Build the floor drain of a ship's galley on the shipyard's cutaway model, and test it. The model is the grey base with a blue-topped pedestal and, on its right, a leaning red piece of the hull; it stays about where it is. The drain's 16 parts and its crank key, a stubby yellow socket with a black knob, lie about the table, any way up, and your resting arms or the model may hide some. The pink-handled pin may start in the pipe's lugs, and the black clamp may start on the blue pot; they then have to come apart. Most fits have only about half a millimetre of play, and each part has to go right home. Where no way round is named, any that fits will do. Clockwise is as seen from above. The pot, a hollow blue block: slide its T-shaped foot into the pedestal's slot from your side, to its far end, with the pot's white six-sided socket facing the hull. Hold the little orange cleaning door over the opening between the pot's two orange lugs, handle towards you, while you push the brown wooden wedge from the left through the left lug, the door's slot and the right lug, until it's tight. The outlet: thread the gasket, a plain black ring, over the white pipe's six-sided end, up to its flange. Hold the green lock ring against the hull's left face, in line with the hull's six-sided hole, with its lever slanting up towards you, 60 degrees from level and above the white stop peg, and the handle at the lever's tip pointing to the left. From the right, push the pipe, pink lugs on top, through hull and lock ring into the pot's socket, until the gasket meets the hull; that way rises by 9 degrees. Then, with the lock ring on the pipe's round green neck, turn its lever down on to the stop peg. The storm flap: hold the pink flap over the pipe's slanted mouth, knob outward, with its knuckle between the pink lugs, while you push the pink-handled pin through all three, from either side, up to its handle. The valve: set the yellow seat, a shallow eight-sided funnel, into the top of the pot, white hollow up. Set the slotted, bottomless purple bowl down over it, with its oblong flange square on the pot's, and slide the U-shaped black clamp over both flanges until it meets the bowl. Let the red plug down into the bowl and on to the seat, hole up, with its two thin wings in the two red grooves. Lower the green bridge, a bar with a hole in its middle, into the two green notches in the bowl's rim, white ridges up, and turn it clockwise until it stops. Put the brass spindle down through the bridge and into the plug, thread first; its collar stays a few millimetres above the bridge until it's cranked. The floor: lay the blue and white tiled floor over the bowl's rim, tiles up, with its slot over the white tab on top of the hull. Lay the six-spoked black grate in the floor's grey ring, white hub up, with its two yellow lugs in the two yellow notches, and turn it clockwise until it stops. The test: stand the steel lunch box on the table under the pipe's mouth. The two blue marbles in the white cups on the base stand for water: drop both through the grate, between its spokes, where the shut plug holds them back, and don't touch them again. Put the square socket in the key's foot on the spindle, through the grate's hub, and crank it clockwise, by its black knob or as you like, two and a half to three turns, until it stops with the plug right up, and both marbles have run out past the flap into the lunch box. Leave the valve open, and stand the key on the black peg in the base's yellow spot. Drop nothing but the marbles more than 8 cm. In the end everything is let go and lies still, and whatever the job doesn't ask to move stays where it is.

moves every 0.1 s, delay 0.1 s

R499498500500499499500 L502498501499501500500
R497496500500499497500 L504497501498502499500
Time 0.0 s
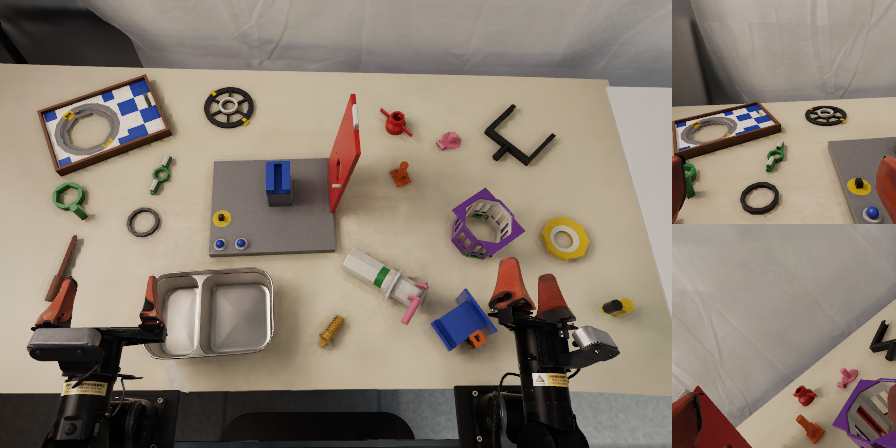C567 R572653299504496600575566500103 L425662296496511599600505503103

R494492499500497494500 L508493503497504499500
R492488499501496491500 L512489504496507498500
R490483498501495489500 L517485507494509498500
R490481498502495488500 L520483508493511498500
R489480498502495487500 L525481512491512498494
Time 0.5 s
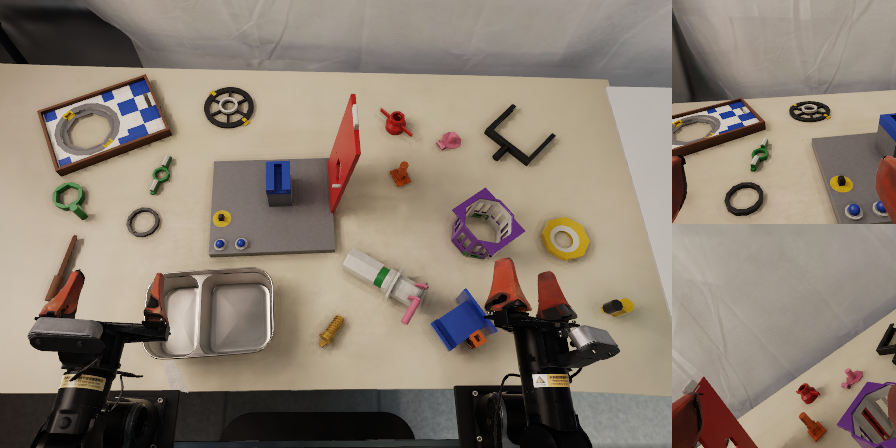C567 R570649298499495600581559504103 L430659297505518598600503494103

R488480497501495486500 L529480515490513497494
R485476496502494484500 L533481517489514498495
R483473495503493481500 L535482518489514498500
R481470493504492479500 L537485517489513499500
R480469492504491479500 L538487517490513499500
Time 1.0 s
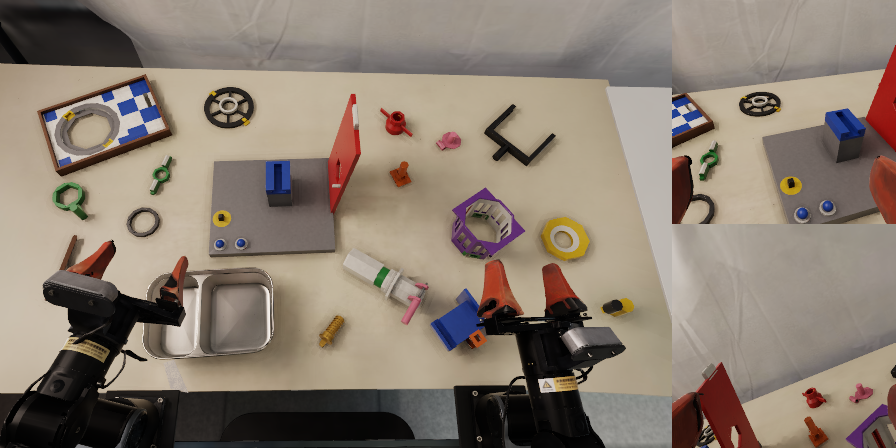C567 R564641296489492599591539514103 L442651303524531592597499475096

R480469491505491479500 L539490516491512500500
R481469490505492479500 L540491515491511500500
R482470489506492479500 L541493514492510500494
R483471488506492479500 L541495513492509501494
R486477490505493483500 L541498512493509502495
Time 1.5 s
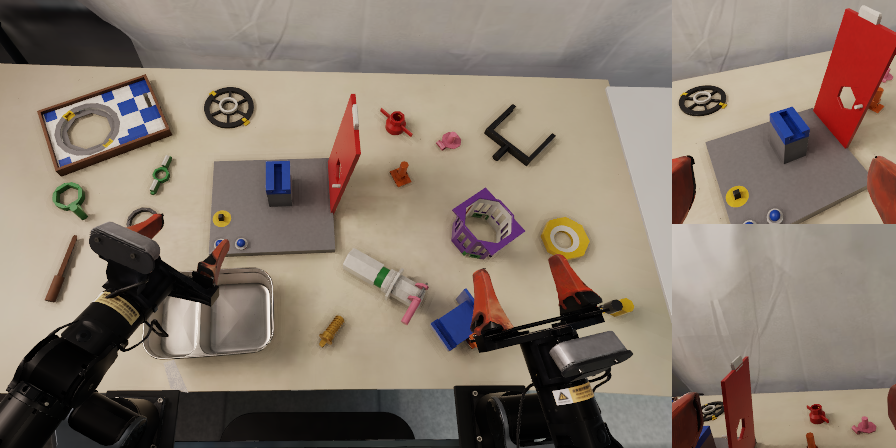C567 R556629291475489596596511527103 L459648309538542582591496459091

R489482492504495486500 L541500511493509502500
R494489496502498491500 L542502509493508502500
R497494498501499495500 L543503508494508503500
R498496499 L543504506494508503500
R498496500 L542505505495508503500
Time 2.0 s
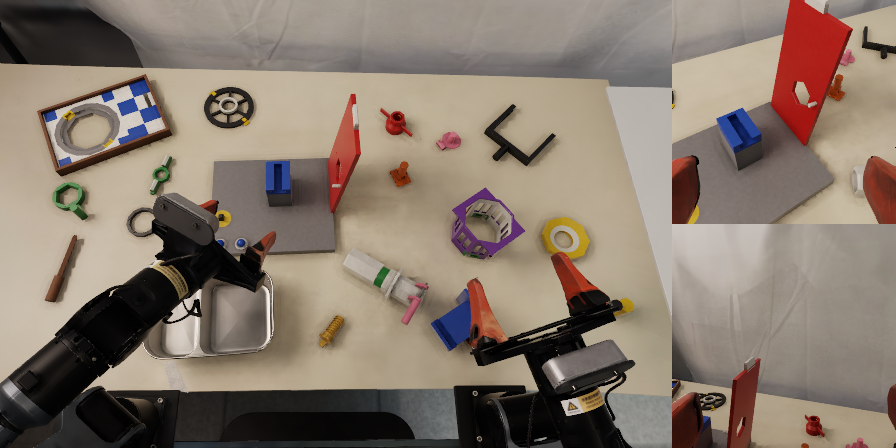C567 R553626289470489595595498530103 L476650313546551573586496449089

R499496500 L542508502495507503495
R499496500 L542508501495507502495
R500497500 L542509499495506503495
L541510498496507503500
L541512496496506503500
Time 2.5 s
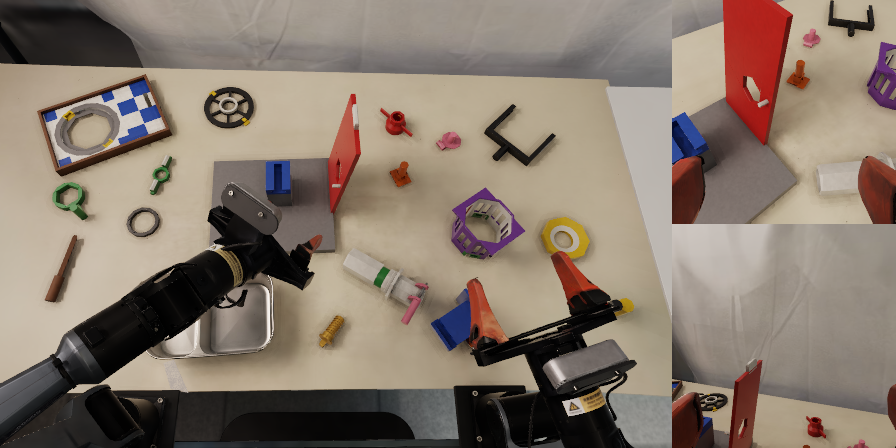C567 R553625289469488594595498531103 L493654313551559563580495440082

L540512495496506503500
L540513493496506503500
L540514492497506503500
L539515490497506503494
L538516489497506503494
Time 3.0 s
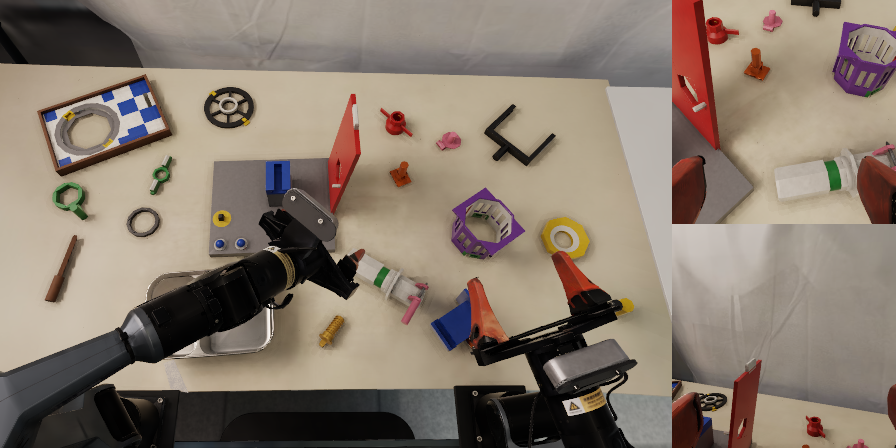C567 R553625289469489595595498531103 L509661310554564555574496433079

L537516488497506503500
L537517487497505504500
L536518485498505504500
L535518484498505504500
L533519483498505503500
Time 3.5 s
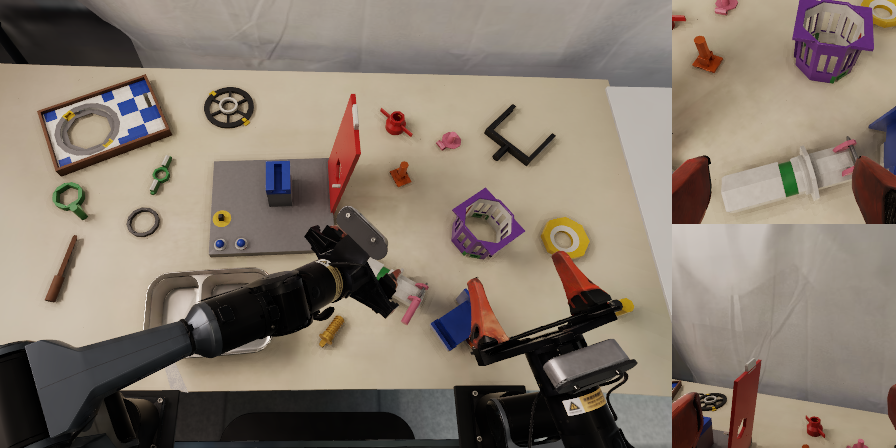C567 R553625289469489595595498531103 L523669304555569548568496427076

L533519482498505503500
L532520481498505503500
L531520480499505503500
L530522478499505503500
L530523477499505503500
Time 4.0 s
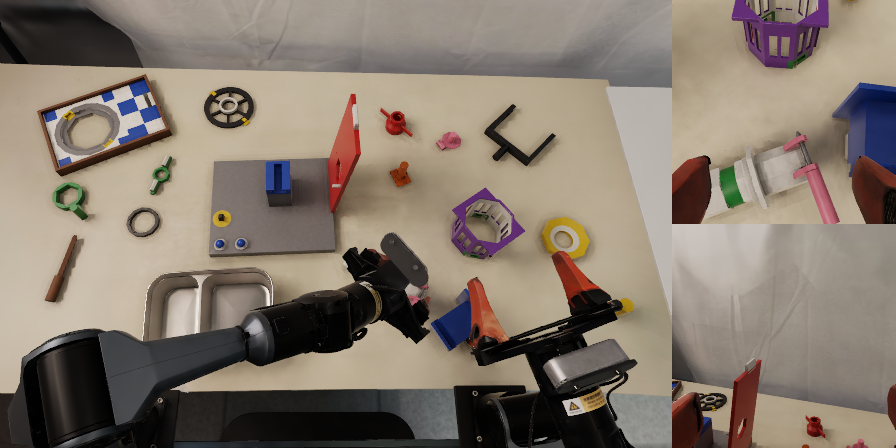C567 R553625289469489595595498531103 L536678296555572541562497422076

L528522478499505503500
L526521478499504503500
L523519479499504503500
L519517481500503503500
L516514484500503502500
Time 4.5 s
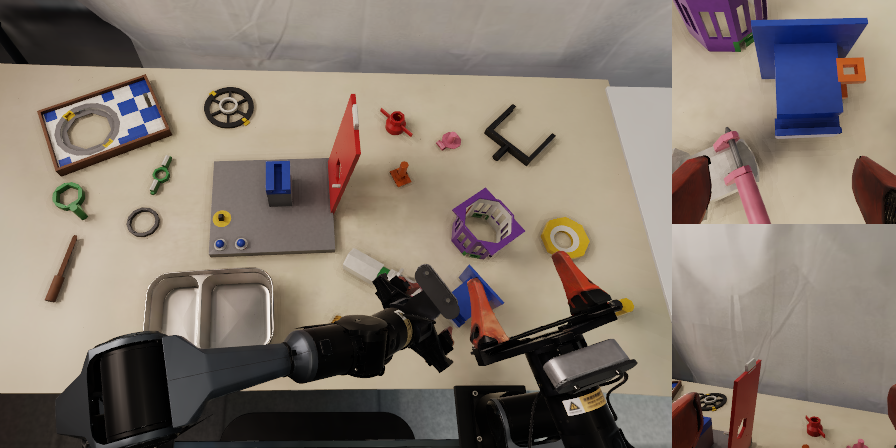C567 R553625289469489595595498531103 L546687287555576536557498418076

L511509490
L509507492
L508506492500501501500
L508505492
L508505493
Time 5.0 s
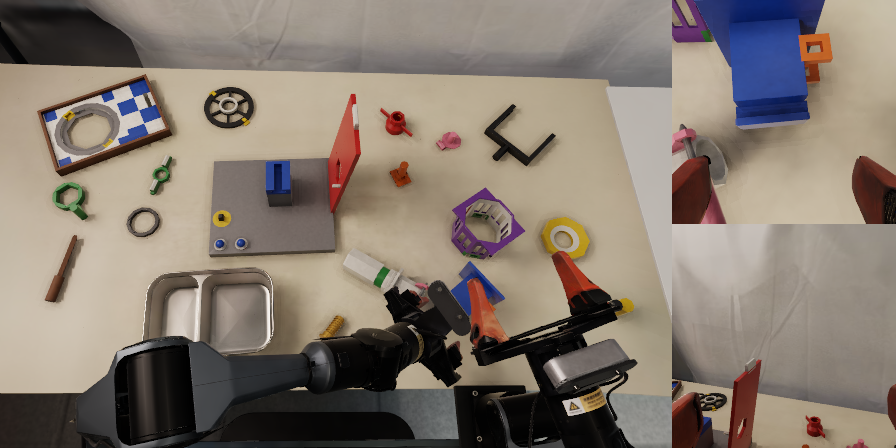C567 R553625289469489595595498531103 L549691283554577535555499416076

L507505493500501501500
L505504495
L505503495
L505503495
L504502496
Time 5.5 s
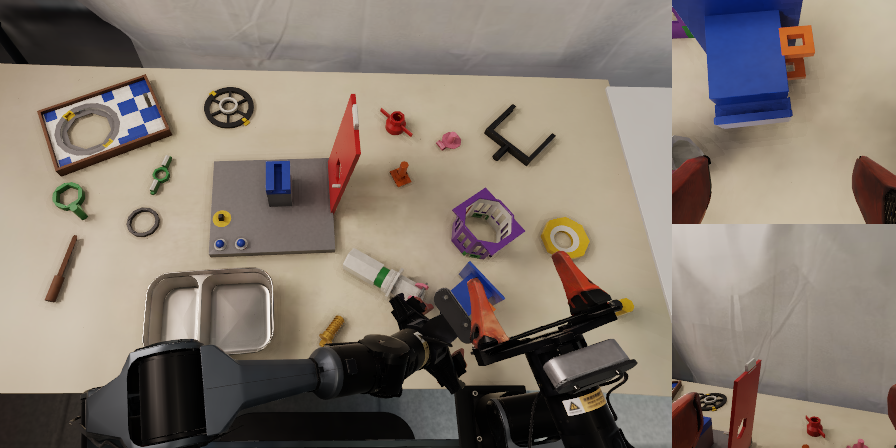C567 R553625289469489595595498531103 L551693281554577534554499416076

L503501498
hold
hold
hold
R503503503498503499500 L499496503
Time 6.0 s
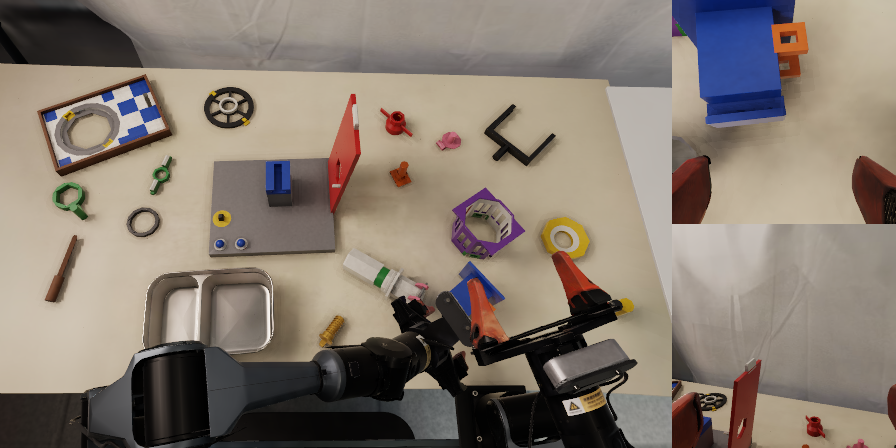C567 R553625289469489595595498531103 L551694280554577534554499416076

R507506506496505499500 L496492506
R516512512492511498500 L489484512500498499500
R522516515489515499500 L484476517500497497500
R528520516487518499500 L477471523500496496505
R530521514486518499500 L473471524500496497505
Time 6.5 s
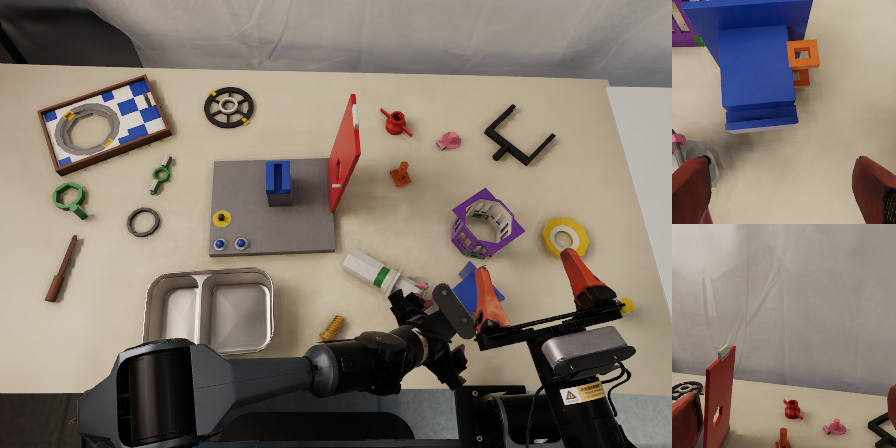C567 R559629294484499599599498516103 L548687284555575536556498417078

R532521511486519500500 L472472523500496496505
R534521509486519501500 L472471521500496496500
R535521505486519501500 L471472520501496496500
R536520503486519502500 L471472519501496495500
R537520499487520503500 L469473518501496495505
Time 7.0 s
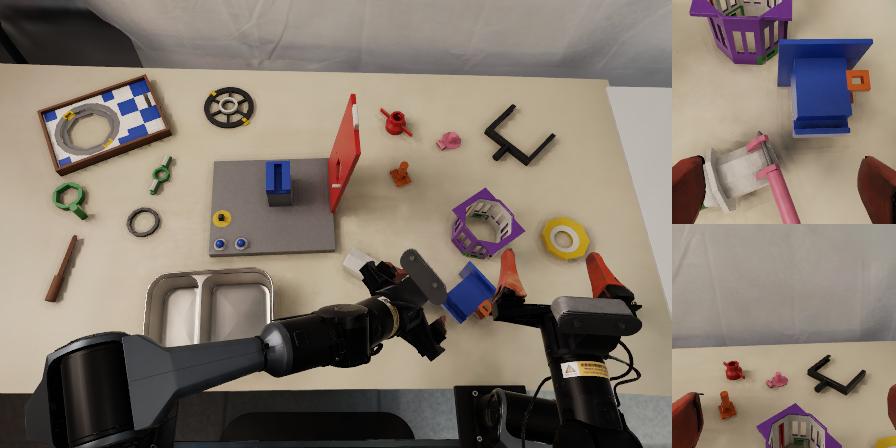C567 R573638298510519598599499490103 L537675293556572540561496421083

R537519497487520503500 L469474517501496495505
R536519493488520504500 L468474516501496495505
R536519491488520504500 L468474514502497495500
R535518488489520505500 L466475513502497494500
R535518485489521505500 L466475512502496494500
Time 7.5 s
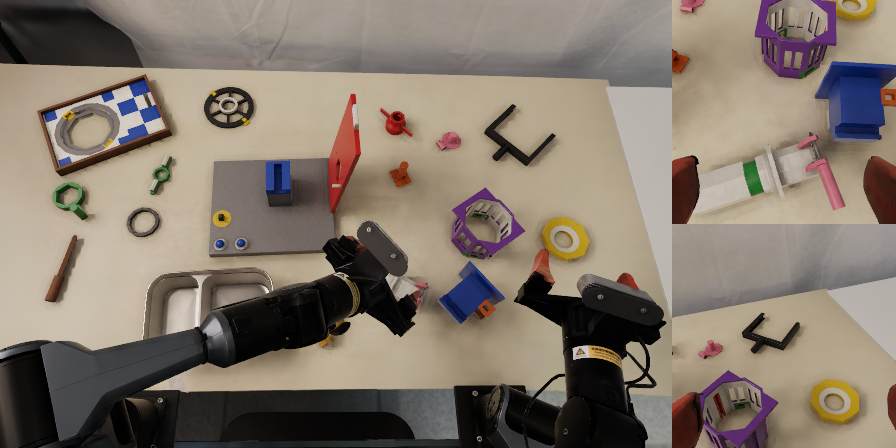C567 R589646296535536586593500462103 L524665300558568545566494425089

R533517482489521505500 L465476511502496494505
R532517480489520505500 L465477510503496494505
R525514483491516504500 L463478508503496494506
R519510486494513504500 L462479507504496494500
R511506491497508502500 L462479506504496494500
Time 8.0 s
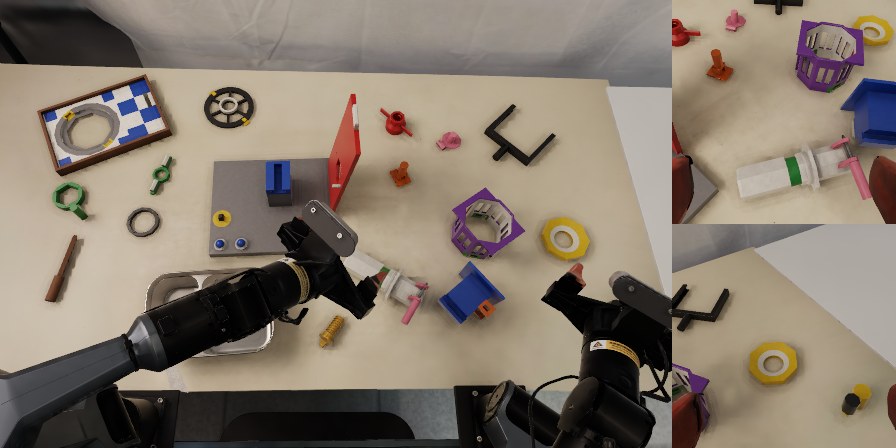C567 R601652290552550569580499440103 L509655304559563551570492429097

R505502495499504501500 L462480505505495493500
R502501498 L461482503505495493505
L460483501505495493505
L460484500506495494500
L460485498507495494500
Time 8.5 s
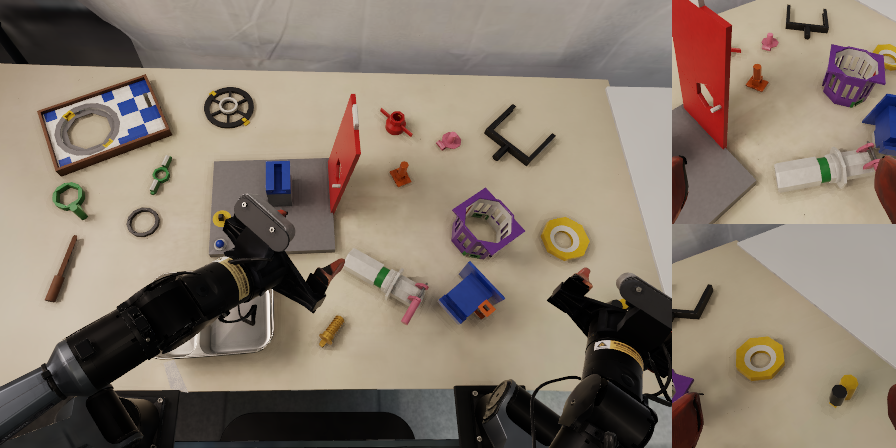C567 R602653289554551567578499438103 L493648305560554559574490434102

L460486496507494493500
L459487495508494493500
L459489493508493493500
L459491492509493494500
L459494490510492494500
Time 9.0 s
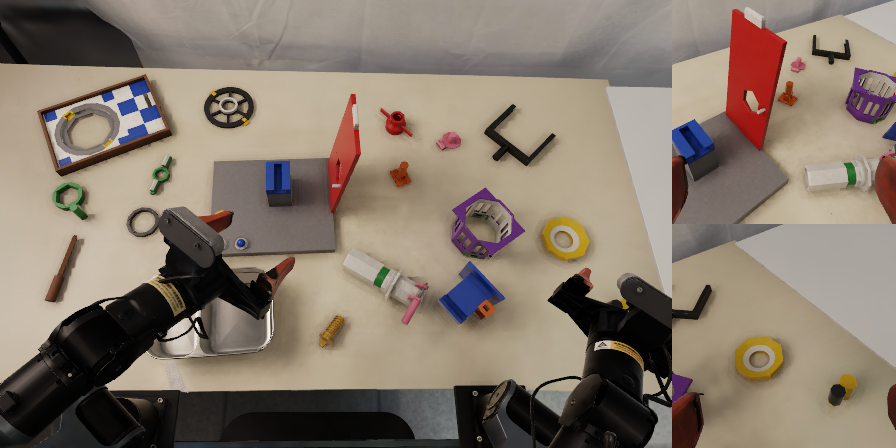C567 R603653289554551567578499437103 L476643302558543569579490440102

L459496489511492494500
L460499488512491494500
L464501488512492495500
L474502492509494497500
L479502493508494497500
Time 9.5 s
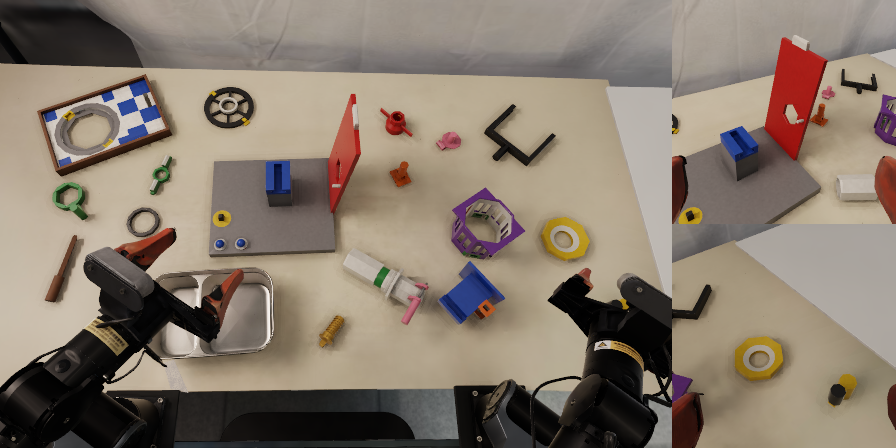C567 R603653289554551567578499437103 L460642297552528581585493448102

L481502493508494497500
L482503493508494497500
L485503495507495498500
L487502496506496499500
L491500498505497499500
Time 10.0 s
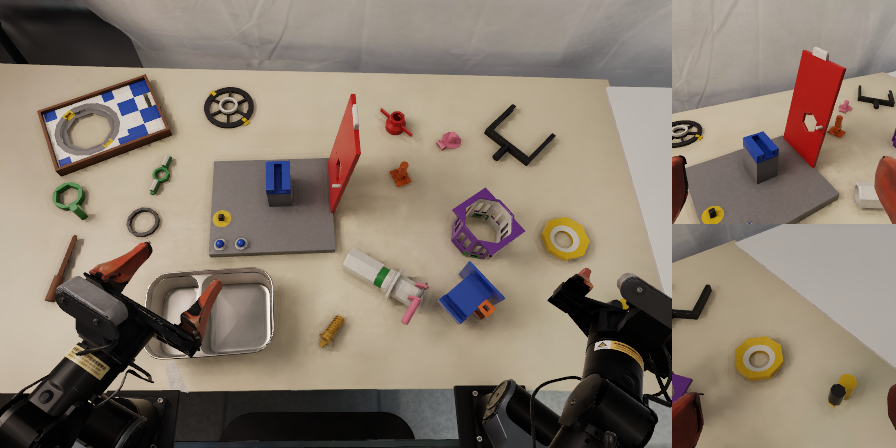C567 R603653289554551567578499437103 L454643294547520586588494453102

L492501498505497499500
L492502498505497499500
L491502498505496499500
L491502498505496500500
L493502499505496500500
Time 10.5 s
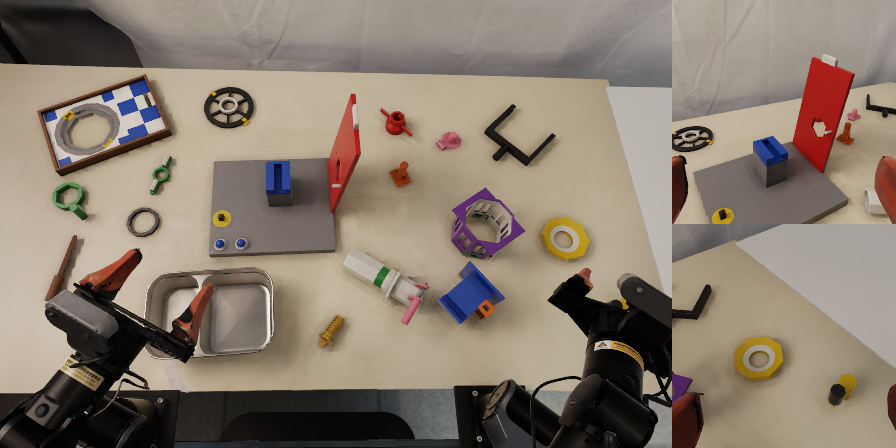C567 R603653289554551567578499437103 L451644293544515588590495456102

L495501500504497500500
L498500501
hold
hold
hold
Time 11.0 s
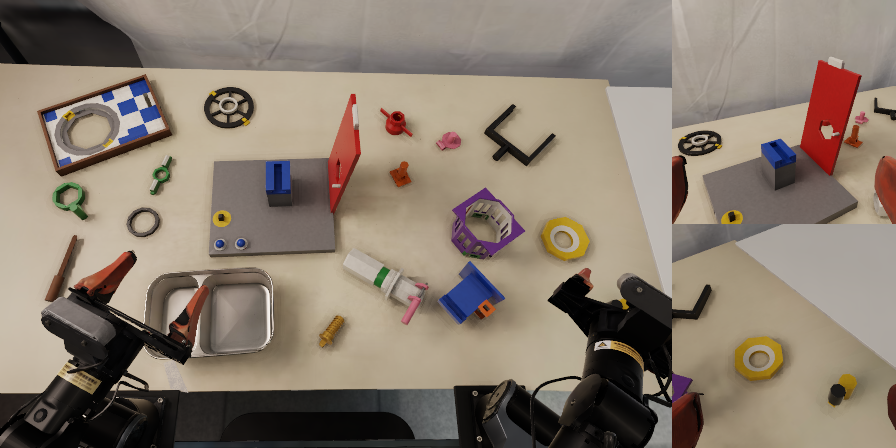C567 R603653289554551567578499437103 L450644293543514589590497457102

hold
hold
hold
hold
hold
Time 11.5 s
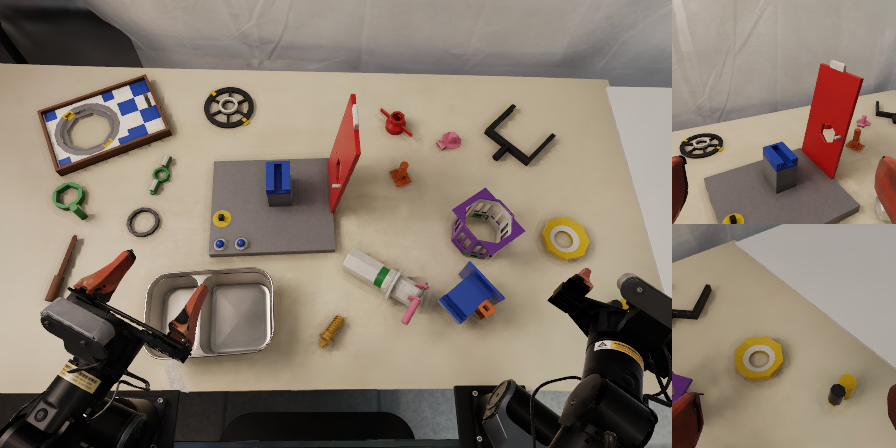C567 R603653289554551567578499437103 L450644293543512590590497457102

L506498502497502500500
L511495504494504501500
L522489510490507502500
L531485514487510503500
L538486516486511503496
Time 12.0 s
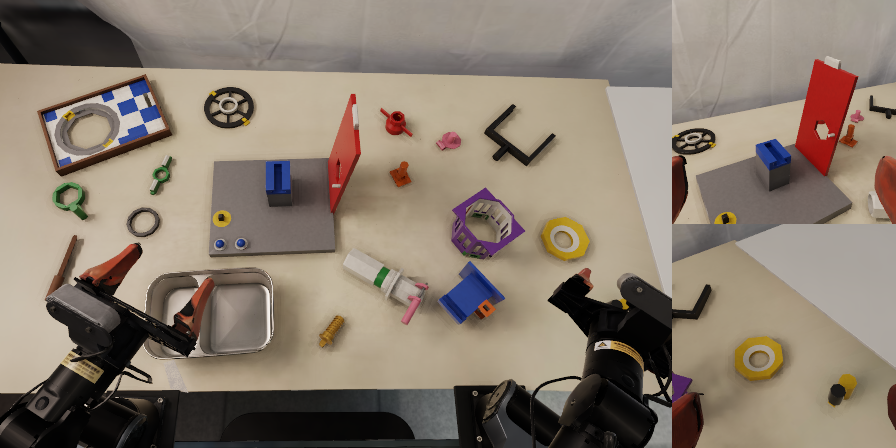C567 R603653289554551567578499437103 L455641296547520586588494453102

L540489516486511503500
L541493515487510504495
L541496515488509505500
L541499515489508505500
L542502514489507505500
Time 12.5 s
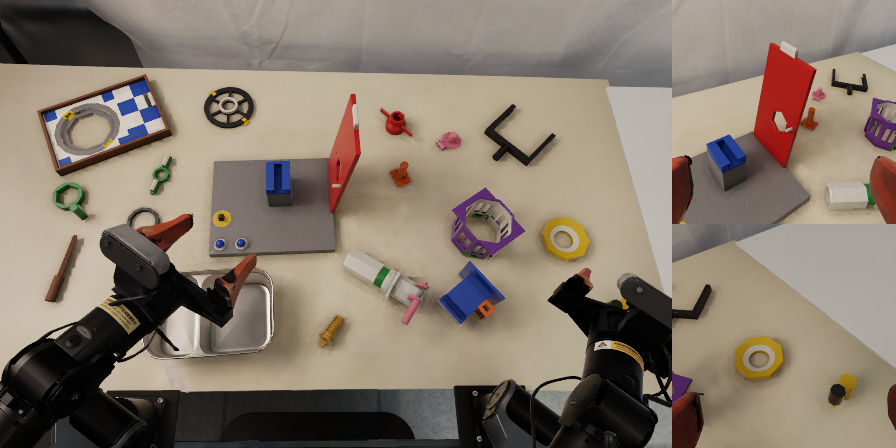C567 R603653289554551567578499437103 L471638303557536574581490443096

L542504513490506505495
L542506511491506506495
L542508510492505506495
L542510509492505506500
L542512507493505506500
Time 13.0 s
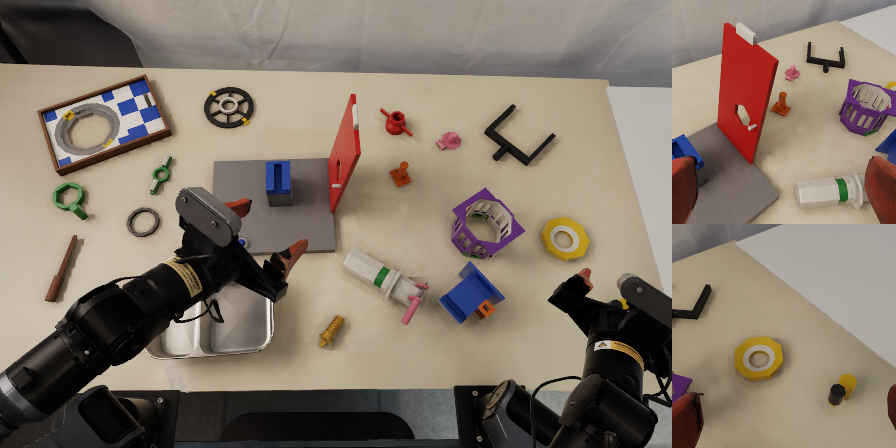C567 R603653289554551567578499437103 L488641308559549564577488438089

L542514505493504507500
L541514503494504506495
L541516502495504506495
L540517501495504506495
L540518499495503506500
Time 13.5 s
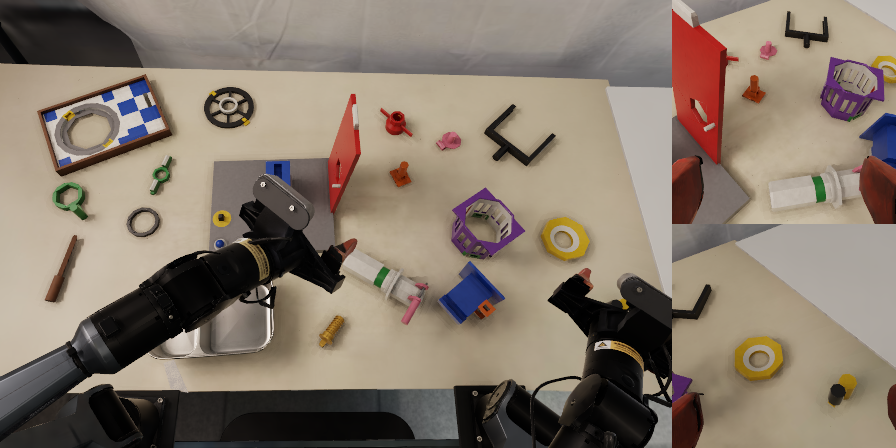C567 R603653289554551567578499437103 L505648310559558556574488434084

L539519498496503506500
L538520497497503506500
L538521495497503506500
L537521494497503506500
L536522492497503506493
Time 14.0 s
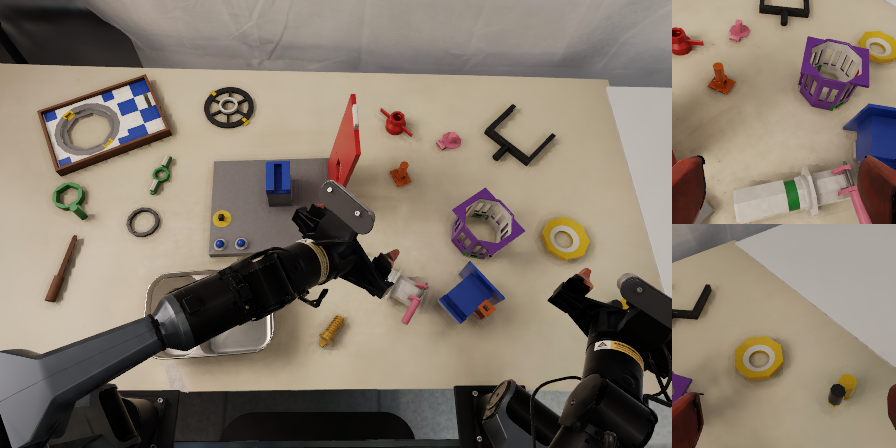C567 R603653289554551567578499437103 L521657308557565549571490431082

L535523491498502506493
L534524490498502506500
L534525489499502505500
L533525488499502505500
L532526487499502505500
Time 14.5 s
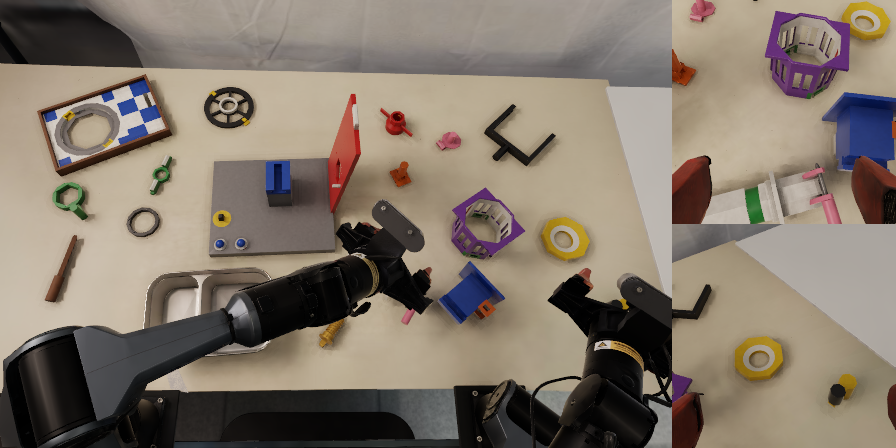C567 R603653289554551567578499437103 L535668304555571545569493428076

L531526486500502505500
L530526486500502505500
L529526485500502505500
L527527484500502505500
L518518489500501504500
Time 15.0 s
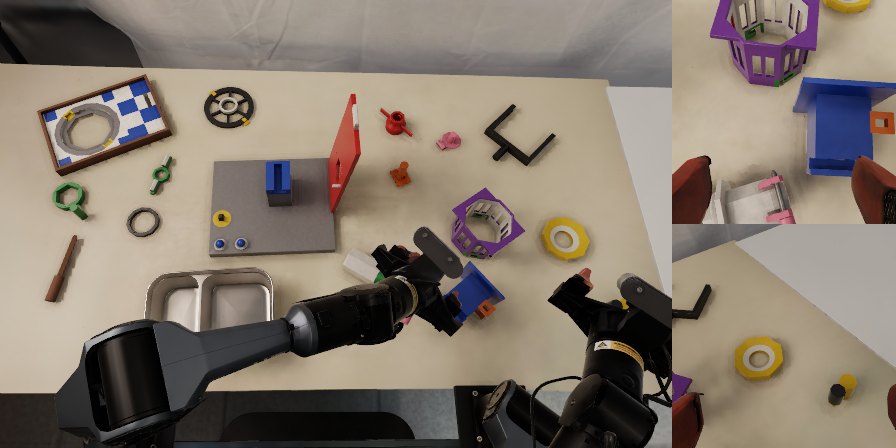C567 R603653289554551567578499437103 L547680298552574542566495425076

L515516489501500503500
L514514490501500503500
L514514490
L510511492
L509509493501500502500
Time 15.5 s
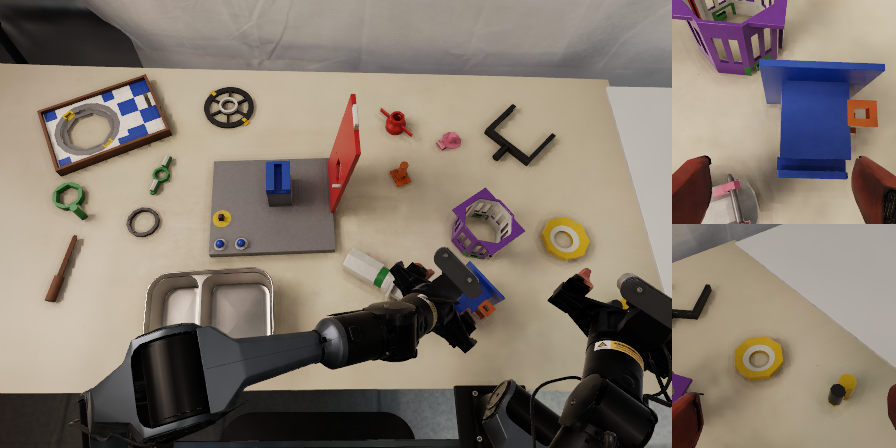C567 R603653289554551567578499437103 L552687294551576540565497424076

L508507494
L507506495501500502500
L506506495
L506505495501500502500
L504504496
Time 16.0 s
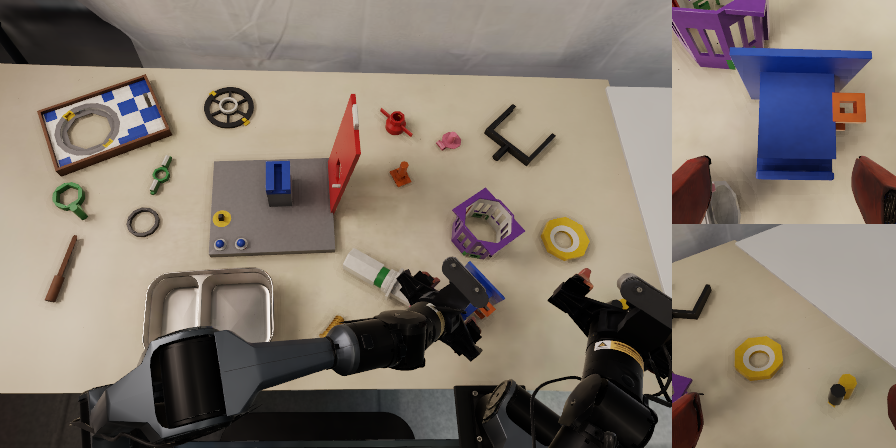C567 R603653289554551567578499437103 L555690292550577540564498423076

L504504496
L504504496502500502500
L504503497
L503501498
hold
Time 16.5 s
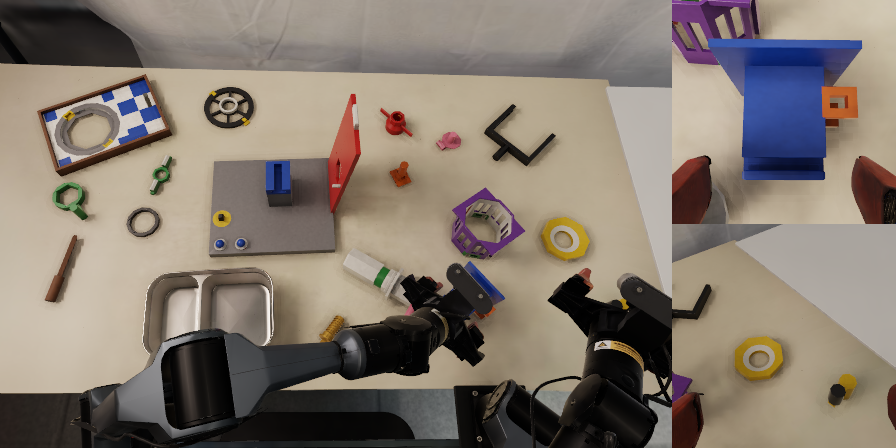C567 R603653289554551567578499437103 L556692291550577540563499423076

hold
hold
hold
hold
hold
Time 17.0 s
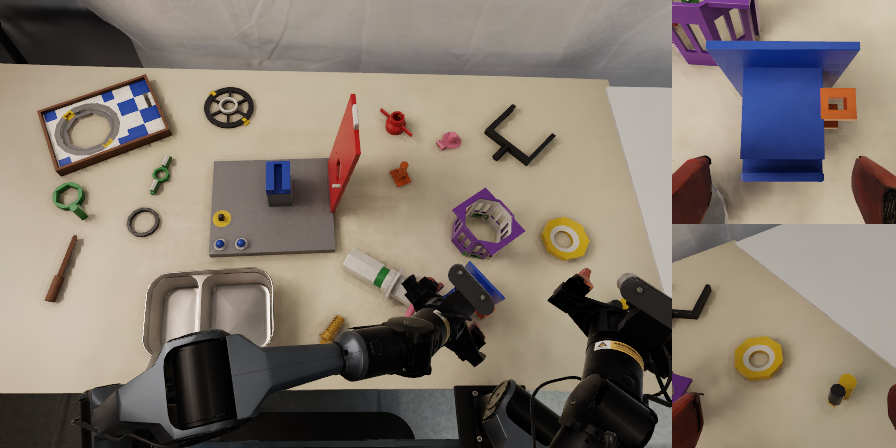C567 R603653289554551567578499437103 L557692291549577541564500423076

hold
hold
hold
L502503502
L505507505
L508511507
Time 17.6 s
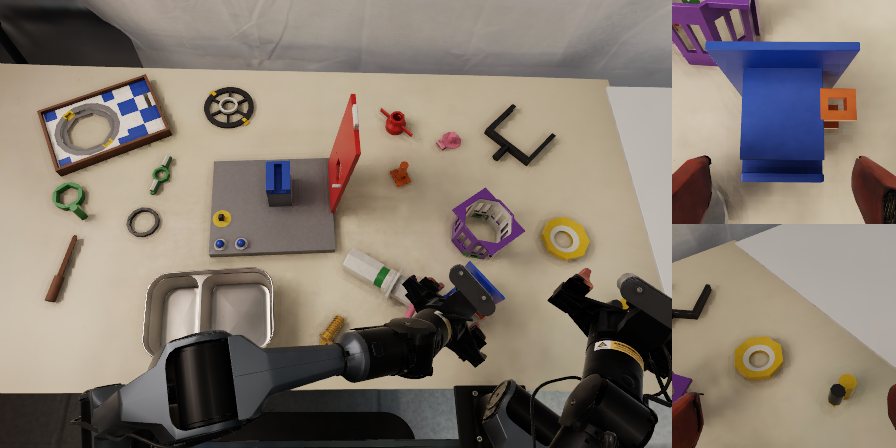C567 R603653289554551567578499437103 L557693291549577541564501423076

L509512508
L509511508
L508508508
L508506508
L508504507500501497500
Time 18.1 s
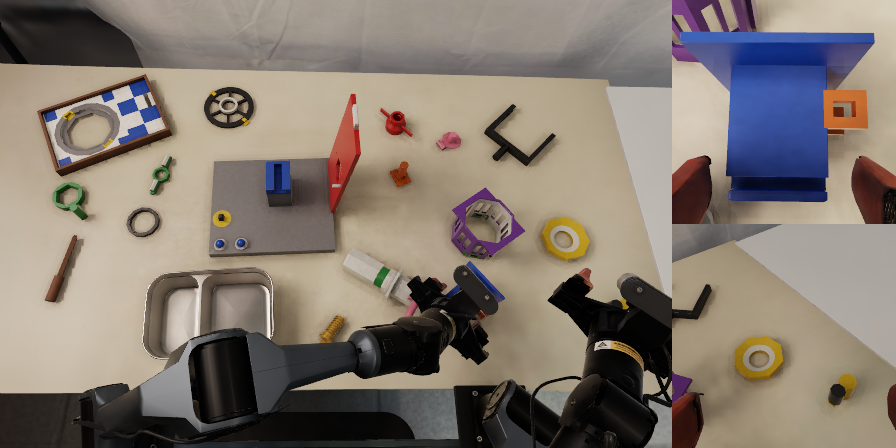C567 R603653289554551567578499437103 L560698293547578541564501424076

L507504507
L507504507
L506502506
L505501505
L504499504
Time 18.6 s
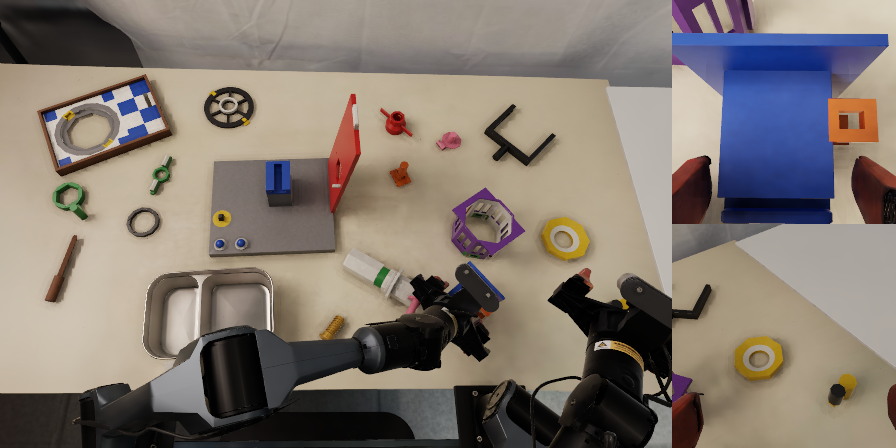C567 R603653289554551567578499437103 L562700294548578541564501423076

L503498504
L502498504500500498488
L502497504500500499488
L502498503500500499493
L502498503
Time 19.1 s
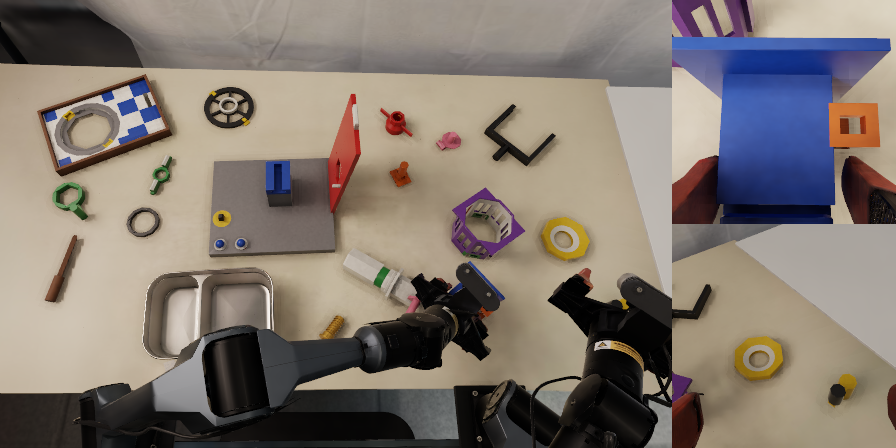C567 R603653289554551567578499437103 L562700295549577541564500423064

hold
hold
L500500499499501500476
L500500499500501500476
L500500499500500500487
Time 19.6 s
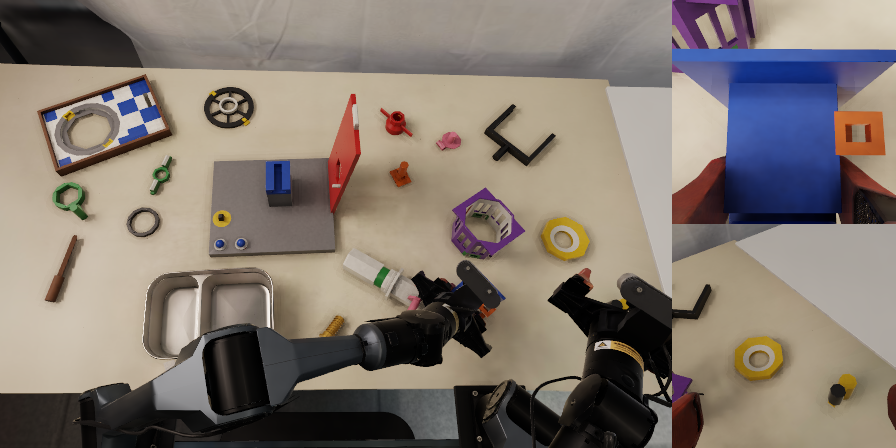C567 R603653289554551567578499437103 L562700295549577541564500423052

L500500499500500500488
L500500499500500500488
L500500499500500500488
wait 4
L500496499
L500491499
L499482500
L499472500
L497462503502501497490
L497452505504502493490
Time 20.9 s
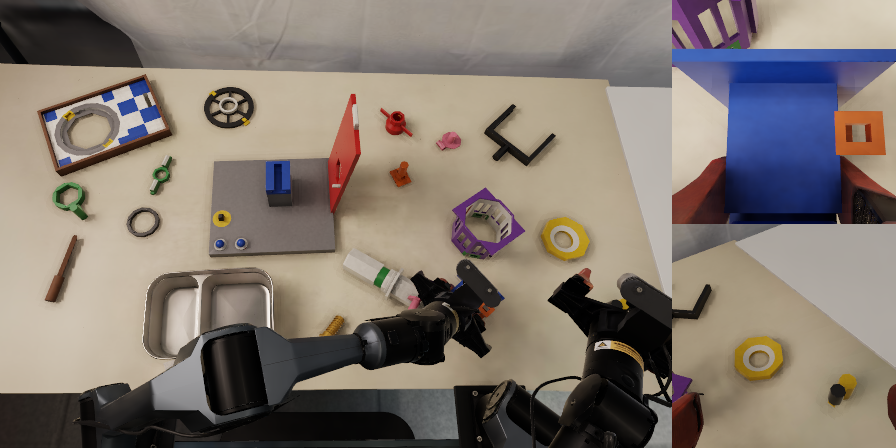C567 R603653289554551567578499437103 L561698295547579540564500423052

L495447510506504489490
L492449514507504488490
R494502504500498503500 L490451519509505487490
R489504507501495506500 L490452521510505486490
R478506514502491511493 L490454523509506485490
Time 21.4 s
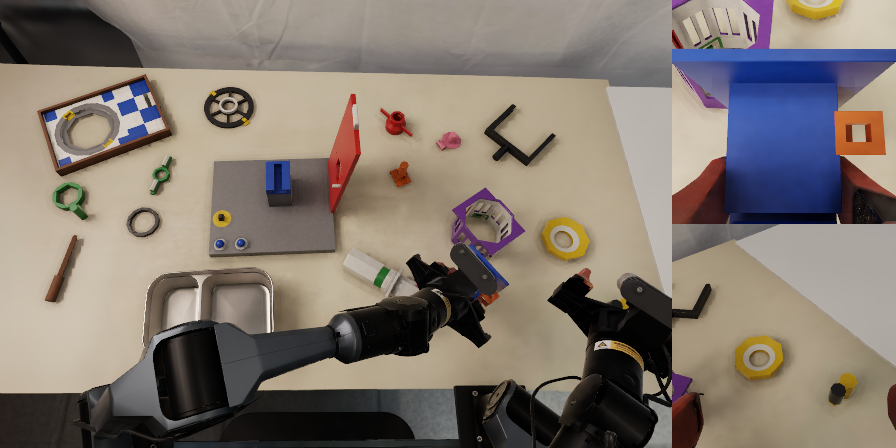C567 R602654289553552567579500438103 L558681299559569543560498420052

R468506519503487515493 L490455525509506485490
R461504522504485517491 L488458528509506486490
R458500522504484517494 L487461529509506486490
R456495520505484517492 L485466531509507487490
R456493518505484518495 L483471532508508487490
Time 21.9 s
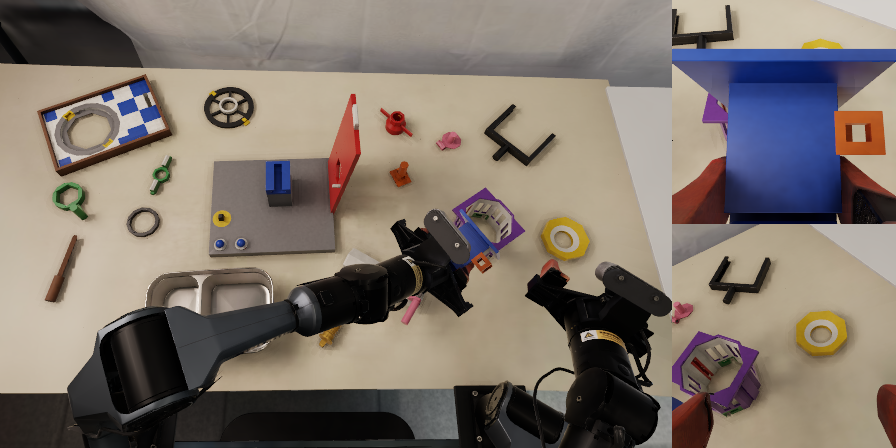C567 R588656297527558576587519454090 L552670311572554544555496417052

R455491516504484518492 L479477530507511488490
R454490514504483517494 L476482527506514489490
R453489511504483517492 L471486514503517490490
R452489509503483517495 L468489502501519492490
R452489506502482517492 L467487488499519493490
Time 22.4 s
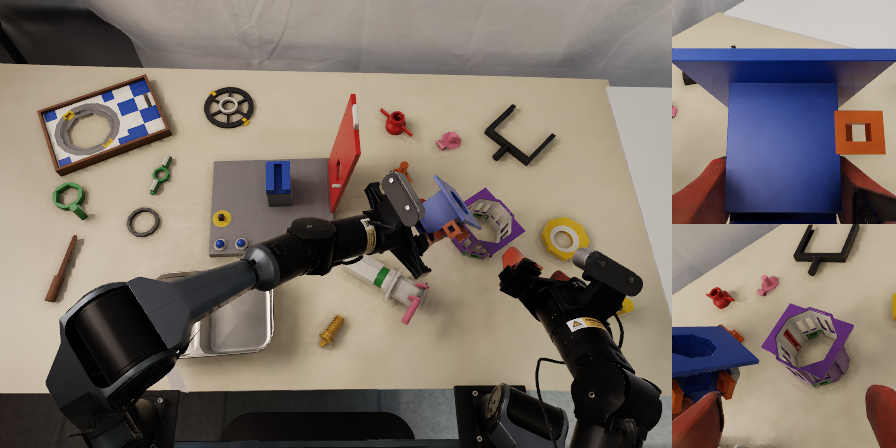C567 R570653302497558581587542473078 L541668321584542534539495408052

R452489503502482517494 L468485479498518494490
R451491499501482517500 L470482472498516494490
R451493496500483518500 L471480470498514495490
R454497493499484517500 L478481476498510496490
R460500492497486516500 L485484483499507496490
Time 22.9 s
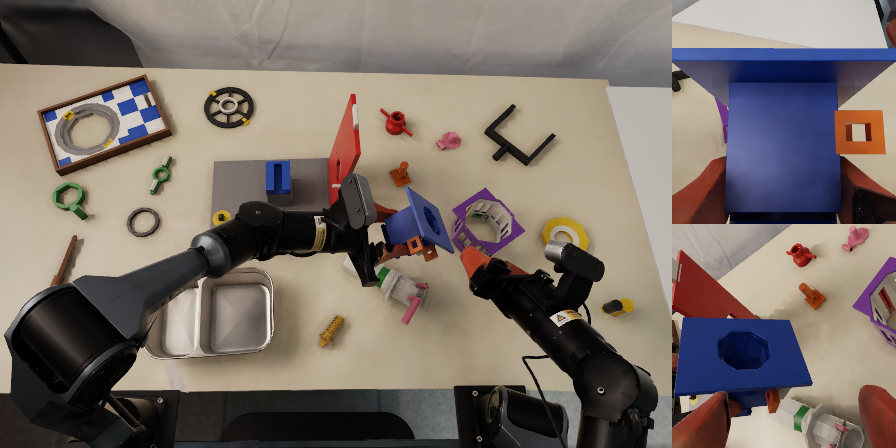C567 R551651301466554577579561492073 L529664312591539513519489402052

R467502491496488514500 L490487489500504497490
R478501493498492509500 L494490494500502497490
R481502493498493507500 L496491497
R483503493498494507500 L498491499
R484502494498494507500 L498491500
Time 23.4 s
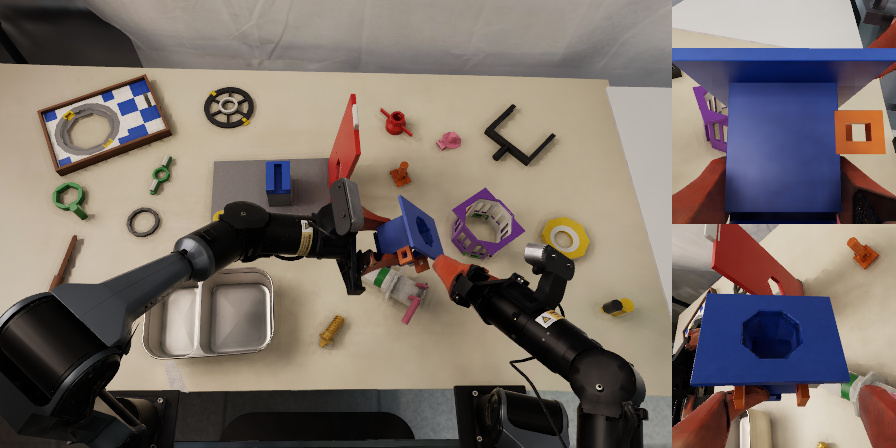C567 R543652298451552570571570498073 L527663309592538510515488402052

R486501495498495507500 L499491500
R486501494498495506500 L499491500
R487502494498495505500 L499493500
R488502494498495505500 L500495500
R489502495498496505500 L500497501
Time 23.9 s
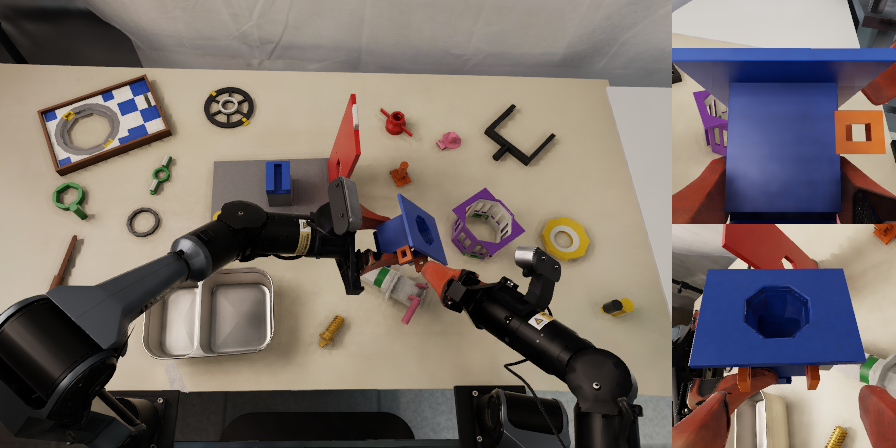C567 R539653297445550567567575499073 L526661309593536510515488402052

R490501495499496504500
R493500496499497503500
R495499498500498502500
R496499498
R496499498
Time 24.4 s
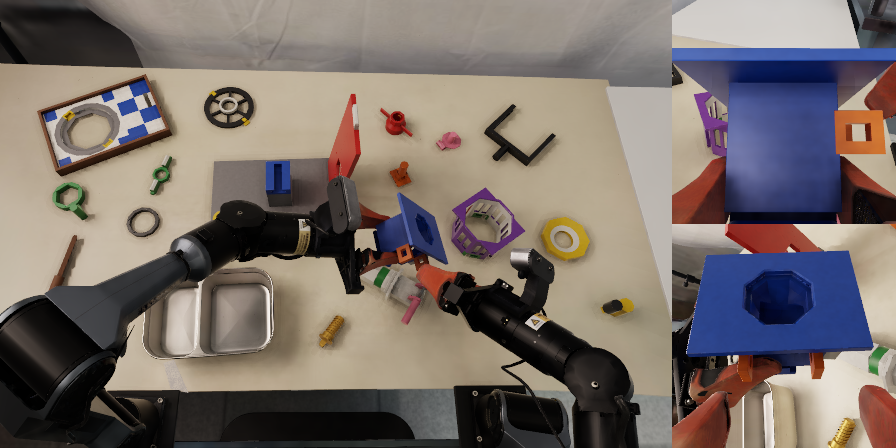C567 R537653296443550565565576499073 L527661309593536510515488402052

R496499498
R497499499
R498499499
hold
hold
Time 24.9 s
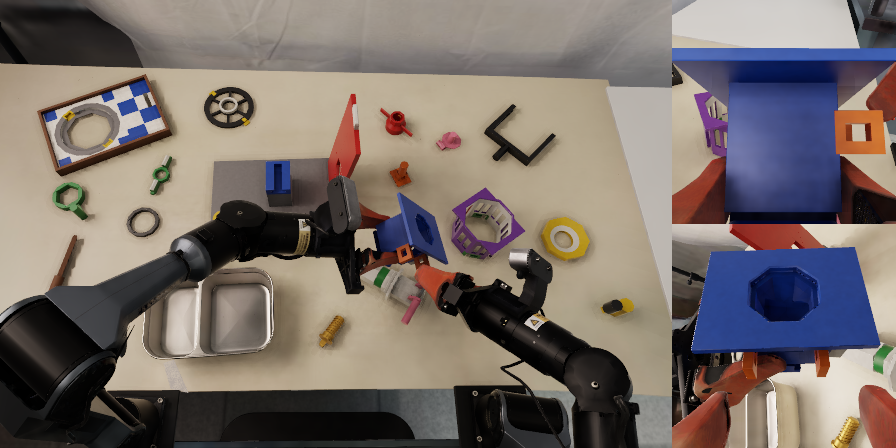C567 R536653296441549565564577500073 L527661309593536510515488402052

hold
R498503502
R496505505
R493507511
R494507515
R495506516502504500500
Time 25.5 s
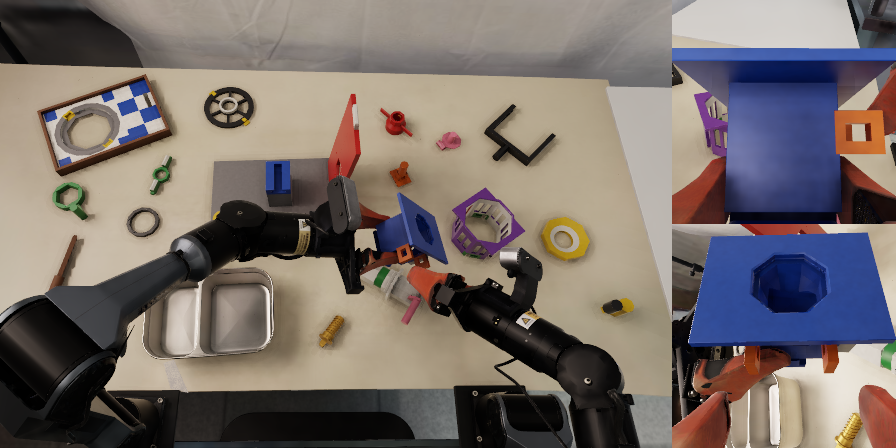C567 R533655297439549562563578501073 L527661309593536510515488402052

R498505513502504499500
R499504511502503499500
R499503510501503499500
R498504510
R498503510
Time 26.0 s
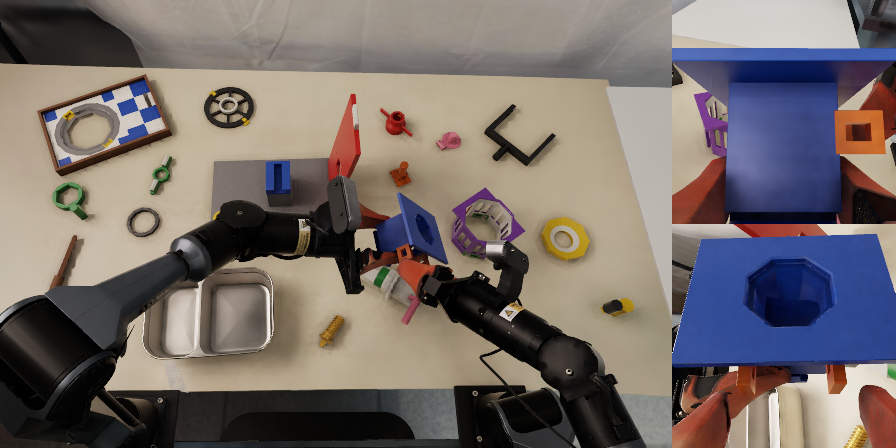C567 R531657300440548563563578501073 L527661309593536510515488402052

R500503509
R501502508
R501501507
R501500505
R501499504
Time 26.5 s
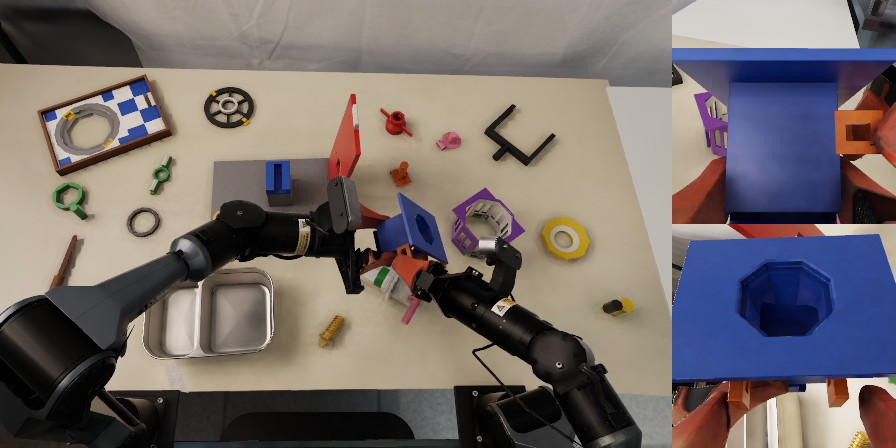C567 R530658301440549564563577500073 L527661309593536510515488402052

R502498504502501500495
R502498504502501500495
R502499504
R502499503
R502499503
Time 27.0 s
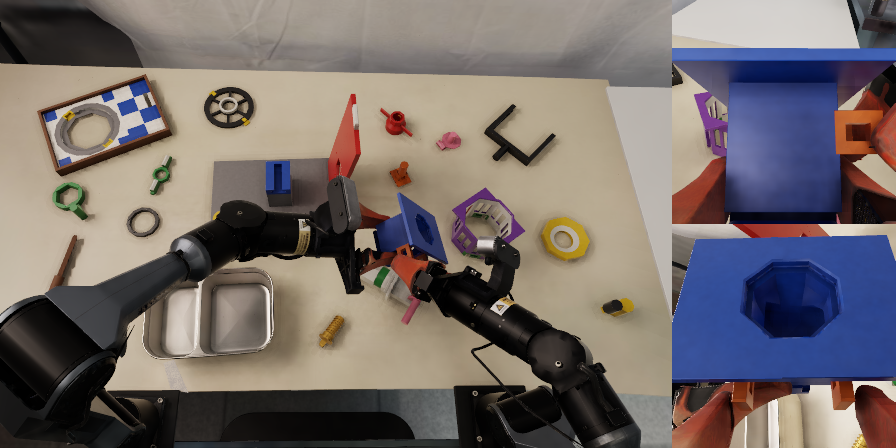C567 R529658302440548564563577502068 L527661309593536510515488402052

R502499502
R501499501500501500475
R501500501500501500475
R501500500500500500487
R501500500500501500488
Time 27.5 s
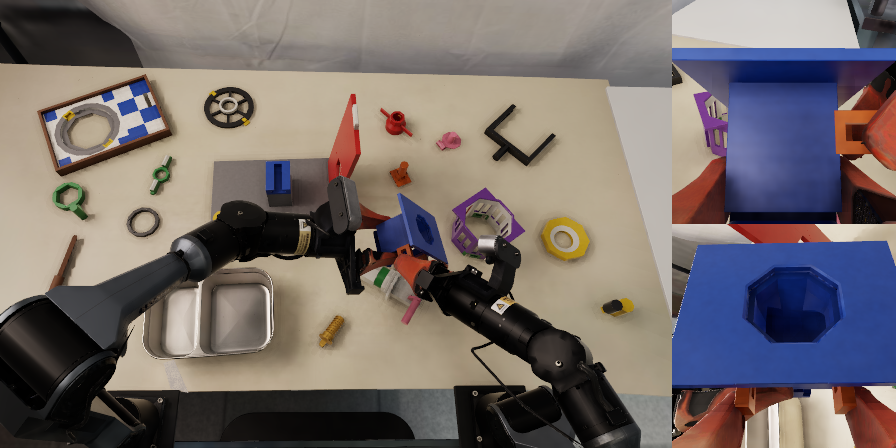C567 R529658302440548564563577502057 L527661309593536510515488402052

R501500500500501500488
hold
hold
hold
hold
L500500500500500500514
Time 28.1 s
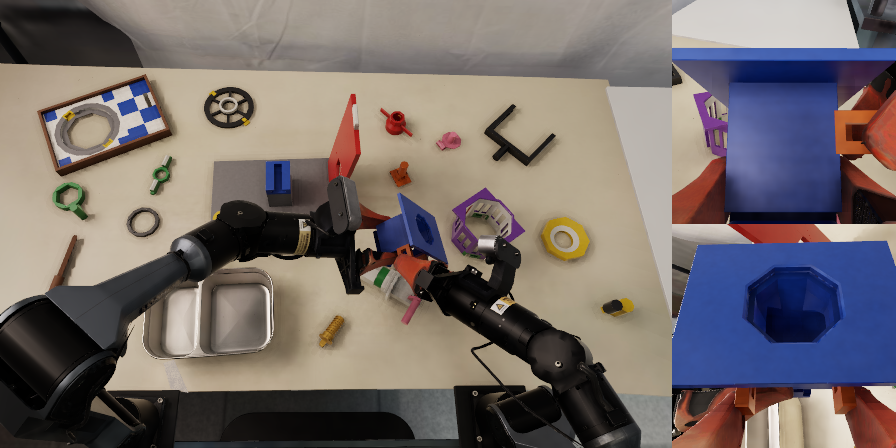C567 R529658302440548564563577502057 L527661309593536510515488402052

L500500500500500500512
L500500500500500500508
R499498500 L500502499
R498497500 L493500498
R498498500 L487498498
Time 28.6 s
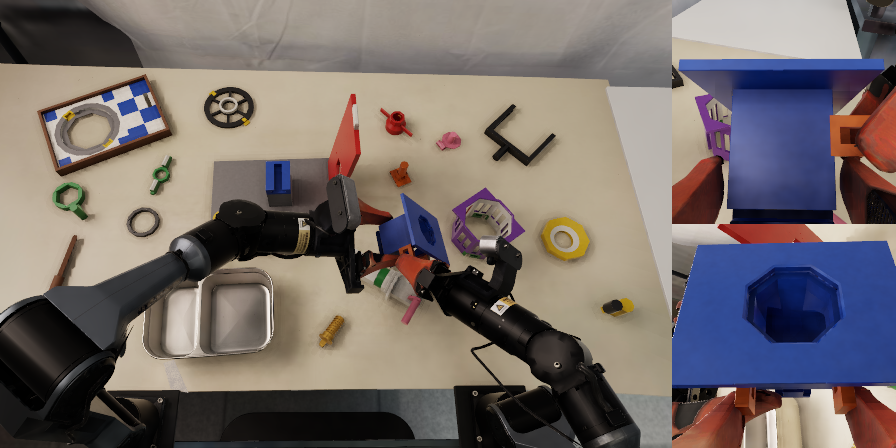C567 R530659302442548565564577500057 L526660309593535510515489402063

R498498499 L483497497
R498498499 L487500497
R498498499 L488505496498500503500
R498499499 L489510496498500504500
R499499500 L488511497498500504500
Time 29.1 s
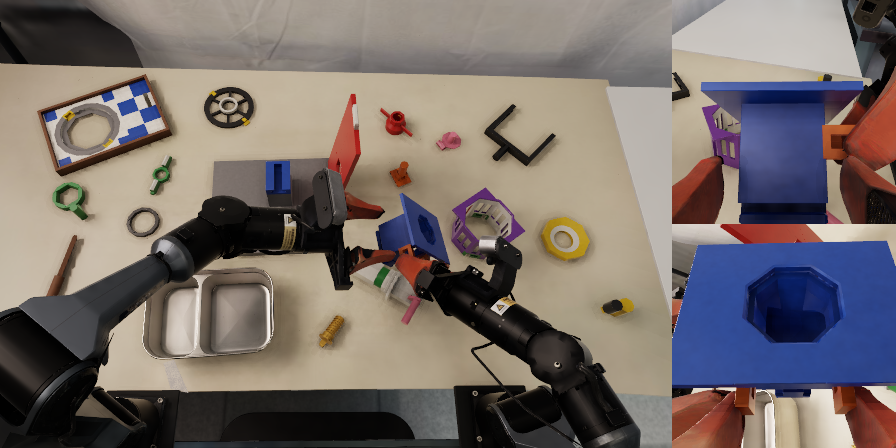C567 R530659302441548565564577501057 L522655309594533511515490402063

L488511497498500504500
L488510497498500503500
L488510497498500503500
L491511497498501503500
L494512497498501504500
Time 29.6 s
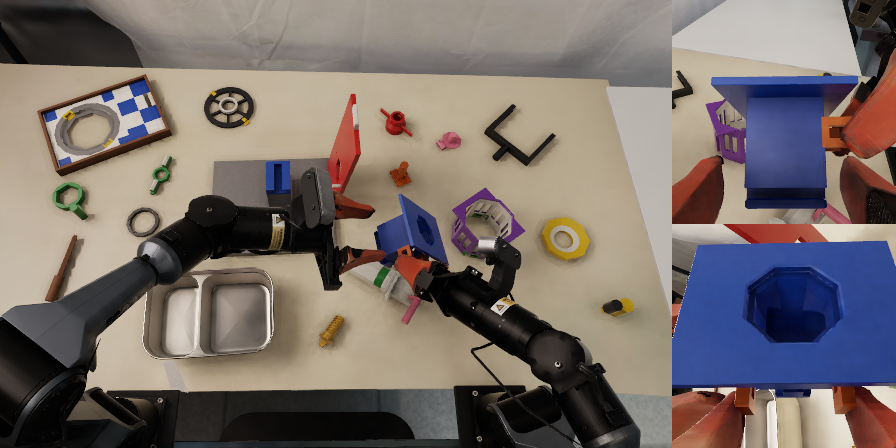C567 R530658302441548565563577501057 L518654309594533511515490402063

L496513497498500504500
L497513497498500503500
L497512498498500503500
L497513498498500503500
L498510499498500503500
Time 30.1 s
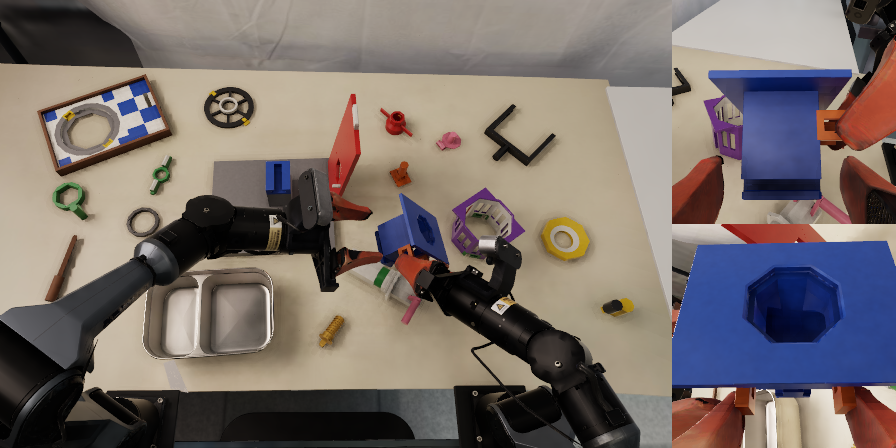C567 R530659302441548565564577501057 L518655308594534510515489402063

L498508500
L499506501
L499504502
L500503502
L500502501
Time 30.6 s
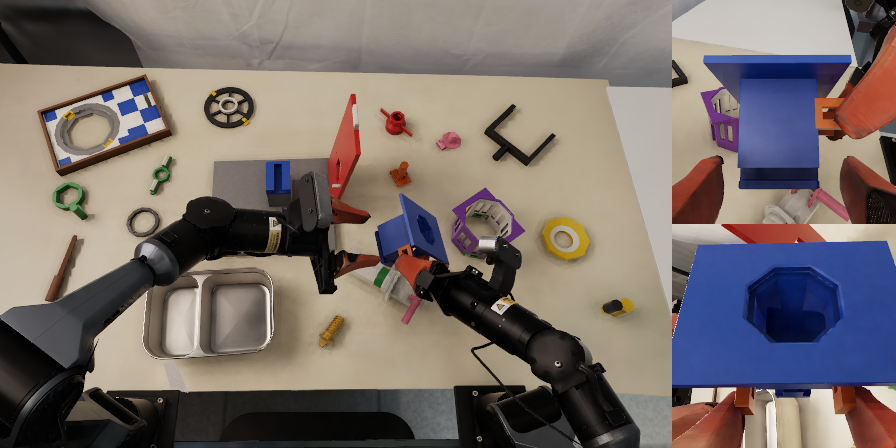C567 R530659302441548565563577501057 L517656308593536509514488402063

hold
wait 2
L498495504503497499500
L496489507505495497500
L490477511509491494506
L486464515512488492506
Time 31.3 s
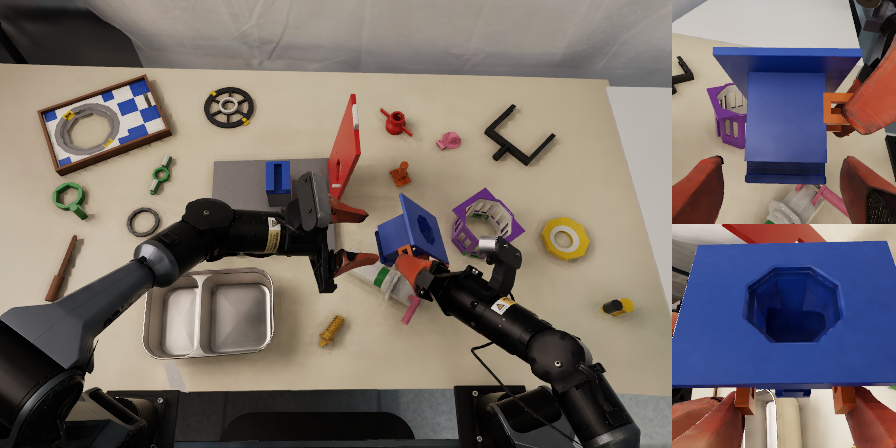C567 R530658302441548565563577501057 L516655309593535514519490402065

R494499498499497498490 L481458517514485491508
R488498497498493497490 L478458517514484491505
R476496495495488494490 L475460515513483492506
R467496493493484492490 L473461514512483492500
R462498494492483488490 L470463512512482493507
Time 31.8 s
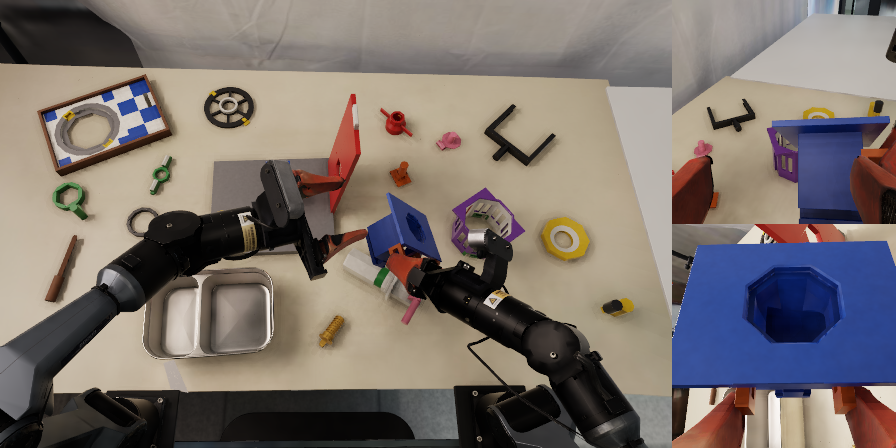C567 R523657301437553556567574504057 L508641316590521539539503408076

R463501496492484485490 L467465511511482493505
R465506500492487482490 L464467509510482494507
R467510504493490480490 L463469508509482494505
R469515509496494478490 L461472505509482495506
R471517514499497477490 L459475503508482496500
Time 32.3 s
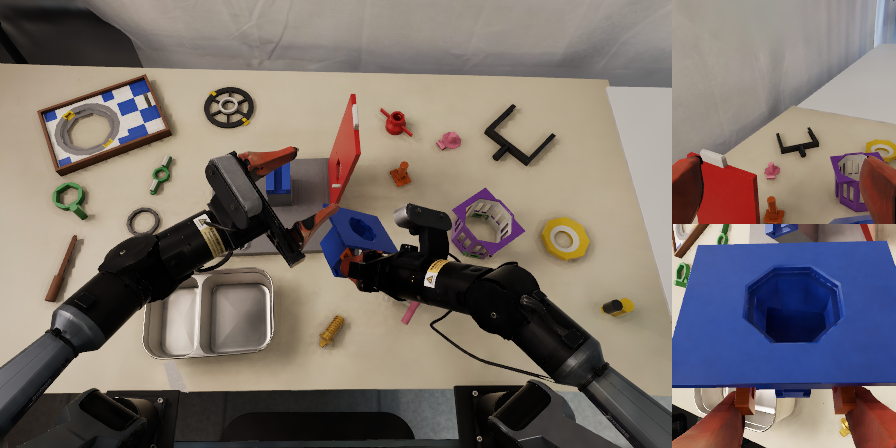C567 R507660301444574536582557510057 L494629320578508562561510421086

R474519518502500477490 L457479500506482496506
R476520521505502478490 L457481498505483496505
R476520523508504479490 L456485495504483497507
R477520524511505481490 L456488493503483497505
R477519526513506483490 L456494490502484497506
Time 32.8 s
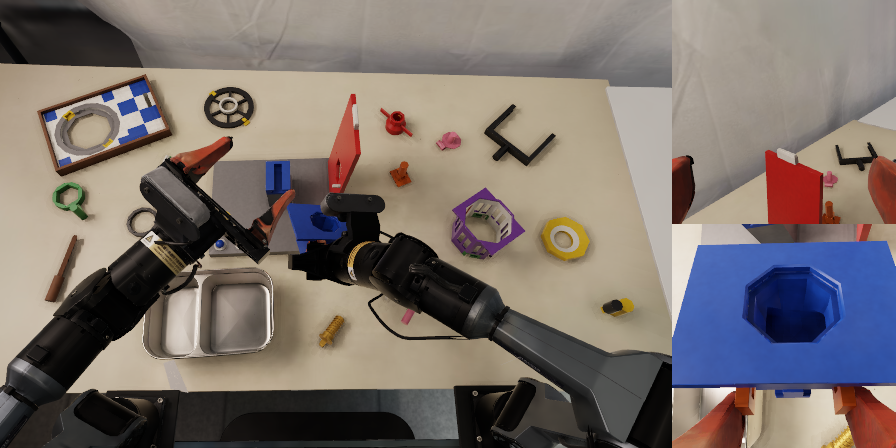C567 R496670309469586540595529511057 L477623319561501579578512439096

R477518526515506484490 L456498488501485497500
R476517526517506486490 L458502485499486498505
R476516525519506487490 L460505483498487498500
R476515524521505490490 L463510481497488498500
R476513523522505491490 L466515479496490498500
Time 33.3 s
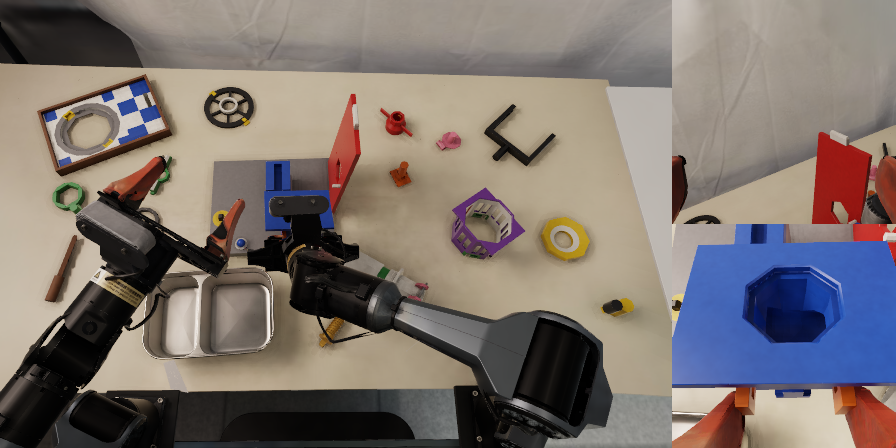C567 R485680319490580559599507508057 L460625313544501590589508456102

R479510521520504493490 L471521477494492498500
R482507518519503495490 L475524476494494499500
R489501518514501497490 L480527475493497498500
R495497518510501498490 L486525475494499498500
R499493515507501499490 L492518480496501498500
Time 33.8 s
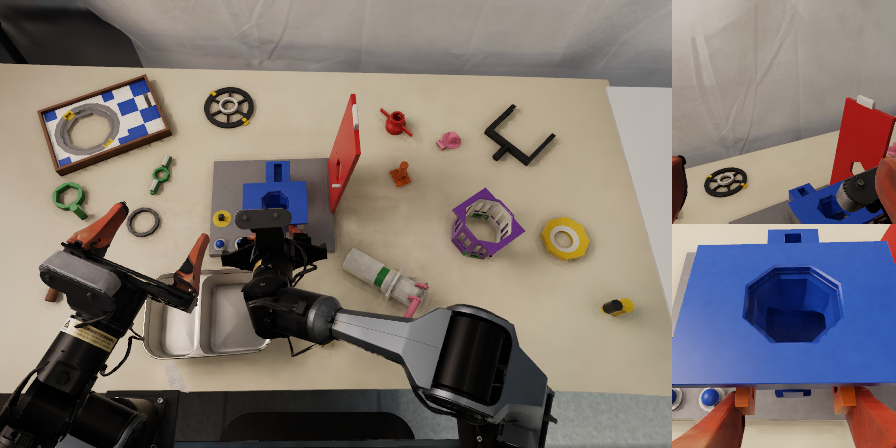C567 R477686326495568573600500507057 L450635303536508593593502464102

R502492512505501499490 L497514483497502499500
R504492509504501499490 L500512484498503499500
R504493508503500499490 L501511485498504499500
R504493507503500499490 L501509487499503499500
R503493507503500499490 L501507489499503499500
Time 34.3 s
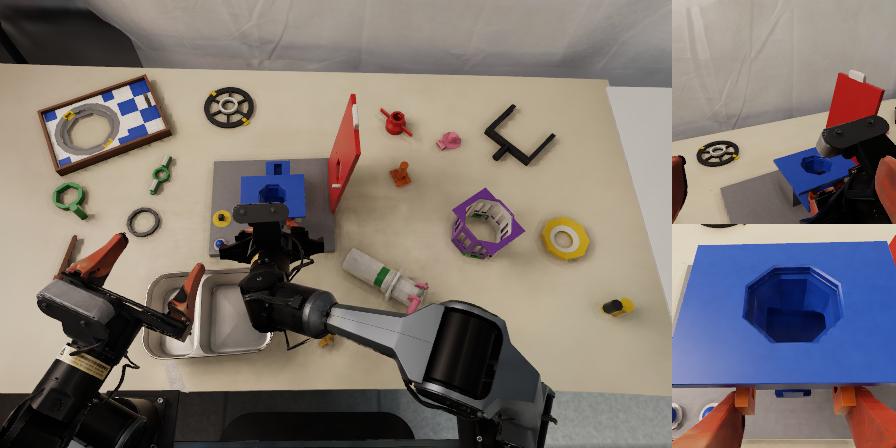C567 R477686328495567574600500506057 L448641297538513592592498462102

R502494505503500499490 L502503492
R502494504503500499490 L502502493
R502494503503500499490 L503502493501502499500
R502494503503500499490 L503503492
R502494503 L504504491501503499500
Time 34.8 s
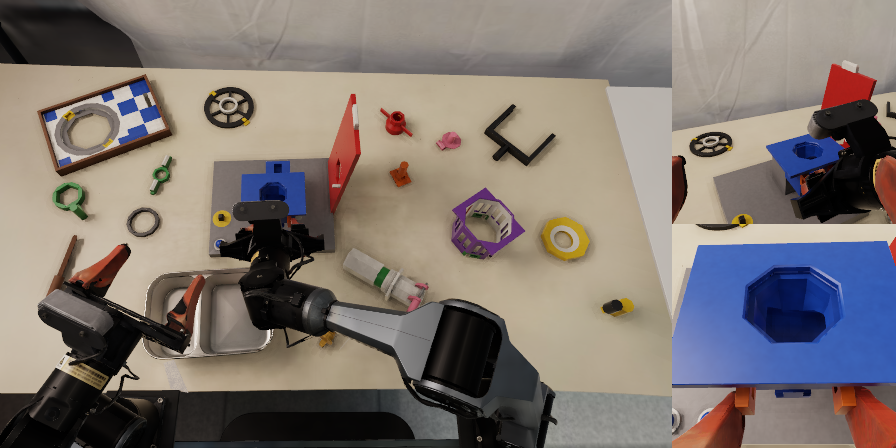C567 R477685329495567574600500507057 L449644295540514591592496460102

R502495502 L504502493
R503497501 L503500495
R502497500 L502498497
R501498500 L502497498
L501497498
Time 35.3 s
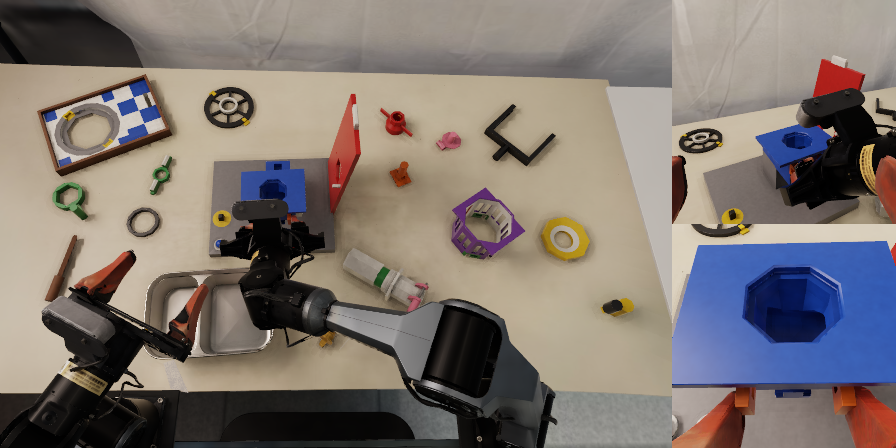C567 R477685330496566575600498507057 L450645293543514589590495457102

L501497499
L501496499
L501497499
L501497499
L501497500
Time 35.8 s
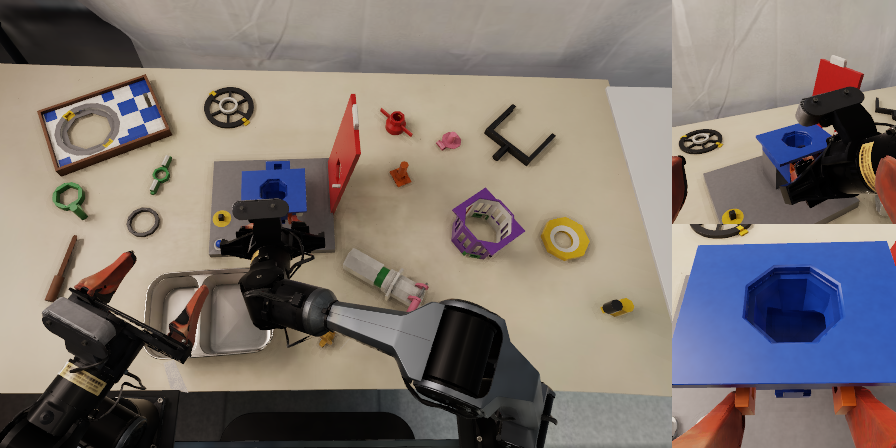C567 R477684330496565575600499507057 L450645293543513589590496457102

L500498500
L500498500
hold
hold
hold
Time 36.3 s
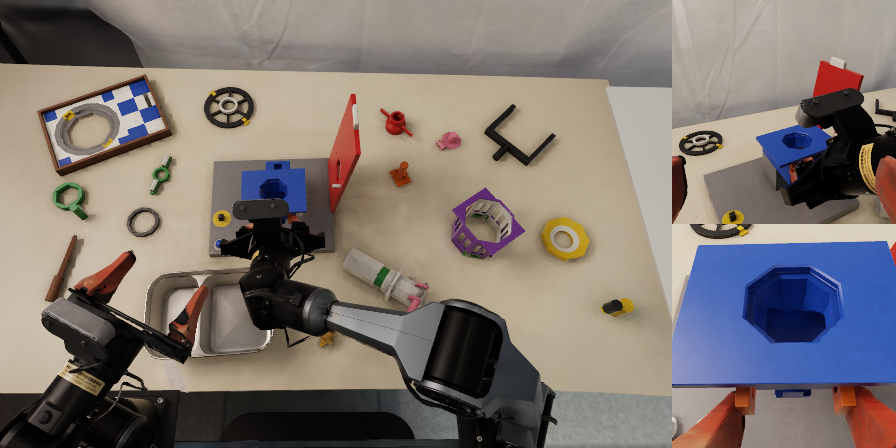C567 R477684330496565575600499507057 L450645293543513589590496457102

hold
hold
R501497501501500501490
R502494502502501502490
R502495502
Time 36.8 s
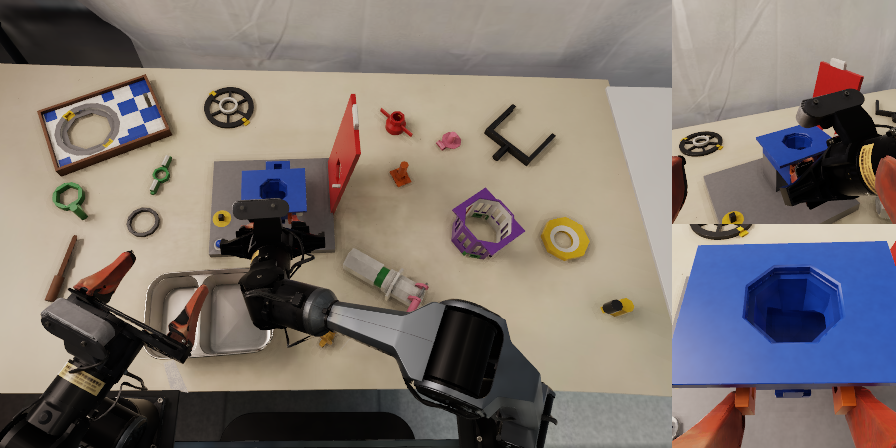C567 R477683330496565576600500506057 L450645293543513589590496457102

R501497501
hold
hold
R502501501
R501501500
R501501501
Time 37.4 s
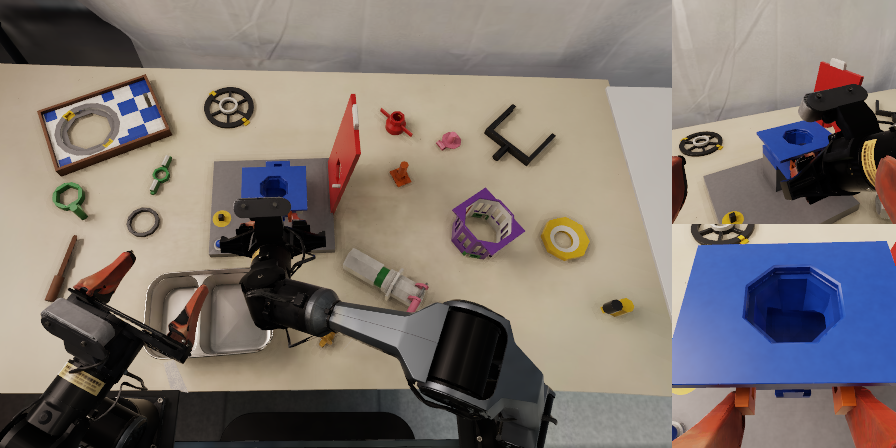C567 R477682330495564577600501506057 L450645293543513589590496457102

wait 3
R500501502
R501501503
R501501504
R500501505
R499501505
R499501504
R498500504
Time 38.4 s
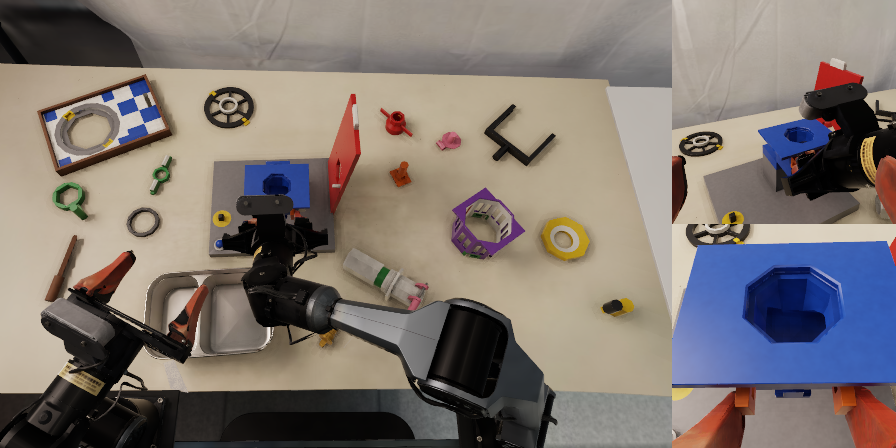C567 R478682331496564577600500505057 L450645293543513589590496457102

R498500504
R498500503
R498500503
R498500504
R498500503
R498500503
R498501503
R498500503
R499500503
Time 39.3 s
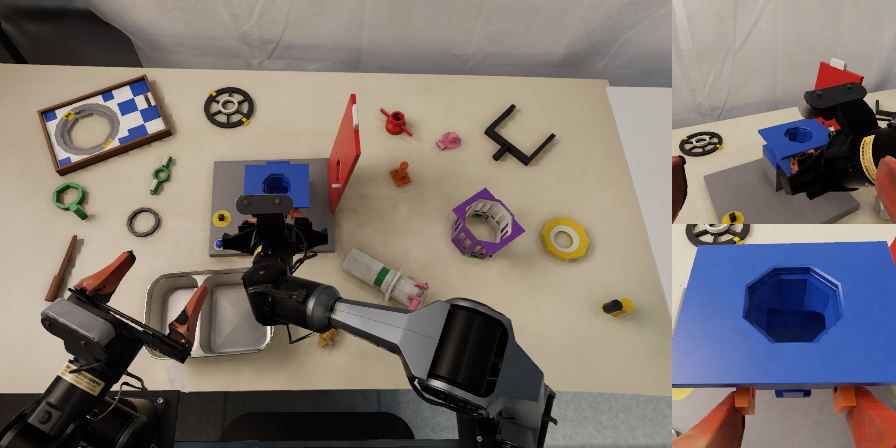C567 R478682331496564576600501505057 L450645293543513589590496457102

R500500503
R500500502
R501500502
R500500502
R500500502
R501500502
R500500502
R500500502
hold
R500501501500498500490
hold
R499502500501499500490
hold
R499501495
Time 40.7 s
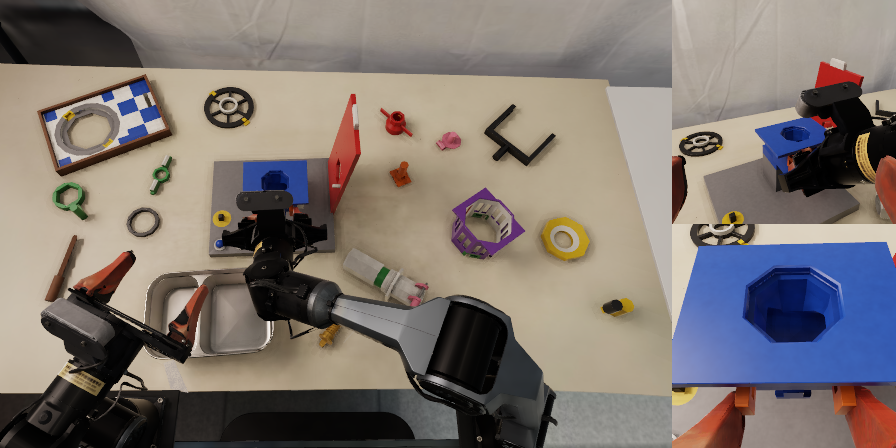C567 R478683334494563577600501507057 L450645293543513589590496457102

R498500492
R498500492498502499490
R499499492
R500499492498501498490
R501500492
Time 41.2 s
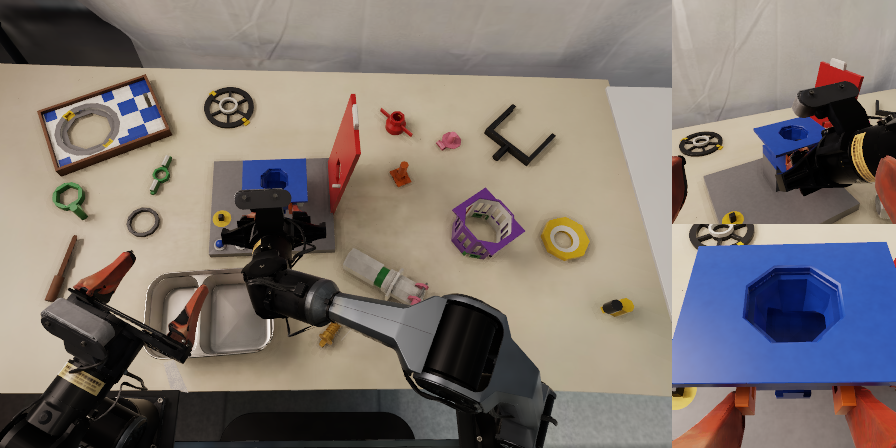C567 R477683334495564577600500506057 L450645293543513589590496457102

R501500492499499499490
R501501492
R501502491500500501490
R500502491
R499502491500501503490
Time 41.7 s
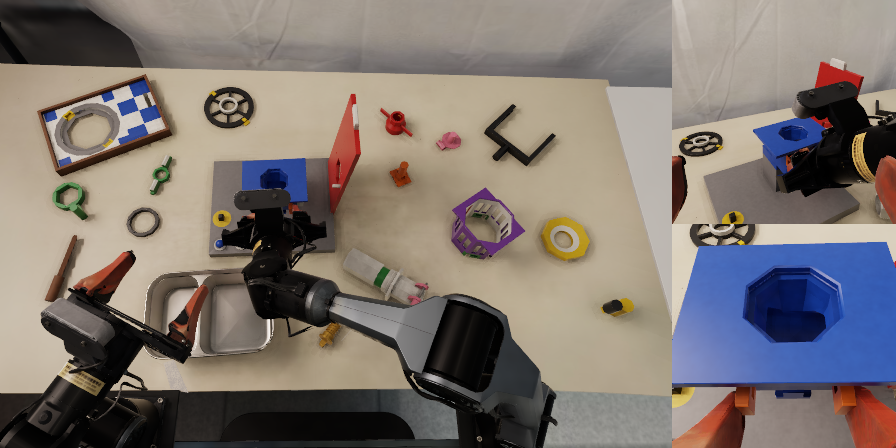C567 R477683334495563577600499507057 L450645293543513589590496457102

R499501491499502503490
R499500491498502503490
R500499491498501502490
R500498491
R500499492498500500490
R499500492499500499490
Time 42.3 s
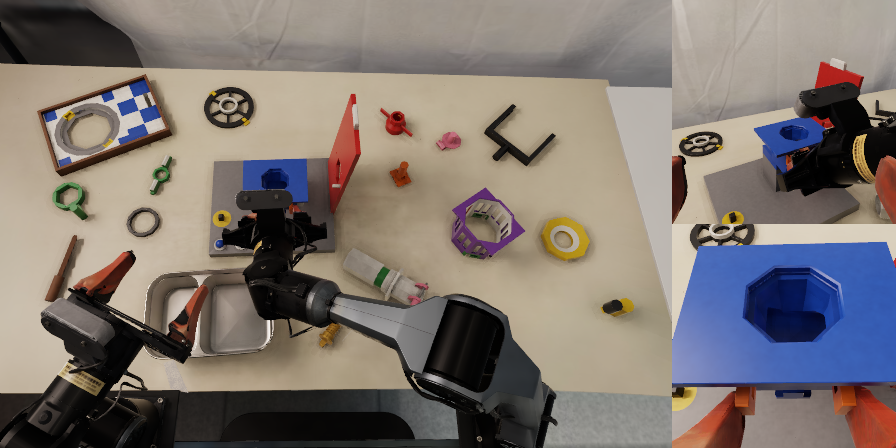C567 R478683334494563577600501506057 L450645293543513589590496457102

R499500492
R499499492
R499499492
R500500492
R500500493
R501499495
R501500496
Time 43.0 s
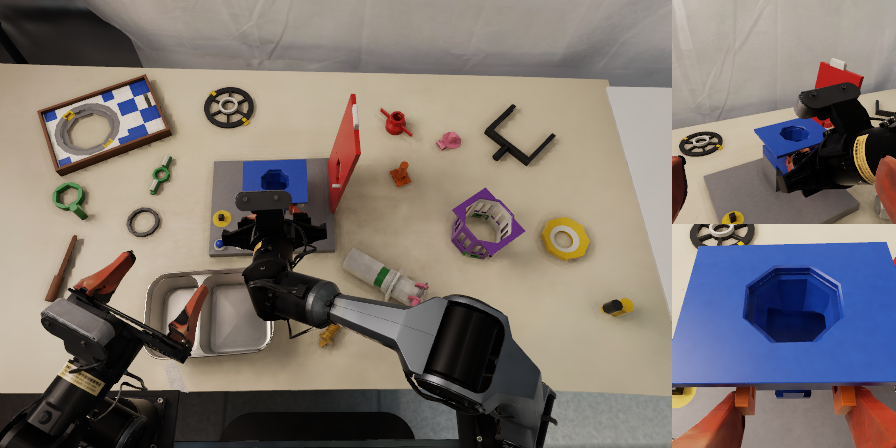C567 R477683333495564577600500506057 L450645293543513589590496457102

R501500498
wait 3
R500500504
R501501506
R500501508
R500501510
R500501513501500500490
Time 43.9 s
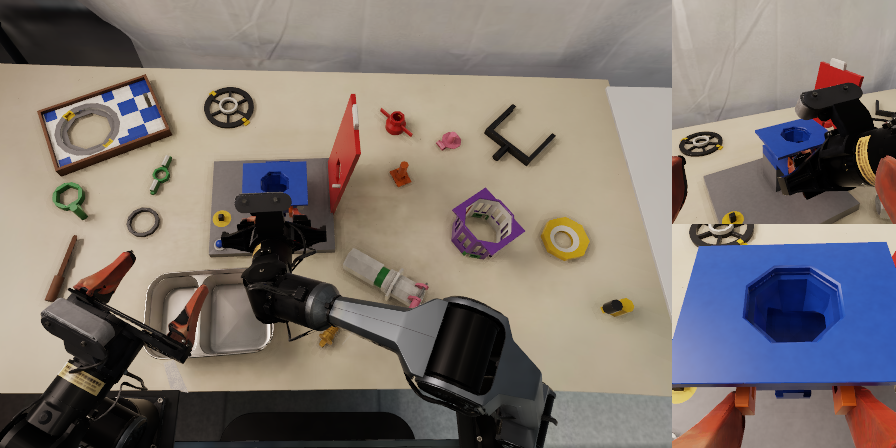C567 R477682333495564577600500506057 L450645293543513589590496457102

R500501511
R500501511
R499501511
R499501511
R500502509
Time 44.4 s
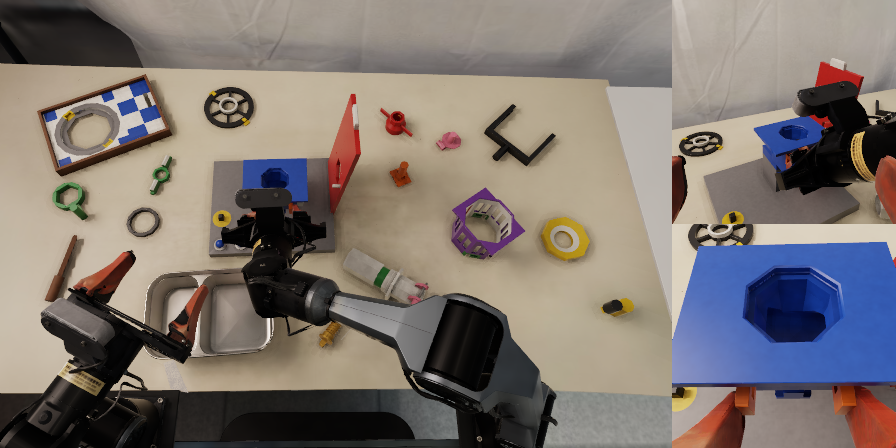C567 R477682335495564577600501506057 L450645293543513589590496457102

R500501507
R500501507
R500501507
R500502507
R500502506
R500501503
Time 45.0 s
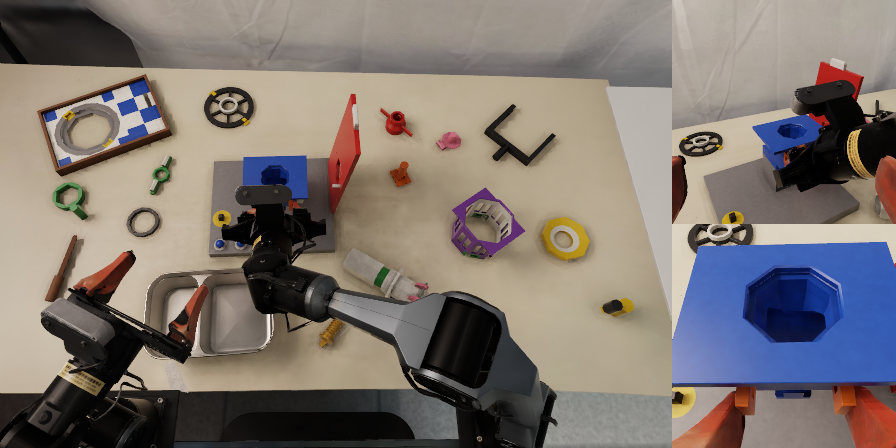C567 R477683336495563577600501506057 L450645293543513589590496457102

hold
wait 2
R500501504
R500500507
R500500507
R500500507
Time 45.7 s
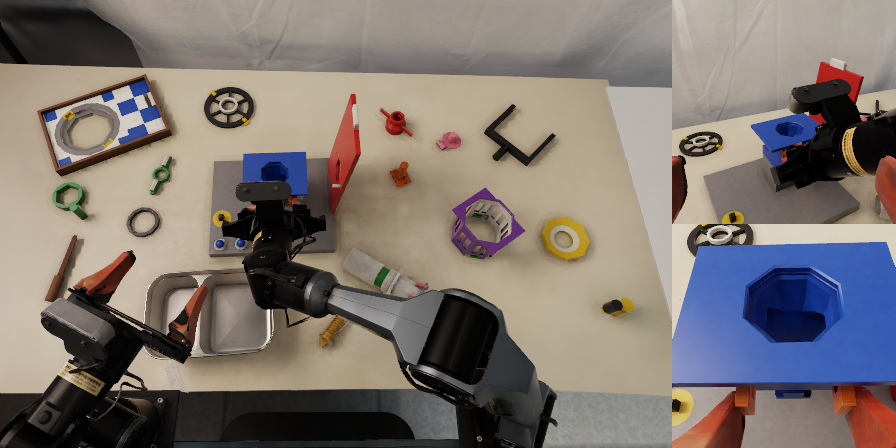C567 R477683338495563578600500506057 L450645293543513589590496457102

R500500507
R500500507
R500500506
R500501506
R500501504
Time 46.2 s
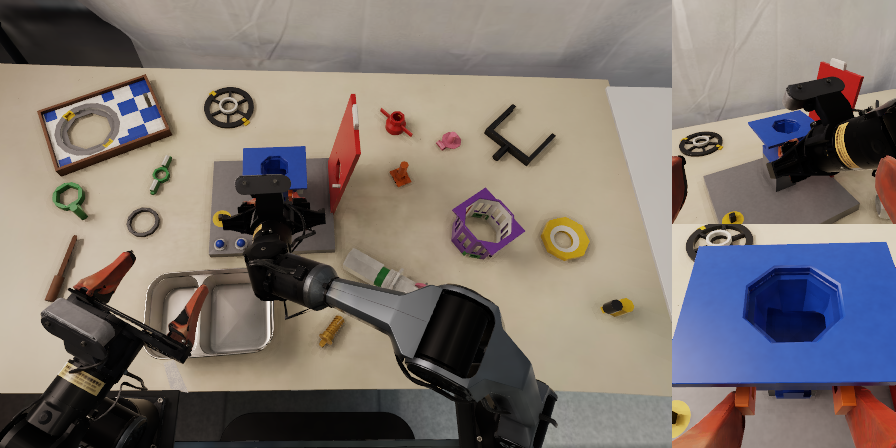C567 R477683341495563578600500506057 L450645293543513589590496457102

R500501502
hold
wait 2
R500501502
R500500504
R500500506
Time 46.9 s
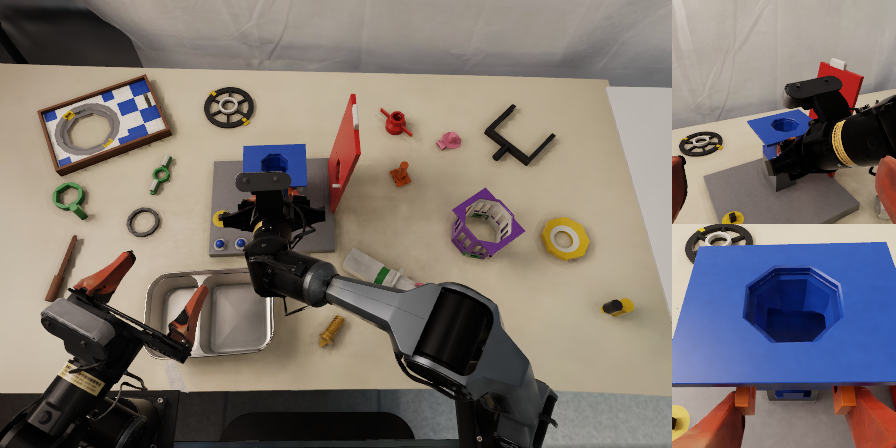C567 R477683342495563578600500506057 L450645293543513589590496457102

R500500508
R500500507
R500500507
R501500506
R501500505
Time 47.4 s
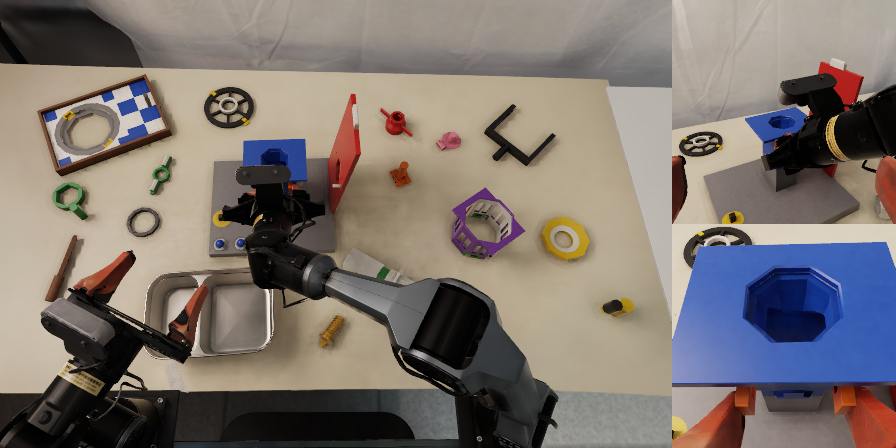C567 R477683345495563577600500506057 L450645293543513589590496457102

R501500504
R501500502
R501500502
R501500502
R501500502
R501500502
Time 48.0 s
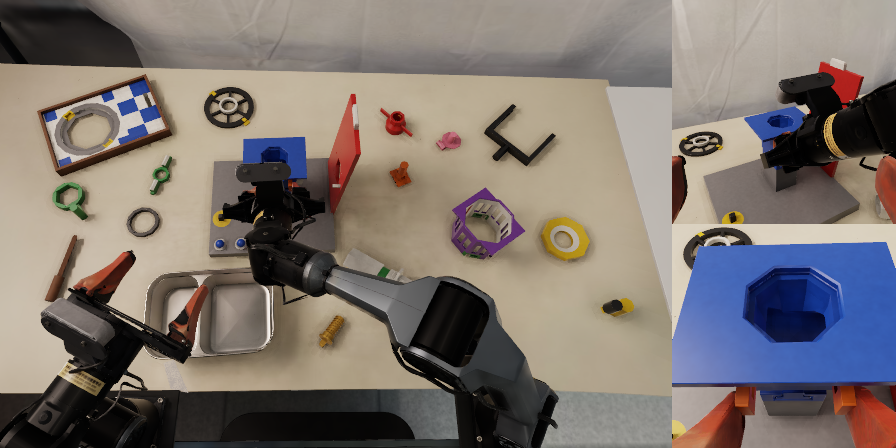C567 R477683345495563577600500506057 L450645293543513589590496457102

R501500502
R501500502
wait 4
R501500501501500500517 L497502504498498502500
R501500501501501500517 L495505508496496505500
R501501500500500500512 L489510516492493509492
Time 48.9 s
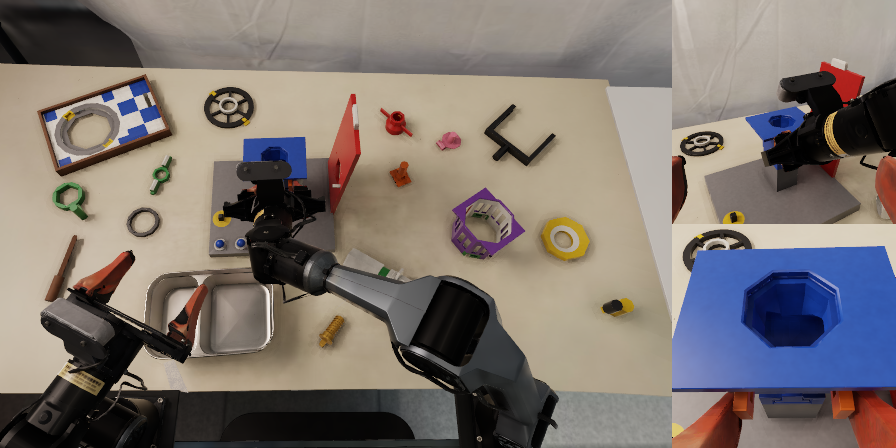C567 R478681348496562578600500505072 L449645293541514590591496459102

R496503494 L485515522488490513492
R495501487 L480518525485489515489
R495497483 L477520525484489516493
R498491476 L473522524482491515491
R500484470 L472523523481492514494
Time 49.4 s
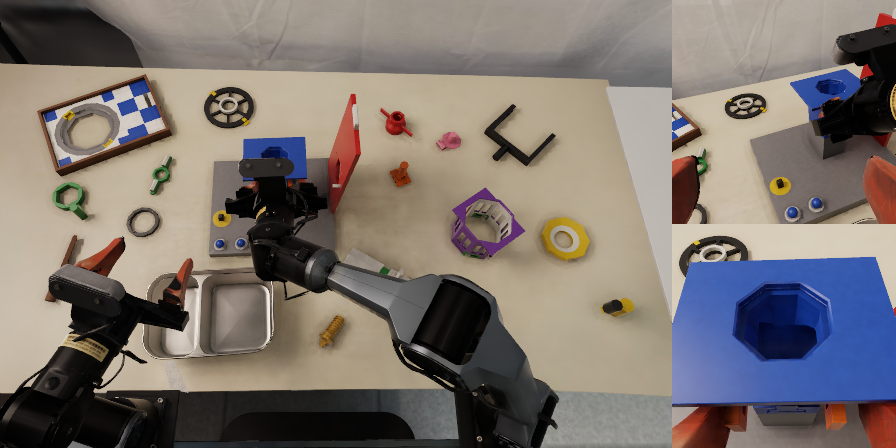C567 R478681346495562578600501506072 L441651303521536591596508474086

R507484465496505503500 L471522520481493511491
R513486463494509507500 L473520518482495508493
R520492463491514510496 L472521516482495506490
R524496463489516513500 L471522514481495505493
R526499466488518514494 L469523512481495504491
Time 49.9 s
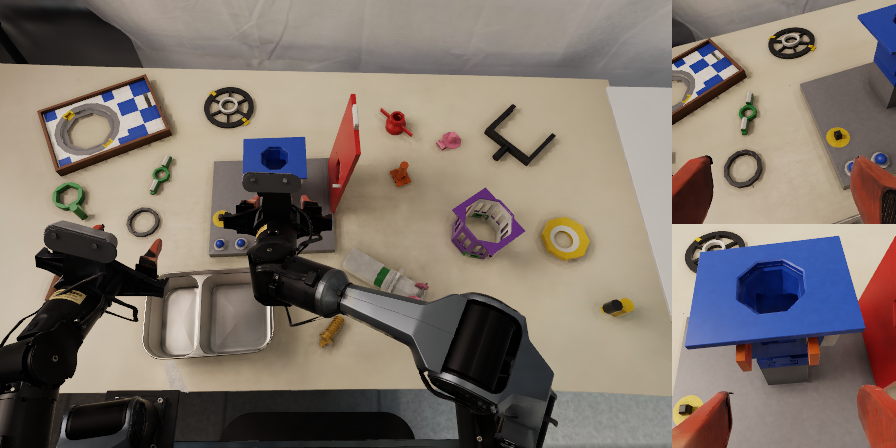C567 R482674333497567574599510495069 L428659311505559580597515482071

R527500468488518514500 L468524510481496502494
R526501471488518514495 L467525507481497501491
R526502473488518514500 L468525505481497500493
R526503477488518514500 L469524503483497497490
R528503480488519515500 L468525501483498496493
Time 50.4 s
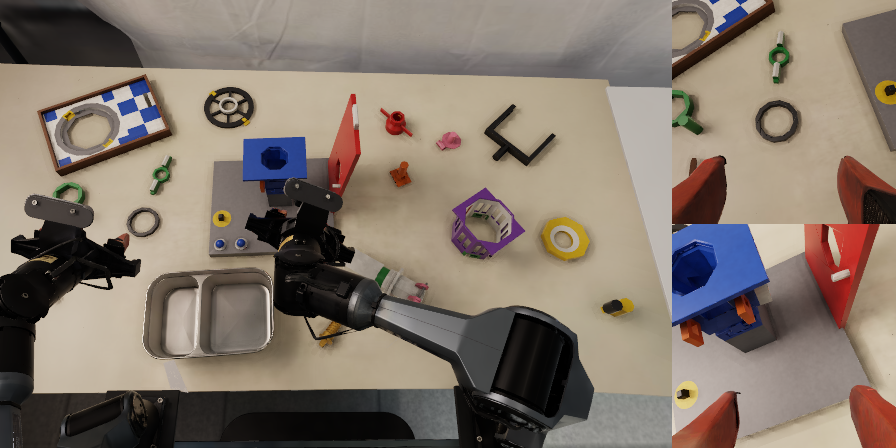C567 R492673324499577564591527469063 L413669315499577564598512487057

R528504484488519514494 L467525498484499495491
R527505486488518514494 L468525496485499493494
R525506489488518515494 L470524494486499491491
R525507491488518515500 L471524493488499491493
R523507495488517516495 L472524491489499489495
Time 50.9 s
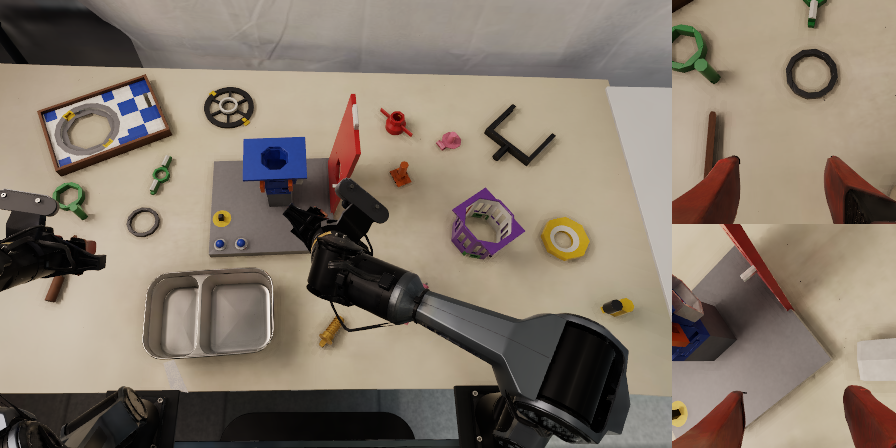C567 R504675321500585552573536442055 L398679314503588547599502490042

R522508497489517516500 L472524490490499488500
R522509500489516516495 L473523487491500487500
R521509503489516516500 L475523486492500486500
R521510506489516516495 L476523484494500485500
R520510508489516516500 L477523483495500485500
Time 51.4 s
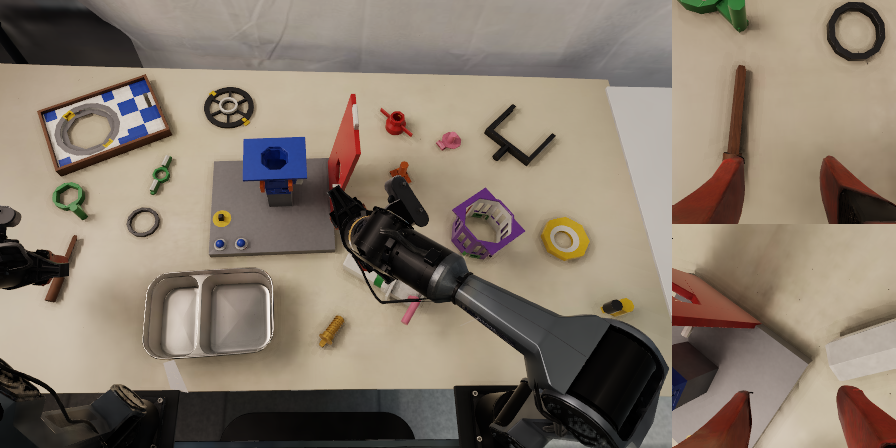C567 R515678323493591540548539421048 L384688309515592537599486495041

R520511512489516516500 L479523481497500484500
R520511515489516516500 L480523481499499484500
R520512518490516516494 L483520481500499485500
R520515521489516516494 L486518483501499486500
R519517524489516515500 L492512487502500489500
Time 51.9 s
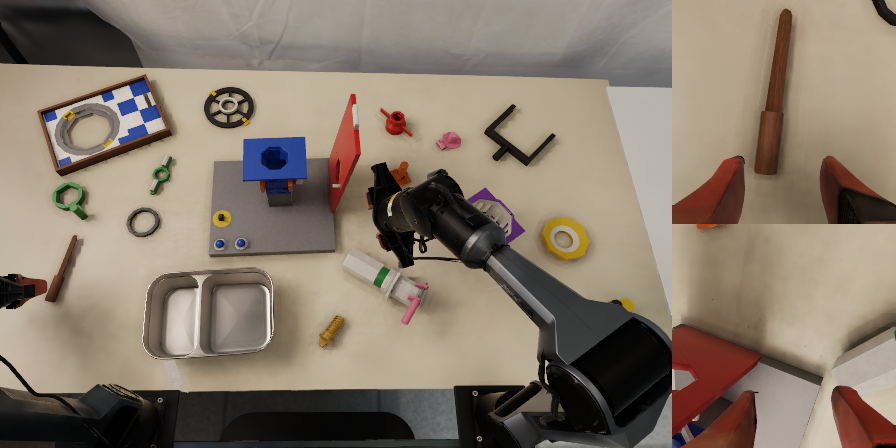C567 R526682331483594531519534408041 L374698301529589536595469499041

R519517526489515515500 L498507491502501491500
R516514529491515515500 L503502496502502494500
R516513530491514515500 L505500499501502495500
R515514530491514514500 L506499501501502496500
R515514530490513514500 L506499501501502496500
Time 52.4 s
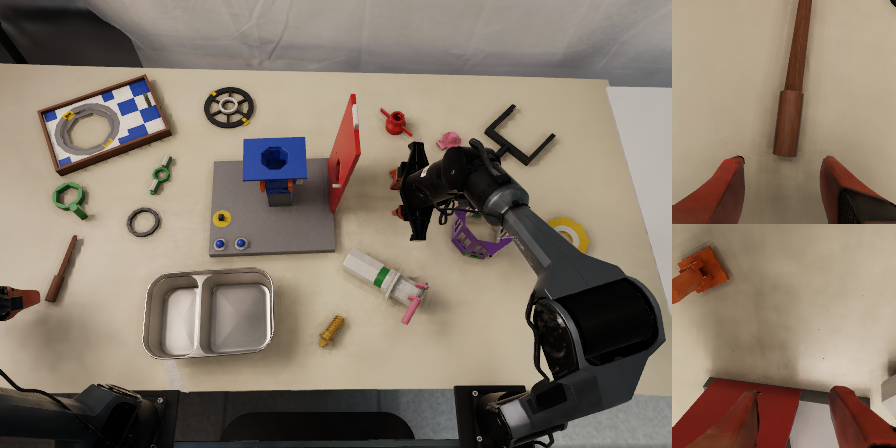C567 R535688344472593525492524403041 L371700299533587537594465499041

R514514529490512514500 L506498500501502496500
R513513530491512513500 L506498500500501496500
R506509518494507509500 L506499500500501497500
R504508516494507508500 L504499500
R503508516494506508500 L502500501
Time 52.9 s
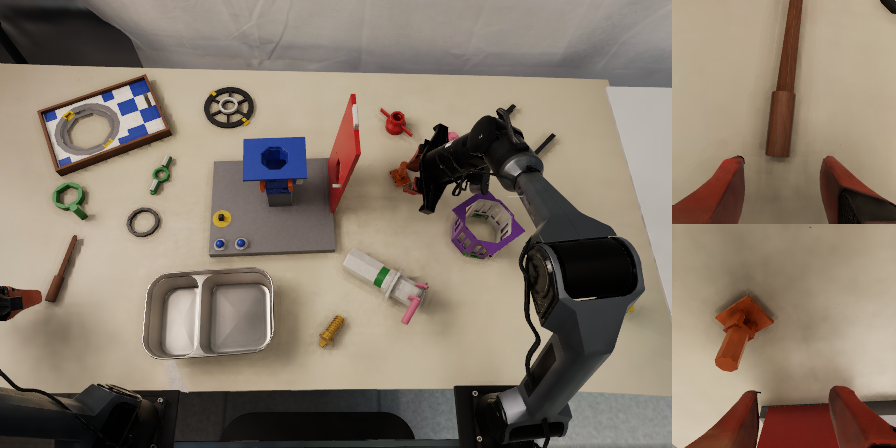C567 R542693356464591522475513404041 L373700299536586537593463498041

R504508517494507509500
R502506510495505507500
R500505508496504506500
R499504507496504506500
R499504507496504506500
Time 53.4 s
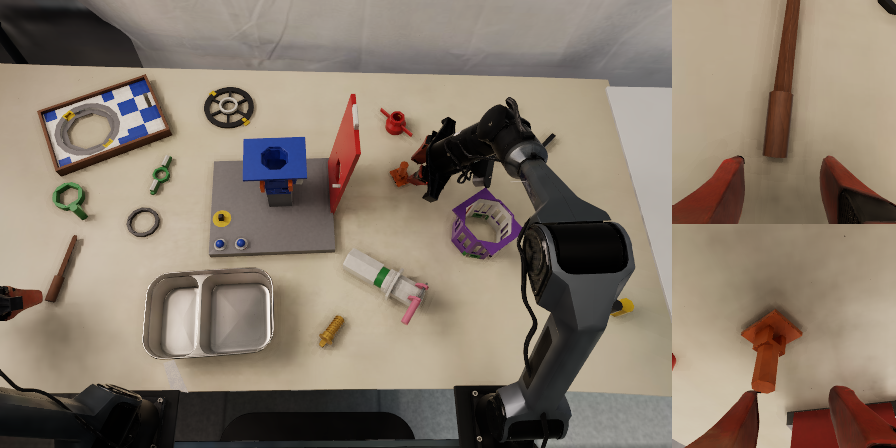C567 R545696362459589521468508405041 L373700299536586537592462498041

R499503506496504505500
R498503505496503505500
R497502504496503504500
R497503503496502504500
R498503503496503505500
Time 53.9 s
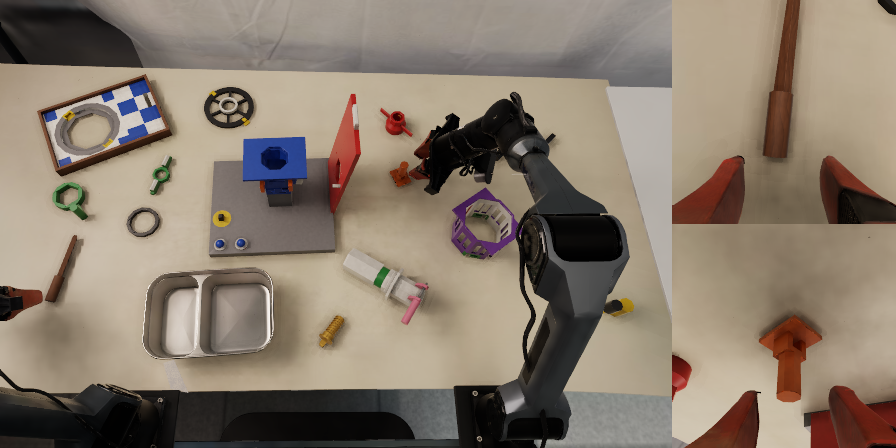C567 R546697365457588520465504407041 L373700299536586537592462498041

R497502502497502504500
R496501500498502504500
R495501498498501503500
R494500497498501503500
R495500497498501503500
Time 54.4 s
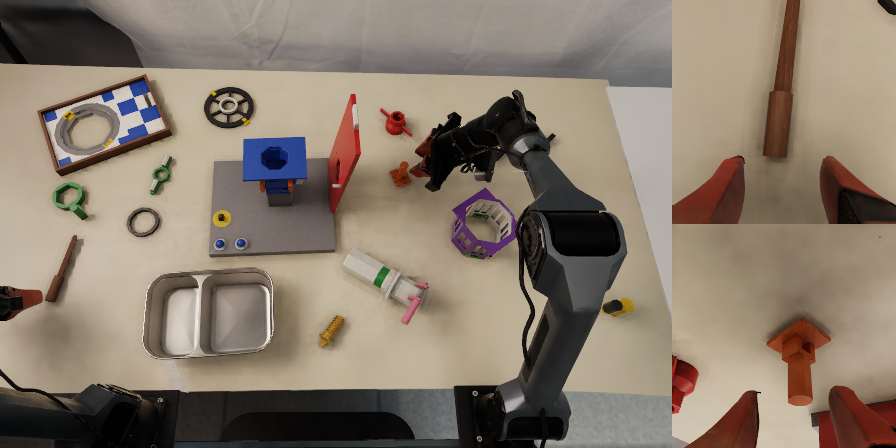C567 R547698366456588520463503407041 L373700299536586537592462498041

R495501497498500503500
R496501497
R497501497
R498501498
hold
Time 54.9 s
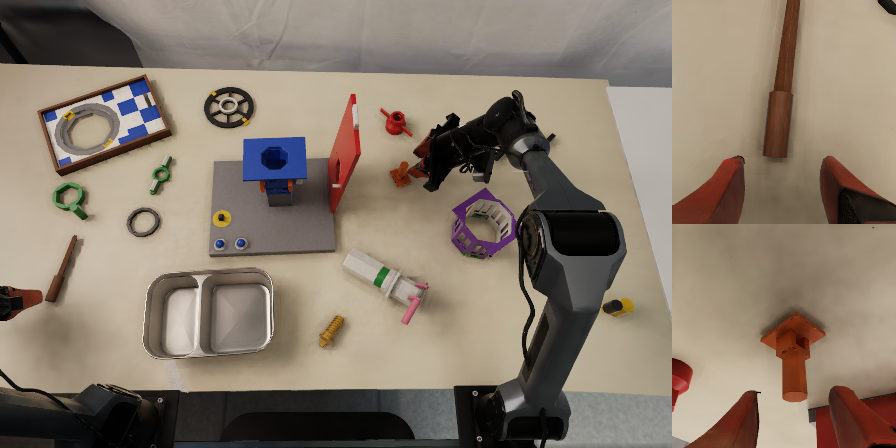C567 R546698366454587519463501407041 L373700299536586537592462498041

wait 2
R497505500
R494509501
R491514503
R489516505
R489515505
R491512506
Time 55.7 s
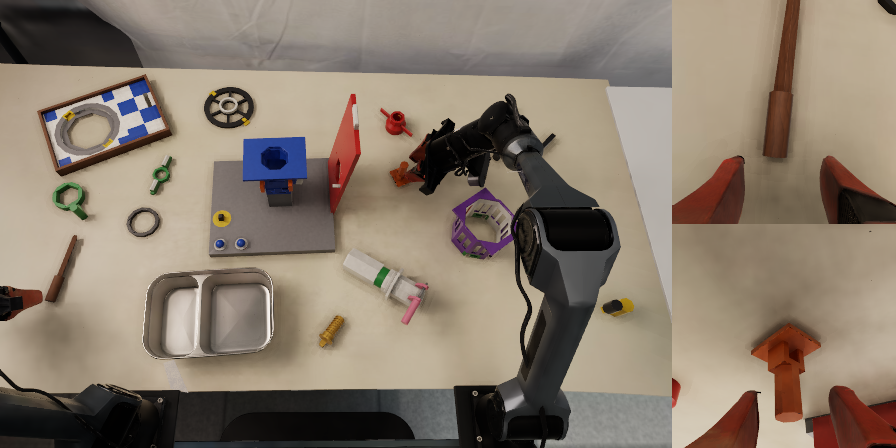C567 R544703365454587517462498407041 L373700299536586537592462498041

R493509506503501499500
R494508506
R494508505
R494508505
R495505504
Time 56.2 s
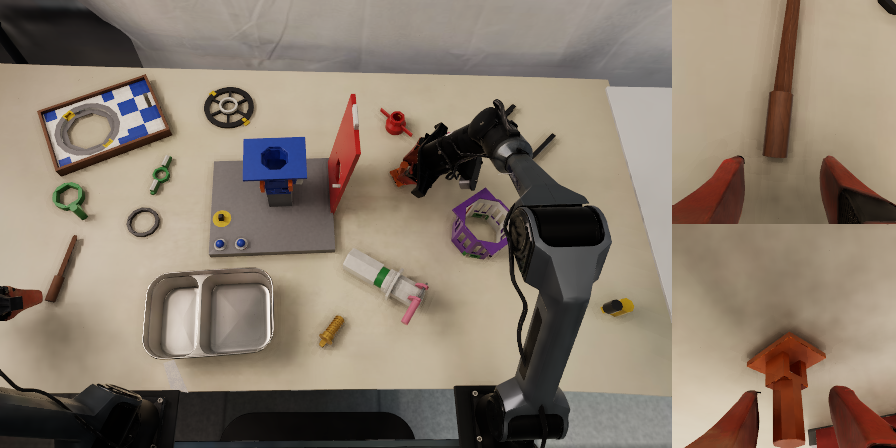C567 R542707366454587518461498408041 L373700299536586537592462498041

R496504504
R496503504
R497502504
R498501504
R498500504502500499487
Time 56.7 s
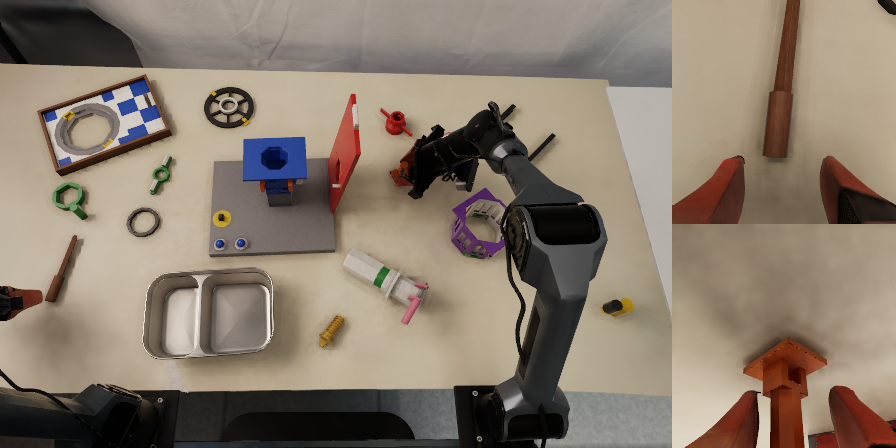C567 R541708366454587518461498408041 L373700299536586537592462498041

R498500504502500499487
R498500504502500499493
R499499503
R499499503
R500499502
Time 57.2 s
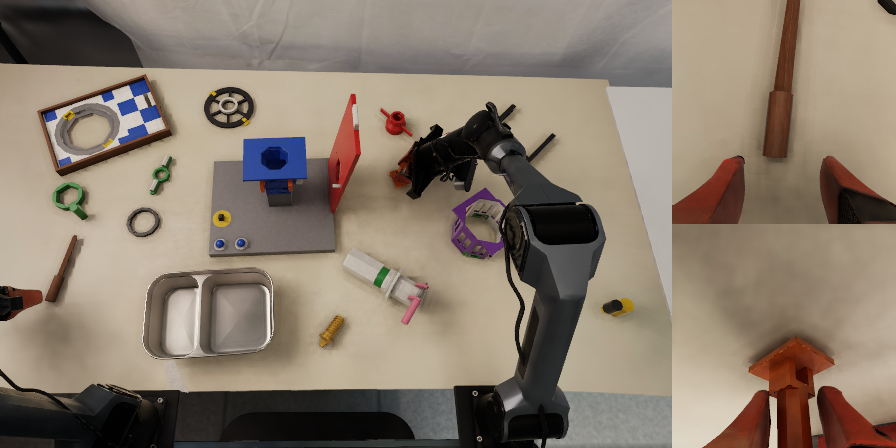C567 R540708367454587519461499408029 L373700299536586537592462498041

R500499501501500500478
R500499501500500500478
R501500501500500500487
R500500500500500500487
R500500500500500500487
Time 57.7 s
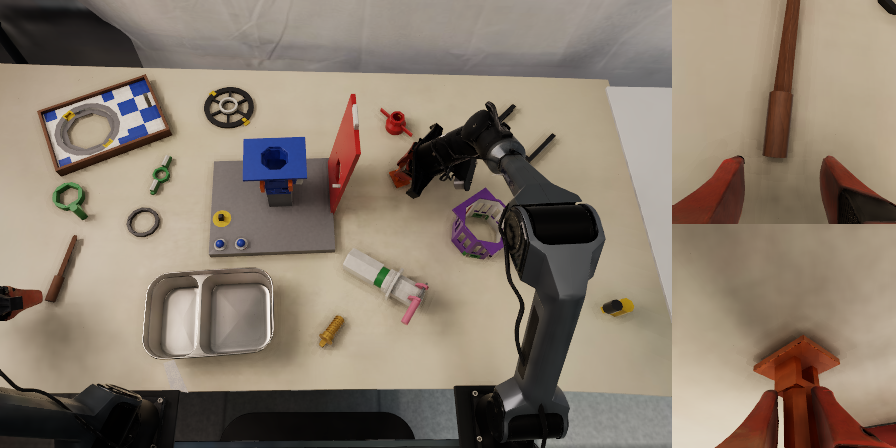C567 R540708367454587519461500408020 L373700299536586537592462498041

R500500499
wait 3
L500500500499496499500
L500500500499493498500
L500500500497486495500
L501500500496481494500
L502501499495477493500
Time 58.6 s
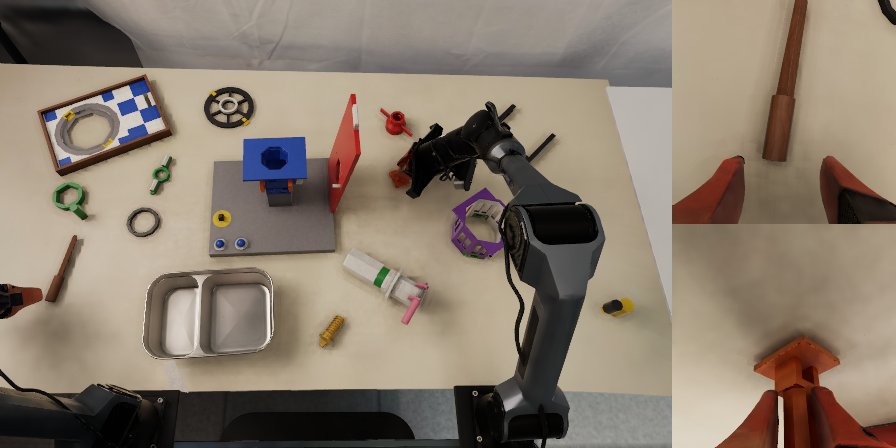C567 R540708367454587519461500408020 L373700300536585539591458508041

L502501499495476492500
L501500499494476492500
L500500499494476492500
L500500498494475493500
L501500498495475493500
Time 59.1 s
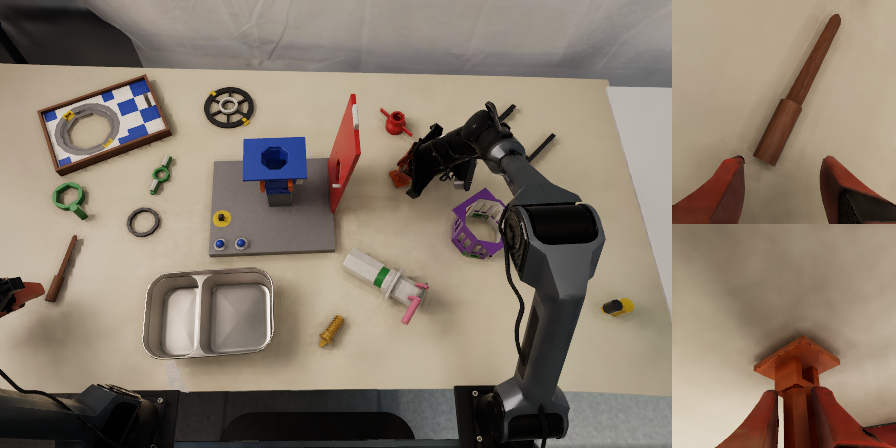C567 R540708367454587519461500408020 L373700300532585542578451539041

L501500499495475493500
L501500499495476492500
L501501499494476492500
L501501499494476492500
L501501499494475493500
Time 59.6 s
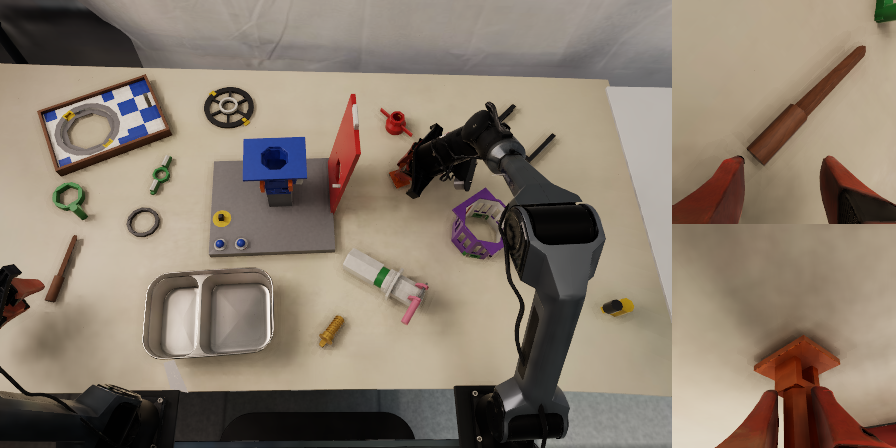C567 R540708367454587519461500408020 L374700301527585545555448565041

L501501499495475493500
L501500499495476493500
L501500500495476493500
L502500500494476493500
L502501500494476493500
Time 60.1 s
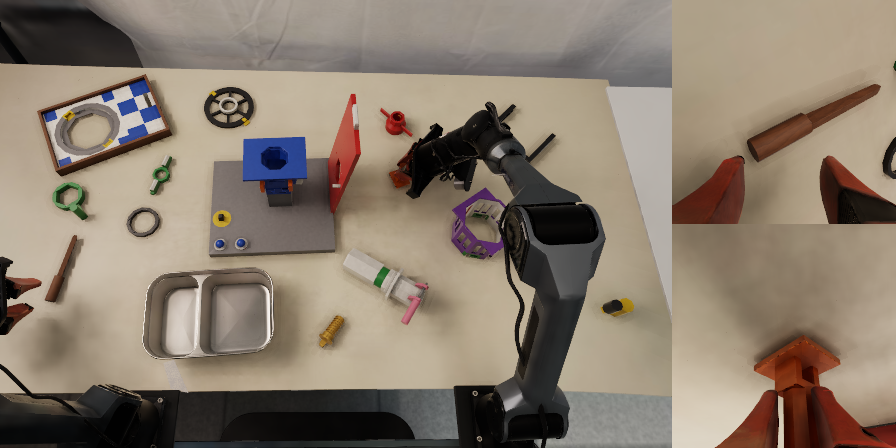C567 R540708367454587519461500408020 L373700301520586546525450583041

L502501499494476493500
L502501499494477493500
L501501499495477493500
L501501499495477493500
L502502498494476493500
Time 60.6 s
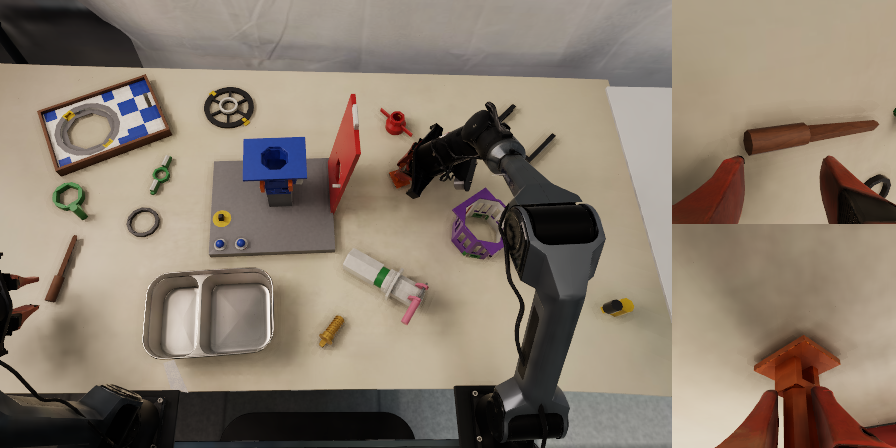C567 R540708367454587519461500408020 L373700301515588546492455589041

L502501498494476493500
L502502498494476493500
L501502497494477493500
L501502497493477493500
L501502497493477493500
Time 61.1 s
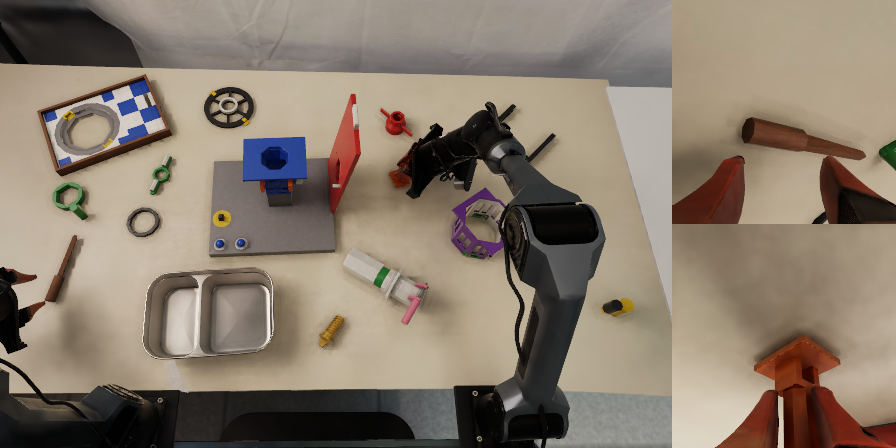C567 R540708367454587519461500408020 L374700302511590543458465584041

L501501497493477494500
L501501497494477494500
L500501497494477494500
L501502496494477494500
L501502496494477494500
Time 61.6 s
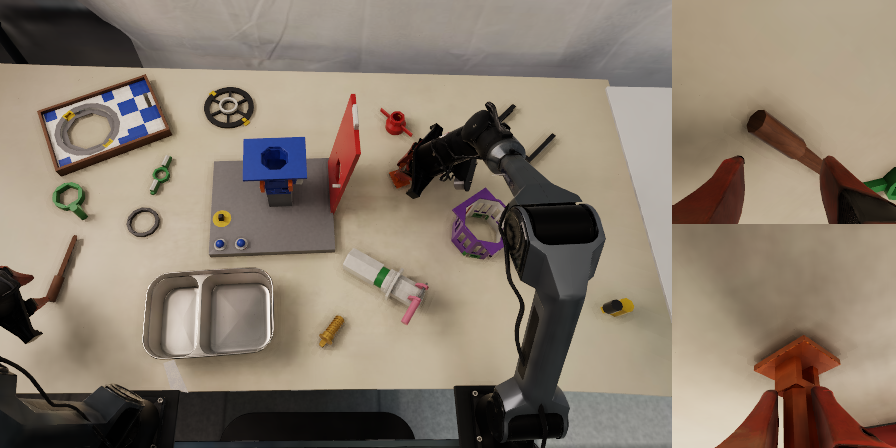C567 R540708367454587519461500408020 L374700302508592538430478568041

L500501497494477494500
L500501497494477494500
L500501498494477494500
L498499498494478494500
L497498499494478495500
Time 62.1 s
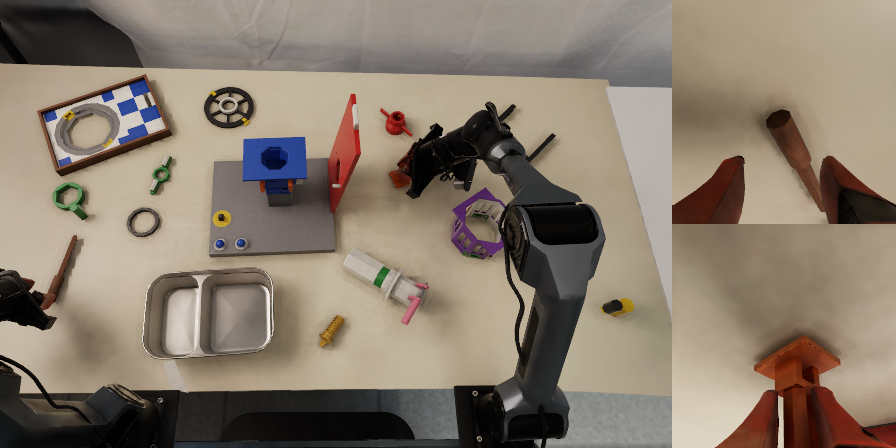C567 R540708367454587519461500408020 L375701301507594532410492544041

L497498499494478494500
L499500499494477494500
L500500499495481494500
L501501498496486495500
L501501498497493497500
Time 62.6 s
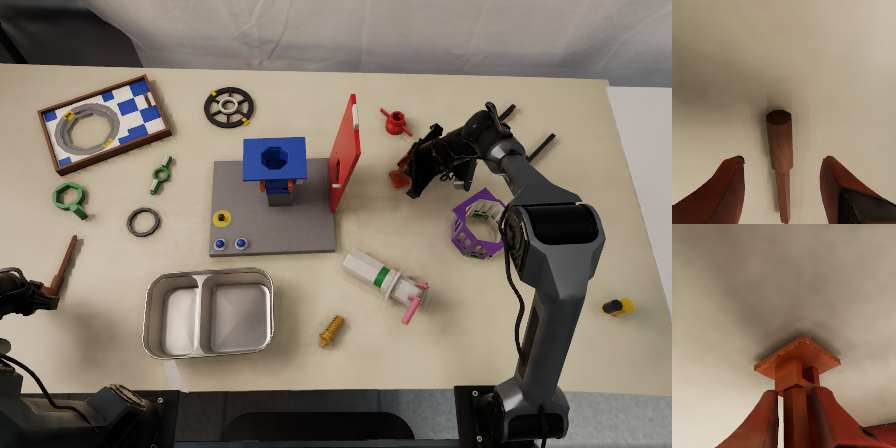C567 R540708367454587519461500408020 L374700301505596528401501516041

L501501498498497499500
L501501498
hold
L500501498
L500501498
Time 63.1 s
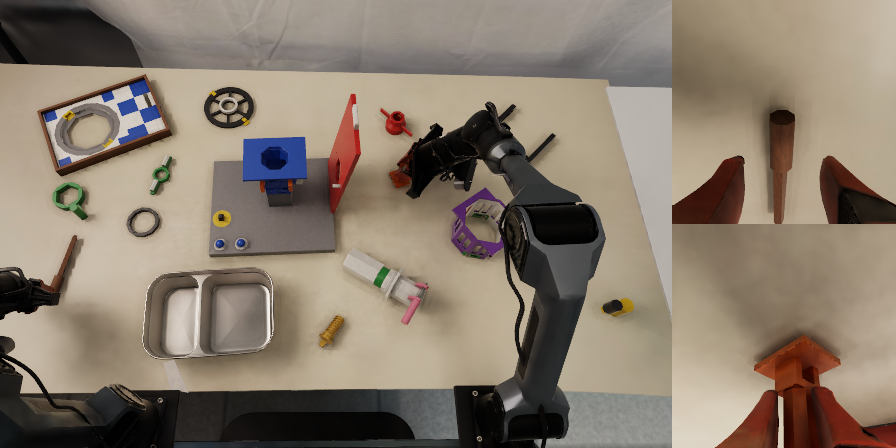C567 R540708367454587519461500408020 L374700301505596528401502513041

hold
hold
hold
hold
hold
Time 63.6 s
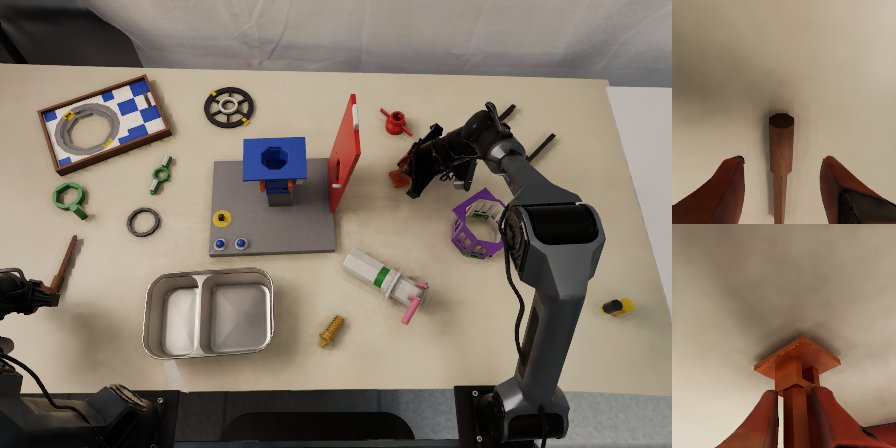C567 R540708367454587519461500408020 L374701301505596527401501513041

L501505502
L501509503
L500515505
L500518506
L500518506
L500515504
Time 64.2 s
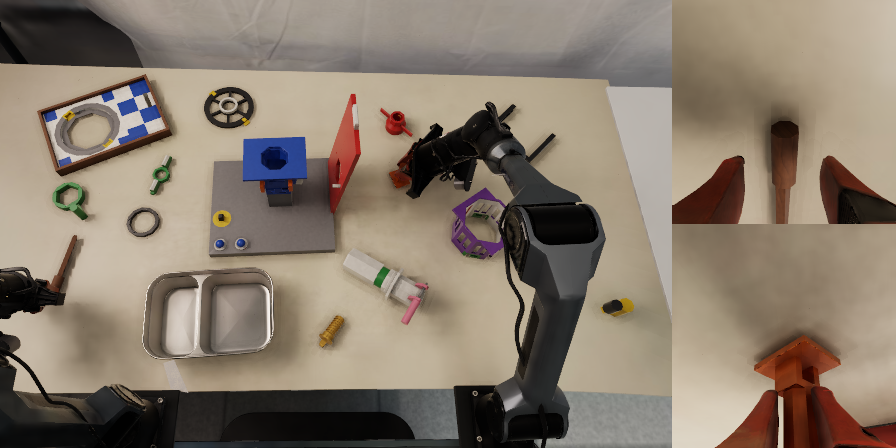C567 R540708367454587519461500408020 L375706302506596526401503513041

L500512503
L500511503
L501511503
L501511503
L501508502
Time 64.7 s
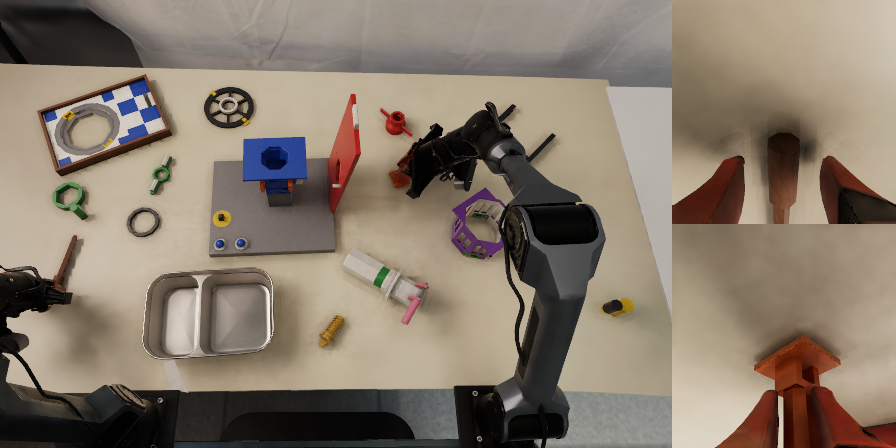C567 R540708367454587519461500408020 L375710303506596526401503513041

L500506501
L500505500
L500504500
L501504500
L501503500500500501488
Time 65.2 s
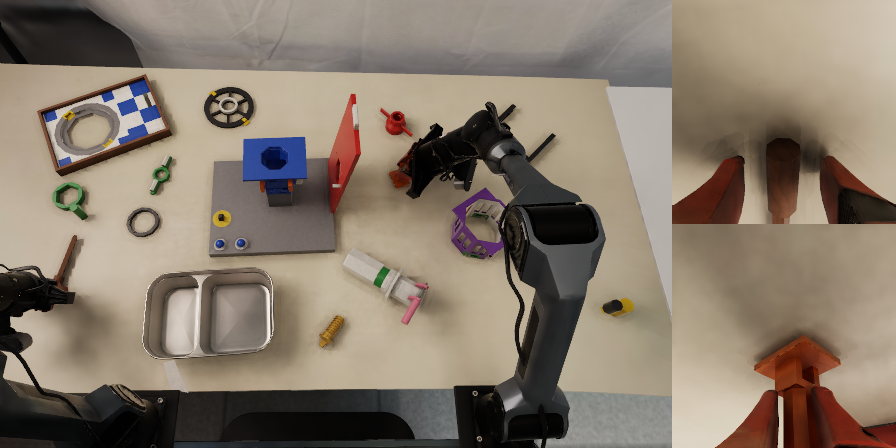C567 R540708367454587519461500408020 L375711304506596526401503513041

L501503499500500501488
L500502499500500500493
L500502499
L500502499
hold
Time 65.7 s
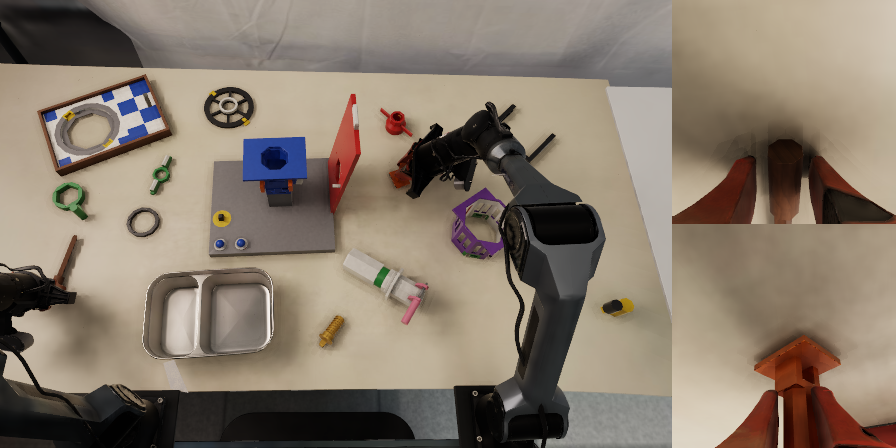C567 R540708367454587519461500408020 L375711304506596526401503514029

L500501499500500500478
L500500500500500500478
L500500500500500500490
L500500500500500500491
L500500500500500500491
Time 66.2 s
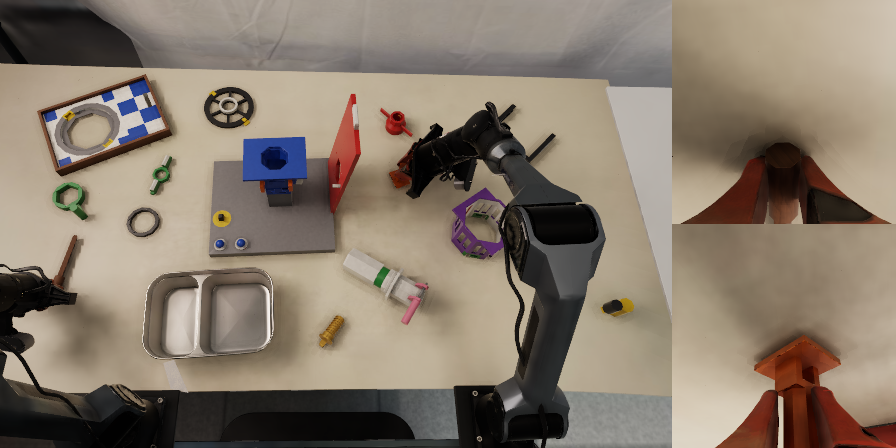C567 R540708367454587519461500408020 L375712304506596526401502514016

L500500500500500500491
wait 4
R501495500 L500495500
R501490500 L500489500
R499480499 L500480501
R498471498500499499490 L500471502500501502490
R490471491502496499490 L500470509502504506490
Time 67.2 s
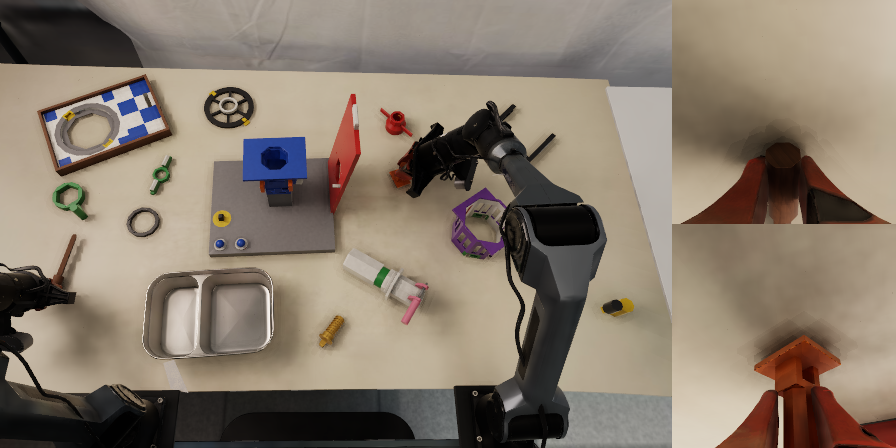C567 R540705367455587519461500408020 L375708304506596526401502514016

R484475485503493498490 L500472516504508511490
R477483476503491498490 L502476525506512515490
R474490470503489498490 L503478530507514518490
R474493467504489497490 L505479533508515519490
R475493467505489497490 L507480533509516519490
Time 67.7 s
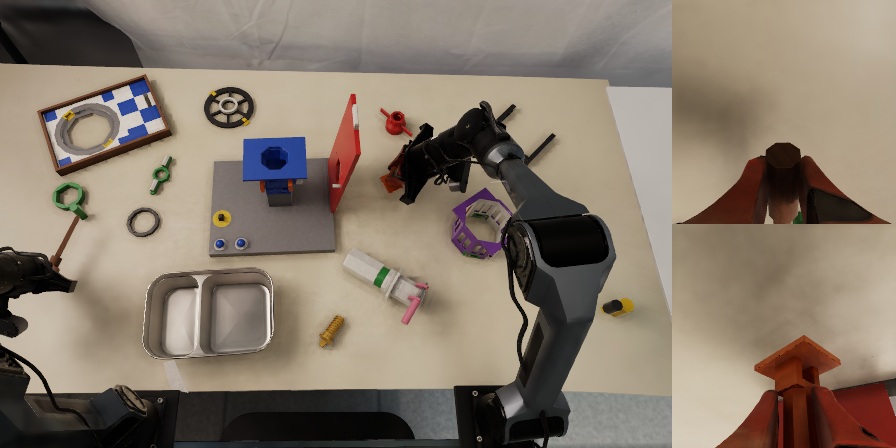C567 R532699357455588515471502404020 L377700313494594532406484529016

R476492468506490498490 L511481532510516518490
R477492468507491498490 L513480533510516518490
R477491469507491499490 L517480533511517518490
R476490469507491500490 L519479533511518518490
R476487470508492502490 L523480532512518517490
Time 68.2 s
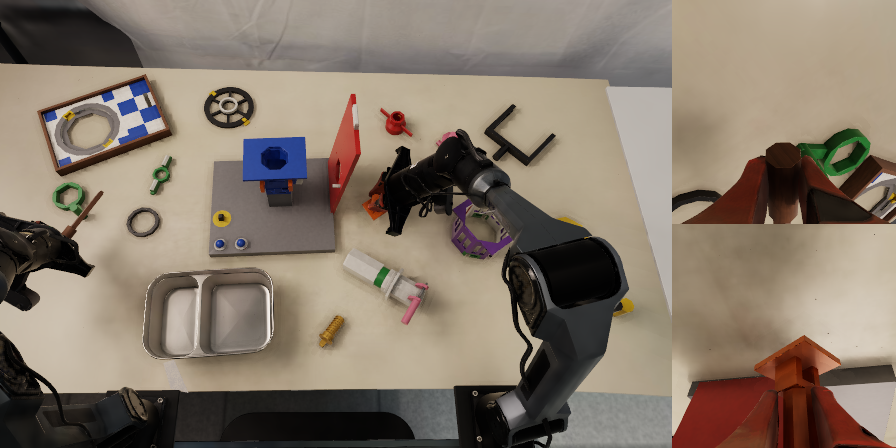C567 R522697342455588514485508401020 L384694325483587546420460545016

R476485471508493503490 L526480531512519516490
R477483471509493503490 L529480530513519515490
R477483470509493502490 L531480528513519515490
R477486469511490501490 L534481526514519514490
R476489470512487500490 L536482524514519513490
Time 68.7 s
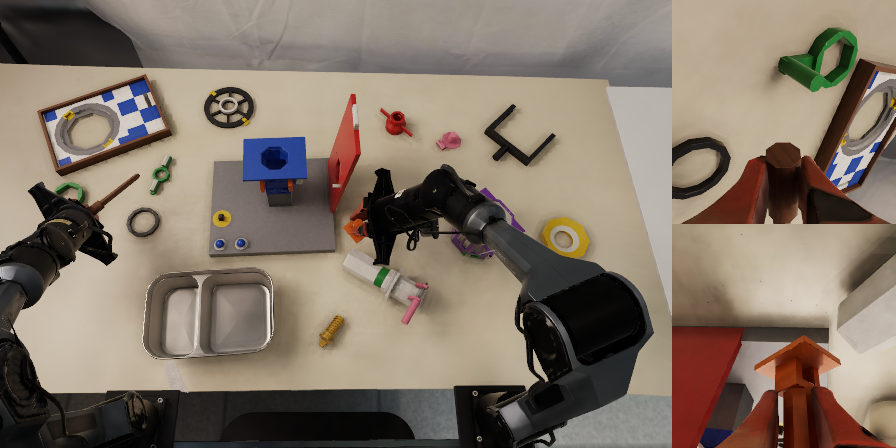C567 R513691328451585517496518402020 L397689336481576563443440556016

R474493476514485498490 L539483522514519512490
R471496481516484498490 L540483520514519510490
R471499489519485497490 L542483517515519509490
R471500495521485497490 L544484515515519508490
R472498502523487497490 L545486511515519508490
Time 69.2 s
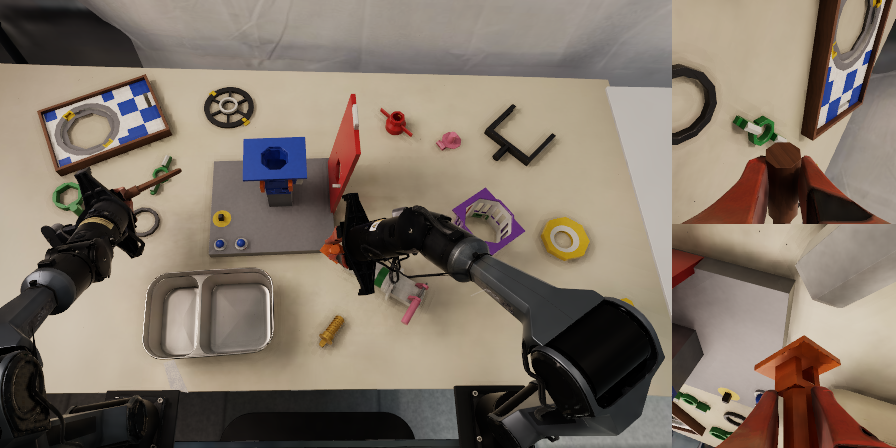C567 R501691319449583523519537409020 L413686343490563577467425557016

R472497505524487498490 L546487509515520508490
R473496508524489497490 L546488506515520507490
R474497509524489496490 L546488503515520507490
R476497511524491496490 L542488501515519505490
R477496512525491495490 L538488499515517505490
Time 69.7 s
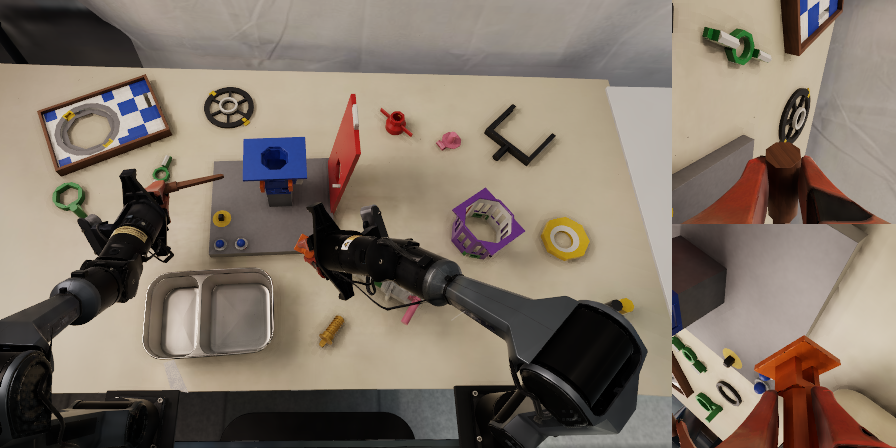C567 R489689320447575539535561429020 L430683344507548588487413548016

R479495514525492494490 L533489499512512503490
R481495515525493494490 L529490500509508502490
R482493516525494493490 L521492502505505501490
R483491517526495492490 L515494502503502500490
R485489517526496491490 L509494502
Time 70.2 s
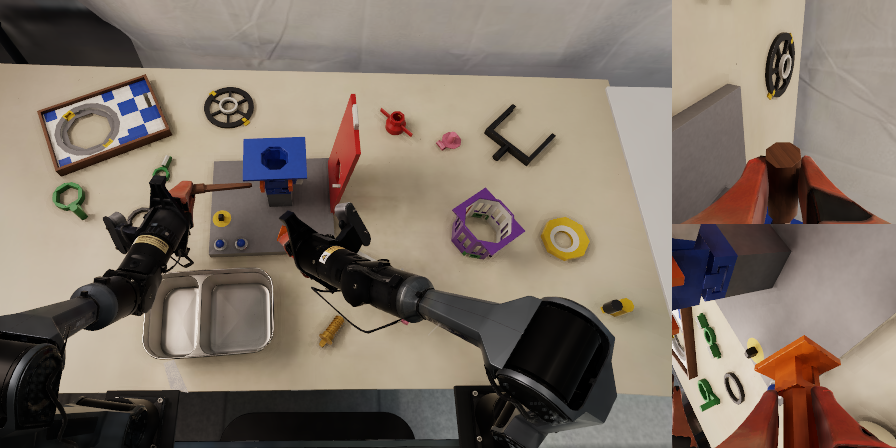C567 R482688323448565555547576455020 L441682343516540590494409542016

R487488518526497491490 L505494503
R489487517525498490490 L503494503
R490487517525499489490 L503494503
R492487515525500488490 L503494503
R494487514525501488490 L502494504
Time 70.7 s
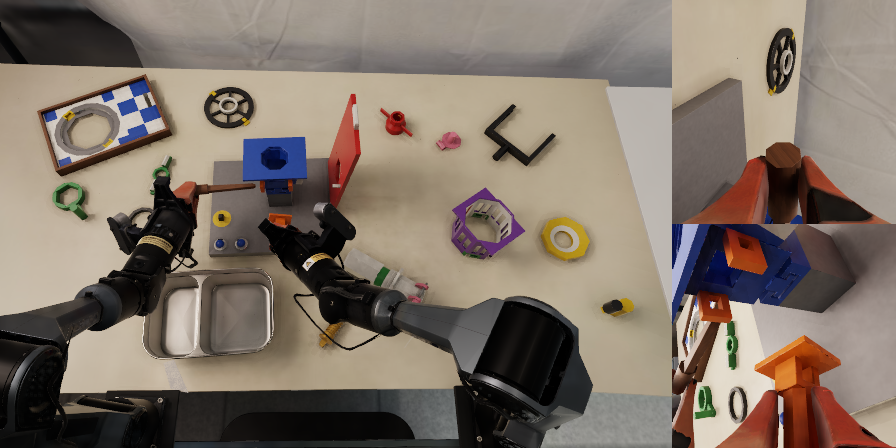C567 R478685328454552572560578482020 L441682343516541590494409542016

R496485514524502488490 L502494504
R497484514523503488490 L502494503
R499486515517503491490 L501495503
R499489515512502494490 L501497502
R499491514508501497490 L500498501
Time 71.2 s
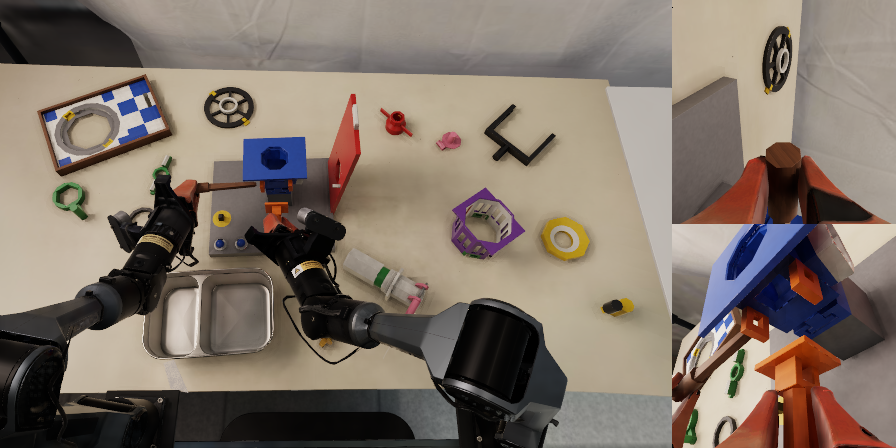C567 R477682331461539583571571500020 L442681344516539591494409541016

R499491514506501498490
R500492512505501498490
R499492513504501499490
R499494513504501499490
R499494512503501500490
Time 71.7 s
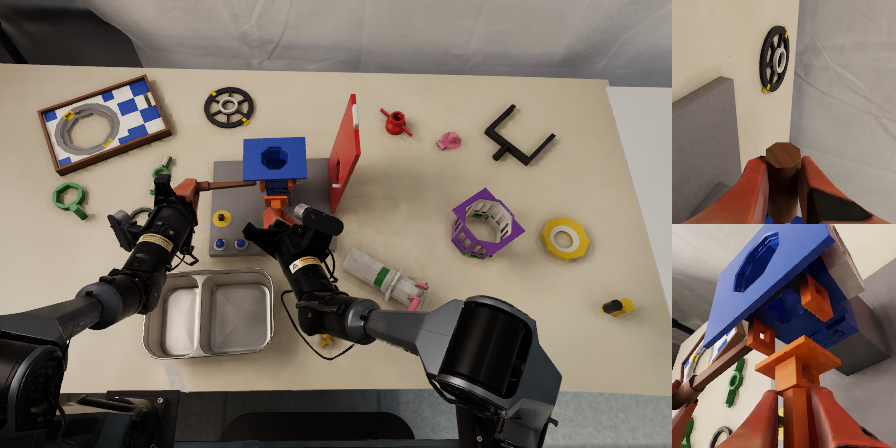C567 R477681334462537585572570501020 L442681344516539591494409540016

R499495509
R498494507
R498495506
R498495506
R498495506
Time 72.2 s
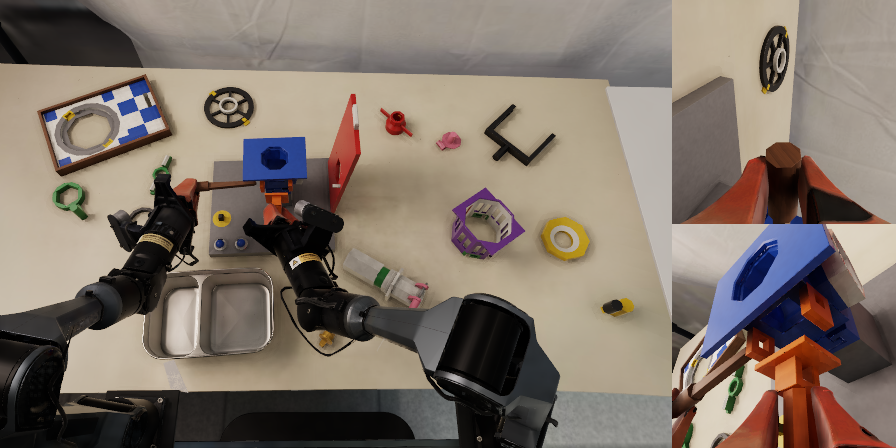C567 R477681335463537585572570501020 L442681344516539591494409540016

R499495505
R499497503
R500498501
hold
hold
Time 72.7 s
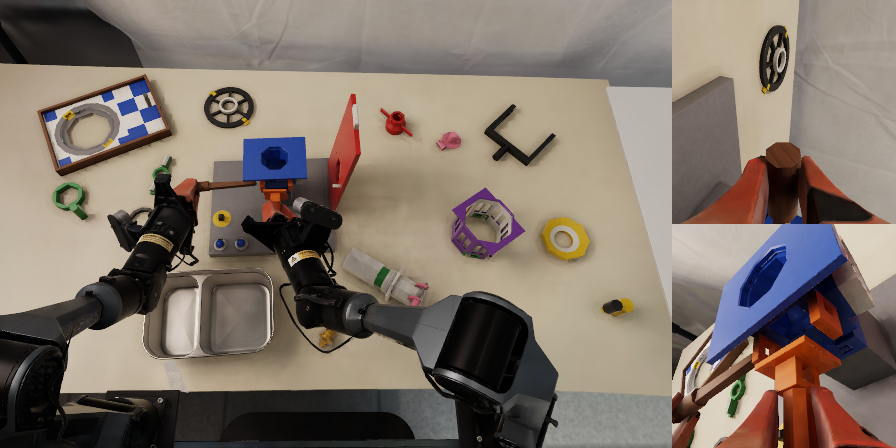C567 R476680336463536586572570502020 L442681344516539591494409540016

hold
hold
R501499501501499500490
R502499502502499500490
R502500502
R503501501
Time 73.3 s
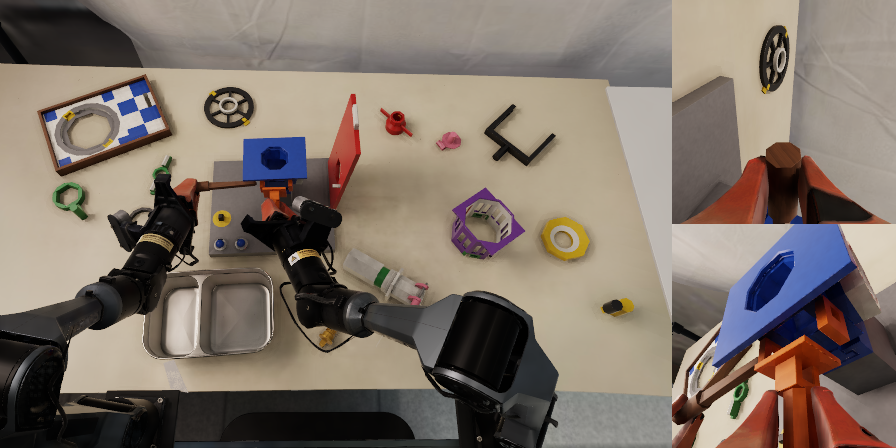C567 R476679337462533586572570505020 L442681344516539591494409540016

R503503499
R503504499
R503504499
R503504499
R502503499
R501502500
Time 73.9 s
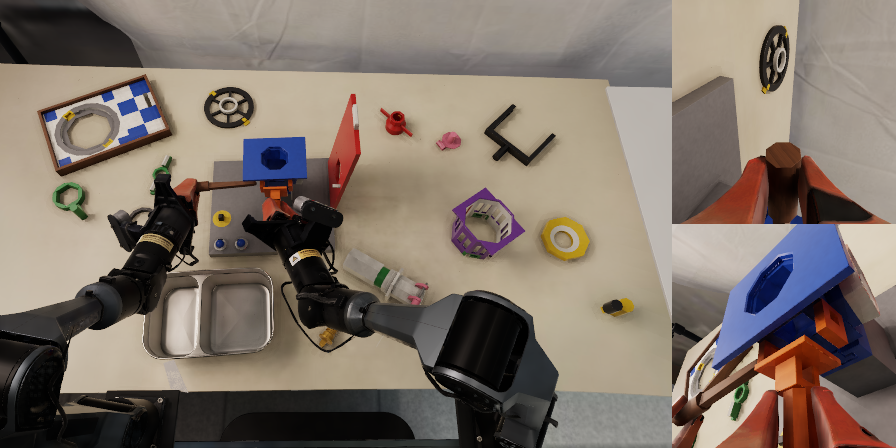C567 R477680337462534586572570505020 L442681344516539591494409540016

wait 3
R500501501
R500501502
R500500503
R500499504
R499498504501500500490
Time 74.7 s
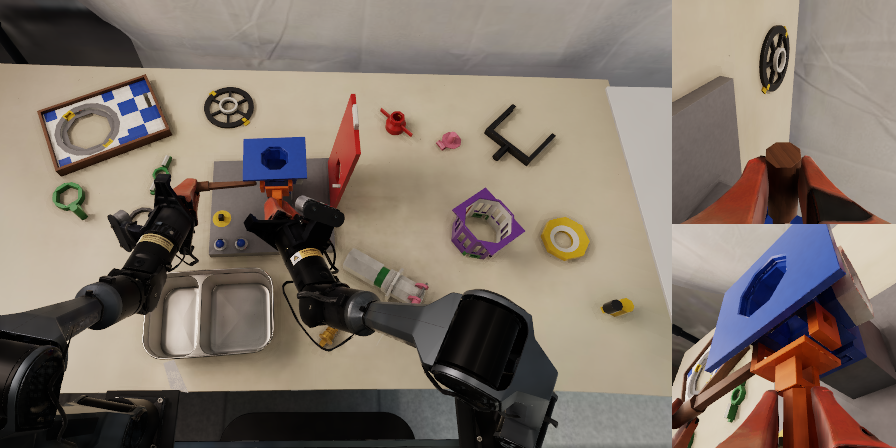C567 R478680338463534586572569504020 L442681344516539591494409540016

R498498504
R498498503
R499498503
R499497503
R499497503
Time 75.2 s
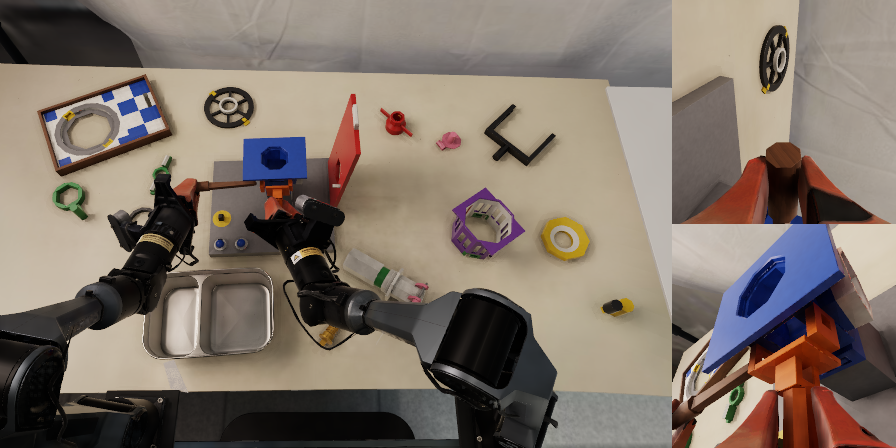C567 R477680338462534586572569505020 L442681344516539591494409540016

R499497503
R499497503
R499497503
R499497503
R499498503
R500498502
R500501498
R500502497
R500502497
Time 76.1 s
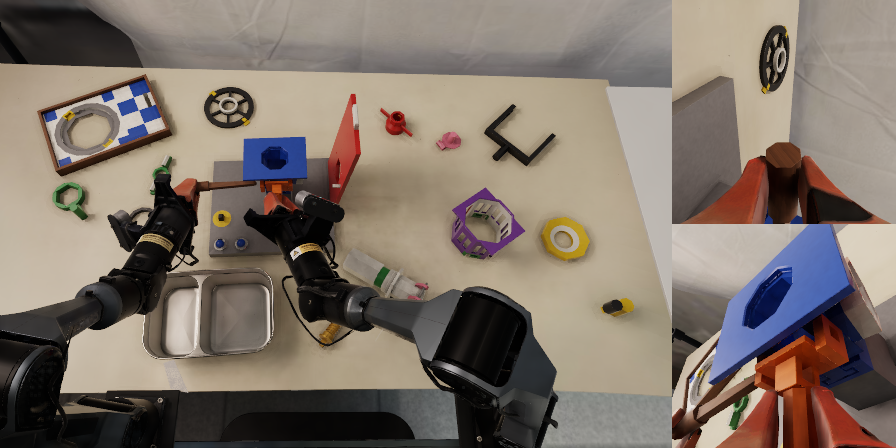C567 R477679339462533587572569505020 L442681344516539591494409540016

R500502497
R500502498
R500502498
R500502498
R500502498
R500502498
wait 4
R500500503
R499500505
R499500508
R499500511
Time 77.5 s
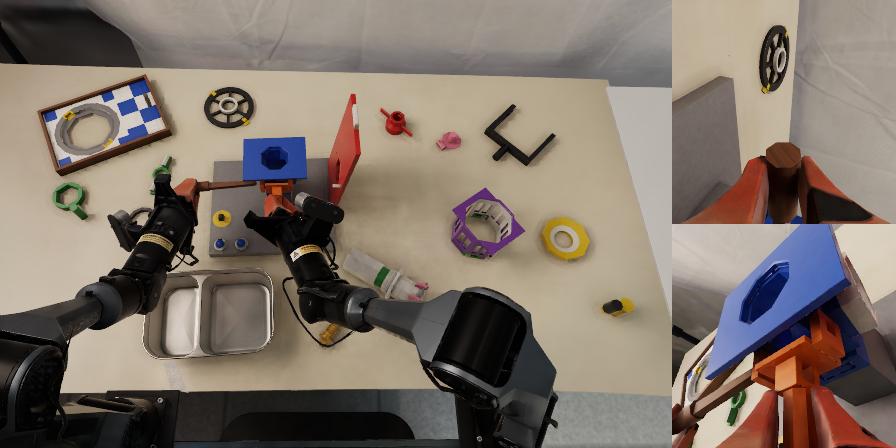C567 R477680339462534586572569505020 L442681344516539591494409540016

R499499511
R499498510
R499497509
R499497509
R500496509
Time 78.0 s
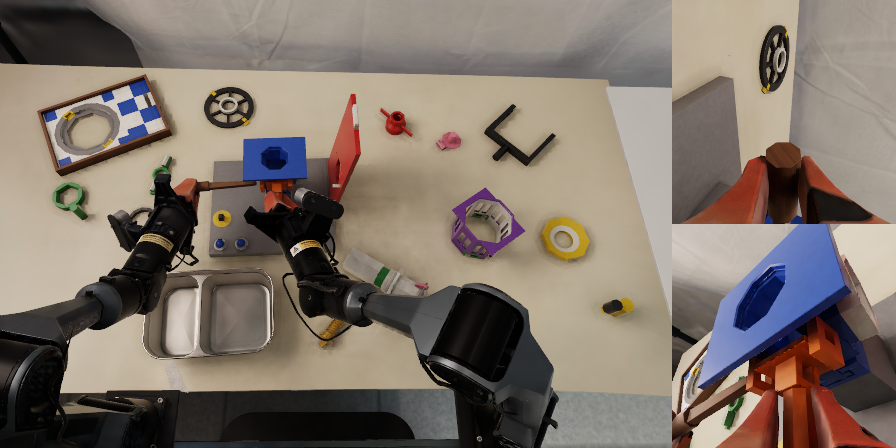C567 R477680341462534586572569504020 L442681344516539591494409540016

R500496508
R500496508
R500496507
R500496506
R500497506
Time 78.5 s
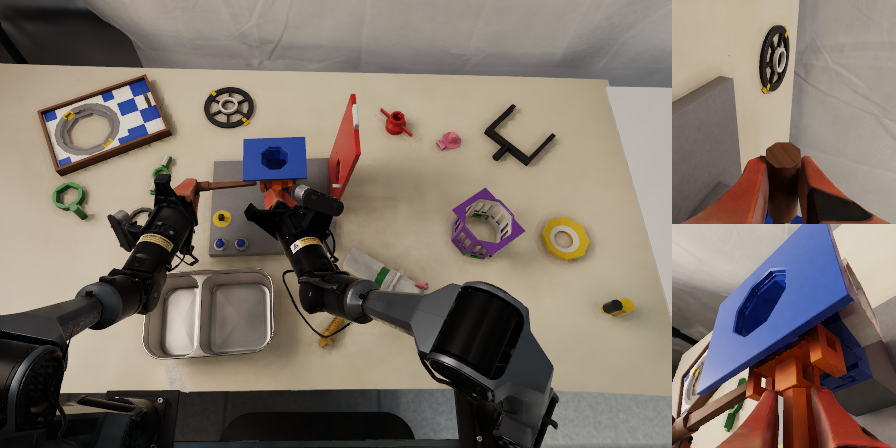C567 R477680342462534586572569504020 L442680344516539591494409540016

R500497506
R500497505
R501498504
R501498503
R501498503
R501498503
R501498503
R501498503
R502498503
R501498502
R502498502
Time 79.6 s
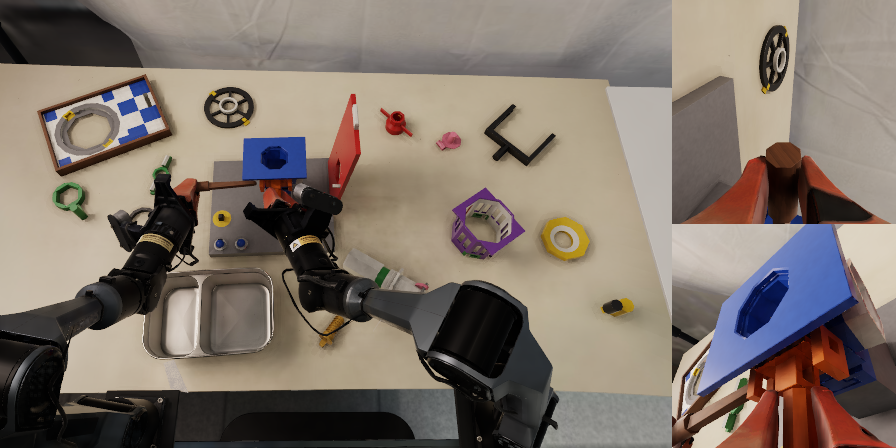C567 R477680343461534586572569505020 L442680344516539591494409540016

R502498503
R502498502501500501490
R502497501
R501497501
R501498500502500501490
R501498500
R501497500502501501490
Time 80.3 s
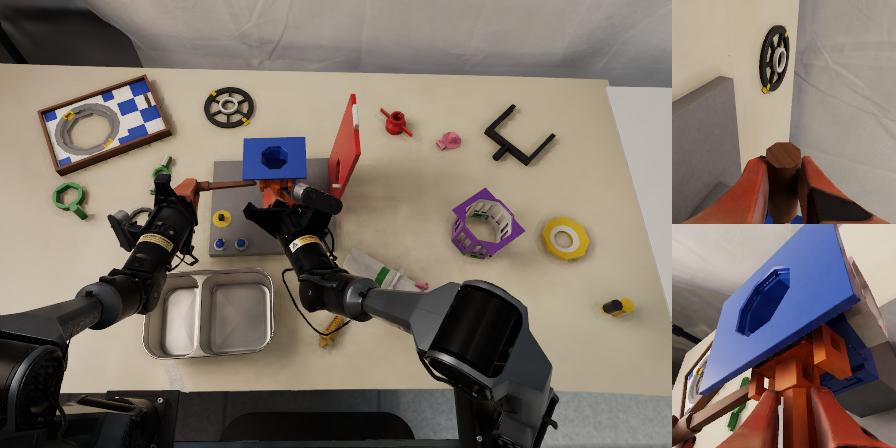C567 R476680343460534585571570505020 L442680344516539591494409540016

R501497500501501499490
R500497500
R501497501500501498490
R503496501
R503497501
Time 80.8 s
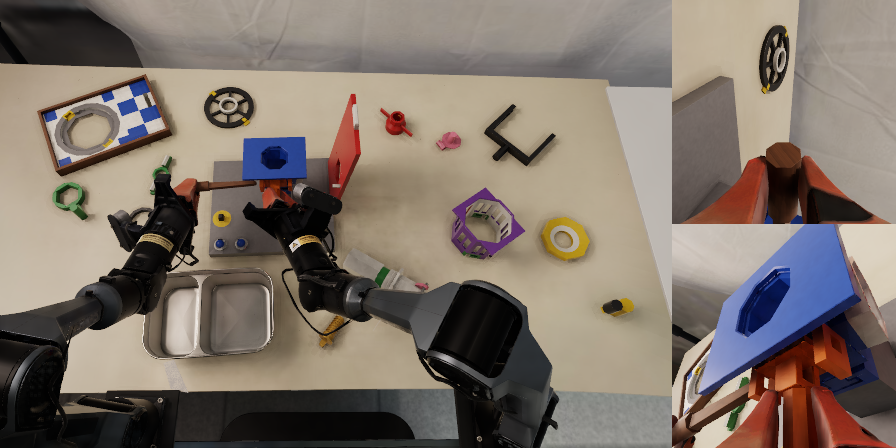C567 R476680343461534585572569505020 L442680344516539591494409540017

R504497501501500499490
R503498501
R502498500502500500490
R502498500502500501490
R501498500502501502490
R500498500501501503490
R499497500501501503490
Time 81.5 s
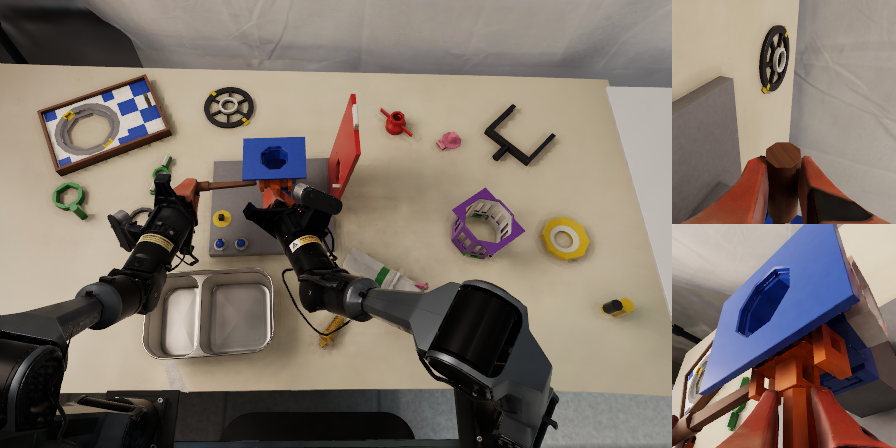C567 R476680343461534585571570505020 L442680344516539591494409540017

R501497500
R502496501500501501490
R503497502501501499490
R503498503502500497490
R502497502
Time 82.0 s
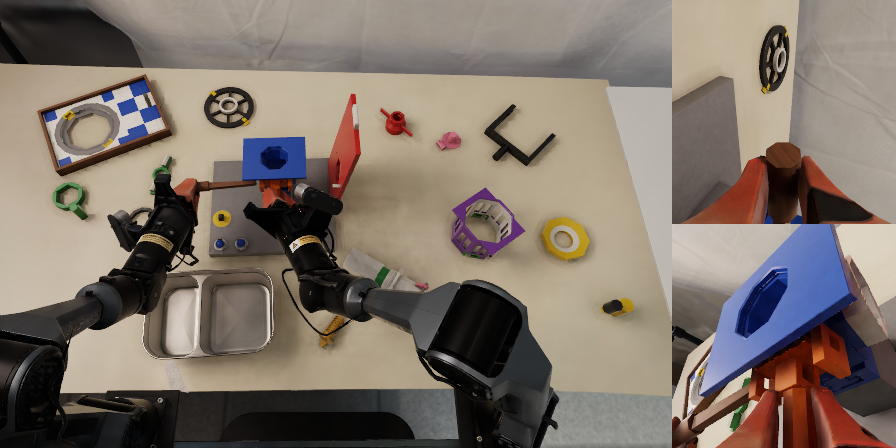C567 R476680343460534585571570505020 L442680344516539591494409540017

R503497502
R503497503
R502497503
R502497502
R502497502
R502497503
R503497503
R502497502
R502497502
R502497503
R503497503
R502497502
R502498499
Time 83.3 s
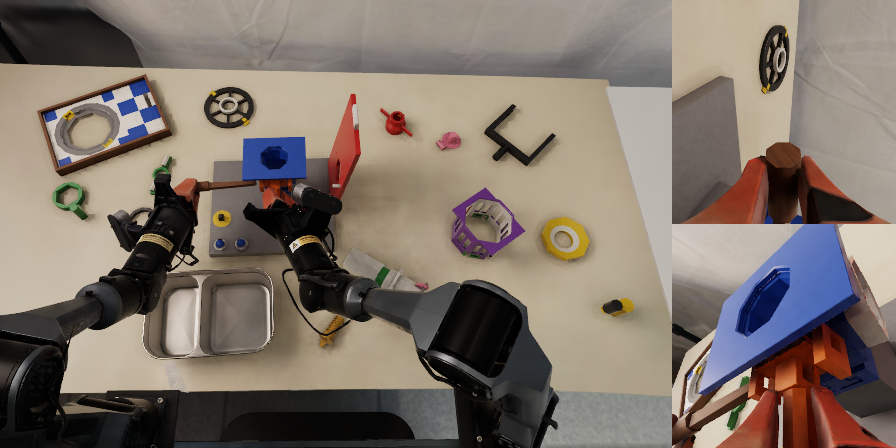C567 R476680342461534585572569506020 L442680344516539591494409540017

R501498497
R500498494501500500490
R500498494
R500498495
R500498495
R500498495
R500498495
R500498495
R500498495
R500499495
R499500495
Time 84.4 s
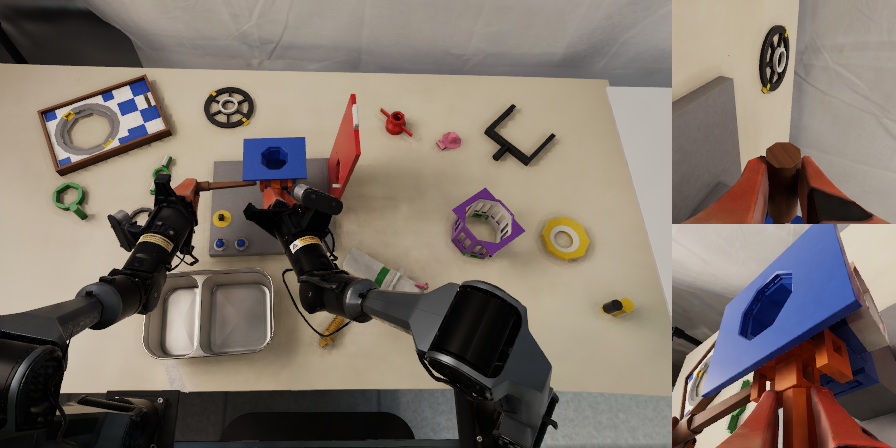C567 R477679343462532587572569506020 L442680344516539591494409540017

R498502495
R498502497
R499502498
R499502498
R499501498
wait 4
R500501502
R501501504
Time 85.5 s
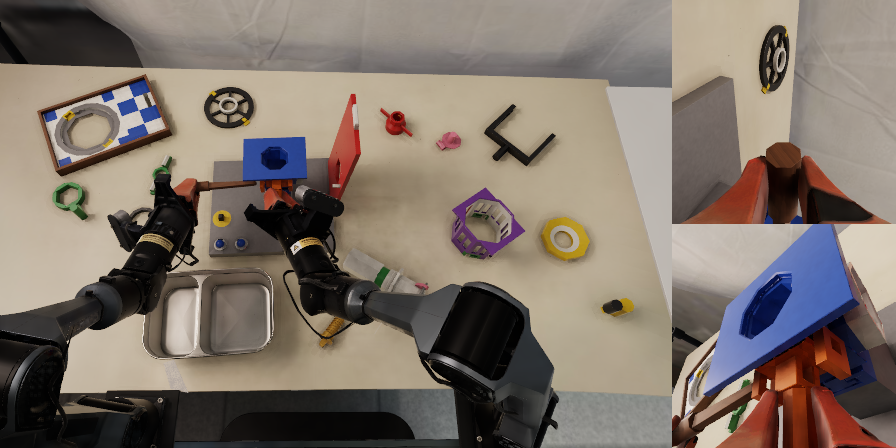C567 R477679342461533586572569506020 L442680344516539591494409540017

R501500505
R500499506
R501498506
R501498505
R500497505
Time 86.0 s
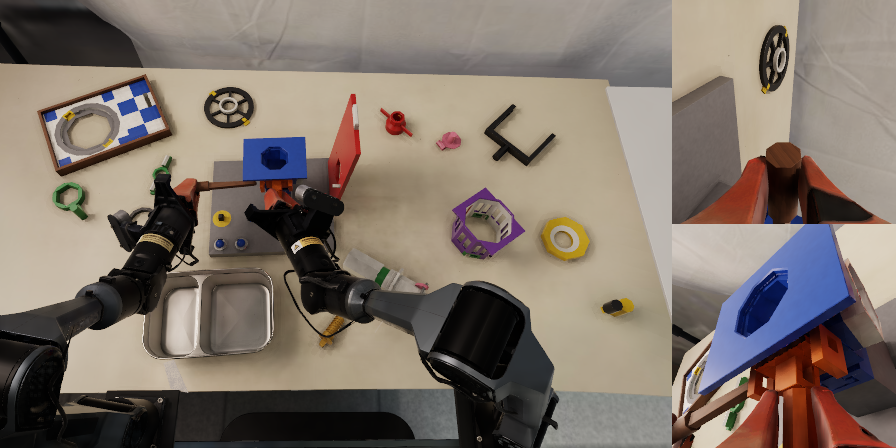C567 R477680342461534586572569506020 L442680344516539591494409540017

R500498504
R500497504
R500498504
R500499503
R500499502
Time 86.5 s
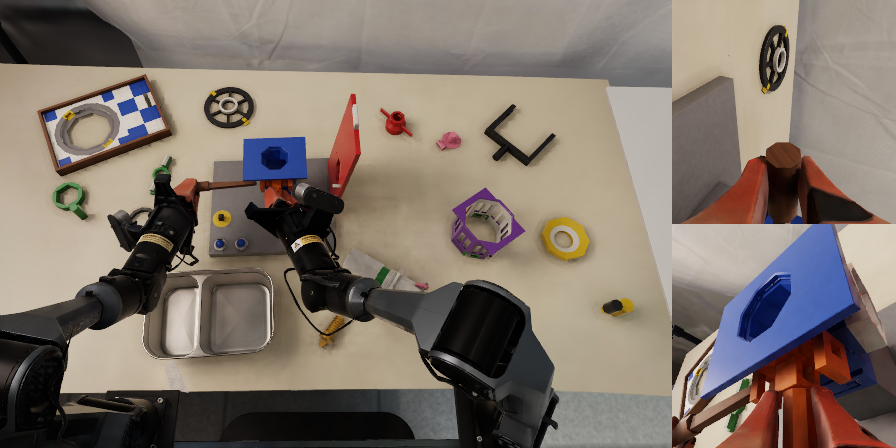C567 R477679343460533586572569506020 L442680344516539591494409540017

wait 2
L501500500
hold
L502500500
L504499500499500499490
L505500500
L504500501
L504499501
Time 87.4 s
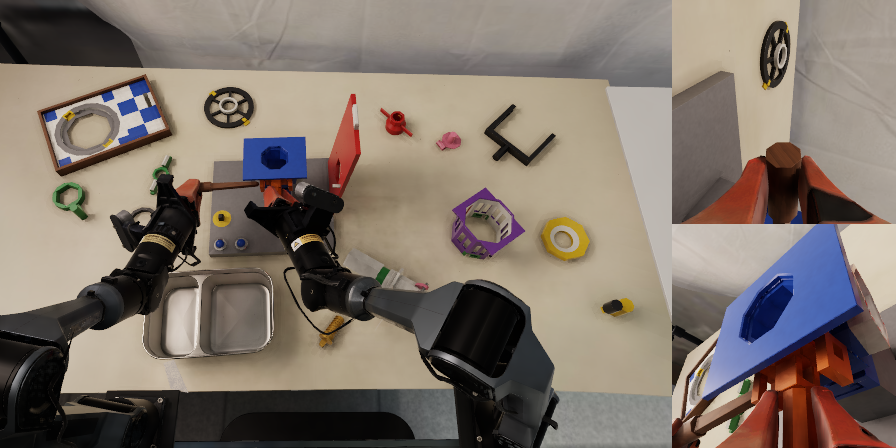C567 R477679343460533586572570506020 L443680344517539591494409540017

L505500501
L504501501
L504501501
L502501501
hold
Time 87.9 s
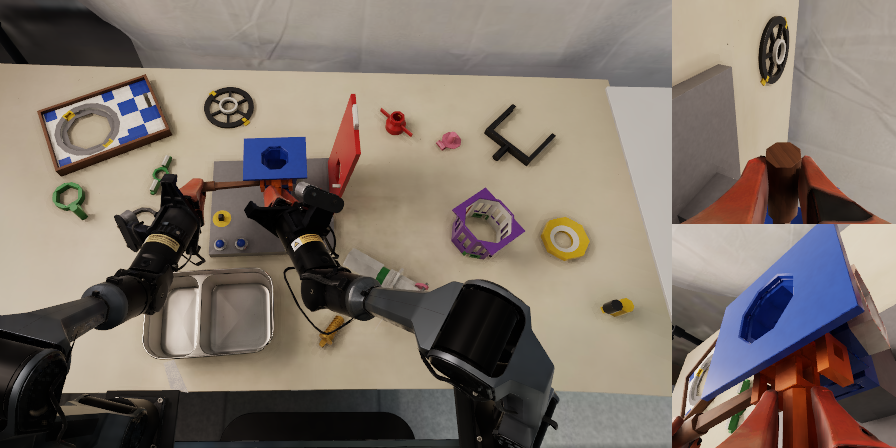C567 R477679343461533586572569506020 L445680344517539591493409540017

hold
hold
hold
hold
hold
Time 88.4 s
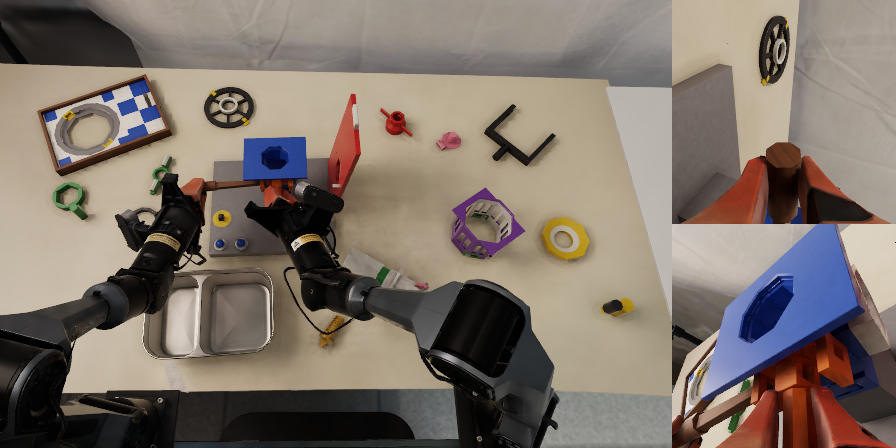C567 R477679343461533586572569506020 L445680344517539591494409540017

hold
hold
L503501500
L505501500
L508500500
L508500500
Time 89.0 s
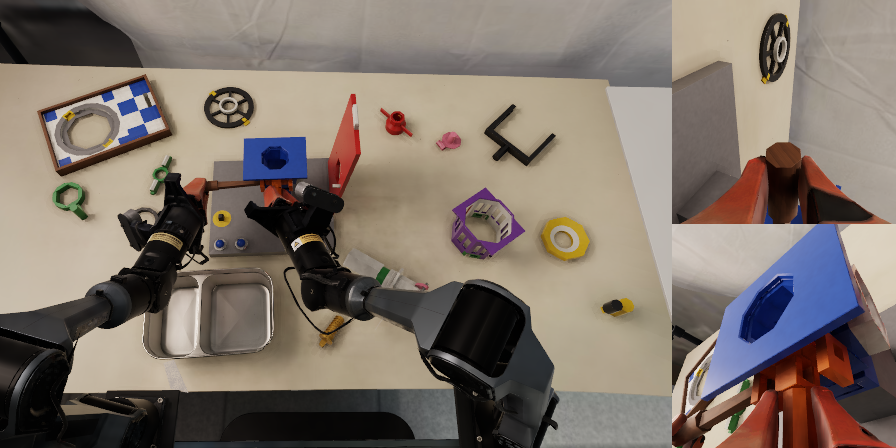C567 R477679343461533586572569506020 L446680344517539590494409541017

L507500500
L508500501
L513500501
L517499501
L521499502
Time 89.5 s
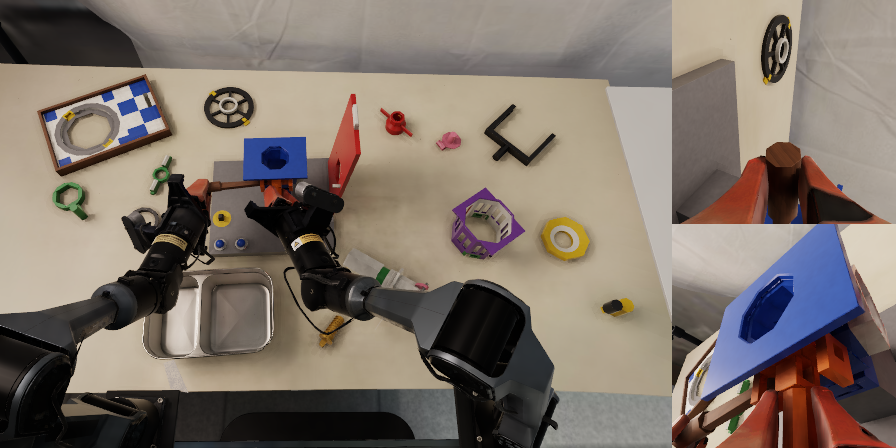C567 R477679343461533586572569506020 L449680344516539591493409541017

L517499502
L511500501
L508500500
L507500500
L507500500
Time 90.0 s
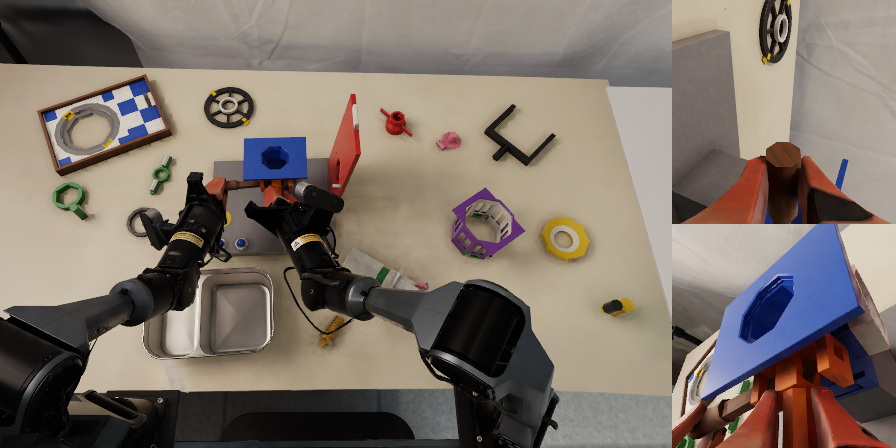C567 R477679343461533586572569506020 L455680344517539590494409541017

L507500501
L506500501
L504500500
L502500500
hold
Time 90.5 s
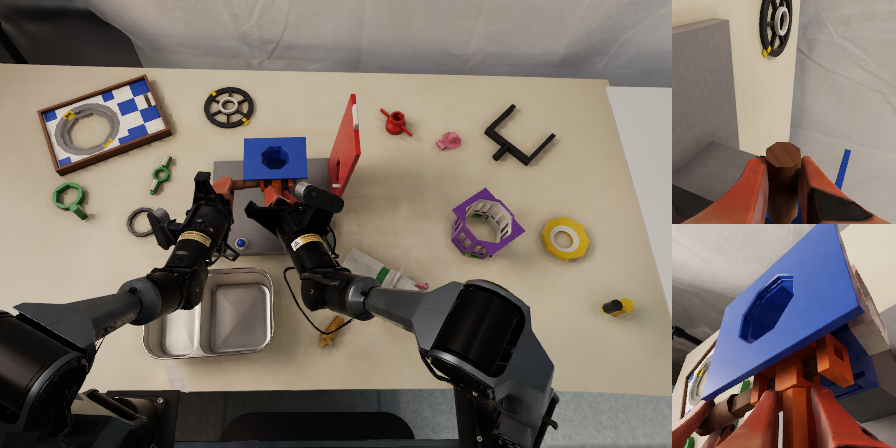C567 R477679343461533586572569506020 L457680345516540590494409541017

hold
hold
L503500500
L505500500
L508500500
L509500500
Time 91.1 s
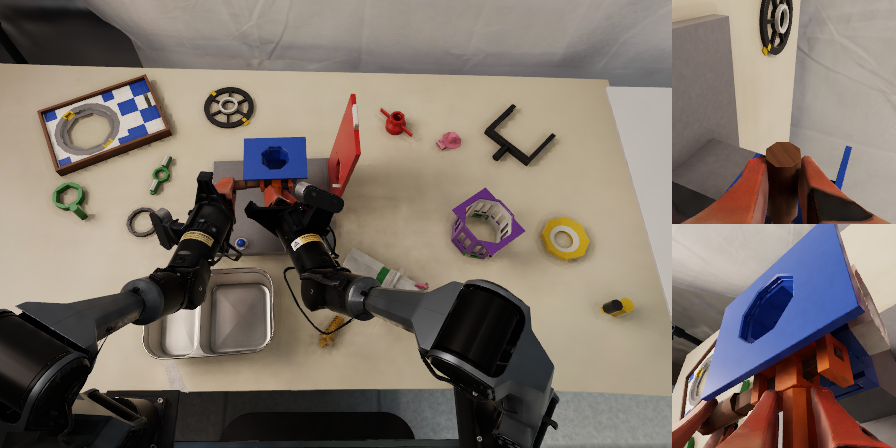C567 R477679343461533586572569506020 L459680345516540590494409541017

L507500500
L506500500
L506500501500501500490
L508499500
L510499500500502499490
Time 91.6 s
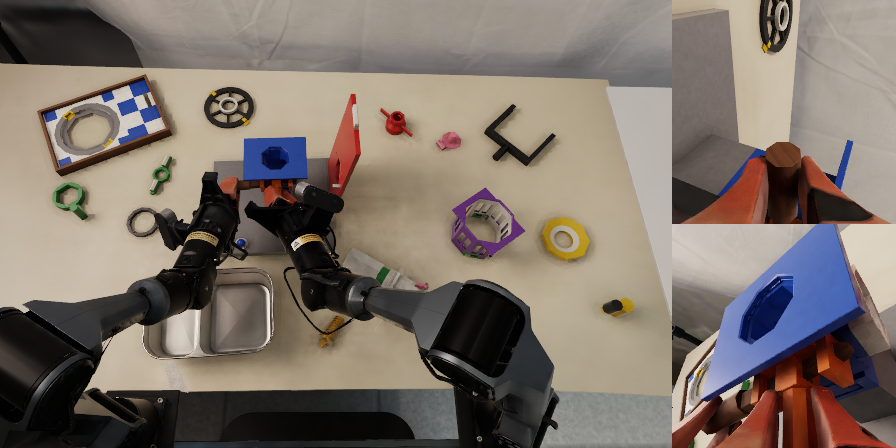C567 R477679343461533586572569506020 L460680345515540591494409541017

L511500500
L512500500500503499490
L511499500500503499490
L511499500500503499490
L510500500500503499490
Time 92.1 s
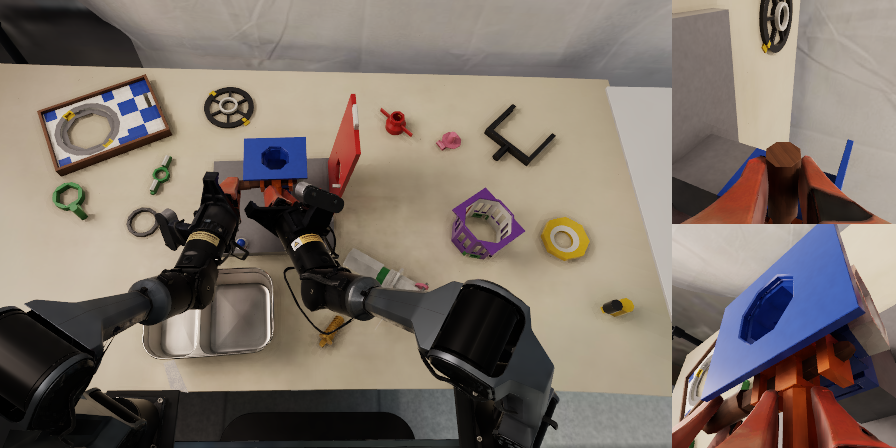C567 R477679343461533586572569506020 L460680345515540591494409541017

L509500500
L508499499
L507499499
L507500499
L506500499
L506500499
L505500499
L505499499
L505500499
L505500499
L505500500
L505500500
L505499499
L505499499
L505500499
L504498499500501501490
L504497500500500502490
L505498499500499501490
L506499498
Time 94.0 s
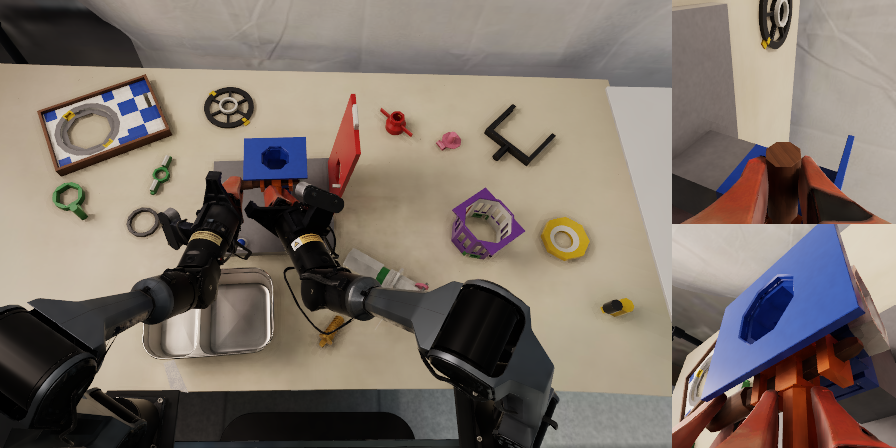C567 R477679343461533586572570506020 L461680345515540591494409541017

L506500498500499499490
L506501499500500498490
L507501500
L507501501500502498490
L506500502500503499490
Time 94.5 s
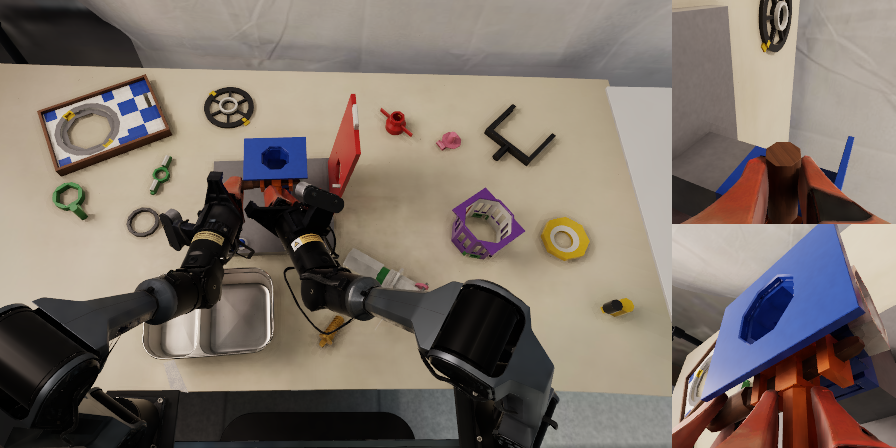C567 R477679343461533586572569506020 L461680345514539591493409540016

L506499502500503499490
L507498501500503500490
L507497500500502501490
L507499499500501500490
L507500499
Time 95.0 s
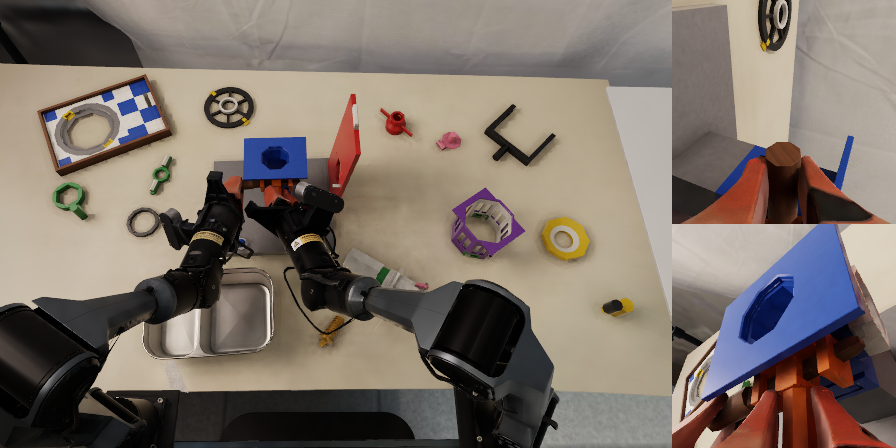C567 R477679343461533586572570506020 L461680345514539591494409540016

L507500499
L507499499
L507499499
L507500499
L507500499
L507499499
L507499499
L507499499
L507499499
L507499499
L507500499
L507500499
L507499499
R500501500500500501517 L507499499
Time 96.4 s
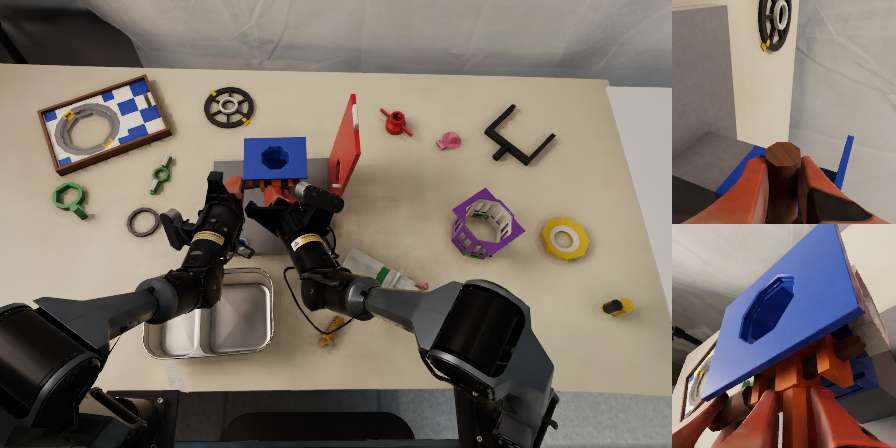C567 R477679343461533586572570506020 L461680345514539591493409540016

R500501500500500501517 L506500499
R500501500500500501513 L506500499
L506500499
R502500494 L506500499
R503499489 L506500499
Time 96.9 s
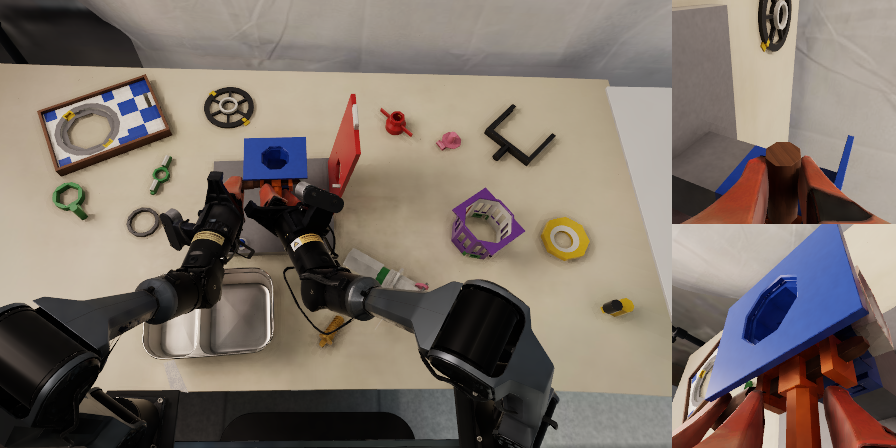C567 R477679343461532586571570506035 L461680345514539591493409540016

R506495480499499499500 L506500499
R510489475 L506499499
R509485480498495497500 L506499499
R508484489498491495500 L506500499
R502484495497485491506 L506500499
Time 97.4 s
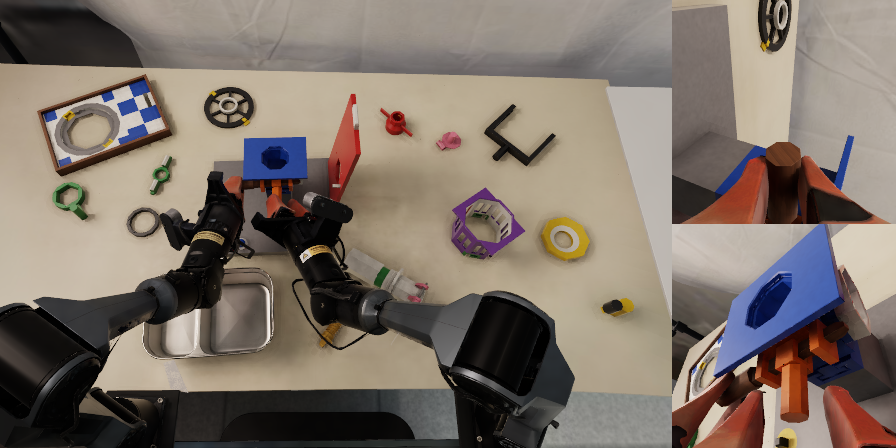C567 R480675337458534584573568508035 L461680345514539591493409540016

R498486497497480488506 L506500499
R494488494497478486506 L506499499
R492488492498477485500 L506499499
R490488489499477485505 L506500499
R490489488500477485500 L506500499
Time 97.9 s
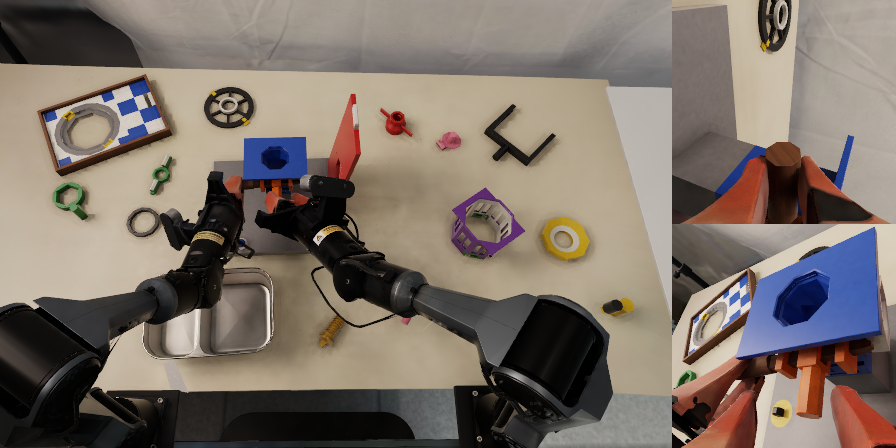C567 R479671335445546570579556526045 L461680345514539591494409540016

R491492485500478485505 L506499499
R493495484500479485500 L506500499
R495499483499479484505 L506500499
R497500483499480483500 L506500499
R500504482498480482505 L506500499
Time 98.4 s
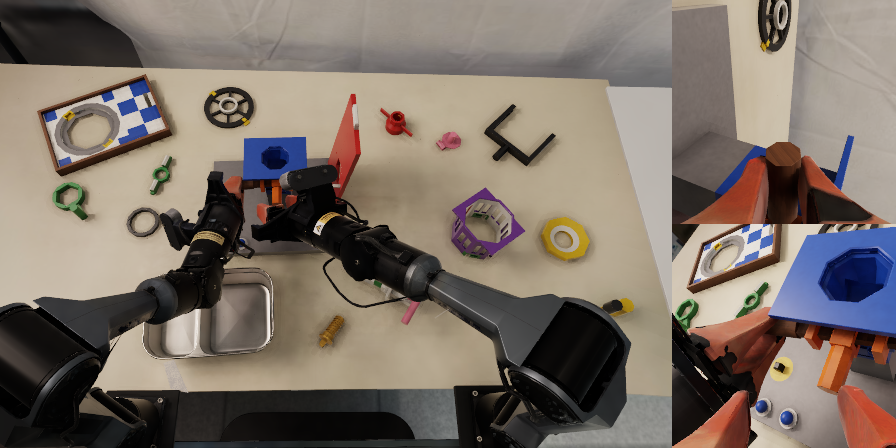C567 R476671329438559552578539549052 L461680345514539591494409540016

R502507482497481482500 L506499499
R506512483496483482505 L506499499
R509515484496483481500 L506500499
R514521486495484479505 L506500499
R517525488494485478500 L506500499
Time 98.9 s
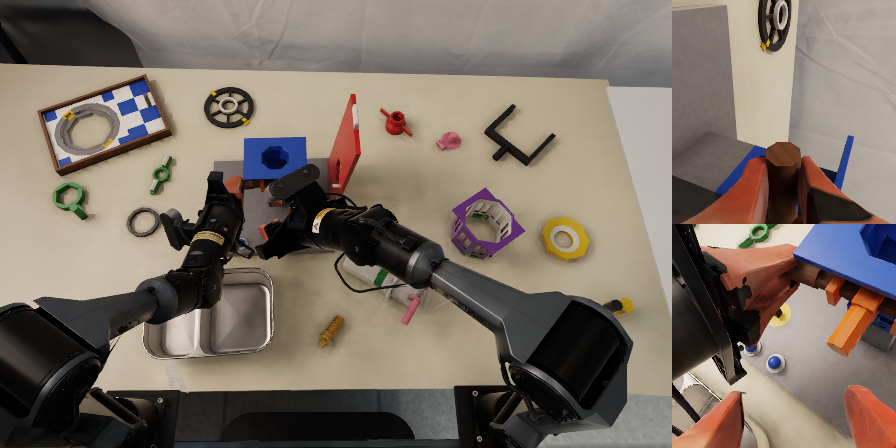C567 R479676323444575536572522566059 L461680345514539591494409540016

R522528489493487478500 L506499499
R525529491492488478500 L506500499
R529529492491489477500 L506500499
R532528493490490477500 L506499499
R535527494489491477500 L506499499
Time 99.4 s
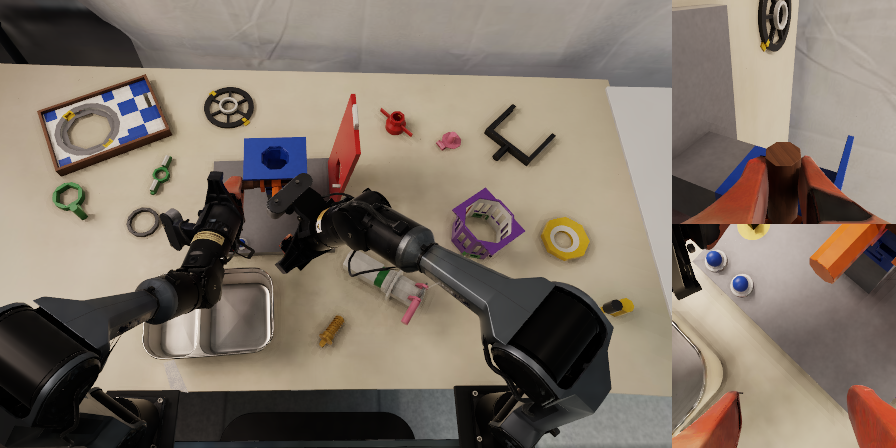C567 R489688320465591520565508575060 L461680345514539591494409540016

R538527495489491477500 L506500499
R537524495489492478500 L506500499
R534520495490494481500 L506500499
R529516495491495484500 L506499499
R519509496493497490500 L506499499
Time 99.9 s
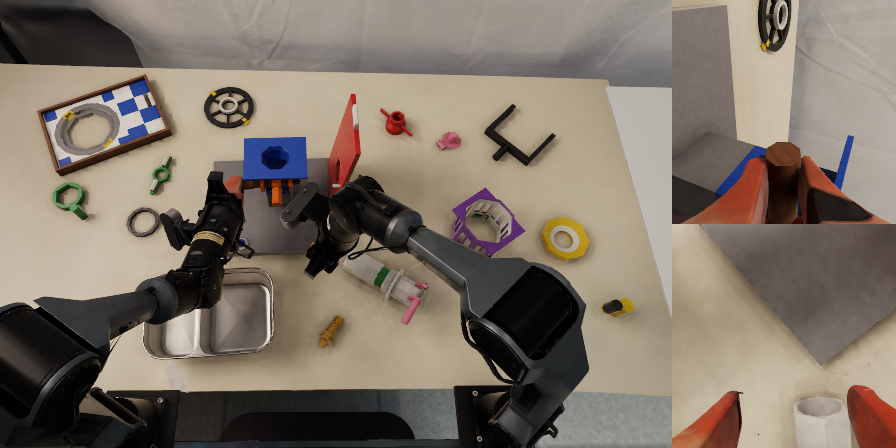C567 R503697318490599506559501581060 L461680345514539591494409540016

R516507496494498491500 L506500499
R514506495494498492500 L506499499
R514506494494498492500 L506500499
R514506495494498493500 L506499499
R512505495495499494500 L506500499
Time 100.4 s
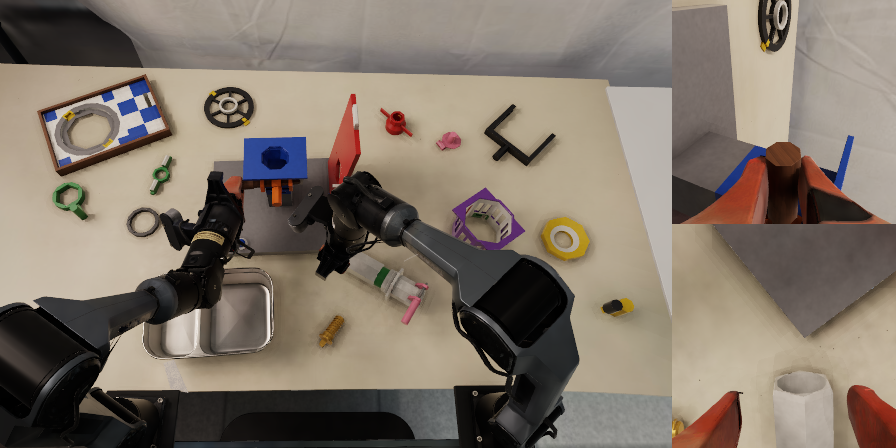C567 R508700318498600501556500583060 L461680345514539591494409540016

R511504496495499494500 L506500499
R510504496495499494500 L506499499
R510504495495499494500 L506500499
R509503495495499495500 L506500499
R506502496496500496500 L506499499500502499517
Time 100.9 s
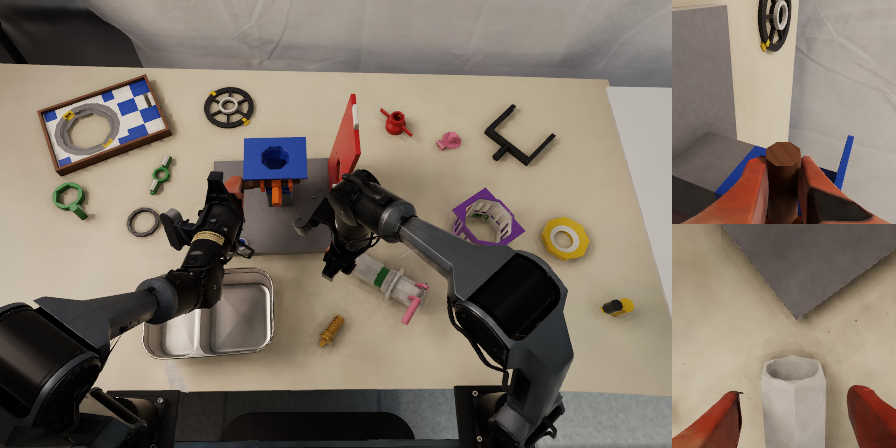C567 R511702317504600497555500583060 L461680345514539591494409540016

R504500497497500498500 L506499499500502499517
R503500497 L505500499500501499512
R503500497 L498499501
R502500496 L498498501
R502500497 L498498501
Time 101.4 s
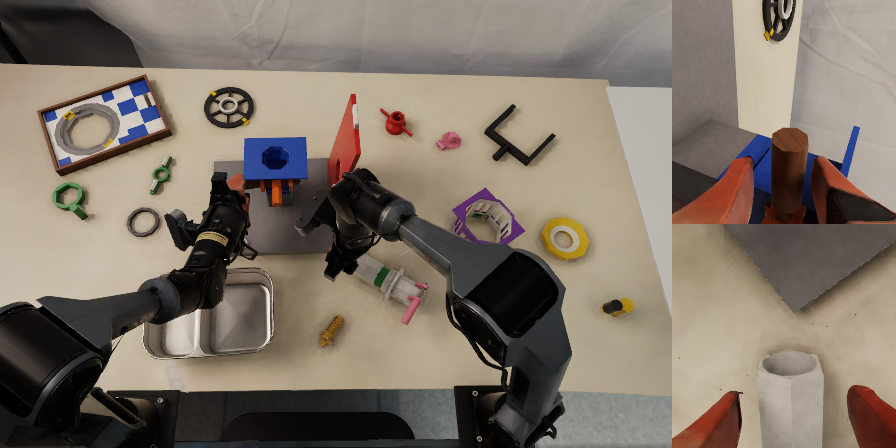C567 R512702317505600496555500583060 L463681345516540590492409541032

R501500498 L498499501
L499499501
hold
hold
hold
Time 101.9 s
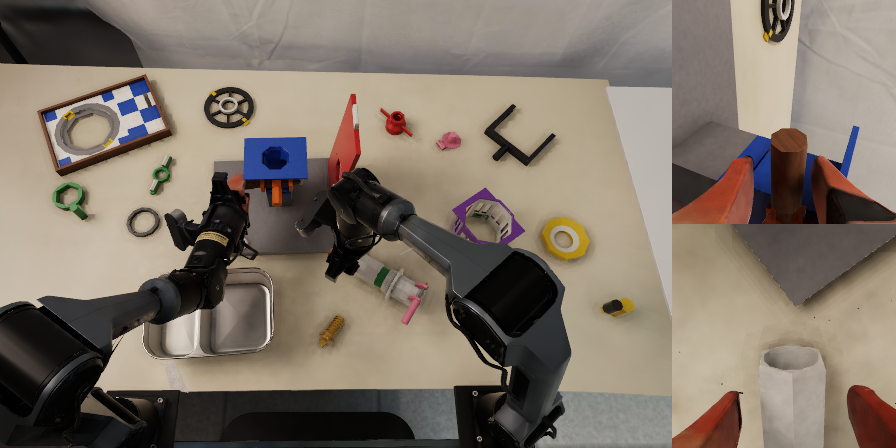C567 R513702317506600495555501583060 L463681345516539591493409541032

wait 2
L498497495
L498495491
L496492481500501500500
L494490472
L500494467497505502500
L505502467495507503500
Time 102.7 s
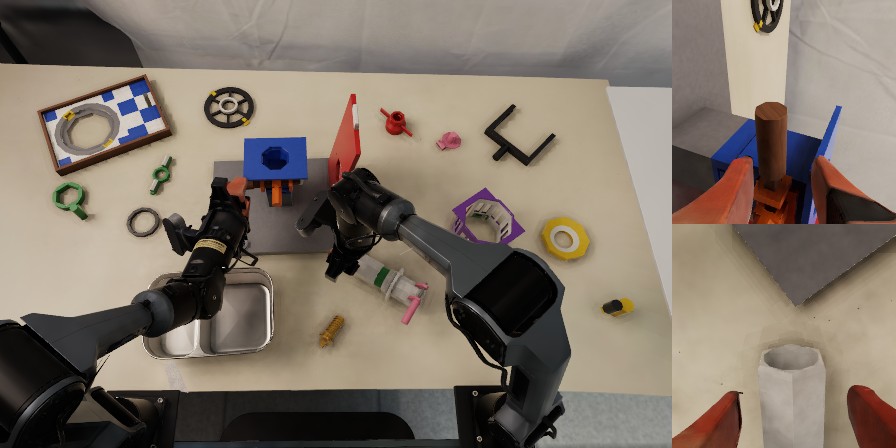C567 R513702317506600495555501583060 L466675339520536591495408538032

L511511467492511505500
L514516467491513506500
L516517466491516507500
L518517465491517508500
L517517463492518509500
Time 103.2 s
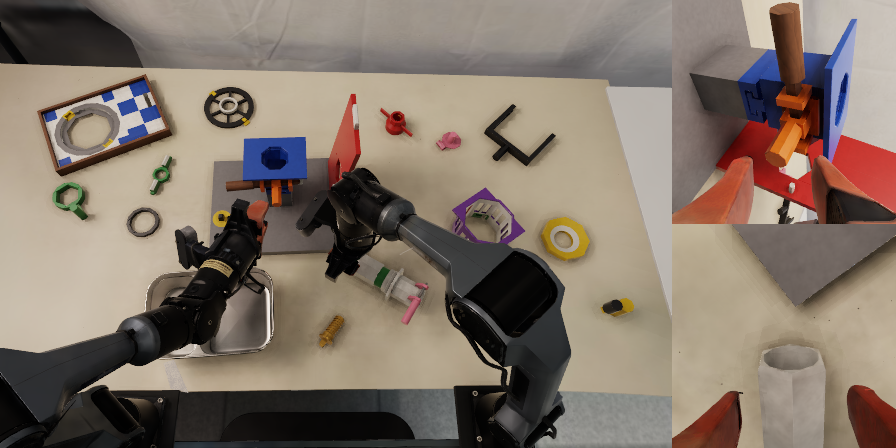C567 R513702317506600495555501583060 L476676327537544582512410542032

L515517462492519510500
L514515463493519510500
L514512463494519510500
L515503468497518508500
L516494474499516506500
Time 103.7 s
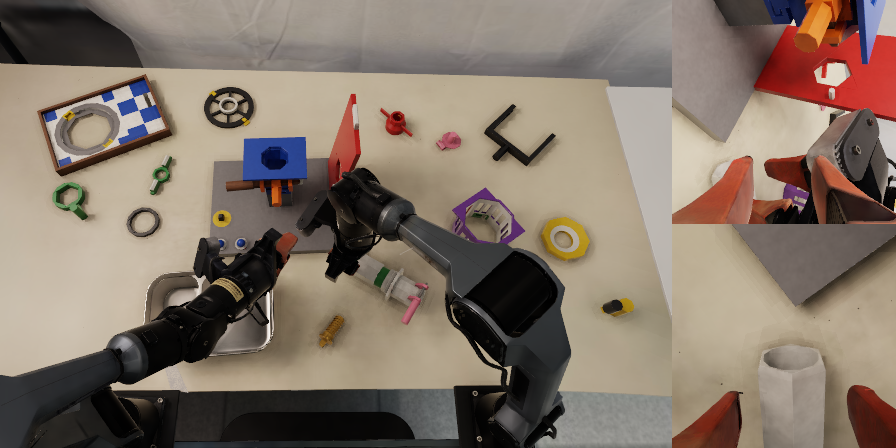C567 R513702317506600495555501583060 L487678312553552566535415539032

L518484483502513503500
L520477490504511501500
L521476492503510500500
L522478492502510500500
L525484489500510502500
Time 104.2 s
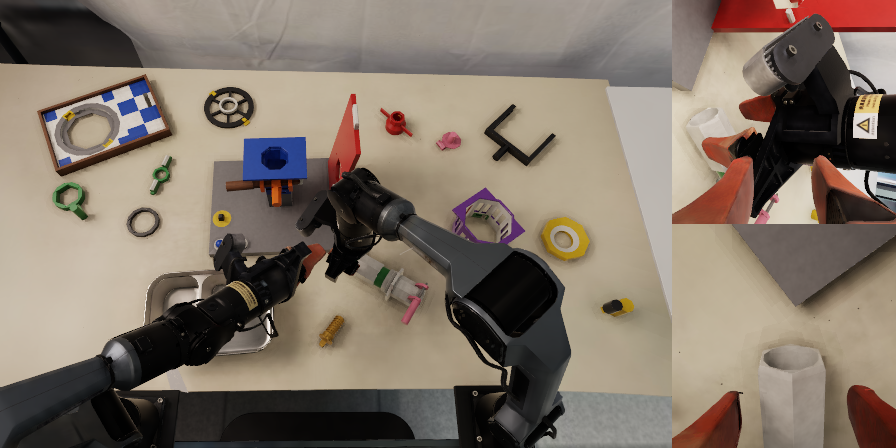C567 R513702317506600495555501583060 L499668307566549558544413523032

L527490486498510502500
L528499485496510505500
L528506484495510507500
L526516483494510510500
L523522481493510512500
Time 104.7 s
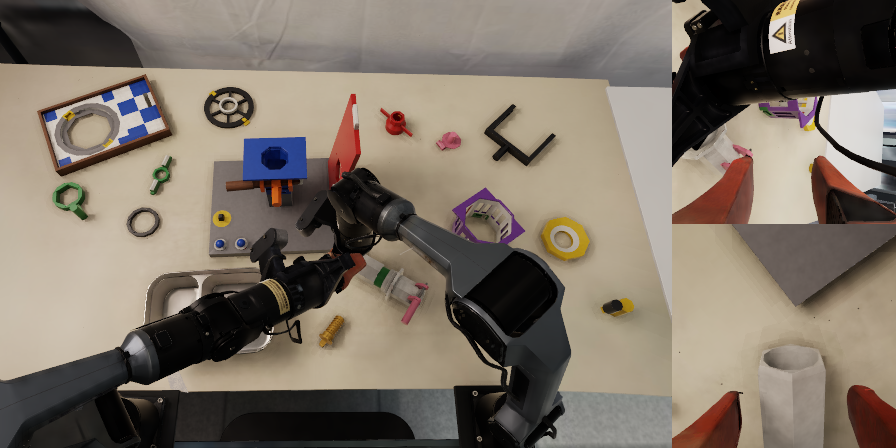C567 R513702317506600495555501583060 L514663300573552545552416513032

L517530479492509514500
L512535478491509516500
L507537477492509517505
L505538477493510518505
L505533479497510519500
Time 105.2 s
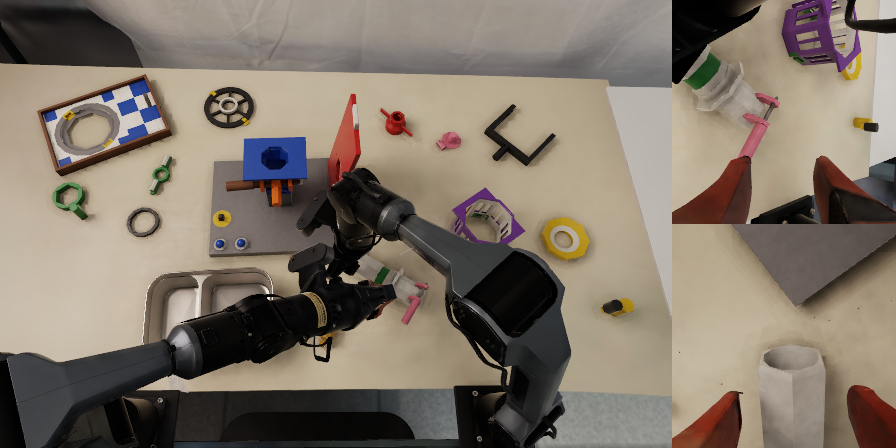C567 R513702317506600495555501583060 L523674289568568529569428506036

L506528481500512519500
L507520488504511518500
L507514493507511517500
L506512498509510516500
L504511501511510516500
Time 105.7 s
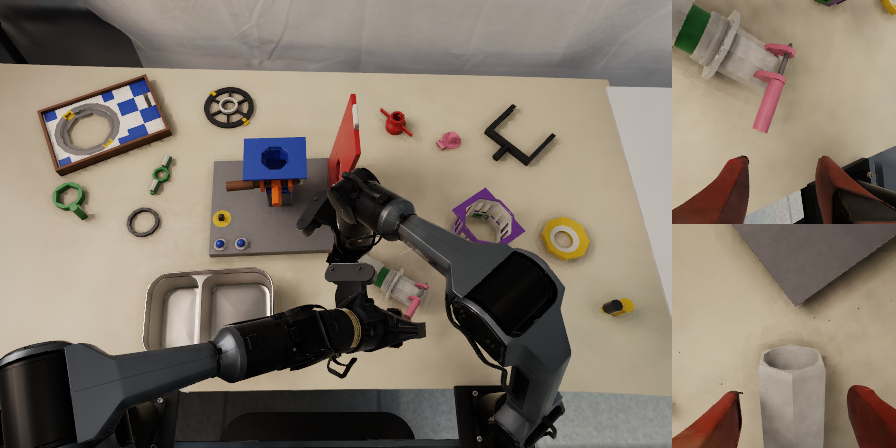C567 R513702317506600495555501583060 L530680282557579522582446481036

L501513503511509517500
L499514504511508517500
L497515505511507517500
L495515506511505516500
L493513507508503513500
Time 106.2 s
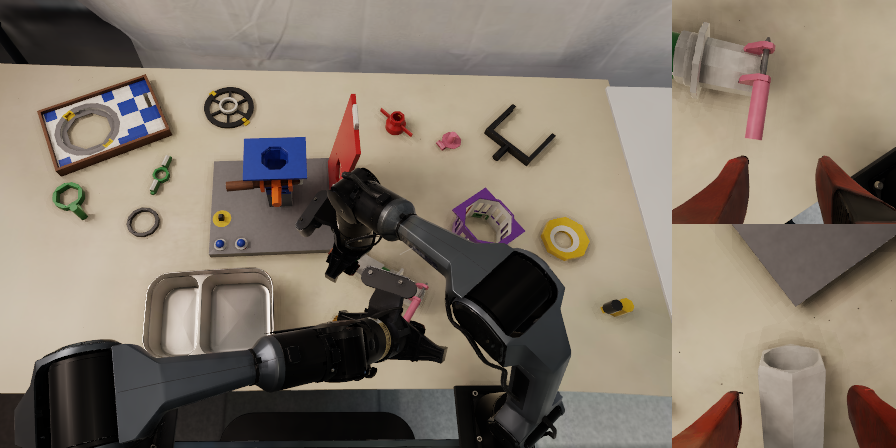C567 R513702317506600495555501583060 L534683281546584528585468458036

L493513509509502513500
L493512510510502513500
L493511509508501512500
L492509509506500510500
L491508509505499509500
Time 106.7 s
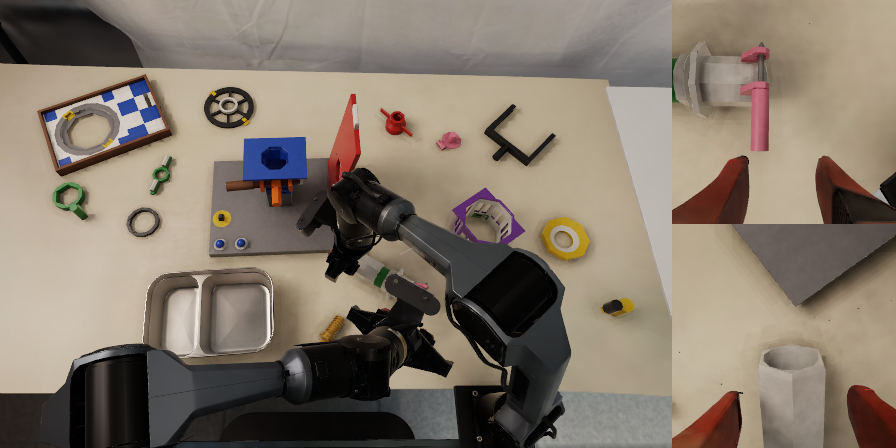C567 R513702317506600495555501583060 L536686281537585536583486447036

L490507509504498507500
L489506508502496505500
L489505508500495503500
L489504508499495502500
L489505507498495502500
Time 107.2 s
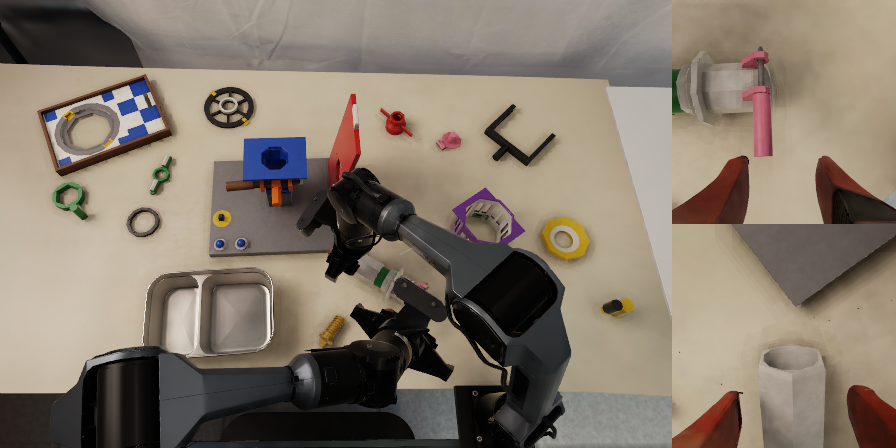C567 R513702317506600495555501583060 L536687282535585539582492443036

L490505507498494502500
L490504506498495502500
L491504505498496502500
L494503503499497501500
L497502501
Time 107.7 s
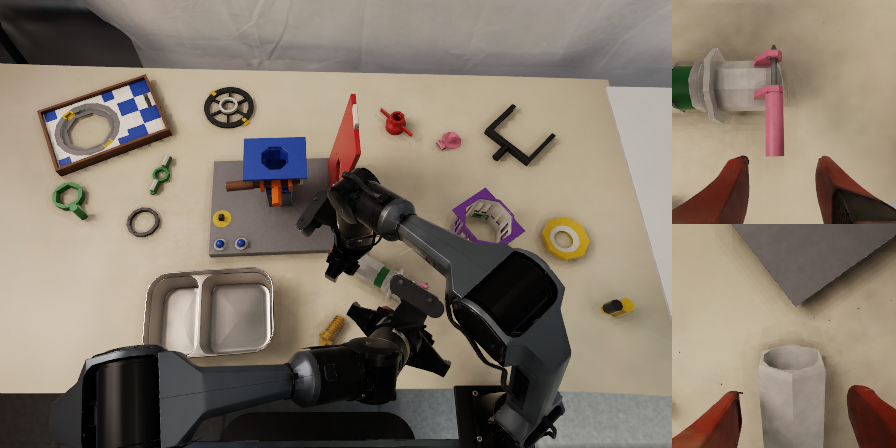C567 R513702317506600495555501583060 L534688283532586540584493446036

hold
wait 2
R500505499 L501504503
R500510498 L503507505
R500516498500499499500 L505513508
R501520498 L508516509501500500500
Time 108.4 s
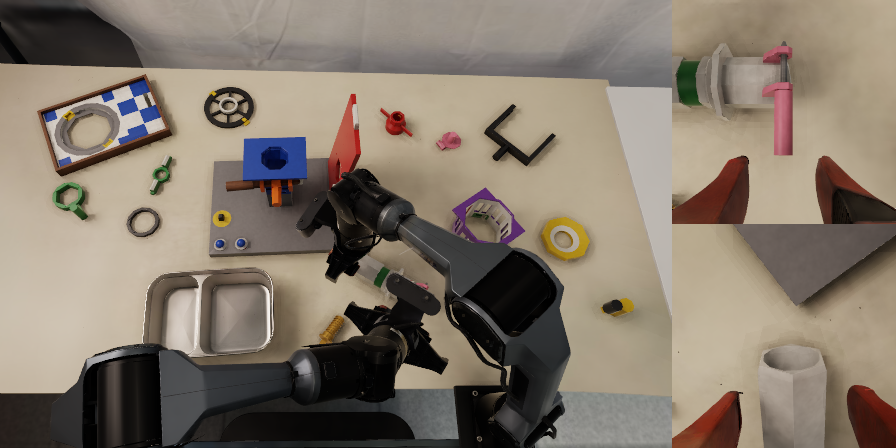C567 R513704316507600494555501583060 L533689284531586540585494448036

R500520498 L509516508
R499517498 L509512507
R499514498 L510508506
R499512498 L510507505
R500511497 L510506505502501497500
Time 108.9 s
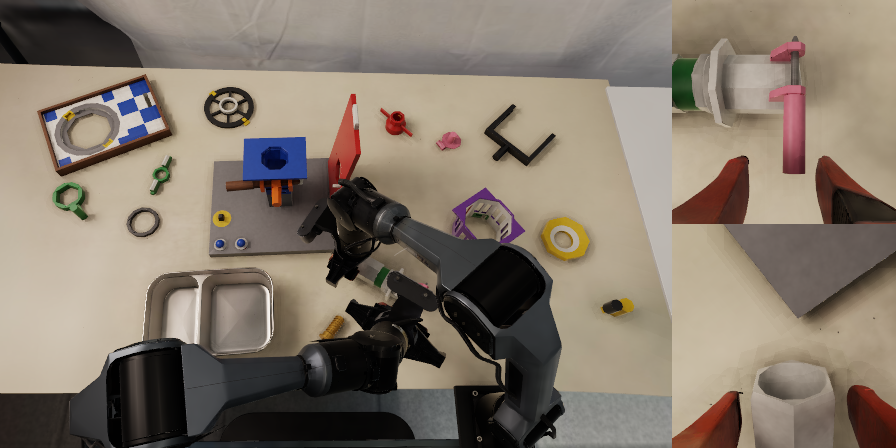C567 R513709316507600494555501583060 L534696287529587540586495449036

R500511497 L511505505502501497500
R500509497 L509503504501501497500
R499508498 L508503503
R499507498 L508501503
R499505498 L507501502
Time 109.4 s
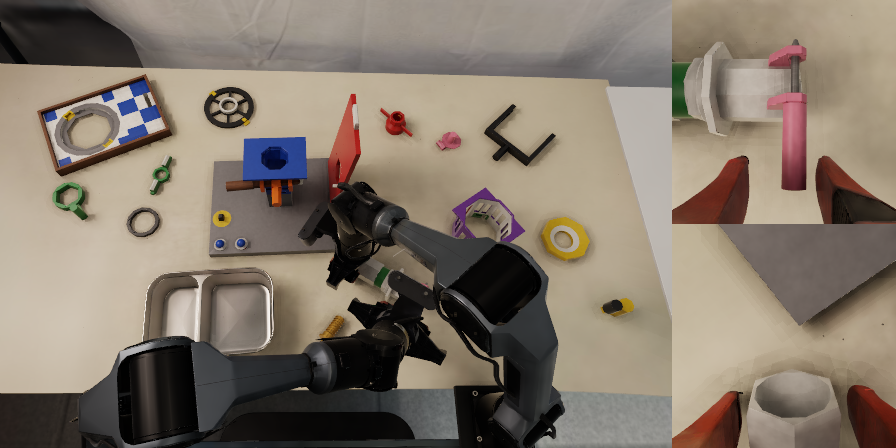C567 R514712316507600494555501583060 L535698288530586541586495449036

R500504498 L507499501
R500503497500499499491 L507498501501501498488
R500503497500499499491 L507498501501501498488
R500503497500499499494 L507498501501501498493
R500502498 L506498500
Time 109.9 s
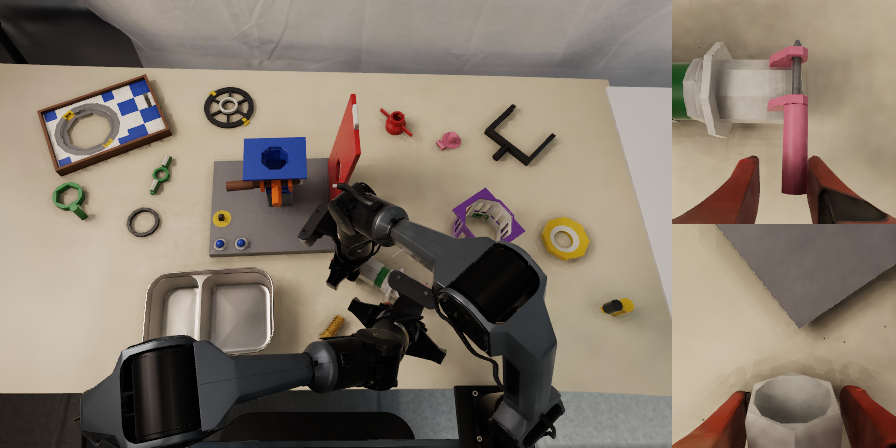C567 R514713316507600494555501584052 L536698288530586541586495449025

L505498500
L503499500
R500501500501500500476 L502500499500501500480
R500501501500500500476 L501500499500501500481
R500500501500500500487 L500500499500500500492
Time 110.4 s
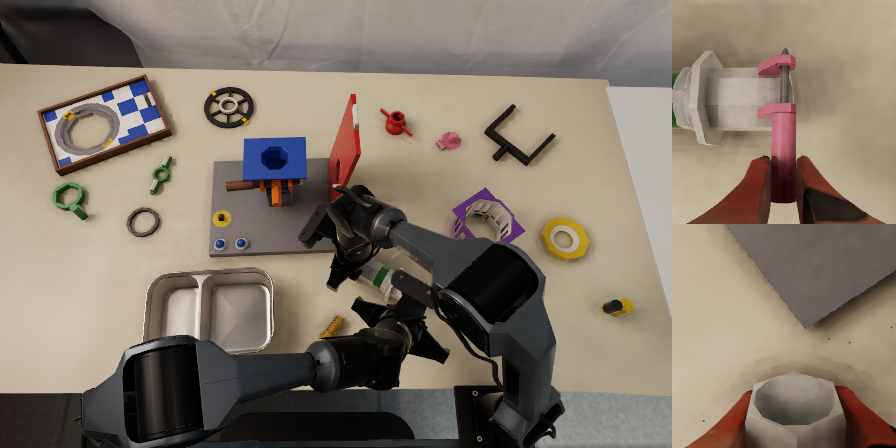C567 R514713315508600494554501584040 L537698288531585541585494448012

R500500500500500500488 L499500500500500501494
R500500500500500500488 L500500500500500501494
L499500500500500501494
hold
hold
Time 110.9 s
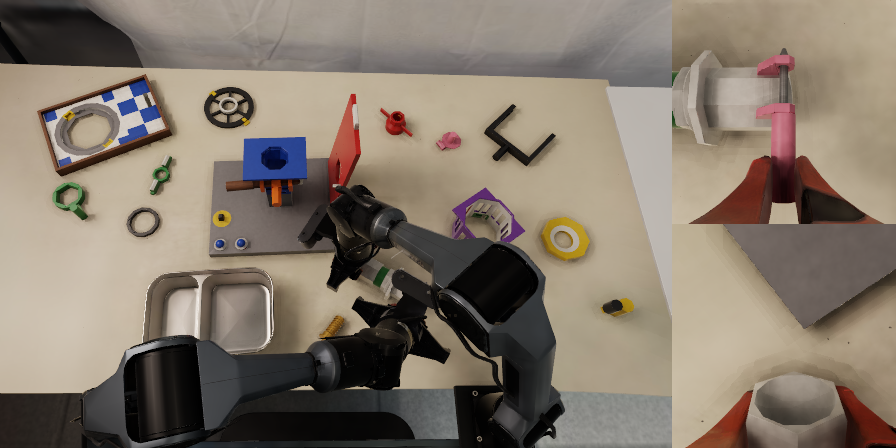C567 R514713316508600494554500584040 L537697288531585541585494448012

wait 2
L499500497
L498500495
L496500493
L495500491
L492501488
L490501485
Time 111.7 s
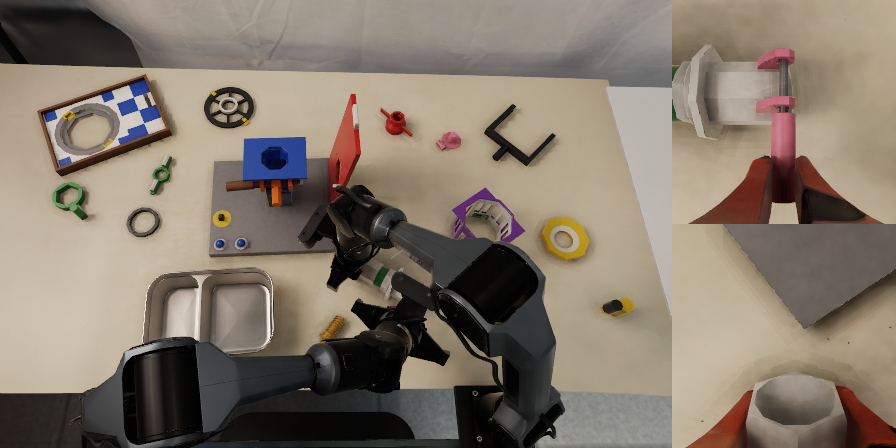C567 R514713316508600494554500584040 L536697287531586541586494449012

L489501483
L489501483
L491501487
L492501489
L492501490
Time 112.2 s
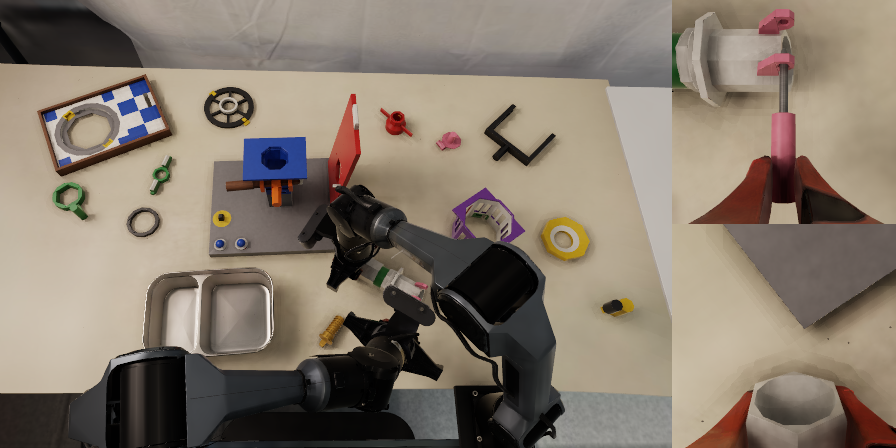C567 R514713316508600494554500584040 L533697282530586542586494449012

L492501490
L493501490
L495500493
L495500494
L494500494
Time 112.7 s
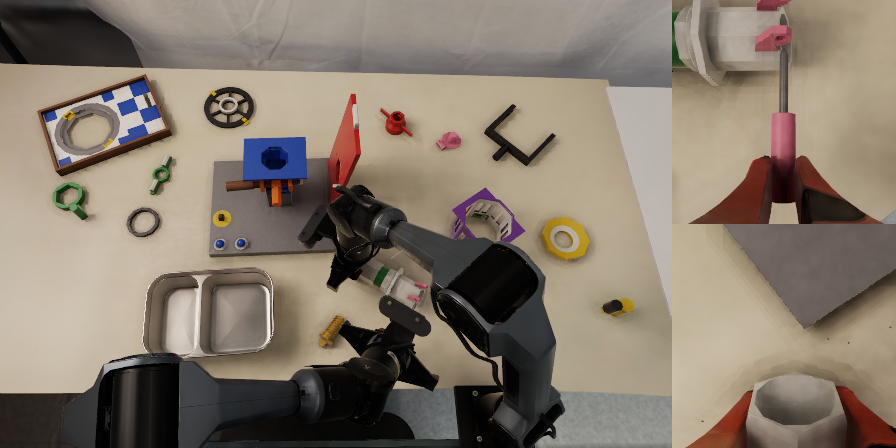C567 R514713316508600494554500584040 L531698279530586541586494449012

L494500496
L496500497
L497499499
L497499499
L497499499
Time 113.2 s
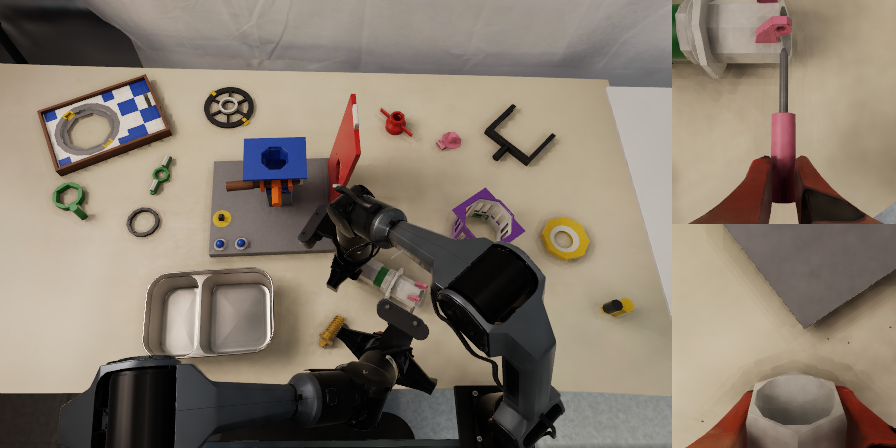C567 R514713316508600494554500584040 L531698278530586542586494449012

L497500499
L498500500
hold
hold
hold
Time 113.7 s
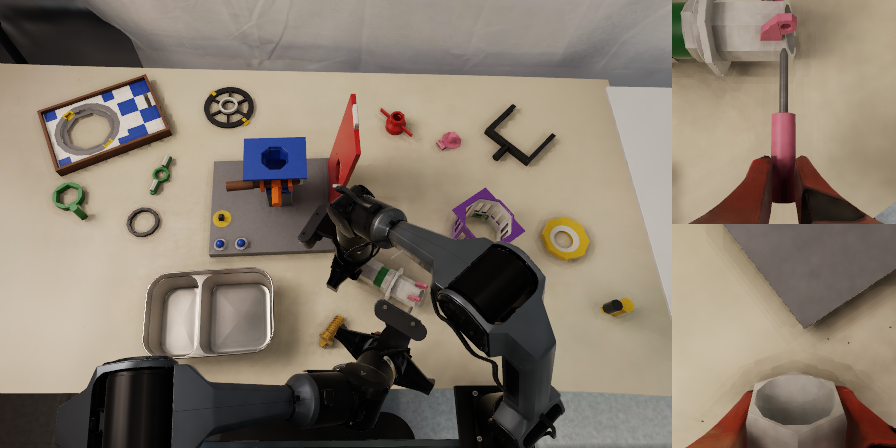C567 R514713316508600494554500584040 L530698278530585542586495449012

hold
R500495500 L501495500
R501490500 L500490500
R501481501 L499481500
R501472502 L498474499
R503472502500494500490 L488475496500499501490
R505477502500489500490 L479480493500497501490
R508486503500482500490 L468488490499495501490
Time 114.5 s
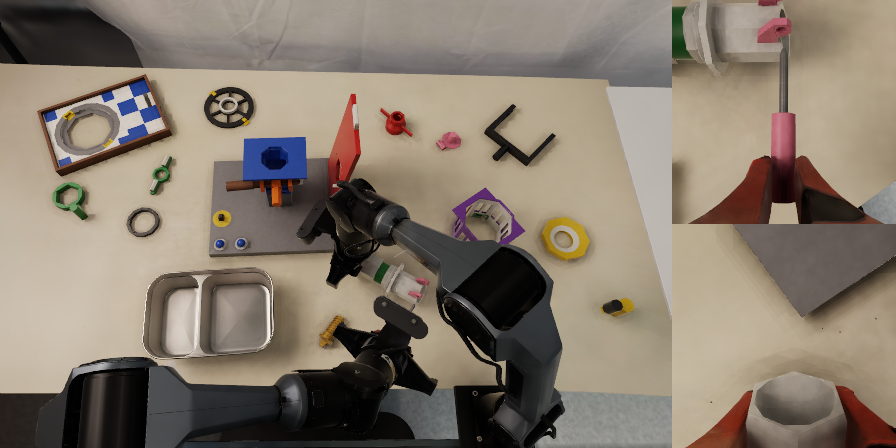C567 R513707316508600495550501587040 L528689276533585542585493449012

R510492504500479500490 L460495489499493502490
R511494506501476500490 L456497490499491502490
R512496506501476500490 L456497492500491502490
R511497507501475500490 L456496496501490502490
R511497508501475501490 L455496499501490503490
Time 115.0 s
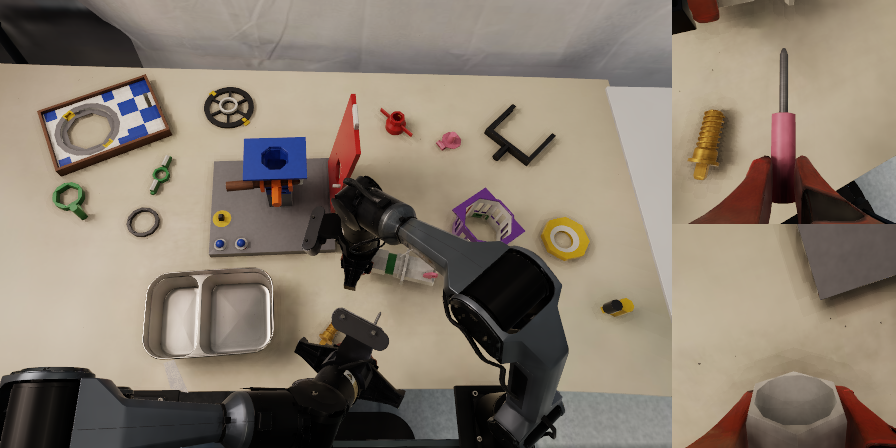C567 R517707316509599495521503598040 L512686272528585544590492457012

R509502507501480501490 L454497503501490503490
R508507506502485501490 L454497505500490503490
R505509505502491500490 L454497509500489502490
R503510503502495500490 L455497512500489502490
R503507503 L455498515500489503490
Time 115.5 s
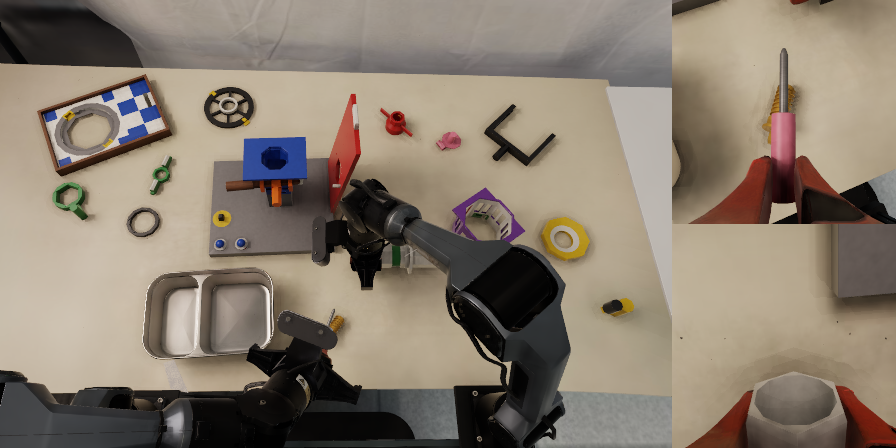C567 R519710317508600497502502600040 L495683273523585547594493468012

R503504502 L455499518500488503490
R503501502 L456500521500488503490
R503500501 L457500523500489503490
R503499501 L459501525500489504490
R503499501 L460501525500490504490
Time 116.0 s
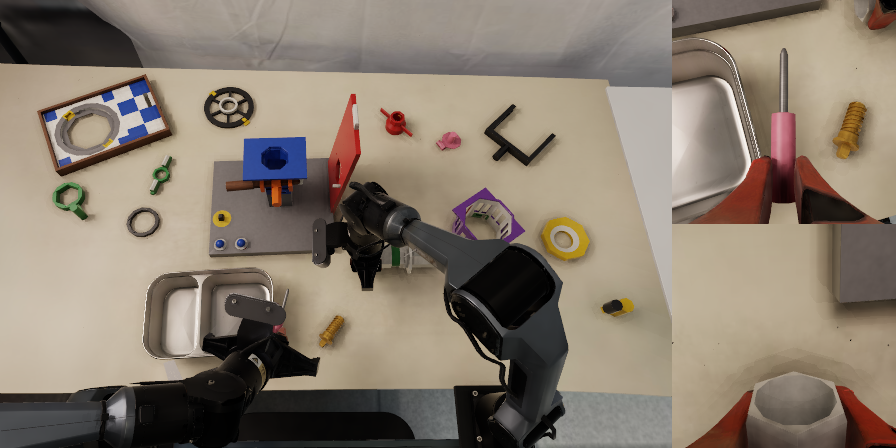C567 R519711317508600498501502600040 L479682282515585551598493482012

R502499501 L461502527499490504490
L462503529499490503490
L466503528499492503490
L469504528499493502490
L470504529499493502490
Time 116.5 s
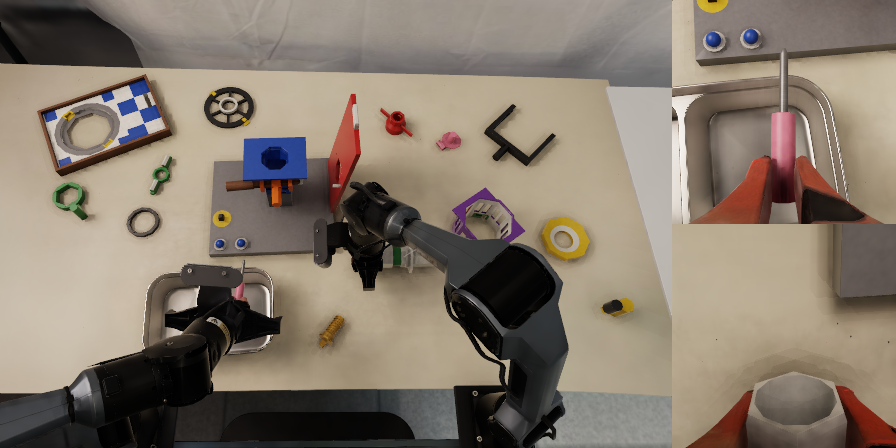C567 R519711317509600498501502600040 L464682294505585552600496497012

L471504529499493501490
L472505530499493501490
L473506532499493501490
L474506531499493501490
L474508532499493501490
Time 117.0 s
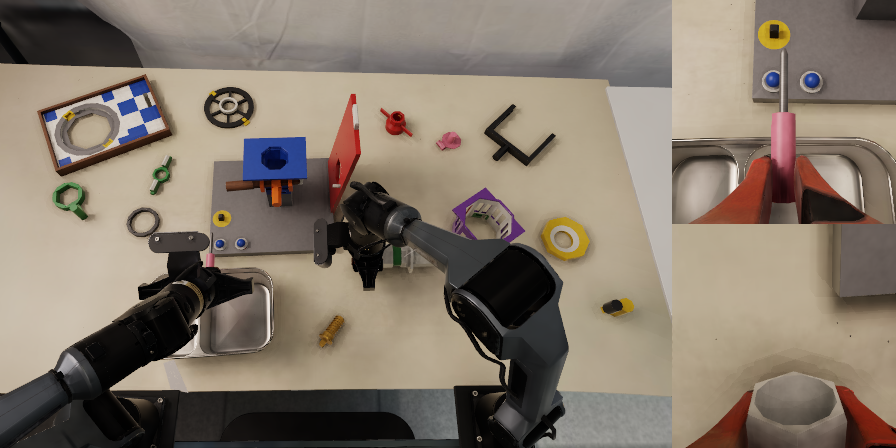C567 R519711317509600498501502600040 L451683306498585552600497509012

L474507533499493501490
L476506534500494501490
L476505535500494500490
L476506536500493500490
L476506536500493500490
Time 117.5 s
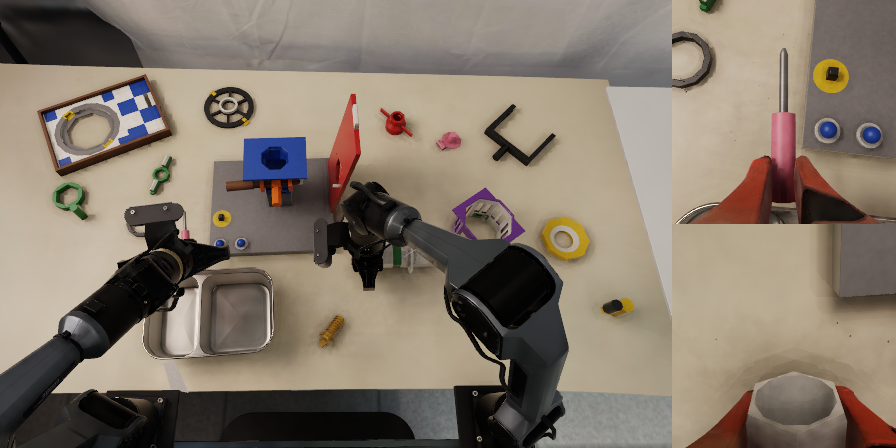C567 R519711317509600498501502600040 L440687319491586551598499520012

L475507536501493500490
L473508536501493500490
L473508535501494500490
L472509535501494500490
L471509535501494500490
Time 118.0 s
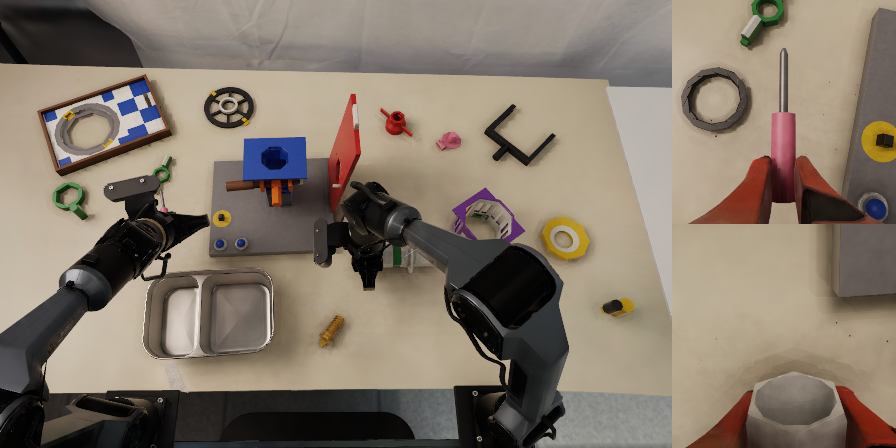C567 R519711317508600498501502600040 L429691331485586549595499531012

L471510534501494501490
L469511533501494501490
L468512532501494501490
L468512531501493500490
L468512530501493500490
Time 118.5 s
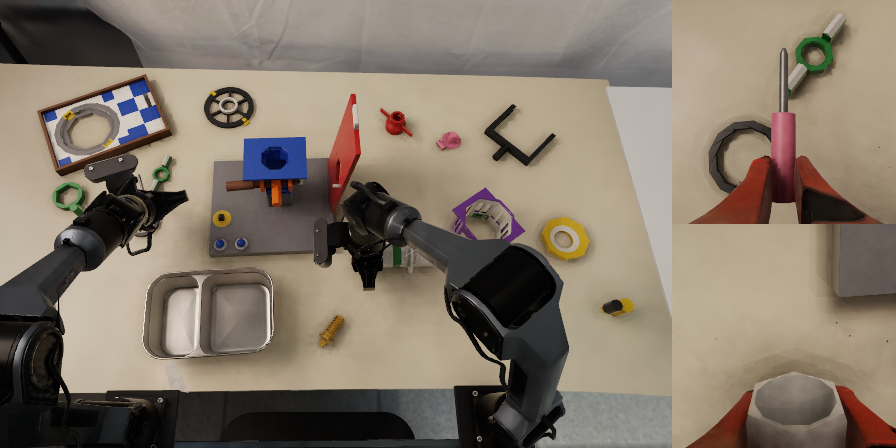C567 R519711317508600498501502600040 L416696343480586547592500540012

L467513529501493500490
L466514527501493500490
L467514524501493500490
L476510518501495500490
L479508515501496500490
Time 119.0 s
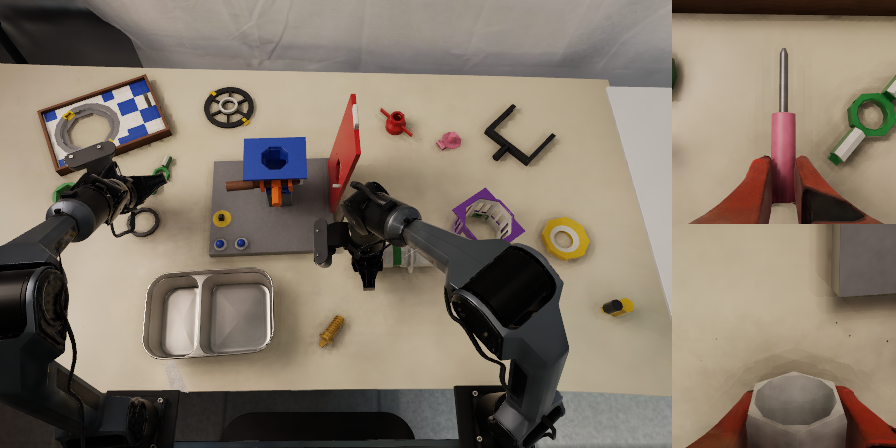C567 R519711317508600498501502600040 L404702351475586545588500548012

L481508514501496500490
L482507513501497500490
L486509510
L490510508501498500490
L493510507
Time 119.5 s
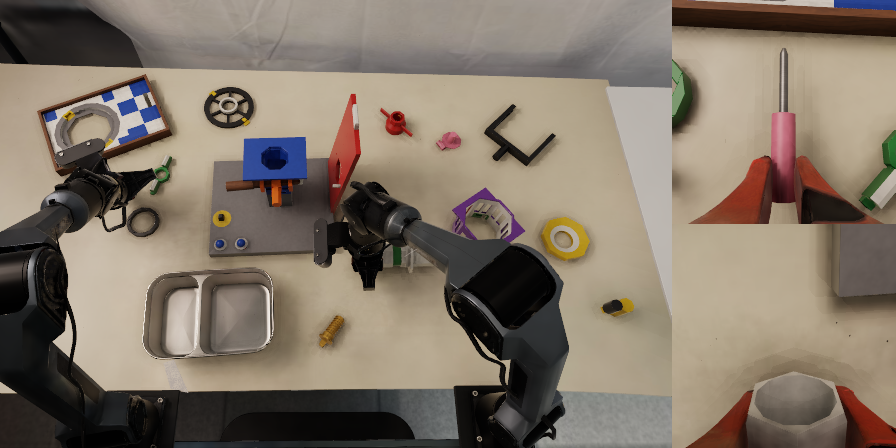C567 R519711317508600498501502600040 L399706354474586544586501550012

L494509507
L495505507
L496505506
L496506505
L497508505
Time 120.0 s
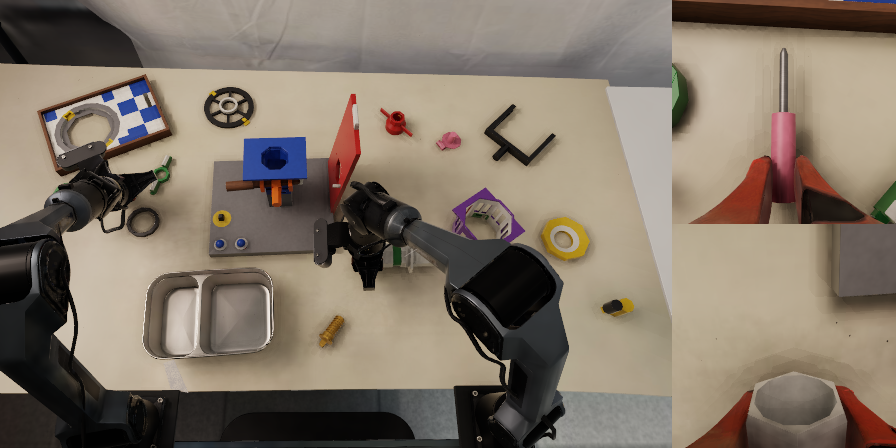C567 R519711317508600498501502600040 L398709355473585544586501551012

L497507504
L497504503
L498503502
L497502502
L497502501
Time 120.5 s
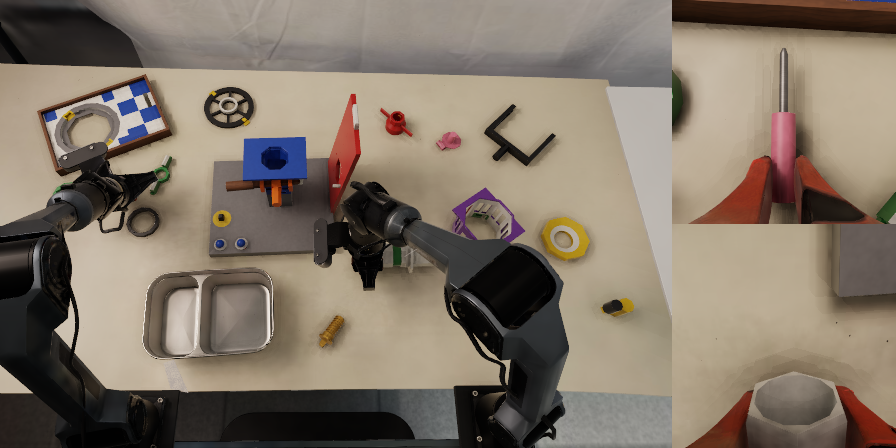C567 R519711317508600498501502600040 L398710355473585545586500551012

L498502501
L498502502
L498501502
L499500502
L499499502
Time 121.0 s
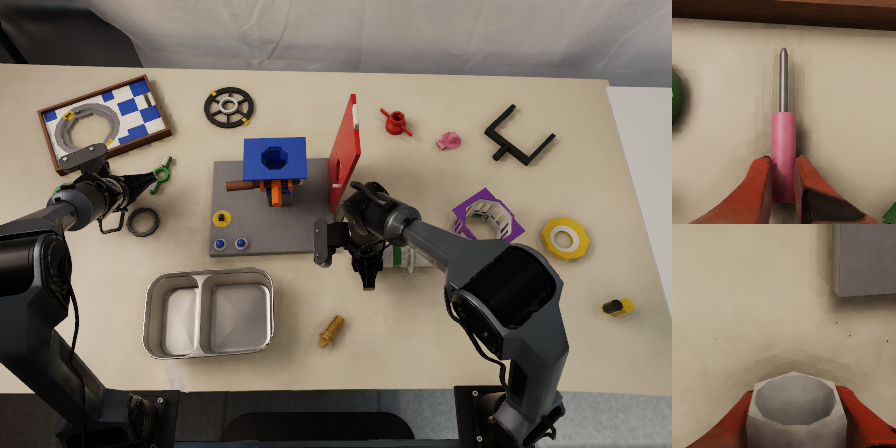C567 R519711317508600498501502600040 L397711355473585545586500551012

hold
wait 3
R501503501 L500501500
R502506501 L500503500
R502508501500501499490 L500504499
R501507501 L500505499
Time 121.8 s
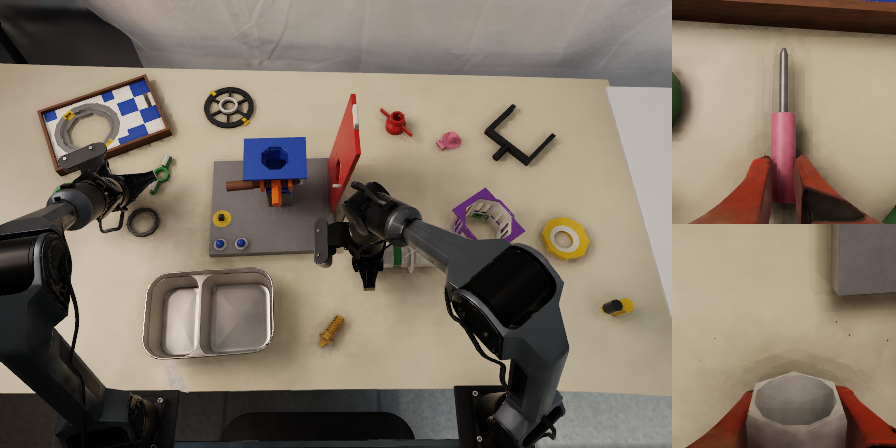C567 R520711318508600499501501600040 L397711356473585545586500552012

R501505501 L500506499
R501505500 L500505498
R500504500 L500504498
R500504500 L500503497
R500504500 L500502497
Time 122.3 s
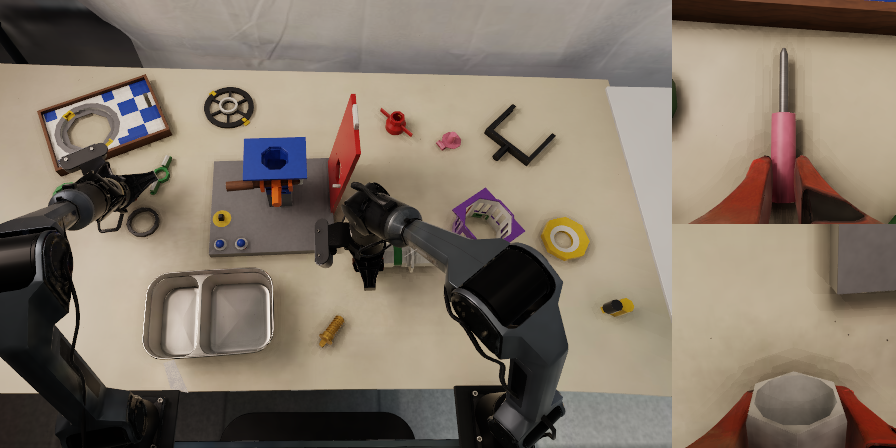C567 R520712318509600499501501600040 L397712356473585545586499552012

R500503500 L500502497
R500502500 L500502497
L500502497
L500502497
L500502498
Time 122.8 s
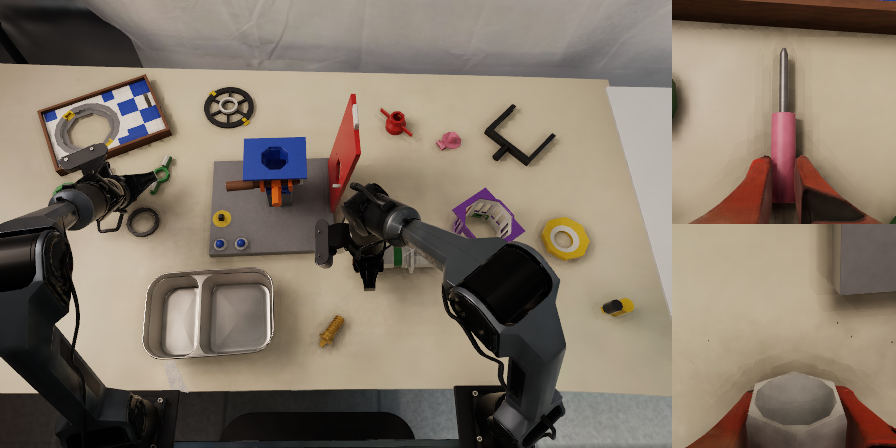C567 R520713318509600498501502600040 L397712356473585545586500551012

L500501498
L500501498
L500501498
L500501498
L500501498
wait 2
R500500500500500500514 L500501499500500500515
R500500500500500500514 L500501499500500500515
R500500500499500500511 L500501500500500500512
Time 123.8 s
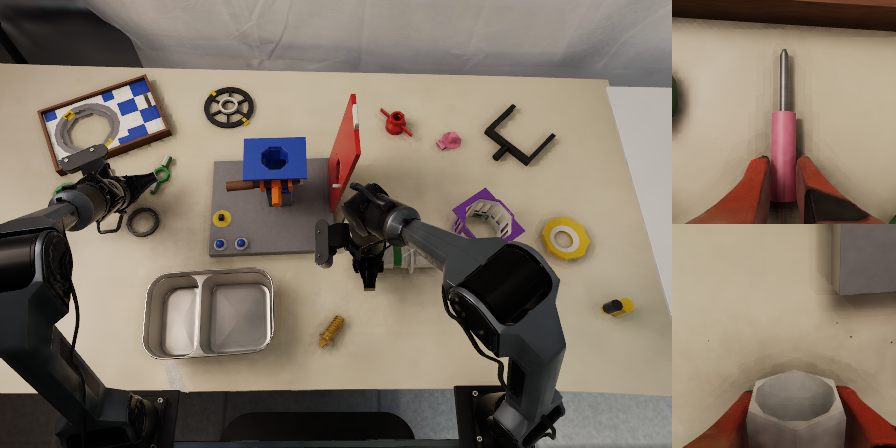C567 R520713318509600498501502600052 L397712356473585545586500552025

L502500501
R498495499 L504496499
R497490500 L505492497
R496480499500500501500 L507483492
R497471497 L509475489
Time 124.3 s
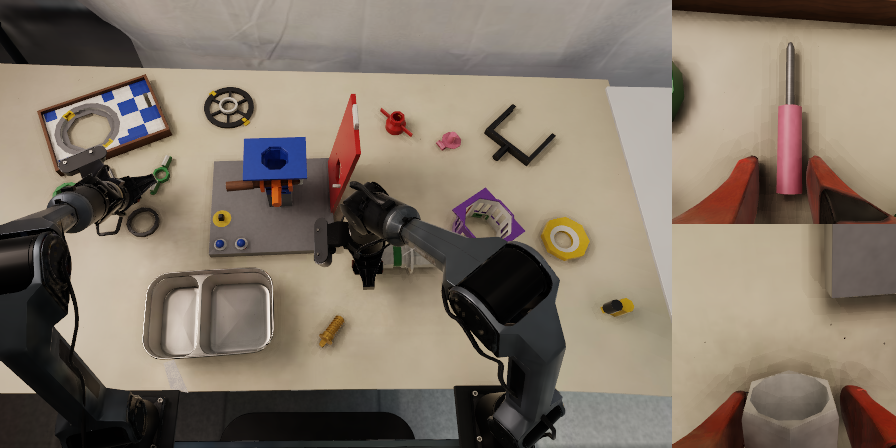C567 R520711318509600499501501600053 L398711354474585545586499552026

R498467498504499504500 L513471488502505501511
R500469499508499507500 L516473488504510501511
R503474498512497510500 L518479487506516502524
R506480498516497512500 L519482490508520502518
R510484499519496513506 L517486489510522502527
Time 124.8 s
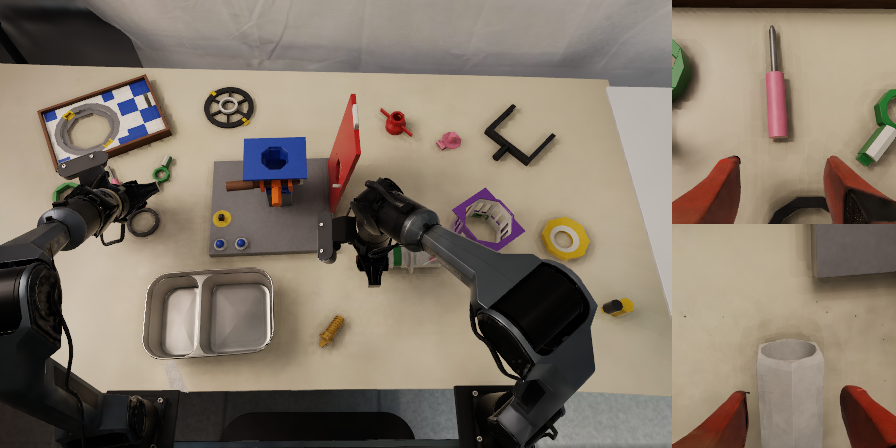C567 R520700318501600510500490600053 L404704347479584550591498541054

R512486499521496513506 L513488487511523503518
R516489498522494512505 L508493483511523504522
R518490497522493510500 L506497480512523504514
R519493494523492509500 L507499480512521504507
R519494491523492509500 L509500481512519503500
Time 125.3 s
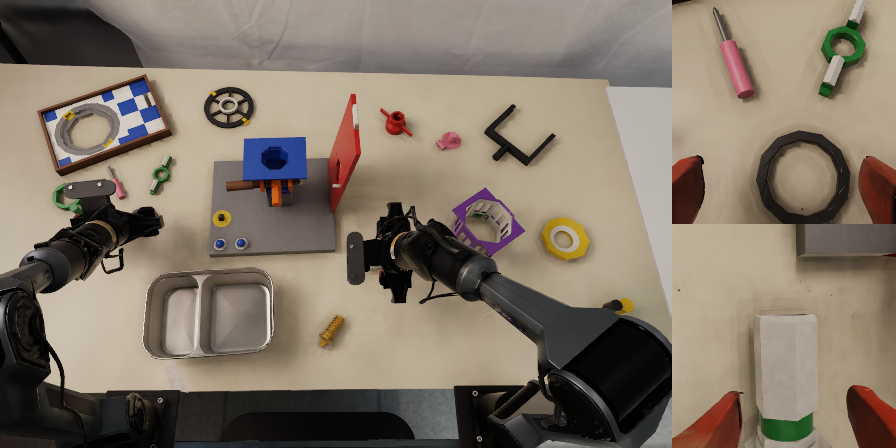C567 R527697315483592536496463593060 L408704337495577563599498510084

R522497488523492509505 L509498488510514503500
R524499487522493509505 L507496494508510503500
R525500491519495507500 L503493500506506502500
R523500497516497505500 L500492504505502501500
R520499501514498503500 L499493505504501501500
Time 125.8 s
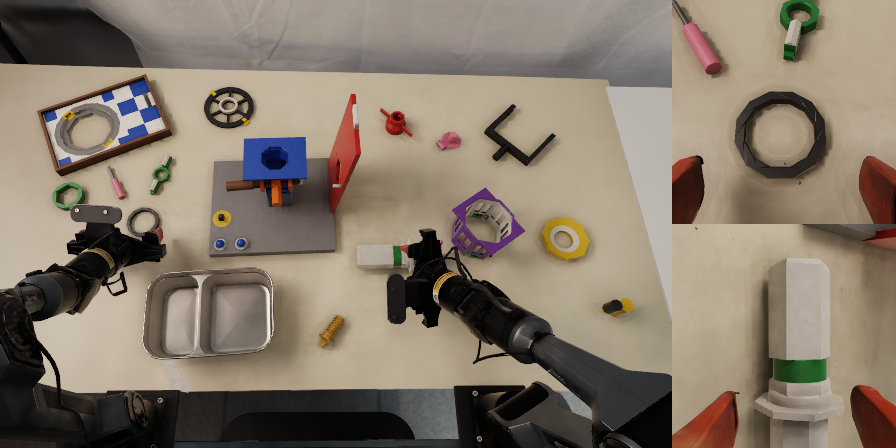C567 R538699311471578555493441580064 L411706332503573568600499497084

R513498502510499502500 L499493505503501501500
R511498503507500502500 L499493505
R510498503505501501500 L498493505
R510499502505501500500 L498494505
R509500501504501500500 L499495504
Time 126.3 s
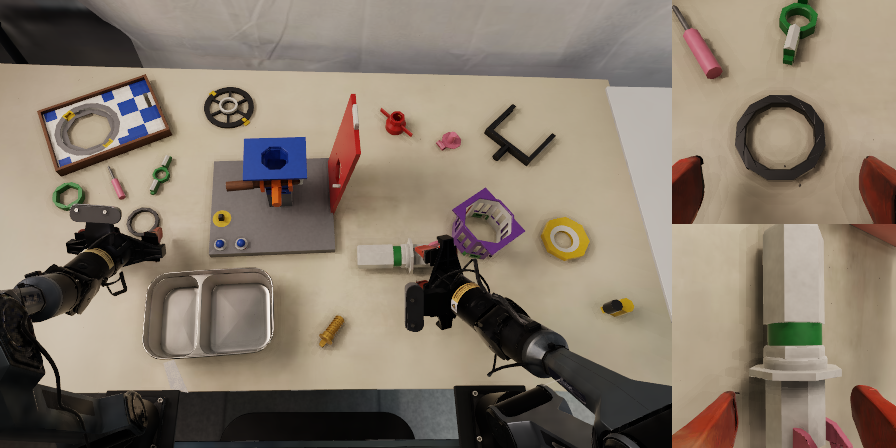C567 R543699311470572562494434574064 L411705332503572569600499497084

R509500502504501500500 L499496504
R507499502503502501500 L499497503
R507501501 L499498502
R508502500 L500499501
R506502499
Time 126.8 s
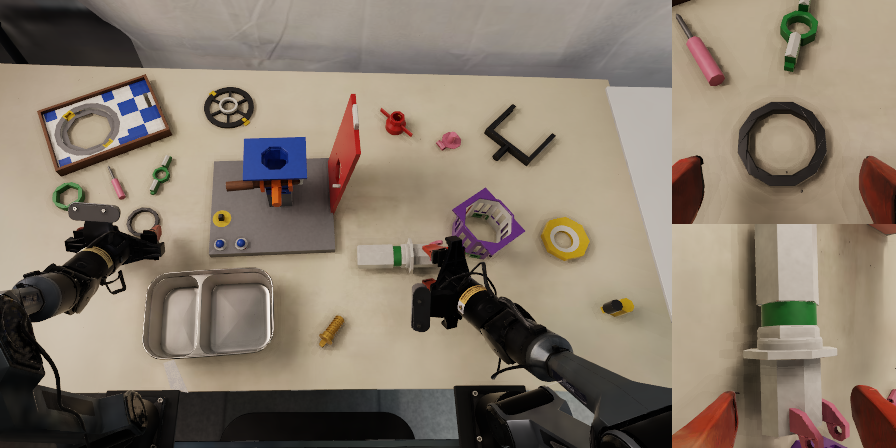C567 R546699312471570565495431572064 L411704333503571570600499496084

R503502499
R500502499
hold
hold
hold
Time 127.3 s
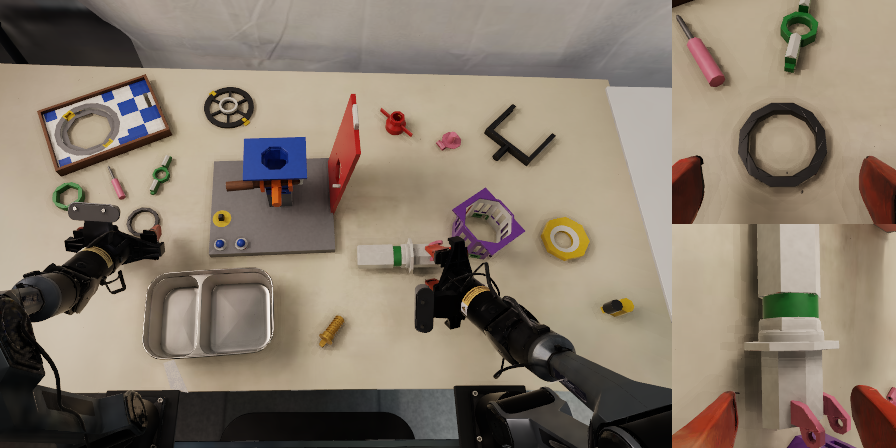C567 R546700312471570565494431572064 L411704333503571570600499496084

hold
hold
hold
hold
R498503503 L500503504
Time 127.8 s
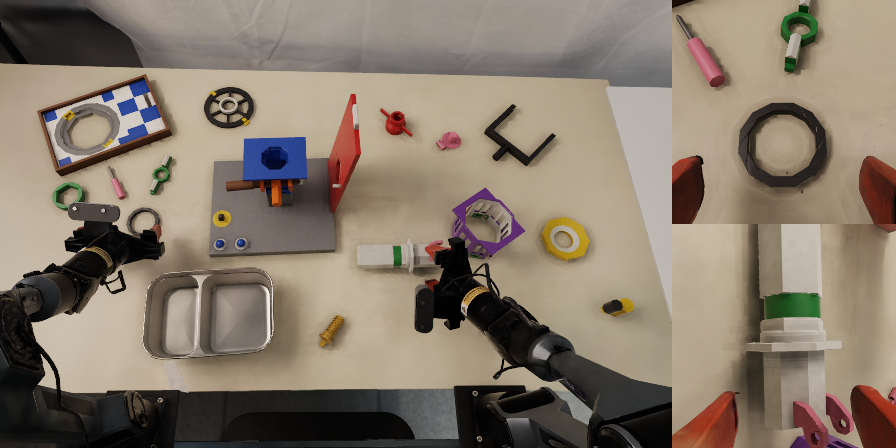C567 R546700312471570565495431572064 L411704333503571570600499496084

R496506506 L501506508
R494509510501500499500 L501511512
R493509513 L502515512
R494507515 L502515511
R494504514 L502513510
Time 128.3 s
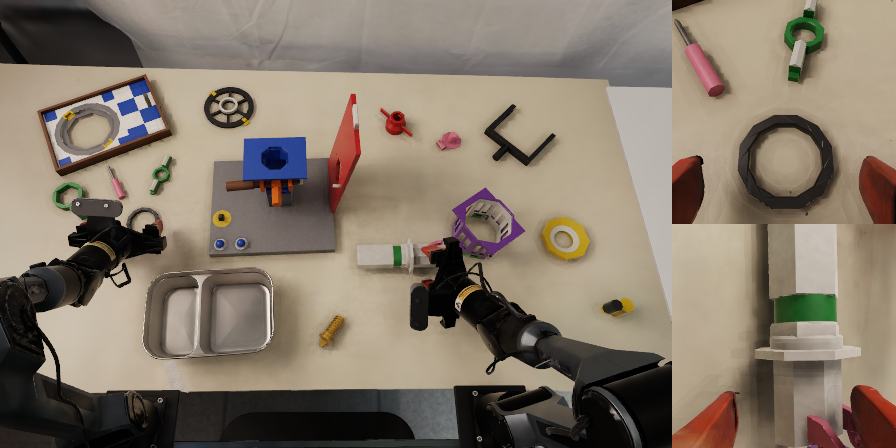C567 R546705314472571565495432573064 L411707337502571571600499498084

R495503512 L502511508
R495502511 L502510507
R495502510 L502510506
R495502510 L502510505
R495501508 L502508503
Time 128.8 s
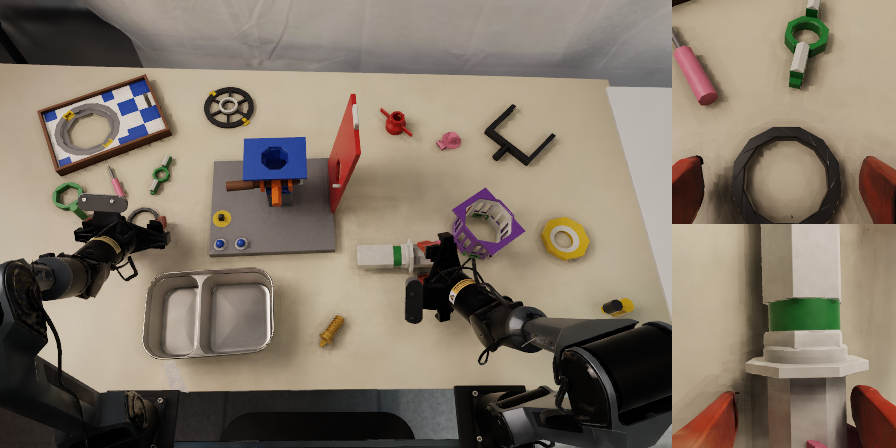C567 R545707317472571565495431573064 L411710340502571571600499498084

R496500507 L502507502
R496499507 L502507502
R496498506 L502506501
R497498505 L502505500
R497498503501499500488 L502504500500500500488
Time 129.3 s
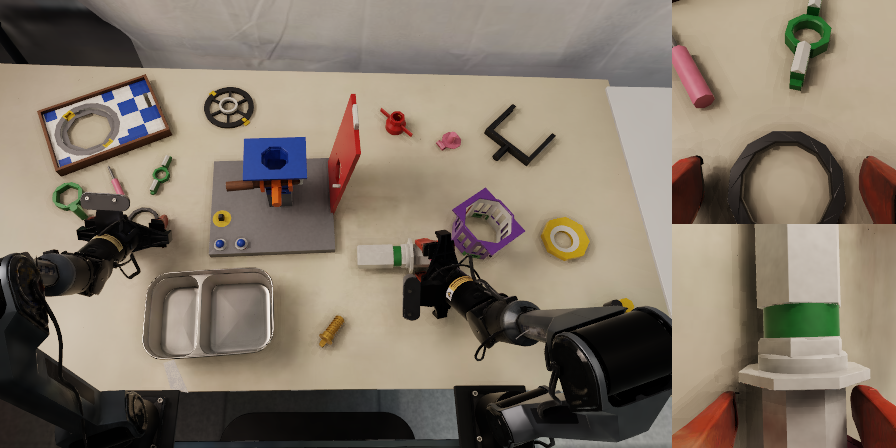C567 R544708319472570565495431572064 L411711341502571571600499498084

R497498503501499500488 L502504500500500500488
R497498503501499500493 L502504499499501500494
R497498503 L502504498
R498498503 L501503498
R499498502 L501502499
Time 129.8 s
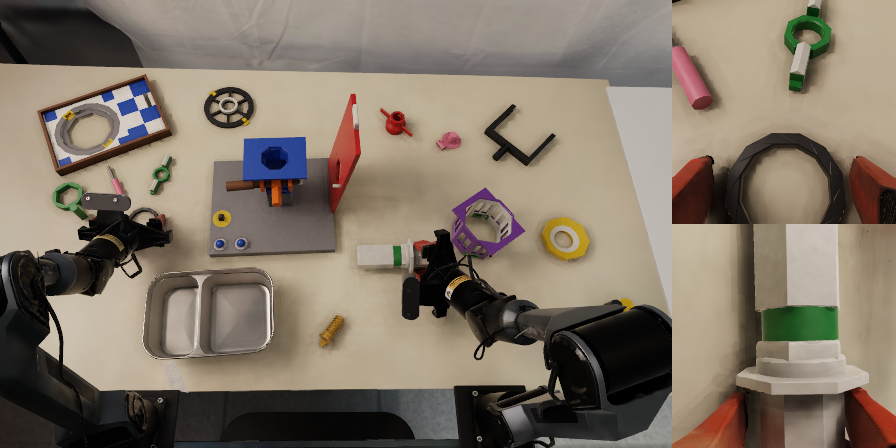C567 R544708319472570565494431572053 L411711341502570571600499498073

R499499501501500500476 L501501499499500500476
R500500500501500500476 L500501499500500500476
R500499500500500500487 L500501499500500500487
R501501498499500500488 L500501499500500500489
R501501498499500500488 L500501499500500499489
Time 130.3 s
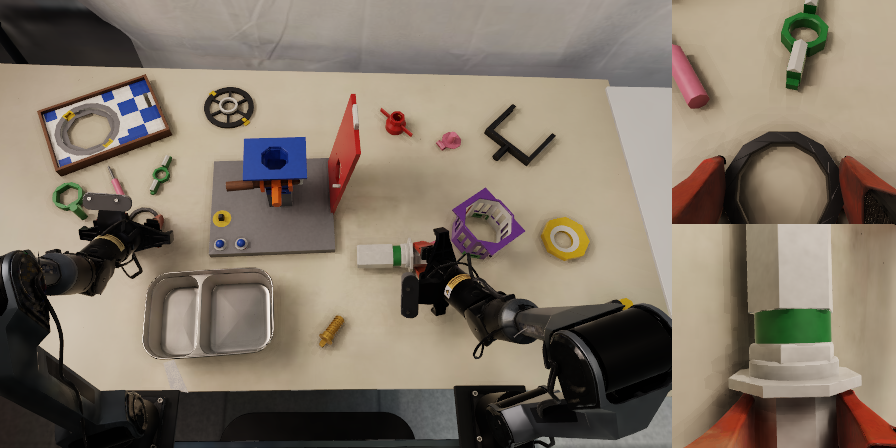C567 R543707320471569566494430571041 L412712341502571571600499497060

R501501498500500500488 L500501499500500499489
R500501498
hold
hold
hold
R501496499 L499496499
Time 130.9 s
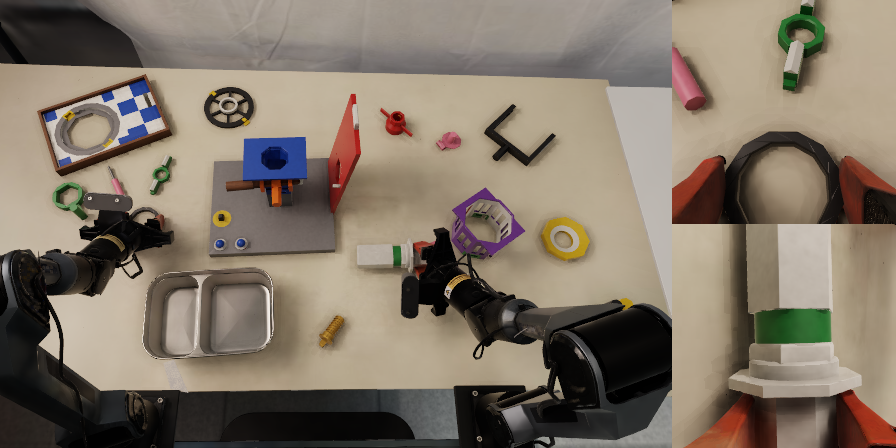C567 R543707320471569566494430571041 L412712342503570571600499496060

R502492500 L499491499
R501482500499501500490 L500481499
R500474501 L500472499
R491472505501502506490 L508468497500500498490
R482473508501501511490 L515469496500501496490
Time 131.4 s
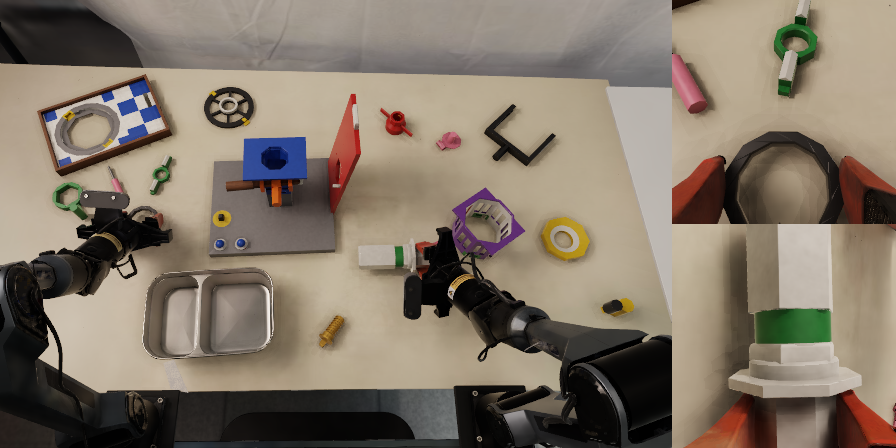C567 R543702318472570565495431572041 L413706340505571570600497496060

R471477510501502517490 L524471494501502493490
R464478511501502521490 L531472493501503491490
R461479510500502523490 L534474491501503490490
R459479509500501525490 L536476488500503489490
R458480506498500525490 L536477487500504489490
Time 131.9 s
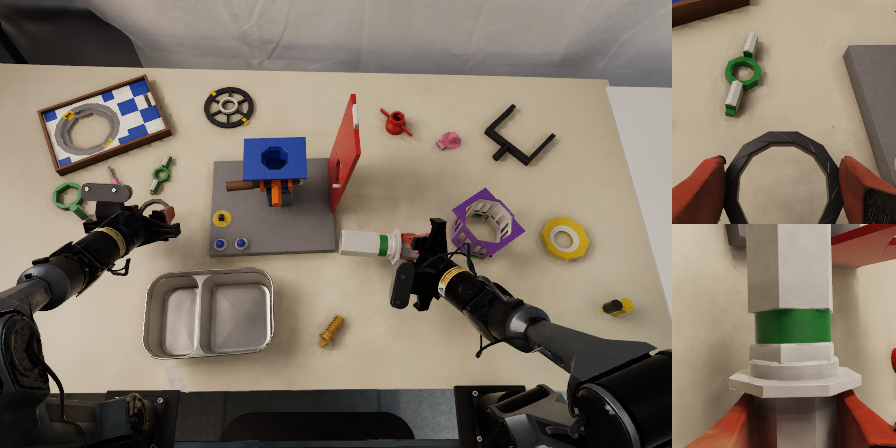C567 R531696320457563565515434574041 L425695338517569571598484492060

R458481504497499525490 L535477488501504488490
R458480502495499525490 L536476488501504488490
R459480500495498524490 L538475488501505487490
R460481497493497524490 L539474488501505486490
R460481496493497523490 L539475488501505485490
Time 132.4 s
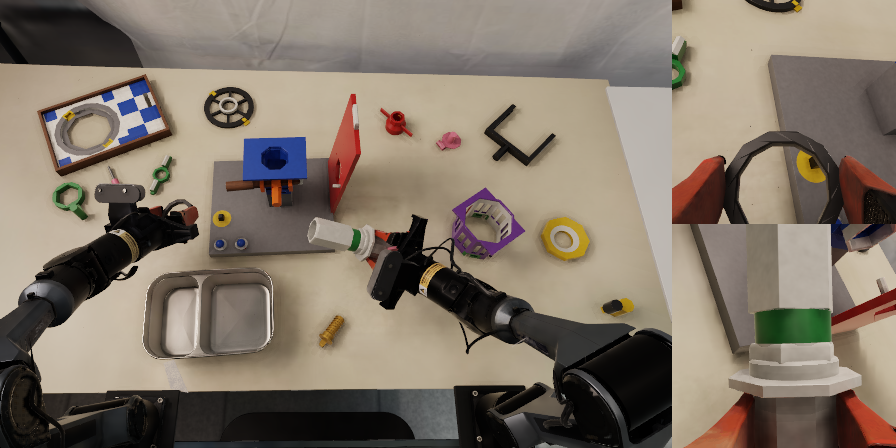C567 R516690319439552560534449579041 L439686333532564570594468487060

R467483496494497519490 L539475488502505485490
R474485497495497515490 L538475488502505485490
R484488500498498510490 L538475489502506484490
R489490502500499506490 L538474489502505483490
R493491503502499503490 L539474490502505482490
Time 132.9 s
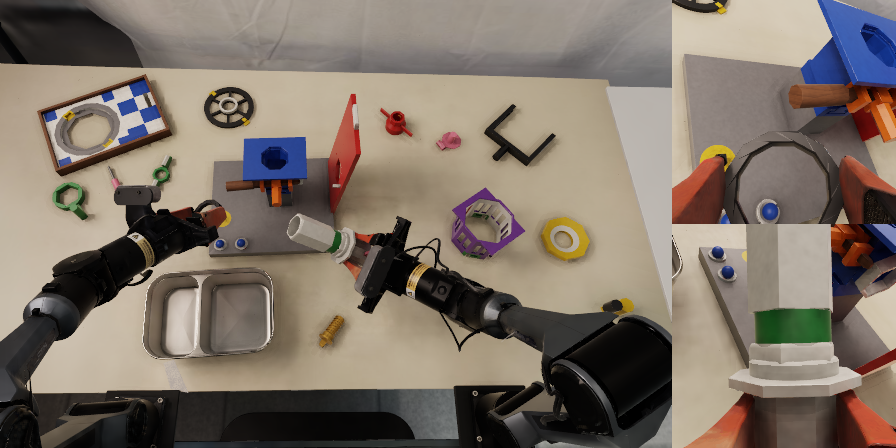C567 R507687316430546554539463584041 L454677329549555567584449480060

R494492504502499502490 L539473490502505482490
R495492505502500502490 L539473491502505482490
R495492505502500502490 L539474491502505483490
R497494504 L538475491502505483490
R498496503 L534477492502504484490
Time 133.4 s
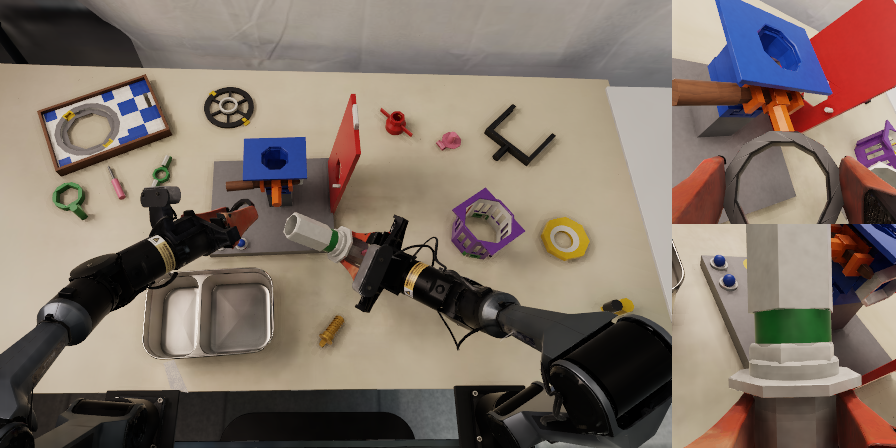C567 R506686317429545554539462584041 L470669325566541563568432474060

R499497502 L526481494502503488490
L521485496502502490490
L518488497502502492490
L517489497502502493490
L512492498502502495490
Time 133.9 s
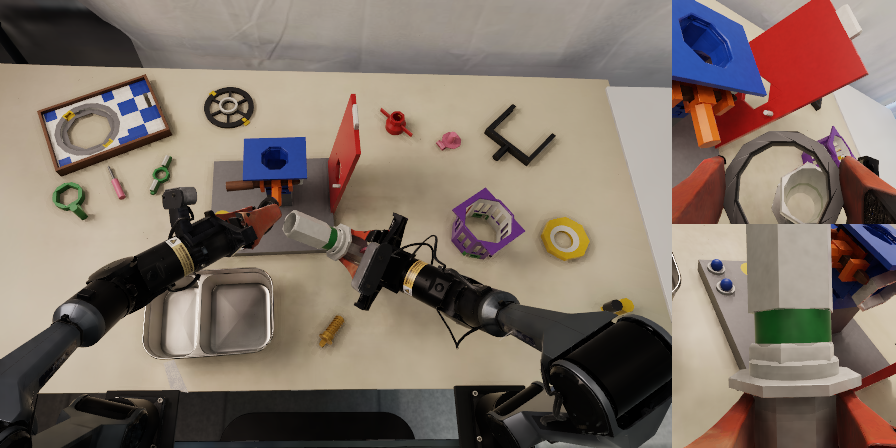C567 R506686317429545554539462584041 L479664323573531561557423472060

L510495498502501497490
L509498499
L510499499
L508500499502500499490
L507502499
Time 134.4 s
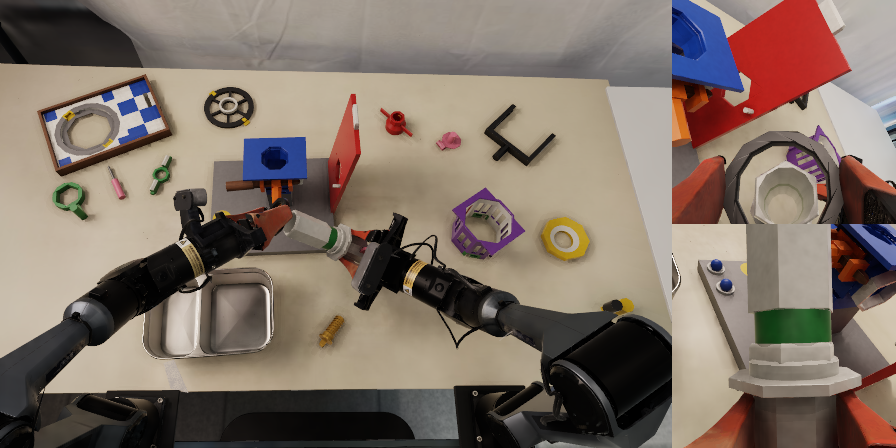C567 R506686317429545554539462584041 L483663323575528560554421470060

L507503499
L505501499
L503500500
hold
hold
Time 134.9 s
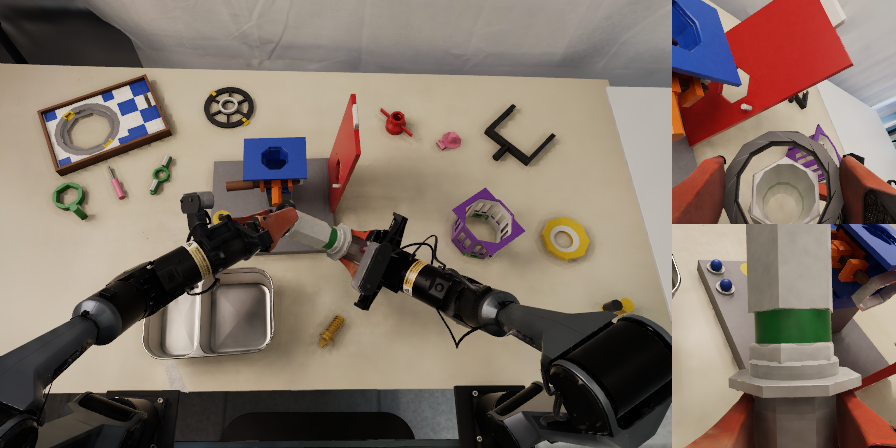C567 R506685317429545554539462584041 L484665323574528560554421471060

L501498499
L501497499
L501497500
L501497500
L500498500
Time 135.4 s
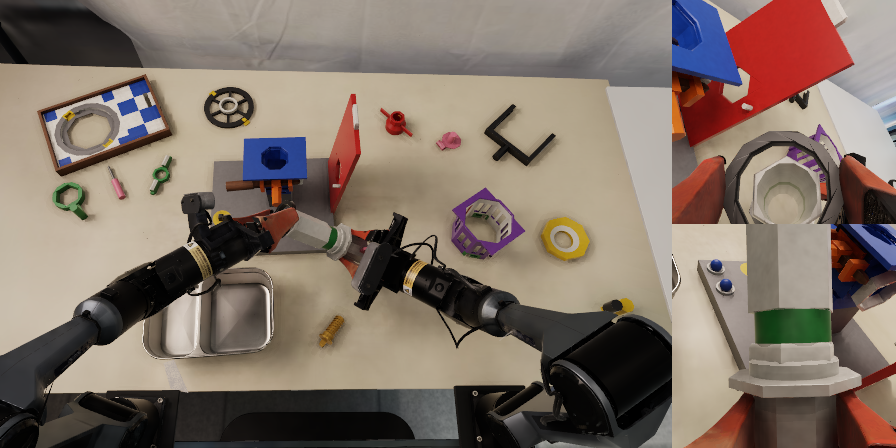C567 R506685317429545554539462584041 L484665322574528561554422470060

L500498500
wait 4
L500500500
L501501500
L502502499500500499490
L503503499
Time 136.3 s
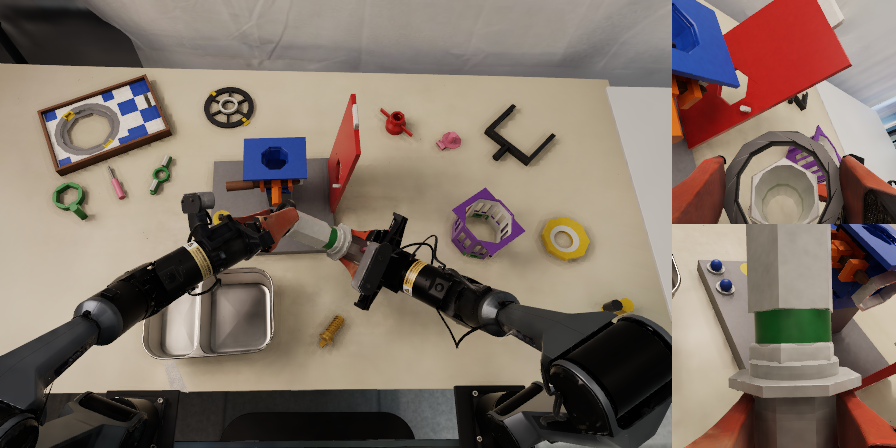C567 R506685317429545554539462584041 L485664323574527561554422469060

L503505499
L503507499
L503508499
L503508499
L503507499
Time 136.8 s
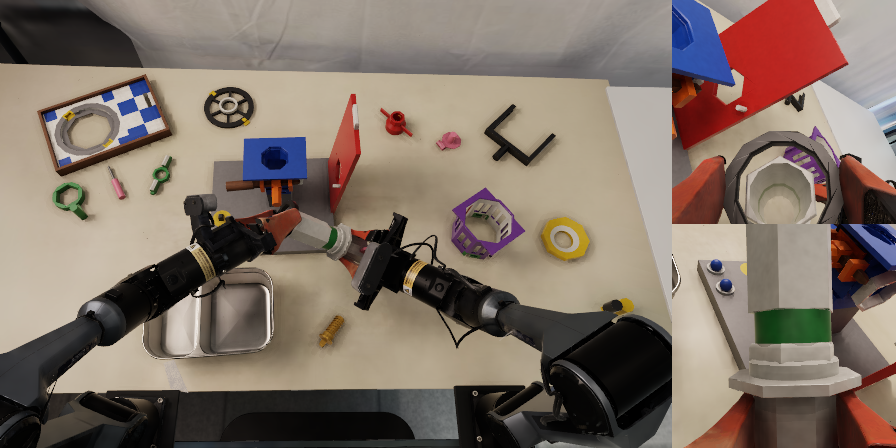C567 R506685317429545554539462584041 L486665322575526561553421469060

L502507499
L502506499
L502506499
L501505499
L501505499
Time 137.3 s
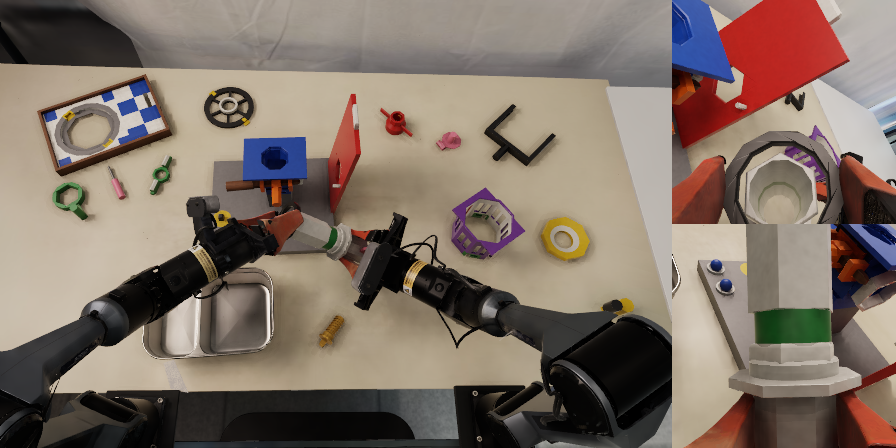C567 R506685317429545554539462584041 L486665322575526561553421469060

L501505499
L500505500
L500504500
L500503500
hold
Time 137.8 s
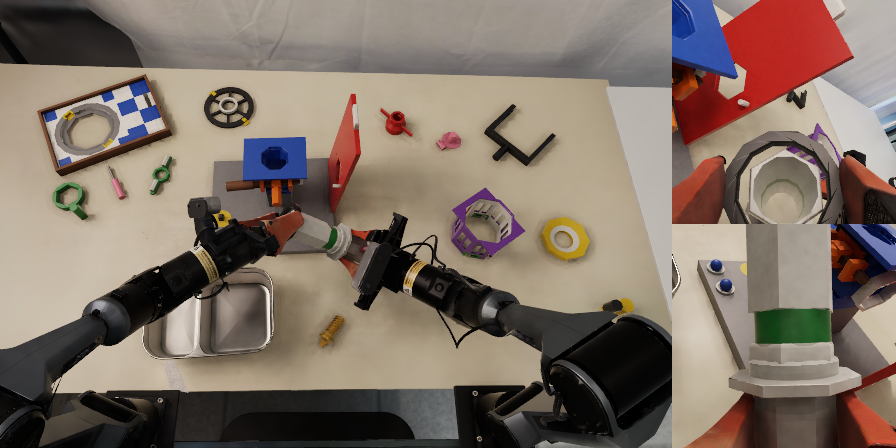C567 R506685317429545554539462584041 L486666322575527561553421469060

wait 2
L502502500
L505503499
L509507499
L513510499
L515511499
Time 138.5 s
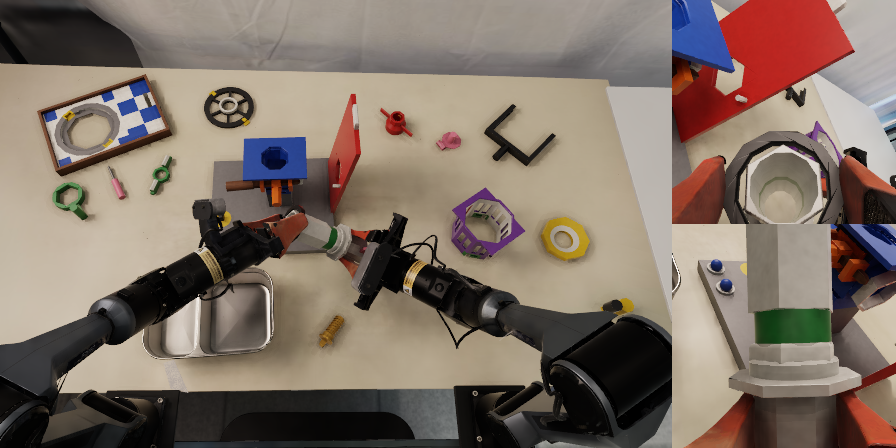C567 R506686317429545554539462584041 L489668321575527560553421469060

L515511499
L515511499
L516510499500498500490
L516510499
L516510500
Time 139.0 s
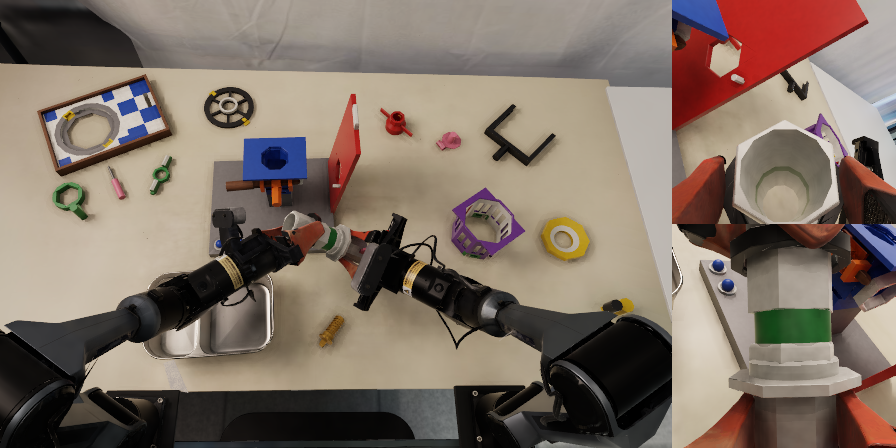C567 R506686317428545554539462584041 L496673320574528561554421470060

L516509500
L517509500
L512505501
L509503501
L507502501
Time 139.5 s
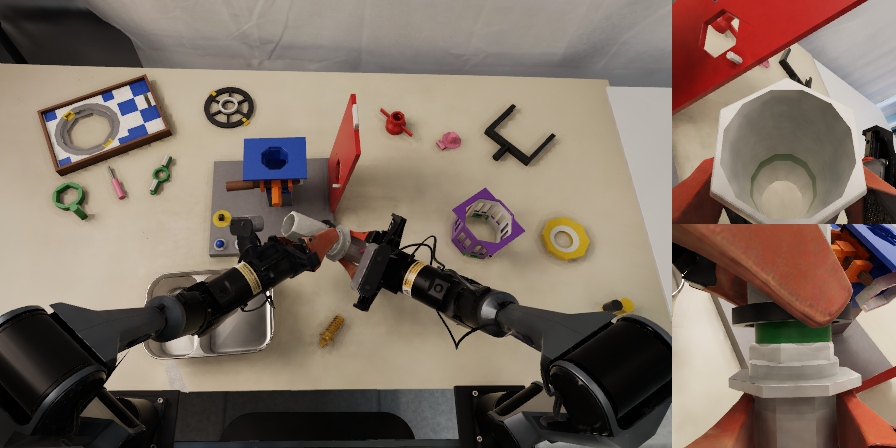C567 R505686317428545553539462584041 L500677319574528561554421471060

L508501501
L508498502
L508499502
L509500502
L510501501
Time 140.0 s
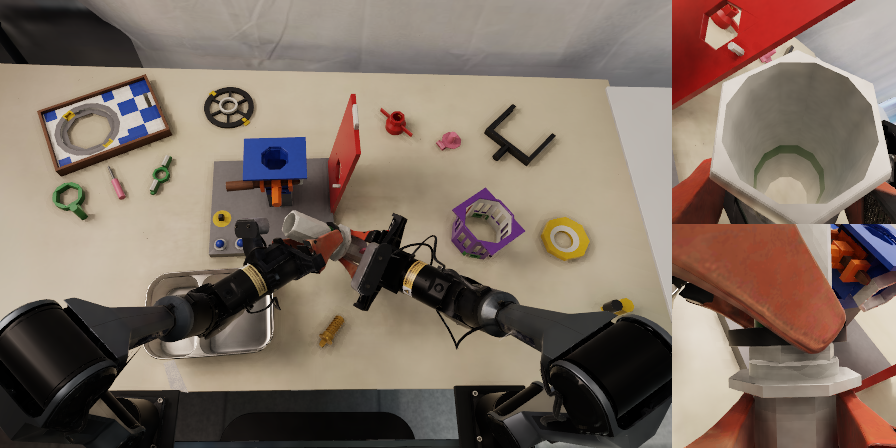C567 R506686317429545554540462584041 L502679319573528562555421471060

L511502500
R499500498 L511504498
R498500498 L511504497
R497499498 L510503497
R497498498 L509503497501503501490
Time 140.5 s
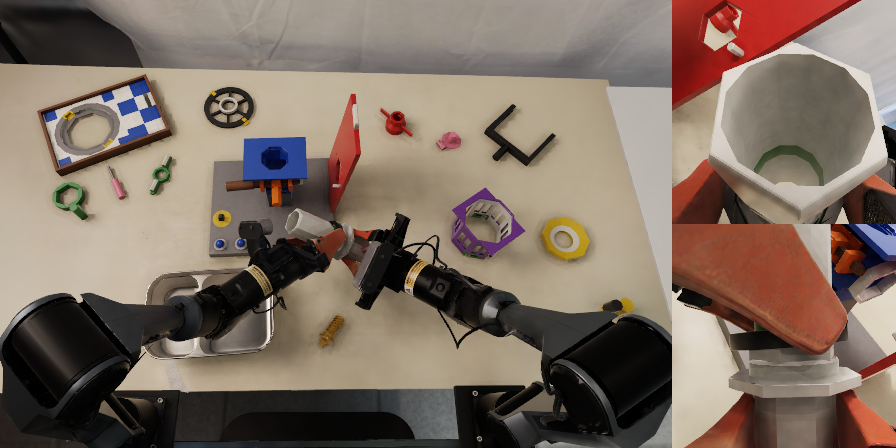C567 R507686317430545554540463583041 L504679320573526563554421471060

R497498499 L506503497
L504501499
L503501500
R502501501 L502501500
R501501501 L502500500
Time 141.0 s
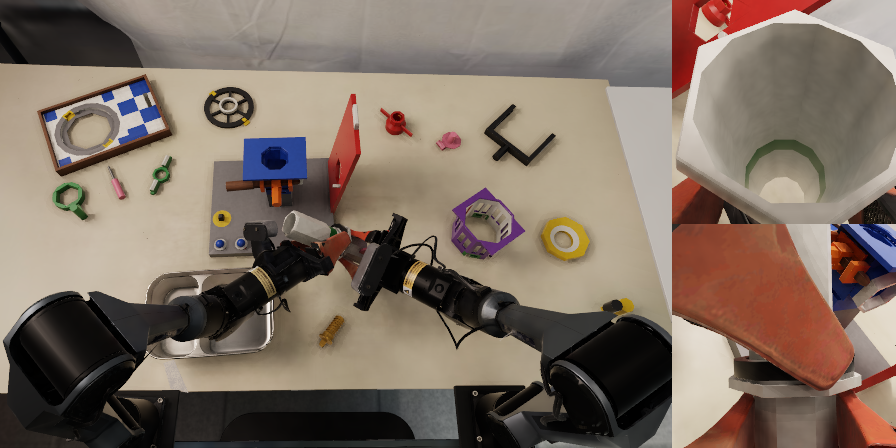C567 R506686317428544554539462584041 L505680319574527562554421470060

L502500500
hold
hold
hold
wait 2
R504495504502501501490 L500499500500499500514
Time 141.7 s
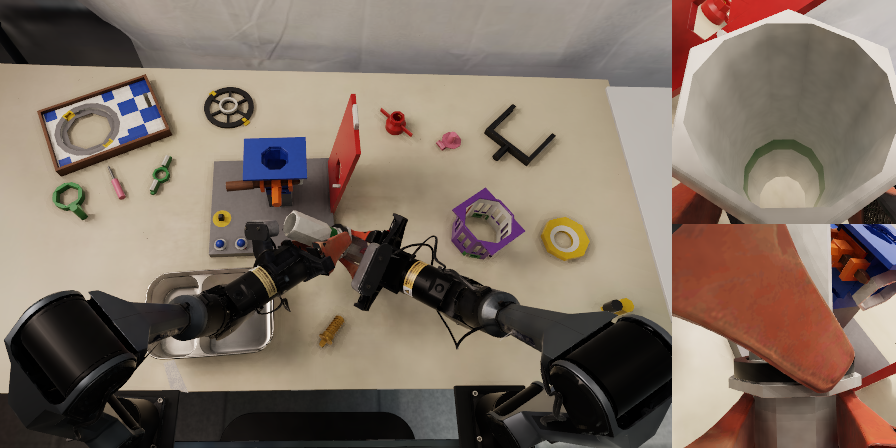C567 R506686317429545554539462584041 L505680319574527562554422470060

R507489508504502502490 L500499500500500500512
R511478513507502503490 L500499500500500500508
R516471516510503503490
R519464519512504504490 L493500497
R521460520514505504490 L487502494498498501500
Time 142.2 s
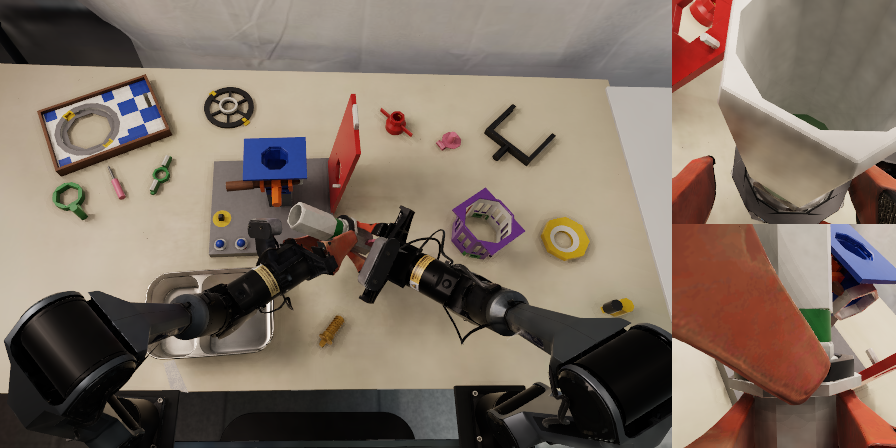C567 R509680321429539558541456580041 L508677319576524561551421466072

R523456521515506505490 L477505488497498503500
R523457518515506504490 L470505485497497503500
R525465516513505501490 L466496485502499503500
R528472515511506498490 L465489486508501504500
R532478517509507497490 L461489489512502506495
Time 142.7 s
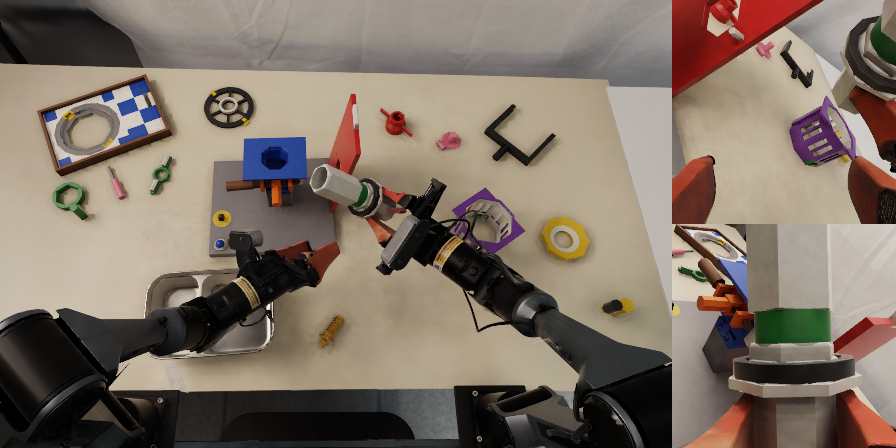C567 R518663330432522570549443566041 L497678313573529562556424468072

R534482519507509497490 L460490491514502508495
R536489522504511496490 L459495493513500508494
R537493523502512496490 L460500493511499509500
R538503524499512494490 L460504496508497509500
R539511524496512492490 L460506499506495509500
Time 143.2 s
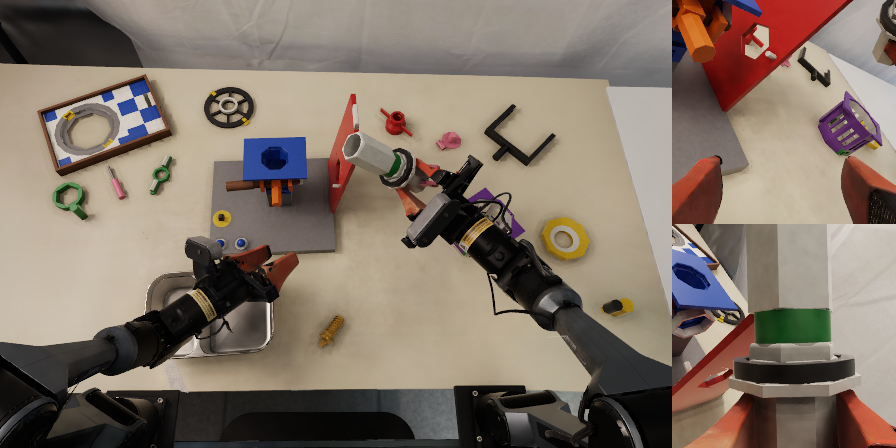C567 R531655339442518580555436554041 L480679311569530566566437459064

R538520525493511490490 L461503506506492508494
R536528525491510489490 L462501511506491508494
R530536525490507487490 L461500515506490508494
R525541524490504485490 L461501517505489508500
R515545521490499483490 L461503515503489508495
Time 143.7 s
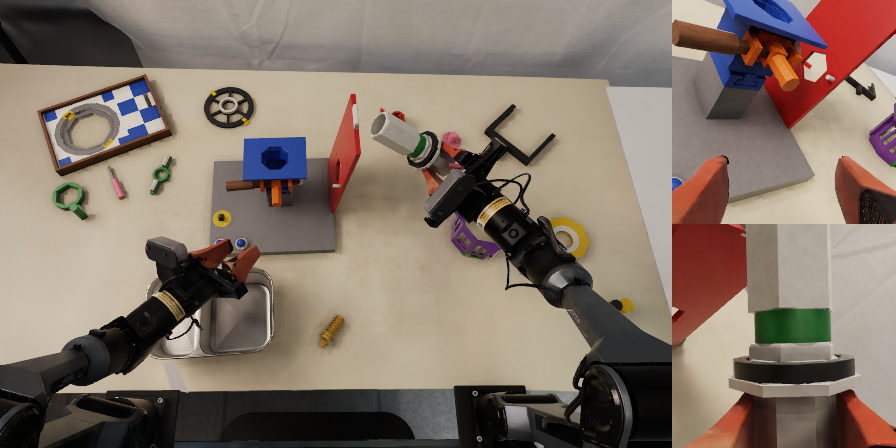C567 R542663350453530583550432553041 L464680316557532576578448464056

R507548517490495481490 L460504514502488508500
R502550514490492481490 L459506512501488508500
R500552512490491482490 L459508511501489508500
R497551509490490483490 L459510509500490508494
R495551507491489483490 L459512508499491508494
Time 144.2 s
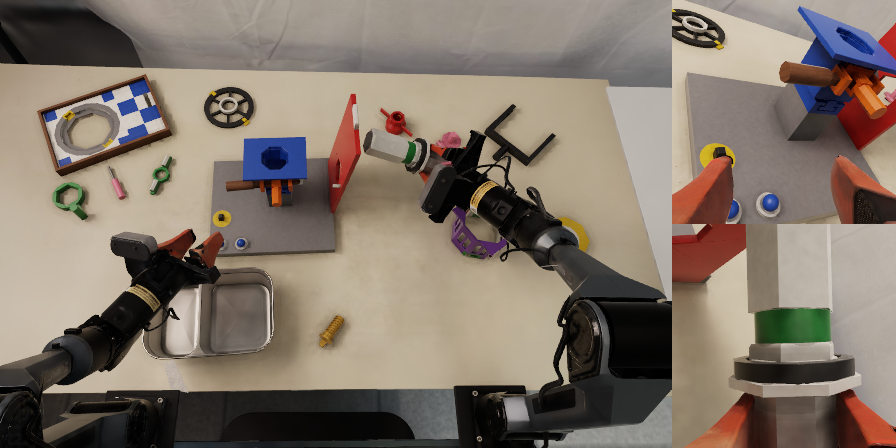C567 R543680356452548573528429565041 L447683321539537584588458477050

R493545504493490485490 L460514507497492508494
R493541502494491487490 L461516507496493508500
R492529499495494491490 L462516508496494508495
R490520498496497493490 L461515510497494508500
R492513498497499495490 L461511512498495507500
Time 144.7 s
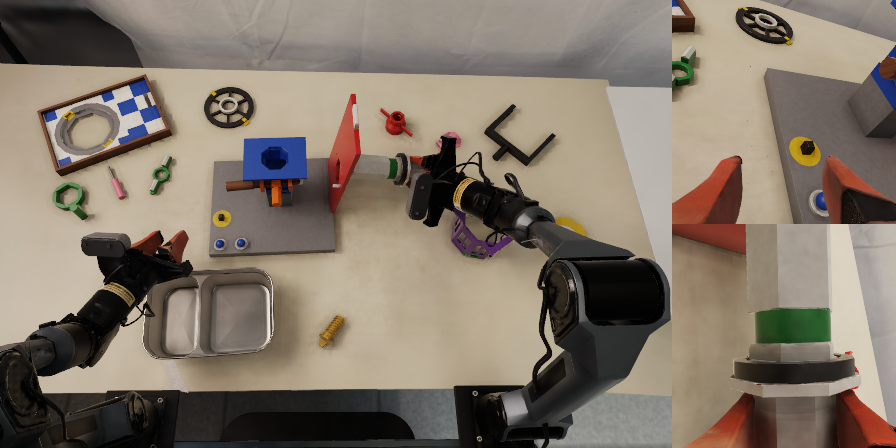C567 R538692357450559564509430571041 L431690324526545585594467489042

R493509498497501497490 L460507514500495507500
R499509499498502498490 L460503516502496507500
R503509499497503498490 L460500517503496508500
R504508499498502498490 L459497517504497508500
R504509498497502498490 L459496516504497508500
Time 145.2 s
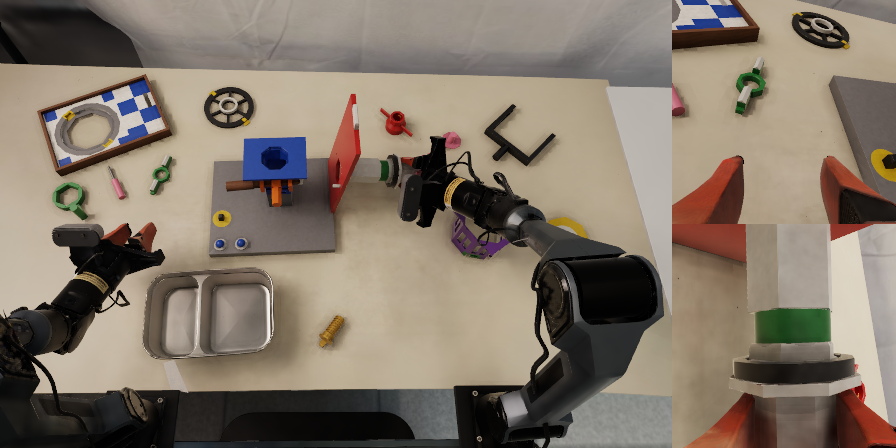C567 R535692357450559563507430571041 L415692330516547587597476495042

R504509498497502498490 L458497515504498508500
R504508498498502498490 L458498514504498508500
R504508498498502498490 L458500512503498508500
R503506499 L459501510503499508500
R502505498 L460505507501500508500
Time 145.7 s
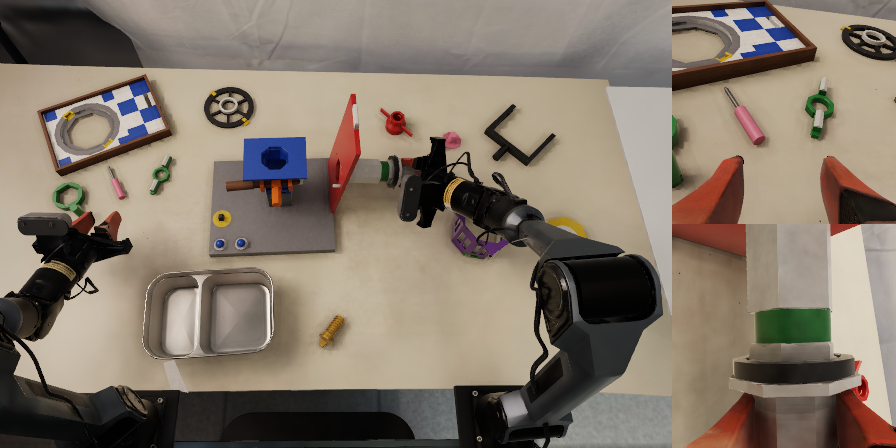C567 R536693357452561563507431572041 L398693335508546588599488497042

R501503498 L463508505500501508500
R500502499 L473507503500501506500
L479509501499501504500
L482510499499501503500
L483510499499501503500
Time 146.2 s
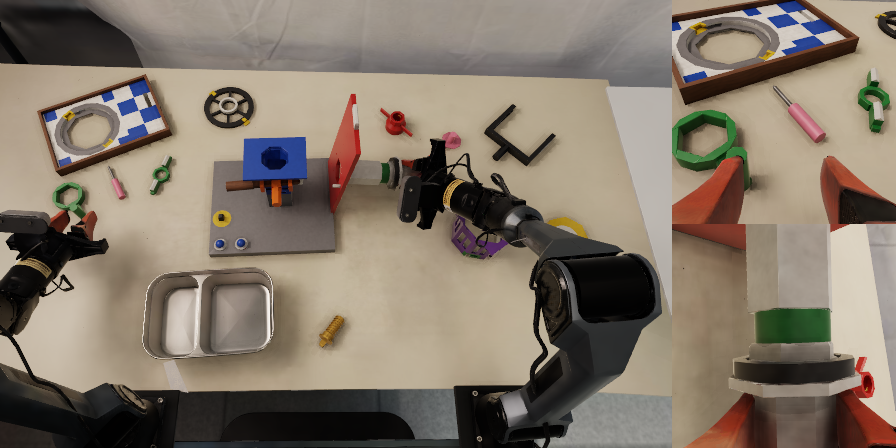C567 R536694356452561563507432573041 L387697336507548588600495495042

L485509498
L487506499499500502500
L491503500
L492502500
L492504499500500501500
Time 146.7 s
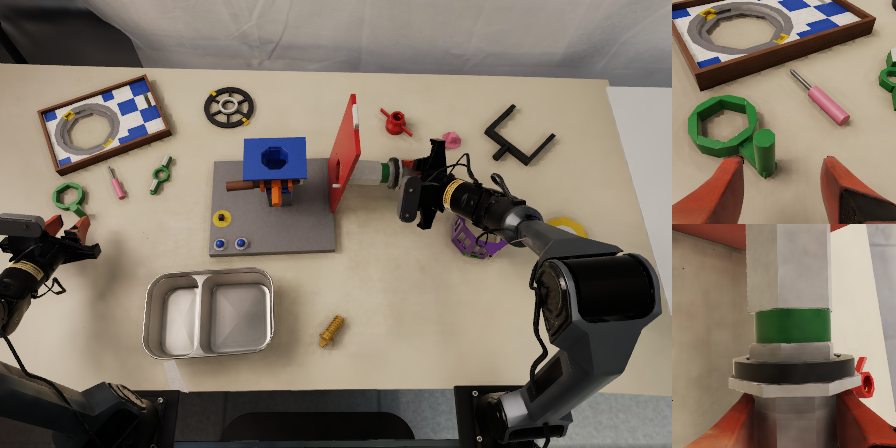C567 R536694356452561563507432573041 L384700336506549587600497494042

L491505499
L490504499499500502500
L492502499
L494500500
L496500500
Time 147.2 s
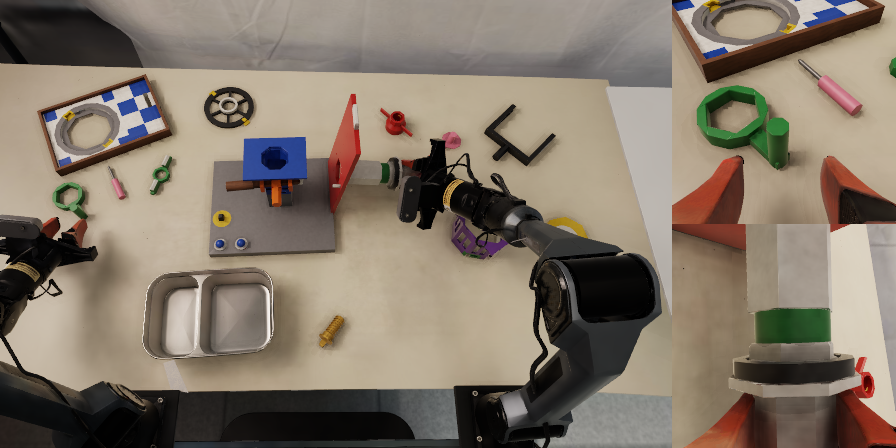C567 R536694356452562563507432573041 L382703335506551586600499494042

L497499500
L497499500
L497499500
L498499500
L498499500
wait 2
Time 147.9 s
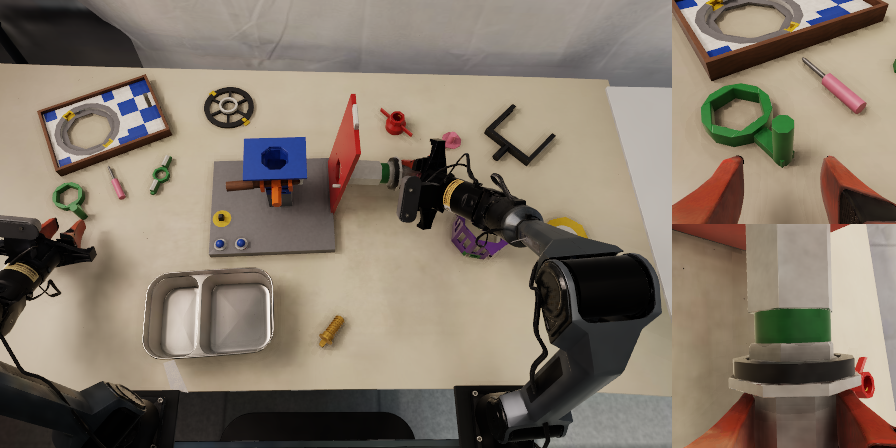C567 R536694356452562563507432573041 L381703335505551586600499494042

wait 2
L502501505
L503503510
L503506515
L503508517
L502508516
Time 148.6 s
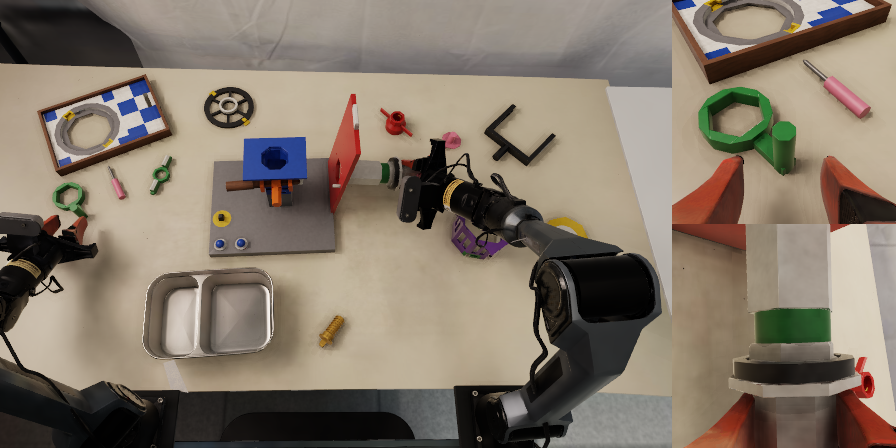C567 R536694356452562563507432573041 L381704338506551586600499494042

L501507513
L501505511
L501505509
L501505509500500500500
L501505509
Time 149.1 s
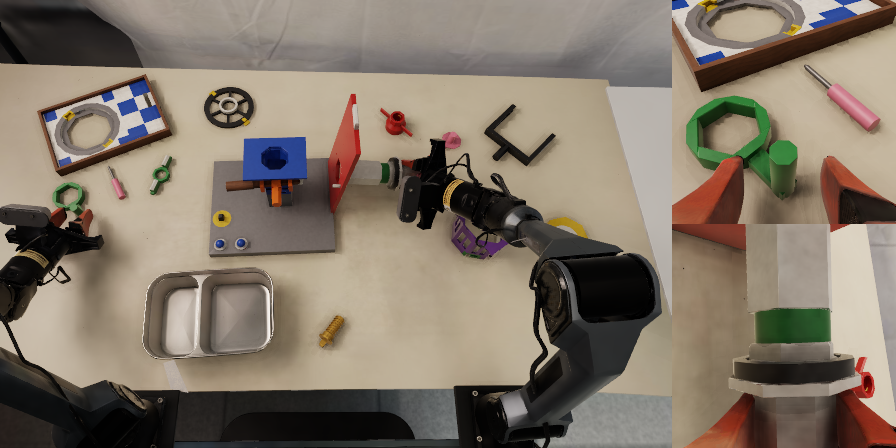C567 R536694356452562563507432573041 L381707343506550586600499494042

L501504508
L502503506
L501502504
L501501502
L501500502500500500484
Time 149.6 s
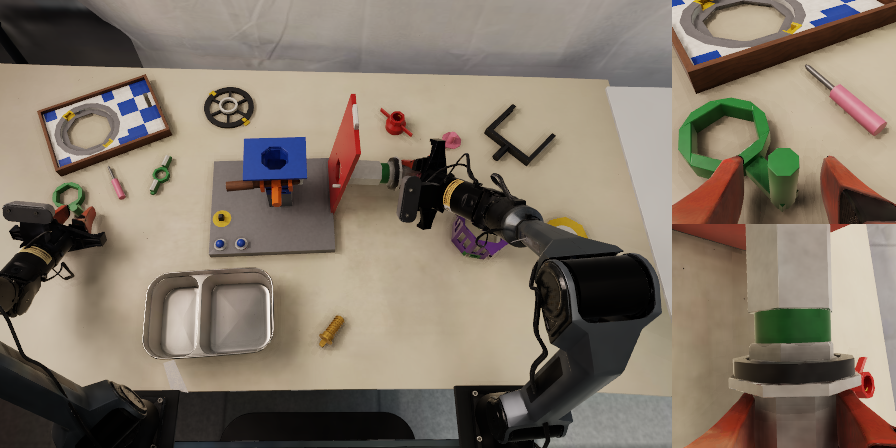C567 R536694356452562563507432573041 L382708344506550586600499494042

L501500502500500500484
L501500502500500500492
hold
hold
hold
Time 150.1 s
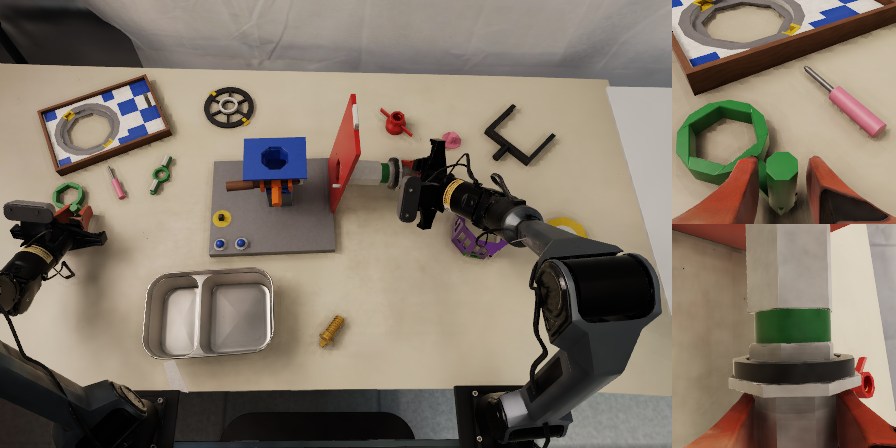C567 R536694356452562563507432573041 L382708345506550586600499494026

L500500500500500500479
L500500500500500500479
L500500500500500500491
L500500499500500500493
L500500499500500500493
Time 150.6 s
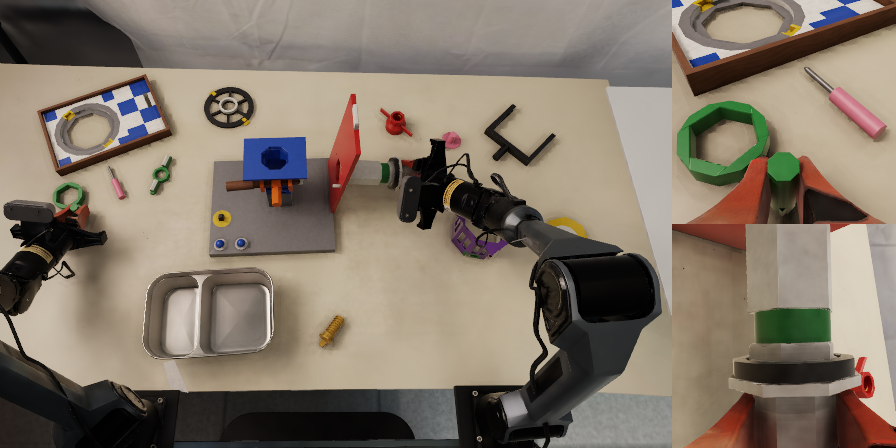C567 R536694356452562563507432573041 L382708345506550586600499494014

L500500500500500500493
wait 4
L500495500
L500490500
L501480500
L502471501500499499490
L509469510502498497490
L515472517503497495490
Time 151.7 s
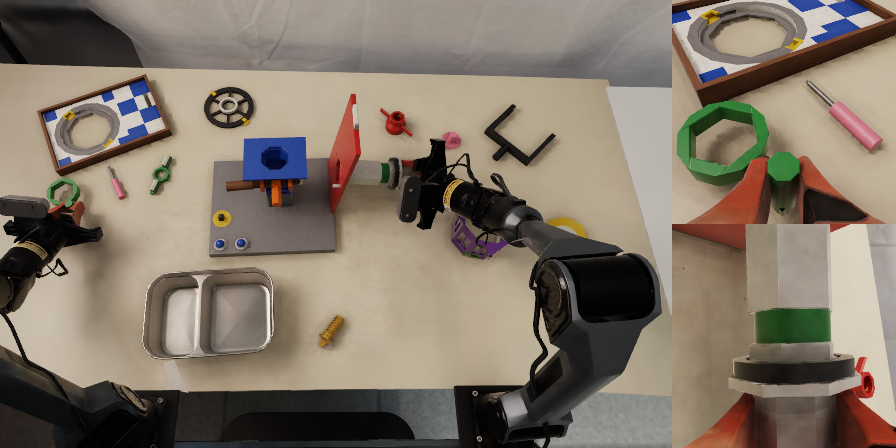C567 R536694356452562563507432573041 L382701345505550586600499495014

L523475525505497493490
L524475529506495491490
L525475530506494490490
L526474530506493489490
L527474529507493489490
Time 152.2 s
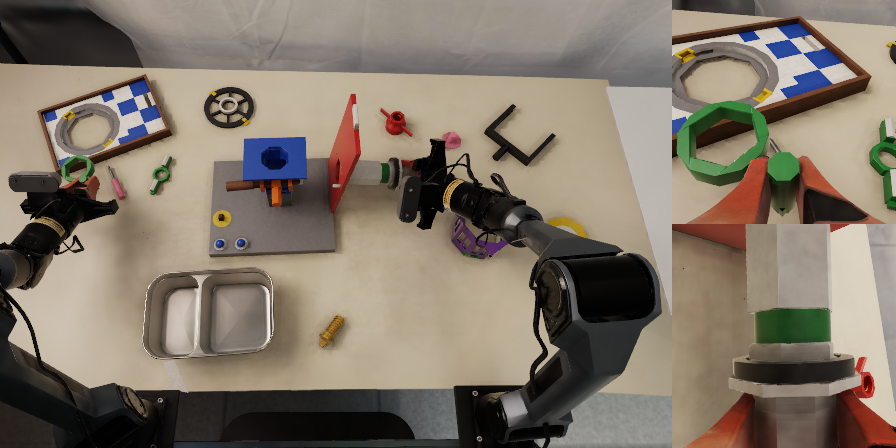C567 R536694356452562563507432573041 L392694356506545589599488500014

L527474527507493489490
L529474525507494488490
L531474523506494487490
L532474521506495487490
L534474519506495486490
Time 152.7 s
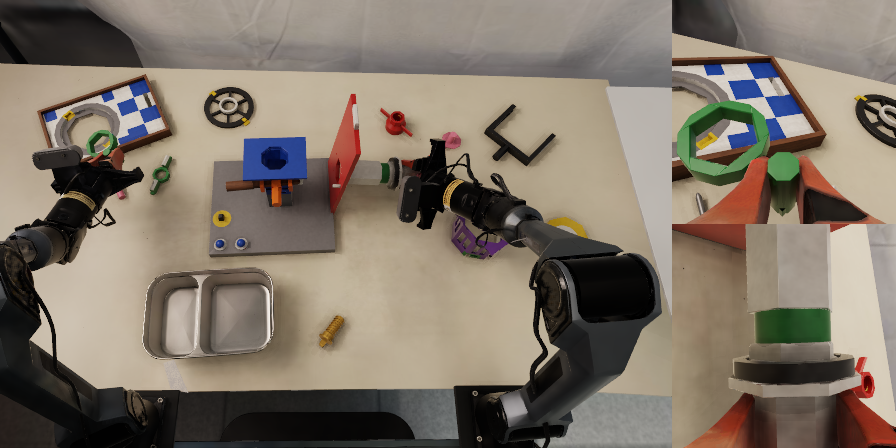C567 R536694356452562563507432573041 L405687366505539592596473506014

L536474517506496486490
L536475515505496486490
L537475512505497486490
L539475510504498485490
L539476508504498485490
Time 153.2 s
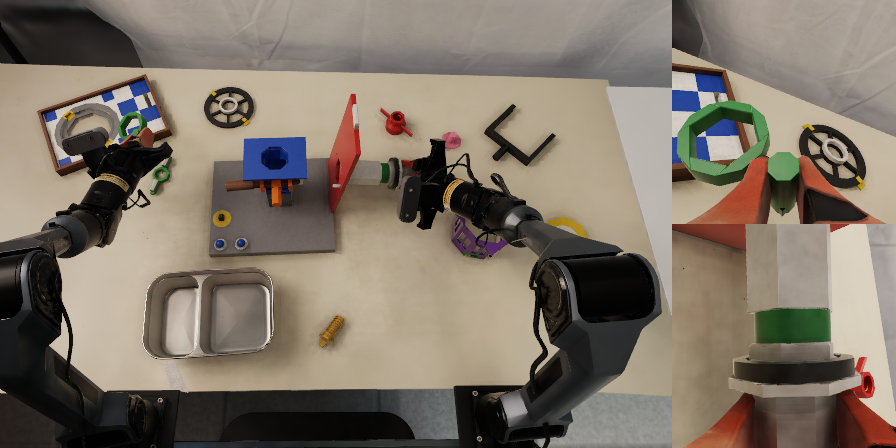C567 R536694356452562563507432573041 L421680372507533594590456508014

L540476506504499485490
L540477504504499486490
L540477503504500486490
L540477501503500486490
L541476498503501486490
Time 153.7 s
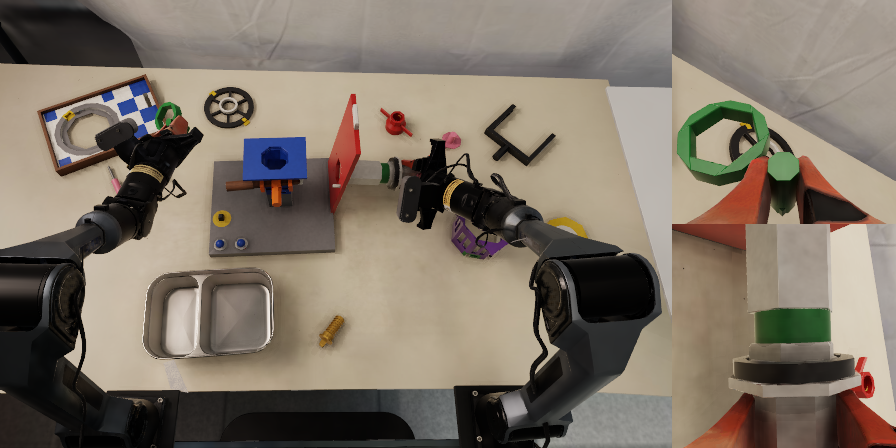C567 R536694356452562563507432573041 L438674374512529595580441508014

L541477497502501486490
L541476495503502486490
L541476494503503486490
L540475493503503487490
L539473493503503487490
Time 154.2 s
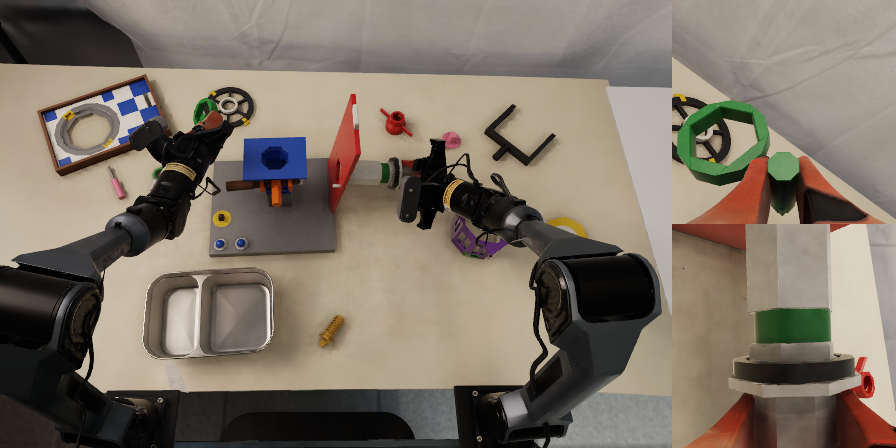C567 R536694356452562563507432573041 L455668372520526595569428505014

L538472492503503487490
L536470491503503487490
L535468490504503487490
L533464490504503486490
L532461491505503486490
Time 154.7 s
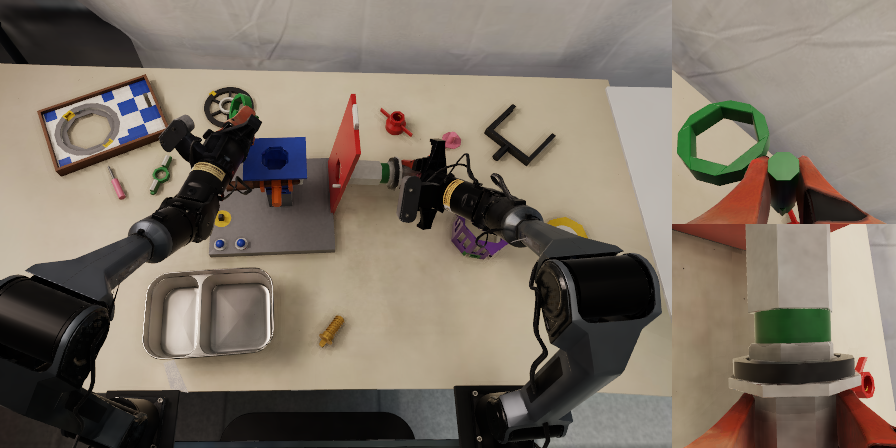C567 R536694356452562563507432573041 L470660368527520594557418501014

L533463490504503485490
L534467489503503485490
L536475486500503485490
L538482485498504484490
L539487483495504484490
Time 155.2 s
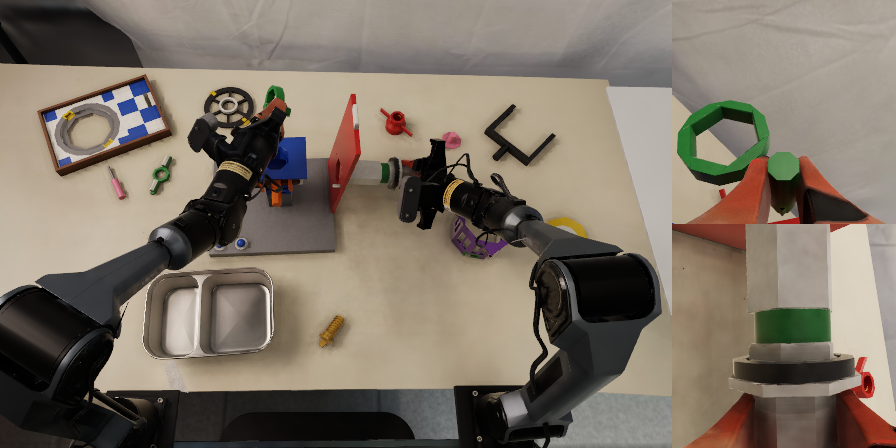C567 R536694356452562563507432573041 L484651364534514593541409498014

L539491482494505484490
L537500481491504486490
L534507480489503486490
L527519481486502488490
L521527483483500489490
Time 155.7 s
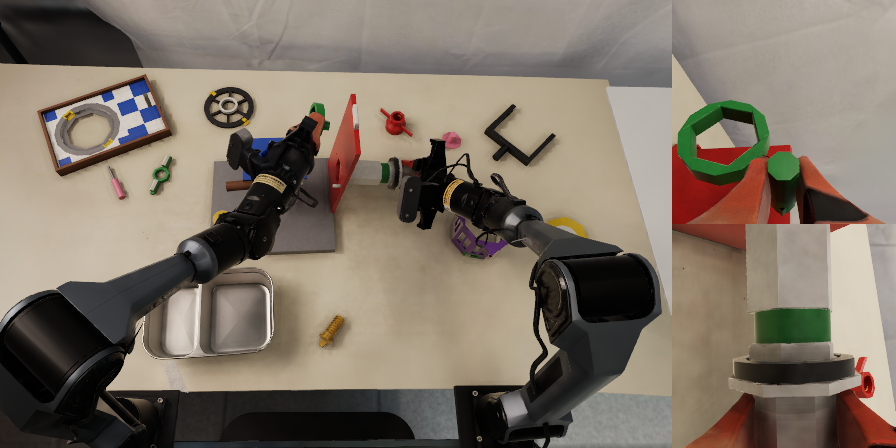C567 R536694356452562563507432573041 L499652356541518589522403509014

L514529486484499491490
L509529487485498493490
L505525491490498495490
L502523493494499497490
L500523495497499498490
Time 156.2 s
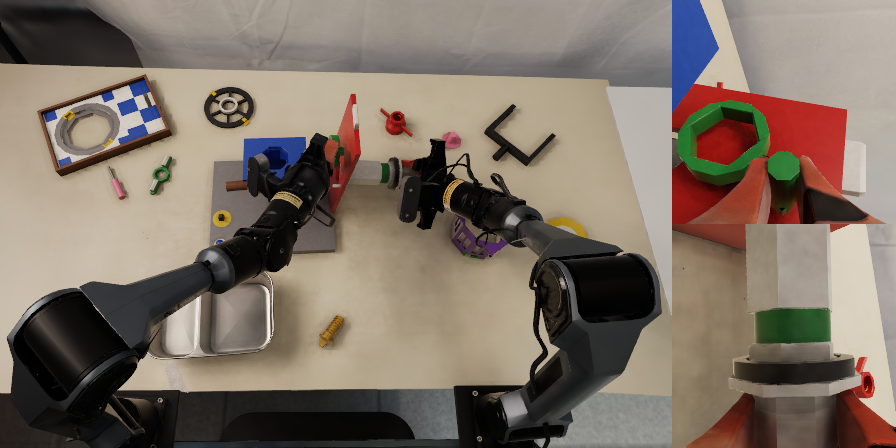C567 R536694356452562563507432573041 L503664351542531586513405528014

L499520497
L500512498
L500508499
L500506499
L500506499
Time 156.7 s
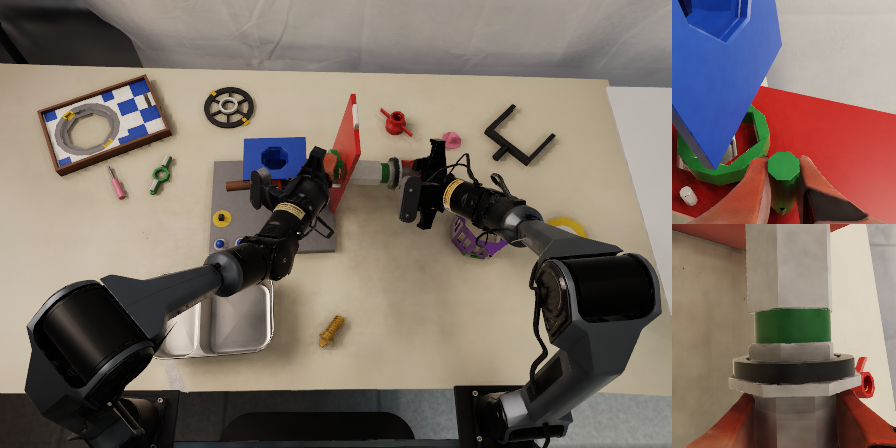C567 R536694356452562563507432573041 L503671351541532585511405530014

L500507498
L500504498
L500504499
L500504499
L500503499
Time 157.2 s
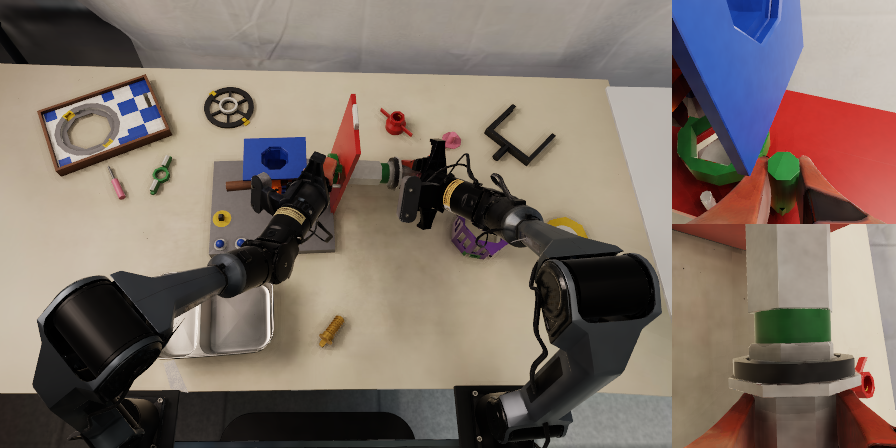C567 R536694356452562563507432573041 L503674351541532586511405530014

hold
hold
L500498499
L500498499
L500498499
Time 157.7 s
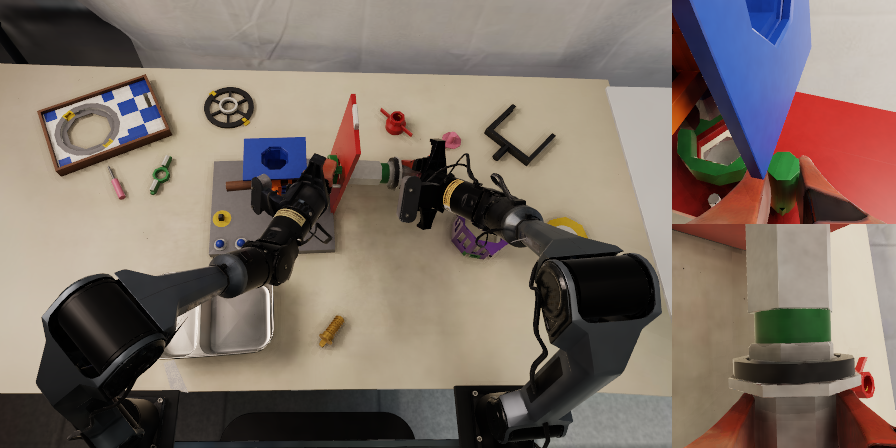C567 R536694356452562563507432573041 L503674351541531586511405529014

hold
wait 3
R500500499 L501500500
R500500499 L502500500
R498499499 L503501500500501501490
R497499499500500501490 L504501500
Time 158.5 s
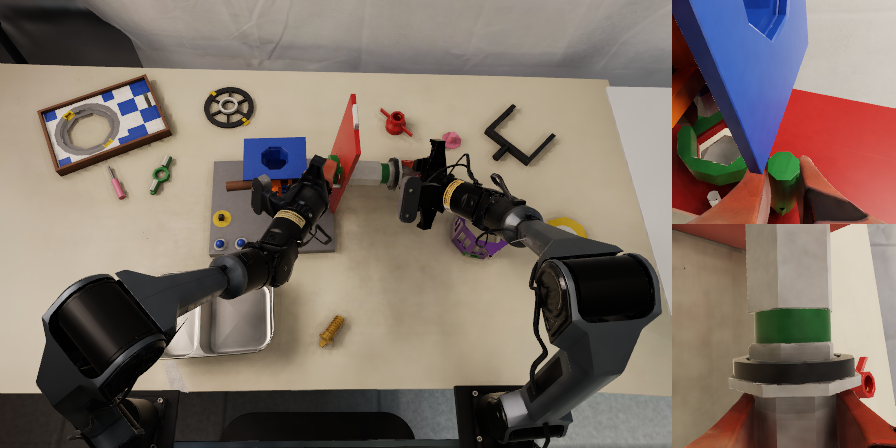C567 R536694356452562563507432573041 L503674350541531586512405528014

R496499500 L503501501
R497498500 L502500501
R496498500 L502499501
R496498500 L502498501
R497498500 L502499501
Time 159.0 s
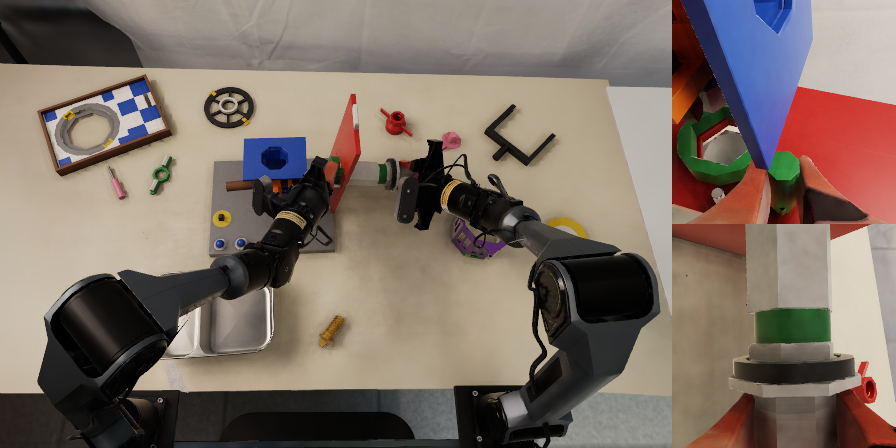C567 R535694356452562562508432573041 L503675350541531585512405529014

R497497500 L501499501
R497497500
R498497500
R498497500
R498497500
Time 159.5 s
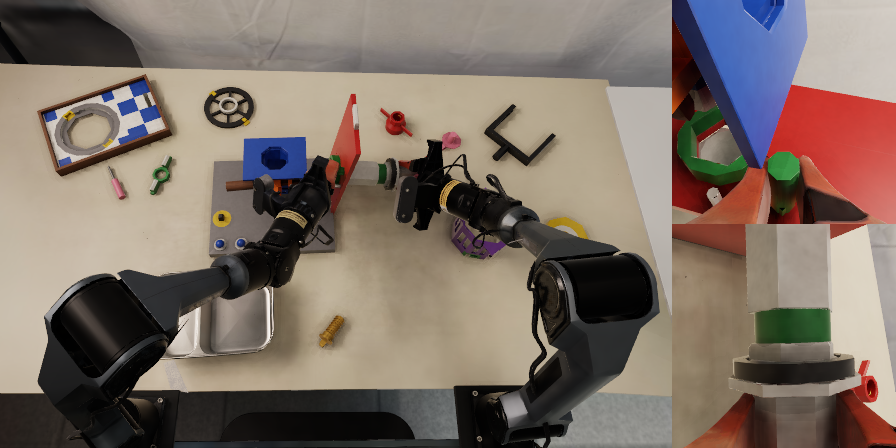C567 R535694356452562563508432573041 L504674350542531586513405528014

R498497500
R498497500
R498498500
R498498500
R498498500
R498498500
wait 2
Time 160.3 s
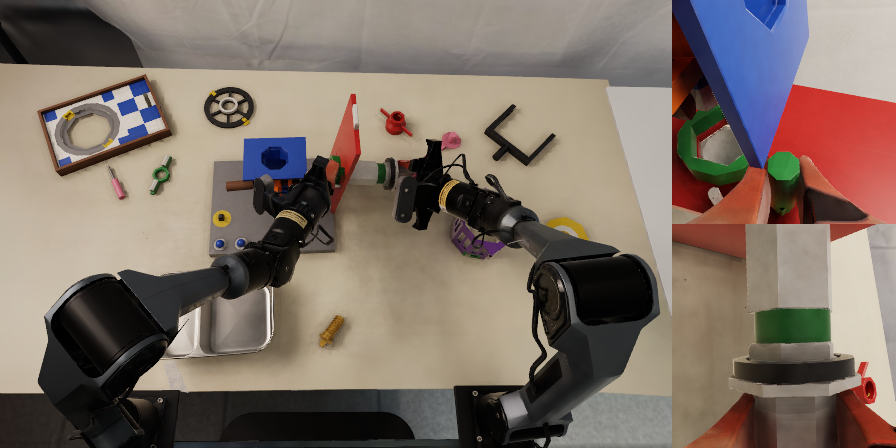C567 R534694356452562563508432573041 L504674350542531585513405528014

hold
L499500501
L499500503500499499490
R498500500 L499500502
R497499500
R496499500
R495499500
R495499500
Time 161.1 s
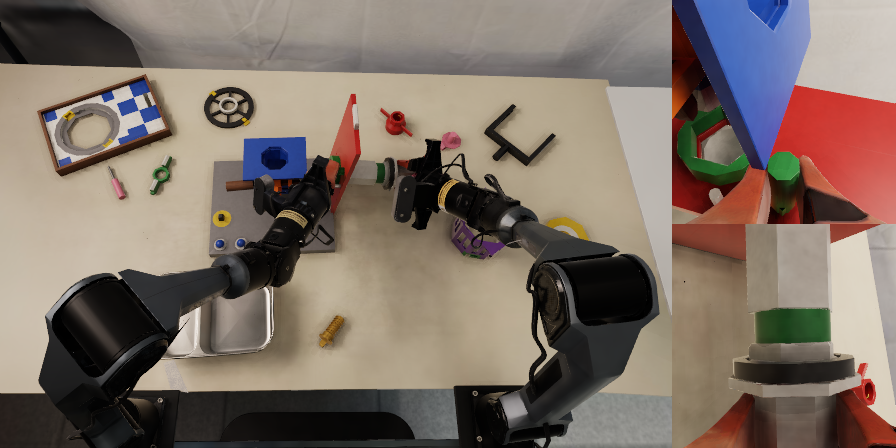C567 R533693356452561563508432573041 L504675350541531585513405529014

R494499499
R495500499
R496500499
R498500499
R498500499
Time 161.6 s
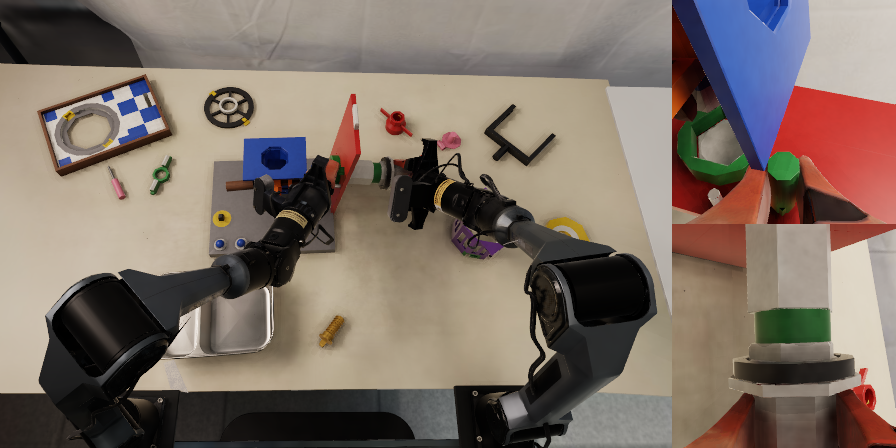C567 R532693356452561563508432573041 L504675350541531586512405528014

hold
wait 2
R500500499 L501500500
R496500499
R493499499
R487498499
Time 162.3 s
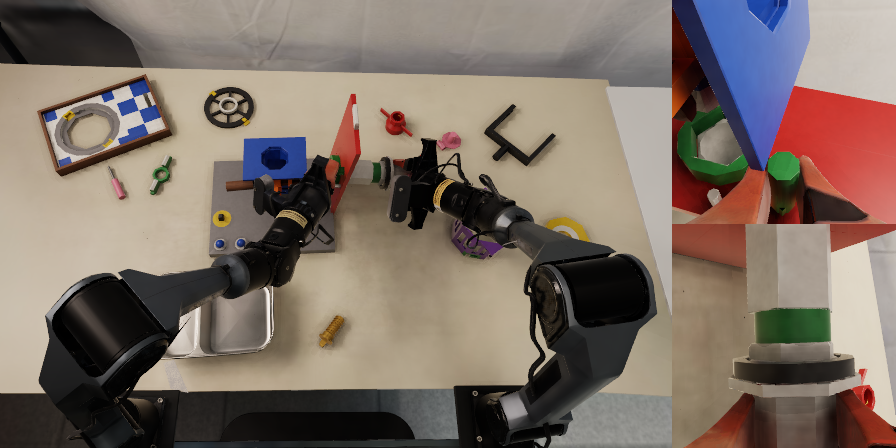C567 R532693356453562563508432572041 L504674350541531586512405528014

R481498499
R475497498
R469496498499498503490
R463495498499497504490
R460494497500496505490
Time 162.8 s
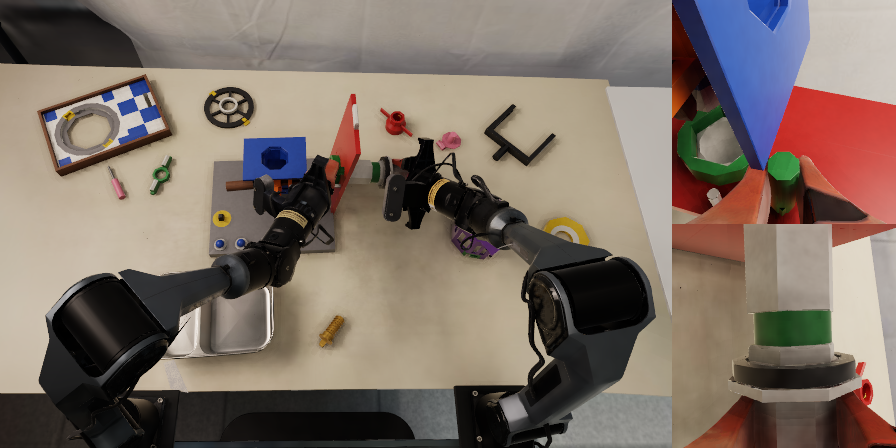C567 R528692356456563564508432573041 L504674350541531586512405528014

R469496498500497504490
R481499499500498502490
R483499499
R483499500
R485499499
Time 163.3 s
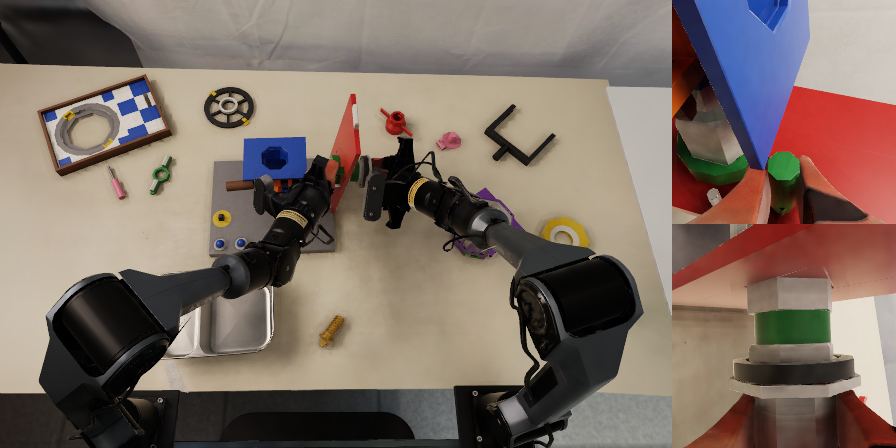C567 R521691356454562563508432573041 L504674350541531586512405528014

R486499499
R487499499
R487499500
R487499500
R488500499
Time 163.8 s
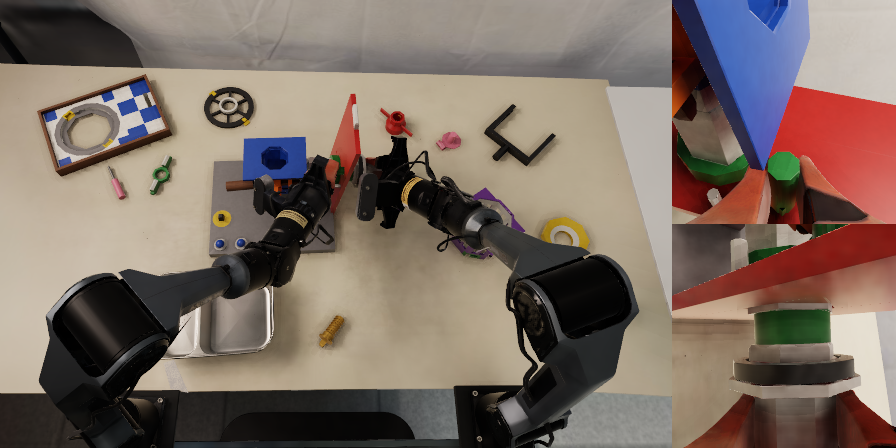C567 R518691356454562563507432573041 L504674350541531586512405528014

R490500499
R492500499
R493500500
R493500500
R493500500
R494500500
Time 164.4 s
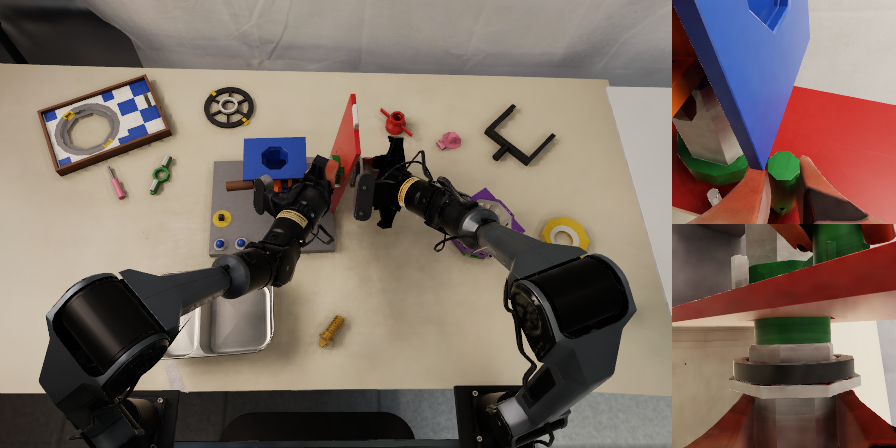C567 R517691356454562563508432573041 L504674350541531586512405528014

R495500499
R496500499
R497500499
R498500500
R498500500
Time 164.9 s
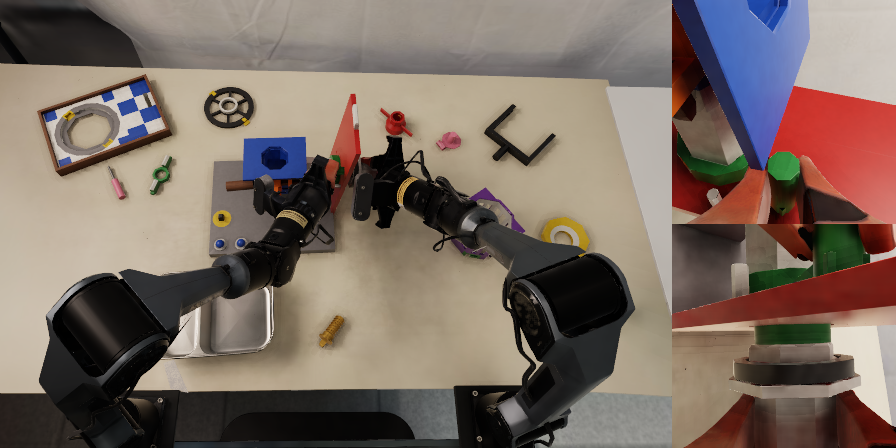C567 R516691356453562563508432573041 L504674350541531586512405528014

hold
hold
R502500499
R502500499
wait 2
R500500499
R499500500
R497499500501500499490
R496499499
R494499499
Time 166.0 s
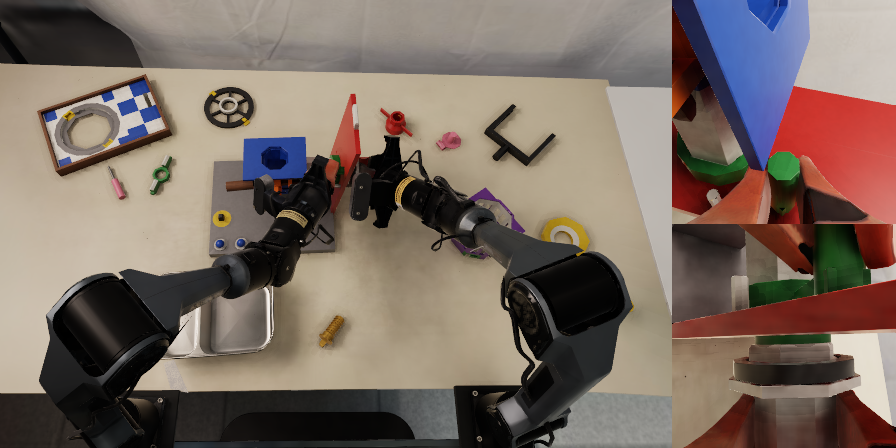C567 R515691356452561563508432573041 L504674350541531586512405528014

R493499499
R491498499
R489498499
R488498499
R487497498
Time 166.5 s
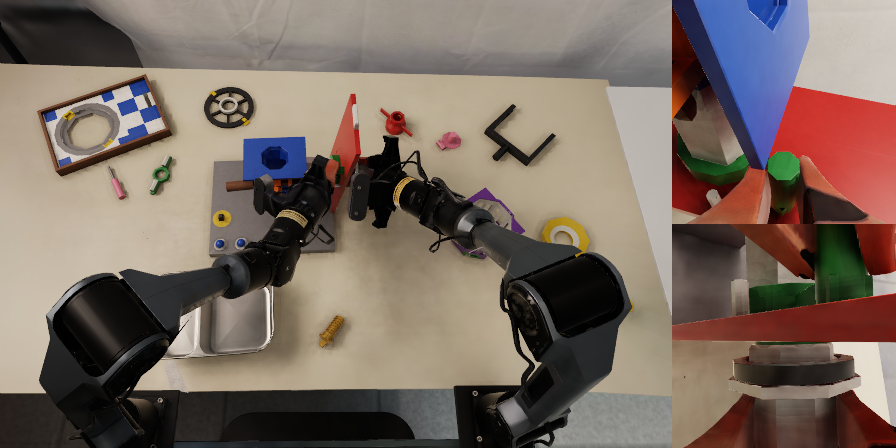C567 R515691356453562563508432573041 L504674350541531586512405528014

R489497499
R491498499
R492498499
R493498499
R493498499
R493499499
R493498499
R493498499
R494498499
R494498499
R494498499
R493498499
R493498499
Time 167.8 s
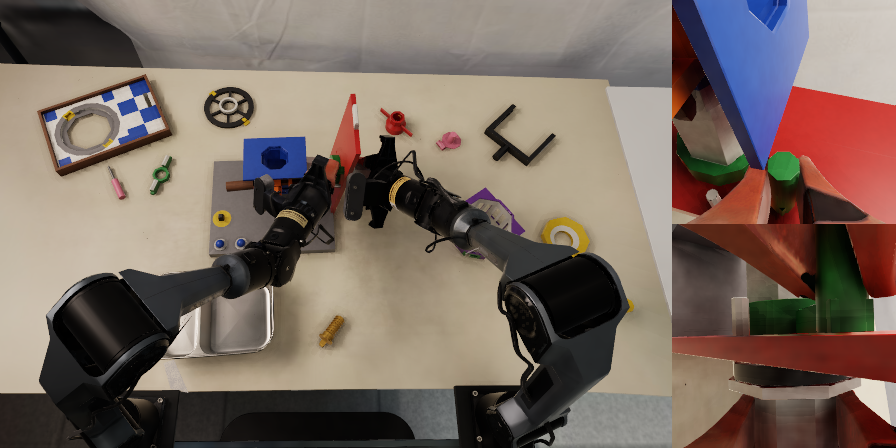C567 R514690355454562563508432573041 L504674350541531586512405528014

R494498499
R496500500501500501490
R499502501500501501490
R498501499
R497500497499502500490
R497499498499502499490
R497498498499501498490
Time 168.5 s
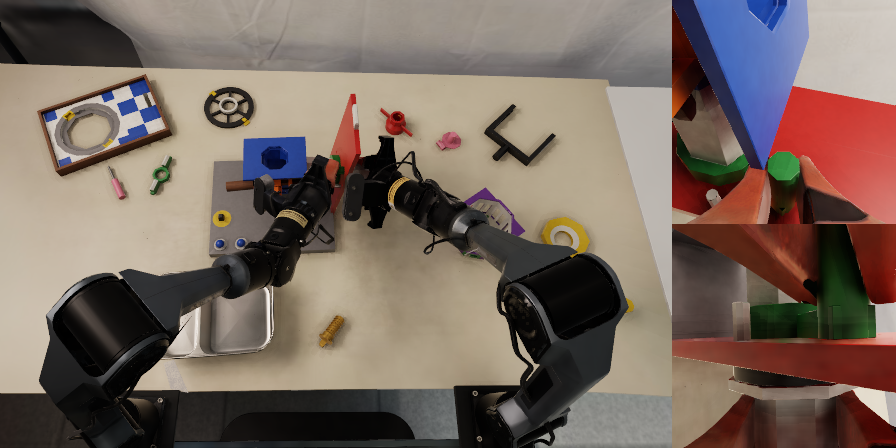C567 R513690355455562564509431572041 L504674350541531586512405528014

R498497500
R499497503499499499490
R499498503
R498499504501498501490
R497500503501498502490
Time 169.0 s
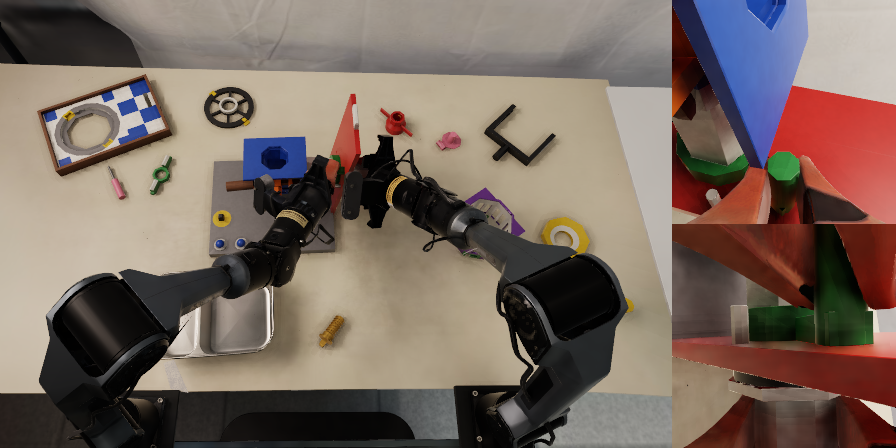C567 R513690355455564563508433574041 L504674350541531586512405528014

R496502501501499503490
R498501500
R498501498500502502490
R500500500500502501490
R501499501500501500490
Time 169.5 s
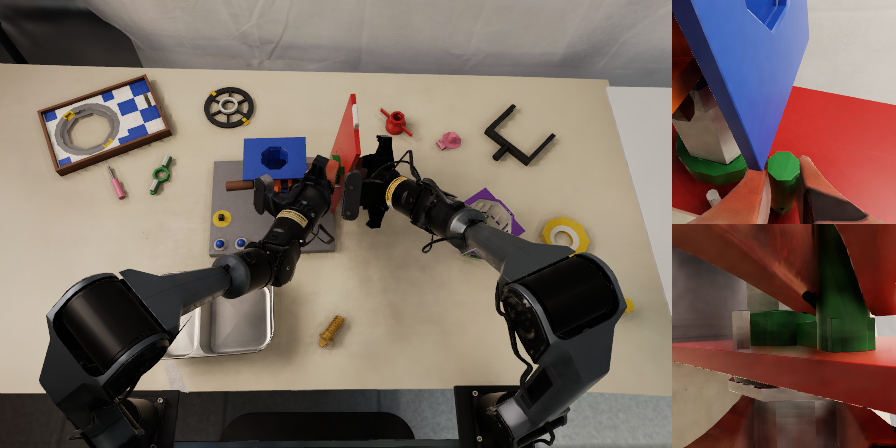C567 R512690355455562564508432572041 L504674350541531586512405528014

hold
hold
hold
hold
hold
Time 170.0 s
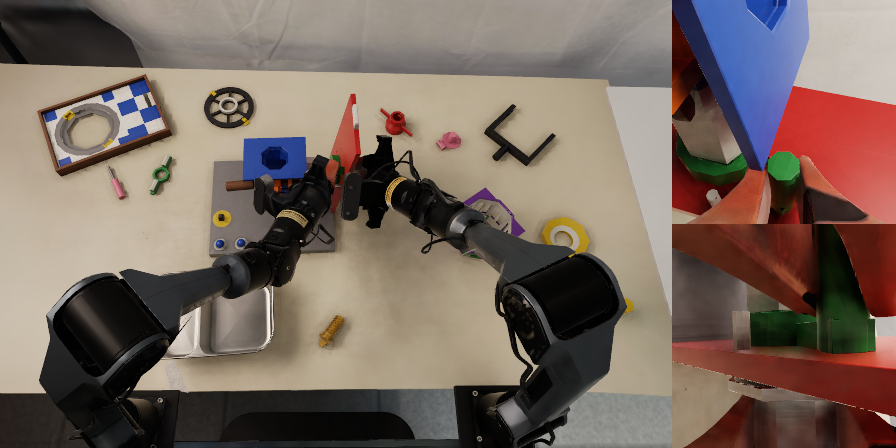C567 R512690355455562564508432573041 L504674350541531586512405528014

L500500499500500500514
hold
L500501498
L499501496500500500491
L499503494500500500491
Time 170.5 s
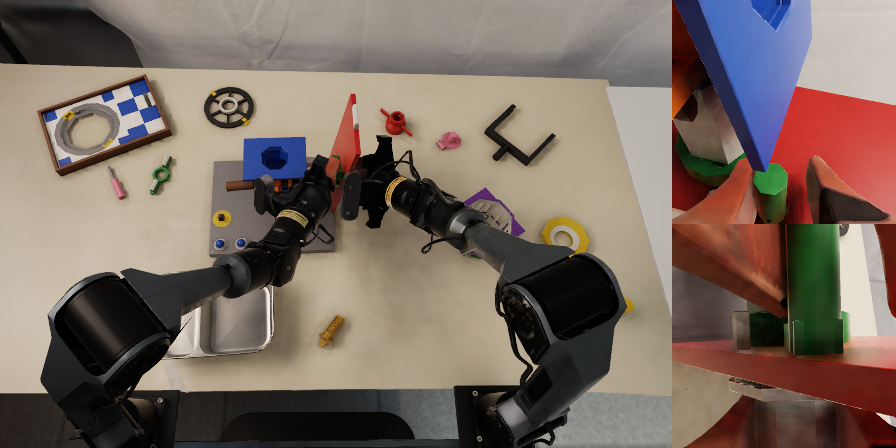C567 R512690355455563564508432573041 L504675351541531586512405529022

L498505492500500500495
L497507490
L496509490
L496510490
L496510491
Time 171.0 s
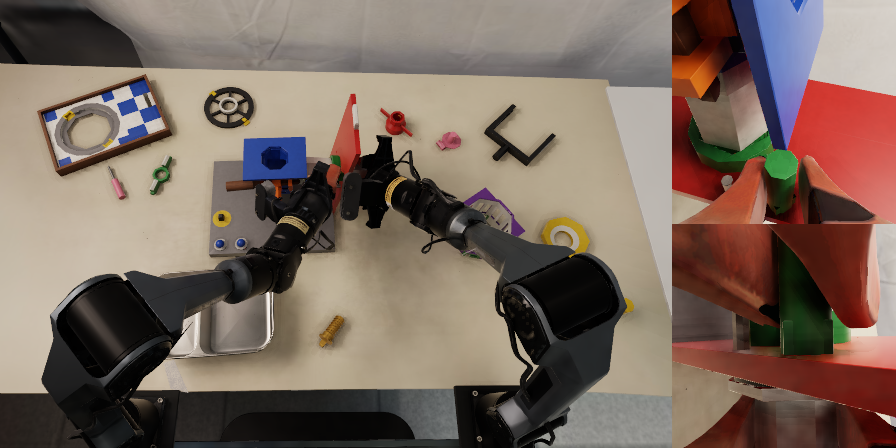C567 R512690355455563564508432573041 L504677348542531586511405529018

L496508493
L496507494
L496508494
L496508494
L496507494
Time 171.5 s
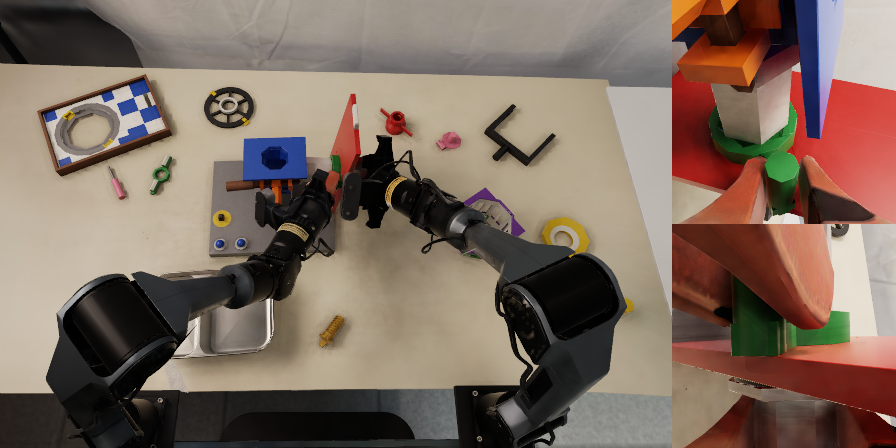C567 R512690355455563564508432573041 L504679346541531586511405529018

L496506495
L496505496
L496504496
L497503496
L497503496
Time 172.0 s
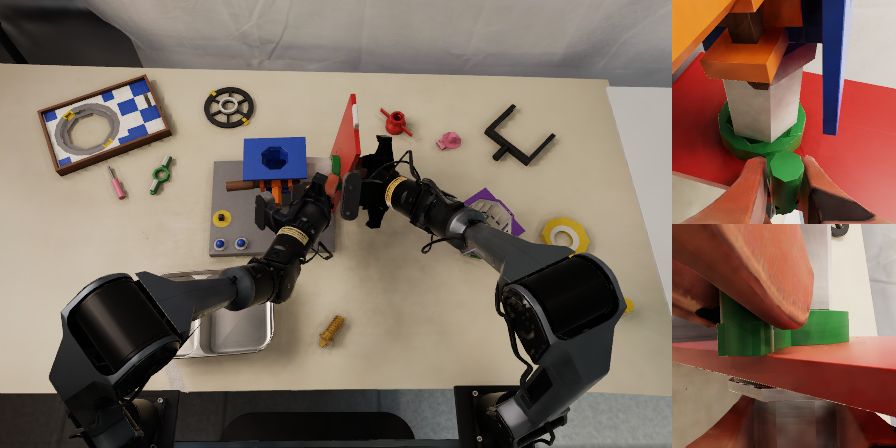C567 R512690355455563564508432573041 L504680346541530586511405528018

L497503497
L496504497
L496503497
L497503498
L498503498
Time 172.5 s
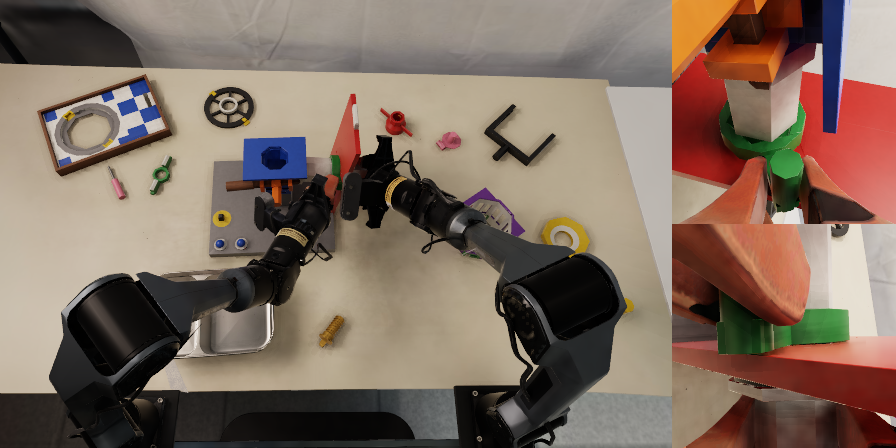C567 R512690355455563564508432573041 L503680345541529586511404527018

L498503498
L499503499
L499503499
L499503499
L499503499
L500503499
L500503500
L500502500
L500502500
L500502500
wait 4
R501500500500500500517 L500502499500500501508
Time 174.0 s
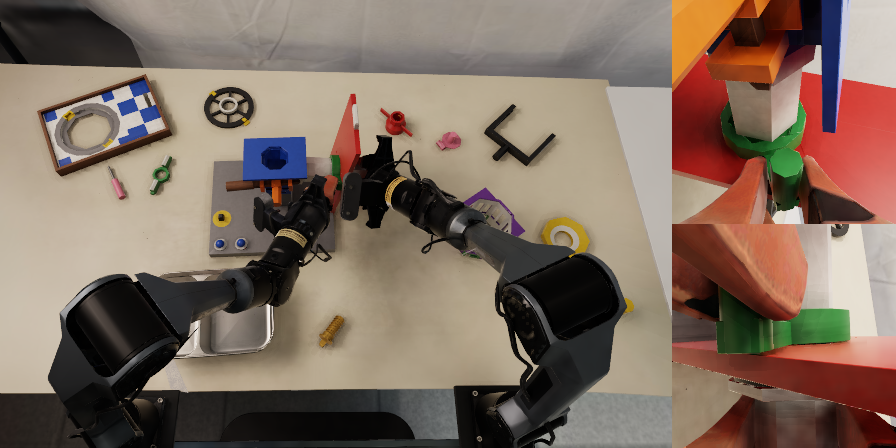C567 R512690355455563564508432573041 L503680345541529586511404527018

R501500500500500500517 L500502499500500501508
R501501500500500499512 L500500499500500500505
R503502500
R505499497 L498496496
R508496493 L496494491
R513490486 L491492482
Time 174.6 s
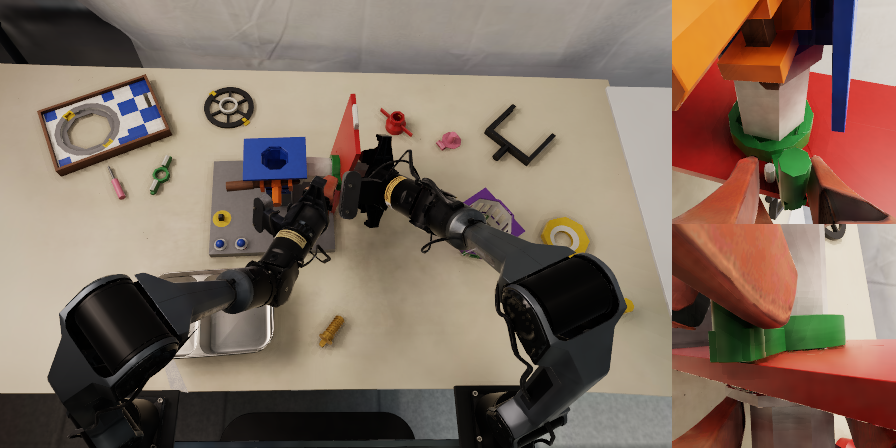C567 R512689355454562564510432573056 L503680344541531586512405528026

R518486481499501499500 L488489475501500500500
R520485482497506502500 L483484478505501504500
R521486486495510505500 L480478486509502508500
R524488493493515509500 L481464497516502510500
R526489498492519511500 L481456504520502512500
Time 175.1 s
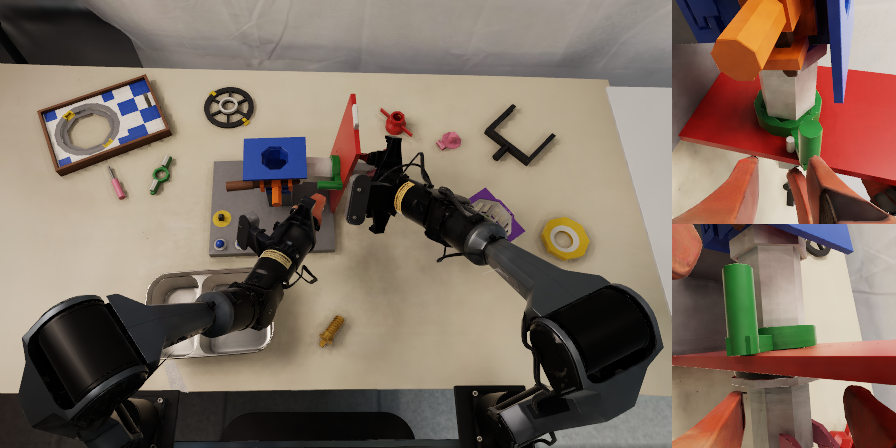C567 R513679349451558565518434573056 L496678335541533585523406526026

R527488504493521512495 L478452510523501513500
R526486508494522513495 L476450514524500513500
R528489512494522512495 L472454518522497513500
R529490516493523513500 L468459521520495513500
R532495520492524512500 L464466523517492513500
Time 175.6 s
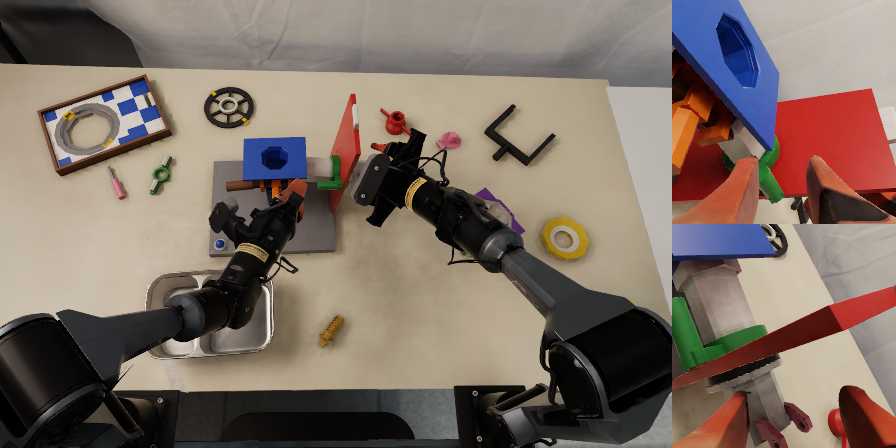C567 R517670351455553572547446570051 L486667338536523591543410506026

R535499522492524512500 L461471523515491513500
R538505523492524510495 L460476523513490513505
R540512524491525508495 L459479522512489512505
R542518525490526508495 L458483521510489512500
R543522526489526508500 L457485521509488512500
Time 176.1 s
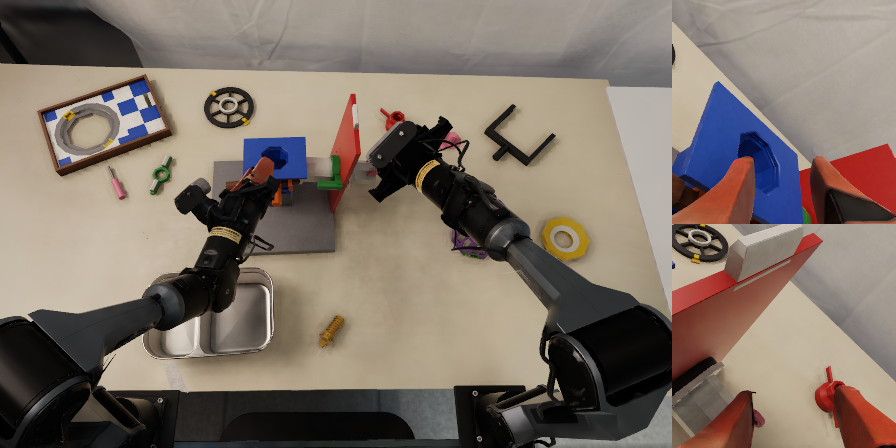C567 R526667361466552578573462557045 L472665346522520596561421503031

R544525526489526508500 L457492519506488512500
R544528525489526507500 L458497518505489512500
R545532524489526507495 L458503516503489512500
R545534523490526507495 L459506515501490513500
R546536521490525506500 L460507513500490513500
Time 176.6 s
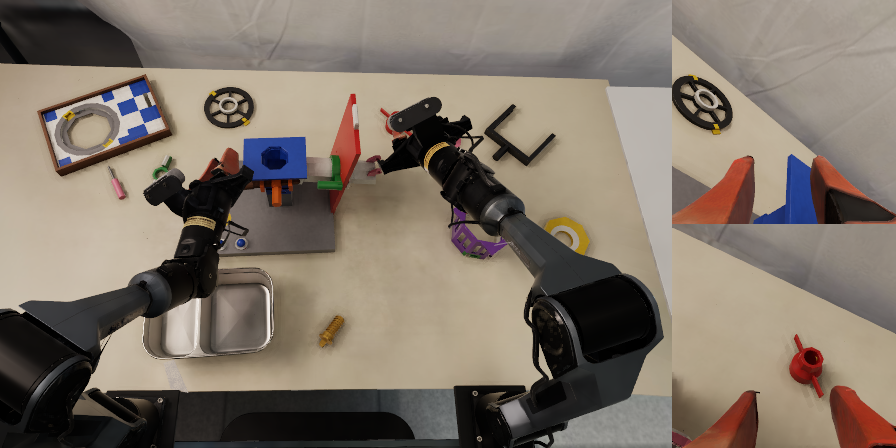C567 R537674372481558580592481535040 L456669352505524597574434512031

R546536520491524505500 L460509512499491513500
R546537518492523504500 L460512511498491512505
R546537517492523504500 L460514510497491512505
R546537516492523504500 L461514509497492512500
R547537515492523504500 L460514508497492512500
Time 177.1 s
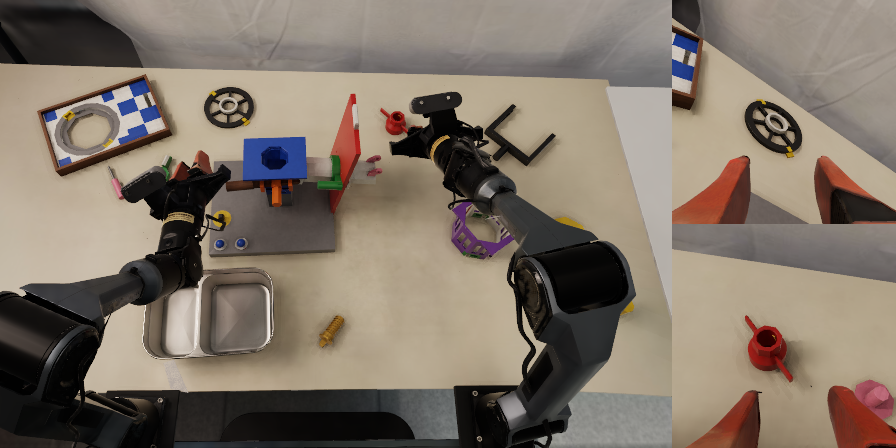C567 R548685381494563577599495512040 L441678355490531595583450525035

R548538512493523504500 L460514508496492512500
R548539510493523504500 L460513508496493512500
R546537508493522503500 L460512507496493512500
R544534506494519501500 L461512507496493512500
R537526502495515500500 L462512506496494512500
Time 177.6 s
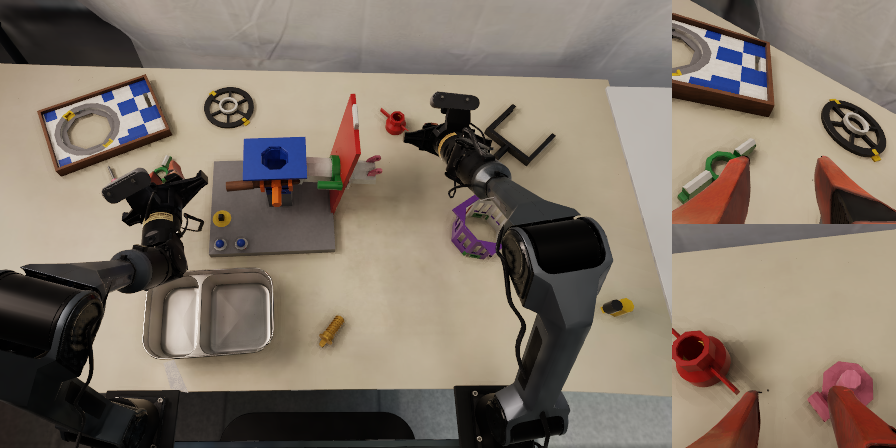C567 R560697387506568573599504488040 L425688355476540589587468538035

R531521499495513500500 L461512506496494512500
R525514498496509497500 L461511506496494511500
R521511496496506496500 L462511506496494511500
R520510495496505496500 L474502507500496507500
R519509495497505496500 L477501507500497506500
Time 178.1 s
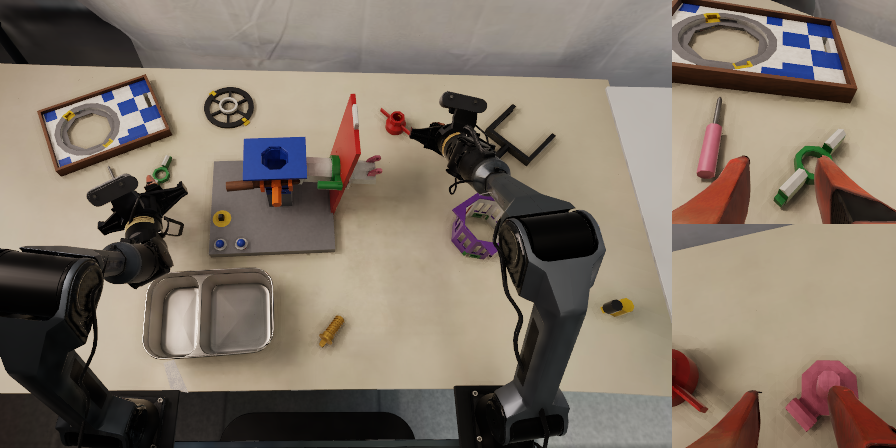C567 R563700388509569572598507481040 L411699353464547581588487546035

R519509495497505496500 L478501506500497505500
R519510495497505496500 L478502506500497506500
R517509495497503496500 L485498508502498504500
R511506496497502497500 L487496508502498504500
R505503497 L488494508503498503500
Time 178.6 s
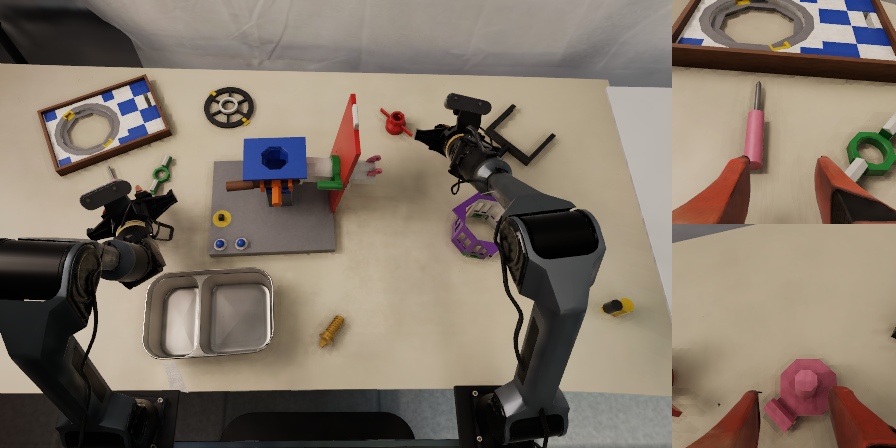C567 R567702388514570570597504477040 L405704351460551576587494549035

R501502498 L488494508503498503500
R499501499 L488495508503498503500
L489494508503498503500
L490493509503499502500
L490492509504499502500
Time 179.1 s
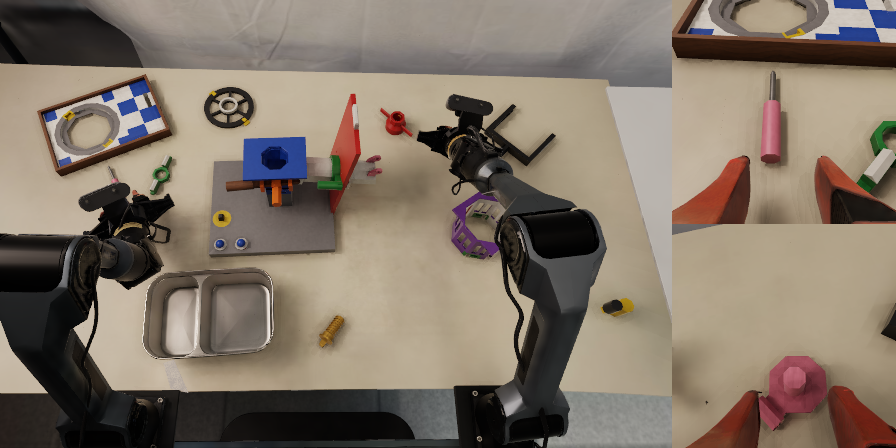C567 R568702387515571569597503476040 L402707350458553574587499550035

L490493508503499502500
L492492509504499502500
L494490510504499502500
L496489511505499501500
L496488511506499501500
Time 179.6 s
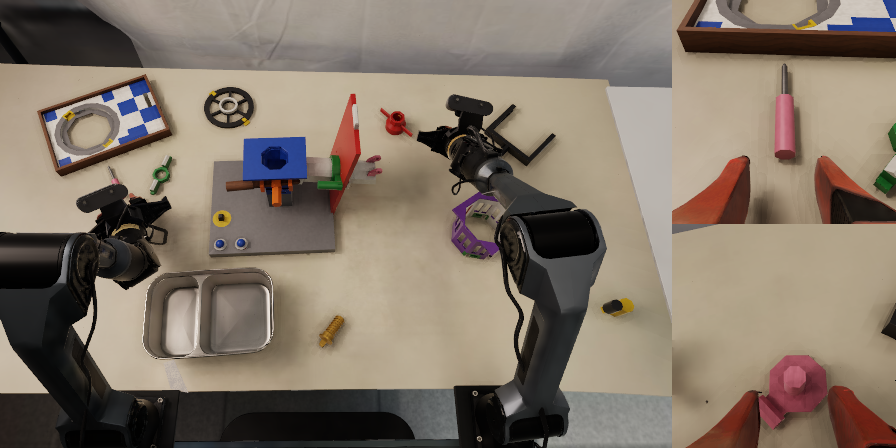C567 R568702387515571569597503476040 L401708350457554572586501550035

L496488510506499501500
L496488510506499501500
L496488509505499501500
L497491507504499501500
L498494504
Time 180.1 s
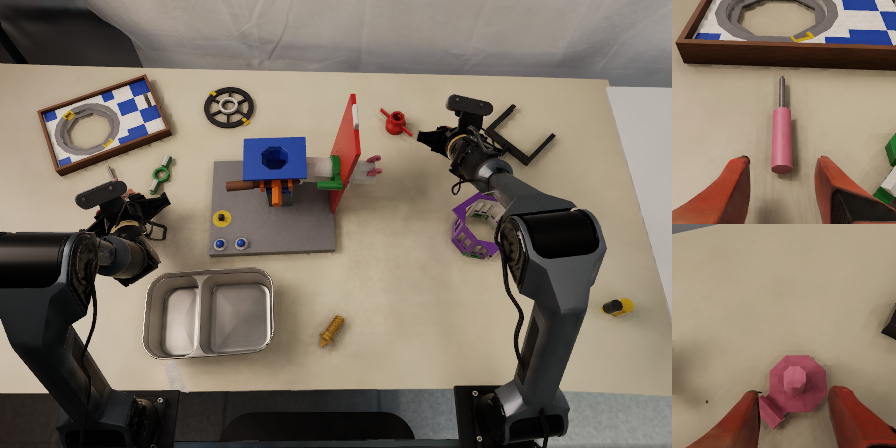C567 R568702387515571569597503476040 L400707352456552574586500551035

L499496501
hold
hold
hold
R500504503 L498502503
R501507506 L496504507
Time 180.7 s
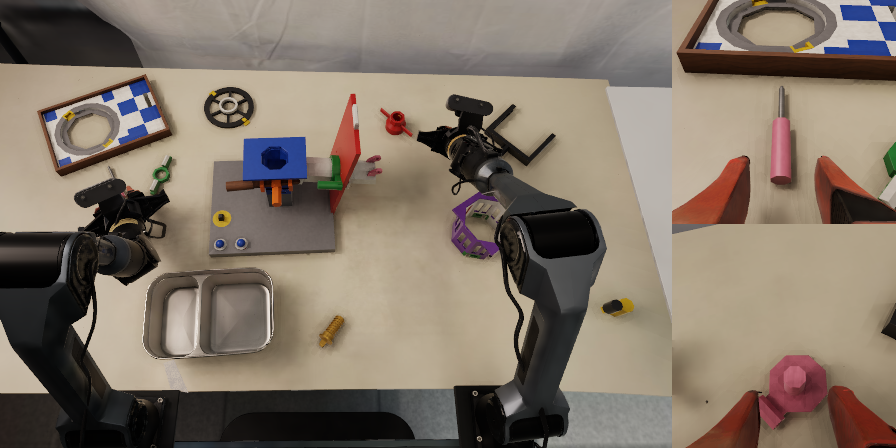C567 R568702387515571569597503476040 L400706352456550574586500551035

R502511511 L493507512
R503510514 L492510513500500499500
R504508515 L493511513
R505506513 L495510510
R505504511 L497509508
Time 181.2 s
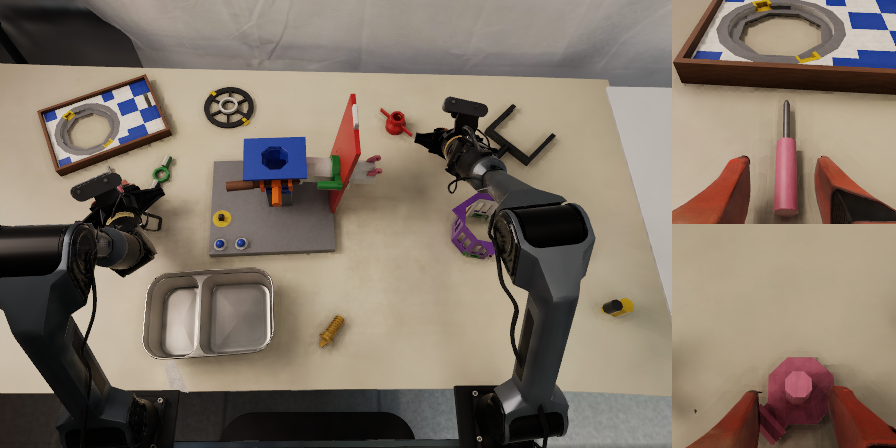C567 R568708390515572567597502476040 L396708357455549575585499552035

R505503510 L498509507
R505502510 L498510506
R504502510 L498510506
R504501508 L500509504
R503501506 L501509503
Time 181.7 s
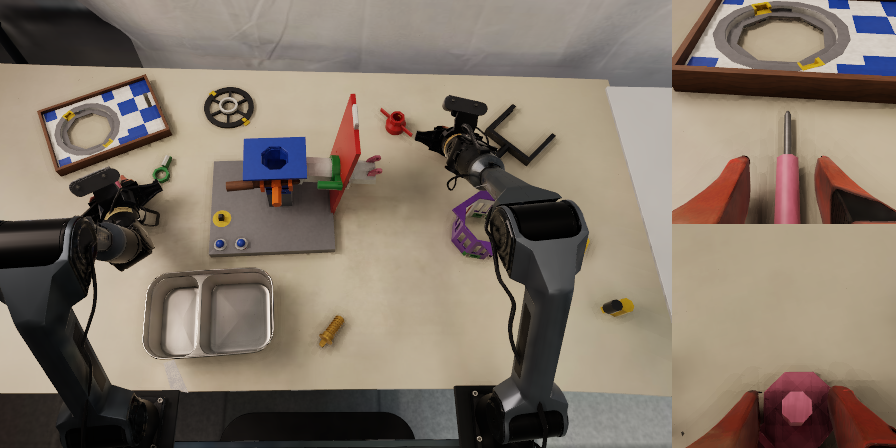C567 R569710393515572568597502476040 L394709360455548575585499552035

R503501506 L501508502
R502501505 L501508500
R502500504 L502507499
R502500503501501501486 L502507499499501498489
R502500502501501501486 L503507499499501498489
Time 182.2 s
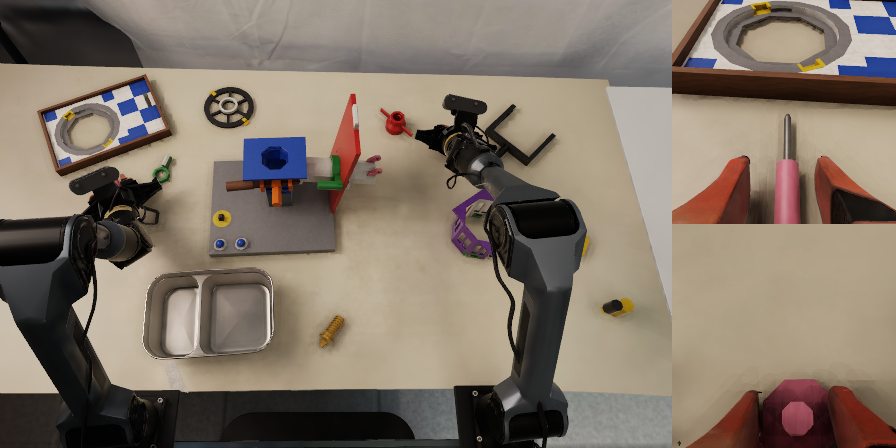C567 R569710394516572568597502476034 L394709361455548575585499552031

R502500502501501501492 L503507499499501498494
R501499502 L502505499
R501499502 L501503499
R501499502 L501502499
R500499501501500500480 L500502499499500500480
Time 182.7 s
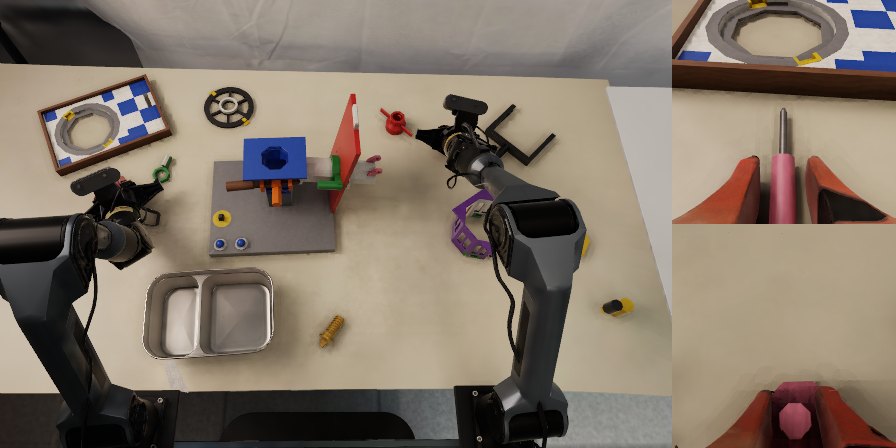C567 R570711394516571568597502475026 L395710361456549575586498551025

R500499501500500500480 L500502499499500500480
R499499500500500500491 L500501499499500500492
R499500499500499499493 L500501499499500500494
R500500499500500500493 L500501499499500500494
R500501499500500500493 L500501499499500500494
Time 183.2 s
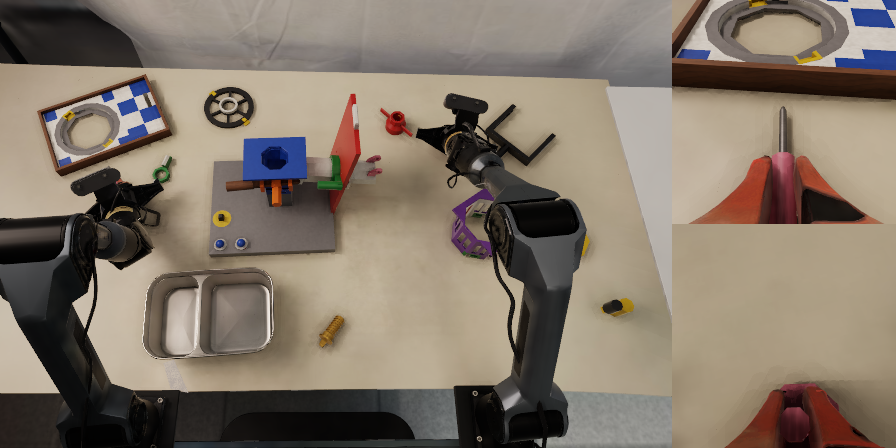C567 R570710395516571569597502475013 L395711361456550575586498551012

hold
hold
hold
hold
R499496499 L500496500
R500491499 L500490500
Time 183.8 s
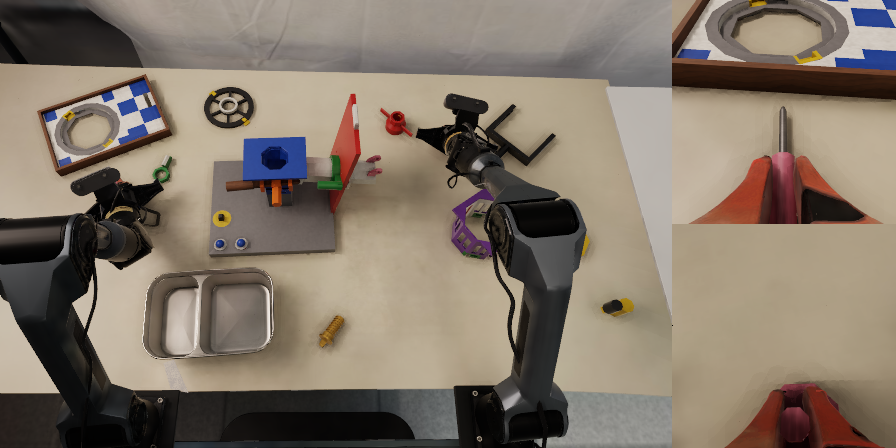C567 R570710394516571569597502475013 L395711361457550575586498551012

R499482498 L501480499
R499473499 L502470500
R492471497500501504490 L505462496504500501490
R485474494499502508490 L509460491506500501490
R477481491497504513490 L513461485507501501490
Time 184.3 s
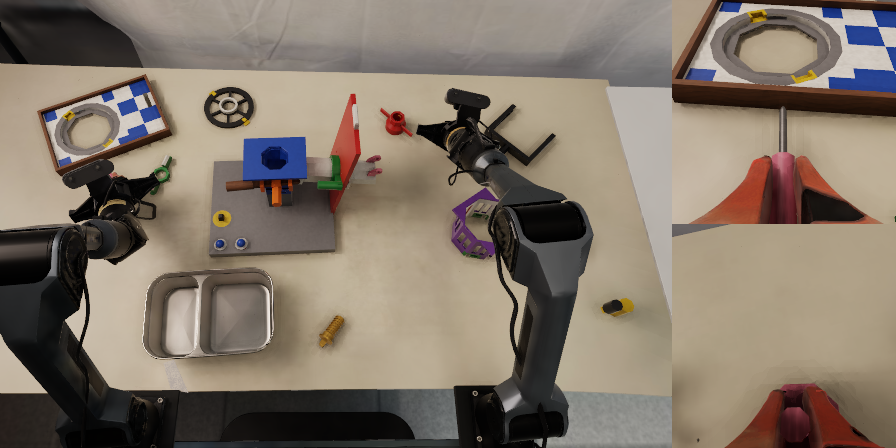C567 R568704393513573568597506475013 L396701359457551575586496551012

R472486488496505516490 L516462482508501500490
R467489486495505519490 L518463479508501500490
R466489485495505520490 L518463478509501499490
R466490483495505522490 L519465476509501499490
R466491482494505523490 L520466476509501498490
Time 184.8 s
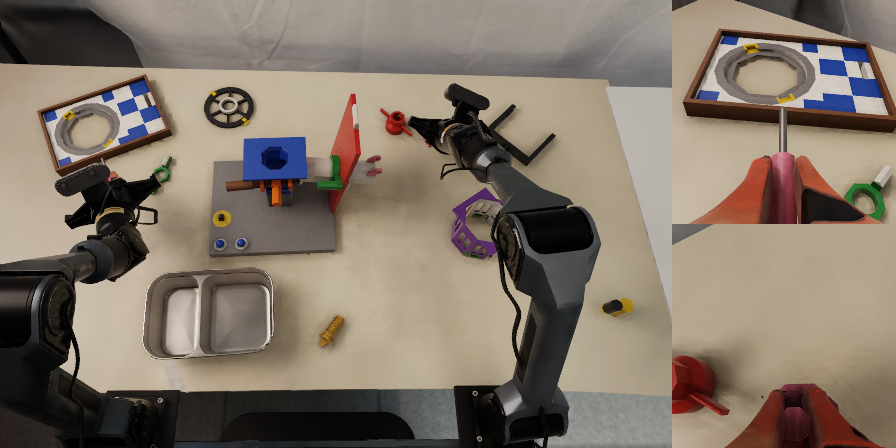C567 R558701388500579562590527466013 L403688351460545580587491549012

R468490482494505523490 L521468475510501497490
R470490482494505523490 L522469475510502497490
R471489482494505523490 L525471475510503496490
R472489482495505524490 L526472476510504496490
R473488482495505524490 L529474478510505496490
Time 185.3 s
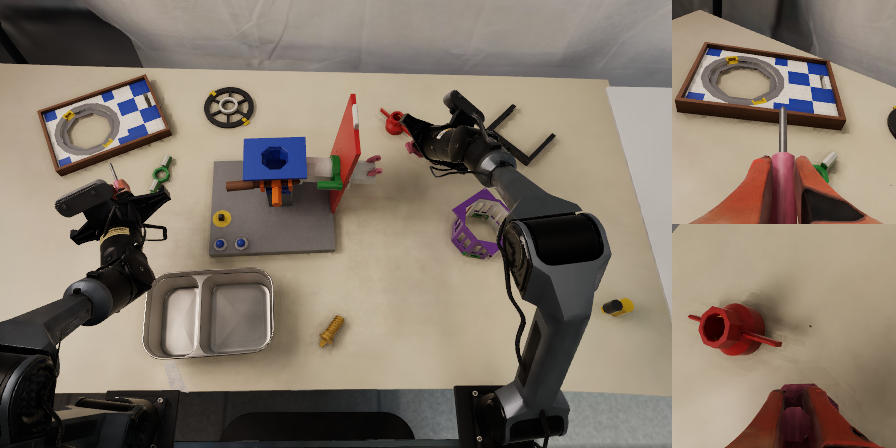C567 R547700380480581555574549455013 L414677341467540586588481543012

R476488482495505524490 L531476481510506496490
R479487483495505524490 L533477484510508495490
R481486483495505524490 L535477487509509496490
R482486483495505524490 L536479490508510496490
R482486482495504524490 L537480492508510496490
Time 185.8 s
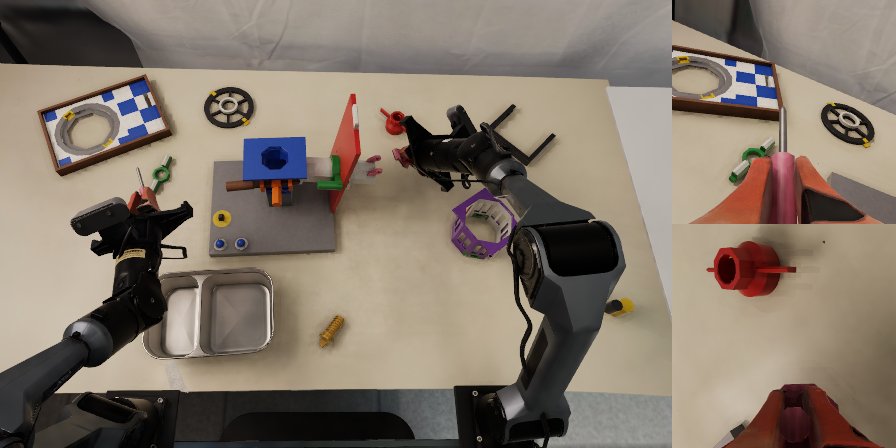C567 R539697373461576551551564443013 L430670335482534592591470528012

R484485482495504524490 L538482493507510496490
R485485482495504525490 L539483495507510496490
R487484483496505525490 L539483496506510497490
R489483484497505525490 L539482498506510496490
R491482485497505524490 L541481499506509496490
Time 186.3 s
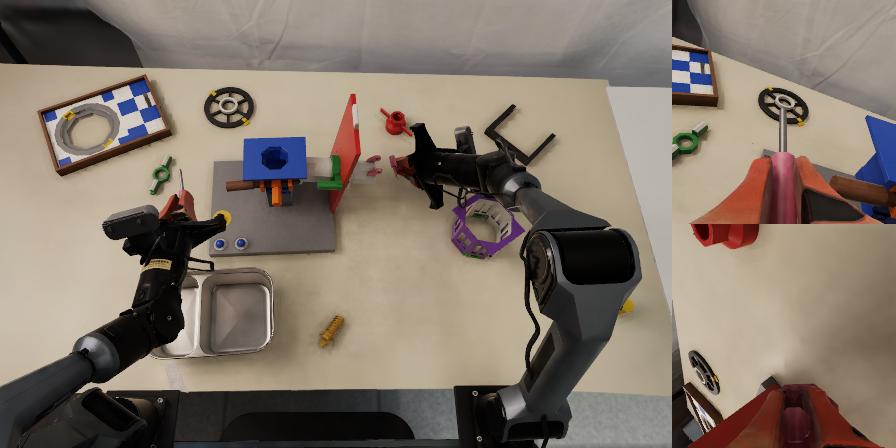C567 R536695365443566549524570433013 L447667332500532595593466511012

R492482486498504524490 L542482500505509496490
R488484490499502518490 L543485499504509496490
R484486494501501512490 L543488499504508497490
R482487497502500508490 L542490498503508497490
R485488498502499506490 L542491498502507497490
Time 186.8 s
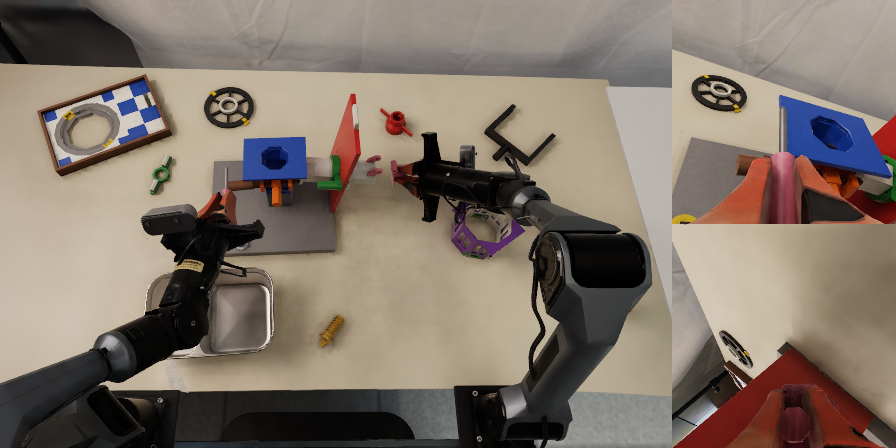C567 R534693361435556550506570429013 L465664330516530594592462497012

R487489499502498504490 L542492498502507497490
R489490499502498503490 L541493497502507497490
R491490499502499503490 L542496496501507497490
R492490500502499503490 L543497495500506497490
R493490500502499503490 L542498495500506497490
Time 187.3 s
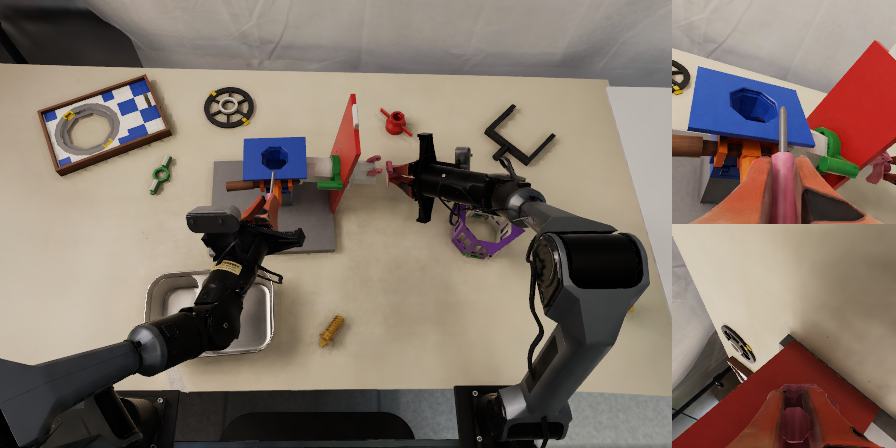C567 R532693360434556550505570429013 L483665328528531591590459487012

R494491500502499502490 L542500494499505497490
R494491500502499502490 L543502493499505497490
R494492500502499502490 L542503492498505497490
R496495500 L543505494498503496490
R498497500 L543506496497502496490
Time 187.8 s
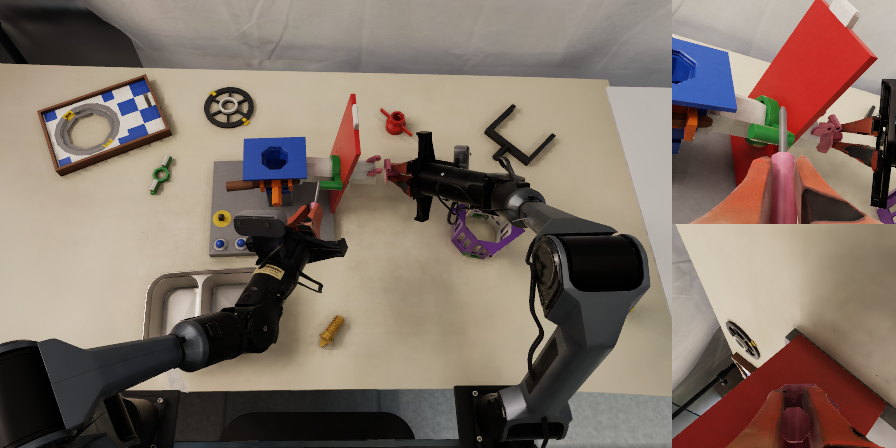C567 R530691361433554551504571430013 L500667325536534587588456481012

L542506498497500495490
L540507503497496494490
L539510508497493493490
L535510511497491493490
L528511516498488492490
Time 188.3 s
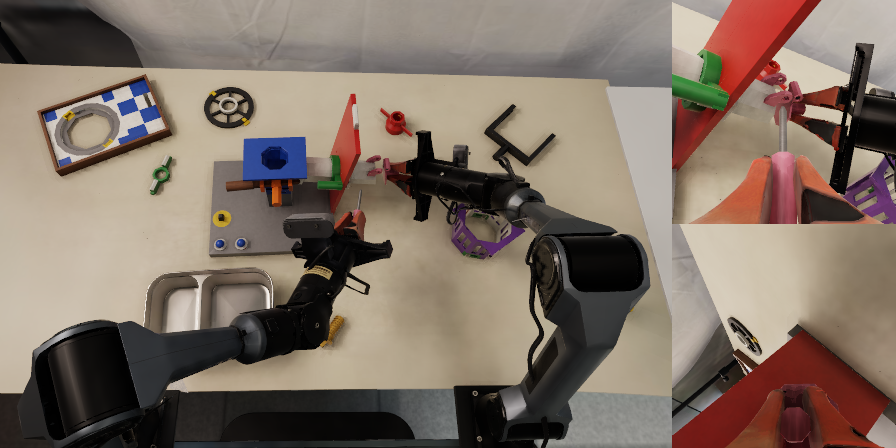C567 R530690361432553551504571430013 L517674326536539585585449488012

L522510519498487492490
L514507517499488494490
L510506514499490495490
L508505511500491496490
L508505510501492496490
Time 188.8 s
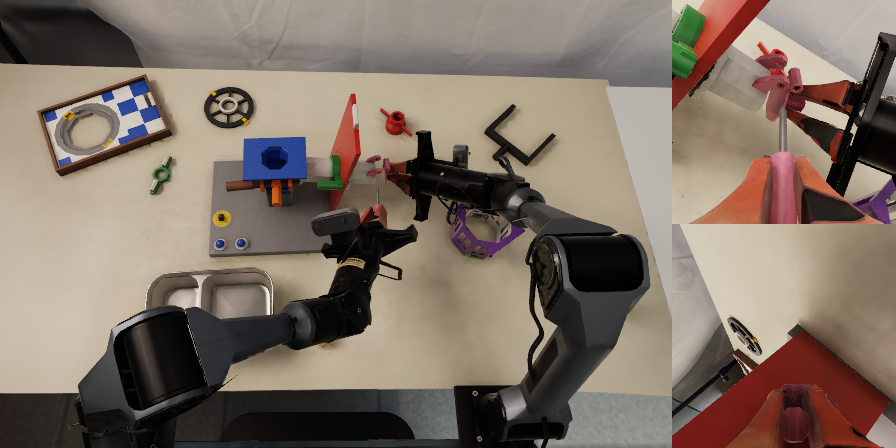C567 R530690361432553551504571430013 L525680332528542587581442502012

L504501507502494498490
L501498508502496498490
L500495509502496499490
L500494510502497499490
L499495511502497499490
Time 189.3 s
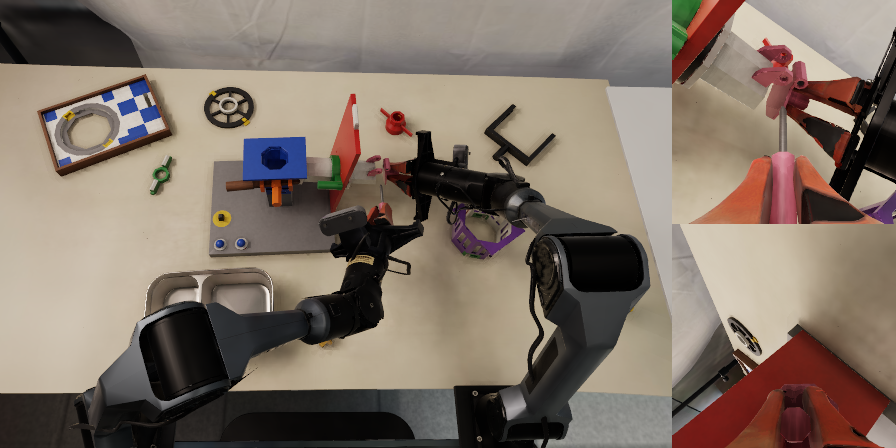C567 R530690361432553551504571430013 L527682334525542587580440505012

L497496512502497500490
L498496512502498500490
L499496509
L499496506
L499495504
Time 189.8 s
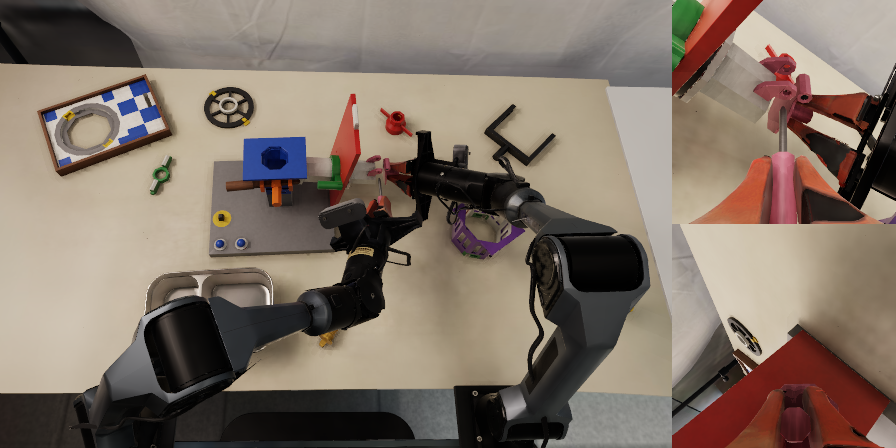C567 R530690361432553551504571430013 L526683337524542588580440507012

L500495503
L500495503
L500495503
L499495502
L499496502
L499497502
L499497502
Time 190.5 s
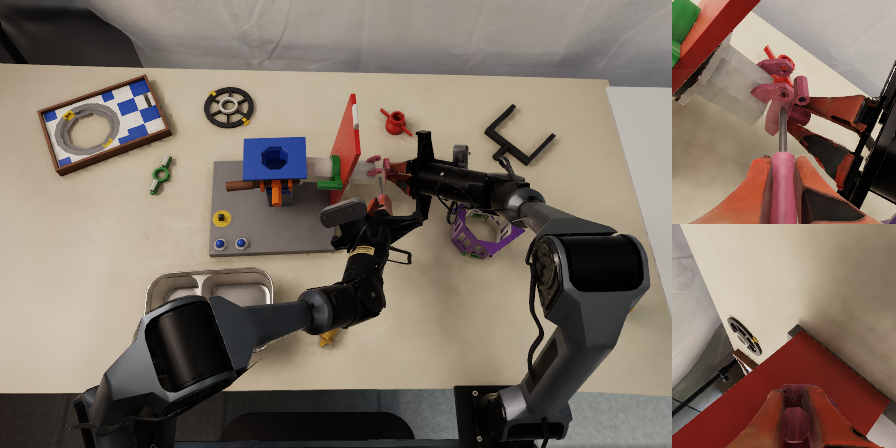C567 R530690361432553551504571430013 L526682338524541588580440506012

L499498501
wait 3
R499500500
hold
R498500501501500500490
R497500501
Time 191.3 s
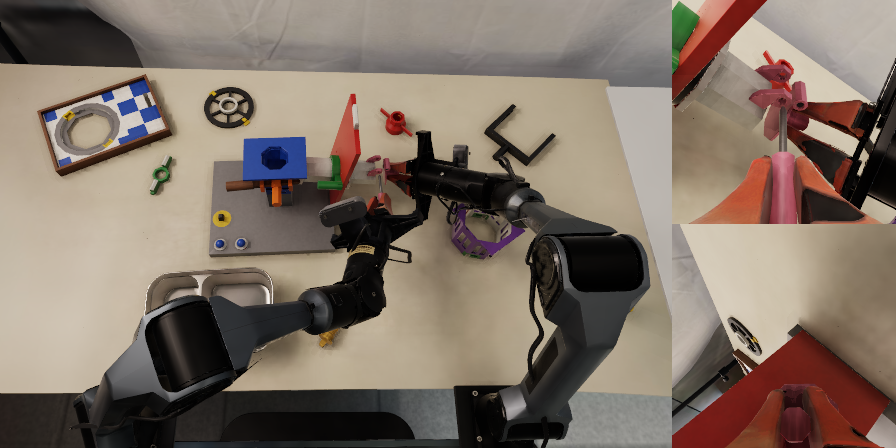C567 R530690360432553551504572430013 L526681338523540588580440506012

R496500501
R496500501501500500490
R497501501
R497501500
R497502500
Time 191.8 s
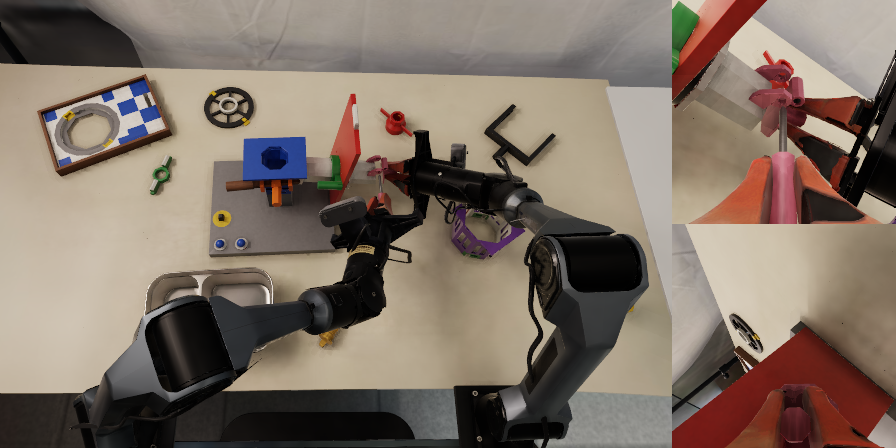C567 R529690361432552551504573432013 L526681338523540588580440506012

R497502499
R499502499
R500503500
R500503500
R500503500
R501503500
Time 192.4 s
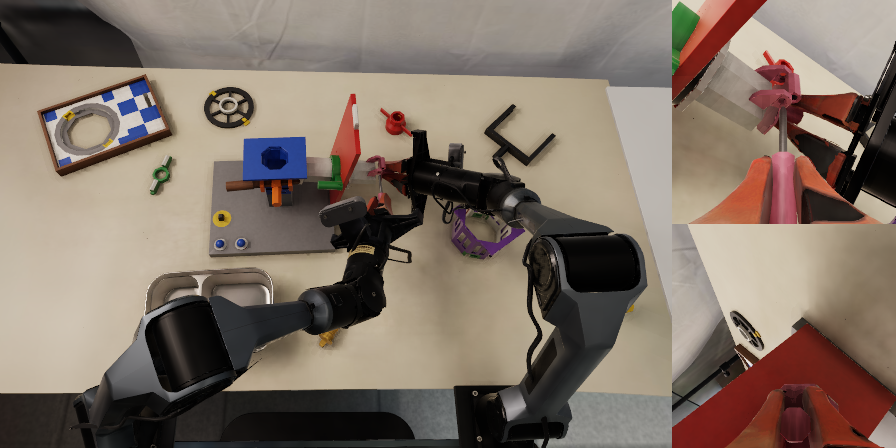C567 R528690361431552551504573432013 L526681338523540588580440506012

R501503500
R501502499
R501502499
hold
hold
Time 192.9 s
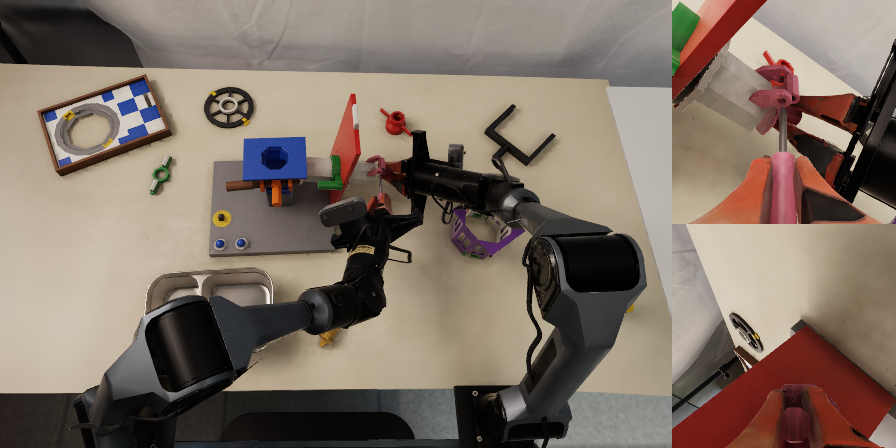C567 R528690361432552551504573432013 L526681338523540588580440506012

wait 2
R498501500
R496501500
R494501500
R493502500
R495502500
R497501500
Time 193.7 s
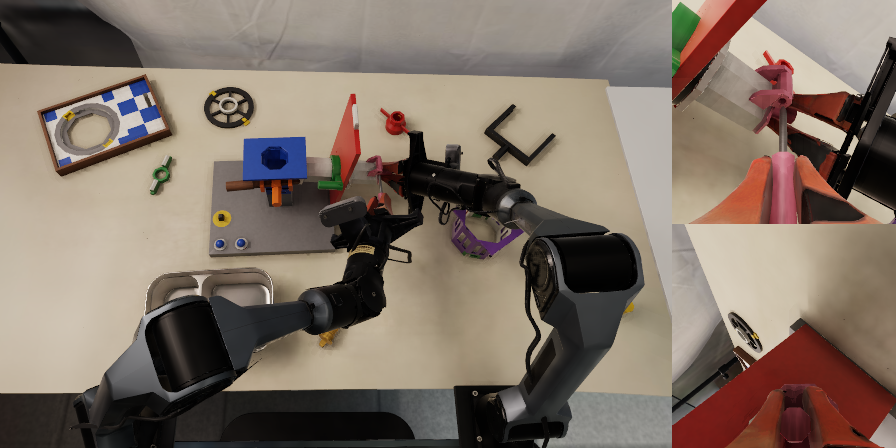C567 R526690361432552551504573432013 L526681338523540588580440506012

R499502500
R499502500
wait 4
R500501501499501500490 L500501500
R501501501 L500501501
L500501502501499500490
L499502503
L499502505502499500490
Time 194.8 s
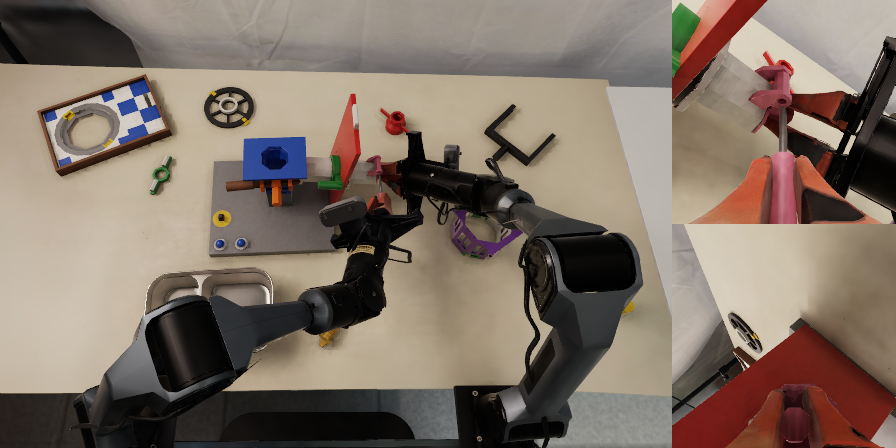C567 R526691361432553552504573431013 L526681338523540589580440506012

L499502505
L499501505
L499501505
L500501504
L500501503
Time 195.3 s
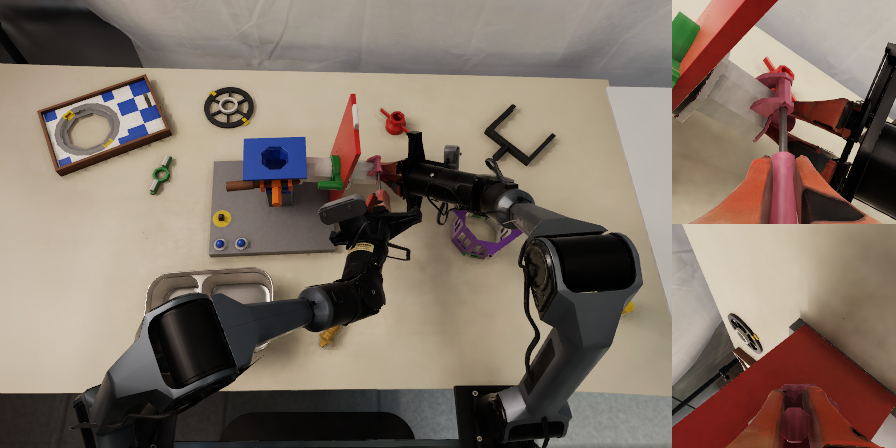C567 R526691361432553552504572431013 L526682340523539589581441505012

L500501503
L500501502
L500501502
L500501502
hold
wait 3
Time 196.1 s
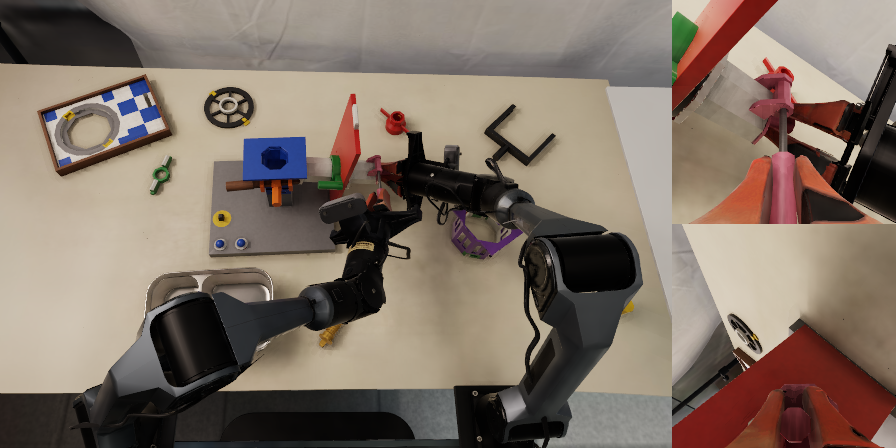C567 R526691361432553551504572431013 L526682340523539589580440505012

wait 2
L500501500
L500501502
L501501503
L501501504
L500500506
L500500505
L500501504
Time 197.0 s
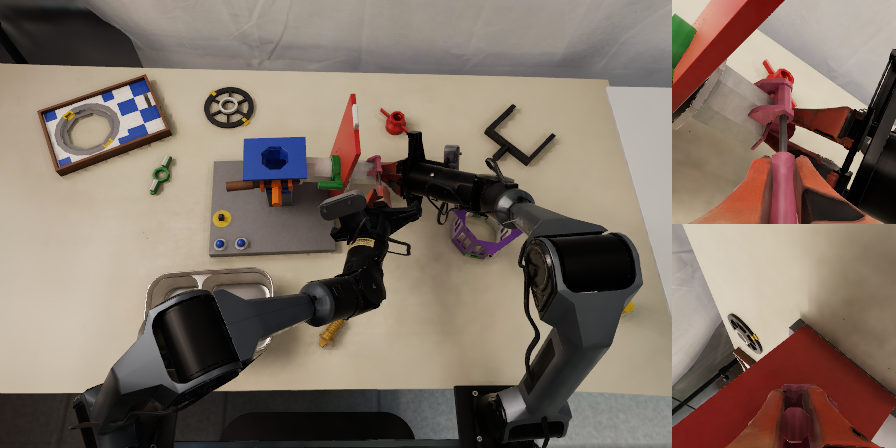C567 R526691361432553552504572431013 L526682342523539589579440506012

hold
hold
hold
hold
R500500499500500501517
R500500499500500501517
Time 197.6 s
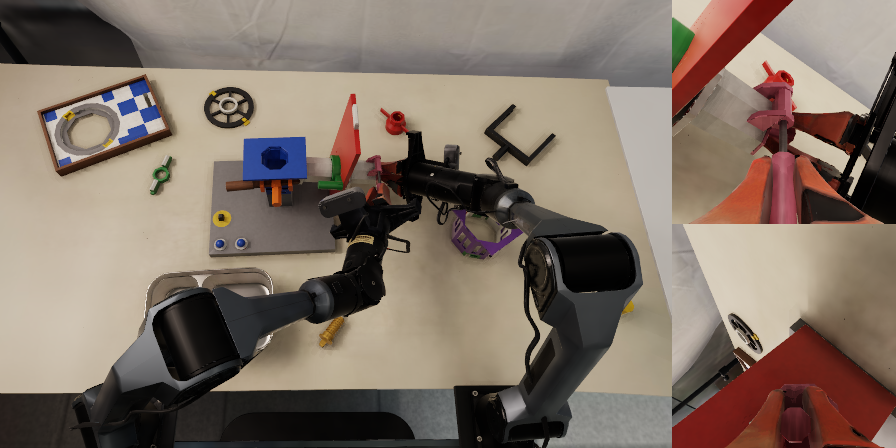C567 R526691361432553552504572431016 L526682343523539589580440506012

R500500499500500500513
hold
R506496495
R511493493
R513491491
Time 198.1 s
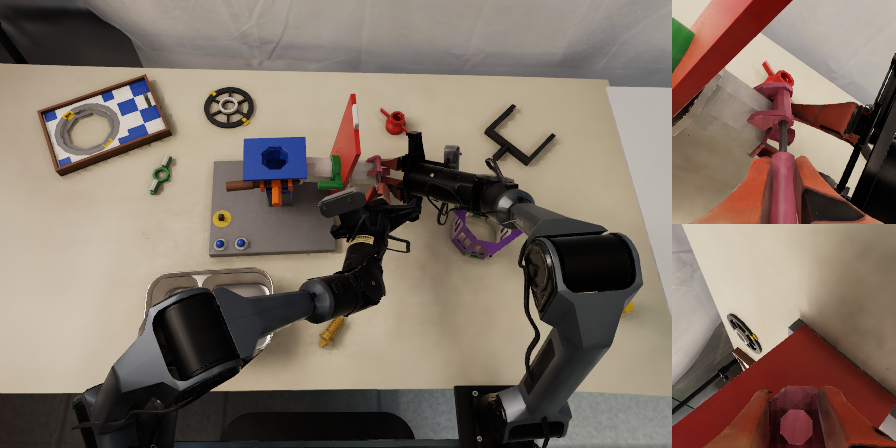C567 R527691360433553551504572431029 L526682343523539589580440506012

R511490493
R513487490
R516484486
R513487488
R508491493
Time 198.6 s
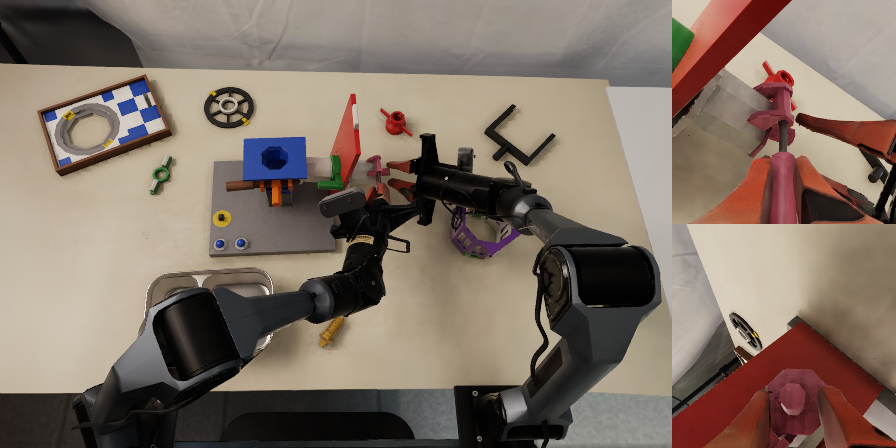C567 R532687357433553552504572431029 L526682343523539589580440506012

R502495496
R501496497
R501496498
R501496498
R501497499
R501498499
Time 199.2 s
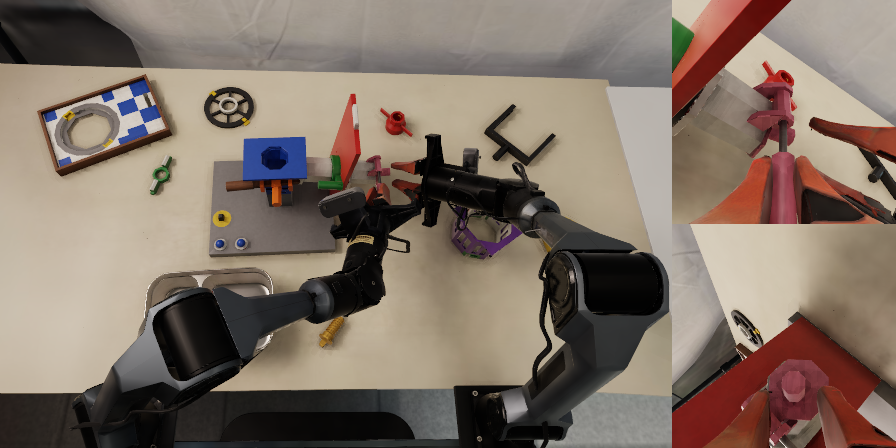C567 R533686356432553551504572431029 L526682343523539589580440506012

hold
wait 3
L500499502
L500499505
L500499507
L499499509
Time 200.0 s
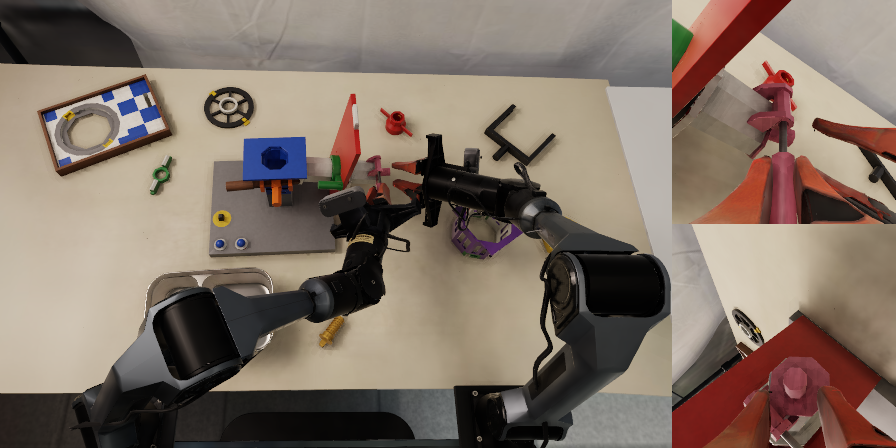C567 R533685356432553551504572431029 L526682344523539589580440506012

L499499507
L499499506
L499499506
L499499506
L499499506
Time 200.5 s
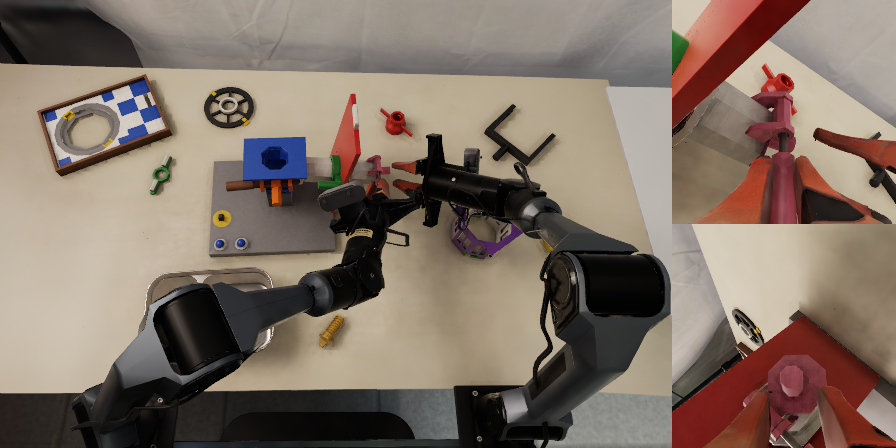C567 R533685356432553551504572431029 L526682346523539589580440506012

L498499505
L498498504
L498499503
L498499503
L498499503
L498499502
L499499502
L499499502
L499499501
hold
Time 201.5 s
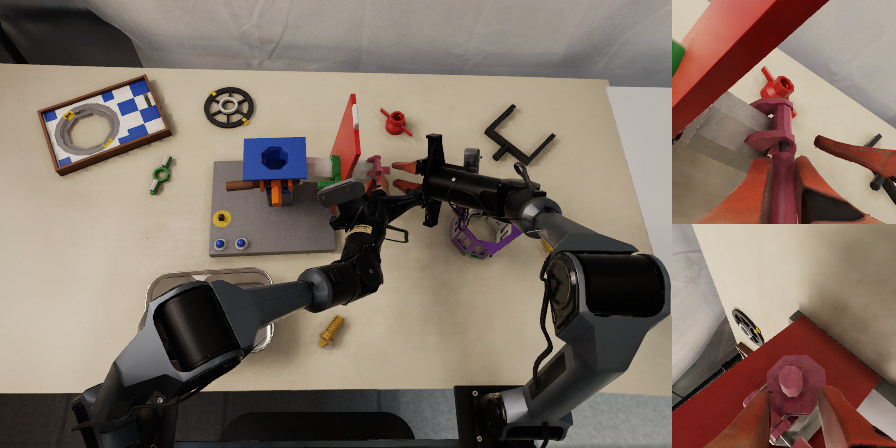C567 R533685356432553551504572431029 L526682347523539589580440505012

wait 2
L500499502
L500500504
L500500505
L500500506
L499499506
L498499506
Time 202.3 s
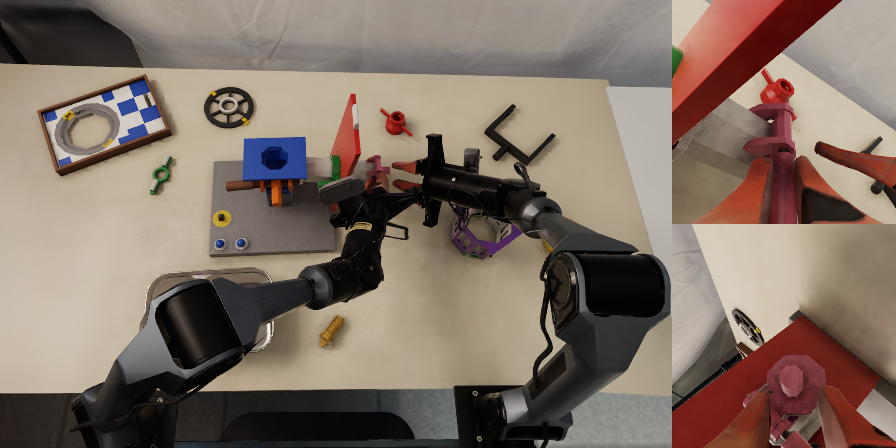C567 R533685356432553551504572431029 L526682349523539589580440506012

L499499504
L499499503
L499500502
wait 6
R504496503502501498500 L499499501500499500517
R507492506504501496500 L499500501500499500517
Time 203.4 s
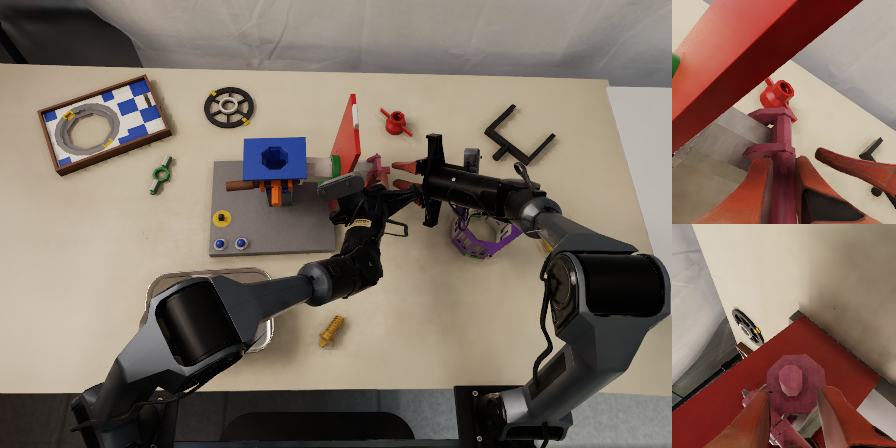C567 R533685356432552552504573431029 L525682350523539589580440506015

R516486512507502492509 L499500500500500500513
R524481518510503488509 L503499496
R534483519510505483511 L504497489
R539488517510506480506 L504495484
R543496514508506478509 L500491476
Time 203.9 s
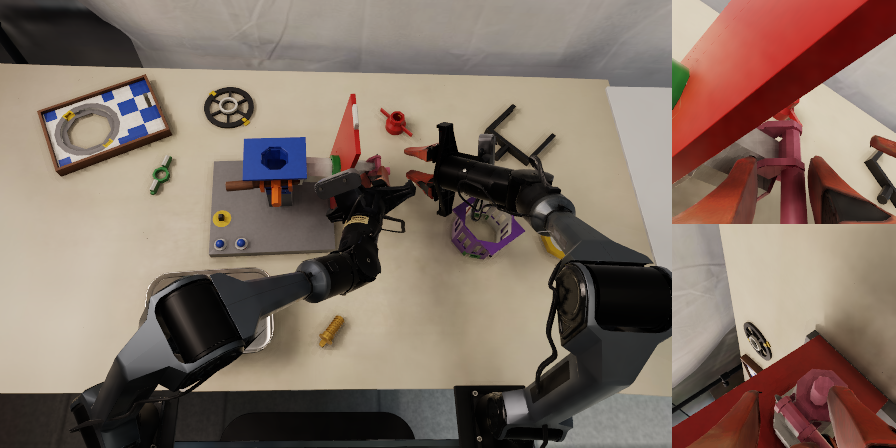C567 R542679360442556559514578439043 L524682350522539590580440506028

R545500513507506478507 L497488469
R547500512506507478510 L498485468499504499505
R548498512506507478506 L500483470499508499505
R549494512507508478509 L501478475499512498509
R549491513508508478507 L502474477498515498506
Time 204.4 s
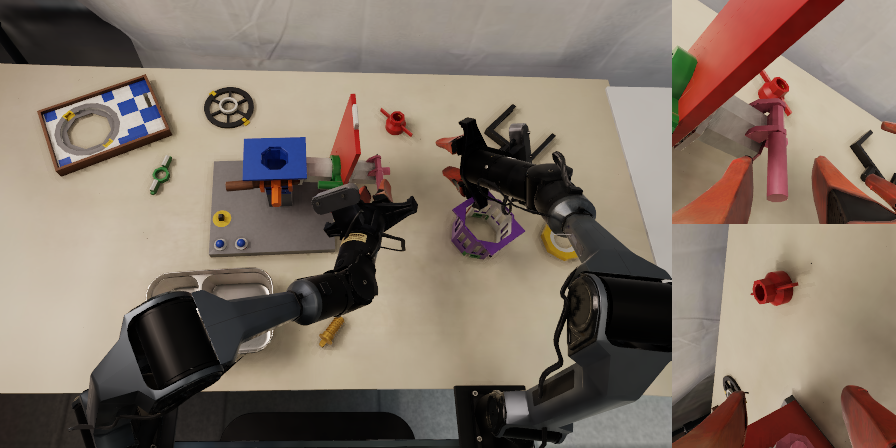C567 R558680363462565566532576443057 L523675340527539588580440502035

R548492510507509479510 L501469480499517498510
R549493509506509479506 L497466483501516498507
R548500503504508479509 L492464486503515499510
R546507498502508480507 L490464488504513500507
R545512493500508481510 L487464489505511500510
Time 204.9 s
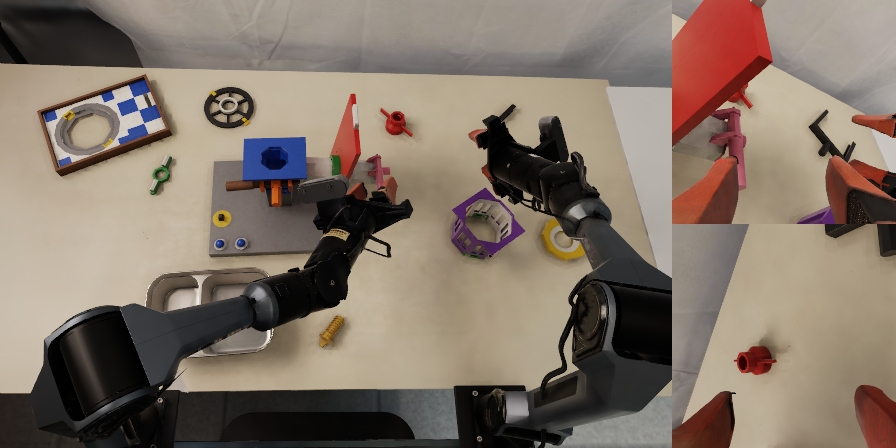C567 R576679364486568572546569444072 L521660335544535582577437485050

R544515490499507481506 L485465490506510500507
R544515488498507481509 L482467491507509501510
R544514487499507480507 L480468491507508501506
R541515485498507482510 L477470490506507502509
R538517483498507483506 L476472488506506502507
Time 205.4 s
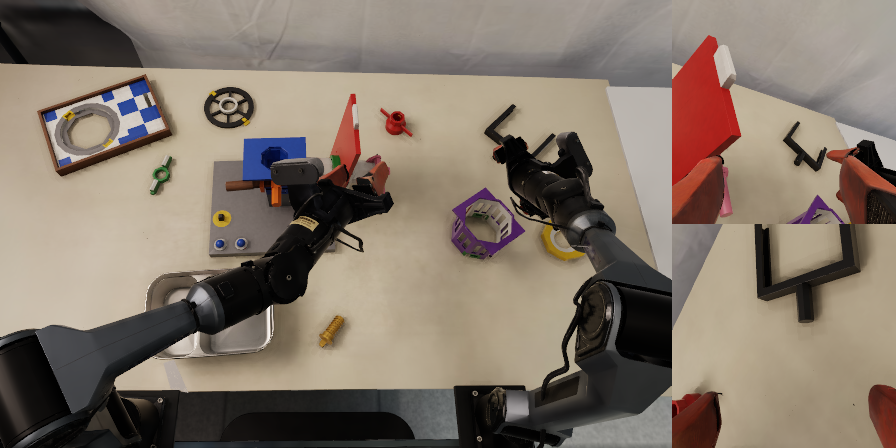C567 R591687358507572570555555437086 L513644333552527581574439472065

R537517481497507484509 L474474486506506503510
R537517480497506483507 L473476485507506504507
R539515479497506483510 L471479483507506505510
R539513479498505482506 L471481482507506505507
R539512478499505482500 L470485480507506506510
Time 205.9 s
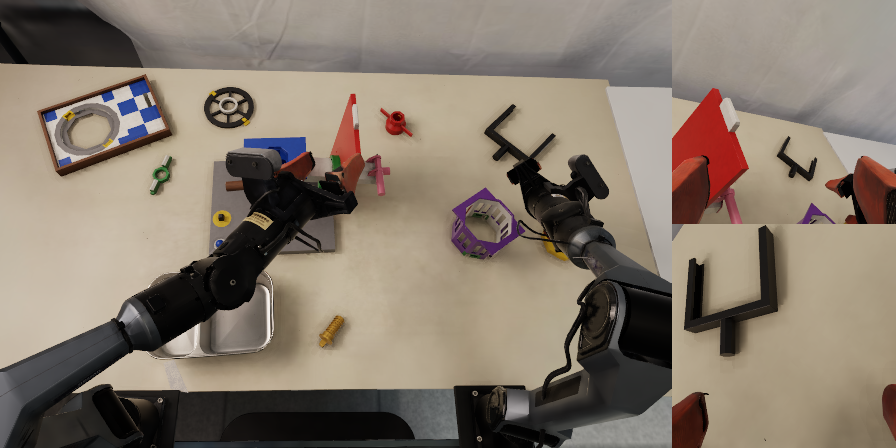C567 R605694349526572565560540431100 L501632328556520580574444462081

R539511478499505482500 L469487479507505506507
R538508477500504481500 L468490477507505507510
R538506476500503479500 L468493476506504507507
R536503475501501478500 L468497475506503507510
R534501475502500477500 L467500475506503508507
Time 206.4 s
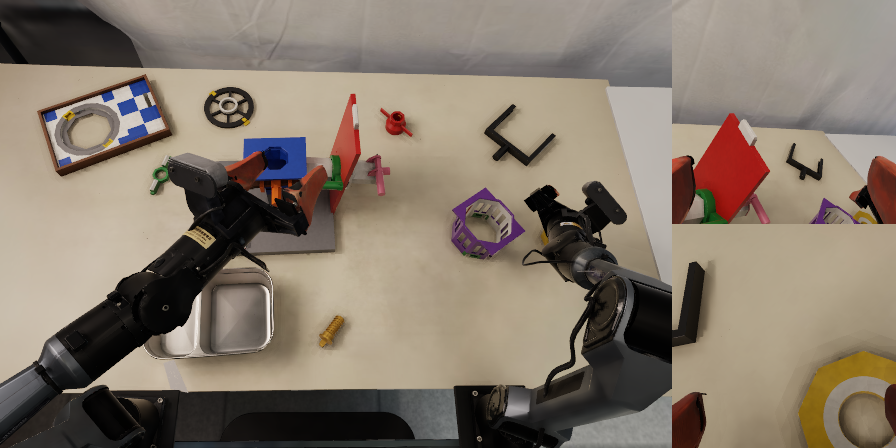C567 R619698338545564561565523428100 L487625320558514580576455453097

R524498477503496477500 L467503474506502509506
R516497480503492477500 L467506474506502509500
R501500485503488481500 L468510474505501509500
R489504488502485485500 L468513474505500509500
R481507490501485491500 L469516474505500510500
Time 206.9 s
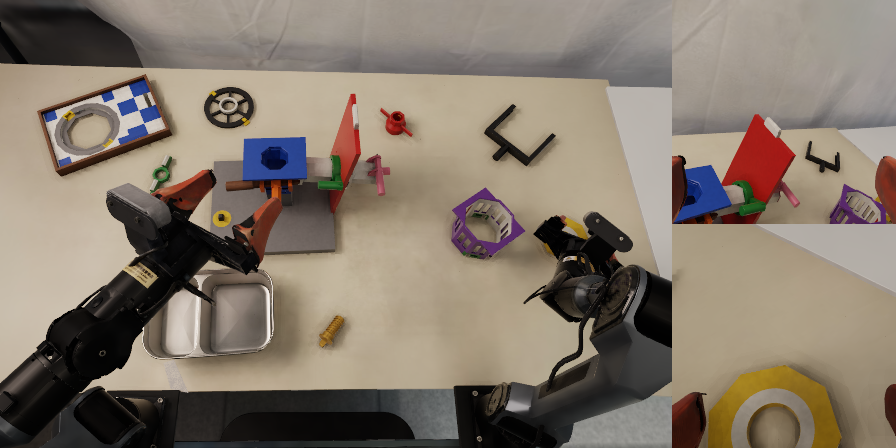C567 R623699328553551568577505436100 L473625311557512582580468449102

R478509491500487494500 L470519474505499510500
R483507494501491497500 L471523475504498510500
R489504496501494498500 L472526476503498510500
R495501500502497499500 L474529477502497510500
R498499501 L477529479502497509500
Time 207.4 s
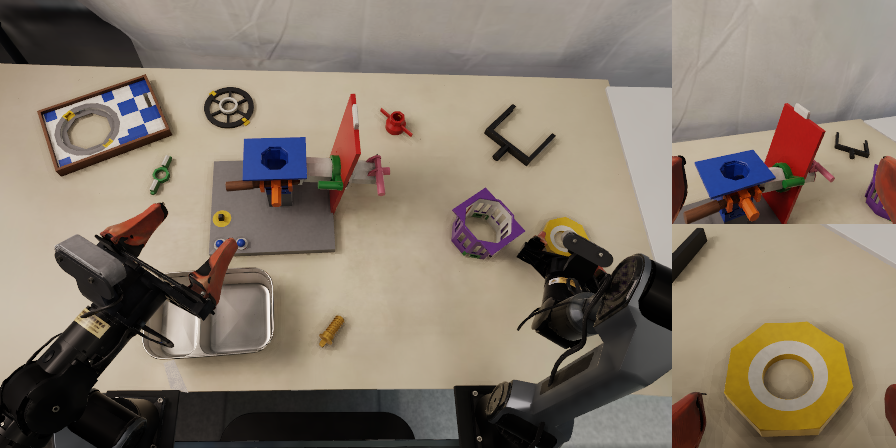C567 R616703325546551573584501446100 L460631301551510585586483451102

R500498502 L484524484501498507500
R500498502 L488521488501498506500
R501498502 L490520490501499505500
R501498502 L490520490500499505500
R500499502 L492518492500499504500
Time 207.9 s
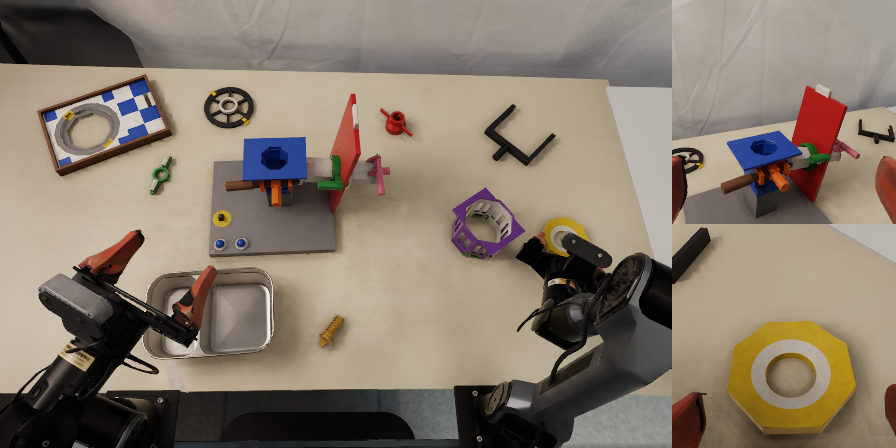C567 R616702325546550574584502446100 L453637296546510588589491455102

L493516493499499504500
L496513495
L497512496
L497513496498500501500
L496514496
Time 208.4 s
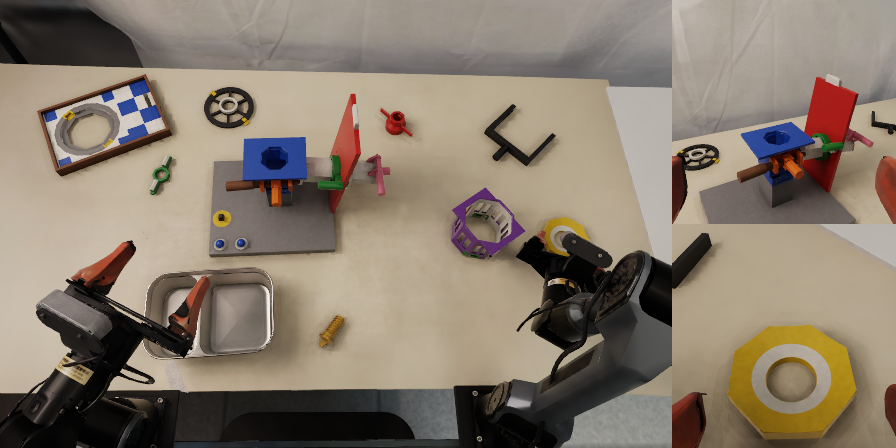C567 R616702325546549574584502446100 L451640294543510590590496457102

L496515496498500502500
L497512497
L499510497
L501508498
L501508498497502499500
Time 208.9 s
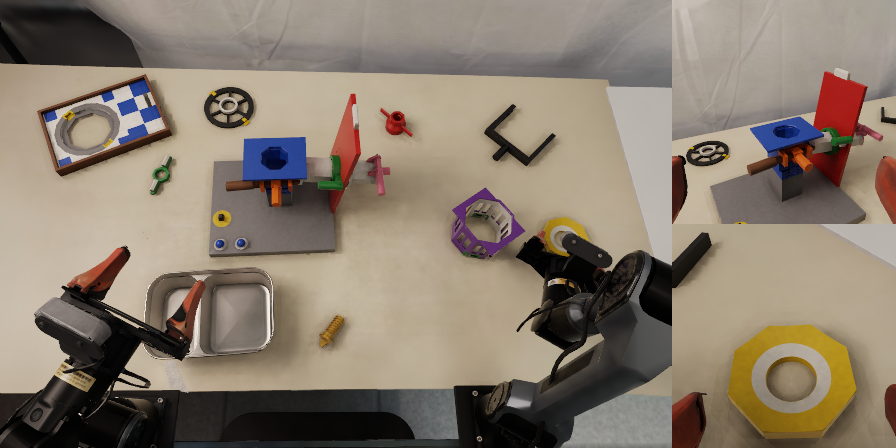C567 R616702325546549574584502446100 L449642293541510590591498459102

L501508499497501499500
L501507499
L501505499
L501503499
L501502499
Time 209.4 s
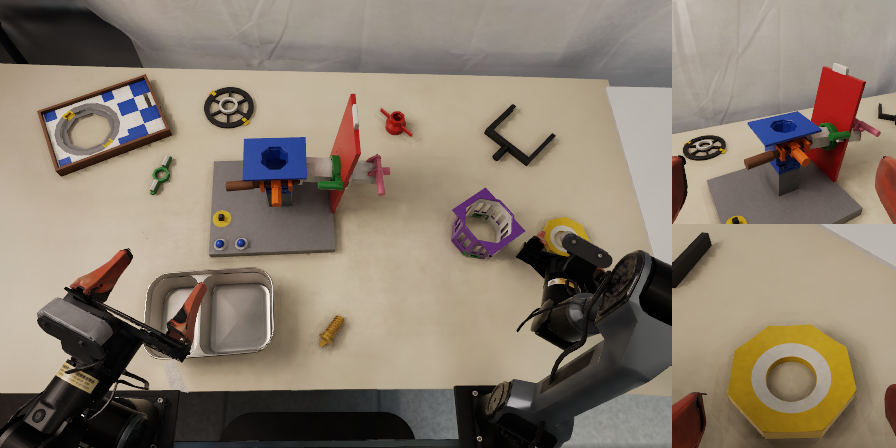C567 R616702325546549574584502446100 L449643293542512590591496458102

hold
hold
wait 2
R503502503
R505504507
R507506512
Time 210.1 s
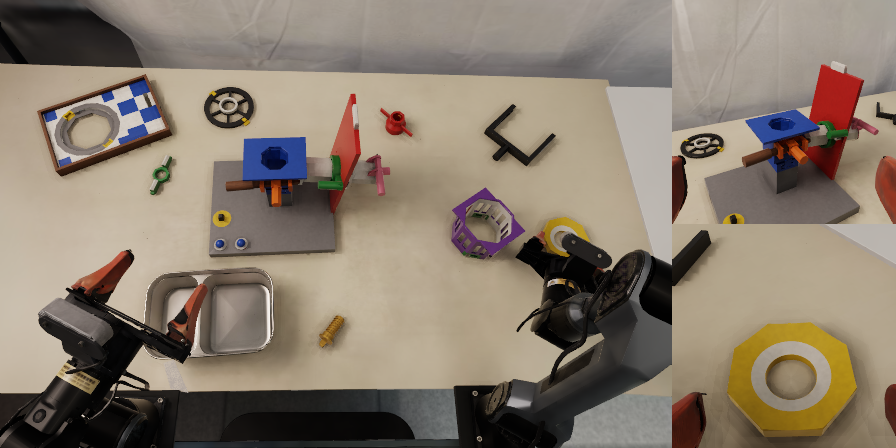C567 R616704325546550574584502446100 L450643293542512590591496458102

R509506516
R509505516
R508503514502499498500
R507502512
R506501511
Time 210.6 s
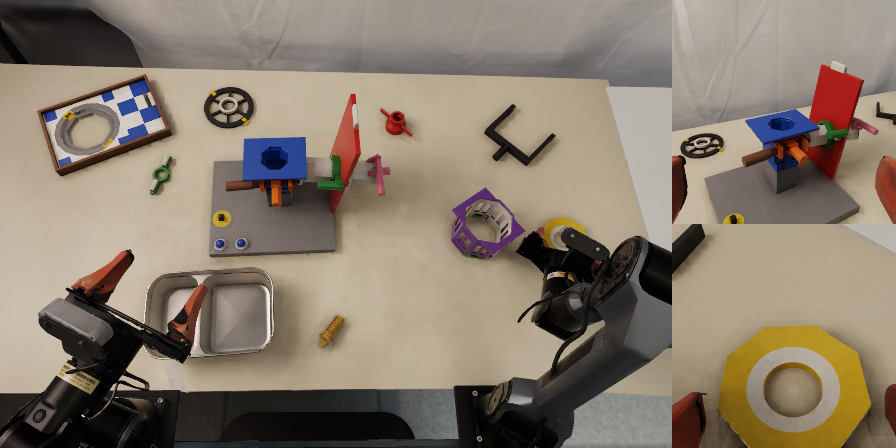C567 R619707330546550574584502446100 L450643293542512590591496458102

R507501511
R507501511
R505500509
R504499507
R504499506
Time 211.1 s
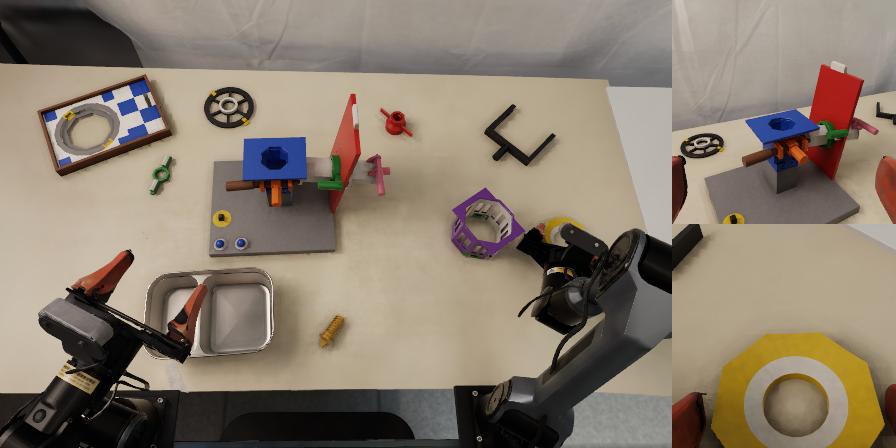C567 R620709332546550574585502447100 L450643293542512590591496458102

R504498505
R503497505
R503496504
R503496504
R503497504
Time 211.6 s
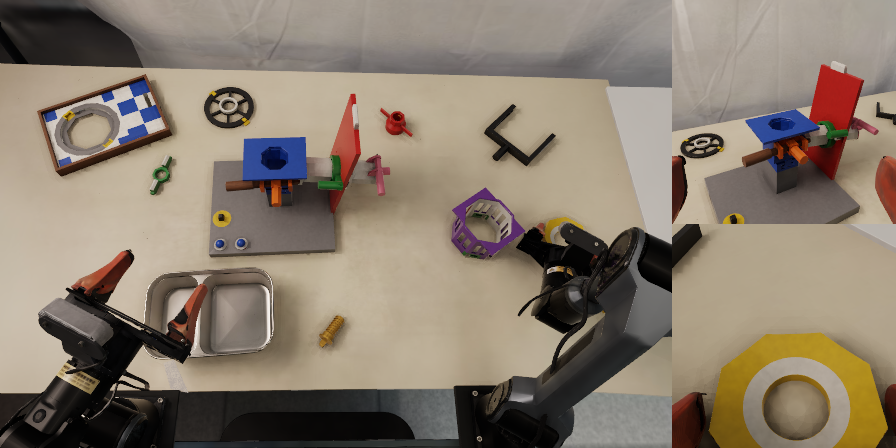C567 R620709333546549574585502447100 L450643293542512590591496458102

R502497503
R502498502
R501499501500500500473
R501499500500500500473
R500500500499500500485
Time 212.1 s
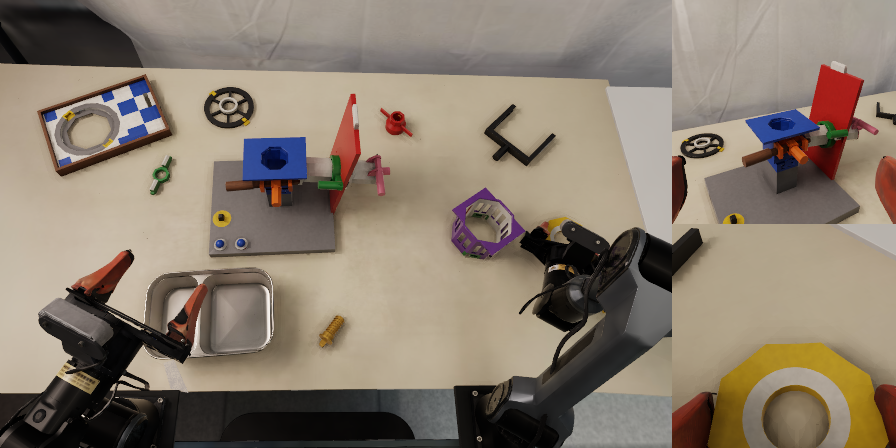C567 R621708334546548575585502447086 L450643293542512590591496458102

R500500500499500500489
R499500500499500500489
R499500500500500500489
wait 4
R500495499
R500490499
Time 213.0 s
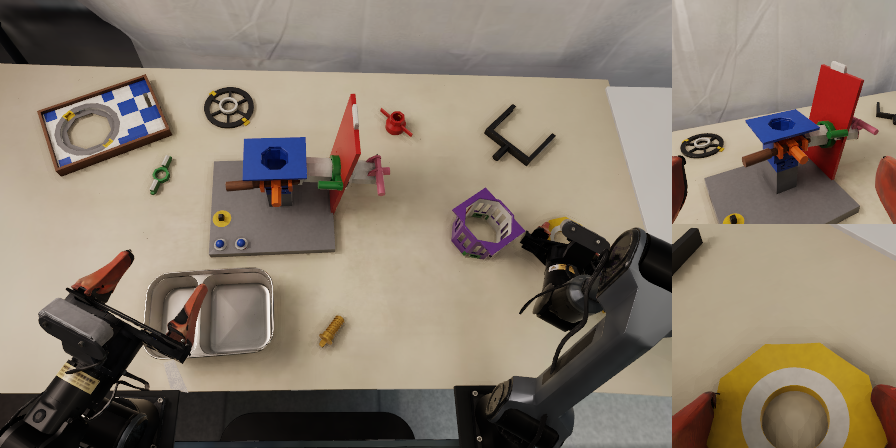C567 R621708334546549574585502447086 L450643293542512590591496458102

R500480500
R499474500
R496474506501498500490
R494477513503497501490
R492477522505496501490
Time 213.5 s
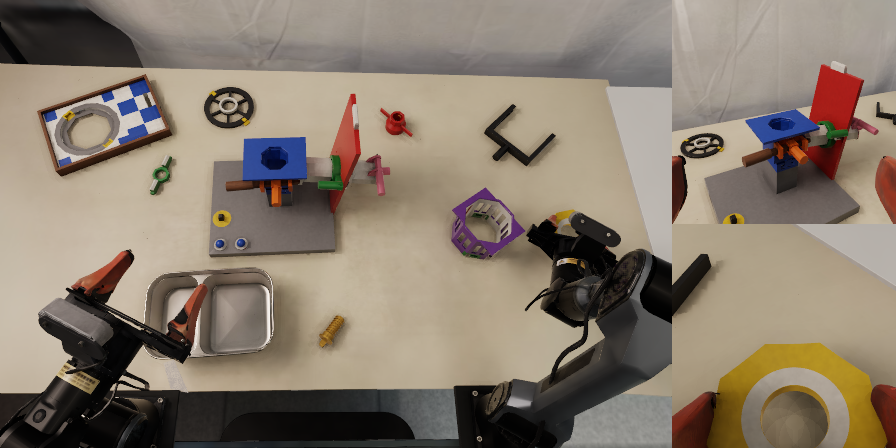C567 R621699335545548575585502448086 L450643293542512590591496458102

R490475530507495501490
R487474534508493501490
R484473535508492501490
R476469538508489501490
R469465542508487501490
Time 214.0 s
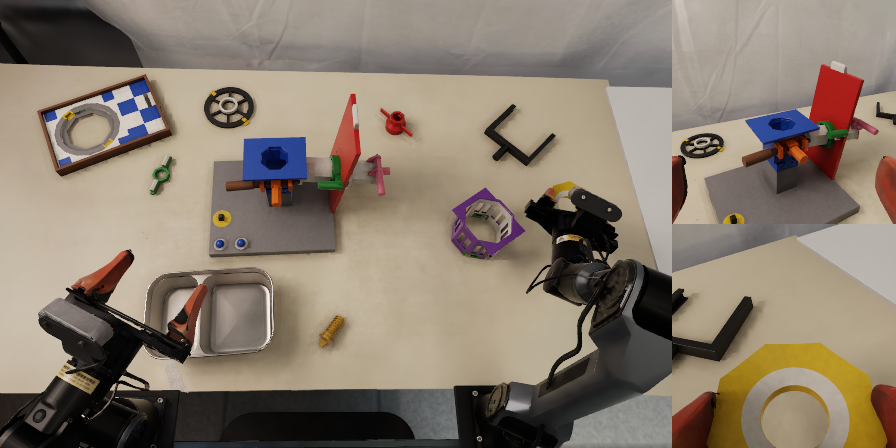C567 R615689347538541583589508456086 L450643293542512590591496458102

R463463544508486502490
R459463543508486502490
R456464540507486502490
R454464537506485502490
R456467531505487502490
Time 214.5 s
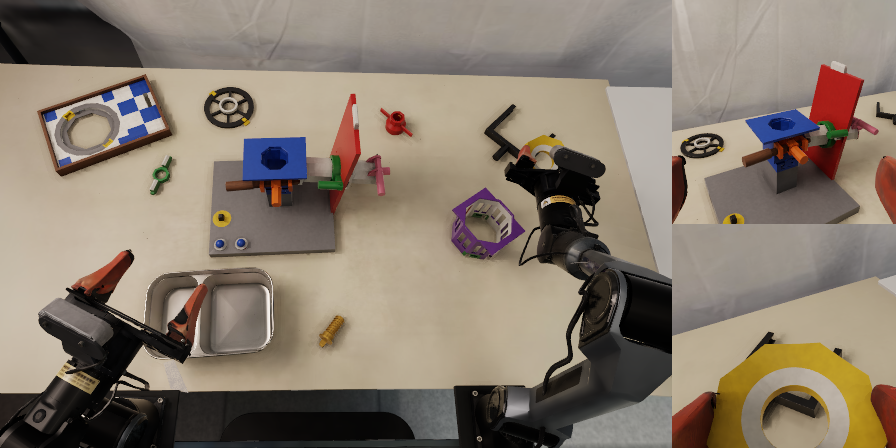C567 R599676364519534592596514475086 L450643293542512590591496458102

R460471526504488501490
R464475521503490501490
R464476519503491501490
R463475518503491501490
R463475517503491501490
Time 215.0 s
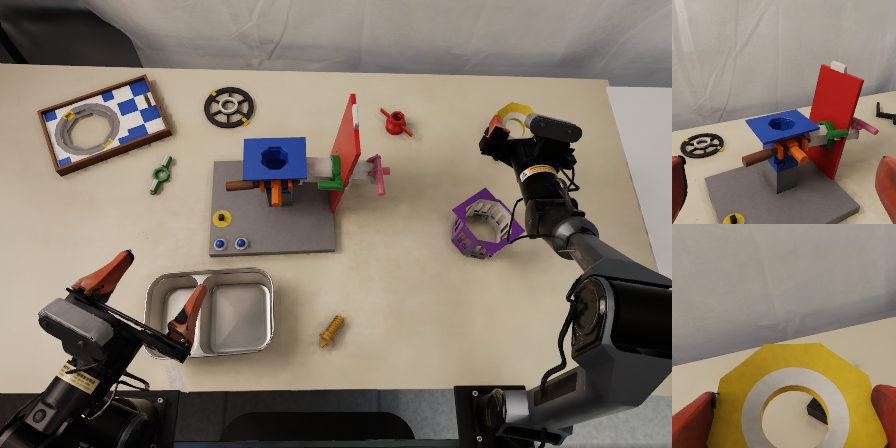C567 R583666373505531595598516489086 L450643293542512590591496458102

R462475516503491502490
R461476515502491502490
R461476514502491502490
R460476512502491501490
R459477510502491501490
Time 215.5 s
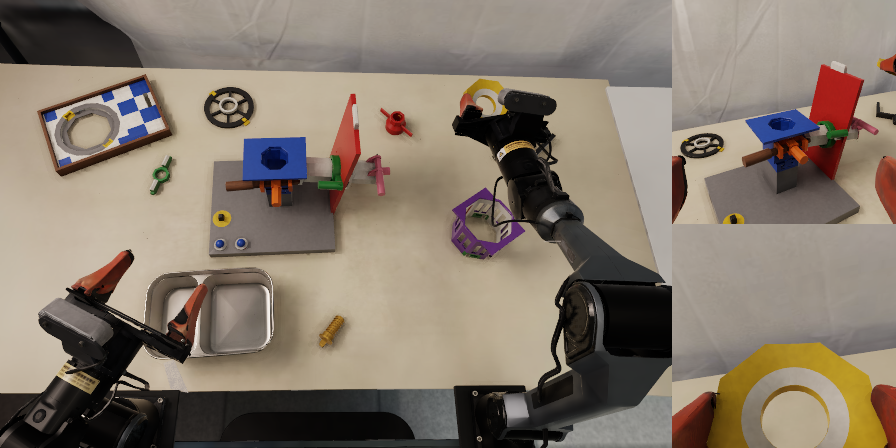C567 R567658379493529595598519501086 L450643293542512590591496458102

R459478509501491501490
R459478508501492501490
R458478507501492501490
R459480506500492501490
R458481504500493501490
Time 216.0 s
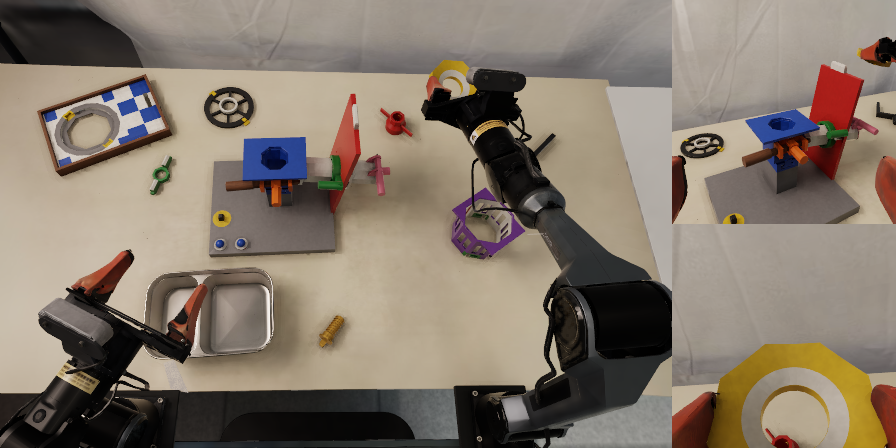C567 R550651382482528594597519513086 L450643293542512590591496458102

R458483503499493501490
R458484502499493501490
R458485501499494502490
R457487500499494501490
R458489500498494500490
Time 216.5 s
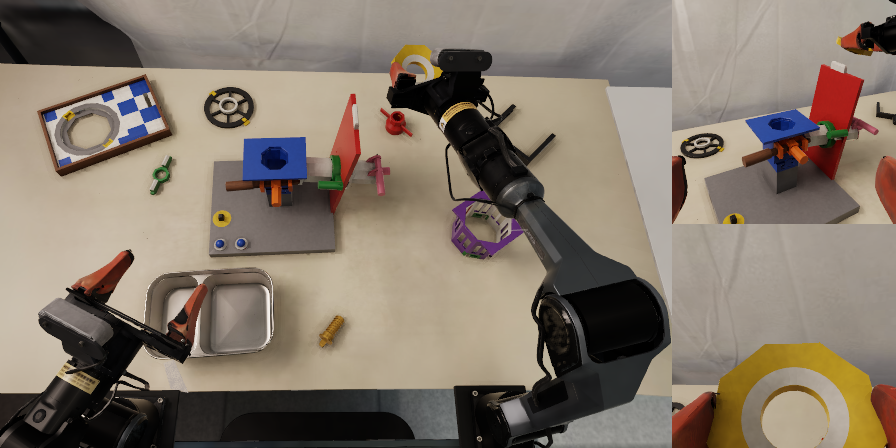C567 R533644382472529592595521522086 L450643293542512590591496458102

R458489498498495500490
R458489496498495500490
R459491495498496500490
R458492494498497500490
R457493493497498500490
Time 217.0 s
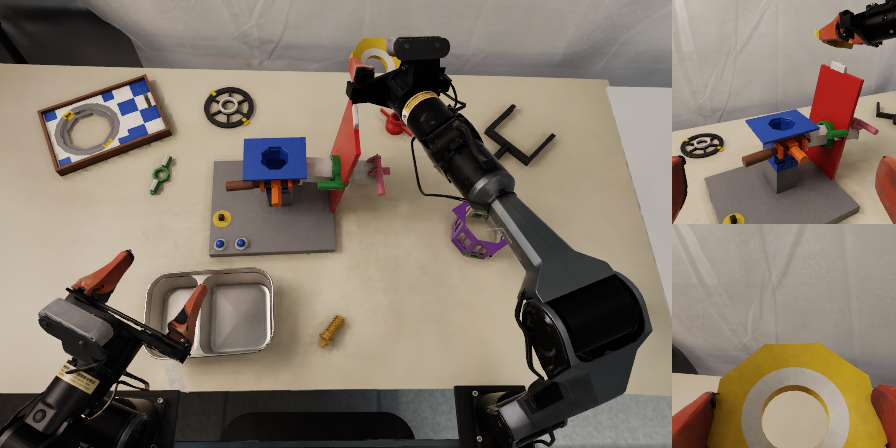C567 R516639380466531589593522528086 L450643293542512590591496458102

R459494492497498500490
R459499490497499498490
R459504489497500497490
R462507489496502498490
R462510488496503497490
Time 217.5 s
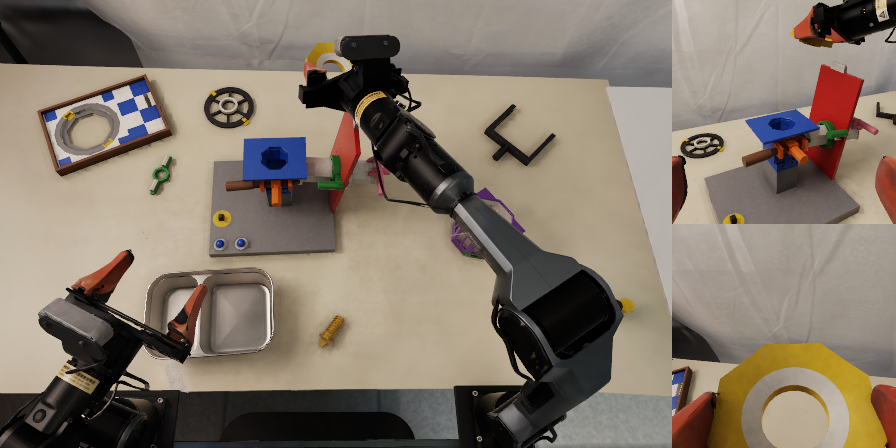C567 R498638375465536586593522529086 L450643293542512590591496458102

R463512487497504496490
R466513487497505495490
R472521486497507494490
R478529485496509492490
R483532486496509492490
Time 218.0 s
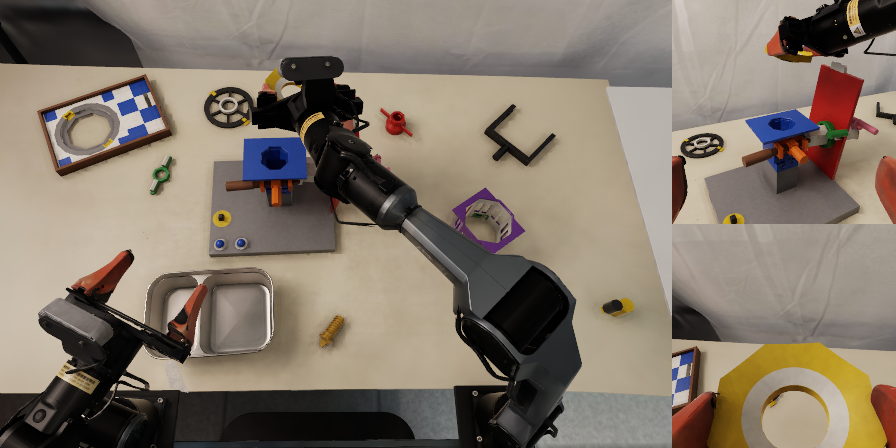C567 R484646368473543586596516523086 L450644293542512590591496458102

R485533484497510492490
R487531482498510492490
R490527483499509492490
R493519488500507494490
R495515490501506495490
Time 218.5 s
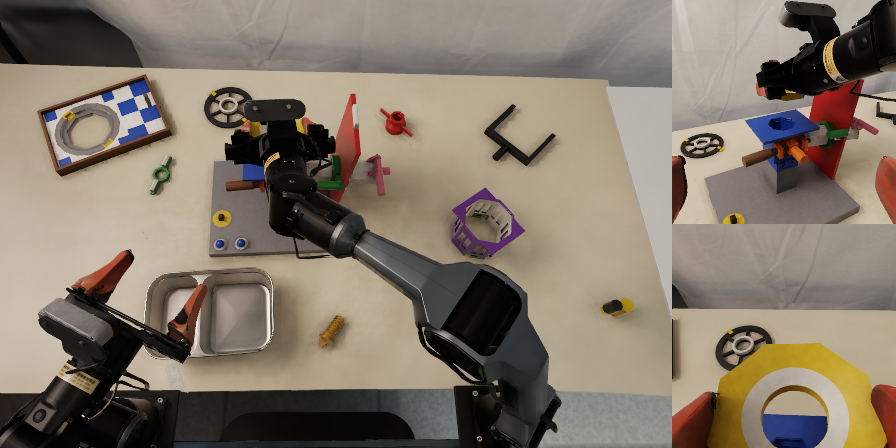C567 R477659360486549586599507512086 L450644293542512590591496458102

R496512491501505496490
R498510492501505496490
R499506495501504497490
R500506498502503498490
R500506500502502498490
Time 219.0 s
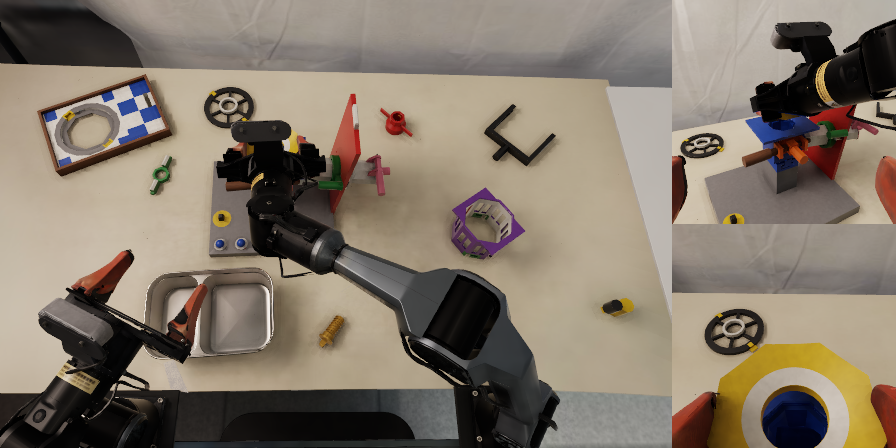C567 R476663356492549587600503508086 L450644293542512590591496458102

R500508500
R502510500501502498490
R503508500
R503509500
R502510501
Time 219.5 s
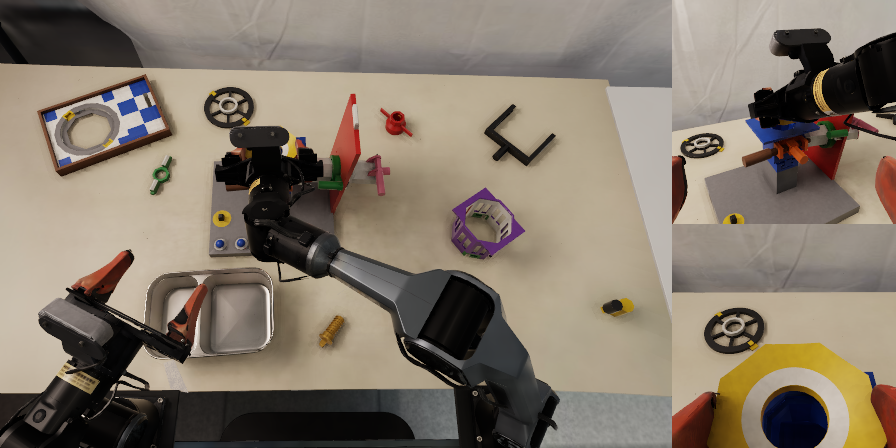C567 R476665356492549587600503507086 L450644293542512590591496458102

R502509501
R502507501
R502504501
R501503501
R501503500
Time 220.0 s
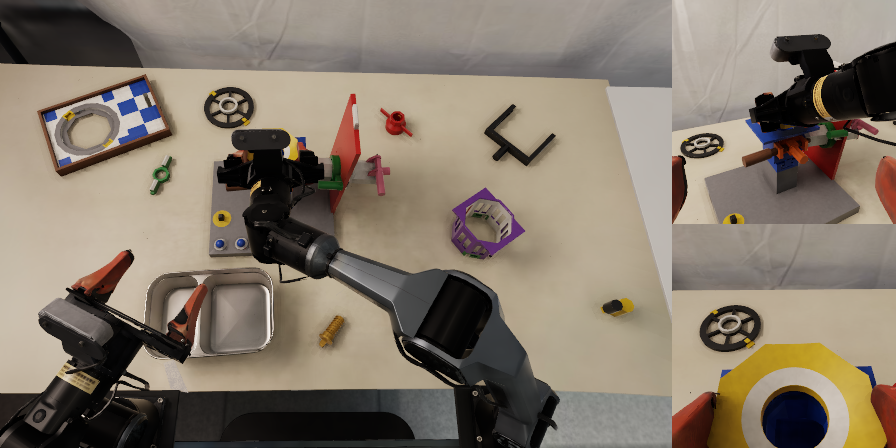C567 R476667356493549587600503506086 L450644293542512590591496458102

R501503500
R501502500
R501502500
hold
hold
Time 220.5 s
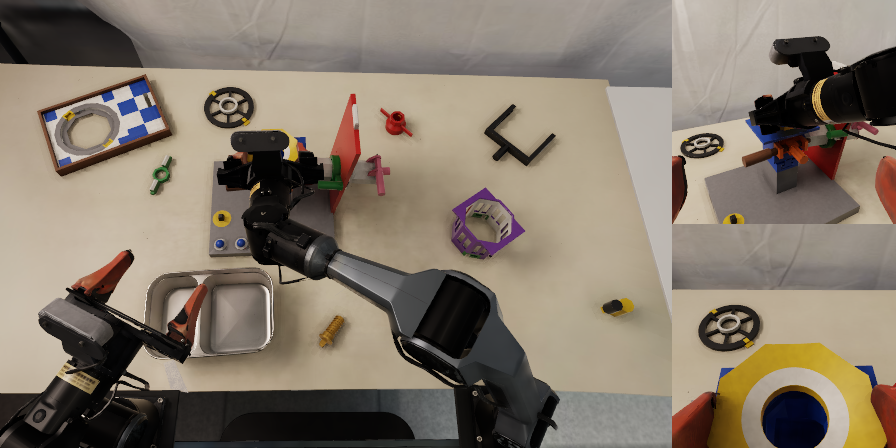C567 R476667356494548587600502506086 L450644293542512590591496458102

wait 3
R501500500
R501501500
R501502500
R500502500
R500503500
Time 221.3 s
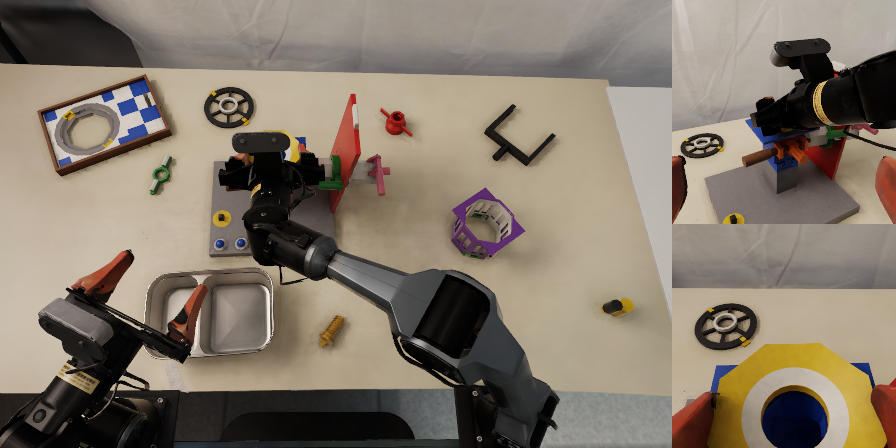C567 R477668356495548587600501505086 L450644293542512590591496458102

R499503500
R499504500
R499504500
R498504500
R498504500
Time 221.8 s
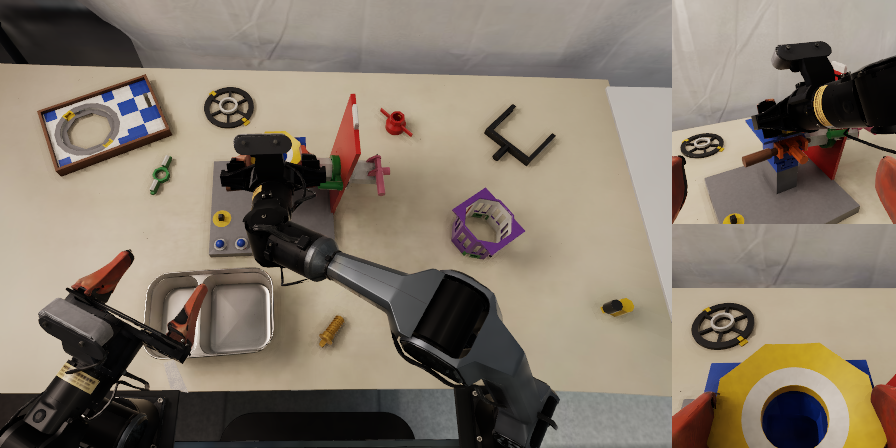C567 R477669356495548588600501505086 L450644293542512590591496458102

R498504500
R498504500
R497504500
R497504500
R497503500
R498503499
R498503499
R499503500
R499502500
R499502500
R499502499
R499502499
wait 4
R499501500
R499500499
hold
R500500499500501500490
R500500500
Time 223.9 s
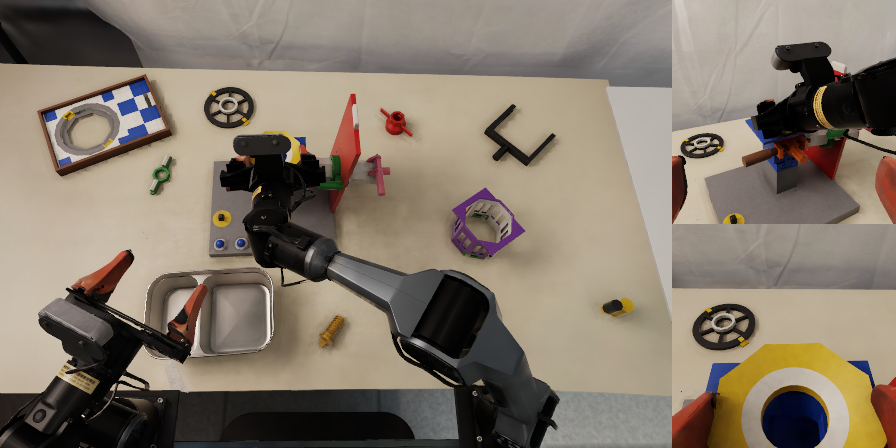C567 R477669356495547588600501505086 L450644293542512590591496458102

R499500500
R500500501
R502499502499501500490
R503494503
R503495502499500501490
R503495501
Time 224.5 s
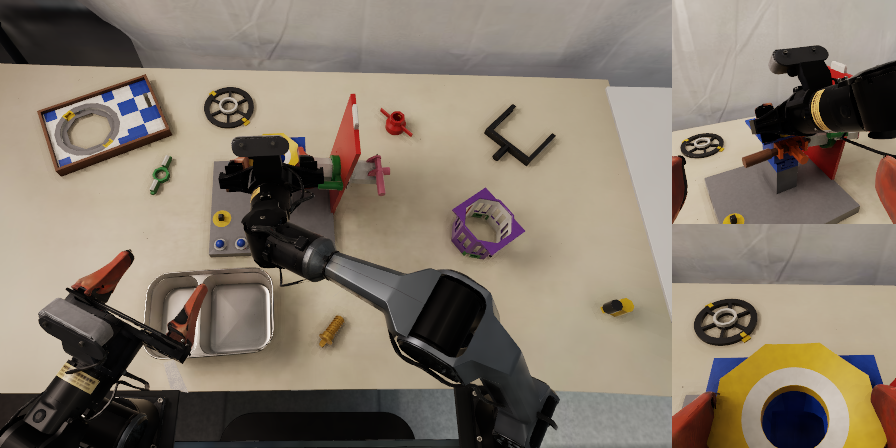C567 R476670356494549587600501506086 L450644293542512590591496458102

R504495501501500501490
R503495499
R502496498
R501495498501502500490
R501495498501503500490
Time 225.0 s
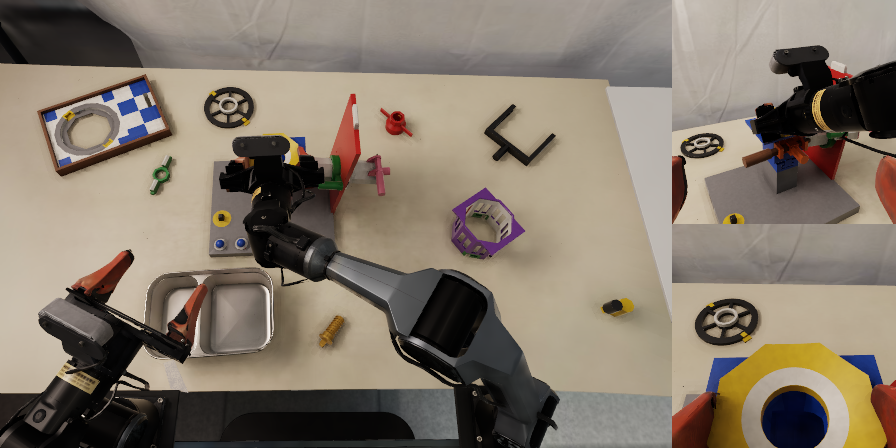C567 R476670356494549587600501507086 L450644293542512590591496458102

R502494500501504500490
R500494500501504500490
R502494502500503500490
R503495503
R504495502
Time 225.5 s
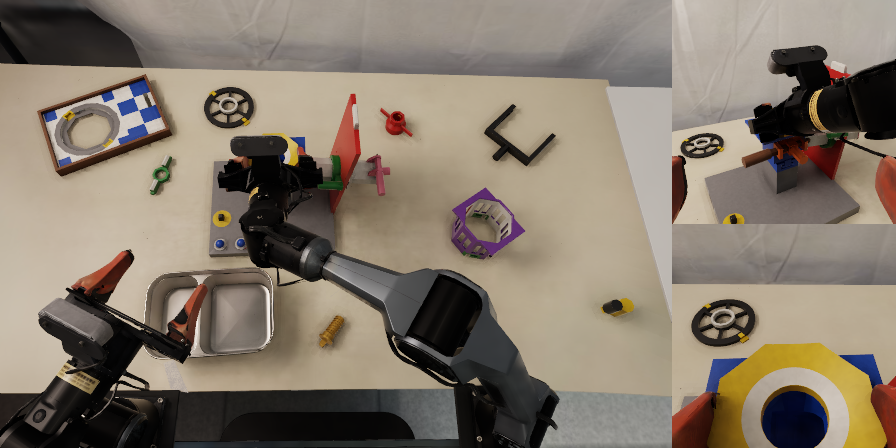C567 R476670356496549587600500505086 L450644293542512590591496458102

R503496501501499501490
R503496500
R504496500
R503496500
R503496500
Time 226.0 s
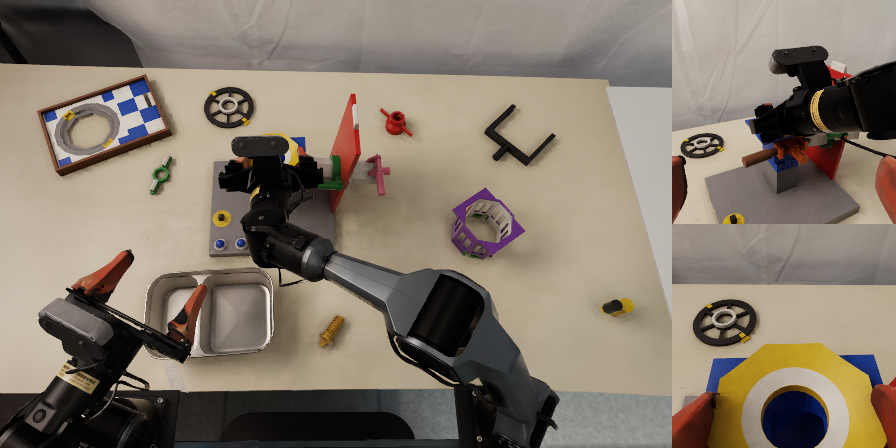C567 R476670356495548587600501505086 L450644293542512590591496458102

R503496500
R503496500
R503496500
R502496501
R502497501
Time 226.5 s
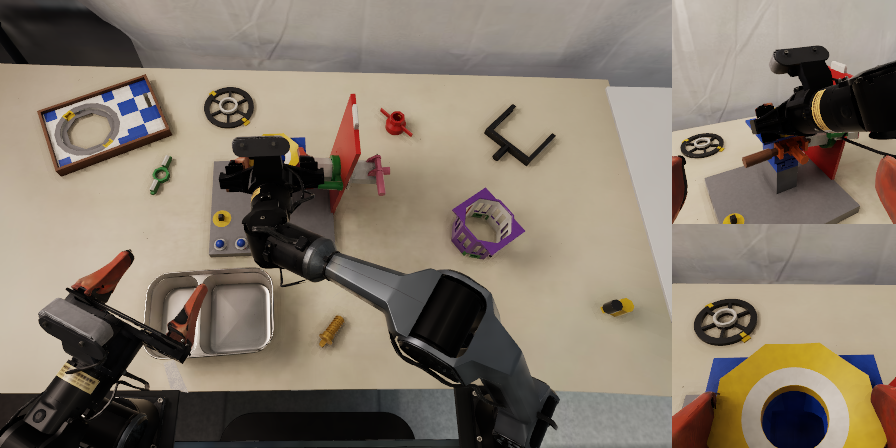C567 R476670356494549587600501506086 L450644293542512590591496458102

R501497501
R501497501
R501497501
R501497501
R501497501
R501497501
R500497501
R501498500
R500498500
R501498500
R500498500
R500498501
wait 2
R500499500500500500517
R501499500500501500517
R501499500500501500512
hold
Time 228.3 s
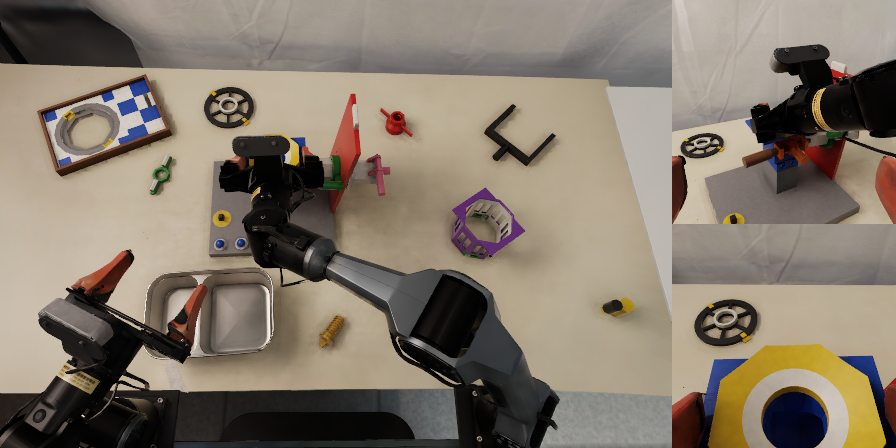C567 R476670356494548587600501506101 L450644293542512590591496458102

R500498495
R499496489
R499492479500499500500
R500490471
R502496464496497499495
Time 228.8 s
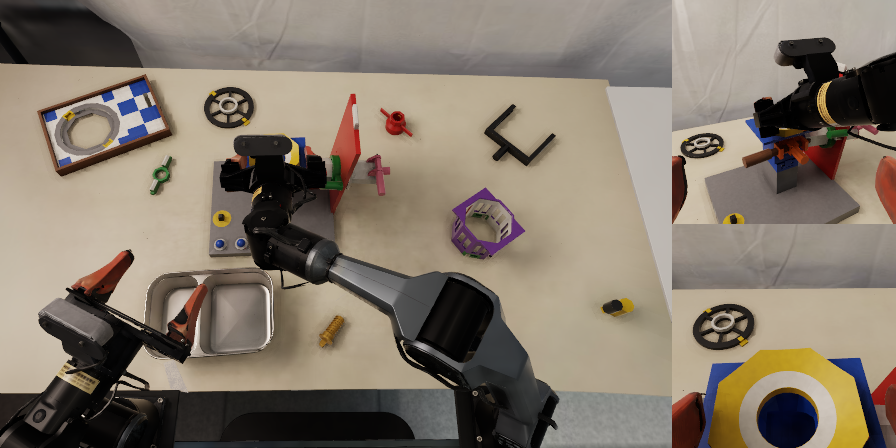C567 R477666352495548588600501505101 L450644293542512590591496458102

R505503461493495498495
R514511463489494496489
R521517465487493495491
R525520469486491495487
R527520472486490496491
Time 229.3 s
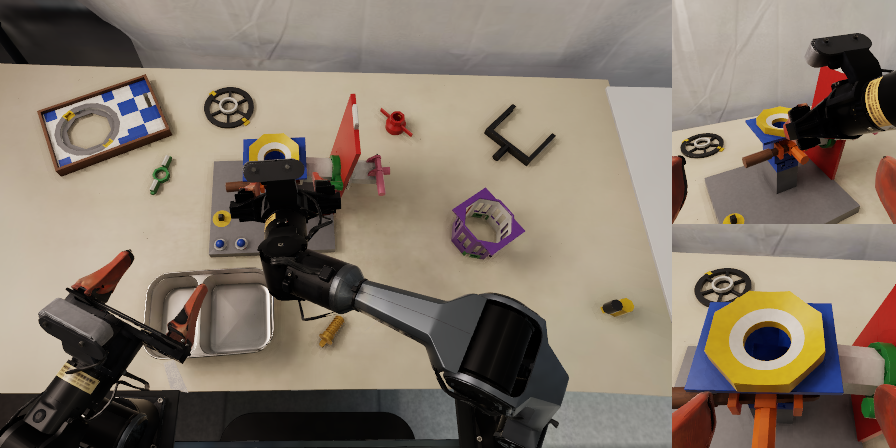C567 R485668338493559580599498511085 L450644293542512590591496458102

R530519478486490496488
R534518482487490496491
R536517486487491496487
R536517488488491496491
R537516490488491497488
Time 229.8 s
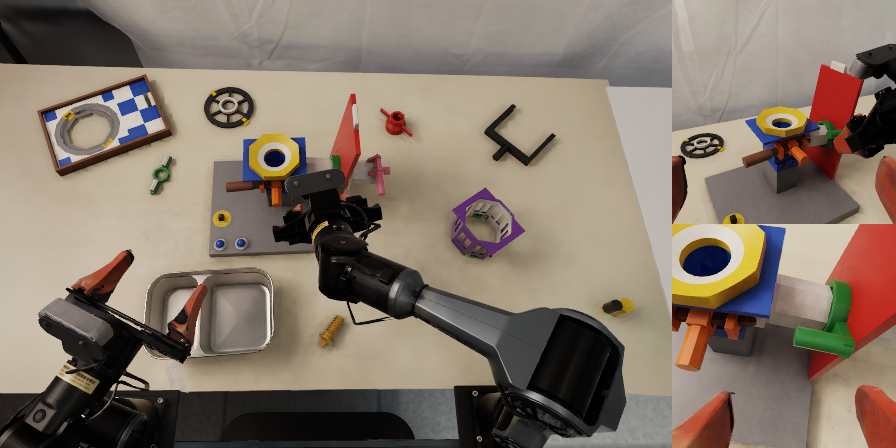C567 R500673331489573567597494522065 L450644293542512590591496458102

R537515492489491497492
R537514494489492498487
R537513495490492498491
R537513497490492498487
R537513497491492498491
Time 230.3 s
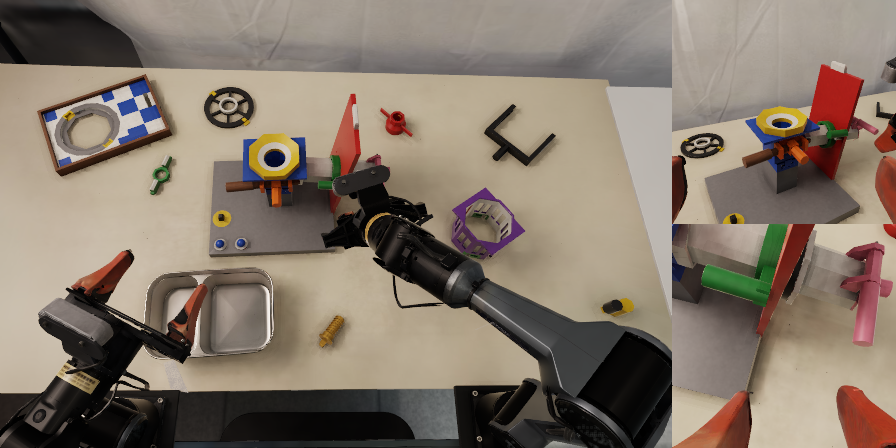C567 R518678329487583554595494531045 L450644293542512590591496458102

R537512498491492498488
R537512499491493498492
R538511499491493498490
R539512498490493497493
R540513496490493497500
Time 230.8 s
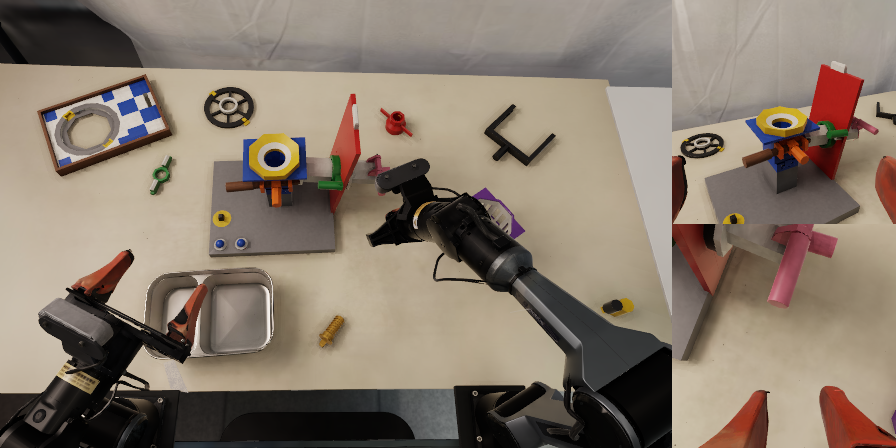C567 R534681329486590542591495540028 L450644293542512590591496458102

R540513496490493497500
R540513496489494497500
R541514496489494497500
R526512497492495498500
R523511497493495499500
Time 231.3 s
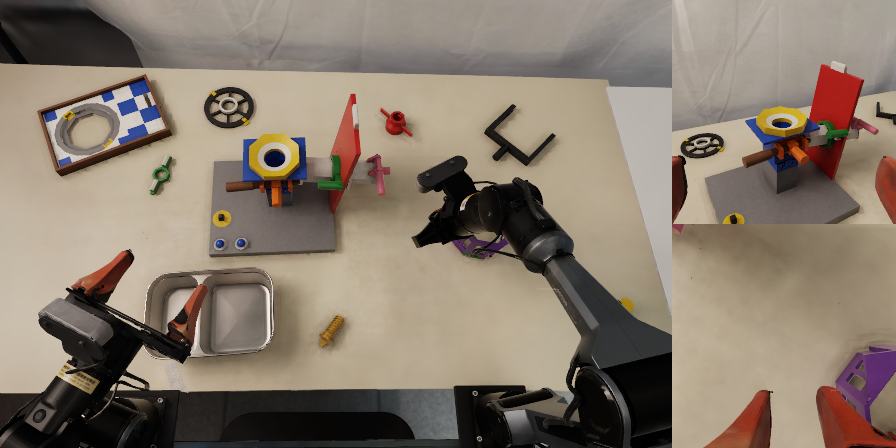C567 R551685327488595529587497548028 L450644293542512590591496458102

R522510498493496499500
R524510498492497498500
R515508499494498499500
R512508498495498499500
R511508498495498499500
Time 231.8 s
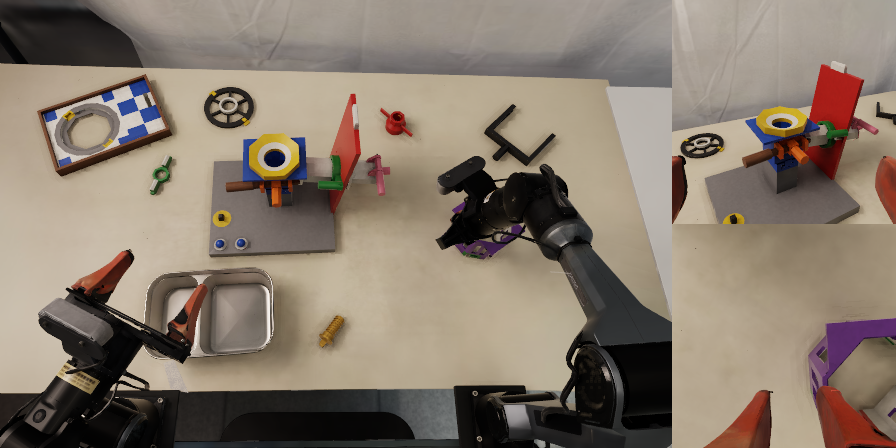C567 R559686326488597522585498552028 L450644293542512590591496458102

R512508498495498500500
R510508498496498500500
R509508499496499500500
R507507499497499500500
R507507499496499500500
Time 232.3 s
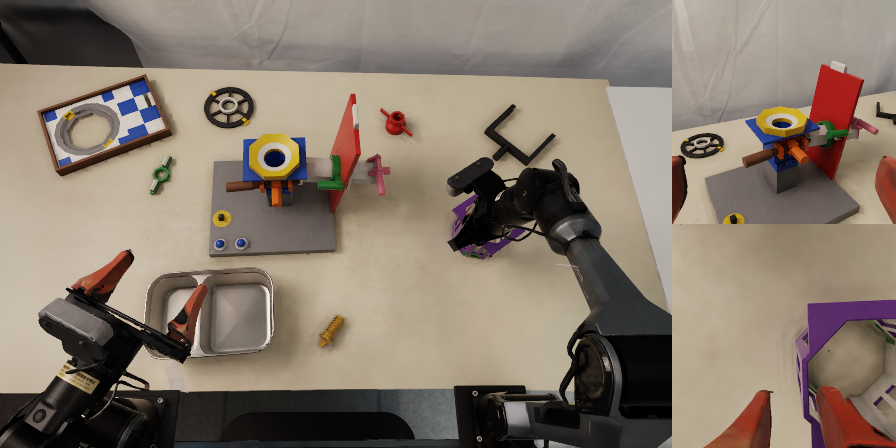C567 R564687326489598518584499554028 L450644293542512590591496458102

R507507498496499500500
R505507499497499500500
R503506499
R501505500
R500505500
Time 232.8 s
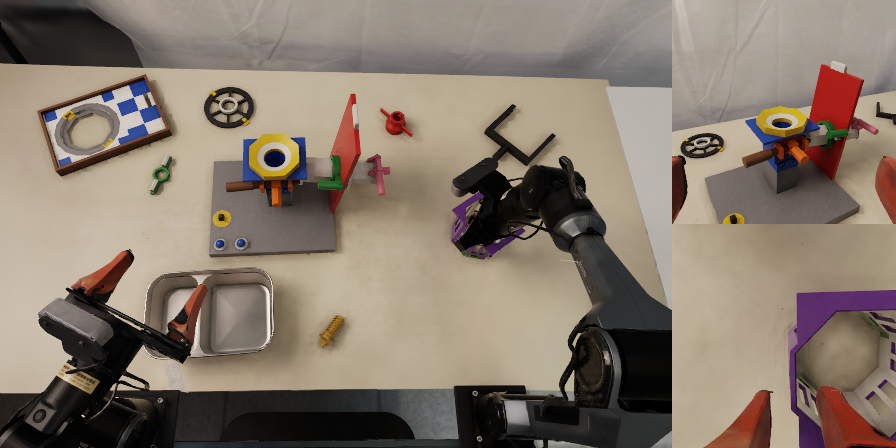C567 R565688325489598516583500556028 L450644293542512590591496458102

R500505500
R500505500
R500504500
R499503500
hold
hold
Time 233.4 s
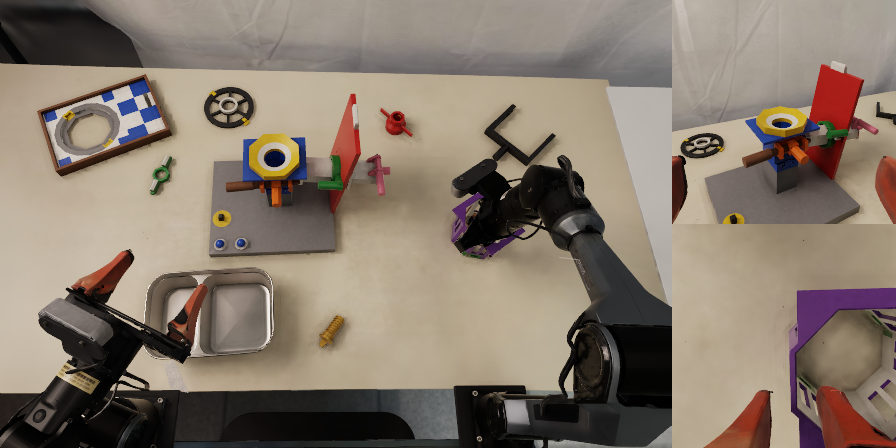C567 R566689325489598515583501556028 L450644293542512590591496458102

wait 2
R498505500
R497510501
R497516502
R497519503
R497518504
R497515505
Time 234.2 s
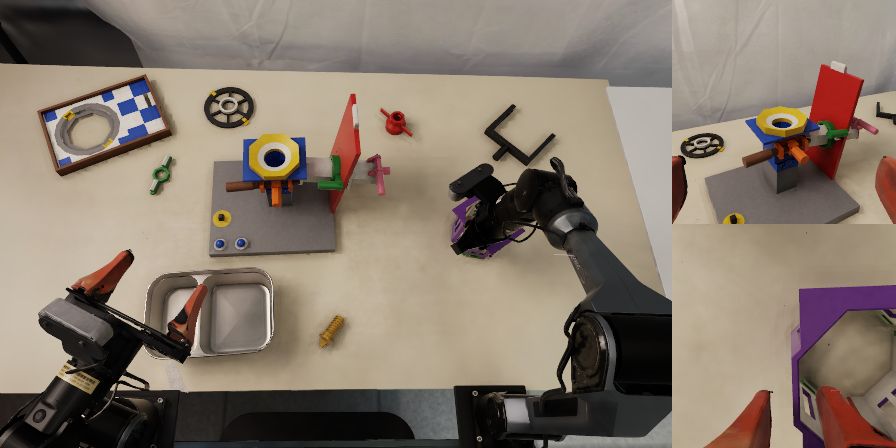C567 R565694325489599513584502555028 L450644293542512590591496458102

R497512504
R498510504
R498510503
R498510503
R498507502
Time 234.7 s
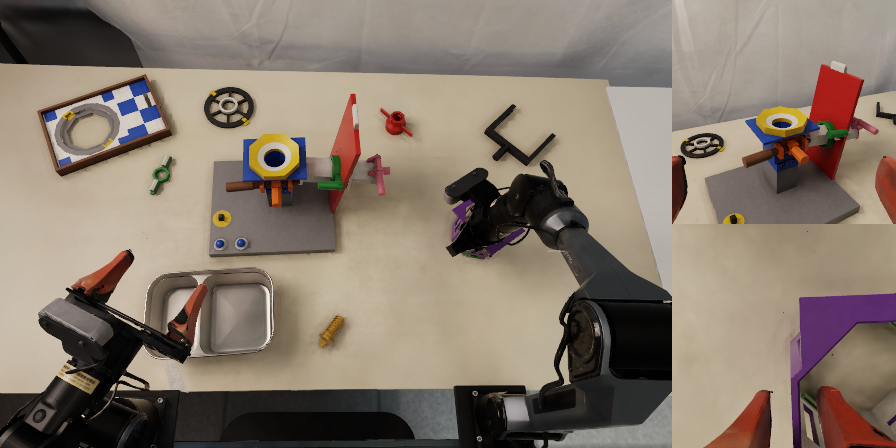C567 R565699326489598513584502555028 L450644293542512590591496458102

R498506502
R498504502
R498504502
R498502501
R498502501501499500488
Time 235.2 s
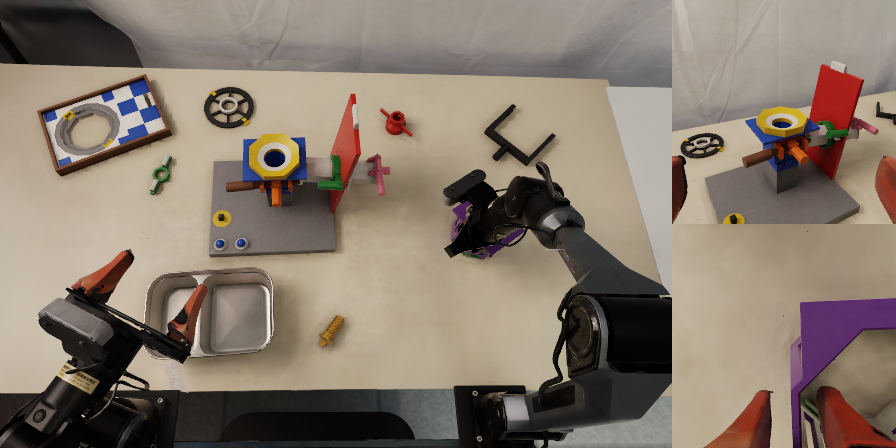C567 R565700326489598514584502555028 L450644293542512590591496458102

R498501501501499500488
R499501501501499500493
hold
hold
hold
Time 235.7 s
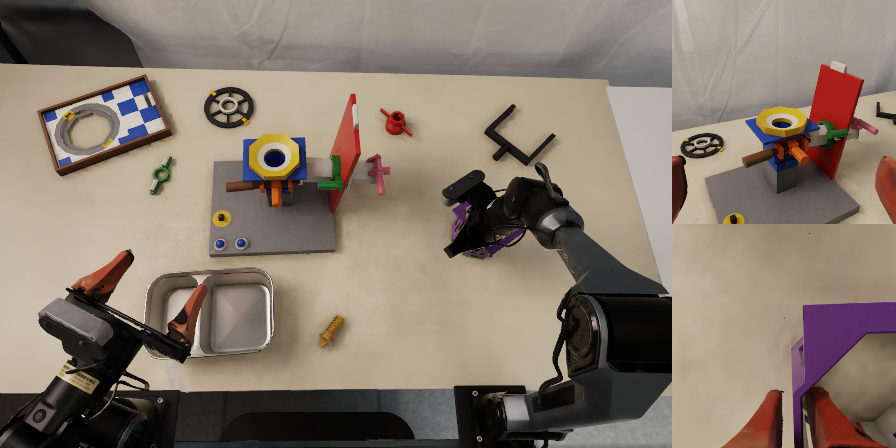C567 R564700326489598514583502555016 L450644293542512590591496458102

R499500500500500500484
R500500500500500500484
hold
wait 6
R500495500 L502500502497501498500
R501490500 L504500503494501496500
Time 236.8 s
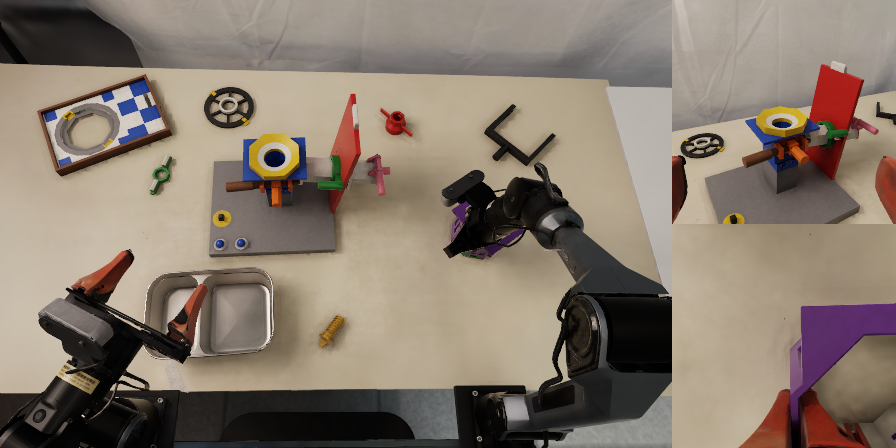C567 R564700327489598514583502555004 L450644293542512590591496458102

R500481500 L509499505488502492486
R500471501501501499496 L512497506484502488486
R499468503506505498496 L515496507481503486483
R499471505510509498496 L518496507480503484490
R498476507514512498496 L519496508479503484485
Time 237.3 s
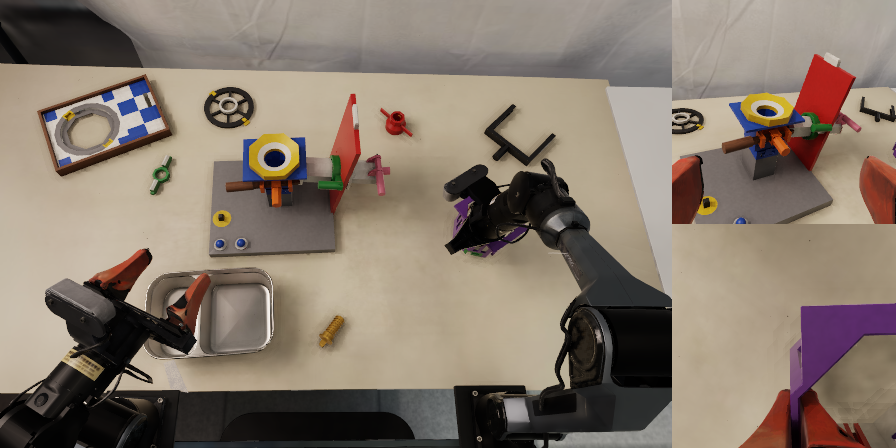C567 R563693326490598517585500552004 L454643295546524585588476459080

R497479510517514499496 L520495508479503483489
R495478512520515500496 L520495508479503483484
R493476514522515502496 L521494508480503484489
R490473515523514504496 L522492508480503484485
R488471516523513506496 L523491508481503484490
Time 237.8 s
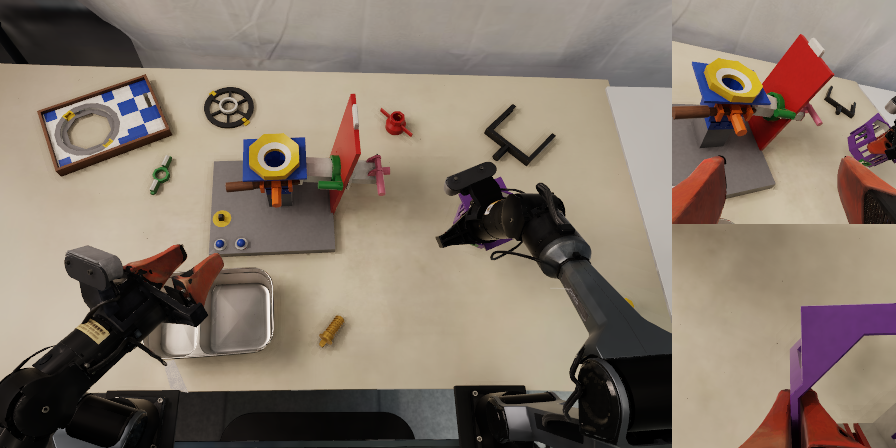C567 R561687330494592540594492533004 L462641298556535575578448467056

R485469515523511508496 L522491509480502484485
R482467515523510510496 L523492509480502484489
R479465513523508512496 L523492510479501484485
R477464512523507514496 L524492511479501483489
R475462510522505516496 L524491512479501483485
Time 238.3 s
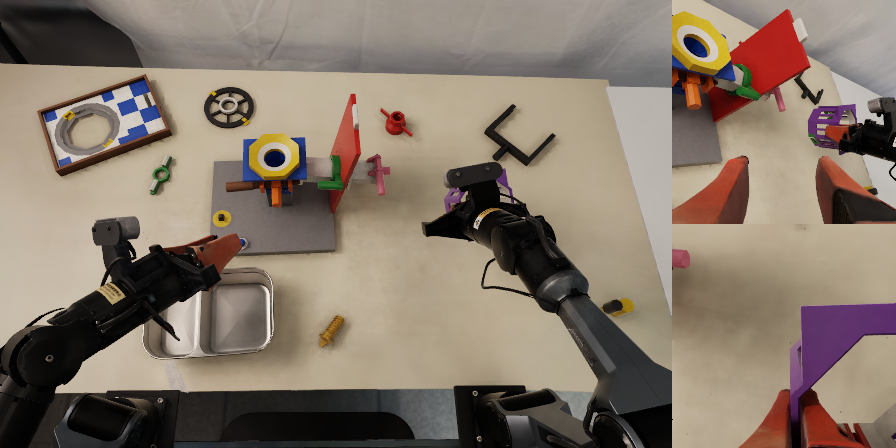C567 R553677334490577563599498517004 L470638302565542564565426483031

R473461508521503517496 L525490511479502483490
R471461506520502519496 L525490512479502484493
R470460504519500519496 L525490512479502484500
R469460501518499521496 L524489513479502483500
R469460498517498521496 L524489514479502483500
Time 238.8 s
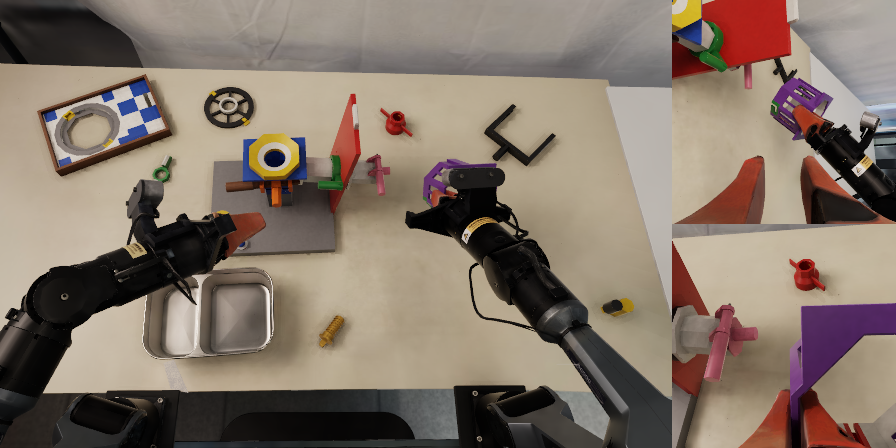C567 R542666335477557578597519515004 L480635308575544550548412505020

R468460495515497523496 L524488515480502483500
R468460493514496524496 L523488517480502483500
R469460491512495525496 L522488517480502484500
R469461489511493525496 L521487517480503484500
R468462486510491524496 L516489513484502487500
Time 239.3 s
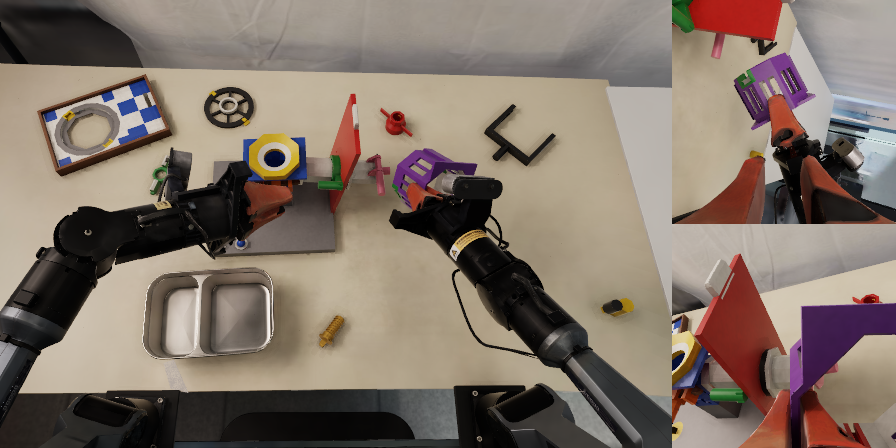C567 R531655332460537584586546521004 L489633315584540537530409530020

R468463483509490524496 L512491509488502489500
R469465481507490524496 L506493505494501493500
R471466480506490524496 L503495502497501496500
R473467478505489524496 L501495501498501497500
R475468477504488524496 L501496501
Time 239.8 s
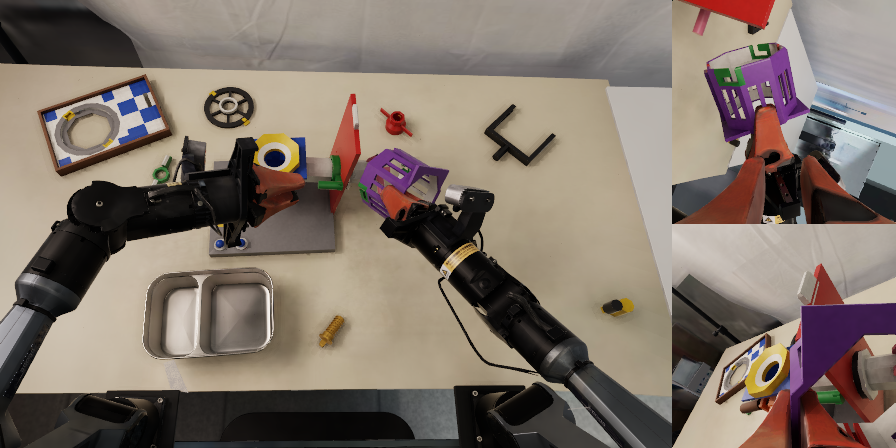C567 R520646325443518580565569531004 L491632318587536533523410538020

R476469476502487523496 L501496501
R477471475501487523496 L501496501
R484476481502490516496 L501497501
R486478482501491515496 L500498501
R488479482500491514496
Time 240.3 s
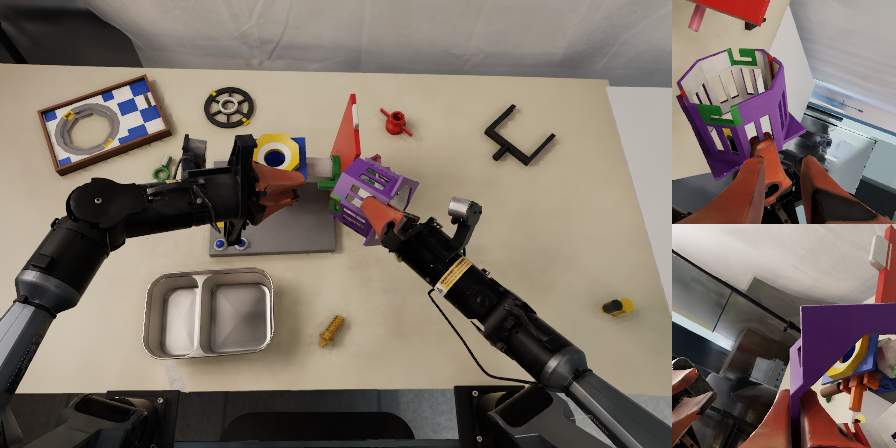C567 R513640318431504572541584535004 L491631318588535532522410539020

R488480482500491514496
R490481483500491513496
R491483485500492512496
R492484486500492511496
R493485487500493510496
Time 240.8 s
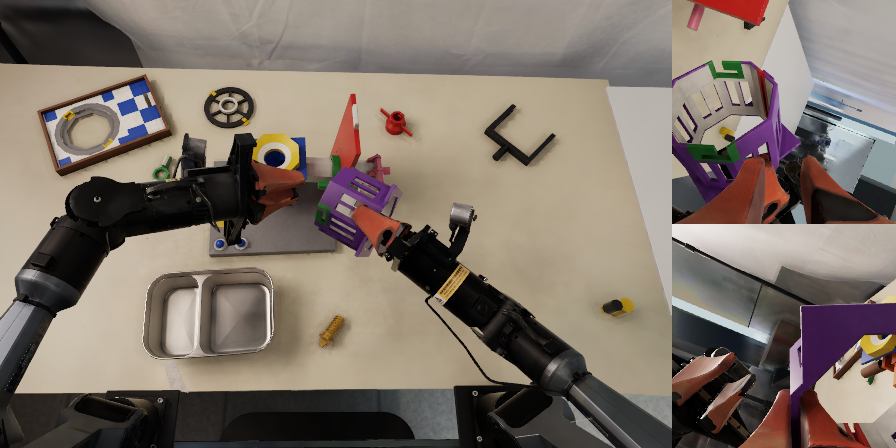C567 R509637313424497565525591533004 L491631318588535532521410539020

R494486489501494508496
R495487489501494508496
R494487488500493509496
R495488490500494507496
R496489493501496505496
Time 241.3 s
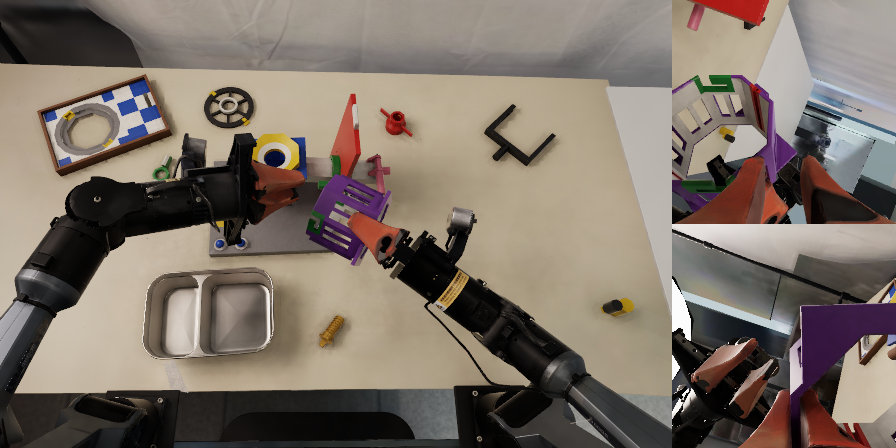C567 R508635310421492561514594530004 L491631318588535532521410539020

R498491496502498503496
R498491497503498502496
R499491497503499502496
R499490497503499502496
R499492498503499501496
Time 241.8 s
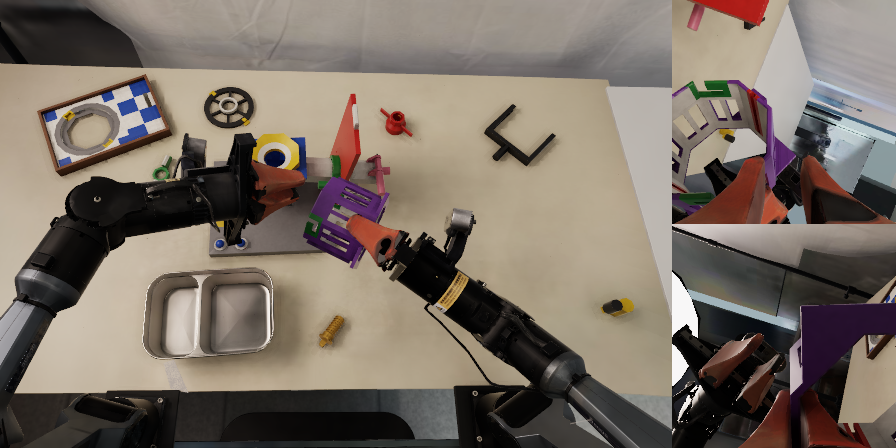C567 R508635309420491560512595530004 L491631318588535532521410539020

R499493498503499501496
R499493499
R499495499
R500496500
hold
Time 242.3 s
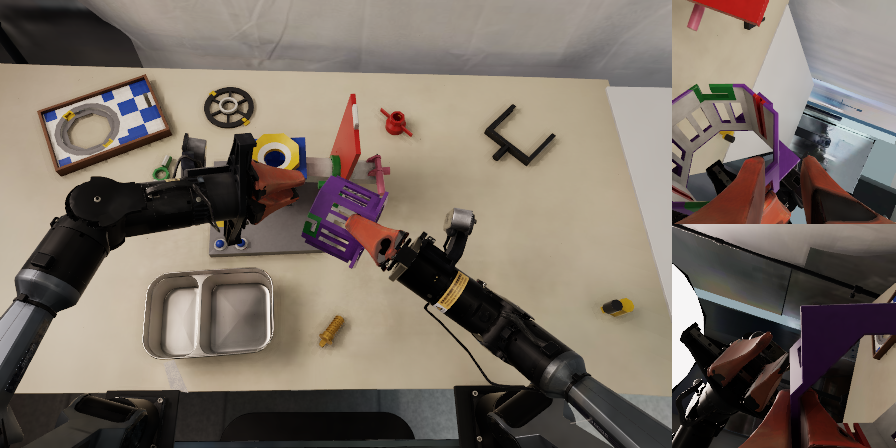C567 R507633309420489559511594532004 L491631318588535532521410539020

hold
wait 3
L505502500
L510504501
L515507504
L517507506
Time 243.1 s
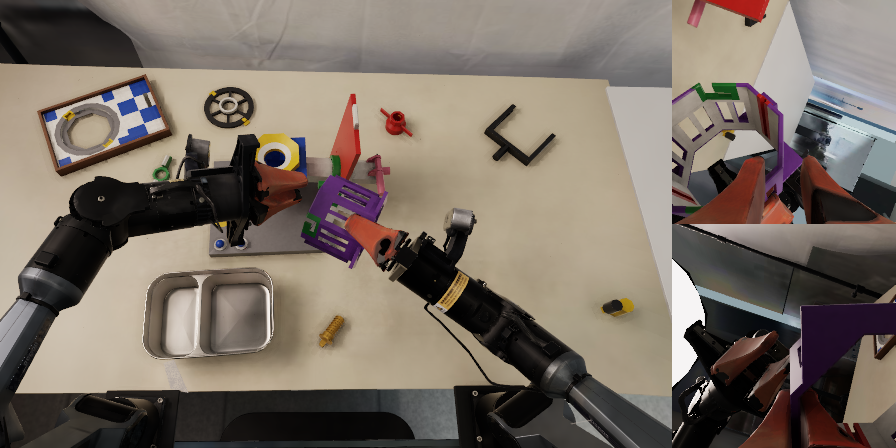C567 R507633308420489558511594533004 L494632318589535530522411540020

L515507507
L512505507502498501500
L508502504502498501500
L507501504
L507502504
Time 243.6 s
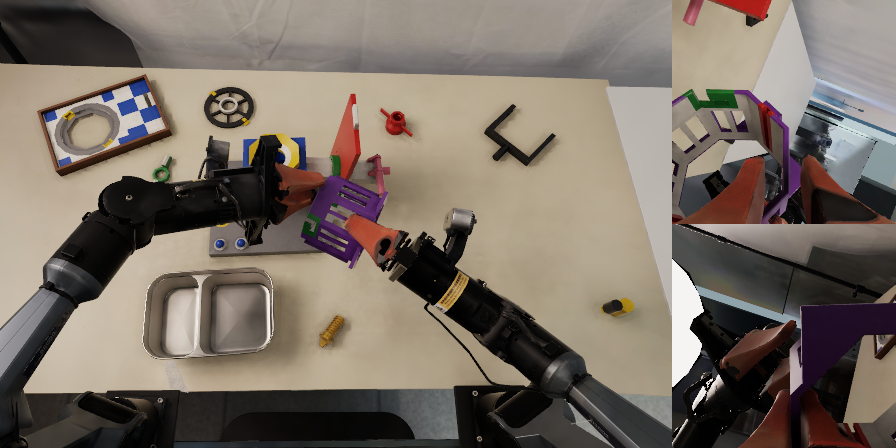C567 R507633308420489558511594532004 L498634319588535531522411540020

L508503504
L508503504
L507502504
L506501504
L504500503
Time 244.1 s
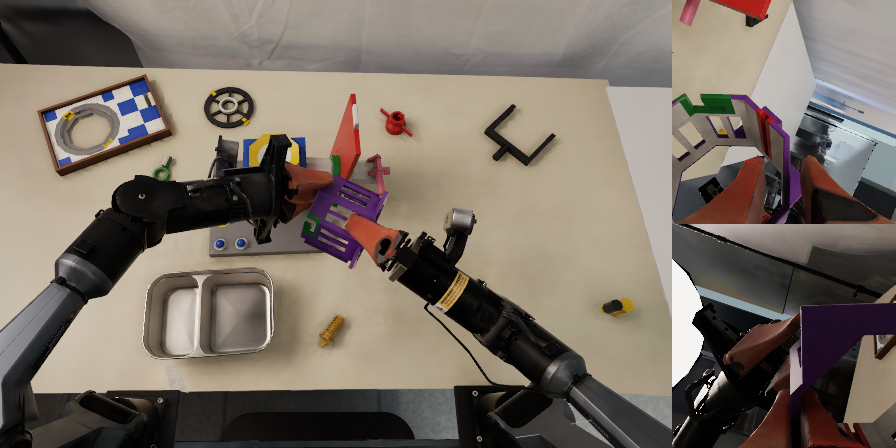C567 R507633308420489558511594532004 L501635320588536531521411541020

L502500502
hold
hold
hold
hold
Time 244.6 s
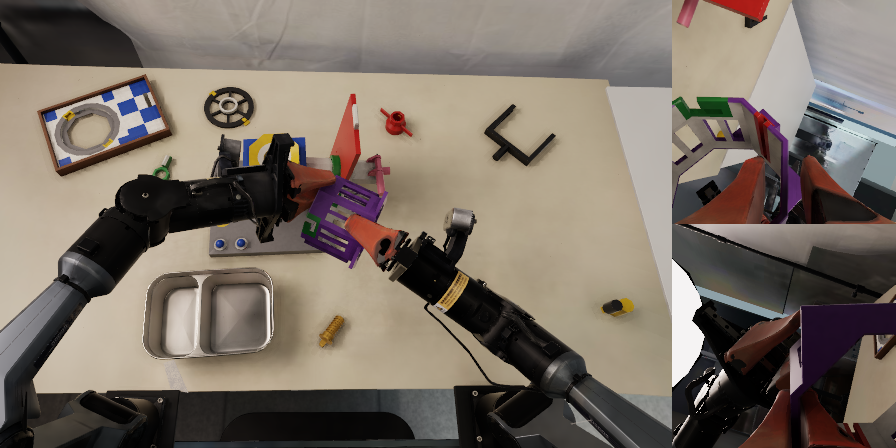C567 R507633308420489558511594532004 L501635321588536532522411540020

hold
L500500500501500500480
L500500499501500500480
R500502500 L500500499500500500492
R499502500 L500501499498500499494
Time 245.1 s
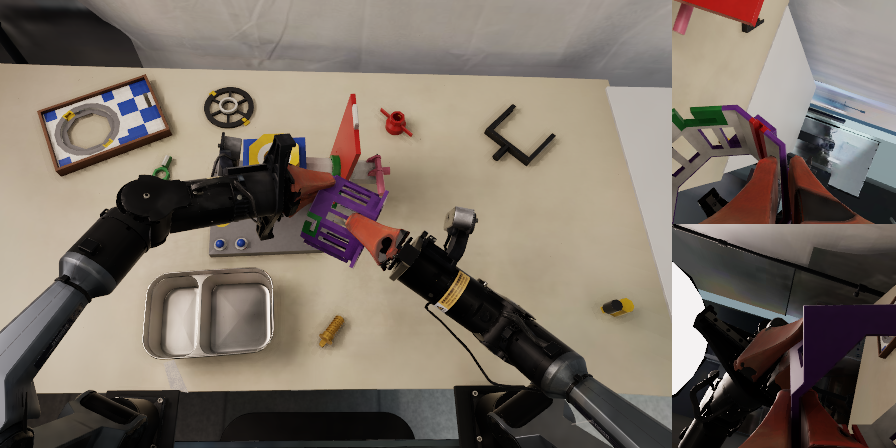C567 R507632309420488559508595530004 L501635321588535533523410537006

R499502500502500497496 L500501499498500499494
R499502500502500498496 L500501499498500500494
R499502500502500498496
hold
R499502500
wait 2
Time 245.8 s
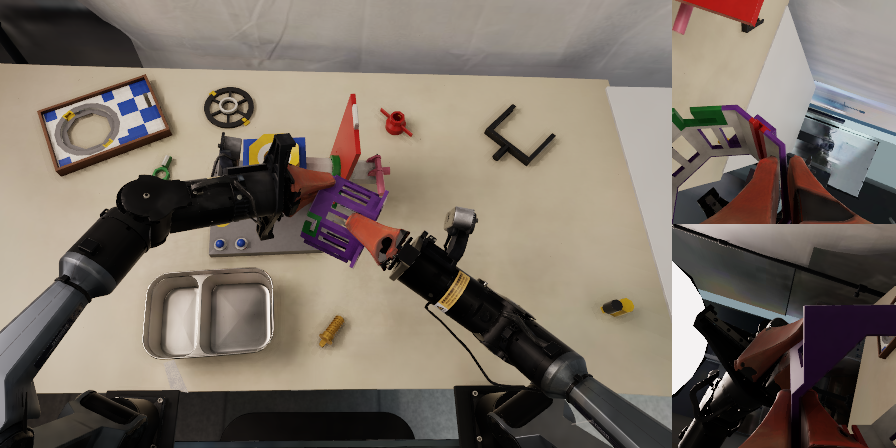C567 R507632309420488559509595531004 L501635321588535533522410537006

hold
hold
hold
hold
R500501500500501499514
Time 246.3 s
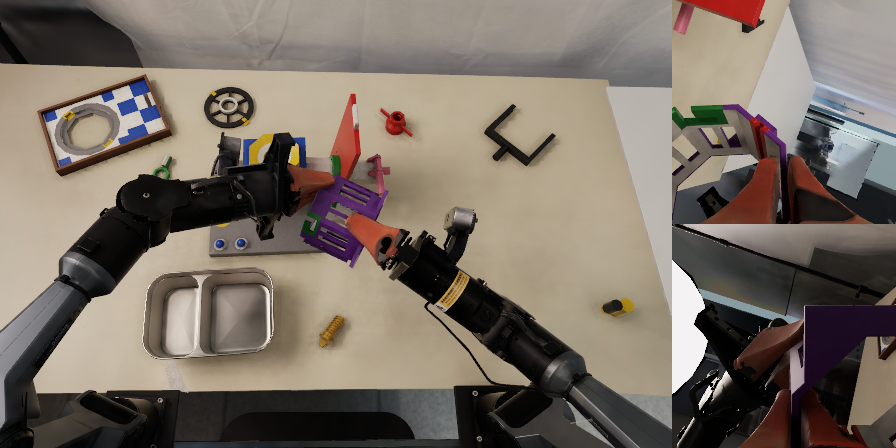C567 R507632309420488559509594532004 L501635321588535533522410538006

R501502500500501499512
R501502500498500501508
R501502501493500504500 L501499499503501500495
R508502496492500505500 L501499499504502500495
R513503492493500504500 L501498499503501500495
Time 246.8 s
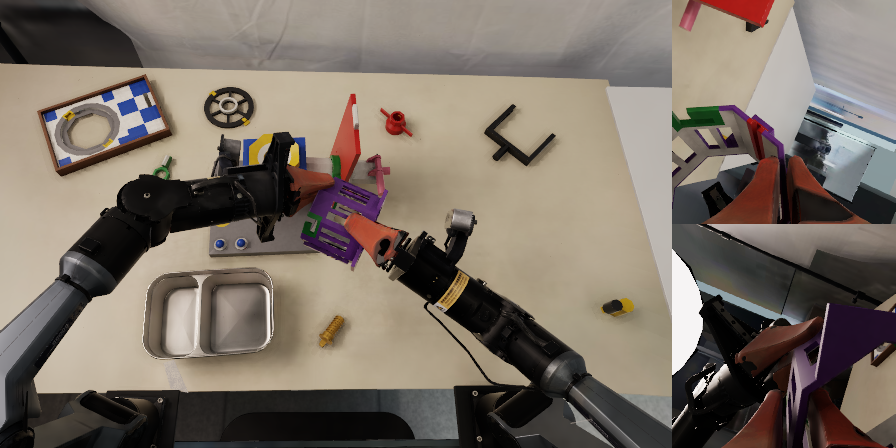C567 R507632308420488559513592537015 L501636321587536533522411541005

R516504490495500503500 L500498500
R512504493496500502500 L500498500
R510503494496500502500
R509501494496500503500
R509501493496500503500
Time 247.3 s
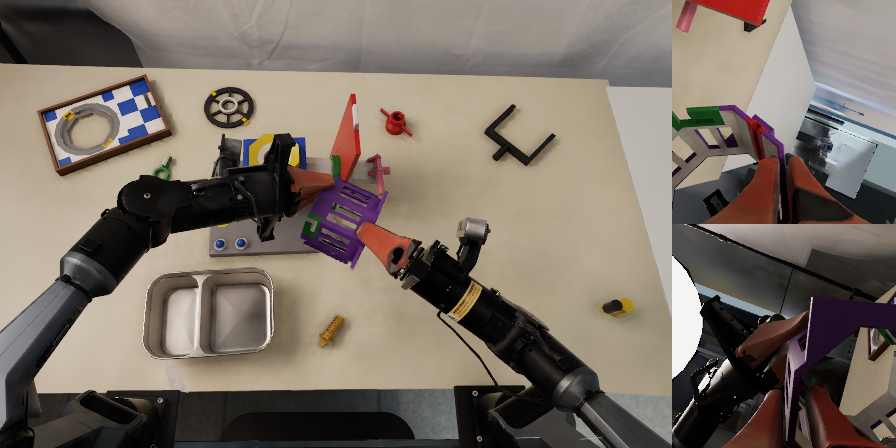C567 R512633305420489559513593535015 L501636321588536533522411539005

R509501493497500503500
R509501494497500503500
R509501494497499503500
R507500494497499503500
R504499495497499503500
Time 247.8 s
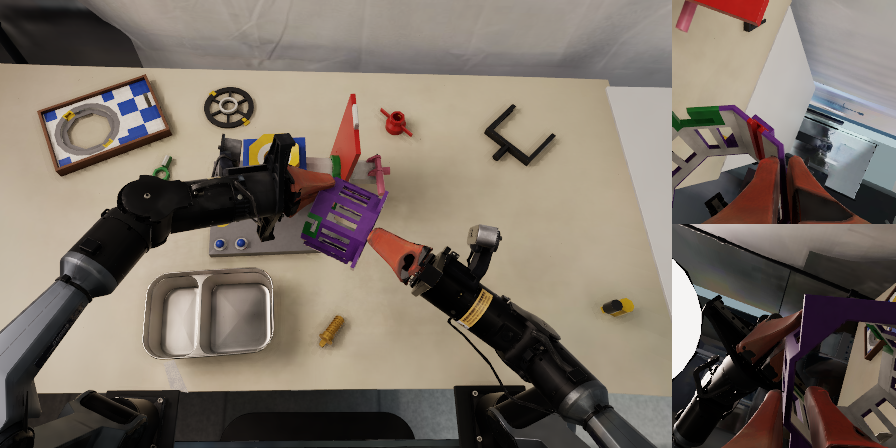C567 R515634304420490559514593535015 L501636321588535533522411539005

R502499496497499504500
R502499498497499504500
R502499499497499504500
R501499499497500504500
R500499499497500503500
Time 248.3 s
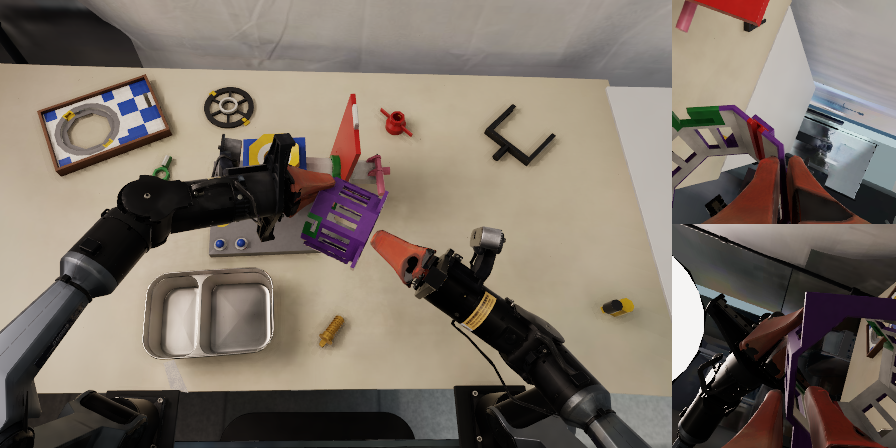C567 R515634303420489559512593534015 L501636321588535533522411539005

hold
hold
hold
hold
R504499503502503498500 L499499500503501502495
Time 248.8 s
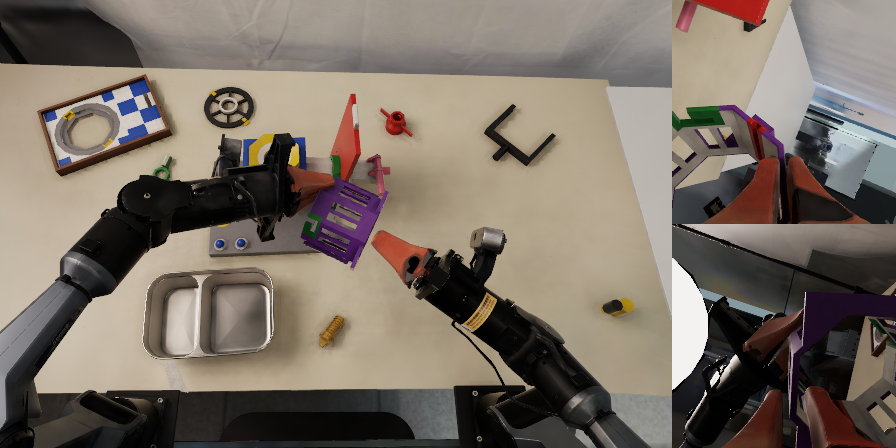C567 R515634303420489559510594532015 L501636321588535533522411539005

R507498504504505497500 L498498501505502504495
R513495508508509494515 L496496501510505509495
R518493511512513492515 L495493501515508513495
R522493513513516490520 L493491502518509515495
R525492513514518489512 L491491504519510515495
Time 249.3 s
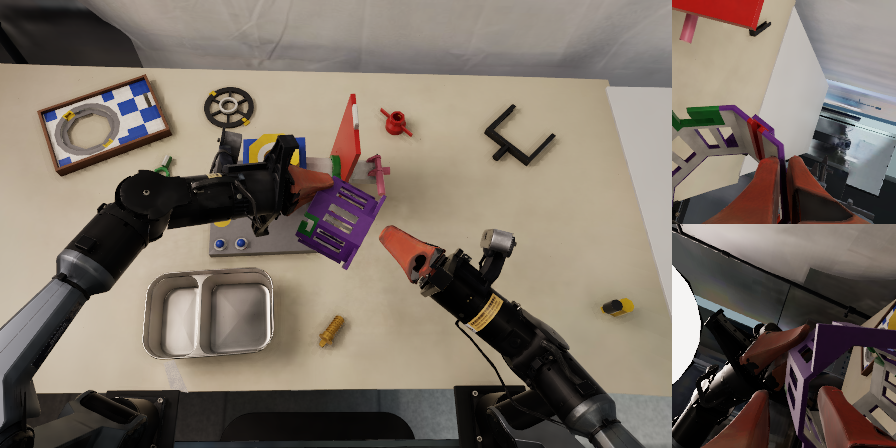C567 R520631305426487566521589540035 L500634321586541532533410527005

R527494512512518488518 L489493506519510516495
R527495511512518487512 L489494508519510516495
R528497509510518486517 L488496510518509516495
R529498508510518485512 L487498512518509516495
R529500505508518484518 L486498514518509517495
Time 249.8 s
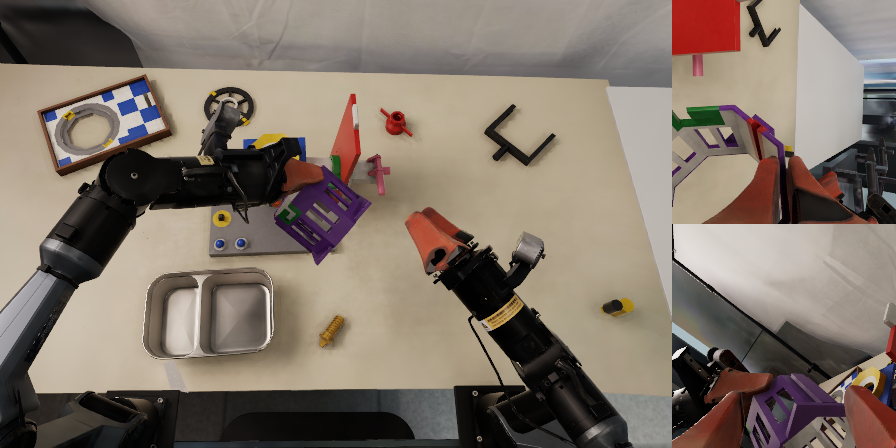C567 R530628309442485580545576546063 L497631323581550531553415499005

R529502504507517483512 L486499515518509517495
R529505502505516481517 L487500516518509517495
R527508500504515481512 L487501517518509517495
R525511498502514479518 L487503519518509516496
R524513496501513477512 L487504520519509516496
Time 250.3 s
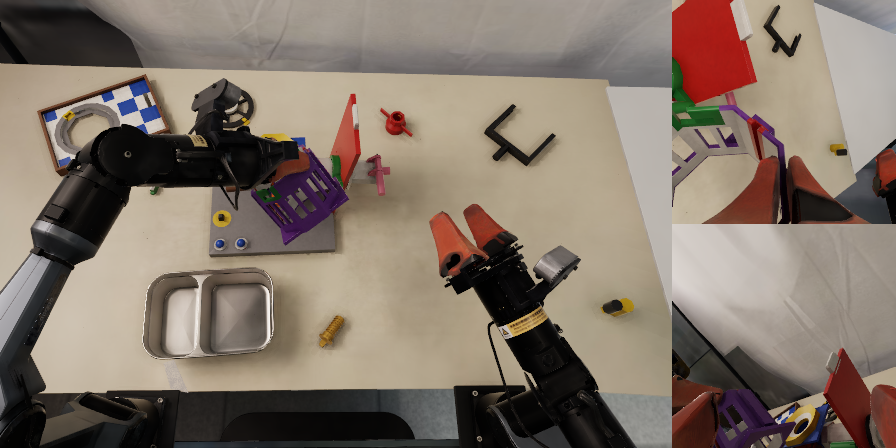C567 R541629309457489590570559541091 L492631327574559533567431473005

R521515493500510477511 L487505521519509516496
R518516490500508477506 L488506522519509517496
R512516487500504477500 L490507522519509517496
R508517484499501476500 L492509522519509517496
R502518482500498476500 L494511524519509516496
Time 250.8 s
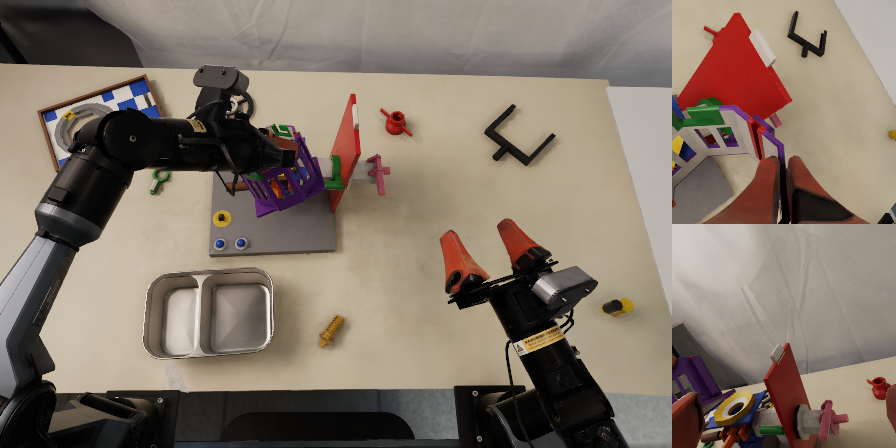C567 R548635304464500593587536534102 L488635333566565538574454450005

R497518479500494476500 L496512526520508516496
R493516477502491477500 L498513527521508516496
R490514477503490478500 L500514527520508515496
R493510484503493484500 L501510521515506511496
R495507490502494489500 L502511519513505509496
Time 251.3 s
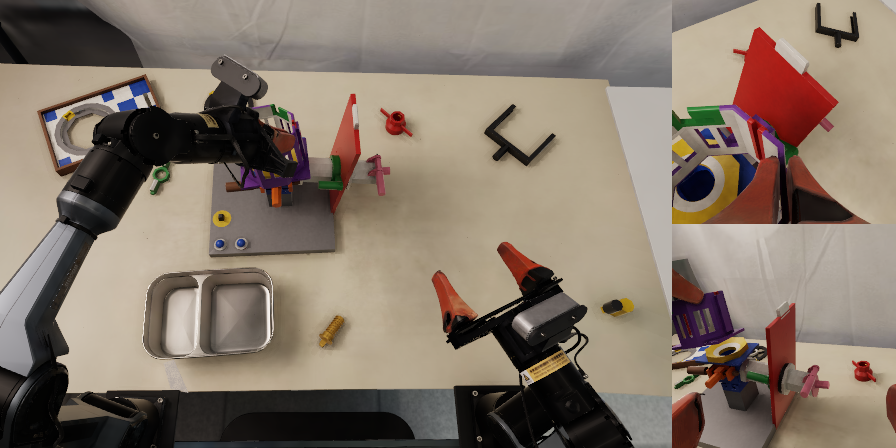C567 R544641295454509588588510546102 L488641341559567545572481434005

R497504495501497494500 L501508513509503506496
R499502498500499496500 L500505510506501504496
L499503507504500503496
L499502506503500502496
L499501506503500502496
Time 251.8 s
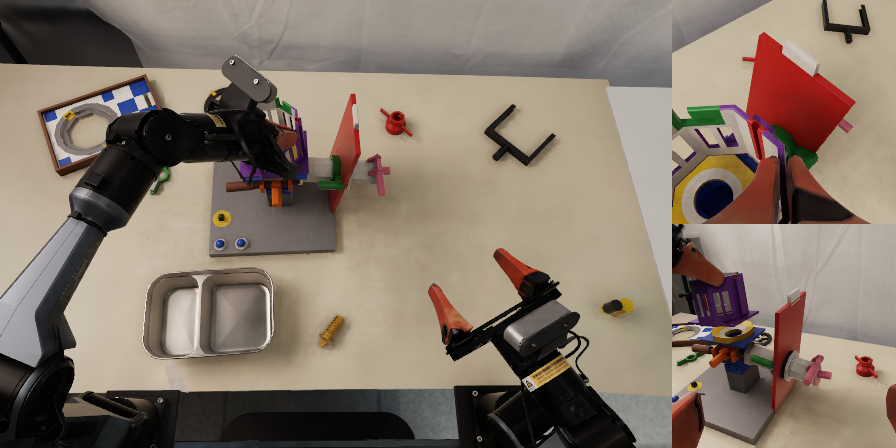C567 R544643294452512587588506548102 L488642343557567547571488431005

L499501506503499502496
R500498500 L499501505
R500498500 L499501503
hold
hold
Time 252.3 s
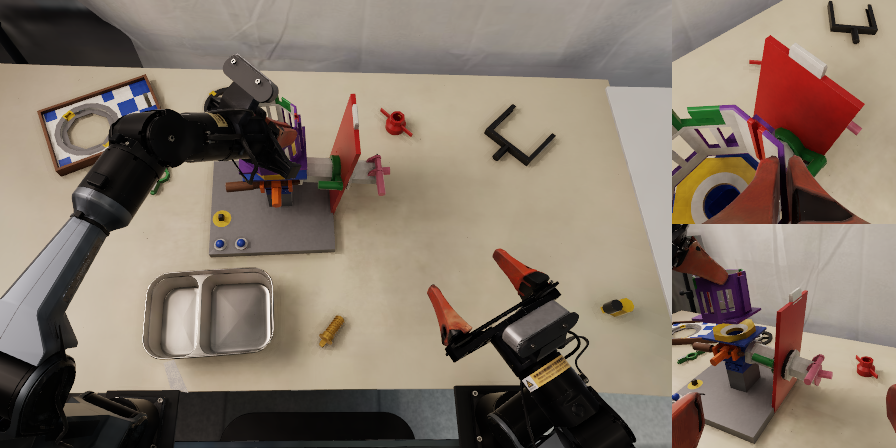C567 R543643294452512587587505548102 L488643344556567549571491431005

hold
hold
hold
R499500499501500500500 L501505502501501501496
R498500498 L502509504502502502496
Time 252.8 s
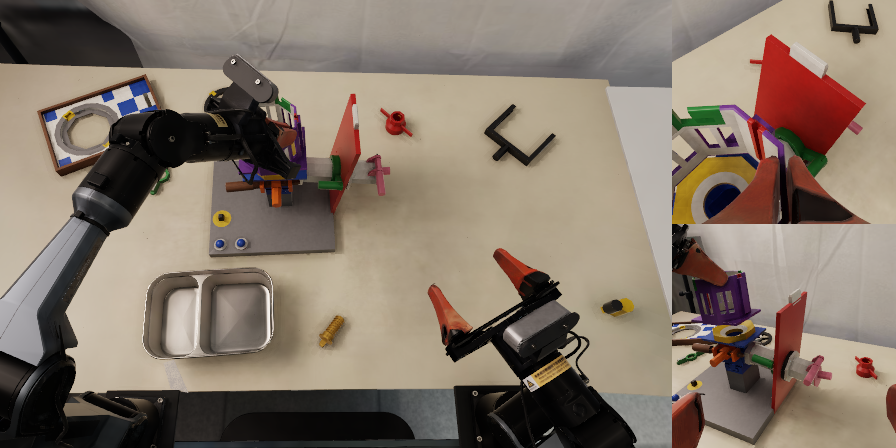C567 R544642294452512587587505548102 L488643344556567549572491431005

R497500497501499499500 L502511504503502503496
R497500497 L502510504503503503496
R497500497502500499500 L502508504503502503496
R498500497 L502506503503502502496
R498501497 L502507502502502501496
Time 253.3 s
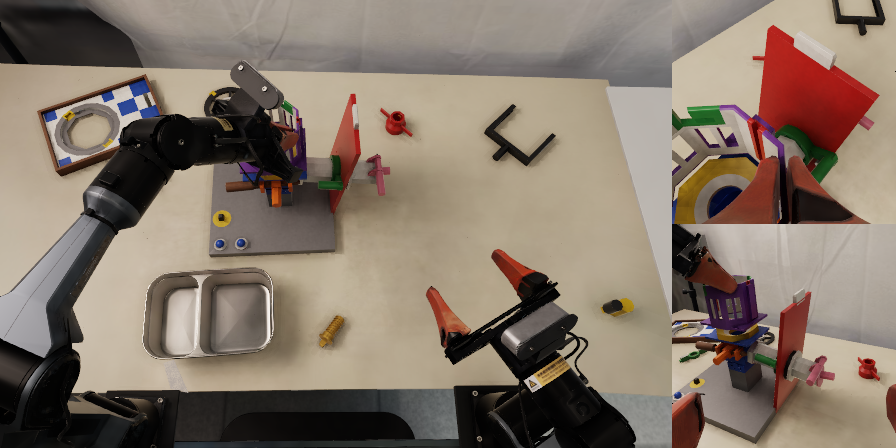C567 R543642293450512586587503550102 L488647346554567550570496429005

R498502498 L501508501
R498503498 L501505500
R498504499
R498504499
R499504499 L501498500
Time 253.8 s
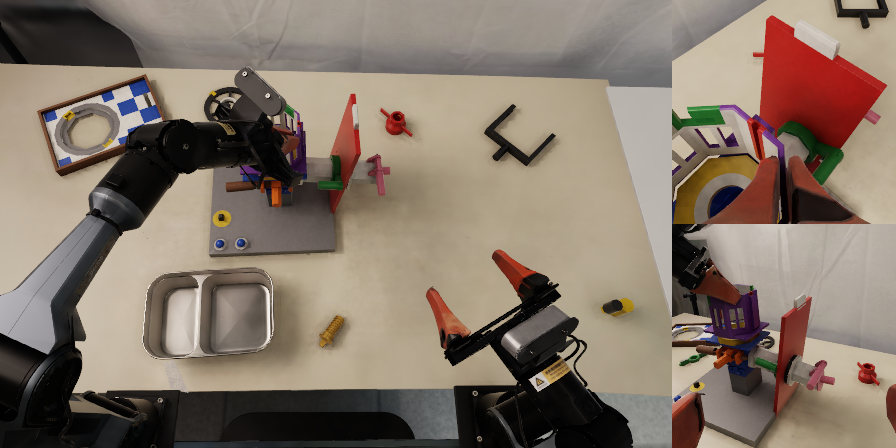C567 R542642292451510586587503549102 L488650346554568550569497428005

R499503499
hold
hold
hold
hold
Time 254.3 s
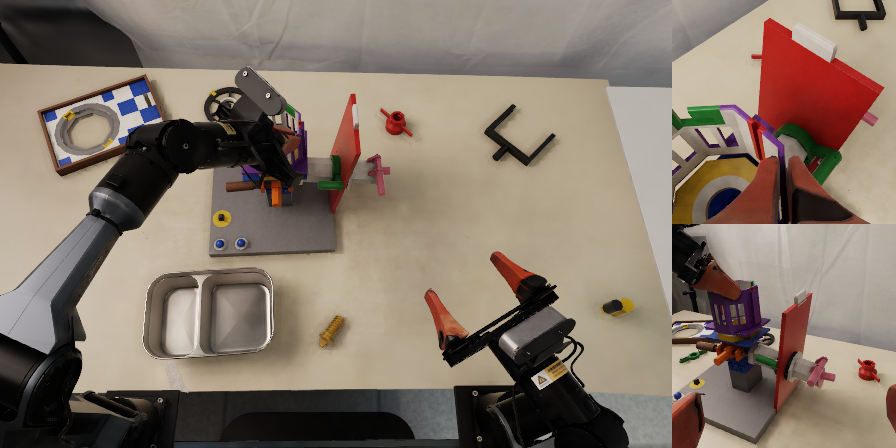C567 R542643292451511586587503549102 L489650346555567550569497428005

hold
hold
hold
hold
hold
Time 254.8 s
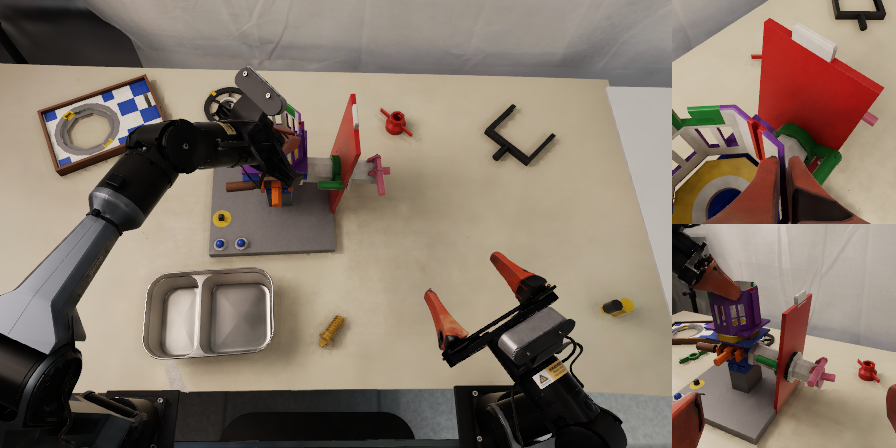C567 R542642292451511586587503549102 L489650346555567550569497428005

hold
hold
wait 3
L499501500501499500496
L499502500
L499503501
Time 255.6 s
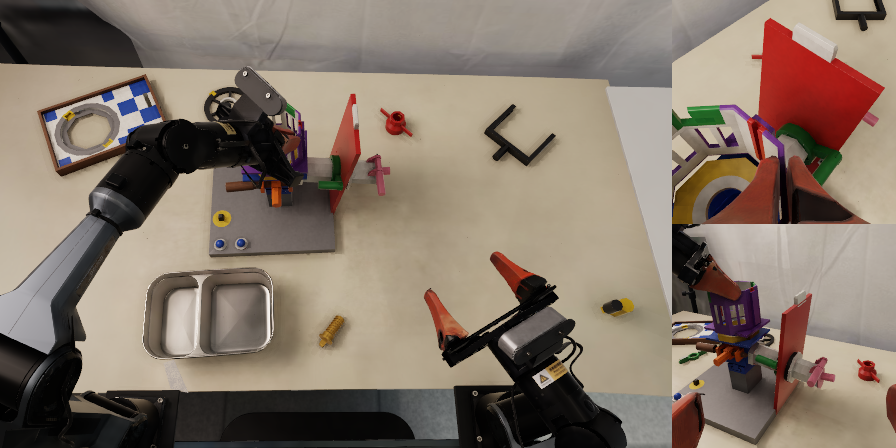C567 R542642292451511586587503549102 L488650346555567550570497428005

L499503500
L500503499500499501496
L500504499
L500504499
L499504500
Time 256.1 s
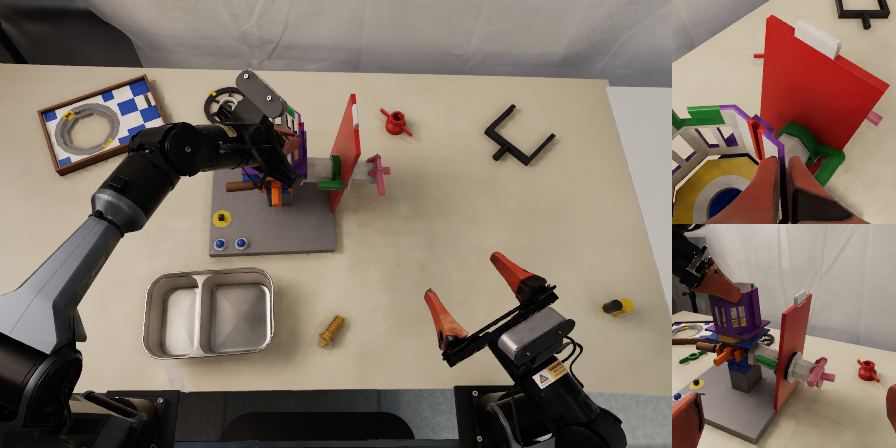C567 R542642292451511586587503549102 L489651346554567551570498428005

L499503500
L499502499
L499503499
L499503500
L499502500
L499502499
L499502499
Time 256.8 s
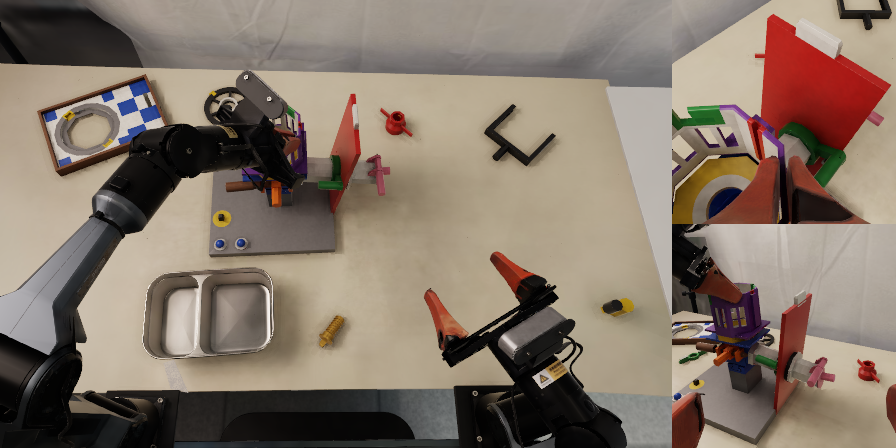C567 R542642292451511586587503549102 L489651346554567551570498429005

L499502500
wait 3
L500501499
L500500499
L499500499
L498500499
L498499499
L499498499500500499496
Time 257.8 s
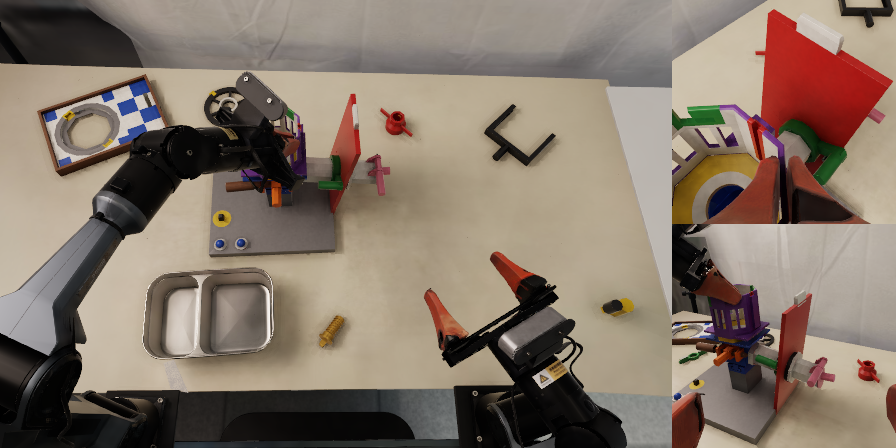C567 R542642292451511586587503549102 L488652346553568551570498429005

L499498500
L499497501499500499496
L500497501
L502497501499499499496
L503496500
L503496500500499500496
L502496500
L501496499501500500496
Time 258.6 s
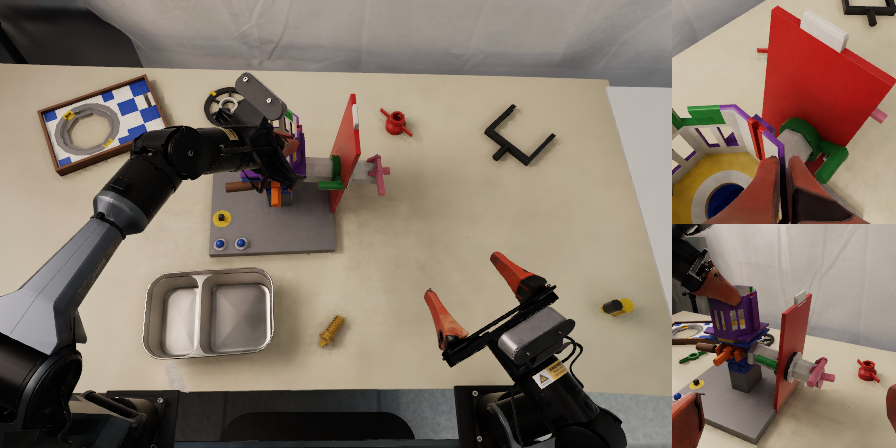C567 R542642292451511586587503549102 L488652346552568551571498430005

L500495499501502499496
L499495498501503498496
L498495498501503498496
L498495499500503498496
L499495500
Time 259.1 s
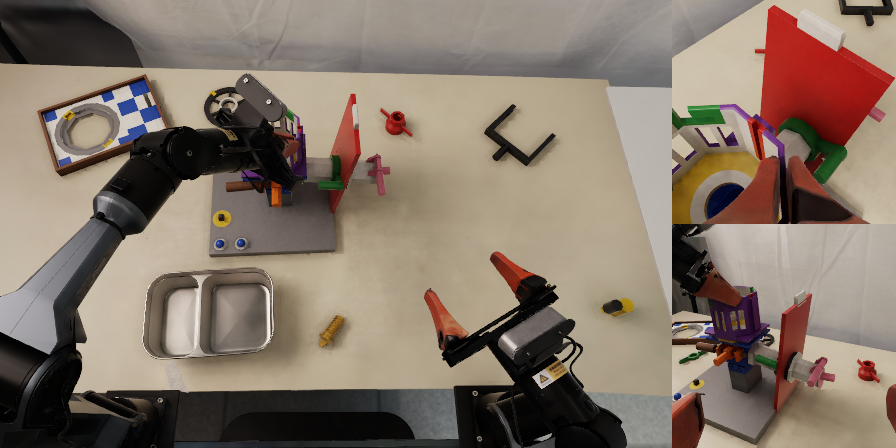C567 R542642292451511586587503549102 L488652346554568550570497429005

L500494501499502500496
L502495500500501500496
L503496499501499500496
L503496499
L502496500
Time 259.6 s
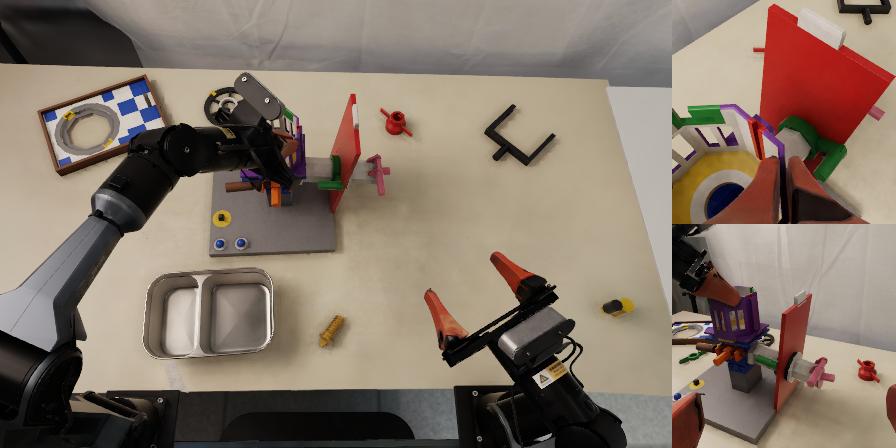C567 R542642292451511586587503549102 L488653346554568550570497429005

L501495500
L501494500
L501494500
L501494500
L501495500
L501495500
L501496500
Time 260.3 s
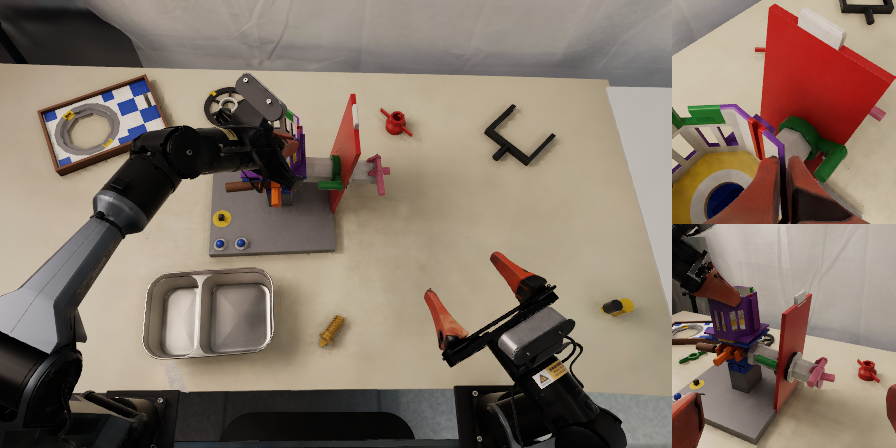C567 R542642292451511586587503549102 L488652346553568550570497429005

L501497500
L501498501
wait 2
L500501501
L500503501
L500505501
L500507500
L500509500
L500511500
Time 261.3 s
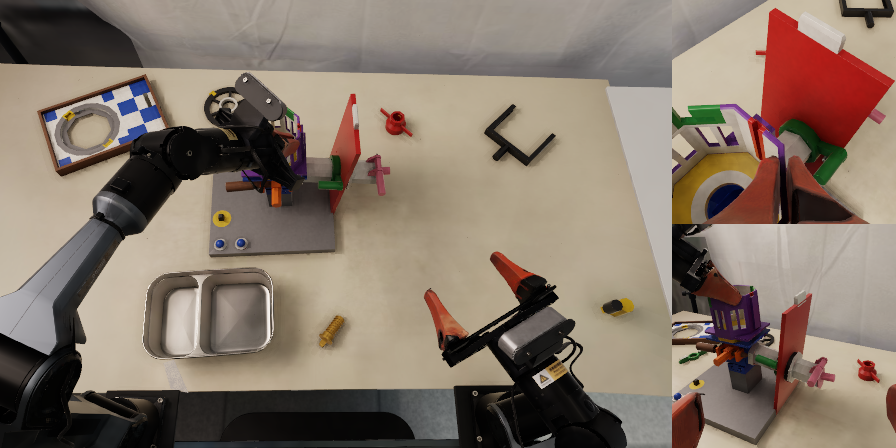C567 R542642292451511586587503549102 L488652346553567551571497429005

L500509500
L500507500
L500506500
L500505500
L500505500
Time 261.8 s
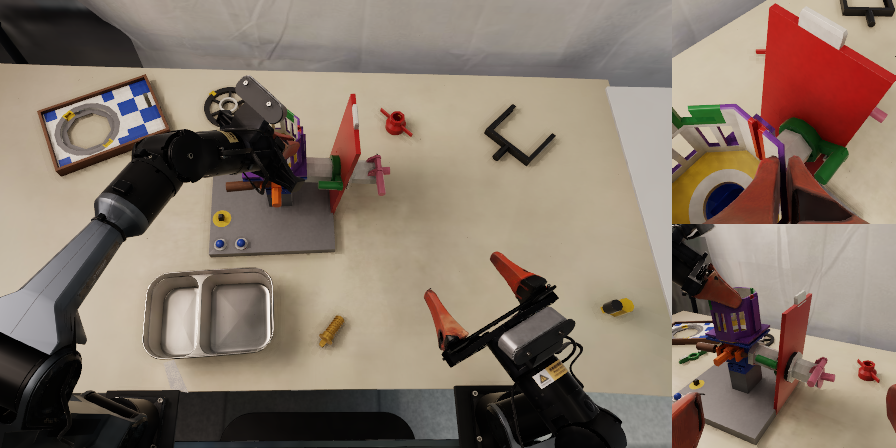C567 R542642292451511586587503549102 L488653346554567551571498429005

L500505500
L500504500
L500503500
hold
hold
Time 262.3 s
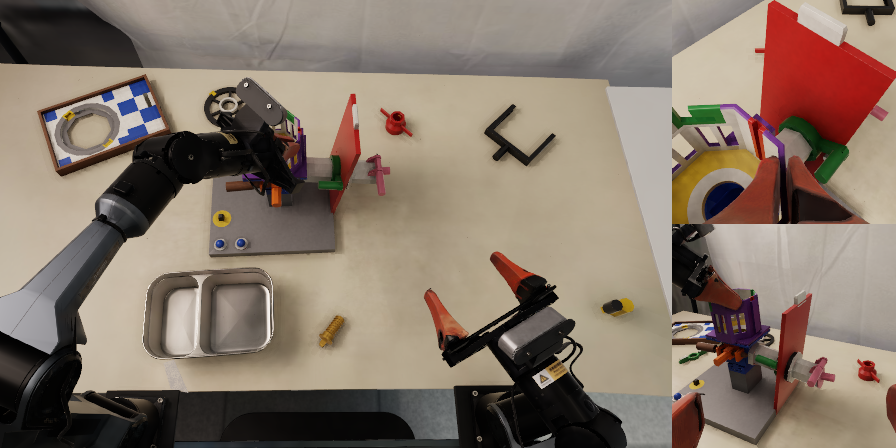C567 R542642292451511586587503549102 L488654346554567551570498429005

L501502500498499501496
L502502500497498502496
L501501501497499501496
L499501502497499501496
L497500501497500499496
L497499500498500498496
L498500498500501498496
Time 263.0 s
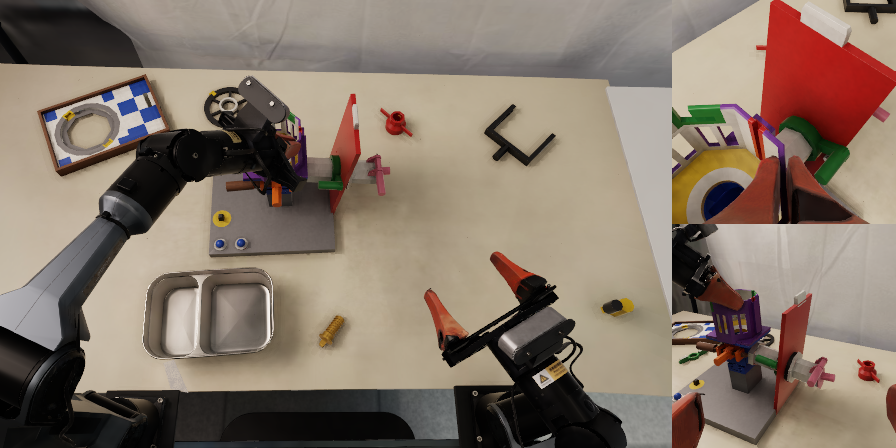C567 R542642292451511586587503549102 L488654346553568551572496430005

L499501496
L500502495501500500496
L502502496501499501496
L502502498
L502502499499500502496
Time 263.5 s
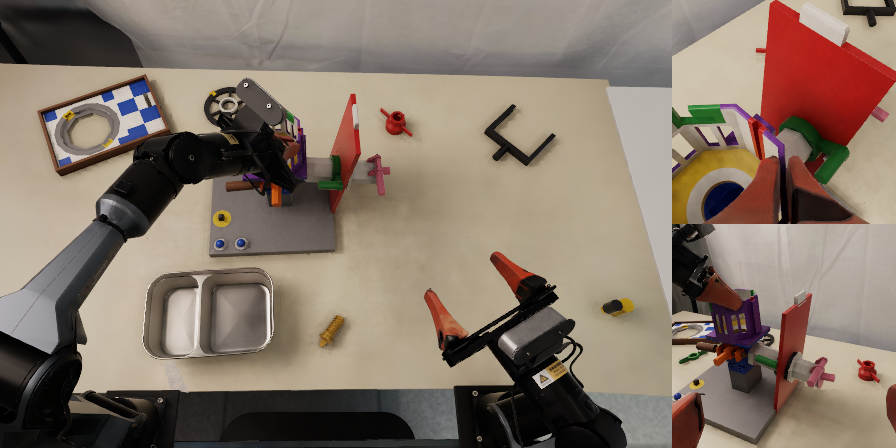C567 R542642292451511586587503549102 L488654346553567552571498430005

L501502500497500502496
L500501502496500501496
L498501501498500500496
L497500499
L498501499
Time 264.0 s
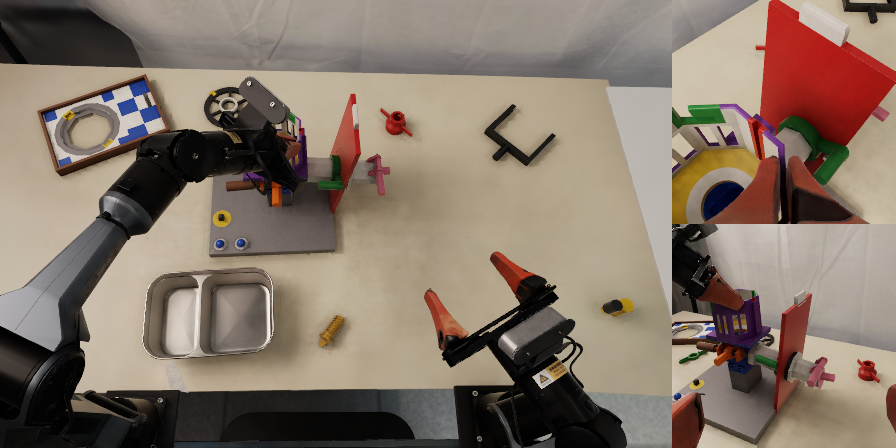C567 R542642292451511586587503549102 L489654346553568551571497430005

L499501499
L499501499
L499501498
L499501498
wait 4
R501500505496501500500 L499500499500500500517
R502500511493503500500 L499500499500500500517
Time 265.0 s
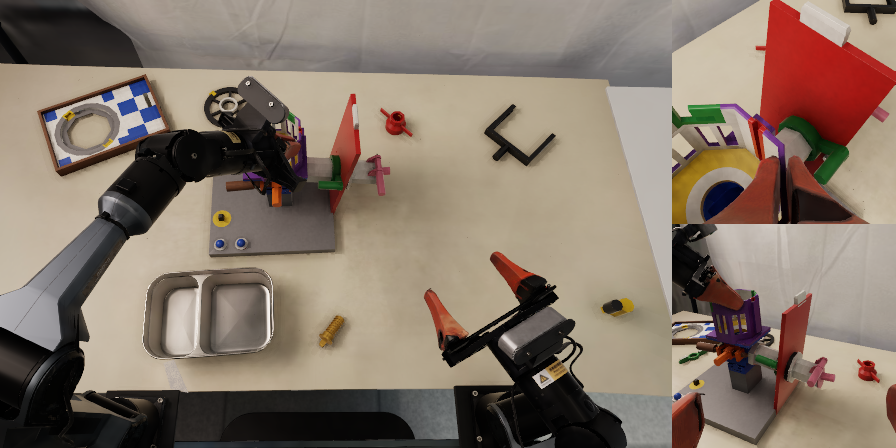C567 R542643292451511586587503549102 L489654346553568551571497430008

R504500522487506500492 L499500499500500500513
R506500530482509500492
R509501537480511500490 L497496498
R510503539480513501494 L494493495
R512505540481514500491 L488486489
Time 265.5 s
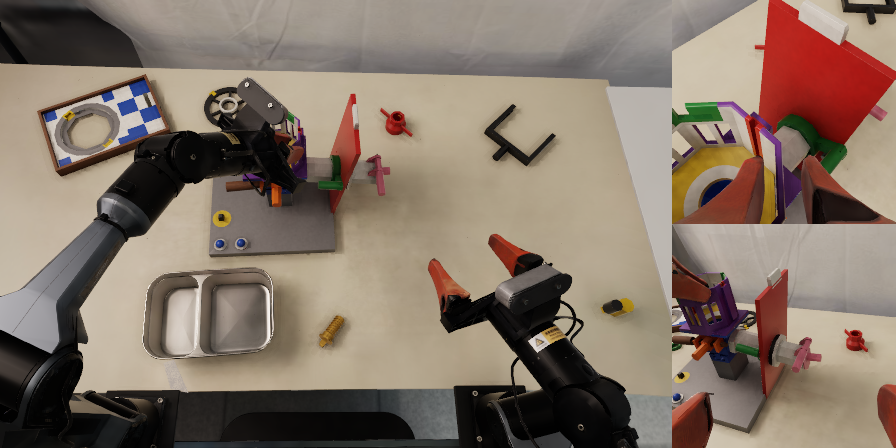C567 R545644304461532587592514536090 L488653345553568551572496430021

R514506541483516501494 L484482485
R515506541485515500491 L481479479501499500510
R515508541486515500493 L480479476503497499510
R515511541487514499491 L479481473505495498519
R517513540487515499494 L478482472506494497514
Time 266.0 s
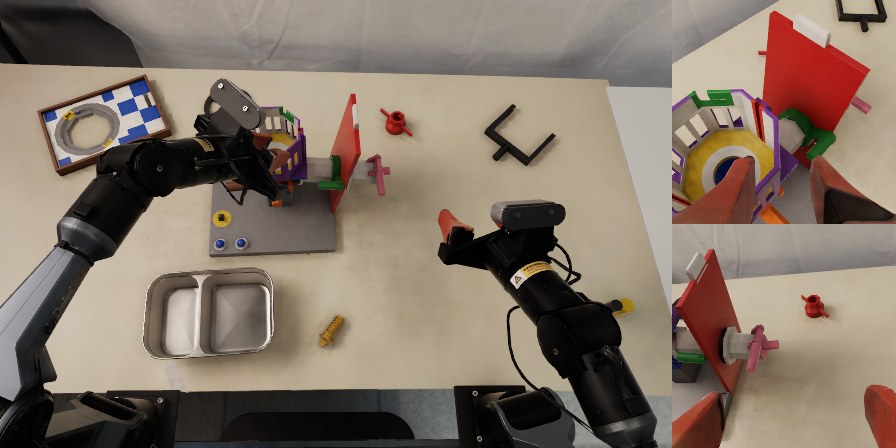C567 R550648321479552583597520512076 L481644337554565554572498431036

R519514540488515499491 L477482472507493497521
R519515539489515499493 L477482472508492496514
R520516538491515498491 L477485472508492495521
R520518537492515498494 L476487471509491495514
R521518536493515498491 L476490471509492495521
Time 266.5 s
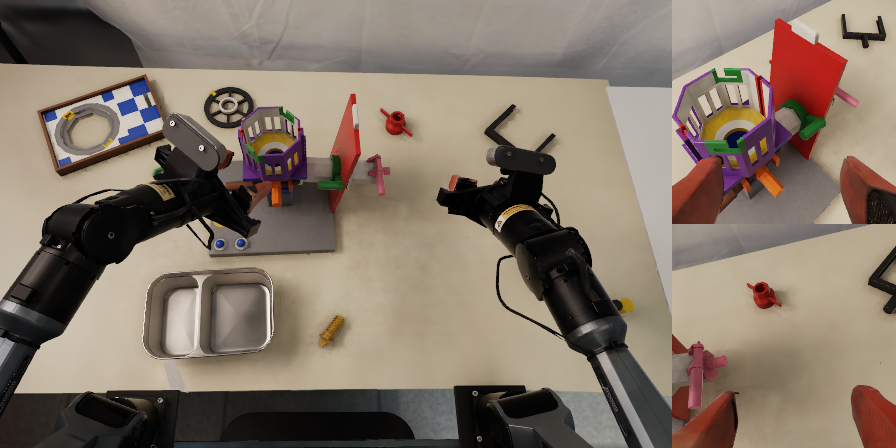C567 R558656336496566575598519489062 L473638323552556565578500437070

R521518536493515498493 L476491470510492494515
R522520535494514498490 L476494470510492494521
R522521534495514497494 L475497470510492493514
R522522532495514497491 L475500470510492493513
R522522532496514497494 L475503470511492492506
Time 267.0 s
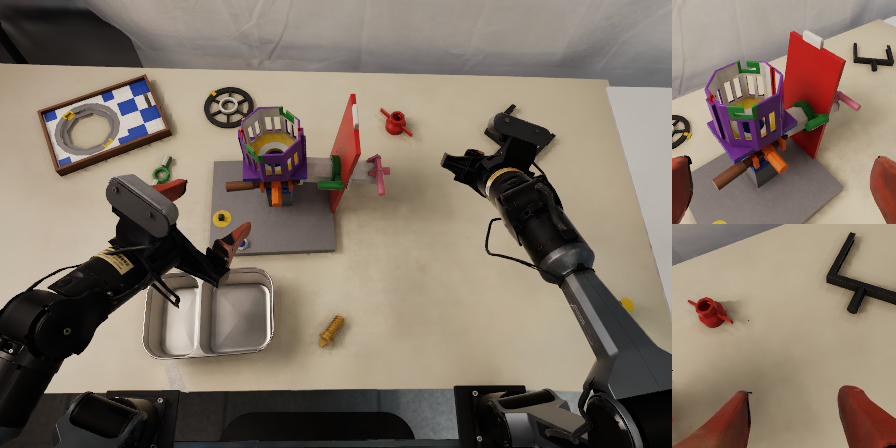C567 R566666350512572568594514468048 L463636309549542576584501445099

R523523531497513497492 L476507472511492491500
R524524530497513496495 L475510473512492491500
R524525529498512496500 L476514475512492491500
R523526529498512496500 L476516475512492490500
R523527527499512496500 L481514482510494490500
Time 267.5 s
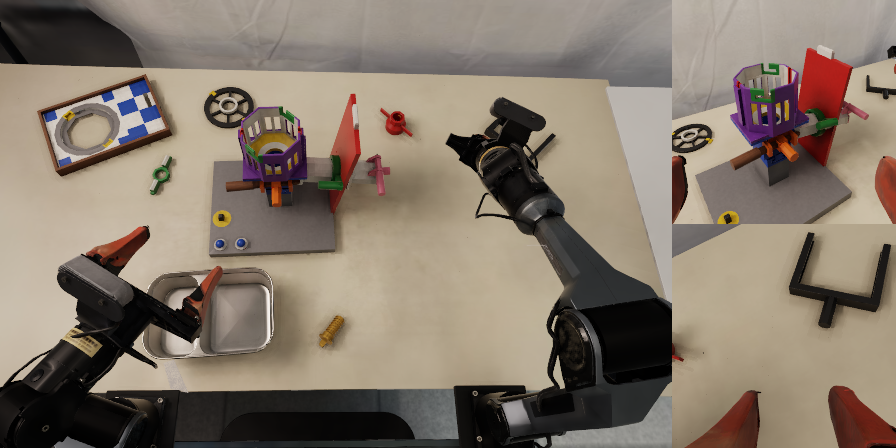C567 R575677362526575561587509452041 L454641296545522586589500453102

R523527527499512496500 L485511487509495492500
R524528525500512496500 L492504495505497494500
R525528524500512495500 L495500499503498497500
R525529522500511495500 L497498501
R523527520501510495500 L498498501
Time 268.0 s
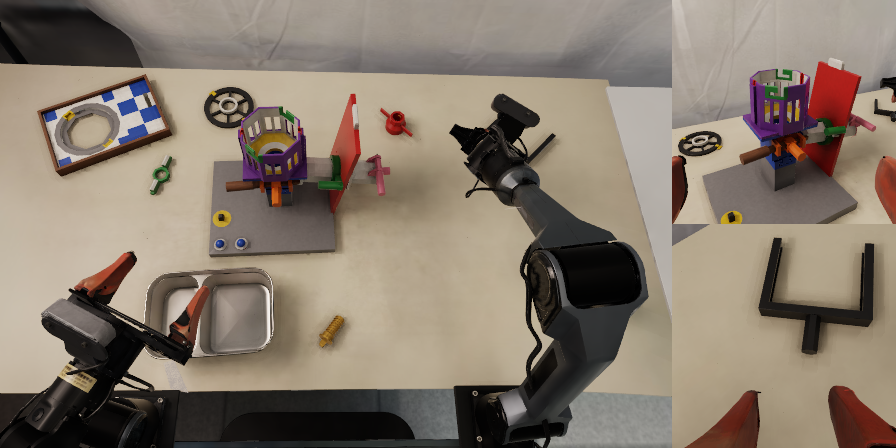C567 R584690372538574555579505439041 L450644292543513589590496457102

R518519515501507496500 L499498502
R515515512501506497500 L500498502
R514513511501505497500
R513512510501505497500
R512511508501505497500
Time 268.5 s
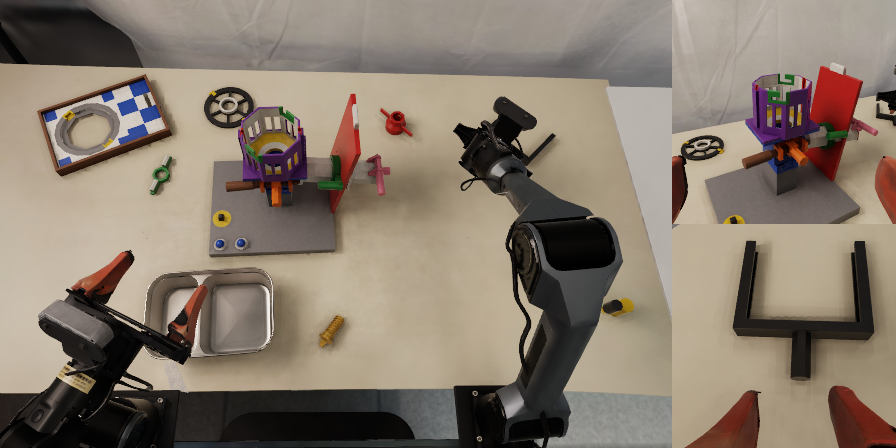C567 R589698377544573552574503433041 L450643292542512590591497458102

R510509507501504497500
R508505505501503497500
R507504504501502497500
R507504504501502497500
R508505505500502497500
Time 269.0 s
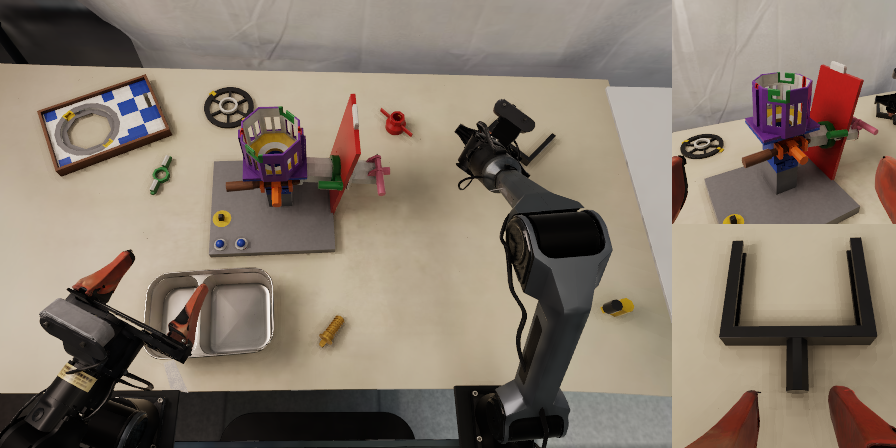C567 R591701378547572551571503430041 L450643293543512590590496458102

R508505505500502497500
R507504504500502498500
R506502503
R505500502
R504499501
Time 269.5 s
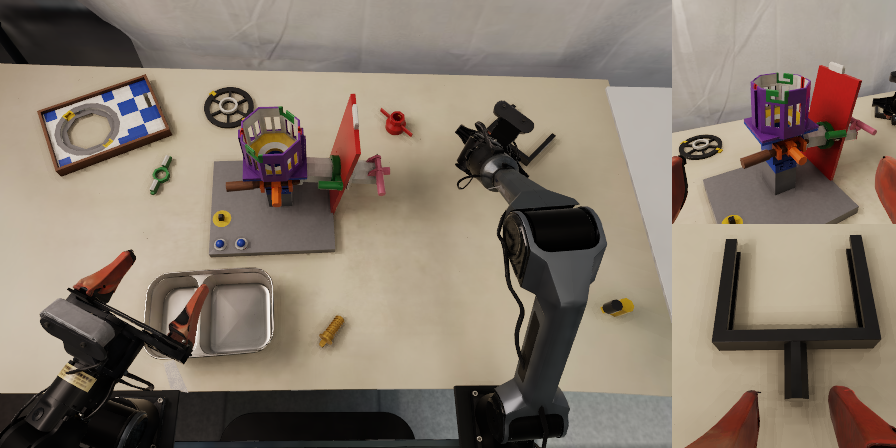C567 R592703379548571550571502429041 L450643293543512590590496457102

R504498501
R504498501
R504498501
R503499501
R502499501
hold
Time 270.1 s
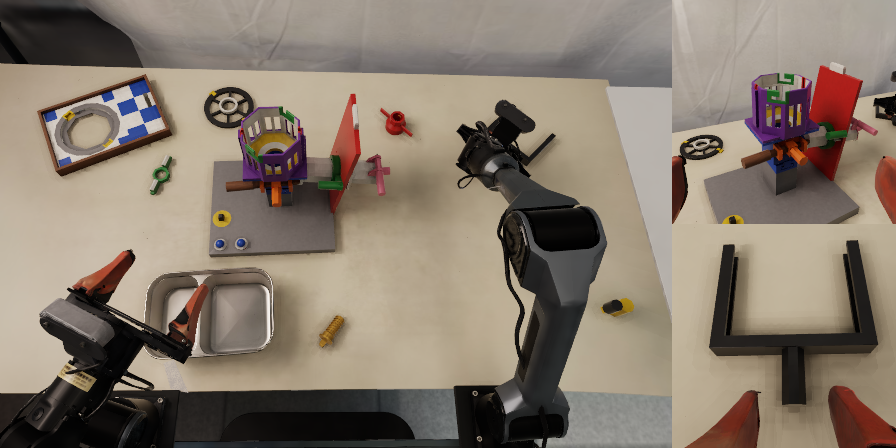C567 R593703380550571550570502429041 L450643293543512590590496458102

hold
hold
R502504502
R504507505
R508511508
R508513509501500500500
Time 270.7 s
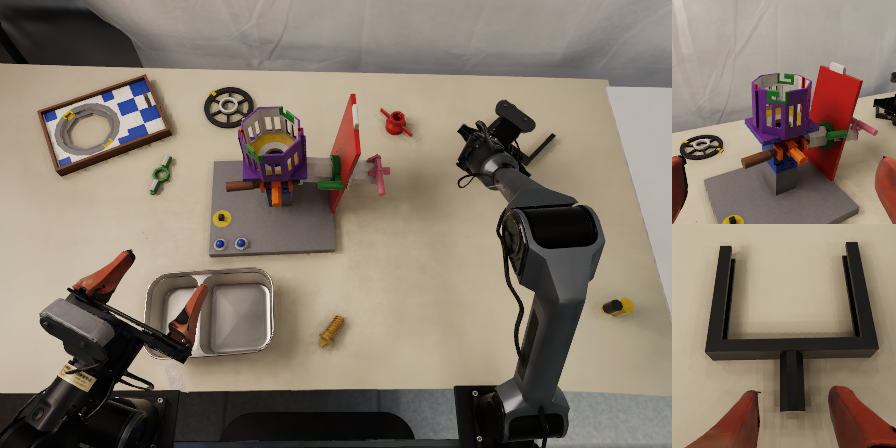C567 R595705381551571550570501428041 L450643293543512590590496458102

R507512509
R504510509
R502508509
R501507508
R500506508
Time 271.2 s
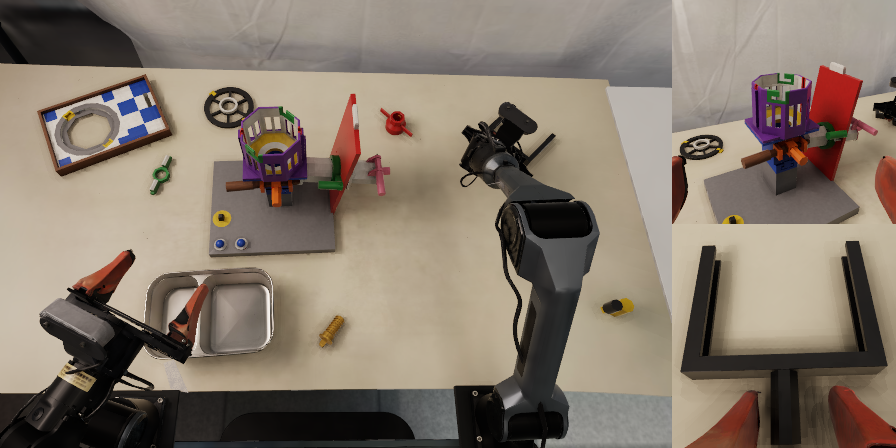C567 R598709383552570549569500428041 L450643293543512590590496458102

R500506508
R499505506
R499504505
R498503505
R497502504
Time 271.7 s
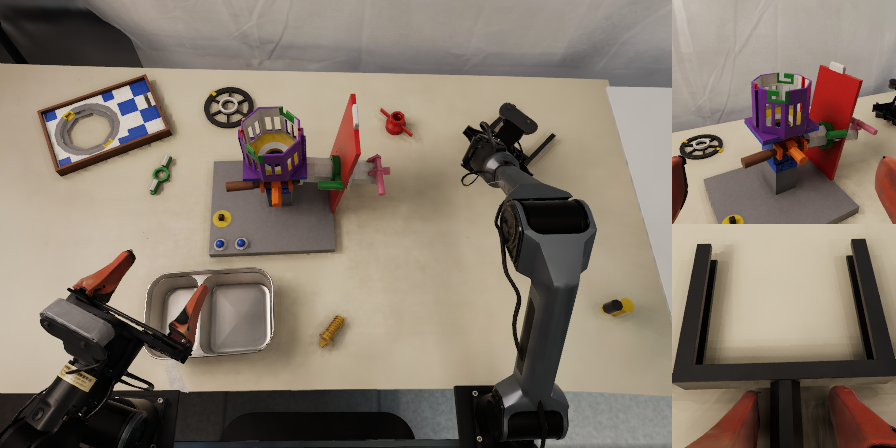C567 R600711384552570549569500427041 L450643293543512590590496457102

R497501503
R497500503501499501487
R496500503501499501487
R496500503501499501493
R497500502
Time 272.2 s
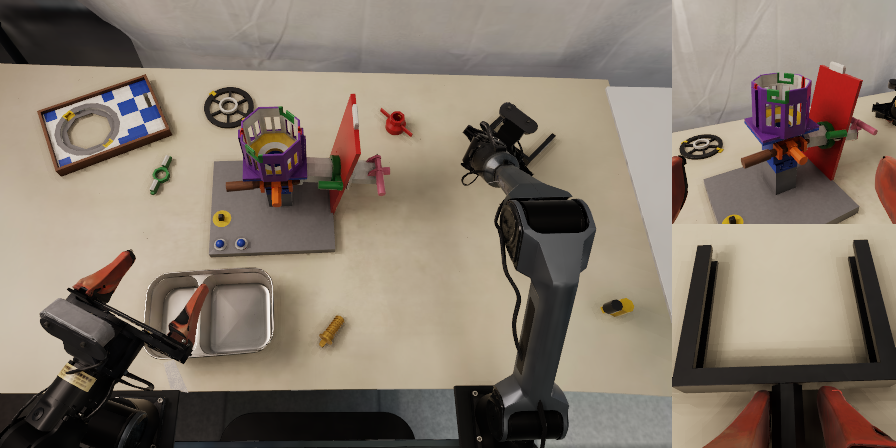C567 R600711385552570550569501428028 L450643293543512590590496457102

R497501502
R498500501
R499500500500499500478
R499500500500500500478
R499500500500500500490
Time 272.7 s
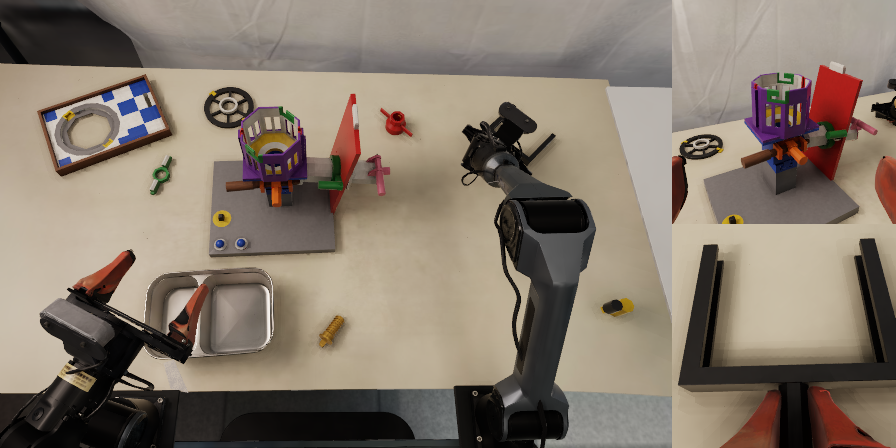C567 R599711385551570551570501428016 L450643293543512590590496457102

R500500499500500500491
R499500499500500500491
R500500499500500500491
hold
hold
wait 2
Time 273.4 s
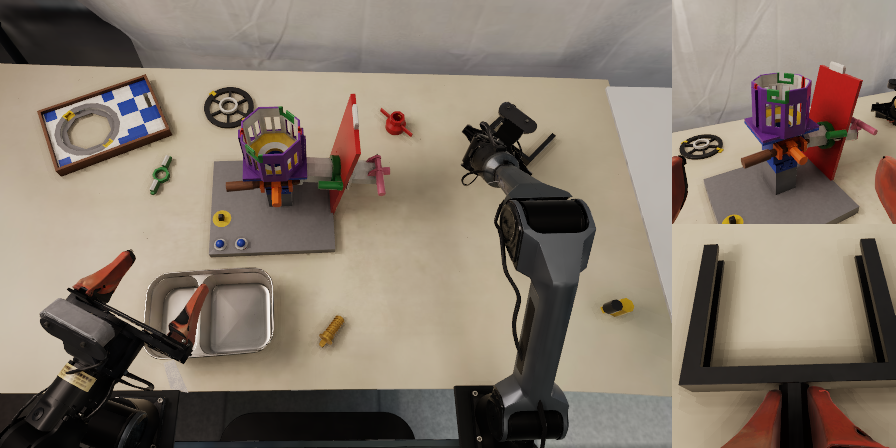C567 R599711385551570551570501428016 L450643293543512590590496457102

R499495499
R499490499
R498480500
R496471501
R489465501502499500490
R483463502503498500490
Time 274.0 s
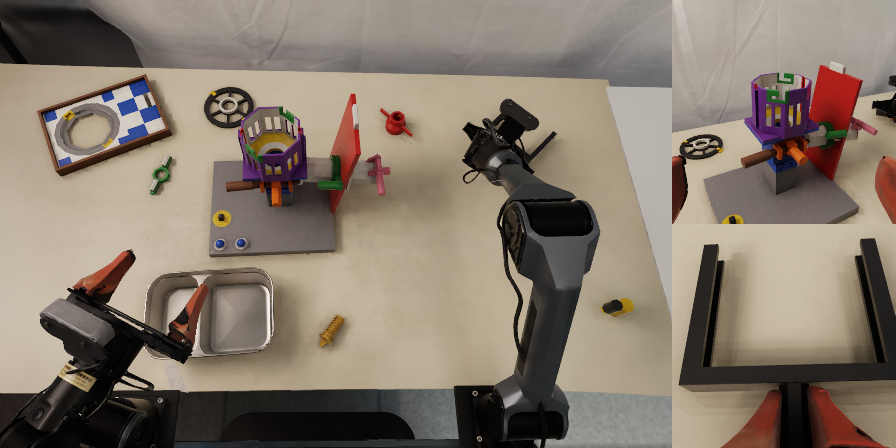C567 R598706385550571550570502429016 L450643293543512590590496457102

R469459502505496501490
R459457501506494502490
R453455497507493503490
R451455495507493504490
R451457491507493504490
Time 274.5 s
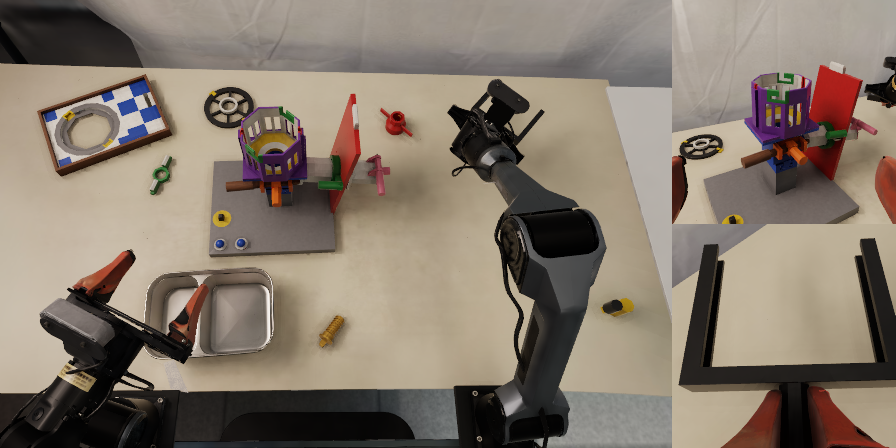C567 R581690386542567561576510436016 L450643293543512590590496457102

R452457489507494504490
R453459485506494505490
R453459483506494505490
R454460480506494506490
R455460477506494506490
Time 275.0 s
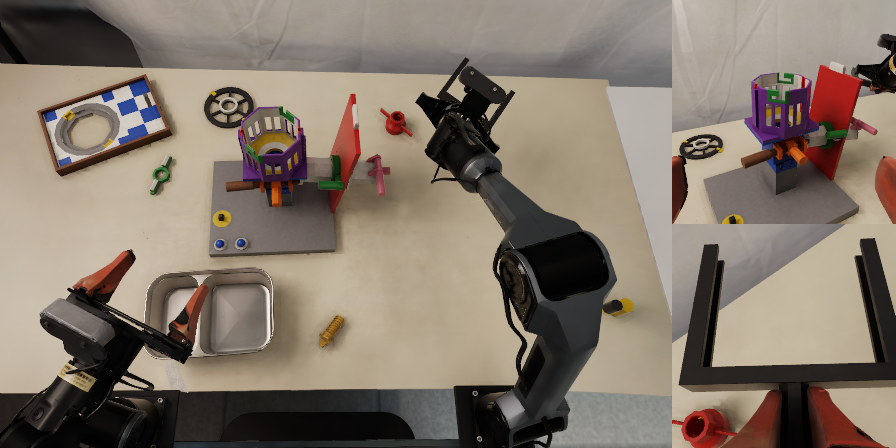C567 R560673380531563571581521446016 L450643293543512590590496457102

R456461474505495507490
R456462471505495507490
R462467471504495507490
R467471472503496507490
R472475475502497506490
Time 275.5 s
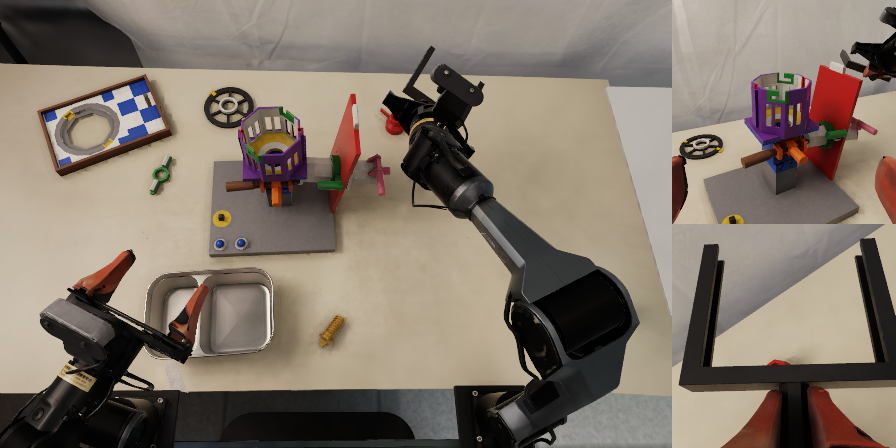C567 R542659370518560578584532456016 L450643293543512590590496457102

R474477474501497506490
R474478472501496506490
R475480472501496506490
R474481471500496506490
R473483470500496506490
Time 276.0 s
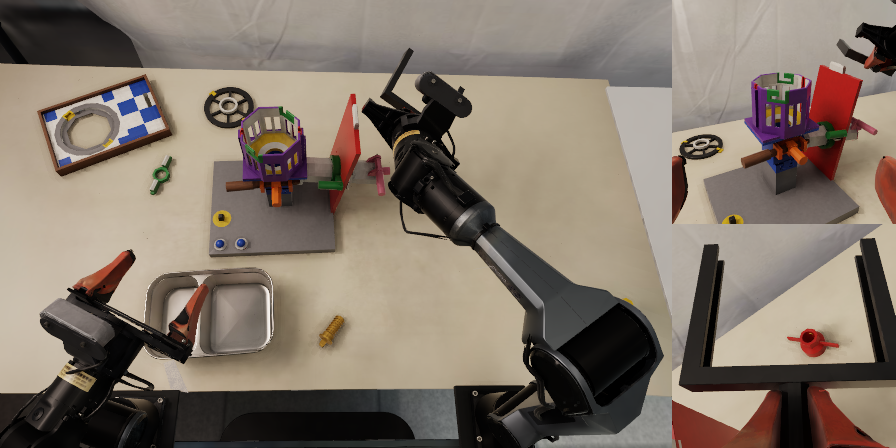C567 R531651359509560579583539461016 L450643293543512590590496457102

R474484470499496506490
R473487469499495506490
R473490468498494506490
R473492469497494506490
R474495468496495506490
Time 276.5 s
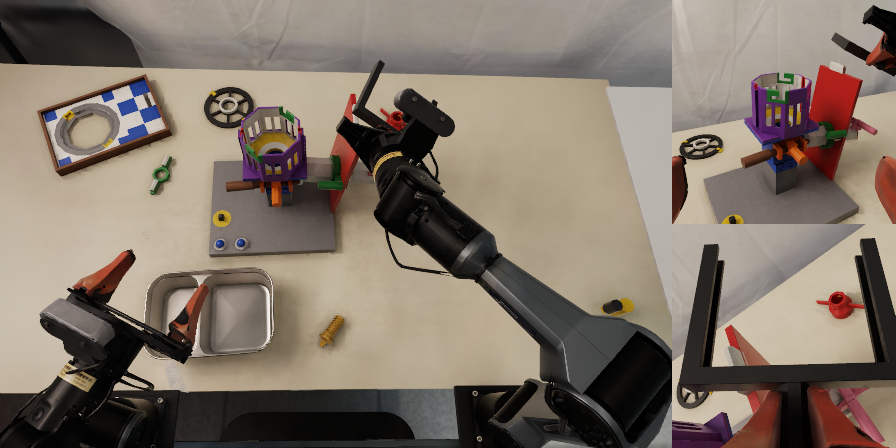C567 R519646347498562579583545467016 L450643293543512590590496457102

R475498467495495505490
R476503466494495504490
R478508466492495503490
R481514465490496501490
R483519464489497499490
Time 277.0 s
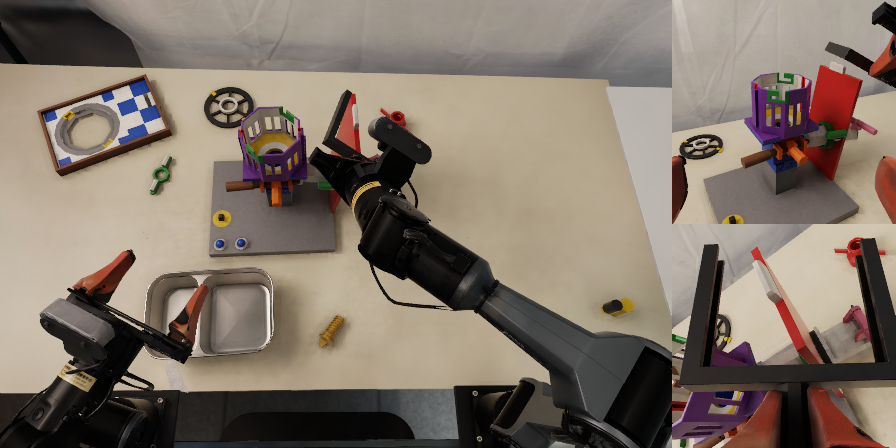C567 R508649334489568573583546470016 L450643293543512590590496457102

R485521465489498498490
R486522466489497497490
R485524466489497495490
R485525467490496494490
R483525468491495493490
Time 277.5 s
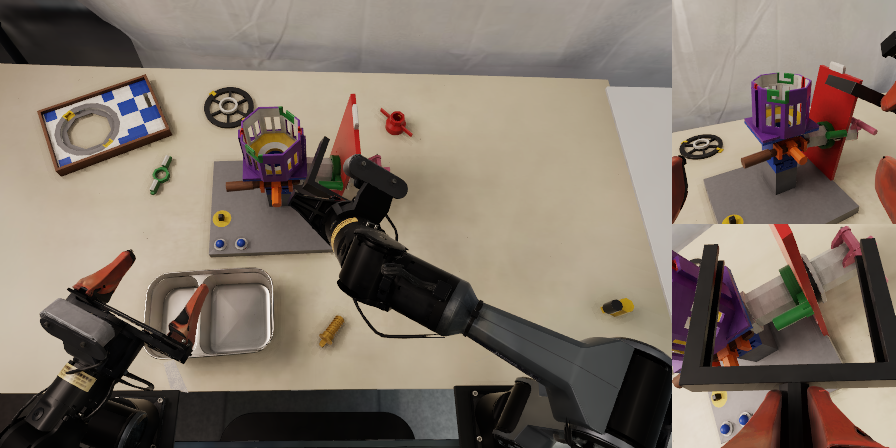C567 R502657320488577562587538469016 L450643293543512590590496457102

R482525469492493492490
R479524472495491490490
R475523476498489488490
R472519485504487486490
R470514495508485486490
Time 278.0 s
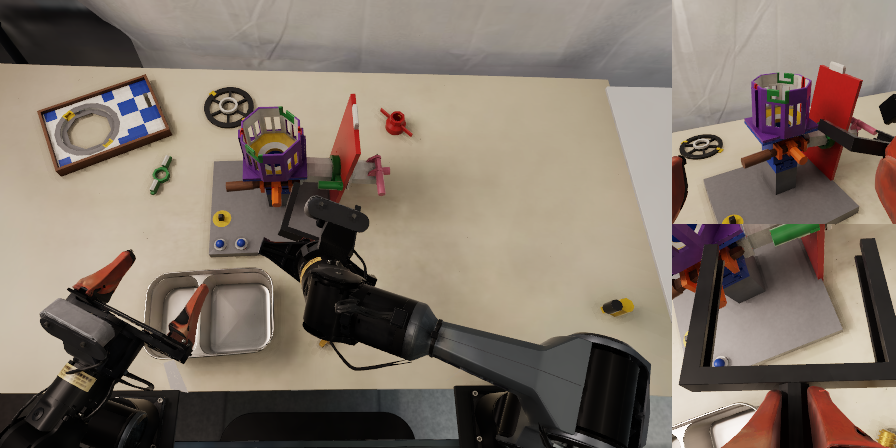C567 R492667308491582556594525479016 L450643293543512590590496457102

R470511505512485485490
R473511510513486485490
R481507509510491489490
R486506510509493490490
R487504511508494491490
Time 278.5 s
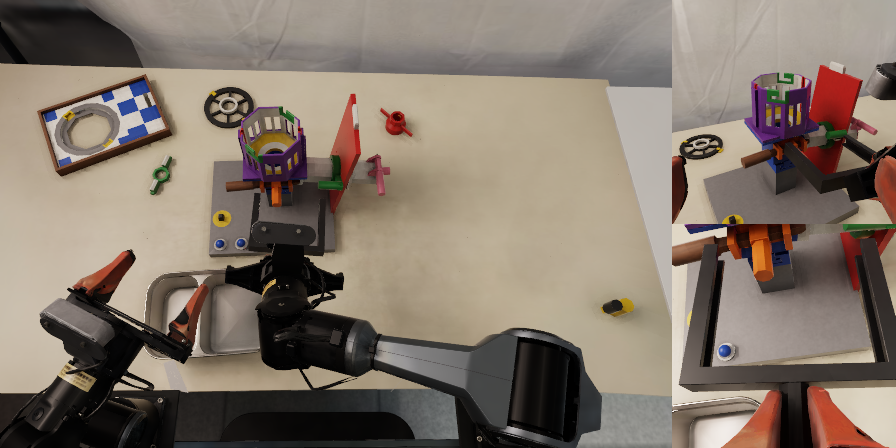C567 R482673310493575566599511498016 L450643293543512590590496457102

R489504511508494491490
R493502512506496493490
R496500511504498495490
R497498511503499497490
R498498511503499498490
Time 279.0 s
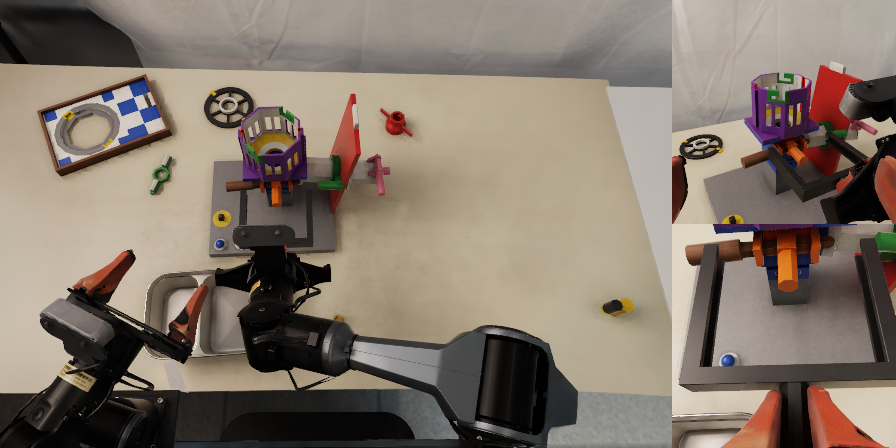C567 R478675313495571570600503504016 L450643293543512590590496457102

R500498511
R500498512
R499498512
R498498510
R498497507
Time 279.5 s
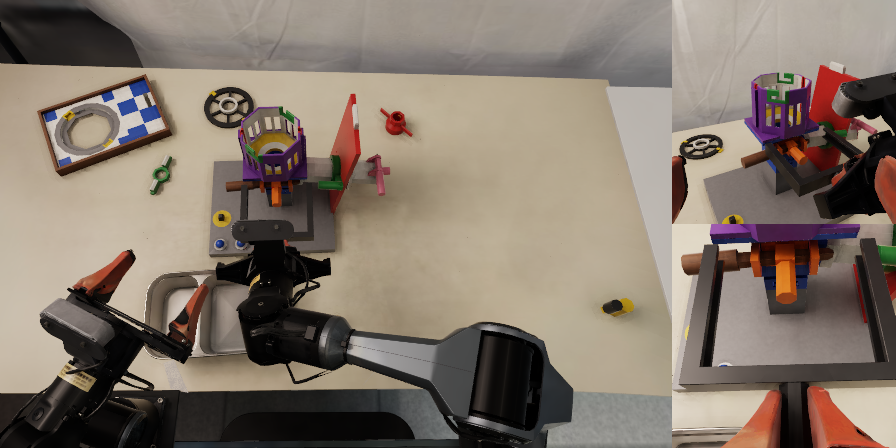C567 R479675316496570571600501504016 L450643293543512590590496457102

R498497505
R498497504
R498497504
R498497504
R498498504
R499499503
hold
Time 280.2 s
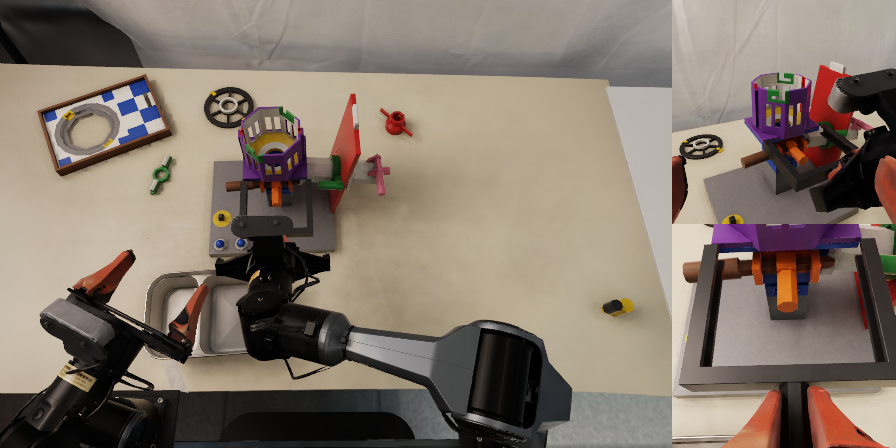C567 R479674317496570572600501504016 L450643293543512590590496457102

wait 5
R500501502
R499501503
R499501504
R499500504
R500499503
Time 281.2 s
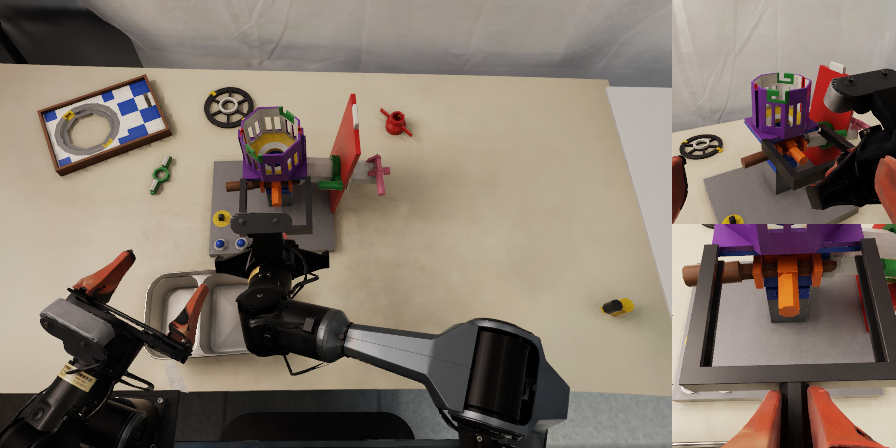C567 R478674318496570572600501504016 L450643293543512590590496457102

R500499503
R501500502
R501500502
R501499502
R501499502
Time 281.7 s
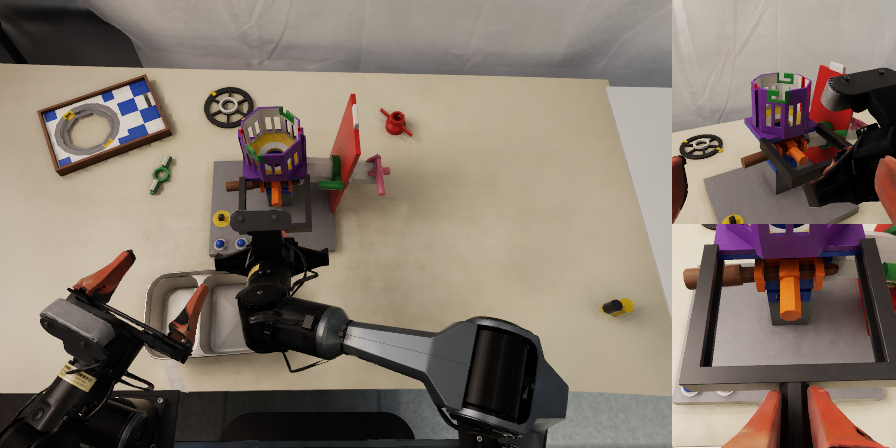C567 R478674319496570572600501505016 L450643293543512590590496457102

hold
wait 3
R500500502
R500500505500500499490
R500500511
R500499515
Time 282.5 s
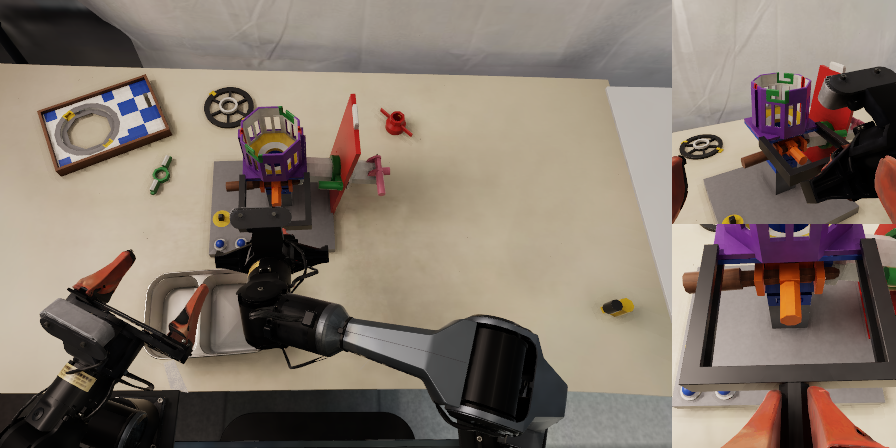C567 R478674321496570572600501505016 L450643293543512590590496457102

R500499518
R500499519
R499499519
R499500519
R499500518
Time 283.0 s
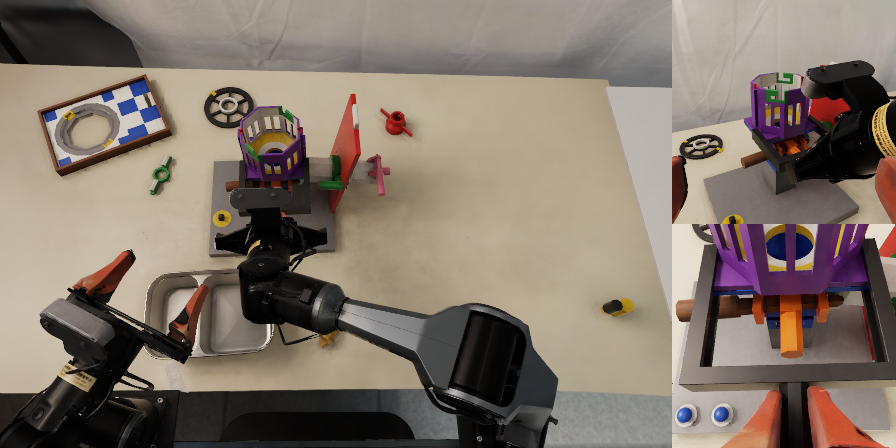C567 R478674328496570571600500505016 L450643293543512590590496457102

R500500519
R501499518
R500499517
R500500513500500501490
R500500511
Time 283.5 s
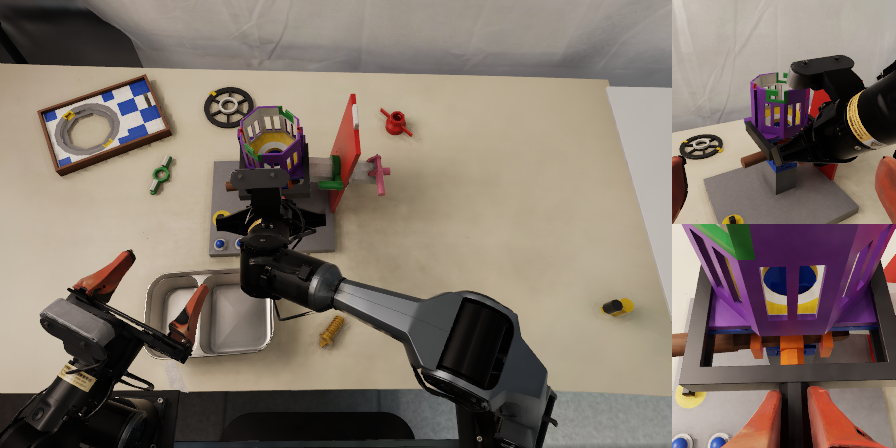C567 R477674335496570571600500505016 L450643293543512590590496457102

R500500509
R500500509
R500500508
R500499507
R501499505
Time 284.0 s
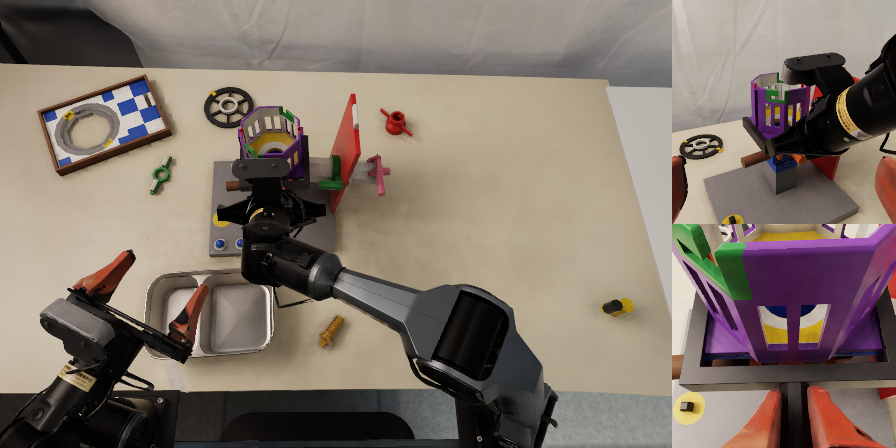C567 R477674339496570572600501505016 L450643293543512590590496457102

R501499504
R501499502
hold
hold
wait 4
R501500501501500500517
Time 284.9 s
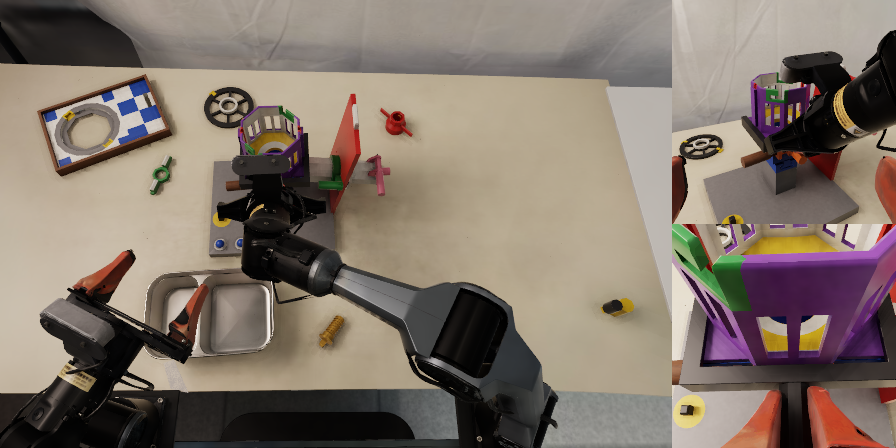C567 R477674340496570571600501505016 L450643293543512590590496457102

R501500501501500500517
R501501501501501500513
hold
R500497495
R499494490500499499500
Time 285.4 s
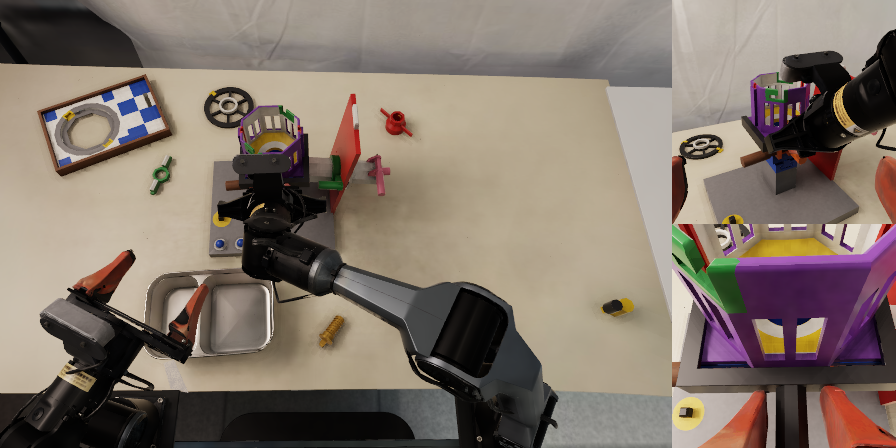C567 R477674340496570572600501504032 L450643293543512590590496457102

R499486483
R500479476
R495477476502494501500
R488478477503489502500
R482485479504483502500
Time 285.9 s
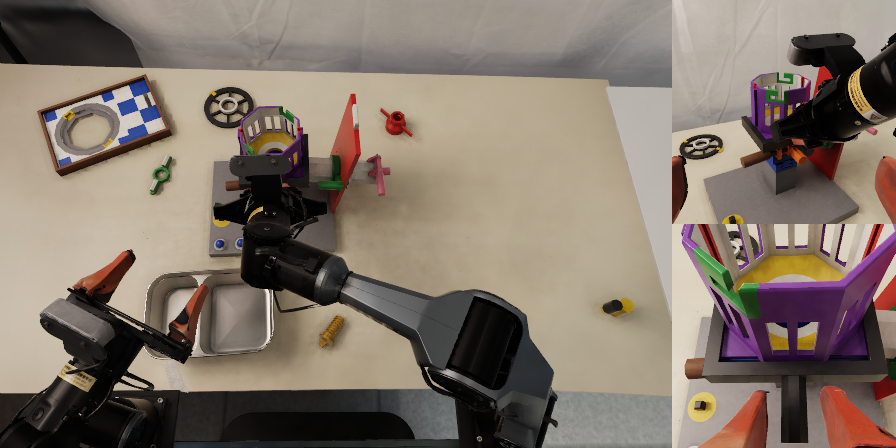C567 R477666335492567573600503508032 L450643293543512590590496457102

R476490481504478502500
R474499479504475501500
R475506476503473501500
R481516475501473500500
R486523474500474499500
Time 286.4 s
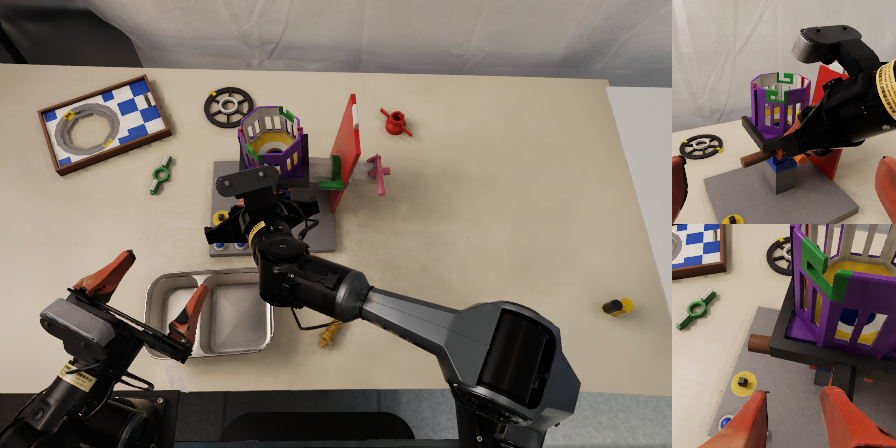C567 R468666328468564570592504539032 L450643293543512590590496457102

R495530476498477498500
R504535481498480497500
R514535488497484496500
R520533493498486496500
R526529500498490496500
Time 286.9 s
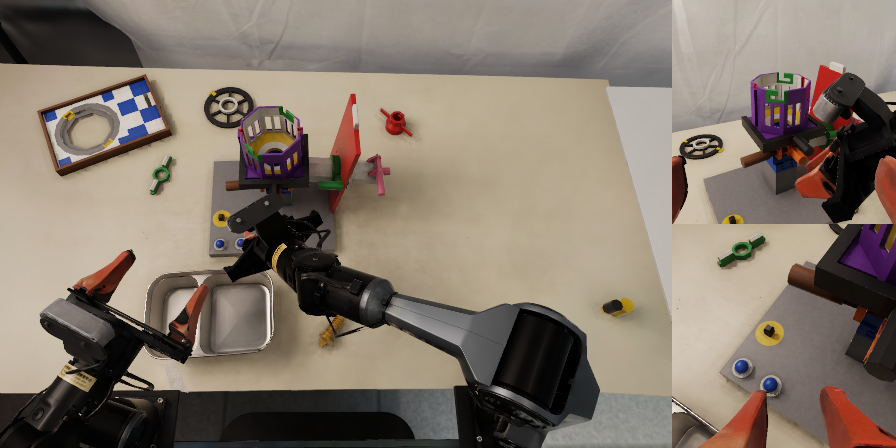C567 R471680322454568557579502561032 L450643293543512590590496457102

R529526503498492497500
R530524505498494497500
R531522506498496497500
R532521506497497497500
R532520506497498498500
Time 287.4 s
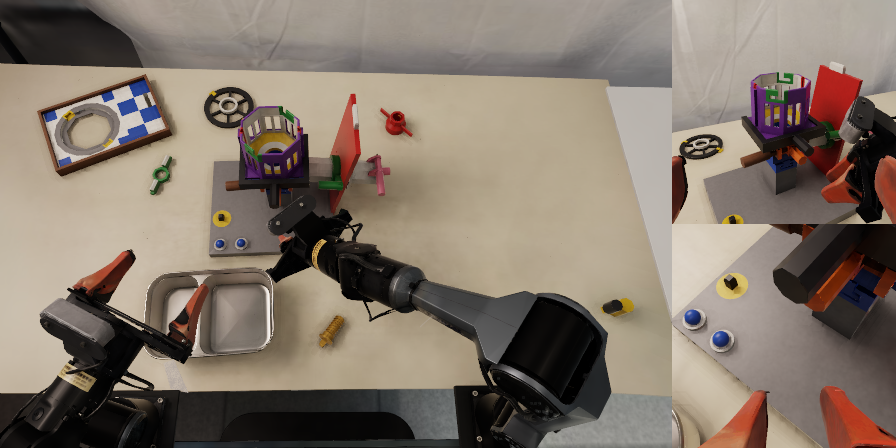C567 R485690325454572552575500566032 L450643293543512590590496457102

R534520505497498498500
R535520505496500499500
R535519505496500499500
R535518505497500499500
R535517505497500500500
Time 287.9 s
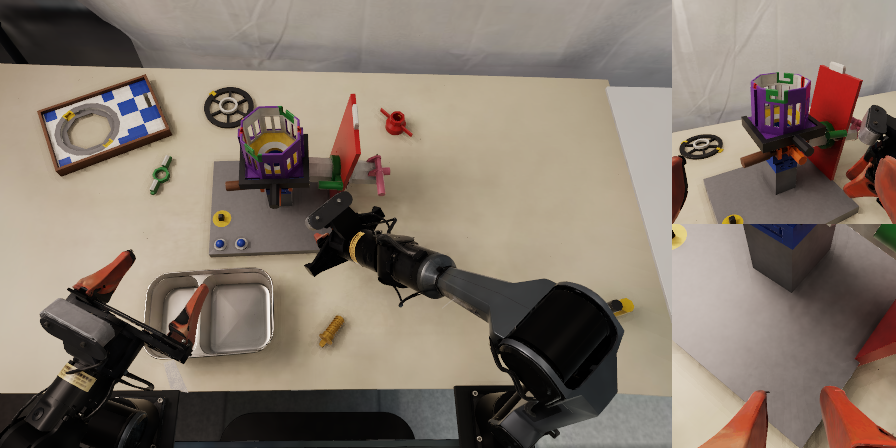C567 R501698329456575549575500566032 L450643293543512590590496457102

R535517505497500500500
R535516507
R535516508498500500500
R534514512499500501500
R533512516499500502500
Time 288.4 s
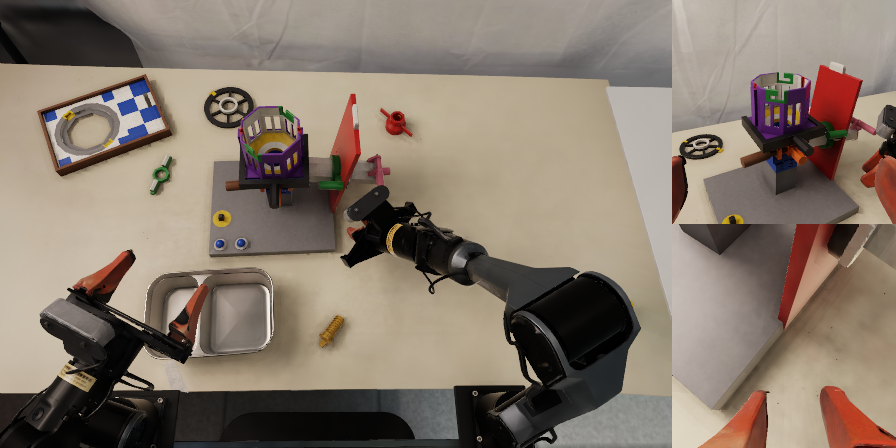C567 R516702335457576549576502565032 L450643293543512590590496457102

R530509521501500504500
R527508524502500505500
R523504529504499506500
R520502533505499507500
R517500536506499507500
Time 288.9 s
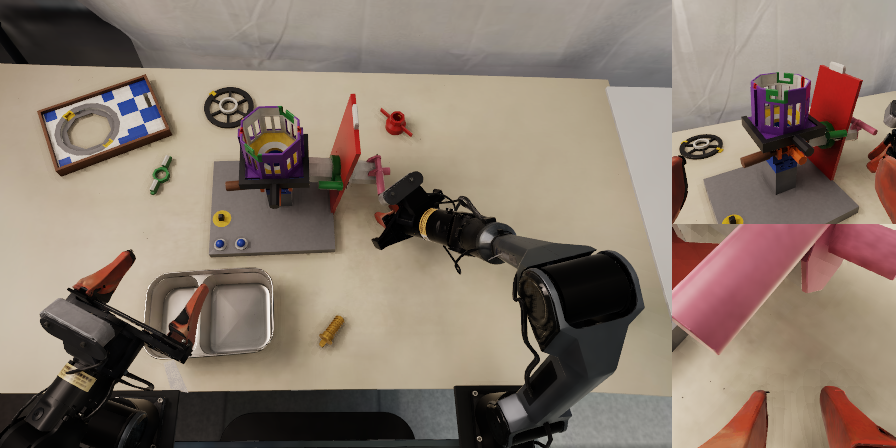C567 R529705346453571552577504564032 L450643293543512590590496457102

R515499538507500508500
R513498537507500508500
R514498538508500508500
R514498539509500509500
R514499537509499508500
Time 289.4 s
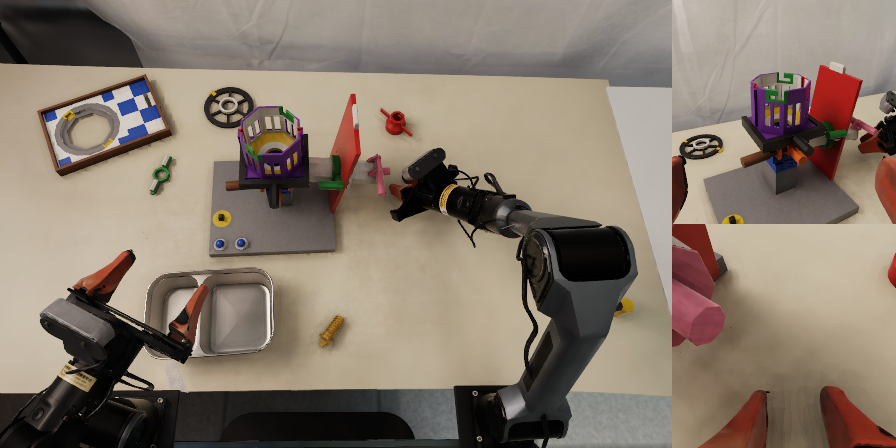C567 R537704362446561559576505564032 L450643293543512590590496457102

R515498537509499508500
R515498537510499508500
R509498524507499506500
R508499521507499505500
R507499520507499505500
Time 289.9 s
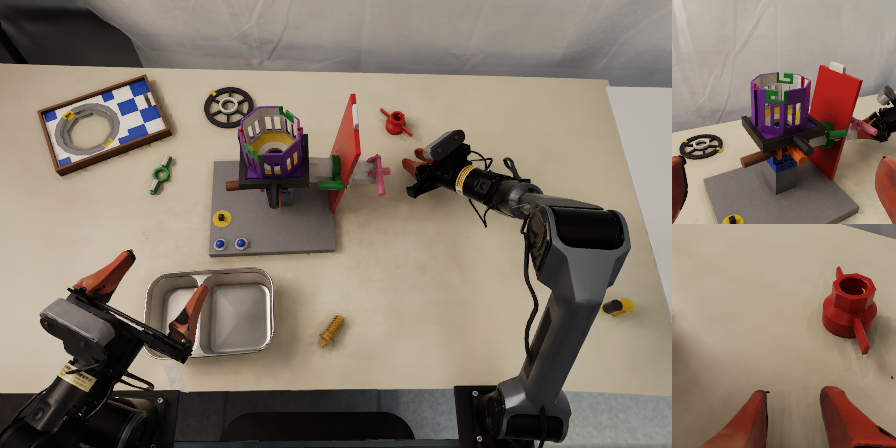C567 R543704375442549564576505565032 L450643293543512590590496457102

R508499522508498505500
R505499515505499504500
R504499513505499504500
R503500511505498504500
R503500511505498504500
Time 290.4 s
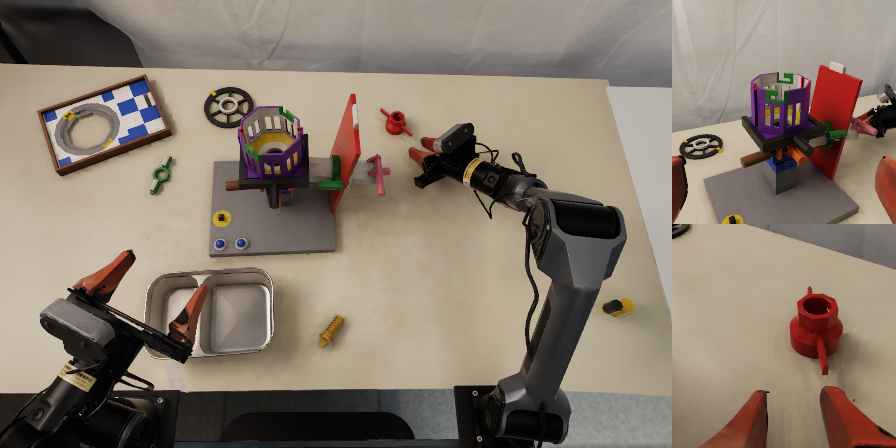C567 R547704382438541567574503567032 L450643293543512590590496457102

R502501509504499503500
R501500508504499503500
R500500507503499503500
R501500507504499503500
R501501508504499503500
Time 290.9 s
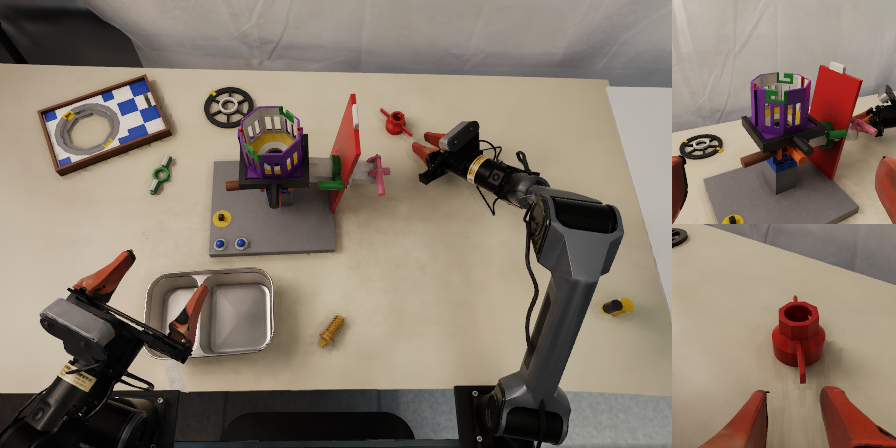C567 R549704385436537568573502568032 L450643293543512590590496457102

R500501506503499502500
R498501504
R497500502
R496499501
R496499501
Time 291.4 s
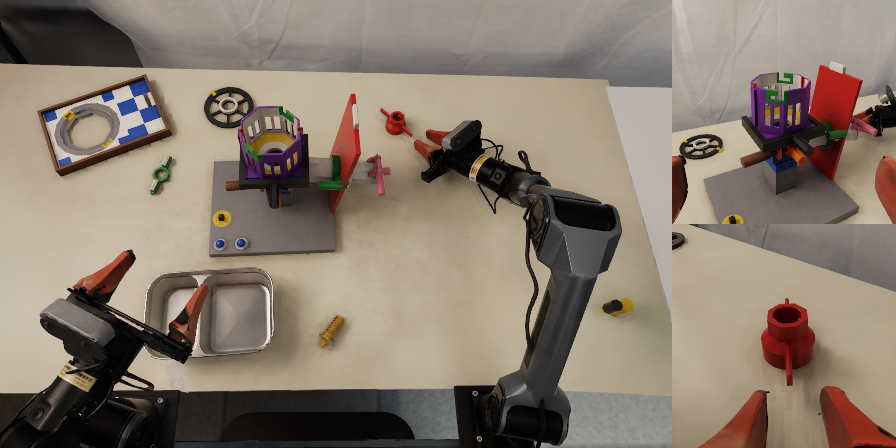C567 R550705386436535568573501568032 L450643293543512590590496457102

R496499500
R497499501
R497500501
R498500501
hold
hold
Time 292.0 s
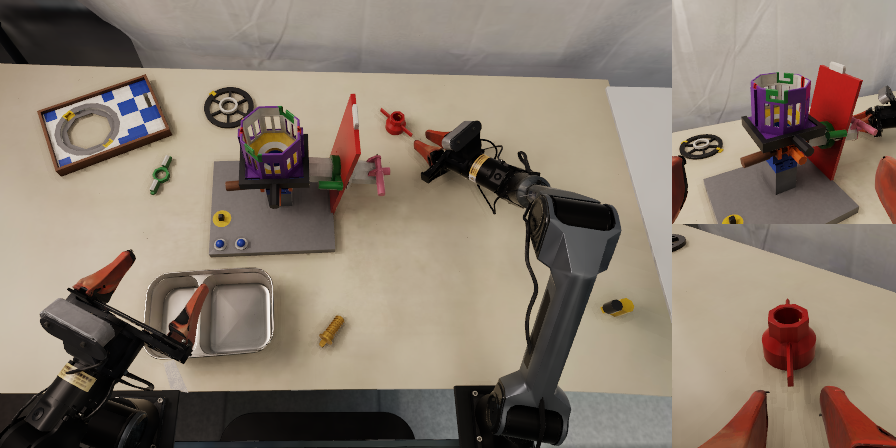C567 R550705386435534568573501568032 L450643293543512590590496457102

hold
hold
R495501503
R491503506
R487505510
R487507512
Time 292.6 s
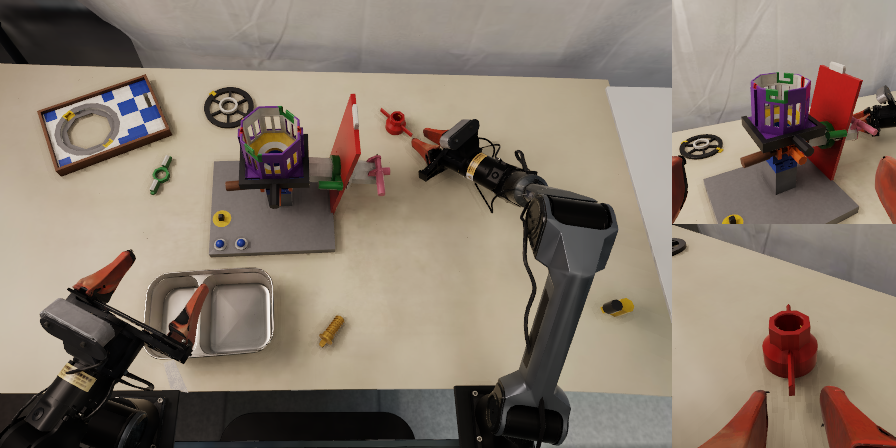C567 R547705388435533568572501569032 L450643293543512590590496457102

R490508512
R493508510
R495507508
R497507507
R497507507
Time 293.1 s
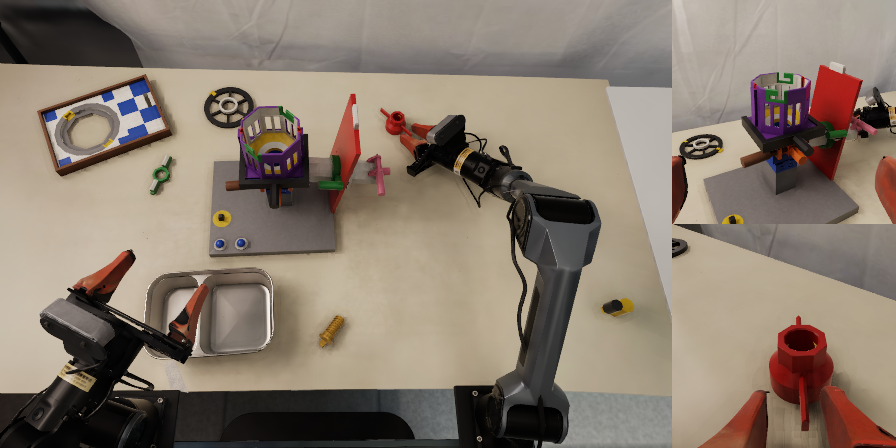C567 R542706391434532568572500570032 L450643293543512590590496457102

R497507507498501500500
R499506505
R500505504
R499505503
R500505502
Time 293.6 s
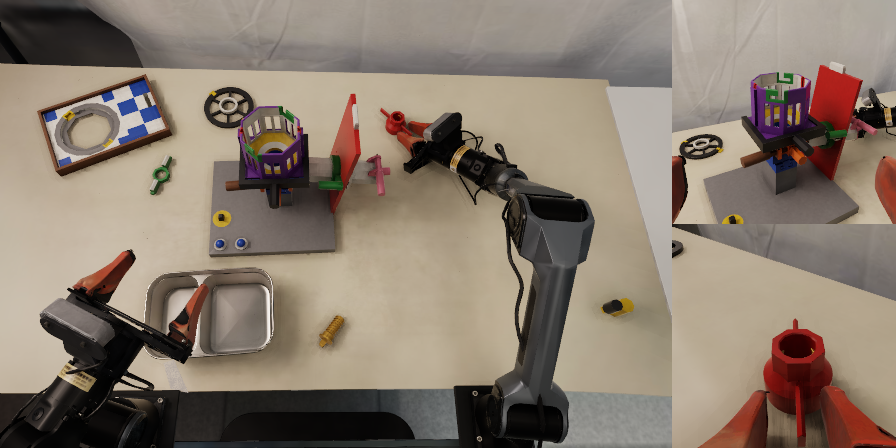C567 R541707393434532568572501570032 L450643293543512590590496457102

R501504501
R502504501498501499484
R502504501498501499484
R502504501498501499491
R502504500
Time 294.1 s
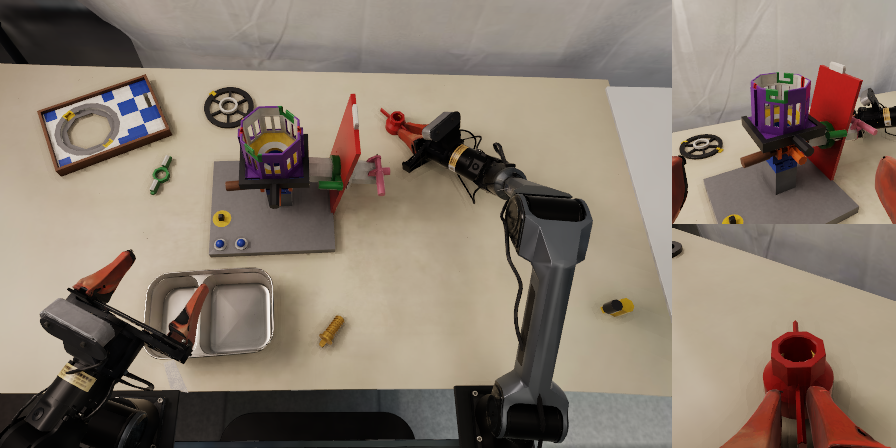C567 R541708394434532568572502569017 L450643293543512590590496457102

R501503500
hold
R500500500500500499483
R500500500500500499483
R500500500501500500495
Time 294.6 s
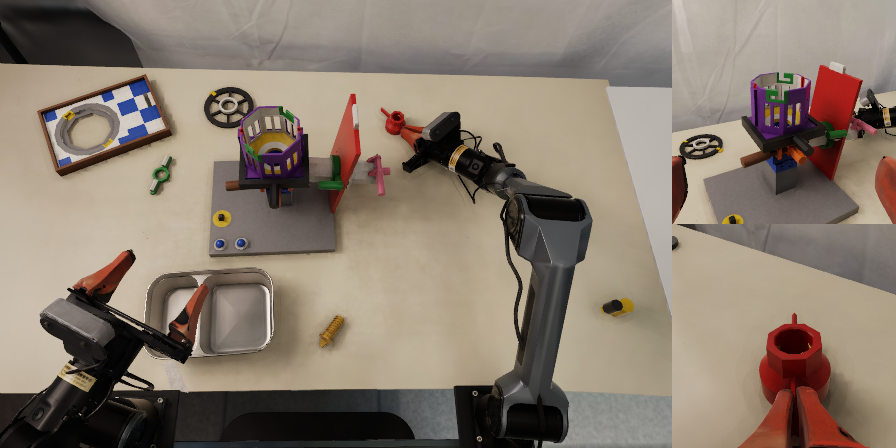C567 R541708394435534568573502569004 L450643293543512590590496457102

hold
hold
hold
hold
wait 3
R500495499 L504500502498502503500
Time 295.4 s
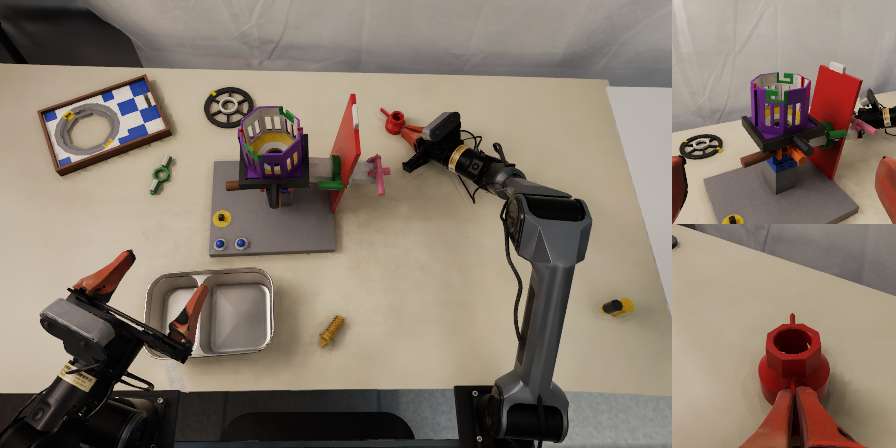C567 R542708394435533568573501569004 L450643293543512590590496457102

R500489498 L508499505496504505500
R501480497 L517497511493507510487
R502470497 L523496516491510514487
R503464490501498499496 L529497519491512516483
R505465482502497497496 L531499521491513517489
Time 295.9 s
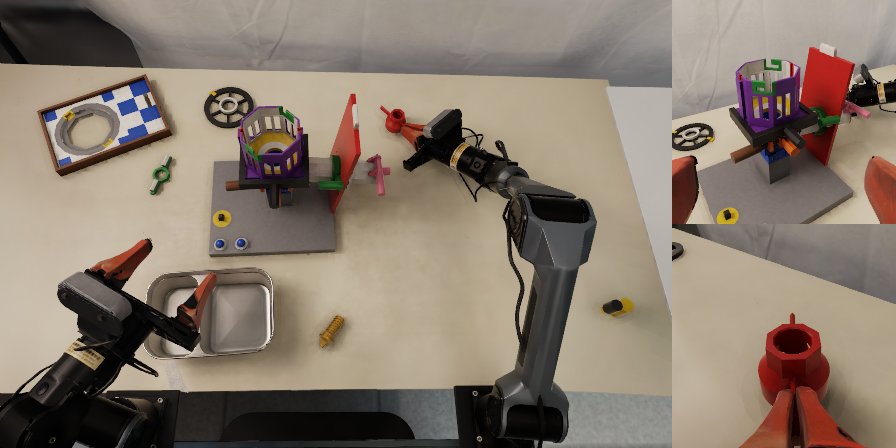C567 R541702393434533567572502570004 L456643298547527584587502450085

R508469472502496497496 L532503521491514516485
R509472467502495497496 L533506521491514516489
R507472464503493497496 L534509520492515514484
R505472463504493497496 L534511520492514513489
R504473461504493497496 L533514519493514512485
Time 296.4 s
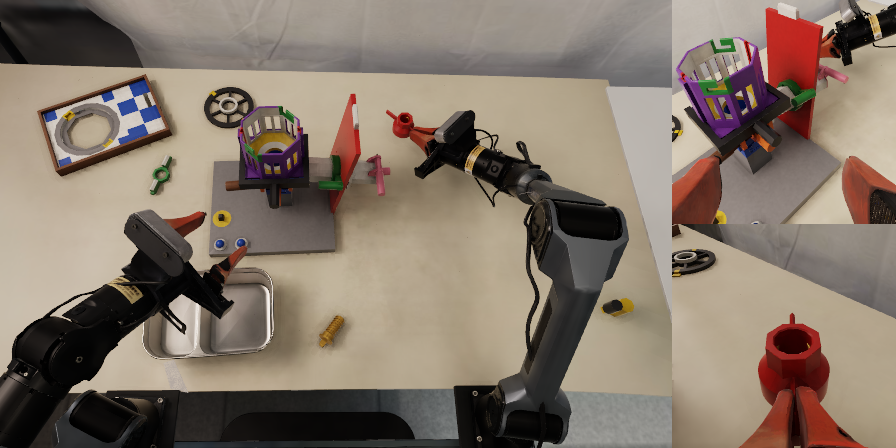C567 R543693380431535564567498574004 L469646307554548569574512434060

R503474460504493497496 L534515517493514511490
R502474460504493498496 L533518516493514511490
R501475460505493498496 L533519515493514510494
R500475460505494498496 L532522513493513510500
R500476460505494498496 L532521511494513509500
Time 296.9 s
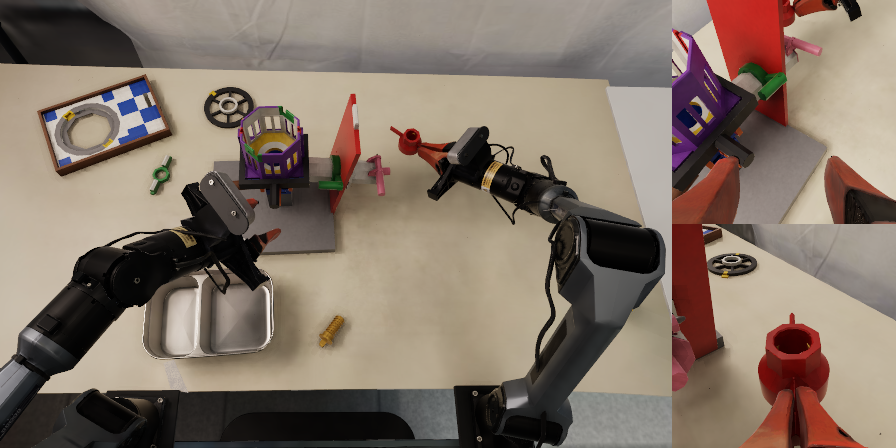C567 R544684364427535559561493579004 L481655316555564553560513421046

R499476460505494498496 L531523510494513508500
R498476461506494498497 L530525510494513508500
R493477461506493498497 L524521506495511506500
R490478460506492498497 L519516503496509505500
R484480461507490498497 L512507499498506502500
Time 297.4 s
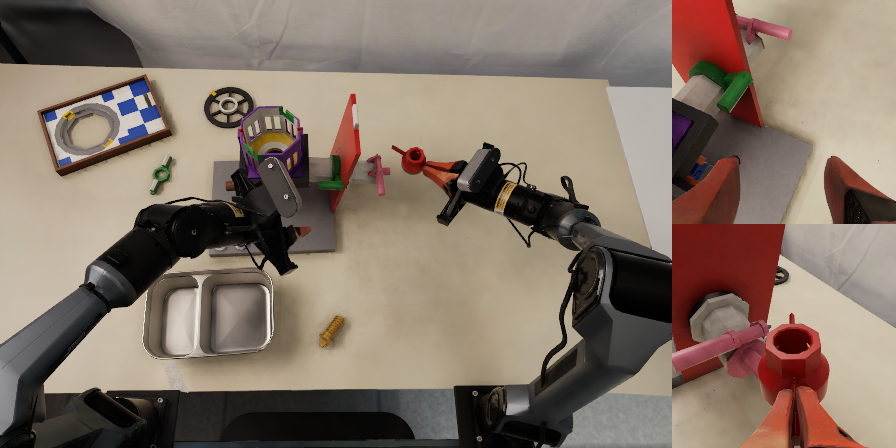C567 R542675348424533556554487583004 L491665320555574539547511412046

R480481461507489499497 L507501498500504501500
R476485463506489499497 L504499497
R473489464505488499497 L504498497
R469496468503489499497 L503498497
R466501471502490499497 L503498497
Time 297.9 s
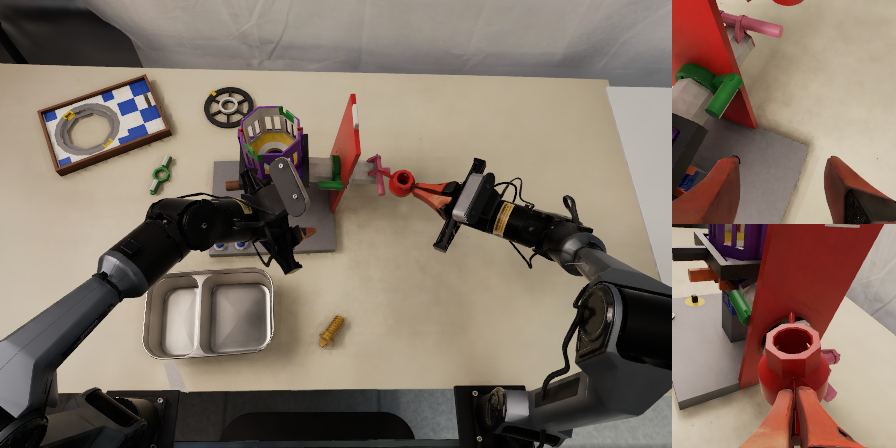C567 R533671334417531547543480588004 L493666320555575537544512411045

R462503478500493499497 L502498497
R460503486500496500497 L502498498
R460504492499499501497 L501499499
R462505494498500501497
R475503496
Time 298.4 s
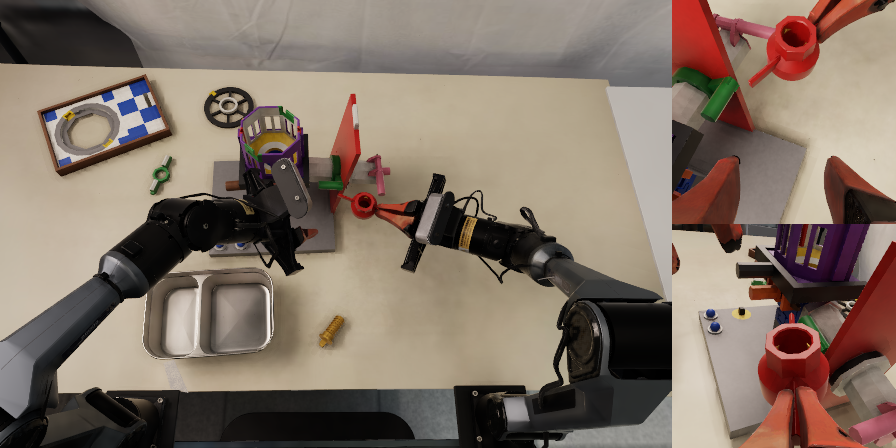C567 R516673327413530539535480592004 L493665320555575537543512411045

R479505496
R480506495498500500497
R479507494
R485506496
R489507496497501500497
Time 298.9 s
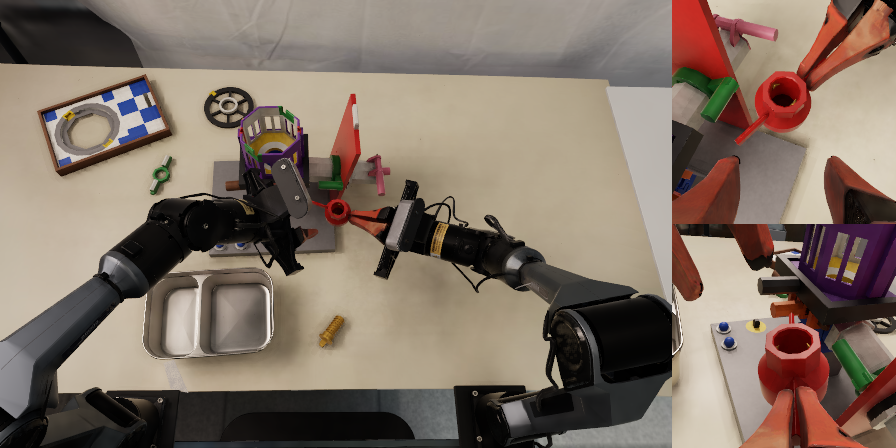C567 R507674324413530538534482592004 L493665320556575537543512411045

R490506496497500499497
R491506496
R491506496
R492505497
R494505498498501500497
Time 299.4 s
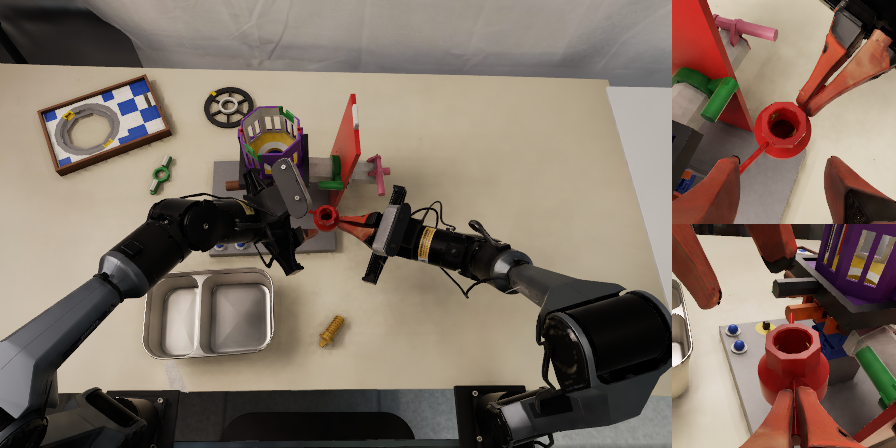C567 R503675322413532537533483593004 L493665320556575537543512411045

R495505498
R494505498498500499497
R496505498
R498504499
R500502500
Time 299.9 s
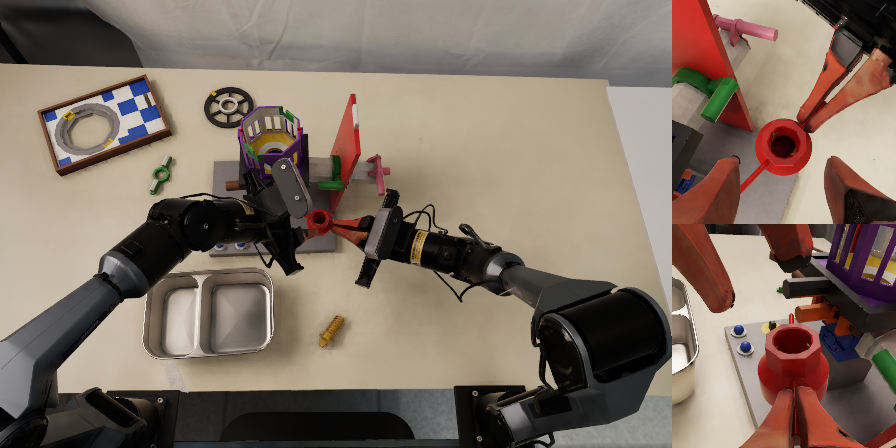C567 R501677321413532537533484593004 L493665320556575537543512411045

hold
hold
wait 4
L502503501
L505506503
L509510505
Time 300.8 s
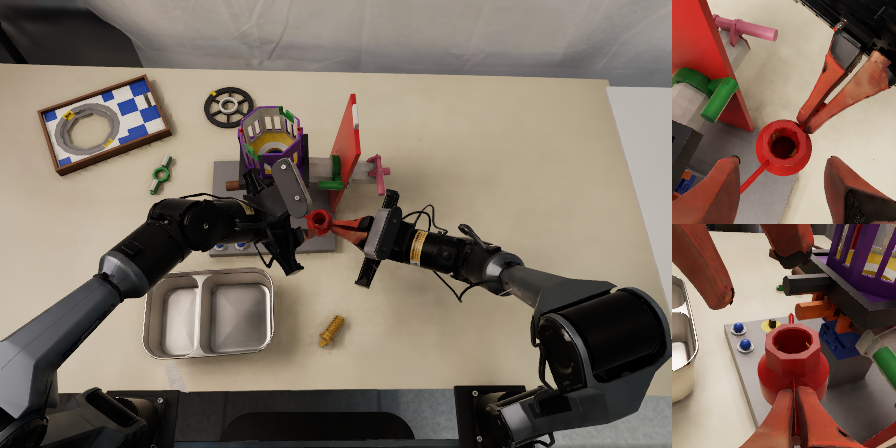C567 R501677321413533537533484593004 L494665320556575536543512410045

L511513507500499499500
L511514509
L509512509
L507511507
L506510506
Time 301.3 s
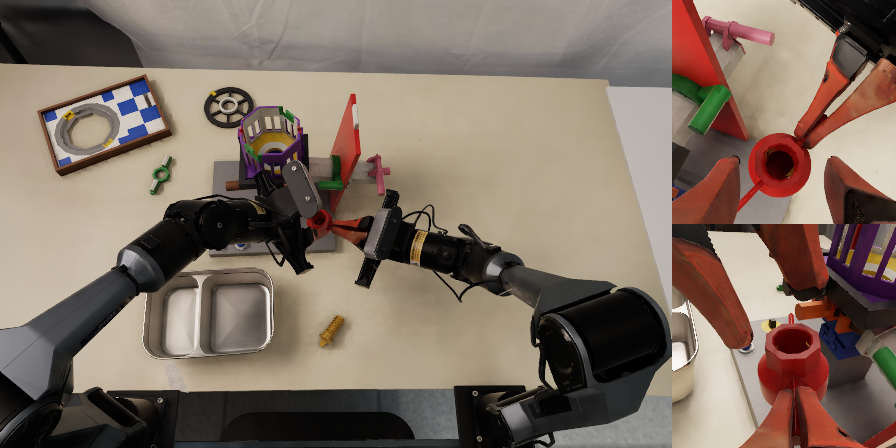C567 R501677321413533537533484593004 L497669322556574536543511411045

L506509506
L506509506
L505507505
L504505505
L503503505
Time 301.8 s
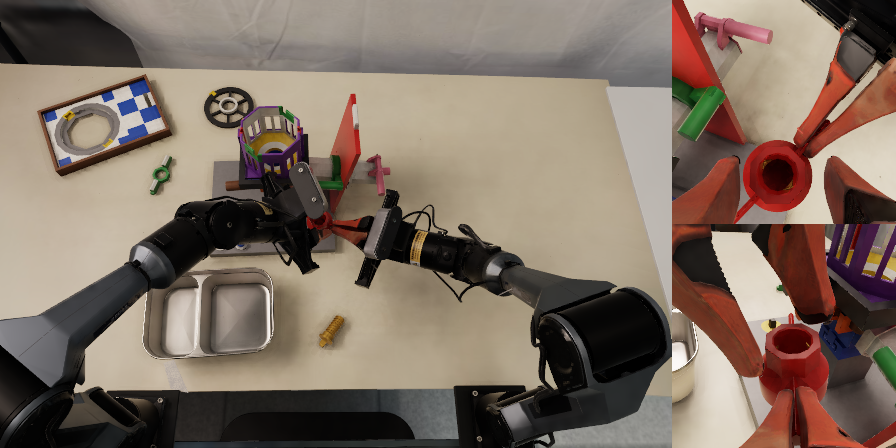C567 R501677321413533537533484593004 L499672322556574536543511411045

L502502504
L502502504
L501501504
L501501504
L501501503
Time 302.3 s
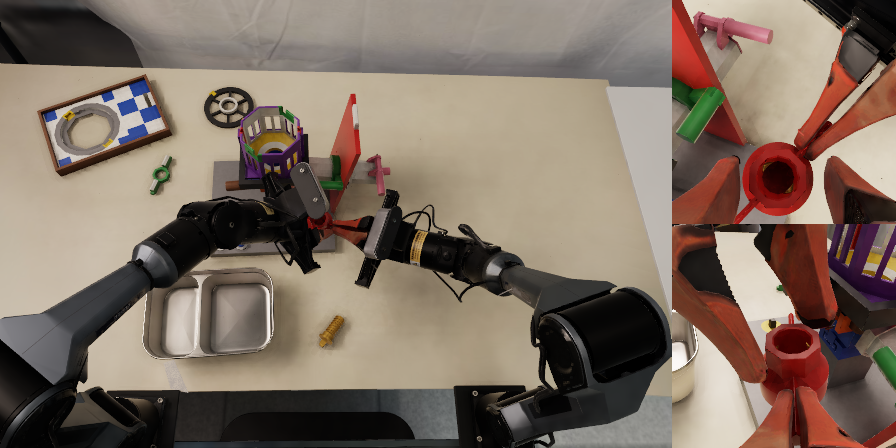C567 R501677321413533537533484593004 L499673323556574536544511411045

L501500502
L501500501501499500472
L500500501501499500472
L500500501500499500484
L500500500500500500488
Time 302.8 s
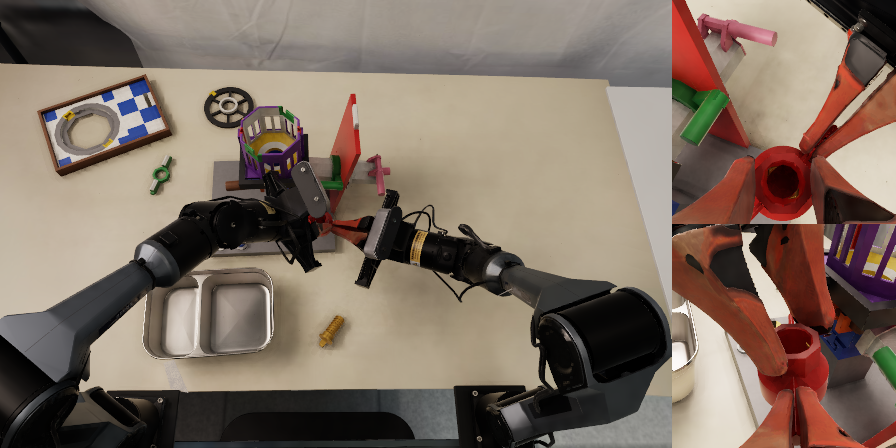C567 R501677321413533537533484593004 L499673323556574537544512411030

L500500500500500500488
L500500500500500500488
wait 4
R500500500500500500514
R500500500500500500513
R500500500500500500510
hold
R507497498
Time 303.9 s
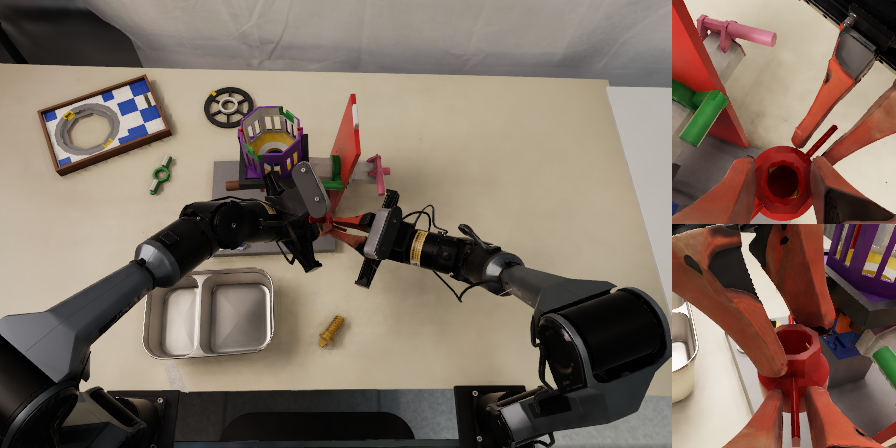C567 R501677321413533537533484593016 L500673323556574537544512411030

R513495495
R516494493
R512494494
R510493494
R509493493
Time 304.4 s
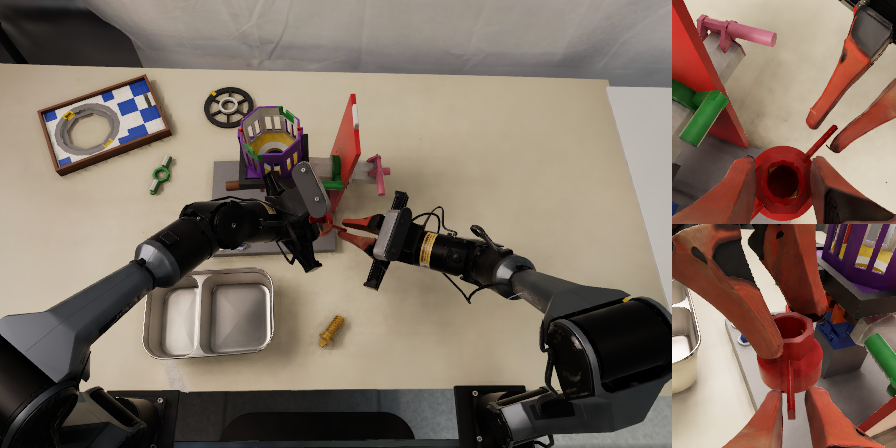C567 R505676320414534537534485593016 L500673323556574537544512411030

R509493493
R508494493
R508494494
R509494494
R507494494
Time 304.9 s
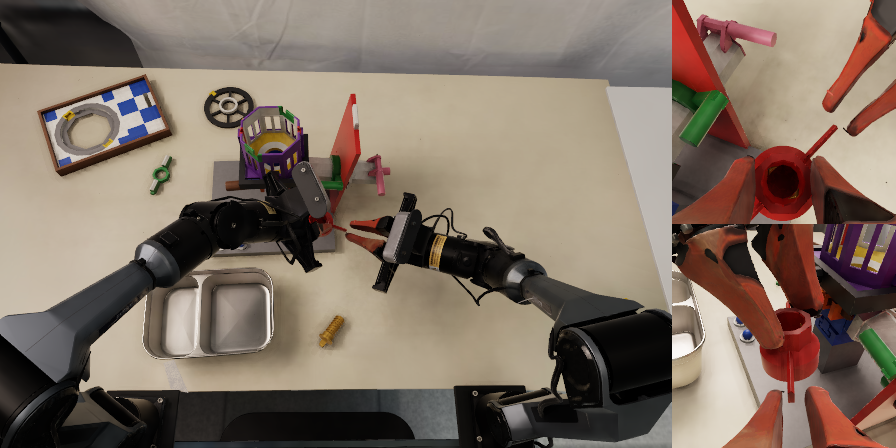C567 R509675319413534537534485593016 L500673323556574537544512411030

R504495495
R502496496
R501497497
R501497497
R501498498
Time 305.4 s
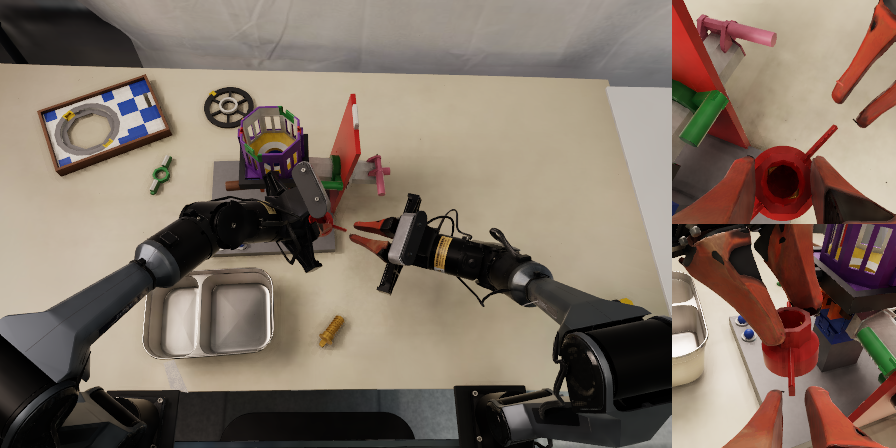C567 R510674318413533537533485593016 L500673323556574537544512411030

R500498499
hold
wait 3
R502496503502503500505
R504491506504505499505
R510482513509511499514
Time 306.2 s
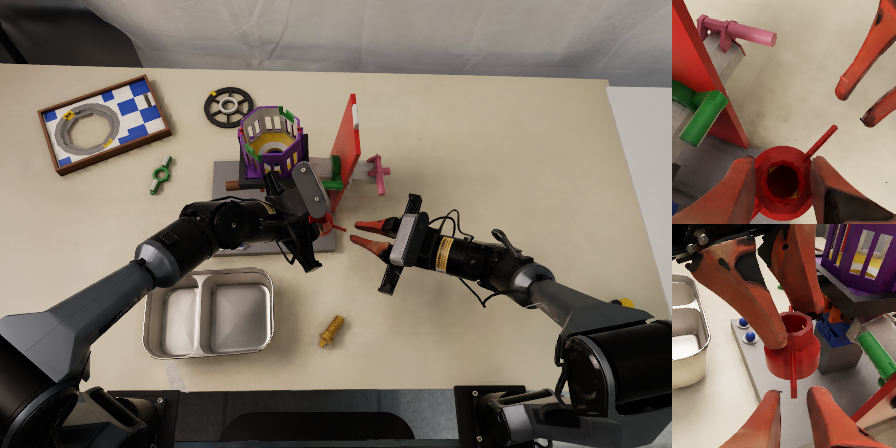C567 R510672318413532538534483592020 L500673323556574537544512411030

R515476519512516498512
R520472520513519497517 L503496497498500499490
R523470520512521497512 L506492494497501498490
R526469515511521498517 L509481495495501497490
R528470512510521499512 L511473495493502496490
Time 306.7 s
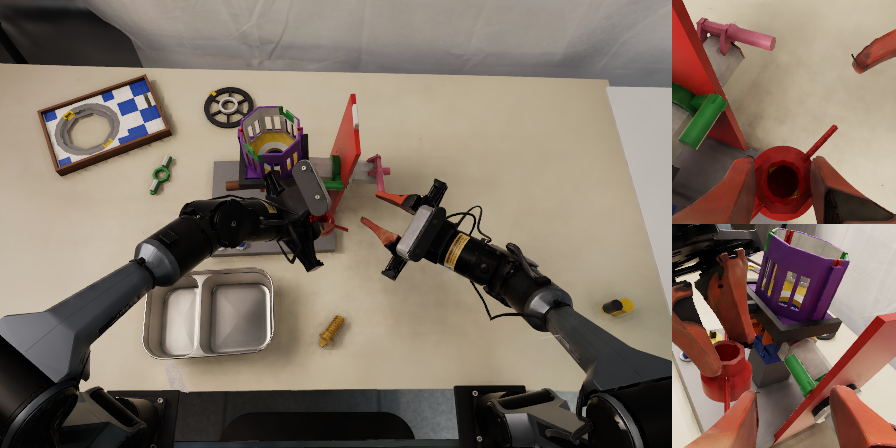C567 R517660326426524562554466577047 L501671323557574536544509411030

R530471508508520500517 L509466501495500495490
R531472505507520500512 L506464506497499495490
R532474500505520502517 L501465512499497496490
R533476497504520503512 L497465516500497497490
R534479492502519504517 L494466519501496497490
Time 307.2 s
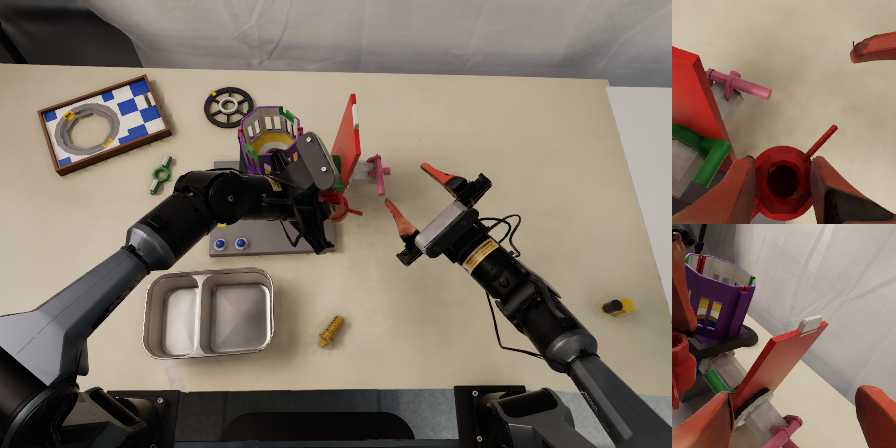C567 R530646327445513583573459555075 L505655326562570534545503411030

R534482488500519505512 L493466520502495497490
R533486482498517507517 L490467520502494498490
R533491478496516508512 L488468520501494498490
R529497472493512510512 L484472522500493499490
R524501468492510511506 L481475524499492500490
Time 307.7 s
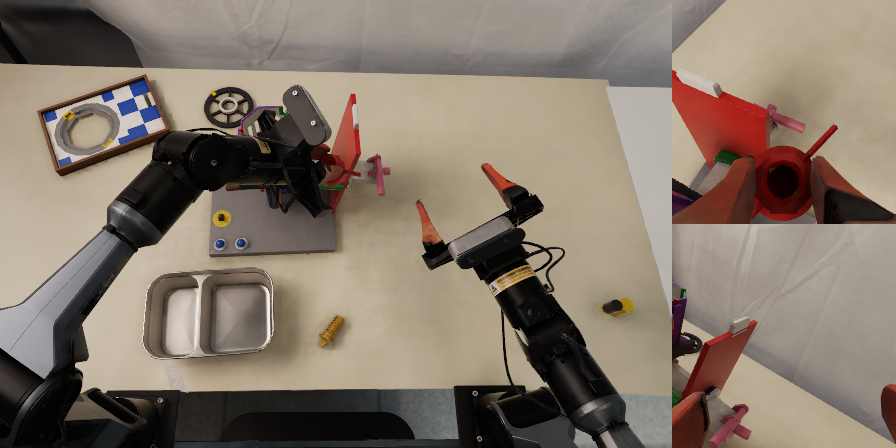C567 R544638321465507593587466535099 L502641335563567541552504414030

R516508465490505513500 L476483526497490502490
R510514464488502514500 L473489527495489504490
R502516462488498515500 L469497528493488505490
R496517461488494515500 L467501527492487505490
R490516462489491514500 L468506524492488506490
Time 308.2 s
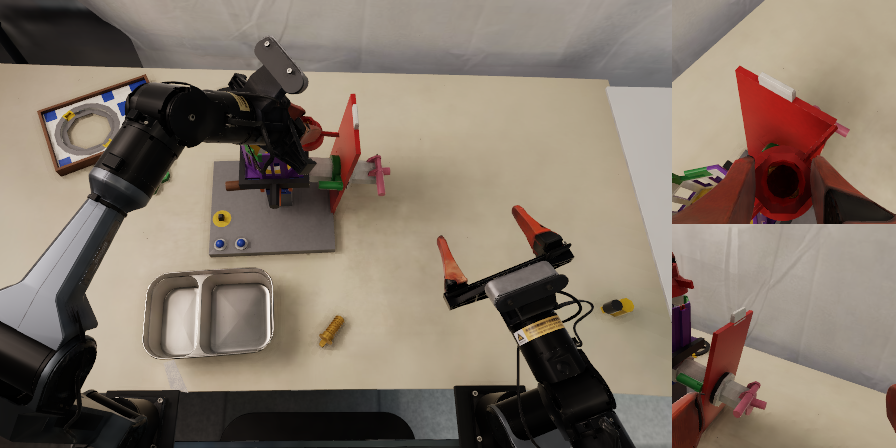C567 R548639305466510593592486536102 L492637346553571545563501423030

R487514466491490512500 L471509520492489506490
R488512475493491509500 L477508515494492505490
R490510481494493506500 L481510511494493504490
R491507485496495504500 L483511508495494503490
R492506488497495502500 L485511507495495503490
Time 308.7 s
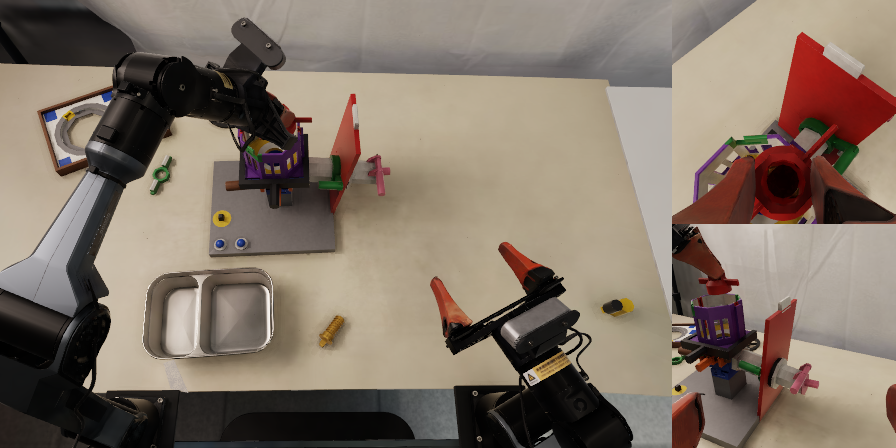C567 R544641294454510588589501547102 L484640352544579544572499430030

R493505491497497501500 L489508505497497503490
R495505495497498500500 L492507504498498502490
R497504497 L493506502498498502490
R497504498 L494507502
R498503499 L494508502
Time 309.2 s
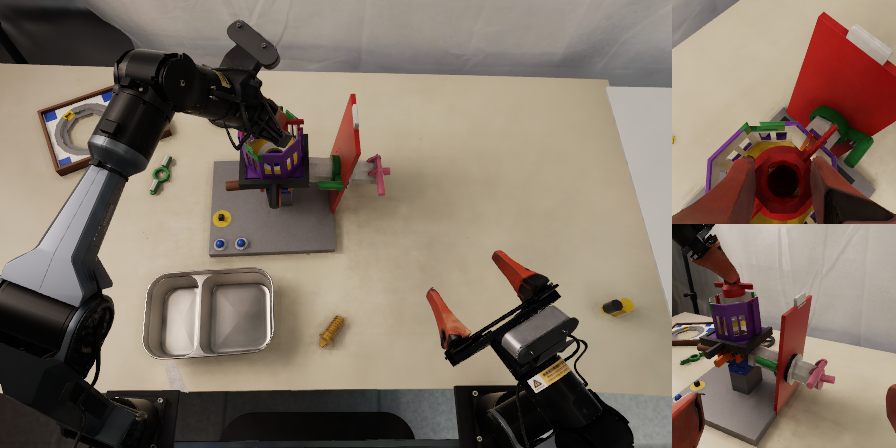C567 R543642292450510586587503550102 L481643353541581542573499432030

R498503499 L494509502
R498503499 L495511501
L496508502
L497504502
L498500502
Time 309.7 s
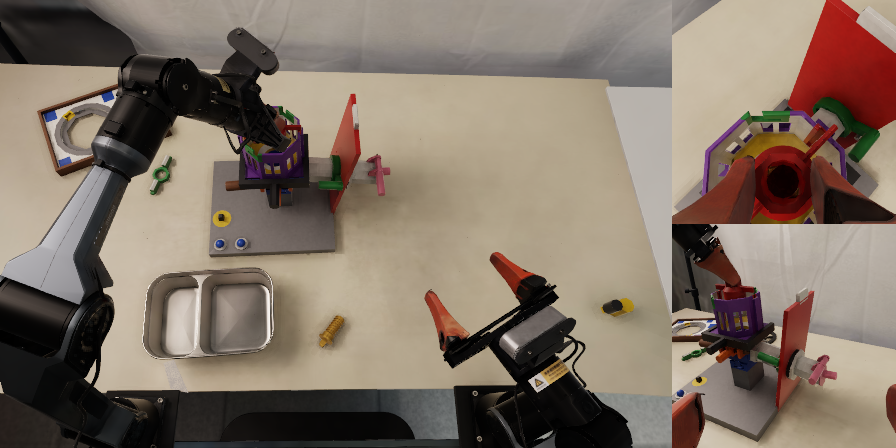C567 R542643292450512586586503550102 L481647353539582541574498433030

L498499502
L498499501
L498499501
L498499501
L499498500
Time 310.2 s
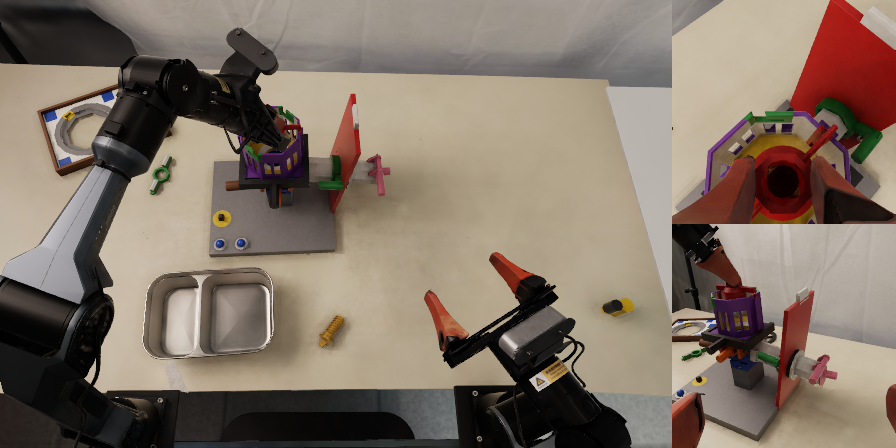C567 R542643292450512586587503550102 L480647354539582541575498433030

hold
hold
hold
hold
hold
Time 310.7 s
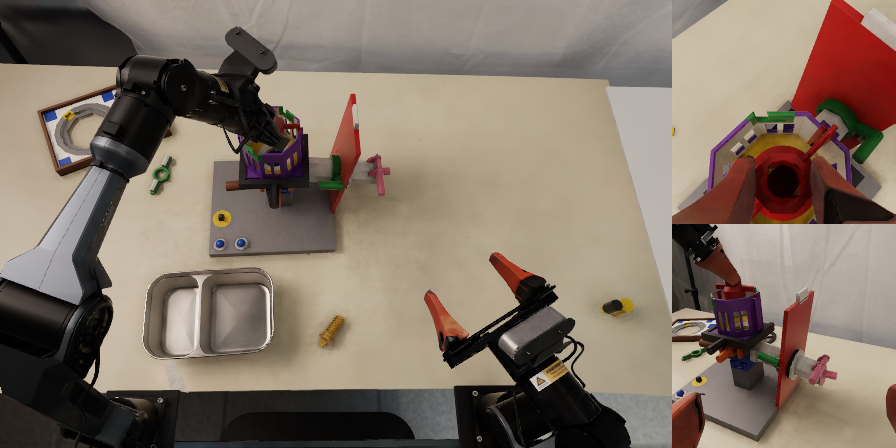C567 R542643292450512586587503550102 L480647354539582542574498433030

hold
L500501500
hold
L500503500
L501503500
L501504500
L501504500
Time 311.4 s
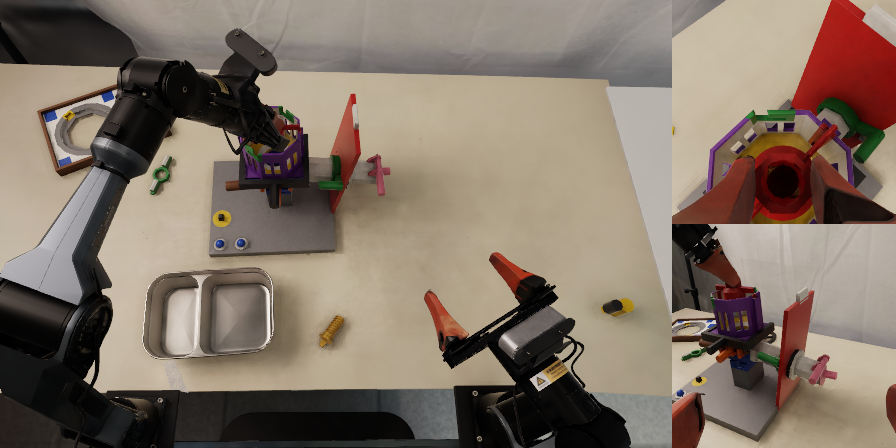C567 R542643292450512586587503550102 L480647354539582542575498433030

L501504500
L501504500
L501504499499500501490
L501504499
L501502499
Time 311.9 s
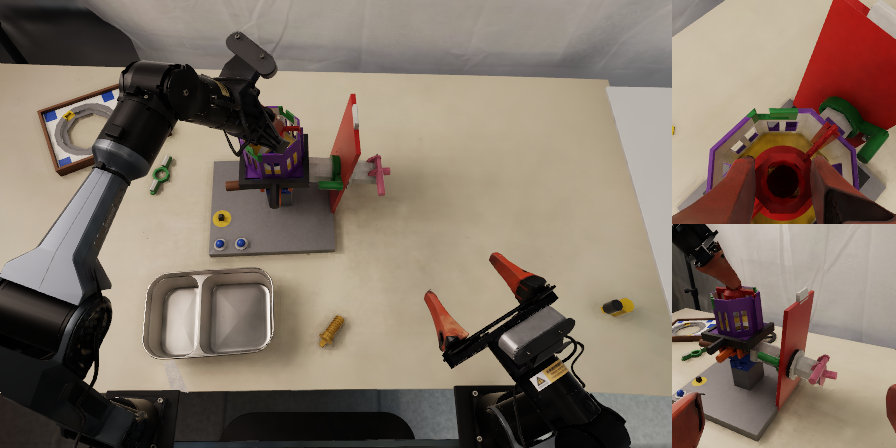C567 R542643292450512586587503550102 L480649354539582542575499433030

L501502499
L501502499
L502502499
L501502499
L501502499
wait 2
L501504500
L500506500
L500511500
L501515500
L501513500
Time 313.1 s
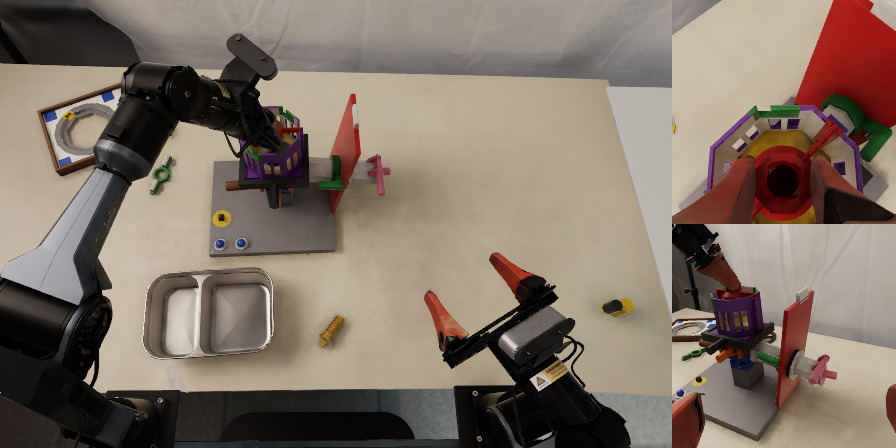C567 R542643292450512586587503550102 L479649354538582543575500434030

L501517500
L501520500
L502523500
L502523500
L502524500497500500490
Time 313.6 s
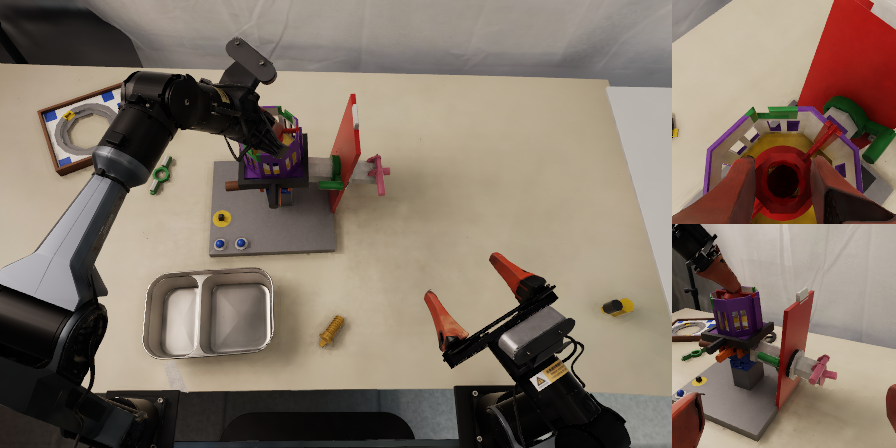C567 R542643292450512586587503550102 L479653354538582543575500433030

L501516501
L501509501
L502506501
L501504501
L501502501
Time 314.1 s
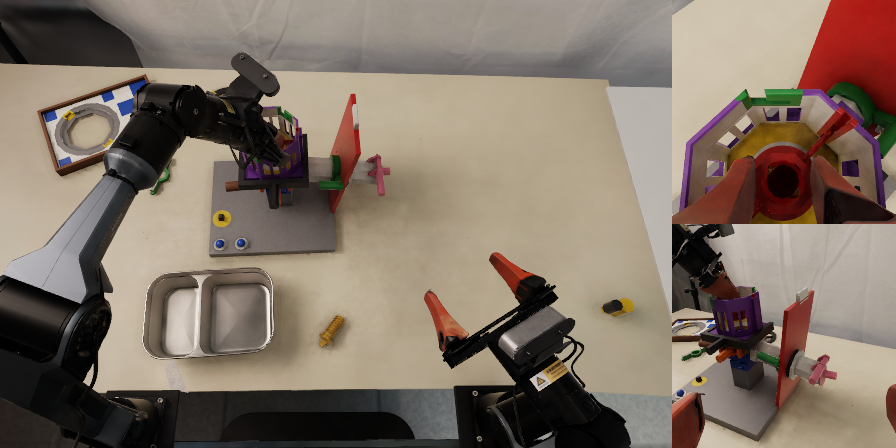C567 R542643292450512586587503550102 L479658354538583542575499434030

hold
hold
hold
L501501501501500499514
L501500501501500499507
hold
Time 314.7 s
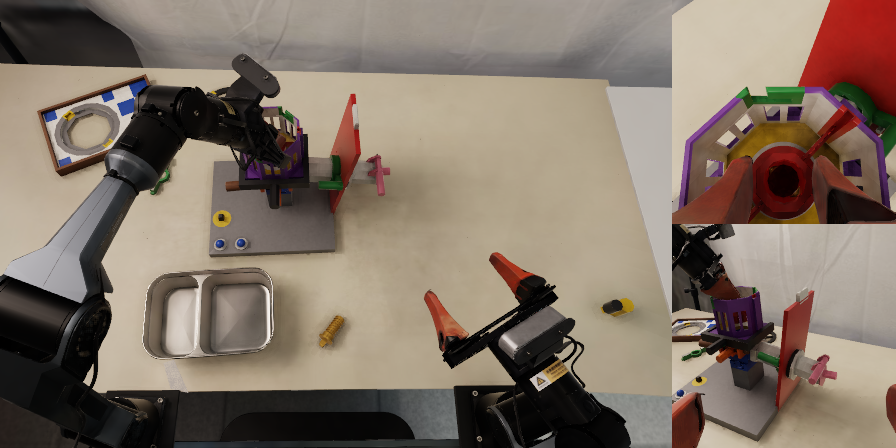C567 R542643292450512586587503550102 L480658354539582543575499434039

hold
L496494496
L493488493
L491483490
L489481488
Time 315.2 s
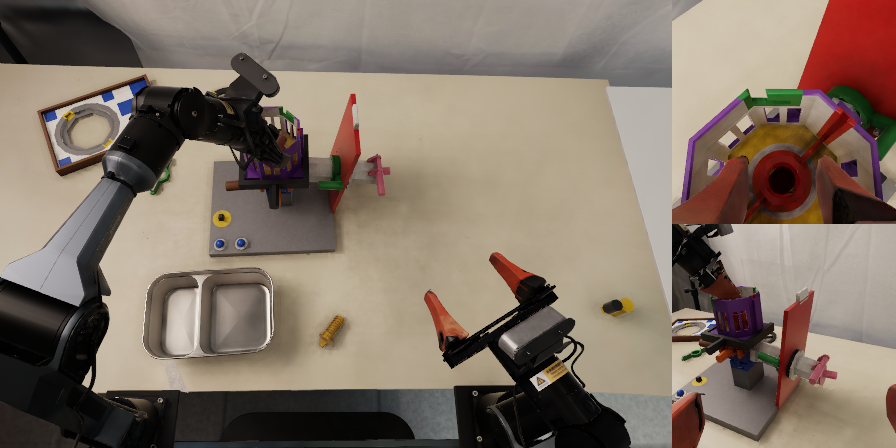C567 R542643292450512586587503550102 L479656353539582543575500433037

L491486492
L494491495
L497494498
L498495499
L498495499
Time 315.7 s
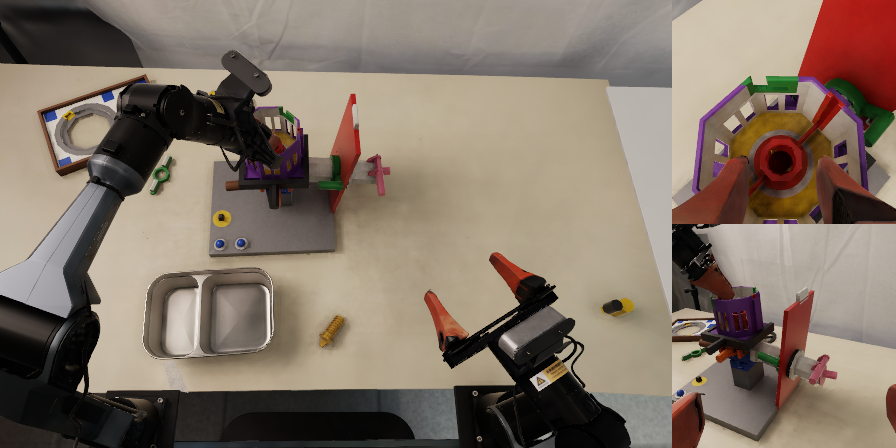C567 R542643292450512586587503550102 L478653351539582542575499433037

L498495499
L498495500
L498496500
L499497501
hold
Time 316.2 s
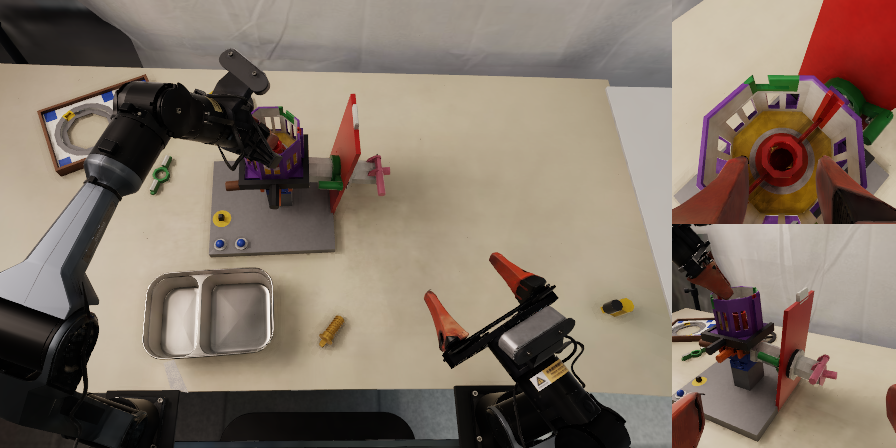C567 R542643292450512586587503550102 L477652351539582542575499433037

hold
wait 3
L496499498
L492497496
L485495491500501501500
L481493487
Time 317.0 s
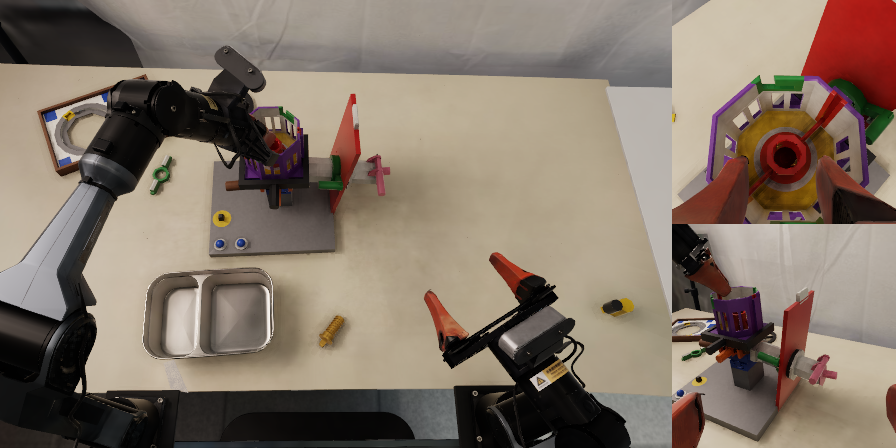C567 R542643292450512586587503550102 L475650350539581543575500434037

L479497485499503502504
L479501485499503502500
L478509486498503502505
L477515486497502502500
L477523491496501500500
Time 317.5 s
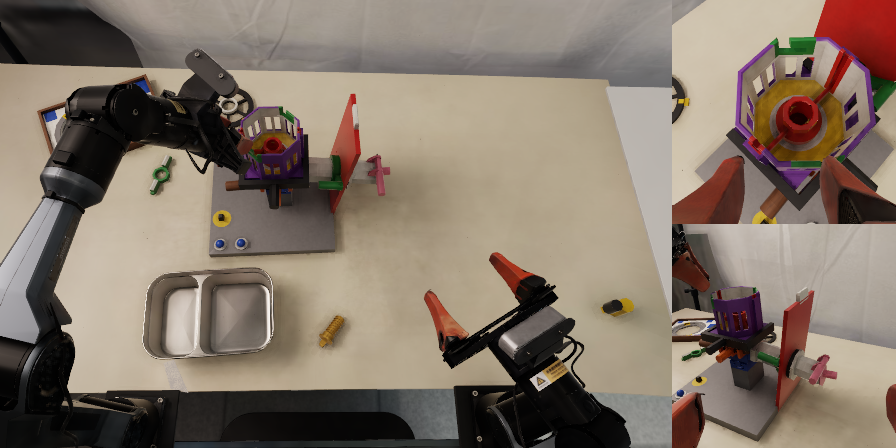C567 R542643292450512586587503550102 L466649346539582542573501432042

L477529496496500498500
L479534504497498496505
L480535512500496495505
L480536517501494495505
L479538519501493496500
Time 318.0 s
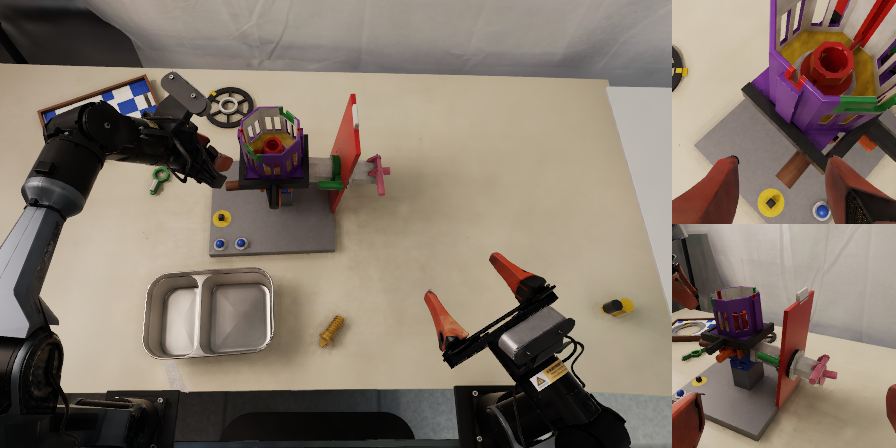C567 R542643292450512586587503550102 L457660346542581541575494434048

L477538519501492497500
L476537519502492497500
L475536519502491497505
L474536518503490497505
L472535518503489498500
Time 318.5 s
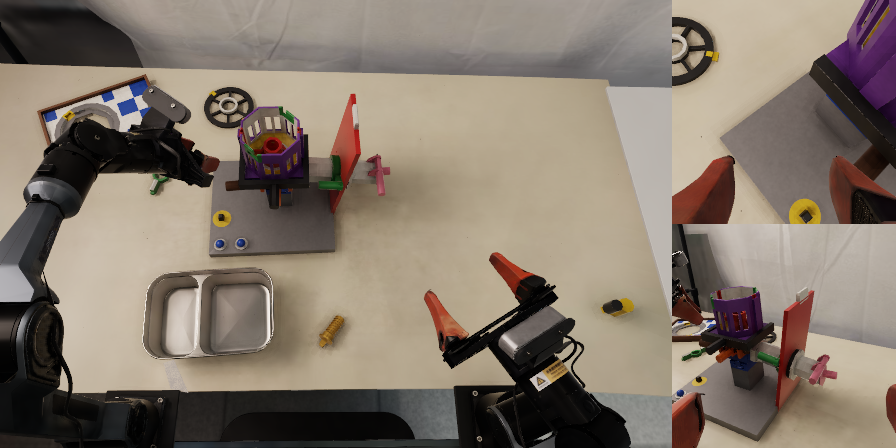C567 R542643292450512586587503550102 L447673354541578548582492443053

L470535517503489498500
L468534515503489499500
L467534513502489500500
L467534509502489501500
L466534507501488502500
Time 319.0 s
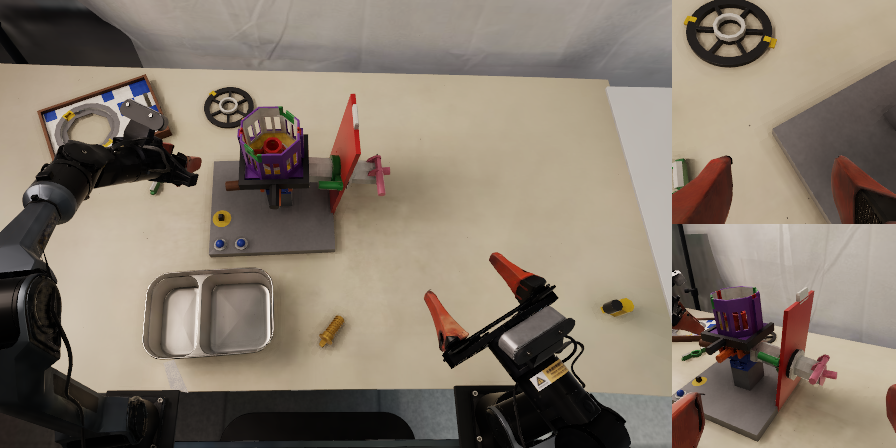C567 R542643292450512586587503550102 L435685360534574557589493456054

L466534504500489503500
L467532501499490504500
L476526499499492503500
L480523497498494503500
L483521495498495502500
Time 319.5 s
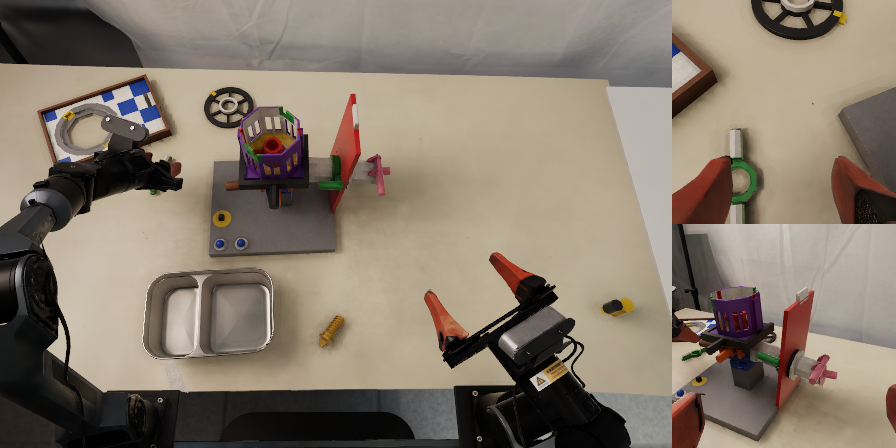C567 R542643292450512586587503550102 L423694362524574562595496468054

L484520494497495502500
L486519494497496502500
L489517495497496502500
L493514495497498502500
L494514494497498501500
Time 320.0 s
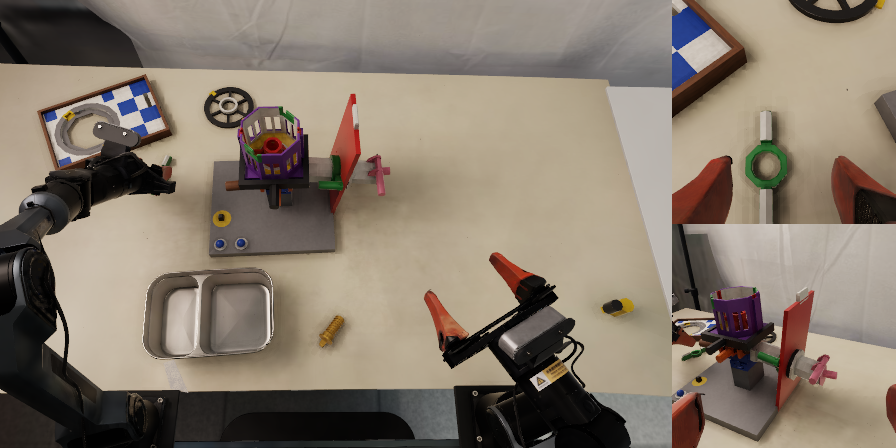C567 R542643292450512586587503550102 L418698362519575563596499473054

L494514494497498501500
L492515493497498501500
L492515493497498502500
L494514493497498501500
L496512494497498501500
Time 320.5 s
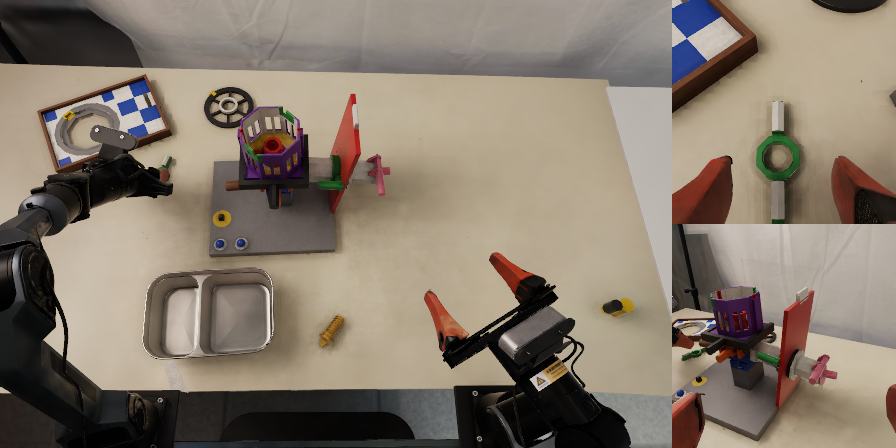C567 R542643292450512586587503550102 L416700361516576563597500475054

L498510494
L499509494
L500509494
L500509494
L500508495
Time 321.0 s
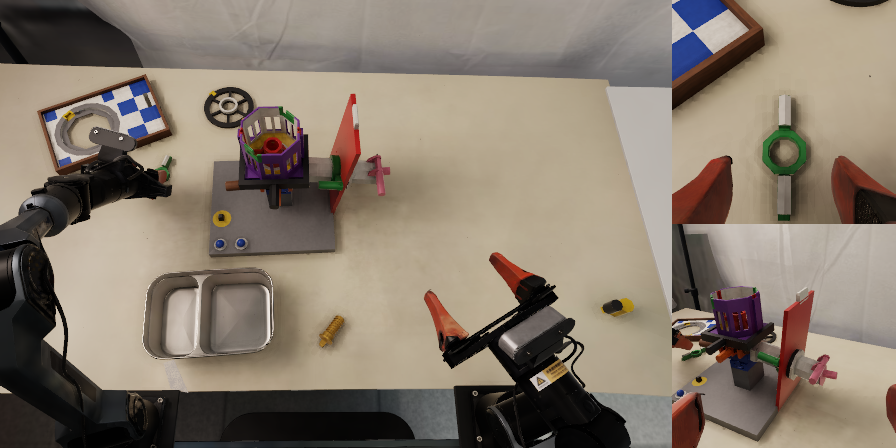C567 R542643292450512586587503550102 L415701361515577562597500476054

L500505497
L500502499
hold
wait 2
L502503504
L504507507501501501500
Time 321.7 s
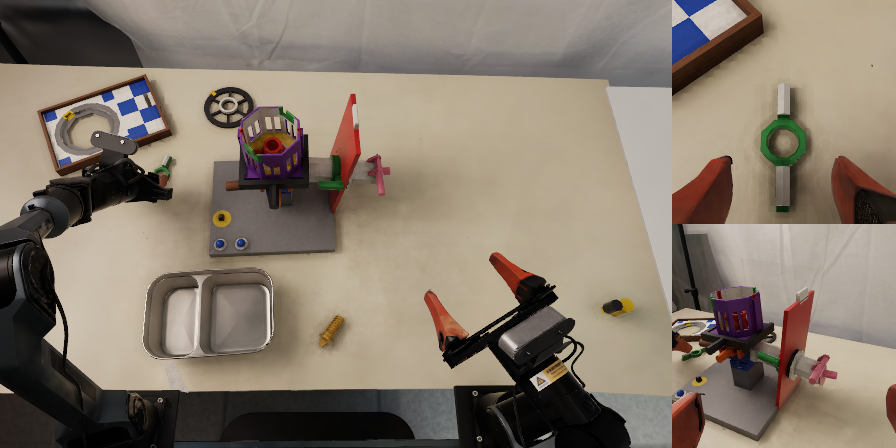C567 R542643292450512586587503550102 L415703360515578561597499477054

L504511511
L505510515
L505507516
L504504515
L503503513
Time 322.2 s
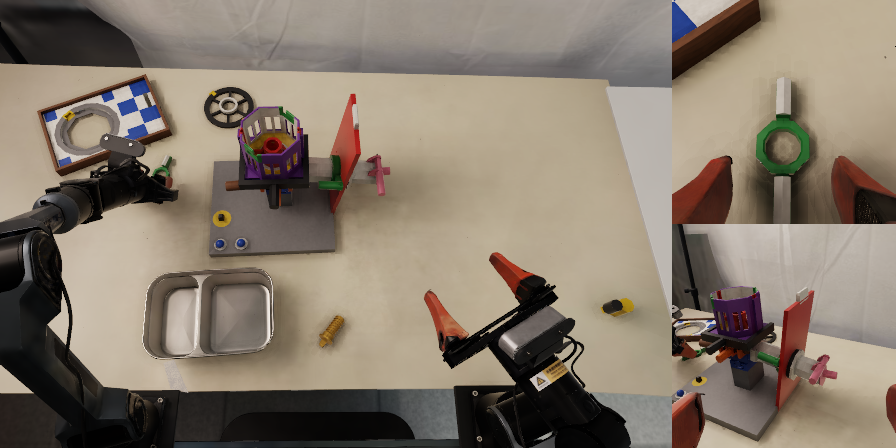C567 R542643292450512586587503550102 L416709363515579560597500477054

L503502512
L504502511
L504501511
L503499510
L503498509
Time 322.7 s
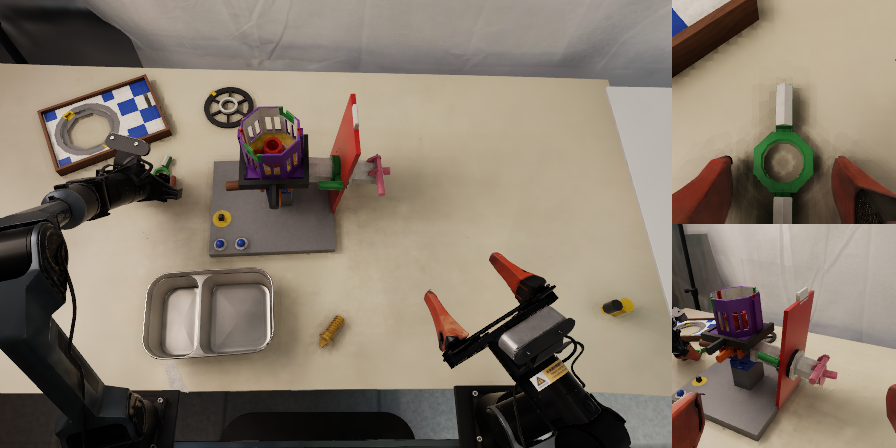C567 R542643292450512586587503550102 L416712365515579560597500477054

L503497508
L503496507
L502496507
L502496506502501500490
L502496506502501500490
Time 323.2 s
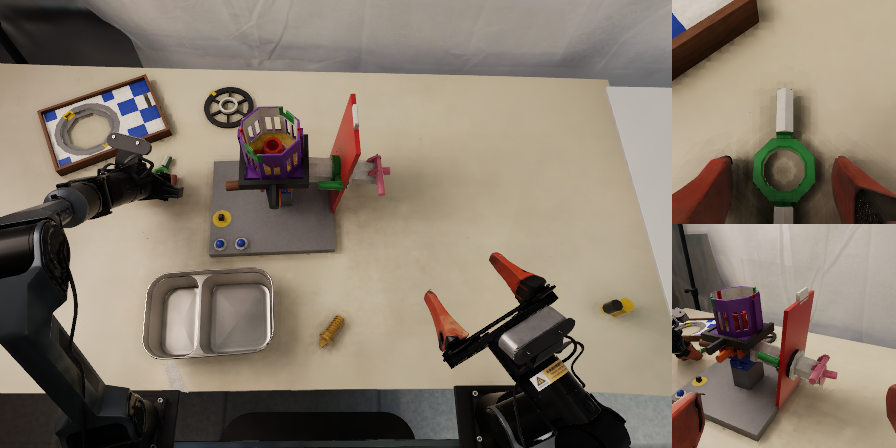C567 R542643292450512586587503550102 L416712366515578560597500477050

L502496505502501500494
L502496504
L502497503
L502498502
L501499501500500500475
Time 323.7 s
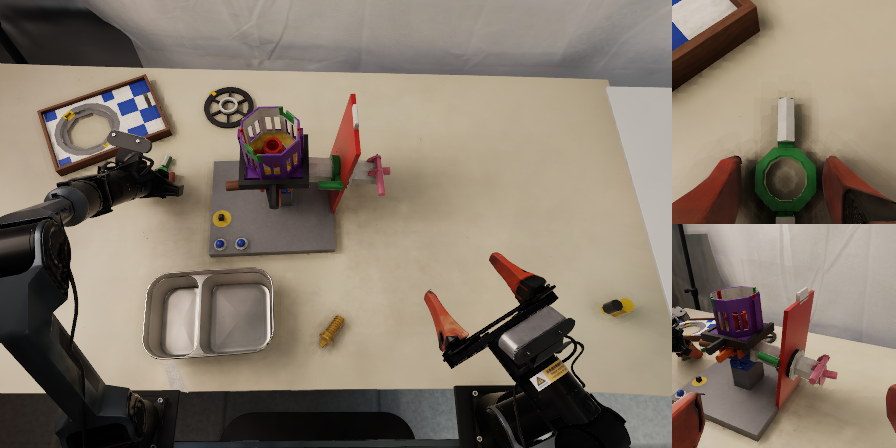C567 R542643292450512586587503550102 L417711367515578561597501476044

L501499500500500500475
L501500500500500500487
L500500500500500500488
L500500499500500500488
L500500500500500500488
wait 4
L500495499
L500490499
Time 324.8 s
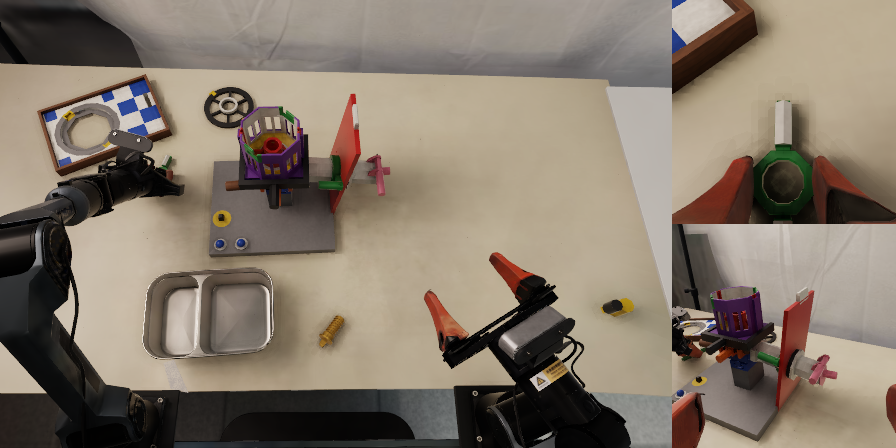C567 R542643292450512586587503550102 L417711367515578561597501476032

L500480499
L501471500
L507465504502502499490
L514463507503504499490
L522463509504506499490
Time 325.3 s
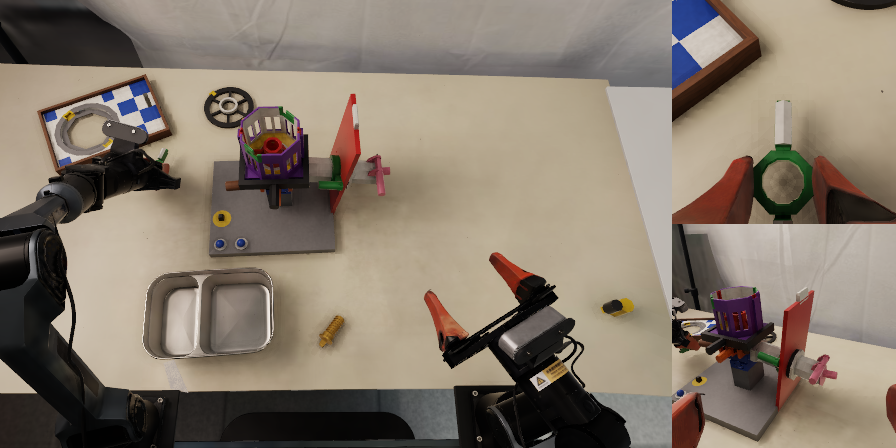C567 R542643292450512586587503550102 L418702368515577562597501475032

L526464509504507499490
L528464508504508500490
L528463507504508500490
L527462505503507501490
L527462504503507501490
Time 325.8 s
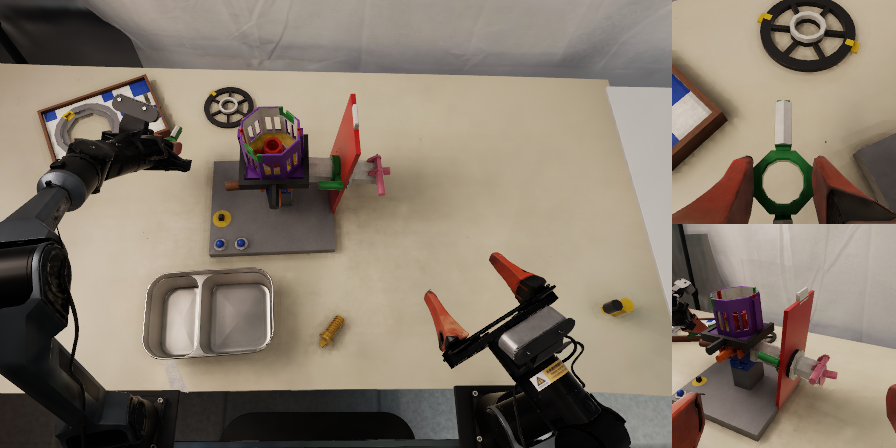C567 R542643292450512586587503550102 L429688372522573564594503465032

L526462502503506501490
L526462501503506502490
L525462499502505502490
L524461499502504502490
L524461497502503502490
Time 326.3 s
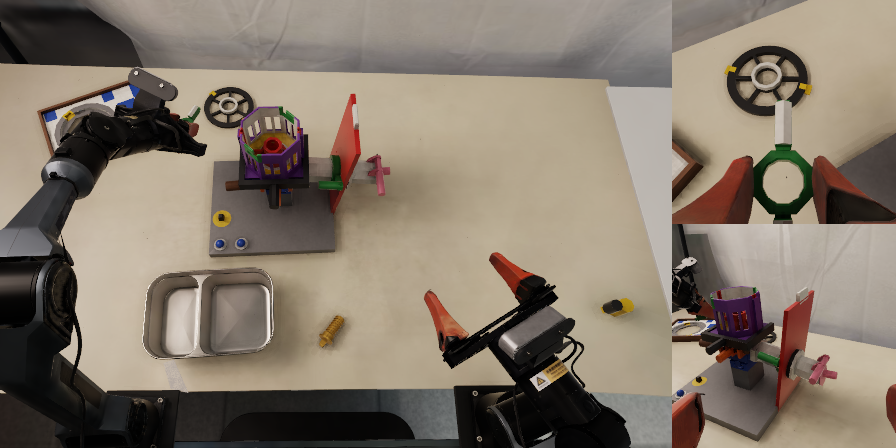C567 R542643292450512586587503550102 L440674373527572564590505456032

L524461496503502503490
L524461495503501503490
L523461494502500502490
L523461493502499501490
L522462492
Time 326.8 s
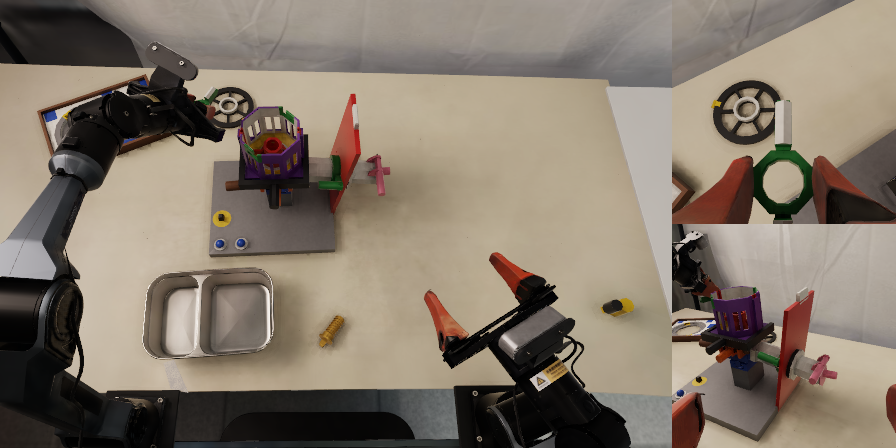C567 R542643292450512586587503550102 L451660371526572565588509454032

L523463491503498500490
L523463490503497499490
L526468487501497498490
L528471485499496497490
L531480481497497497490
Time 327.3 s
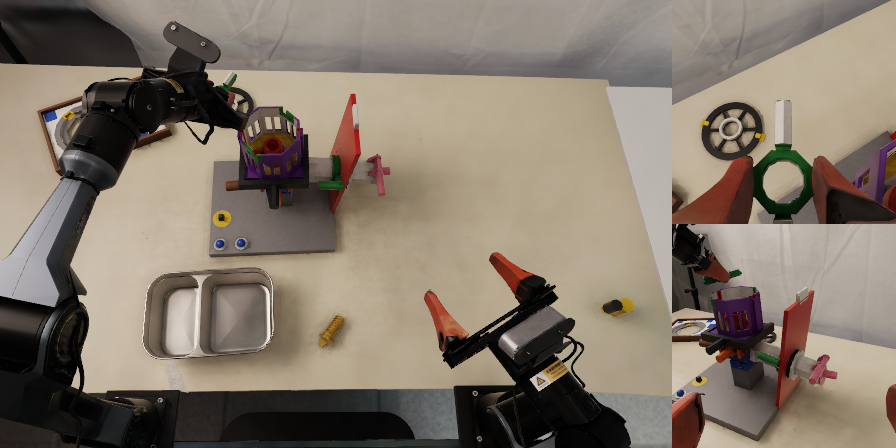C567 R542643292450512586587503550102 L462648367526571566589509455032

L532487479495497498490
L530493478494497498490
L526496480494496498490
L519497485495497499490
L515499488496497499490
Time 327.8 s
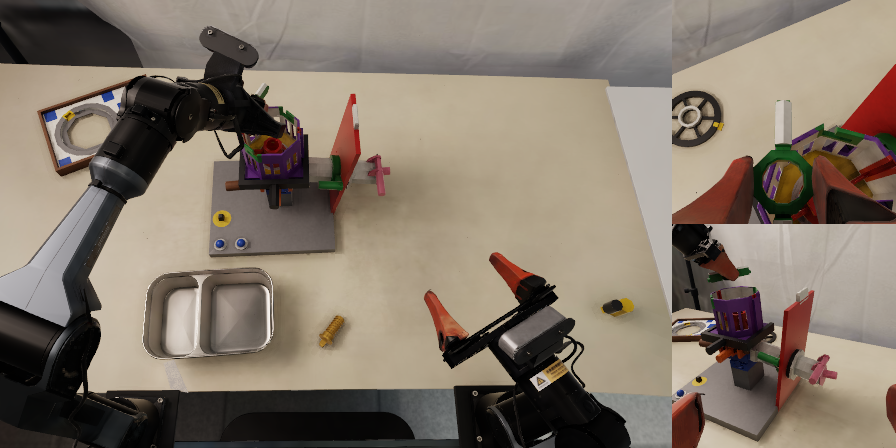C567 R542643292450512586587503550102 L475646358526576559590502457032

L512500490497498500490
L510503492497498500490
L506502495
L503504498
L501505500
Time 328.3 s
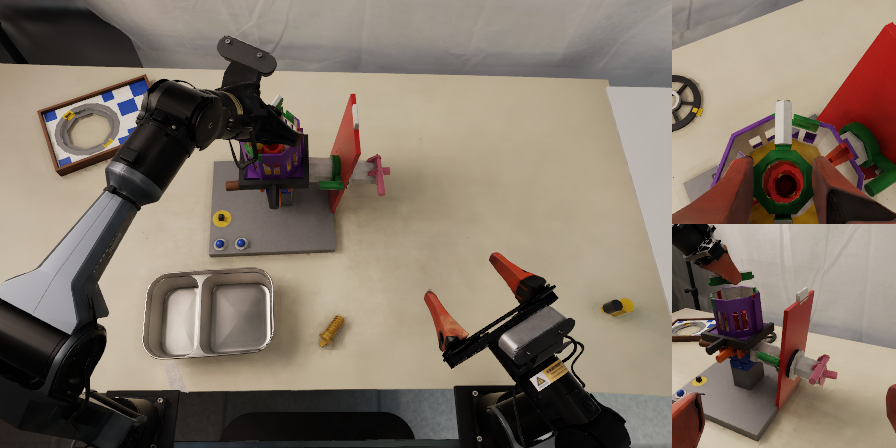C567 R542643292450512586587503550102 L479647354526579556591500458032

L501508500500498500490
L501508501
L501507502
L500507503
L500505503
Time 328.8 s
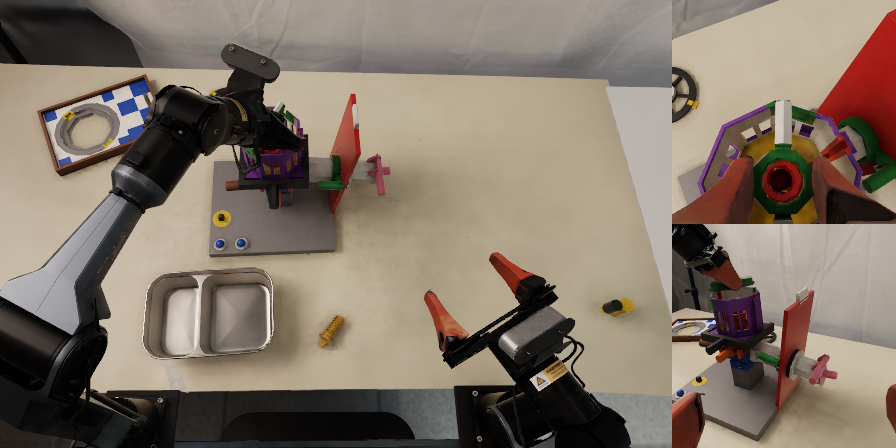C567 R542643292450512586587503550102 L480650354525580555591500459032

L499502503
L500500503
L500499503
L499499503
L499499503
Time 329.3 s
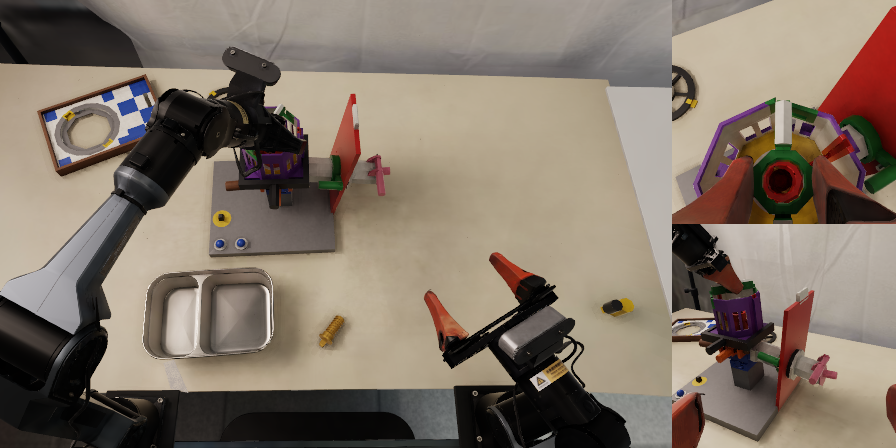C567 R542643292450512586587503550102 L480651354525580555591500460032

L499499502
hold
hold
hold
hold
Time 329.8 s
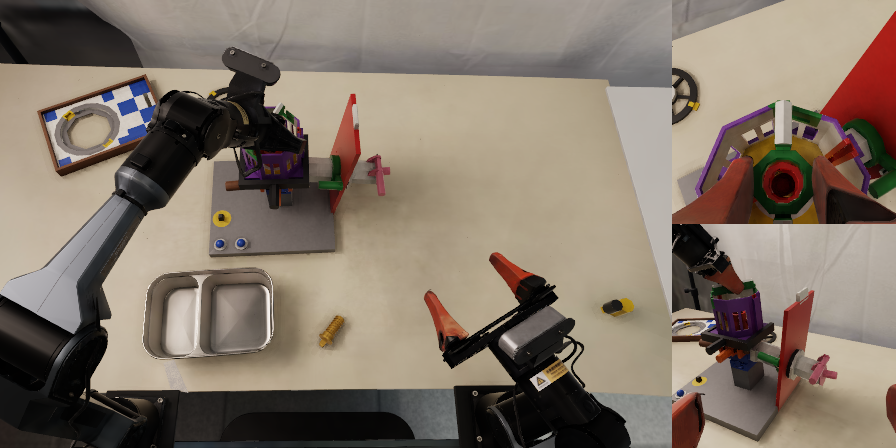C567 R542643292450512586587503550102 L480651354524579557592500460032

L499499500
L499500500501501499490
L499502500
L500503500502502499490
L500504500
L500504500
L499503501
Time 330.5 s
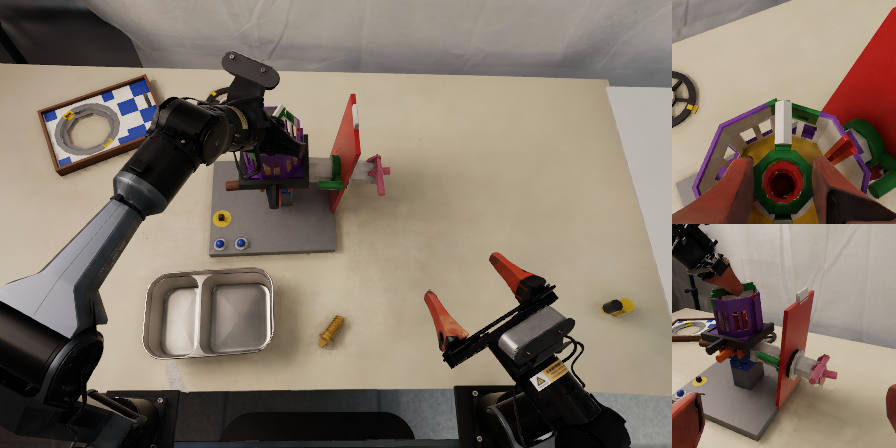C567 R542643292450512586587503550102 L480652354526578558591501459032

L499503501
L499502500
L499502500
hold
hold
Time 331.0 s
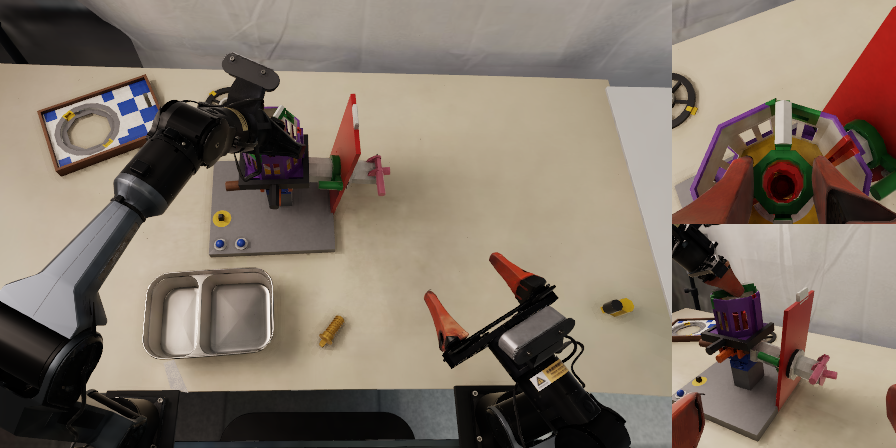C567 R542643292450512586587503550102 L480652354526577558591501459032

L499504500499500499490
L500507500
L500509500
L500508501499499499490
L500508501
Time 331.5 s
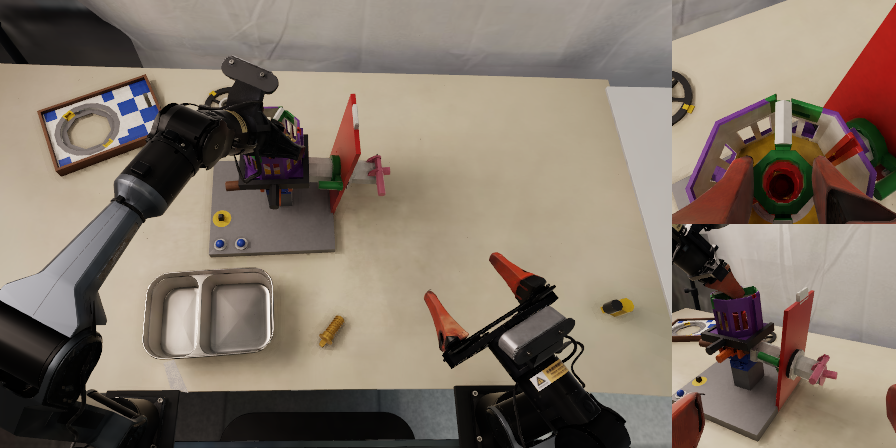C567 R542643292450512586587503550102 L480654354527577558591499459032

L500508500
L500506500
L500504500
L500503500
L500503500
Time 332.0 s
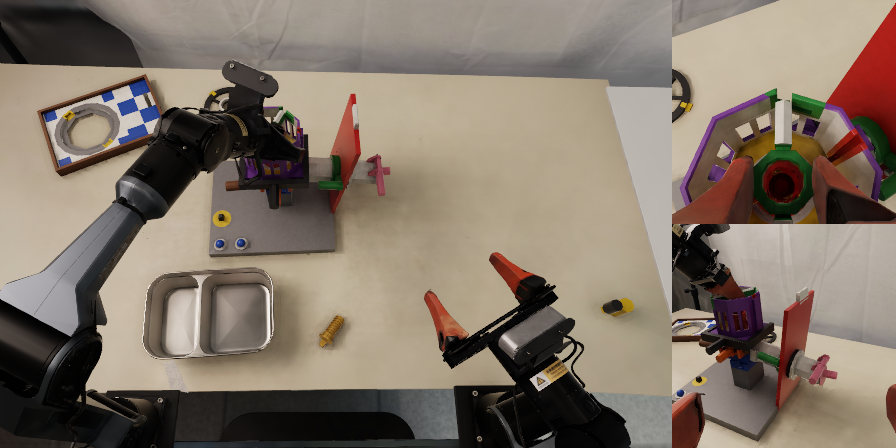C567 R542643292450512586587503550102 L480656354527577558591499459032

L500502500
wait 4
L500502500499501500490
hold
L500502500499506501490
L500502500500510501490
L500502500500513502490
L501502500500515502490
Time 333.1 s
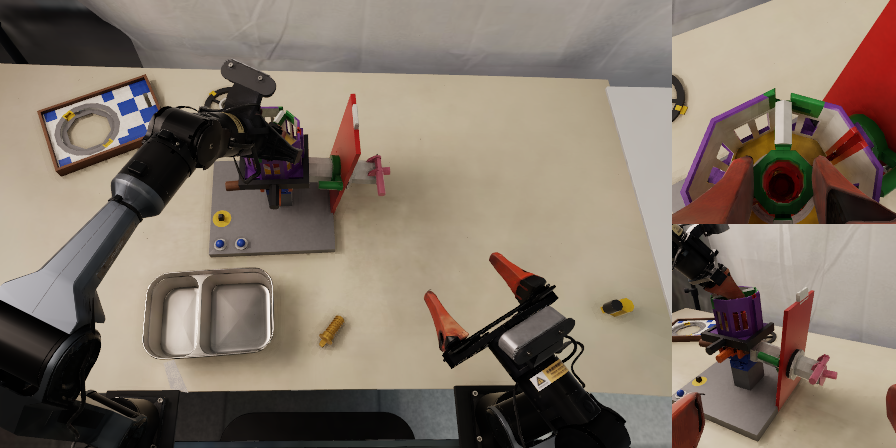C567 R542643292450512586587503550102 L479656354532577556588498453032

L502502499500516502490
L503502498500517501490
L504502497499517501490
L505502497499517501490
L504501498499514501490
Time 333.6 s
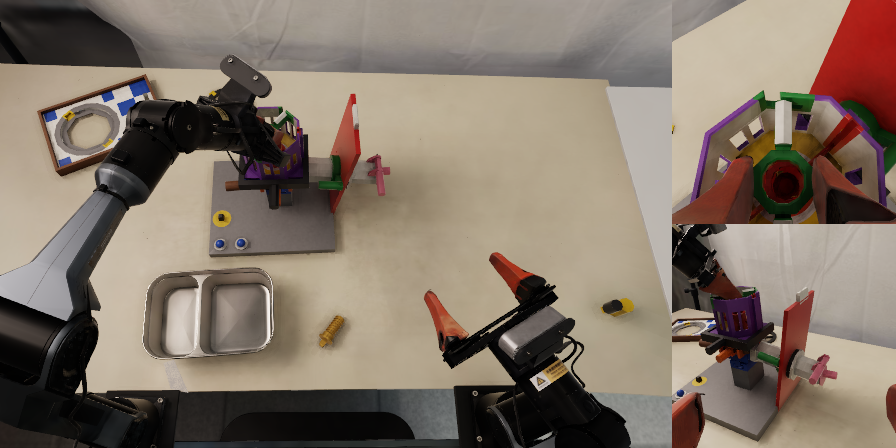C567 R542643292450512586587503550102 L479656354542577548577498436032

L503501499500511501490
L501501500500507501490
L501501500501505502490
L502501500502505503490
L501501500502505503490
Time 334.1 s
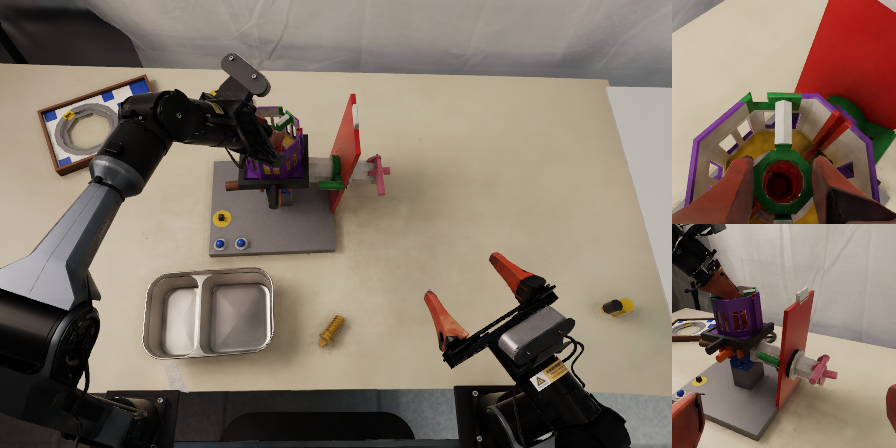C567 R542643292450512586587503550102 L479656354546577544574495432032

L502501500502505503490
L502501500502505503490
L501501500502505503490
L500501500502504502490
L500501500502503502490
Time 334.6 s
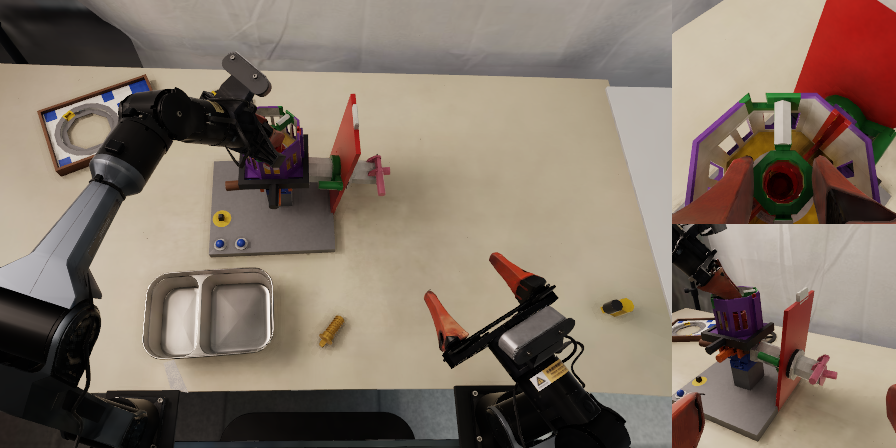C567 R542643292450512586587503550102 L480656354546577544572496431032

L500501500501502502490
R498501501497500501500 L500501500501502501517
R495502502494499502500 L499501500501501501517
R490506504487497504493 L499500500499498499512
R485509506482496506493 L499498500496493496500
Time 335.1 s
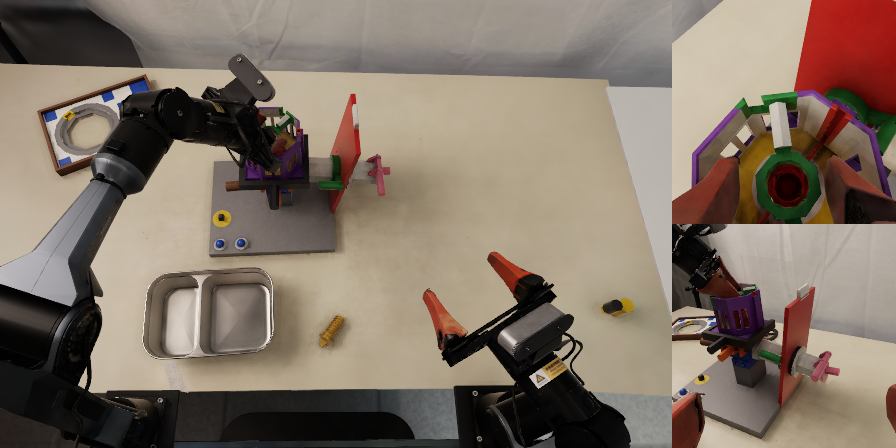C567 R541644293449516585586507550100 L480656354546577544566504425047

R483511506478497508490 L497495497496493496500
R481512506477497508494 L495490494496494496500
R480513504476497508491 L491482489497495497500
R480514504476498507493 L486475484498495497500
R480514503476499507491 L484469480500494496506
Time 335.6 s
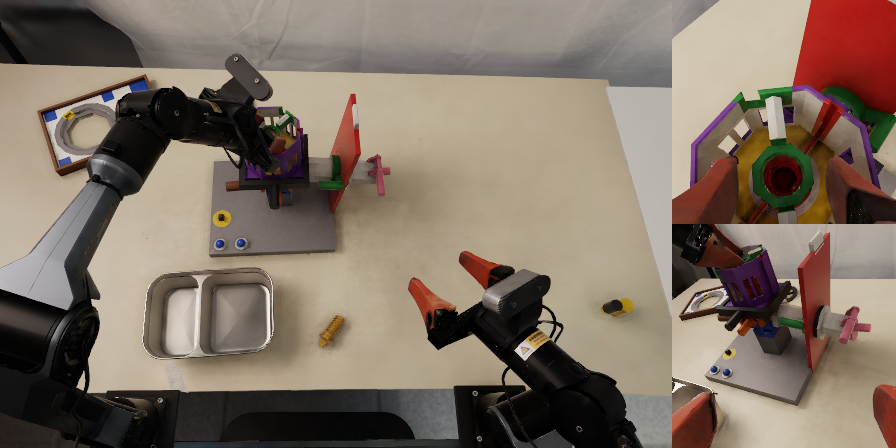C567 R534648296444536574582532547085 L478654352545578543567502426047

R481514502477500506494 L484467477502492494506
R482515502477500505491 L486470471504491493512
R482516502477501504493 L488473467505490493509
R481517501477501503491 L488474467507490492513
R480517500476502503494 L488474468508489491509
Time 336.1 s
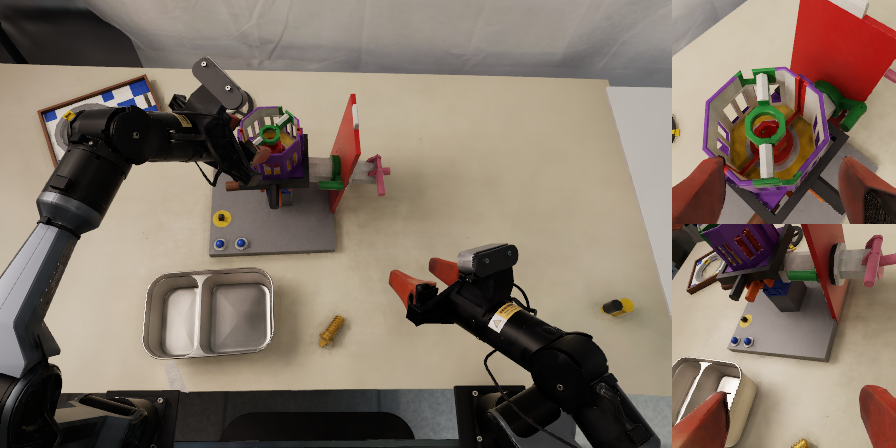C567 R527655298442555560580551532071 L472642340546573551572504430065

R481519500476502502491 L488477467509489490513
R482520499476503501494 L487479466509489489509
R482522498476503499491 L486483465509490489513
R481522497476504500494 L486485464509490489509
R482523497476505498491 L485488464509491488513
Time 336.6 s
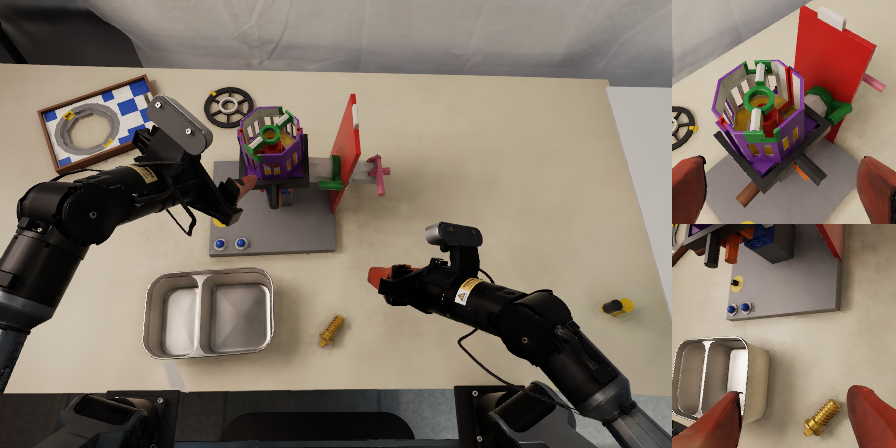C567 R519663299443571542580559508057 L467635325546561565578508438086

R483524496477505497494 L484490464510491487509
R484524495477506496491 L483494464510491487512
R485525494477506496494 L483496464510491486508
R485525493477506495495 L482501465510491485505
R486526492477506494500 L482504466510491484500
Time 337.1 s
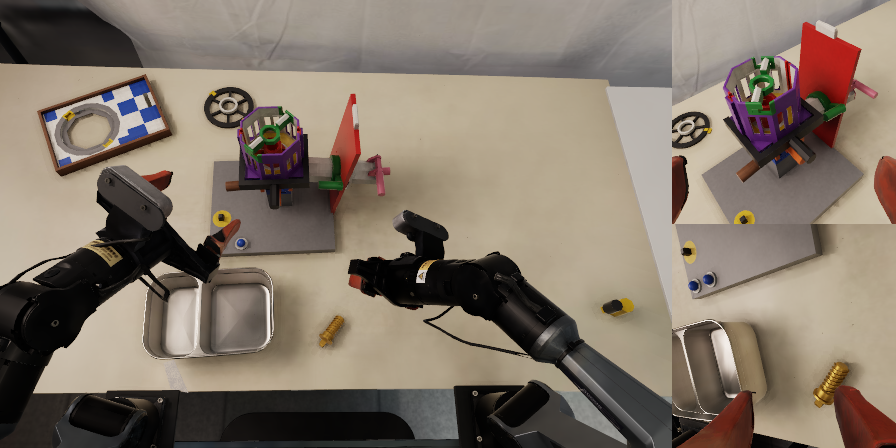C567 R513675298450584521583553482046 L460634310545545577583509445102

R486527490478507493500 L482509468510491484500
R486527489478508492500 L482511470511492483500
R487528488478508491500 L482516472511493482500
R489528488479508490500 L481518474512493483500
R494519490486505493500 L487511483508495486500
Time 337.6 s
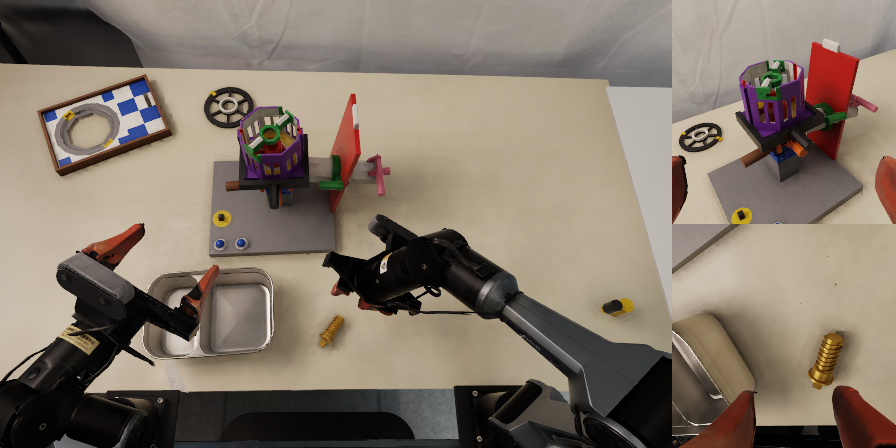C567 R507686296460592499583536458045 L453641296544524587589505454102

R495519488486505492500 L490507489506496488500
R495520487486505491500 L493505493504497488500
R496518489487504492500 L494504495503498489500
R497517489489504492500 L496502498501498491500
R498514489490503492500 L497499499500499493500
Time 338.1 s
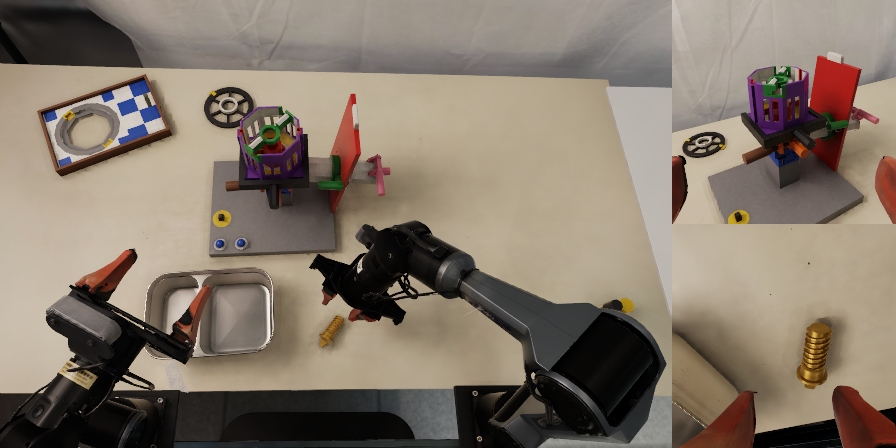C567 R505695293469594486582520446045 L450644293543515589590502456102

R498513489491503493500 L497497500500499494500
R500511490492503493500 L498497500500499494500
R500510491493502494500 L498497501500499494500
R501506493495501496500 L498498501500499494500
R501505493496500496500 L499498500499499495500
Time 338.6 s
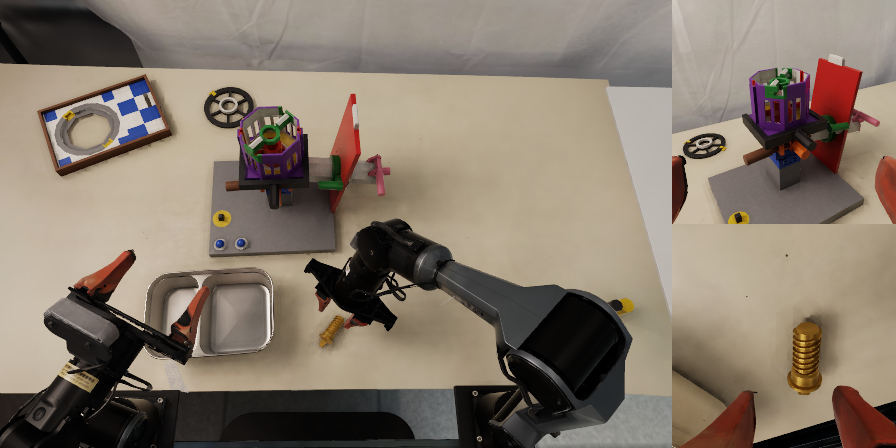C567 R504699291474594479580508441045 L450644293543513589590500457102

R501506492495500496500 L499499500500500497500
R500507491494501495500
R501506492495501495500
R502503493497500496500
R502501494498499498500
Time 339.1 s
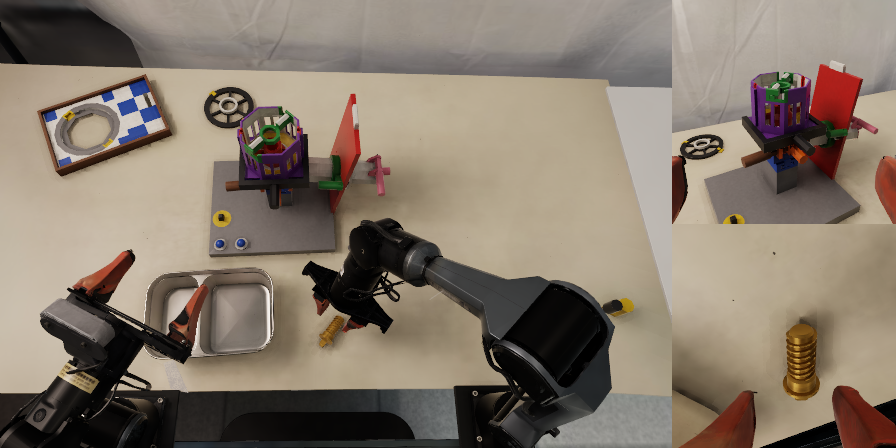C567 R503702290477594475579503439045 L450644293543512590590497457102

R503500495
R503500495
R503500495
R502500496
R501500497
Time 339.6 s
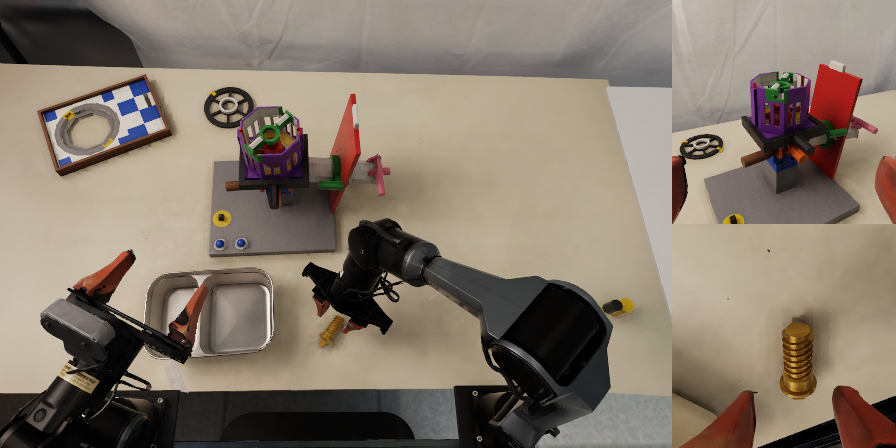C567 R504702289478594474579502439045 L450644293543512590590497457102

R501500498
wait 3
R499505498
R498510497
R497516496
R496519497
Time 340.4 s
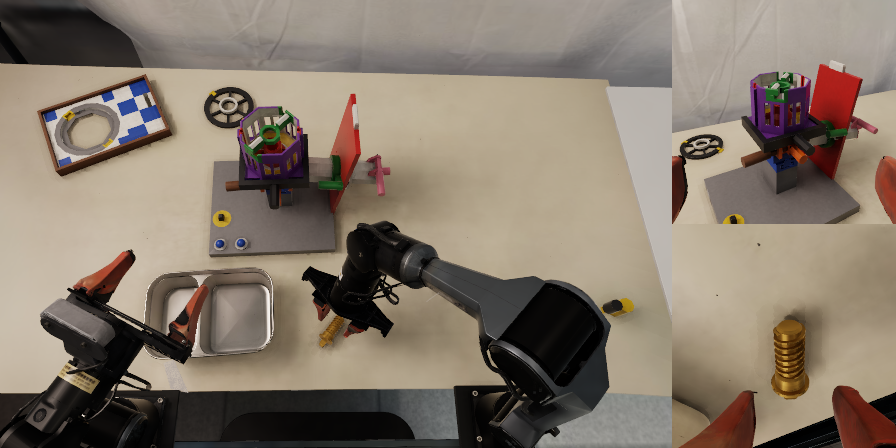C567 R504704287481594472580499440045 L450644293543512590590497457102

R495518498
R494515499
R495512499
R495511499
R496510499500502502500
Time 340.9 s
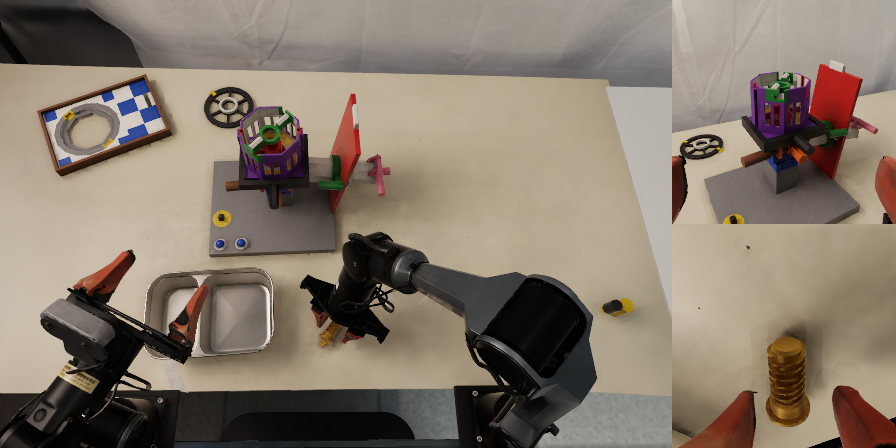C567 R503709286480594473580499440045 L450644293543512590590497457102

R496511500
R496508500
R496506501
R497505501
R497504501
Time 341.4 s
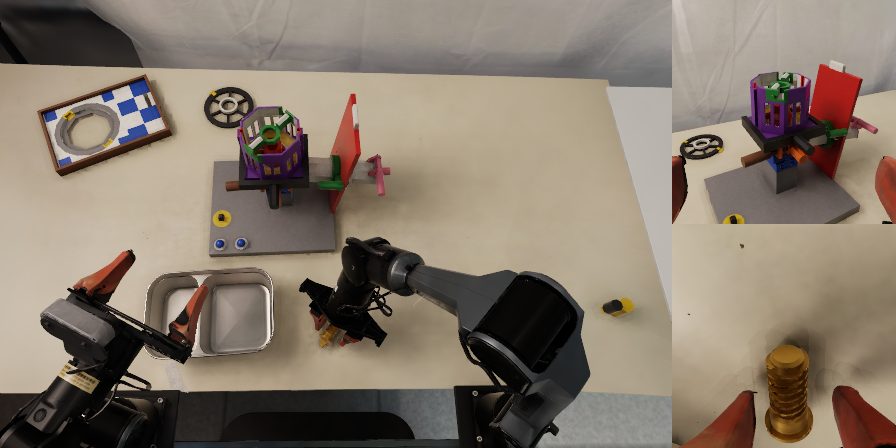C567 R502711285480594472580500440045 L450644293543512590590497457102

R498504501
R498503501501501501488
R498502502501501501488
R498502502501501501493
R498502502
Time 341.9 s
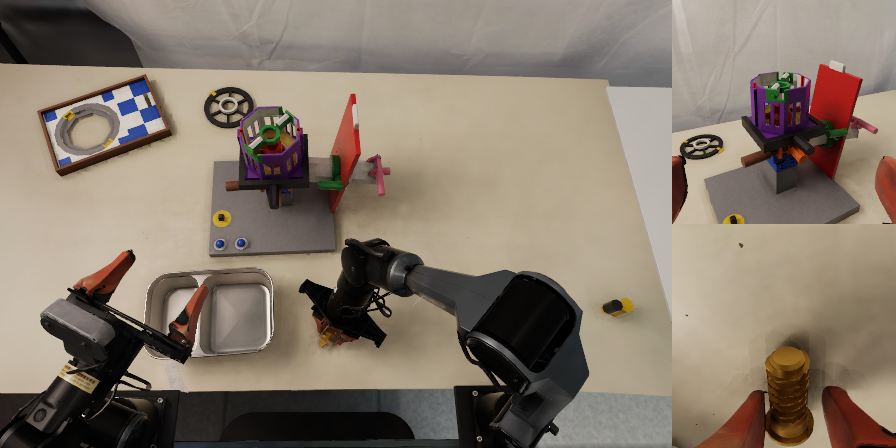C567 R502712285479594473580500440033 L450644293543512590590497457102

R499502502
hold
R500501500500500500476
R500500500500500500476
R500500500500500500488
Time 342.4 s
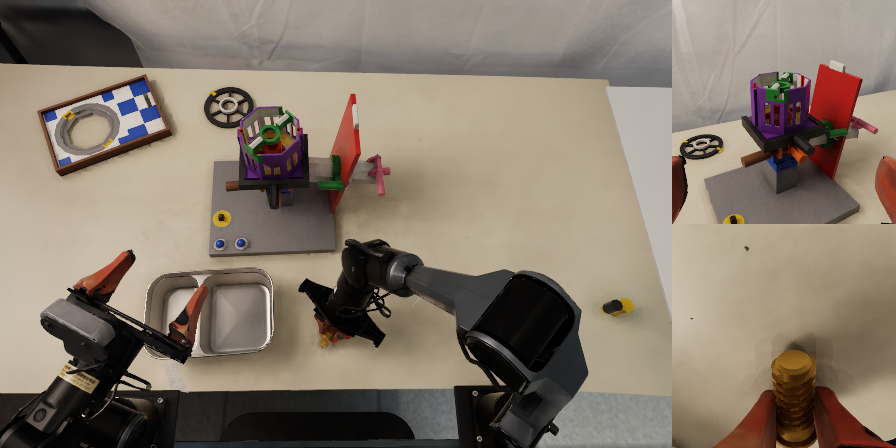C567 R502712286479594473580501439021 L450644293543512590590497457102

R500500500500500500489
R500500500500500500489
R500500500500500500489
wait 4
R500495500 L503498503496500499492
R500490501 L506496506492501498492
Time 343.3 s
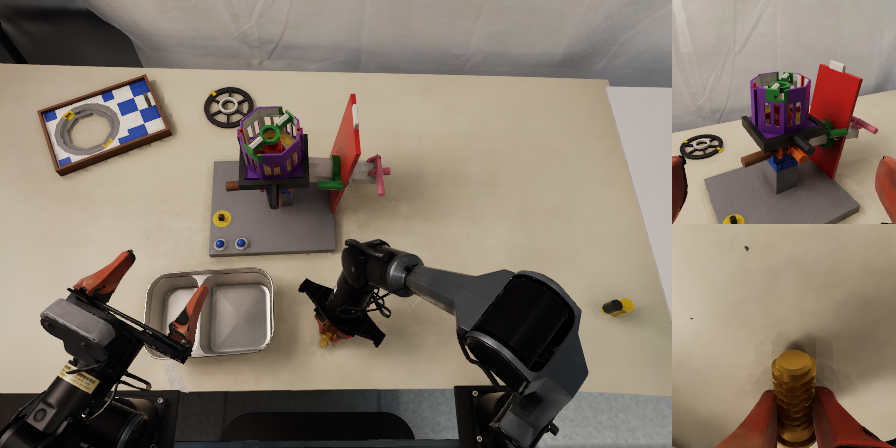C567 R502712286479594473580501439021 L450644293543512590590497457099

R500479501500501500490 L513491513486502495475
R500469501500501501490 L520487517481504492479
R496461507500506505490 L525484522478505489470
R493459513500511508490 L528483524478506488479
R491458519499516512490 L528483526480507488470
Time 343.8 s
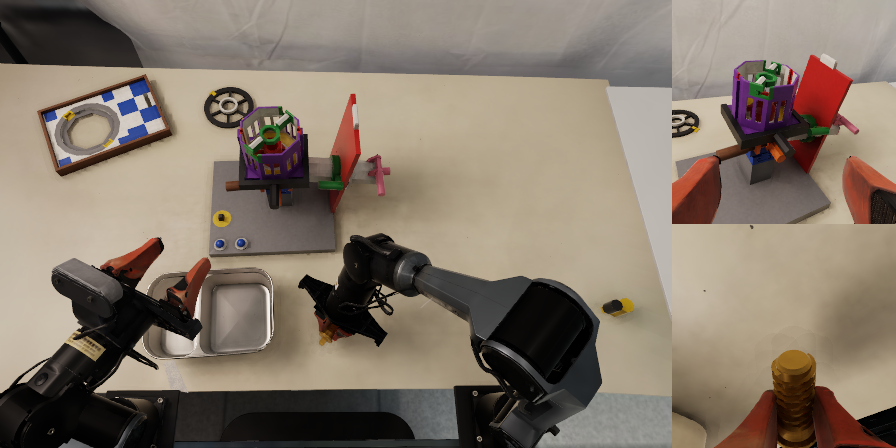C567 R501704287475593474577503436021 L457639300548528583588477458056

R488458522498519514490 L529481526483509488479
R487457523498521516490 L529481528485509488480
R486456524498521516490 L528482529487508488489
R486455524499521516490 L526483531488508487494
R486455524499521516490 L525483532489507487500
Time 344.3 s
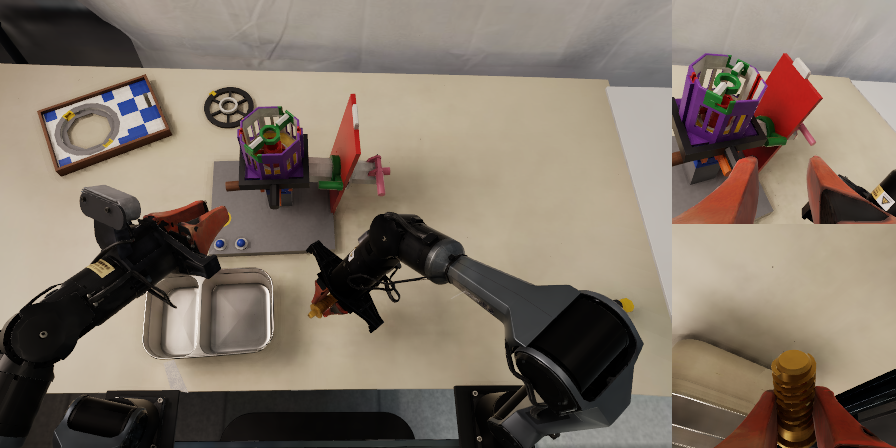C567 R497691295452586482555513417021 L467632312560536572578454458026

R486455525499521517490 L520485527492507489500
R486455527500522517490 L516487521494506491500
R486454528500522517490 L510492511497504495500
R487453529500523517490 L506493504499503497500
R487453529500523517490 L504495500
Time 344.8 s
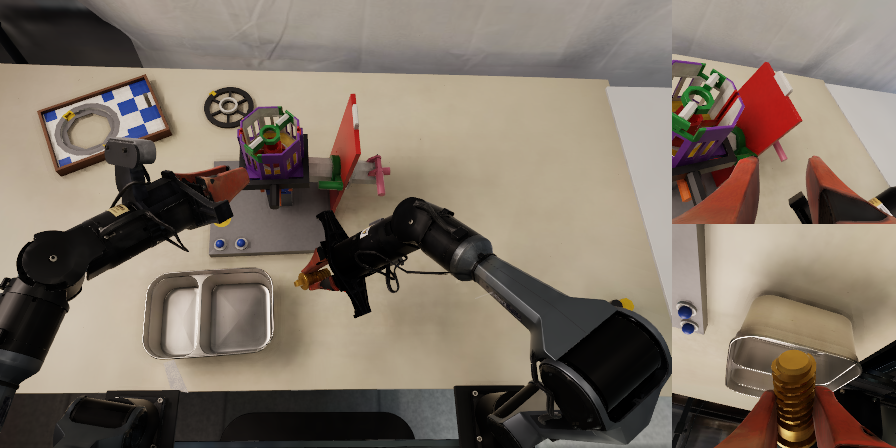C567 R492677304434575495527517405021 L472630321566536566571442460026

R488452529501522517490 L503496499
R487452528501522518490 L503496500
R487451527501522518490 L503496500
R488450527500522518490 L502497500
R489450527500522518490 L501498500
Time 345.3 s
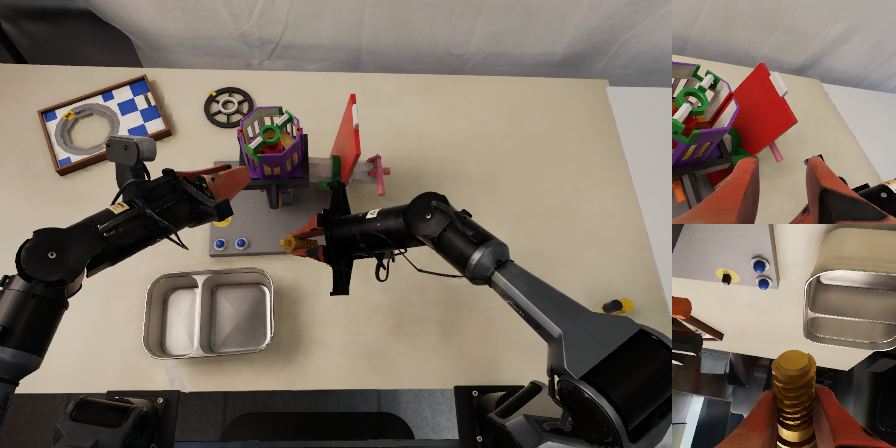C567 R488664314422561516493518402021 L473629321568535565570441459026

R489450526500522518490
R489452523501520517490
R492460517501515513490
R493463514501513511490
R494465512501511510490
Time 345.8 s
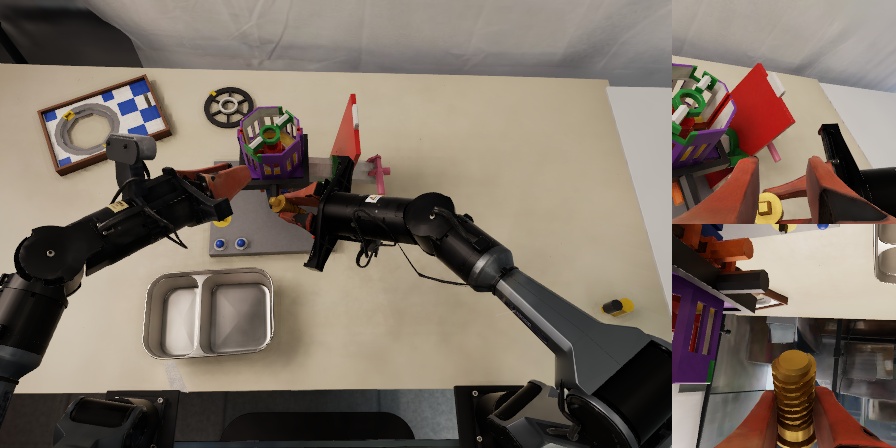C567 R485653323420549535467513407021 L473629321568535564570441459026

R495466511502510510490
R496468510502509510490
R497470508502507509490
R497473506502505507490
R498474505502504506490
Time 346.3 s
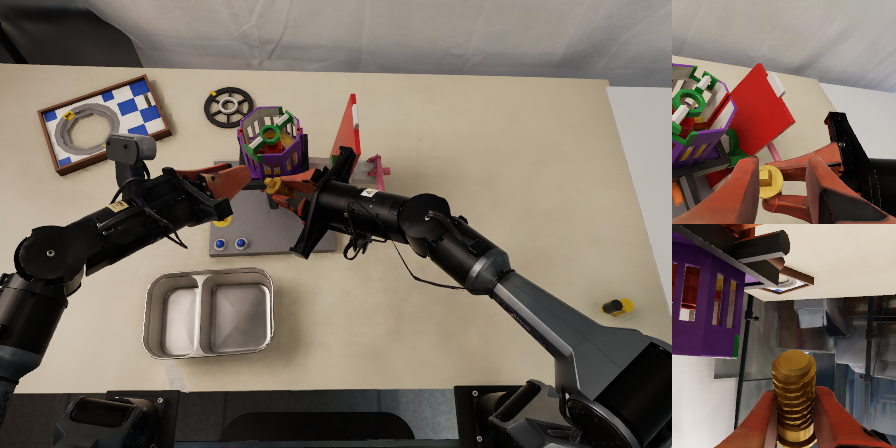C567 R483648327421543544456510411021 L473629321568535564570441459026

R497474504502505507490
R497475505502505507490
R497475505503505507490
R498476504503504506490
R499479502503502504490
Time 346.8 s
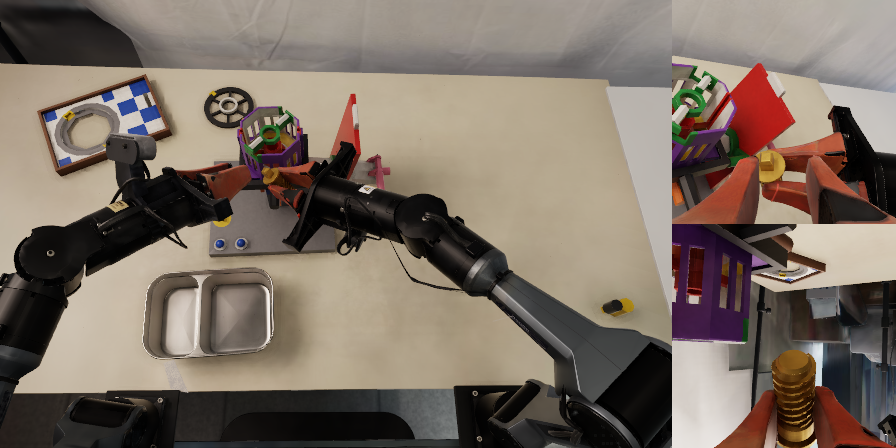C567 R482646328422540548450507414021 L473629321568535564570441459026

R500481501503501503490
R500482500503500503490
R500482500503500503490
R499482500503500503490
R499484499502500503490
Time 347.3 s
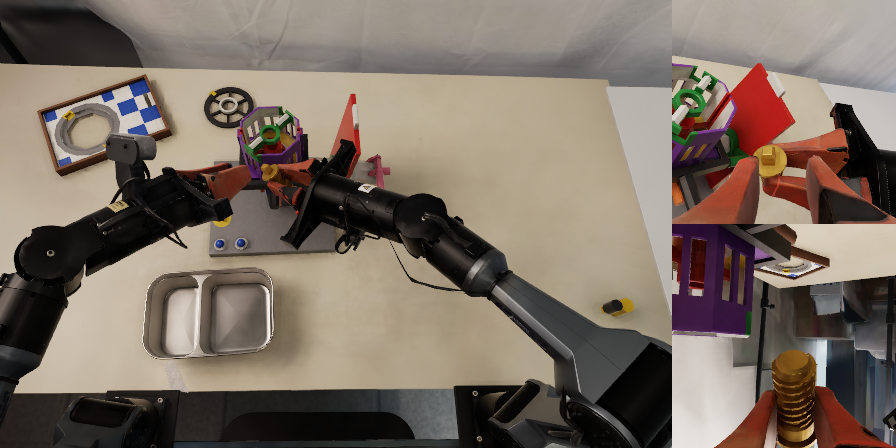C567 R482643329422538549450507414021 L473629321568535564570441459026

R500489499
R500496500
hold
hold
hold
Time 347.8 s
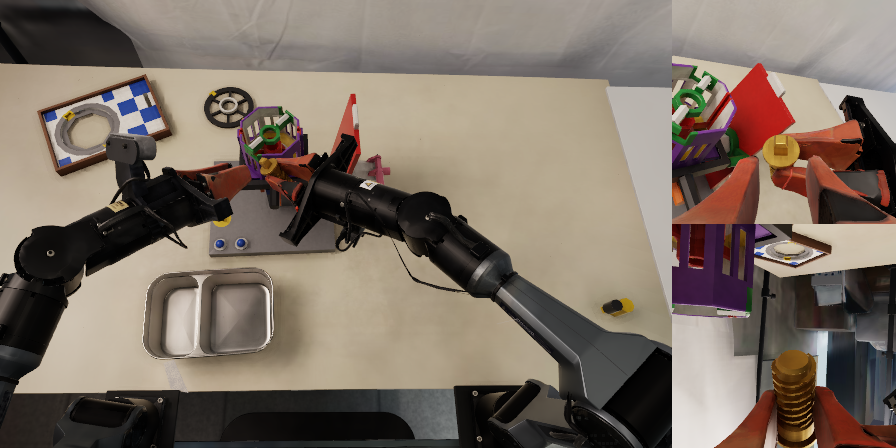C567 R482641329421536550449507414021 L473629321568535564570441459026

L504502503500501500500
L507503506500502499500
L511505510
L512505511
L511504511501501500500
L508502510
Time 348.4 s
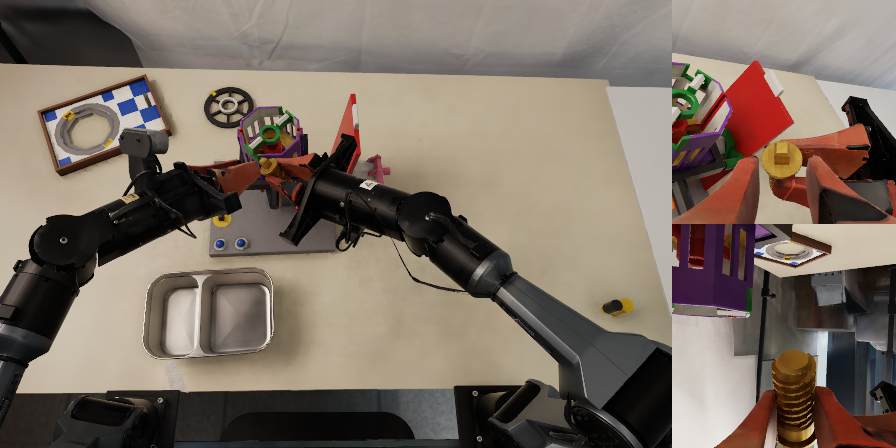C567 R482641329421536550449507414021 L476631324570535562568440458026

L505501507
L505501505
L506501505
L507501506
L506501506
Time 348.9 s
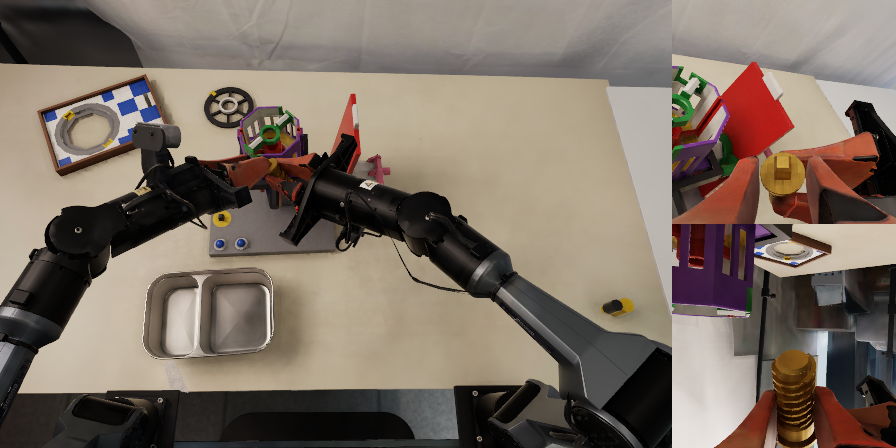C567 R482641329421536550449507414021 L479632326570535562568440457026

L504501505
L503501504
L502500503
L502499502
L501499502
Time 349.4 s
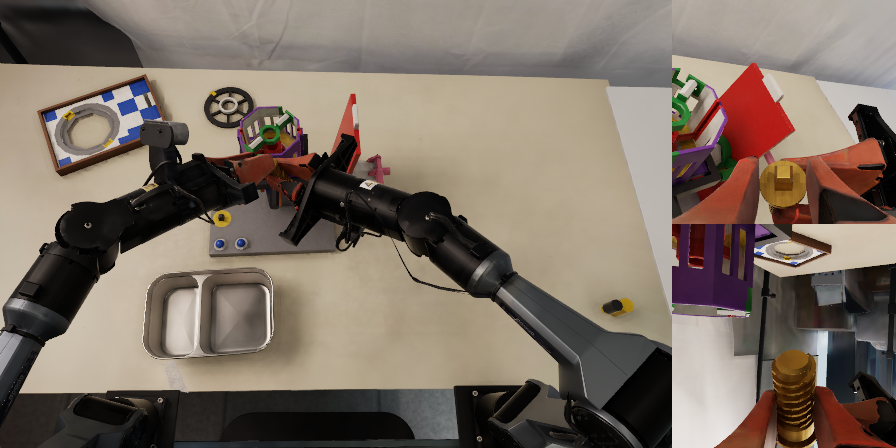C567 R482641329421536550449507414021 L480633328570535562568440457026

hold
hold
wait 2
L500499500500500500474
L500500500500500500474
L500500500500500500488
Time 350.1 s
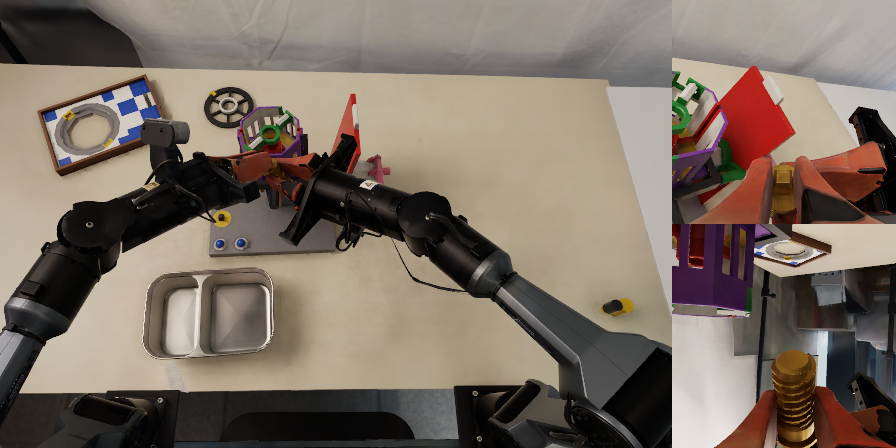C567 R482641329421536550449507414021 L480633328570535563568441457010

L500500499500500500491
L500500500500500500491
L500500500500500500491
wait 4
R500500500500500500514
R500500500500500500512
R500500500500500500509
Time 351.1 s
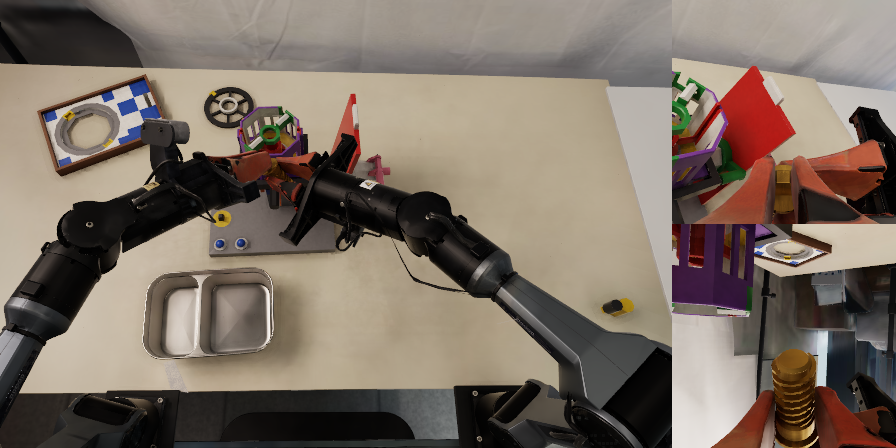C567 R482640329421536550449507414032 L480633328570535563568441457010

R501502499
R508499496
R513498493
R515497491
R513498493
R511499493
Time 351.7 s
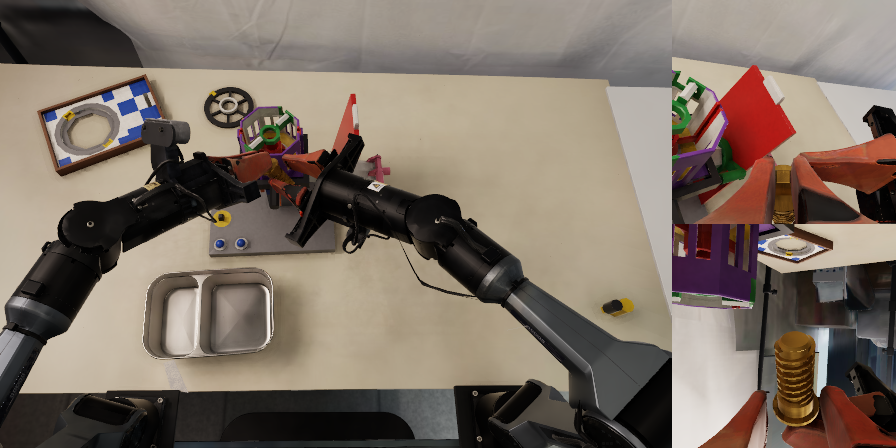C567 R485638327421535550449508414032 L480633328570535563568441457009

R511500493
R511500493
R511500493
R510500494
R510500494
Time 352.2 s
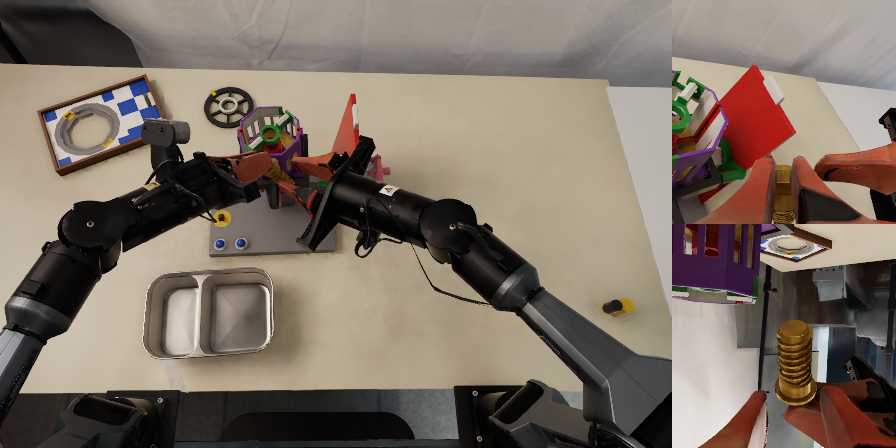C567 R488637325421535550449508414032 L480633328570535563568441457010

R508501495
R506503496
R504504497
R504504498
R503503498
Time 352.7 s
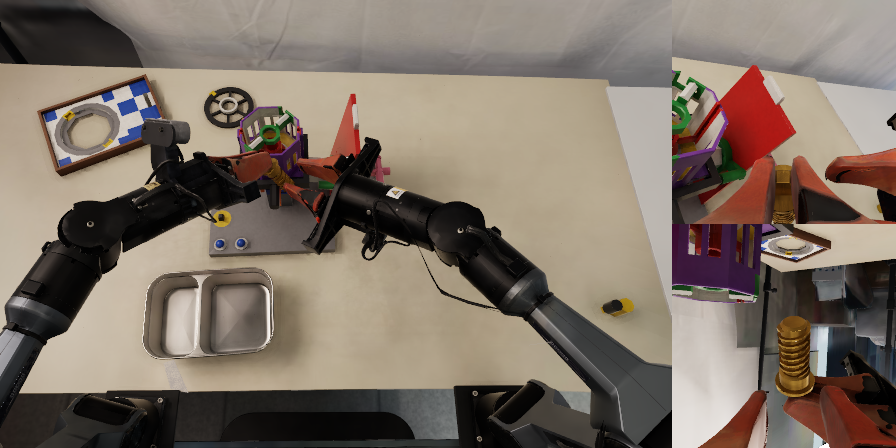C567 R489636324421535550449508414032 L480633328570535563568441457010

R503503498
R502502498
R502502499
hold
hold
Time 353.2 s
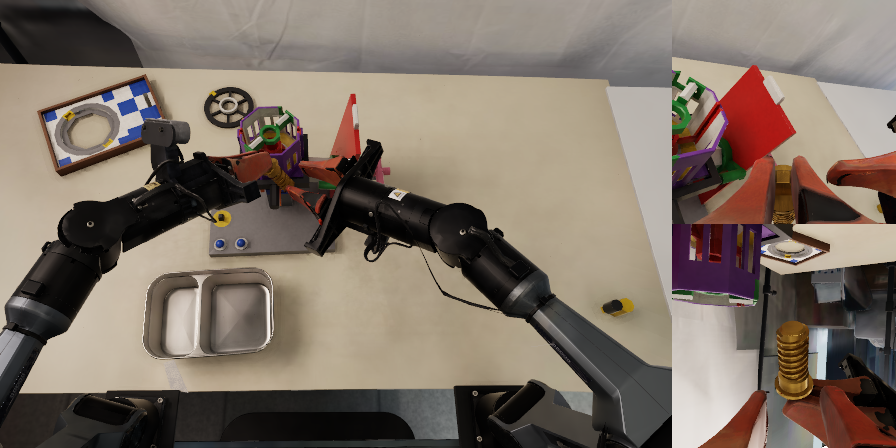C567 R490637324421536550449508414032 L480633328570535563568441457010

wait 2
R503498499504500498500 L500500504501501502491
R506497498507500496500 L500500509503502505491
R512496496513498492508 L500498519507505512491
R516494493517497489508 L500497526509507517491
R519494493521496487509 L499495530511508520491
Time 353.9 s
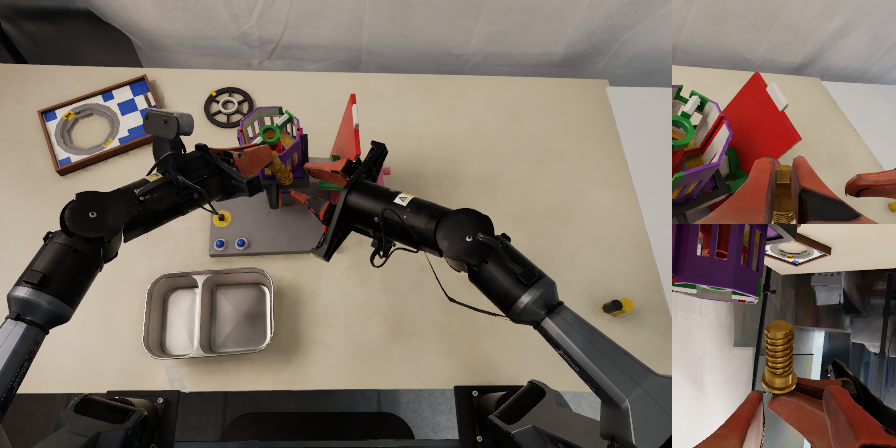C567 R493635322422535551452519414039 L480631333568537563572450452010

R520494493522496487506 L500495530511509521491
R520495493522497486508 L499498531511509521491
R520496492522497486506 L498501532511509521491
R520496493522497486508 L498509531511508521491
R521496494522497485506 L498515530511507520491
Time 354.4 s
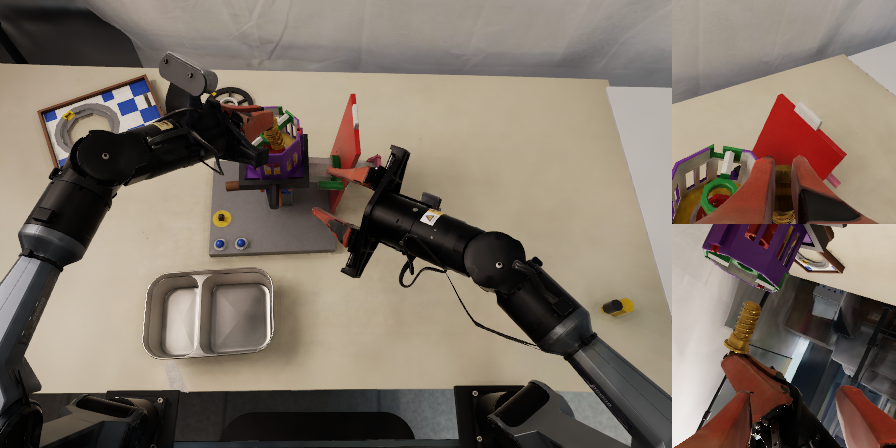C567 R501633318424534555465550421051 L480631346565546561575480437010

R520496494522498485508 L498519525509506517491
R520496494522498485506 L499520521507505514491
R520498494522498485509 L499516515505503509491
R520497494522498485506 L499511511504502506491
R520498494522498484508 L499505507503501503491
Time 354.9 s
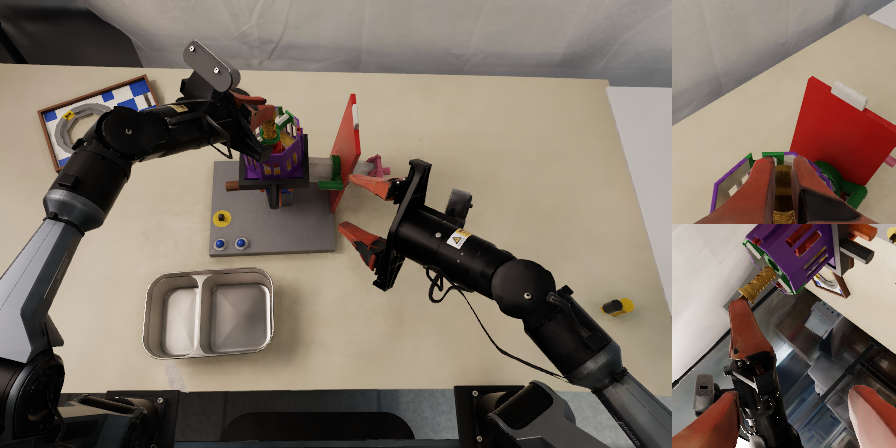C567 R508631313426531560481576437064 L480638352560552560572498430010

R520498494522498484506 L499502504
R520499495522498484508 L500500503
R519499494522498483506 L500500503
R518500494522498483508 L500500503
R518500493522498483506 L500500503
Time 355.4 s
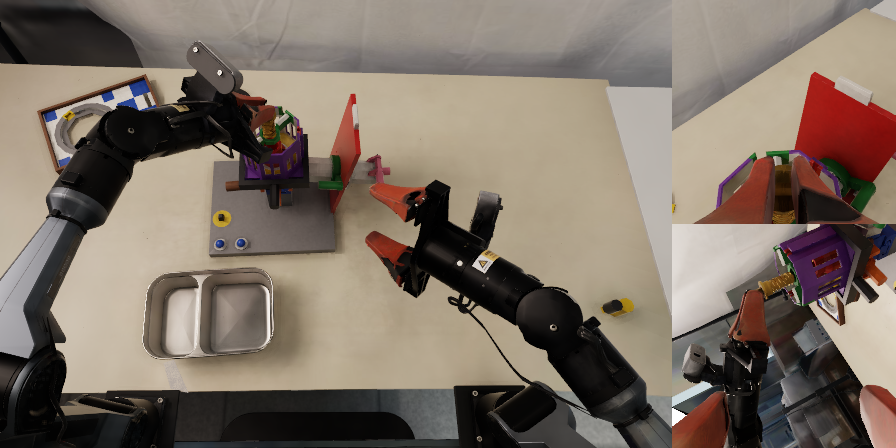C567 R515630309430529565502592461077 L479639353560552560571500429010

R518501494522499483508 L500500503
R518501494521499483506
R518501495521500482508
R518501495521500482506
R518502495521500482508
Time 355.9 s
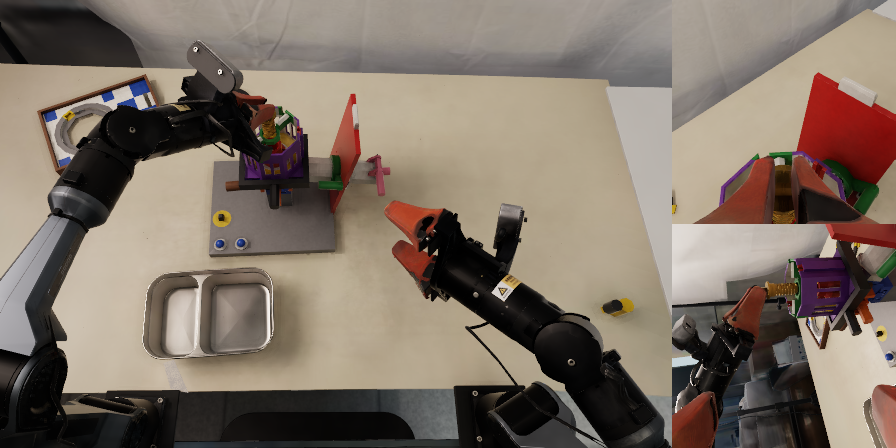C567 R522631305433526569524596487089 L479639353560552561571500430010

R517502495521499482506
R517502495521499482509
R516503496520499481506
R514504495519499481506
R514507495518499481500
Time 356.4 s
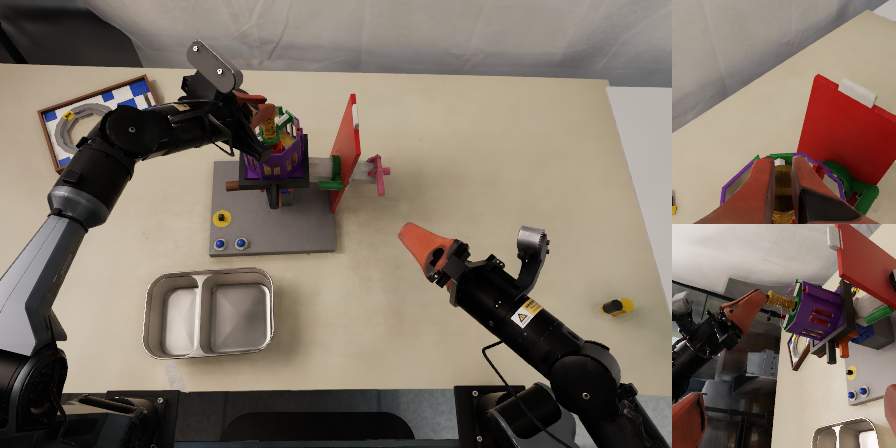C567 R528632301437522574546588513101 L479639354560552561571500430010

R514507495518500480500
R515505495519500480500
R515504495519500480500
R515503496520500480500
R514504496520500481500
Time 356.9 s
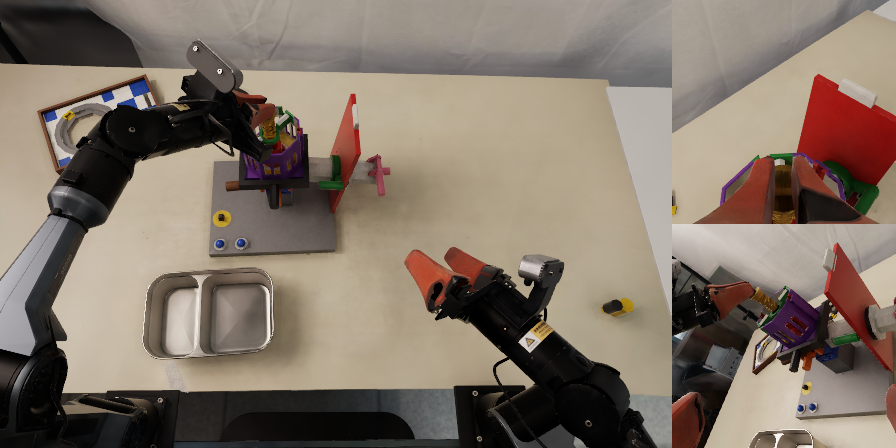C567 R533636297441521578566568532102 L479639354560552561571500430010

R514504497520501481500
R514503497519501480500
R514503497519501480500
R513503497518501480500
R512503497517501481500
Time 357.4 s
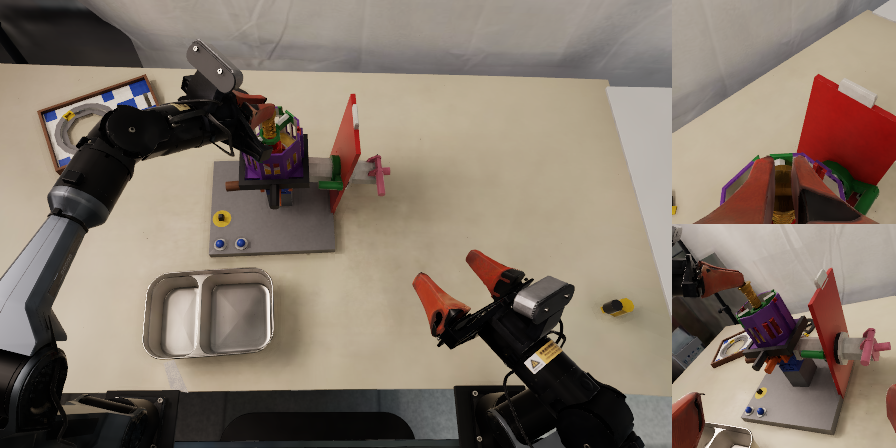C567 R538640294445517582580539546102 L479639354560552561571500430010

R509501499514501486500
R508500500512501488500
R507500500511502489500
R508499500511502488500
R506498500510502490500
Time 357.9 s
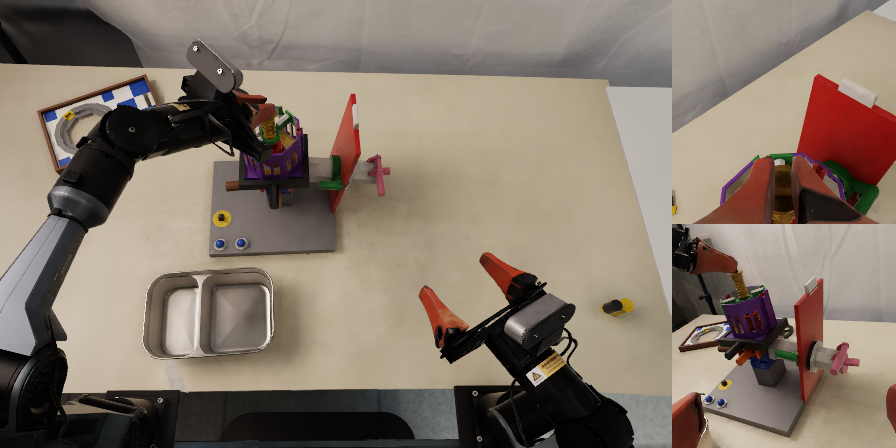C567 R541642292448515584585517550102 L479639354560552561571500430010

R505499500509501491500
R505501500508501491500
R503500500506501494500
R502498501504501497500
R500497501
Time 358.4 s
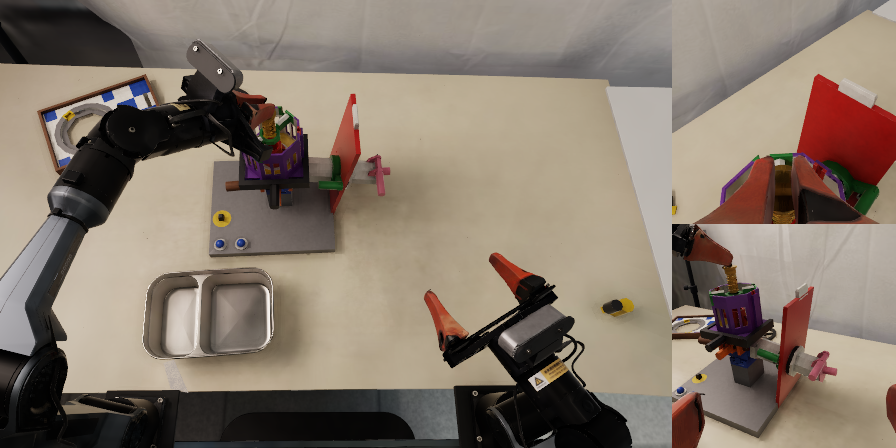C567 R542643292451513586587503550102 L479639354560552561571500430010

R500497501
R499498501
R499498500
hold
hold
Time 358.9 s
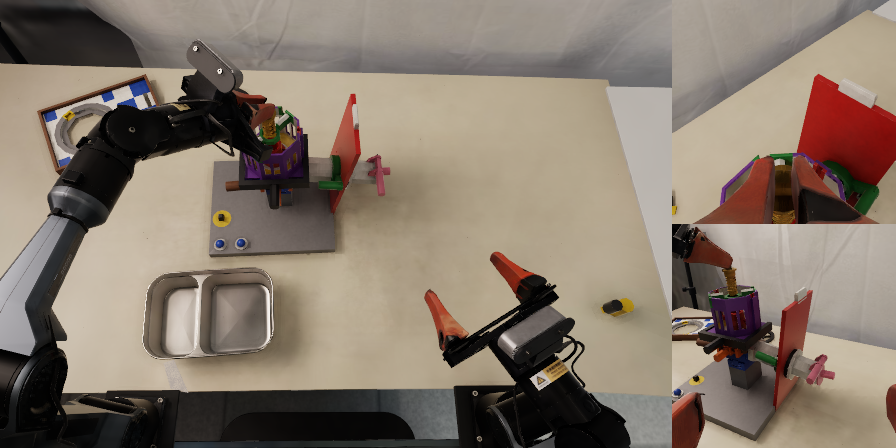C567 R542643292451512586587502549102 L479639354560552561571500430010

hold
hold
hold
hold
hold
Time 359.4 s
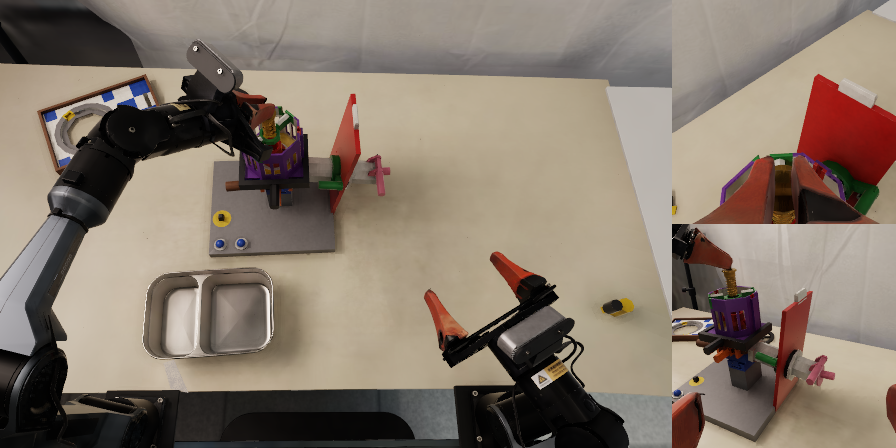C567 R542643292451512586587502549102 L479639354560552561571500430010

hold
hold
hold
hold
hold
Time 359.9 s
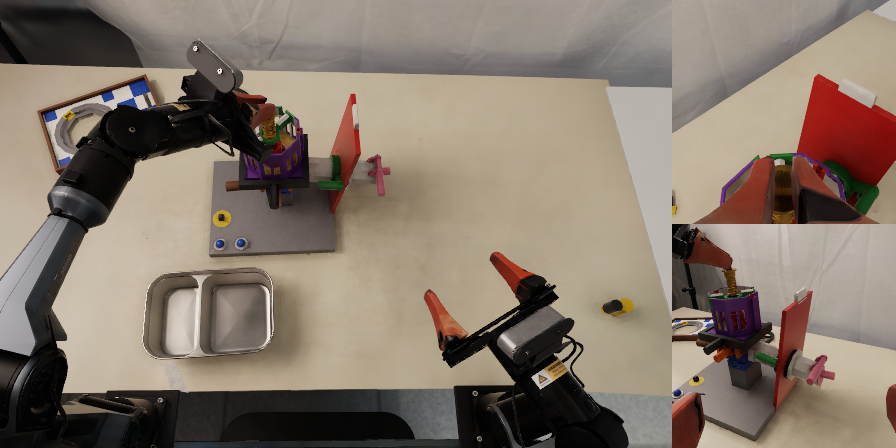C567 R542643292451512586587502549102 L479639354560552561571500430010

L500501500500499500491
L499502500500498501491
L498503501
L499505500
L499507499
L499508499
L499509498
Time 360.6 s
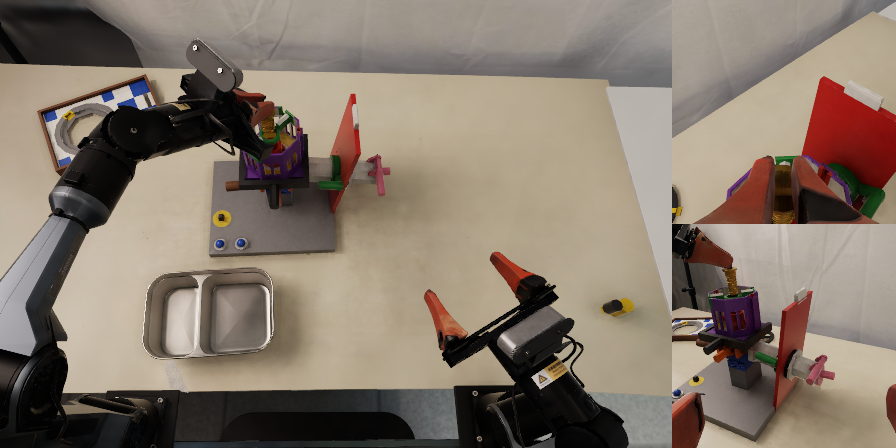C567 R542643292451512586587502549102 L479639354559552562573501431010

L500507498
L500506498
L500505498
L500505498
L500505498
L500504498
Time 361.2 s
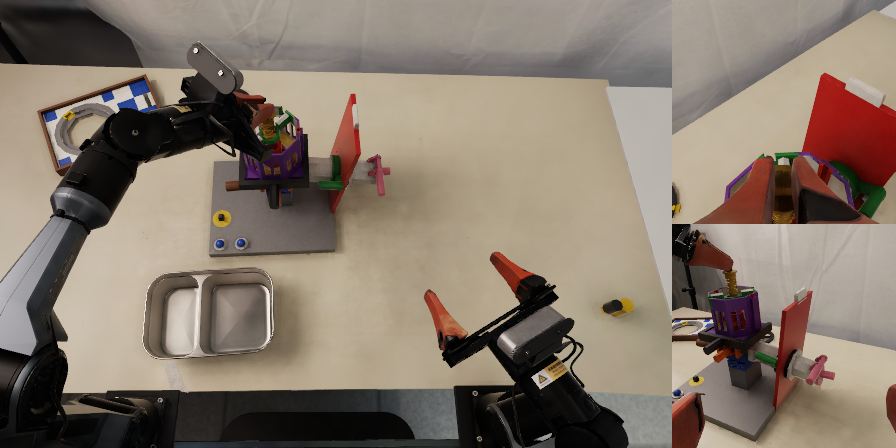C567 R542643292451512586587502549102 L479640354559552562573500431010

L499503499
L499503499
L500503499
L500502499
L500502499
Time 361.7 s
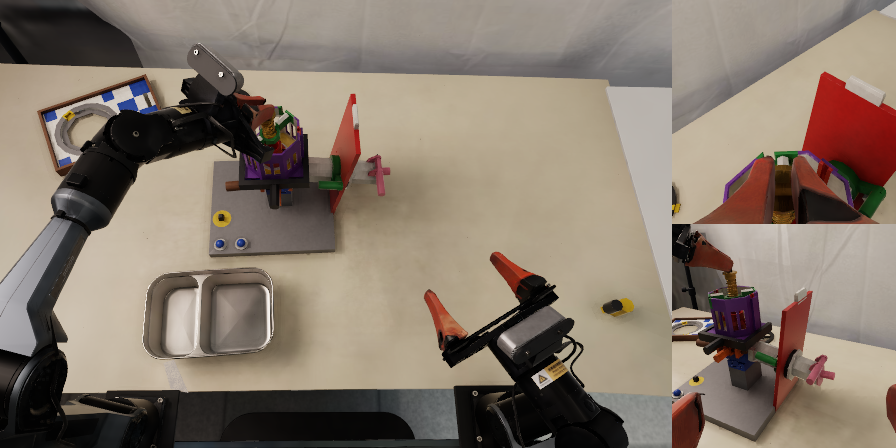C567 R542643292451512586587502549102 L479640354559552563573500431010

L500502499
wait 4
L501502499499499501491
L502503499498499501491
L500502499499498500491
L498498500
L498495501502499497491
L498493501502499496491
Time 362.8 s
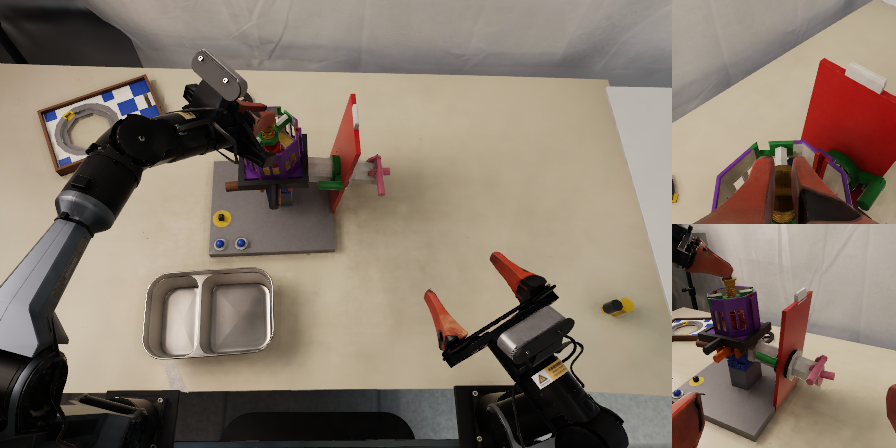C567 R542643292451512586587502549102 L479643353557554562573500432010

L499492502501500496491
L498491503500499497491
L499491503499499498491
L502490503499500499491
L503490502500500500491
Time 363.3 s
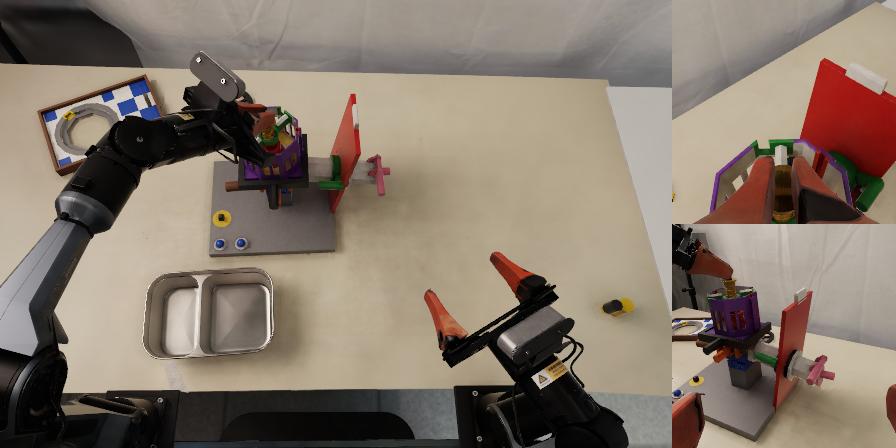C567 R542643292451512586587502549102 L479644353558554561573498432010

L503490501502500501491
L502490500503500501491
L501490500505500500491
L500490501503500498491
L498490502502499497491
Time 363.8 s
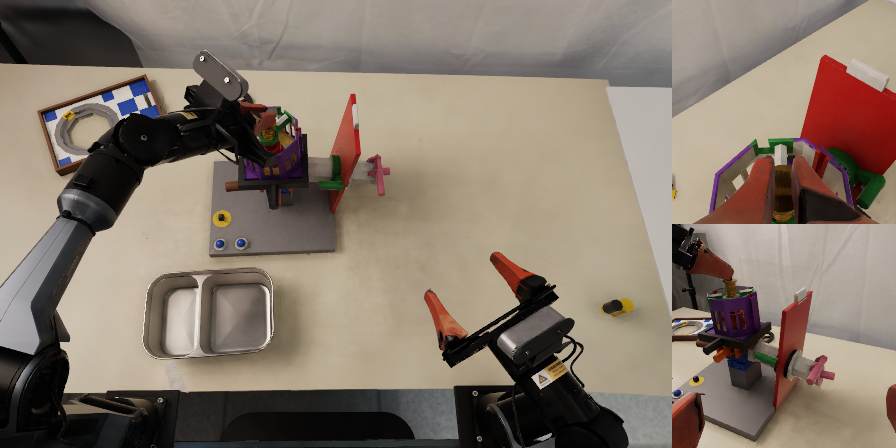C567 R542643292451512586587502549102 L479644353557555561573500432010

L499490502502499497491
L499490502502500497491
L499490502
L499490502
L499490502
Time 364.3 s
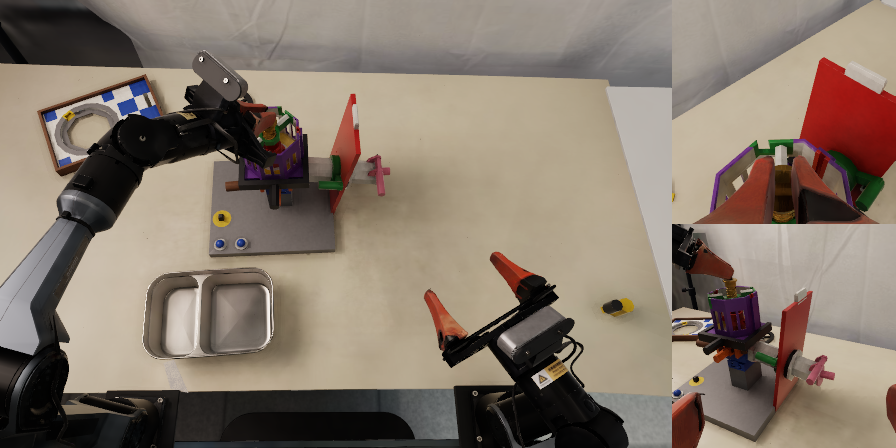C567 R542643292451512586587502549102 L479644353558554561573499432010

L499491501
L499492501
L500492501
L500493501
L500494500
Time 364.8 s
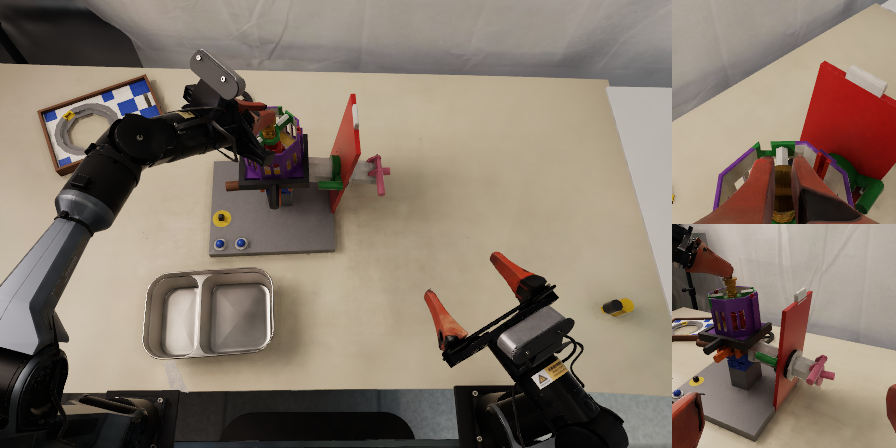C567 R542643292451512586587502549102 L479643354558553561573498432010

L500496500
L500498500
hold
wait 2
L501504500
L501508500
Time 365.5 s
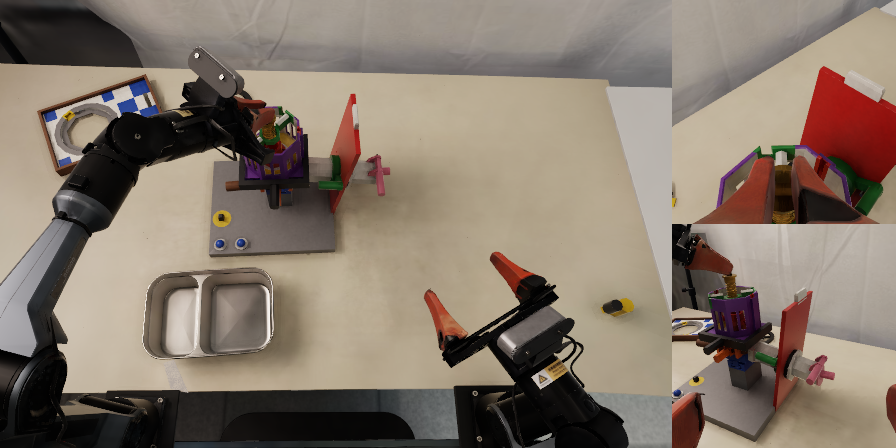C567 R542643292451512586587502549102 L479642354558552562573499432010

L501511500
L500514500
L500515501
L500515501
L500514501
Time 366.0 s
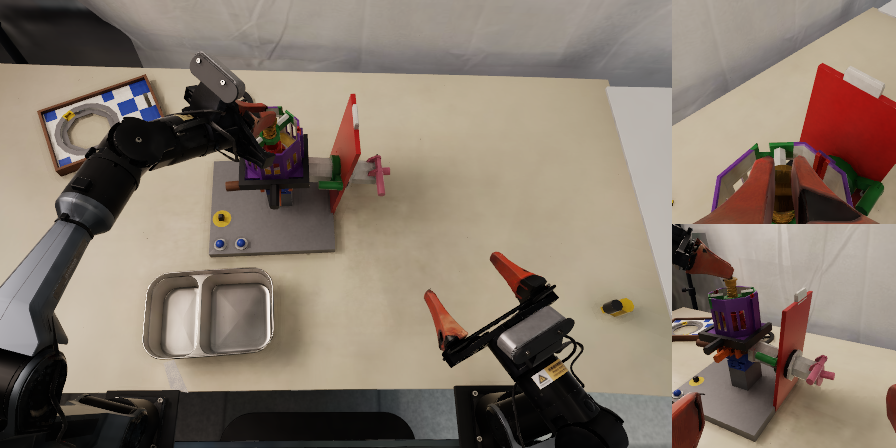C567 R542643292451512586587502549102 L479644353559551562573499431010

L500514500
L500513500
L500511500
L501509501
L501509501
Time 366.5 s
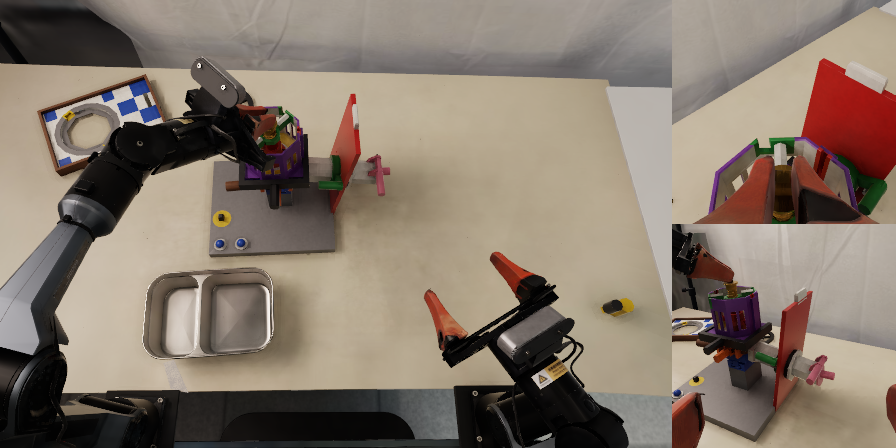C567 R542643292451512586587502549102 L479645353559551562573499432010

L500509501
L500509501
L500508500
L501506500
L501503500
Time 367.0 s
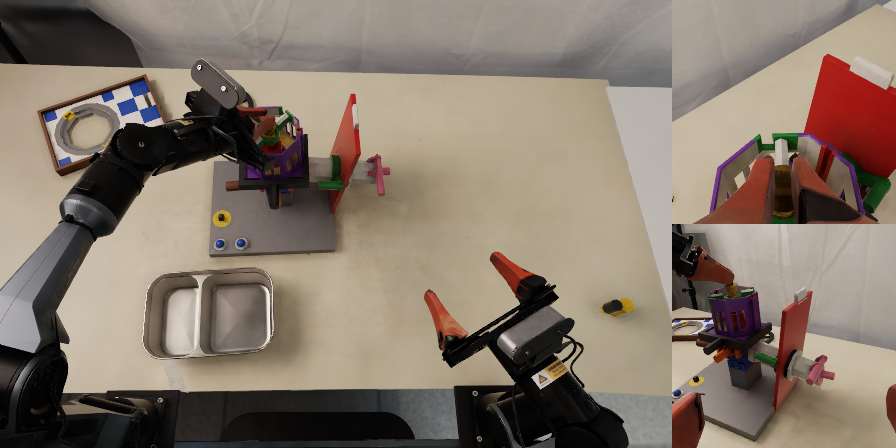C567 R542643292451512586587502549102 L479647354558552563574499432010

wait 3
L500501500
hold
L500503500
L500503500500499500491
L500504500
L500504500
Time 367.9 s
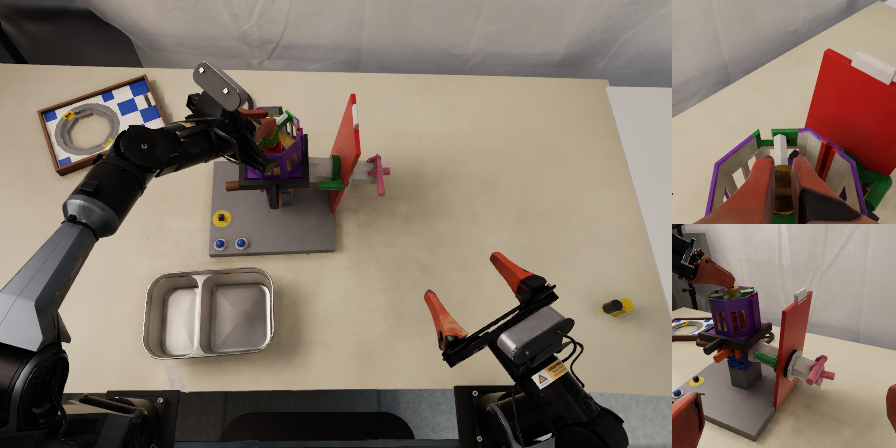C567 R542643292451512586587502549102 L479648354558553563574499433010

L500504500
L500504500
L500505500
L500506500
L500506499
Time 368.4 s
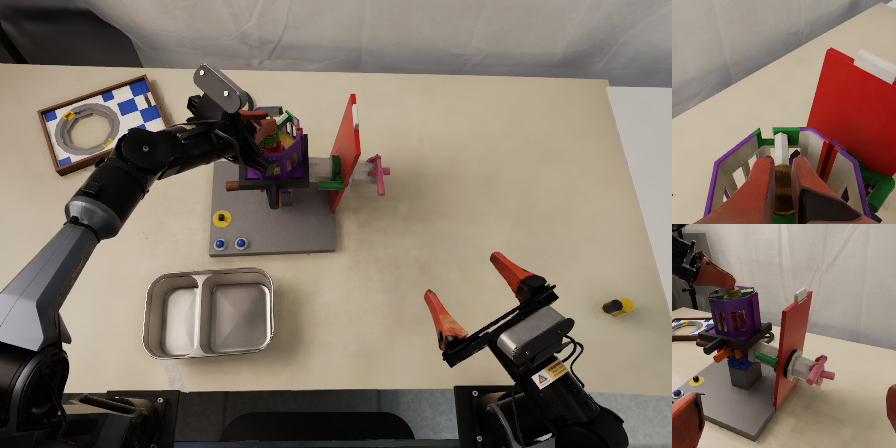C567 R542643292451512586587502549102 L479648354558551564574499433010

L500505499
L500505499
L500505499
L499505499
L499505499
L500504499
L500504499
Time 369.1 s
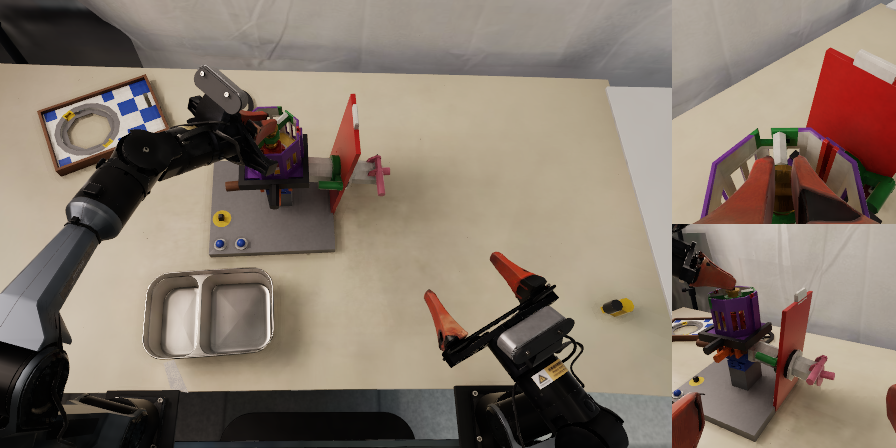C567 R542643292451512586587502549102 L479649354558551564574499433010

L500504499
L500503500
L500503500
L500503500
L500503499
L500503499
L500503500
L500503500
L500502499
L500502499
L500502500
L500502500
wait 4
L500501499499500501517
L500501499499500501517
L500500500499500500513
L501493500
L497490497
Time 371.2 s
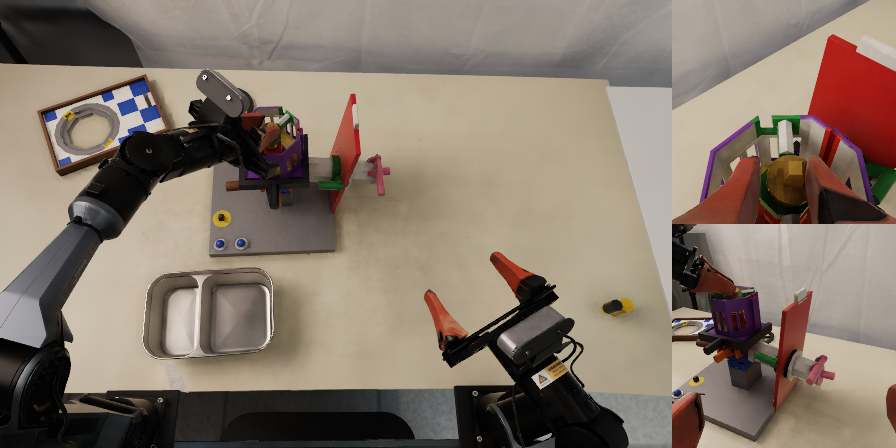C567 R542643292451512586587502549102 L479651354557553563574499433025

L494487493
L487482487
L481477482
L472479488502497499500
L467483494501494499500
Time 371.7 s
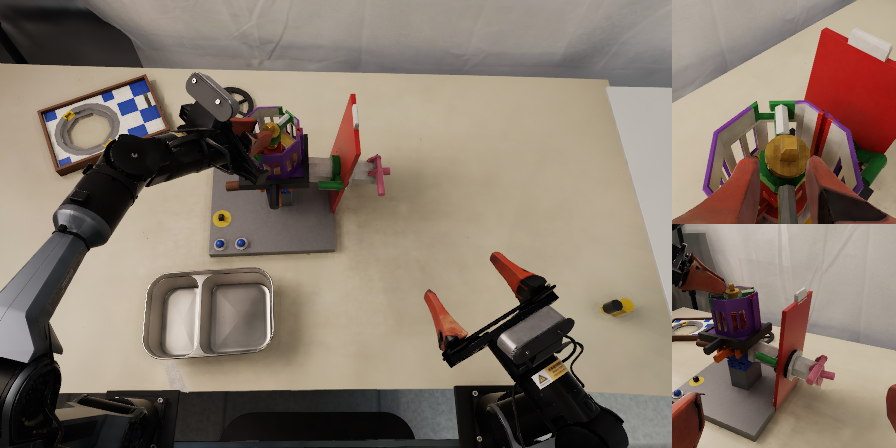C567 R542643292451512586587502549102 L474648349557554561574498432025

L462491502500491499500
L459496506500490500500
L458499509500489500506
L458501509500489500506
L458501510500489500506
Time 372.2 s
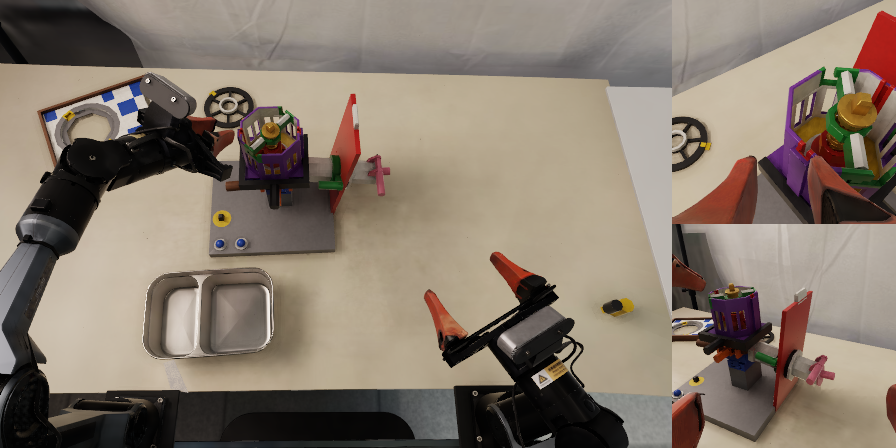C567 R542643292451512586587502549102 L458651351548557566582496443031

L458503510500489500500
L458504511499489500500
L459507512499489500500
L459509513499488500500
L459510513499488500500
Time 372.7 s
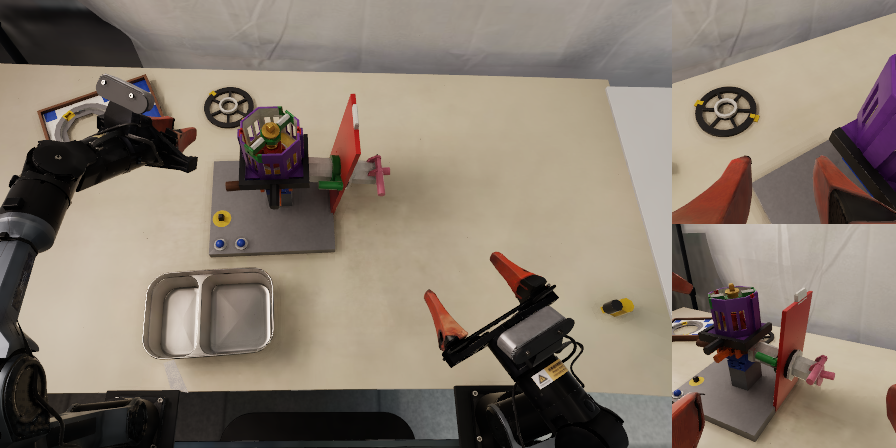C567 R542643292451512586587502549102 L442656355538560570590494456033

L458510514500487501506
L457510515500486501506
L457510515500486501506
L457511515500486501500
L458511515500486501500
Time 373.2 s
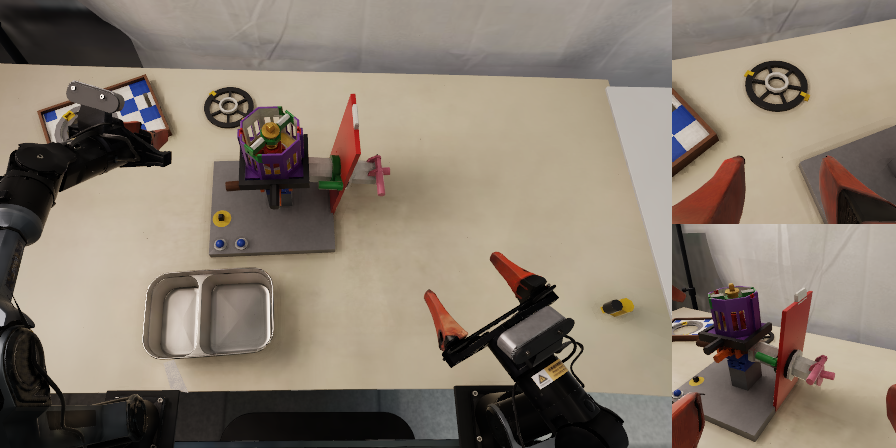C567 R542643292451512586587502549102 L426664359526564572596493471041

L458511515500486502500
L458511516500485501500
L457510517500485502500
L456509518501485502506
L456508518501485502506
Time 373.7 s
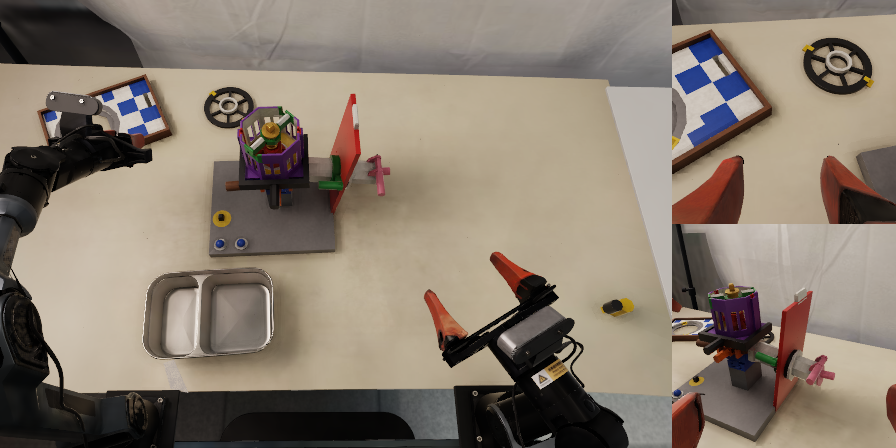C567 R542643292451512586587502549102 L412675364513569571599493488044

L456508518501485502506
L456507518501485502500
L456508518501485502500
L456508518501485502500
L456508518501484503500
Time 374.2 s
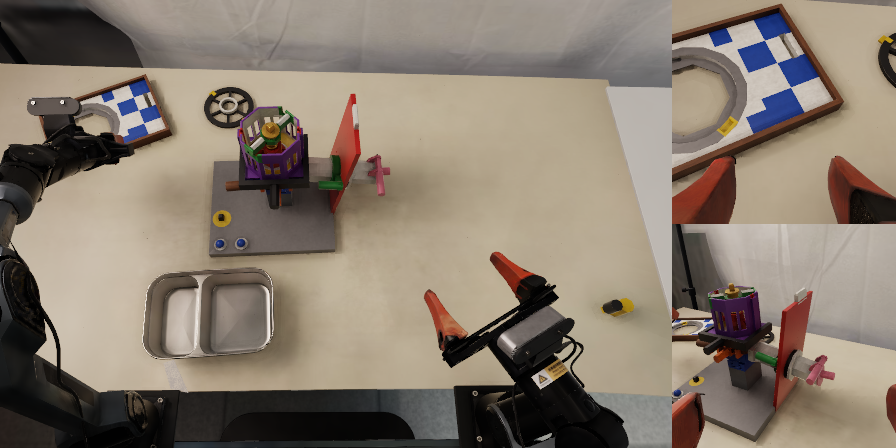C567 R542643292451512586587502549102 L397685368500573568600493506050

L456507518501484503500
L456506518502485503500
L455506518502485503500
L455505518502485502500
L455505518502485502500
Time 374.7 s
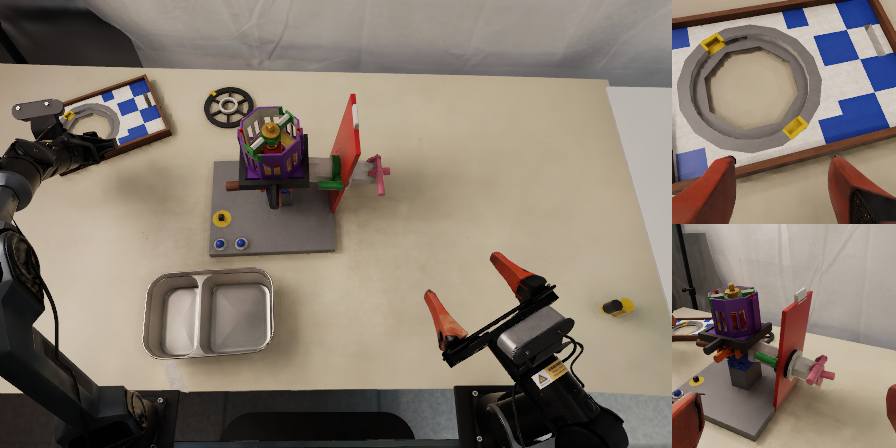C567 R542643292451512586587502549102 L383695373487577563597496525050

L467497514503490503500
L469495514503491503500
L471494514503491503500
L471494515504491502500
L478492510503493502500
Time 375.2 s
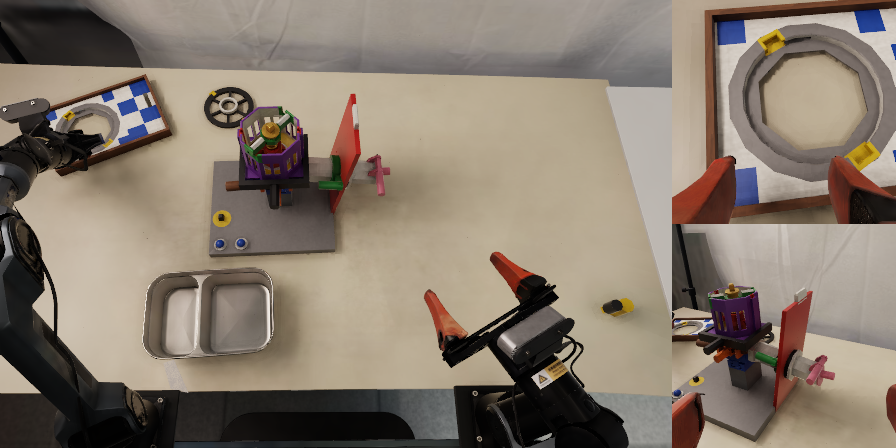C567 R542643292451512586587502549102 L372701376478578558593499537050

L481491509503495501500
L482490509503495501500
L482490509503495502500
L484490508503495502500
L485489508503496502500
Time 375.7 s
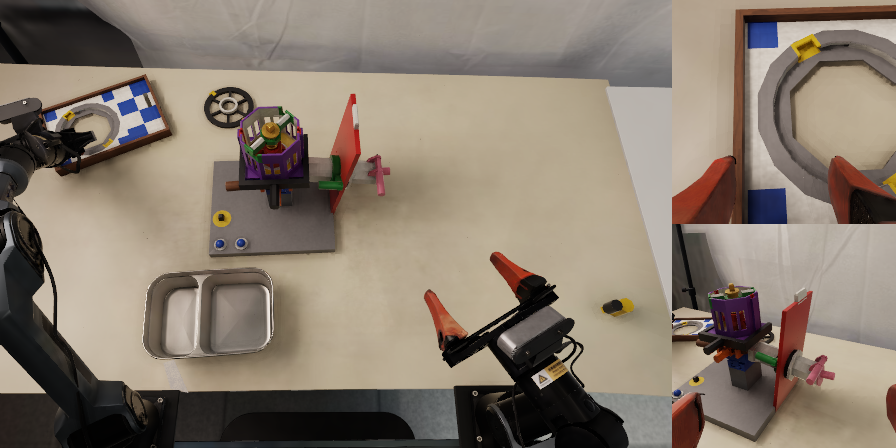C567 R542643292451512586587502549102 L367703378475579556591500542050

L486488508504497502500
L486488508504497501500
L486488508504496501500
L487487507504497501500
L490486506504497502500
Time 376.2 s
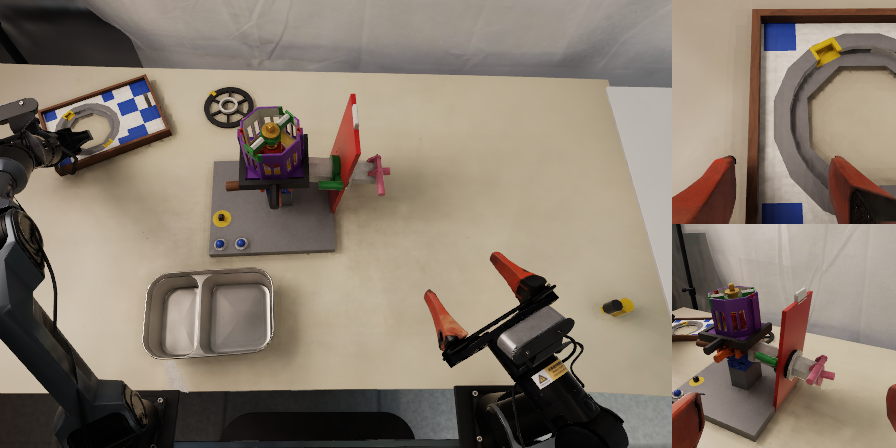C567 R542643292451512586587502549102 L364705379473579554589500545050

L492485506504498502500
L493484506504499502500
L494484507504499502500
L494484507504499502500
L495487505503499501500
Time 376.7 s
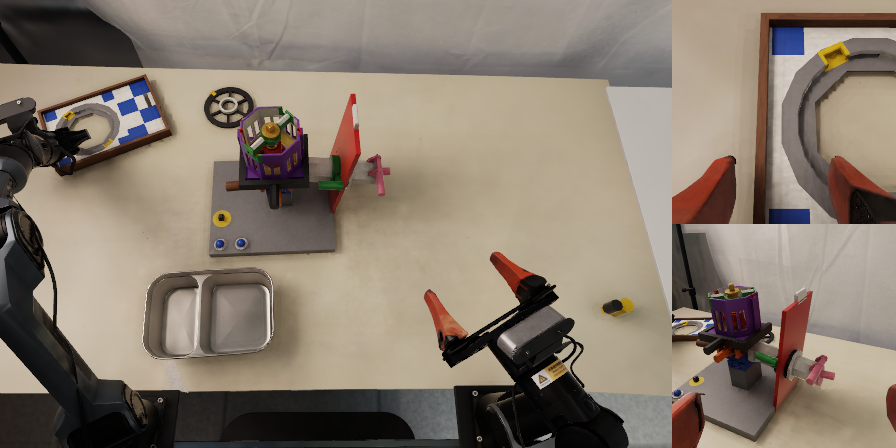C567 R542643292451512586587502549102 L363704379471579555589500546050

L497491503
L498493501
L499495501
L500496500
L500498500
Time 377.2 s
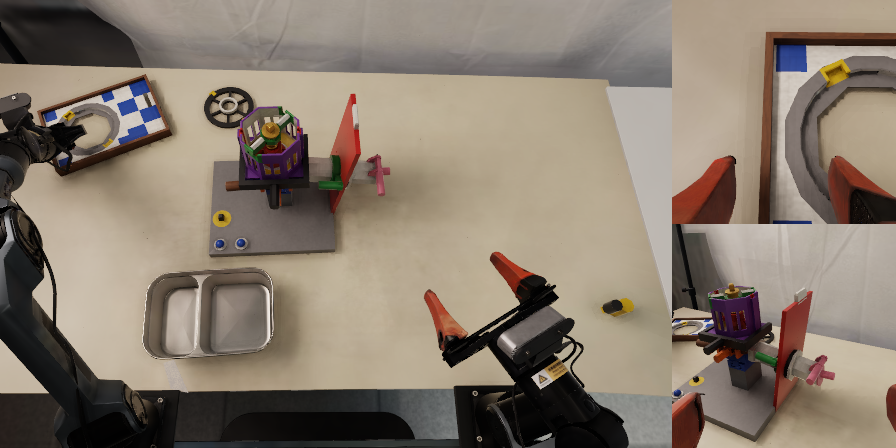C567 R542643292451512586587502549102 L362702380471578556589500546050

hold
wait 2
L499504503
L497507506
L495512510
L495518510
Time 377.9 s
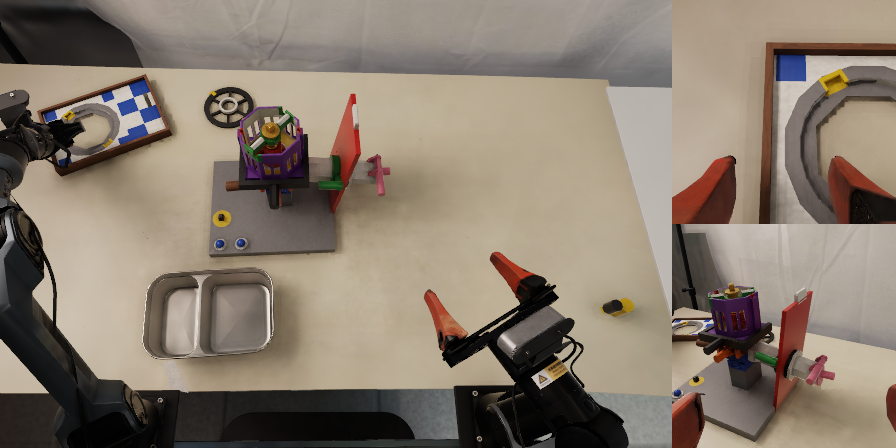C567 R542643292451512586587502549102 L361701382470577557589500546050

L496520509500500500500
L497517507
L497513507
L496510508
L496509508
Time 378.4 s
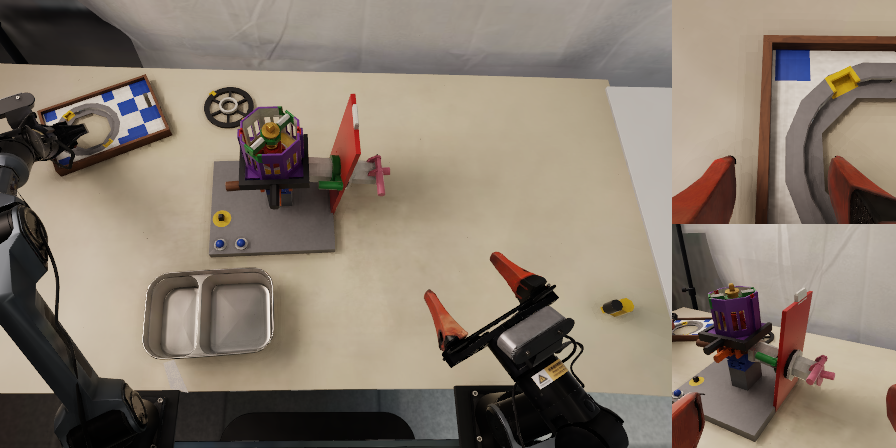C567 R542643292451512586587502549102 L360707384471577556589500546050

L496509508
L497508506
L498506505
L498506504
L498504504
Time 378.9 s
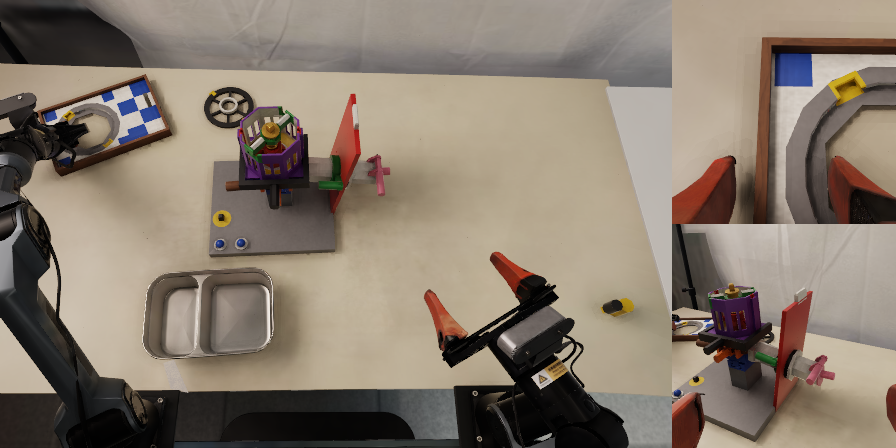C567 R542643292451512586587502549102 L359709386470577556589500546050

L499504503
L499504502500501500489
L499504502500501500489
L499504502500500500493
L500504501
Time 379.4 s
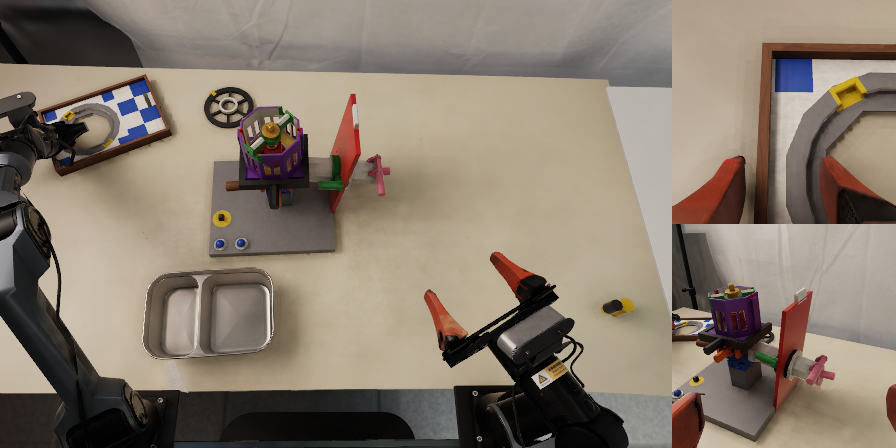C567 R542643292451512586587502549102 L359709387471577557589500546039

L500504500
L501502500
L500501501500500500476
L500500501500500500476
L500500501500500500487
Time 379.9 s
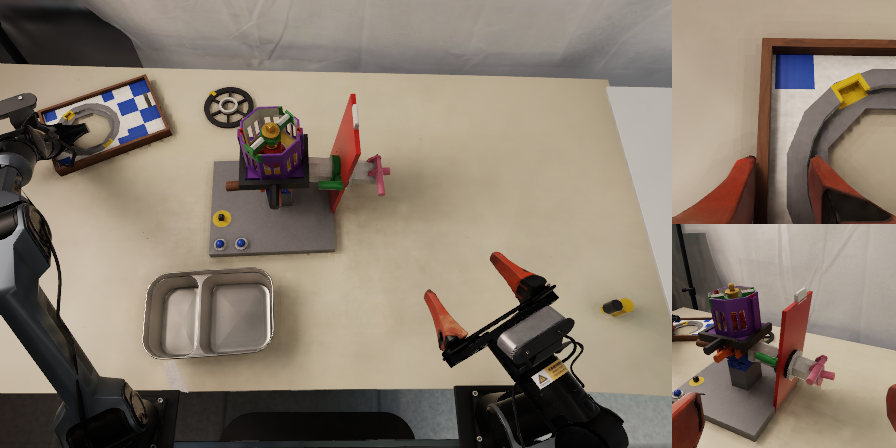C567 R542643292451512586587502549102 L359710387471577556589500547027

L500500500500500500488
L500500500500500500488
L500500500500500500488
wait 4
R497495503499499499500
R494490505498497499500
R487481511495496497489
R483476517493494495489
R479475522493494494485
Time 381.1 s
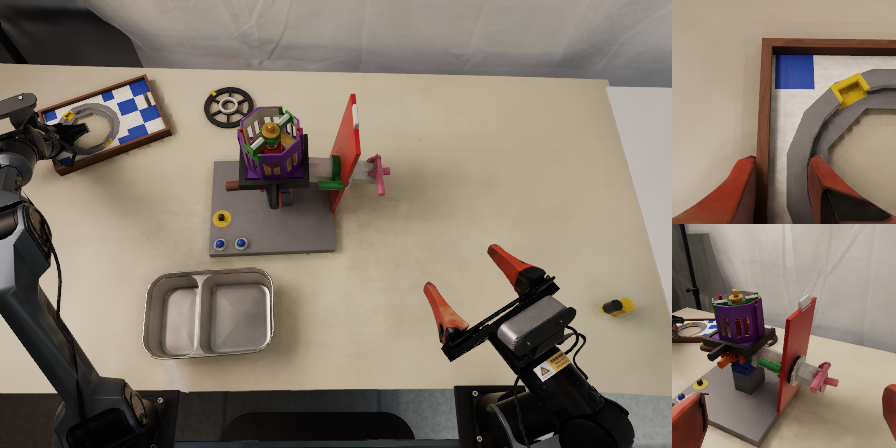C567 R539636295449516584586502552092 L359710387471577556589500547027

R477477524493494494491
R475480525493494494487
R475481525493494494491
R474484527494494494487
R472488528494494494491
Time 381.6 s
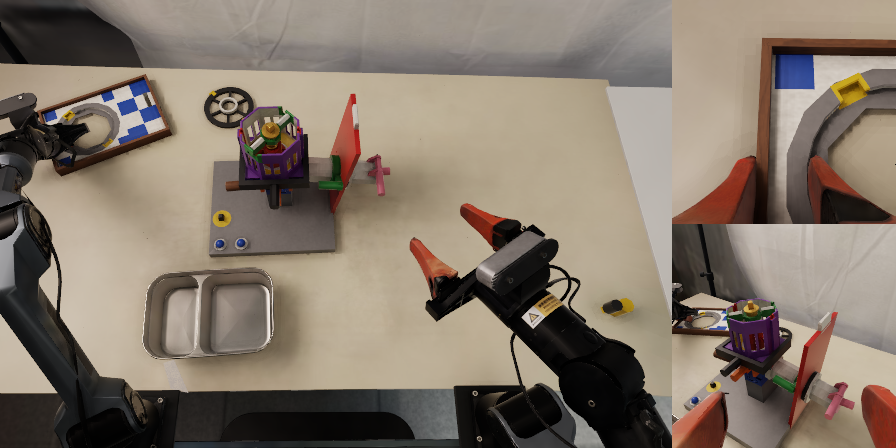C567 R530626305444526578581501558072 L359710387471577556589500547027

R470492530494494494487
R470495530493495493491
R470499531493495493488
R470501530494495494492
R469505530494495494487
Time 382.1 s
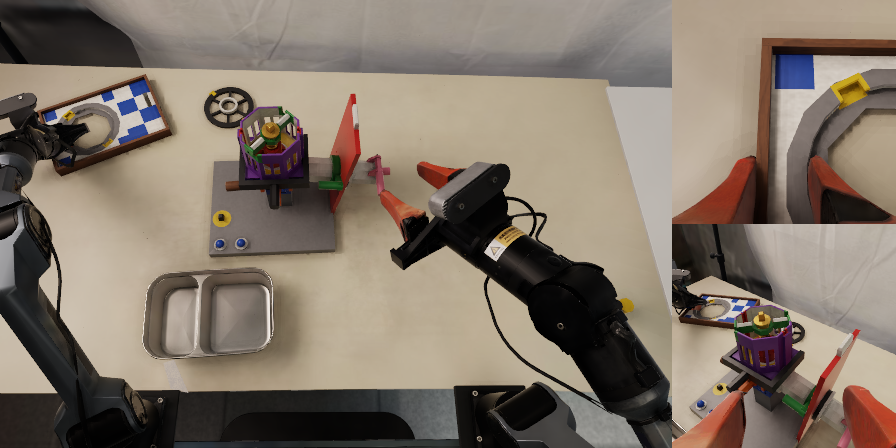C567 R518623318441537572577500563052 L359710387471577556589500547027

R468507529494495494491
R468509528495495494487
R468510528495495494491
R468514527495496494494
R468516527495496494500
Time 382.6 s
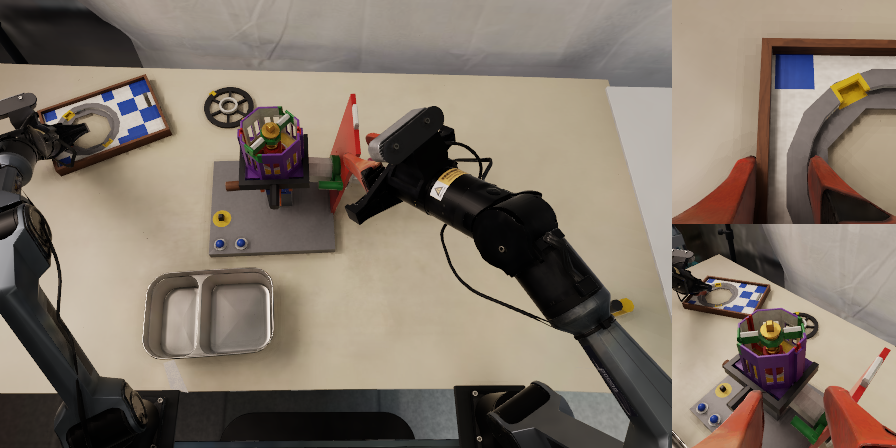C567 R505626330440546565573500568035 L359710387471577556589500547027

R468519525495496494500
R468520524495496494500
R468522523495496494500
R471521520496496494500
R479517514497497496500
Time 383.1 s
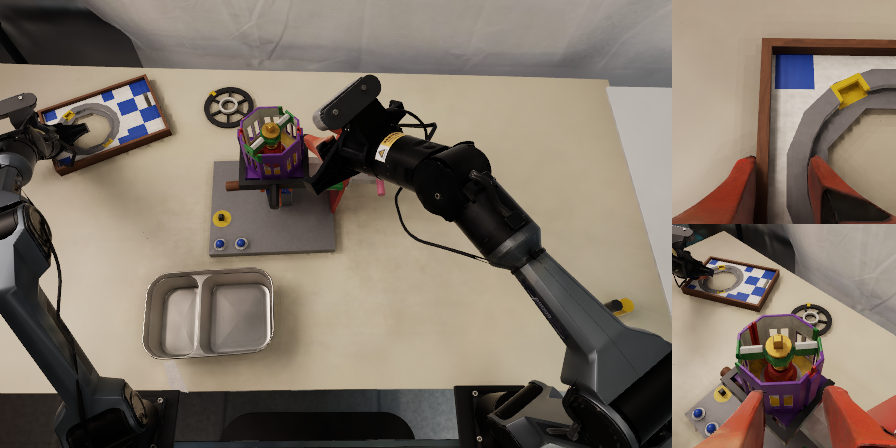C567 R492634341440555559569499572035 L359710387471577556589500547027

R483516510497498496500
R484514508498498497500
R485513508498498497500
R487512506498498497500
R489511505498498497500
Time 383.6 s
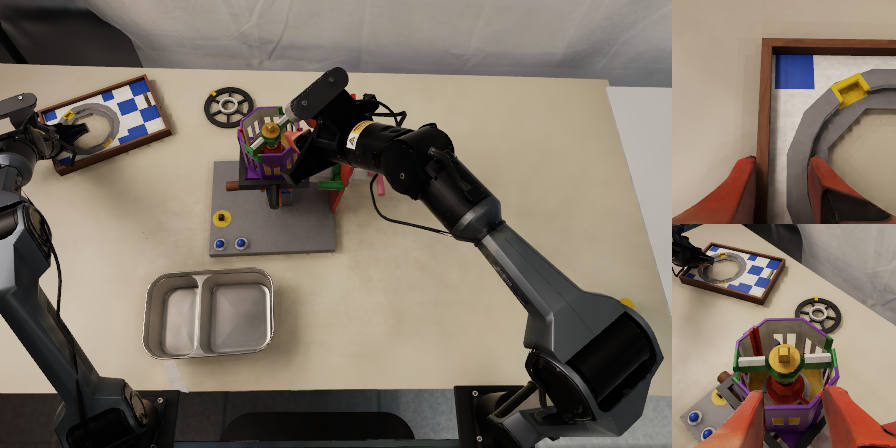C567 R486639345441558555568499574035 L359710387471577556588500547027

R492508502
R493507502
R493507502
R492508502
R492509503499499498500
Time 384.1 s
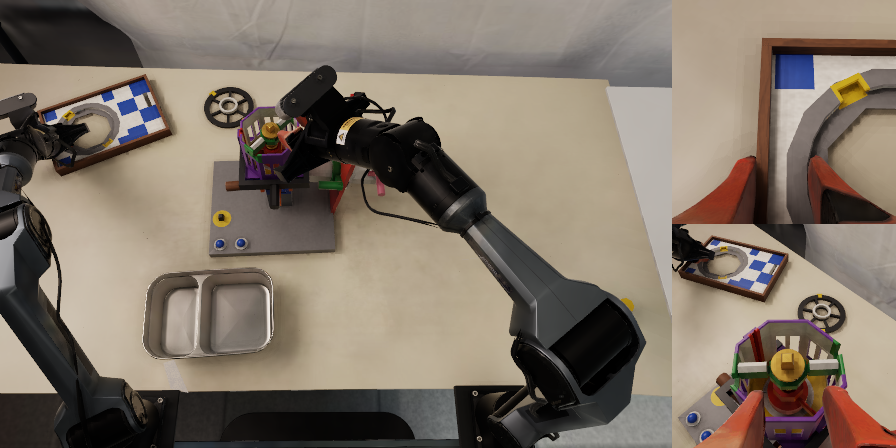C567 R484641346441560554567499574035 L359710387471577556588500547027

R493507502
R495504501
R497503500
R497503499
R498503499
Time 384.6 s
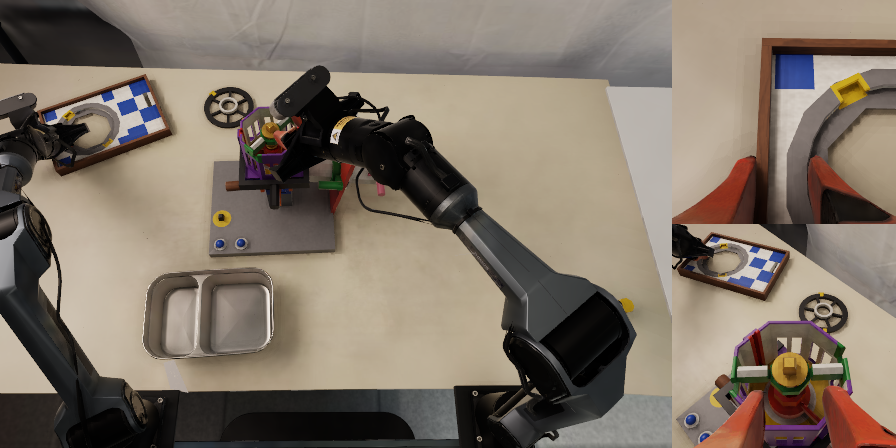C567 R483642347441560554567498575035 L359710387471577556588500547027

R498503499
R498503499
R499502499
hold
hold
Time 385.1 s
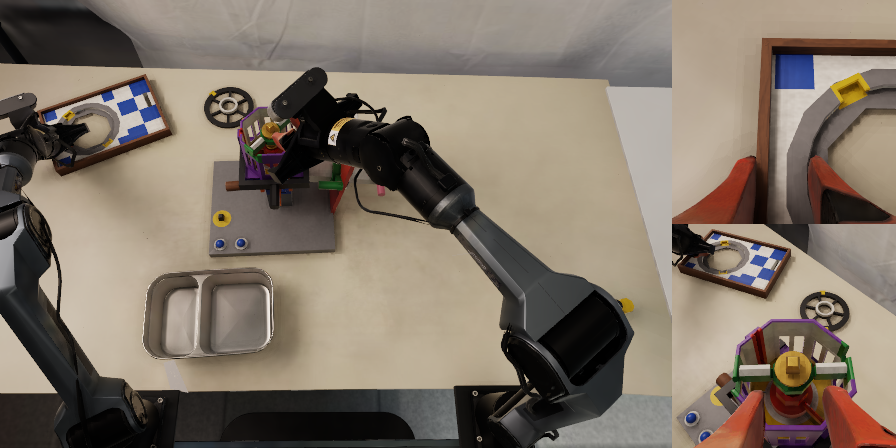C567 R482643347442561553566498575035 L359710387471577556588500547027

hold
R497503503
R495505505
R491509509
R490510510
R490508510501501501500
R491505510
R492502509502502502500
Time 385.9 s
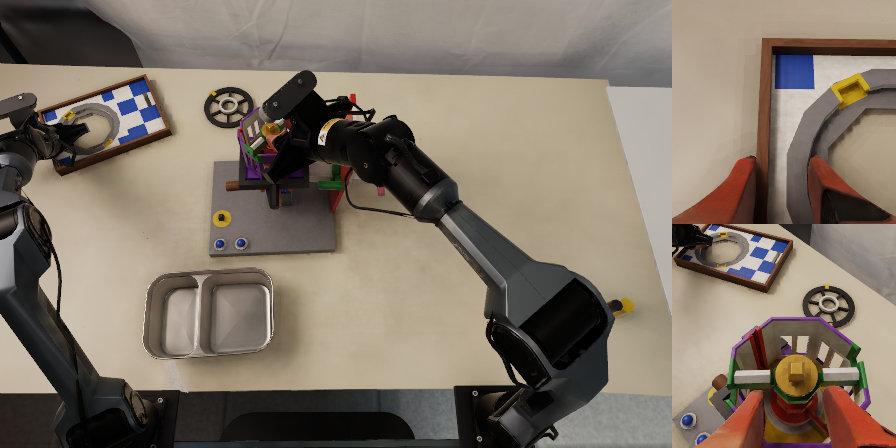C567 R479648349442563552566499575035 L359710387471577556588500547027

R493501509502501502500
R494500508502501502500
R494500508
R496499506
R496498505
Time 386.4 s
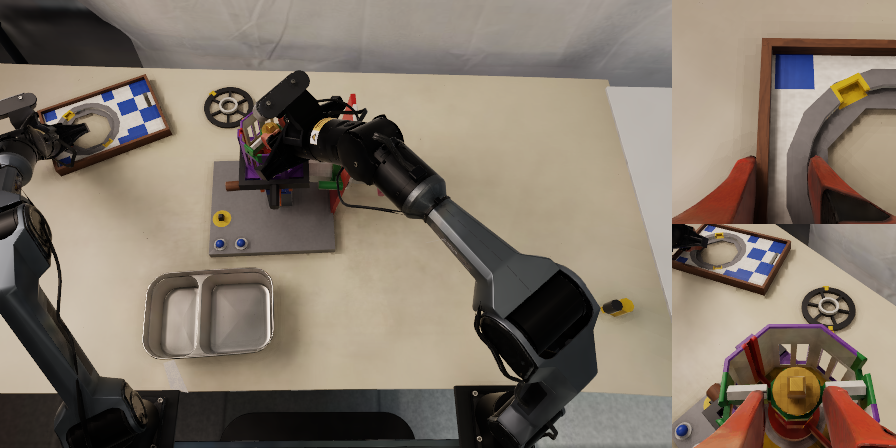C567 R477651351443563553567499574035 L359710387471577556588500547027

R496497505
R497497504
R498496503
R499496503502501501487
R499496503502501501487
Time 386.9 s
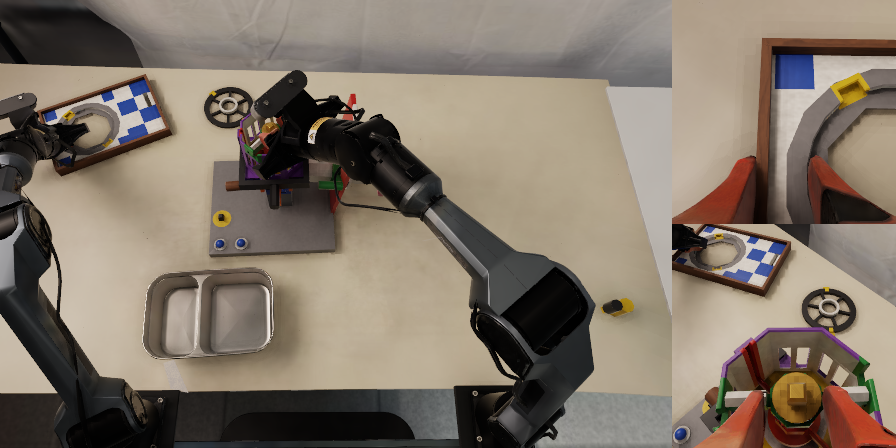C567 R476651352443563553567499574029 L359710387471577556588500547027

R499496503502501501493
R499497502
R499498502
hold
R500500500500500500478
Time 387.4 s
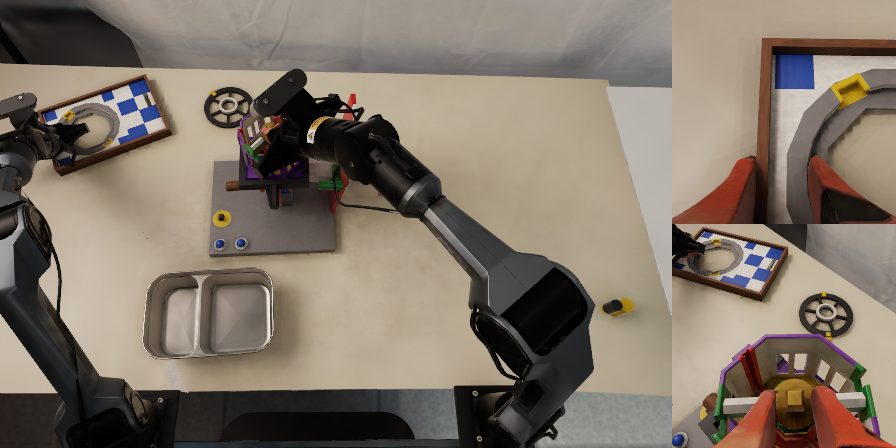C567 R476650353442561554567498574022 L359710387471577556588500547027

R500500500500500500478
R500500500500500500490
R500500500500500500490
R500500500500500500490
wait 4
R501499500
R502499501499500499490
R502497500497499498490
R502496499496498498490
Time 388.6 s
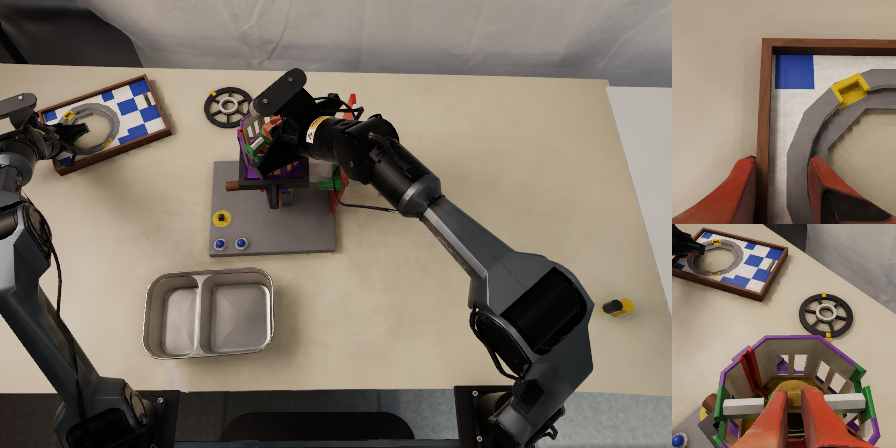C567 R476650353443562554567498574010 L359710387471577556588500547027

R502495498495498497490
R503494499495498497490
R503493499494498498490
R503492499495499498490
R504491498495499498490
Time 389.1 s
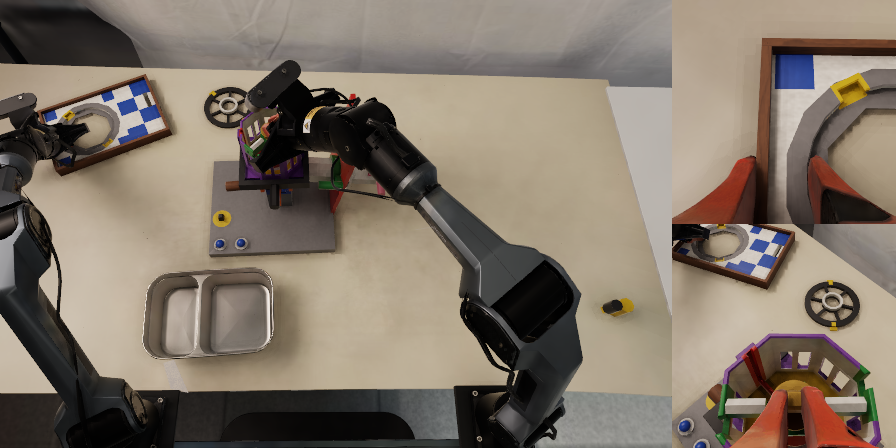C567 R476649353444568548565500576010 L359710387471577556588500547027

R503490498495499499490
R504492498496499499490
R504492498496499499490
R503494498
R503495499
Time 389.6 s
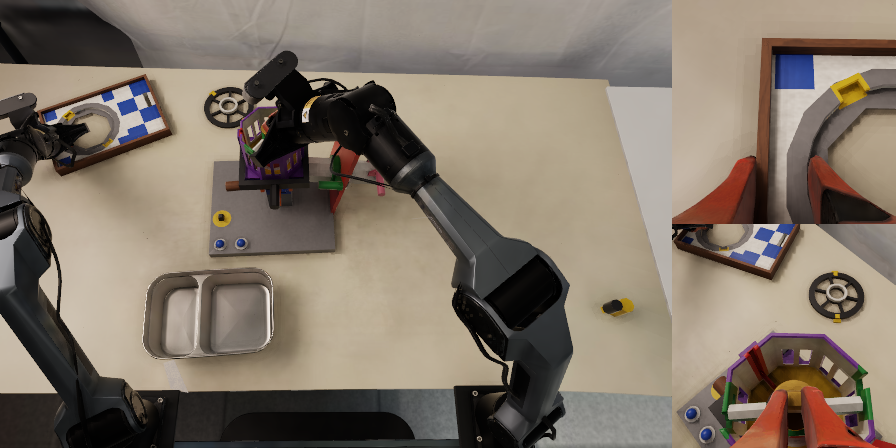C567 R476648352446572544563501577010 L359710387471577556588500547027

R503495499
R502495499
R502495499
R501496500
R501497500
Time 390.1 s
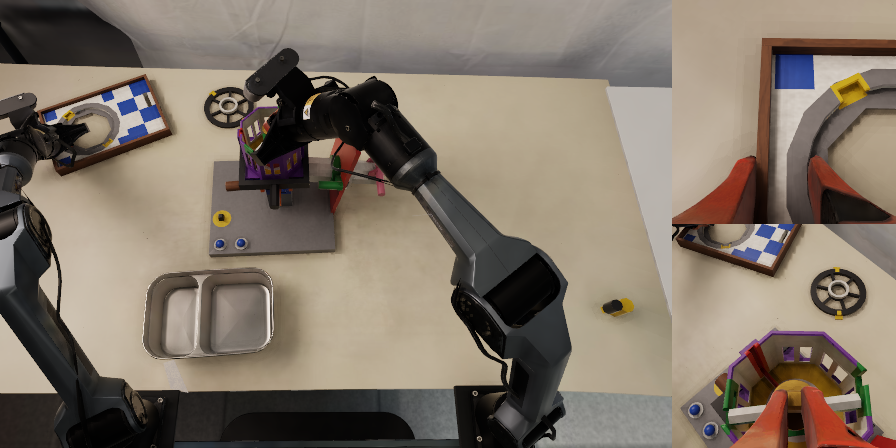C567 R477647352446572543564503577010 L359710387471577556588500547027

R501497500
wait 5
R501499500
R501500501502500500490
R502500502
R502501503
R502503504
R501503504
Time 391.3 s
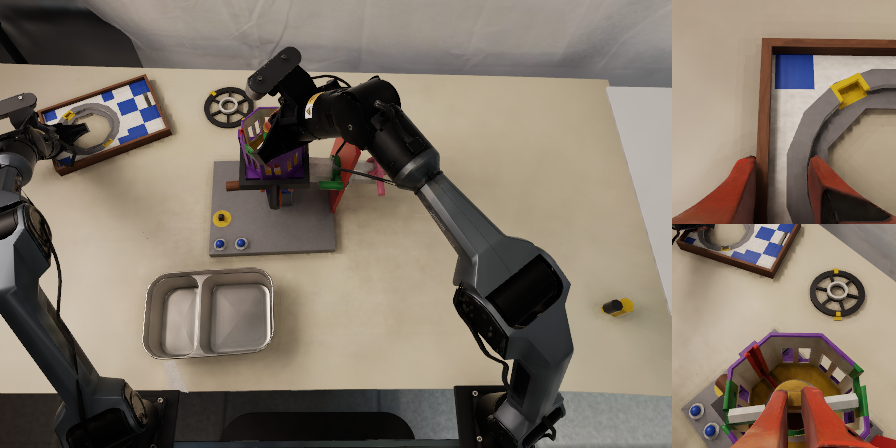C567 R477647352445572543564503577010 L359710387471577556588500547027

R500504504
R498504504
R497505504
R496505504
R496505505
R495505505
R495506504
R495506503
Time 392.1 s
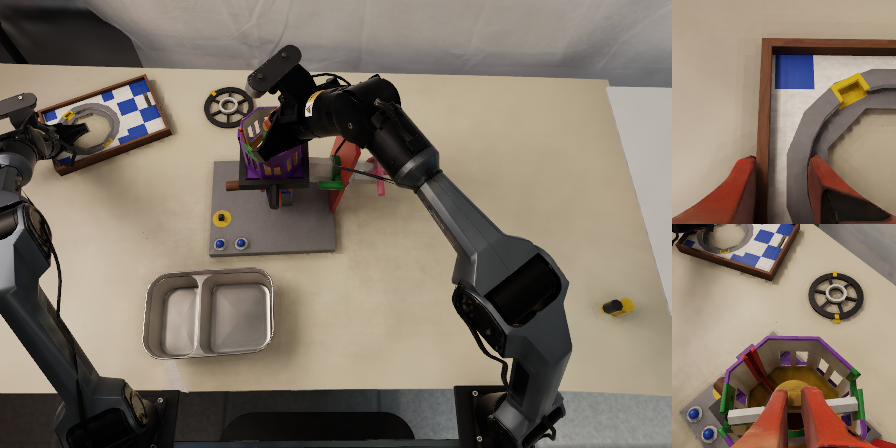C567 R477647353445571543564503577010 L359710387471577556588500547027

R495507502
R495507501
R495507500
R495507500
R495507500
R496507500
R496507500
R496507501
R496506501
R497505501
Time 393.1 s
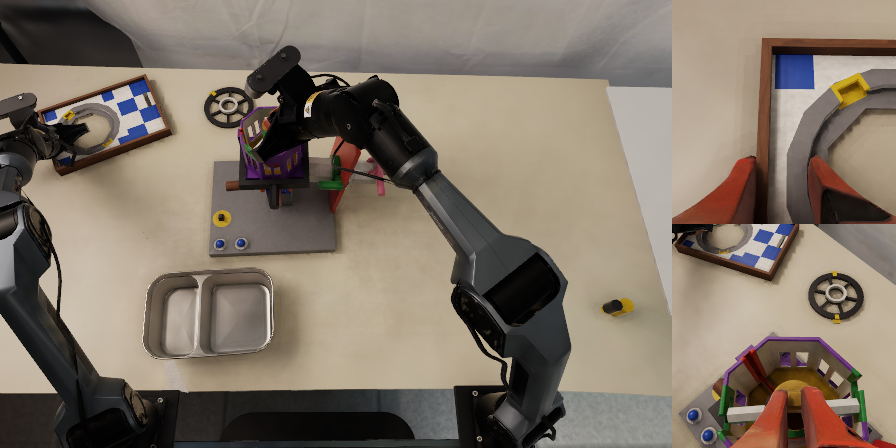C567 R476647353445571544564502577010 L359710387471577556588500547027

R498505500
R499505500
R499503501
hold
hold
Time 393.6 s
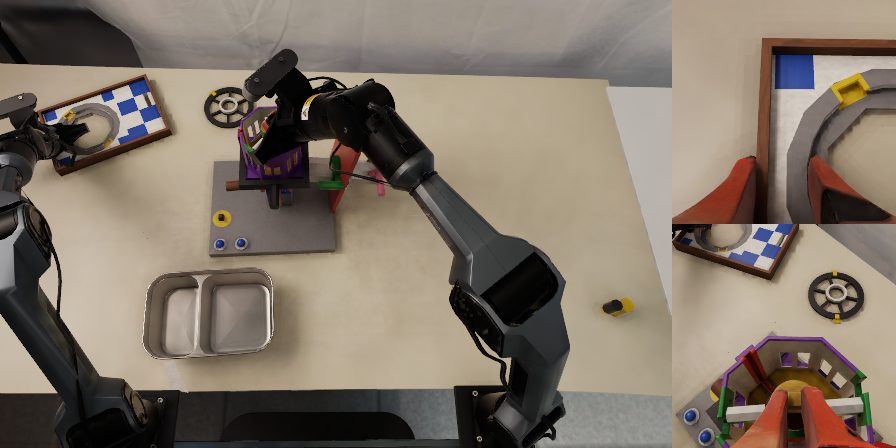C567 R476649354446572544564502577010 L359710387471577556588500547027

R500498500
R500497500
R500497500
R500497500
R500498499
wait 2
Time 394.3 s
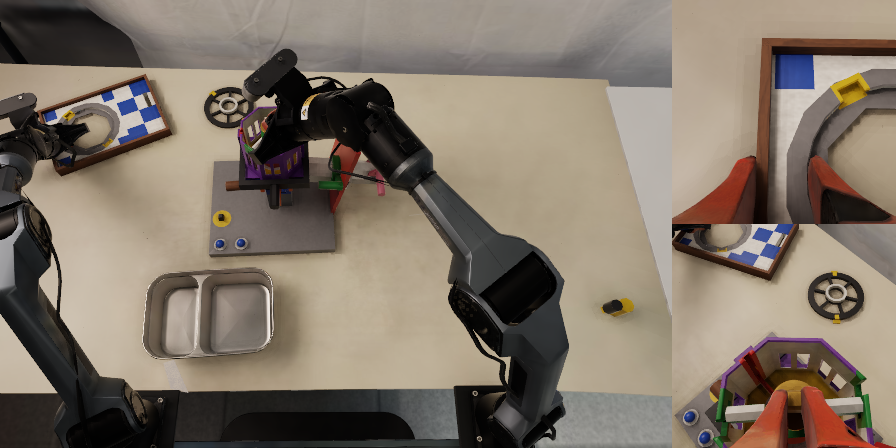C567 R476649354445571544564502577010 L359710387471577556588500547027

hold
R500500499501499501490
R500501499
R500502499
R499501499502500502490
R499501500
R499502500
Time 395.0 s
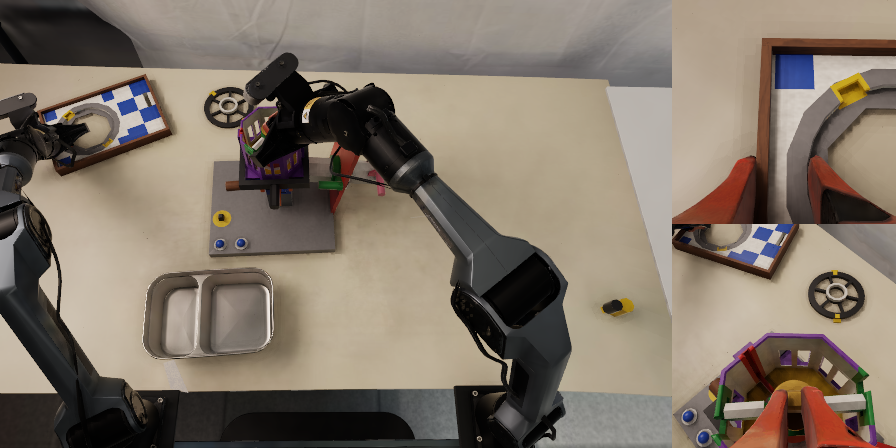C567 R476650354445570545564501577010 L359710387471577556588500547027

R499503500
R500505500
R500506500
R500506499
R499504499
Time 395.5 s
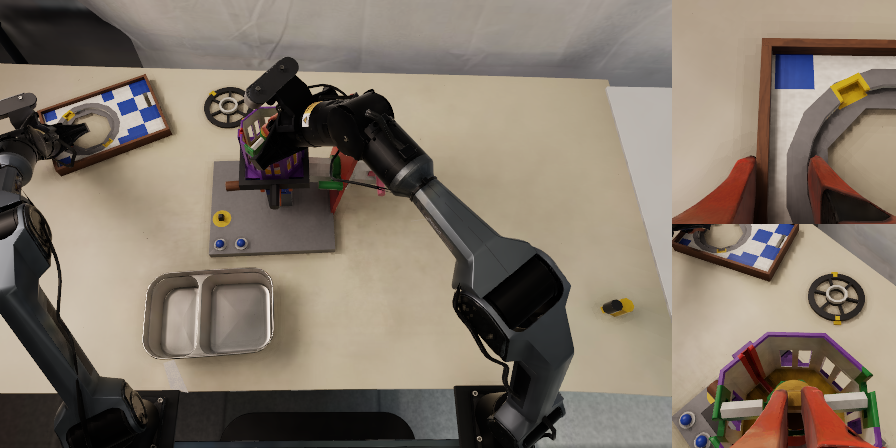C567 R476652353445570545564501577010 L359710387471577556588500547027

R499503499
R500503499
R500503499
R500502499
R500503499
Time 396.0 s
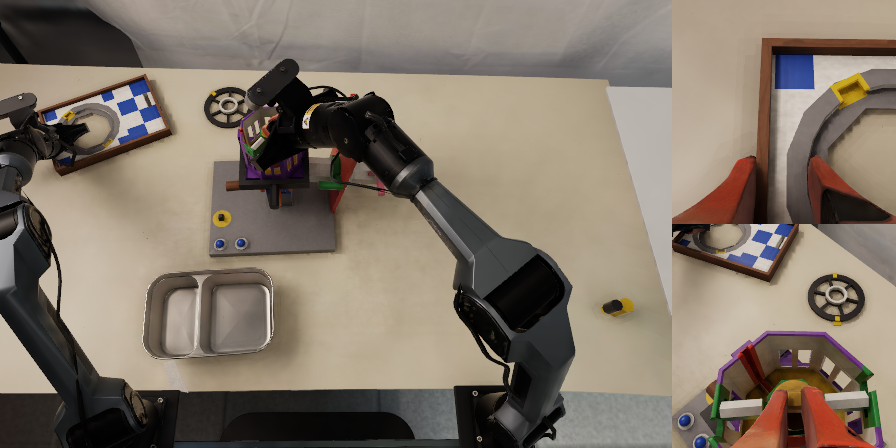C567 R476652353444569546564501577010 L359710387471577556588500547027

R500502499
R500502499
R500502499
R500502500
R500502499
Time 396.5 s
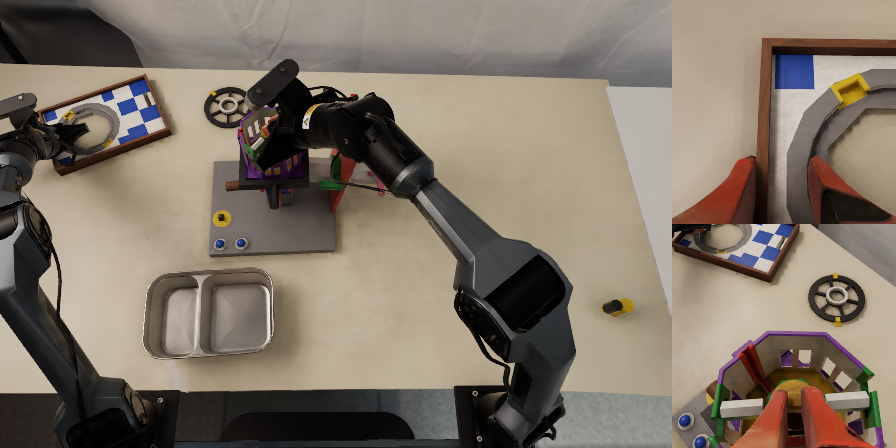C567 R475652353444569546564501577010 L359710387471577556588500547027

R500502499
R500502499
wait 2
R500502500499500500514
R500502500499500500514
R500502499499500500512
R501502500
R502501501500498498506
R502500502501495498506
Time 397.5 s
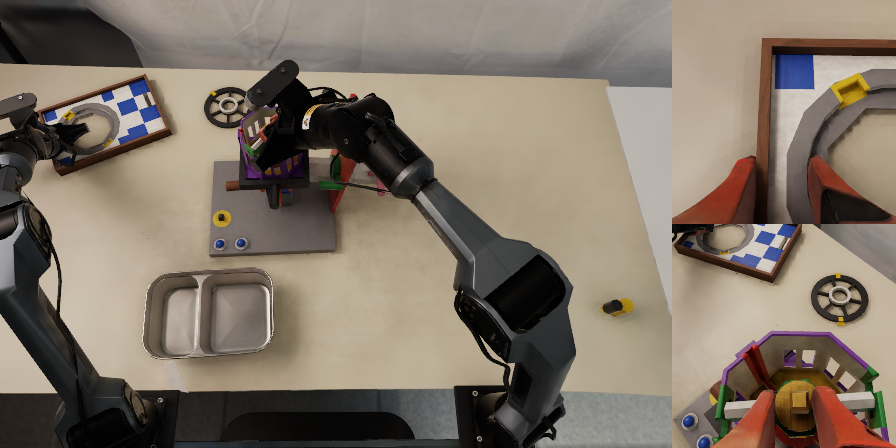C567 R475652353443569545564502577025 L359710387471577556588500547027

R502498503502490497514
R501497504503486496511
R502498505503483495511
R501500504503481495506
R501502503503481495511
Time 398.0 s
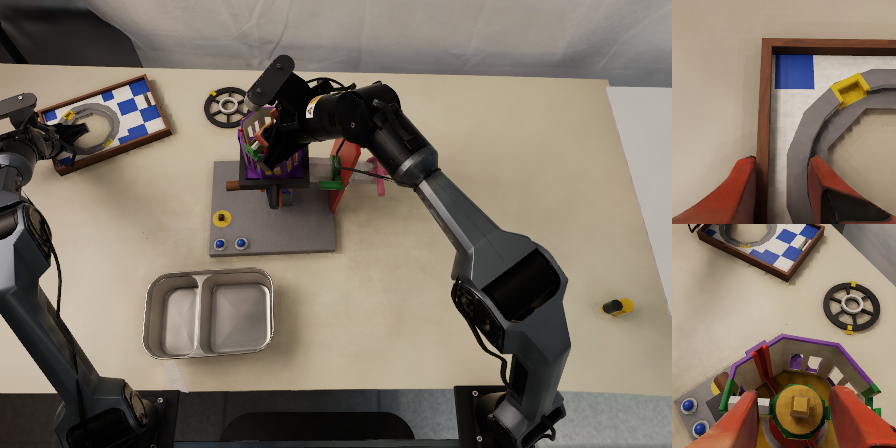C567 R475650353438570536548497588044 L359710387471577556588500547027

R501503503503481495508
R502504503502481495509
R502504503502481495505
R502505502502484496500
R503506502502486497500
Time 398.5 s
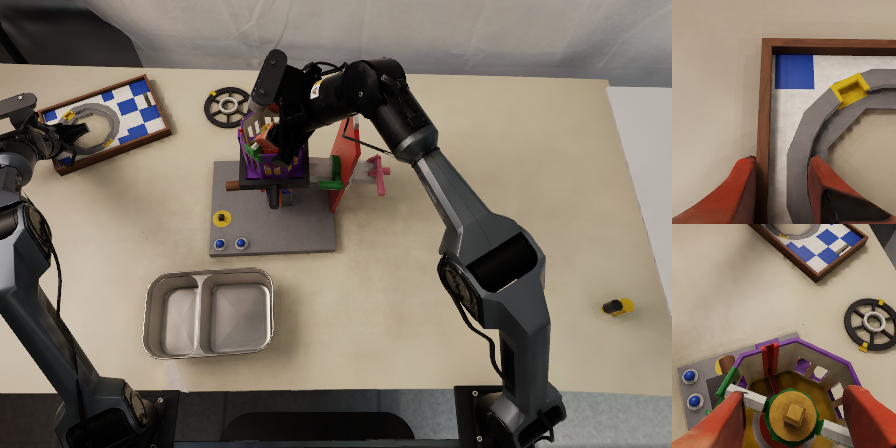C567 R474651353435572522523491597056 L359710387471577556588500547027

R503506502501491498500
R503505502501495498500
R503504502
R502502503
R502502503
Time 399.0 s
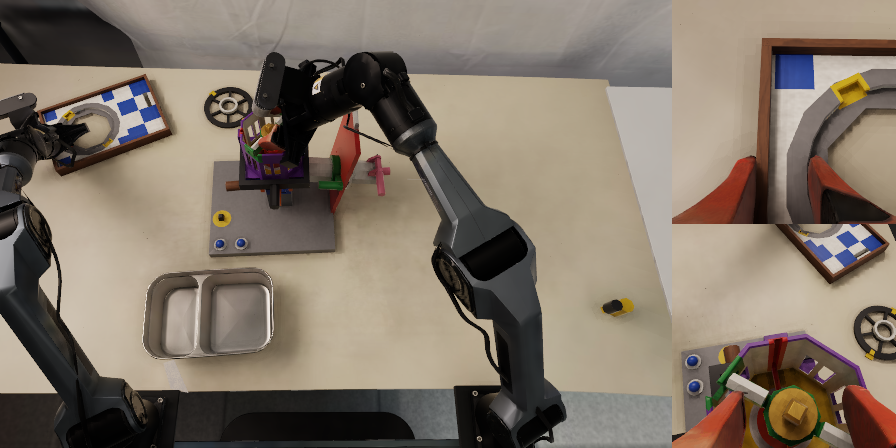C567 R475652352434573518515489598056 L359710387471577556588500547027

R502502503
R503503502
R503503502
R502502502
R502501502
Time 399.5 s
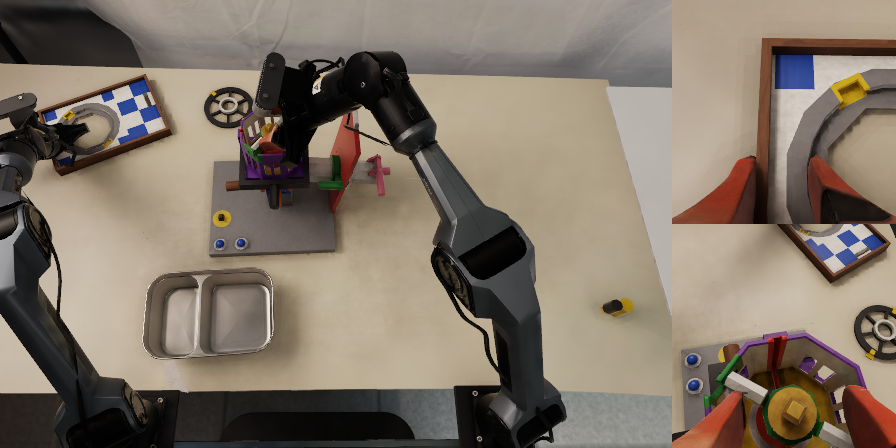C567 R475652353434573518515490598056 L359710387471577556588500547027

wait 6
R500501500
R500503500
R500504500
R500506499
R498505499499501500500
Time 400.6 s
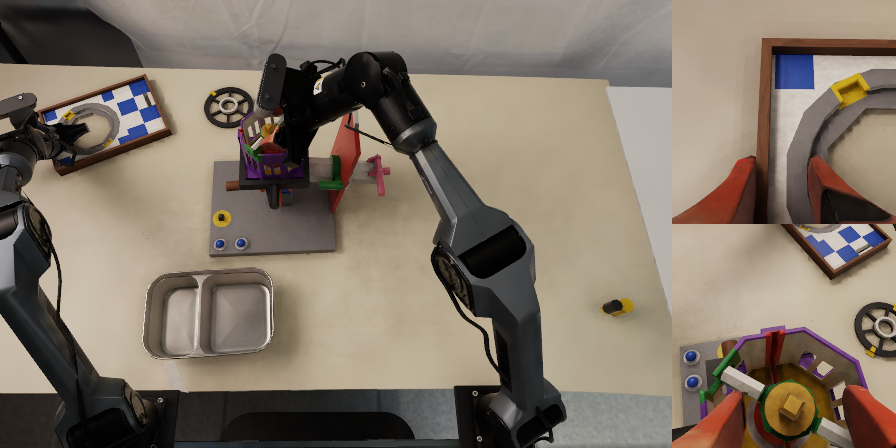C567 R475654353435574517514490599056 L359710387471577556588500547027

R498501500500505501500
R498501500500507501500
R498501500500509501500
R498500500500510501500
R498501499500510500500
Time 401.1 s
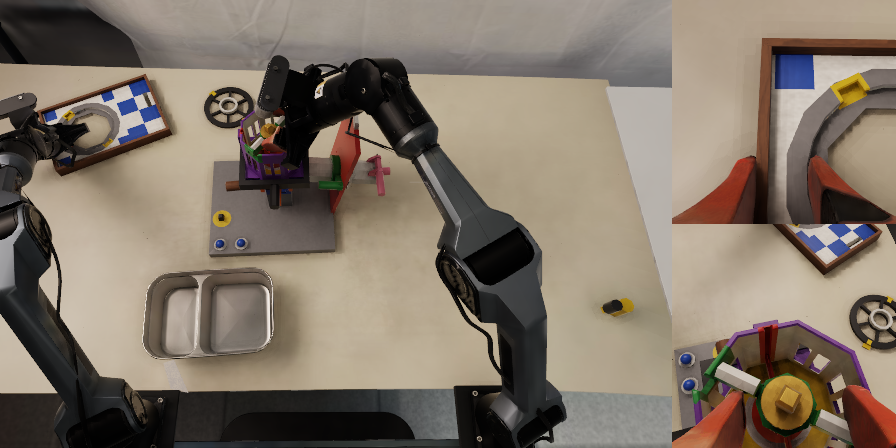C567 R476654354436574522523490597056 L359710387471577556588500547027

R497500499500510500500
R497500499500510500500
R497500499500510501500
R497500499500510501500
R497500499501510501500
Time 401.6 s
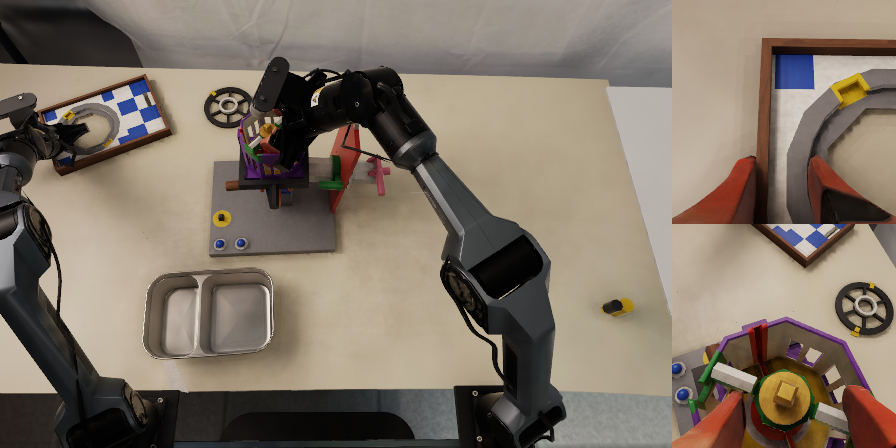C567 R476654354440574530535490593056 L359710387471577556588500547027

R497501499500508501500
R497501500500507501500
R497501499500504501500
R497501499500503501500
R497502499
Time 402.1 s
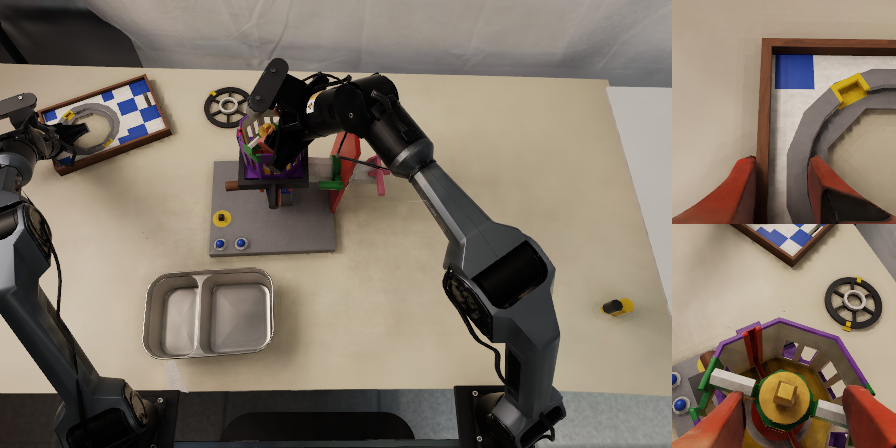C567 R476654354442574535541490590056 L359710387471577556588500547027

R497502499
R498502500
R499502500
hold
hold
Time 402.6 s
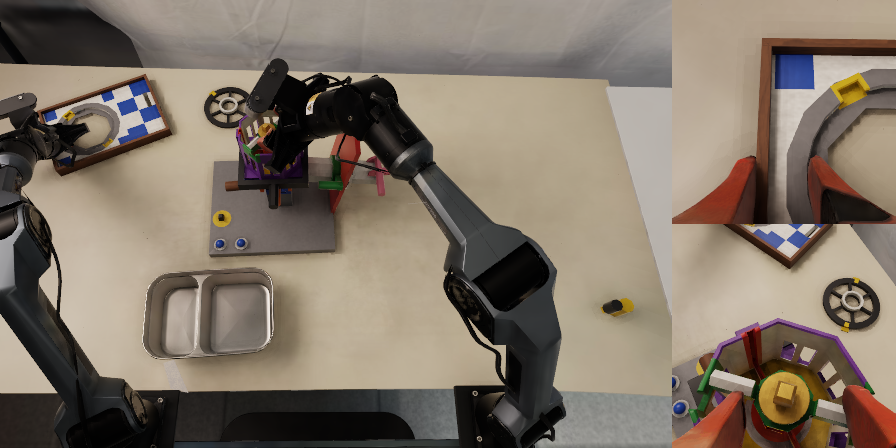C567 R476654354442573536543490590056 L359710387471577556588500547027

hold
R499500499
R499500499500499499500
R499499500500497499500
R499497500500494499500
R499497500500490499500
R499498498499487499500
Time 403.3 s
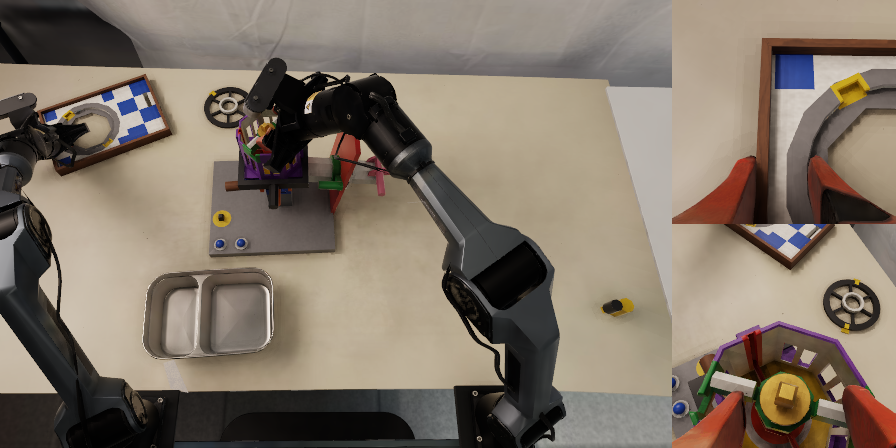C567 R475653354441573534539489591056 L359710387471577556588500547027

R500499499499486500500
R501499499499486500500
R502499499500487500500
R502499498500489499500
R503499499500492499500
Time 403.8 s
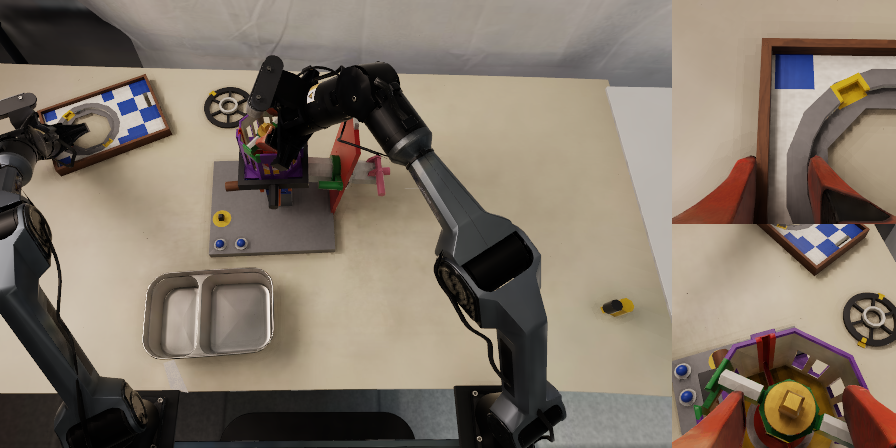C567 R474654353437574524525490596056 L359710387471577556588500547027

R503499499500495500500
R503499499500497500500
R503499500
R503498500
R503499500
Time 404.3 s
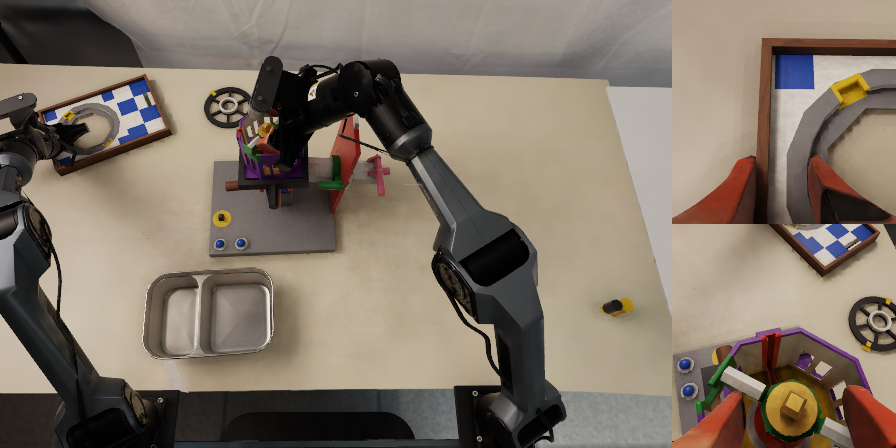C567 R474654353436574522521490597056 L359710387471577556588500547027

R502499500
hold
hold
hold
hold
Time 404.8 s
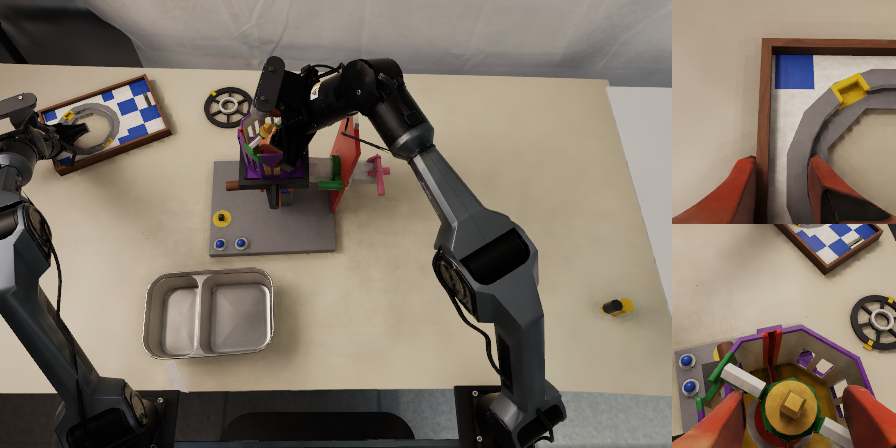C567 R475654353436574521520490597056 L359710387471577556588500547027

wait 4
R500500500
R499502499
R498503498
R499503498500502501500
R499502498501504501500
R499501498500506501500
R498501498500507500500
R499502498500508500500
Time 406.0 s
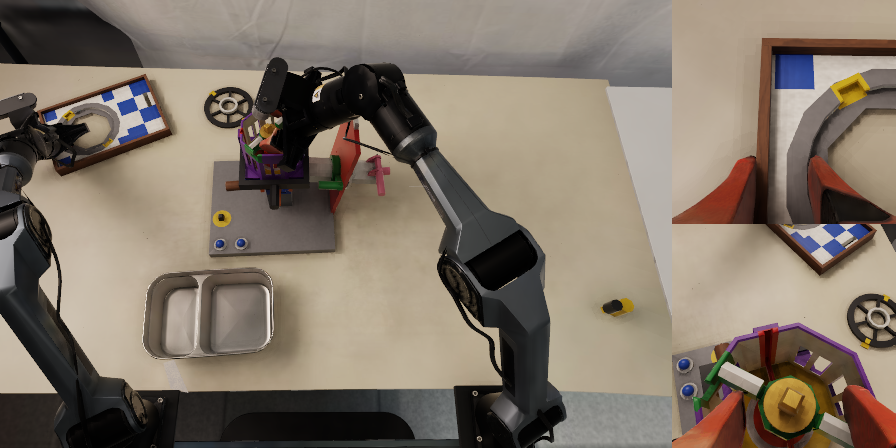C567 R475654353436573524526491596056 L359710387471577556588500547027

R499502499501507499500
R499502498501506499500
R498502498500505499500
R498502498500503499500
R497503498
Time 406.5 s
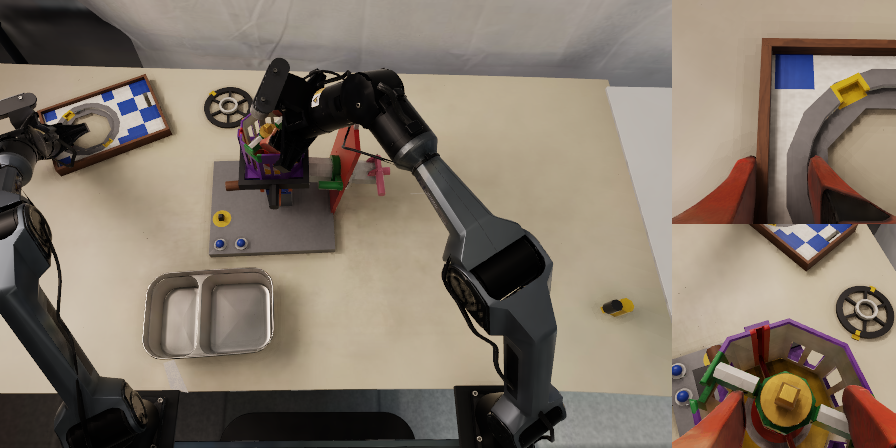C567 R476654354438573529532490594056 L359710387471577556588500547027

R497503498
R497503498
R498503498
R498503498
R499503498
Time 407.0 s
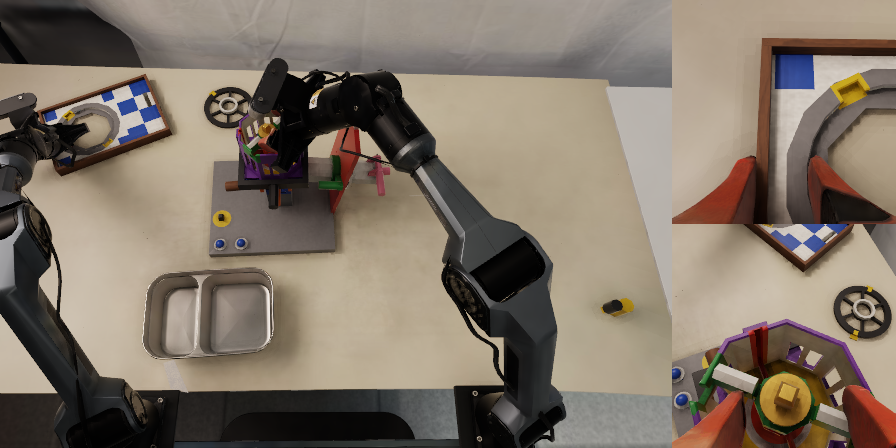C567 R475654354439573530534489594056 L359710387471577556588500547027

R500503498
R500503498
R500502498
R499502498
R499502498
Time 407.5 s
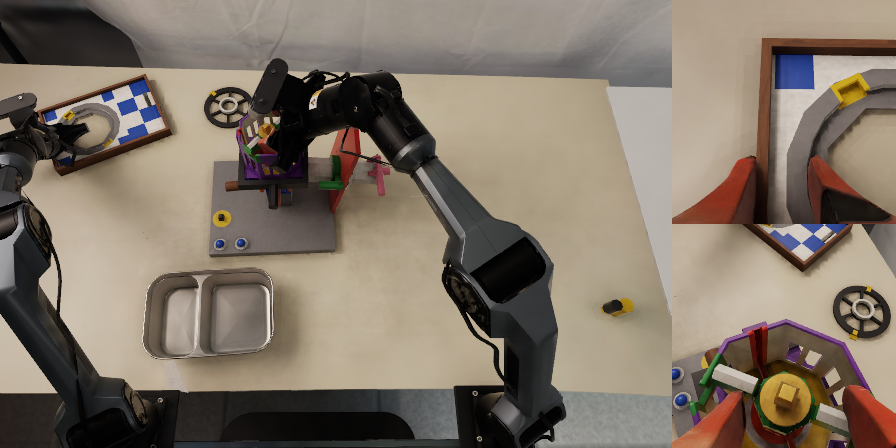C567 R475654354439573531534489593056 L359710387471577556588500547027

R500502498
R500502499
R500502499
R500502499
R499502499
R500502499
R500501499
R500502499
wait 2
R500499500 L501500500500500500517
R500497500 L501500500500500500517
R503490500500501501500 L501500500500500500512
R506484499
R511475498 L502496497
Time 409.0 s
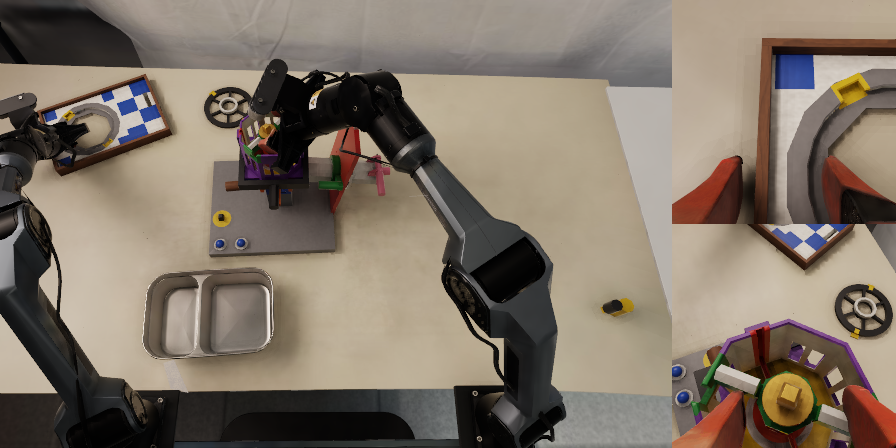C567 R476654353439574529533490594056 L359710387471577556589500546043

R516467496 L504492494
R521459494503503503500 L508484488
R524453494504505504500 L511476484
R528450493506508507500 L516471484501503500500
R529451492507510508500 L520469486501505500500
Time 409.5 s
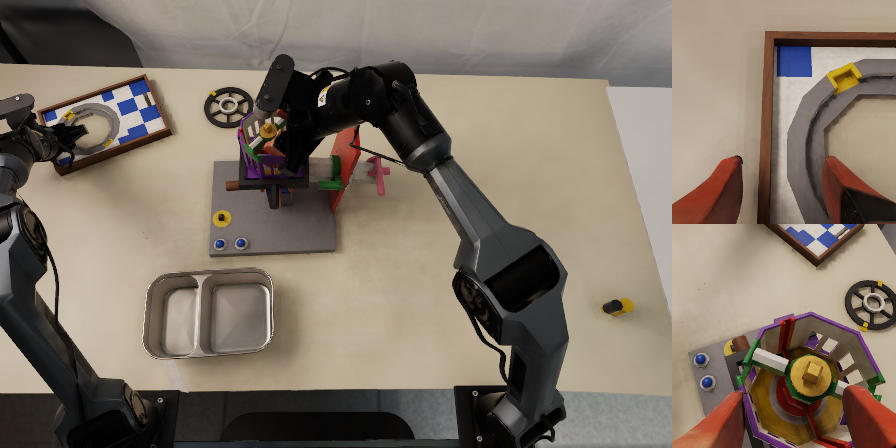C567 R480645346439575527532492594056 L361704382471578556588500547043

R530453491508511509509 L526468489501507500500
R529453491509512511509 L531469491500508499500
R530454490509512511510 L534470490499509499500
R531455489509512511506 L535472489498510499500
R531458487509512512509 L536473488498510498500
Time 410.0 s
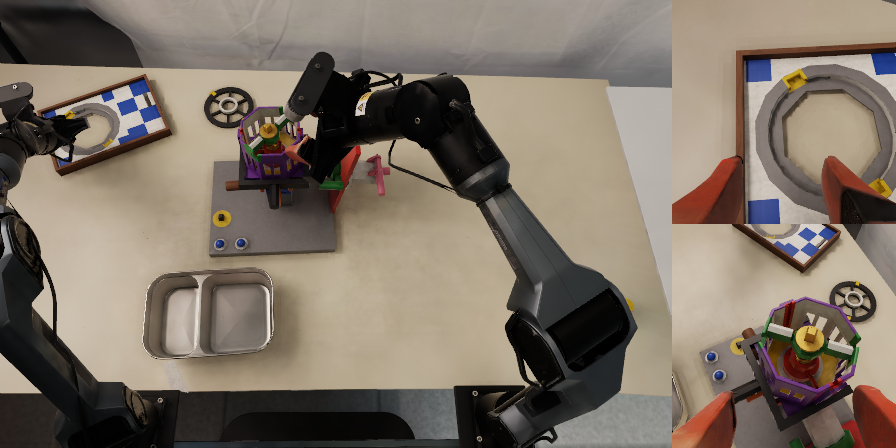C567 R491633338438569536542490590069 L371691379476576560593500537043

R531460485509512512506 L536474488498510498500
R532463483509512512508 L537474488498510498500
R532464482510512512506 L537474488499510498500
R533467481510513513508 L538475488499510498500
R533470480510513513506 L538476488498511498500
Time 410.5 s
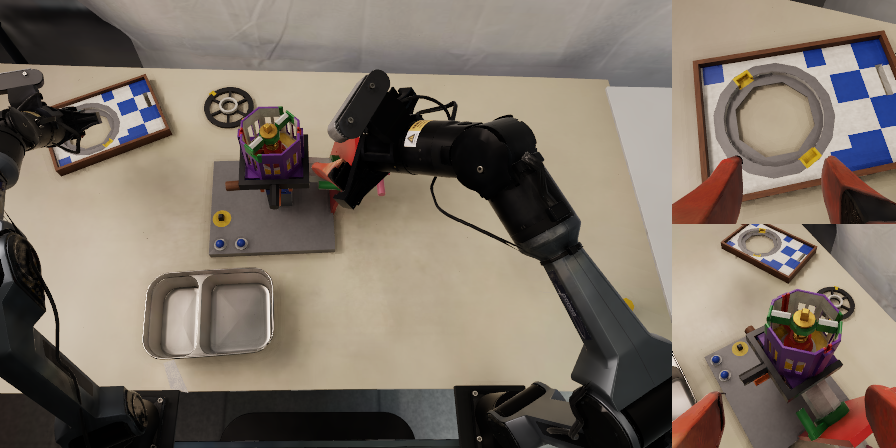C567 R502625328436561547553490584082 L384678375485577562597499525043

R533474479509513513508 L539477487498511498500
R533476479509512512506 L539477487498511498500
R533479478510512512509 L539478487498511498500
R533482478510512513506 L540479487498511498500
R533486478510513513508 L541480486498512498500
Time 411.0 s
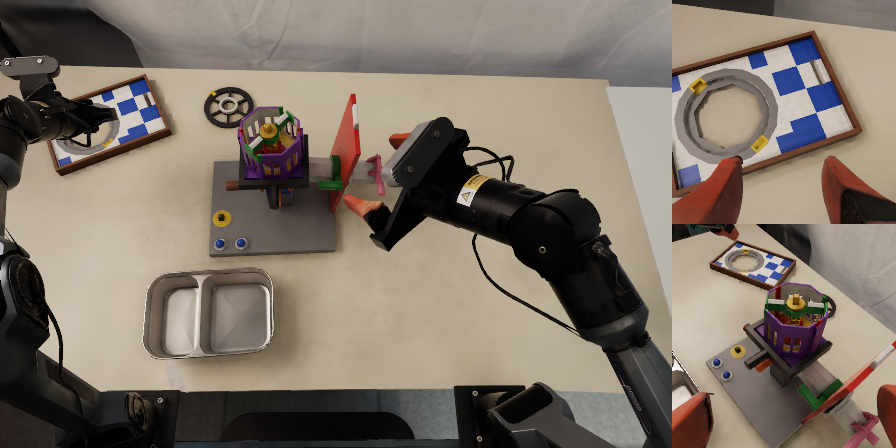C567 R513623316437551558563491577095 L398668372495577563599498511043

R533488478510513513506 L541479486498512498500
R533492478510513513506 L542480486498512498500
R533495479511513512500 L542481486499512498500
R532499480511512512500 L542480487499513498500
R531501481510512513500 L542480487499513499500
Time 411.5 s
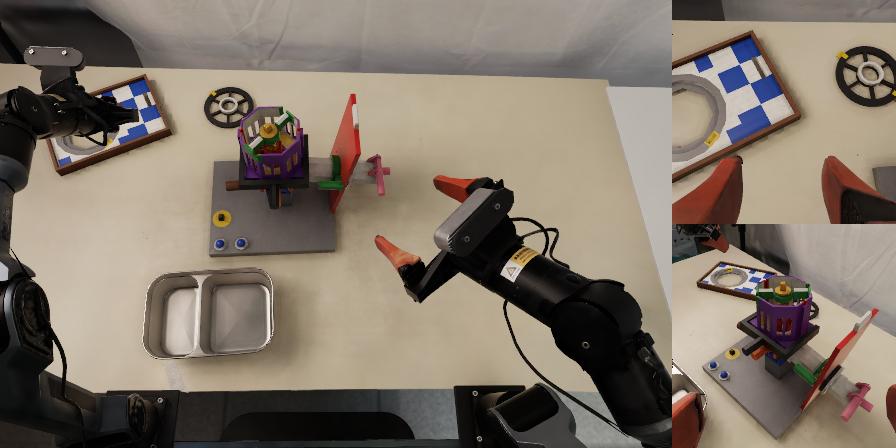C567 R524627304439540568573494569102 L413660367505578562600497496043

R530505483510512512500 L543481487499513499500
R529507484510512512500 L544481487500513498500
R529509485511512512500 L544481487500513498500
R528511487511512512500 L544482487500513498500
R527513489511512512500 L545484486500514498500
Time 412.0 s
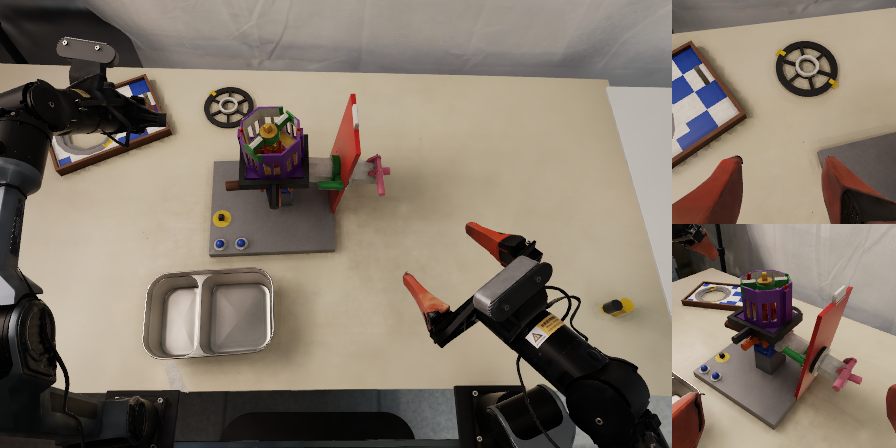C567 R534637295443528577580499560102 L429653363516578560598496480043

R527514490511512511500 L545485486500514498500
R523509494510511510500 L546486486500514498500
R519504497509509509500 L546487486499514498500
R515495501508507506500 L546489485499514498500
R511488503508506504500 L546491485500514498500
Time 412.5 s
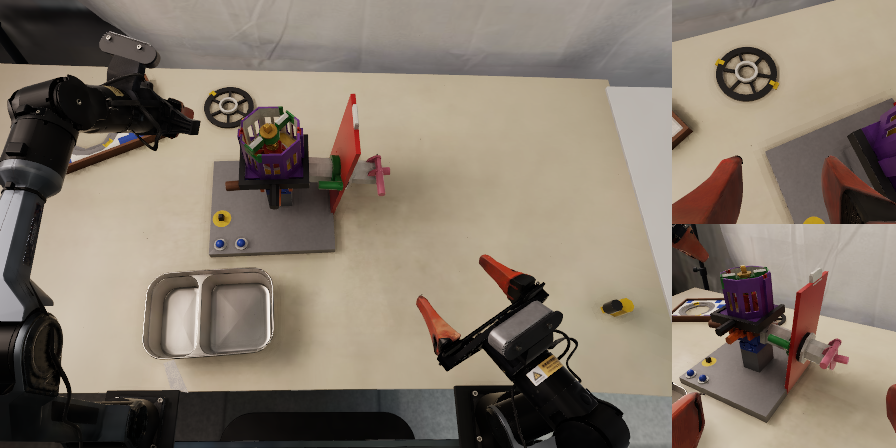C567 R540647291448519583585503552102 L446649358527578556593494463043

R508484504507505504500 L546494485500514498500
R507483503507504503500 L546495485500514498500
R506484503506504503500 L532495488500510499500
R506484503506504503500 L529497489500510499500
R505486502505503503500 L527498490499509499500
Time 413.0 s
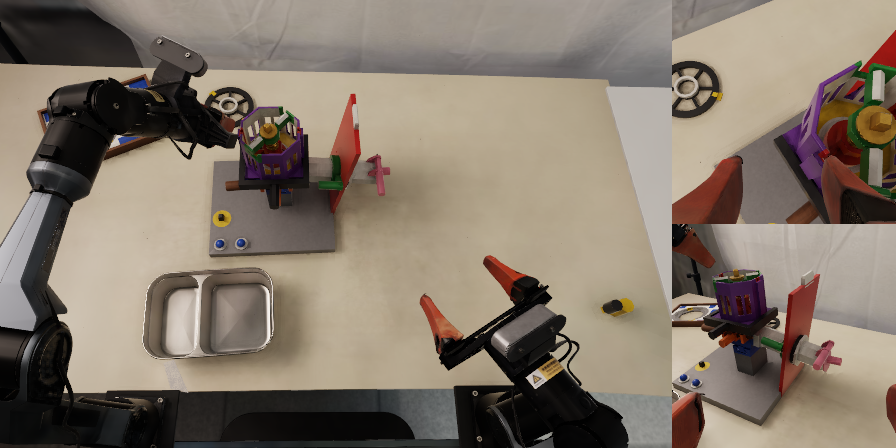C567 R541646292449516585586503551102 L461648354536578551586493449043

R504489501504502502500 L527498491499509499500
R502492501503501501500 L522499492499507499500
R501496500 L519502493499506499500
R500498500 L517502494499506499500
L516503495499506498500
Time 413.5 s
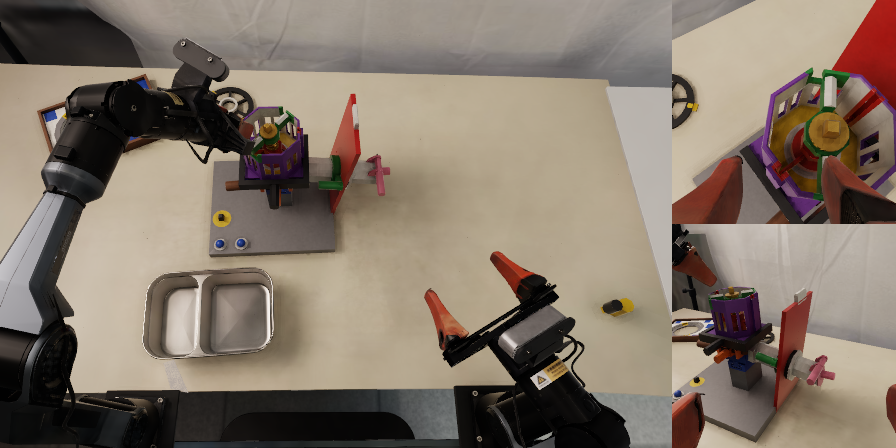C567 R542643292451512586587503549102 L468647352540578548582493443043

L515503495499505498500
L514502496499505499500
L512502496499504499500
L512502496499504499500
L512502496499504499500
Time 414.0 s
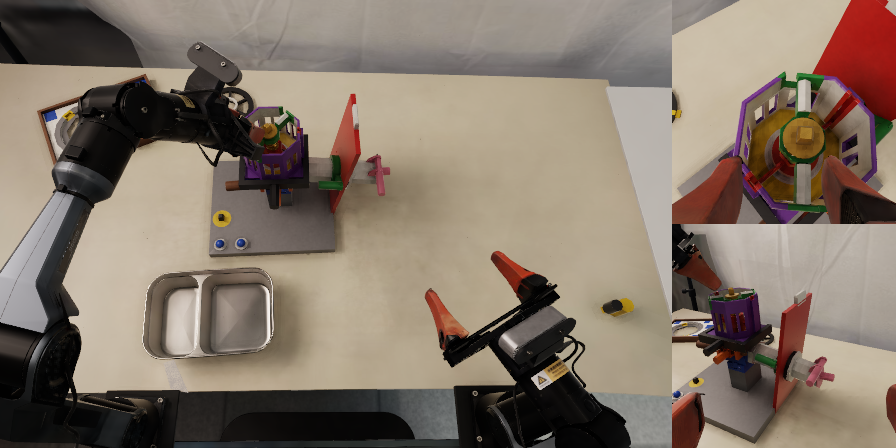C567 R542642292451512586587502549102 L472648351543578546579493439043

L511501497499503499500
L508501498
L506500498
L505500498
L504500498
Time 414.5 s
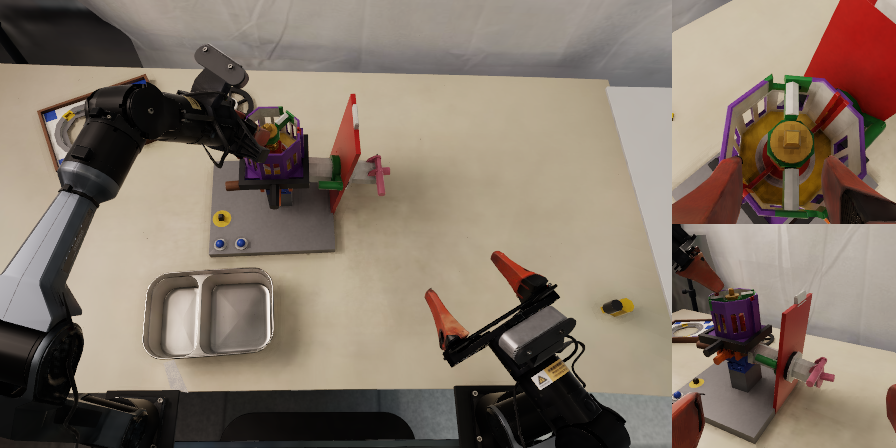C567 R542642292451512586587502549102 L474649350544578545578492438043

L504500498
L503500499
L503500499
hold
hold
hold
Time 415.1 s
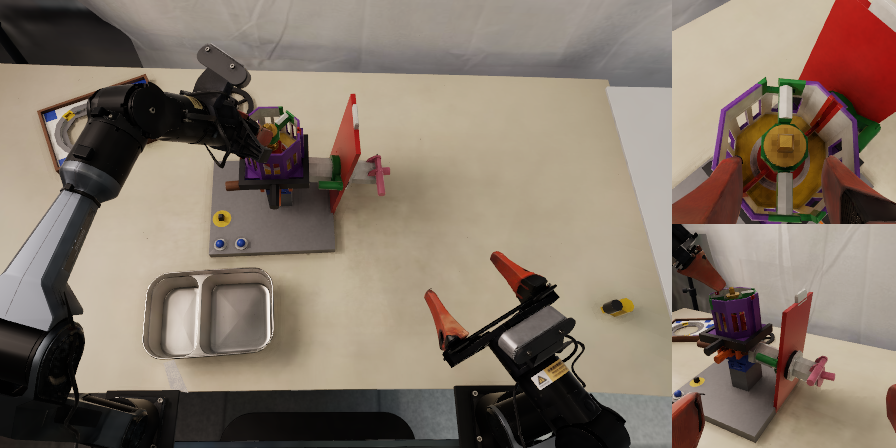C567 R542642292451512586587502550102 L475648350545578544577491437043

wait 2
L501502501501500501500
L502504502503500502500
L505509505504500503500
L506513508506499505500
L503512507505499504500
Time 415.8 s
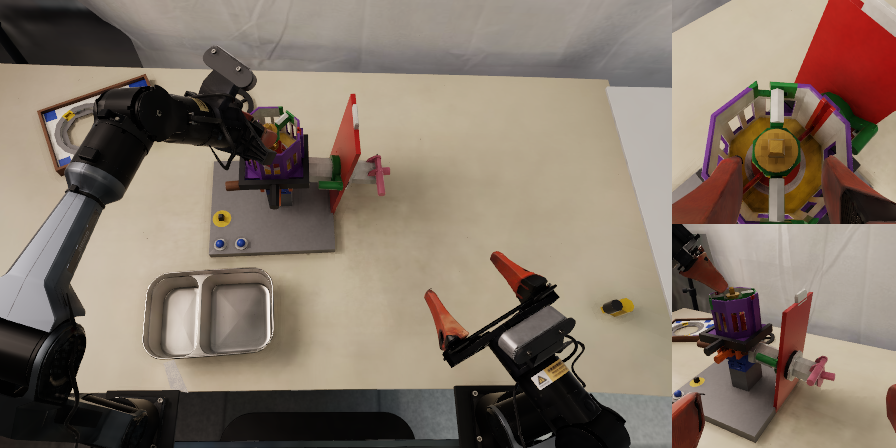C567 R542642292451512586587502550102 L477650350544577546576495436043

L502513507503499503500
L501512507
L501512508
L500510507
L501510506
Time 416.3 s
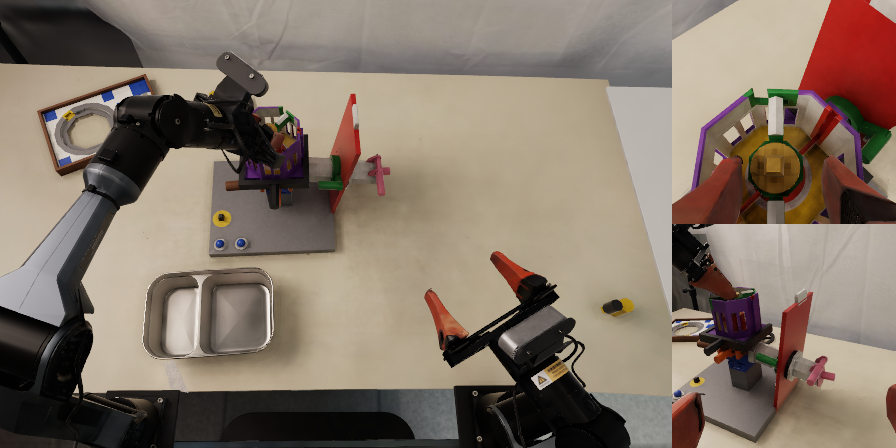C567 R542642292451512586587502550102 L479653352543577547576497435043

L501509506
L500508506
L499507505
L499506504
L499505503
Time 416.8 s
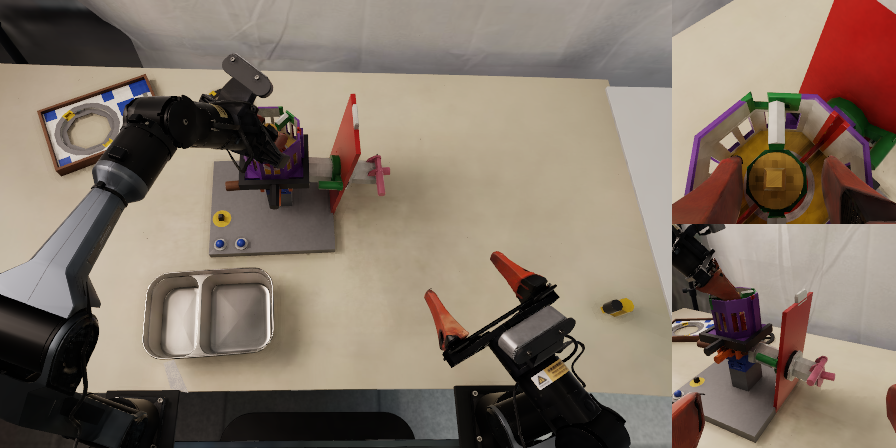C567 R542642292451512586587502550102 L480655353543577547576497435043

L498504503
L497504502501499501476
L497504502501499501476
L497504502501498501487
L497504501501499501489
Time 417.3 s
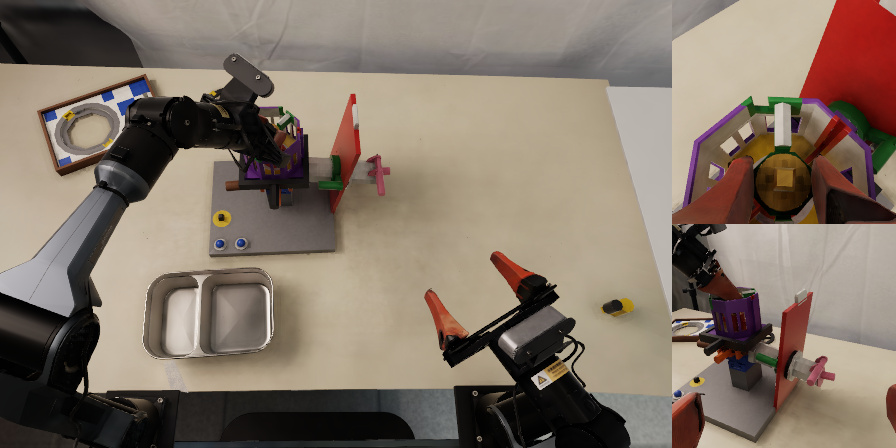C567 R542642292451512586587502550102 L480655354543577548577498436031

L497503501500499501489
L498503500500499501489
L499503500
L499503500
L499503500
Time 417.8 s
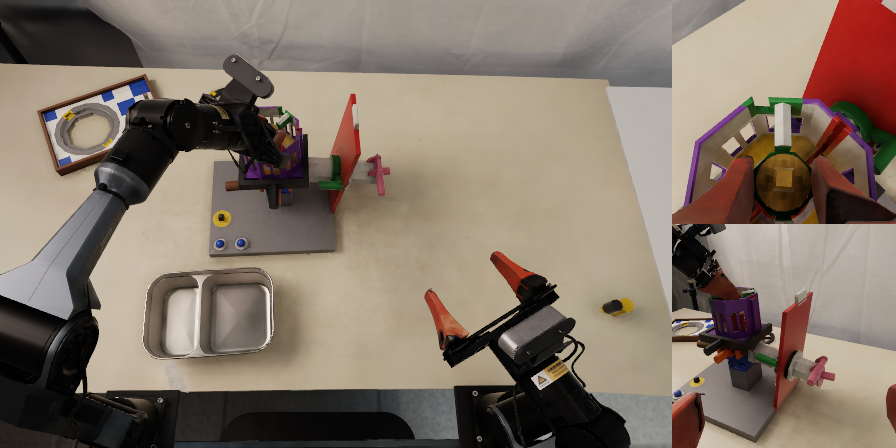C567 R542642292451512586587502550102 L480655354542576550577500436031

L500503500
L500503500
L500503500
L500502500
L500502500
L500502500
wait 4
L500501500499501500490
L499501500499502500490
L500501499499504500490
L500501499499506500490
L500501499500507501490
L500501499500508501490
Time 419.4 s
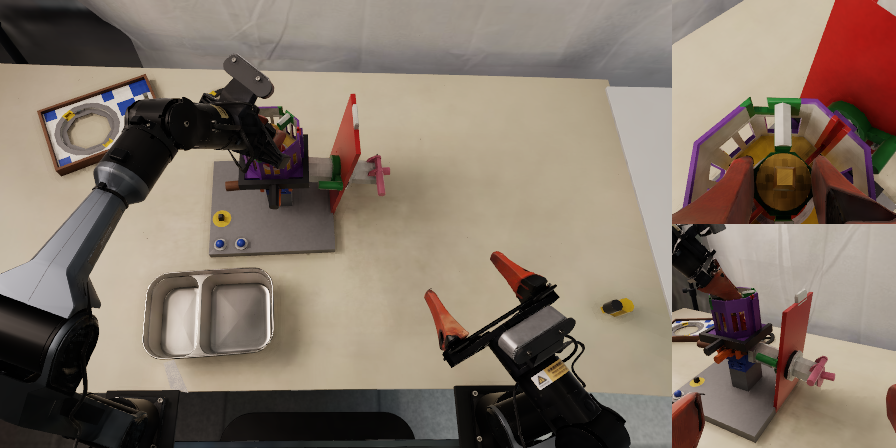C567 R542642292451512586587502550102 L480655354544576548575499434031

L500501499500507501490
L500501499499506501490
L501501499499505501490
L501501498500504501490
L500501498501504501490
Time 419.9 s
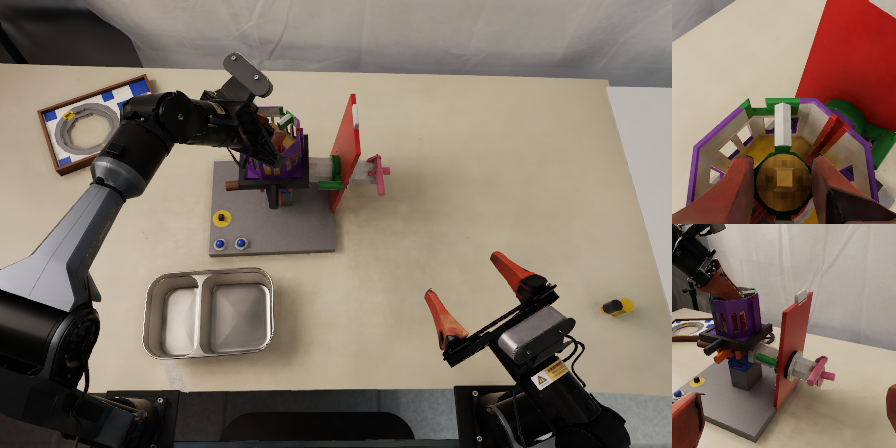C567 R542642292451512586587502550102 L480655354546576546573498431031

L500501498501504502490
L500501499501504502490
L500501499501504502490
L500501499501504502490
L500501499501503502490
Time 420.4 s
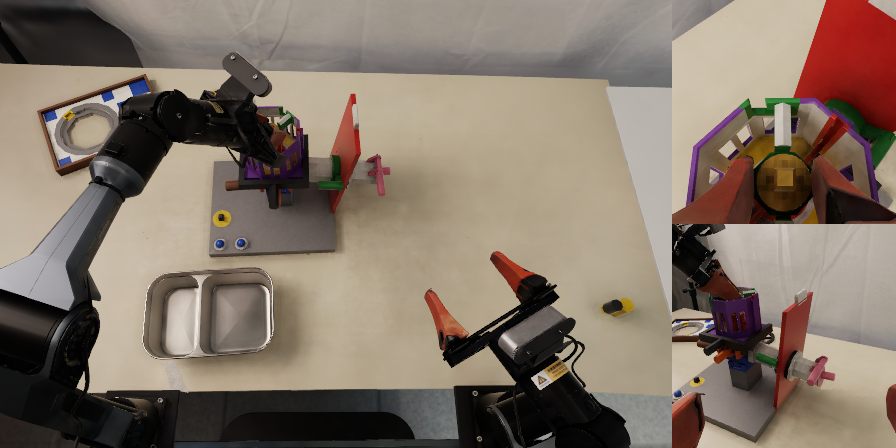C567 R542642292451512586587502550102 L480655354547576545572497431031

L500500499502503502490
L500500499501503502490
L500500500501502502514
L500499500501502501511
L500499500500499499506
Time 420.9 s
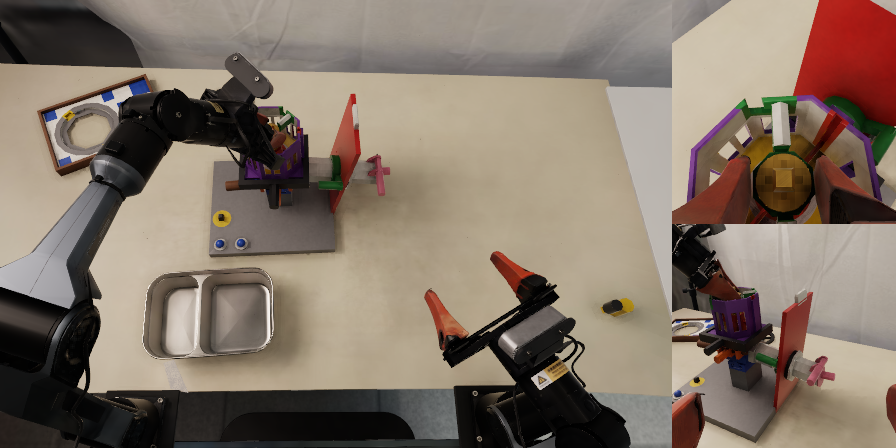C567 R542642292451512586587502550102 L480657354546577544566503425042

L500496500498494496500
L498492497497493495500
L495488495497493495500
L490480490498494496500
L485472486498494496500
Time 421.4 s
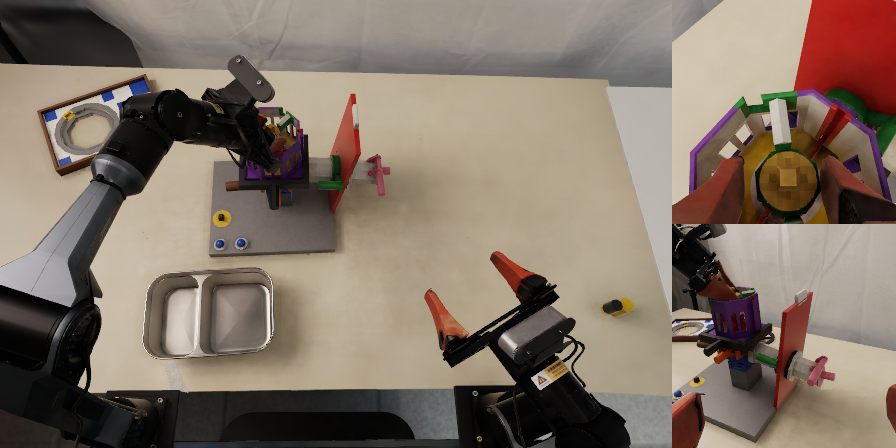C567 R542642292451512586587502550102 L479656353546577543567502425041

L477468490499491496500
L472467496500489496500
L466468504501485495500
L462468510502483495500
L460468513503481495500
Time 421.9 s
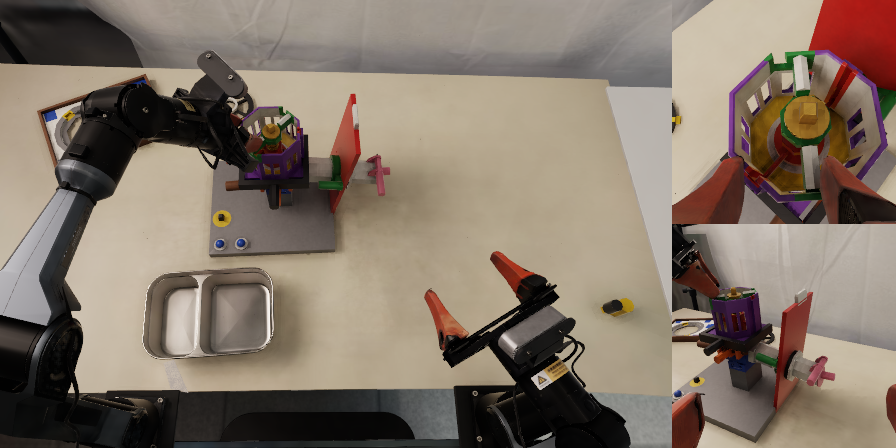C567 R542642292451512586587502550102 L468651351541580544573500431041

L459469513503481495500
L459471513503480495500
L459473513504480495500
L458476514504480495500
L458478514505481495500
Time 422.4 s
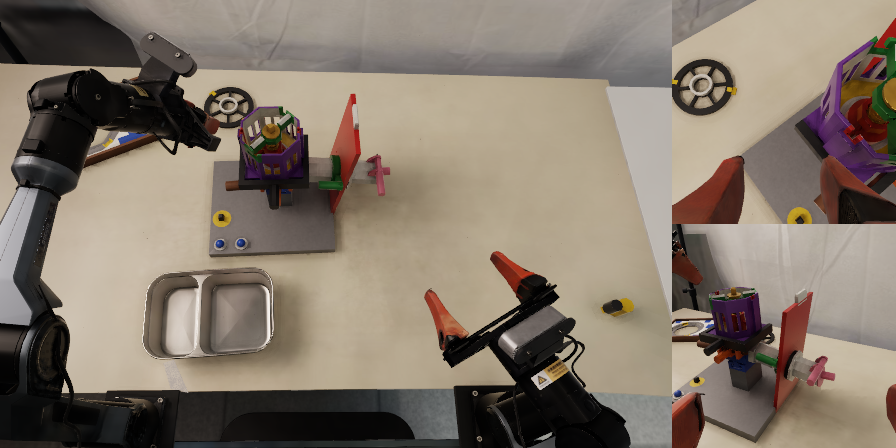C567 R542642292451512586587502550102 L451648355531580551585500447041

L458481515505481495500
L458484515505481495500
L458486516505480495505
L457489517506480496505
L458493518506480496500
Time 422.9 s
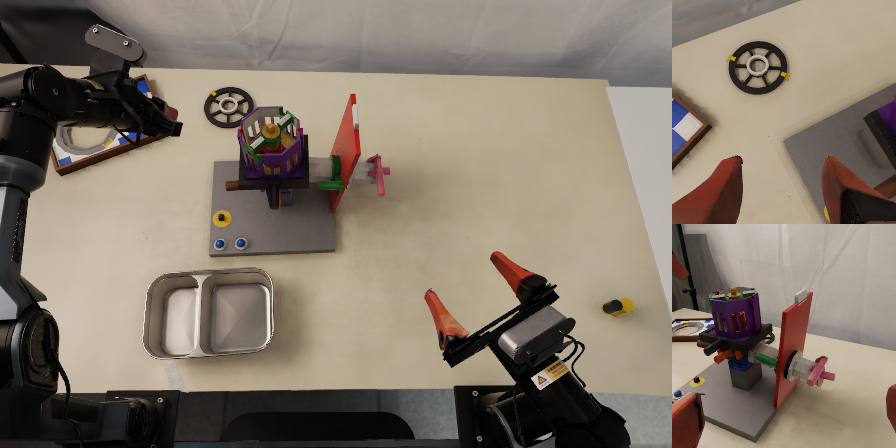C567 R542642292451512586587502550102 L434648359521580556593501464045

L458496518505481496500
L458501517505481496500
L458503516505481496500
L459504516505481496500
L460505516505481496500
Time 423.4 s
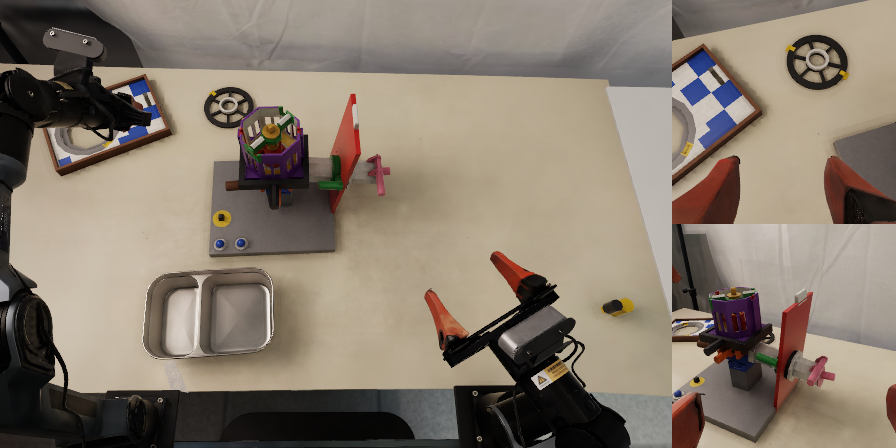C567 R542642292451512586587502550102 L418653364510580559598501481046

L460506516506482496500
L460508516506482497500
L461508515506482497500
L462509515506483497500
L462510515506483497505
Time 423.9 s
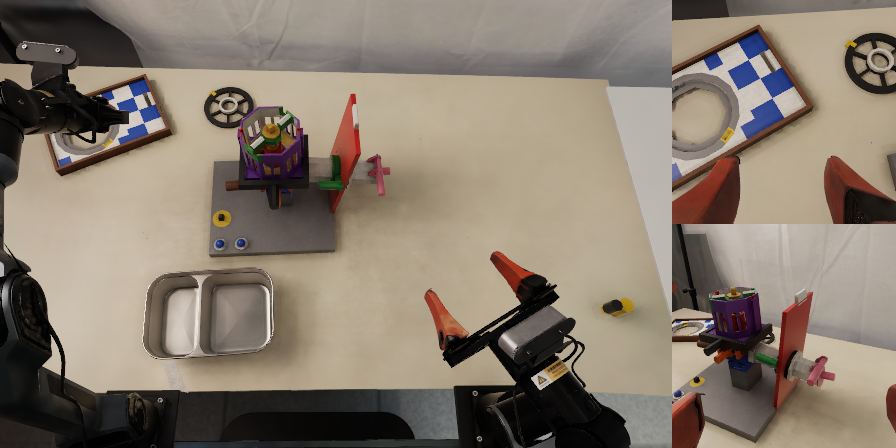C567 R542642292451512586587502550102 L404663368500580560600502497046

L462510515507483497505
L462511515507483497500
L463512515507483498500
L464512515507484498500
L464513515507484498500
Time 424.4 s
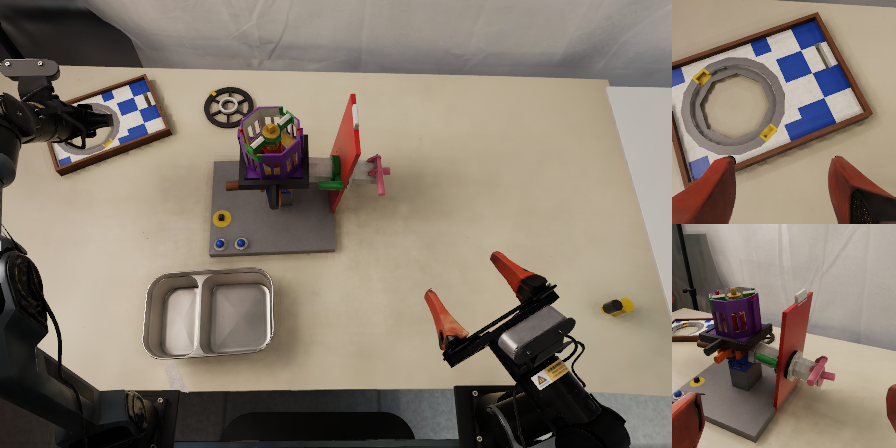C567 R542642292451512586587502550102 L391674371491580559599502512050

L464513515507484498500
L464513514507484498500
L464514515507484498500
L464513516508484498500
L465510517509485499500
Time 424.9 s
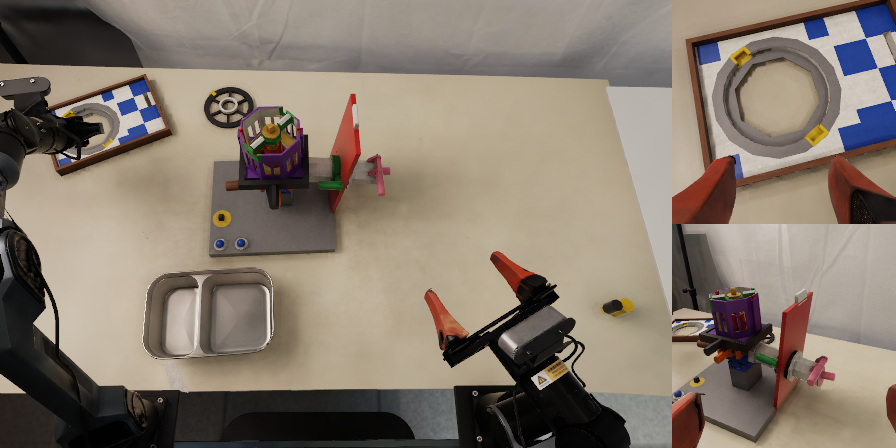C567 R542642292451512586587502550102 L379689374483582555597503526050

L465508517509486499500
L468505517510486499500
L471501517510487499500
L475497516510488499500
L480490514509491500500
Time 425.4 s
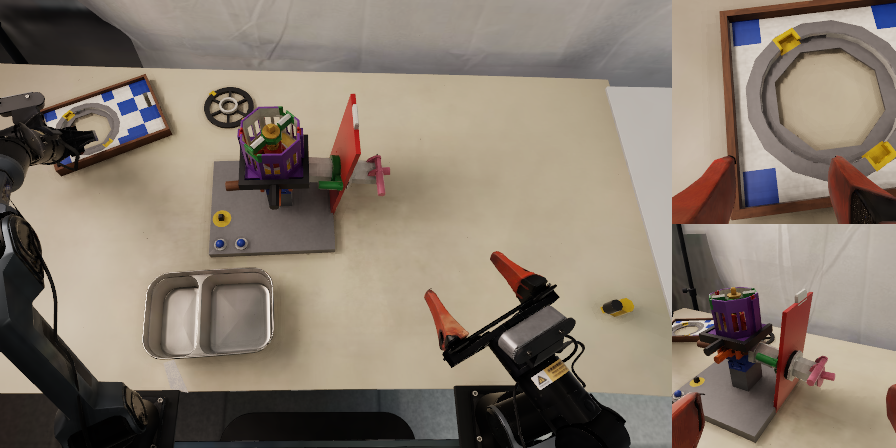C567 R542642292451512586587502550102 L370700376477582553593503536050

L482488513509491500500
L483487513509492500500
L484487513510492499500
L485486513510492499500
L486485513510492499500
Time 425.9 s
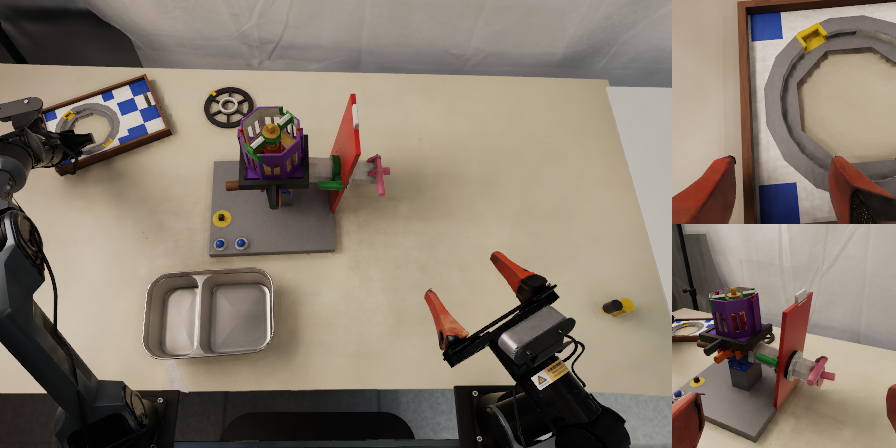C567 R542642292451512586587502550102 L366704377475581552592504539050

L487483513509492499500
L487483512509493499500
L486484512509493499500
L488483511509493499500
L490482511509494499500
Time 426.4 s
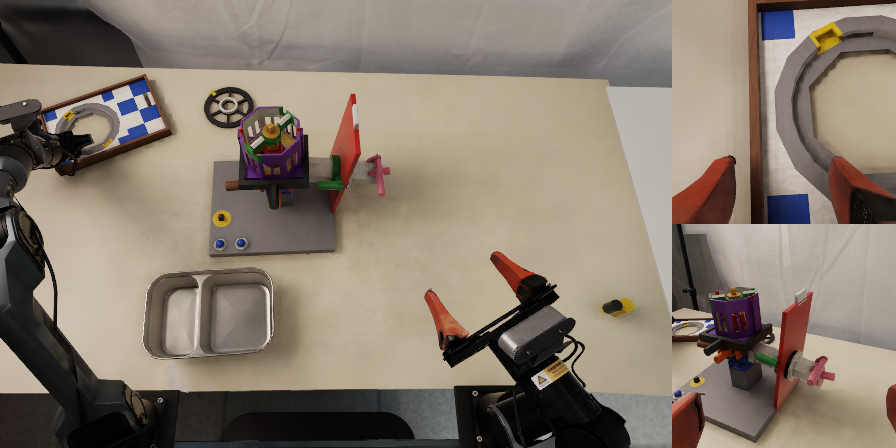C567 R542642292451512586587502550102 L364707377474581552591503541050

L491479511509494499500
L491478511510494500500
L491478511509494500500
L492478511509494499500
L494481509508496499500
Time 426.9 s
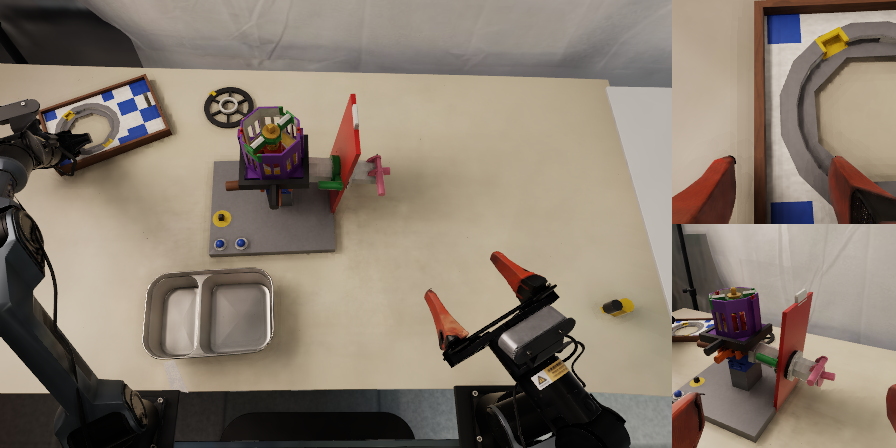C567 R542642292451512586587502550102 L363705379472580553590502544050

L496486506506497500500
L498490503504498500500
L500495501
hold
hold
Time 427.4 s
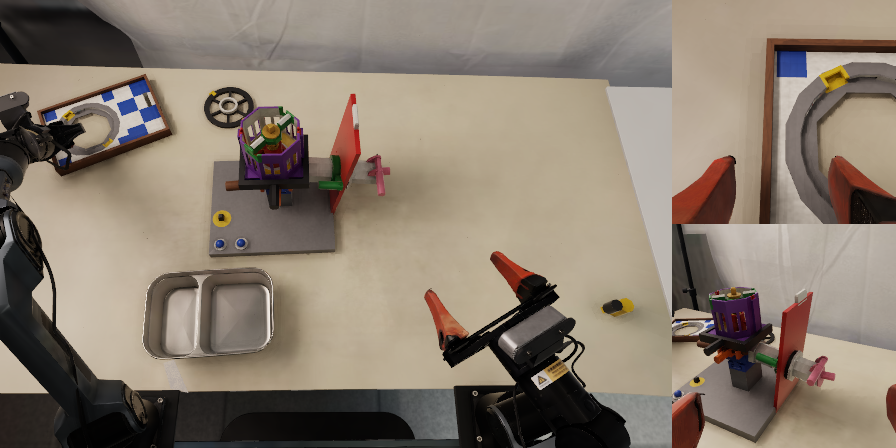C567 R542642292451512586587502550102 L362701380470577557588499547050

L501502499
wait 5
L499505502
L498508505
L496513509
L494515512
L494514512499501500500
L495512511
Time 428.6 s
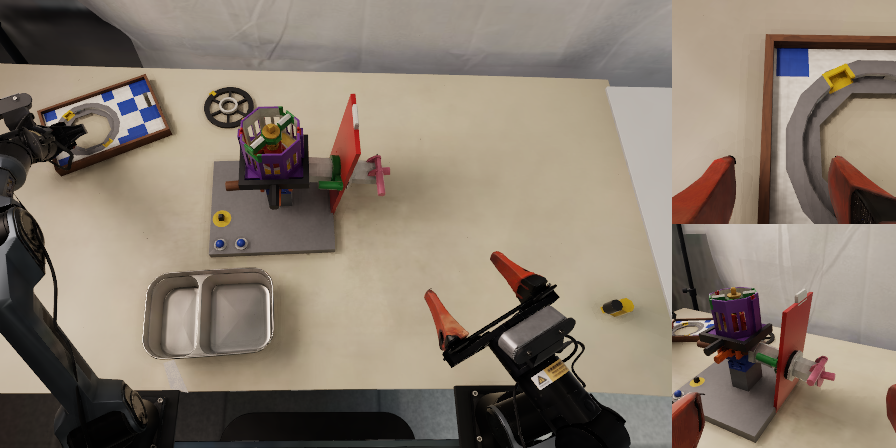C567 R542642292451512586587502550102 L361705383471577557588499547050

L496510509
L497510506
L498510505
L498510505
L498509503
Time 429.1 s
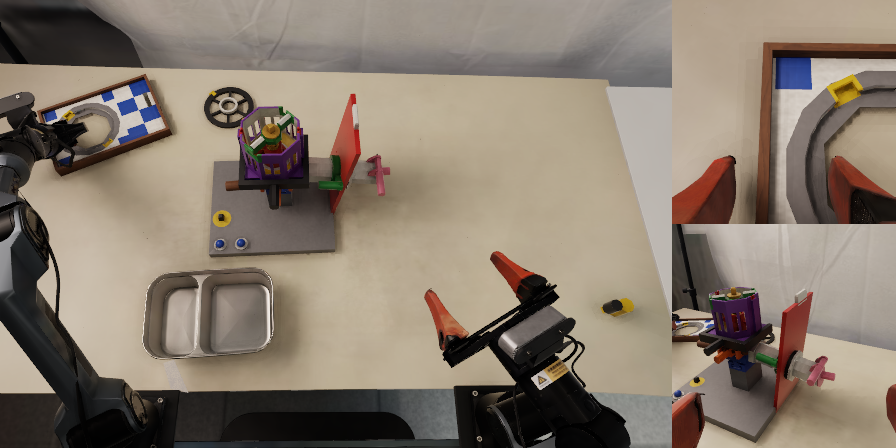C567 R542642292451512586587502550102 L359708386470576557589500546050

L499508502
L499507502
L500505502
L500504501
L500504500499500499489
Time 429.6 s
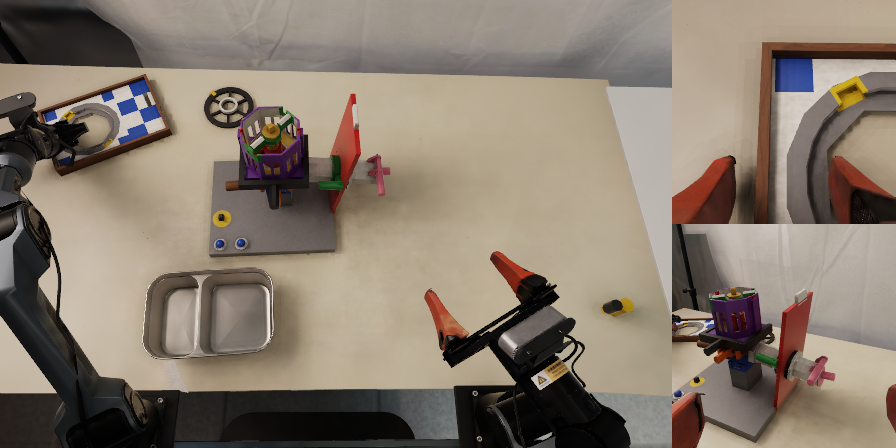C567 R542642292451512586587502550102 L359709387470577557589500546050

L500504500499500499489
L500504500499500500493
L500503500
L500502500
hold
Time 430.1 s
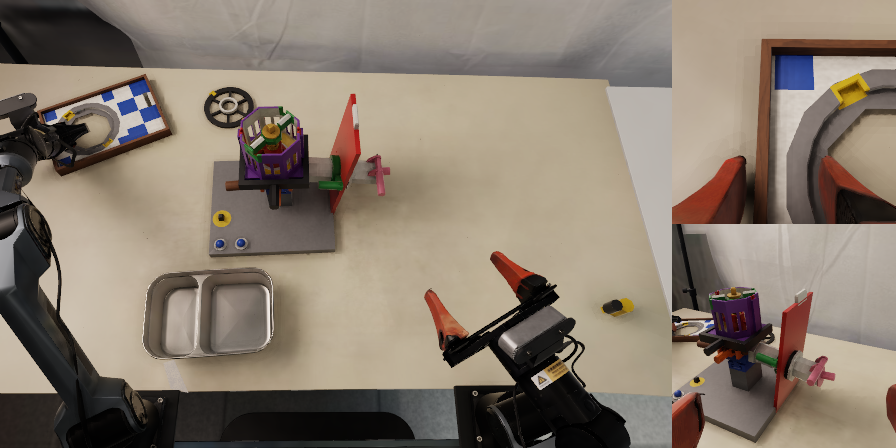C567 R542642292451512586587502550102 L359710387471577557589500546039

L500500500500500500476
L500500500500500500476
L501500500500500500487
L500500500500500500488
L501500500500500500488
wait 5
L500495499
L500490499
L502481500
L504471500
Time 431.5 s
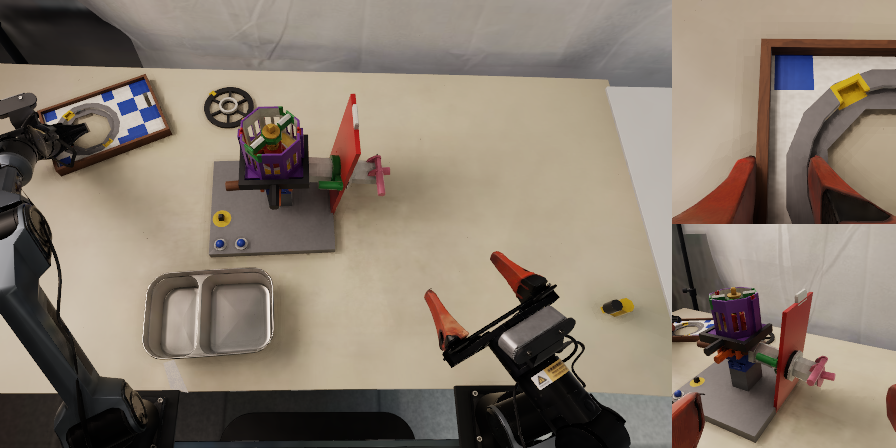C567 R542642292451512586587502550102 L359710386471578556589500547028

L513466503500502500490
L521462507501504500490
L531461512503505500490
L538461514504506500490
L540463513504506500490
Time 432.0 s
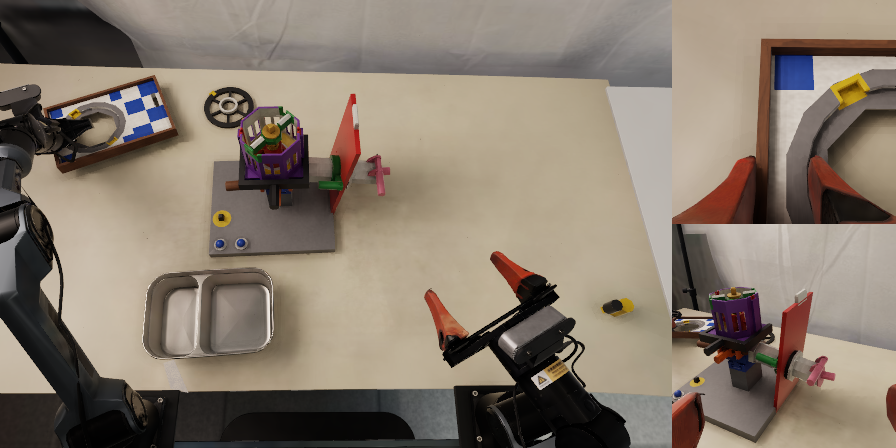C567 R542642292451512586587502550102 L367703386475581553591502541028

L541465511503505500490
L541468507502504499490
L541470504501504499490
L540470501501504499490
L540470500501504500490
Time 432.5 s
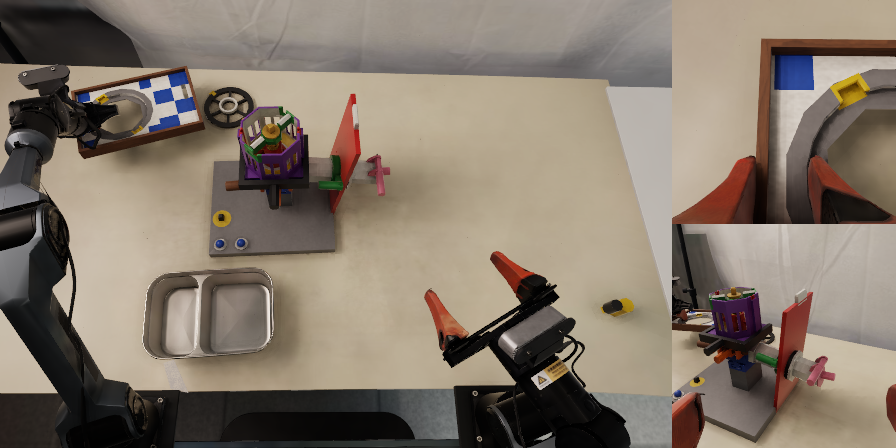C567 R542642292451512586587502550102 L384694388479582553594503533028

L540469499501504500490
L540469498502505500490
L539468496502505500490
L539468495502504500490
L538466494502503500490
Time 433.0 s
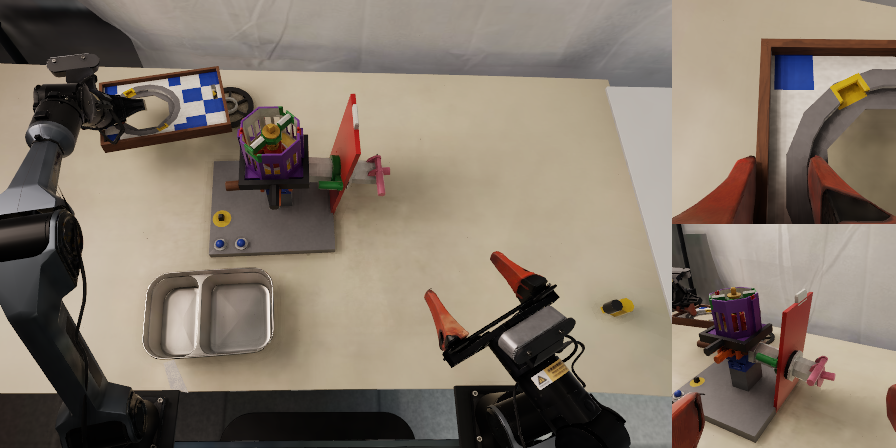C567 R542642292451512586587502550102 L399686386482583552597505525028

L537465493502503500490
L535463493503502499490
L533461493504502499490
L530458494507500498490
L528454496509499498490
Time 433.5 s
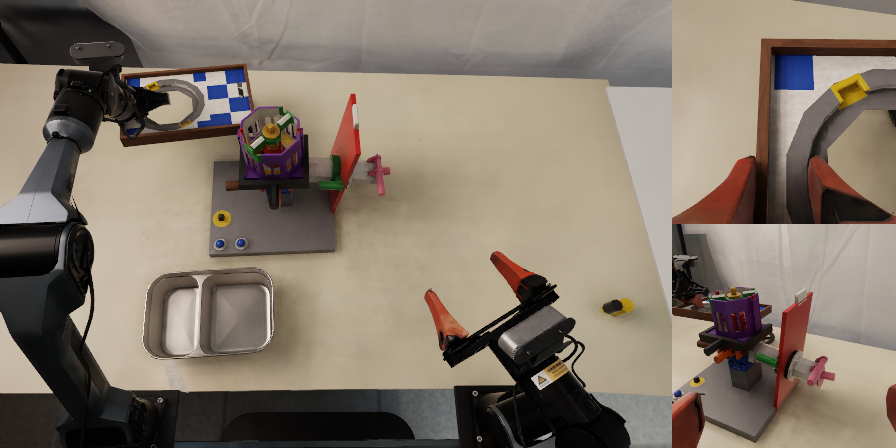C567 R542642292451512586587502550102 L413676383483584552598506521028

L525451498511497497490
L523450499512496496490
L522448499513496494490
L522445500514496493490
L524445499514497493490
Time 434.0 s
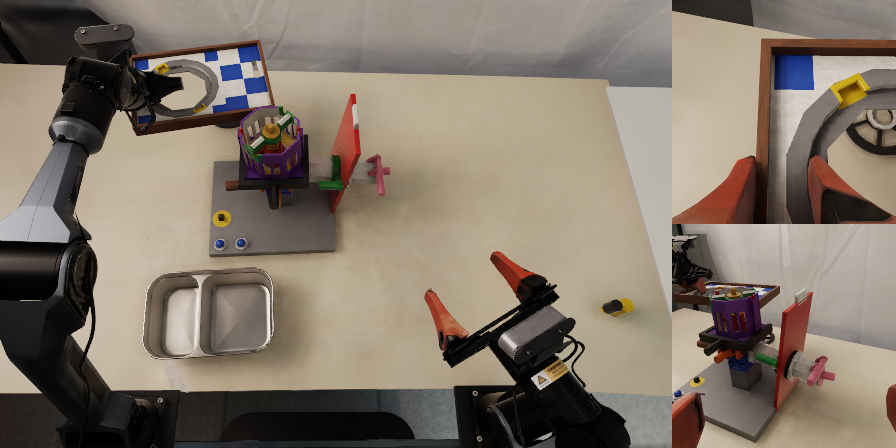C567 R542642292451512586587502550102 L422662381484579560597501525028

L527446498514497493490
L531453494512499493490
L535459490510500493490
L537466486507502495490
L539472482504503496490
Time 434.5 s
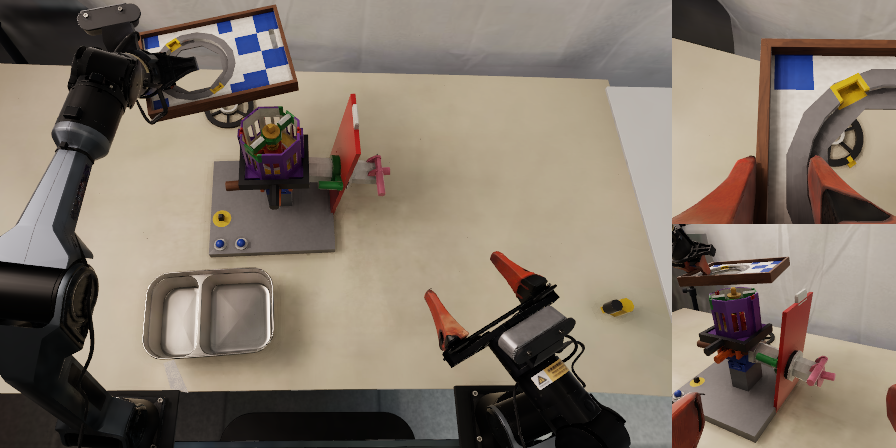C567 R542642292451512586587502550102 L434649379488573567596493526028

L538476479503505497490
L537478478502505498490
L535481476501506499490
L534483474501506500490
L533486471500507501490
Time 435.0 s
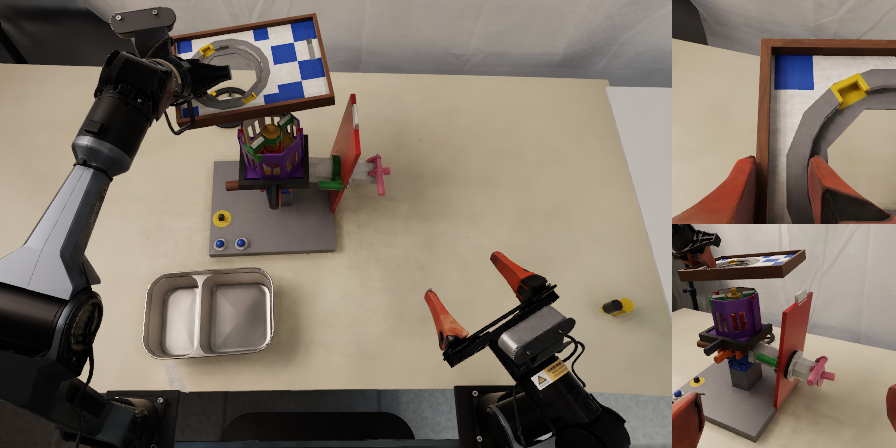C567 R542642292451512586587502550102 L448645369493575566598494518028

L530489472499507501490
L521490479500505500490
L517492482500504500490
L514493484500503500490
L513493484500503500490
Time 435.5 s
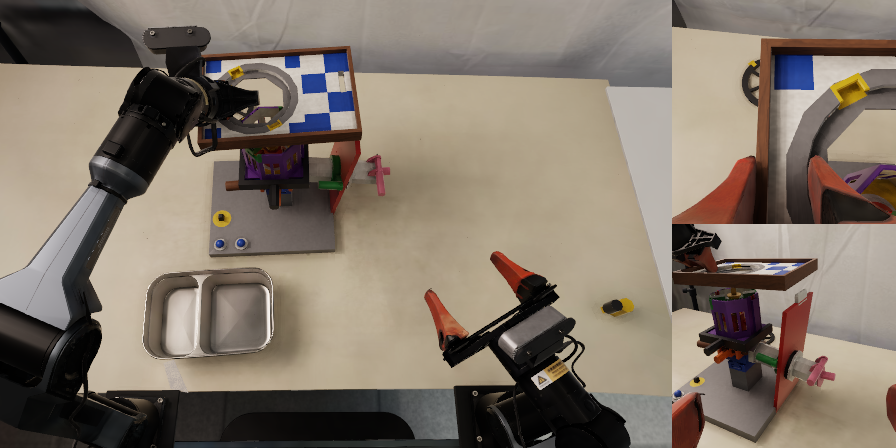C567 R542642292451512586587502550102 L457645360495578563599499510027

L512492486501502500490
L510492489502502499490
L508493491502501499490
L507493492
L507493493502501499490
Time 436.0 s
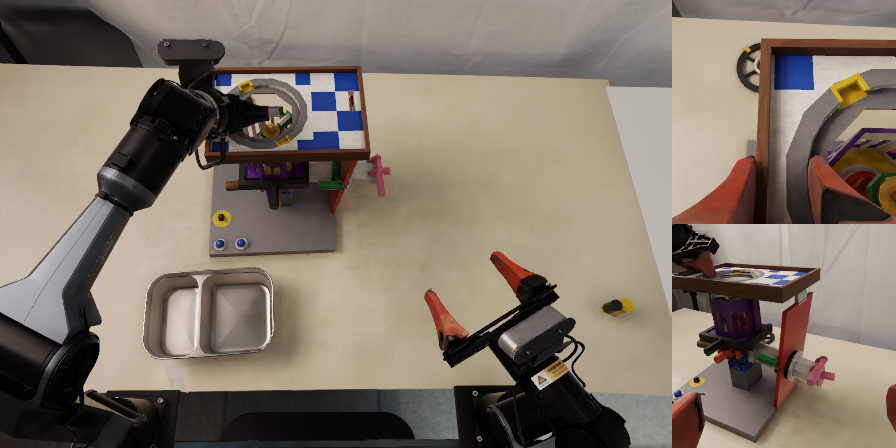C567 R542642292451512586587502550102 L461646356495579561600501507027

L505492495
L504494497502501498490
L503496498503500498490
L503495498503500497490
L503494499503501498490
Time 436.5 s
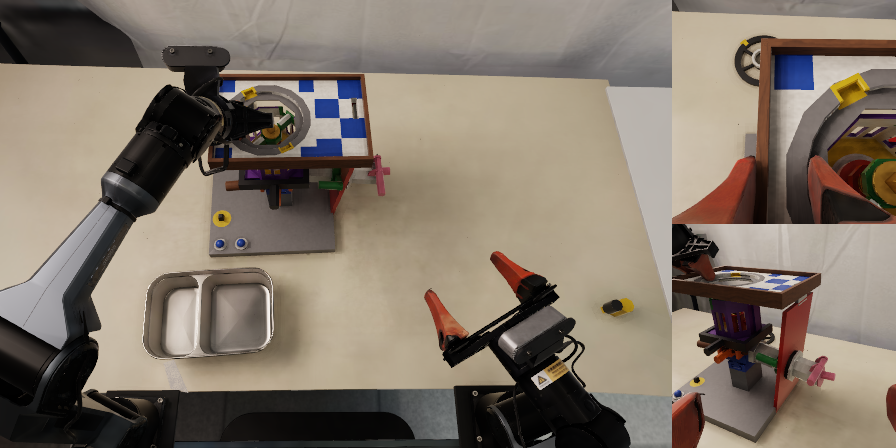C567 R542642292451512586587502550102 L462647354495580560600501507027

L502492501503501498490
L503492501503501498490
L503492501503501498490
L503492501503501498490
L502492501503501498490
L502493501503501499490
L502495501
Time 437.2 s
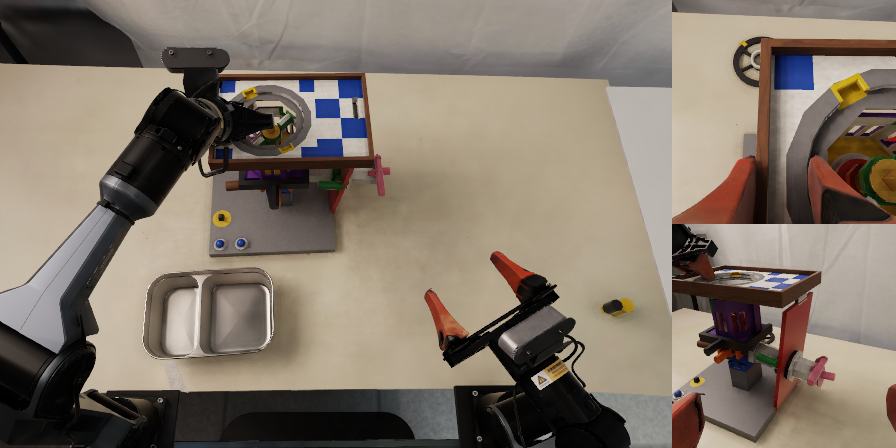C567 R542642292451512586587502550102 L462645354496579562600500506027

L502498501
hold
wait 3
L500503500
L500505500
L500508500
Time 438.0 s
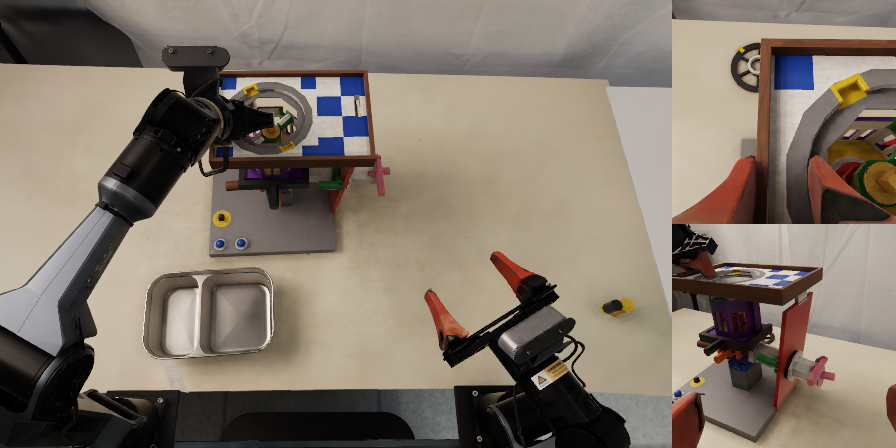C567 R542642292451512586587502550102 L462646354496578563600501506027

L500508500500499498490
L500505500
L500503500
L499503500
L499504500
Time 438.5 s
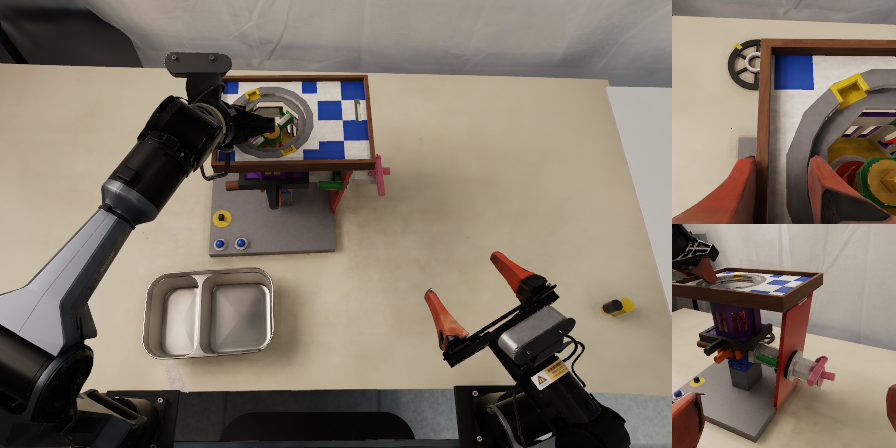C567 R542642292451512586587502550102 L463648354497578563600499506027

L499504500
L499504499
L499504499
L499504499
L499503500
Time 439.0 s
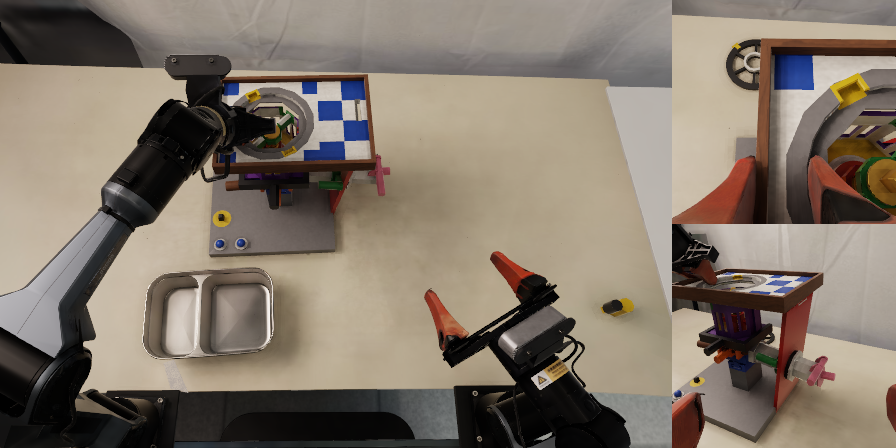C567 R542642292451512586587502550102 L463648354497577563600499506027

L499503500
L499503500
L499503500
L499503500
L499503500
L499503500
L499502500
L499502500
L499502500
hold
L499502500
L497502501
L498502501
L499500500
hold
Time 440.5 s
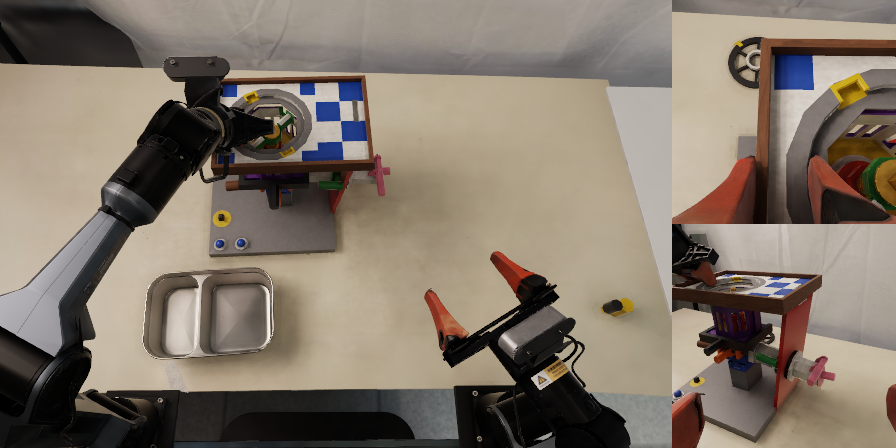C567 R542642292451512586587502550102 L462649354497578563600499507027

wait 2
L500499500
L501500500
L501501500
L502503500
L502504500
L502504499
L502505500
L502506500
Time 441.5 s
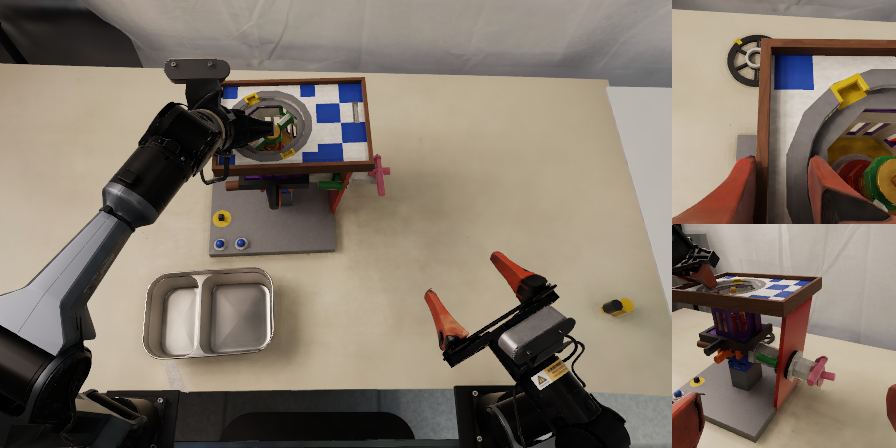C567 R542642292451512586587502550102 L462651354497578562600498507027

L501504500
L501504500
L501503499
L501502499
L501502499
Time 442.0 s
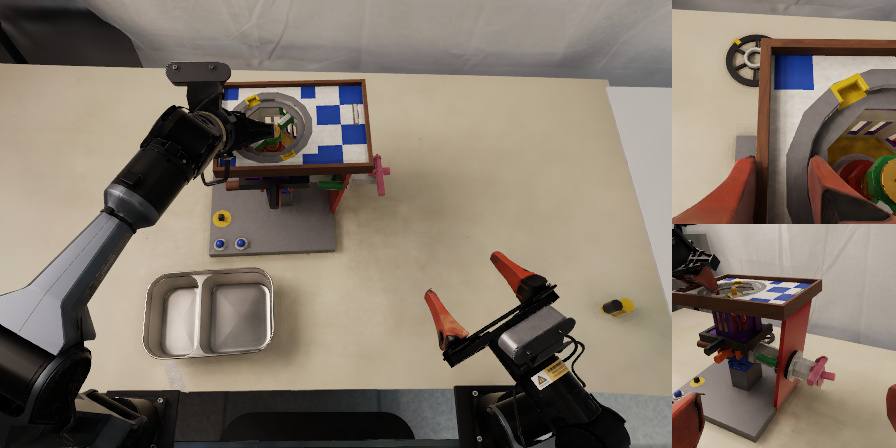C567 R542642292451512586587502550102 L462652354497578563600498506027

L500502499
L500502499
L500502499
L500502499
L500502499
L500502500
hold
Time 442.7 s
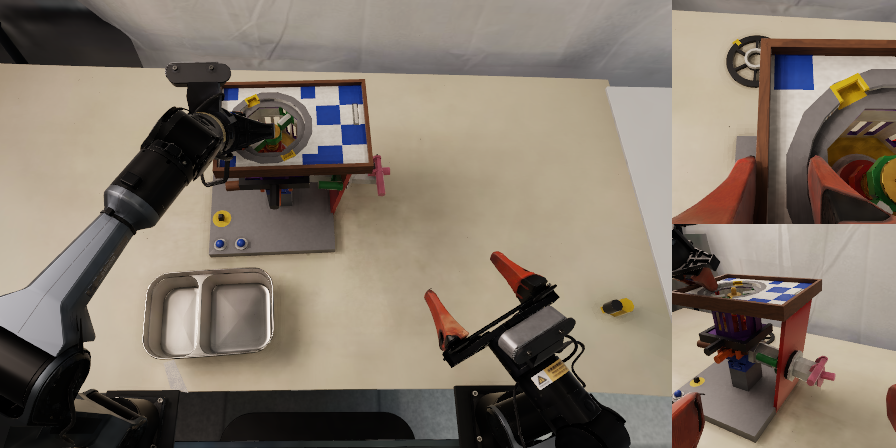C567 R542642292451512586587502550102 L462652354497577563600499506027

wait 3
L500501500499500501517
L500502500499500501517
L500501500499500501512
hold
L500497496
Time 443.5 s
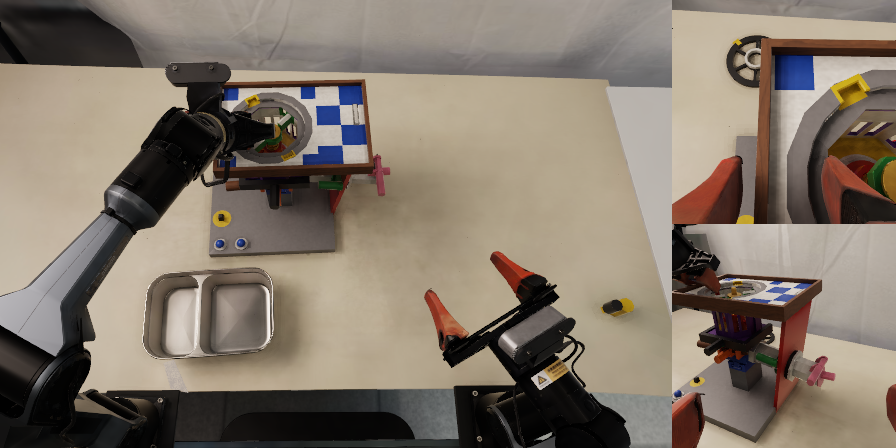C567 R542642292451512586587502550102 L462652354497577563600498507043

L500493493
L500485486
L500477481
L504471481501505500500
L508467484501510500500
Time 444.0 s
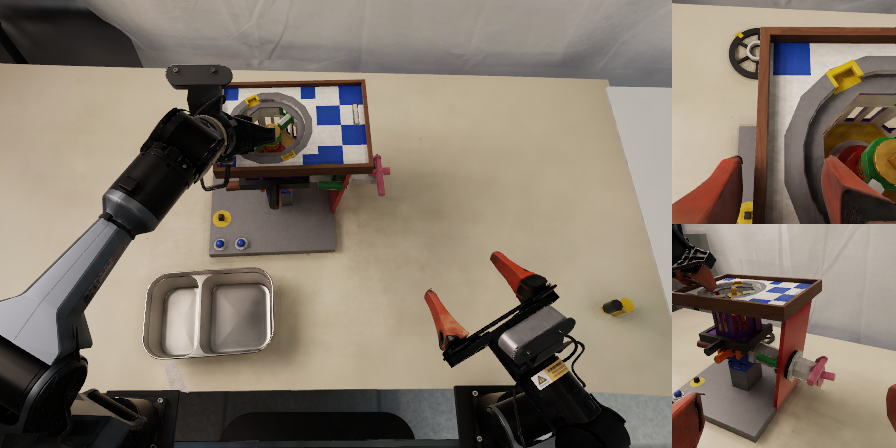C567 R542642292451512586587502550102 L463648350496578562600500506043

L513470490501517500500
L516474494500521501500
L516481499499524501500
L513485502499524502500
L512495505498524503500
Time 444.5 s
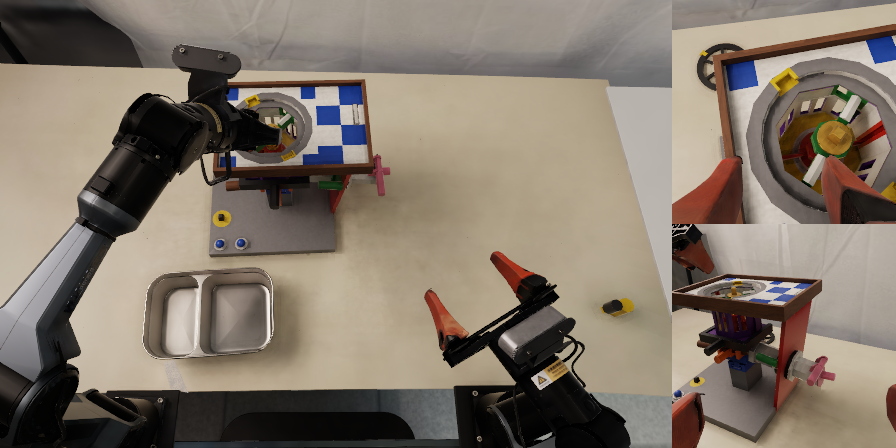C567 R542642292451512586587502550102 L469639348513579560598500479043

L512503506497524503500
L513511507496524503500
L512514506496523502500
L509511504497517502500
L508509503498513501500
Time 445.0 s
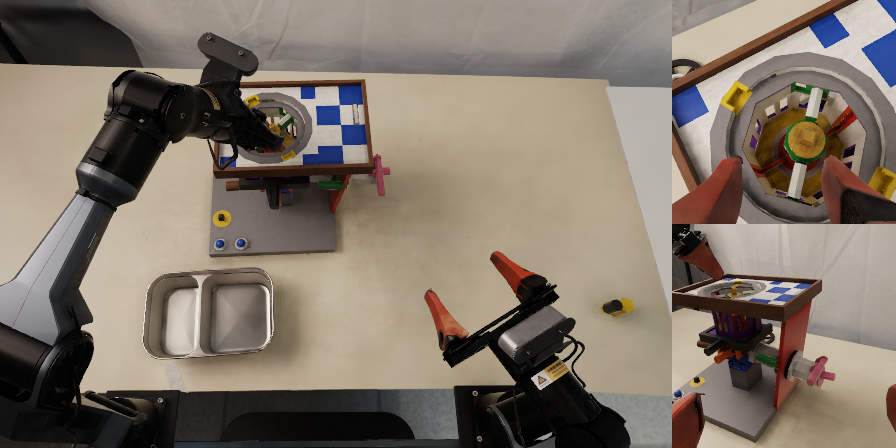C567 R542642292451512586587502550102 L474645350527583549587502450043

L507506502499510500500
L506505502499509499500
L505504502499508499500
L504503502500507499500
L503501501500505500500
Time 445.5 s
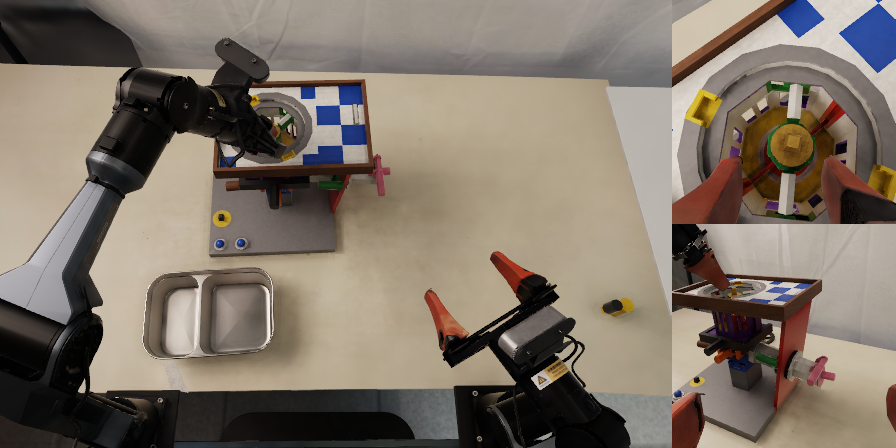C567 R542642292451512586587502550102 L476649351532584543581500441043

L503501501500505500500
L503502501500505499500
L503500500500505499500
L501498500500503499500
L500497500
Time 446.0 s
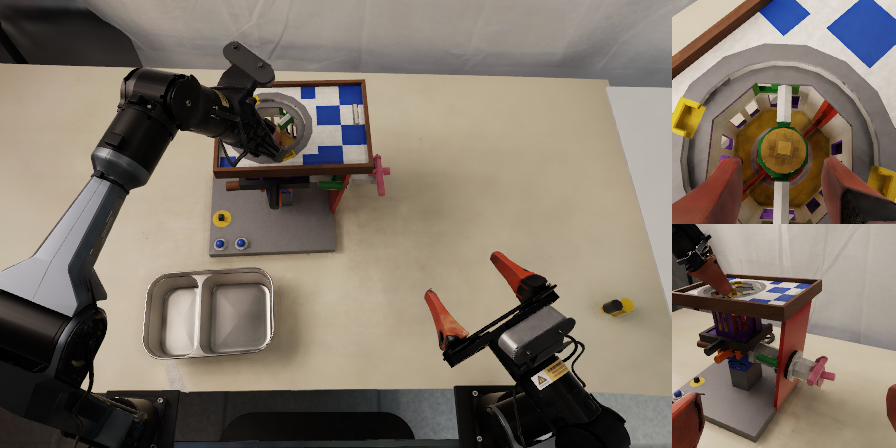C567 R542642292451512586587502550102 L478650351534585541577500437043

L499497501
L499496501
L499496501
L499496500
L500497500
hold
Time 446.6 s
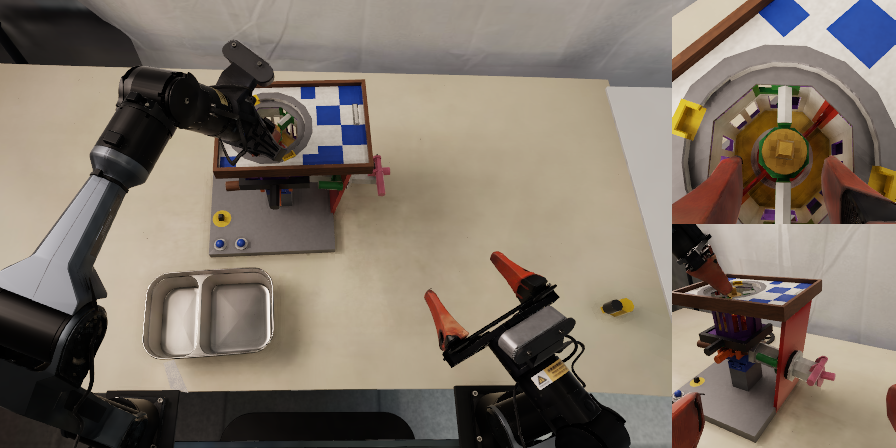C567 R542642292451512586587502550102 L477650351534585541577500436043

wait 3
L502503501
L503506503
L505510505500501500500
L507513506
L507514507
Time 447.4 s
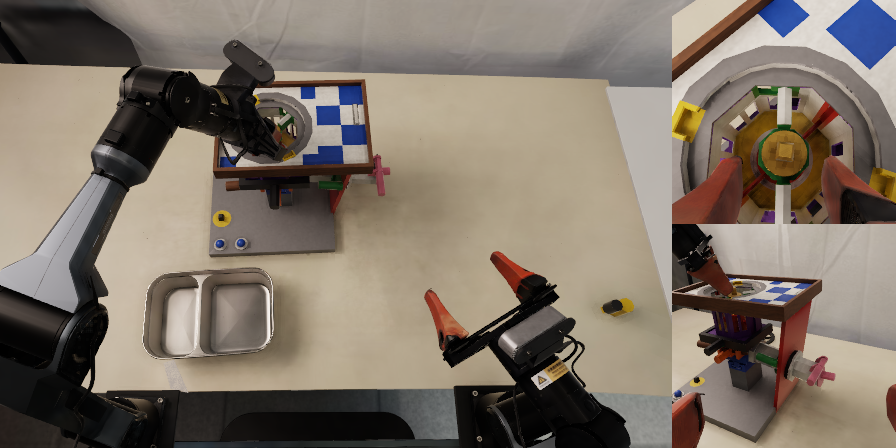C567 R542642292451512586587502550102 L478651352535585540577499436043

L507513506
L506512505
L506512504
L507512504
L506511503
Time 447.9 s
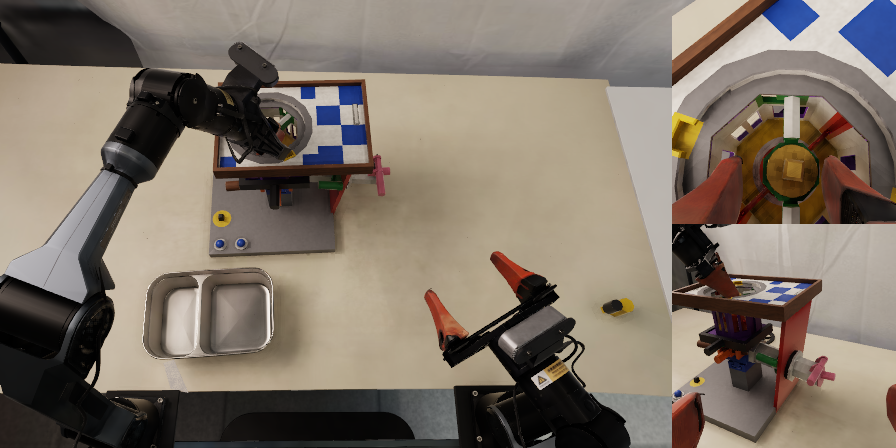C567 R542642292451512586587502550102 L479654354534585541577500436043

L506509502
L505508501
L505507500
L504506500
L504506500500501500495
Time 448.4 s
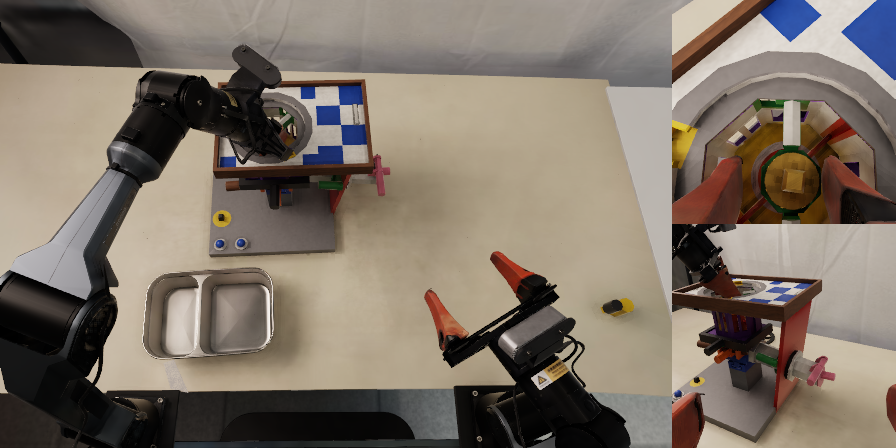C567 R542642292451512586587502550102 L479655354535584541577500436043

L504505500500501500495
L504505500500501500495
L503504500500501500495
L502503500500500500495
L501501500500500500495
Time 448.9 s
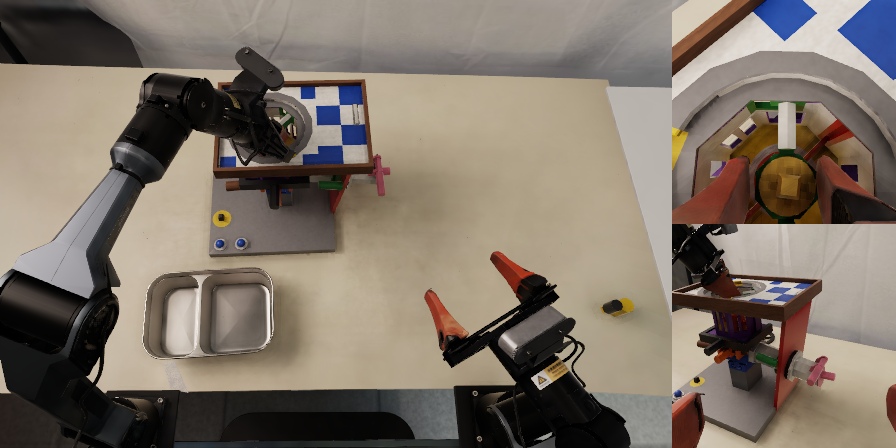C567 R542642292451512586587502550102 L480657354535585540576499435034

L500500500500500500495
L499500500500500500495
L499500500500500500495
L499500500500500500495
L500500500500500500508
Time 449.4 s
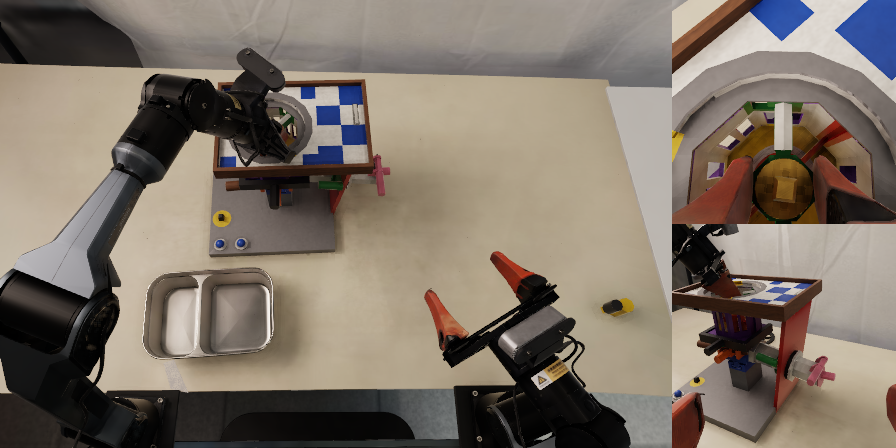C567 R542642292451512586587502550102 L481657354535584540576500435032

hold
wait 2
L499500500
L499500500500501500500
L499500500500503500500
L499500500500505500500
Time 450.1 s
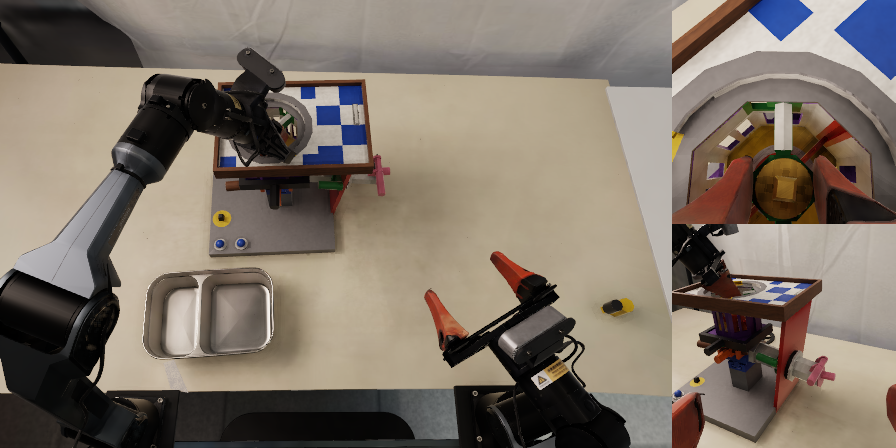C567 R542642292451512586587502550102 L481657354535584540575500434032

L499500500500505500500
L500500499500505500500
L500500499500505501500
L500500499500505501500
L501500498500503501500
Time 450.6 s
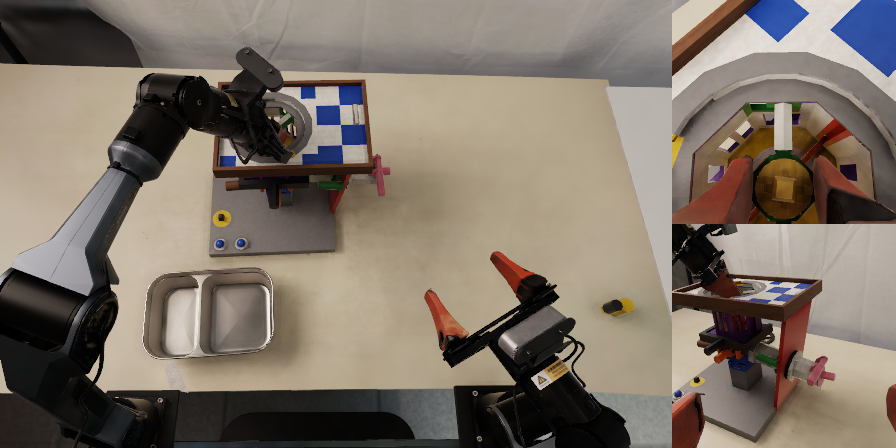C567 R542642292451512586587502550102 L480657355538584539573499432032

L501500498
L501500498500501501500
hold
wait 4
L500500499500500501514
hold
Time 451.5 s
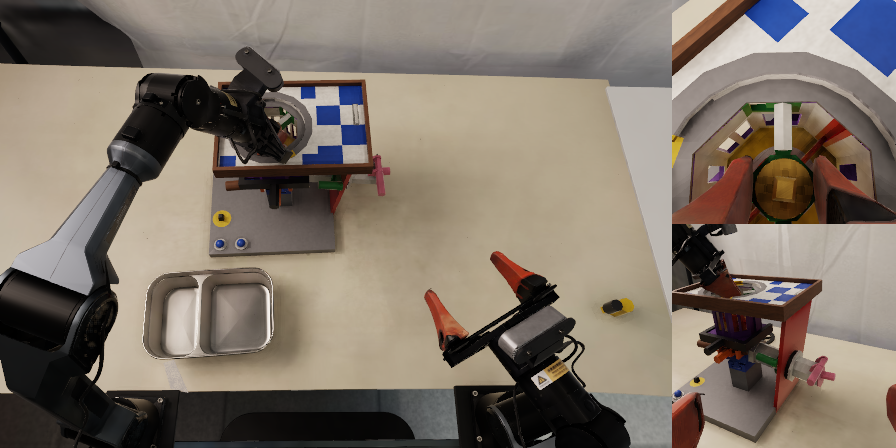C567 R542642292451512586587502550102 L481657354538584539573499431037

hold
L498499500499498500496
L499499500499498500495
hold
L500498501
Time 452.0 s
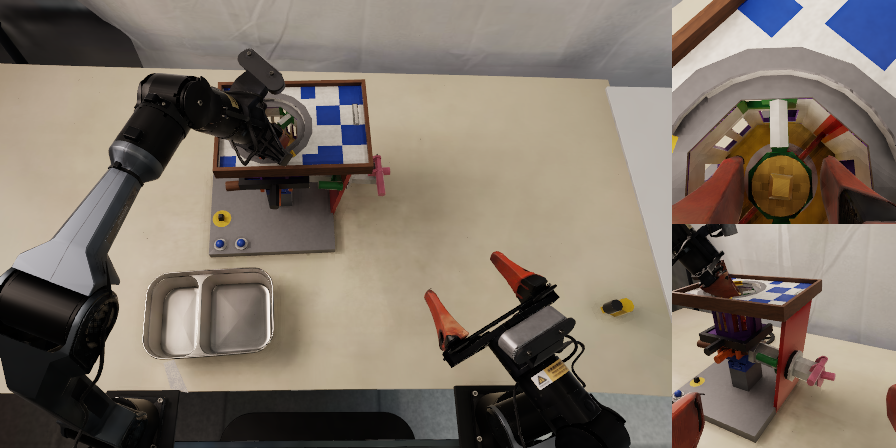C567 R542642292451512586587502550102 L480657354537585538572500431041

L500498501
hold
L498496499
L496493498
L492486494
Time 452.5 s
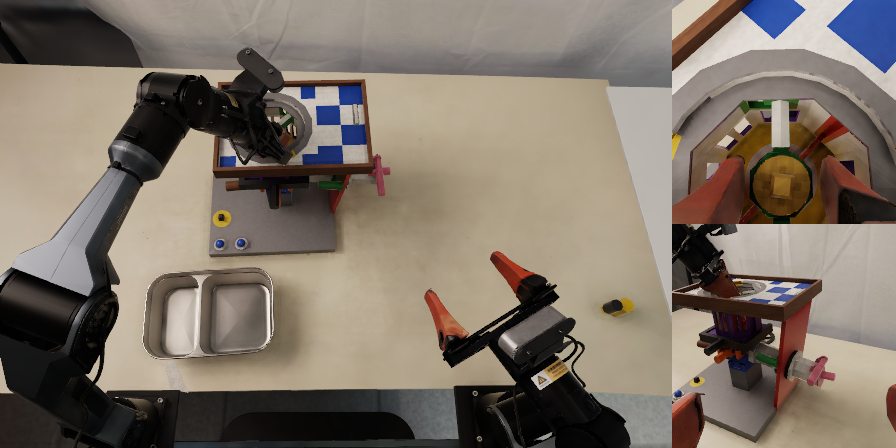C567 R542642292451512586587502550102 L480657354537585538573499431041

L490479491
L486473497503498498500
L484471505506496496500
L481473516508494494500
L481475524509493493500
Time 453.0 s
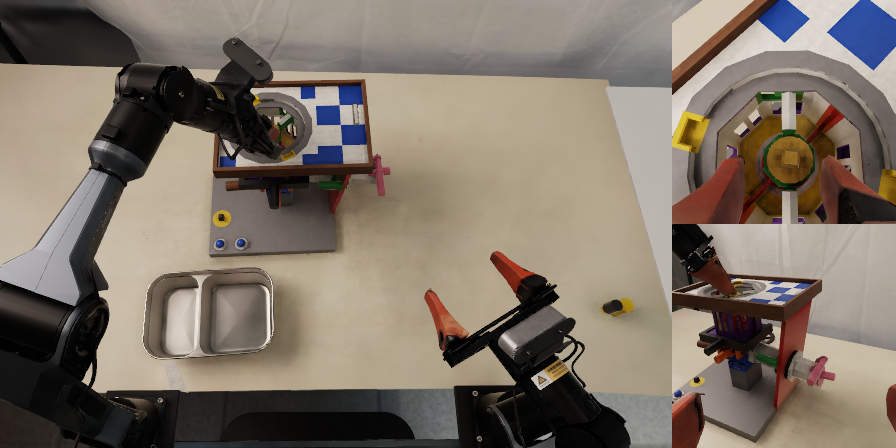C567 R542642292451512586587502550102 L476649354537583541575500433041

L480475532511492492505
L480476536513492492505
L479483539512492492505
L479489540512492492500
L478492540511492493500
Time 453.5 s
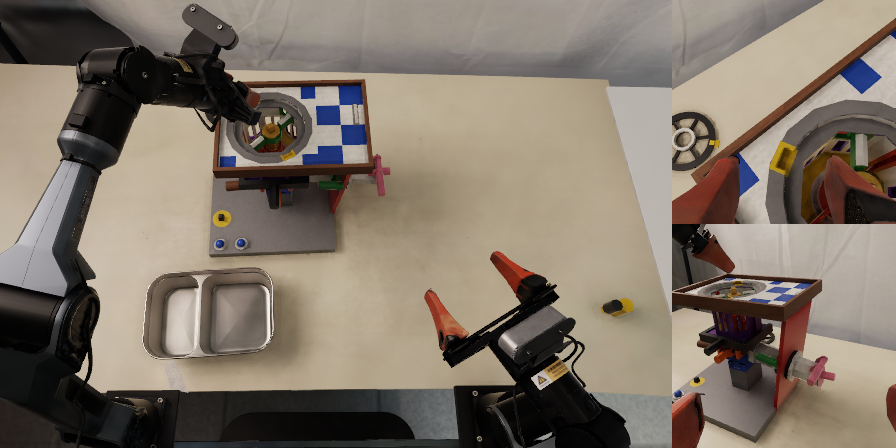C567 R542642292451512586587502550102 L468642366539573556582500443047

L477493541511492493500
L476495540511492494505
L475496539511492495505
L474500538511492496505
L473503537510492496500
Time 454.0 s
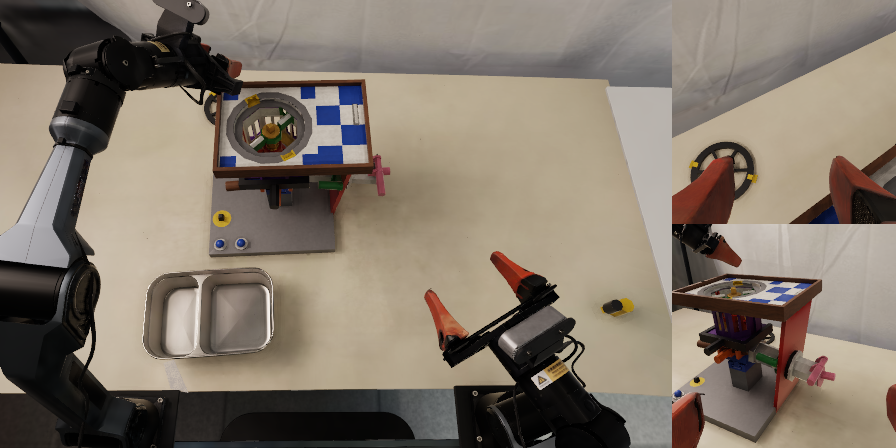C567 R542642292451512586587502550102 L459643381537563568588500452053

L471504537510491496500
L470505536510490496500
L470506536510490496500
L471507535510489496500
L473512533509489496506
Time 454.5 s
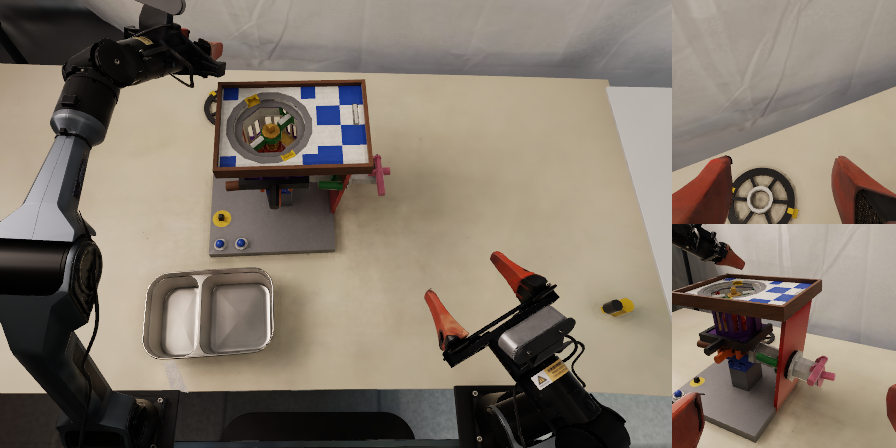C567 R542642292451512586587502550102 L449648395532554578593500463054

L474516531508489496506
L480523527506491497506
L485530522503492498500
L491537516500494499500
L494541512498495500500
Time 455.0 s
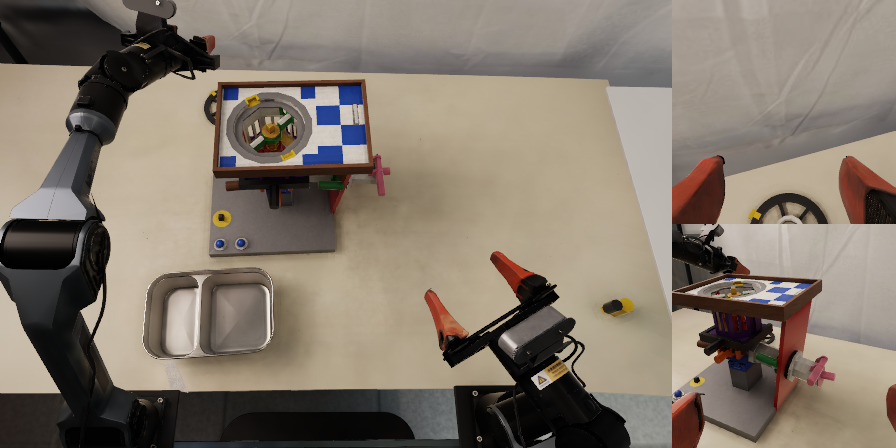C567 R542642292451512586587502550102 L443658405525548584596498473062

L498542508497496501500
L500542506496496501500
L502543503496497502500
L503543501496498502500
L503544499495498502500
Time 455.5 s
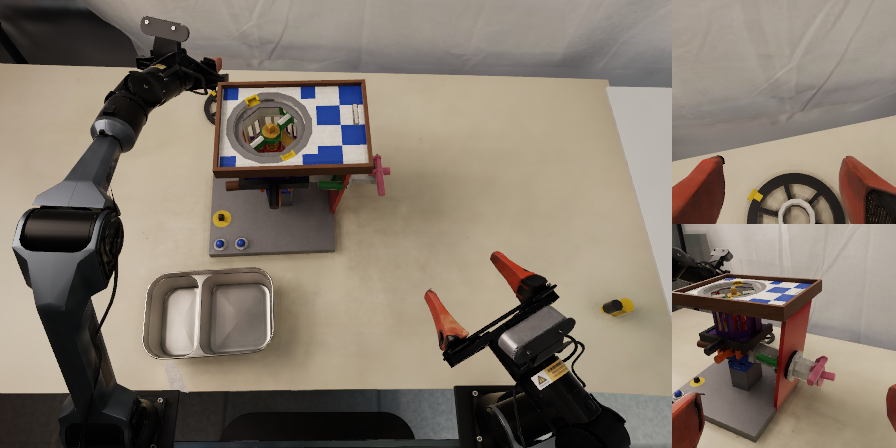C567 R542642292451512586587502550102 L443675407521554582597498476062

L503543498495498502500
L503543497495498502500
L503539496495499502500
L501529497496499502500
L500524496497499502500
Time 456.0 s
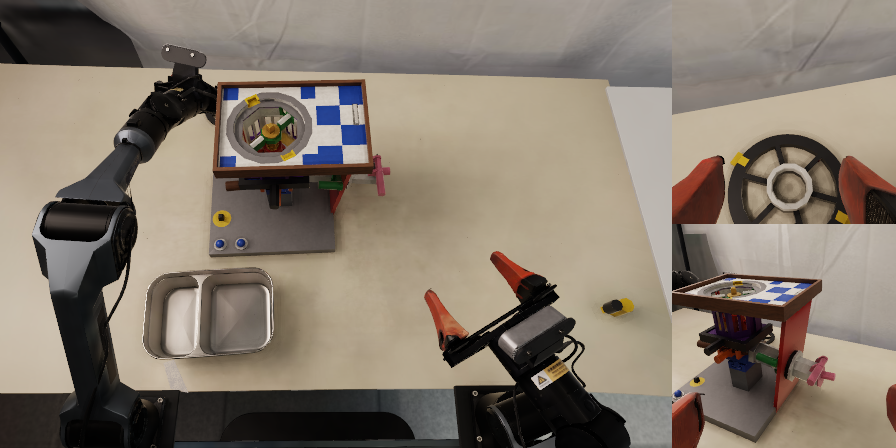C567 R542642292451512586587502550102 L446692405520561577597497477062

L500521496498499502500
L499520496498499502500
L499518497498499502500
L499515497
L499511497
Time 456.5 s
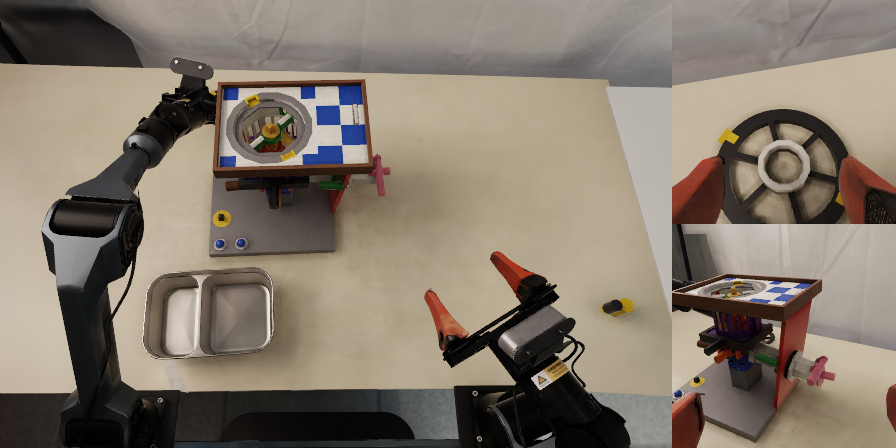C567 R542642292451512586587502550102 L447698404519563575597498477062

L498510497499499502500
L498510497
L498511497498499501500
L498512497
L498510497
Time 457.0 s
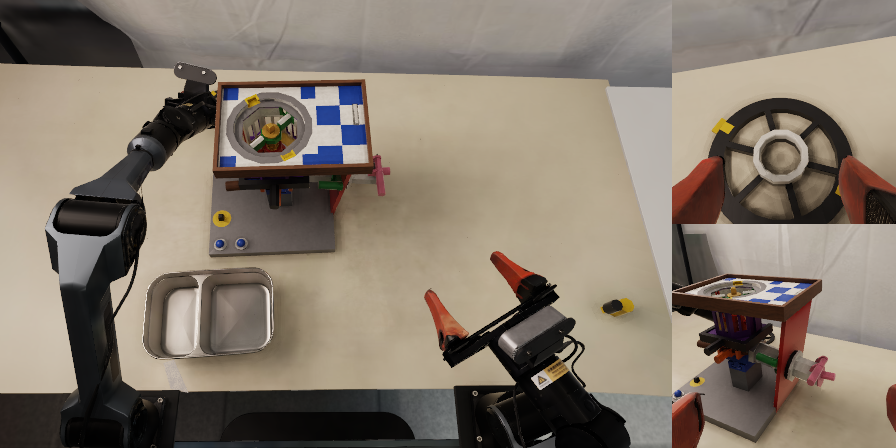C567 R542642292451512586587502550102 L447701403519564574597498477062

L498507498
L498504498
L497503499
L497503499
L498502499
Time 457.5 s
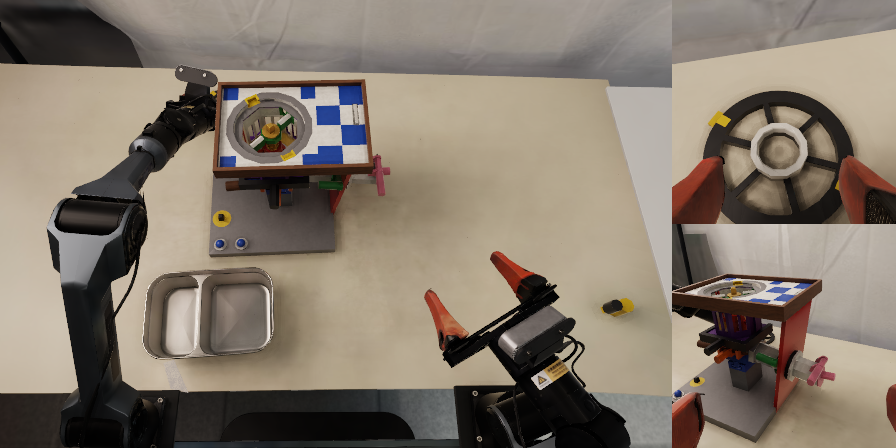C567 R542642292451512586587502550102 L447702403519565574597498477062

L498502499
L499501499
hold
hold
hold
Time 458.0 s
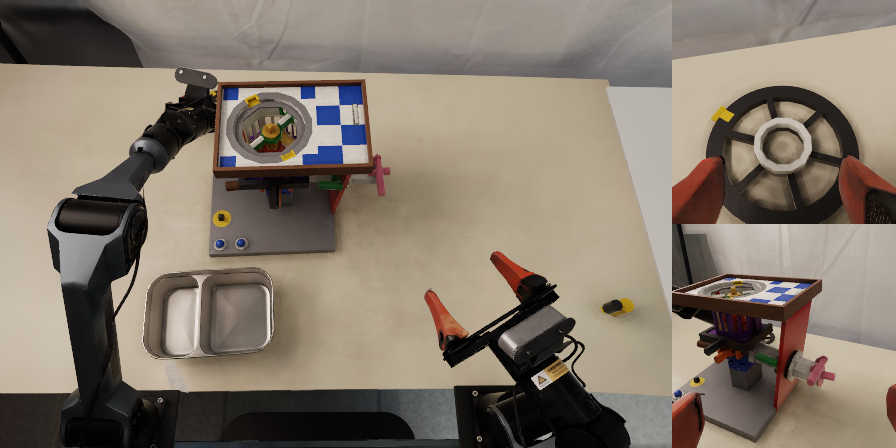C567 R542642292451512586587502550102 L446703403518565574598499478062

hold
L501502504
L502505507
L503508512
L504509515
L504508515
L504507512
L504505510
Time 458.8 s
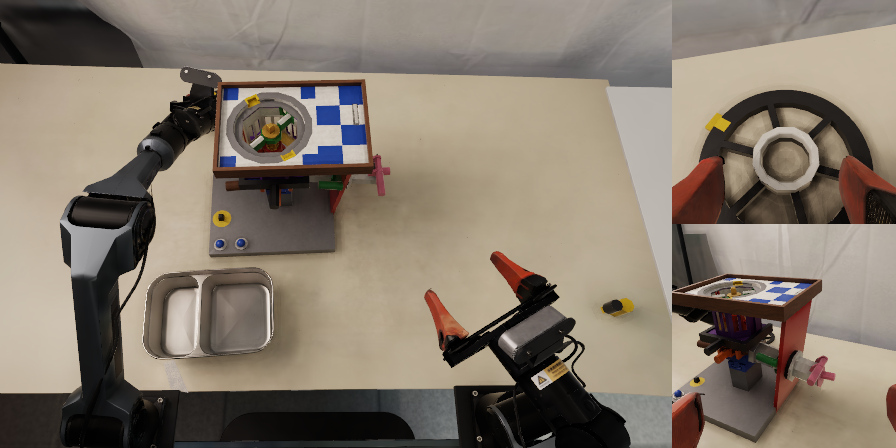C567 R542642292451512586587502550102 L447708407516565574598500479062

L504504508
L504504508
L504504507
L504503505
L503502504
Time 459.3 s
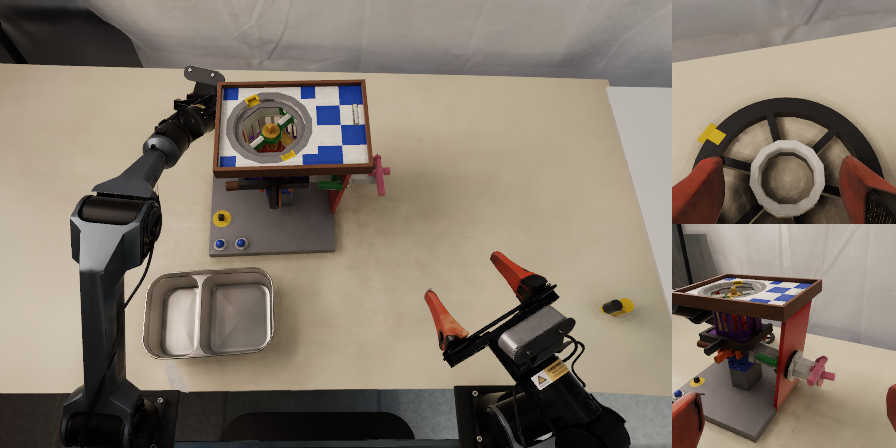C567 R542642292451512586587502550102 L448710410517565574598500479062

L503501503
L502500503
L502499502
L502499501499500500490
L502499501499500500490
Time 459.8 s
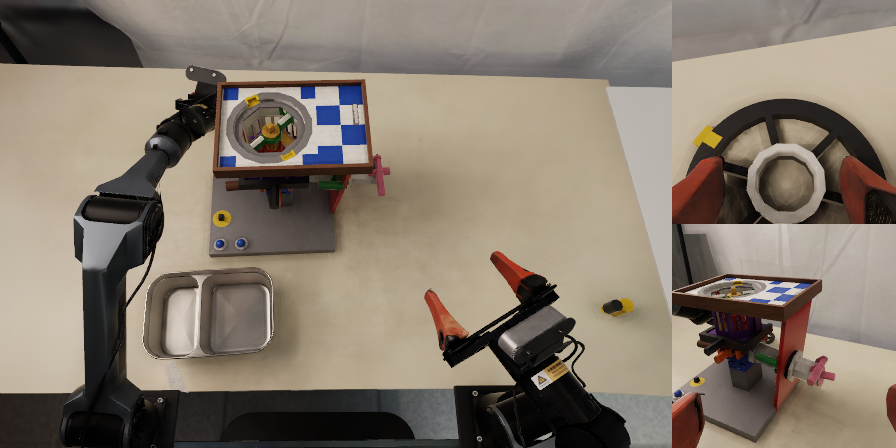C567 R542642292451512586587502550102 L448711411517565574598499479058

L502499501499500500494
hold
hold
hold
L500500500500500500476
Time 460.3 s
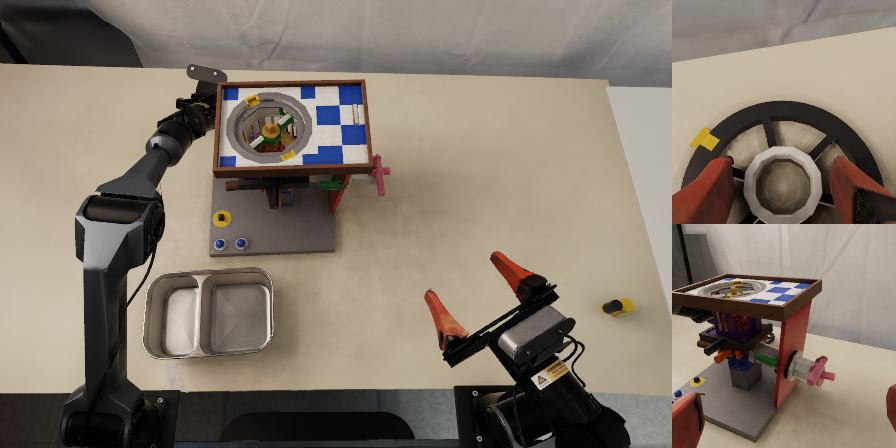C567 R542642292451512586587502550102 L449710411517566574598499479052

L500500500500500500476
L500500500500500500487
L500499500501500500489
L500499500501500500489
L500500500500500500489
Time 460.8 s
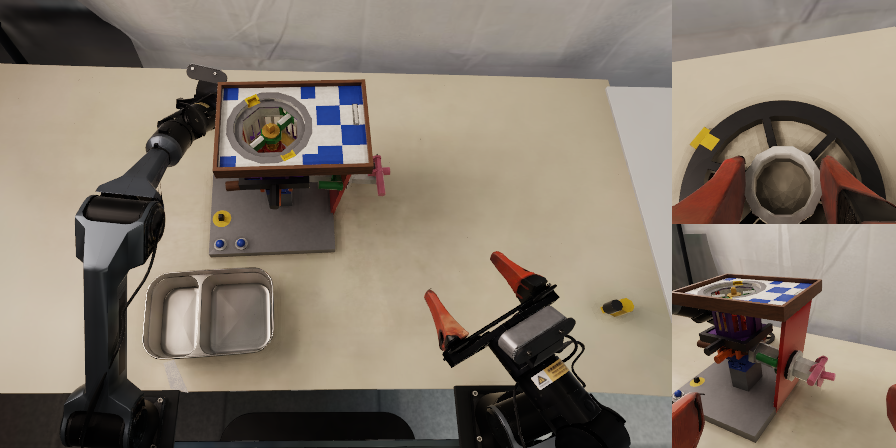C567 R542642292451512586587502550102 L449710411517566574598499479040

hold
hold
hold
hold
L499495500
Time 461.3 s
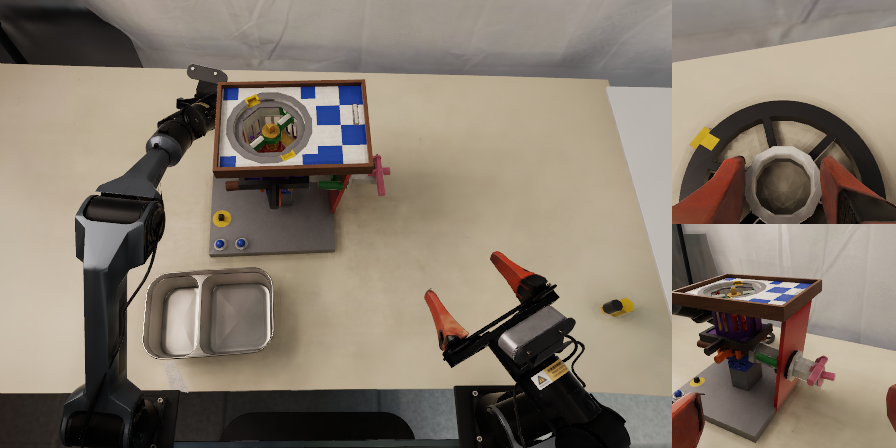C567 R542642292451512586587502550102 L449710411517566574598499478040

L499490500
L499480500
L499470500
L499459501503500499490
L500452502505500499490
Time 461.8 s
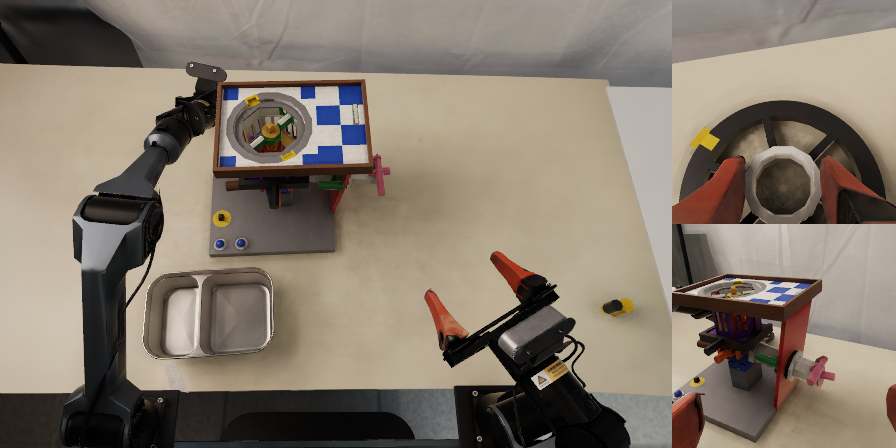C567 R542642292451512586587502550102 L449706410517567572598499478040

L499449502506500499490
L498450500506500499490
L497451499506500499490
L496451498506500499490
L495453496505499499490
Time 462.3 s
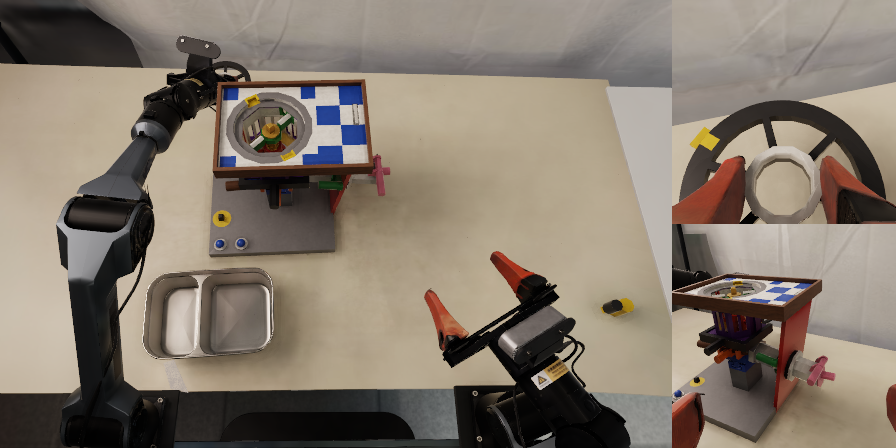C567 R542642292451512586587502550102 L450687411518560578597500477040

L494455494505499499490
L494455493505499499490
L494456492505499500490
L496456490504499500490
L497457488504500500490
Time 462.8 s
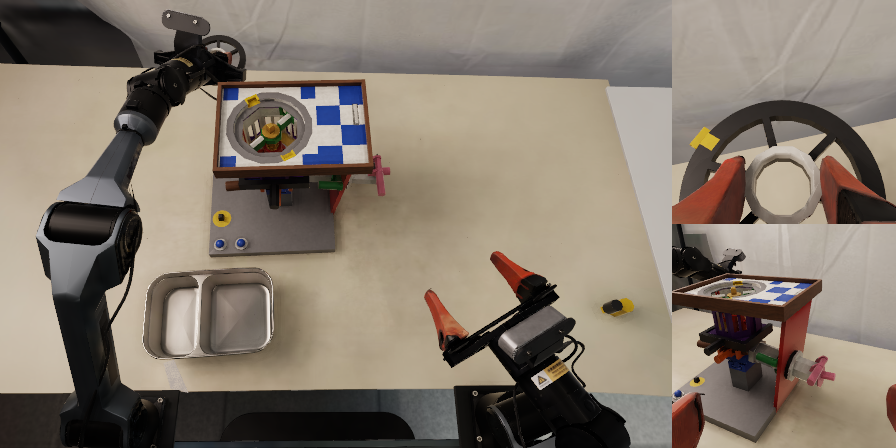C567 R542642292451512586587502550102 L450669409519554582598500478040

L499458486504500500490
L501459484504501499490
L505461481503501500490
L508462479503502500490
L512464477502502500490
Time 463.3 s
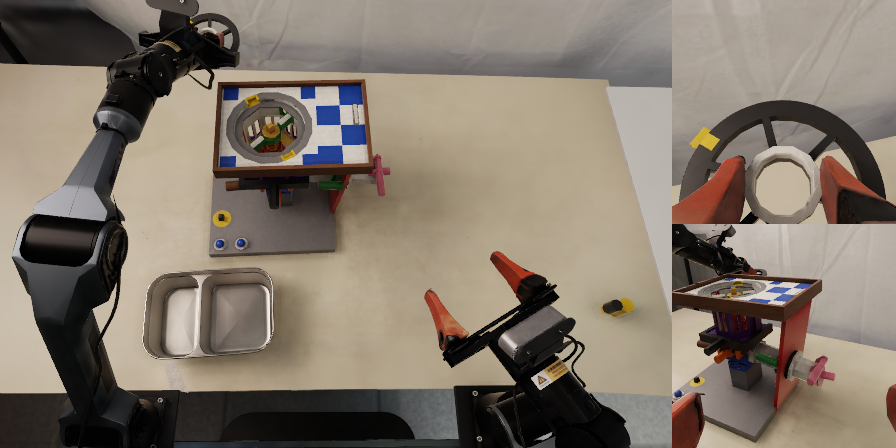C567 R542642292451512586587502550102 L450653404519550585597501477040

L515466476502503500490
L518469474501503499490
L518470473501503499490
L519474471500504499490
L520478469499504500490
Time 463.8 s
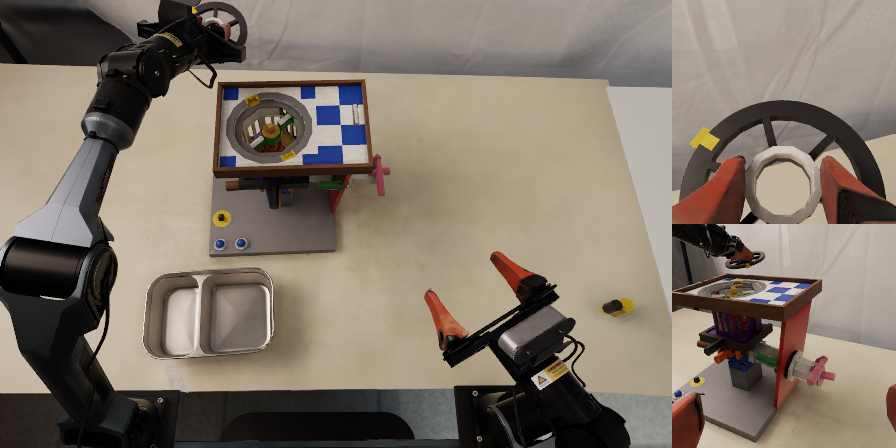C567 R542642292451512586587502550102 L457640394524547585596501473040

L521487467497505501490
L521494465496505501490
L521500463494505502490
L521503463494505502490
L521503462494505503490
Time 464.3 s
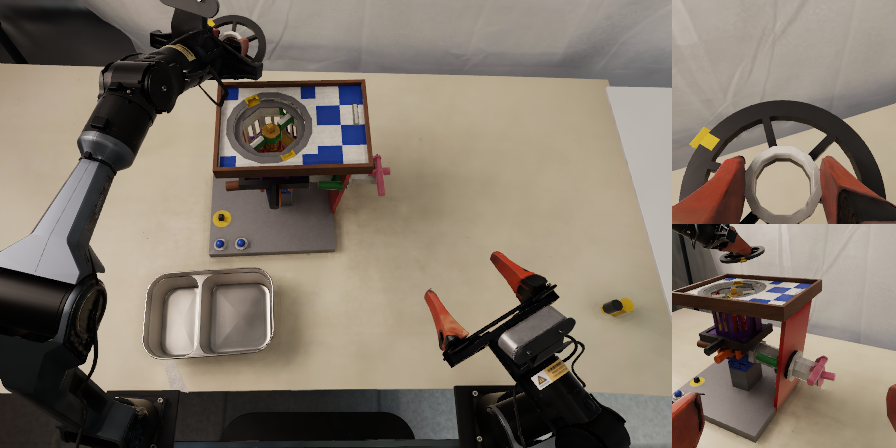C567 R542642292451512586587502550102 L467637380529553580594500466040

L520504462494506503490
L519504462494506503490
L518505462495506503490
L517507464495506502490
L515508468495505502490
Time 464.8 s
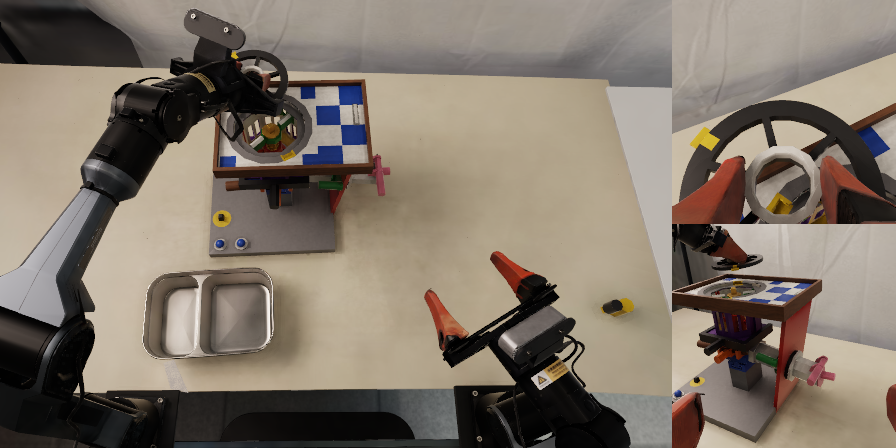C567 R542642292451512586587502550102 L475639365534560573590501457040

L511507475496503501490
L508508480496503501490
L506508483496502501490
L505507485497502501490
L504504490
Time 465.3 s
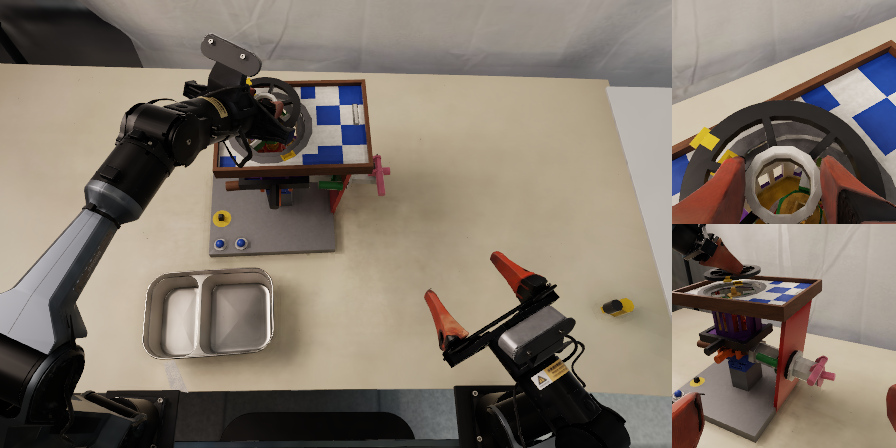C567 R542642292451512586587502550102 L479642357536564568589500454040

L502505494
L500506496
L500507497
L500505498501500500490
L500503500
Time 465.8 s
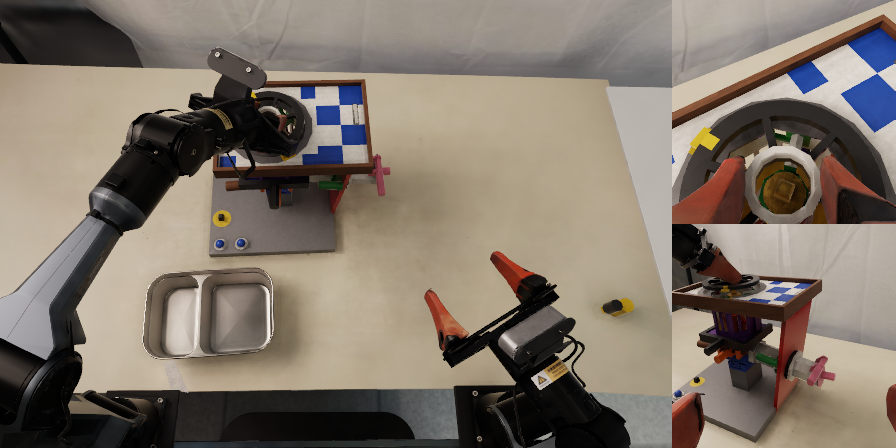C567 R542642292451512586587502550102 L480646355536566566588499453040

L500503501
hold
hold
L501497501
L501497500
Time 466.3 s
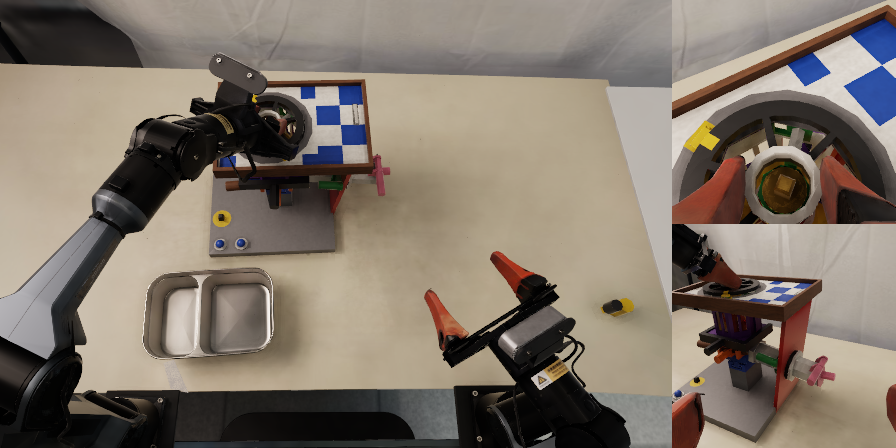C567 R542642292451512586587502550102 L480648355536566566588499453040

L500498500
hold
hold
hold
hold
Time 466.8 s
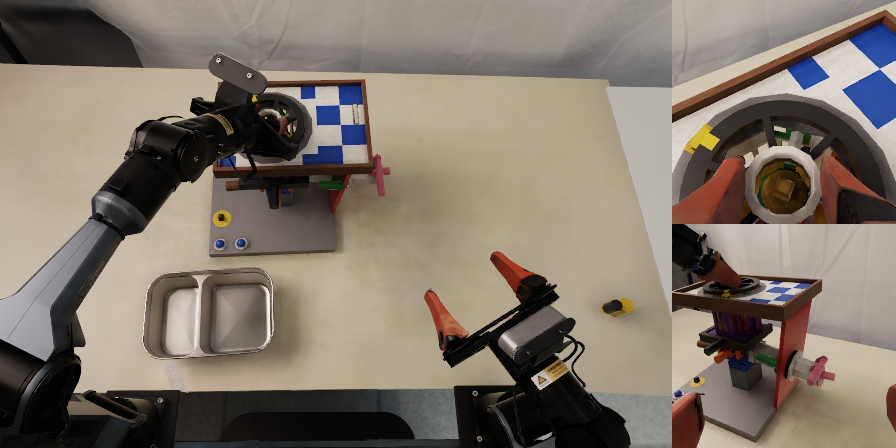C567 R542642292451512586587502550102 L480647355536565567588500453040

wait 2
L499501500
L499503500
L500504500499501500490
L500504500
L500504500
L499505501
L499505501
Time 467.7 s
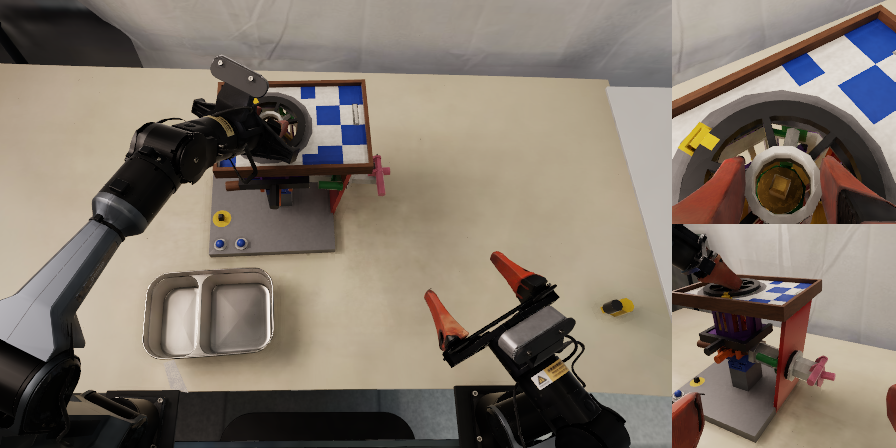C567 R542642292451512586587502550102 L480648354537565566587500452040

L499504501
L498505501
L498505501
L498505500
L498504500
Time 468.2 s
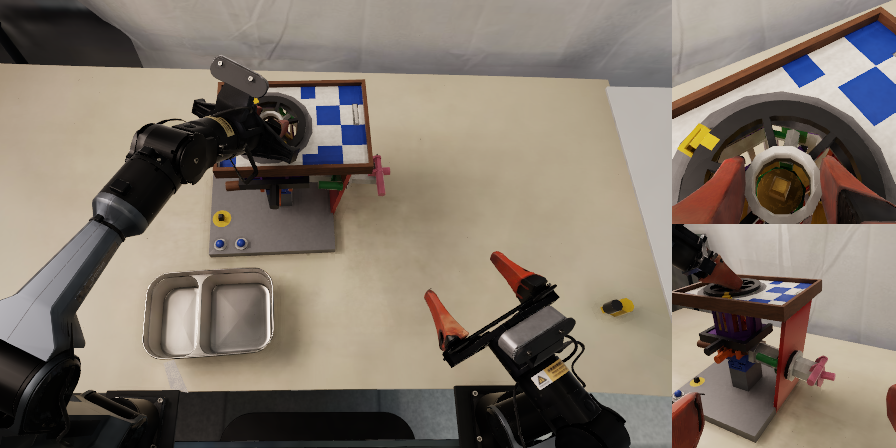C567 R542642292451512586587502550102 L480648354537565567588499452040

L499504500
L499504500
L499503500
L499503500
L499503500
L499503500
L499503500
L499503500
L499503500
L499502500
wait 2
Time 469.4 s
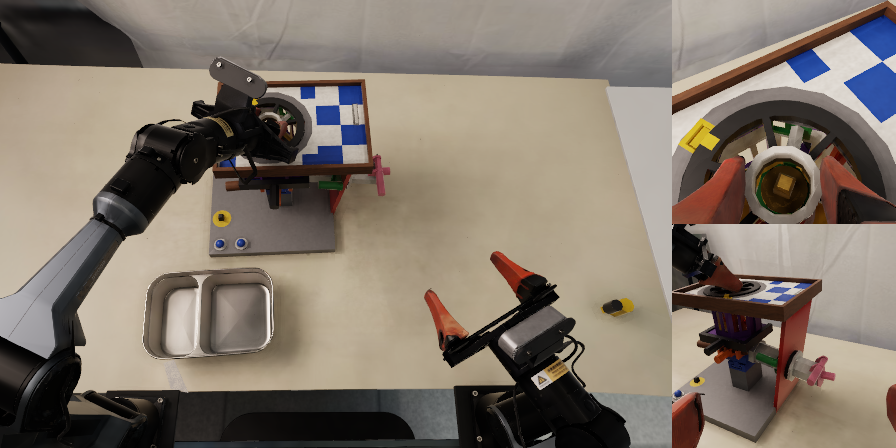C567 R542642292451512586587502550102 L480650355537566566588499452040

L501497499
L501497499
L501497499500500500509
L501497499
L501498499
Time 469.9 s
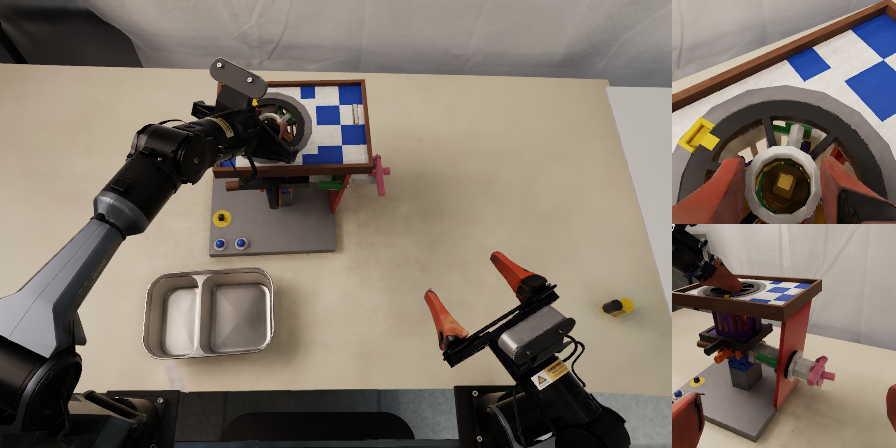C567 R542642292451512586587502550102 L480650355537566566588499452040

L501499499
L501500500
L501501500
L500502500
L500503500
L500503500501502501500
L500504500501504501500
L500504500501508501500
L501504500501512502500
L501504500501515502500
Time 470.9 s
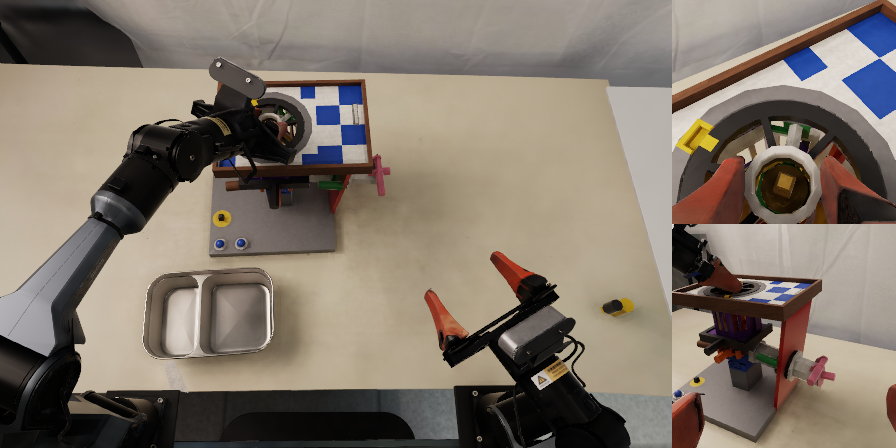C567 R542642292451512586587502550102 L480650354541565564585499447040

L502503500500515501500
L501503500500515501500
L501503500500515501500
L502503500500516501500
L502503500500516501500
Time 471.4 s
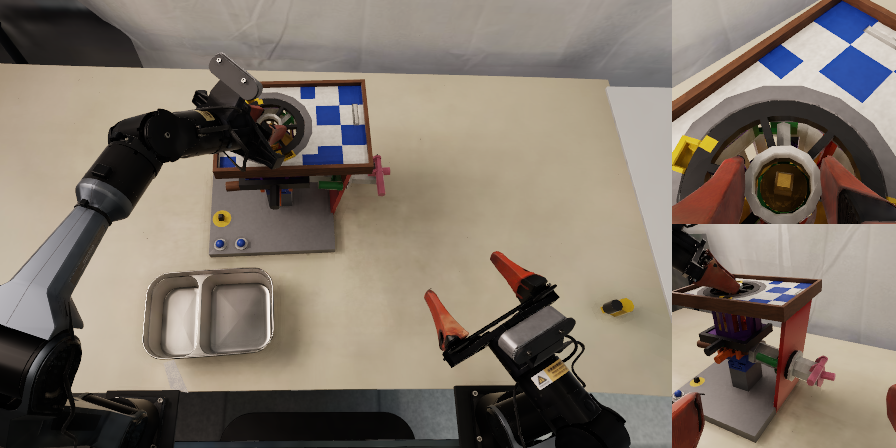C567 R542642292451512586587502550102 L480650354552565555572500431040

L501503500500516501500
L501502500500515500500
L501502500500515500500
L502502500500515500500
L501502500500513500500
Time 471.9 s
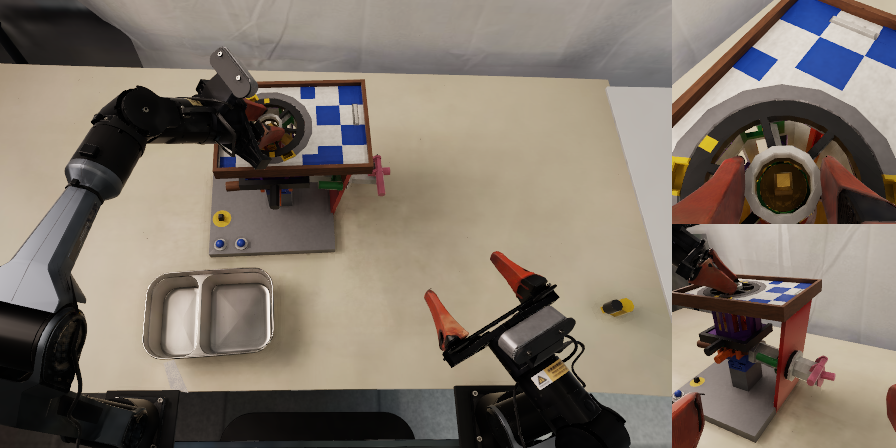C567 R542642292451512586587502550102 L480650354562565543556500417040

L501502500500510500500
L501502500500506500500
L501502500500504500500
L501502500
L501502500
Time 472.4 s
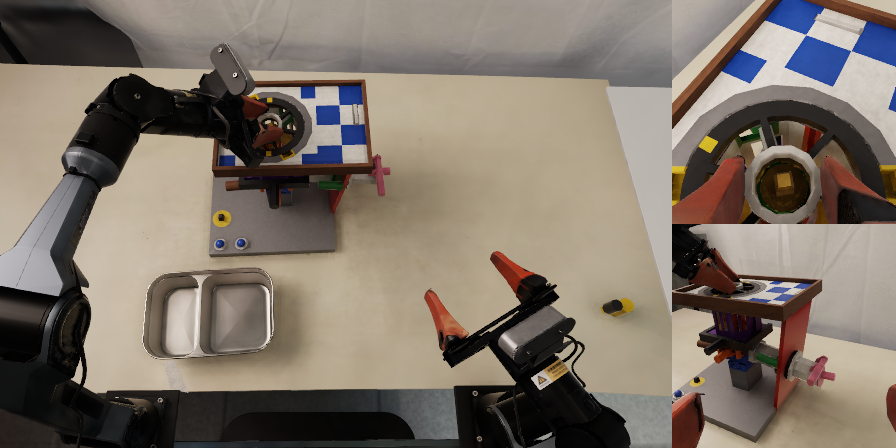C567 R542642292451512586587502550102 L480650354565565539551500414040

L501502500
L501502500
hold
hold
hold
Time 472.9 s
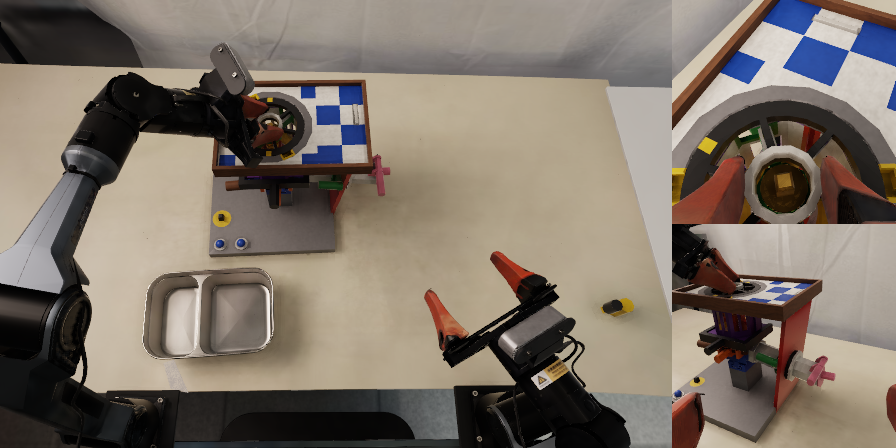C567 R542642292451512586587502550102 L480650354566565538550500413041

hold
R495497502498498498500 L501501500500500500517
R490493504497495495500 L500501500500500500517
R480487509495491491491 L500499501499498499510
R473484512493488487491 L499499501498497499500
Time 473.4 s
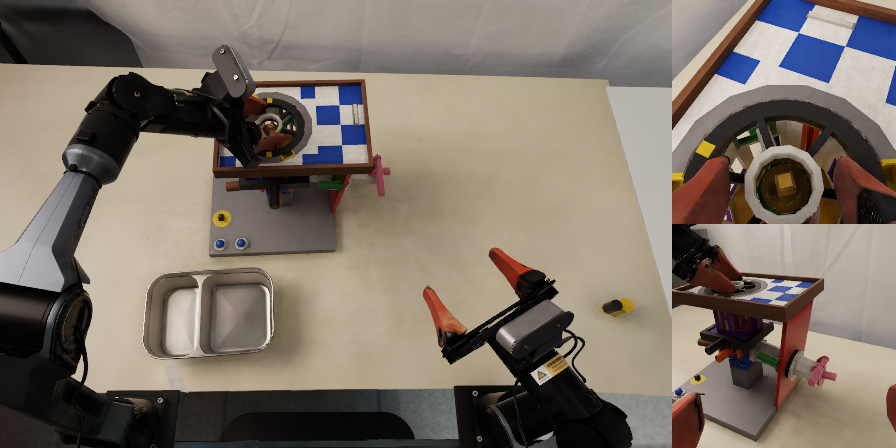C567 R540640294448516584585501552099 L480650354566565537547502412057

R468485516493486485488 L496496499498497499500
R466488517493485484493 L493493497
R464492518494485484490 L487486492
R463494518494485486493 L480479488
R463498518494486487490 L479474482501495500505
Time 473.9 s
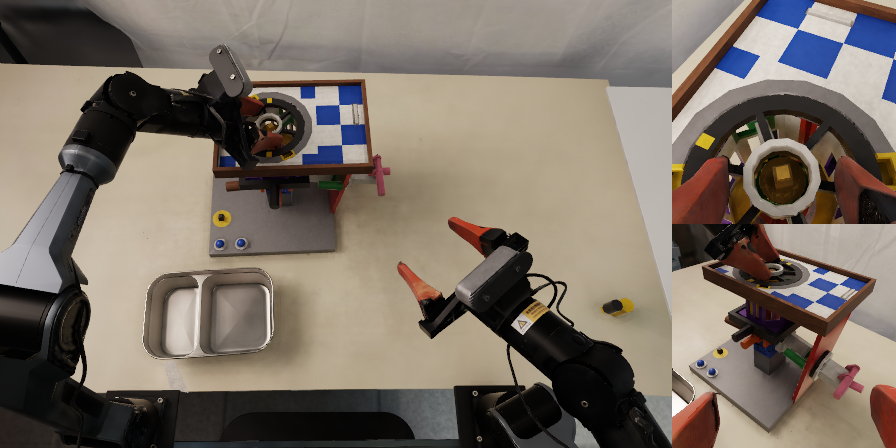C567 R526635301439535571573491568082 L477649352566566536548500412057

R463503518494486487493 L482472478502492499505
R463507518494486487490 L487474471503489499510
R463510517494487487493 L489476468504487498508
R464513515495487488489 L489478467506486498511
R464516514495488489492 L489480467507485497507
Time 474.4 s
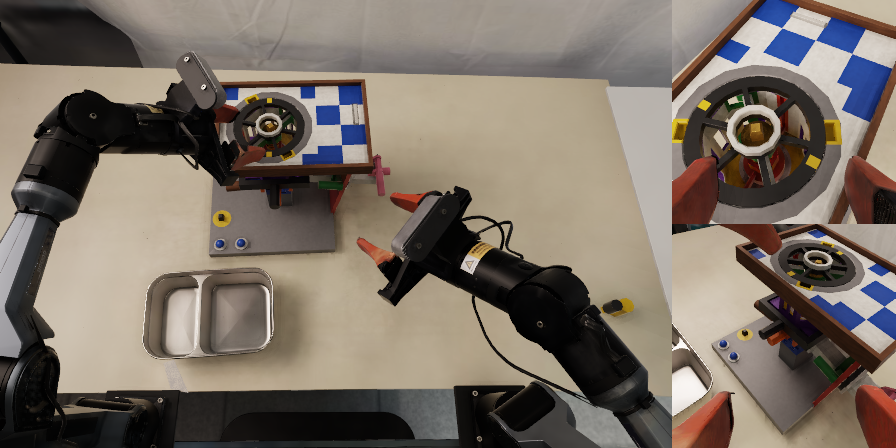C567 R511638309435552556558487580066 L472640340562565545557503418072

R464520513495488489490 L489483466507485496510
R464519510495488490493 L487484466507485495507
R464520506495487490490 L486487466507485495511
R464521503494487491493 L485488466508485494508
R463521499494487492490 L484491467509486493511
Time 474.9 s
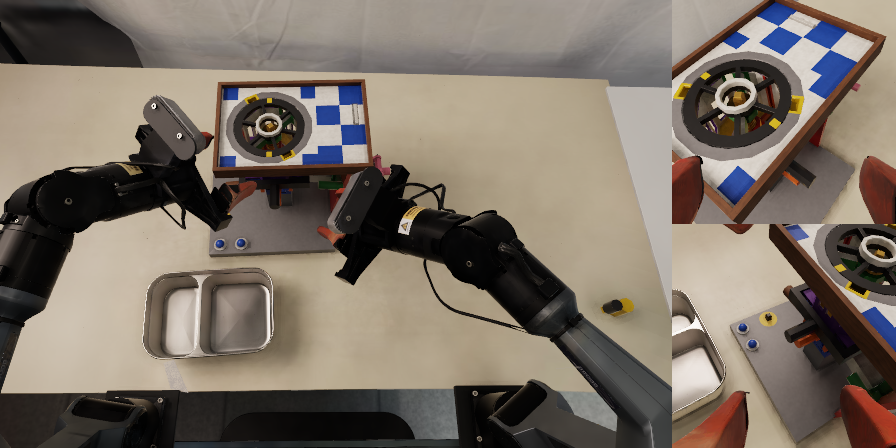C567 R496647314435565540543487589050 L468635324555559560570507429088

R462520497494487493493 L482493467509486492507
R461518494495487494489 L481496467510487491510
R461517493495487495492 L480498467511487490507
R461516490495488496490 L480501468511488489505
R461516488495488497493 L479503469511488489500
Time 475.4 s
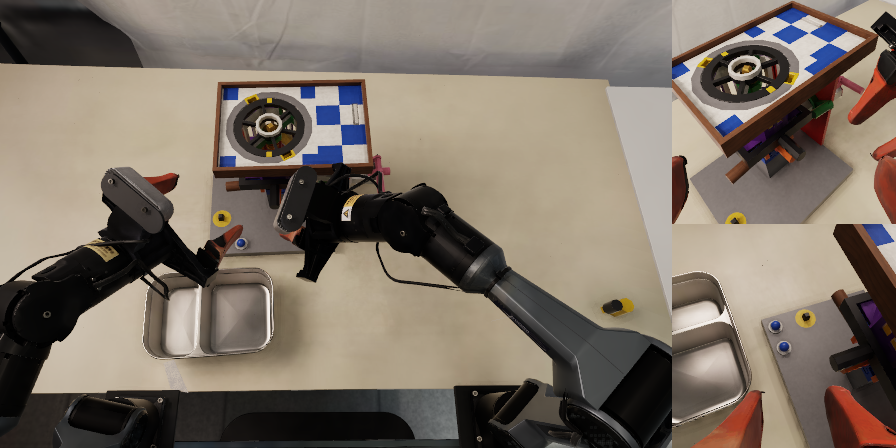C567 R481656313436573525527491596034 L461636309549546574581508441102

R462517485494488497493 L479506471512488488500
R463518482493488497500 L479509472512489486500
R465520481493489497500 L478512474514490484500
R466521481493489497500 L478514475514491484500
R469525484494490496500 L482511482513493485500
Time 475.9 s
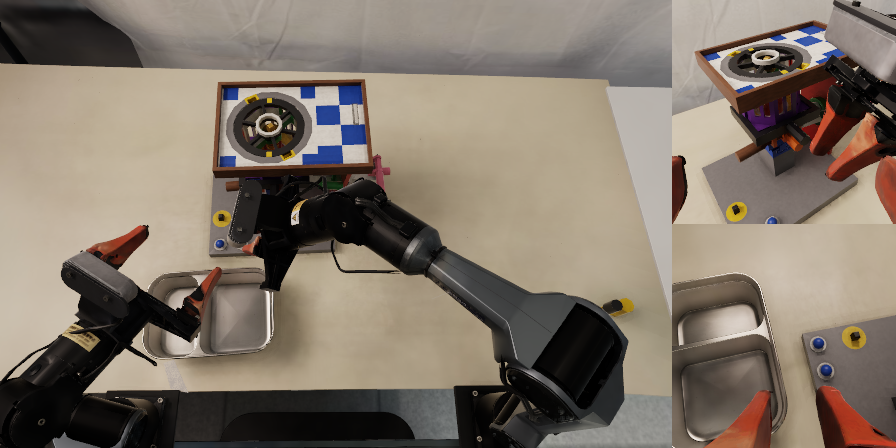C567 R467664308437577510512498599027 L453642296545526586588504453102

R471527486494490496500 L486507487511495486500
R474531490496491495500 L491500494507497490500
R477533493497491494500 L493496498505498493500
R485522495498493496500 L495494501503498496500
R490521497499494496500 L496494501503498497500
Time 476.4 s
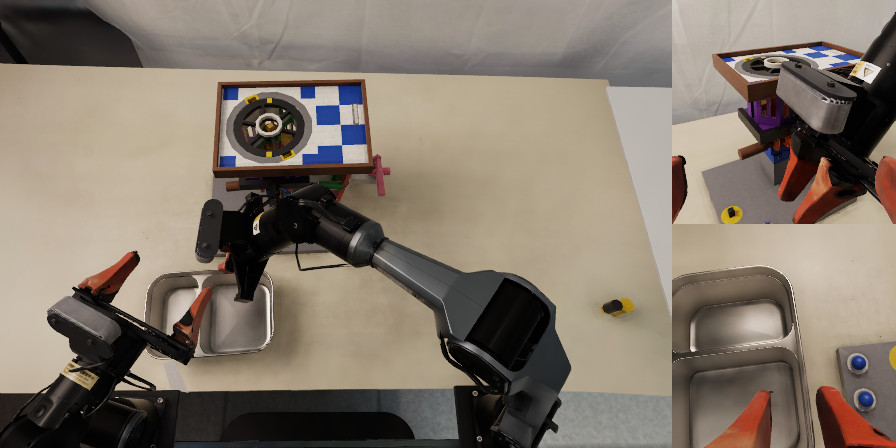C567 R457677305442581499502503600027 L451645293543515589590498456102

R493519499500495495500 L497494501502499497500
R493520501501495495500 L497494501502499497500
R496514499501496496500 L498495501502499498500
R499512500500496497500 L498497501
R499510500500497497500
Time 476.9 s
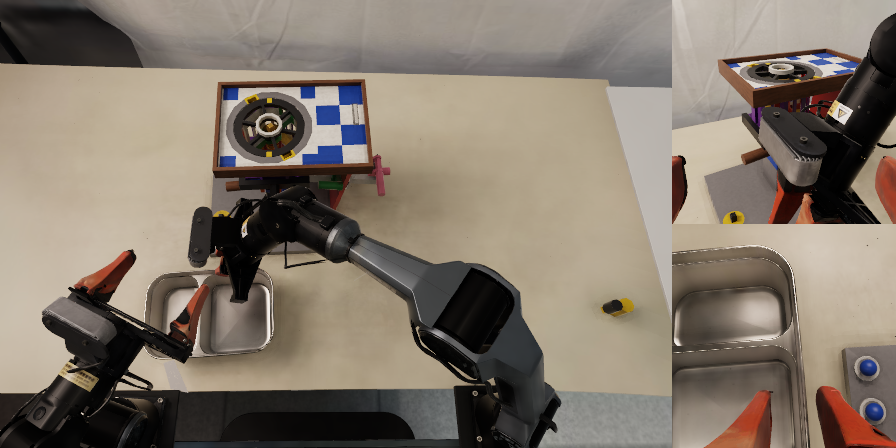C567 R455685307446584497498503600027 L450644293542513590591497458102

R499509501501497497500
R500509500501497497500
R500508500501497498500
R500506499500497498500
R500506500500498498500
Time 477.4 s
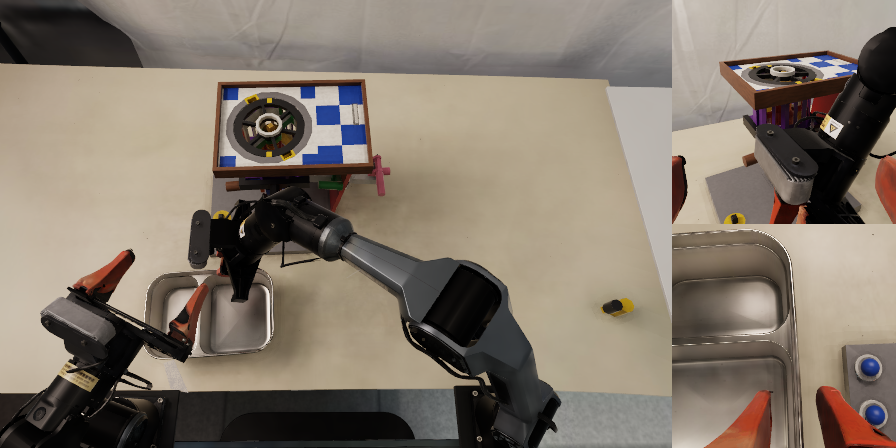C567 R455689307448585496496502600027 L450644293542513590591497458102

R500506500
R501504500
hold
hold
hold
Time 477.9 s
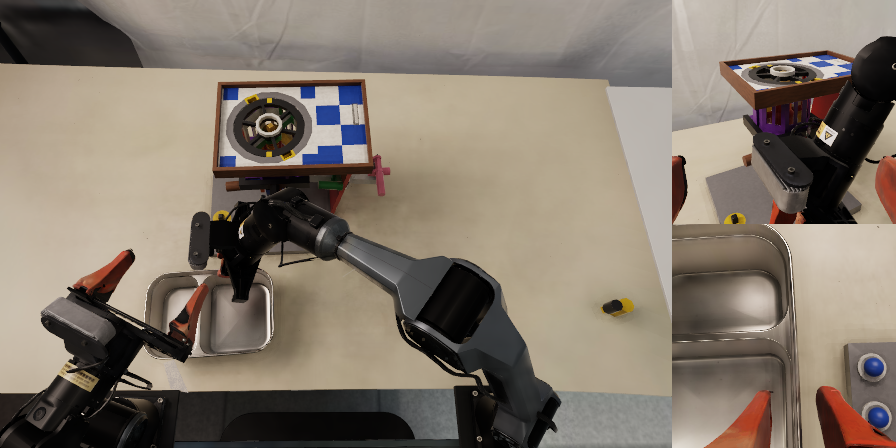C567 R455691308449586495495502600027 L450644293542513590591497458102

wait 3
R499503499501499499500
R497508499
R494513499
R491516499501499500500
R490515500
R490511500
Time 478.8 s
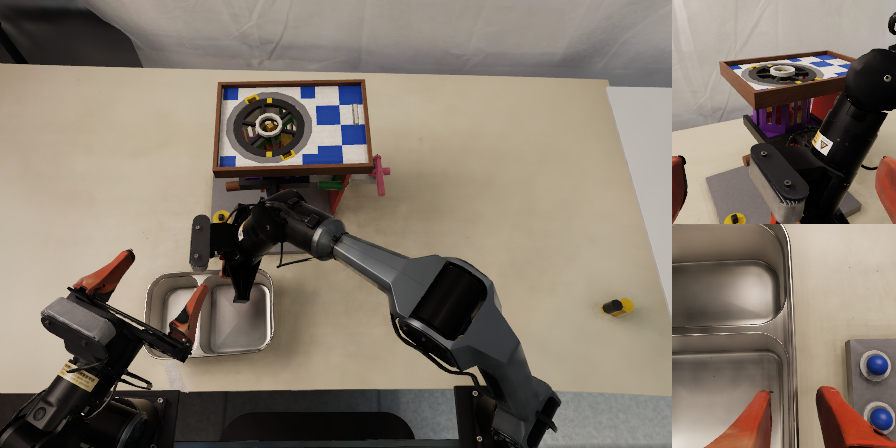C567 R454695308451587495494502600027 L450644293542513590591497458102

R492506500
R492504500
R491505499
R491506499
R491506499
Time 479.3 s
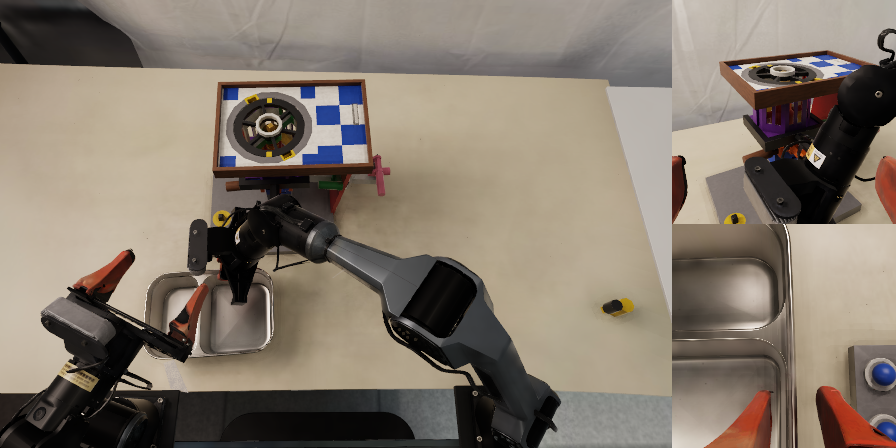C567 R453698308451587495494502600027 L450644293542513590591497458102

R492504499
R493503499
R494501499
R494500499
R495500499501501502487
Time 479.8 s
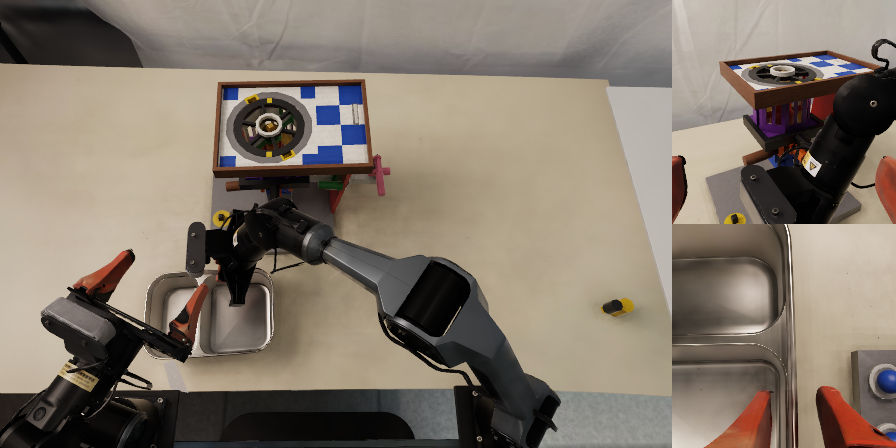C567 R452700308451587496493501600027 L450644293542513590591497458102

R495499499501501502487
R495500499501501502493
R497500498
R499501498
hold
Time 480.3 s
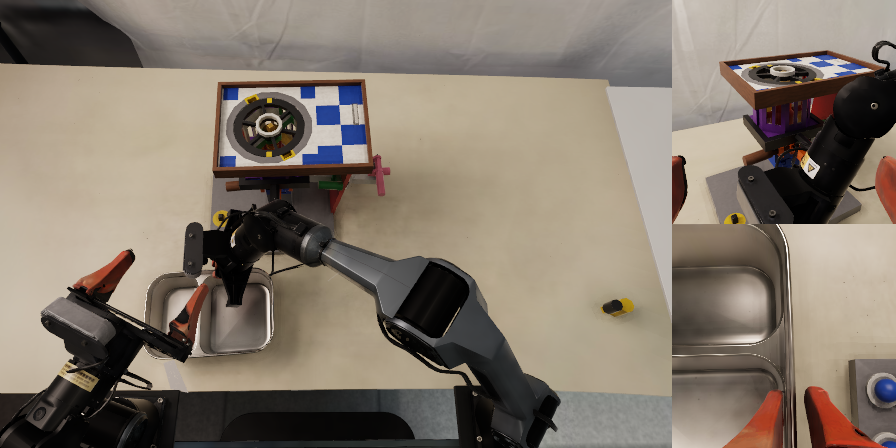C567 R450700308450586497494500600015 L450644293542513590591497458102

R500500500499500500485
R500499500500500500485
R500499500500500500495
R500499500500499500495
R500499500500499500495
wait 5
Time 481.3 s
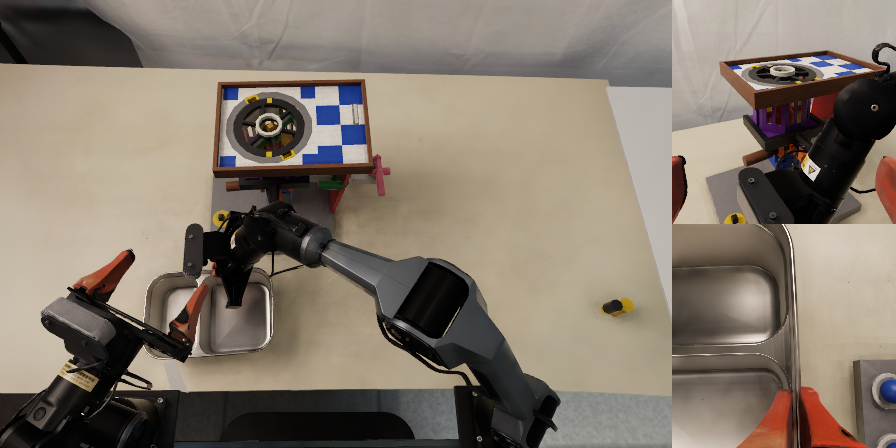C567 R450700308450586496494501600006 L450644293542513590591497458102

hold
hold
R501496501
R501490501
R502480501
R504472501500501500495
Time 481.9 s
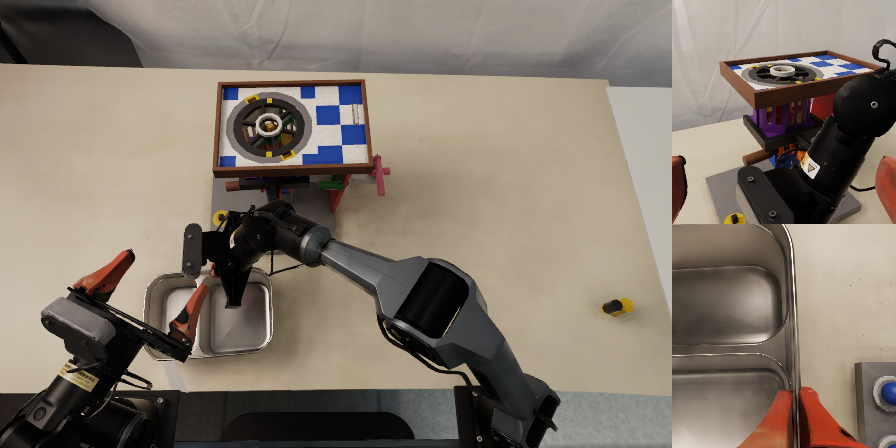C567 R450698307450586495493502600005 L450644293542513590591497458102

R512466500499503500496
R518461497497506501496
R532457494495509502496
R543457490493511502496
R548467493493512500496
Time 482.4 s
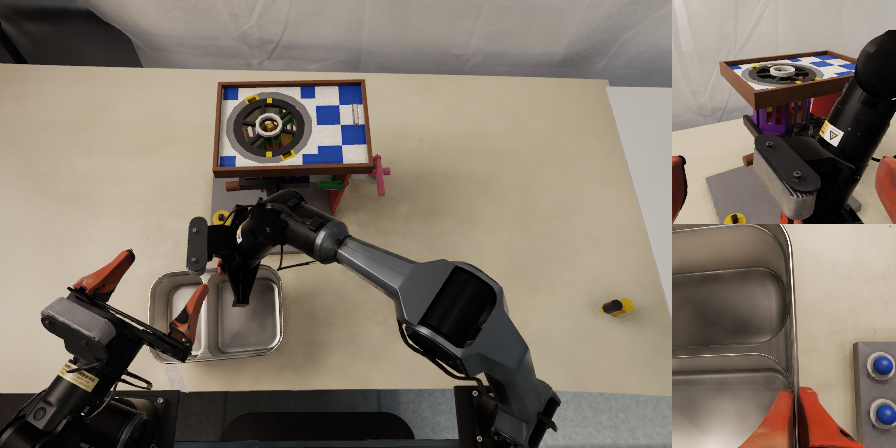C567 R459687305451587494495504600005 L450644293542513590591497458102

R547476496493512500496
R543483499494512499496
R543490501495512499496
R544494503495512498496
R544496504495512498496
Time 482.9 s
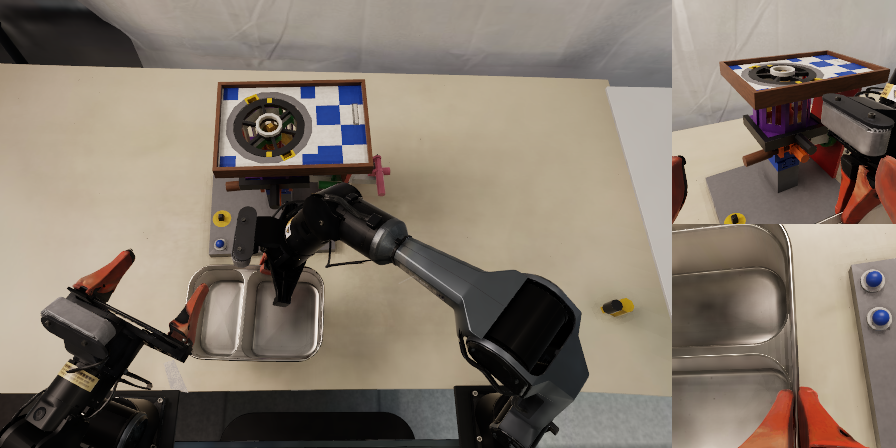C567 R477682304454589495507510599005 L450644293542513590591497458102

R544497505495512497496
R545497504495512497496
R544498503496512497496
R546498502496512497496
R546498502496511497496
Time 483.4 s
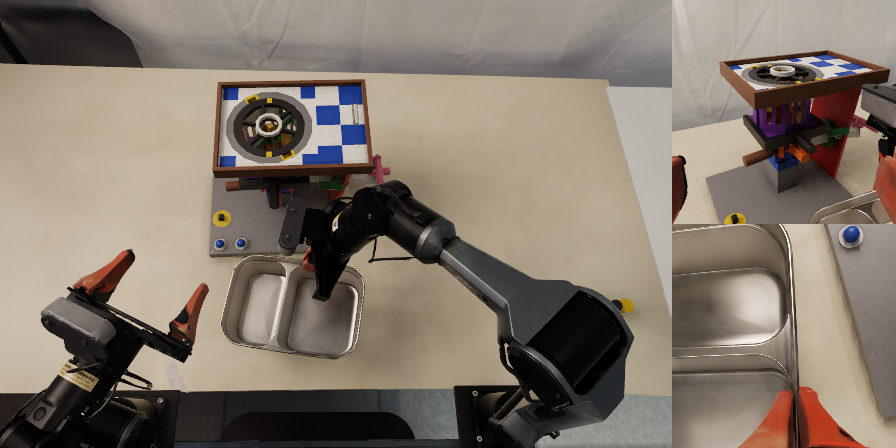C567 R495682306458591496521514597005 L450644293542513590591497458102

R546498502496511497496
R546497503497511497496
R547497502497510497496
R546496502498510497496
R545494504499510498496
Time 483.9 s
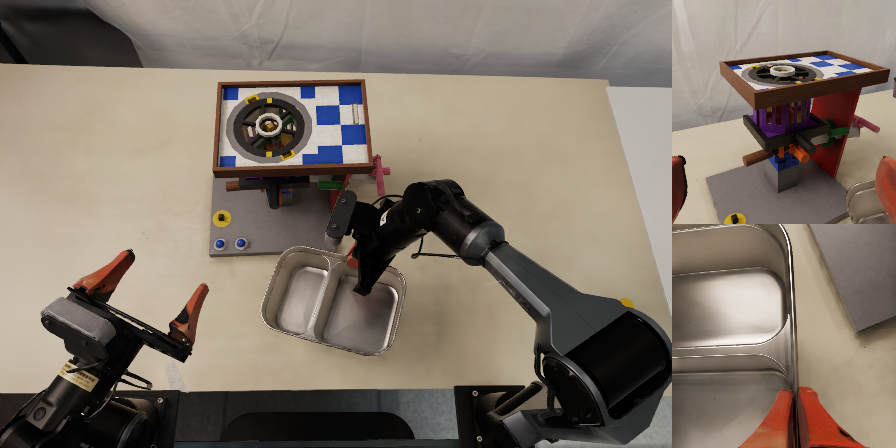C567 R513682308462592498534516593004 L450644293542513590591497458102

R544492506501510498496
R544490509503510498496
R543488512504510497496
R542487512505509497496
R541486513505509496496
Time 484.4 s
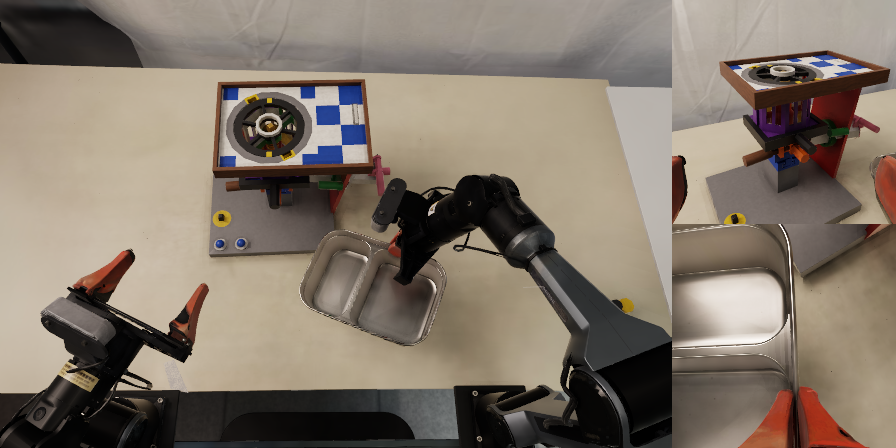C567 R530679313465593507545510589004 L450644293542513590591497458102

R541484514506509496496
R541484514507510496496
R540481517508510496496
R539479519509511496496
R538478520509511495496
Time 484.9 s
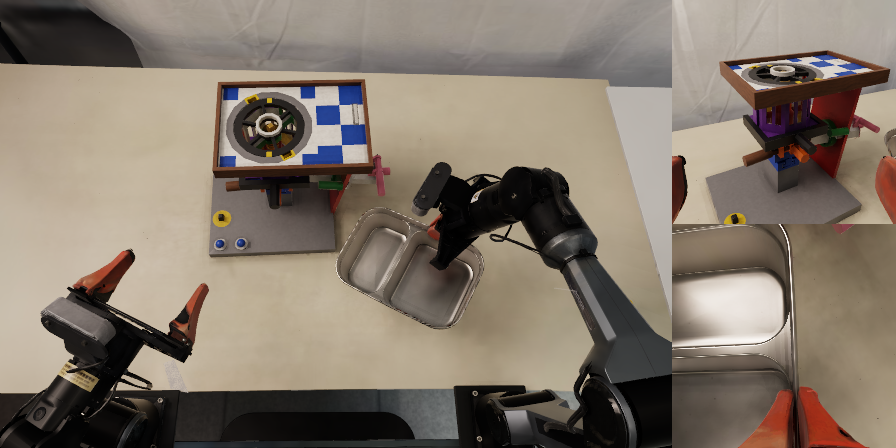C567 R545674320472594519555499584004 L450644293542513590591497458102

R538477522510512496496
R537477523510513496496
R535477524510513497496
R536480526510514496496
R538484528510515495496
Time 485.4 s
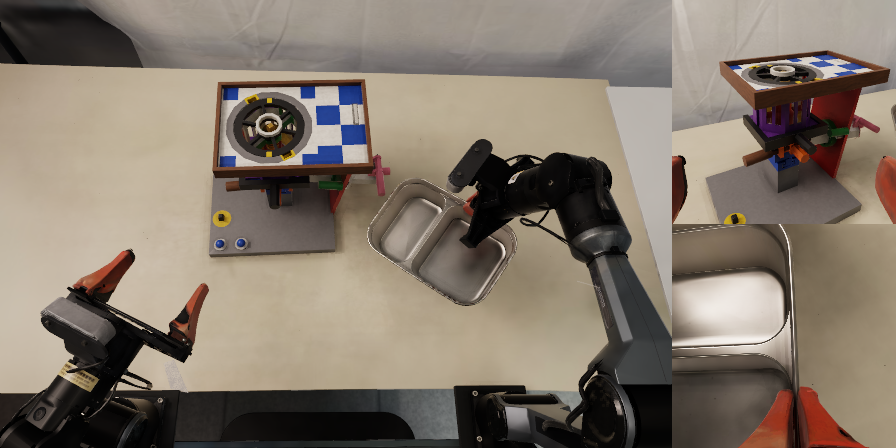C567 R559667329481593532564487576004 L450644293542513590591497458102

R538492531508517496496
R537499533506518497496
R530505537505521501496
R525507541505523504496
R517509543506524507496
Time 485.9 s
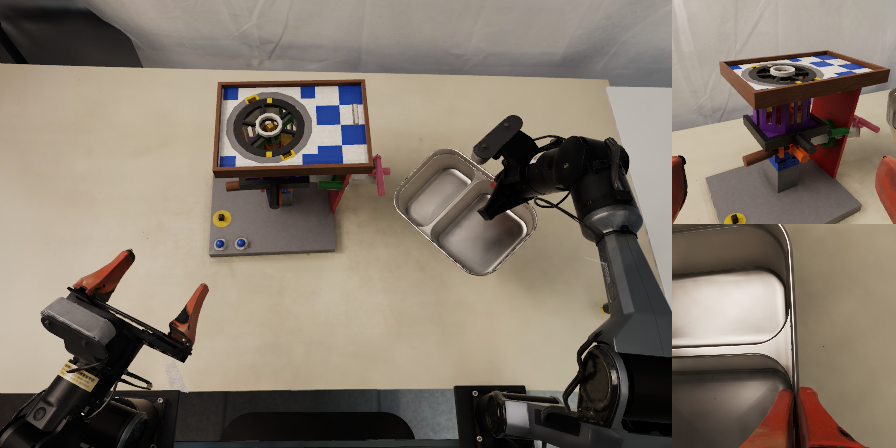C567 R571669341492592539578482560004 L450644293542513590591497458102

R513511544506524508496
R508514543506524508496
R506517542506523509496
R503520541505522509496
R500521539505520509496
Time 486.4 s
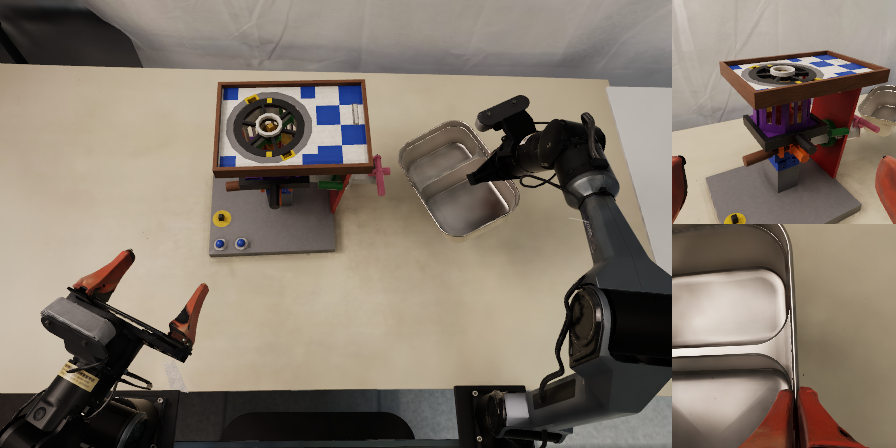C567 R574679356495590542593489534004 L450644293542513590591497458102

R498523538505520508496
R498523536505519507496
R498521534505518507496
R498517528505515506496
R498513523505512504496
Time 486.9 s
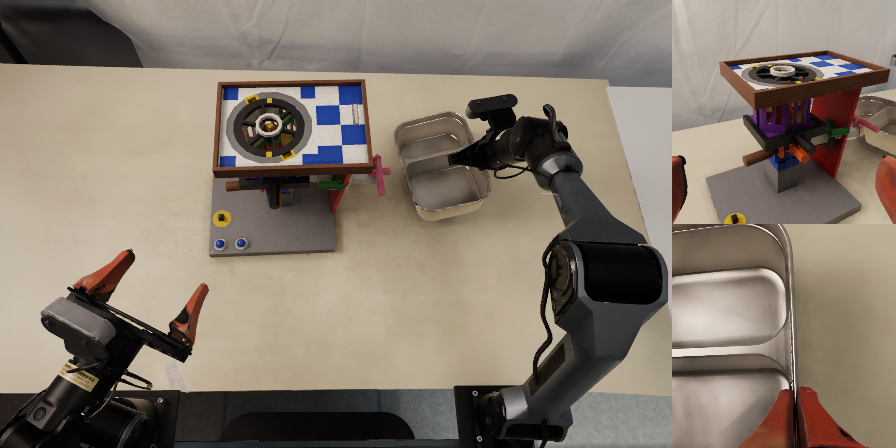C567 R573692367497590543599498513004 L450644293542513590591497458102

R498509519505509503496
R498505516505507502496
R499506511503505501496
R499507507503503500496
R498508505
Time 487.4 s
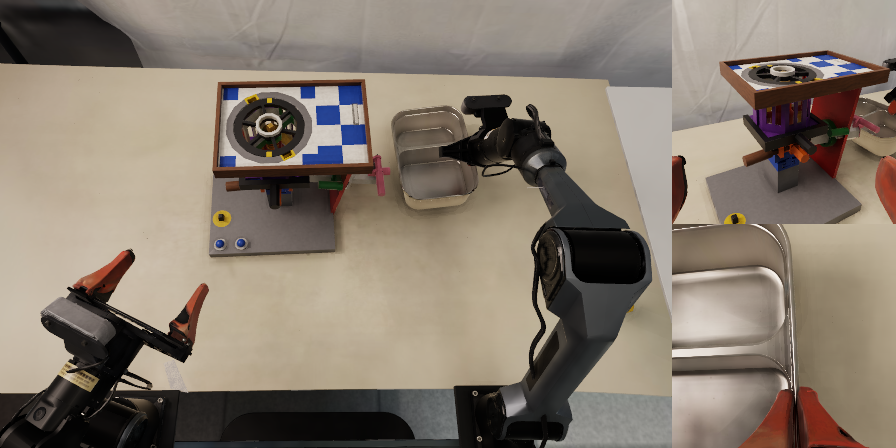C567 R571695372497589546600501505004 L450644293542513590591497458102

R498509503
R499509501
R499510500
R499512499
R499512498
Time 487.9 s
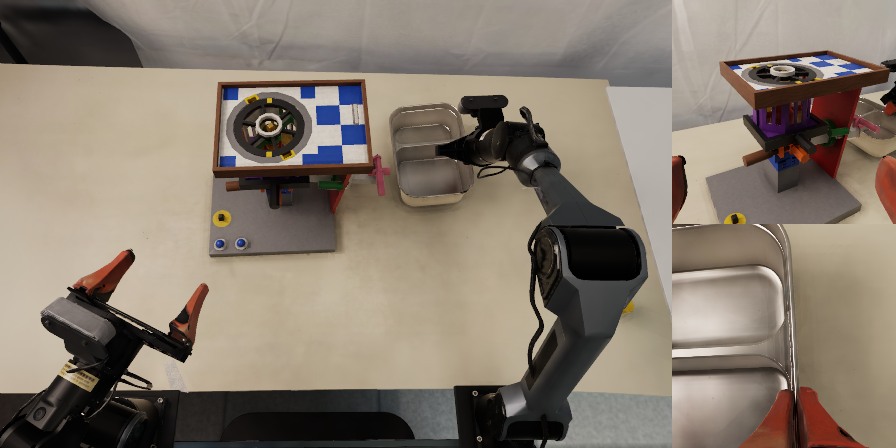C567 R570696374497587548600501504004 L450644293542513590591497458102

R500511497
R501510497
R501509496
R501509496
R501509496
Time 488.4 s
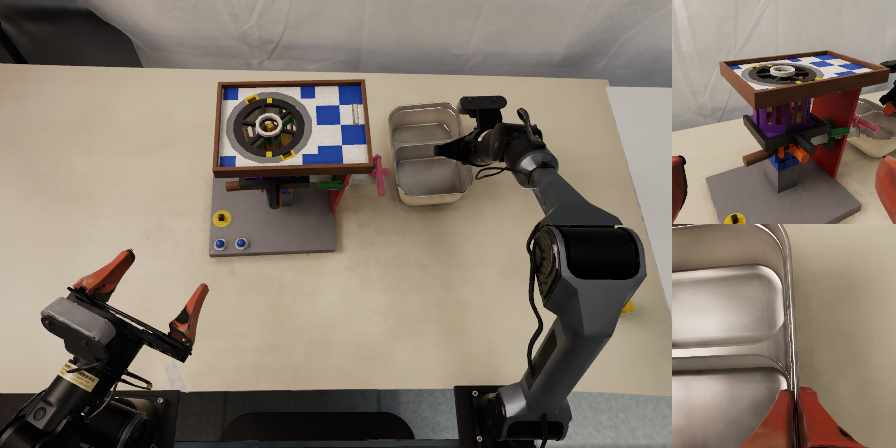C567 R570697374498587549600501503004 L450644293542513590591497458102

R501509497
R501508497
R501507497
R501506498
R501505498
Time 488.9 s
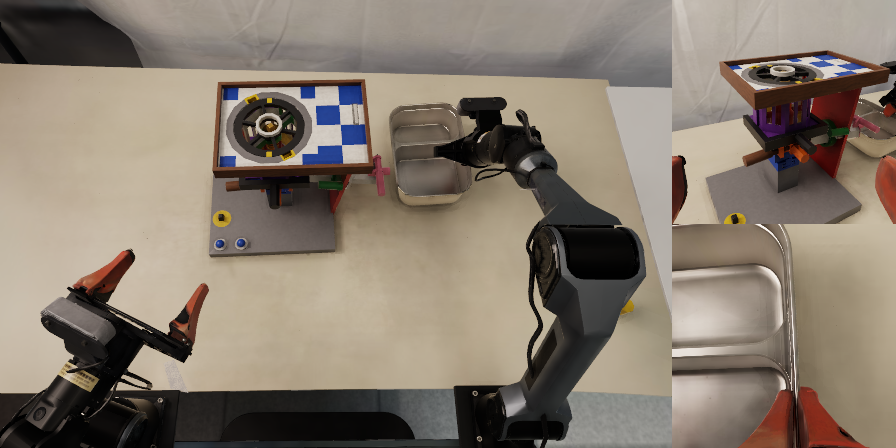C567 R570698374498587549600501503005 L450644293542513590591497458102

R500504498
R500504498
R500504498
R500503498
R500503498
R500503498
R500502498
R500502498
R500502498
R500502498
R500502498
R500502499
R500502499
hold
R501500499
R503499500501500500496
R501498499504501501496
R500498498506501502496
R495496497507500502495
R490492498508499502495
R483490500507499501495
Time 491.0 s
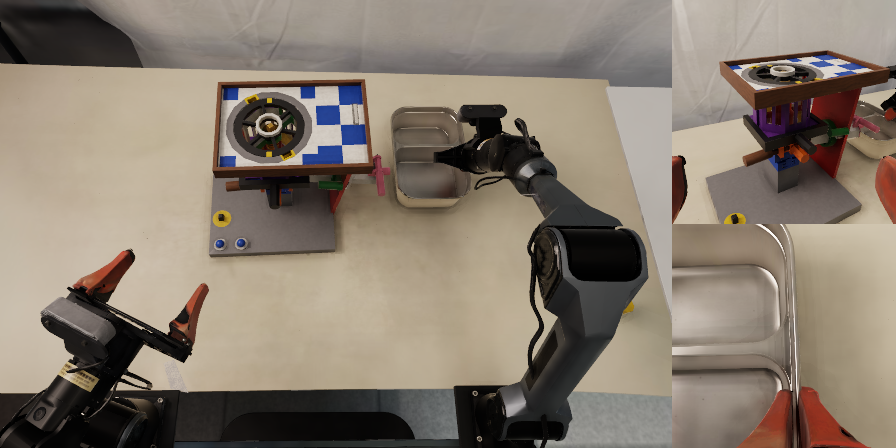C567 R570700372497585552600502502006 L450644293542513590591497458102

R477490502506500501495
R471490503505500501495
R469490504504501501495
R477490503503501501495
R480490504503501501495
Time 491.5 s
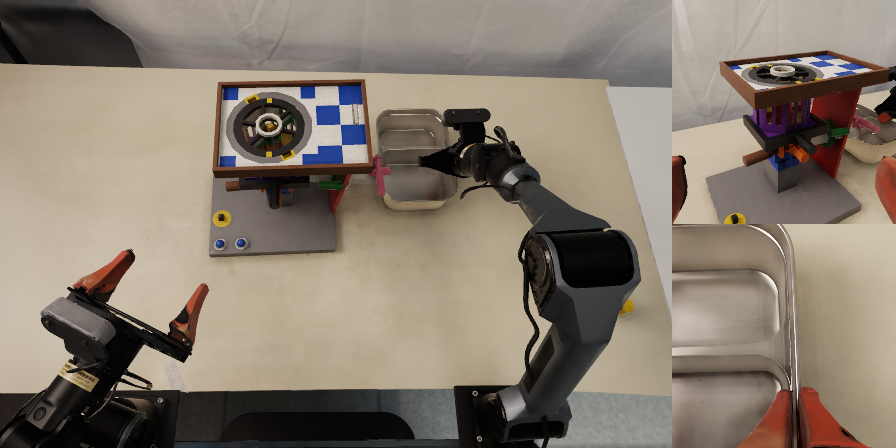C567 R561700371498584554600501503006 L450644293542513590591497458102

R481490504503501501495
R481489504503501501495
R484489504503500501495
R486490505503500502495
R487490505503501502495
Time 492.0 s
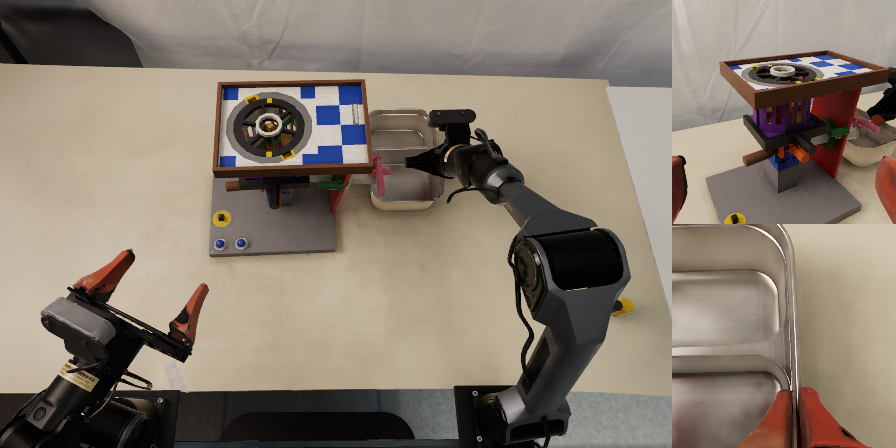C567 R556700371498584555600500503006 L450644293542513590591497458102

R487490505503501501495
R486490505
R488490505
R489491505503500502495
R490491505502500502495
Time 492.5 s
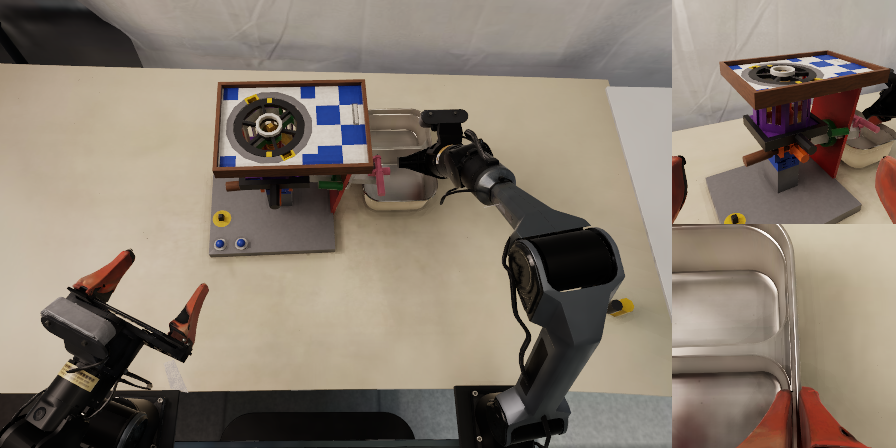C567 R553700371499583555600500503006 L450644293542513590591497458102

R492491505
R493492505
R494491505503501502495
R495491505503501502495
R495491505502501502495
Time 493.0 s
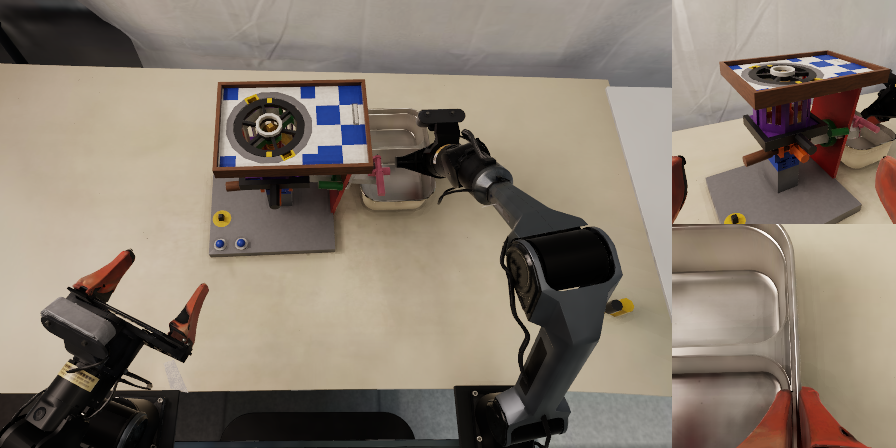C567 R552700371498583555600500503006 L450644293542513590591497458102

R496492504
R496492504
R497492504502501502495
R498493503
R499493503
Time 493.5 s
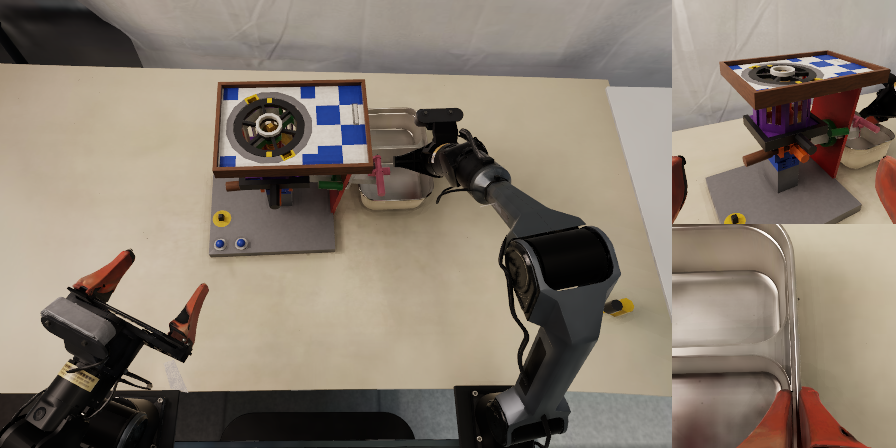C567 R551699372498583555600500504006 L450644293542513590591497458102

R500494502
R500494502
R500495502
R500495502
R500496502
R500496501
R501496501
R501497501
R501497501
R500497501
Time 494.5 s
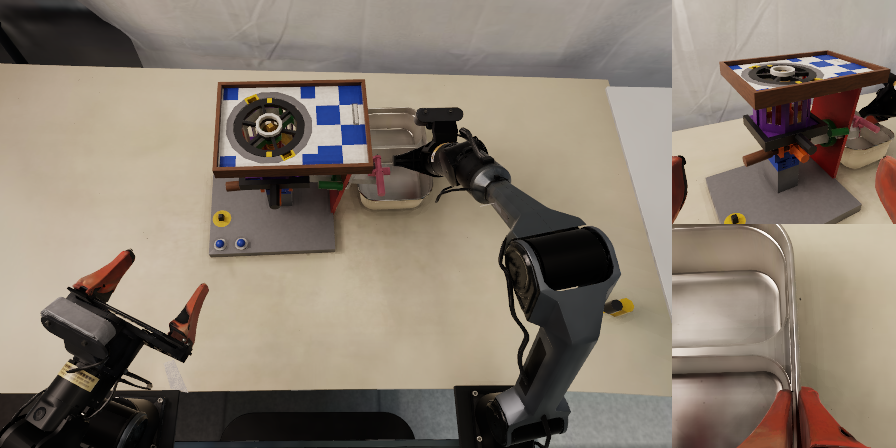C567 R550699372498584555600501503005 L450644293542513590591497458102

R500498501
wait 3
R499500501501500500517 L502501504498500503500
R499500501501500500517 L503502508497501507500
R500500501501500500513 L508504517494502513486
L511504524492504517486
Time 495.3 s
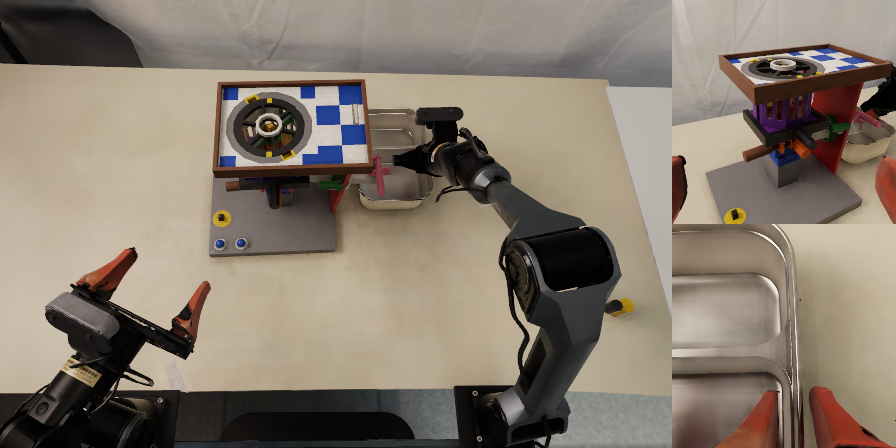C567 R550699372498583555600500503021 L451645295542518589591499458097

R500496497 L513507529491506520483
R500491494 L514511531490507520489
R500482488 L513517531489507517485
R500476484 L511520530488507515489
R499472479500499500508 L510525528487506512484
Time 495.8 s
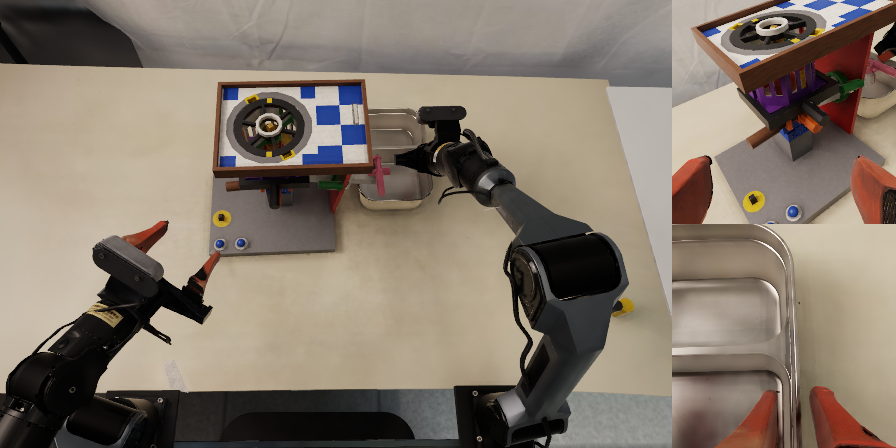C567 R551693370498582557600501503021 L455651307541542581585516449070

R496470477501498501508 L508529526486506510489
R494469476503497502513 L506532522485505508485
R492468476504496503510 L505534519485504508490
R492468475505495503515 L504536515485504506485
R491468474505495503510 L502537512485503505489
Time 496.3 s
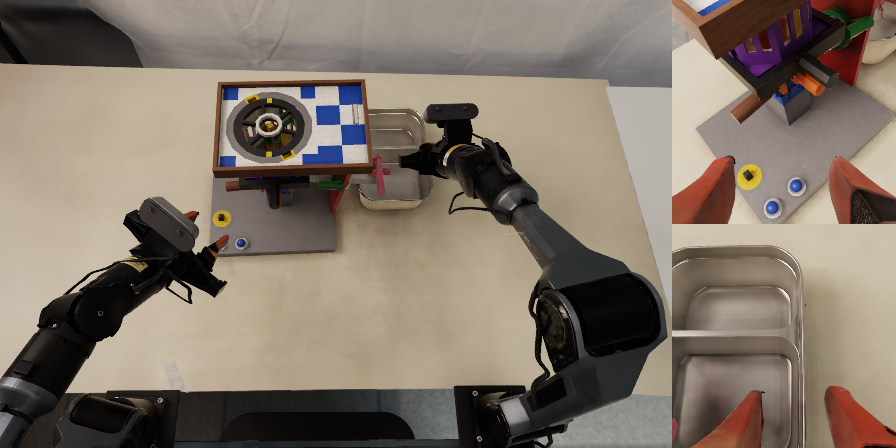C567 R549679361493578562600503508042 L457666316538563568580515441046

R492469473506495503514 L501539508485503505486
R492470472506495503510 L501539506485503505491
R493471471506495503515 L500539504485503504495
R492471471507495503510 L500539502484503504500
R493473469507495503515 L500539502485503503500
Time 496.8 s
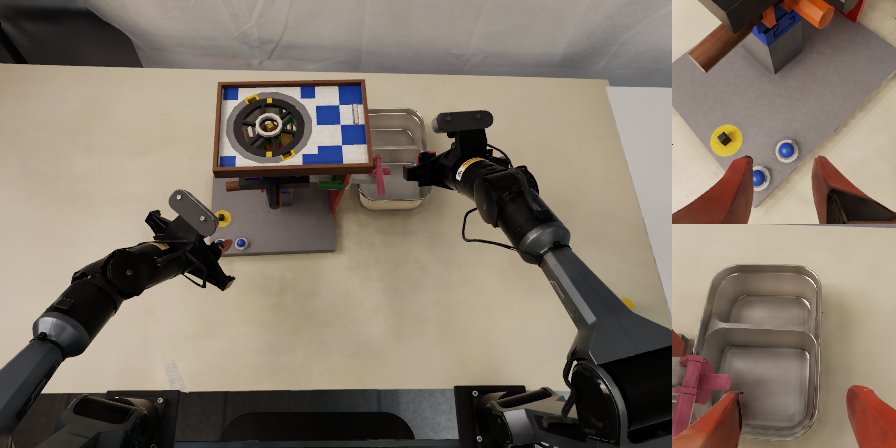C567 R546665350485570570599506515064 L457684318534579551577508436032

R493474468508494503510 L501538503485503503500
R494475467508494503515 L502531507489505503500
R494475466509494503510 L504524511492505502500
R494476466509494503515 L504514512495504500500
R495478465510494504510 L504507511497503499500
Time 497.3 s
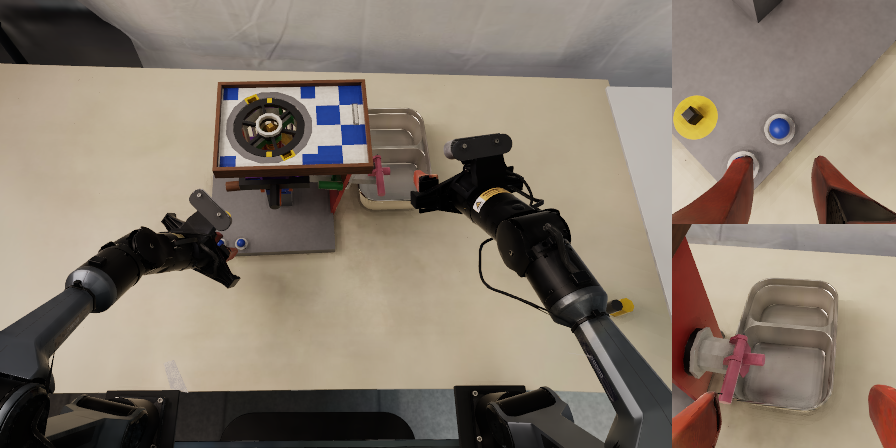C567 R544653336477561576597507523088 L457696321532587537573502432032

R495480464510494504514 L503502507
R496482463511494504509 L503500503
R496484462511493504506 L502499501
R497485462512493503500 L502498500
R497488461512493503500 L502498500
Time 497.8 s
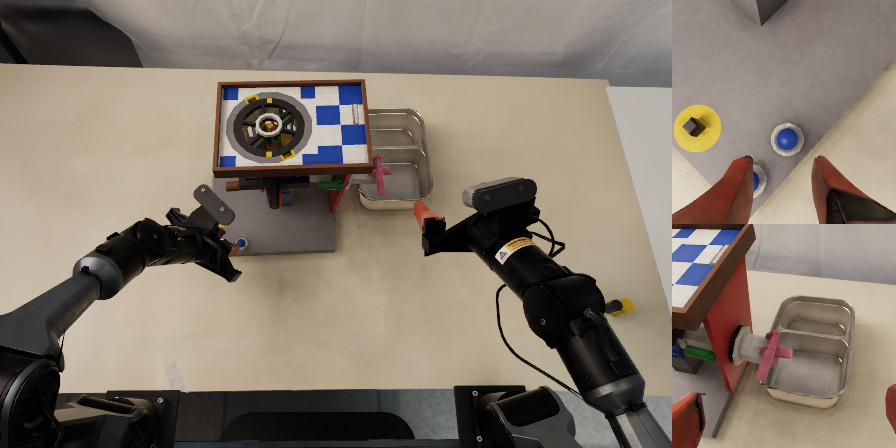C567 R543645319467547582594508533102 L457697323532587537573502431032

R498490461513494504500 L502499501
R498494461513493504500 L502499500
R499497464512493504500
R499499475509495503500
R499501479508496503500
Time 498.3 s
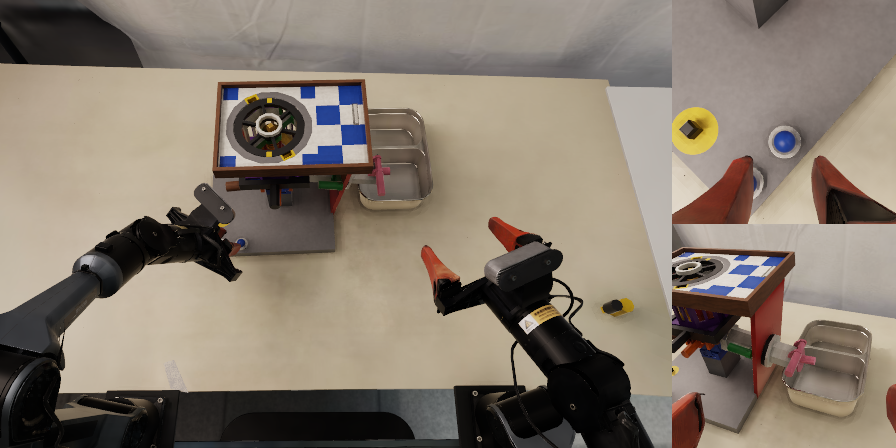C567 R542642303458529586590506542102 L458697323533587536572500431032

R499502482507496502500
R500501483507497502500
R500501485507497502500
R500500488506497502500
R499500492504498502500
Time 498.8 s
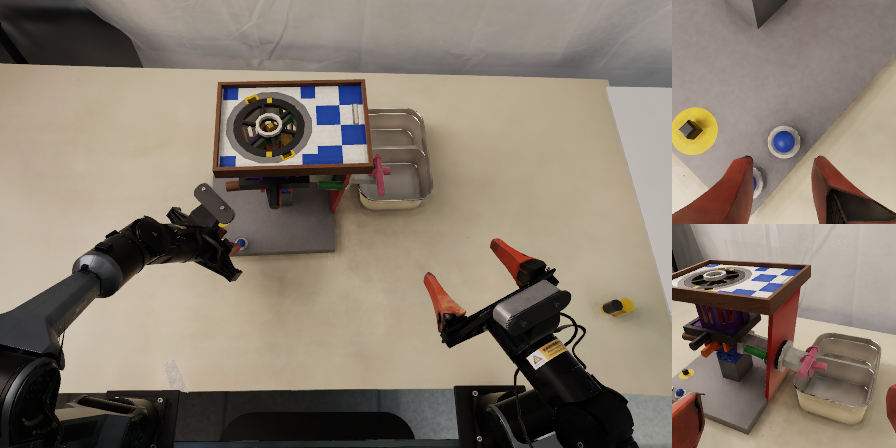C567 R542642296454519586588504547102 L458697323534587536572500431032

R499500494503498501500
R500501494503499501500
R500502493504499501500
R500502492504498501500
R500501495503499501500
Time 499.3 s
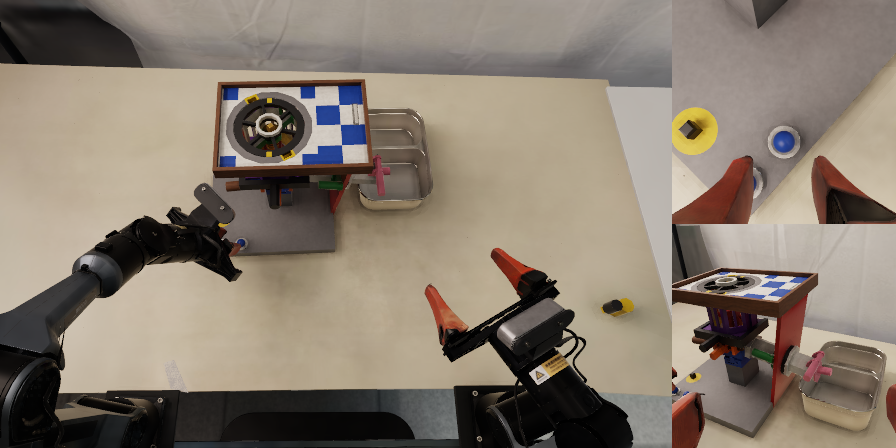C567 R543643293452514586587502549102 L458697323534587536572500431032

R499500497
hold
hold
hold
hold
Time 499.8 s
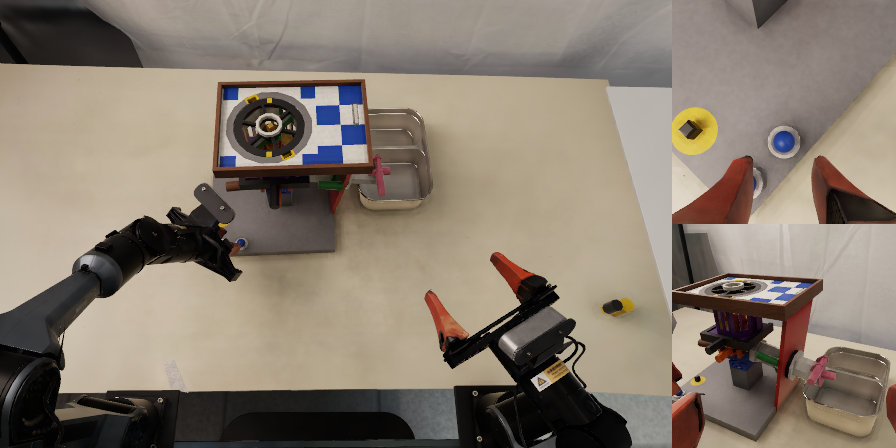C567 R542642292450512586587502550102 L458697323534587536572500431032

hold
R499502500
R499502500
R500502500
hold
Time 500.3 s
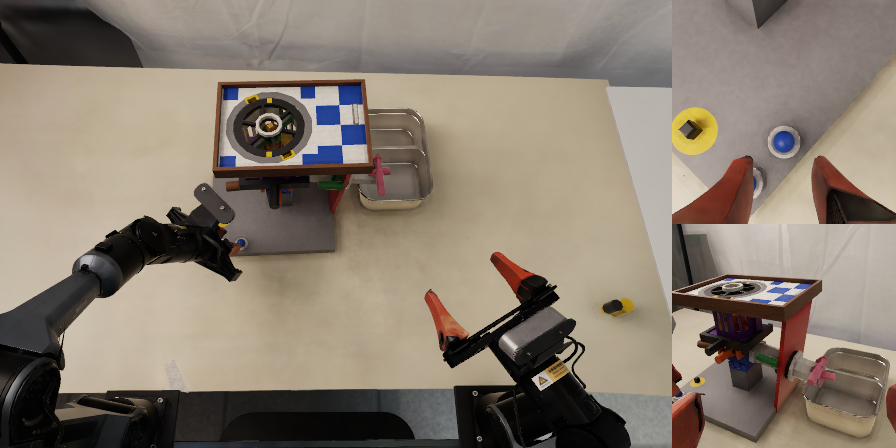C567 R542642292451512586587502550102 L458697323534587536572500431032

hold
hold
hold
hold
hold
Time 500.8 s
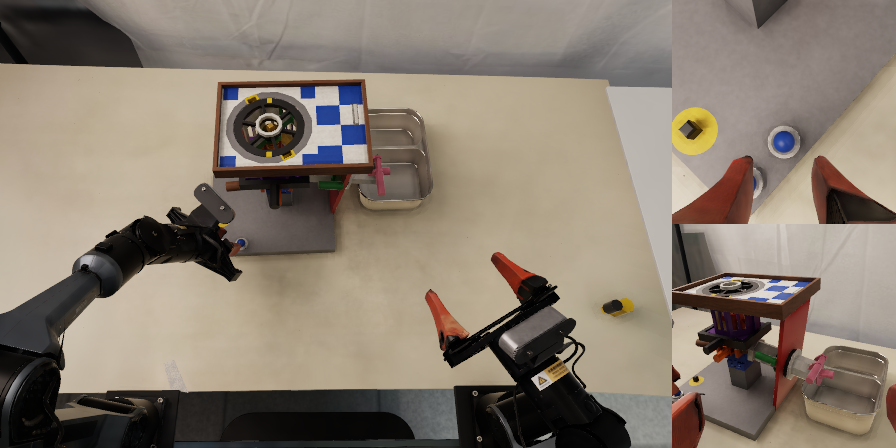C567 R542643292451513586587503549102 L458697323534587536572500431032

hold
hold
hold
hold
L502505502
L505509504
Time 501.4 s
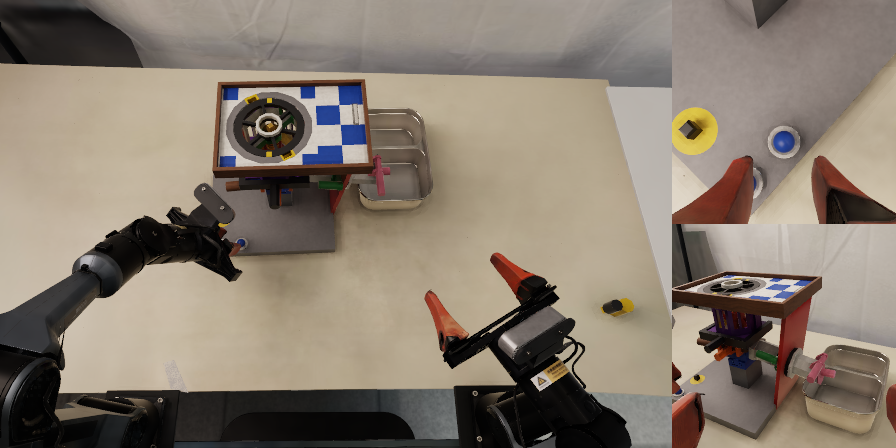C567 R542643292451513586587502549102 L458697323534587535572500431032

L508514506
L508515508
L507513509
L506510509
L504506507
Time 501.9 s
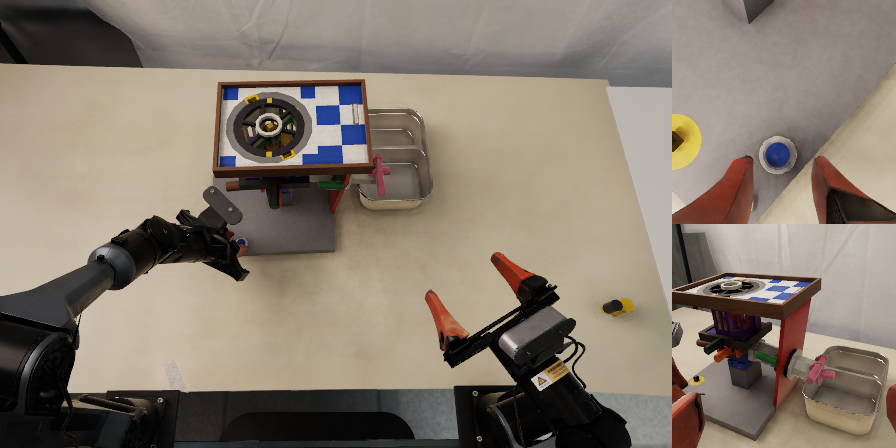C567 R542643292451512586587502549102 L461703324534588534573498431032

L503506506
L503506505
L503507505
L503507505
L502506504
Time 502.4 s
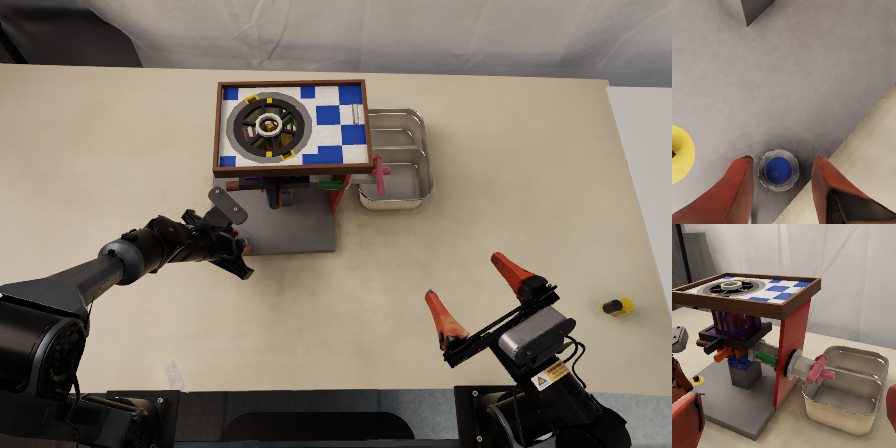C567 R542643292451512586587502549102 L462706325534587534573499431032

L501504503
L500502502
hold
L500501501501501501492
L500501501501501501492
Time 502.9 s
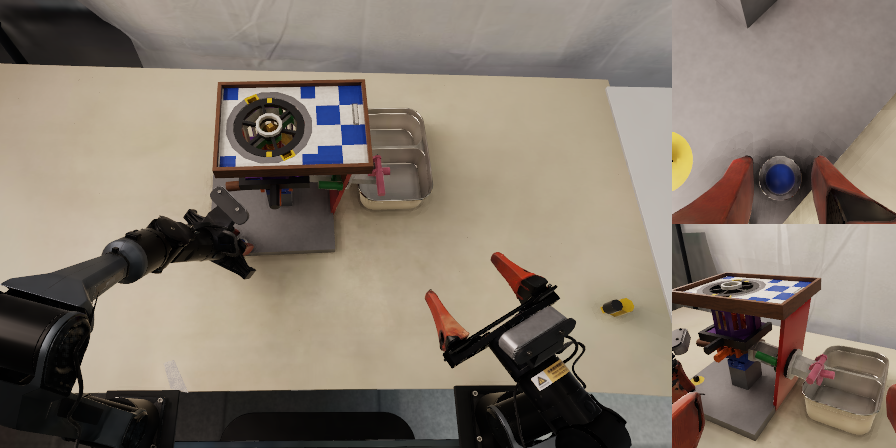C567 R542643292451512586587502549102 L462706326534587535572499431028

L500501500501500501495
hold
hold
hold
L499501499500500500483
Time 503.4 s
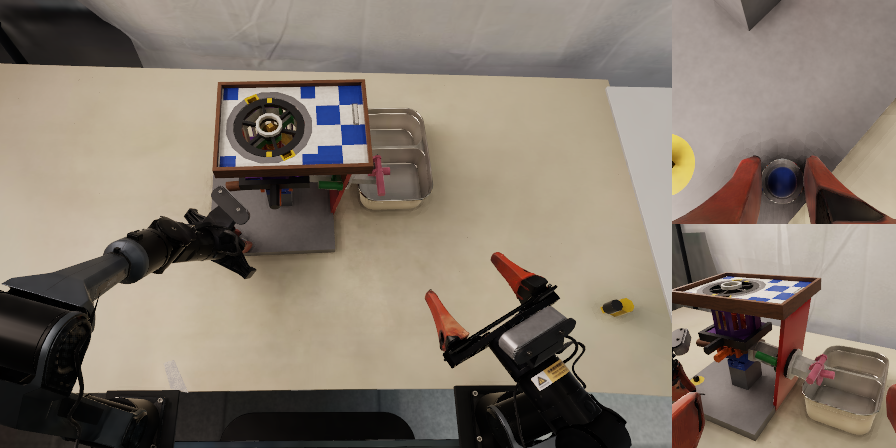C567 R542643292451512586587502549102 L462707326534587536572500431024

L499501499500500500483
L499501499499500500492
L499501498499500500493
L499501498499500500493
hold
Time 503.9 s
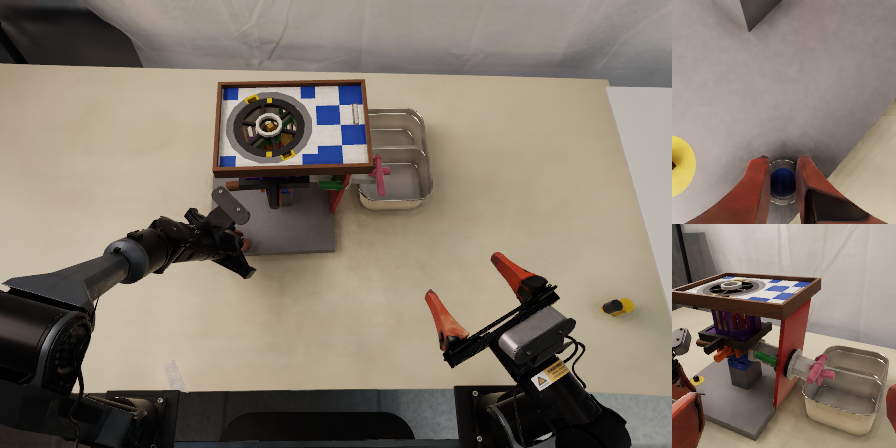C567 R542643292451512586587502549102 L462706327534587536572501431015

hold
hold
hold
L500496500
L500491500
L501482498
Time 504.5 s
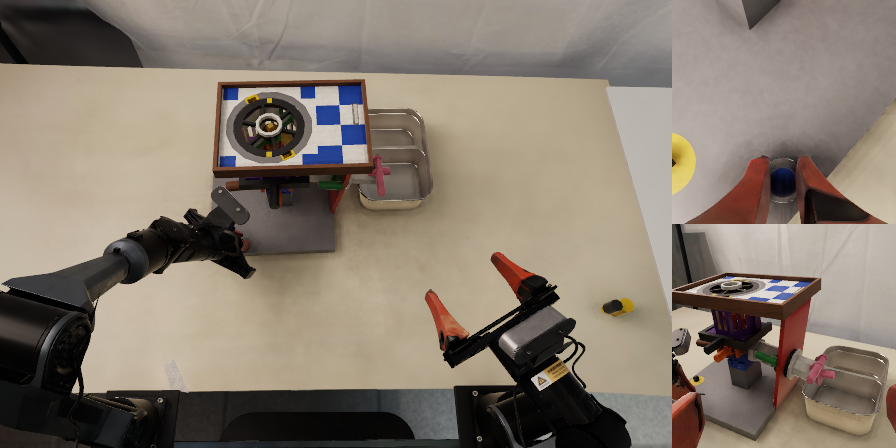C567 R542643292451512586587502549102 L462706326533587536573501431015

L504475496500502499490
L509476487498505499490
L513480479497508500490
L517479474498509499490
L519476473500510499490
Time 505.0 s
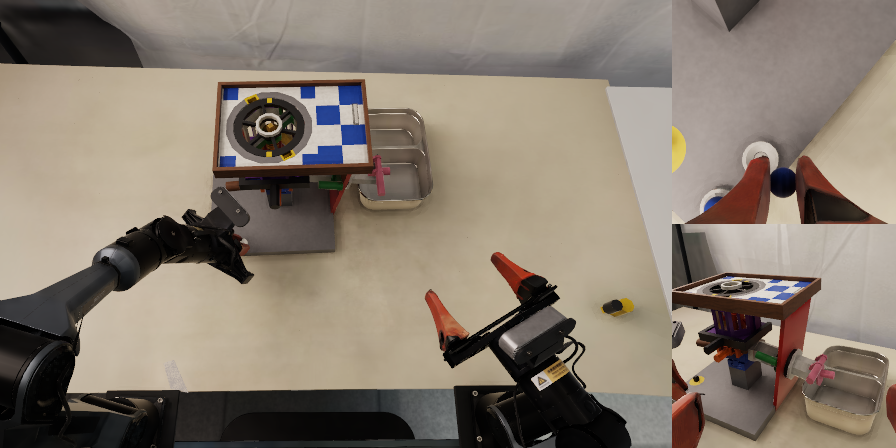C567 R542643292451512586587502549102 L464699320535589531568499427015

L519469480503507497490
L518465487505504496490
L516461497507500494490
L515458506509498493490
L515454512510496491490
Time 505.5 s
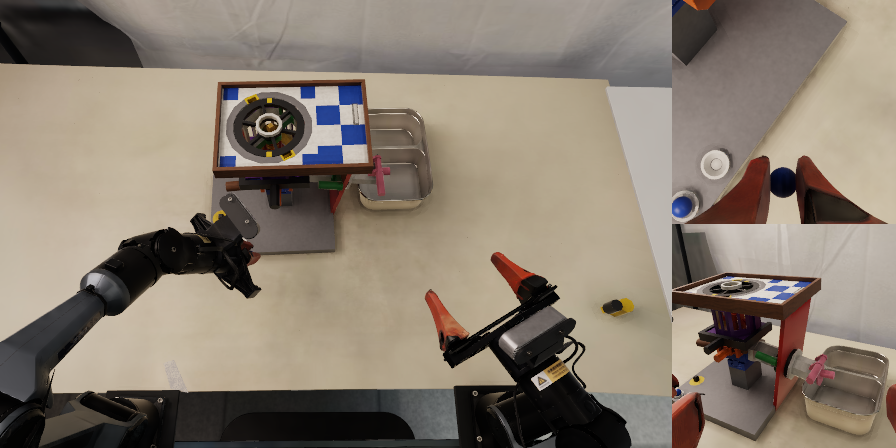C567 R542643292451512586587502549102 L470687315540585534564500423015

L514452515510495490490
L513451514509494490490
L512451512509494489490
L512451510508494489490
L512450509507494489490
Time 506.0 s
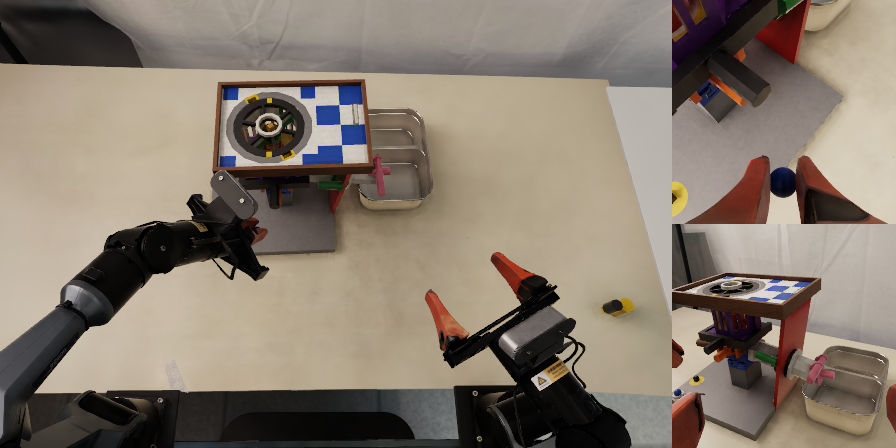C567 R542643292451512586587502549102 L475671320547575547570500429015

L513450508507495488490
L513450507507496489490
L514450506507497489490
L516449506507498489490
L513451510507497491490
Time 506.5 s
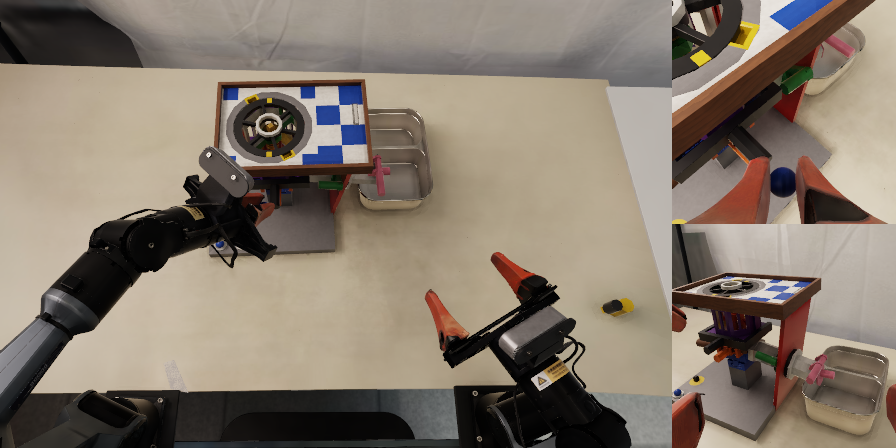C567 R542643292451512586587502549102 L479654323553565555575496434015

L511452514507496492490
L505460523507493494490
L500468531506491496490
L496483538504489499490
L493490540504489500490
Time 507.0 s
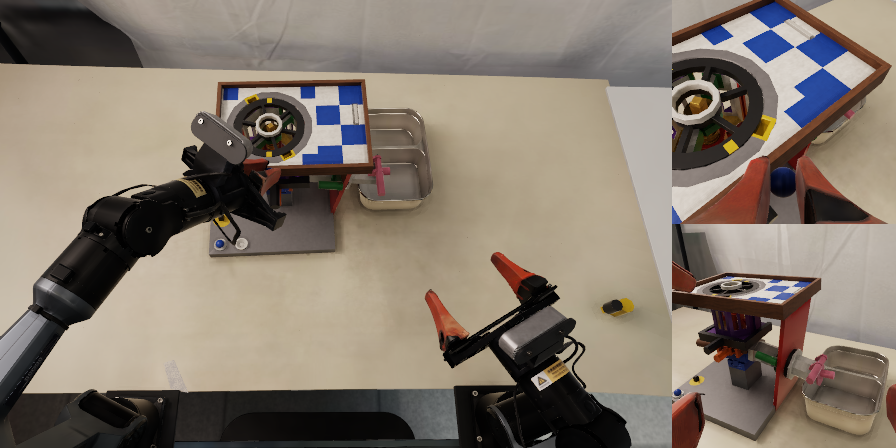C567 R542643292451512586587502549102 L481642332551558563580495440015

L494493531503491500490
L493495527503492500490
L493495524503493500490
L494495523503494500490
L495493519504496500490
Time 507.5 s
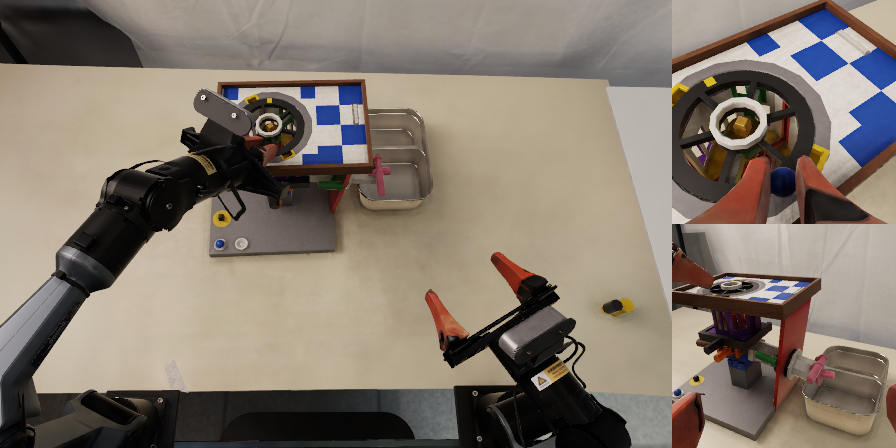C567 R542643292451512586587502549102 L479645341542561567586498448015

L497494515504497500490
L498495513504497499490
L498495512504497499490
L498496511503497499490
L499498509503498499490
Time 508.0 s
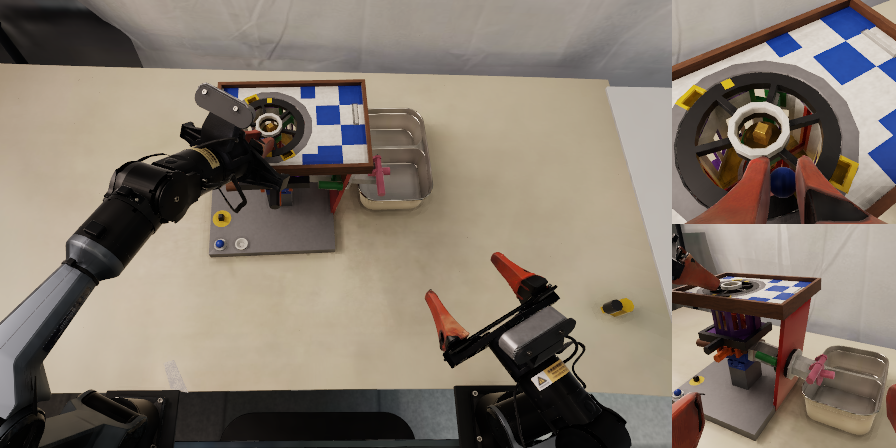C567 R542643292451512586587502549102 L478647344539561569587499451015

L500499507503499499490
L500498505503500498490
L500498504503500499490
L500497504
L500495504503499499490
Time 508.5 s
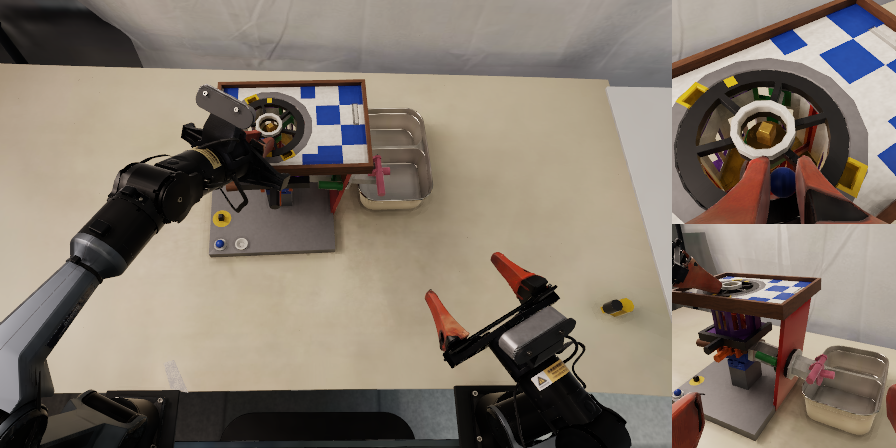C567 R542643292451512586587502549102 L478648345539560569587499451015

L500495504
L500495504
L500495503
L500495503
L500497502
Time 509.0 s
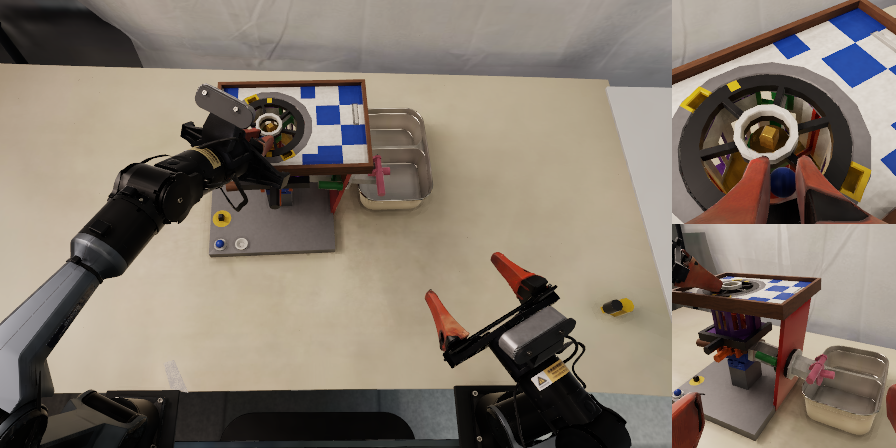C567 R542643292451512586587502549102 L478648346539559571588500452015

L500498501
hold
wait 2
L500502501
L499505501499500499490
L499505501
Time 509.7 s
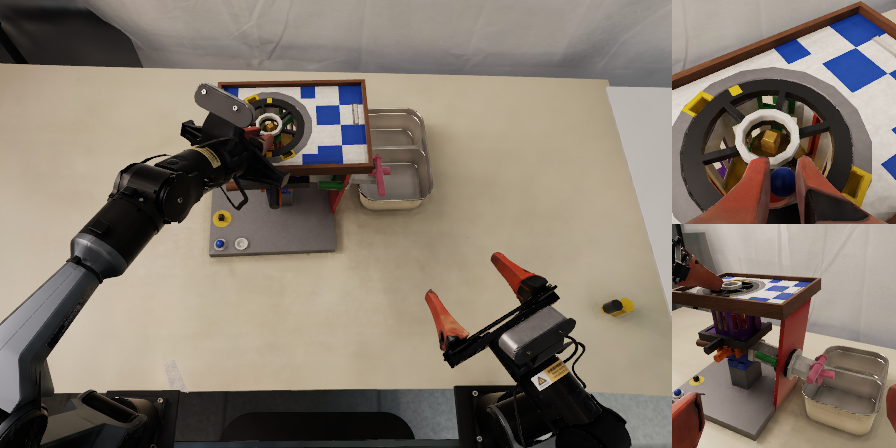C567 R542643292451512586587502549102 L478647346539558571588500452015

L499504500
L499503500499500500514
L499503499499500500510
L499503499499500500506
L499503499
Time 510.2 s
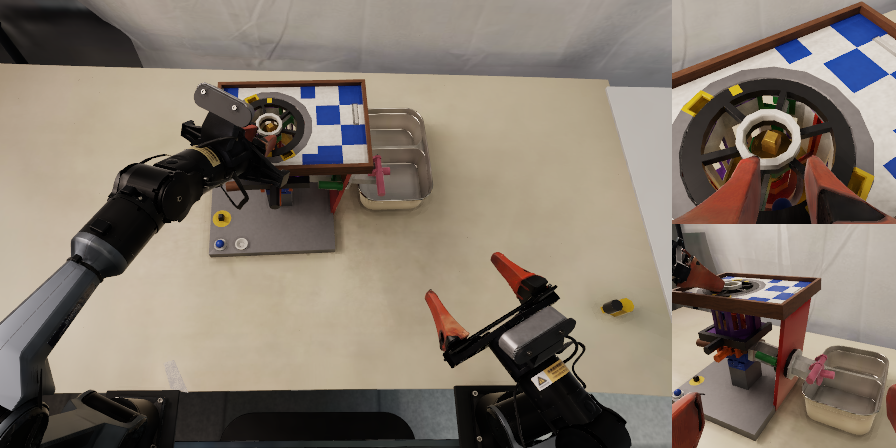C567 R542643292451512586587502549102 L478648347540558571588499452024

L499502499
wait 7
L500495500
L500490499
L494483494499499500500
L487477490498498501500
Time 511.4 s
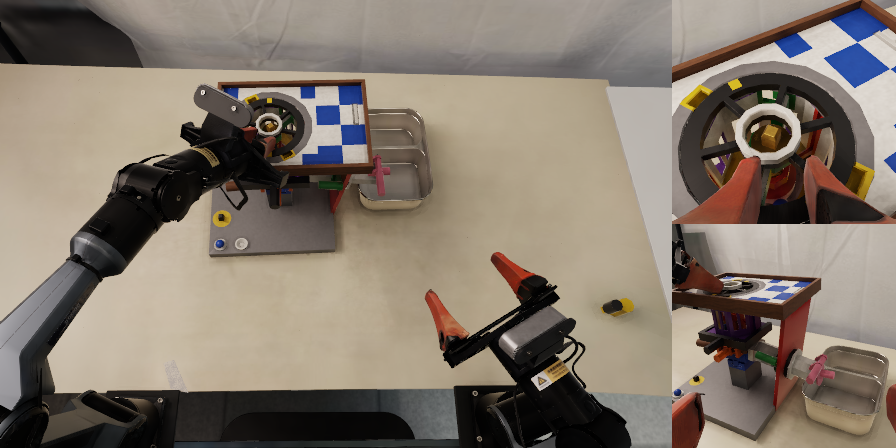C567 R542643292451512586587502549102 L477648346540560570588498452024

L477477482497496502500
L471480477496494502500
L468487473495493503500
L466493472493492504500
L468504470491493504500
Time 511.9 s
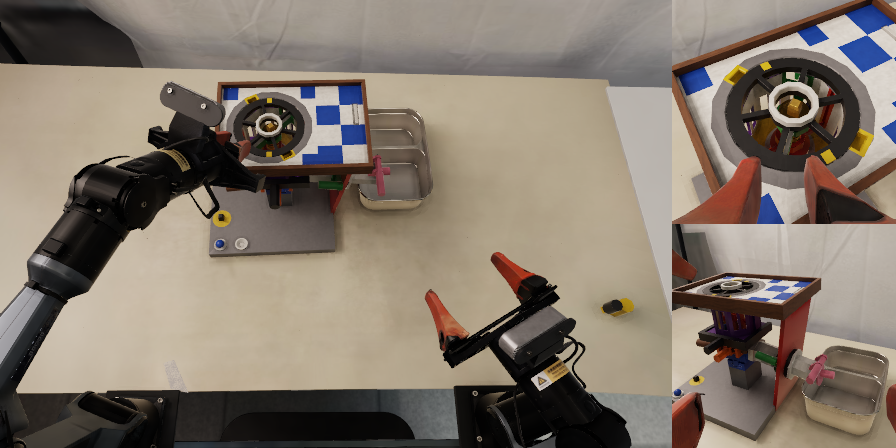C567 R542643292451512586587502549102 L467641337533565569591498458024

L469512469489493504500
L475522471486494504500
L479529473485494505500
L482535477484495505505
L483537479484495505505
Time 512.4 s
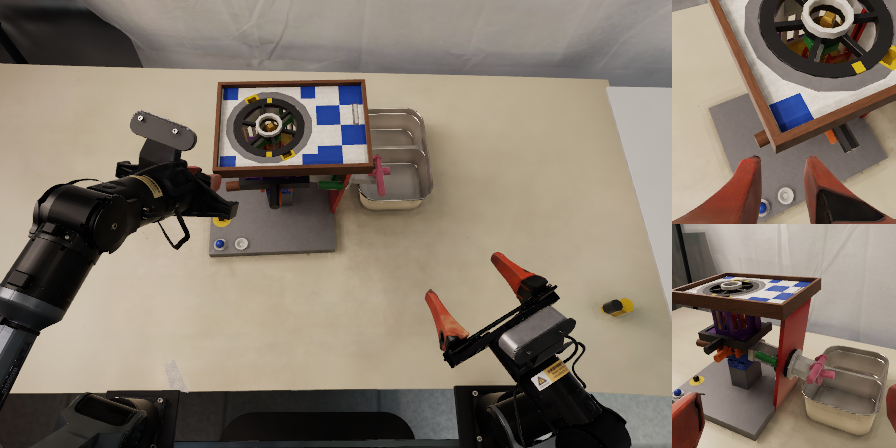C567 R542643292451512586587502549102 L457650326524578557594497465025

L485538481484496505500
L487539482484496505500
L487541483484496506500
L486542483483496506500
L486542482483495506500
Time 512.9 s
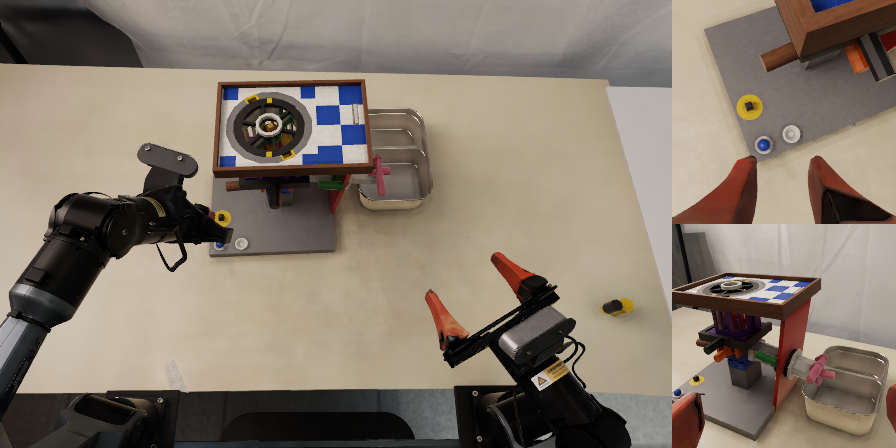C567 R542643292451512586587502549102 L453665319517590540595495470028

L486542481483495506500
L486541481483495507500
L485541481483495508500
L486541483483494508500
L487541484484492508500
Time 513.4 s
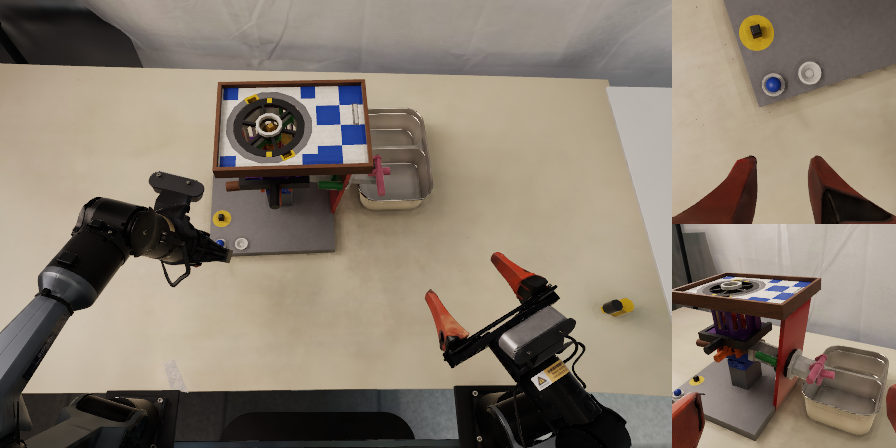C567 R542643292451512586587502549102 L448681312508598520597497477028

L491538495487489507500
L496535505490487507500
L503526518497488505500
L508516525503490502500
L510508529506492501500
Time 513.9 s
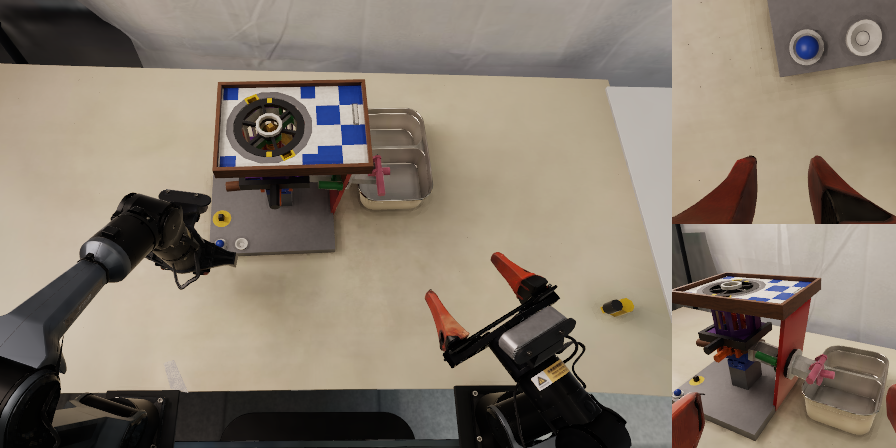C567 R542643292451512586587502549102 L446695312498600506600502493028

L508502521505495500500
L507500518505497500500
L508498516505498500500
L508498517505498500500
L508498516505498500500
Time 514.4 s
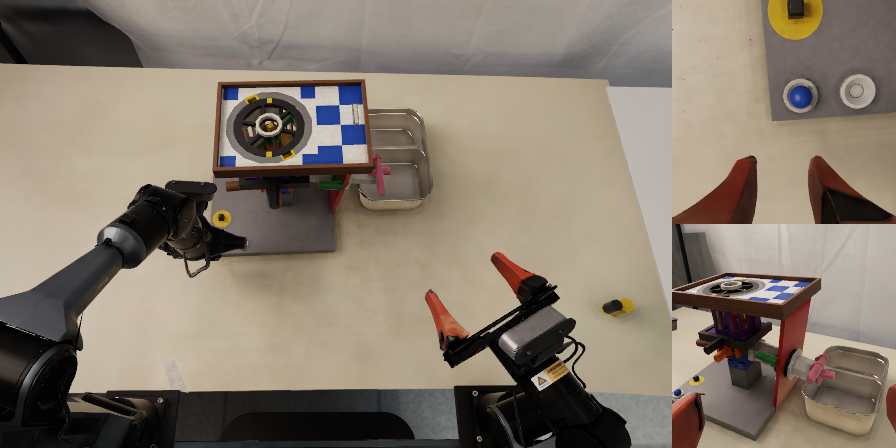C567 R542643292451512586587502549102 L449696318498599511600502499028

L507498514505498500500
L506498512504499500500
L506497513504499499500
L506497513504499499500
L506497511504499500500
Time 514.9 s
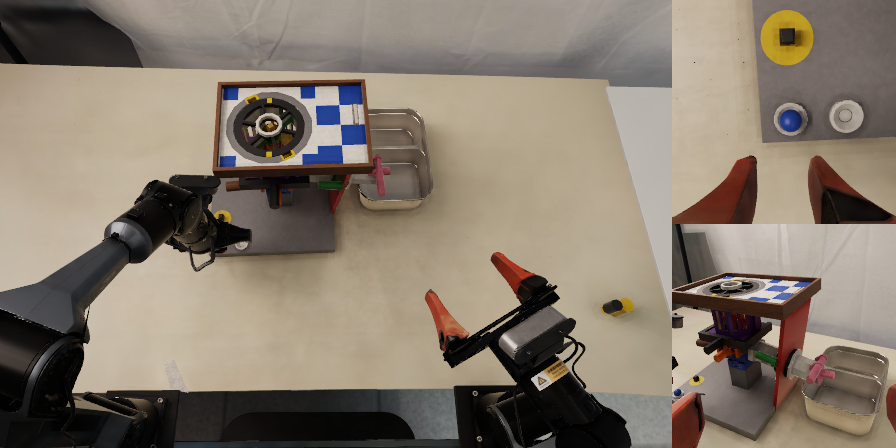C567 R542643292451512586587502549102 L450696322499599514600501501028

L504497508
L503497506
L503498506
L503498506
L503497506
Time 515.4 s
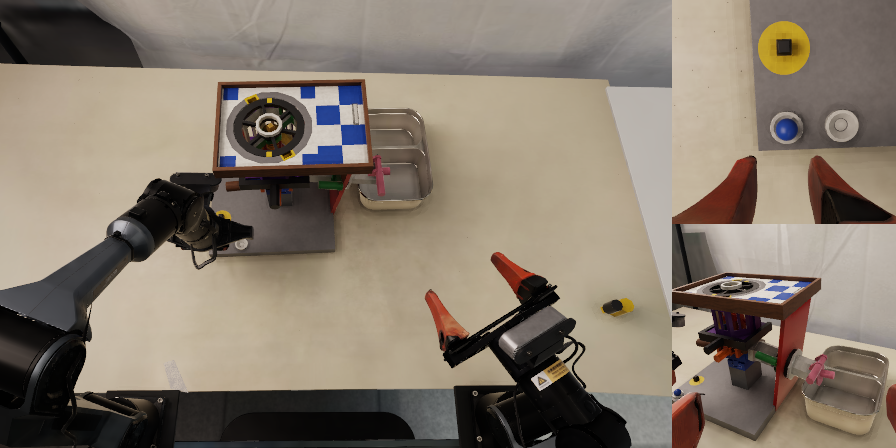C567 R542643292451512586587502549102 L451696323498599515600501502028

L502498504
L501499502
hold
hold
hold
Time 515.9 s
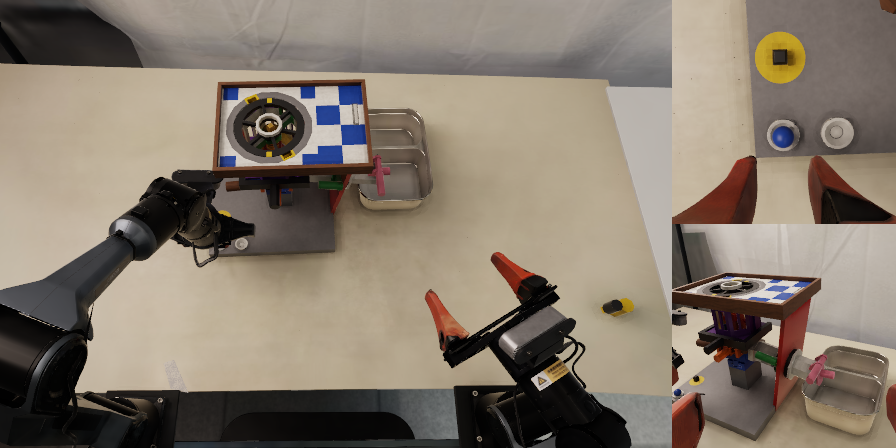C567 R542643292451512586587502549102 L451696324498599517600502502028

L500505501
L499510502
L499516503
L498519503
L498519500
L497517499
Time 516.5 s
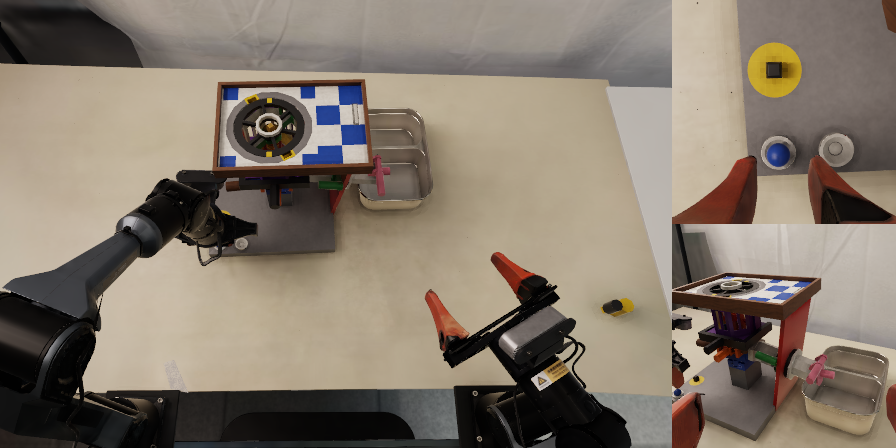C567 R542643292451512586587502549102 L452700326499598518600501502028

L497512497
L497511497
L497511497
L497512497
L497512496
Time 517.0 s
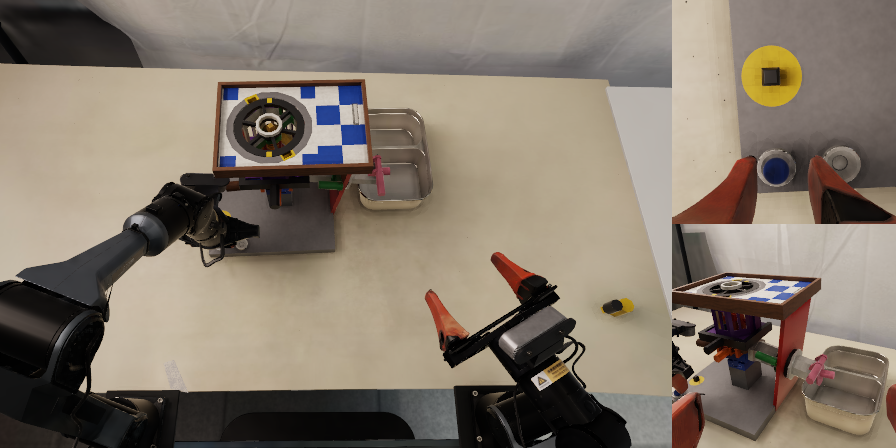C567 R542643292451512586587502549102 L452704327499598518600501501028

L497510496
L496509495
L496506495
L496505495
L497504495498499500495
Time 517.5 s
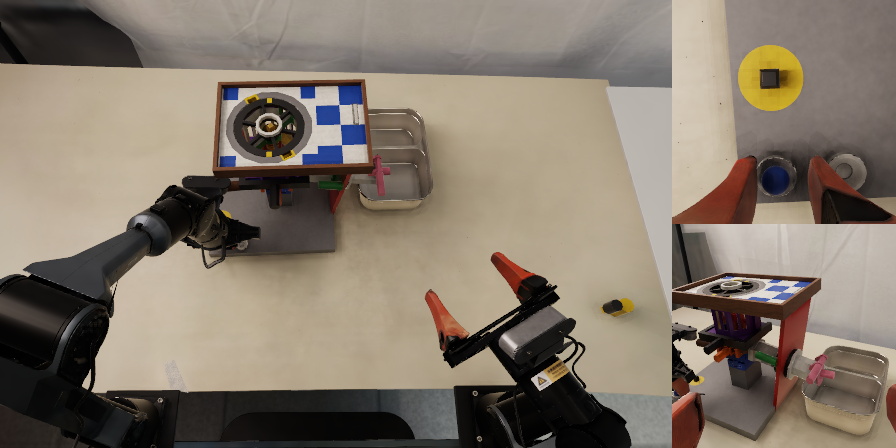C567 R542643292451512586587502549102 L452706327499598518600501501028

L496504495498499500495
L496504495
L496503495
L497503496
L498502498
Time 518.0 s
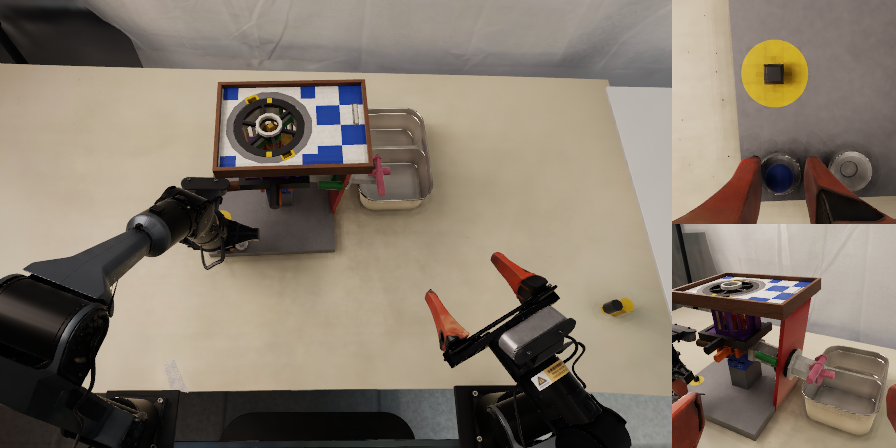C567 R542643292451512586587502549102 L452707326498599517600501502024

L499501499499500500483
L500500499500500500483
L500500499500500500492
L501500499500500500493
L501500499500500500493
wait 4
L500495500
L499490499
L498480500
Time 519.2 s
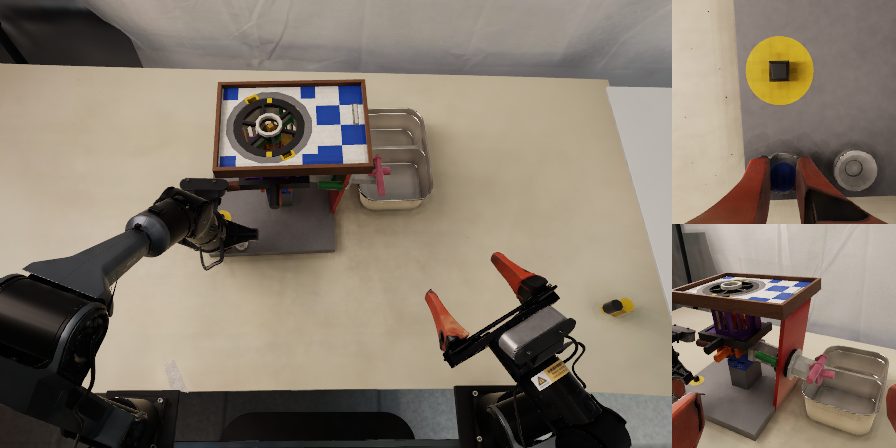C567 R542643292451512586587502549102 L451706326498598517600501502015

L497471501
L490466505502500499490
L483464510504499499490
L476463512505499499490
L474462512506500499490
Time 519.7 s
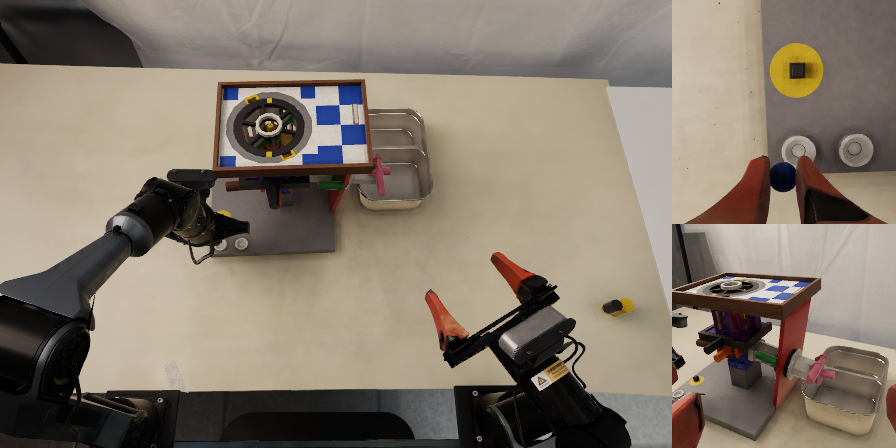C567 R542643292451512586587502549102 L447696327499598519600501503015

L479459511507504498490
L485457510509508498490
L494454511511511498490
L499452512513513499490
L504451514514513499490
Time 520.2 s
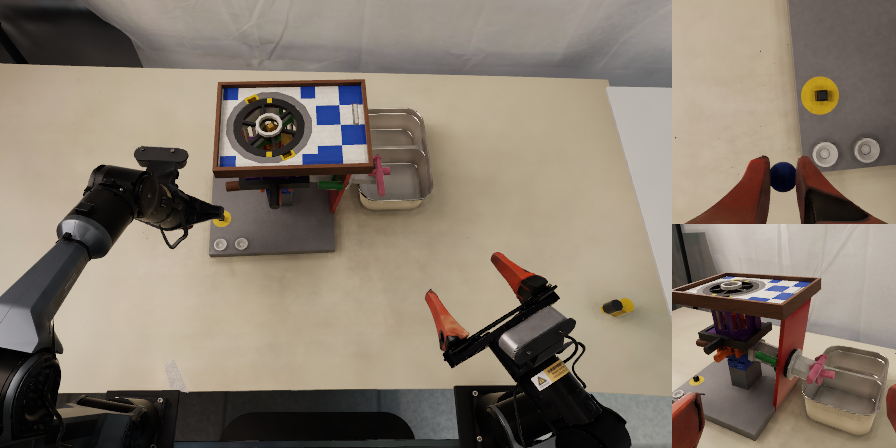C567 R542643292451512586587502549102 L441681331504595530600498493015

L507451515515513499490
L509452516516511499490
L510452517517510499490
L510452518518508499490
L511450520519507498490
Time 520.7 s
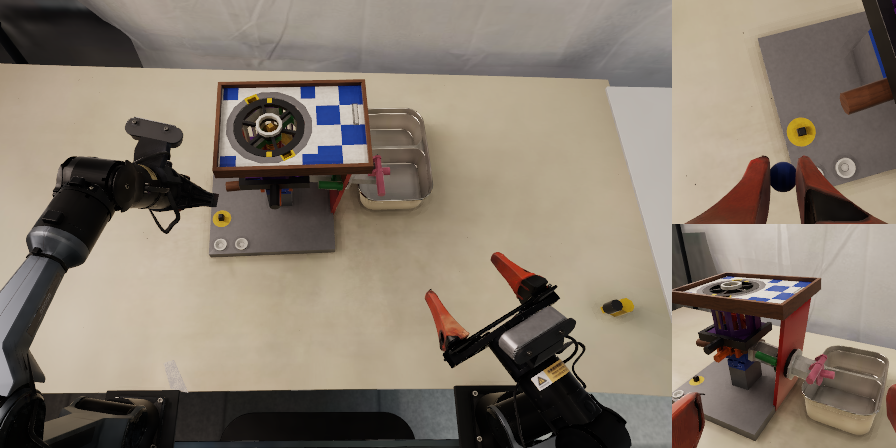C567 R542643292451512586587502549102 L444666336510588546598500478015

L512449521520506498490
L513448521520506498490
L517449520520506497490
L519449518520506497490
L526455515519507495490
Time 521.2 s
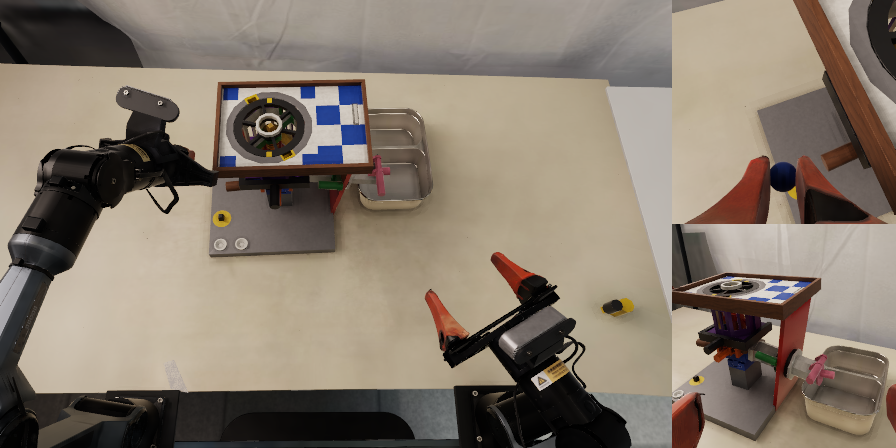C567 R542643292451512586587502549102 L449650343516576563596504471015

L532459514518508494490
L538470510514509494490
L541479508511509494490
L542490505508509494490
L539497504505508495490
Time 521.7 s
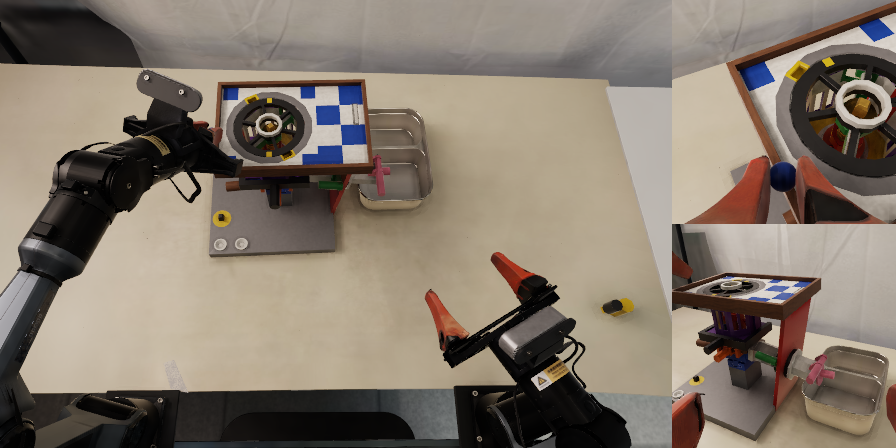C567 R542643292451512586587502549102 L463643346529564571592502461015

L529499503503506496490
L524500502502504497490
L521499501503504497490
L521498501503504497490
L516498502503503497490
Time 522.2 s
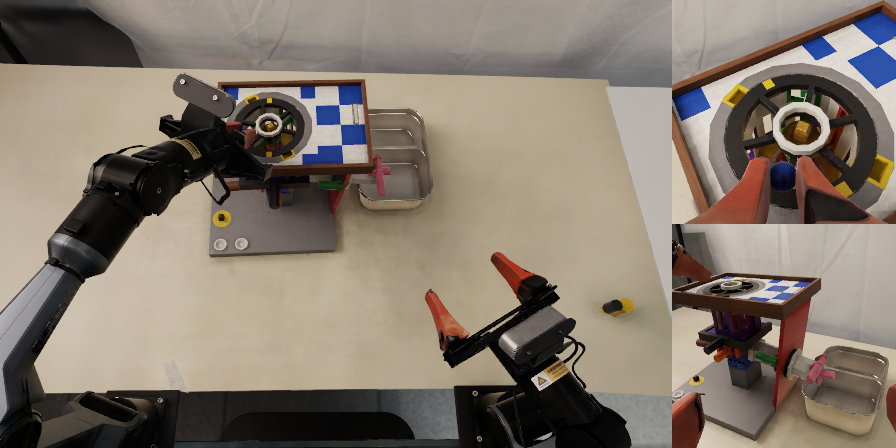C567 R542643292451512586587502549102 L473644346537561570589500454015

L512500502502502498490
L510501502
L509502502502501499490
L508501502
L505502503
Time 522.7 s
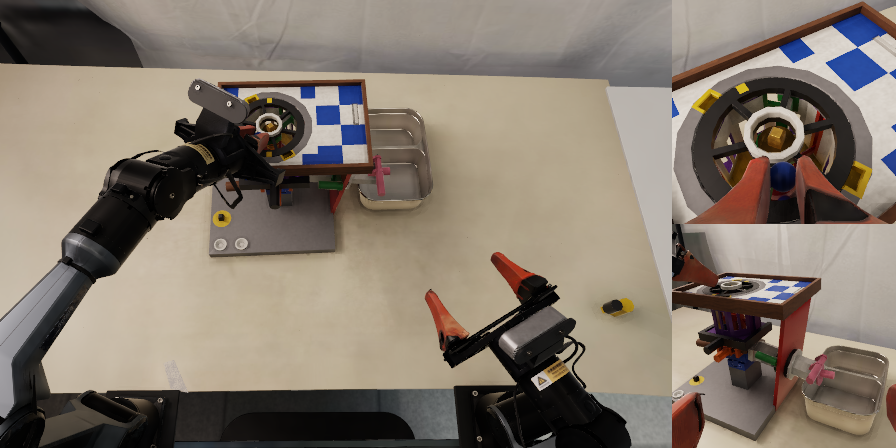C567 R542643292451512586587502549102 L477646345539560570588499452015

L503503503
L502502503
L502500503
L502497503
L502496503
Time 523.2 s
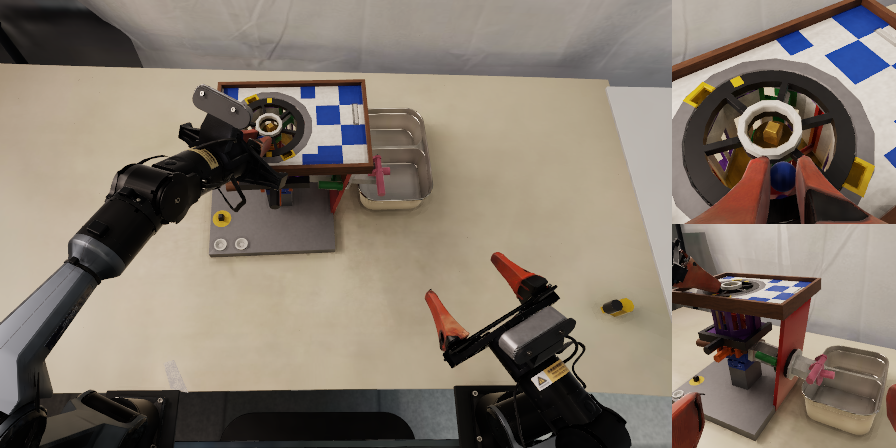C567 R542643292451512586587502549102 L477648346539560570588499452015

L502496502
L502496502
L502496502
L501497502
L501497501
L500497501
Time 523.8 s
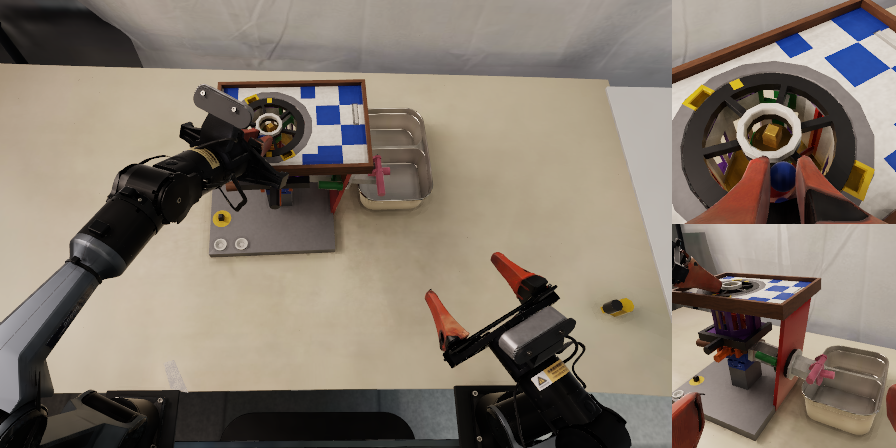C567 R542643292451512586587502549102 L477648346539559571588499452015

L500497501
L500497501
L500497501
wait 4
L499503500
L499506500500500499490
L499506500
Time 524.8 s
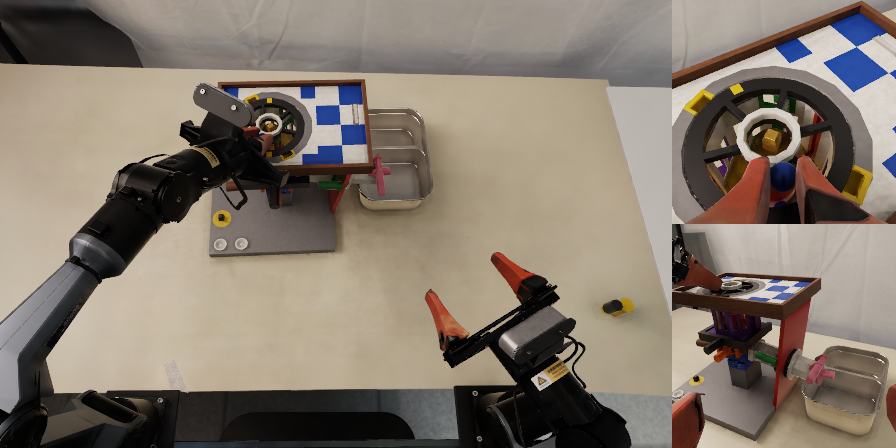C567 R542643292451512586587502549102 L478647346540558571588499452015

L499507499
L498507499499500500514
L497506499498500501510
L497506499498500501506
L497506499
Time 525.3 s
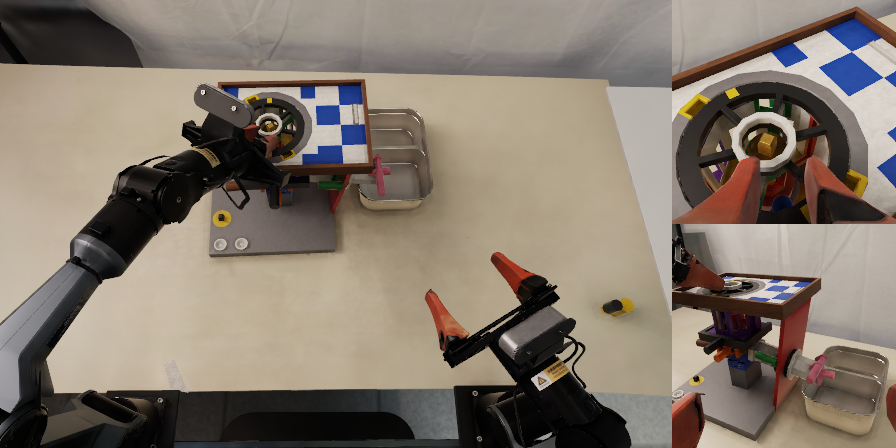C567 R542643292451512586587502549102 L478647346541557571587498452024

L498506499
L499506499
L499505498
L499503498
hold
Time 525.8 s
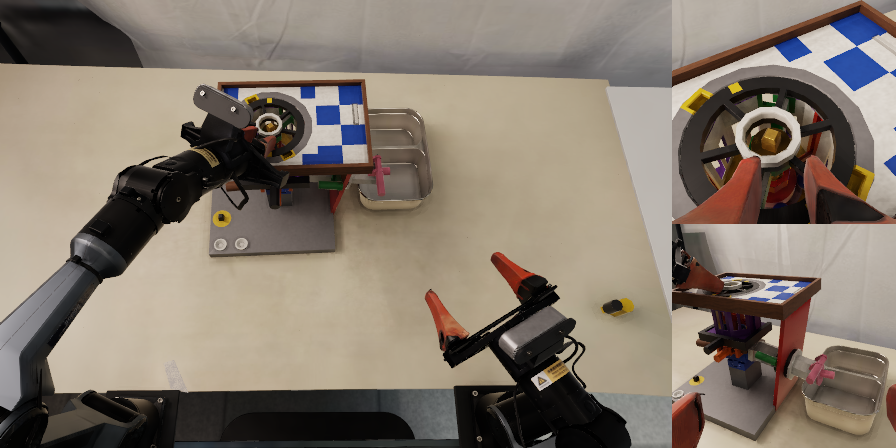C567 R542643292451512586587502549102 L478649346540558571588498452024

hold
hold
hold
R502497506499502502500 L500494500
R505494511499505505500 L500488499
R512488521499510509495 L496480493502500499508
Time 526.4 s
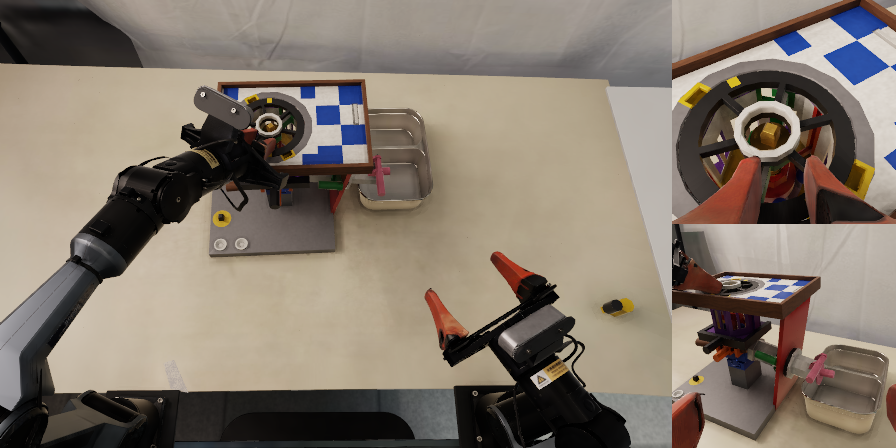C567 R543643293452513587588504548102 L478649346540560569587498451024

R518483528499514513495 L493470488504499498508
R523481533499517515492 L487468479507499497518
R526482534499518516495 L484470472508498496514
R529484533499519516493 L481476467508498496520
R531487532500519515495 L481480465508498495514
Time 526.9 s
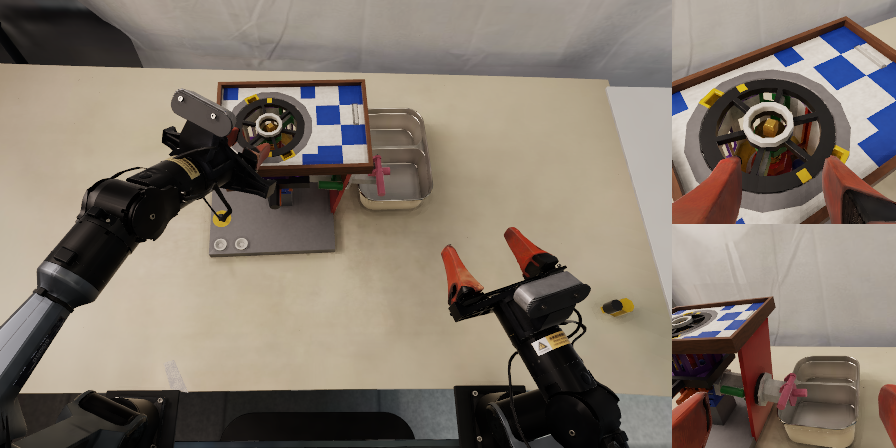C567 R551638306470510595594521528092 L473639336541554573587498452050

R534489529500520514493 L480483465509498495521
R535491527501520513495 L480483465509498494514
R537494525501520513493 L480486465510498494520
R538497524501520512500 L480488465510499494514
R539501522500520511494 L481492464511499495521
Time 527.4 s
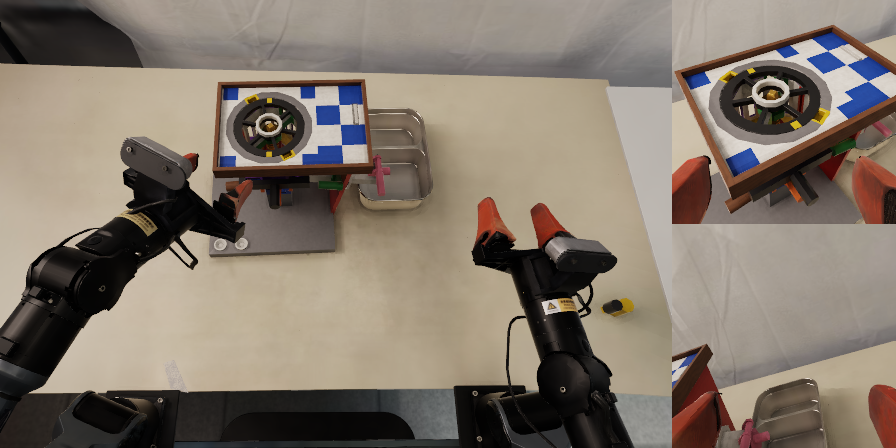C567 R565637318494509599593537502081 L465635321543544579588497453083

R540503520499520510500 L481494464511498495514
R541506517499520509493 L481498465511498494513
R541509515499520508495 L480501465510498494507
R541512511499520506493 L481506467510498494500
R541513509498520506495 L482510467511498494500
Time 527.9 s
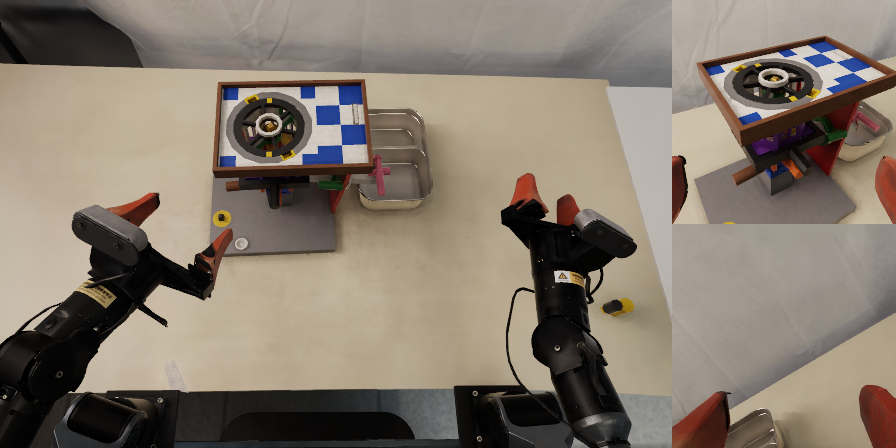C567 R581641326519513597585547477072 L457636305544530585589497455102

R541516505498520506493 L483515469511498494500
R541518503497520505495 L482517470512497494500
R540520500497519504493 L485514477510498495500
R539521498497519504495 L488511484509498496500
R538523494496518503493 L492504493506499497500
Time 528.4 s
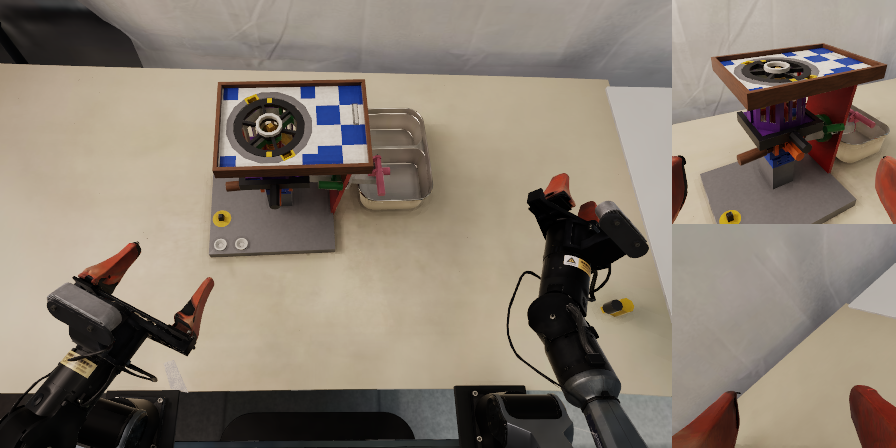C567 R597650328543520588573550453061 L451644294543516589590497457102

R537525491495518502500 L495500497504499498500
R536528488494518502494 L497496500
R535528486494518501500 L498495500
R533528482493517501494 L499495501
R532528480493517500500 L499495500
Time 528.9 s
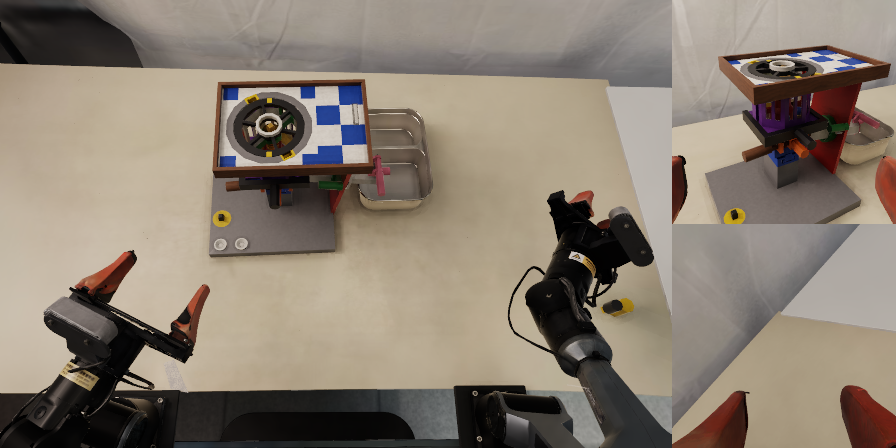C567 R611661325561529574558546433052 L450645293542514589591497458102

R530529478492516500500 L499496500
R529529476492516500500 L499498500
R527528473491516499500
R526528471491516499500
R524527469490516498500
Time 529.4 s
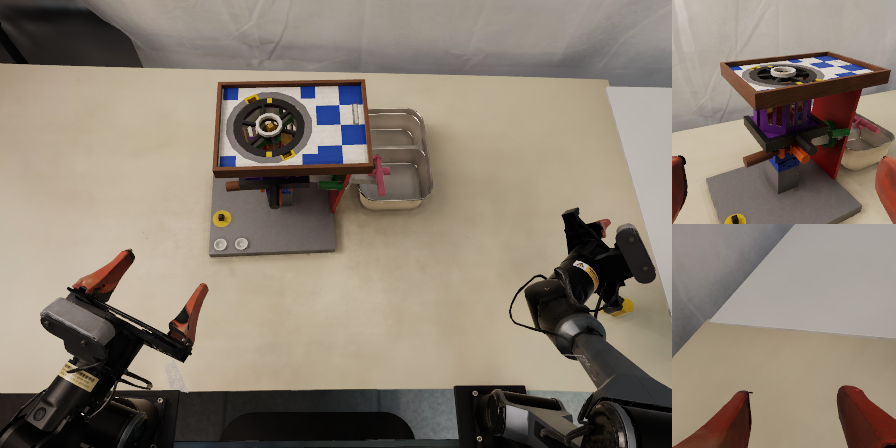C567 R622673316575536555544536418050 L450644293542512590591497458102

R523527468489515498500
R521527467488515498500
R520527466488514498500
R517530469487513499500
R514530472487510499500
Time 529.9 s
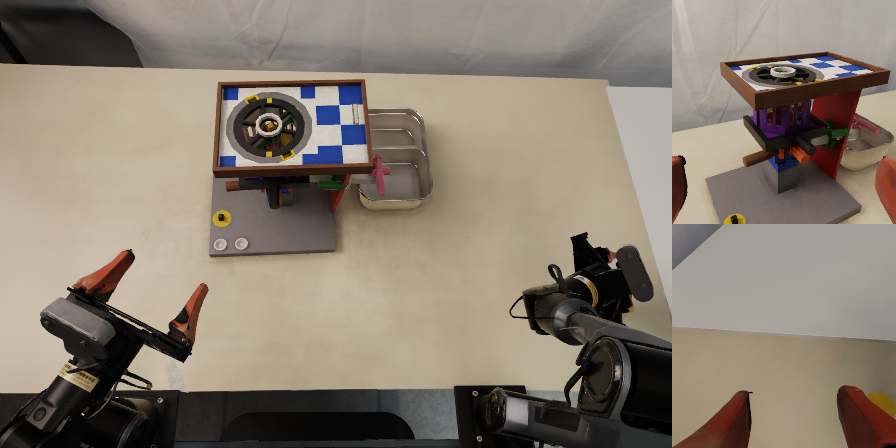C567 R630685305584541534529520406050 L450644293542512590591497458102

R509522480490507500500
R505519484492505501500
R503517487493504501500
R502517487494504502500
R502515488495504502500
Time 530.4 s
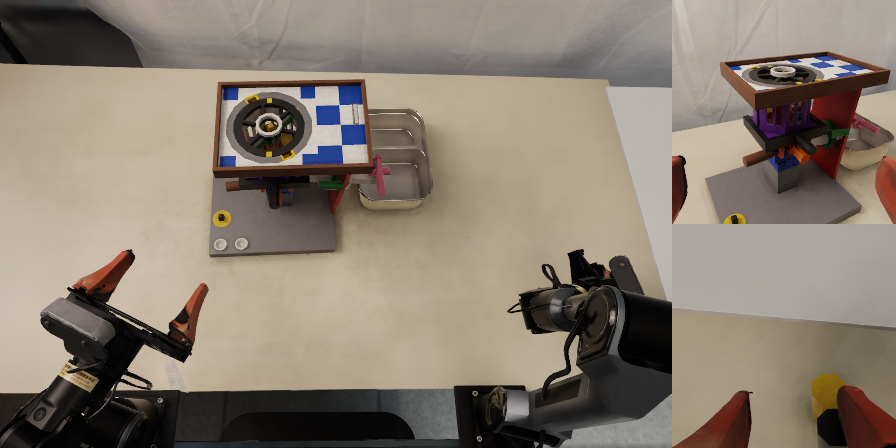C567 R632694300586546524523508403050 L450644293542512590591497458102

R501513489496503501500
R501509490497503501500
R501506491498503501500
R501506491498502501500
R501508490497503501500
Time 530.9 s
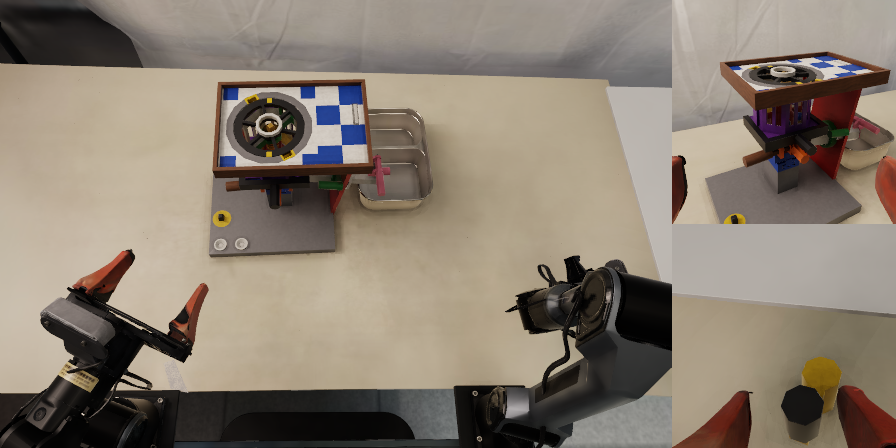C567 R632698298585548521521504402050 L450644293542512590591497458102

R500509489497503502500
R500506491498502501500
R501504492
R501502493
R501501494
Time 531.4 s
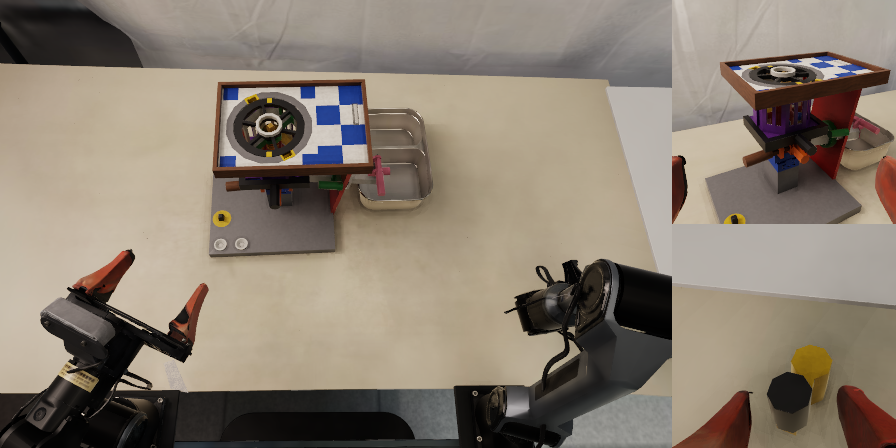C567 R632700297585550518520503402050 L450644293542512590591497458102

R501500495
R501500495
R501500496
R500500498
hold
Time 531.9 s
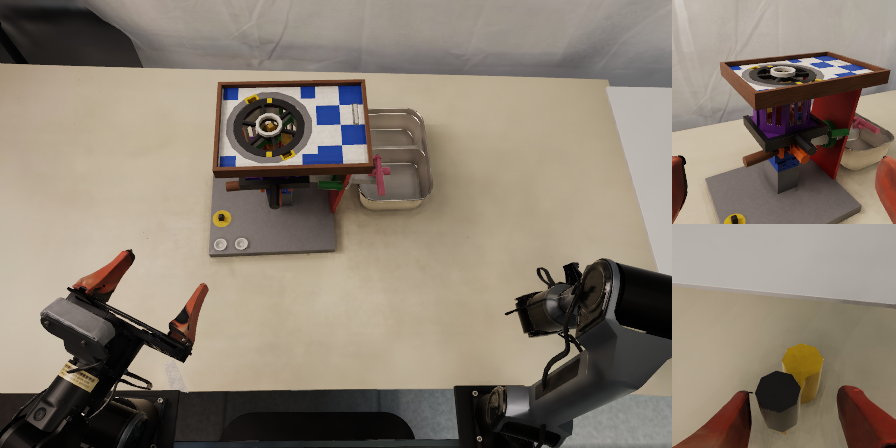C567 R633700295585550517519502402050 L450644293542512590591497458102

hold
hold
R503498502502501501500
R505496505505501501500
R511492508509503502500
R514488512513503503500
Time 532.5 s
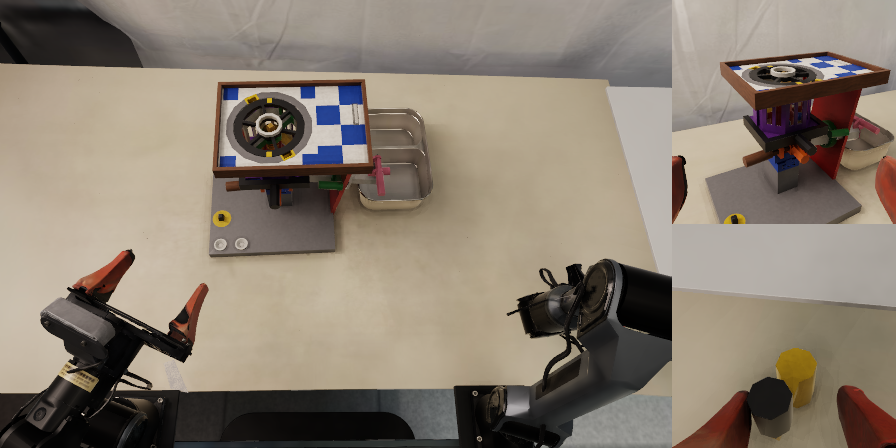C567 R634700295585549517517504402050 L450644293542512590591497458102

R517486512515504503500
R517486509515504503500
R520485505516506503500
R522483501517508504500
R524480505520507505500
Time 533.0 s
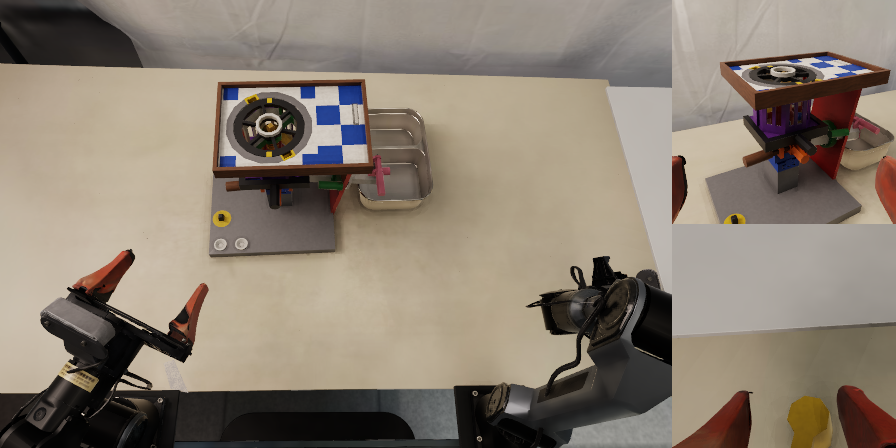C567 R642694296585549519507524403050 L450644293542512590591497458102

R524479509522505506500
R520480520522500508500
R515481529521496509500
R507487535517491512500
R501491537514488515500
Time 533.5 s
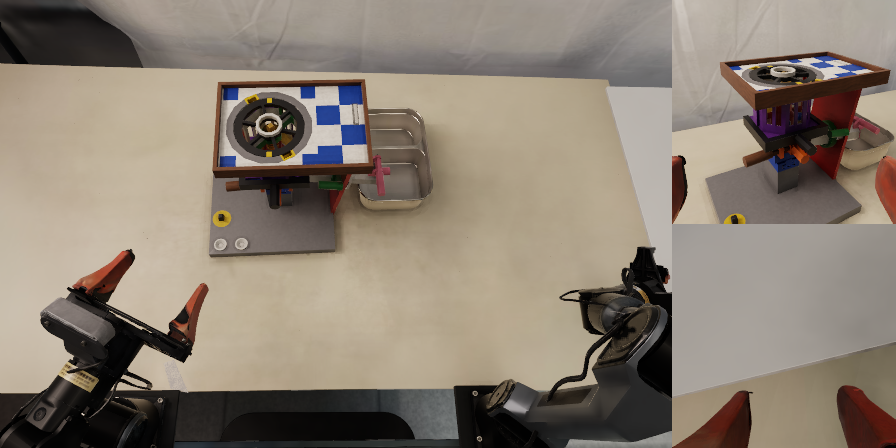C567 R650688302581551530500550414050 L450644293542512590591497458102

R494497534509486517500
R489500531505485518500
R487503523499486519500
R486504515495487519500
R489504503489490517500
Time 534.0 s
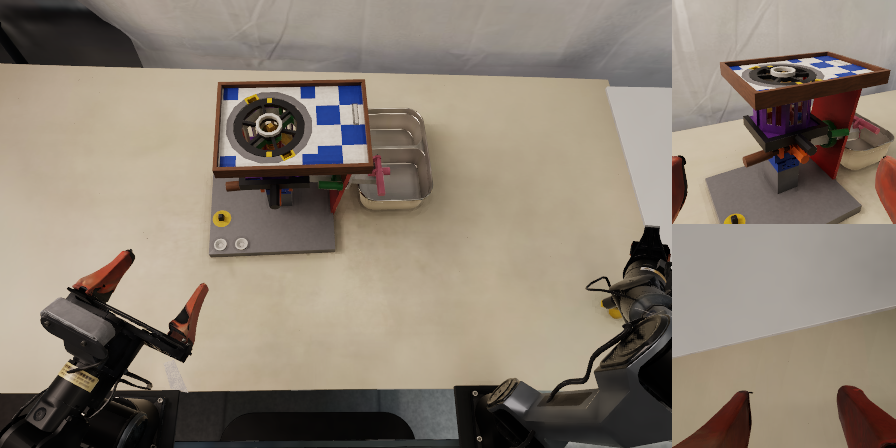C567 R647690313558567545501555417050 L450644293542512590591497458102

R492504493485492515500
R496503483481496513500
R499503475479500511500
R498505469478503510500
R496507468478505509500
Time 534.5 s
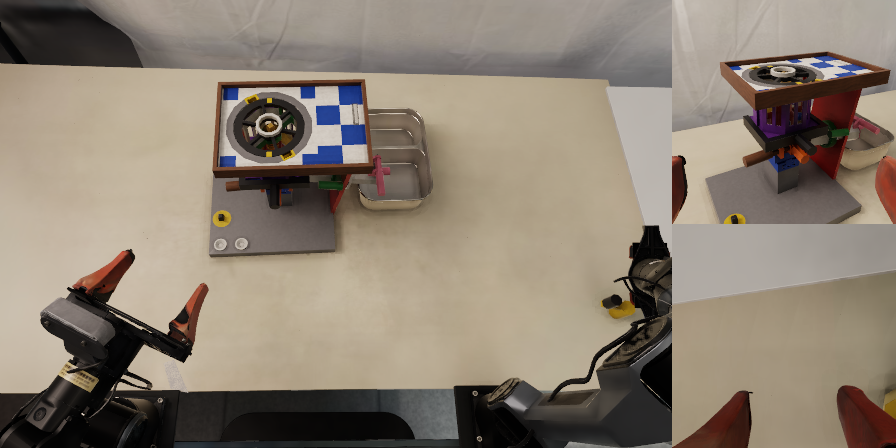C567 R644693307542585530498535406050 L450644293542512590591497458102

R492510471479507510500
R490510476481508510500
R490508483486506508500
R489506489490505507500
R489505493492504506500
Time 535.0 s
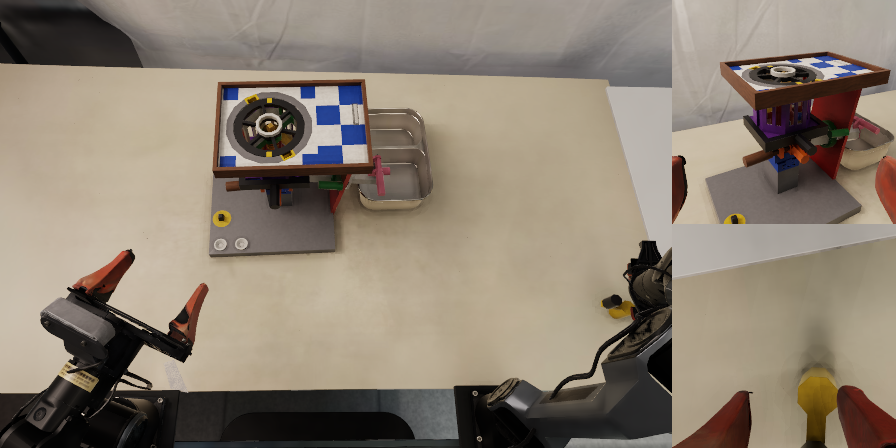C567 R642698297534594507486512402050 L450644293542512590591497458102

R489504496494504505500
R490503497494504504500
R491502498495503504500
R494501498496502503500
R493501498496502503500
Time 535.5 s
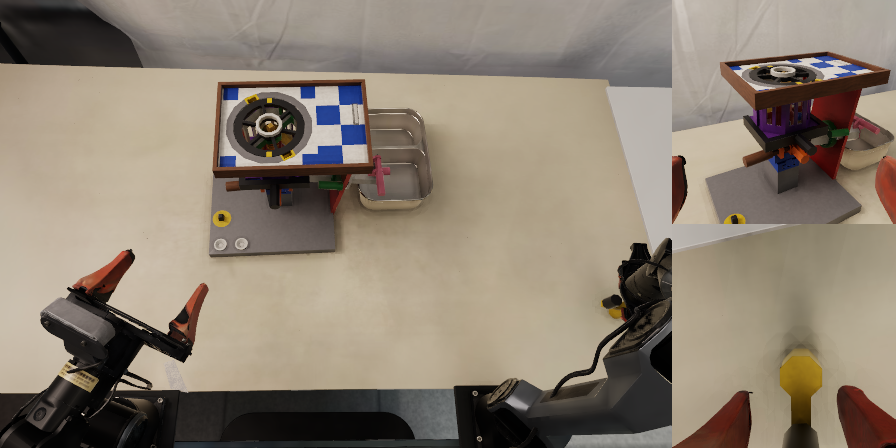C567 R638700296529596500482506402050 L450644293542512590591497458102

R492501499496503503500
R493500500497502503500
R496499500498501502500
R498498500
R498498500
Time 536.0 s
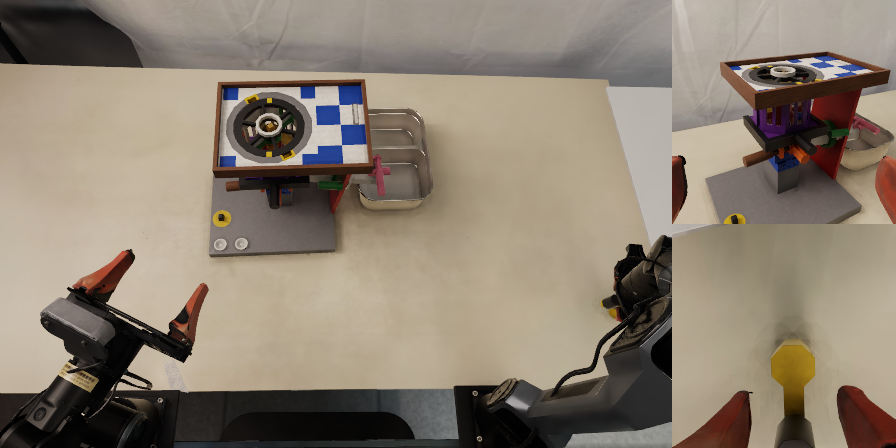C567 R637701296527596498480504402050 L450644293542512590591497458102

R498498500
R498498500
R498498501
R498499501
hold
hold
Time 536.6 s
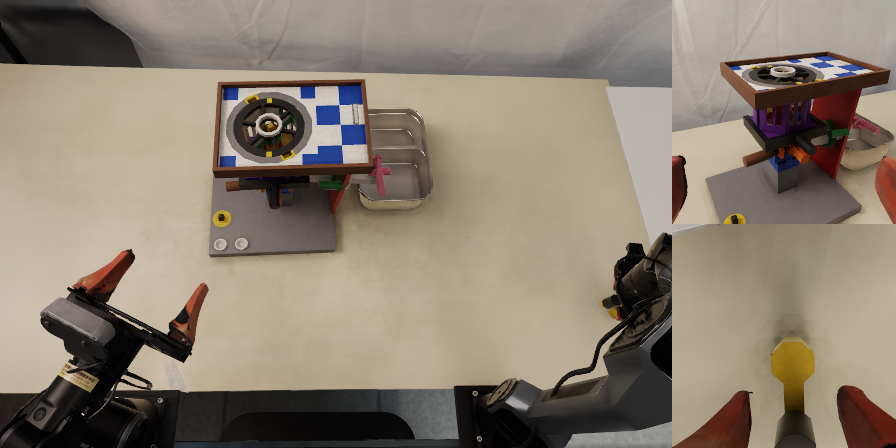C567 R636701296527596497479503402050 L450644293542512590591497458102

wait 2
R502504499
R504509498
R506515498
R506517499
R507517498
R506515498
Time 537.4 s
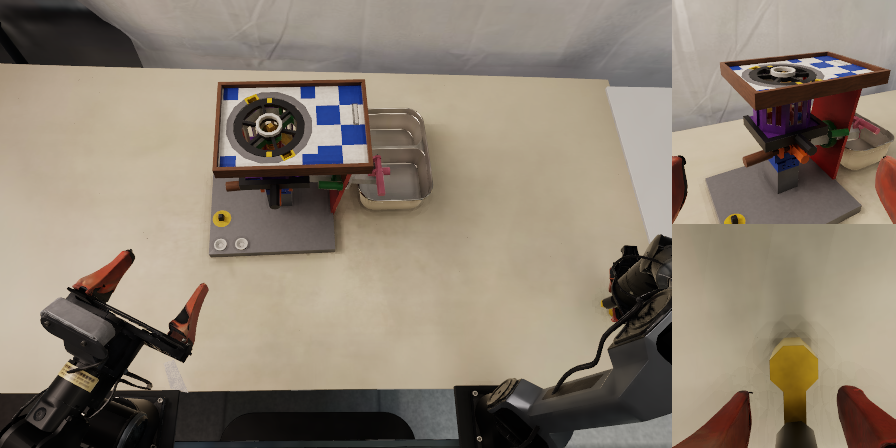C567 R637706296525597496480501402050 L450644293542512590591497458102

R505512498
R505511498
R505510497
R505510497
R504507497
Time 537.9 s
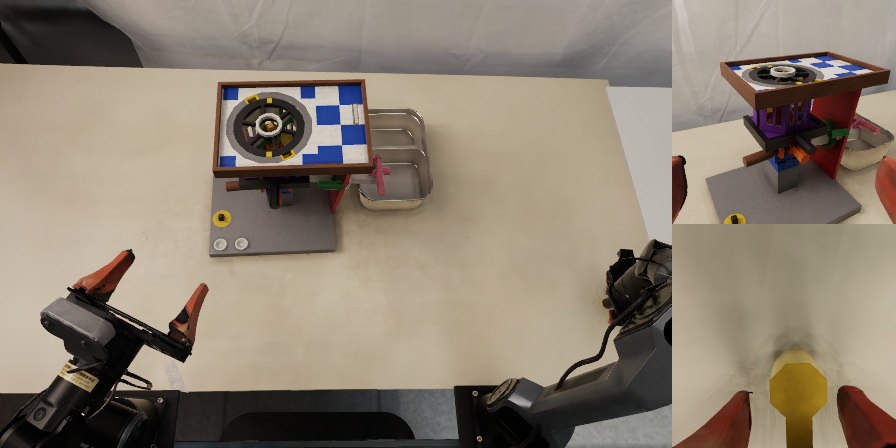C567 R638710296525597496480501402050 L450644293542512590591497458102

R503506498
R502505497
R502505497
R502503497
R502502498500501499487
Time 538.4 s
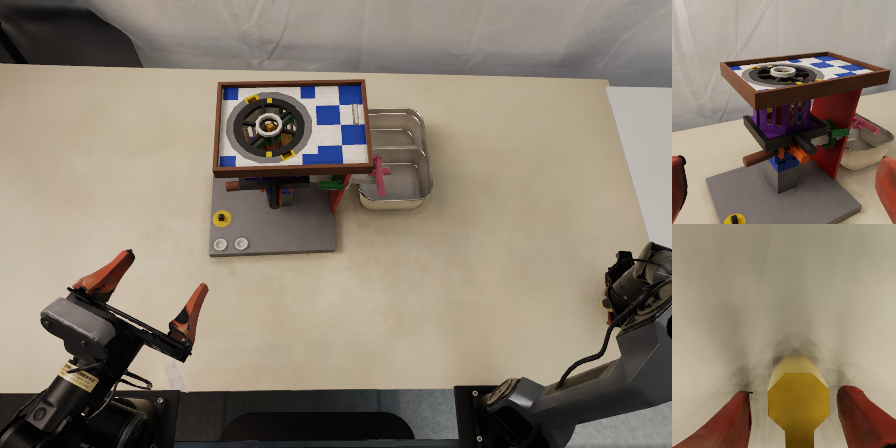C567 R638711296525597496480501402050 L450644293542512590591497458102

R502502498500500499487
R502502498500500499493
R501501498
hold
hold
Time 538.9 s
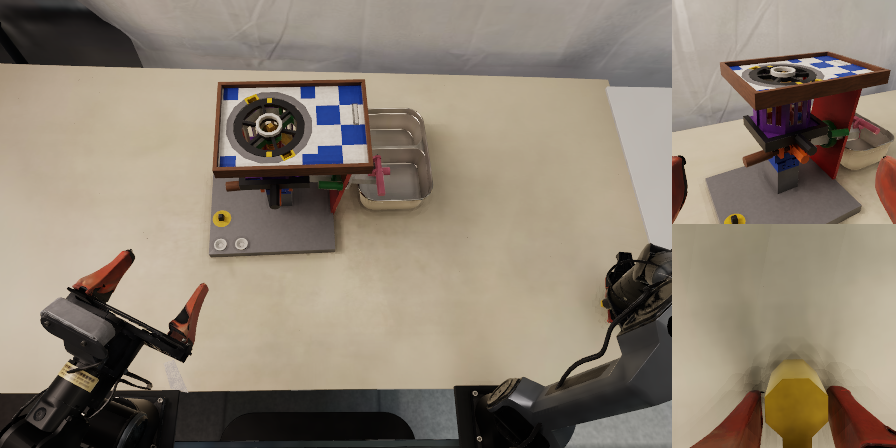C567 R639712295526596496480501402037 L450644293542512590591497458102

R500500500500500500476
R500500500500500500476
R500500500500500500487
R500500500500500500488
R500500500500500500488
R500500500500500500488
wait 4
R500495500
R500490500
R499480501
R499471502500499500490
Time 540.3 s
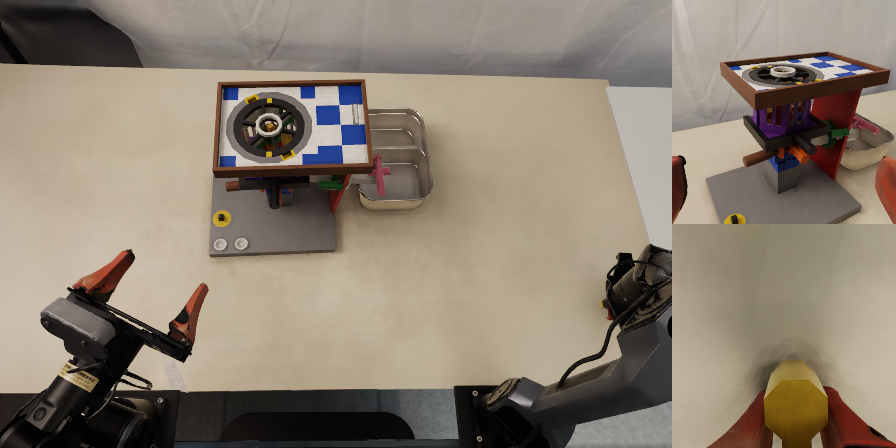C567 R639710295526596496480501402025 L450644293542512590591497458102

R499472507501494497490
R498477511502488495490
R495485515503482493490
R492489518503478492490
R491492522503476491490
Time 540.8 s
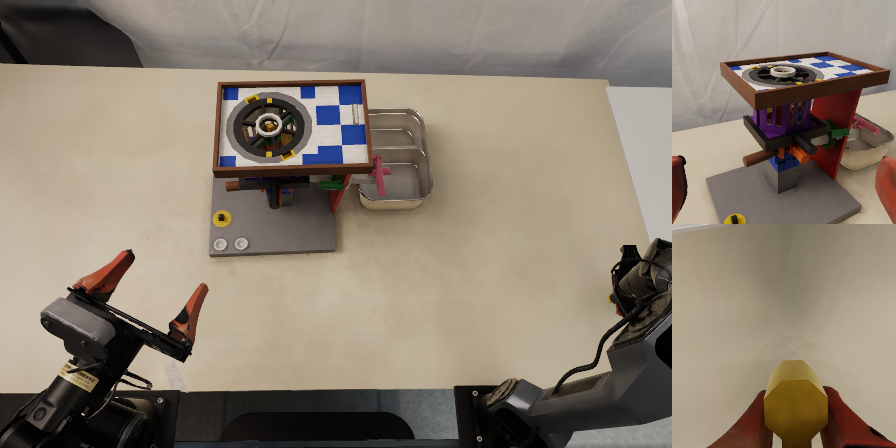C567 R637704298531595501494503400025 L450644293542512590591497458102

R490492525504475490490
R488491527504474490490
R486491527504474491490
R483491528504474492490
R481491528505474492490
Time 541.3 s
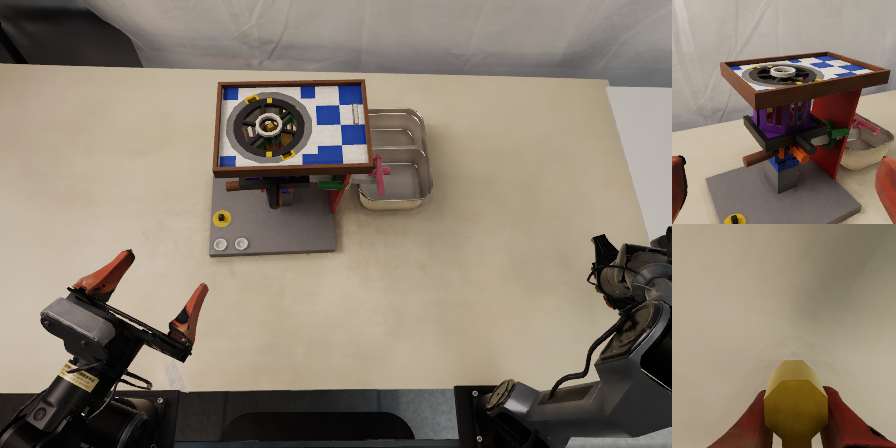C567 R631702307537591517527506404025 L450644293542512590591497458102

R478492529505474492490
R476492529505474492490
R473492529505474493490
R471492529505474493490
R469492529505474493490
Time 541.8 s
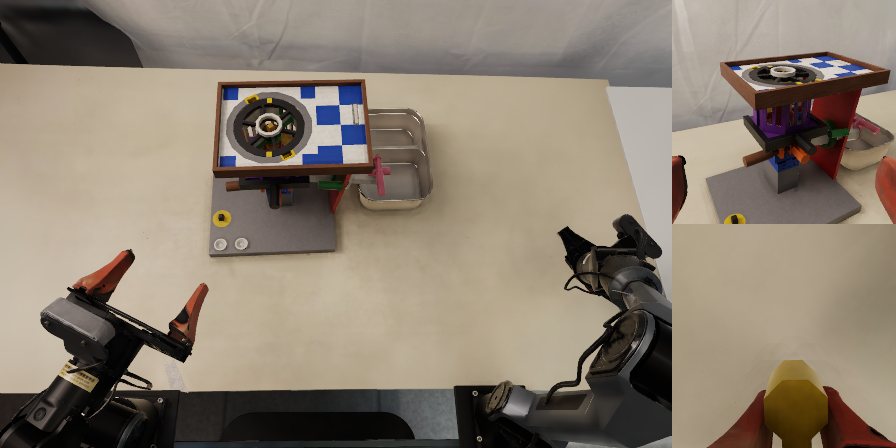C567 R621701316536587533558507419026 L450644293542512590591497458102

R467492528505474494490
R465492527505474494490
R463493526506474495490
R461493525506475496490
R459493524506475496490
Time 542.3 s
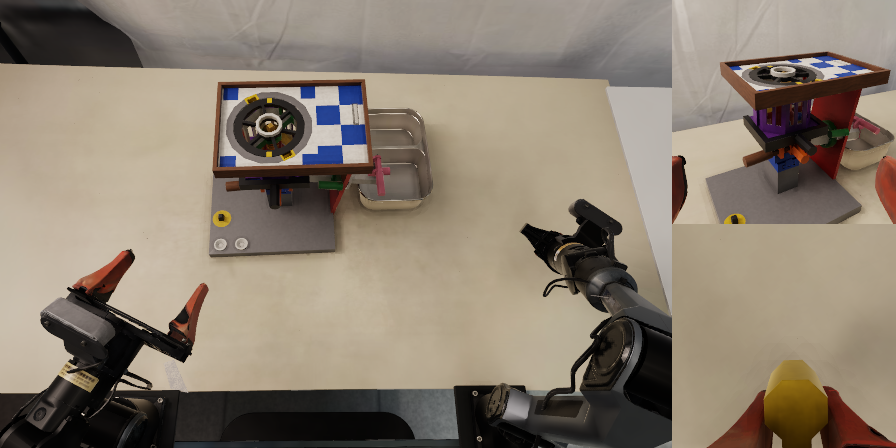C567 R606701325526584548582507443026 L450644293542512590591497458102

R458493522506474496490
R457493521506475496490
R456494518506475497490
R455494517506475497490
R454495515506475498490
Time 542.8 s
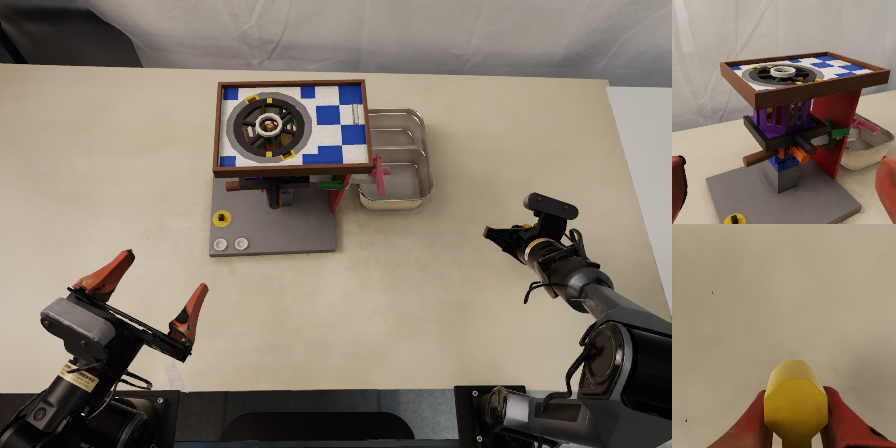C567 R589701331512580559597505474026 L450644293542512590591497458102

R453495513505476498490
R453496511505477499490
R452497509505477499490
R452498506505477500490
R452499504504476500490
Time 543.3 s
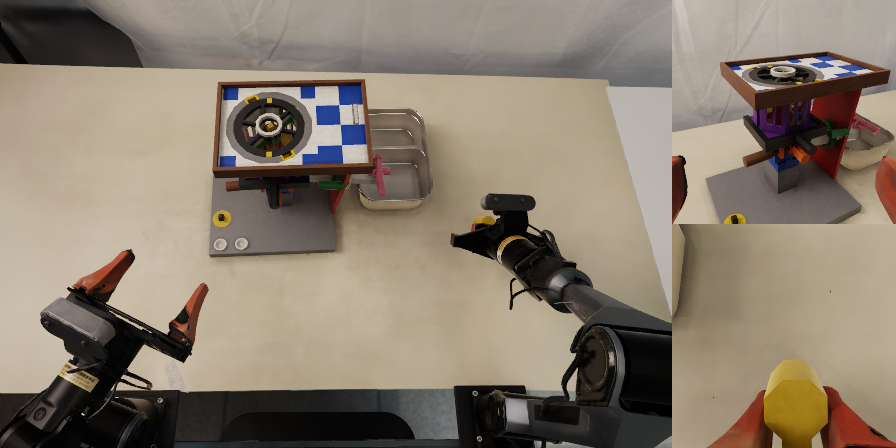C567 R570700334493577564600504505026 L450644293542512590591497458102

R455499502504478500490
R460499502504481500490
R466499501503485501490
R478499501502490500490
R481498501502491501490
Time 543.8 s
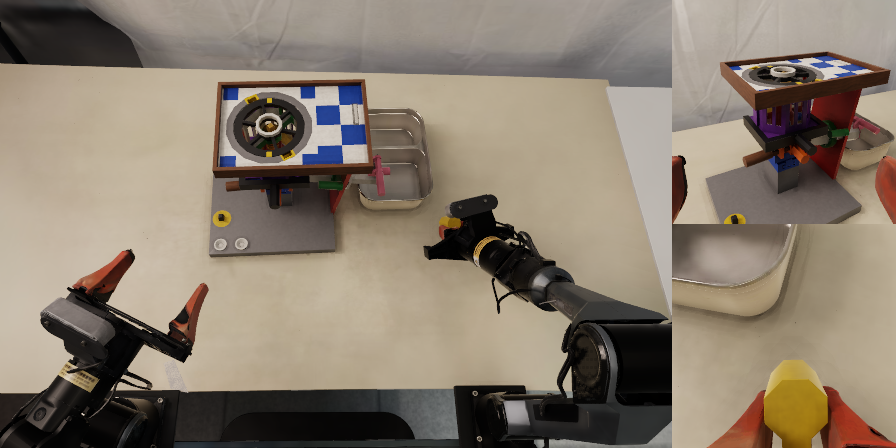C567 R556701333478575563596504529026 L450644293542512590591497458102

R482498501502492501490
R482498501503492501490
R483498501503493501490
R485498501502494501490
R486498501502494501490
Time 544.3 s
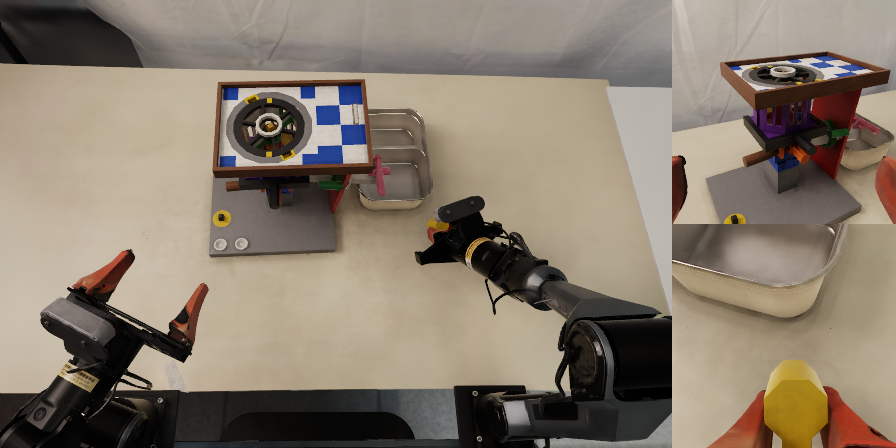C567 R551701332473574561593503538026 L450644293542512590591497458102

R487498501502495501490
R487497501502494501490
R489497502502496501490
R492497502501497501490
R494497502
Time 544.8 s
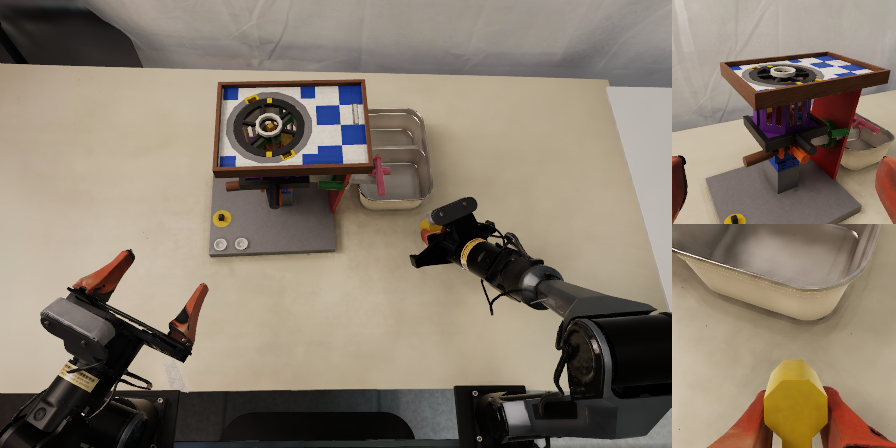C567 R548702332470574560591503542026 L450644293542512590591497458102

R495496503
R496496503
R496496504
R496496504
R497496503
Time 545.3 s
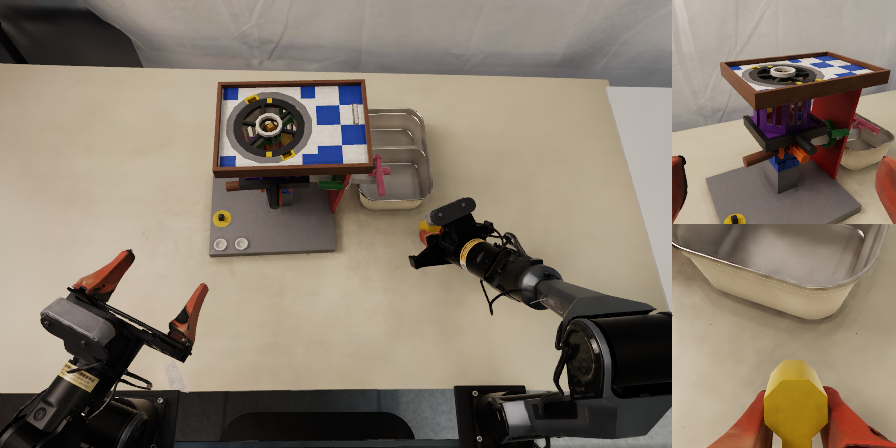C567 R547701332469574560590504543026 L450644293542512590591497458102

R498498502
hold
R485500498502493500490
R471501495503486500490
R461502492503481501490
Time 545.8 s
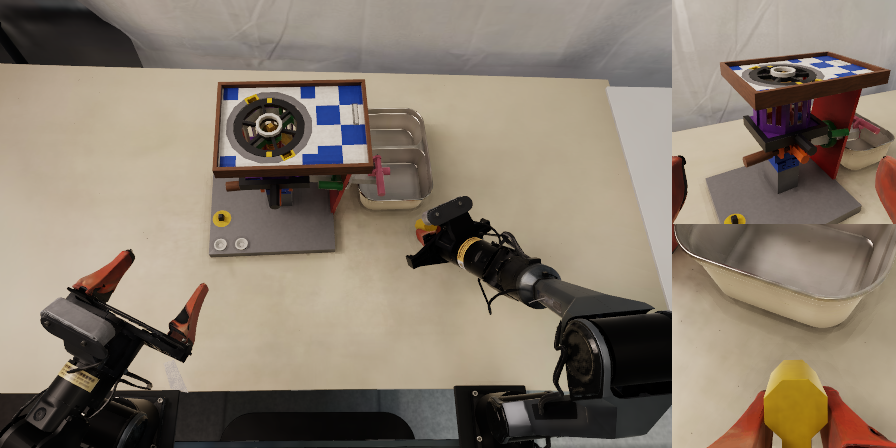C567 R543701331464573559587503549026 L450644293542512590591497458102

R459502490503480502490
R458502488503479502490
R458502486503478501490
R458502484504478502490
R459502483504478502490
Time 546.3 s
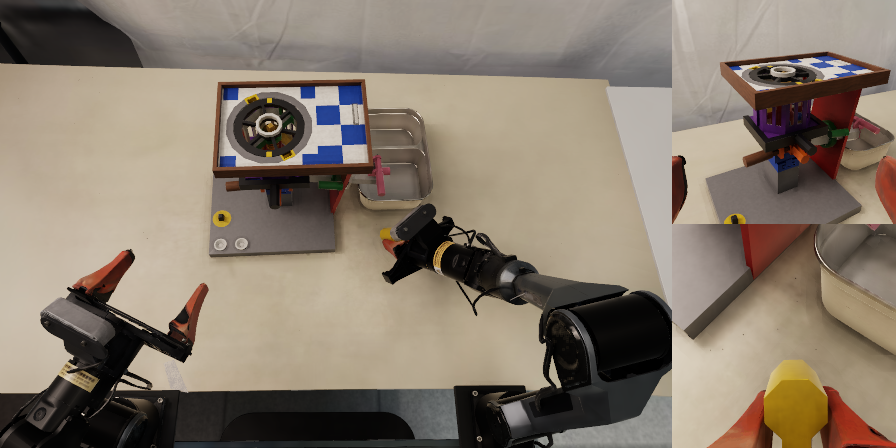C567 R526702326446569548569504572026 L450644293542512590591497458102

R460501481504478503490
R461501480504478503490
R461501479504478503490
R461501478504478504490
R462500476504478505490
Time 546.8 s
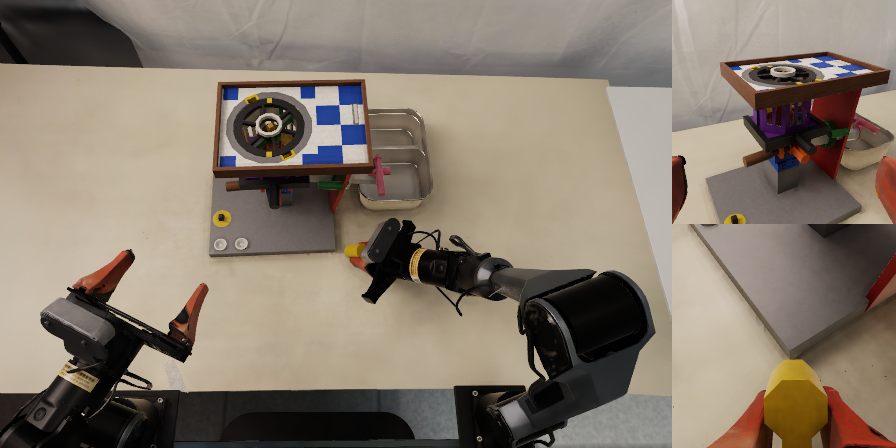C567 R509702317430564532545503589026 L450644293542512590591497458102

R463500475504478505490
R464499473504477506490
R466499474504478506490
R477499481503484505490
R481500483502486505490
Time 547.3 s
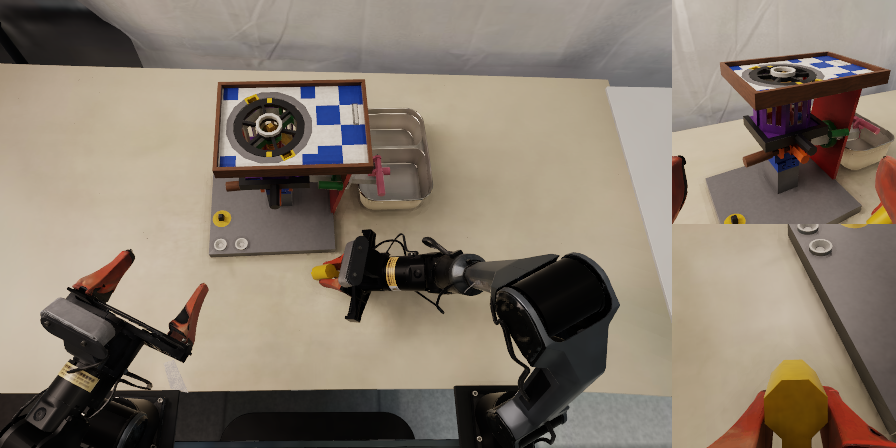C567 R495702306419557512516502599026 L450644293542512590591497458102

R483501484502487505490
R483501484502487504490
R489501488502491503490
R494505492502495502490
R497509495501497501490
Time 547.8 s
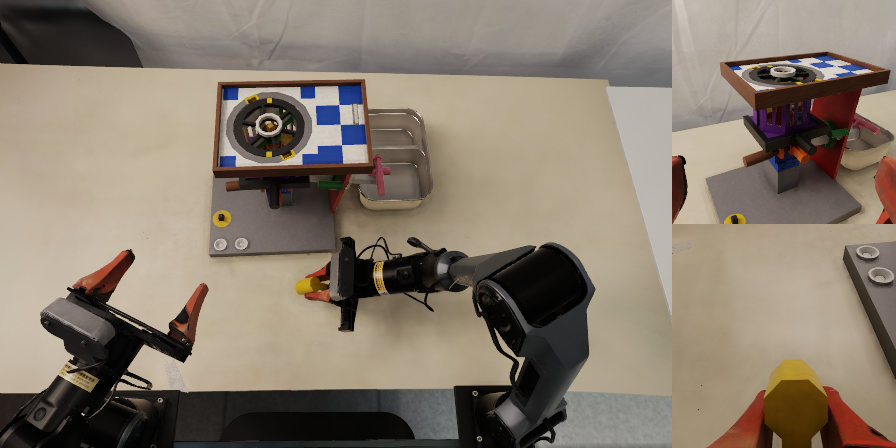C567 R490702301415552501502501600026 L450644293542512590591497458102

R497511497
R498510499500499501490
R498506500
R499505501
R499506501
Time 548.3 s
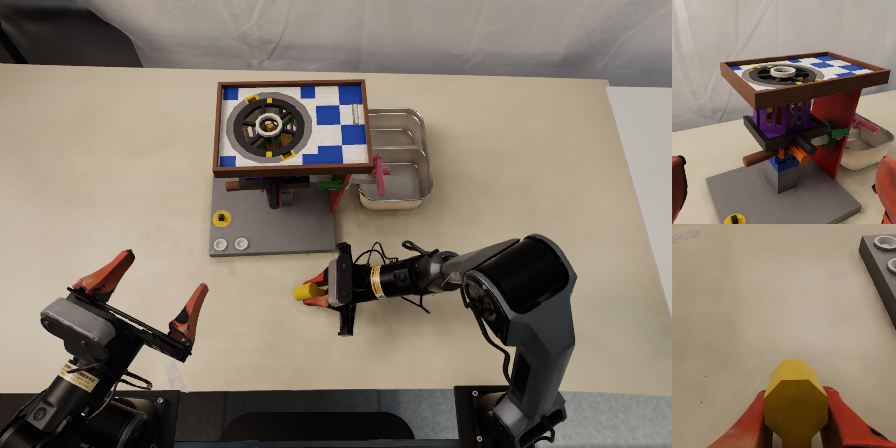C567 R490706300415552499500501600026 L450644293542512590591497458102

R500508501
R500505501
R500502501
hold
hold
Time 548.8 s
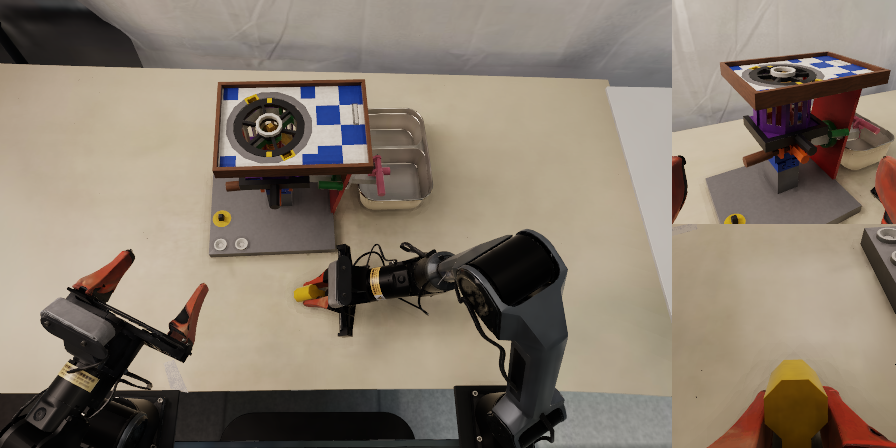C567 R490708300415552500500500600026 L450644293542512590591497458102

R500502501
R500504501
R500506501
R500506501
R500504501
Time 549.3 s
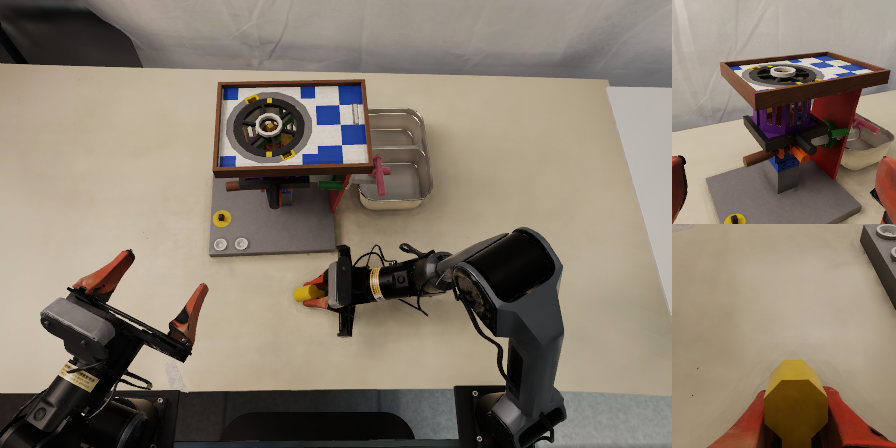C567 R490710300414552500500501600026 L450644293542512590591497458102

hold
hold
hold
hold
R501500500500500500514 L504502502498502502500
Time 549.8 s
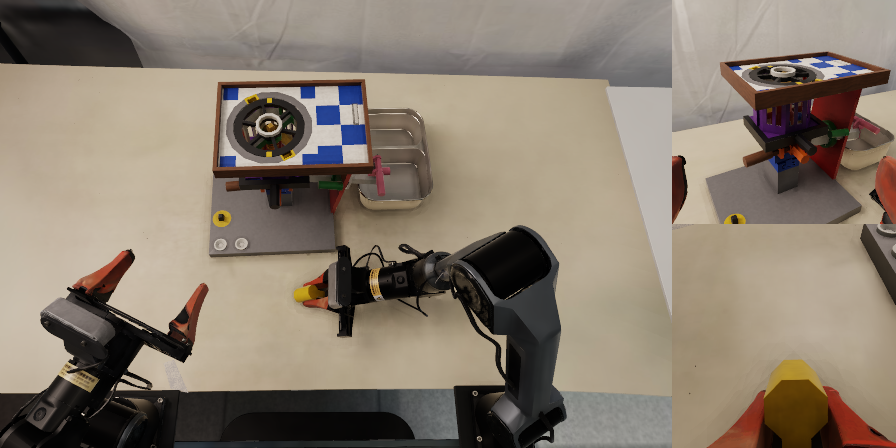C567 R489710300414551500500500600026 L450644293542512590591497458102

R501500500500500500514 L507503504496503505500
R500500500500500500511 L514507508492506510491
L519507510490509514491
R506498500 L523511511489511517488
R511496501 L524513512489513518492
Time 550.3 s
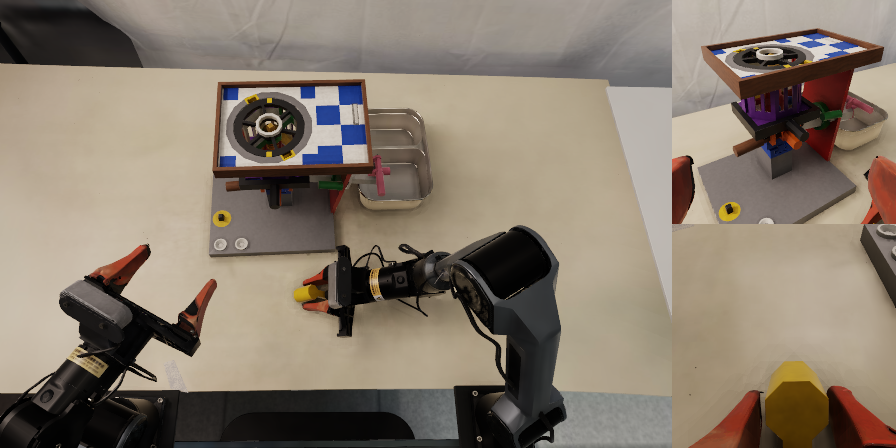C567 R489710300414551500500500600038 L455647296547526584587503451091

R520490500 L524514511489514518489
R527484499500500499500 L525514510489514518492
R525478504501504500505 L526516509489514516489
R520475510502507501505 L526518509489514516492
R515471516504510502508 L526521508489515517489
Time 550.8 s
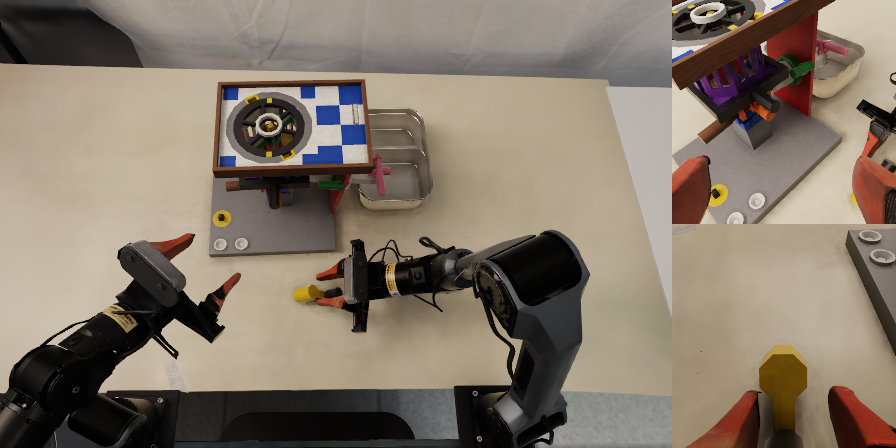C567 R497704303414550504503498600043 L464654300551550570575514435073

R512468520507512502506 L526522507489516517493
R514471525509513500509 L526525506489516517489
R518474530510515499506 L526526505490516517492
R522477532511516497509 L526528504490517516489
R523478532511516496507 L525529503490517516493
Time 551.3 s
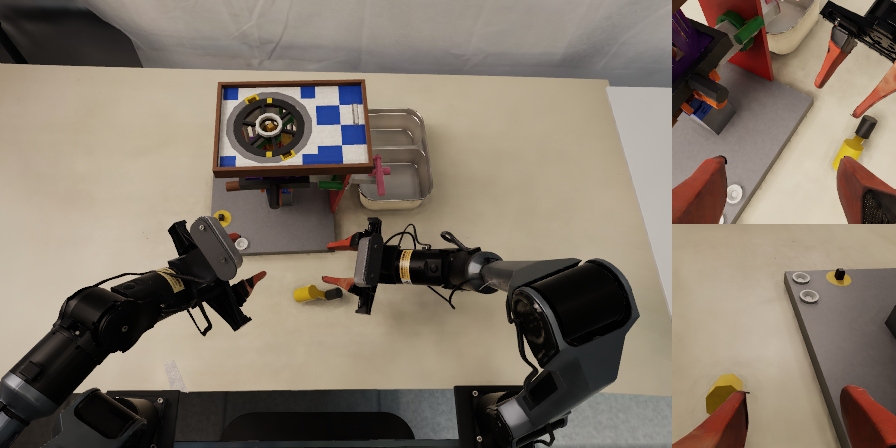C567 R500691313414545524519485597056 L474664303550571550556518419056

R524476529512515496509 L524531501490517515493
R525474527512515496506 L524533499489517515500
R525470521513514496509 L523534498490518515500
R524468517513513496507 L522535497490518515500
R524466513513513497509 L520536495490518514500
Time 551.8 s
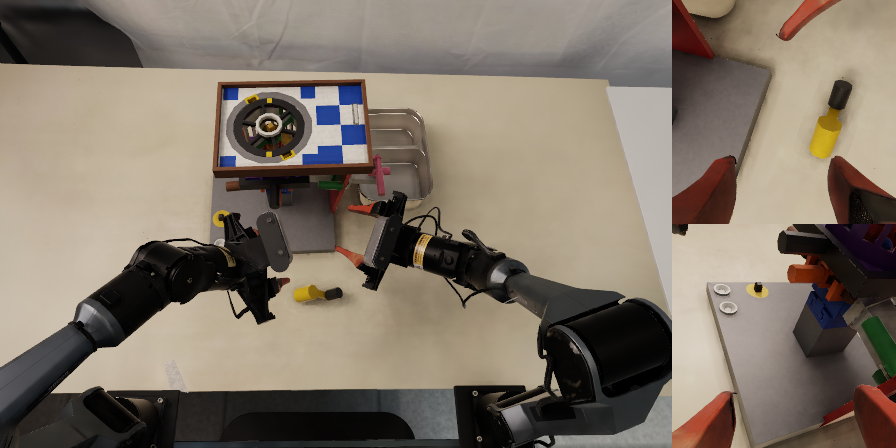C567 R507679324422541547534466588070 L484678304542586527532514406049

R525466511512513498506 L519537494489518514500
R527466508511514499509 L517537492489518513500
R528466506510515499507 L516537491489518513500
R530467503509515500509 L512530491491515510500
R531468501508516501506 L508523491493512508500
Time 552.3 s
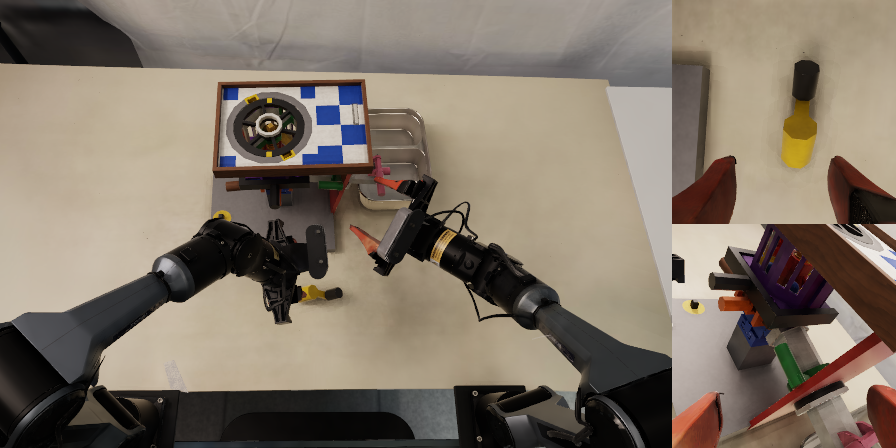C567 R515663328431531565547451573084 L491693302530595506509504400049

R533470499507516502509 L504513494496507505500
R534471497506517503507 L502505496498504503500
R535473494505517504509 L500501497498502501500
R536474492504518504506 L500500498
R537476489503518506507 L500500498
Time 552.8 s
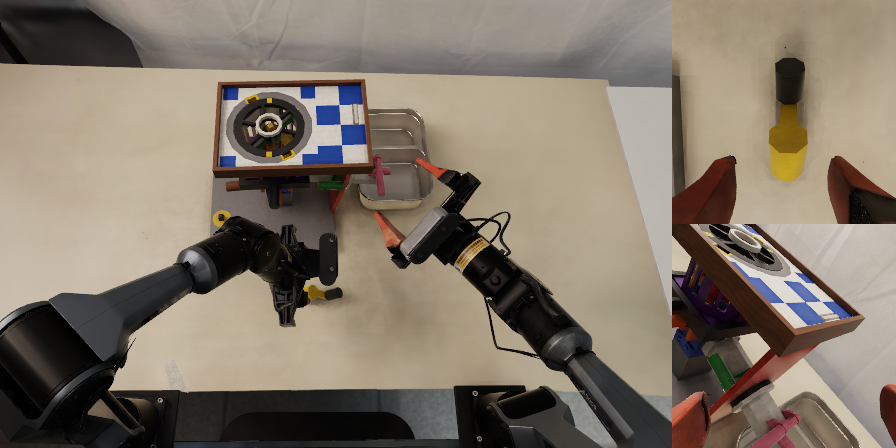C567 R527649327444519581563447556098 L492697301528596503504503400049

R537479486501518507505 L500500497
R536484481499517510500 L501500497
R536488478497516511500 L501500498
R533494473495514514500
R531499470493513515500
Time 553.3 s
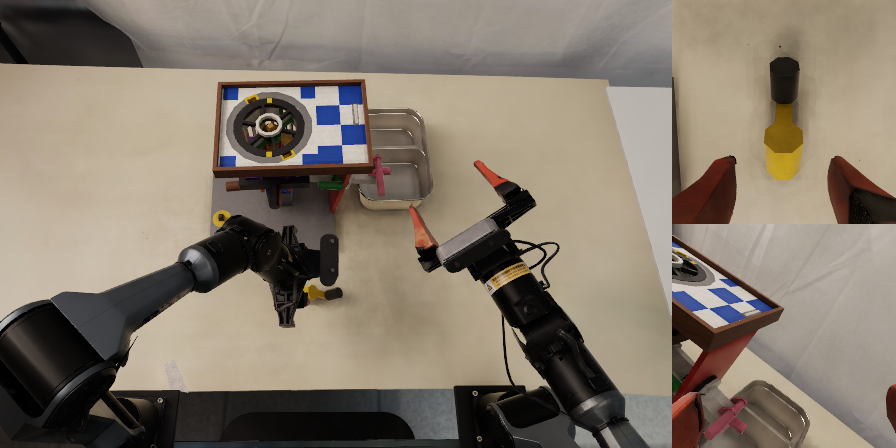C567 R541639321462510592581455538102 L492697300527596501502501400049

R524507466489509518500
R517514463487506519500
R507518461486500520500
R500518463488497518500
R498515472490496513500
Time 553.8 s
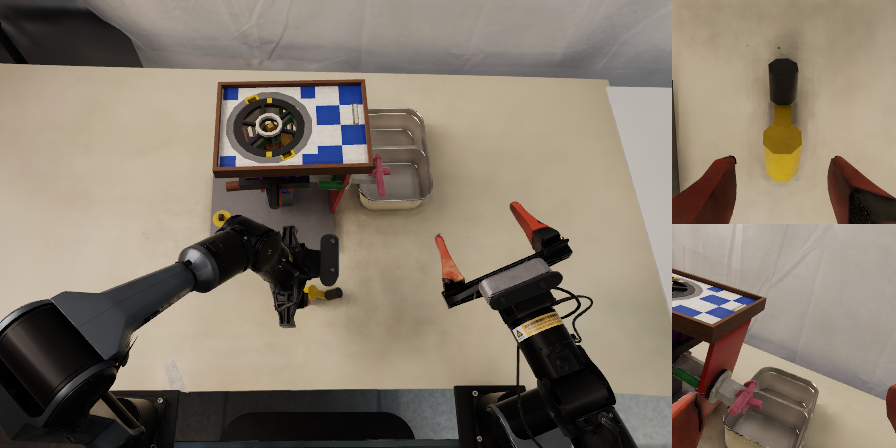C567 R547639306465511593591481536102 L492697300527596501502501400049

R496513477492495510500
R495511480494495508500
R494510481494495507500
R495510484495496506500
R495509487495497505500
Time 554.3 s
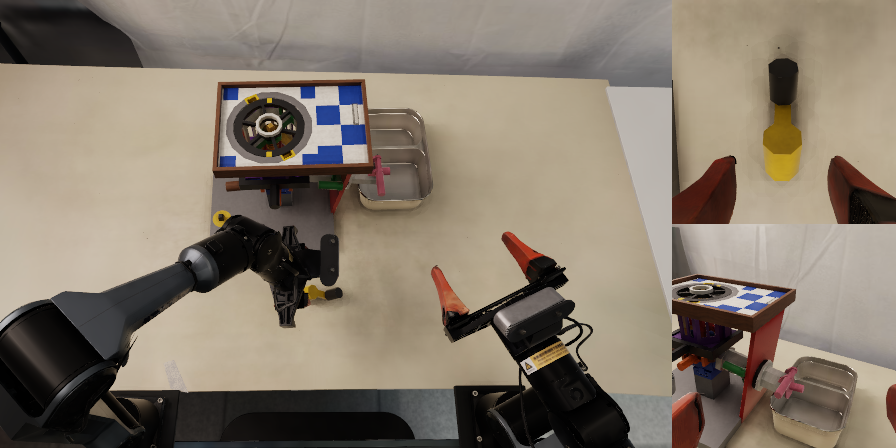C567 R545640298457512589590494544102 L492697300527596501502501400049

R497508491496498503500
R497507492497498502500
R497507492498498502500
R496507491498498502500
R495508490497497502500
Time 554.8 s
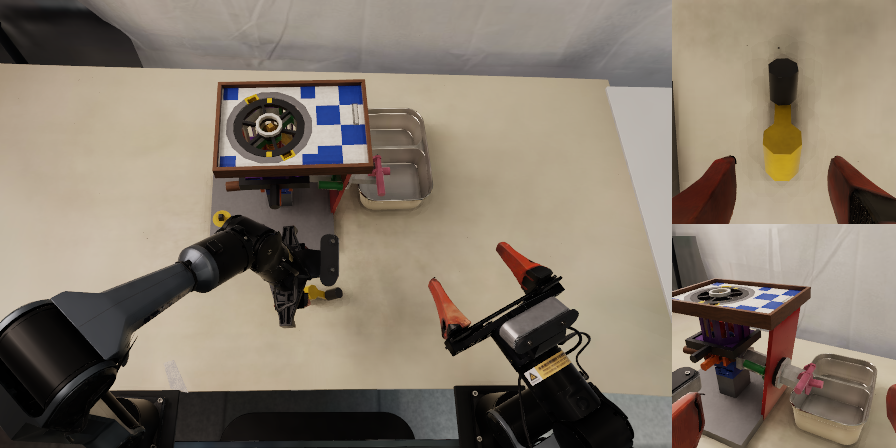C567 R543641295453510587588501548102 L492697300527596501502501400049

R496507492497498501500
R498507495
R499507497
R500506498
R500506498
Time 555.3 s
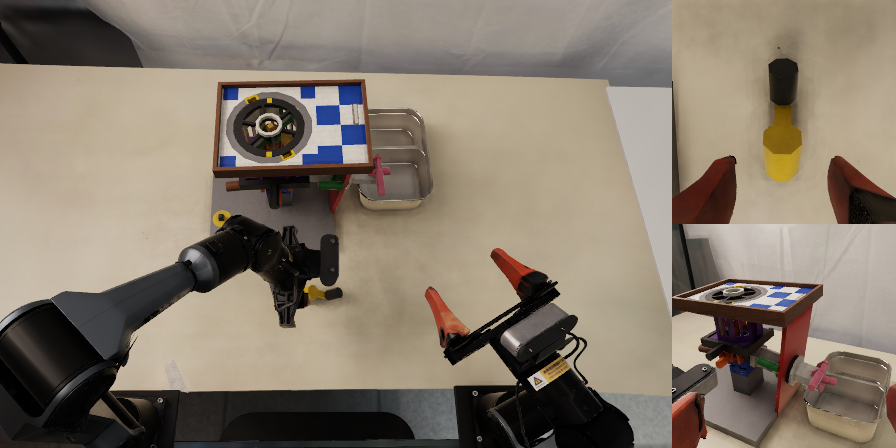C567 R542641293450511586587503550102 L492697300527596501502501400049

R500506498
R500505499
R500503499
hold
hold
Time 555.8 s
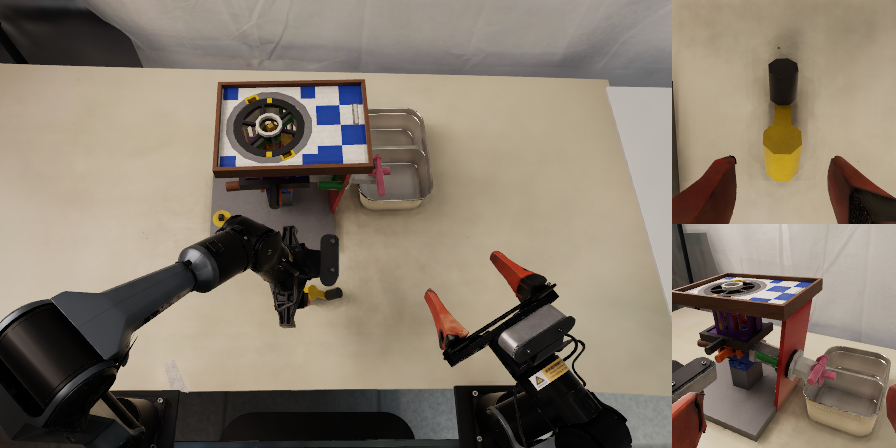C567 R542643292450512586587503550102 L492697300527596501502501400049

hold
hold
hold
hold
hold
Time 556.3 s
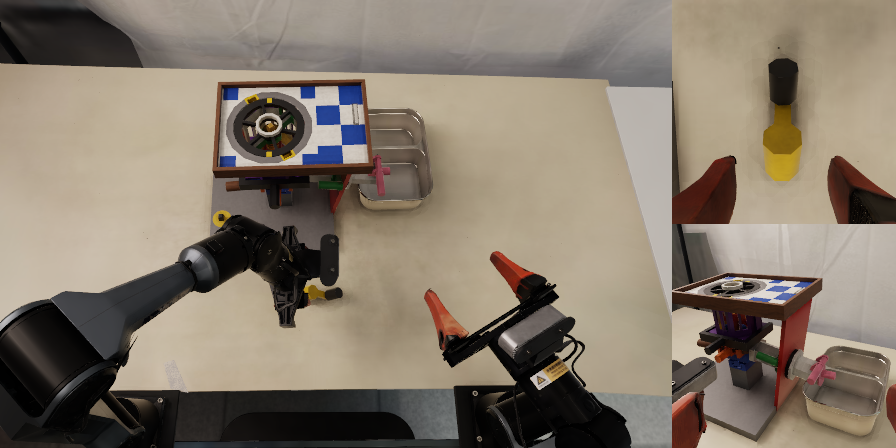C567 R542643292450512586587503550102 L492697300527596501502501400049

L501504500
L502509500
L503515501
L504518501
L504518500
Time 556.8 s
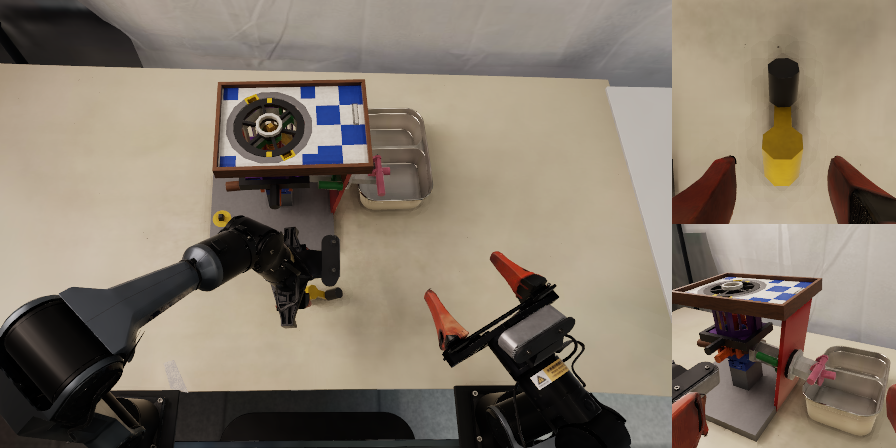C567 R542643292451512586587503550102 L493700301527596501503500400049

L503516499
L502513499501501501500
L501512499
L501512499
L500512499
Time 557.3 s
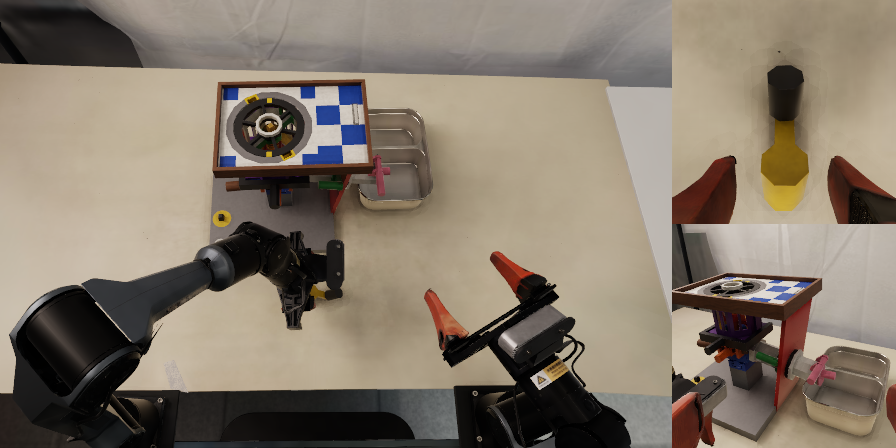C567 R542643292451512586587503550102 L494704301527596501502500400049

L499509499
L499507499
L499506499
L499505498
L499505498
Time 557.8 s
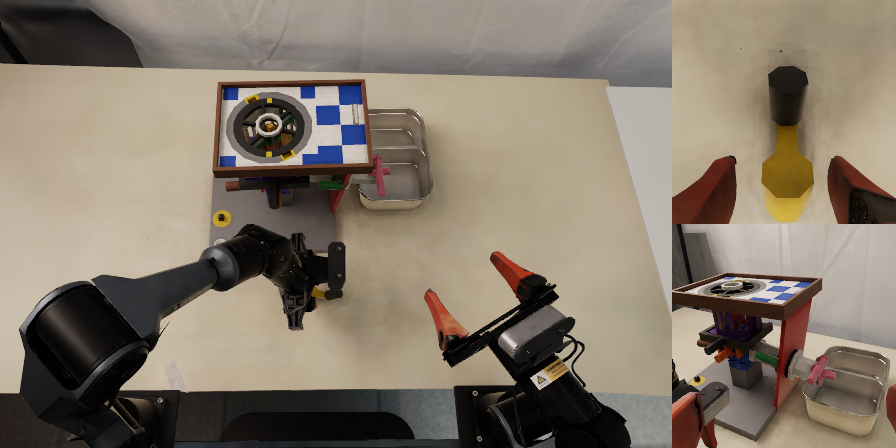C567 R542643292451512586587503550102 L494706301526596501502500400049

L499504498500500500488
L498503498500500500488
L498503498500500500493
L498503498
L498502499
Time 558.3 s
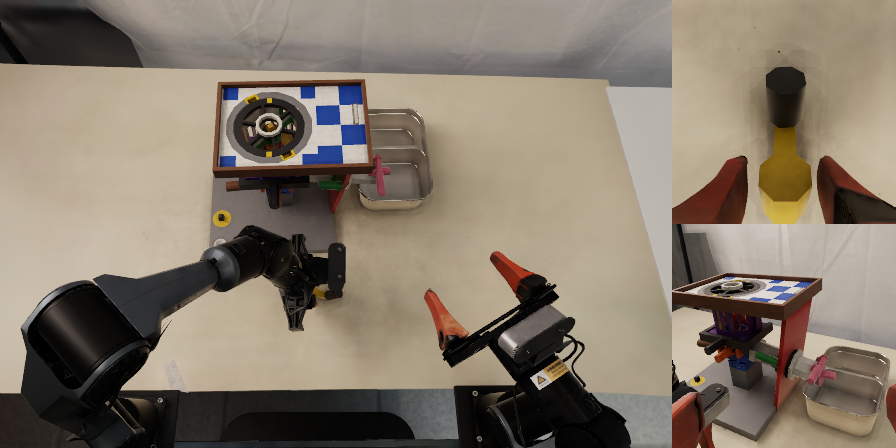C567 R542643292451512586587503550102 L494707301526596501502500400037

hold
L500500500501500500476
L500500500500500500476
L500500500500500500487
L500500500500500500488
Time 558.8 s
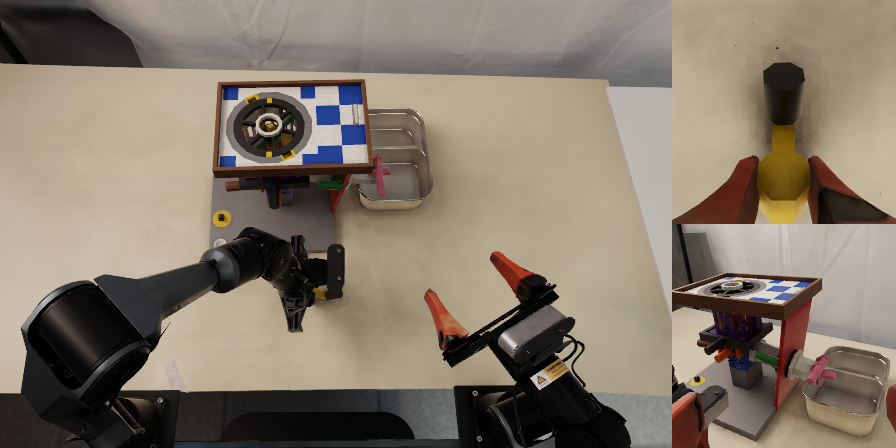C567 R542643292451512586587503550102 L494707300526596501502500400025

L500500500500500500488
L500500500500500500488
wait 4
L500495500
L500489500
L499479500
L500470501
L501461501501497497490
L501457501502495495490
L501454501503494493490
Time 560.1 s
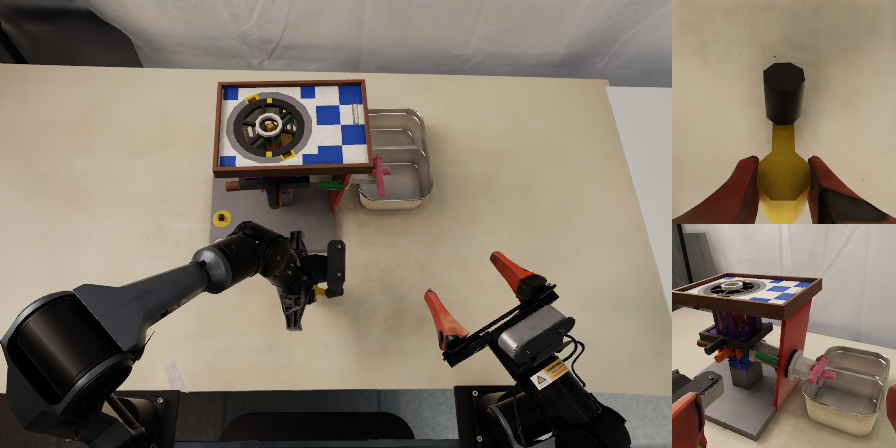C567 R542643292451512586587503550102 L495698300529596502503501400025

L500453503503493492490
L499452506503492492490
L499452508503491492490
L500451510502491491490
L500451511502491491490
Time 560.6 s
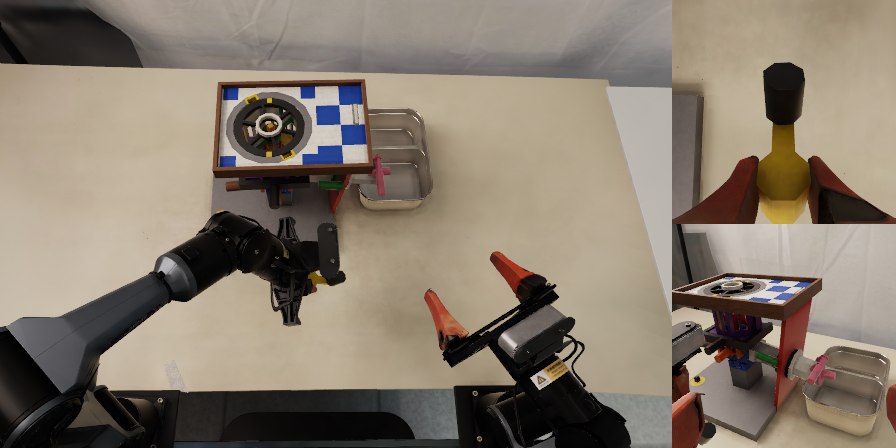C567 R542643292451512586587503550102 L494681301537592509512504401025

L499452513503492491490
L499452513503492491490
L498452515503491491490
L498452516502491490490
L498453518502491490490
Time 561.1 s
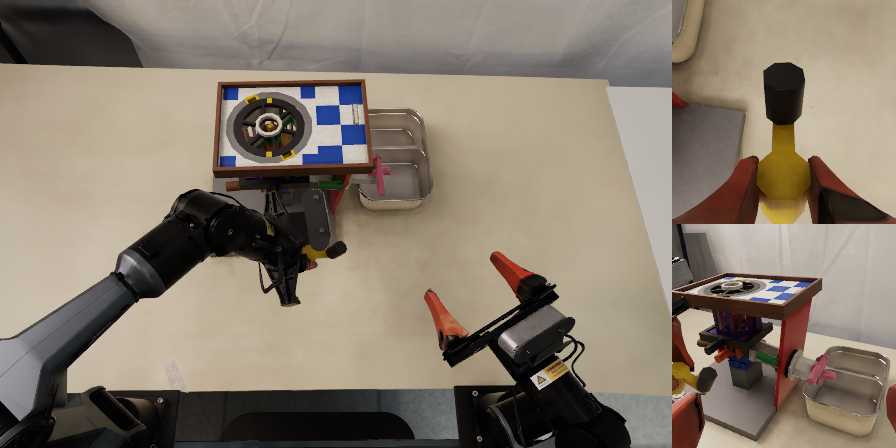C567 R542643292451512586587503550102 L494664307546587516522507403025

L497454520502492490490
L497455521503492490490
L496456523503491490490
L495457525503491490490
L494458526503491489490
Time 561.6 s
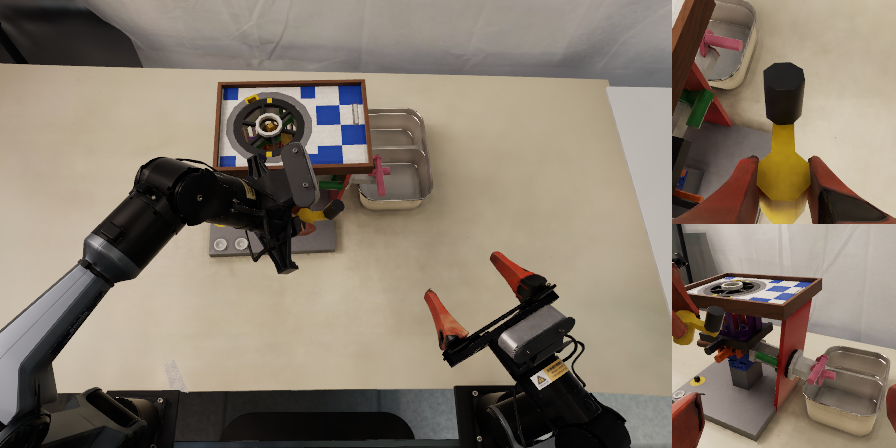C567 R542643292451512586587503550102 L493649316554580525533507406025

L493461529503491489490
L493466531503491489490
L492470535503491489490
L491473537503491489490
L489478539504490488490
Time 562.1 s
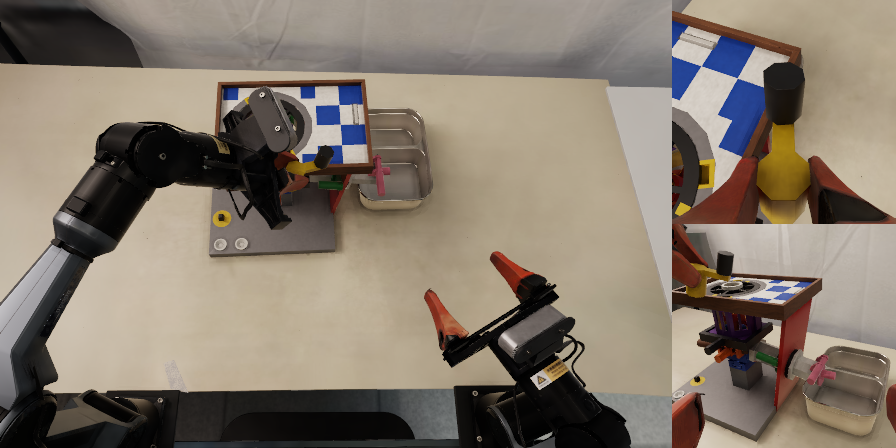C567 R542643292451512586587503550102 L490637328561572535546504411025

L488482541505490488490
L487489543506490488490
L487493543506490488490
L490495531505493491490
L490501526504494492490
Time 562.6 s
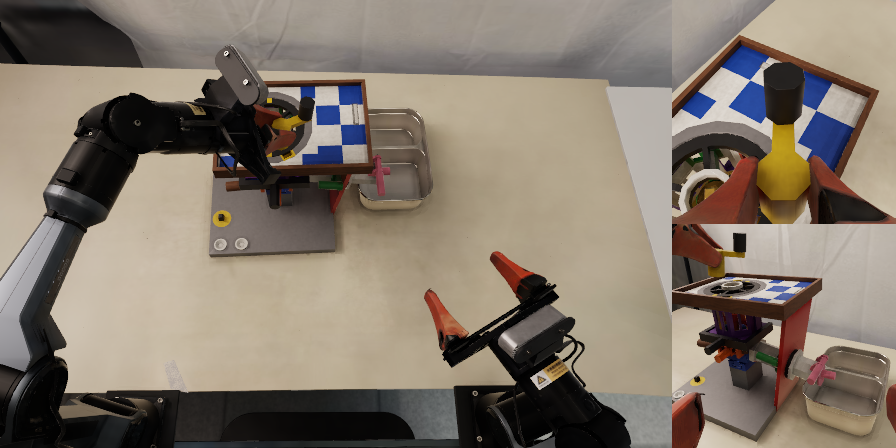C567 R542643292451512586587503550102 L486635343565561546557501418025

L490504522504495494490
L490506522503495494490
L492504518503495495490
L493503515502496496490
L494502512502497497490
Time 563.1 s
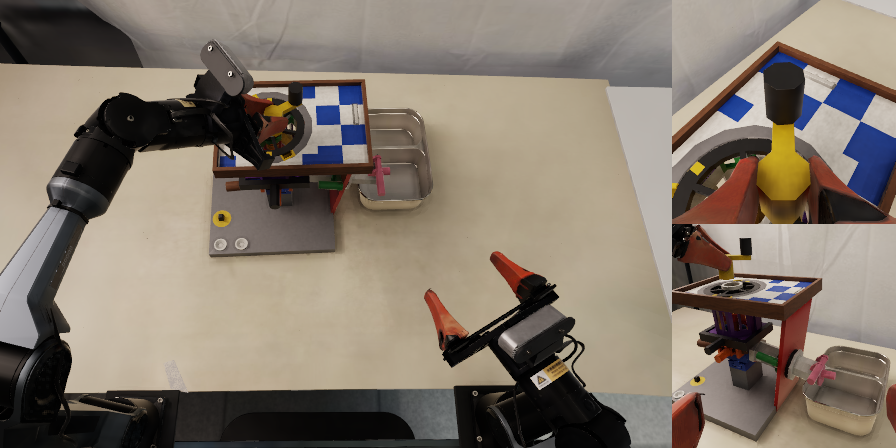C567 R542643292451512586587503550102 L483639349566555550561499421025

L493502511502497497490
L493502511502497497490
L494502511502497497490
L495500509502497498490
L495501507501497498490
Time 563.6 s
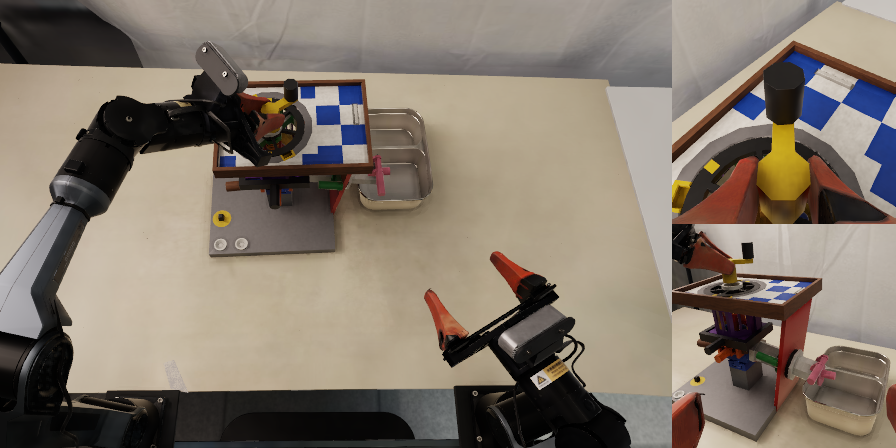C567 R542643292451512586587503550102 L482641352567553553563498422025

L495501507501497498490
L496500506
L496499505
L497498504
L497497504
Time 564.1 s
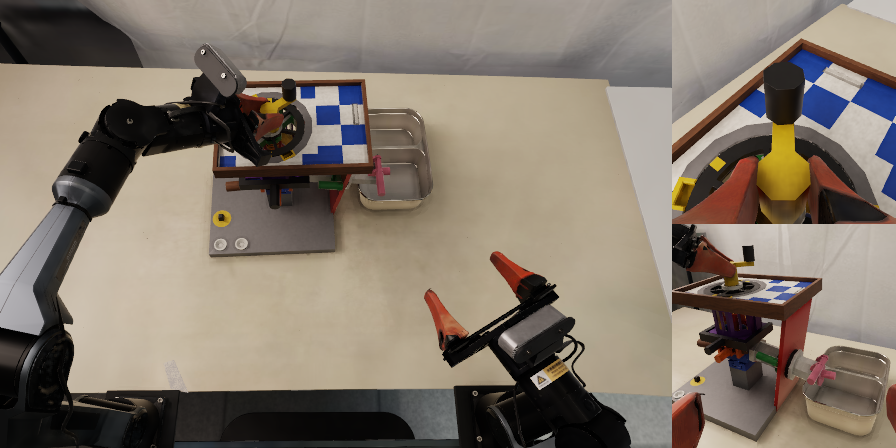C567 R542643292451512586587503550102 L481642353566552554564498423025

L497496504
L497496503
L498497503
L499497502
L499497501
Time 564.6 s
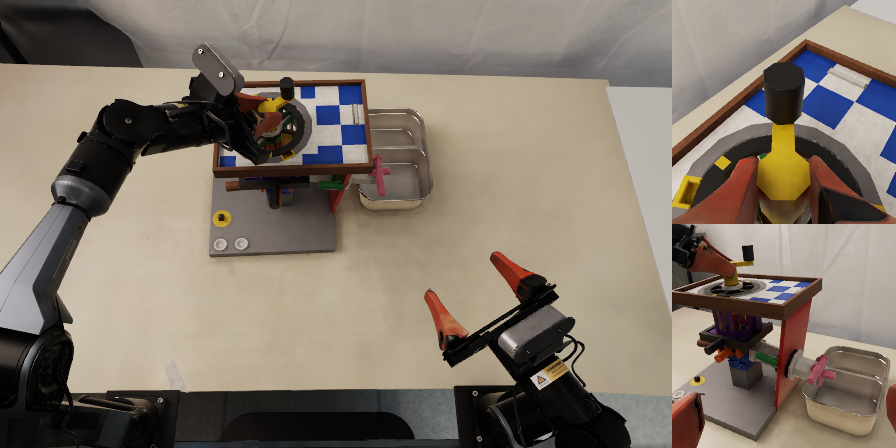C567 R542643292451512586587503550102 L481642354566552554565498424025

L500498501
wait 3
L501499500
L501500499
L501501499501501500490
L501503499
L501505499
L500507499
L500510499
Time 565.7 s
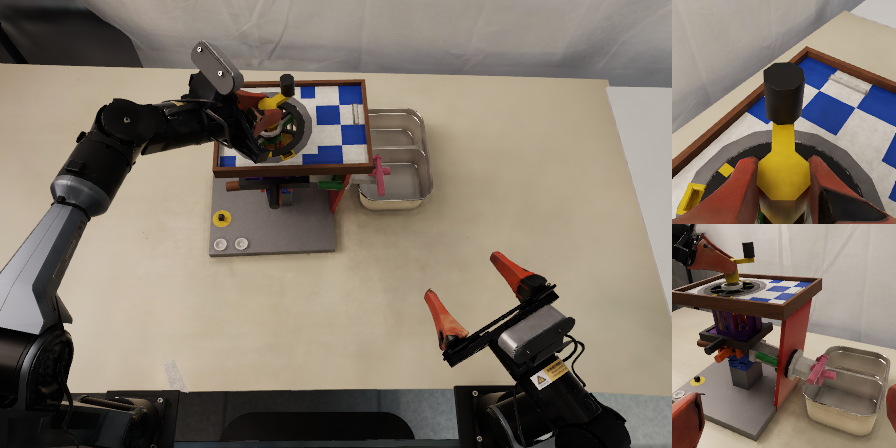C567 R542643292451512586587503550102 L481641354567550555564499423025

L500512499
L500511499
L500510498
L500508498
L500508497
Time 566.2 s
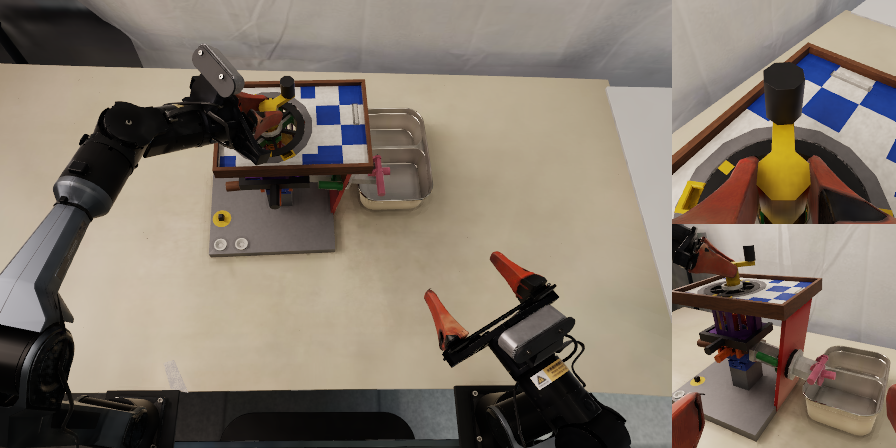C567 R542643292451512586587503550102 L481643355567550556564499423025

L500508497
L500508497
L500508497
L500508497
L500507497
L500507497
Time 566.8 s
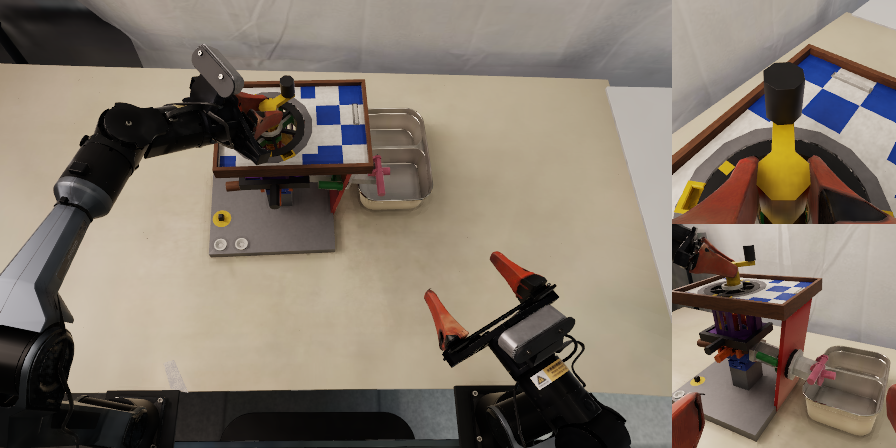C567 R542643292451512586587503550102 L481643355567549556565499424025

L500507497
L500506498
L500506498
L500506498
L500505499
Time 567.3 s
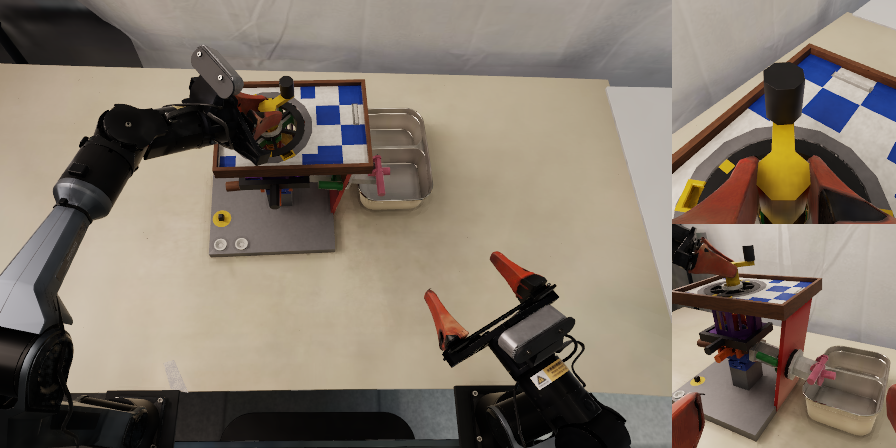C567 R542643292451512586587503550102 L481643355567549556565499424025

L500505499
L500505499
L500504500
L500504500
L500504500
L500503499
L500503500
L500503500
L500503499
L500502499
L500502500
L500502500
L500502499
L500502499
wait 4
L499501499499502501490
L499500499498503502490
L499500498499504502490
L499497500500504500490
L500485501503501497490
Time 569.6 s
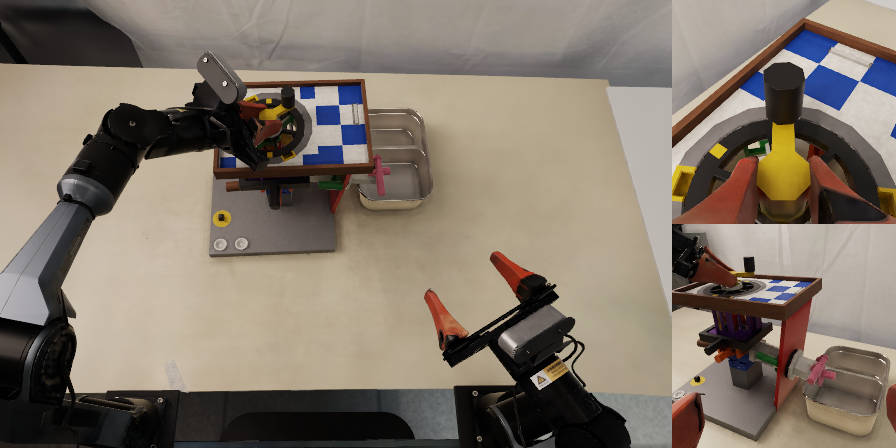C567 R542643292451512586587503550102 L480647354567554552562499422025

L500485500503500497490
L500485501503496497490
L500484502502493497490
L500485503502490497490
L500485503502488498490
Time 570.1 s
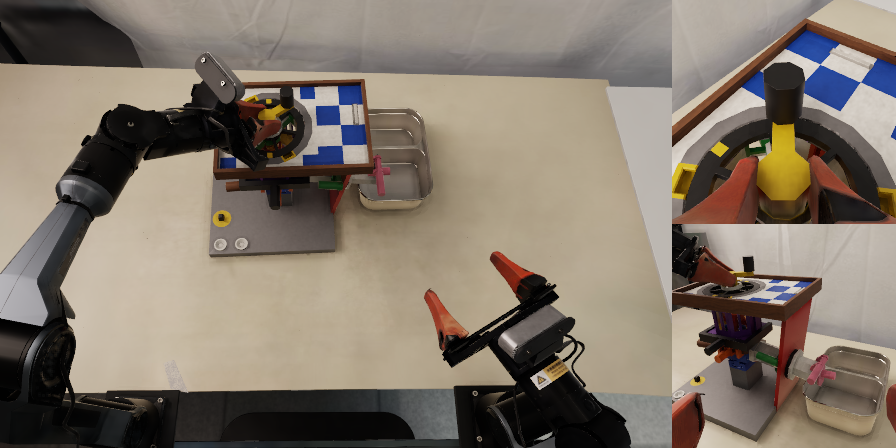C567 R542643292451512586587503550102 L480647354565554554565497424025

L501485502503490499490
L501484501504492499490
L501485501504498499490
L500485500504503498490
L500484499504509497490
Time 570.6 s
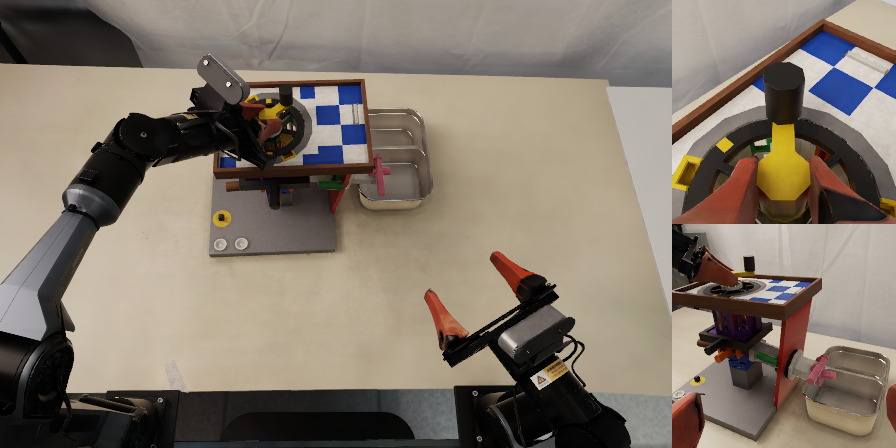C567 R542643292451512586587503550102 L480647354561554558570499428025

L501484499505515497490
L501484500504517497490
L501484501504517497490
L501484502503512498490
L502484503503506498490
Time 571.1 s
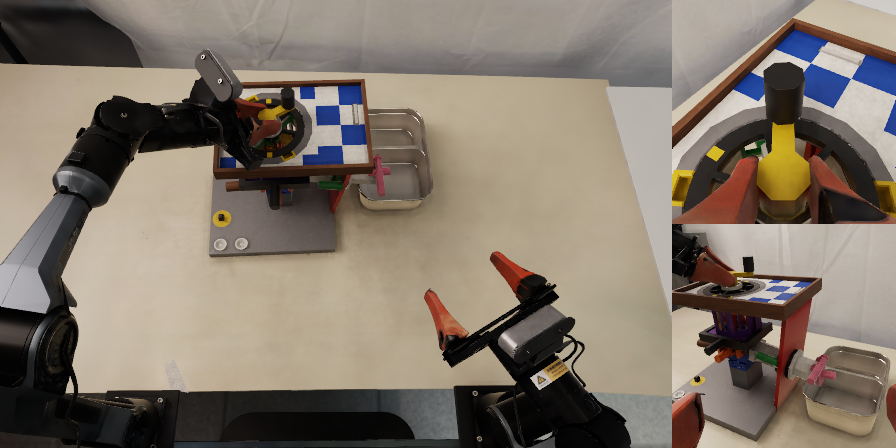C567 R542643292451512586587503550102 L480647354572553544554497416025

L502484502503498498490
L501484502504492498490
L501484502504487498490
L501485502504485499490
L501485502504489499490
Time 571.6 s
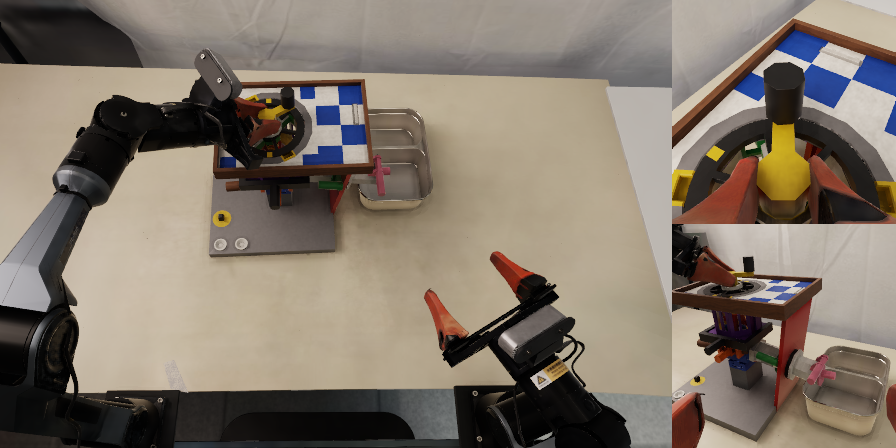C567 R542643292451512586587503550102 L480647354568553550560498420025

L501484502504493498490
L500484502504496498490
L500485502504497498490
L501485501503498498490
L501485501503498498490
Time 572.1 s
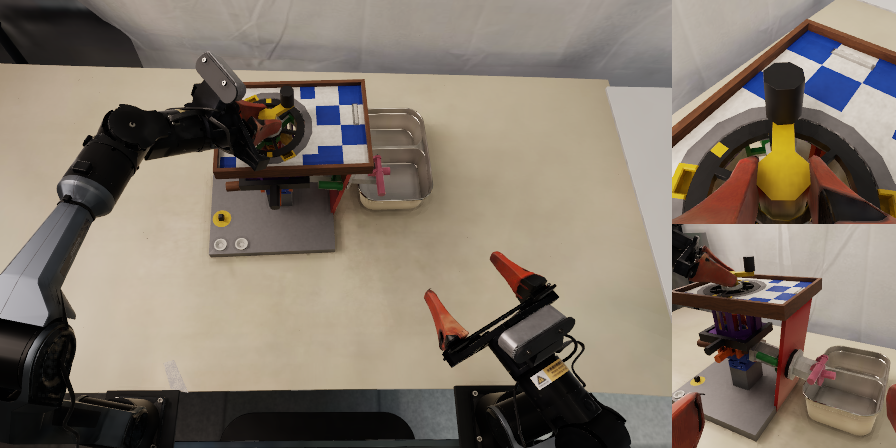C567 R542643292451512586587503550102 L480647354566553553564498423025

L501486501503499498490
L501486501503499498490
L501487501503499498490
L500488501503499498490
L500491502
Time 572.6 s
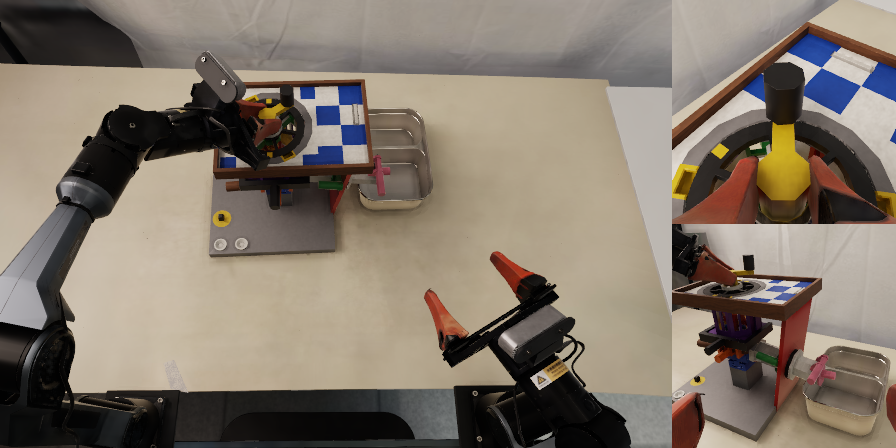C567 R542643292451512586587503550102 L480646354566553554564499423025

L501493502
L501496502
L500497502
L500497502
L500497501
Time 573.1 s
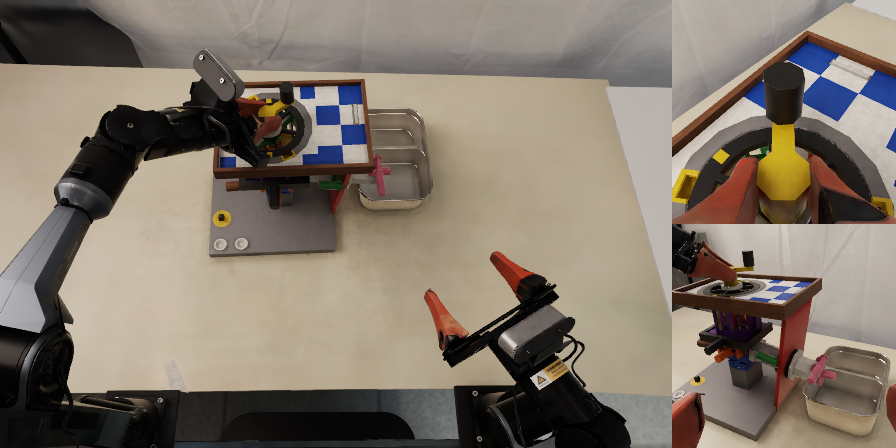C567 R542643292451512586587503550102 L480644354566552555565498424025

L499498501
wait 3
L500501500
L500502500
L500503500
L500504500
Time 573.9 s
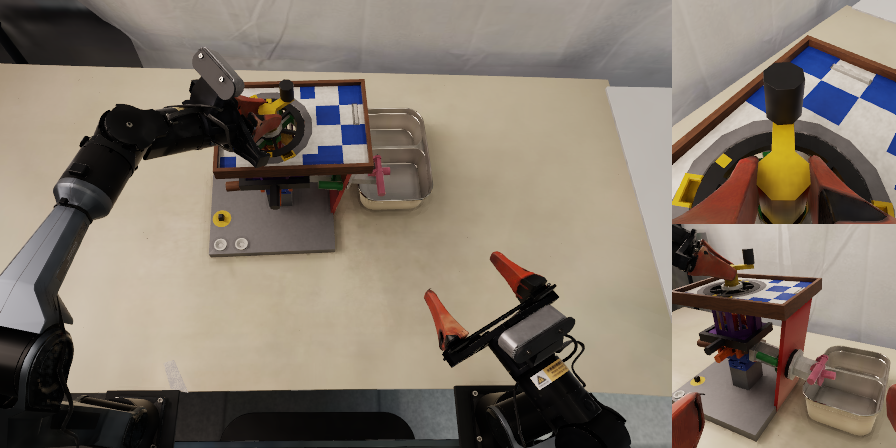C567 R542643292451512586587503550102 L480644354566551555565499424025

L500504500
L499505499
L499505499
L500505499
L500506499
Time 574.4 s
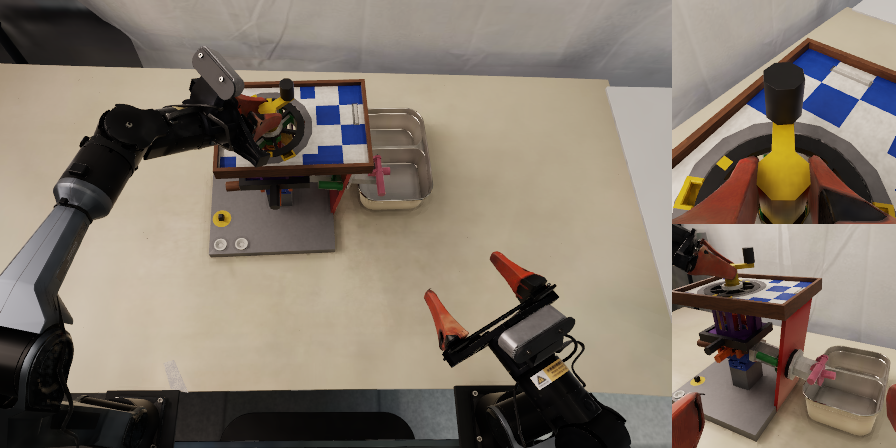C567 R542643292451512586587503550102 L480644354566550555565499424025

L500505499
L499504499
L500503499
L500502500
hold
hold
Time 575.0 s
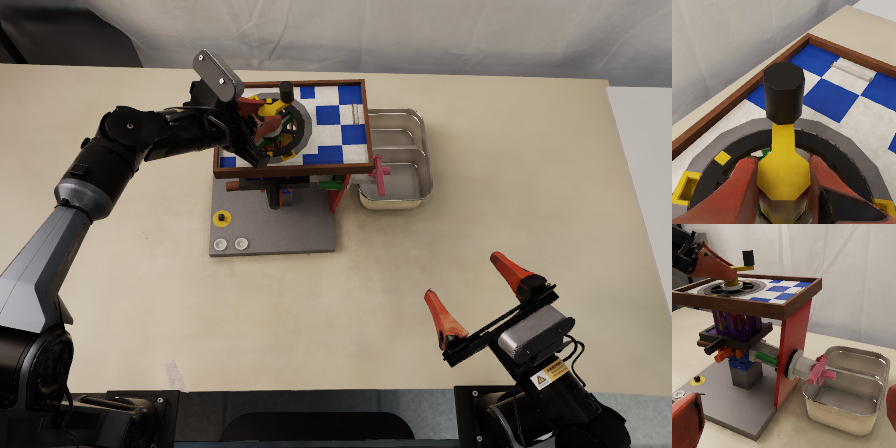C567 R542643292451512586587503550102 L480644354566551555565499424025

hold
L500502500
L500505500
L500506500
L501506500
L501507500
L500507501
L500505500
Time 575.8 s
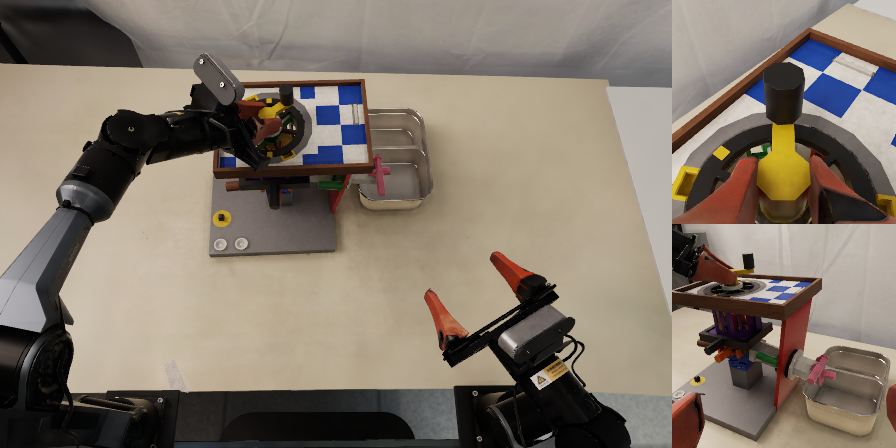C567 R542643292451512586587503550102 L480646354566551555565499424025

L501504500
L501503500
L501503500
L501502500
L501502500
L501502500
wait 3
L500501500500500500517
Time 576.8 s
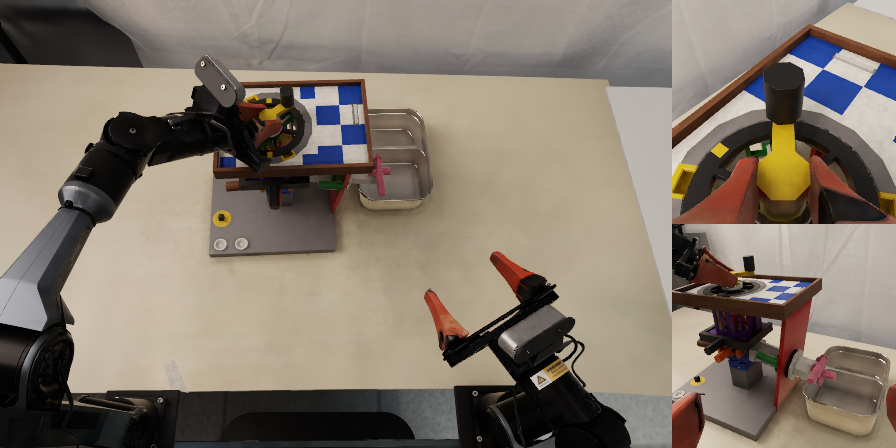C567 R542643292451512586587503550102 L480647354566551555565499424025

L500501500500500500517
L500501500500500500512
hold
L496498498
L493495496
L493486495500500499500
L494477494501500498500
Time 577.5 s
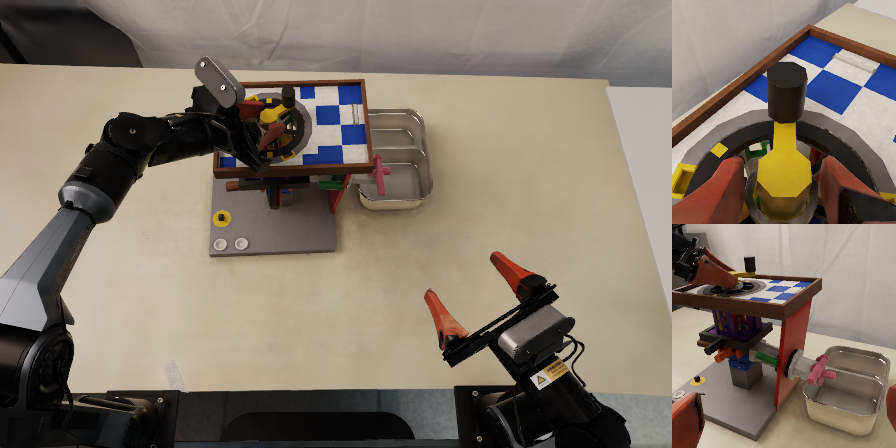C567 R542643292451512586587503550102 L480647354566550556565499424041

L498473496503500497500
L503471499504500496500
L507478503506500494500
L511483506506501492500
L513489509507501492500
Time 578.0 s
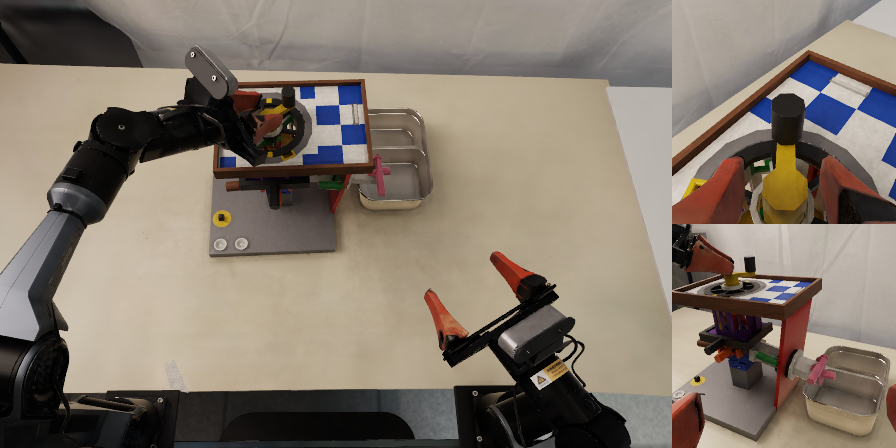C567 R542643292451512586587503550102 L481639354569544558565498424041

L514496510506500493500
L511501509505499495500
L509503508503499497500
L507502507
L507502506
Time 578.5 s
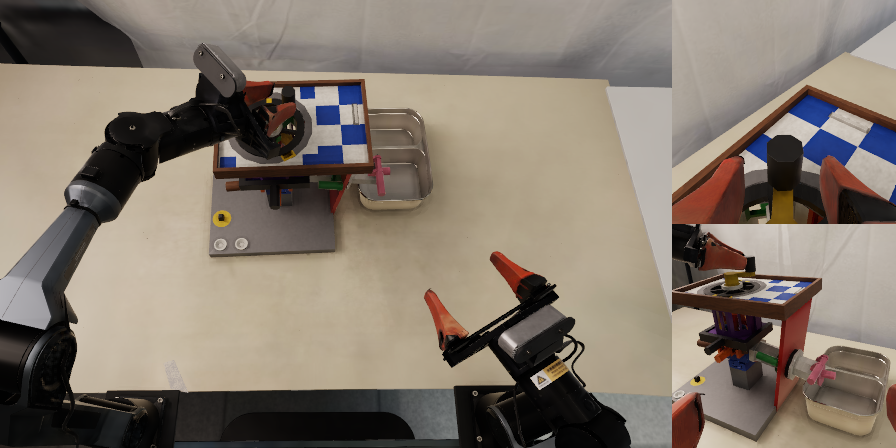C567 R542643292451512586587503550102 L485639358571536561566498425041

L507501506
L507498506
L506496505
L505495505
L504494504
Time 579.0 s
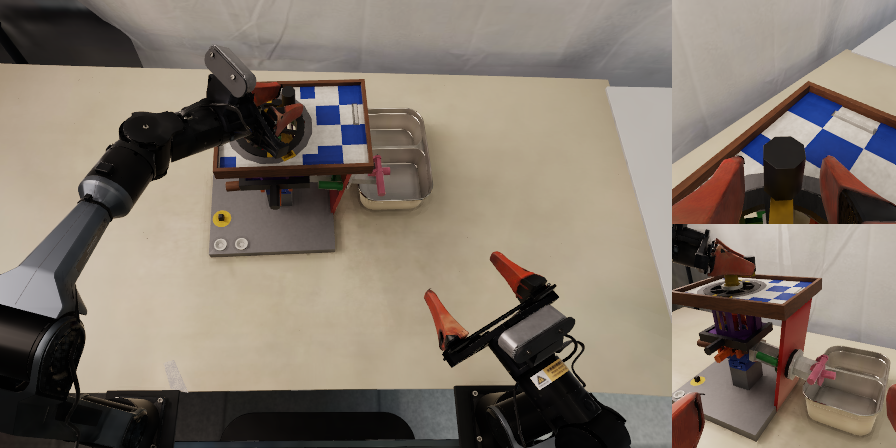C567 R542643292451512586587503550102 L488642359571537561566498425041

L502494503
L501493502502501499489
L501493501502501499489
L501493501501501499494
L501494501
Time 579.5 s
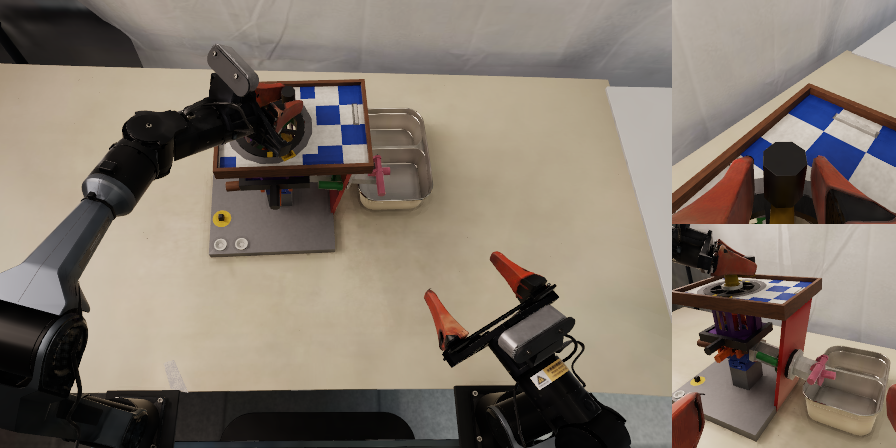C567 R542643292451512586587503550102 L488641360571536561566498425031

L500495501
L500498500
L501500499500500500478
L501500499500500500478
L500501499500500500489
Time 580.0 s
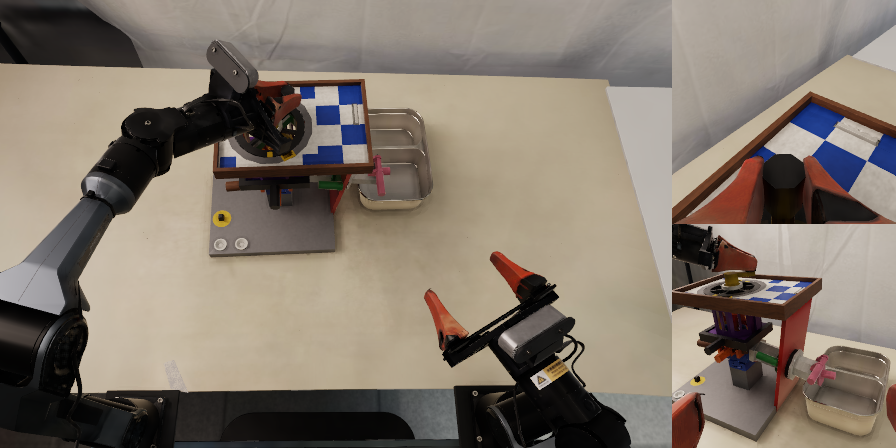C567 R542643292451512586587503550102 L488640361571535561566499425019

L500501499500500500490
L500501499500500500490
L500501499500500500490
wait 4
L502500496
L503500493
L504500486
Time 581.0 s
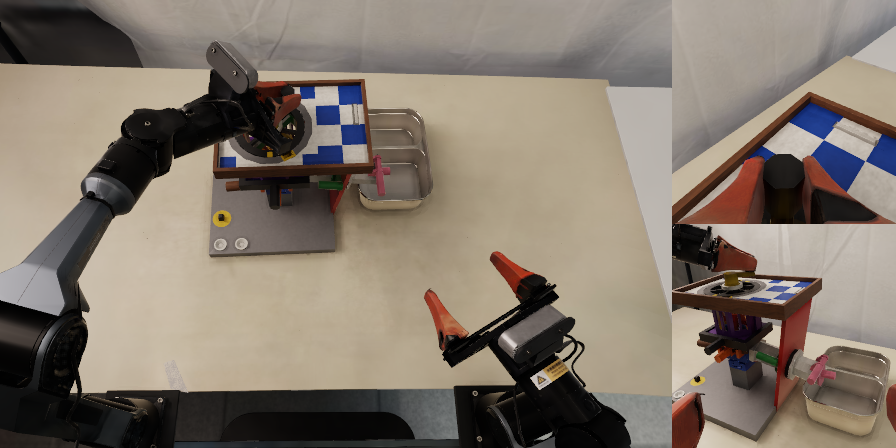C567 R542643292451512586587503550102 L489640359571535561565498424019

L505500481
L502501478
L498501478
L491500480
L487501482
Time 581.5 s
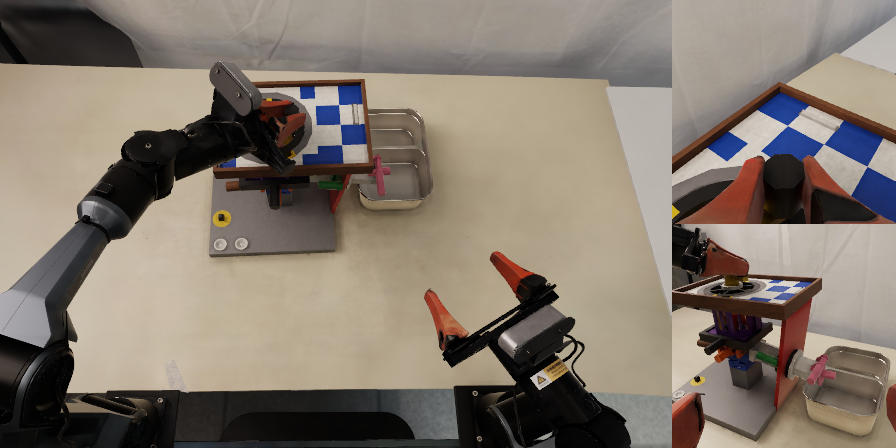C567 R542643292451512586587503550102 L490641350572535560565498424019

L483500485
L480500487
L477500491
L475500495
L475500500
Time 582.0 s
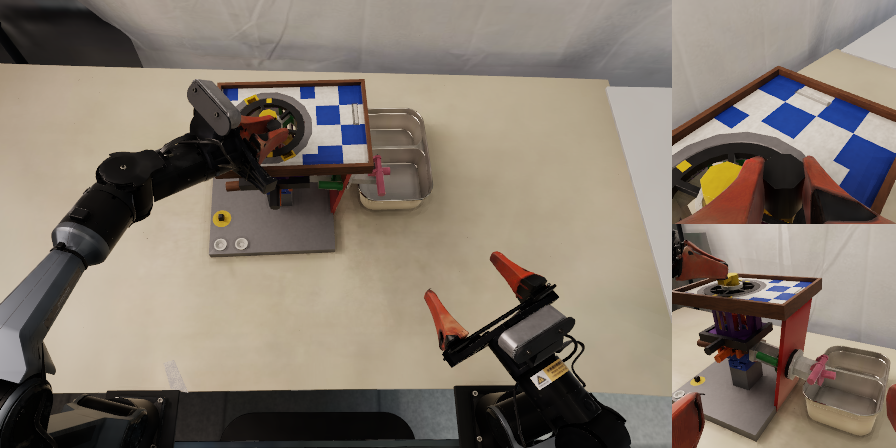C567 R542643292451512586587503550102 L482641345571535561566498425019

L476500504
L477500510
L479500514
L483500519
L487499523
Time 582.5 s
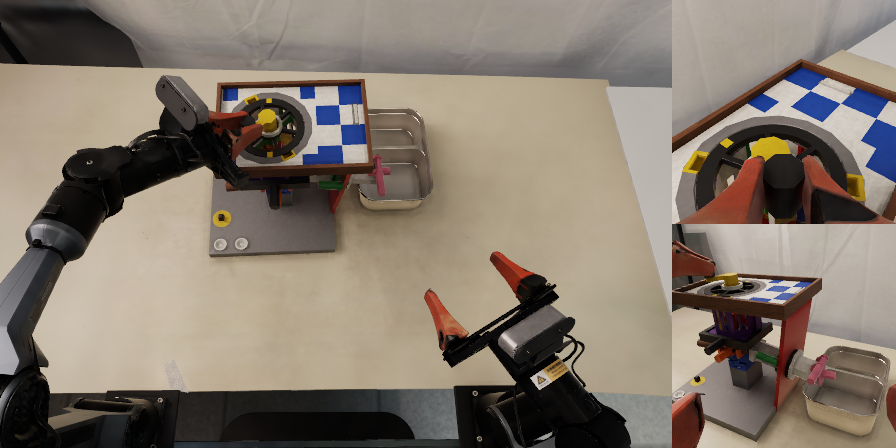C567 R542643292451512586587503550102 L473641348571534561566497425019

L492499525
L496499526
L503499525
L508499524
L514499521
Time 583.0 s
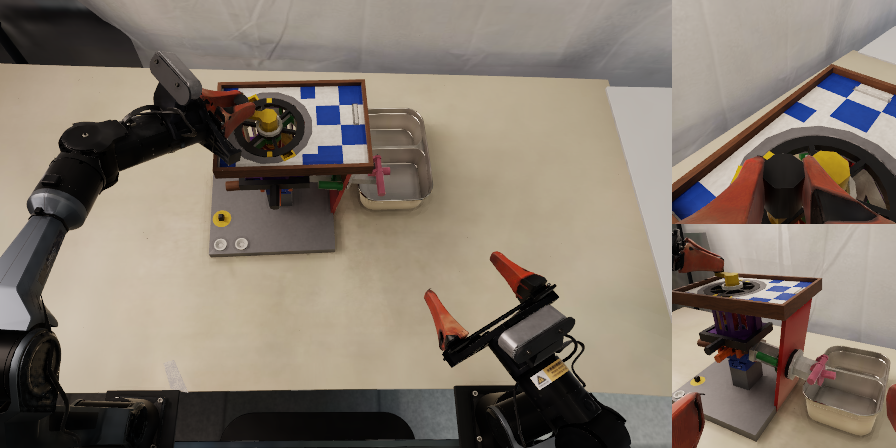C567 R542643292451512586587503550102 L472640358571534562566498425019

L517499519
L521499515
L524499512
L525499505
L526499500
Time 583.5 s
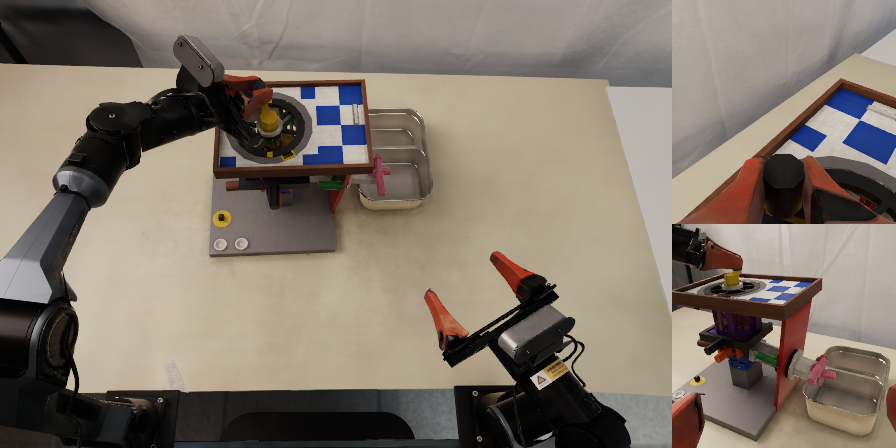C567 R542643292451512586587503550102 L480641364571534562566499425019

L525499494
L525499490
L521499484
L517499480
L510500478
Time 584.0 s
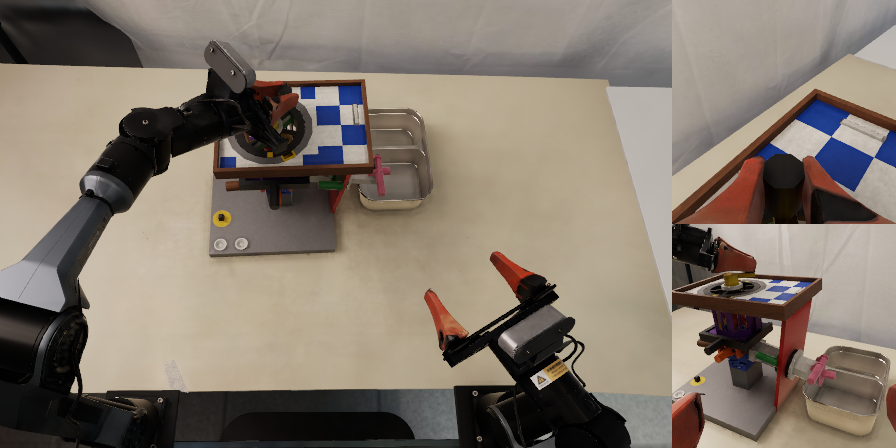C567 R542643292451512586587503550102 L489641359571535561565500424019

L505500477
L498499477
L493499478
L494499486
L492499489
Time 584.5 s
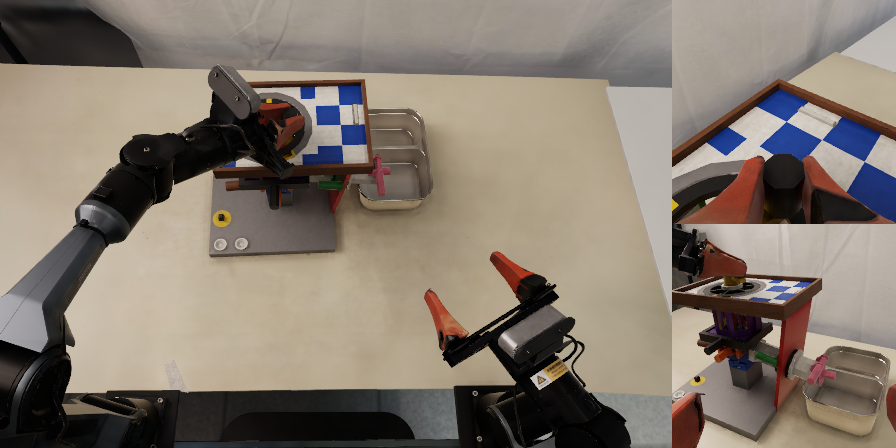C567 R542643292451512586587503550102 L489641350571535561565498424019

L490499491
L489499490
L491499494
L492499496
L492499496
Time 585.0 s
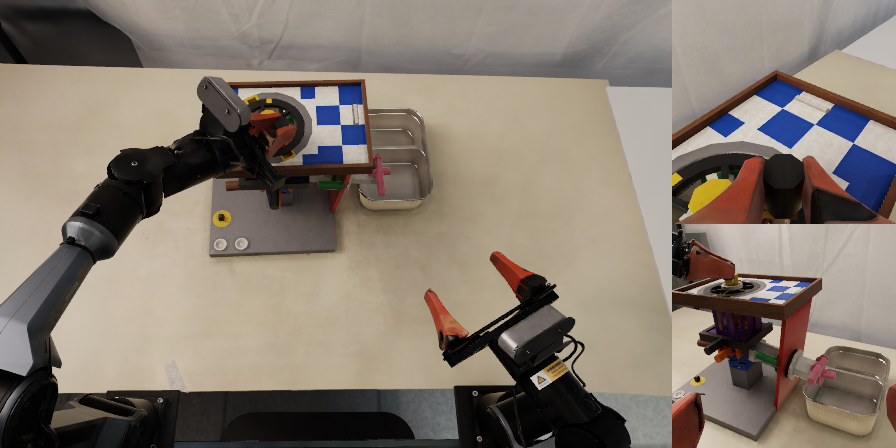C567 R542643292451512586587503550102 L486641347571535561566499425019

L491499496
L490499496
L490500497
L492499498
L494499499
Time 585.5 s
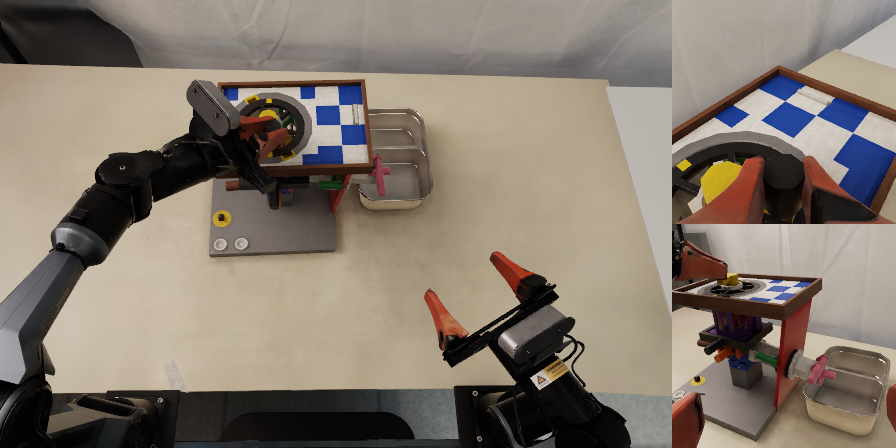C567 R542643292451512586587503550102 L483641345571535561566498425019

L496499499
L497499499
L498500500
hold
hold
hold
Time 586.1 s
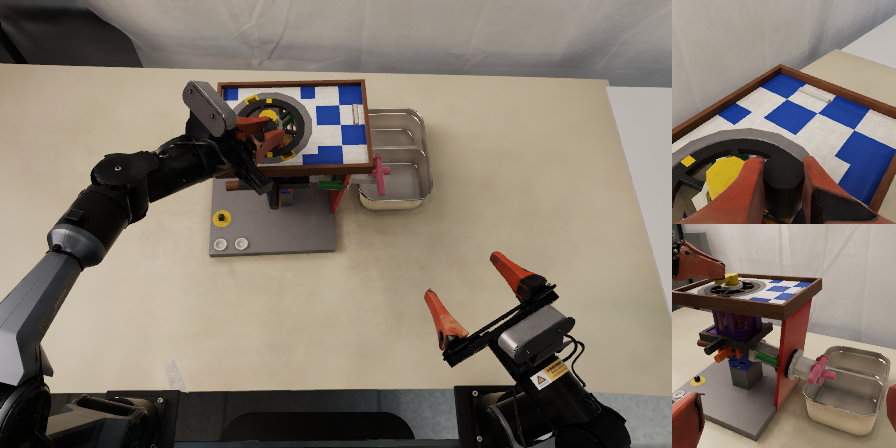C567 R542643292451512586587503550102 L483641345571535561566498425019

hold
L491500500
L483500501
L478500505
L478500509
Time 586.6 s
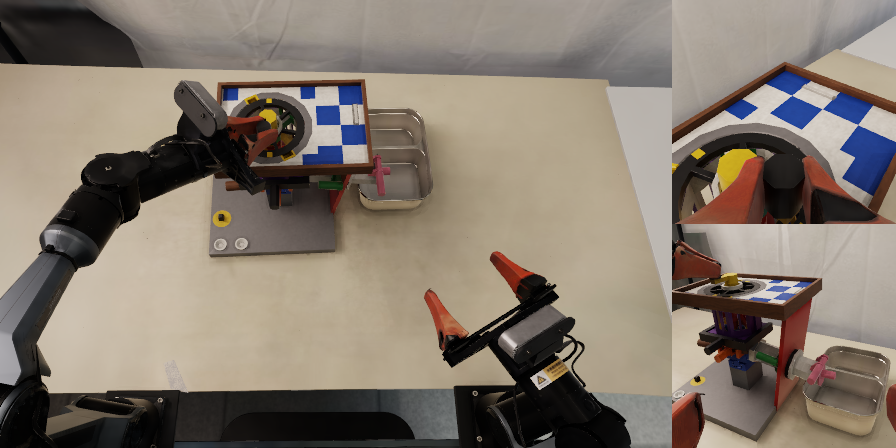C567 R542643292451512586587503550102 L478640345571534561566497425019

L481500513
L484500517
L488499522
L491499525
L497499527
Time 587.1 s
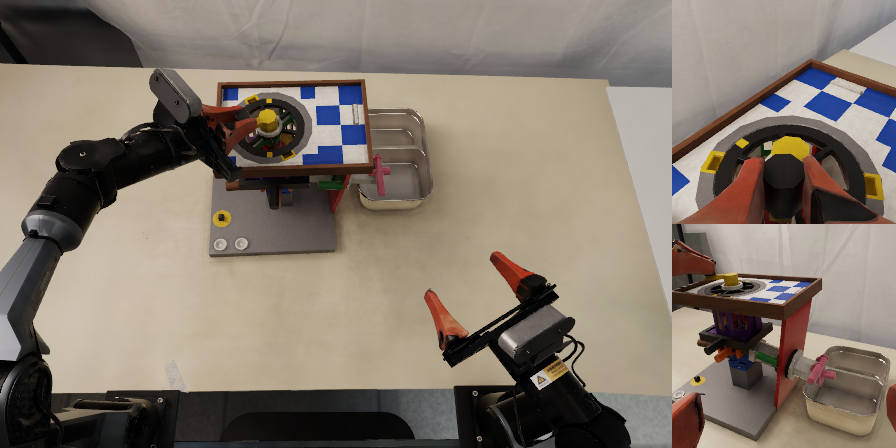C567 R542643292451512586587503550102 L472640351571534561566498425019

L502499527
L508499525
L513499523
L518499520
L521499518
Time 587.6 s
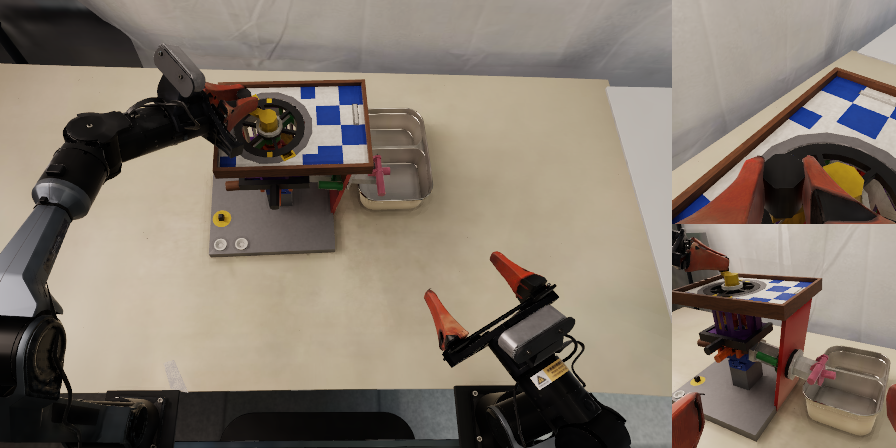C567 R542643292451512586587503550102 L473641361571534561565499424019

L525499513
L527499509
L527499502
L528499497
L526499491
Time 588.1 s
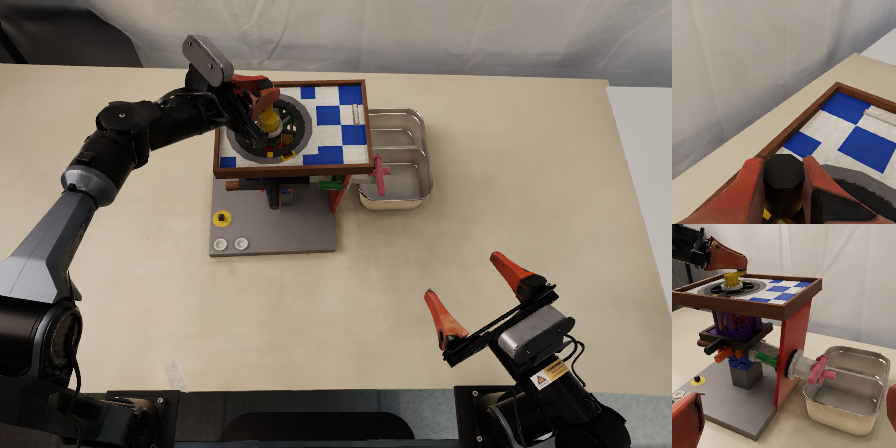C567 R542643292451512586587503550102 L482641363570535562566500425019

L526500486
L521500480
L517500477
L511500474
L505500473
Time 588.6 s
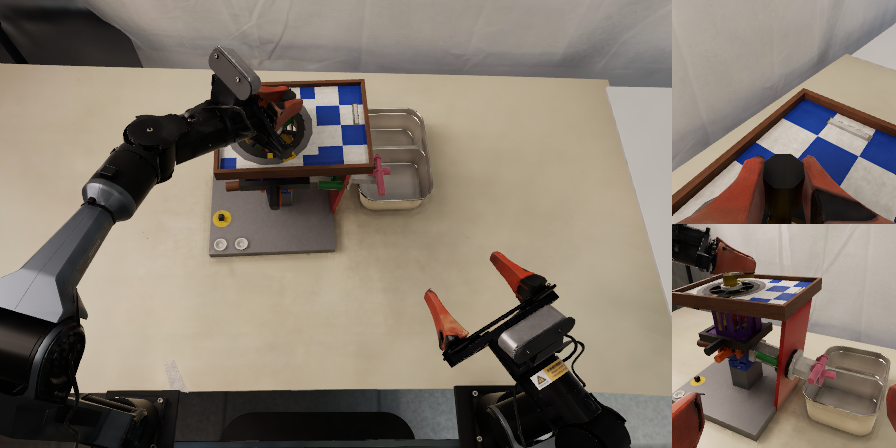C567 R542643292451512586587503550102 L490641356572535560565499424019

L496500477
L492500480
L487500483
L484500485
L480499489
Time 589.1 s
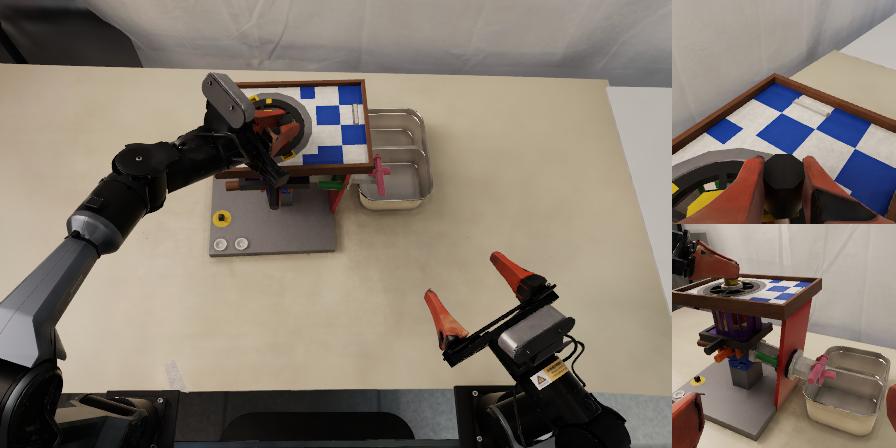C567 R542643292451512586587503550102 L487641347571535561565499424019

L478500493
L477500498
L476500502
L477500508
L479500512
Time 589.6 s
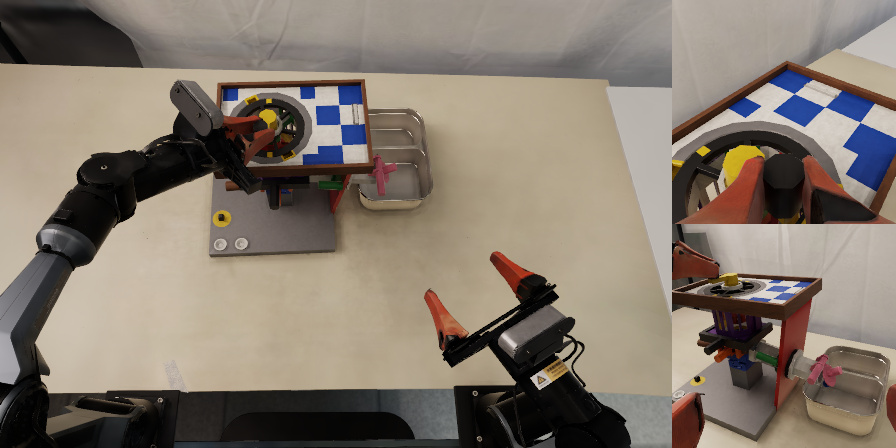C567 R542643292451512586587503550102 L477640346571534561566497425019

L484500515
L488499517
L492499514
L495499513
L497499513
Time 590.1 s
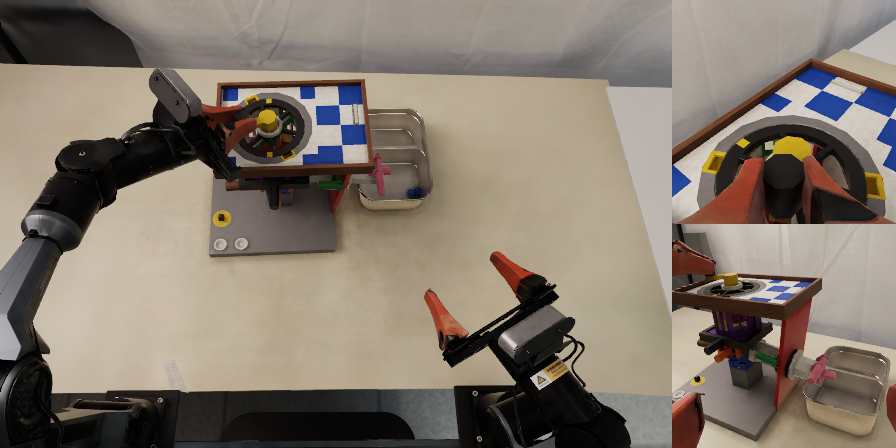C567 R542643292451512586587503550102 L472641350571534561566497425019

L497499512
L499499511
L500499511
L500499511
L501499510
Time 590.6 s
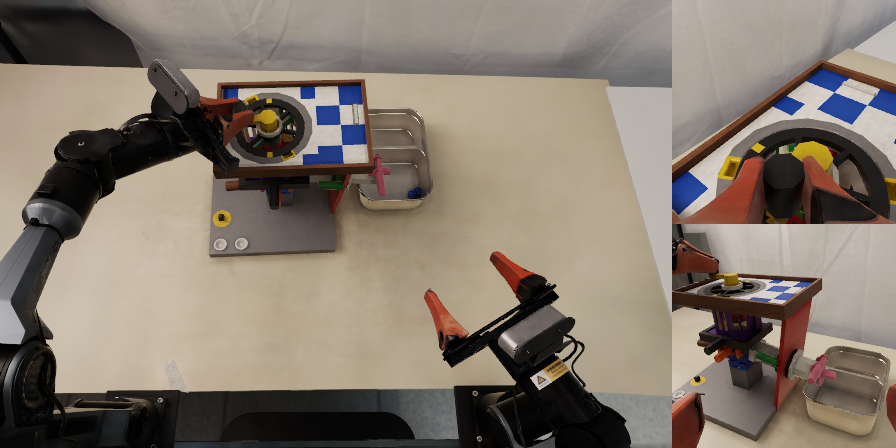C567 R542643292451512586587503550102 L471641353571534561566498425019

L501499509
L501499508
L501500506
L500499506
L500499506
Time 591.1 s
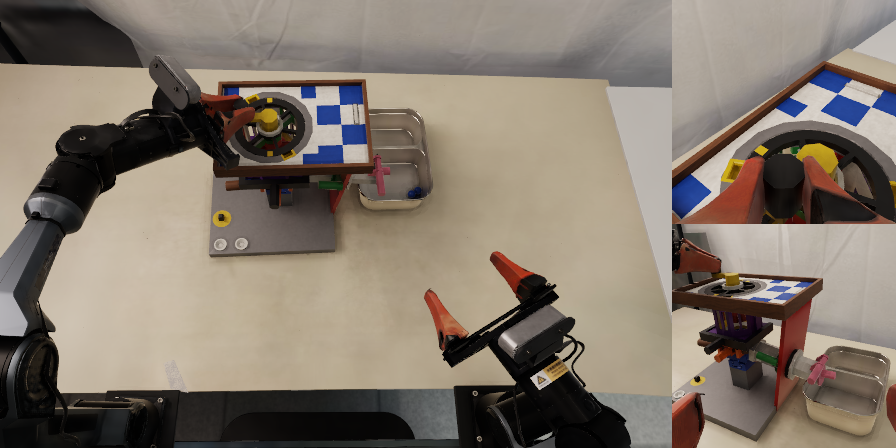C567 R542643292451512586587503550102 L471640354572535561565498424019

L500500506
L500500505
L500500503
L500499503
L500499502
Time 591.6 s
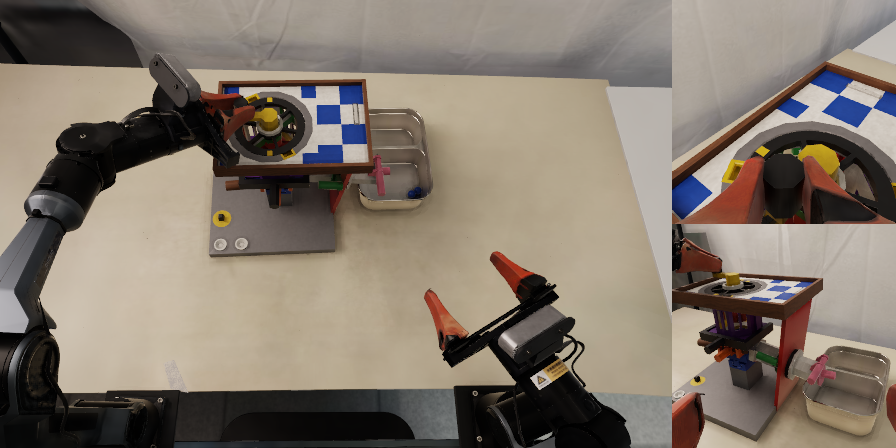C567 R542643292451512586587503550102 L472640355572535560565497424019

hold
hold
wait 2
R497495502499499499500 L500500501500500501521
R494489504498498498500 L500500501500500501521
R488478508496496497492 L500500500500500500514
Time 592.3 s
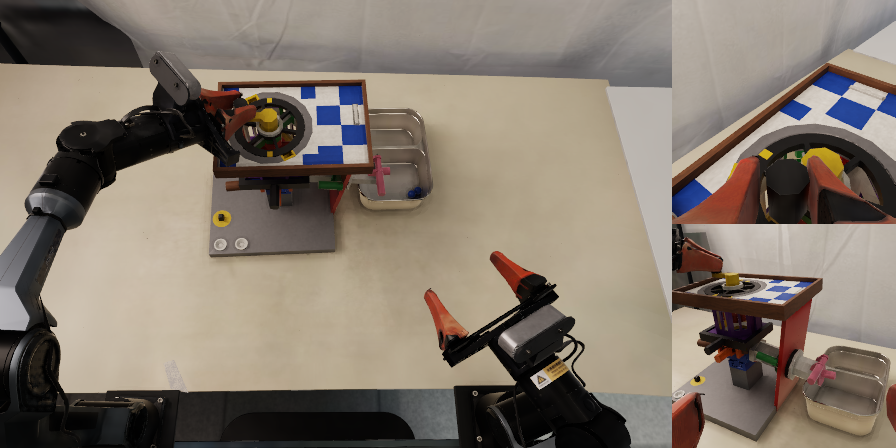C567 R542642293450513586587502550102 L471640357571535561566498425038

R483470512494494496492 L501501497
R479467516493494496489 L498499492
R477468518493493495493 L495497488
R476471520493493495491 L495496476497500501509
R476472521493494495494 L495495465496499502509
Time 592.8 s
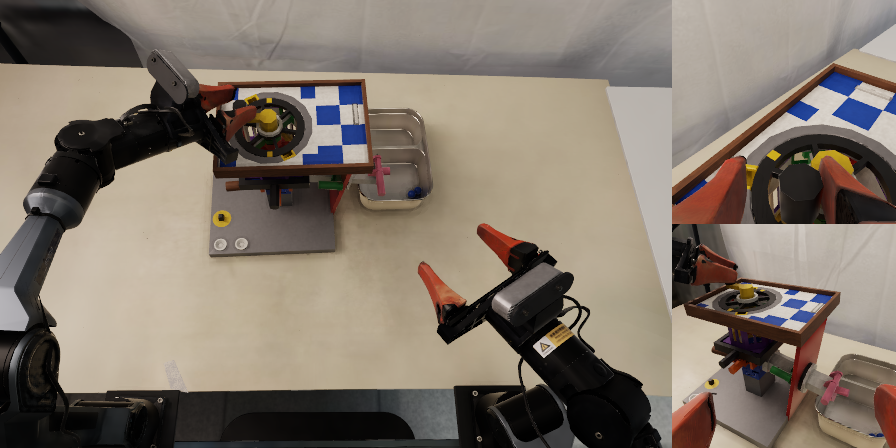C567 R534629299445523580583502556086 L470639355570535562566500425043

R475475523493494495491 L497496457495497503515
R474478525492494495493 L497497455494495503511
R473483528492495494490 L496499455495493503516
R471486528492495494493 L495501455495492502511
R471490530493495494491 L493503456497491502516
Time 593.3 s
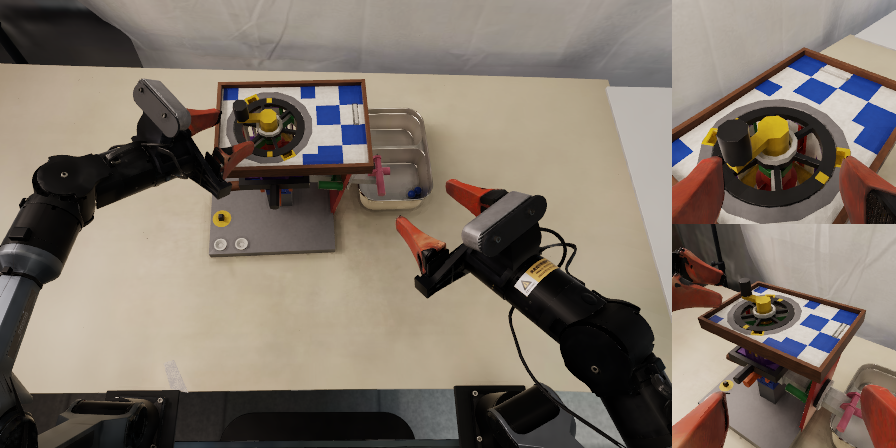C567 R524619309441534573579503562072 L469636337565541564570500429067

R471492530493495494494 L491504456497491501511
R470495530493495494491 L489505457499490501516
R469498530493495494493 L487505458499490500511
R470502531493496494490 L485507459501490499516
R470503530493496494493 L483507460502490498512
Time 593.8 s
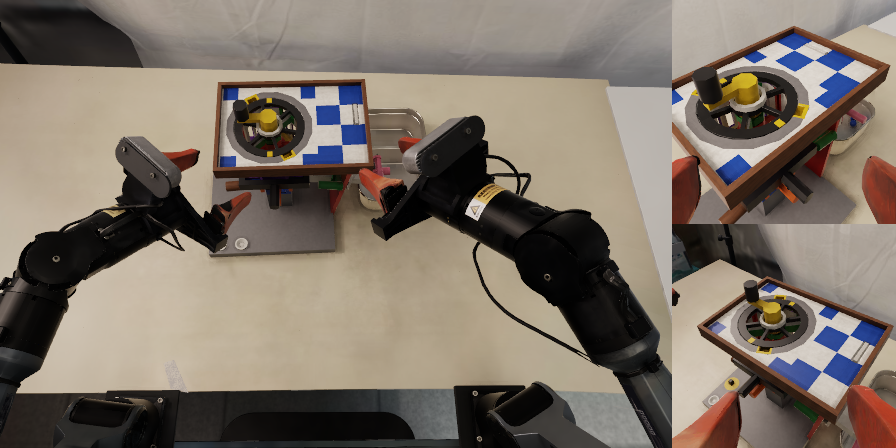C567 R512618323440547565575503566057 L465637320556542571578502438093

R470506529494496494492 L481509461504489497510
R469509529494496494495 L480509461505489496505
R469512528494497494500 L478512464506489494500
R469514527494497494500 L477513466507489492500
R470517526494497494500 L476513466510490490500
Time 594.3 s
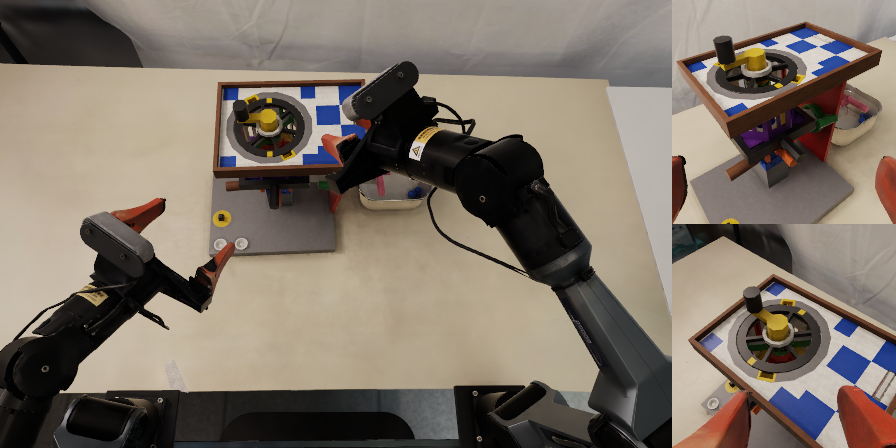C567 R499622335441556558572503569050 L457639303548532582586503449102

R471519525494497494500 L475515467512491488500
R471521524495497494500 L480512475511493489500
R474521521495498494500 L484510483508495490500
R480516514496498496500 L489506491505497493500
R484513511497499496500 L493504496503499495500
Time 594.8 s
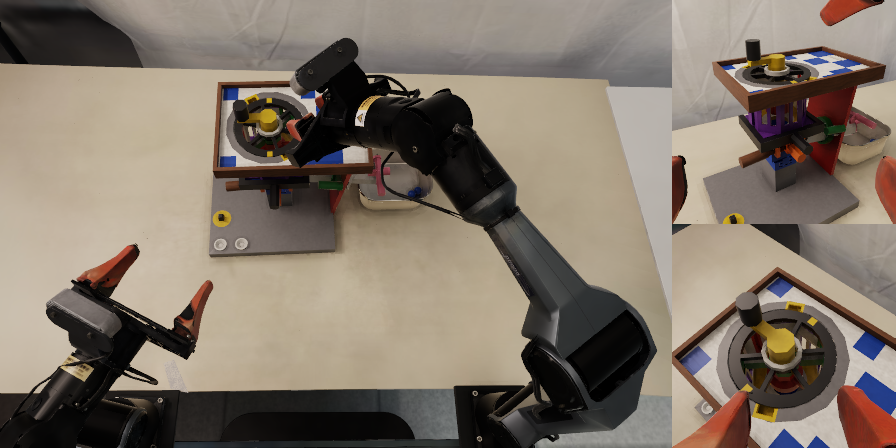C567 R489631345444565552570503571050 L451643293543514589590499457102

R486511509498499497500 L496503500
R486511508498499497500 L497502501
R488511507498499497500 L497502501
R490509505498499498500 L497502501
R493505503 L498502500
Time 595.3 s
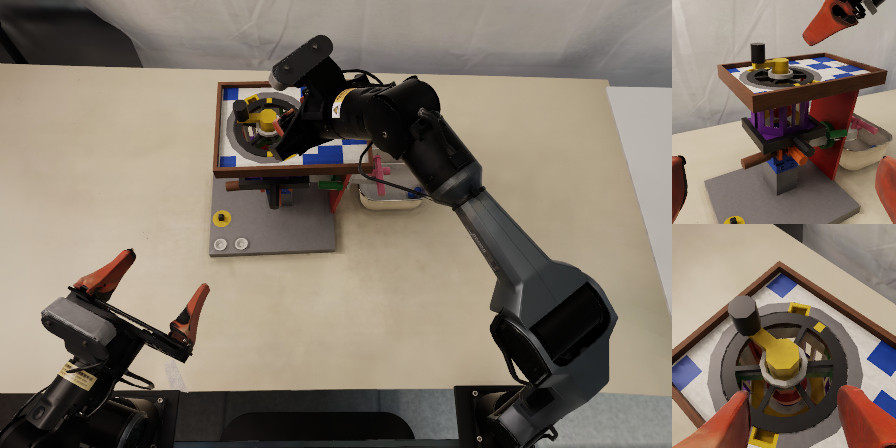C567 R484636348446568549569503572050 L450644293543512590590497457102

R494504502
R493504502500499499500
R492505502499499498500
R492506503
R494505502
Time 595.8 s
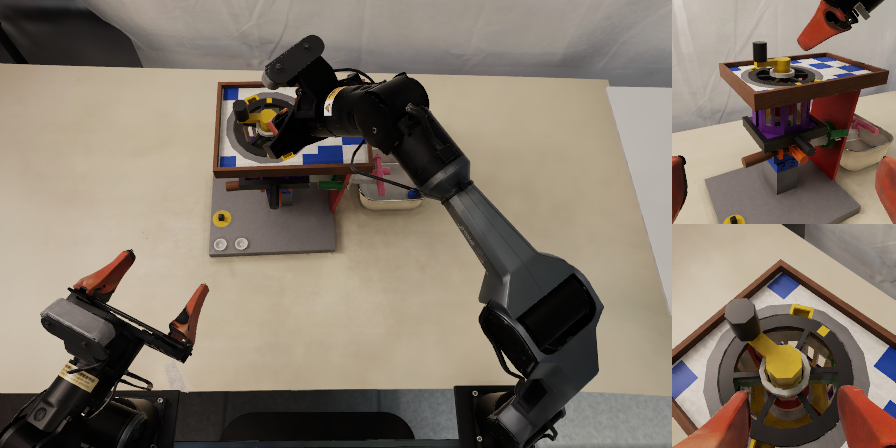C567 R482638350446569548569503573050 L450644293543512590590497457102

R496503501
R497502500
R497500499
R497500499
R497500499
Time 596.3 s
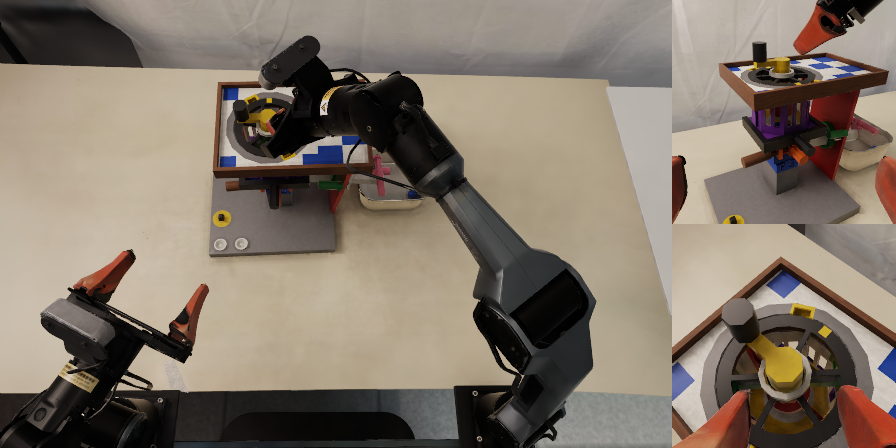C567 R482638350447570548569503573050 L450644293543512590590497457102

R498500499
hold
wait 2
R497504502
R494507503501499499500
R491511506
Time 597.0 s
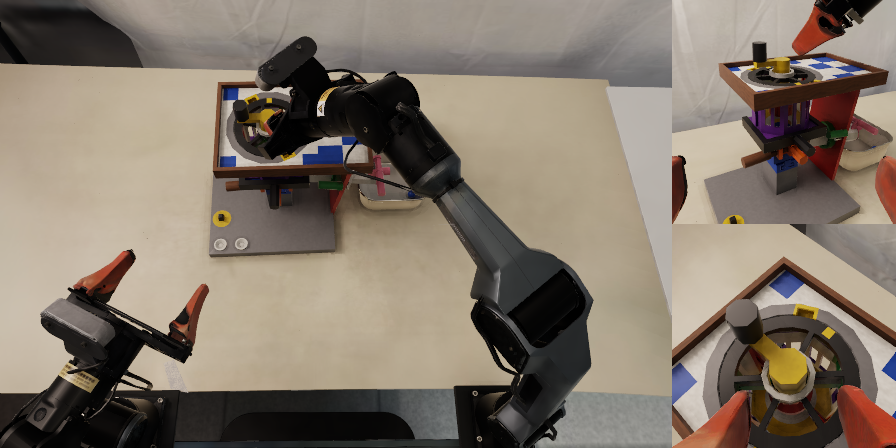C567 R481640350447571547568503573050 L450644293543512590590497457102

R489511508
R489509509
R491506509
R494501507
R495500506
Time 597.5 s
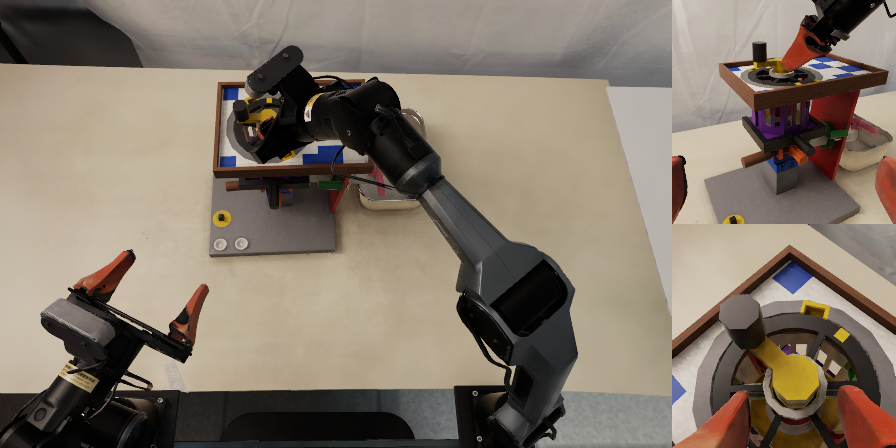C567 R478645352448572546568502574050 L450644293543512590590497457102

R495500506
R494502507
R494502507
R495501506
R496500505
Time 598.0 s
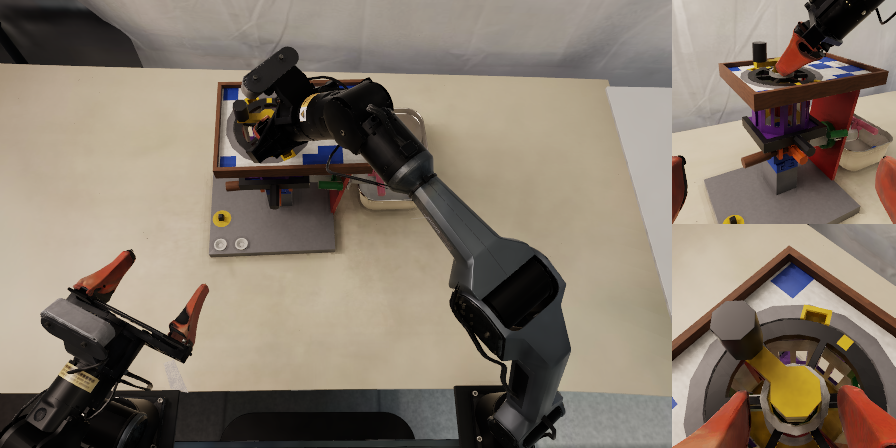C567 R476647353448572546568502574050 L450644293543512590590497457102

R497498504
R497497504
R498496503502500502487
R498496503502500501487
R498496502502500501493
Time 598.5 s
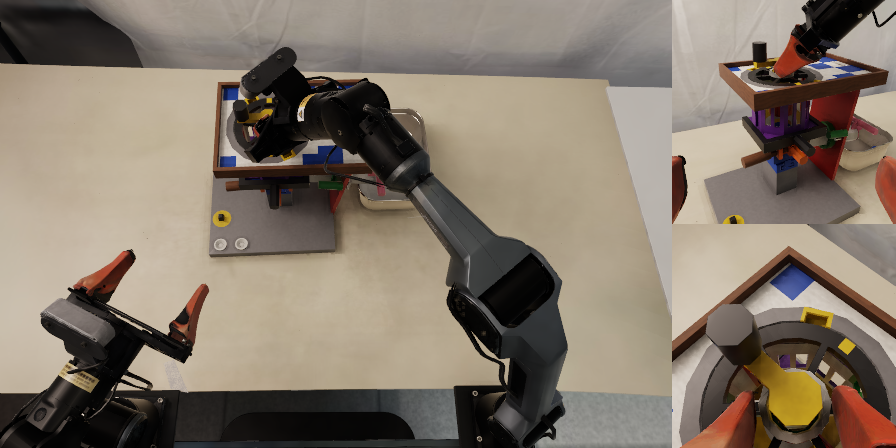C567 R476648354448572546568502574038 L450644293543512590590497457102

R498497502
R499497502
R500498501
R500499501500500501475
R500499500500500500475
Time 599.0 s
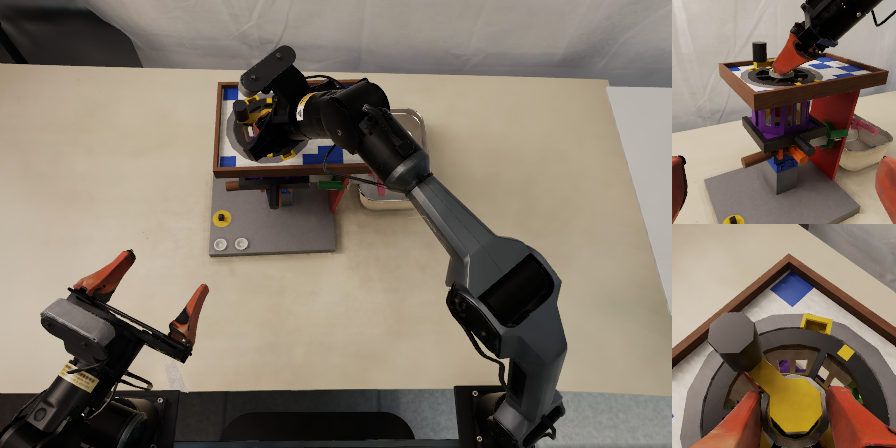C567 R475647354447570547568501574029 L450644293543512590590497457102

R500500500500500500485
R500500500500500500485
R500500500500500501485
hold
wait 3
R500500500500500500508
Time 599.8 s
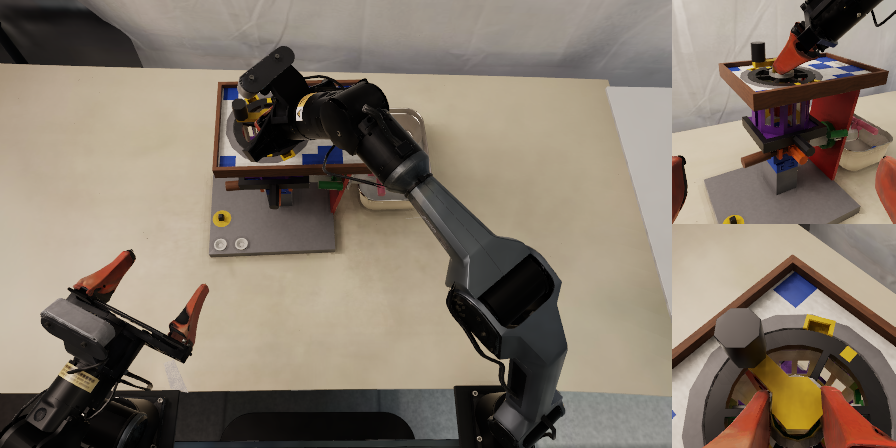C567 R475647354447570547567501574028 L450644293543512590590497457102

hold
R500499500
R500497500
R500495499
R500492499
R501488499
R501484499
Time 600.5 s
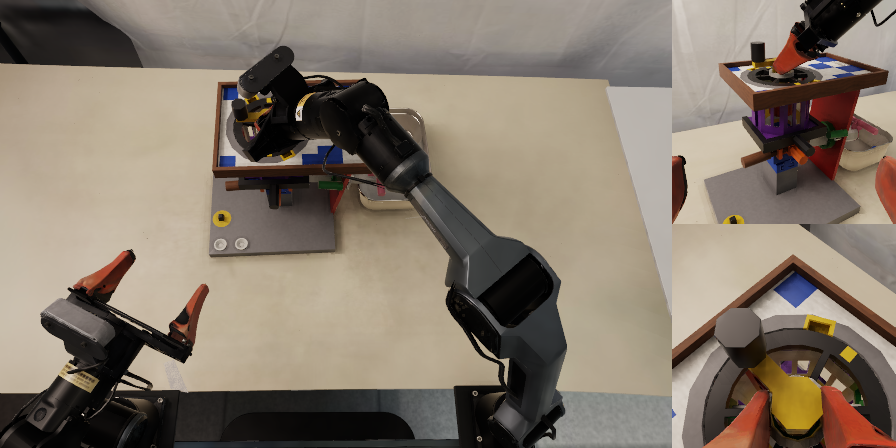C567 R475647354447571547567501574029 L450644293543512590590497457102

R502480499
R502475500
R502474500
R503474500502501502500
R502474500503501503500
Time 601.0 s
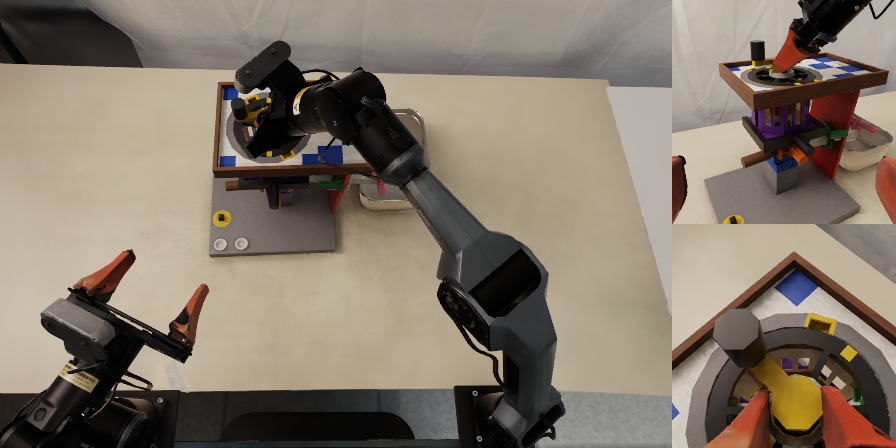C567 R475646354449574544567502575029 L450644293543512590590497457102

R502475500504501503500
R502475501505501504500
R502475501505501504500
R502475501505501504500
R502475501505501504500
R502476501505501504500
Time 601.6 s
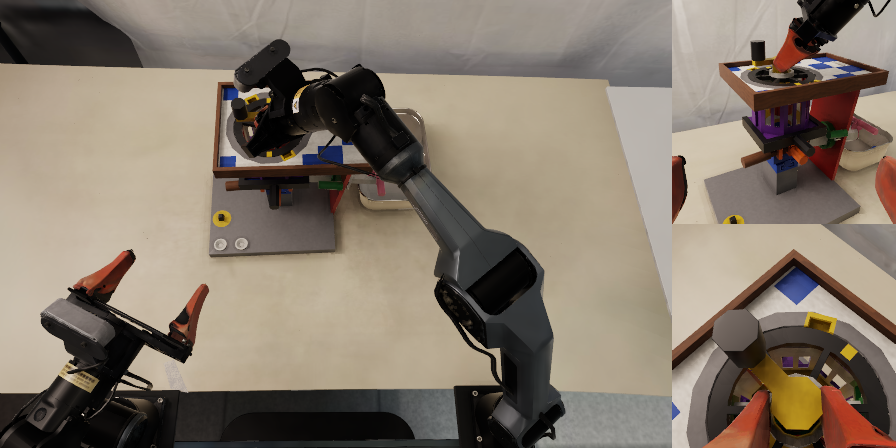C567 R475646354450575543567502574029 L450644293543512590590497457102

R501478501504501504500
R501479501504501504500
R501480501504501503500
R500482502505501503500
R499483502504500503500
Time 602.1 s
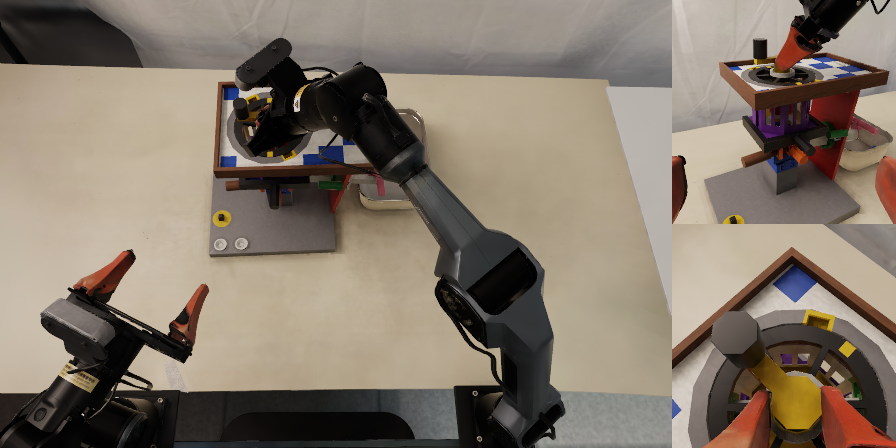C567 R475641354448572546568502574027 L450644293543512590590497457102

R500495501
R500536500492499493500
R499555501488499490500
R499547500489499491500
R500529498493499494500
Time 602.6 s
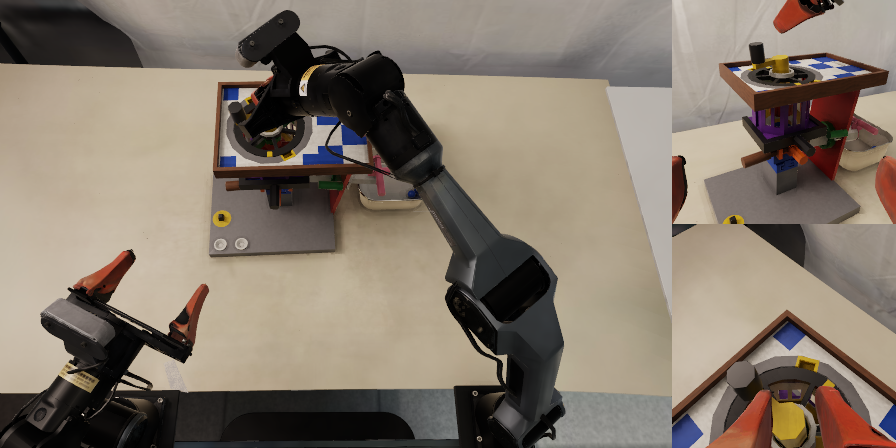C567 R475636355446568549568501573027 L450644293543512590590497457102

R500510497498499498500
R500499498
R499494499
R498490500
R498491500
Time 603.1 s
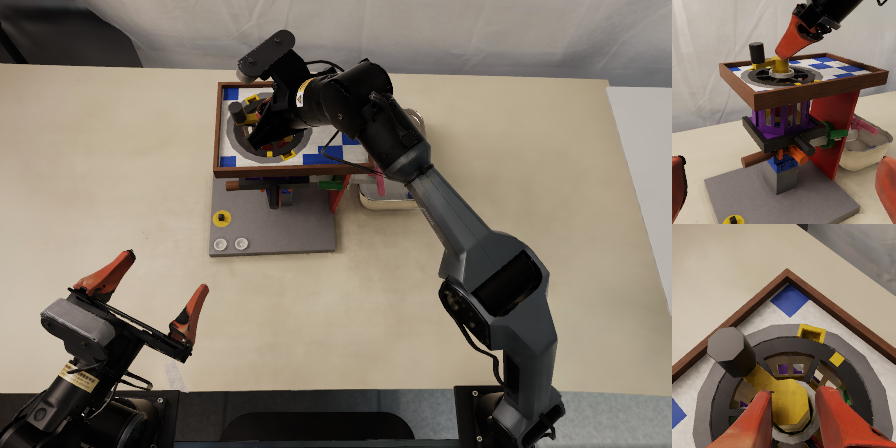C567 R476641354448572546568502574027 L450644293543512590590497457102

R498492500
R498495500
R499498499
hold
hold
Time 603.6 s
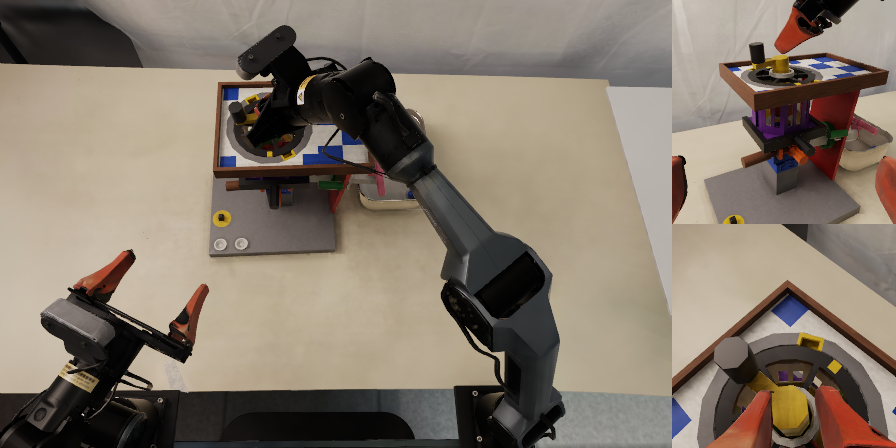C567 R475639354447570548568501574027 L450644293543512590590497457102

hold
hold
hold
R500502500499500499515
R500502500499500499515
R500502500500497500509
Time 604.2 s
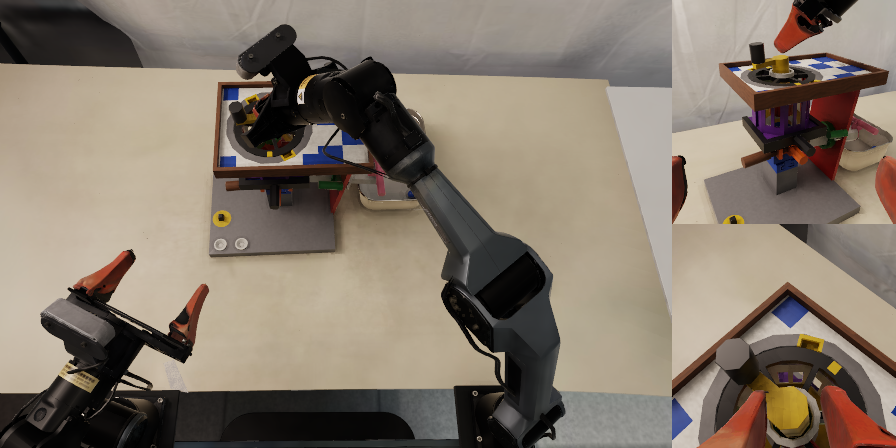C567 R475638355447569548568501574040 L450644293543512590590497457102

R501504500500495501500
R501504499501489504500
R505500501503486507500
R508494503505483509500
R509491503506482510500
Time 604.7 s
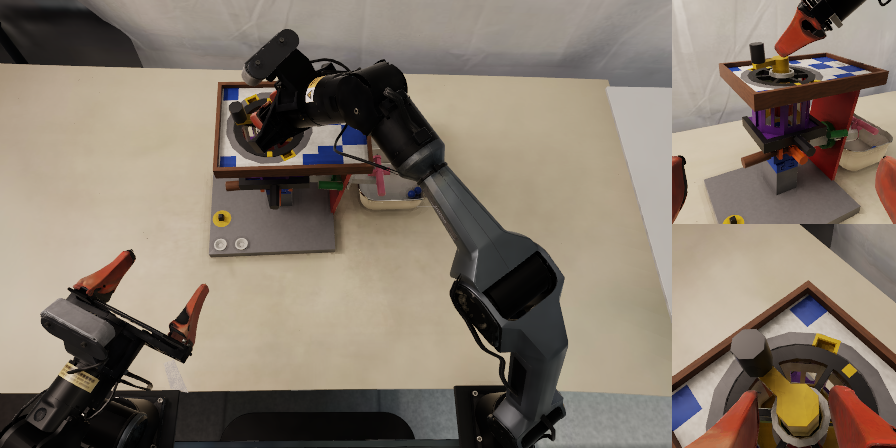C567 R475639353436566539555504583041 L450644293543512590590497457102

R508491502506482511500
R508492500506481511500
R505494500505481511500
R503496499505481511500
R497504498504480510500
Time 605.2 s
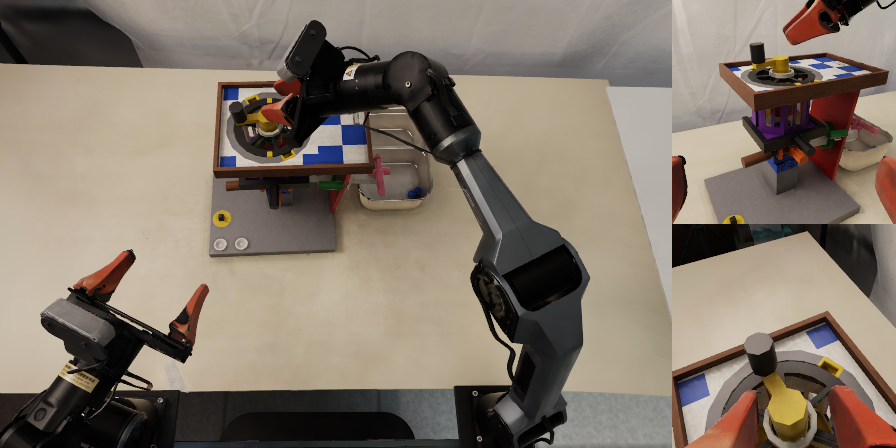C567 R478634353418551526532503595041 L450644293543512590590497457102

R492510499503479510500
R490513499502483508500
R491511498501487506500
R492508498500491504500
R493507498500492504500
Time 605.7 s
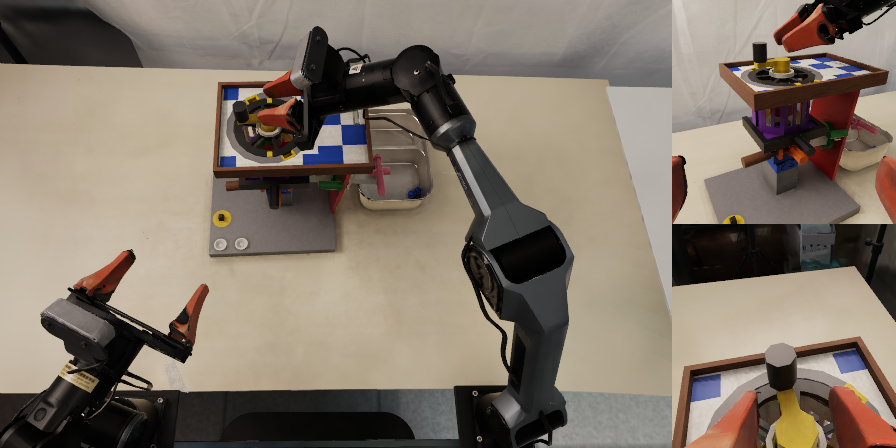C567 R474637352409541510512501599041 L450644293543512590590497457102

R494507498500493503500
R494508498500494503500
R494508498499494502500
R496506497499495501500
R497505497499496501500
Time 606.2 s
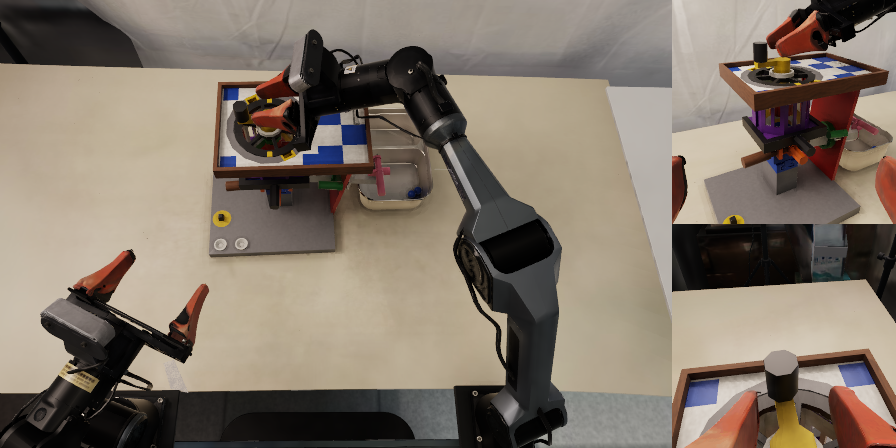C567 R472639353407537506507500600041 L450644293543512590590497457102

R498504496498497500500
R499503497
R499504497
R499505497
R499504497
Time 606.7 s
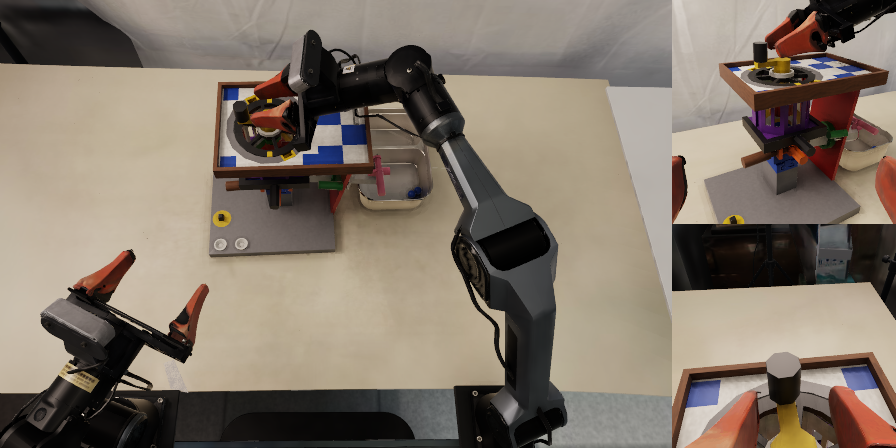C567 R472639352407537505505500600041 L450644293543512590590497457102

R500502499
hold
hold
hold
hold
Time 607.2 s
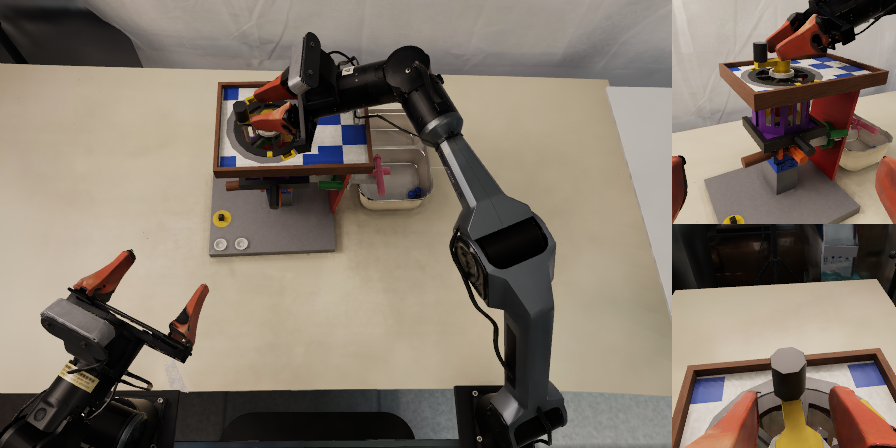C567 R472639352407537503504501600041 L450644293543512590590497457102

R502504501501499502500
R503508502500499503500
R504510503500498503500
R506511504500498503500
R506511504501498503500
R505512502501498503500
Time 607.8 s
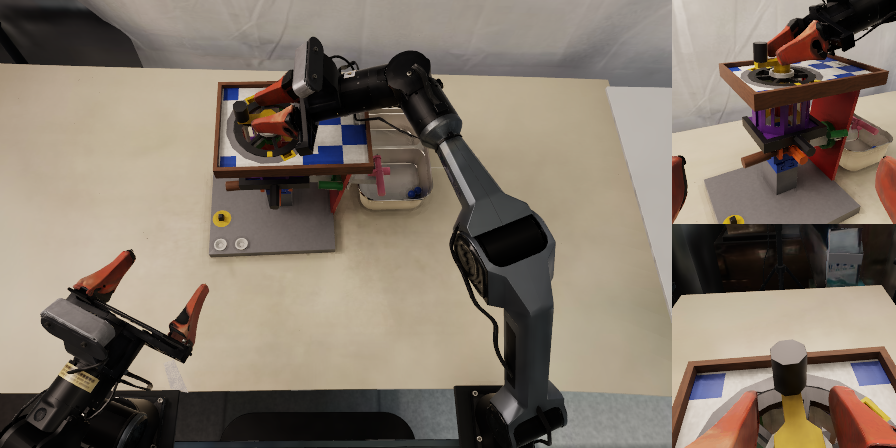C567 R472642352406533501501502600041 L450644293543512590590497457102

R504509502
R504509502
R503508502
R503507501500500500495
R503505502500500499495
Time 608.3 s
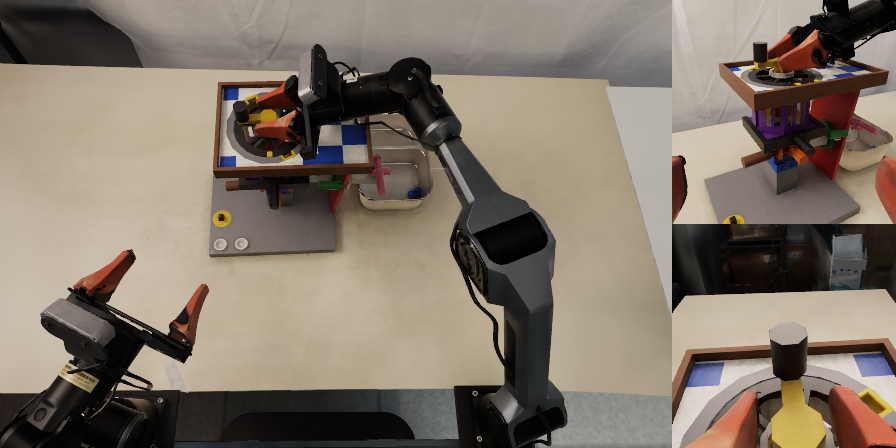C567 R473644352405531499499501600040 L450644293543512590590497457102

R503504502
R503503502
R503502502
R503502502
R503502501500501500495
R502501501500501500495
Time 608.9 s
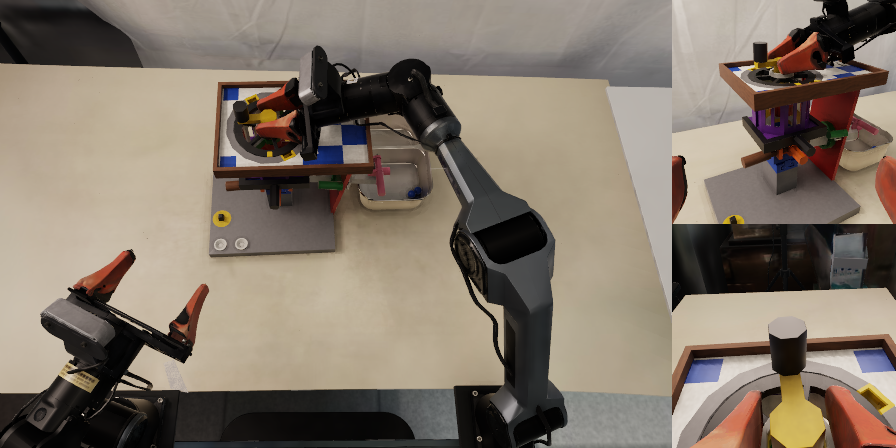C567 R473645352405531499500502600035 L450644293543512590590497457102

R501501501500500500495
R501499500500500500495
R500499500500500500495
R500499500500500500495
R500499500500500500495
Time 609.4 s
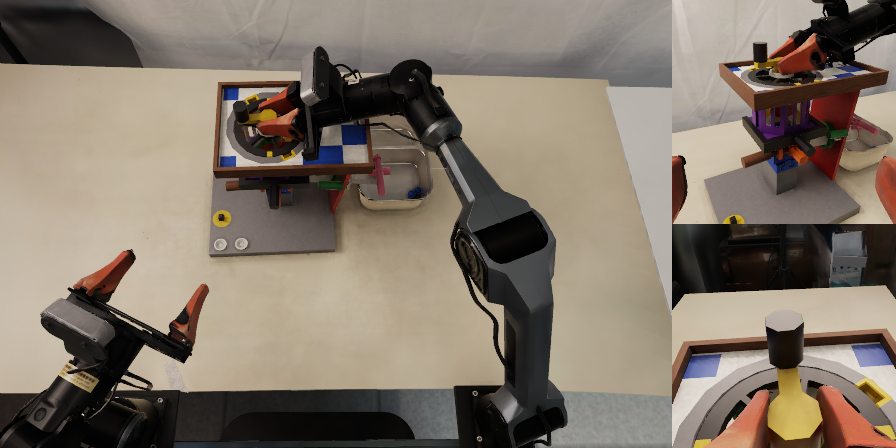C567 R473645352405531499500502600027 L450644293543512590590497457102

R500499500500500500495
R500499500500500500495
R500499500500500500495
R500499500501500500508
hold
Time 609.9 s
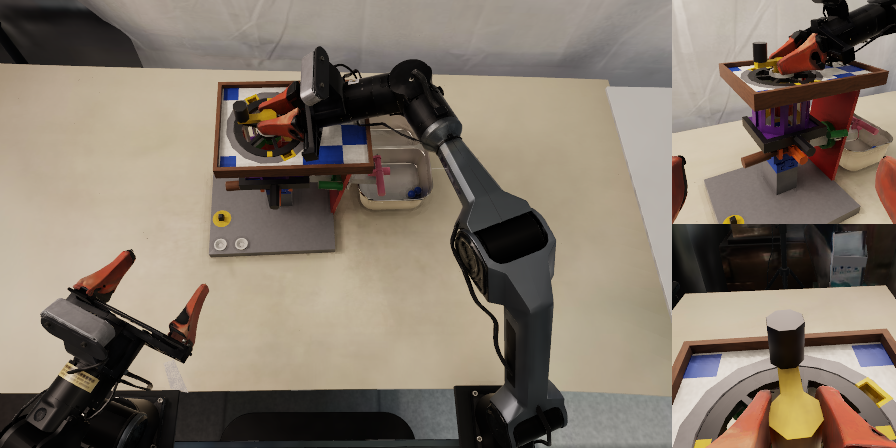C567 R473645352405531499500502600027 L450644293543512590590497457102

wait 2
R499498500
R499497499
R498494498
R497491498
R497487498
R497484498500501501500
R498483498500502501500
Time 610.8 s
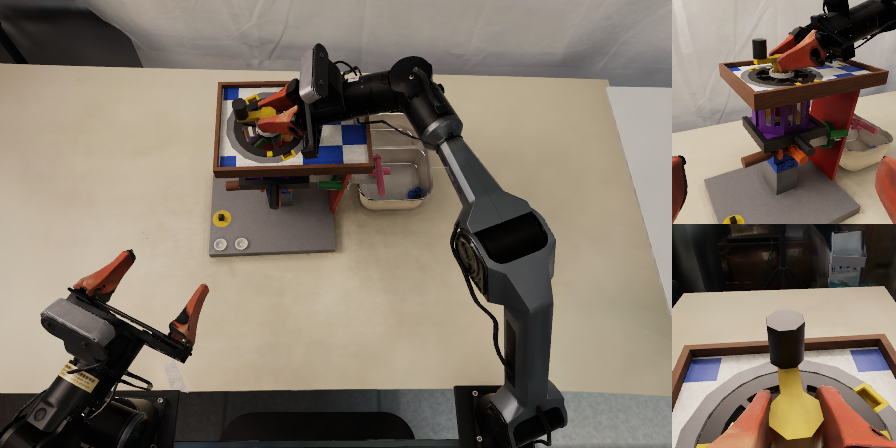C567 R473643352405532500500501600027 L450644293543512590590497457102

R498482498500503500500
R498482498500503500500
R497483497500503501500
R497488498
R497492498
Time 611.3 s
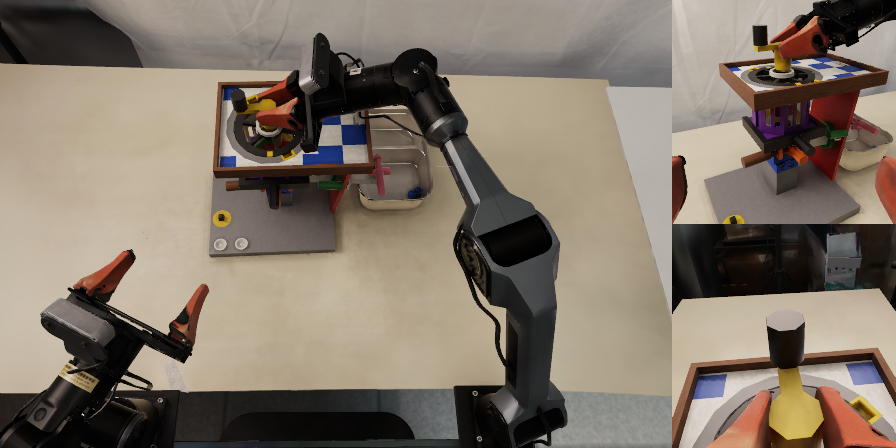C567 R474638352405532502503502600027 L450644293543512590590497457102

R497496499
R496496499
R496497499
R497497499
R498497499
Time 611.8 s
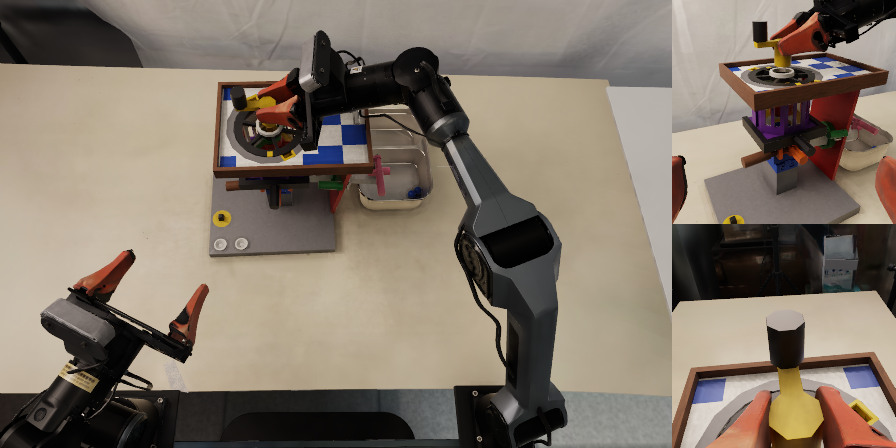C567 R473638352405532503504502600027 L450644293543512590590497457102

R498498499
hold
hold
hold
hold
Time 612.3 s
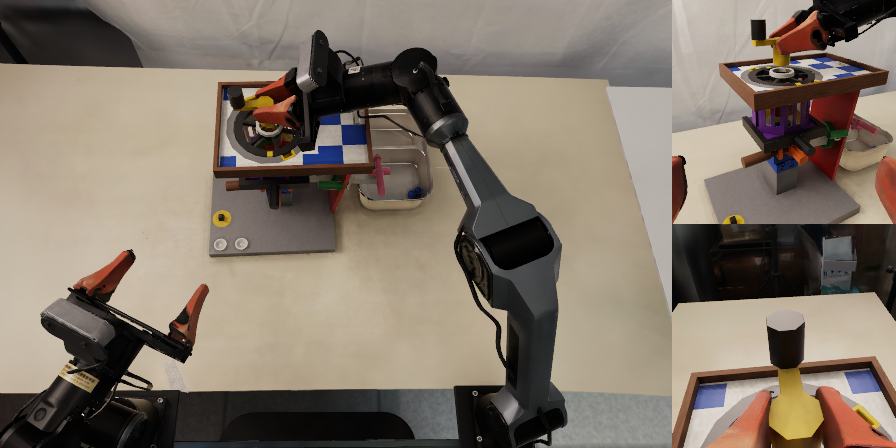C567 R473637352405532503504501600027 L450644293543512590590497457102

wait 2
R494499497499500500490
R489498494
R479494488497500501490
R470491483496500501490
R466488479496500501490
R465486477497500501490
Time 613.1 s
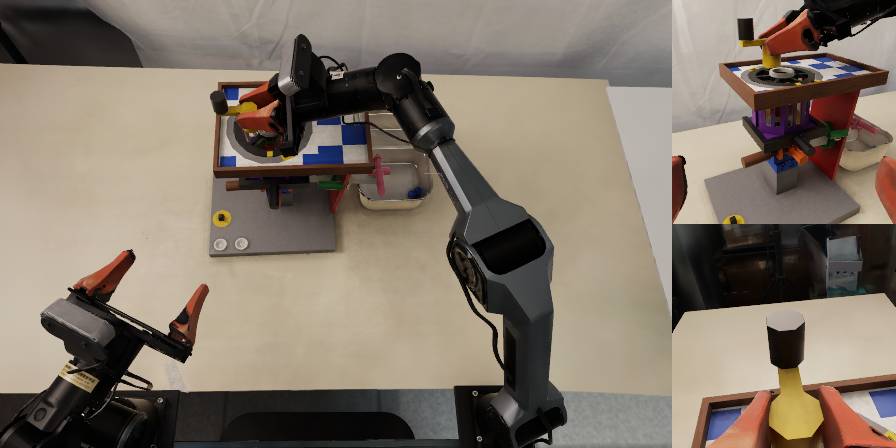C567 R464636347405531501504508600026 L450644293543512590590497457102

R467489477497500500490
R468491477497500499490
R468497476497500498490
R469501475497499496490
R470507475498499495490
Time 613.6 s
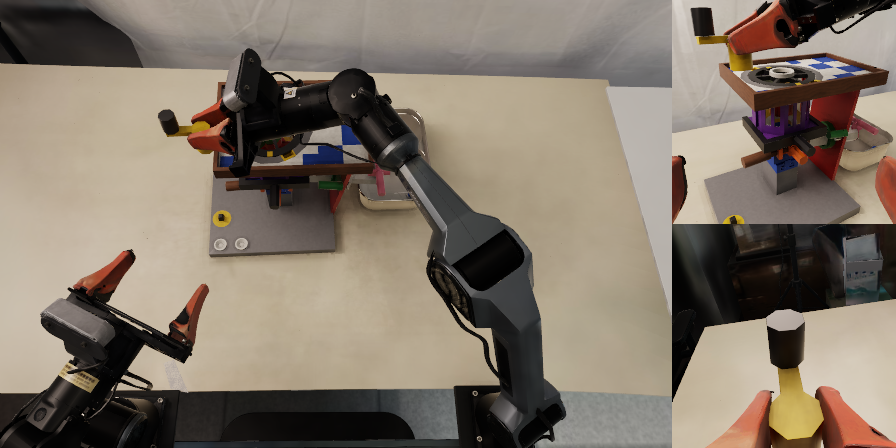C567 R450634335405532498502514599026 L450644293543512590590497457102

R471511475498499493490
R472518476499500492490
R474521477500500491490
R476525478501500490490
R477528478502499488490
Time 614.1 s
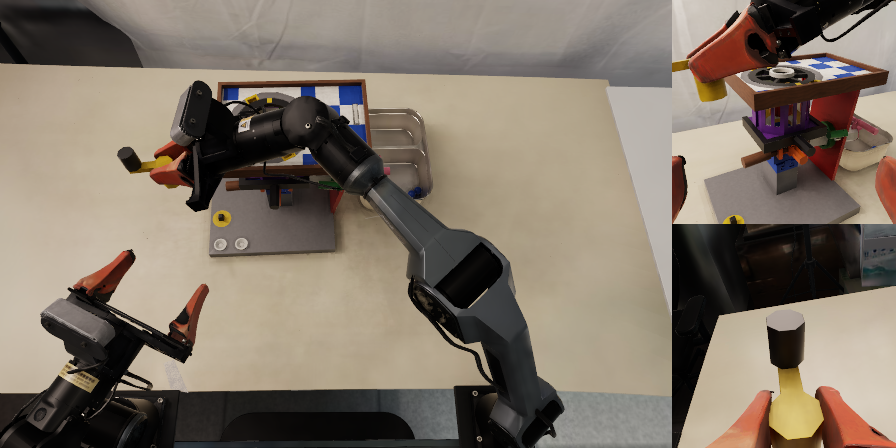C567 R438639323409541495502516599026 L450644293543512590590497457102

R479532481504500487490
R481535483506500486490
R485539488507501485490
R488542491507502484490
R493544497506505483490
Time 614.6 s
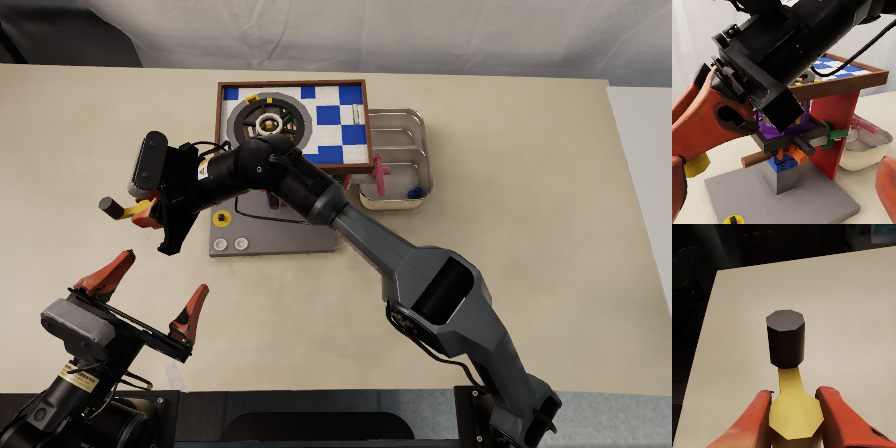C567 R431653313419558495502510599026 L450644293543512590590497457102

R496545501504507483490
R498544507502512485490
R499542509500515487490
R499530509500513491490
R500527508499514492490
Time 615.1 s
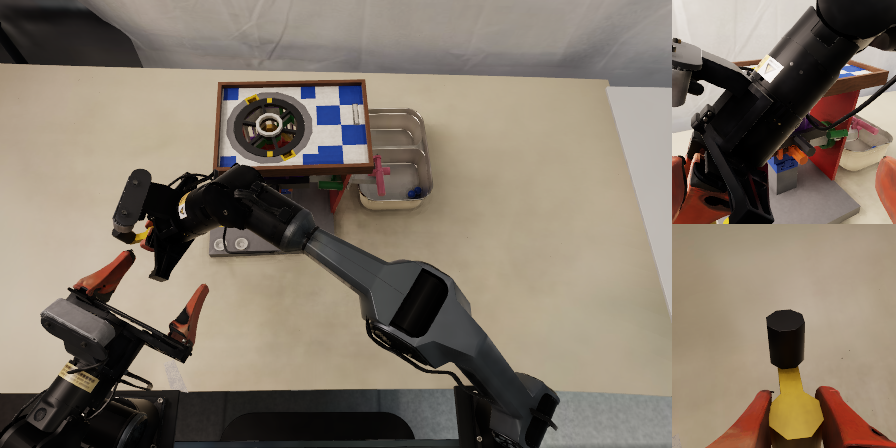C567 R430669312432573506517509598026 L450644293543512590590497457102

R501525509498514493490
R502523509498514494490
R501517508499510496490
R501514507500508497490
R501514506500507497490
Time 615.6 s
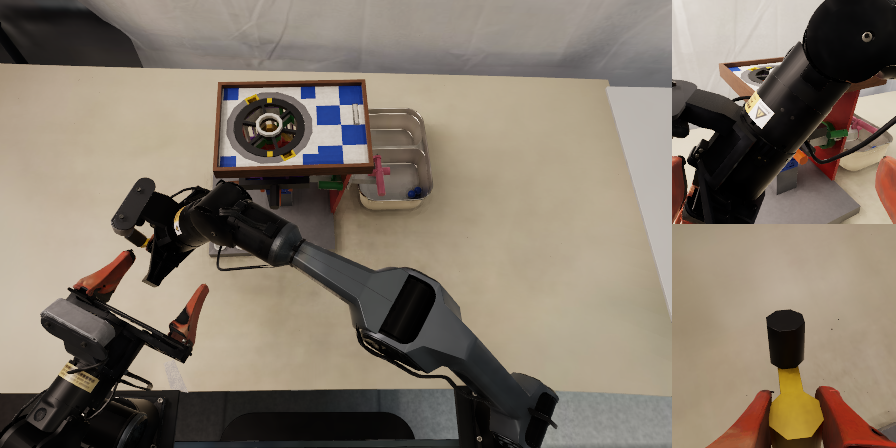C567 R430676313439578512533511594026 L450644293543512590590497457102

R502514507500507497490
R502515506500507497490
R502515506500507497490
R502514506500507497490
R502513506501506497490
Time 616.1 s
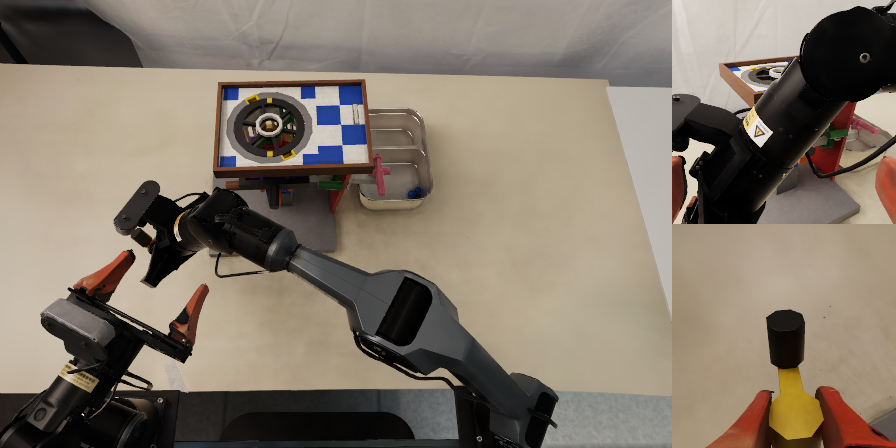C567 R431680314442580516542513590026 L450644293543512590590497457102

R501509506501504498490
R501507506502502499490
R500505505
R500504505
R500503505
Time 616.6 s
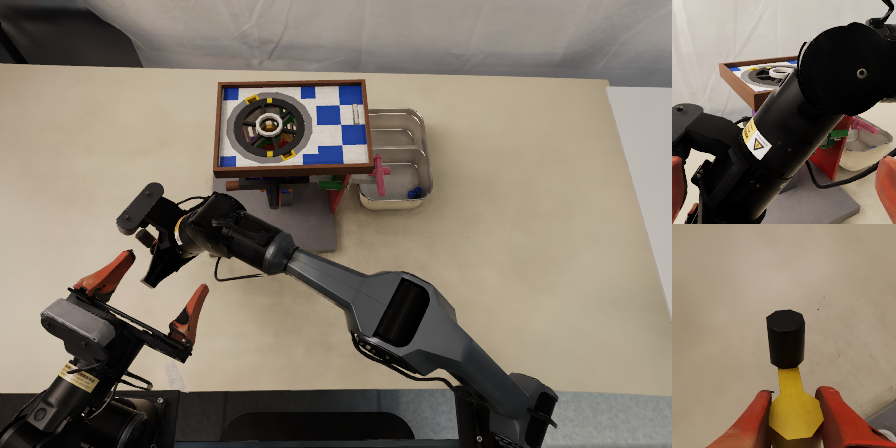C567 R431682315444581517545513588026 L450644293543512590590497457102

R500502505
R500502504
R500503502
R500502501
hold
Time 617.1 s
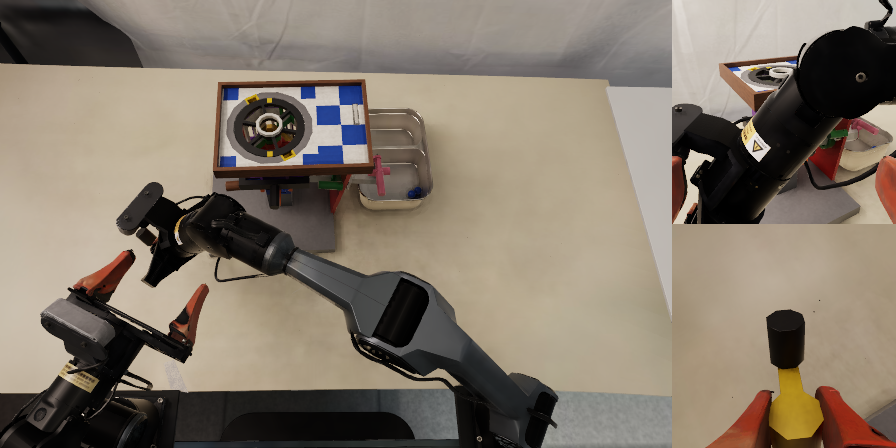C567 R431682316444581519545511588026 L450644293543512590590497457102

R504510504498507498490
R508519509496515496490
R513525515494522496490
R517527520494525496490
R518525520494525497490
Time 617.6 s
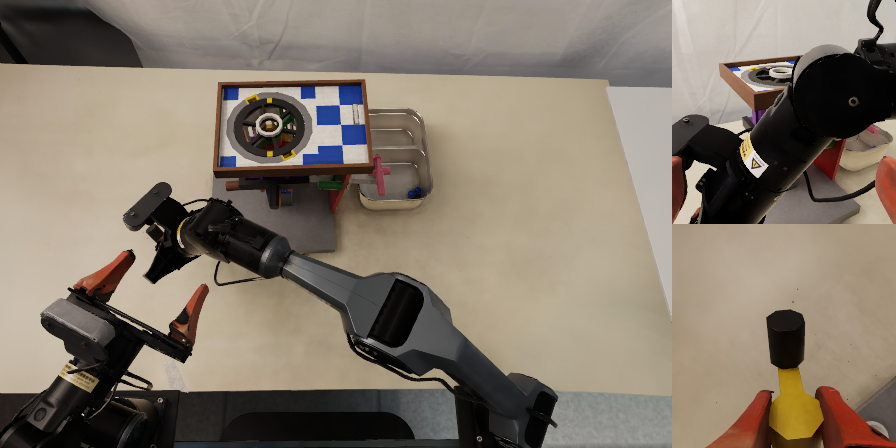C567 R434689319452584525561512578026 L450644293543512590590497457102

R518522520495525498490
R516518518496525499490
R516516517497525500490
R516512518499526501490
R516509517501526501490
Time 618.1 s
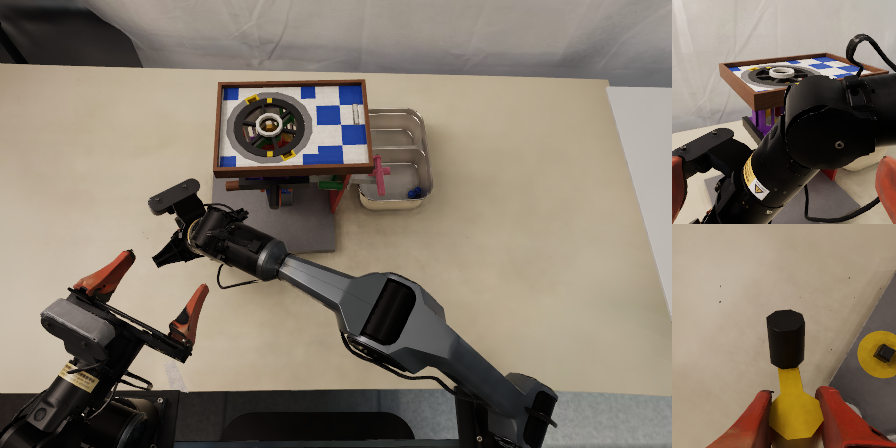C567 R440696327464586536584514552026 L450644293543512590590497457102

R516505518503525501490
R518502520504525501490
R522502521506524499490
R527503521508525497490
R529502522511523495490
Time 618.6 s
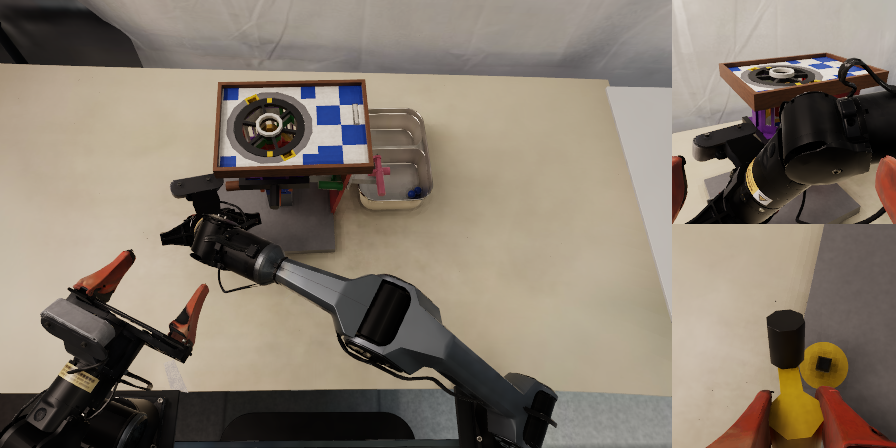C567 R447697336477582553597513523026 L450644293543512590590497457102

R530503523513522494490
R528503521515519493490
R526503519517518492490
R520499515520515492490
R514495512523512493490
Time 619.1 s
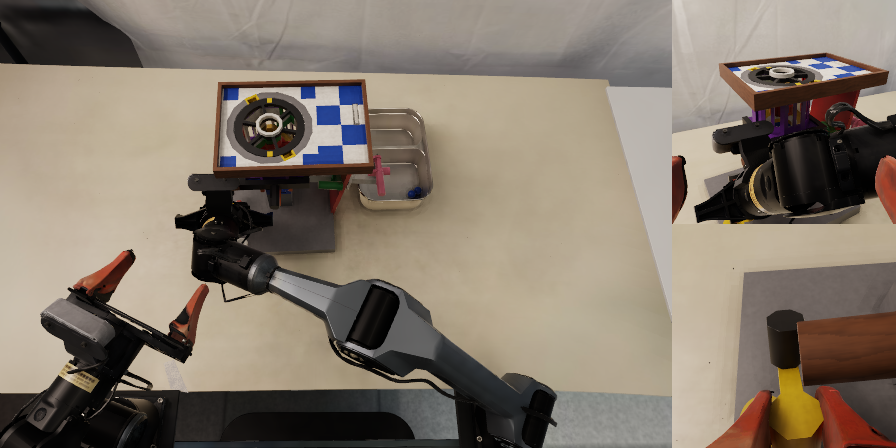C567 R455698345496569572600504502026 L450644293543512590590497457102

R503487508525507495490
R495482506526503497490
R488479501525500499490
R485477498524499500490
R488481497519499501490
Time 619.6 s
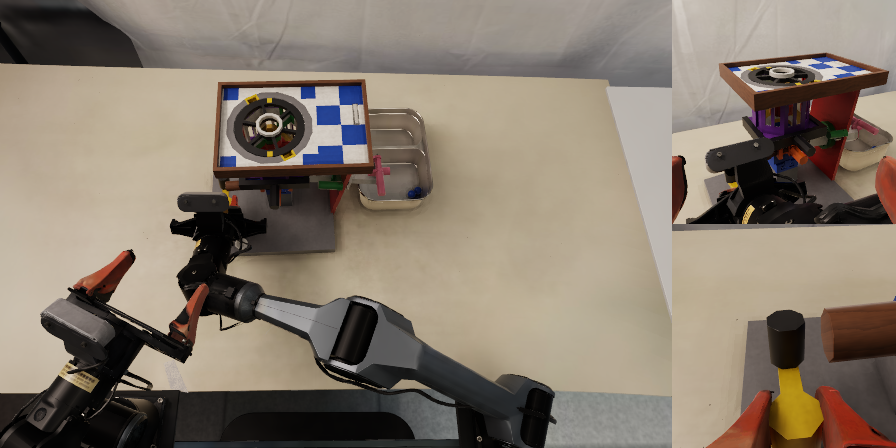C567 R450694346497543590600501503026 L450644293543512590590497457102

R492486498515500501490
R498494500510502501490
R504500503506503500490
R507502504504504500490
R508502503503504500490
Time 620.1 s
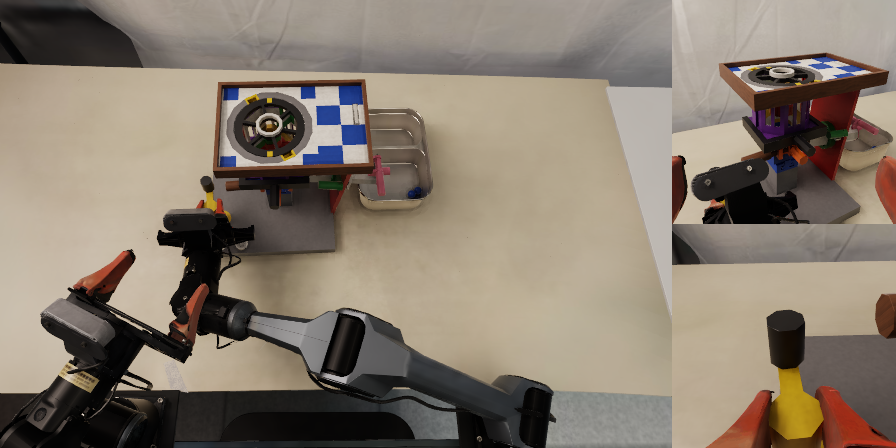C567 R446694344492533594600503507026 L450644293543512590590497457102

R508500503503504500490
R507500503503504499490
R507502503502504499490
R507501503502503499490
R508497503503504499490
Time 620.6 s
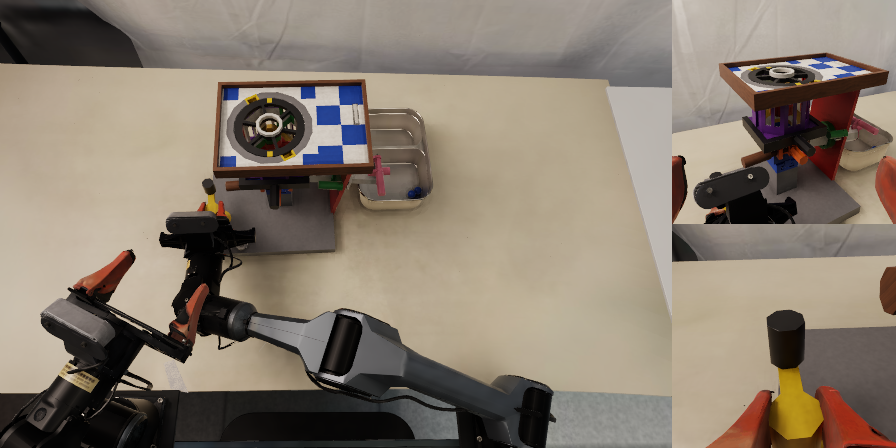C567 R446696344493532594600503507026 L450644293543512590590497457102

R508496503502503499490
R508496502502503499490
R508497502502503499490
R507497502502504499490
R507497502502503499490
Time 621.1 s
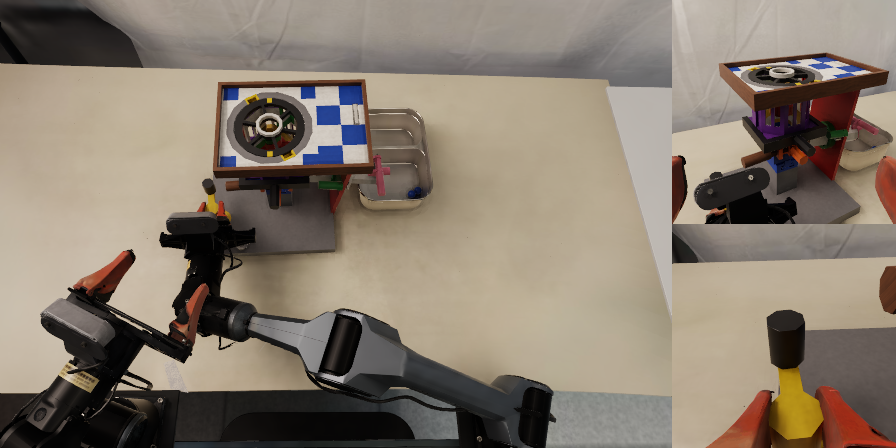C567 R446696344493531595600503506026 L450644293543512590590497457102

R506497502501503499490
R503498501
R501498501
R500498501
hold
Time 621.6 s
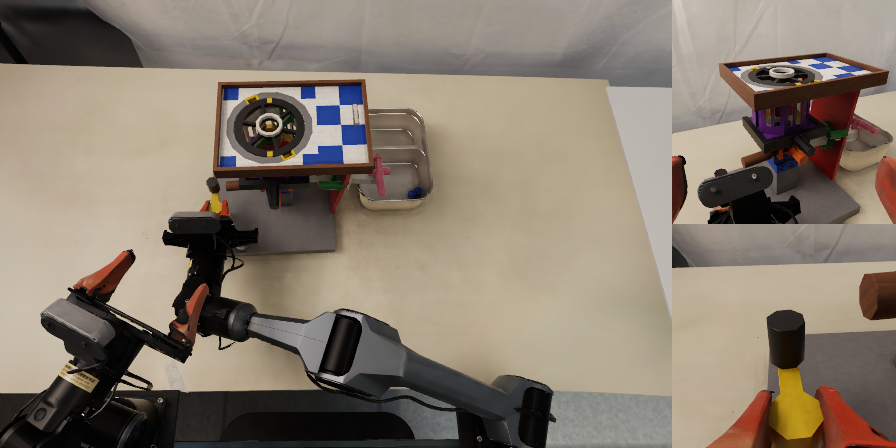C567 R448695344496530595600502504026 L450644293543512590590497457102

hold
hold
hold
hold
hold
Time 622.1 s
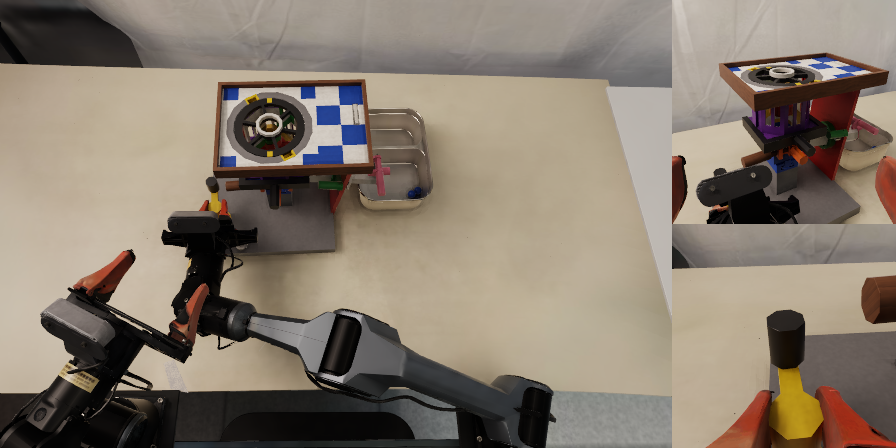C567 R448695344496530595600502504026 L450644293543512590590497457102

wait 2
R501501501501501500490
R502501501501503499490
R502502501501504499490
R502502500501504499490
R501501499500503499490
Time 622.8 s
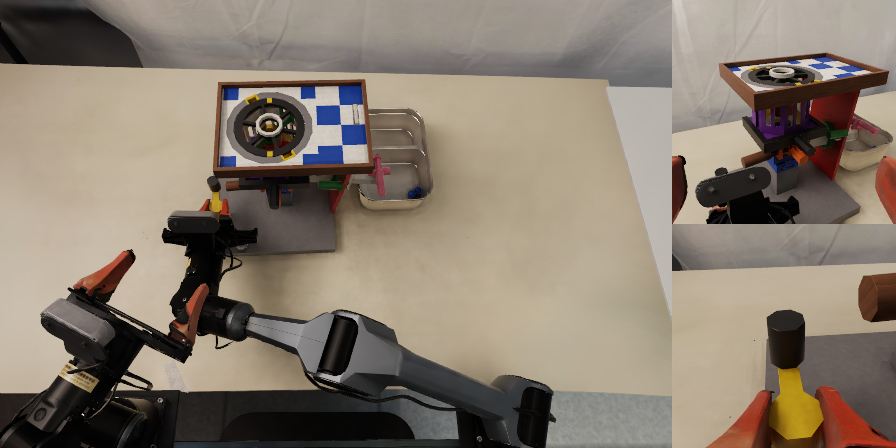C567 R448696345500529596600502500026 L450644293543512590590497457102

hold
R499500498
R498500498
R498501498
R498501498
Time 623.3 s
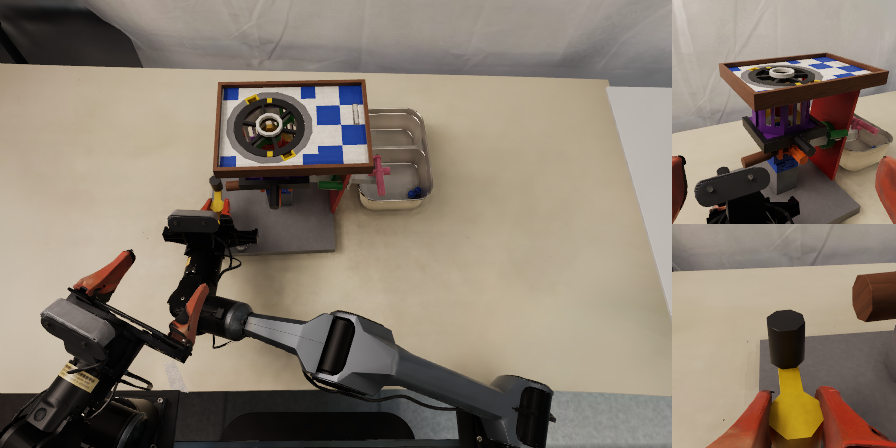C567 R449696345502529596600501498026 L450644293543512590590497457102

R499500498
hold
hold
R499500499
R499499498
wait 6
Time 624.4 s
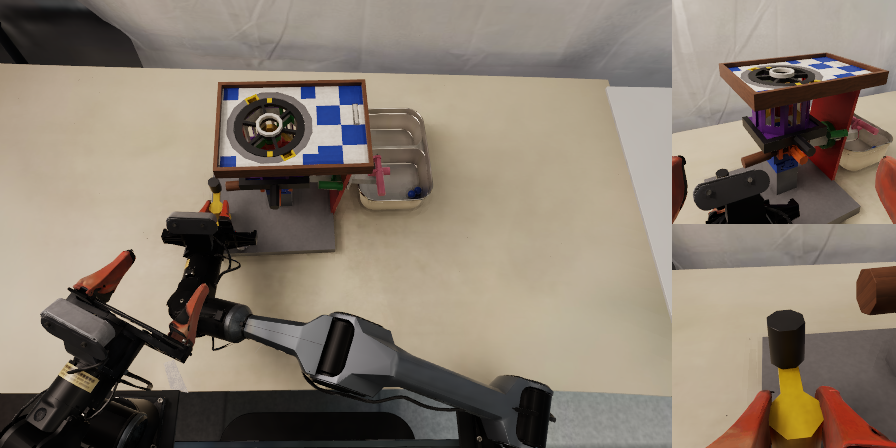C567 R448696344501529596600501499026 L450644293543512590590497457102

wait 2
R501501502
R501502504
R501504503
R501506503
R501506503
R501506503
R501505503
R501504503
R501503503
R500502502
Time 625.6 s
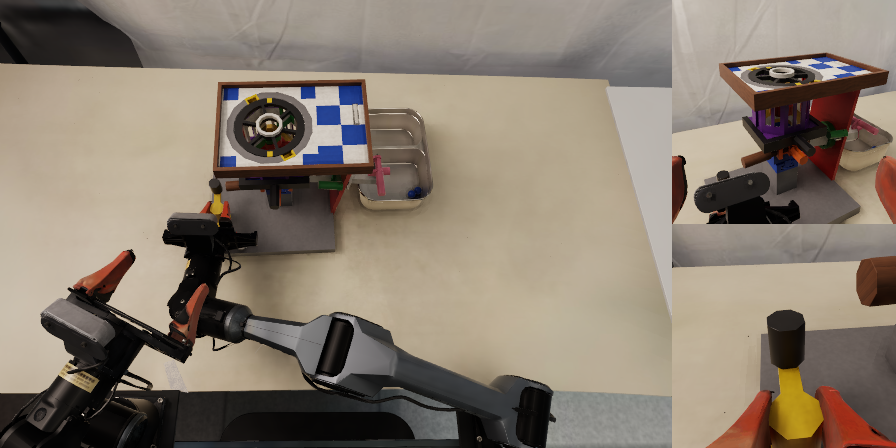C567 R448697345502530596600501498026 L450644293543512590590497457102

R500502502
R500502502
hold
hold
hold
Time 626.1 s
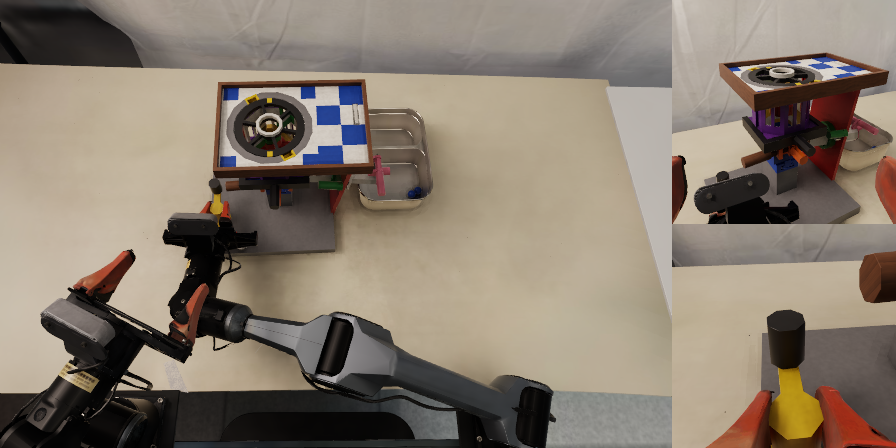C567 R448698345501529596600501499026 L450644293543512590590497457102

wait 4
R501501500
R500502500
R500504500499500500490
R500505500
R500506499
R499506499
R500505499
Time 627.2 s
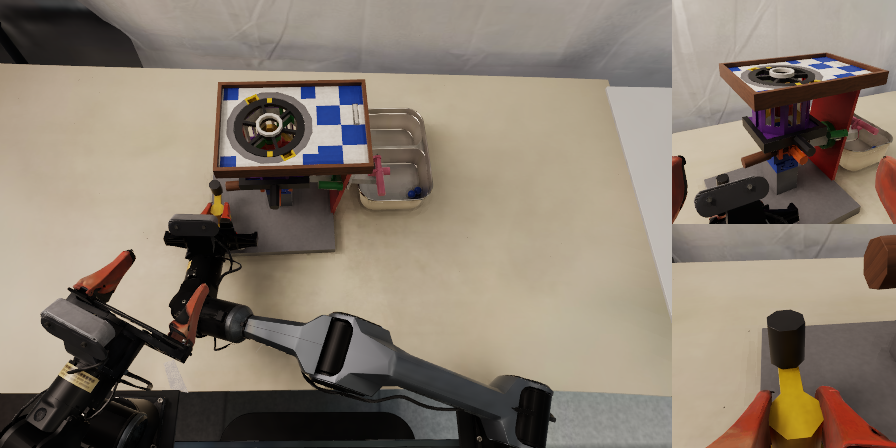C567 R448699345501530595600500499026 L450644293543512590590497457102

R500503499
hold
hold
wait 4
R500501499500500501517
R500501499500500500517
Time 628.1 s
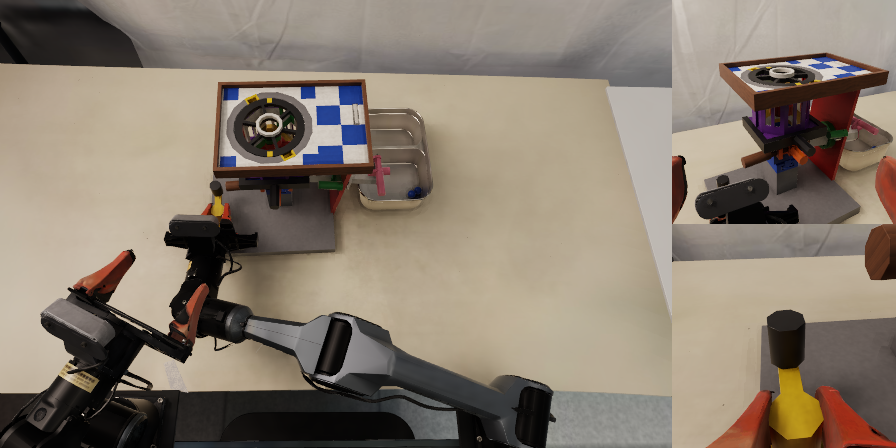C567 R448700345501530595600501499030 L450644293543512590590497457102

R500502499499500500512
R499501498
R497499492
R497497486
R500495478497499497500
R504491473495498495500
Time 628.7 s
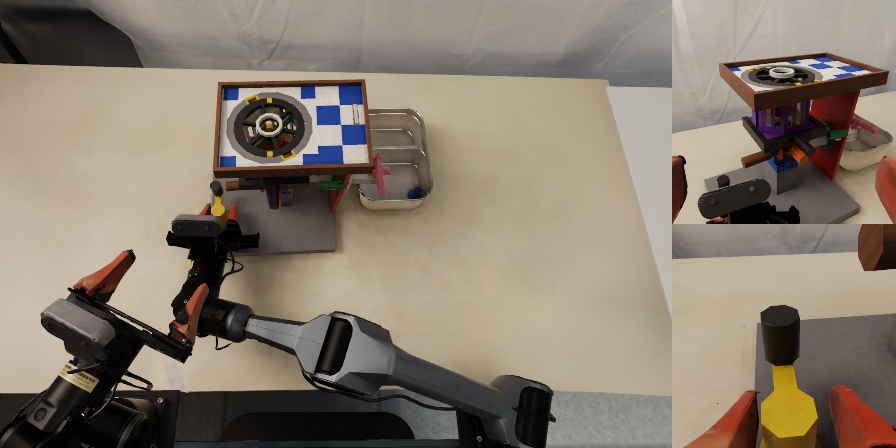C567 R449701344502531595600499498042 L450644293543512590590497457102

R513487471491497492507
R520486473488496489507
R528488477486495487508
R533490482485495486505
R536492487486496487508
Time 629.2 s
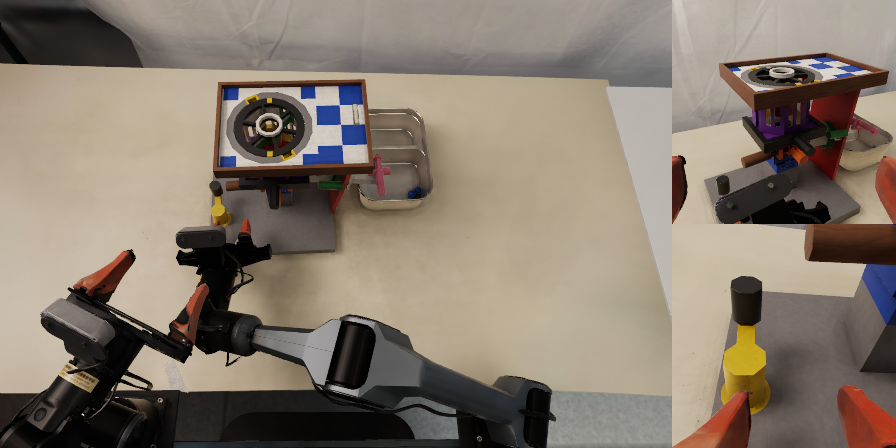C567 R458698333504545589598483504052 L450644293543512590590497457102

R539492491488498489506
R540492494489499491507
R540492496490500492505
R539488496490500494508
R538485496490500495506
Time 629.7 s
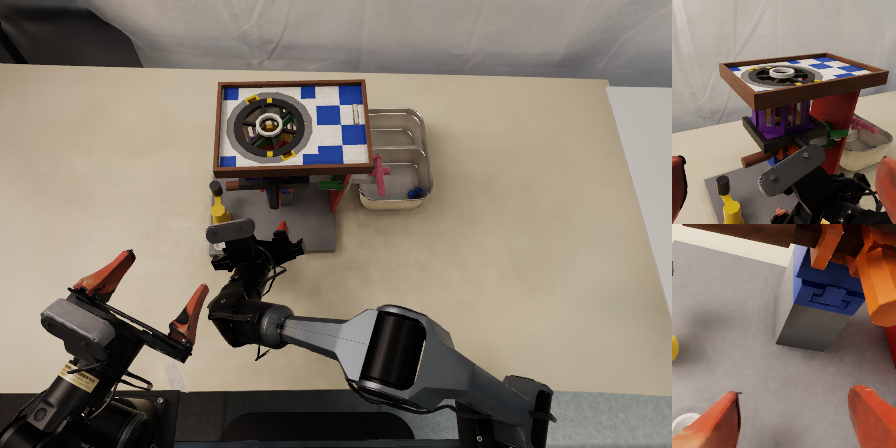C567 R476696331511557581595469508064 L450644293543512590590497457102

R535480496491500498507
R533476496491500500505
R531473495492499502508
R531472495492499503506
R530472494493499505507
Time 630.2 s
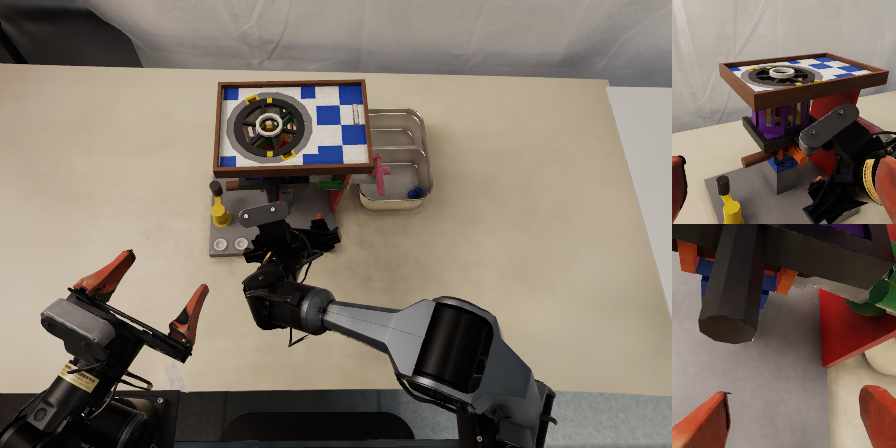C567 R490686330513566574595469510076 L450644293543512590590497457102

R529473494493498506505
R528472493493498507507
R527472492494497508505
R526471491494496509508
R526471490495495510506
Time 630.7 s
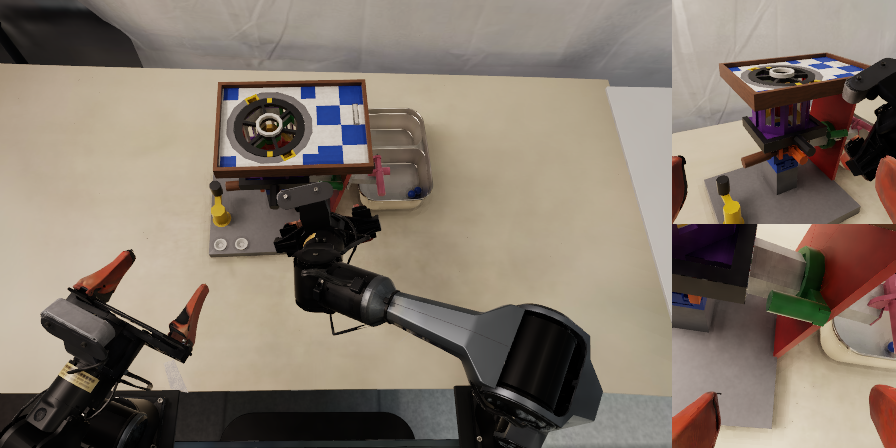C567 R504675328508573568597478513087 L450644293543512590590497457102

R525471489496495510508
R525472487497494511505
R525473485498493511507
R525473483499492511505
R524474481501492512507
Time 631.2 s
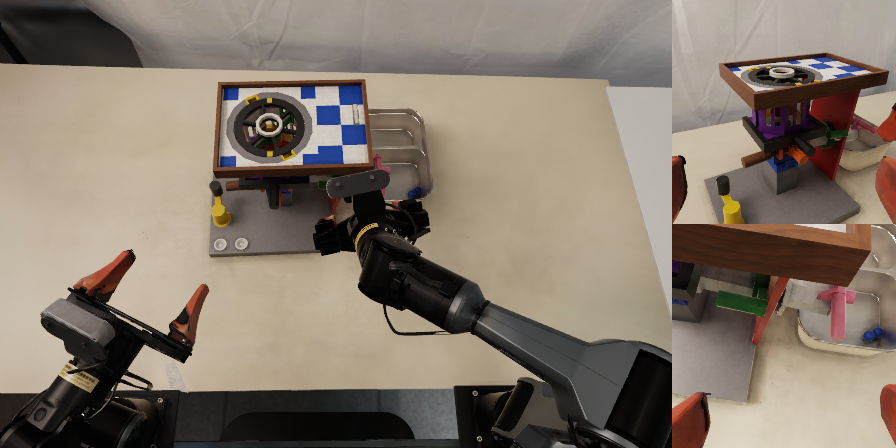C567 R516663323494576564598492519098 L450644293543512590590497457102

R523474480502491513505
R522476477504490513500
R520476475506489513500
R519478472508488513500
R518478471511488514500
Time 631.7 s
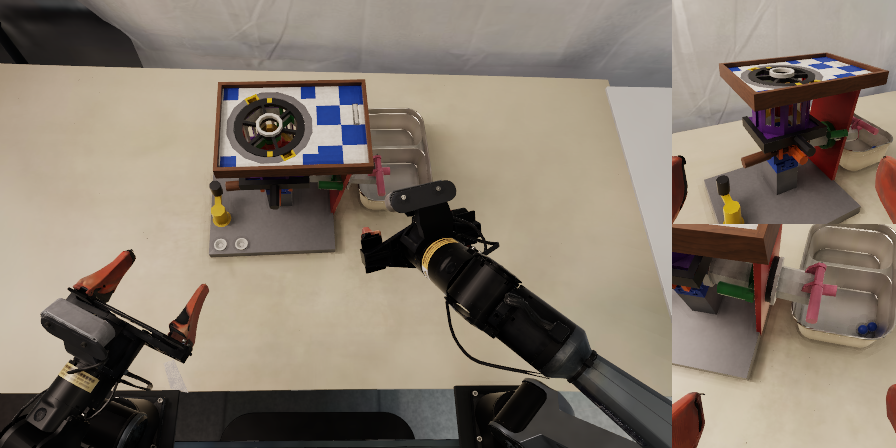C567 R527654314474571565595507530102 L450644293543512590590497457102

R516480470514488514500
R514480469517488514500
R512483471520489512500
R511485474522491511500
R505488484516494507500
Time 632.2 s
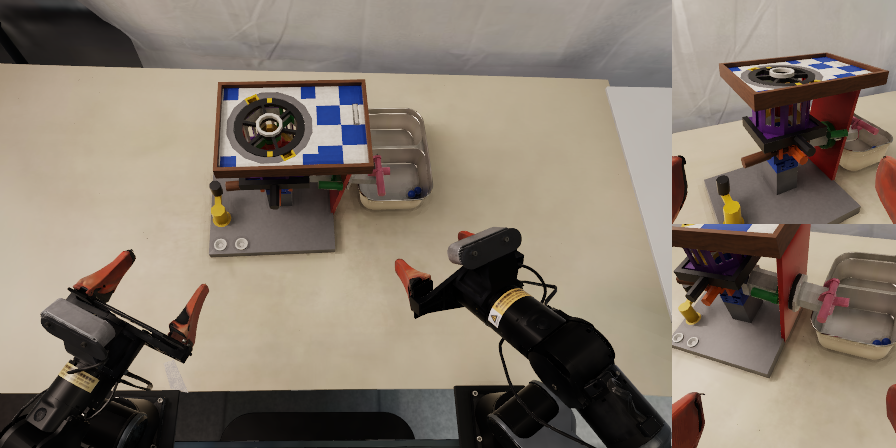C567 R535648300454551573588514545102 L450644293543512590590497457102

R506488488517497506500
R506488489517498506500
R507488490517499506500
R507489492516500504500
R507490494515500504500
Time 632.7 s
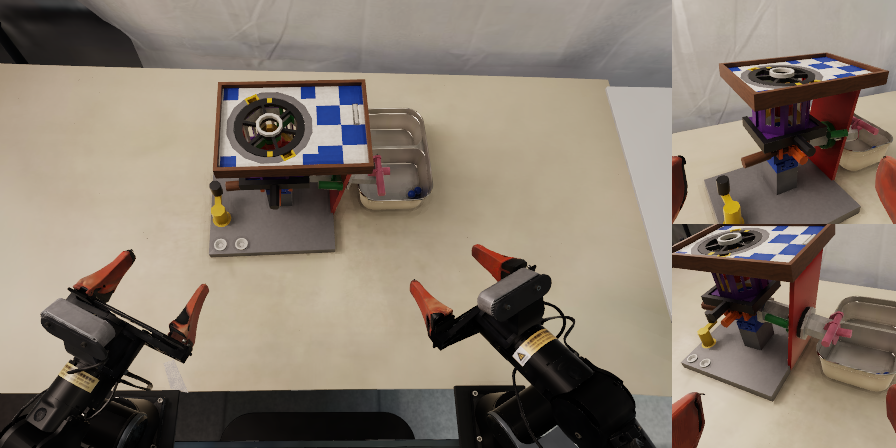C567 R538646295449533580586511550102 L450644293543512590590497457102

R507490494514501503500
R507491495514501503500
R505491496512501502500
R505492497511502502500
R506492497511502502500
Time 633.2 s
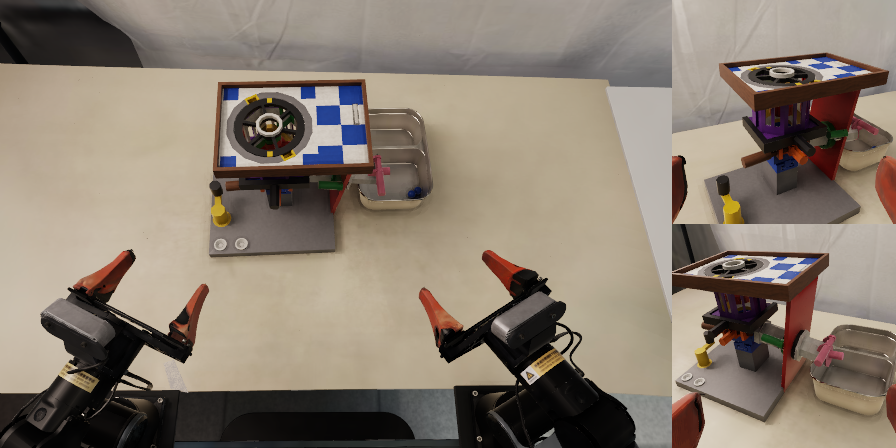C567 R541645293449520584586505551102 L450644293543512590590497457102

R505492497510502502500
R502492498507501502500
R500492499505501502500
R499492500503501502500
R500493500503501502500
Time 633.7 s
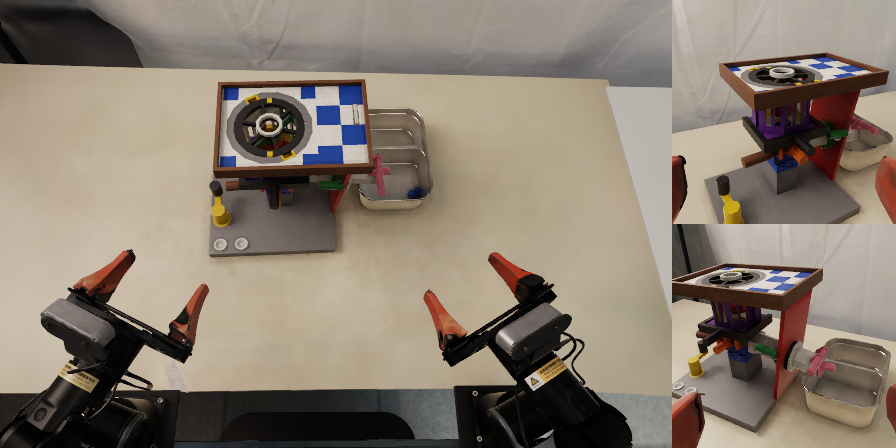C567 R542645293450515586587503550102 L450644293543512590590497457102

R500494500503501502500
R499495500
R500497500
hold
hold
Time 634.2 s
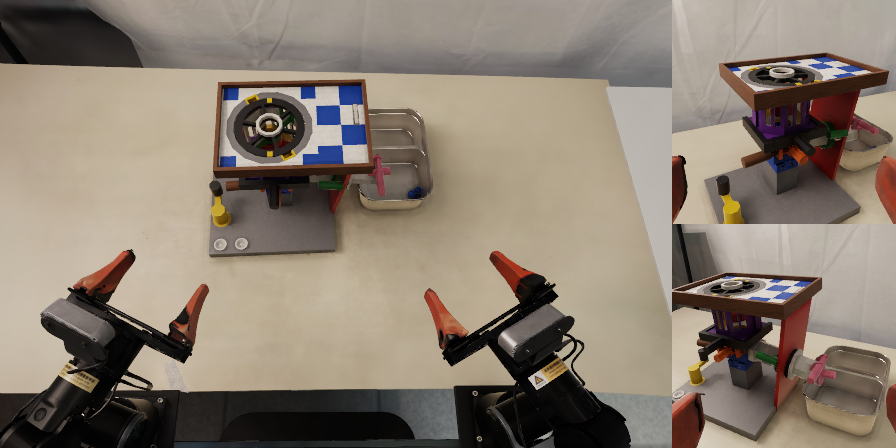C567 R542643293451512586587503549102 L450644293543512590590497457102

hold
hold
hold
hold
R499502499
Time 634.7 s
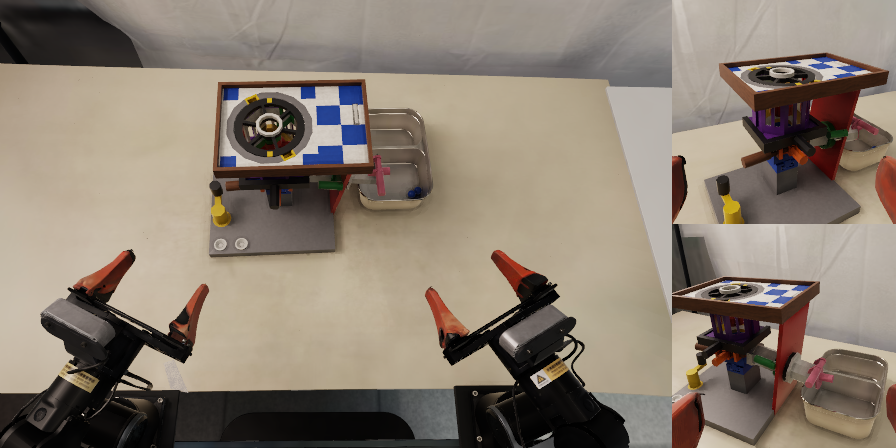C567 R543642293451511587587503549102 L450644293543512590590497457102

R499502499
hold
hold
hold
hold
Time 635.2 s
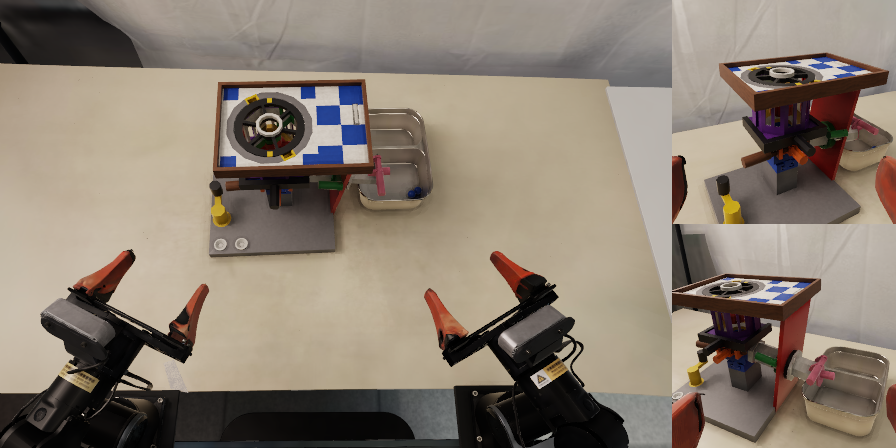C567 R542643292451512586587503549102 L450644293543512590590497457102

hold
hold
hold
hold
hold
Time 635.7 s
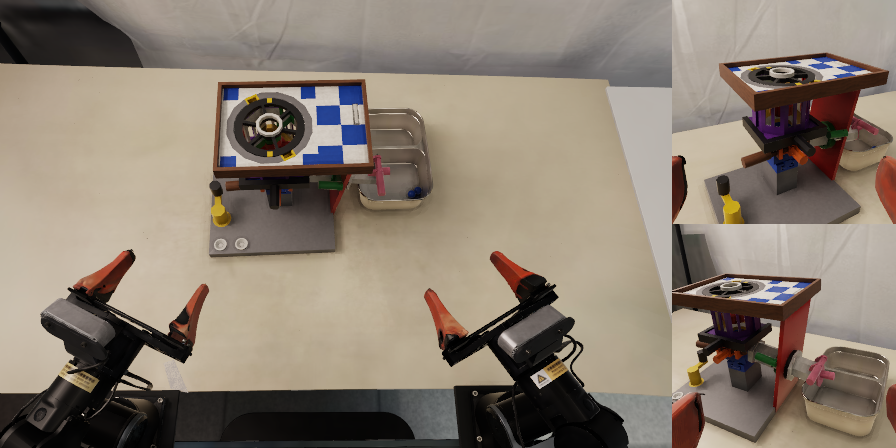C567 R542643292451512586587503549102 L450644293543512590590497457102

hold
hold
hold
hold
hold
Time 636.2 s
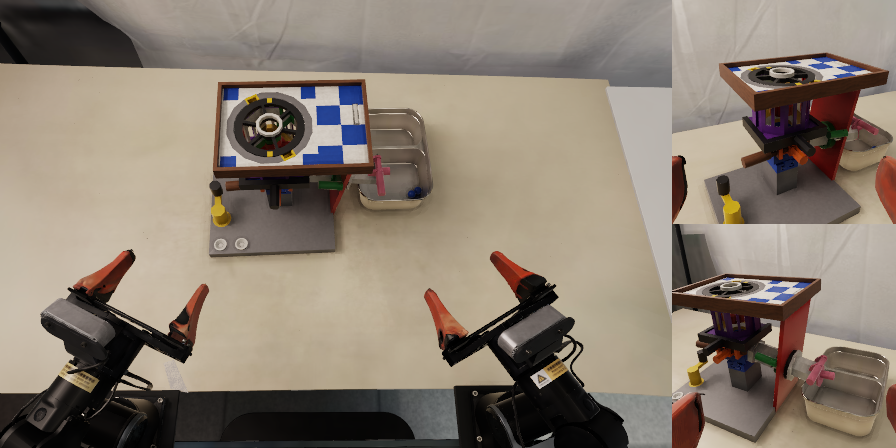C567 R542643292451512586587503549102 L450644293543512590590497457102

hold
hold
hold
hold
hold
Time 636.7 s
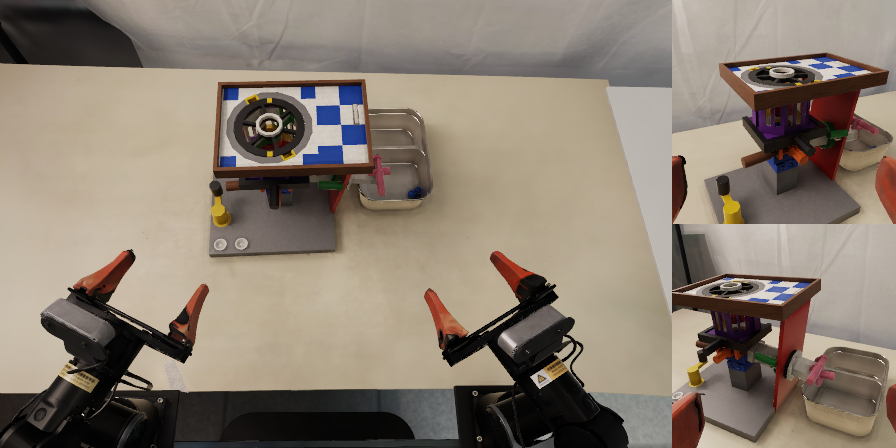C567 R542643292451512586587503549102 L450644293543512590590497457102

done
